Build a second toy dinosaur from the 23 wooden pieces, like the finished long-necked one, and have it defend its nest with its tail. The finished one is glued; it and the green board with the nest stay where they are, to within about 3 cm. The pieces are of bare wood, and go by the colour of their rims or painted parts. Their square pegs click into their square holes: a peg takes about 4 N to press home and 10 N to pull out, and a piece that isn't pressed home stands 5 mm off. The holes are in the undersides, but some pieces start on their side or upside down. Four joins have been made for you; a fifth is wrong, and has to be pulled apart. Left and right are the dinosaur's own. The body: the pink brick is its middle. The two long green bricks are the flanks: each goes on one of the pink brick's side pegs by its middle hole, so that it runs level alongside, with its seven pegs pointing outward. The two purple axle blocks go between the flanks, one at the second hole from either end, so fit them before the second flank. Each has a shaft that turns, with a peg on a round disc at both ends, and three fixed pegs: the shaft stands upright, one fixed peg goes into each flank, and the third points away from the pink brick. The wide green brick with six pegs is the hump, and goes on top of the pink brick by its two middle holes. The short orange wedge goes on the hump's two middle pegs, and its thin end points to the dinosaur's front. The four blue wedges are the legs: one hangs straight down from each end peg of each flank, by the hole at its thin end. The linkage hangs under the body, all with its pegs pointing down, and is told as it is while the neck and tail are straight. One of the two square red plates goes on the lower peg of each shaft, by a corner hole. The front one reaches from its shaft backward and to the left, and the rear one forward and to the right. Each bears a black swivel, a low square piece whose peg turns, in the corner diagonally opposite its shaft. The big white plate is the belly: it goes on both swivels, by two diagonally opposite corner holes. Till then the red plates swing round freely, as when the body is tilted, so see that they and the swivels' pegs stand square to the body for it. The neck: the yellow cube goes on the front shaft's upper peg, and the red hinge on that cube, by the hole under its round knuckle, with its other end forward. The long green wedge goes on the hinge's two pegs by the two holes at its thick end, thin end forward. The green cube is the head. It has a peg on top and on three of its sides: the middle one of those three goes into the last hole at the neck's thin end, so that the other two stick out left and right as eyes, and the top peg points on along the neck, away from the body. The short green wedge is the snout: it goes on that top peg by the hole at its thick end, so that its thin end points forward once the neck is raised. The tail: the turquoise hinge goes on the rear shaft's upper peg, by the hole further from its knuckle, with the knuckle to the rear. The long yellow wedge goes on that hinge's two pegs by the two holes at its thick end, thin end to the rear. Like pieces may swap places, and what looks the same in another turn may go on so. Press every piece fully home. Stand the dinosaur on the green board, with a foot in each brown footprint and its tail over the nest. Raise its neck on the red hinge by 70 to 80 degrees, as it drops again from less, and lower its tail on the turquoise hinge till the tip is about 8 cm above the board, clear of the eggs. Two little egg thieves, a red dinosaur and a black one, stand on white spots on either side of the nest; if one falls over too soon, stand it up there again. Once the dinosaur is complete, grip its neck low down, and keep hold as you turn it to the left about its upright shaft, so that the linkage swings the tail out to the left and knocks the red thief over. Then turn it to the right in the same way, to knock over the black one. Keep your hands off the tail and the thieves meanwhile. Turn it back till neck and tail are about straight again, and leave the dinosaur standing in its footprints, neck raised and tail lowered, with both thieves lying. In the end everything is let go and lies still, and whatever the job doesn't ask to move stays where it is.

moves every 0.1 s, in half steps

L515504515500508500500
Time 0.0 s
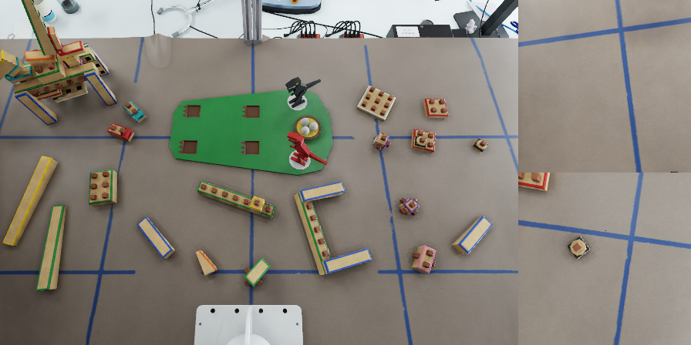C570 R690654321501600498599499514088 L284648305494600498599506487088

L557518553502528498500
L629538608506558494500
L724566661509592488500
L703560640508582490500
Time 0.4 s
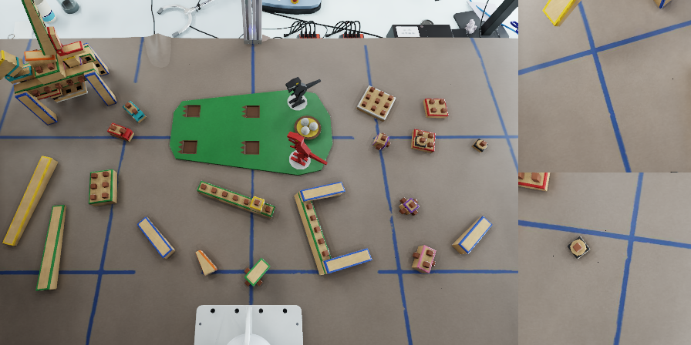C570 R690654321501600498599499514088 L297652316496600500594504467088

L792584652509606482500
L732566609507582486500
L832590606509606476500
L764570573507582480500
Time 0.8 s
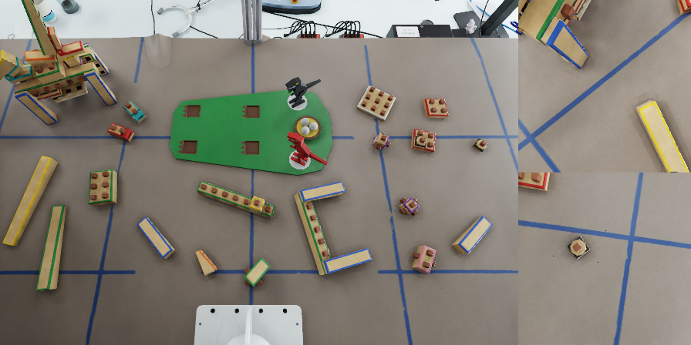C570 R690654321501600498599499514088 L328661332504600504575500433088

L703554548505562484500
L792572532507584476500
L733558519505566480500
L858580491508598468500
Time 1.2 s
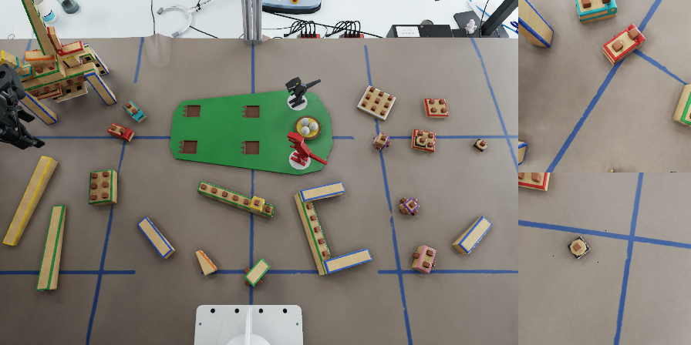C570 R690654321501600498599499514088 L359669337514599504550497413088

L790564484507578472500
L721546481505560478500
L794554444504576468500
L728540449505560476500
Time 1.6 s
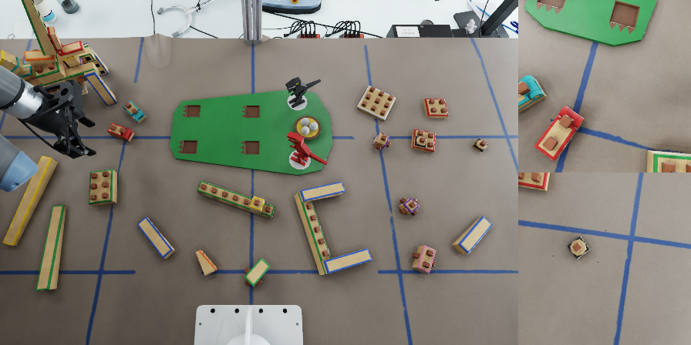C570 R690654321501600498599499514088 L392676335526597500520495402088

L818548405504582462500
L750536418505564470500
L791534382504574462500
L718524405503554470500
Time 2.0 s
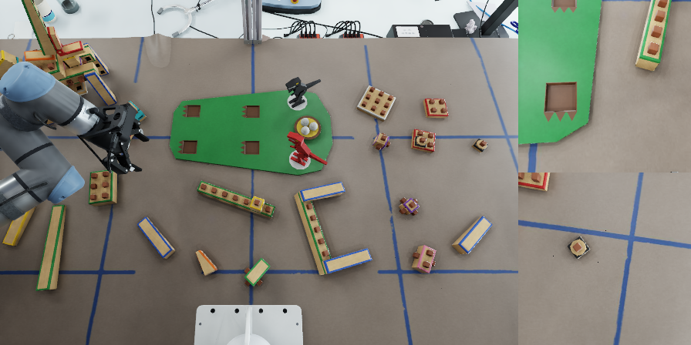C570 R690654321501600498599499514088 L426681325538592492490496401088

L723518389502556468500
L683512401503546472500
L632506424501534480500
L586504450501522486500
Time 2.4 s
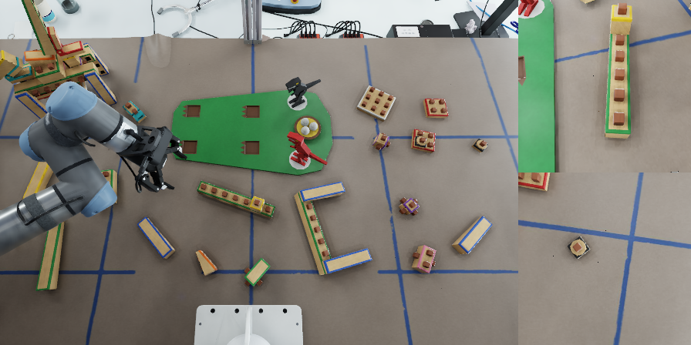C570 R690654321501600498599499514088 L448683313546588485471499404088

L547502472500512492500
L523500485500506496500
L512500493
L506500496
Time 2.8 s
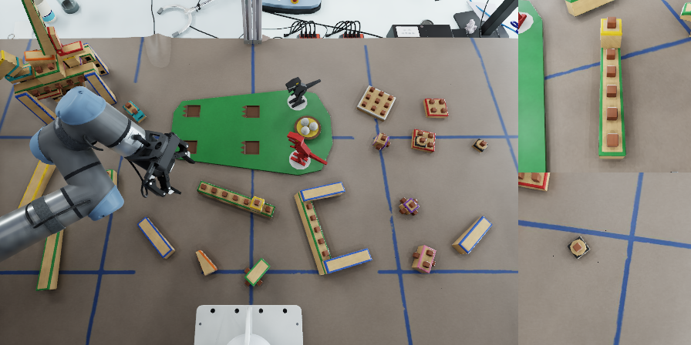C570 R690654321501600498599499514088 L452683311547587483467500406088

L504500498
hold
hold
hold
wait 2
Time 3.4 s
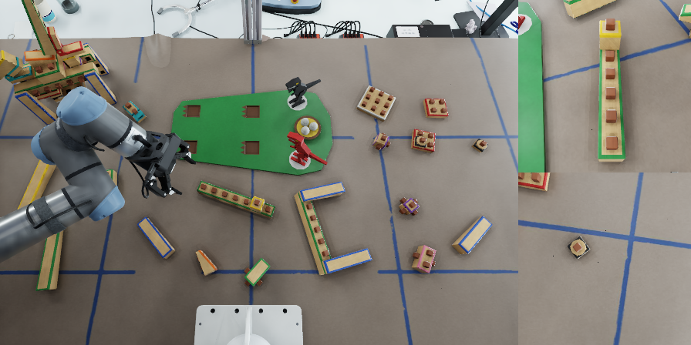C570 R690654321501600498599499514088 L453683310547586483467500406088

L506508500500500500464
L514516497500500500464
L522526493500500500464
L528530491
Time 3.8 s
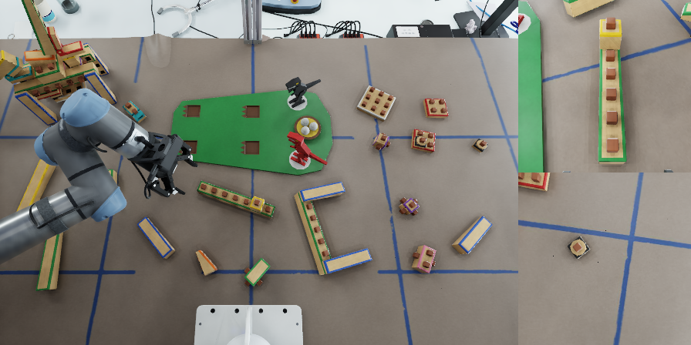C570 R690654321501600498599499514088 L454684310547586483467500406072

L532534490500500500472
L532534490500500500487
L530532491
L524526493
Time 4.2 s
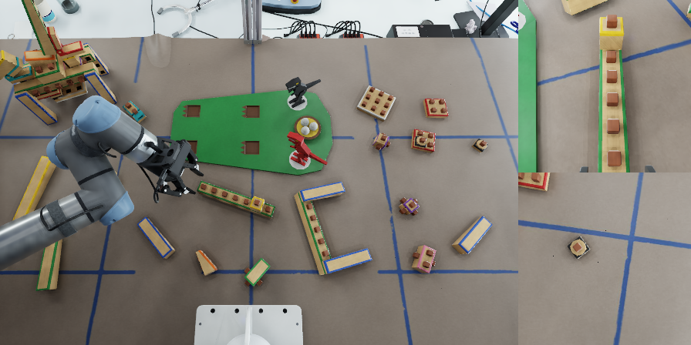C570 R690654321501600498599499514088 L457688309547586483466500406052

L522522493
L520522493
L520520493
L520520493
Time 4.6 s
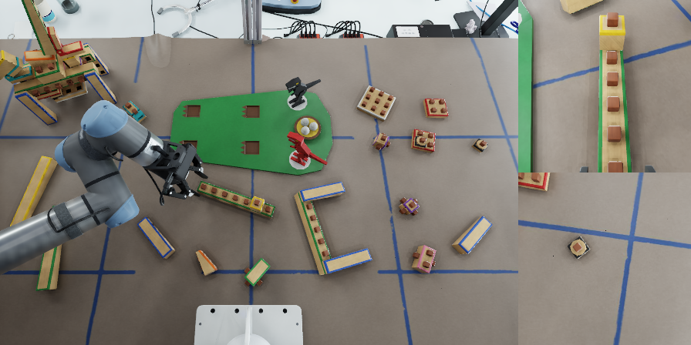C570 R690654321501600498599499514088 L460691308547586483466500406052

L518518495
L518518495
L516516495
L514514495
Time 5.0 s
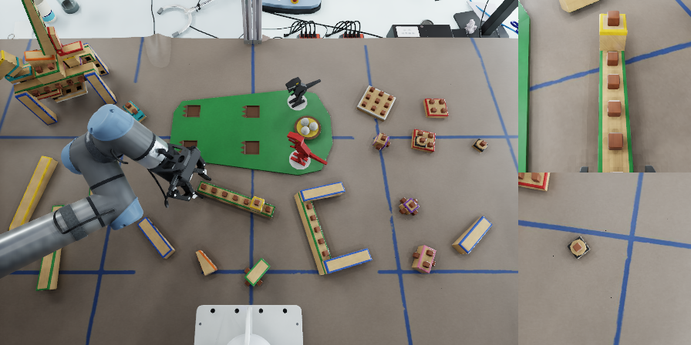C570 R690654321501600498599499514088 L462693307547586483466500406052

L512512495
L512512497
L510510498
L510510498
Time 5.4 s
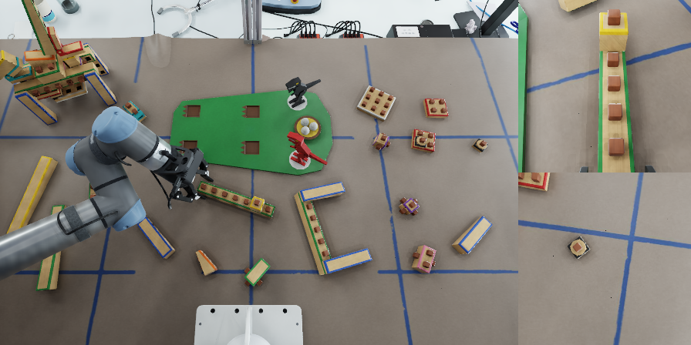C570 R690654321501600498599499514088 L463695307547586483466500406052

L508508498
L508508498
L508508498
L506506498
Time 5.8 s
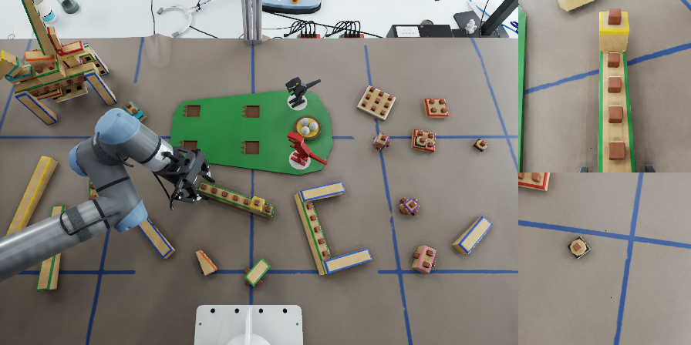C570 R690654321501600498599499514088 L464696306547586483466500406052

L506506498
L506506498
L506506498
L506506498
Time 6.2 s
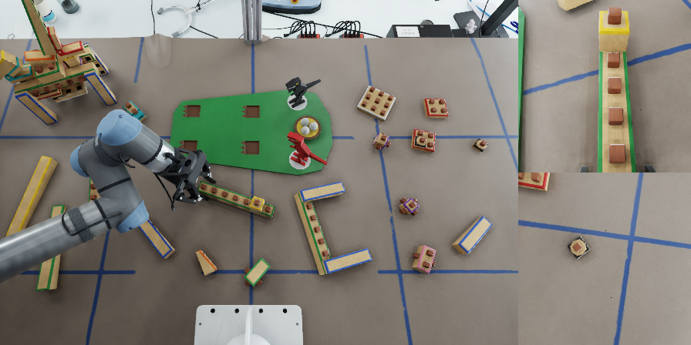C570 R690654321501600498599499514088 L465696306547586483466500406052

L506506500
L506506500
L506506500
L506506498
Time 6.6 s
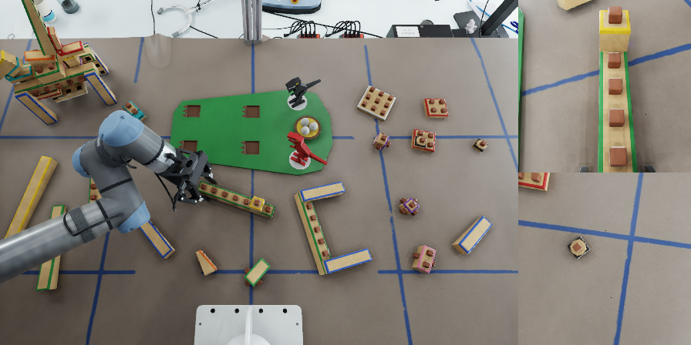C570 R690654321501600498599499514088 L465697306547586483466500406052

L504504498
L504502500
hold
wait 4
L500500500502500500460
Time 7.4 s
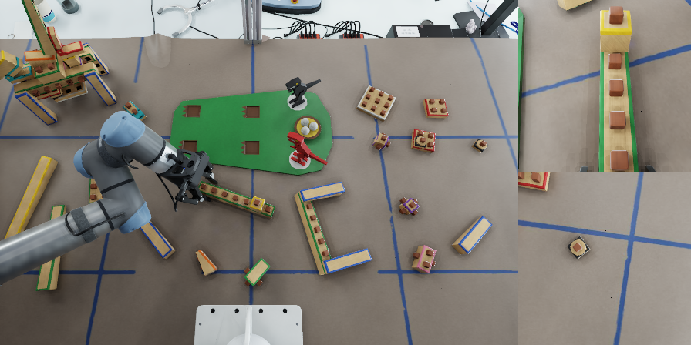C570 R690654321501600498599499514088 L466697306547586483467500406052

L498500500502500500460
L498500500500500500460
hold
L498500498500500500460
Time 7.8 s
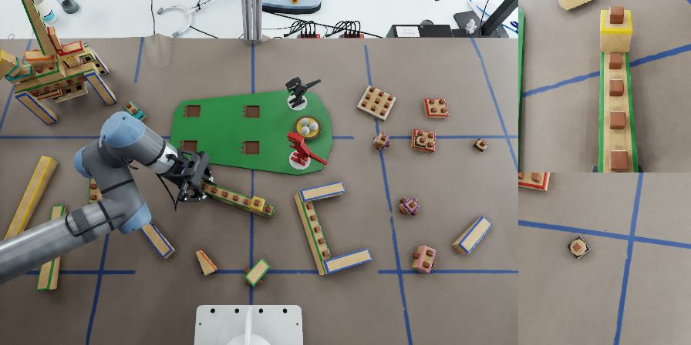C570 R690654321501600498599499514088 L466697306547587483467500406032

L498500498500500500468
L498500498500500500468
L500500500500500500468
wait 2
R486500509500496498500
R449504530500488496500
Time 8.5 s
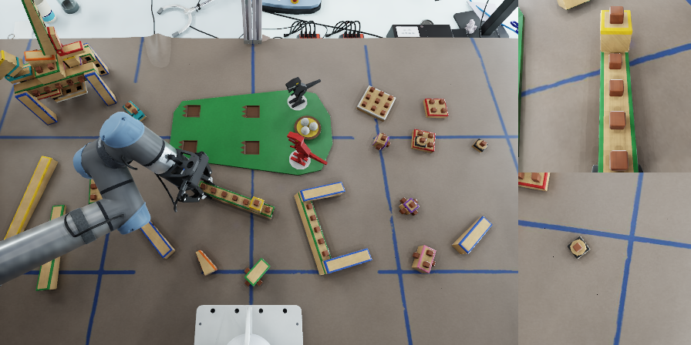C570 R690654322501600498599499515088 L466697306547587483467500406032

R389508561500474492500
R308516591499456488500
R223524610499440486500
R260522590500450490500
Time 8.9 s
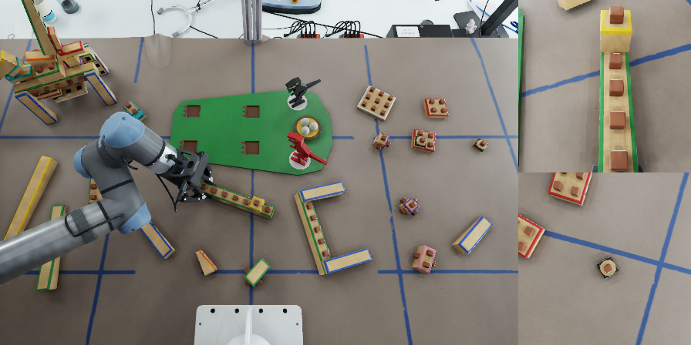C570 R671655331506600498595495530088 L466697306547587483467500406032

R194528583500440490500
R264522553500456494500
R188530541502444494500
R257522524502456498500
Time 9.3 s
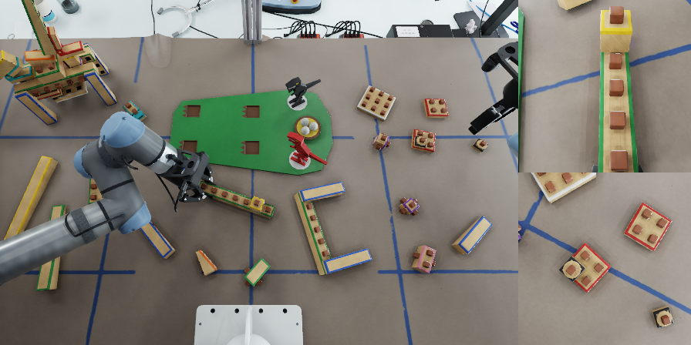C570 R638659340510600500586492550088 L466697306547587483467500406032

R172528502504444500500
R243520494502456500500
R164522464504444504500
R240516465502458504500
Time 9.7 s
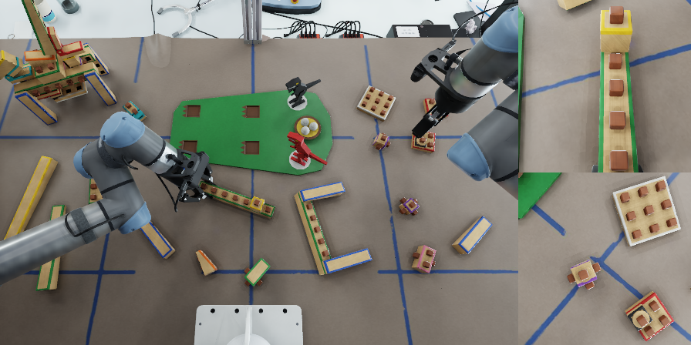C570 R608661340510600503576491565088 L466697306547587483467500406032

R170512428504448508500
R247508438502460508500
R193502401503452512500
R268498419502464510500
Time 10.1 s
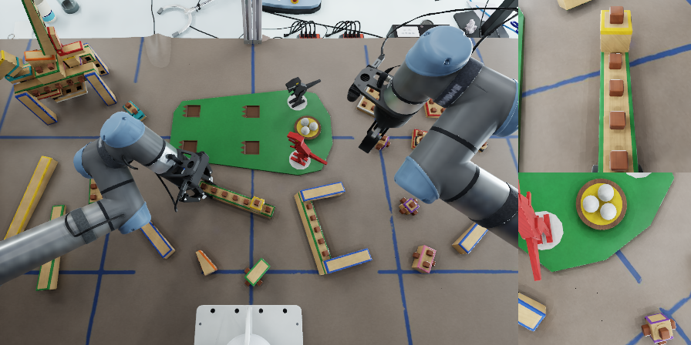C570 R569663332505600506560492580088 L466697306547587483467500406032

R232490387503458512500
R299490410502470510500
R280484390503468512500
R292480386501470514500
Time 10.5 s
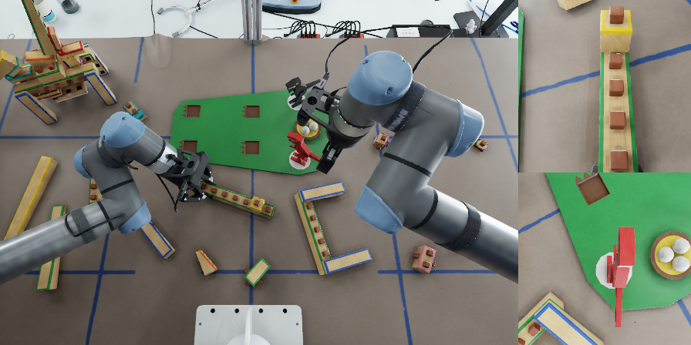C570 R544662322501600507549494587088 L466697306547587483467500406032

R323480396501474512500
R372482422500480510500
R421488450500488506500
R457492472500494504500
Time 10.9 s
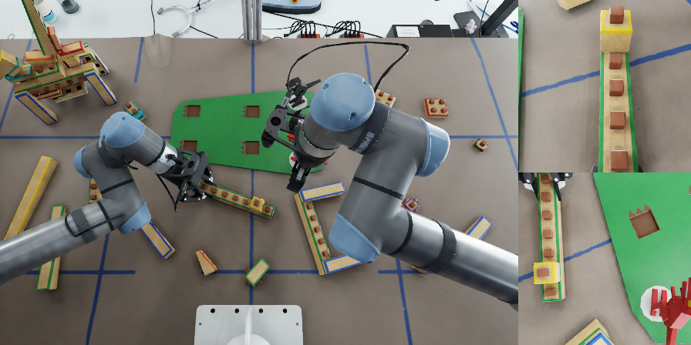C570 R525660311495600507541495591088 L466697306547587483467500406032

R479496487
R490498492
R494498496
R496498498
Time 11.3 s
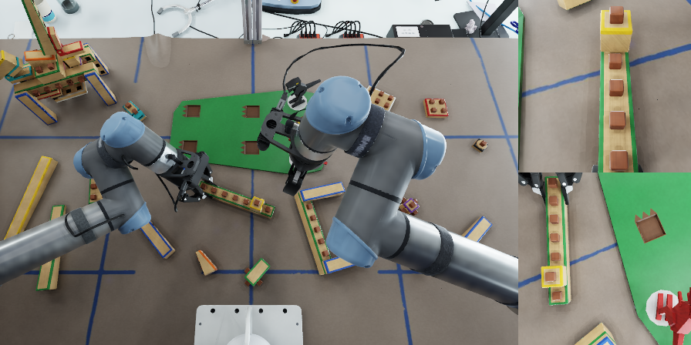C570 R522660309494600507540496592088 L466697306547587483467500406032

hold
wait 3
R475530485498498496500
R421594444492494492500
R371654396487488487500
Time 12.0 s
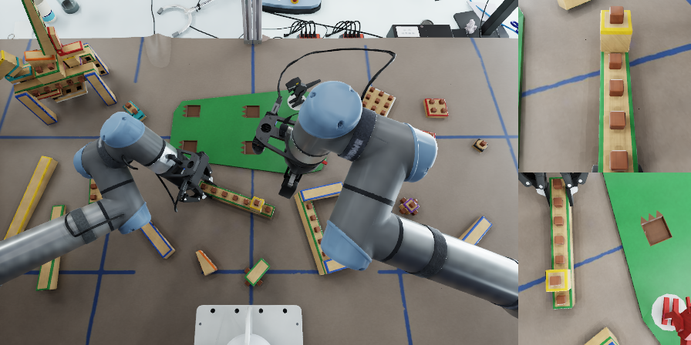C570 R518663307495600506539496592088 L466697306547587483467500406032

R381642404487490487500
R387634397487490489500
R424592428492494492500
R454558452496496494500
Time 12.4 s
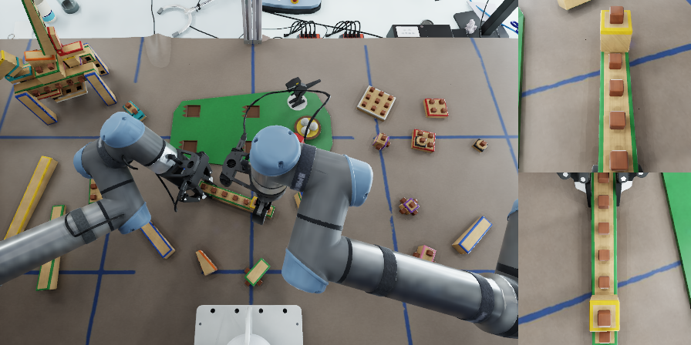C570 R505679295500600501535499594088 L466697306547587483467500406032

R475534473
R489518486
R496510494
R498506496
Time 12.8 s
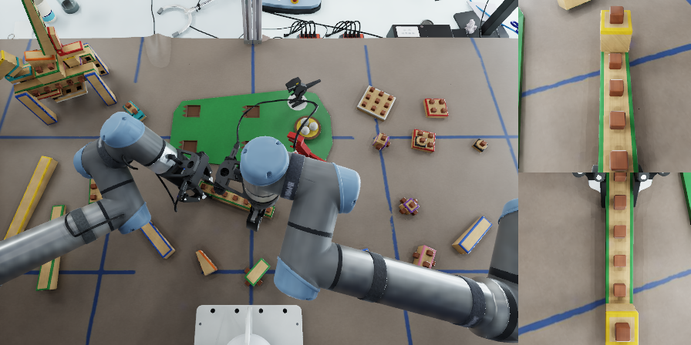C570 R503682293501600500534499594088 L466697306547587483467500406032

hold
hold
hold
hold
hold
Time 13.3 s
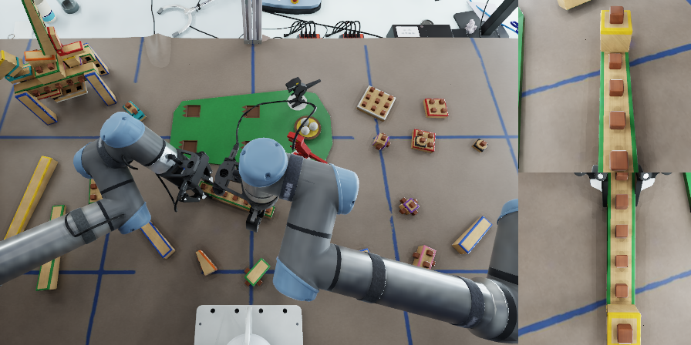C570 R502682293501600500534499594088 L466697306547587483467500406032

R498504502500500500464
R496510504500500500464
R494516506500500500464
R492518506
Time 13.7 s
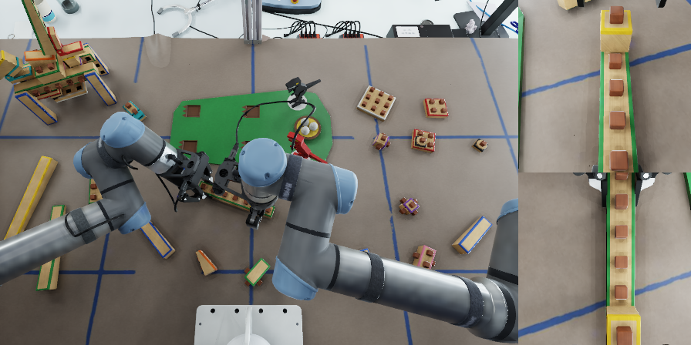C570 R502683293501600500534499594066 L466697306547587483467500406032

R492518504500500500478
R492518504500500500493
R492516504
R492516502
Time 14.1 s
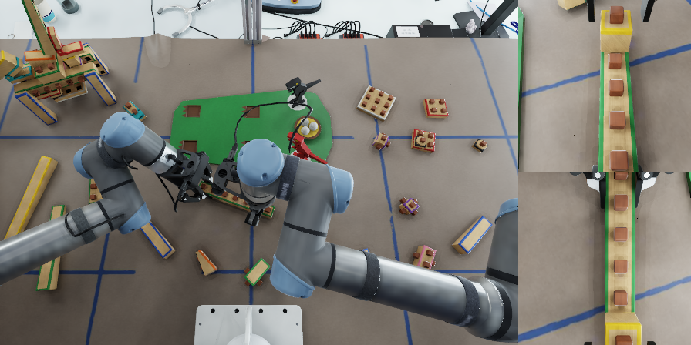C570 R501686294501600500534499594052 L466697306547587483467500406032

R494514502
R494512502
R494512502
R494510502
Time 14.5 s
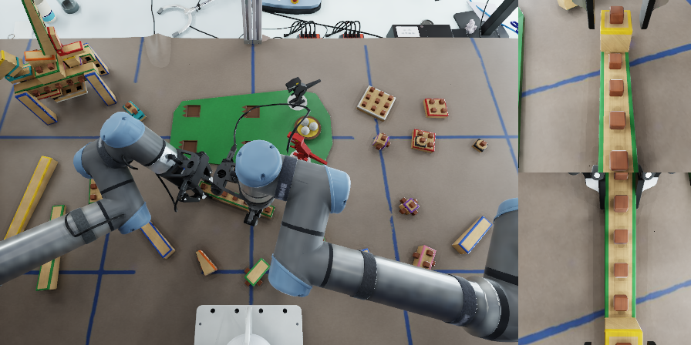C570 R501687294501600500534499594052 L466697306547587483467500406032

R496510502
R496508502
R496508502
R496508502
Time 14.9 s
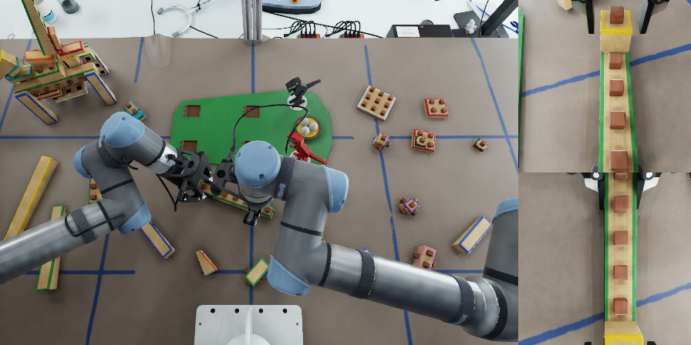C570 R500688294501600500534499594052 L466697306547587483467500406032

R496508502
R496508500
R496508500
R496508500
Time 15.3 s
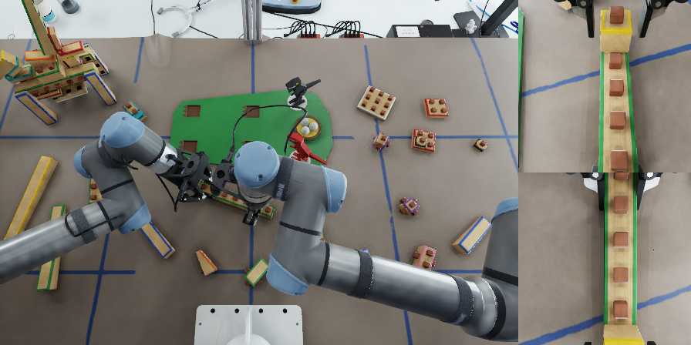C570 R500689294501600500534499594052 L466697306547587483467500406032

R496508502
R496506502
R498504500500500500460
R498502500500500500460
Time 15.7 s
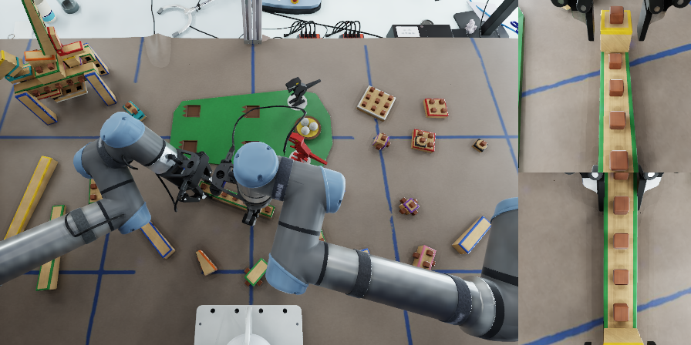C570 R500690294501600500534499594052 L466697306547587483467500406032

R498500500500500500460
hold
R500500500500500500463
R500500498500500500469
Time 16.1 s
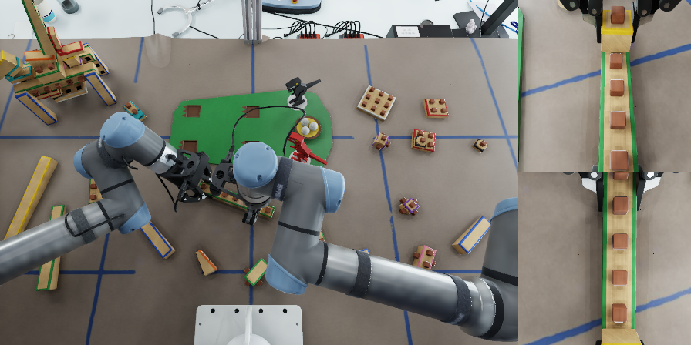C570 R499690295501600501534499594032 L466697306547587483467500406032

R500500498500500500469
R500500498500500500469
R500498500
R500494500
R500492500
R500488500
R500482500
R500478500
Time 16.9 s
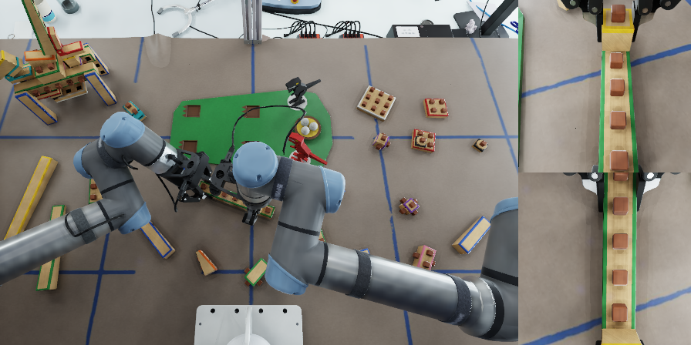C570 R499689294502600501534499594032 L466697306547586483466500406032

R500468500
R500460502
R500454502
R500462502 L496504500
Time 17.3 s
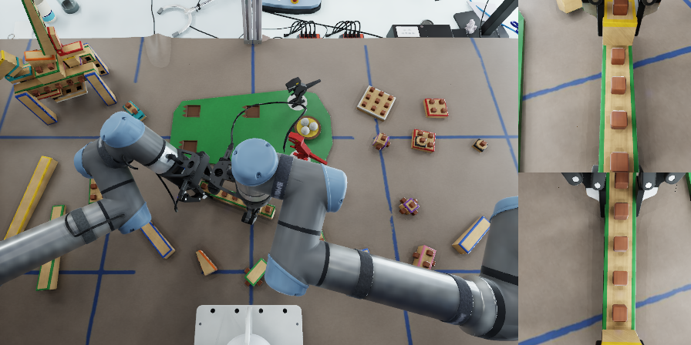C570 R499686294501600501534499594032 L467697306548586483466501406032

R502472502 L494504500
R502484502 L494506500
R504490502 L492506500
R504494502 L492508500
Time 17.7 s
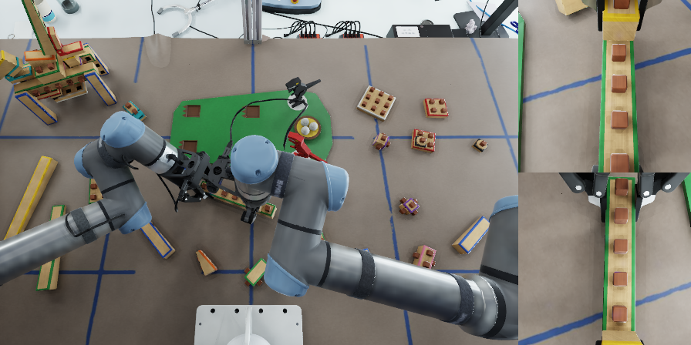C570 R499683294501600501534499594032 L467696306548586483466501406032

R504496502 L492508500
R504496502 L492508500
R504498502 L492508500
R504498502 L492508500
R504498502 L492508500
R504498502 L492508500
R504498502 L492508500
R504498502 L492508500
R504498502 L492508500
R504498502 L496502500
R504498502 L500496500500500500490
R504498502 L500496500502500504490
R504498502 L500496500502500508490
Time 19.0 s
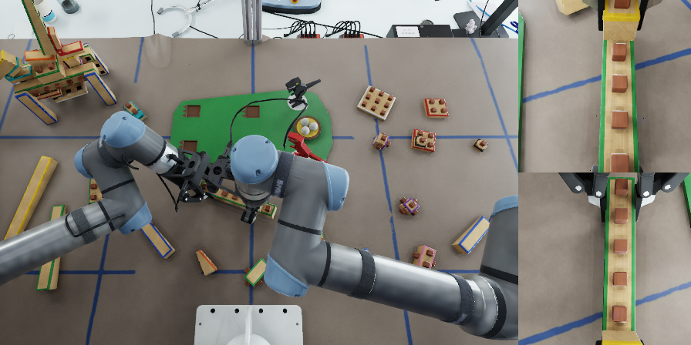C570 R499683294501600501534499594032 L467696306548586484466501406032

R504498502 L502498500505500514490
R502496502 L502502500505500518490
R502496502 L502506498505500520490
R502498502 L502508498505500520490
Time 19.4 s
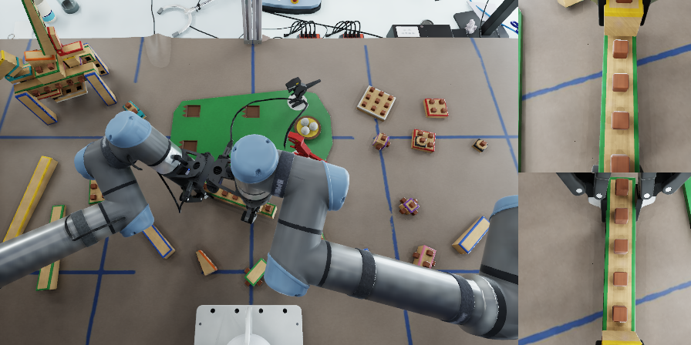C570 R499683294501600500534499594032 L467696306542590485466500406032

L502508498505502516490
L502508498503502514490
L500508498502502510514
L500506498500500506514
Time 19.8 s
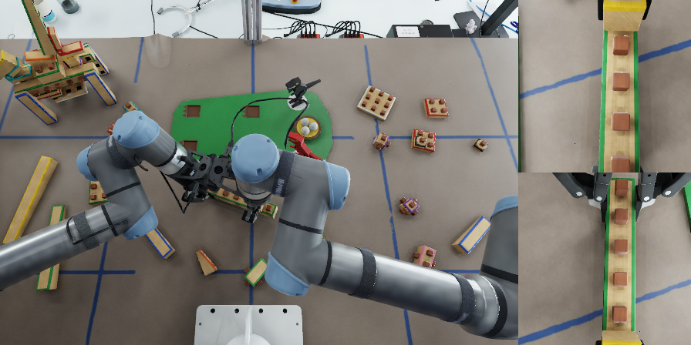C570 R500683294502600500534499594032 L467697306537592487466500406032

L500500500500500500514
L500500500500500500514
L500500500500500500514
hold
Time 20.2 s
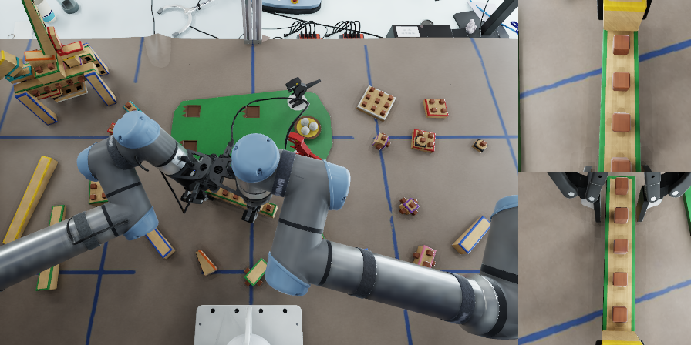C570 R499683295501600500534499594032 L467697306537592487466500406046

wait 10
L496488502
L490478502
L486466505
L482460505
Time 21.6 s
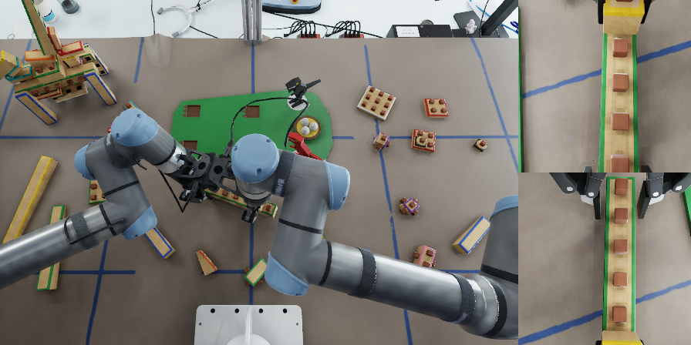C570 R499683295501600501534499594032 L467695306537592487466500406046

L480458505
L480456505
L480456505500500502500
L482460503
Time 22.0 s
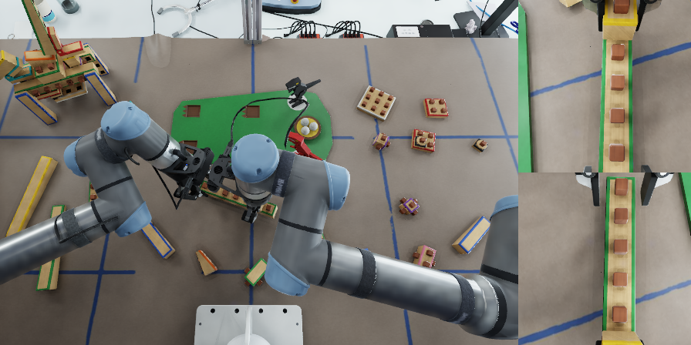C570 R499683294501600501534499594032 L465689307536592487466500406046

L486472503
L490482500
L494490500
L496496500
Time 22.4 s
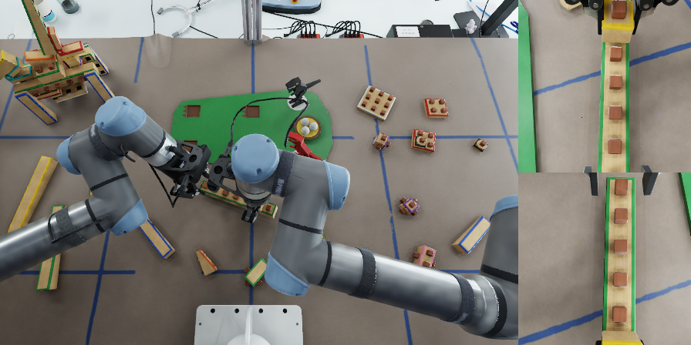C570 R499683294501600501534499594032 L463687307536592487466500406046

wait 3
R513500515500494500490
R534502540500486502490
R547502554500480504490
R544502550500484504490
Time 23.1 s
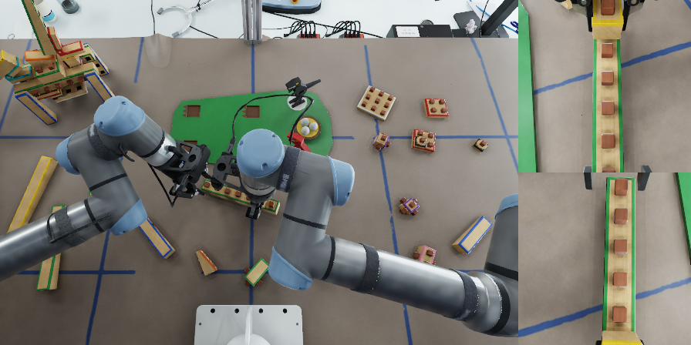C570 R501683297501600500531499595032 L463687307536592487466500406046

R534502536500488502490
R521502521500494500490
R513502513
R508502508
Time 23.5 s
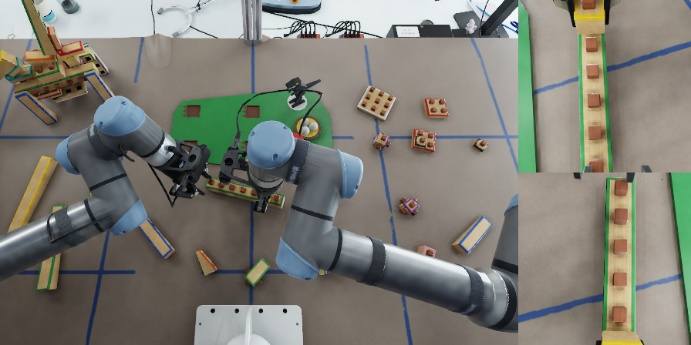C570 R505683301500600500526500597032 L463687307536592487466500406046

R506502506
R504502504
hold
hold
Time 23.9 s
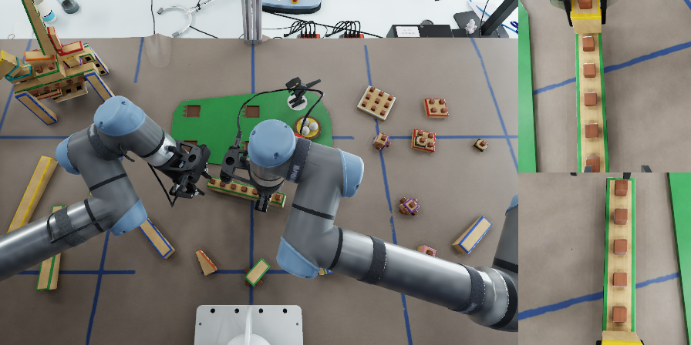C570 R505683301500600500526500597032 L463687307536592487466500406046

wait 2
R511516512500494502490
R534546536500484504490
R548560548500480506490
R542554542500482504490
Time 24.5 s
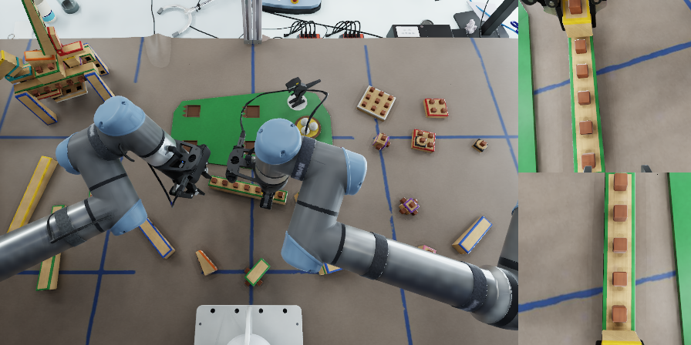C570 R507686303499600500523500597032 L463687307536592487466500406046

R532538531500488502490
R519522517500492502490
R510512508
R506508504
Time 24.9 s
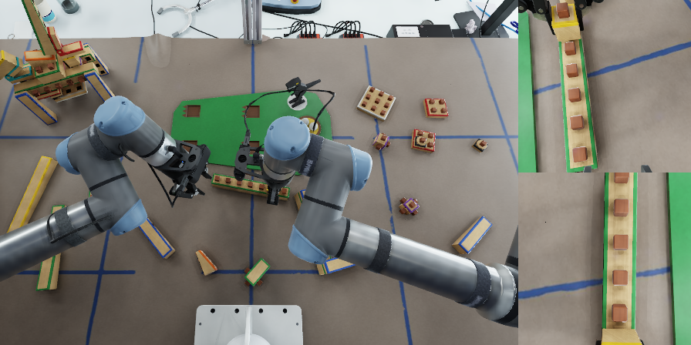C570 R511690307498600500518500598032 L463687307536592487466500406046

R506508502
R506508502
R506508502
R506506502
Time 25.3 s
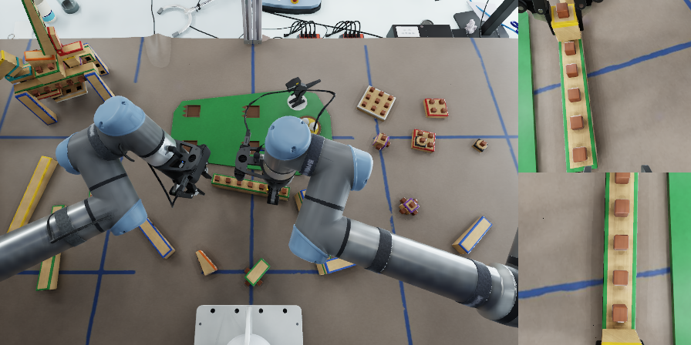C570 R511690307497600500517500599032 L463687307536592487466500406046

R506506502
R506506502
R506506502
R506506502
R506506502
R506518502
R504530502500500502490
R504540502
R504548502
R504554502
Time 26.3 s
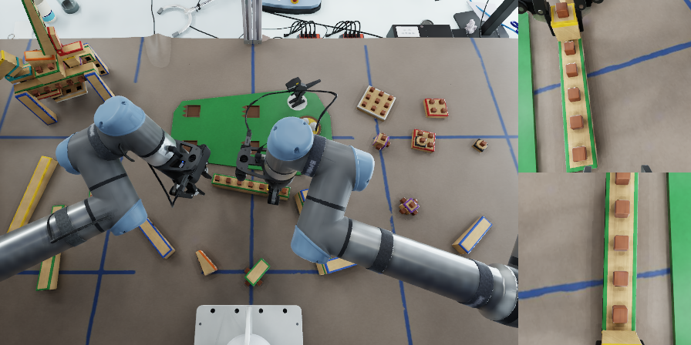C570 R511690307496600501517500599032 L463687307536592487466500406046

R500500500
R500500500
R502496498
R502486498
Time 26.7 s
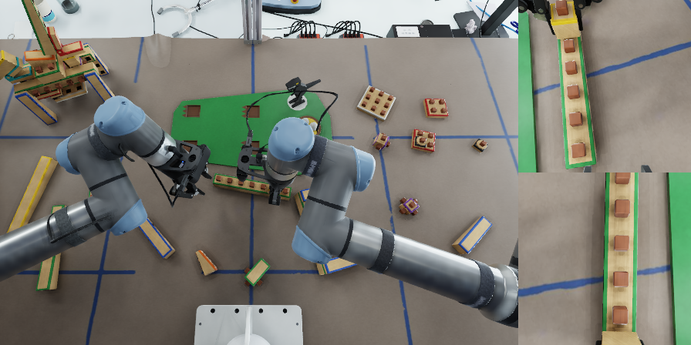C570 R511691307496600501517500599032 L463687307536592487466500406046

R498486500
R498486500
R496488500
R496492500
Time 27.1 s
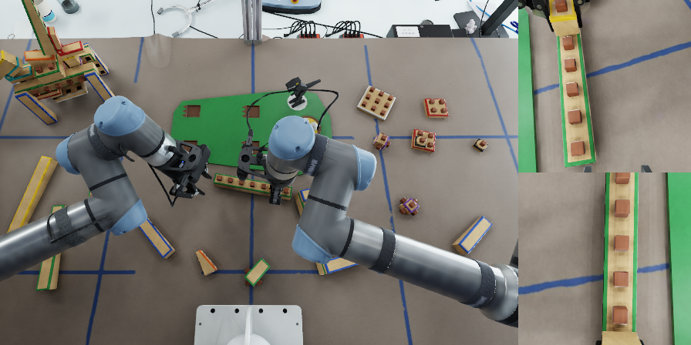C570 R512690307497600500517500599032 L463687307536592487466500406046

R494494500
R494494500
R496496500
R496496498
hold
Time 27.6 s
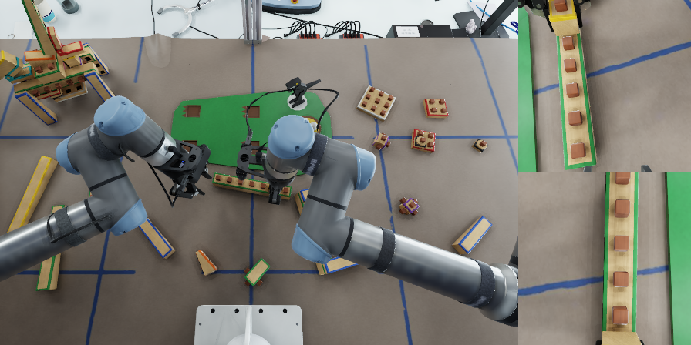C570 R511689307496600500517500599032 L463687307536592487466500406046

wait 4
R500498500
R498494498
R498496498
R498498500
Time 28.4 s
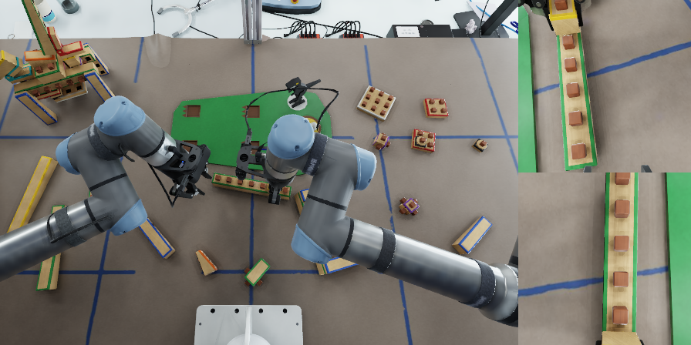C570 R511688307496600500517500599032 L463687307536592487466500406046

R498502500
R500504500
R500504500
R500504500
R500504500
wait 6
L500498500498498500500
L500494502496492500500
L500486506490482500500
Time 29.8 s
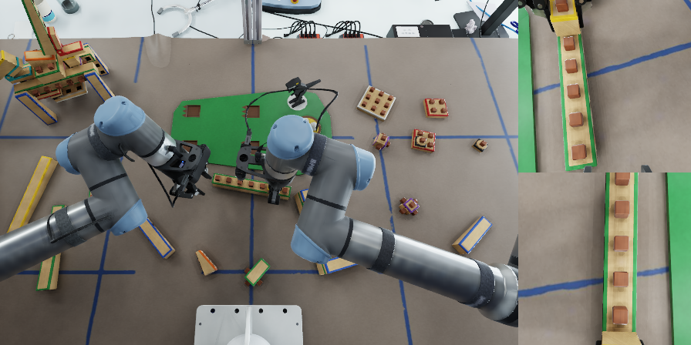C570 R511689307496600500517500599032 L463686307536592487467499406046

L498478510486470503500
L497468516480458503500
L495462520474446503500
L495452522468436504500
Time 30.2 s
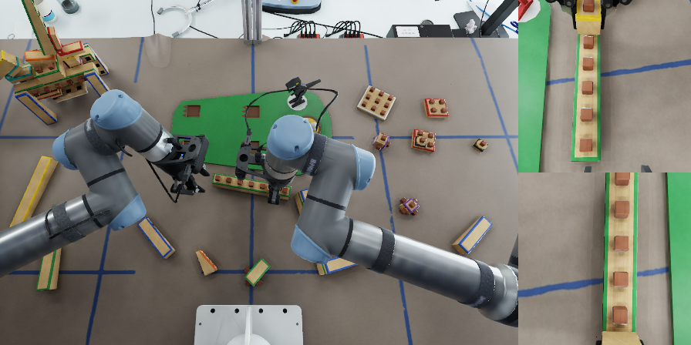C570 R511689307496600500517500599032 L463684309537592485483491402046

L495446524464428504500
L493440524460424506500
L493438524458420506500
L493436524456420506500
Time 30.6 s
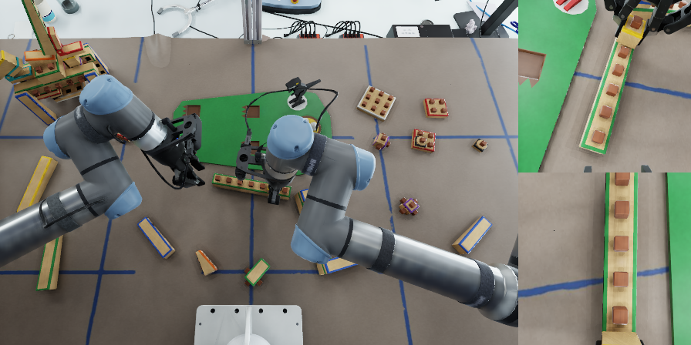C570 R511689307496600500517500599032 L462677311540590482514475404046

L493436524456420508500
L493436522456424508500
L493438522458428508500
L493444518462436508500
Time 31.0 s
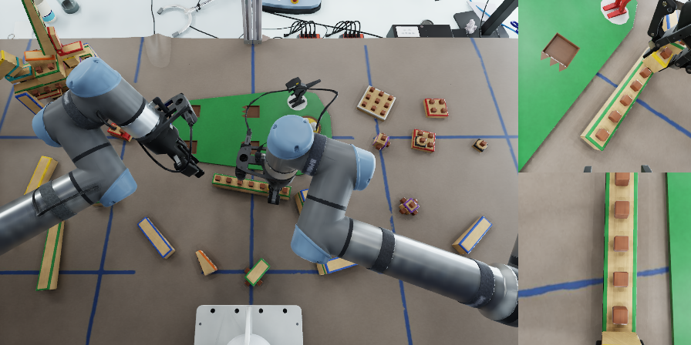C570 R511689307496600500517500599032 L461670314543588480544460420046

L493450516466444506500
L495458514472454505500
L496468510480468503500
L498478508488480503500
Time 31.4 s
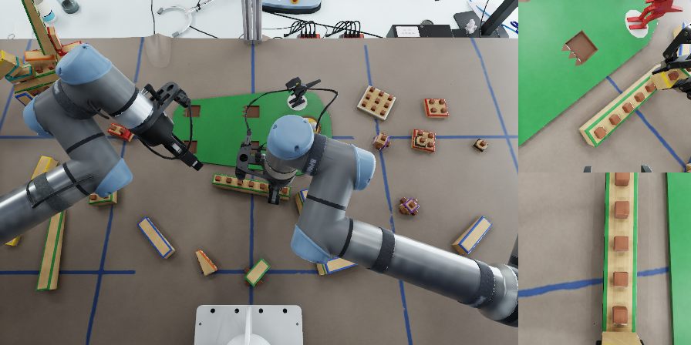C570 R511689307496600500517500599032 L460665315545586478560452436046

L498486504494488500500
L500492504498494500500
L500494502
L500496502
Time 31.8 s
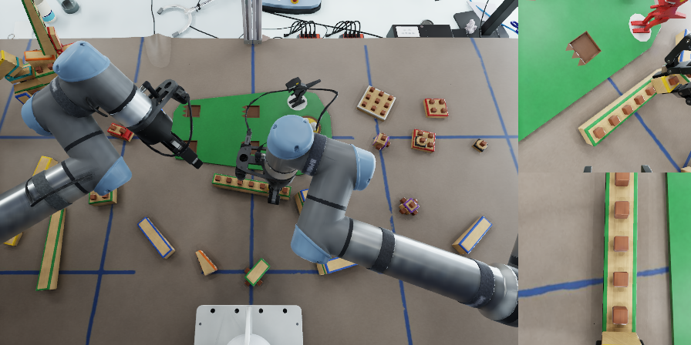C570 R511689307496600500517500599032 L460664316545586478563451439046

L498496502
hold
hold
hold
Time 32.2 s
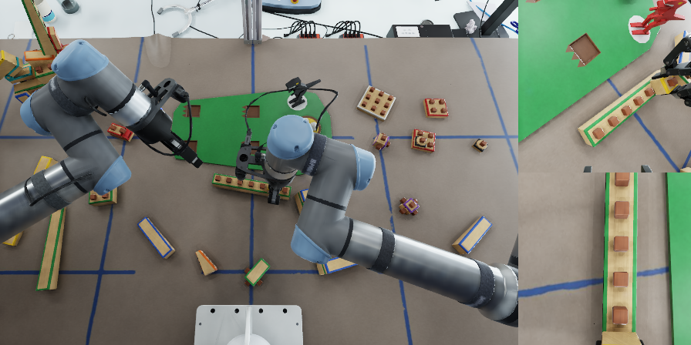C570 R511689307496600500517500599032 L460664316546586478563451439046

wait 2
L502502500
L504504500498496500500
L506506500496492502500
L510508500492486502500
L514512497490480504500
L520514497486474505500
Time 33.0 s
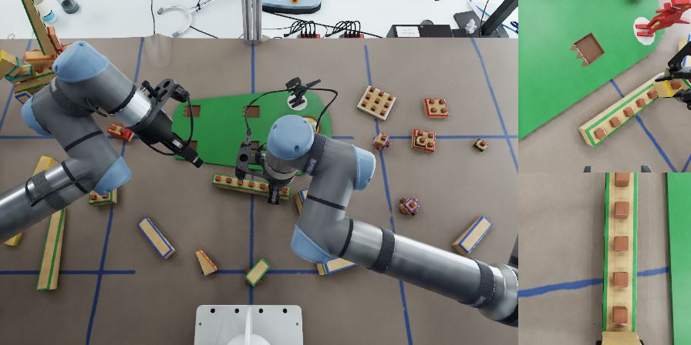C570 R511689307496600500517500599032 L460664316546586478566451444046

L526518497484468507500
L530520497480462507500
L532522496478458509500
L536524496476452509500
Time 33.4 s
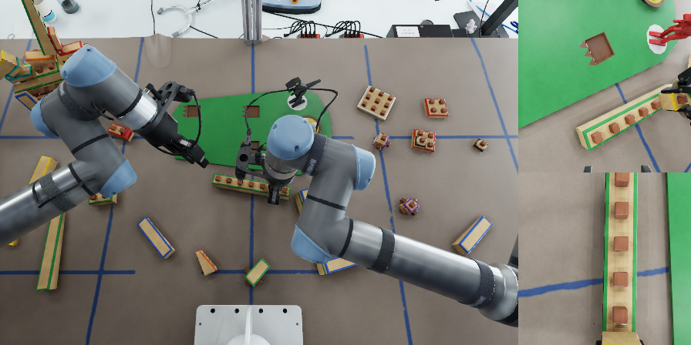C570 R511689307496600500517500599032 L463667316547586479575449458046

L538526496474448509500
L542528494472444509500
L544530494470440509500
L548530494468438510500
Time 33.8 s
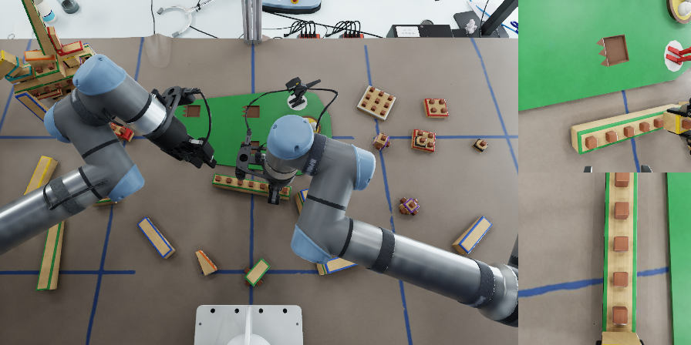C570 R511689307496600500517500599032 L468670316548586481584449482046

L550530492466436510500
L552532491464434510500
L552532491464432508500
L554532489462430508500
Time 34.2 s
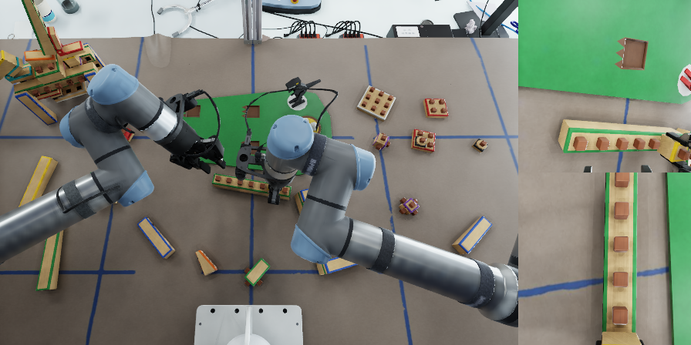C570 R511689307496600500517500599032 L473673315550585482587452513046

L554532489462428508500
L556530489460428508500
L555530487460428508500
L555528487460430506500
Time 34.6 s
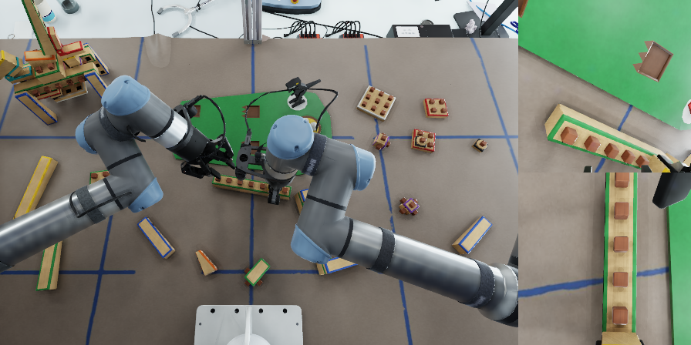C570 R511689307496600500517500599032 L479677314552584484579460546046

L555528487460430506500
L553526485460432504500
L553526485460434504500
L551524486462436504500
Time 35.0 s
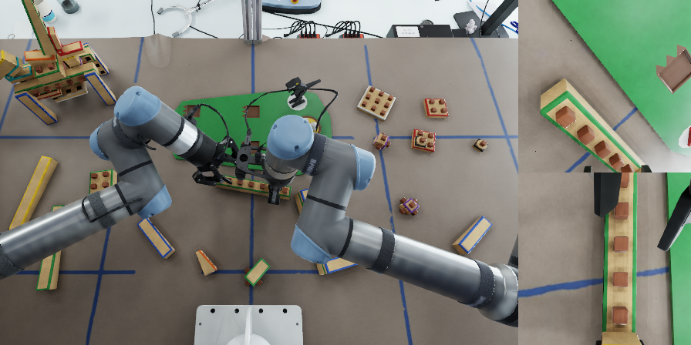C570 R511689307496600500517500599032 L485680313555583486563471572046

L549522486462440502500
L547522486464444502500
L543520486466446502500
L541518486468450502500
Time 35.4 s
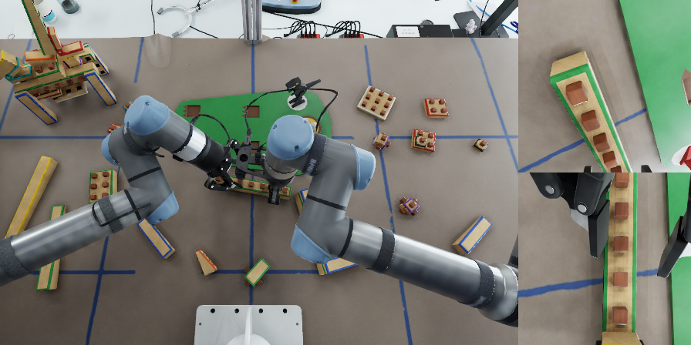C570 R511689307496600500517500599032 L490683311557581487543484589046

L537516486470454501500
L533514488474460501500
L529512489476466501500
L526510491480472501500
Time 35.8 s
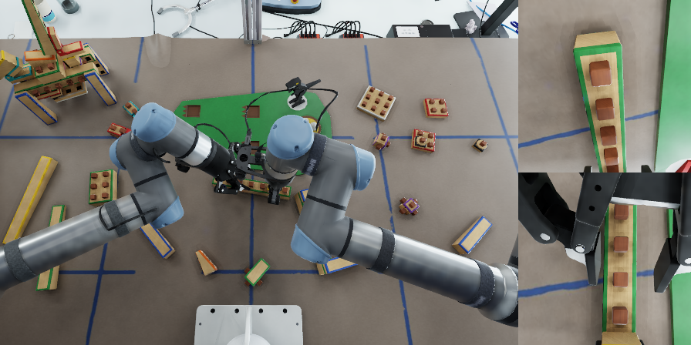C570 R511689307496600500517500599032 L494684310559580488529493596046

L522508491484478501500
L518506493488484501500
L512504495494490500500
L510502496496494500500
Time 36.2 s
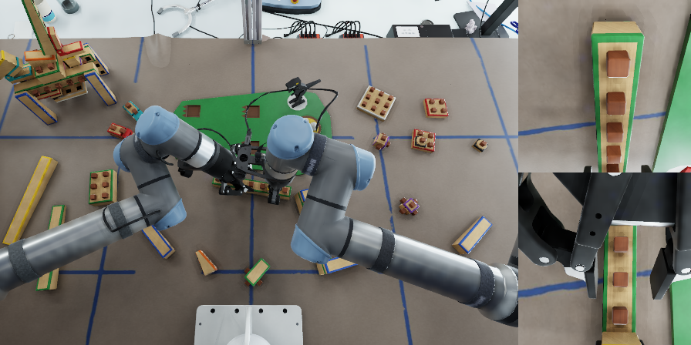C570 R511689307496600500517500599032 L496685309559580489520499598046

L506502496
L506500496
L504500498
hold
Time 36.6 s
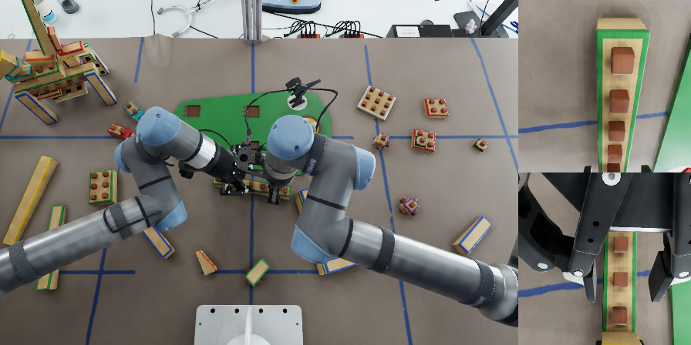C570 R511689307496600500517500599032 L496685309560579489518500598046

hold
hold
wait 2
L502510500500500498506
L504518498500500498506
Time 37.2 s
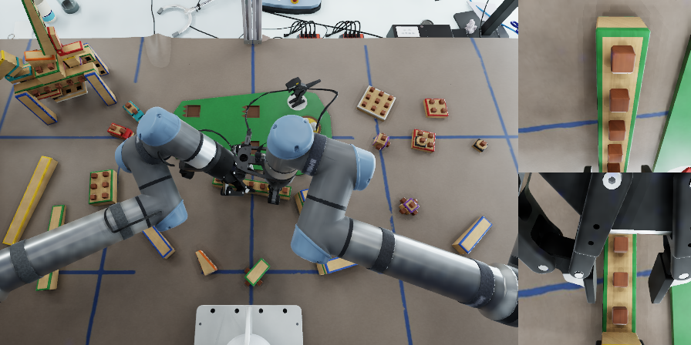C570 R511689307496600500517500599032 L497686309560579489519500598046

L506524498500500496506
L508526498500500496506
L508526498
L508526500
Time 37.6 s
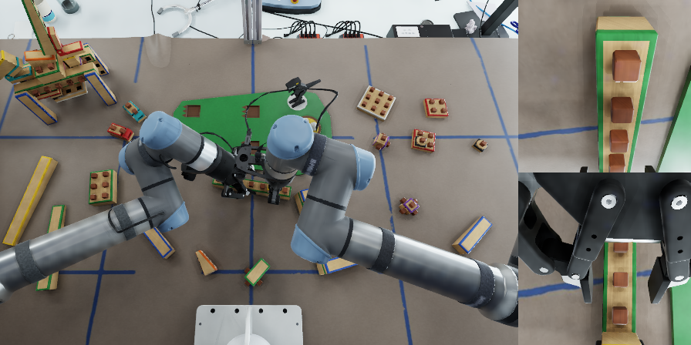C570 R511689307496600500517500599032 L497688309561579488519500598052

L506520500
L506520500
L506518500
L506516500
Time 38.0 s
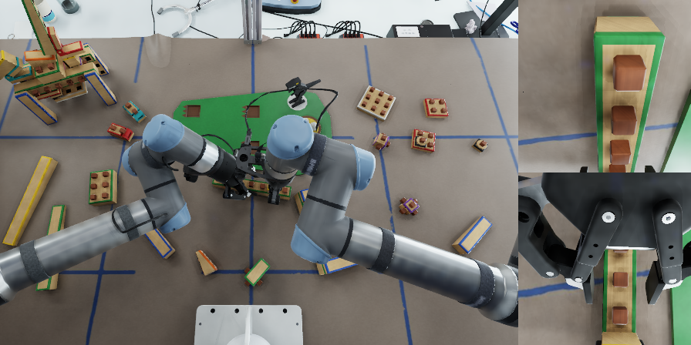C570 R511689307496600500517500599032 L498691309561578488519500598052

L506516500
L504514500500500498500
L504514500
L504512500
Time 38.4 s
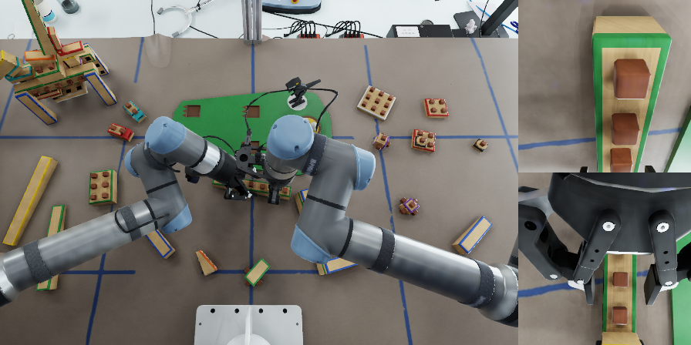C570 R511689307496600500517500599032 L499693309562578488519500598052

L504512500
L504510500
L502510500
L502508500
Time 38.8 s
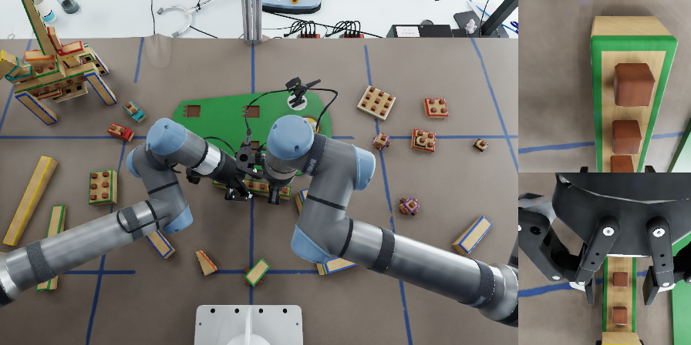C570 R511689307496600500517500599032 L499694309562578488519500598052

L502508500
L502508500
L502508500500500498500
L504508500
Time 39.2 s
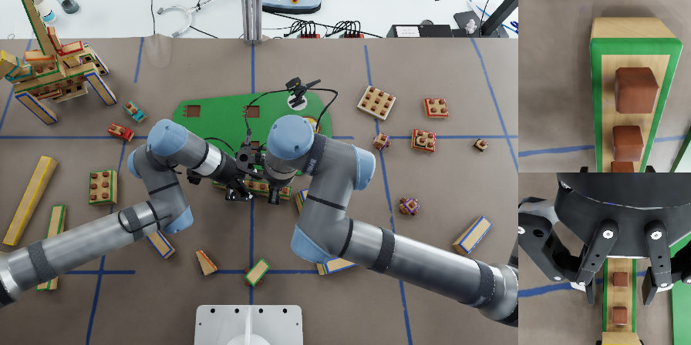C570 R511689307496600500517500599032 L499695308562578488519500598052

L504508498
L504508498
L502506500
L502504500500498500460
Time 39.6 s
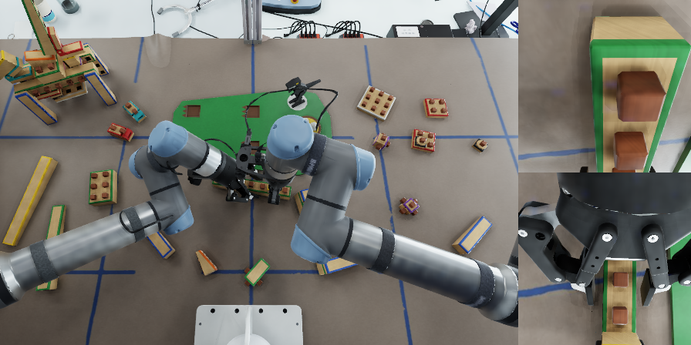C570 R511689307496600500517500599032 L500696308563577488519500598052

L500502500500498500460
L500502500500498500460
hold
L500500500500500500460
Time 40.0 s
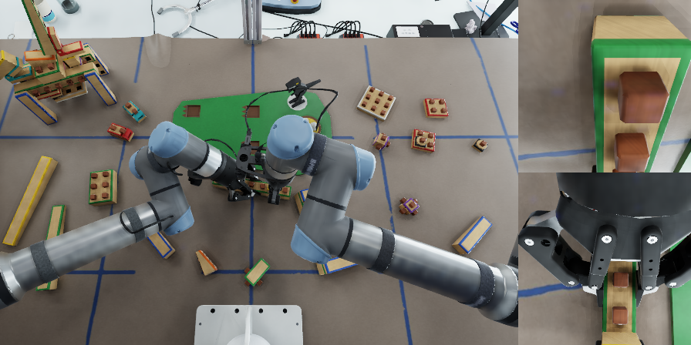C570 R511689307496600500517500599032 L500696308563577488519500598032

L500500500500500500468
L500500500500500500468
L500500500500500500468
R498490500
R498480498
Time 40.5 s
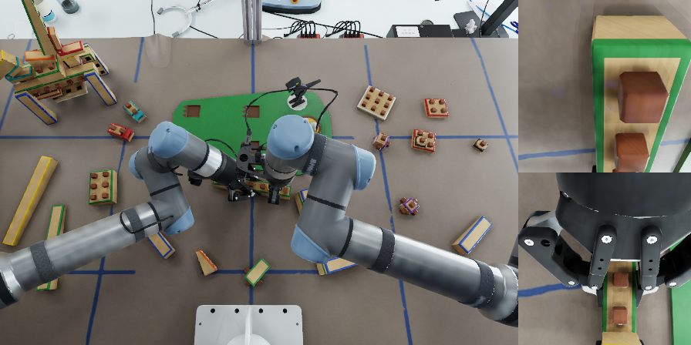C570 R511689307496600500517500599032 L500696308563577489519500598032

R498476498
R496476500
R496474500 L496504500
R496476500 L496502500
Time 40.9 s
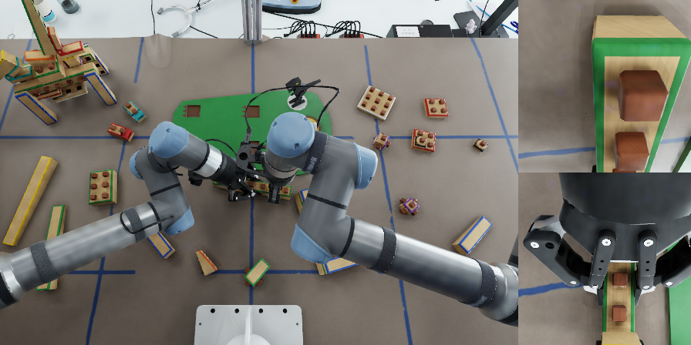C570 R511686307496600500517500599032 L500696308563577489519500598032

R496468500 L498502500
R496460500
R496454500
R496464500
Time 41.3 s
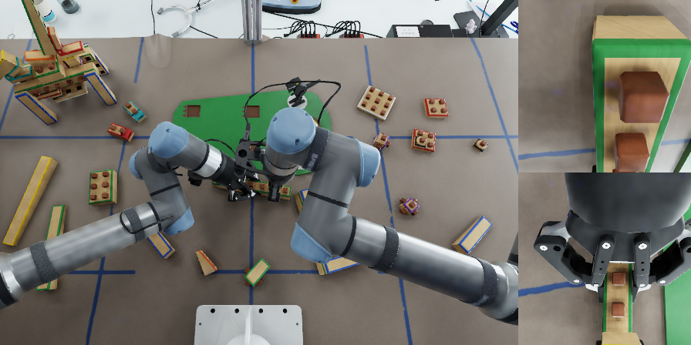C570 R511682307496600500517500599032 L500696308563577488519500598032

R498474500
R498484500
R498490500
R498494500
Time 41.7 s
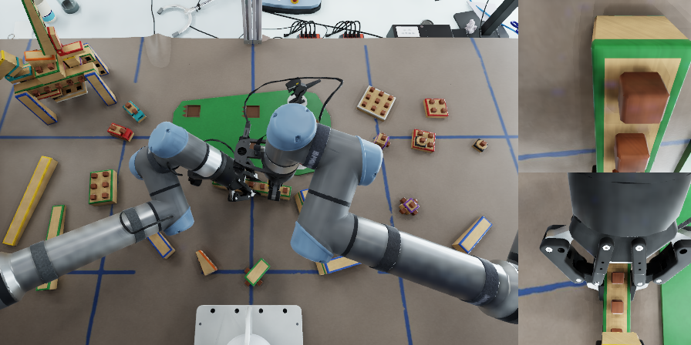C570 R510680307496600500517500599032 L500696308563577488519500598032

R498496500
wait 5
L500494500
L500488500
L492488492
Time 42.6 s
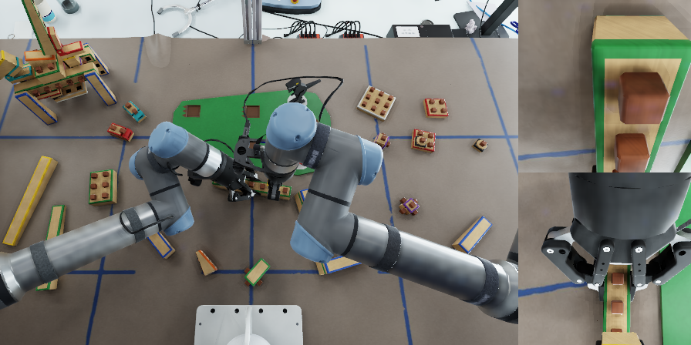C570 R510680307496600500517500599032 L500696308563577488518500598032

L481488485
L473492477
L467494474
L466496470
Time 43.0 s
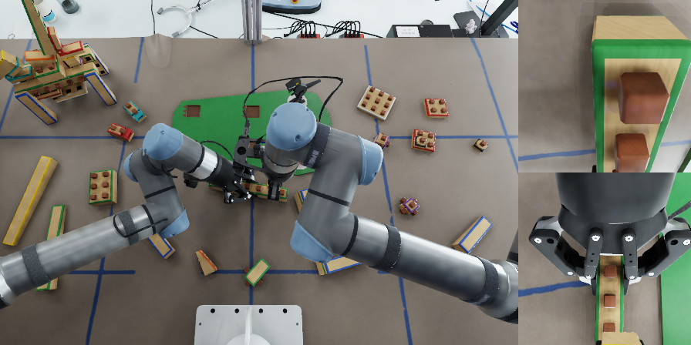C570 R510680307496600500517500599032 L497695306563577489518500598032

L471498471
L469498471
L468498469
L466498468
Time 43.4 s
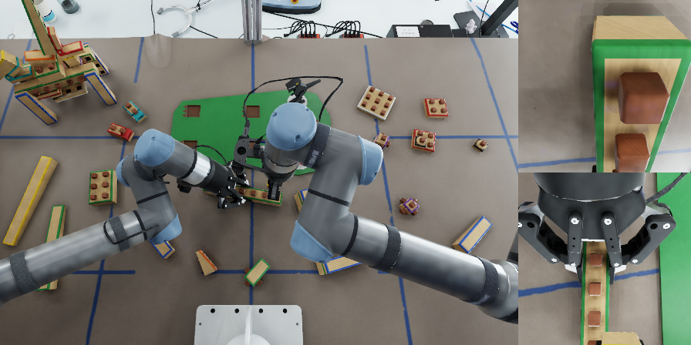C570 R510680307496600500517500599032 L493695303563577489519500598032

L464498468
L464498466500502500490
L469498471
L469498471
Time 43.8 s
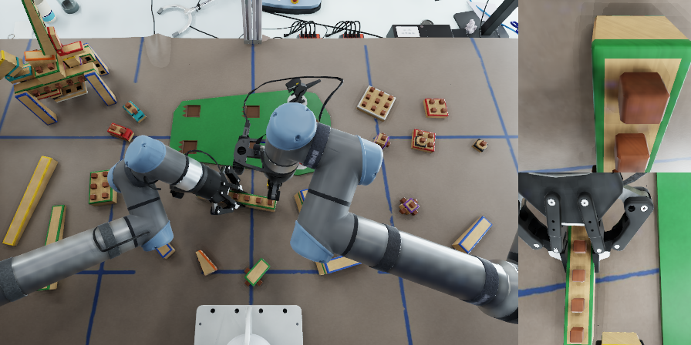C570 R510680307496600500517500599032 L489695299562577488519500598032

L469498471
L466498470
L466498468
L464498466
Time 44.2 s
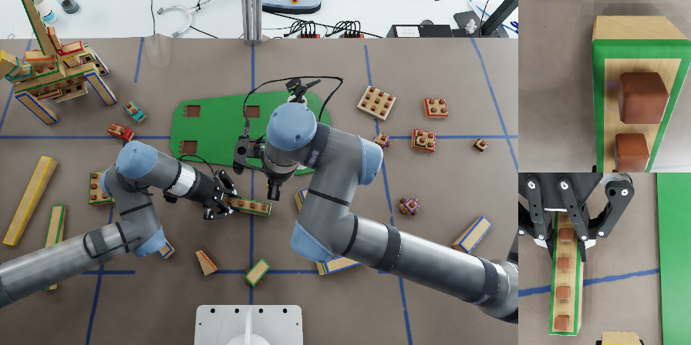C570 R510680307496600500517500599032 L485695295562577488519500598032

L470498469
L479504479
L487508487
L494508492
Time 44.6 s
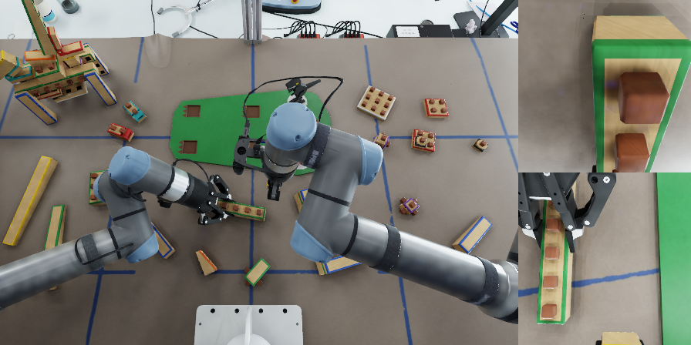C570 R510680307496600500517500599032 L482695293562577488519500598032

L498506496
L498504498500502500514
L498502498500502500514
L500502498500502500514
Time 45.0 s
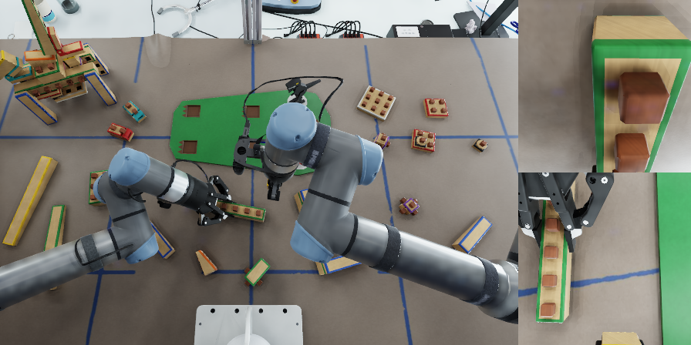C570 R510680307496600500517500599032 L481696292562577488520500598032

L500500498500500500514
L492490500500500500514
L486482503
L478472505
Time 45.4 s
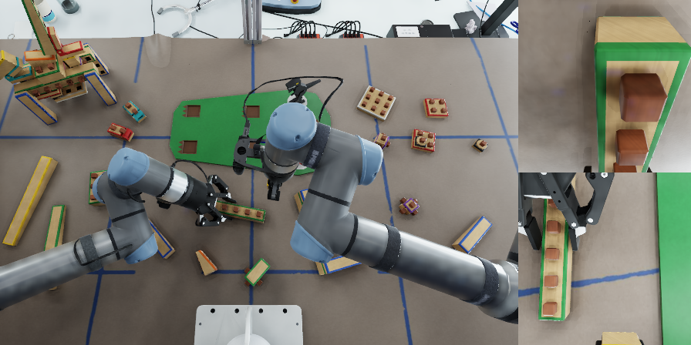C570 R510680307496600500517500599032 L481695292562577487520500598046

L474464507
L470462507
L476470507
L476468507
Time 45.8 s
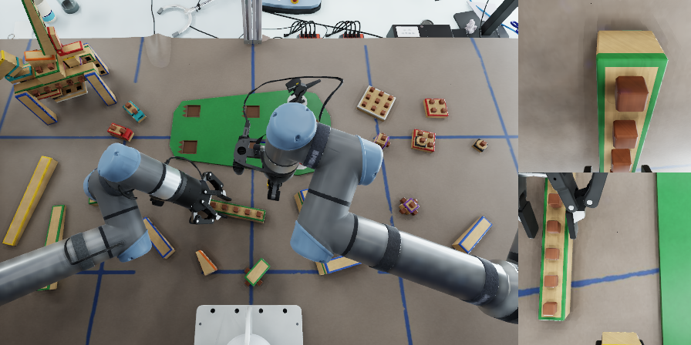C570 R510680307496600500517500599032 L478692293562577487520500598046

L476468507
L472464507
L470462507
L470460507
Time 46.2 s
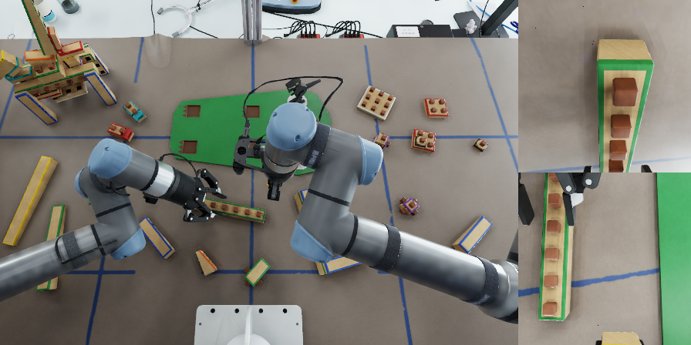C570 R510680307496600500517500599032 L475688293562577487520500598046

L476468505
L484478505500500500506
L490486502500500500506
L494492502500500500506
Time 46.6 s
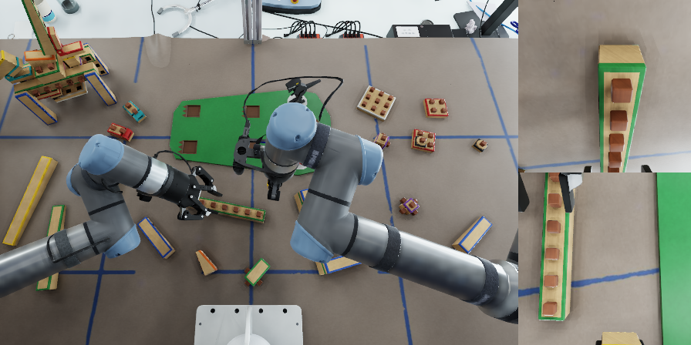C570 R510680307496600500517500599032 L472685294562577487520500598047

L496494502500500500506
L498496502
hold
hold
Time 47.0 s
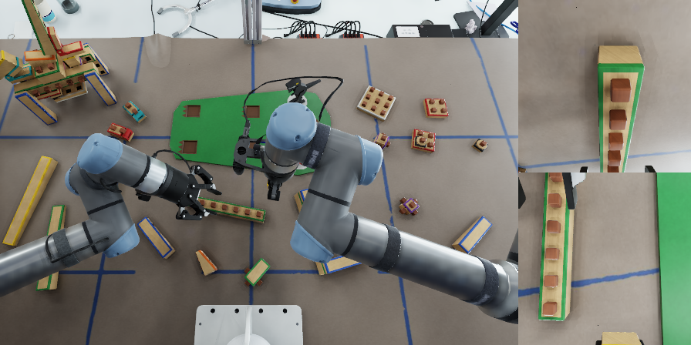C570 R510680307496600500517500599032 L472684294562577487520500598052

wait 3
R500526498500502504490
R500572496502506508490
R502598494503508512490
R502586494502508510490
R502562494500506508490
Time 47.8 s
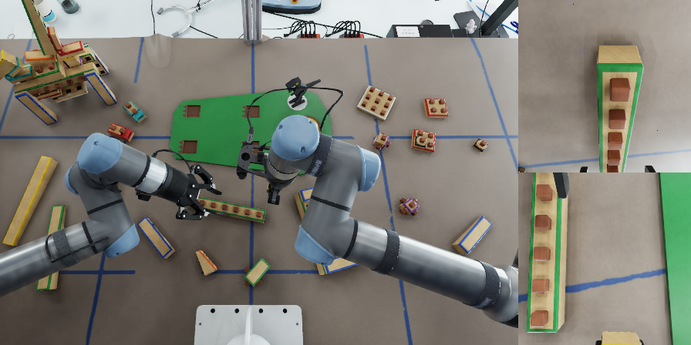C570 R510688307492600502520500598032 L472684294562577487520500598052

R502536496
R502518496
R500510498
R500506498
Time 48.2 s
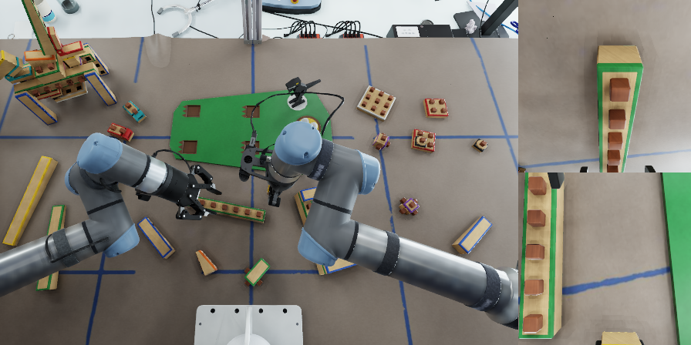C570 R511691306491600502521500598032 L472684294562577487520500598052

hold
hold
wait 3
R500510500
R500522500500500498490
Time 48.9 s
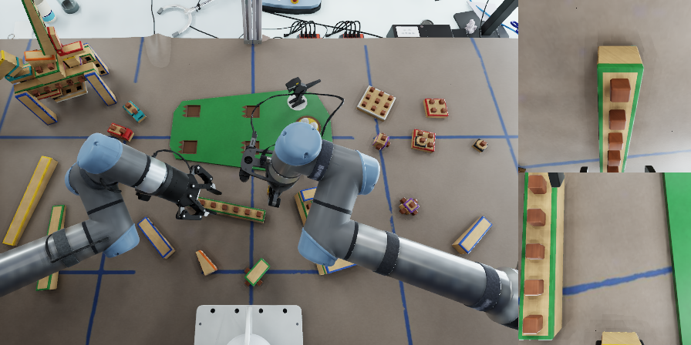C570 R511692306491600501521501598032 L472684294562577487520500598052

R500528500
R500532500
R498530500
R496528500
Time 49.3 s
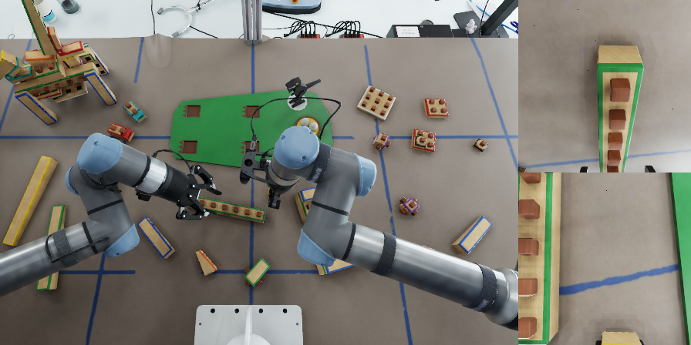C570 R511696306492600501521501598032 L472684294562577487520500598052

R496524500
R496516502
R498510502
R498504502500500500515
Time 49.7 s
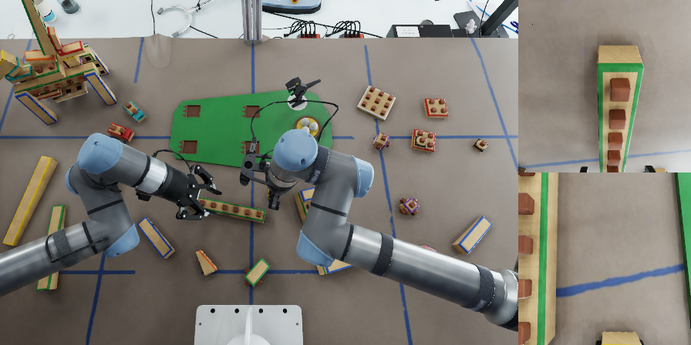C570 R511699306492600501521501598032 L472684294562577487520500598052

R498500502500500500515
R498500500500500500515
R498500500500500500515
R500488500500500500511
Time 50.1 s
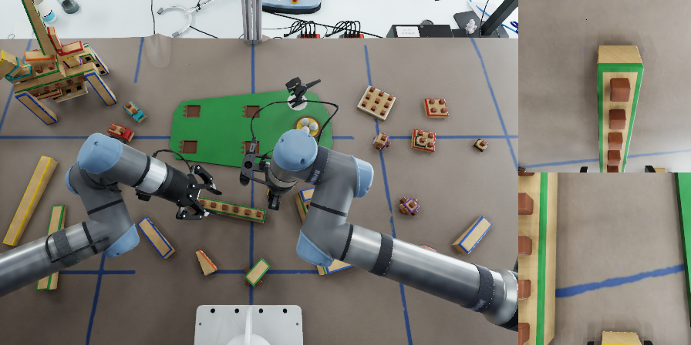C570 R511699306492600501521501598046 L472684294562577487520500598052

R500474500
R500462500
R502454502
R504462504
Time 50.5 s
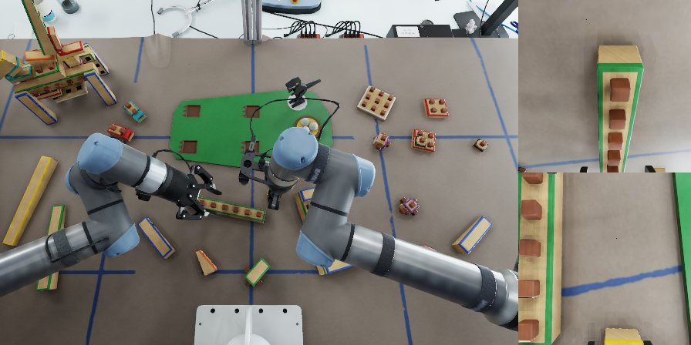C570 R510696305492600501521501598046 L472684294562577487520500598052

R504460504
R506460504
R506456504
R506452504
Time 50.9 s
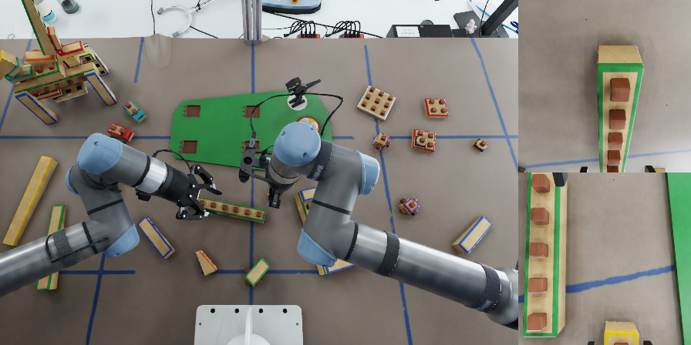C570 R511691305492600501521501598046 L472684294562577487520500598052

R506462504
R504472504
R504482504
R504490504
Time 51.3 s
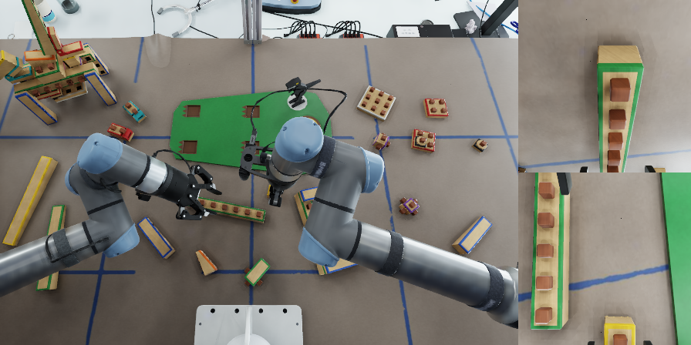C570 R511687305492600501521501598046 L472684294562577487520500598052

R502494504
R502496504
R502498504
hold
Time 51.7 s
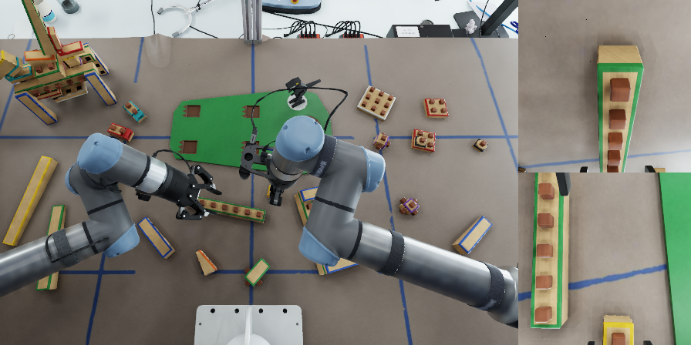C570 R511687306492600501521501598046 L472684294562577487520500598052

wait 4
R470484465496490508500
R421454404491470522500
R400436369487460531500
R410444382487464527500
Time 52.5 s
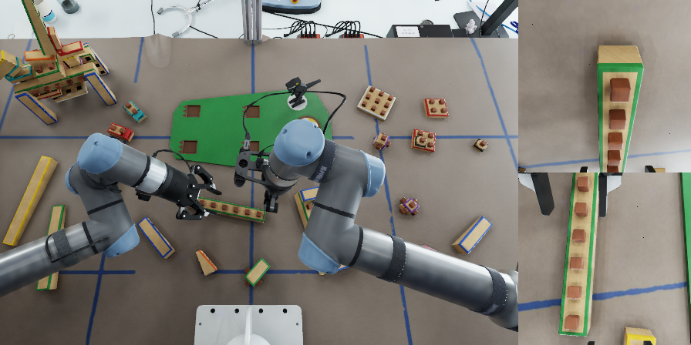C570 R505683298485599497512504599046 L472684294562577487520500598052

R438458413491474518500
R463476448494486510500
R481488471496492506500
R489494485
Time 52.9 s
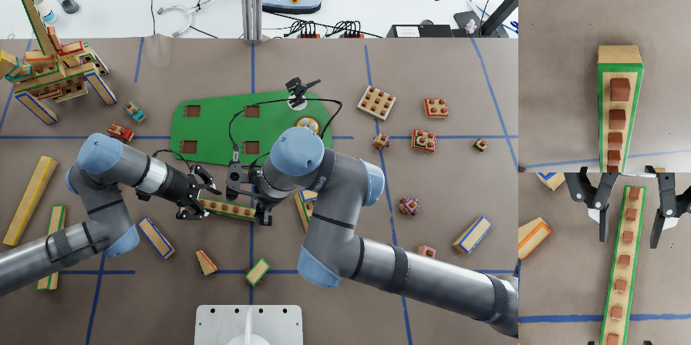C570 R499679291480598493504508600046 L472684294562577487520500598052

R494498490
R498500494
hold
hold
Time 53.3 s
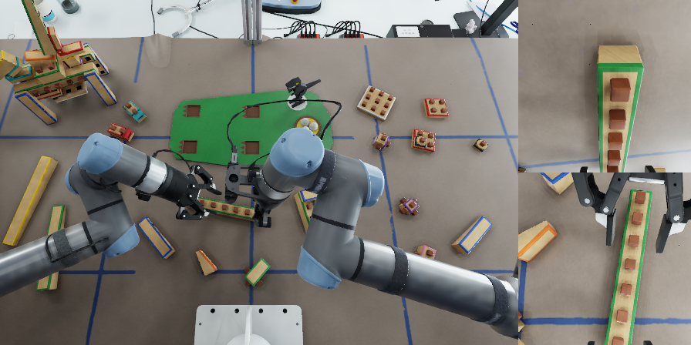C570 R499678290479597492503509600046 L472684294562577487520500598052

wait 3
R502502498500498500500
R503506484500486502500
R504510464496470508500
R507514438495450514500
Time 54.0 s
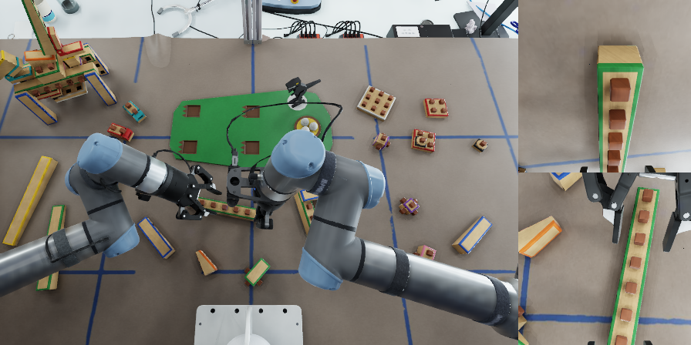C570 R499679289479597491500509600046 L472684294562577487520500598052

R510516415493434522500
R515516397493420528500
R520514385494410532500
R524510379494406536500
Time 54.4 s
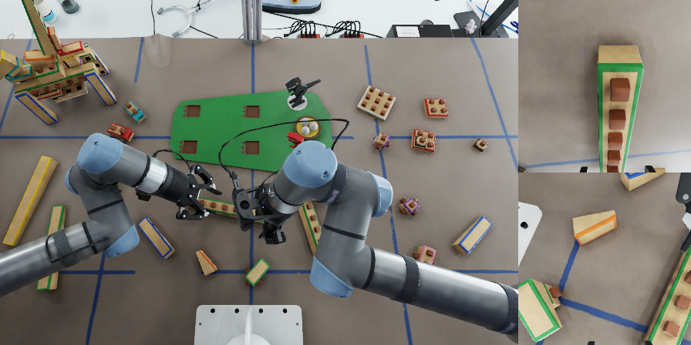C570 R501681276473594480466510593046 L472684294562577487520500598052

R526506381494408538500
R527502389496416538500
R525500405496428534500
R520498427497446528500
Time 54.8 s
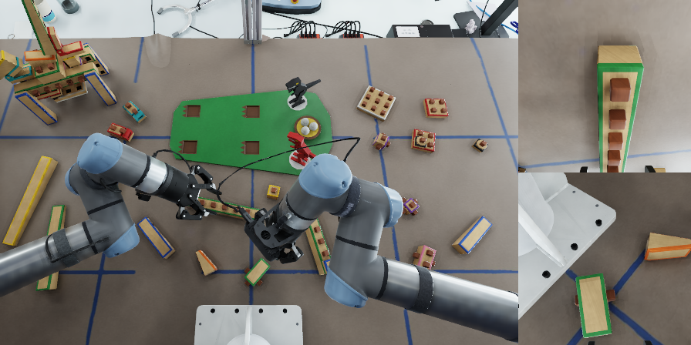C570 R504682263468589467434504575046 L472684294562577487520500598052

R514498453499464518500
R507498472499480512500
R503498486500490506500
R502498492
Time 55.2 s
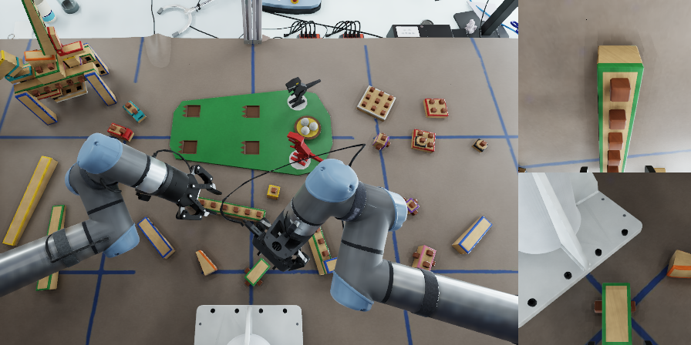C570 R505682259467587463426500567046 L472684294562577487520500598052

hold
hold
hold
hold
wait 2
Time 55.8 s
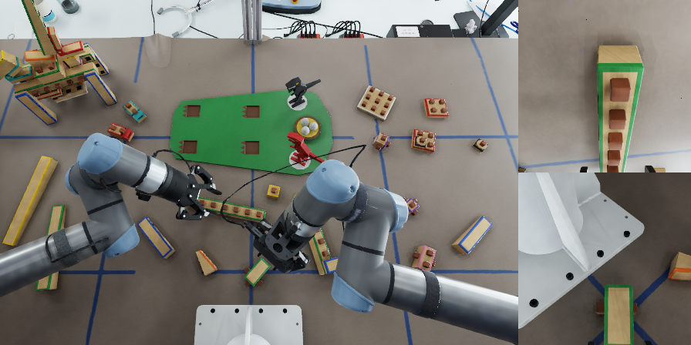C570 R506682258466587463426500567046 L472684294562577487520500598052

R494510496500500500529
R488518491500500500529
R483528485500500500529
R479534481500500500529
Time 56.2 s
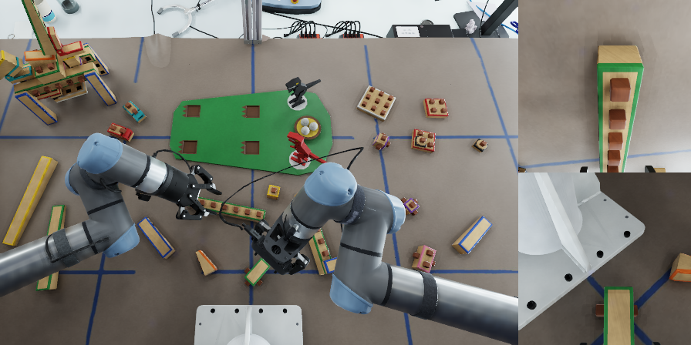C570 R504684257466587463425499567067 L472684294562577487520500598052

R479536479500500500515
R479536477
R479536477
R481530481
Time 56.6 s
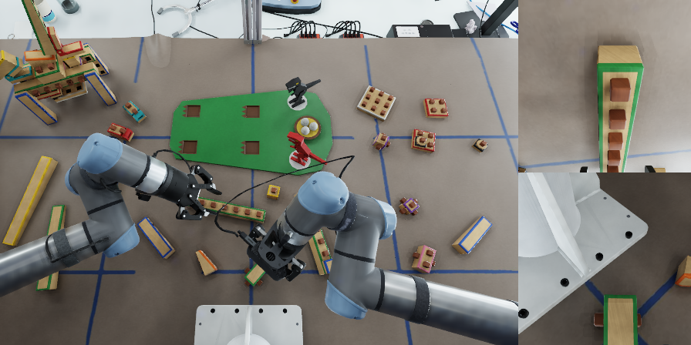C570 R502688254466587463425499567074 L472684294562577487520500598052

R483530483
R485528485
R485526485
R485524487
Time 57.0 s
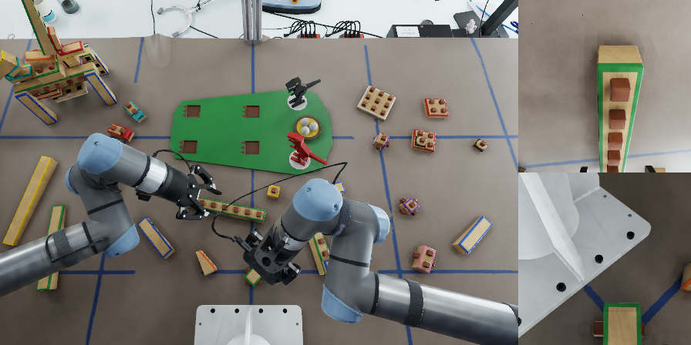C570 R500691252466587463425499567074 L472684294562577487520500598052

R487522487
R487520489
R489518488
R490516490
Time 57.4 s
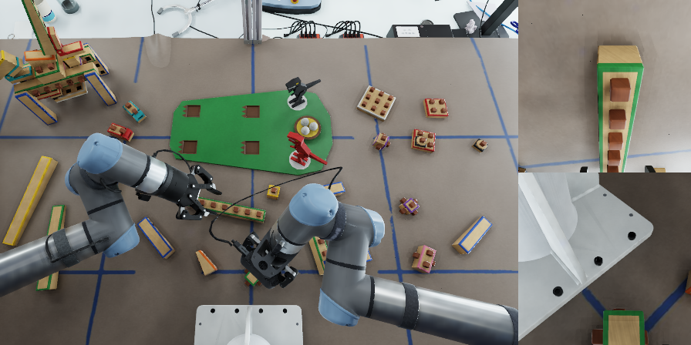C570 R499693251466587463425499567074 L472684294562577487520500598052

R492516490
R492514492
R492514492
R494512494
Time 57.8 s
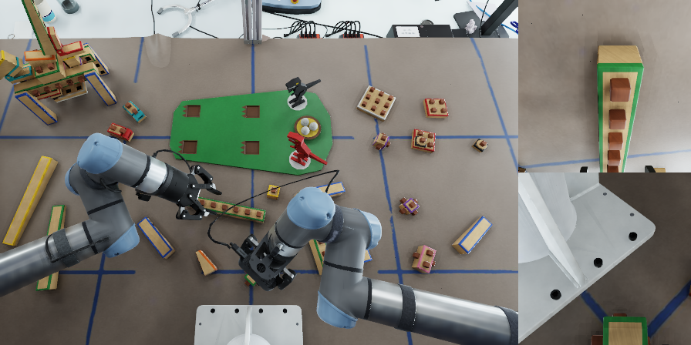C570 R498695250466587463425499567074 L472684294562577487520500598052

R494510494
R494510496
R494508496
R494508496
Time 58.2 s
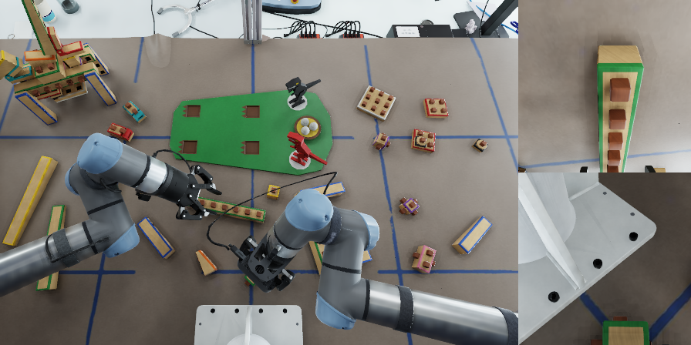C570 R497696249466587463425499567074 L472684294562577487520500598052

R496508496
R496508496
R496508496
R496508496
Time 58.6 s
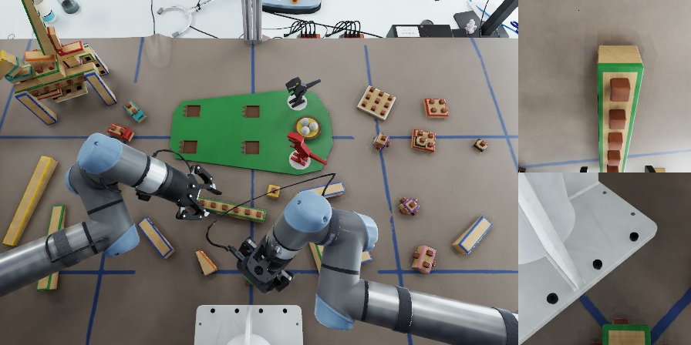C570 R497697249466587463425499567074 L472684294562577487520500598052

R496508496
R496508496
R496508496
R496506496
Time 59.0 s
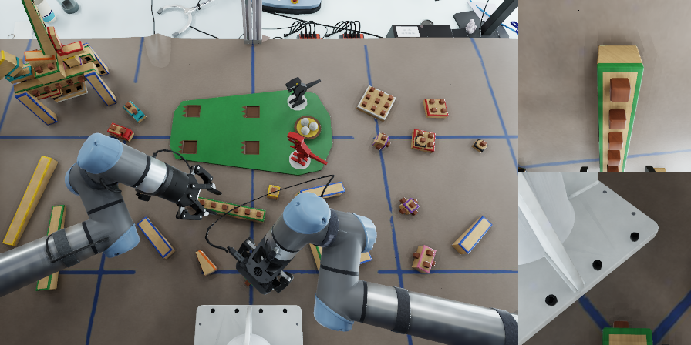C570 R496698248466587463425499567074 L472684294562577487520500598052

R496506498
R498504498
hold
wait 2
R498500500500502500460
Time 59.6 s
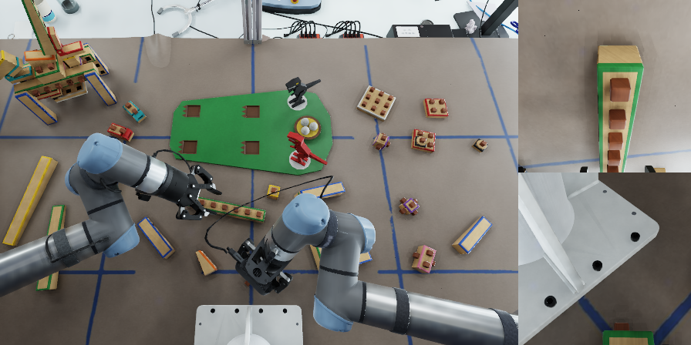C570 R496698248466587463425499567074 L472684294562577487520500598052

R498500500500502500460
R498500500500500500460
hold
R500500500500500500460
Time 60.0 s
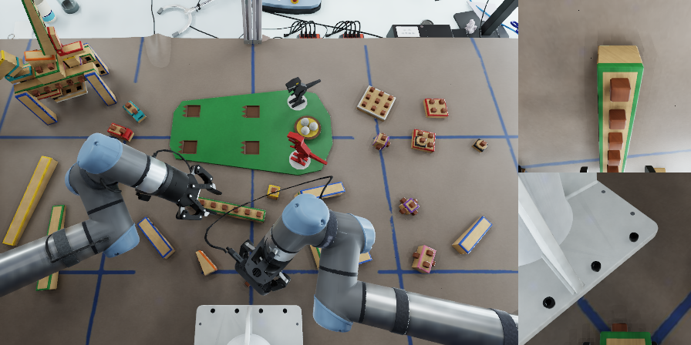C570 R496698248466587464426499567054 L472684294562577487520500598052

R500500500500500500460
R502500500500500500460
R502500500500500500460
R488486509498504500490
R454444532496512502490
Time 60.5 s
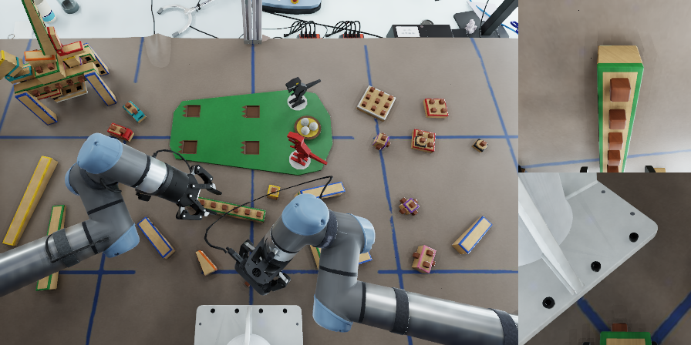C570 R495698248466587463426499567054 L472684294562577487520500598052

R403378567494524506490
R349296607492538510490
R368316594494534510490
R343252616491542512490
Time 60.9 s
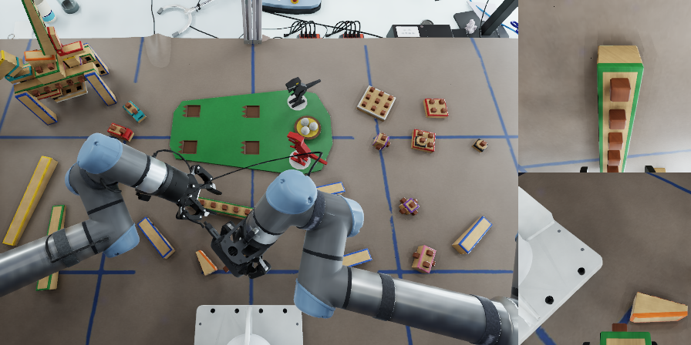C570 R481680258459585466435499576054 L472684294562577487520500598052

R386308586492532510490
R367242605489540513490
R400296579492530510490
R386228592489538513490
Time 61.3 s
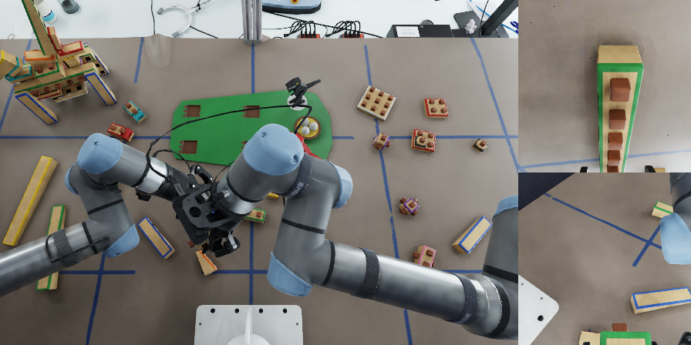C570 R466653269450581469447500585054 L472684294562577487520500598052

R415286568492530510490
R407224575489536515490
R432286553490528510490
R432240553489532513490
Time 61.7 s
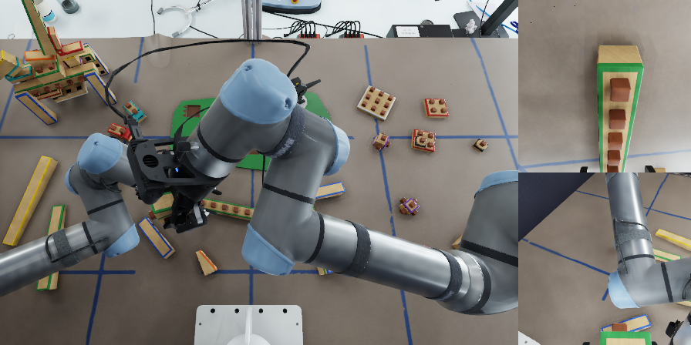C570 R456628277443578473458501591054 L472684294562577487520500598052

R452302538490524510490
R454272536490526510490
R461276528490524510490
R471304521492520510490
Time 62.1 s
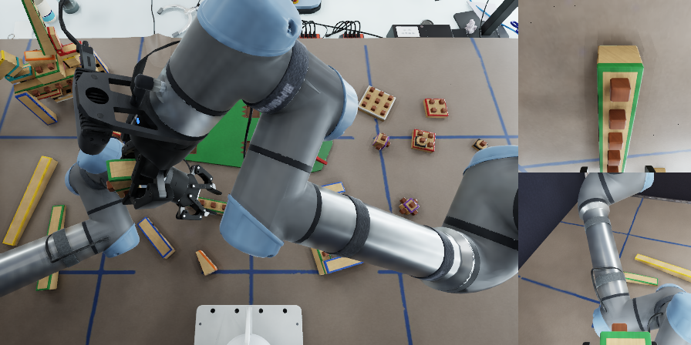C570 R449598282437574477469503595054 L472684294562577487520500598052

R481356513494514508490
R490410506496508504490
R496450504498504502490
R498474502
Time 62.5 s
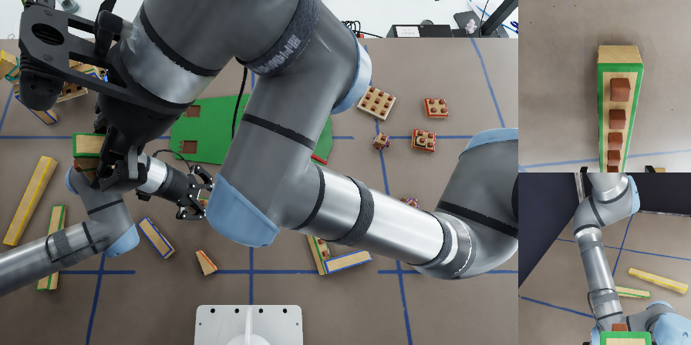C570 R448585283434572478473505596054 L472684294562577487520500598052

R500486502
R500490502
R500494502
hold
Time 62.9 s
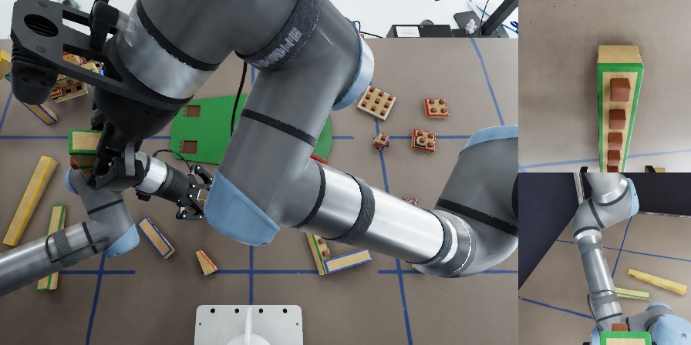C570 R447584283434572478473505596054 L472684294562577487520500598052

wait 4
L496500500
L486500501506504500500
L470500503514508501500
L450500506524512503500
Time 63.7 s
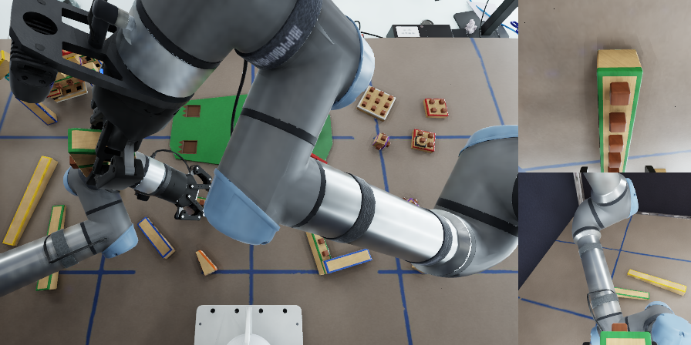C570 R447583283434572478473505596054 L471684294562578488522498598052

L430498511534518504500
L410496512542524506500
L393492515548530508500
L377486514557536511500
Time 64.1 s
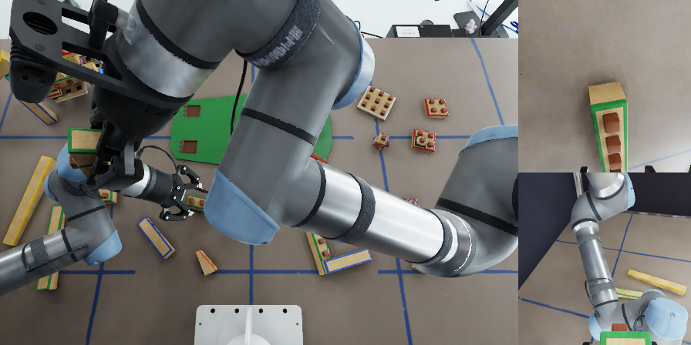C570 R447583283434572478473505596054 L461684296560580496531482594052

L365480515561540515500
L355472515565544519500
L348464513567548523500
L344456512567550527500
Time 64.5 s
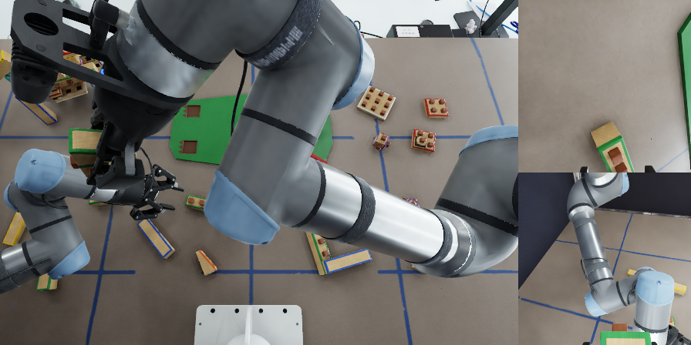C570 R448584283434572478473505596054 L446682297555583506546464581052

L344448510568552531500
L346442507566552533500
L350436505562552535500
L358432505558550537500
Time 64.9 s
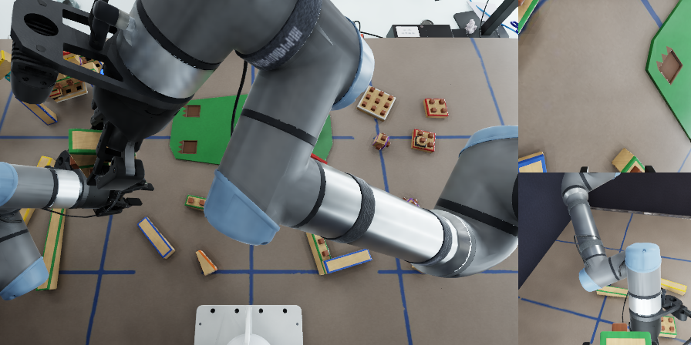C570 R447584283434572478473505596054 L425675298546587520569451554052

L368432502554548537500
L380432502548544536500
L396436499542540534500
L412442500536534530500
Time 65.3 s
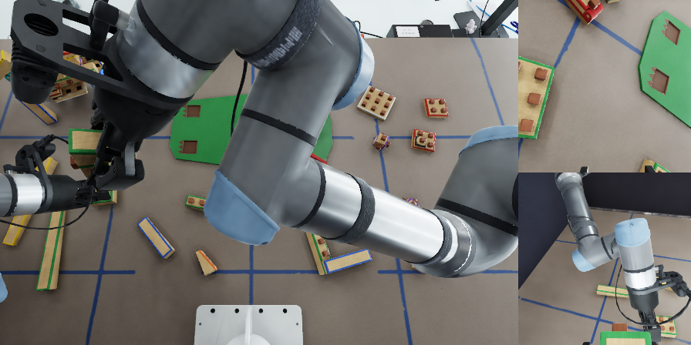C570 R447584283434572478473505596054 L411667299538587530584454529052

L430452499527528525500
L448464499521520519500
L466476500513512511500
L480486499508508508500
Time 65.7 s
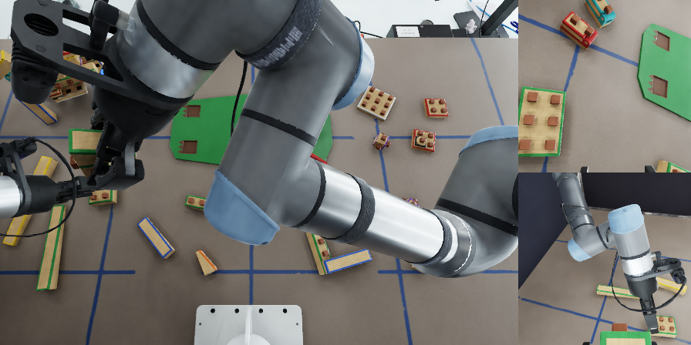C570 R447584283434572478473505596054 L404662298534587535590459517052

L490492500504504504500
L494496500
hold
hold
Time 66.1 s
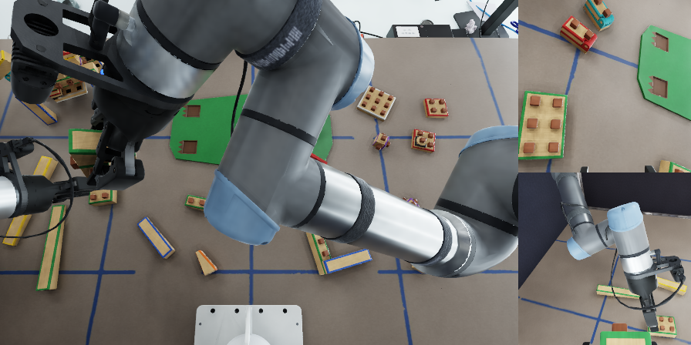C570 R447584283434572478473505596054 L403662298533587536590460515052

L415568474495502524500
L246678418483508569500
L252674418483506567500
L288646428485506557500
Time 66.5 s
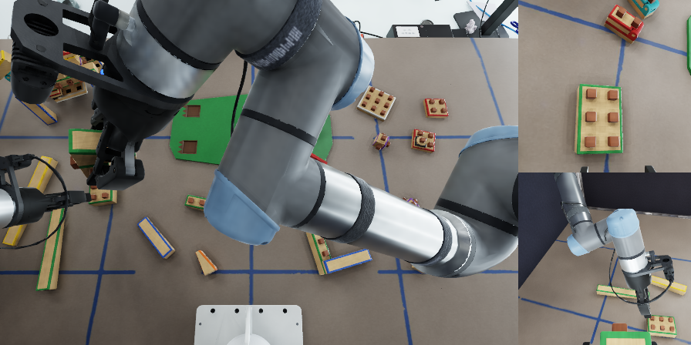C570 R447584283434572478473505596054 L384675293517593532596477514052

L266632417483508559500
L331590438488508543500
L374564454491506530500
L423538472495504518500
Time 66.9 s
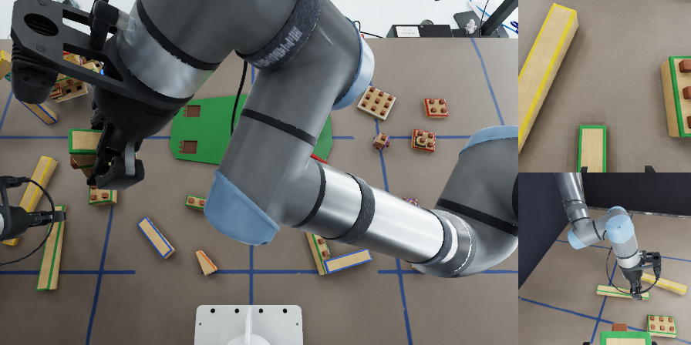C570 R447584283434572478473505596054 L363687285500596527599497512052

L459520484496502510500
L480512491
L490508494
L494504496
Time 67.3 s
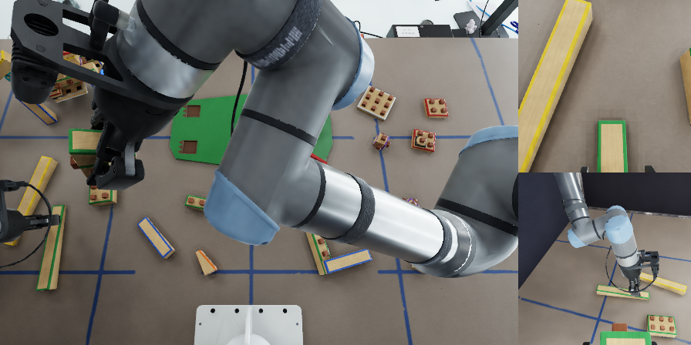C570 R447584283434572478473505596054 L359689284497597526599500511052

L498502500
hold
hold
L504498502
L504498502
L504498502
L504498502
L504498502
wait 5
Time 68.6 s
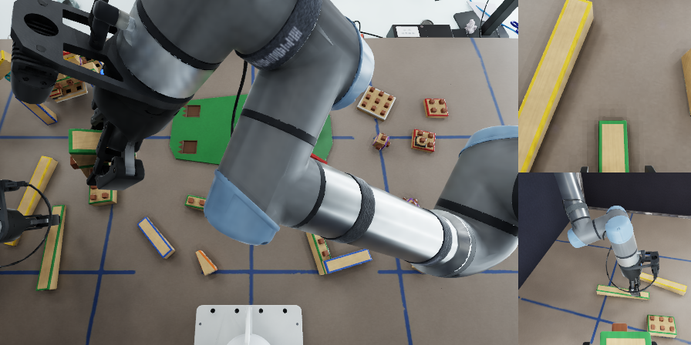C570 R447584283434572478473505596054 L359689284497597526599500512052

hold
L498508504
L498514508
L497520512
L495524514
L495524516
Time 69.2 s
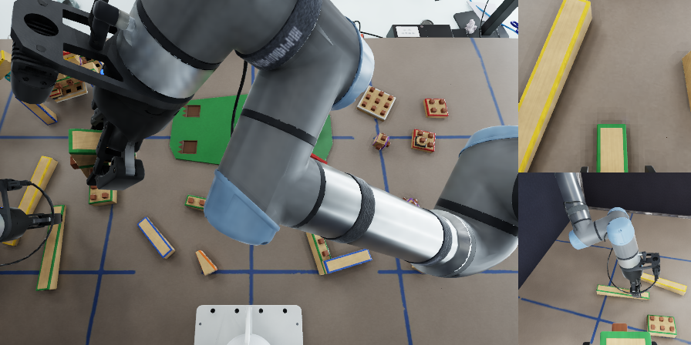C570 R447584283434572478473505596054 L359691285497597526599500512052

L495522514
L495520514
L495518512
L495518512
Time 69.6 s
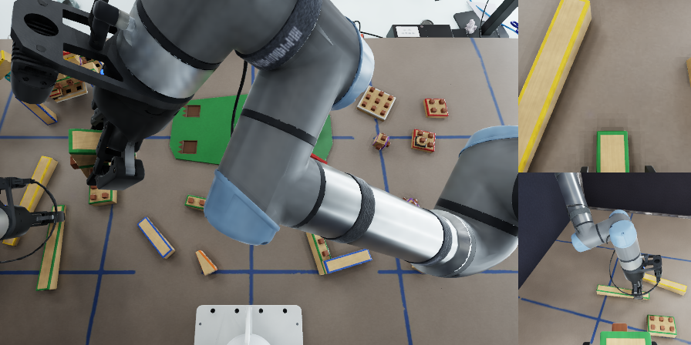C570 R447584283434572478473505596054 L359693287497597526599500512052

L494516510
L494516510
L496514508
L496512506
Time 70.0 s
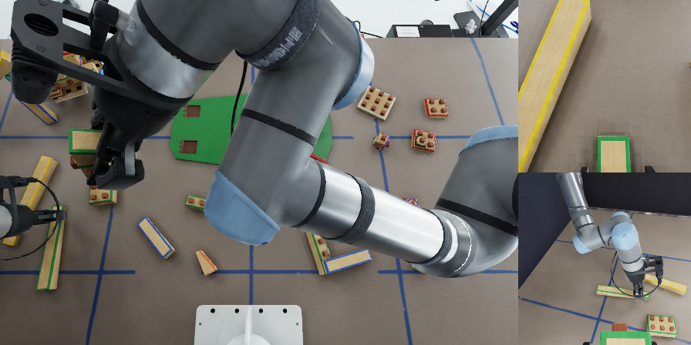C570 R447584283434572478473505596054 L359695288497597526599500512052

L496512506
L496510506
L496510506
L496508504
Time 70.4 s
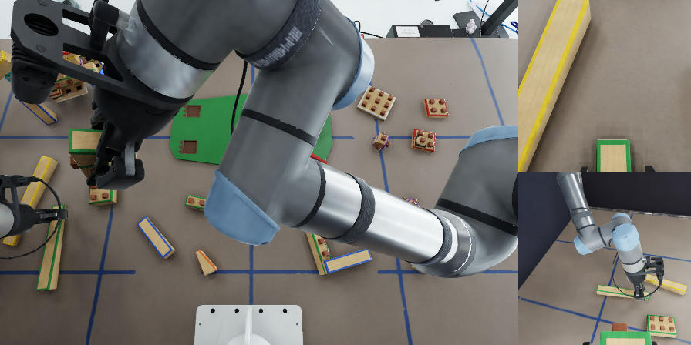C570 R447584283434572478473505596054 L359696289497597526599500512052

L496508504
L496508504
L496510504
L496510504
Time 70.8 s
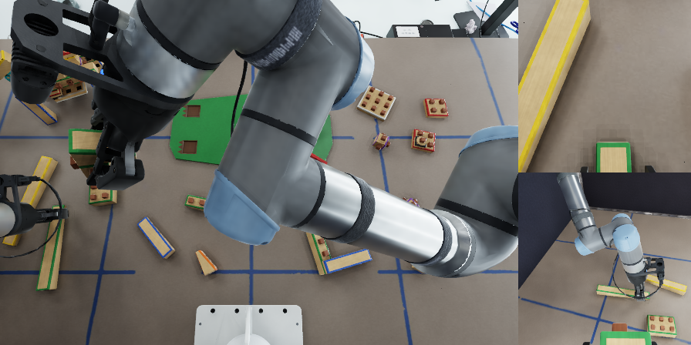C570 R447584283434572478473505596054 L359697289497597526599500512052

L496510504
L496508506
L496508506
L496506504
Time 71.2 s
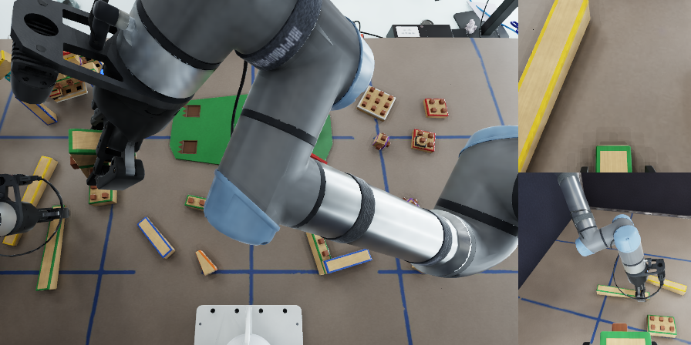C570 R447584283434572478473505596054 L359697290497597526599500512052

L496506502
L496504500
L496504500
L496502500
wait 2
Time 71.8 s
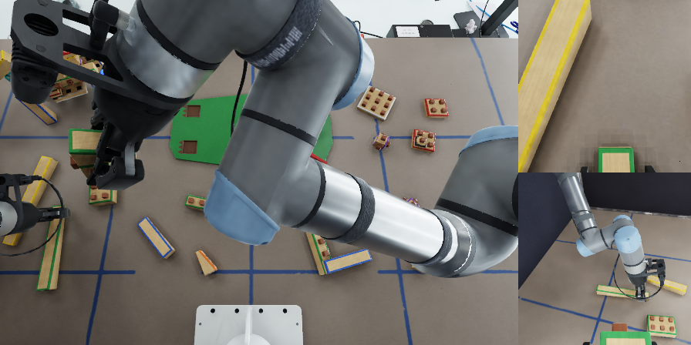C570 R447584283434572478473505596054 L358698290497597526599500512052

hold
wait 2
L500500500500500500460
L500500500500500500460
L500500500500500500460
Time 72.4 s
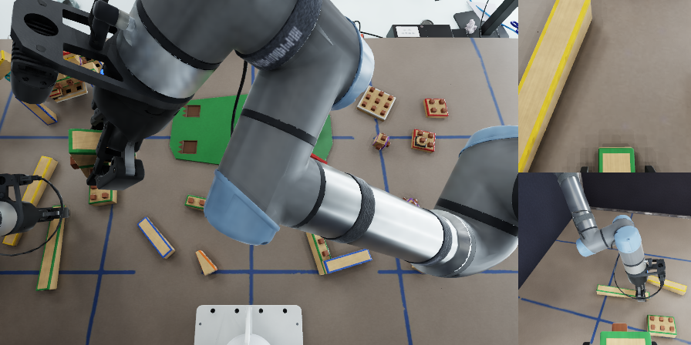C570 R447584283434572478473505596054 L358698290497597526599500512048

hold
L500500500500500500460
L500500500500500500469
L500500500500500500469
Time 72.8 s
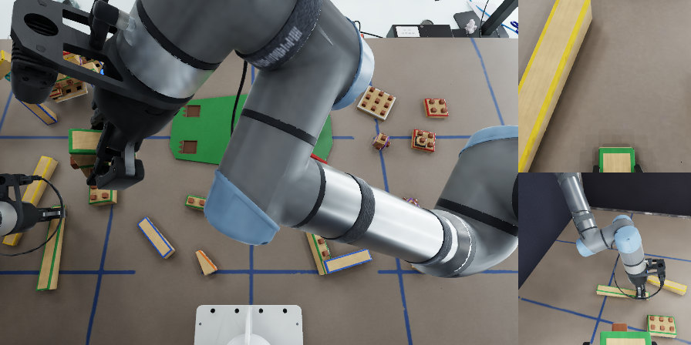C570 R447584283434572478473505596054 L358698290497597526599500512031

L500500500500500500469
L508474508502504494490
L525424521503510486490
L533396526505514482490
L529406523505512484490
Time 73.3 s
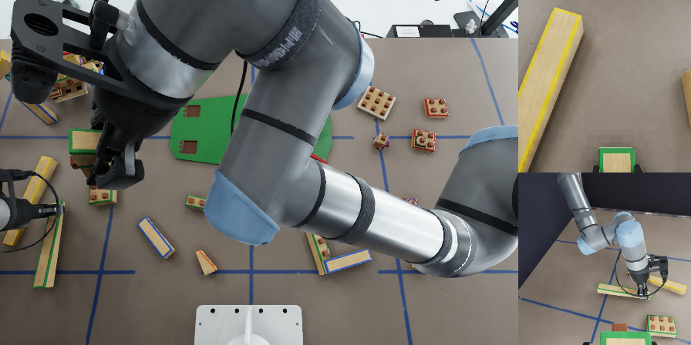C570 R447584283434572478473505596054 L360693292501596527600497509031

L521432515504510490490
L510460508502506494490
L504480504
L502490502
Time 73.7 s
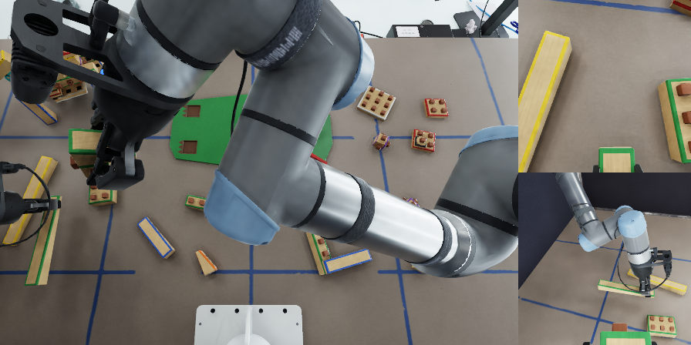C570 R447584283434572478473505596054 L362686294506596528600492505031

L500494500
hold
hold
hold
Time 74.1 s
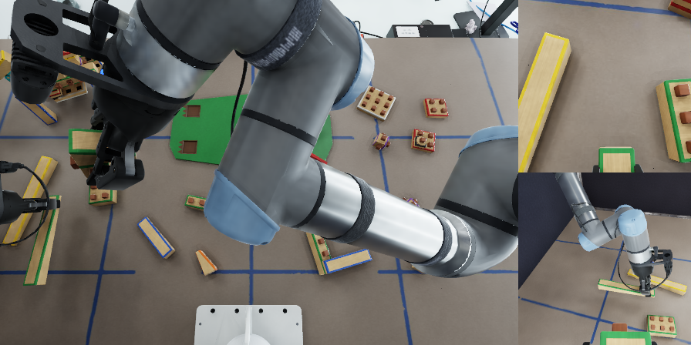C570 R447584283434572478473505596054 L362685294507596528600492505031

hold
L512496503502502498490
L545480512508512492490
L593450524515526479490
L650412533526544467490
L704366538538562454490
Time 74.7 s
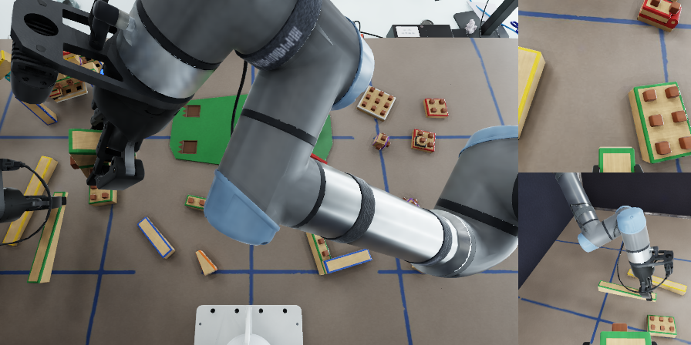C570 R447584283434572478473505596054 L371679296516593532599485495031

L672382530534552462490
L697344524544562454490
L715304514556570447490
L675334510546556456490
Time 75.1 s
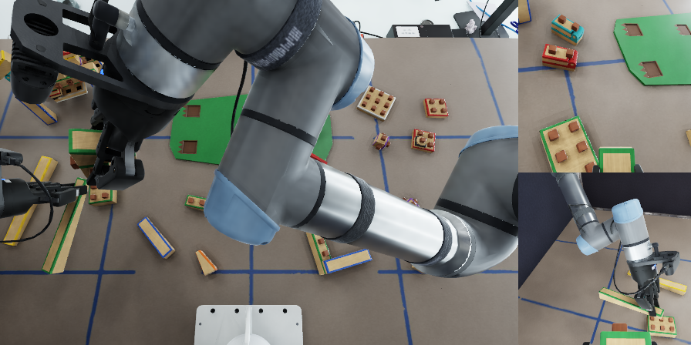C570 R447584283434572478473505596054 L395662299543581540589470466031

L688292495558564449490
L636340493544546462490
L649296477558554453490
L650256459569560447490
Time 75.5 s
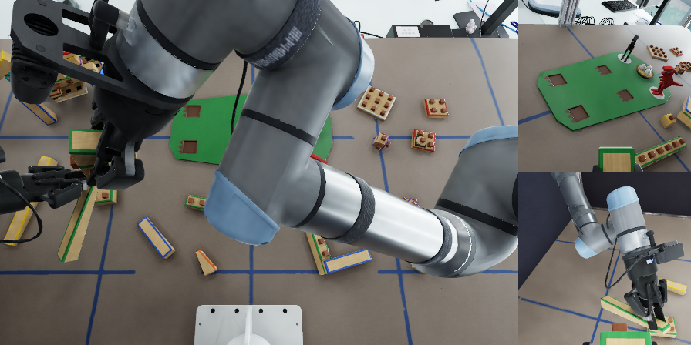C570 R447584283434572478473505596054 L415639298566562542572465440031

L620296462560550455490
L615268444568552449490
L597256429573550446490
L571306440558538457490
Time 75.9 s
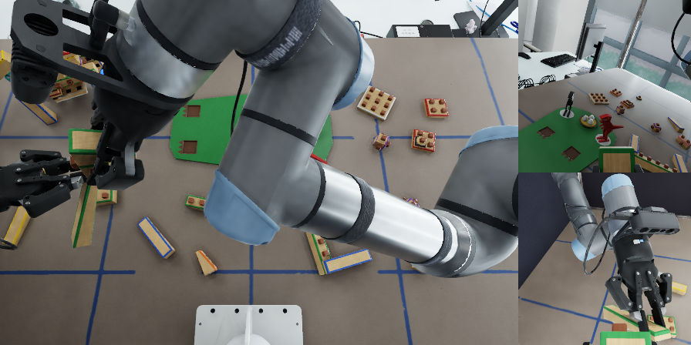C570 R447584283434572478473505596054 L429612292586534539549472417031

L557300431562536455490
L541314428560532457490
L529328431556530459490
L519362441544522466490
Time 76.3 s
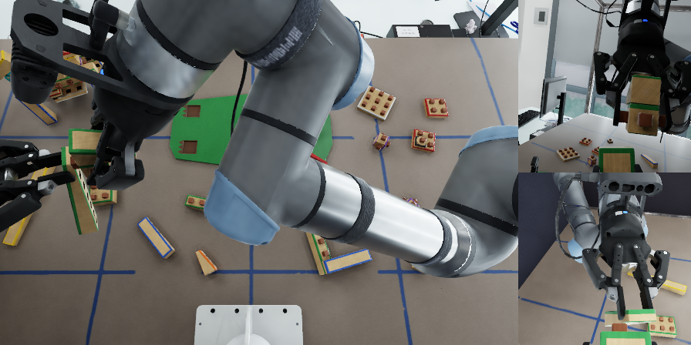C570 R447584283434572478473505596054 L435591285594512532534485407031

L510406459531516476490
L505444476517508485490
L503470488510504492490
L502486494504502496490
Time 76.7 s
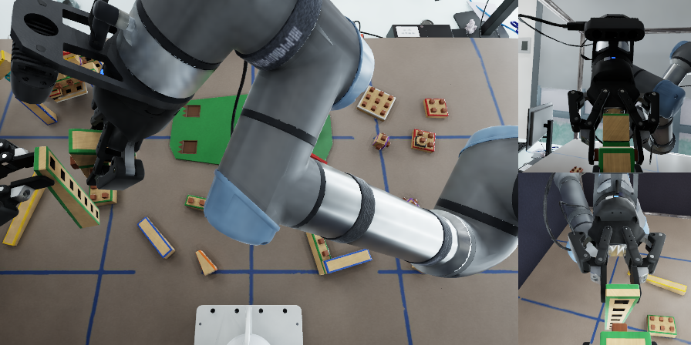C570 R447584283434572478473505596054 L436581280596499527527494404031

L502492498
L502496498
hold
hold
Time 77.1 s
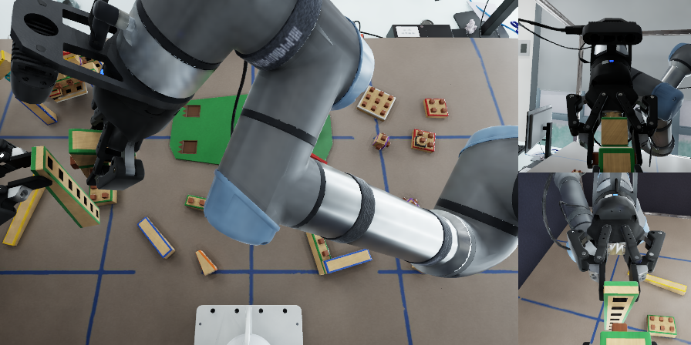C570 R447584283434572478473505596054 L436580280596498527527495404031

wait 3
L506504502
L510504502500500502490
L512506503
L514506503500498504490
L514506503
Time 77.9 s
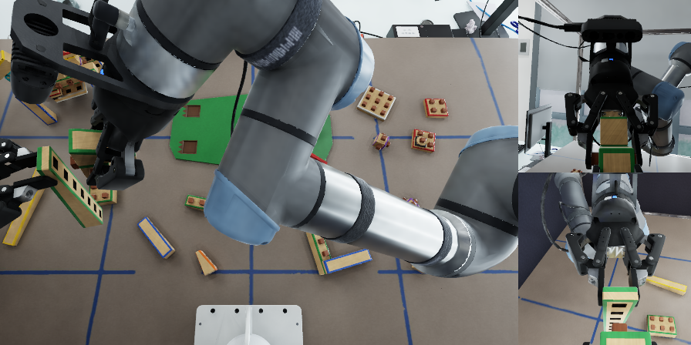C570 R447584283434572478473505596054 L437580280596499527527495404031

L512504503
L512504503
L510504504
L510504504
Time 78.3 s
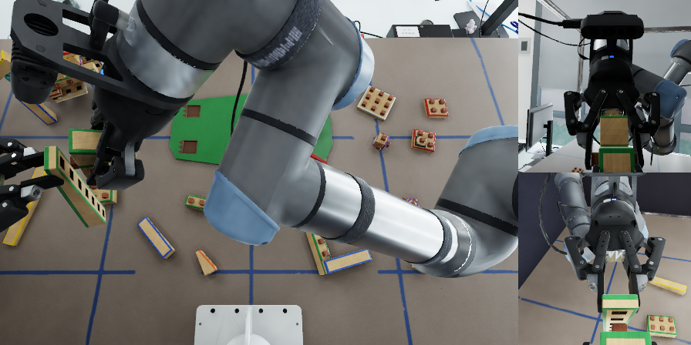C570 R447584283434572478473505596054 L439580280596500527527495404031

L508504502
L508504502
L508504504
L506504502
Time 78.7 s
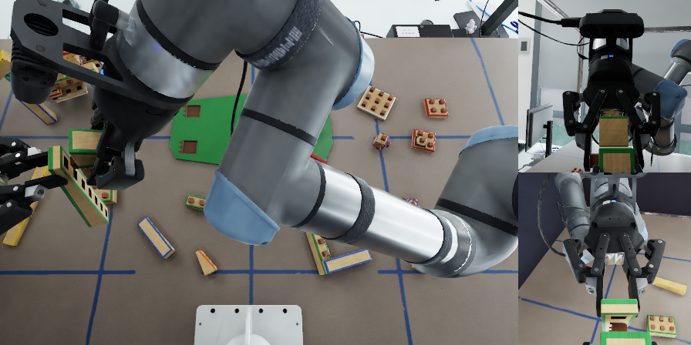C570 R447584283434572478473505596054 L440581280596499527527495404031

L504504502
L502504502
L500504502
L500504502
L500504502
L502504502
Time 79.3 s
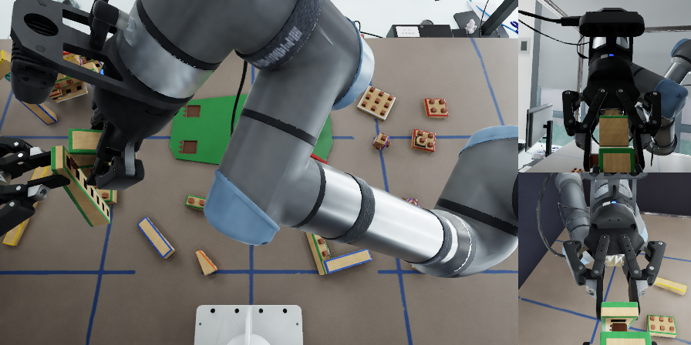C570 R447584283434572478473505596054 L440581281596500527527495404031

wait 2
L502500502
hold
L502500502
hold
L502500500
L502500500
L504500500
L504500502
L506500502
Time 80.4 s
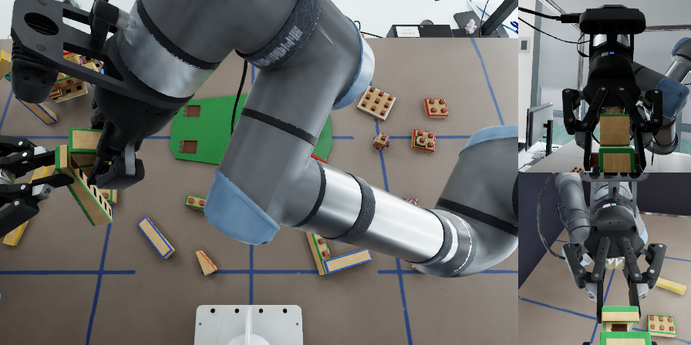C570 R448584283434572478473505596054 L441581281596500527527495404031

L506500502
L504500500
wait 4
L502500500
L504500500
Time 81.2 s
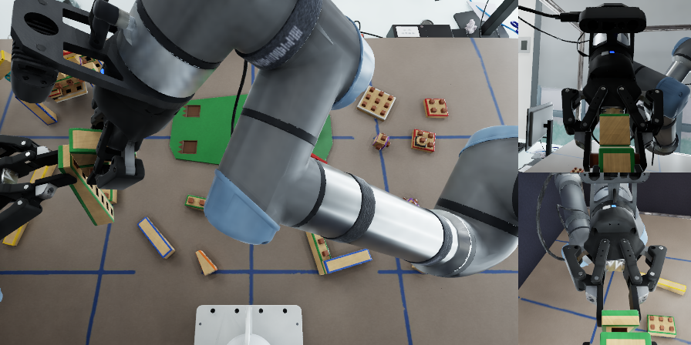C570 R448584283434572478473505596054 L442581281596500528527495404031

L506500502
L506502502
L506502502
L506502504
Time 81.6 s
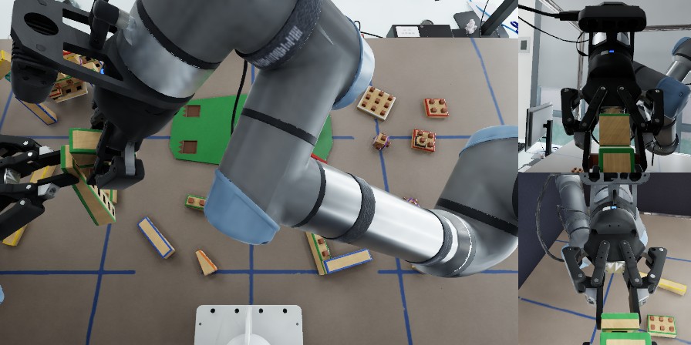C570 R447584283434572478473505596054 L443582281596500527527495404031

L508502504
L508502504
L508502504
L508502504
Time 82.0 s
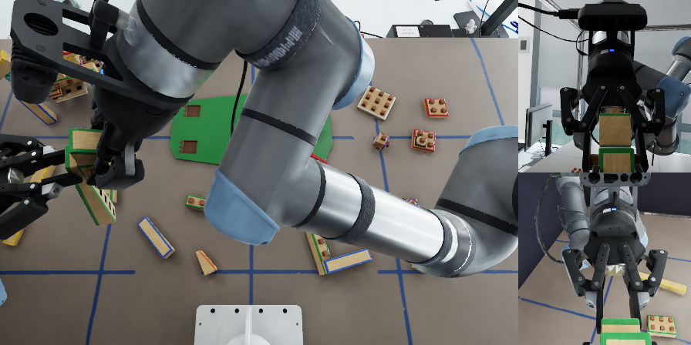C570 R447584283434572478473505596054 L443582281596500527527495404031

L506502502
L506502502
L504502502
L504500502
L504500502
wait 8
R500500500500500500515
R500500500500500500515
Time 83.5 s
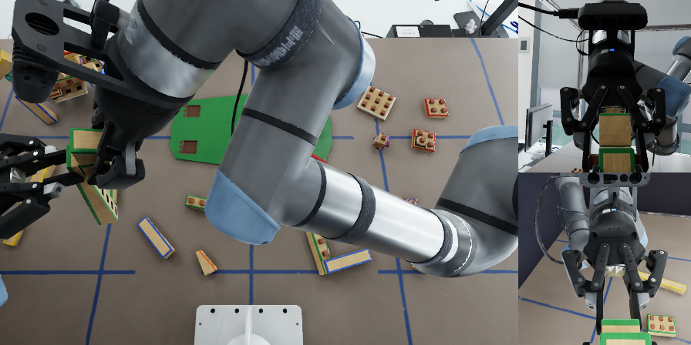C570 R448584283434572478473505596054 L444582282596500527527495404031

R500500500500500500515
R500500500500500500515
R508492502500500500513
R516482505
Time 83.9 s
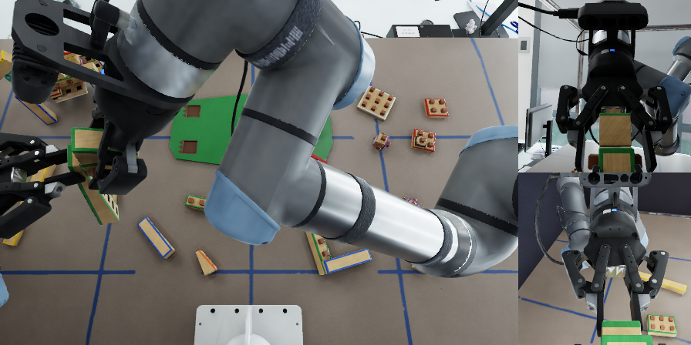C570 R448584283434572478473505596069 L444582282596500527527495404031

R524474509
R531468515
R533466514
R535466514
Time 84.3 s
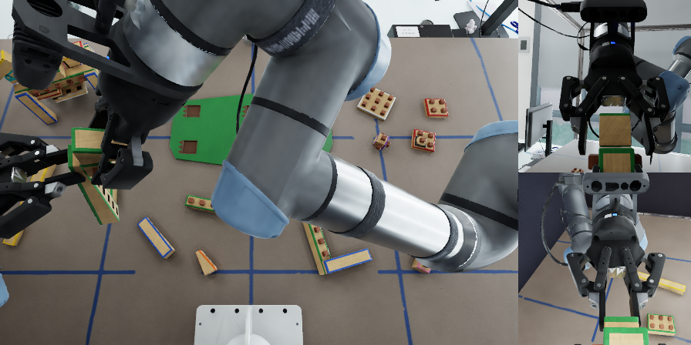C570 R451580284434572478473505596069 L444582282596500527527495404031

R535466514
R537466516
R537466516
R537464516
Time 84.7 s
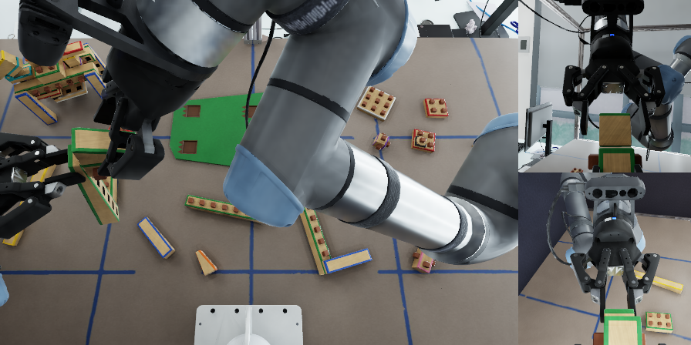C570 R455576285434572478473505596069 L444582282596500527527495404031

R529474513
R520482509
R512490507
R508496506
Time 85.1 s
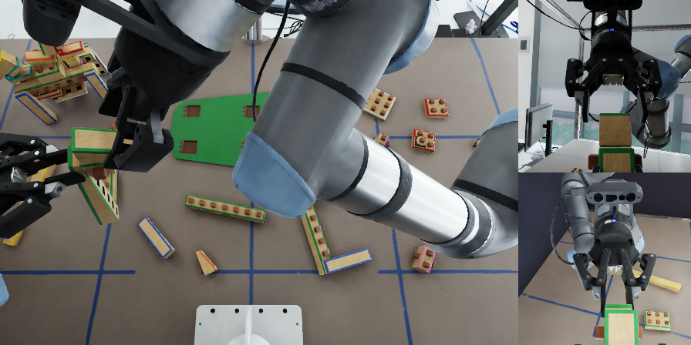C570 R457573286434572478473505596069 L444582282596500527527495404031

R506498506
R504500504
R502500504
hold
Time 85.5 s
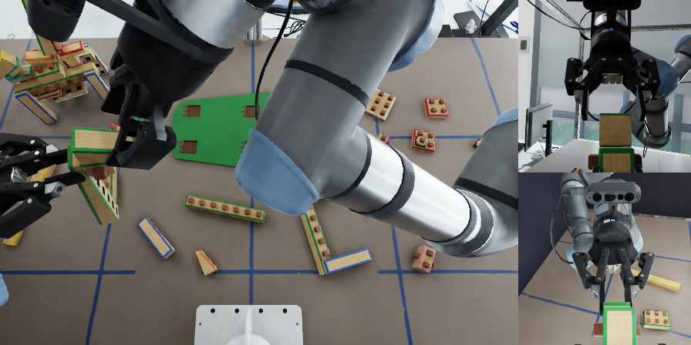C570 R458573286434572478473505596069 L444582282596500527527495404031

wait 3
L484552505499498514490
L434684511494494548490
L340856502487494595490
L346832497486494589490
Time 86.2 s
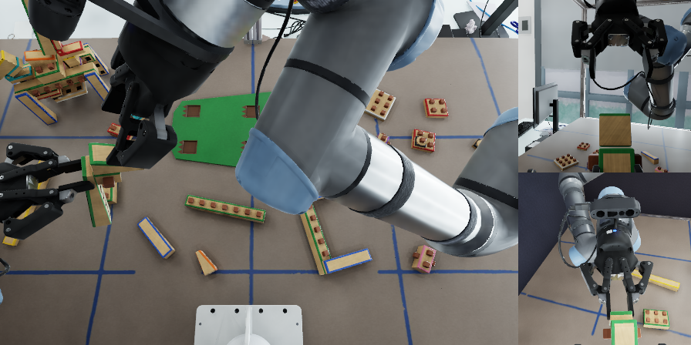C570 R458573287434572478473505596069 L438600283594516529530498405031

L369762492489496571490
L272830455480500593490
L310752457483502571490
L342698462487502557490
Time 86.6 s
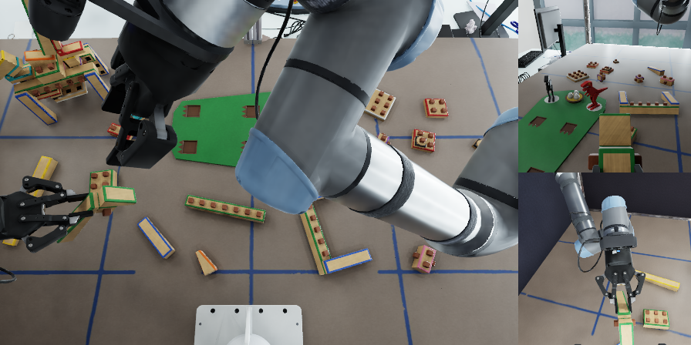C570 R458573287434572478473505596069 L417636280583549528531503405031

L240754418478506579490
L286696430481506563490
L325654440484504551490
L257670408479508563490
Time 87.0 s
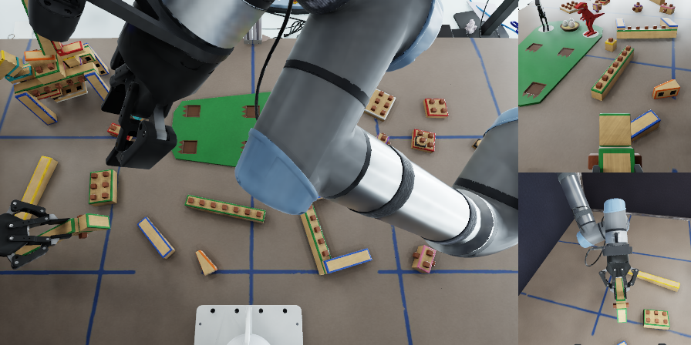C570 R458573286434572478473505596069 L392660273567570522528504404031

L310626425482506547490
L296620416480506549490
L353582437486506535490
L400552457489504523490
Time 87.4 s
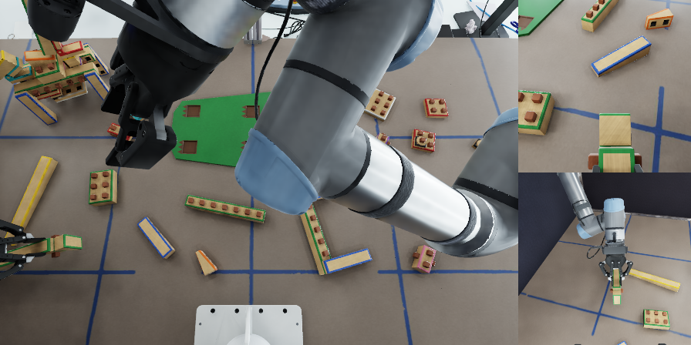C570 R458573286434572478473505596069 L372674265554582516525502403031

L441530475495502514490
L469516485496500506490
L484508493
L490504494
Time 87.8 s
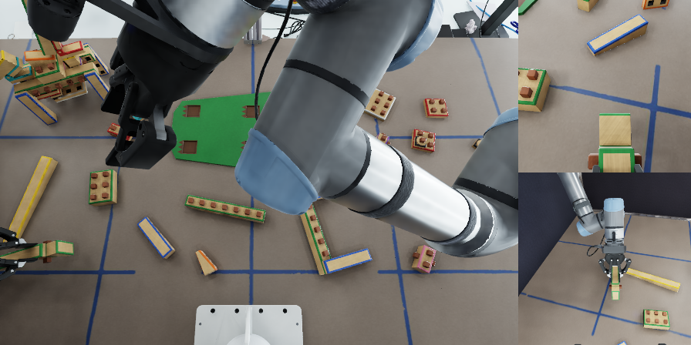C570 R458573286434572478473505596069 L365677262550586514524501403031

L494502496
hold
hold
hold
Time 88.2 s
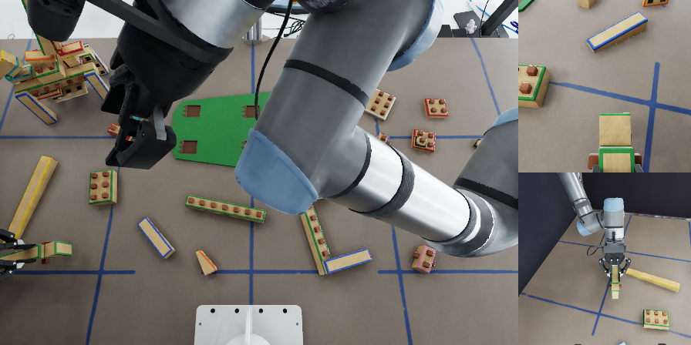C570 R458573286434572478473505596069 L364677262549586513525501403031

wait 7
L502506502
L502512502502502498490
L502516500
L500520500
L500520500502502496490
L500520500
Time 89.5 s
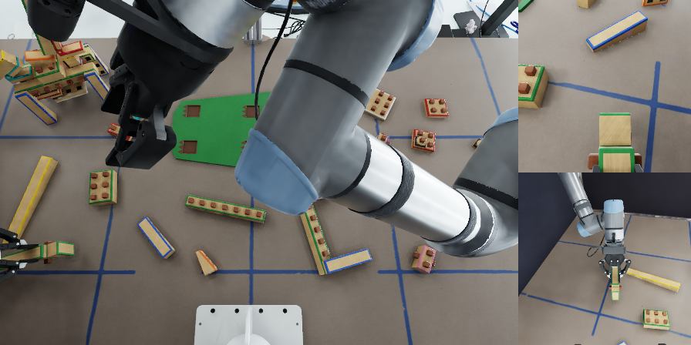C570 R458573286434572478473505596069 L364679262551585514524502403031

L500518500
L500516498
L500512498
L500512498
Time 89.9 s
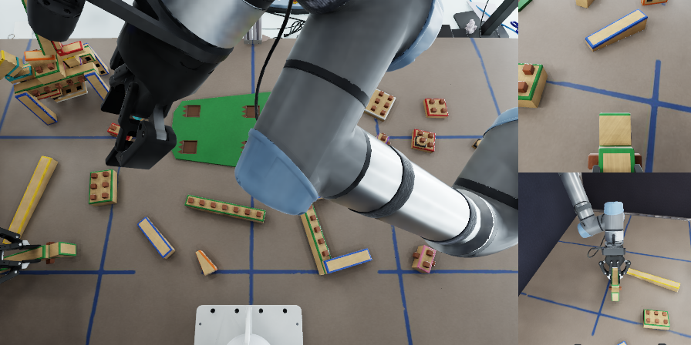C570 R458573286434572478473505596069 L364681262552585514524502403031

L500510500
L500510500
L500510500
L500510500
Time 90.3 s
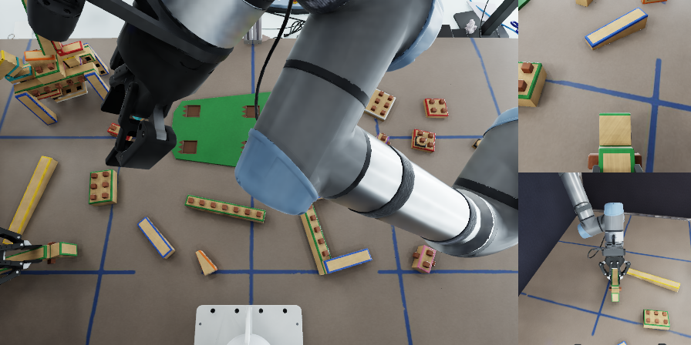C570 R458573286434572478473505596069 L364682262552585514524502403031

L500510500
L500510500
L500510500
L498510500
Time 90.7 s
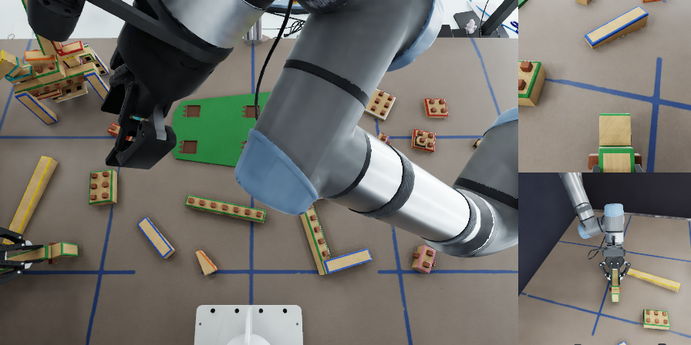C570 R458573286434572478473505596069 L364683262552584514524502403031

L498510500
L498510500
L500510500
L500508500
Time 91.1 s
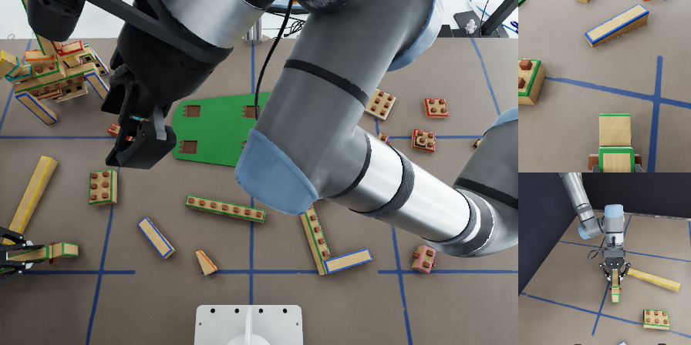C570 R458573286434572478473505596069 L364684262552584514524502403031

L500506498
L500506498
L500504498500500498521
L498504498500500498521
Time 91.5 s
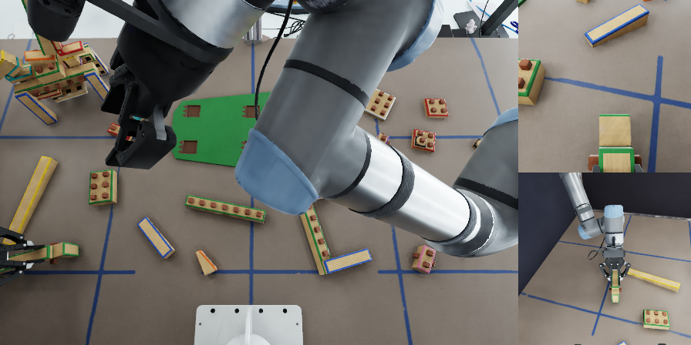C570 R458573286434572478473505596069 L364684262552584514524502403031

L498504498498500500521
L498504498498500500521
L498504498498500500521
L500502500500500500506
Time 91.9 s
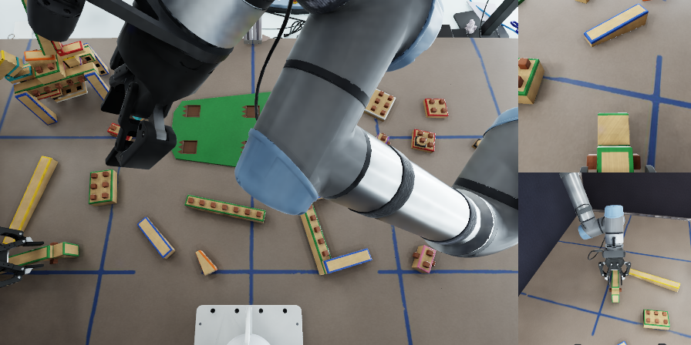C570 R458573286434572478473505596069 L364685262552584514524501403052

hold
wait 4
L494490498
L488480497
L482470495
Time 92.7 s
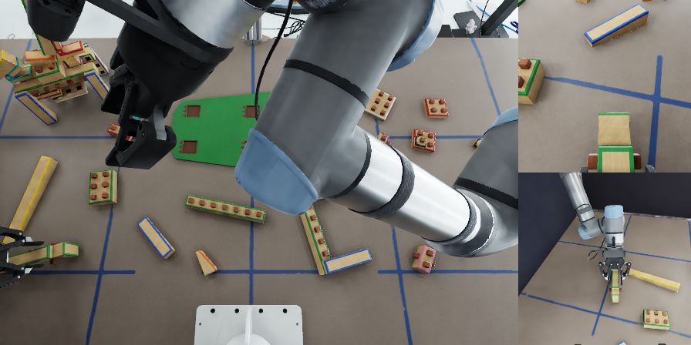C570 R458573286434572478473505596069 L364684262552584514524501403052

L476462493
L474458493
L478464493
L482472495
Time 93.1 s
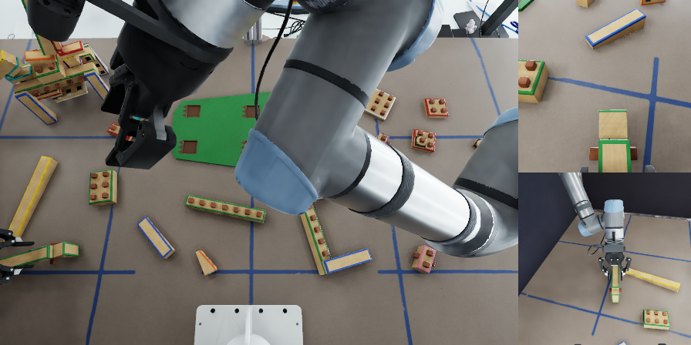C570 R458573286434572478473505596069 L361680261552584514523502403052

L488482497
L492490498
L496494498
L496496498
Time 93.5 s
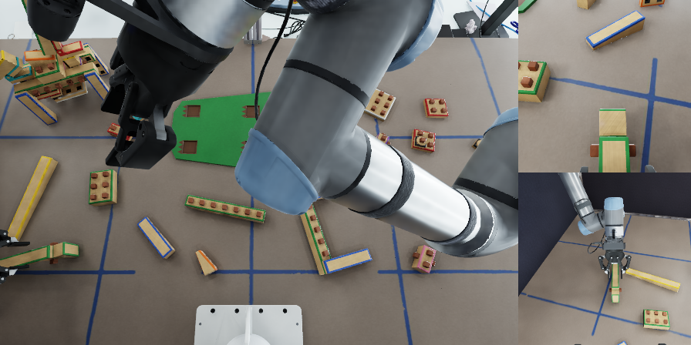C570 R458573286434572478473505596069 L360678261552584514523502403052

hold
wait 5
R502504502
R508518508496506496500
R521540517492512494500
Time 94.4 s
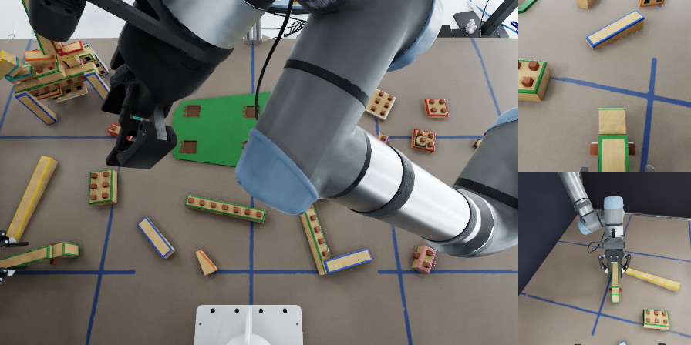C570 R458574287434572478474505596069 L360678261552584514524501403052

R536570530485522489500
R552598542479532485500
R573626553475542481500
R593652560469550477500
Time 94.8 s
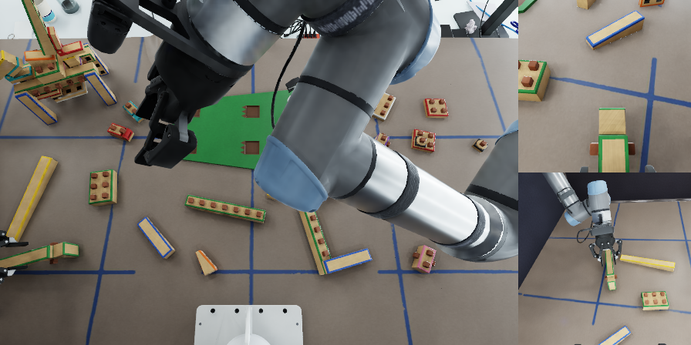C570 R463584291436574480486514598069 L360678261552584514524501403052

R613674567465558474500
R636694570461566472500
R659710568459574470500
R629664552467560476500
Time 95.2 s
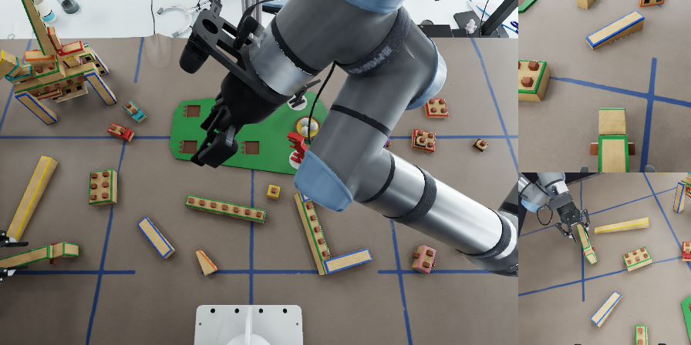C570 R479607300440579485514529595069 L360678261552584514524501403052

R646670547465564476500
R666678542463570474500
R700696540460582470500
R666656530469566475500
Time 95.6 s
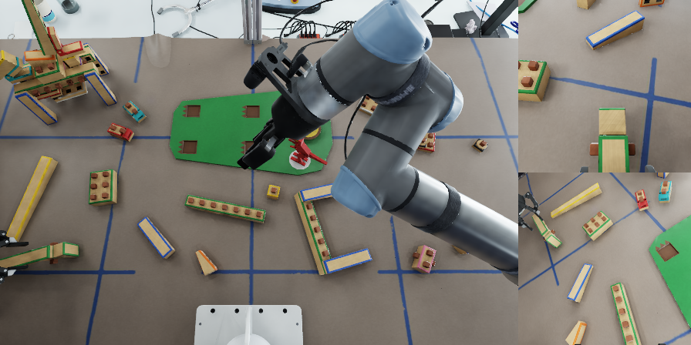C570 R498628305445583489544540581069 L360678261552584514524501403052

R687662525467574474500
R709666516465580474500
R671630510473564479500
R698640502471574477500
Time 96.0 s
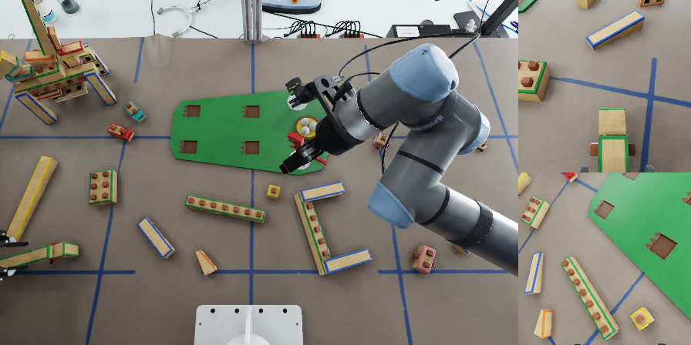C570 R520648308452587493570543557069 L360678261552584514524501403052

R722642493471580475500
R682612493477564479500
R707616484475574477500
R729616473473580475500
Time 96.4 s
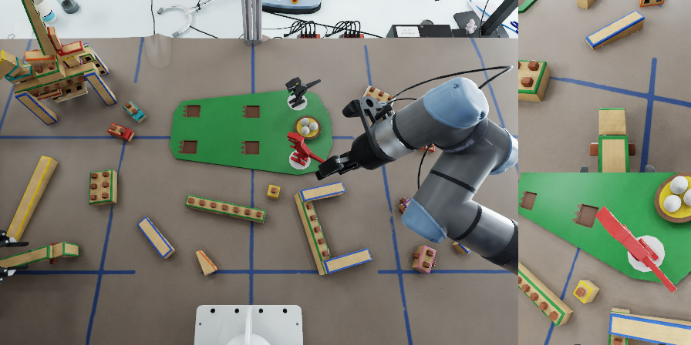C570 R545663307459591497587540529069 L360678261552584514524501403052

R685590477479564481500
R709590466479572479500
R724586457479578479500
R748584444479586477500
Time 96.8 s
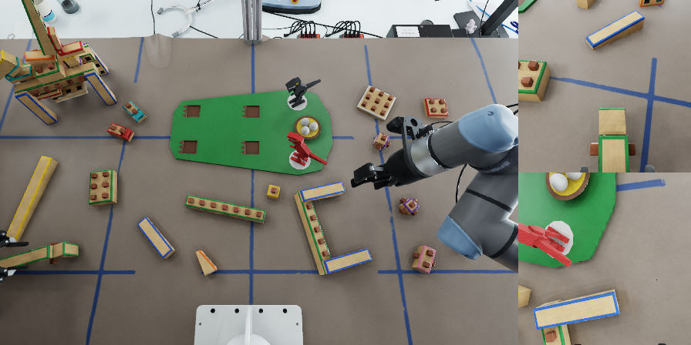C570 R570675303467594500594533497069 L360678261552584514524501403052

R698564454483568481500
R702556446485570481500
R701546442487568481500
R709540434487572481500
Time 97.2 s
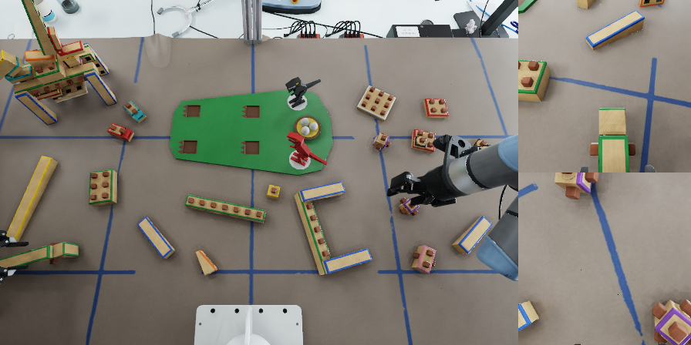C570 R593682298474597501592525470069 L360678261552584514524501403052

R711534430489572481500
R697524428491568482500
R677516433493562482500
R649510441493552486500
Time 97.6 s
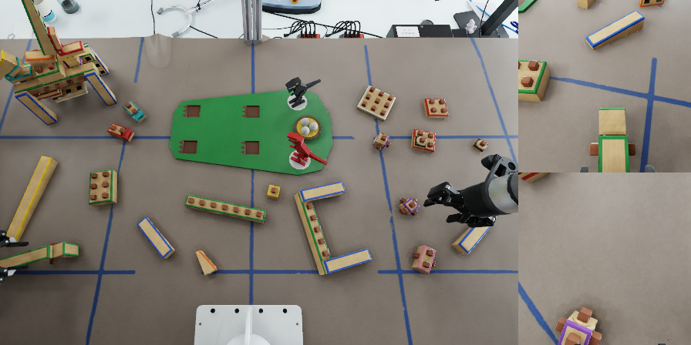C570 R620686289484599504579515441069 L360678261552584514524501403052

R618506452495542488500
R584502464498530492500
R553500477498520494500
R529500487500512498500
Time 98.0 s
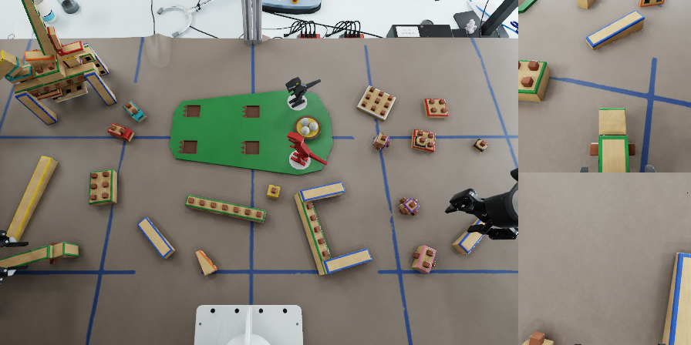C570 R632687284488599504570511430069 L360678261552584514524501403052

R516500493500506498500
R506500496
R504500498
hold
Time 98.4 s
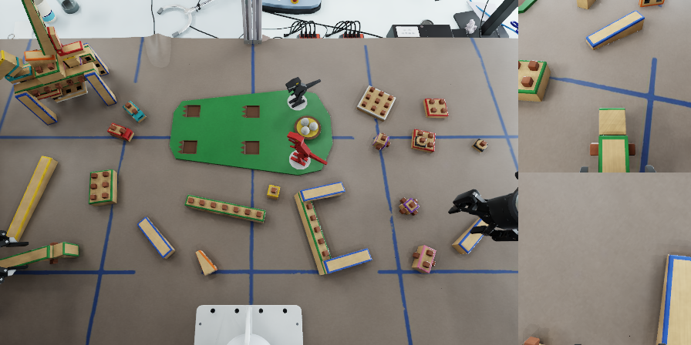C570 R633687284489599504569511428069 L360678261552584514524501403052

hold
R533512486496506494500
R596530461491518482500
R628538450489522475500
R614534454491520478500
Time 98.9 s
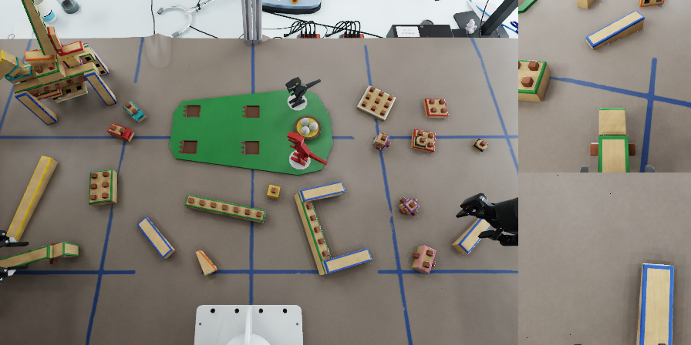C570 R641689280494600502565505425069 L360678261552584514524501403052

R583524468493514484500
R547512482498508490500
R526506491498504494500
R512504495
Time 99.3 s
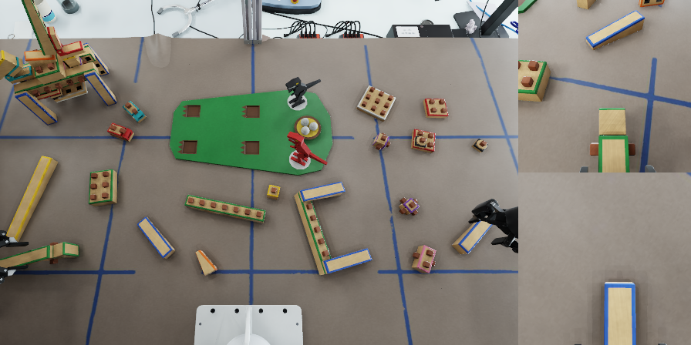C570 R649691277500600501562501422069 L360678261552584514524501403052

R506502498
hold
hold
hold
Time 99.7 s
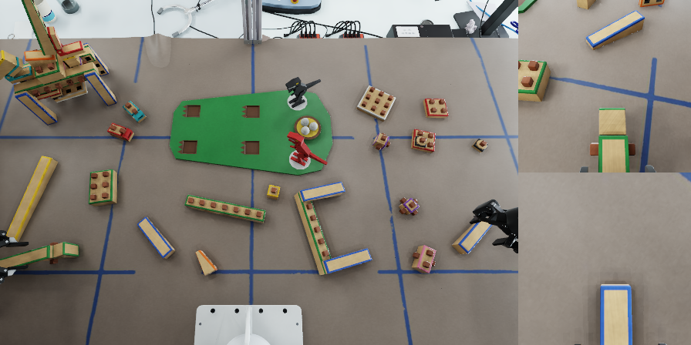C570 R649691277501600500562500421069 L360678261552584514524501403052

hold
hold
R500506502500500502483
R502510504500500502483
R504516506502500502483
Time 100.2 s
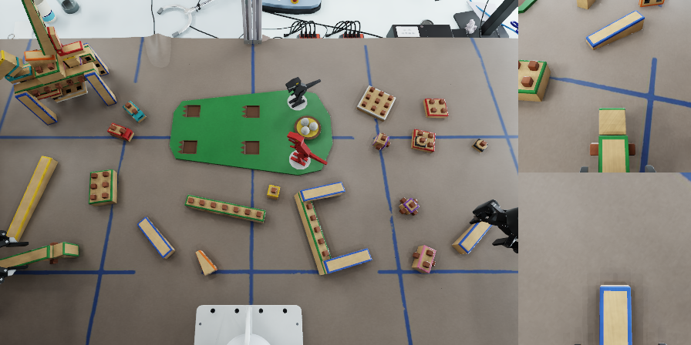C570 R650692277500600500562500421062 L360678261552584514524501403052

R504518508
R504518508
R504518508
R504516508
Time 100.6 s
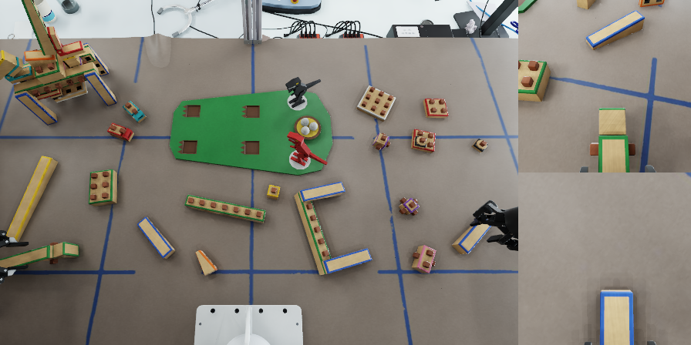C570 R650694278500600501562501421052 L360678261552584514524501403052

R504514506
R504512506
R502512506
R502510506
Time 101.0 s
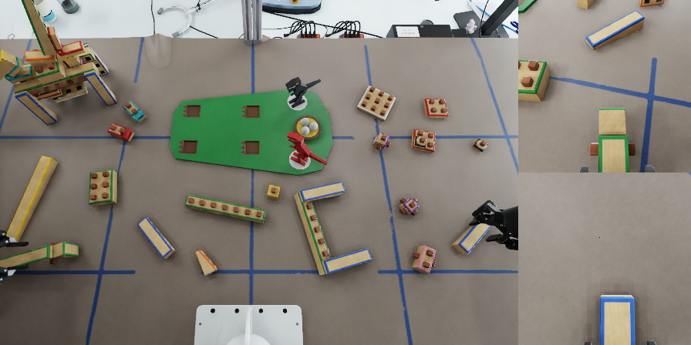C570 R651695279500600501562501421052 L360678261552584514524501403052

R502510504
R502508504
R502508504
R502508504
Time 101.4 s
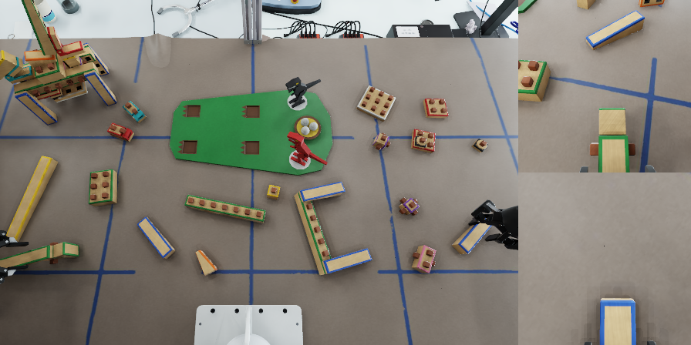C570 R651696279500600501562501421052 L360678261552584514524501403052

R500508504
R500508504
R500508504
R500508504
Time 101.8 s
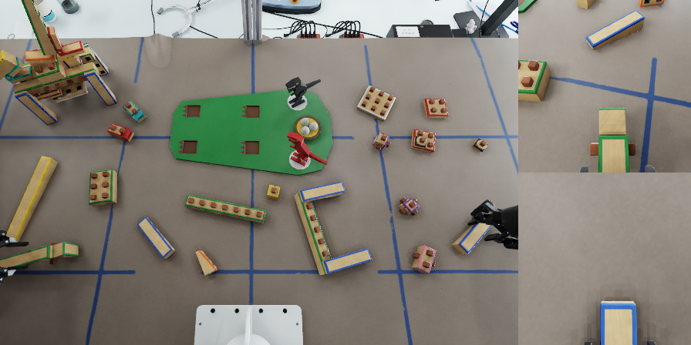C570 R652697279500600501562501421052 L360678261552584514524501403052

R502508504
R502508504
R500506504
R500504504
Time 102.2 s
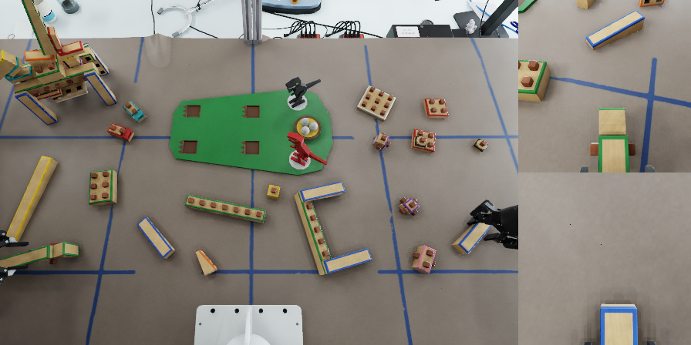C570 R652698280500600501562501421052 L360678261552584514524501403052

hold
hold
hold
hold
R500500500500500500460
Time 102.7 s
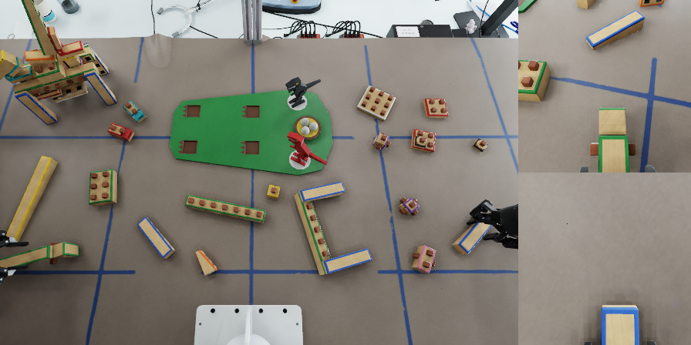C570 R652699280500600501562501421052 L360678261552584514524501403052

R500500500500500500460
R500500500500500500460
hold
R500500500500500500462
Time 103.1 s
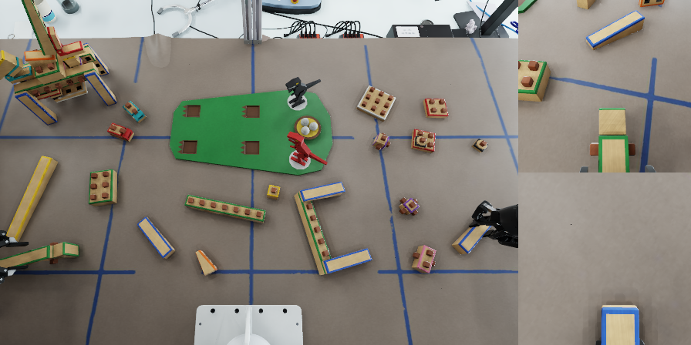C570 R652699280500600501562501421032 L360678261552584514524501403052

R500500500500500500469
R500500500500500500469
R500500500500500500469
R484490505498496502490
R439462519496488506490
R378416536495474514490
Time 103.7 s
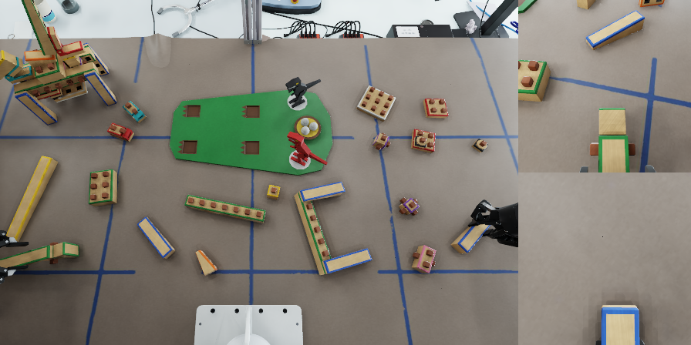C570 R651698280499600500562501422032 L360678261552584514524501403052

R314358551495460524490
R338372544497464522490
R306324545497454528490
R292282536500446532490
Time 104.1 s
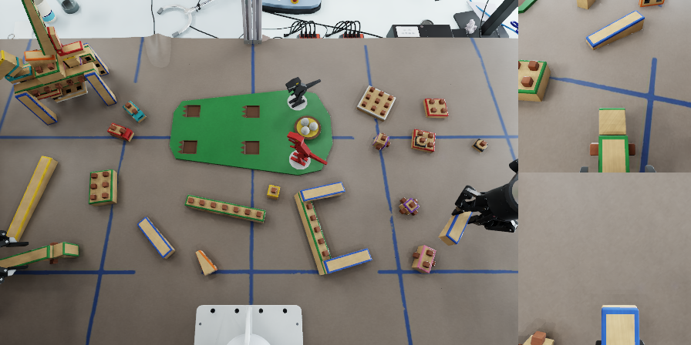C570 R629681287490599497574506433032 L360678261552584514524501403052

R331316526501456526490
R324284513503450530490
R376338504503464522490
R376320494505460524490
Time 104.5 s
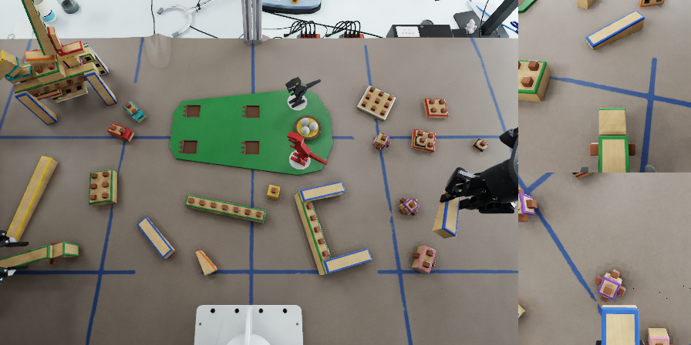C570 R608657289479598495585516449032 L360678261552584514524501403052

R385322484507460524490
R405342481507466520490
R433384483505474516490
R459428488502484510490
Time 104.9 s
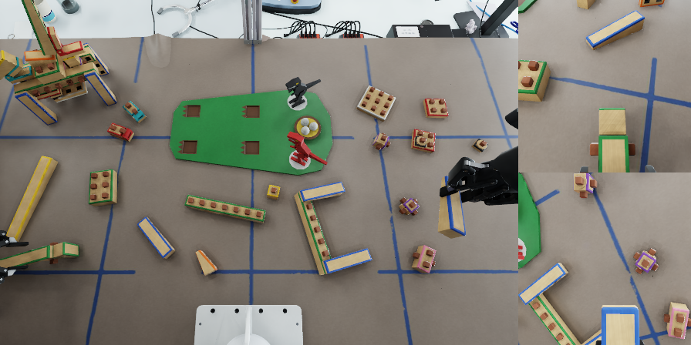C570 R596639288471596494589524462032 L360678261552584514524501403052

R478462493502492506490
R490480496
R494490496
R498494498
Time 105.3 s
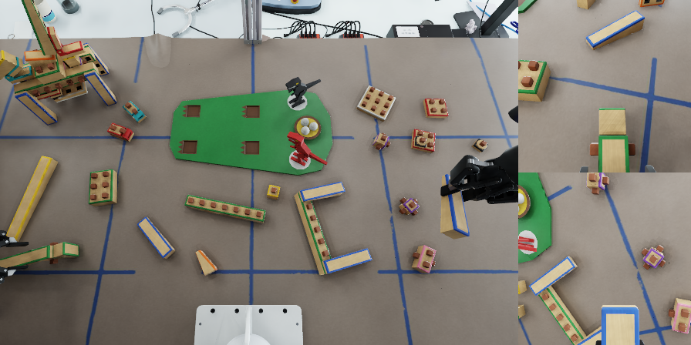C570 R594635287470595494590526464032 L360678261552584514524501403052

hold
hold
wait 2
R496510504498500498490
R479530517498498494490
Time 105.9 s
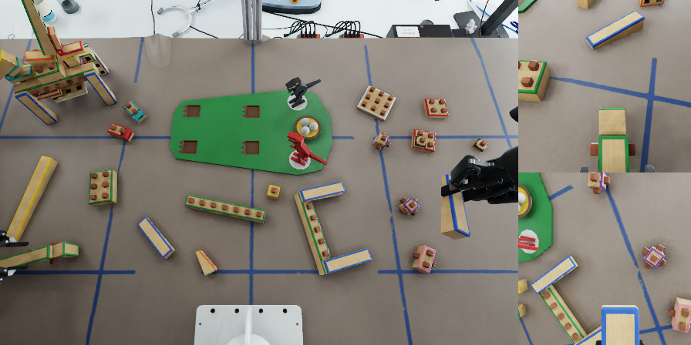C570 R594635287470595494590526464032 L360678261552584514524501403052

R452560536500498490490
R415596554499496484490
R371630568501494478490
R325656569501492474490
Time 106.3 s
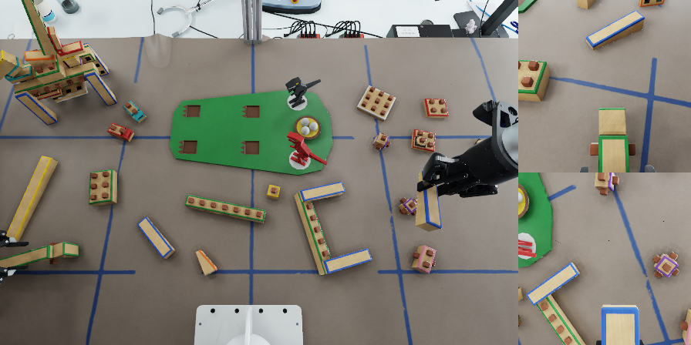C570 R588643292474596493591522465032 L360678261552584514524501403052

R350628553501492480490
R316636541503492478490
R279640521505490478490
R316610511505492482490
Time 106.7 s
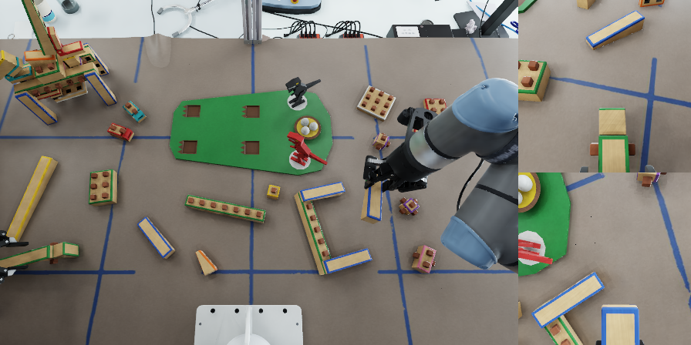C570 R567660299484598493594513469032 L360678261552584514524501403052

R277614491505490480490
R250608466507488480490
R296584466505490484490
R273578445507490486490
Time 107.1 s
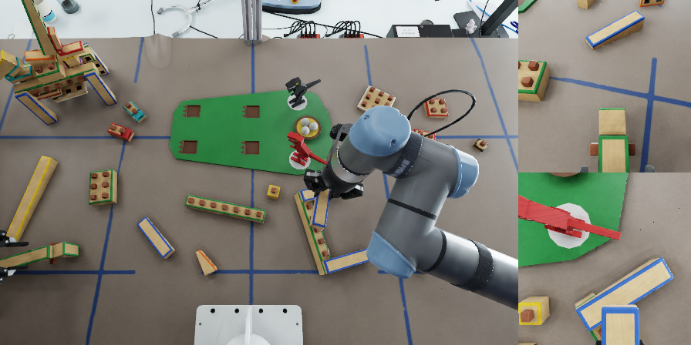C570 R540673298492600495596506473032 L360678261552584514524501403052

R268564429509488486490
R317548439508492490490
R316538429508490490490
R338526430506492492490
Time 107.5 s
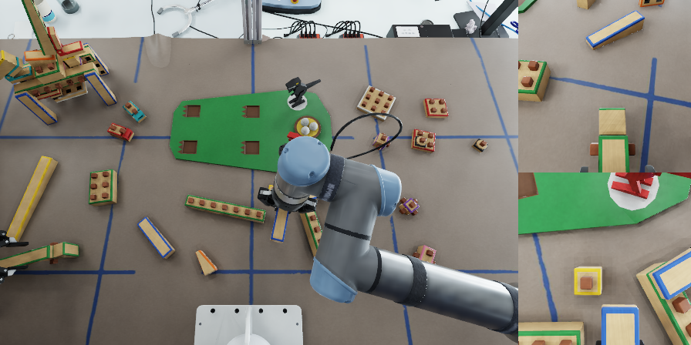C570 R514681290498600499597502478032 L360678261552584514524501403052

R367518438506494494490
R406512455504496496490
R443506471
R469504483
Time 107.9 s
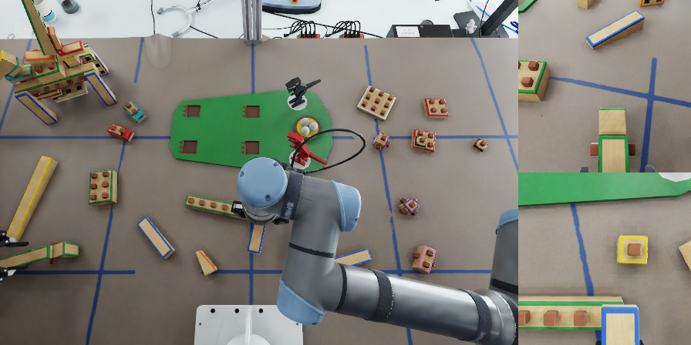C570 R501683284500600501598500480032 L360678261552584514524501403052

R484502491
R490502494
R494502496
R496502496
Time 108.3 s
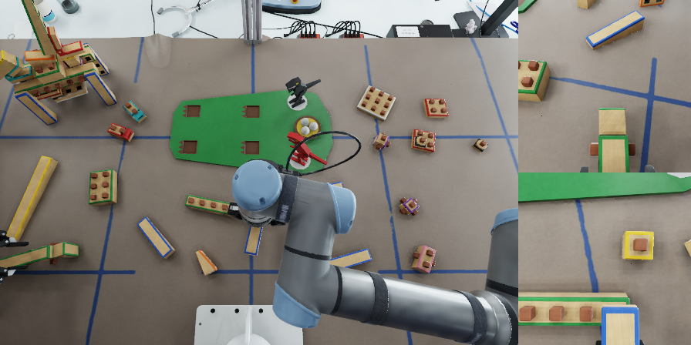C570 R500683283500600501598500480032 L360678261552584514524501403052

hold
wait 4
R502506500
R502512500
R500518500
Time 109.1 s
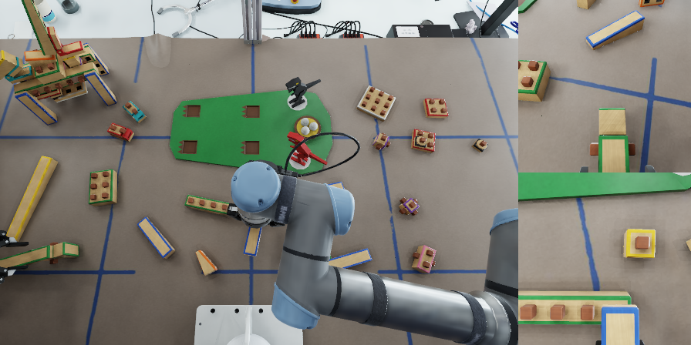C570 R499683283500600501598500480032 L360678261552584514524501403052

R502522500
R502518500
R502518500
R502516500
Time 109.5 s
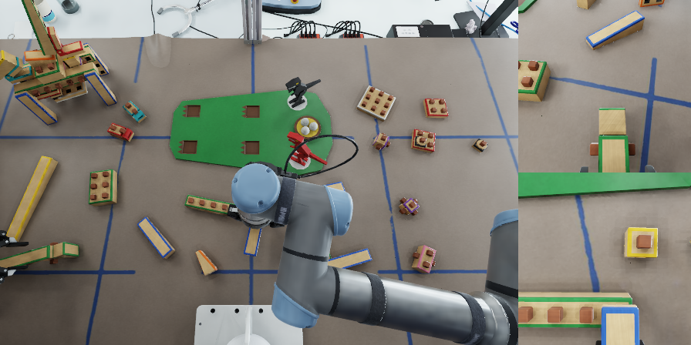C570 R499685283500600501598500480032 L360678261552584514524501403052

R502516500
R502514500
R502510500
R502508500
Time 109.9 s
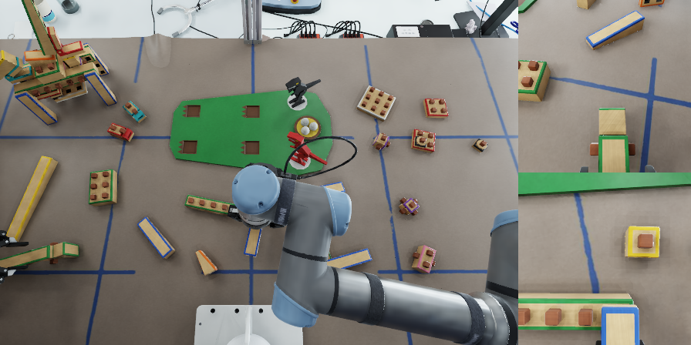C570 R499687283500600501598500480032 L360678261552584514524501403052

R502506500
R502504500
hold
R500504500
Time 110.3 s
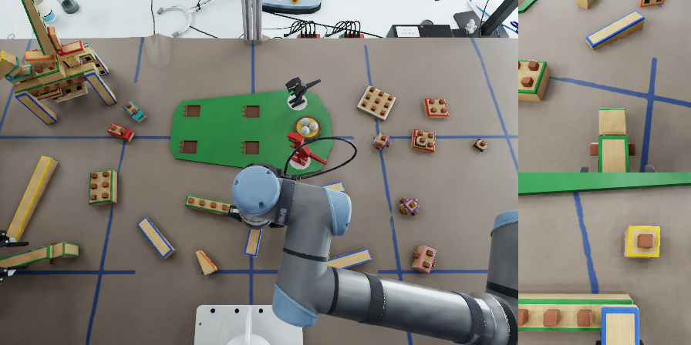C570 R499688283500600501598500480032 L360678261552584514524501403052

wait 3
R500502500
hold
hold
R500502500
hold
R500504500
hold
R500504500
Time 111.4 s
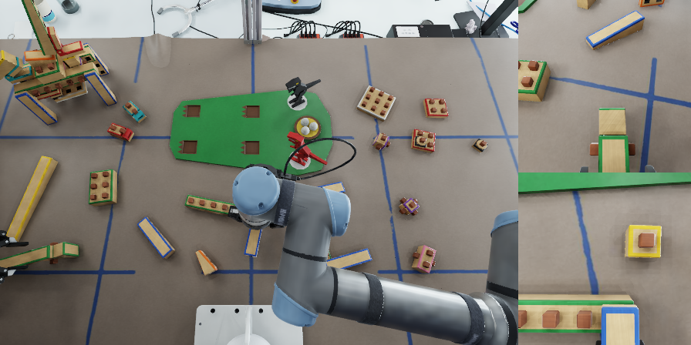C570 R499688283500600501598500480032 L360678261552584514524501403052

R500506500
R500506500
R500506500
R500508500
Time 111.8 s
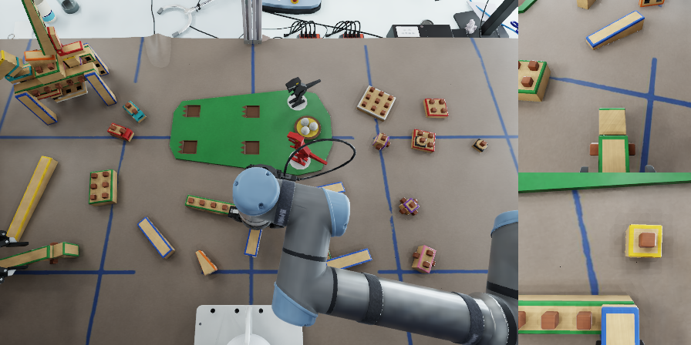C570 R499689283500600501598500480032 L360678261552584514524501403052

R500508500
R500508500
R500508500
R500508500
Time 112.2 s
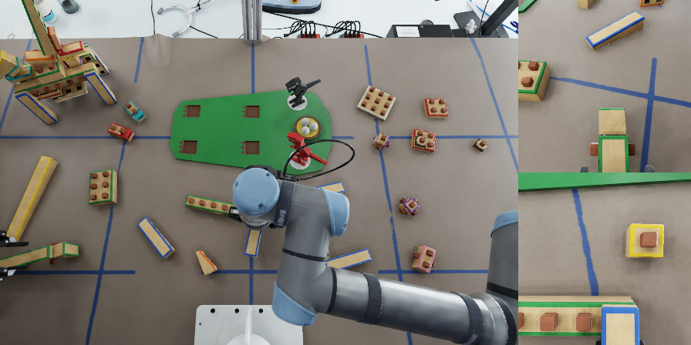C570 R499690283500600501598500480032 L360678261552584514524501403052

R500508500
R500510500
R502508500
R502506500
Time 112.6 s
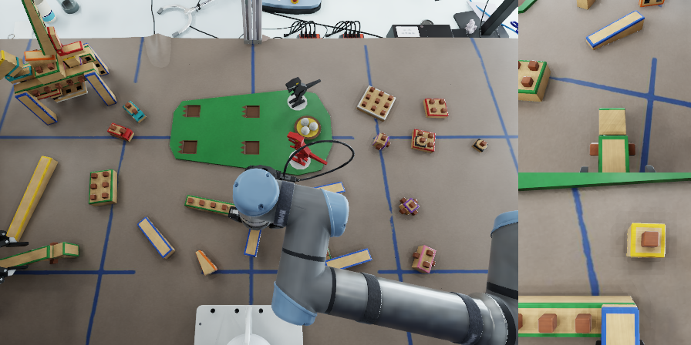C570 R499691283500600501598500480032 L360678261552584514524501403052

R502504500
R502504500
R500500500
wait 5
R500500500500500500514
hold
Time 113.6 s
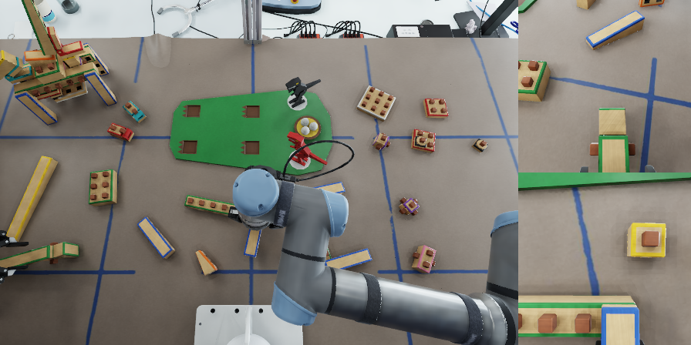C570 R499691283500600501598500480032 L360678261552584514524501403052

hold
hold
hold
R500500500500500500489
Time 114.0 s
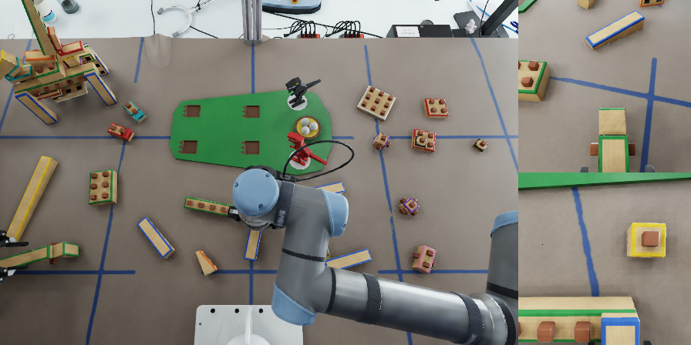C570 R499691283500600501598500480046 L360678261552584514524501403052

R500500500500500500490
R500500500500500500490
hold
hold
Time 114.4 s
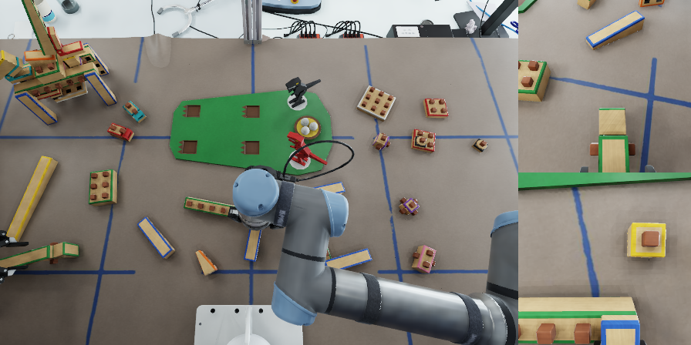C570 R499691283500600501598500480035 L360678261552584514524501403052

hold
hold
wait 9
R500488500
R500476500
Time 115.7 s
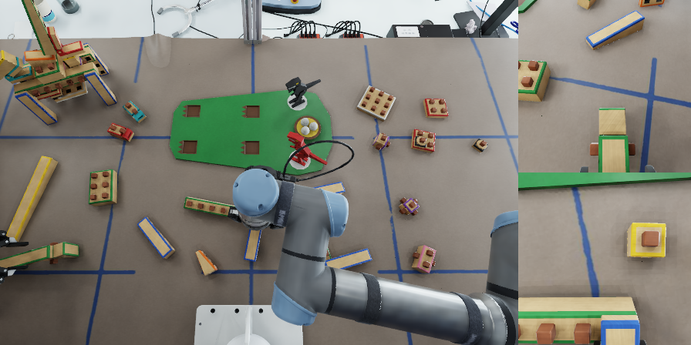C570 R499691283500600501598500480035 L360678261552584514524501403052

R500464500
R498454500
R498452502
R496462502
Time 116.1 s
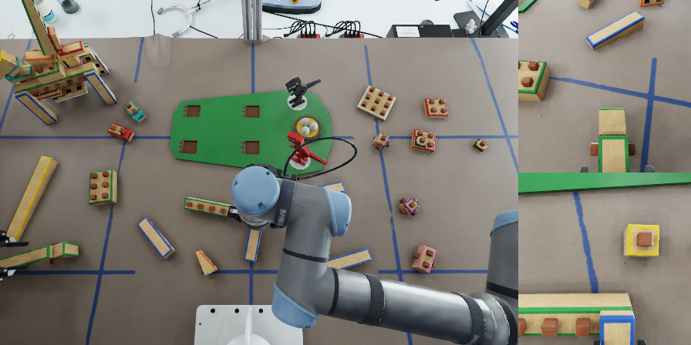C570 R499687282501600501598500480035 L360678261552584514524501403052

R498474502
R498484502
R498490502
R498492504
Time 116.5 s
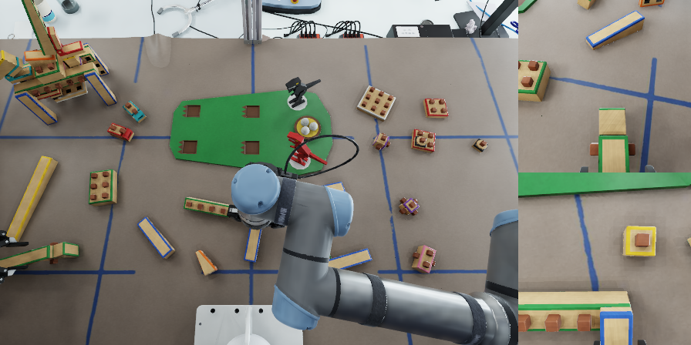C570 R499685282501600501598500480035 L360678261552584514524501403052

R498494504
R498494504
R498496502
hold
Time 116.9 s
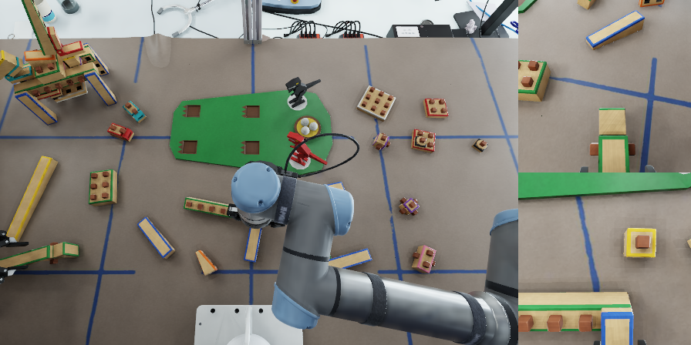C570 R499684283500600501598500480035 L360678261552584514524501403052

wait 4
L520496505496496498500
L565484517490486496500
L624466532482472491500
L672446542473462487500
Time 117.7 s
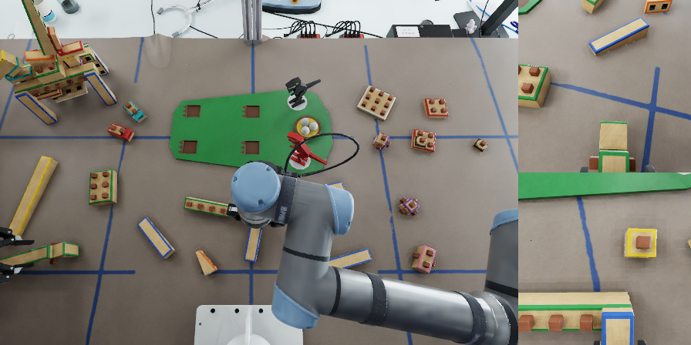C570 R499684283500600501598500480035 L364677262552584514527499404052

L690432543469458485500
L668434536473462487500
L619450524480472491500
L575466514488484495500
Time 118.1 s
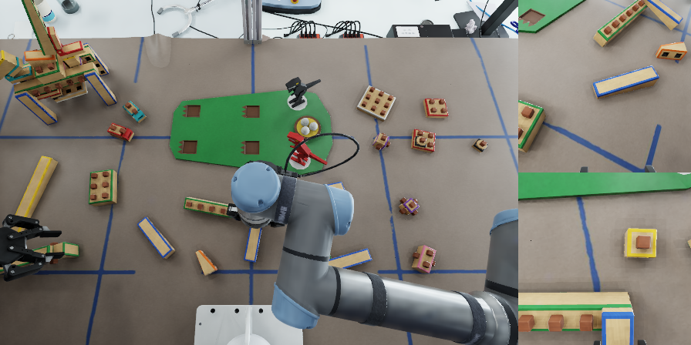C570 R499684283500600501598500480035 L386670267555583513543485411052

L540480508494492498500
L522490503
L512494501
L508496502
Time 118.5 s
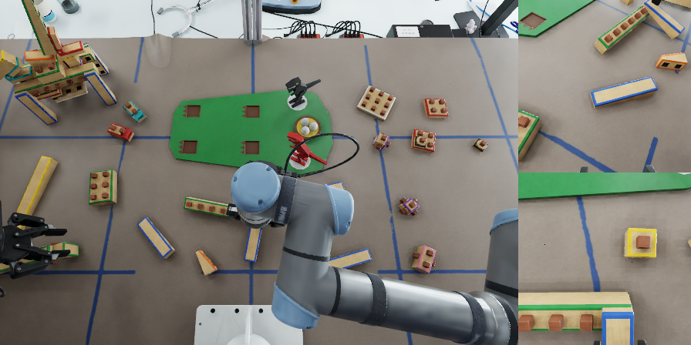C570 R499684283500600501598500480035 L389668267555583512545483412052

L504498502
hold
hold
hold
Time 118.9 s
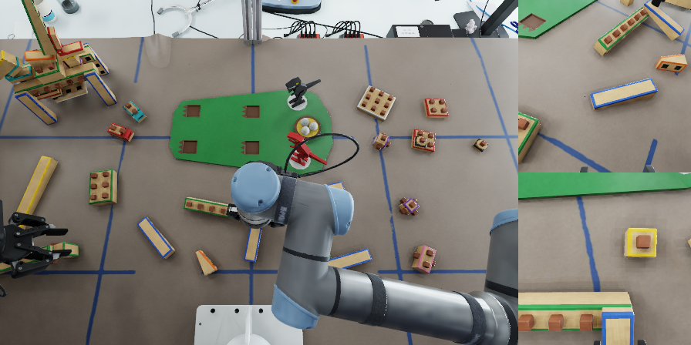C570 R499684283500600501598500480035 L390668267555583512545483412052

L500502500498498500500
L504508504496492500500
L512516507490484502500
L521528513482476505500
L533538518476466507500
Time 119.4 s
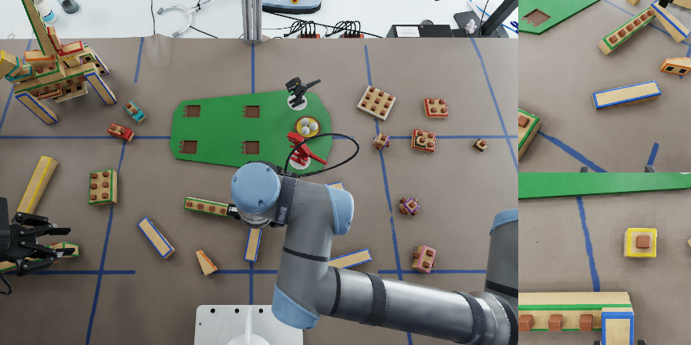C570 R499684283500600501598500480035 L391669268553584512550481416052

L543548524470456509500
L551554528465446512500
L559560529461436514500
L565562529459428516500
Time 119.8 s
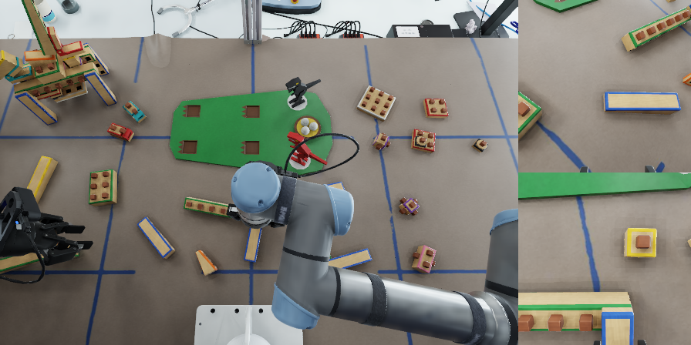C570 R499684283500600501598500480035 L397676272547588511567472432052

L571564529457420518500
L575562526457414520500
L577560524457410522500
L577556520457406524500
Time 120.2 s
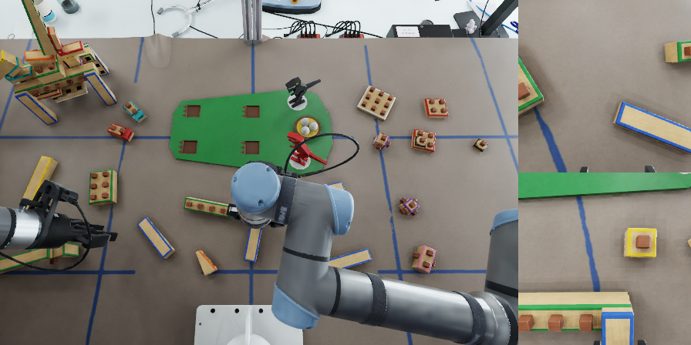C570 R499684283500600501598500480035 L406683275536593509588469465052

L577550516461404524500
L575544510463402526500
L572536507467402526500
L568530503471404525500
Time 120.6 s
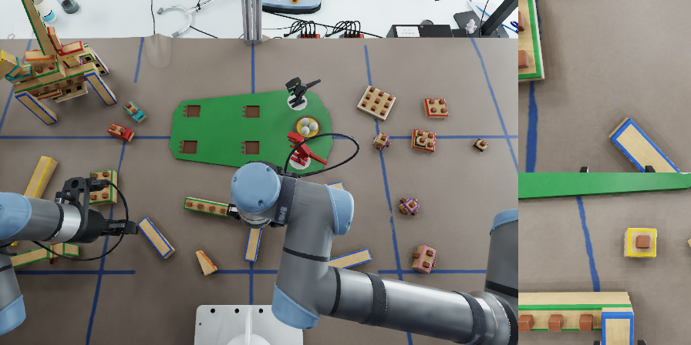C570 R499684283500600501598500480035 L415689277523597506597477508052

L562522499475408525500
L558516497479414525500
L552510493483420525500
L546506492487426523500
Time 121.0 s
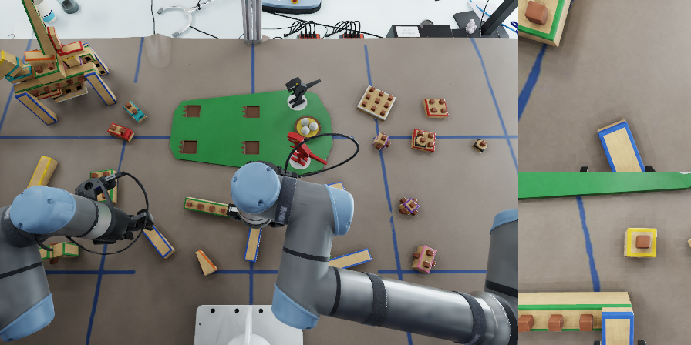C570 R499684283500600501598500480035 L422691277511599502589489544052

L540502492491434520500
L532498492493444518500
L524498493495456514500
L518498493497468512500
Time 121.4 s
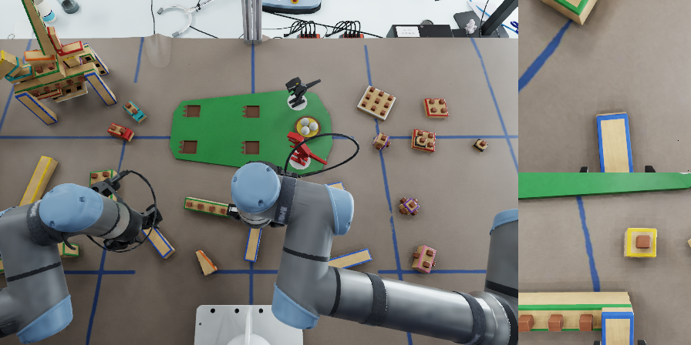C570 R499684283500600501598500480035 L426691276503600501576497565052

L510498496498480508500
L506498496500490504500
L504500498
hold
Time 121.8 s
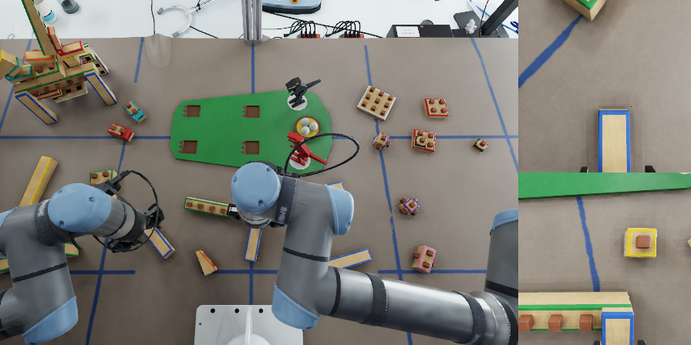C570 R499684283500600501598500480035 L427691276500600500572499570052

hold
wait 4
L496506502
L494510504
L492516504
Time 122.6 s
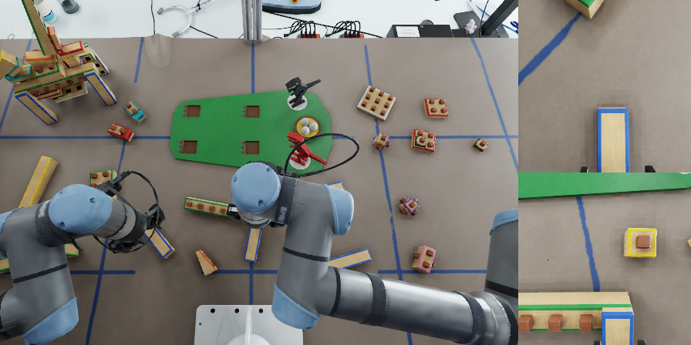C570 R499684283500600501598500480035 L428691276501600501572499570052

L490520506
L488520507
L488520509
L488518509
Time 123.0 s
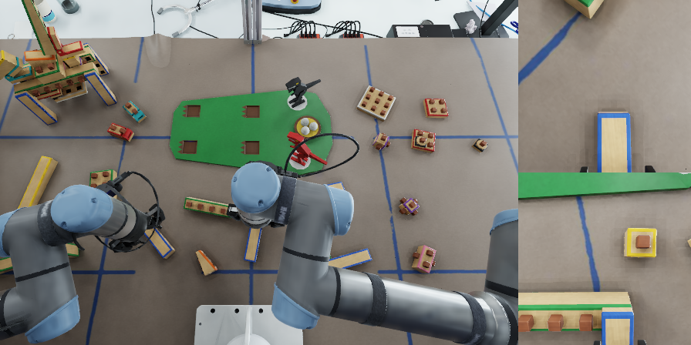C570 R499684283500600501598500480035 L427693276501600501572499570052

L490518506
L490516506
L492514506
L492514504
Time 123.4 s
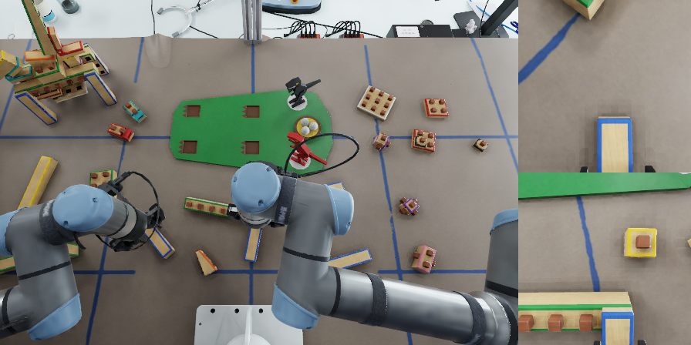C570 R499684283500600501598500480035 L426695277501600501572499570052

L492512504
L492512504
L492510504
L492510504
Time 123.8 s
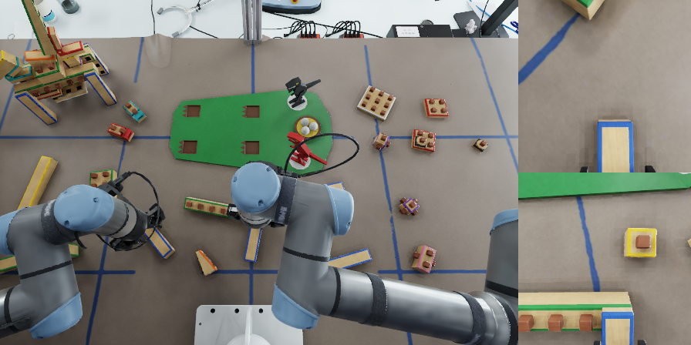C570 R499684283500600501598500480035 L426696277501600501572499570052

L492510504
L492510504
L492510504
L492510504
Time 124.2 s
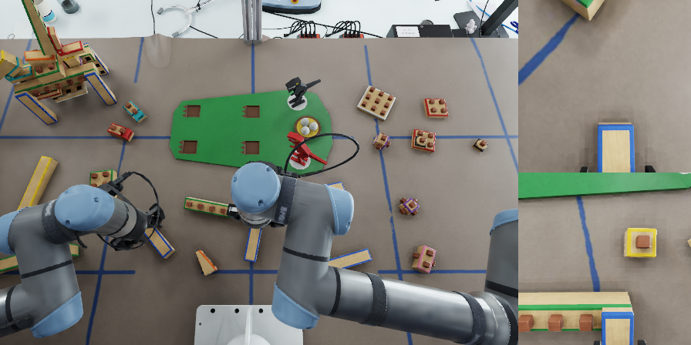C570 R499684283500600501598500480035 L426697277501600501572499570052

L492510504
L492510504
L494508504
L494506504
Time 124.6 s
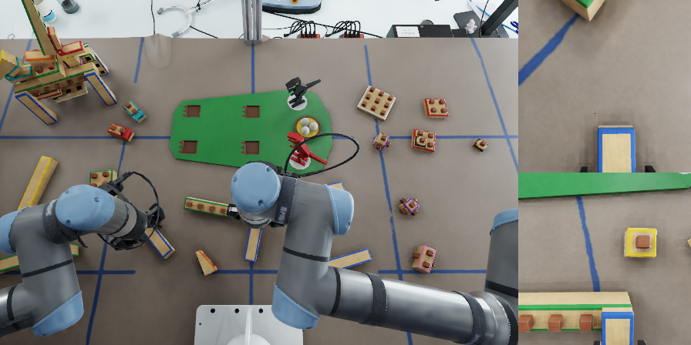C570 R499684283500600501598500480035 L425698278501600501572499570052

L494506504
L496504502
L496504502
L496502502
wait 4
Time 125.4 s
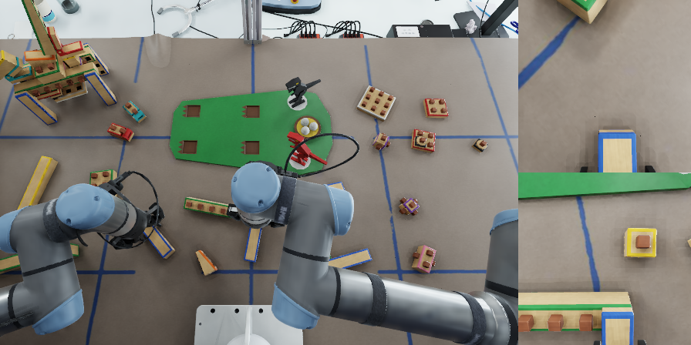C570 R499684283500600501598500480035 L425699278500600501572499570052

L500500500500500500460
L500500500500500500460
L500500500500500500460
hold
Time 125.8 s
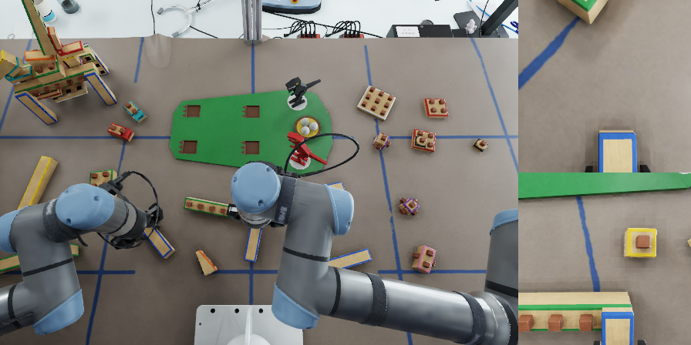C570 R499684283500600501598500480035 L425699278500600501572499570038

L500500500500500500460
L500500500500500500469
L502500500500500500469
L502500500500500500469
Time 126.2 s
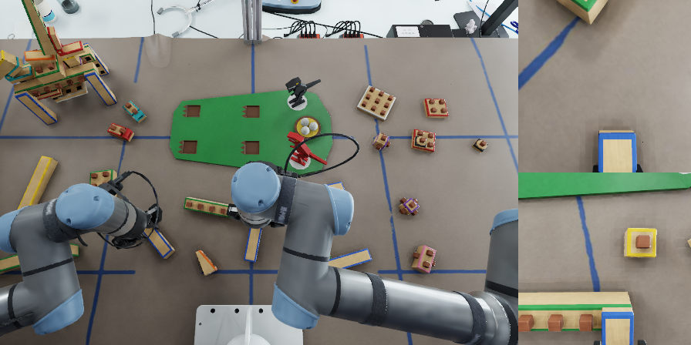C570 R499684283500600501598500480035 L425699278500600501572499570032

L534474506506510494490
L593420518517526483490
L621392524525536479490
L609402519523532481490
L579428514517522485490
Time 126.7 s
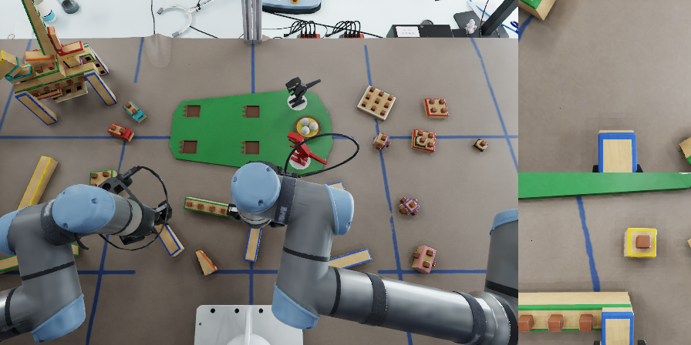C570 R499684283500600501598500480035 L435689281508599508579489561032

L546456506510512492490
L524476503504506496490
L514486501
L508492500
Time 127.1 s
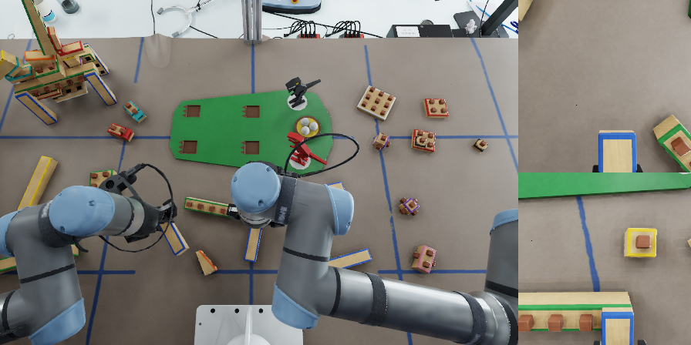C570 R499684283500600501598500480035 L439686281510599510581486557032

L506496500
hold
hold
hold
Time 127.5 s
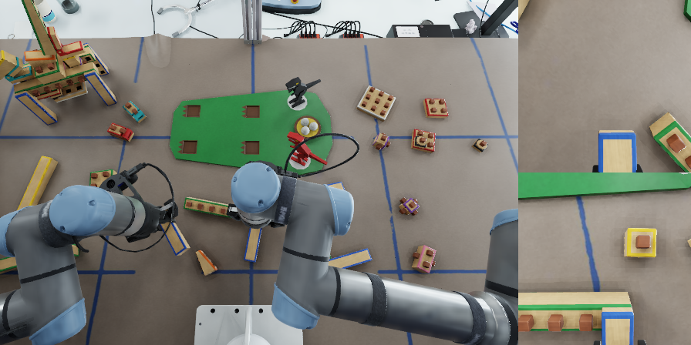C570 R499684283500600501598500480035 L440685281511599510581485557032

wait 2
L498502500502504500490
L502502504506512502490
L510502510512528505490
L517504513516544509490
L525502517523560515490
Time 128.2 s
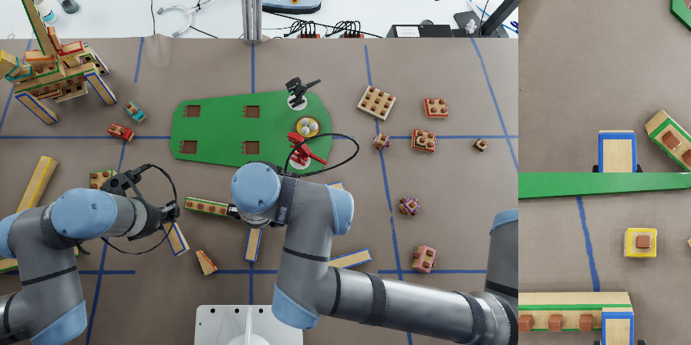C570 R499684283500600501598500480035 L441685282510599513586484548032

L533502520527572519490
L537500522529582523490
L539498524531584525490
L539496522529584527490
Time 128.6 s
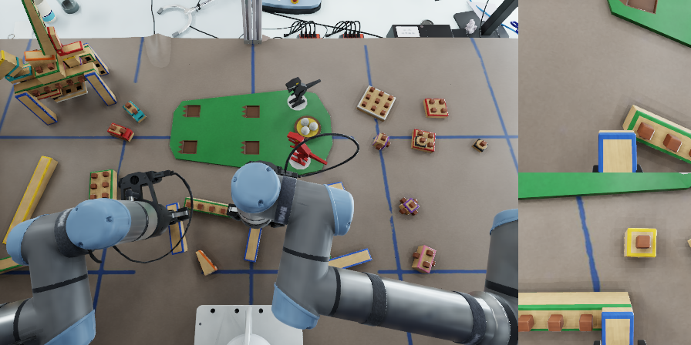C570 R499684283500600501598500480035 L445685285508597522598488516032

L537496520527576525490
L533496516523566523490
L525496513517550517490
L516498507513532511490
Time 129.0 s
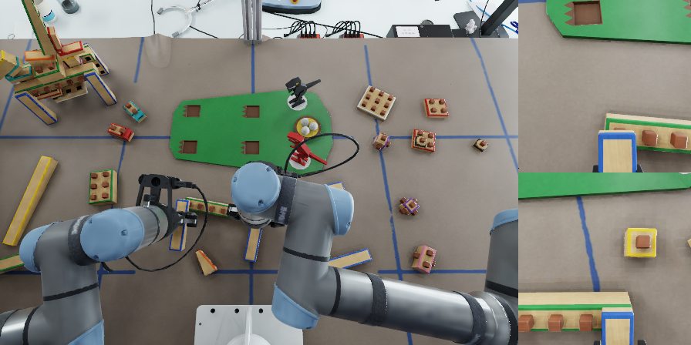C570 R499684283500600501598500480035 L449684287506595530599497487032

L510498504506518508490
L506500502504510504490
hold
hold
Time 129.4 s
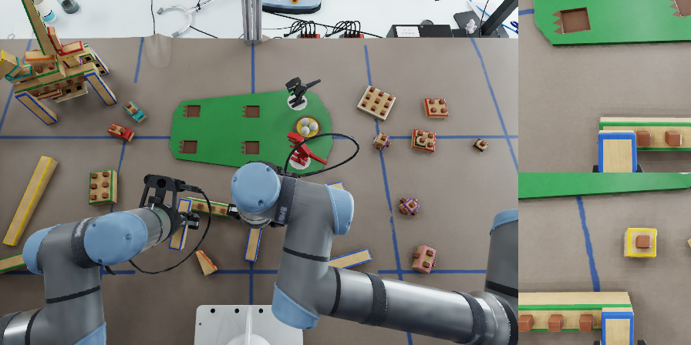C570 R499684283500600501598500480035 L450684287506595532598500481032

hold
hold
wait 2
L498506502
L498512504
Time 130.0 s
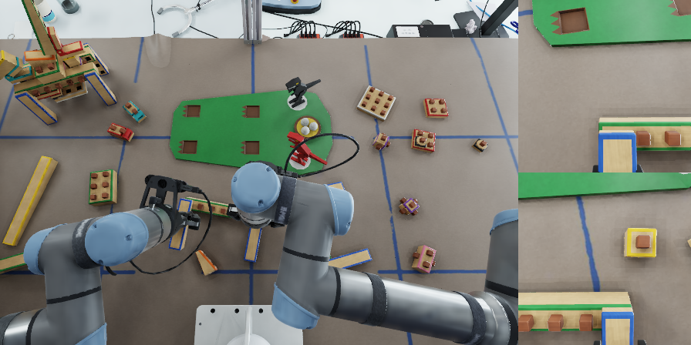C570 R499684283500600501598500480035 L450684287506595532598500481032

L498518504
L498520506498498500490
L498516506
L498516506
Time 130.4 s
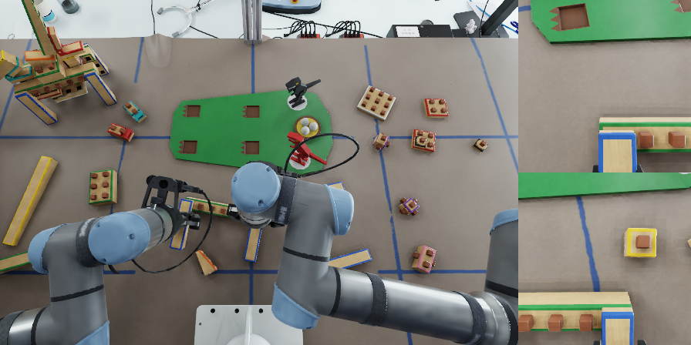C570 R499684283500600501598500480035 L450687288506595532598500481032

L498514506
L500514506
L500512506
L500508504
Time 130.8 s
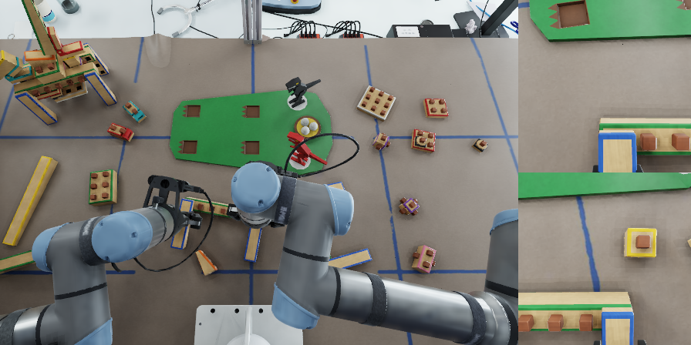C570 R499684283500600501598500480035 L450688288506595531598500481032

L500504504
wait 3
L498502502
hold
hold
L500502500
L500502500
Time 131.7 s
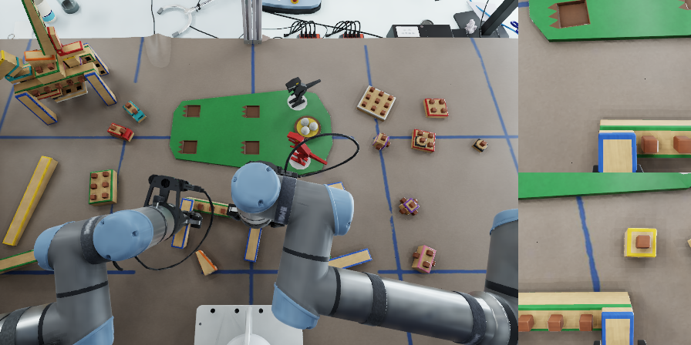C570 R499684283500600501598500480035 L450689289506595531598500482032

L500504500
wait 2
L500502500
L500502502
L500504502
L500504502
L500504502
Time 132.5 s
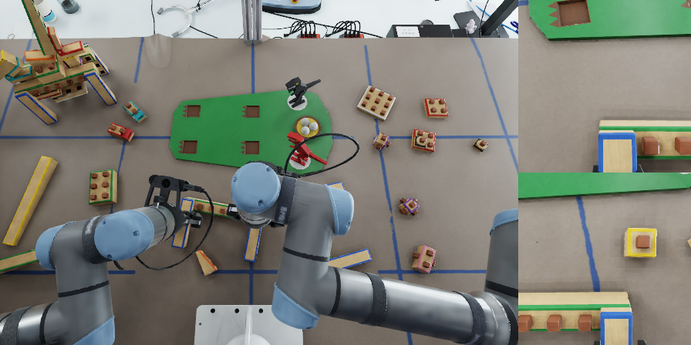C570 R499684283500600501598500480035 L450690289506595531598500482032

L500504502
L502506502
L502506502
L502506502
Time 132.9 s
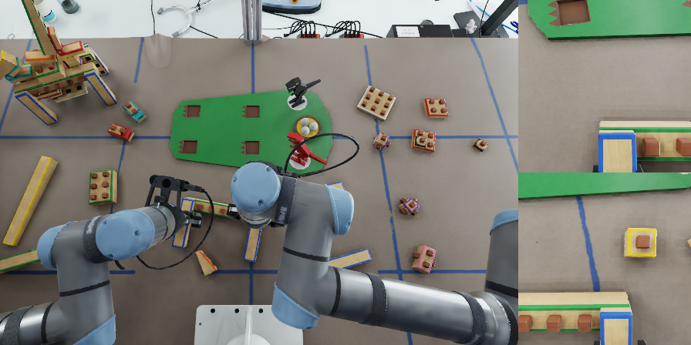C570 R499684283500600501598500480035 L450691289506595531598500482032

L502506502
L500506502
L500508502
L500508502
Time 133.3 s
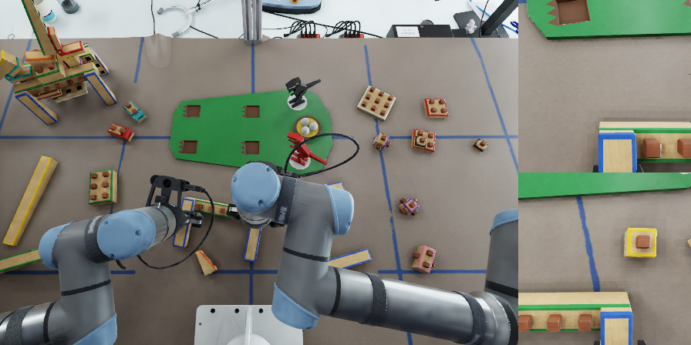C570 R499684283500600501598500480035 L450691290506595531598500482032

L500508504
L500506502
L500504502
hold
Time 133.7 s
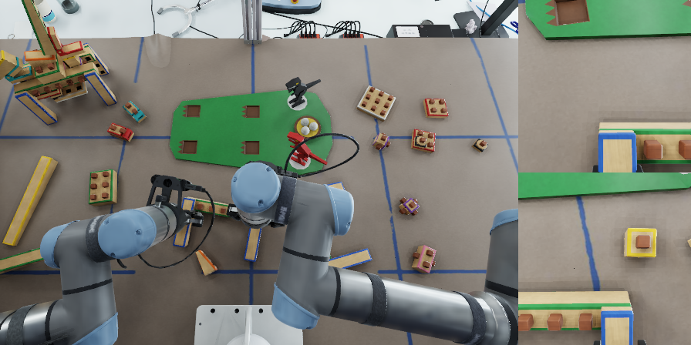C570 R499684283500600501598500480035 L451692290506595531598500482032

L500500500
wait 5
L500500500500500500514
L500500500500500500514
L500500500500500500514
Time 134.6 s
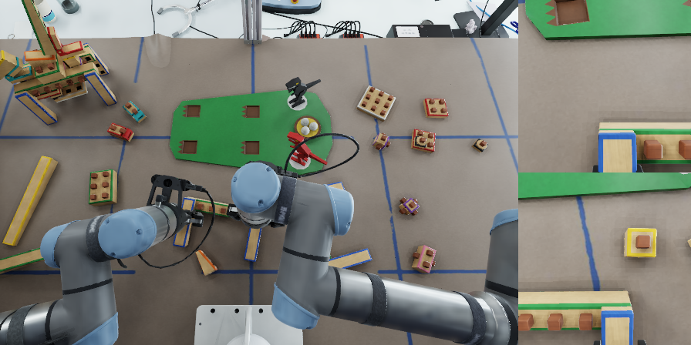C570 R499684283500600501598500480035 L451692290506595531598500482032

L500500500500500500514
L500488496500500500514
L500476492
L497466488
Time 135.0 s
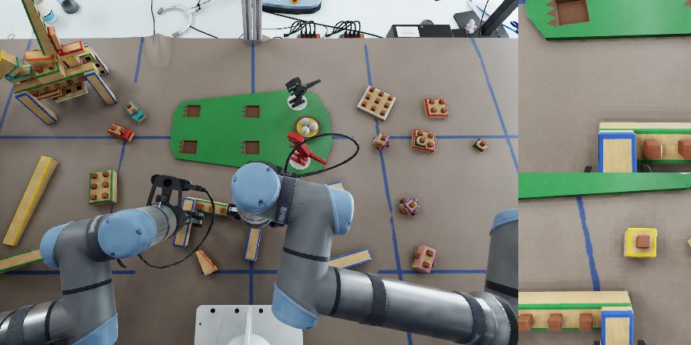C570 R499684283500600501598500480035 L451691290506595531598500482046

L497458486
L495454484
L497460486
L497470488
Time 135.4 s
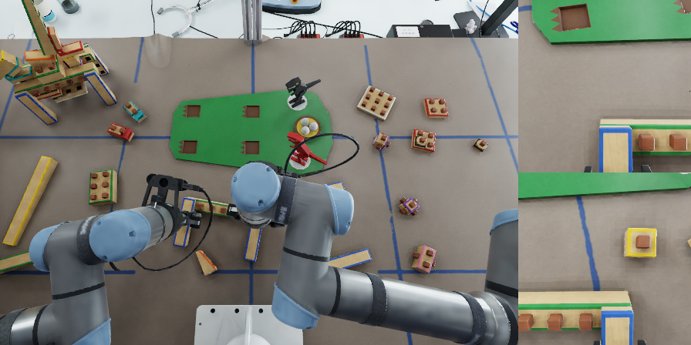C570 R499684283500600501598500480035 L450686288506595531598500482046

L498482492
L498490494
L500494496
L500496498
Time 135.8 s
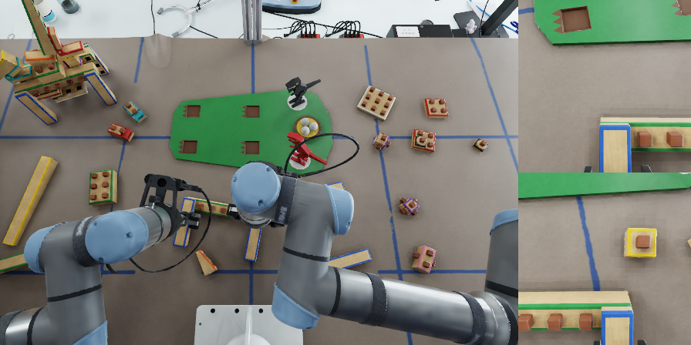C570 R499684283500600501598500480035 L450685288506595531598500482046

hold
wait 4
R525488523502504504500
R588456578506512510500
R669408636511524519500
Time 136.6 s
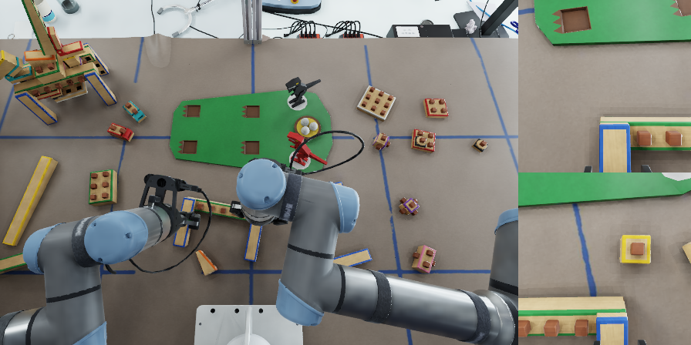C570 R503682286499600502598502478035 L450684288506595531598500482046

R656414625509522518500
R707374644513528523500
R657400603511522517500
R679376599513522519500
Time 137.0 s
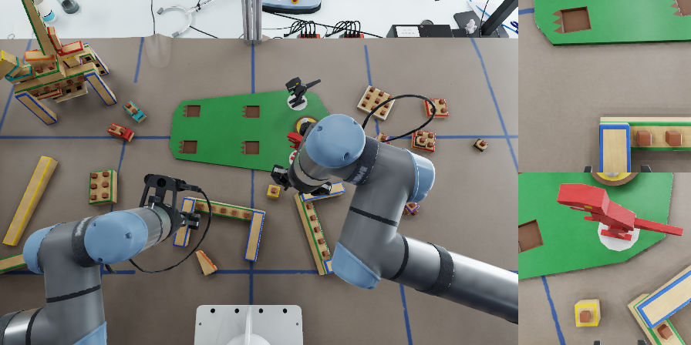C570 R524670303491599507594511468035 L450684288506595531598500482046

R656386577511520517500
R619412554509514514500
R578440532506510510500
R543466516504506506500
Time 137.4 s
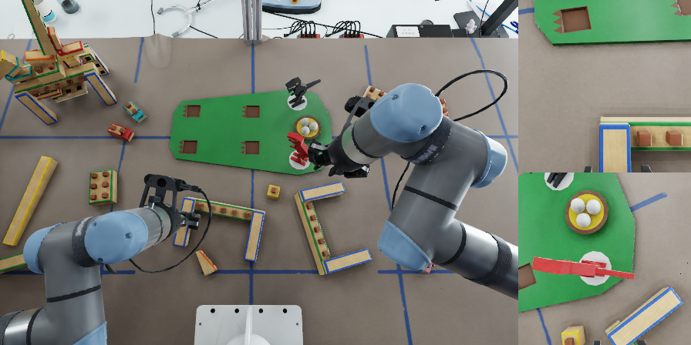C570 R540659310486598512591518463035 L450684288506595531598500482046

R520482507
R510492504
R504496502
hold
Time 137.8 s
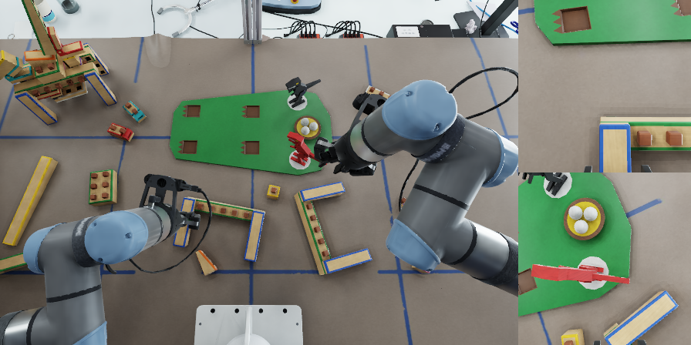C570 R542657311485598513590519462035 L450684288506595531598500482046

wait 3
R541522530500504496500
R659572602505518484500
R841632682509536472500
R822620667509534474500
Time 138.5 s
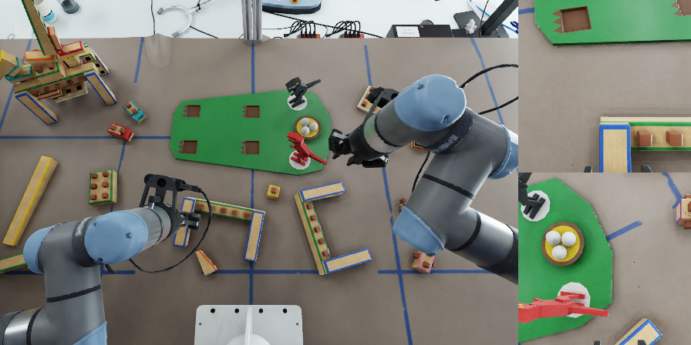C570 R558664321491598515589515456035 L450684288506595531598500482046

R762592625507526480500
R887606625507538474500
R809580589505530480500
R749560566503524484500
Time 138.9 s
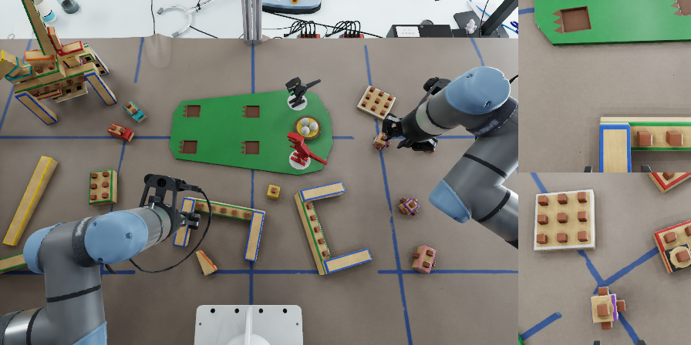C570 R597676337503598519583508445035 L450684288506595531598500482046

R873572552503536480500
R798556532503528484500
R741544520501522488500
R812548495501530486500
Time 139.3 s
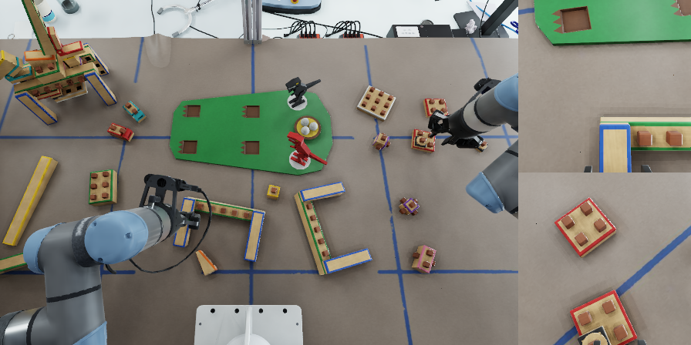C570 R632683343512597519576504436035 L450684288506595531598500482046

R740536490501522488500
R751534478501524488500
R679524479500516492500
R619514484500510494500
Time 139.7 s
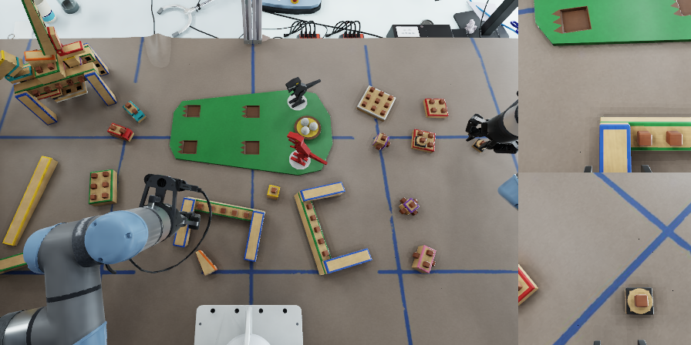C570 R660687341518597519570501429035 L450684288506595531598500482046

R568508489500506498500
R534504494
R516504497
R508502498
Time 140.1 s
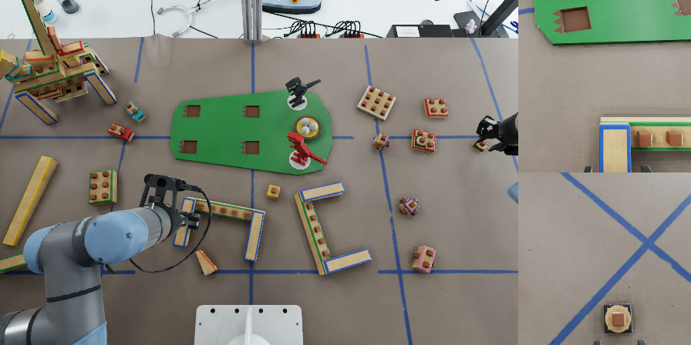C570 R666687340519597518569501427035 L450684288506595531598500482046

R504502500
hold
hold
hold
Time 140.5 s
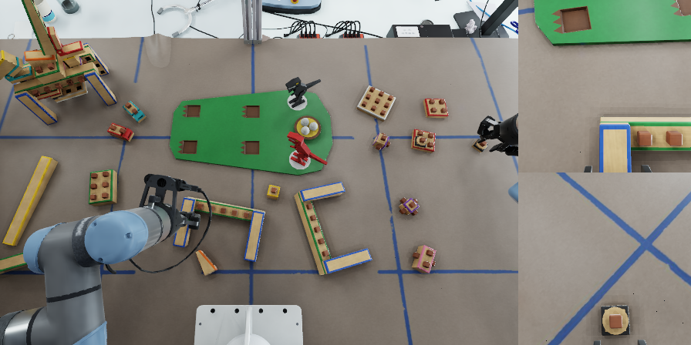C570 R667688340519597518569500427035 L450684288506595531598500482046

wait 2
R500504504
R504510506
R508514508
R510516510
R510516510500498500500
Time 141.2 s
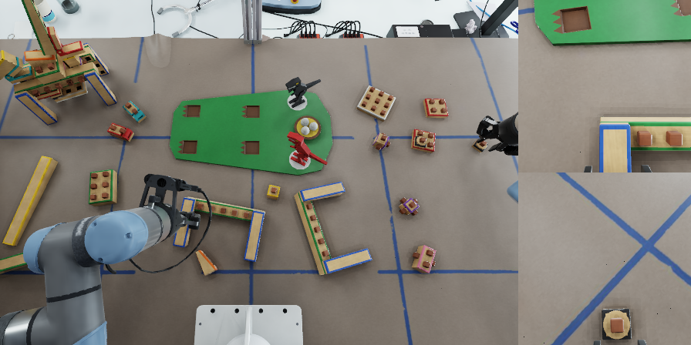C570 R668689341519597518569500427035 L450684288506595531598500482046

R508514510
R508512508
R508512508
R508510508
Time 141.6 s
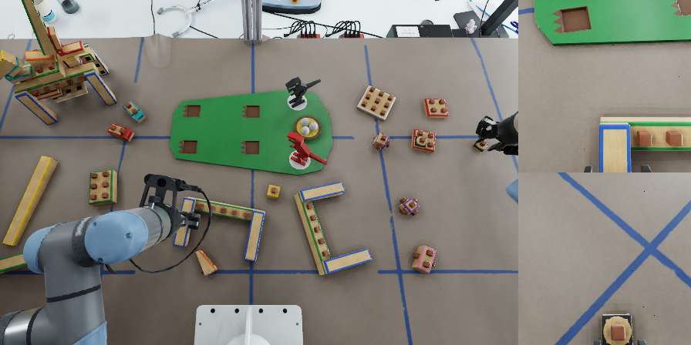C570 R669691342518597518569500428035 L450684288506595531598500482046

R508510506
R506508506
R506508506
R504506506
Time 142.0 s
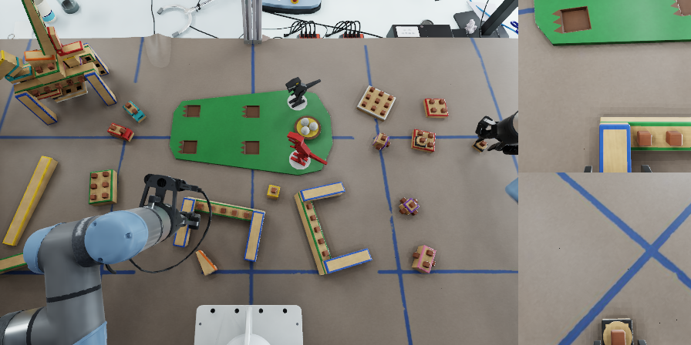C570 R669692343518597518569500428035 L450684288506595531598500482046

R504506506500498500500
R504506504
R504506504
R506506504
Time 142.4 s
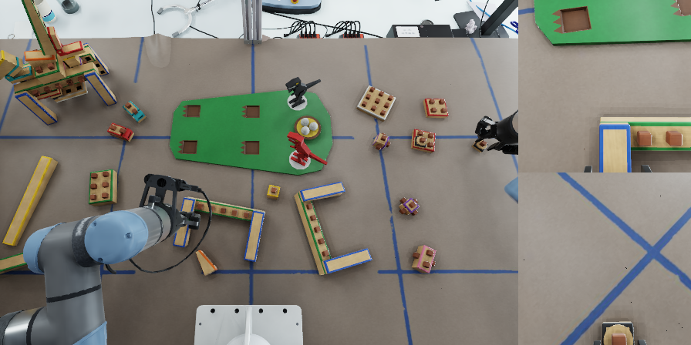C570 R670693343518597518570500428035 L450684288506595531598500482046

R506506504
R506506504
R504506504
R504506504
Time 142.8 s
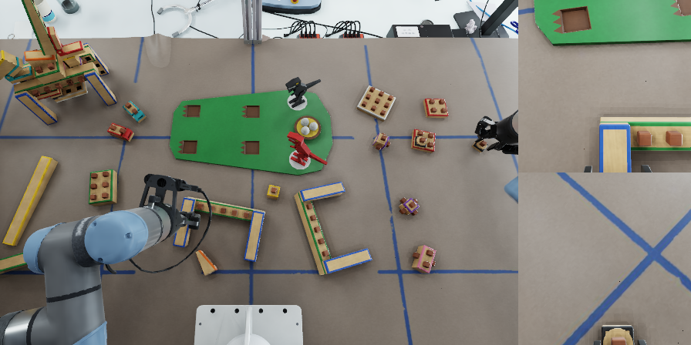C570 R670693344518597518570500429035 L450684288506595531598500482046

R504506504
R504504504
R502502502
hold
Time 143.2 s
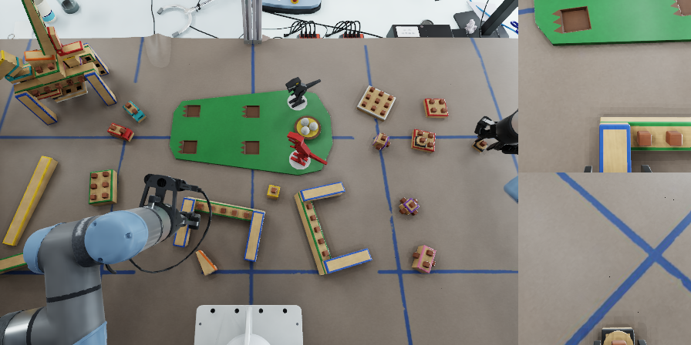C570 R671694344518597518570500429035 L450684288506595531598500482045

hold
hold
R500500500500500500465
R500500500500500500465
R500500500500500500465
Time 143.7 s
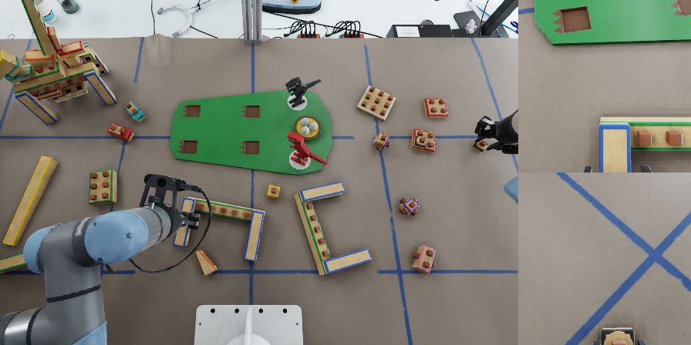C570 R671694344518597518570500429029 L450684288506595531598500482045

hold
R500500500500500500479
R500500500500500500488
R500500500500500500488
R500500500500500500488
R481476525504492500490
R447430571508480502490
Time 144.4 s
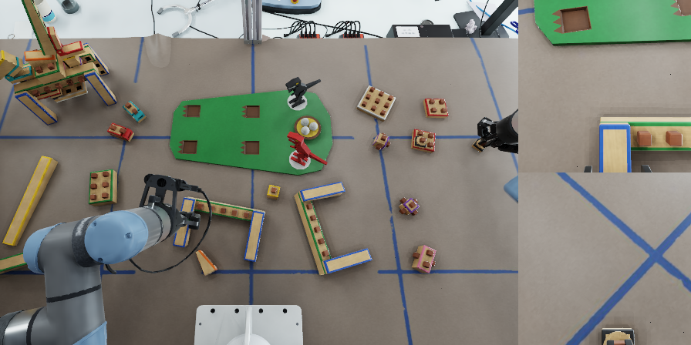C570 R671694344518597518570500429012 L450684288506595531598500482045

R428404592512476501490
R436414581510478502490
R455438556508484502490
R473464531504492500490
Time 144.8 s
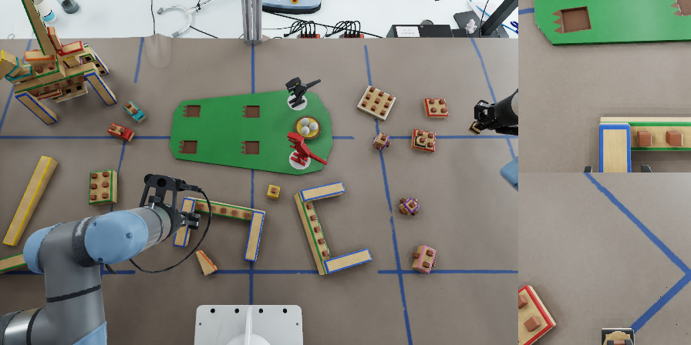C570 R663684354516596524577504436012 L450684288506595531598500482045

R487480517
R492490508
R496494504
R498496502
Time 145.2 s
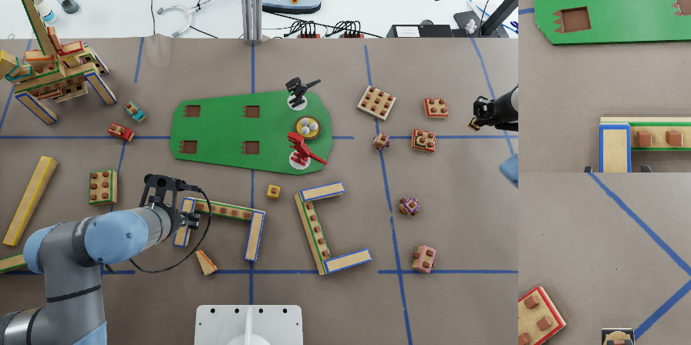C570 R662682356515596525577504437012 L450684288506595531598500482045

hold
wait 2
R496502504500494500490
R481504517498482500490
R458506536496462498490
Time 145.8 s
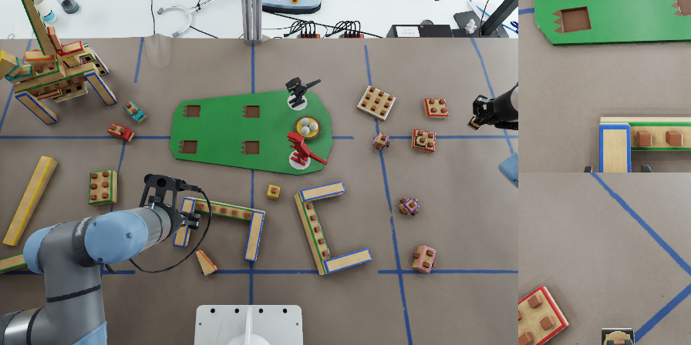C570 R661682357515596525579504439012 L450684288506595531598500482045

R433506557494442498490
R411506574492424496490
R396504583492414496490
R392502583494410494490
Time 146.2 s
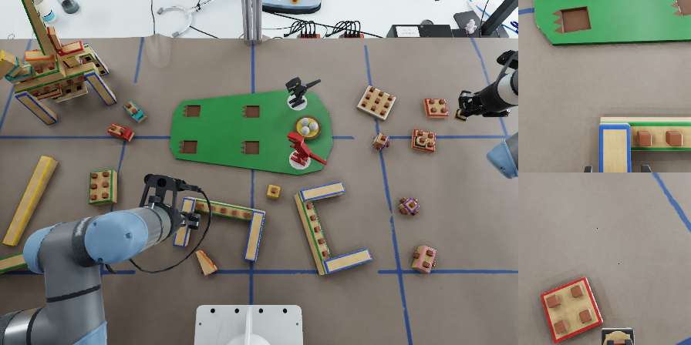C570 R651682365509596526593501463012 L450684288506595531598500482045

R400500575496418496490
R419500558498434496490
R444500537498456498490
R465502520498474498490
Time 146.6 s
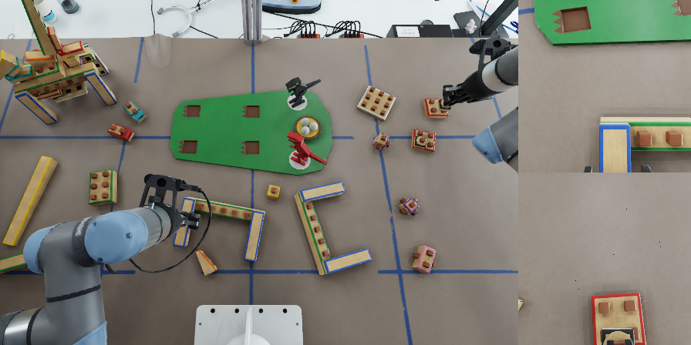C570 R642681373503596527600499491012 L450684288506595531598500482045

R480504509498486500490
R490504502498494500490
R494504500
R496504498
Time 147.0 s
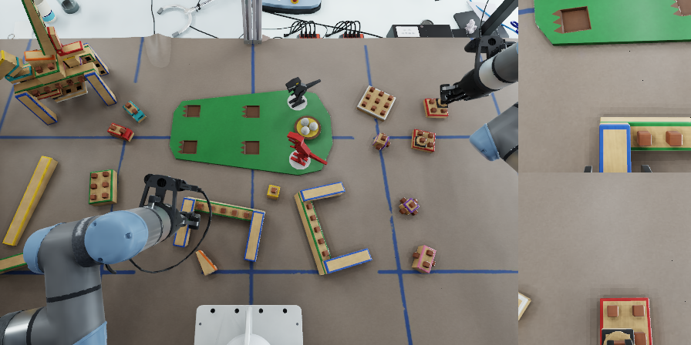C570 R640681373502596526600499495012 L450684288506595531598500482045

R498504498
R498504498
hold
hold
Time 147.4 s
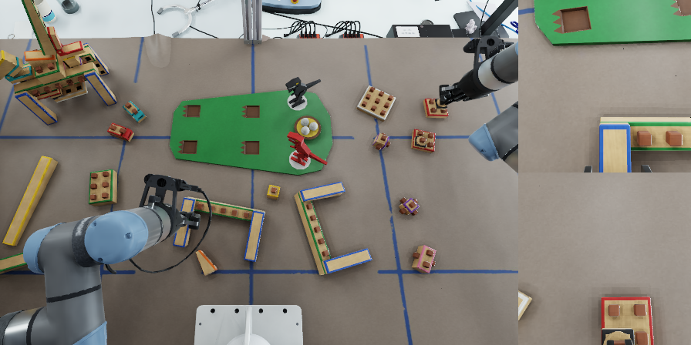C570 R640682373502597526600499496012 L450684288506595531598500482045

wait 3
R500506500
R500512500
R500516500
R500520502502498500490
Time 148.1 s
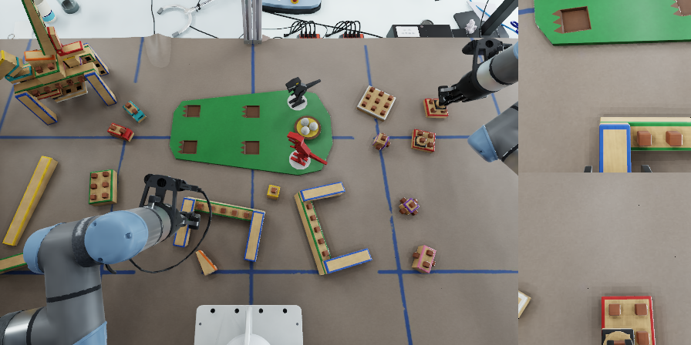C570 R640683373502597526600499495012 L450684288506595531598500482045

R498516502
R498516502
R500514502
R500514500
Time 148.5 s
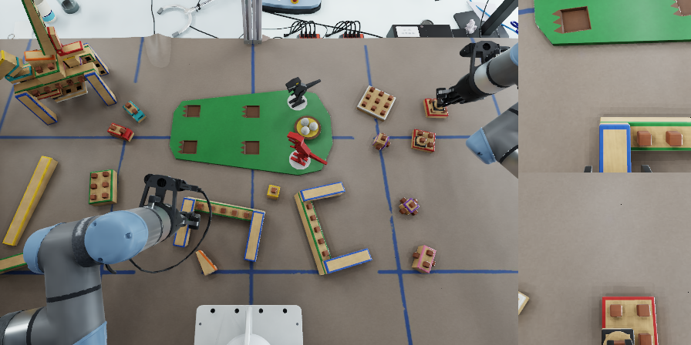C570 R639685373502596526600499496012 L450684288506595531598500482045

R500512500
R500508500
R500506500
hold
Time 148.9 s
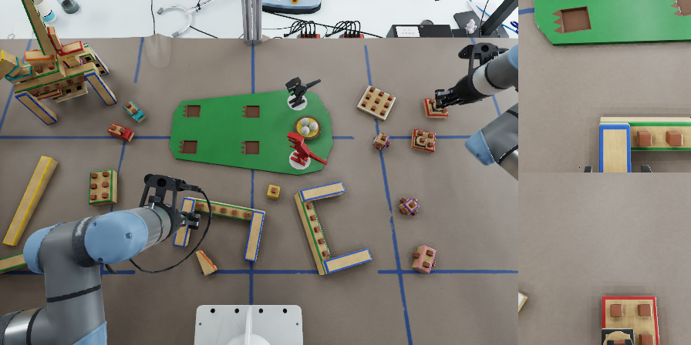C570 R639687373502596526600499496012 L450684288506595531598500482045

hold
hold
R500502502
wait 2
R500502500
hold
R500502500
hold
R500502500
R500502500
R500504500
hold
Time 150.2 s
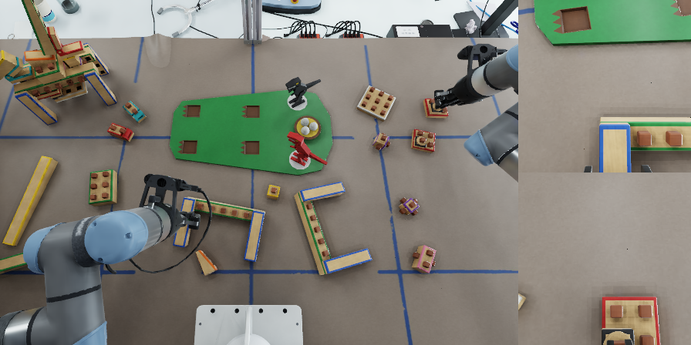C570 R639687373502596527600499496012 L450684288506595531598500482045

R500504500
R500504500
R500506500
R500506500
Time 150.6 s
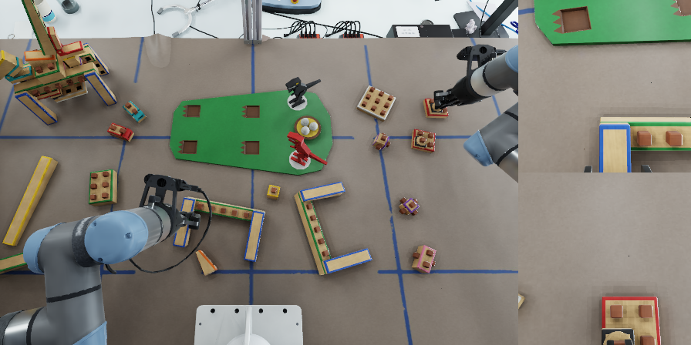C570 R639688373502596527600499496012 L450684288506595531598500482045

R500508500
R500508500
R500506500
R500506500
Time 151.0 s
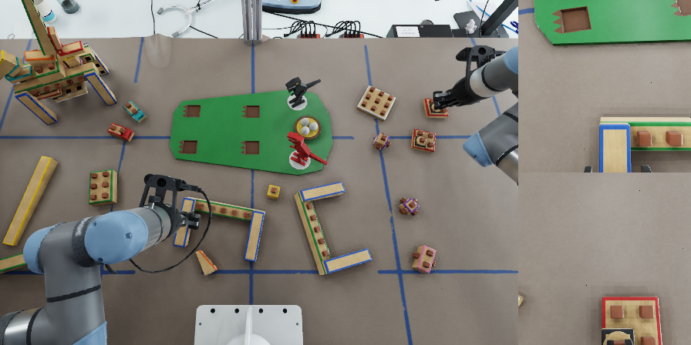C570 R639689373502596527600499496012 L450684288506595531598500482045

R500506500
R500508500
R500508500
R500508498
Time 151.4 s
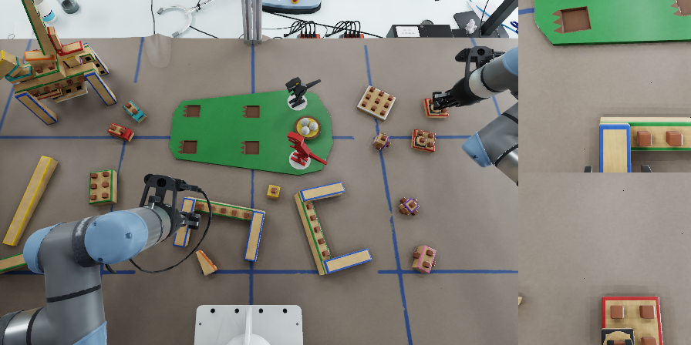C570 R639690373502596527600499496012 L450684288506595531598500482045

R500506498
R500504500
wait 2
R502504498
R502504498
R502504498
R502504498
R502504498
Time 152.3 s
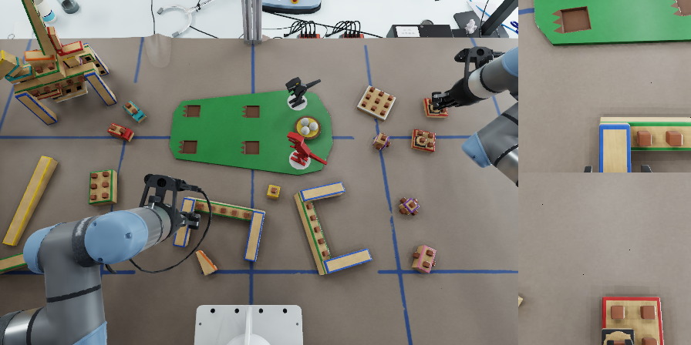C570 R639690374501596527600499496012 L450684288506595531598500482045

R502504496
R502504496
R502504496
R502504496
R502504496
R500502498
R500500500
R500500500500500500540
R500500500500500500540
R500500500500500500540
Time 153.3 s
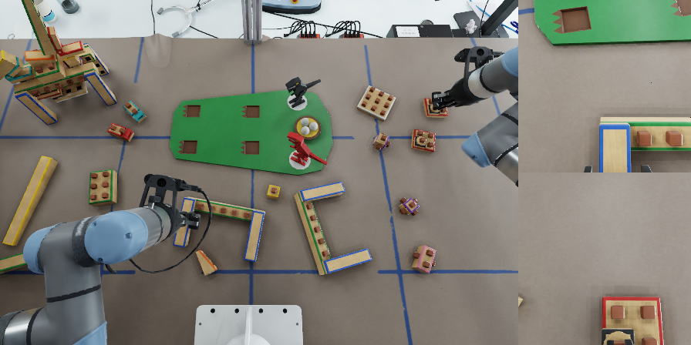C570 R639690374502596527600499496012 L450684288506595531598500482045

R500500500500500500540
R500500500500500500528
R500500500500500500513
hold
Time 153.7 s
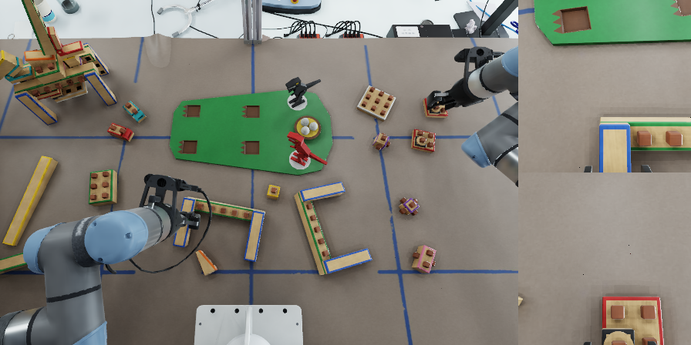C570 R639690374502596527600499496052 L450684288506595531598500482045

hold
R488488495
R459460482500496500500
R424420464500492502500
R397386443500490502500
R386370429500488502500
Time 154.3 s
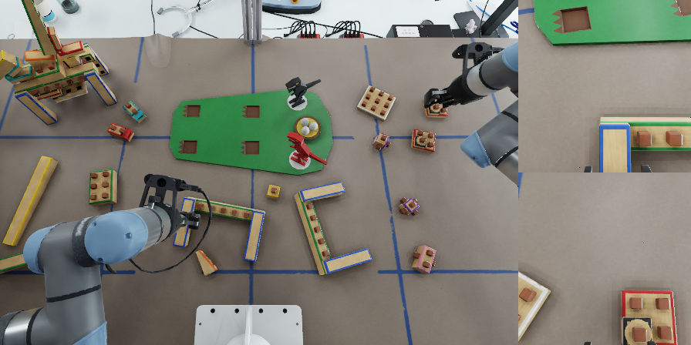C570 R632682371500596527600500499052 L450684288506595531598500482045

R401382431500490502500
R431414447500492502500
R458448464
R479472479
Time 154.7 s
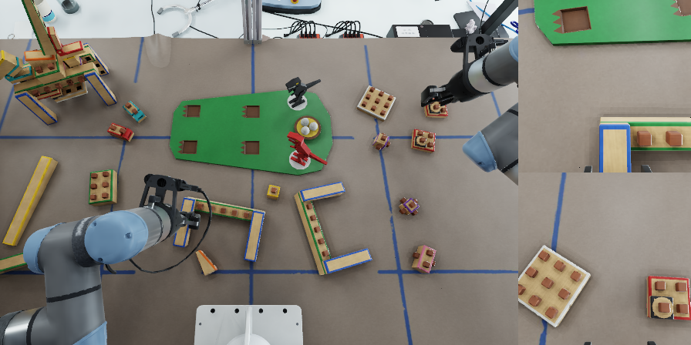C570 R622671364499596528600501502052 L450684288506595531598500482045

R489488488
R496494494
R498498496
hold
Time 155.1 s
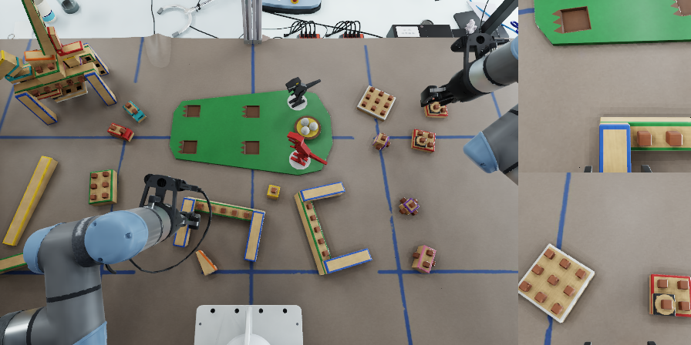C570 R621669363498596527600501503052 L450684288506595531598500482045

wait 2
R488508491
R452524466500496500500
R398548427502490502500
R338570378502484506500
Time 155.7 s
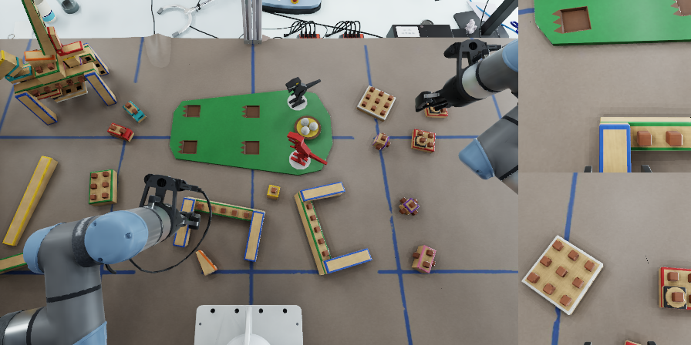C570 R615672359498596527600501505052 L450684288506595531598500482045

R281584320502478510500
R316568347500482510500
R290566304501480514500
R347544351501486512500
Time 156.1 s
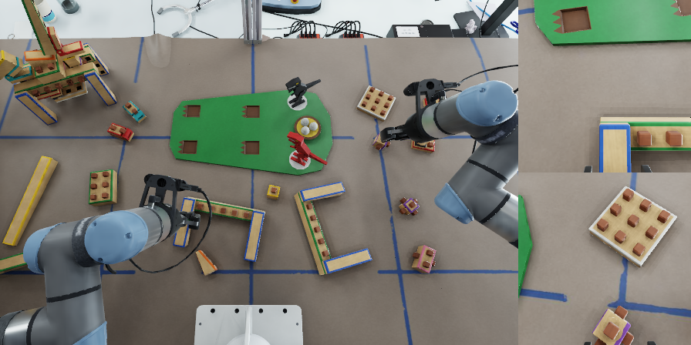C570 R592681339492596527599505513052 L450684288506595531598500482045

R318542303499484518500
R363528348499488514500
R334522298497484520500
R318508259493484526500
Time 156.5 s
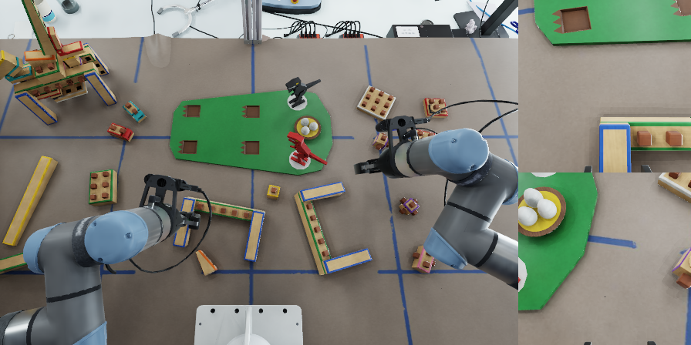C570 R572686317484595526597512519052 L450684288506595531598500482045

R354502299495488522500
R351488277491488526500
R365476280491490526500
R378470290489492527500
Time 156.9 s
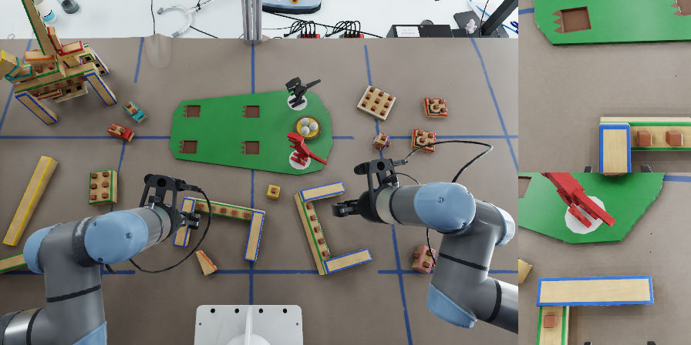C570 R553685290472594521594522524052 L450684288506595531598500482045

R404470328491494522500
R436476383493496516500
R463484430496498510500
R480490465
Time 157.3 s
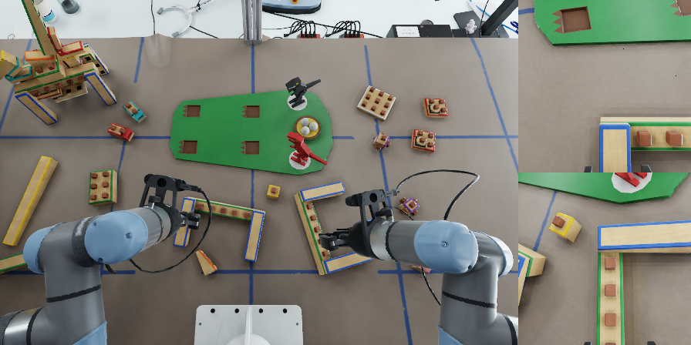C570 R544682274465592518592530525052 L450684288506595531598500482045

R491494484
R496498494
hold
hold
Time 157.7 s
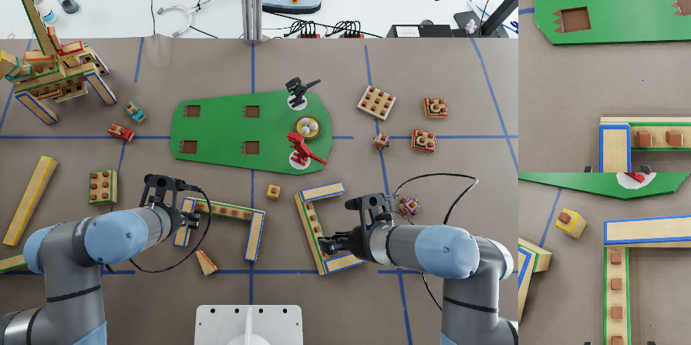C570 R543682272464592517592531525052 L450684288506595531598500482045

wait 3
R496510506
R492520510
R487530515
R485534517
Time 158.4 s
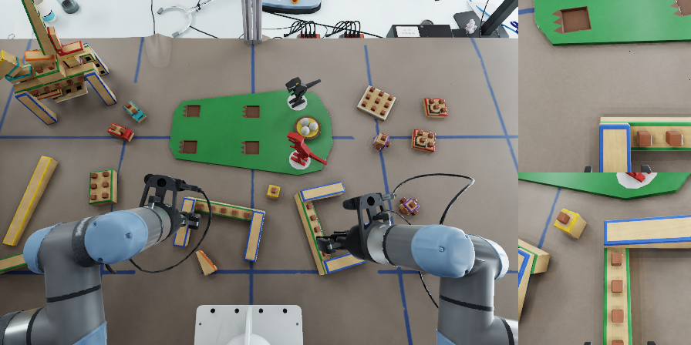C570 R543684273464592518592531525052 L450684288506595531598500482045

R485534517
R485532517
R487528515
R489526515
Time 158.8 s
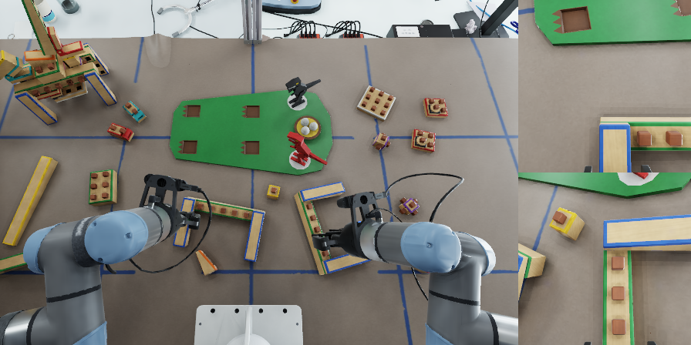C570 R541688275464592518592531525052 L450684288506595531598500482045

R489524513
R491522512
R490520510
R490518510
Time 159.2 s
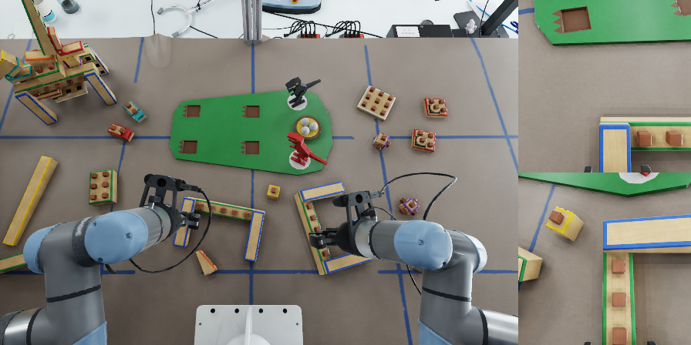C570 R540690276464592518592531525052 L450684288506595531598500482045

R492516508
R492514508
R494512508
R494512508
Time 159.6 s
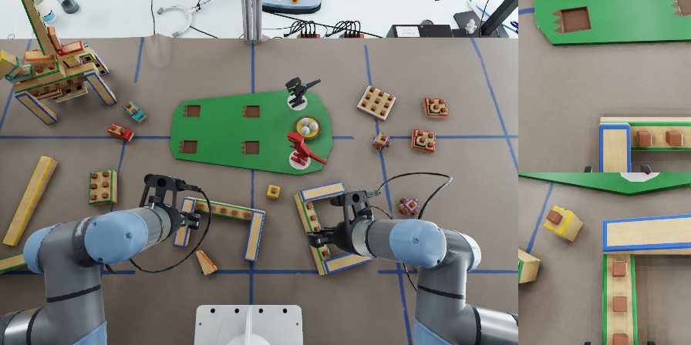C570 R539692277464592518592531525052 L450684288506595531598500482045

R494510508
R494510506
R496508506
R496508506
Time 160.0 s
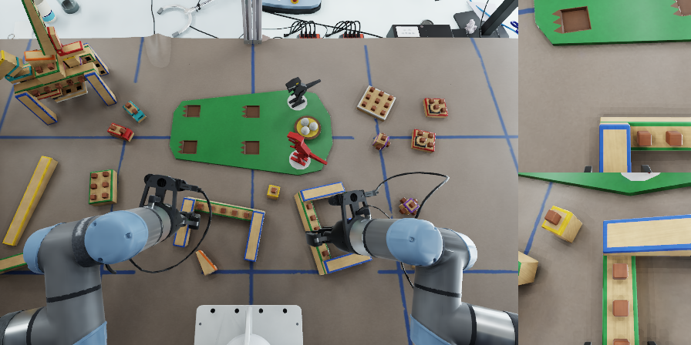C570 R538693277464592518592531525052 L450684288506595531598500482045

R496508506
R496508506
R496508504
R496506504
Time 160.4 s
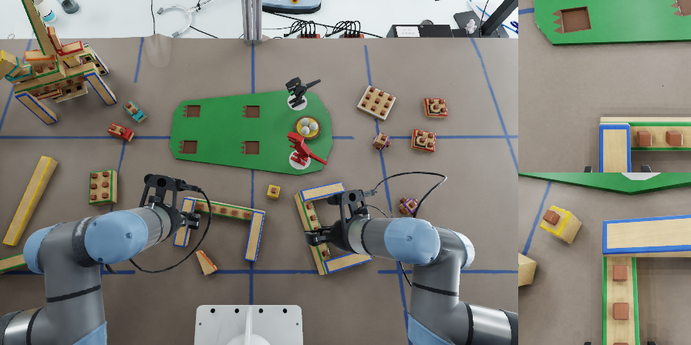C570 R538694278464592518592531525052 L450684288506595531598500482045

R496506504
R496506504
R498506504
R498506506
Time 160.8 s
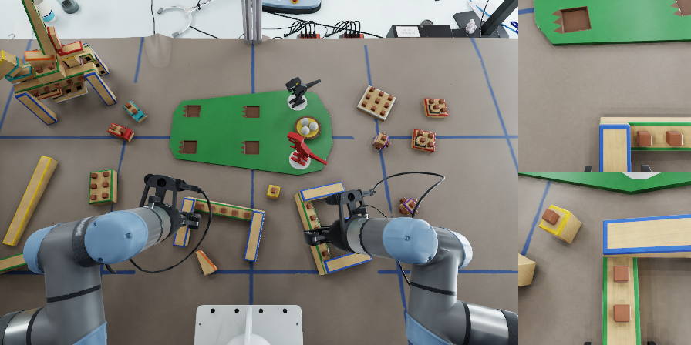C570 R537695278464592518592531525052 L450684288506595531598500482045

R498506506
R498504504
R498502504
hold
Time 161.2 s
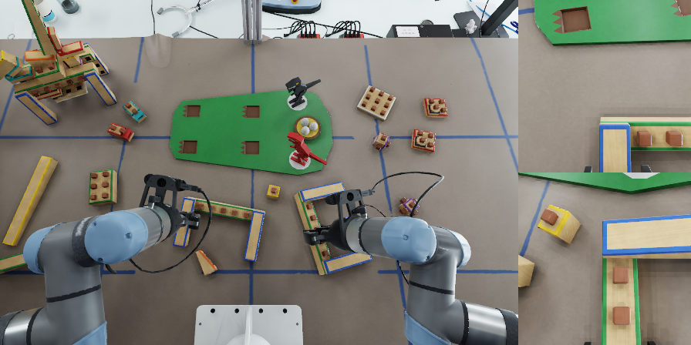C570 R537696278464592518592531525052 L450684288506595531598500482045

hold
hold
R500500502500500498460
R500500500500500498460
R500500500500500498460
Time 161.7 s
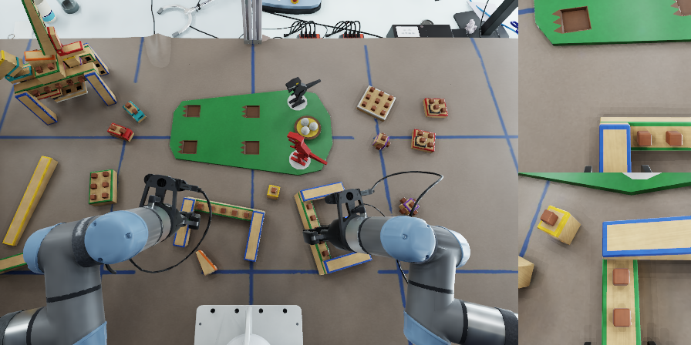C570 R537696279464592518592531525045 L450684288506595531598500482045

hold
R500498500500500500462
R500498500500500502468
R500500500500500502468
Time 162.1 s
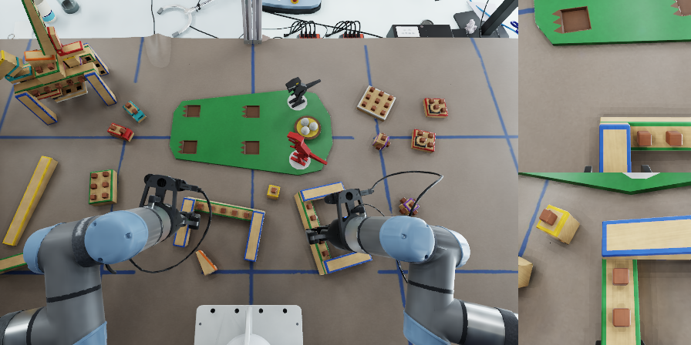C570 R537696279465592518592530525032 L450684288506595531598500482045

R500500500500500502468
hold
hold
hold
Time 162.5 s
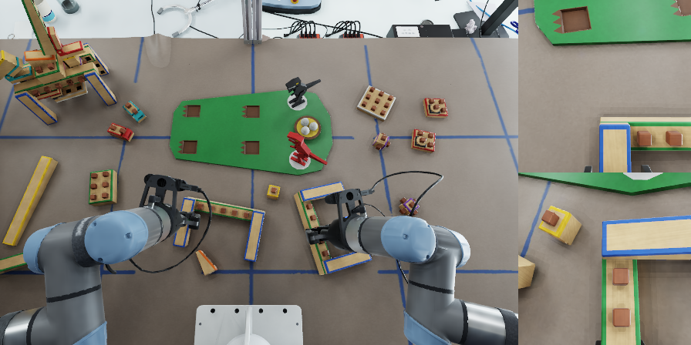C570 R537696279464592518592531525032 L450684288506595531598500482045

hold
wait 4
R481470489494502508490
R451416470487508523490
R436386461483508531490
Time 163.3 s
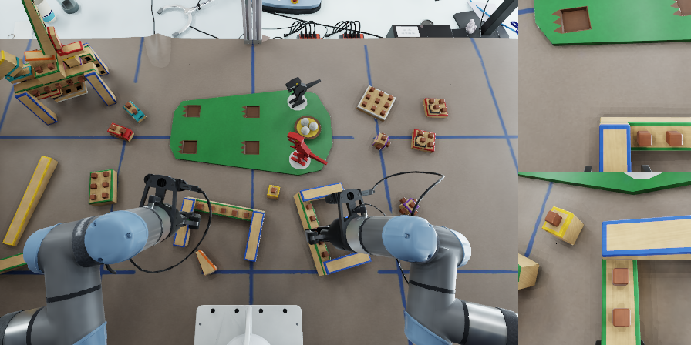C570 R535693277462591516591534523032 L450684288506595531598500482045

R442396465485508529490
R459424474489506521490
R475454485495502512490
R488474493496502506490
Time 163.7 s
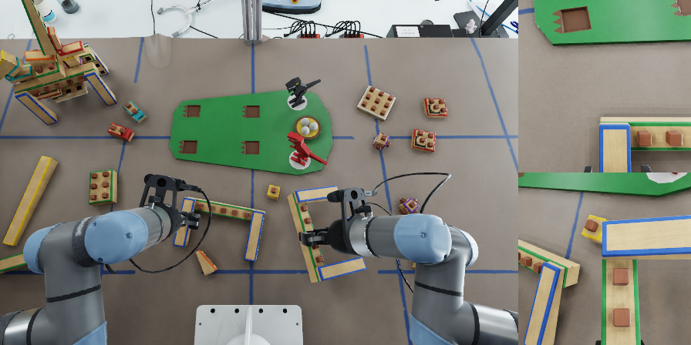C570 R530683274454588513588544519032 L450684288506595531598500482045

R492484496
R496490498
R496494500
hold
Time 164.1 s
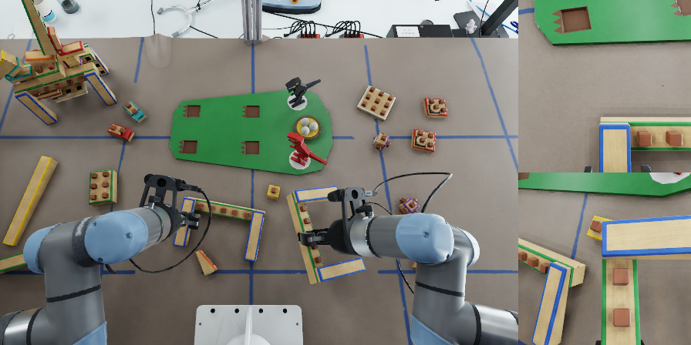C570 R529681274453587512587545518032 L450684288506595531598500482045

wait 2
R484488503500500506490
R440452509501502520490
R379392518500504542490
R317320525499506568490
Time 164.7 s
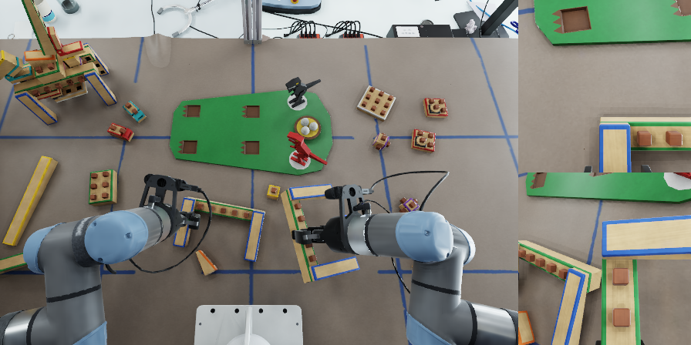C570 R522676275446583513584552518032 L450684288506595531598500482045

R341340522499506560490
R311280521498506576490
R363328515497504558490
R340264510494502576490
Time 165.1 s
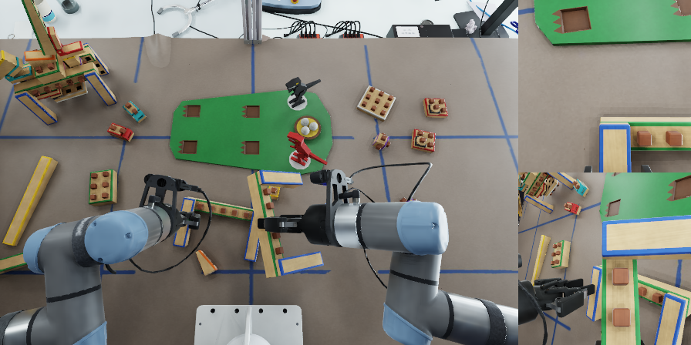C570 R503655277427567514568571516032 L450684288506595531598500482045

R382316506495500558490
R366248500494496576490
R402304497495496558490
R395246489494492574490
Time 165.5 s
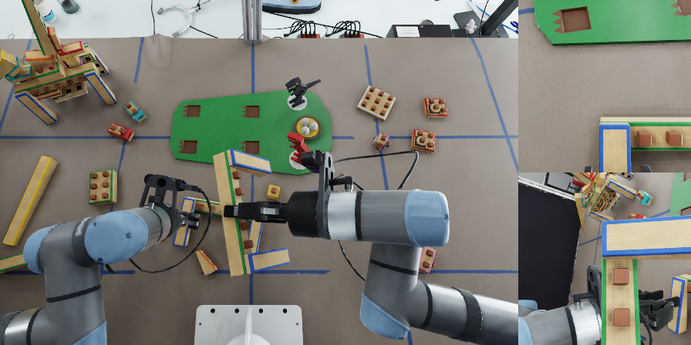C570 R485626278410541512542590514032 L450684288506595531598500482045

R425306490495494556490
R429262481493490568490
R441246473493486572490
R457296476495488558490
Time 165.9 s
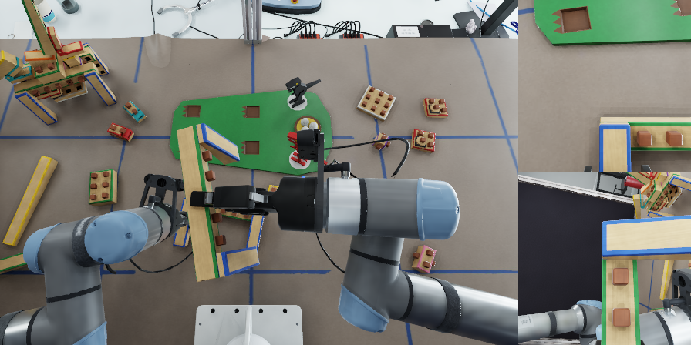C570 R476598276401515508516598512032 L450684288506595531598500482045

R471306473497486554490
R483352477498488542490
R491398484499492528490
R496436490499494518490
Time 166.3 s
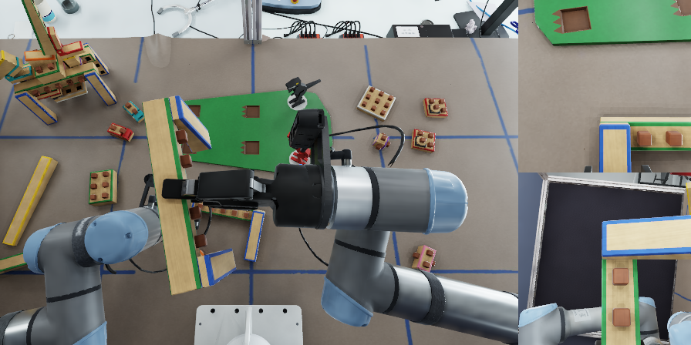C570 R473578273400496503496599511032 L450684288506595531598500482045

R498468494498496510490
R498484498
R498494500
hold
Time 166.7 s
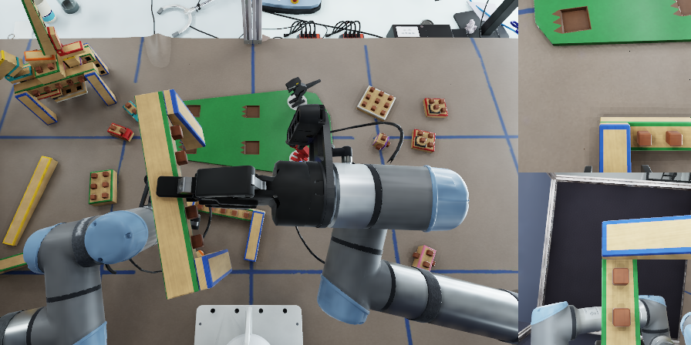C570 R473575272400493501493599511032 L450684288506595531598500482045

hold
hold
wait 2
L502496500500500498500
L510486504502498490500
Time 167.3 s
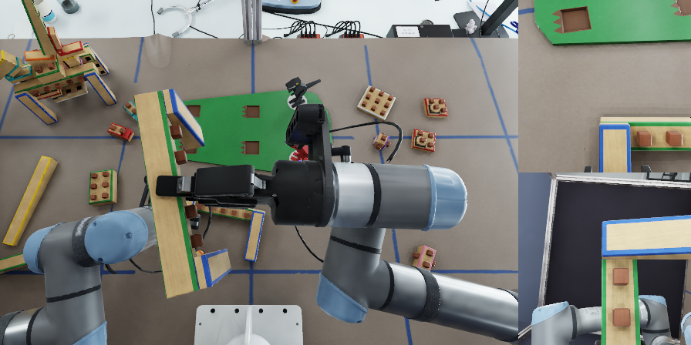C570 R473575273400492501493599511032 L450684288506595531598500482045

L523468511503494478500
L535444516504488464500
L549416524504484450500
L557386525505482436500
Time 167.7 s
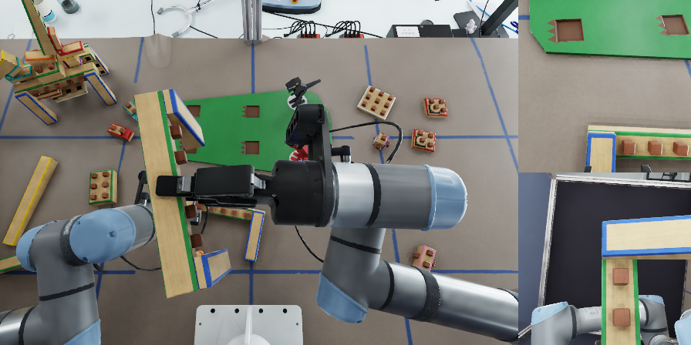C570 R473575273400492501493599511032 L454679289517593533598487486045

L563354527502482424500
L563324523502482414500
L559296517502482408500
L549272510499486402500
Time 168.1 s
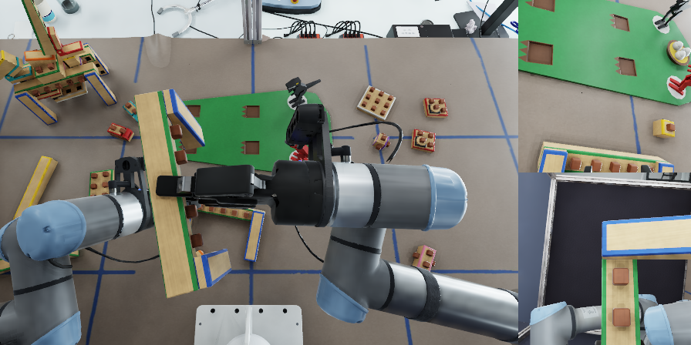C570 R473575273400493501493599511032 L462659292545582537589455493045

L536254498497488400500
L521242485495494400500
L505238474495498402500
L488242463494502408500
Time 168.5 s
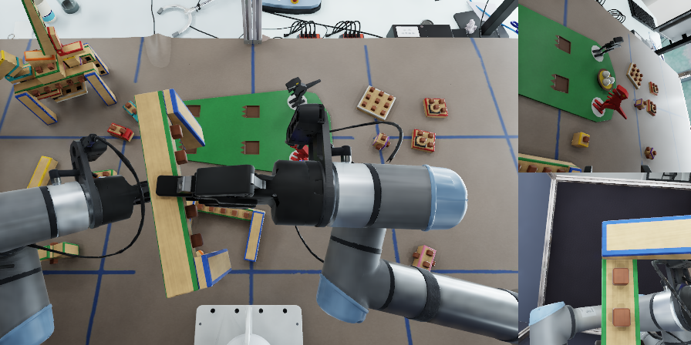C570 R473575273400492501493599511032 L466629292573557538563422497045

L476254455494506414500
L466276450494508424500
L464306450497510434500
L464342454497510448500
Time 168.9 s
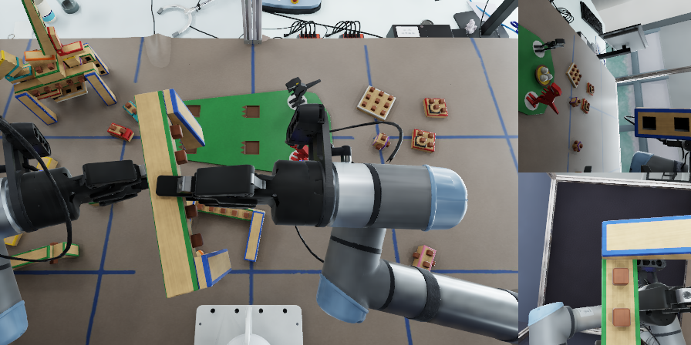C570 R473575273400492501493599511032 L463602286588531535534406497045

L470386463498508462500
L479426475499506476500
L487458487499504486500
L494478492500502492500
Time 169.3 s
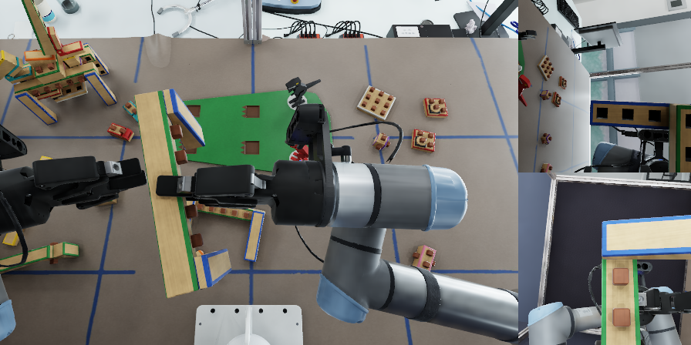C570 R473575273400492501493599511032 L460591283593520532522402497045

L496488496
L498494498
L498496498
hold
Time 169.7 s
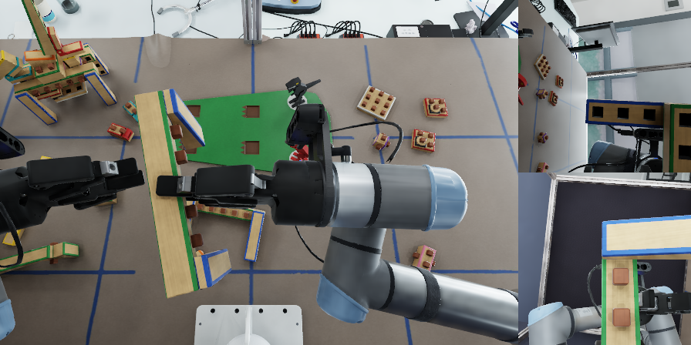C570 R473575273400492501493599511032 L460590282593519532521402497045

hold
L515468483504506494500
L542408452511516479500
L553378435515520471500
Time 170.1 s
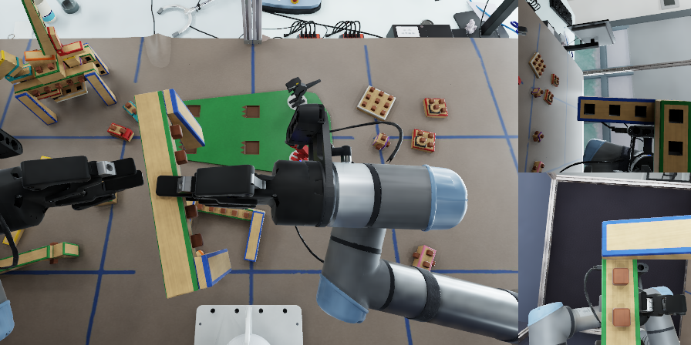C570 R473575273400492501493599511032 L461586281594515530518402495045

L547392442513518473500
L532422456509514482500
L519456475506508490500
L509478486502504494500
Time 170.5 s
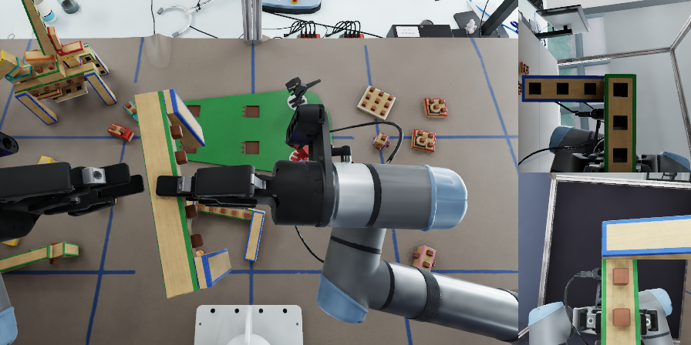C570 R473575273400492501493599511032 L465575275597506525508401490045

L506490492
L504496496
L504498498
hold
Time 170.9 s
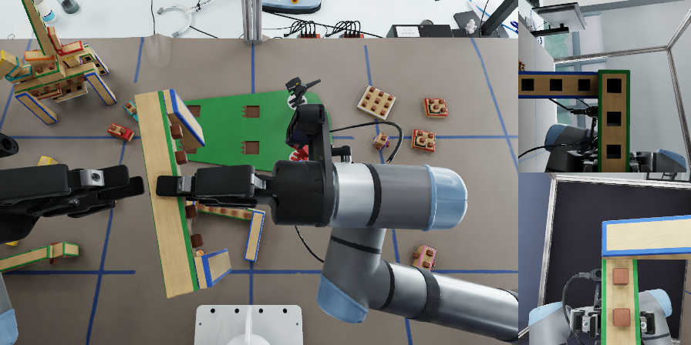C570 R473575273400492501493599511032 L466574274597504524507401490045

hold
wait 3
L501502512500500502506
L501502520500498502506
L503502528500498502506
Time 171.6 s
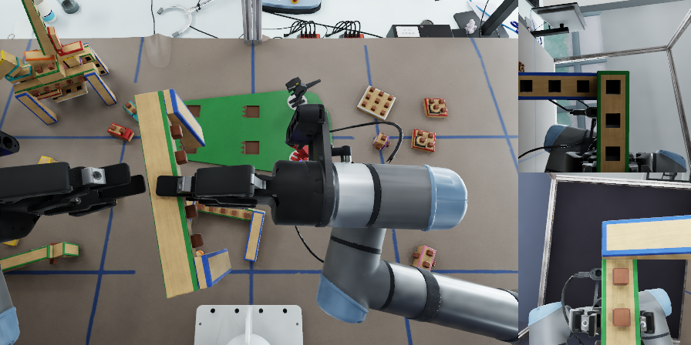C570 R473575273400492501493599511032 L466574274597504524507401490045

L503502530500498502506
L509502526
L515502519
L519502515
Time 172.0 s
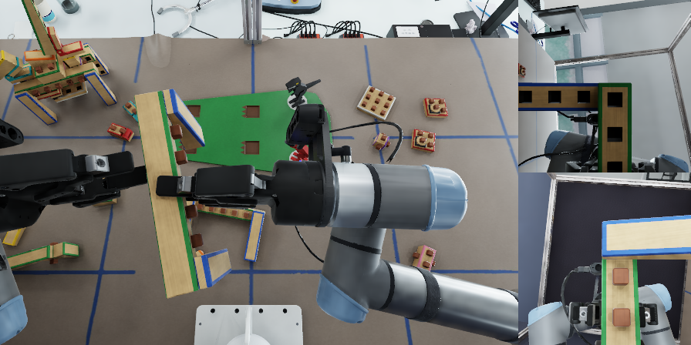C570 R473575273400492501493599511032 L467574278597505525508401490052

L521502511
L520502509
L518504507
L516504507
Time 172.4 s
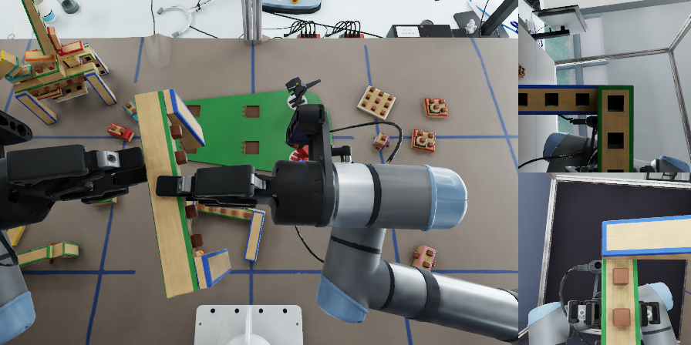C570 R473575273400492501493599511032 L470574279597505525508401490052

L516504505
L514504505
L514502503
L512502503
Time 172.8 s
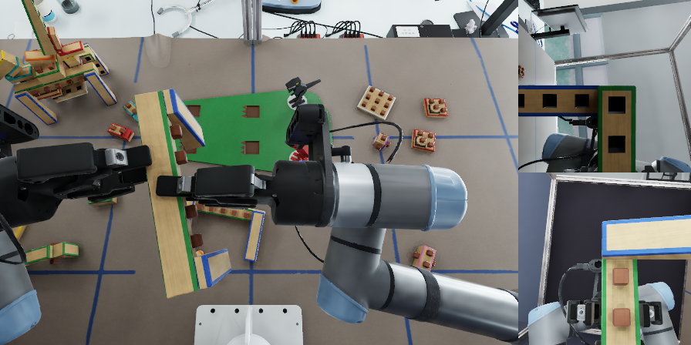C570 R473575273400492501493599511032 L472574279597505525508401490052

L510502504
L510504504
L510504504
L508504504
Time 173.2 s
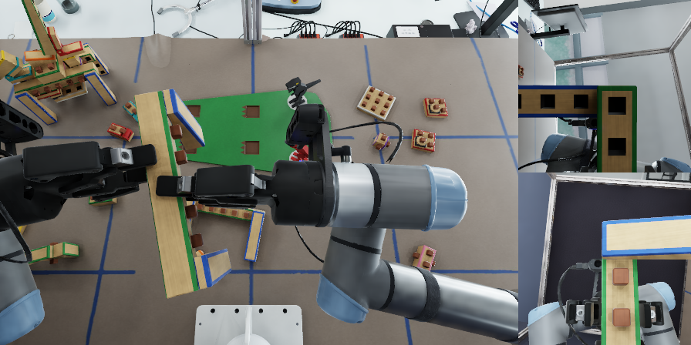C570 R473575273400492501493599511032 L473574280597505525508401490052

L508504504
L508502504
L508502504
L508502502
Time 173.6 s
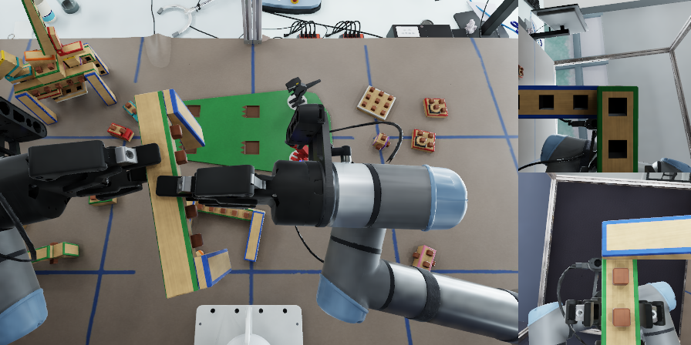C570 R473575273400492501493599511032 L474575280597505525508401490052

L508502502
L508504502
L506504502
L504504502500500500460
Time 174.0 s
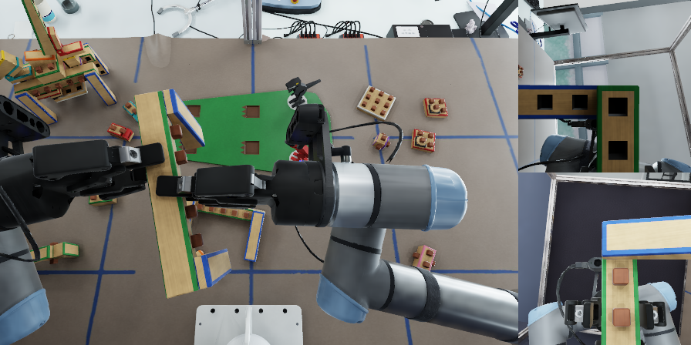C570 R473575273400492501493599511032 L475575280597505525508401490052

L502502502500500500460
L502502502500500500460
hold
L500500500500500500460
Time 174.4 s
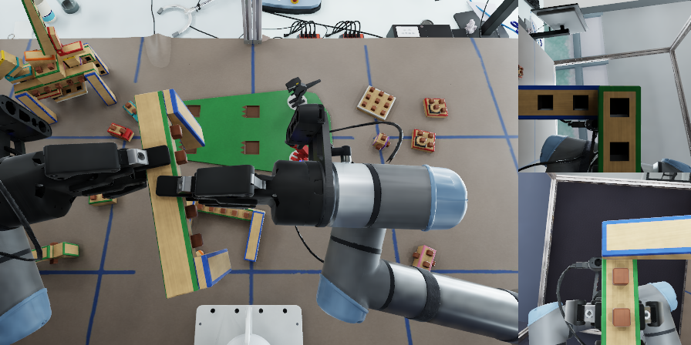C570 R473575273400492501493599511032 L475575280597505525508401490032

L500500500500500500468
L500500500500500500468
L500500500500500500468
R500500500500500500514
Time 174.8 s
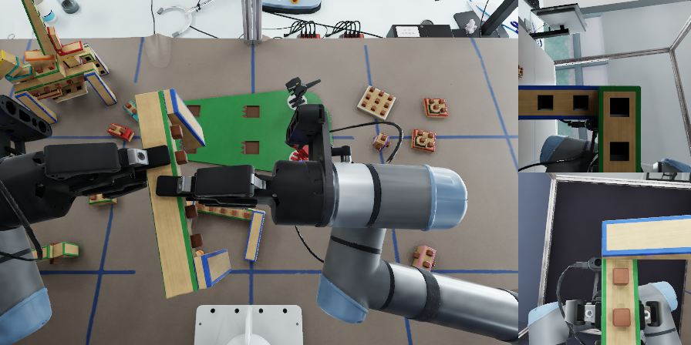C570 R473575273400492501493599511032 L475575280597505525508401490032

R500500500500500500514
R500500500500500500514
R500500500500500500514
R508500500500500500512
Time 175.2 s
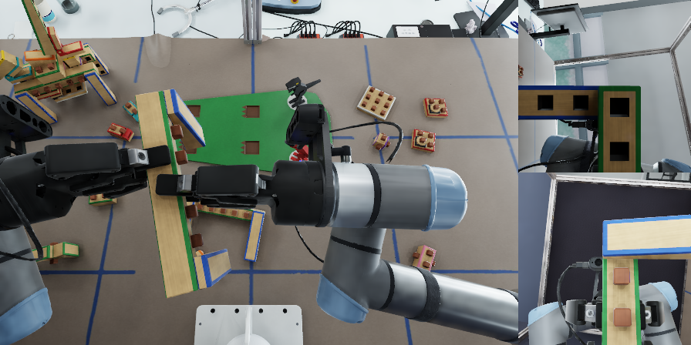C570 R473575273400492501493599511046 L475575280597505525508401490032

R516502499
R524502499
R528502499
R530502501
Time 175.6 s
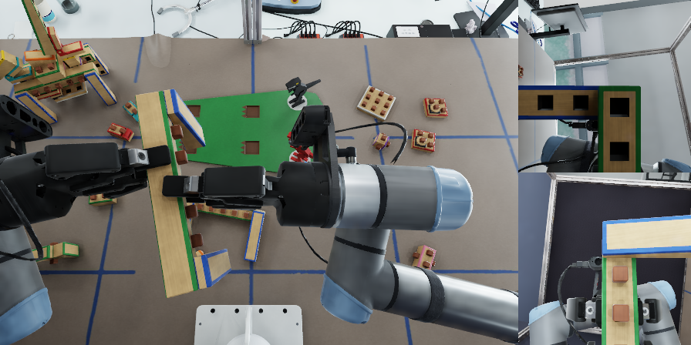C570 R475576272400492501493599511046 L475575281597505525508401490032

R528500501
R526500501
R524500501
R522500501
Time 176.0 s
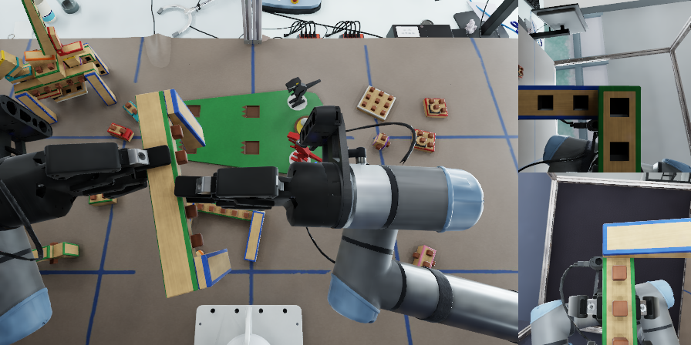C570 R478576272400492501493599511046 L475575280597505525508401490032

R520500501
R518500501
R516500501
R514500501
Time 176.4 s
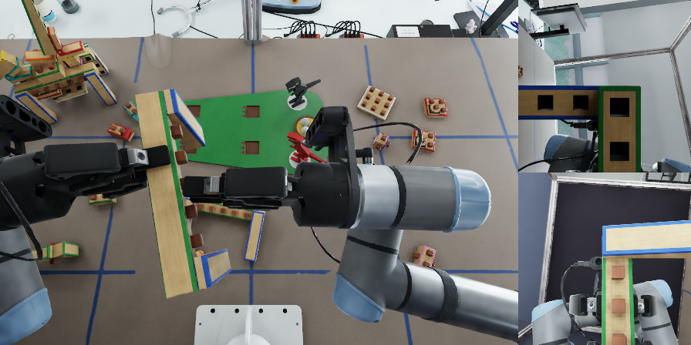C570 R480576272400492501493599511046 L475575280597505525508401490032

R514500501
R512500501
R512500501
R512500501
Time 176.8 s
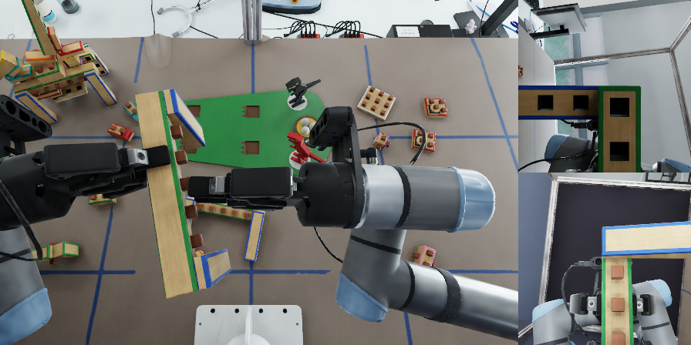C570 R481576272400492501493599511046 L475575280597505525508401490032

R512500501
R512500501
R510500502
R510500502
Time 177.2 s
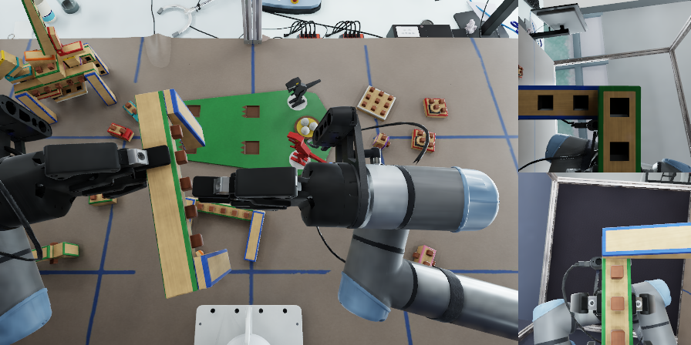C570 R482576272400492501493599511046 L475575280597505525508401490032

R510500502
R510500502
R510500500
R510498500
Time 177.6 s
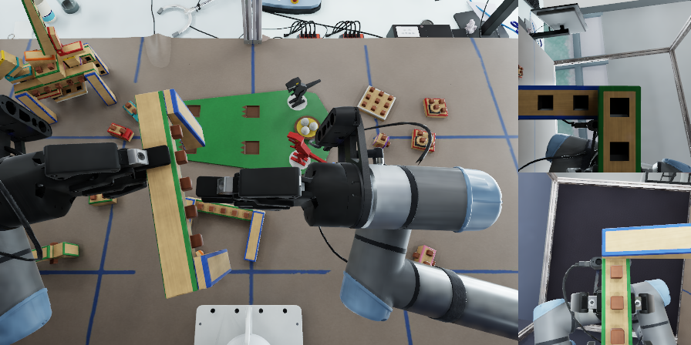C570 R483576272400492501493599511046 L475575280597505525508401490032

R508498500
R506498502
R504498502
hold
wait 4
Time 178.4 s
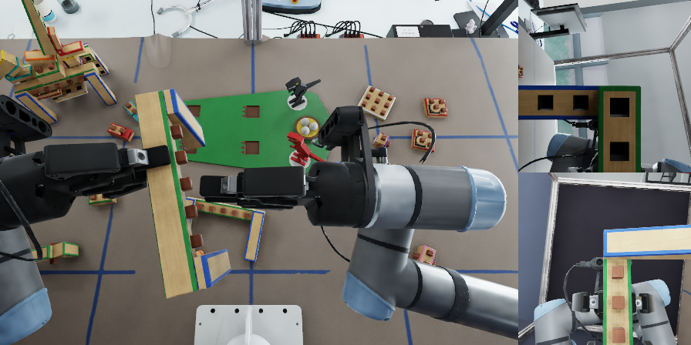C570 R484576272400492501493599511046 L475575280597505525508401490032

hold
R522492501
R582466502
R654430497
R713396484
R683410481
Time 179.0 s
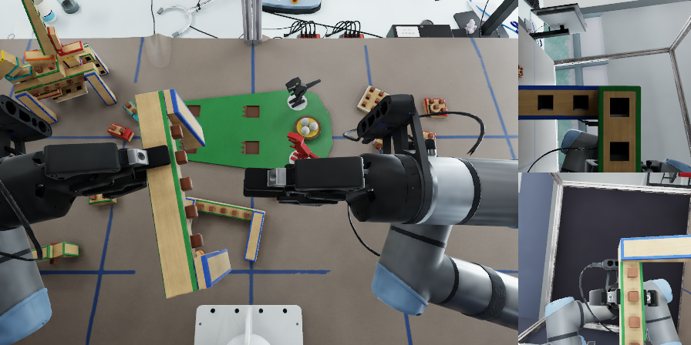C570 R499569272400492501493599511046 L475575280597505525508401490032

R685402469
R648418465
R605440473
R567460481
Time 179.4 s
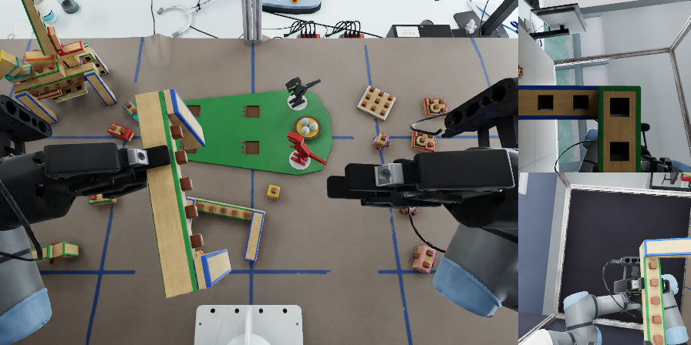C570 R518559269400492501493599511046 L475575280597505525508401490032

R535478488
R516490493
R506496498
R502498498
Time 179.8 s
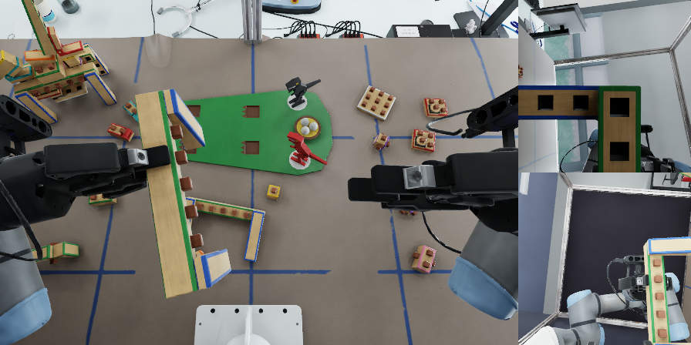C570 R521557268400492501493599511046 L475575280597505525508401490032

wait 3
L502504502498500502490
L508514506494500502490
L521530511486498505490
L533550520476498507490
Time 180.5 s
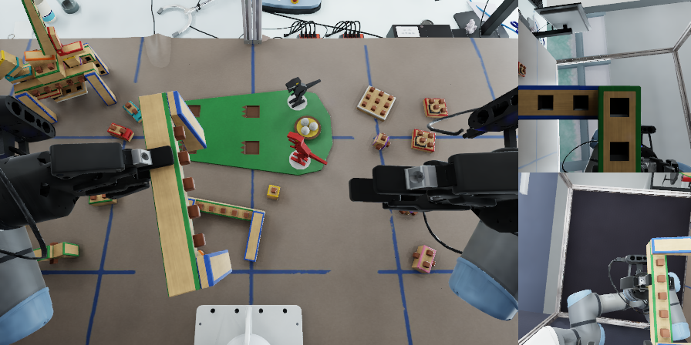C570 R521557268400492501493599511046 L476576281597507525509401492032

L549570528466496510490
L564592533455494512490
L578614538445492515490
L588632544435488517490
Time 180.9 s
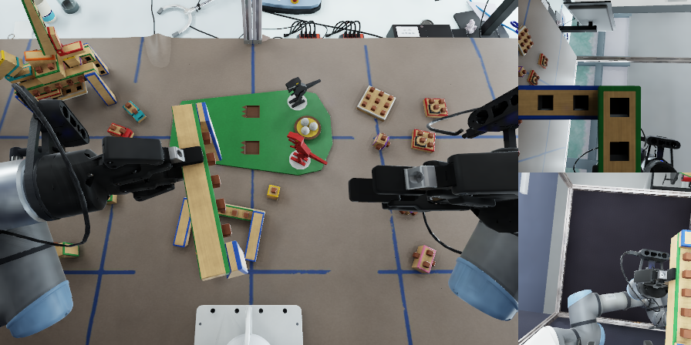C570 R521557268400492501493599511046 L483587285595516525514401510032

L598648547427484520490
L606662549419480522490
L613674551413474522490
L618682548409470524490
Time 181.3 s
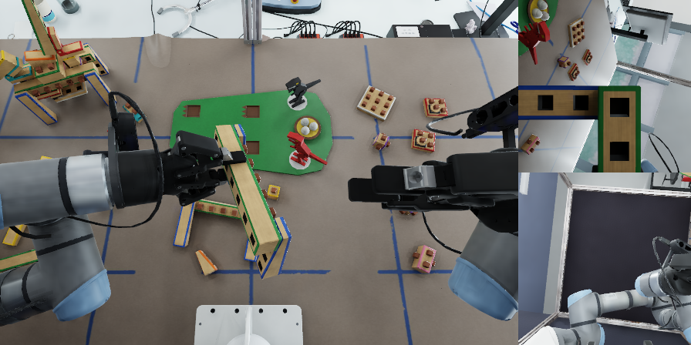C570 R521557268400492501493599511046 L493603290592530525519409538032

L620688546405464527490
L622690542401458529490
L622692536401452531490
L620690530399444531490
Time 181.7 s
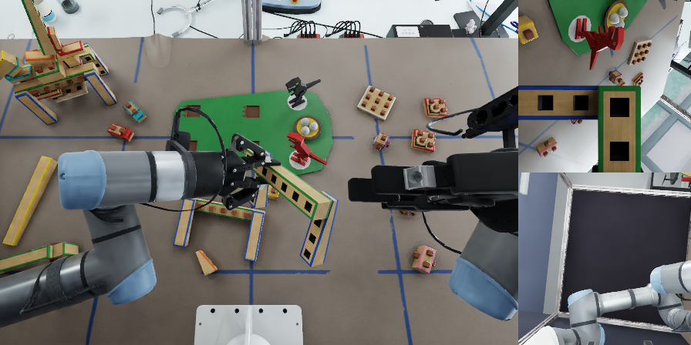C570 R521557268400492501493599511046 L510629296582552522519438577032

L615684522401438533490
L611678515404434535490
L604668507406428537490
L598658499410424538490
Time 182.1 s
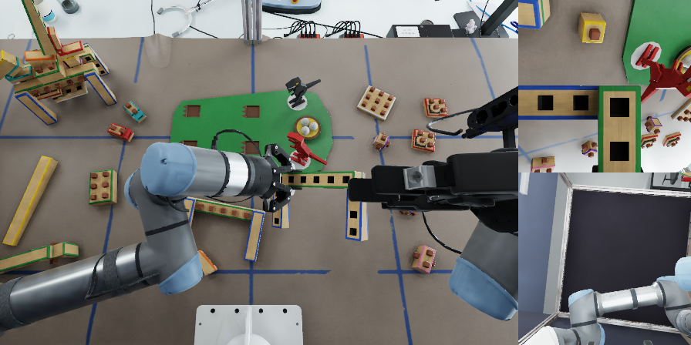C570 R521557268400492501493599511046 L523651299568571517501477597032

L590646494414422540490
L583632486420418540490
L575618480426418542490
L567602475432418541490
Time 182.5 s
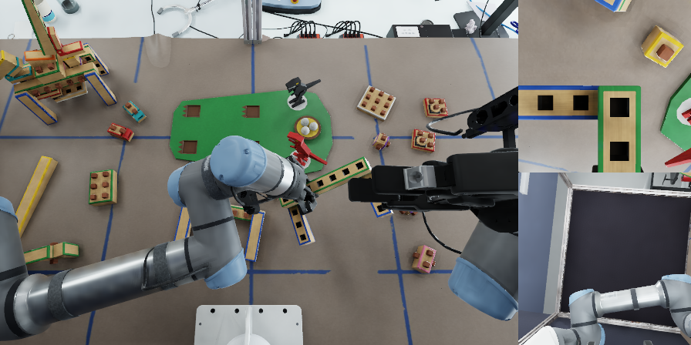C570 R521557268400492501493599511046 L532667298552585510473505596032

L559588469438418541490
L550574466444420541490
L544560462450424540490
L538548462458428540490
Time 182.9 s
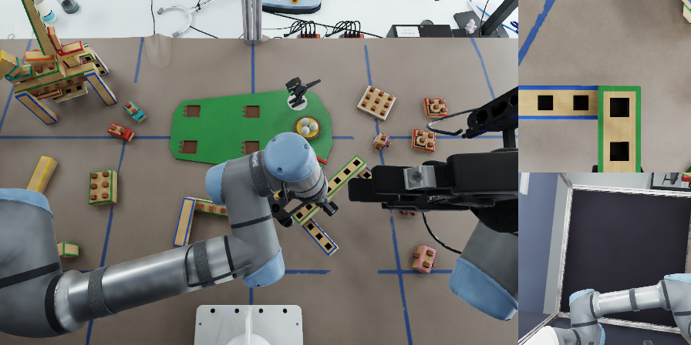C570 R521557268400492501493599511046 L539678294533594501438521575032

L532536462464434538490
L526528465470440536490
L520520467475448531490
L517512471479456527490
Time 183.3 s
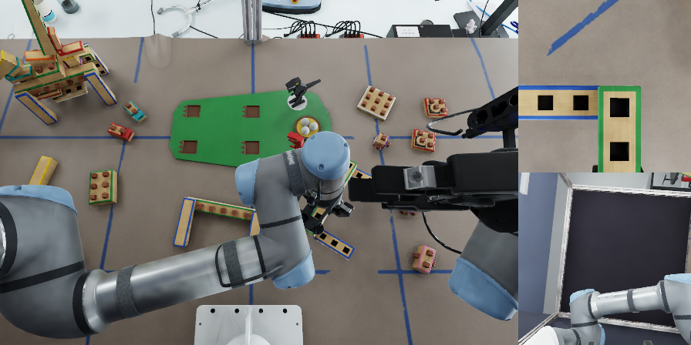C570 R521557268400492501493599511046 L542683290519598494418519554032

L513508475485464521490
L511504481489474515490
L507500488492484508490
L506498492496492504490
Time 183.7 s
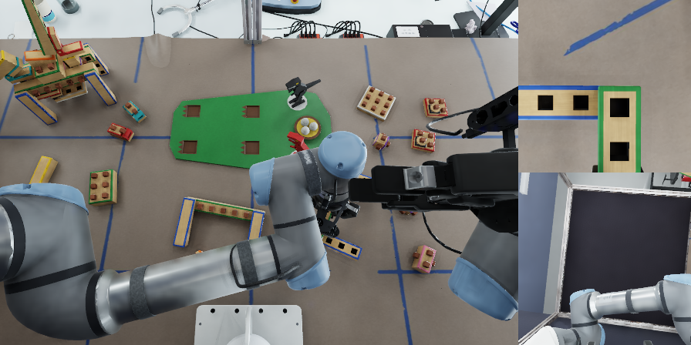C570 R521557268400492501493599511046 L543684288513599491411515542032

L504498494
L504498496
L504498498
L504498498
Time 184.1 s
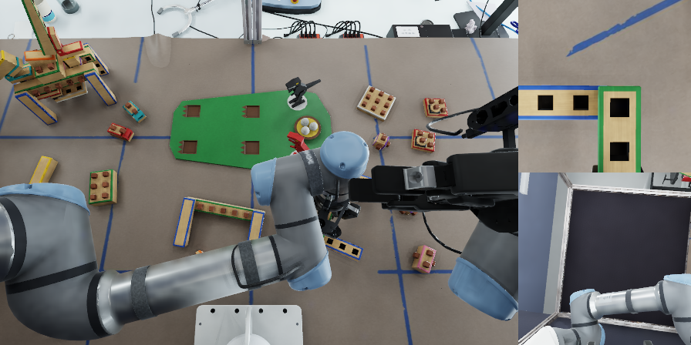C570 R521557268400492501493599511046 L544684288512599490410515541032

hold
hold
hold
L514510493502498500490
L541530478506494500490
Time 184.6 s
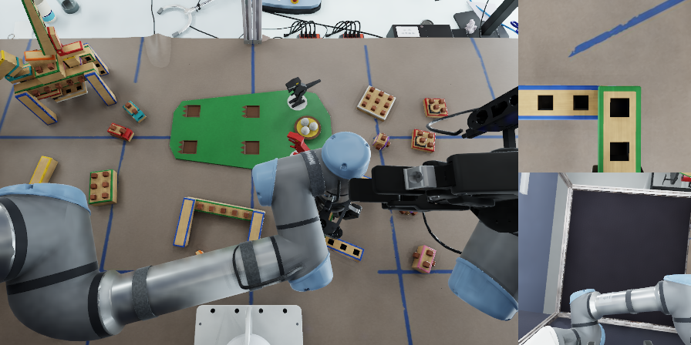C570 R521557268400492501493599511046 L545684287512599490410515541032

L555540469508494500490
L549536474506494500490
L535526480504496500490
L519514489
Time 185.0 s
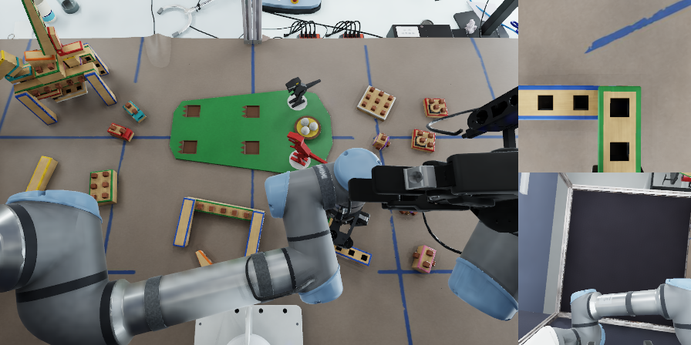C570 R521557268400492501493599511046 L550688284512599493409514539032

L510508496
L504504498
hold
hold
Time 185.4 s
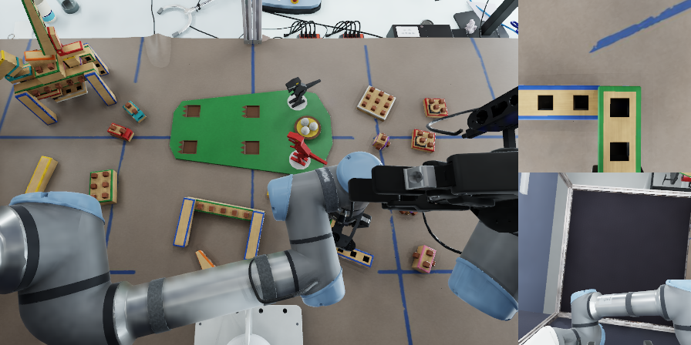C570 R521557268400492501493599511046 L551689283512599494409514539032

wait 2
L498510502
L498522502
L498530502502500500490
L498536502
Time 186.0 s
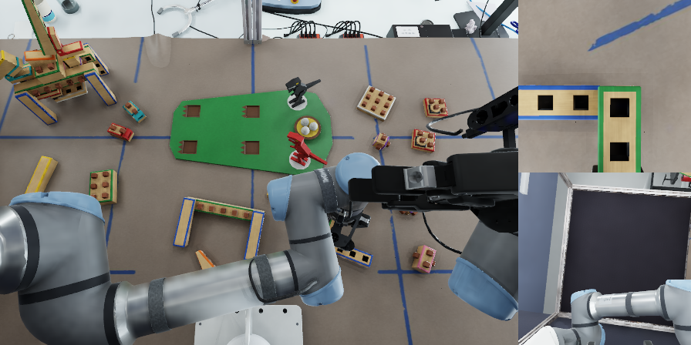C570 R521557268400492501493599511046 L551690283513599494409514539032

L500536500
L500532500
L500526500
L500518500
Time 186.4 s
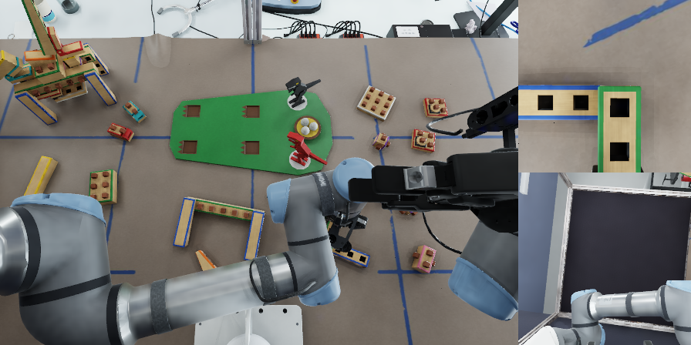C570 R521557268400492501493599511046 L551695284513599494409514539032

L500510500
L500506498500500500514
L498504498500500502514
L498504498500500502514
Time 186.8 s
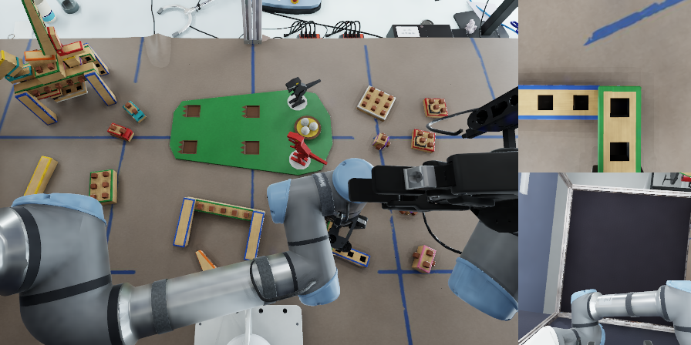C570 R521557268400492501493599511046 L551695284513599495409514539032

L498504498500500502514
L496494498500500502514
L496478500
L494466502
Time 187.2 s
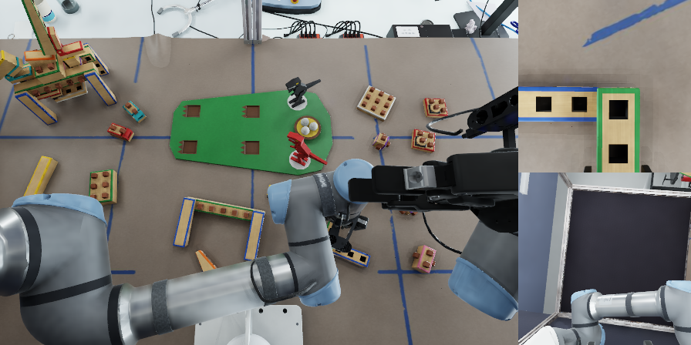C570 R521557268400492501493599511046 L551694283512599495409513539046

L494456502
L490456504
L488456507
L488458505
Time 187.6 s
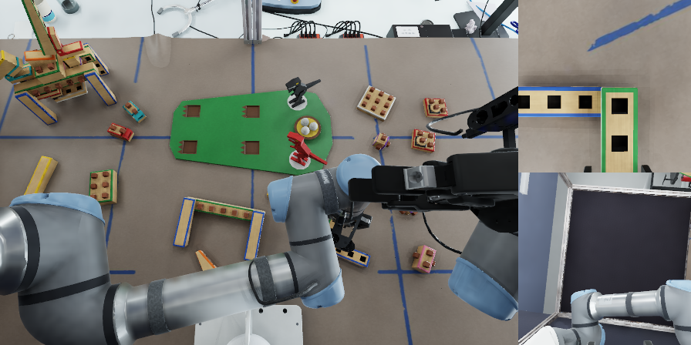C570 R521557268400492501493599511046 L551689283512599495409513539046

L490468504500500500506
L492480504500500500506
L494490502500500500506
L494496502500500500506
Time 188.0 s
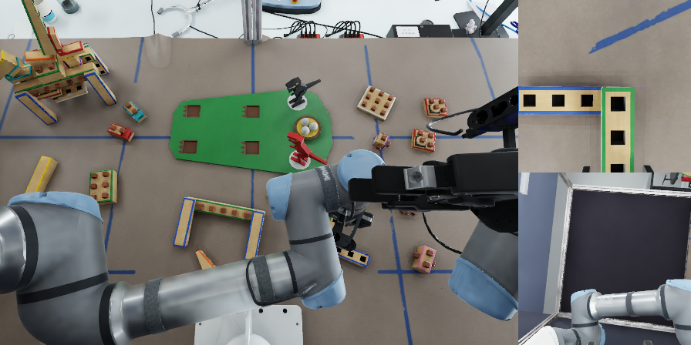C570 R521557268400492501493599511046 L550686284512599495409513539050

L494500502
L494500502
L494502502
L496502502
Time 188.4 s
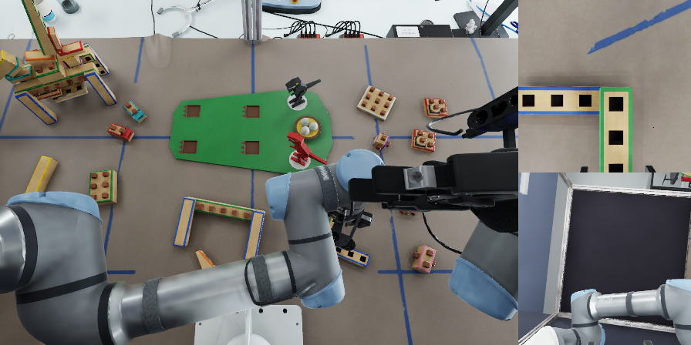C570 R521557268400492501493599511046 L550685284512599495409513539052

hold
hold
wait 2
L454488546
L347458642
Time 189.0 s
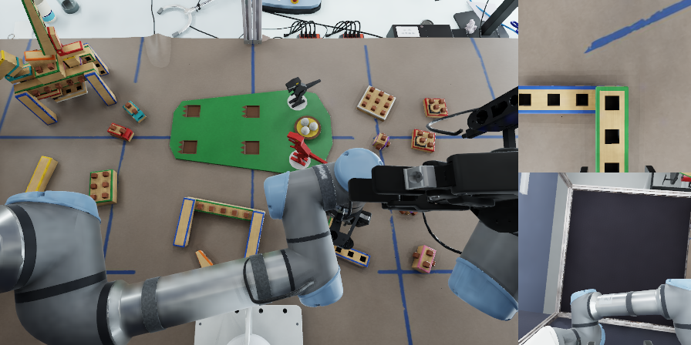C570 R521557268400492501493599511046 L548685286512599495409513539052

L351458639
L261420698
L309434651
L303424642
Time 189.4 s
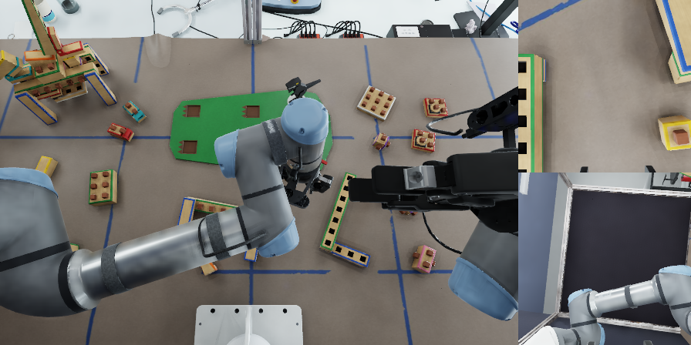C570 R521557268400492501493599511046 L525678306512599495409513539052

L361444597
L407462561
L448478535
L475488515
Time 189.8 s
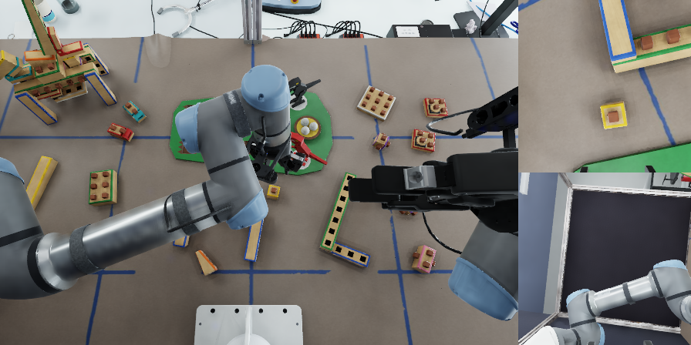C570 R521557268400492501493599511046 L511673315512599495409513539052

L488494507
L496496502
hold
hold
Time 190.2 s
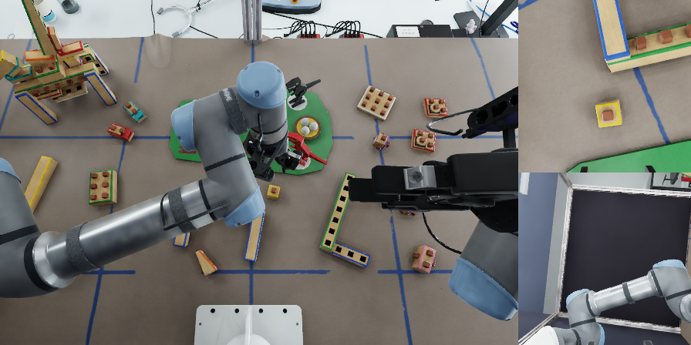C570 R521557268400492501493599511046 L510672316512599495409513539052

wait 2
R498506506500502498500
R491522522498506492500
R482548549495514484500
R474584581493522474500
R469622614490532464500
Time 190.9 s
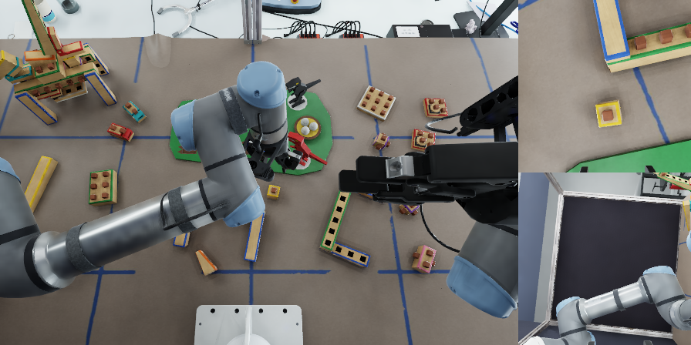C570 R519562273400498506499600509046 L510672316512599495409513539052

R471660642488540453500
R480700665487548441500
R488664633490538452500
R507692644491542444500
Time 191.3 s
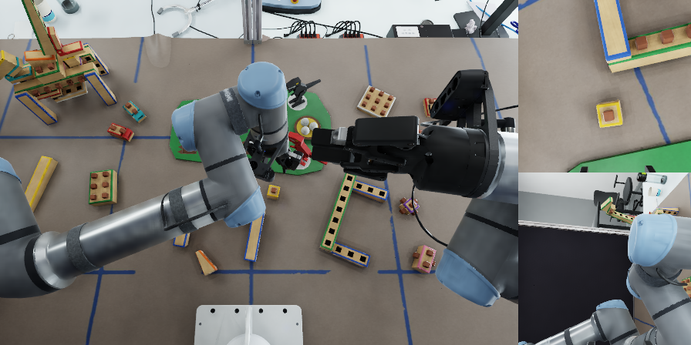C570 R516582290405519523520598502046 L510672316512599495409513539052

R527720653491546436500
R528680623493536446500
R553714634491542436500
R583740636490544426500
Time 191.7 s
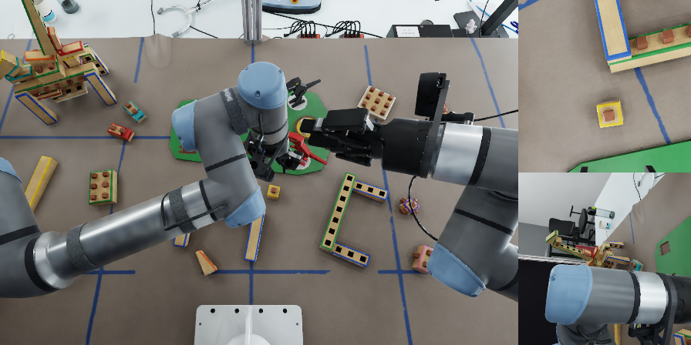C570 R520606307418542538543590494046 L510672316512599495409513539052

R573694609493536440500
R604720613493538428500
R635734610492538420500
R616688582493530434500
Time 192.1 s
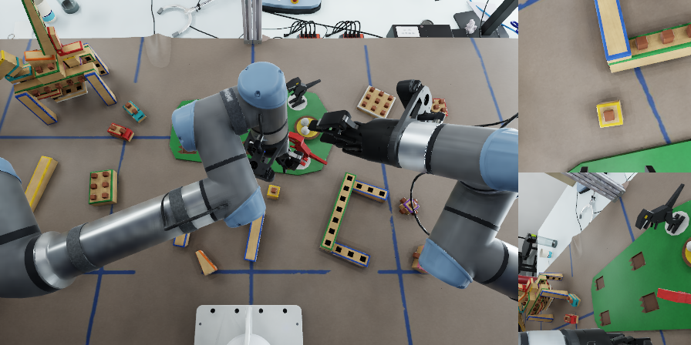C570 R532633321441565548566573482046 L510672316512599495409513539052

R646700581490532426500
R672700572490532420500
R641656553493524436500
R665658548491524430500
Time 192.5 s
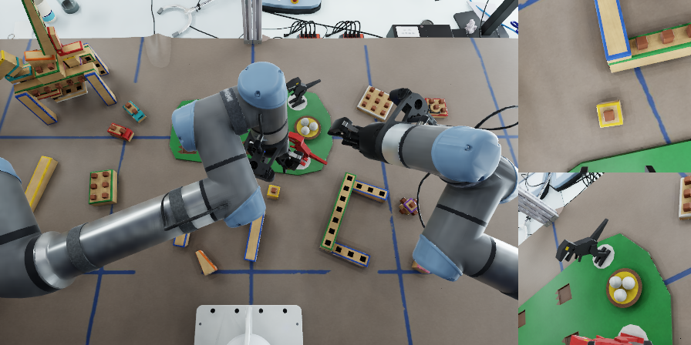C570 R550655331470580551581550470046 L510672316512599495409513539052

R678650537490524426500
R694646531488524422500
R695632521488522424500
R681610511489518430500
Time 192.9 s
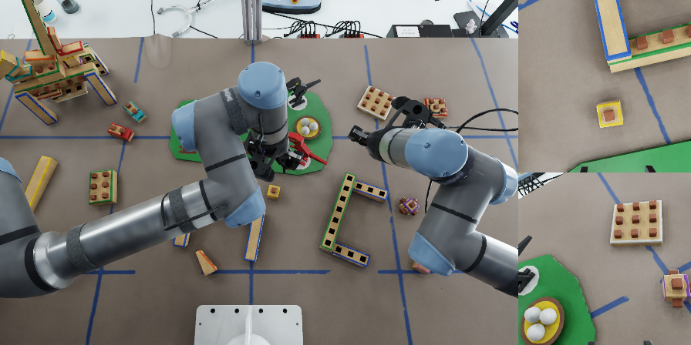C570 R572673335501587549589522460046 L510672316512599495409513539052

R652584505489514442500
R614560500492510456500
R574538498495506472500
R540522498495502484500
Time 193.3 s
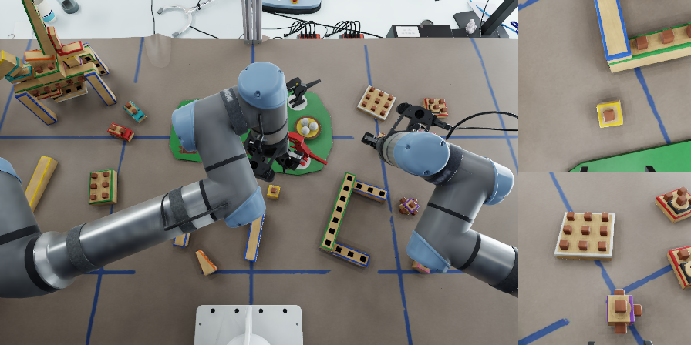C570 R587681335520587546589503455046 L510672316512599495409513539052

R520512497498500492500
R508506498
R504504498
hold
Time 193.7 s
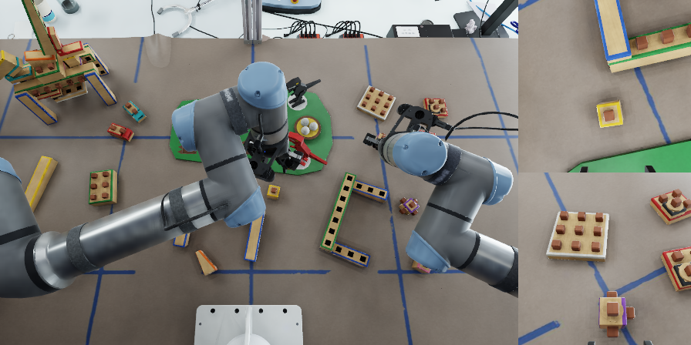C570 R589682335522587545589500455046 L510672316512599495409513539052

hold
hold
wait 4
R502508508500500500518
R507516516500500500518
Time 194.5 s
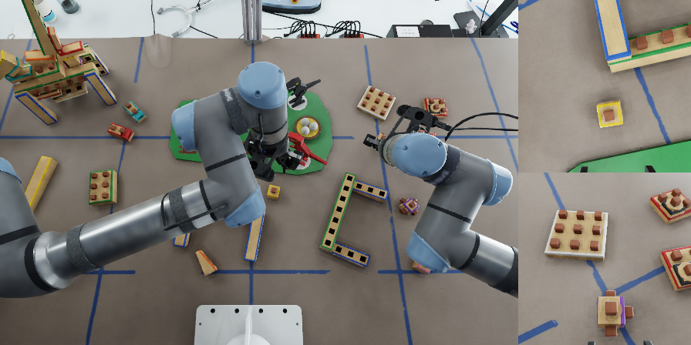C570 R589682335523587545589500455046 L510672316512599495409513539052

R509524522500500500518
R509526528500500500518
R511526527500502500505
R511524527
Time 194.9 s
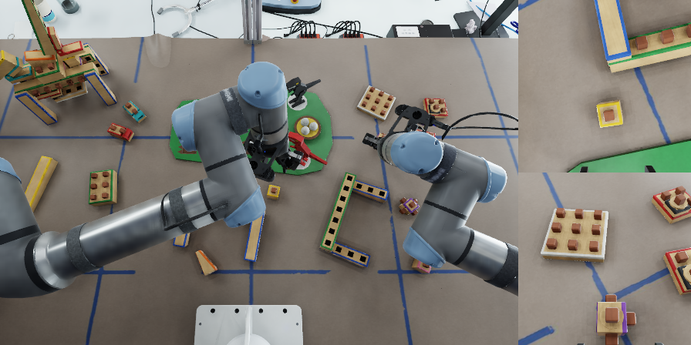C570 R590686338523587545589500455064 L510672316512599495409513539052

R511522523
R509520522
R509518520
R507516520
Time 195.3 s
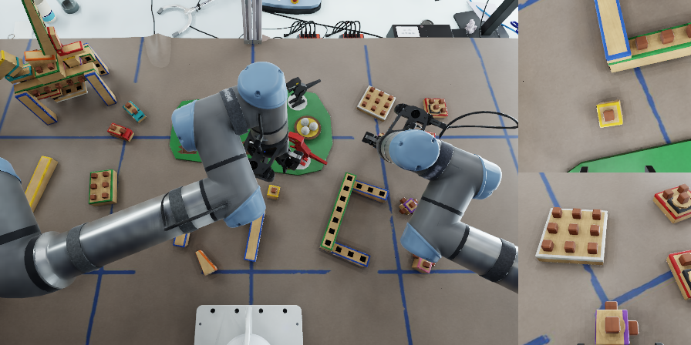C570 R591689340523587544589499455064 L510672316512599495409513539052

R507514518
R507512518
R507512516
R507510514
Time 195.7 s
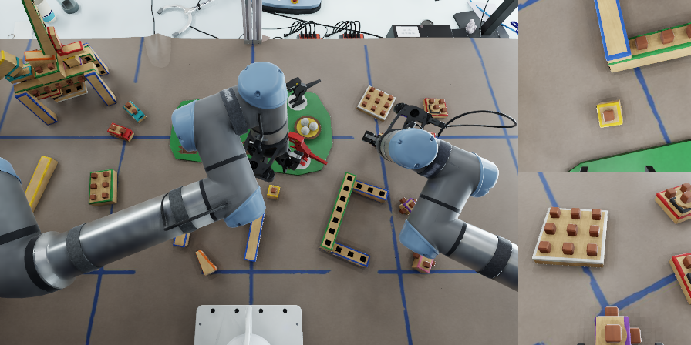C570 R592691342523587544589499455064 L510672316512599495409513539052

R505508512
R505508512
R505506512
R502506510
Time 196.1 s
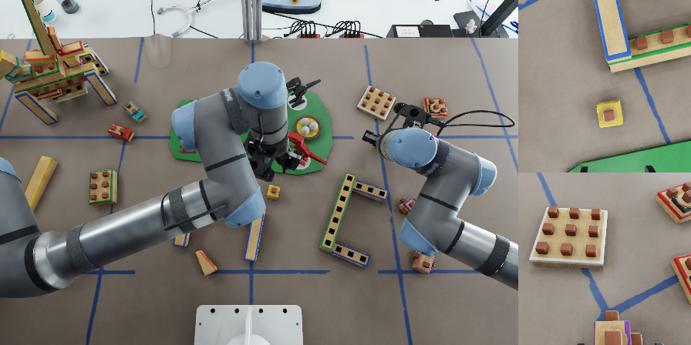C570 R593692343523587544589499455064 L510672316512599495409513539052

R502504510
R502504510
R502504510
R502504508
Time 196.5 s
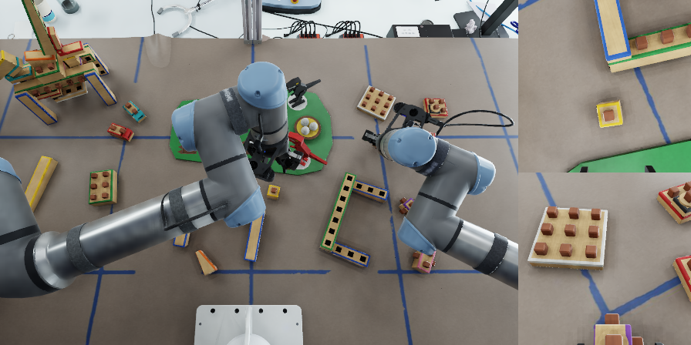C570 R593693344523587544589499455064 L510672316512599495409513539052

R502504508
R502504508
R502502508
R502502508
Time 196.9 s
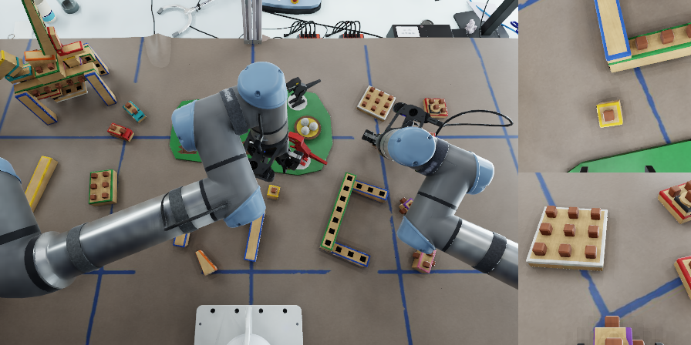C570 R594694344523587544589499455064 L510672316512599495409513539052

R502502508
R502502508
R502502508
R502502508
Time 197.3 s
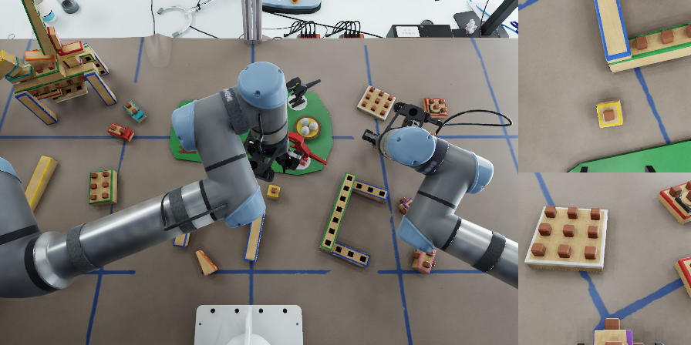C570 R594694345523587544589499455064 L510672316512599495409513539052

R500500506
R500498504
R500498504
R500498504
R500498504
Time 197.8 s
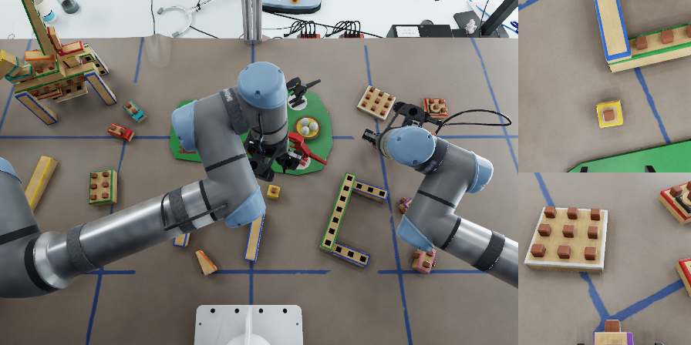C570 R594694345523587544589500454064 L510672316512599495409513539052

hold
hold
hold
hold
hold
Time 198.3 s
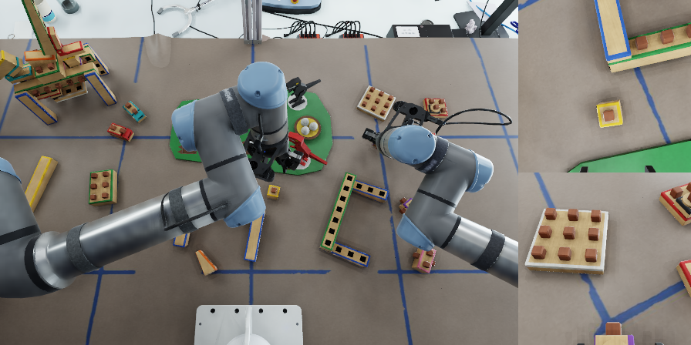C570 R594694346523587545589500454064 L510672316512599495409513539052

R500500498500500500460
R500500498500500500460
R500500498500500500460
hold
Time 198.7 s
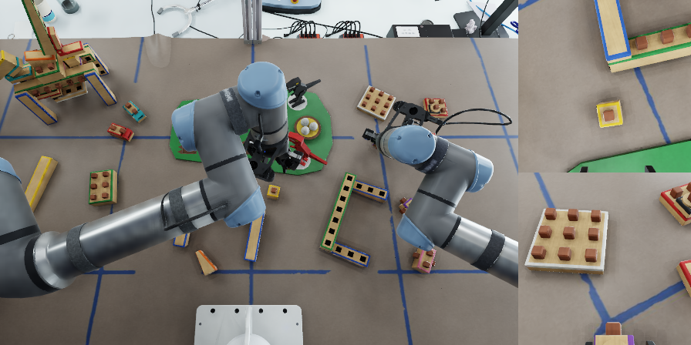C570 R594694346523587544589500454046 L510672316512599495409513539052

R500500498500500500460
R500500498500500500460
R498500500500500500460
R498500500500500500460
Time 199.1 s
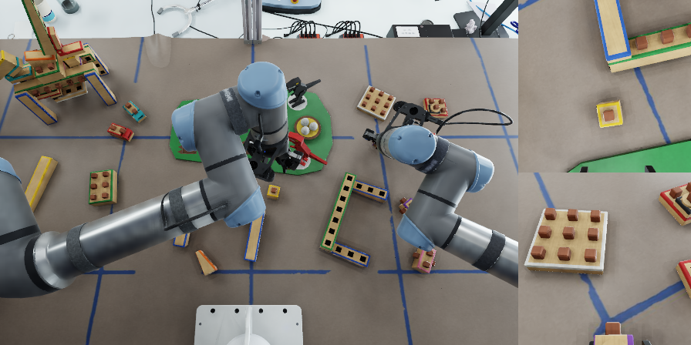C570 R594694345523587545589500454043 L510672316512599495409513539052

R492494496502502504490
R477476485505508516490
R455448470507516530490
R432416453510526546490
R411388436511534560490
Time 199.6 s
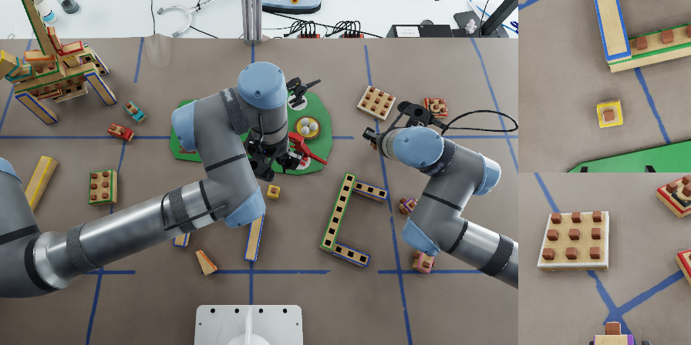C570 R589689342517587546585511449043 L510672316512599495409513539052

R400368425509538568490
R402360419507540570490
R412366422505536566490
R433392437503528552490
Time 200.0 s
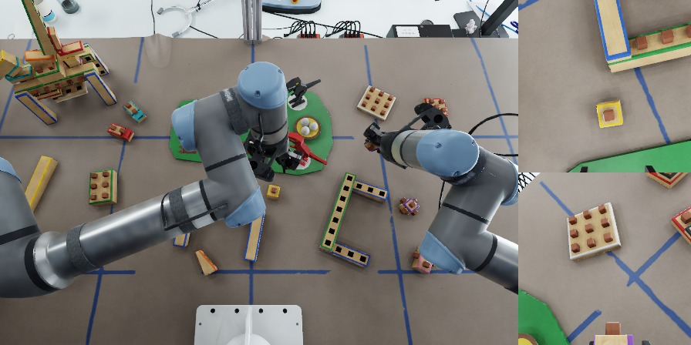C570 R578673333499588548570535438043 L510672316512599495409513539052

R454426456502520536490
R473456473501512520490
R485476487500506510490
R494488494
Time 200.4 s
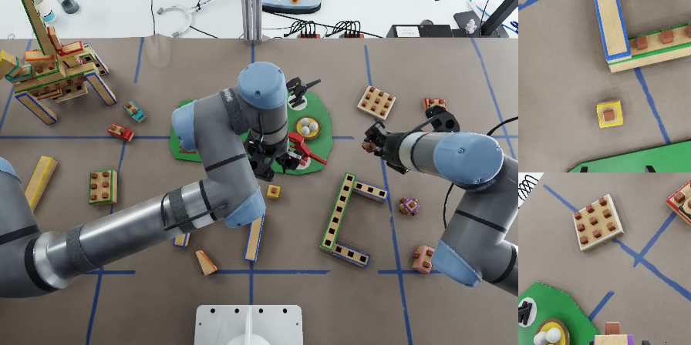C570 R574666329493587549561543434043 L510672316512599495409513539052

R498494498
hold
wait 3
R498502498500500502490
R490508494498504508490
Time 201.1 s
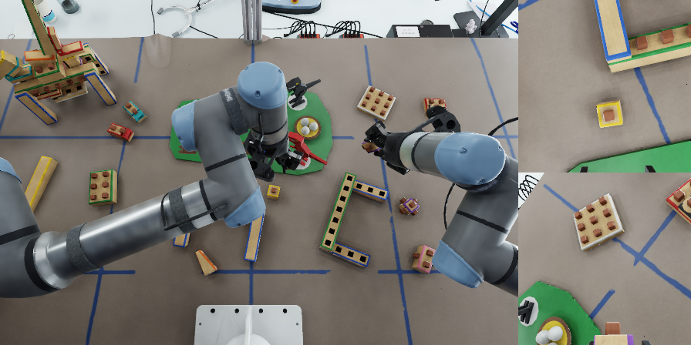C570 R573665329492587549561543433043 L510672316512599495409513539052

R477514485499508516490
R463524474497514526490
R450532460496520534490
R437538447494524544490
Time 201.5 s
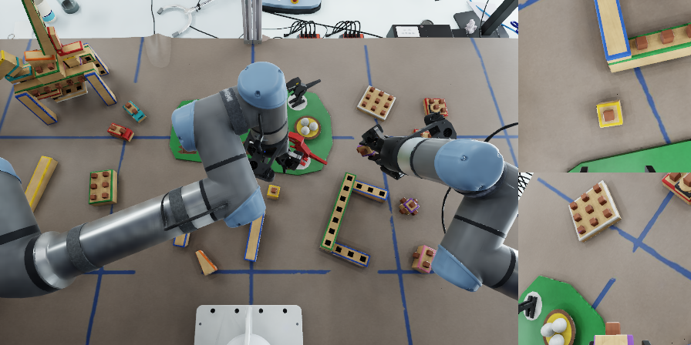C570 R569667326486586549553548430043 L510672316512599495409513539052

R429542433491530555490
R422546420487534563490
R417546408481538569490
R419544396476540573490
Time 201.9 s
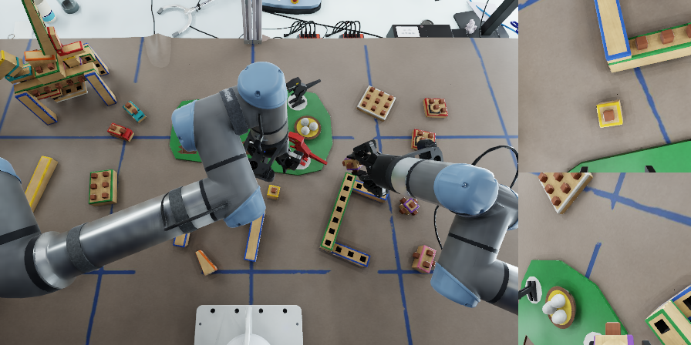C570 R561672319474584548533554423043 L510672316512599495409513539052

R420538386470542578490
R426534377464542578490
R434526373458542578490
R444520371454542576490
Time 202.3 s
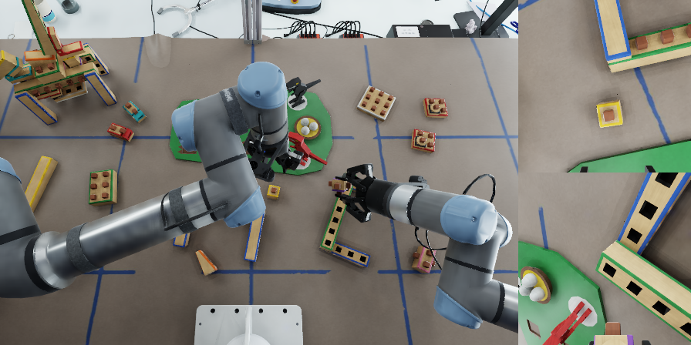C570 R551677303453577543498547412043 L510672316512599495409513539052

R454514372451540572490
R462508378449538569490
R472504385451534562490
R479500395453528554490
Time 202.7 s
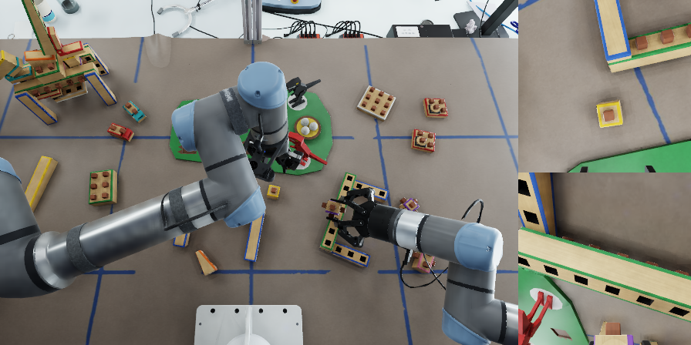C570 R545678288438569536473524407043 L510672316512599495409513539052

R488498410458524546490
R492496426464518538490
R495496446473514527490
R498498466483508517490
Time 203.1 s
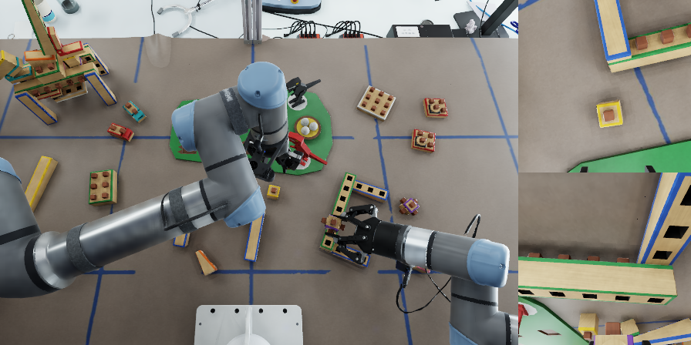C570 R544677279429563532462504407043 L510672316512599495409513539052

R499500480490506510490
R502502490494502504490
R502502496
hold
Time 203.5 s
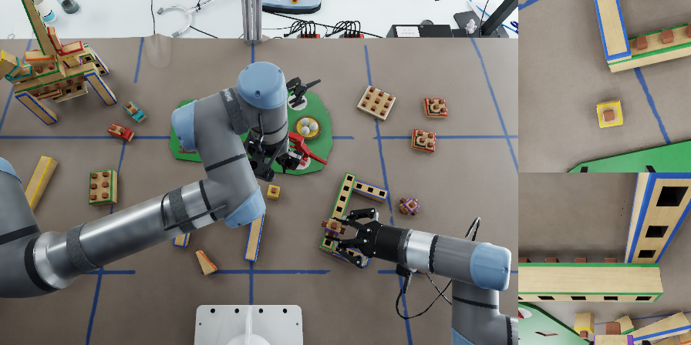C570 R544677277428562531461500408043 L510672316512599495409513539052

hold
hold
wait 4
R500506500
R502512500
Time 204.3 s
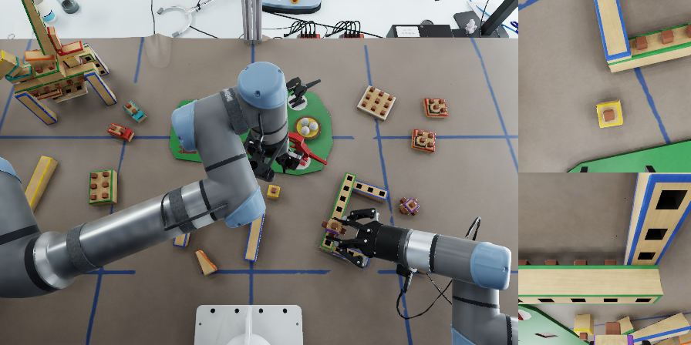C570 R544677277428562530461500408043 L510672316512599495409513539052

R502518500502502500490
R502520500
R500518500
R500518498
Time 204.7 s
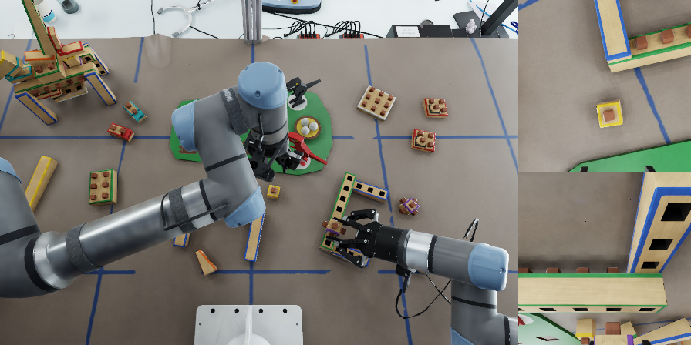C570 R545680278428562531460500408043 L510672316512599495409513539052

R498516498
R498516498
R498512498
R498508498
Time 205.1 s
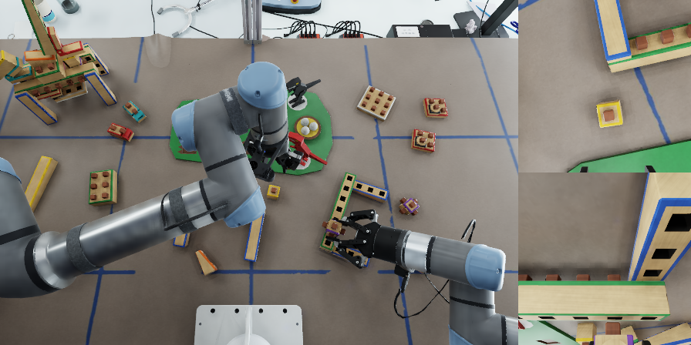C570 R545681278428562532460501408043 L510672316512599495409513539052

R498504496
R496502496
R496500496
R498500498
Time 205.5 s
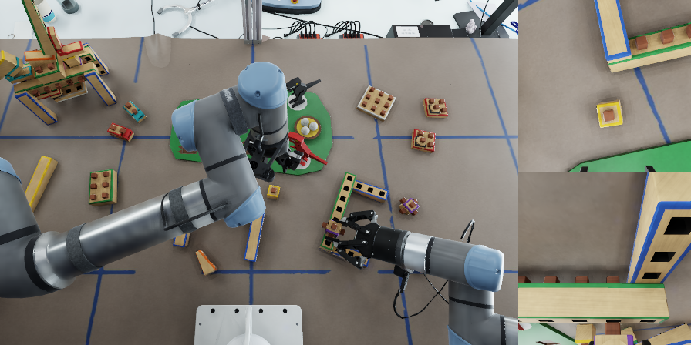C570 R545682277428562532460501408043 L510672316512599495409513539052

R498502498
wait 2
R500502500
R502502502
R502502502
R502502502
R502502500
R500502500
R500502500
R500502500
R500504500
R500504500
R500506500
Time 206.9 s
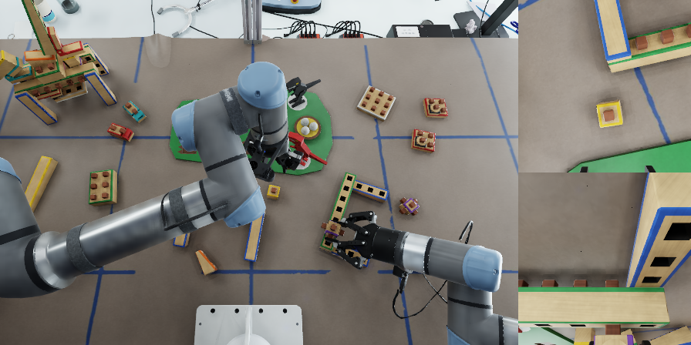C570 R545683277428562532460500408043 L510672316512599495409513539052

R500506500
R502508500
R502508500
R502508498
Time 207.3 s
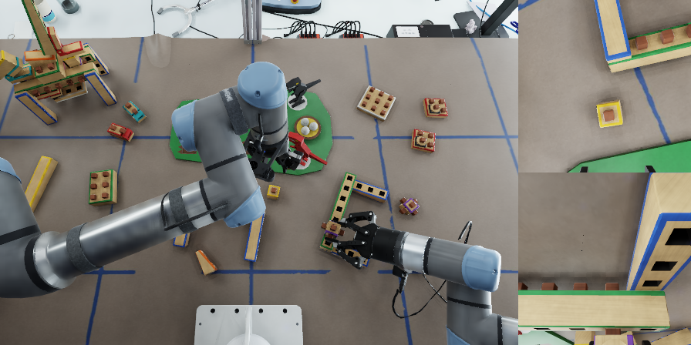C570 R545684277428562532460500408043 L510672316512599495409513539052

R500508498
R500508498
R502510498
R502510498
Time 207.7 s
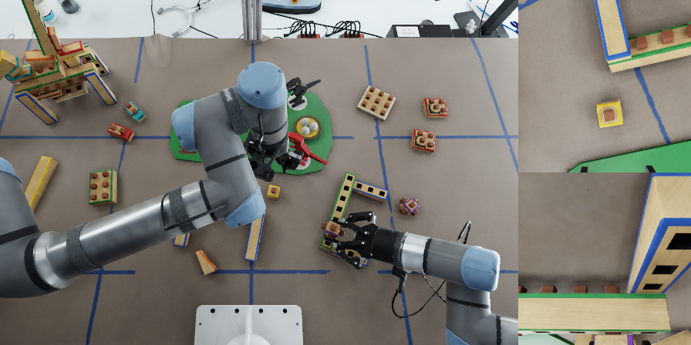C570 R545685277428562532460500408043 L510672316512599495409513539052

R502510498
R502508498
R500506498
R500504498
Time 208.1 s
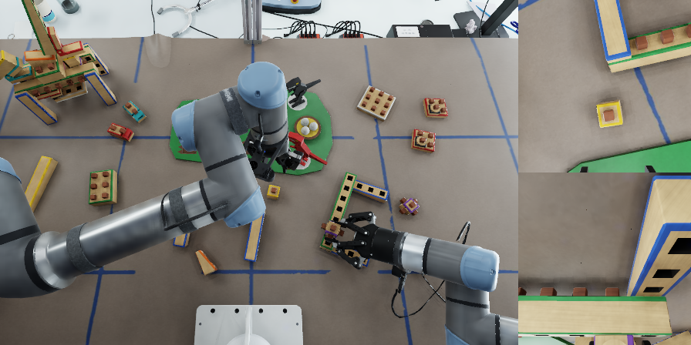C570 R545685277428562532460500408043 L510672316512599495409513539052

R500504498
R500504498
R500504498
R500504498
R500504498
R500504498
R502504498
R502504498
R502504498
R502504498
R500502498
R500500500
R500500500500500500514
R500500500500500500514
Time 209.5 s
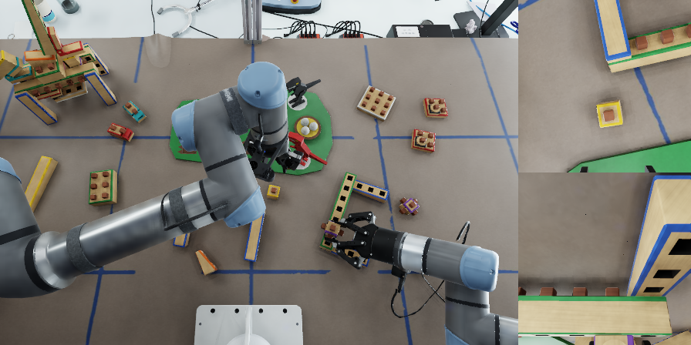C570 R545685277428562532460500408043 L510672316512599495409513539052

R500500500500500500514
R500500500500500500514
R500500500500500500513
hold
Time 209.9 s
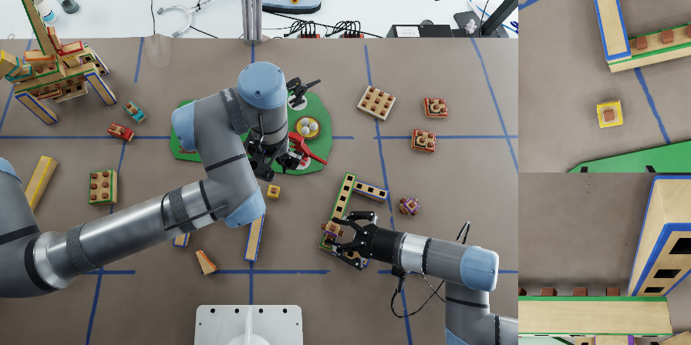C570 R545685277428562532460500408057 L510672316512599495409513539052

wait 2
R498492502502500498500
R492474506504498494500
R486444511509496486500
R485410517515494475500
R487376519518490467500
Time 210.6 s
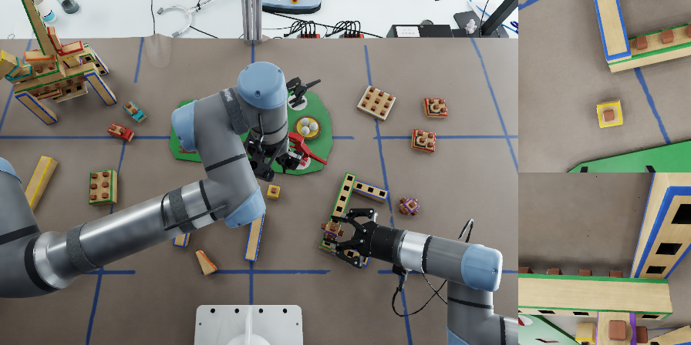C570 R544680278431564533462506408057 L510672316512599495409513539052

R493350518522490463500
R503334514522488461500
R514332509520488461500
R520346505518490465500
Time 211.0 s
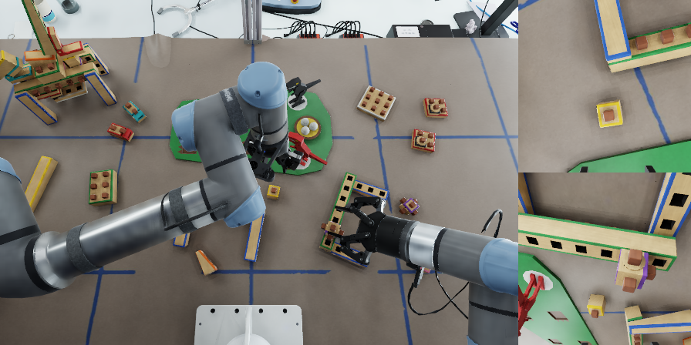C570 R543661280440571536468519407057 L510672316512599495409513539052

R522378503513492471500
R518418501509494482500
R512450501505496488500
R508474500504498494500
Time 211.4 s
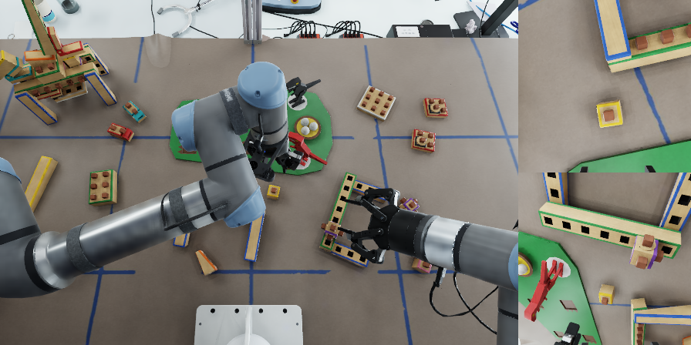C570 R545649281445575537473526407057 L510672316512599495409513539052

R504488500
R502494500
hold
hold
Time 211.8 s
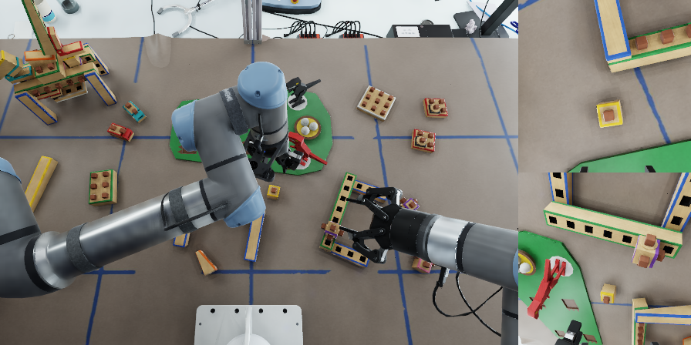C570 R545648281446575538473527408057 L510672316512599495409513539052

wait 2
R502506500500500498500
R506518502500498492500
R514538507503498482500
R523562513505496470500
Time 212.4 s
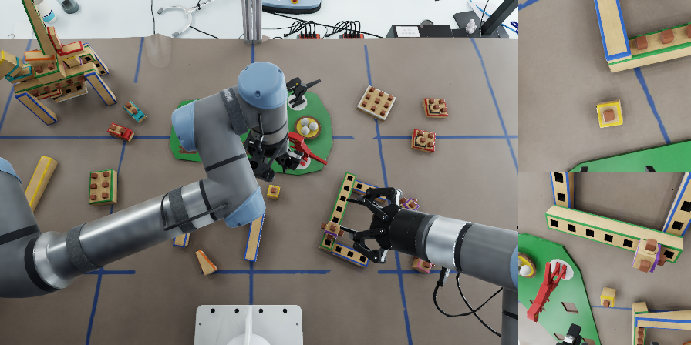C570 R546650281448577538475529408057 L510672316512599495409513539052

R535586518508492456500
R547606522509490443500
R563620523511486433500
R577628524510482423500
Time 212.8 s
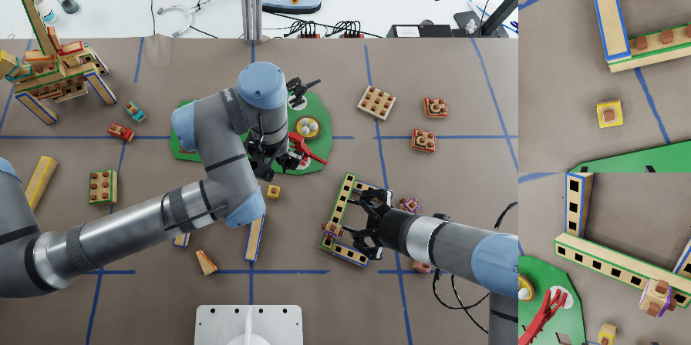C570 R551660283462584539483535408057 L510672316512599495409513539052

R591630522510478415500
R603626521508474408500
R613616517505472404500
R619602514501470400500
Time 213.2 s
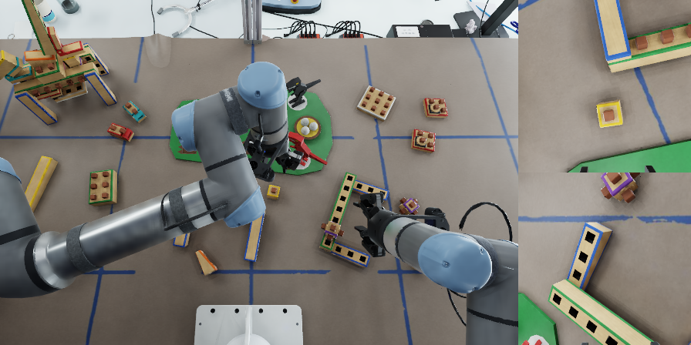C570 R564677286494591541509541409057 L510672316512599495409513539052

R623584510497468400500
R623564508495468400500
R620546504491466402500
R612528503490468408500
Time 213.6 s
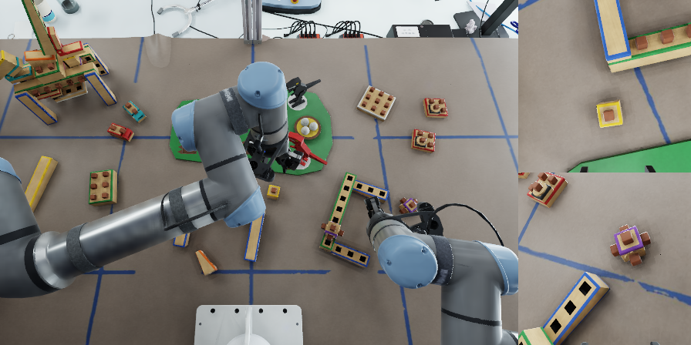C570 R578686287527587541537530412057 L510672316512599495409513539052

R602514501488470414500
R590502500486474425500
R574494500487478435500
R558492499487482447500
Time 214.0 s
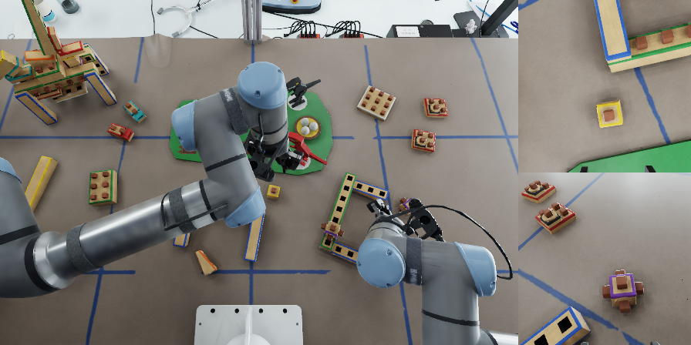C570 R589687287547578541552513416057 L510672316512599495409513539052

R542492500490486460500
R526494501495492474500
R514496501497496486500
R506500502500498494500
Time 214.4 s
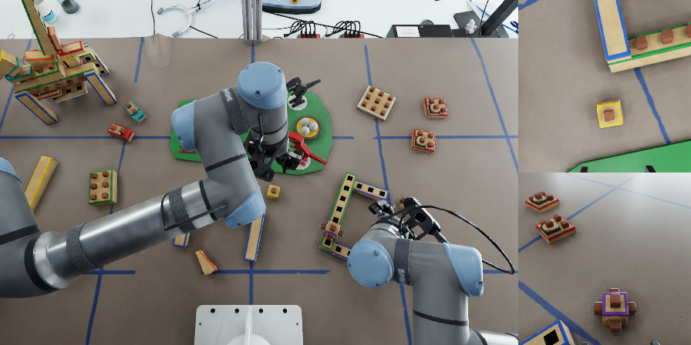C570 R594686287557571541558501418057 L510672316512599495409513539052

R502500500
hold
hold
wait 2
R508508508500500500517
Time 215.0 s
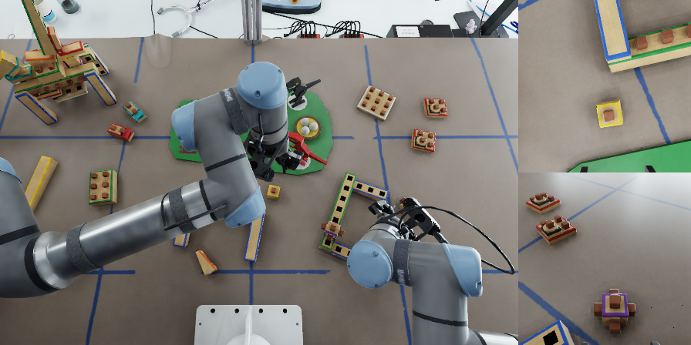C570 R594686287557571541558500419057 L510672316512599495409513539052

R517514513500500500517
R525518519500500500517
R531520525500500500517
R531520525
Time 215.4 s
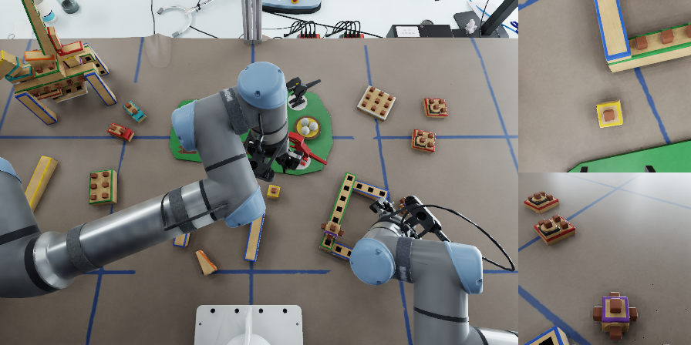C570 R597688289557571542558500419074 L510672316512599495409513539052

R531520525
R529520523
R529518523
R527518521
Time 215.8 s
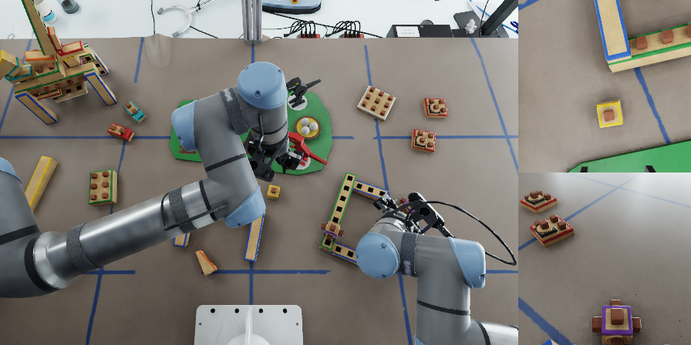C570 R600690291557571542558500419074 L510672316512599495409513539052

R525516519
R523514519
R521514517
R519514515
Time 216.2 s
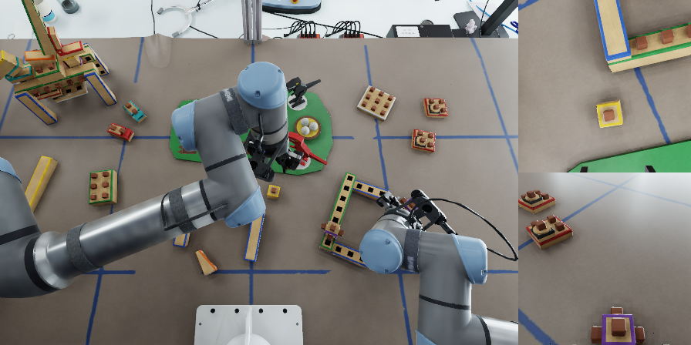C570 R603692293557571542558500419074 L510672316512599495409513539052

R517512513
R515512511
R512512509
R512510507
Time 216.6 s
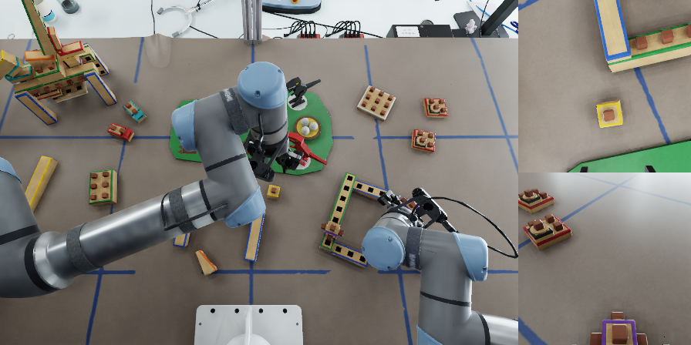C570 R604694294557571542558500419074 L510672316512599495409513539052

R510510508
R508510508
R508508508
R508508506
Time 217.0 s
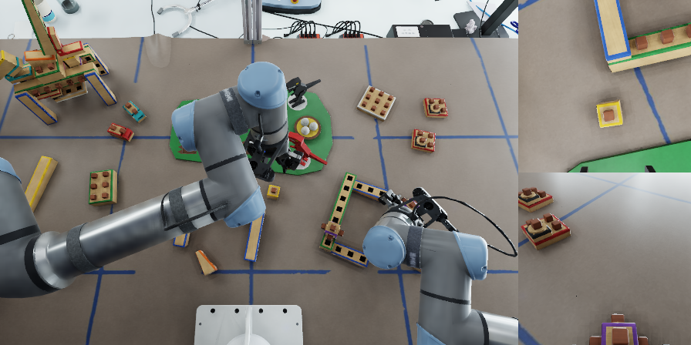C570 R605695295557571542558500419074 L510672316512599495409513539052

R506506506
R506506506
R506506506
R506506506
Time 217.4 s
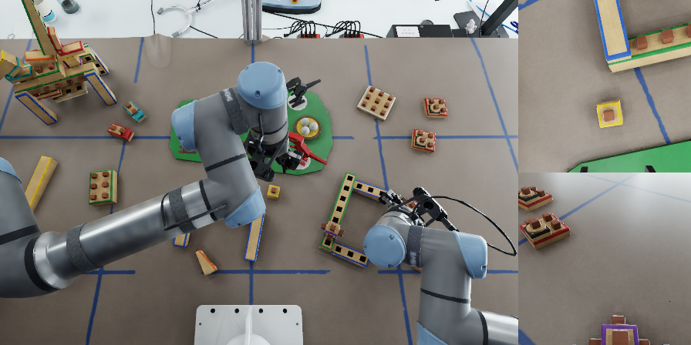C570 R606696296557571542558500419074 L510672316512599495409513539052

R506504506
R506504506
R506504506
R506504506
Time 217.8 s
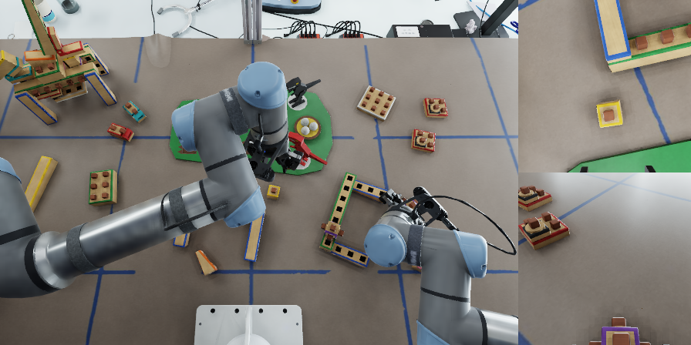C570 R607697296557571542558500419074 L510672316512599495409513539052

R506506504
R506506504
R504504504
R504502504
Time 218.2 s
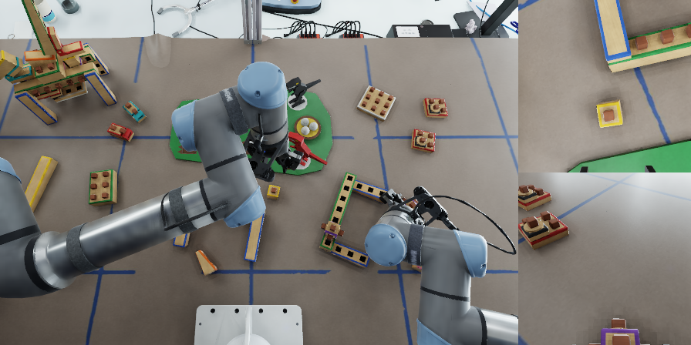C570 R607697296557571542558500419074 L510672316512599495409513539052

hold
hold
hold
R500500502500500500460
R500500500500500500460
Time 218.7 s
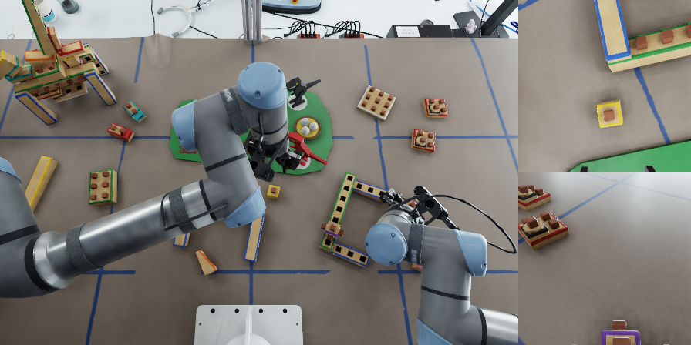C570 R608697297557571542558500419074 L510672316512599495409513539052

R500500500500500500460
hold
R500500500500500500460
R500500500500500500460
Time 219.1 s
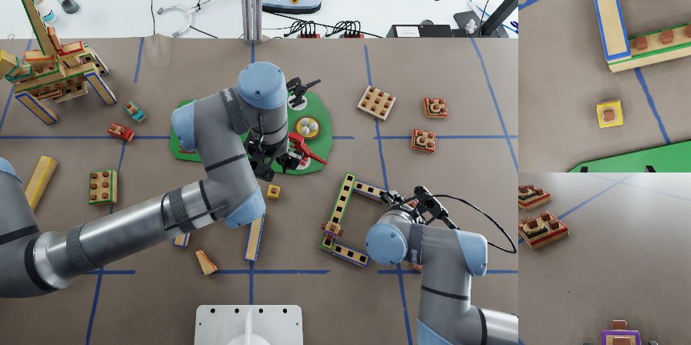C570 R608697297557571541558500419054 L510672316512599495409513539052

R500500500500500500460
R500500500500500500460
R509484520500502496490
R531442565497504486490
R564384617497508476490
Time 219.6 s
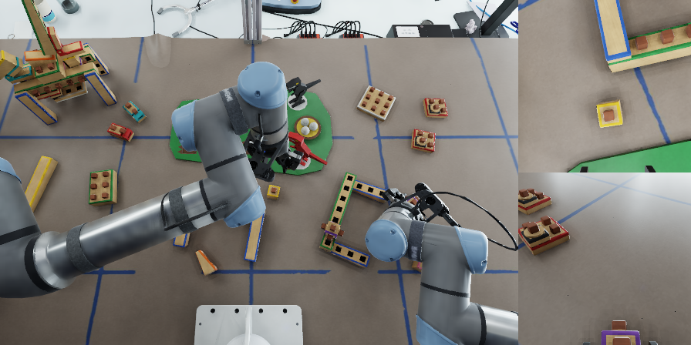C570 R609695300559569541558499418054 L510672316512599495409513539052

R596330656494510468490
R582352632495510472490
R592340628493510472490
R579364598493510478490
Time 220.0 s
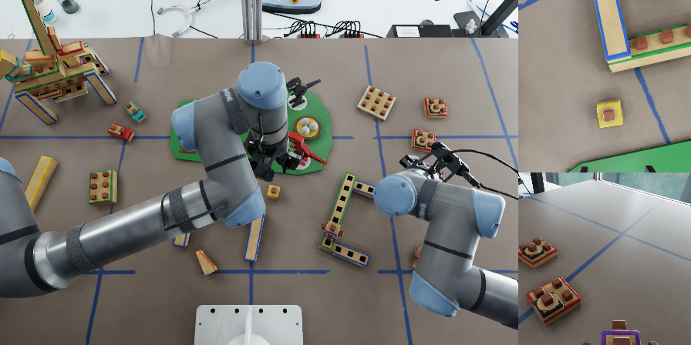C570 R620677316569562537554490416054 L510672316512599495409513539052

R557398569495508484490
R538434542498506490490
R519462523
R509482512
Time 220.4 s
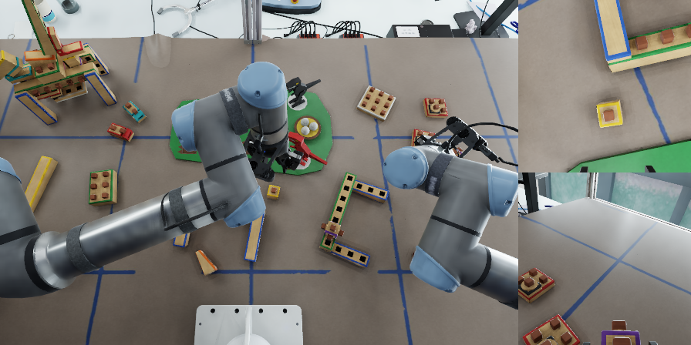C570 R625667323573559534551486415054 L510672316512599495409513539052

R502490506
R500494502
hold
hold
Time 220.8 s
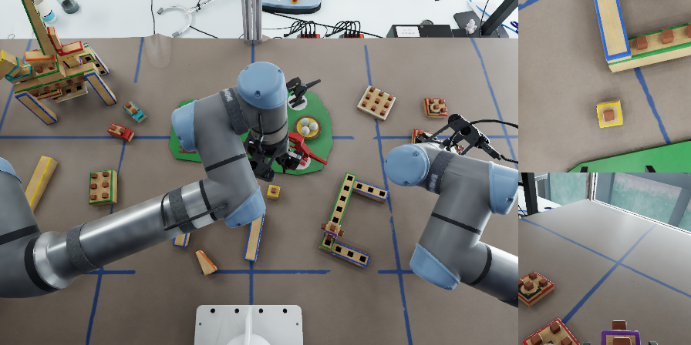C570 R626666323574559534550486415054 L510672316512599495409513539052

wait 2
R500502498498498500490
R504506498494498500490
R510508496488498499490
R518514491482496495490
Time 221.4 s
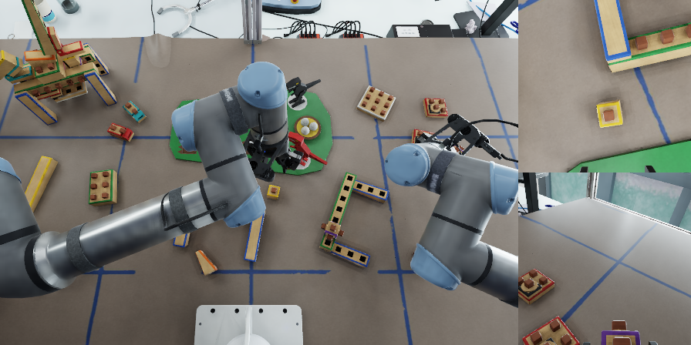C570 R626667323573560533551485415054 L510672316512599495409513539052

R525516489474496493490
R533522484468494492490
R539524482459494490490
R545528478451492490490
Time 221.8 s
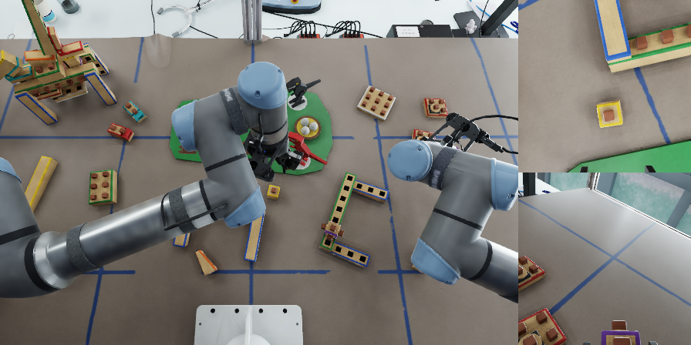C570 R629669321574561527552472420054 L510672316512599495409513539052

R549530474445492491490
R553532469439490491490
R554534465434488493490
R556536463430488495490
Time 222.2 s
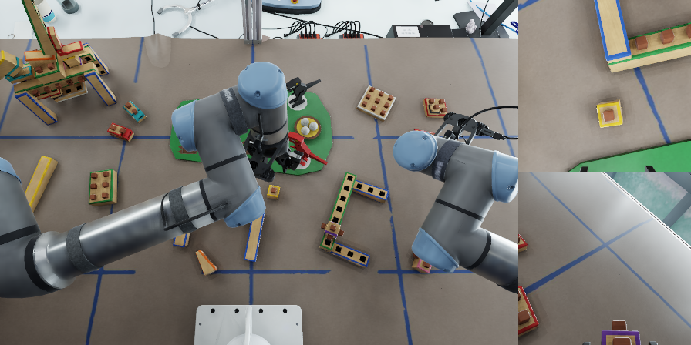C570 R635673318576564515554451432054 L510672316512599495409513539052

R558536459426486500490
R556536457422486504490
R556534455420484508490
R554534453418484512490
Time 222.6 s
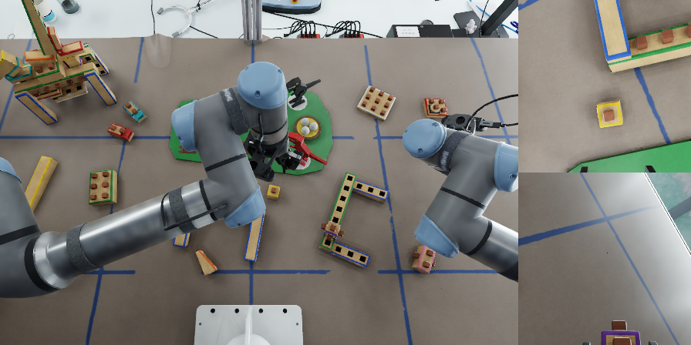C570 R642677313575566498558433454054 L510672316512599495409513539052

R552532453417482516490
R548530452417482520490
R544528452419482526490
R540526454421482530490
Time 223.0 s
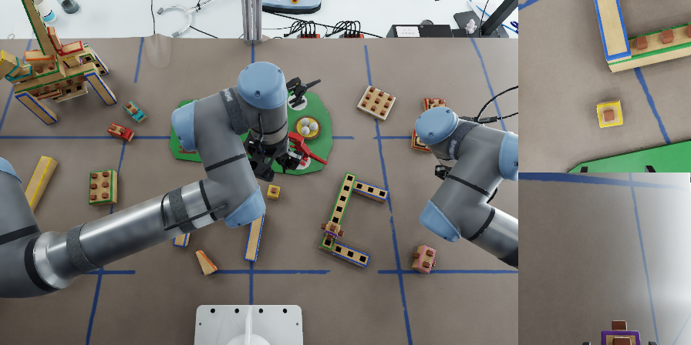C570 R648681307570568480566427484054 L510672316512599495409513539052

R536524454424482536490
R532522456428482540490
R526520459430482543490
R522520463434484545490
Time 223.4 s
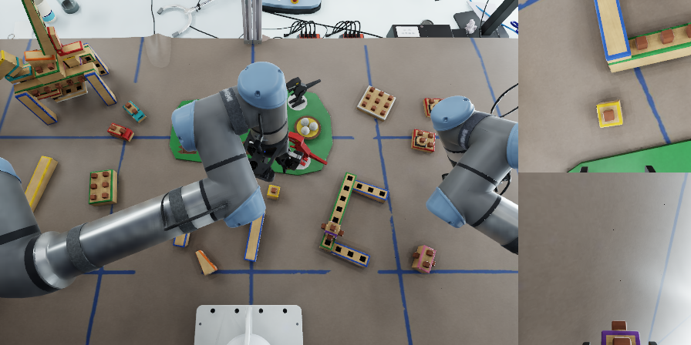C570 R651683302562570464577437511054 L510672316512599495409513539052

R518518465440484547490
R515516469444484549490
R513514473450484548490
R509512476456486548490
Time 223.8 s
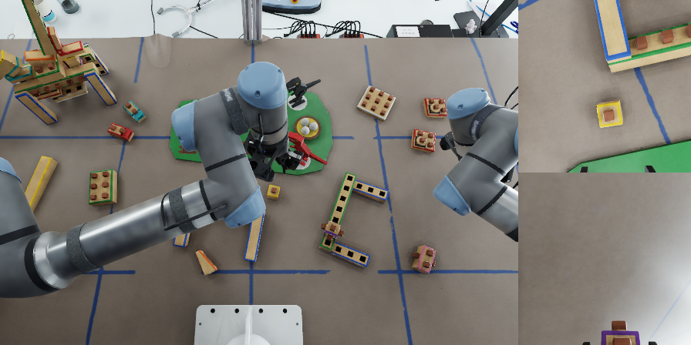C570 R653685298551571450586459529054 L510672316512599495409513539052

R507510480460486548490
R505508484466488546490
R503506486470490543490
R502506490476490539490
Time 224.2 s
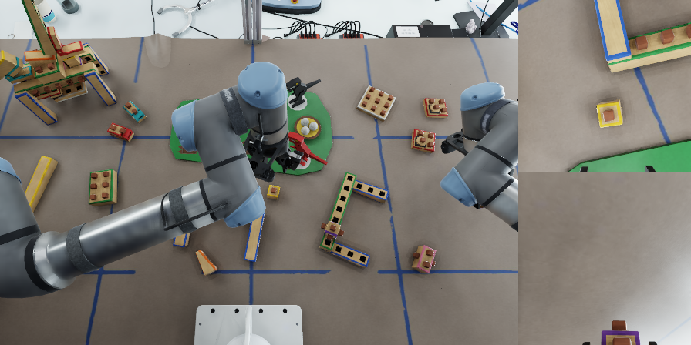C570 R654686295540571442590481539054 L510672316512599495409513539052

R502506492480492535490
R500504494483492529490
R500504496487494523490
R500502496491496516490
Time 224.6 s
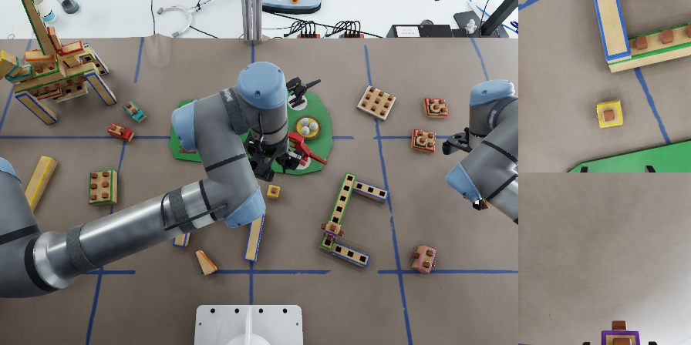C570 R654687295532571438590496543054 L510672316512599495409513539052

R500502498494498510490
R502500500498500506490
hold
hold
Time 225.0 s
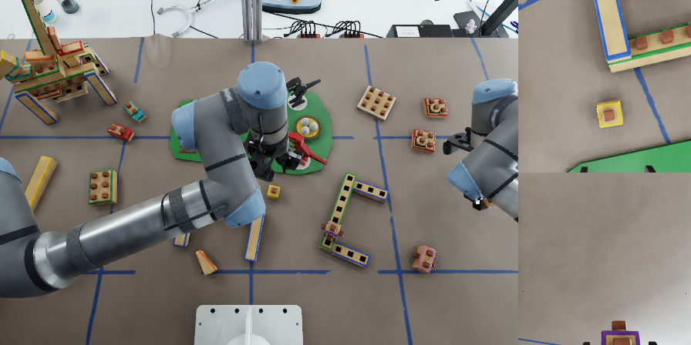C570 R653687294530571437590500543054 L510672316512599495409513539052

hold
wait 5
R500506500
R500512500
R500516500498500500490
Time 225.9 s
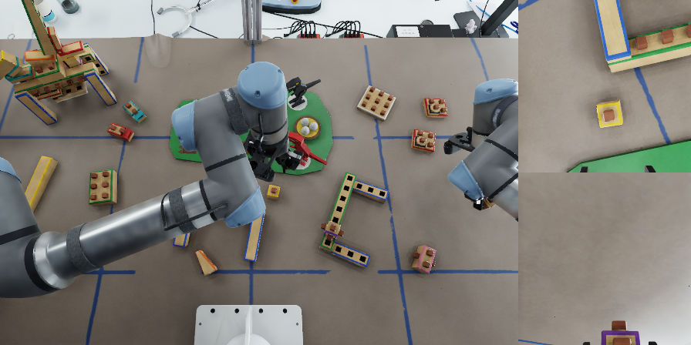C570 R654687295530572437590500543054 L510672316512599495409513539052

R498518498
R496518498
R496518498
R496516498
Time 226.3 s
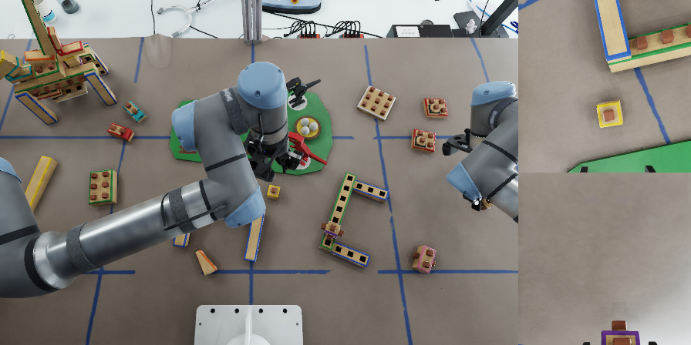C570 R654690294530571436590500543054 L510672316512599495409513539052

R496514500
R496512500
R496512500
R496512500
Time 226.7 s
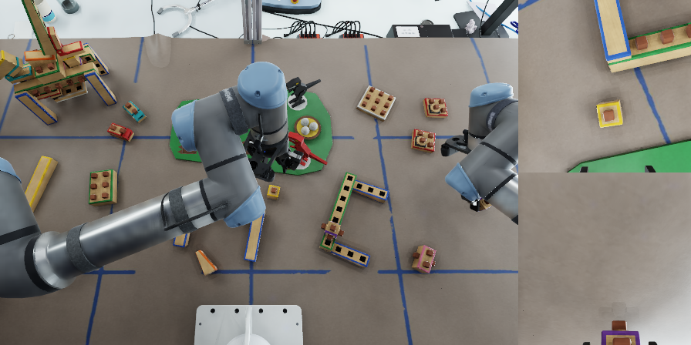C570 R654691294530571436590500543054 L510672316512599495409513539052

R496510500
R496510498
R496510498
R496510498
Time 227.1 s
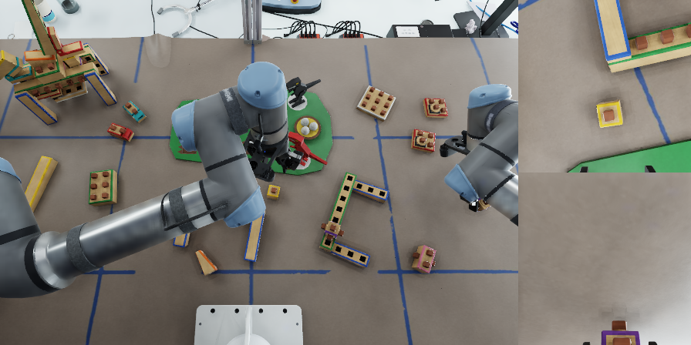C570 R654692294530571436590500543054 L510672316512599495409513539052

R496508500
R496508500
R496508500
R496508500
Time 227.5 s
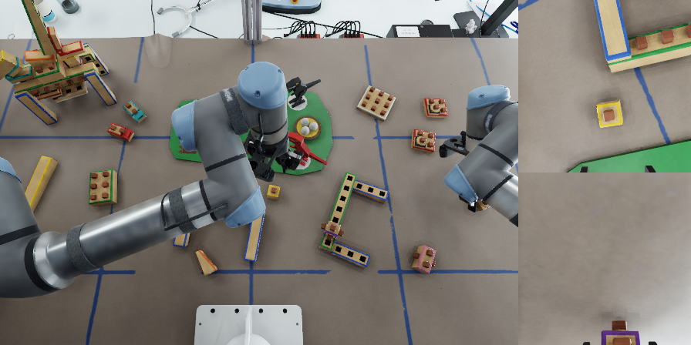C570 R654693295530571436590500543054 L510672316512599495409513539052

R496510500
R496508498
R496506498
R496504498
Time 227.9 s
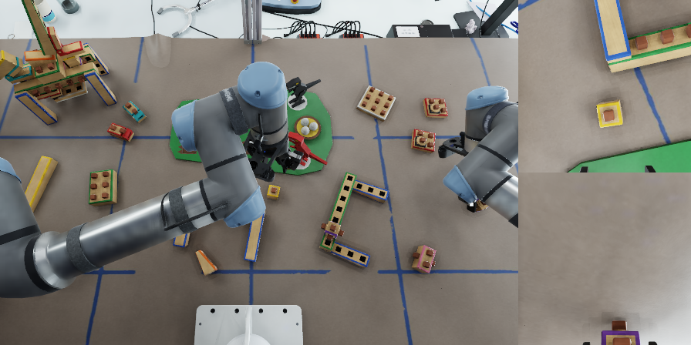C570 R654694295530571436590500543054 L510672316512599495409513539052

R496502500498498500521
R498502500498498500521
R498502500498498500521
R498502500500500500521
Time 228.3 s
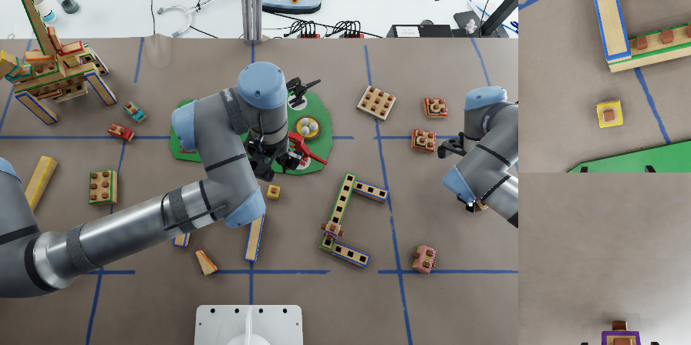C570 R654694294530571436590500543065 L510672316512599495409513539052

R498502500500500500517
hold
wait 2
R500494500500486504500
R500478504503454512500
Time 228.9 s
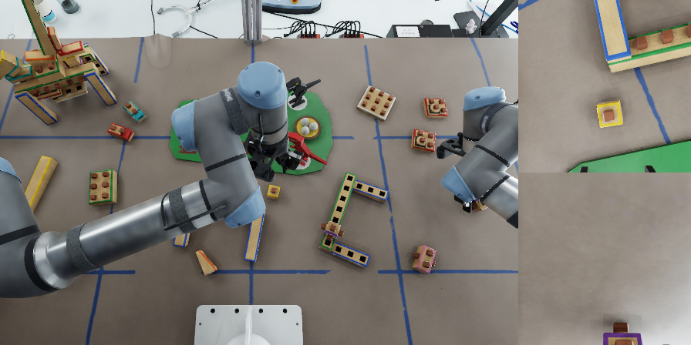C570 R654694295531571437589501545074 L510672316512599495409513539052

R493454512505412522500
R483430523507376528500
R470414534509360530500
R468416534507376524500
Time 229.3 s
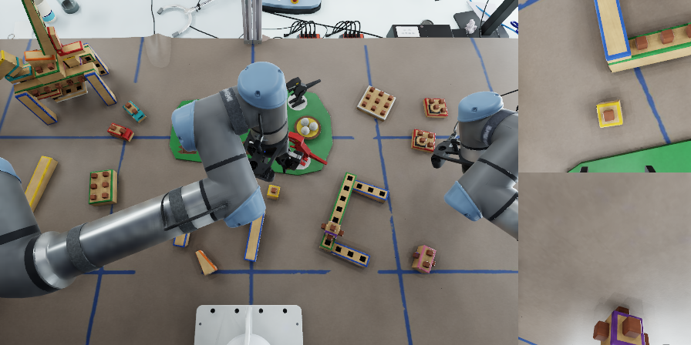C570 R652687297547577456561507579074 L510672316512599495409513539052

R471436527507412516500
R481456517504446508500
R488476509502470504500
R494488504500486502500
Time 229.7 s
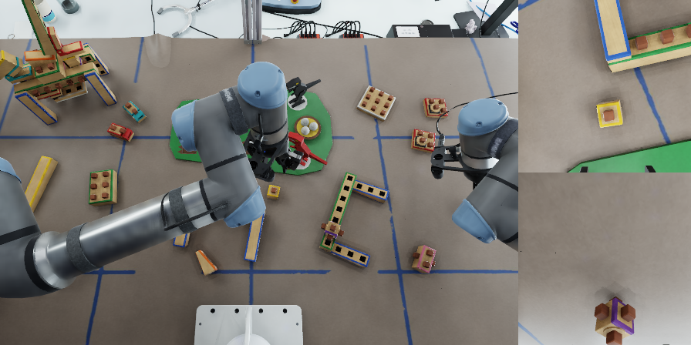C570 R649681299554580473536508593074 L510672316512599495409513539052

R498494502500492502500
hold
hold
hold
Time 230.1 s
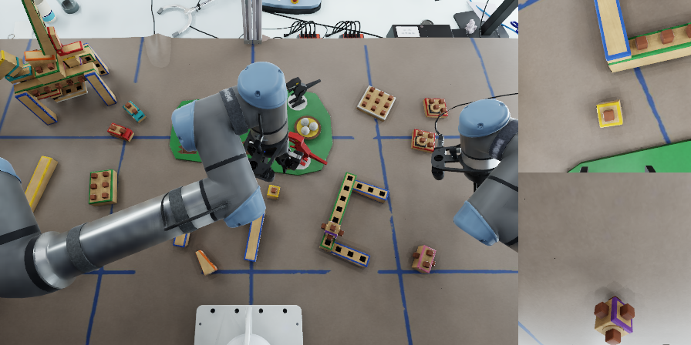C570 R649681299554580474533508594074 L510672316512599495409513539052

R506504496500494498500
R514512489502478494500
R523522483503452488500
R527528479505426482500
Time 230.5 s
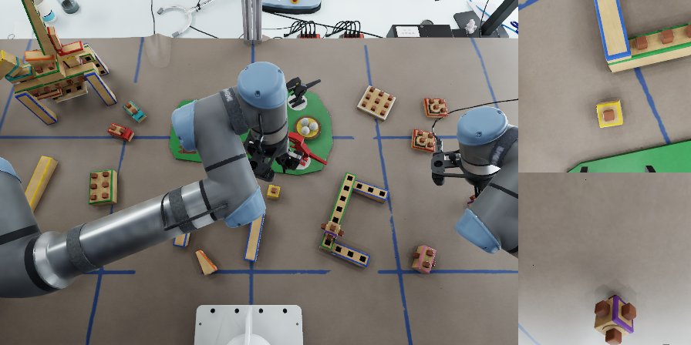C570 R651682298558579480525507597074 L510672316512599495409513539052

R523526479507404480500
R509518484511392479500
R492504490513392481500
R478492495513402485500
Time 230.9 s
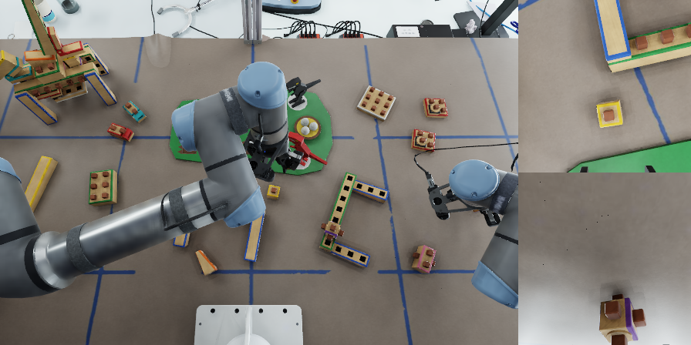C570 R652685296567574510483503598074 L510672316512599495409513539052

R474488497512424489500
R478488499508450494500
R484492499506470496500
R492496500502484498500
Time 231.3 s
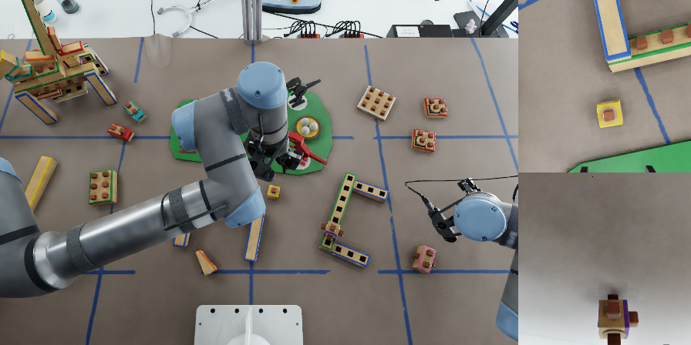C570 R650683296564571529459500591074 L510672316512599495409513539052

R496498500502494500500
hold
hold
hold
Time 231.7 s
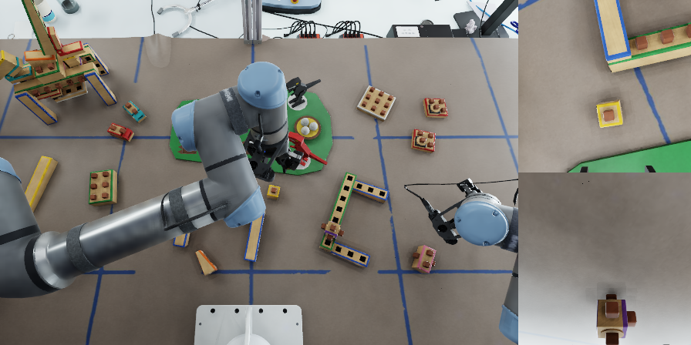C570 R649683296563571531456500590074 L510672316512599495409513539052

hold
R506510502500500500489
R508518504500500500489
R512524503500500498489
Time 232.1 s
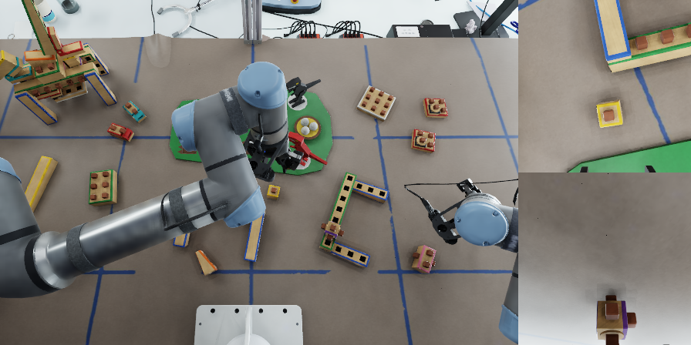C570 R650684296563571531456499590070 L510672316512599495409513539052

R512526505
R512526505
R510526506
R508522506
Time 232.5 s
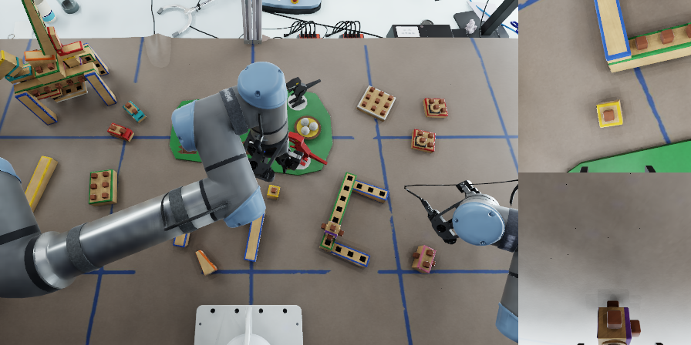C570 R651687297564570531456500590063 L510672316512599495409513539052

R506520506
R506518506
R506518506
R506516506
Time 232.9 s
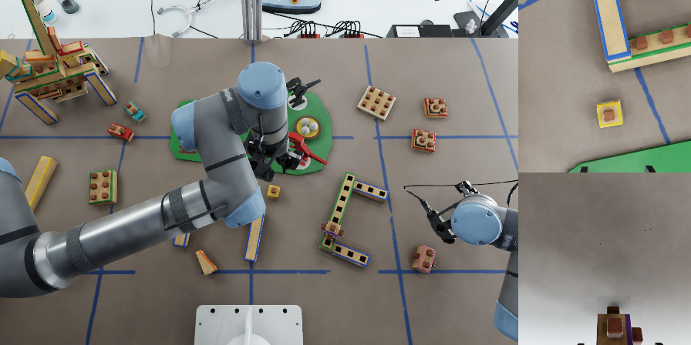C570 R652689297564570531456500590063 L510672316512599495409513539052

R506514504
R504512504
R504512504
R504510504
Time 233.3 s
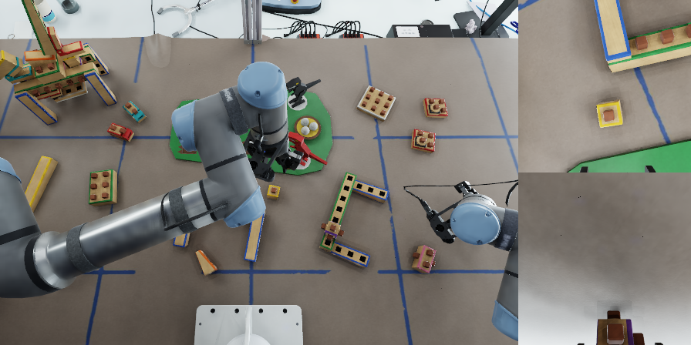C570 R653691297564570531456500590063 L510672316512599495409513539052

R502510504
R502510504
R502508504
R502508504
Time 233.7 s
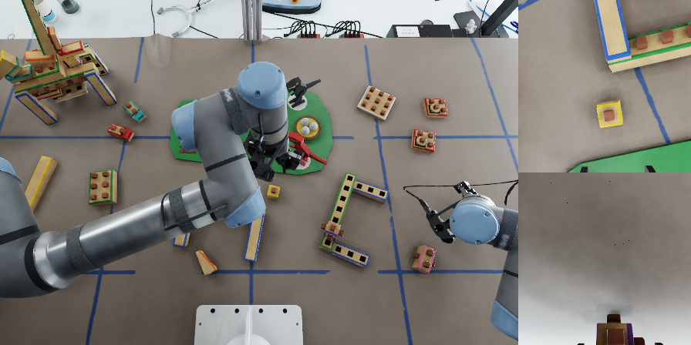C570 R653692298564570531456500590063 L510672316512599495409513539052

R502508504
R502508504
R504508504
R504508504
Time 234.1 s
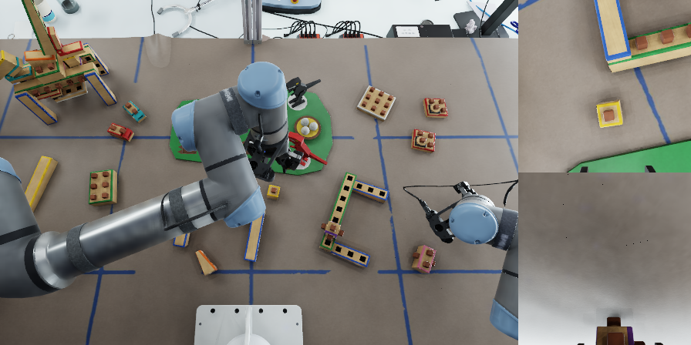C570 R654693298564570531456500590063 L510672316512599495409513539052

R504508504
R502508504
R502506504
R500504504
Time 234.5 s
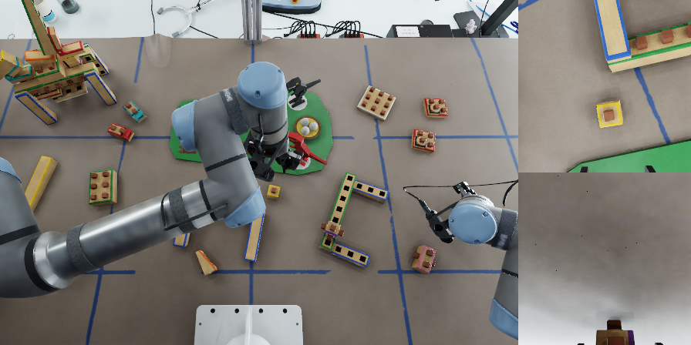C570 R654694298564570531456500590063 L510672316512599495409513539052

hold
hold
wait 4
R500500500500500500460
R500500498500500500460
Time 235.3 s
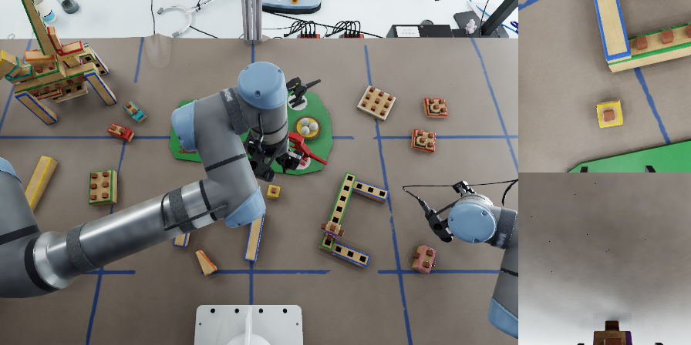C570 R654694299564570531456500590063 L510672316512599495409513539052

R502500498500500500460
hold
R502500498500500500460
R502500498500500500460
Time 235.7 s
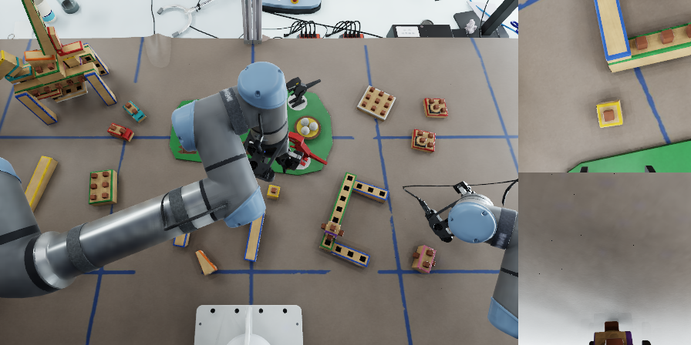C570 R654694299564570531456500590043 L510672316512599495409513539052

R500500498500500500460
R500500500500500500460
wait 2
R485458517507506518490
R454372546522516551490
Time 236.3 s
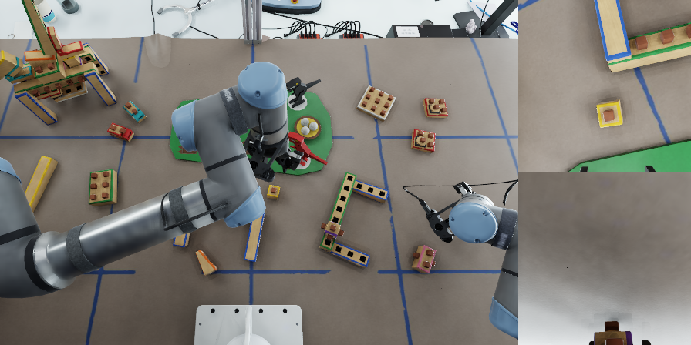C570 R654692299563571531457498590043 L510672316512599495409513539052

R439322559529520569490
R446340551527518559490
R462382536520512543490
R477430519511506523490
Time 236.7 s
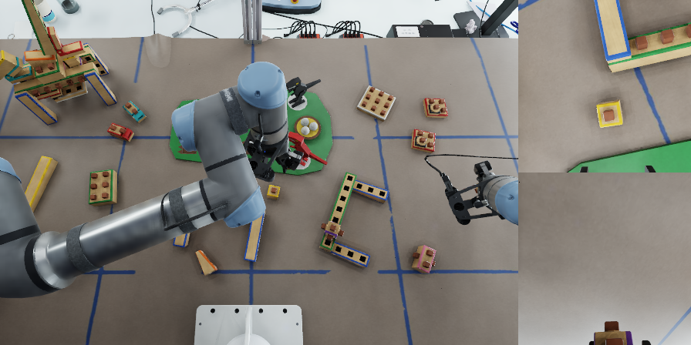C570 R647675305547581535466479592043 L510672316512599495409513539052

R488464511505504512490
R496482506502502506490
R498492504
hold
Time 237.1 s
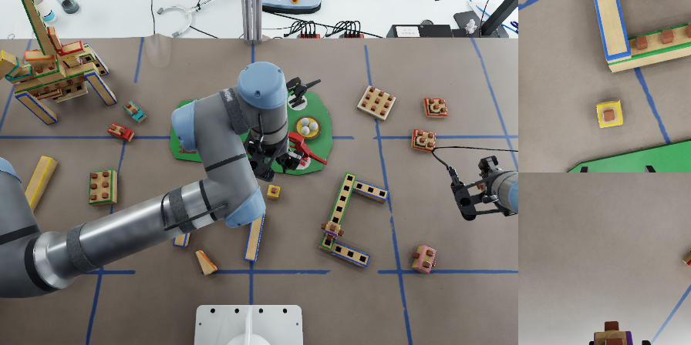C570 R646671306544582536468477592043 L510672316512599495409513539052

hold
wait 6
R492506500500500504490
R466514506505506514490
R429528513508512532490
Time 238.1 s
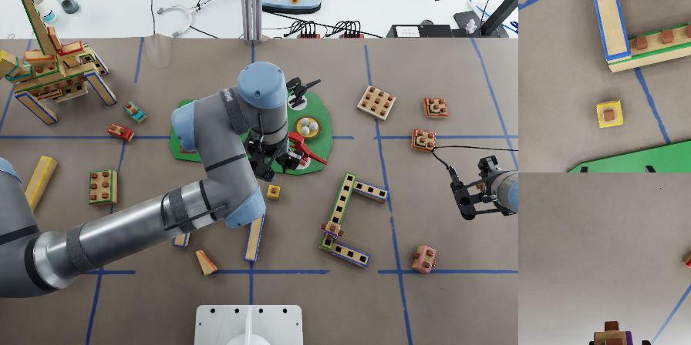C570 R646672306543582536469476592043 L510672316512599495409513539052

R383542522513522553490
R337550526514528573490
R295552528510536590490
R263546525507540604490
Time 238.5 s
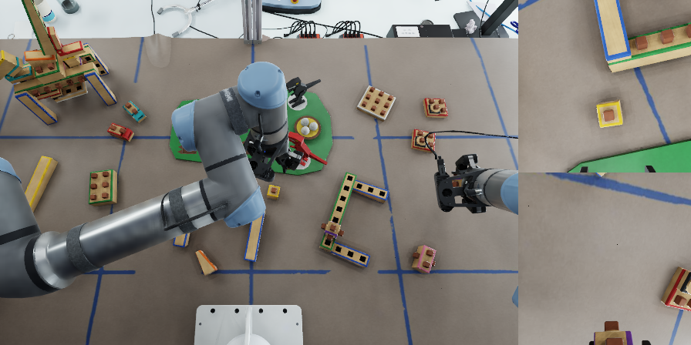C570 R628678309523590538488464593043 L510672316512599495409513539052

R241532521499542612490
R232514511492542617490
R294502504490530589490
R299486494484528587490
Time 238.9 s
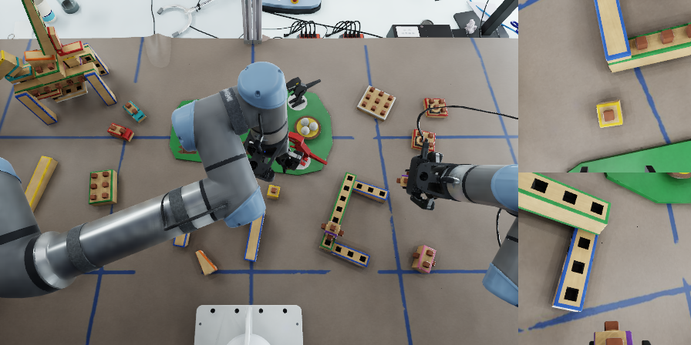C570 R601681311491593536517466592043 L510672316512599495409513539052

R311474487478524583490
R313462479474522581490
R327456474472518577490
R355456473473514565490
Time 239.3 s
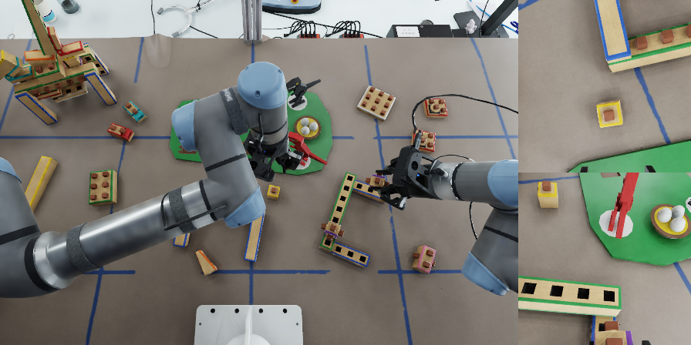C570 R575678309460587529536486592043 L510672316512599495409513539052

R393462477478510549490
R433474485486506533490
R462482492493504518490
R482490497496502510490
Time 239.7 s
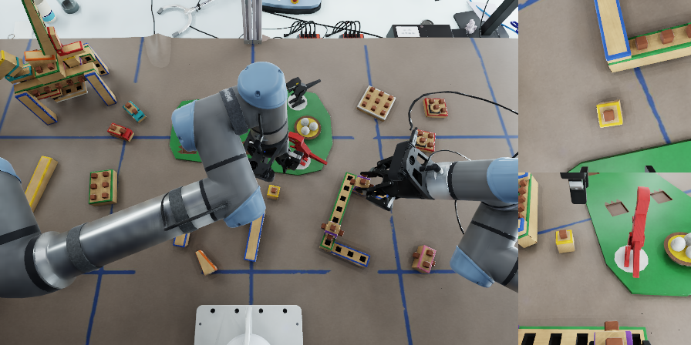C570 R565675307447581525540498591043 L510672316512599495409513539052

R492494498
R496496498
R498496498
hold
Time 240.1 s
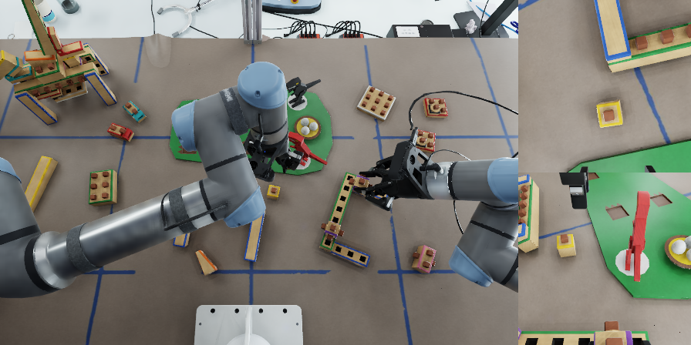C570 R565674307446580525541499591043 L510672316512599495409513539052

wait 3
R494508504
R486516507
R483522511
R479526511
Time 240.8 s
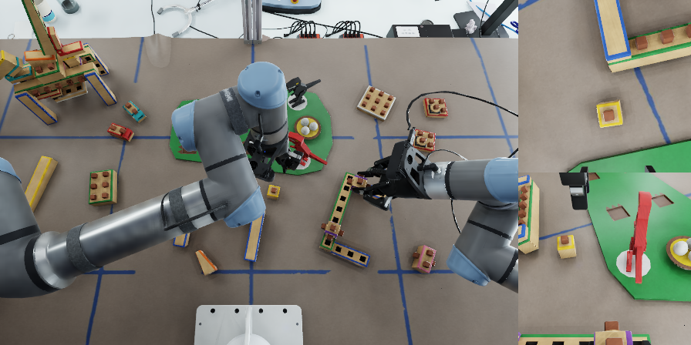C570 R563675307446580525541499591043 L510672316512599495409513539052

R479526511
R479526511
R480524509
R482522509
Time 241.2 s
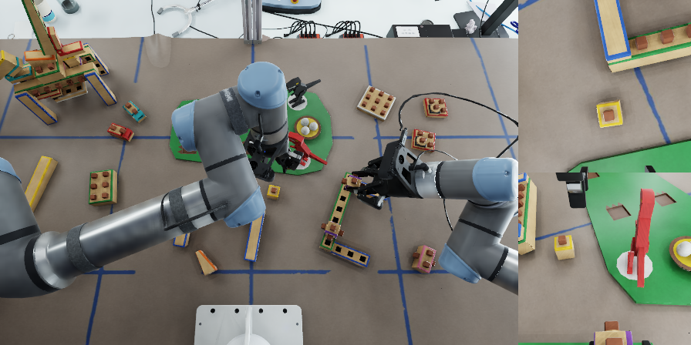C570 R561678308446580525541499591043 L510672316512599495409513539052

R484520507
R488516507
R492516504
R496516502
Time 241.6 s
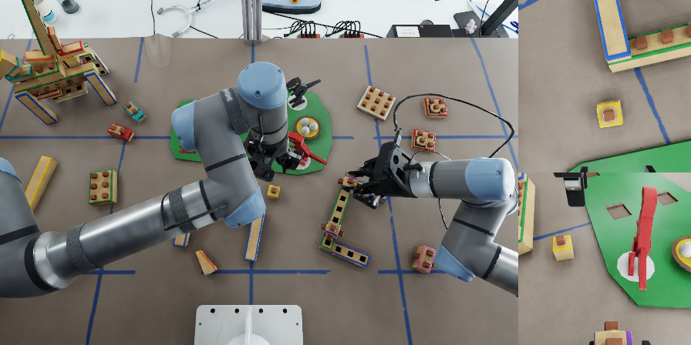C570 R559680309446580525541499591043 L510672316512599495409513539052

R500516500
R500514500
R500512500
R500508500
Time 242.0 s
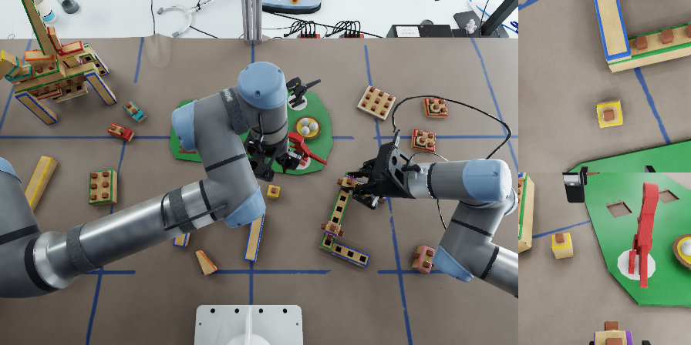C570 R559681309446580525541499591043 L510672316512599495409513539052

R500506502
R500504502
R500504502
R500504500
R500504500
R500504500
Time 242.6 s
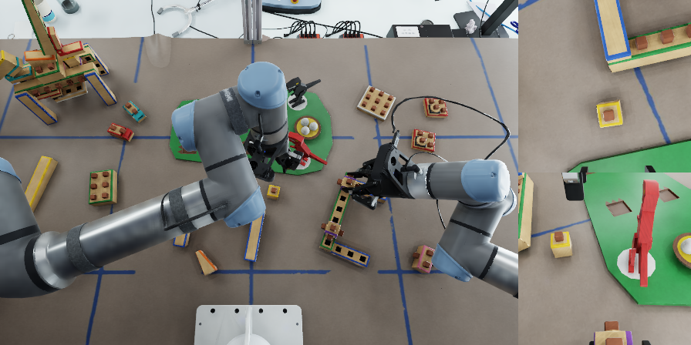C570 R559682309446580525541499591043 L510672316512599495409513539052

hold
R500504500
hold
hold
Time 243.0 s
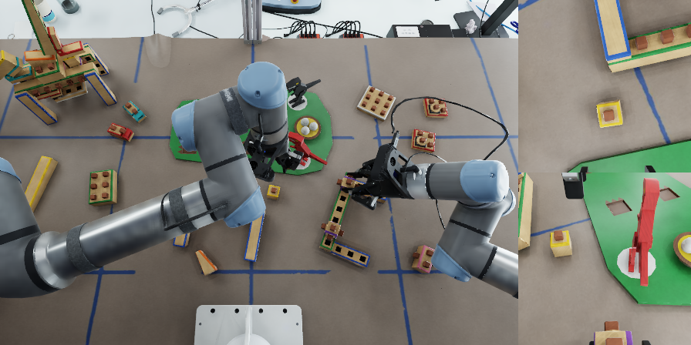C570 R559683309446580525541499591043 L510672316512599495409513539052

R500502500
hold
R502502500
R502502500
R502504500
R502504498
R502506498
R502506498
R502508500
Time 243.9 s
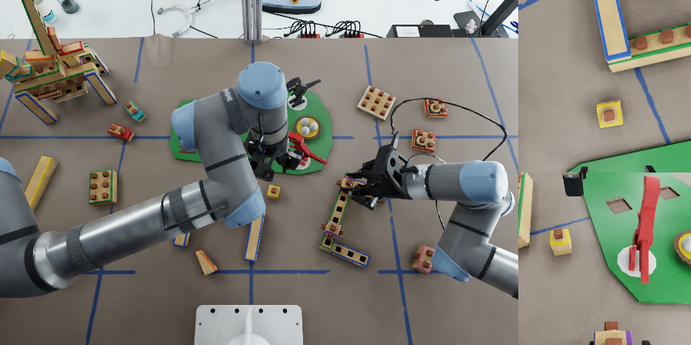C570 R559684309446580525541499591043 L510672316512599495409513539052

R502508500
R502508500
R502508500
R502510500
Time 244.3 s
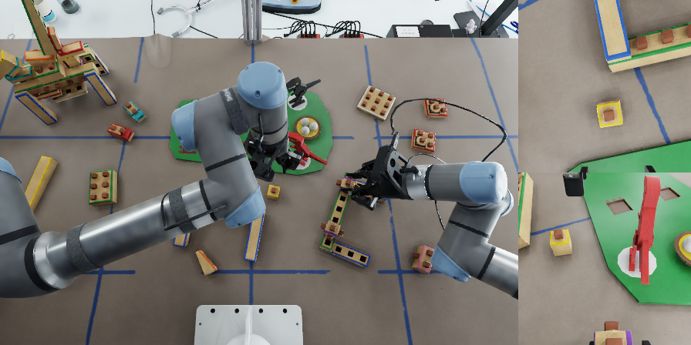C570 R559684309445580525541499591043 L510672316512599495409513539052

R504512498
R504514498
R506516498
R506514498
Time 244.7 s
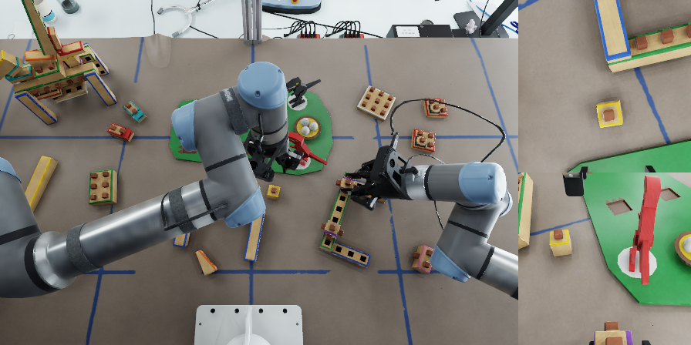C570 R559684309445580525541499591043 L510672316512599495409513539052

R506514498
R506512498
R506510498
R506510498
R506510498
R506510498
R506510498
R506510498
R506510498
R506508498
R506508498
R506508498
R506508498
R506508498
R506508498
R506508498
R506508498
R506508498
R506508498
R506508498
R506508498
R506508498
R506508498
R506508498
R506508498
R506508498
R504508498
R504508498
R502504498
R500500500500500500490
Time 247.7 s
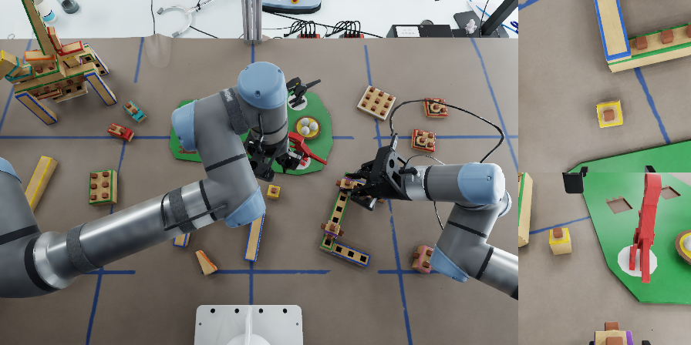C570 R559685309445580525541499591043 L510672316512599495409513539052

R500500500500500500540
R500500500500500500540
R500500500500500500540
R500500500500500500540
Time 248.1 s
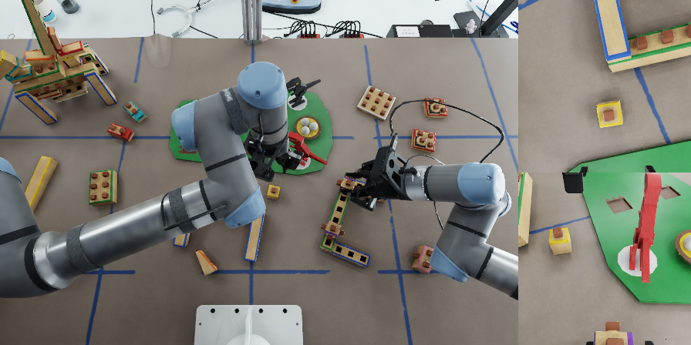C570 R559685309445580525541499591048 L510672316512599495409513539052

R500500500500500500536
R500500500500500500519
hold
hold
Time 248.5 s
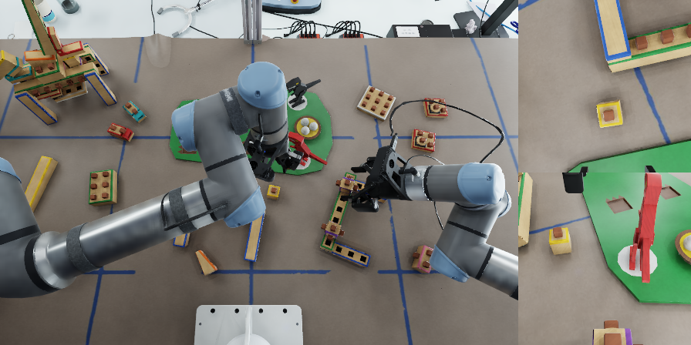C570 R559685309445580525541499591084 L510672316512599495409513539052

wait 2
R502496500
R502494498498498500500
R502494498498498500460
R502494498498498500460
R502494500500498500460
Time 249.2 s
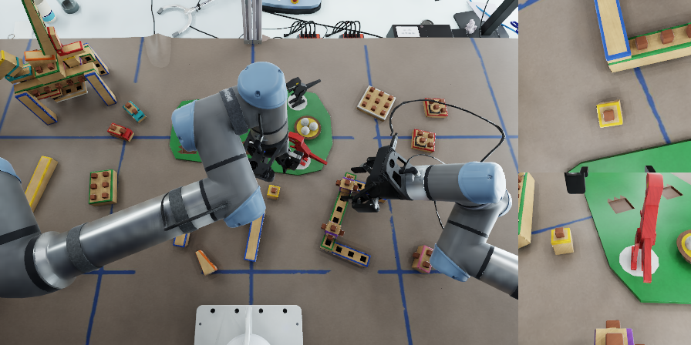C570 R559685309445580524540500592077 L510672316512599495409513539052

R502496502
R502498502500500498460
R502498502500500498460
R502500500500500500460
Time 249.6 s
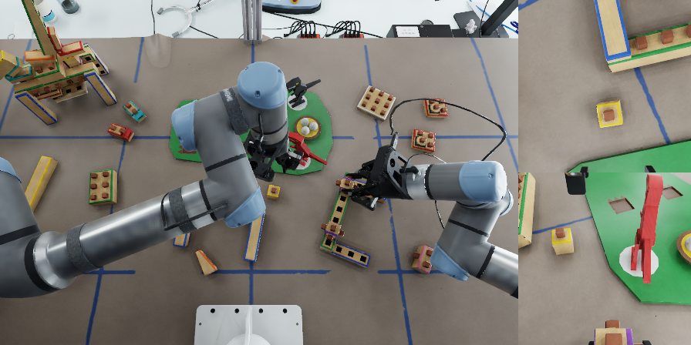C570 R559684309445580524540500592044 L510672316512599495409513539052

R500500500500500500460
R500502500500500500460
R500504500500500500460
R500508500500500500460
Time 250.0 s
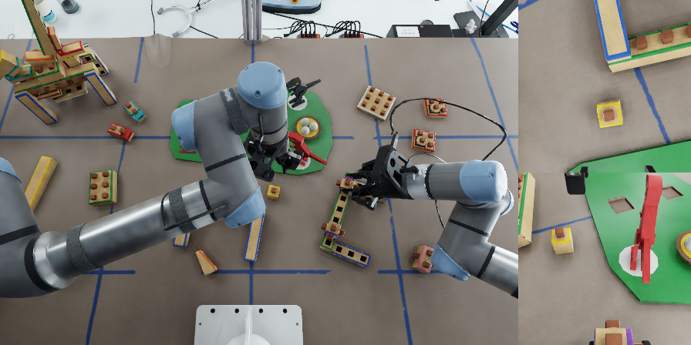C570 R560684309445580524540500592043 L510672316512599495409513539052

R500508500
R500508500
R500510500
R500512498
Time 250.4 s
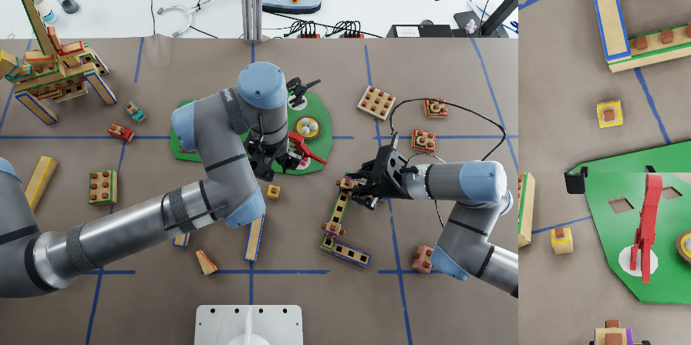C570 R559684309445580524539500592043 L510672316512599495409513539052

R502512498
R502512498
R502512498
R502510498
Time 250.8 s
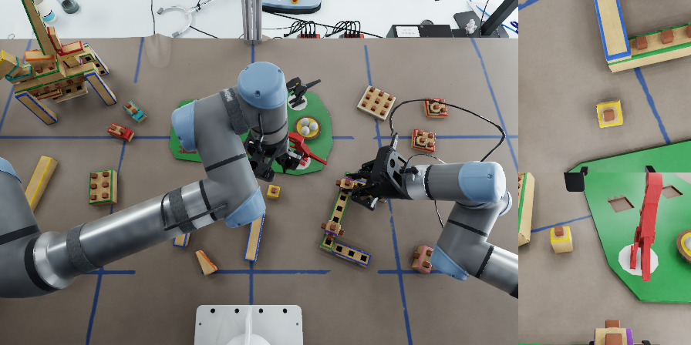C570 R560685309445580524539500592043 L510672316512599495409513539052

R500508498
R500506498
R498504498
R498504498
R498504498
R500504498
R500504498
R500504498
R500504498
R500504498
R500504498
R500504498
R500504498
R500504498
R500504498
R500502498
R500500498
R500500498500500500540
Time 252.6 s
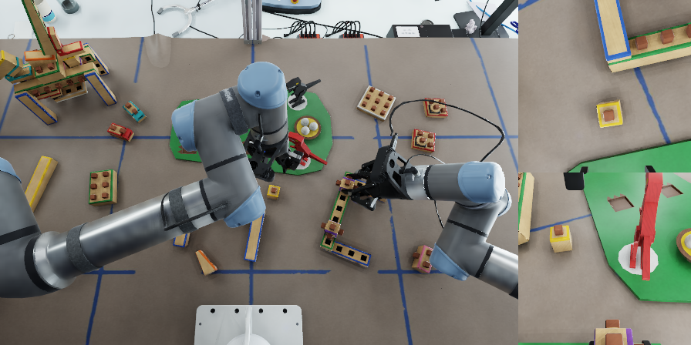C570 R560686309445580524540499592043 L510672316512599495409513539052

R500500498500500500540
R500500498500500500540
R500500498500500500540
R496498498500502500535
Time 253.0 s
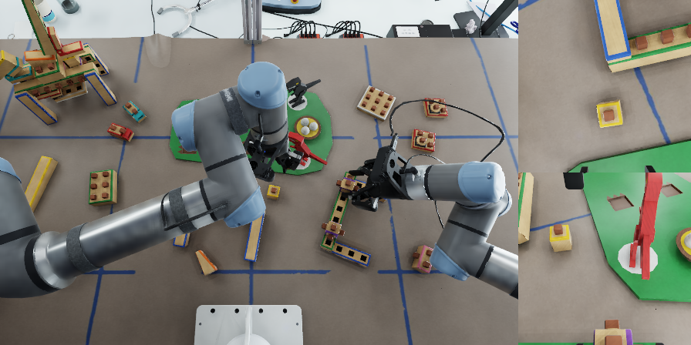C570 R560686309445580524540499592073 L510672316512599495409513539052

R494496500502502500519
R494496500
R496496500
hold
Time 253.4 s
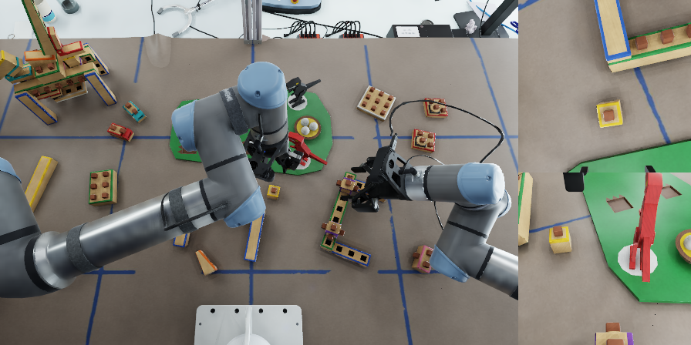C570 R559685309445580525540499592084 L510672316512599495409513539052

hold
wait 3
R500502500498502496500
R500502500496502490500
R500504498493502482500
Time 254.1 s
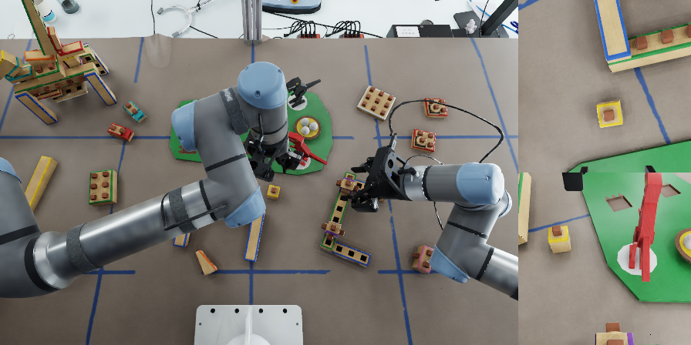C570 R559685309447581525541499591084 L510672316512599495409513539052

R502502496491502476500
R506500494489502471500
R512496489488502465500
R519492485486504459500
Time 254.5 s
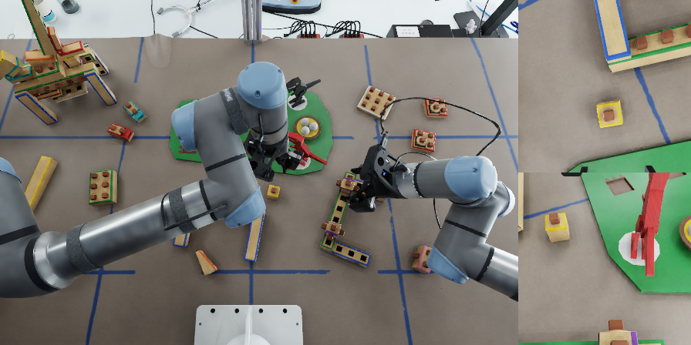C570 R560686308455587522542498591084 L510672316512599495409513539052

R527486479484504457500
R535478470482504453500
R542470462480504453500
R550464456480504453500
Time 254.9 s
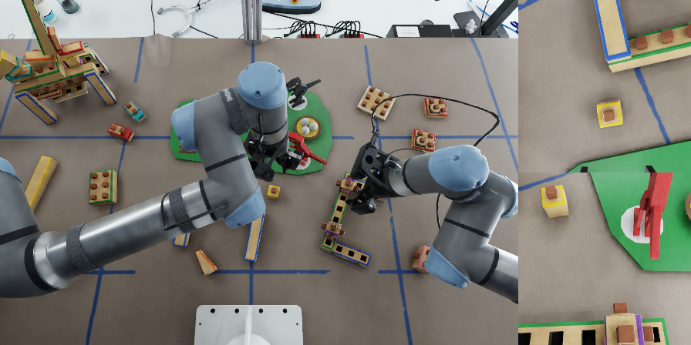C570 R564684305476596515543496590084 L510672316512599495409513539052

R556458449478504455500
R560454447478504457500
R561450445480502461500
R560450447480502465500
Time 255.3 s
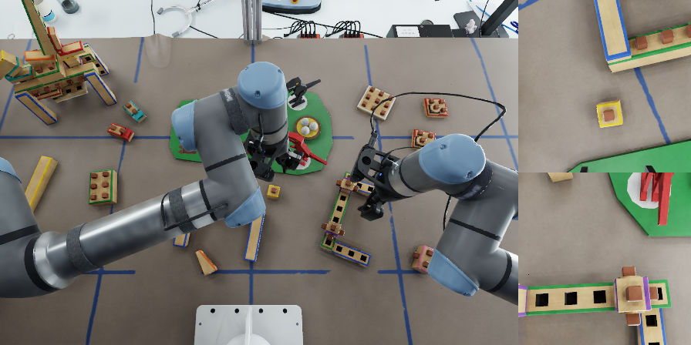C570 R571679298494600507544496590084 L510672316512599495409513539052

R554454451482502469500
R544460460487502475500
R533468470489502483500
R521478481493502488500
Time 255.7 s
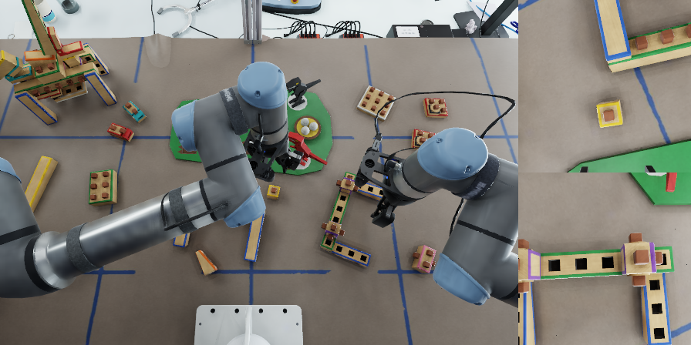C570 R576674293506600501544497590084 L510672316512599495409513539052

R512488489496500494500
R506492496
R502496500
hold
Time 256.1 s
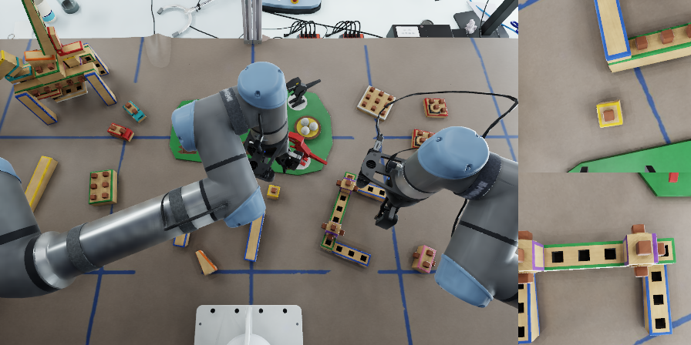C570 R577673291508600499544497590084 L510672316512599495409513539052

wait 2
R506506496498502496500
R523526479491502486500
R550552454483504471500
R580574422472504453500
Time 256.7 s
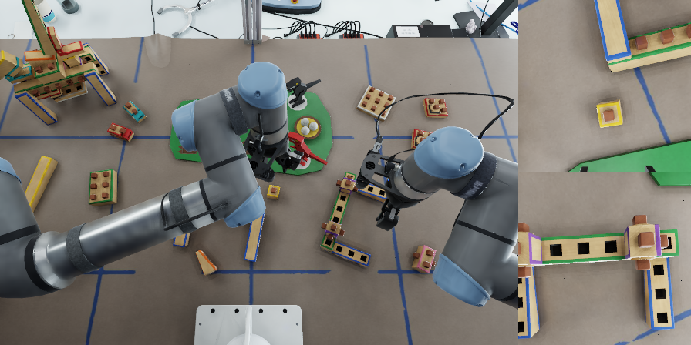C570 R580675290513599496545498589084 L510672316512599495409513539052

R607586393465504436500
R626582370458504424500
R633566359456504418500
R629544362458502420500
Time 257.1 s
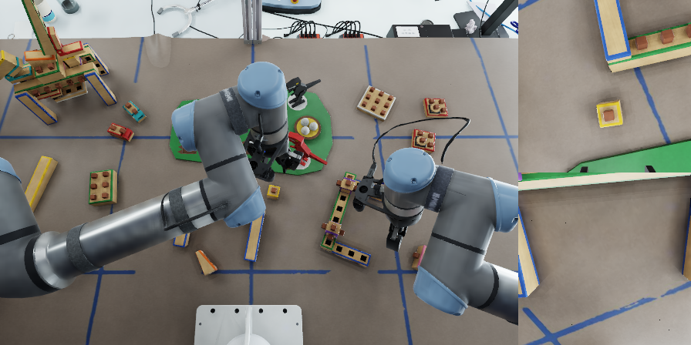C570 R594685276540589480546499589084 L510672316512599495409513539052

R614524376463500430500
R587510404471500445500
R559502435480500463500
R534500460489500479500
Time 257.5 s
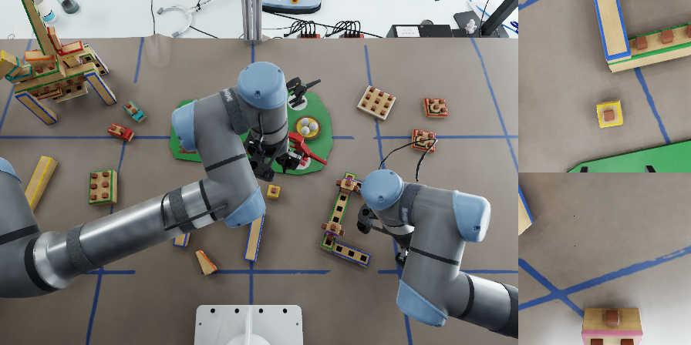C570 R605687263560574469547500589084 L510672316512599495409513539052

R517500479493500488500
R510502490498500494500
R504502494
R502502496
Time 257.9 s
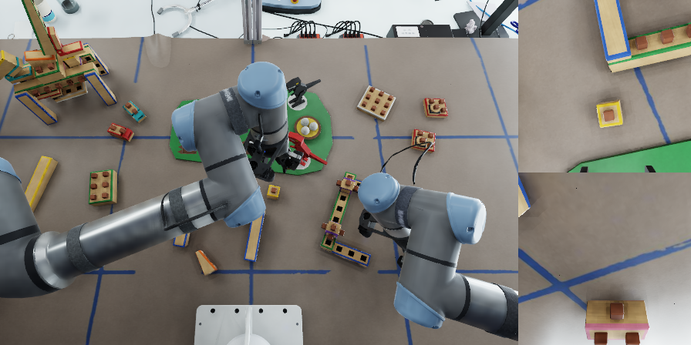C570 R607687262562571467547500588084 L510672316512599495409513539052

hold
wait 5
R504508500
R508516498
R510522496
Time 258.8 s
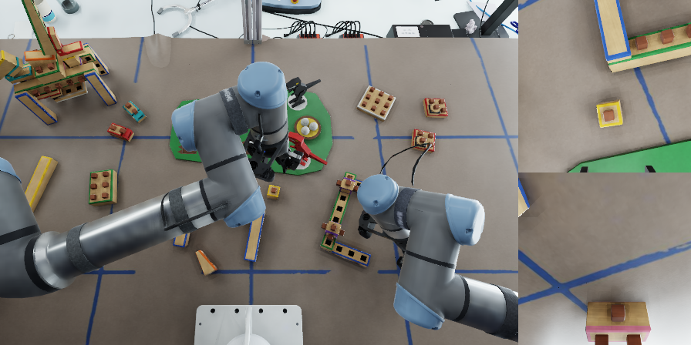C570 R607688261563571468547499589084 L510672316512599495409513539052

R514526493
R512526493
R512526493
R510522494
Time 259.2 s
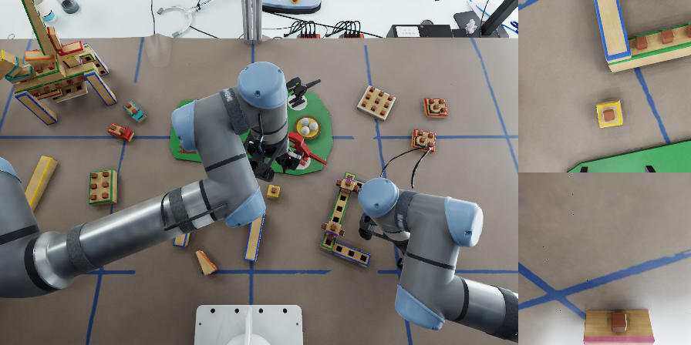C570 R608691261563571468546499589084 L510672316512599495409513539052

R510520494
R510518496
R510516496
R508514496
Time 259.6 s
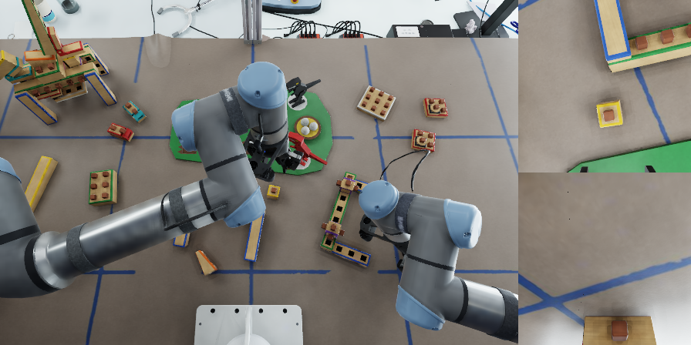C570 R609693260563571468546499589084 L510672316512599495409513539052

R508514496
R506512496
R506512496
R506510496
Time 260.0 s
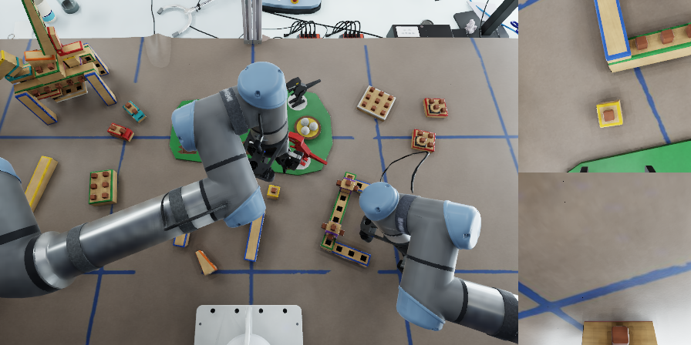C570 R610695260563571468546499589084 L510672316512599495409513539052

R506510496
R506508496
R504508496
R504508498
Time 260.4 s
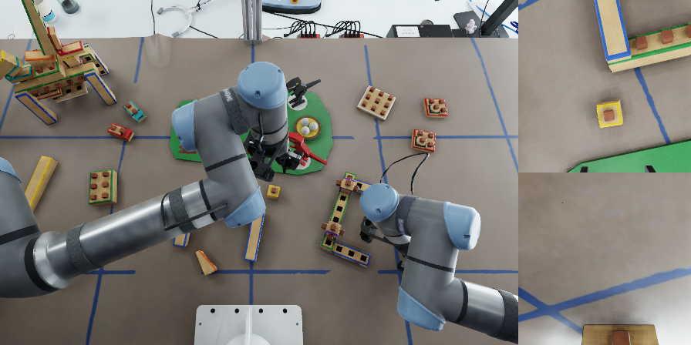C570 R611696259563571468546499589084 L510672316512599495409513539052

R504508498
R504508498
R504508498
R506508496
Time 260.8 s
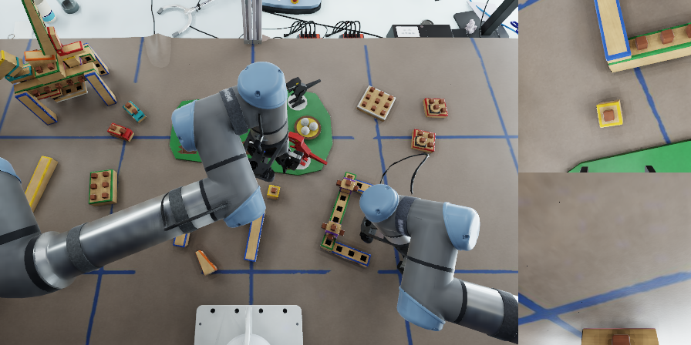C570 R611697259563571468546499589084 L510672316512599495409513539052

R506508496
R506508496
R504506498
R502504498
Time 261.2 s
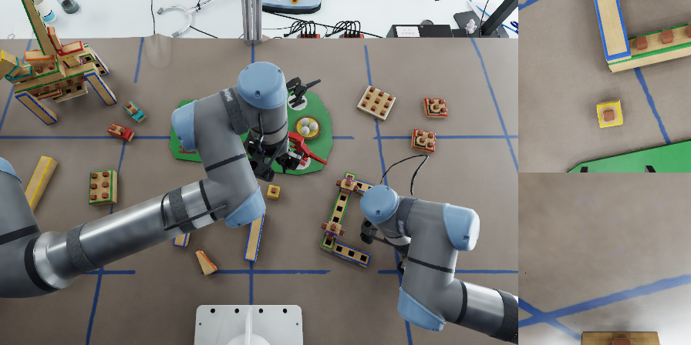C570 R611697259563571468546499589084 L510672316512599495409513539052

hold
hold
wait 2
R502500500498500500460
R500500500498500500460
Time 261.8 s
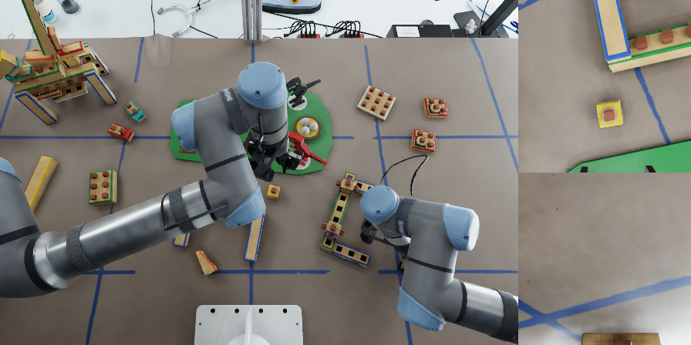C570 R611698259563571467547499589084 L510672316512599495409513539052

R502500500498498500460
hold
R500498502500500500460
R500498502500500500460
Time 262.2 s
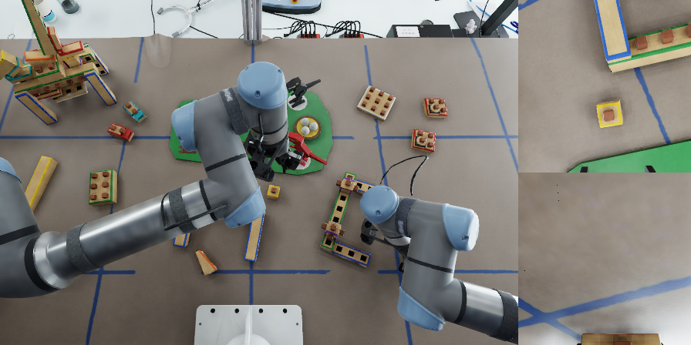C570 R612698259563571467546500589064 L510672316512599495409513539052

R500500502502500500460
R500500502502500500460
L472504507
L405510525502500504500
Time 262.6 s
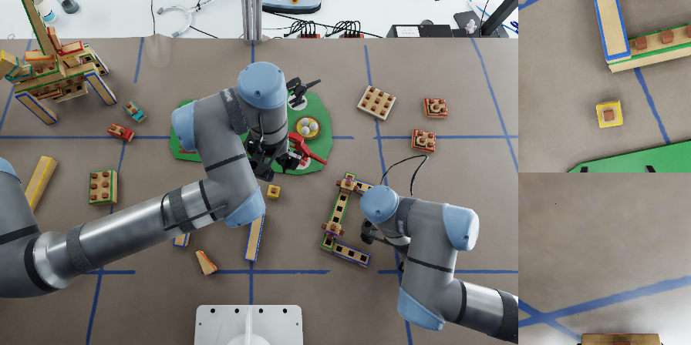C570 R612698259563571468546500589064 L510673316512599495409513539052

L312514541504500508500
L222510551507500512500
L258506542505500512500
L227496535505500512500
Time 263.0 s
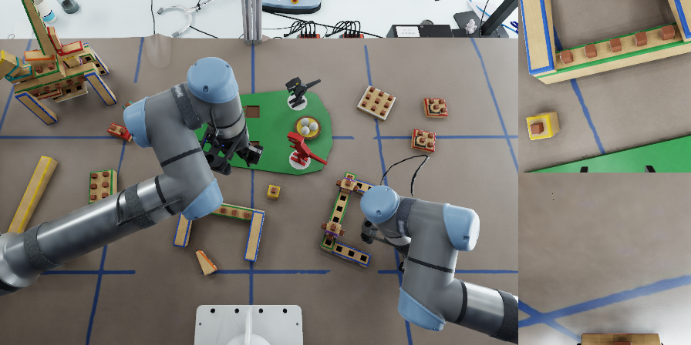C570 R612698259563571468546499589064 L484674321508600497409509539052

L235486521505500512500
L292486514502500510500
L330484506502500508500
L392488501
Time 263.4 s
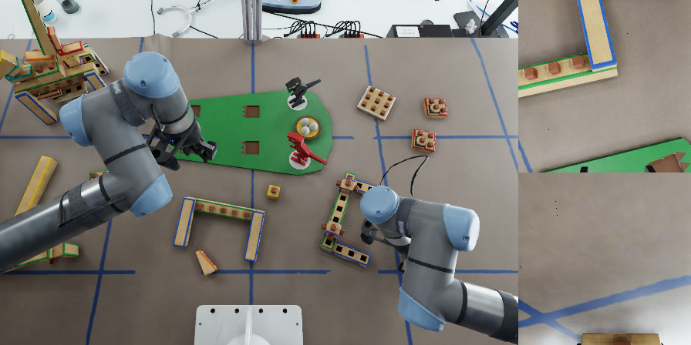C570 R612698259563571468546499589064 L457673324504600498408505539052

L434492499
L464496500
L482498501
L492498500
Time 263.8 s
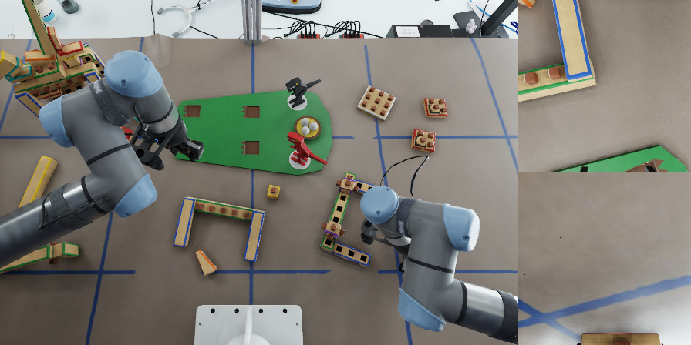C570 R612698259563571468546499589064 L451672323503600498408503540052

hold
L504500500
L506500500
L508500500
L506500500
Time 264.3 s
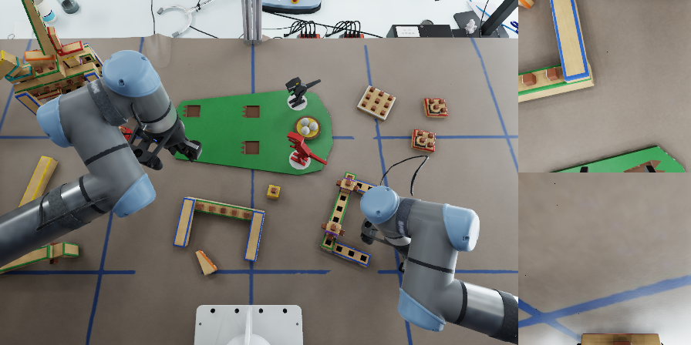C570 R612698259563571468546500589064 L450672324503600499408503539052

L506500500
L504502500
L502502500
hold
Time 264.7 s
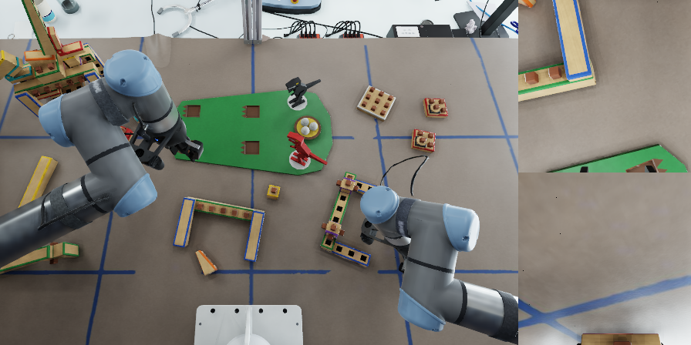C570 R612698259563571468546500589064 L451672324503600498408504539052

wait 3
R496496502502502498490
R488490507506510496490
R475480513514522491490
R461466520521536485490
R447452529529552481490
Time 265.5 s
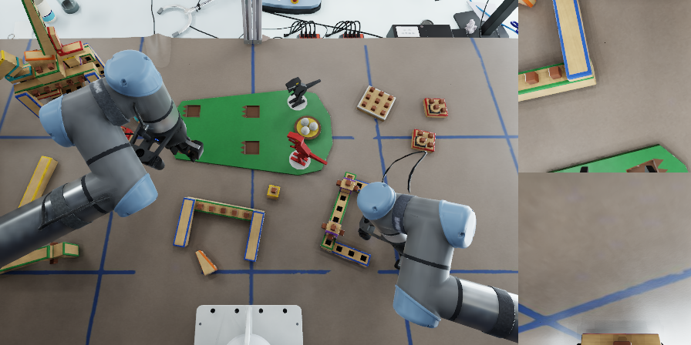C570 R610696260563570467551495586064 L451672324503600498408504540052

R434438535537564474490
R424424540543574470490
R416414544546580466490
R412406546548584464490
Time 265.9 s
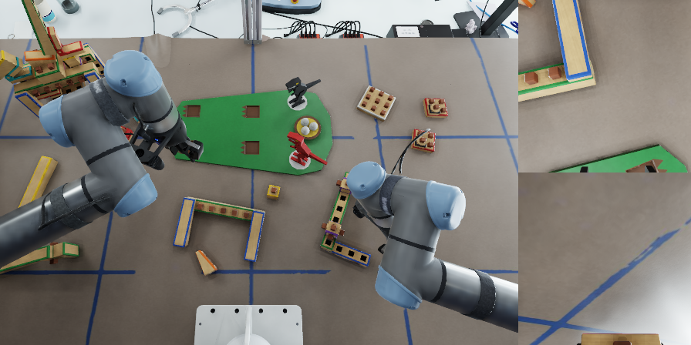C570 R602689264560569461570477567064 L451672324503600498408504540052

R412400546548584462490
R416400544548582462490
R422402540544578464490
R432410535538568466490
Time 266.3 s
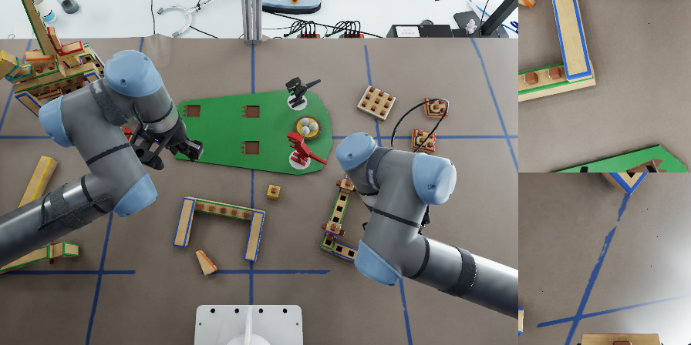C570 R590676270556569454583452529064 L451672324503600498408504540052

R445424529531558472490
R459442522523542479490
R475462513515528487490
R484478509510516492490
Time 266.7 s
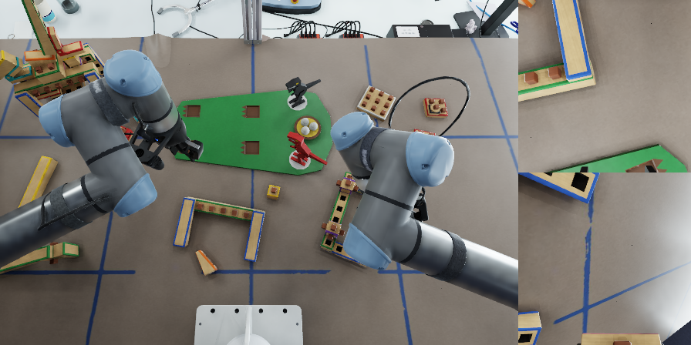C570 R585668273553569450581442507064 L451672324503600498408504540052

R492488504504508496490
R496494502
R498496502
hold
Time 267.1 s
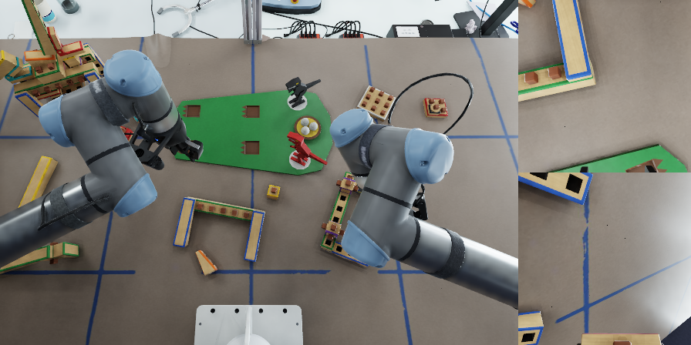C570 R584667273553568450581441504064 L451672324503600498408504540052

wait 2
R498502502504504498490
R494504504508508494490
R490508506511512487490
R486510511517516483490
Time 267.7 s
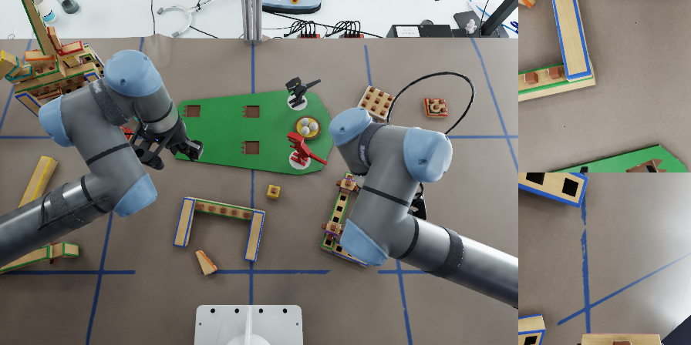C570 R583667274553568450579439500064 L451672324503600498408504540052

R483512515521520479490
R479516517527526475490
R475518519531530470490
R471520521536534466490
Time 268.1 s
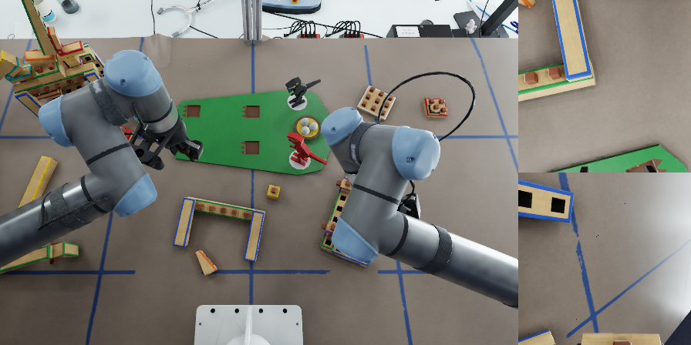C570 R581669276555568451572432485064 L451672324503600498408504540052

R467520524540538462490
R465522524544540460490
R463522526548542458490
R459522526550544456490
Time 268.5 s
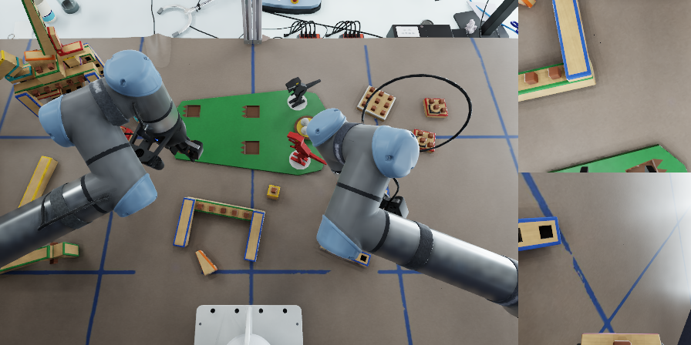C570 R577671279558567454555426461064 L451672324503600498408504539052

R457522528554546455490
R455522528556548453490
R455520528558548453490
R455520528560548453490
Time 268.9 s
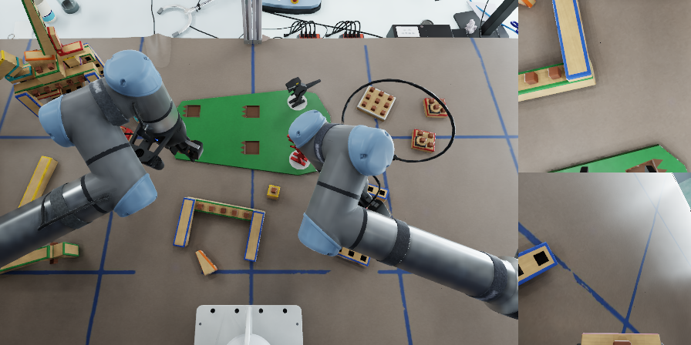C570 R572673283562566457530430436064 L451672324503600498408504539052

R455518526560548455490
R455518526560548457490
R455516524560546457490
R455514524560544459490
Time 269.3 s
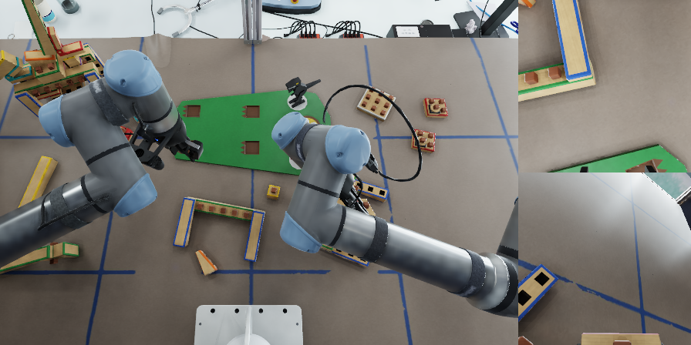C570 R567675286566564460503445416064 L451672324503600498408504539052

R455514522558542461490
R457512522556540463490
R459510520554538465490
R461510518553534469490
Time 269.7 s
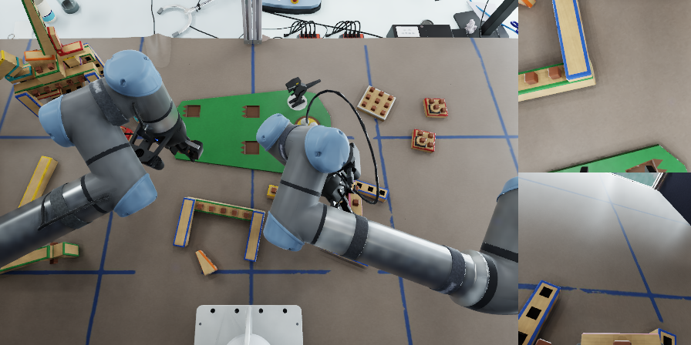C570 R562677289569562464480468407064 L451672324503600498408504539052

R465508516549532472490
R469508514543528476490
R473506511537524478490
R476506507531520482490
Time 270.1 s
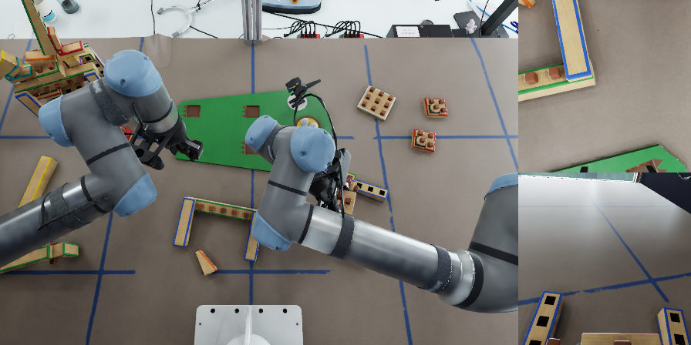C570 R558677291572561466466489407064 L451672324503600498408504539052

R480504505525516485490
R484504503517510489490
R490502500512506493490
R492502500506504498490
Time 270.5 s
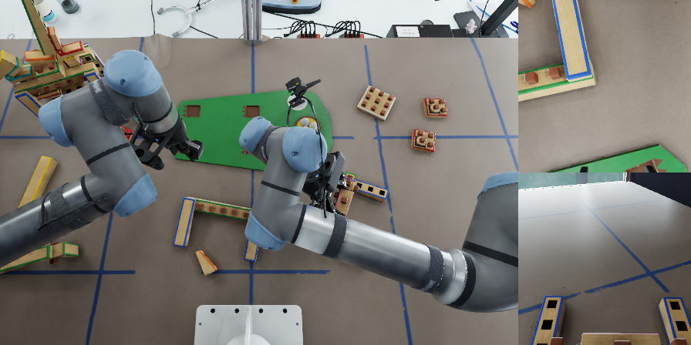C570 R556677292573560468460499408064 L451672324503600498408504539052

R496502498
R496502498
R498502498
hold
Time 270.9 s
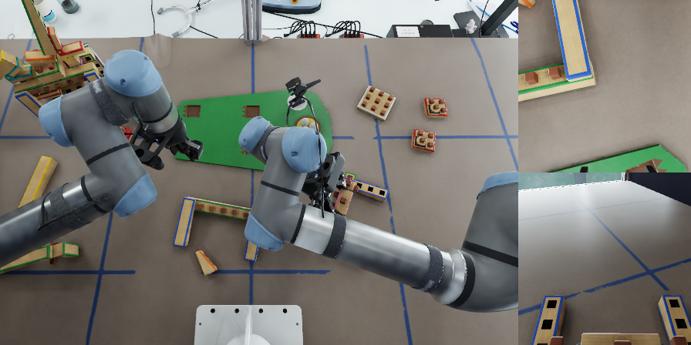C570 R556678292573560468460500409064 L451672324503600498408504539052

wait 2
R500508498500498498490
R502514498
R504518498500496496490
R504520498500496496490
R504514498
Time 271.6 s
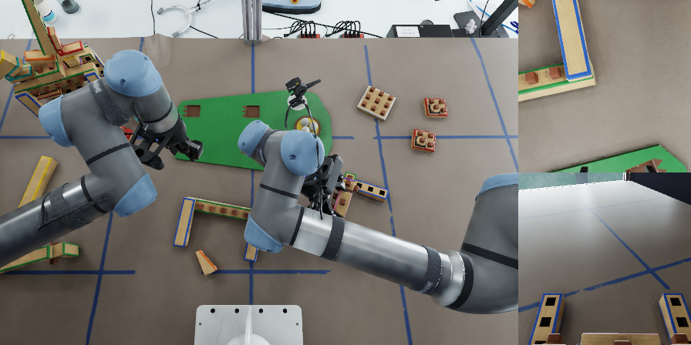C570 R556680292574560468461500408064 L451672324503600498408504539052

R504514500
R504514500
R504514500
R504512500
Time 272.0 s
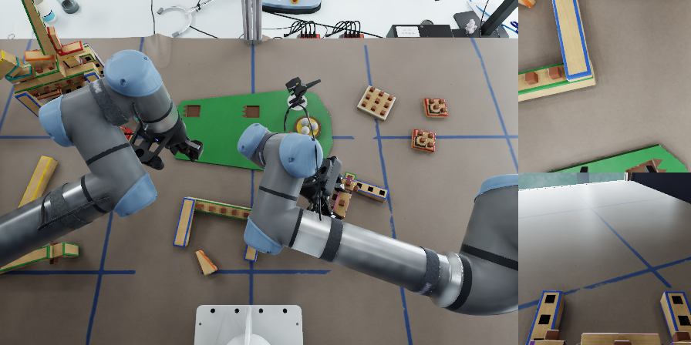C570 R556681291574559469461500408064 L451672324503600498408504539052

R504510500
R504506500
R504504500
R504502500
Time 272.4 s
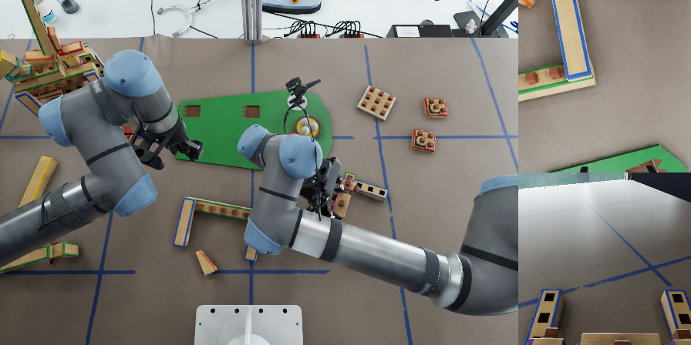C570 R556682291574559469461500408064 L451672324503600498408504539052

R504502500
R504504500
R504504500
R502504500
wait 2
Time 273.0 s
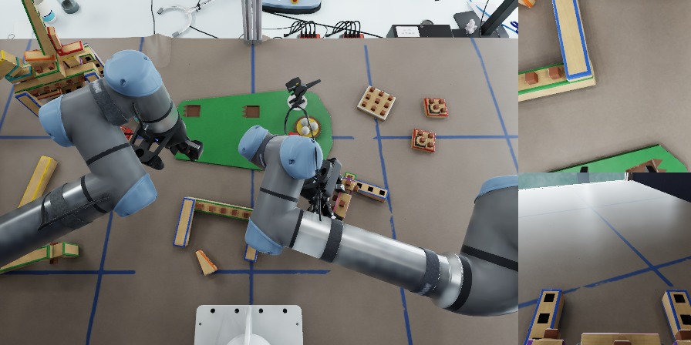C570 R557683291574559469461500408064 L451672324503600498408504539052

R500502500
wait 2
R500502500
hold
R500504500
R500506500
R500506500
R500508500
R502510500
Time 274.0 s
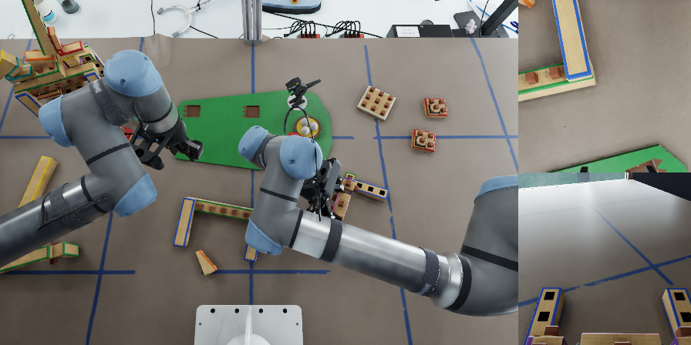C570 R557683292574559469461500408064 L451672324503600498408504539052

R500500500
R500500500
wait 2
R498488500
R496480502
R496480502
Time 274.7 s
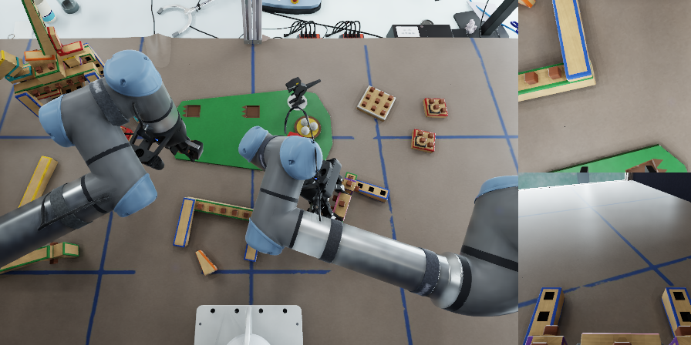C570 R557683291575559469461500408064 L451672324503600498408504539052

R496482502
R496486504
R496490504
R498492504
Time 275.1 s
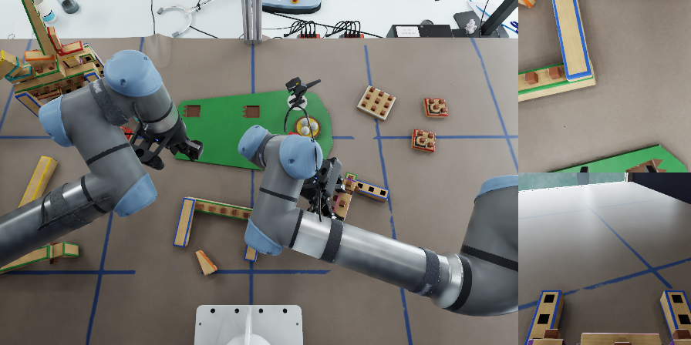C570 R557682291575559469461500408064 L451672324503600498408504539052

R496494504
R498496504
R498498502
hold
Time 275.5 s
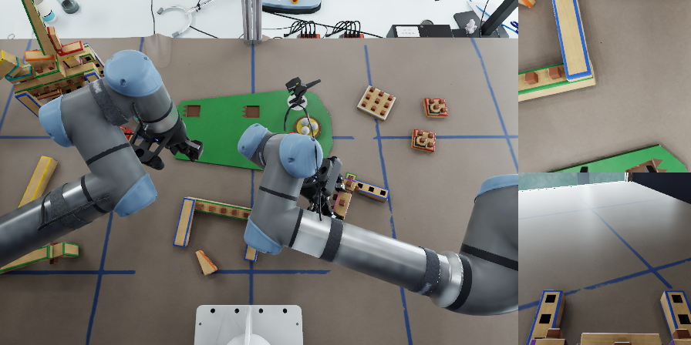C570 R556681292574559469461500408064 L451672324503600498408504539052

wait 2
R500494500
R502480500500500504490
R502474498
R502478498
R506486498
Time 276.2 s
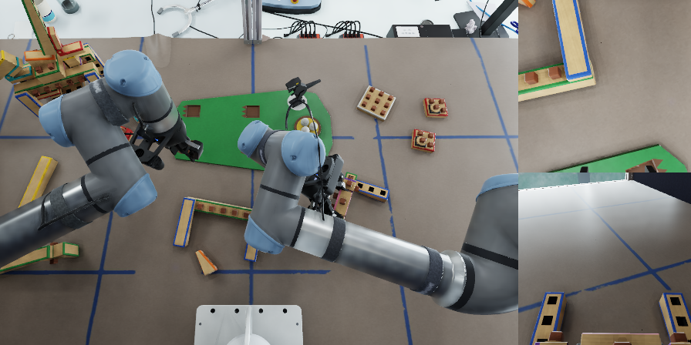C570 R556678292574560469462500408064 L451672324503600498408504539052

R504492498
R504498498
R504500498
R504500498
R504502498
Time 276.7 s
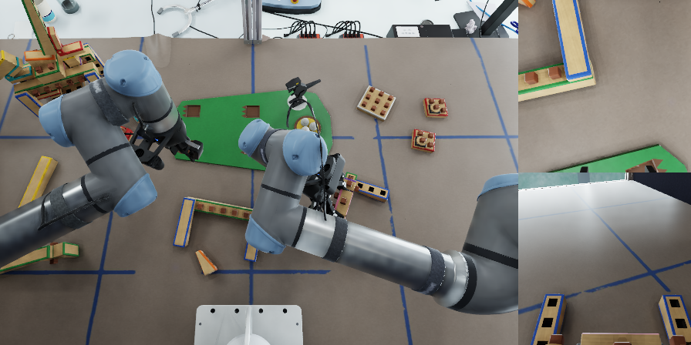C570 R556678292573561469462500408064 L451672324503600498408504539052

hold
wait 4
R500504500
R500508500
R502512498500502498490
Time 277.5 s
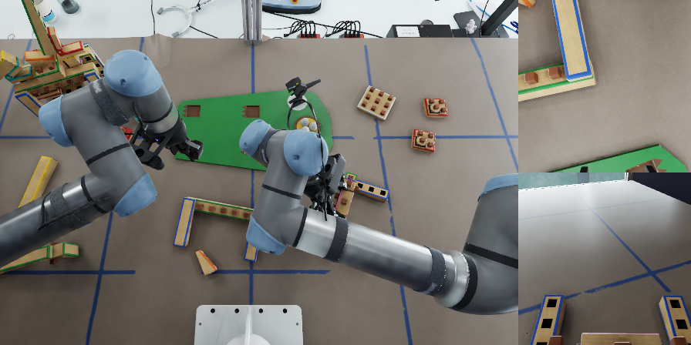C570 R557678291573561469461500408064 L451672324503600498408504539052

R504514498
R504516498
R502514496
R502512496
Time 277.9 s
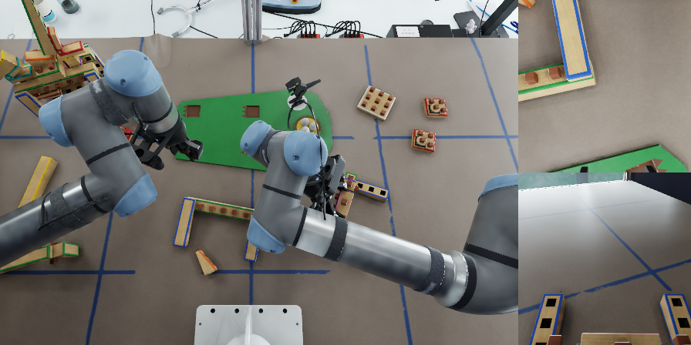C570 R557680292573560468461500408064 L451672324503600498408504539052

R502512496
R500512496
R500510496
R500510496
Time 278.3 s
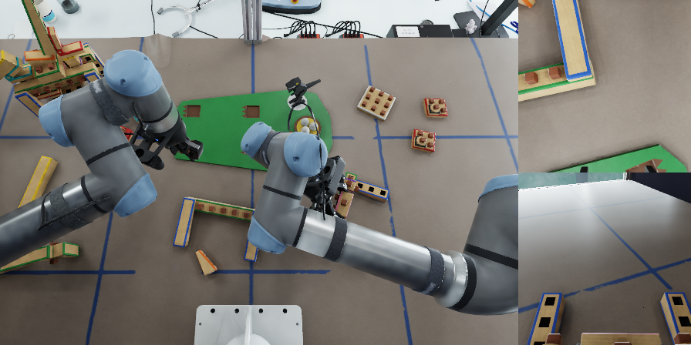C570 R558681291574560468460500408064 L451672324503600498408504539052

R500510496
R500510498
R500508498
R500506498
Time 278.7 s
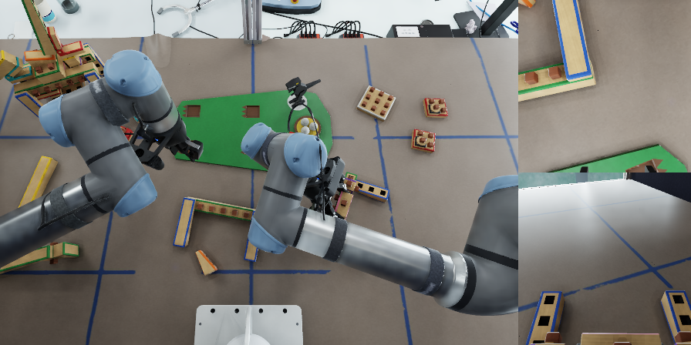C570 R558682291574560468460500408064 L451672324503600498408504539052

R500504498
R500504496
R500502496
R500504498
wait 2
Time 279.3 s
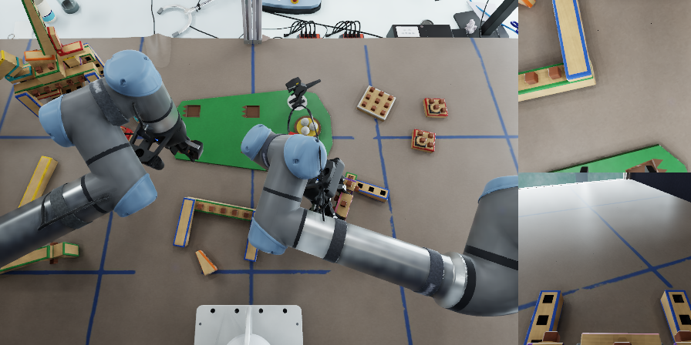C570 R558682291574560468461500408064 L451672324503600498408504539052

R500502500
hold
R500502500
hold
R500502500
R500502500
R500504500
hold
hold
R502504500
R502506500
R502504500
R502504500
R502504500
R502504500
R502504500
R502504500
R504502498
R504502498
R500500500
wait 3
R500494500
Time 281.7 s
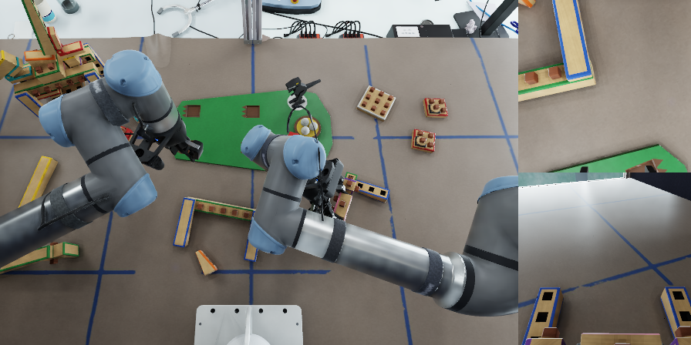C570 R557683291574560468460500408064 L451672324503600498408504539052

R498486500
R498486500
R498488502
R496490502
R496492504
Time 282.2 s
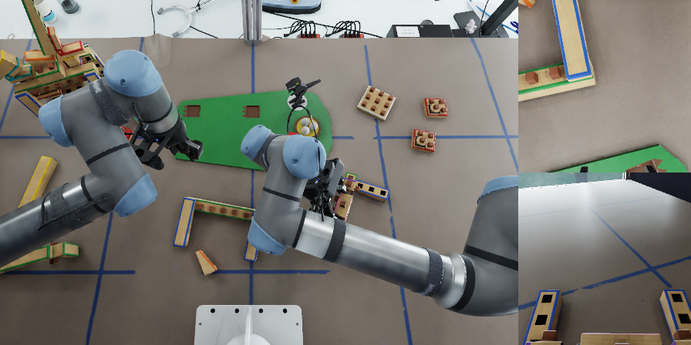C570 R558682291574559468460500408064 L451672324503600498408504539052

R496494504
R498494504
R498496504
R498496504
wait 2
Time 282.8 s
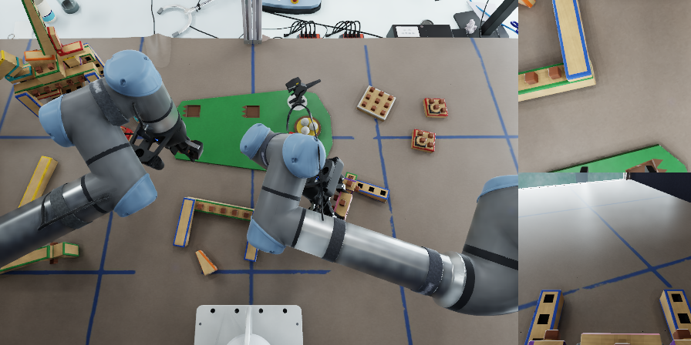C570 R557682291574560468461500408064 L451672324503600498408504539052

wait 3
R500492498
R500478500
R500470500
R500472500
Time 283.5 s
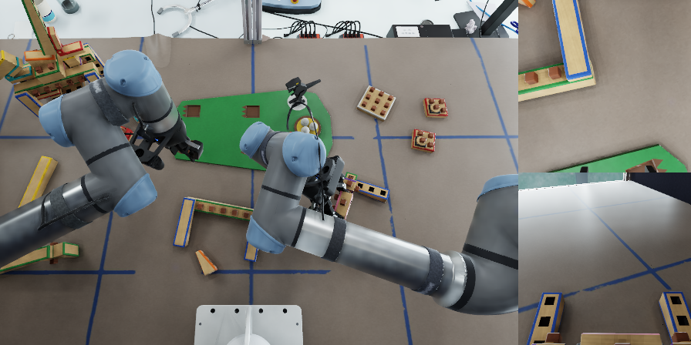C570 R557680291574560468460500408064 L451672324503600498408504539052

R500480500
R500488500
R500494500
hold
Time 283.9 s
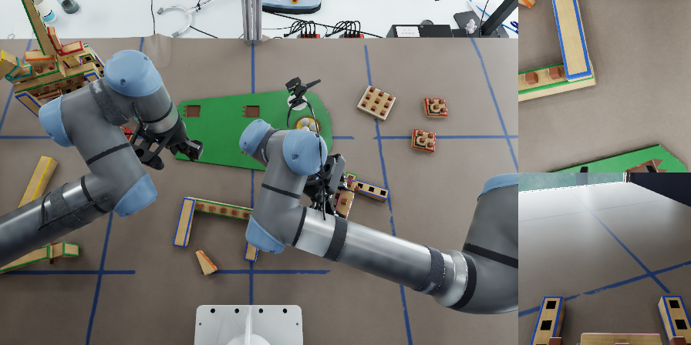C570 R557678291574560468460500408064 L451672324503600498408504539052

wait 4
R500506500500498504490
R500510498
R500516498500498508490
R502518496500498506490
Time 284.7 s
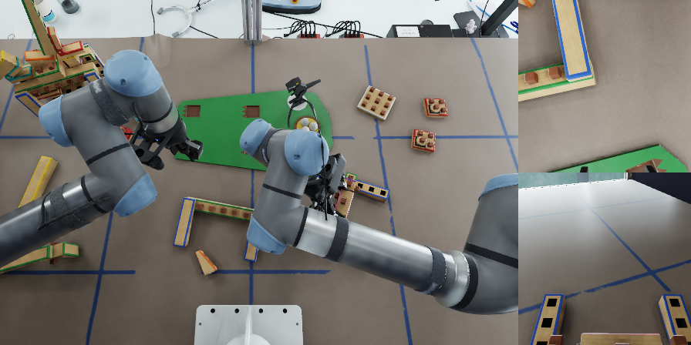C570 R557678292573561469461499408064 L451672324503600498408504539052

R502520496500498508490
R502518496500498506490
R500518494502498506490
R500516494
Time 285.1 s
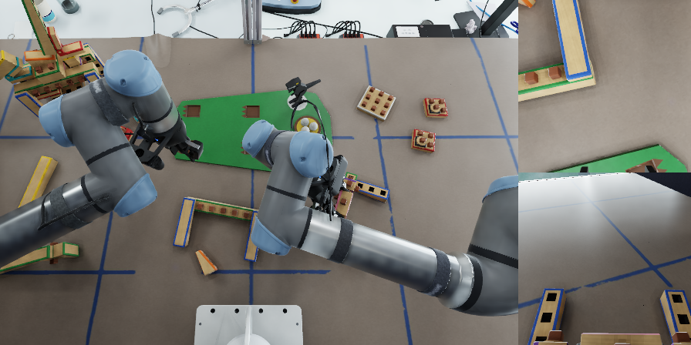C570 R557680292571563470462499408064 L451672324503600498408504539052

R502514494
R502514494
R502512494
R502512496
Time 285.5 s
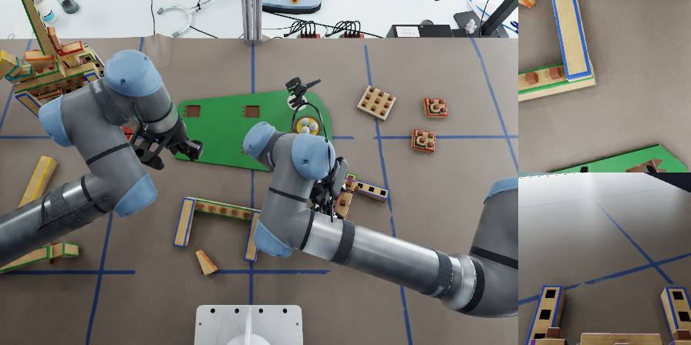C570 R557681291571564471462499407064 L451672324503600498408504539052

R502512496
R504510496
R504510496
R504508496
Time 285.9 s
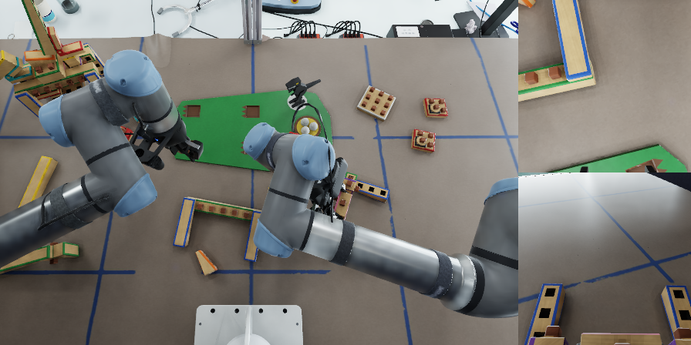C570 R557682291571565471462499407064 L451672324503600498408504539052

R502506496
R502506496
R502506496
R502506496
R502506496
R502504498
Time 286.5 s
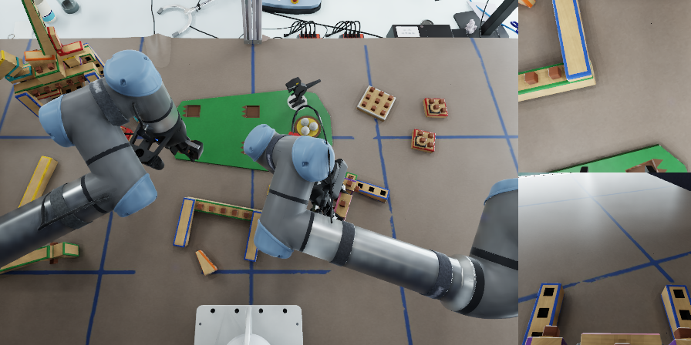C570 R557683291571564471462499407064 L451672324503600498408504539052

R502504498
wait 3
R500502500
hold
hold
R500504500
R500504500
R500506500
R500506500
R500506500
R500506500
R500506500
R500506500
R500506500
R502504500
R502504498
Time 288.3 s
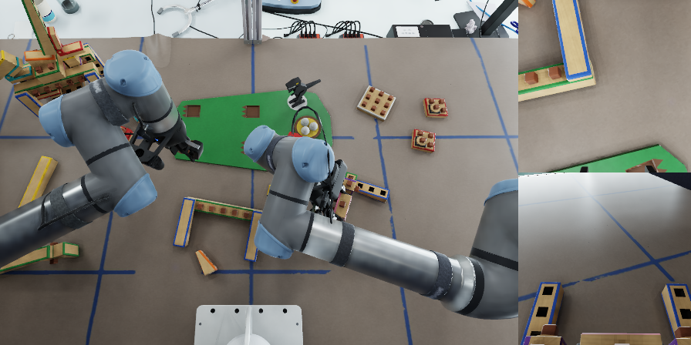C570 R557684291571564471462499407064 L451672324503600498408504539052

R502504498
R502504498
R502504498
R502504498
R502504498
R500492500
R498480500
R496468502
R494460502
R492464504
R494472506
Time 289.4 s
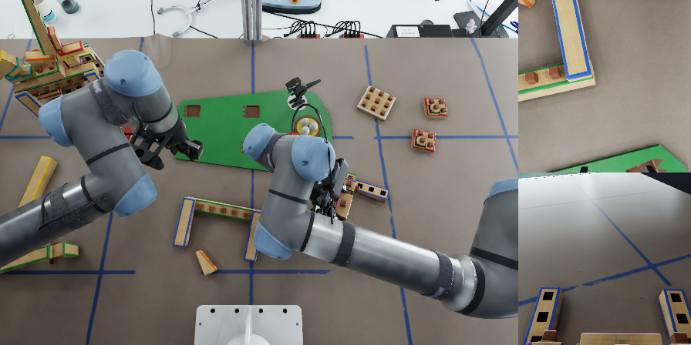C570 R557680290571564470462499407064 L451672324503600498408504539052

R496482506
R496488506
R498492506
R498494506
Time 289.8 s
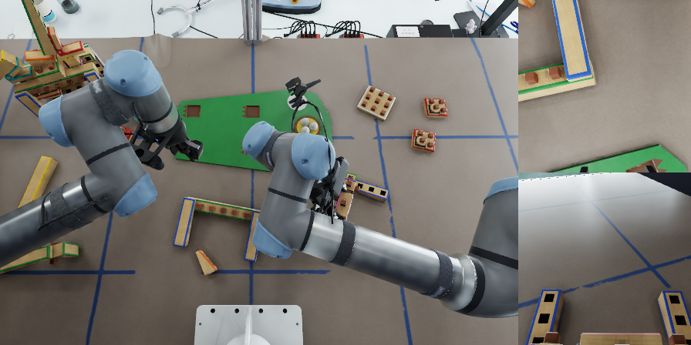C570 R557679291571564470462499407064 L451672324503600498408504539052

R498494504
R498496504
hold
hold
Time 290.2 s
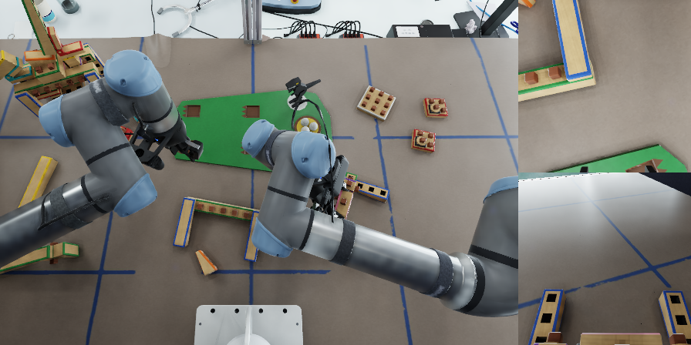C570 R556678291571564471462499407064 L451672324503600498408504539052

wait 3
R502506498502500502490
R504510500502502506490
R504514500502502508490
R506516500504502508490
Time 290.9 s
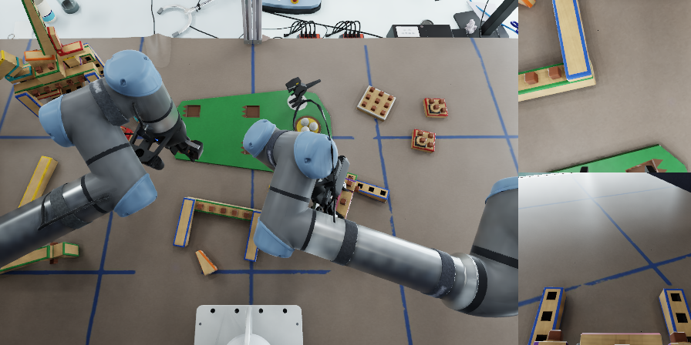C570 R556679291569566471462499407064 L451672324503600498408504539052

R506516500504502508490
R506514500504502506490
R506514500
R504512500
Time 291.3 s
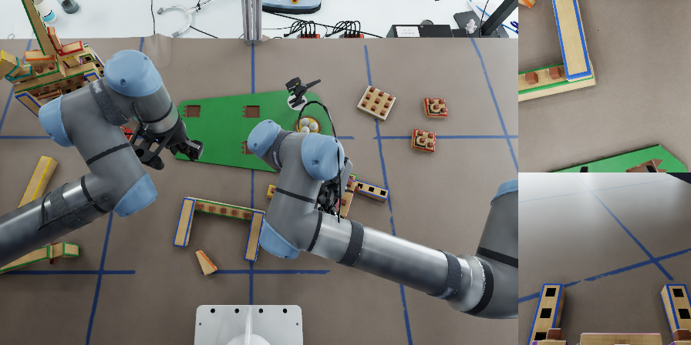C570 R557681292568568472462500408064 L451672324503600498408504539052

R504510498
R504510498
R504510498
R504510498
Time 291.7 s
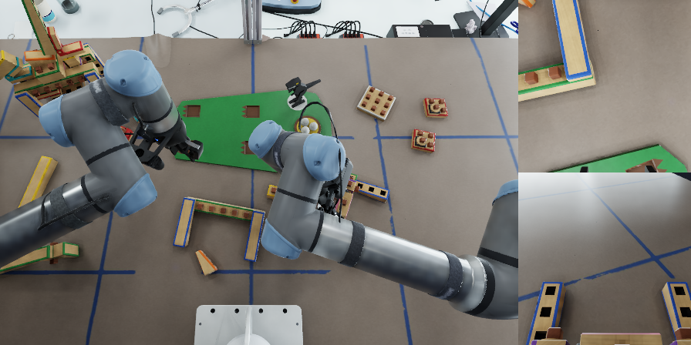C570 R557682292567569472461500408064 L451672324503600498408504539052

R504510498
R504508496
R502506496
R502504496
R502504496
R502504496
R502506496
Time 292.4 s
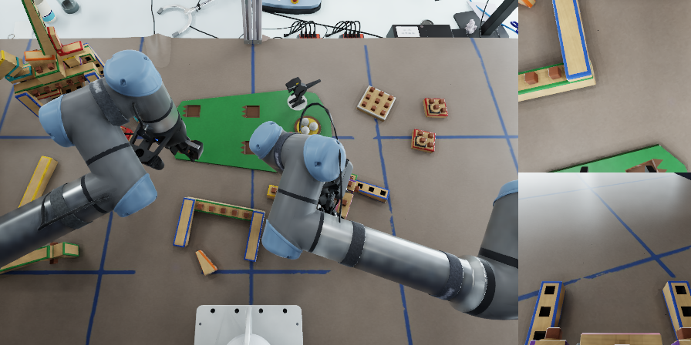C570 R557683292567569472461500408064 L451672324503600498408504539052

R502504498
R500504498
hold
R500502500
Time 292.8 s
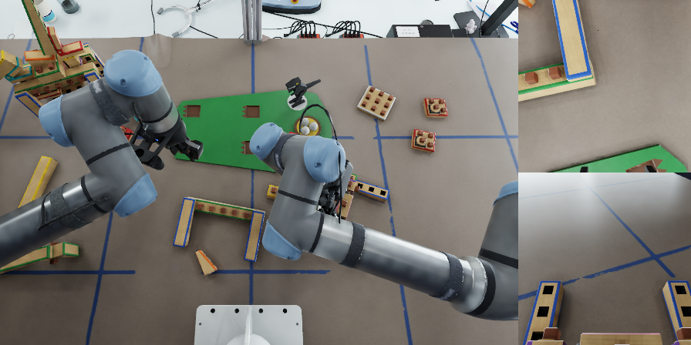C570 R558683291567568472461500408064 L451672324503600498408504539052

hold
R500502502
hold
R500502502
R500502500
R500502500
R500504500
R500504500
R502504500
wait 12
R502504500
R502506498
R502508498
R502510498
R502510498
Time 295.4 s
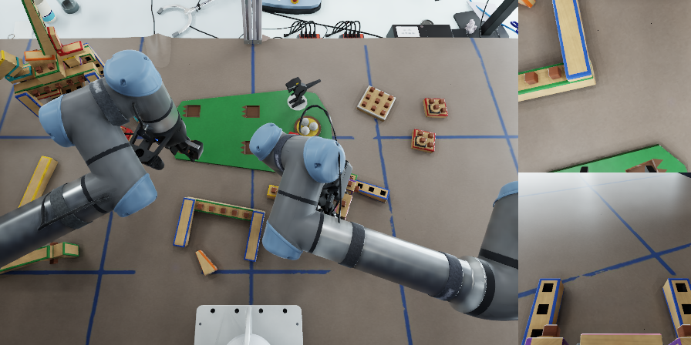C570 R557684291567569472461500408064 L451672324503600498408504539052

R504512498
R504512498
R506514498
R506514498
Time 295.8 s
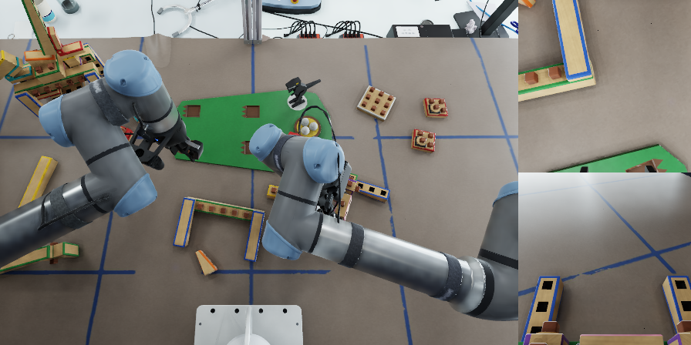C570 R557685291567569472461500408064 L451672324503600498408504539052

R500500500
hold
R498488500
R498488500
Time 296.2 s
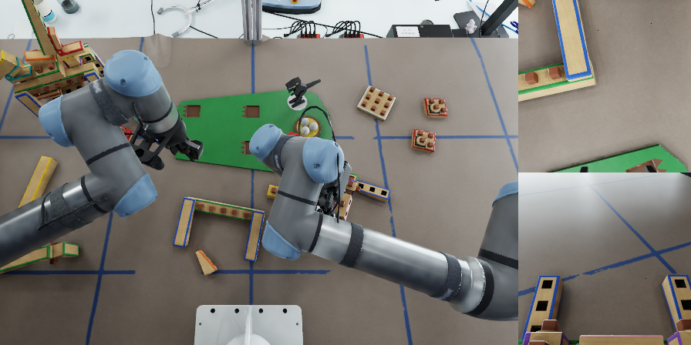C570 R557685291567568472461500408064 L451672324503600498408504539052

R498488500
R496490502
R496494502
R498496502
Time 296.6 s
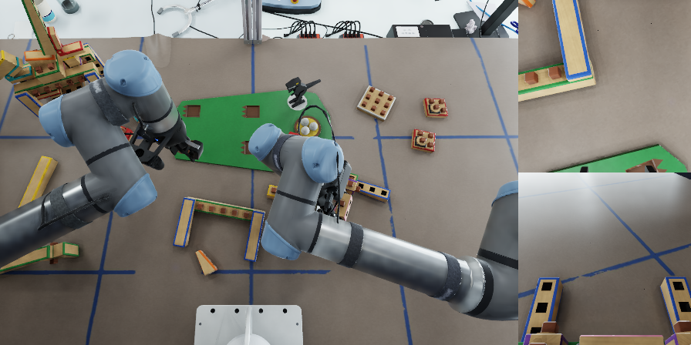C570 R557684291567568472461500408064 L451672324503600498408504539052

R498498502
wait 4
R502502500
R502504500
R504506500
R504508498
R506510498
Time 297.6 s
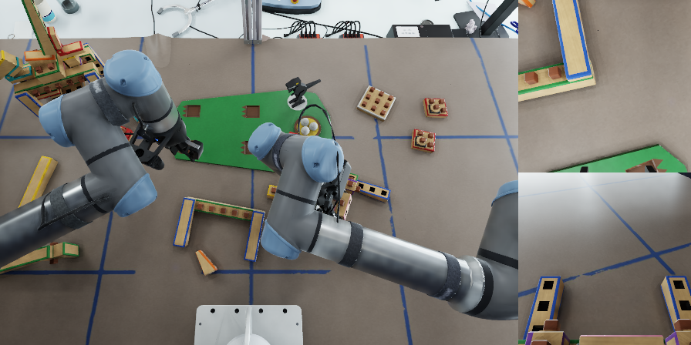C570 R557684292567569472461500408064 L451672324503600498408504539052

R506510498
R506510496
R506510496
R504508496
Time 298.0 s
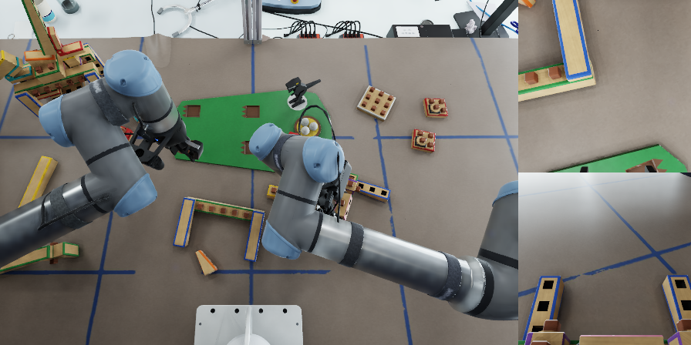C570 R557684292567569472461500408064 L451672324503600498408504539052

R504508496
R504508496
R502504496
R502504496
R502504496
R502504496
R502504496
R502504496
R502504496
R502504496
R502504496
R502504496
R504504496
R504504494
R504506494
R504506494
R504506494
R504506494
R504506494
R504504494
R504504494
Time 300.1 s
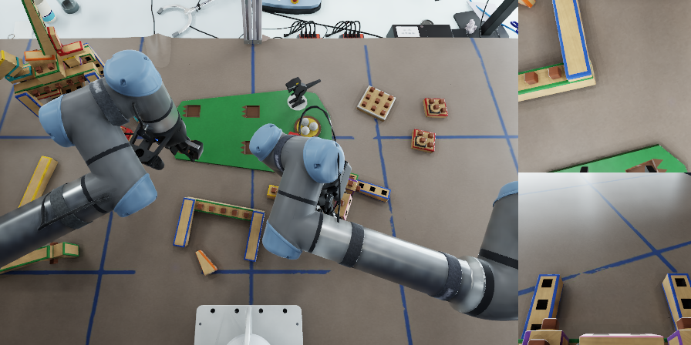C570 R557685292567569472461500408064 L451672324503600498408504539052

R504504494
R504504494
R504504494
R504504494
R504504494
R504504494
R504504494
R502494496
R498482498
R496470500500500500490
R492464504
R492468504
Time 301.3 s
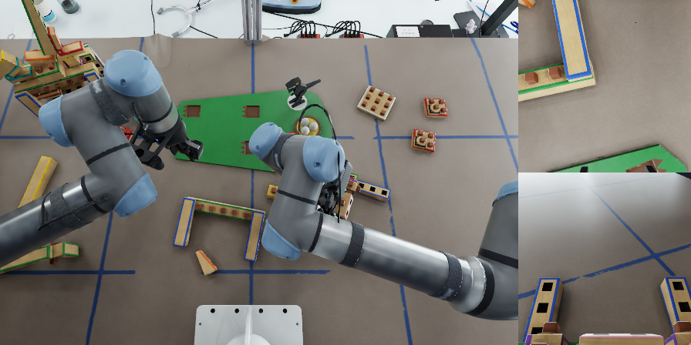C570 R557683292567569472461500408064 L451672324503600498408504539052

R494478504
R496486502
R498492500
R498496500
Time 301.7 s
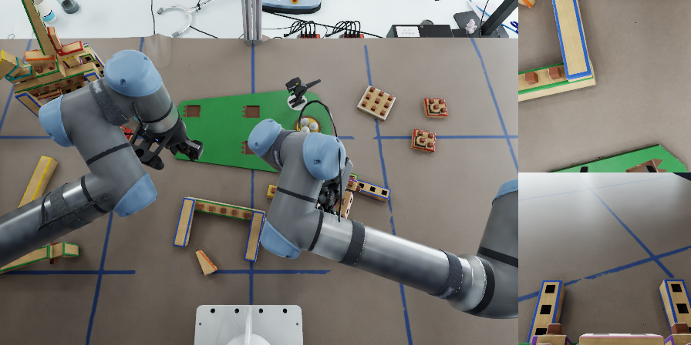C570 R557681292567569472461500408064 L451672324503600498408504539052

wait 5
R504500498500500502490
R508500496500498504490
R512502495
R514504493500498506490
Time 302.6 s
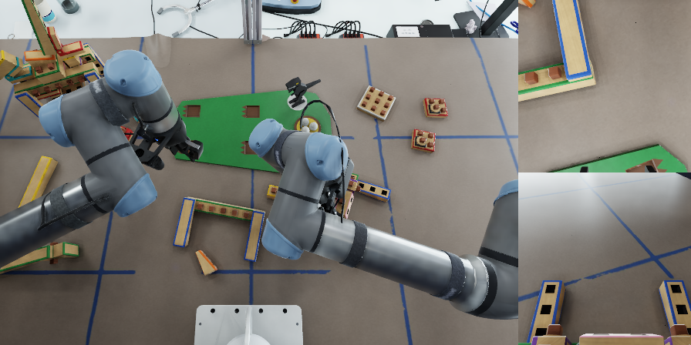C570 R557680292566570472462500408064 L451672324503600498408504539052

R514504493
R512504493
R510506496
R506508496
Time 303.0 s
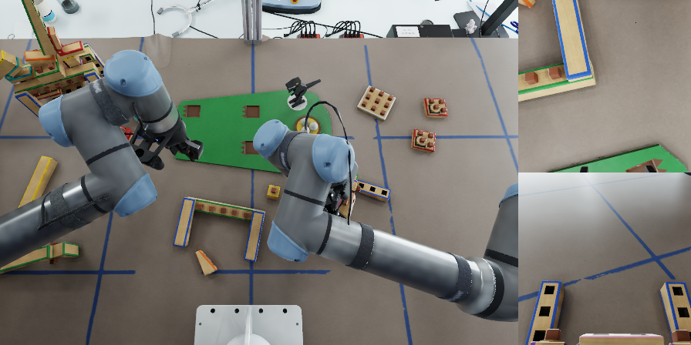C570 R558680291565571473462499407064 L451672324503600498408504539052

R506510498
R504510498
R504510498
R504512496
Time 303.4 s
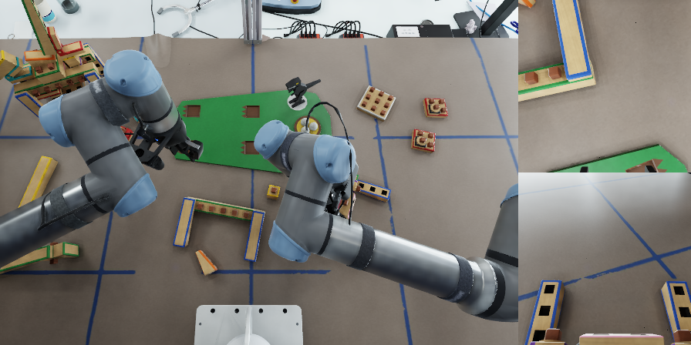C570 R558681291565571473462499407064 L451672324503600498408504539052

R504510496
R504508496
R502508496
R502506496
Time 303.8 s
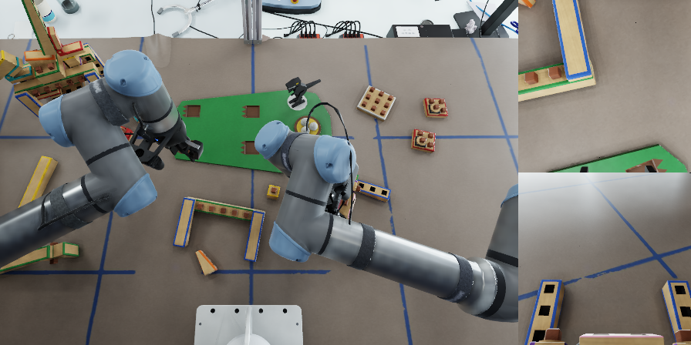C570 R558682291565571473462499407064 L451672324503600498408504539052

R502506496
R502504496
R502504498
hold
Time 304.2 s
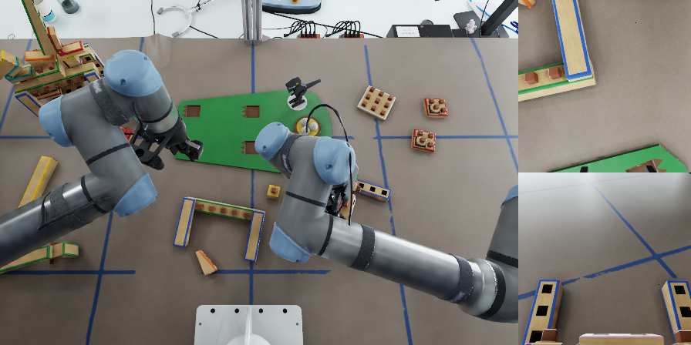C570 R559683291565571473462499407064 L451672324503600498408504539052

R500502500
hold
R500502500
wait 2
R500502500
hold
R500502500
R500504500
R500504500
R500506500
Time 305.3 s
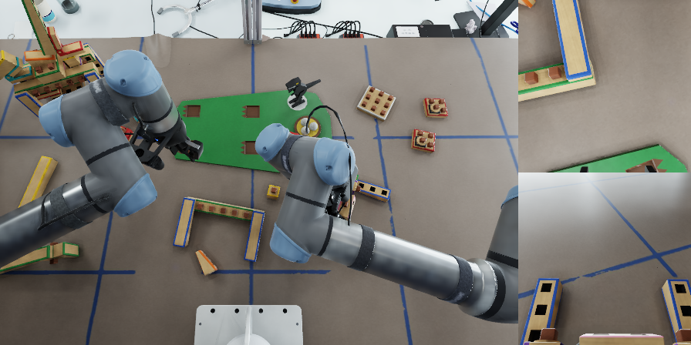C570 R559683291565571473462499407064 L451672324503600498408504539052

R500504500
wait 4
R500502500
R500504500
R500506502
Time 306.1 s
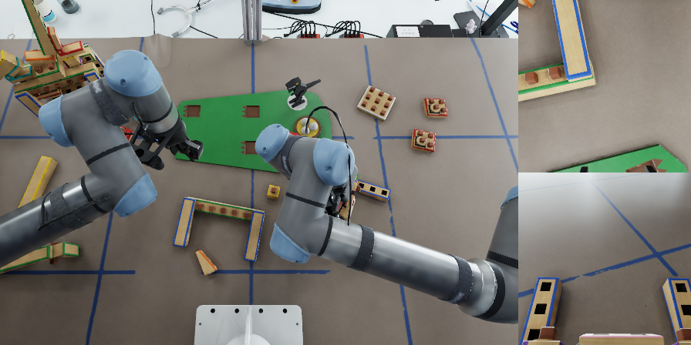C570 R559684291565571473462499407064 L451672324503600498408504539052

R500506502
R500506502
R500506500
R500508500
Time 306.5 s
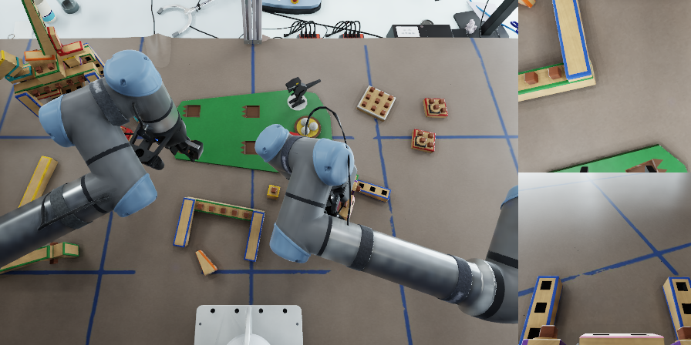C570 R559685291565571473462499407064 L451672324503600498408504539052

R502510500
R504510500
R504510498
R506510498
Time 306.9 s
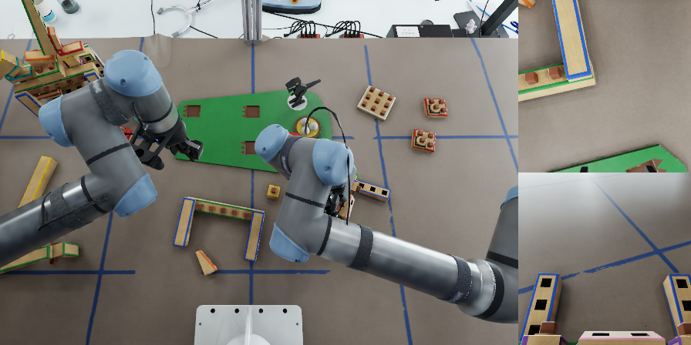C570 R558685291565571473462499407064 L451672324503600498408504539052

R506508498
R506508498
R506506498
R504504498
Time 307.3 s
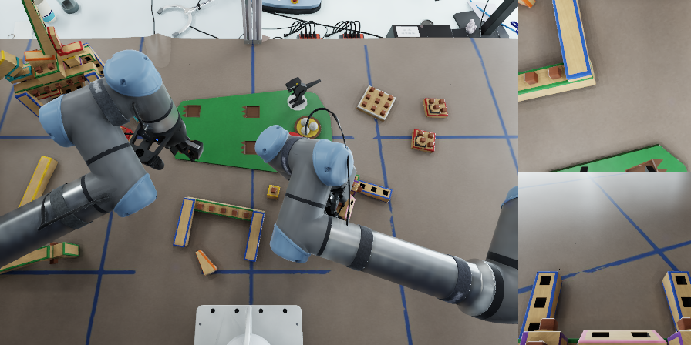C570 R558686291565571473462499407064 L451672324503600498408504539052

R504502498
R504502498
R504502498
R504502498
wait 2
R500500500
R500498500
R500498500500500502514
hold
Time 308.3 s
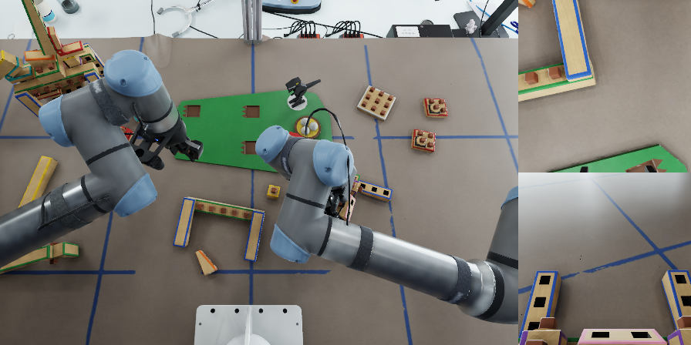C570 R559686291565571473462499407064 L451672324503600498408504539052

hold
hold
hold
R500498502500500500495
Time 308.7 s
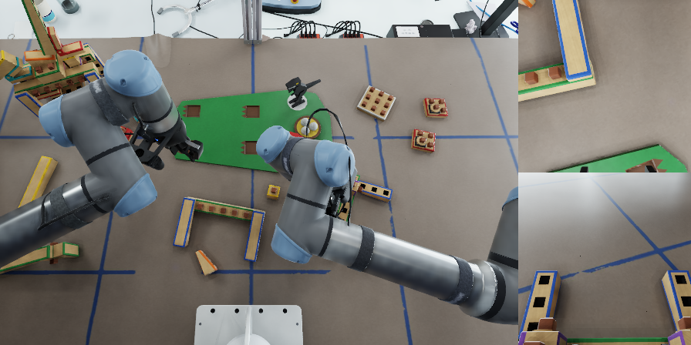C570 R559686291564572473462499407072 L451672324503600498408504539052

R498498502500500500495
R498498502500500500495
hold
hold
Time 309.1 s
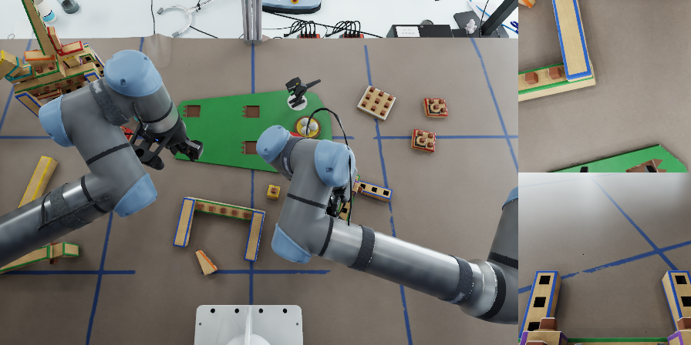C570 R559686291564572473462499407067 L451672324503600498408504539052

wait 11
R494492502
R486484507
R478474509
R473468513
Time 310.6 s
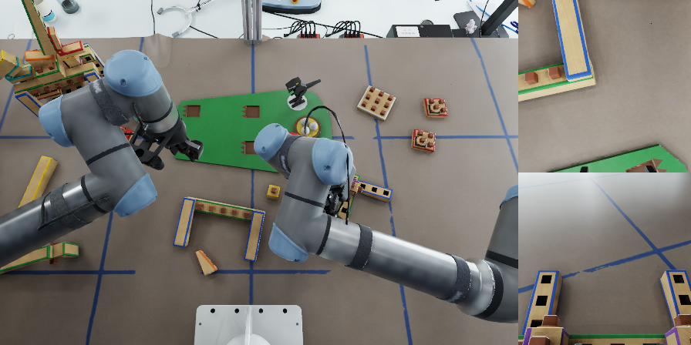C570 R557684291564572473462499407067 L451672324503600498408504539052

R471466513
R469464514
R471466513
R477474511
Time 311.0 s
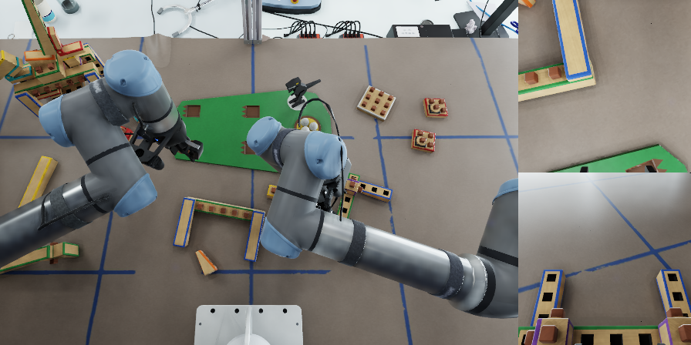C570 R554680293564572473462499407067 L451672324503600498408504539052

R484484507
R490490504
R496494502
R498496502
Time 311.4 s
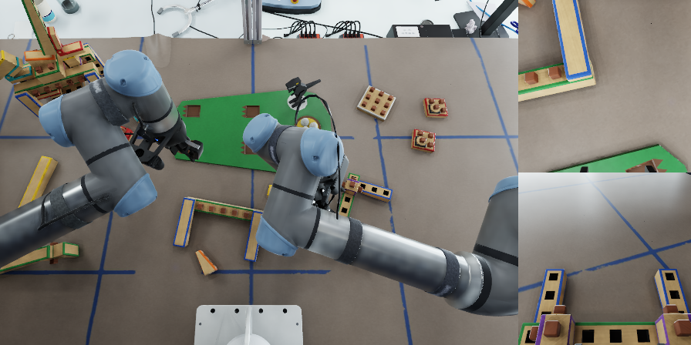C570 R552679294564572473462499407067 L451672324503600498408504539052

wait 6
L510500494504504500500
L527500483508512500500
L537500476512518499500
L533500478510516500500
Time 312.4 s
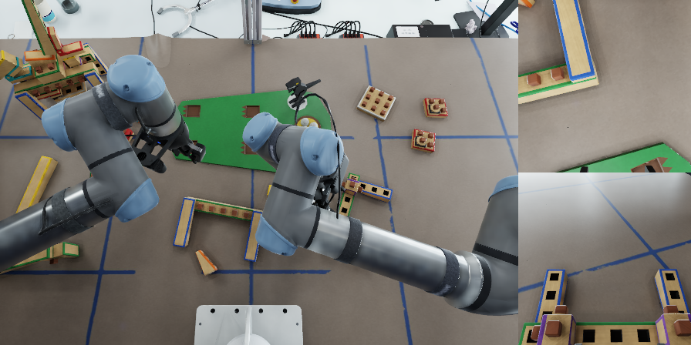C570 R552678294564572473462499407067 L453672322503600501410502543052

L523498483506512500500
L514498489504506500500
L508498494
L504500498
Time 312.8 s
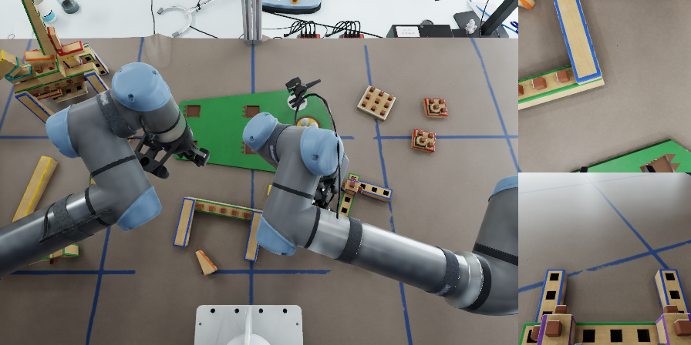C570 R552678294564572473462499407067 L455672321503600503411502546052

hold
hold
L502502496500504500500
L509508488504516502500
L519516475506532504500
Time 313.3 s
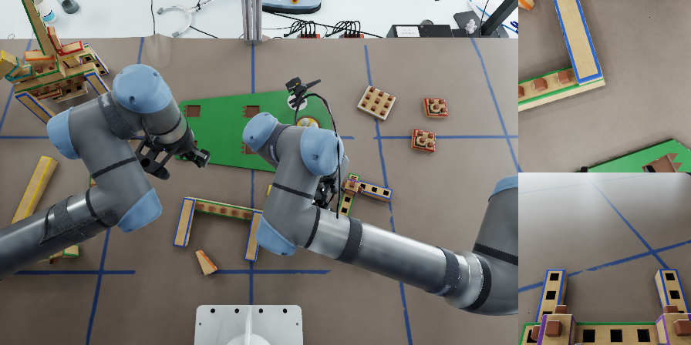C570 R552678294564572473462499407067 L456672320503600504412501548052

L530528459512550505500
L539536444516570509500
L551542427521586511500
L560544415523600515500
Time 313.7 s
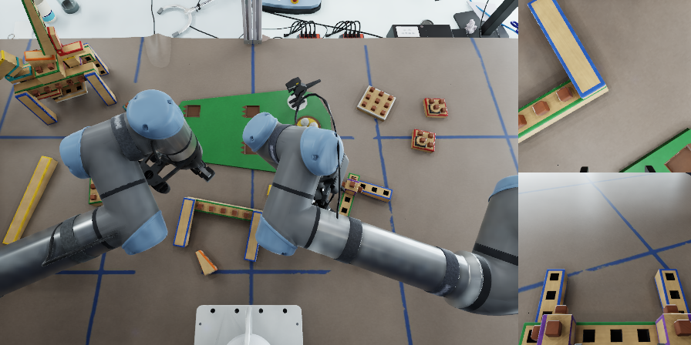C570 R552678294564572473462499407067 L461676314502600509428495569052

L566542407525608517500
L569538401527612517500
L571530396527614519500
L569524399527610519500
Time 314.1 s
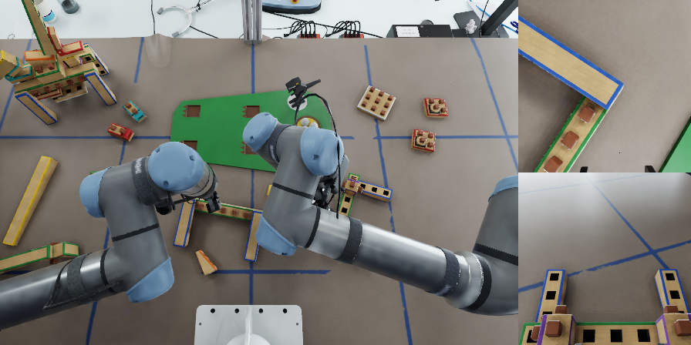C570 R552678294564572473462499407067 L468681304501598518462484591052

L563516403525602519500
L556510413523590517500
L546506426519572513500
L533504444514554509500
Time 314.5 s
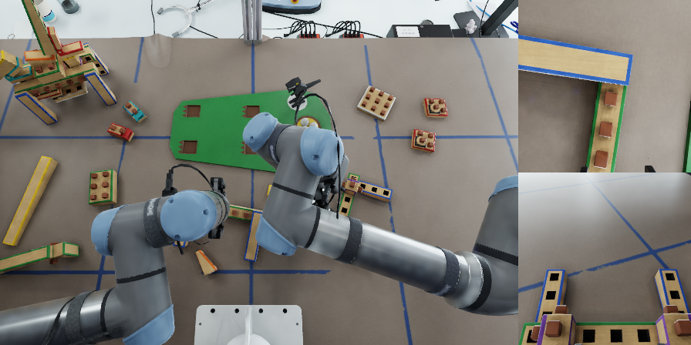C570 R552678294564572473462499407067 L476682292504596527503473596052

L522502465510534508500
L511502479506520504500
L506500490502510502500
L502500496
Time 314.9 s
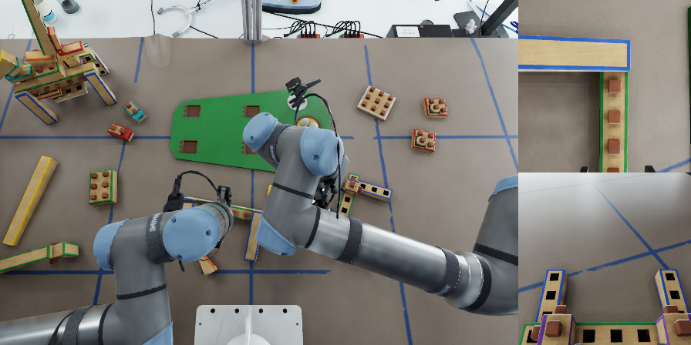C570 R552678294564572473462499407067 L478683288505595531517469593052

hold
hold
hold
L496512504
L494522508
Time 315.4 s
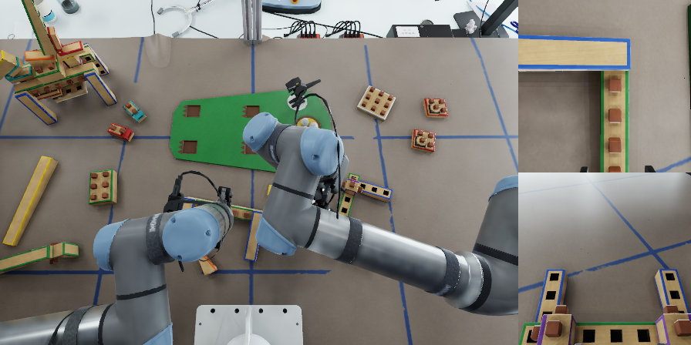C570 R552678294564572473462499407067 L479683288506595530518469593052

L493532512
L491538516
L491538516
L491536516
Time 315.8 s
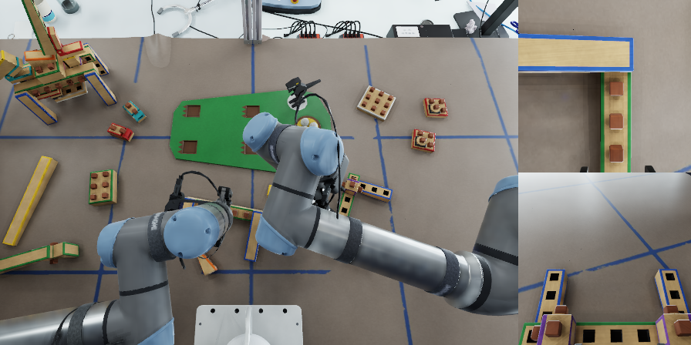C570 R552678294564572473462499407067 L478686289506595530518469593052

L491530512
L493528512
L492524510
L492524510
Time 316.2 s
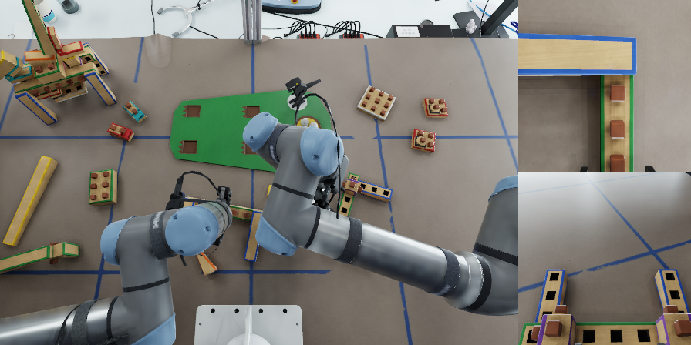C570 R552678294564572473462499407067 L477689290506595530518469593052

L492522510
L494520510
L494520510
L494518508
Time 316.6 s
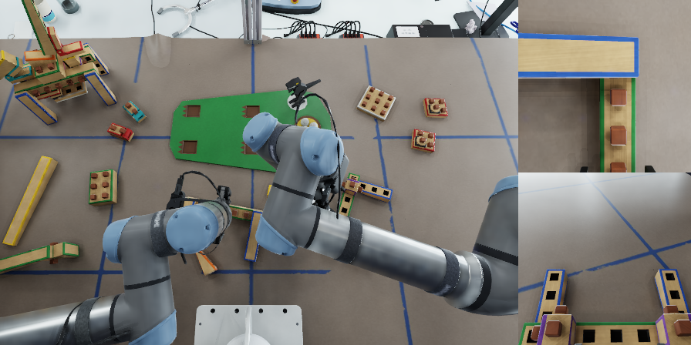C570 R552678294564572473462499407067 L477692291506595530518469593052

L494516508
L494514508
L494514506
L496512506
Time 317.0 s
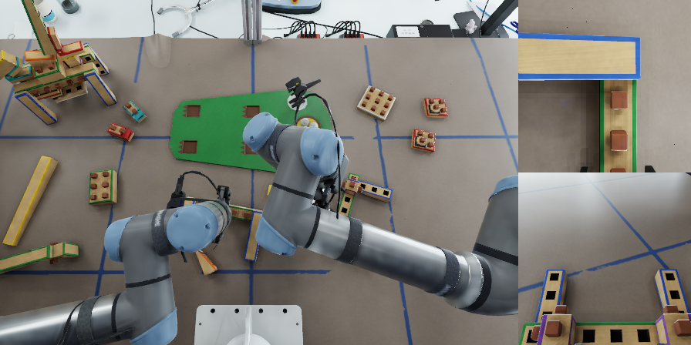C570 R552678294564572473462499407067 L476694292506595530518469593052

L496512506
L496510506
L496510506
L496510506
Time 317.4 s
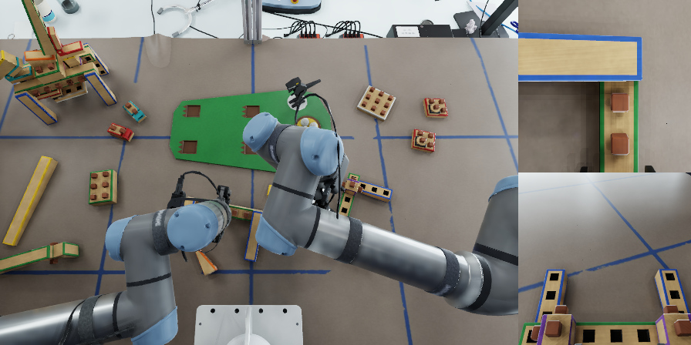C570 R552678294564572473462499407067 L476695292506595530518469593052

L496510506
L496510506
L496510506
L496510506
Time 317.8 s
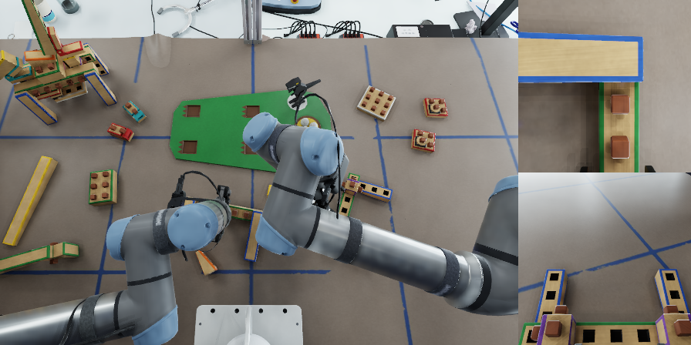C570 R552678294564572473462499407067 L476696292506595530518469593052

L496510506
L496510504
L496508504
L496506504
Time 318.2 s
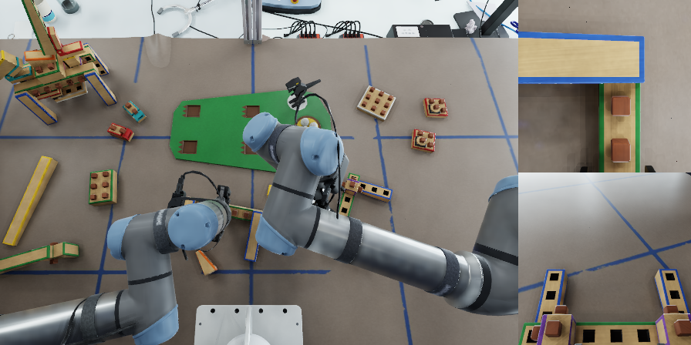C570 R552678294564572473462499407067 L476696293506595530518469593052

L496504504
L496502502
hold
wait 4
L500500500502500500460
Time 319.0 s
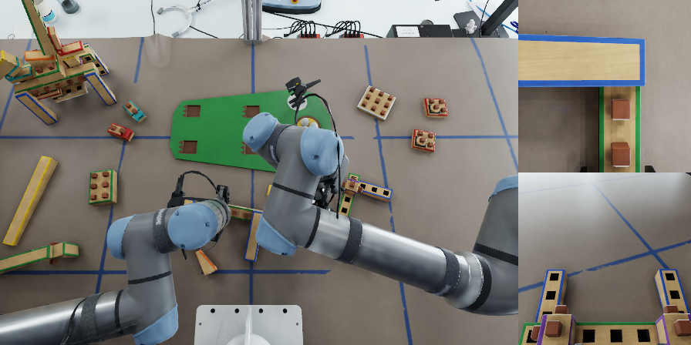C570 R552678294564572473462499407067 L475697293506595530518469593052

L500500500502500500460
L502500500502500500460
hold
L504500498500500500460
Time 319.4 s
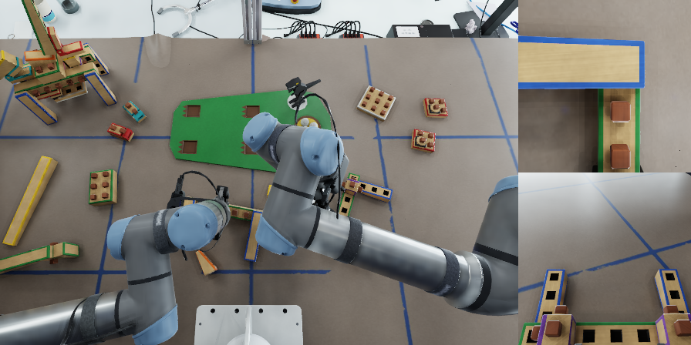C570 R552678294564572473462499407067 L475697293505595531518468593032

L504500498500500500468
L502500498498500500468
L502500498498500500468
hold
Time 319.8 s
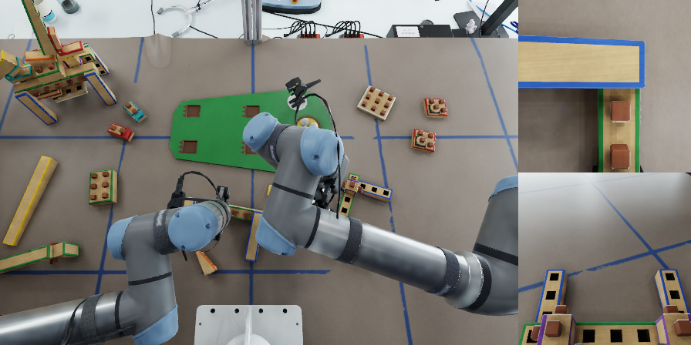C570 R552678294564572473462499407067 L475697293505595531518468593032

hold
hold
hold
hold
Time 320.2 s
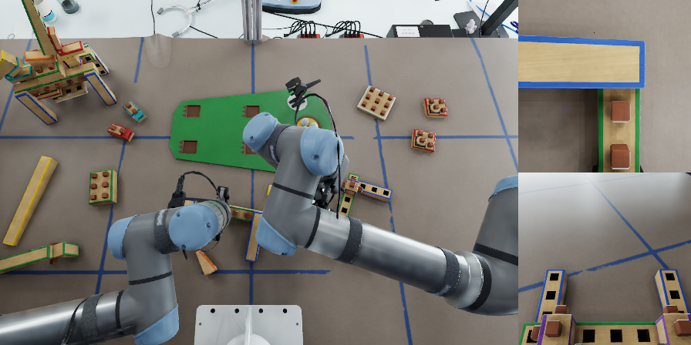C570 R552678294564572473462499407067 L476697293505595530518469593032

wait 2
R518482501
R554448503
R574430502
R568436505
R550454504
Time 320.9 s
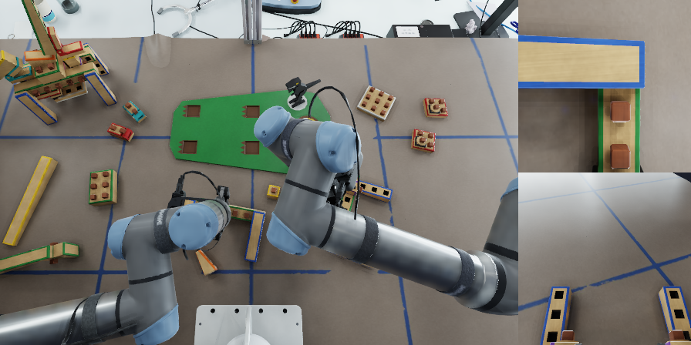C570 R559672294564572473462499407067 L475697293505595530518469593032

R530472503
R516486503
R508494504
hold
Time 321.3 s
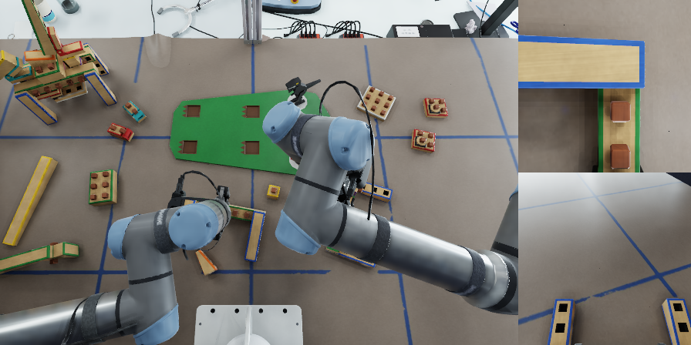C570 R562669294564572473462499407067 L475697293505595530518469593032

R496502502
R494504500
R494504500
R494504500
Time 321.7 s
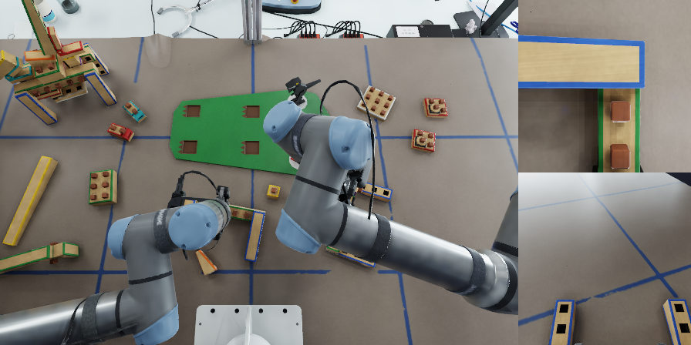C570 R562669294564572473462499407067 L475697293505595530518469593032

R494504500
R496502498
hold
hold
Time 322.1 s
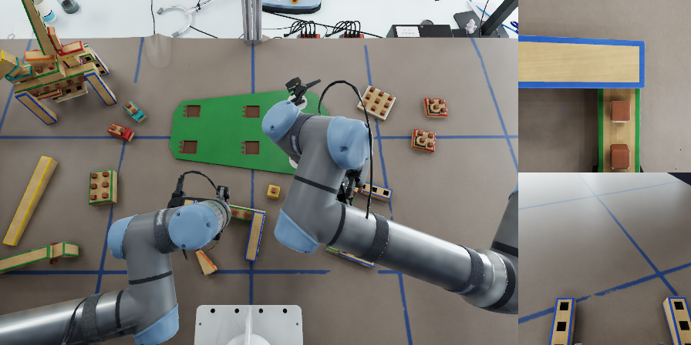C570 R561670294564572473462499407067 L475697293505595531518469593032

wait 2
R519500513500500502500
R568500547500502508500
R640498589503504518500
R719488630507506528500
R694486613507504524500
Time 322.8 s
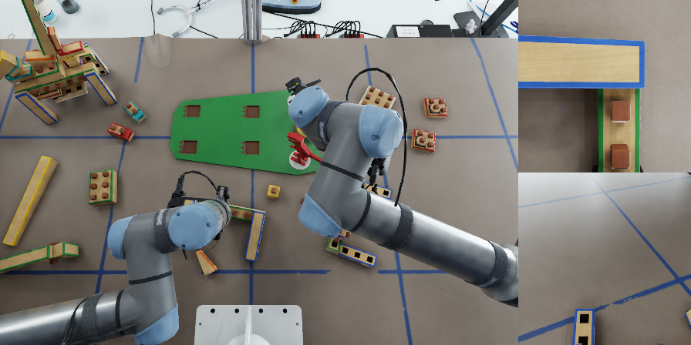C570 R575670303559576473461497408067 L475697293505595530518469593032

R738470619511502529500
R680472583509502522500
R718456586513500525500
R736442575515498527500
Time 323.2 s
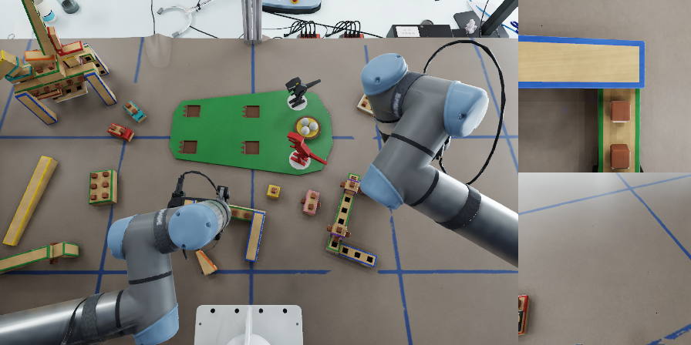C570 R600666315551583476461497408067 L475697293505595530518469593032

R693450557513498523500
R688444545513498521500
R648452529511498517500
R605464519509498512500
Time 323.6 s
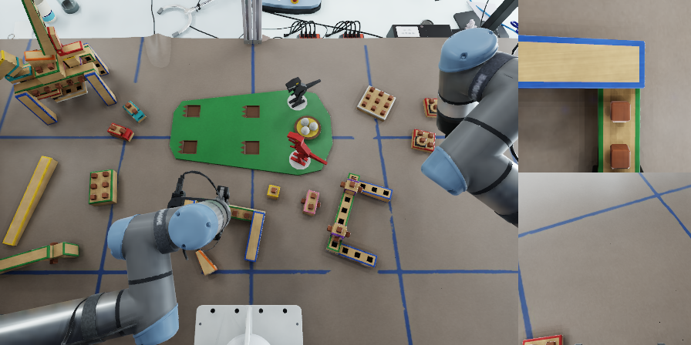C570 R620661321544588480462498408067 L475697293505595530518469593032

R567476511504498508500
R538486506
R520492503
R510496502
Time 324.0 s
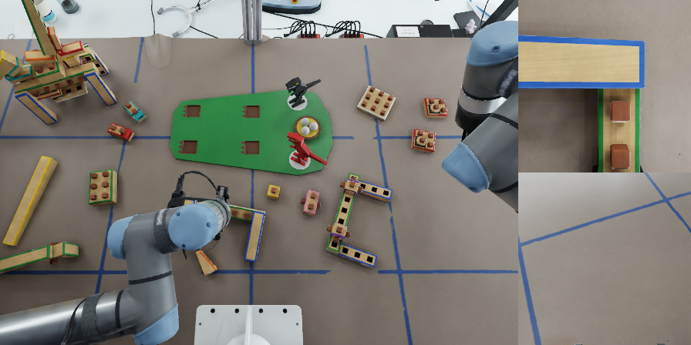C570 R628658322541589482463499407067 L475697293505595530518469593032

R506498502
R504498502
hold
hold
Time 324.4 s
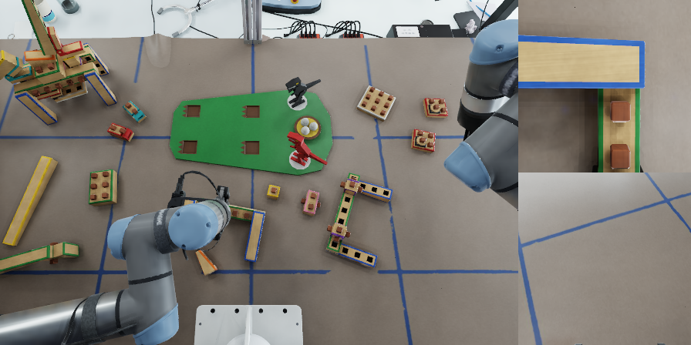C570 R629658322541590483463499407067 L475697293505595530518469593032

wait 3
L508472502500496498490
L524414505498490496490
L534356506496482492490
L536340508496480492490
L526370507498484494490
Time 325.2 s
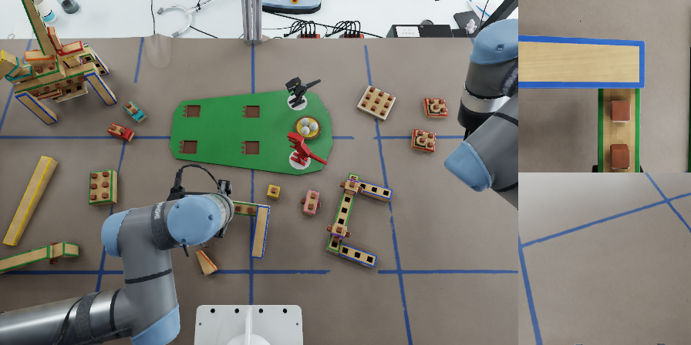C570 R629658322541590483463499407067 L478686293505595530513470594032

L516412505498490496490
L508450504500494498490
L504474504
L502486502
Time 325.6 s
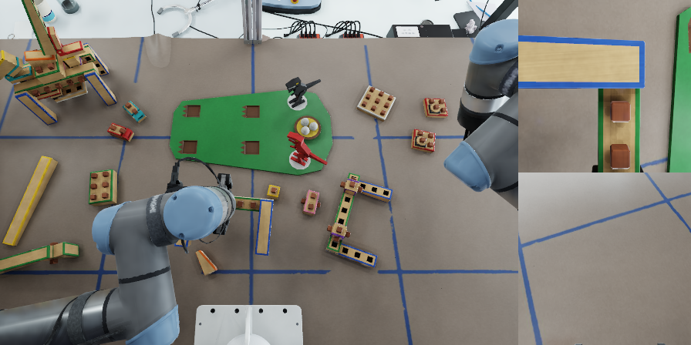C570 R629658322541590483463499407067 L480676294506596529508471595032

L502492502
L502496502
hold
hold
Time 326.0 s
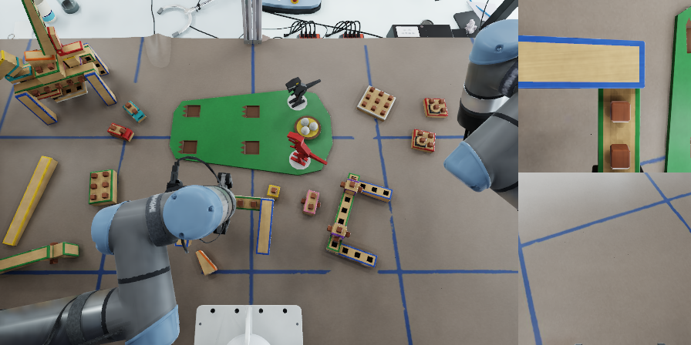C570 R629658322541590482463499407067 L480675294506595529508470595032

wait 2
L504502500498498498490
L516506499496492496490
L538508498494482492490
L562512497489470488490
L590514498485456485490
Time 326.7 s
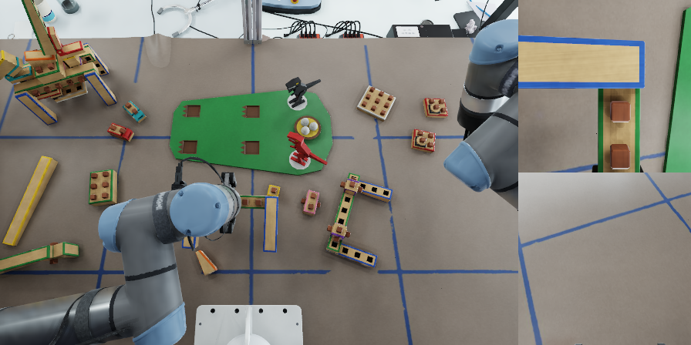C570 R629658322541590483463499407067 L484676294507596528501472596032

L614512496479444483490
L636508493475434481490
L654502493471426479490
L668492490469418479490
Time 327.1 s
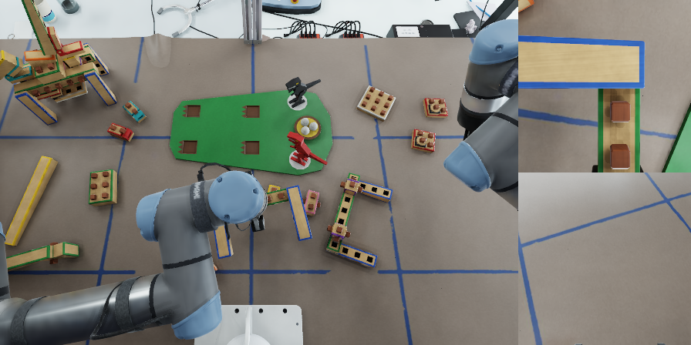C570 R629658322541590483463499407067 L500677293508598520474482595032

L678482487467414480490
L681472485467410482490
L681462483465408484490
L675452482465410488490
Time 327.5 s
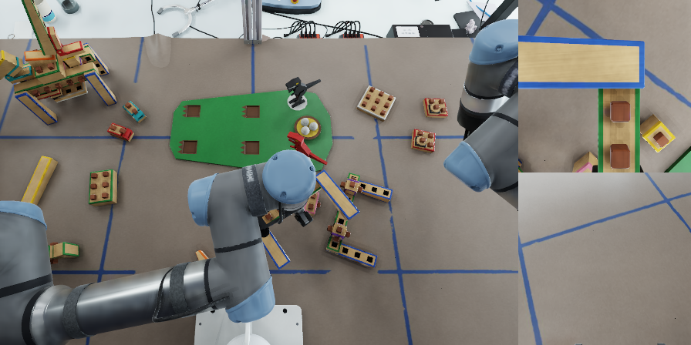C570 R629658322541590483463499407067 L522674292511599510440498580032

L667444480465414490490
L653440479468420494490
L637438479470426495490
L617442480474436497490
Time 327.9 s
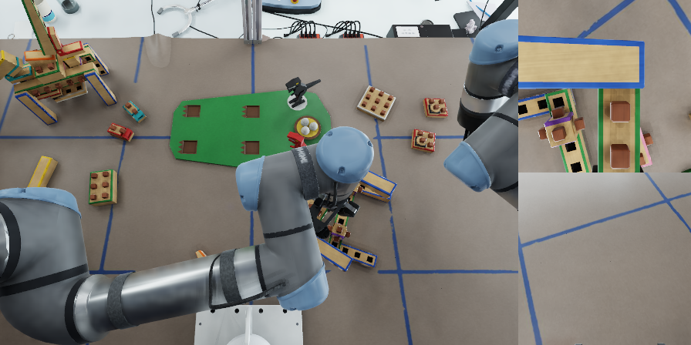C570 R629658322541590483463499407067 L541667290513599501417510554032

L595450483478448499490
L567462487484462499490
L544476490490476498490
L524486493494486500490
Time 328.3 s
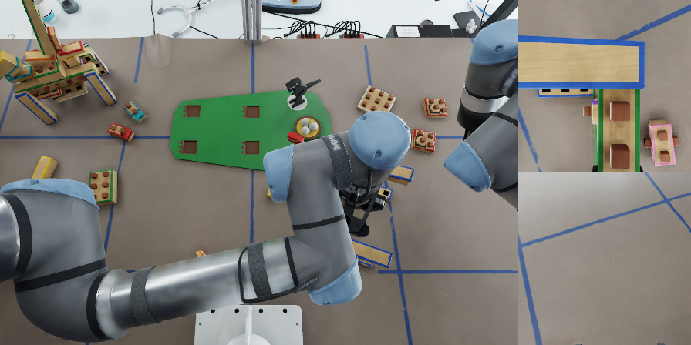C570 R629658322541590483463499407067 L550662288514599496409514539032

L512494495496494500490
L506496498
hold
hold
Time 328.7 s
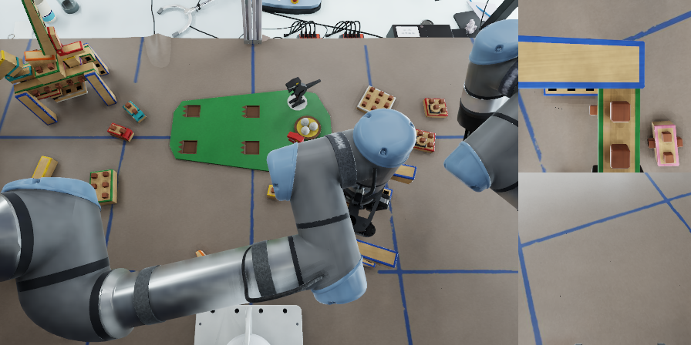C570 R629658322541590483463499407067 L551661288514599495408515536032

hold
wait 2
L504512504
L506524508
L510534510
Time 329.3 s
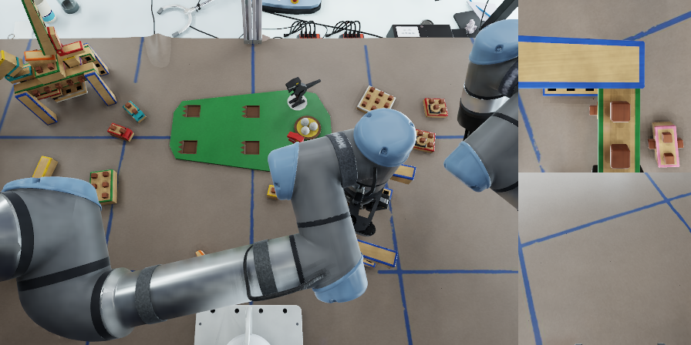C570 R629658322541590483463499407067 L551662288513599495408514536032

L513538511
L513536511
L512536509
L510534510
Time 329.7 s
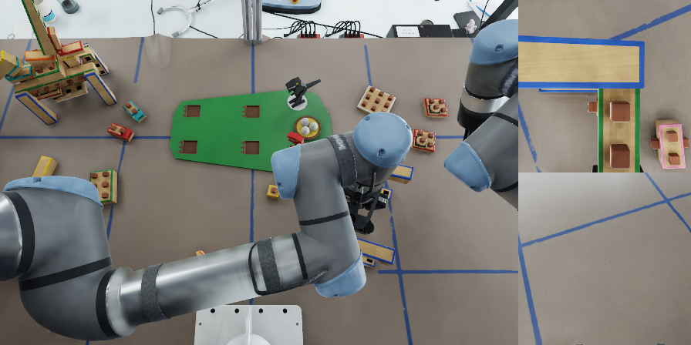C570 R629658322541590483463499407067 L553667289513599495408514536032

L510532510
L510532508
L510530508
L510528508
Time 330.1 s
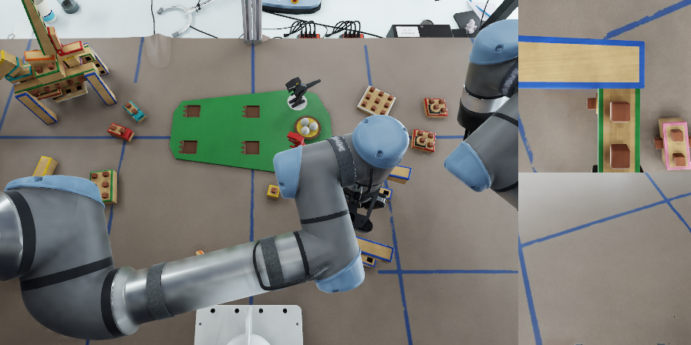C570 R629658322541590483463499407067 L554671291513599495408514536032

L508524506
L508520504
L506518502
L506516500
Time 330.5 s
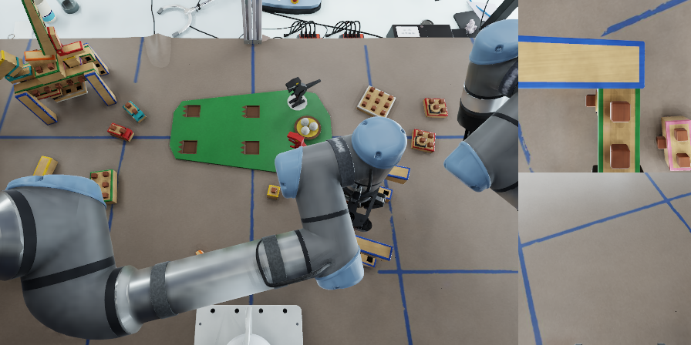C570 R629658322541590483463499407067 L554673291513599495408514536032

L504516498
L504514498
L504510496
L504506496
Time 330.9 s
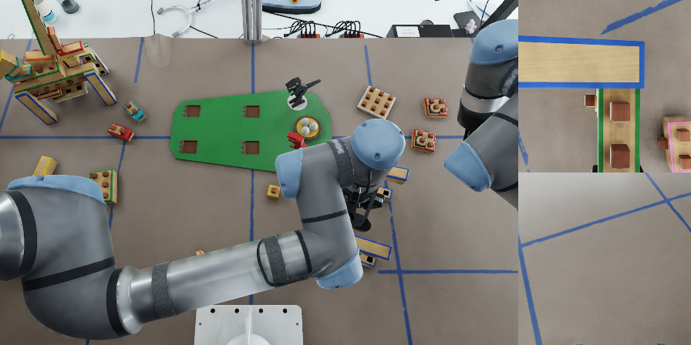C570 R629658322541590483463499407067 L555675292513599495408514536032

L504502496
L502502498
L502502498
L502502498
L502504498
L502504498
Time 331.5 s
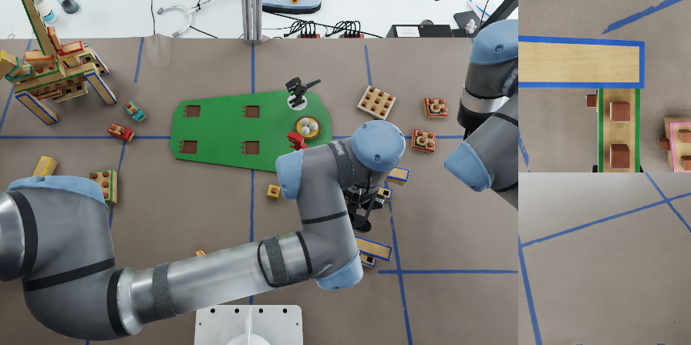C570 R629658322541590483463499407067 L555675291514599495408515536032

hold
hold
L500502500
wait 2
L500502500
L500504500
hold
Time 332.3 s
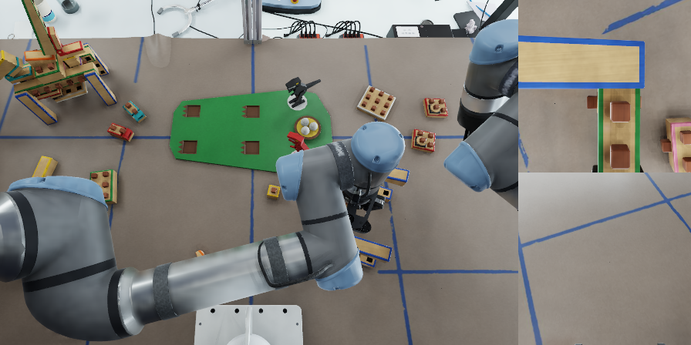C570 R629658322541590483463499407067 L555676291514599495408515536032

L500504500
L500504500
L500506500
L500506500
L500508500
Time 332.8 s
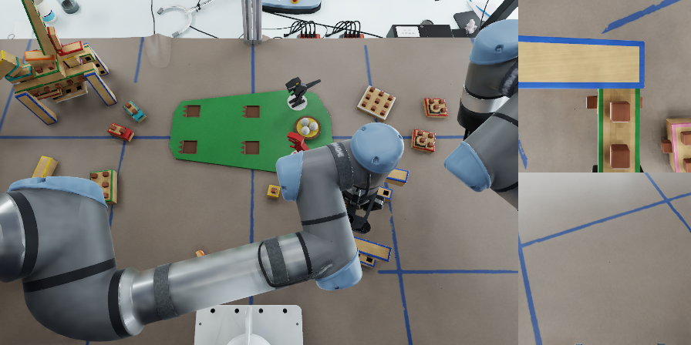C570 R629658322541590483463499407067 L555677291514599495408515536032

L502508500
L502508500
L500508500
L500510500
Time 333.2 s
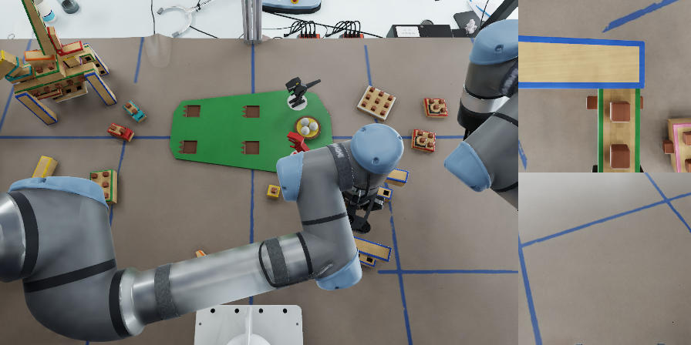C570 R629658322541590483463499407067 L555678291514599495408515536032

L500510500
L500510500
L500510498
L500508498
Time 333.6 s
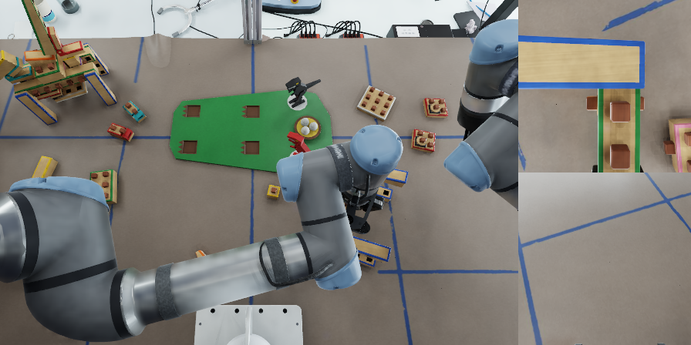C570 R629658322541590483463499407067 L556679291514599495408515536032

L500506498
L498506498
L498506498
L496506498
L496506498
L496506498
L496506498
L496506498
L496506498
L496506498
L496506498
L496506498
L496506498
R500502500 L496506498
R498508502500494502500 L496506498
R496516508500488504500 L496506498
R495528512500476508500 L496506498
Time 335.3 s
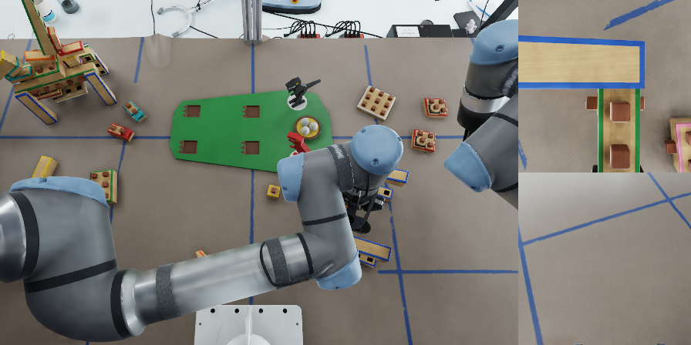C570 R629658322540590483464499407067 L556679291514599495408515536032

R491540518499466512500 L496506498
R487552523499456516500 L496506498
R483562525499446518500 L496506498
R479568527499436520500 L496506498
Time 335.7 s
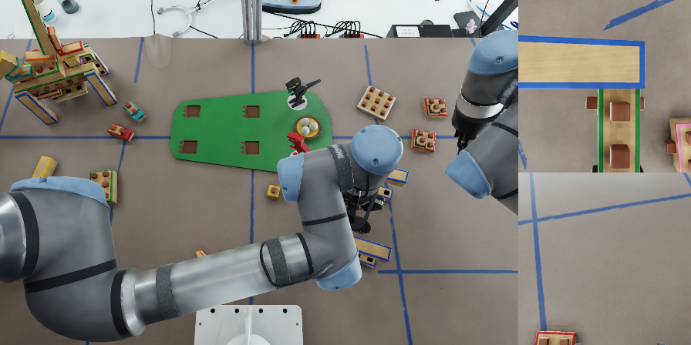C570 R627664325537592490481497402067 L556679291514599495408515536032

R475574527501426522500 L496506498
R473578525501418524500 L496506498
R469580524503412524500 L496506498
R467580518505406524500 L496506498
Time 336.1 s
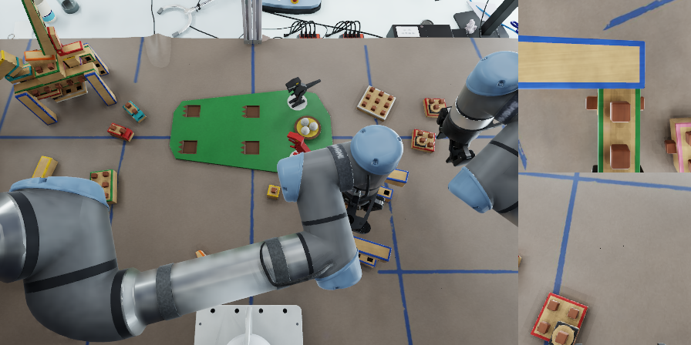C570 R624673329529596501514497401067 L556679291514599495408515536032

R463578512507400524500 L496506498
R462576504509396524500 L496506498
R460570496511392521500 L496506498
R459562486513390521500 L496506498
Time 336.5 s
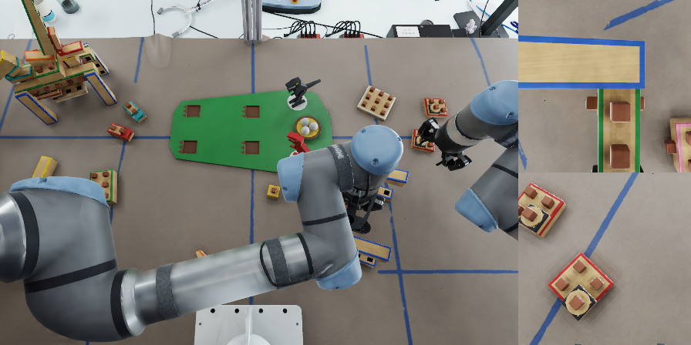C570 R619682330515598515554504416067 L556679291514599495408515536032

R459554478517390519500 L496506498
R460546468521390519500 L496506498
R464536458523390519500 L496506498
R466526450527392517500 L496506498
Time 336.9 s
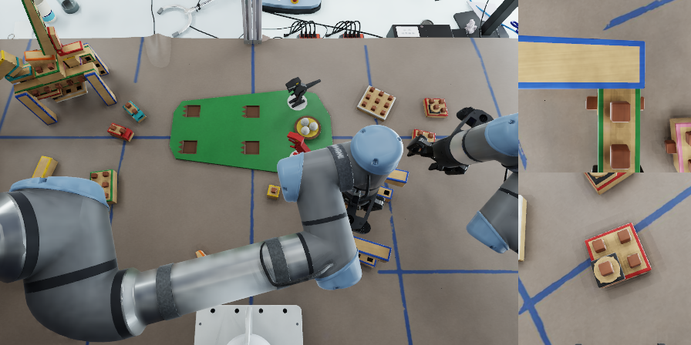C570 R614688327498597525585515450067 L556679291514599495408515536032

R471516441529394517500 L496506498
R475506435533398514500 L496506498
R479496429535402514500 L496506498
R484488427537406512500 L496506498
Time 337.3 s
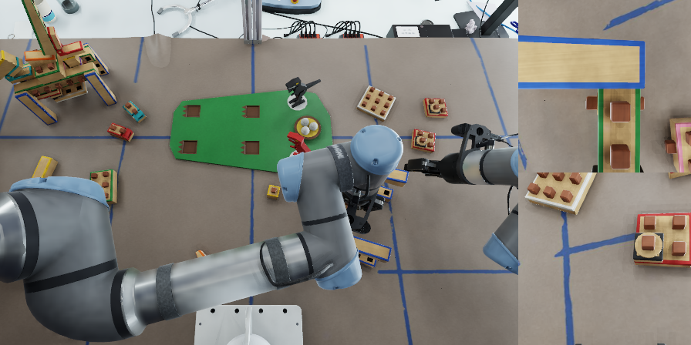C570 R611689320478592533596525493067 L556679291514599495408515536032

R488480424537412512500 L496506498
R492474422537420512500 L496506498
R496470424537426510500 L496506498
R500468426535434510500 L496506498
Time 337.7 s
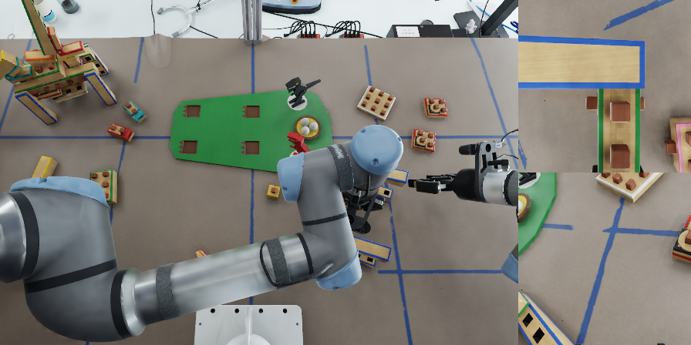C570 R610686311462585536591528530067 L556679291514599495408515536032

R503468432532442508500 L496506498
R505468440528450509500 L496506498
R505472448524458507500 L496506498
R506476458520468505500 L496506498
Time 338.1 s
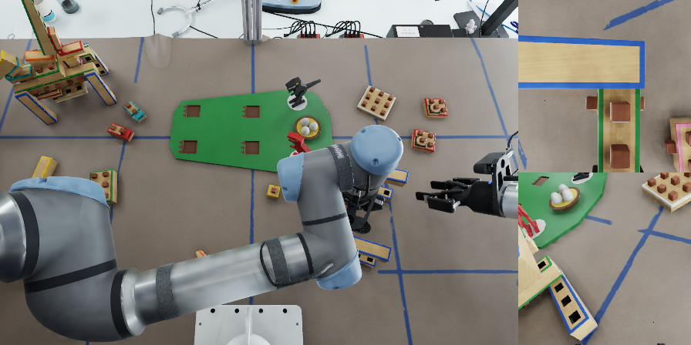C570 R610682303451579536581526552067 L556679291514599495408515536032

R504484468514478503500 L496506498
R505490480510486504500 L496506498
R503496488506492502500 L496506498
R502498494 L496506498
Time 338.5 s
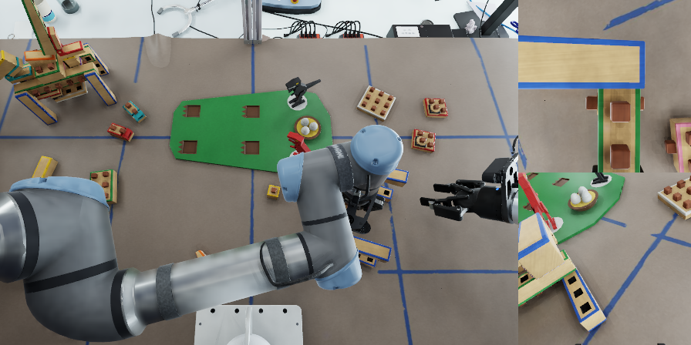C570 R610680301447577536577525559067 L556679291514599495408515536032

R502500496 L496506498
L496506498
L496506498
L496506498
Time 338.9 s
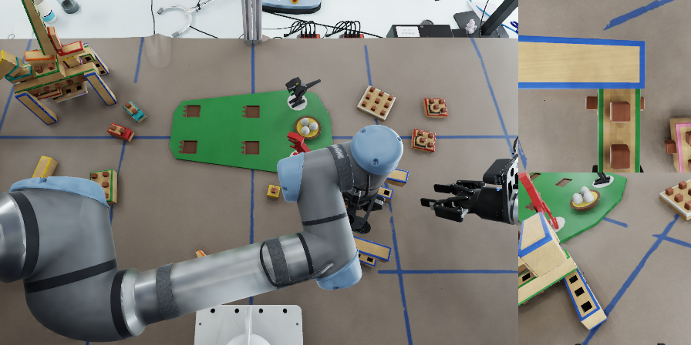C570 R610680300447576537576524560067 L556679291514599495408515536032

L496506498
L496506498
L496506498
L496506498
L496506498
L496506498
L496506498
R484504493508488502500 L496506498
R451508470526460507500 L496506498
R419510448547436512500 L496506498
R413508440553432515500 L496506498
R432504451543446512500 L496506498
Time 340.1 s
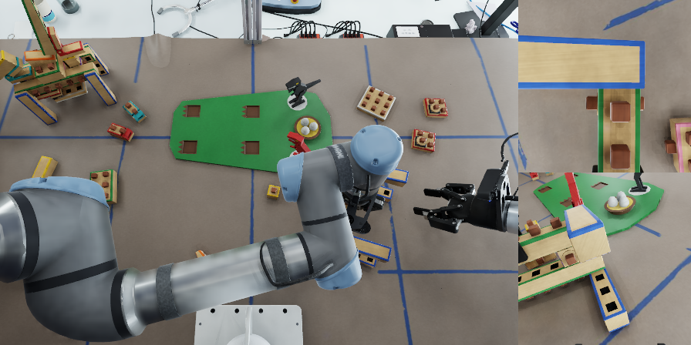C570 R603682296437569535561517577067 L556679291514599495408515536032

R454502466528464509500 L496506498
R475500481516480505500 L496506498
R488500491508490504500 L496506498
R492500496504496502500 L496506498
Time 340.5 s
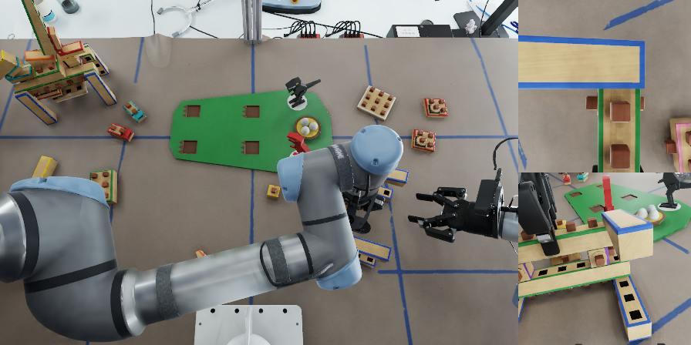C570 R600682292431564534551511585067 L556679291514599495408515536032

R496498498 L496506498
L496506498
L496506498
L496506498
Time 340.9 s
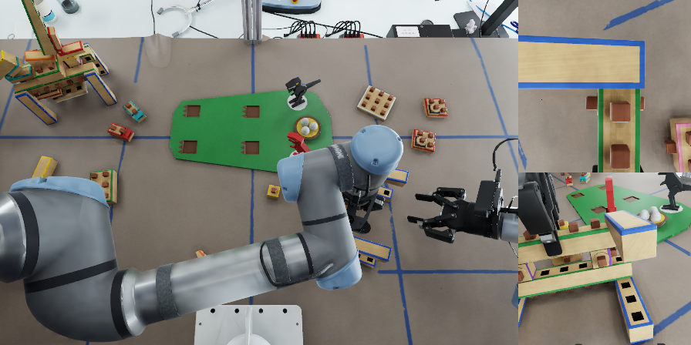C570 R599682292431564534551510585067 L556679291514599495408515536032

L496506498
L496506498
L496506498
L496506498
L496506498
L496506498
R442504495510490508500 L496506498
R331502474531474521500 L496506498
R274500457541466530500 L496506498
R300498460537470526500 L496506498
R356498467525480519500 L496506498
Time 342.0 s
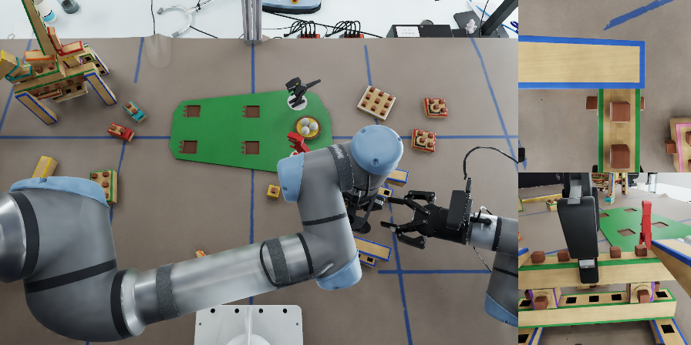C570 R578682289422552533540503591067 L556679291514599495408515536032

R417498478515488511500 L496506498
R457498488506494506500 L496506498
R480498493 L496506498
R490500496 L496506498
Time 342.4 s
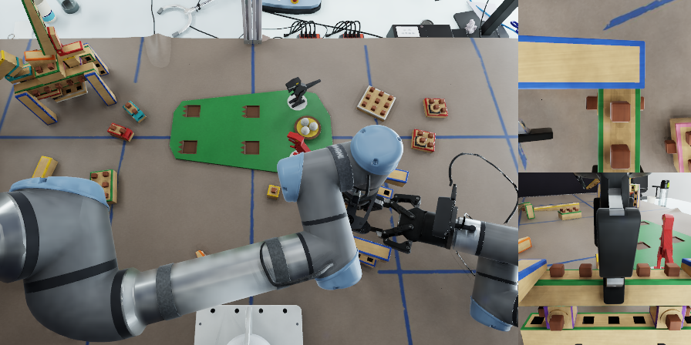C570 R571681287419548532537500593067 L556679291514599495408515536032

R494500498 L496506498
L496506498
L496506498
L496506498
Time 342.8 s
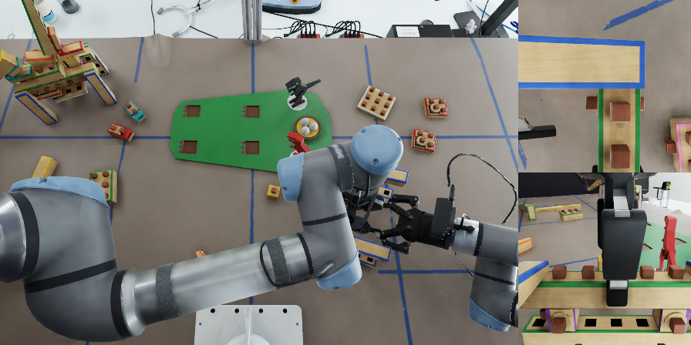C570 R570682287418548532537500593067 L556679291514599495408515536032

L496506498
L496506498
L496506498
L496506498
R496504504500500500460 L496506498
R490506506500500500460 L496506498
R480508509500500500460 L496506498
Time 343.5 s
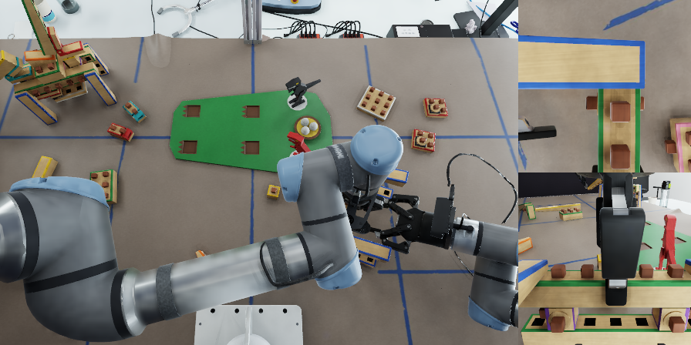C570 R570682287418548532537500593060 L556679291514599495408515536032

R473508511 L496506498
R476506509502500500460 L496506498
R474506509502500500462 L496506498
R474506509502500500473 L496506498
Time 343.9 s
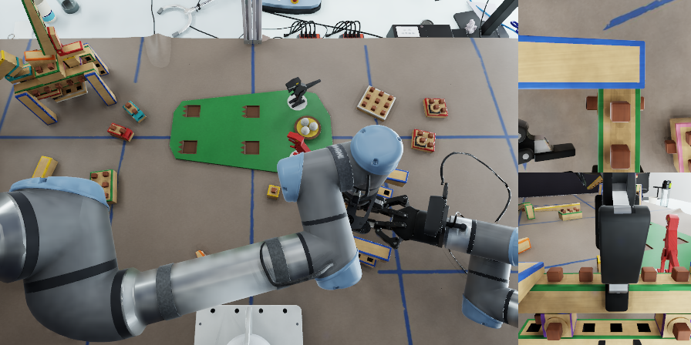C570 R567683288418548532537500593022 L556679291514599495408515536032

R478506509500500500473 L496506498
R476506509500500500485 L496506498
R476506509 L496506498
R478504509 L496506498
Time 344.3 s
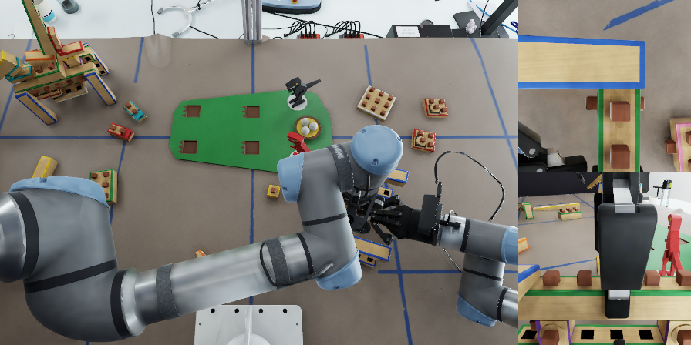C570 R565684289418548532537500593000 L556679291514599495408515536032

R480502507 L496506498
R482502507 L496506498
R482502507 L496506498
R484502505 L496506498
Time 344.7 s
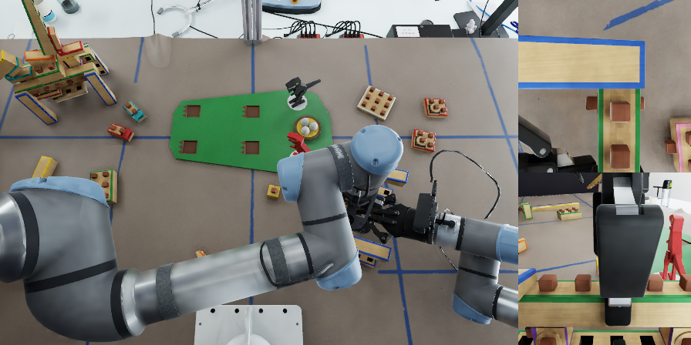C570 R563684290418548532537500593001 L556679291514599495408515536032

R484502505 L496506498
R486502505 L496506498
R486502505 L496506498
R486502505 L496506498
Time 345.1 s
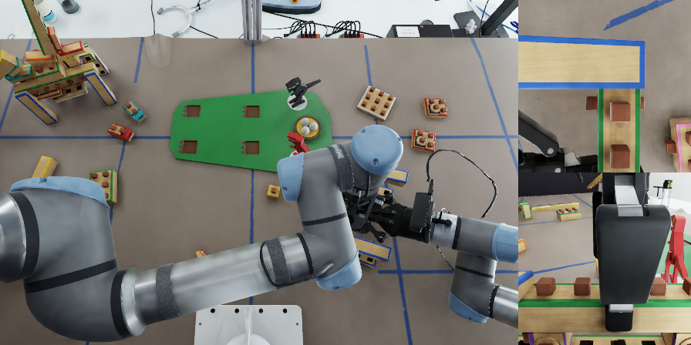C570 R561684290418548532537500593001 L556679291514599495408515536032

R488502505 L496506498
R488502505 L496506498
R490500504 L496506498
R490500504 L496506498
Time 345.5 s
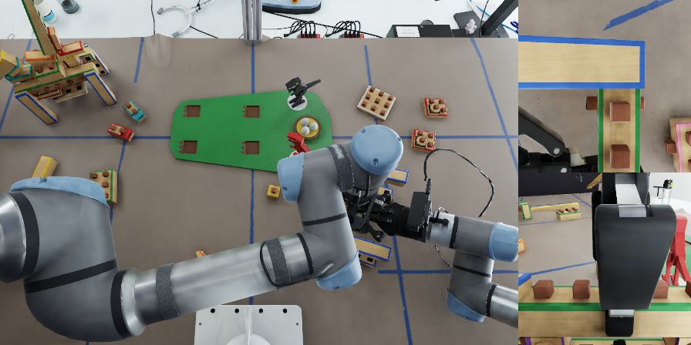C570 R560684291418548532537500593001 L556679291514599495408515536032

R490500504 L496506498
R490500504 L496506498
R490500502 L496506498
R492502502 L496506498
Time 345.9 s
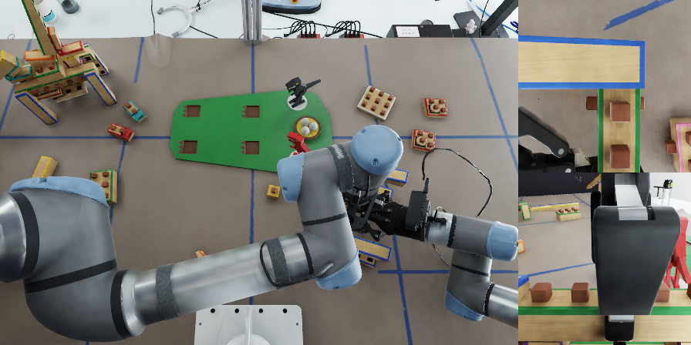C570 R559684291418548532537500593001 L556679291514599495408515536032

R494504502 L496506498
R496506500 L496506498
R498506500 L496506498
R498504500 L496506498
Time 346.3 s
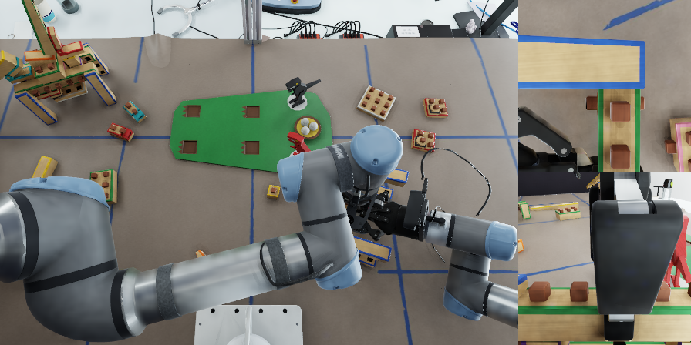C570 R559685292419548532537500593001 L556679291514599495408515536032

L496506498
L496506498
L496506498
L496506498
L496506498
L496506498
L496506498
L496506498
L496506498
L496506498
L496506498
L496506498
L498502498
L500500500
L500498500
L498494500
L498492500
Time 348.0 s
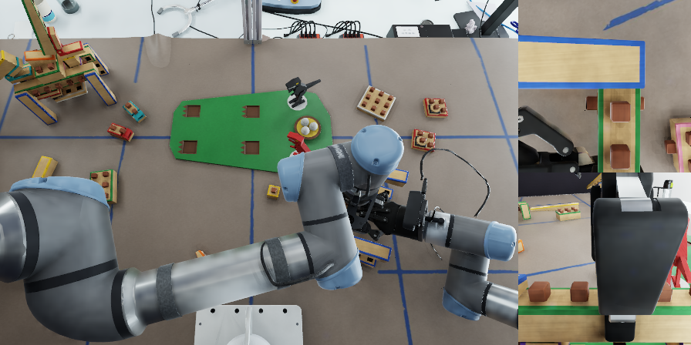C570 R559685292418548532537500593001 L556679291514599495408515536032

L498488500
L498486502
L498484502
L498482504
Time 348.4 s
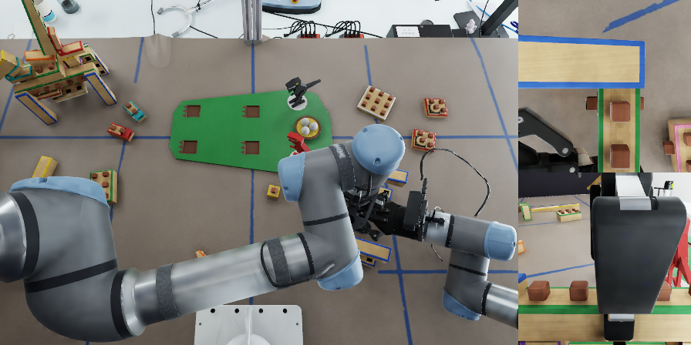C570 R558685291418547532536500593001 L556678291513599495408514536032

R502504500 L500482504
R502504500 L500480506
R504506502 L498478506
R502504500 L498474506
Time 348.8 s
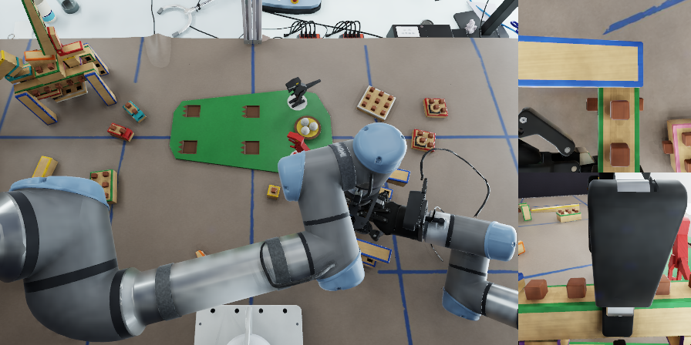C570 R558685292418547532537500593001 L555677291513599494408514536032

R504506500 L496468506
R504508500 L498472508
R506510502 L500474508
R508512502 L502478508
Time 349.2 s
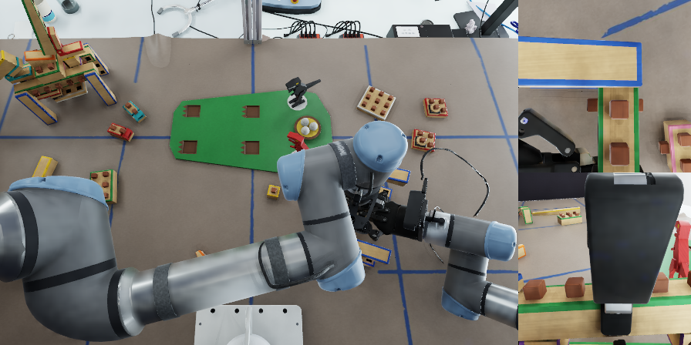C570 R557683291417546532536500593001 L555675290512599494408514536032

R510514502 L504480510
R510516502 L504482510
R512518499 L504486508
R512518499 L504486508
R512518499 L504486508
R510518500 L504486508
R510518500 L504486508
R510518500 L504486508
R510518500 L504486508
R510518500 L504486508
R510518500 L504486508
R510518500 L504486508
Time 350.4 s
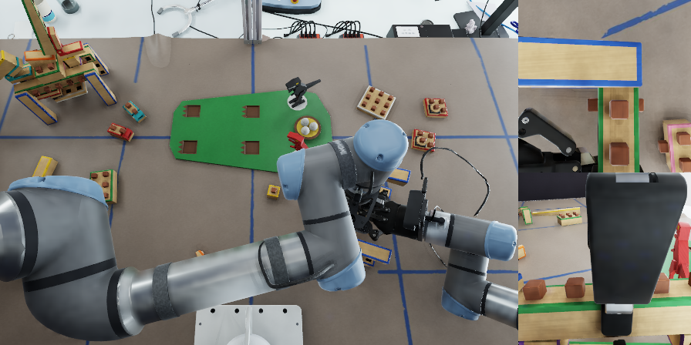C570 R557683292417546532536500593001 L554675290512599494408514536032

R512518499 L504486508
R512518499 L504486508
R512520499 L504486510
R512520499 L504484510
R512522499 L505482512
R512524499 L505482512
R512524499 L505480512
R512526499 L505480514
R512528499 L505478514
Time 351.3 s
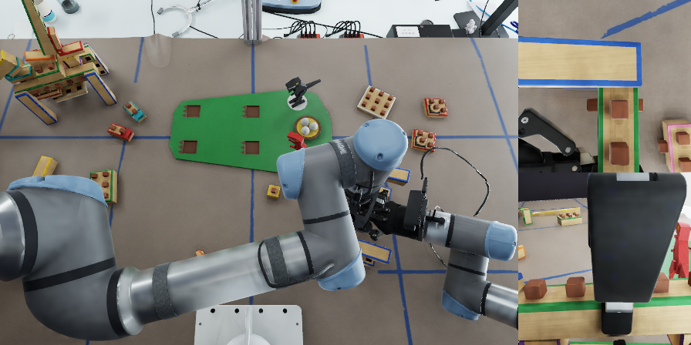C570 R557683292417546532536500593001 L554674291512599494408514536032

R512528499 L507478514
R514530499 L507478514
R514530497 L507480512
R514530497 L509480512
R516530497 L509480512
R516530497 L509480512
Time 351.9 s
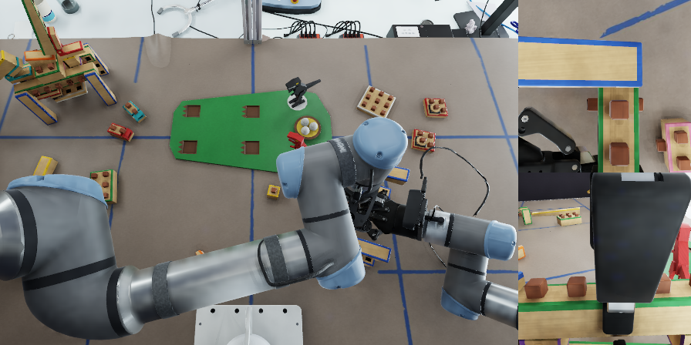C570 R557683292418546532536500593001 L554674291512599494408514536032

R516530497 L508480510
R516530497 L508480510
R514530497 L508480510
R514530497 L508480510
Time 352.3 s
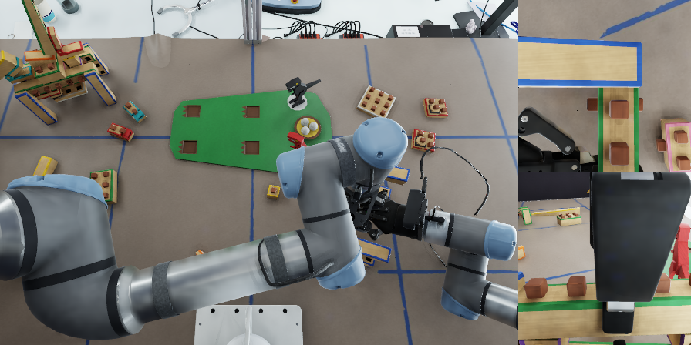C570 R557683292418546532536500593001 L554674291512599494408514536032

R516530497 L508480510
R514530497 L508480510
R514530497 L508480510
R514530497 L508480510
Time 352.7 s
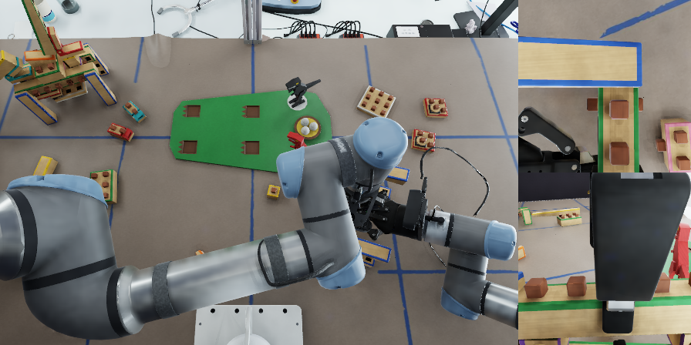C570 R557683292417546532536500593001 L554674291512599494408513536032

R516530497 L508480510
R516530497 L508482510
R514530497 L508482510
R514530497 L508482510
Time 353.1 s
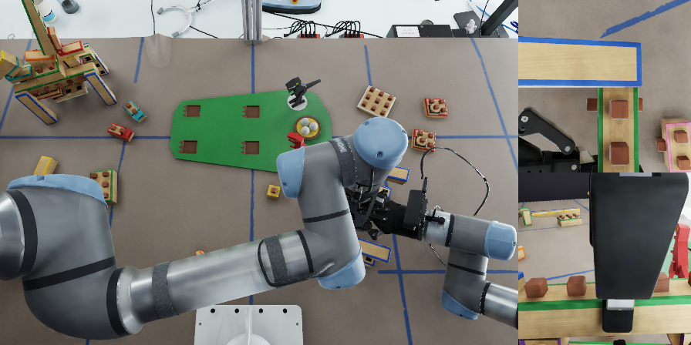C570 R557683292417546532536500593001 L554674291512599494408513536032

R514530497 L508482510
R514530497 L508482510
R514530497 L508482510
R514530497 L508482510
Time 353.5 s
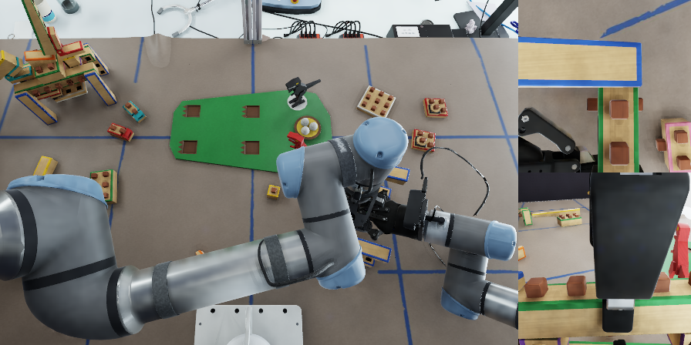C570 R557683292417546532536500593001 L554674291512599494408514536032

R514530497 L508482510
R514530497 L508482510
R514530497 L508482510
R514530497 L506482510
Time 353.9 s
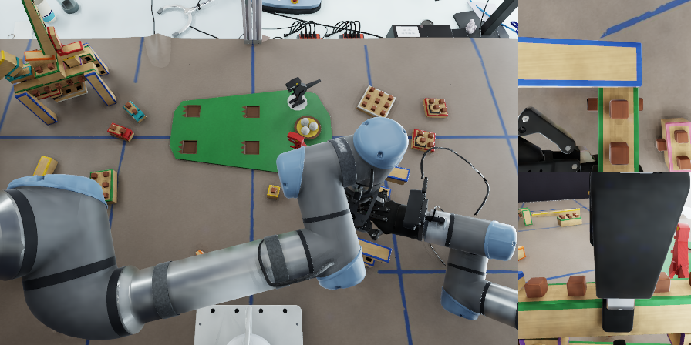C570 R557683292417546532536500593001 L554674291512599494408514536032

R514530497 L506482510
R514530497 L506482510
R514530497 L506482510
R514530497 L506482510
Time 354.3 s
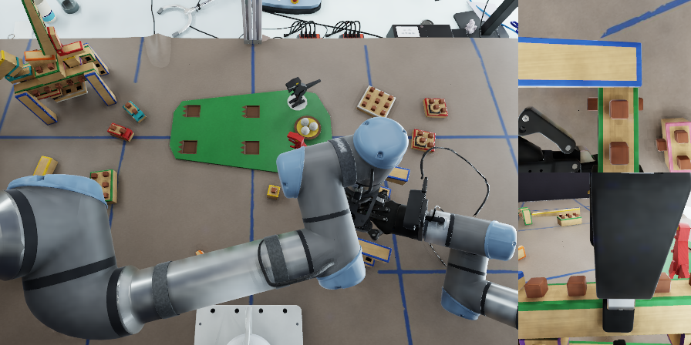C570 R557683292417546532536500593001 L554674291512599494408514536032

R514530497 L506482510
R514528497 L508482510
R514528497 L508482510
R514530497 L506482510
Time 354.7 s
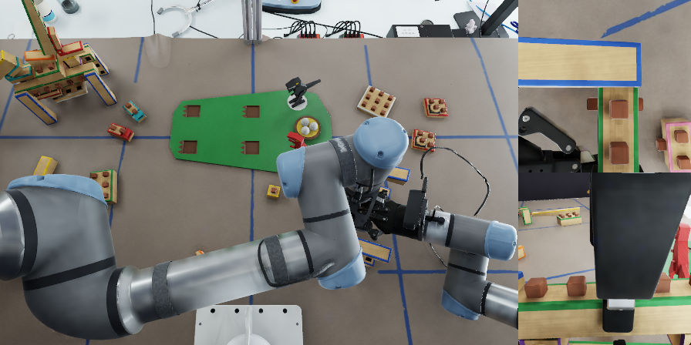C570 R557683292417546532536500593001 L554674291512599494408514536032

R514530497 L506482510
R514530497 L506482510
R514530497 L506482510
R514530497 L508482510
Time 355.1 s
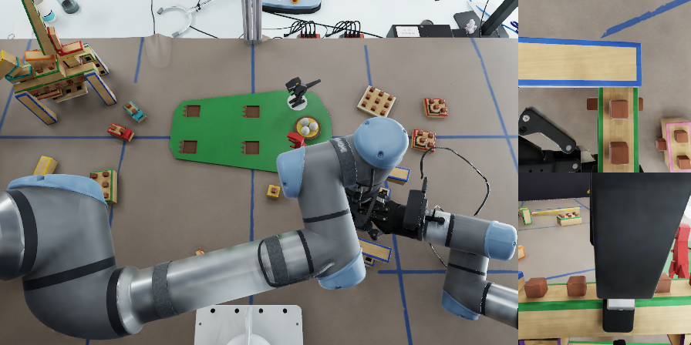C570 R557683292417546532536500593001 L554674291512599494408514536032

R514530497 L506484510
R514530497 L506484510
R514530497 L506484510
R514530497 L506484510
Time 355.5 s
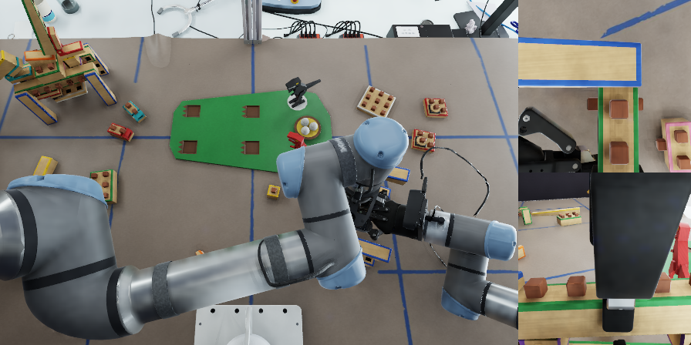C570 R557683292418546532536500593001 L554674291512599494408514536032

R514530497 L506484510
R514530497 L507484512
R514530497 L507484512
R514528497 L506484510
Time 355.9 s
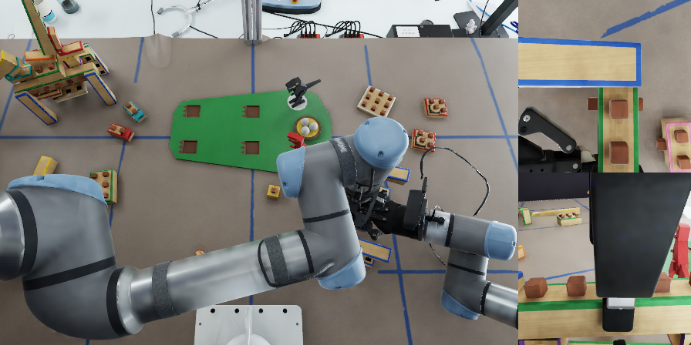C570 R557683292418546532536500593001 L554674291512599494408514536032

R514530497 L506484510
R514530497 L507484512
R514530497 L507484512
R514528497 L506484510
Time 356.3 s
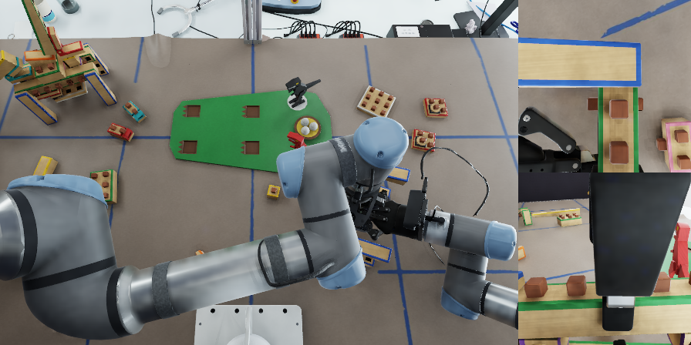C570 R557683292417546532536500593001 L554674291512599494408514536032

R514528497 L506484510
R514528497 L506484510
R514528497 L507484512
R512528497 L507484512
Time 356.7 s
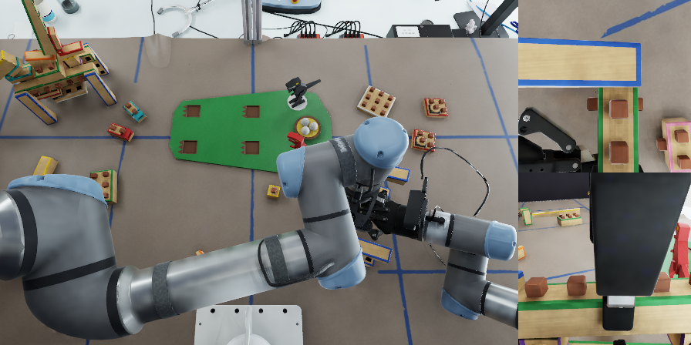C570 R557683292417546532536500593001 L554674291512599494408514536032

R514528497 L506484510
R514528497 L506484510
R514528497 L506484510
R512528497 L506484510
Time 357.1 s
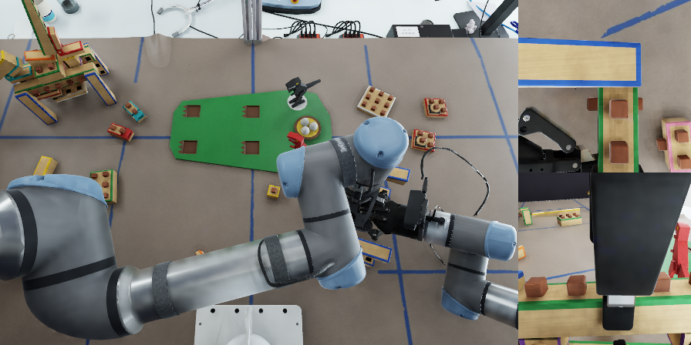C570 R557683292417546532536500593001 L554674291512599494408514536032

R512528497 L506484510
R512528497 L506484510
R514528497 L506484510
R514528497 L506484510
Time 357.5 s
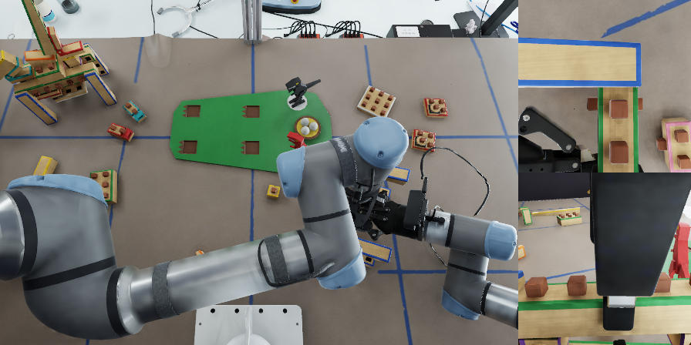C570 R557683292417546532536500593001 L554674291512599494408514536032

R512528497 L506484510
R512528497 L506484510
R512528497 L506484510
R514528497 L506484510
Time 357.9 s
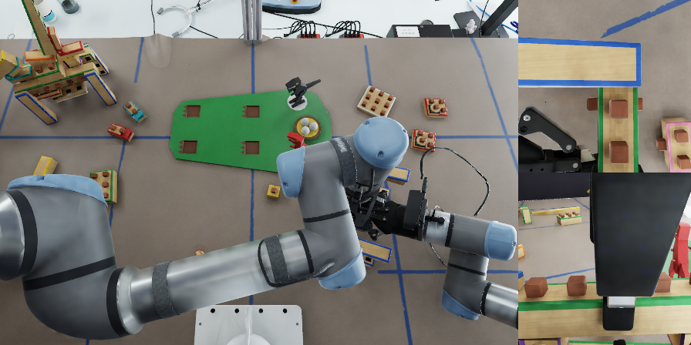C570 R557683292418546532536500593001 L554674291512599494408514536032

R514528497 L506484510
R512528497 L506484510
R512526497 L506484510
R512526497 L506484510
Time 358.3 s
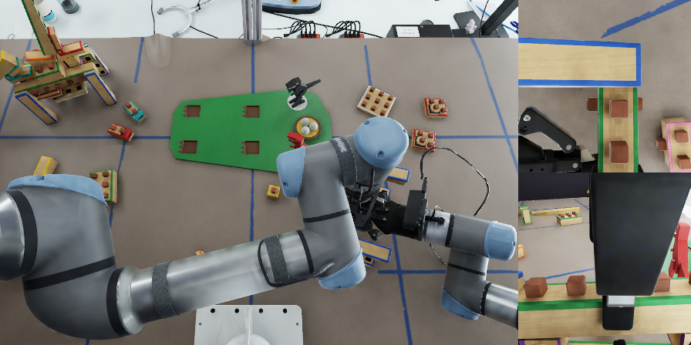C570 R557683292418546532537500593001 L554674291512599494408514536032

R512528497 L506484510
R512528497 L506484510
R512526497 L506484510
R512526497 L506484510
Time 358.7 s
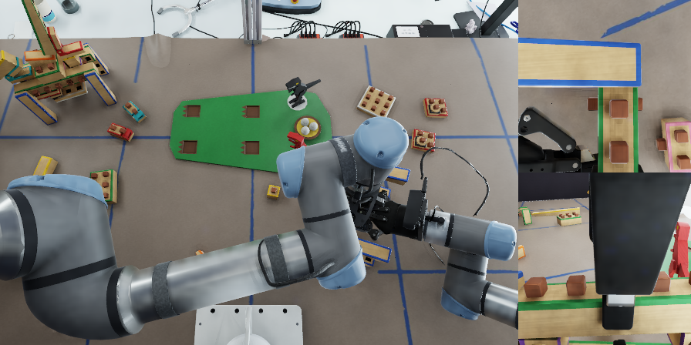C570 R557683292418546532537500593001 L554674291512599494408514536032

R512526497 L506484510
R512528497 L506484510
R512528497 L506484510
R512526497 L506484510
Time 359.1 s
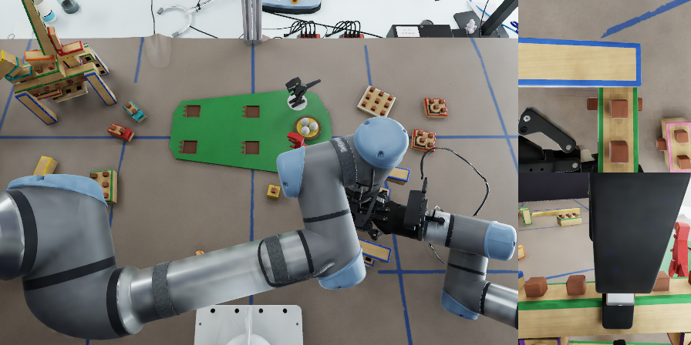C570 R557683292417546532537500593001 L554674291512599494408514536032

R512526497 L506484510
R512526497 L506484510
R512526497 L506484510
R512526497 L506484510
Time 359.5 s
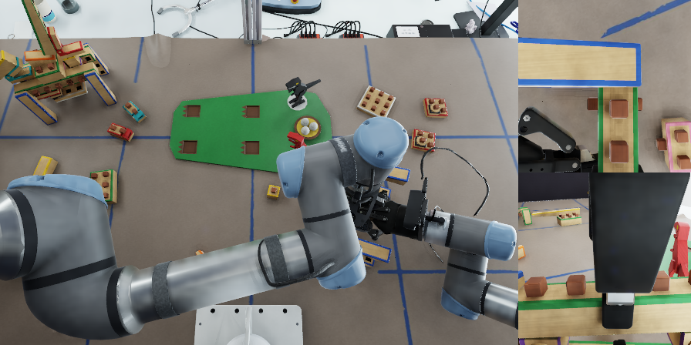C570 R557683292417546532536500593001 L554674291512599494408514536032

R512526497 L506484510
R512526497 L506484510
R512526497 L506484510
R512526497 L506484510
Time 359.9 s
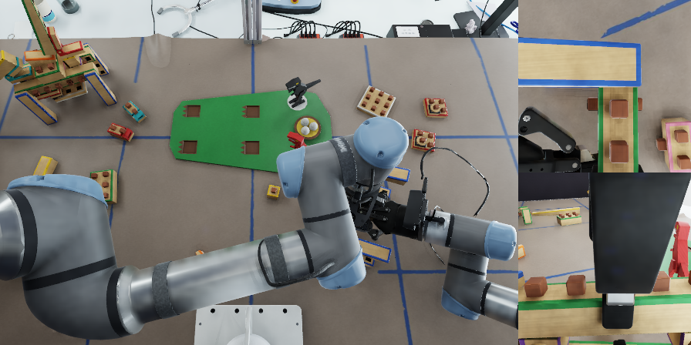C570 R557683292417546532536500593001 L554674291512599494408514536032

R512528497 L506482510
R512530497 L506480510
R512530497 L506480510
R512532497 L506478510
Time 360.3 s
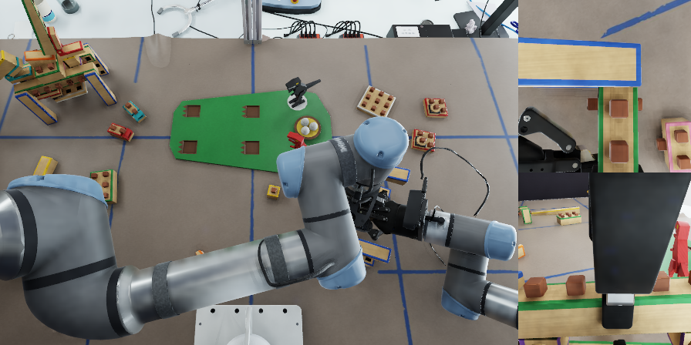C570 R557683292417546532536500593001 L554674291512599494408514536032

R514534497 L507478512
R514534497 L507476512
R514536495 L507474512
R516540495 L507474512
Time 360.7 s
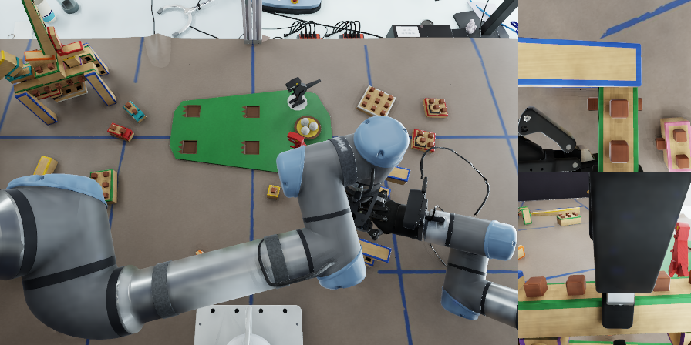C570 R557683292417546532536500593001 L554673291512599494408514536032

R516542495 L506476510
R516544495 L506478510
R516544495 L506478510
R516544495 L508478510
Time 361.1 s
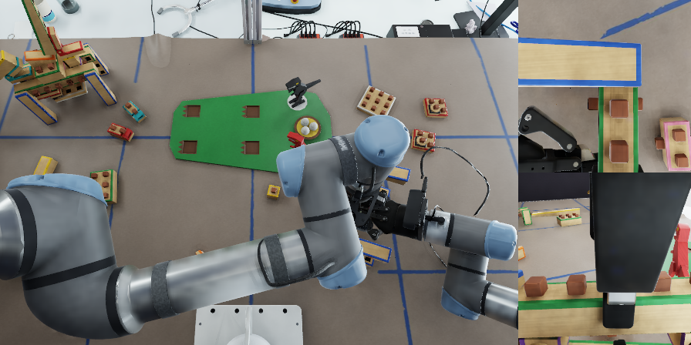C570 R557682292417546532536500593001 L554672291512599494408514536032

R518546495 L506480510
R516548495 L506482510
R516548495 L506482510
R500500500500500500500 L500500500500500500490
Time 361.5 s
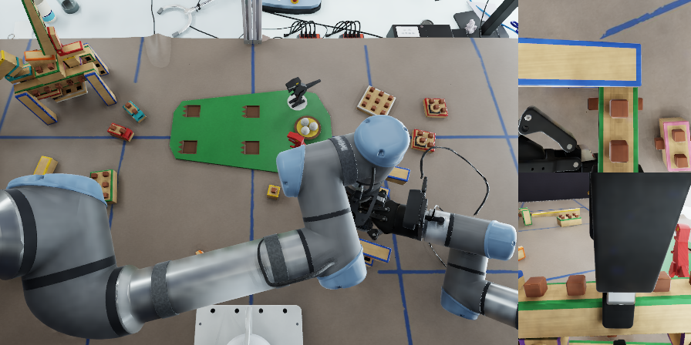C570 R557683292417546532536500593001 L554673291512599494408513536032

R500500500 L500500500
L500508500
L502516502
L502516502
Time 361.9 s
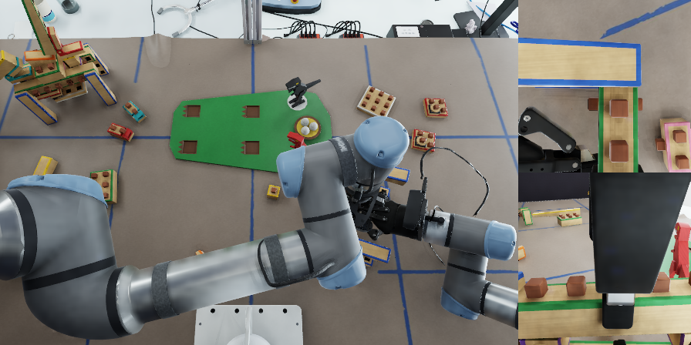C570 R557683292417546532536500593001 L554673291512599494408513536032

L502514500
L502508498
L502504498
hold
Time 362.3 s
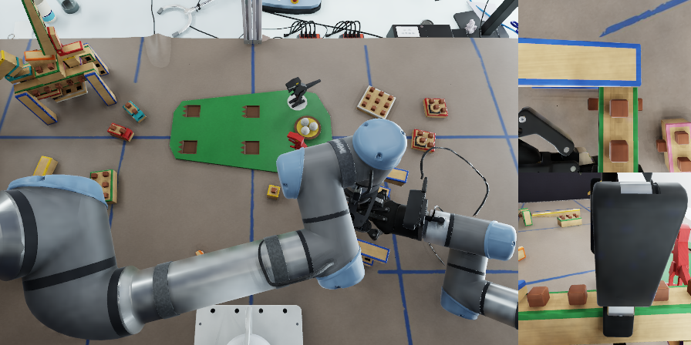C570 R557683292417546532536500593001 L554675291512599494408513536032

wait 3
R500502500
R502504500
R502506500
R502508500
R502508500
R500510498
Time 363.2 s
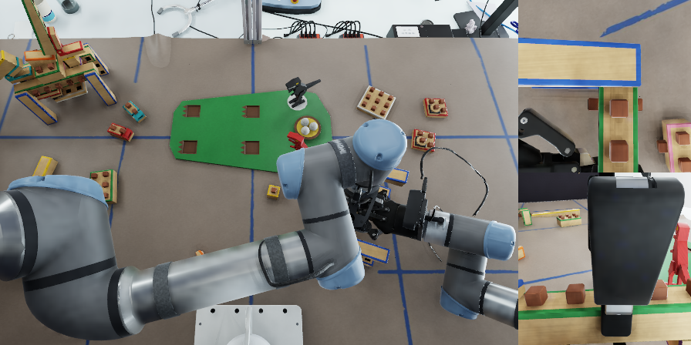C570 R557683292417545533536500593001 L554675291512599494408513536032

R500510498
R500510498
R502508498
R502506498
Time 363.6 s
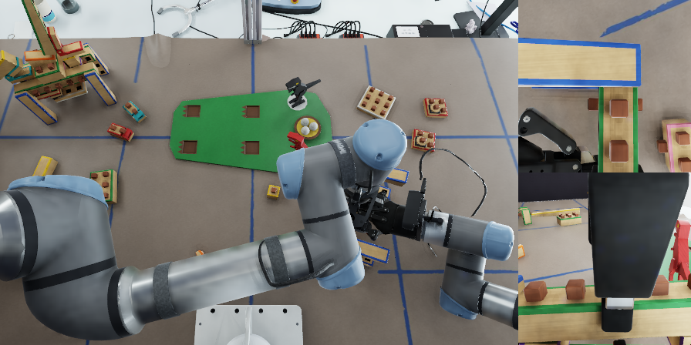C570 R557684292417545533536500593001 L554675291512599494408513536032

R502504500
R500504500
hold
hold
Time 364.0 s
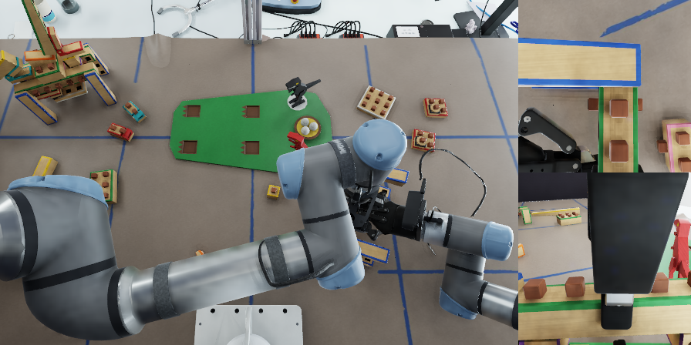C570 R557685292417545533536500593001 L554675291512599494408513536032

L500496502496500500490
L500492502492502500490
L500490502488502501490
L498488504486502501490
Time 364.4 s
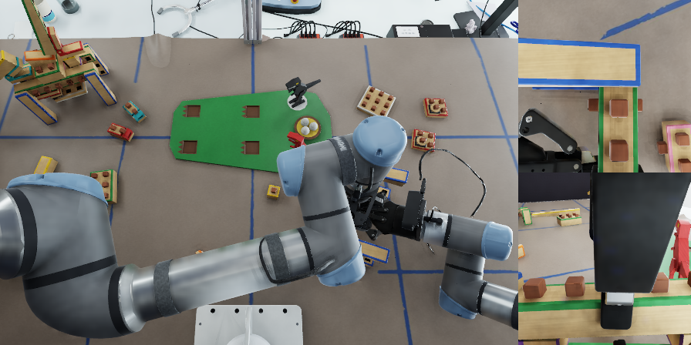C570 R557684292417545532536500593001 L554675291512599491408514536032

L498482504490502500490
L498478504494500498490
R502504500 L498468506
R504506500 L498458506
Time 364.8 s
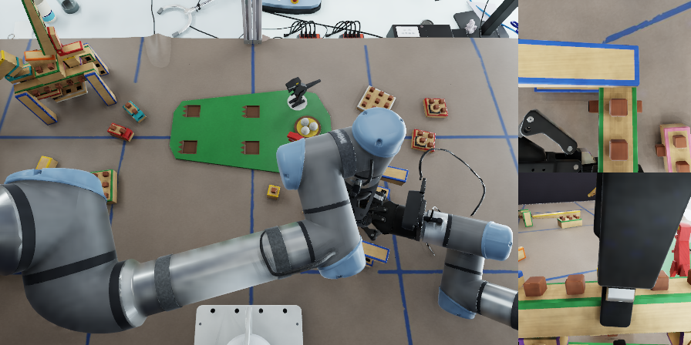C570 R556684292416544532536500593001 L553673291511599488408515536032

R506508500 L498450508
R508512500 L500456508
R510516500498500494500 L502462510
R514522497498502492500 L504472510
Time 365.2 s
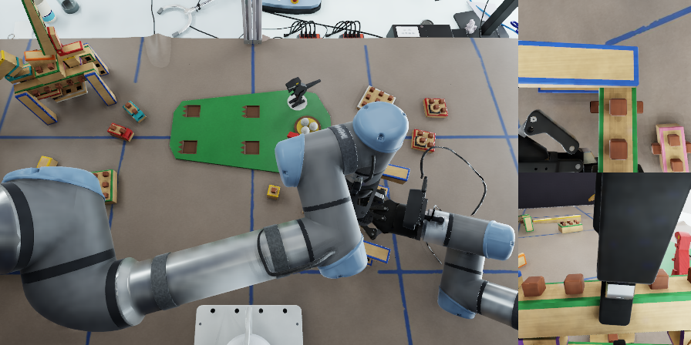C570 R555681292416543533536500593001 L553670291511599487408515535032

R514530497498500492500 L504478508
R514536497498500494500 L504484508
R512540497 L504488508
R512540497 L504488508
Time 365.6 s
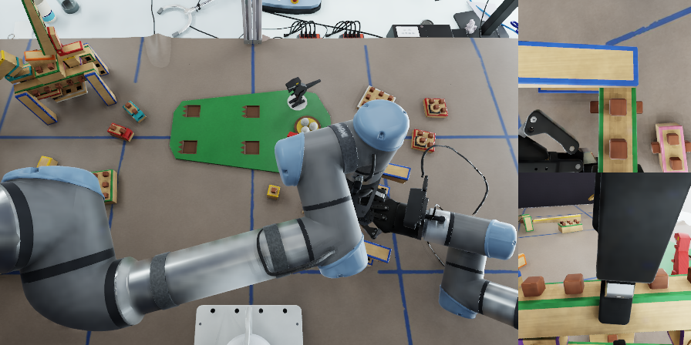C570 R555680292416544533536500593001 L552669291511599487408515535032

R514536495498500494500 L506486508
R514536495498500494500 L506486508
R516536497 L506486508
R514538497 L506488508
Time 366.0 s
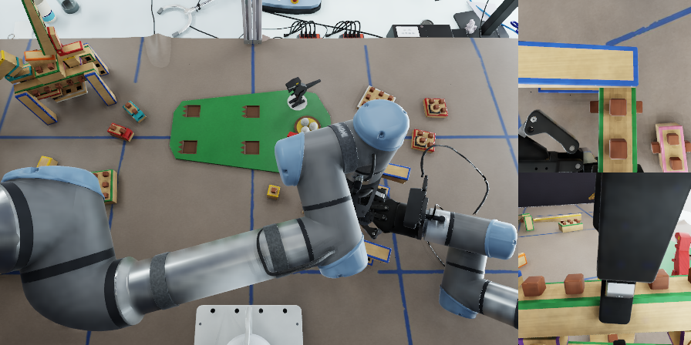C570 R555680292416544532536500593001 L552669291511599487408515535032

R514536497 L506488508
R514532495 L500500500500500500490
R512530495
R514530497 L502508500
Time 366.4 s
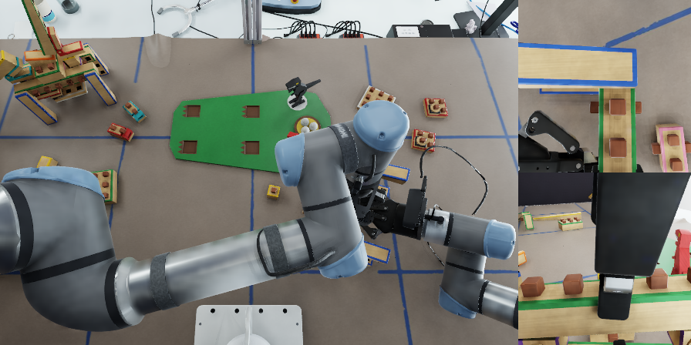C570 R556681292416544532536500593001 L552670290511599487408515535032

R512528497 L504518502
R512524497 L506524502
R510522498 L506532502
R510516498 L506536502
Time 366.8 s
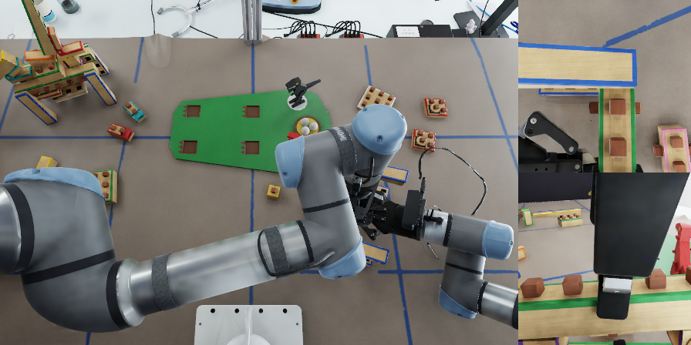C570 R556684292417546532536500593001 L553672290511599487408515535032

R506512500 L506538500
R504506500 L504530500
L504524498
L500516498
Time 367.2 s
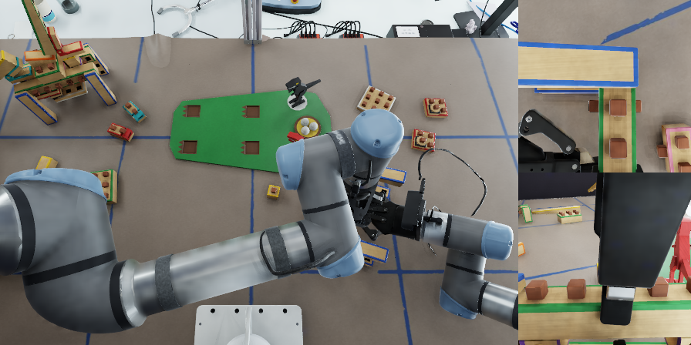C570 R557685292417546532536500593001 L554675291512599488408515535032

L500512496
L498510496
L498508496
L498508496
L498508496
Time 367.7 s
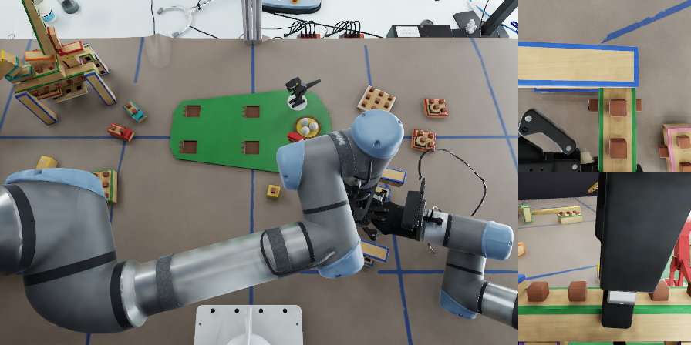C570 R557685292417546532536500593001 L554676291512599488408515535032

L498508496500500502515
L496506496500500502515
L496506498500500500515
L496506498500500500515
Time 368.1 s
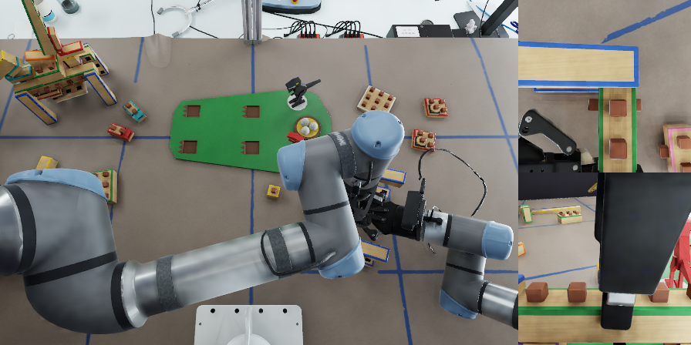C570 R557685292417546532536500593001 L554676290512599488408515535038

L496506498498500500515
L496506500
L496504500
L496504500
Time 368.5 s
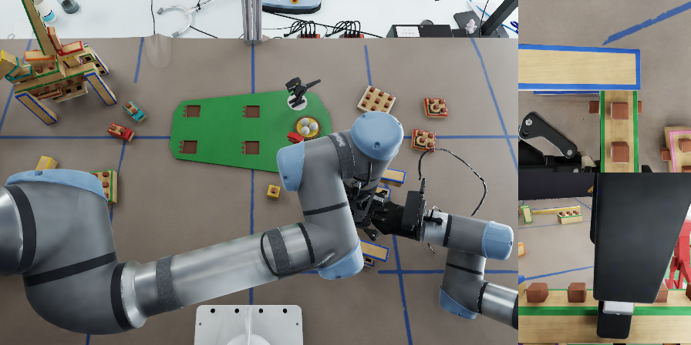C570 R557685292417546532536500593001 L554676290512598487408516535046

L496504502
L498502502
L498502502
hold
hold
L500498500
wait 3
L502500502504500500500
L502502502508500500500
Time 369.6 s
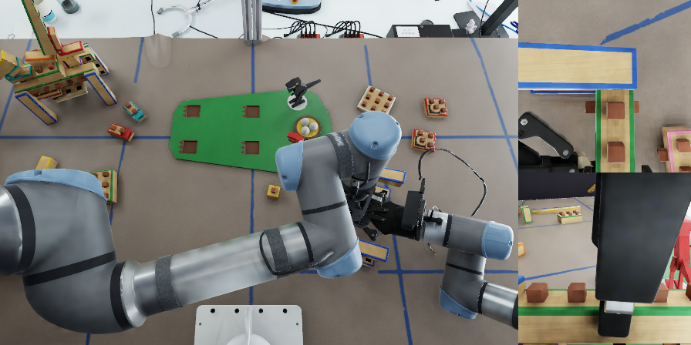C570 R557685292417546532536500593001 L553677291511599487408515535046

L504504502512498499500
L504506500512498499500
L506508500514498499500
L504506500512498499500
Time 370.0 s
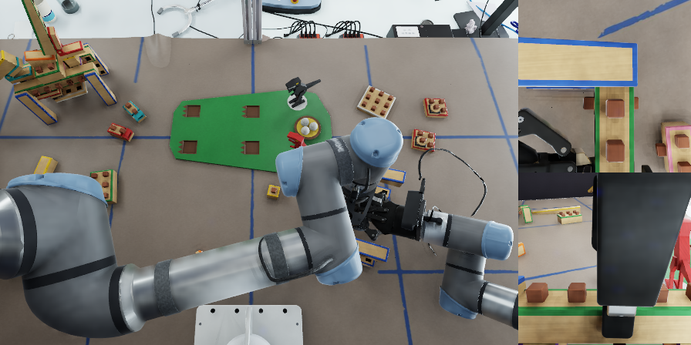C570 R557685292417546532536500593001 L554677291511599493407513535046

L504506498508500500500
L504504498
L504502496
L504502496
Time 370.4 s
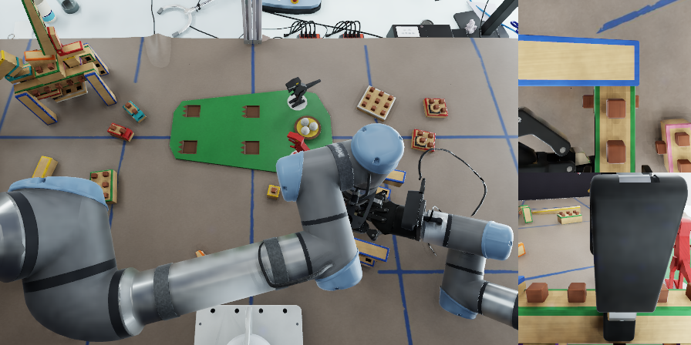C570 R557685292417546532536500593001 L554678291511599495407512536046

L502500496
L502500496
hold
hold
hold
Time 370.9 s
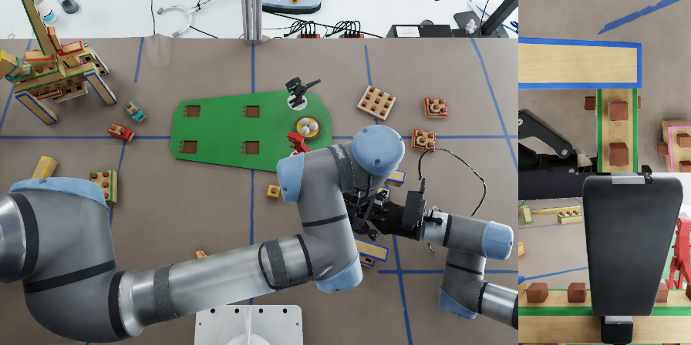C570 R557685292417546532536500593001 L554678291512599495408513536046

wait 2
L502502502500500498500
L502504502500498496500
L504504502
L504506502498498494500
L504504502
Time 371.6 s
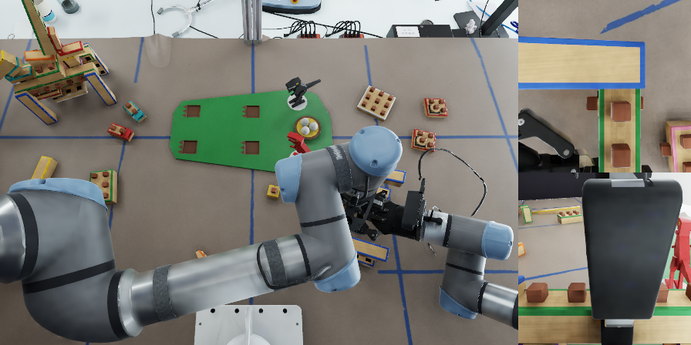C570 R557685292417546532536500593001 L554678291513599495408514536046

L502502502498500496460
L500502504500500498460
L498502504500500500460
L498502504
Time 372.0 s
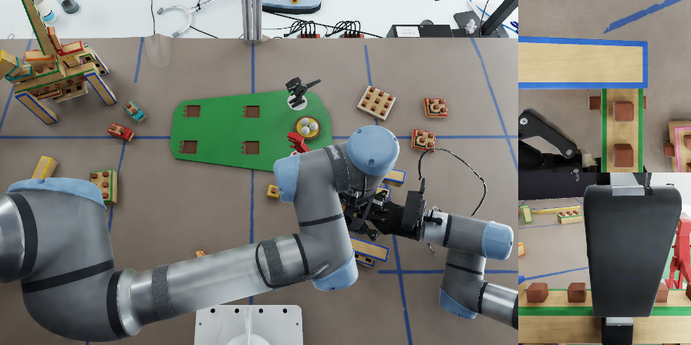C570 R557685292417546532536500593001 L555678291515599495408516535038

L498502502500500500462
L498502502500500500468
L498502502500500500468
L498502502500500500468
hold
R502502500
R502504500
R502506500
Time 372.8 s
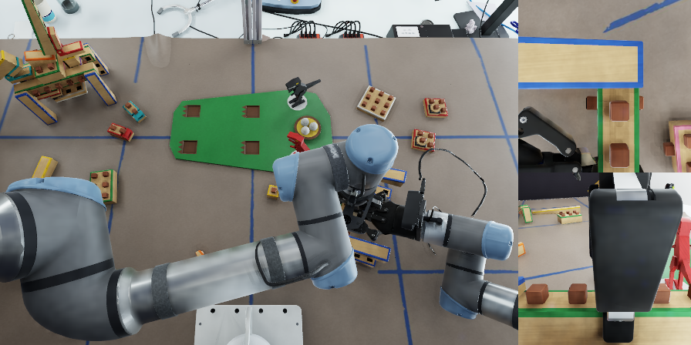C570 R557685292417546532536500593001 L555678291515599494408516535032

R502506500
R502506500
R502508500
R502510500
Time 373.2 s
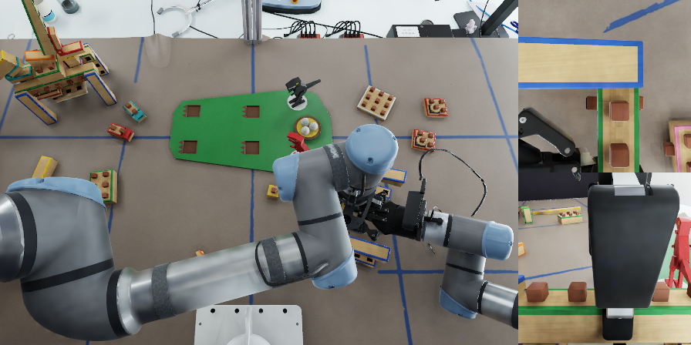C570 R557685292417546532536500593001 L555678291515599494408516535032

R504512500
R504512500
R506514498
R506516498
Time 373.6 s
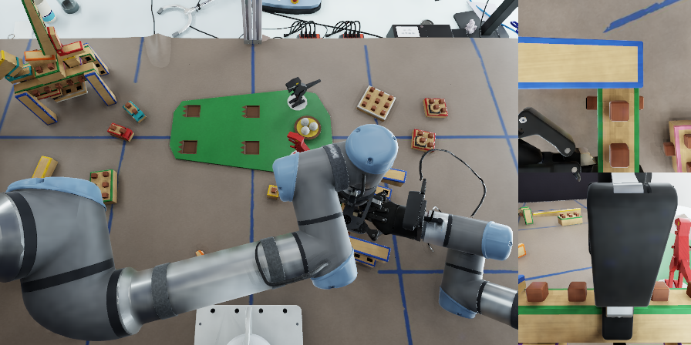C570 R557685292417545532536500593001 L555678291515599494408516535032

R506516498
R506516498
R506516498
R506514498
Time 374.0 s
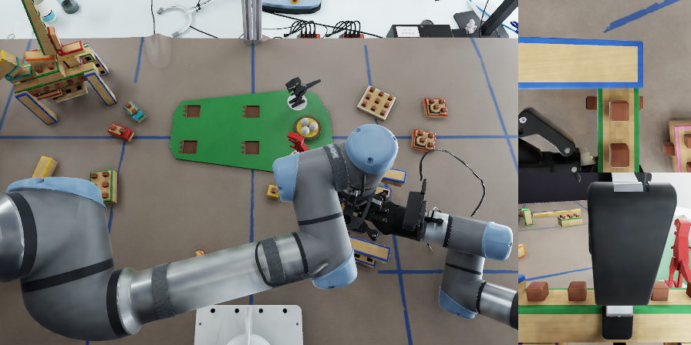C570 R557685292416544532536500593001 L555678291515599494408516535032

R506514498
R506514498
R506516498
R506516498
R506516498
R506516498
R506514498
R506514498
R506514498
R506514498 L498500500
R506516498 L498498500
R506516498 L496496500
R506516498 L496494500
R506516498 L496492500
R506514498 L496490500
R506516498 L498490500
R506516498 L498488500
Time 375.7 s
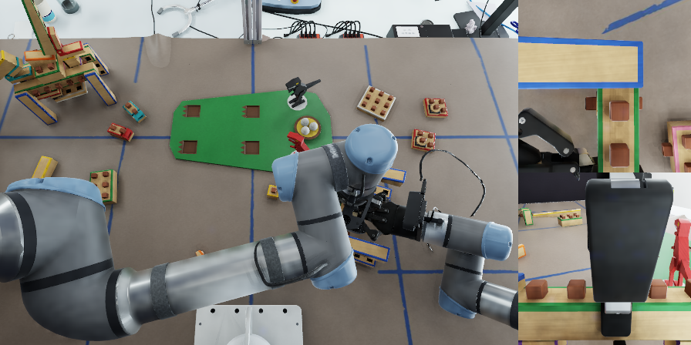C570 R557685292416544532536500593001 L555678291515599494408516535032

R506516498 L500488502
R506516498 L500490502
R506516500 L502490502
R506516500 L502492502
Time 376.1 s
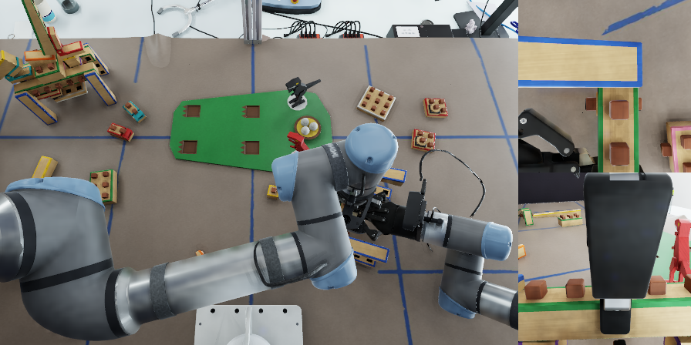C570 R557685292416544532536500593001 L554677291515599494408516535032

R506516500 L502494502
R506516500 L502494502
R506516498 L502494502
R506516498 L502494502
R506516498 L502494502
R506516500 L502494502
R506516500 L502494502
R506516500 L502494502
R506516498 L502494502
R506516498 L502494502
R506516498 L502494502
R506516498 L502498500
R506516498 L502500498
R506516498 L502500498500500498514
R506516498 L502500498500500498514
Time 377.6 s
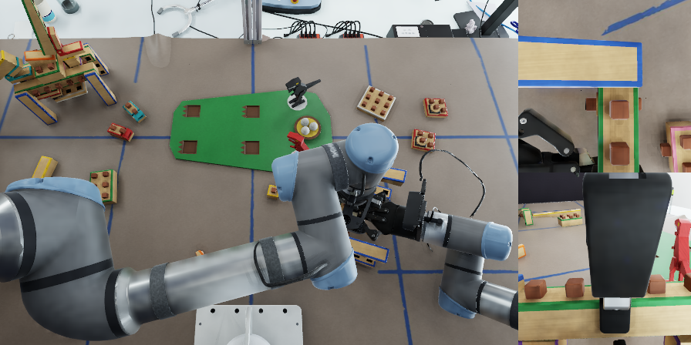C570 R557685292416544532536500593001 L554677291515599494408516535032

R506516498 L502500498500500498514
R506514500 L502500498500500498514
R506514500 L500500498500500500514
R506514498
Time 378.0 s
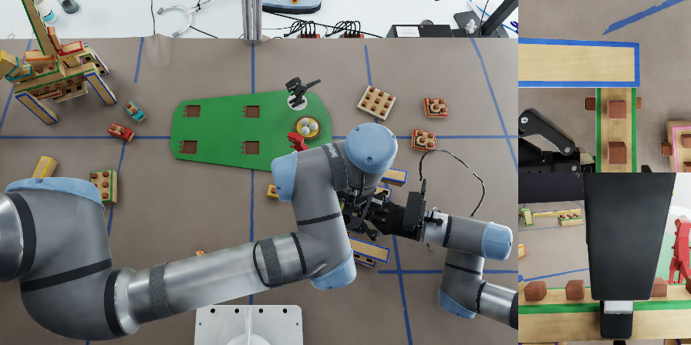C570 R557685292416544532536500593001 L554677291515599494408517535046

R506514498
R506514498
R506514498
R506514498
R506514498
R506514498
R506514498
R506514498
R506514498 L502498502
R506514498 L502500502
R506514498
R506514498 L498500492
R506514498 L495500482502500498500
R506514498 L493498474
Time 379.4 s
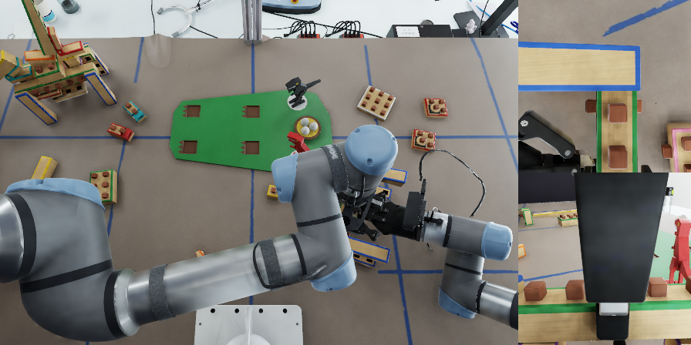C570 R557685292416544532536500593001 L554677290515599494408516535046

R506514500 L488500469
R506514498 L486502469502498498500
R506514498 L487502471
R506514498 L487502473504498498500
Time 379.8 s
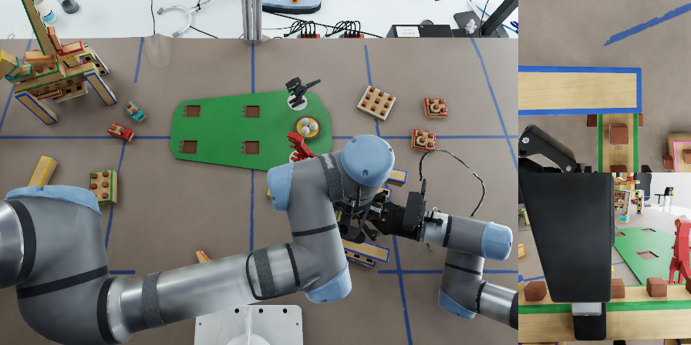C570 R557685292416544532536500593001 L553677286516599495408517535046

R506514498 L489502475
R506514498 L489502477
R506514498 L491502478
R506514498 L491502482
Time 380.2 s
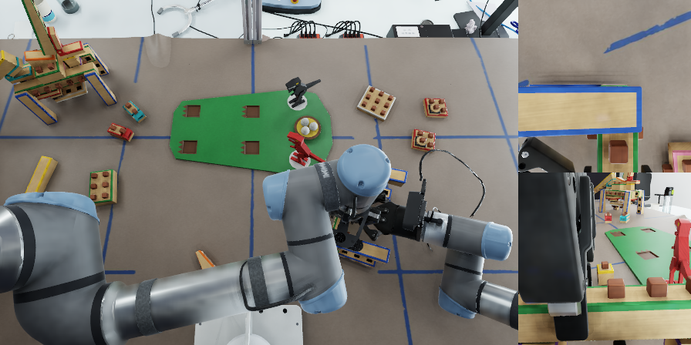C570 R557685292416544532536500593001 L552677283517598497408517535046

R506514498 L493500482
R506514500 L493500484
R506514498 L493500486
R506514498 L493502486502500498500
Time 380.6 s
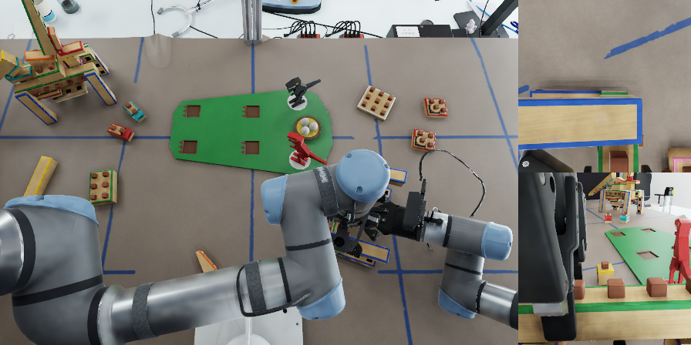C570 R557685292416544532536500593001 L551677281517598497408517535046

R506514498 L493502488
R506514498 L493502488
R506514498 L496500490
R506514498 L496500490
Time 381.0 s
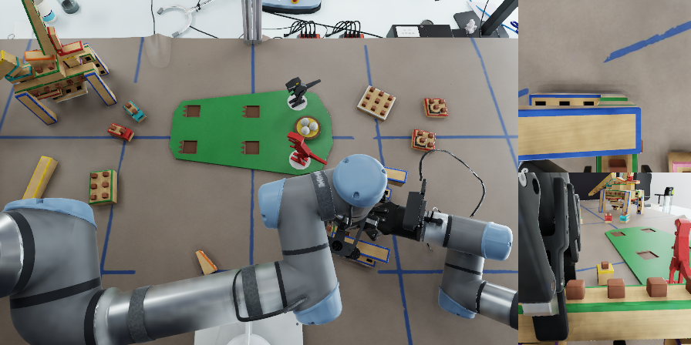C570 R557685292416544532536500593001 L551678280518598497408518535046

R506514498 L496500490
R506514498 L496500492
R506514498 L496500492
R506514498 L496500492
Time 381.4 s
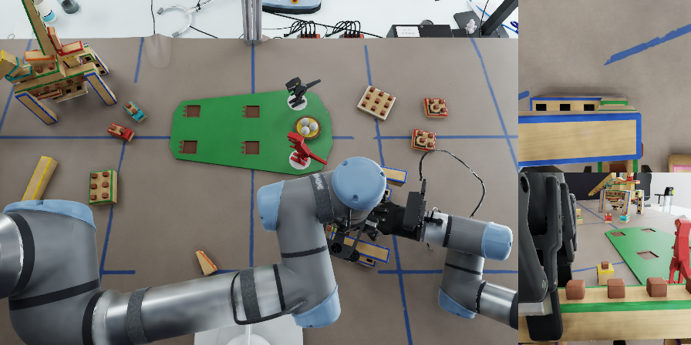C570 R557685292416544532536500593001 L550677279518598497408518535046

R506514498 L496502492
R506514498 L496502490
R506514498 L496502490
R506514498 L496502492
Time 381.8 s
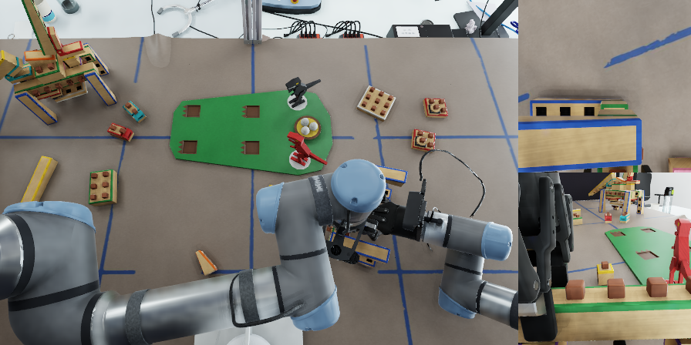C570 R557685292416544532536500593001 L550678278518598498408518535046

R506514498 L496500494
R506514498 L496500496
R506514498 L498500496
R506514498
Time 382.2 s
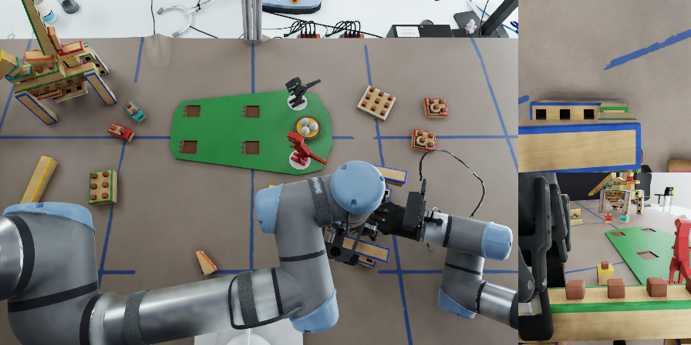C570 R557685292416544532536500593001 L550678278518598498408518535046

R506514498
R506514498
R506514498
R506514498
R506514498
R506514498
R506514498
R506514498
R506514498
R506514498 L502502502502500502500
R506514498 L502504500500498504500
R506514498 L504504500500498506500
R506514498 L506504500500498508500
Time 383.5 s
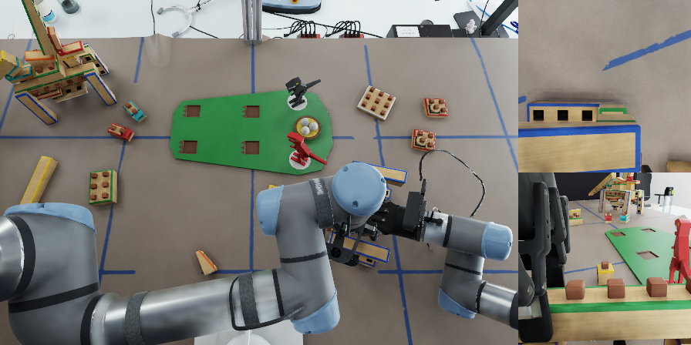C570 R557685292416544532536500593001 L550678278516599498408516535046

R506514498 L506502500500500506460
R506514498 L504500500500500504460
R506514498 L502498498500500502460
R506514498 L502498498
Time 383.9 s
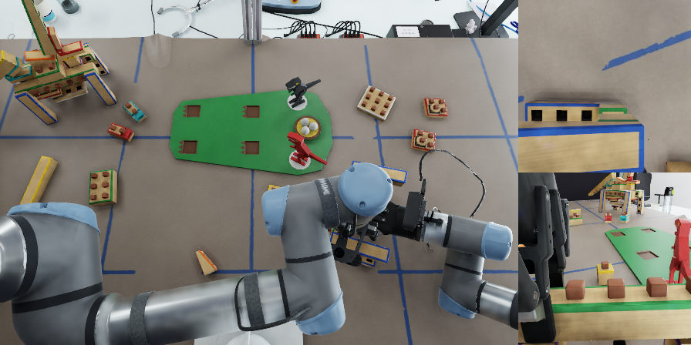C570 R557685292416544532536500593001 L550679278514599498407514534038

R506514498 L502498498500500500462
R506514498 L502498498500500500468
R506514498 L502498500500500500468
R506514498 L502498500500500500468
R506514498
R506514498
R506514498
R506514498
R506514498
R506514498
R506514498
R506514498
R506514498
R506514498
R506514498 L500498498
R506514498 L500498498
R506514498 L500496500
R506514498 L500496500
R506514498 L500496500498500500490
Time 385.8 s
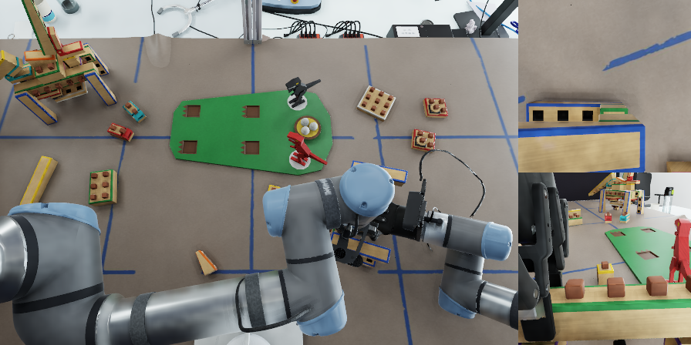C570 R557685292416544532536500593001 L550678277514599498407514534032

R506514498 L498496500
R506514498 L498496500
R506514498
R506516498
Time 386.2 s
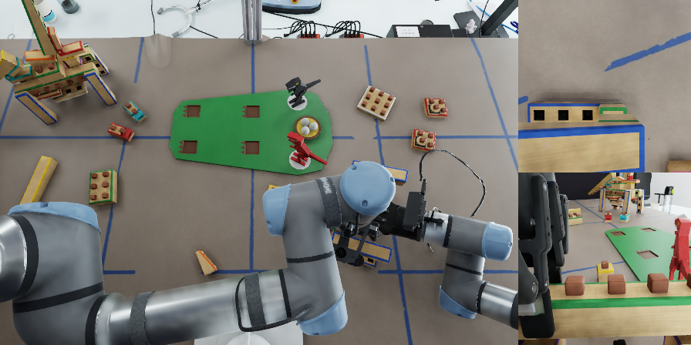C570 R557685292417545532536500593001 L550677277515599497407515534032

R506516500 L496502500
R506516500 L496504502
R506516500 L496504502
R504514500 L496504502
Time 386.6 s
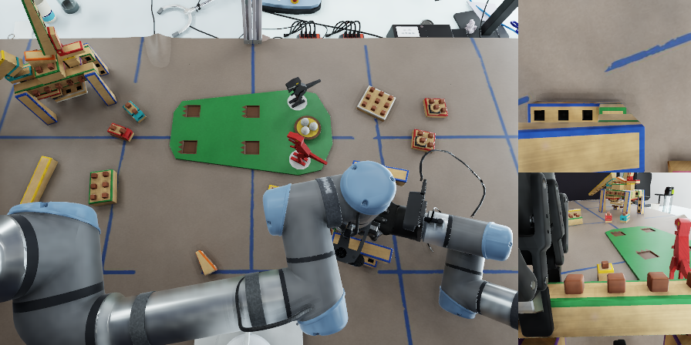C570 R558685292416544532536500593001 L550677277515599497407515534032

R504514500 L496504502
R504514500 L496504502
R504514500 L496504502
R506514500 L498504502
R506514500
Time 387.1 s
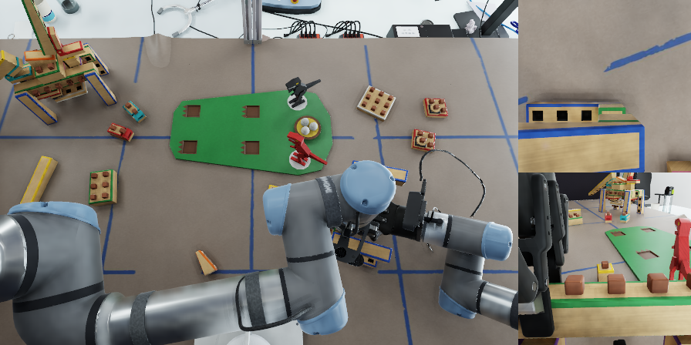C570 R557685292416545532536500593001 L550677277514599497407514534032

R506514500
R506514500
R506514500
R506514500 L500500500
R506514500 L502500498
R506514500 L502500498500500498514
R506514500 L502500498500500498514
R506514500 L502500498500500498514
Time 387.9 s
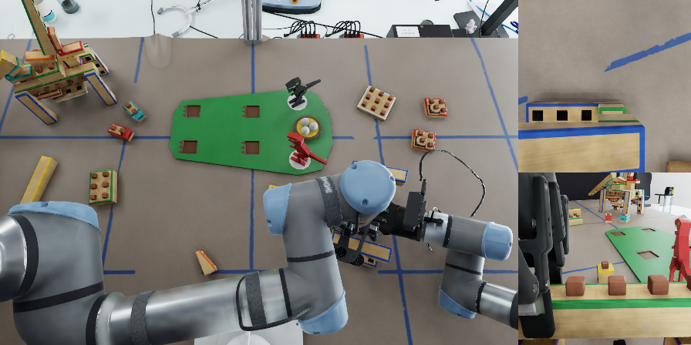C570 R557685292416544532536500593001 L550677277514599497407514534032

R506514500 L500500498500500500514
R506514500 L500500498500500500514
R504514500
R504514500
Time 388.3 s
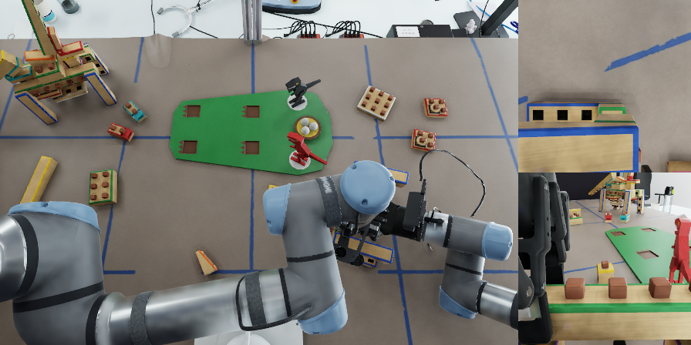C570 R558685292416545532536500593001 L550677277514599497407514534046

R504514500
R504514500
R504514500
R504514500
R504514500
R504514500
R506514500
R504514500
R504514500
R504514500
R504514500 L505500512
R504514500 L507498522
R506514500 L511498529
R504514500 L514494535
R506514500 L514494535
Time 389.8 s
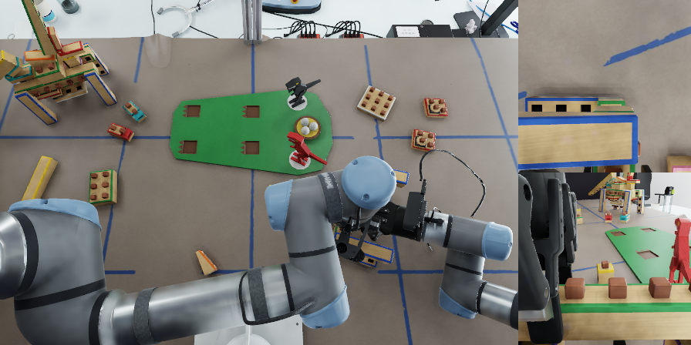C570 R558685292416545532536500593001 L551678280514599497407514534046

R504514500 L514494533
R504514500 L514494531
R504514500 L513494529
R504514500 L511494527
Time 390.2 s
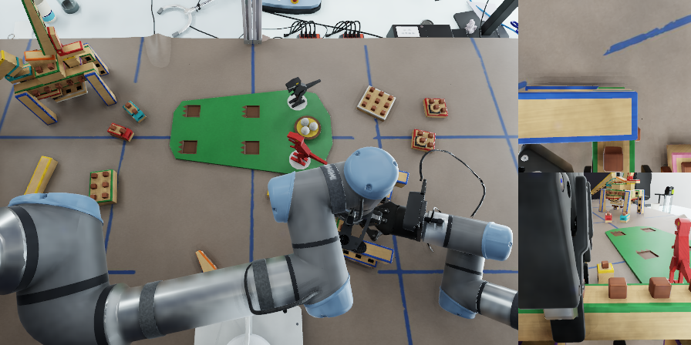C570 R558685292416545532536500593001 L552677283514599497407514534046

R504514500 L511494525
R506514500 L509494522
R506514500 L509494520
R506514500 L509494518
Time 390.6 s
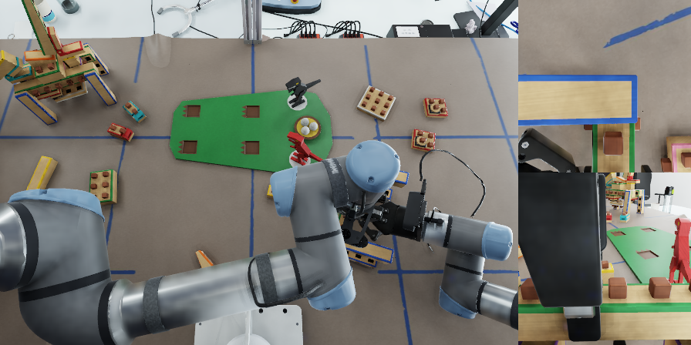C570 R558685292416545532536500593001 L553677286514599497407514534046

R506514500 L507494516
R504514500 L507496516
R504514500 L507496514
R504514500 L507496514
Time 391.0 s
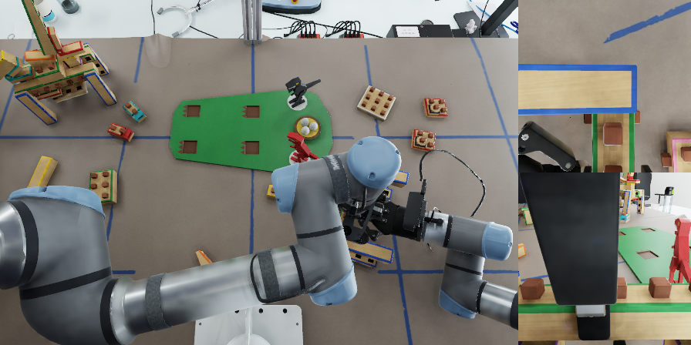C570 R558685292416544532536500593001 L554677287514599497407514534046

R504514500 L507496514
R504514500 L507496512
R506514500 L507494512
R506514500 L507494512
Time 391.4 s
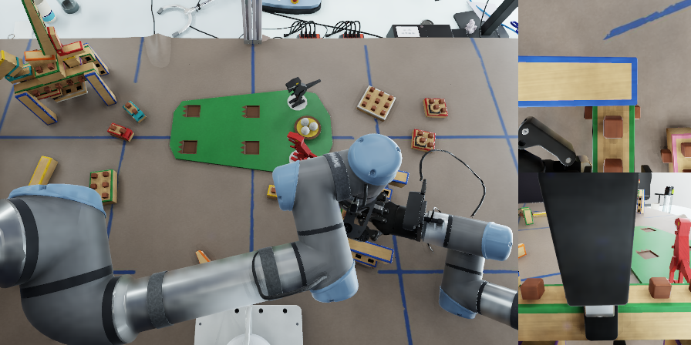C570 R558685292416545532536500593001 L554677288514599497407514534046

R506514500 L507494512498500500500
R504514500 L507496512
R504514500 L506496510
R504514500 L504496510
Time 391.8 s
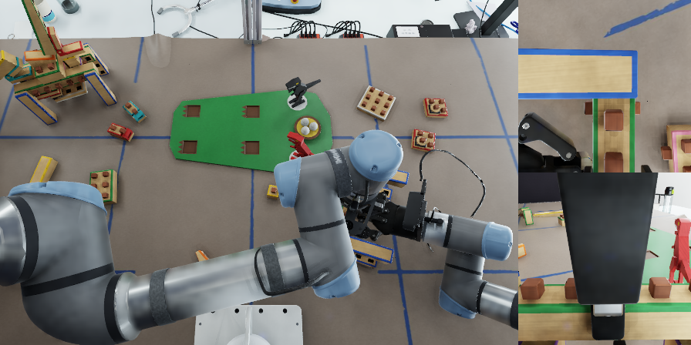C570 R558685292416544532536500593001 L554677289514599496407514534046

R504514500 L504496510
R504514500 L505496512
R506514500 L504496510
R506514500 L504496508
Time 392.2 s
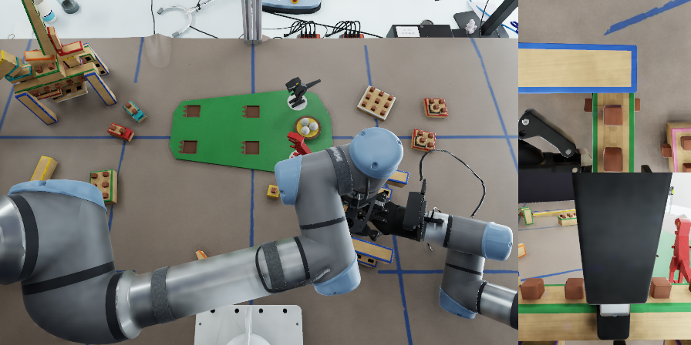C570 R558685292416545532536500593001 L555677290514599496407514534046

R506514500 L504496506
R504514500 L504496504
R504514500 L504496504
R504514500 L502496502
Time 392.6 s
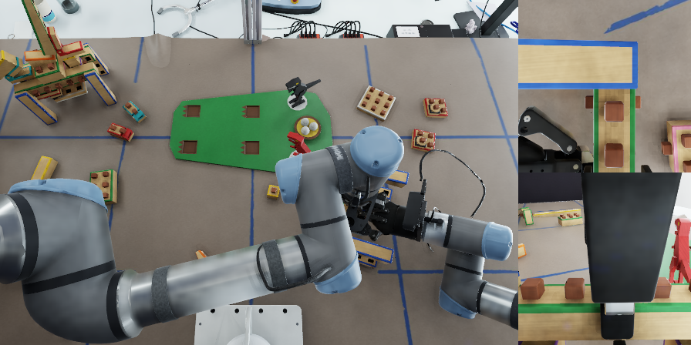C570 R558685292416544532536500593001 L555677291514599496407514534046

R504514500
R504514500
R506514500
R506514500
R506514500
R504514500
R504514500
R504514500
R504514500
R504514500
R506514500
R506514500
R506514500
R504514500 L500504500500500504500
R504514500 L502504500502500506500
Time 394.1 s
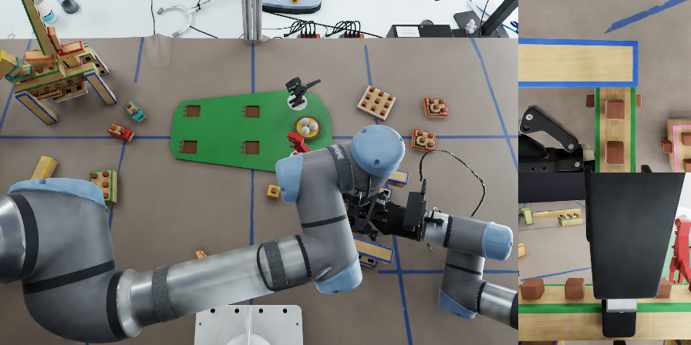C570 R558685292416545532536500593001 L555676291514599496407514534046

R504514500 L504506500502500510500
R504514500 L508502498502500510500
R504514500 L510500498502500510500
R506514500 L508500498500500508460
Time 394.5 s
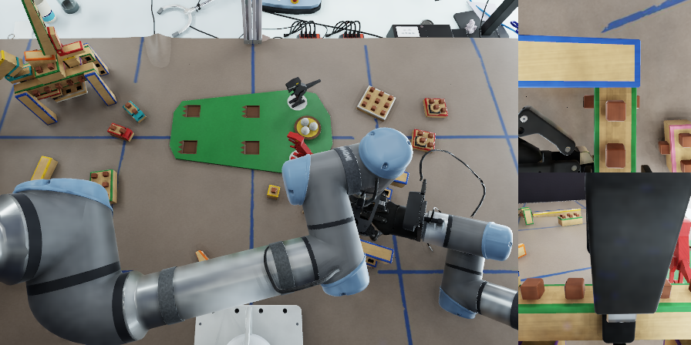C570 R558685292416545532536500593001 L555677291509600497406510534046

R506514500 L506498498500500506460
R506514500 L506496498500500502460
R504514500 L504496500
R504514500 L504496500500500500462
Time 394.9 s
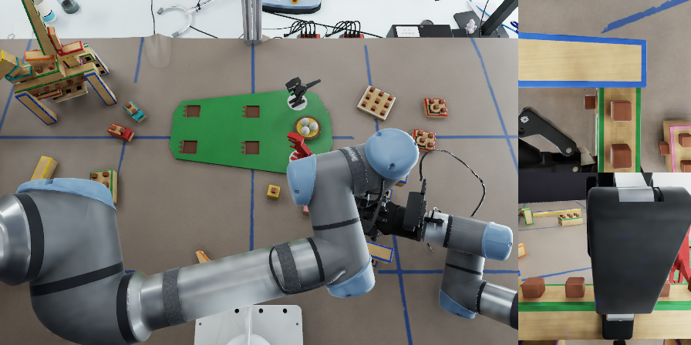C570 R558685292416545532536500593001 L555678291508600497406508534032

R504514500 L504498500500500500468
R504514500 L504498500500500500468
R504514500 L504498500500500500468
R506514500 L504498500
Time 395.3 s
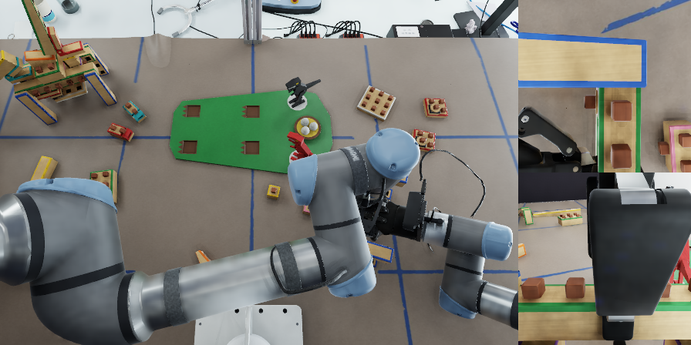C570 R558685292416545532536500593001 L555678291507600497406508534032

R506514500 L502498500
R506514500
R504514500
R504514500
R504514500
R504514500
R504514500
R506514500
R506514500
R506514500
R504514500 L502496500
R504514500 L500496498
R504514500 L500494498
R504514500 L500492498
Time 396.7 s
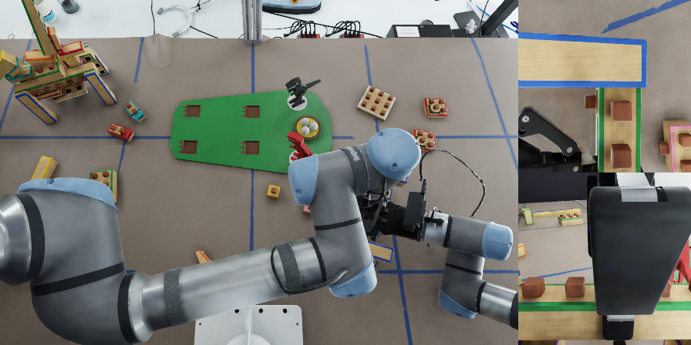C570 R558685292416545532536500593001 L556677291507600497406507534032

R504514500 L500490500
R506514500 L498490500
R506514500 L498488500
R506514500 L498486500
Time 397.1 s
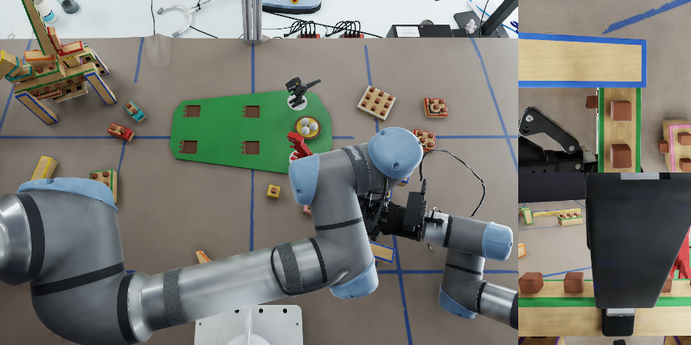C570 R558685292416545532536500593001 L556676290507600497406507534032

R504514500 L498488500
R504514500 L494492502
R504514500 L494496502
R504514500 L494498504
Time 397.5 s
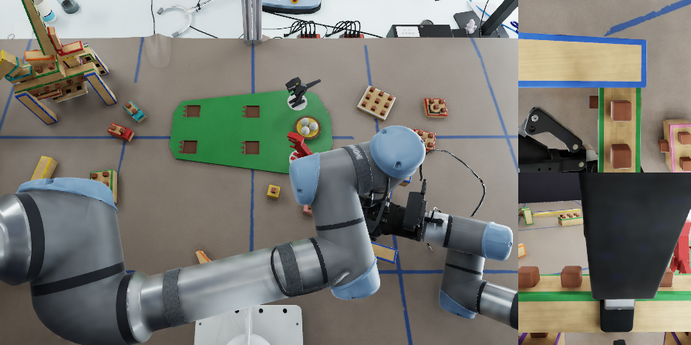C570 R558685292416545532536500593001 L556675290508600497406508534032

R504514500 L494500504
R504514500 L494502504
R504514500 L494504502
R504514500 L496504502
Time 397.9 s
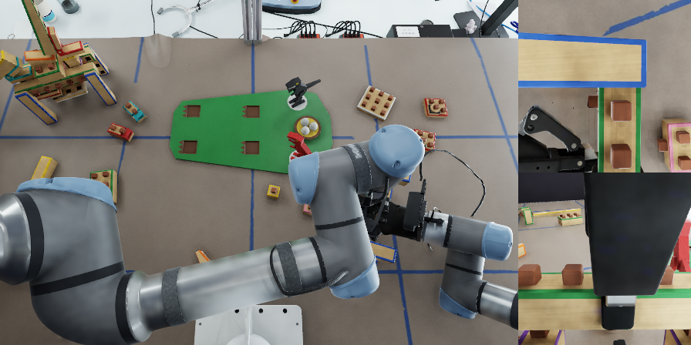C570 R558685292416545532536500593001 L556674290508600497406508534032

R504514500
R504514500
R504514500
R504514500
R504514500
R504514500 L494500498
R504514500 L474502493498498494490
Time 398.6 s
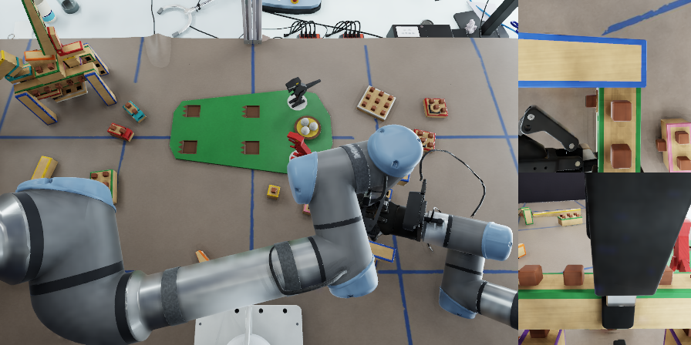C570 R558685292416545532536500593001 L555675291508600497406508534032

R504514500 L443504485495498488490
R504514500 L411498474493498480490
R504514500 L378490464491498476490
R504514500 L356478455491498472490
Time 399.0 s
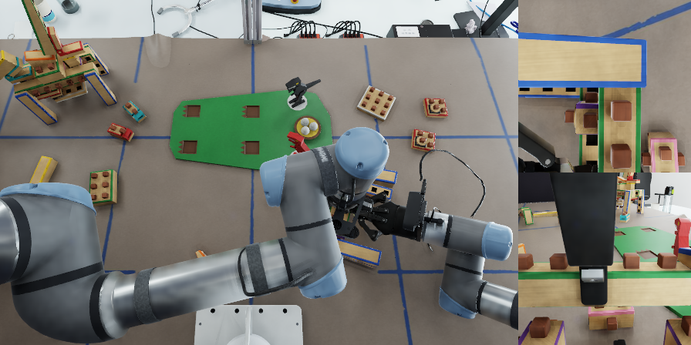C570 R558685292416545532536500593001 L546675288514599495407515533032

R504514500 L345464447491500472490
R504514500 L353456447491500474490
R504514500 L382458456493500480490
R504514500 L418468468495500486490
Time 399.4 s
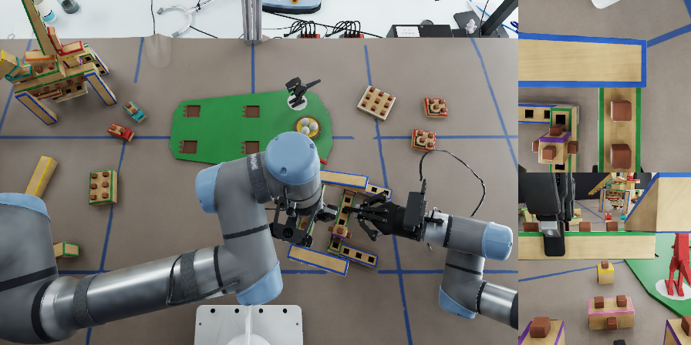C570 R558685292416545532536500593001 L530672283524597492409525532032

R504514500 L451478480498500492490
R504514500 L475488489
R504514500 L488492495
R504514500 L496496498
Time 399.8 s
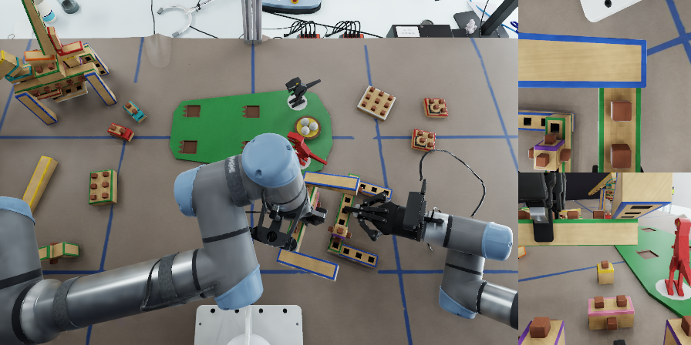C570 R558685292416545532536500593001 L524669280527596491410528532032

R506514500
R504514500
R504514500
R504514500
R504514500
R504514500
R504514500
R506514500
R506514500
R504514500 L486506505
R504514500 L445518515502500504490
R504514500 L379536530502500506490
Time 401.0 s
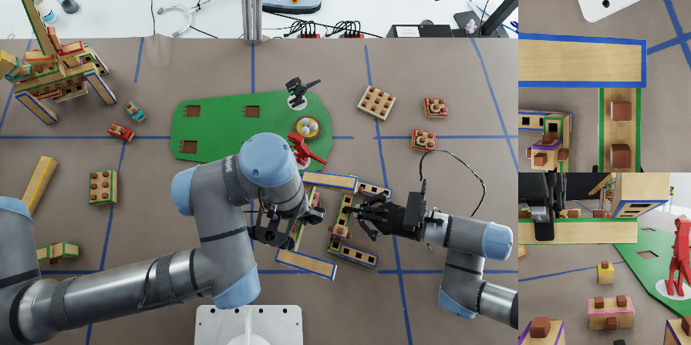C570 R558685292416545532536500593001 L523669281527596491410529532032

R504514500 L302552544504502510490
R504514500 L230560553507502514490
R504514500 L272546541507502512490
R506514500 L230540539507502514490
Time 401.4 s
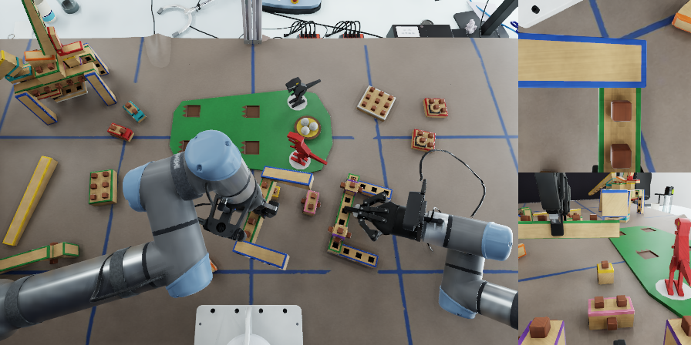C570 R558685292416545532536500593001 L496676287522597493408523533032

R506514500 L299524526504500510490
R504514500 L253516522505500514490
R504514500 L214502514505500516490
R504514500 L262498508505500512490
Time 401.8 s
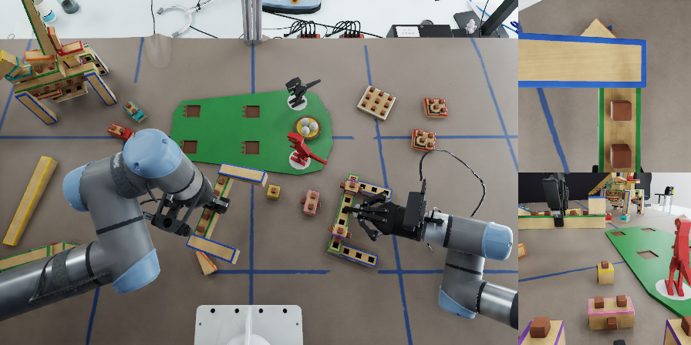C570 R558685292416545532536500593001 L467679290517598495407517533032

R504514500 L238484499505502514490
R504514500 L235470487505500514490
R504514500 L293472488503500512490
R506514500 L299464480503500512490
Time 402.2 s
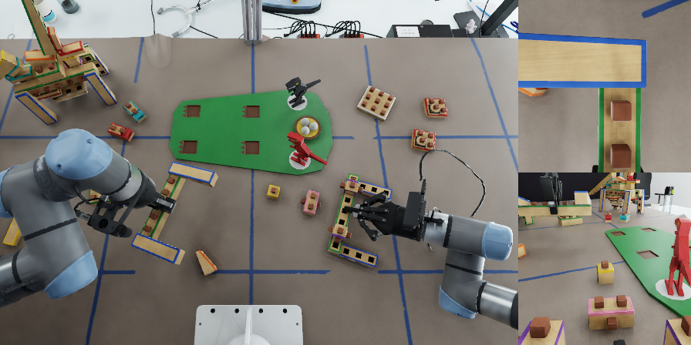C570 R558685292416545532536500593001 L437677290511599497407512534032

R506514500 L325462476502500510490
R506514500 L357466479502500508490
R504514500 L399474483
R504514500 L439482489
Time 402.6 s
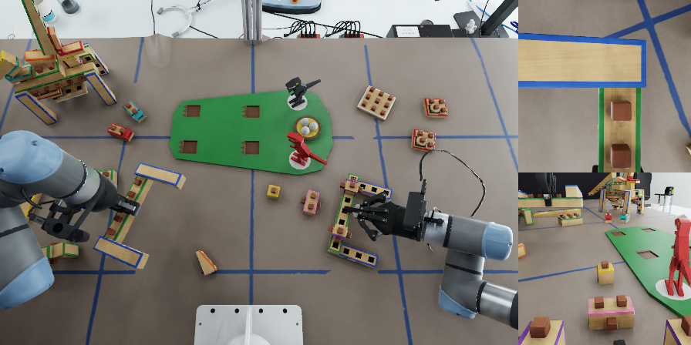C570 R558685292416545532536500593001 L419673287508600498406508534032

R504514500 L470490493
R504514500 L486494495
R504514500 L494496496
R506514500
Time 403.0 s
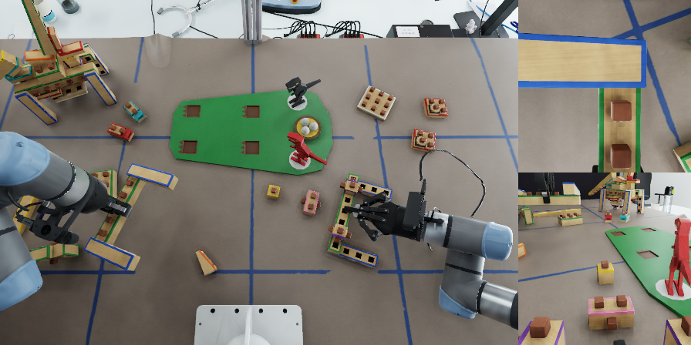C570 R558685292416545532536500593001 L416672287507600498406507534032

R506514500
R506514500 L506502502
R504514500 L506502502
R504514500 L506502502
R504514500 L504502502
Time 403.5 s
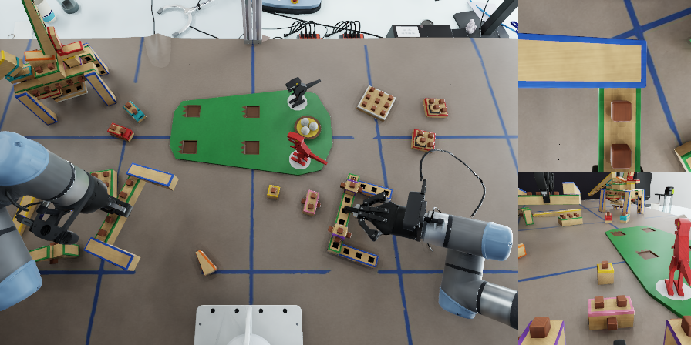C570 R558685292416544532536500593001 L416672287507600498406508534032

R504514500
R504514500
R506514500
R506514500
R504502498
R502490496498500494500
R500488494498500494500
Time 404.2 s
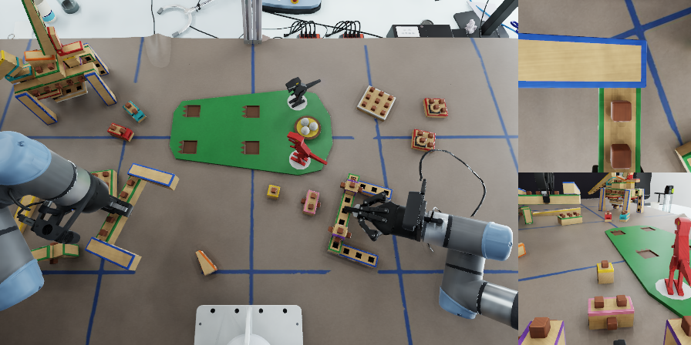C570 R558685292417546532536500593001 L416672287507600498406508534032

R510482492498500494540
R515480489500500498540
R522478491500500498540
R526482491500500500540
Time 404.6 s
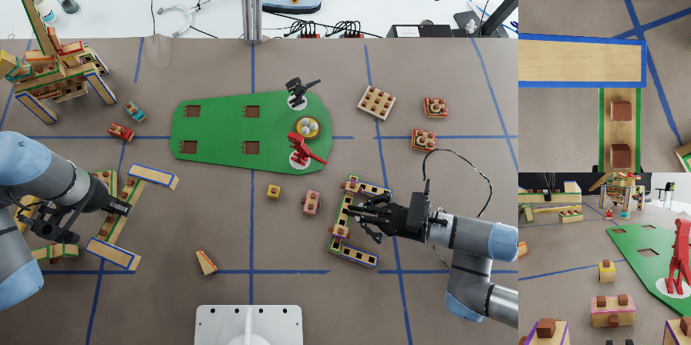C570 R559684290418547532536500593014 L416672287507600498406507534032

R528484491500500500540
R526484491500500500540
R522486493500500500540
R520488493500500500540
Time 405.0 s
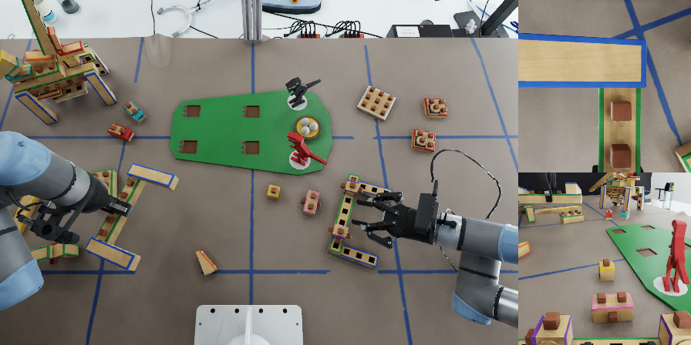C570 R562682289418547532536500593059 L416672287507600498406507534032

R518488493500500500532
R516488495500500500517
R516490495500500500505
R514490495
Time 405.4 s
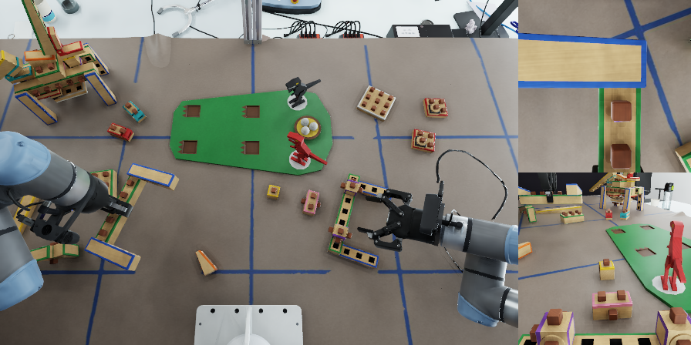C570 R564681288418548532536500593083 L416672287507600498406508534032

R514490495
R512492495
R510492496
R510492498
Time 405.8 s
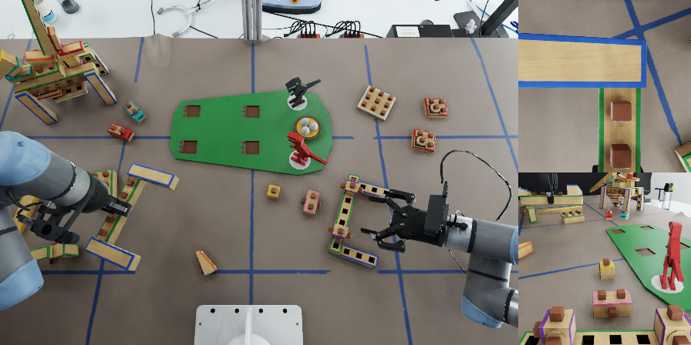C570 R566680288418548532536500593084 L416672287507600498406508534032

R508494498
R508494498
R508494498
R508494498
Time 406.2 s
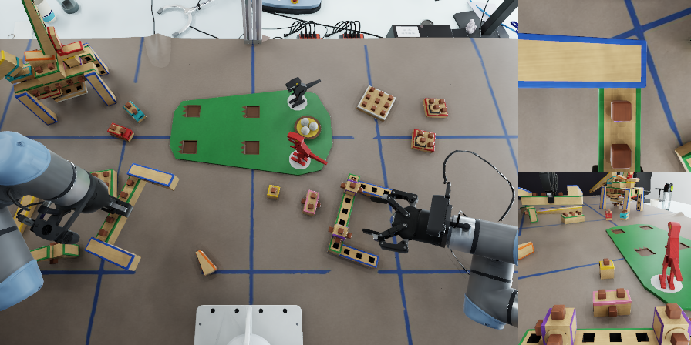C570 R567679287418548532536500593084 L416672287507600498406508534032

R508494498
R506494498
R506494498
R506494498
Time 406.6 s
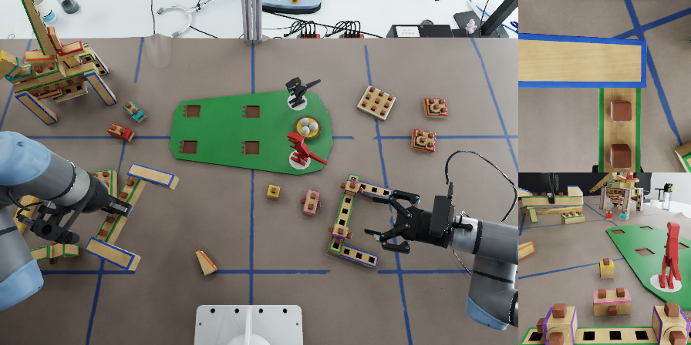C570 R568679287418548532536500593084 L416672287507600498406508534032

R506494498
R506494498
R504494500
R504496500
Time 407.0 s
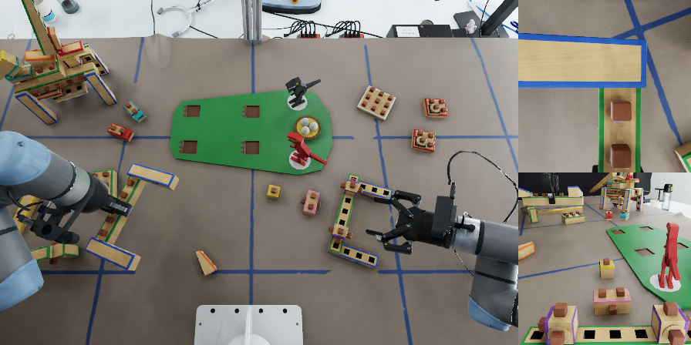C570 R569679287418548532536500593084 L416672287507600498406508534032

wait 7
R486492507498502500500
R453474524492508500500
R412444544484518501500
R375410564476526501500
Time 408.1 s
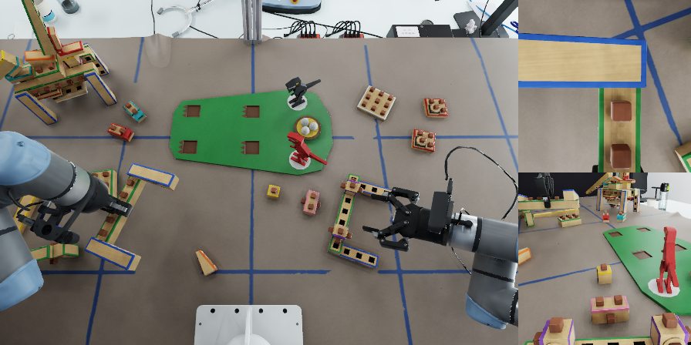C570 R564675289419548533539503592084 L416672287507600498406508534032

R359382575472532501500
R365372573470532501500
R393386557476528501500
R428418540482518501500
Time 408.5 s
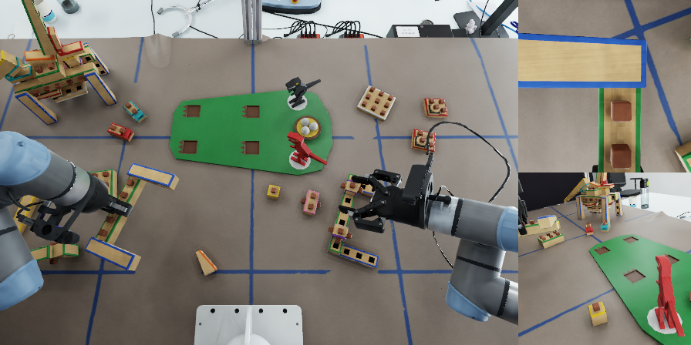C570 R549662298423552537550513586084 L416672287507600498406508534032

R457448522490512500500
R477472511494506500500
R488488507
R494494502
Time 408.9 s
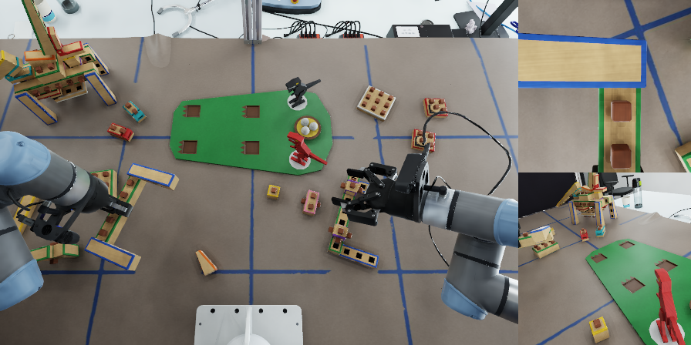C570 R545657300424553538553516583084 L416672287507600498406508534032

R496498502
hold
hold
hold
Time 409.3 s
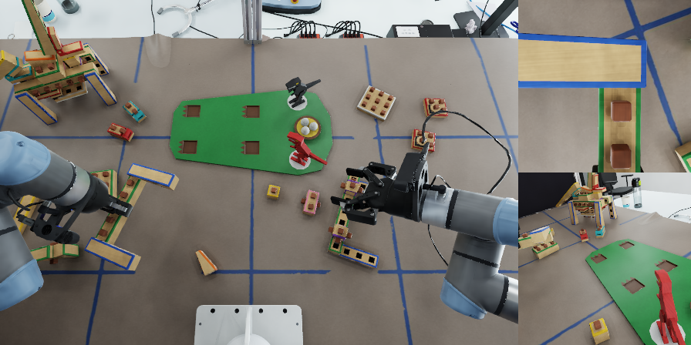C570 R544656300424553538553517583084 L416672287507600498406508534032

R498504500
R494510504496504500500
R484520509490508498500
R475534515482514495500
R463546520472522493500
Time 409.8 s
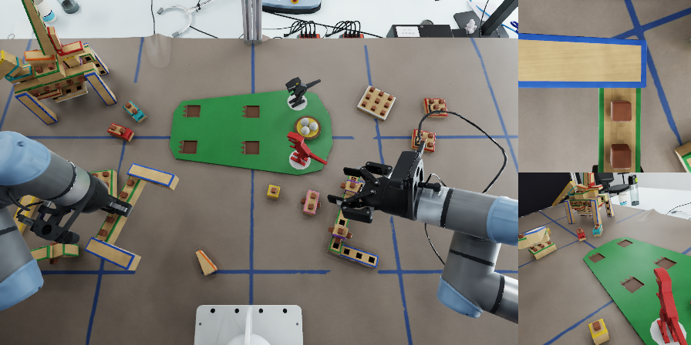C570 R543657301425554538555518581084 L416672287507600498406508534032

R451556524463528490500
R443566527457536488500
R435572529451542486500
R431576531447548487500
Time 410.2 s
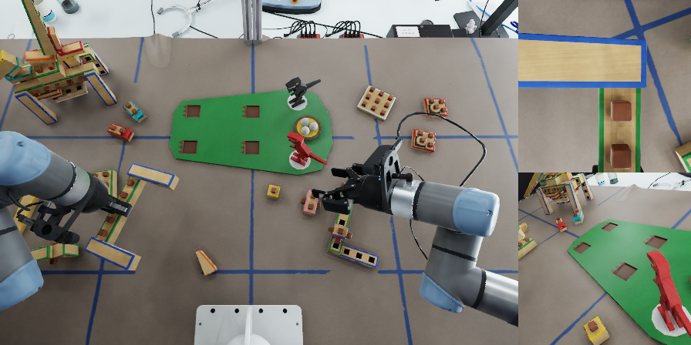C570 R536665305434565538567529568084 L416672287507600498406508534032

R429578531445556485500
R429576529443562483500
R431572525443568481500
R435566521445572481500
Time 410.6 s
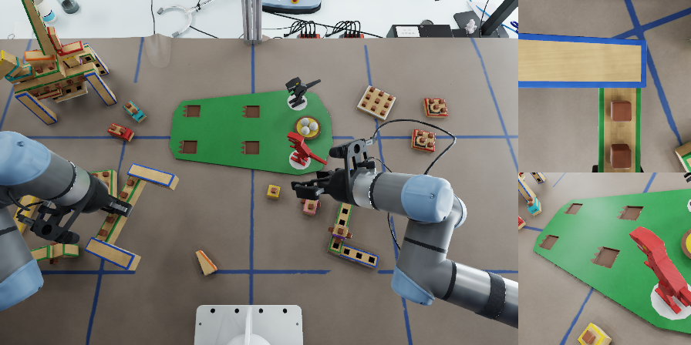C570 R527674309448577536583537541084 L416672287507600498406508534032

R441558517447578479500
R446550511451580478500
R452540506453584476500
R460528500457584476500
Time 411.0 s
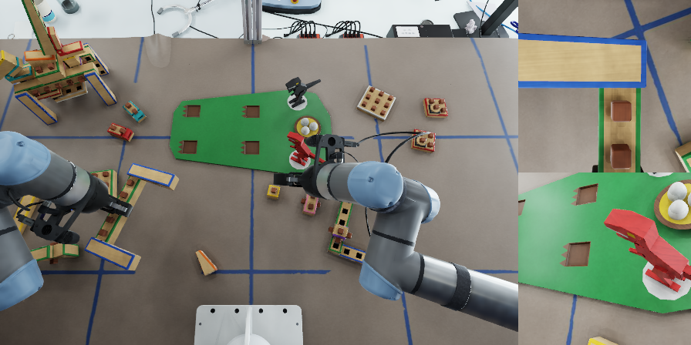C570 R520680311467589532594534503084 L416672287507600498406508534032

R466516494463584476500
R473506489467584476500
R479496485473580475500
R485488481477576475500
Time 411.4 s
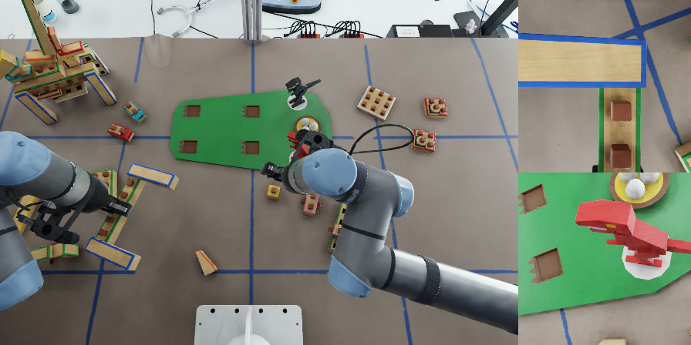C570 R517681310487595527591522466084 L416672287507600498406508534032

R491482478481572477500
R495478478485564477500
R497478478489558479500
R499478480491548482500
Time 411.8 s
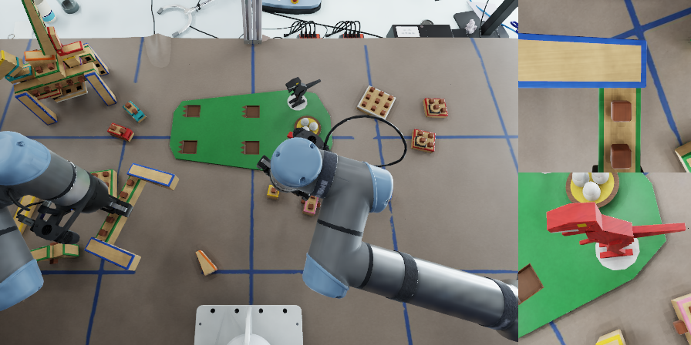C570 R516678308503598521580511440084 L416672287507600498406508534032

R499480482493538486500
R499486486496528490500
R500492490498518492500
R500498492500510496500
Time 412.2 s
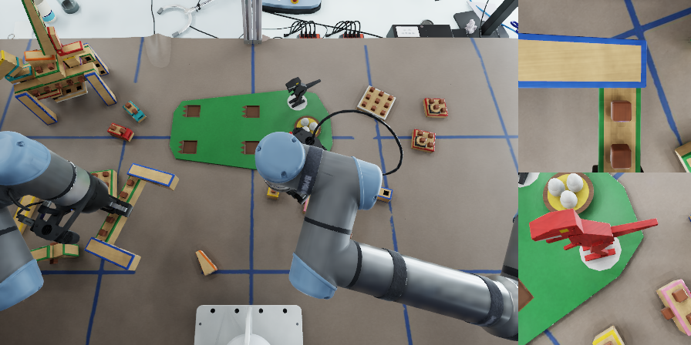C570 R516676307510598519571506430084 L416672287507600498406508534032

R500500494
R500502496
R500502496
hold
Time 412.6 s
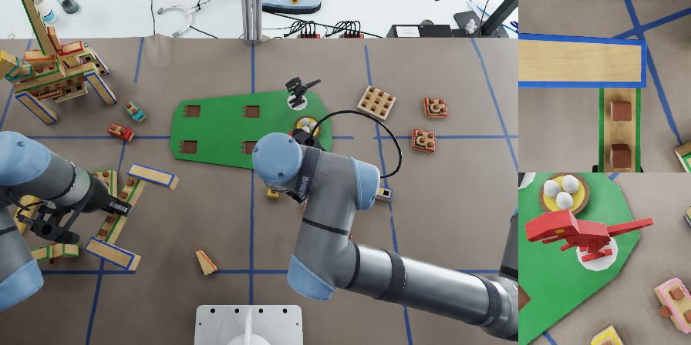C570 R516676306511598519570505429084 L416672287507600498406508534032

hold
R500506500498504498500
R502520502496514492500
R508538506493532484500
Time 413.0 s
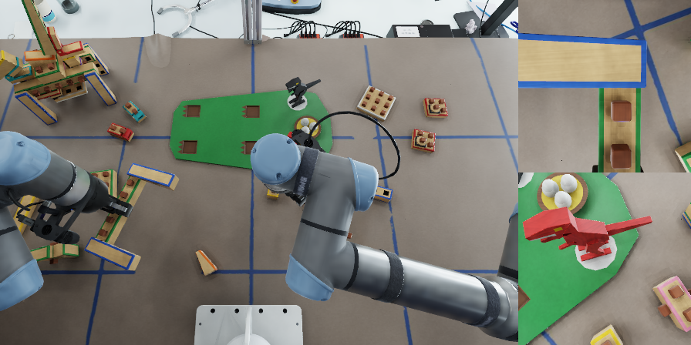C570 R516677306513598518569504427084 L416672287507600498406508534032

R514558505493552474500
R520570507492572462500
R526572505496588452500
R530562499499600444500
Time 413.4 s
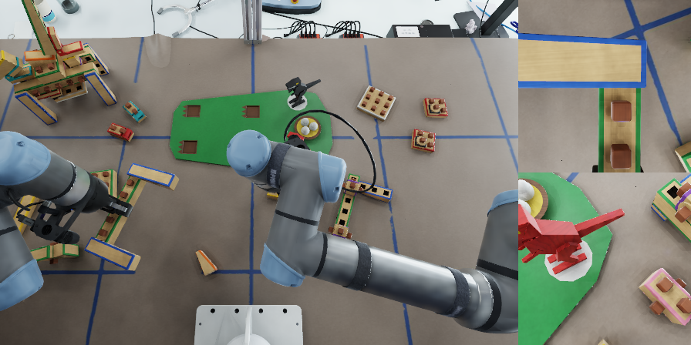C570 R518685306530595509547494412084 L416672287507600498406508534032

R532546492505606438500
R533526484511606433500
R531506480515602433500
R527490477519590437500
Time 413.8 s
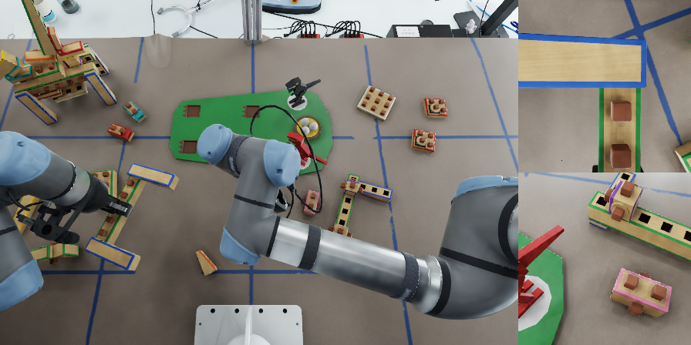C570 R521690305552585495508489401084 L416672287507600498406508534032

R523480479517576445500
R517478483516556457500
R512482489511536471500
R508488496507520482500
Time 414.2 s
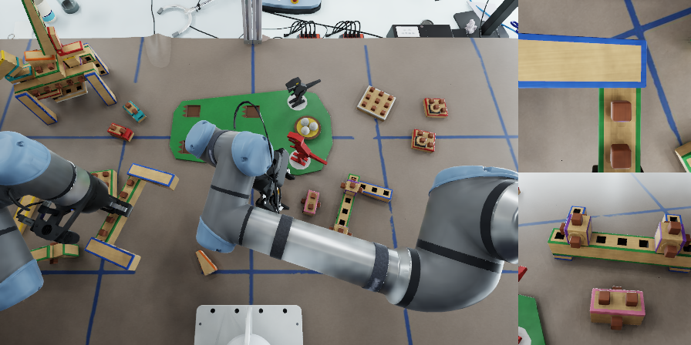C570 R523688302567572482476499403084 L416672287507600498406508534032

R504492500504510492500
R502496502502506496500
R502498504
R502498504
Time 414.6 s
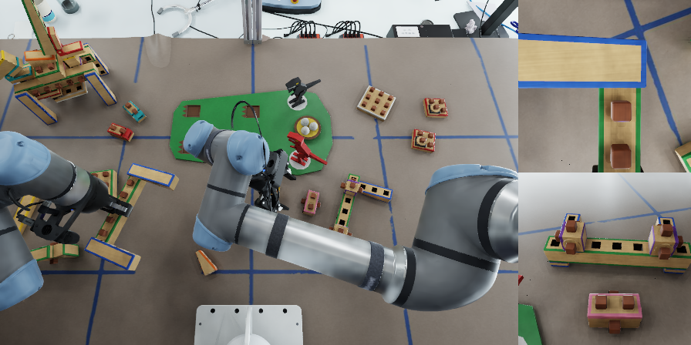C570 R524687301568571481473500404084 L416672287507600498406508534032

R502498504
R502498504
hold
hold
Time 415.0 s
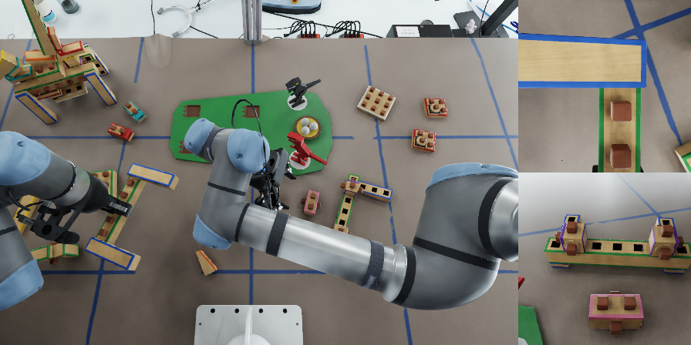C570 R524687302568571481472500404084 L416672287507600498406508534032

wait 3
R508508496
R518514493
R528522491
R535526488
R537528486
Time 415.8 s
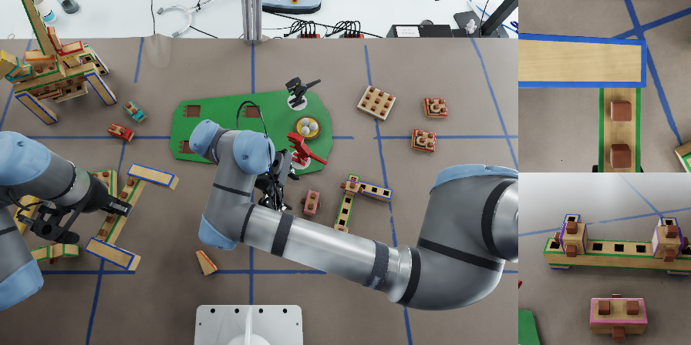C570 R526688302568571481472500404084 L416672287507600498406508534032

R535528486
R533526486
R525522489
R523520489
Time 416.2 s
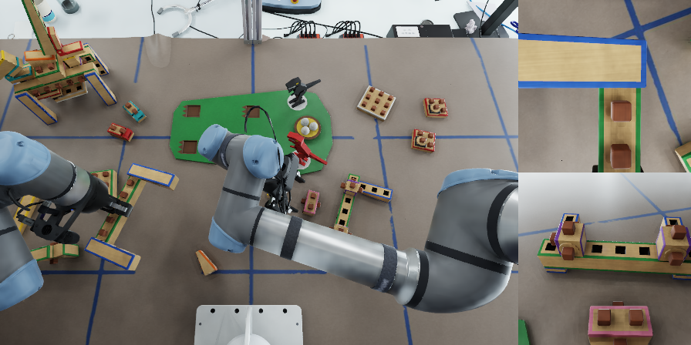C570 R531691301568571481472500404084 L416672287507600498406508534032

R521518489
R521518489
R521518489
R521516489
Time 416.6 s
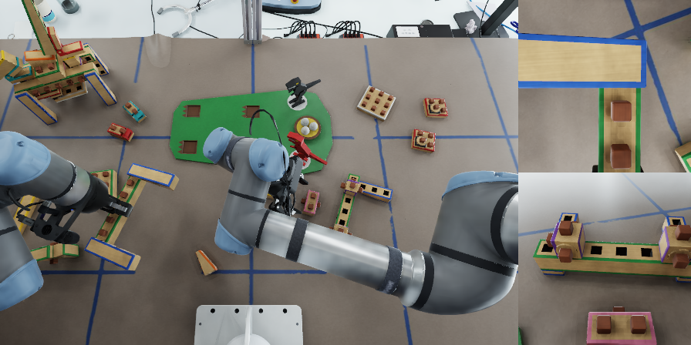C570 R533693300568571481472500404084 L416672287507600498406508534032

R520516491
R518514491
R516514491
R514512491
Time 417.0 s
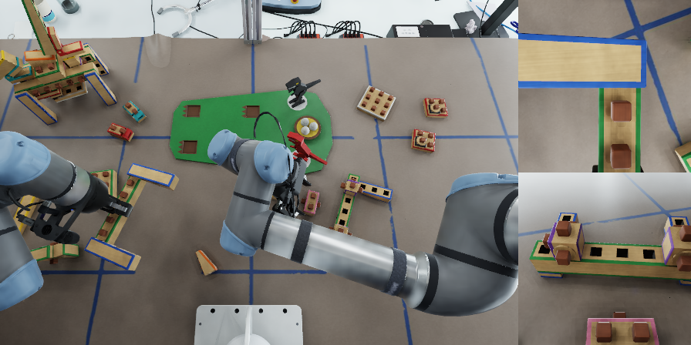C570 R535694299568571481472500404084 L416672287507600498406508534032

R512512491
R512512493
R510510494
R510510494
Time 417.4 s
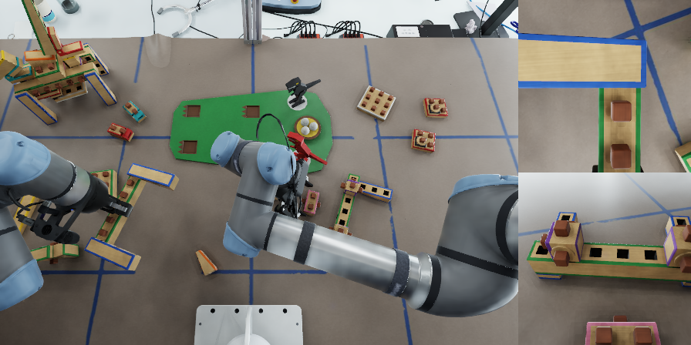C570 R537695299568571481472500404084 L416672287507600498406508534032

R510508494
R508508494
R508508494
R508508494
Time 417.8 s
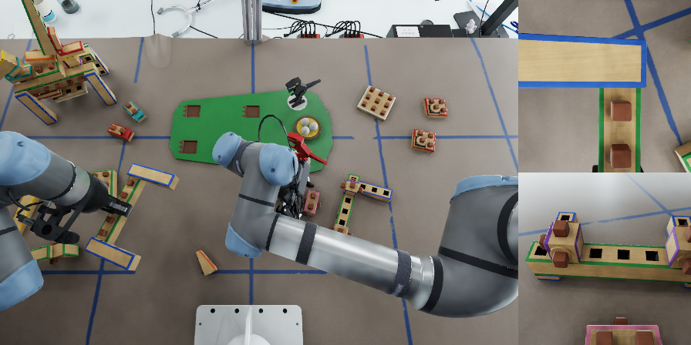C570 R537696299568571481472500404084 L416672287507600498406508534032

R508508494
R508508494
R508508492
R508508492
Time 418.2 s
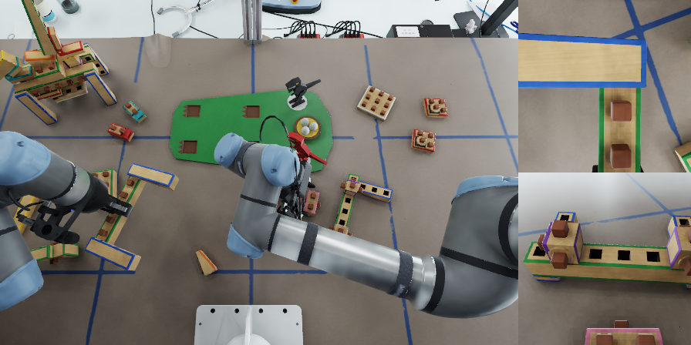C570 R538697299568571481472500404084 L416672287507600498406508534032

R508508492
R506508494
R506506494
R504506496
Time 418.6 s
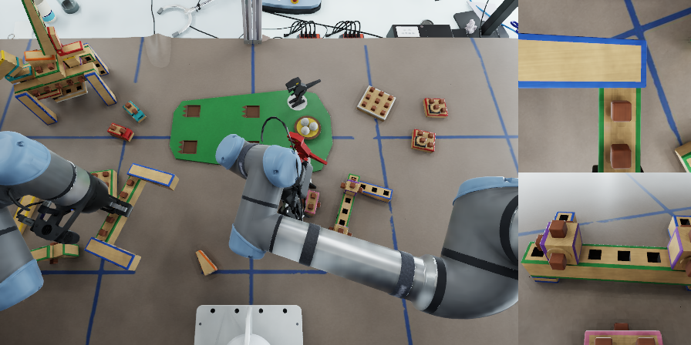C570 R539697298568571481472500404084 L416672287507600498406508534032

R502504496
R502504496
R502504496
R502504496
R500502496
hold
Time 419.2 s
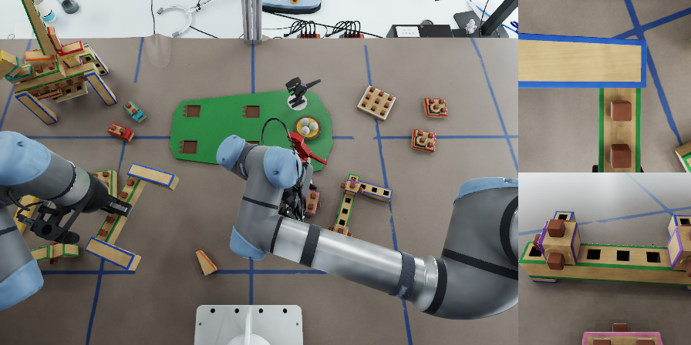C570 R539698298568571481472500404084 L416672287507600498406508534032

hold
hold
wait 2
R500500500500500500460
R500498500500500500460
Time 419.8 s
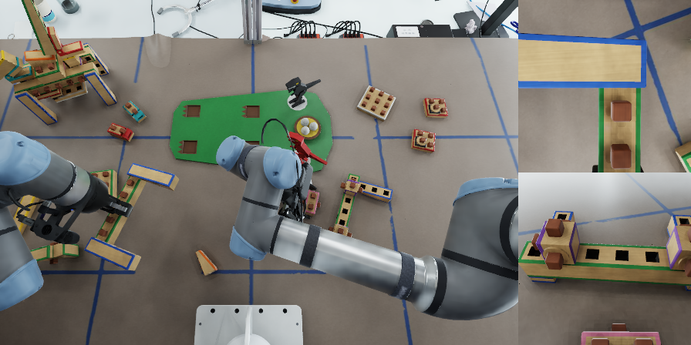C570 R539698298568571481472500404084 L416672287507600498406508534032

R500500500500500500460
hold
R500500502500500500460
R500500502500500500460
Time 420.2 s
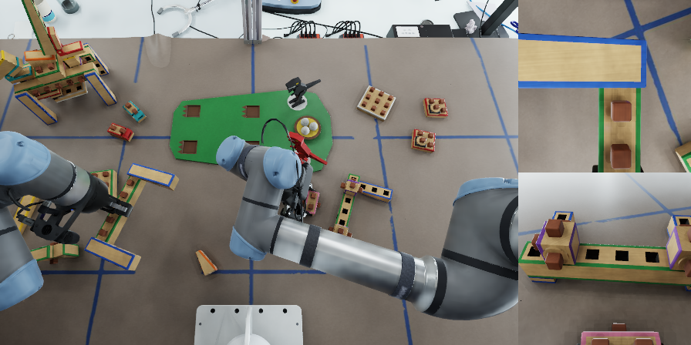C570 R539698297568571481472500404064 L416672287507600498406508534032

R500500502500500500460
R500500500500500500460
R504492500496496500490
R514470497486490501490
R528440493472480501490
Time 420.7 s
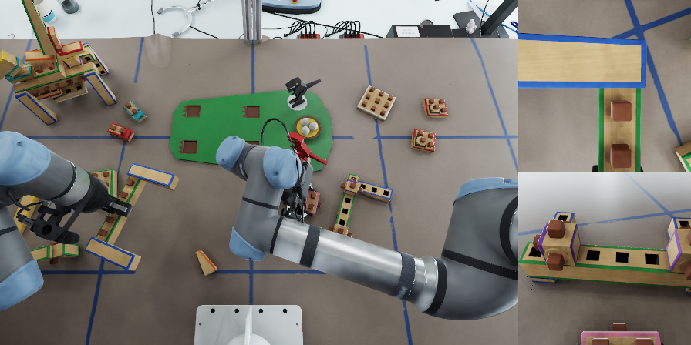C570 R540697297568570480474498403064 L416672287507600498406508534032

R542410490458472502490
R553392485450468502490
R555390483448468505490
R547408486458474504490
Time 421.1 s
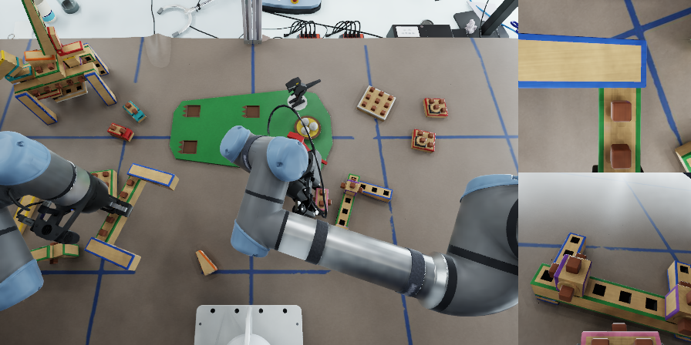C570 R545685296570567476486480403064 L416672287507600498406508534032

R536434490470482503490
R524460493482490501490
R514478497490494500490
R508490500
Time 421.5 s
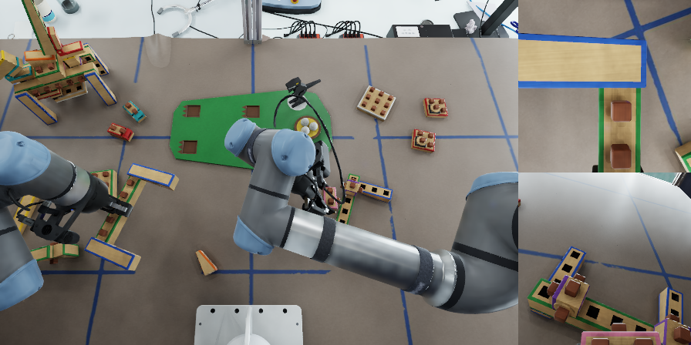C570 R548679294571565474492470405064 L416672287507600498406508534032

R504494500
R504498502
hold
hold
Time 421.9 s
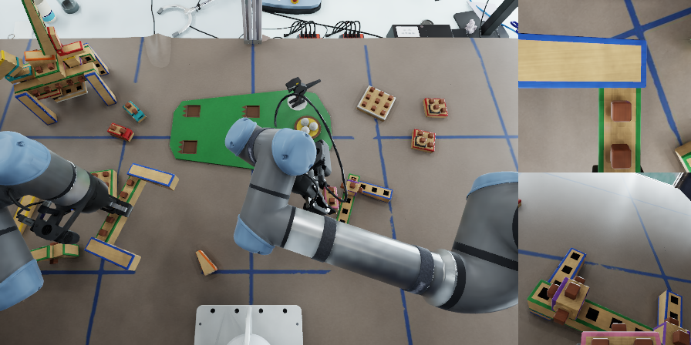C570 R548678294571565474493469405064 L416672287507600498406508534032

hold
R500500500498498500490
R500500498494496502490
R500500498490490504490
R502500498484486505490
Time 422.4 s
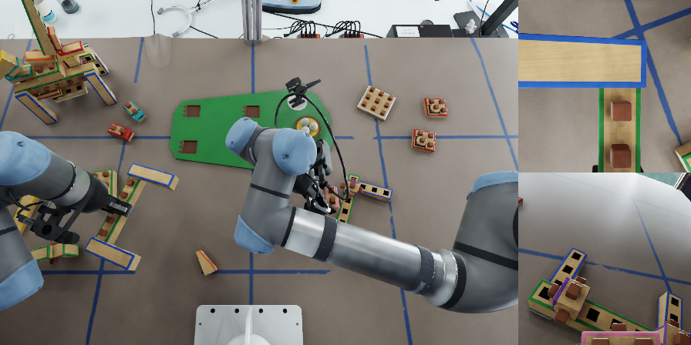C570 R549678295571565473495467406064 L416672287507600498406508534032

R502500498478482507490
R504500498474476509490
R506502496469472512490
R506502496465468512490
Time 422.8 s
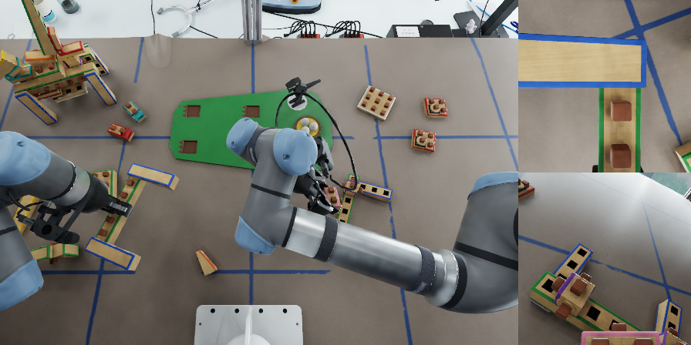C570 R549678294571565473503459409064 L416672287507600498406508534032

R506502496461464514490
R506500496457462514490
R508500494453458516490
R508500494449456516490
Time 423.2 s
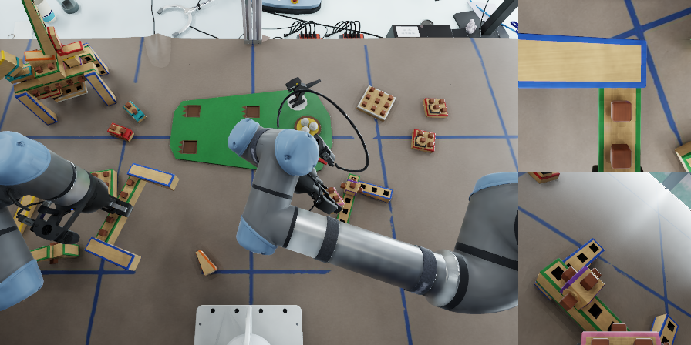C570 R550678294572564473519445418064 L416672287507600498406508534032

R510500492447452519490
R510502492443450519490
R510502492441448521490
R510502492439446521490
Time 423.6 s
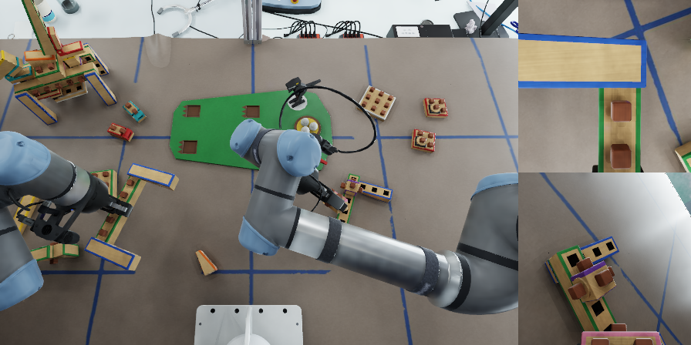C570 R551678294572564473540430442064 L416672287507600498406508534032

R510502492437446521490
R510500492435444521490
R510500490433444521490
R510500490433442521490
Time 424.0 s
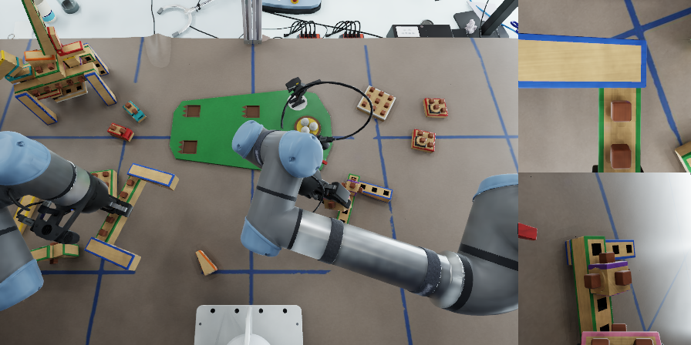C570 R553678293573563472557422473064 L416672287507600498406508534032

R510500490431442523490
R512500491431442523490
R512500491431442523490
R512500491431442521490
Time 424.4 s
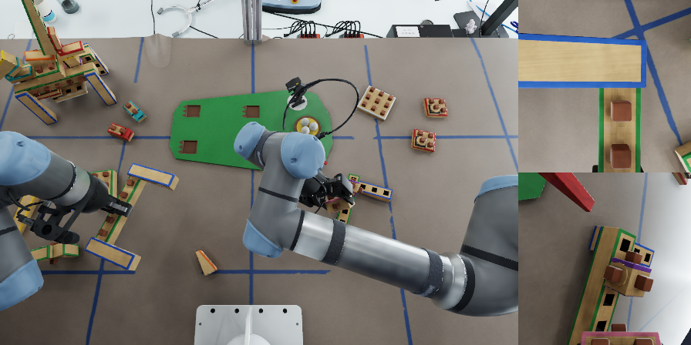C570 R554678292573562472567426511064 L416672287507600498406508534032

R512500491433444521490
R512500491433444521490
R510500492435446521490
R510500492437448521490
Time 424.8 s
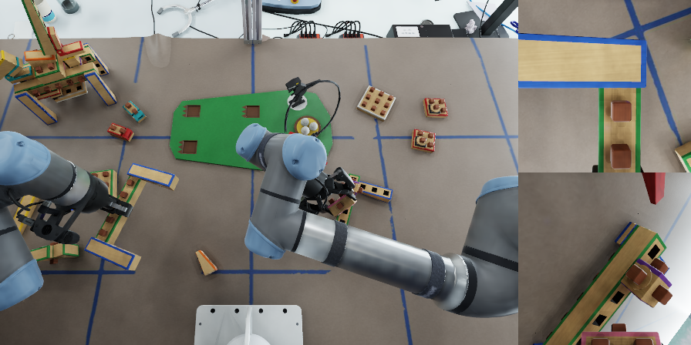C570 R556678292574561472566440545064 L416672287507600498406508534032

R510500494439448521490
R510500494439450519490
R510500494443452519490
R510500494445456517490
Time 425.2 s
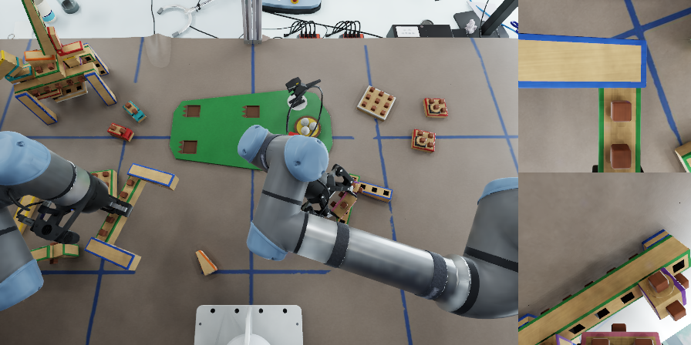C570 R557678291575560472559458569064 L416672287507600498406508534032

R508500494449458516490
R508500494451462514490
R506500494455464514490
R506500494459468512490
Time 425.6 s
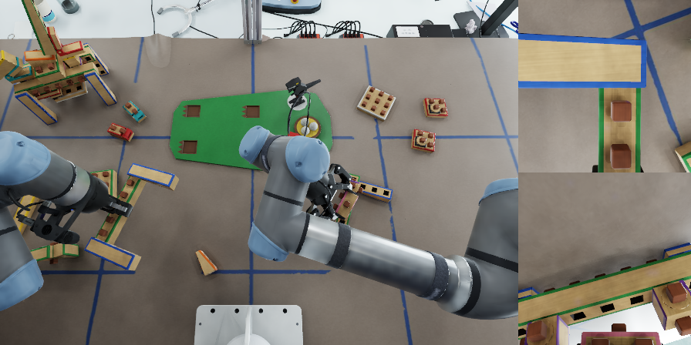C570 R559677291576559472547480586064 L416672287507600498406508534032

R506500494465472512490
R504502496468474510490
R504502496474478509490
R502502496480484507490
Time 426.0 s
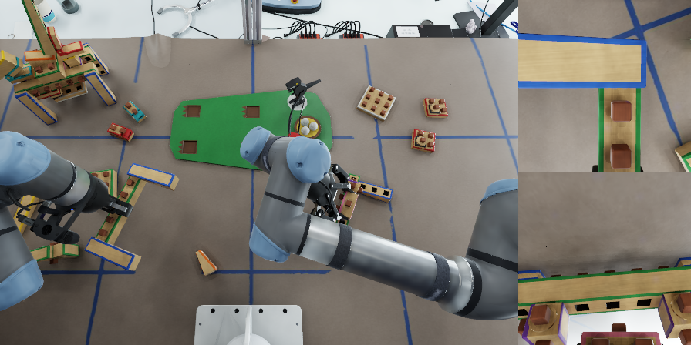C570 R559677291576559472538494592064 L416672287507600498406508534032

R500502496486488505490
R500502496490492502490
R498502496494496502490
R498502496
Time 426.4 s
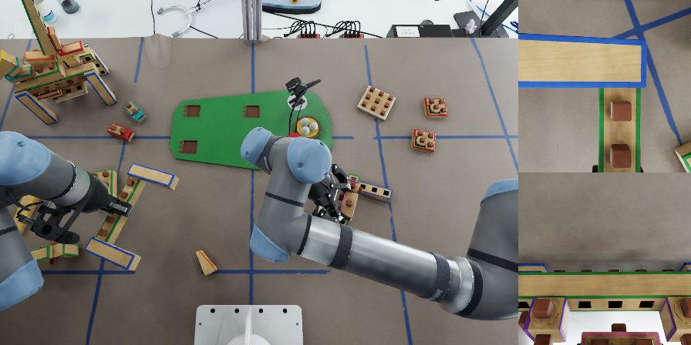C570 R560677291576559472534499594064 L416672287507600498406508534032

R498502496
R498502496
hold
hold
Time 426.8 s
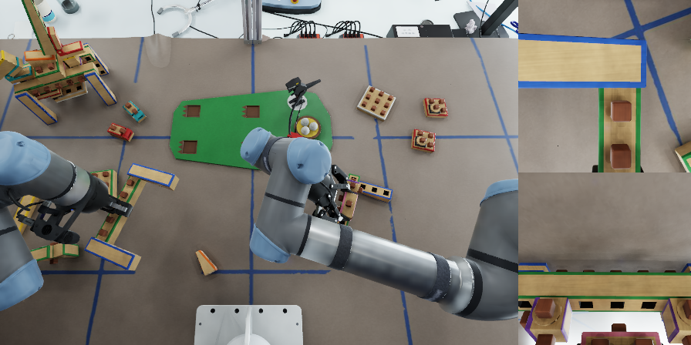C570 R559678290576559472534500594064 L416672287507600498406508534032

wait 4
R502506502
R504512500
R504516500
R506520500
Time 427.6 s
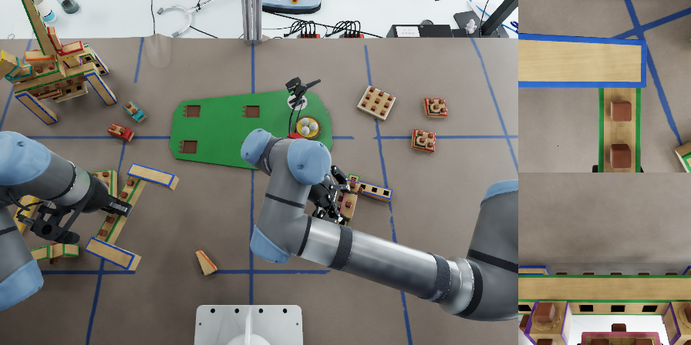C570 R559679290576559472534500594064 L416672287507600498406508534032

R504516500
R504516500
R502516500
R502516498
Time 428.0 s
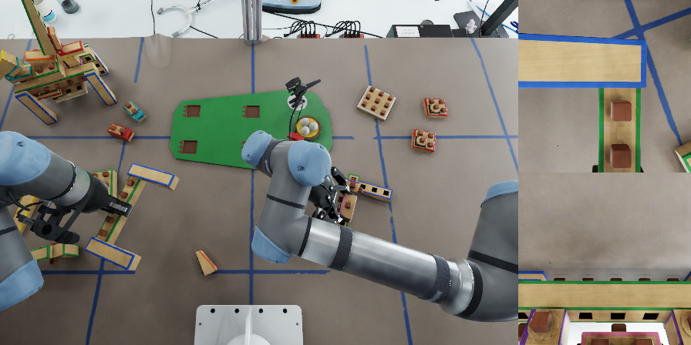C570 R560681290576559472534500594064 L416672287507600498406508534032

R502514498
R502510500
R502506500
hold
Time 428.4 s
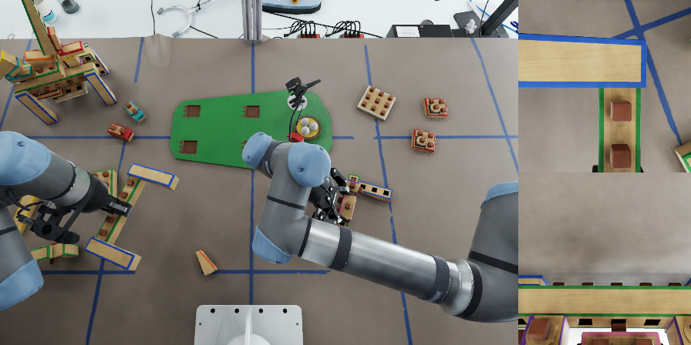C570 R560682290576559472534500594064 L416672287507600498406508534032

hold
hold
R502502500
R500504500
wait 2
R500502500
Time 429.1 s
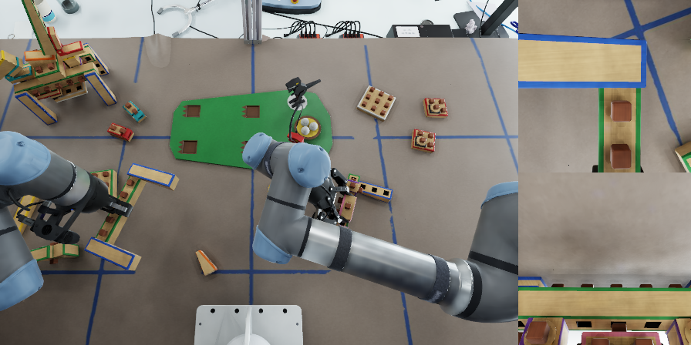C570 R560683290576559472534500594064 L416672287507600498406508534032

R500502500
hold
R500502500
R500502500
R502502500
R502504500
R502504500
R502506500
R500506500
R500506500
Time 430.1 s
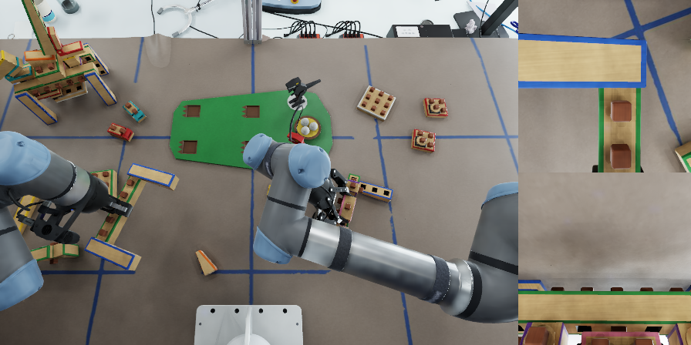C570 R560684290576559472534500594064 L416672287507600498406508534032

R500506498
R502508498
R502506500
R502506500
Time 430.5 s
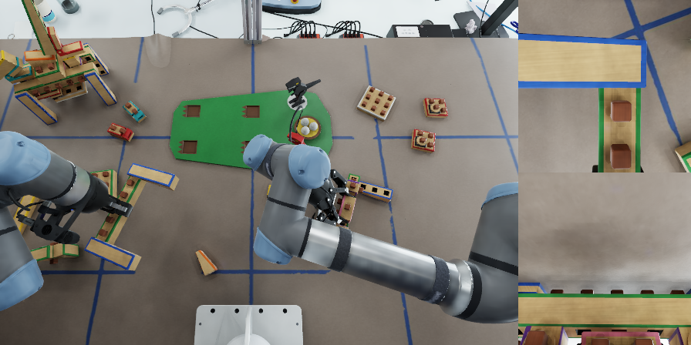C570 R560684290576559472534500594064 L416672287507600498406508534032

R502508500
R502508500
R502508500
R500508500
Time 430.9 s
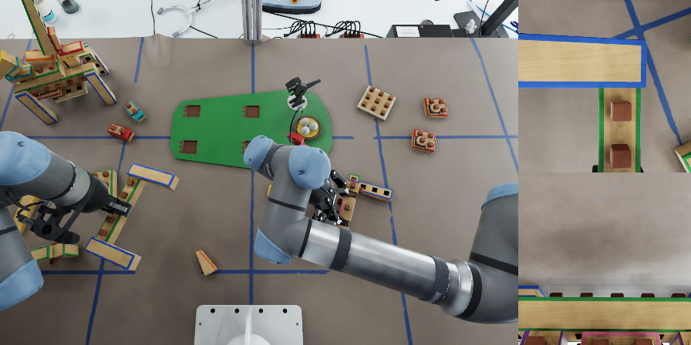C570 R561685290576559472534500594064 L416672287507600498406508534032

R500506500
R500504500
R500504500
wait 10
R500502500
R500500500
R500500500500500500514
hold
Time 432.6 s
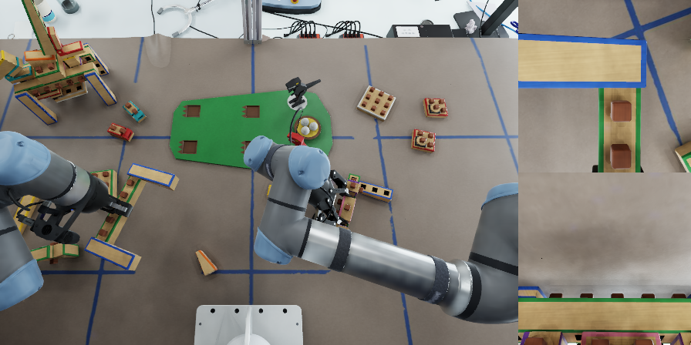C570 R561685290576558472534500594064 L416672287507600498406508534032

hold
hold
hold
R500500500500500500495
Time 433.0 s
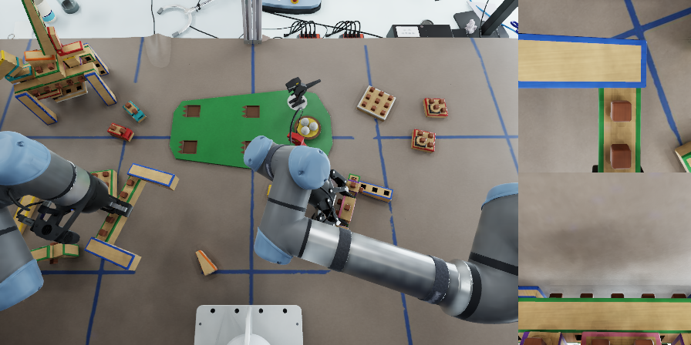C570 R561685290576558472534500594072 L416672287507600498406508534032

R500500500500500500495
R500500500500500500495
hold
hold
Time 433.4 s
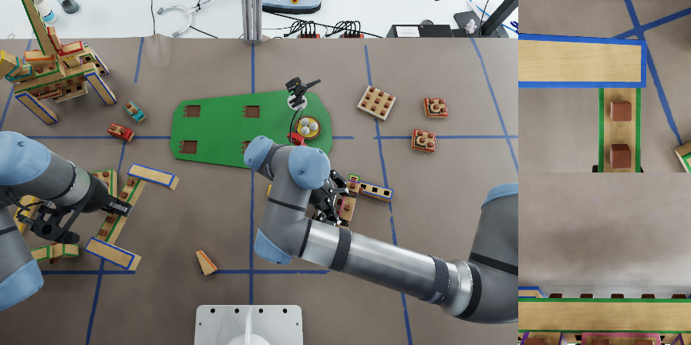C570 R561686290576558472534500594067 L416672287507600498406508534032

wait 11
R490494502
R482486507
R472480509
R465474514
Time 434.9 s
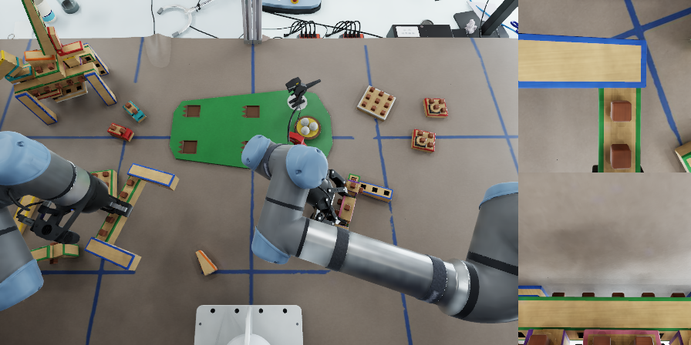C570 R559684290576558472534500594067 L416672287507600498406508534032

R463470516
R463468518
R463468518
R469474516
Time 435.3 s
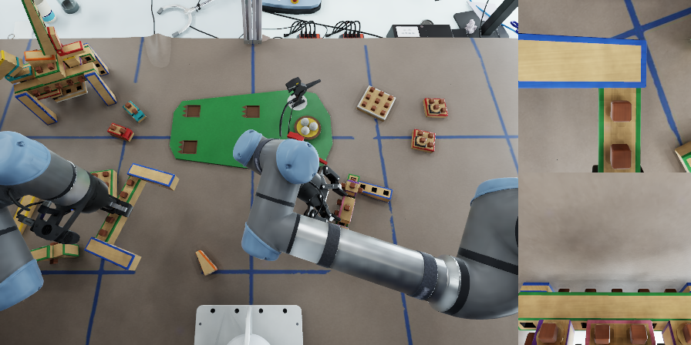C570 R555681291576558472534500594067 L416672287507600498406508534032

R477480513500500500517
R485486511500500500517
R492492508500500500517
R496494506500500500517
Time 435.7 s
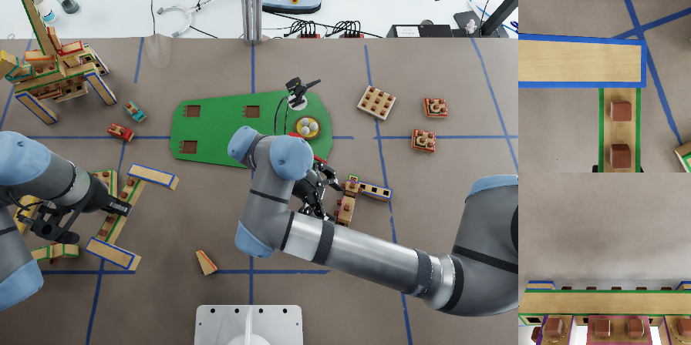C570 R553680292576558472534500594080 L416672287507600498406508534032

R498496504
R498496504
hold
hold
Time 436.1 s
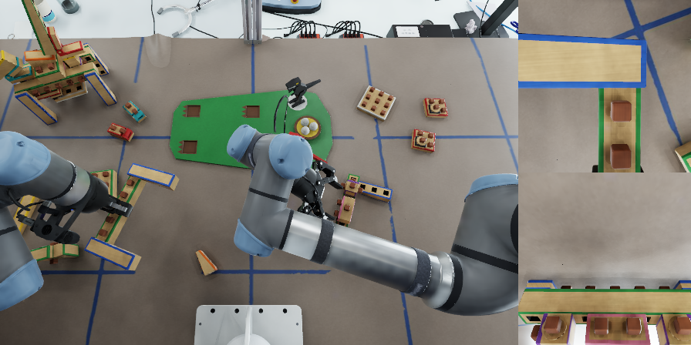C570 R552679293576558472534500594084 L416672287507600498406508534032

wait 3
R514492501500500506500
R544466506503498516500
R574438508503496528500
R582430506503496530500
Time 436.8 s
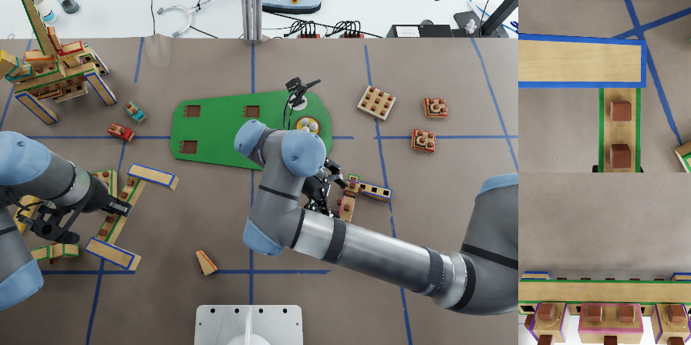C570 R556675294573563473534501594084 L416672287507600498406508534032

R566442503503496524500
R546460500501498516500
R526478497500498508500
R514490497
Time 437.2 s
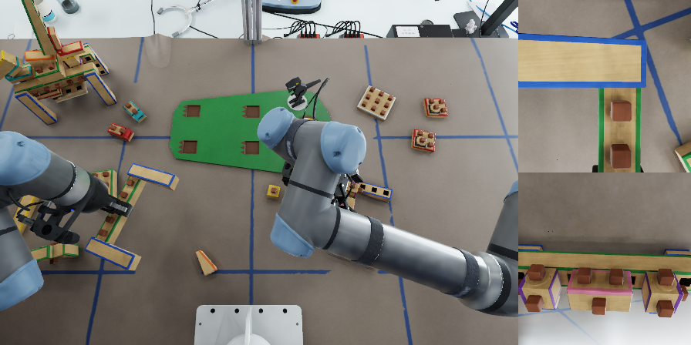C570 R562670294568569475532503595084 L416672287507600498406508534032

R508496498
R504498498
hold
hold
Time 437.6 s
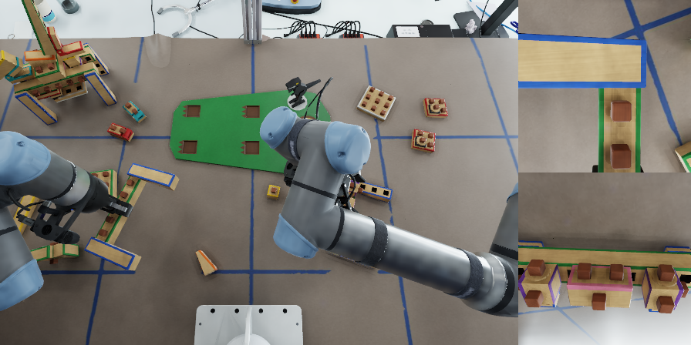C570 R563669294568569475532503595084 L416672287507600498406508534032

hold
R519500517500502502500
R575496558502504510500
R654484611505506518500
R742464656509508528500
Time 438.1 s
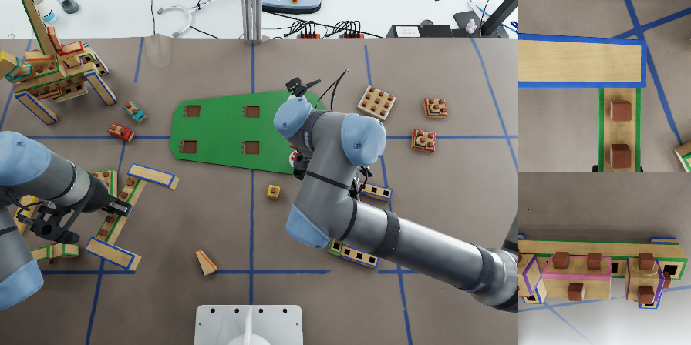C570 R568669298566570474533504594084 L416672287507600498406508534032

R715466634507506524500
R767442643511506529500
R701452600509504522500
R745430598513502525500
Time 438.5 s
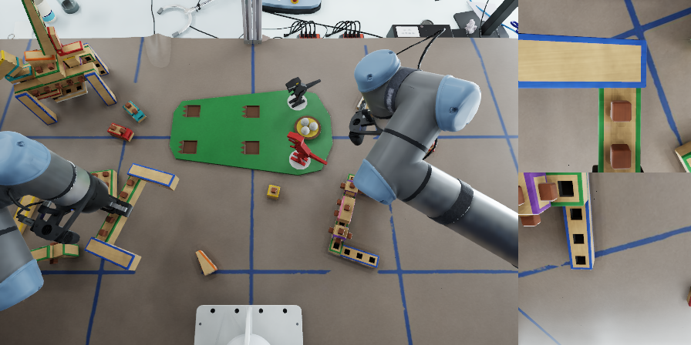C570 R601663317556579475535504593084 L416672287507600498406508534032

R686444569511500519500
R717428564515500523500
R717422550515498523500
R692428537515498519500
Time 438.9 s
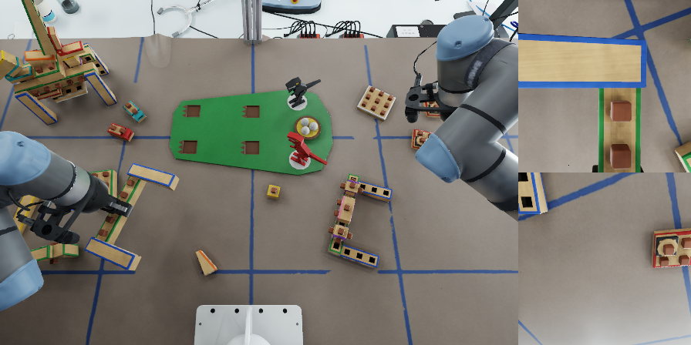C570 R626655325548585480535502594084 L416672287507600498406508534032

R639444523511498514500
R587464512506498508500
R544480506504498504500
R522492503
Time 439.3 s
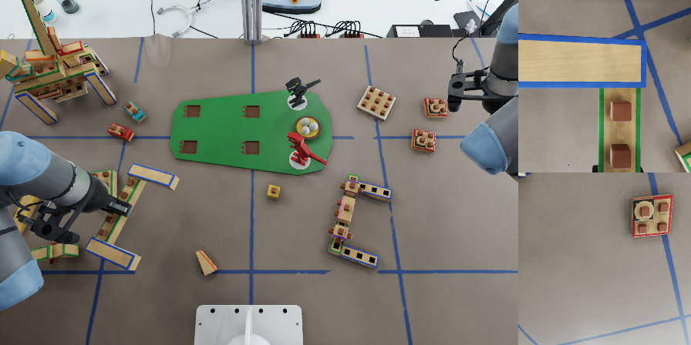C570 R640650327545588483534500594084 L416672287507600498406508534032

R508496502
R504498502
hold
hold
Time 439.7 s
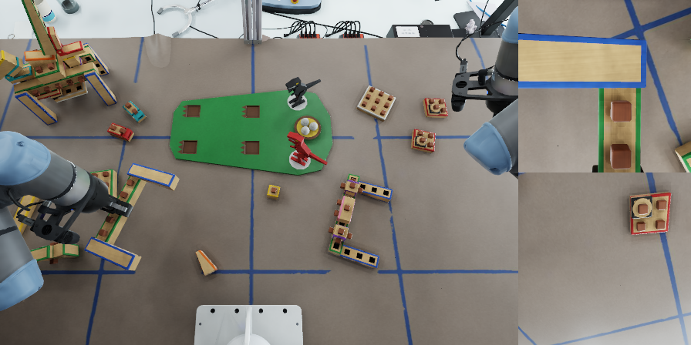C570 R641649327545588484534500594084 L416672287507600498406508534032

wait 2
L510504502
L539514510498502498490
L581528520498504496490
L636540531496508496490
L694548539496510494490
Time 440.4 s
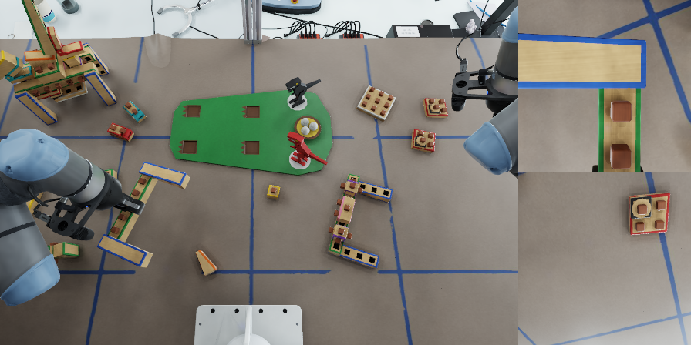C570 R641649327545588484534500594084 L425675289509600497407509535032

L750546540496512492490
L710536530496510492490
L743524524496510492490
L777510515496510490490
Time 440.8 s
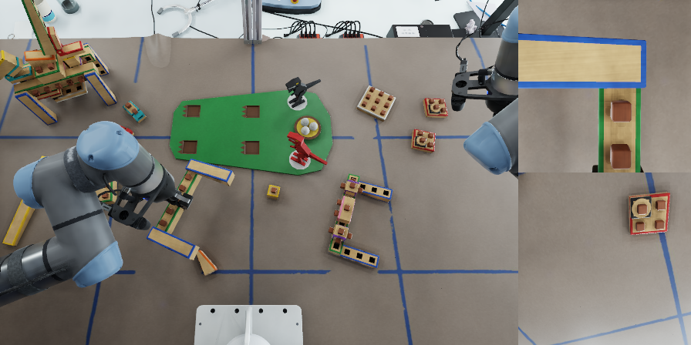C570 R641649327545588484534500594084 L452679293512599495409513539032

L725504509496508494490
L760488501496510492490
L782468490496510492490
L728470489496508492490
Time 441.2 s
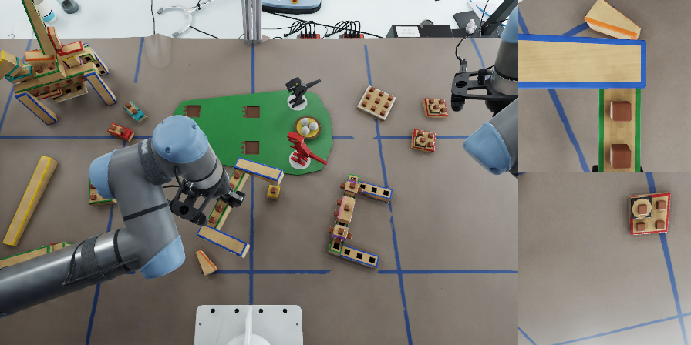C570 R640649327545588484534500594084 L479679294514599493411516542032

L747452478496510492490
L745438470496510492490
L693448473496508494490
L689440469496506494490
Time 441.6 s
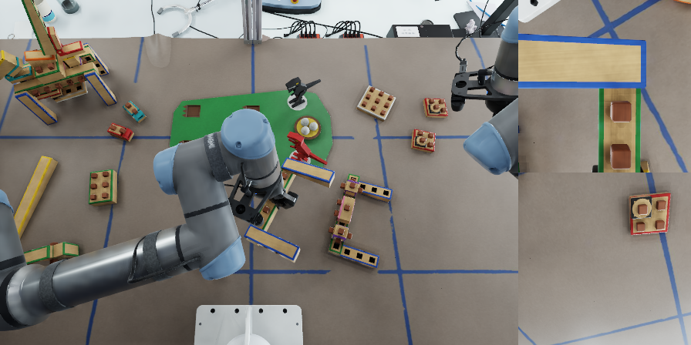C570 R640649327545588484534500594084 L509673292517598490413520545032

L663442468498506494490
L633450472498504496490
L593462479
L557476487
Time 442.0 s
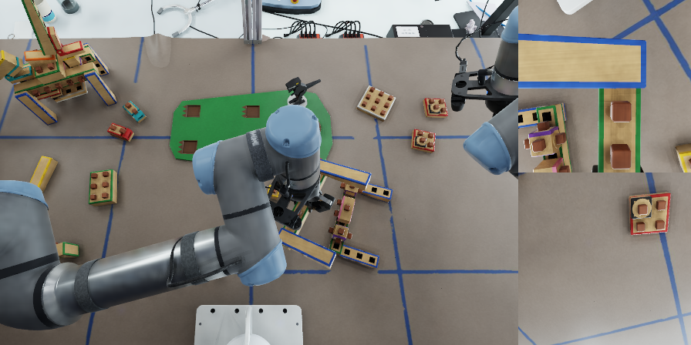C570 R640649327545588484534500594084 L528666288519597489415522547032

L530488493
L514494495
L508498498
L504500498
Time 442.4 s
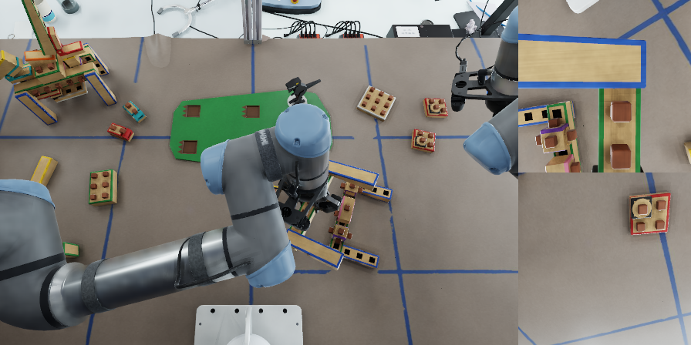C570 R640649327545588484534500594084 L530665288519597489415523547032

hold
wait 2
L526498499502494504490
L586490498504480510490
L644476493509468518490
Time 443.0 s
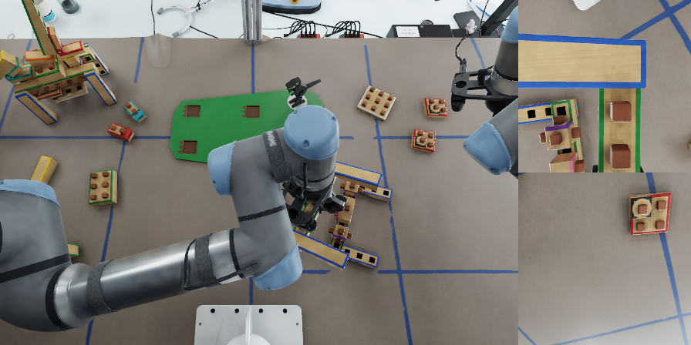C570 R640649327545588484534500594084 L532665288519598489414521546032

L656468490511464517490
L626472490509472514490
L582478492506482510490
L544488494502490506490
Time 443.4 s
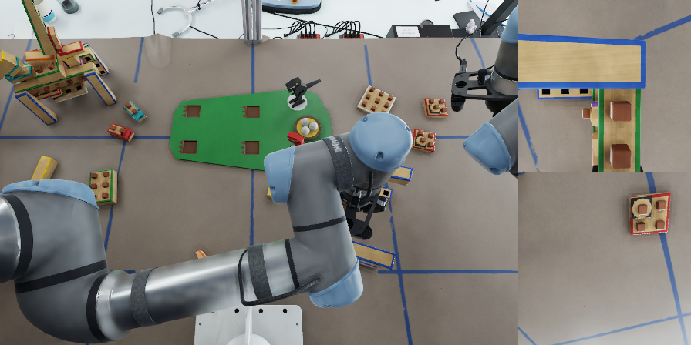C570 R640649327545588484534500594084 L550662286513599495407514534032

L520494497
L510496500
L504498500
hold
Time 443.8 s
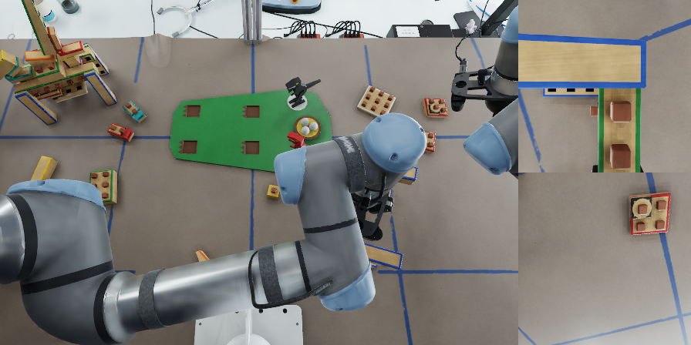C570 R640649327545588484534500594084 L552661286512599496406512533032

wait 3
L500512504
L504522508
L507534512
L509540514502500498490
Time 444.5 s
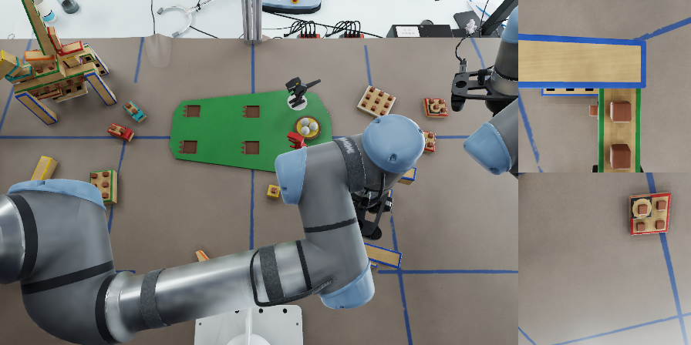C570 R640649327545588484534500594084 L552663287511599496406512533032

L511536514
L511536514
L511534512
L511534512
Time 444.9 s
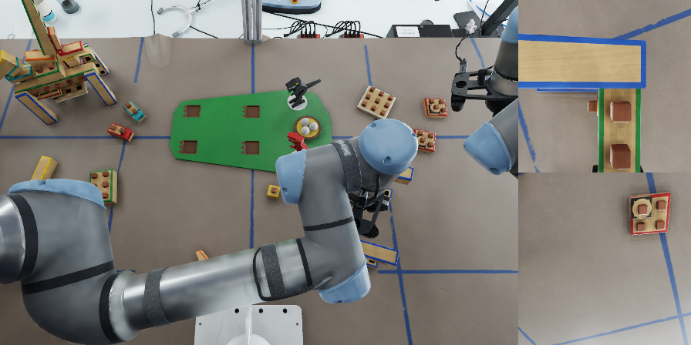C570 R640649327545588484534500594084 L553668288512599496406513533032

L508532510
L508528510
L508526508
L508524508
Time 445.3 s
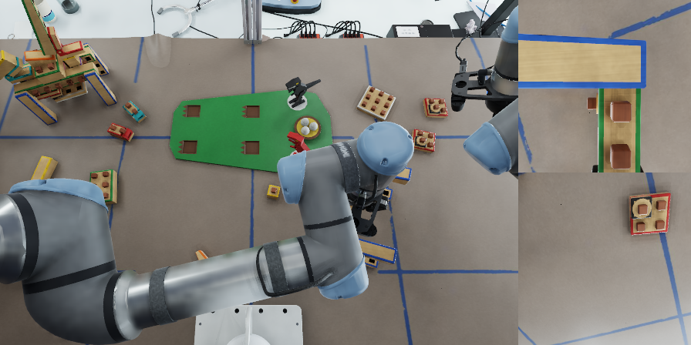C570 R640649327545588484534500594084 L554671289512599496406513533032

L506520506
L506518504
L504516502
L504516502
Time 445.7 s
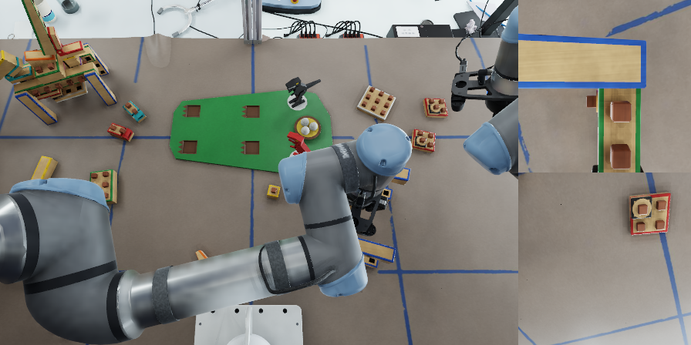C570 R640649327545588484534500594084 L555674290512599496406513533032

L504512500
L502508500
L502504500
hold
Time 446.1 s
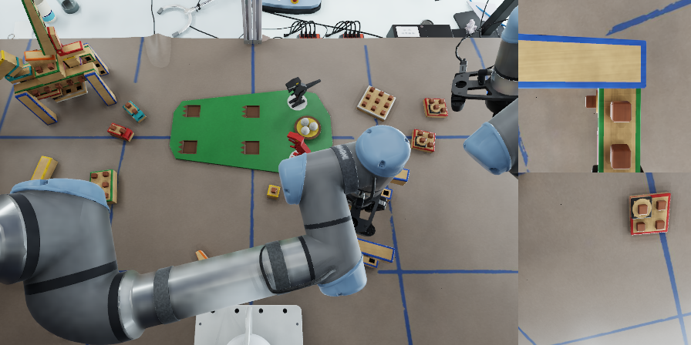C570 R640649327545588484534500594084 L555675290512599496406513533032

hold
L502502500
hold
hold
L502502500
L500502500
L500504500
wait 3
L500502500
L500504500
hold
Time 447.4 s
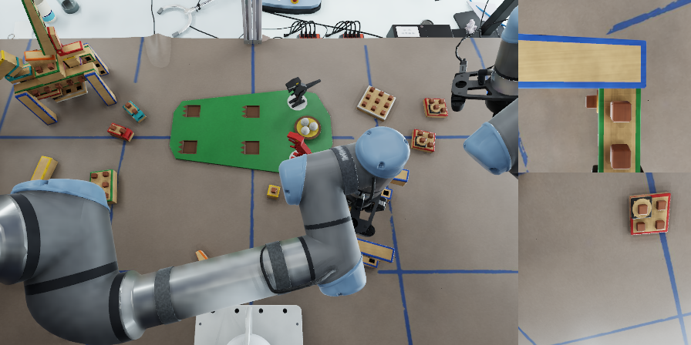C570 R640649327545588484534500594084 L555676290512599497406513533032

L500504500
L500504500
L502506500
L502506500
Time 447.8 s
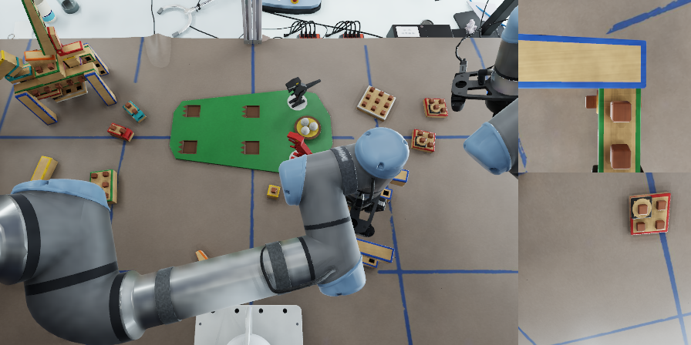C570 R640649327545588484534500594084 L556677290512599496406513533032

L502508500
L502506500
L502506500
L500508498
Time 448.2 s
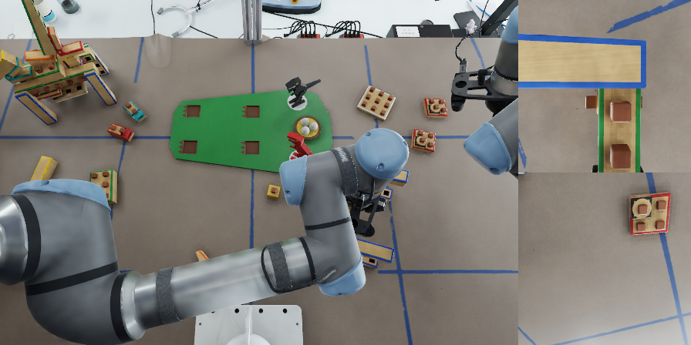C570 R640649327545588484534500594084 L556677290513599497407513533032

L500510498
L500510498
L500510498
L500510498
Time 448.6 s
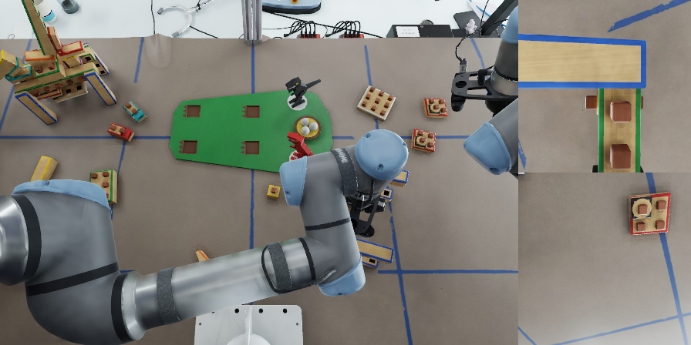C570 R640649327545588484534500594084 L556678290513599497407513533032

L498508498
L498508498
L498504500
L498504500
L498504500
L498504500
L498504500
L496504498
L496504498
L496504498
L496504498
L496504498
L496504498
L496504498
R552484497 L496504498
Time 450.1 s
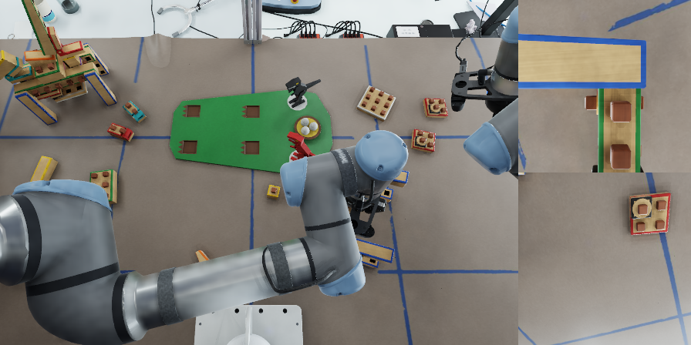C570 R641649327545588484534500594084 L556679290513599497407513533032

R648450487 L496504498
R693434479 L496504498
R671442480 L496504498
R621458482 L496504498
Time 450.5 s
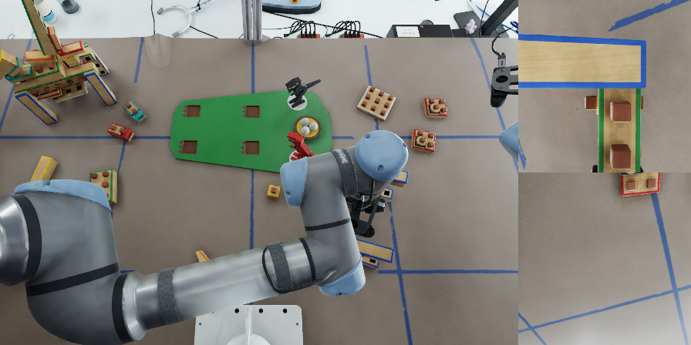C570 R656644326545588484534500594084 L556679290513599497407513533032

R569476487 L496504498
R534488492 L496504498
R516494497 L496504498
R508496498 L496504498
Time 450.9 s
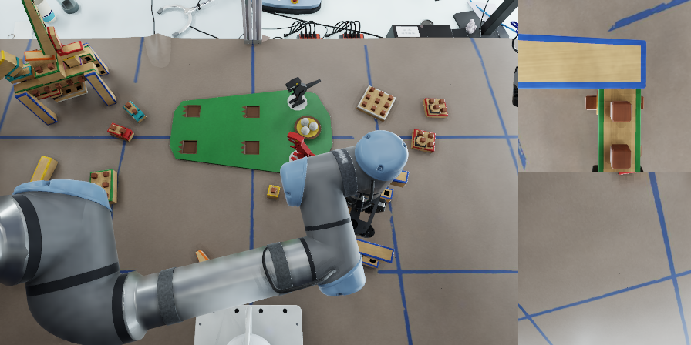C570 R665641324545588484534500594084 L556679290513599497407513533032

L496504498
L496504498
L496504498
L496504498
L496504498
L496504498
L496504498
L496504498
L496504498
L496504498
L496504498
L496504498
L496504498
L496504498
L509482514506494496490
L538422550519480483490
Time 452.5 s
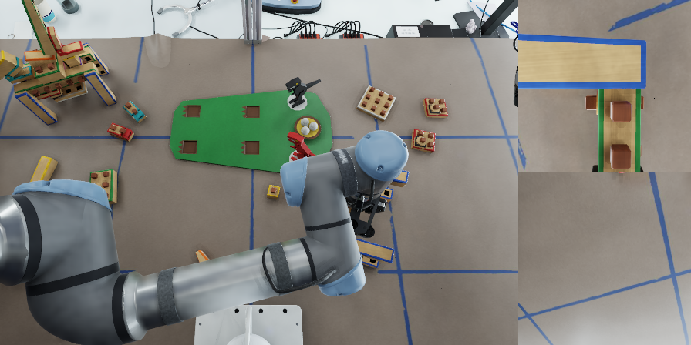C570 R665641324545588484534500594084 L557678290513599497406513532032

L573338593534460464490
L596254629545442446490
L582282614540450452490
L578256612539448446490
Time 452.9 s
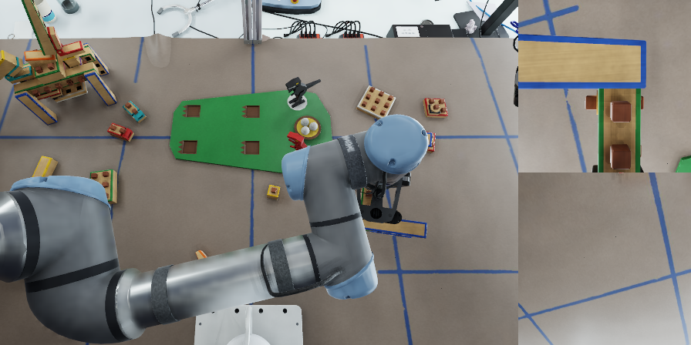C570 R665641324545588484534500594084 L566657302528595517405525518032

L556292587530456455490
L537344562522468465490
L522394541513480477490
L511438523507488486490
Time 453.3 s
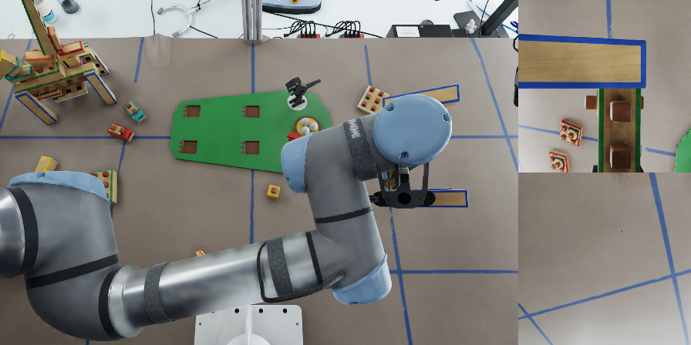C570 R665641324545588484534500594084 L571638311538587531408538507032

L507466514504494492490
L502480508
L502486506
L500490504
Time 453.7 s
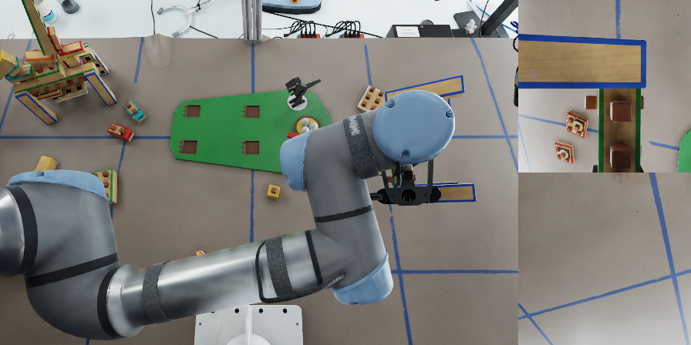C570 R665641324545588484534500594084 L572635312540586532409540506032

L500496502
hold
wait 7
L498504502
L496510508502498498490
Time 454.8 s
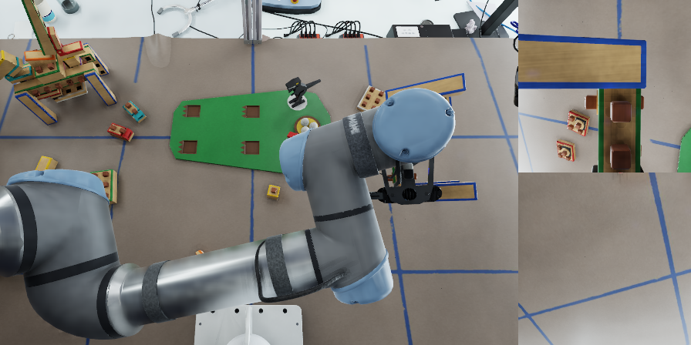C570 R665641324545588484534500594084 L572634312540586533409541506032

L491516518506496492490
L485526531507492486490
L474536543511488477490
L465540556515484471490
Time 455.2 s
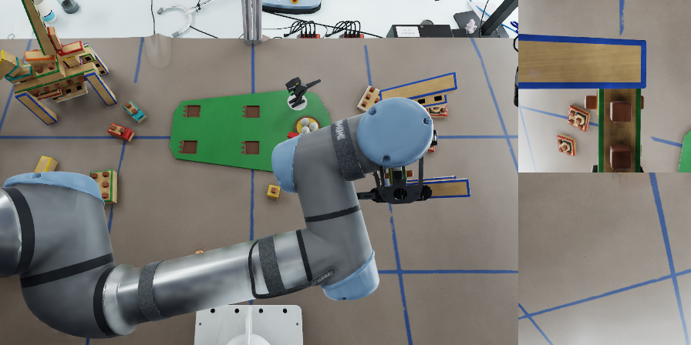C570 R665641324545588484534500594084 L571637315544582536411545505032

L453542564516482463490
L437542571518478457490
L421540574520476451490
L403536573519474447490
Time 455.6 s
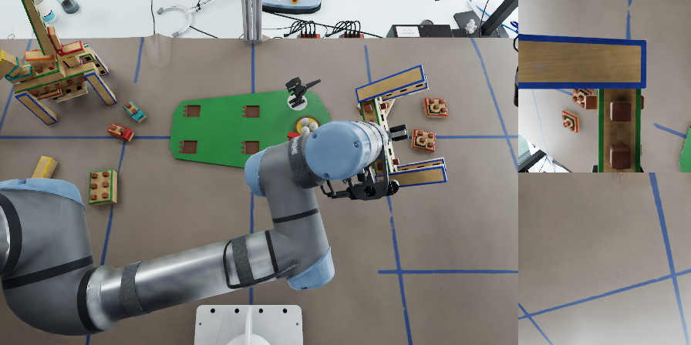C570 R665641324545588484534500594084 L566642322552573544418557502032

L385530572519474441490
L365522567517472437490
L347514561517472435490
L328504554515472433490
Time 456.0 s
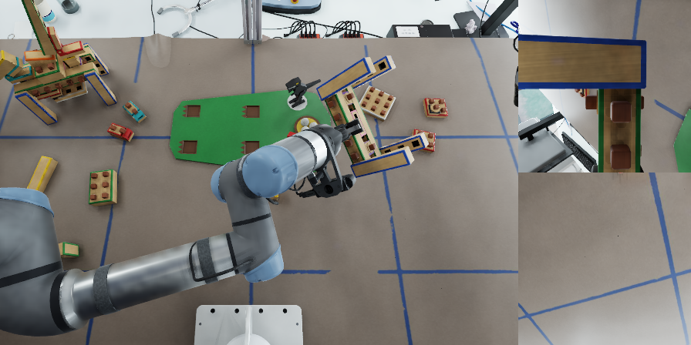C570 R665641324545588484534500594084 L552646330562555556434575499032

L314496547513474431490
L302488538513476431490
L295482530511476431490
L293476522509478435490
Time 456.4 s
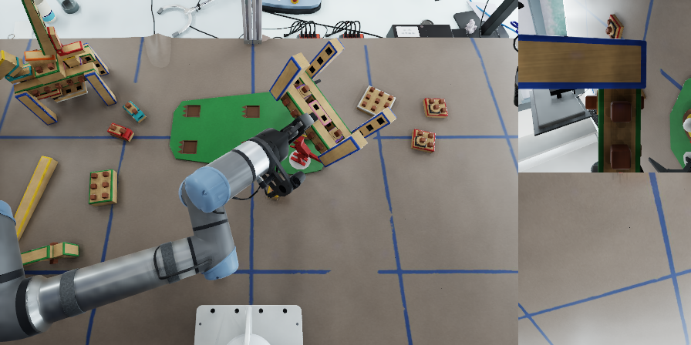C570 R665641324545588484534500594084 L527646336568531566461592497032

L297472516507480438490
L304470509505484444490
L320470505503486448490
L342472502502488456490
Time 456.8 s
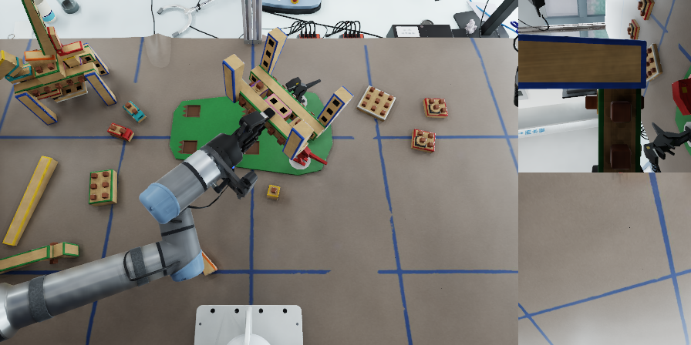C570 R665641324545588484534500594084 L504643337569513572484599498032

L370476500502490464490
L404482501501494474490
L438486501501496482490
L462490500502498490490
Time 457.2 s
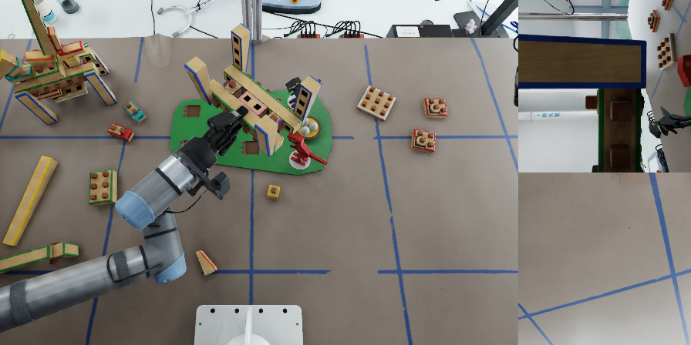C570 R665641324545588484534500594084 L491641337567504574496600498032

L480492501
L488496501
L494496500
L496498502
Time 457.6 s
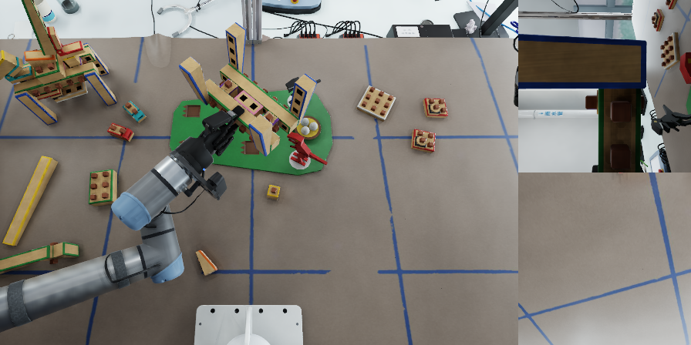C570 R665641324545588484534500594084 L490641337567503574498600498032

L496498502
hold
hold
hold
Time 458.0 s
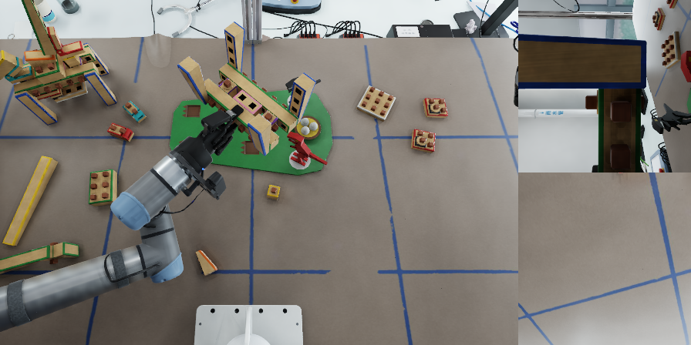C570 R665641324545588484534500594084 L489641337567502574498600498032

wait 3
R498508510
R492528536500496504500
R484556575502490508500
R472590618503484512500
R461622654503478516500
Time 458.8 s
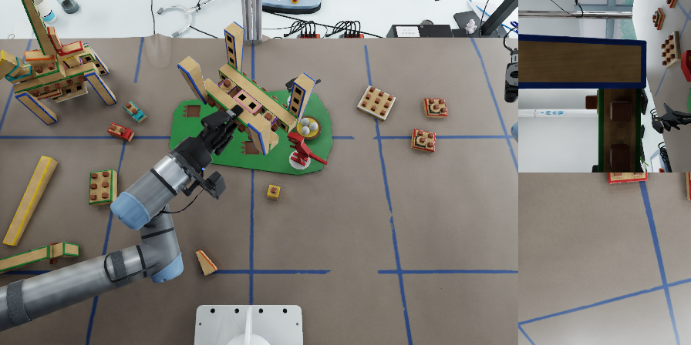C570 R664645330543589485532500595084 L489641337567502574498600498032

R453648680503474518500
R445664693505470522500
R455630650503476518500
R451634647503476518500
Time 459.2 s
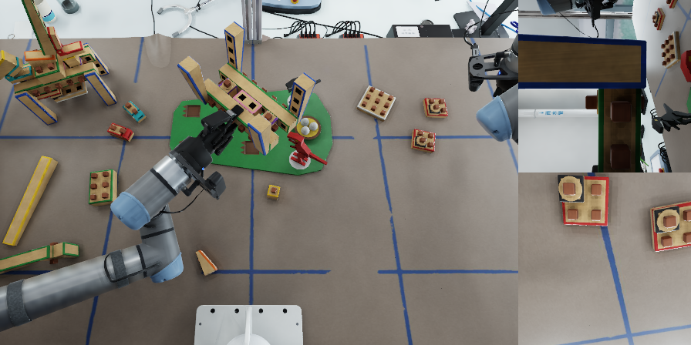C570 R658664354537593492521500598084 L489641337567502574498600498032

R451632639503476518500
R446636635503474518500
R448630625503474518500
R453612602503476516500
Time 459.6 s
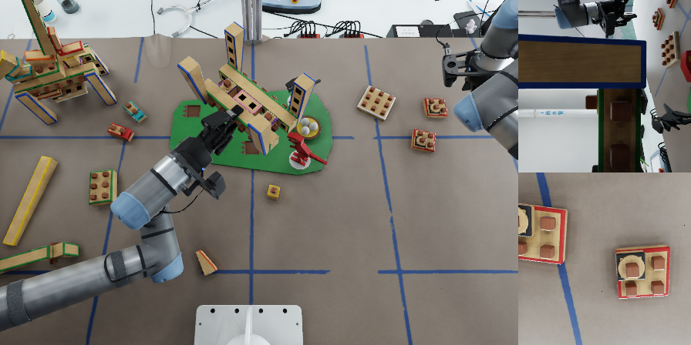C570 R653680370530595496511500599084 L489641337567502574498600498032

R462586574503482512500
R474556547500488508500
R483534525500492506500
R489518513
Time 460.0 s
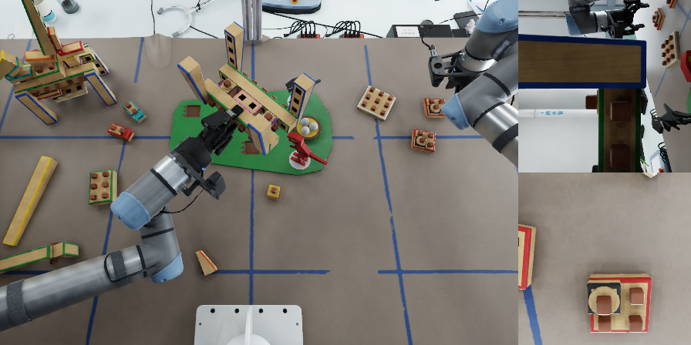C570 R649688377527596499505500600084 L489641337567502574498600498032

R492510506
R494506502
R496504500
hold
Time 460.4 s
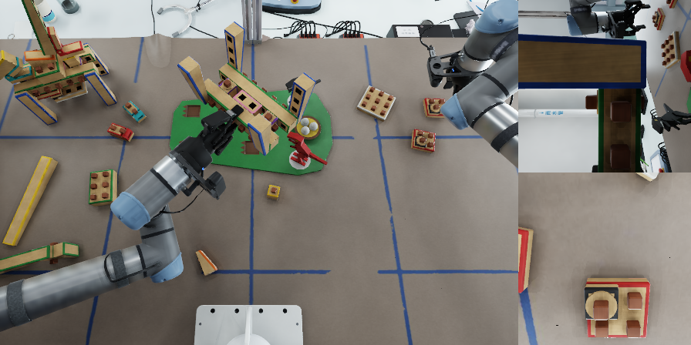C570 R649688377526597499504500600084 L489641337567502574498600498032

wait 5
R500508500
R500514500
R498522500
R498526502
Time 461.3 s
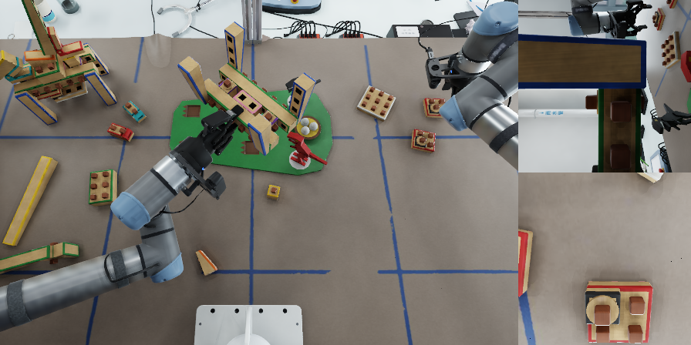C570 R648690377526597499503500600084 L489641337567502574498600498032

R498526502
R498524502
R498522502
R500520500
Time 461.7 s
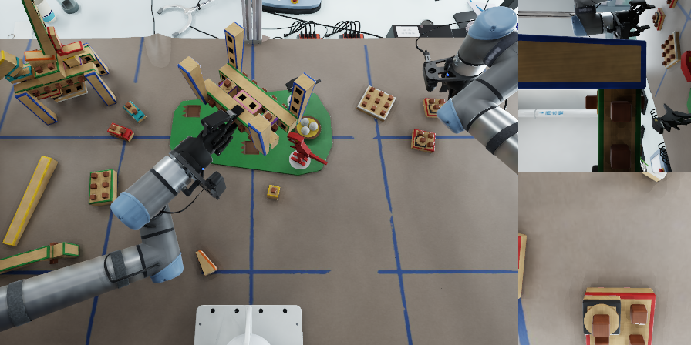C570 R648693377526597499503500600084 L489641337567502574498600498032

R500518500
R500516500
R500516502
R500514502
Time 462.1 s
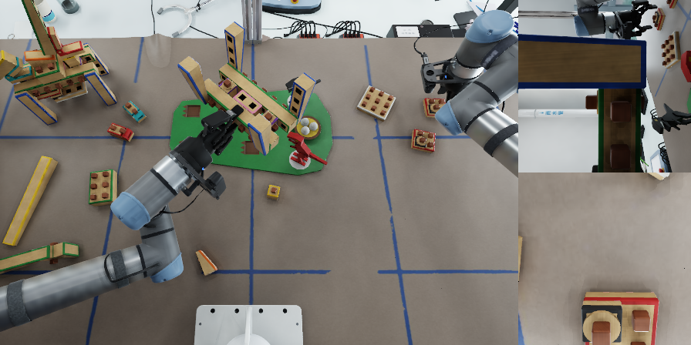C570 R648695377526597499503500600084 L489641337567502574498600498032

R500512502
R500512500
R500510500
R500510500
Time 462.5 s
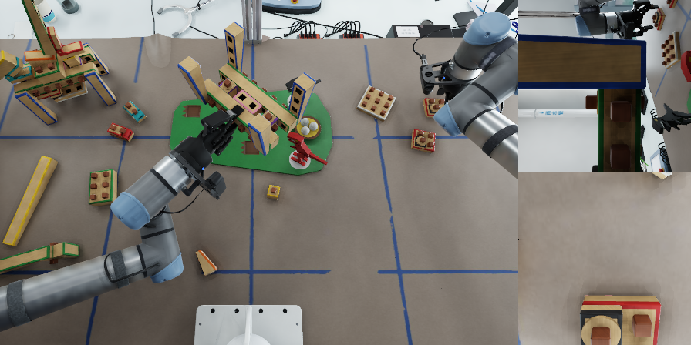C570 R648696377526597499503500600084 L489641337567502574498600498032

R500510500
R500508502
R498508502
R498508502
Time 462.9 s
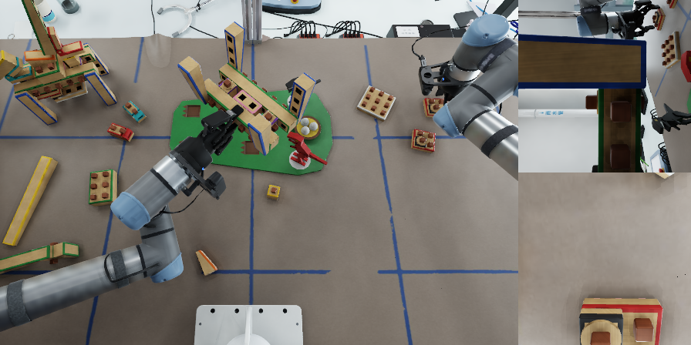C570 R648697377526597499503500600084 L489641337567502574498600498032

R500508502
R500508500
R500508500
R500508500
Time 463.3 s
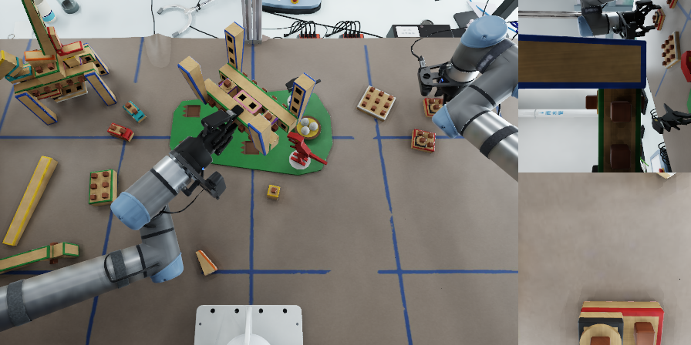C570 R647698377526597499503500600084 L489641337567502574498600498032

R500506500
R500504502
hold
hold
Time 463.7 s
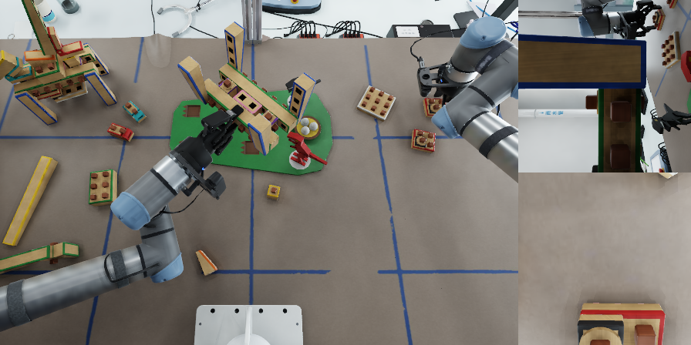C570 R647699377526597499503500600084 L489641337567502574498600498032

hold
hold
hold
R500500500500500500460
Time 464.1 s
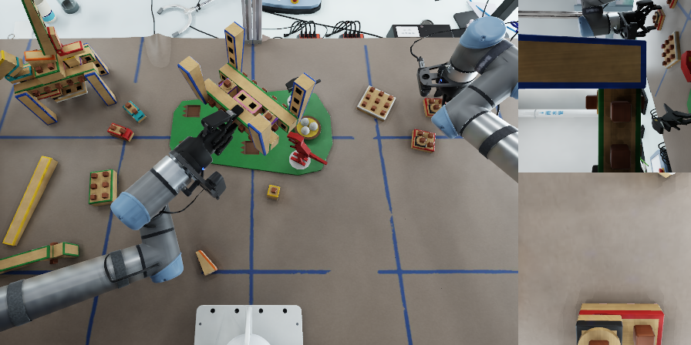C570 R647699378526597499504500600084 L489641337567502574498600498032

R500500500500500500460
R500500498500500500460
hold
R500500498500500500460
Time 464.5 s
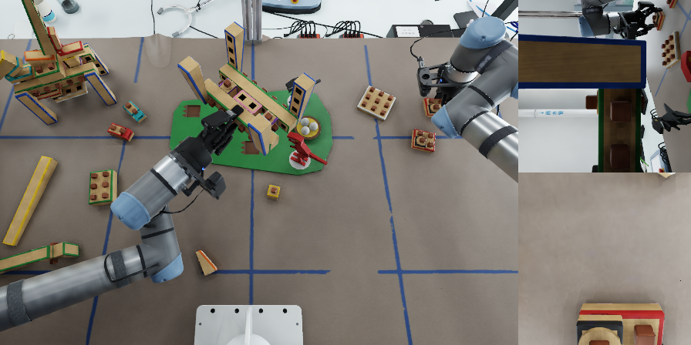C570 R647699378526597499504500600063 L489641337567502574498600498032

R500500498500500500460
R502500498500500500460
R502502498500500500460
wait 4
R465470526504504500490
R372390584512514503490
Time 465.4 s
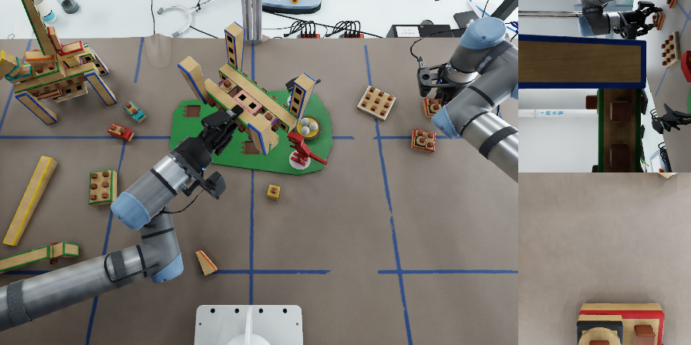C570 R647699377526597499504500600063 L489641337567502574498600498032

R253270648526528507490
R266282639524526507490
R319320607520520507490
R265246613526526509490
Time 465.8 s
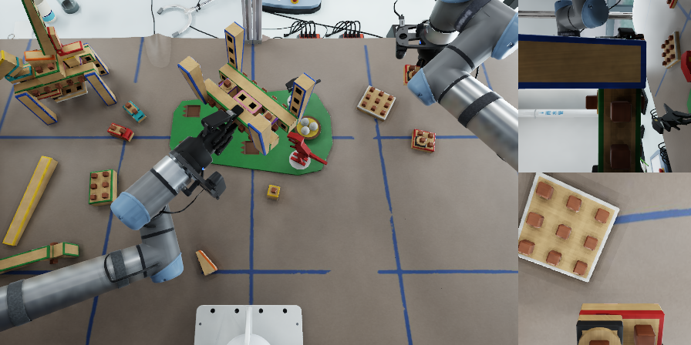C570 R621676393524597506514491599063 L489641337567502574498600498032

R320298583520520507490
R357334563516516507490
R303256566522524509490
R348304547518520507490
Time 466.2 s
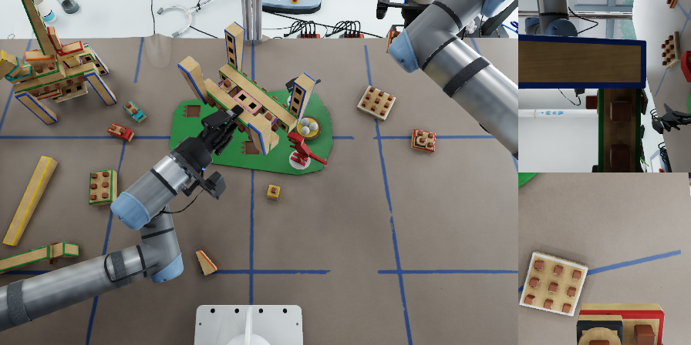C570 R602656401522597511521485597063 L489641337567502574498600498032

R380340538514516507490
R349294531518520509490
R361300523516518509490
R385332516514516507490
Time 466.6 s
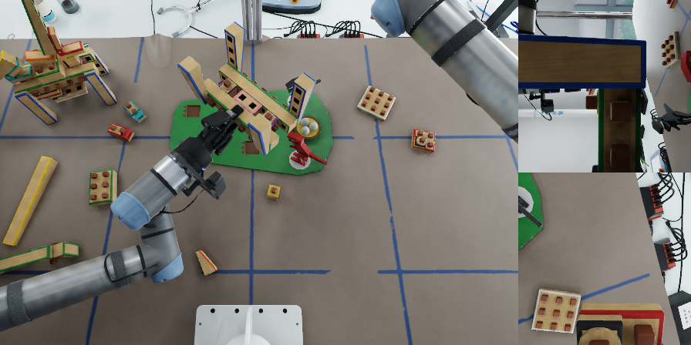C570 R582630406519597517530478593063 L489641337567502574498600498032

R420380510510510506490
R456430506506506502490
R480460505
R490478504
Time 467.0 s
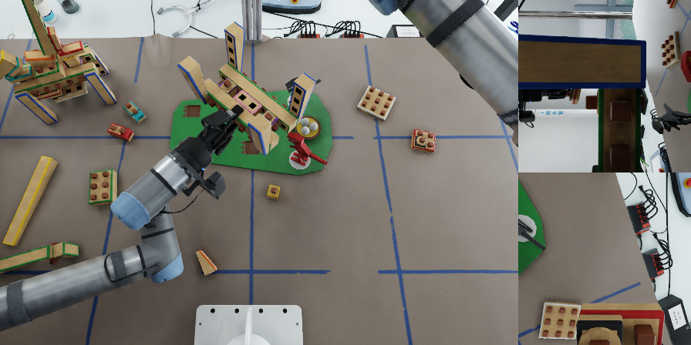C570 R574620407518596519534476591063 L489641337567502574498600498032

R496484504
R500490504
R500494502
hold
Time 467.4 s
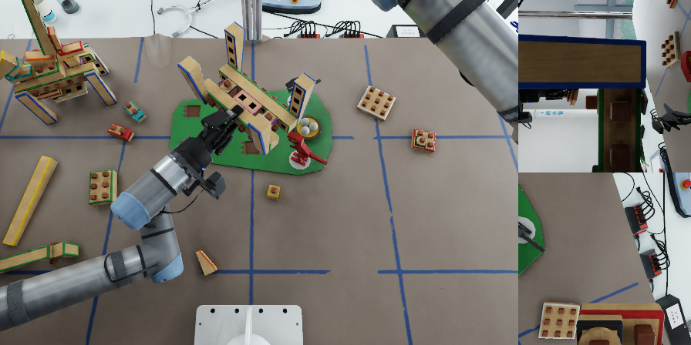C570 R574618407519596519534475591063 L489641337567502574498600498032

hold
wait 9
R479506485498502502490
R423518448492510504490
R346536387484520507490
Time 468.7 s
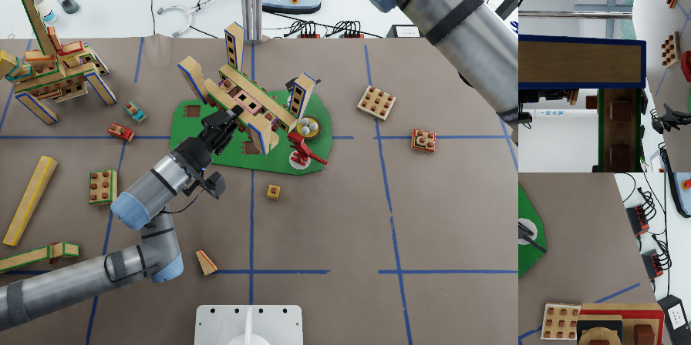C570 R571619405518597518536476590063 L489641337567502574498600498032

R265550315476532509490
R290540336480528507490
R342528374484522505490
R318528329480528503490
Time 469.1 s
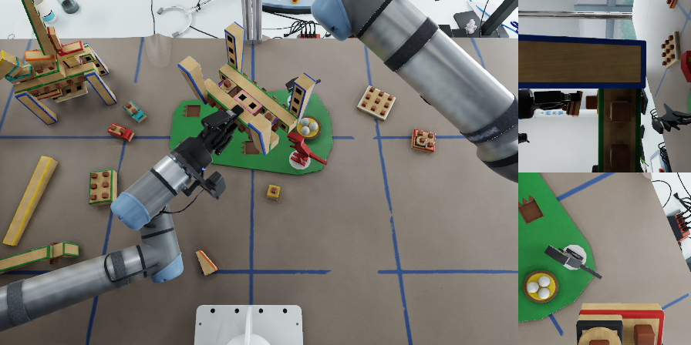C570 R548625387517598508546485587063 L489641337567502574498600498032

R281528268474536501490
R310522295478532501490
R356514341482524501490
R349508309480528499490
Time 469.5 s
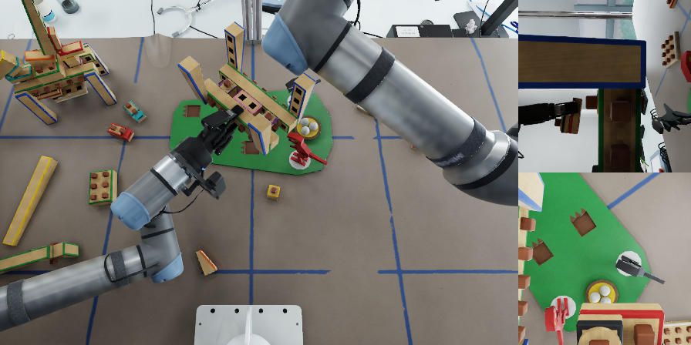C570 R526628364517599497557493582063 L489641337567502574498600498032

R341504275478530495490
R367500308482526495490
R372494302482526495490
R402492339486522495490
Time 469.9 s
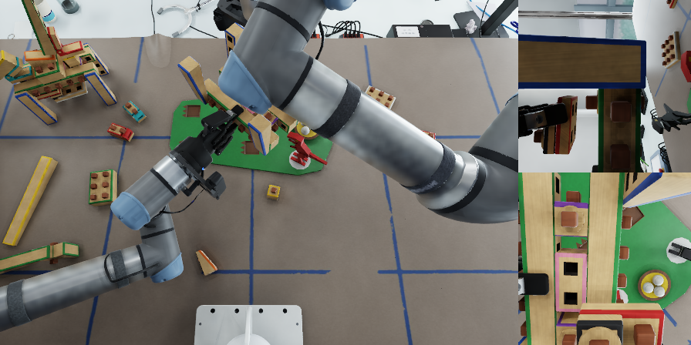C570 R511628343518598488565498576063 L489641337567502574498600498032

R430492383490516496490
R456494426494510498490
R474494459496506498490
R485496479
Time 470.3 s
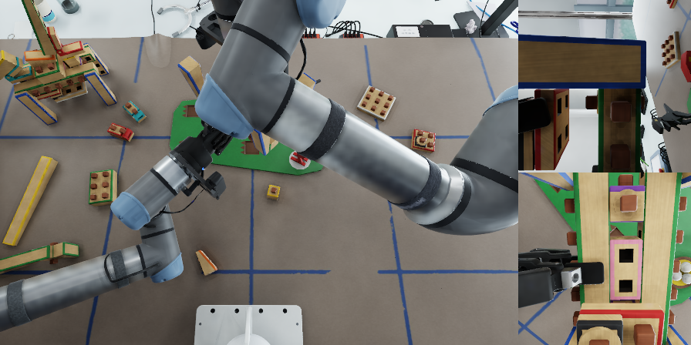C570 R504628329518597483570500572063 L489641337567502574498600498032

R491496488
R494496494
R496498496
hold
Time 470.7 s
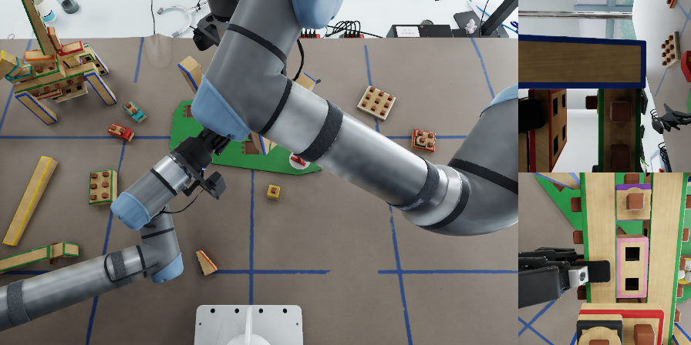C570 R503628328518597482570500571063 L489641337567502574498600498032

hold
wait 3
R502508502500498502490
R502514502498496502490
R502520502498496504490
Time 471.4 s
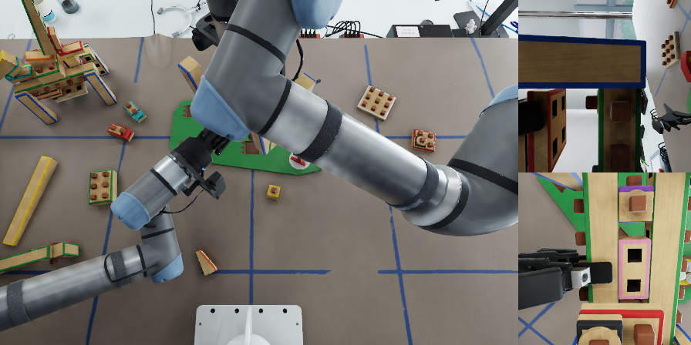C570 R502628328518597482570500571063 L489641337567502574498600498032

R504524502498494504490
R504522500
R504522500
R504520500
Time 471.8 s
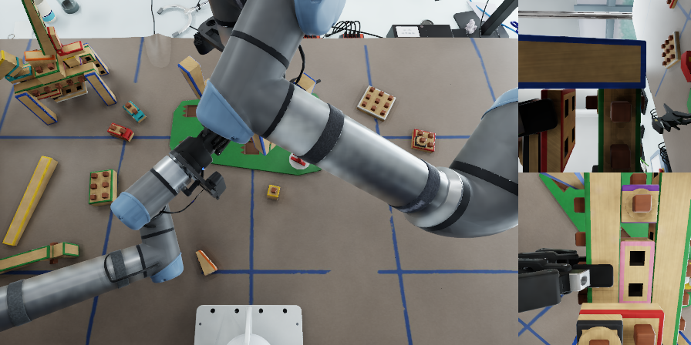C570 R503630328517597482568502573063 L489641337567502574498600498032

R502520500
R502516500
R502512500
R502508500
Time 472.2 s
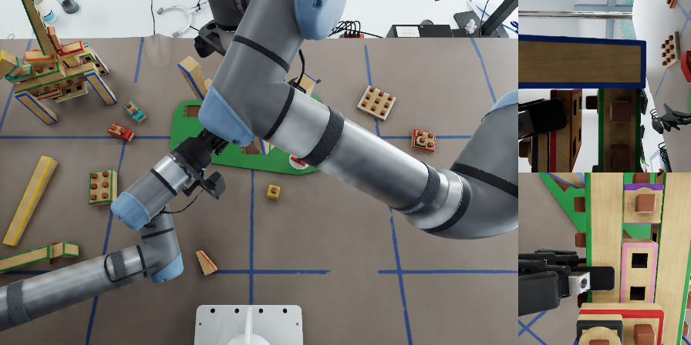C570 R503632328516597482568502573063 L489641337567502574498600498032

R504506500
R504504500
R502504500
hold
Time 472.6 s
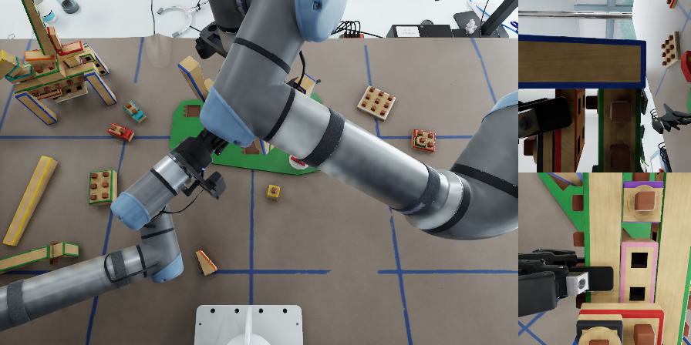C570 R503633328517597482568502573063 L489641337567502574498600498032

R500502500
hold
hold
R500502500
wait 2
R500502500
hold
R500504500
hold
R500506500
R500506500
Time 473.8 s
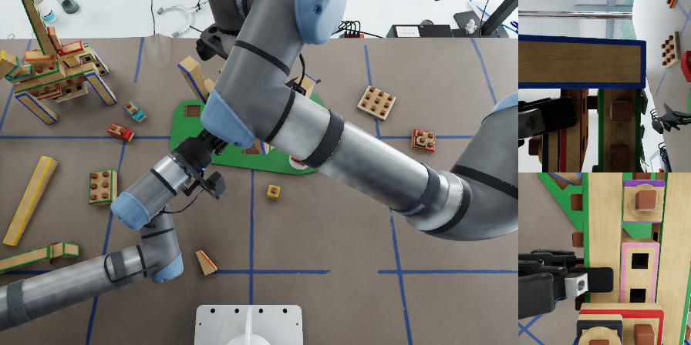C570 R503634328517597482568502573063 L489641337567502574498600498032

R500506500
R500506500
R500506500
R500506500
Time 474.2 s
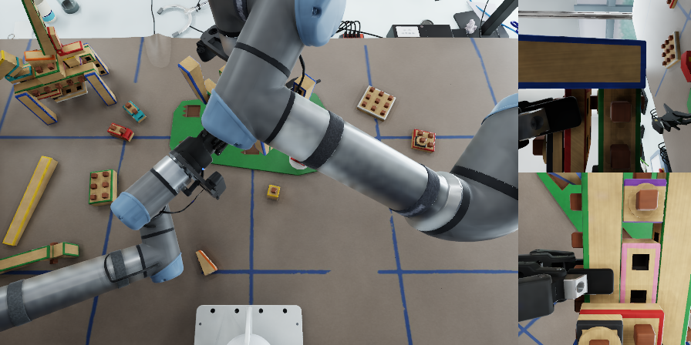C570 R503634328517597482568502573063 L489641337567502574498600498032

R500508500
R500506500
R500508500
R500508500
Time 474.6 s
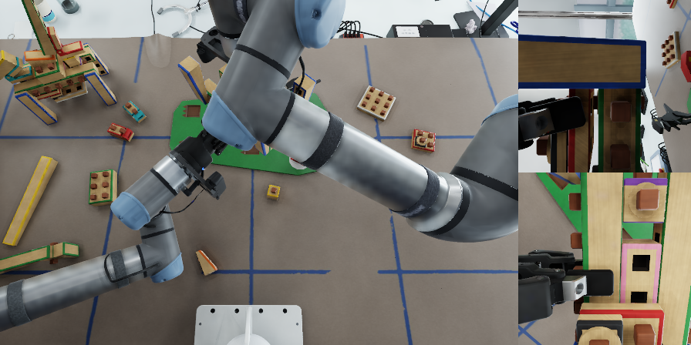C570 R503635328517597482568502573063 L489641337567502574498600498032

R500508500
R500508500
R500508500
R500506500
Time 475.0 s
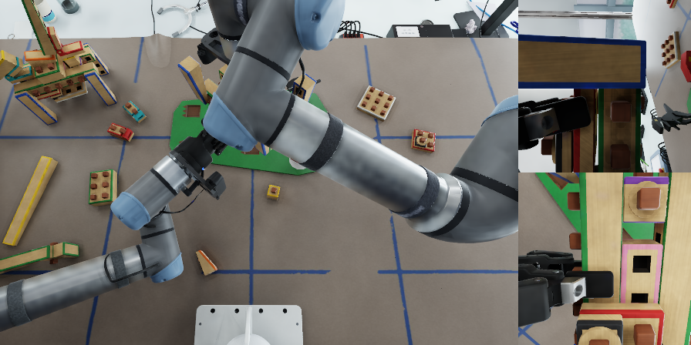C570 R503636328517597482568502573063 L489641337567502574498600498032

R498504500
R498504500
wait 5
R500500498
R500500500
R500498500500500500515
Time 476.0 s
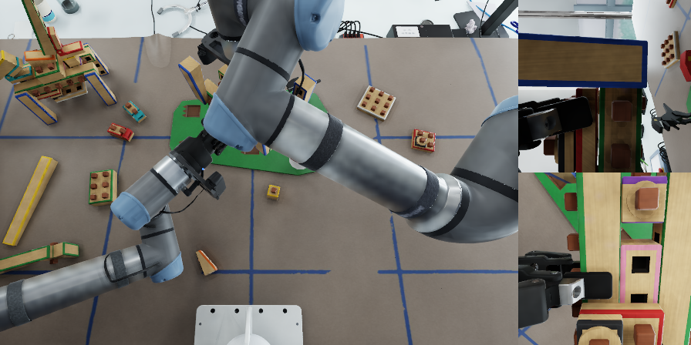C570 R503636329517597482568502573063 L489641337567502574498600498032

R500498500500500500515
R500498500500500500515
R500500500500500500515
R500500500500500500513
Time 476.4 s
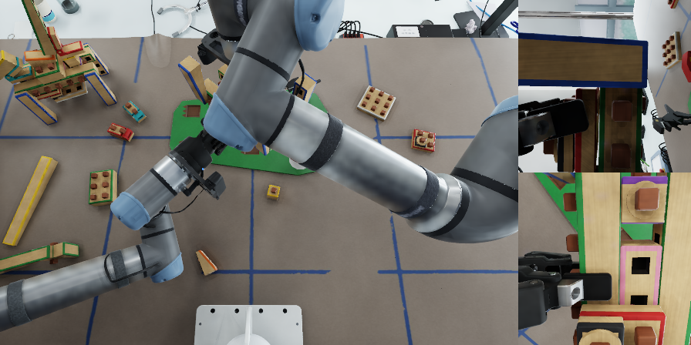C570 R503636329517597482568502573078 L489640337567502574499600499032

hold
hold
hold
hold
hold
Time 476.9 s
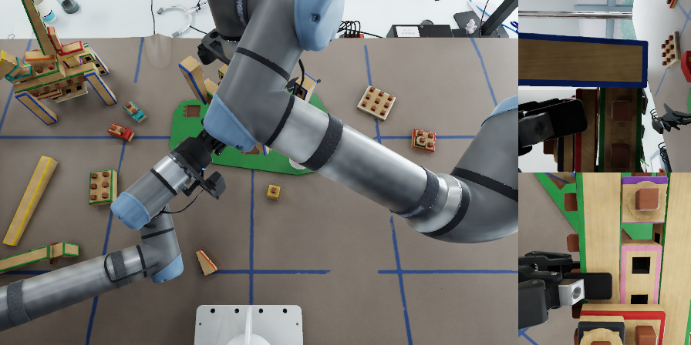C570 R503636329517597482568502573078 L489641337567502574498600498032

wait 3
R489458521498504504500
R469362568493512516500
R451260608491520528500
R457276602491518526500
R460276594493516526500
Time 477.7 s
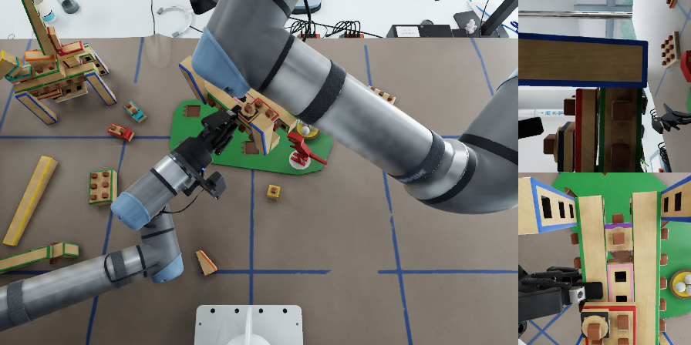C570 R499617338508597478572510569078 L489641337567502574498600498032

R473342563497512518500
R484396539499508512500
R491438522500504508500
R495466512
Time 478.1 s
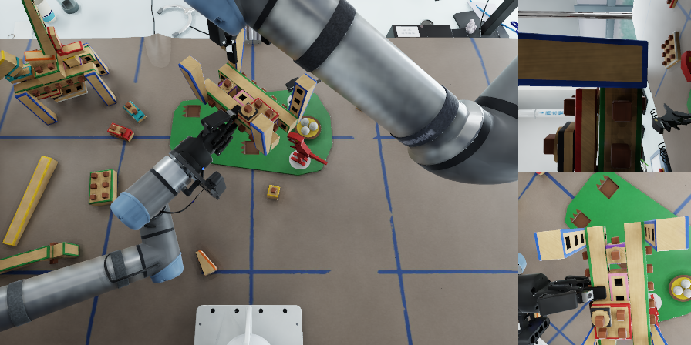C570 R496603344501597476574515566078 L489641337567502574498600498032

R498482506
R498488504
R500492504
R500496502
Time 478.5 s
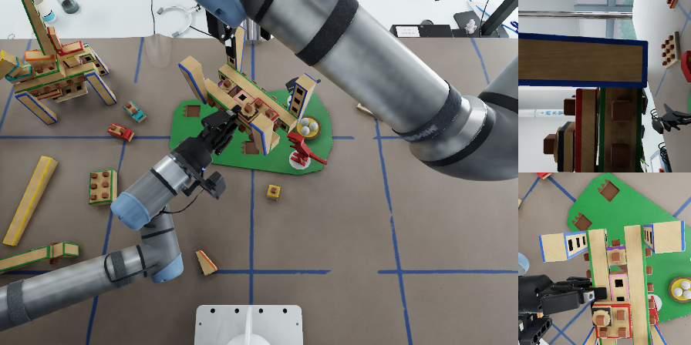C570 R496600344500597477574516566078 L489641337567502574498600498032

hold
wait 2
R508512504500502498500
R527538519502508498500
R560578539504516496500
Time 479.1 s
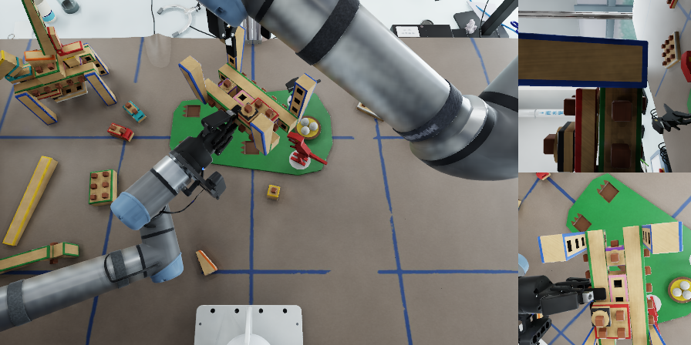C570 R497601345500597477574515565078 L489641337567502574498600498032

R605626563506528494500
R652670583508538492500
R633644568508532492500
R670672574510540492500
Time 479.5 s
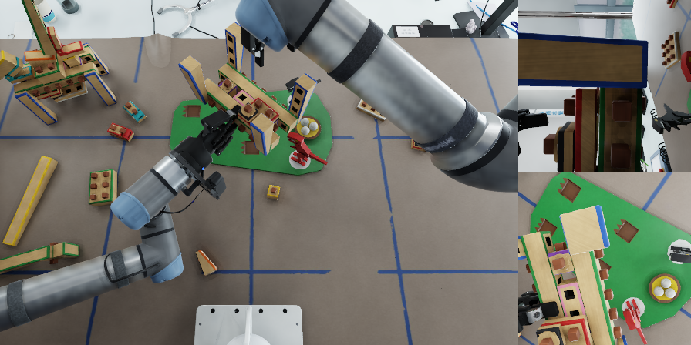C570 R509616353500598479582512557078 L489641337567502574498600498032

R710694572512548491500
R675660556510540494500
R719684551512548491500
R668636532508536494500
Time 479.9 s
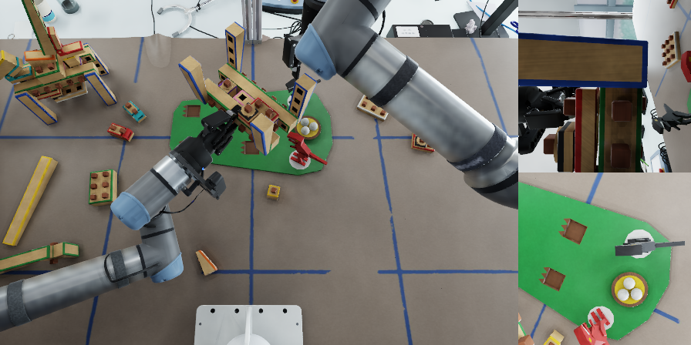C570 R533639361500599484591507540078 L489641337567502574498600498032

R715660526510544494500
R667620516508534496500
R719646507510544496500
R670610502508534496500
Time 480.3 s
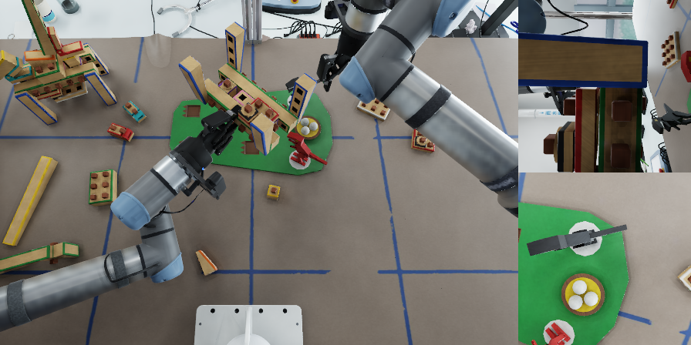C570 R556655364500599488597503525078 L489641337567502574498600498032

R720632489510544496500
R759642471512552495500
R715616472510542496500
R740618454512548495500
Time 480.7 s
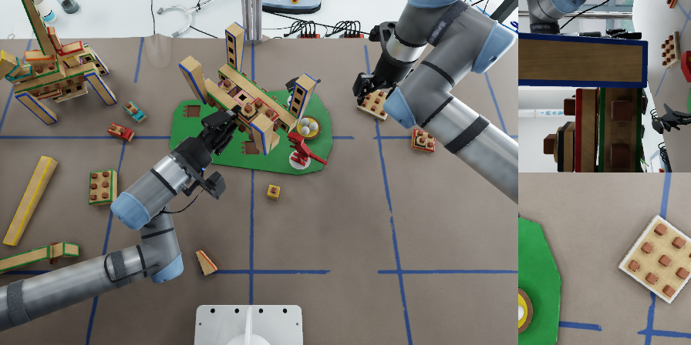C570 R583671362500600492600501506078 L489641337567502574498600498032

R745610438512548495500
R694584447510538498500
R697578436510540498500
R683566433510536500500
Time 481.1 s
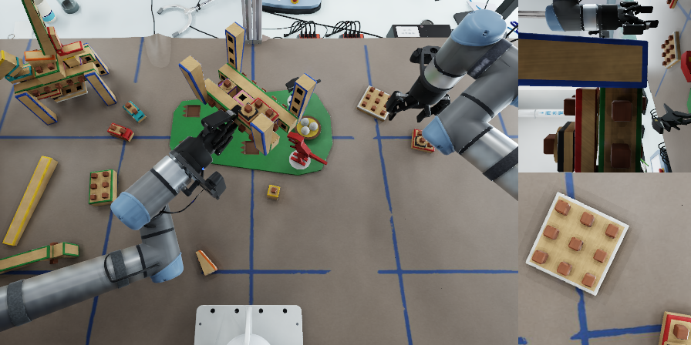C570 R608682356500600497599500489078 L489641337567502574498600498032

R667556432510534500500
R633542443508528500500
R590526460504518500500
R555516473502512500500
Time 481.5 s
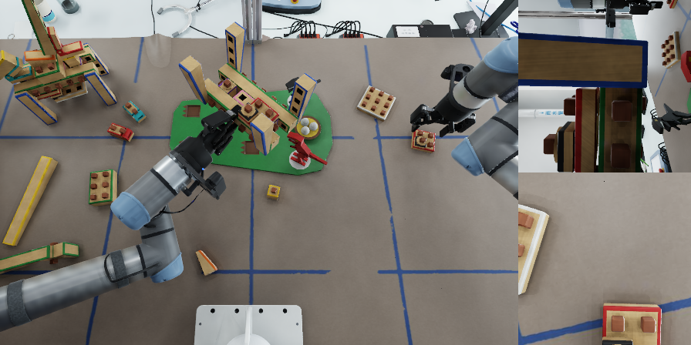C570 R625688349500600500597500477078 L489641337567502574498600498032

R529508485502506500500
R516504491
R508502496
R504502498
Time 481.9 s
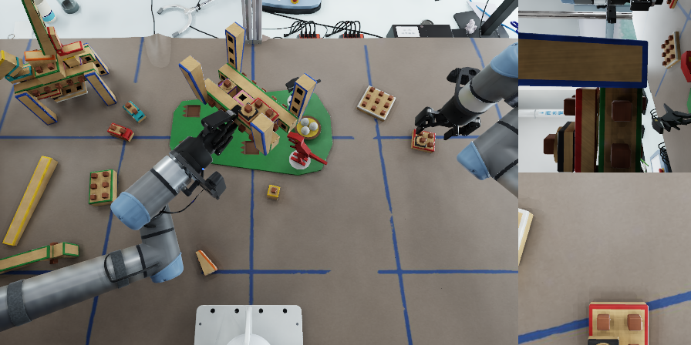C570 R627689348500600500597500475078 L489641337567502574498600498032

hold
hold
hold
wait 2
R500508502498500500506
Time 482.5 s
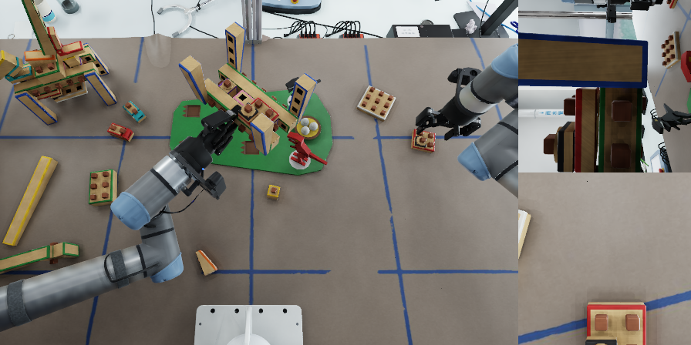C570 R628689348500600501597500475078 L489641337567502574498600498032

R500518504498500500506
R500524508498500500506
R500528508500500500506
R500528508
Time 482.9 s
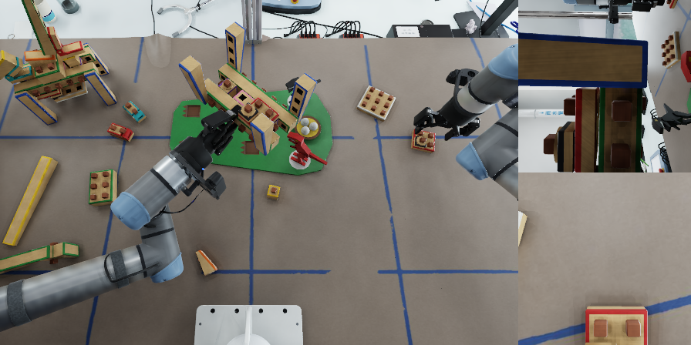C570 R628691348500600500597500475084 L489641337567502574498600498032

R500528508
R500524508
R500522506
R500520506
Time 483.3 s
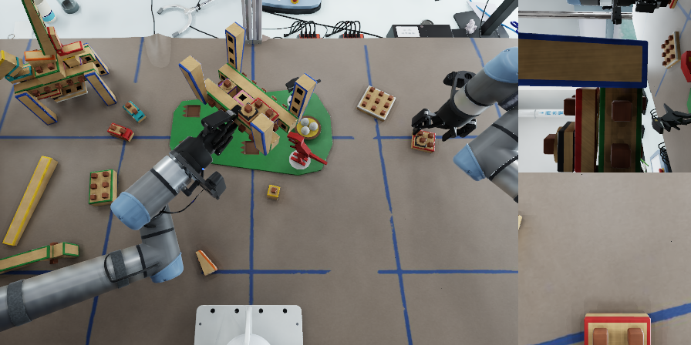C570 R628694349500600501597500475084 L489641337567502574498600498032

R500518506
R500516506
R500516506
R498514504
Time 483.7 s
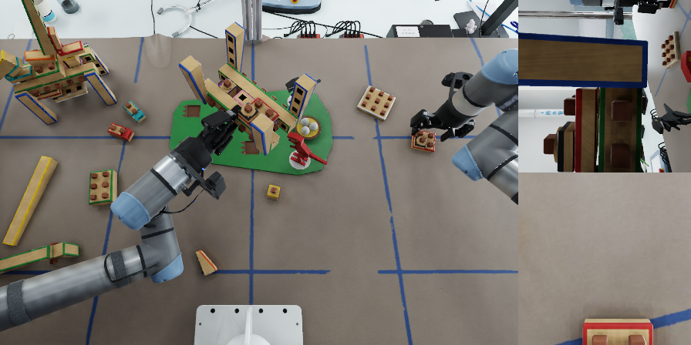C570 R628696350500600501597500475084 L489641337567502574498600498032

R498514504
R498512504
R500512502
R500510502
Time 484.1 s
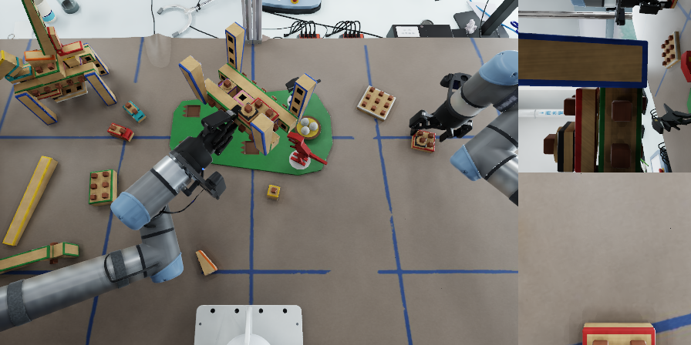C570 R628697350500600501597500475084 L489641337567502574498600498032

R500510502
R500510502
R498510502
R498510504
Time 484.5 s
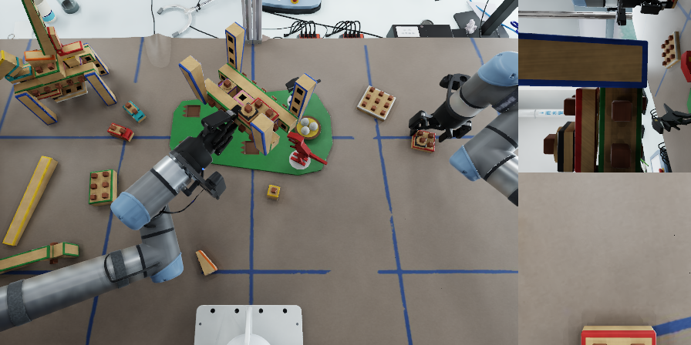C570 R629698351500600501597500475084 L489641337567502574498600498032

R498510504
R498510504
R500508502
R500508502
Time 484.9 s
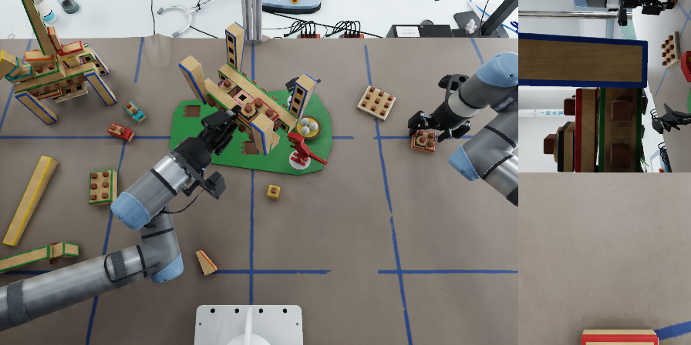C570 R629699351500600501597500475084 L489641337567502574498600498032

R500508502
R498506502
R498504500
hold
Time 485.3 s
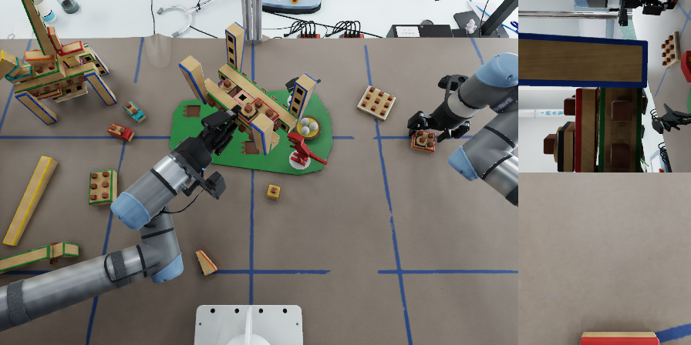C570 R629700351500600501597500475084 L489641337567502574498600498032

hold
hold
R500502500498500500460
R500500500498500500460
R500500500498500500460
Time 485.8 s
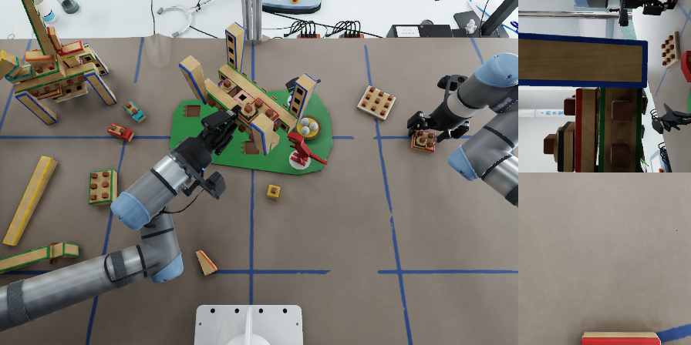C570 R628700351500600500597500475077 L489641337567502574498600498032

hold
R500500500500500500460
R500500502500500500460
R502500502502500500460
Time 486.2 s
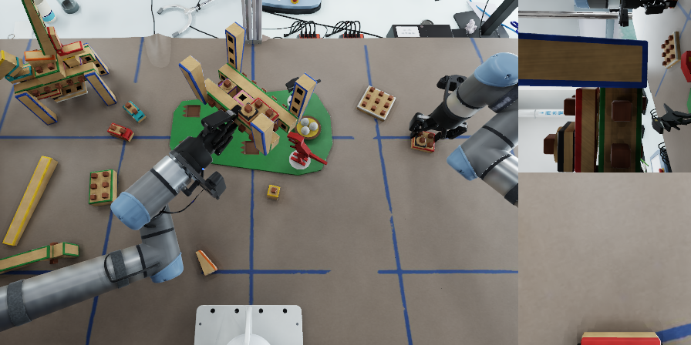C570 R628700351500600500597500475063 L489641337567502574498600498032

R502498502502500500460
R498496504502498500490
R486488509502492500490
R467478516502486500490
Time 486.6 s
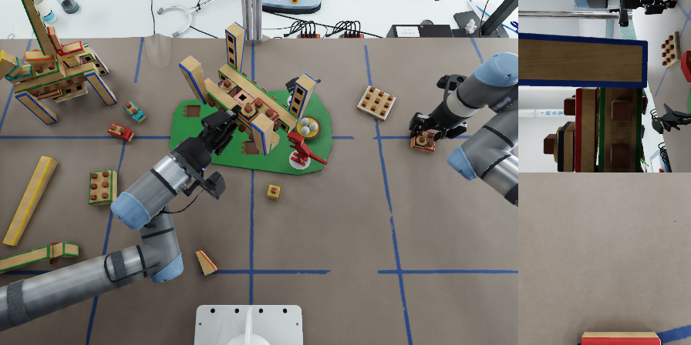C570 R628700351500600500597500476063 L489641337567502574498600498032

R443462525502476500490
R418444536502464502490
R394426543504454502490
R372406548504444502490
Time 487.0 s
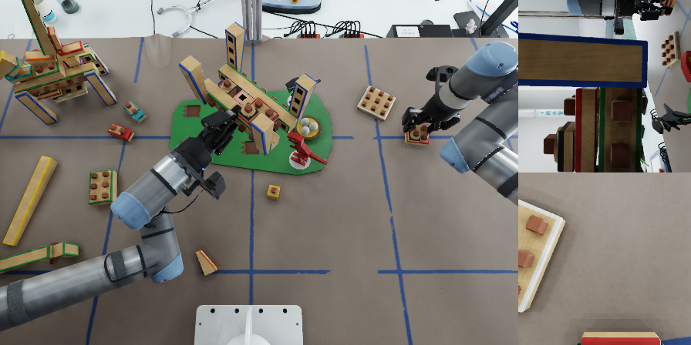C570 R619694355500600501599501489063 L489641337567502574498600498032

R354388551506436502490
R338370552506428502490
R326354550508420502490
R318340545510414502490
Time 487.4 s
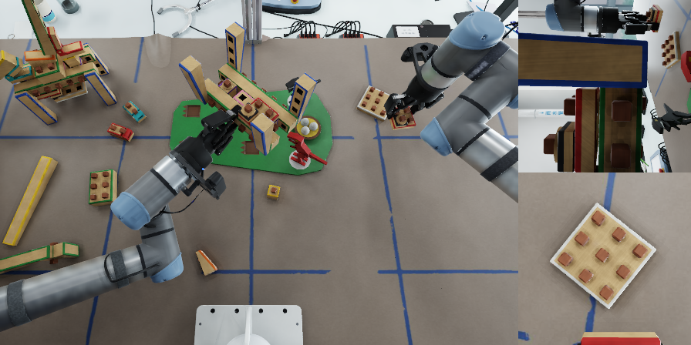C570 R600679361498600503598501518064 L489641337567502574498600498032

R314328537510408502490
R311316527512406501490
R357356517508428500490
R358350509510426500490
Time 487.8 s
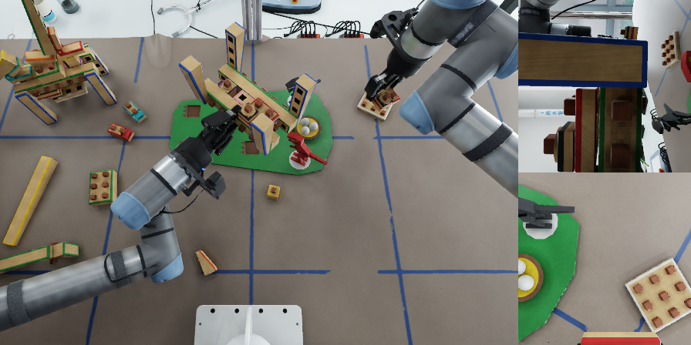C570 R579659365496600506585500552064 L489641337567502574498600498032

R360342501510422500490
R351324491512414497490
R345310481514408497490
R348304471514406497490
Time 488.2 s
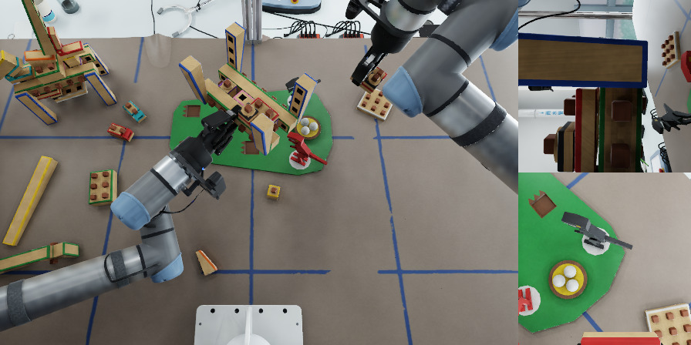C570 R561640365494599509562497578064 L489641337567502574498600498032

R356304461516406495490
R368310454516408495490
R381318448516412495490
R395330445516418495490
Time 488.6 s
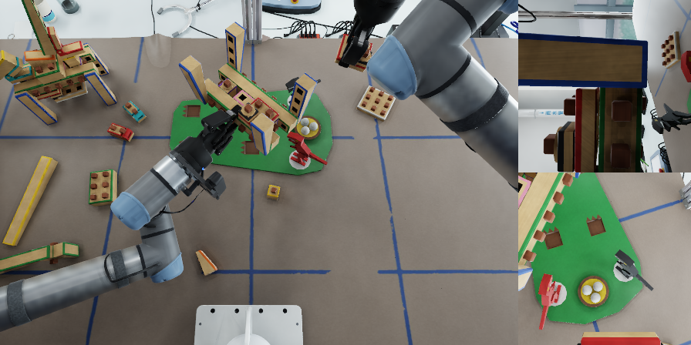C570 R545617360492599512528491595064 L489641337567502574498600498032

R409344444514424495490
R423360446514432495490
R435378449512440495490
R450398454510448496490
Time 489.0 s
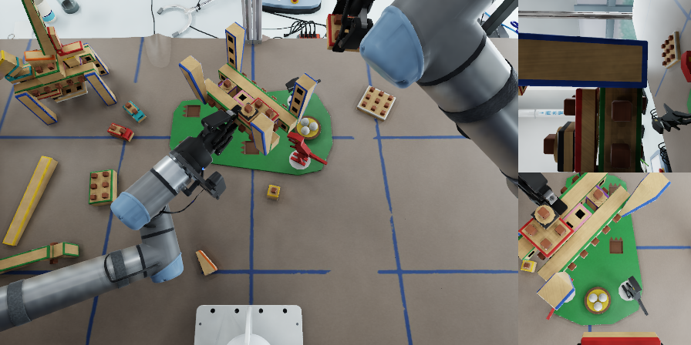C570 R535600353490598515499485599064 L489641337567502574498600498032

R460418462508458496490
R473442471506470498490
R483462481504482498490
R489478488502490500490
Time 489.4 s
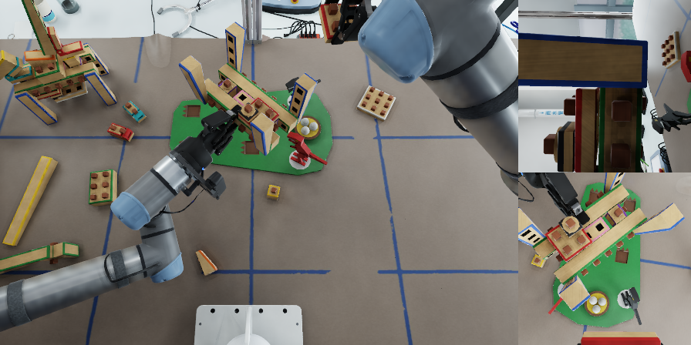C570 R531592350489598516485483597064 L489641337567502574498600498032

R496486494
R498492496
R498494498
R500496498
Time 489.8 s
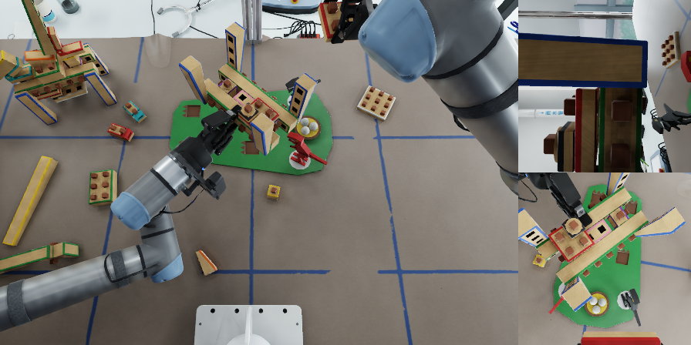C570 R531591349489598516484483597064 L489641337567502574498600498032

hold
hold
hold
R488510505500494498490
R455536516498480494490
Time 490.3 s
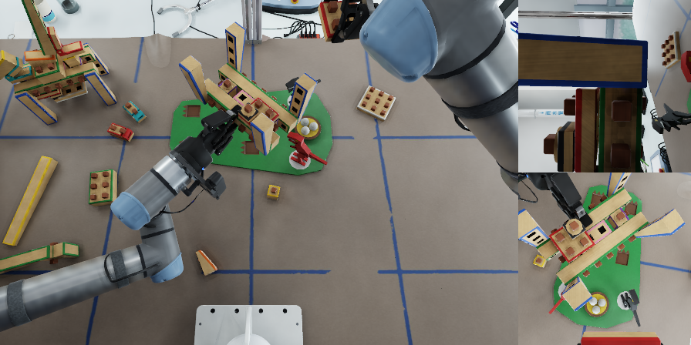C570 R531591349488598516483482597064 L489641337567502574498600498032

R405574529494458490490
R351618533491434484490
R309656529487416483490
R341632520489430486490
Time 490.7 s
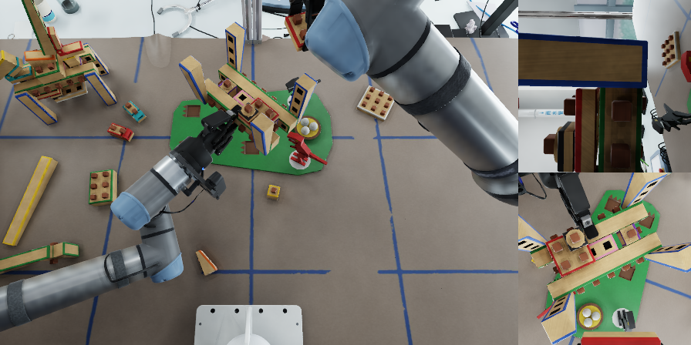C570 R519600353490599511464486592064 L489641337567502574498600498032

R328646506487422487490
R329650492487422487490
R333648482487422489490
R361626477490434490490
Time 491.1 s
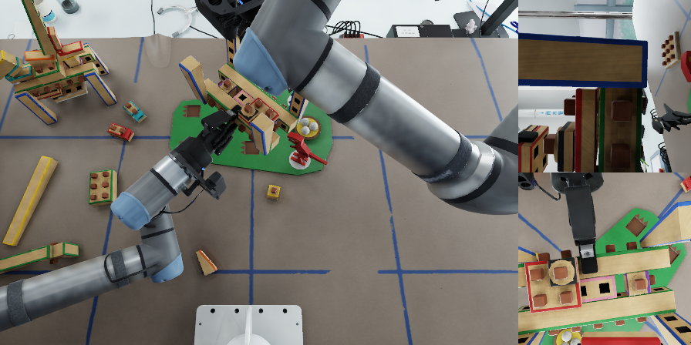C570 R496619354494600503433494574064 L489641337567502574498600498032

R403590479492454494490
R441556483494472496490
R467532490496486498490
R484518493498494498490
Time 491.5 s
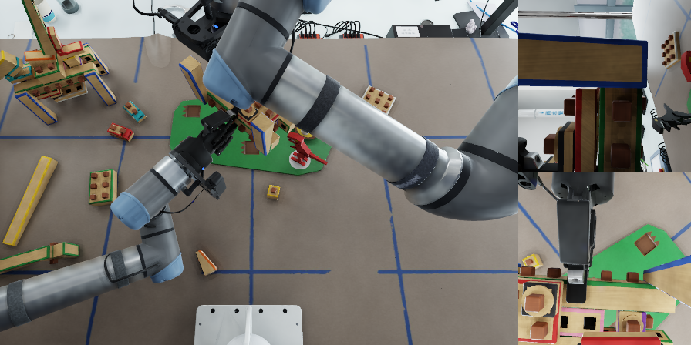C570 R487627352496600499423497563064 L489641337567502574498600498032

R492510494
R494508496
R496506496
R498504498
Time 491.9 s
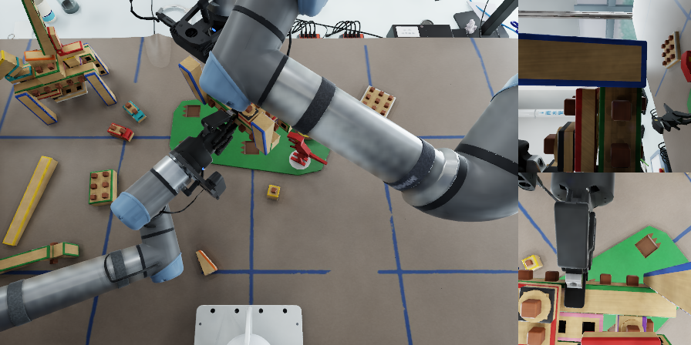C570 R486628351496600499422498563064 L489641337567502574498600498032

hold
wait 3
R500506500500504500490
R500512500500506500490
R500516500500510500490
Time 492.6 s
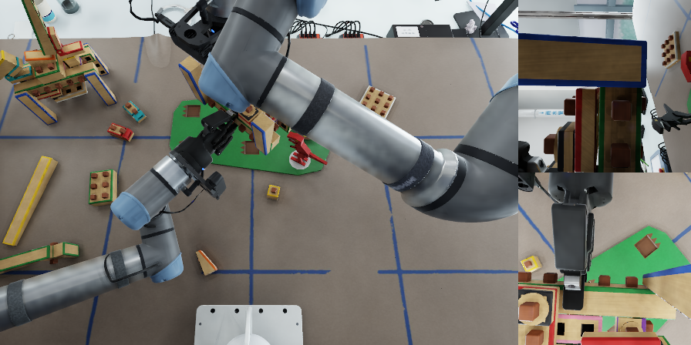C570 R486629351496600499422498563064 L489641337567502574498600498032

R500522500500510500490
R502524500500508500490
R502524500500506500490
R502524500
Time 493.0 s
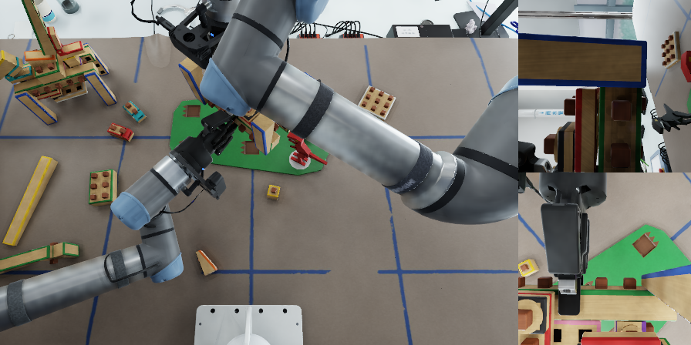C570 R485631351496600499425497566064 L489641337567502574498600498032

R502520500
R504514500
R504510500
R504508500
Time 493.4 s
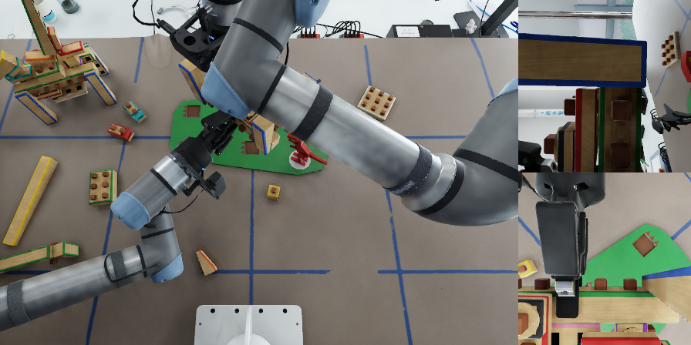C570 R485632351496600499425497567064 L489641337567502574498600498032

R504506500
R504506500
R504506500
R502506500
R502506500
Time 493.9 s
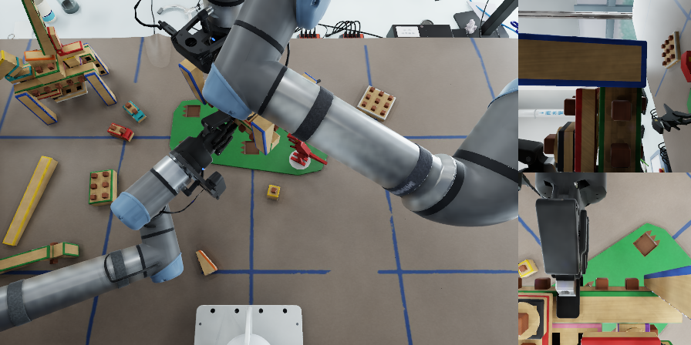C570 R486633351496600499425497567064 L489641337567502574498600498032

R500504500
hold
R498502500
hold
R498502500
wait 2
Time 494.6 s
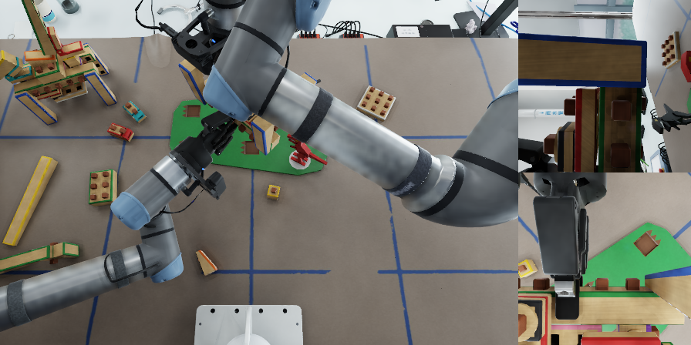C570 R486634351496600499426498567064 L489641337567502574498600498032

R500502500
R500504500
R500506500
R500506500
R500506500
R500506500
R500506500
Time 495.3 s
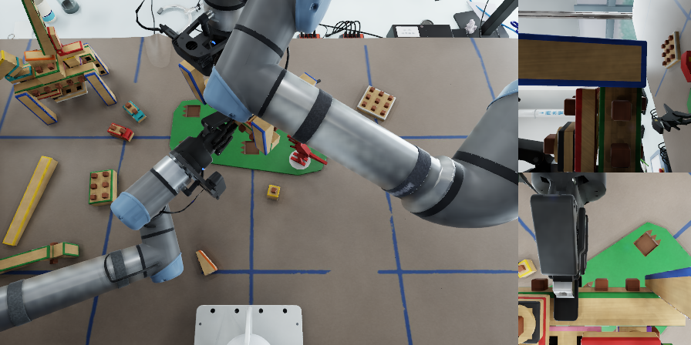C570 R485635351496600499425497567064 L489641337567502574498600498032

R500508500
R500508500
R500508500
R500508500
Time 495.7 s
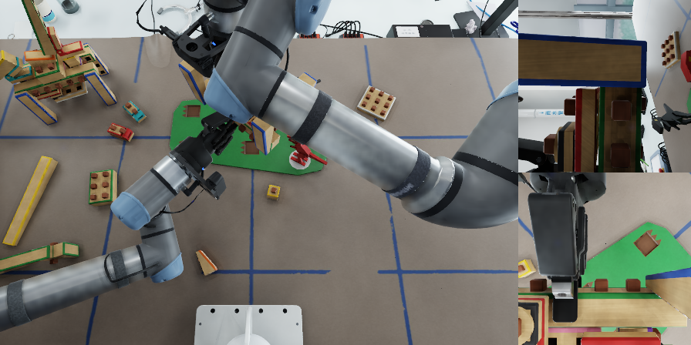C570 R485636351496600499425497567064 L489641337567502574498600498032

R500508500
R500508500
R500508500
R500508500
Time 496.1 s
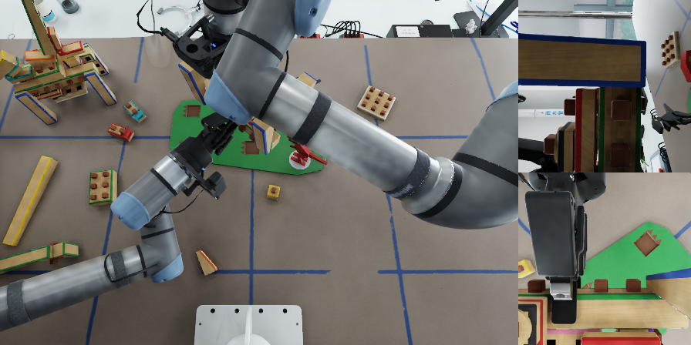C570 R485637351496600499425497567064 L489641337567502574498600498032

R502506500
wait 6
R500500500
hold
R500500500500500500520
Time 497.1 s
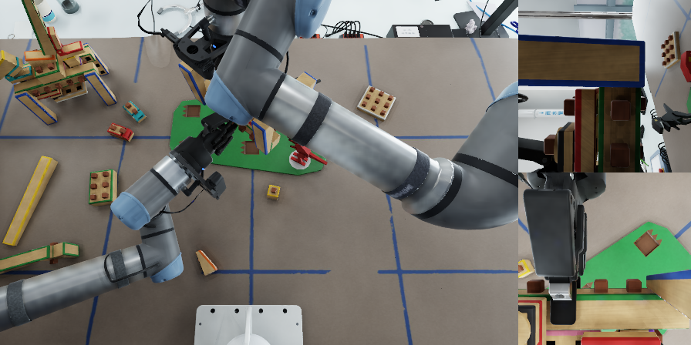C570 R485637351496600499425497567064 L489641337567502574498600498032

R500498500500500500520
R500500500500500500520
R500500500500500500520
R500500500500500500517
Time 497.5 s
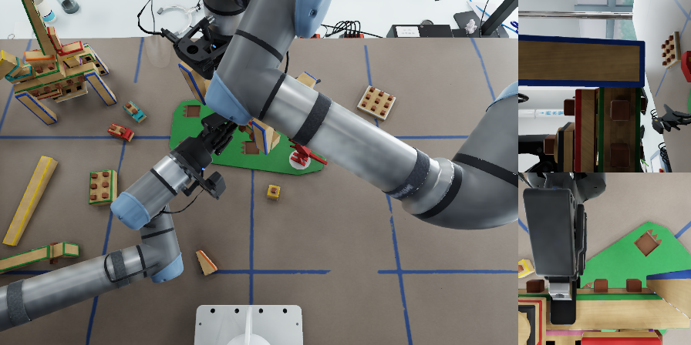C570 R485637351496600499425497567083 L489641337567502574498600498032

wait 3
R496472504504502502500
R490424508510506506500
R487396513512506507500
R489404513512506507500
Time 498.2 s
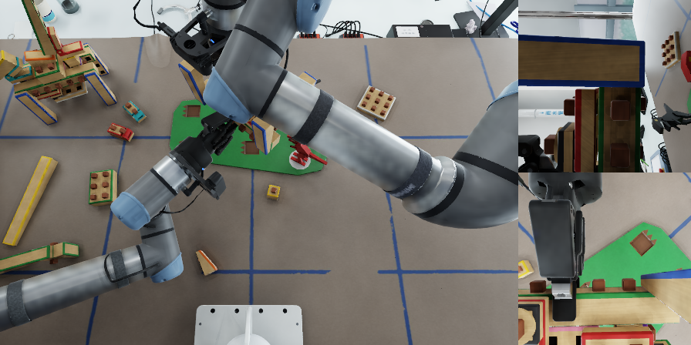C570 R485632351495600502427495568083 L489641337567502574498600498032

R492426510508504506500
R494454508506502504500
R496474506
R498482504
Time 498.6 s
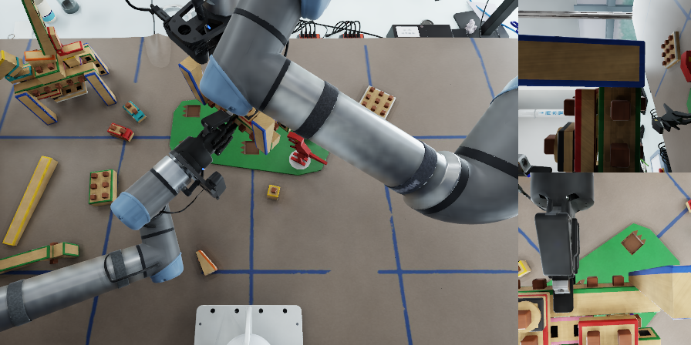C570 R484626352493600505427492568083 L489641337567502574498600498032

R498488504
R500490504
R500494502
hold
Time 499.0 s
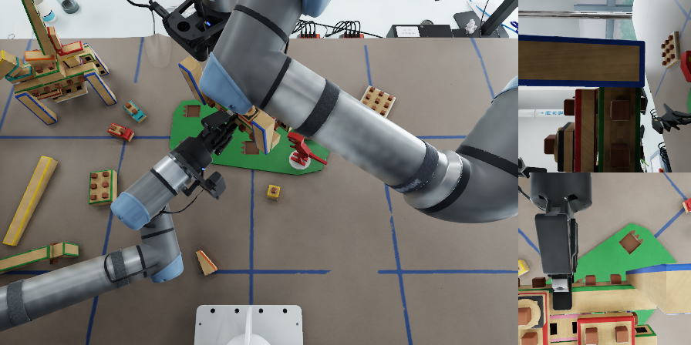C570 R484624353493600505428491568083 L489641337567502574498600498032

hold
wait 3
R508496492498502498500
R531478470494504496500
R561454441490510494500
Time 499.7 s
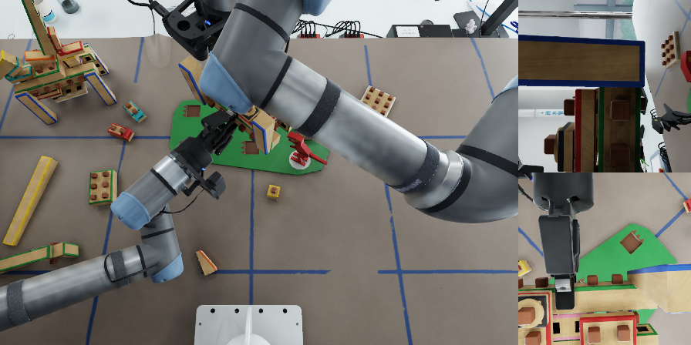C570 R484623352493600505428491569083 L489641337567502574498600498032

R588436416486512495500
R603430401484514495500
R594438409486514495500
R569458435490510496500
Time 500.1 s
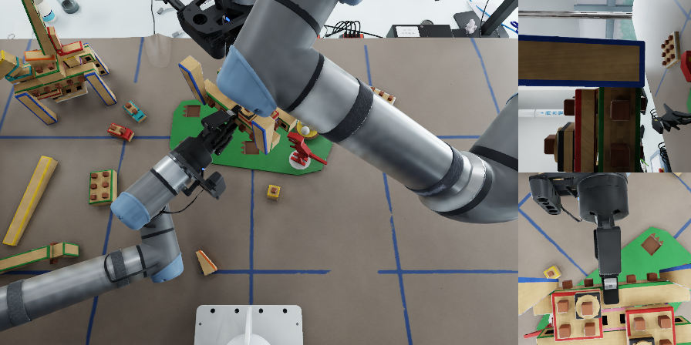C570 R495615341495600499431497573083 L489641337567502574498600498032

R544476458494506496500
R525488479
R514496489
R508500496
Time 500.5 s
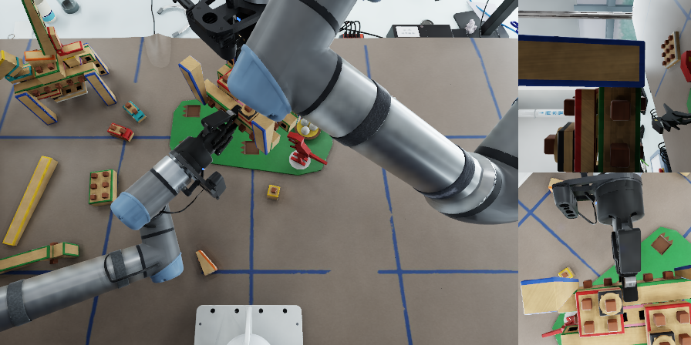C570 R499612337497600498433499574083 L489641337567502574498600498032

R506502498
R504502500
hold
hold
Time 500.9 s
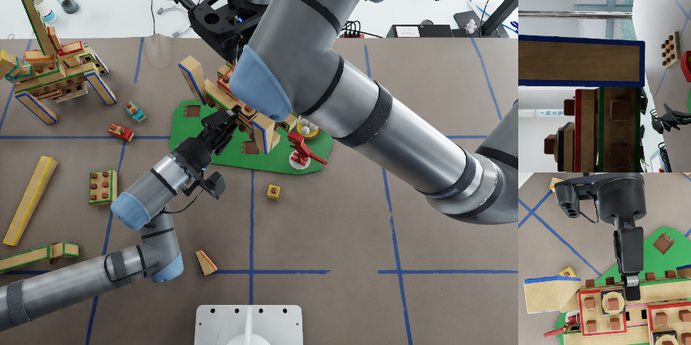C570 R500612337497600497433500574083 L489641337567502574498600498032

hold
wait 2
R494510494500496502460
R490520490500494502460
R485530485500490502460
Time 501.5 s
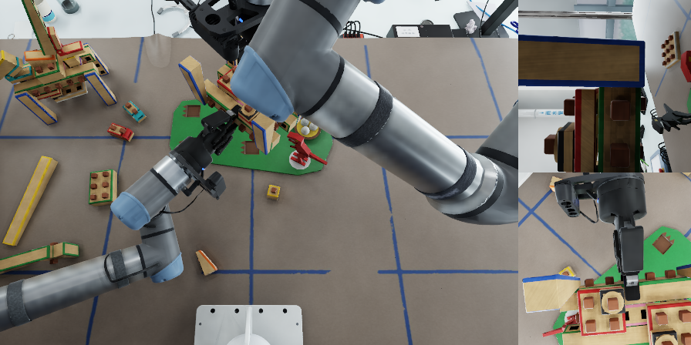C570 R500613337496600497432499574076 L489641337567502574498600498032

R481536479500488500490
R481540477500486500466
R479542477500484500481
R479542477500484500492
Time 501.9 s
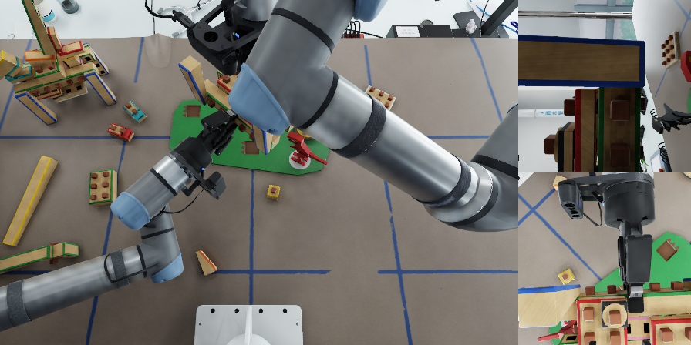C570 R497617335496600497428499570040 L489641337567502574498600498032

R479544477500484500492
R483546481500488500500
R487546485500492500500
R491546488
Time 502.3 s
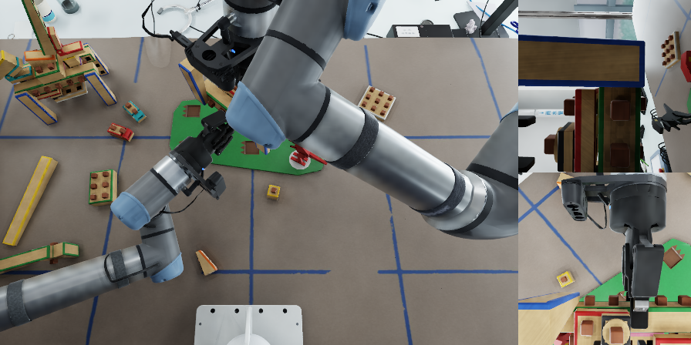C570 R496622333496600497425499566035 L489641337567502574498600498032

R494544492
R496532494
R498522496
R498514496500500500465
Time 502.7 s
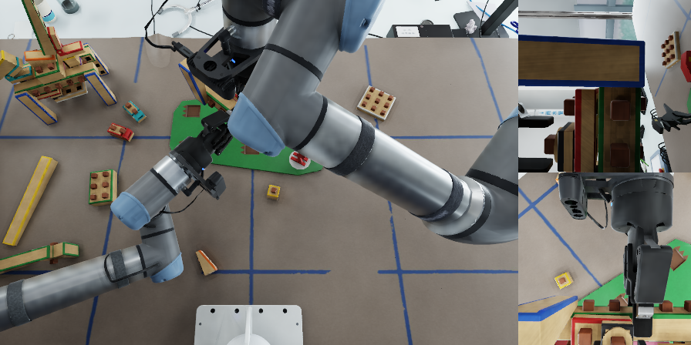C570 R495626333496600497424499565035 L489641337567502574498600498032

R498508496500500500465
R498506496500500500465
R498504496
R498502498500500500479
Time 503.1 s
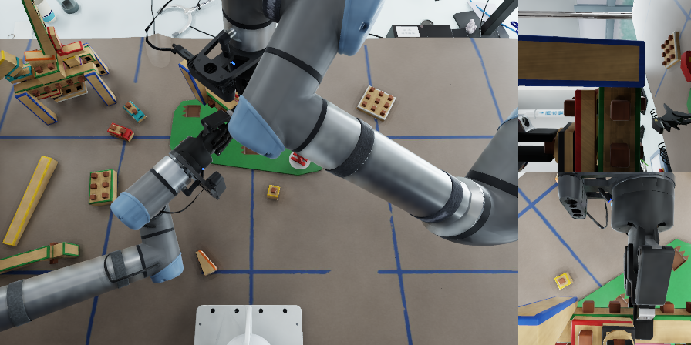C570 R495627332496600497424499566012 L489641337567502574498600498032

R500500498500500500488
R500500498500500500488
R500500500500500500488
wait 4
R500500500
R500500498
hold
R500500496
R500500496
R500500498
R500500498500502500518
R500500500500502500518
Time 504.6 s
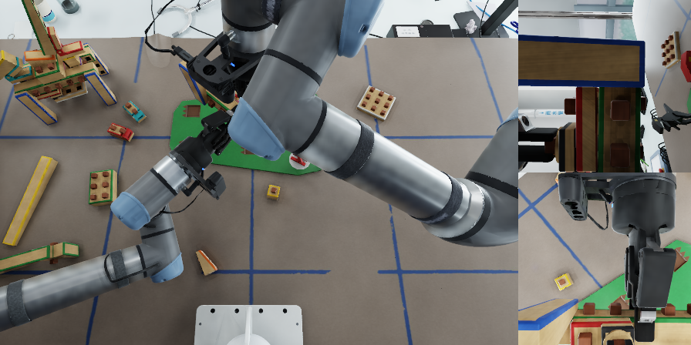C570 R495627332496600497425499566012 L489641337567502574498600498032

R500500500500502500518
R500500500500500500518
R500500500500500500511
hold
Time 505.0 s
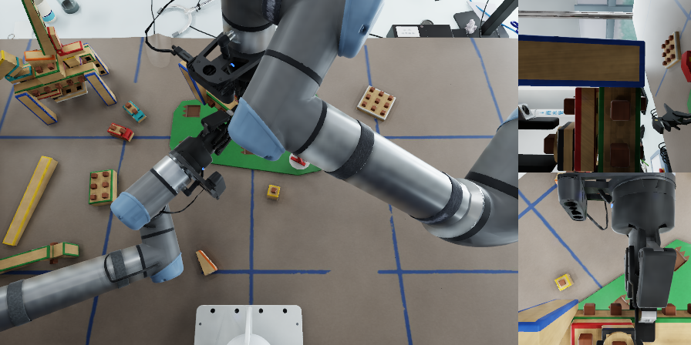C570 R495627332496600497425499566030 L489641337567502574498600498032

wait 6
R500486500
R502474500
R502462502
R500452502
R500448504
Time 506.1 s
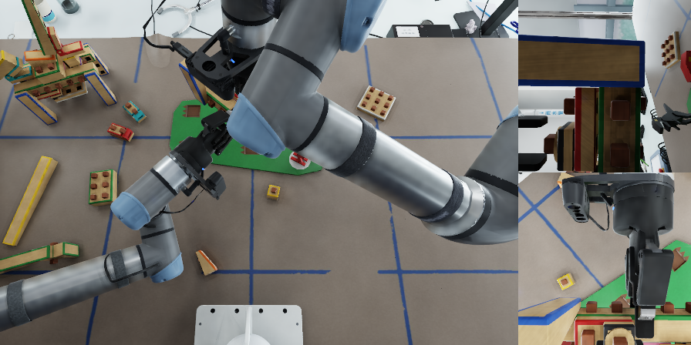C570 R495624331497600497425499566030 L489641337567502574498600498032

R500446504
R500450504
R500460504
R500472504
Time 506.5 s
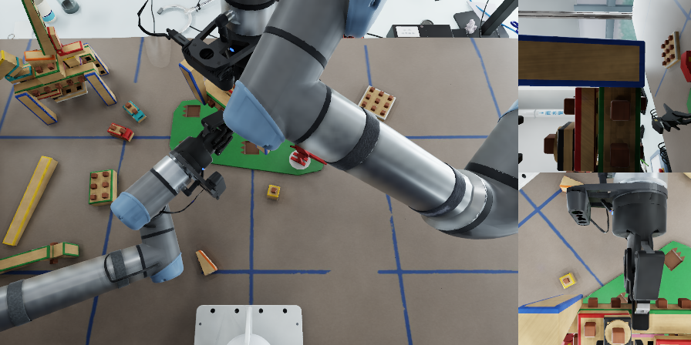C570 R495619332497600497425499566030 L489641337567502574498600498032

R500482502
R500488502
R500492502
R498494502
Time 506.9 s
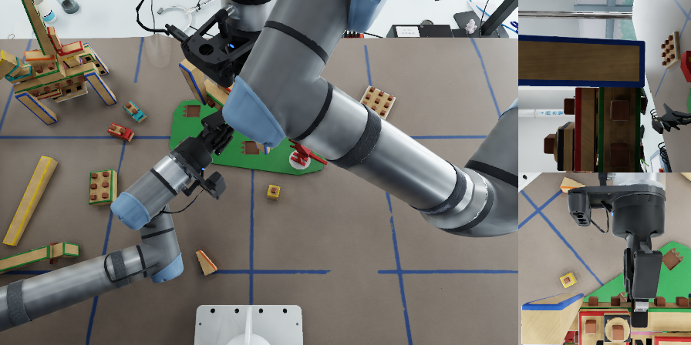C570 R496618332496600497425499566030 L489641337567502574498600498032

R498496502
hold
hold
hold
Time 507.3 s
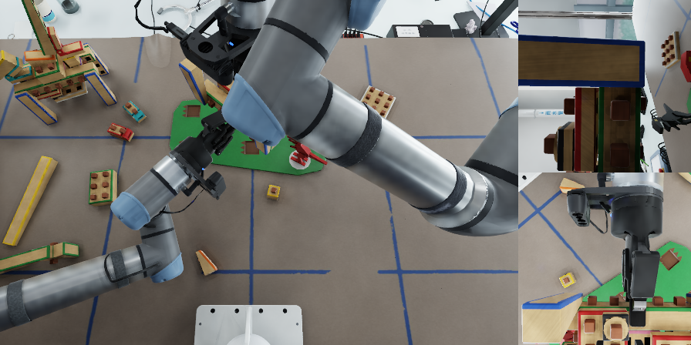C570 R495617332496600497425499566030 L489641337567502574498600498032

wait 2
R502502502
R504504504500506500500
R506504510502512500500
R511504515502522500500
R515506523504530500500
R520508531506540502500
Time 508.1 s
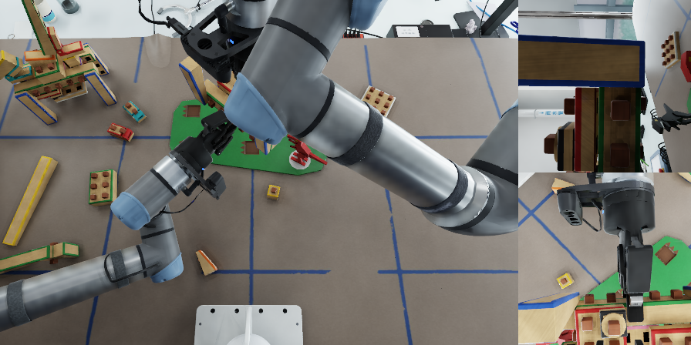C570 R496617333496600498429498570030 L489641337567502574498600498032

R524508537508548502500
R528510543510556504500
R530508549510562504500
R535508552510568506500
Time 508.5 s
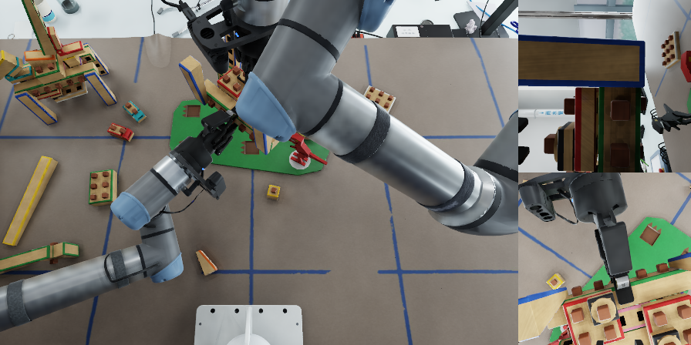C570 R499618338495600503448494585030 L489641337567502574498600498032

R537508556512574507500
R539506560512580509500
R541506562513584511500
R543504564513586515500
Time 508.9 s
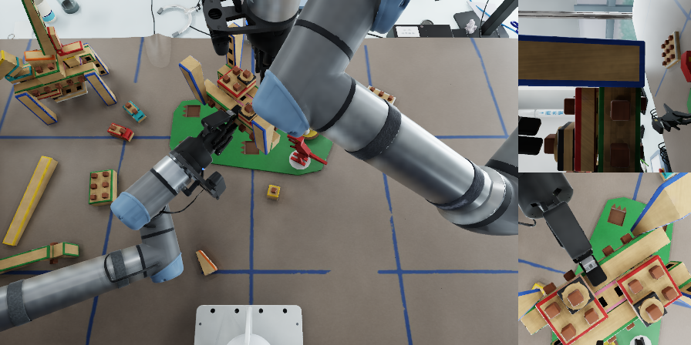C570 R502619344494599509474489596030 L489641337567502574498600498032

R545502566513588517500
R547502566513590519500
R547500566513592521500
R547498566511592523500
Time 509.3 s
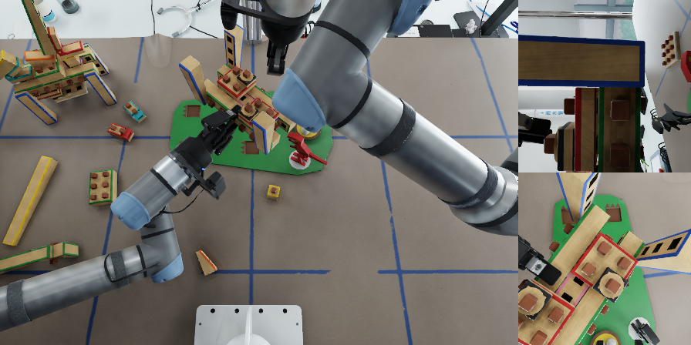C570 R508619353491598519516483597030 L489641337567502574498600498032

R547496564511590525500
R547496562511588527500
R547494560511586527500
R547494558509584530500
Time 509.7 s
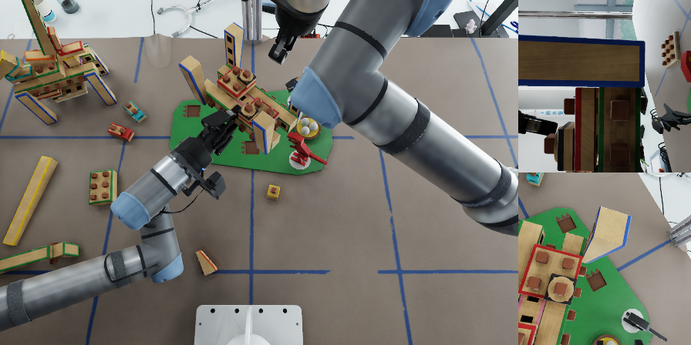C570 R513619361489596527552483583030 L489641337567502574498600498032

R545492554509580530500
R542492550509574530500
R540490546507570528500
R538490542507562526500
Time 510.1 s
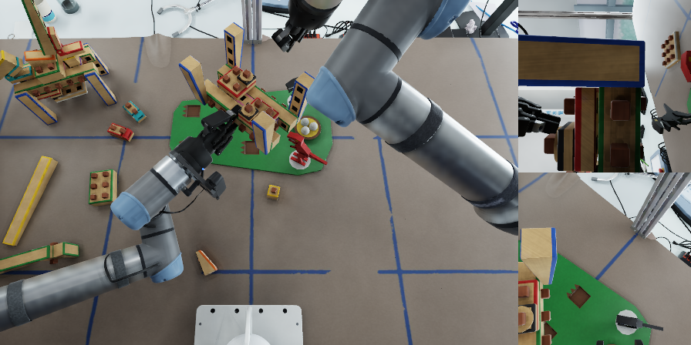C570 R518618367487593534578488562030 L489641337567502574498600498032

R536490538505556524500
R532492533505548522500
R527492527505542520500
R521494521505532516500
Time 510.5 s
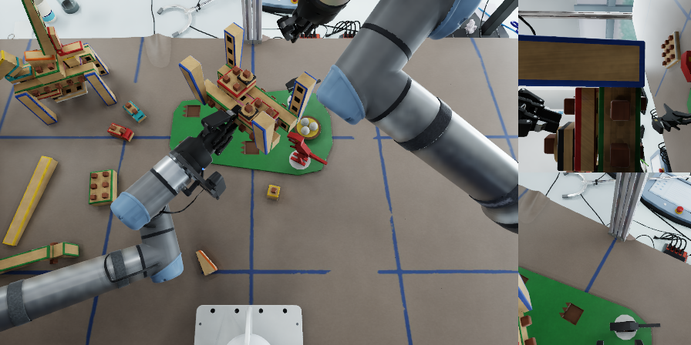C570 R522617371486591539590495544030 L489641337567502574498600498032

R517496515503524512500
R510498510502514508500
R508498506500508504500
R506500504
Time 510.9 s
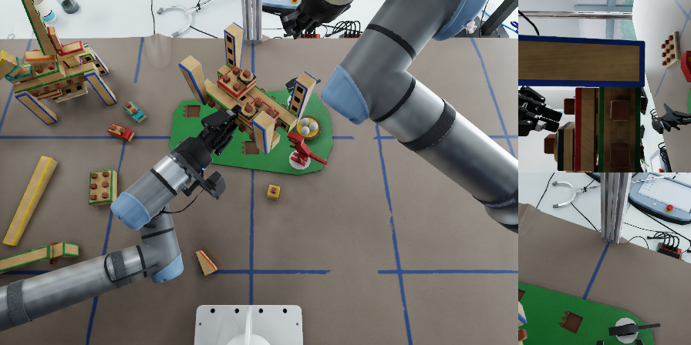C570 R523616373486590541593498537030 L489641337567502574498600498032

R504500502
hold
hold
R510514504500504500500
R533546514496516500500
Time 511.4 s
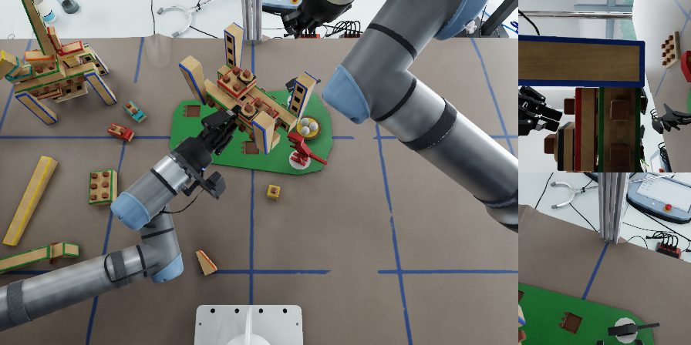C570 R524617373486590541593498536030 L489641337567502574498600498032

R567594527490532502500
R612652541484550503500
R658706546480568505500
R636674537484558503500
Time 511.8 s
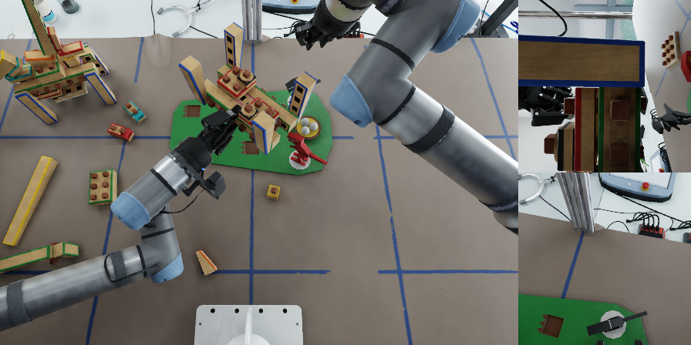C570 R533629376491592538598501522030 L489641337567502574498600498032

R670700532482568503500
R701720524482576503500
R667678516486562501500
R697696507486570501500
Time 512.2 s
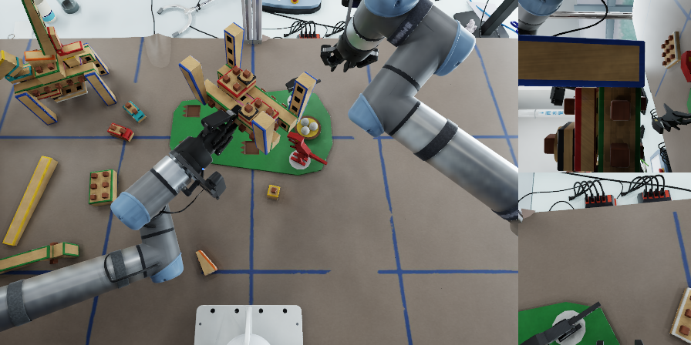C570 R556657381501595532599503489030 L489641337567502574498600498032

R646642501490550500500
R670658492490558500500
R681660483490560498500
R683656477492560498500
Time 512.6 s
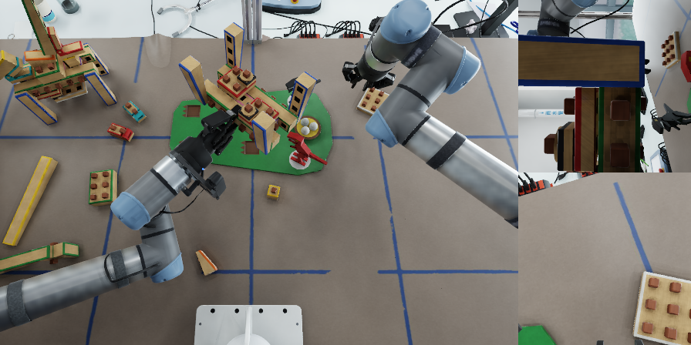C570 R577676380508596526594502465030 L489641337567502574498600498032

R657628476494550498500
R609588483496534498500
R566552489498520498500
R534526494498510498500
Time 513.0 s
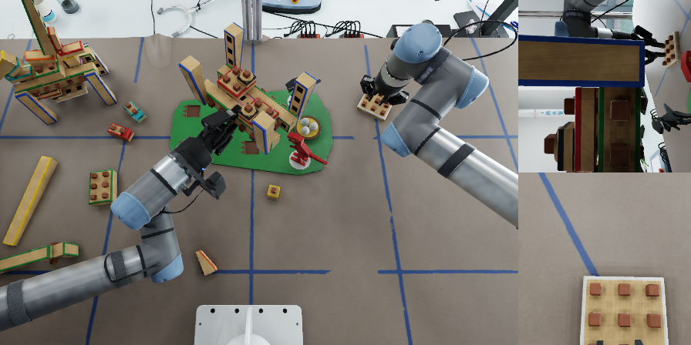C570 R592688378513597523587500450030 L489641337567502574498600498032

R516512497
R508506500
R504502500
hold
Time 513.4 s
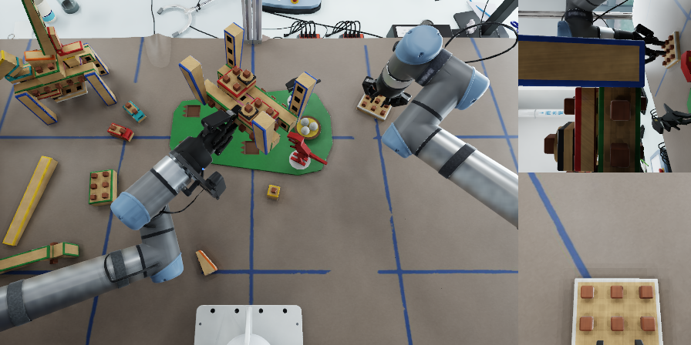C570 R593689378514597522586499449030 L489641337567502574498600498032

hold
hold
hold
R498500500500500500540
R500502500500500500540
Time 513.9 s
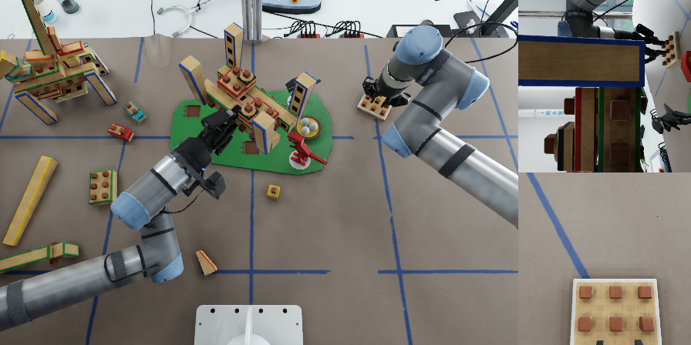C570 R594689378514597522586499449030 L489641337567502574498600498032

R500500500500500500540
R500500500500500500540
R500500500500500500540
R500500502500500500528
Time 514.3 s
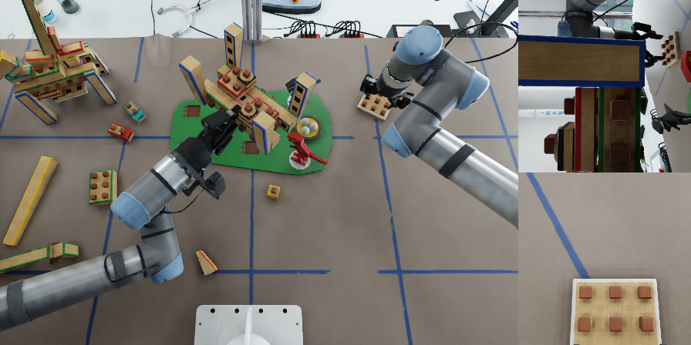C570 R594689378514597522586499449071 L489641337567502574498600498032

R502506506500500500517
R504512508500500500518
R505516512500500500506
R503516514
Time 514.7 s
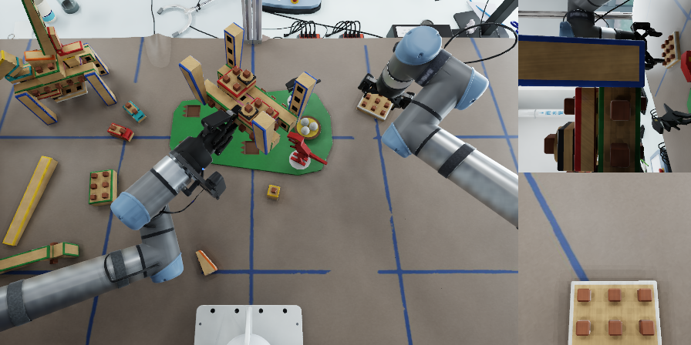C570 R594691378514597522586499448088 L489641337567502574498600498032

R503516514
R503514512
R503514512
R502512510
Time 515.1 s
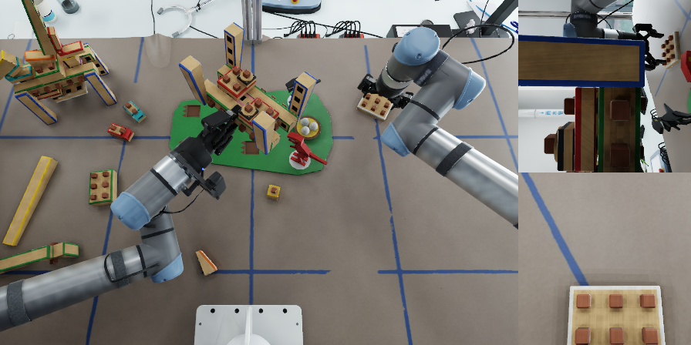C570 R595693380514597521586499448088 L489641337567502574498600498032

R502512510
R502510510
R502508508
R502508508
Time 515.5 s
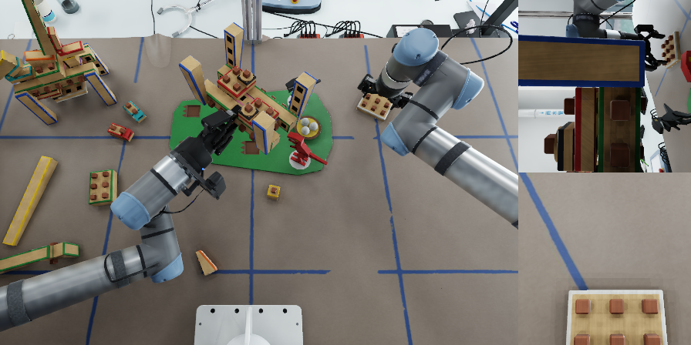C570 R596694381514597521586499448088 L489641337567502574498600498032

R500506506
R500506506
R500506506
R500506506
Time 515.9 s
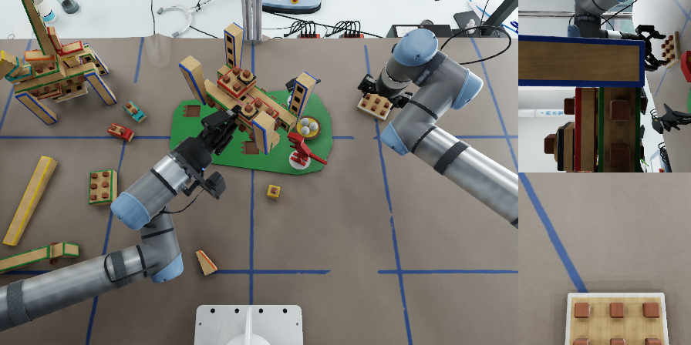C570 R596695381514597521586499448088 L489641337567502574498600498032

R500506506
R500506506
R500506506
R500504506
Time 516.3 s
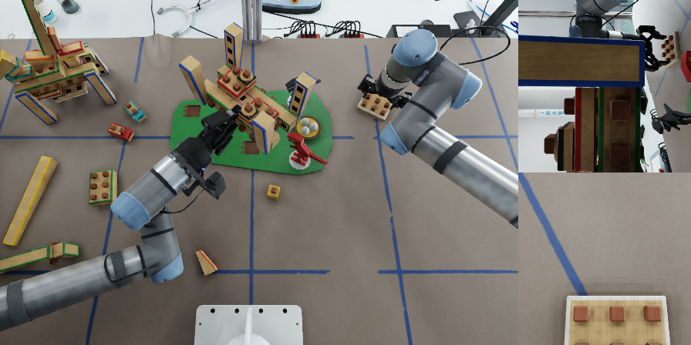C570 R596696382514597521586499448088 L489641337567502574498600498032

R500504506
R500504504
R498504504
R498502502
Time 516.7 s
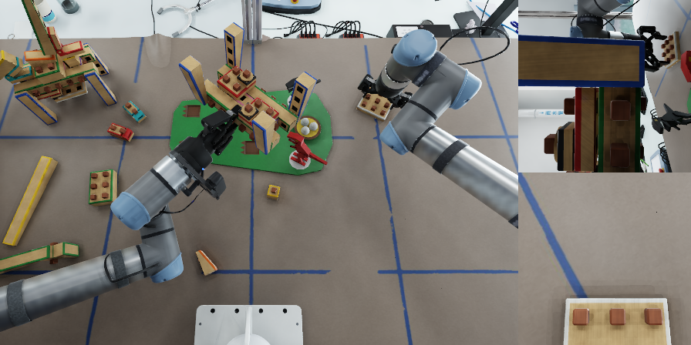C570 R597697382514597521586499448088 L489641337567502574498600498032

hold
hold
hold
R498500500502498502460
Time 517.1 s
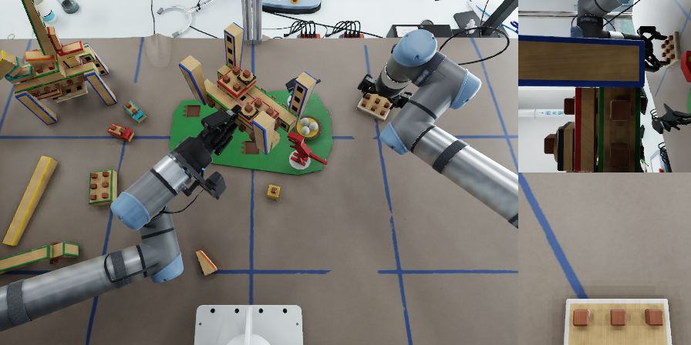C570 R597697382514597522586499448088 L489641337567502574498600498032

R498500500502498502460
R498500500502500502460
hold
R502502500500500500460
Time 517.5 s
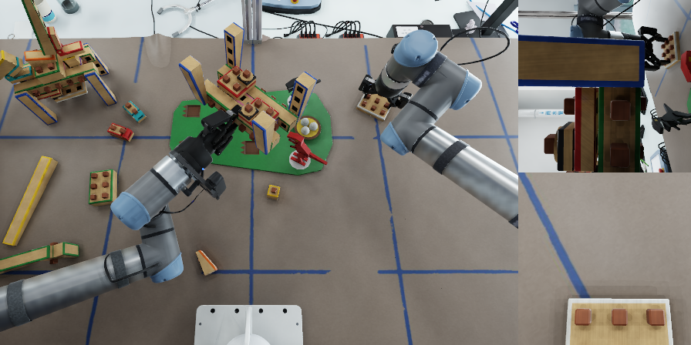C570 R596696383513597522586500449077 L489641337567502574498600498032

R502502500500500500460
R502502500500500500460
hold
R486482509
R445426531502502504490
R389342559508504508490
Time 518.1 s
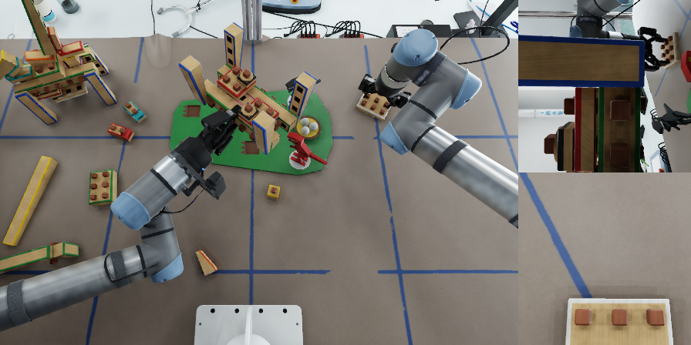C570 R594694384513597523586501449077 L489641337567502574498600498032

R332244584513506511490
R353272573513506511490
R392326551508504508490
R378282548510504510490
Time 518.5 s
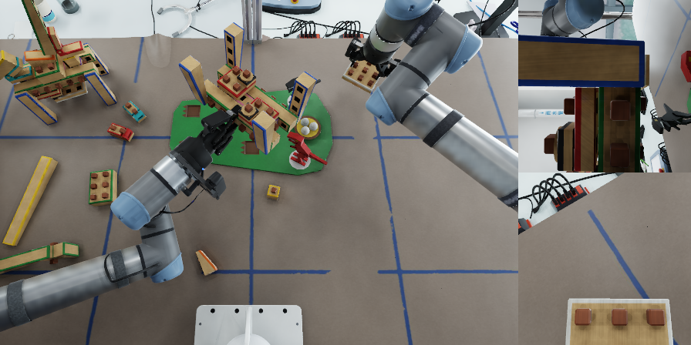C570 R577669392509596527585507447077 L489641337567502574498600498032

R360224543515504511490
R379258534513504511490
R411314522510504508490
R410296512510504510490
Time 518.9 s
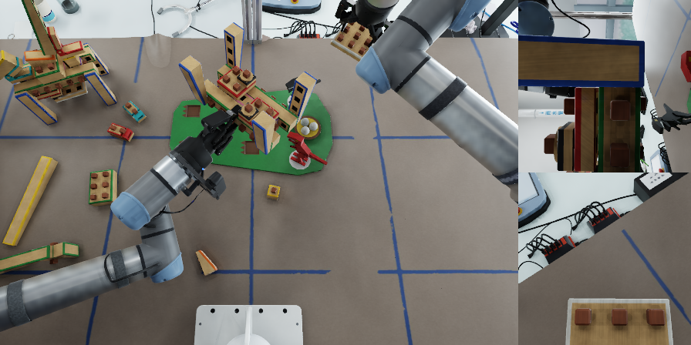C570 R563642396506595532583513446077 L489641337567502574498600498032

R412288504510504510490
R420298500510504510490
R440346497508502508490
R464400496504502504490
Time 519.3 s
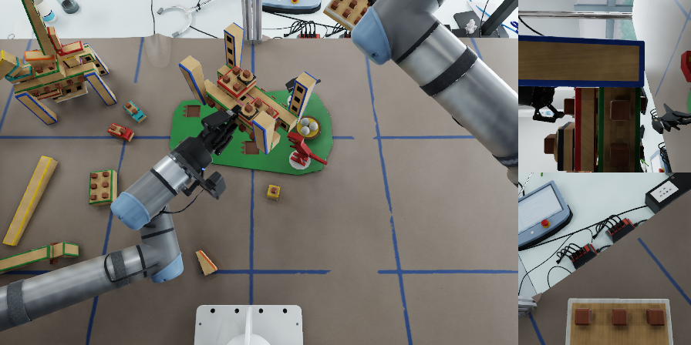C570 R554620397503593535582518446077 L489641337567502574498600498032

R480444497
R490470498
R494484500
R498490502
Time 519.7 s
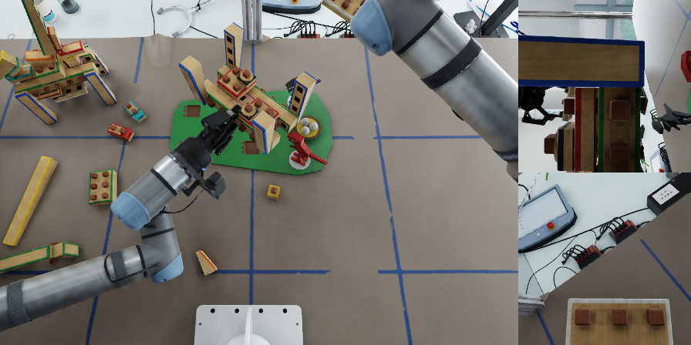C570 R552615396503593536582519445077 L489641337567502574498600498032

R498492502
R500496502
hold
hold
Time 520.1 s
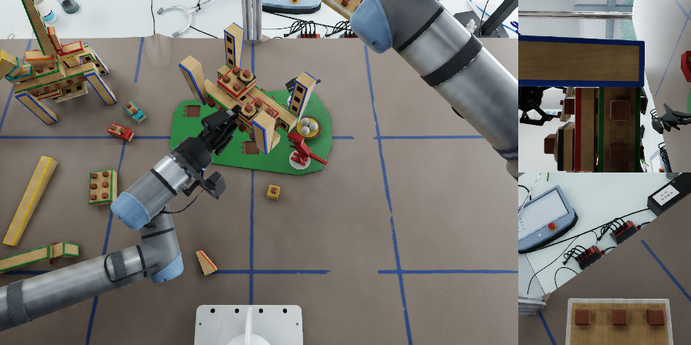C570 R552614397503593536582519445077 L489641337567502574498600498032

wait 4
R469508481498500500490
R393518431490506498490
R295530356482512495490
R305526361484510497490
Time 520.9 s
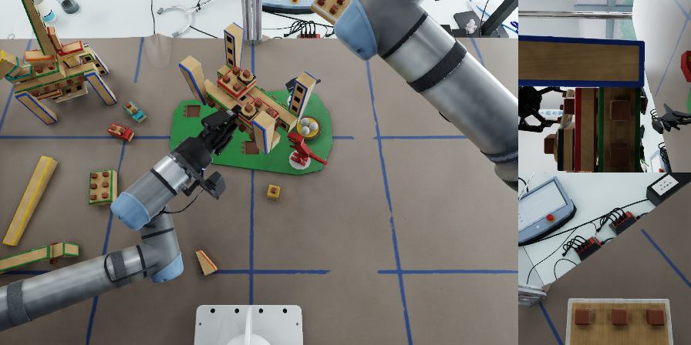C570 R542616390504594533581516443077 L489641337567502574498600498032

R248524296478514493490
R308516337482510495490
R279508284480512491490
R336502332484510493490
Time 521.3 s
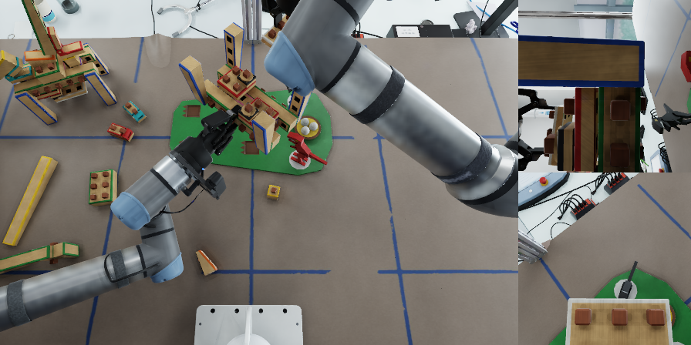C570 R516619369508597524578509438077 L489641337567502574498600498032

R330496304484510491490
R359490325486508493490
R395492365490506494490
R432492409494504496490
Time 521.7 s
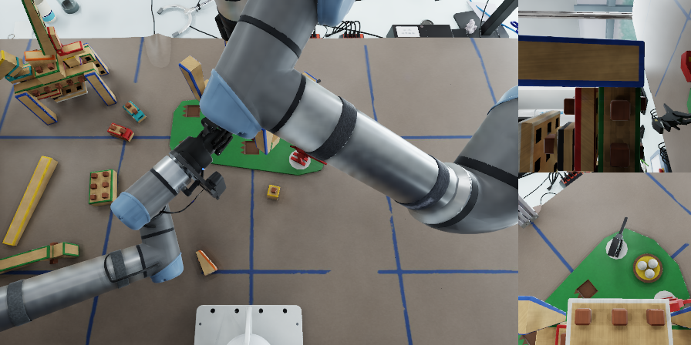C570 R499618349512598518576503435077 L489641337567502574498600498032

R461494448
R481496473
R489498485
R494498490
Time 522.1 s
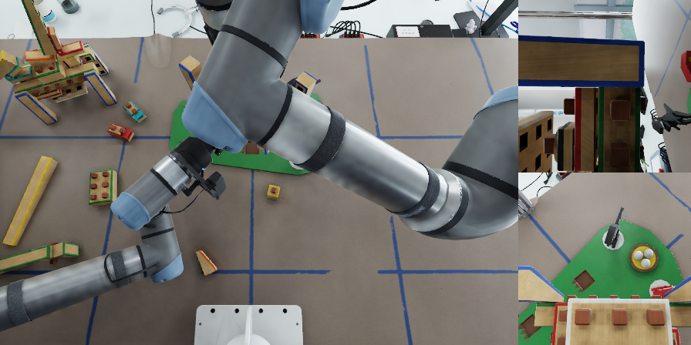C570 R496618344513598517575502434077 L489641337567502574498600498032

R496498494
R496498496
R498500500
hold
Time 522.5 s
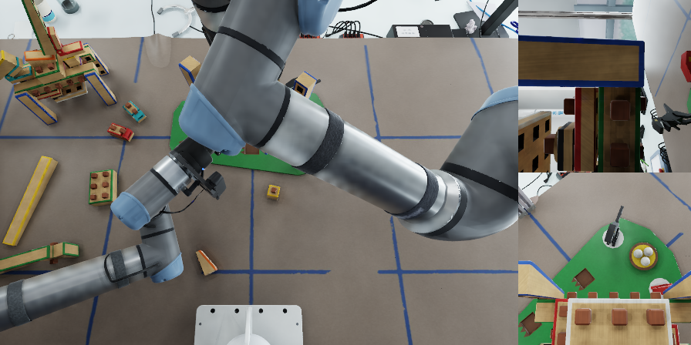C570 R495617344513598517575502434077 L489641337567502574498600498032

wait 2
R502506502
R502510502498500500490
R502514502
R502518502
R504520502496500500490
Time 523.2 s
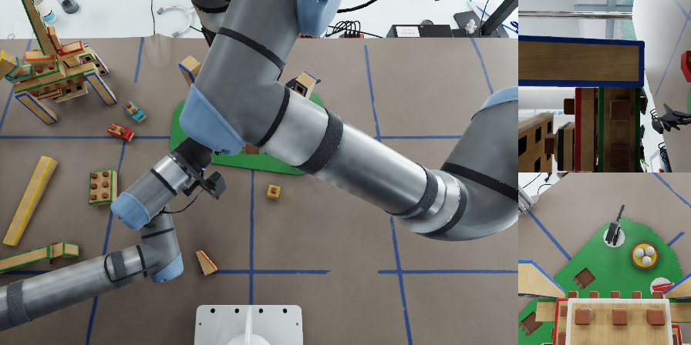C570 R495618344512598517575502434077 L489641337567502574498600498032

R504520500
R504516500
R504516500
R504514500
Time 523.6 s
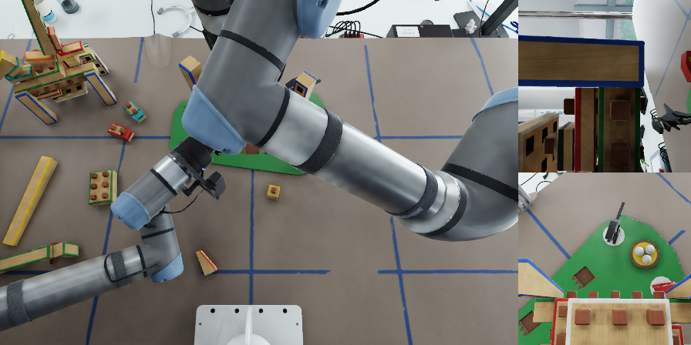C570 R495620344512598516575501434077 L489641337567502574498600498032

R504514500
R502514500
R502514498
R502514498
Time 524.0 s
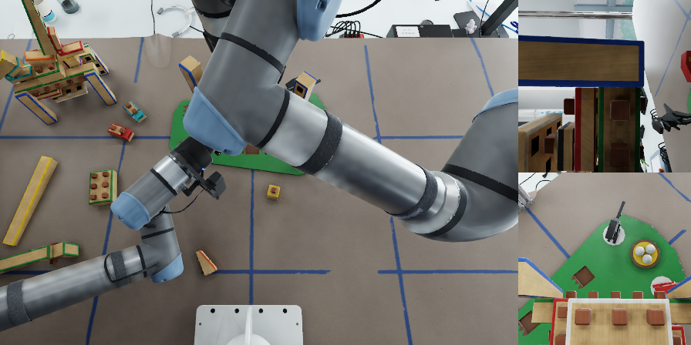C570 R495621344512598516575501434077 L489641337567502574498600498032

R502512498
R504510500
R504508500
R504506500
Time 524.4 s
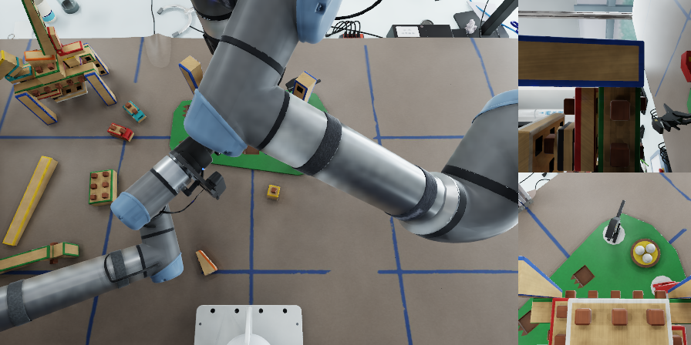C570 R495622344512598515575501434077 L489641337567502574498600498032

R504506500
R502506500
R502504500
hold
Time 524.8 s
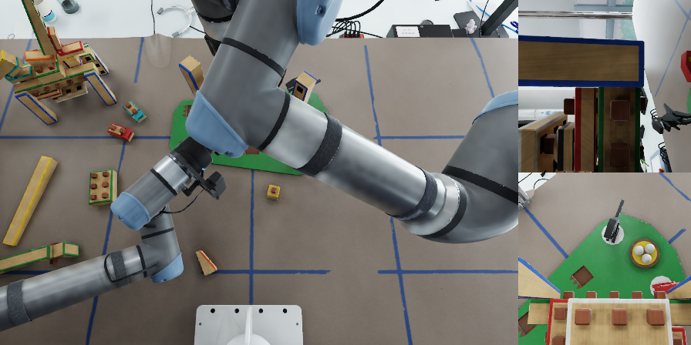C570 R495623344512598515575501434077 L489641337567502574498600498032

R500502500
hold
hold
R498502500
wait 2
R500502500
hold
R500504500
R500506500
R500506500
R500506500
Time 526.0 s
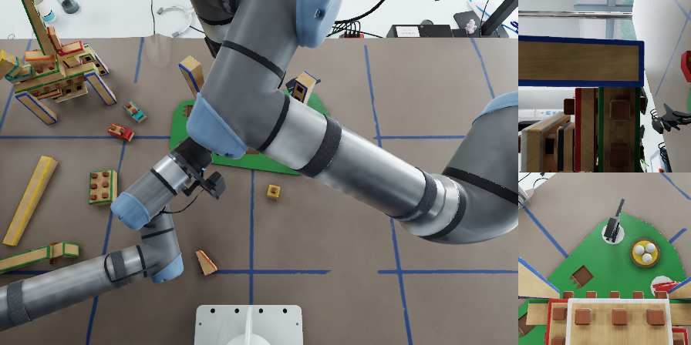C570 R495624344512598515575501434077 L489641337567502574498600498032

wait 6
R500500500
R500504500
R500506500
R500508500
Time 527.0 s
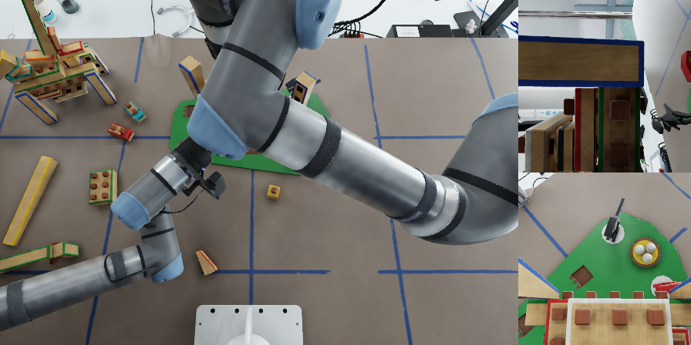C570 R495624344512598515575501434077 L489641337567502574498600498032

R500508500
R500508498
R500510498
R500510498
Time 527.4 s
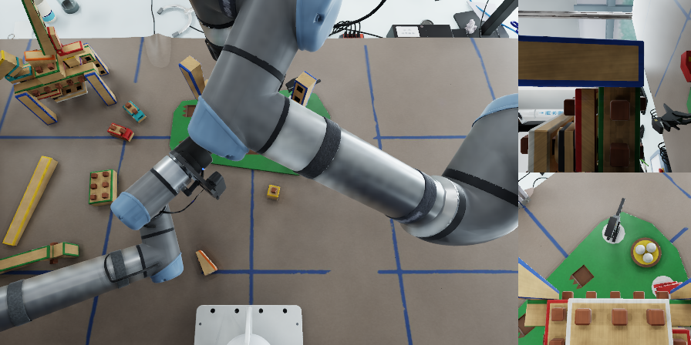C570 R495625344512598515575501434077 L489641337567502574498600498032

R500510498
R500512498
R500510498
R500508498
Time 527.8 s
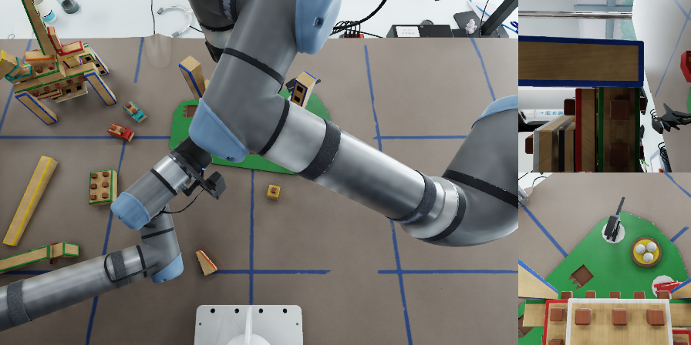C570 R495626344512598515575501434077 L489641337567502574498600498032

R500506500496500500490
R500506498492498498490
R500508498490498498490
R500506500488498499490 L500496500
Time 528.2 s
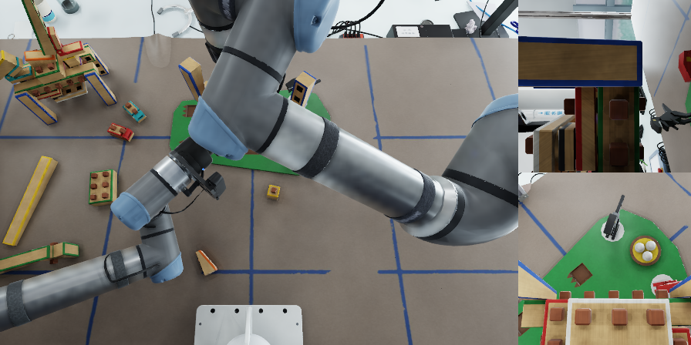C570 R495627344513598513576499434077 L489641337567503574498600498032

R500504500490500498490 L500496500
R500502500494500500490 L500496500
L500496500
L500496500
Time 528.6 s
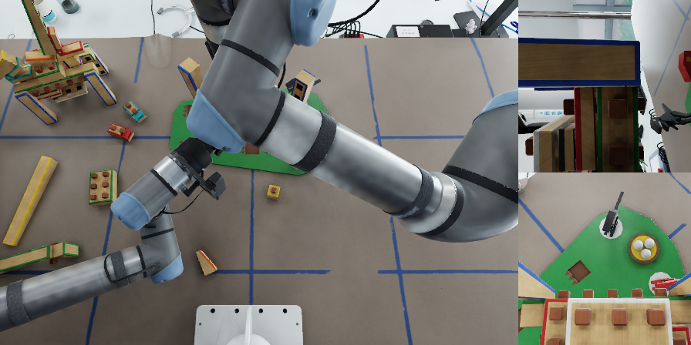C570 R494627344513599511576498435077 L489641337567503574498600498032

L500496500
L500496500
L500496500
L500496500
L500496500
L500496500
L500496500
L500496500
L500496500
L500496500
L502496500
L502496500
R500500500 L502496500
R500500500500500500514 L502496500
R500500500500500500511 L500496500
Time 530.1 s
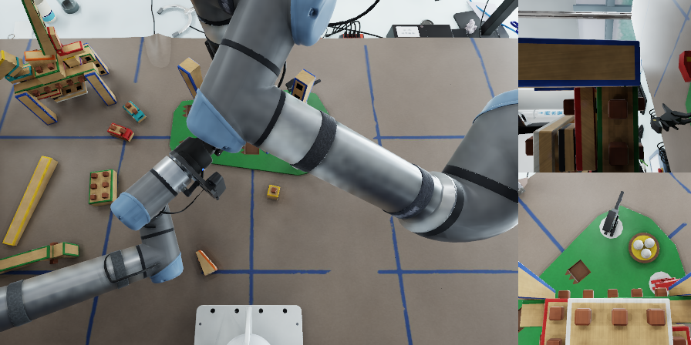C570 R494627344512599511576498435077 L489641337567503574498600498032

R500500500500500500511 L500496500
R500500500500500500511 L502496500
R498488498500500500510
R498476496
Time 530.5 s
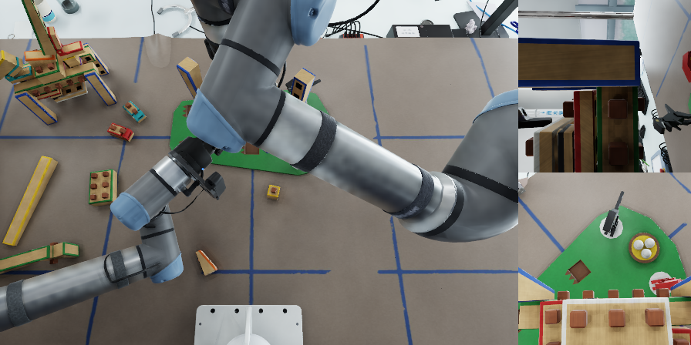C570 R494627344512599511576498435088 L489640337567502574499600499032

R496466496
R494454496
R494458498500500500477 L500504500
R496468500500500500477
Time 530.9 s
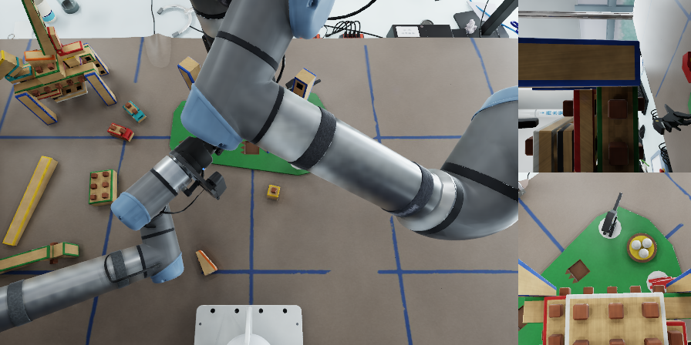C570 R494623343513599510576497435088 L490640337567502574498600498032

R496478500500500500477
R498484502
R498488502500500502491
R498492502
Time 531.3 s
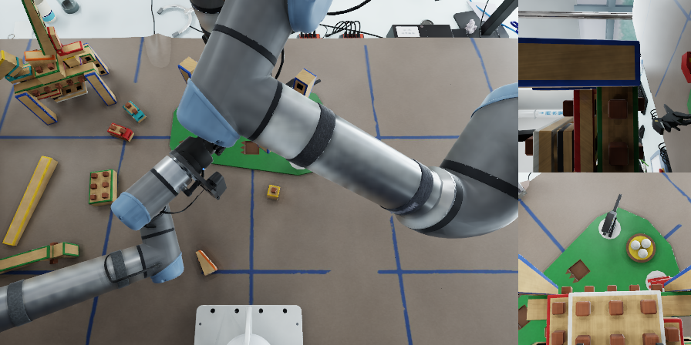C570 R494621343513599510576497435065 L490640337567502574498600498032

R498494502
hold
hold
hold
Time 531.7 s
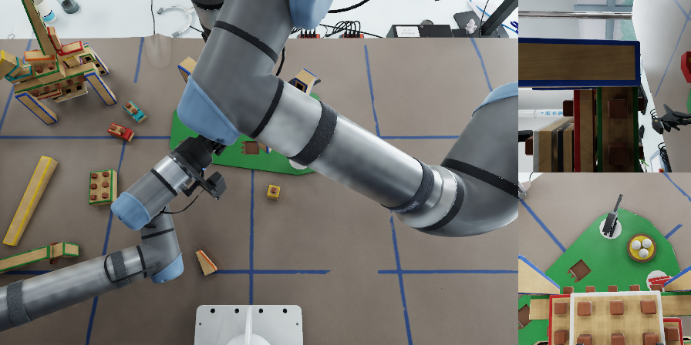C570 R494621343512599510576498435065 L490641337567502574498600498032

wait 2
R559468523
R685392561500500498500
R683394559
R782334566
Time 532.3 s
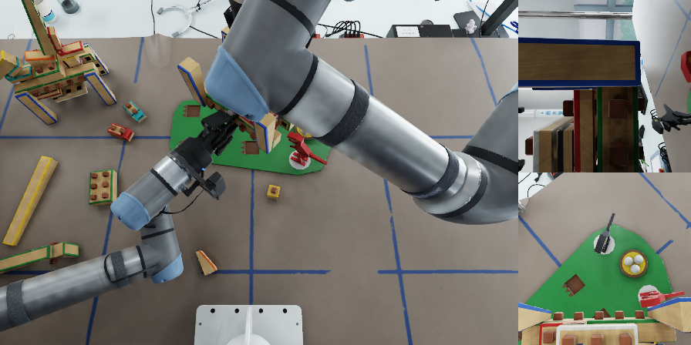C570 R507612349512599511576498435065 L489640337567502574498600498032

R724368545
R724368531
R657408516
R604442507
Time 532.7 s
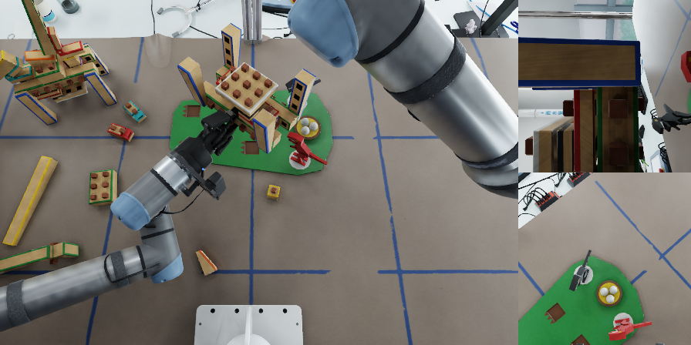C570 R533596353513599511576497435065 L489640337567502574498600498032

R560468503
R532486500
R516496499
R510500500
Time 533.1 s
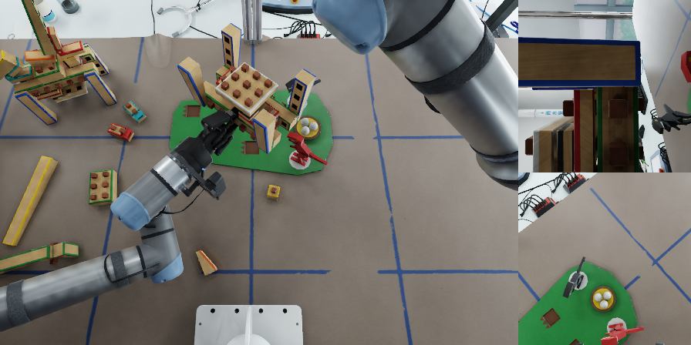C570 R538593354512599511576497435065 L489640337567502574498600498032

R506502500
hold
hold
hold
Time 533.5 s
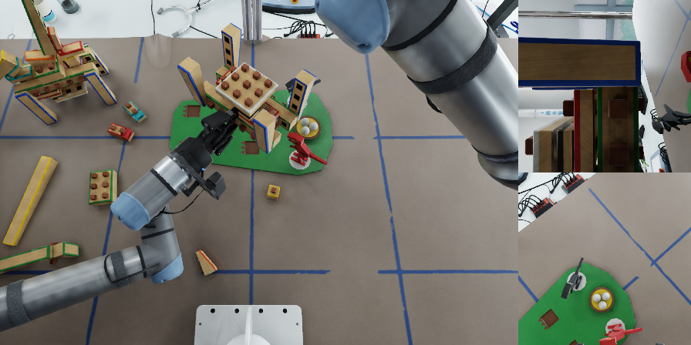C570 R539593354513599510576497435065 L489640337567502574498600498032

hold
R514502499
R542500500
R558500499
R552498499
R538498500
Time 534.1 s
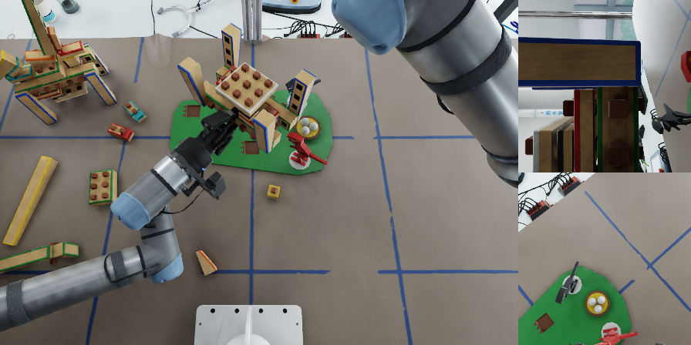C570 R544593354513599510576497435065 L489640337567502574498600498032

R522498499
R510498500
hold
hold
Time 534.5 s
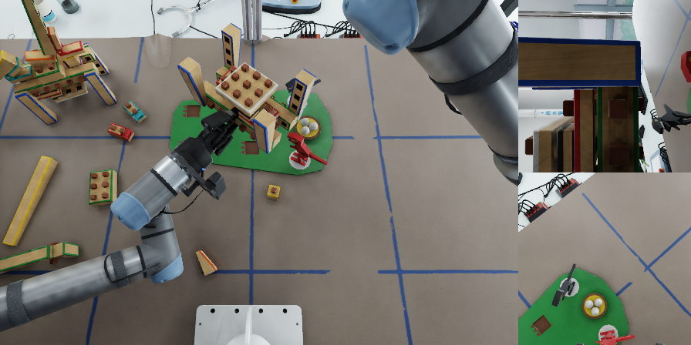C570 R547593353513599510576497435065 L489640337567502574498600498032

hold
R496500500
R496500500
R496500500
R496500500
R496500500
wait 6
L502500502
L510498506500502504490
L520498509498502510490
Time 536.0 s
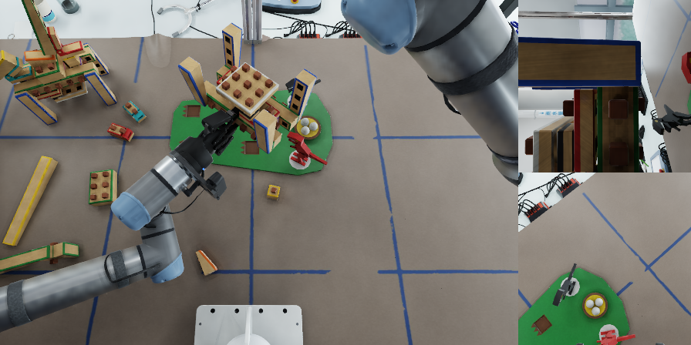C570 R546593354513599510576497435065 L490640337567503574498600498032

L533496516499504518490
L543492522499506526490
L553488527498508532490
L562486531496510540490
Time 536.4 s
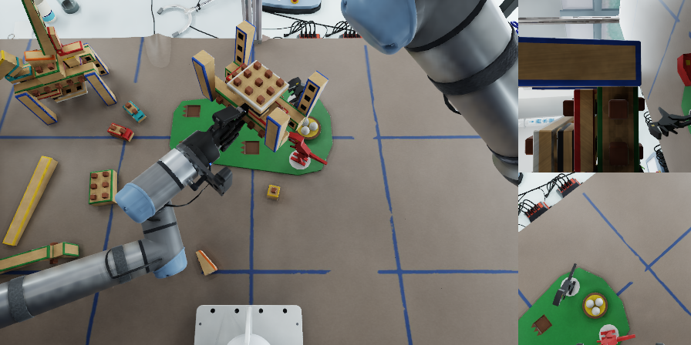C570 R546593353513599510576497435065 L494640339568508573490599498032

L564486535494510544490
L564484537492512550490
L558484537491512555490
L550484536487514557490
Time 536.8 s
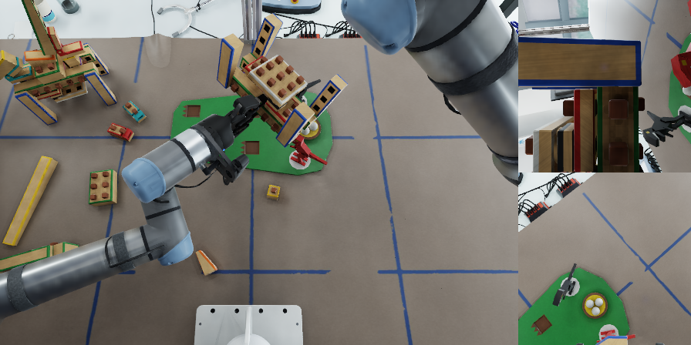C570 R546593353513599510576497435065 L502639343569524569471596496032

L540482532483514557490
L525480527481514559490
L511476519477512557490
L497472512475512557490
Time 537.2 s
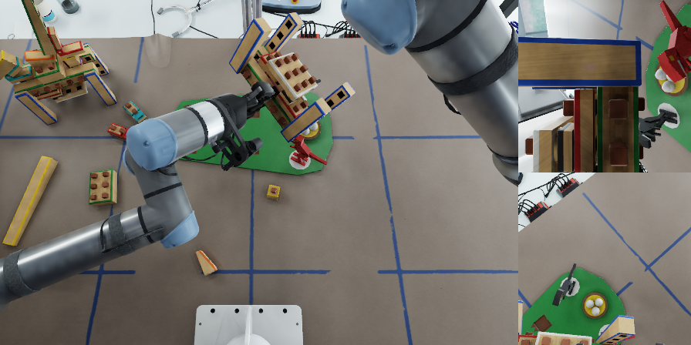C570 R546593353513599510576497435065 L507637347563547561446583491032

L482468503473510555490
L470464495468510552490
L459460486468508550490
L451458478466506546490
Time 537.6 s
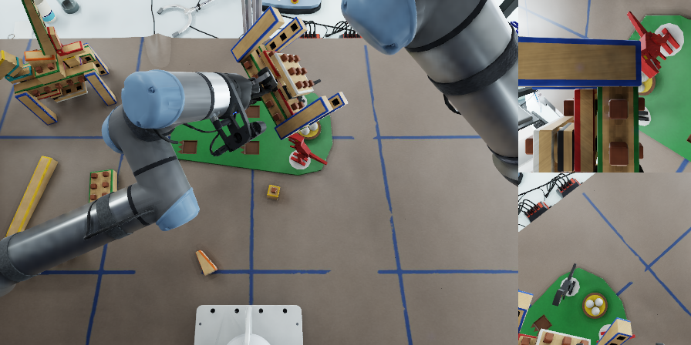C570 R546593353513599510576497435065 L506634346554565553430570486032

L445454471466504542490
L442452465466504536490
L440452461467502532490
L442454459469502528490
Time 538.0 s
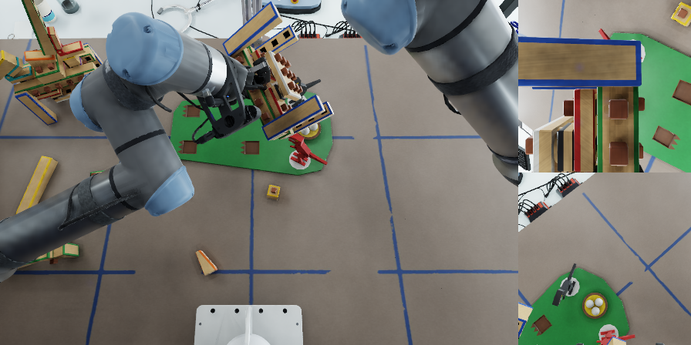C570 R546593353513599510576497435065 L498628342541582540418552478032

L446456461473500523490
L452462464477500519490
L462468470483500515490
L471476477486500509490
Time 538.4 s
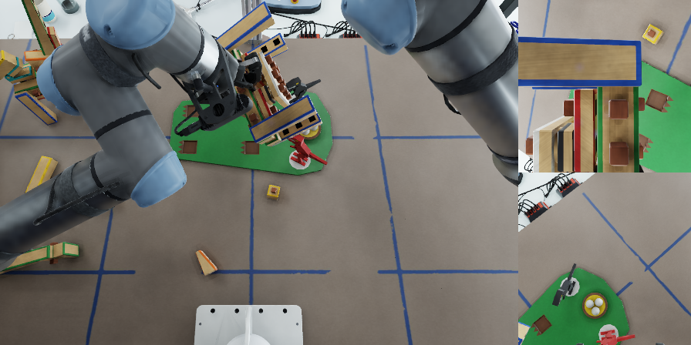C570 R546593353513599510576497435065 L493623338534589531414543473032

L481484485492500506490
L488490493
L494494498
L496496500
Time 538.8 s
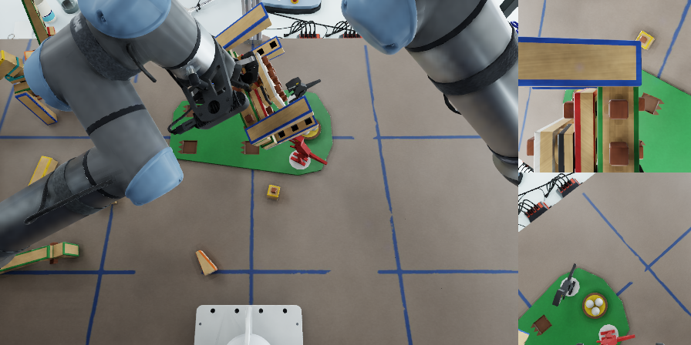C570 R546593353513599510576497435065 L491622336532590529413540472032

L498496502
hold
hold
hold
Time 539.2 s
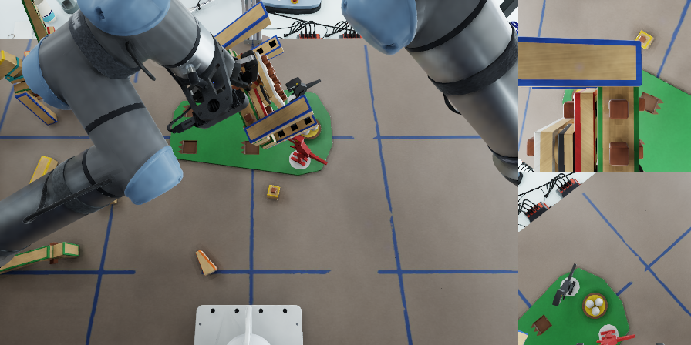C570 R546593353513599510576497435065 L491621336532590529413540472032

hold
L498496502502506504490
L498492504504512510490
L496486508507522520490
L494480510509530528490
L490474510512540535490
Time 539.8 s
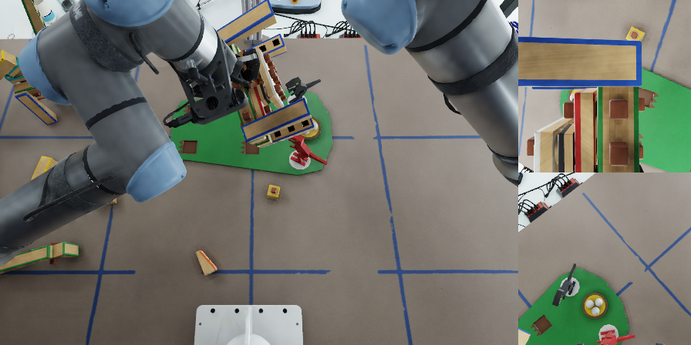C570 R546593353513599510576497435065 L491620337528591529408535480032

L487470513512546541490
L483462511512554545490
L478456507510560550490
L474450503509564554490
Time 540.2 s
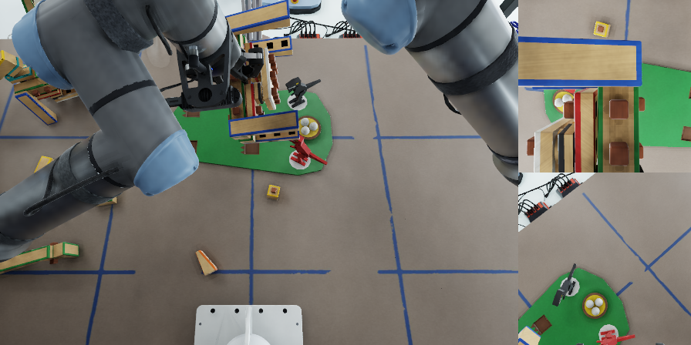C570 R546593353513599510576497435065 L489615338517594529402518502032

L470446499505566556490
L466442496503568556490
L464440492499568554490
L461440488497566552490
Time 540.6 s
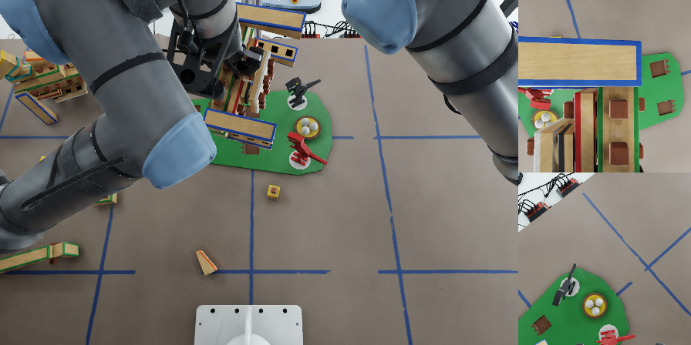C570 R546593353513599510576497435065 L485608338503596528405495530032

L463440484492562548490
L465444484492556544490
L467450484492548538490
L473458485492538532490
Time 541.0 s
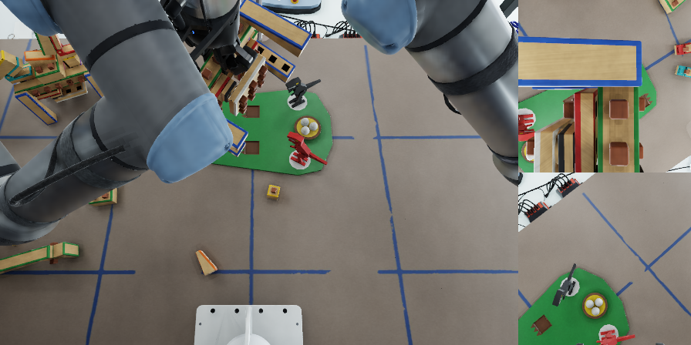C570 R546593353513599510576497435065 L481601336492596525417479552032

L479470489493528522490
L486482493495518514490
L492490496496510508490
L494496498498504506490
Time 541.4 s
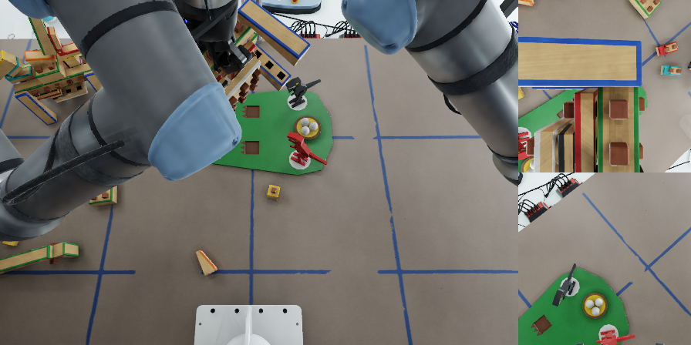C570 R546593353513599510576497435065 L479598335487596524424475560032

hold
hold
hold
hold
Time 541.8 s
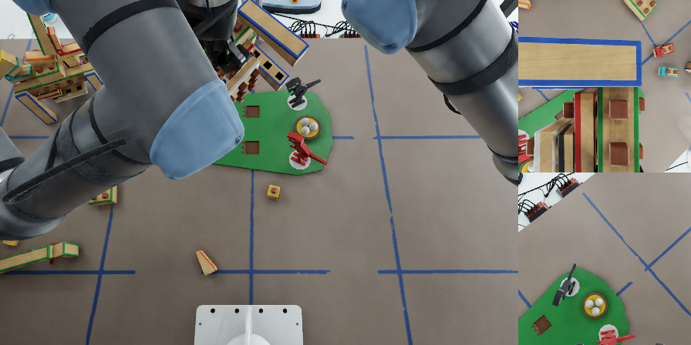C570 R546593353513599510576497435065 L479597335486596524425474561032

L502504500
L502504498
L502502498
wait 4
L502500502500502498490
L506504506502506498490
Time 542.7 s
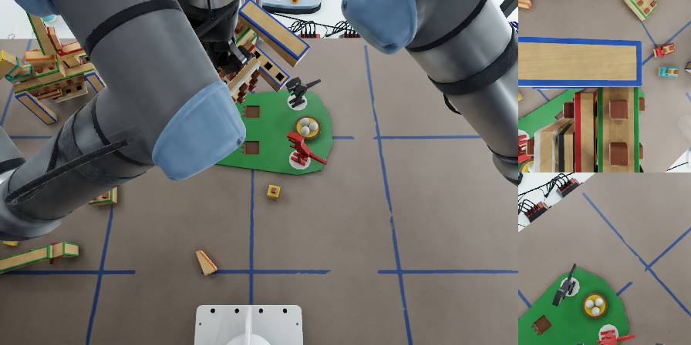C570 R546593353513599510576497435065 L479598335486596524425474561032

L511508515504510498490
L517516525506516496490
L526522535510524496490
L532530544512532495490
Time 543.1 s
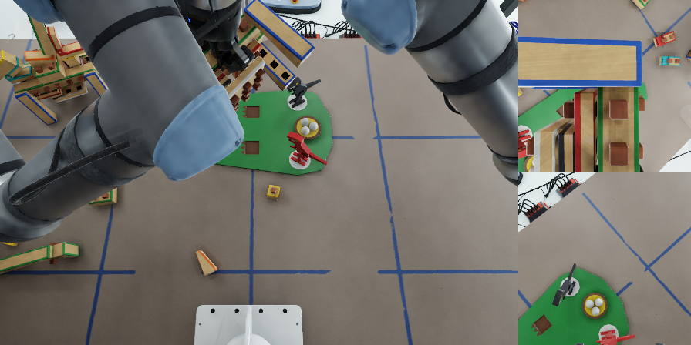C570 R546593353513599510576497435065 L481598336489596527427474564032

L541534554516538493490
L547538562518544493490
L553540568522550493490
L557542569526554493490
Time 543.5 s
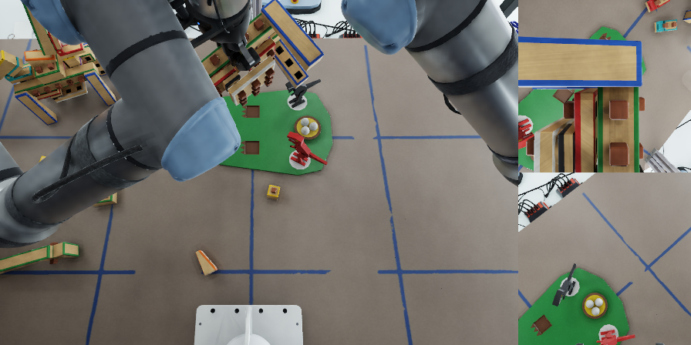C570 R546593353513599510576497435065 L487603344498594535440471574032

L562542571530558493490
L564542571532560492490
L563542569536562492490
L563540567540564492490
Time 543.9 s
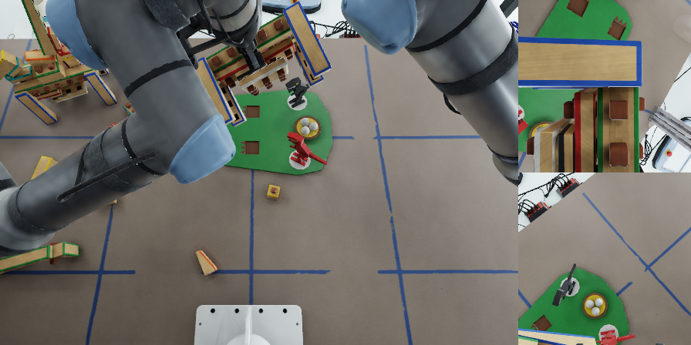C570 R546593353513599510576497435065 L495608352512588546459462583032

L561536563544566494490
L557532557548566494490
L550528550550564494490
L542524542554562493490
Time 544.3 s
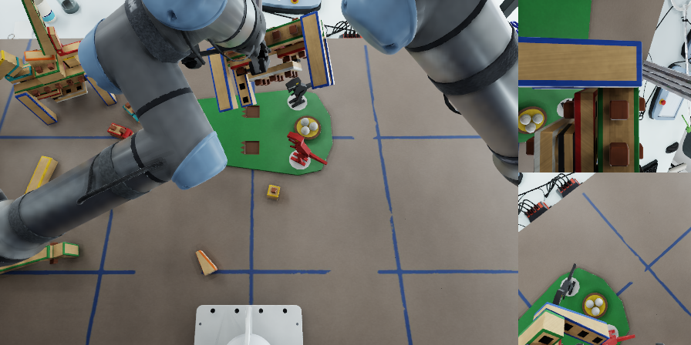C570 R546593353513599510576497435065 L503611359529577556481447583032

L534518532556560493490
L525514525558556493490
L515510515560554493490
L504506508562550495490
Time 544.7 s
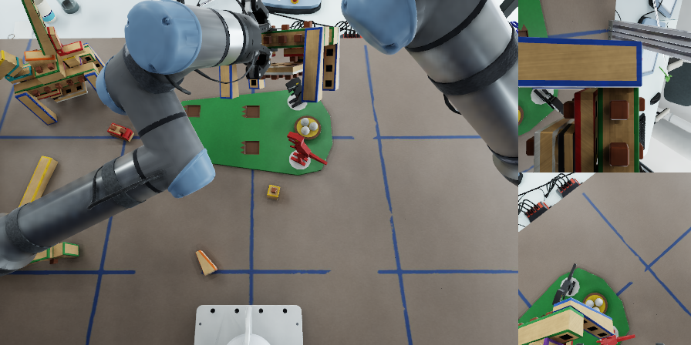C570 R546593353513599510576497435065 L507613363546562564498429571032

L494502498562546495490
L484498491562542493490
L475494485560538493490
L465492480560532493490
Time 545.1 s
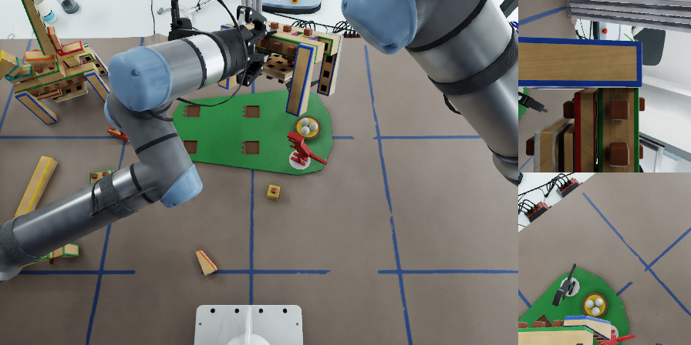C570 R546593353513599510576497435065 L506613362559546567506415552032

L457492476558528493490
L451490472556524493490
L447490471552522491490
L444490469548518492490
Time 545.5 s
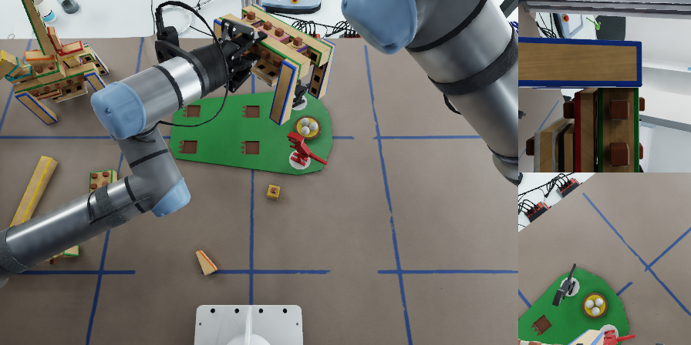C570 R546593353513599510576497435065 L502611359568527568508405530032

L445490471544514492490
L445492471538512494490
L449494474534508494490
L453496478528506495490
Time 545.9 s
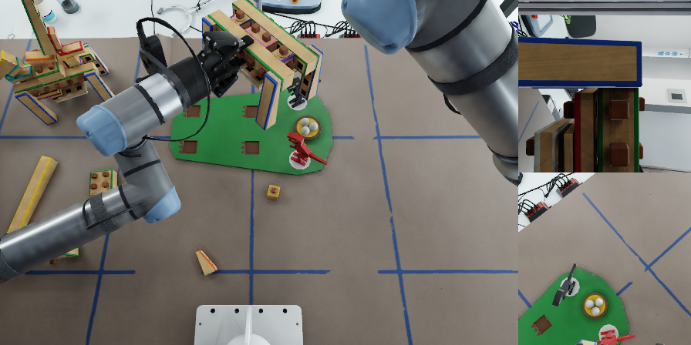C570 R546593353513599510576497435065 L495609355574512567506401511032

L461496482522504497490
L471498487516504497490
L482500493510502500490
L488502497
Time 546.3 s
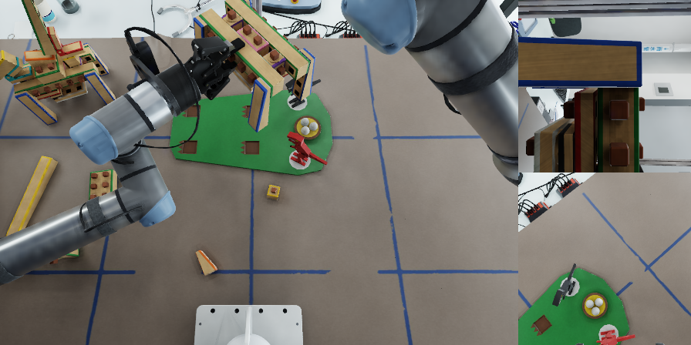C570 R546593353513599510576497435065 L491609353575505566505400503032

L492502498
L494504500
L496504502
hold
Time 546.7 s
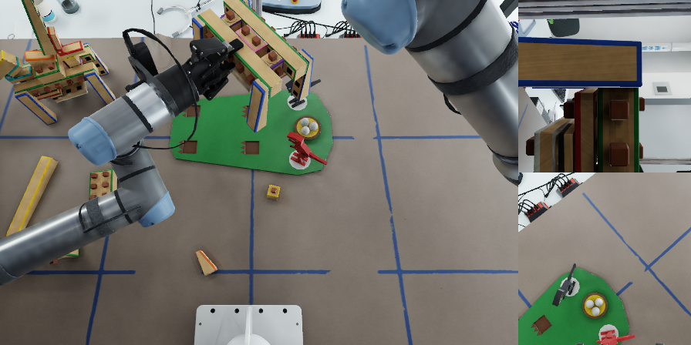C570 R546593353513599510576497435065 L491609353575505566505400502032

hold
hold
R476504505500502500500
R417512514502510498500
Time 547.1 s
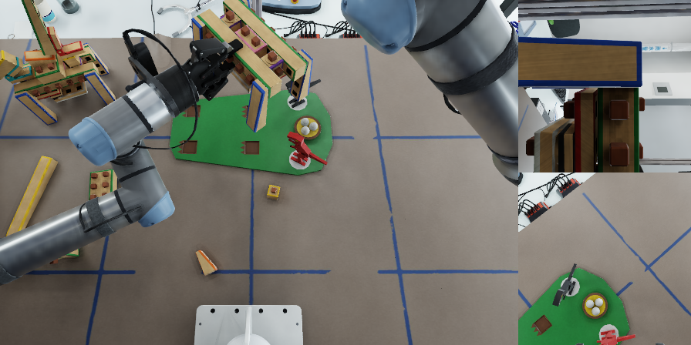C570 R546593354513599510575497434065 L490609353575505566505400502032

R333522520506518494500
R250530516510526492500
R280526511510522492500
R249524494512524491500
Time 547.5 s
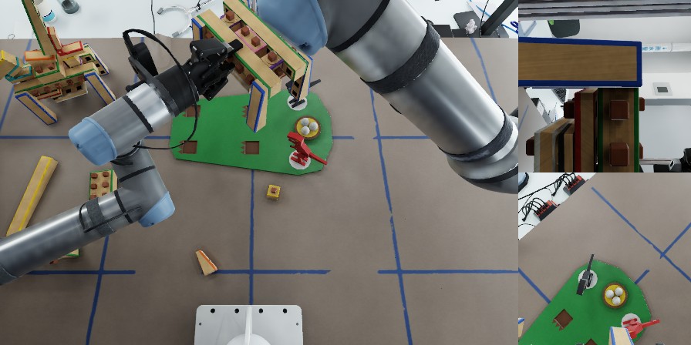C570 R523596356517598512569497428065 L490609353575505566505400502032

R253518480514524493500
R283512474512520495500
R341508476510514498500
R399504481506510498500
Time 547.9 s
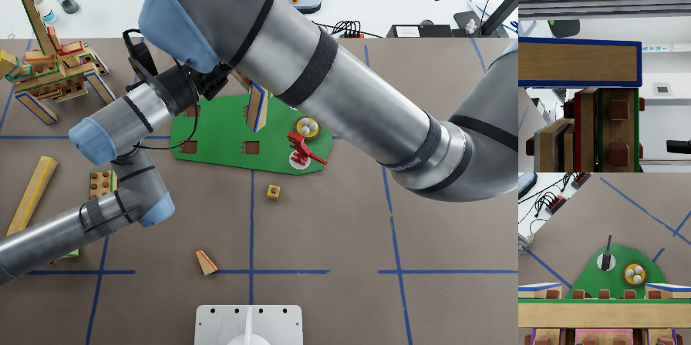C570 R497597354520597515563499422065 L490609353575505566505400502032

R445502489504504500500
R472502493
R486502497
R494502496
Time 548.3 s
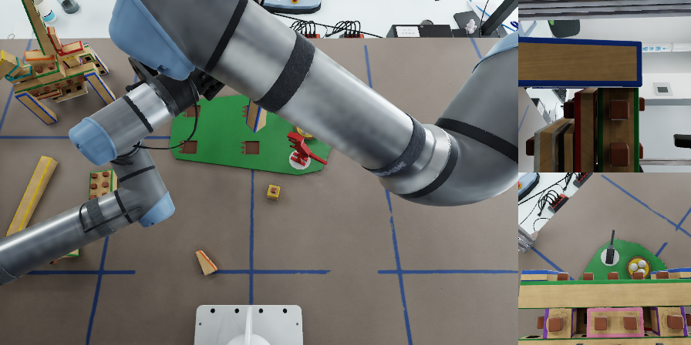C570 R493598353520597516562500421065 L490610353575505566505400502032

R496502498
hold
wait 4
R510514508
R527540523500498502500
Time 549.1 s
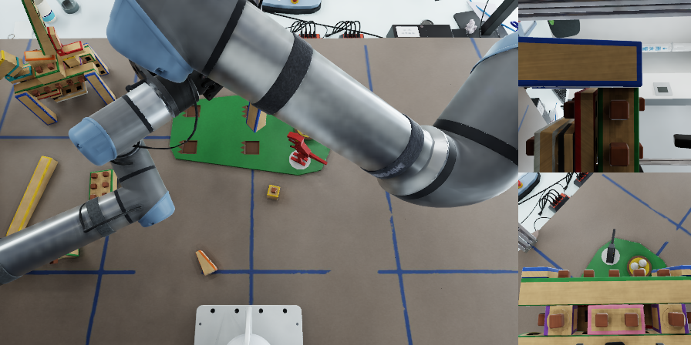C570 R492598353520597516562500422065 L490609353575505566505400502032

R536552530500496502500
R533548528
R527532523
R519518515
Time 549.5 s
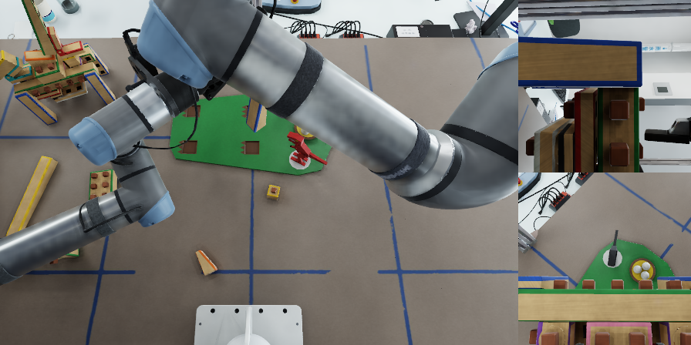C570 R495604356519597517563501423065 L491609353575505566505400502032

R512510509
R508504506
R506502504
R504500504
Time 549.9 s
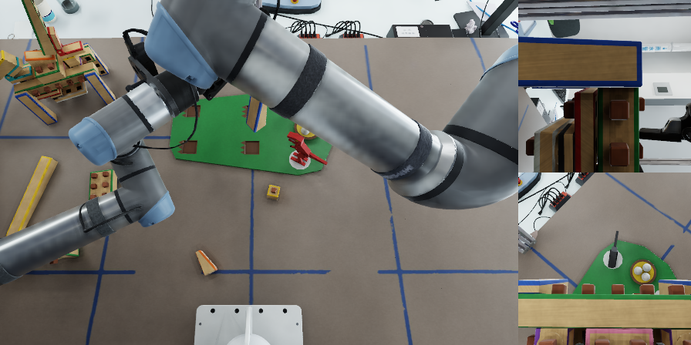C570 R496604357519597517563501423065 L491609353575505566505400502032

hold
hold
hold
hold
R500502498500500500460
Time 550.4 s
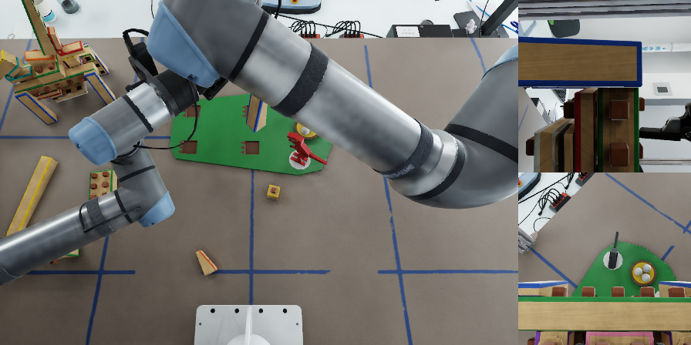C570 R496604357519597517563501423065 L491609353575505566505400502032

R500502498500500500460
R500502498500500500460
hold
R500502498500500500460
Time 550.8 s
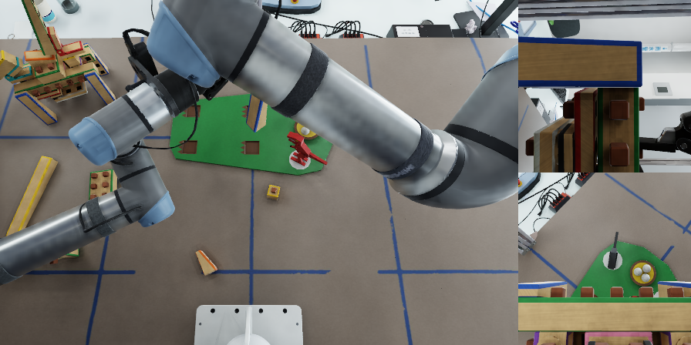C570 R497604357519597517563501423045 L490609353575505566505400502032

R498502500500500500460
R498502500500500500460
R498502500500500500460
L500500498500500500514
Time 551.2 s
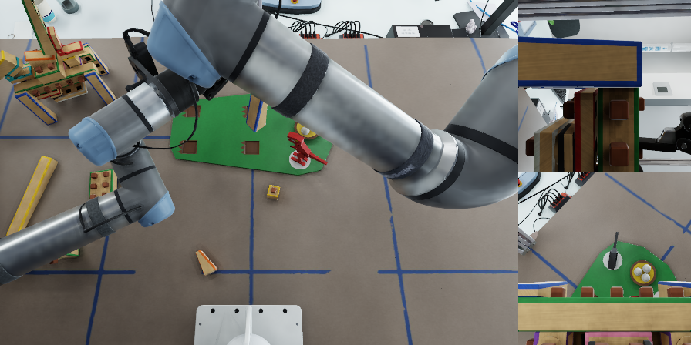C570 R497604357519597517563501422045 L490609353575505566505400502032

L500500498500500500514
L500500500500500500514
L500500500500500500514
L500498500500500500514
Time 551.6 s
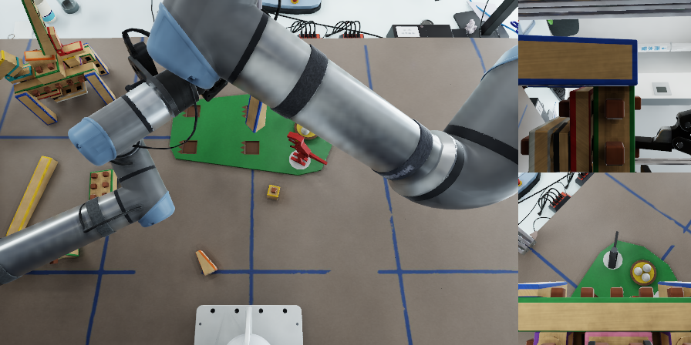C570 R496605357519597517563501423045 L491609353575505566505400502045

hold
hold
hold
L473504483496504496500
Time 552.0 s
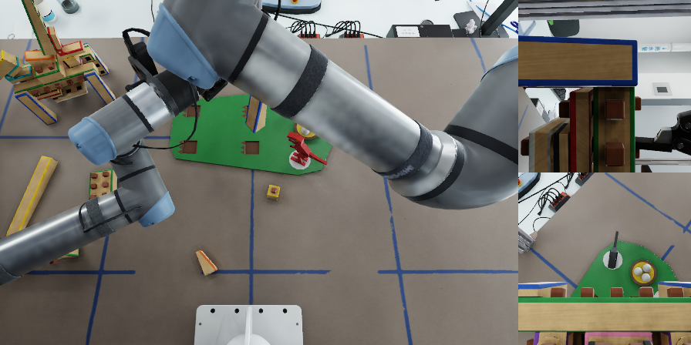C570 R496605357519597517563501423045 L490609353575505566505400502046

L423502448490512490500
L396502429485518487500
L407500436487516489500
L434500453492512490500
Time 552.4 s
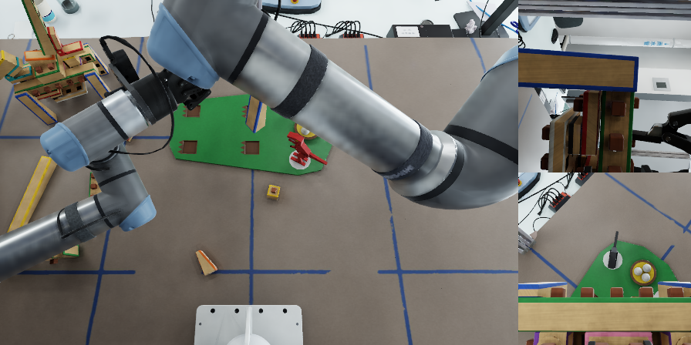C570 R496605357519597517563501423045 L482609348578505562501400506046

L461500472494506494500
L479500487
L490500492
L494500496
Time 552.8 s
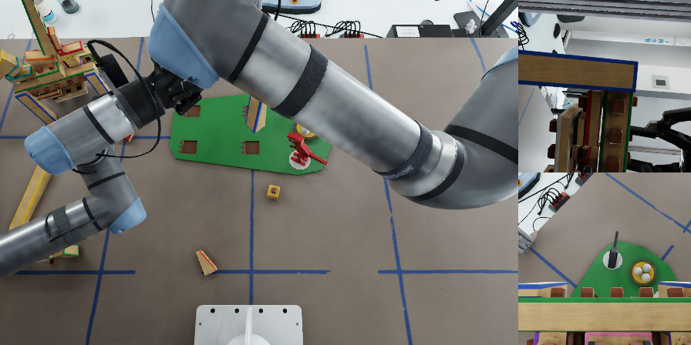C570 R496605357519597517563501423045 L478609344580505560499400508046

hold
hold
hold
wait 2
L455482526504498504500
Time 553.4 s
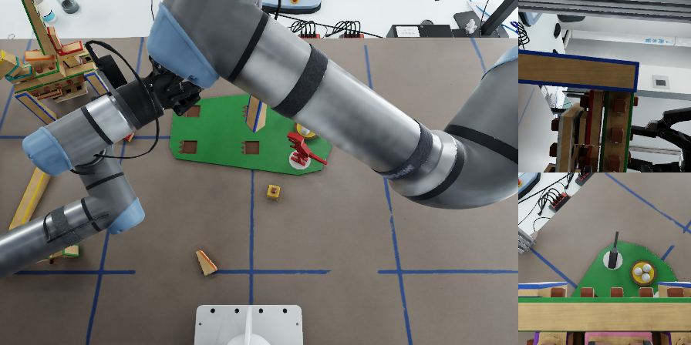C570 R496605357519597517563501423045 L477609344580504560499400509046

L349438571508492508500
L245394602515486511500
L264402590512488509500
L319424563508490508500
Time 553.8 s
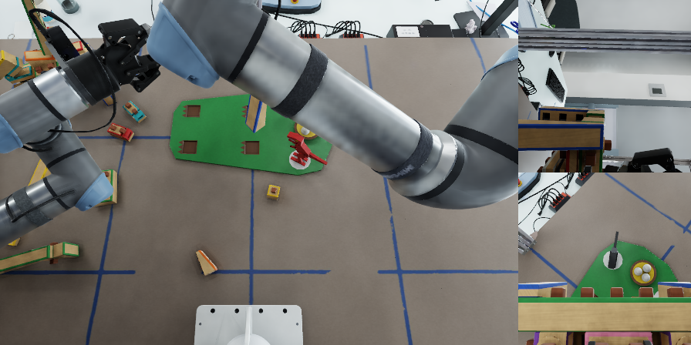C570 R496605357519597517563501423045 L458601353578505563502400505046

L344432546506492508500
L397454527504494504500
L429468517502496504500
L458482508
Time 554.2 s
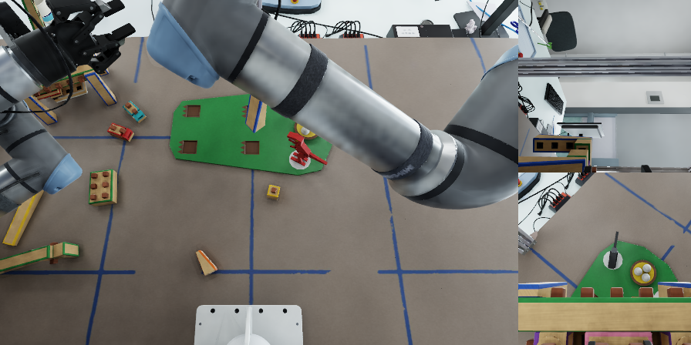C570 R496605357519597517563501423045 L441594358575505566504400502046

L478490503
L490496502
L496498502
hold
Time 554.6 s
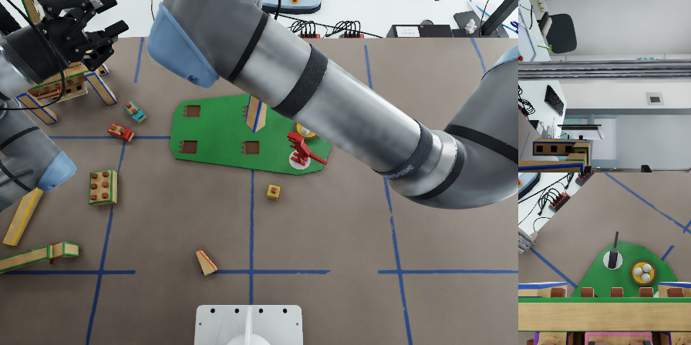C570 R496605357519597517563501423045 L439593358575505566505400502046

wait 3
R494512502500494500490
R477544511498478500490
R451590520498456500490
R423648526496432500490
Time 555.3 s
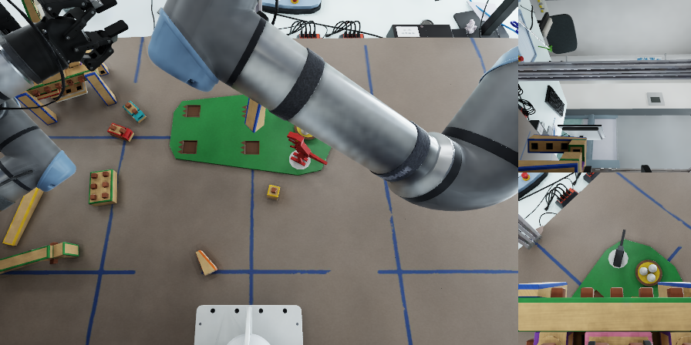C570 R494609359517597518569501428045 L439593359575505566505400502046

R403698525498410498490
R389732517498394498490
R412690508500414498490
R416696498500412498490
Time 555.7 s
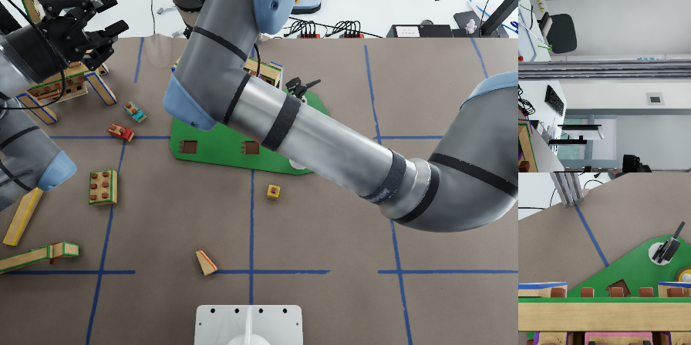C570 R482632361510597523591500459045 L439593359575505566505400502046

R423692488502416498490
R431682481502420498490
R445652481502434498490
R465608484502454498490
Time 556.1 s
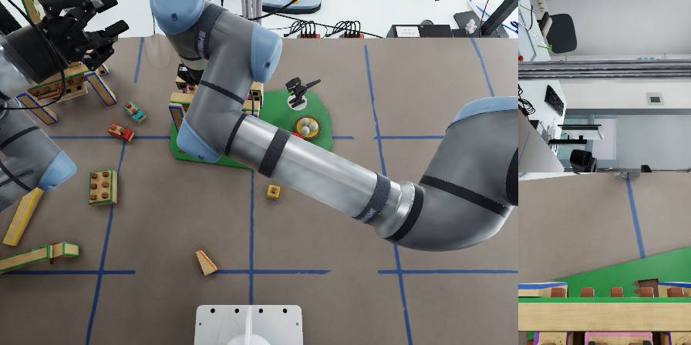C570 R473652360502597525600500490045 L439593359575505566505400502046

R481568489502474500490
R492538492500486500490
R498522494500494500490
R500514496
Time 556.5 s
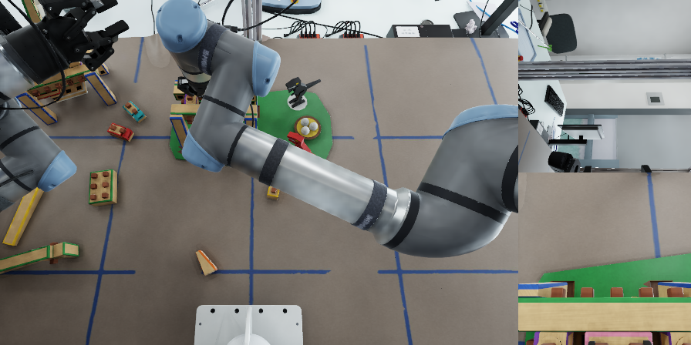C570 R471658360500597526600500498045 L439593359575505566505400502046

R500510496
R500508496
R500504498
hold
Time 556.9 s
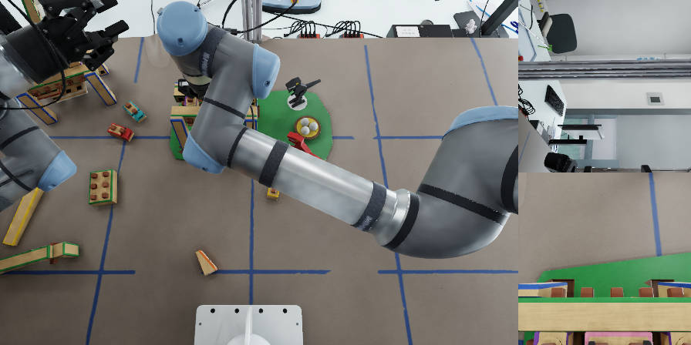C570 R471659359500597526600500499045 L439593359575505566505400502046

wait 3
R500508500
R500516500
R500524500
R500526500502500500490
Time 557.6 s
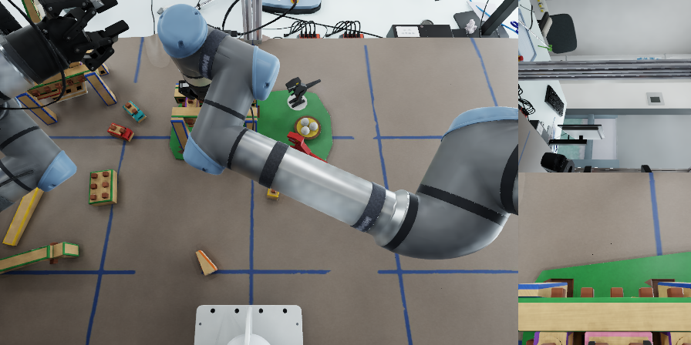C570 R471661359500597526600500499045 L439593359575505566505400502046

R500528500
R500526500
R500522500
R500520500
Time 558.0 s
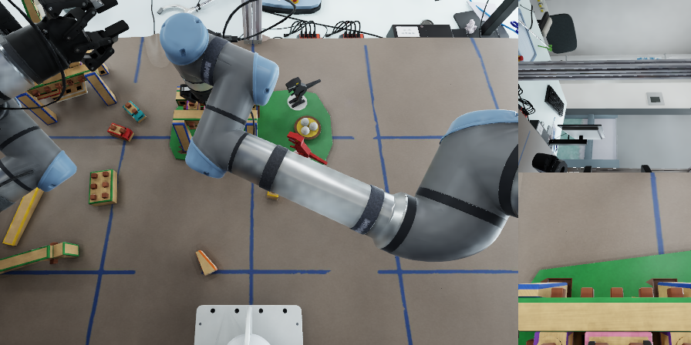C570 R471664359501596526600500499045 L439593359575505566505400502046

R500520500
R500514500
R500510500
R500506500500500502514
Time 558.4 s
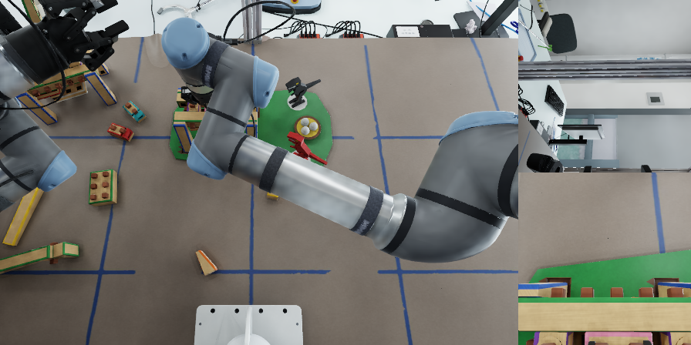C570 R471665359501596527600500499045 L439593359575505566505400502046

R500502500500500502514
R500502500500500500514
R500502498500500500514
R500490496500500500513
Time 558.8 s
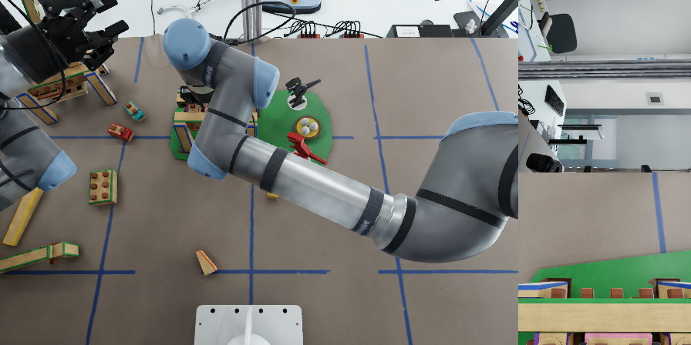C570 R471666359500596527600500499059 L439593359575505566505400502046

R500478492
R500466490
R502466490
R502474492
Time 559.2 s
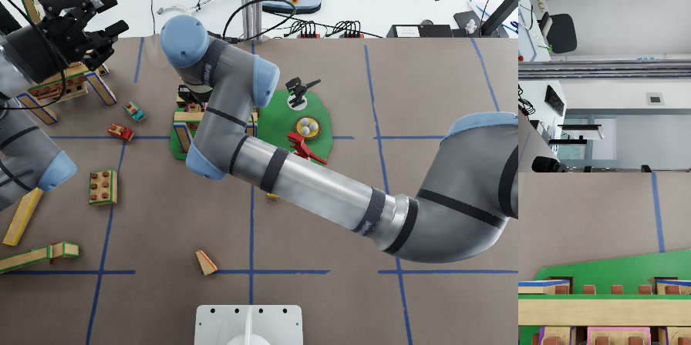C570 R471663358500596527600500499059 L439593359575505566505400502046

R502482496
R502490500
R502494502
R502496504
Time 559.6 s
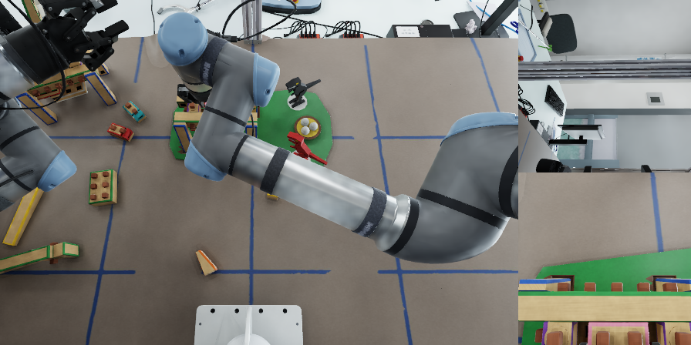C570 R471661357500596527600500499059 L439593359575505566505400502046

R502498504
hold
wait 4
L500508500500500502500
L500526500498498510500
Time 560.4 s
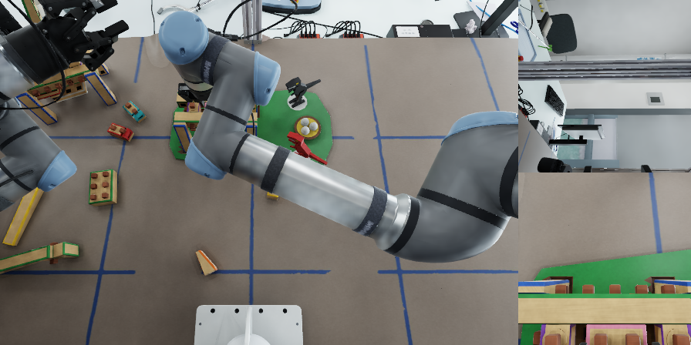C570 R472661358500596527600500499059 L439593359575505566505400502046

L498554500497498522500
L494592500492496536500
L490628494488496551500
L481664489483498565500
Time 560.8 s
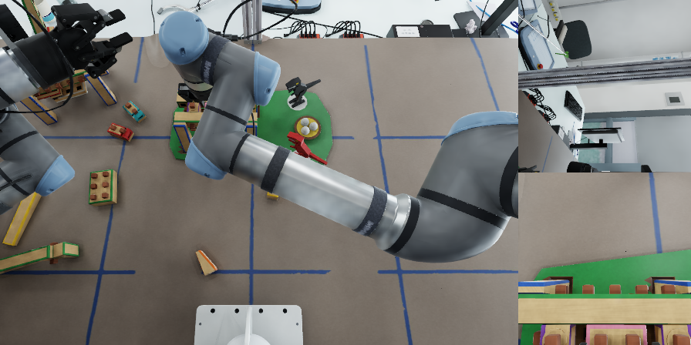C570 R471661358500596527600500499059 L438603359572517567519402505046

L469694477478500575500
L452720462472504585500
L433736443468508592500
L414746422463514596500
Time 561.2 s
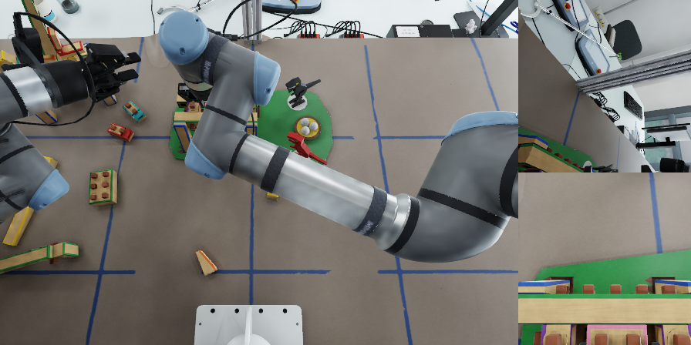C570 R471661358500596527600500499059 L433628356561547563551415515046

L429690431470512574500
L416688414464516574500
L403684397460518574500
L384690371452522578500
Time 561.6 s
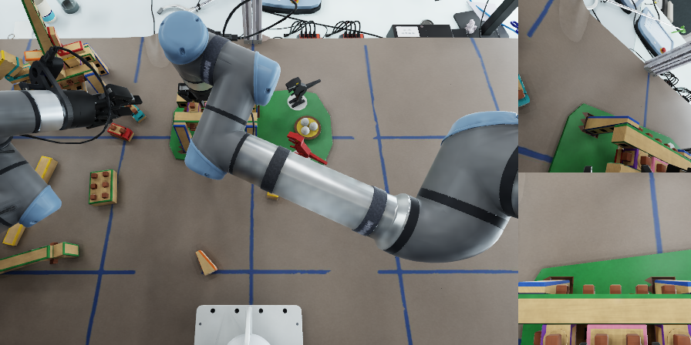C570 R471661358500596527600500499059 L422652346544574551576439522046

L405648392461520562500
L394640377457522560500
L387628367455522556500
L379624352449524557500
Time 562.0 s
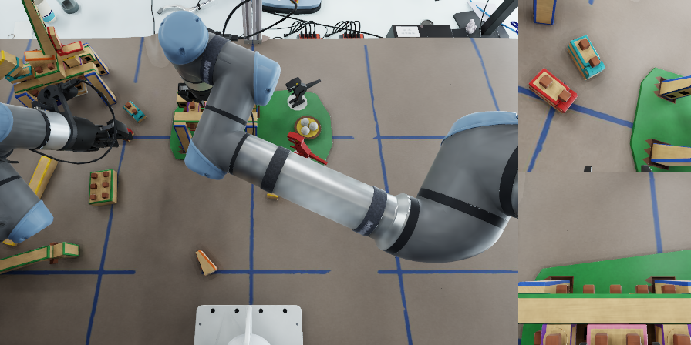C570 R471661358500596527600500499059 L411669334528589535590463523046

L376612346446524553500
L382594348448522547500
L395574361454520540500
L414554384461516532500
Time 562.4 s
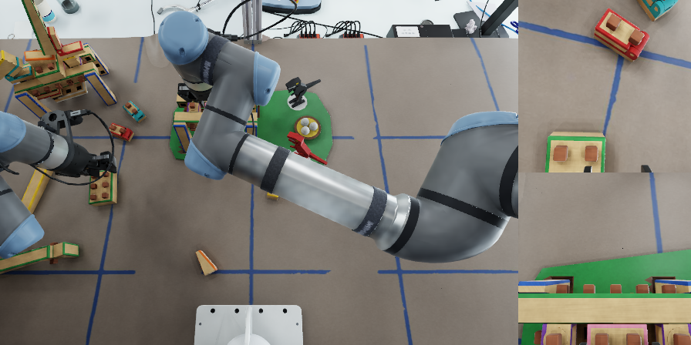C570 R471661358500596527600500499059 L394683314507599511598491519046

L438536413471512521500
L461522444481508513500
L478512465488504507500
L491506480494502504500
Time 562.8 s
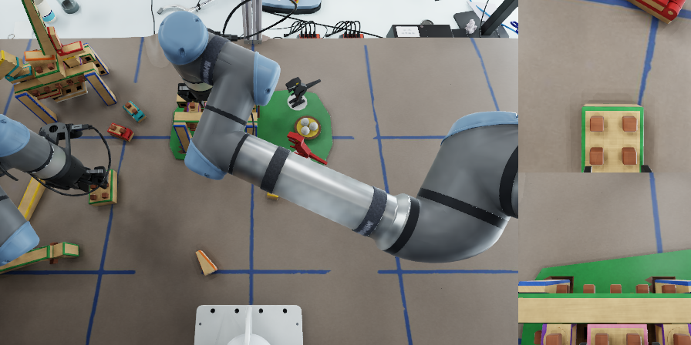C570 R471661358500596527600500499059 L388686306500600501599500516046

L498502490
L502500494
hold
hold
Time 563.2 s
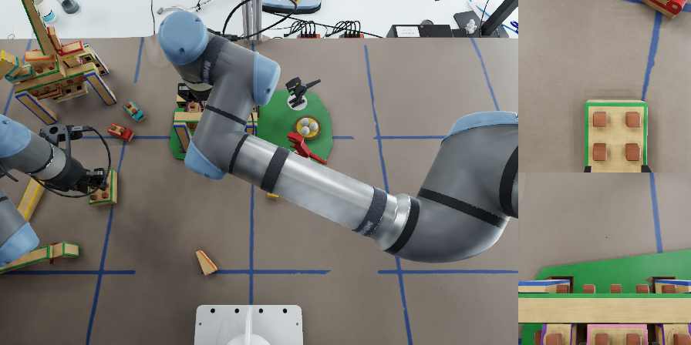C570 R471661358500596527600500499059 L388686305499600500599501516046

hold
hold
hold
hold
L500500502500500500538
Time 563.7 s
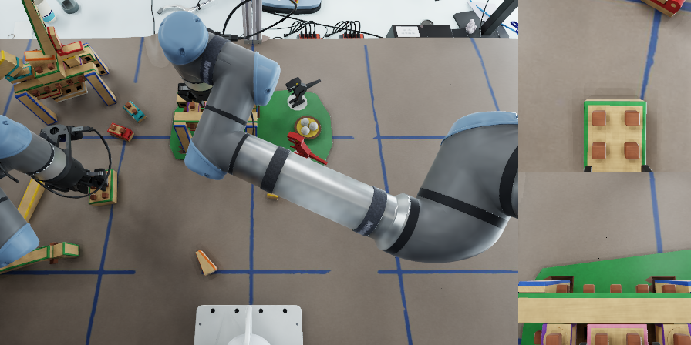C570 R471661358500596527600500499059 L388686305499600500599501516046

L500502500500500500538
L500502500500500500538
L500502500500500500538
L498512504500500500530
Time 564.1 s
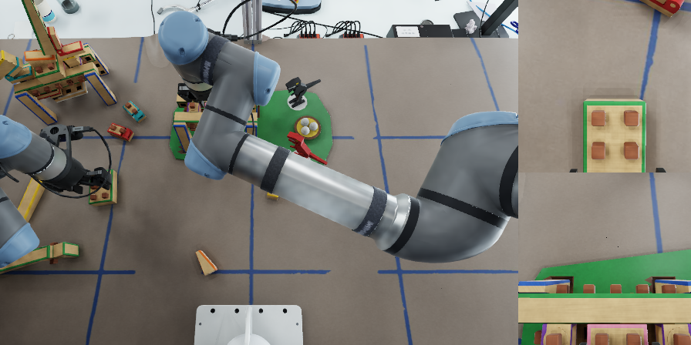C570 R471661358500596527600500499059 L388686305499600500599501516076

L498520506500500500515
L496528508
L496530508
L496532508
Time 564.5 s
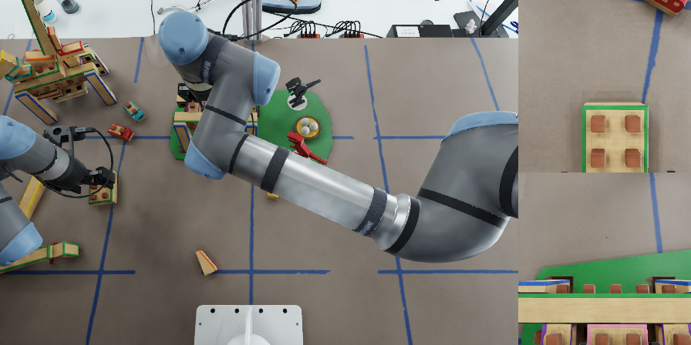C570 R471661358500596527600500499059 L388689306499600500599500515084

L498530508
L498526508
L498522506
L498520506
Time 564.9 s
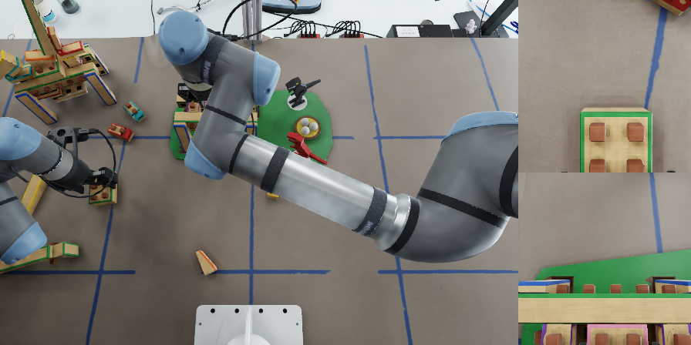C570 R471661358500596527600500499059 L388692307499600500599500515084

L498520506
L498518504
L498516504
L498516504
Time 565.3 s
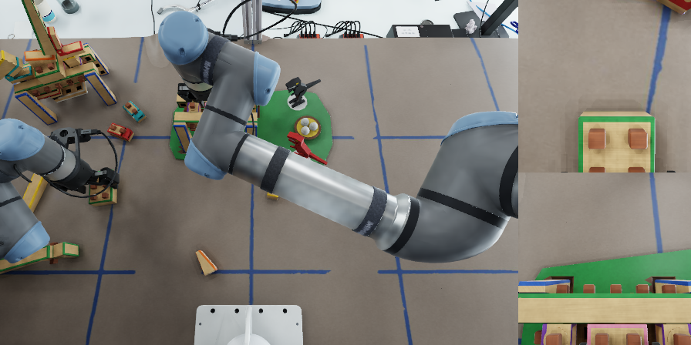C570 R471661358500596527600500499059 L388694307499600500599500515084

L498514504
L498514504
L498512502
L498510502
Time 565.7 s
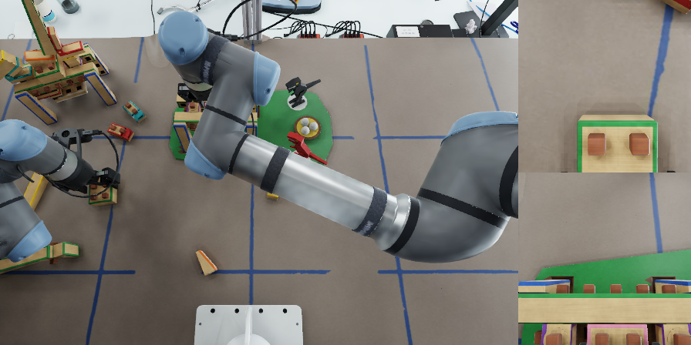C570 R471661358500596527600500499059 L388696308499600500599500515084

L498510502
L498508502
L498508502
L498508502
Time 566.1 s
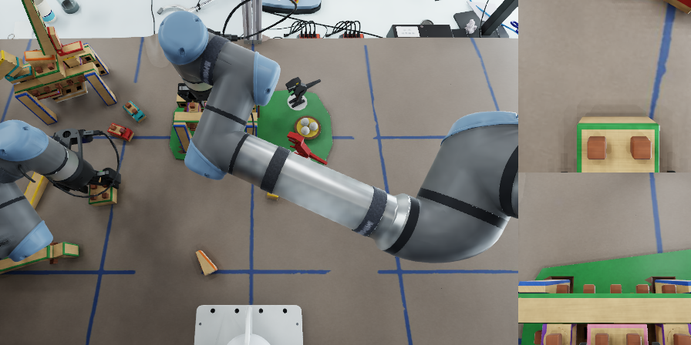C570 R471661358500596527600500499059 L388697308499600500599500515084

L498510502
L498510502
L498510502
L500508502
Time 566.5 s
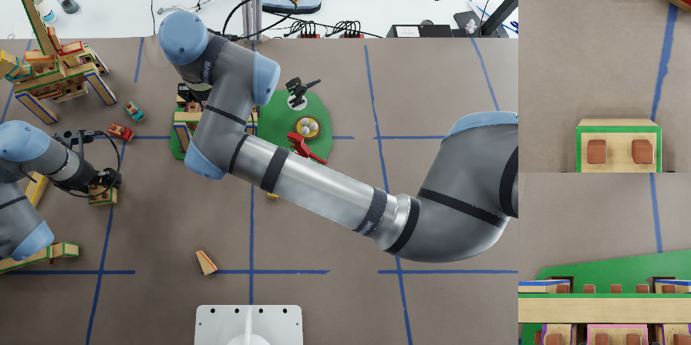C570 R471661358500596527600500499059 L387698308499600500599500515084

L500508502
L500506502
L498504500
L498504500
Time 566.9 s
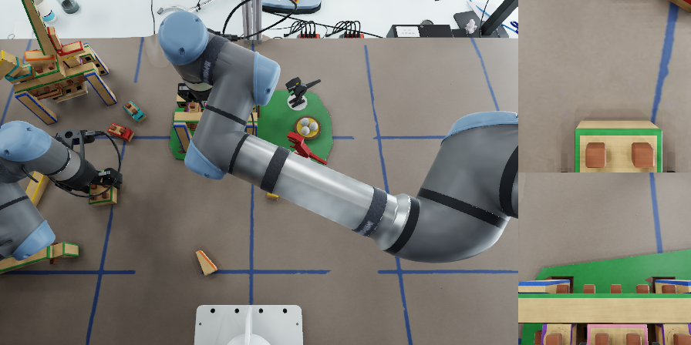C570 R471661358500596527600500499059 L387699309499600500599501515084

hold
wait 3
L500500500500500498460
L500498500500500498460
L500498500500500498460
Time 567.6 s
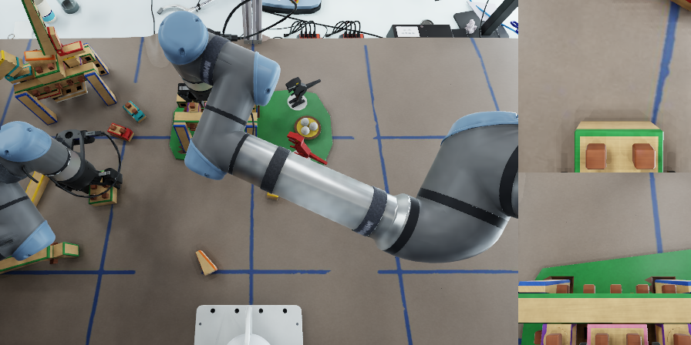C570 R471661358500596527600500499059 L388699309500600500599500515084

hold
L498500500500500500460
L498500500500500500460
L498500500500500500460
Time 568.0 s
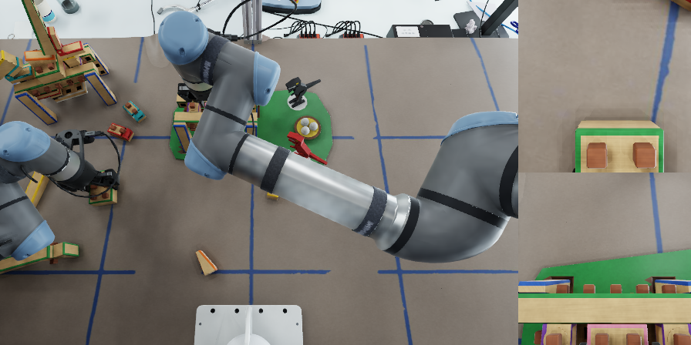C570 R471661358500596527600500499059 L388699309500600500599500515064

L500500500500500500460
R539496520
R633488568
R758468618
R742468610
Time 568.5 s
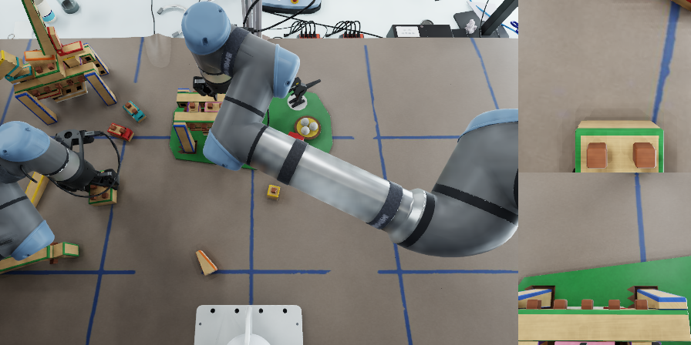C570 R484660364500596527600500499059 L387699309500600500599500515064

R690472583
R744456586
R687464561
R739448567
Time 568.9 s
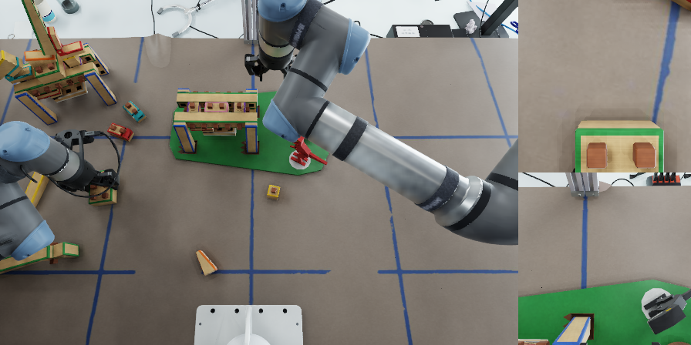C570 R513656375500596527600500499059 L387699309500600500599500516064

R715450550
R658462534
R597474519
R544488508
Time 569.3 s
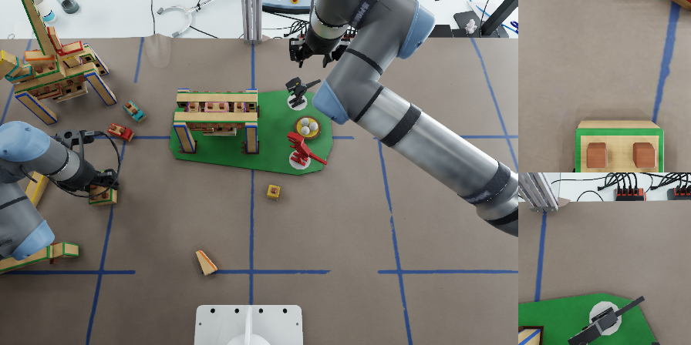C570 R536650381500596527600500499059 L387699309500600500599500516064

R510496502
R494500498
R484502499
R482504499
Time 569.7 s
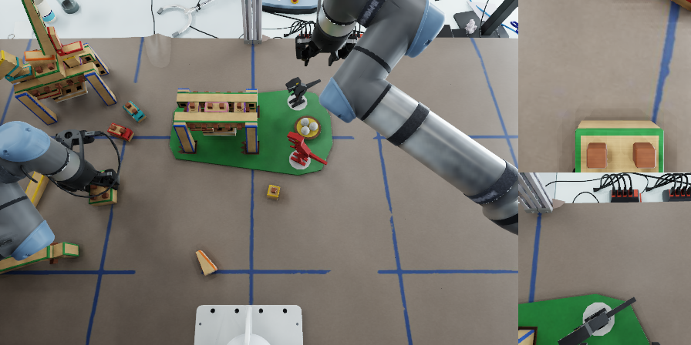C570 R539650381500596527600500499059 L387699309500600500599500515064

R482504499
R484504497
R488504497
R494502498
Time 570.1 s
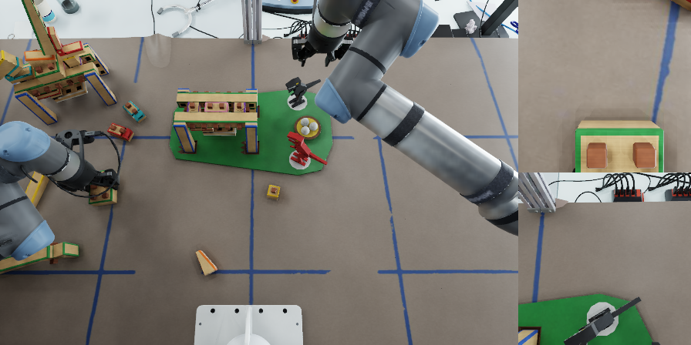C570 R536650381500596527600500499059 L387699309500600500599500515064

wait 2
R504498500
R504498500
R504498500
R504498500
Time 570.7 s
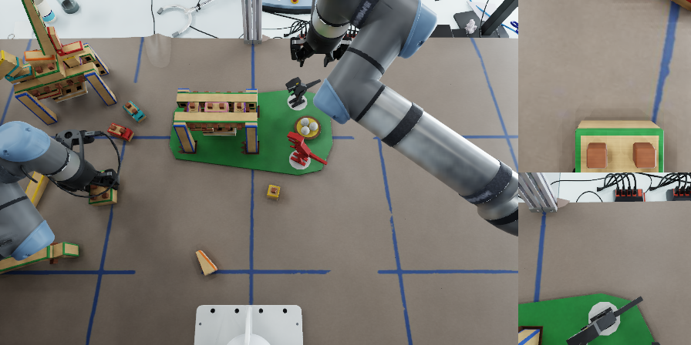C570 R536650380500596527600500499059 L387699309500600500599500515064

R506500502
R504500502
R504500502
hold
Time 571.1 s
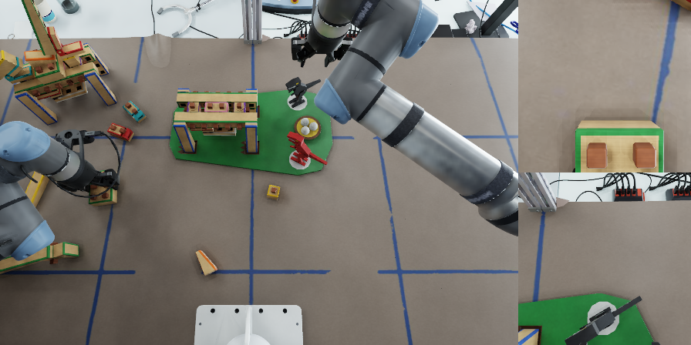C570 R536650380500596527600500499059 L387699309500600500599500515064

hold
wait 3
L521484519502502500490
L575442560504506498490
L644376615508510496490
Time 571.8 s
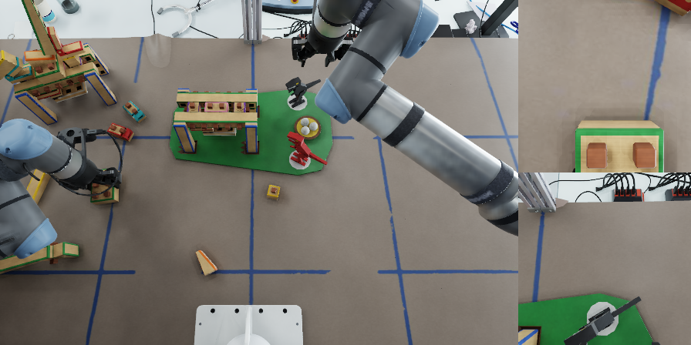C570 R537650381500596527600500499059 L389698310500600500599500515064

L633382608506510496490
L675322638510514494490
L633356604508510496490
L658308619510514494490
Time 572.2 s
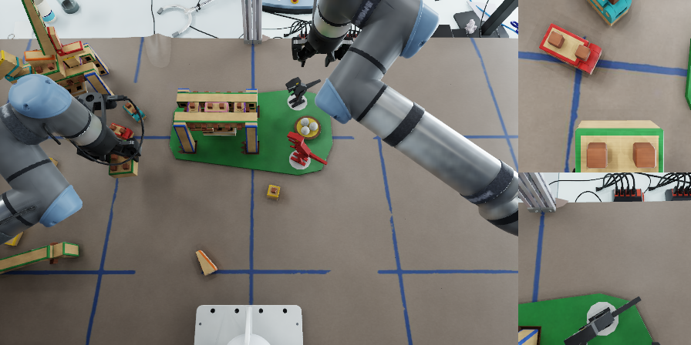C570 R537650381500596527600500499059 L410680326503600504599497509064

L618348586508510496490
L626322588508512496490
L606340573508510496490
L577376552506508498490
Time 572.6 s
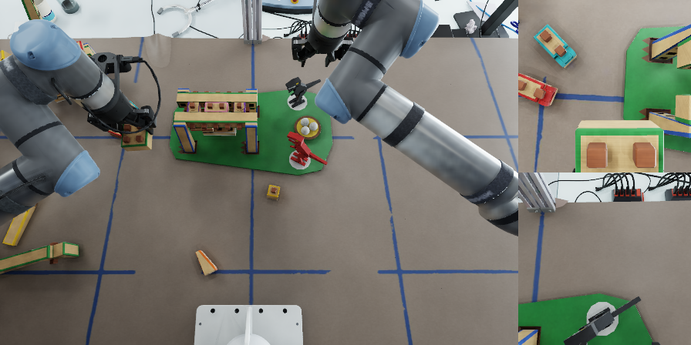C570 R537650381500596527600500499059 L425660336505600507600495505064

L550416534504504498490
L527452519
L512474509
L504486506
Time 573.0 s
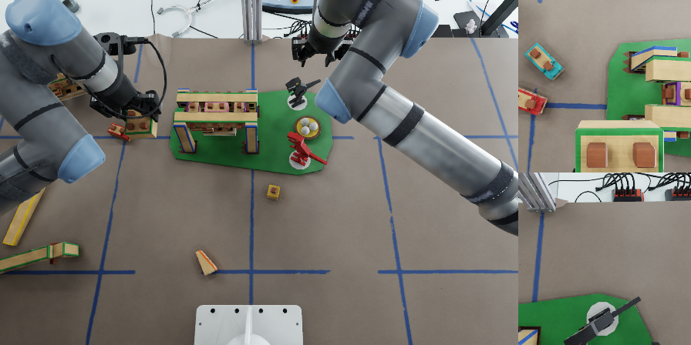C570 R537650381500596527600500499059 L429653339506600508600494503064

L502492504
L500496502
hold
hold
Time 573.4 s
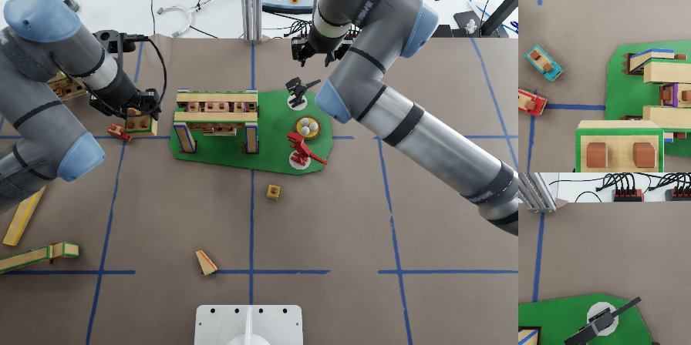C570 R537650381500596527600500499059 L430652339506600508600494503064

hold
L508506508
L537516526498502502490
L579528550496502504490
L626540572492504506490
L666544586490506508490
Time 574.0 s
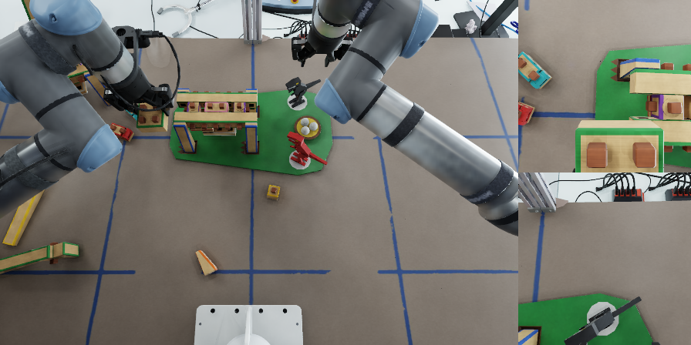C570 R537650381500596527600500499059 L435653344505600507600495503064

L693540589488506509490
L702530580488506509490
L687520565490506508490
L650512545492504506490
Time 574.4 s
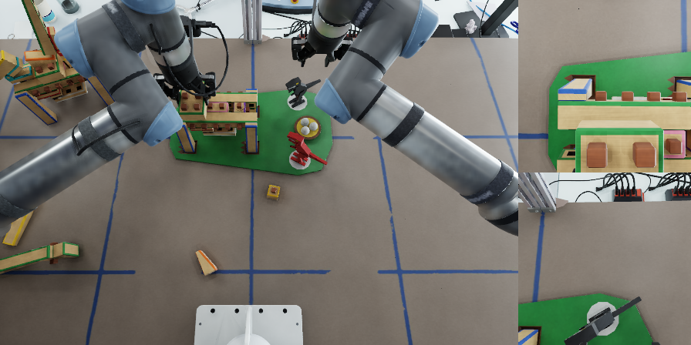C570 R537650381500596527600500499059 L460658355502600502600498500064

L601508527494502506490
L561506513
L532504504
L516504501
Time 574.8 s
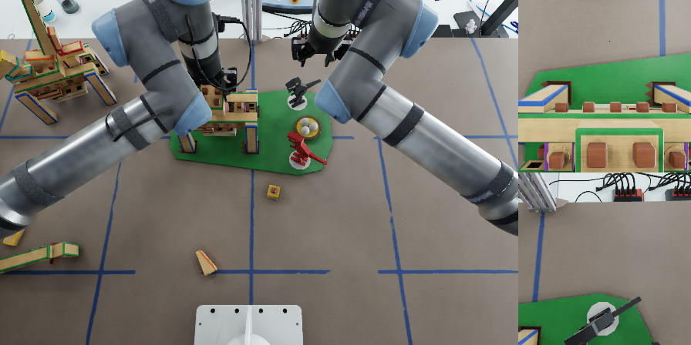C570 R537650381500596527600500499059 L470658358500600501600500500064

L508504498
L504504498
L500504498
hold
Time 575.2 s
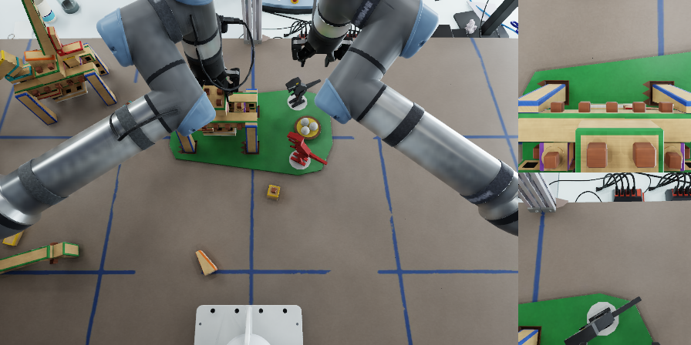C570 R537650381500596527600500499059 L471658358499600500600501500064

hold
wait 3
L496504500
L498508500
L498512500502500498490
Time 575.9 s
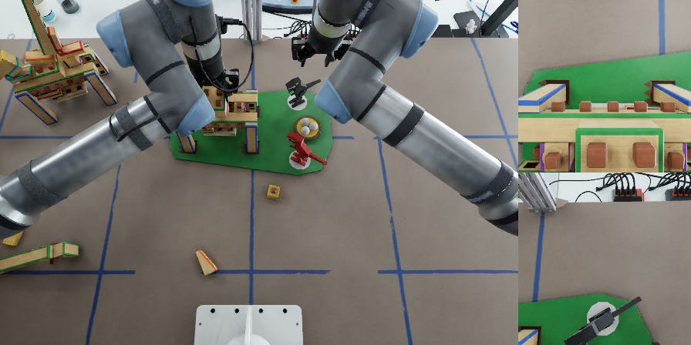C570 R537650381500596527600500499059 L470659358499600500600501500064

L500514500
L500516500
L500514500
L500512500
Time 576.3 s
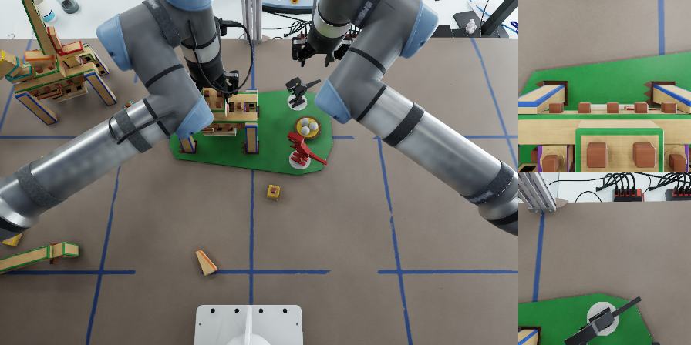C570 R537650381500596527600500499059 L470660358500600501600500499064

L498512500
L498512500
L498512500
L500512500
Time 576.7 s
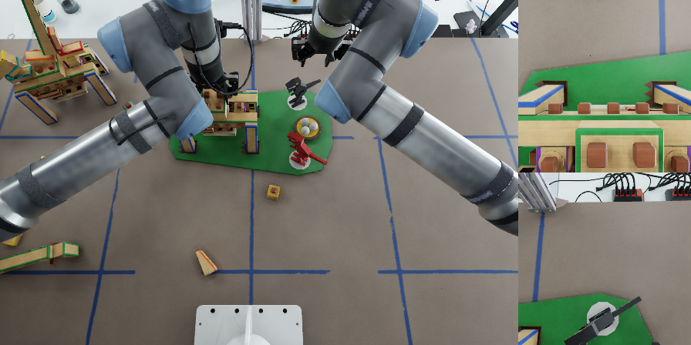C570 R537650381500596527600500499059 L470662358500600501600500499064

L500510500
L500510500
L500508500
L500506500
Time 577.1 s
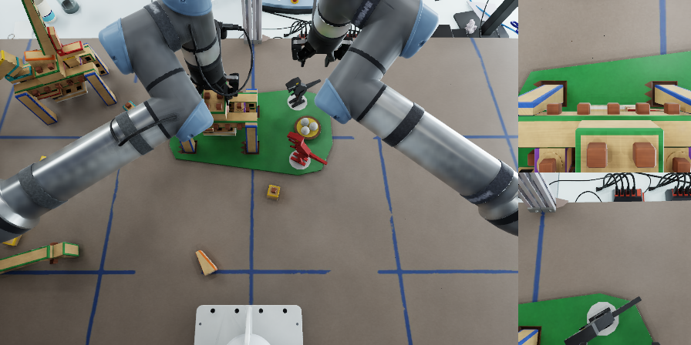C570 R537650381500596527600500499059 L470662358500600501600500499064

L500506500
L498504500
hold
L500502500
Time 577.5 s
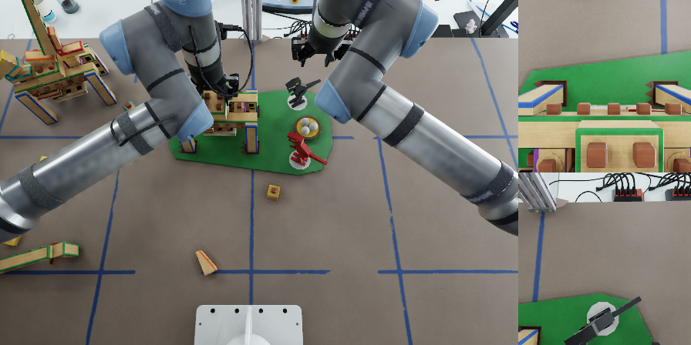C570 R537650381500596527600500499059 L470663358500600501600500500064

L500504500
hold
hold
L500502500
hold
hold
L500502500
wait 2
L500504500
hold
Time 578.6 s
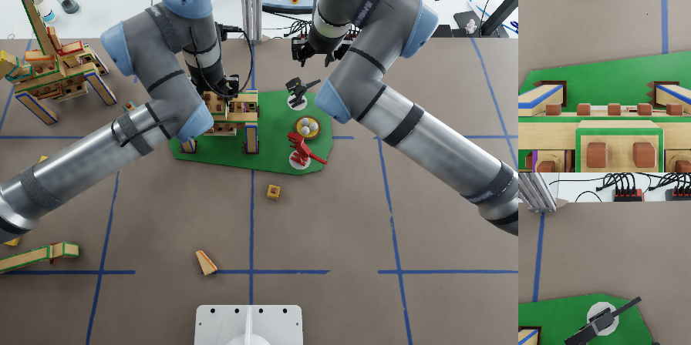C570 R536650381500596527600500499059 L470664358500600501600500500064

L500504500
L500506500
L500504500
hold
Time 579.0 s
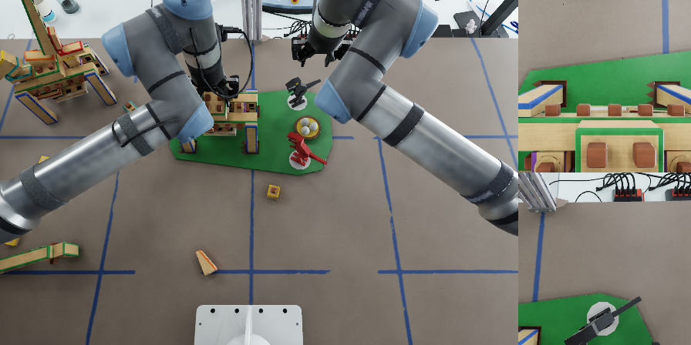C570 R536650381500596527600500499059 L470664358500600501600500500064

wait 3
L500502500
L500504500
L500506500
L500506500
L500506500
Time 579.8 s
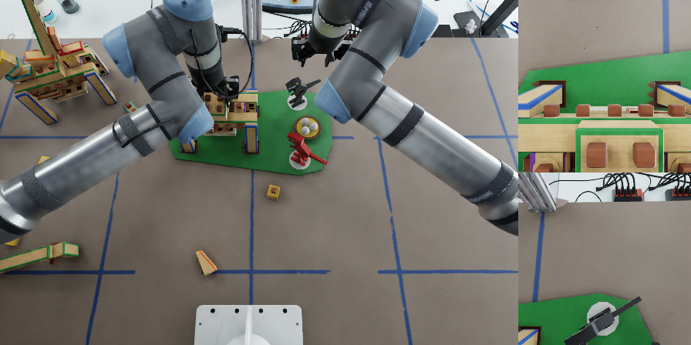C570 R537650381500596527600500499059 L470665358500600501600500500064

L500508500
L500508500
L500508500
L500510500
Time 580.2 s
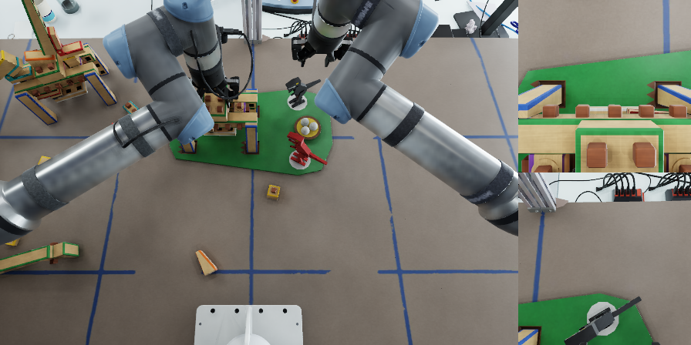C570 R537650381500596527600500499059 L470666358500600501600500500064

L500510500
L500508500
L500504500
L500504498
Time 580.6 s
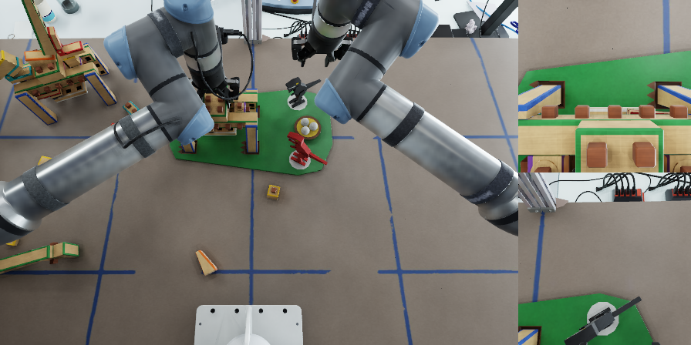C570 R537650381500596527600500499059 L470666358500600501600500500064

L498504498
L498504498
L498504498
L498504498
L498504498
L498504498
L498504498
L498504498
L498504498
L498504498
L498504498
L500502500
L500500500
L500500500500500500514
L500500500500500500514
L500500500500500500514
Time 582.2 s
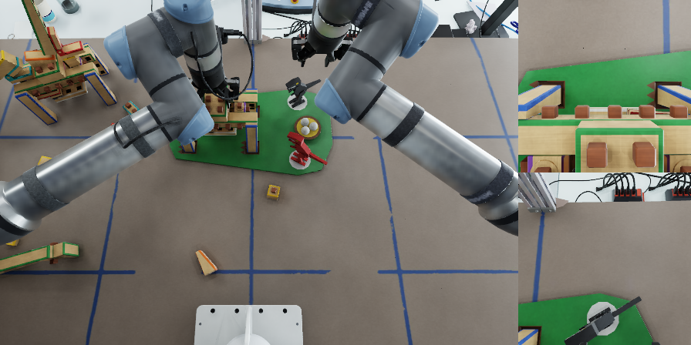C570 R536650381500596527600500499059 L470666358500600501600500500064

L500500500500500500514
L500500500500500500514
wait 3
L500496504500496498500
L501482512500484492500
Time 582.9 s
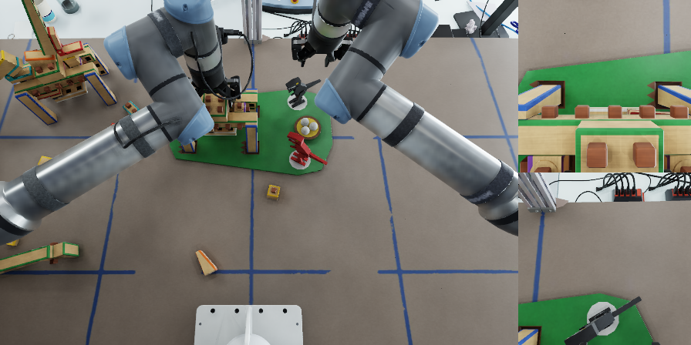C570 R536650381500596527600500499059 L471666358501600501600499500078

L503462526497468486500
L502438544495448478500
L501416556491434472500
L499400564486422467500
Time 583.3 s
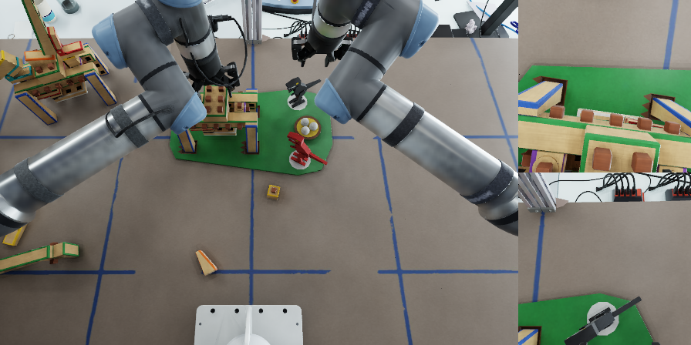C570 R536650381500596527600500499059 L471662361507600500599493515078

L499386566484420465500
L499384562482422467500
L497392554483432471500
L496414542485448477500
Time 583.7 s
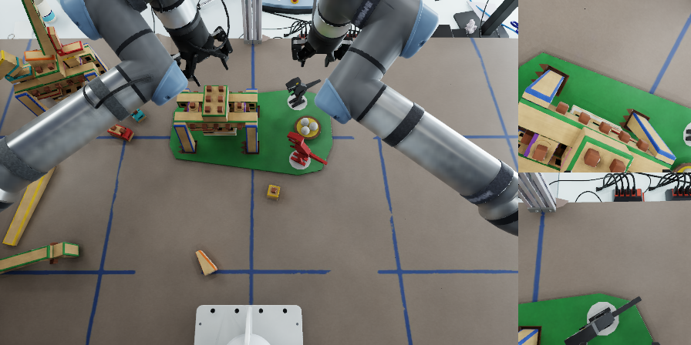C570 R536650381500596527600500499059 L470648369522597498585482550078

L497440528489466485500
L499462518494480490500
L500476510498490496500
L502486506
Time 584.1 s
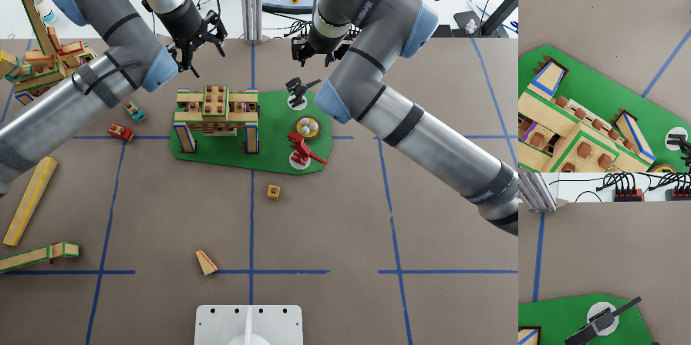C570 R536650381500596527600500499059 L470643371527596497578480559078

L502490506
L502492504
L502492504
L502494502
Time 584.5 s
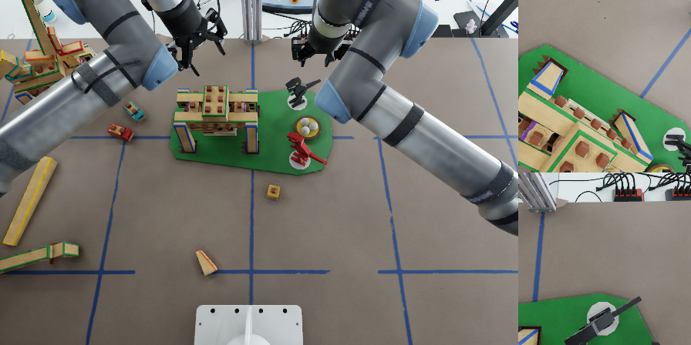C570 R536650381500596527600500499059 L470642372527596497577480560078

hold
hold
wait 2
L462534506500496504500
L365612519501488516500
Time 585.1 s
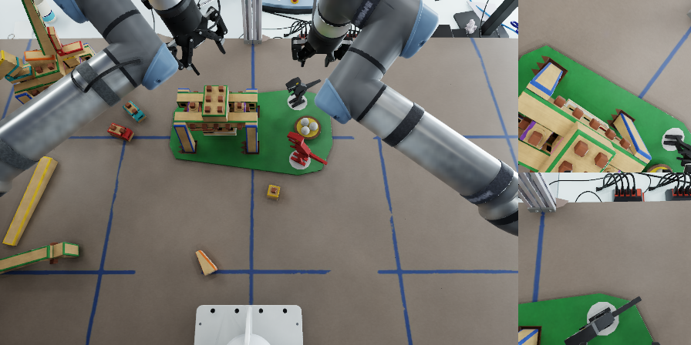C570 R536650381500596527600500499059 L469643372527596498577480560078

L235708523499478530500
L249696520499478530500
L298654512499482524500
L236684497499478530500
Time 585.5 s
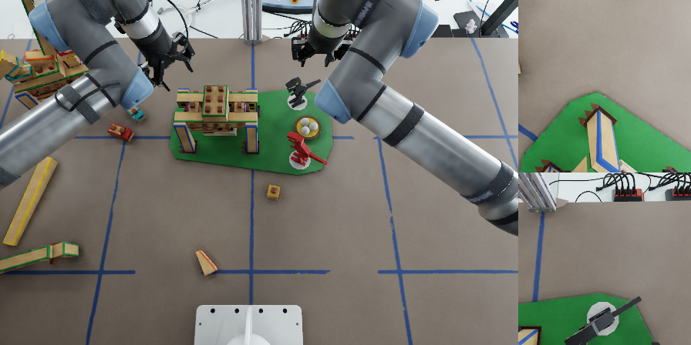C570 R536650381500596527600500499059 L443663375516599500574488566078

L293640494499484524500
L227674479499480530500
L287632480499484524500
L296620474499486522500
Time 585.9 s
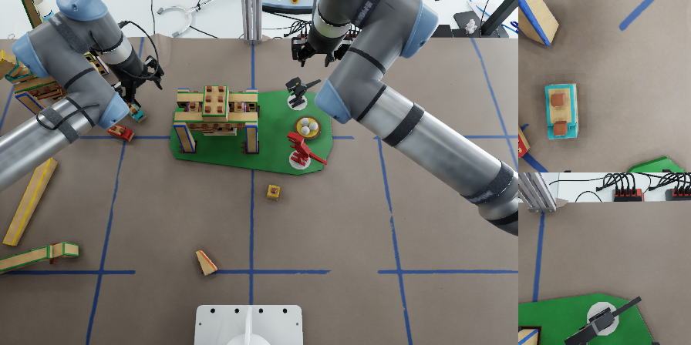C570 R536650381500596527600500499059 L419680374507600501571495571078

L357582479499490516500
L405554485498494510500
L443532491498496506500
L470518493
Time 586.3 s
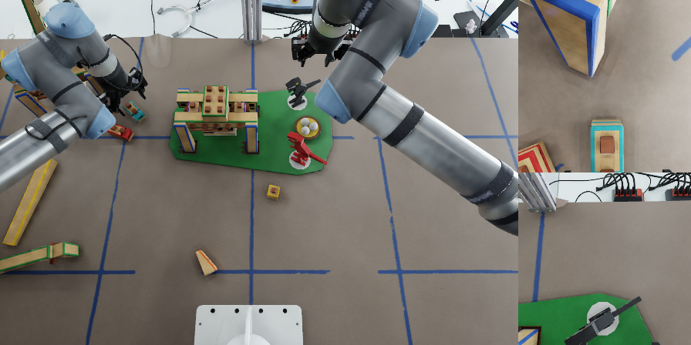C570 R536650381500596527600500499059 L403689372501600500568499573078

L482512495
L488508497
L492506498
L494504498
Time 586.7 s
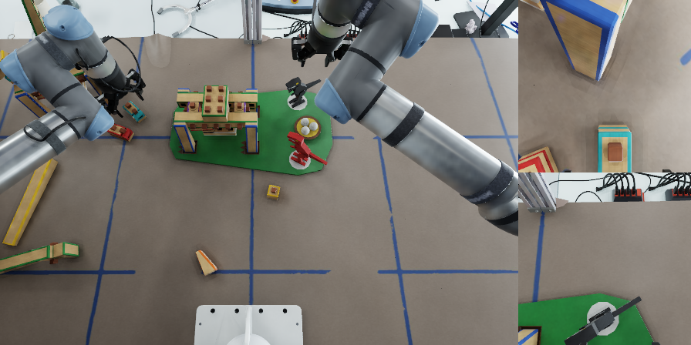C570 R536650381500596527600500499059 L401690371500600500568500574078

hold
hold
hold
hold
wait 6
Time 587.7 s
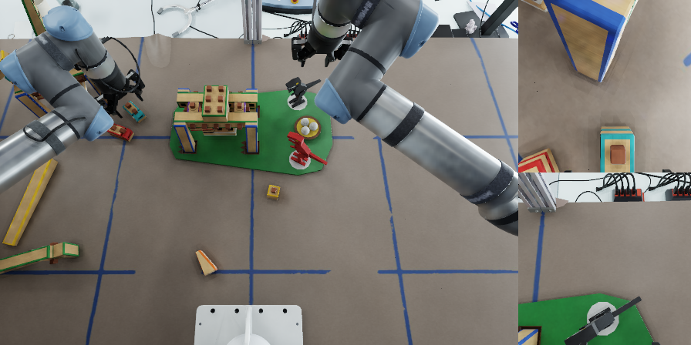C570 R536650381500596527600500499059 L400690371500600500568500574078

L500506502500500500474
L498512504500500500474
L496518506500500500474
L494522506
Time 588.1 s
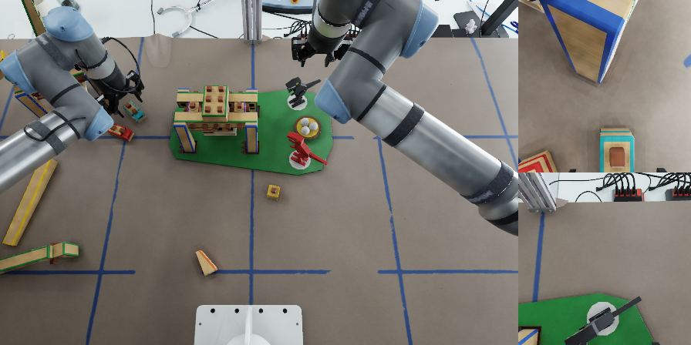C570 R536650381500596527600500499059 L400691371500600500568500574070

L494522506500500500482
L496522506
L496522504
L496520504
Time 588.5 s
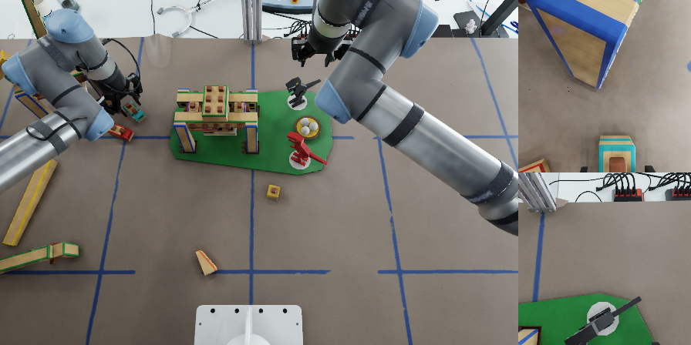C570 R536650381500596527600500499059 L399693373500600500568500574052

L496520502
L498518502
L498516502
L498516502
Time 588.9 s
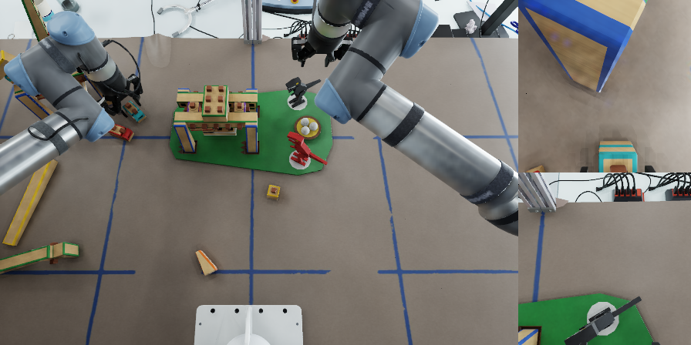C570 R536650381500596527600500499059 L399695373500600500568500574052

L498514502
L500514500
L500512500
L500512500
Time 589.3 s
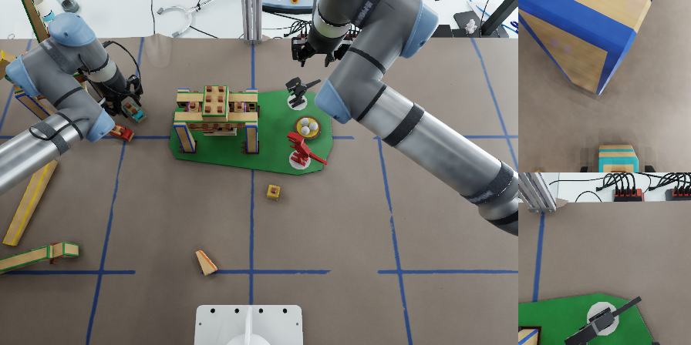C570 R536650381500596527600500499059 L398696373500600500568500574052

L500512500
L500512500
L500512500
L500512500
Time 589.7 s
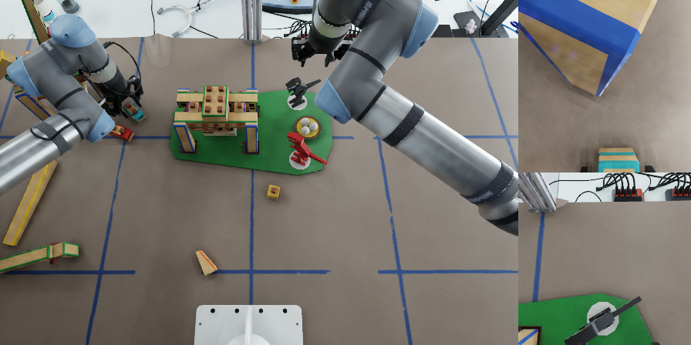C570 R536650381500596527600500499059 L398697374500600500568500574052

L500512500
L500510500
L500510500
L500508500
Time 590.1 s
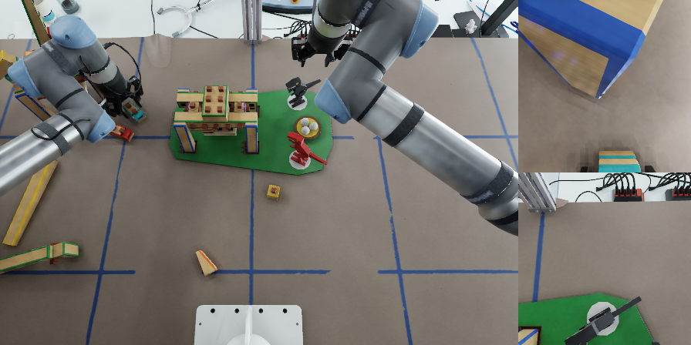C570 R536650381500596527600500499059 L398698374500600500568500574052

L500508500
L500506500
L502506498
L502504498
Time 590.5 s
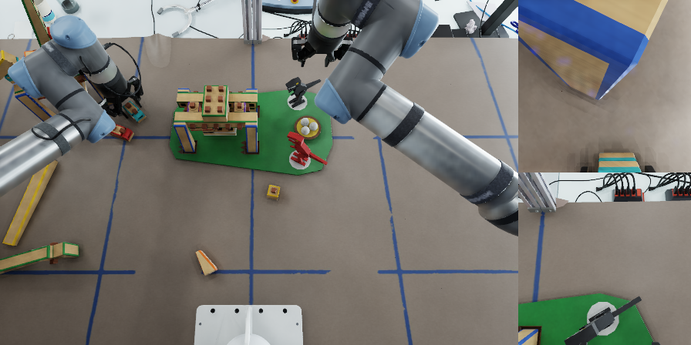C570 R536650381500596527600500499059 L398698374500600500568500574052

L502504498
L502504498
hold
hold
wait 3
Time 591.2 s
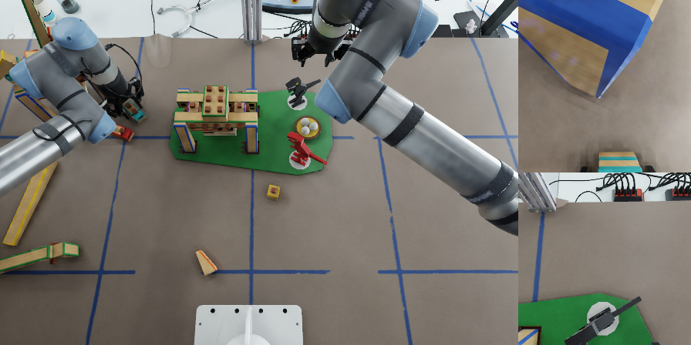C570 R536650381500596527600500499059 L398699374500600500568500574052

L500498500500500500460
L500498500500500500460
L500498500500500500460
hold
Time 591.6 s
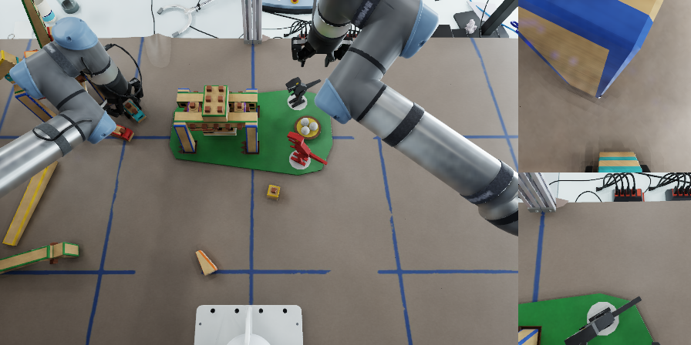C570 R536650381500596527600500499059 L398699374500600500568500574038

L500498500500500500460
L500498500500500500468
L500500500500500500469
L498500500500500500469
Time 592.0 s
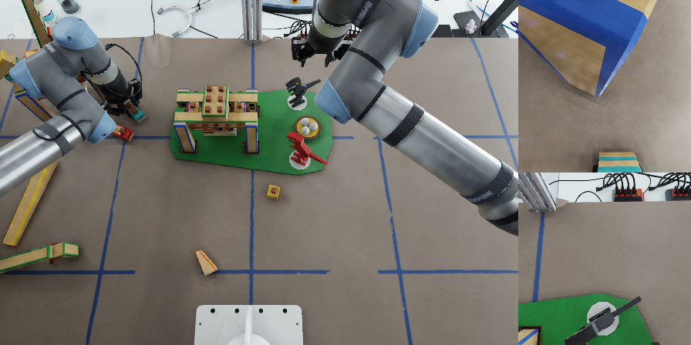C570 R536650381500596527600500499059 L398699374500600500568500574032

hold
L516488509504498500490
L566450533510490500490
L637394559518478499490
L716326586528466499490
L692346573524470499490
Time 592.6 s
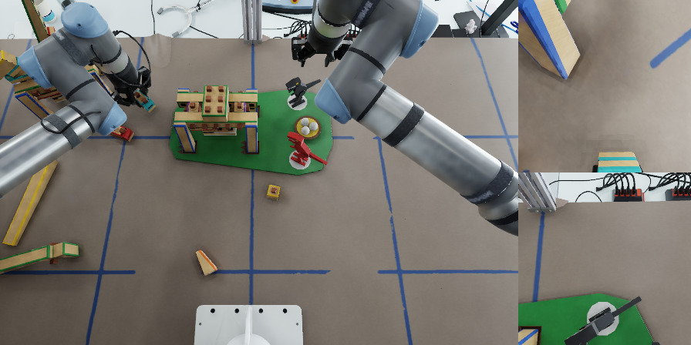C570 R536650381500596527600500499059 L411688380500600506562495578032

L736298575532462494490
L677344552524472495490
L713296548530464491490
L662340532524472493490
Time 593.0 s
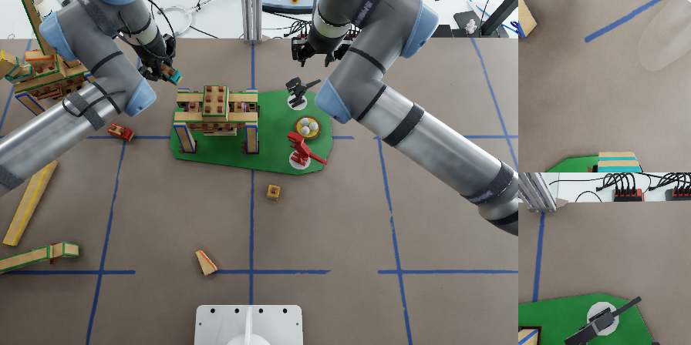C570 R536650381500596527600500499059 L433669387500599516552486584032

L694296529529466489490
L647342517522474491490
L665310512525470487490
L658306504525470487490
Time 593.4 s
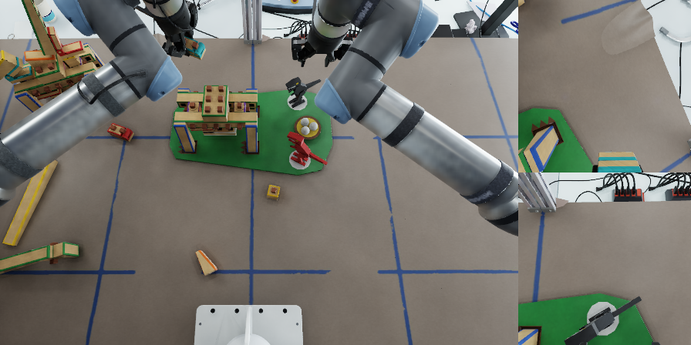C570 R536650381500596527600500499059 L455645391501596528538474589032

L636328499523472487490
L600372497517480489490
L562420495510488494490
L534458496506494496490
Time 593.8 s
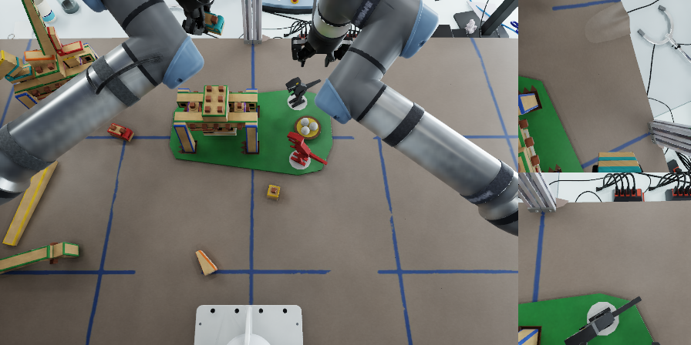C570 R536650381500596527600500499059 L468628391502593536529465589032

L520480497
L512490497
L508496498
L506498498
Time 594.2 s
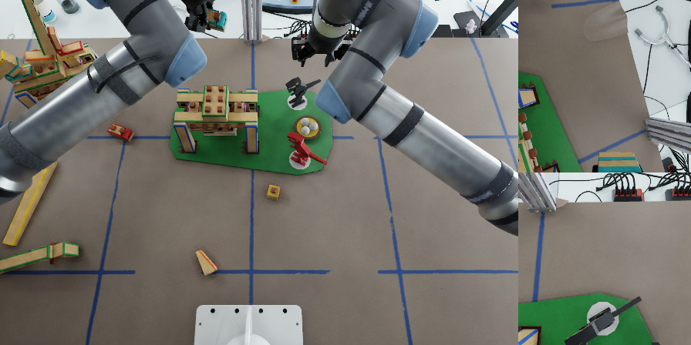C570 R536650381500596527600500499059 L470626390503593537528464589032

hold
hold
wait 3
L522546465486492499490
L570636378458474496490
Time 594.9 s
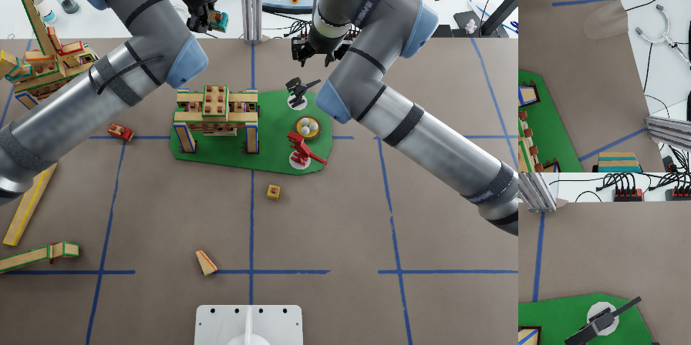C570 R536650381500596527600500499059 L471628389503594535527465590032

L614718288430456495490
L603696305436460497490
L577646348450468498490
L563620363458472502490
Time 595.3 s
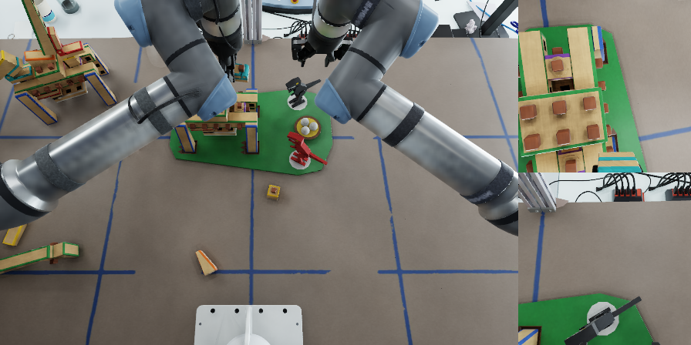C570 R536650381500596527600500499059 L483650368501599511512489599032

L542578408472480503490
L529552435480486503490
L516530461488492503490
L507516480494496500490
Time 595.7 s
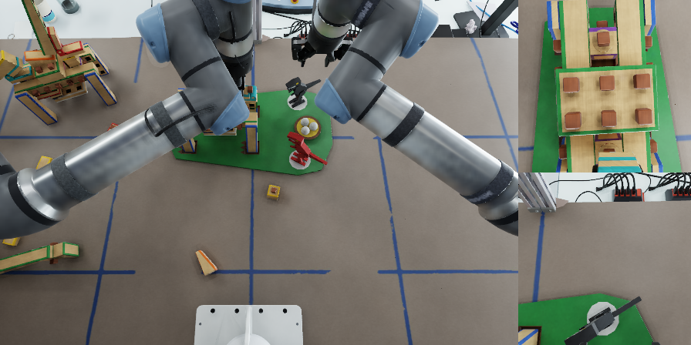C570 R536650381500596527600500499059 L487657359499600502505498600032

L504508492
L500506496
hold
hold
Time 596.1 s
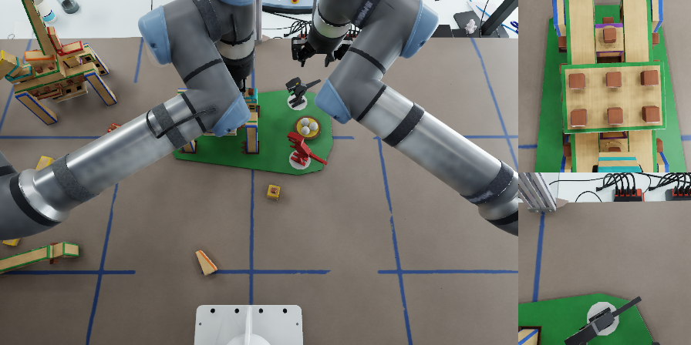C570 R536650381500596527600500499059 L488658358500600501505499600032

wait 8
L500502502
L500506502500496500490
L500510502
L500514500500492500490
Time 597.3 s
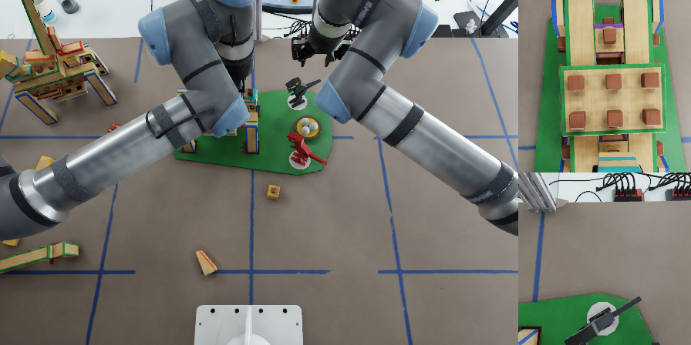C570 R536650381500596527600500499059 L487658358500600501504499600032

L500514500500492500490
L502516498498494500490
L502514498
L502514498
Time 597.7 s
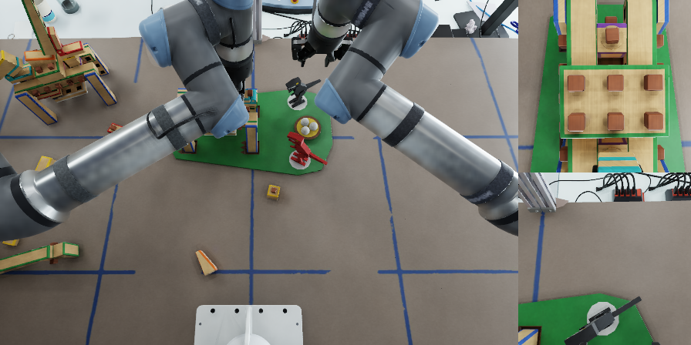C570 R536650381500596527600500499059 L487660358499600501501499600032

L504512498
L504510498
L504508498
L506508498
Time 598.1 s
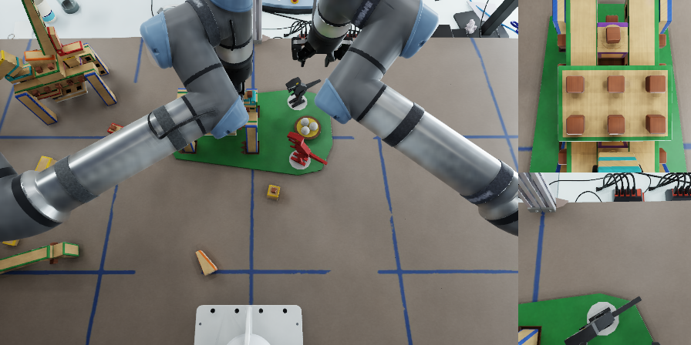C570 R536650381500596527600500499059 L487661358499600501501499600032

L506508498
L504506496
L504504496
L504502498
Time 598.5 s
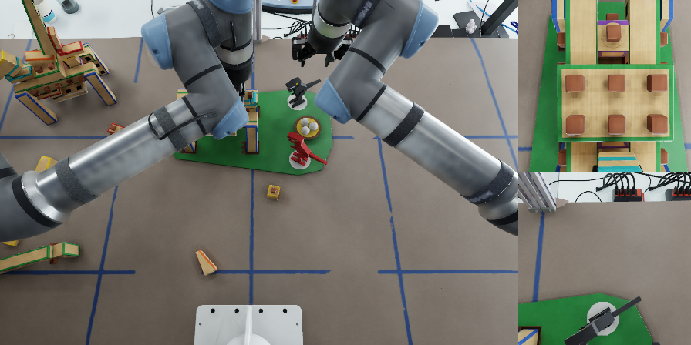C570 R536650381500596527600500499059 L487662358499600500501500600032

L504502498
L504502498
L504502498
L502502498
L502502498
hold
L502502500
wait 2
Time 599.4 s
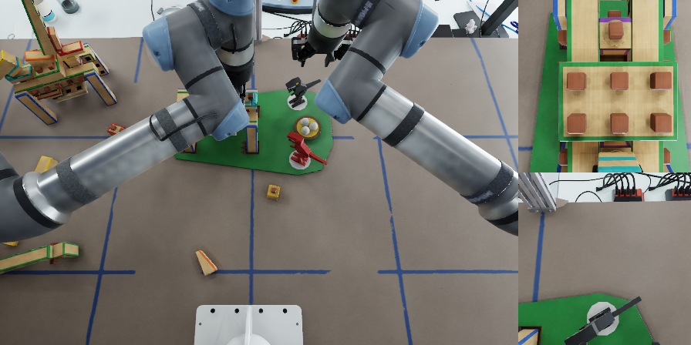C570 R536650381500596527600500499059 L487663358499600500501500600032

L500502502
hold
L500502500
hold
L500502500
L500504500
L500506500
L498504500
hold
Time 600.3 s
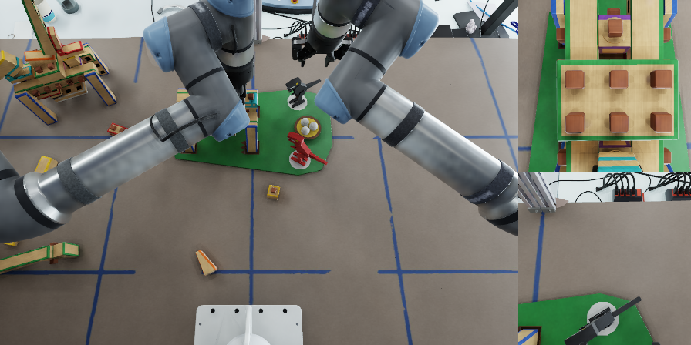C570 R536650381500596527600500499059 L487664358500600500501500600032

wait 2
L498504500
L498506500
L498508500
L498510500
L498508500
L498508500
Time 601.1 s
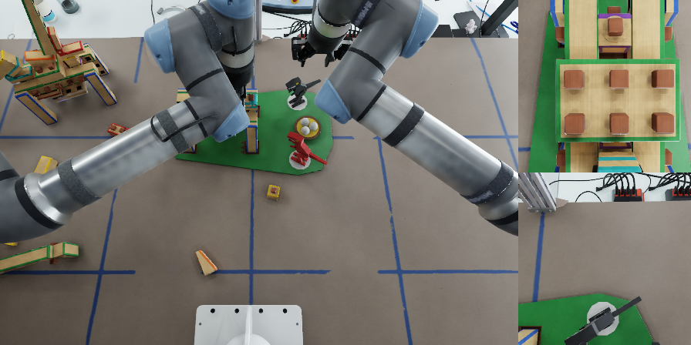C570 R536650381500596527600500499059 L487664358500600500501500600032

L498508500
L498508500
L498510500
L498510500
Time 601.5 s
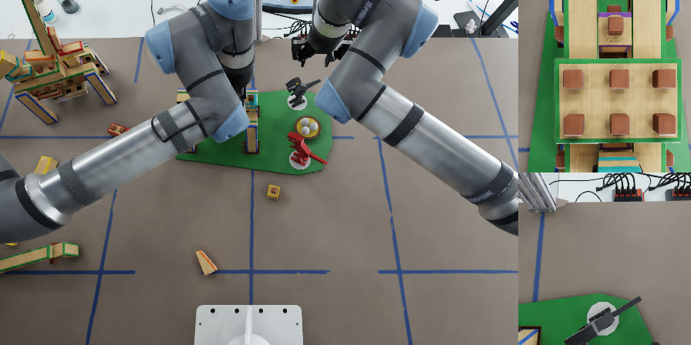C570 R536650381500596527600500499059 L487665358500600500501500600032

L498508500
L498506500
L498504500
hold
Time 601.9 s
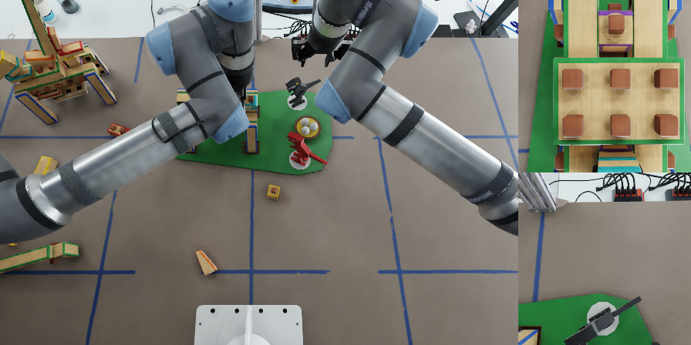C570 R536650381500596527600500499059 L487666358500600500501500600032

hold
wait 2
L500500500
L500500500500500500520
L500500500500500500520
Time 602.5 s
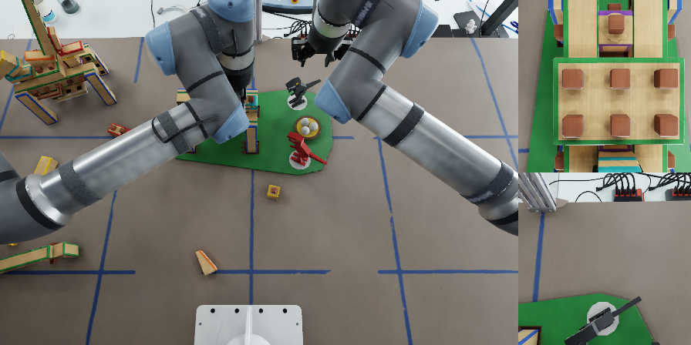C570 R536650381500596527600500499059 L487666358500600500501500600032

L500500500500500500520
L500500500500500500520
L500500500500500500520
L500500500500500500505
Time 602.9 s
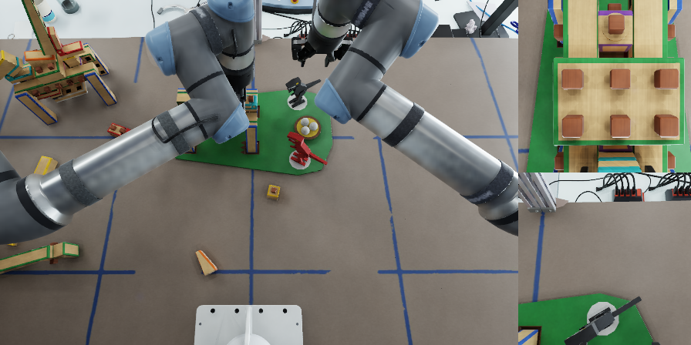C570 R536650381500596527600500499059 L487666358500600500501500600051

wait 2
L490482498
L466440496498502496500
L431386487494504494500
L401336479492506490500
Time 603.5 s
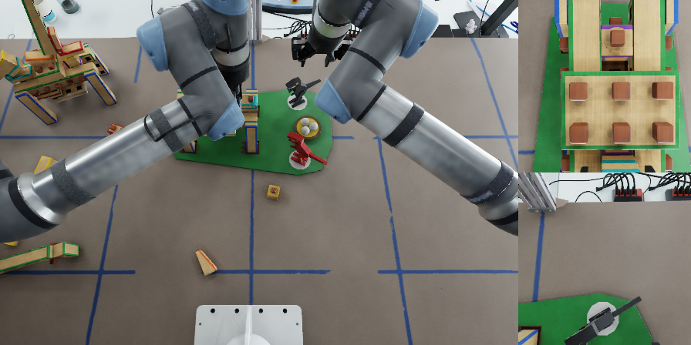C570 R536650381500596527600500499059 L484660357500600499502501600051

L388318467491506488500
L400338465494506490500
L427382472496504492500
L455426480
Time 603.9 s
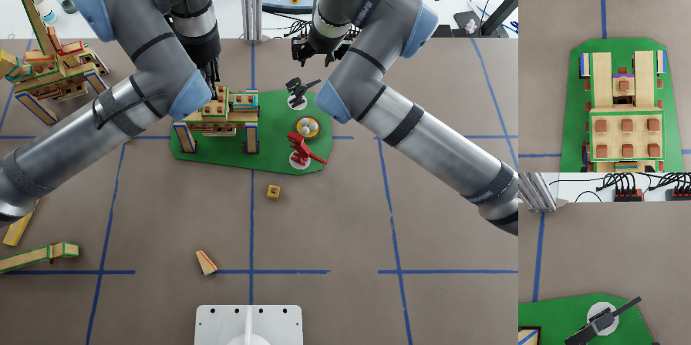C570 R536650381500596527600500499059 L473643354504600496504504600051

L475458489
L488478495
L494488498
L496494500
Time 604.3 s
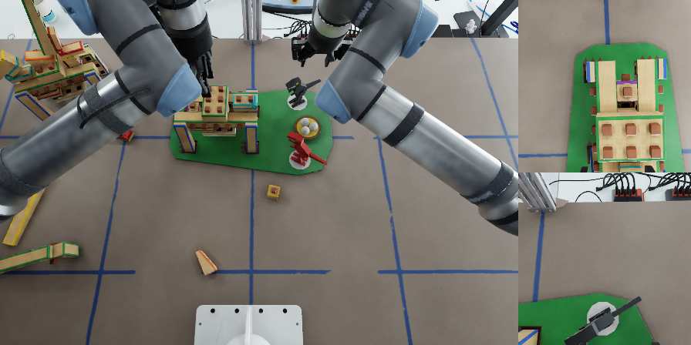C570 R536650381500596527600500499059 L470638352505600495505504600051

hold
hold
hold
hold
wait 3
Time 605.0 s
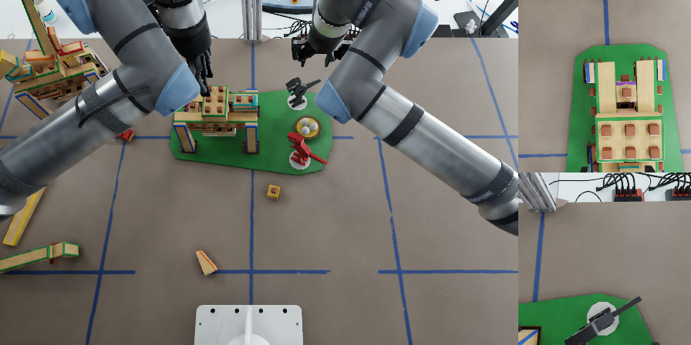C570 R536650381500596527600500499059 L470638353505600496505504600051

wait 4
L500500500
L492504500500504500500
L478512503500510500500
L462524504498516500500
L440536507498522502500
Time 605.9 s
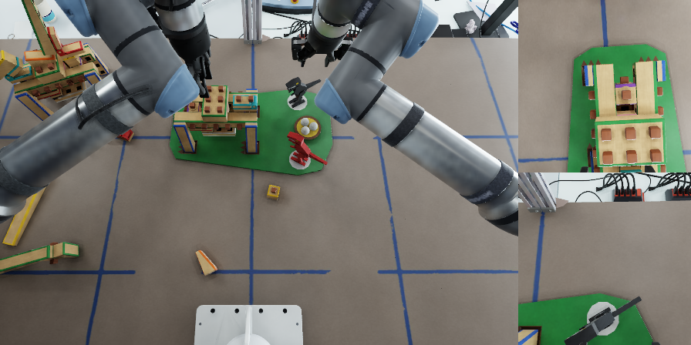C570 R536650381500596527600500499059 L468639353505600495508504600051

L422546508498530502500
L404556509498536502500
L388564507496542502500
L374570506496548502500
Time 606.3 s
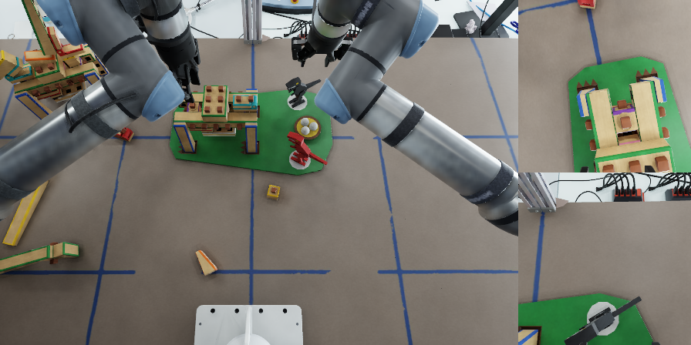C570 R536650381500596527600500499059 L460645353504600494520505598051

L360576503496554500500
L346580499494558500500
L334584494494562500500
L323586489492566498500
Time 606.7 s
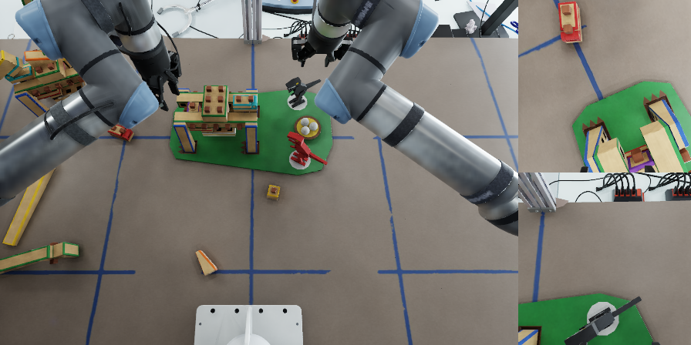C570 R536650381500596527600500499059 L441656353501600491545508589051

L315586483492568498500
L309586477492570496500
L302584472492572496500
L300582466490572494500
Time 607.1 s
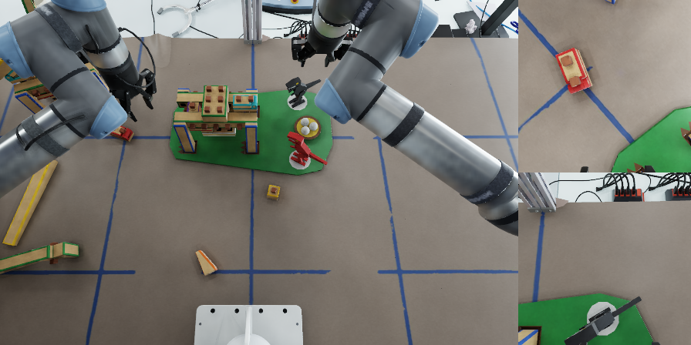C570 R536650381500596527600500499059 L421665351499599487566510575051

L298578458490574494500
L297574452490574494500
L299570446490572492500
L301564440490572490500
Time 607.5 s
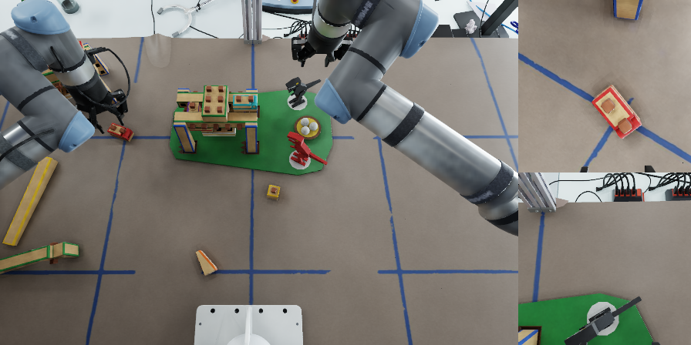C570 R536650381500596527600500499059 L395676345496599483588511547051

L307558435490570490500
L312554431490568490500
L322548429490564490500
L332542428489562488500
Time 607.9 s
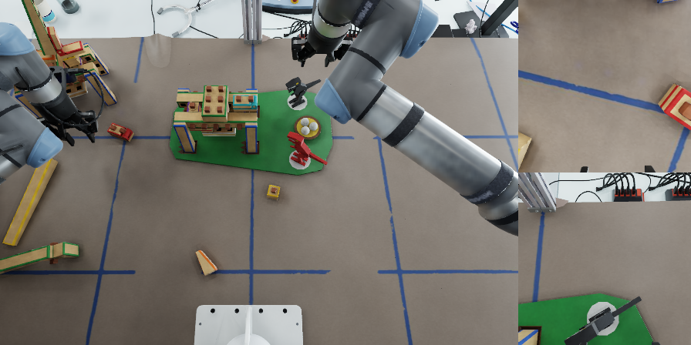C570 R536650381500596527600500499059 L372683337495598480598509519051

L342538428489558488500
L356532431491554488500
L369528432492548490500
L383522438494542490500
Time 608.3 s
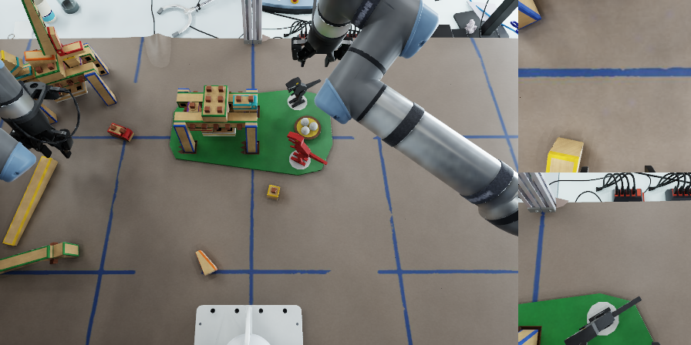C570 R536650381500596527600500499059 L355687329494597477600505496051

L399518443494538492500
L416514452494532492500
L434510461496524494500
L451506472498518494500
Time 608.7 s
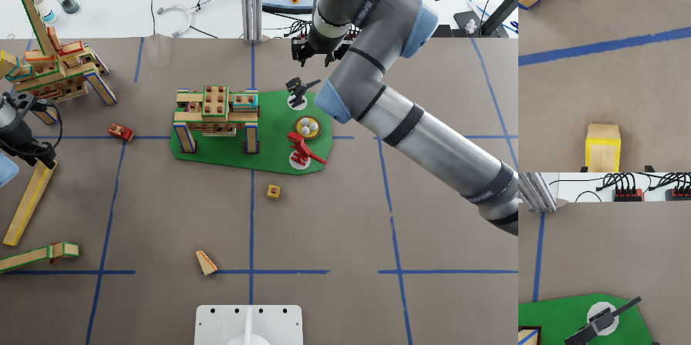C570 R536650381500596527600500499059 L345689323494597476599502483051

L469502481498510496500
L479500489500506498500
L488498495
L494498496
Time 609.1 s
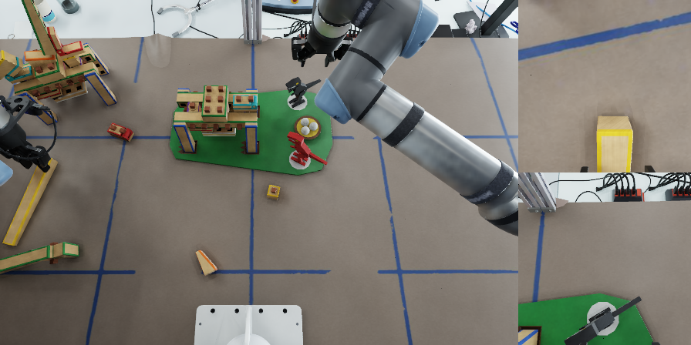C570 R536650381500596527600500499059 L342690321494597475598500479051

L496498498
L496498500
L496498500
hold
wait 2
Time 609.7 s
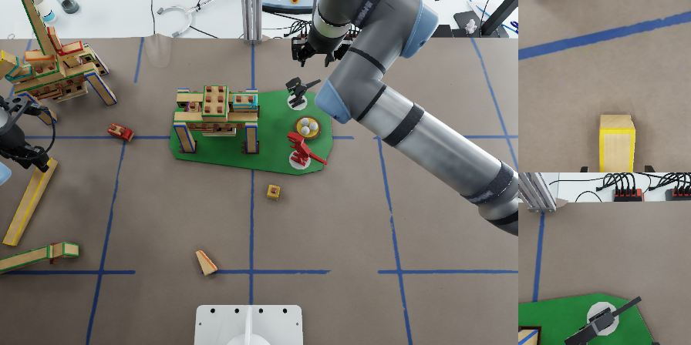C570 R536650381500596527600500499059 L341690321494597475598500478051

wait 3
L502508500
L502514502
L502518504
L502522504
L502522504
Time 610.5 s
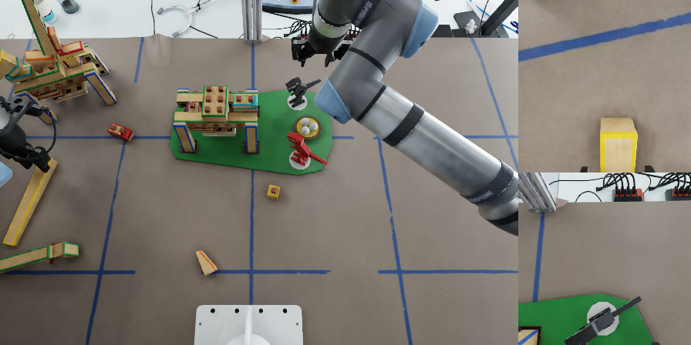C570 R536650381500596527600500499059 L341691322494597476598500479051

L502522504
L502520502
L502518502
L502516502
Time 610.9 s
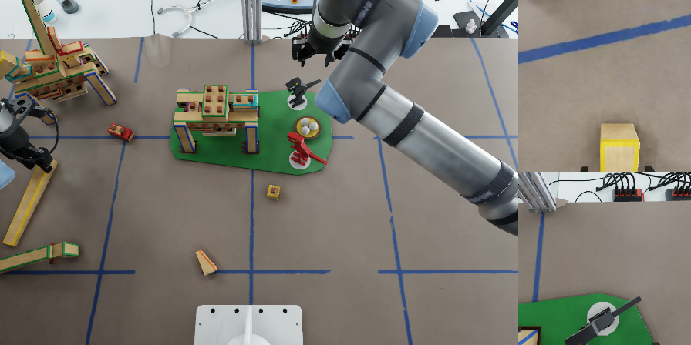C570 R536650381500596527600500499059 L341693322494597476598500479051

L502516502
L502514502
L502512502
L502512502
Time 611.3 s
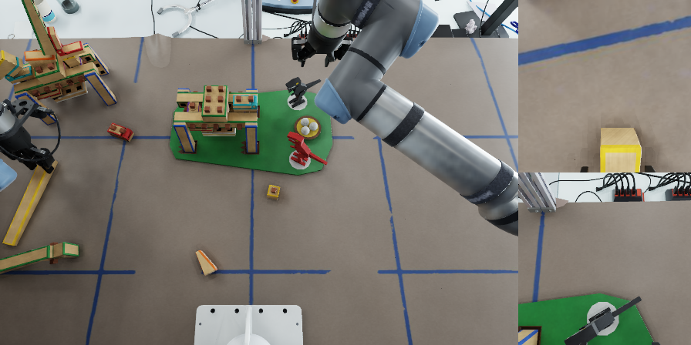C570 R536650381500596527600500499059 L341695322494597476598500479051

L502512502
L502512502
L502510502
L504510502
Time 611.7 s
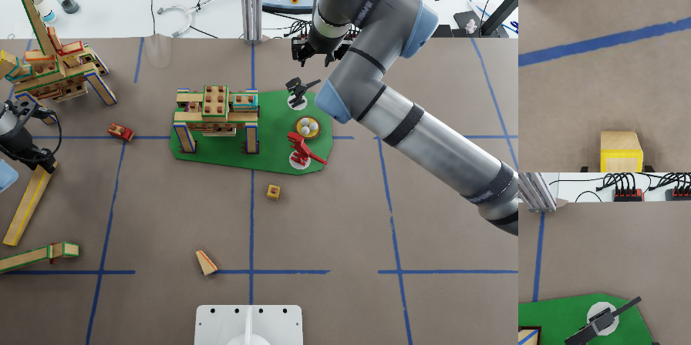C570 R536650381500596527600500499059 L341696323494597476598500479051

L504510502
L504510502
L502510500
L502510500
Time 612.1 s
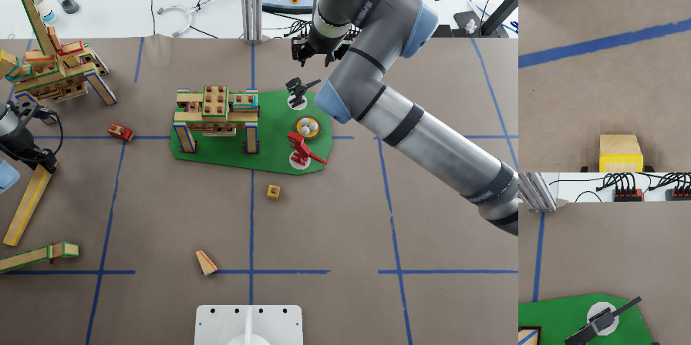C570 R536650381500596527600500499059 L341697323494597476598500479051

L502510500
L502508500
L502506500
L502504500
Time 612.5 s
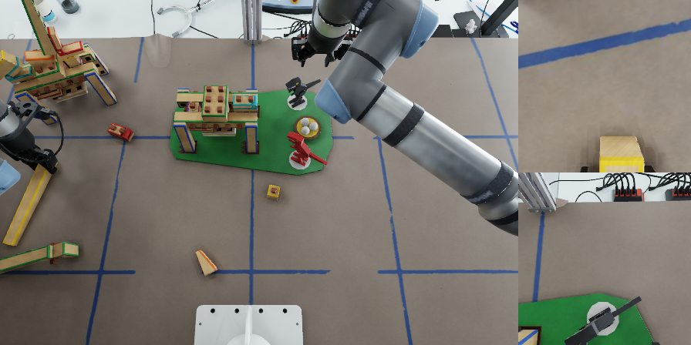C570 R536650381500596527600500499059 L341698323494597475598500479051

hold
hold
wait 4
L500500500500500500460
L500500500500500500460
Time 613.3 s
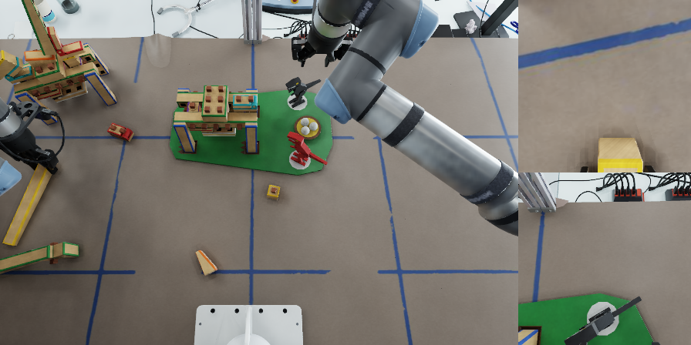C570 R536650381500596527600500499059 L342698323494597475598500479051

L500500500500500500460
hold
L500500500500500500460
L500500500500500500468
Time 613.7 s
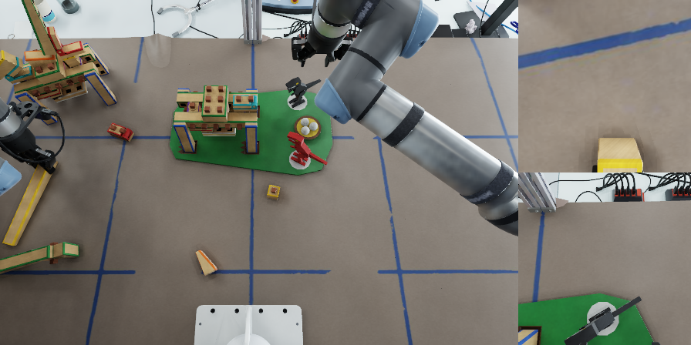C570 R536650381500596527600500499059 L342698323494597475598500479032

L500500500500500500468
L500500500500500500468
R485476519
R458428550498500500500
R445402565
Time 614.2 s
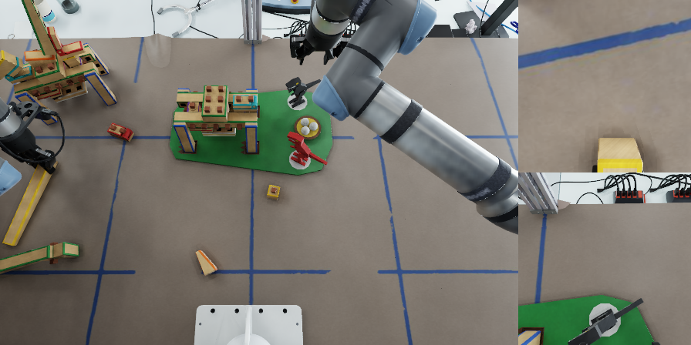C570 R535648382500596526600500499059 L342698323494597475598500479032

R451410558
R466434540
R481462523
R491480512
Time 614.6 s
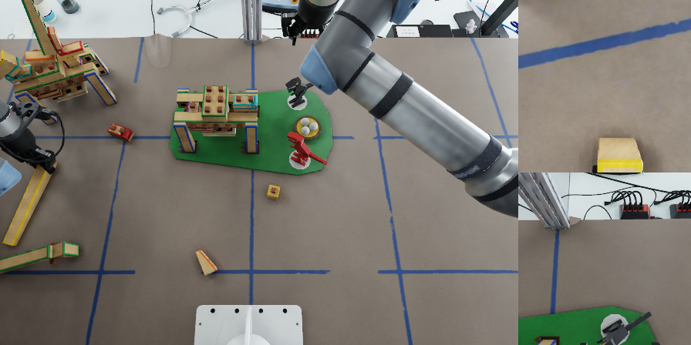C570 R530639388500597526600500499059 L342698323494597475598500479032

R496488506
R498492504
R500496502
hold
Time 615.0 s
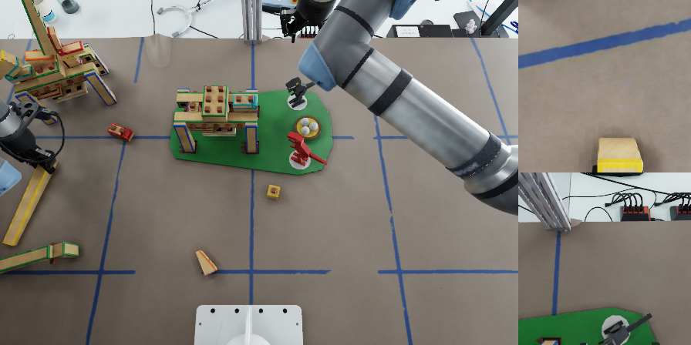C570 R529638389500597526600500499059 L342698323494597475598500479032

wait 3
L516486509
L559448527506498500490
L619388550512496499490
L681318567522494497490
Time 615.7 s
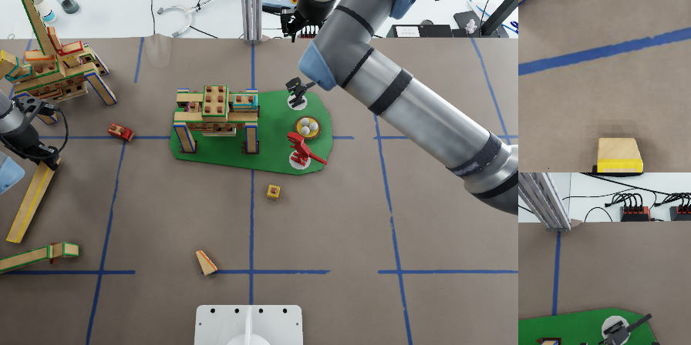C570 R529638389500597526600500499059 L345695324494597476598500479032

L657338556520494497490
L689290551524492497490
L638338531518494497490
L661294520522492497490
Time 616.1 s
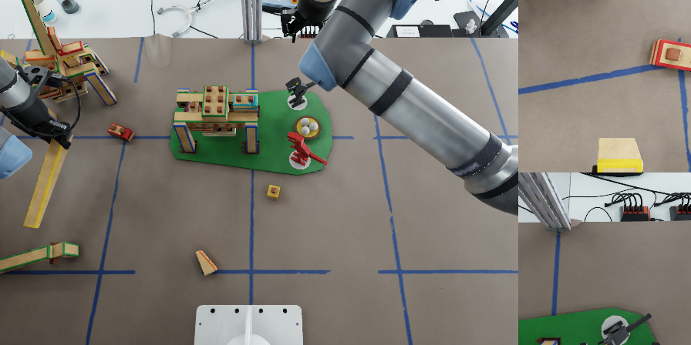C570 R530638389500597526600500499059 L369671332496599486598501482032

L670262502526490495490
L638302497522492495490
L633290480524492495490
L613306469522492495490
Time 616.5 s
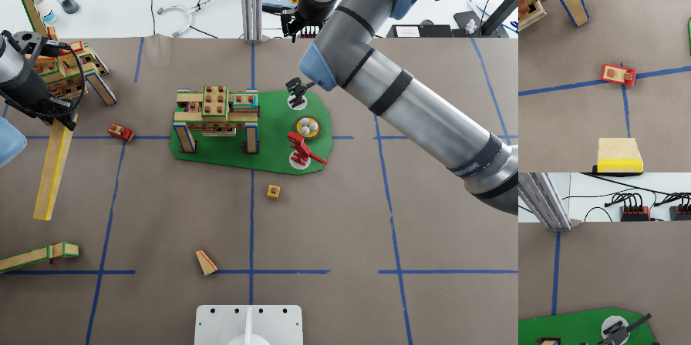C570 R530638389500597526600500499059 L387646332498600495599501485032

L591336468518492495490
L561382473512494497490
L535426482508496498490
L518460491
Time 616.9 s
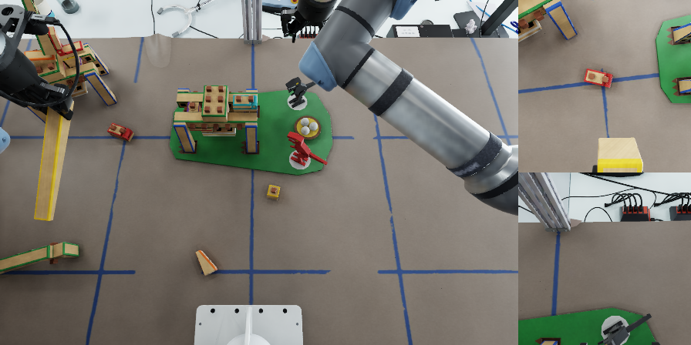C570 R530638389500597526600500499059 L396630329500600501599500488032

L508478496
L504488498
L502492500
L500496500
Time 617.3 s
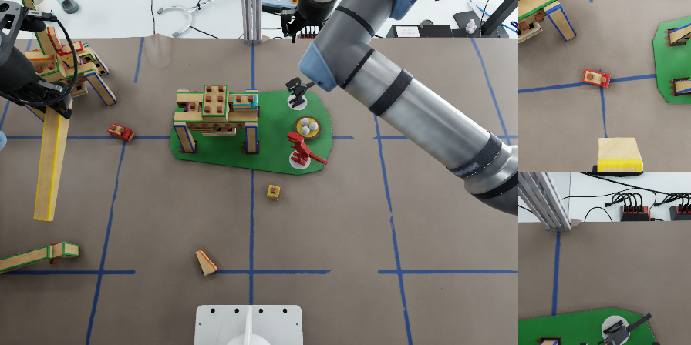C570 R530638389500597526600500499059 L397628328500600501599500488032

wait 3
L502502502
L506504506500496500490
L517508513500490498490
L527514521500484498490
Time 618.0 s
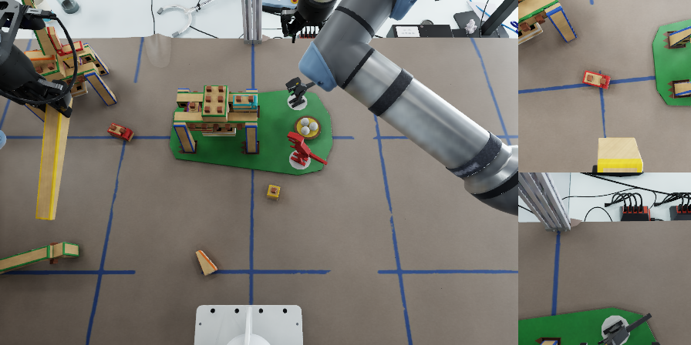C570 R530638389500597526600500499059 L397628329500600502600500490032

L541520530500476496490
L556524537500468496490
L568528543500462494490
L581532550498456494490
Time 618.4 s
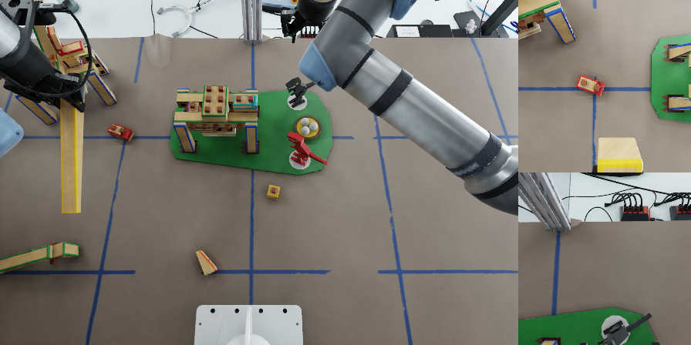C570 R530638389500597526600500499059 L403630333502600502600498503032

L591534554498450492490
L603538557498444492490
L613540559498440490490
L623542560496436490490
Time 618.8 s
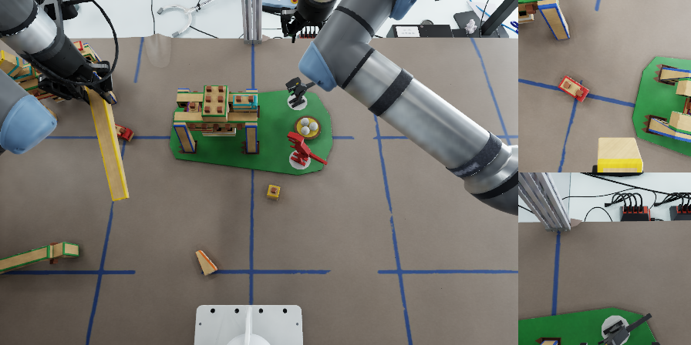C570 R530638389500597526600500499059 L415634340505600502597495525032

L631542560495432488490
L637542559493430488490
L645542557493428486490
L649540553491426486490
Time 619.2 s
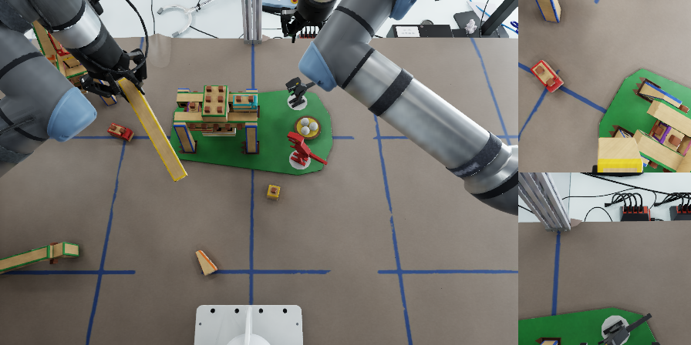C570 R530638389500597526600500499059 L431639348509600503585491552032

L655538549489424486490
L656538542489424486490
L658536538487426487490
L656534533487426487490
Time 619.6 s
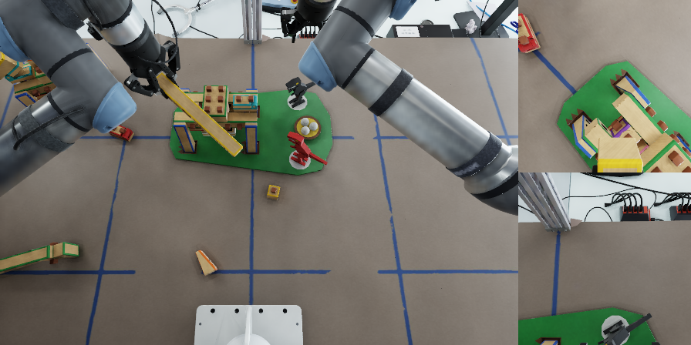C570 R530638389500597526600500499059 L449643353514599502564489576032

L654530529485428487490
L649528523485430487490
L645526517485434489490
L639522513485438489490
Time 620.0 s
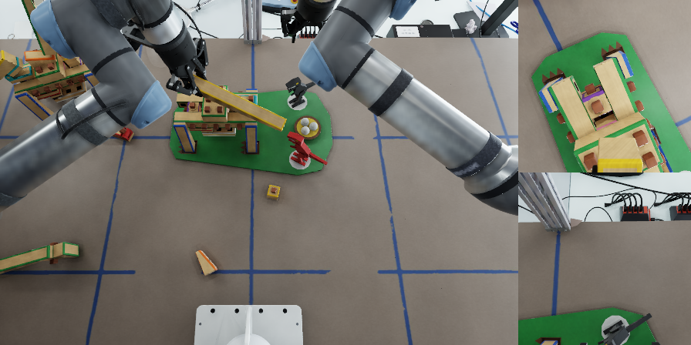C570 R530638389500597526600500499059 L467646357519598502538491592032

L631520508486442491490
L618518506486446491490
L606516503486452491490
L594512499488458493490
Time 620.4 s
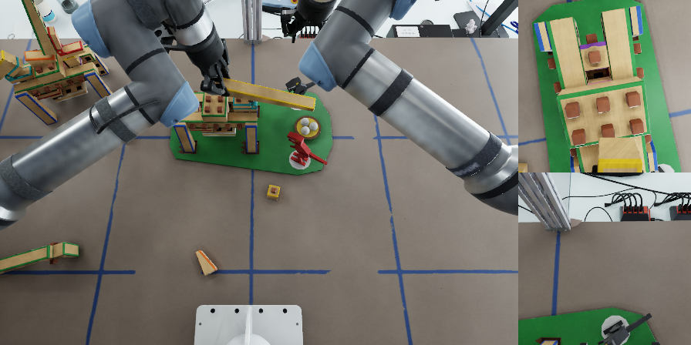C570 R530638389500597526600500499059 L481648358523597501515495599032

L580510498490466494490
L564508497492474494490
L548508496494480496490
L530506497496488498490
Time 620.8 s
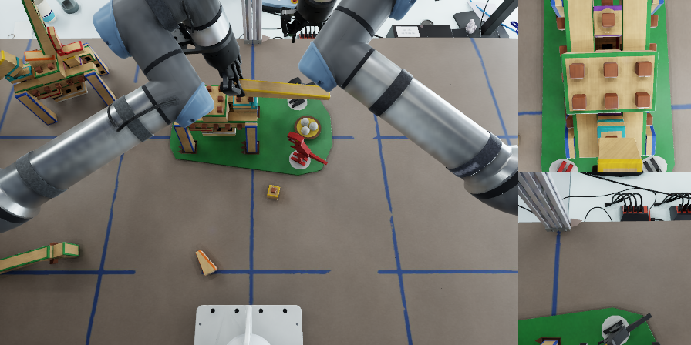C570 R530638389500597526600500499059 L488648358525597501504498600032

L518506497496494498490
L512504497
L508504498
L506504496
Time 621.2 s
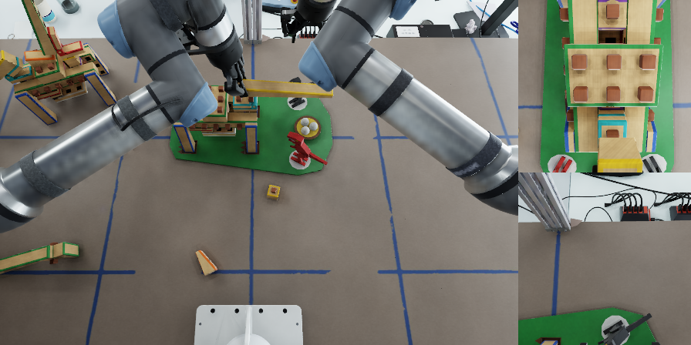C570 R530638389500597526600500499059 L490649358525597500501500600032

L504504496
L502502496
hold
hold
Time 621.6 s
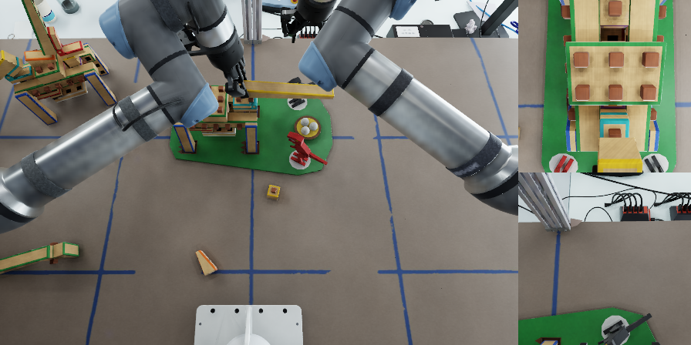C570 R530638389500597526600500499059 L491649358525597499501500600032

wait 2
L498504502
L500508502
L500512500502498498490
L500516500
L498518500
L496520502
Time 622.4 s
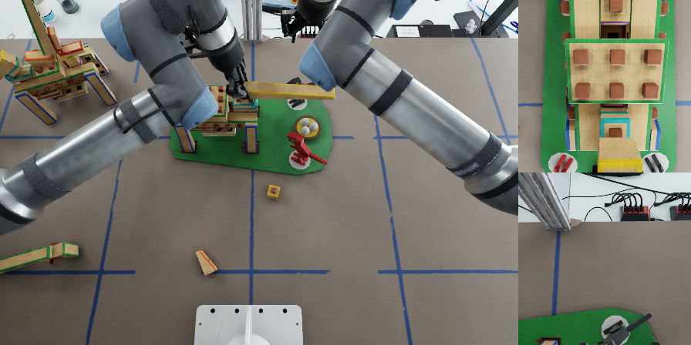C570 R530638389500597526600500499059 L492650358526596500501500600032

L496516502
L496516502
L496514502
L496514502
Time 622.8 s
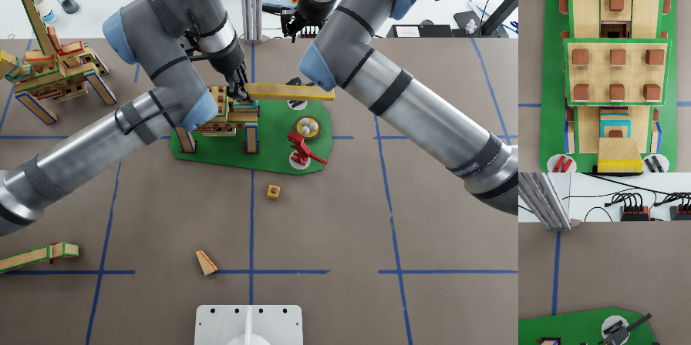C570 R530638389500597526600500499059 L492652358527596500501499600032

L494514502
L494514500
L494514500
L494512500
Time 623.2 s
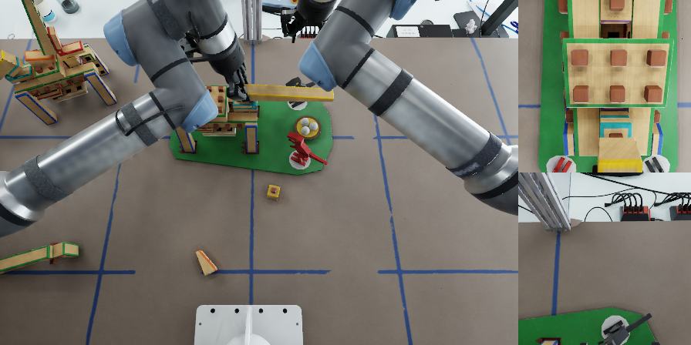C570 R530638389500597526600500499059 L492653358527596500501499600032

L496508502
L496506502
L496506502
L496504502
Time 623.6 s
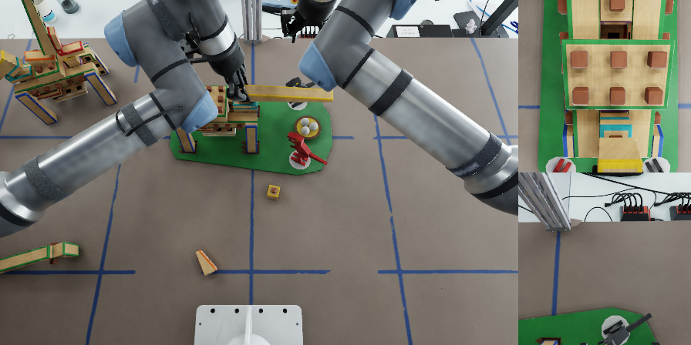C570 R530638389500597526600500499059 L491653358527596500500499600032

L496504500
L498504500
hold
L500504500
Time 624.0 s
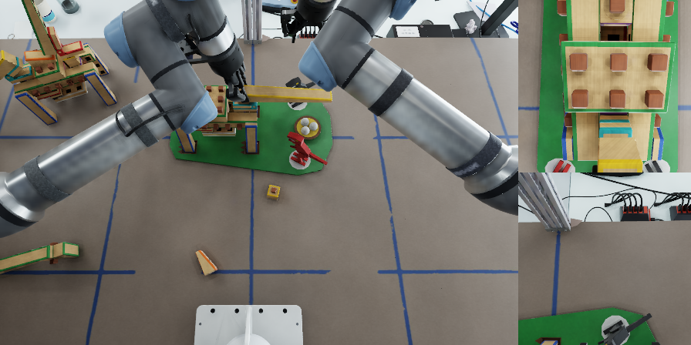C570 R530638389500597526600500499059 L491654358526596500500500600032

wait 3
L500502500
hold
L500502500
L500504500
hold
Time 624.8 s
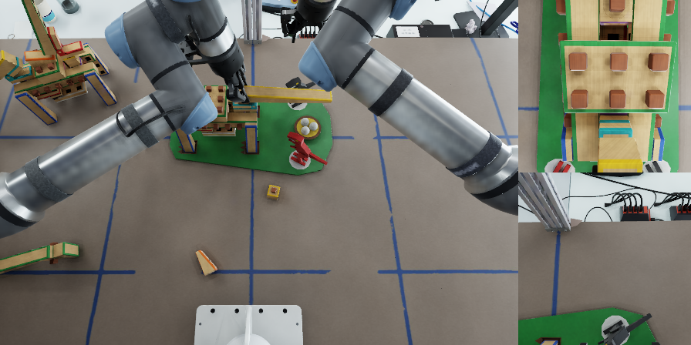C570 R530638389500597526600500499059 L491654358526596500500499600032

L500504500
L500504500
hold
hold
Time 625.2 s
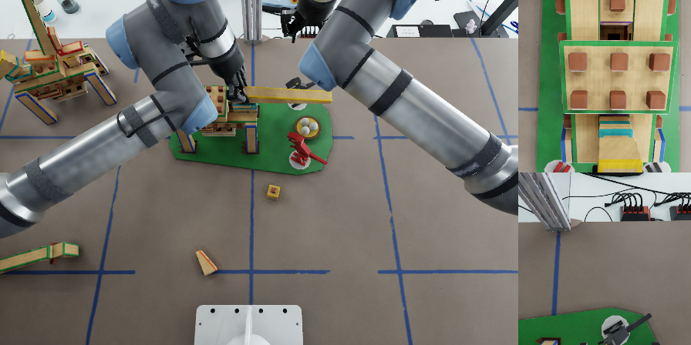C570 R530638389500597526600500499059 L491655358526596500500500600032

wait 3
L500502500
L500504500
L500506500
L500508500
L500506500
L500506500
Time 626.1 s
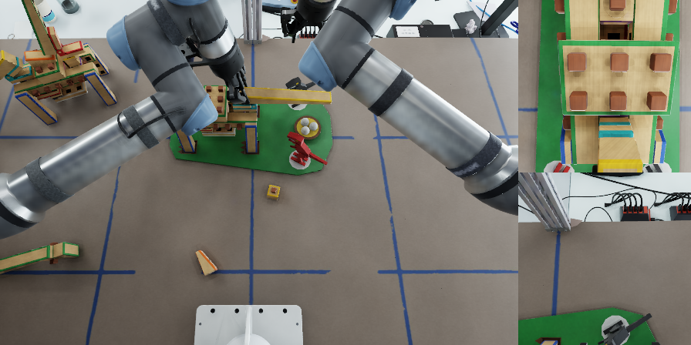C570 R530638389500597526600500499059 L491656358526596500500499600032

L500508500
L500510500
L500510500
L498510500
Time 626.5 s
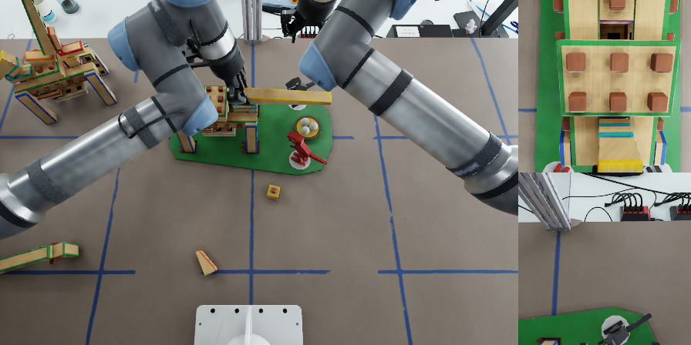C570 R530638389500597526600500499059 L491657358527596500500499600032

L498508498
L498506498
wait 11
L500500500500500510490
L502496500501500520490
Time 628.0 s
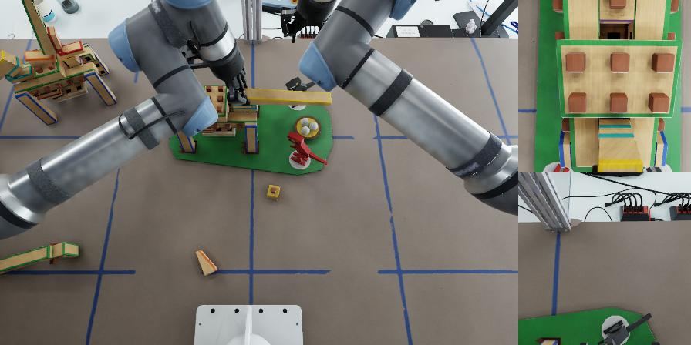C570 R530638389500597526600500499059 L491657358526597501500499600032

L504496500499500530490
L506494500500500538490
L506492500500500540490
L508490500500500542490
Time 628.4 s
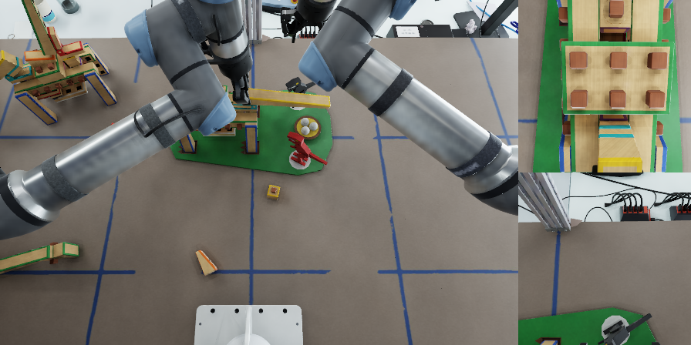C570 R530638389500597526600500499059 L491657358512599501500499600032

L508492500500500540490
L508492500500500536490
L508492500500500534490
L506494500500502532490
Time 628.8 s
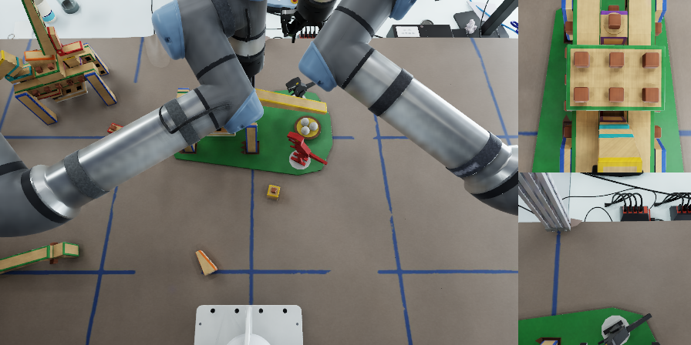C570 R530638389500597526600500499059 L492656358496600500500500600032

L506494500501502530490
L506494500501502528490
L506496500501500522490
L504496500501500514490
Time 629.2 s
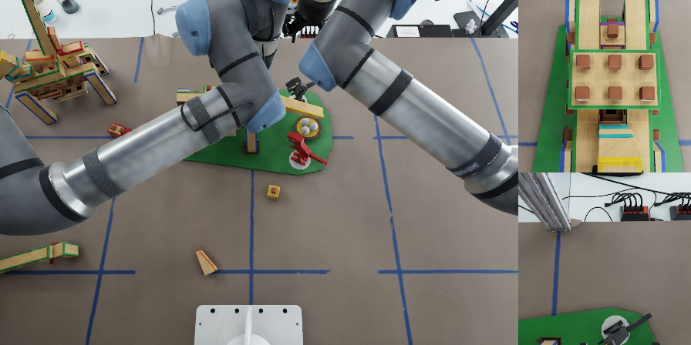C570 R530638389500597526600500499059 L493656358485599501500499600032

L504498500500500508490
hold
hold
hold
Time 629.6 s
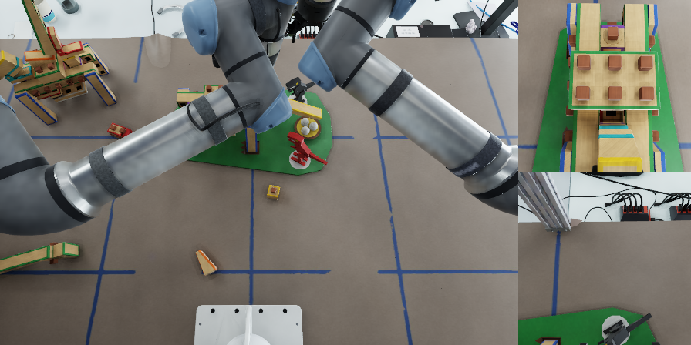C570 R530638389500597526600500499059 L493656358482598501500499600032

hold
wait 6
L502498500500500500514
L500500500500500500514
L500500500500500500514
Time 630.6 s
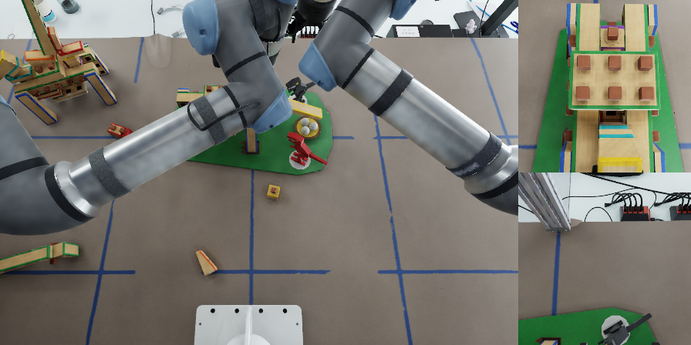C570 R530638389500597526600500499059 L493656358482598501500499600032

L500500500500500500514
L502488500500500500514
L504476500
L506464500
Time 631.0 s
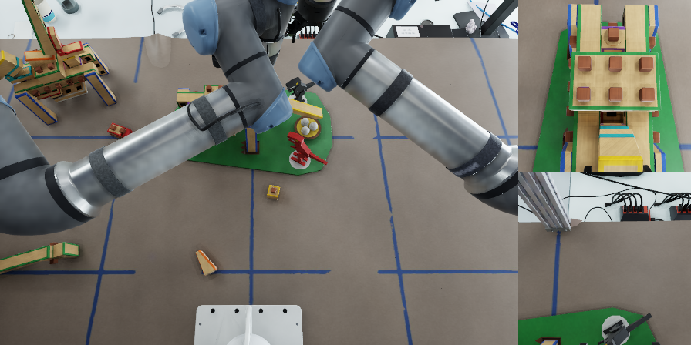C570 R530638389500597526600500499059 L492655358482598500500500600046

L510452500
L512444501
L514442501
L512446501
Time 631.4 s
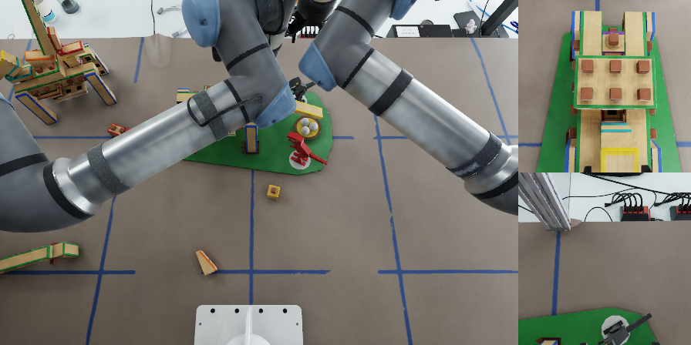C570 R530638389500597526600500499059 L493650358482598500500500600046

L510458504
L508470504
L506480504
L506484504
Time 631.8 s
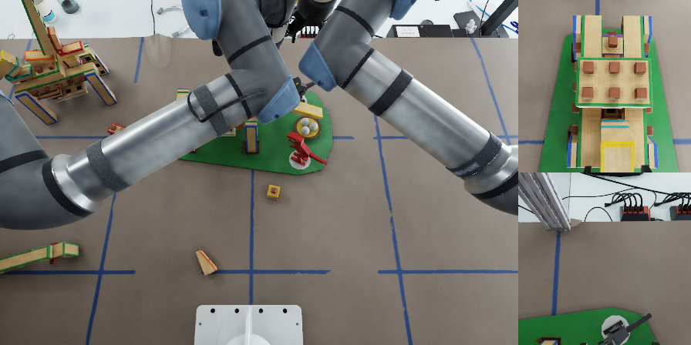C570 R530638389500597526600500499059 L494647358482598500500500600046

L504488502
L504490502
L504492502
L502496500
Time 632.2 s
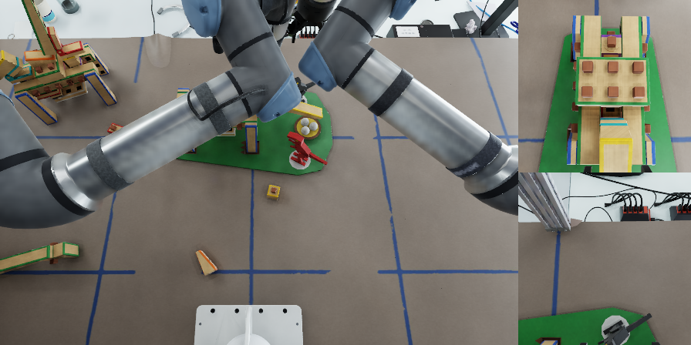C570 R530638389500597526600500499059 L494646358482598501500499600046

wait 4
L498504500
L498504496498502500500
L497504488496510500500
L497504474494524500500
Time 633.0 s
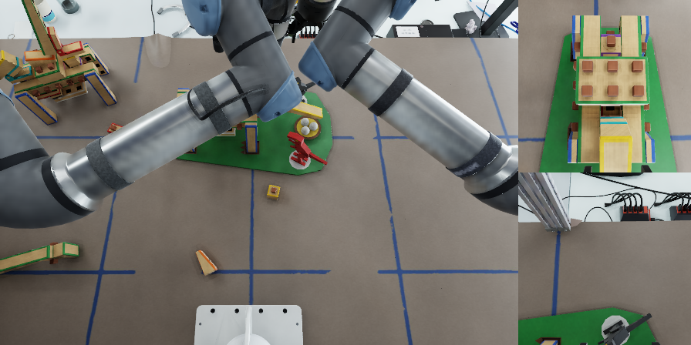C570 R530638389500597526600500499059 L495645358482598501502500600046

L496504458490538498500
L495504440486552499500
L494502424482566497500
L490502412480578497500
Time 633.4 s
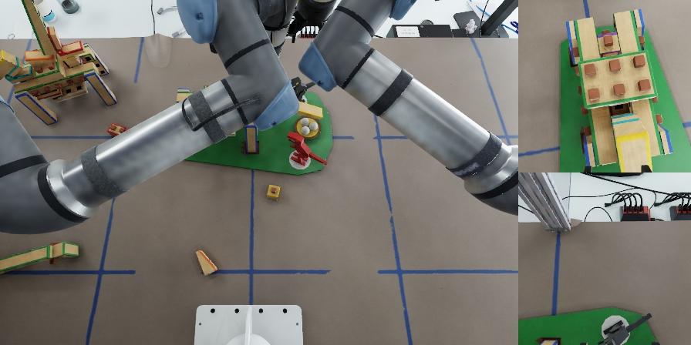C570 R530638389500597526600500499059 L494645352483599499521505598046

L487500401478586495500
L483498395476592495500
L481496391476594493500
L477494391478592493500
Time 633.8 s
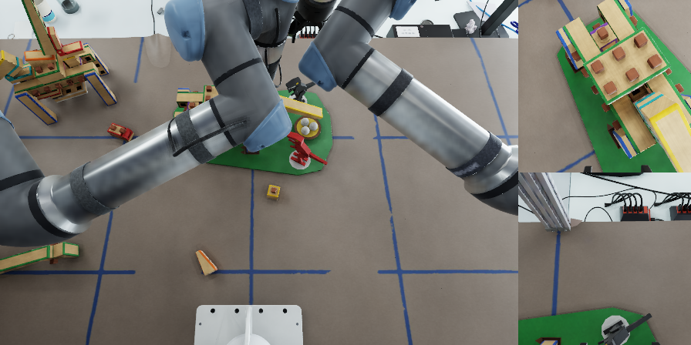C570 R530638389500597526600500499059 L493645341484599496551511585046

L475494395478590493500
L475494401480582493500
L476494413482572493500
L478494427486560493500
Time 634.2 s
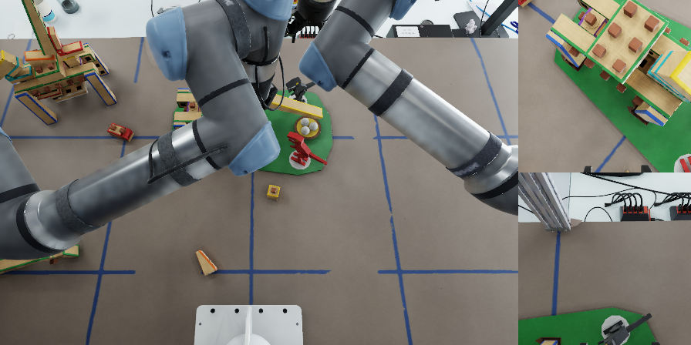C570 R530638389500597526600500499059 L490643328486599493581516557046

L483496445490544494500
L488498465494530496500
L493500478496516498500
L495502488498508500500
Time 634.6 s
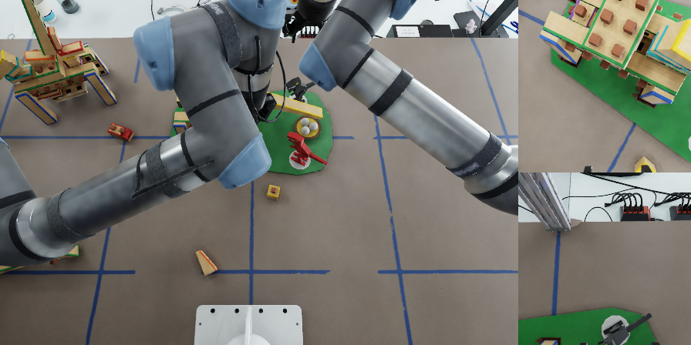C570 R530638389500597526600500499059 L489642323486599492588516544046

L498504492
L498504494
L498504496
hold
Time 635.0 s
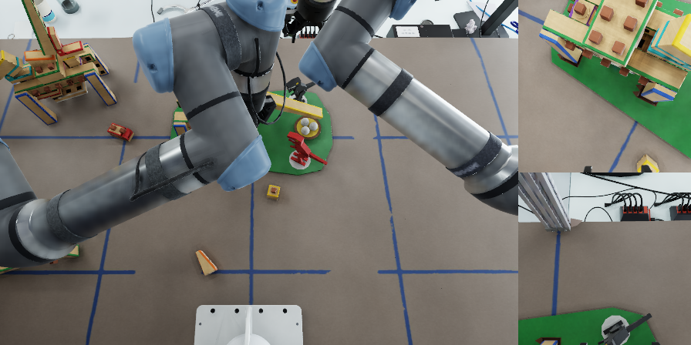C570 R530638389500597526600500499059 L488643322486599491589516543046

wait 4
L500502498498502500500
L498512490496508502500
L495528476492518504500
L490546456486530507500
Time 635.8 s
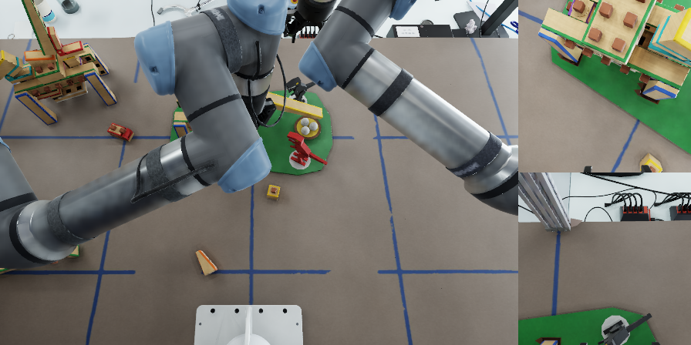C570 R530638389500597526600500499059 L488644321485598490590518540046

L485566439480542509500
L480582421475554511500
L473594403469566514500
L469604387463574514500
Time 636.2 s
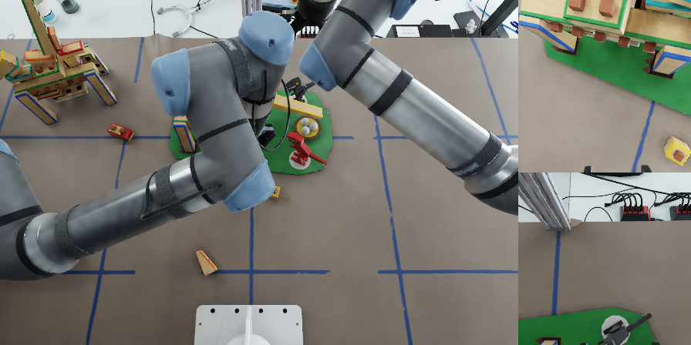C570 R530638389500597526600500499059 L486653312478596485595524518046

L462610374457582514500
L457612364453586514500
L451612356449590514500
L447610352445592513500
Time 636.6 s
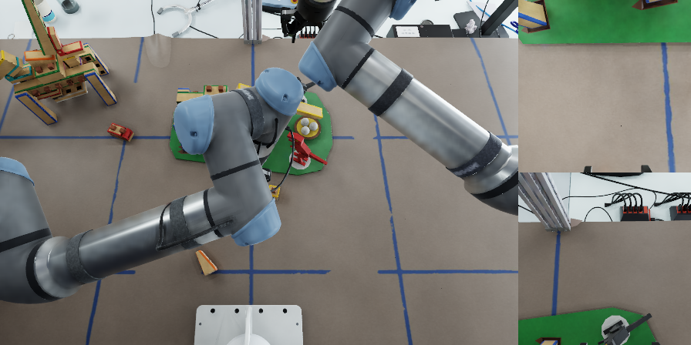C570 R530638389500597526600500499059 L482665298467592478594530484046

L443604351440590511500
L441598351438588509500
L441588355438584509500
L441580363440580507500
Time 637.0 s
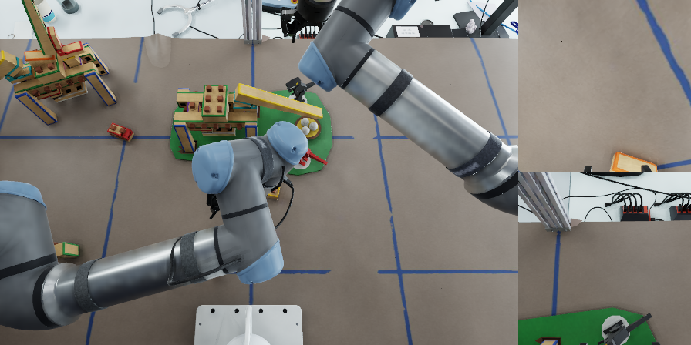C570 R530638389500597526600500499059 L474678278452583471577523440046

L444568373442572507500
L448558386446564505500
L455548402452554504500
L462538422462544502500
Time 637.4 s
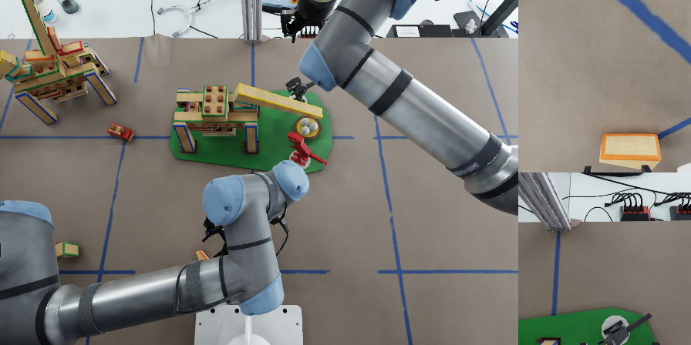C570 R530638389500597526600500499059 L468686264442575468556508418046

L471526443472532501500
L480516463482520501500
L489510479490512500500
L493506488494506500500
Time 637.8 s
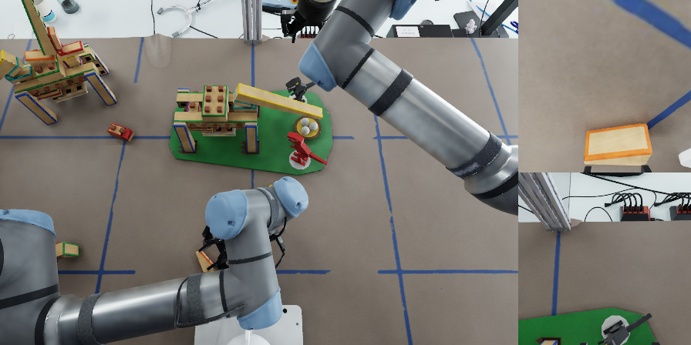C570 R530638389500597526600500499059 L466688259438571468547501412046

L498504494
L498502498
hold
hold
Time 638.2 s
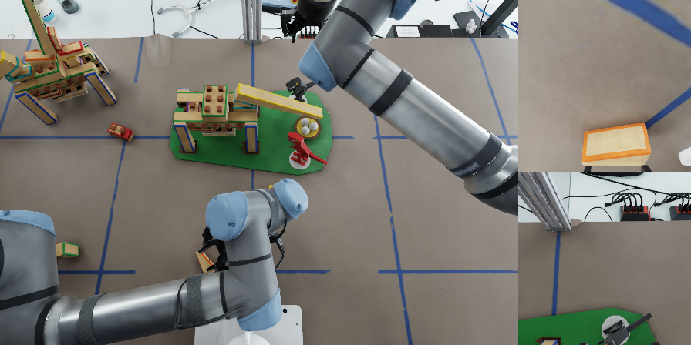C570 R530638389500597526600500499059 L465688258438571467546500411046

hold
hold
hold
L500500500500500500538
L500502500500500500538
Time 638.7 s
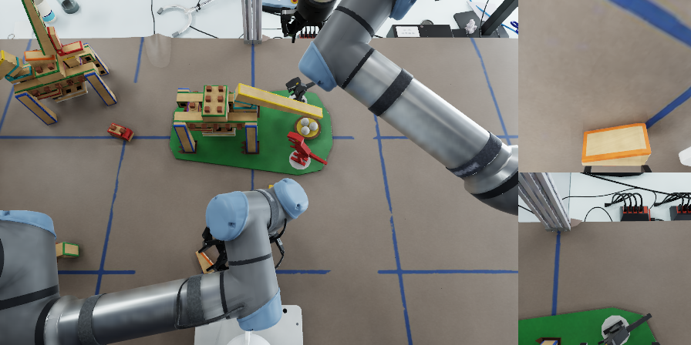C570 R530638389500597526600500499059 L465688258438571467546500411046

L500502500500500500538
L500502500500500500538
L496508498500500500530
L494514498500500500515
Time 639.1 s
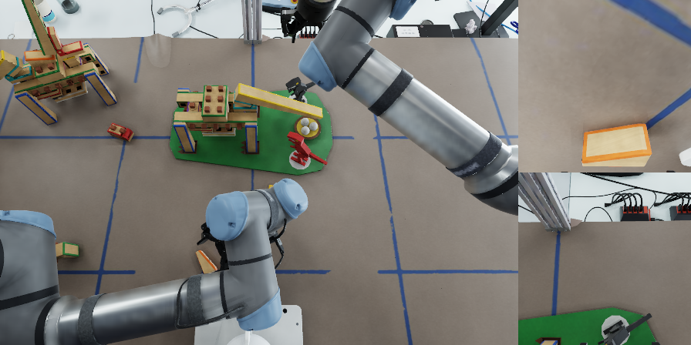C570 R530638389500597526600500499059 L465689258437571467546500411084

L492520496
L492524494
L492524494
L492522494
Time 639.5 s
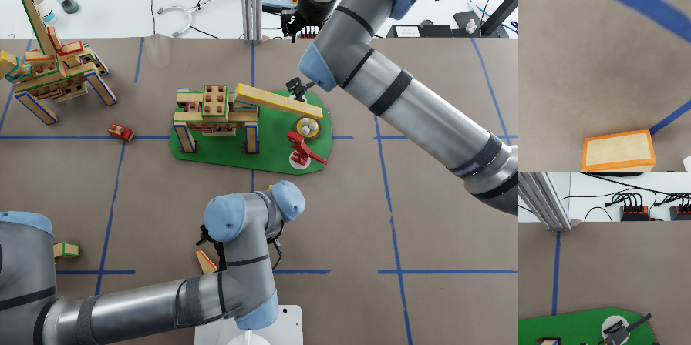C570 R530638389500597526600500499059 L464691258437571467546500411084

L492520494
L494518494
L494516496
L496516496
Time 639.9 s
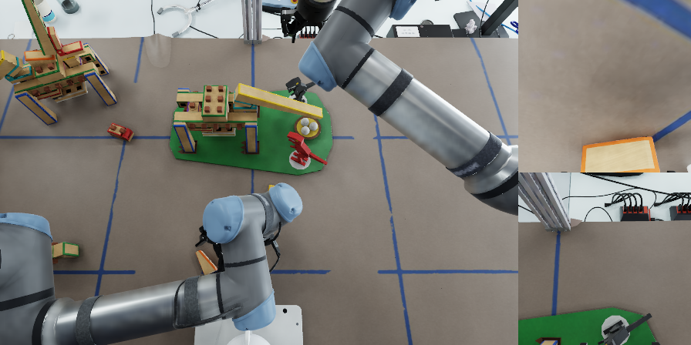C570 R530638389500597526600500499059 L463694257437571467546500411084

L496514496
L496512496
L496510496
L496510496
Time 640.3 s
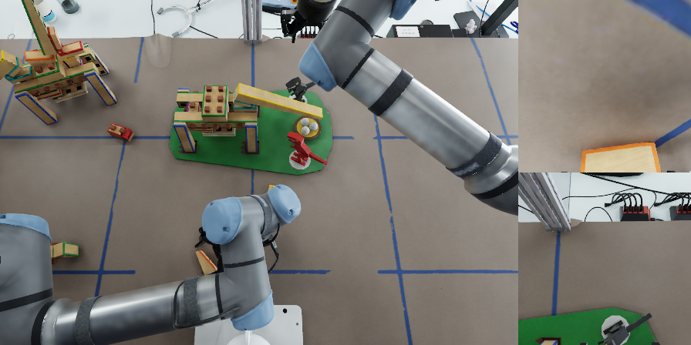C570 R530638389500597526600500499059 L462695257437571467546500411084

L496510496
L498508498
L498508498
L498508498
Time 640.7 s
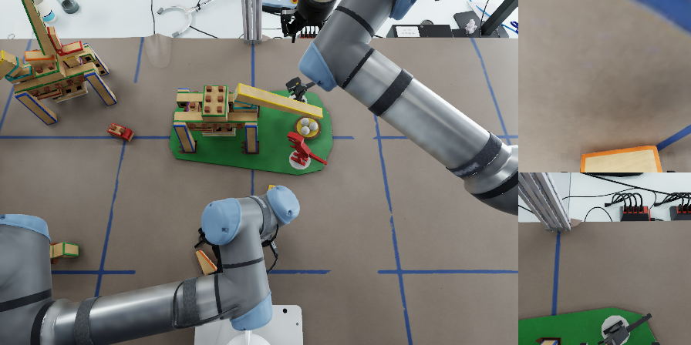C570 R530638389500597526600500499059 L462696257437571467546500411084

L498508498
L498508496
L498508496
L498508496
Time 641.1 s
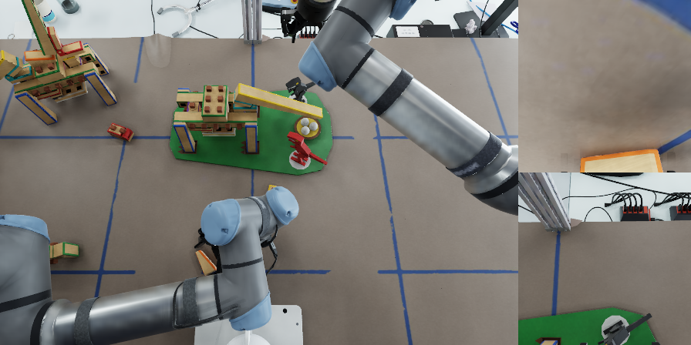C570 R530638389500597526600500499059 L462697257437571467546500411084

L498508498
L498506498
L498504498
hold
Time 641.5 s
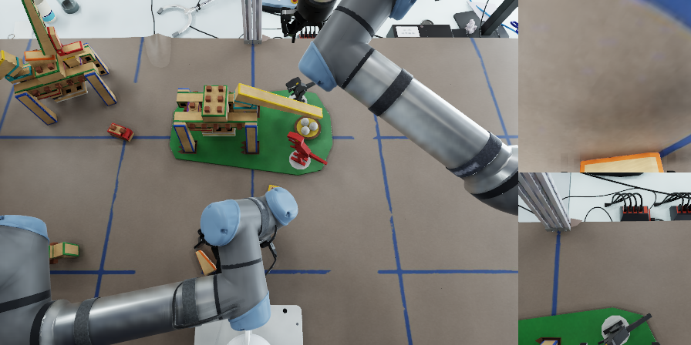C570 R530638389500597526600500499059 L461698256437571467546500411084

hold
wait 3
L502500500500500500460
L502500500500500500460
L502500500500500500460
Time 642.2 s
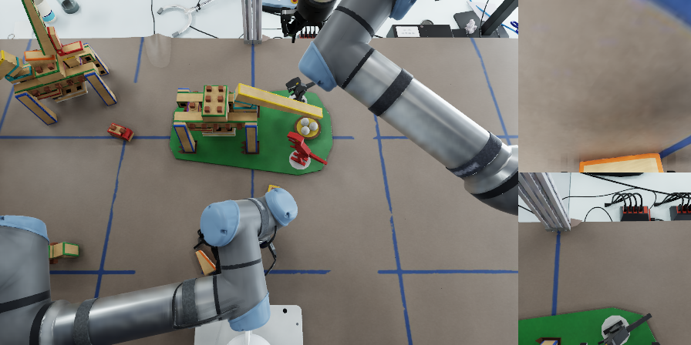C570 R530638389500597526600500499059 L461698256437571467546500411080

hold
L500500500500500500460
L500500500500500500460
L500500500500500500460
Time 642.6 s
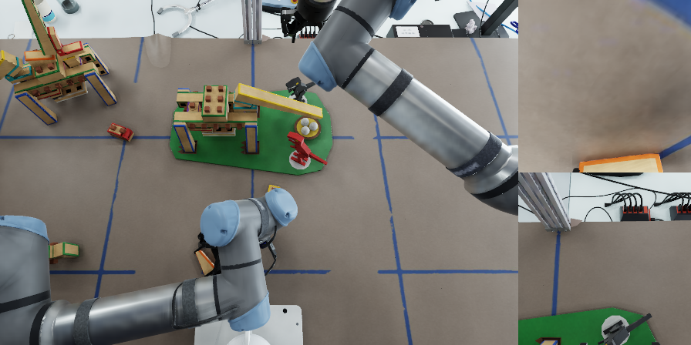C570 R530638389500597526600500499059 L461698256437571467546500411064

L500500500500500500460
L505490518506498498490
L513460561519488487490
L524412625537478474490
L529352691556464459490
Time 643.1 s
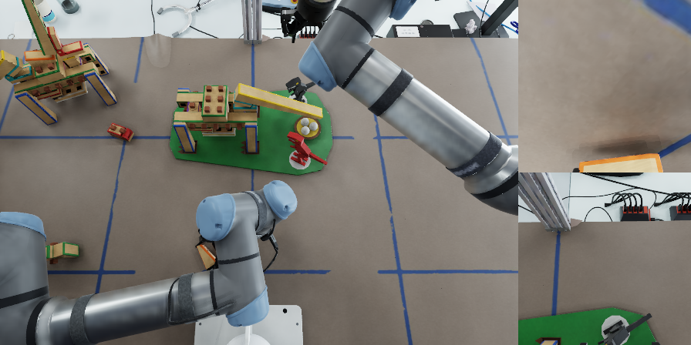C570 R530638389500597526600500499059 L463694263442576470550504413064

L520368665550468464490
L515324693560462455490
L504286702566456449490
L500320660554464457490
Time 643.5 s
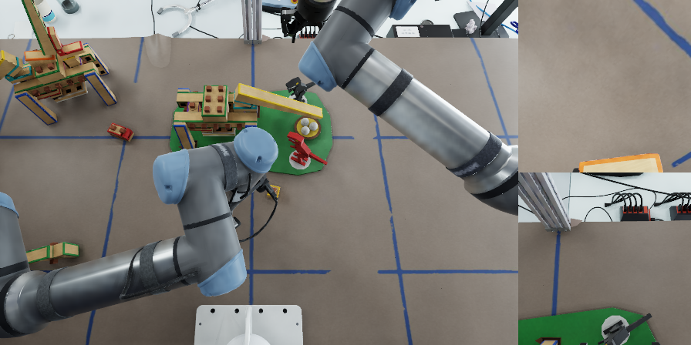C570 R530638389500597526600500499059 L466674286461591483565513425064

L490294659556462453490
L483298637552464457490
L479324611544470462490
L482370579533478472490
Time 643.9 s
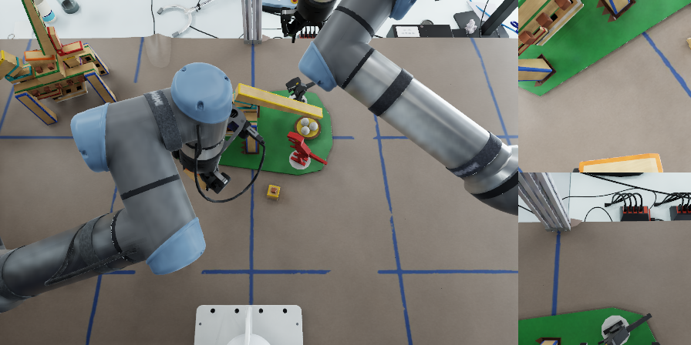C570 R530638389500597526600500499059 L465653301478598497576515437064

L486418547521488483490
L491456524512494491490
L493478512506496496490
L494488506
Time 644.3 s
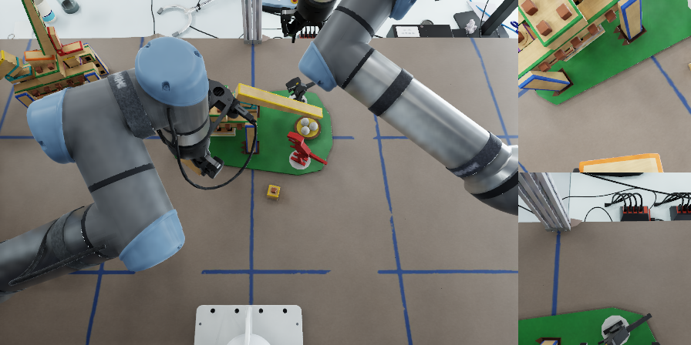C570 R530638389500597526600500499059 L464644307485599504580515442064

L496494504
L496496502
hold
hold
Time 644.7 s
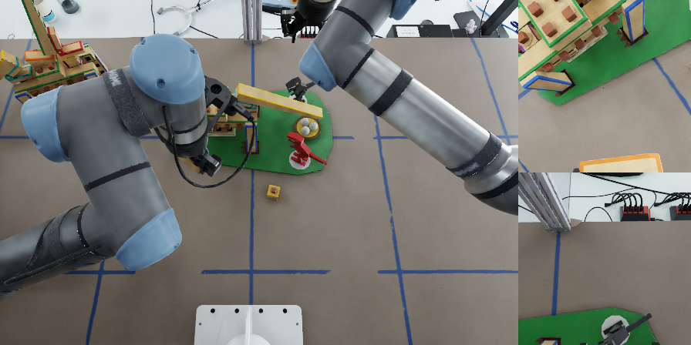C570 R530638389500597526600500499059 L463643307486599505581515443064

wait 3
L502506508502500500490
L508514532512496499490
L513526567524488497490
L521538607540478492490
L527548643555470485490
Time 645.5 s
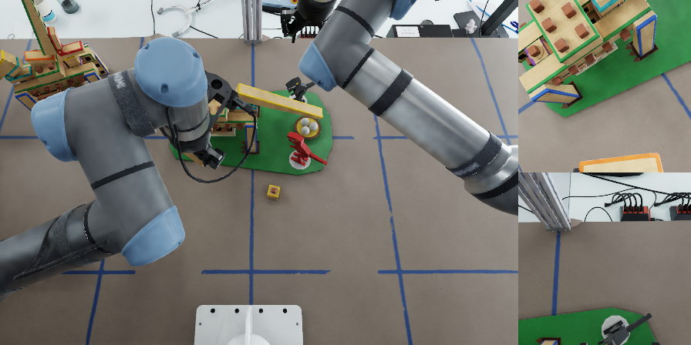C570 R530638389500597526600500499059 L465645314487598513584518448064

L532550671567462479490
L533546689575456470490
L531538695578452462490
L527526689580450456490
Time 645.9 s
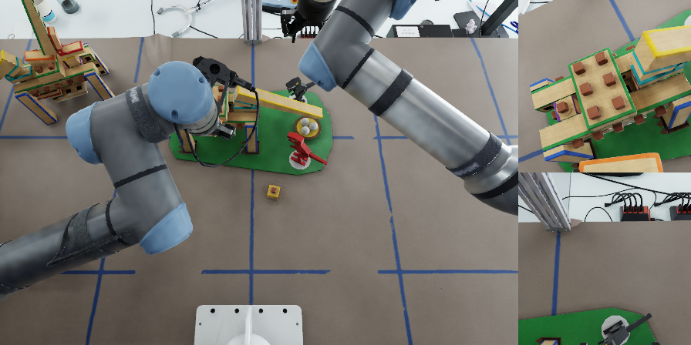C570 R530638389500597526600500499059 L468650333491593536592522466064

L520514673576452452490
L513504650568456451490
L506498618558462455490
L502496584542472464490
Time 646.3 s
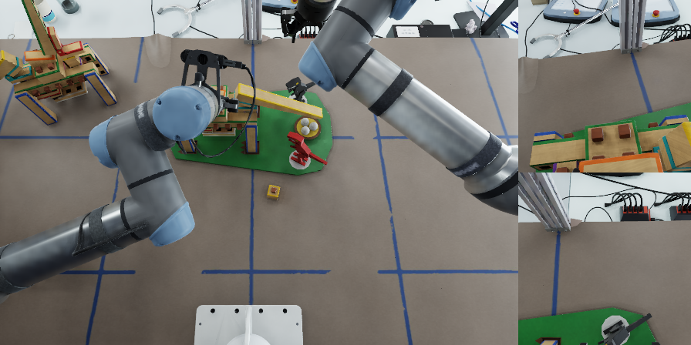C570 R530638389500597526600500499059 L470652355499577564599508492064

L501498552527482477490
L499500528515490485490
L501502514508496494490
L500502506
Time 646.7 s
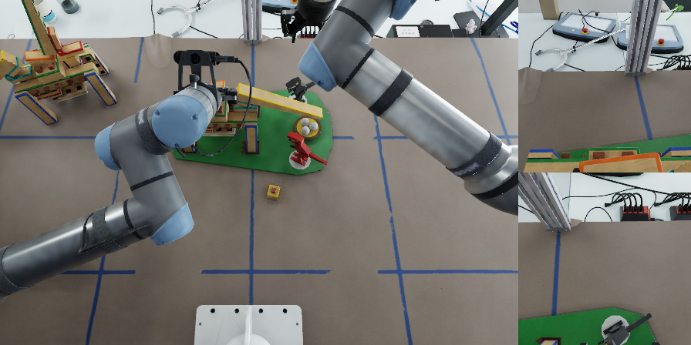C570 R530638389500597526600500499059 L470651360501571571600500498064

hold
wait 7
L500504500
L500510500
L498514500
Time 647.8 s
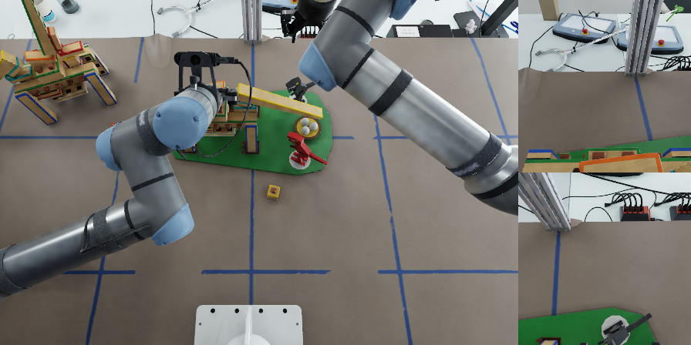C570 R530638389500597526600500499059 L470652360501570571600500498064

L500514498
L498514498500498500490
L498514498
L500512500
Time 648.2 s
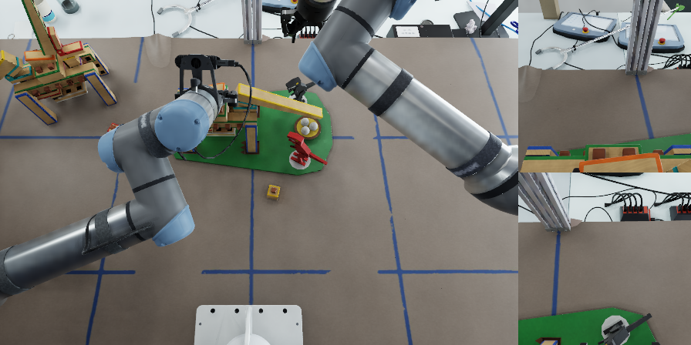C570 R530638389500597526600500499059 L470654360501570571600500499064

L500510500
L500510500
L500508500
L500508500
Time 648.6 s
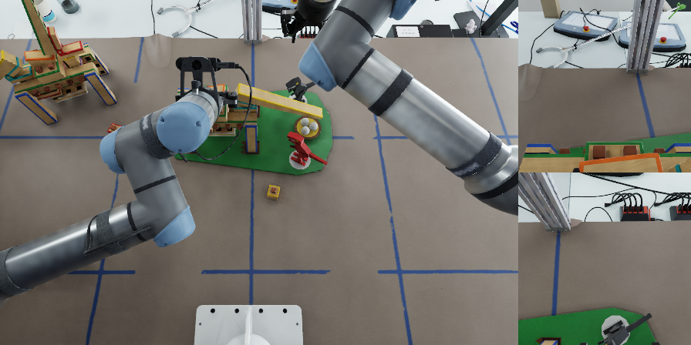C570 R530638389500597526600500499059 L470655360500571571600501499064

L500508500
L500508500
L500506500
L500504502
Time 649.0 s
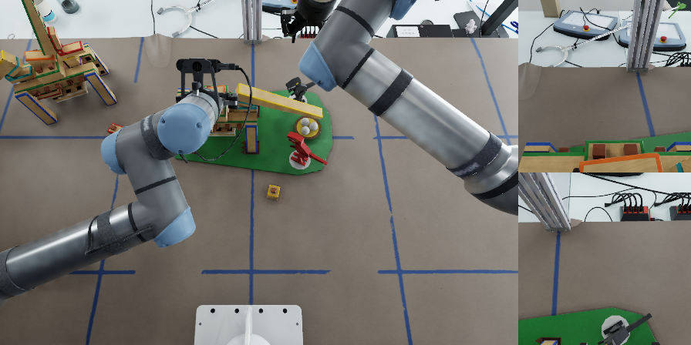C570 R530638389500597526600500499059 L470656360500570571600501499064

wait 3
L500500500
L500502500
hold
hold
L500504500
hold
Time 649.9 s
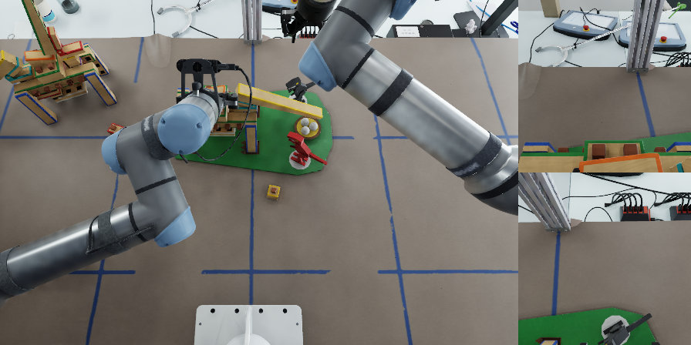C570 R530638389500597526600500499059 L470656360500570571600500499064

L500504500
hold
L500502500
L500502500
hold
L500502500
L500504500
L500504500
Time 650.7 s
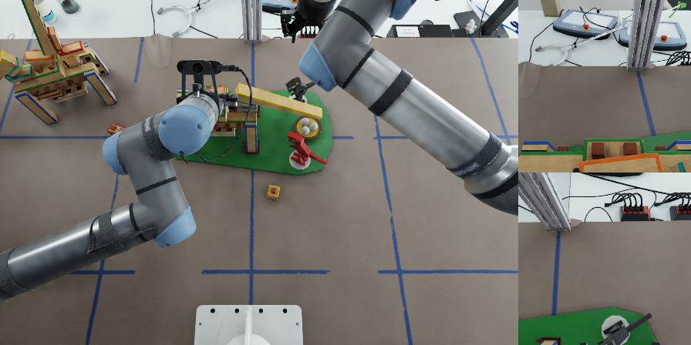C570 R530638389500597526600500499059 L470657360500570571600500499064

L500504500
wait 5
L500502498
L500504498
L500506500
L500508500
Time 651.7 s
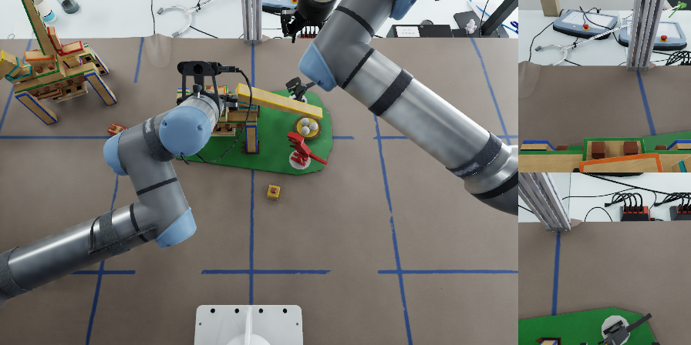C570 R530638389500597526600500499059 L470658360500570571600500499064

L500508500
L500508500
L500510500
L500510500
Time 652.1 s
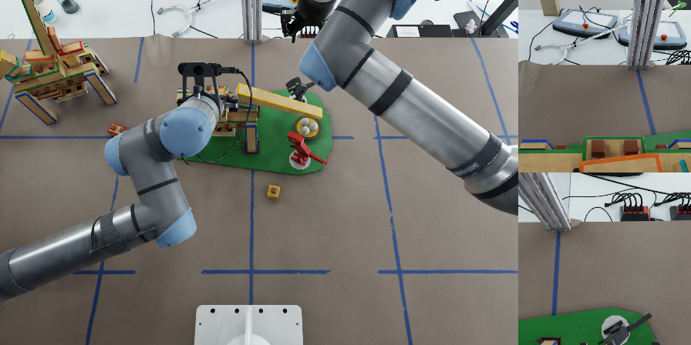C570 R530638389500597526600500499059 L470658360500570571600500499064

L500510500
L498512498
L498510498
L498508498
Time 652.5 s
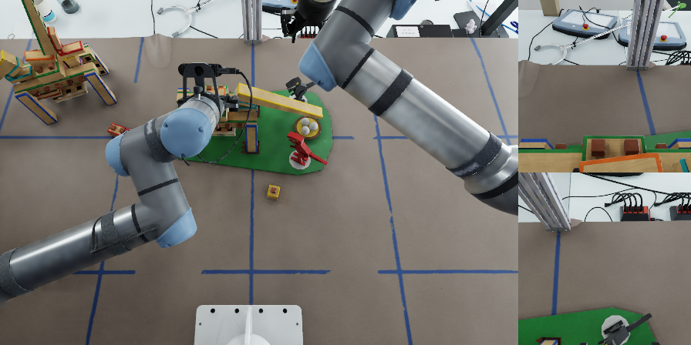C570 R530638389500597526600500499059 L470659361501570571600500499064

L498508498
L498506498
L498506498
L498506498
L498506498
L498506498
L498506498
L498506498
L498506498
L498506498
L498506498
L500502498
L500500500
L500500500500500500514
L500500500500500500506
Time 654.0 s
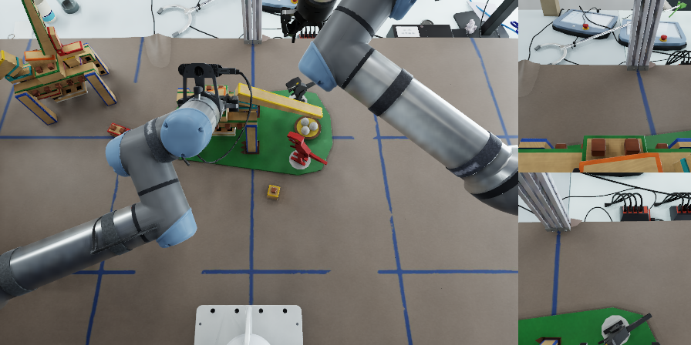C570 R530638389500597526600500499059 L470659361501570571600500499064

L500500500500500500506
L500500500500500500506
L500500500500500500506
hold
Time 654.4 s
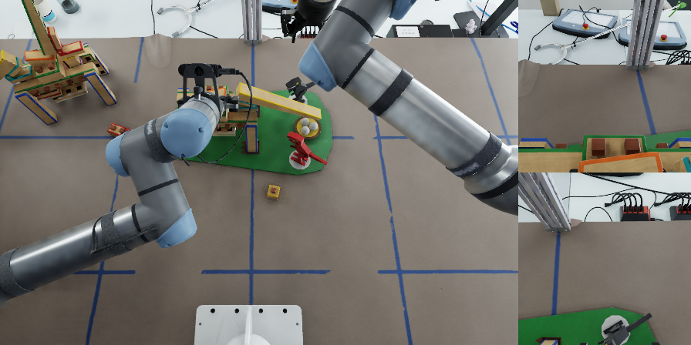C570 R530638389500597526600500499059 L470659360501570571600500499069

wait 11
L500492492
L499482484
L499474474
L500470468
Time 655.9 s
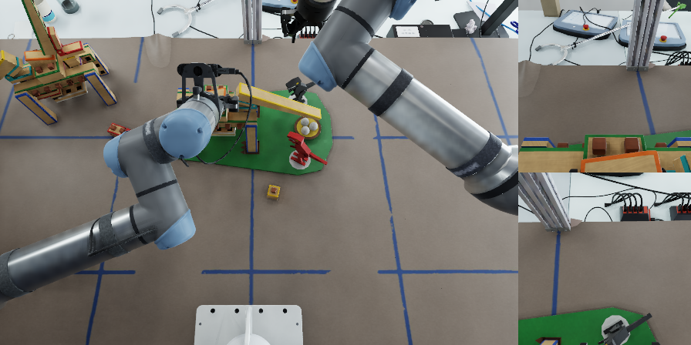C570 R530638389500597526600500499059 L470658359500570571600500499069

L500468464
L500466464
L500466462
L500466462
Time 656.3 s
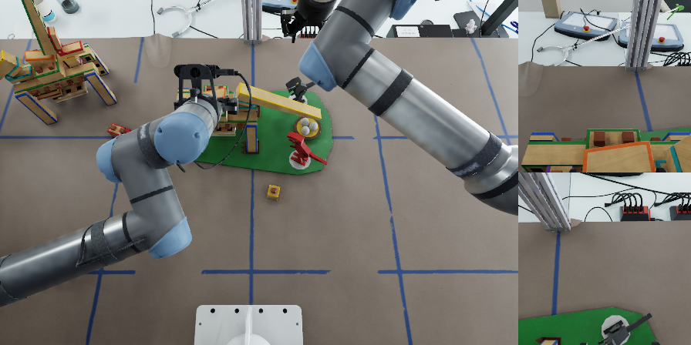C570 R530638389500597526600500499059 L470654355500570571600500499069

L501474470
L501482480
L499490488
L500496494
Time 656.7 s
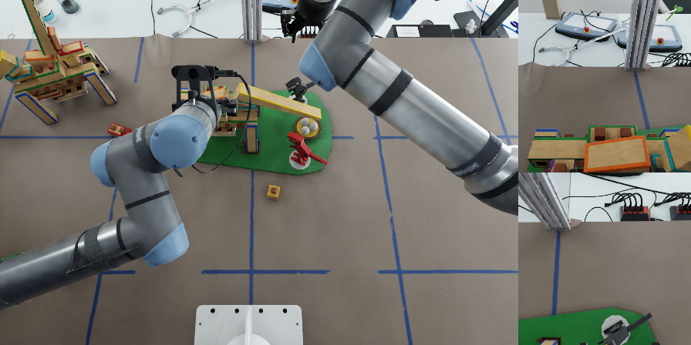C570 R530638389500597526600500499059 L470651352501570571600500499069

L500498496
hold
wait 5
L514500489496502500500
L536500466488506501500
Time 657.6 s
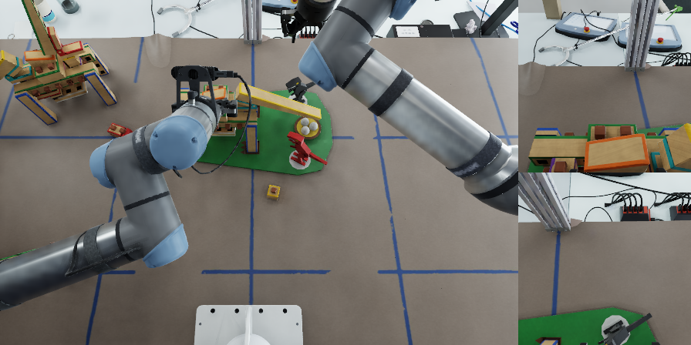C570 R530638389500597526600500499059 L470651352500570571600500499069

L550498454482508503500
L546496458484508501500
L535496470488506501500
L521496483494504500500
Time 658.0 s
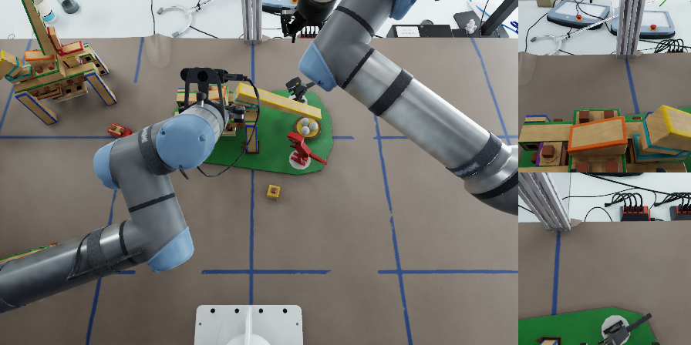C570 R530638389500597526600500499059 L475651347502575566600501496069

L514496491
L508496496
L506496498
L504498500
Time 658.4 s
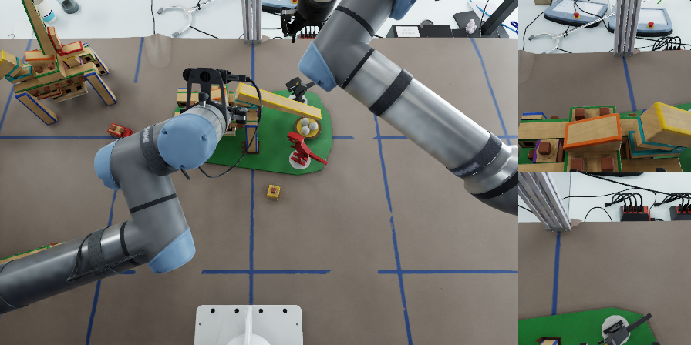C570 R530638389500597526600500499059 L476651346502575566600501496069

hold
hold
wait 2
L544556454484506503500
L638668333448520507500
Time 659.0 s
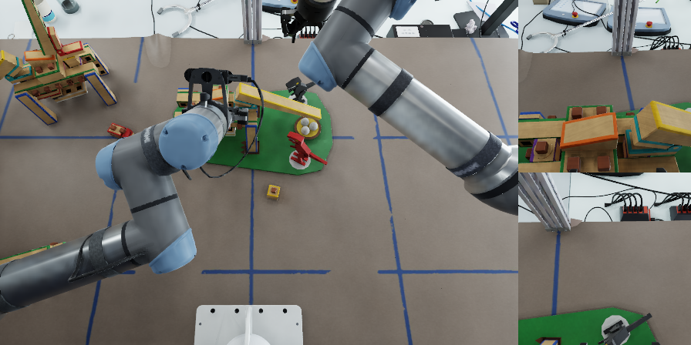C570 R530638389500597526600500499059 L478652344503577564600501495069

L634666337448520507500
L611640358456518506500
L651682270436526509500
L617642312450520508500
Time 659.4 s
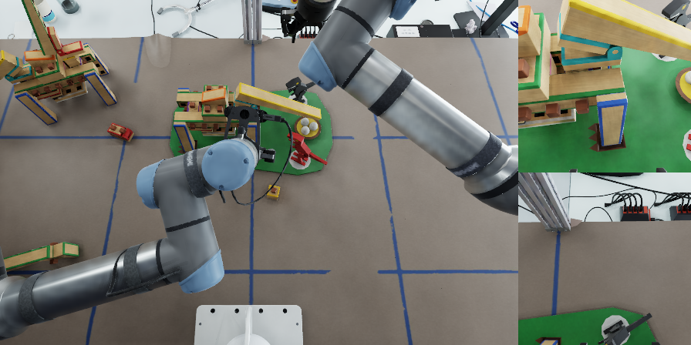C570 R530638389500597526600500499059 L493670327505587549599501487069

L593612347460516506500
L590606335460516506500
L562574381472512505500
L544552412478508503500
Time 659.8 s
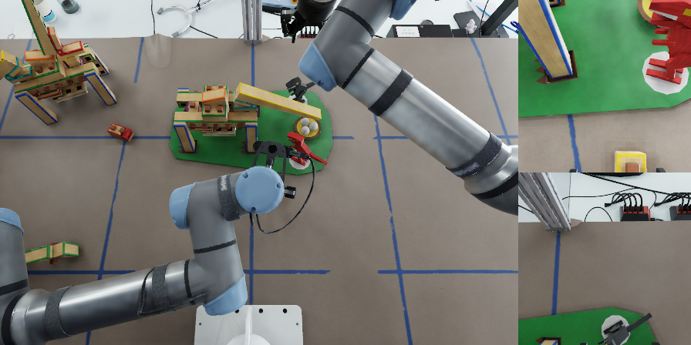C570 R530638389500597526600500499059 L505685306506595531598500479069

L525530447486504503500
L511516473492502502500
L503508488
L500506494
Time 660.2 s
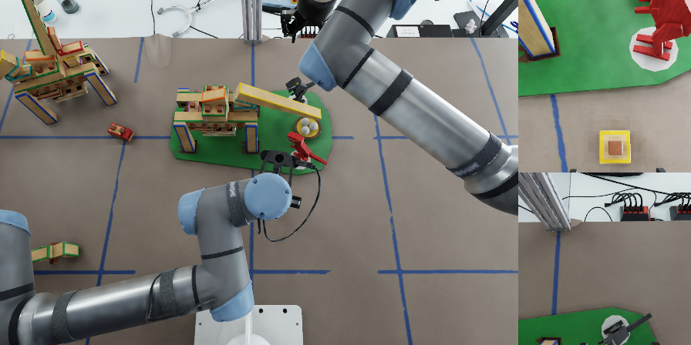C570 R530638389500597526600500499059 L509688300506597526597500477069

L500504498
hold
hold
hold
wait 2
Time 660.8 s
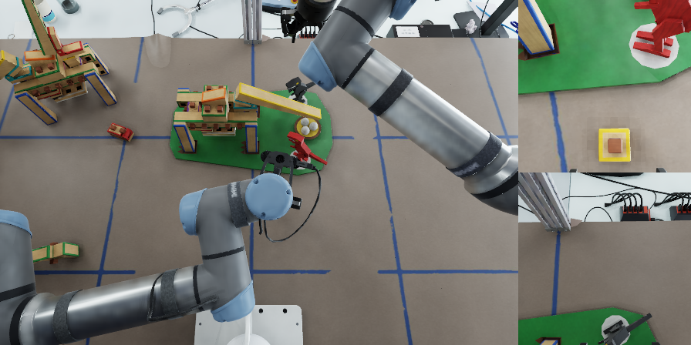C570 R530638389500597526600500499059 L509689299505597525597501477069

L500506506502500500482
L501512512502500500482
L503520514502500500482
L503522516
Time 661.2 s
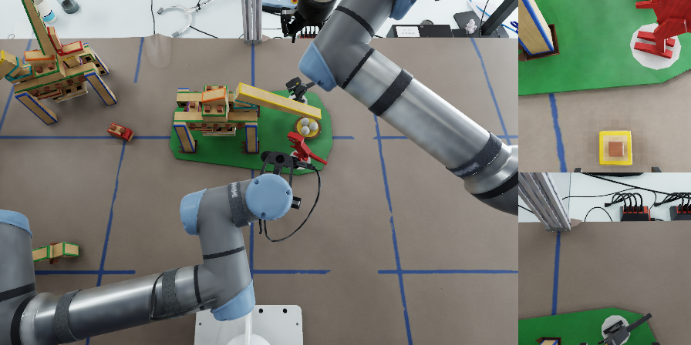C570 R530638389500597526600500499059 L509690300505597525597501477057

L505522518500500498489
L503520518
L503518516
L503516514
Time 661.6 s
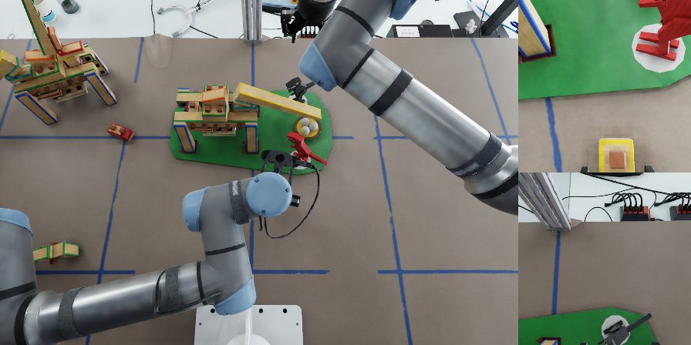C570 R530638389500597526600500499059 L509693302506597525597500477051

L503516512
L503514512
L502512510
L502512510
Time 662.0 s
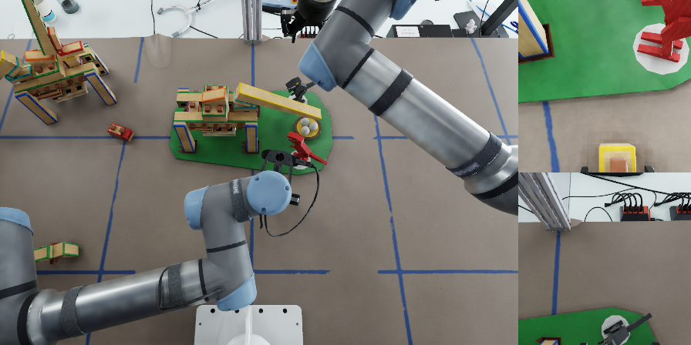C570 R530638389500597526600500499059 L509695303506597525597500477051

L502510510
L502510510
L502508508
L502508508
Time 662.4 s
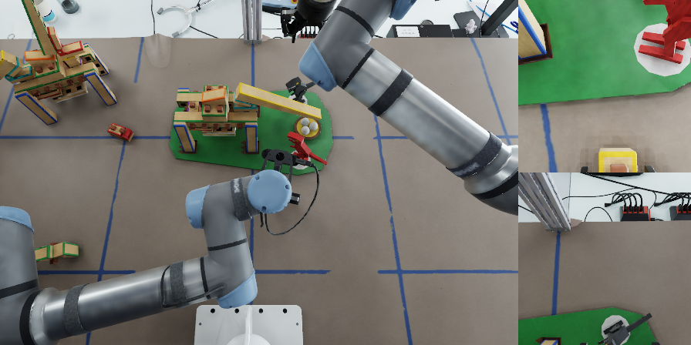C570 R530638389500597526600500499059 L509696304506597525597500477051

L502506506
L502506506
L502506506
L500506506
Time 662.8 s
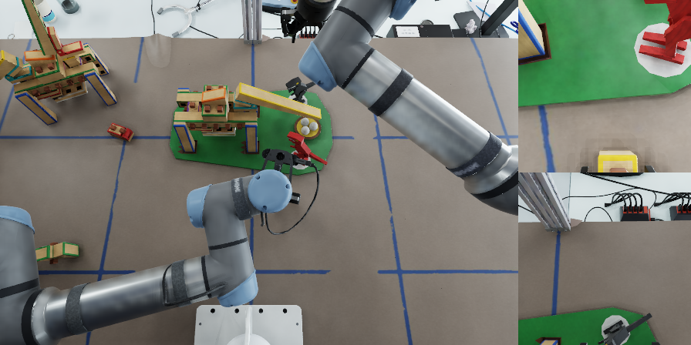C570 R530638389500597526600500499059 L510697305506597525597500477051

L500506506
L500506508
L502506508
L502506508
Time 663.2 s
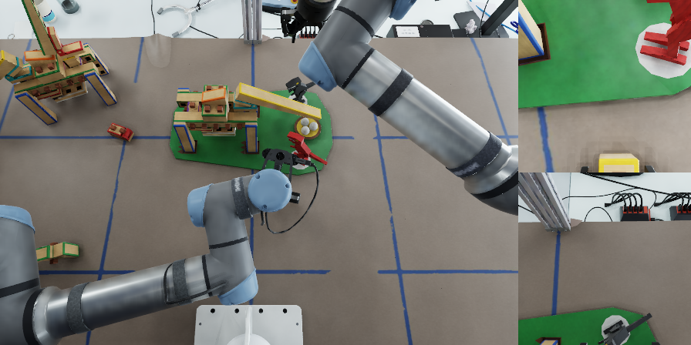C570 R530638389500597526600500499059 L510698305506597525597500477051

L502506506
L502504506
L500502504
hold
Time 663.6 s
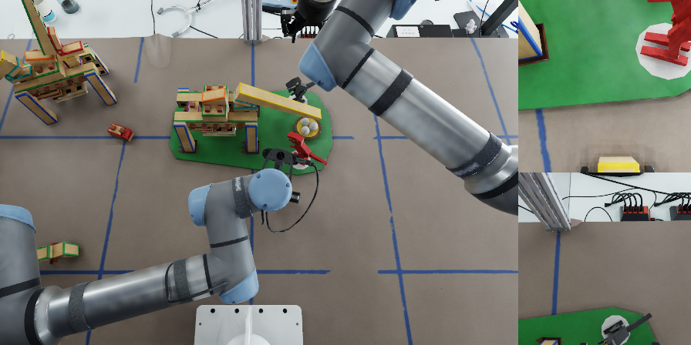C570 R530638389500597526600500499059 L510698306506597525597500477051

hold
hold
L500498502500500500460
L500498502500500500460
L500500500500500500460
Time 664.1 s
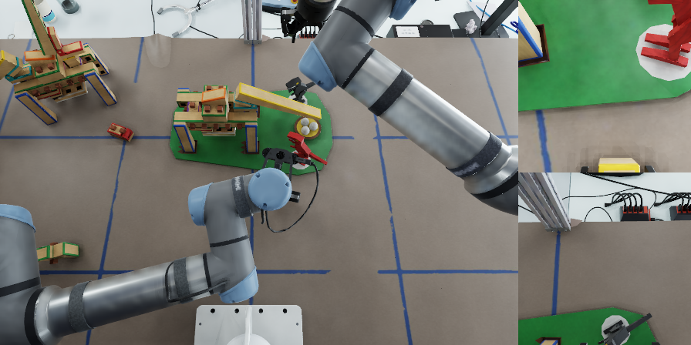C570 R530638389500597526600500499059 L510698306506597525597500477047

hold
L500500500500500500460
L500500500500500500469
L500500500500500500469
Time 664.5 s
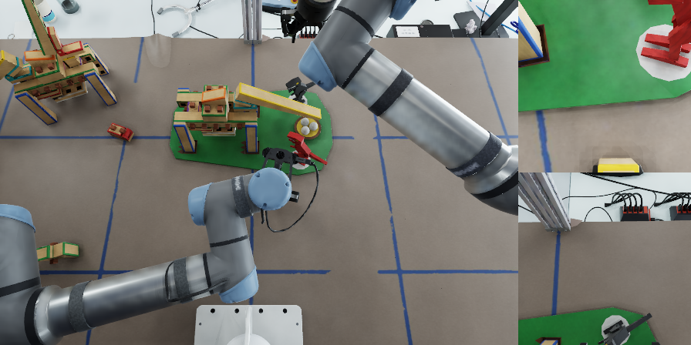C570 R530638389500597526600500499059 L510698306506597525597500477032

L500500500500500500469
L498498504
L489490513498506502490
L473476529496514504490
L454458546492522506490
L435438563490532508490
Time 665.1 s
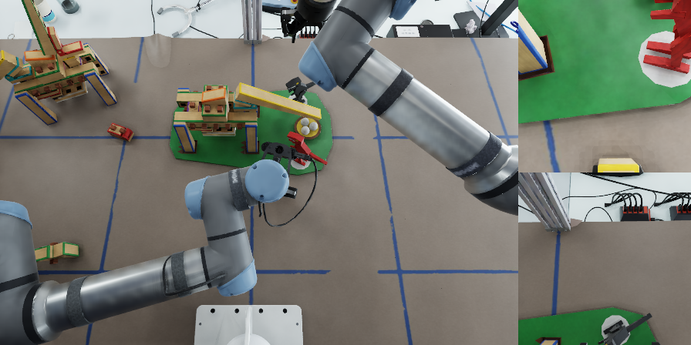C570 R530638389500597526600500499059 L508696309506597524596501472032

L414422576486540509490
L398402585484548507490
L386384588482554505490
L376368588482560503490
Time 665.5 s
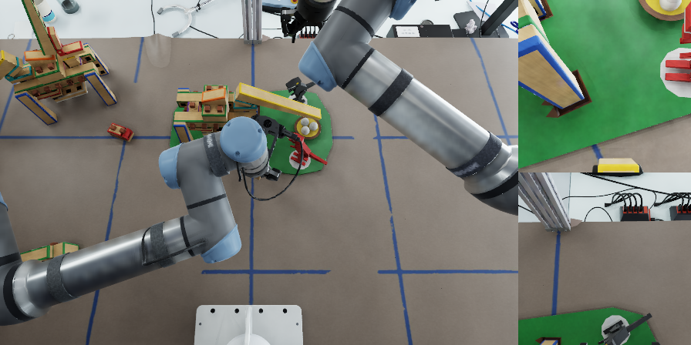C570 R530638389500597526600500499059 L496685319507598516589502454032

L372354582482562499490
L369344574484566495490
L371338564486566491490
L374336554487564489490
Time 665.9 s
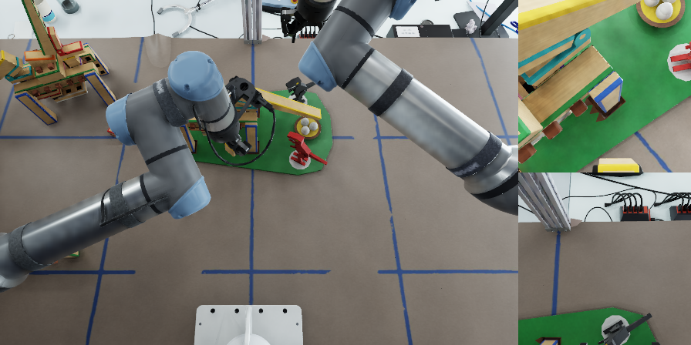C570 R530638389500597526600500499059 L481666329511599507574496432032

L382338544489562486490
L391344531493558484490
L403356523495552482490
L419374514497546484490
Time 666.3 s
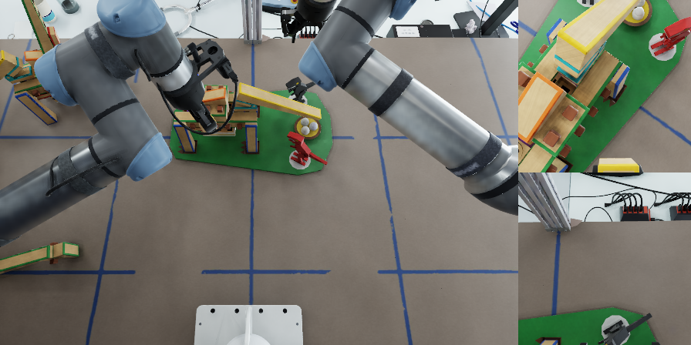C570 R530638389500597526600500499059 L468647334518598500554490417032

L434396507497538486490
L452424504500528490490
L468452502500518492490
L480472499500510496490
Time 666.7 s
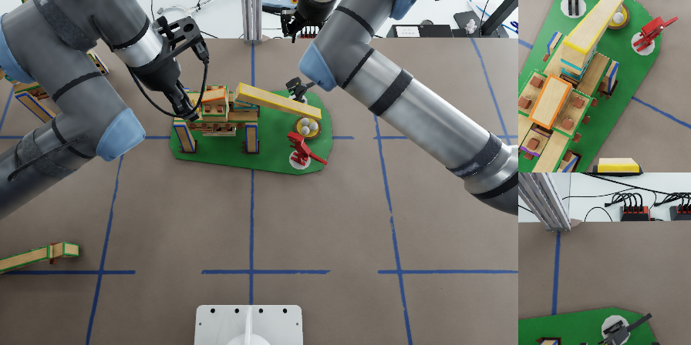C570 R530638389500597526600500499059 L462637334523597496542487410032

L488486499
L492494498
L494498498
L496500498
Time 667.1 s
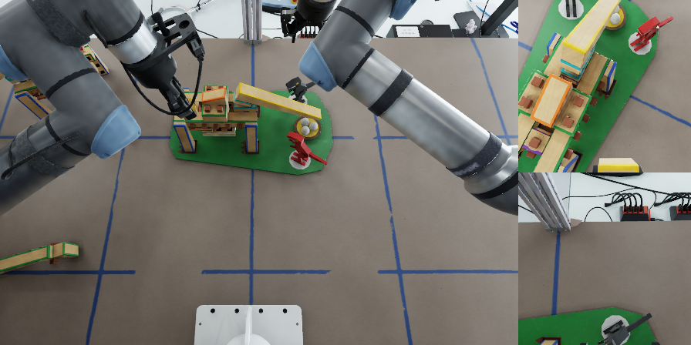C570 R530638389500597526600500499059 L461636334523597496541486410032

hold
hold
L499510512502504500490
L496534542506518498490
L490566581514538495490
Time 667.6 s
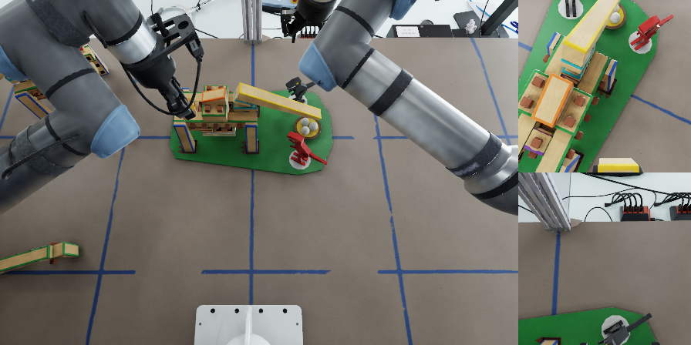C570 R530638389500597526600500499059 L461637336523597496538487409032

L482598617520556495490
L473616635524568495490
L466618634524570495490
L467598612522560495490
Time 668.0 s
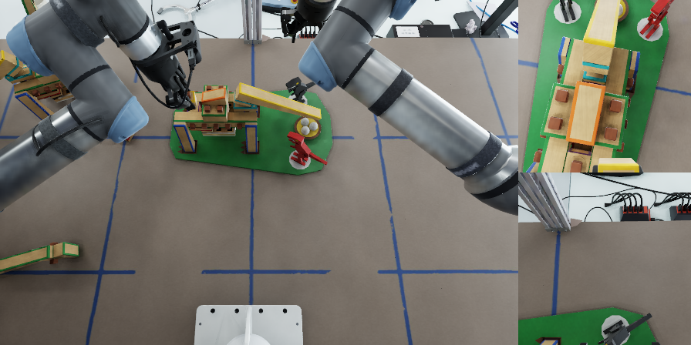C570 R530638389500597526600500499059 L457650350525597498514495401032

L476568577514542497490
L484540547510526498490
L493520524506514500490
L499510512502506500490
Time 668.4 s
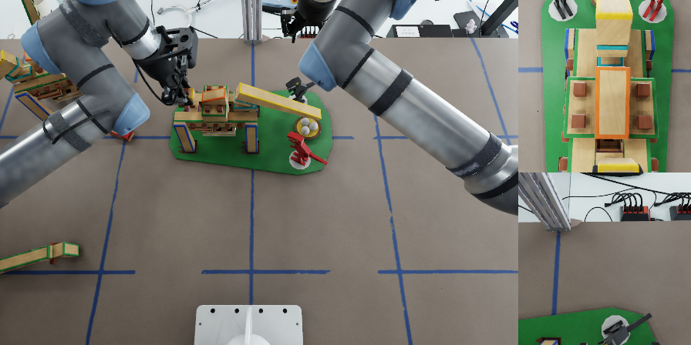C570 R530638389500597526600500499059 L455657357525597500500500400032

L502504506
L502500506
L504500504
L504498502
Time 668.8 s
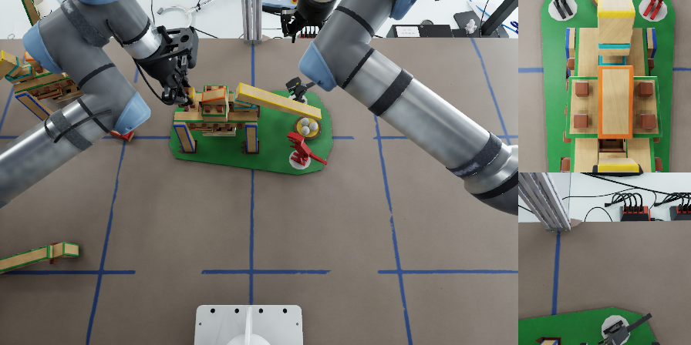C570 R530638389500597526600500499059 L455657358525597500499500400032

hold
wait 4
L498506498
L498510498
L498514498
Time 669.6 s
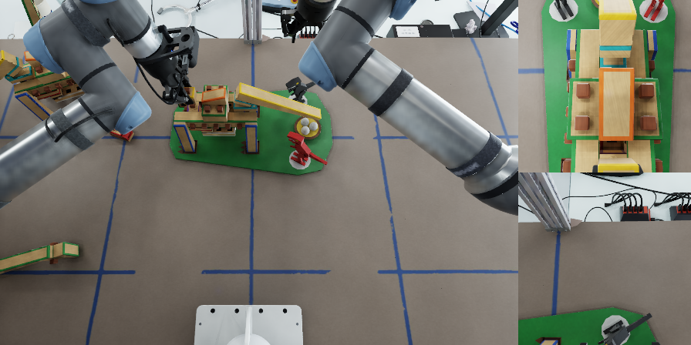C570 R530638389500597526600500499059 L455657358525597500500500400032

L498518498502502500490
L498520498
L498520498
L498518498
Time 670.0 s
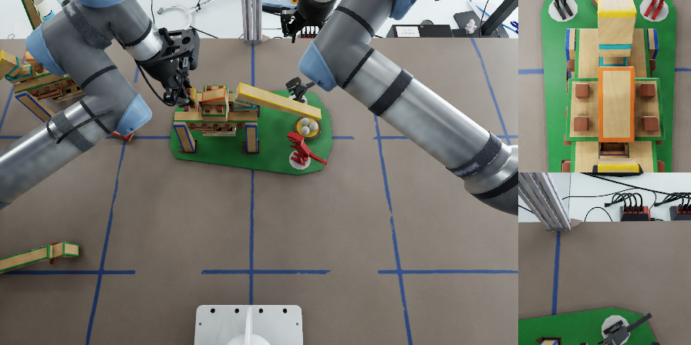C570 R530638389500597526600500499059 L455658358526597500499501400032

L498516498
L496516498
L496516498
L496516498
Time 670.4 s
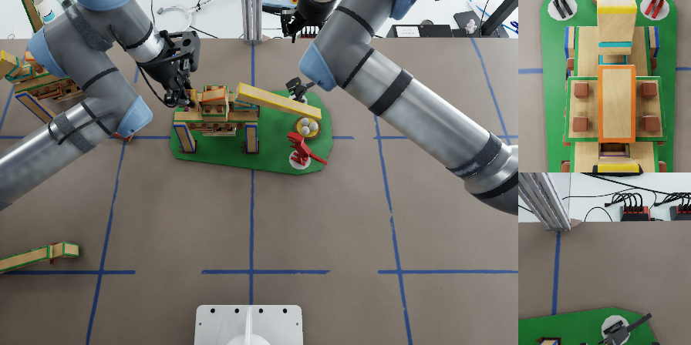C570 R530638389500597526600500499059 L455659358526597500499501400032

L496516498
L498514498
L498512498
L498510498
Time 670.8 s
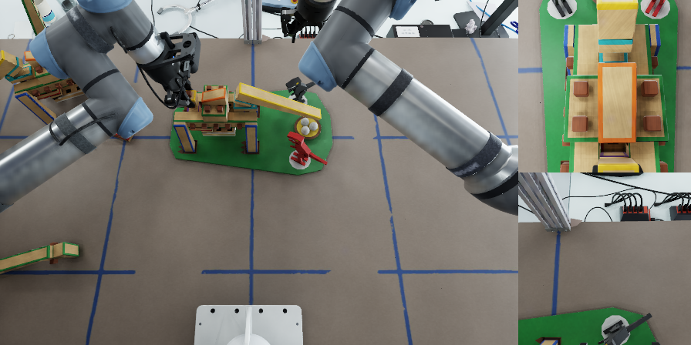C570 R530638389500597526600500499059 L455660358526597500499501400032

L498508498
L498508498
L498506498
L498506498
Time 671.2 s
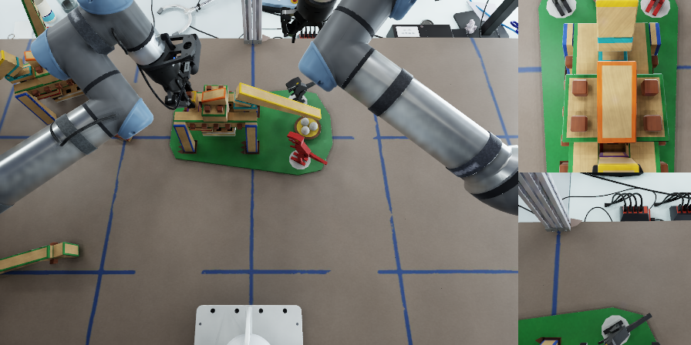C570 R530638389500597526600500499059 L455661358525597500499501400032

L498506500
L498504500
hold
L500502500
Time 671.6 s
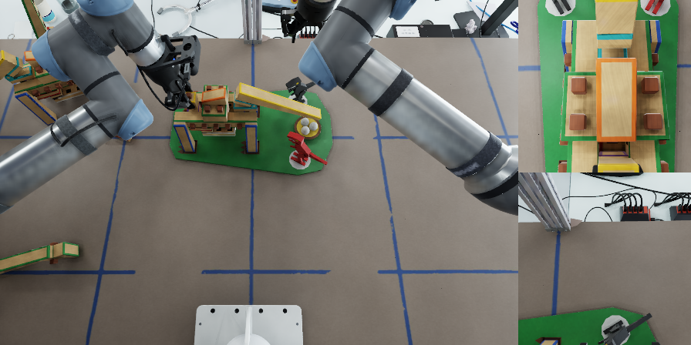C570 R530638389500597526600500499059 L455662358525597500499501400032

hold
L500502500
hold
hold
L500502500
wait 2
L500504500
L500504500
L500504500
hold
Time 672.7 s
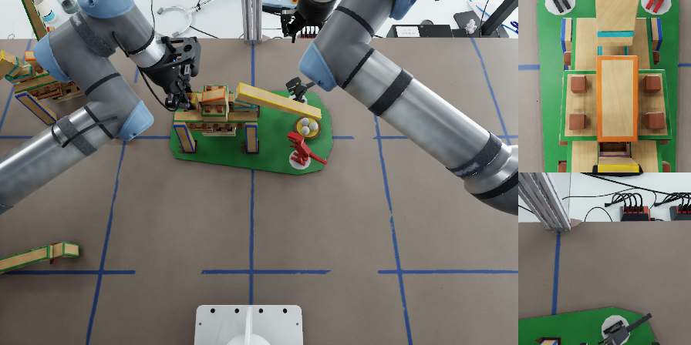C570 R530638389500597526600500499059 L455663358525597500499501400032

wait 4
L500500500
L500502500
L500504500
L500506500
L500506500
L500508500
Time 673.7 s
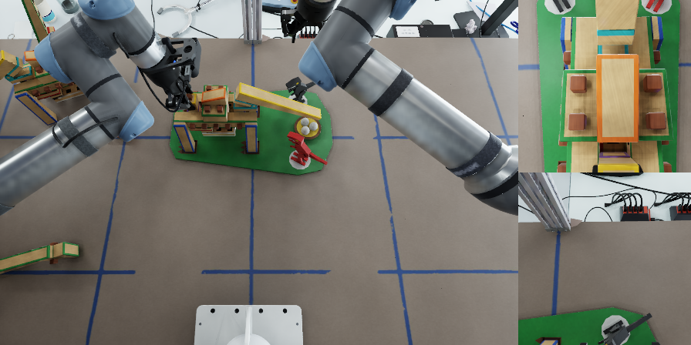C570 R530638389500597526600500499059 L455664358525597500499501400032

L500508500
L500510500
L500510500
L500510500
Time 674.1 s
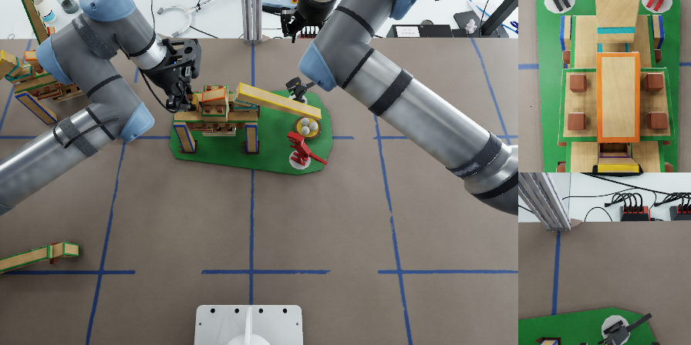C570 R530638389500597526600500499059 L455664358525597500499501400032

L500508500
L500506500
hold
hold
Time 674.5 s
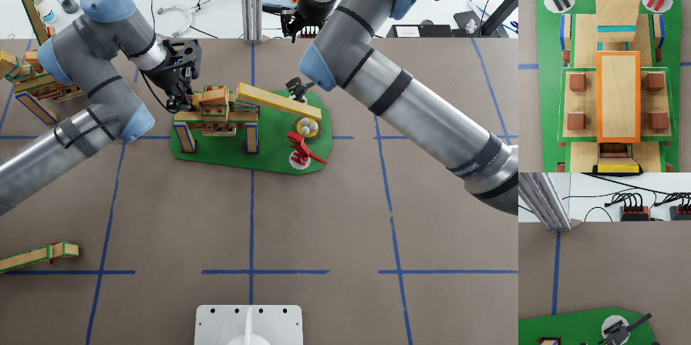C570 R530638389500597526600500499059 L455665358526597500499501400032

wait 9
L500502500
L500500500
L500500500500500500520
L500500500500500500520
L500500500500500500520
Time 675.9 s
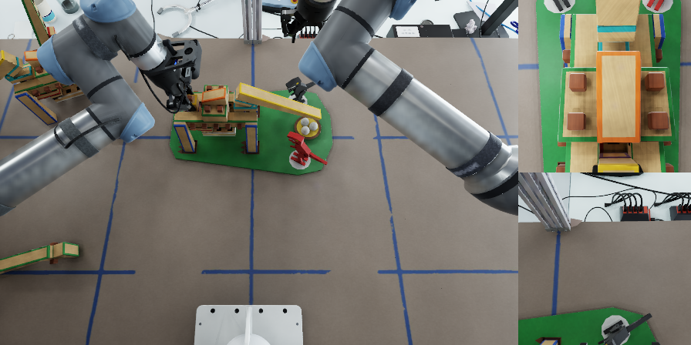C570 R530638389500597526600500499059 L455665358526597500499501400032

L500500500500500500520
L500500500500500500520
L500500500500500500505
hold
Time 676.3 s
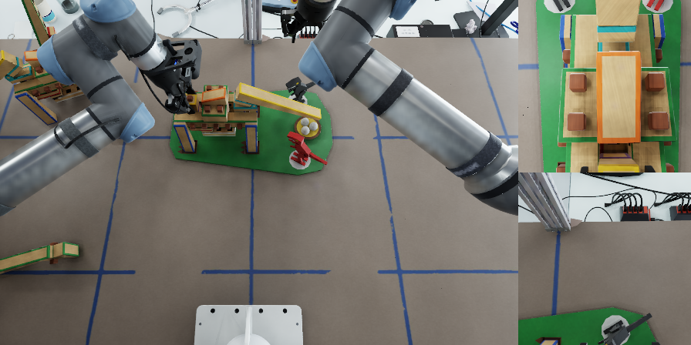C570 R530638389500597526600500499059 L455665358526597500499501400052

hold
L476500501502504502500
L424500506504512510500
L372496506507518516500
L358492507507520518500
L386492506507516514500
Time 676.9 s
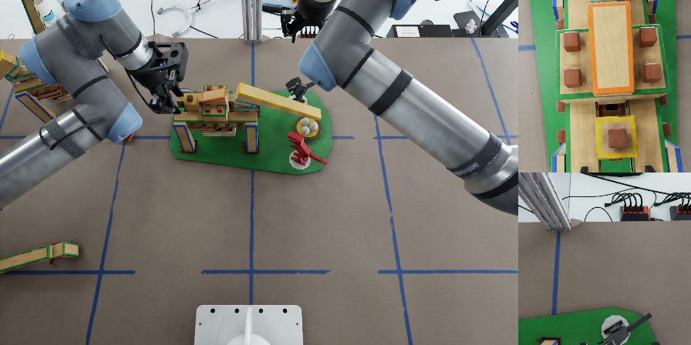C570 R530638389500597526600500499059 L443665359521598501492503400052

L424492504504510508500
L458494502502506504500
L478496501
L488496503
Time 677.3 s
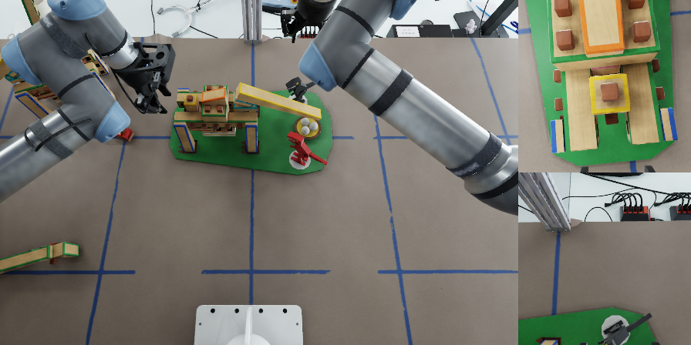C570 R530638389500597526600500499059 L437665359518598501489504401052

L494496502
L498496502
hold
hold
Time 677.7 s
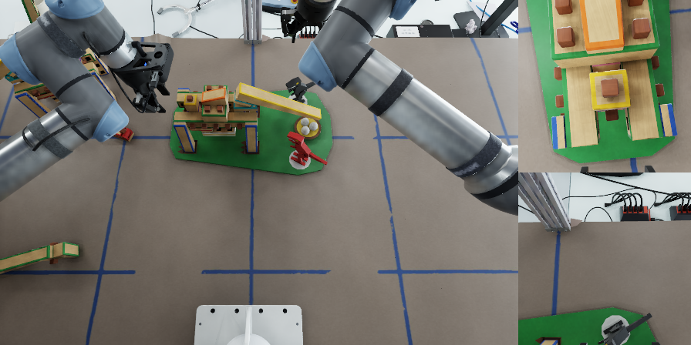C570 R530638389500597526600500499059 L436664359518598502489504401052

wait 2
L476516499500504504500
L410552496503514512500
L325598490503526522500
L247636478503538530500
L281616481501532526500
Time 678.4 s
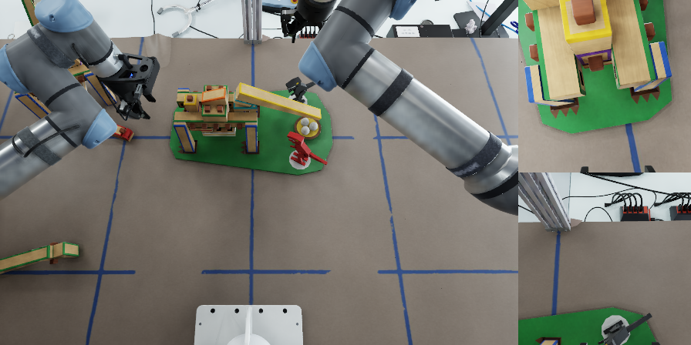C570 R530638389500597526600500499059 L419674358511599501479504402052

L268616471499534528500
L306592471499528522500
L359566477499520516500
L407542482498514510500
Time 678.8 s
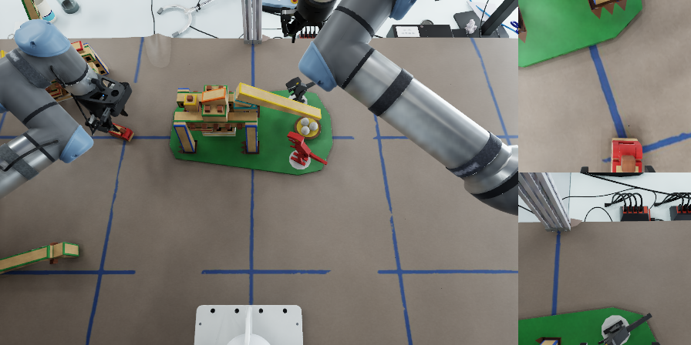C570 R530638389500597526600500499059 L396685355502600500467501405052

L447524491500508506500
L472514495
L486508497
L492504498
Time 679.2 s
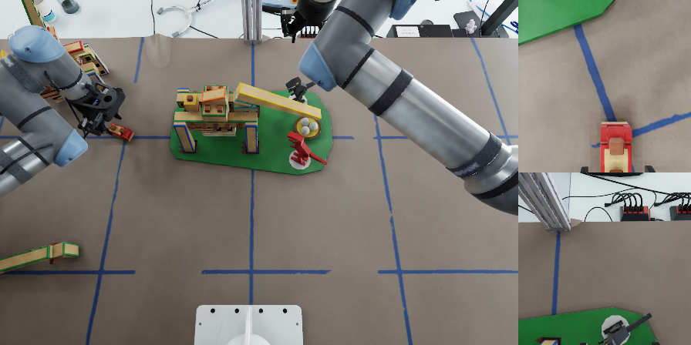C570 R530638389500597526600500499059 L391687354500600501465501406052

L496504498
hold
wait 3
L506508498
L508516498
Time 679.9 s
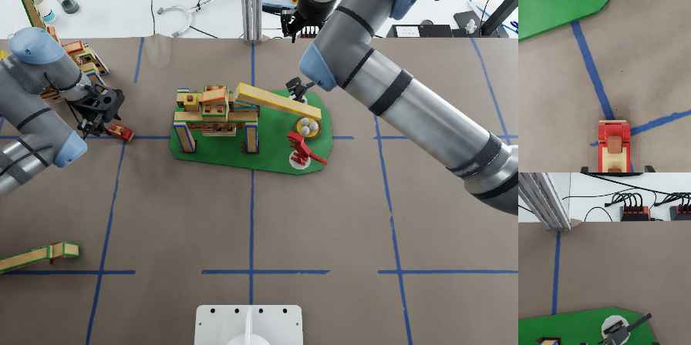C570 R530638389500597526600500499059 L391688354500600501465501406052

L508522498
L510526500
L512526499
L510524500
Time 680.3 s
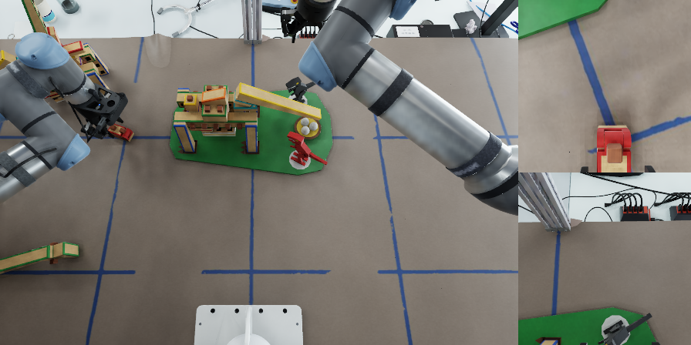C570 R530638389500597526600500499059 L392691353500600501465500406052

L510520500
L508518500
L508516500
L508516500
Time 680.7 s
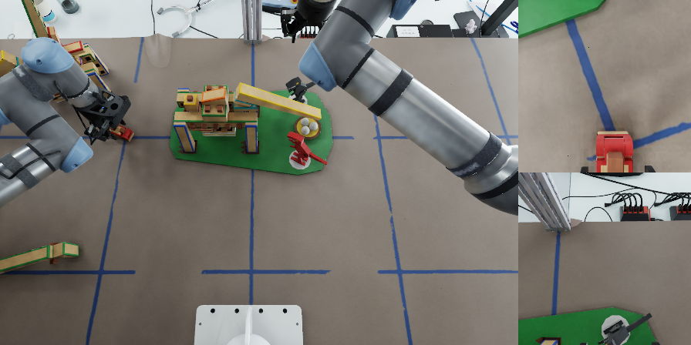C570 R530638389500597526600500499059 L392693353500600501465500406052

L508514502
L508512502
L508512502
L506510502
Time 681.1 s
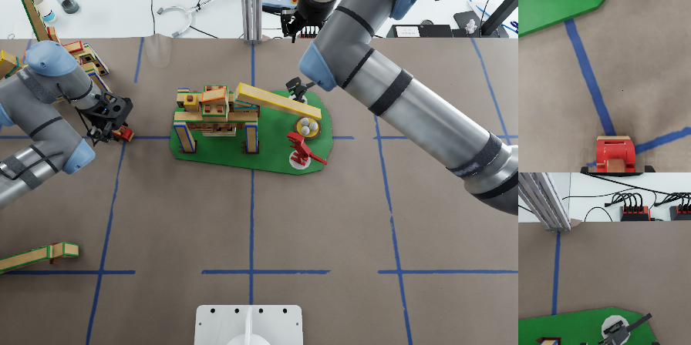C570 R530638389500597526600500499059 L393695353500600501465500406051

L506510502
L506508502
L506508502
L506506500
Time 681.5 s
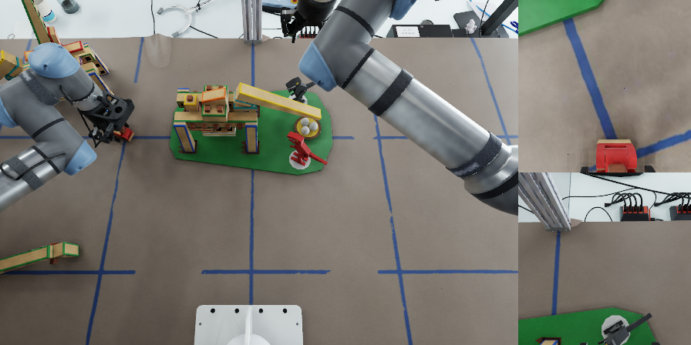C570 R530638389500597526600500499059 L393696353500600501465500406051

L506506500
L506506500
L504506502
L504506502
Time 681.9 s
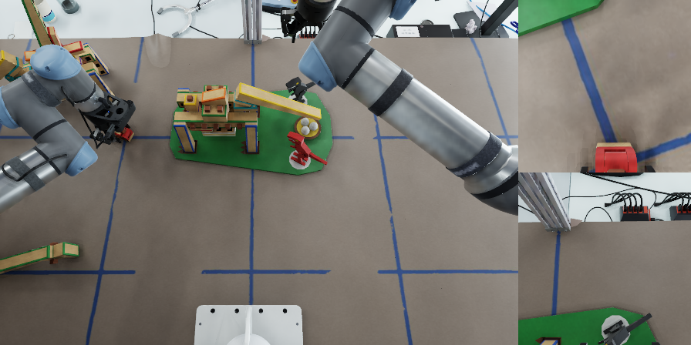C570 R530638389500597526600500499059 L394697353500600501465500406051

L504506502
L506506502
L506506502
L506504502
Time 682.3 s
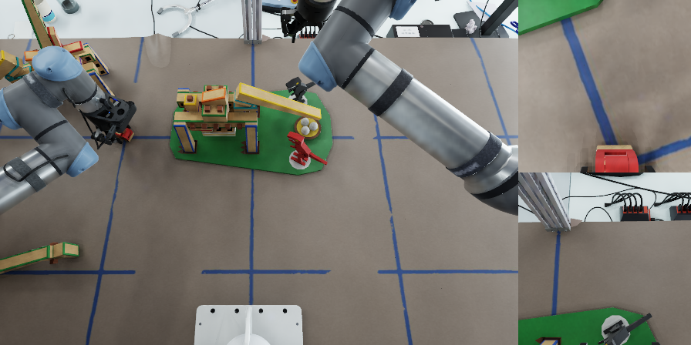C570 R530638389500597526600500499059 L394698352500600501465500406051

L504502502
hold
hold
hold
L502498502500500500460
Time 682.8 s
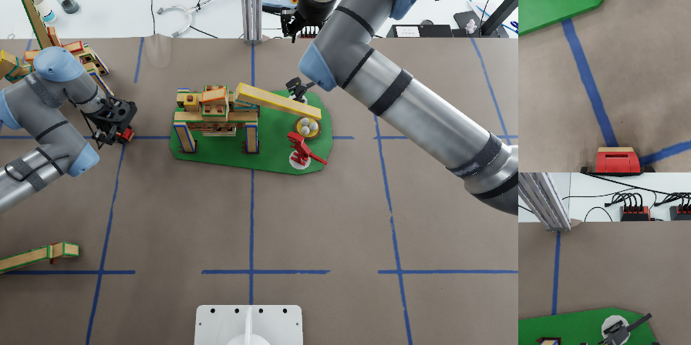C570 R530638389500597526600500499059 L394699353500600501465500406051

L502498500500500500460
L500500500500500500460
hold
L498500500500500500460
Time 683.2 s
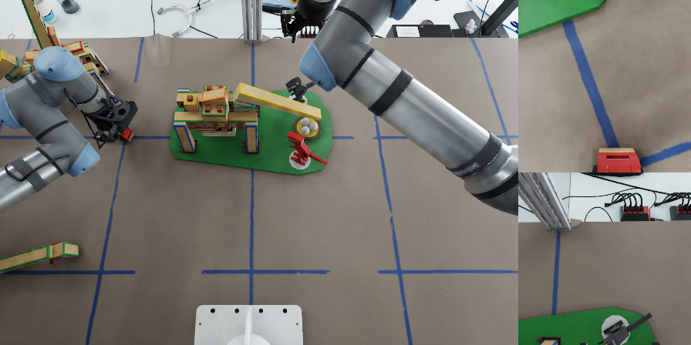C570 R530638389500597526600500499059 L394699353500600501465501406032

L500500500500500500468
L500500500500500500469
L500500500500500500469
L522482507500496500490
L583432524500484498490
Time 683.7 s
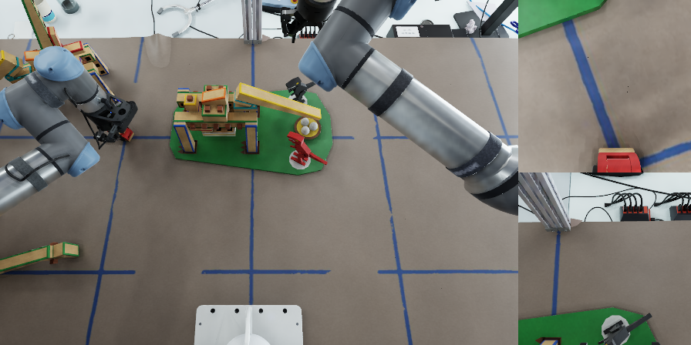C570 R530638389500597526600500499059 L395699353500600501465500406032

L662360542500470496490
L652366539500474496490
L700308540500464496490
L651348527500472496490
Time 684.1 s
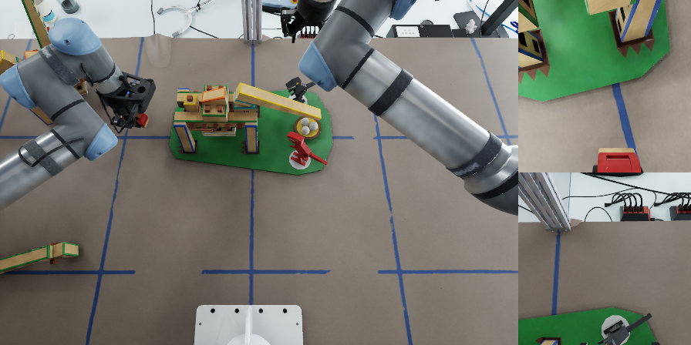C570 R530638389500597526600500499059 L414682357501600500477500403032

L681306521500464496490
L635350512500472496490
L644330505500470496490
L622350498502474496490
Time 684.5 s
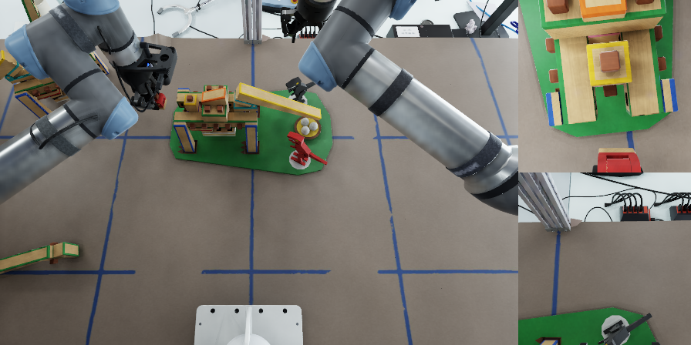C570 R530638389500597526600500499059 L432663359502600500489500401032

L592386498502480496490
L560422497502486498490
L532456498500492498490
L516476499
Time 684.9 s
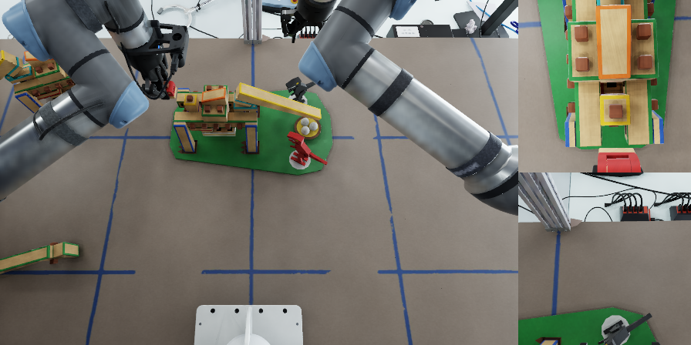C570 R530638389500597526600500499059 L441652359503600501496501400032

L508486500
L504492502
L502494502
hold
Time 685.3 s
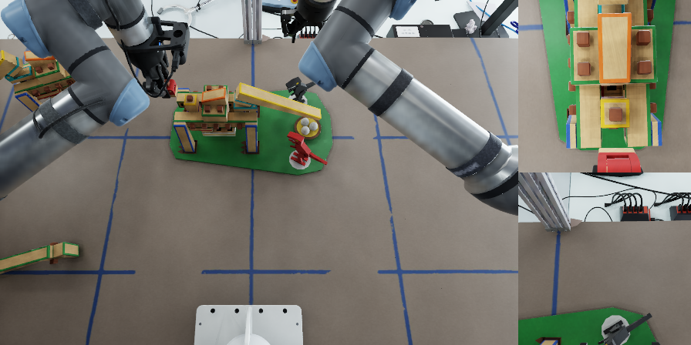C570 R530638389500597526600500499059 L442651359504600501497501400032

hold
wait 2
L522500499500500502490
L564496495498498506490
L586494494498498508490
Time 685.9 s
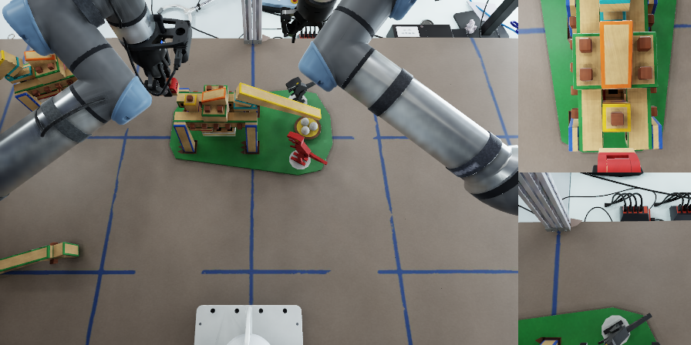C570 R530638389500597526600500499059 L444650359503600501497501400032

L576498492498498508490
L554500493498498506490
L532502494
L516504495
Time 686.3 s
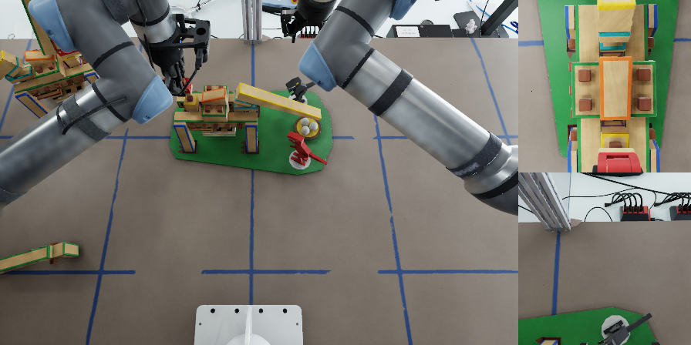C570 R530638389500597526600500499059 L452649359501600500498500400032

L508504498
L504504498
L502504498
L500504498
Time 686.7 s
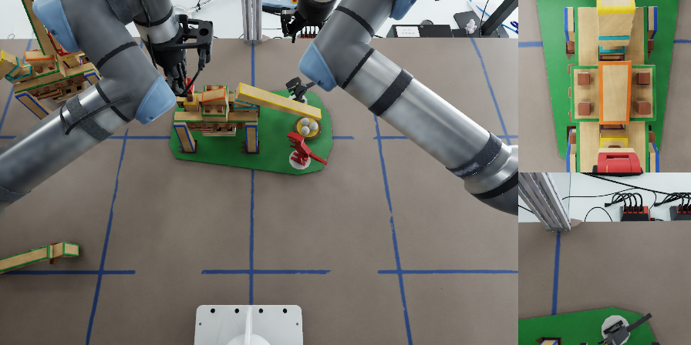C570 R530638389500597526600500499059 L453649358500600500498500400032

hold
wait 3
L498506500
L498510500
L498514500
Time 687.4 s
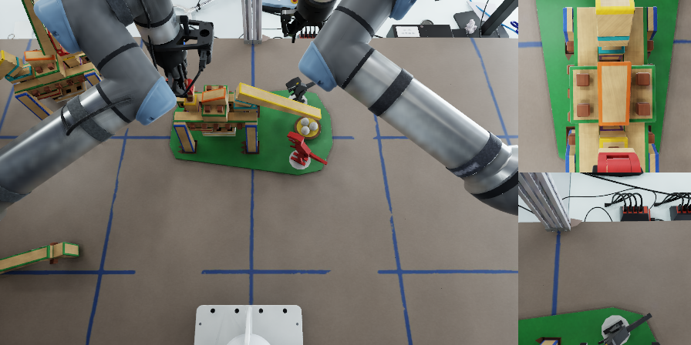C570 R530638389500597526600500499059 L453650358500600500498500400032

L496516500
L498516500
L498516500
L498512500
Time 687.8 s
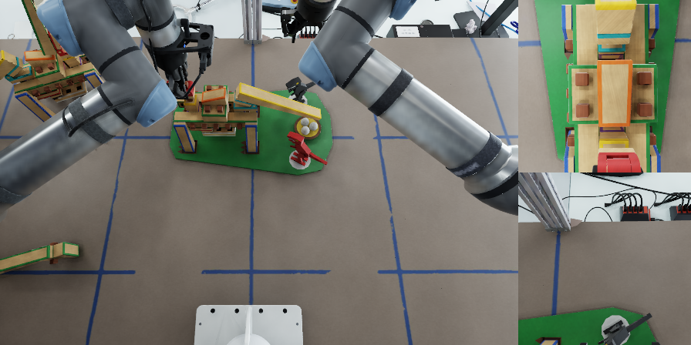C570 R530638389500597526600500499059 L453651358500600500498500400032

L498512500
L498510500
L498510500
L498510500
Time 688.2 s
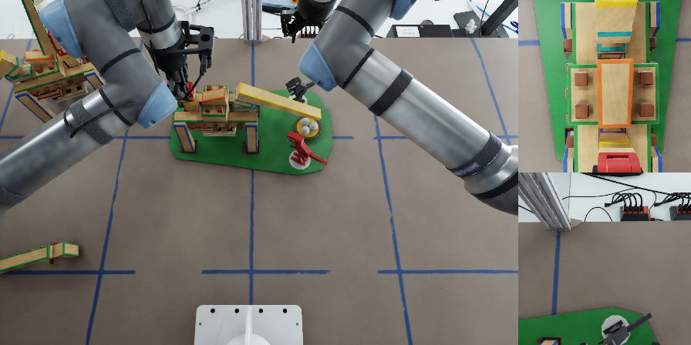C570 R530638389500597526600500499059 L453653358500600500498500400032

L498510500
L498510500
L498508500
L498506500
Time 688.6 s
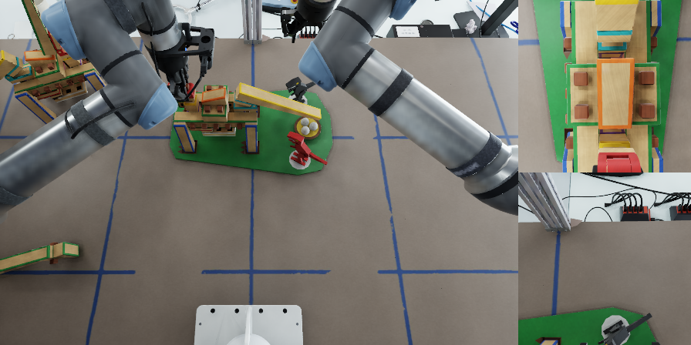C570 R530638389500597526600500499059 L453654358500600500498500400032

L498504500
L498504500
hold
hold
L498502500
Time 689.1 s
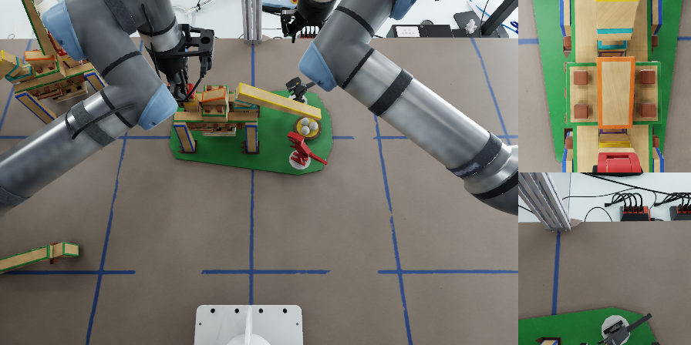C570 R530638389500597526600500499059 L453654358500600500498500400032

L500502500
L500502500
L500502500
L500502500
L500502500
L500502500
L500502500
L500504500
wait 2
L500504500
L500504500
hold
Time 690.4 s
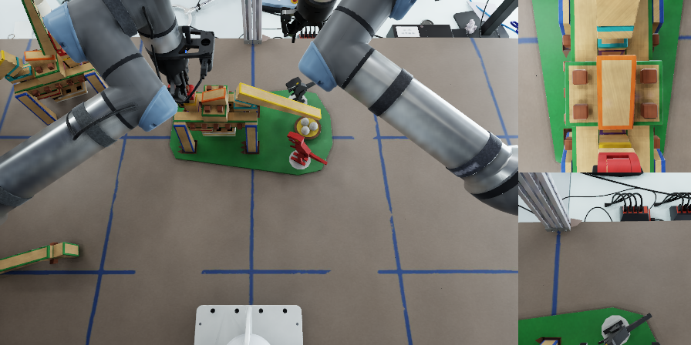C570 R530638389500597526600500499059 L452655358500600500498500400032

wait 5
L500502500
L500504500
L500506500
L500508500
L500506500
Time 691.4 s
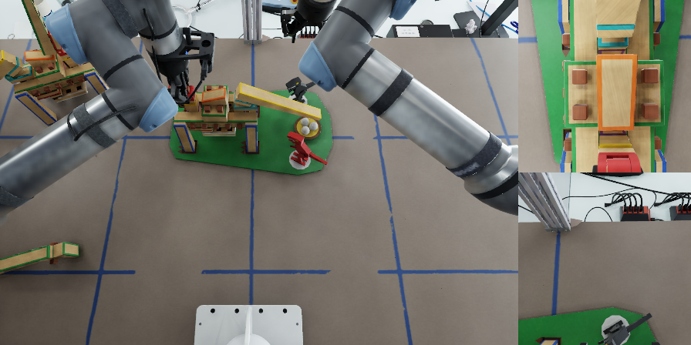C570 R530638389500597526600500499059 L452656358500600500498500400032

L500506500
L500506500
L500508500
L500508500
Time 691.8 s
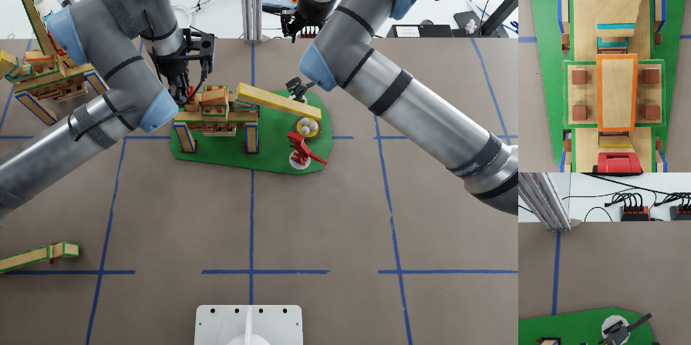C570 R530638389500597526600500499059 L452657358500600500498500400032

L500508500
L500508500
L500506500
hold
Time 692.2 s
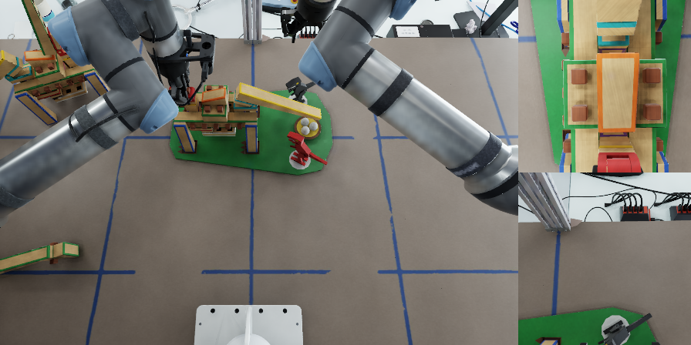C570 R530638389500597526600500499059 L452657358500600500498500400032

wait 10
L500502500
L500500500
L500500500500500500520
L500500500500500500520
L500500500500500500520
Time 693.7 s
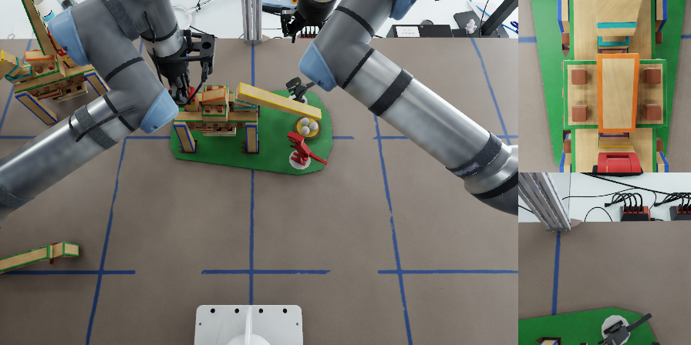C570 R530638389500597526600500499059 L452657358500600500498500400032

L500500500500500500520
L500500500500500500520
L500500500500500500505
hold
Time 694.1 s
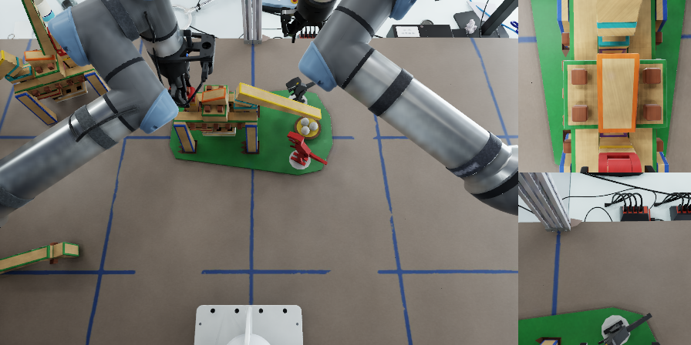C570 R530638389500597526600500499059 L452658358500600500498500400051

hold
L498496500502502500500
L494484498504510500500
L486466497510522502500
L478440493516536503500
L465414490524550505500
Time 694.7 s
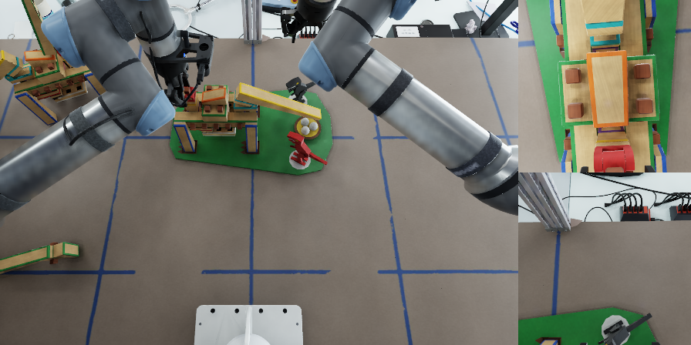C570 R530638389500597526600500499059 L451654358500600504490503401051

L453390486530564507500
L443368479537574510500
L434348469541582514500
L426332460543588520500
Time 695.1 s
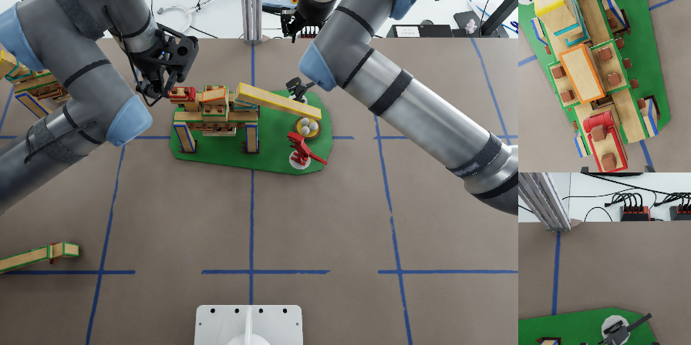C570 R530638389500597526600500499059 L445640355499598518461516409051

L417320450545590524500
L411314440547590530500
L407312432546588532500
L404314427546584536500
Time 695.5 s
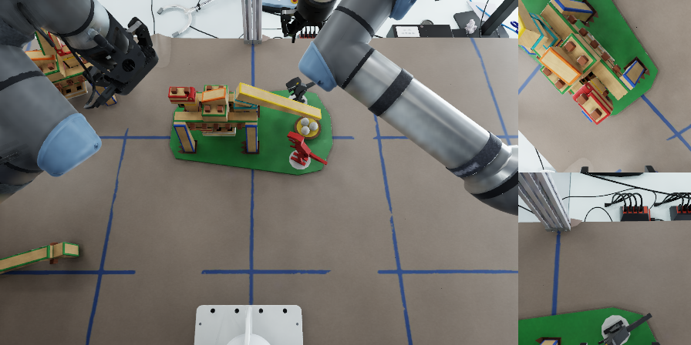C570 R530638389500597526600500499059 L435619349499593537429525434051

L406322424542576536500
L412336424540568534500
L421356430534558532500
L433382439529546527500
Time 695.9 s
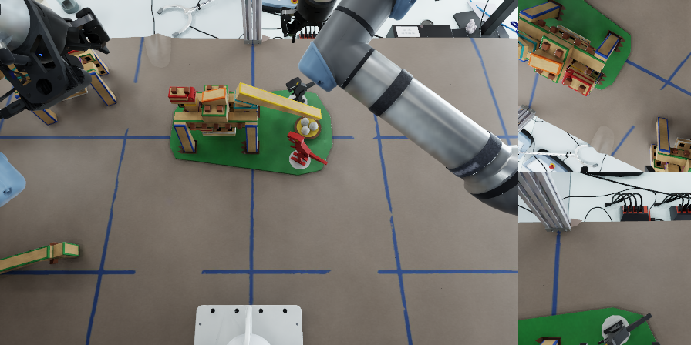C570 R530638389500597526600500499059 L425599340500586552410522463051

L450414454521534521500
L466444470515520513500
L481466483508512508500
L490480492504506504500
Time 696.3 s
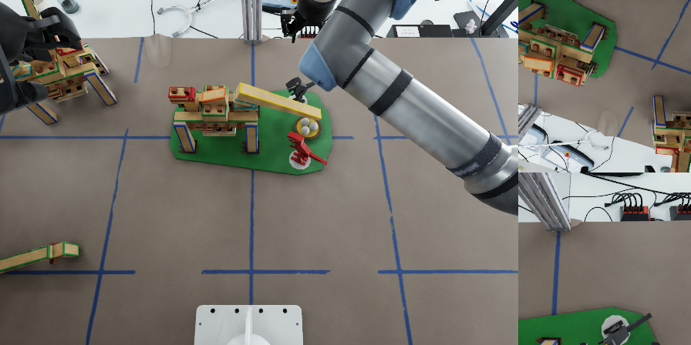C570 R530638389500597526600500499059 L420591336500582558405518474051

L494488496
L496492498
L498496500
hold
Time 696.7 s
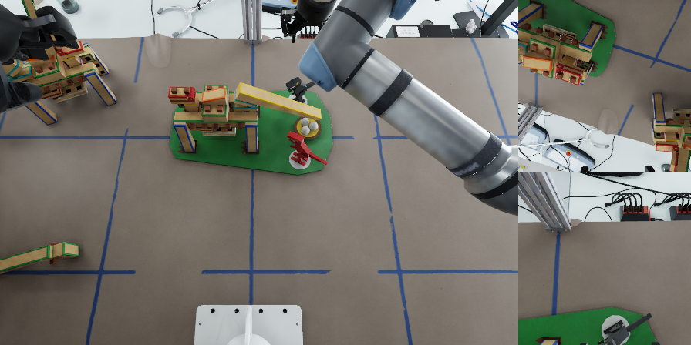C570 R530638389500597526600500499059 L420590335500581558405518475051

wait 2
L498506498498500502500
L494522494496504506500
L485548487493512512500
L475582475485520521500
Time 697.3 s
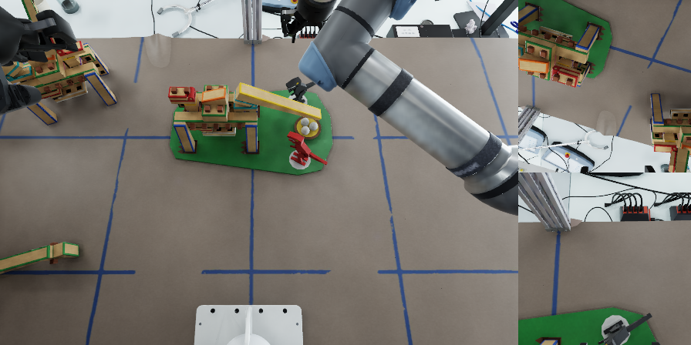C570 R530638389500597526600500499059 L419592335499582557404515477051

L464616464479528527500
L452648450474538535500
L437676435468546542500
L422698418462554546500
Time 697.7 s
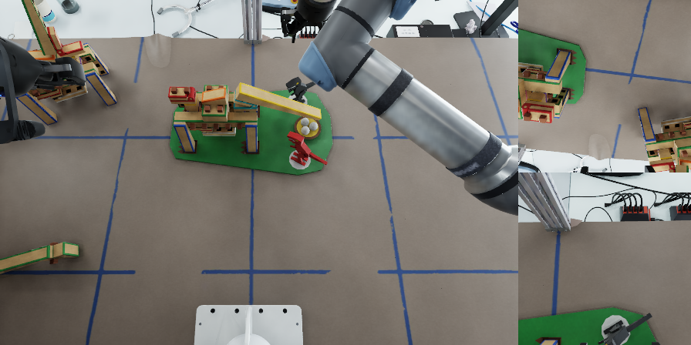C570 R530638389500597526600500499059 L413608329495587549400500490051

L407714398456562550500
L390722381450568552500
L413672402460554540500
L401672389458558540500
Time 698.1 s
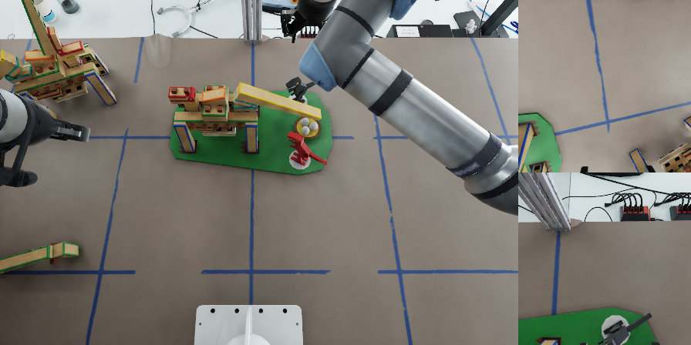C570 R530638389500597526600500499059 L402632317487593535404480518051

L386670375454562540500
L365680352448572543500
L388640379458558534500
L375638368454562534500
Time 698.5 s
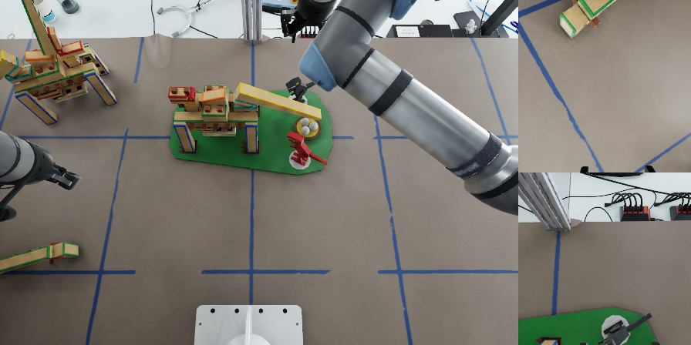C570 R530638389500597526600500499059 L388652302479596521416472546051

L363630356450564534500
L344630341444570535500
L374600372455556528500
L365590366453556526500
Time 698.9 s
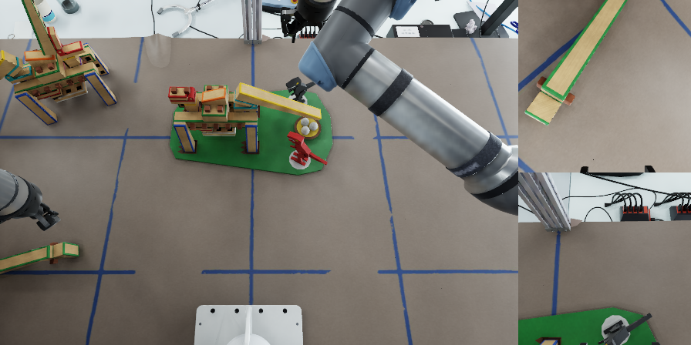C570 R530638389500597526600500499059 L371667285470595508436473572051

L359578367451556524500
L351570361449558524500
L347562361447558523500
L354548371451554520500
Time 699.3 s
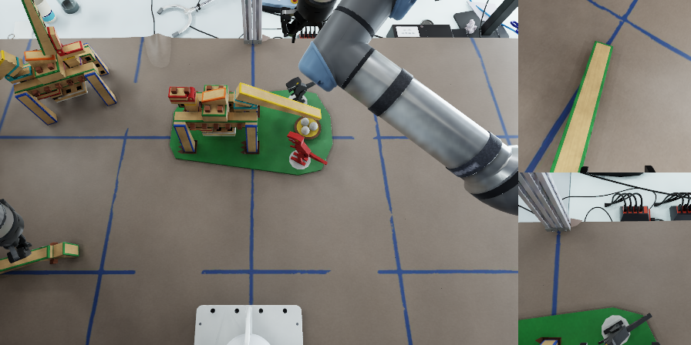C570 R530638389500597526600500499059 L354675269461592497457485589051

L370536388457548518500
L393524409465538514500
L421516434474528509500
L448510456482518507500
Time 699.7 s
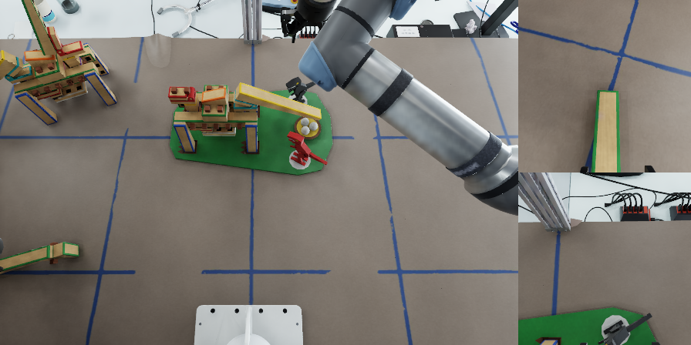C570 R530638389500597526600500499059 L341678258454588490473497596051

L469506475490510504500
L483506487494504502500
L492504492
L496504496
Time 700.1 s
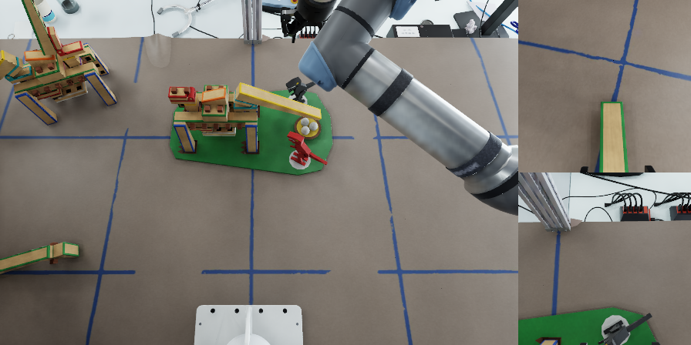C570 R530638389500597526600500499059 L338679256453588489476500597051

L496502496
L498502498
hold
hold
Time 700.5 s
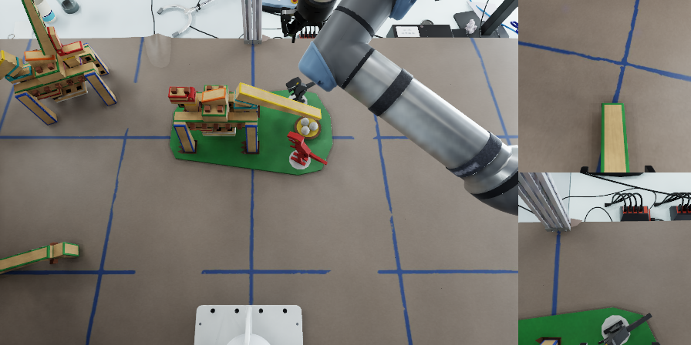C570 R530638389500597526600500499059 L338679255453587488476500597051

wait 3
L494510498
L486518497
L478528495
L472532495
L470536495
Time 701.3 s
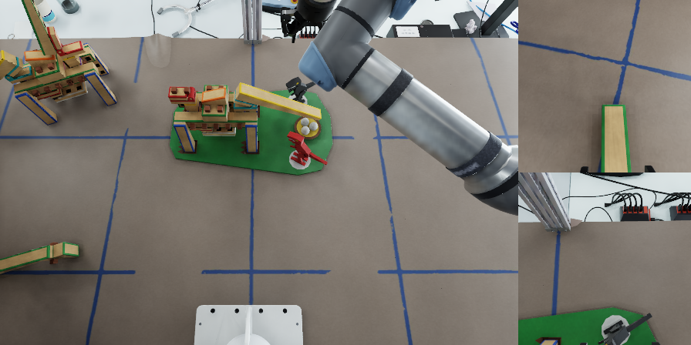C570 R530638389500597526600500499059 L336682255453587488476500597051

L470536493
L470536493
L474530495
L476528495
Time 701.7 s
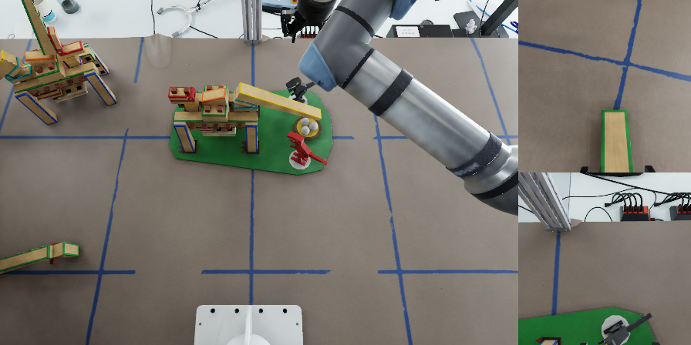C570 R530638389500597526600500499059 L333686254453587488476500597051

L478526495
L478524495
L480522497
L482522497
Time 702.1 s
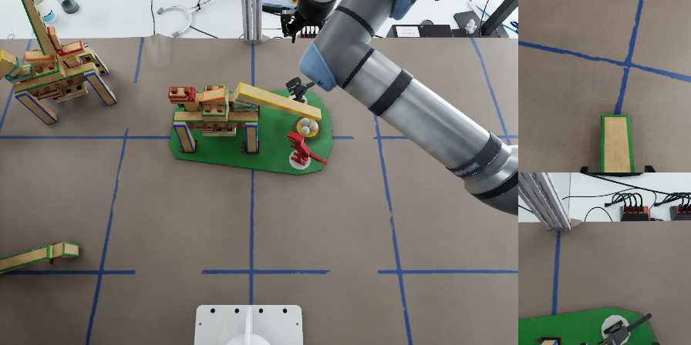C570 R530638389500597526600500499059 L330689253453587488476500597051

L482520497
L484518497
L486516497
L486514499
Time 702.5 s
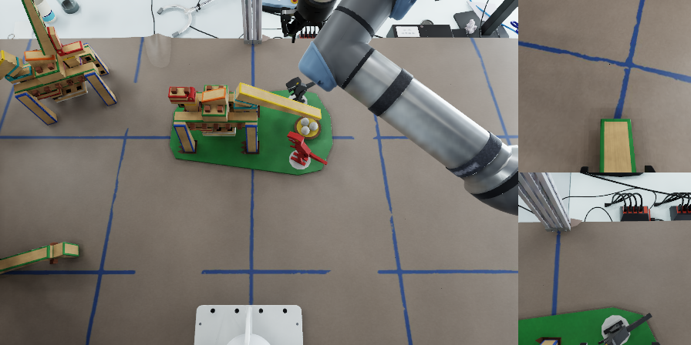C570 R530638389500597526600500499059 L328692253453587488476500597051

L488512499
L488512499
L490510498
L490510498
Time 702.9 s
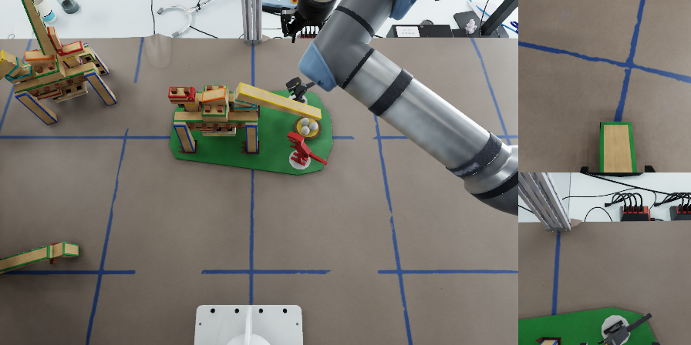C570 R530638389500597526600500499059 L327693253453587488476500597051

L492508498
L492508498
L494506498
L494506498
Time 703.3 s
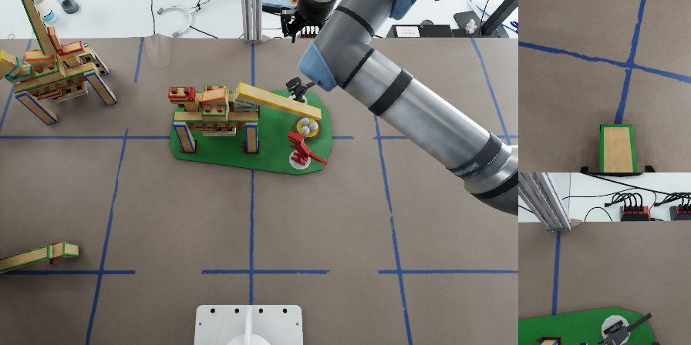C570 R530638389500597526600500499059 L326694253453587488476500597051

L494506498
L494506498
L494506500
L492506500
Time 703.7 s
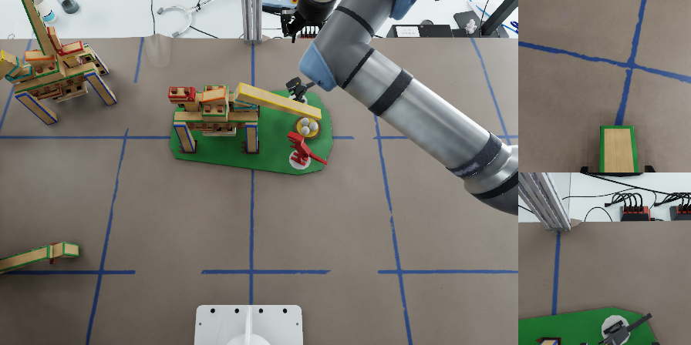C570 R530638389500597526600500499059 L326695252453587488476500597051

L492506500
L494506500
L494506500
L496504500
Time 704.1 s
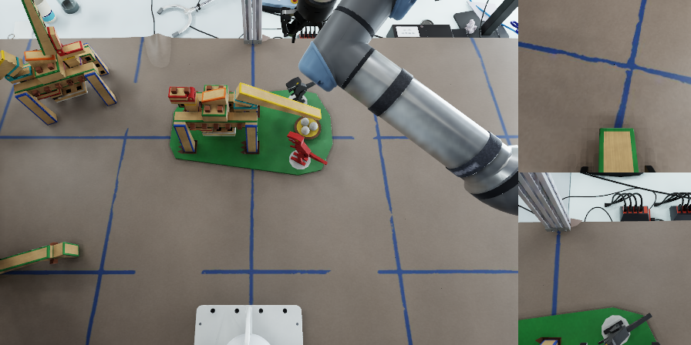C570 R530638389500597526600500499059 L325696252453587488476500597051

L496502500
hold
hold
hold
L500500500500502500460
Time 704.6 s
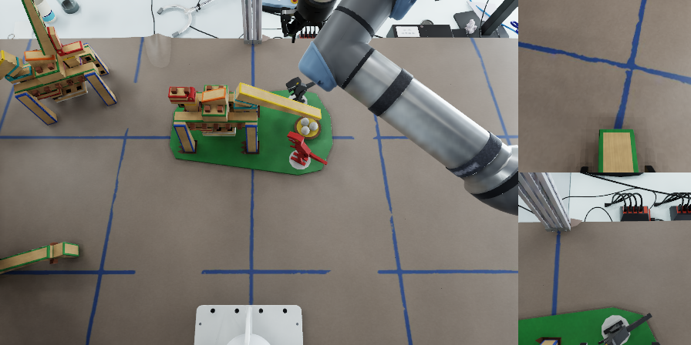C570 R530638389500597526600500499059 L325696252453587488476500597051

L500500500500502500460
L500500500500502500460
hold
L500500500500500500460
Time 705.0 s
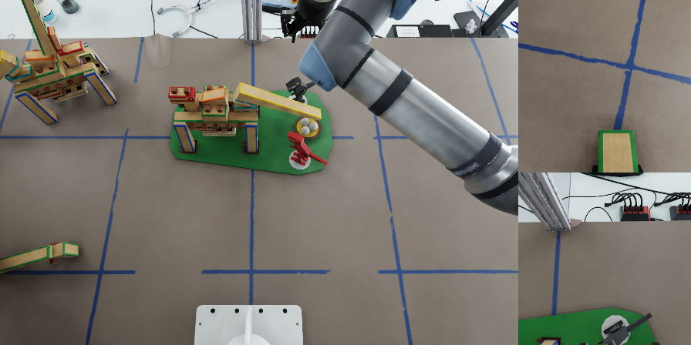C570 R530638389500597526600500499059 L325696252453587489477500597032

L502500500500500500468
L502500500500500500468
L502500500500500500468
R549490514
R668462536498500498500
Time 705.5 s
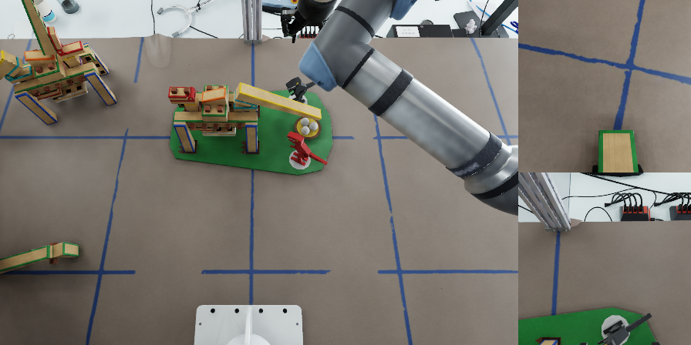C570 R531638389500597526600500499059 L325696252453587489477500597032

R821422549
R800426544
R736440529
R791420510
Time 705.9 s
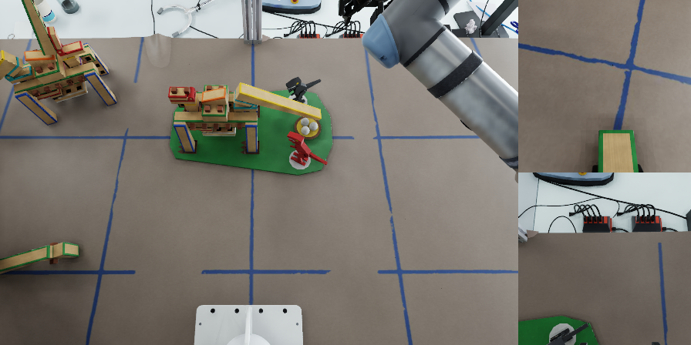C570 R561631394501597525600499499059 L325696252453587489477500597032

R722438501
R778416485
R701438482
R679444477502500502500
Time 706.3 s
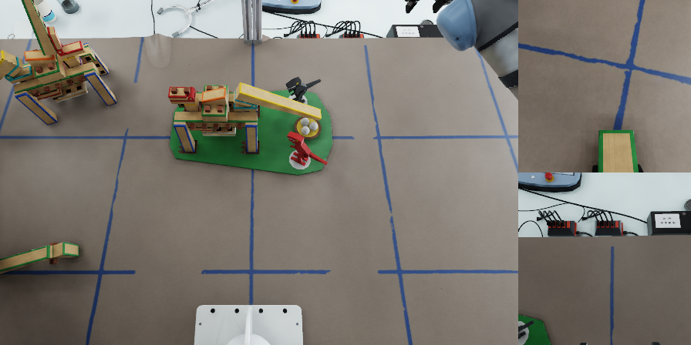C570 R596620393501597525600499499059 L325696252453587489477500597032

R611464483
R562480489
R524492495
hold
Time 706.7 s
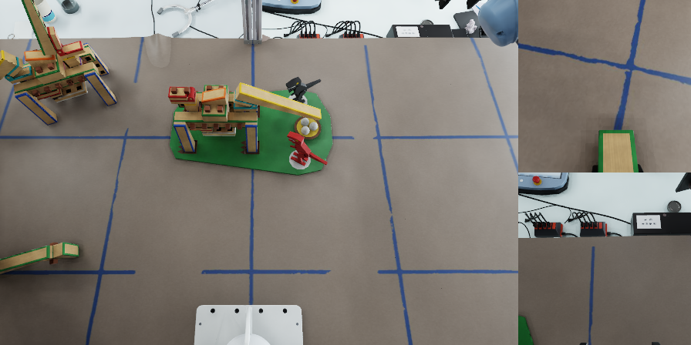C570 R609616391500597526600500499059 L325696252453587489477500597032

R486504503
R482506505
R482506505
R482506505
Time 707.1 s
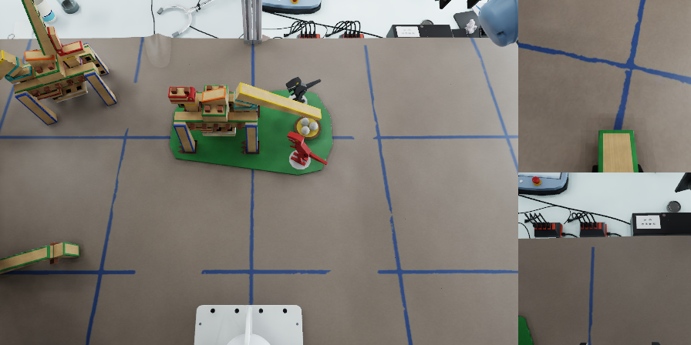C570 R609616391500597526600500499059 L325696252453587489477500597032

R486504503
R492502502
hold
hold
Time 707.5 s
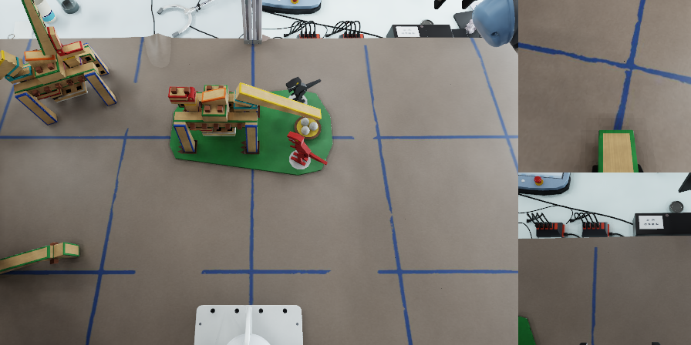C570 R607617392500597526600500499059 L325696252453587489477500597032

R504498498
R506498498
R506498498
R506498498
R506500498
R506500500
hold
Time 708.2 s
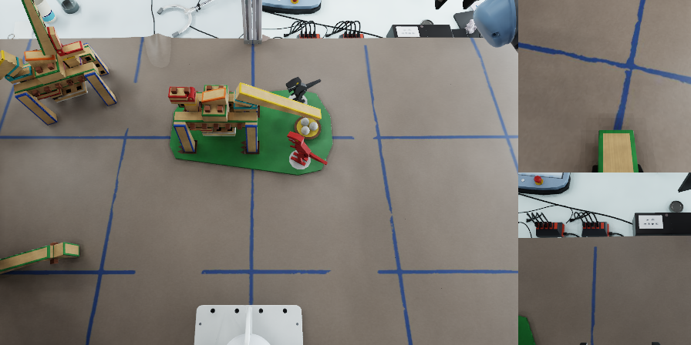C570 R607617392500597526600500499059 L325696252453587489477500597032

hold
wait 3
L513478519508492498490
L537436558524480491490
L548412578531472488490
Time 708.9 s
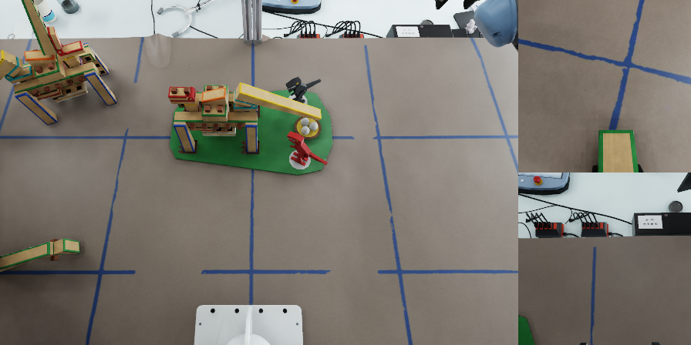C570 R608617392500597526600500499059 L327693255454588490474497596032

L539422568527476489490
L524442547520482493490
L511466525512490495490
L505482512506496498490
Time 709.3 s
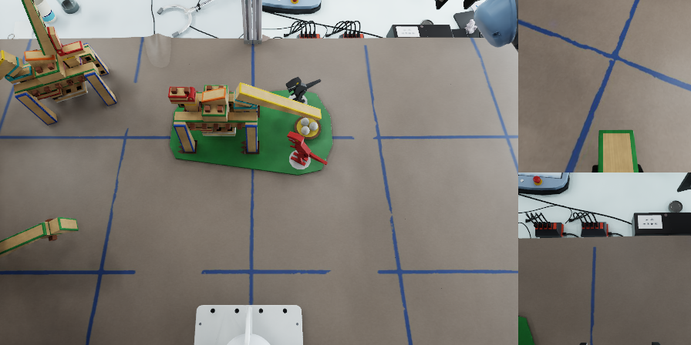C570 R608617392500597526600500499059 L331686262459591495466489593032

L500492506
L498496502
hold
hold
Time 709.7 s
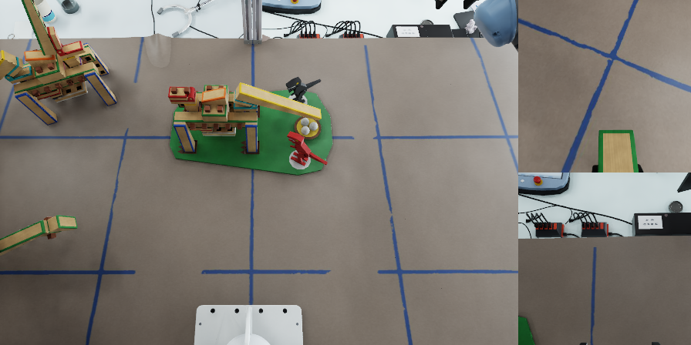C570 R607617392500597526600500499059 L331685262459591496465488593032

hold
L504502500500498500490
L516502505502494498490
L535500514506486496490
L557500525512476491490
L584496538517468487490
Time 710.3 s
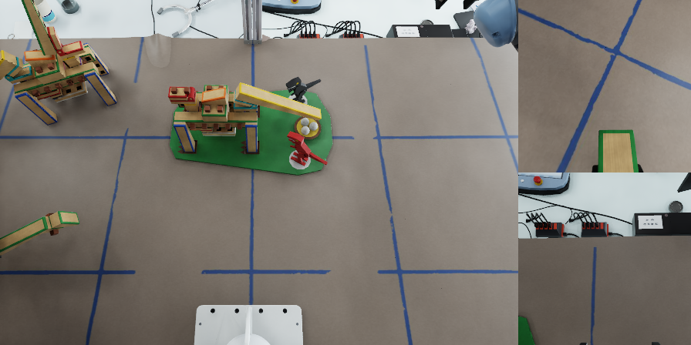C570 R607617392500597526600500499059 L334685264460592496460487591032

L606494549521458481490
L627488560525448477490
L648480571527440473490
L664470580529432471490
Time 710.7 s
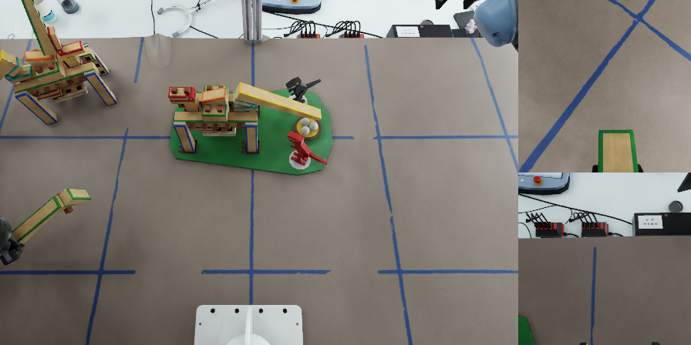C570 R607617392500597526600500499059 L346684269468595498445483581032

L678460587528426467490
L689446593528422465490
L695434597526418463490
L699420598524416461490
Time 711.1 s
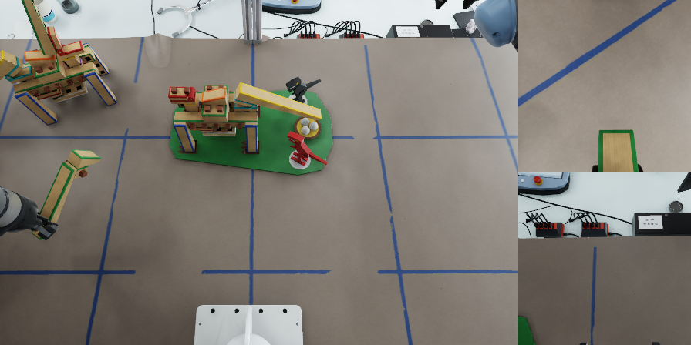C570 R607617392500597526600500499059 L370678281483598503417484554032

L701408598522414457490
L699396596518412457490
L695384595516412455490
L689376589512414455490
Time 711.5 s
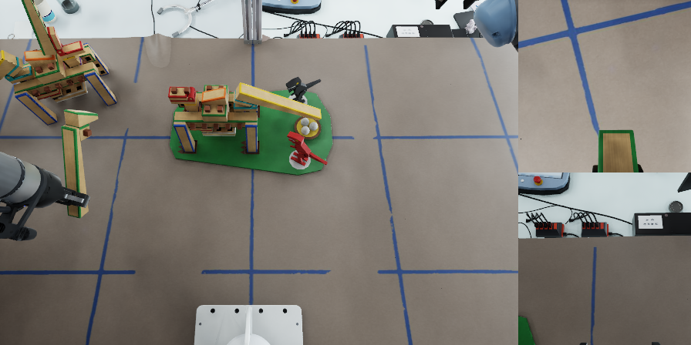C570 R607617392500597526600500499059 L393666293499600508402497519032

L680368583508418456490
L670364576506422456490
L657362568502426458490
L645364561500432460490
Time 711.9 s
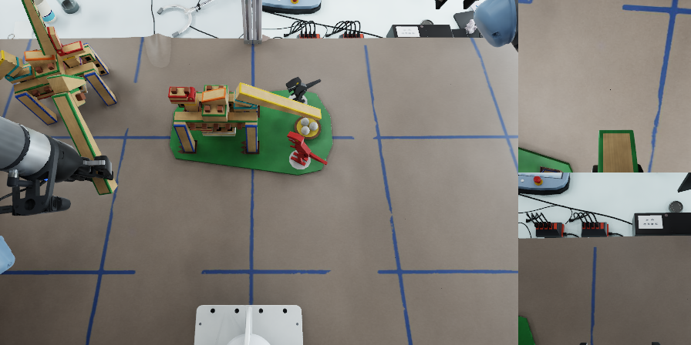C570 R607617392500597526600500499059 L412652302512598513401513490032

L631370552498438462490
L616378542496446466490
L600390535497452470490
L583404528497460474490
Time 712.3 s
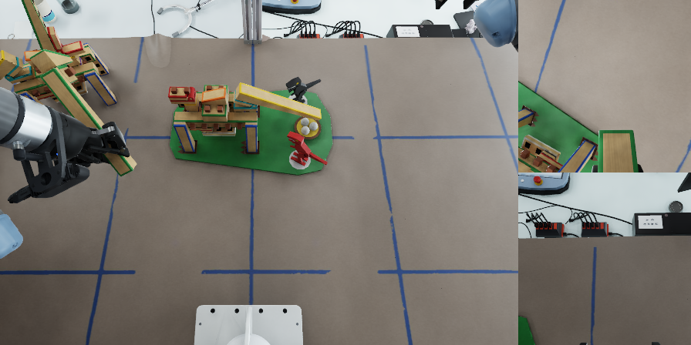C570 R607617392500597526600500499059 L427637308523596517410527465032

L567422521497468478490
L549442514497478484490
L530462509498486490490
L518478505498492494490
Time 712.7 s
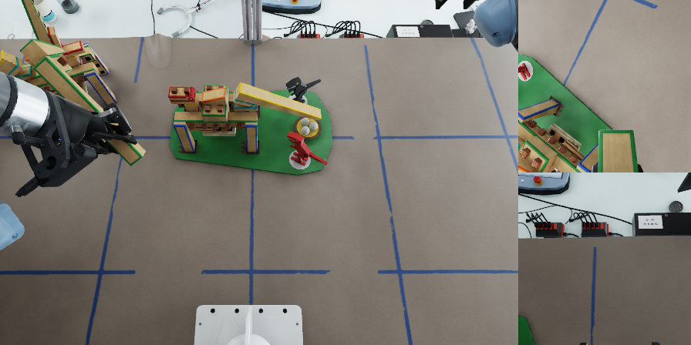C570 R607617392500597526600500499059 L434628310529594519418534454032

L510488502
L508494500
L506496500
L504498500
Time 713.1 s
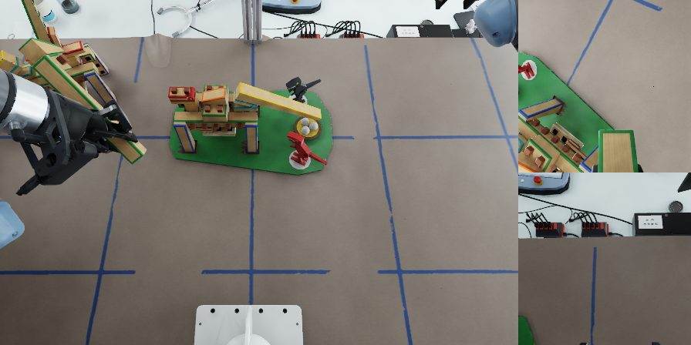C570 R607617392500597526600500499059 L435627311529594519419535452032

L504498500
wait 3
L502502504
L509506514498496496490
L521512527496488490490
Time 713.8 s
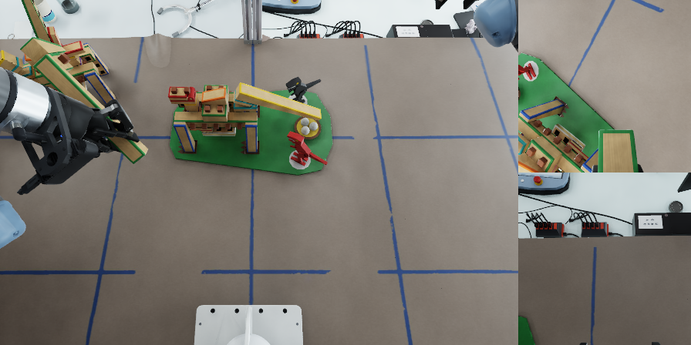C570 R607617392500597526600500499059 L436627311530594519420535452032

L534520546491480484490
L547528564487472477490
L558534581483464471490
L565538595478458467490
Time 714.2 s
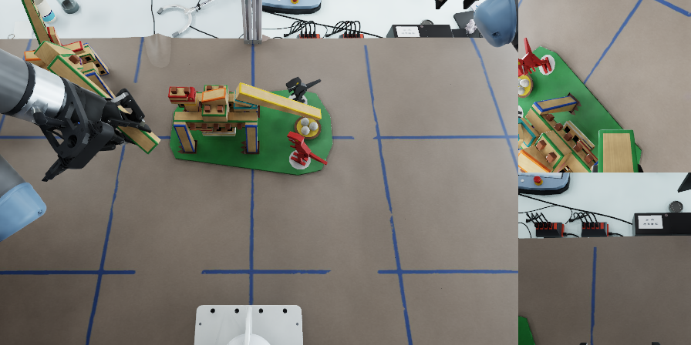C570 R607617392500597526600500499059 L441630318536592518429539442032

L567540607474454463490
L566540613468452461490
L560538617464450460490
L554536618460450460490
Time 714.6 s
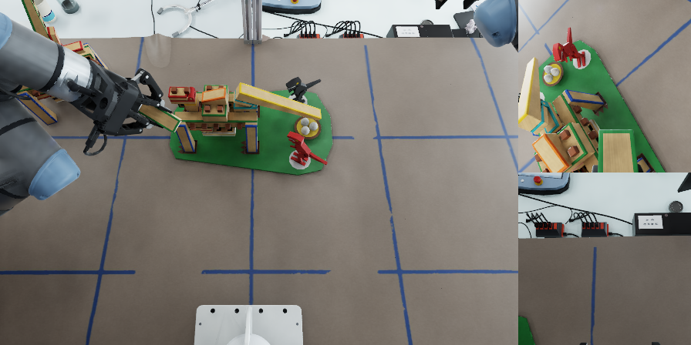C570 R607617392500597526600500499059 L450635331547587515449541424032

L544532616456450460490
L531530611454452462490
L519526603452456464490
L509522594450458466490
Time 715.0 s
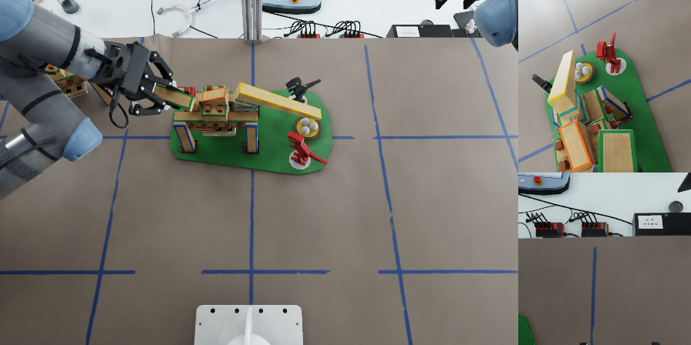C570 R607617392500597526600500499059 L454638343557581511469533411032

L498518582451462470490
L487514571453466474490
L481512559455470480490
L476510549459474484490
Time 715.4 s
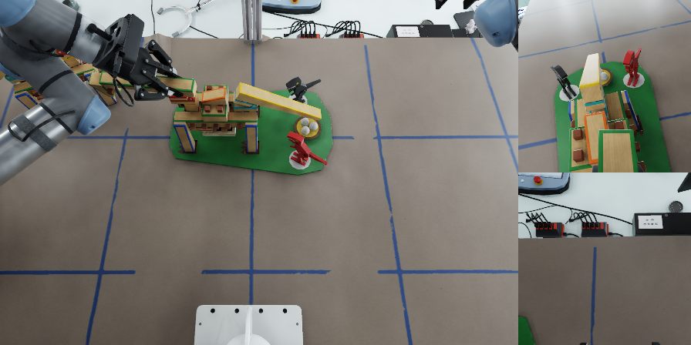C570 R607617392500597526600500499059 L454640354566575504489515402032

L476508539465480488490
L477506529471484489490
L481504521480488493490
L487502513488492495490
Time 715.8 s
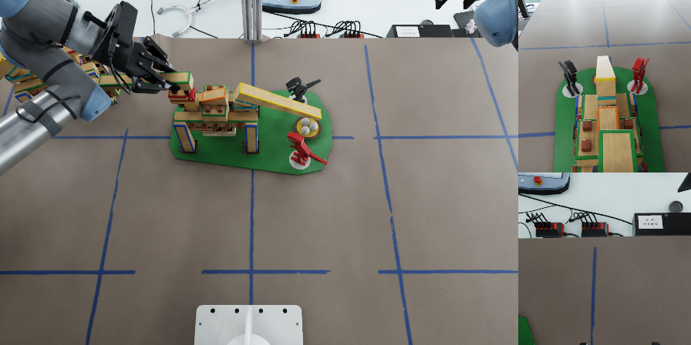C570 R607617392500597526600500499059 L452641358570572500497503400032

L490502508492496498490
L494500504
L496500502
hold
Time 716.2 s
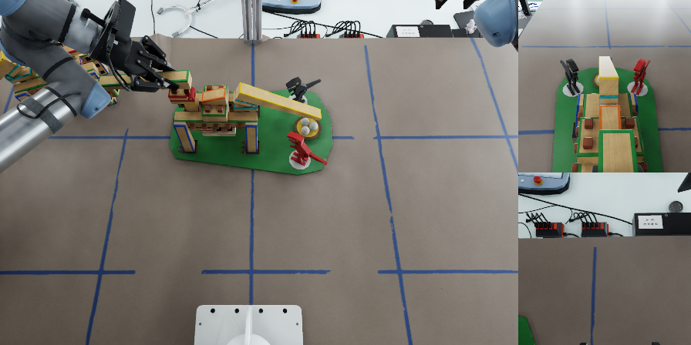C570 R607617392500597526600500499059 L451641358570571499498500400032

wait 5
L500506500
L500510500502500502490
L500514500
L500518500502500506490
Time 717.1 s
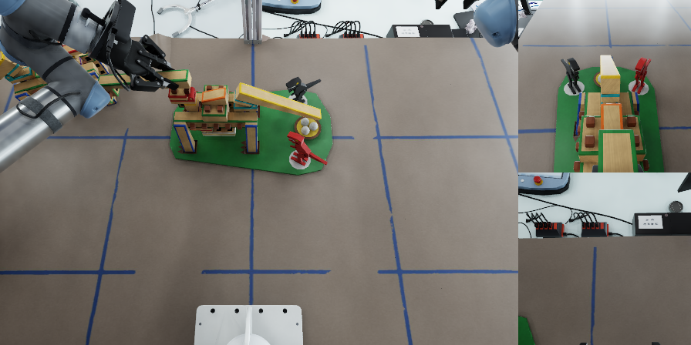C570 R607617392500597526600500499059 L451641359570572499498500400032

L500518496
L500518496
L500514496
L500514496
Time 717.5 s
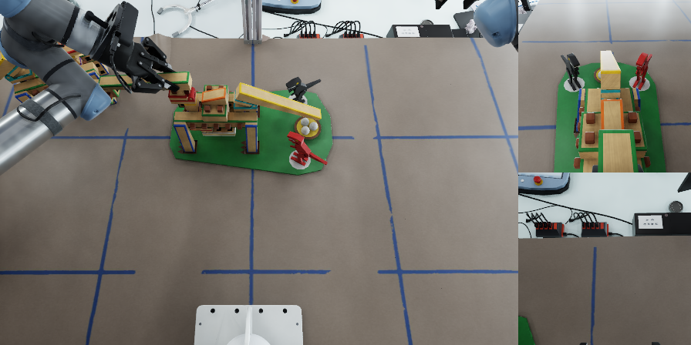C570 R607617392500597526600500499059 L451643359568573499498501400032

L500512496
L500512496
L500514496
L498514498
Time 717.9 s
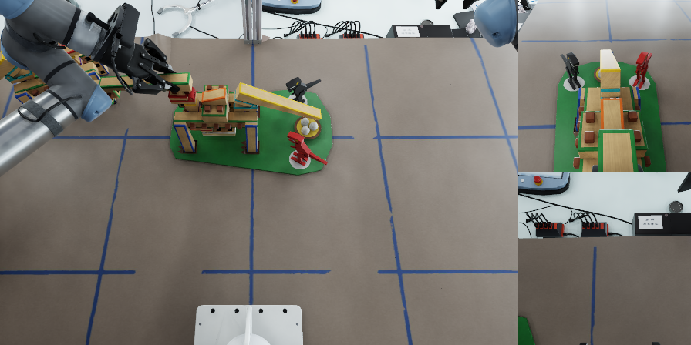C570 R607617392500597526600500499059 L451644359568573499498501400032

L498514498
L498512498
L500510498
L500508496
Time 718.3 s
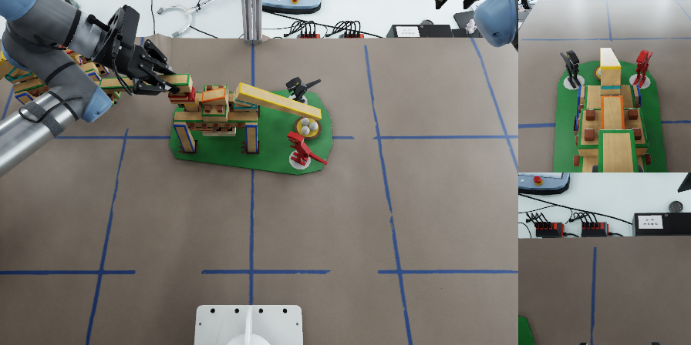C570 R607617392500597526600500499059 L450645359568573499498501400032

L502506496
L502504496
L500504498
L500504498
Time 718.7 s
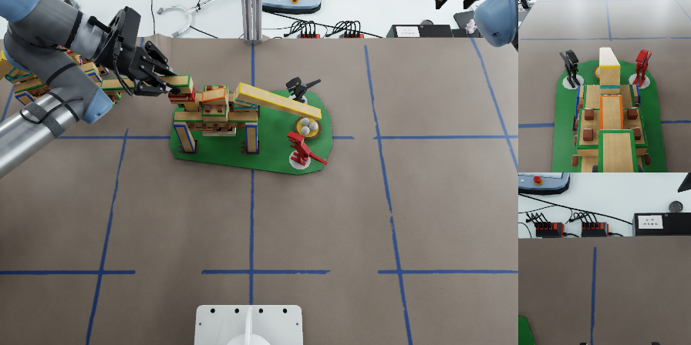C570 R607617392500597526600500499059 L451645358568573499498501400032

L500504500
hold
L498504500
hold
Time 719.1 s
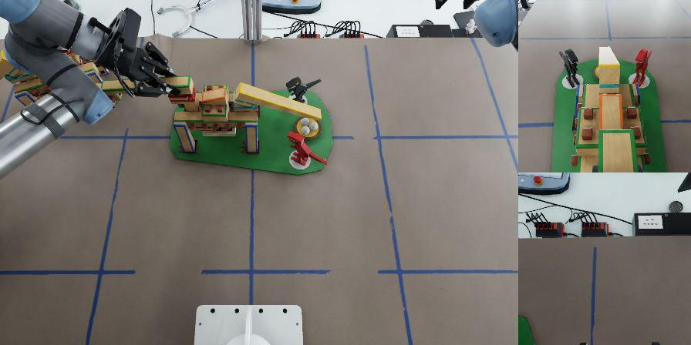C570 R607617392500597526600500499059 L451646358568573499498501400032

hold
L498502502
hold
L500502502
hold
L502502500
hold
L502502500
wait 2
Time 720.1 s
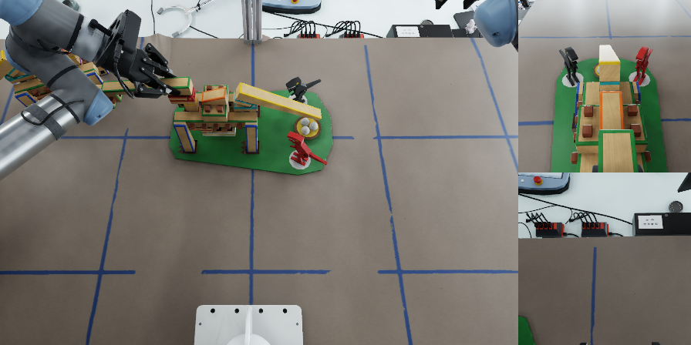C570 R607617392500597526600500499059 L450647358568573499498501400032

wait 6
L502502500
L500504500
L500506500
L500508500
L500508500
L500508500
L500510500
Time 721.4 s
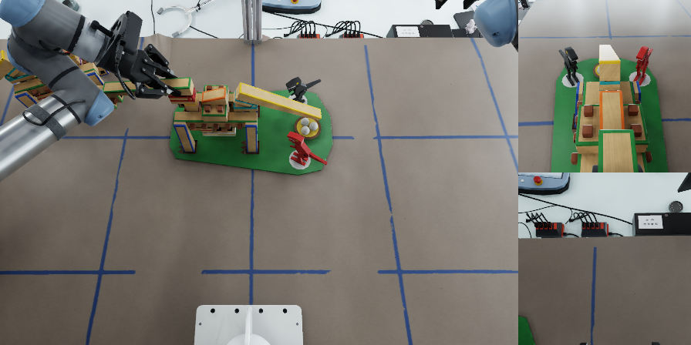C570 R607617392500597526600500499059 L451648358568573499498501400032

L500510500
L500510500
L500510500
L500510500
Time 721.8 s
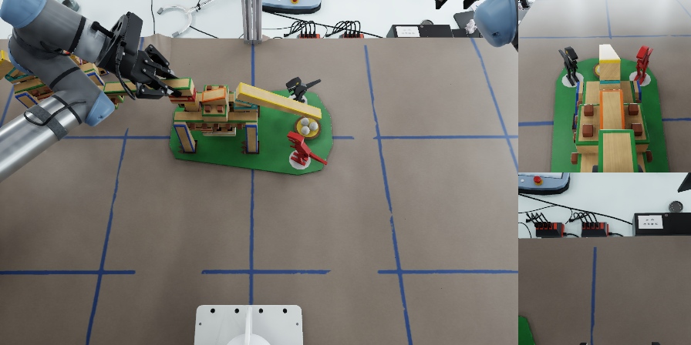C570 R607617392500597526600500499059 L451648358568573499498501400032

L498510498
L498508498
L498504498
L498504500
L498504500
L498504500
L498504498
L498504498
L498504498
L498504498
L498504498
L498504498
L500500500501500512490
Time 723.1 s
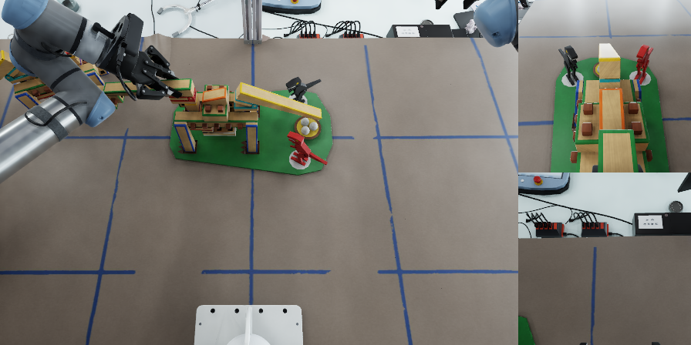C570 R607617392500597526600500499059 L451649358568573499498501400032

L504496500501500524490
L504494500502500534490
L504492500500500542490
L504492498500500546490
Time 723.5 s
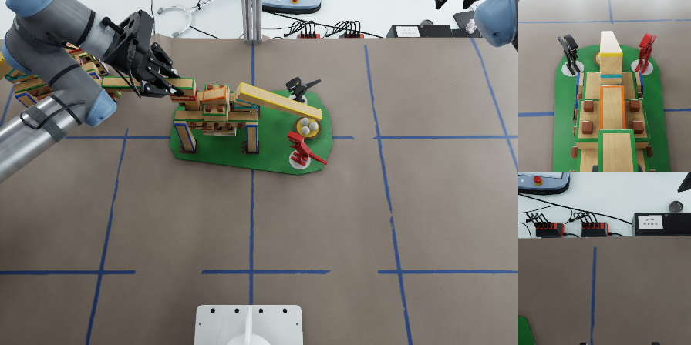C570 R607617392500597526600500499059 L452648359559581500498501400032

L504490496500500548490
L504492496500500548490
L504492496500500548490
L506492496500500548490
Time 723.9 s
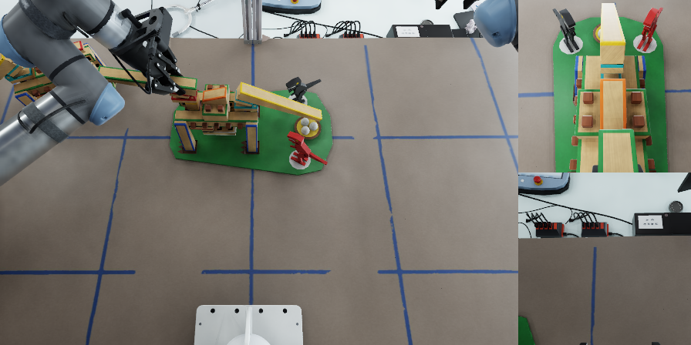C570 R607617392500597526600500499059 L453647359541591500498501400032

L506492496500500550490
L506492496500502550490
L508492496500502550490
L508494496500502550490
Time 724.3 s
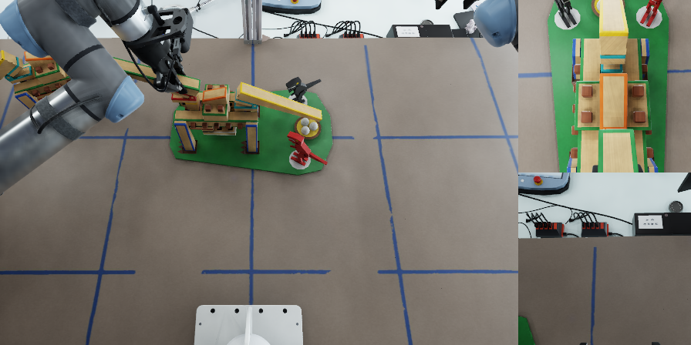C570 R607617392500597526600500499059 L454646359522598501497501400032

L508494496500500550490
L508494496500500548490
L508494496500500548490
L510496496500500548490
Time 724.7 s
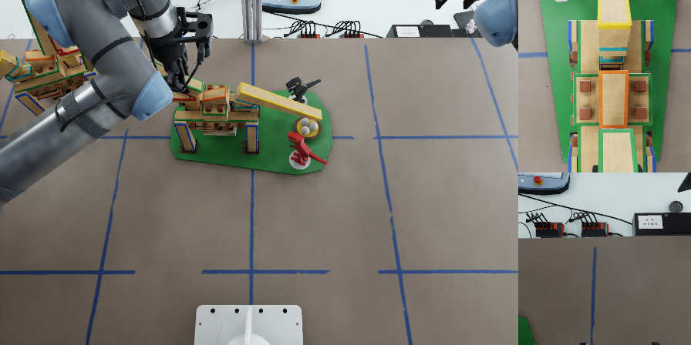C570 R607617392500597526600500499059 L455646359502600501497501400032

L510496496500500548490
L508498496500500538490
L508498498500500536490
L508498498500500534490
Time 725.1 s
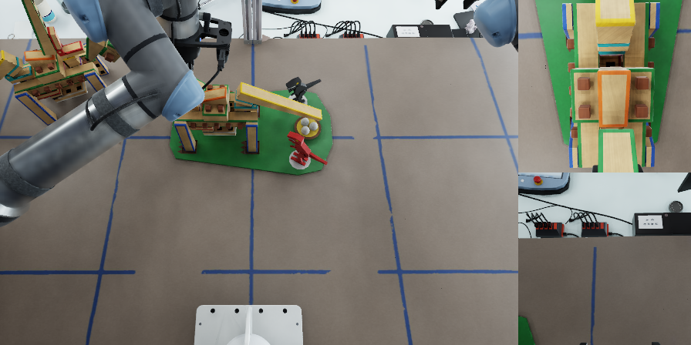C570 R607617392500597526600500499059 L456646359484599501497501400032

L506500498499500530490
L506500498499500530490
L506500498499500528490
L506500498499500528490
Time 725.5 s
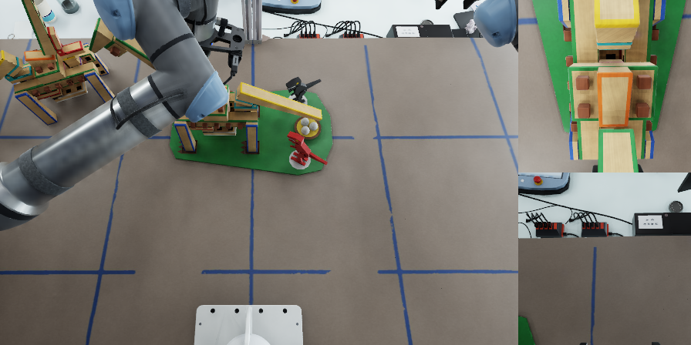C570 R607617392500597526600500499059 L457645359472596501497501400032

L506500498499500524490
L506500498499500524490
L506500498499500524490
L506502498501500524490
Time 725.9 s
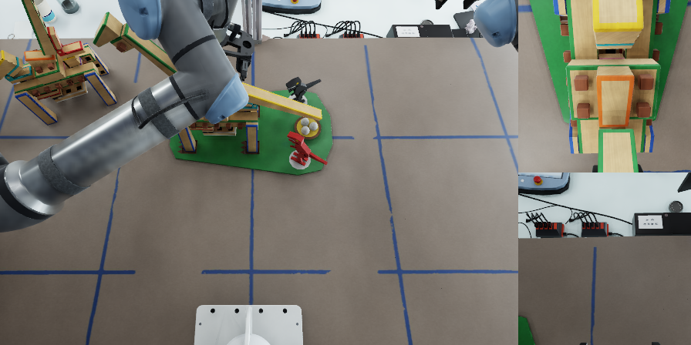C570 R607617392500597526600500499059 L458645359462592501497500400032

L506502498501500524490
L506502498501500524490
L506502500501500524490
L506502500499500524490
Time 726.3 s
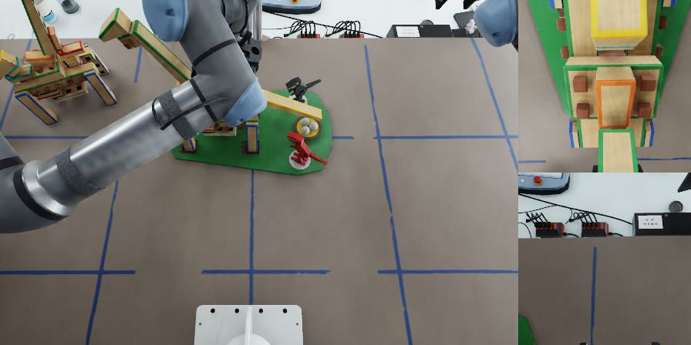C570 R607617392500597526600500499059 L458645358453588502497500400032

L506502500499500524490
L504502500499500518490
L502502498501500512490
L502502498500500508490
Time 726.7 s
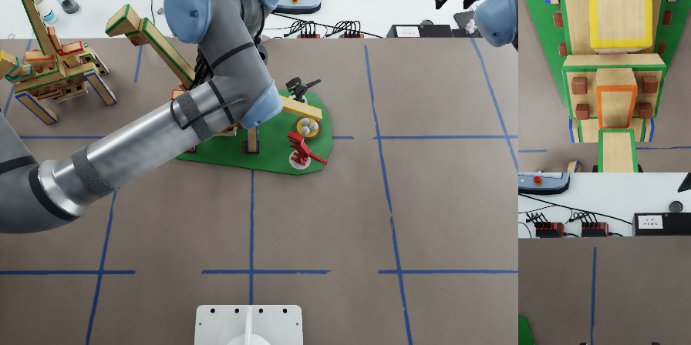C570 R607617392500597526600500499059 L459646359446584502497500400032

hold
hold
hold
hold
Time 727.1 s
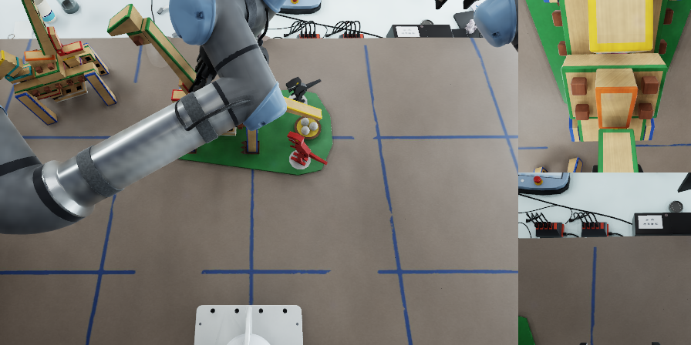C570 R607617392500597526600500499059 L459646358444583502497500400032

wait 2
L500500502500488500490
L500500504500478504490
L500500506500468502490
L498500508500460502490
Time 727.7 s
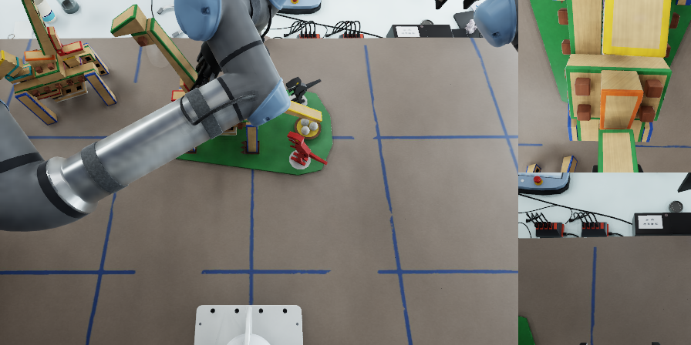C570 R607617392500597526600500499059 L459646359443582498504500400032

L496500508500456500490
L496498508500456500490
L496498506500466500490
L496498506500466500490
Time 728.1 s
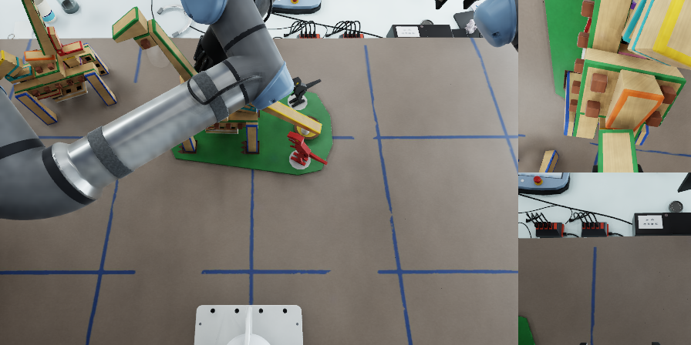C570 R607617392500597526600500499059 L459646359444582488521500402032

L496498506500466500490
L496498506500470498490
L496498506500468498490
L496498508502466498490
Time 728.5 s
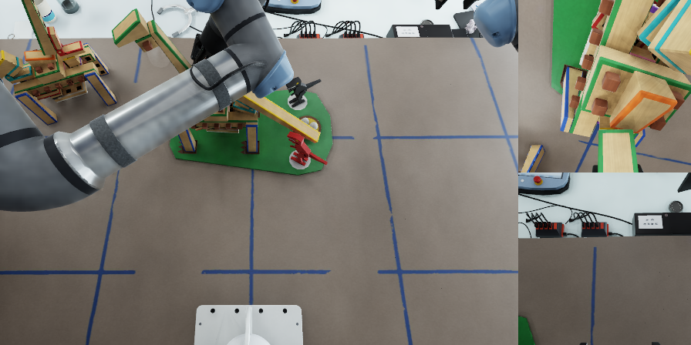C570 R607617392500597526600500499059 L459646360446582481533500406032

L496498506502470498490
L496498508502468500490
L496498508500466500490
L496498508500472500490
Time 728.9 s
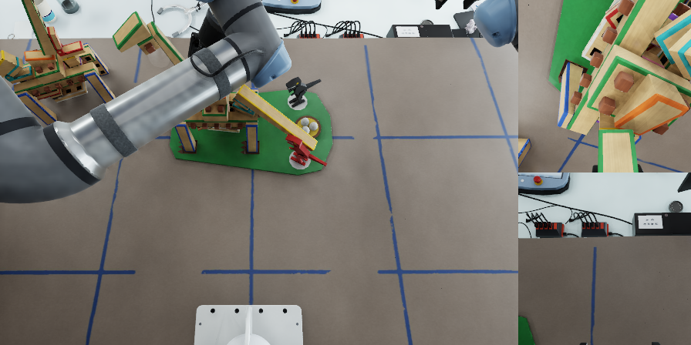C570 R607617392500597526600500499059 L459646360449582475546501411032

L496498508500470498490
L494498508500468498490
L494498506500472498490
L496498506502478498490
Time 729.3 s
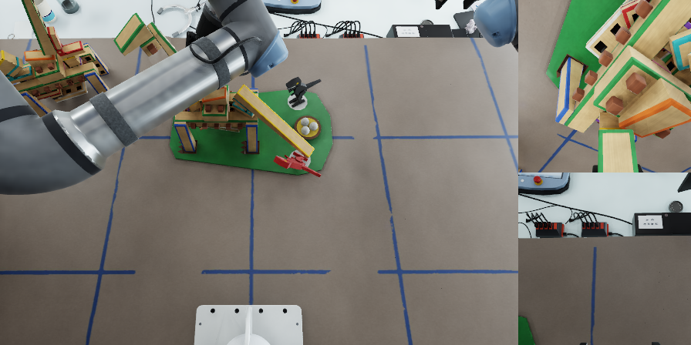C570 R607617392500597526600500499059 L458646361452582468556501417032

L496498504502486500490
L498498504502492500490
L498500504
L498500504
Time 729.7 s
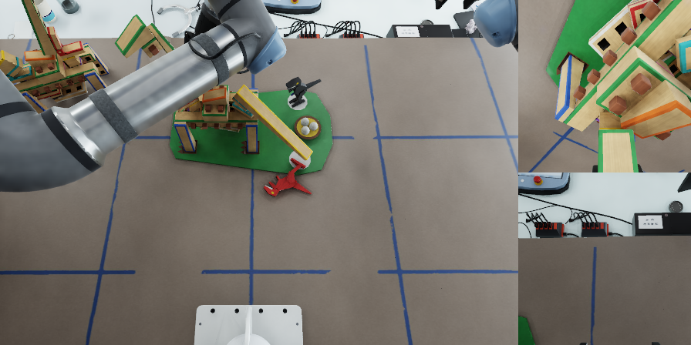C570 R607617392500597526600500499059 L458646361453582467560501420032

L498500504
L498500504
L498498504
L498498504
L498498504
L498498504
L498498504
L498498504
L498498504
L498498504
L496498504
L496500504
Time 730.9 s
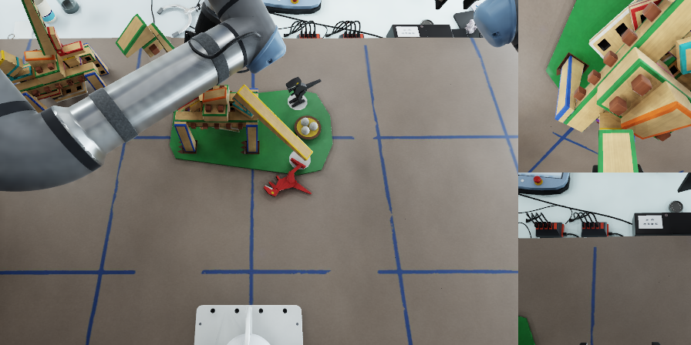C570 R607617392500597526600500499059 L459646361454582467560501420032

L496500502
hold
hold
hold
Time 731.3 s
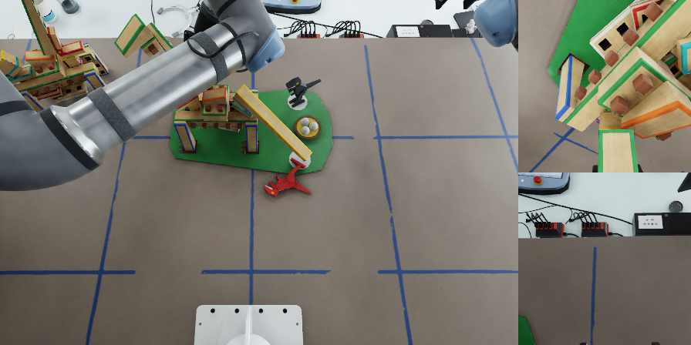C570 R607617392500597526600500499059 L458646361454582467560501420032

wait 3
L500500498502512496490
L500500496504524494490
L502500494504536494490
L504502492504544496490
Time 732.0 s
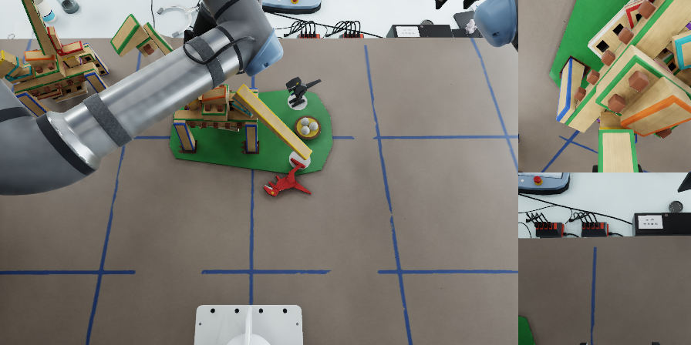C570 R607617392500597526600500499059 L458645361453584471554501416032

L506502490502548496490
L506502490502550498490
L506502490500550500490
L506502490500550500490
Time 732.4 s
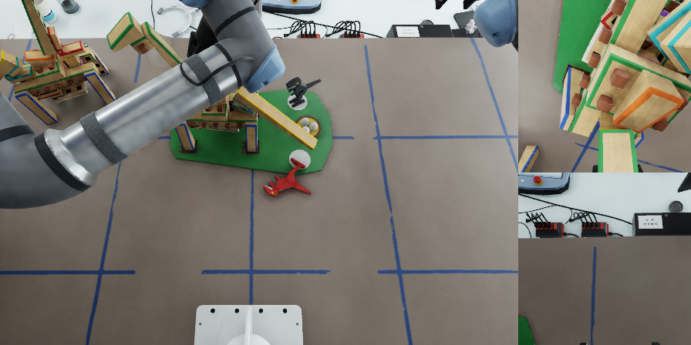C570 R607617392500597526600500499059 L458645360449584482535502407032

L504502490500552500490
L504502490500552500490
L504502490500552500490
L504502490500550500490
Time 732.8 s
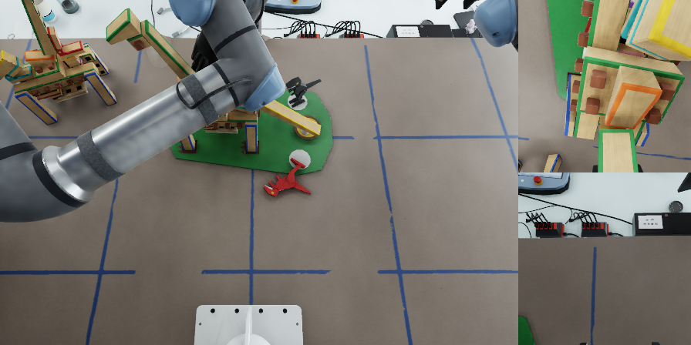C570 R607617392500597526600500499059 L458645359446584494515502401032

L504502490500550500490
L504502490498550500490
L504502490498552500490
L504502490498552500490
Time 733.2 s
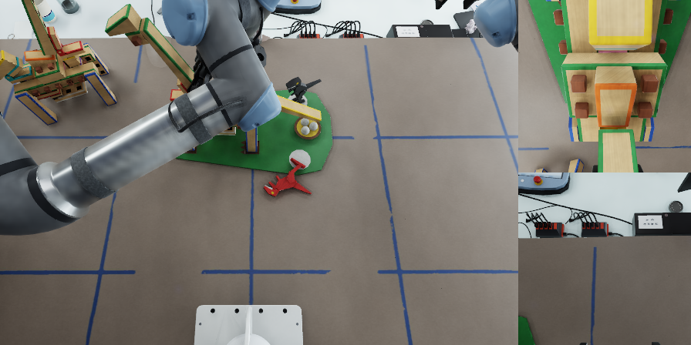C570 R607617392500597526600500499059 L458645358446584505494501400032

L502502490500552500490
L502502490500552500490
L502502490500552500490
L502502490500550500490
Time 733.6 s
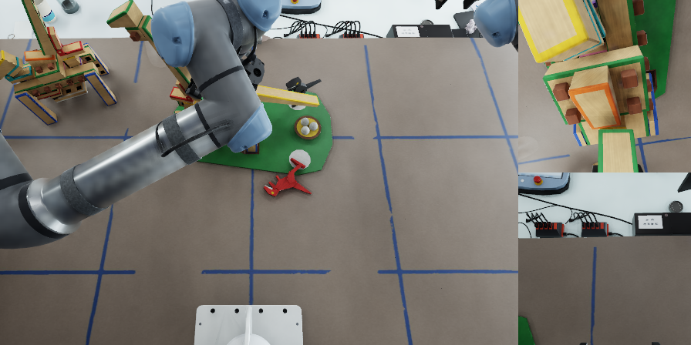C570 R607617392500597526600500499059 L458645358448584516472501404032

L502502490500550500490
L502502490500550500490
L502502490500552500490
L500502492500552500490
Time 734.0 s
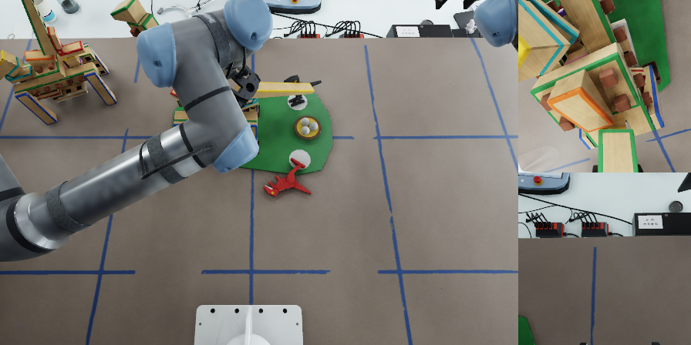C570 R607617392500597526600500499059 L457646357452584525455501410032

L502502492500540500490
L502500494500526500490
L504500496500516500490
L504502496500508500490
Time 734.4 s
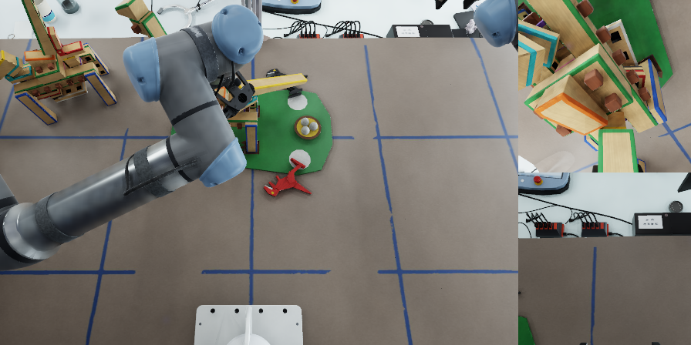C570 R607617392500597526600500499059 L457646356456584532442501418032

L506502500500492498490
L506502502500478498490
L508502502500466498490
L508500504498460498490
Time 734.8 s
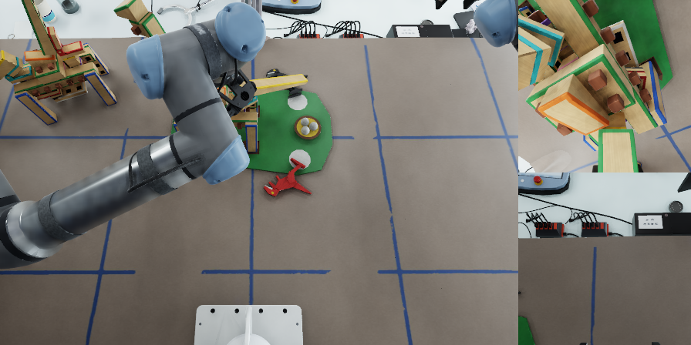C570 R607617392500597526600500499059 L457646356455584531445501416032

L506500504498466500490
L506500504500466500490
L504500504500464500490
L504500504500470500490
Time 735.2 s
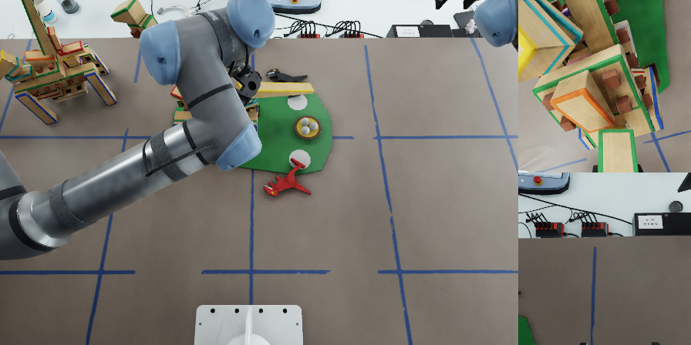C570 R607617392500597526600500499059 L458646357451584523460501408032

L504500504500468500490
L504500504500466500490
L504500504500468500490
L504500506500466498490
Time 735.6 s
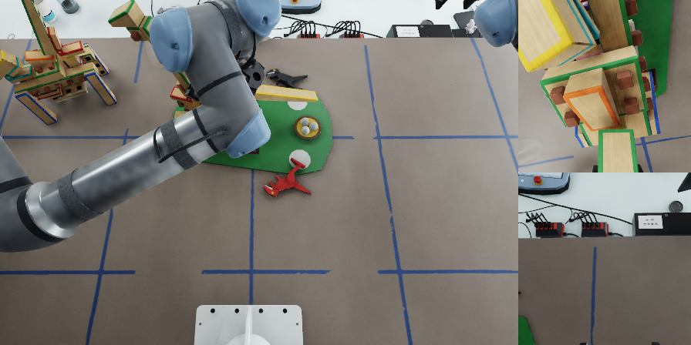C570 R607617392500597526600500499059 L458646357448584516472501404032

L504500506500464498490
L504500504500468498490
L504500506500466500490
L502500506500464500490
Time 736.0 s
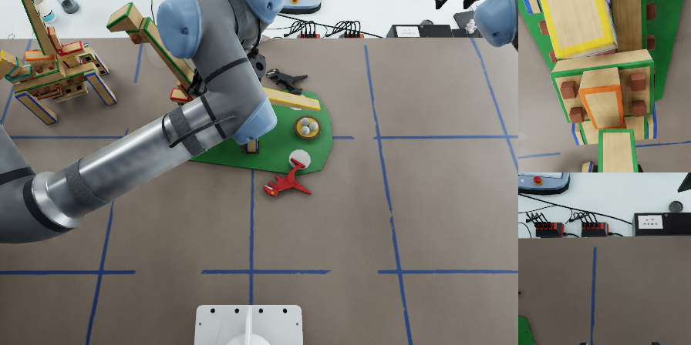C570 R607617392500597526600500499059 L458646358447584509486501401032

L502500504500468500490
L502500504500476500490
L502500502500486500490
L502500502500492500490
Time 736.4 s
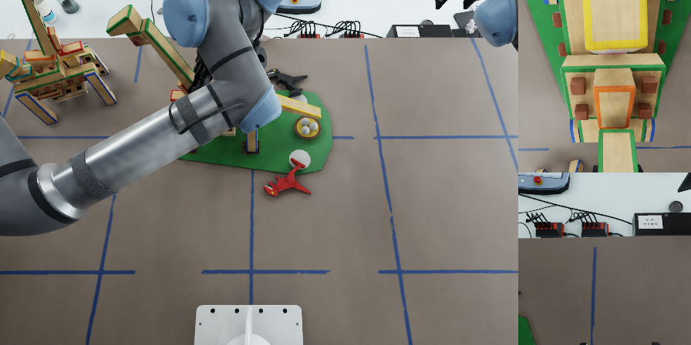C570 R607617392500597526600500499059 L458646358446584503496501400032

hold
hold
hold
hold
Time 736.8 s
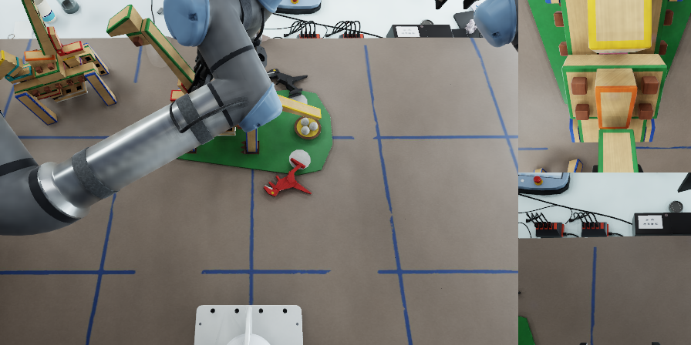C570 R607617392500597526600500499059 L458646358446584503497501400032

L502500500500500500514
L500500500500500500514
L500500500500500500514
L500500500500500500514
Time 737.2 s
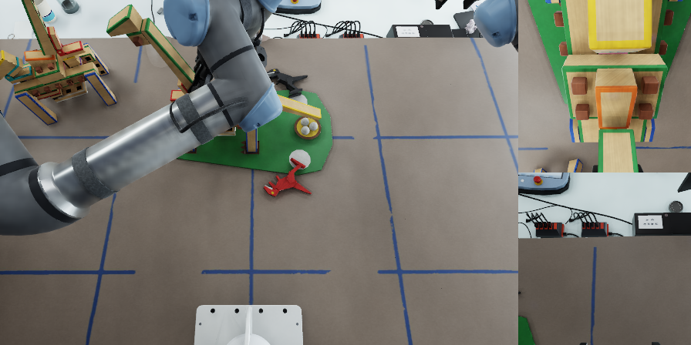C570 R607617392500597526600500499059 L458646358446584503497502400038

L500500500500500500514
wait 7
L506490500
L512480499
L520470499
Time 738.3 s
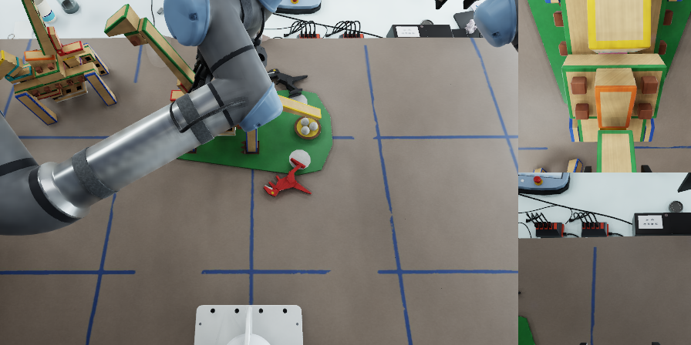C570 R607617392500597526600500499059 L459645358446584503497501400046

L526462501
L526458501
L526458501
L526458501
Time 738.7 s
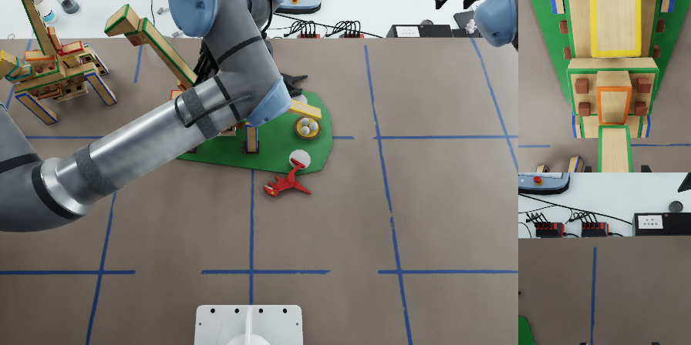C570 R607617392500597526600500499059 L462641358446584503497501400046

L526458501
L526456499
L528456499
L528456499
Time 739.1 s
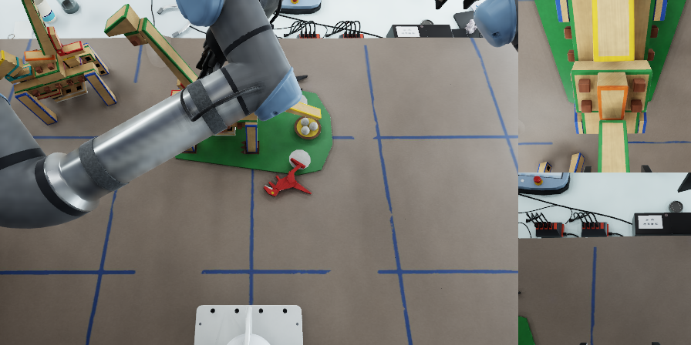C570 R607617392500597526600500499059 L464636358446584503497501400046

L526458499
L520468501
L514478501
L508486502
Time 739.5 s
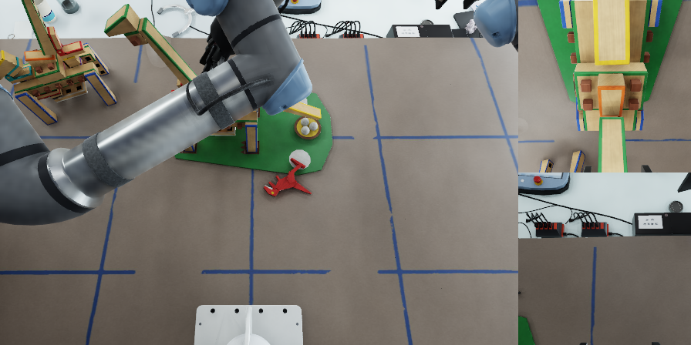C570 R607617392500597526600500499059 L467632358446584503497501400046

L504492502
L502494500
L502496500
hold
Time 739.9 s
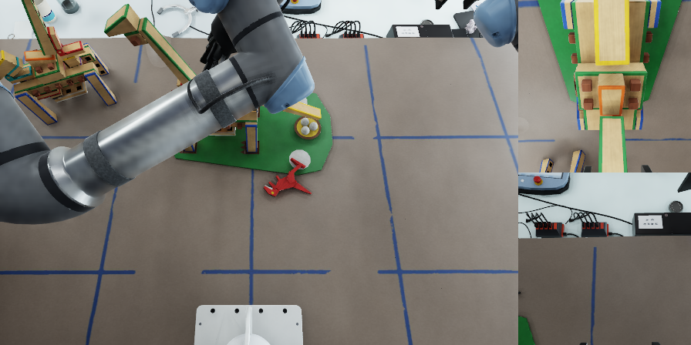C570 R607617392500597526600500499059 L468631358446584503497501400046

hold
hold
hold
hold
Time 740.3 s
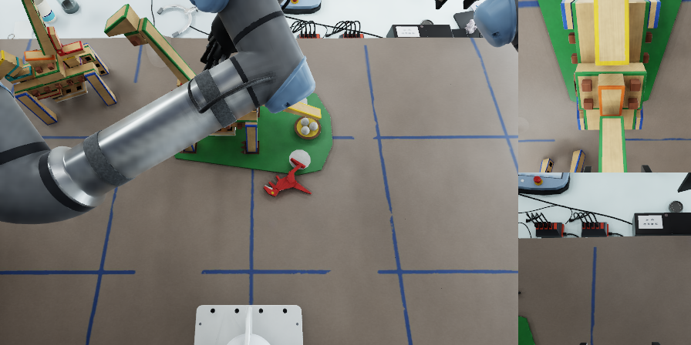C570 R607617392500597526600500499059 L468631358446584503497501400046

hold
hold
hold
hold
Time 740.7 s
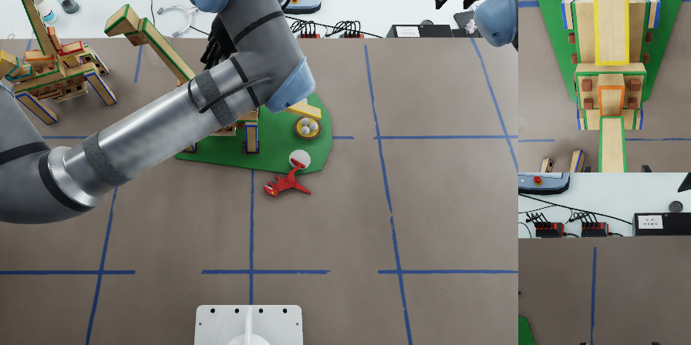C570 R607617392500597526600500499059 L468631358446584503497501400046

hold
hold
hold
hold
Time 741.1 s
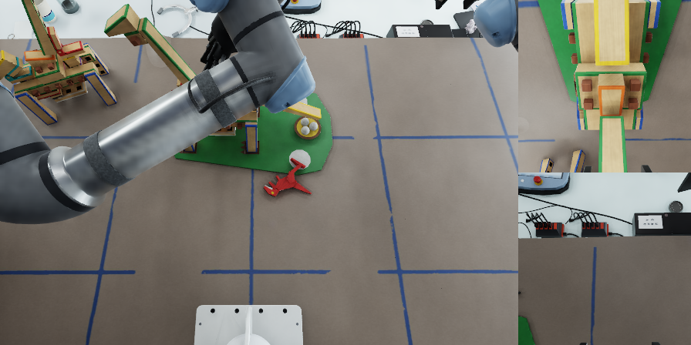C570 R607617392500597526600500499059 L468631358446584503497501400046

done
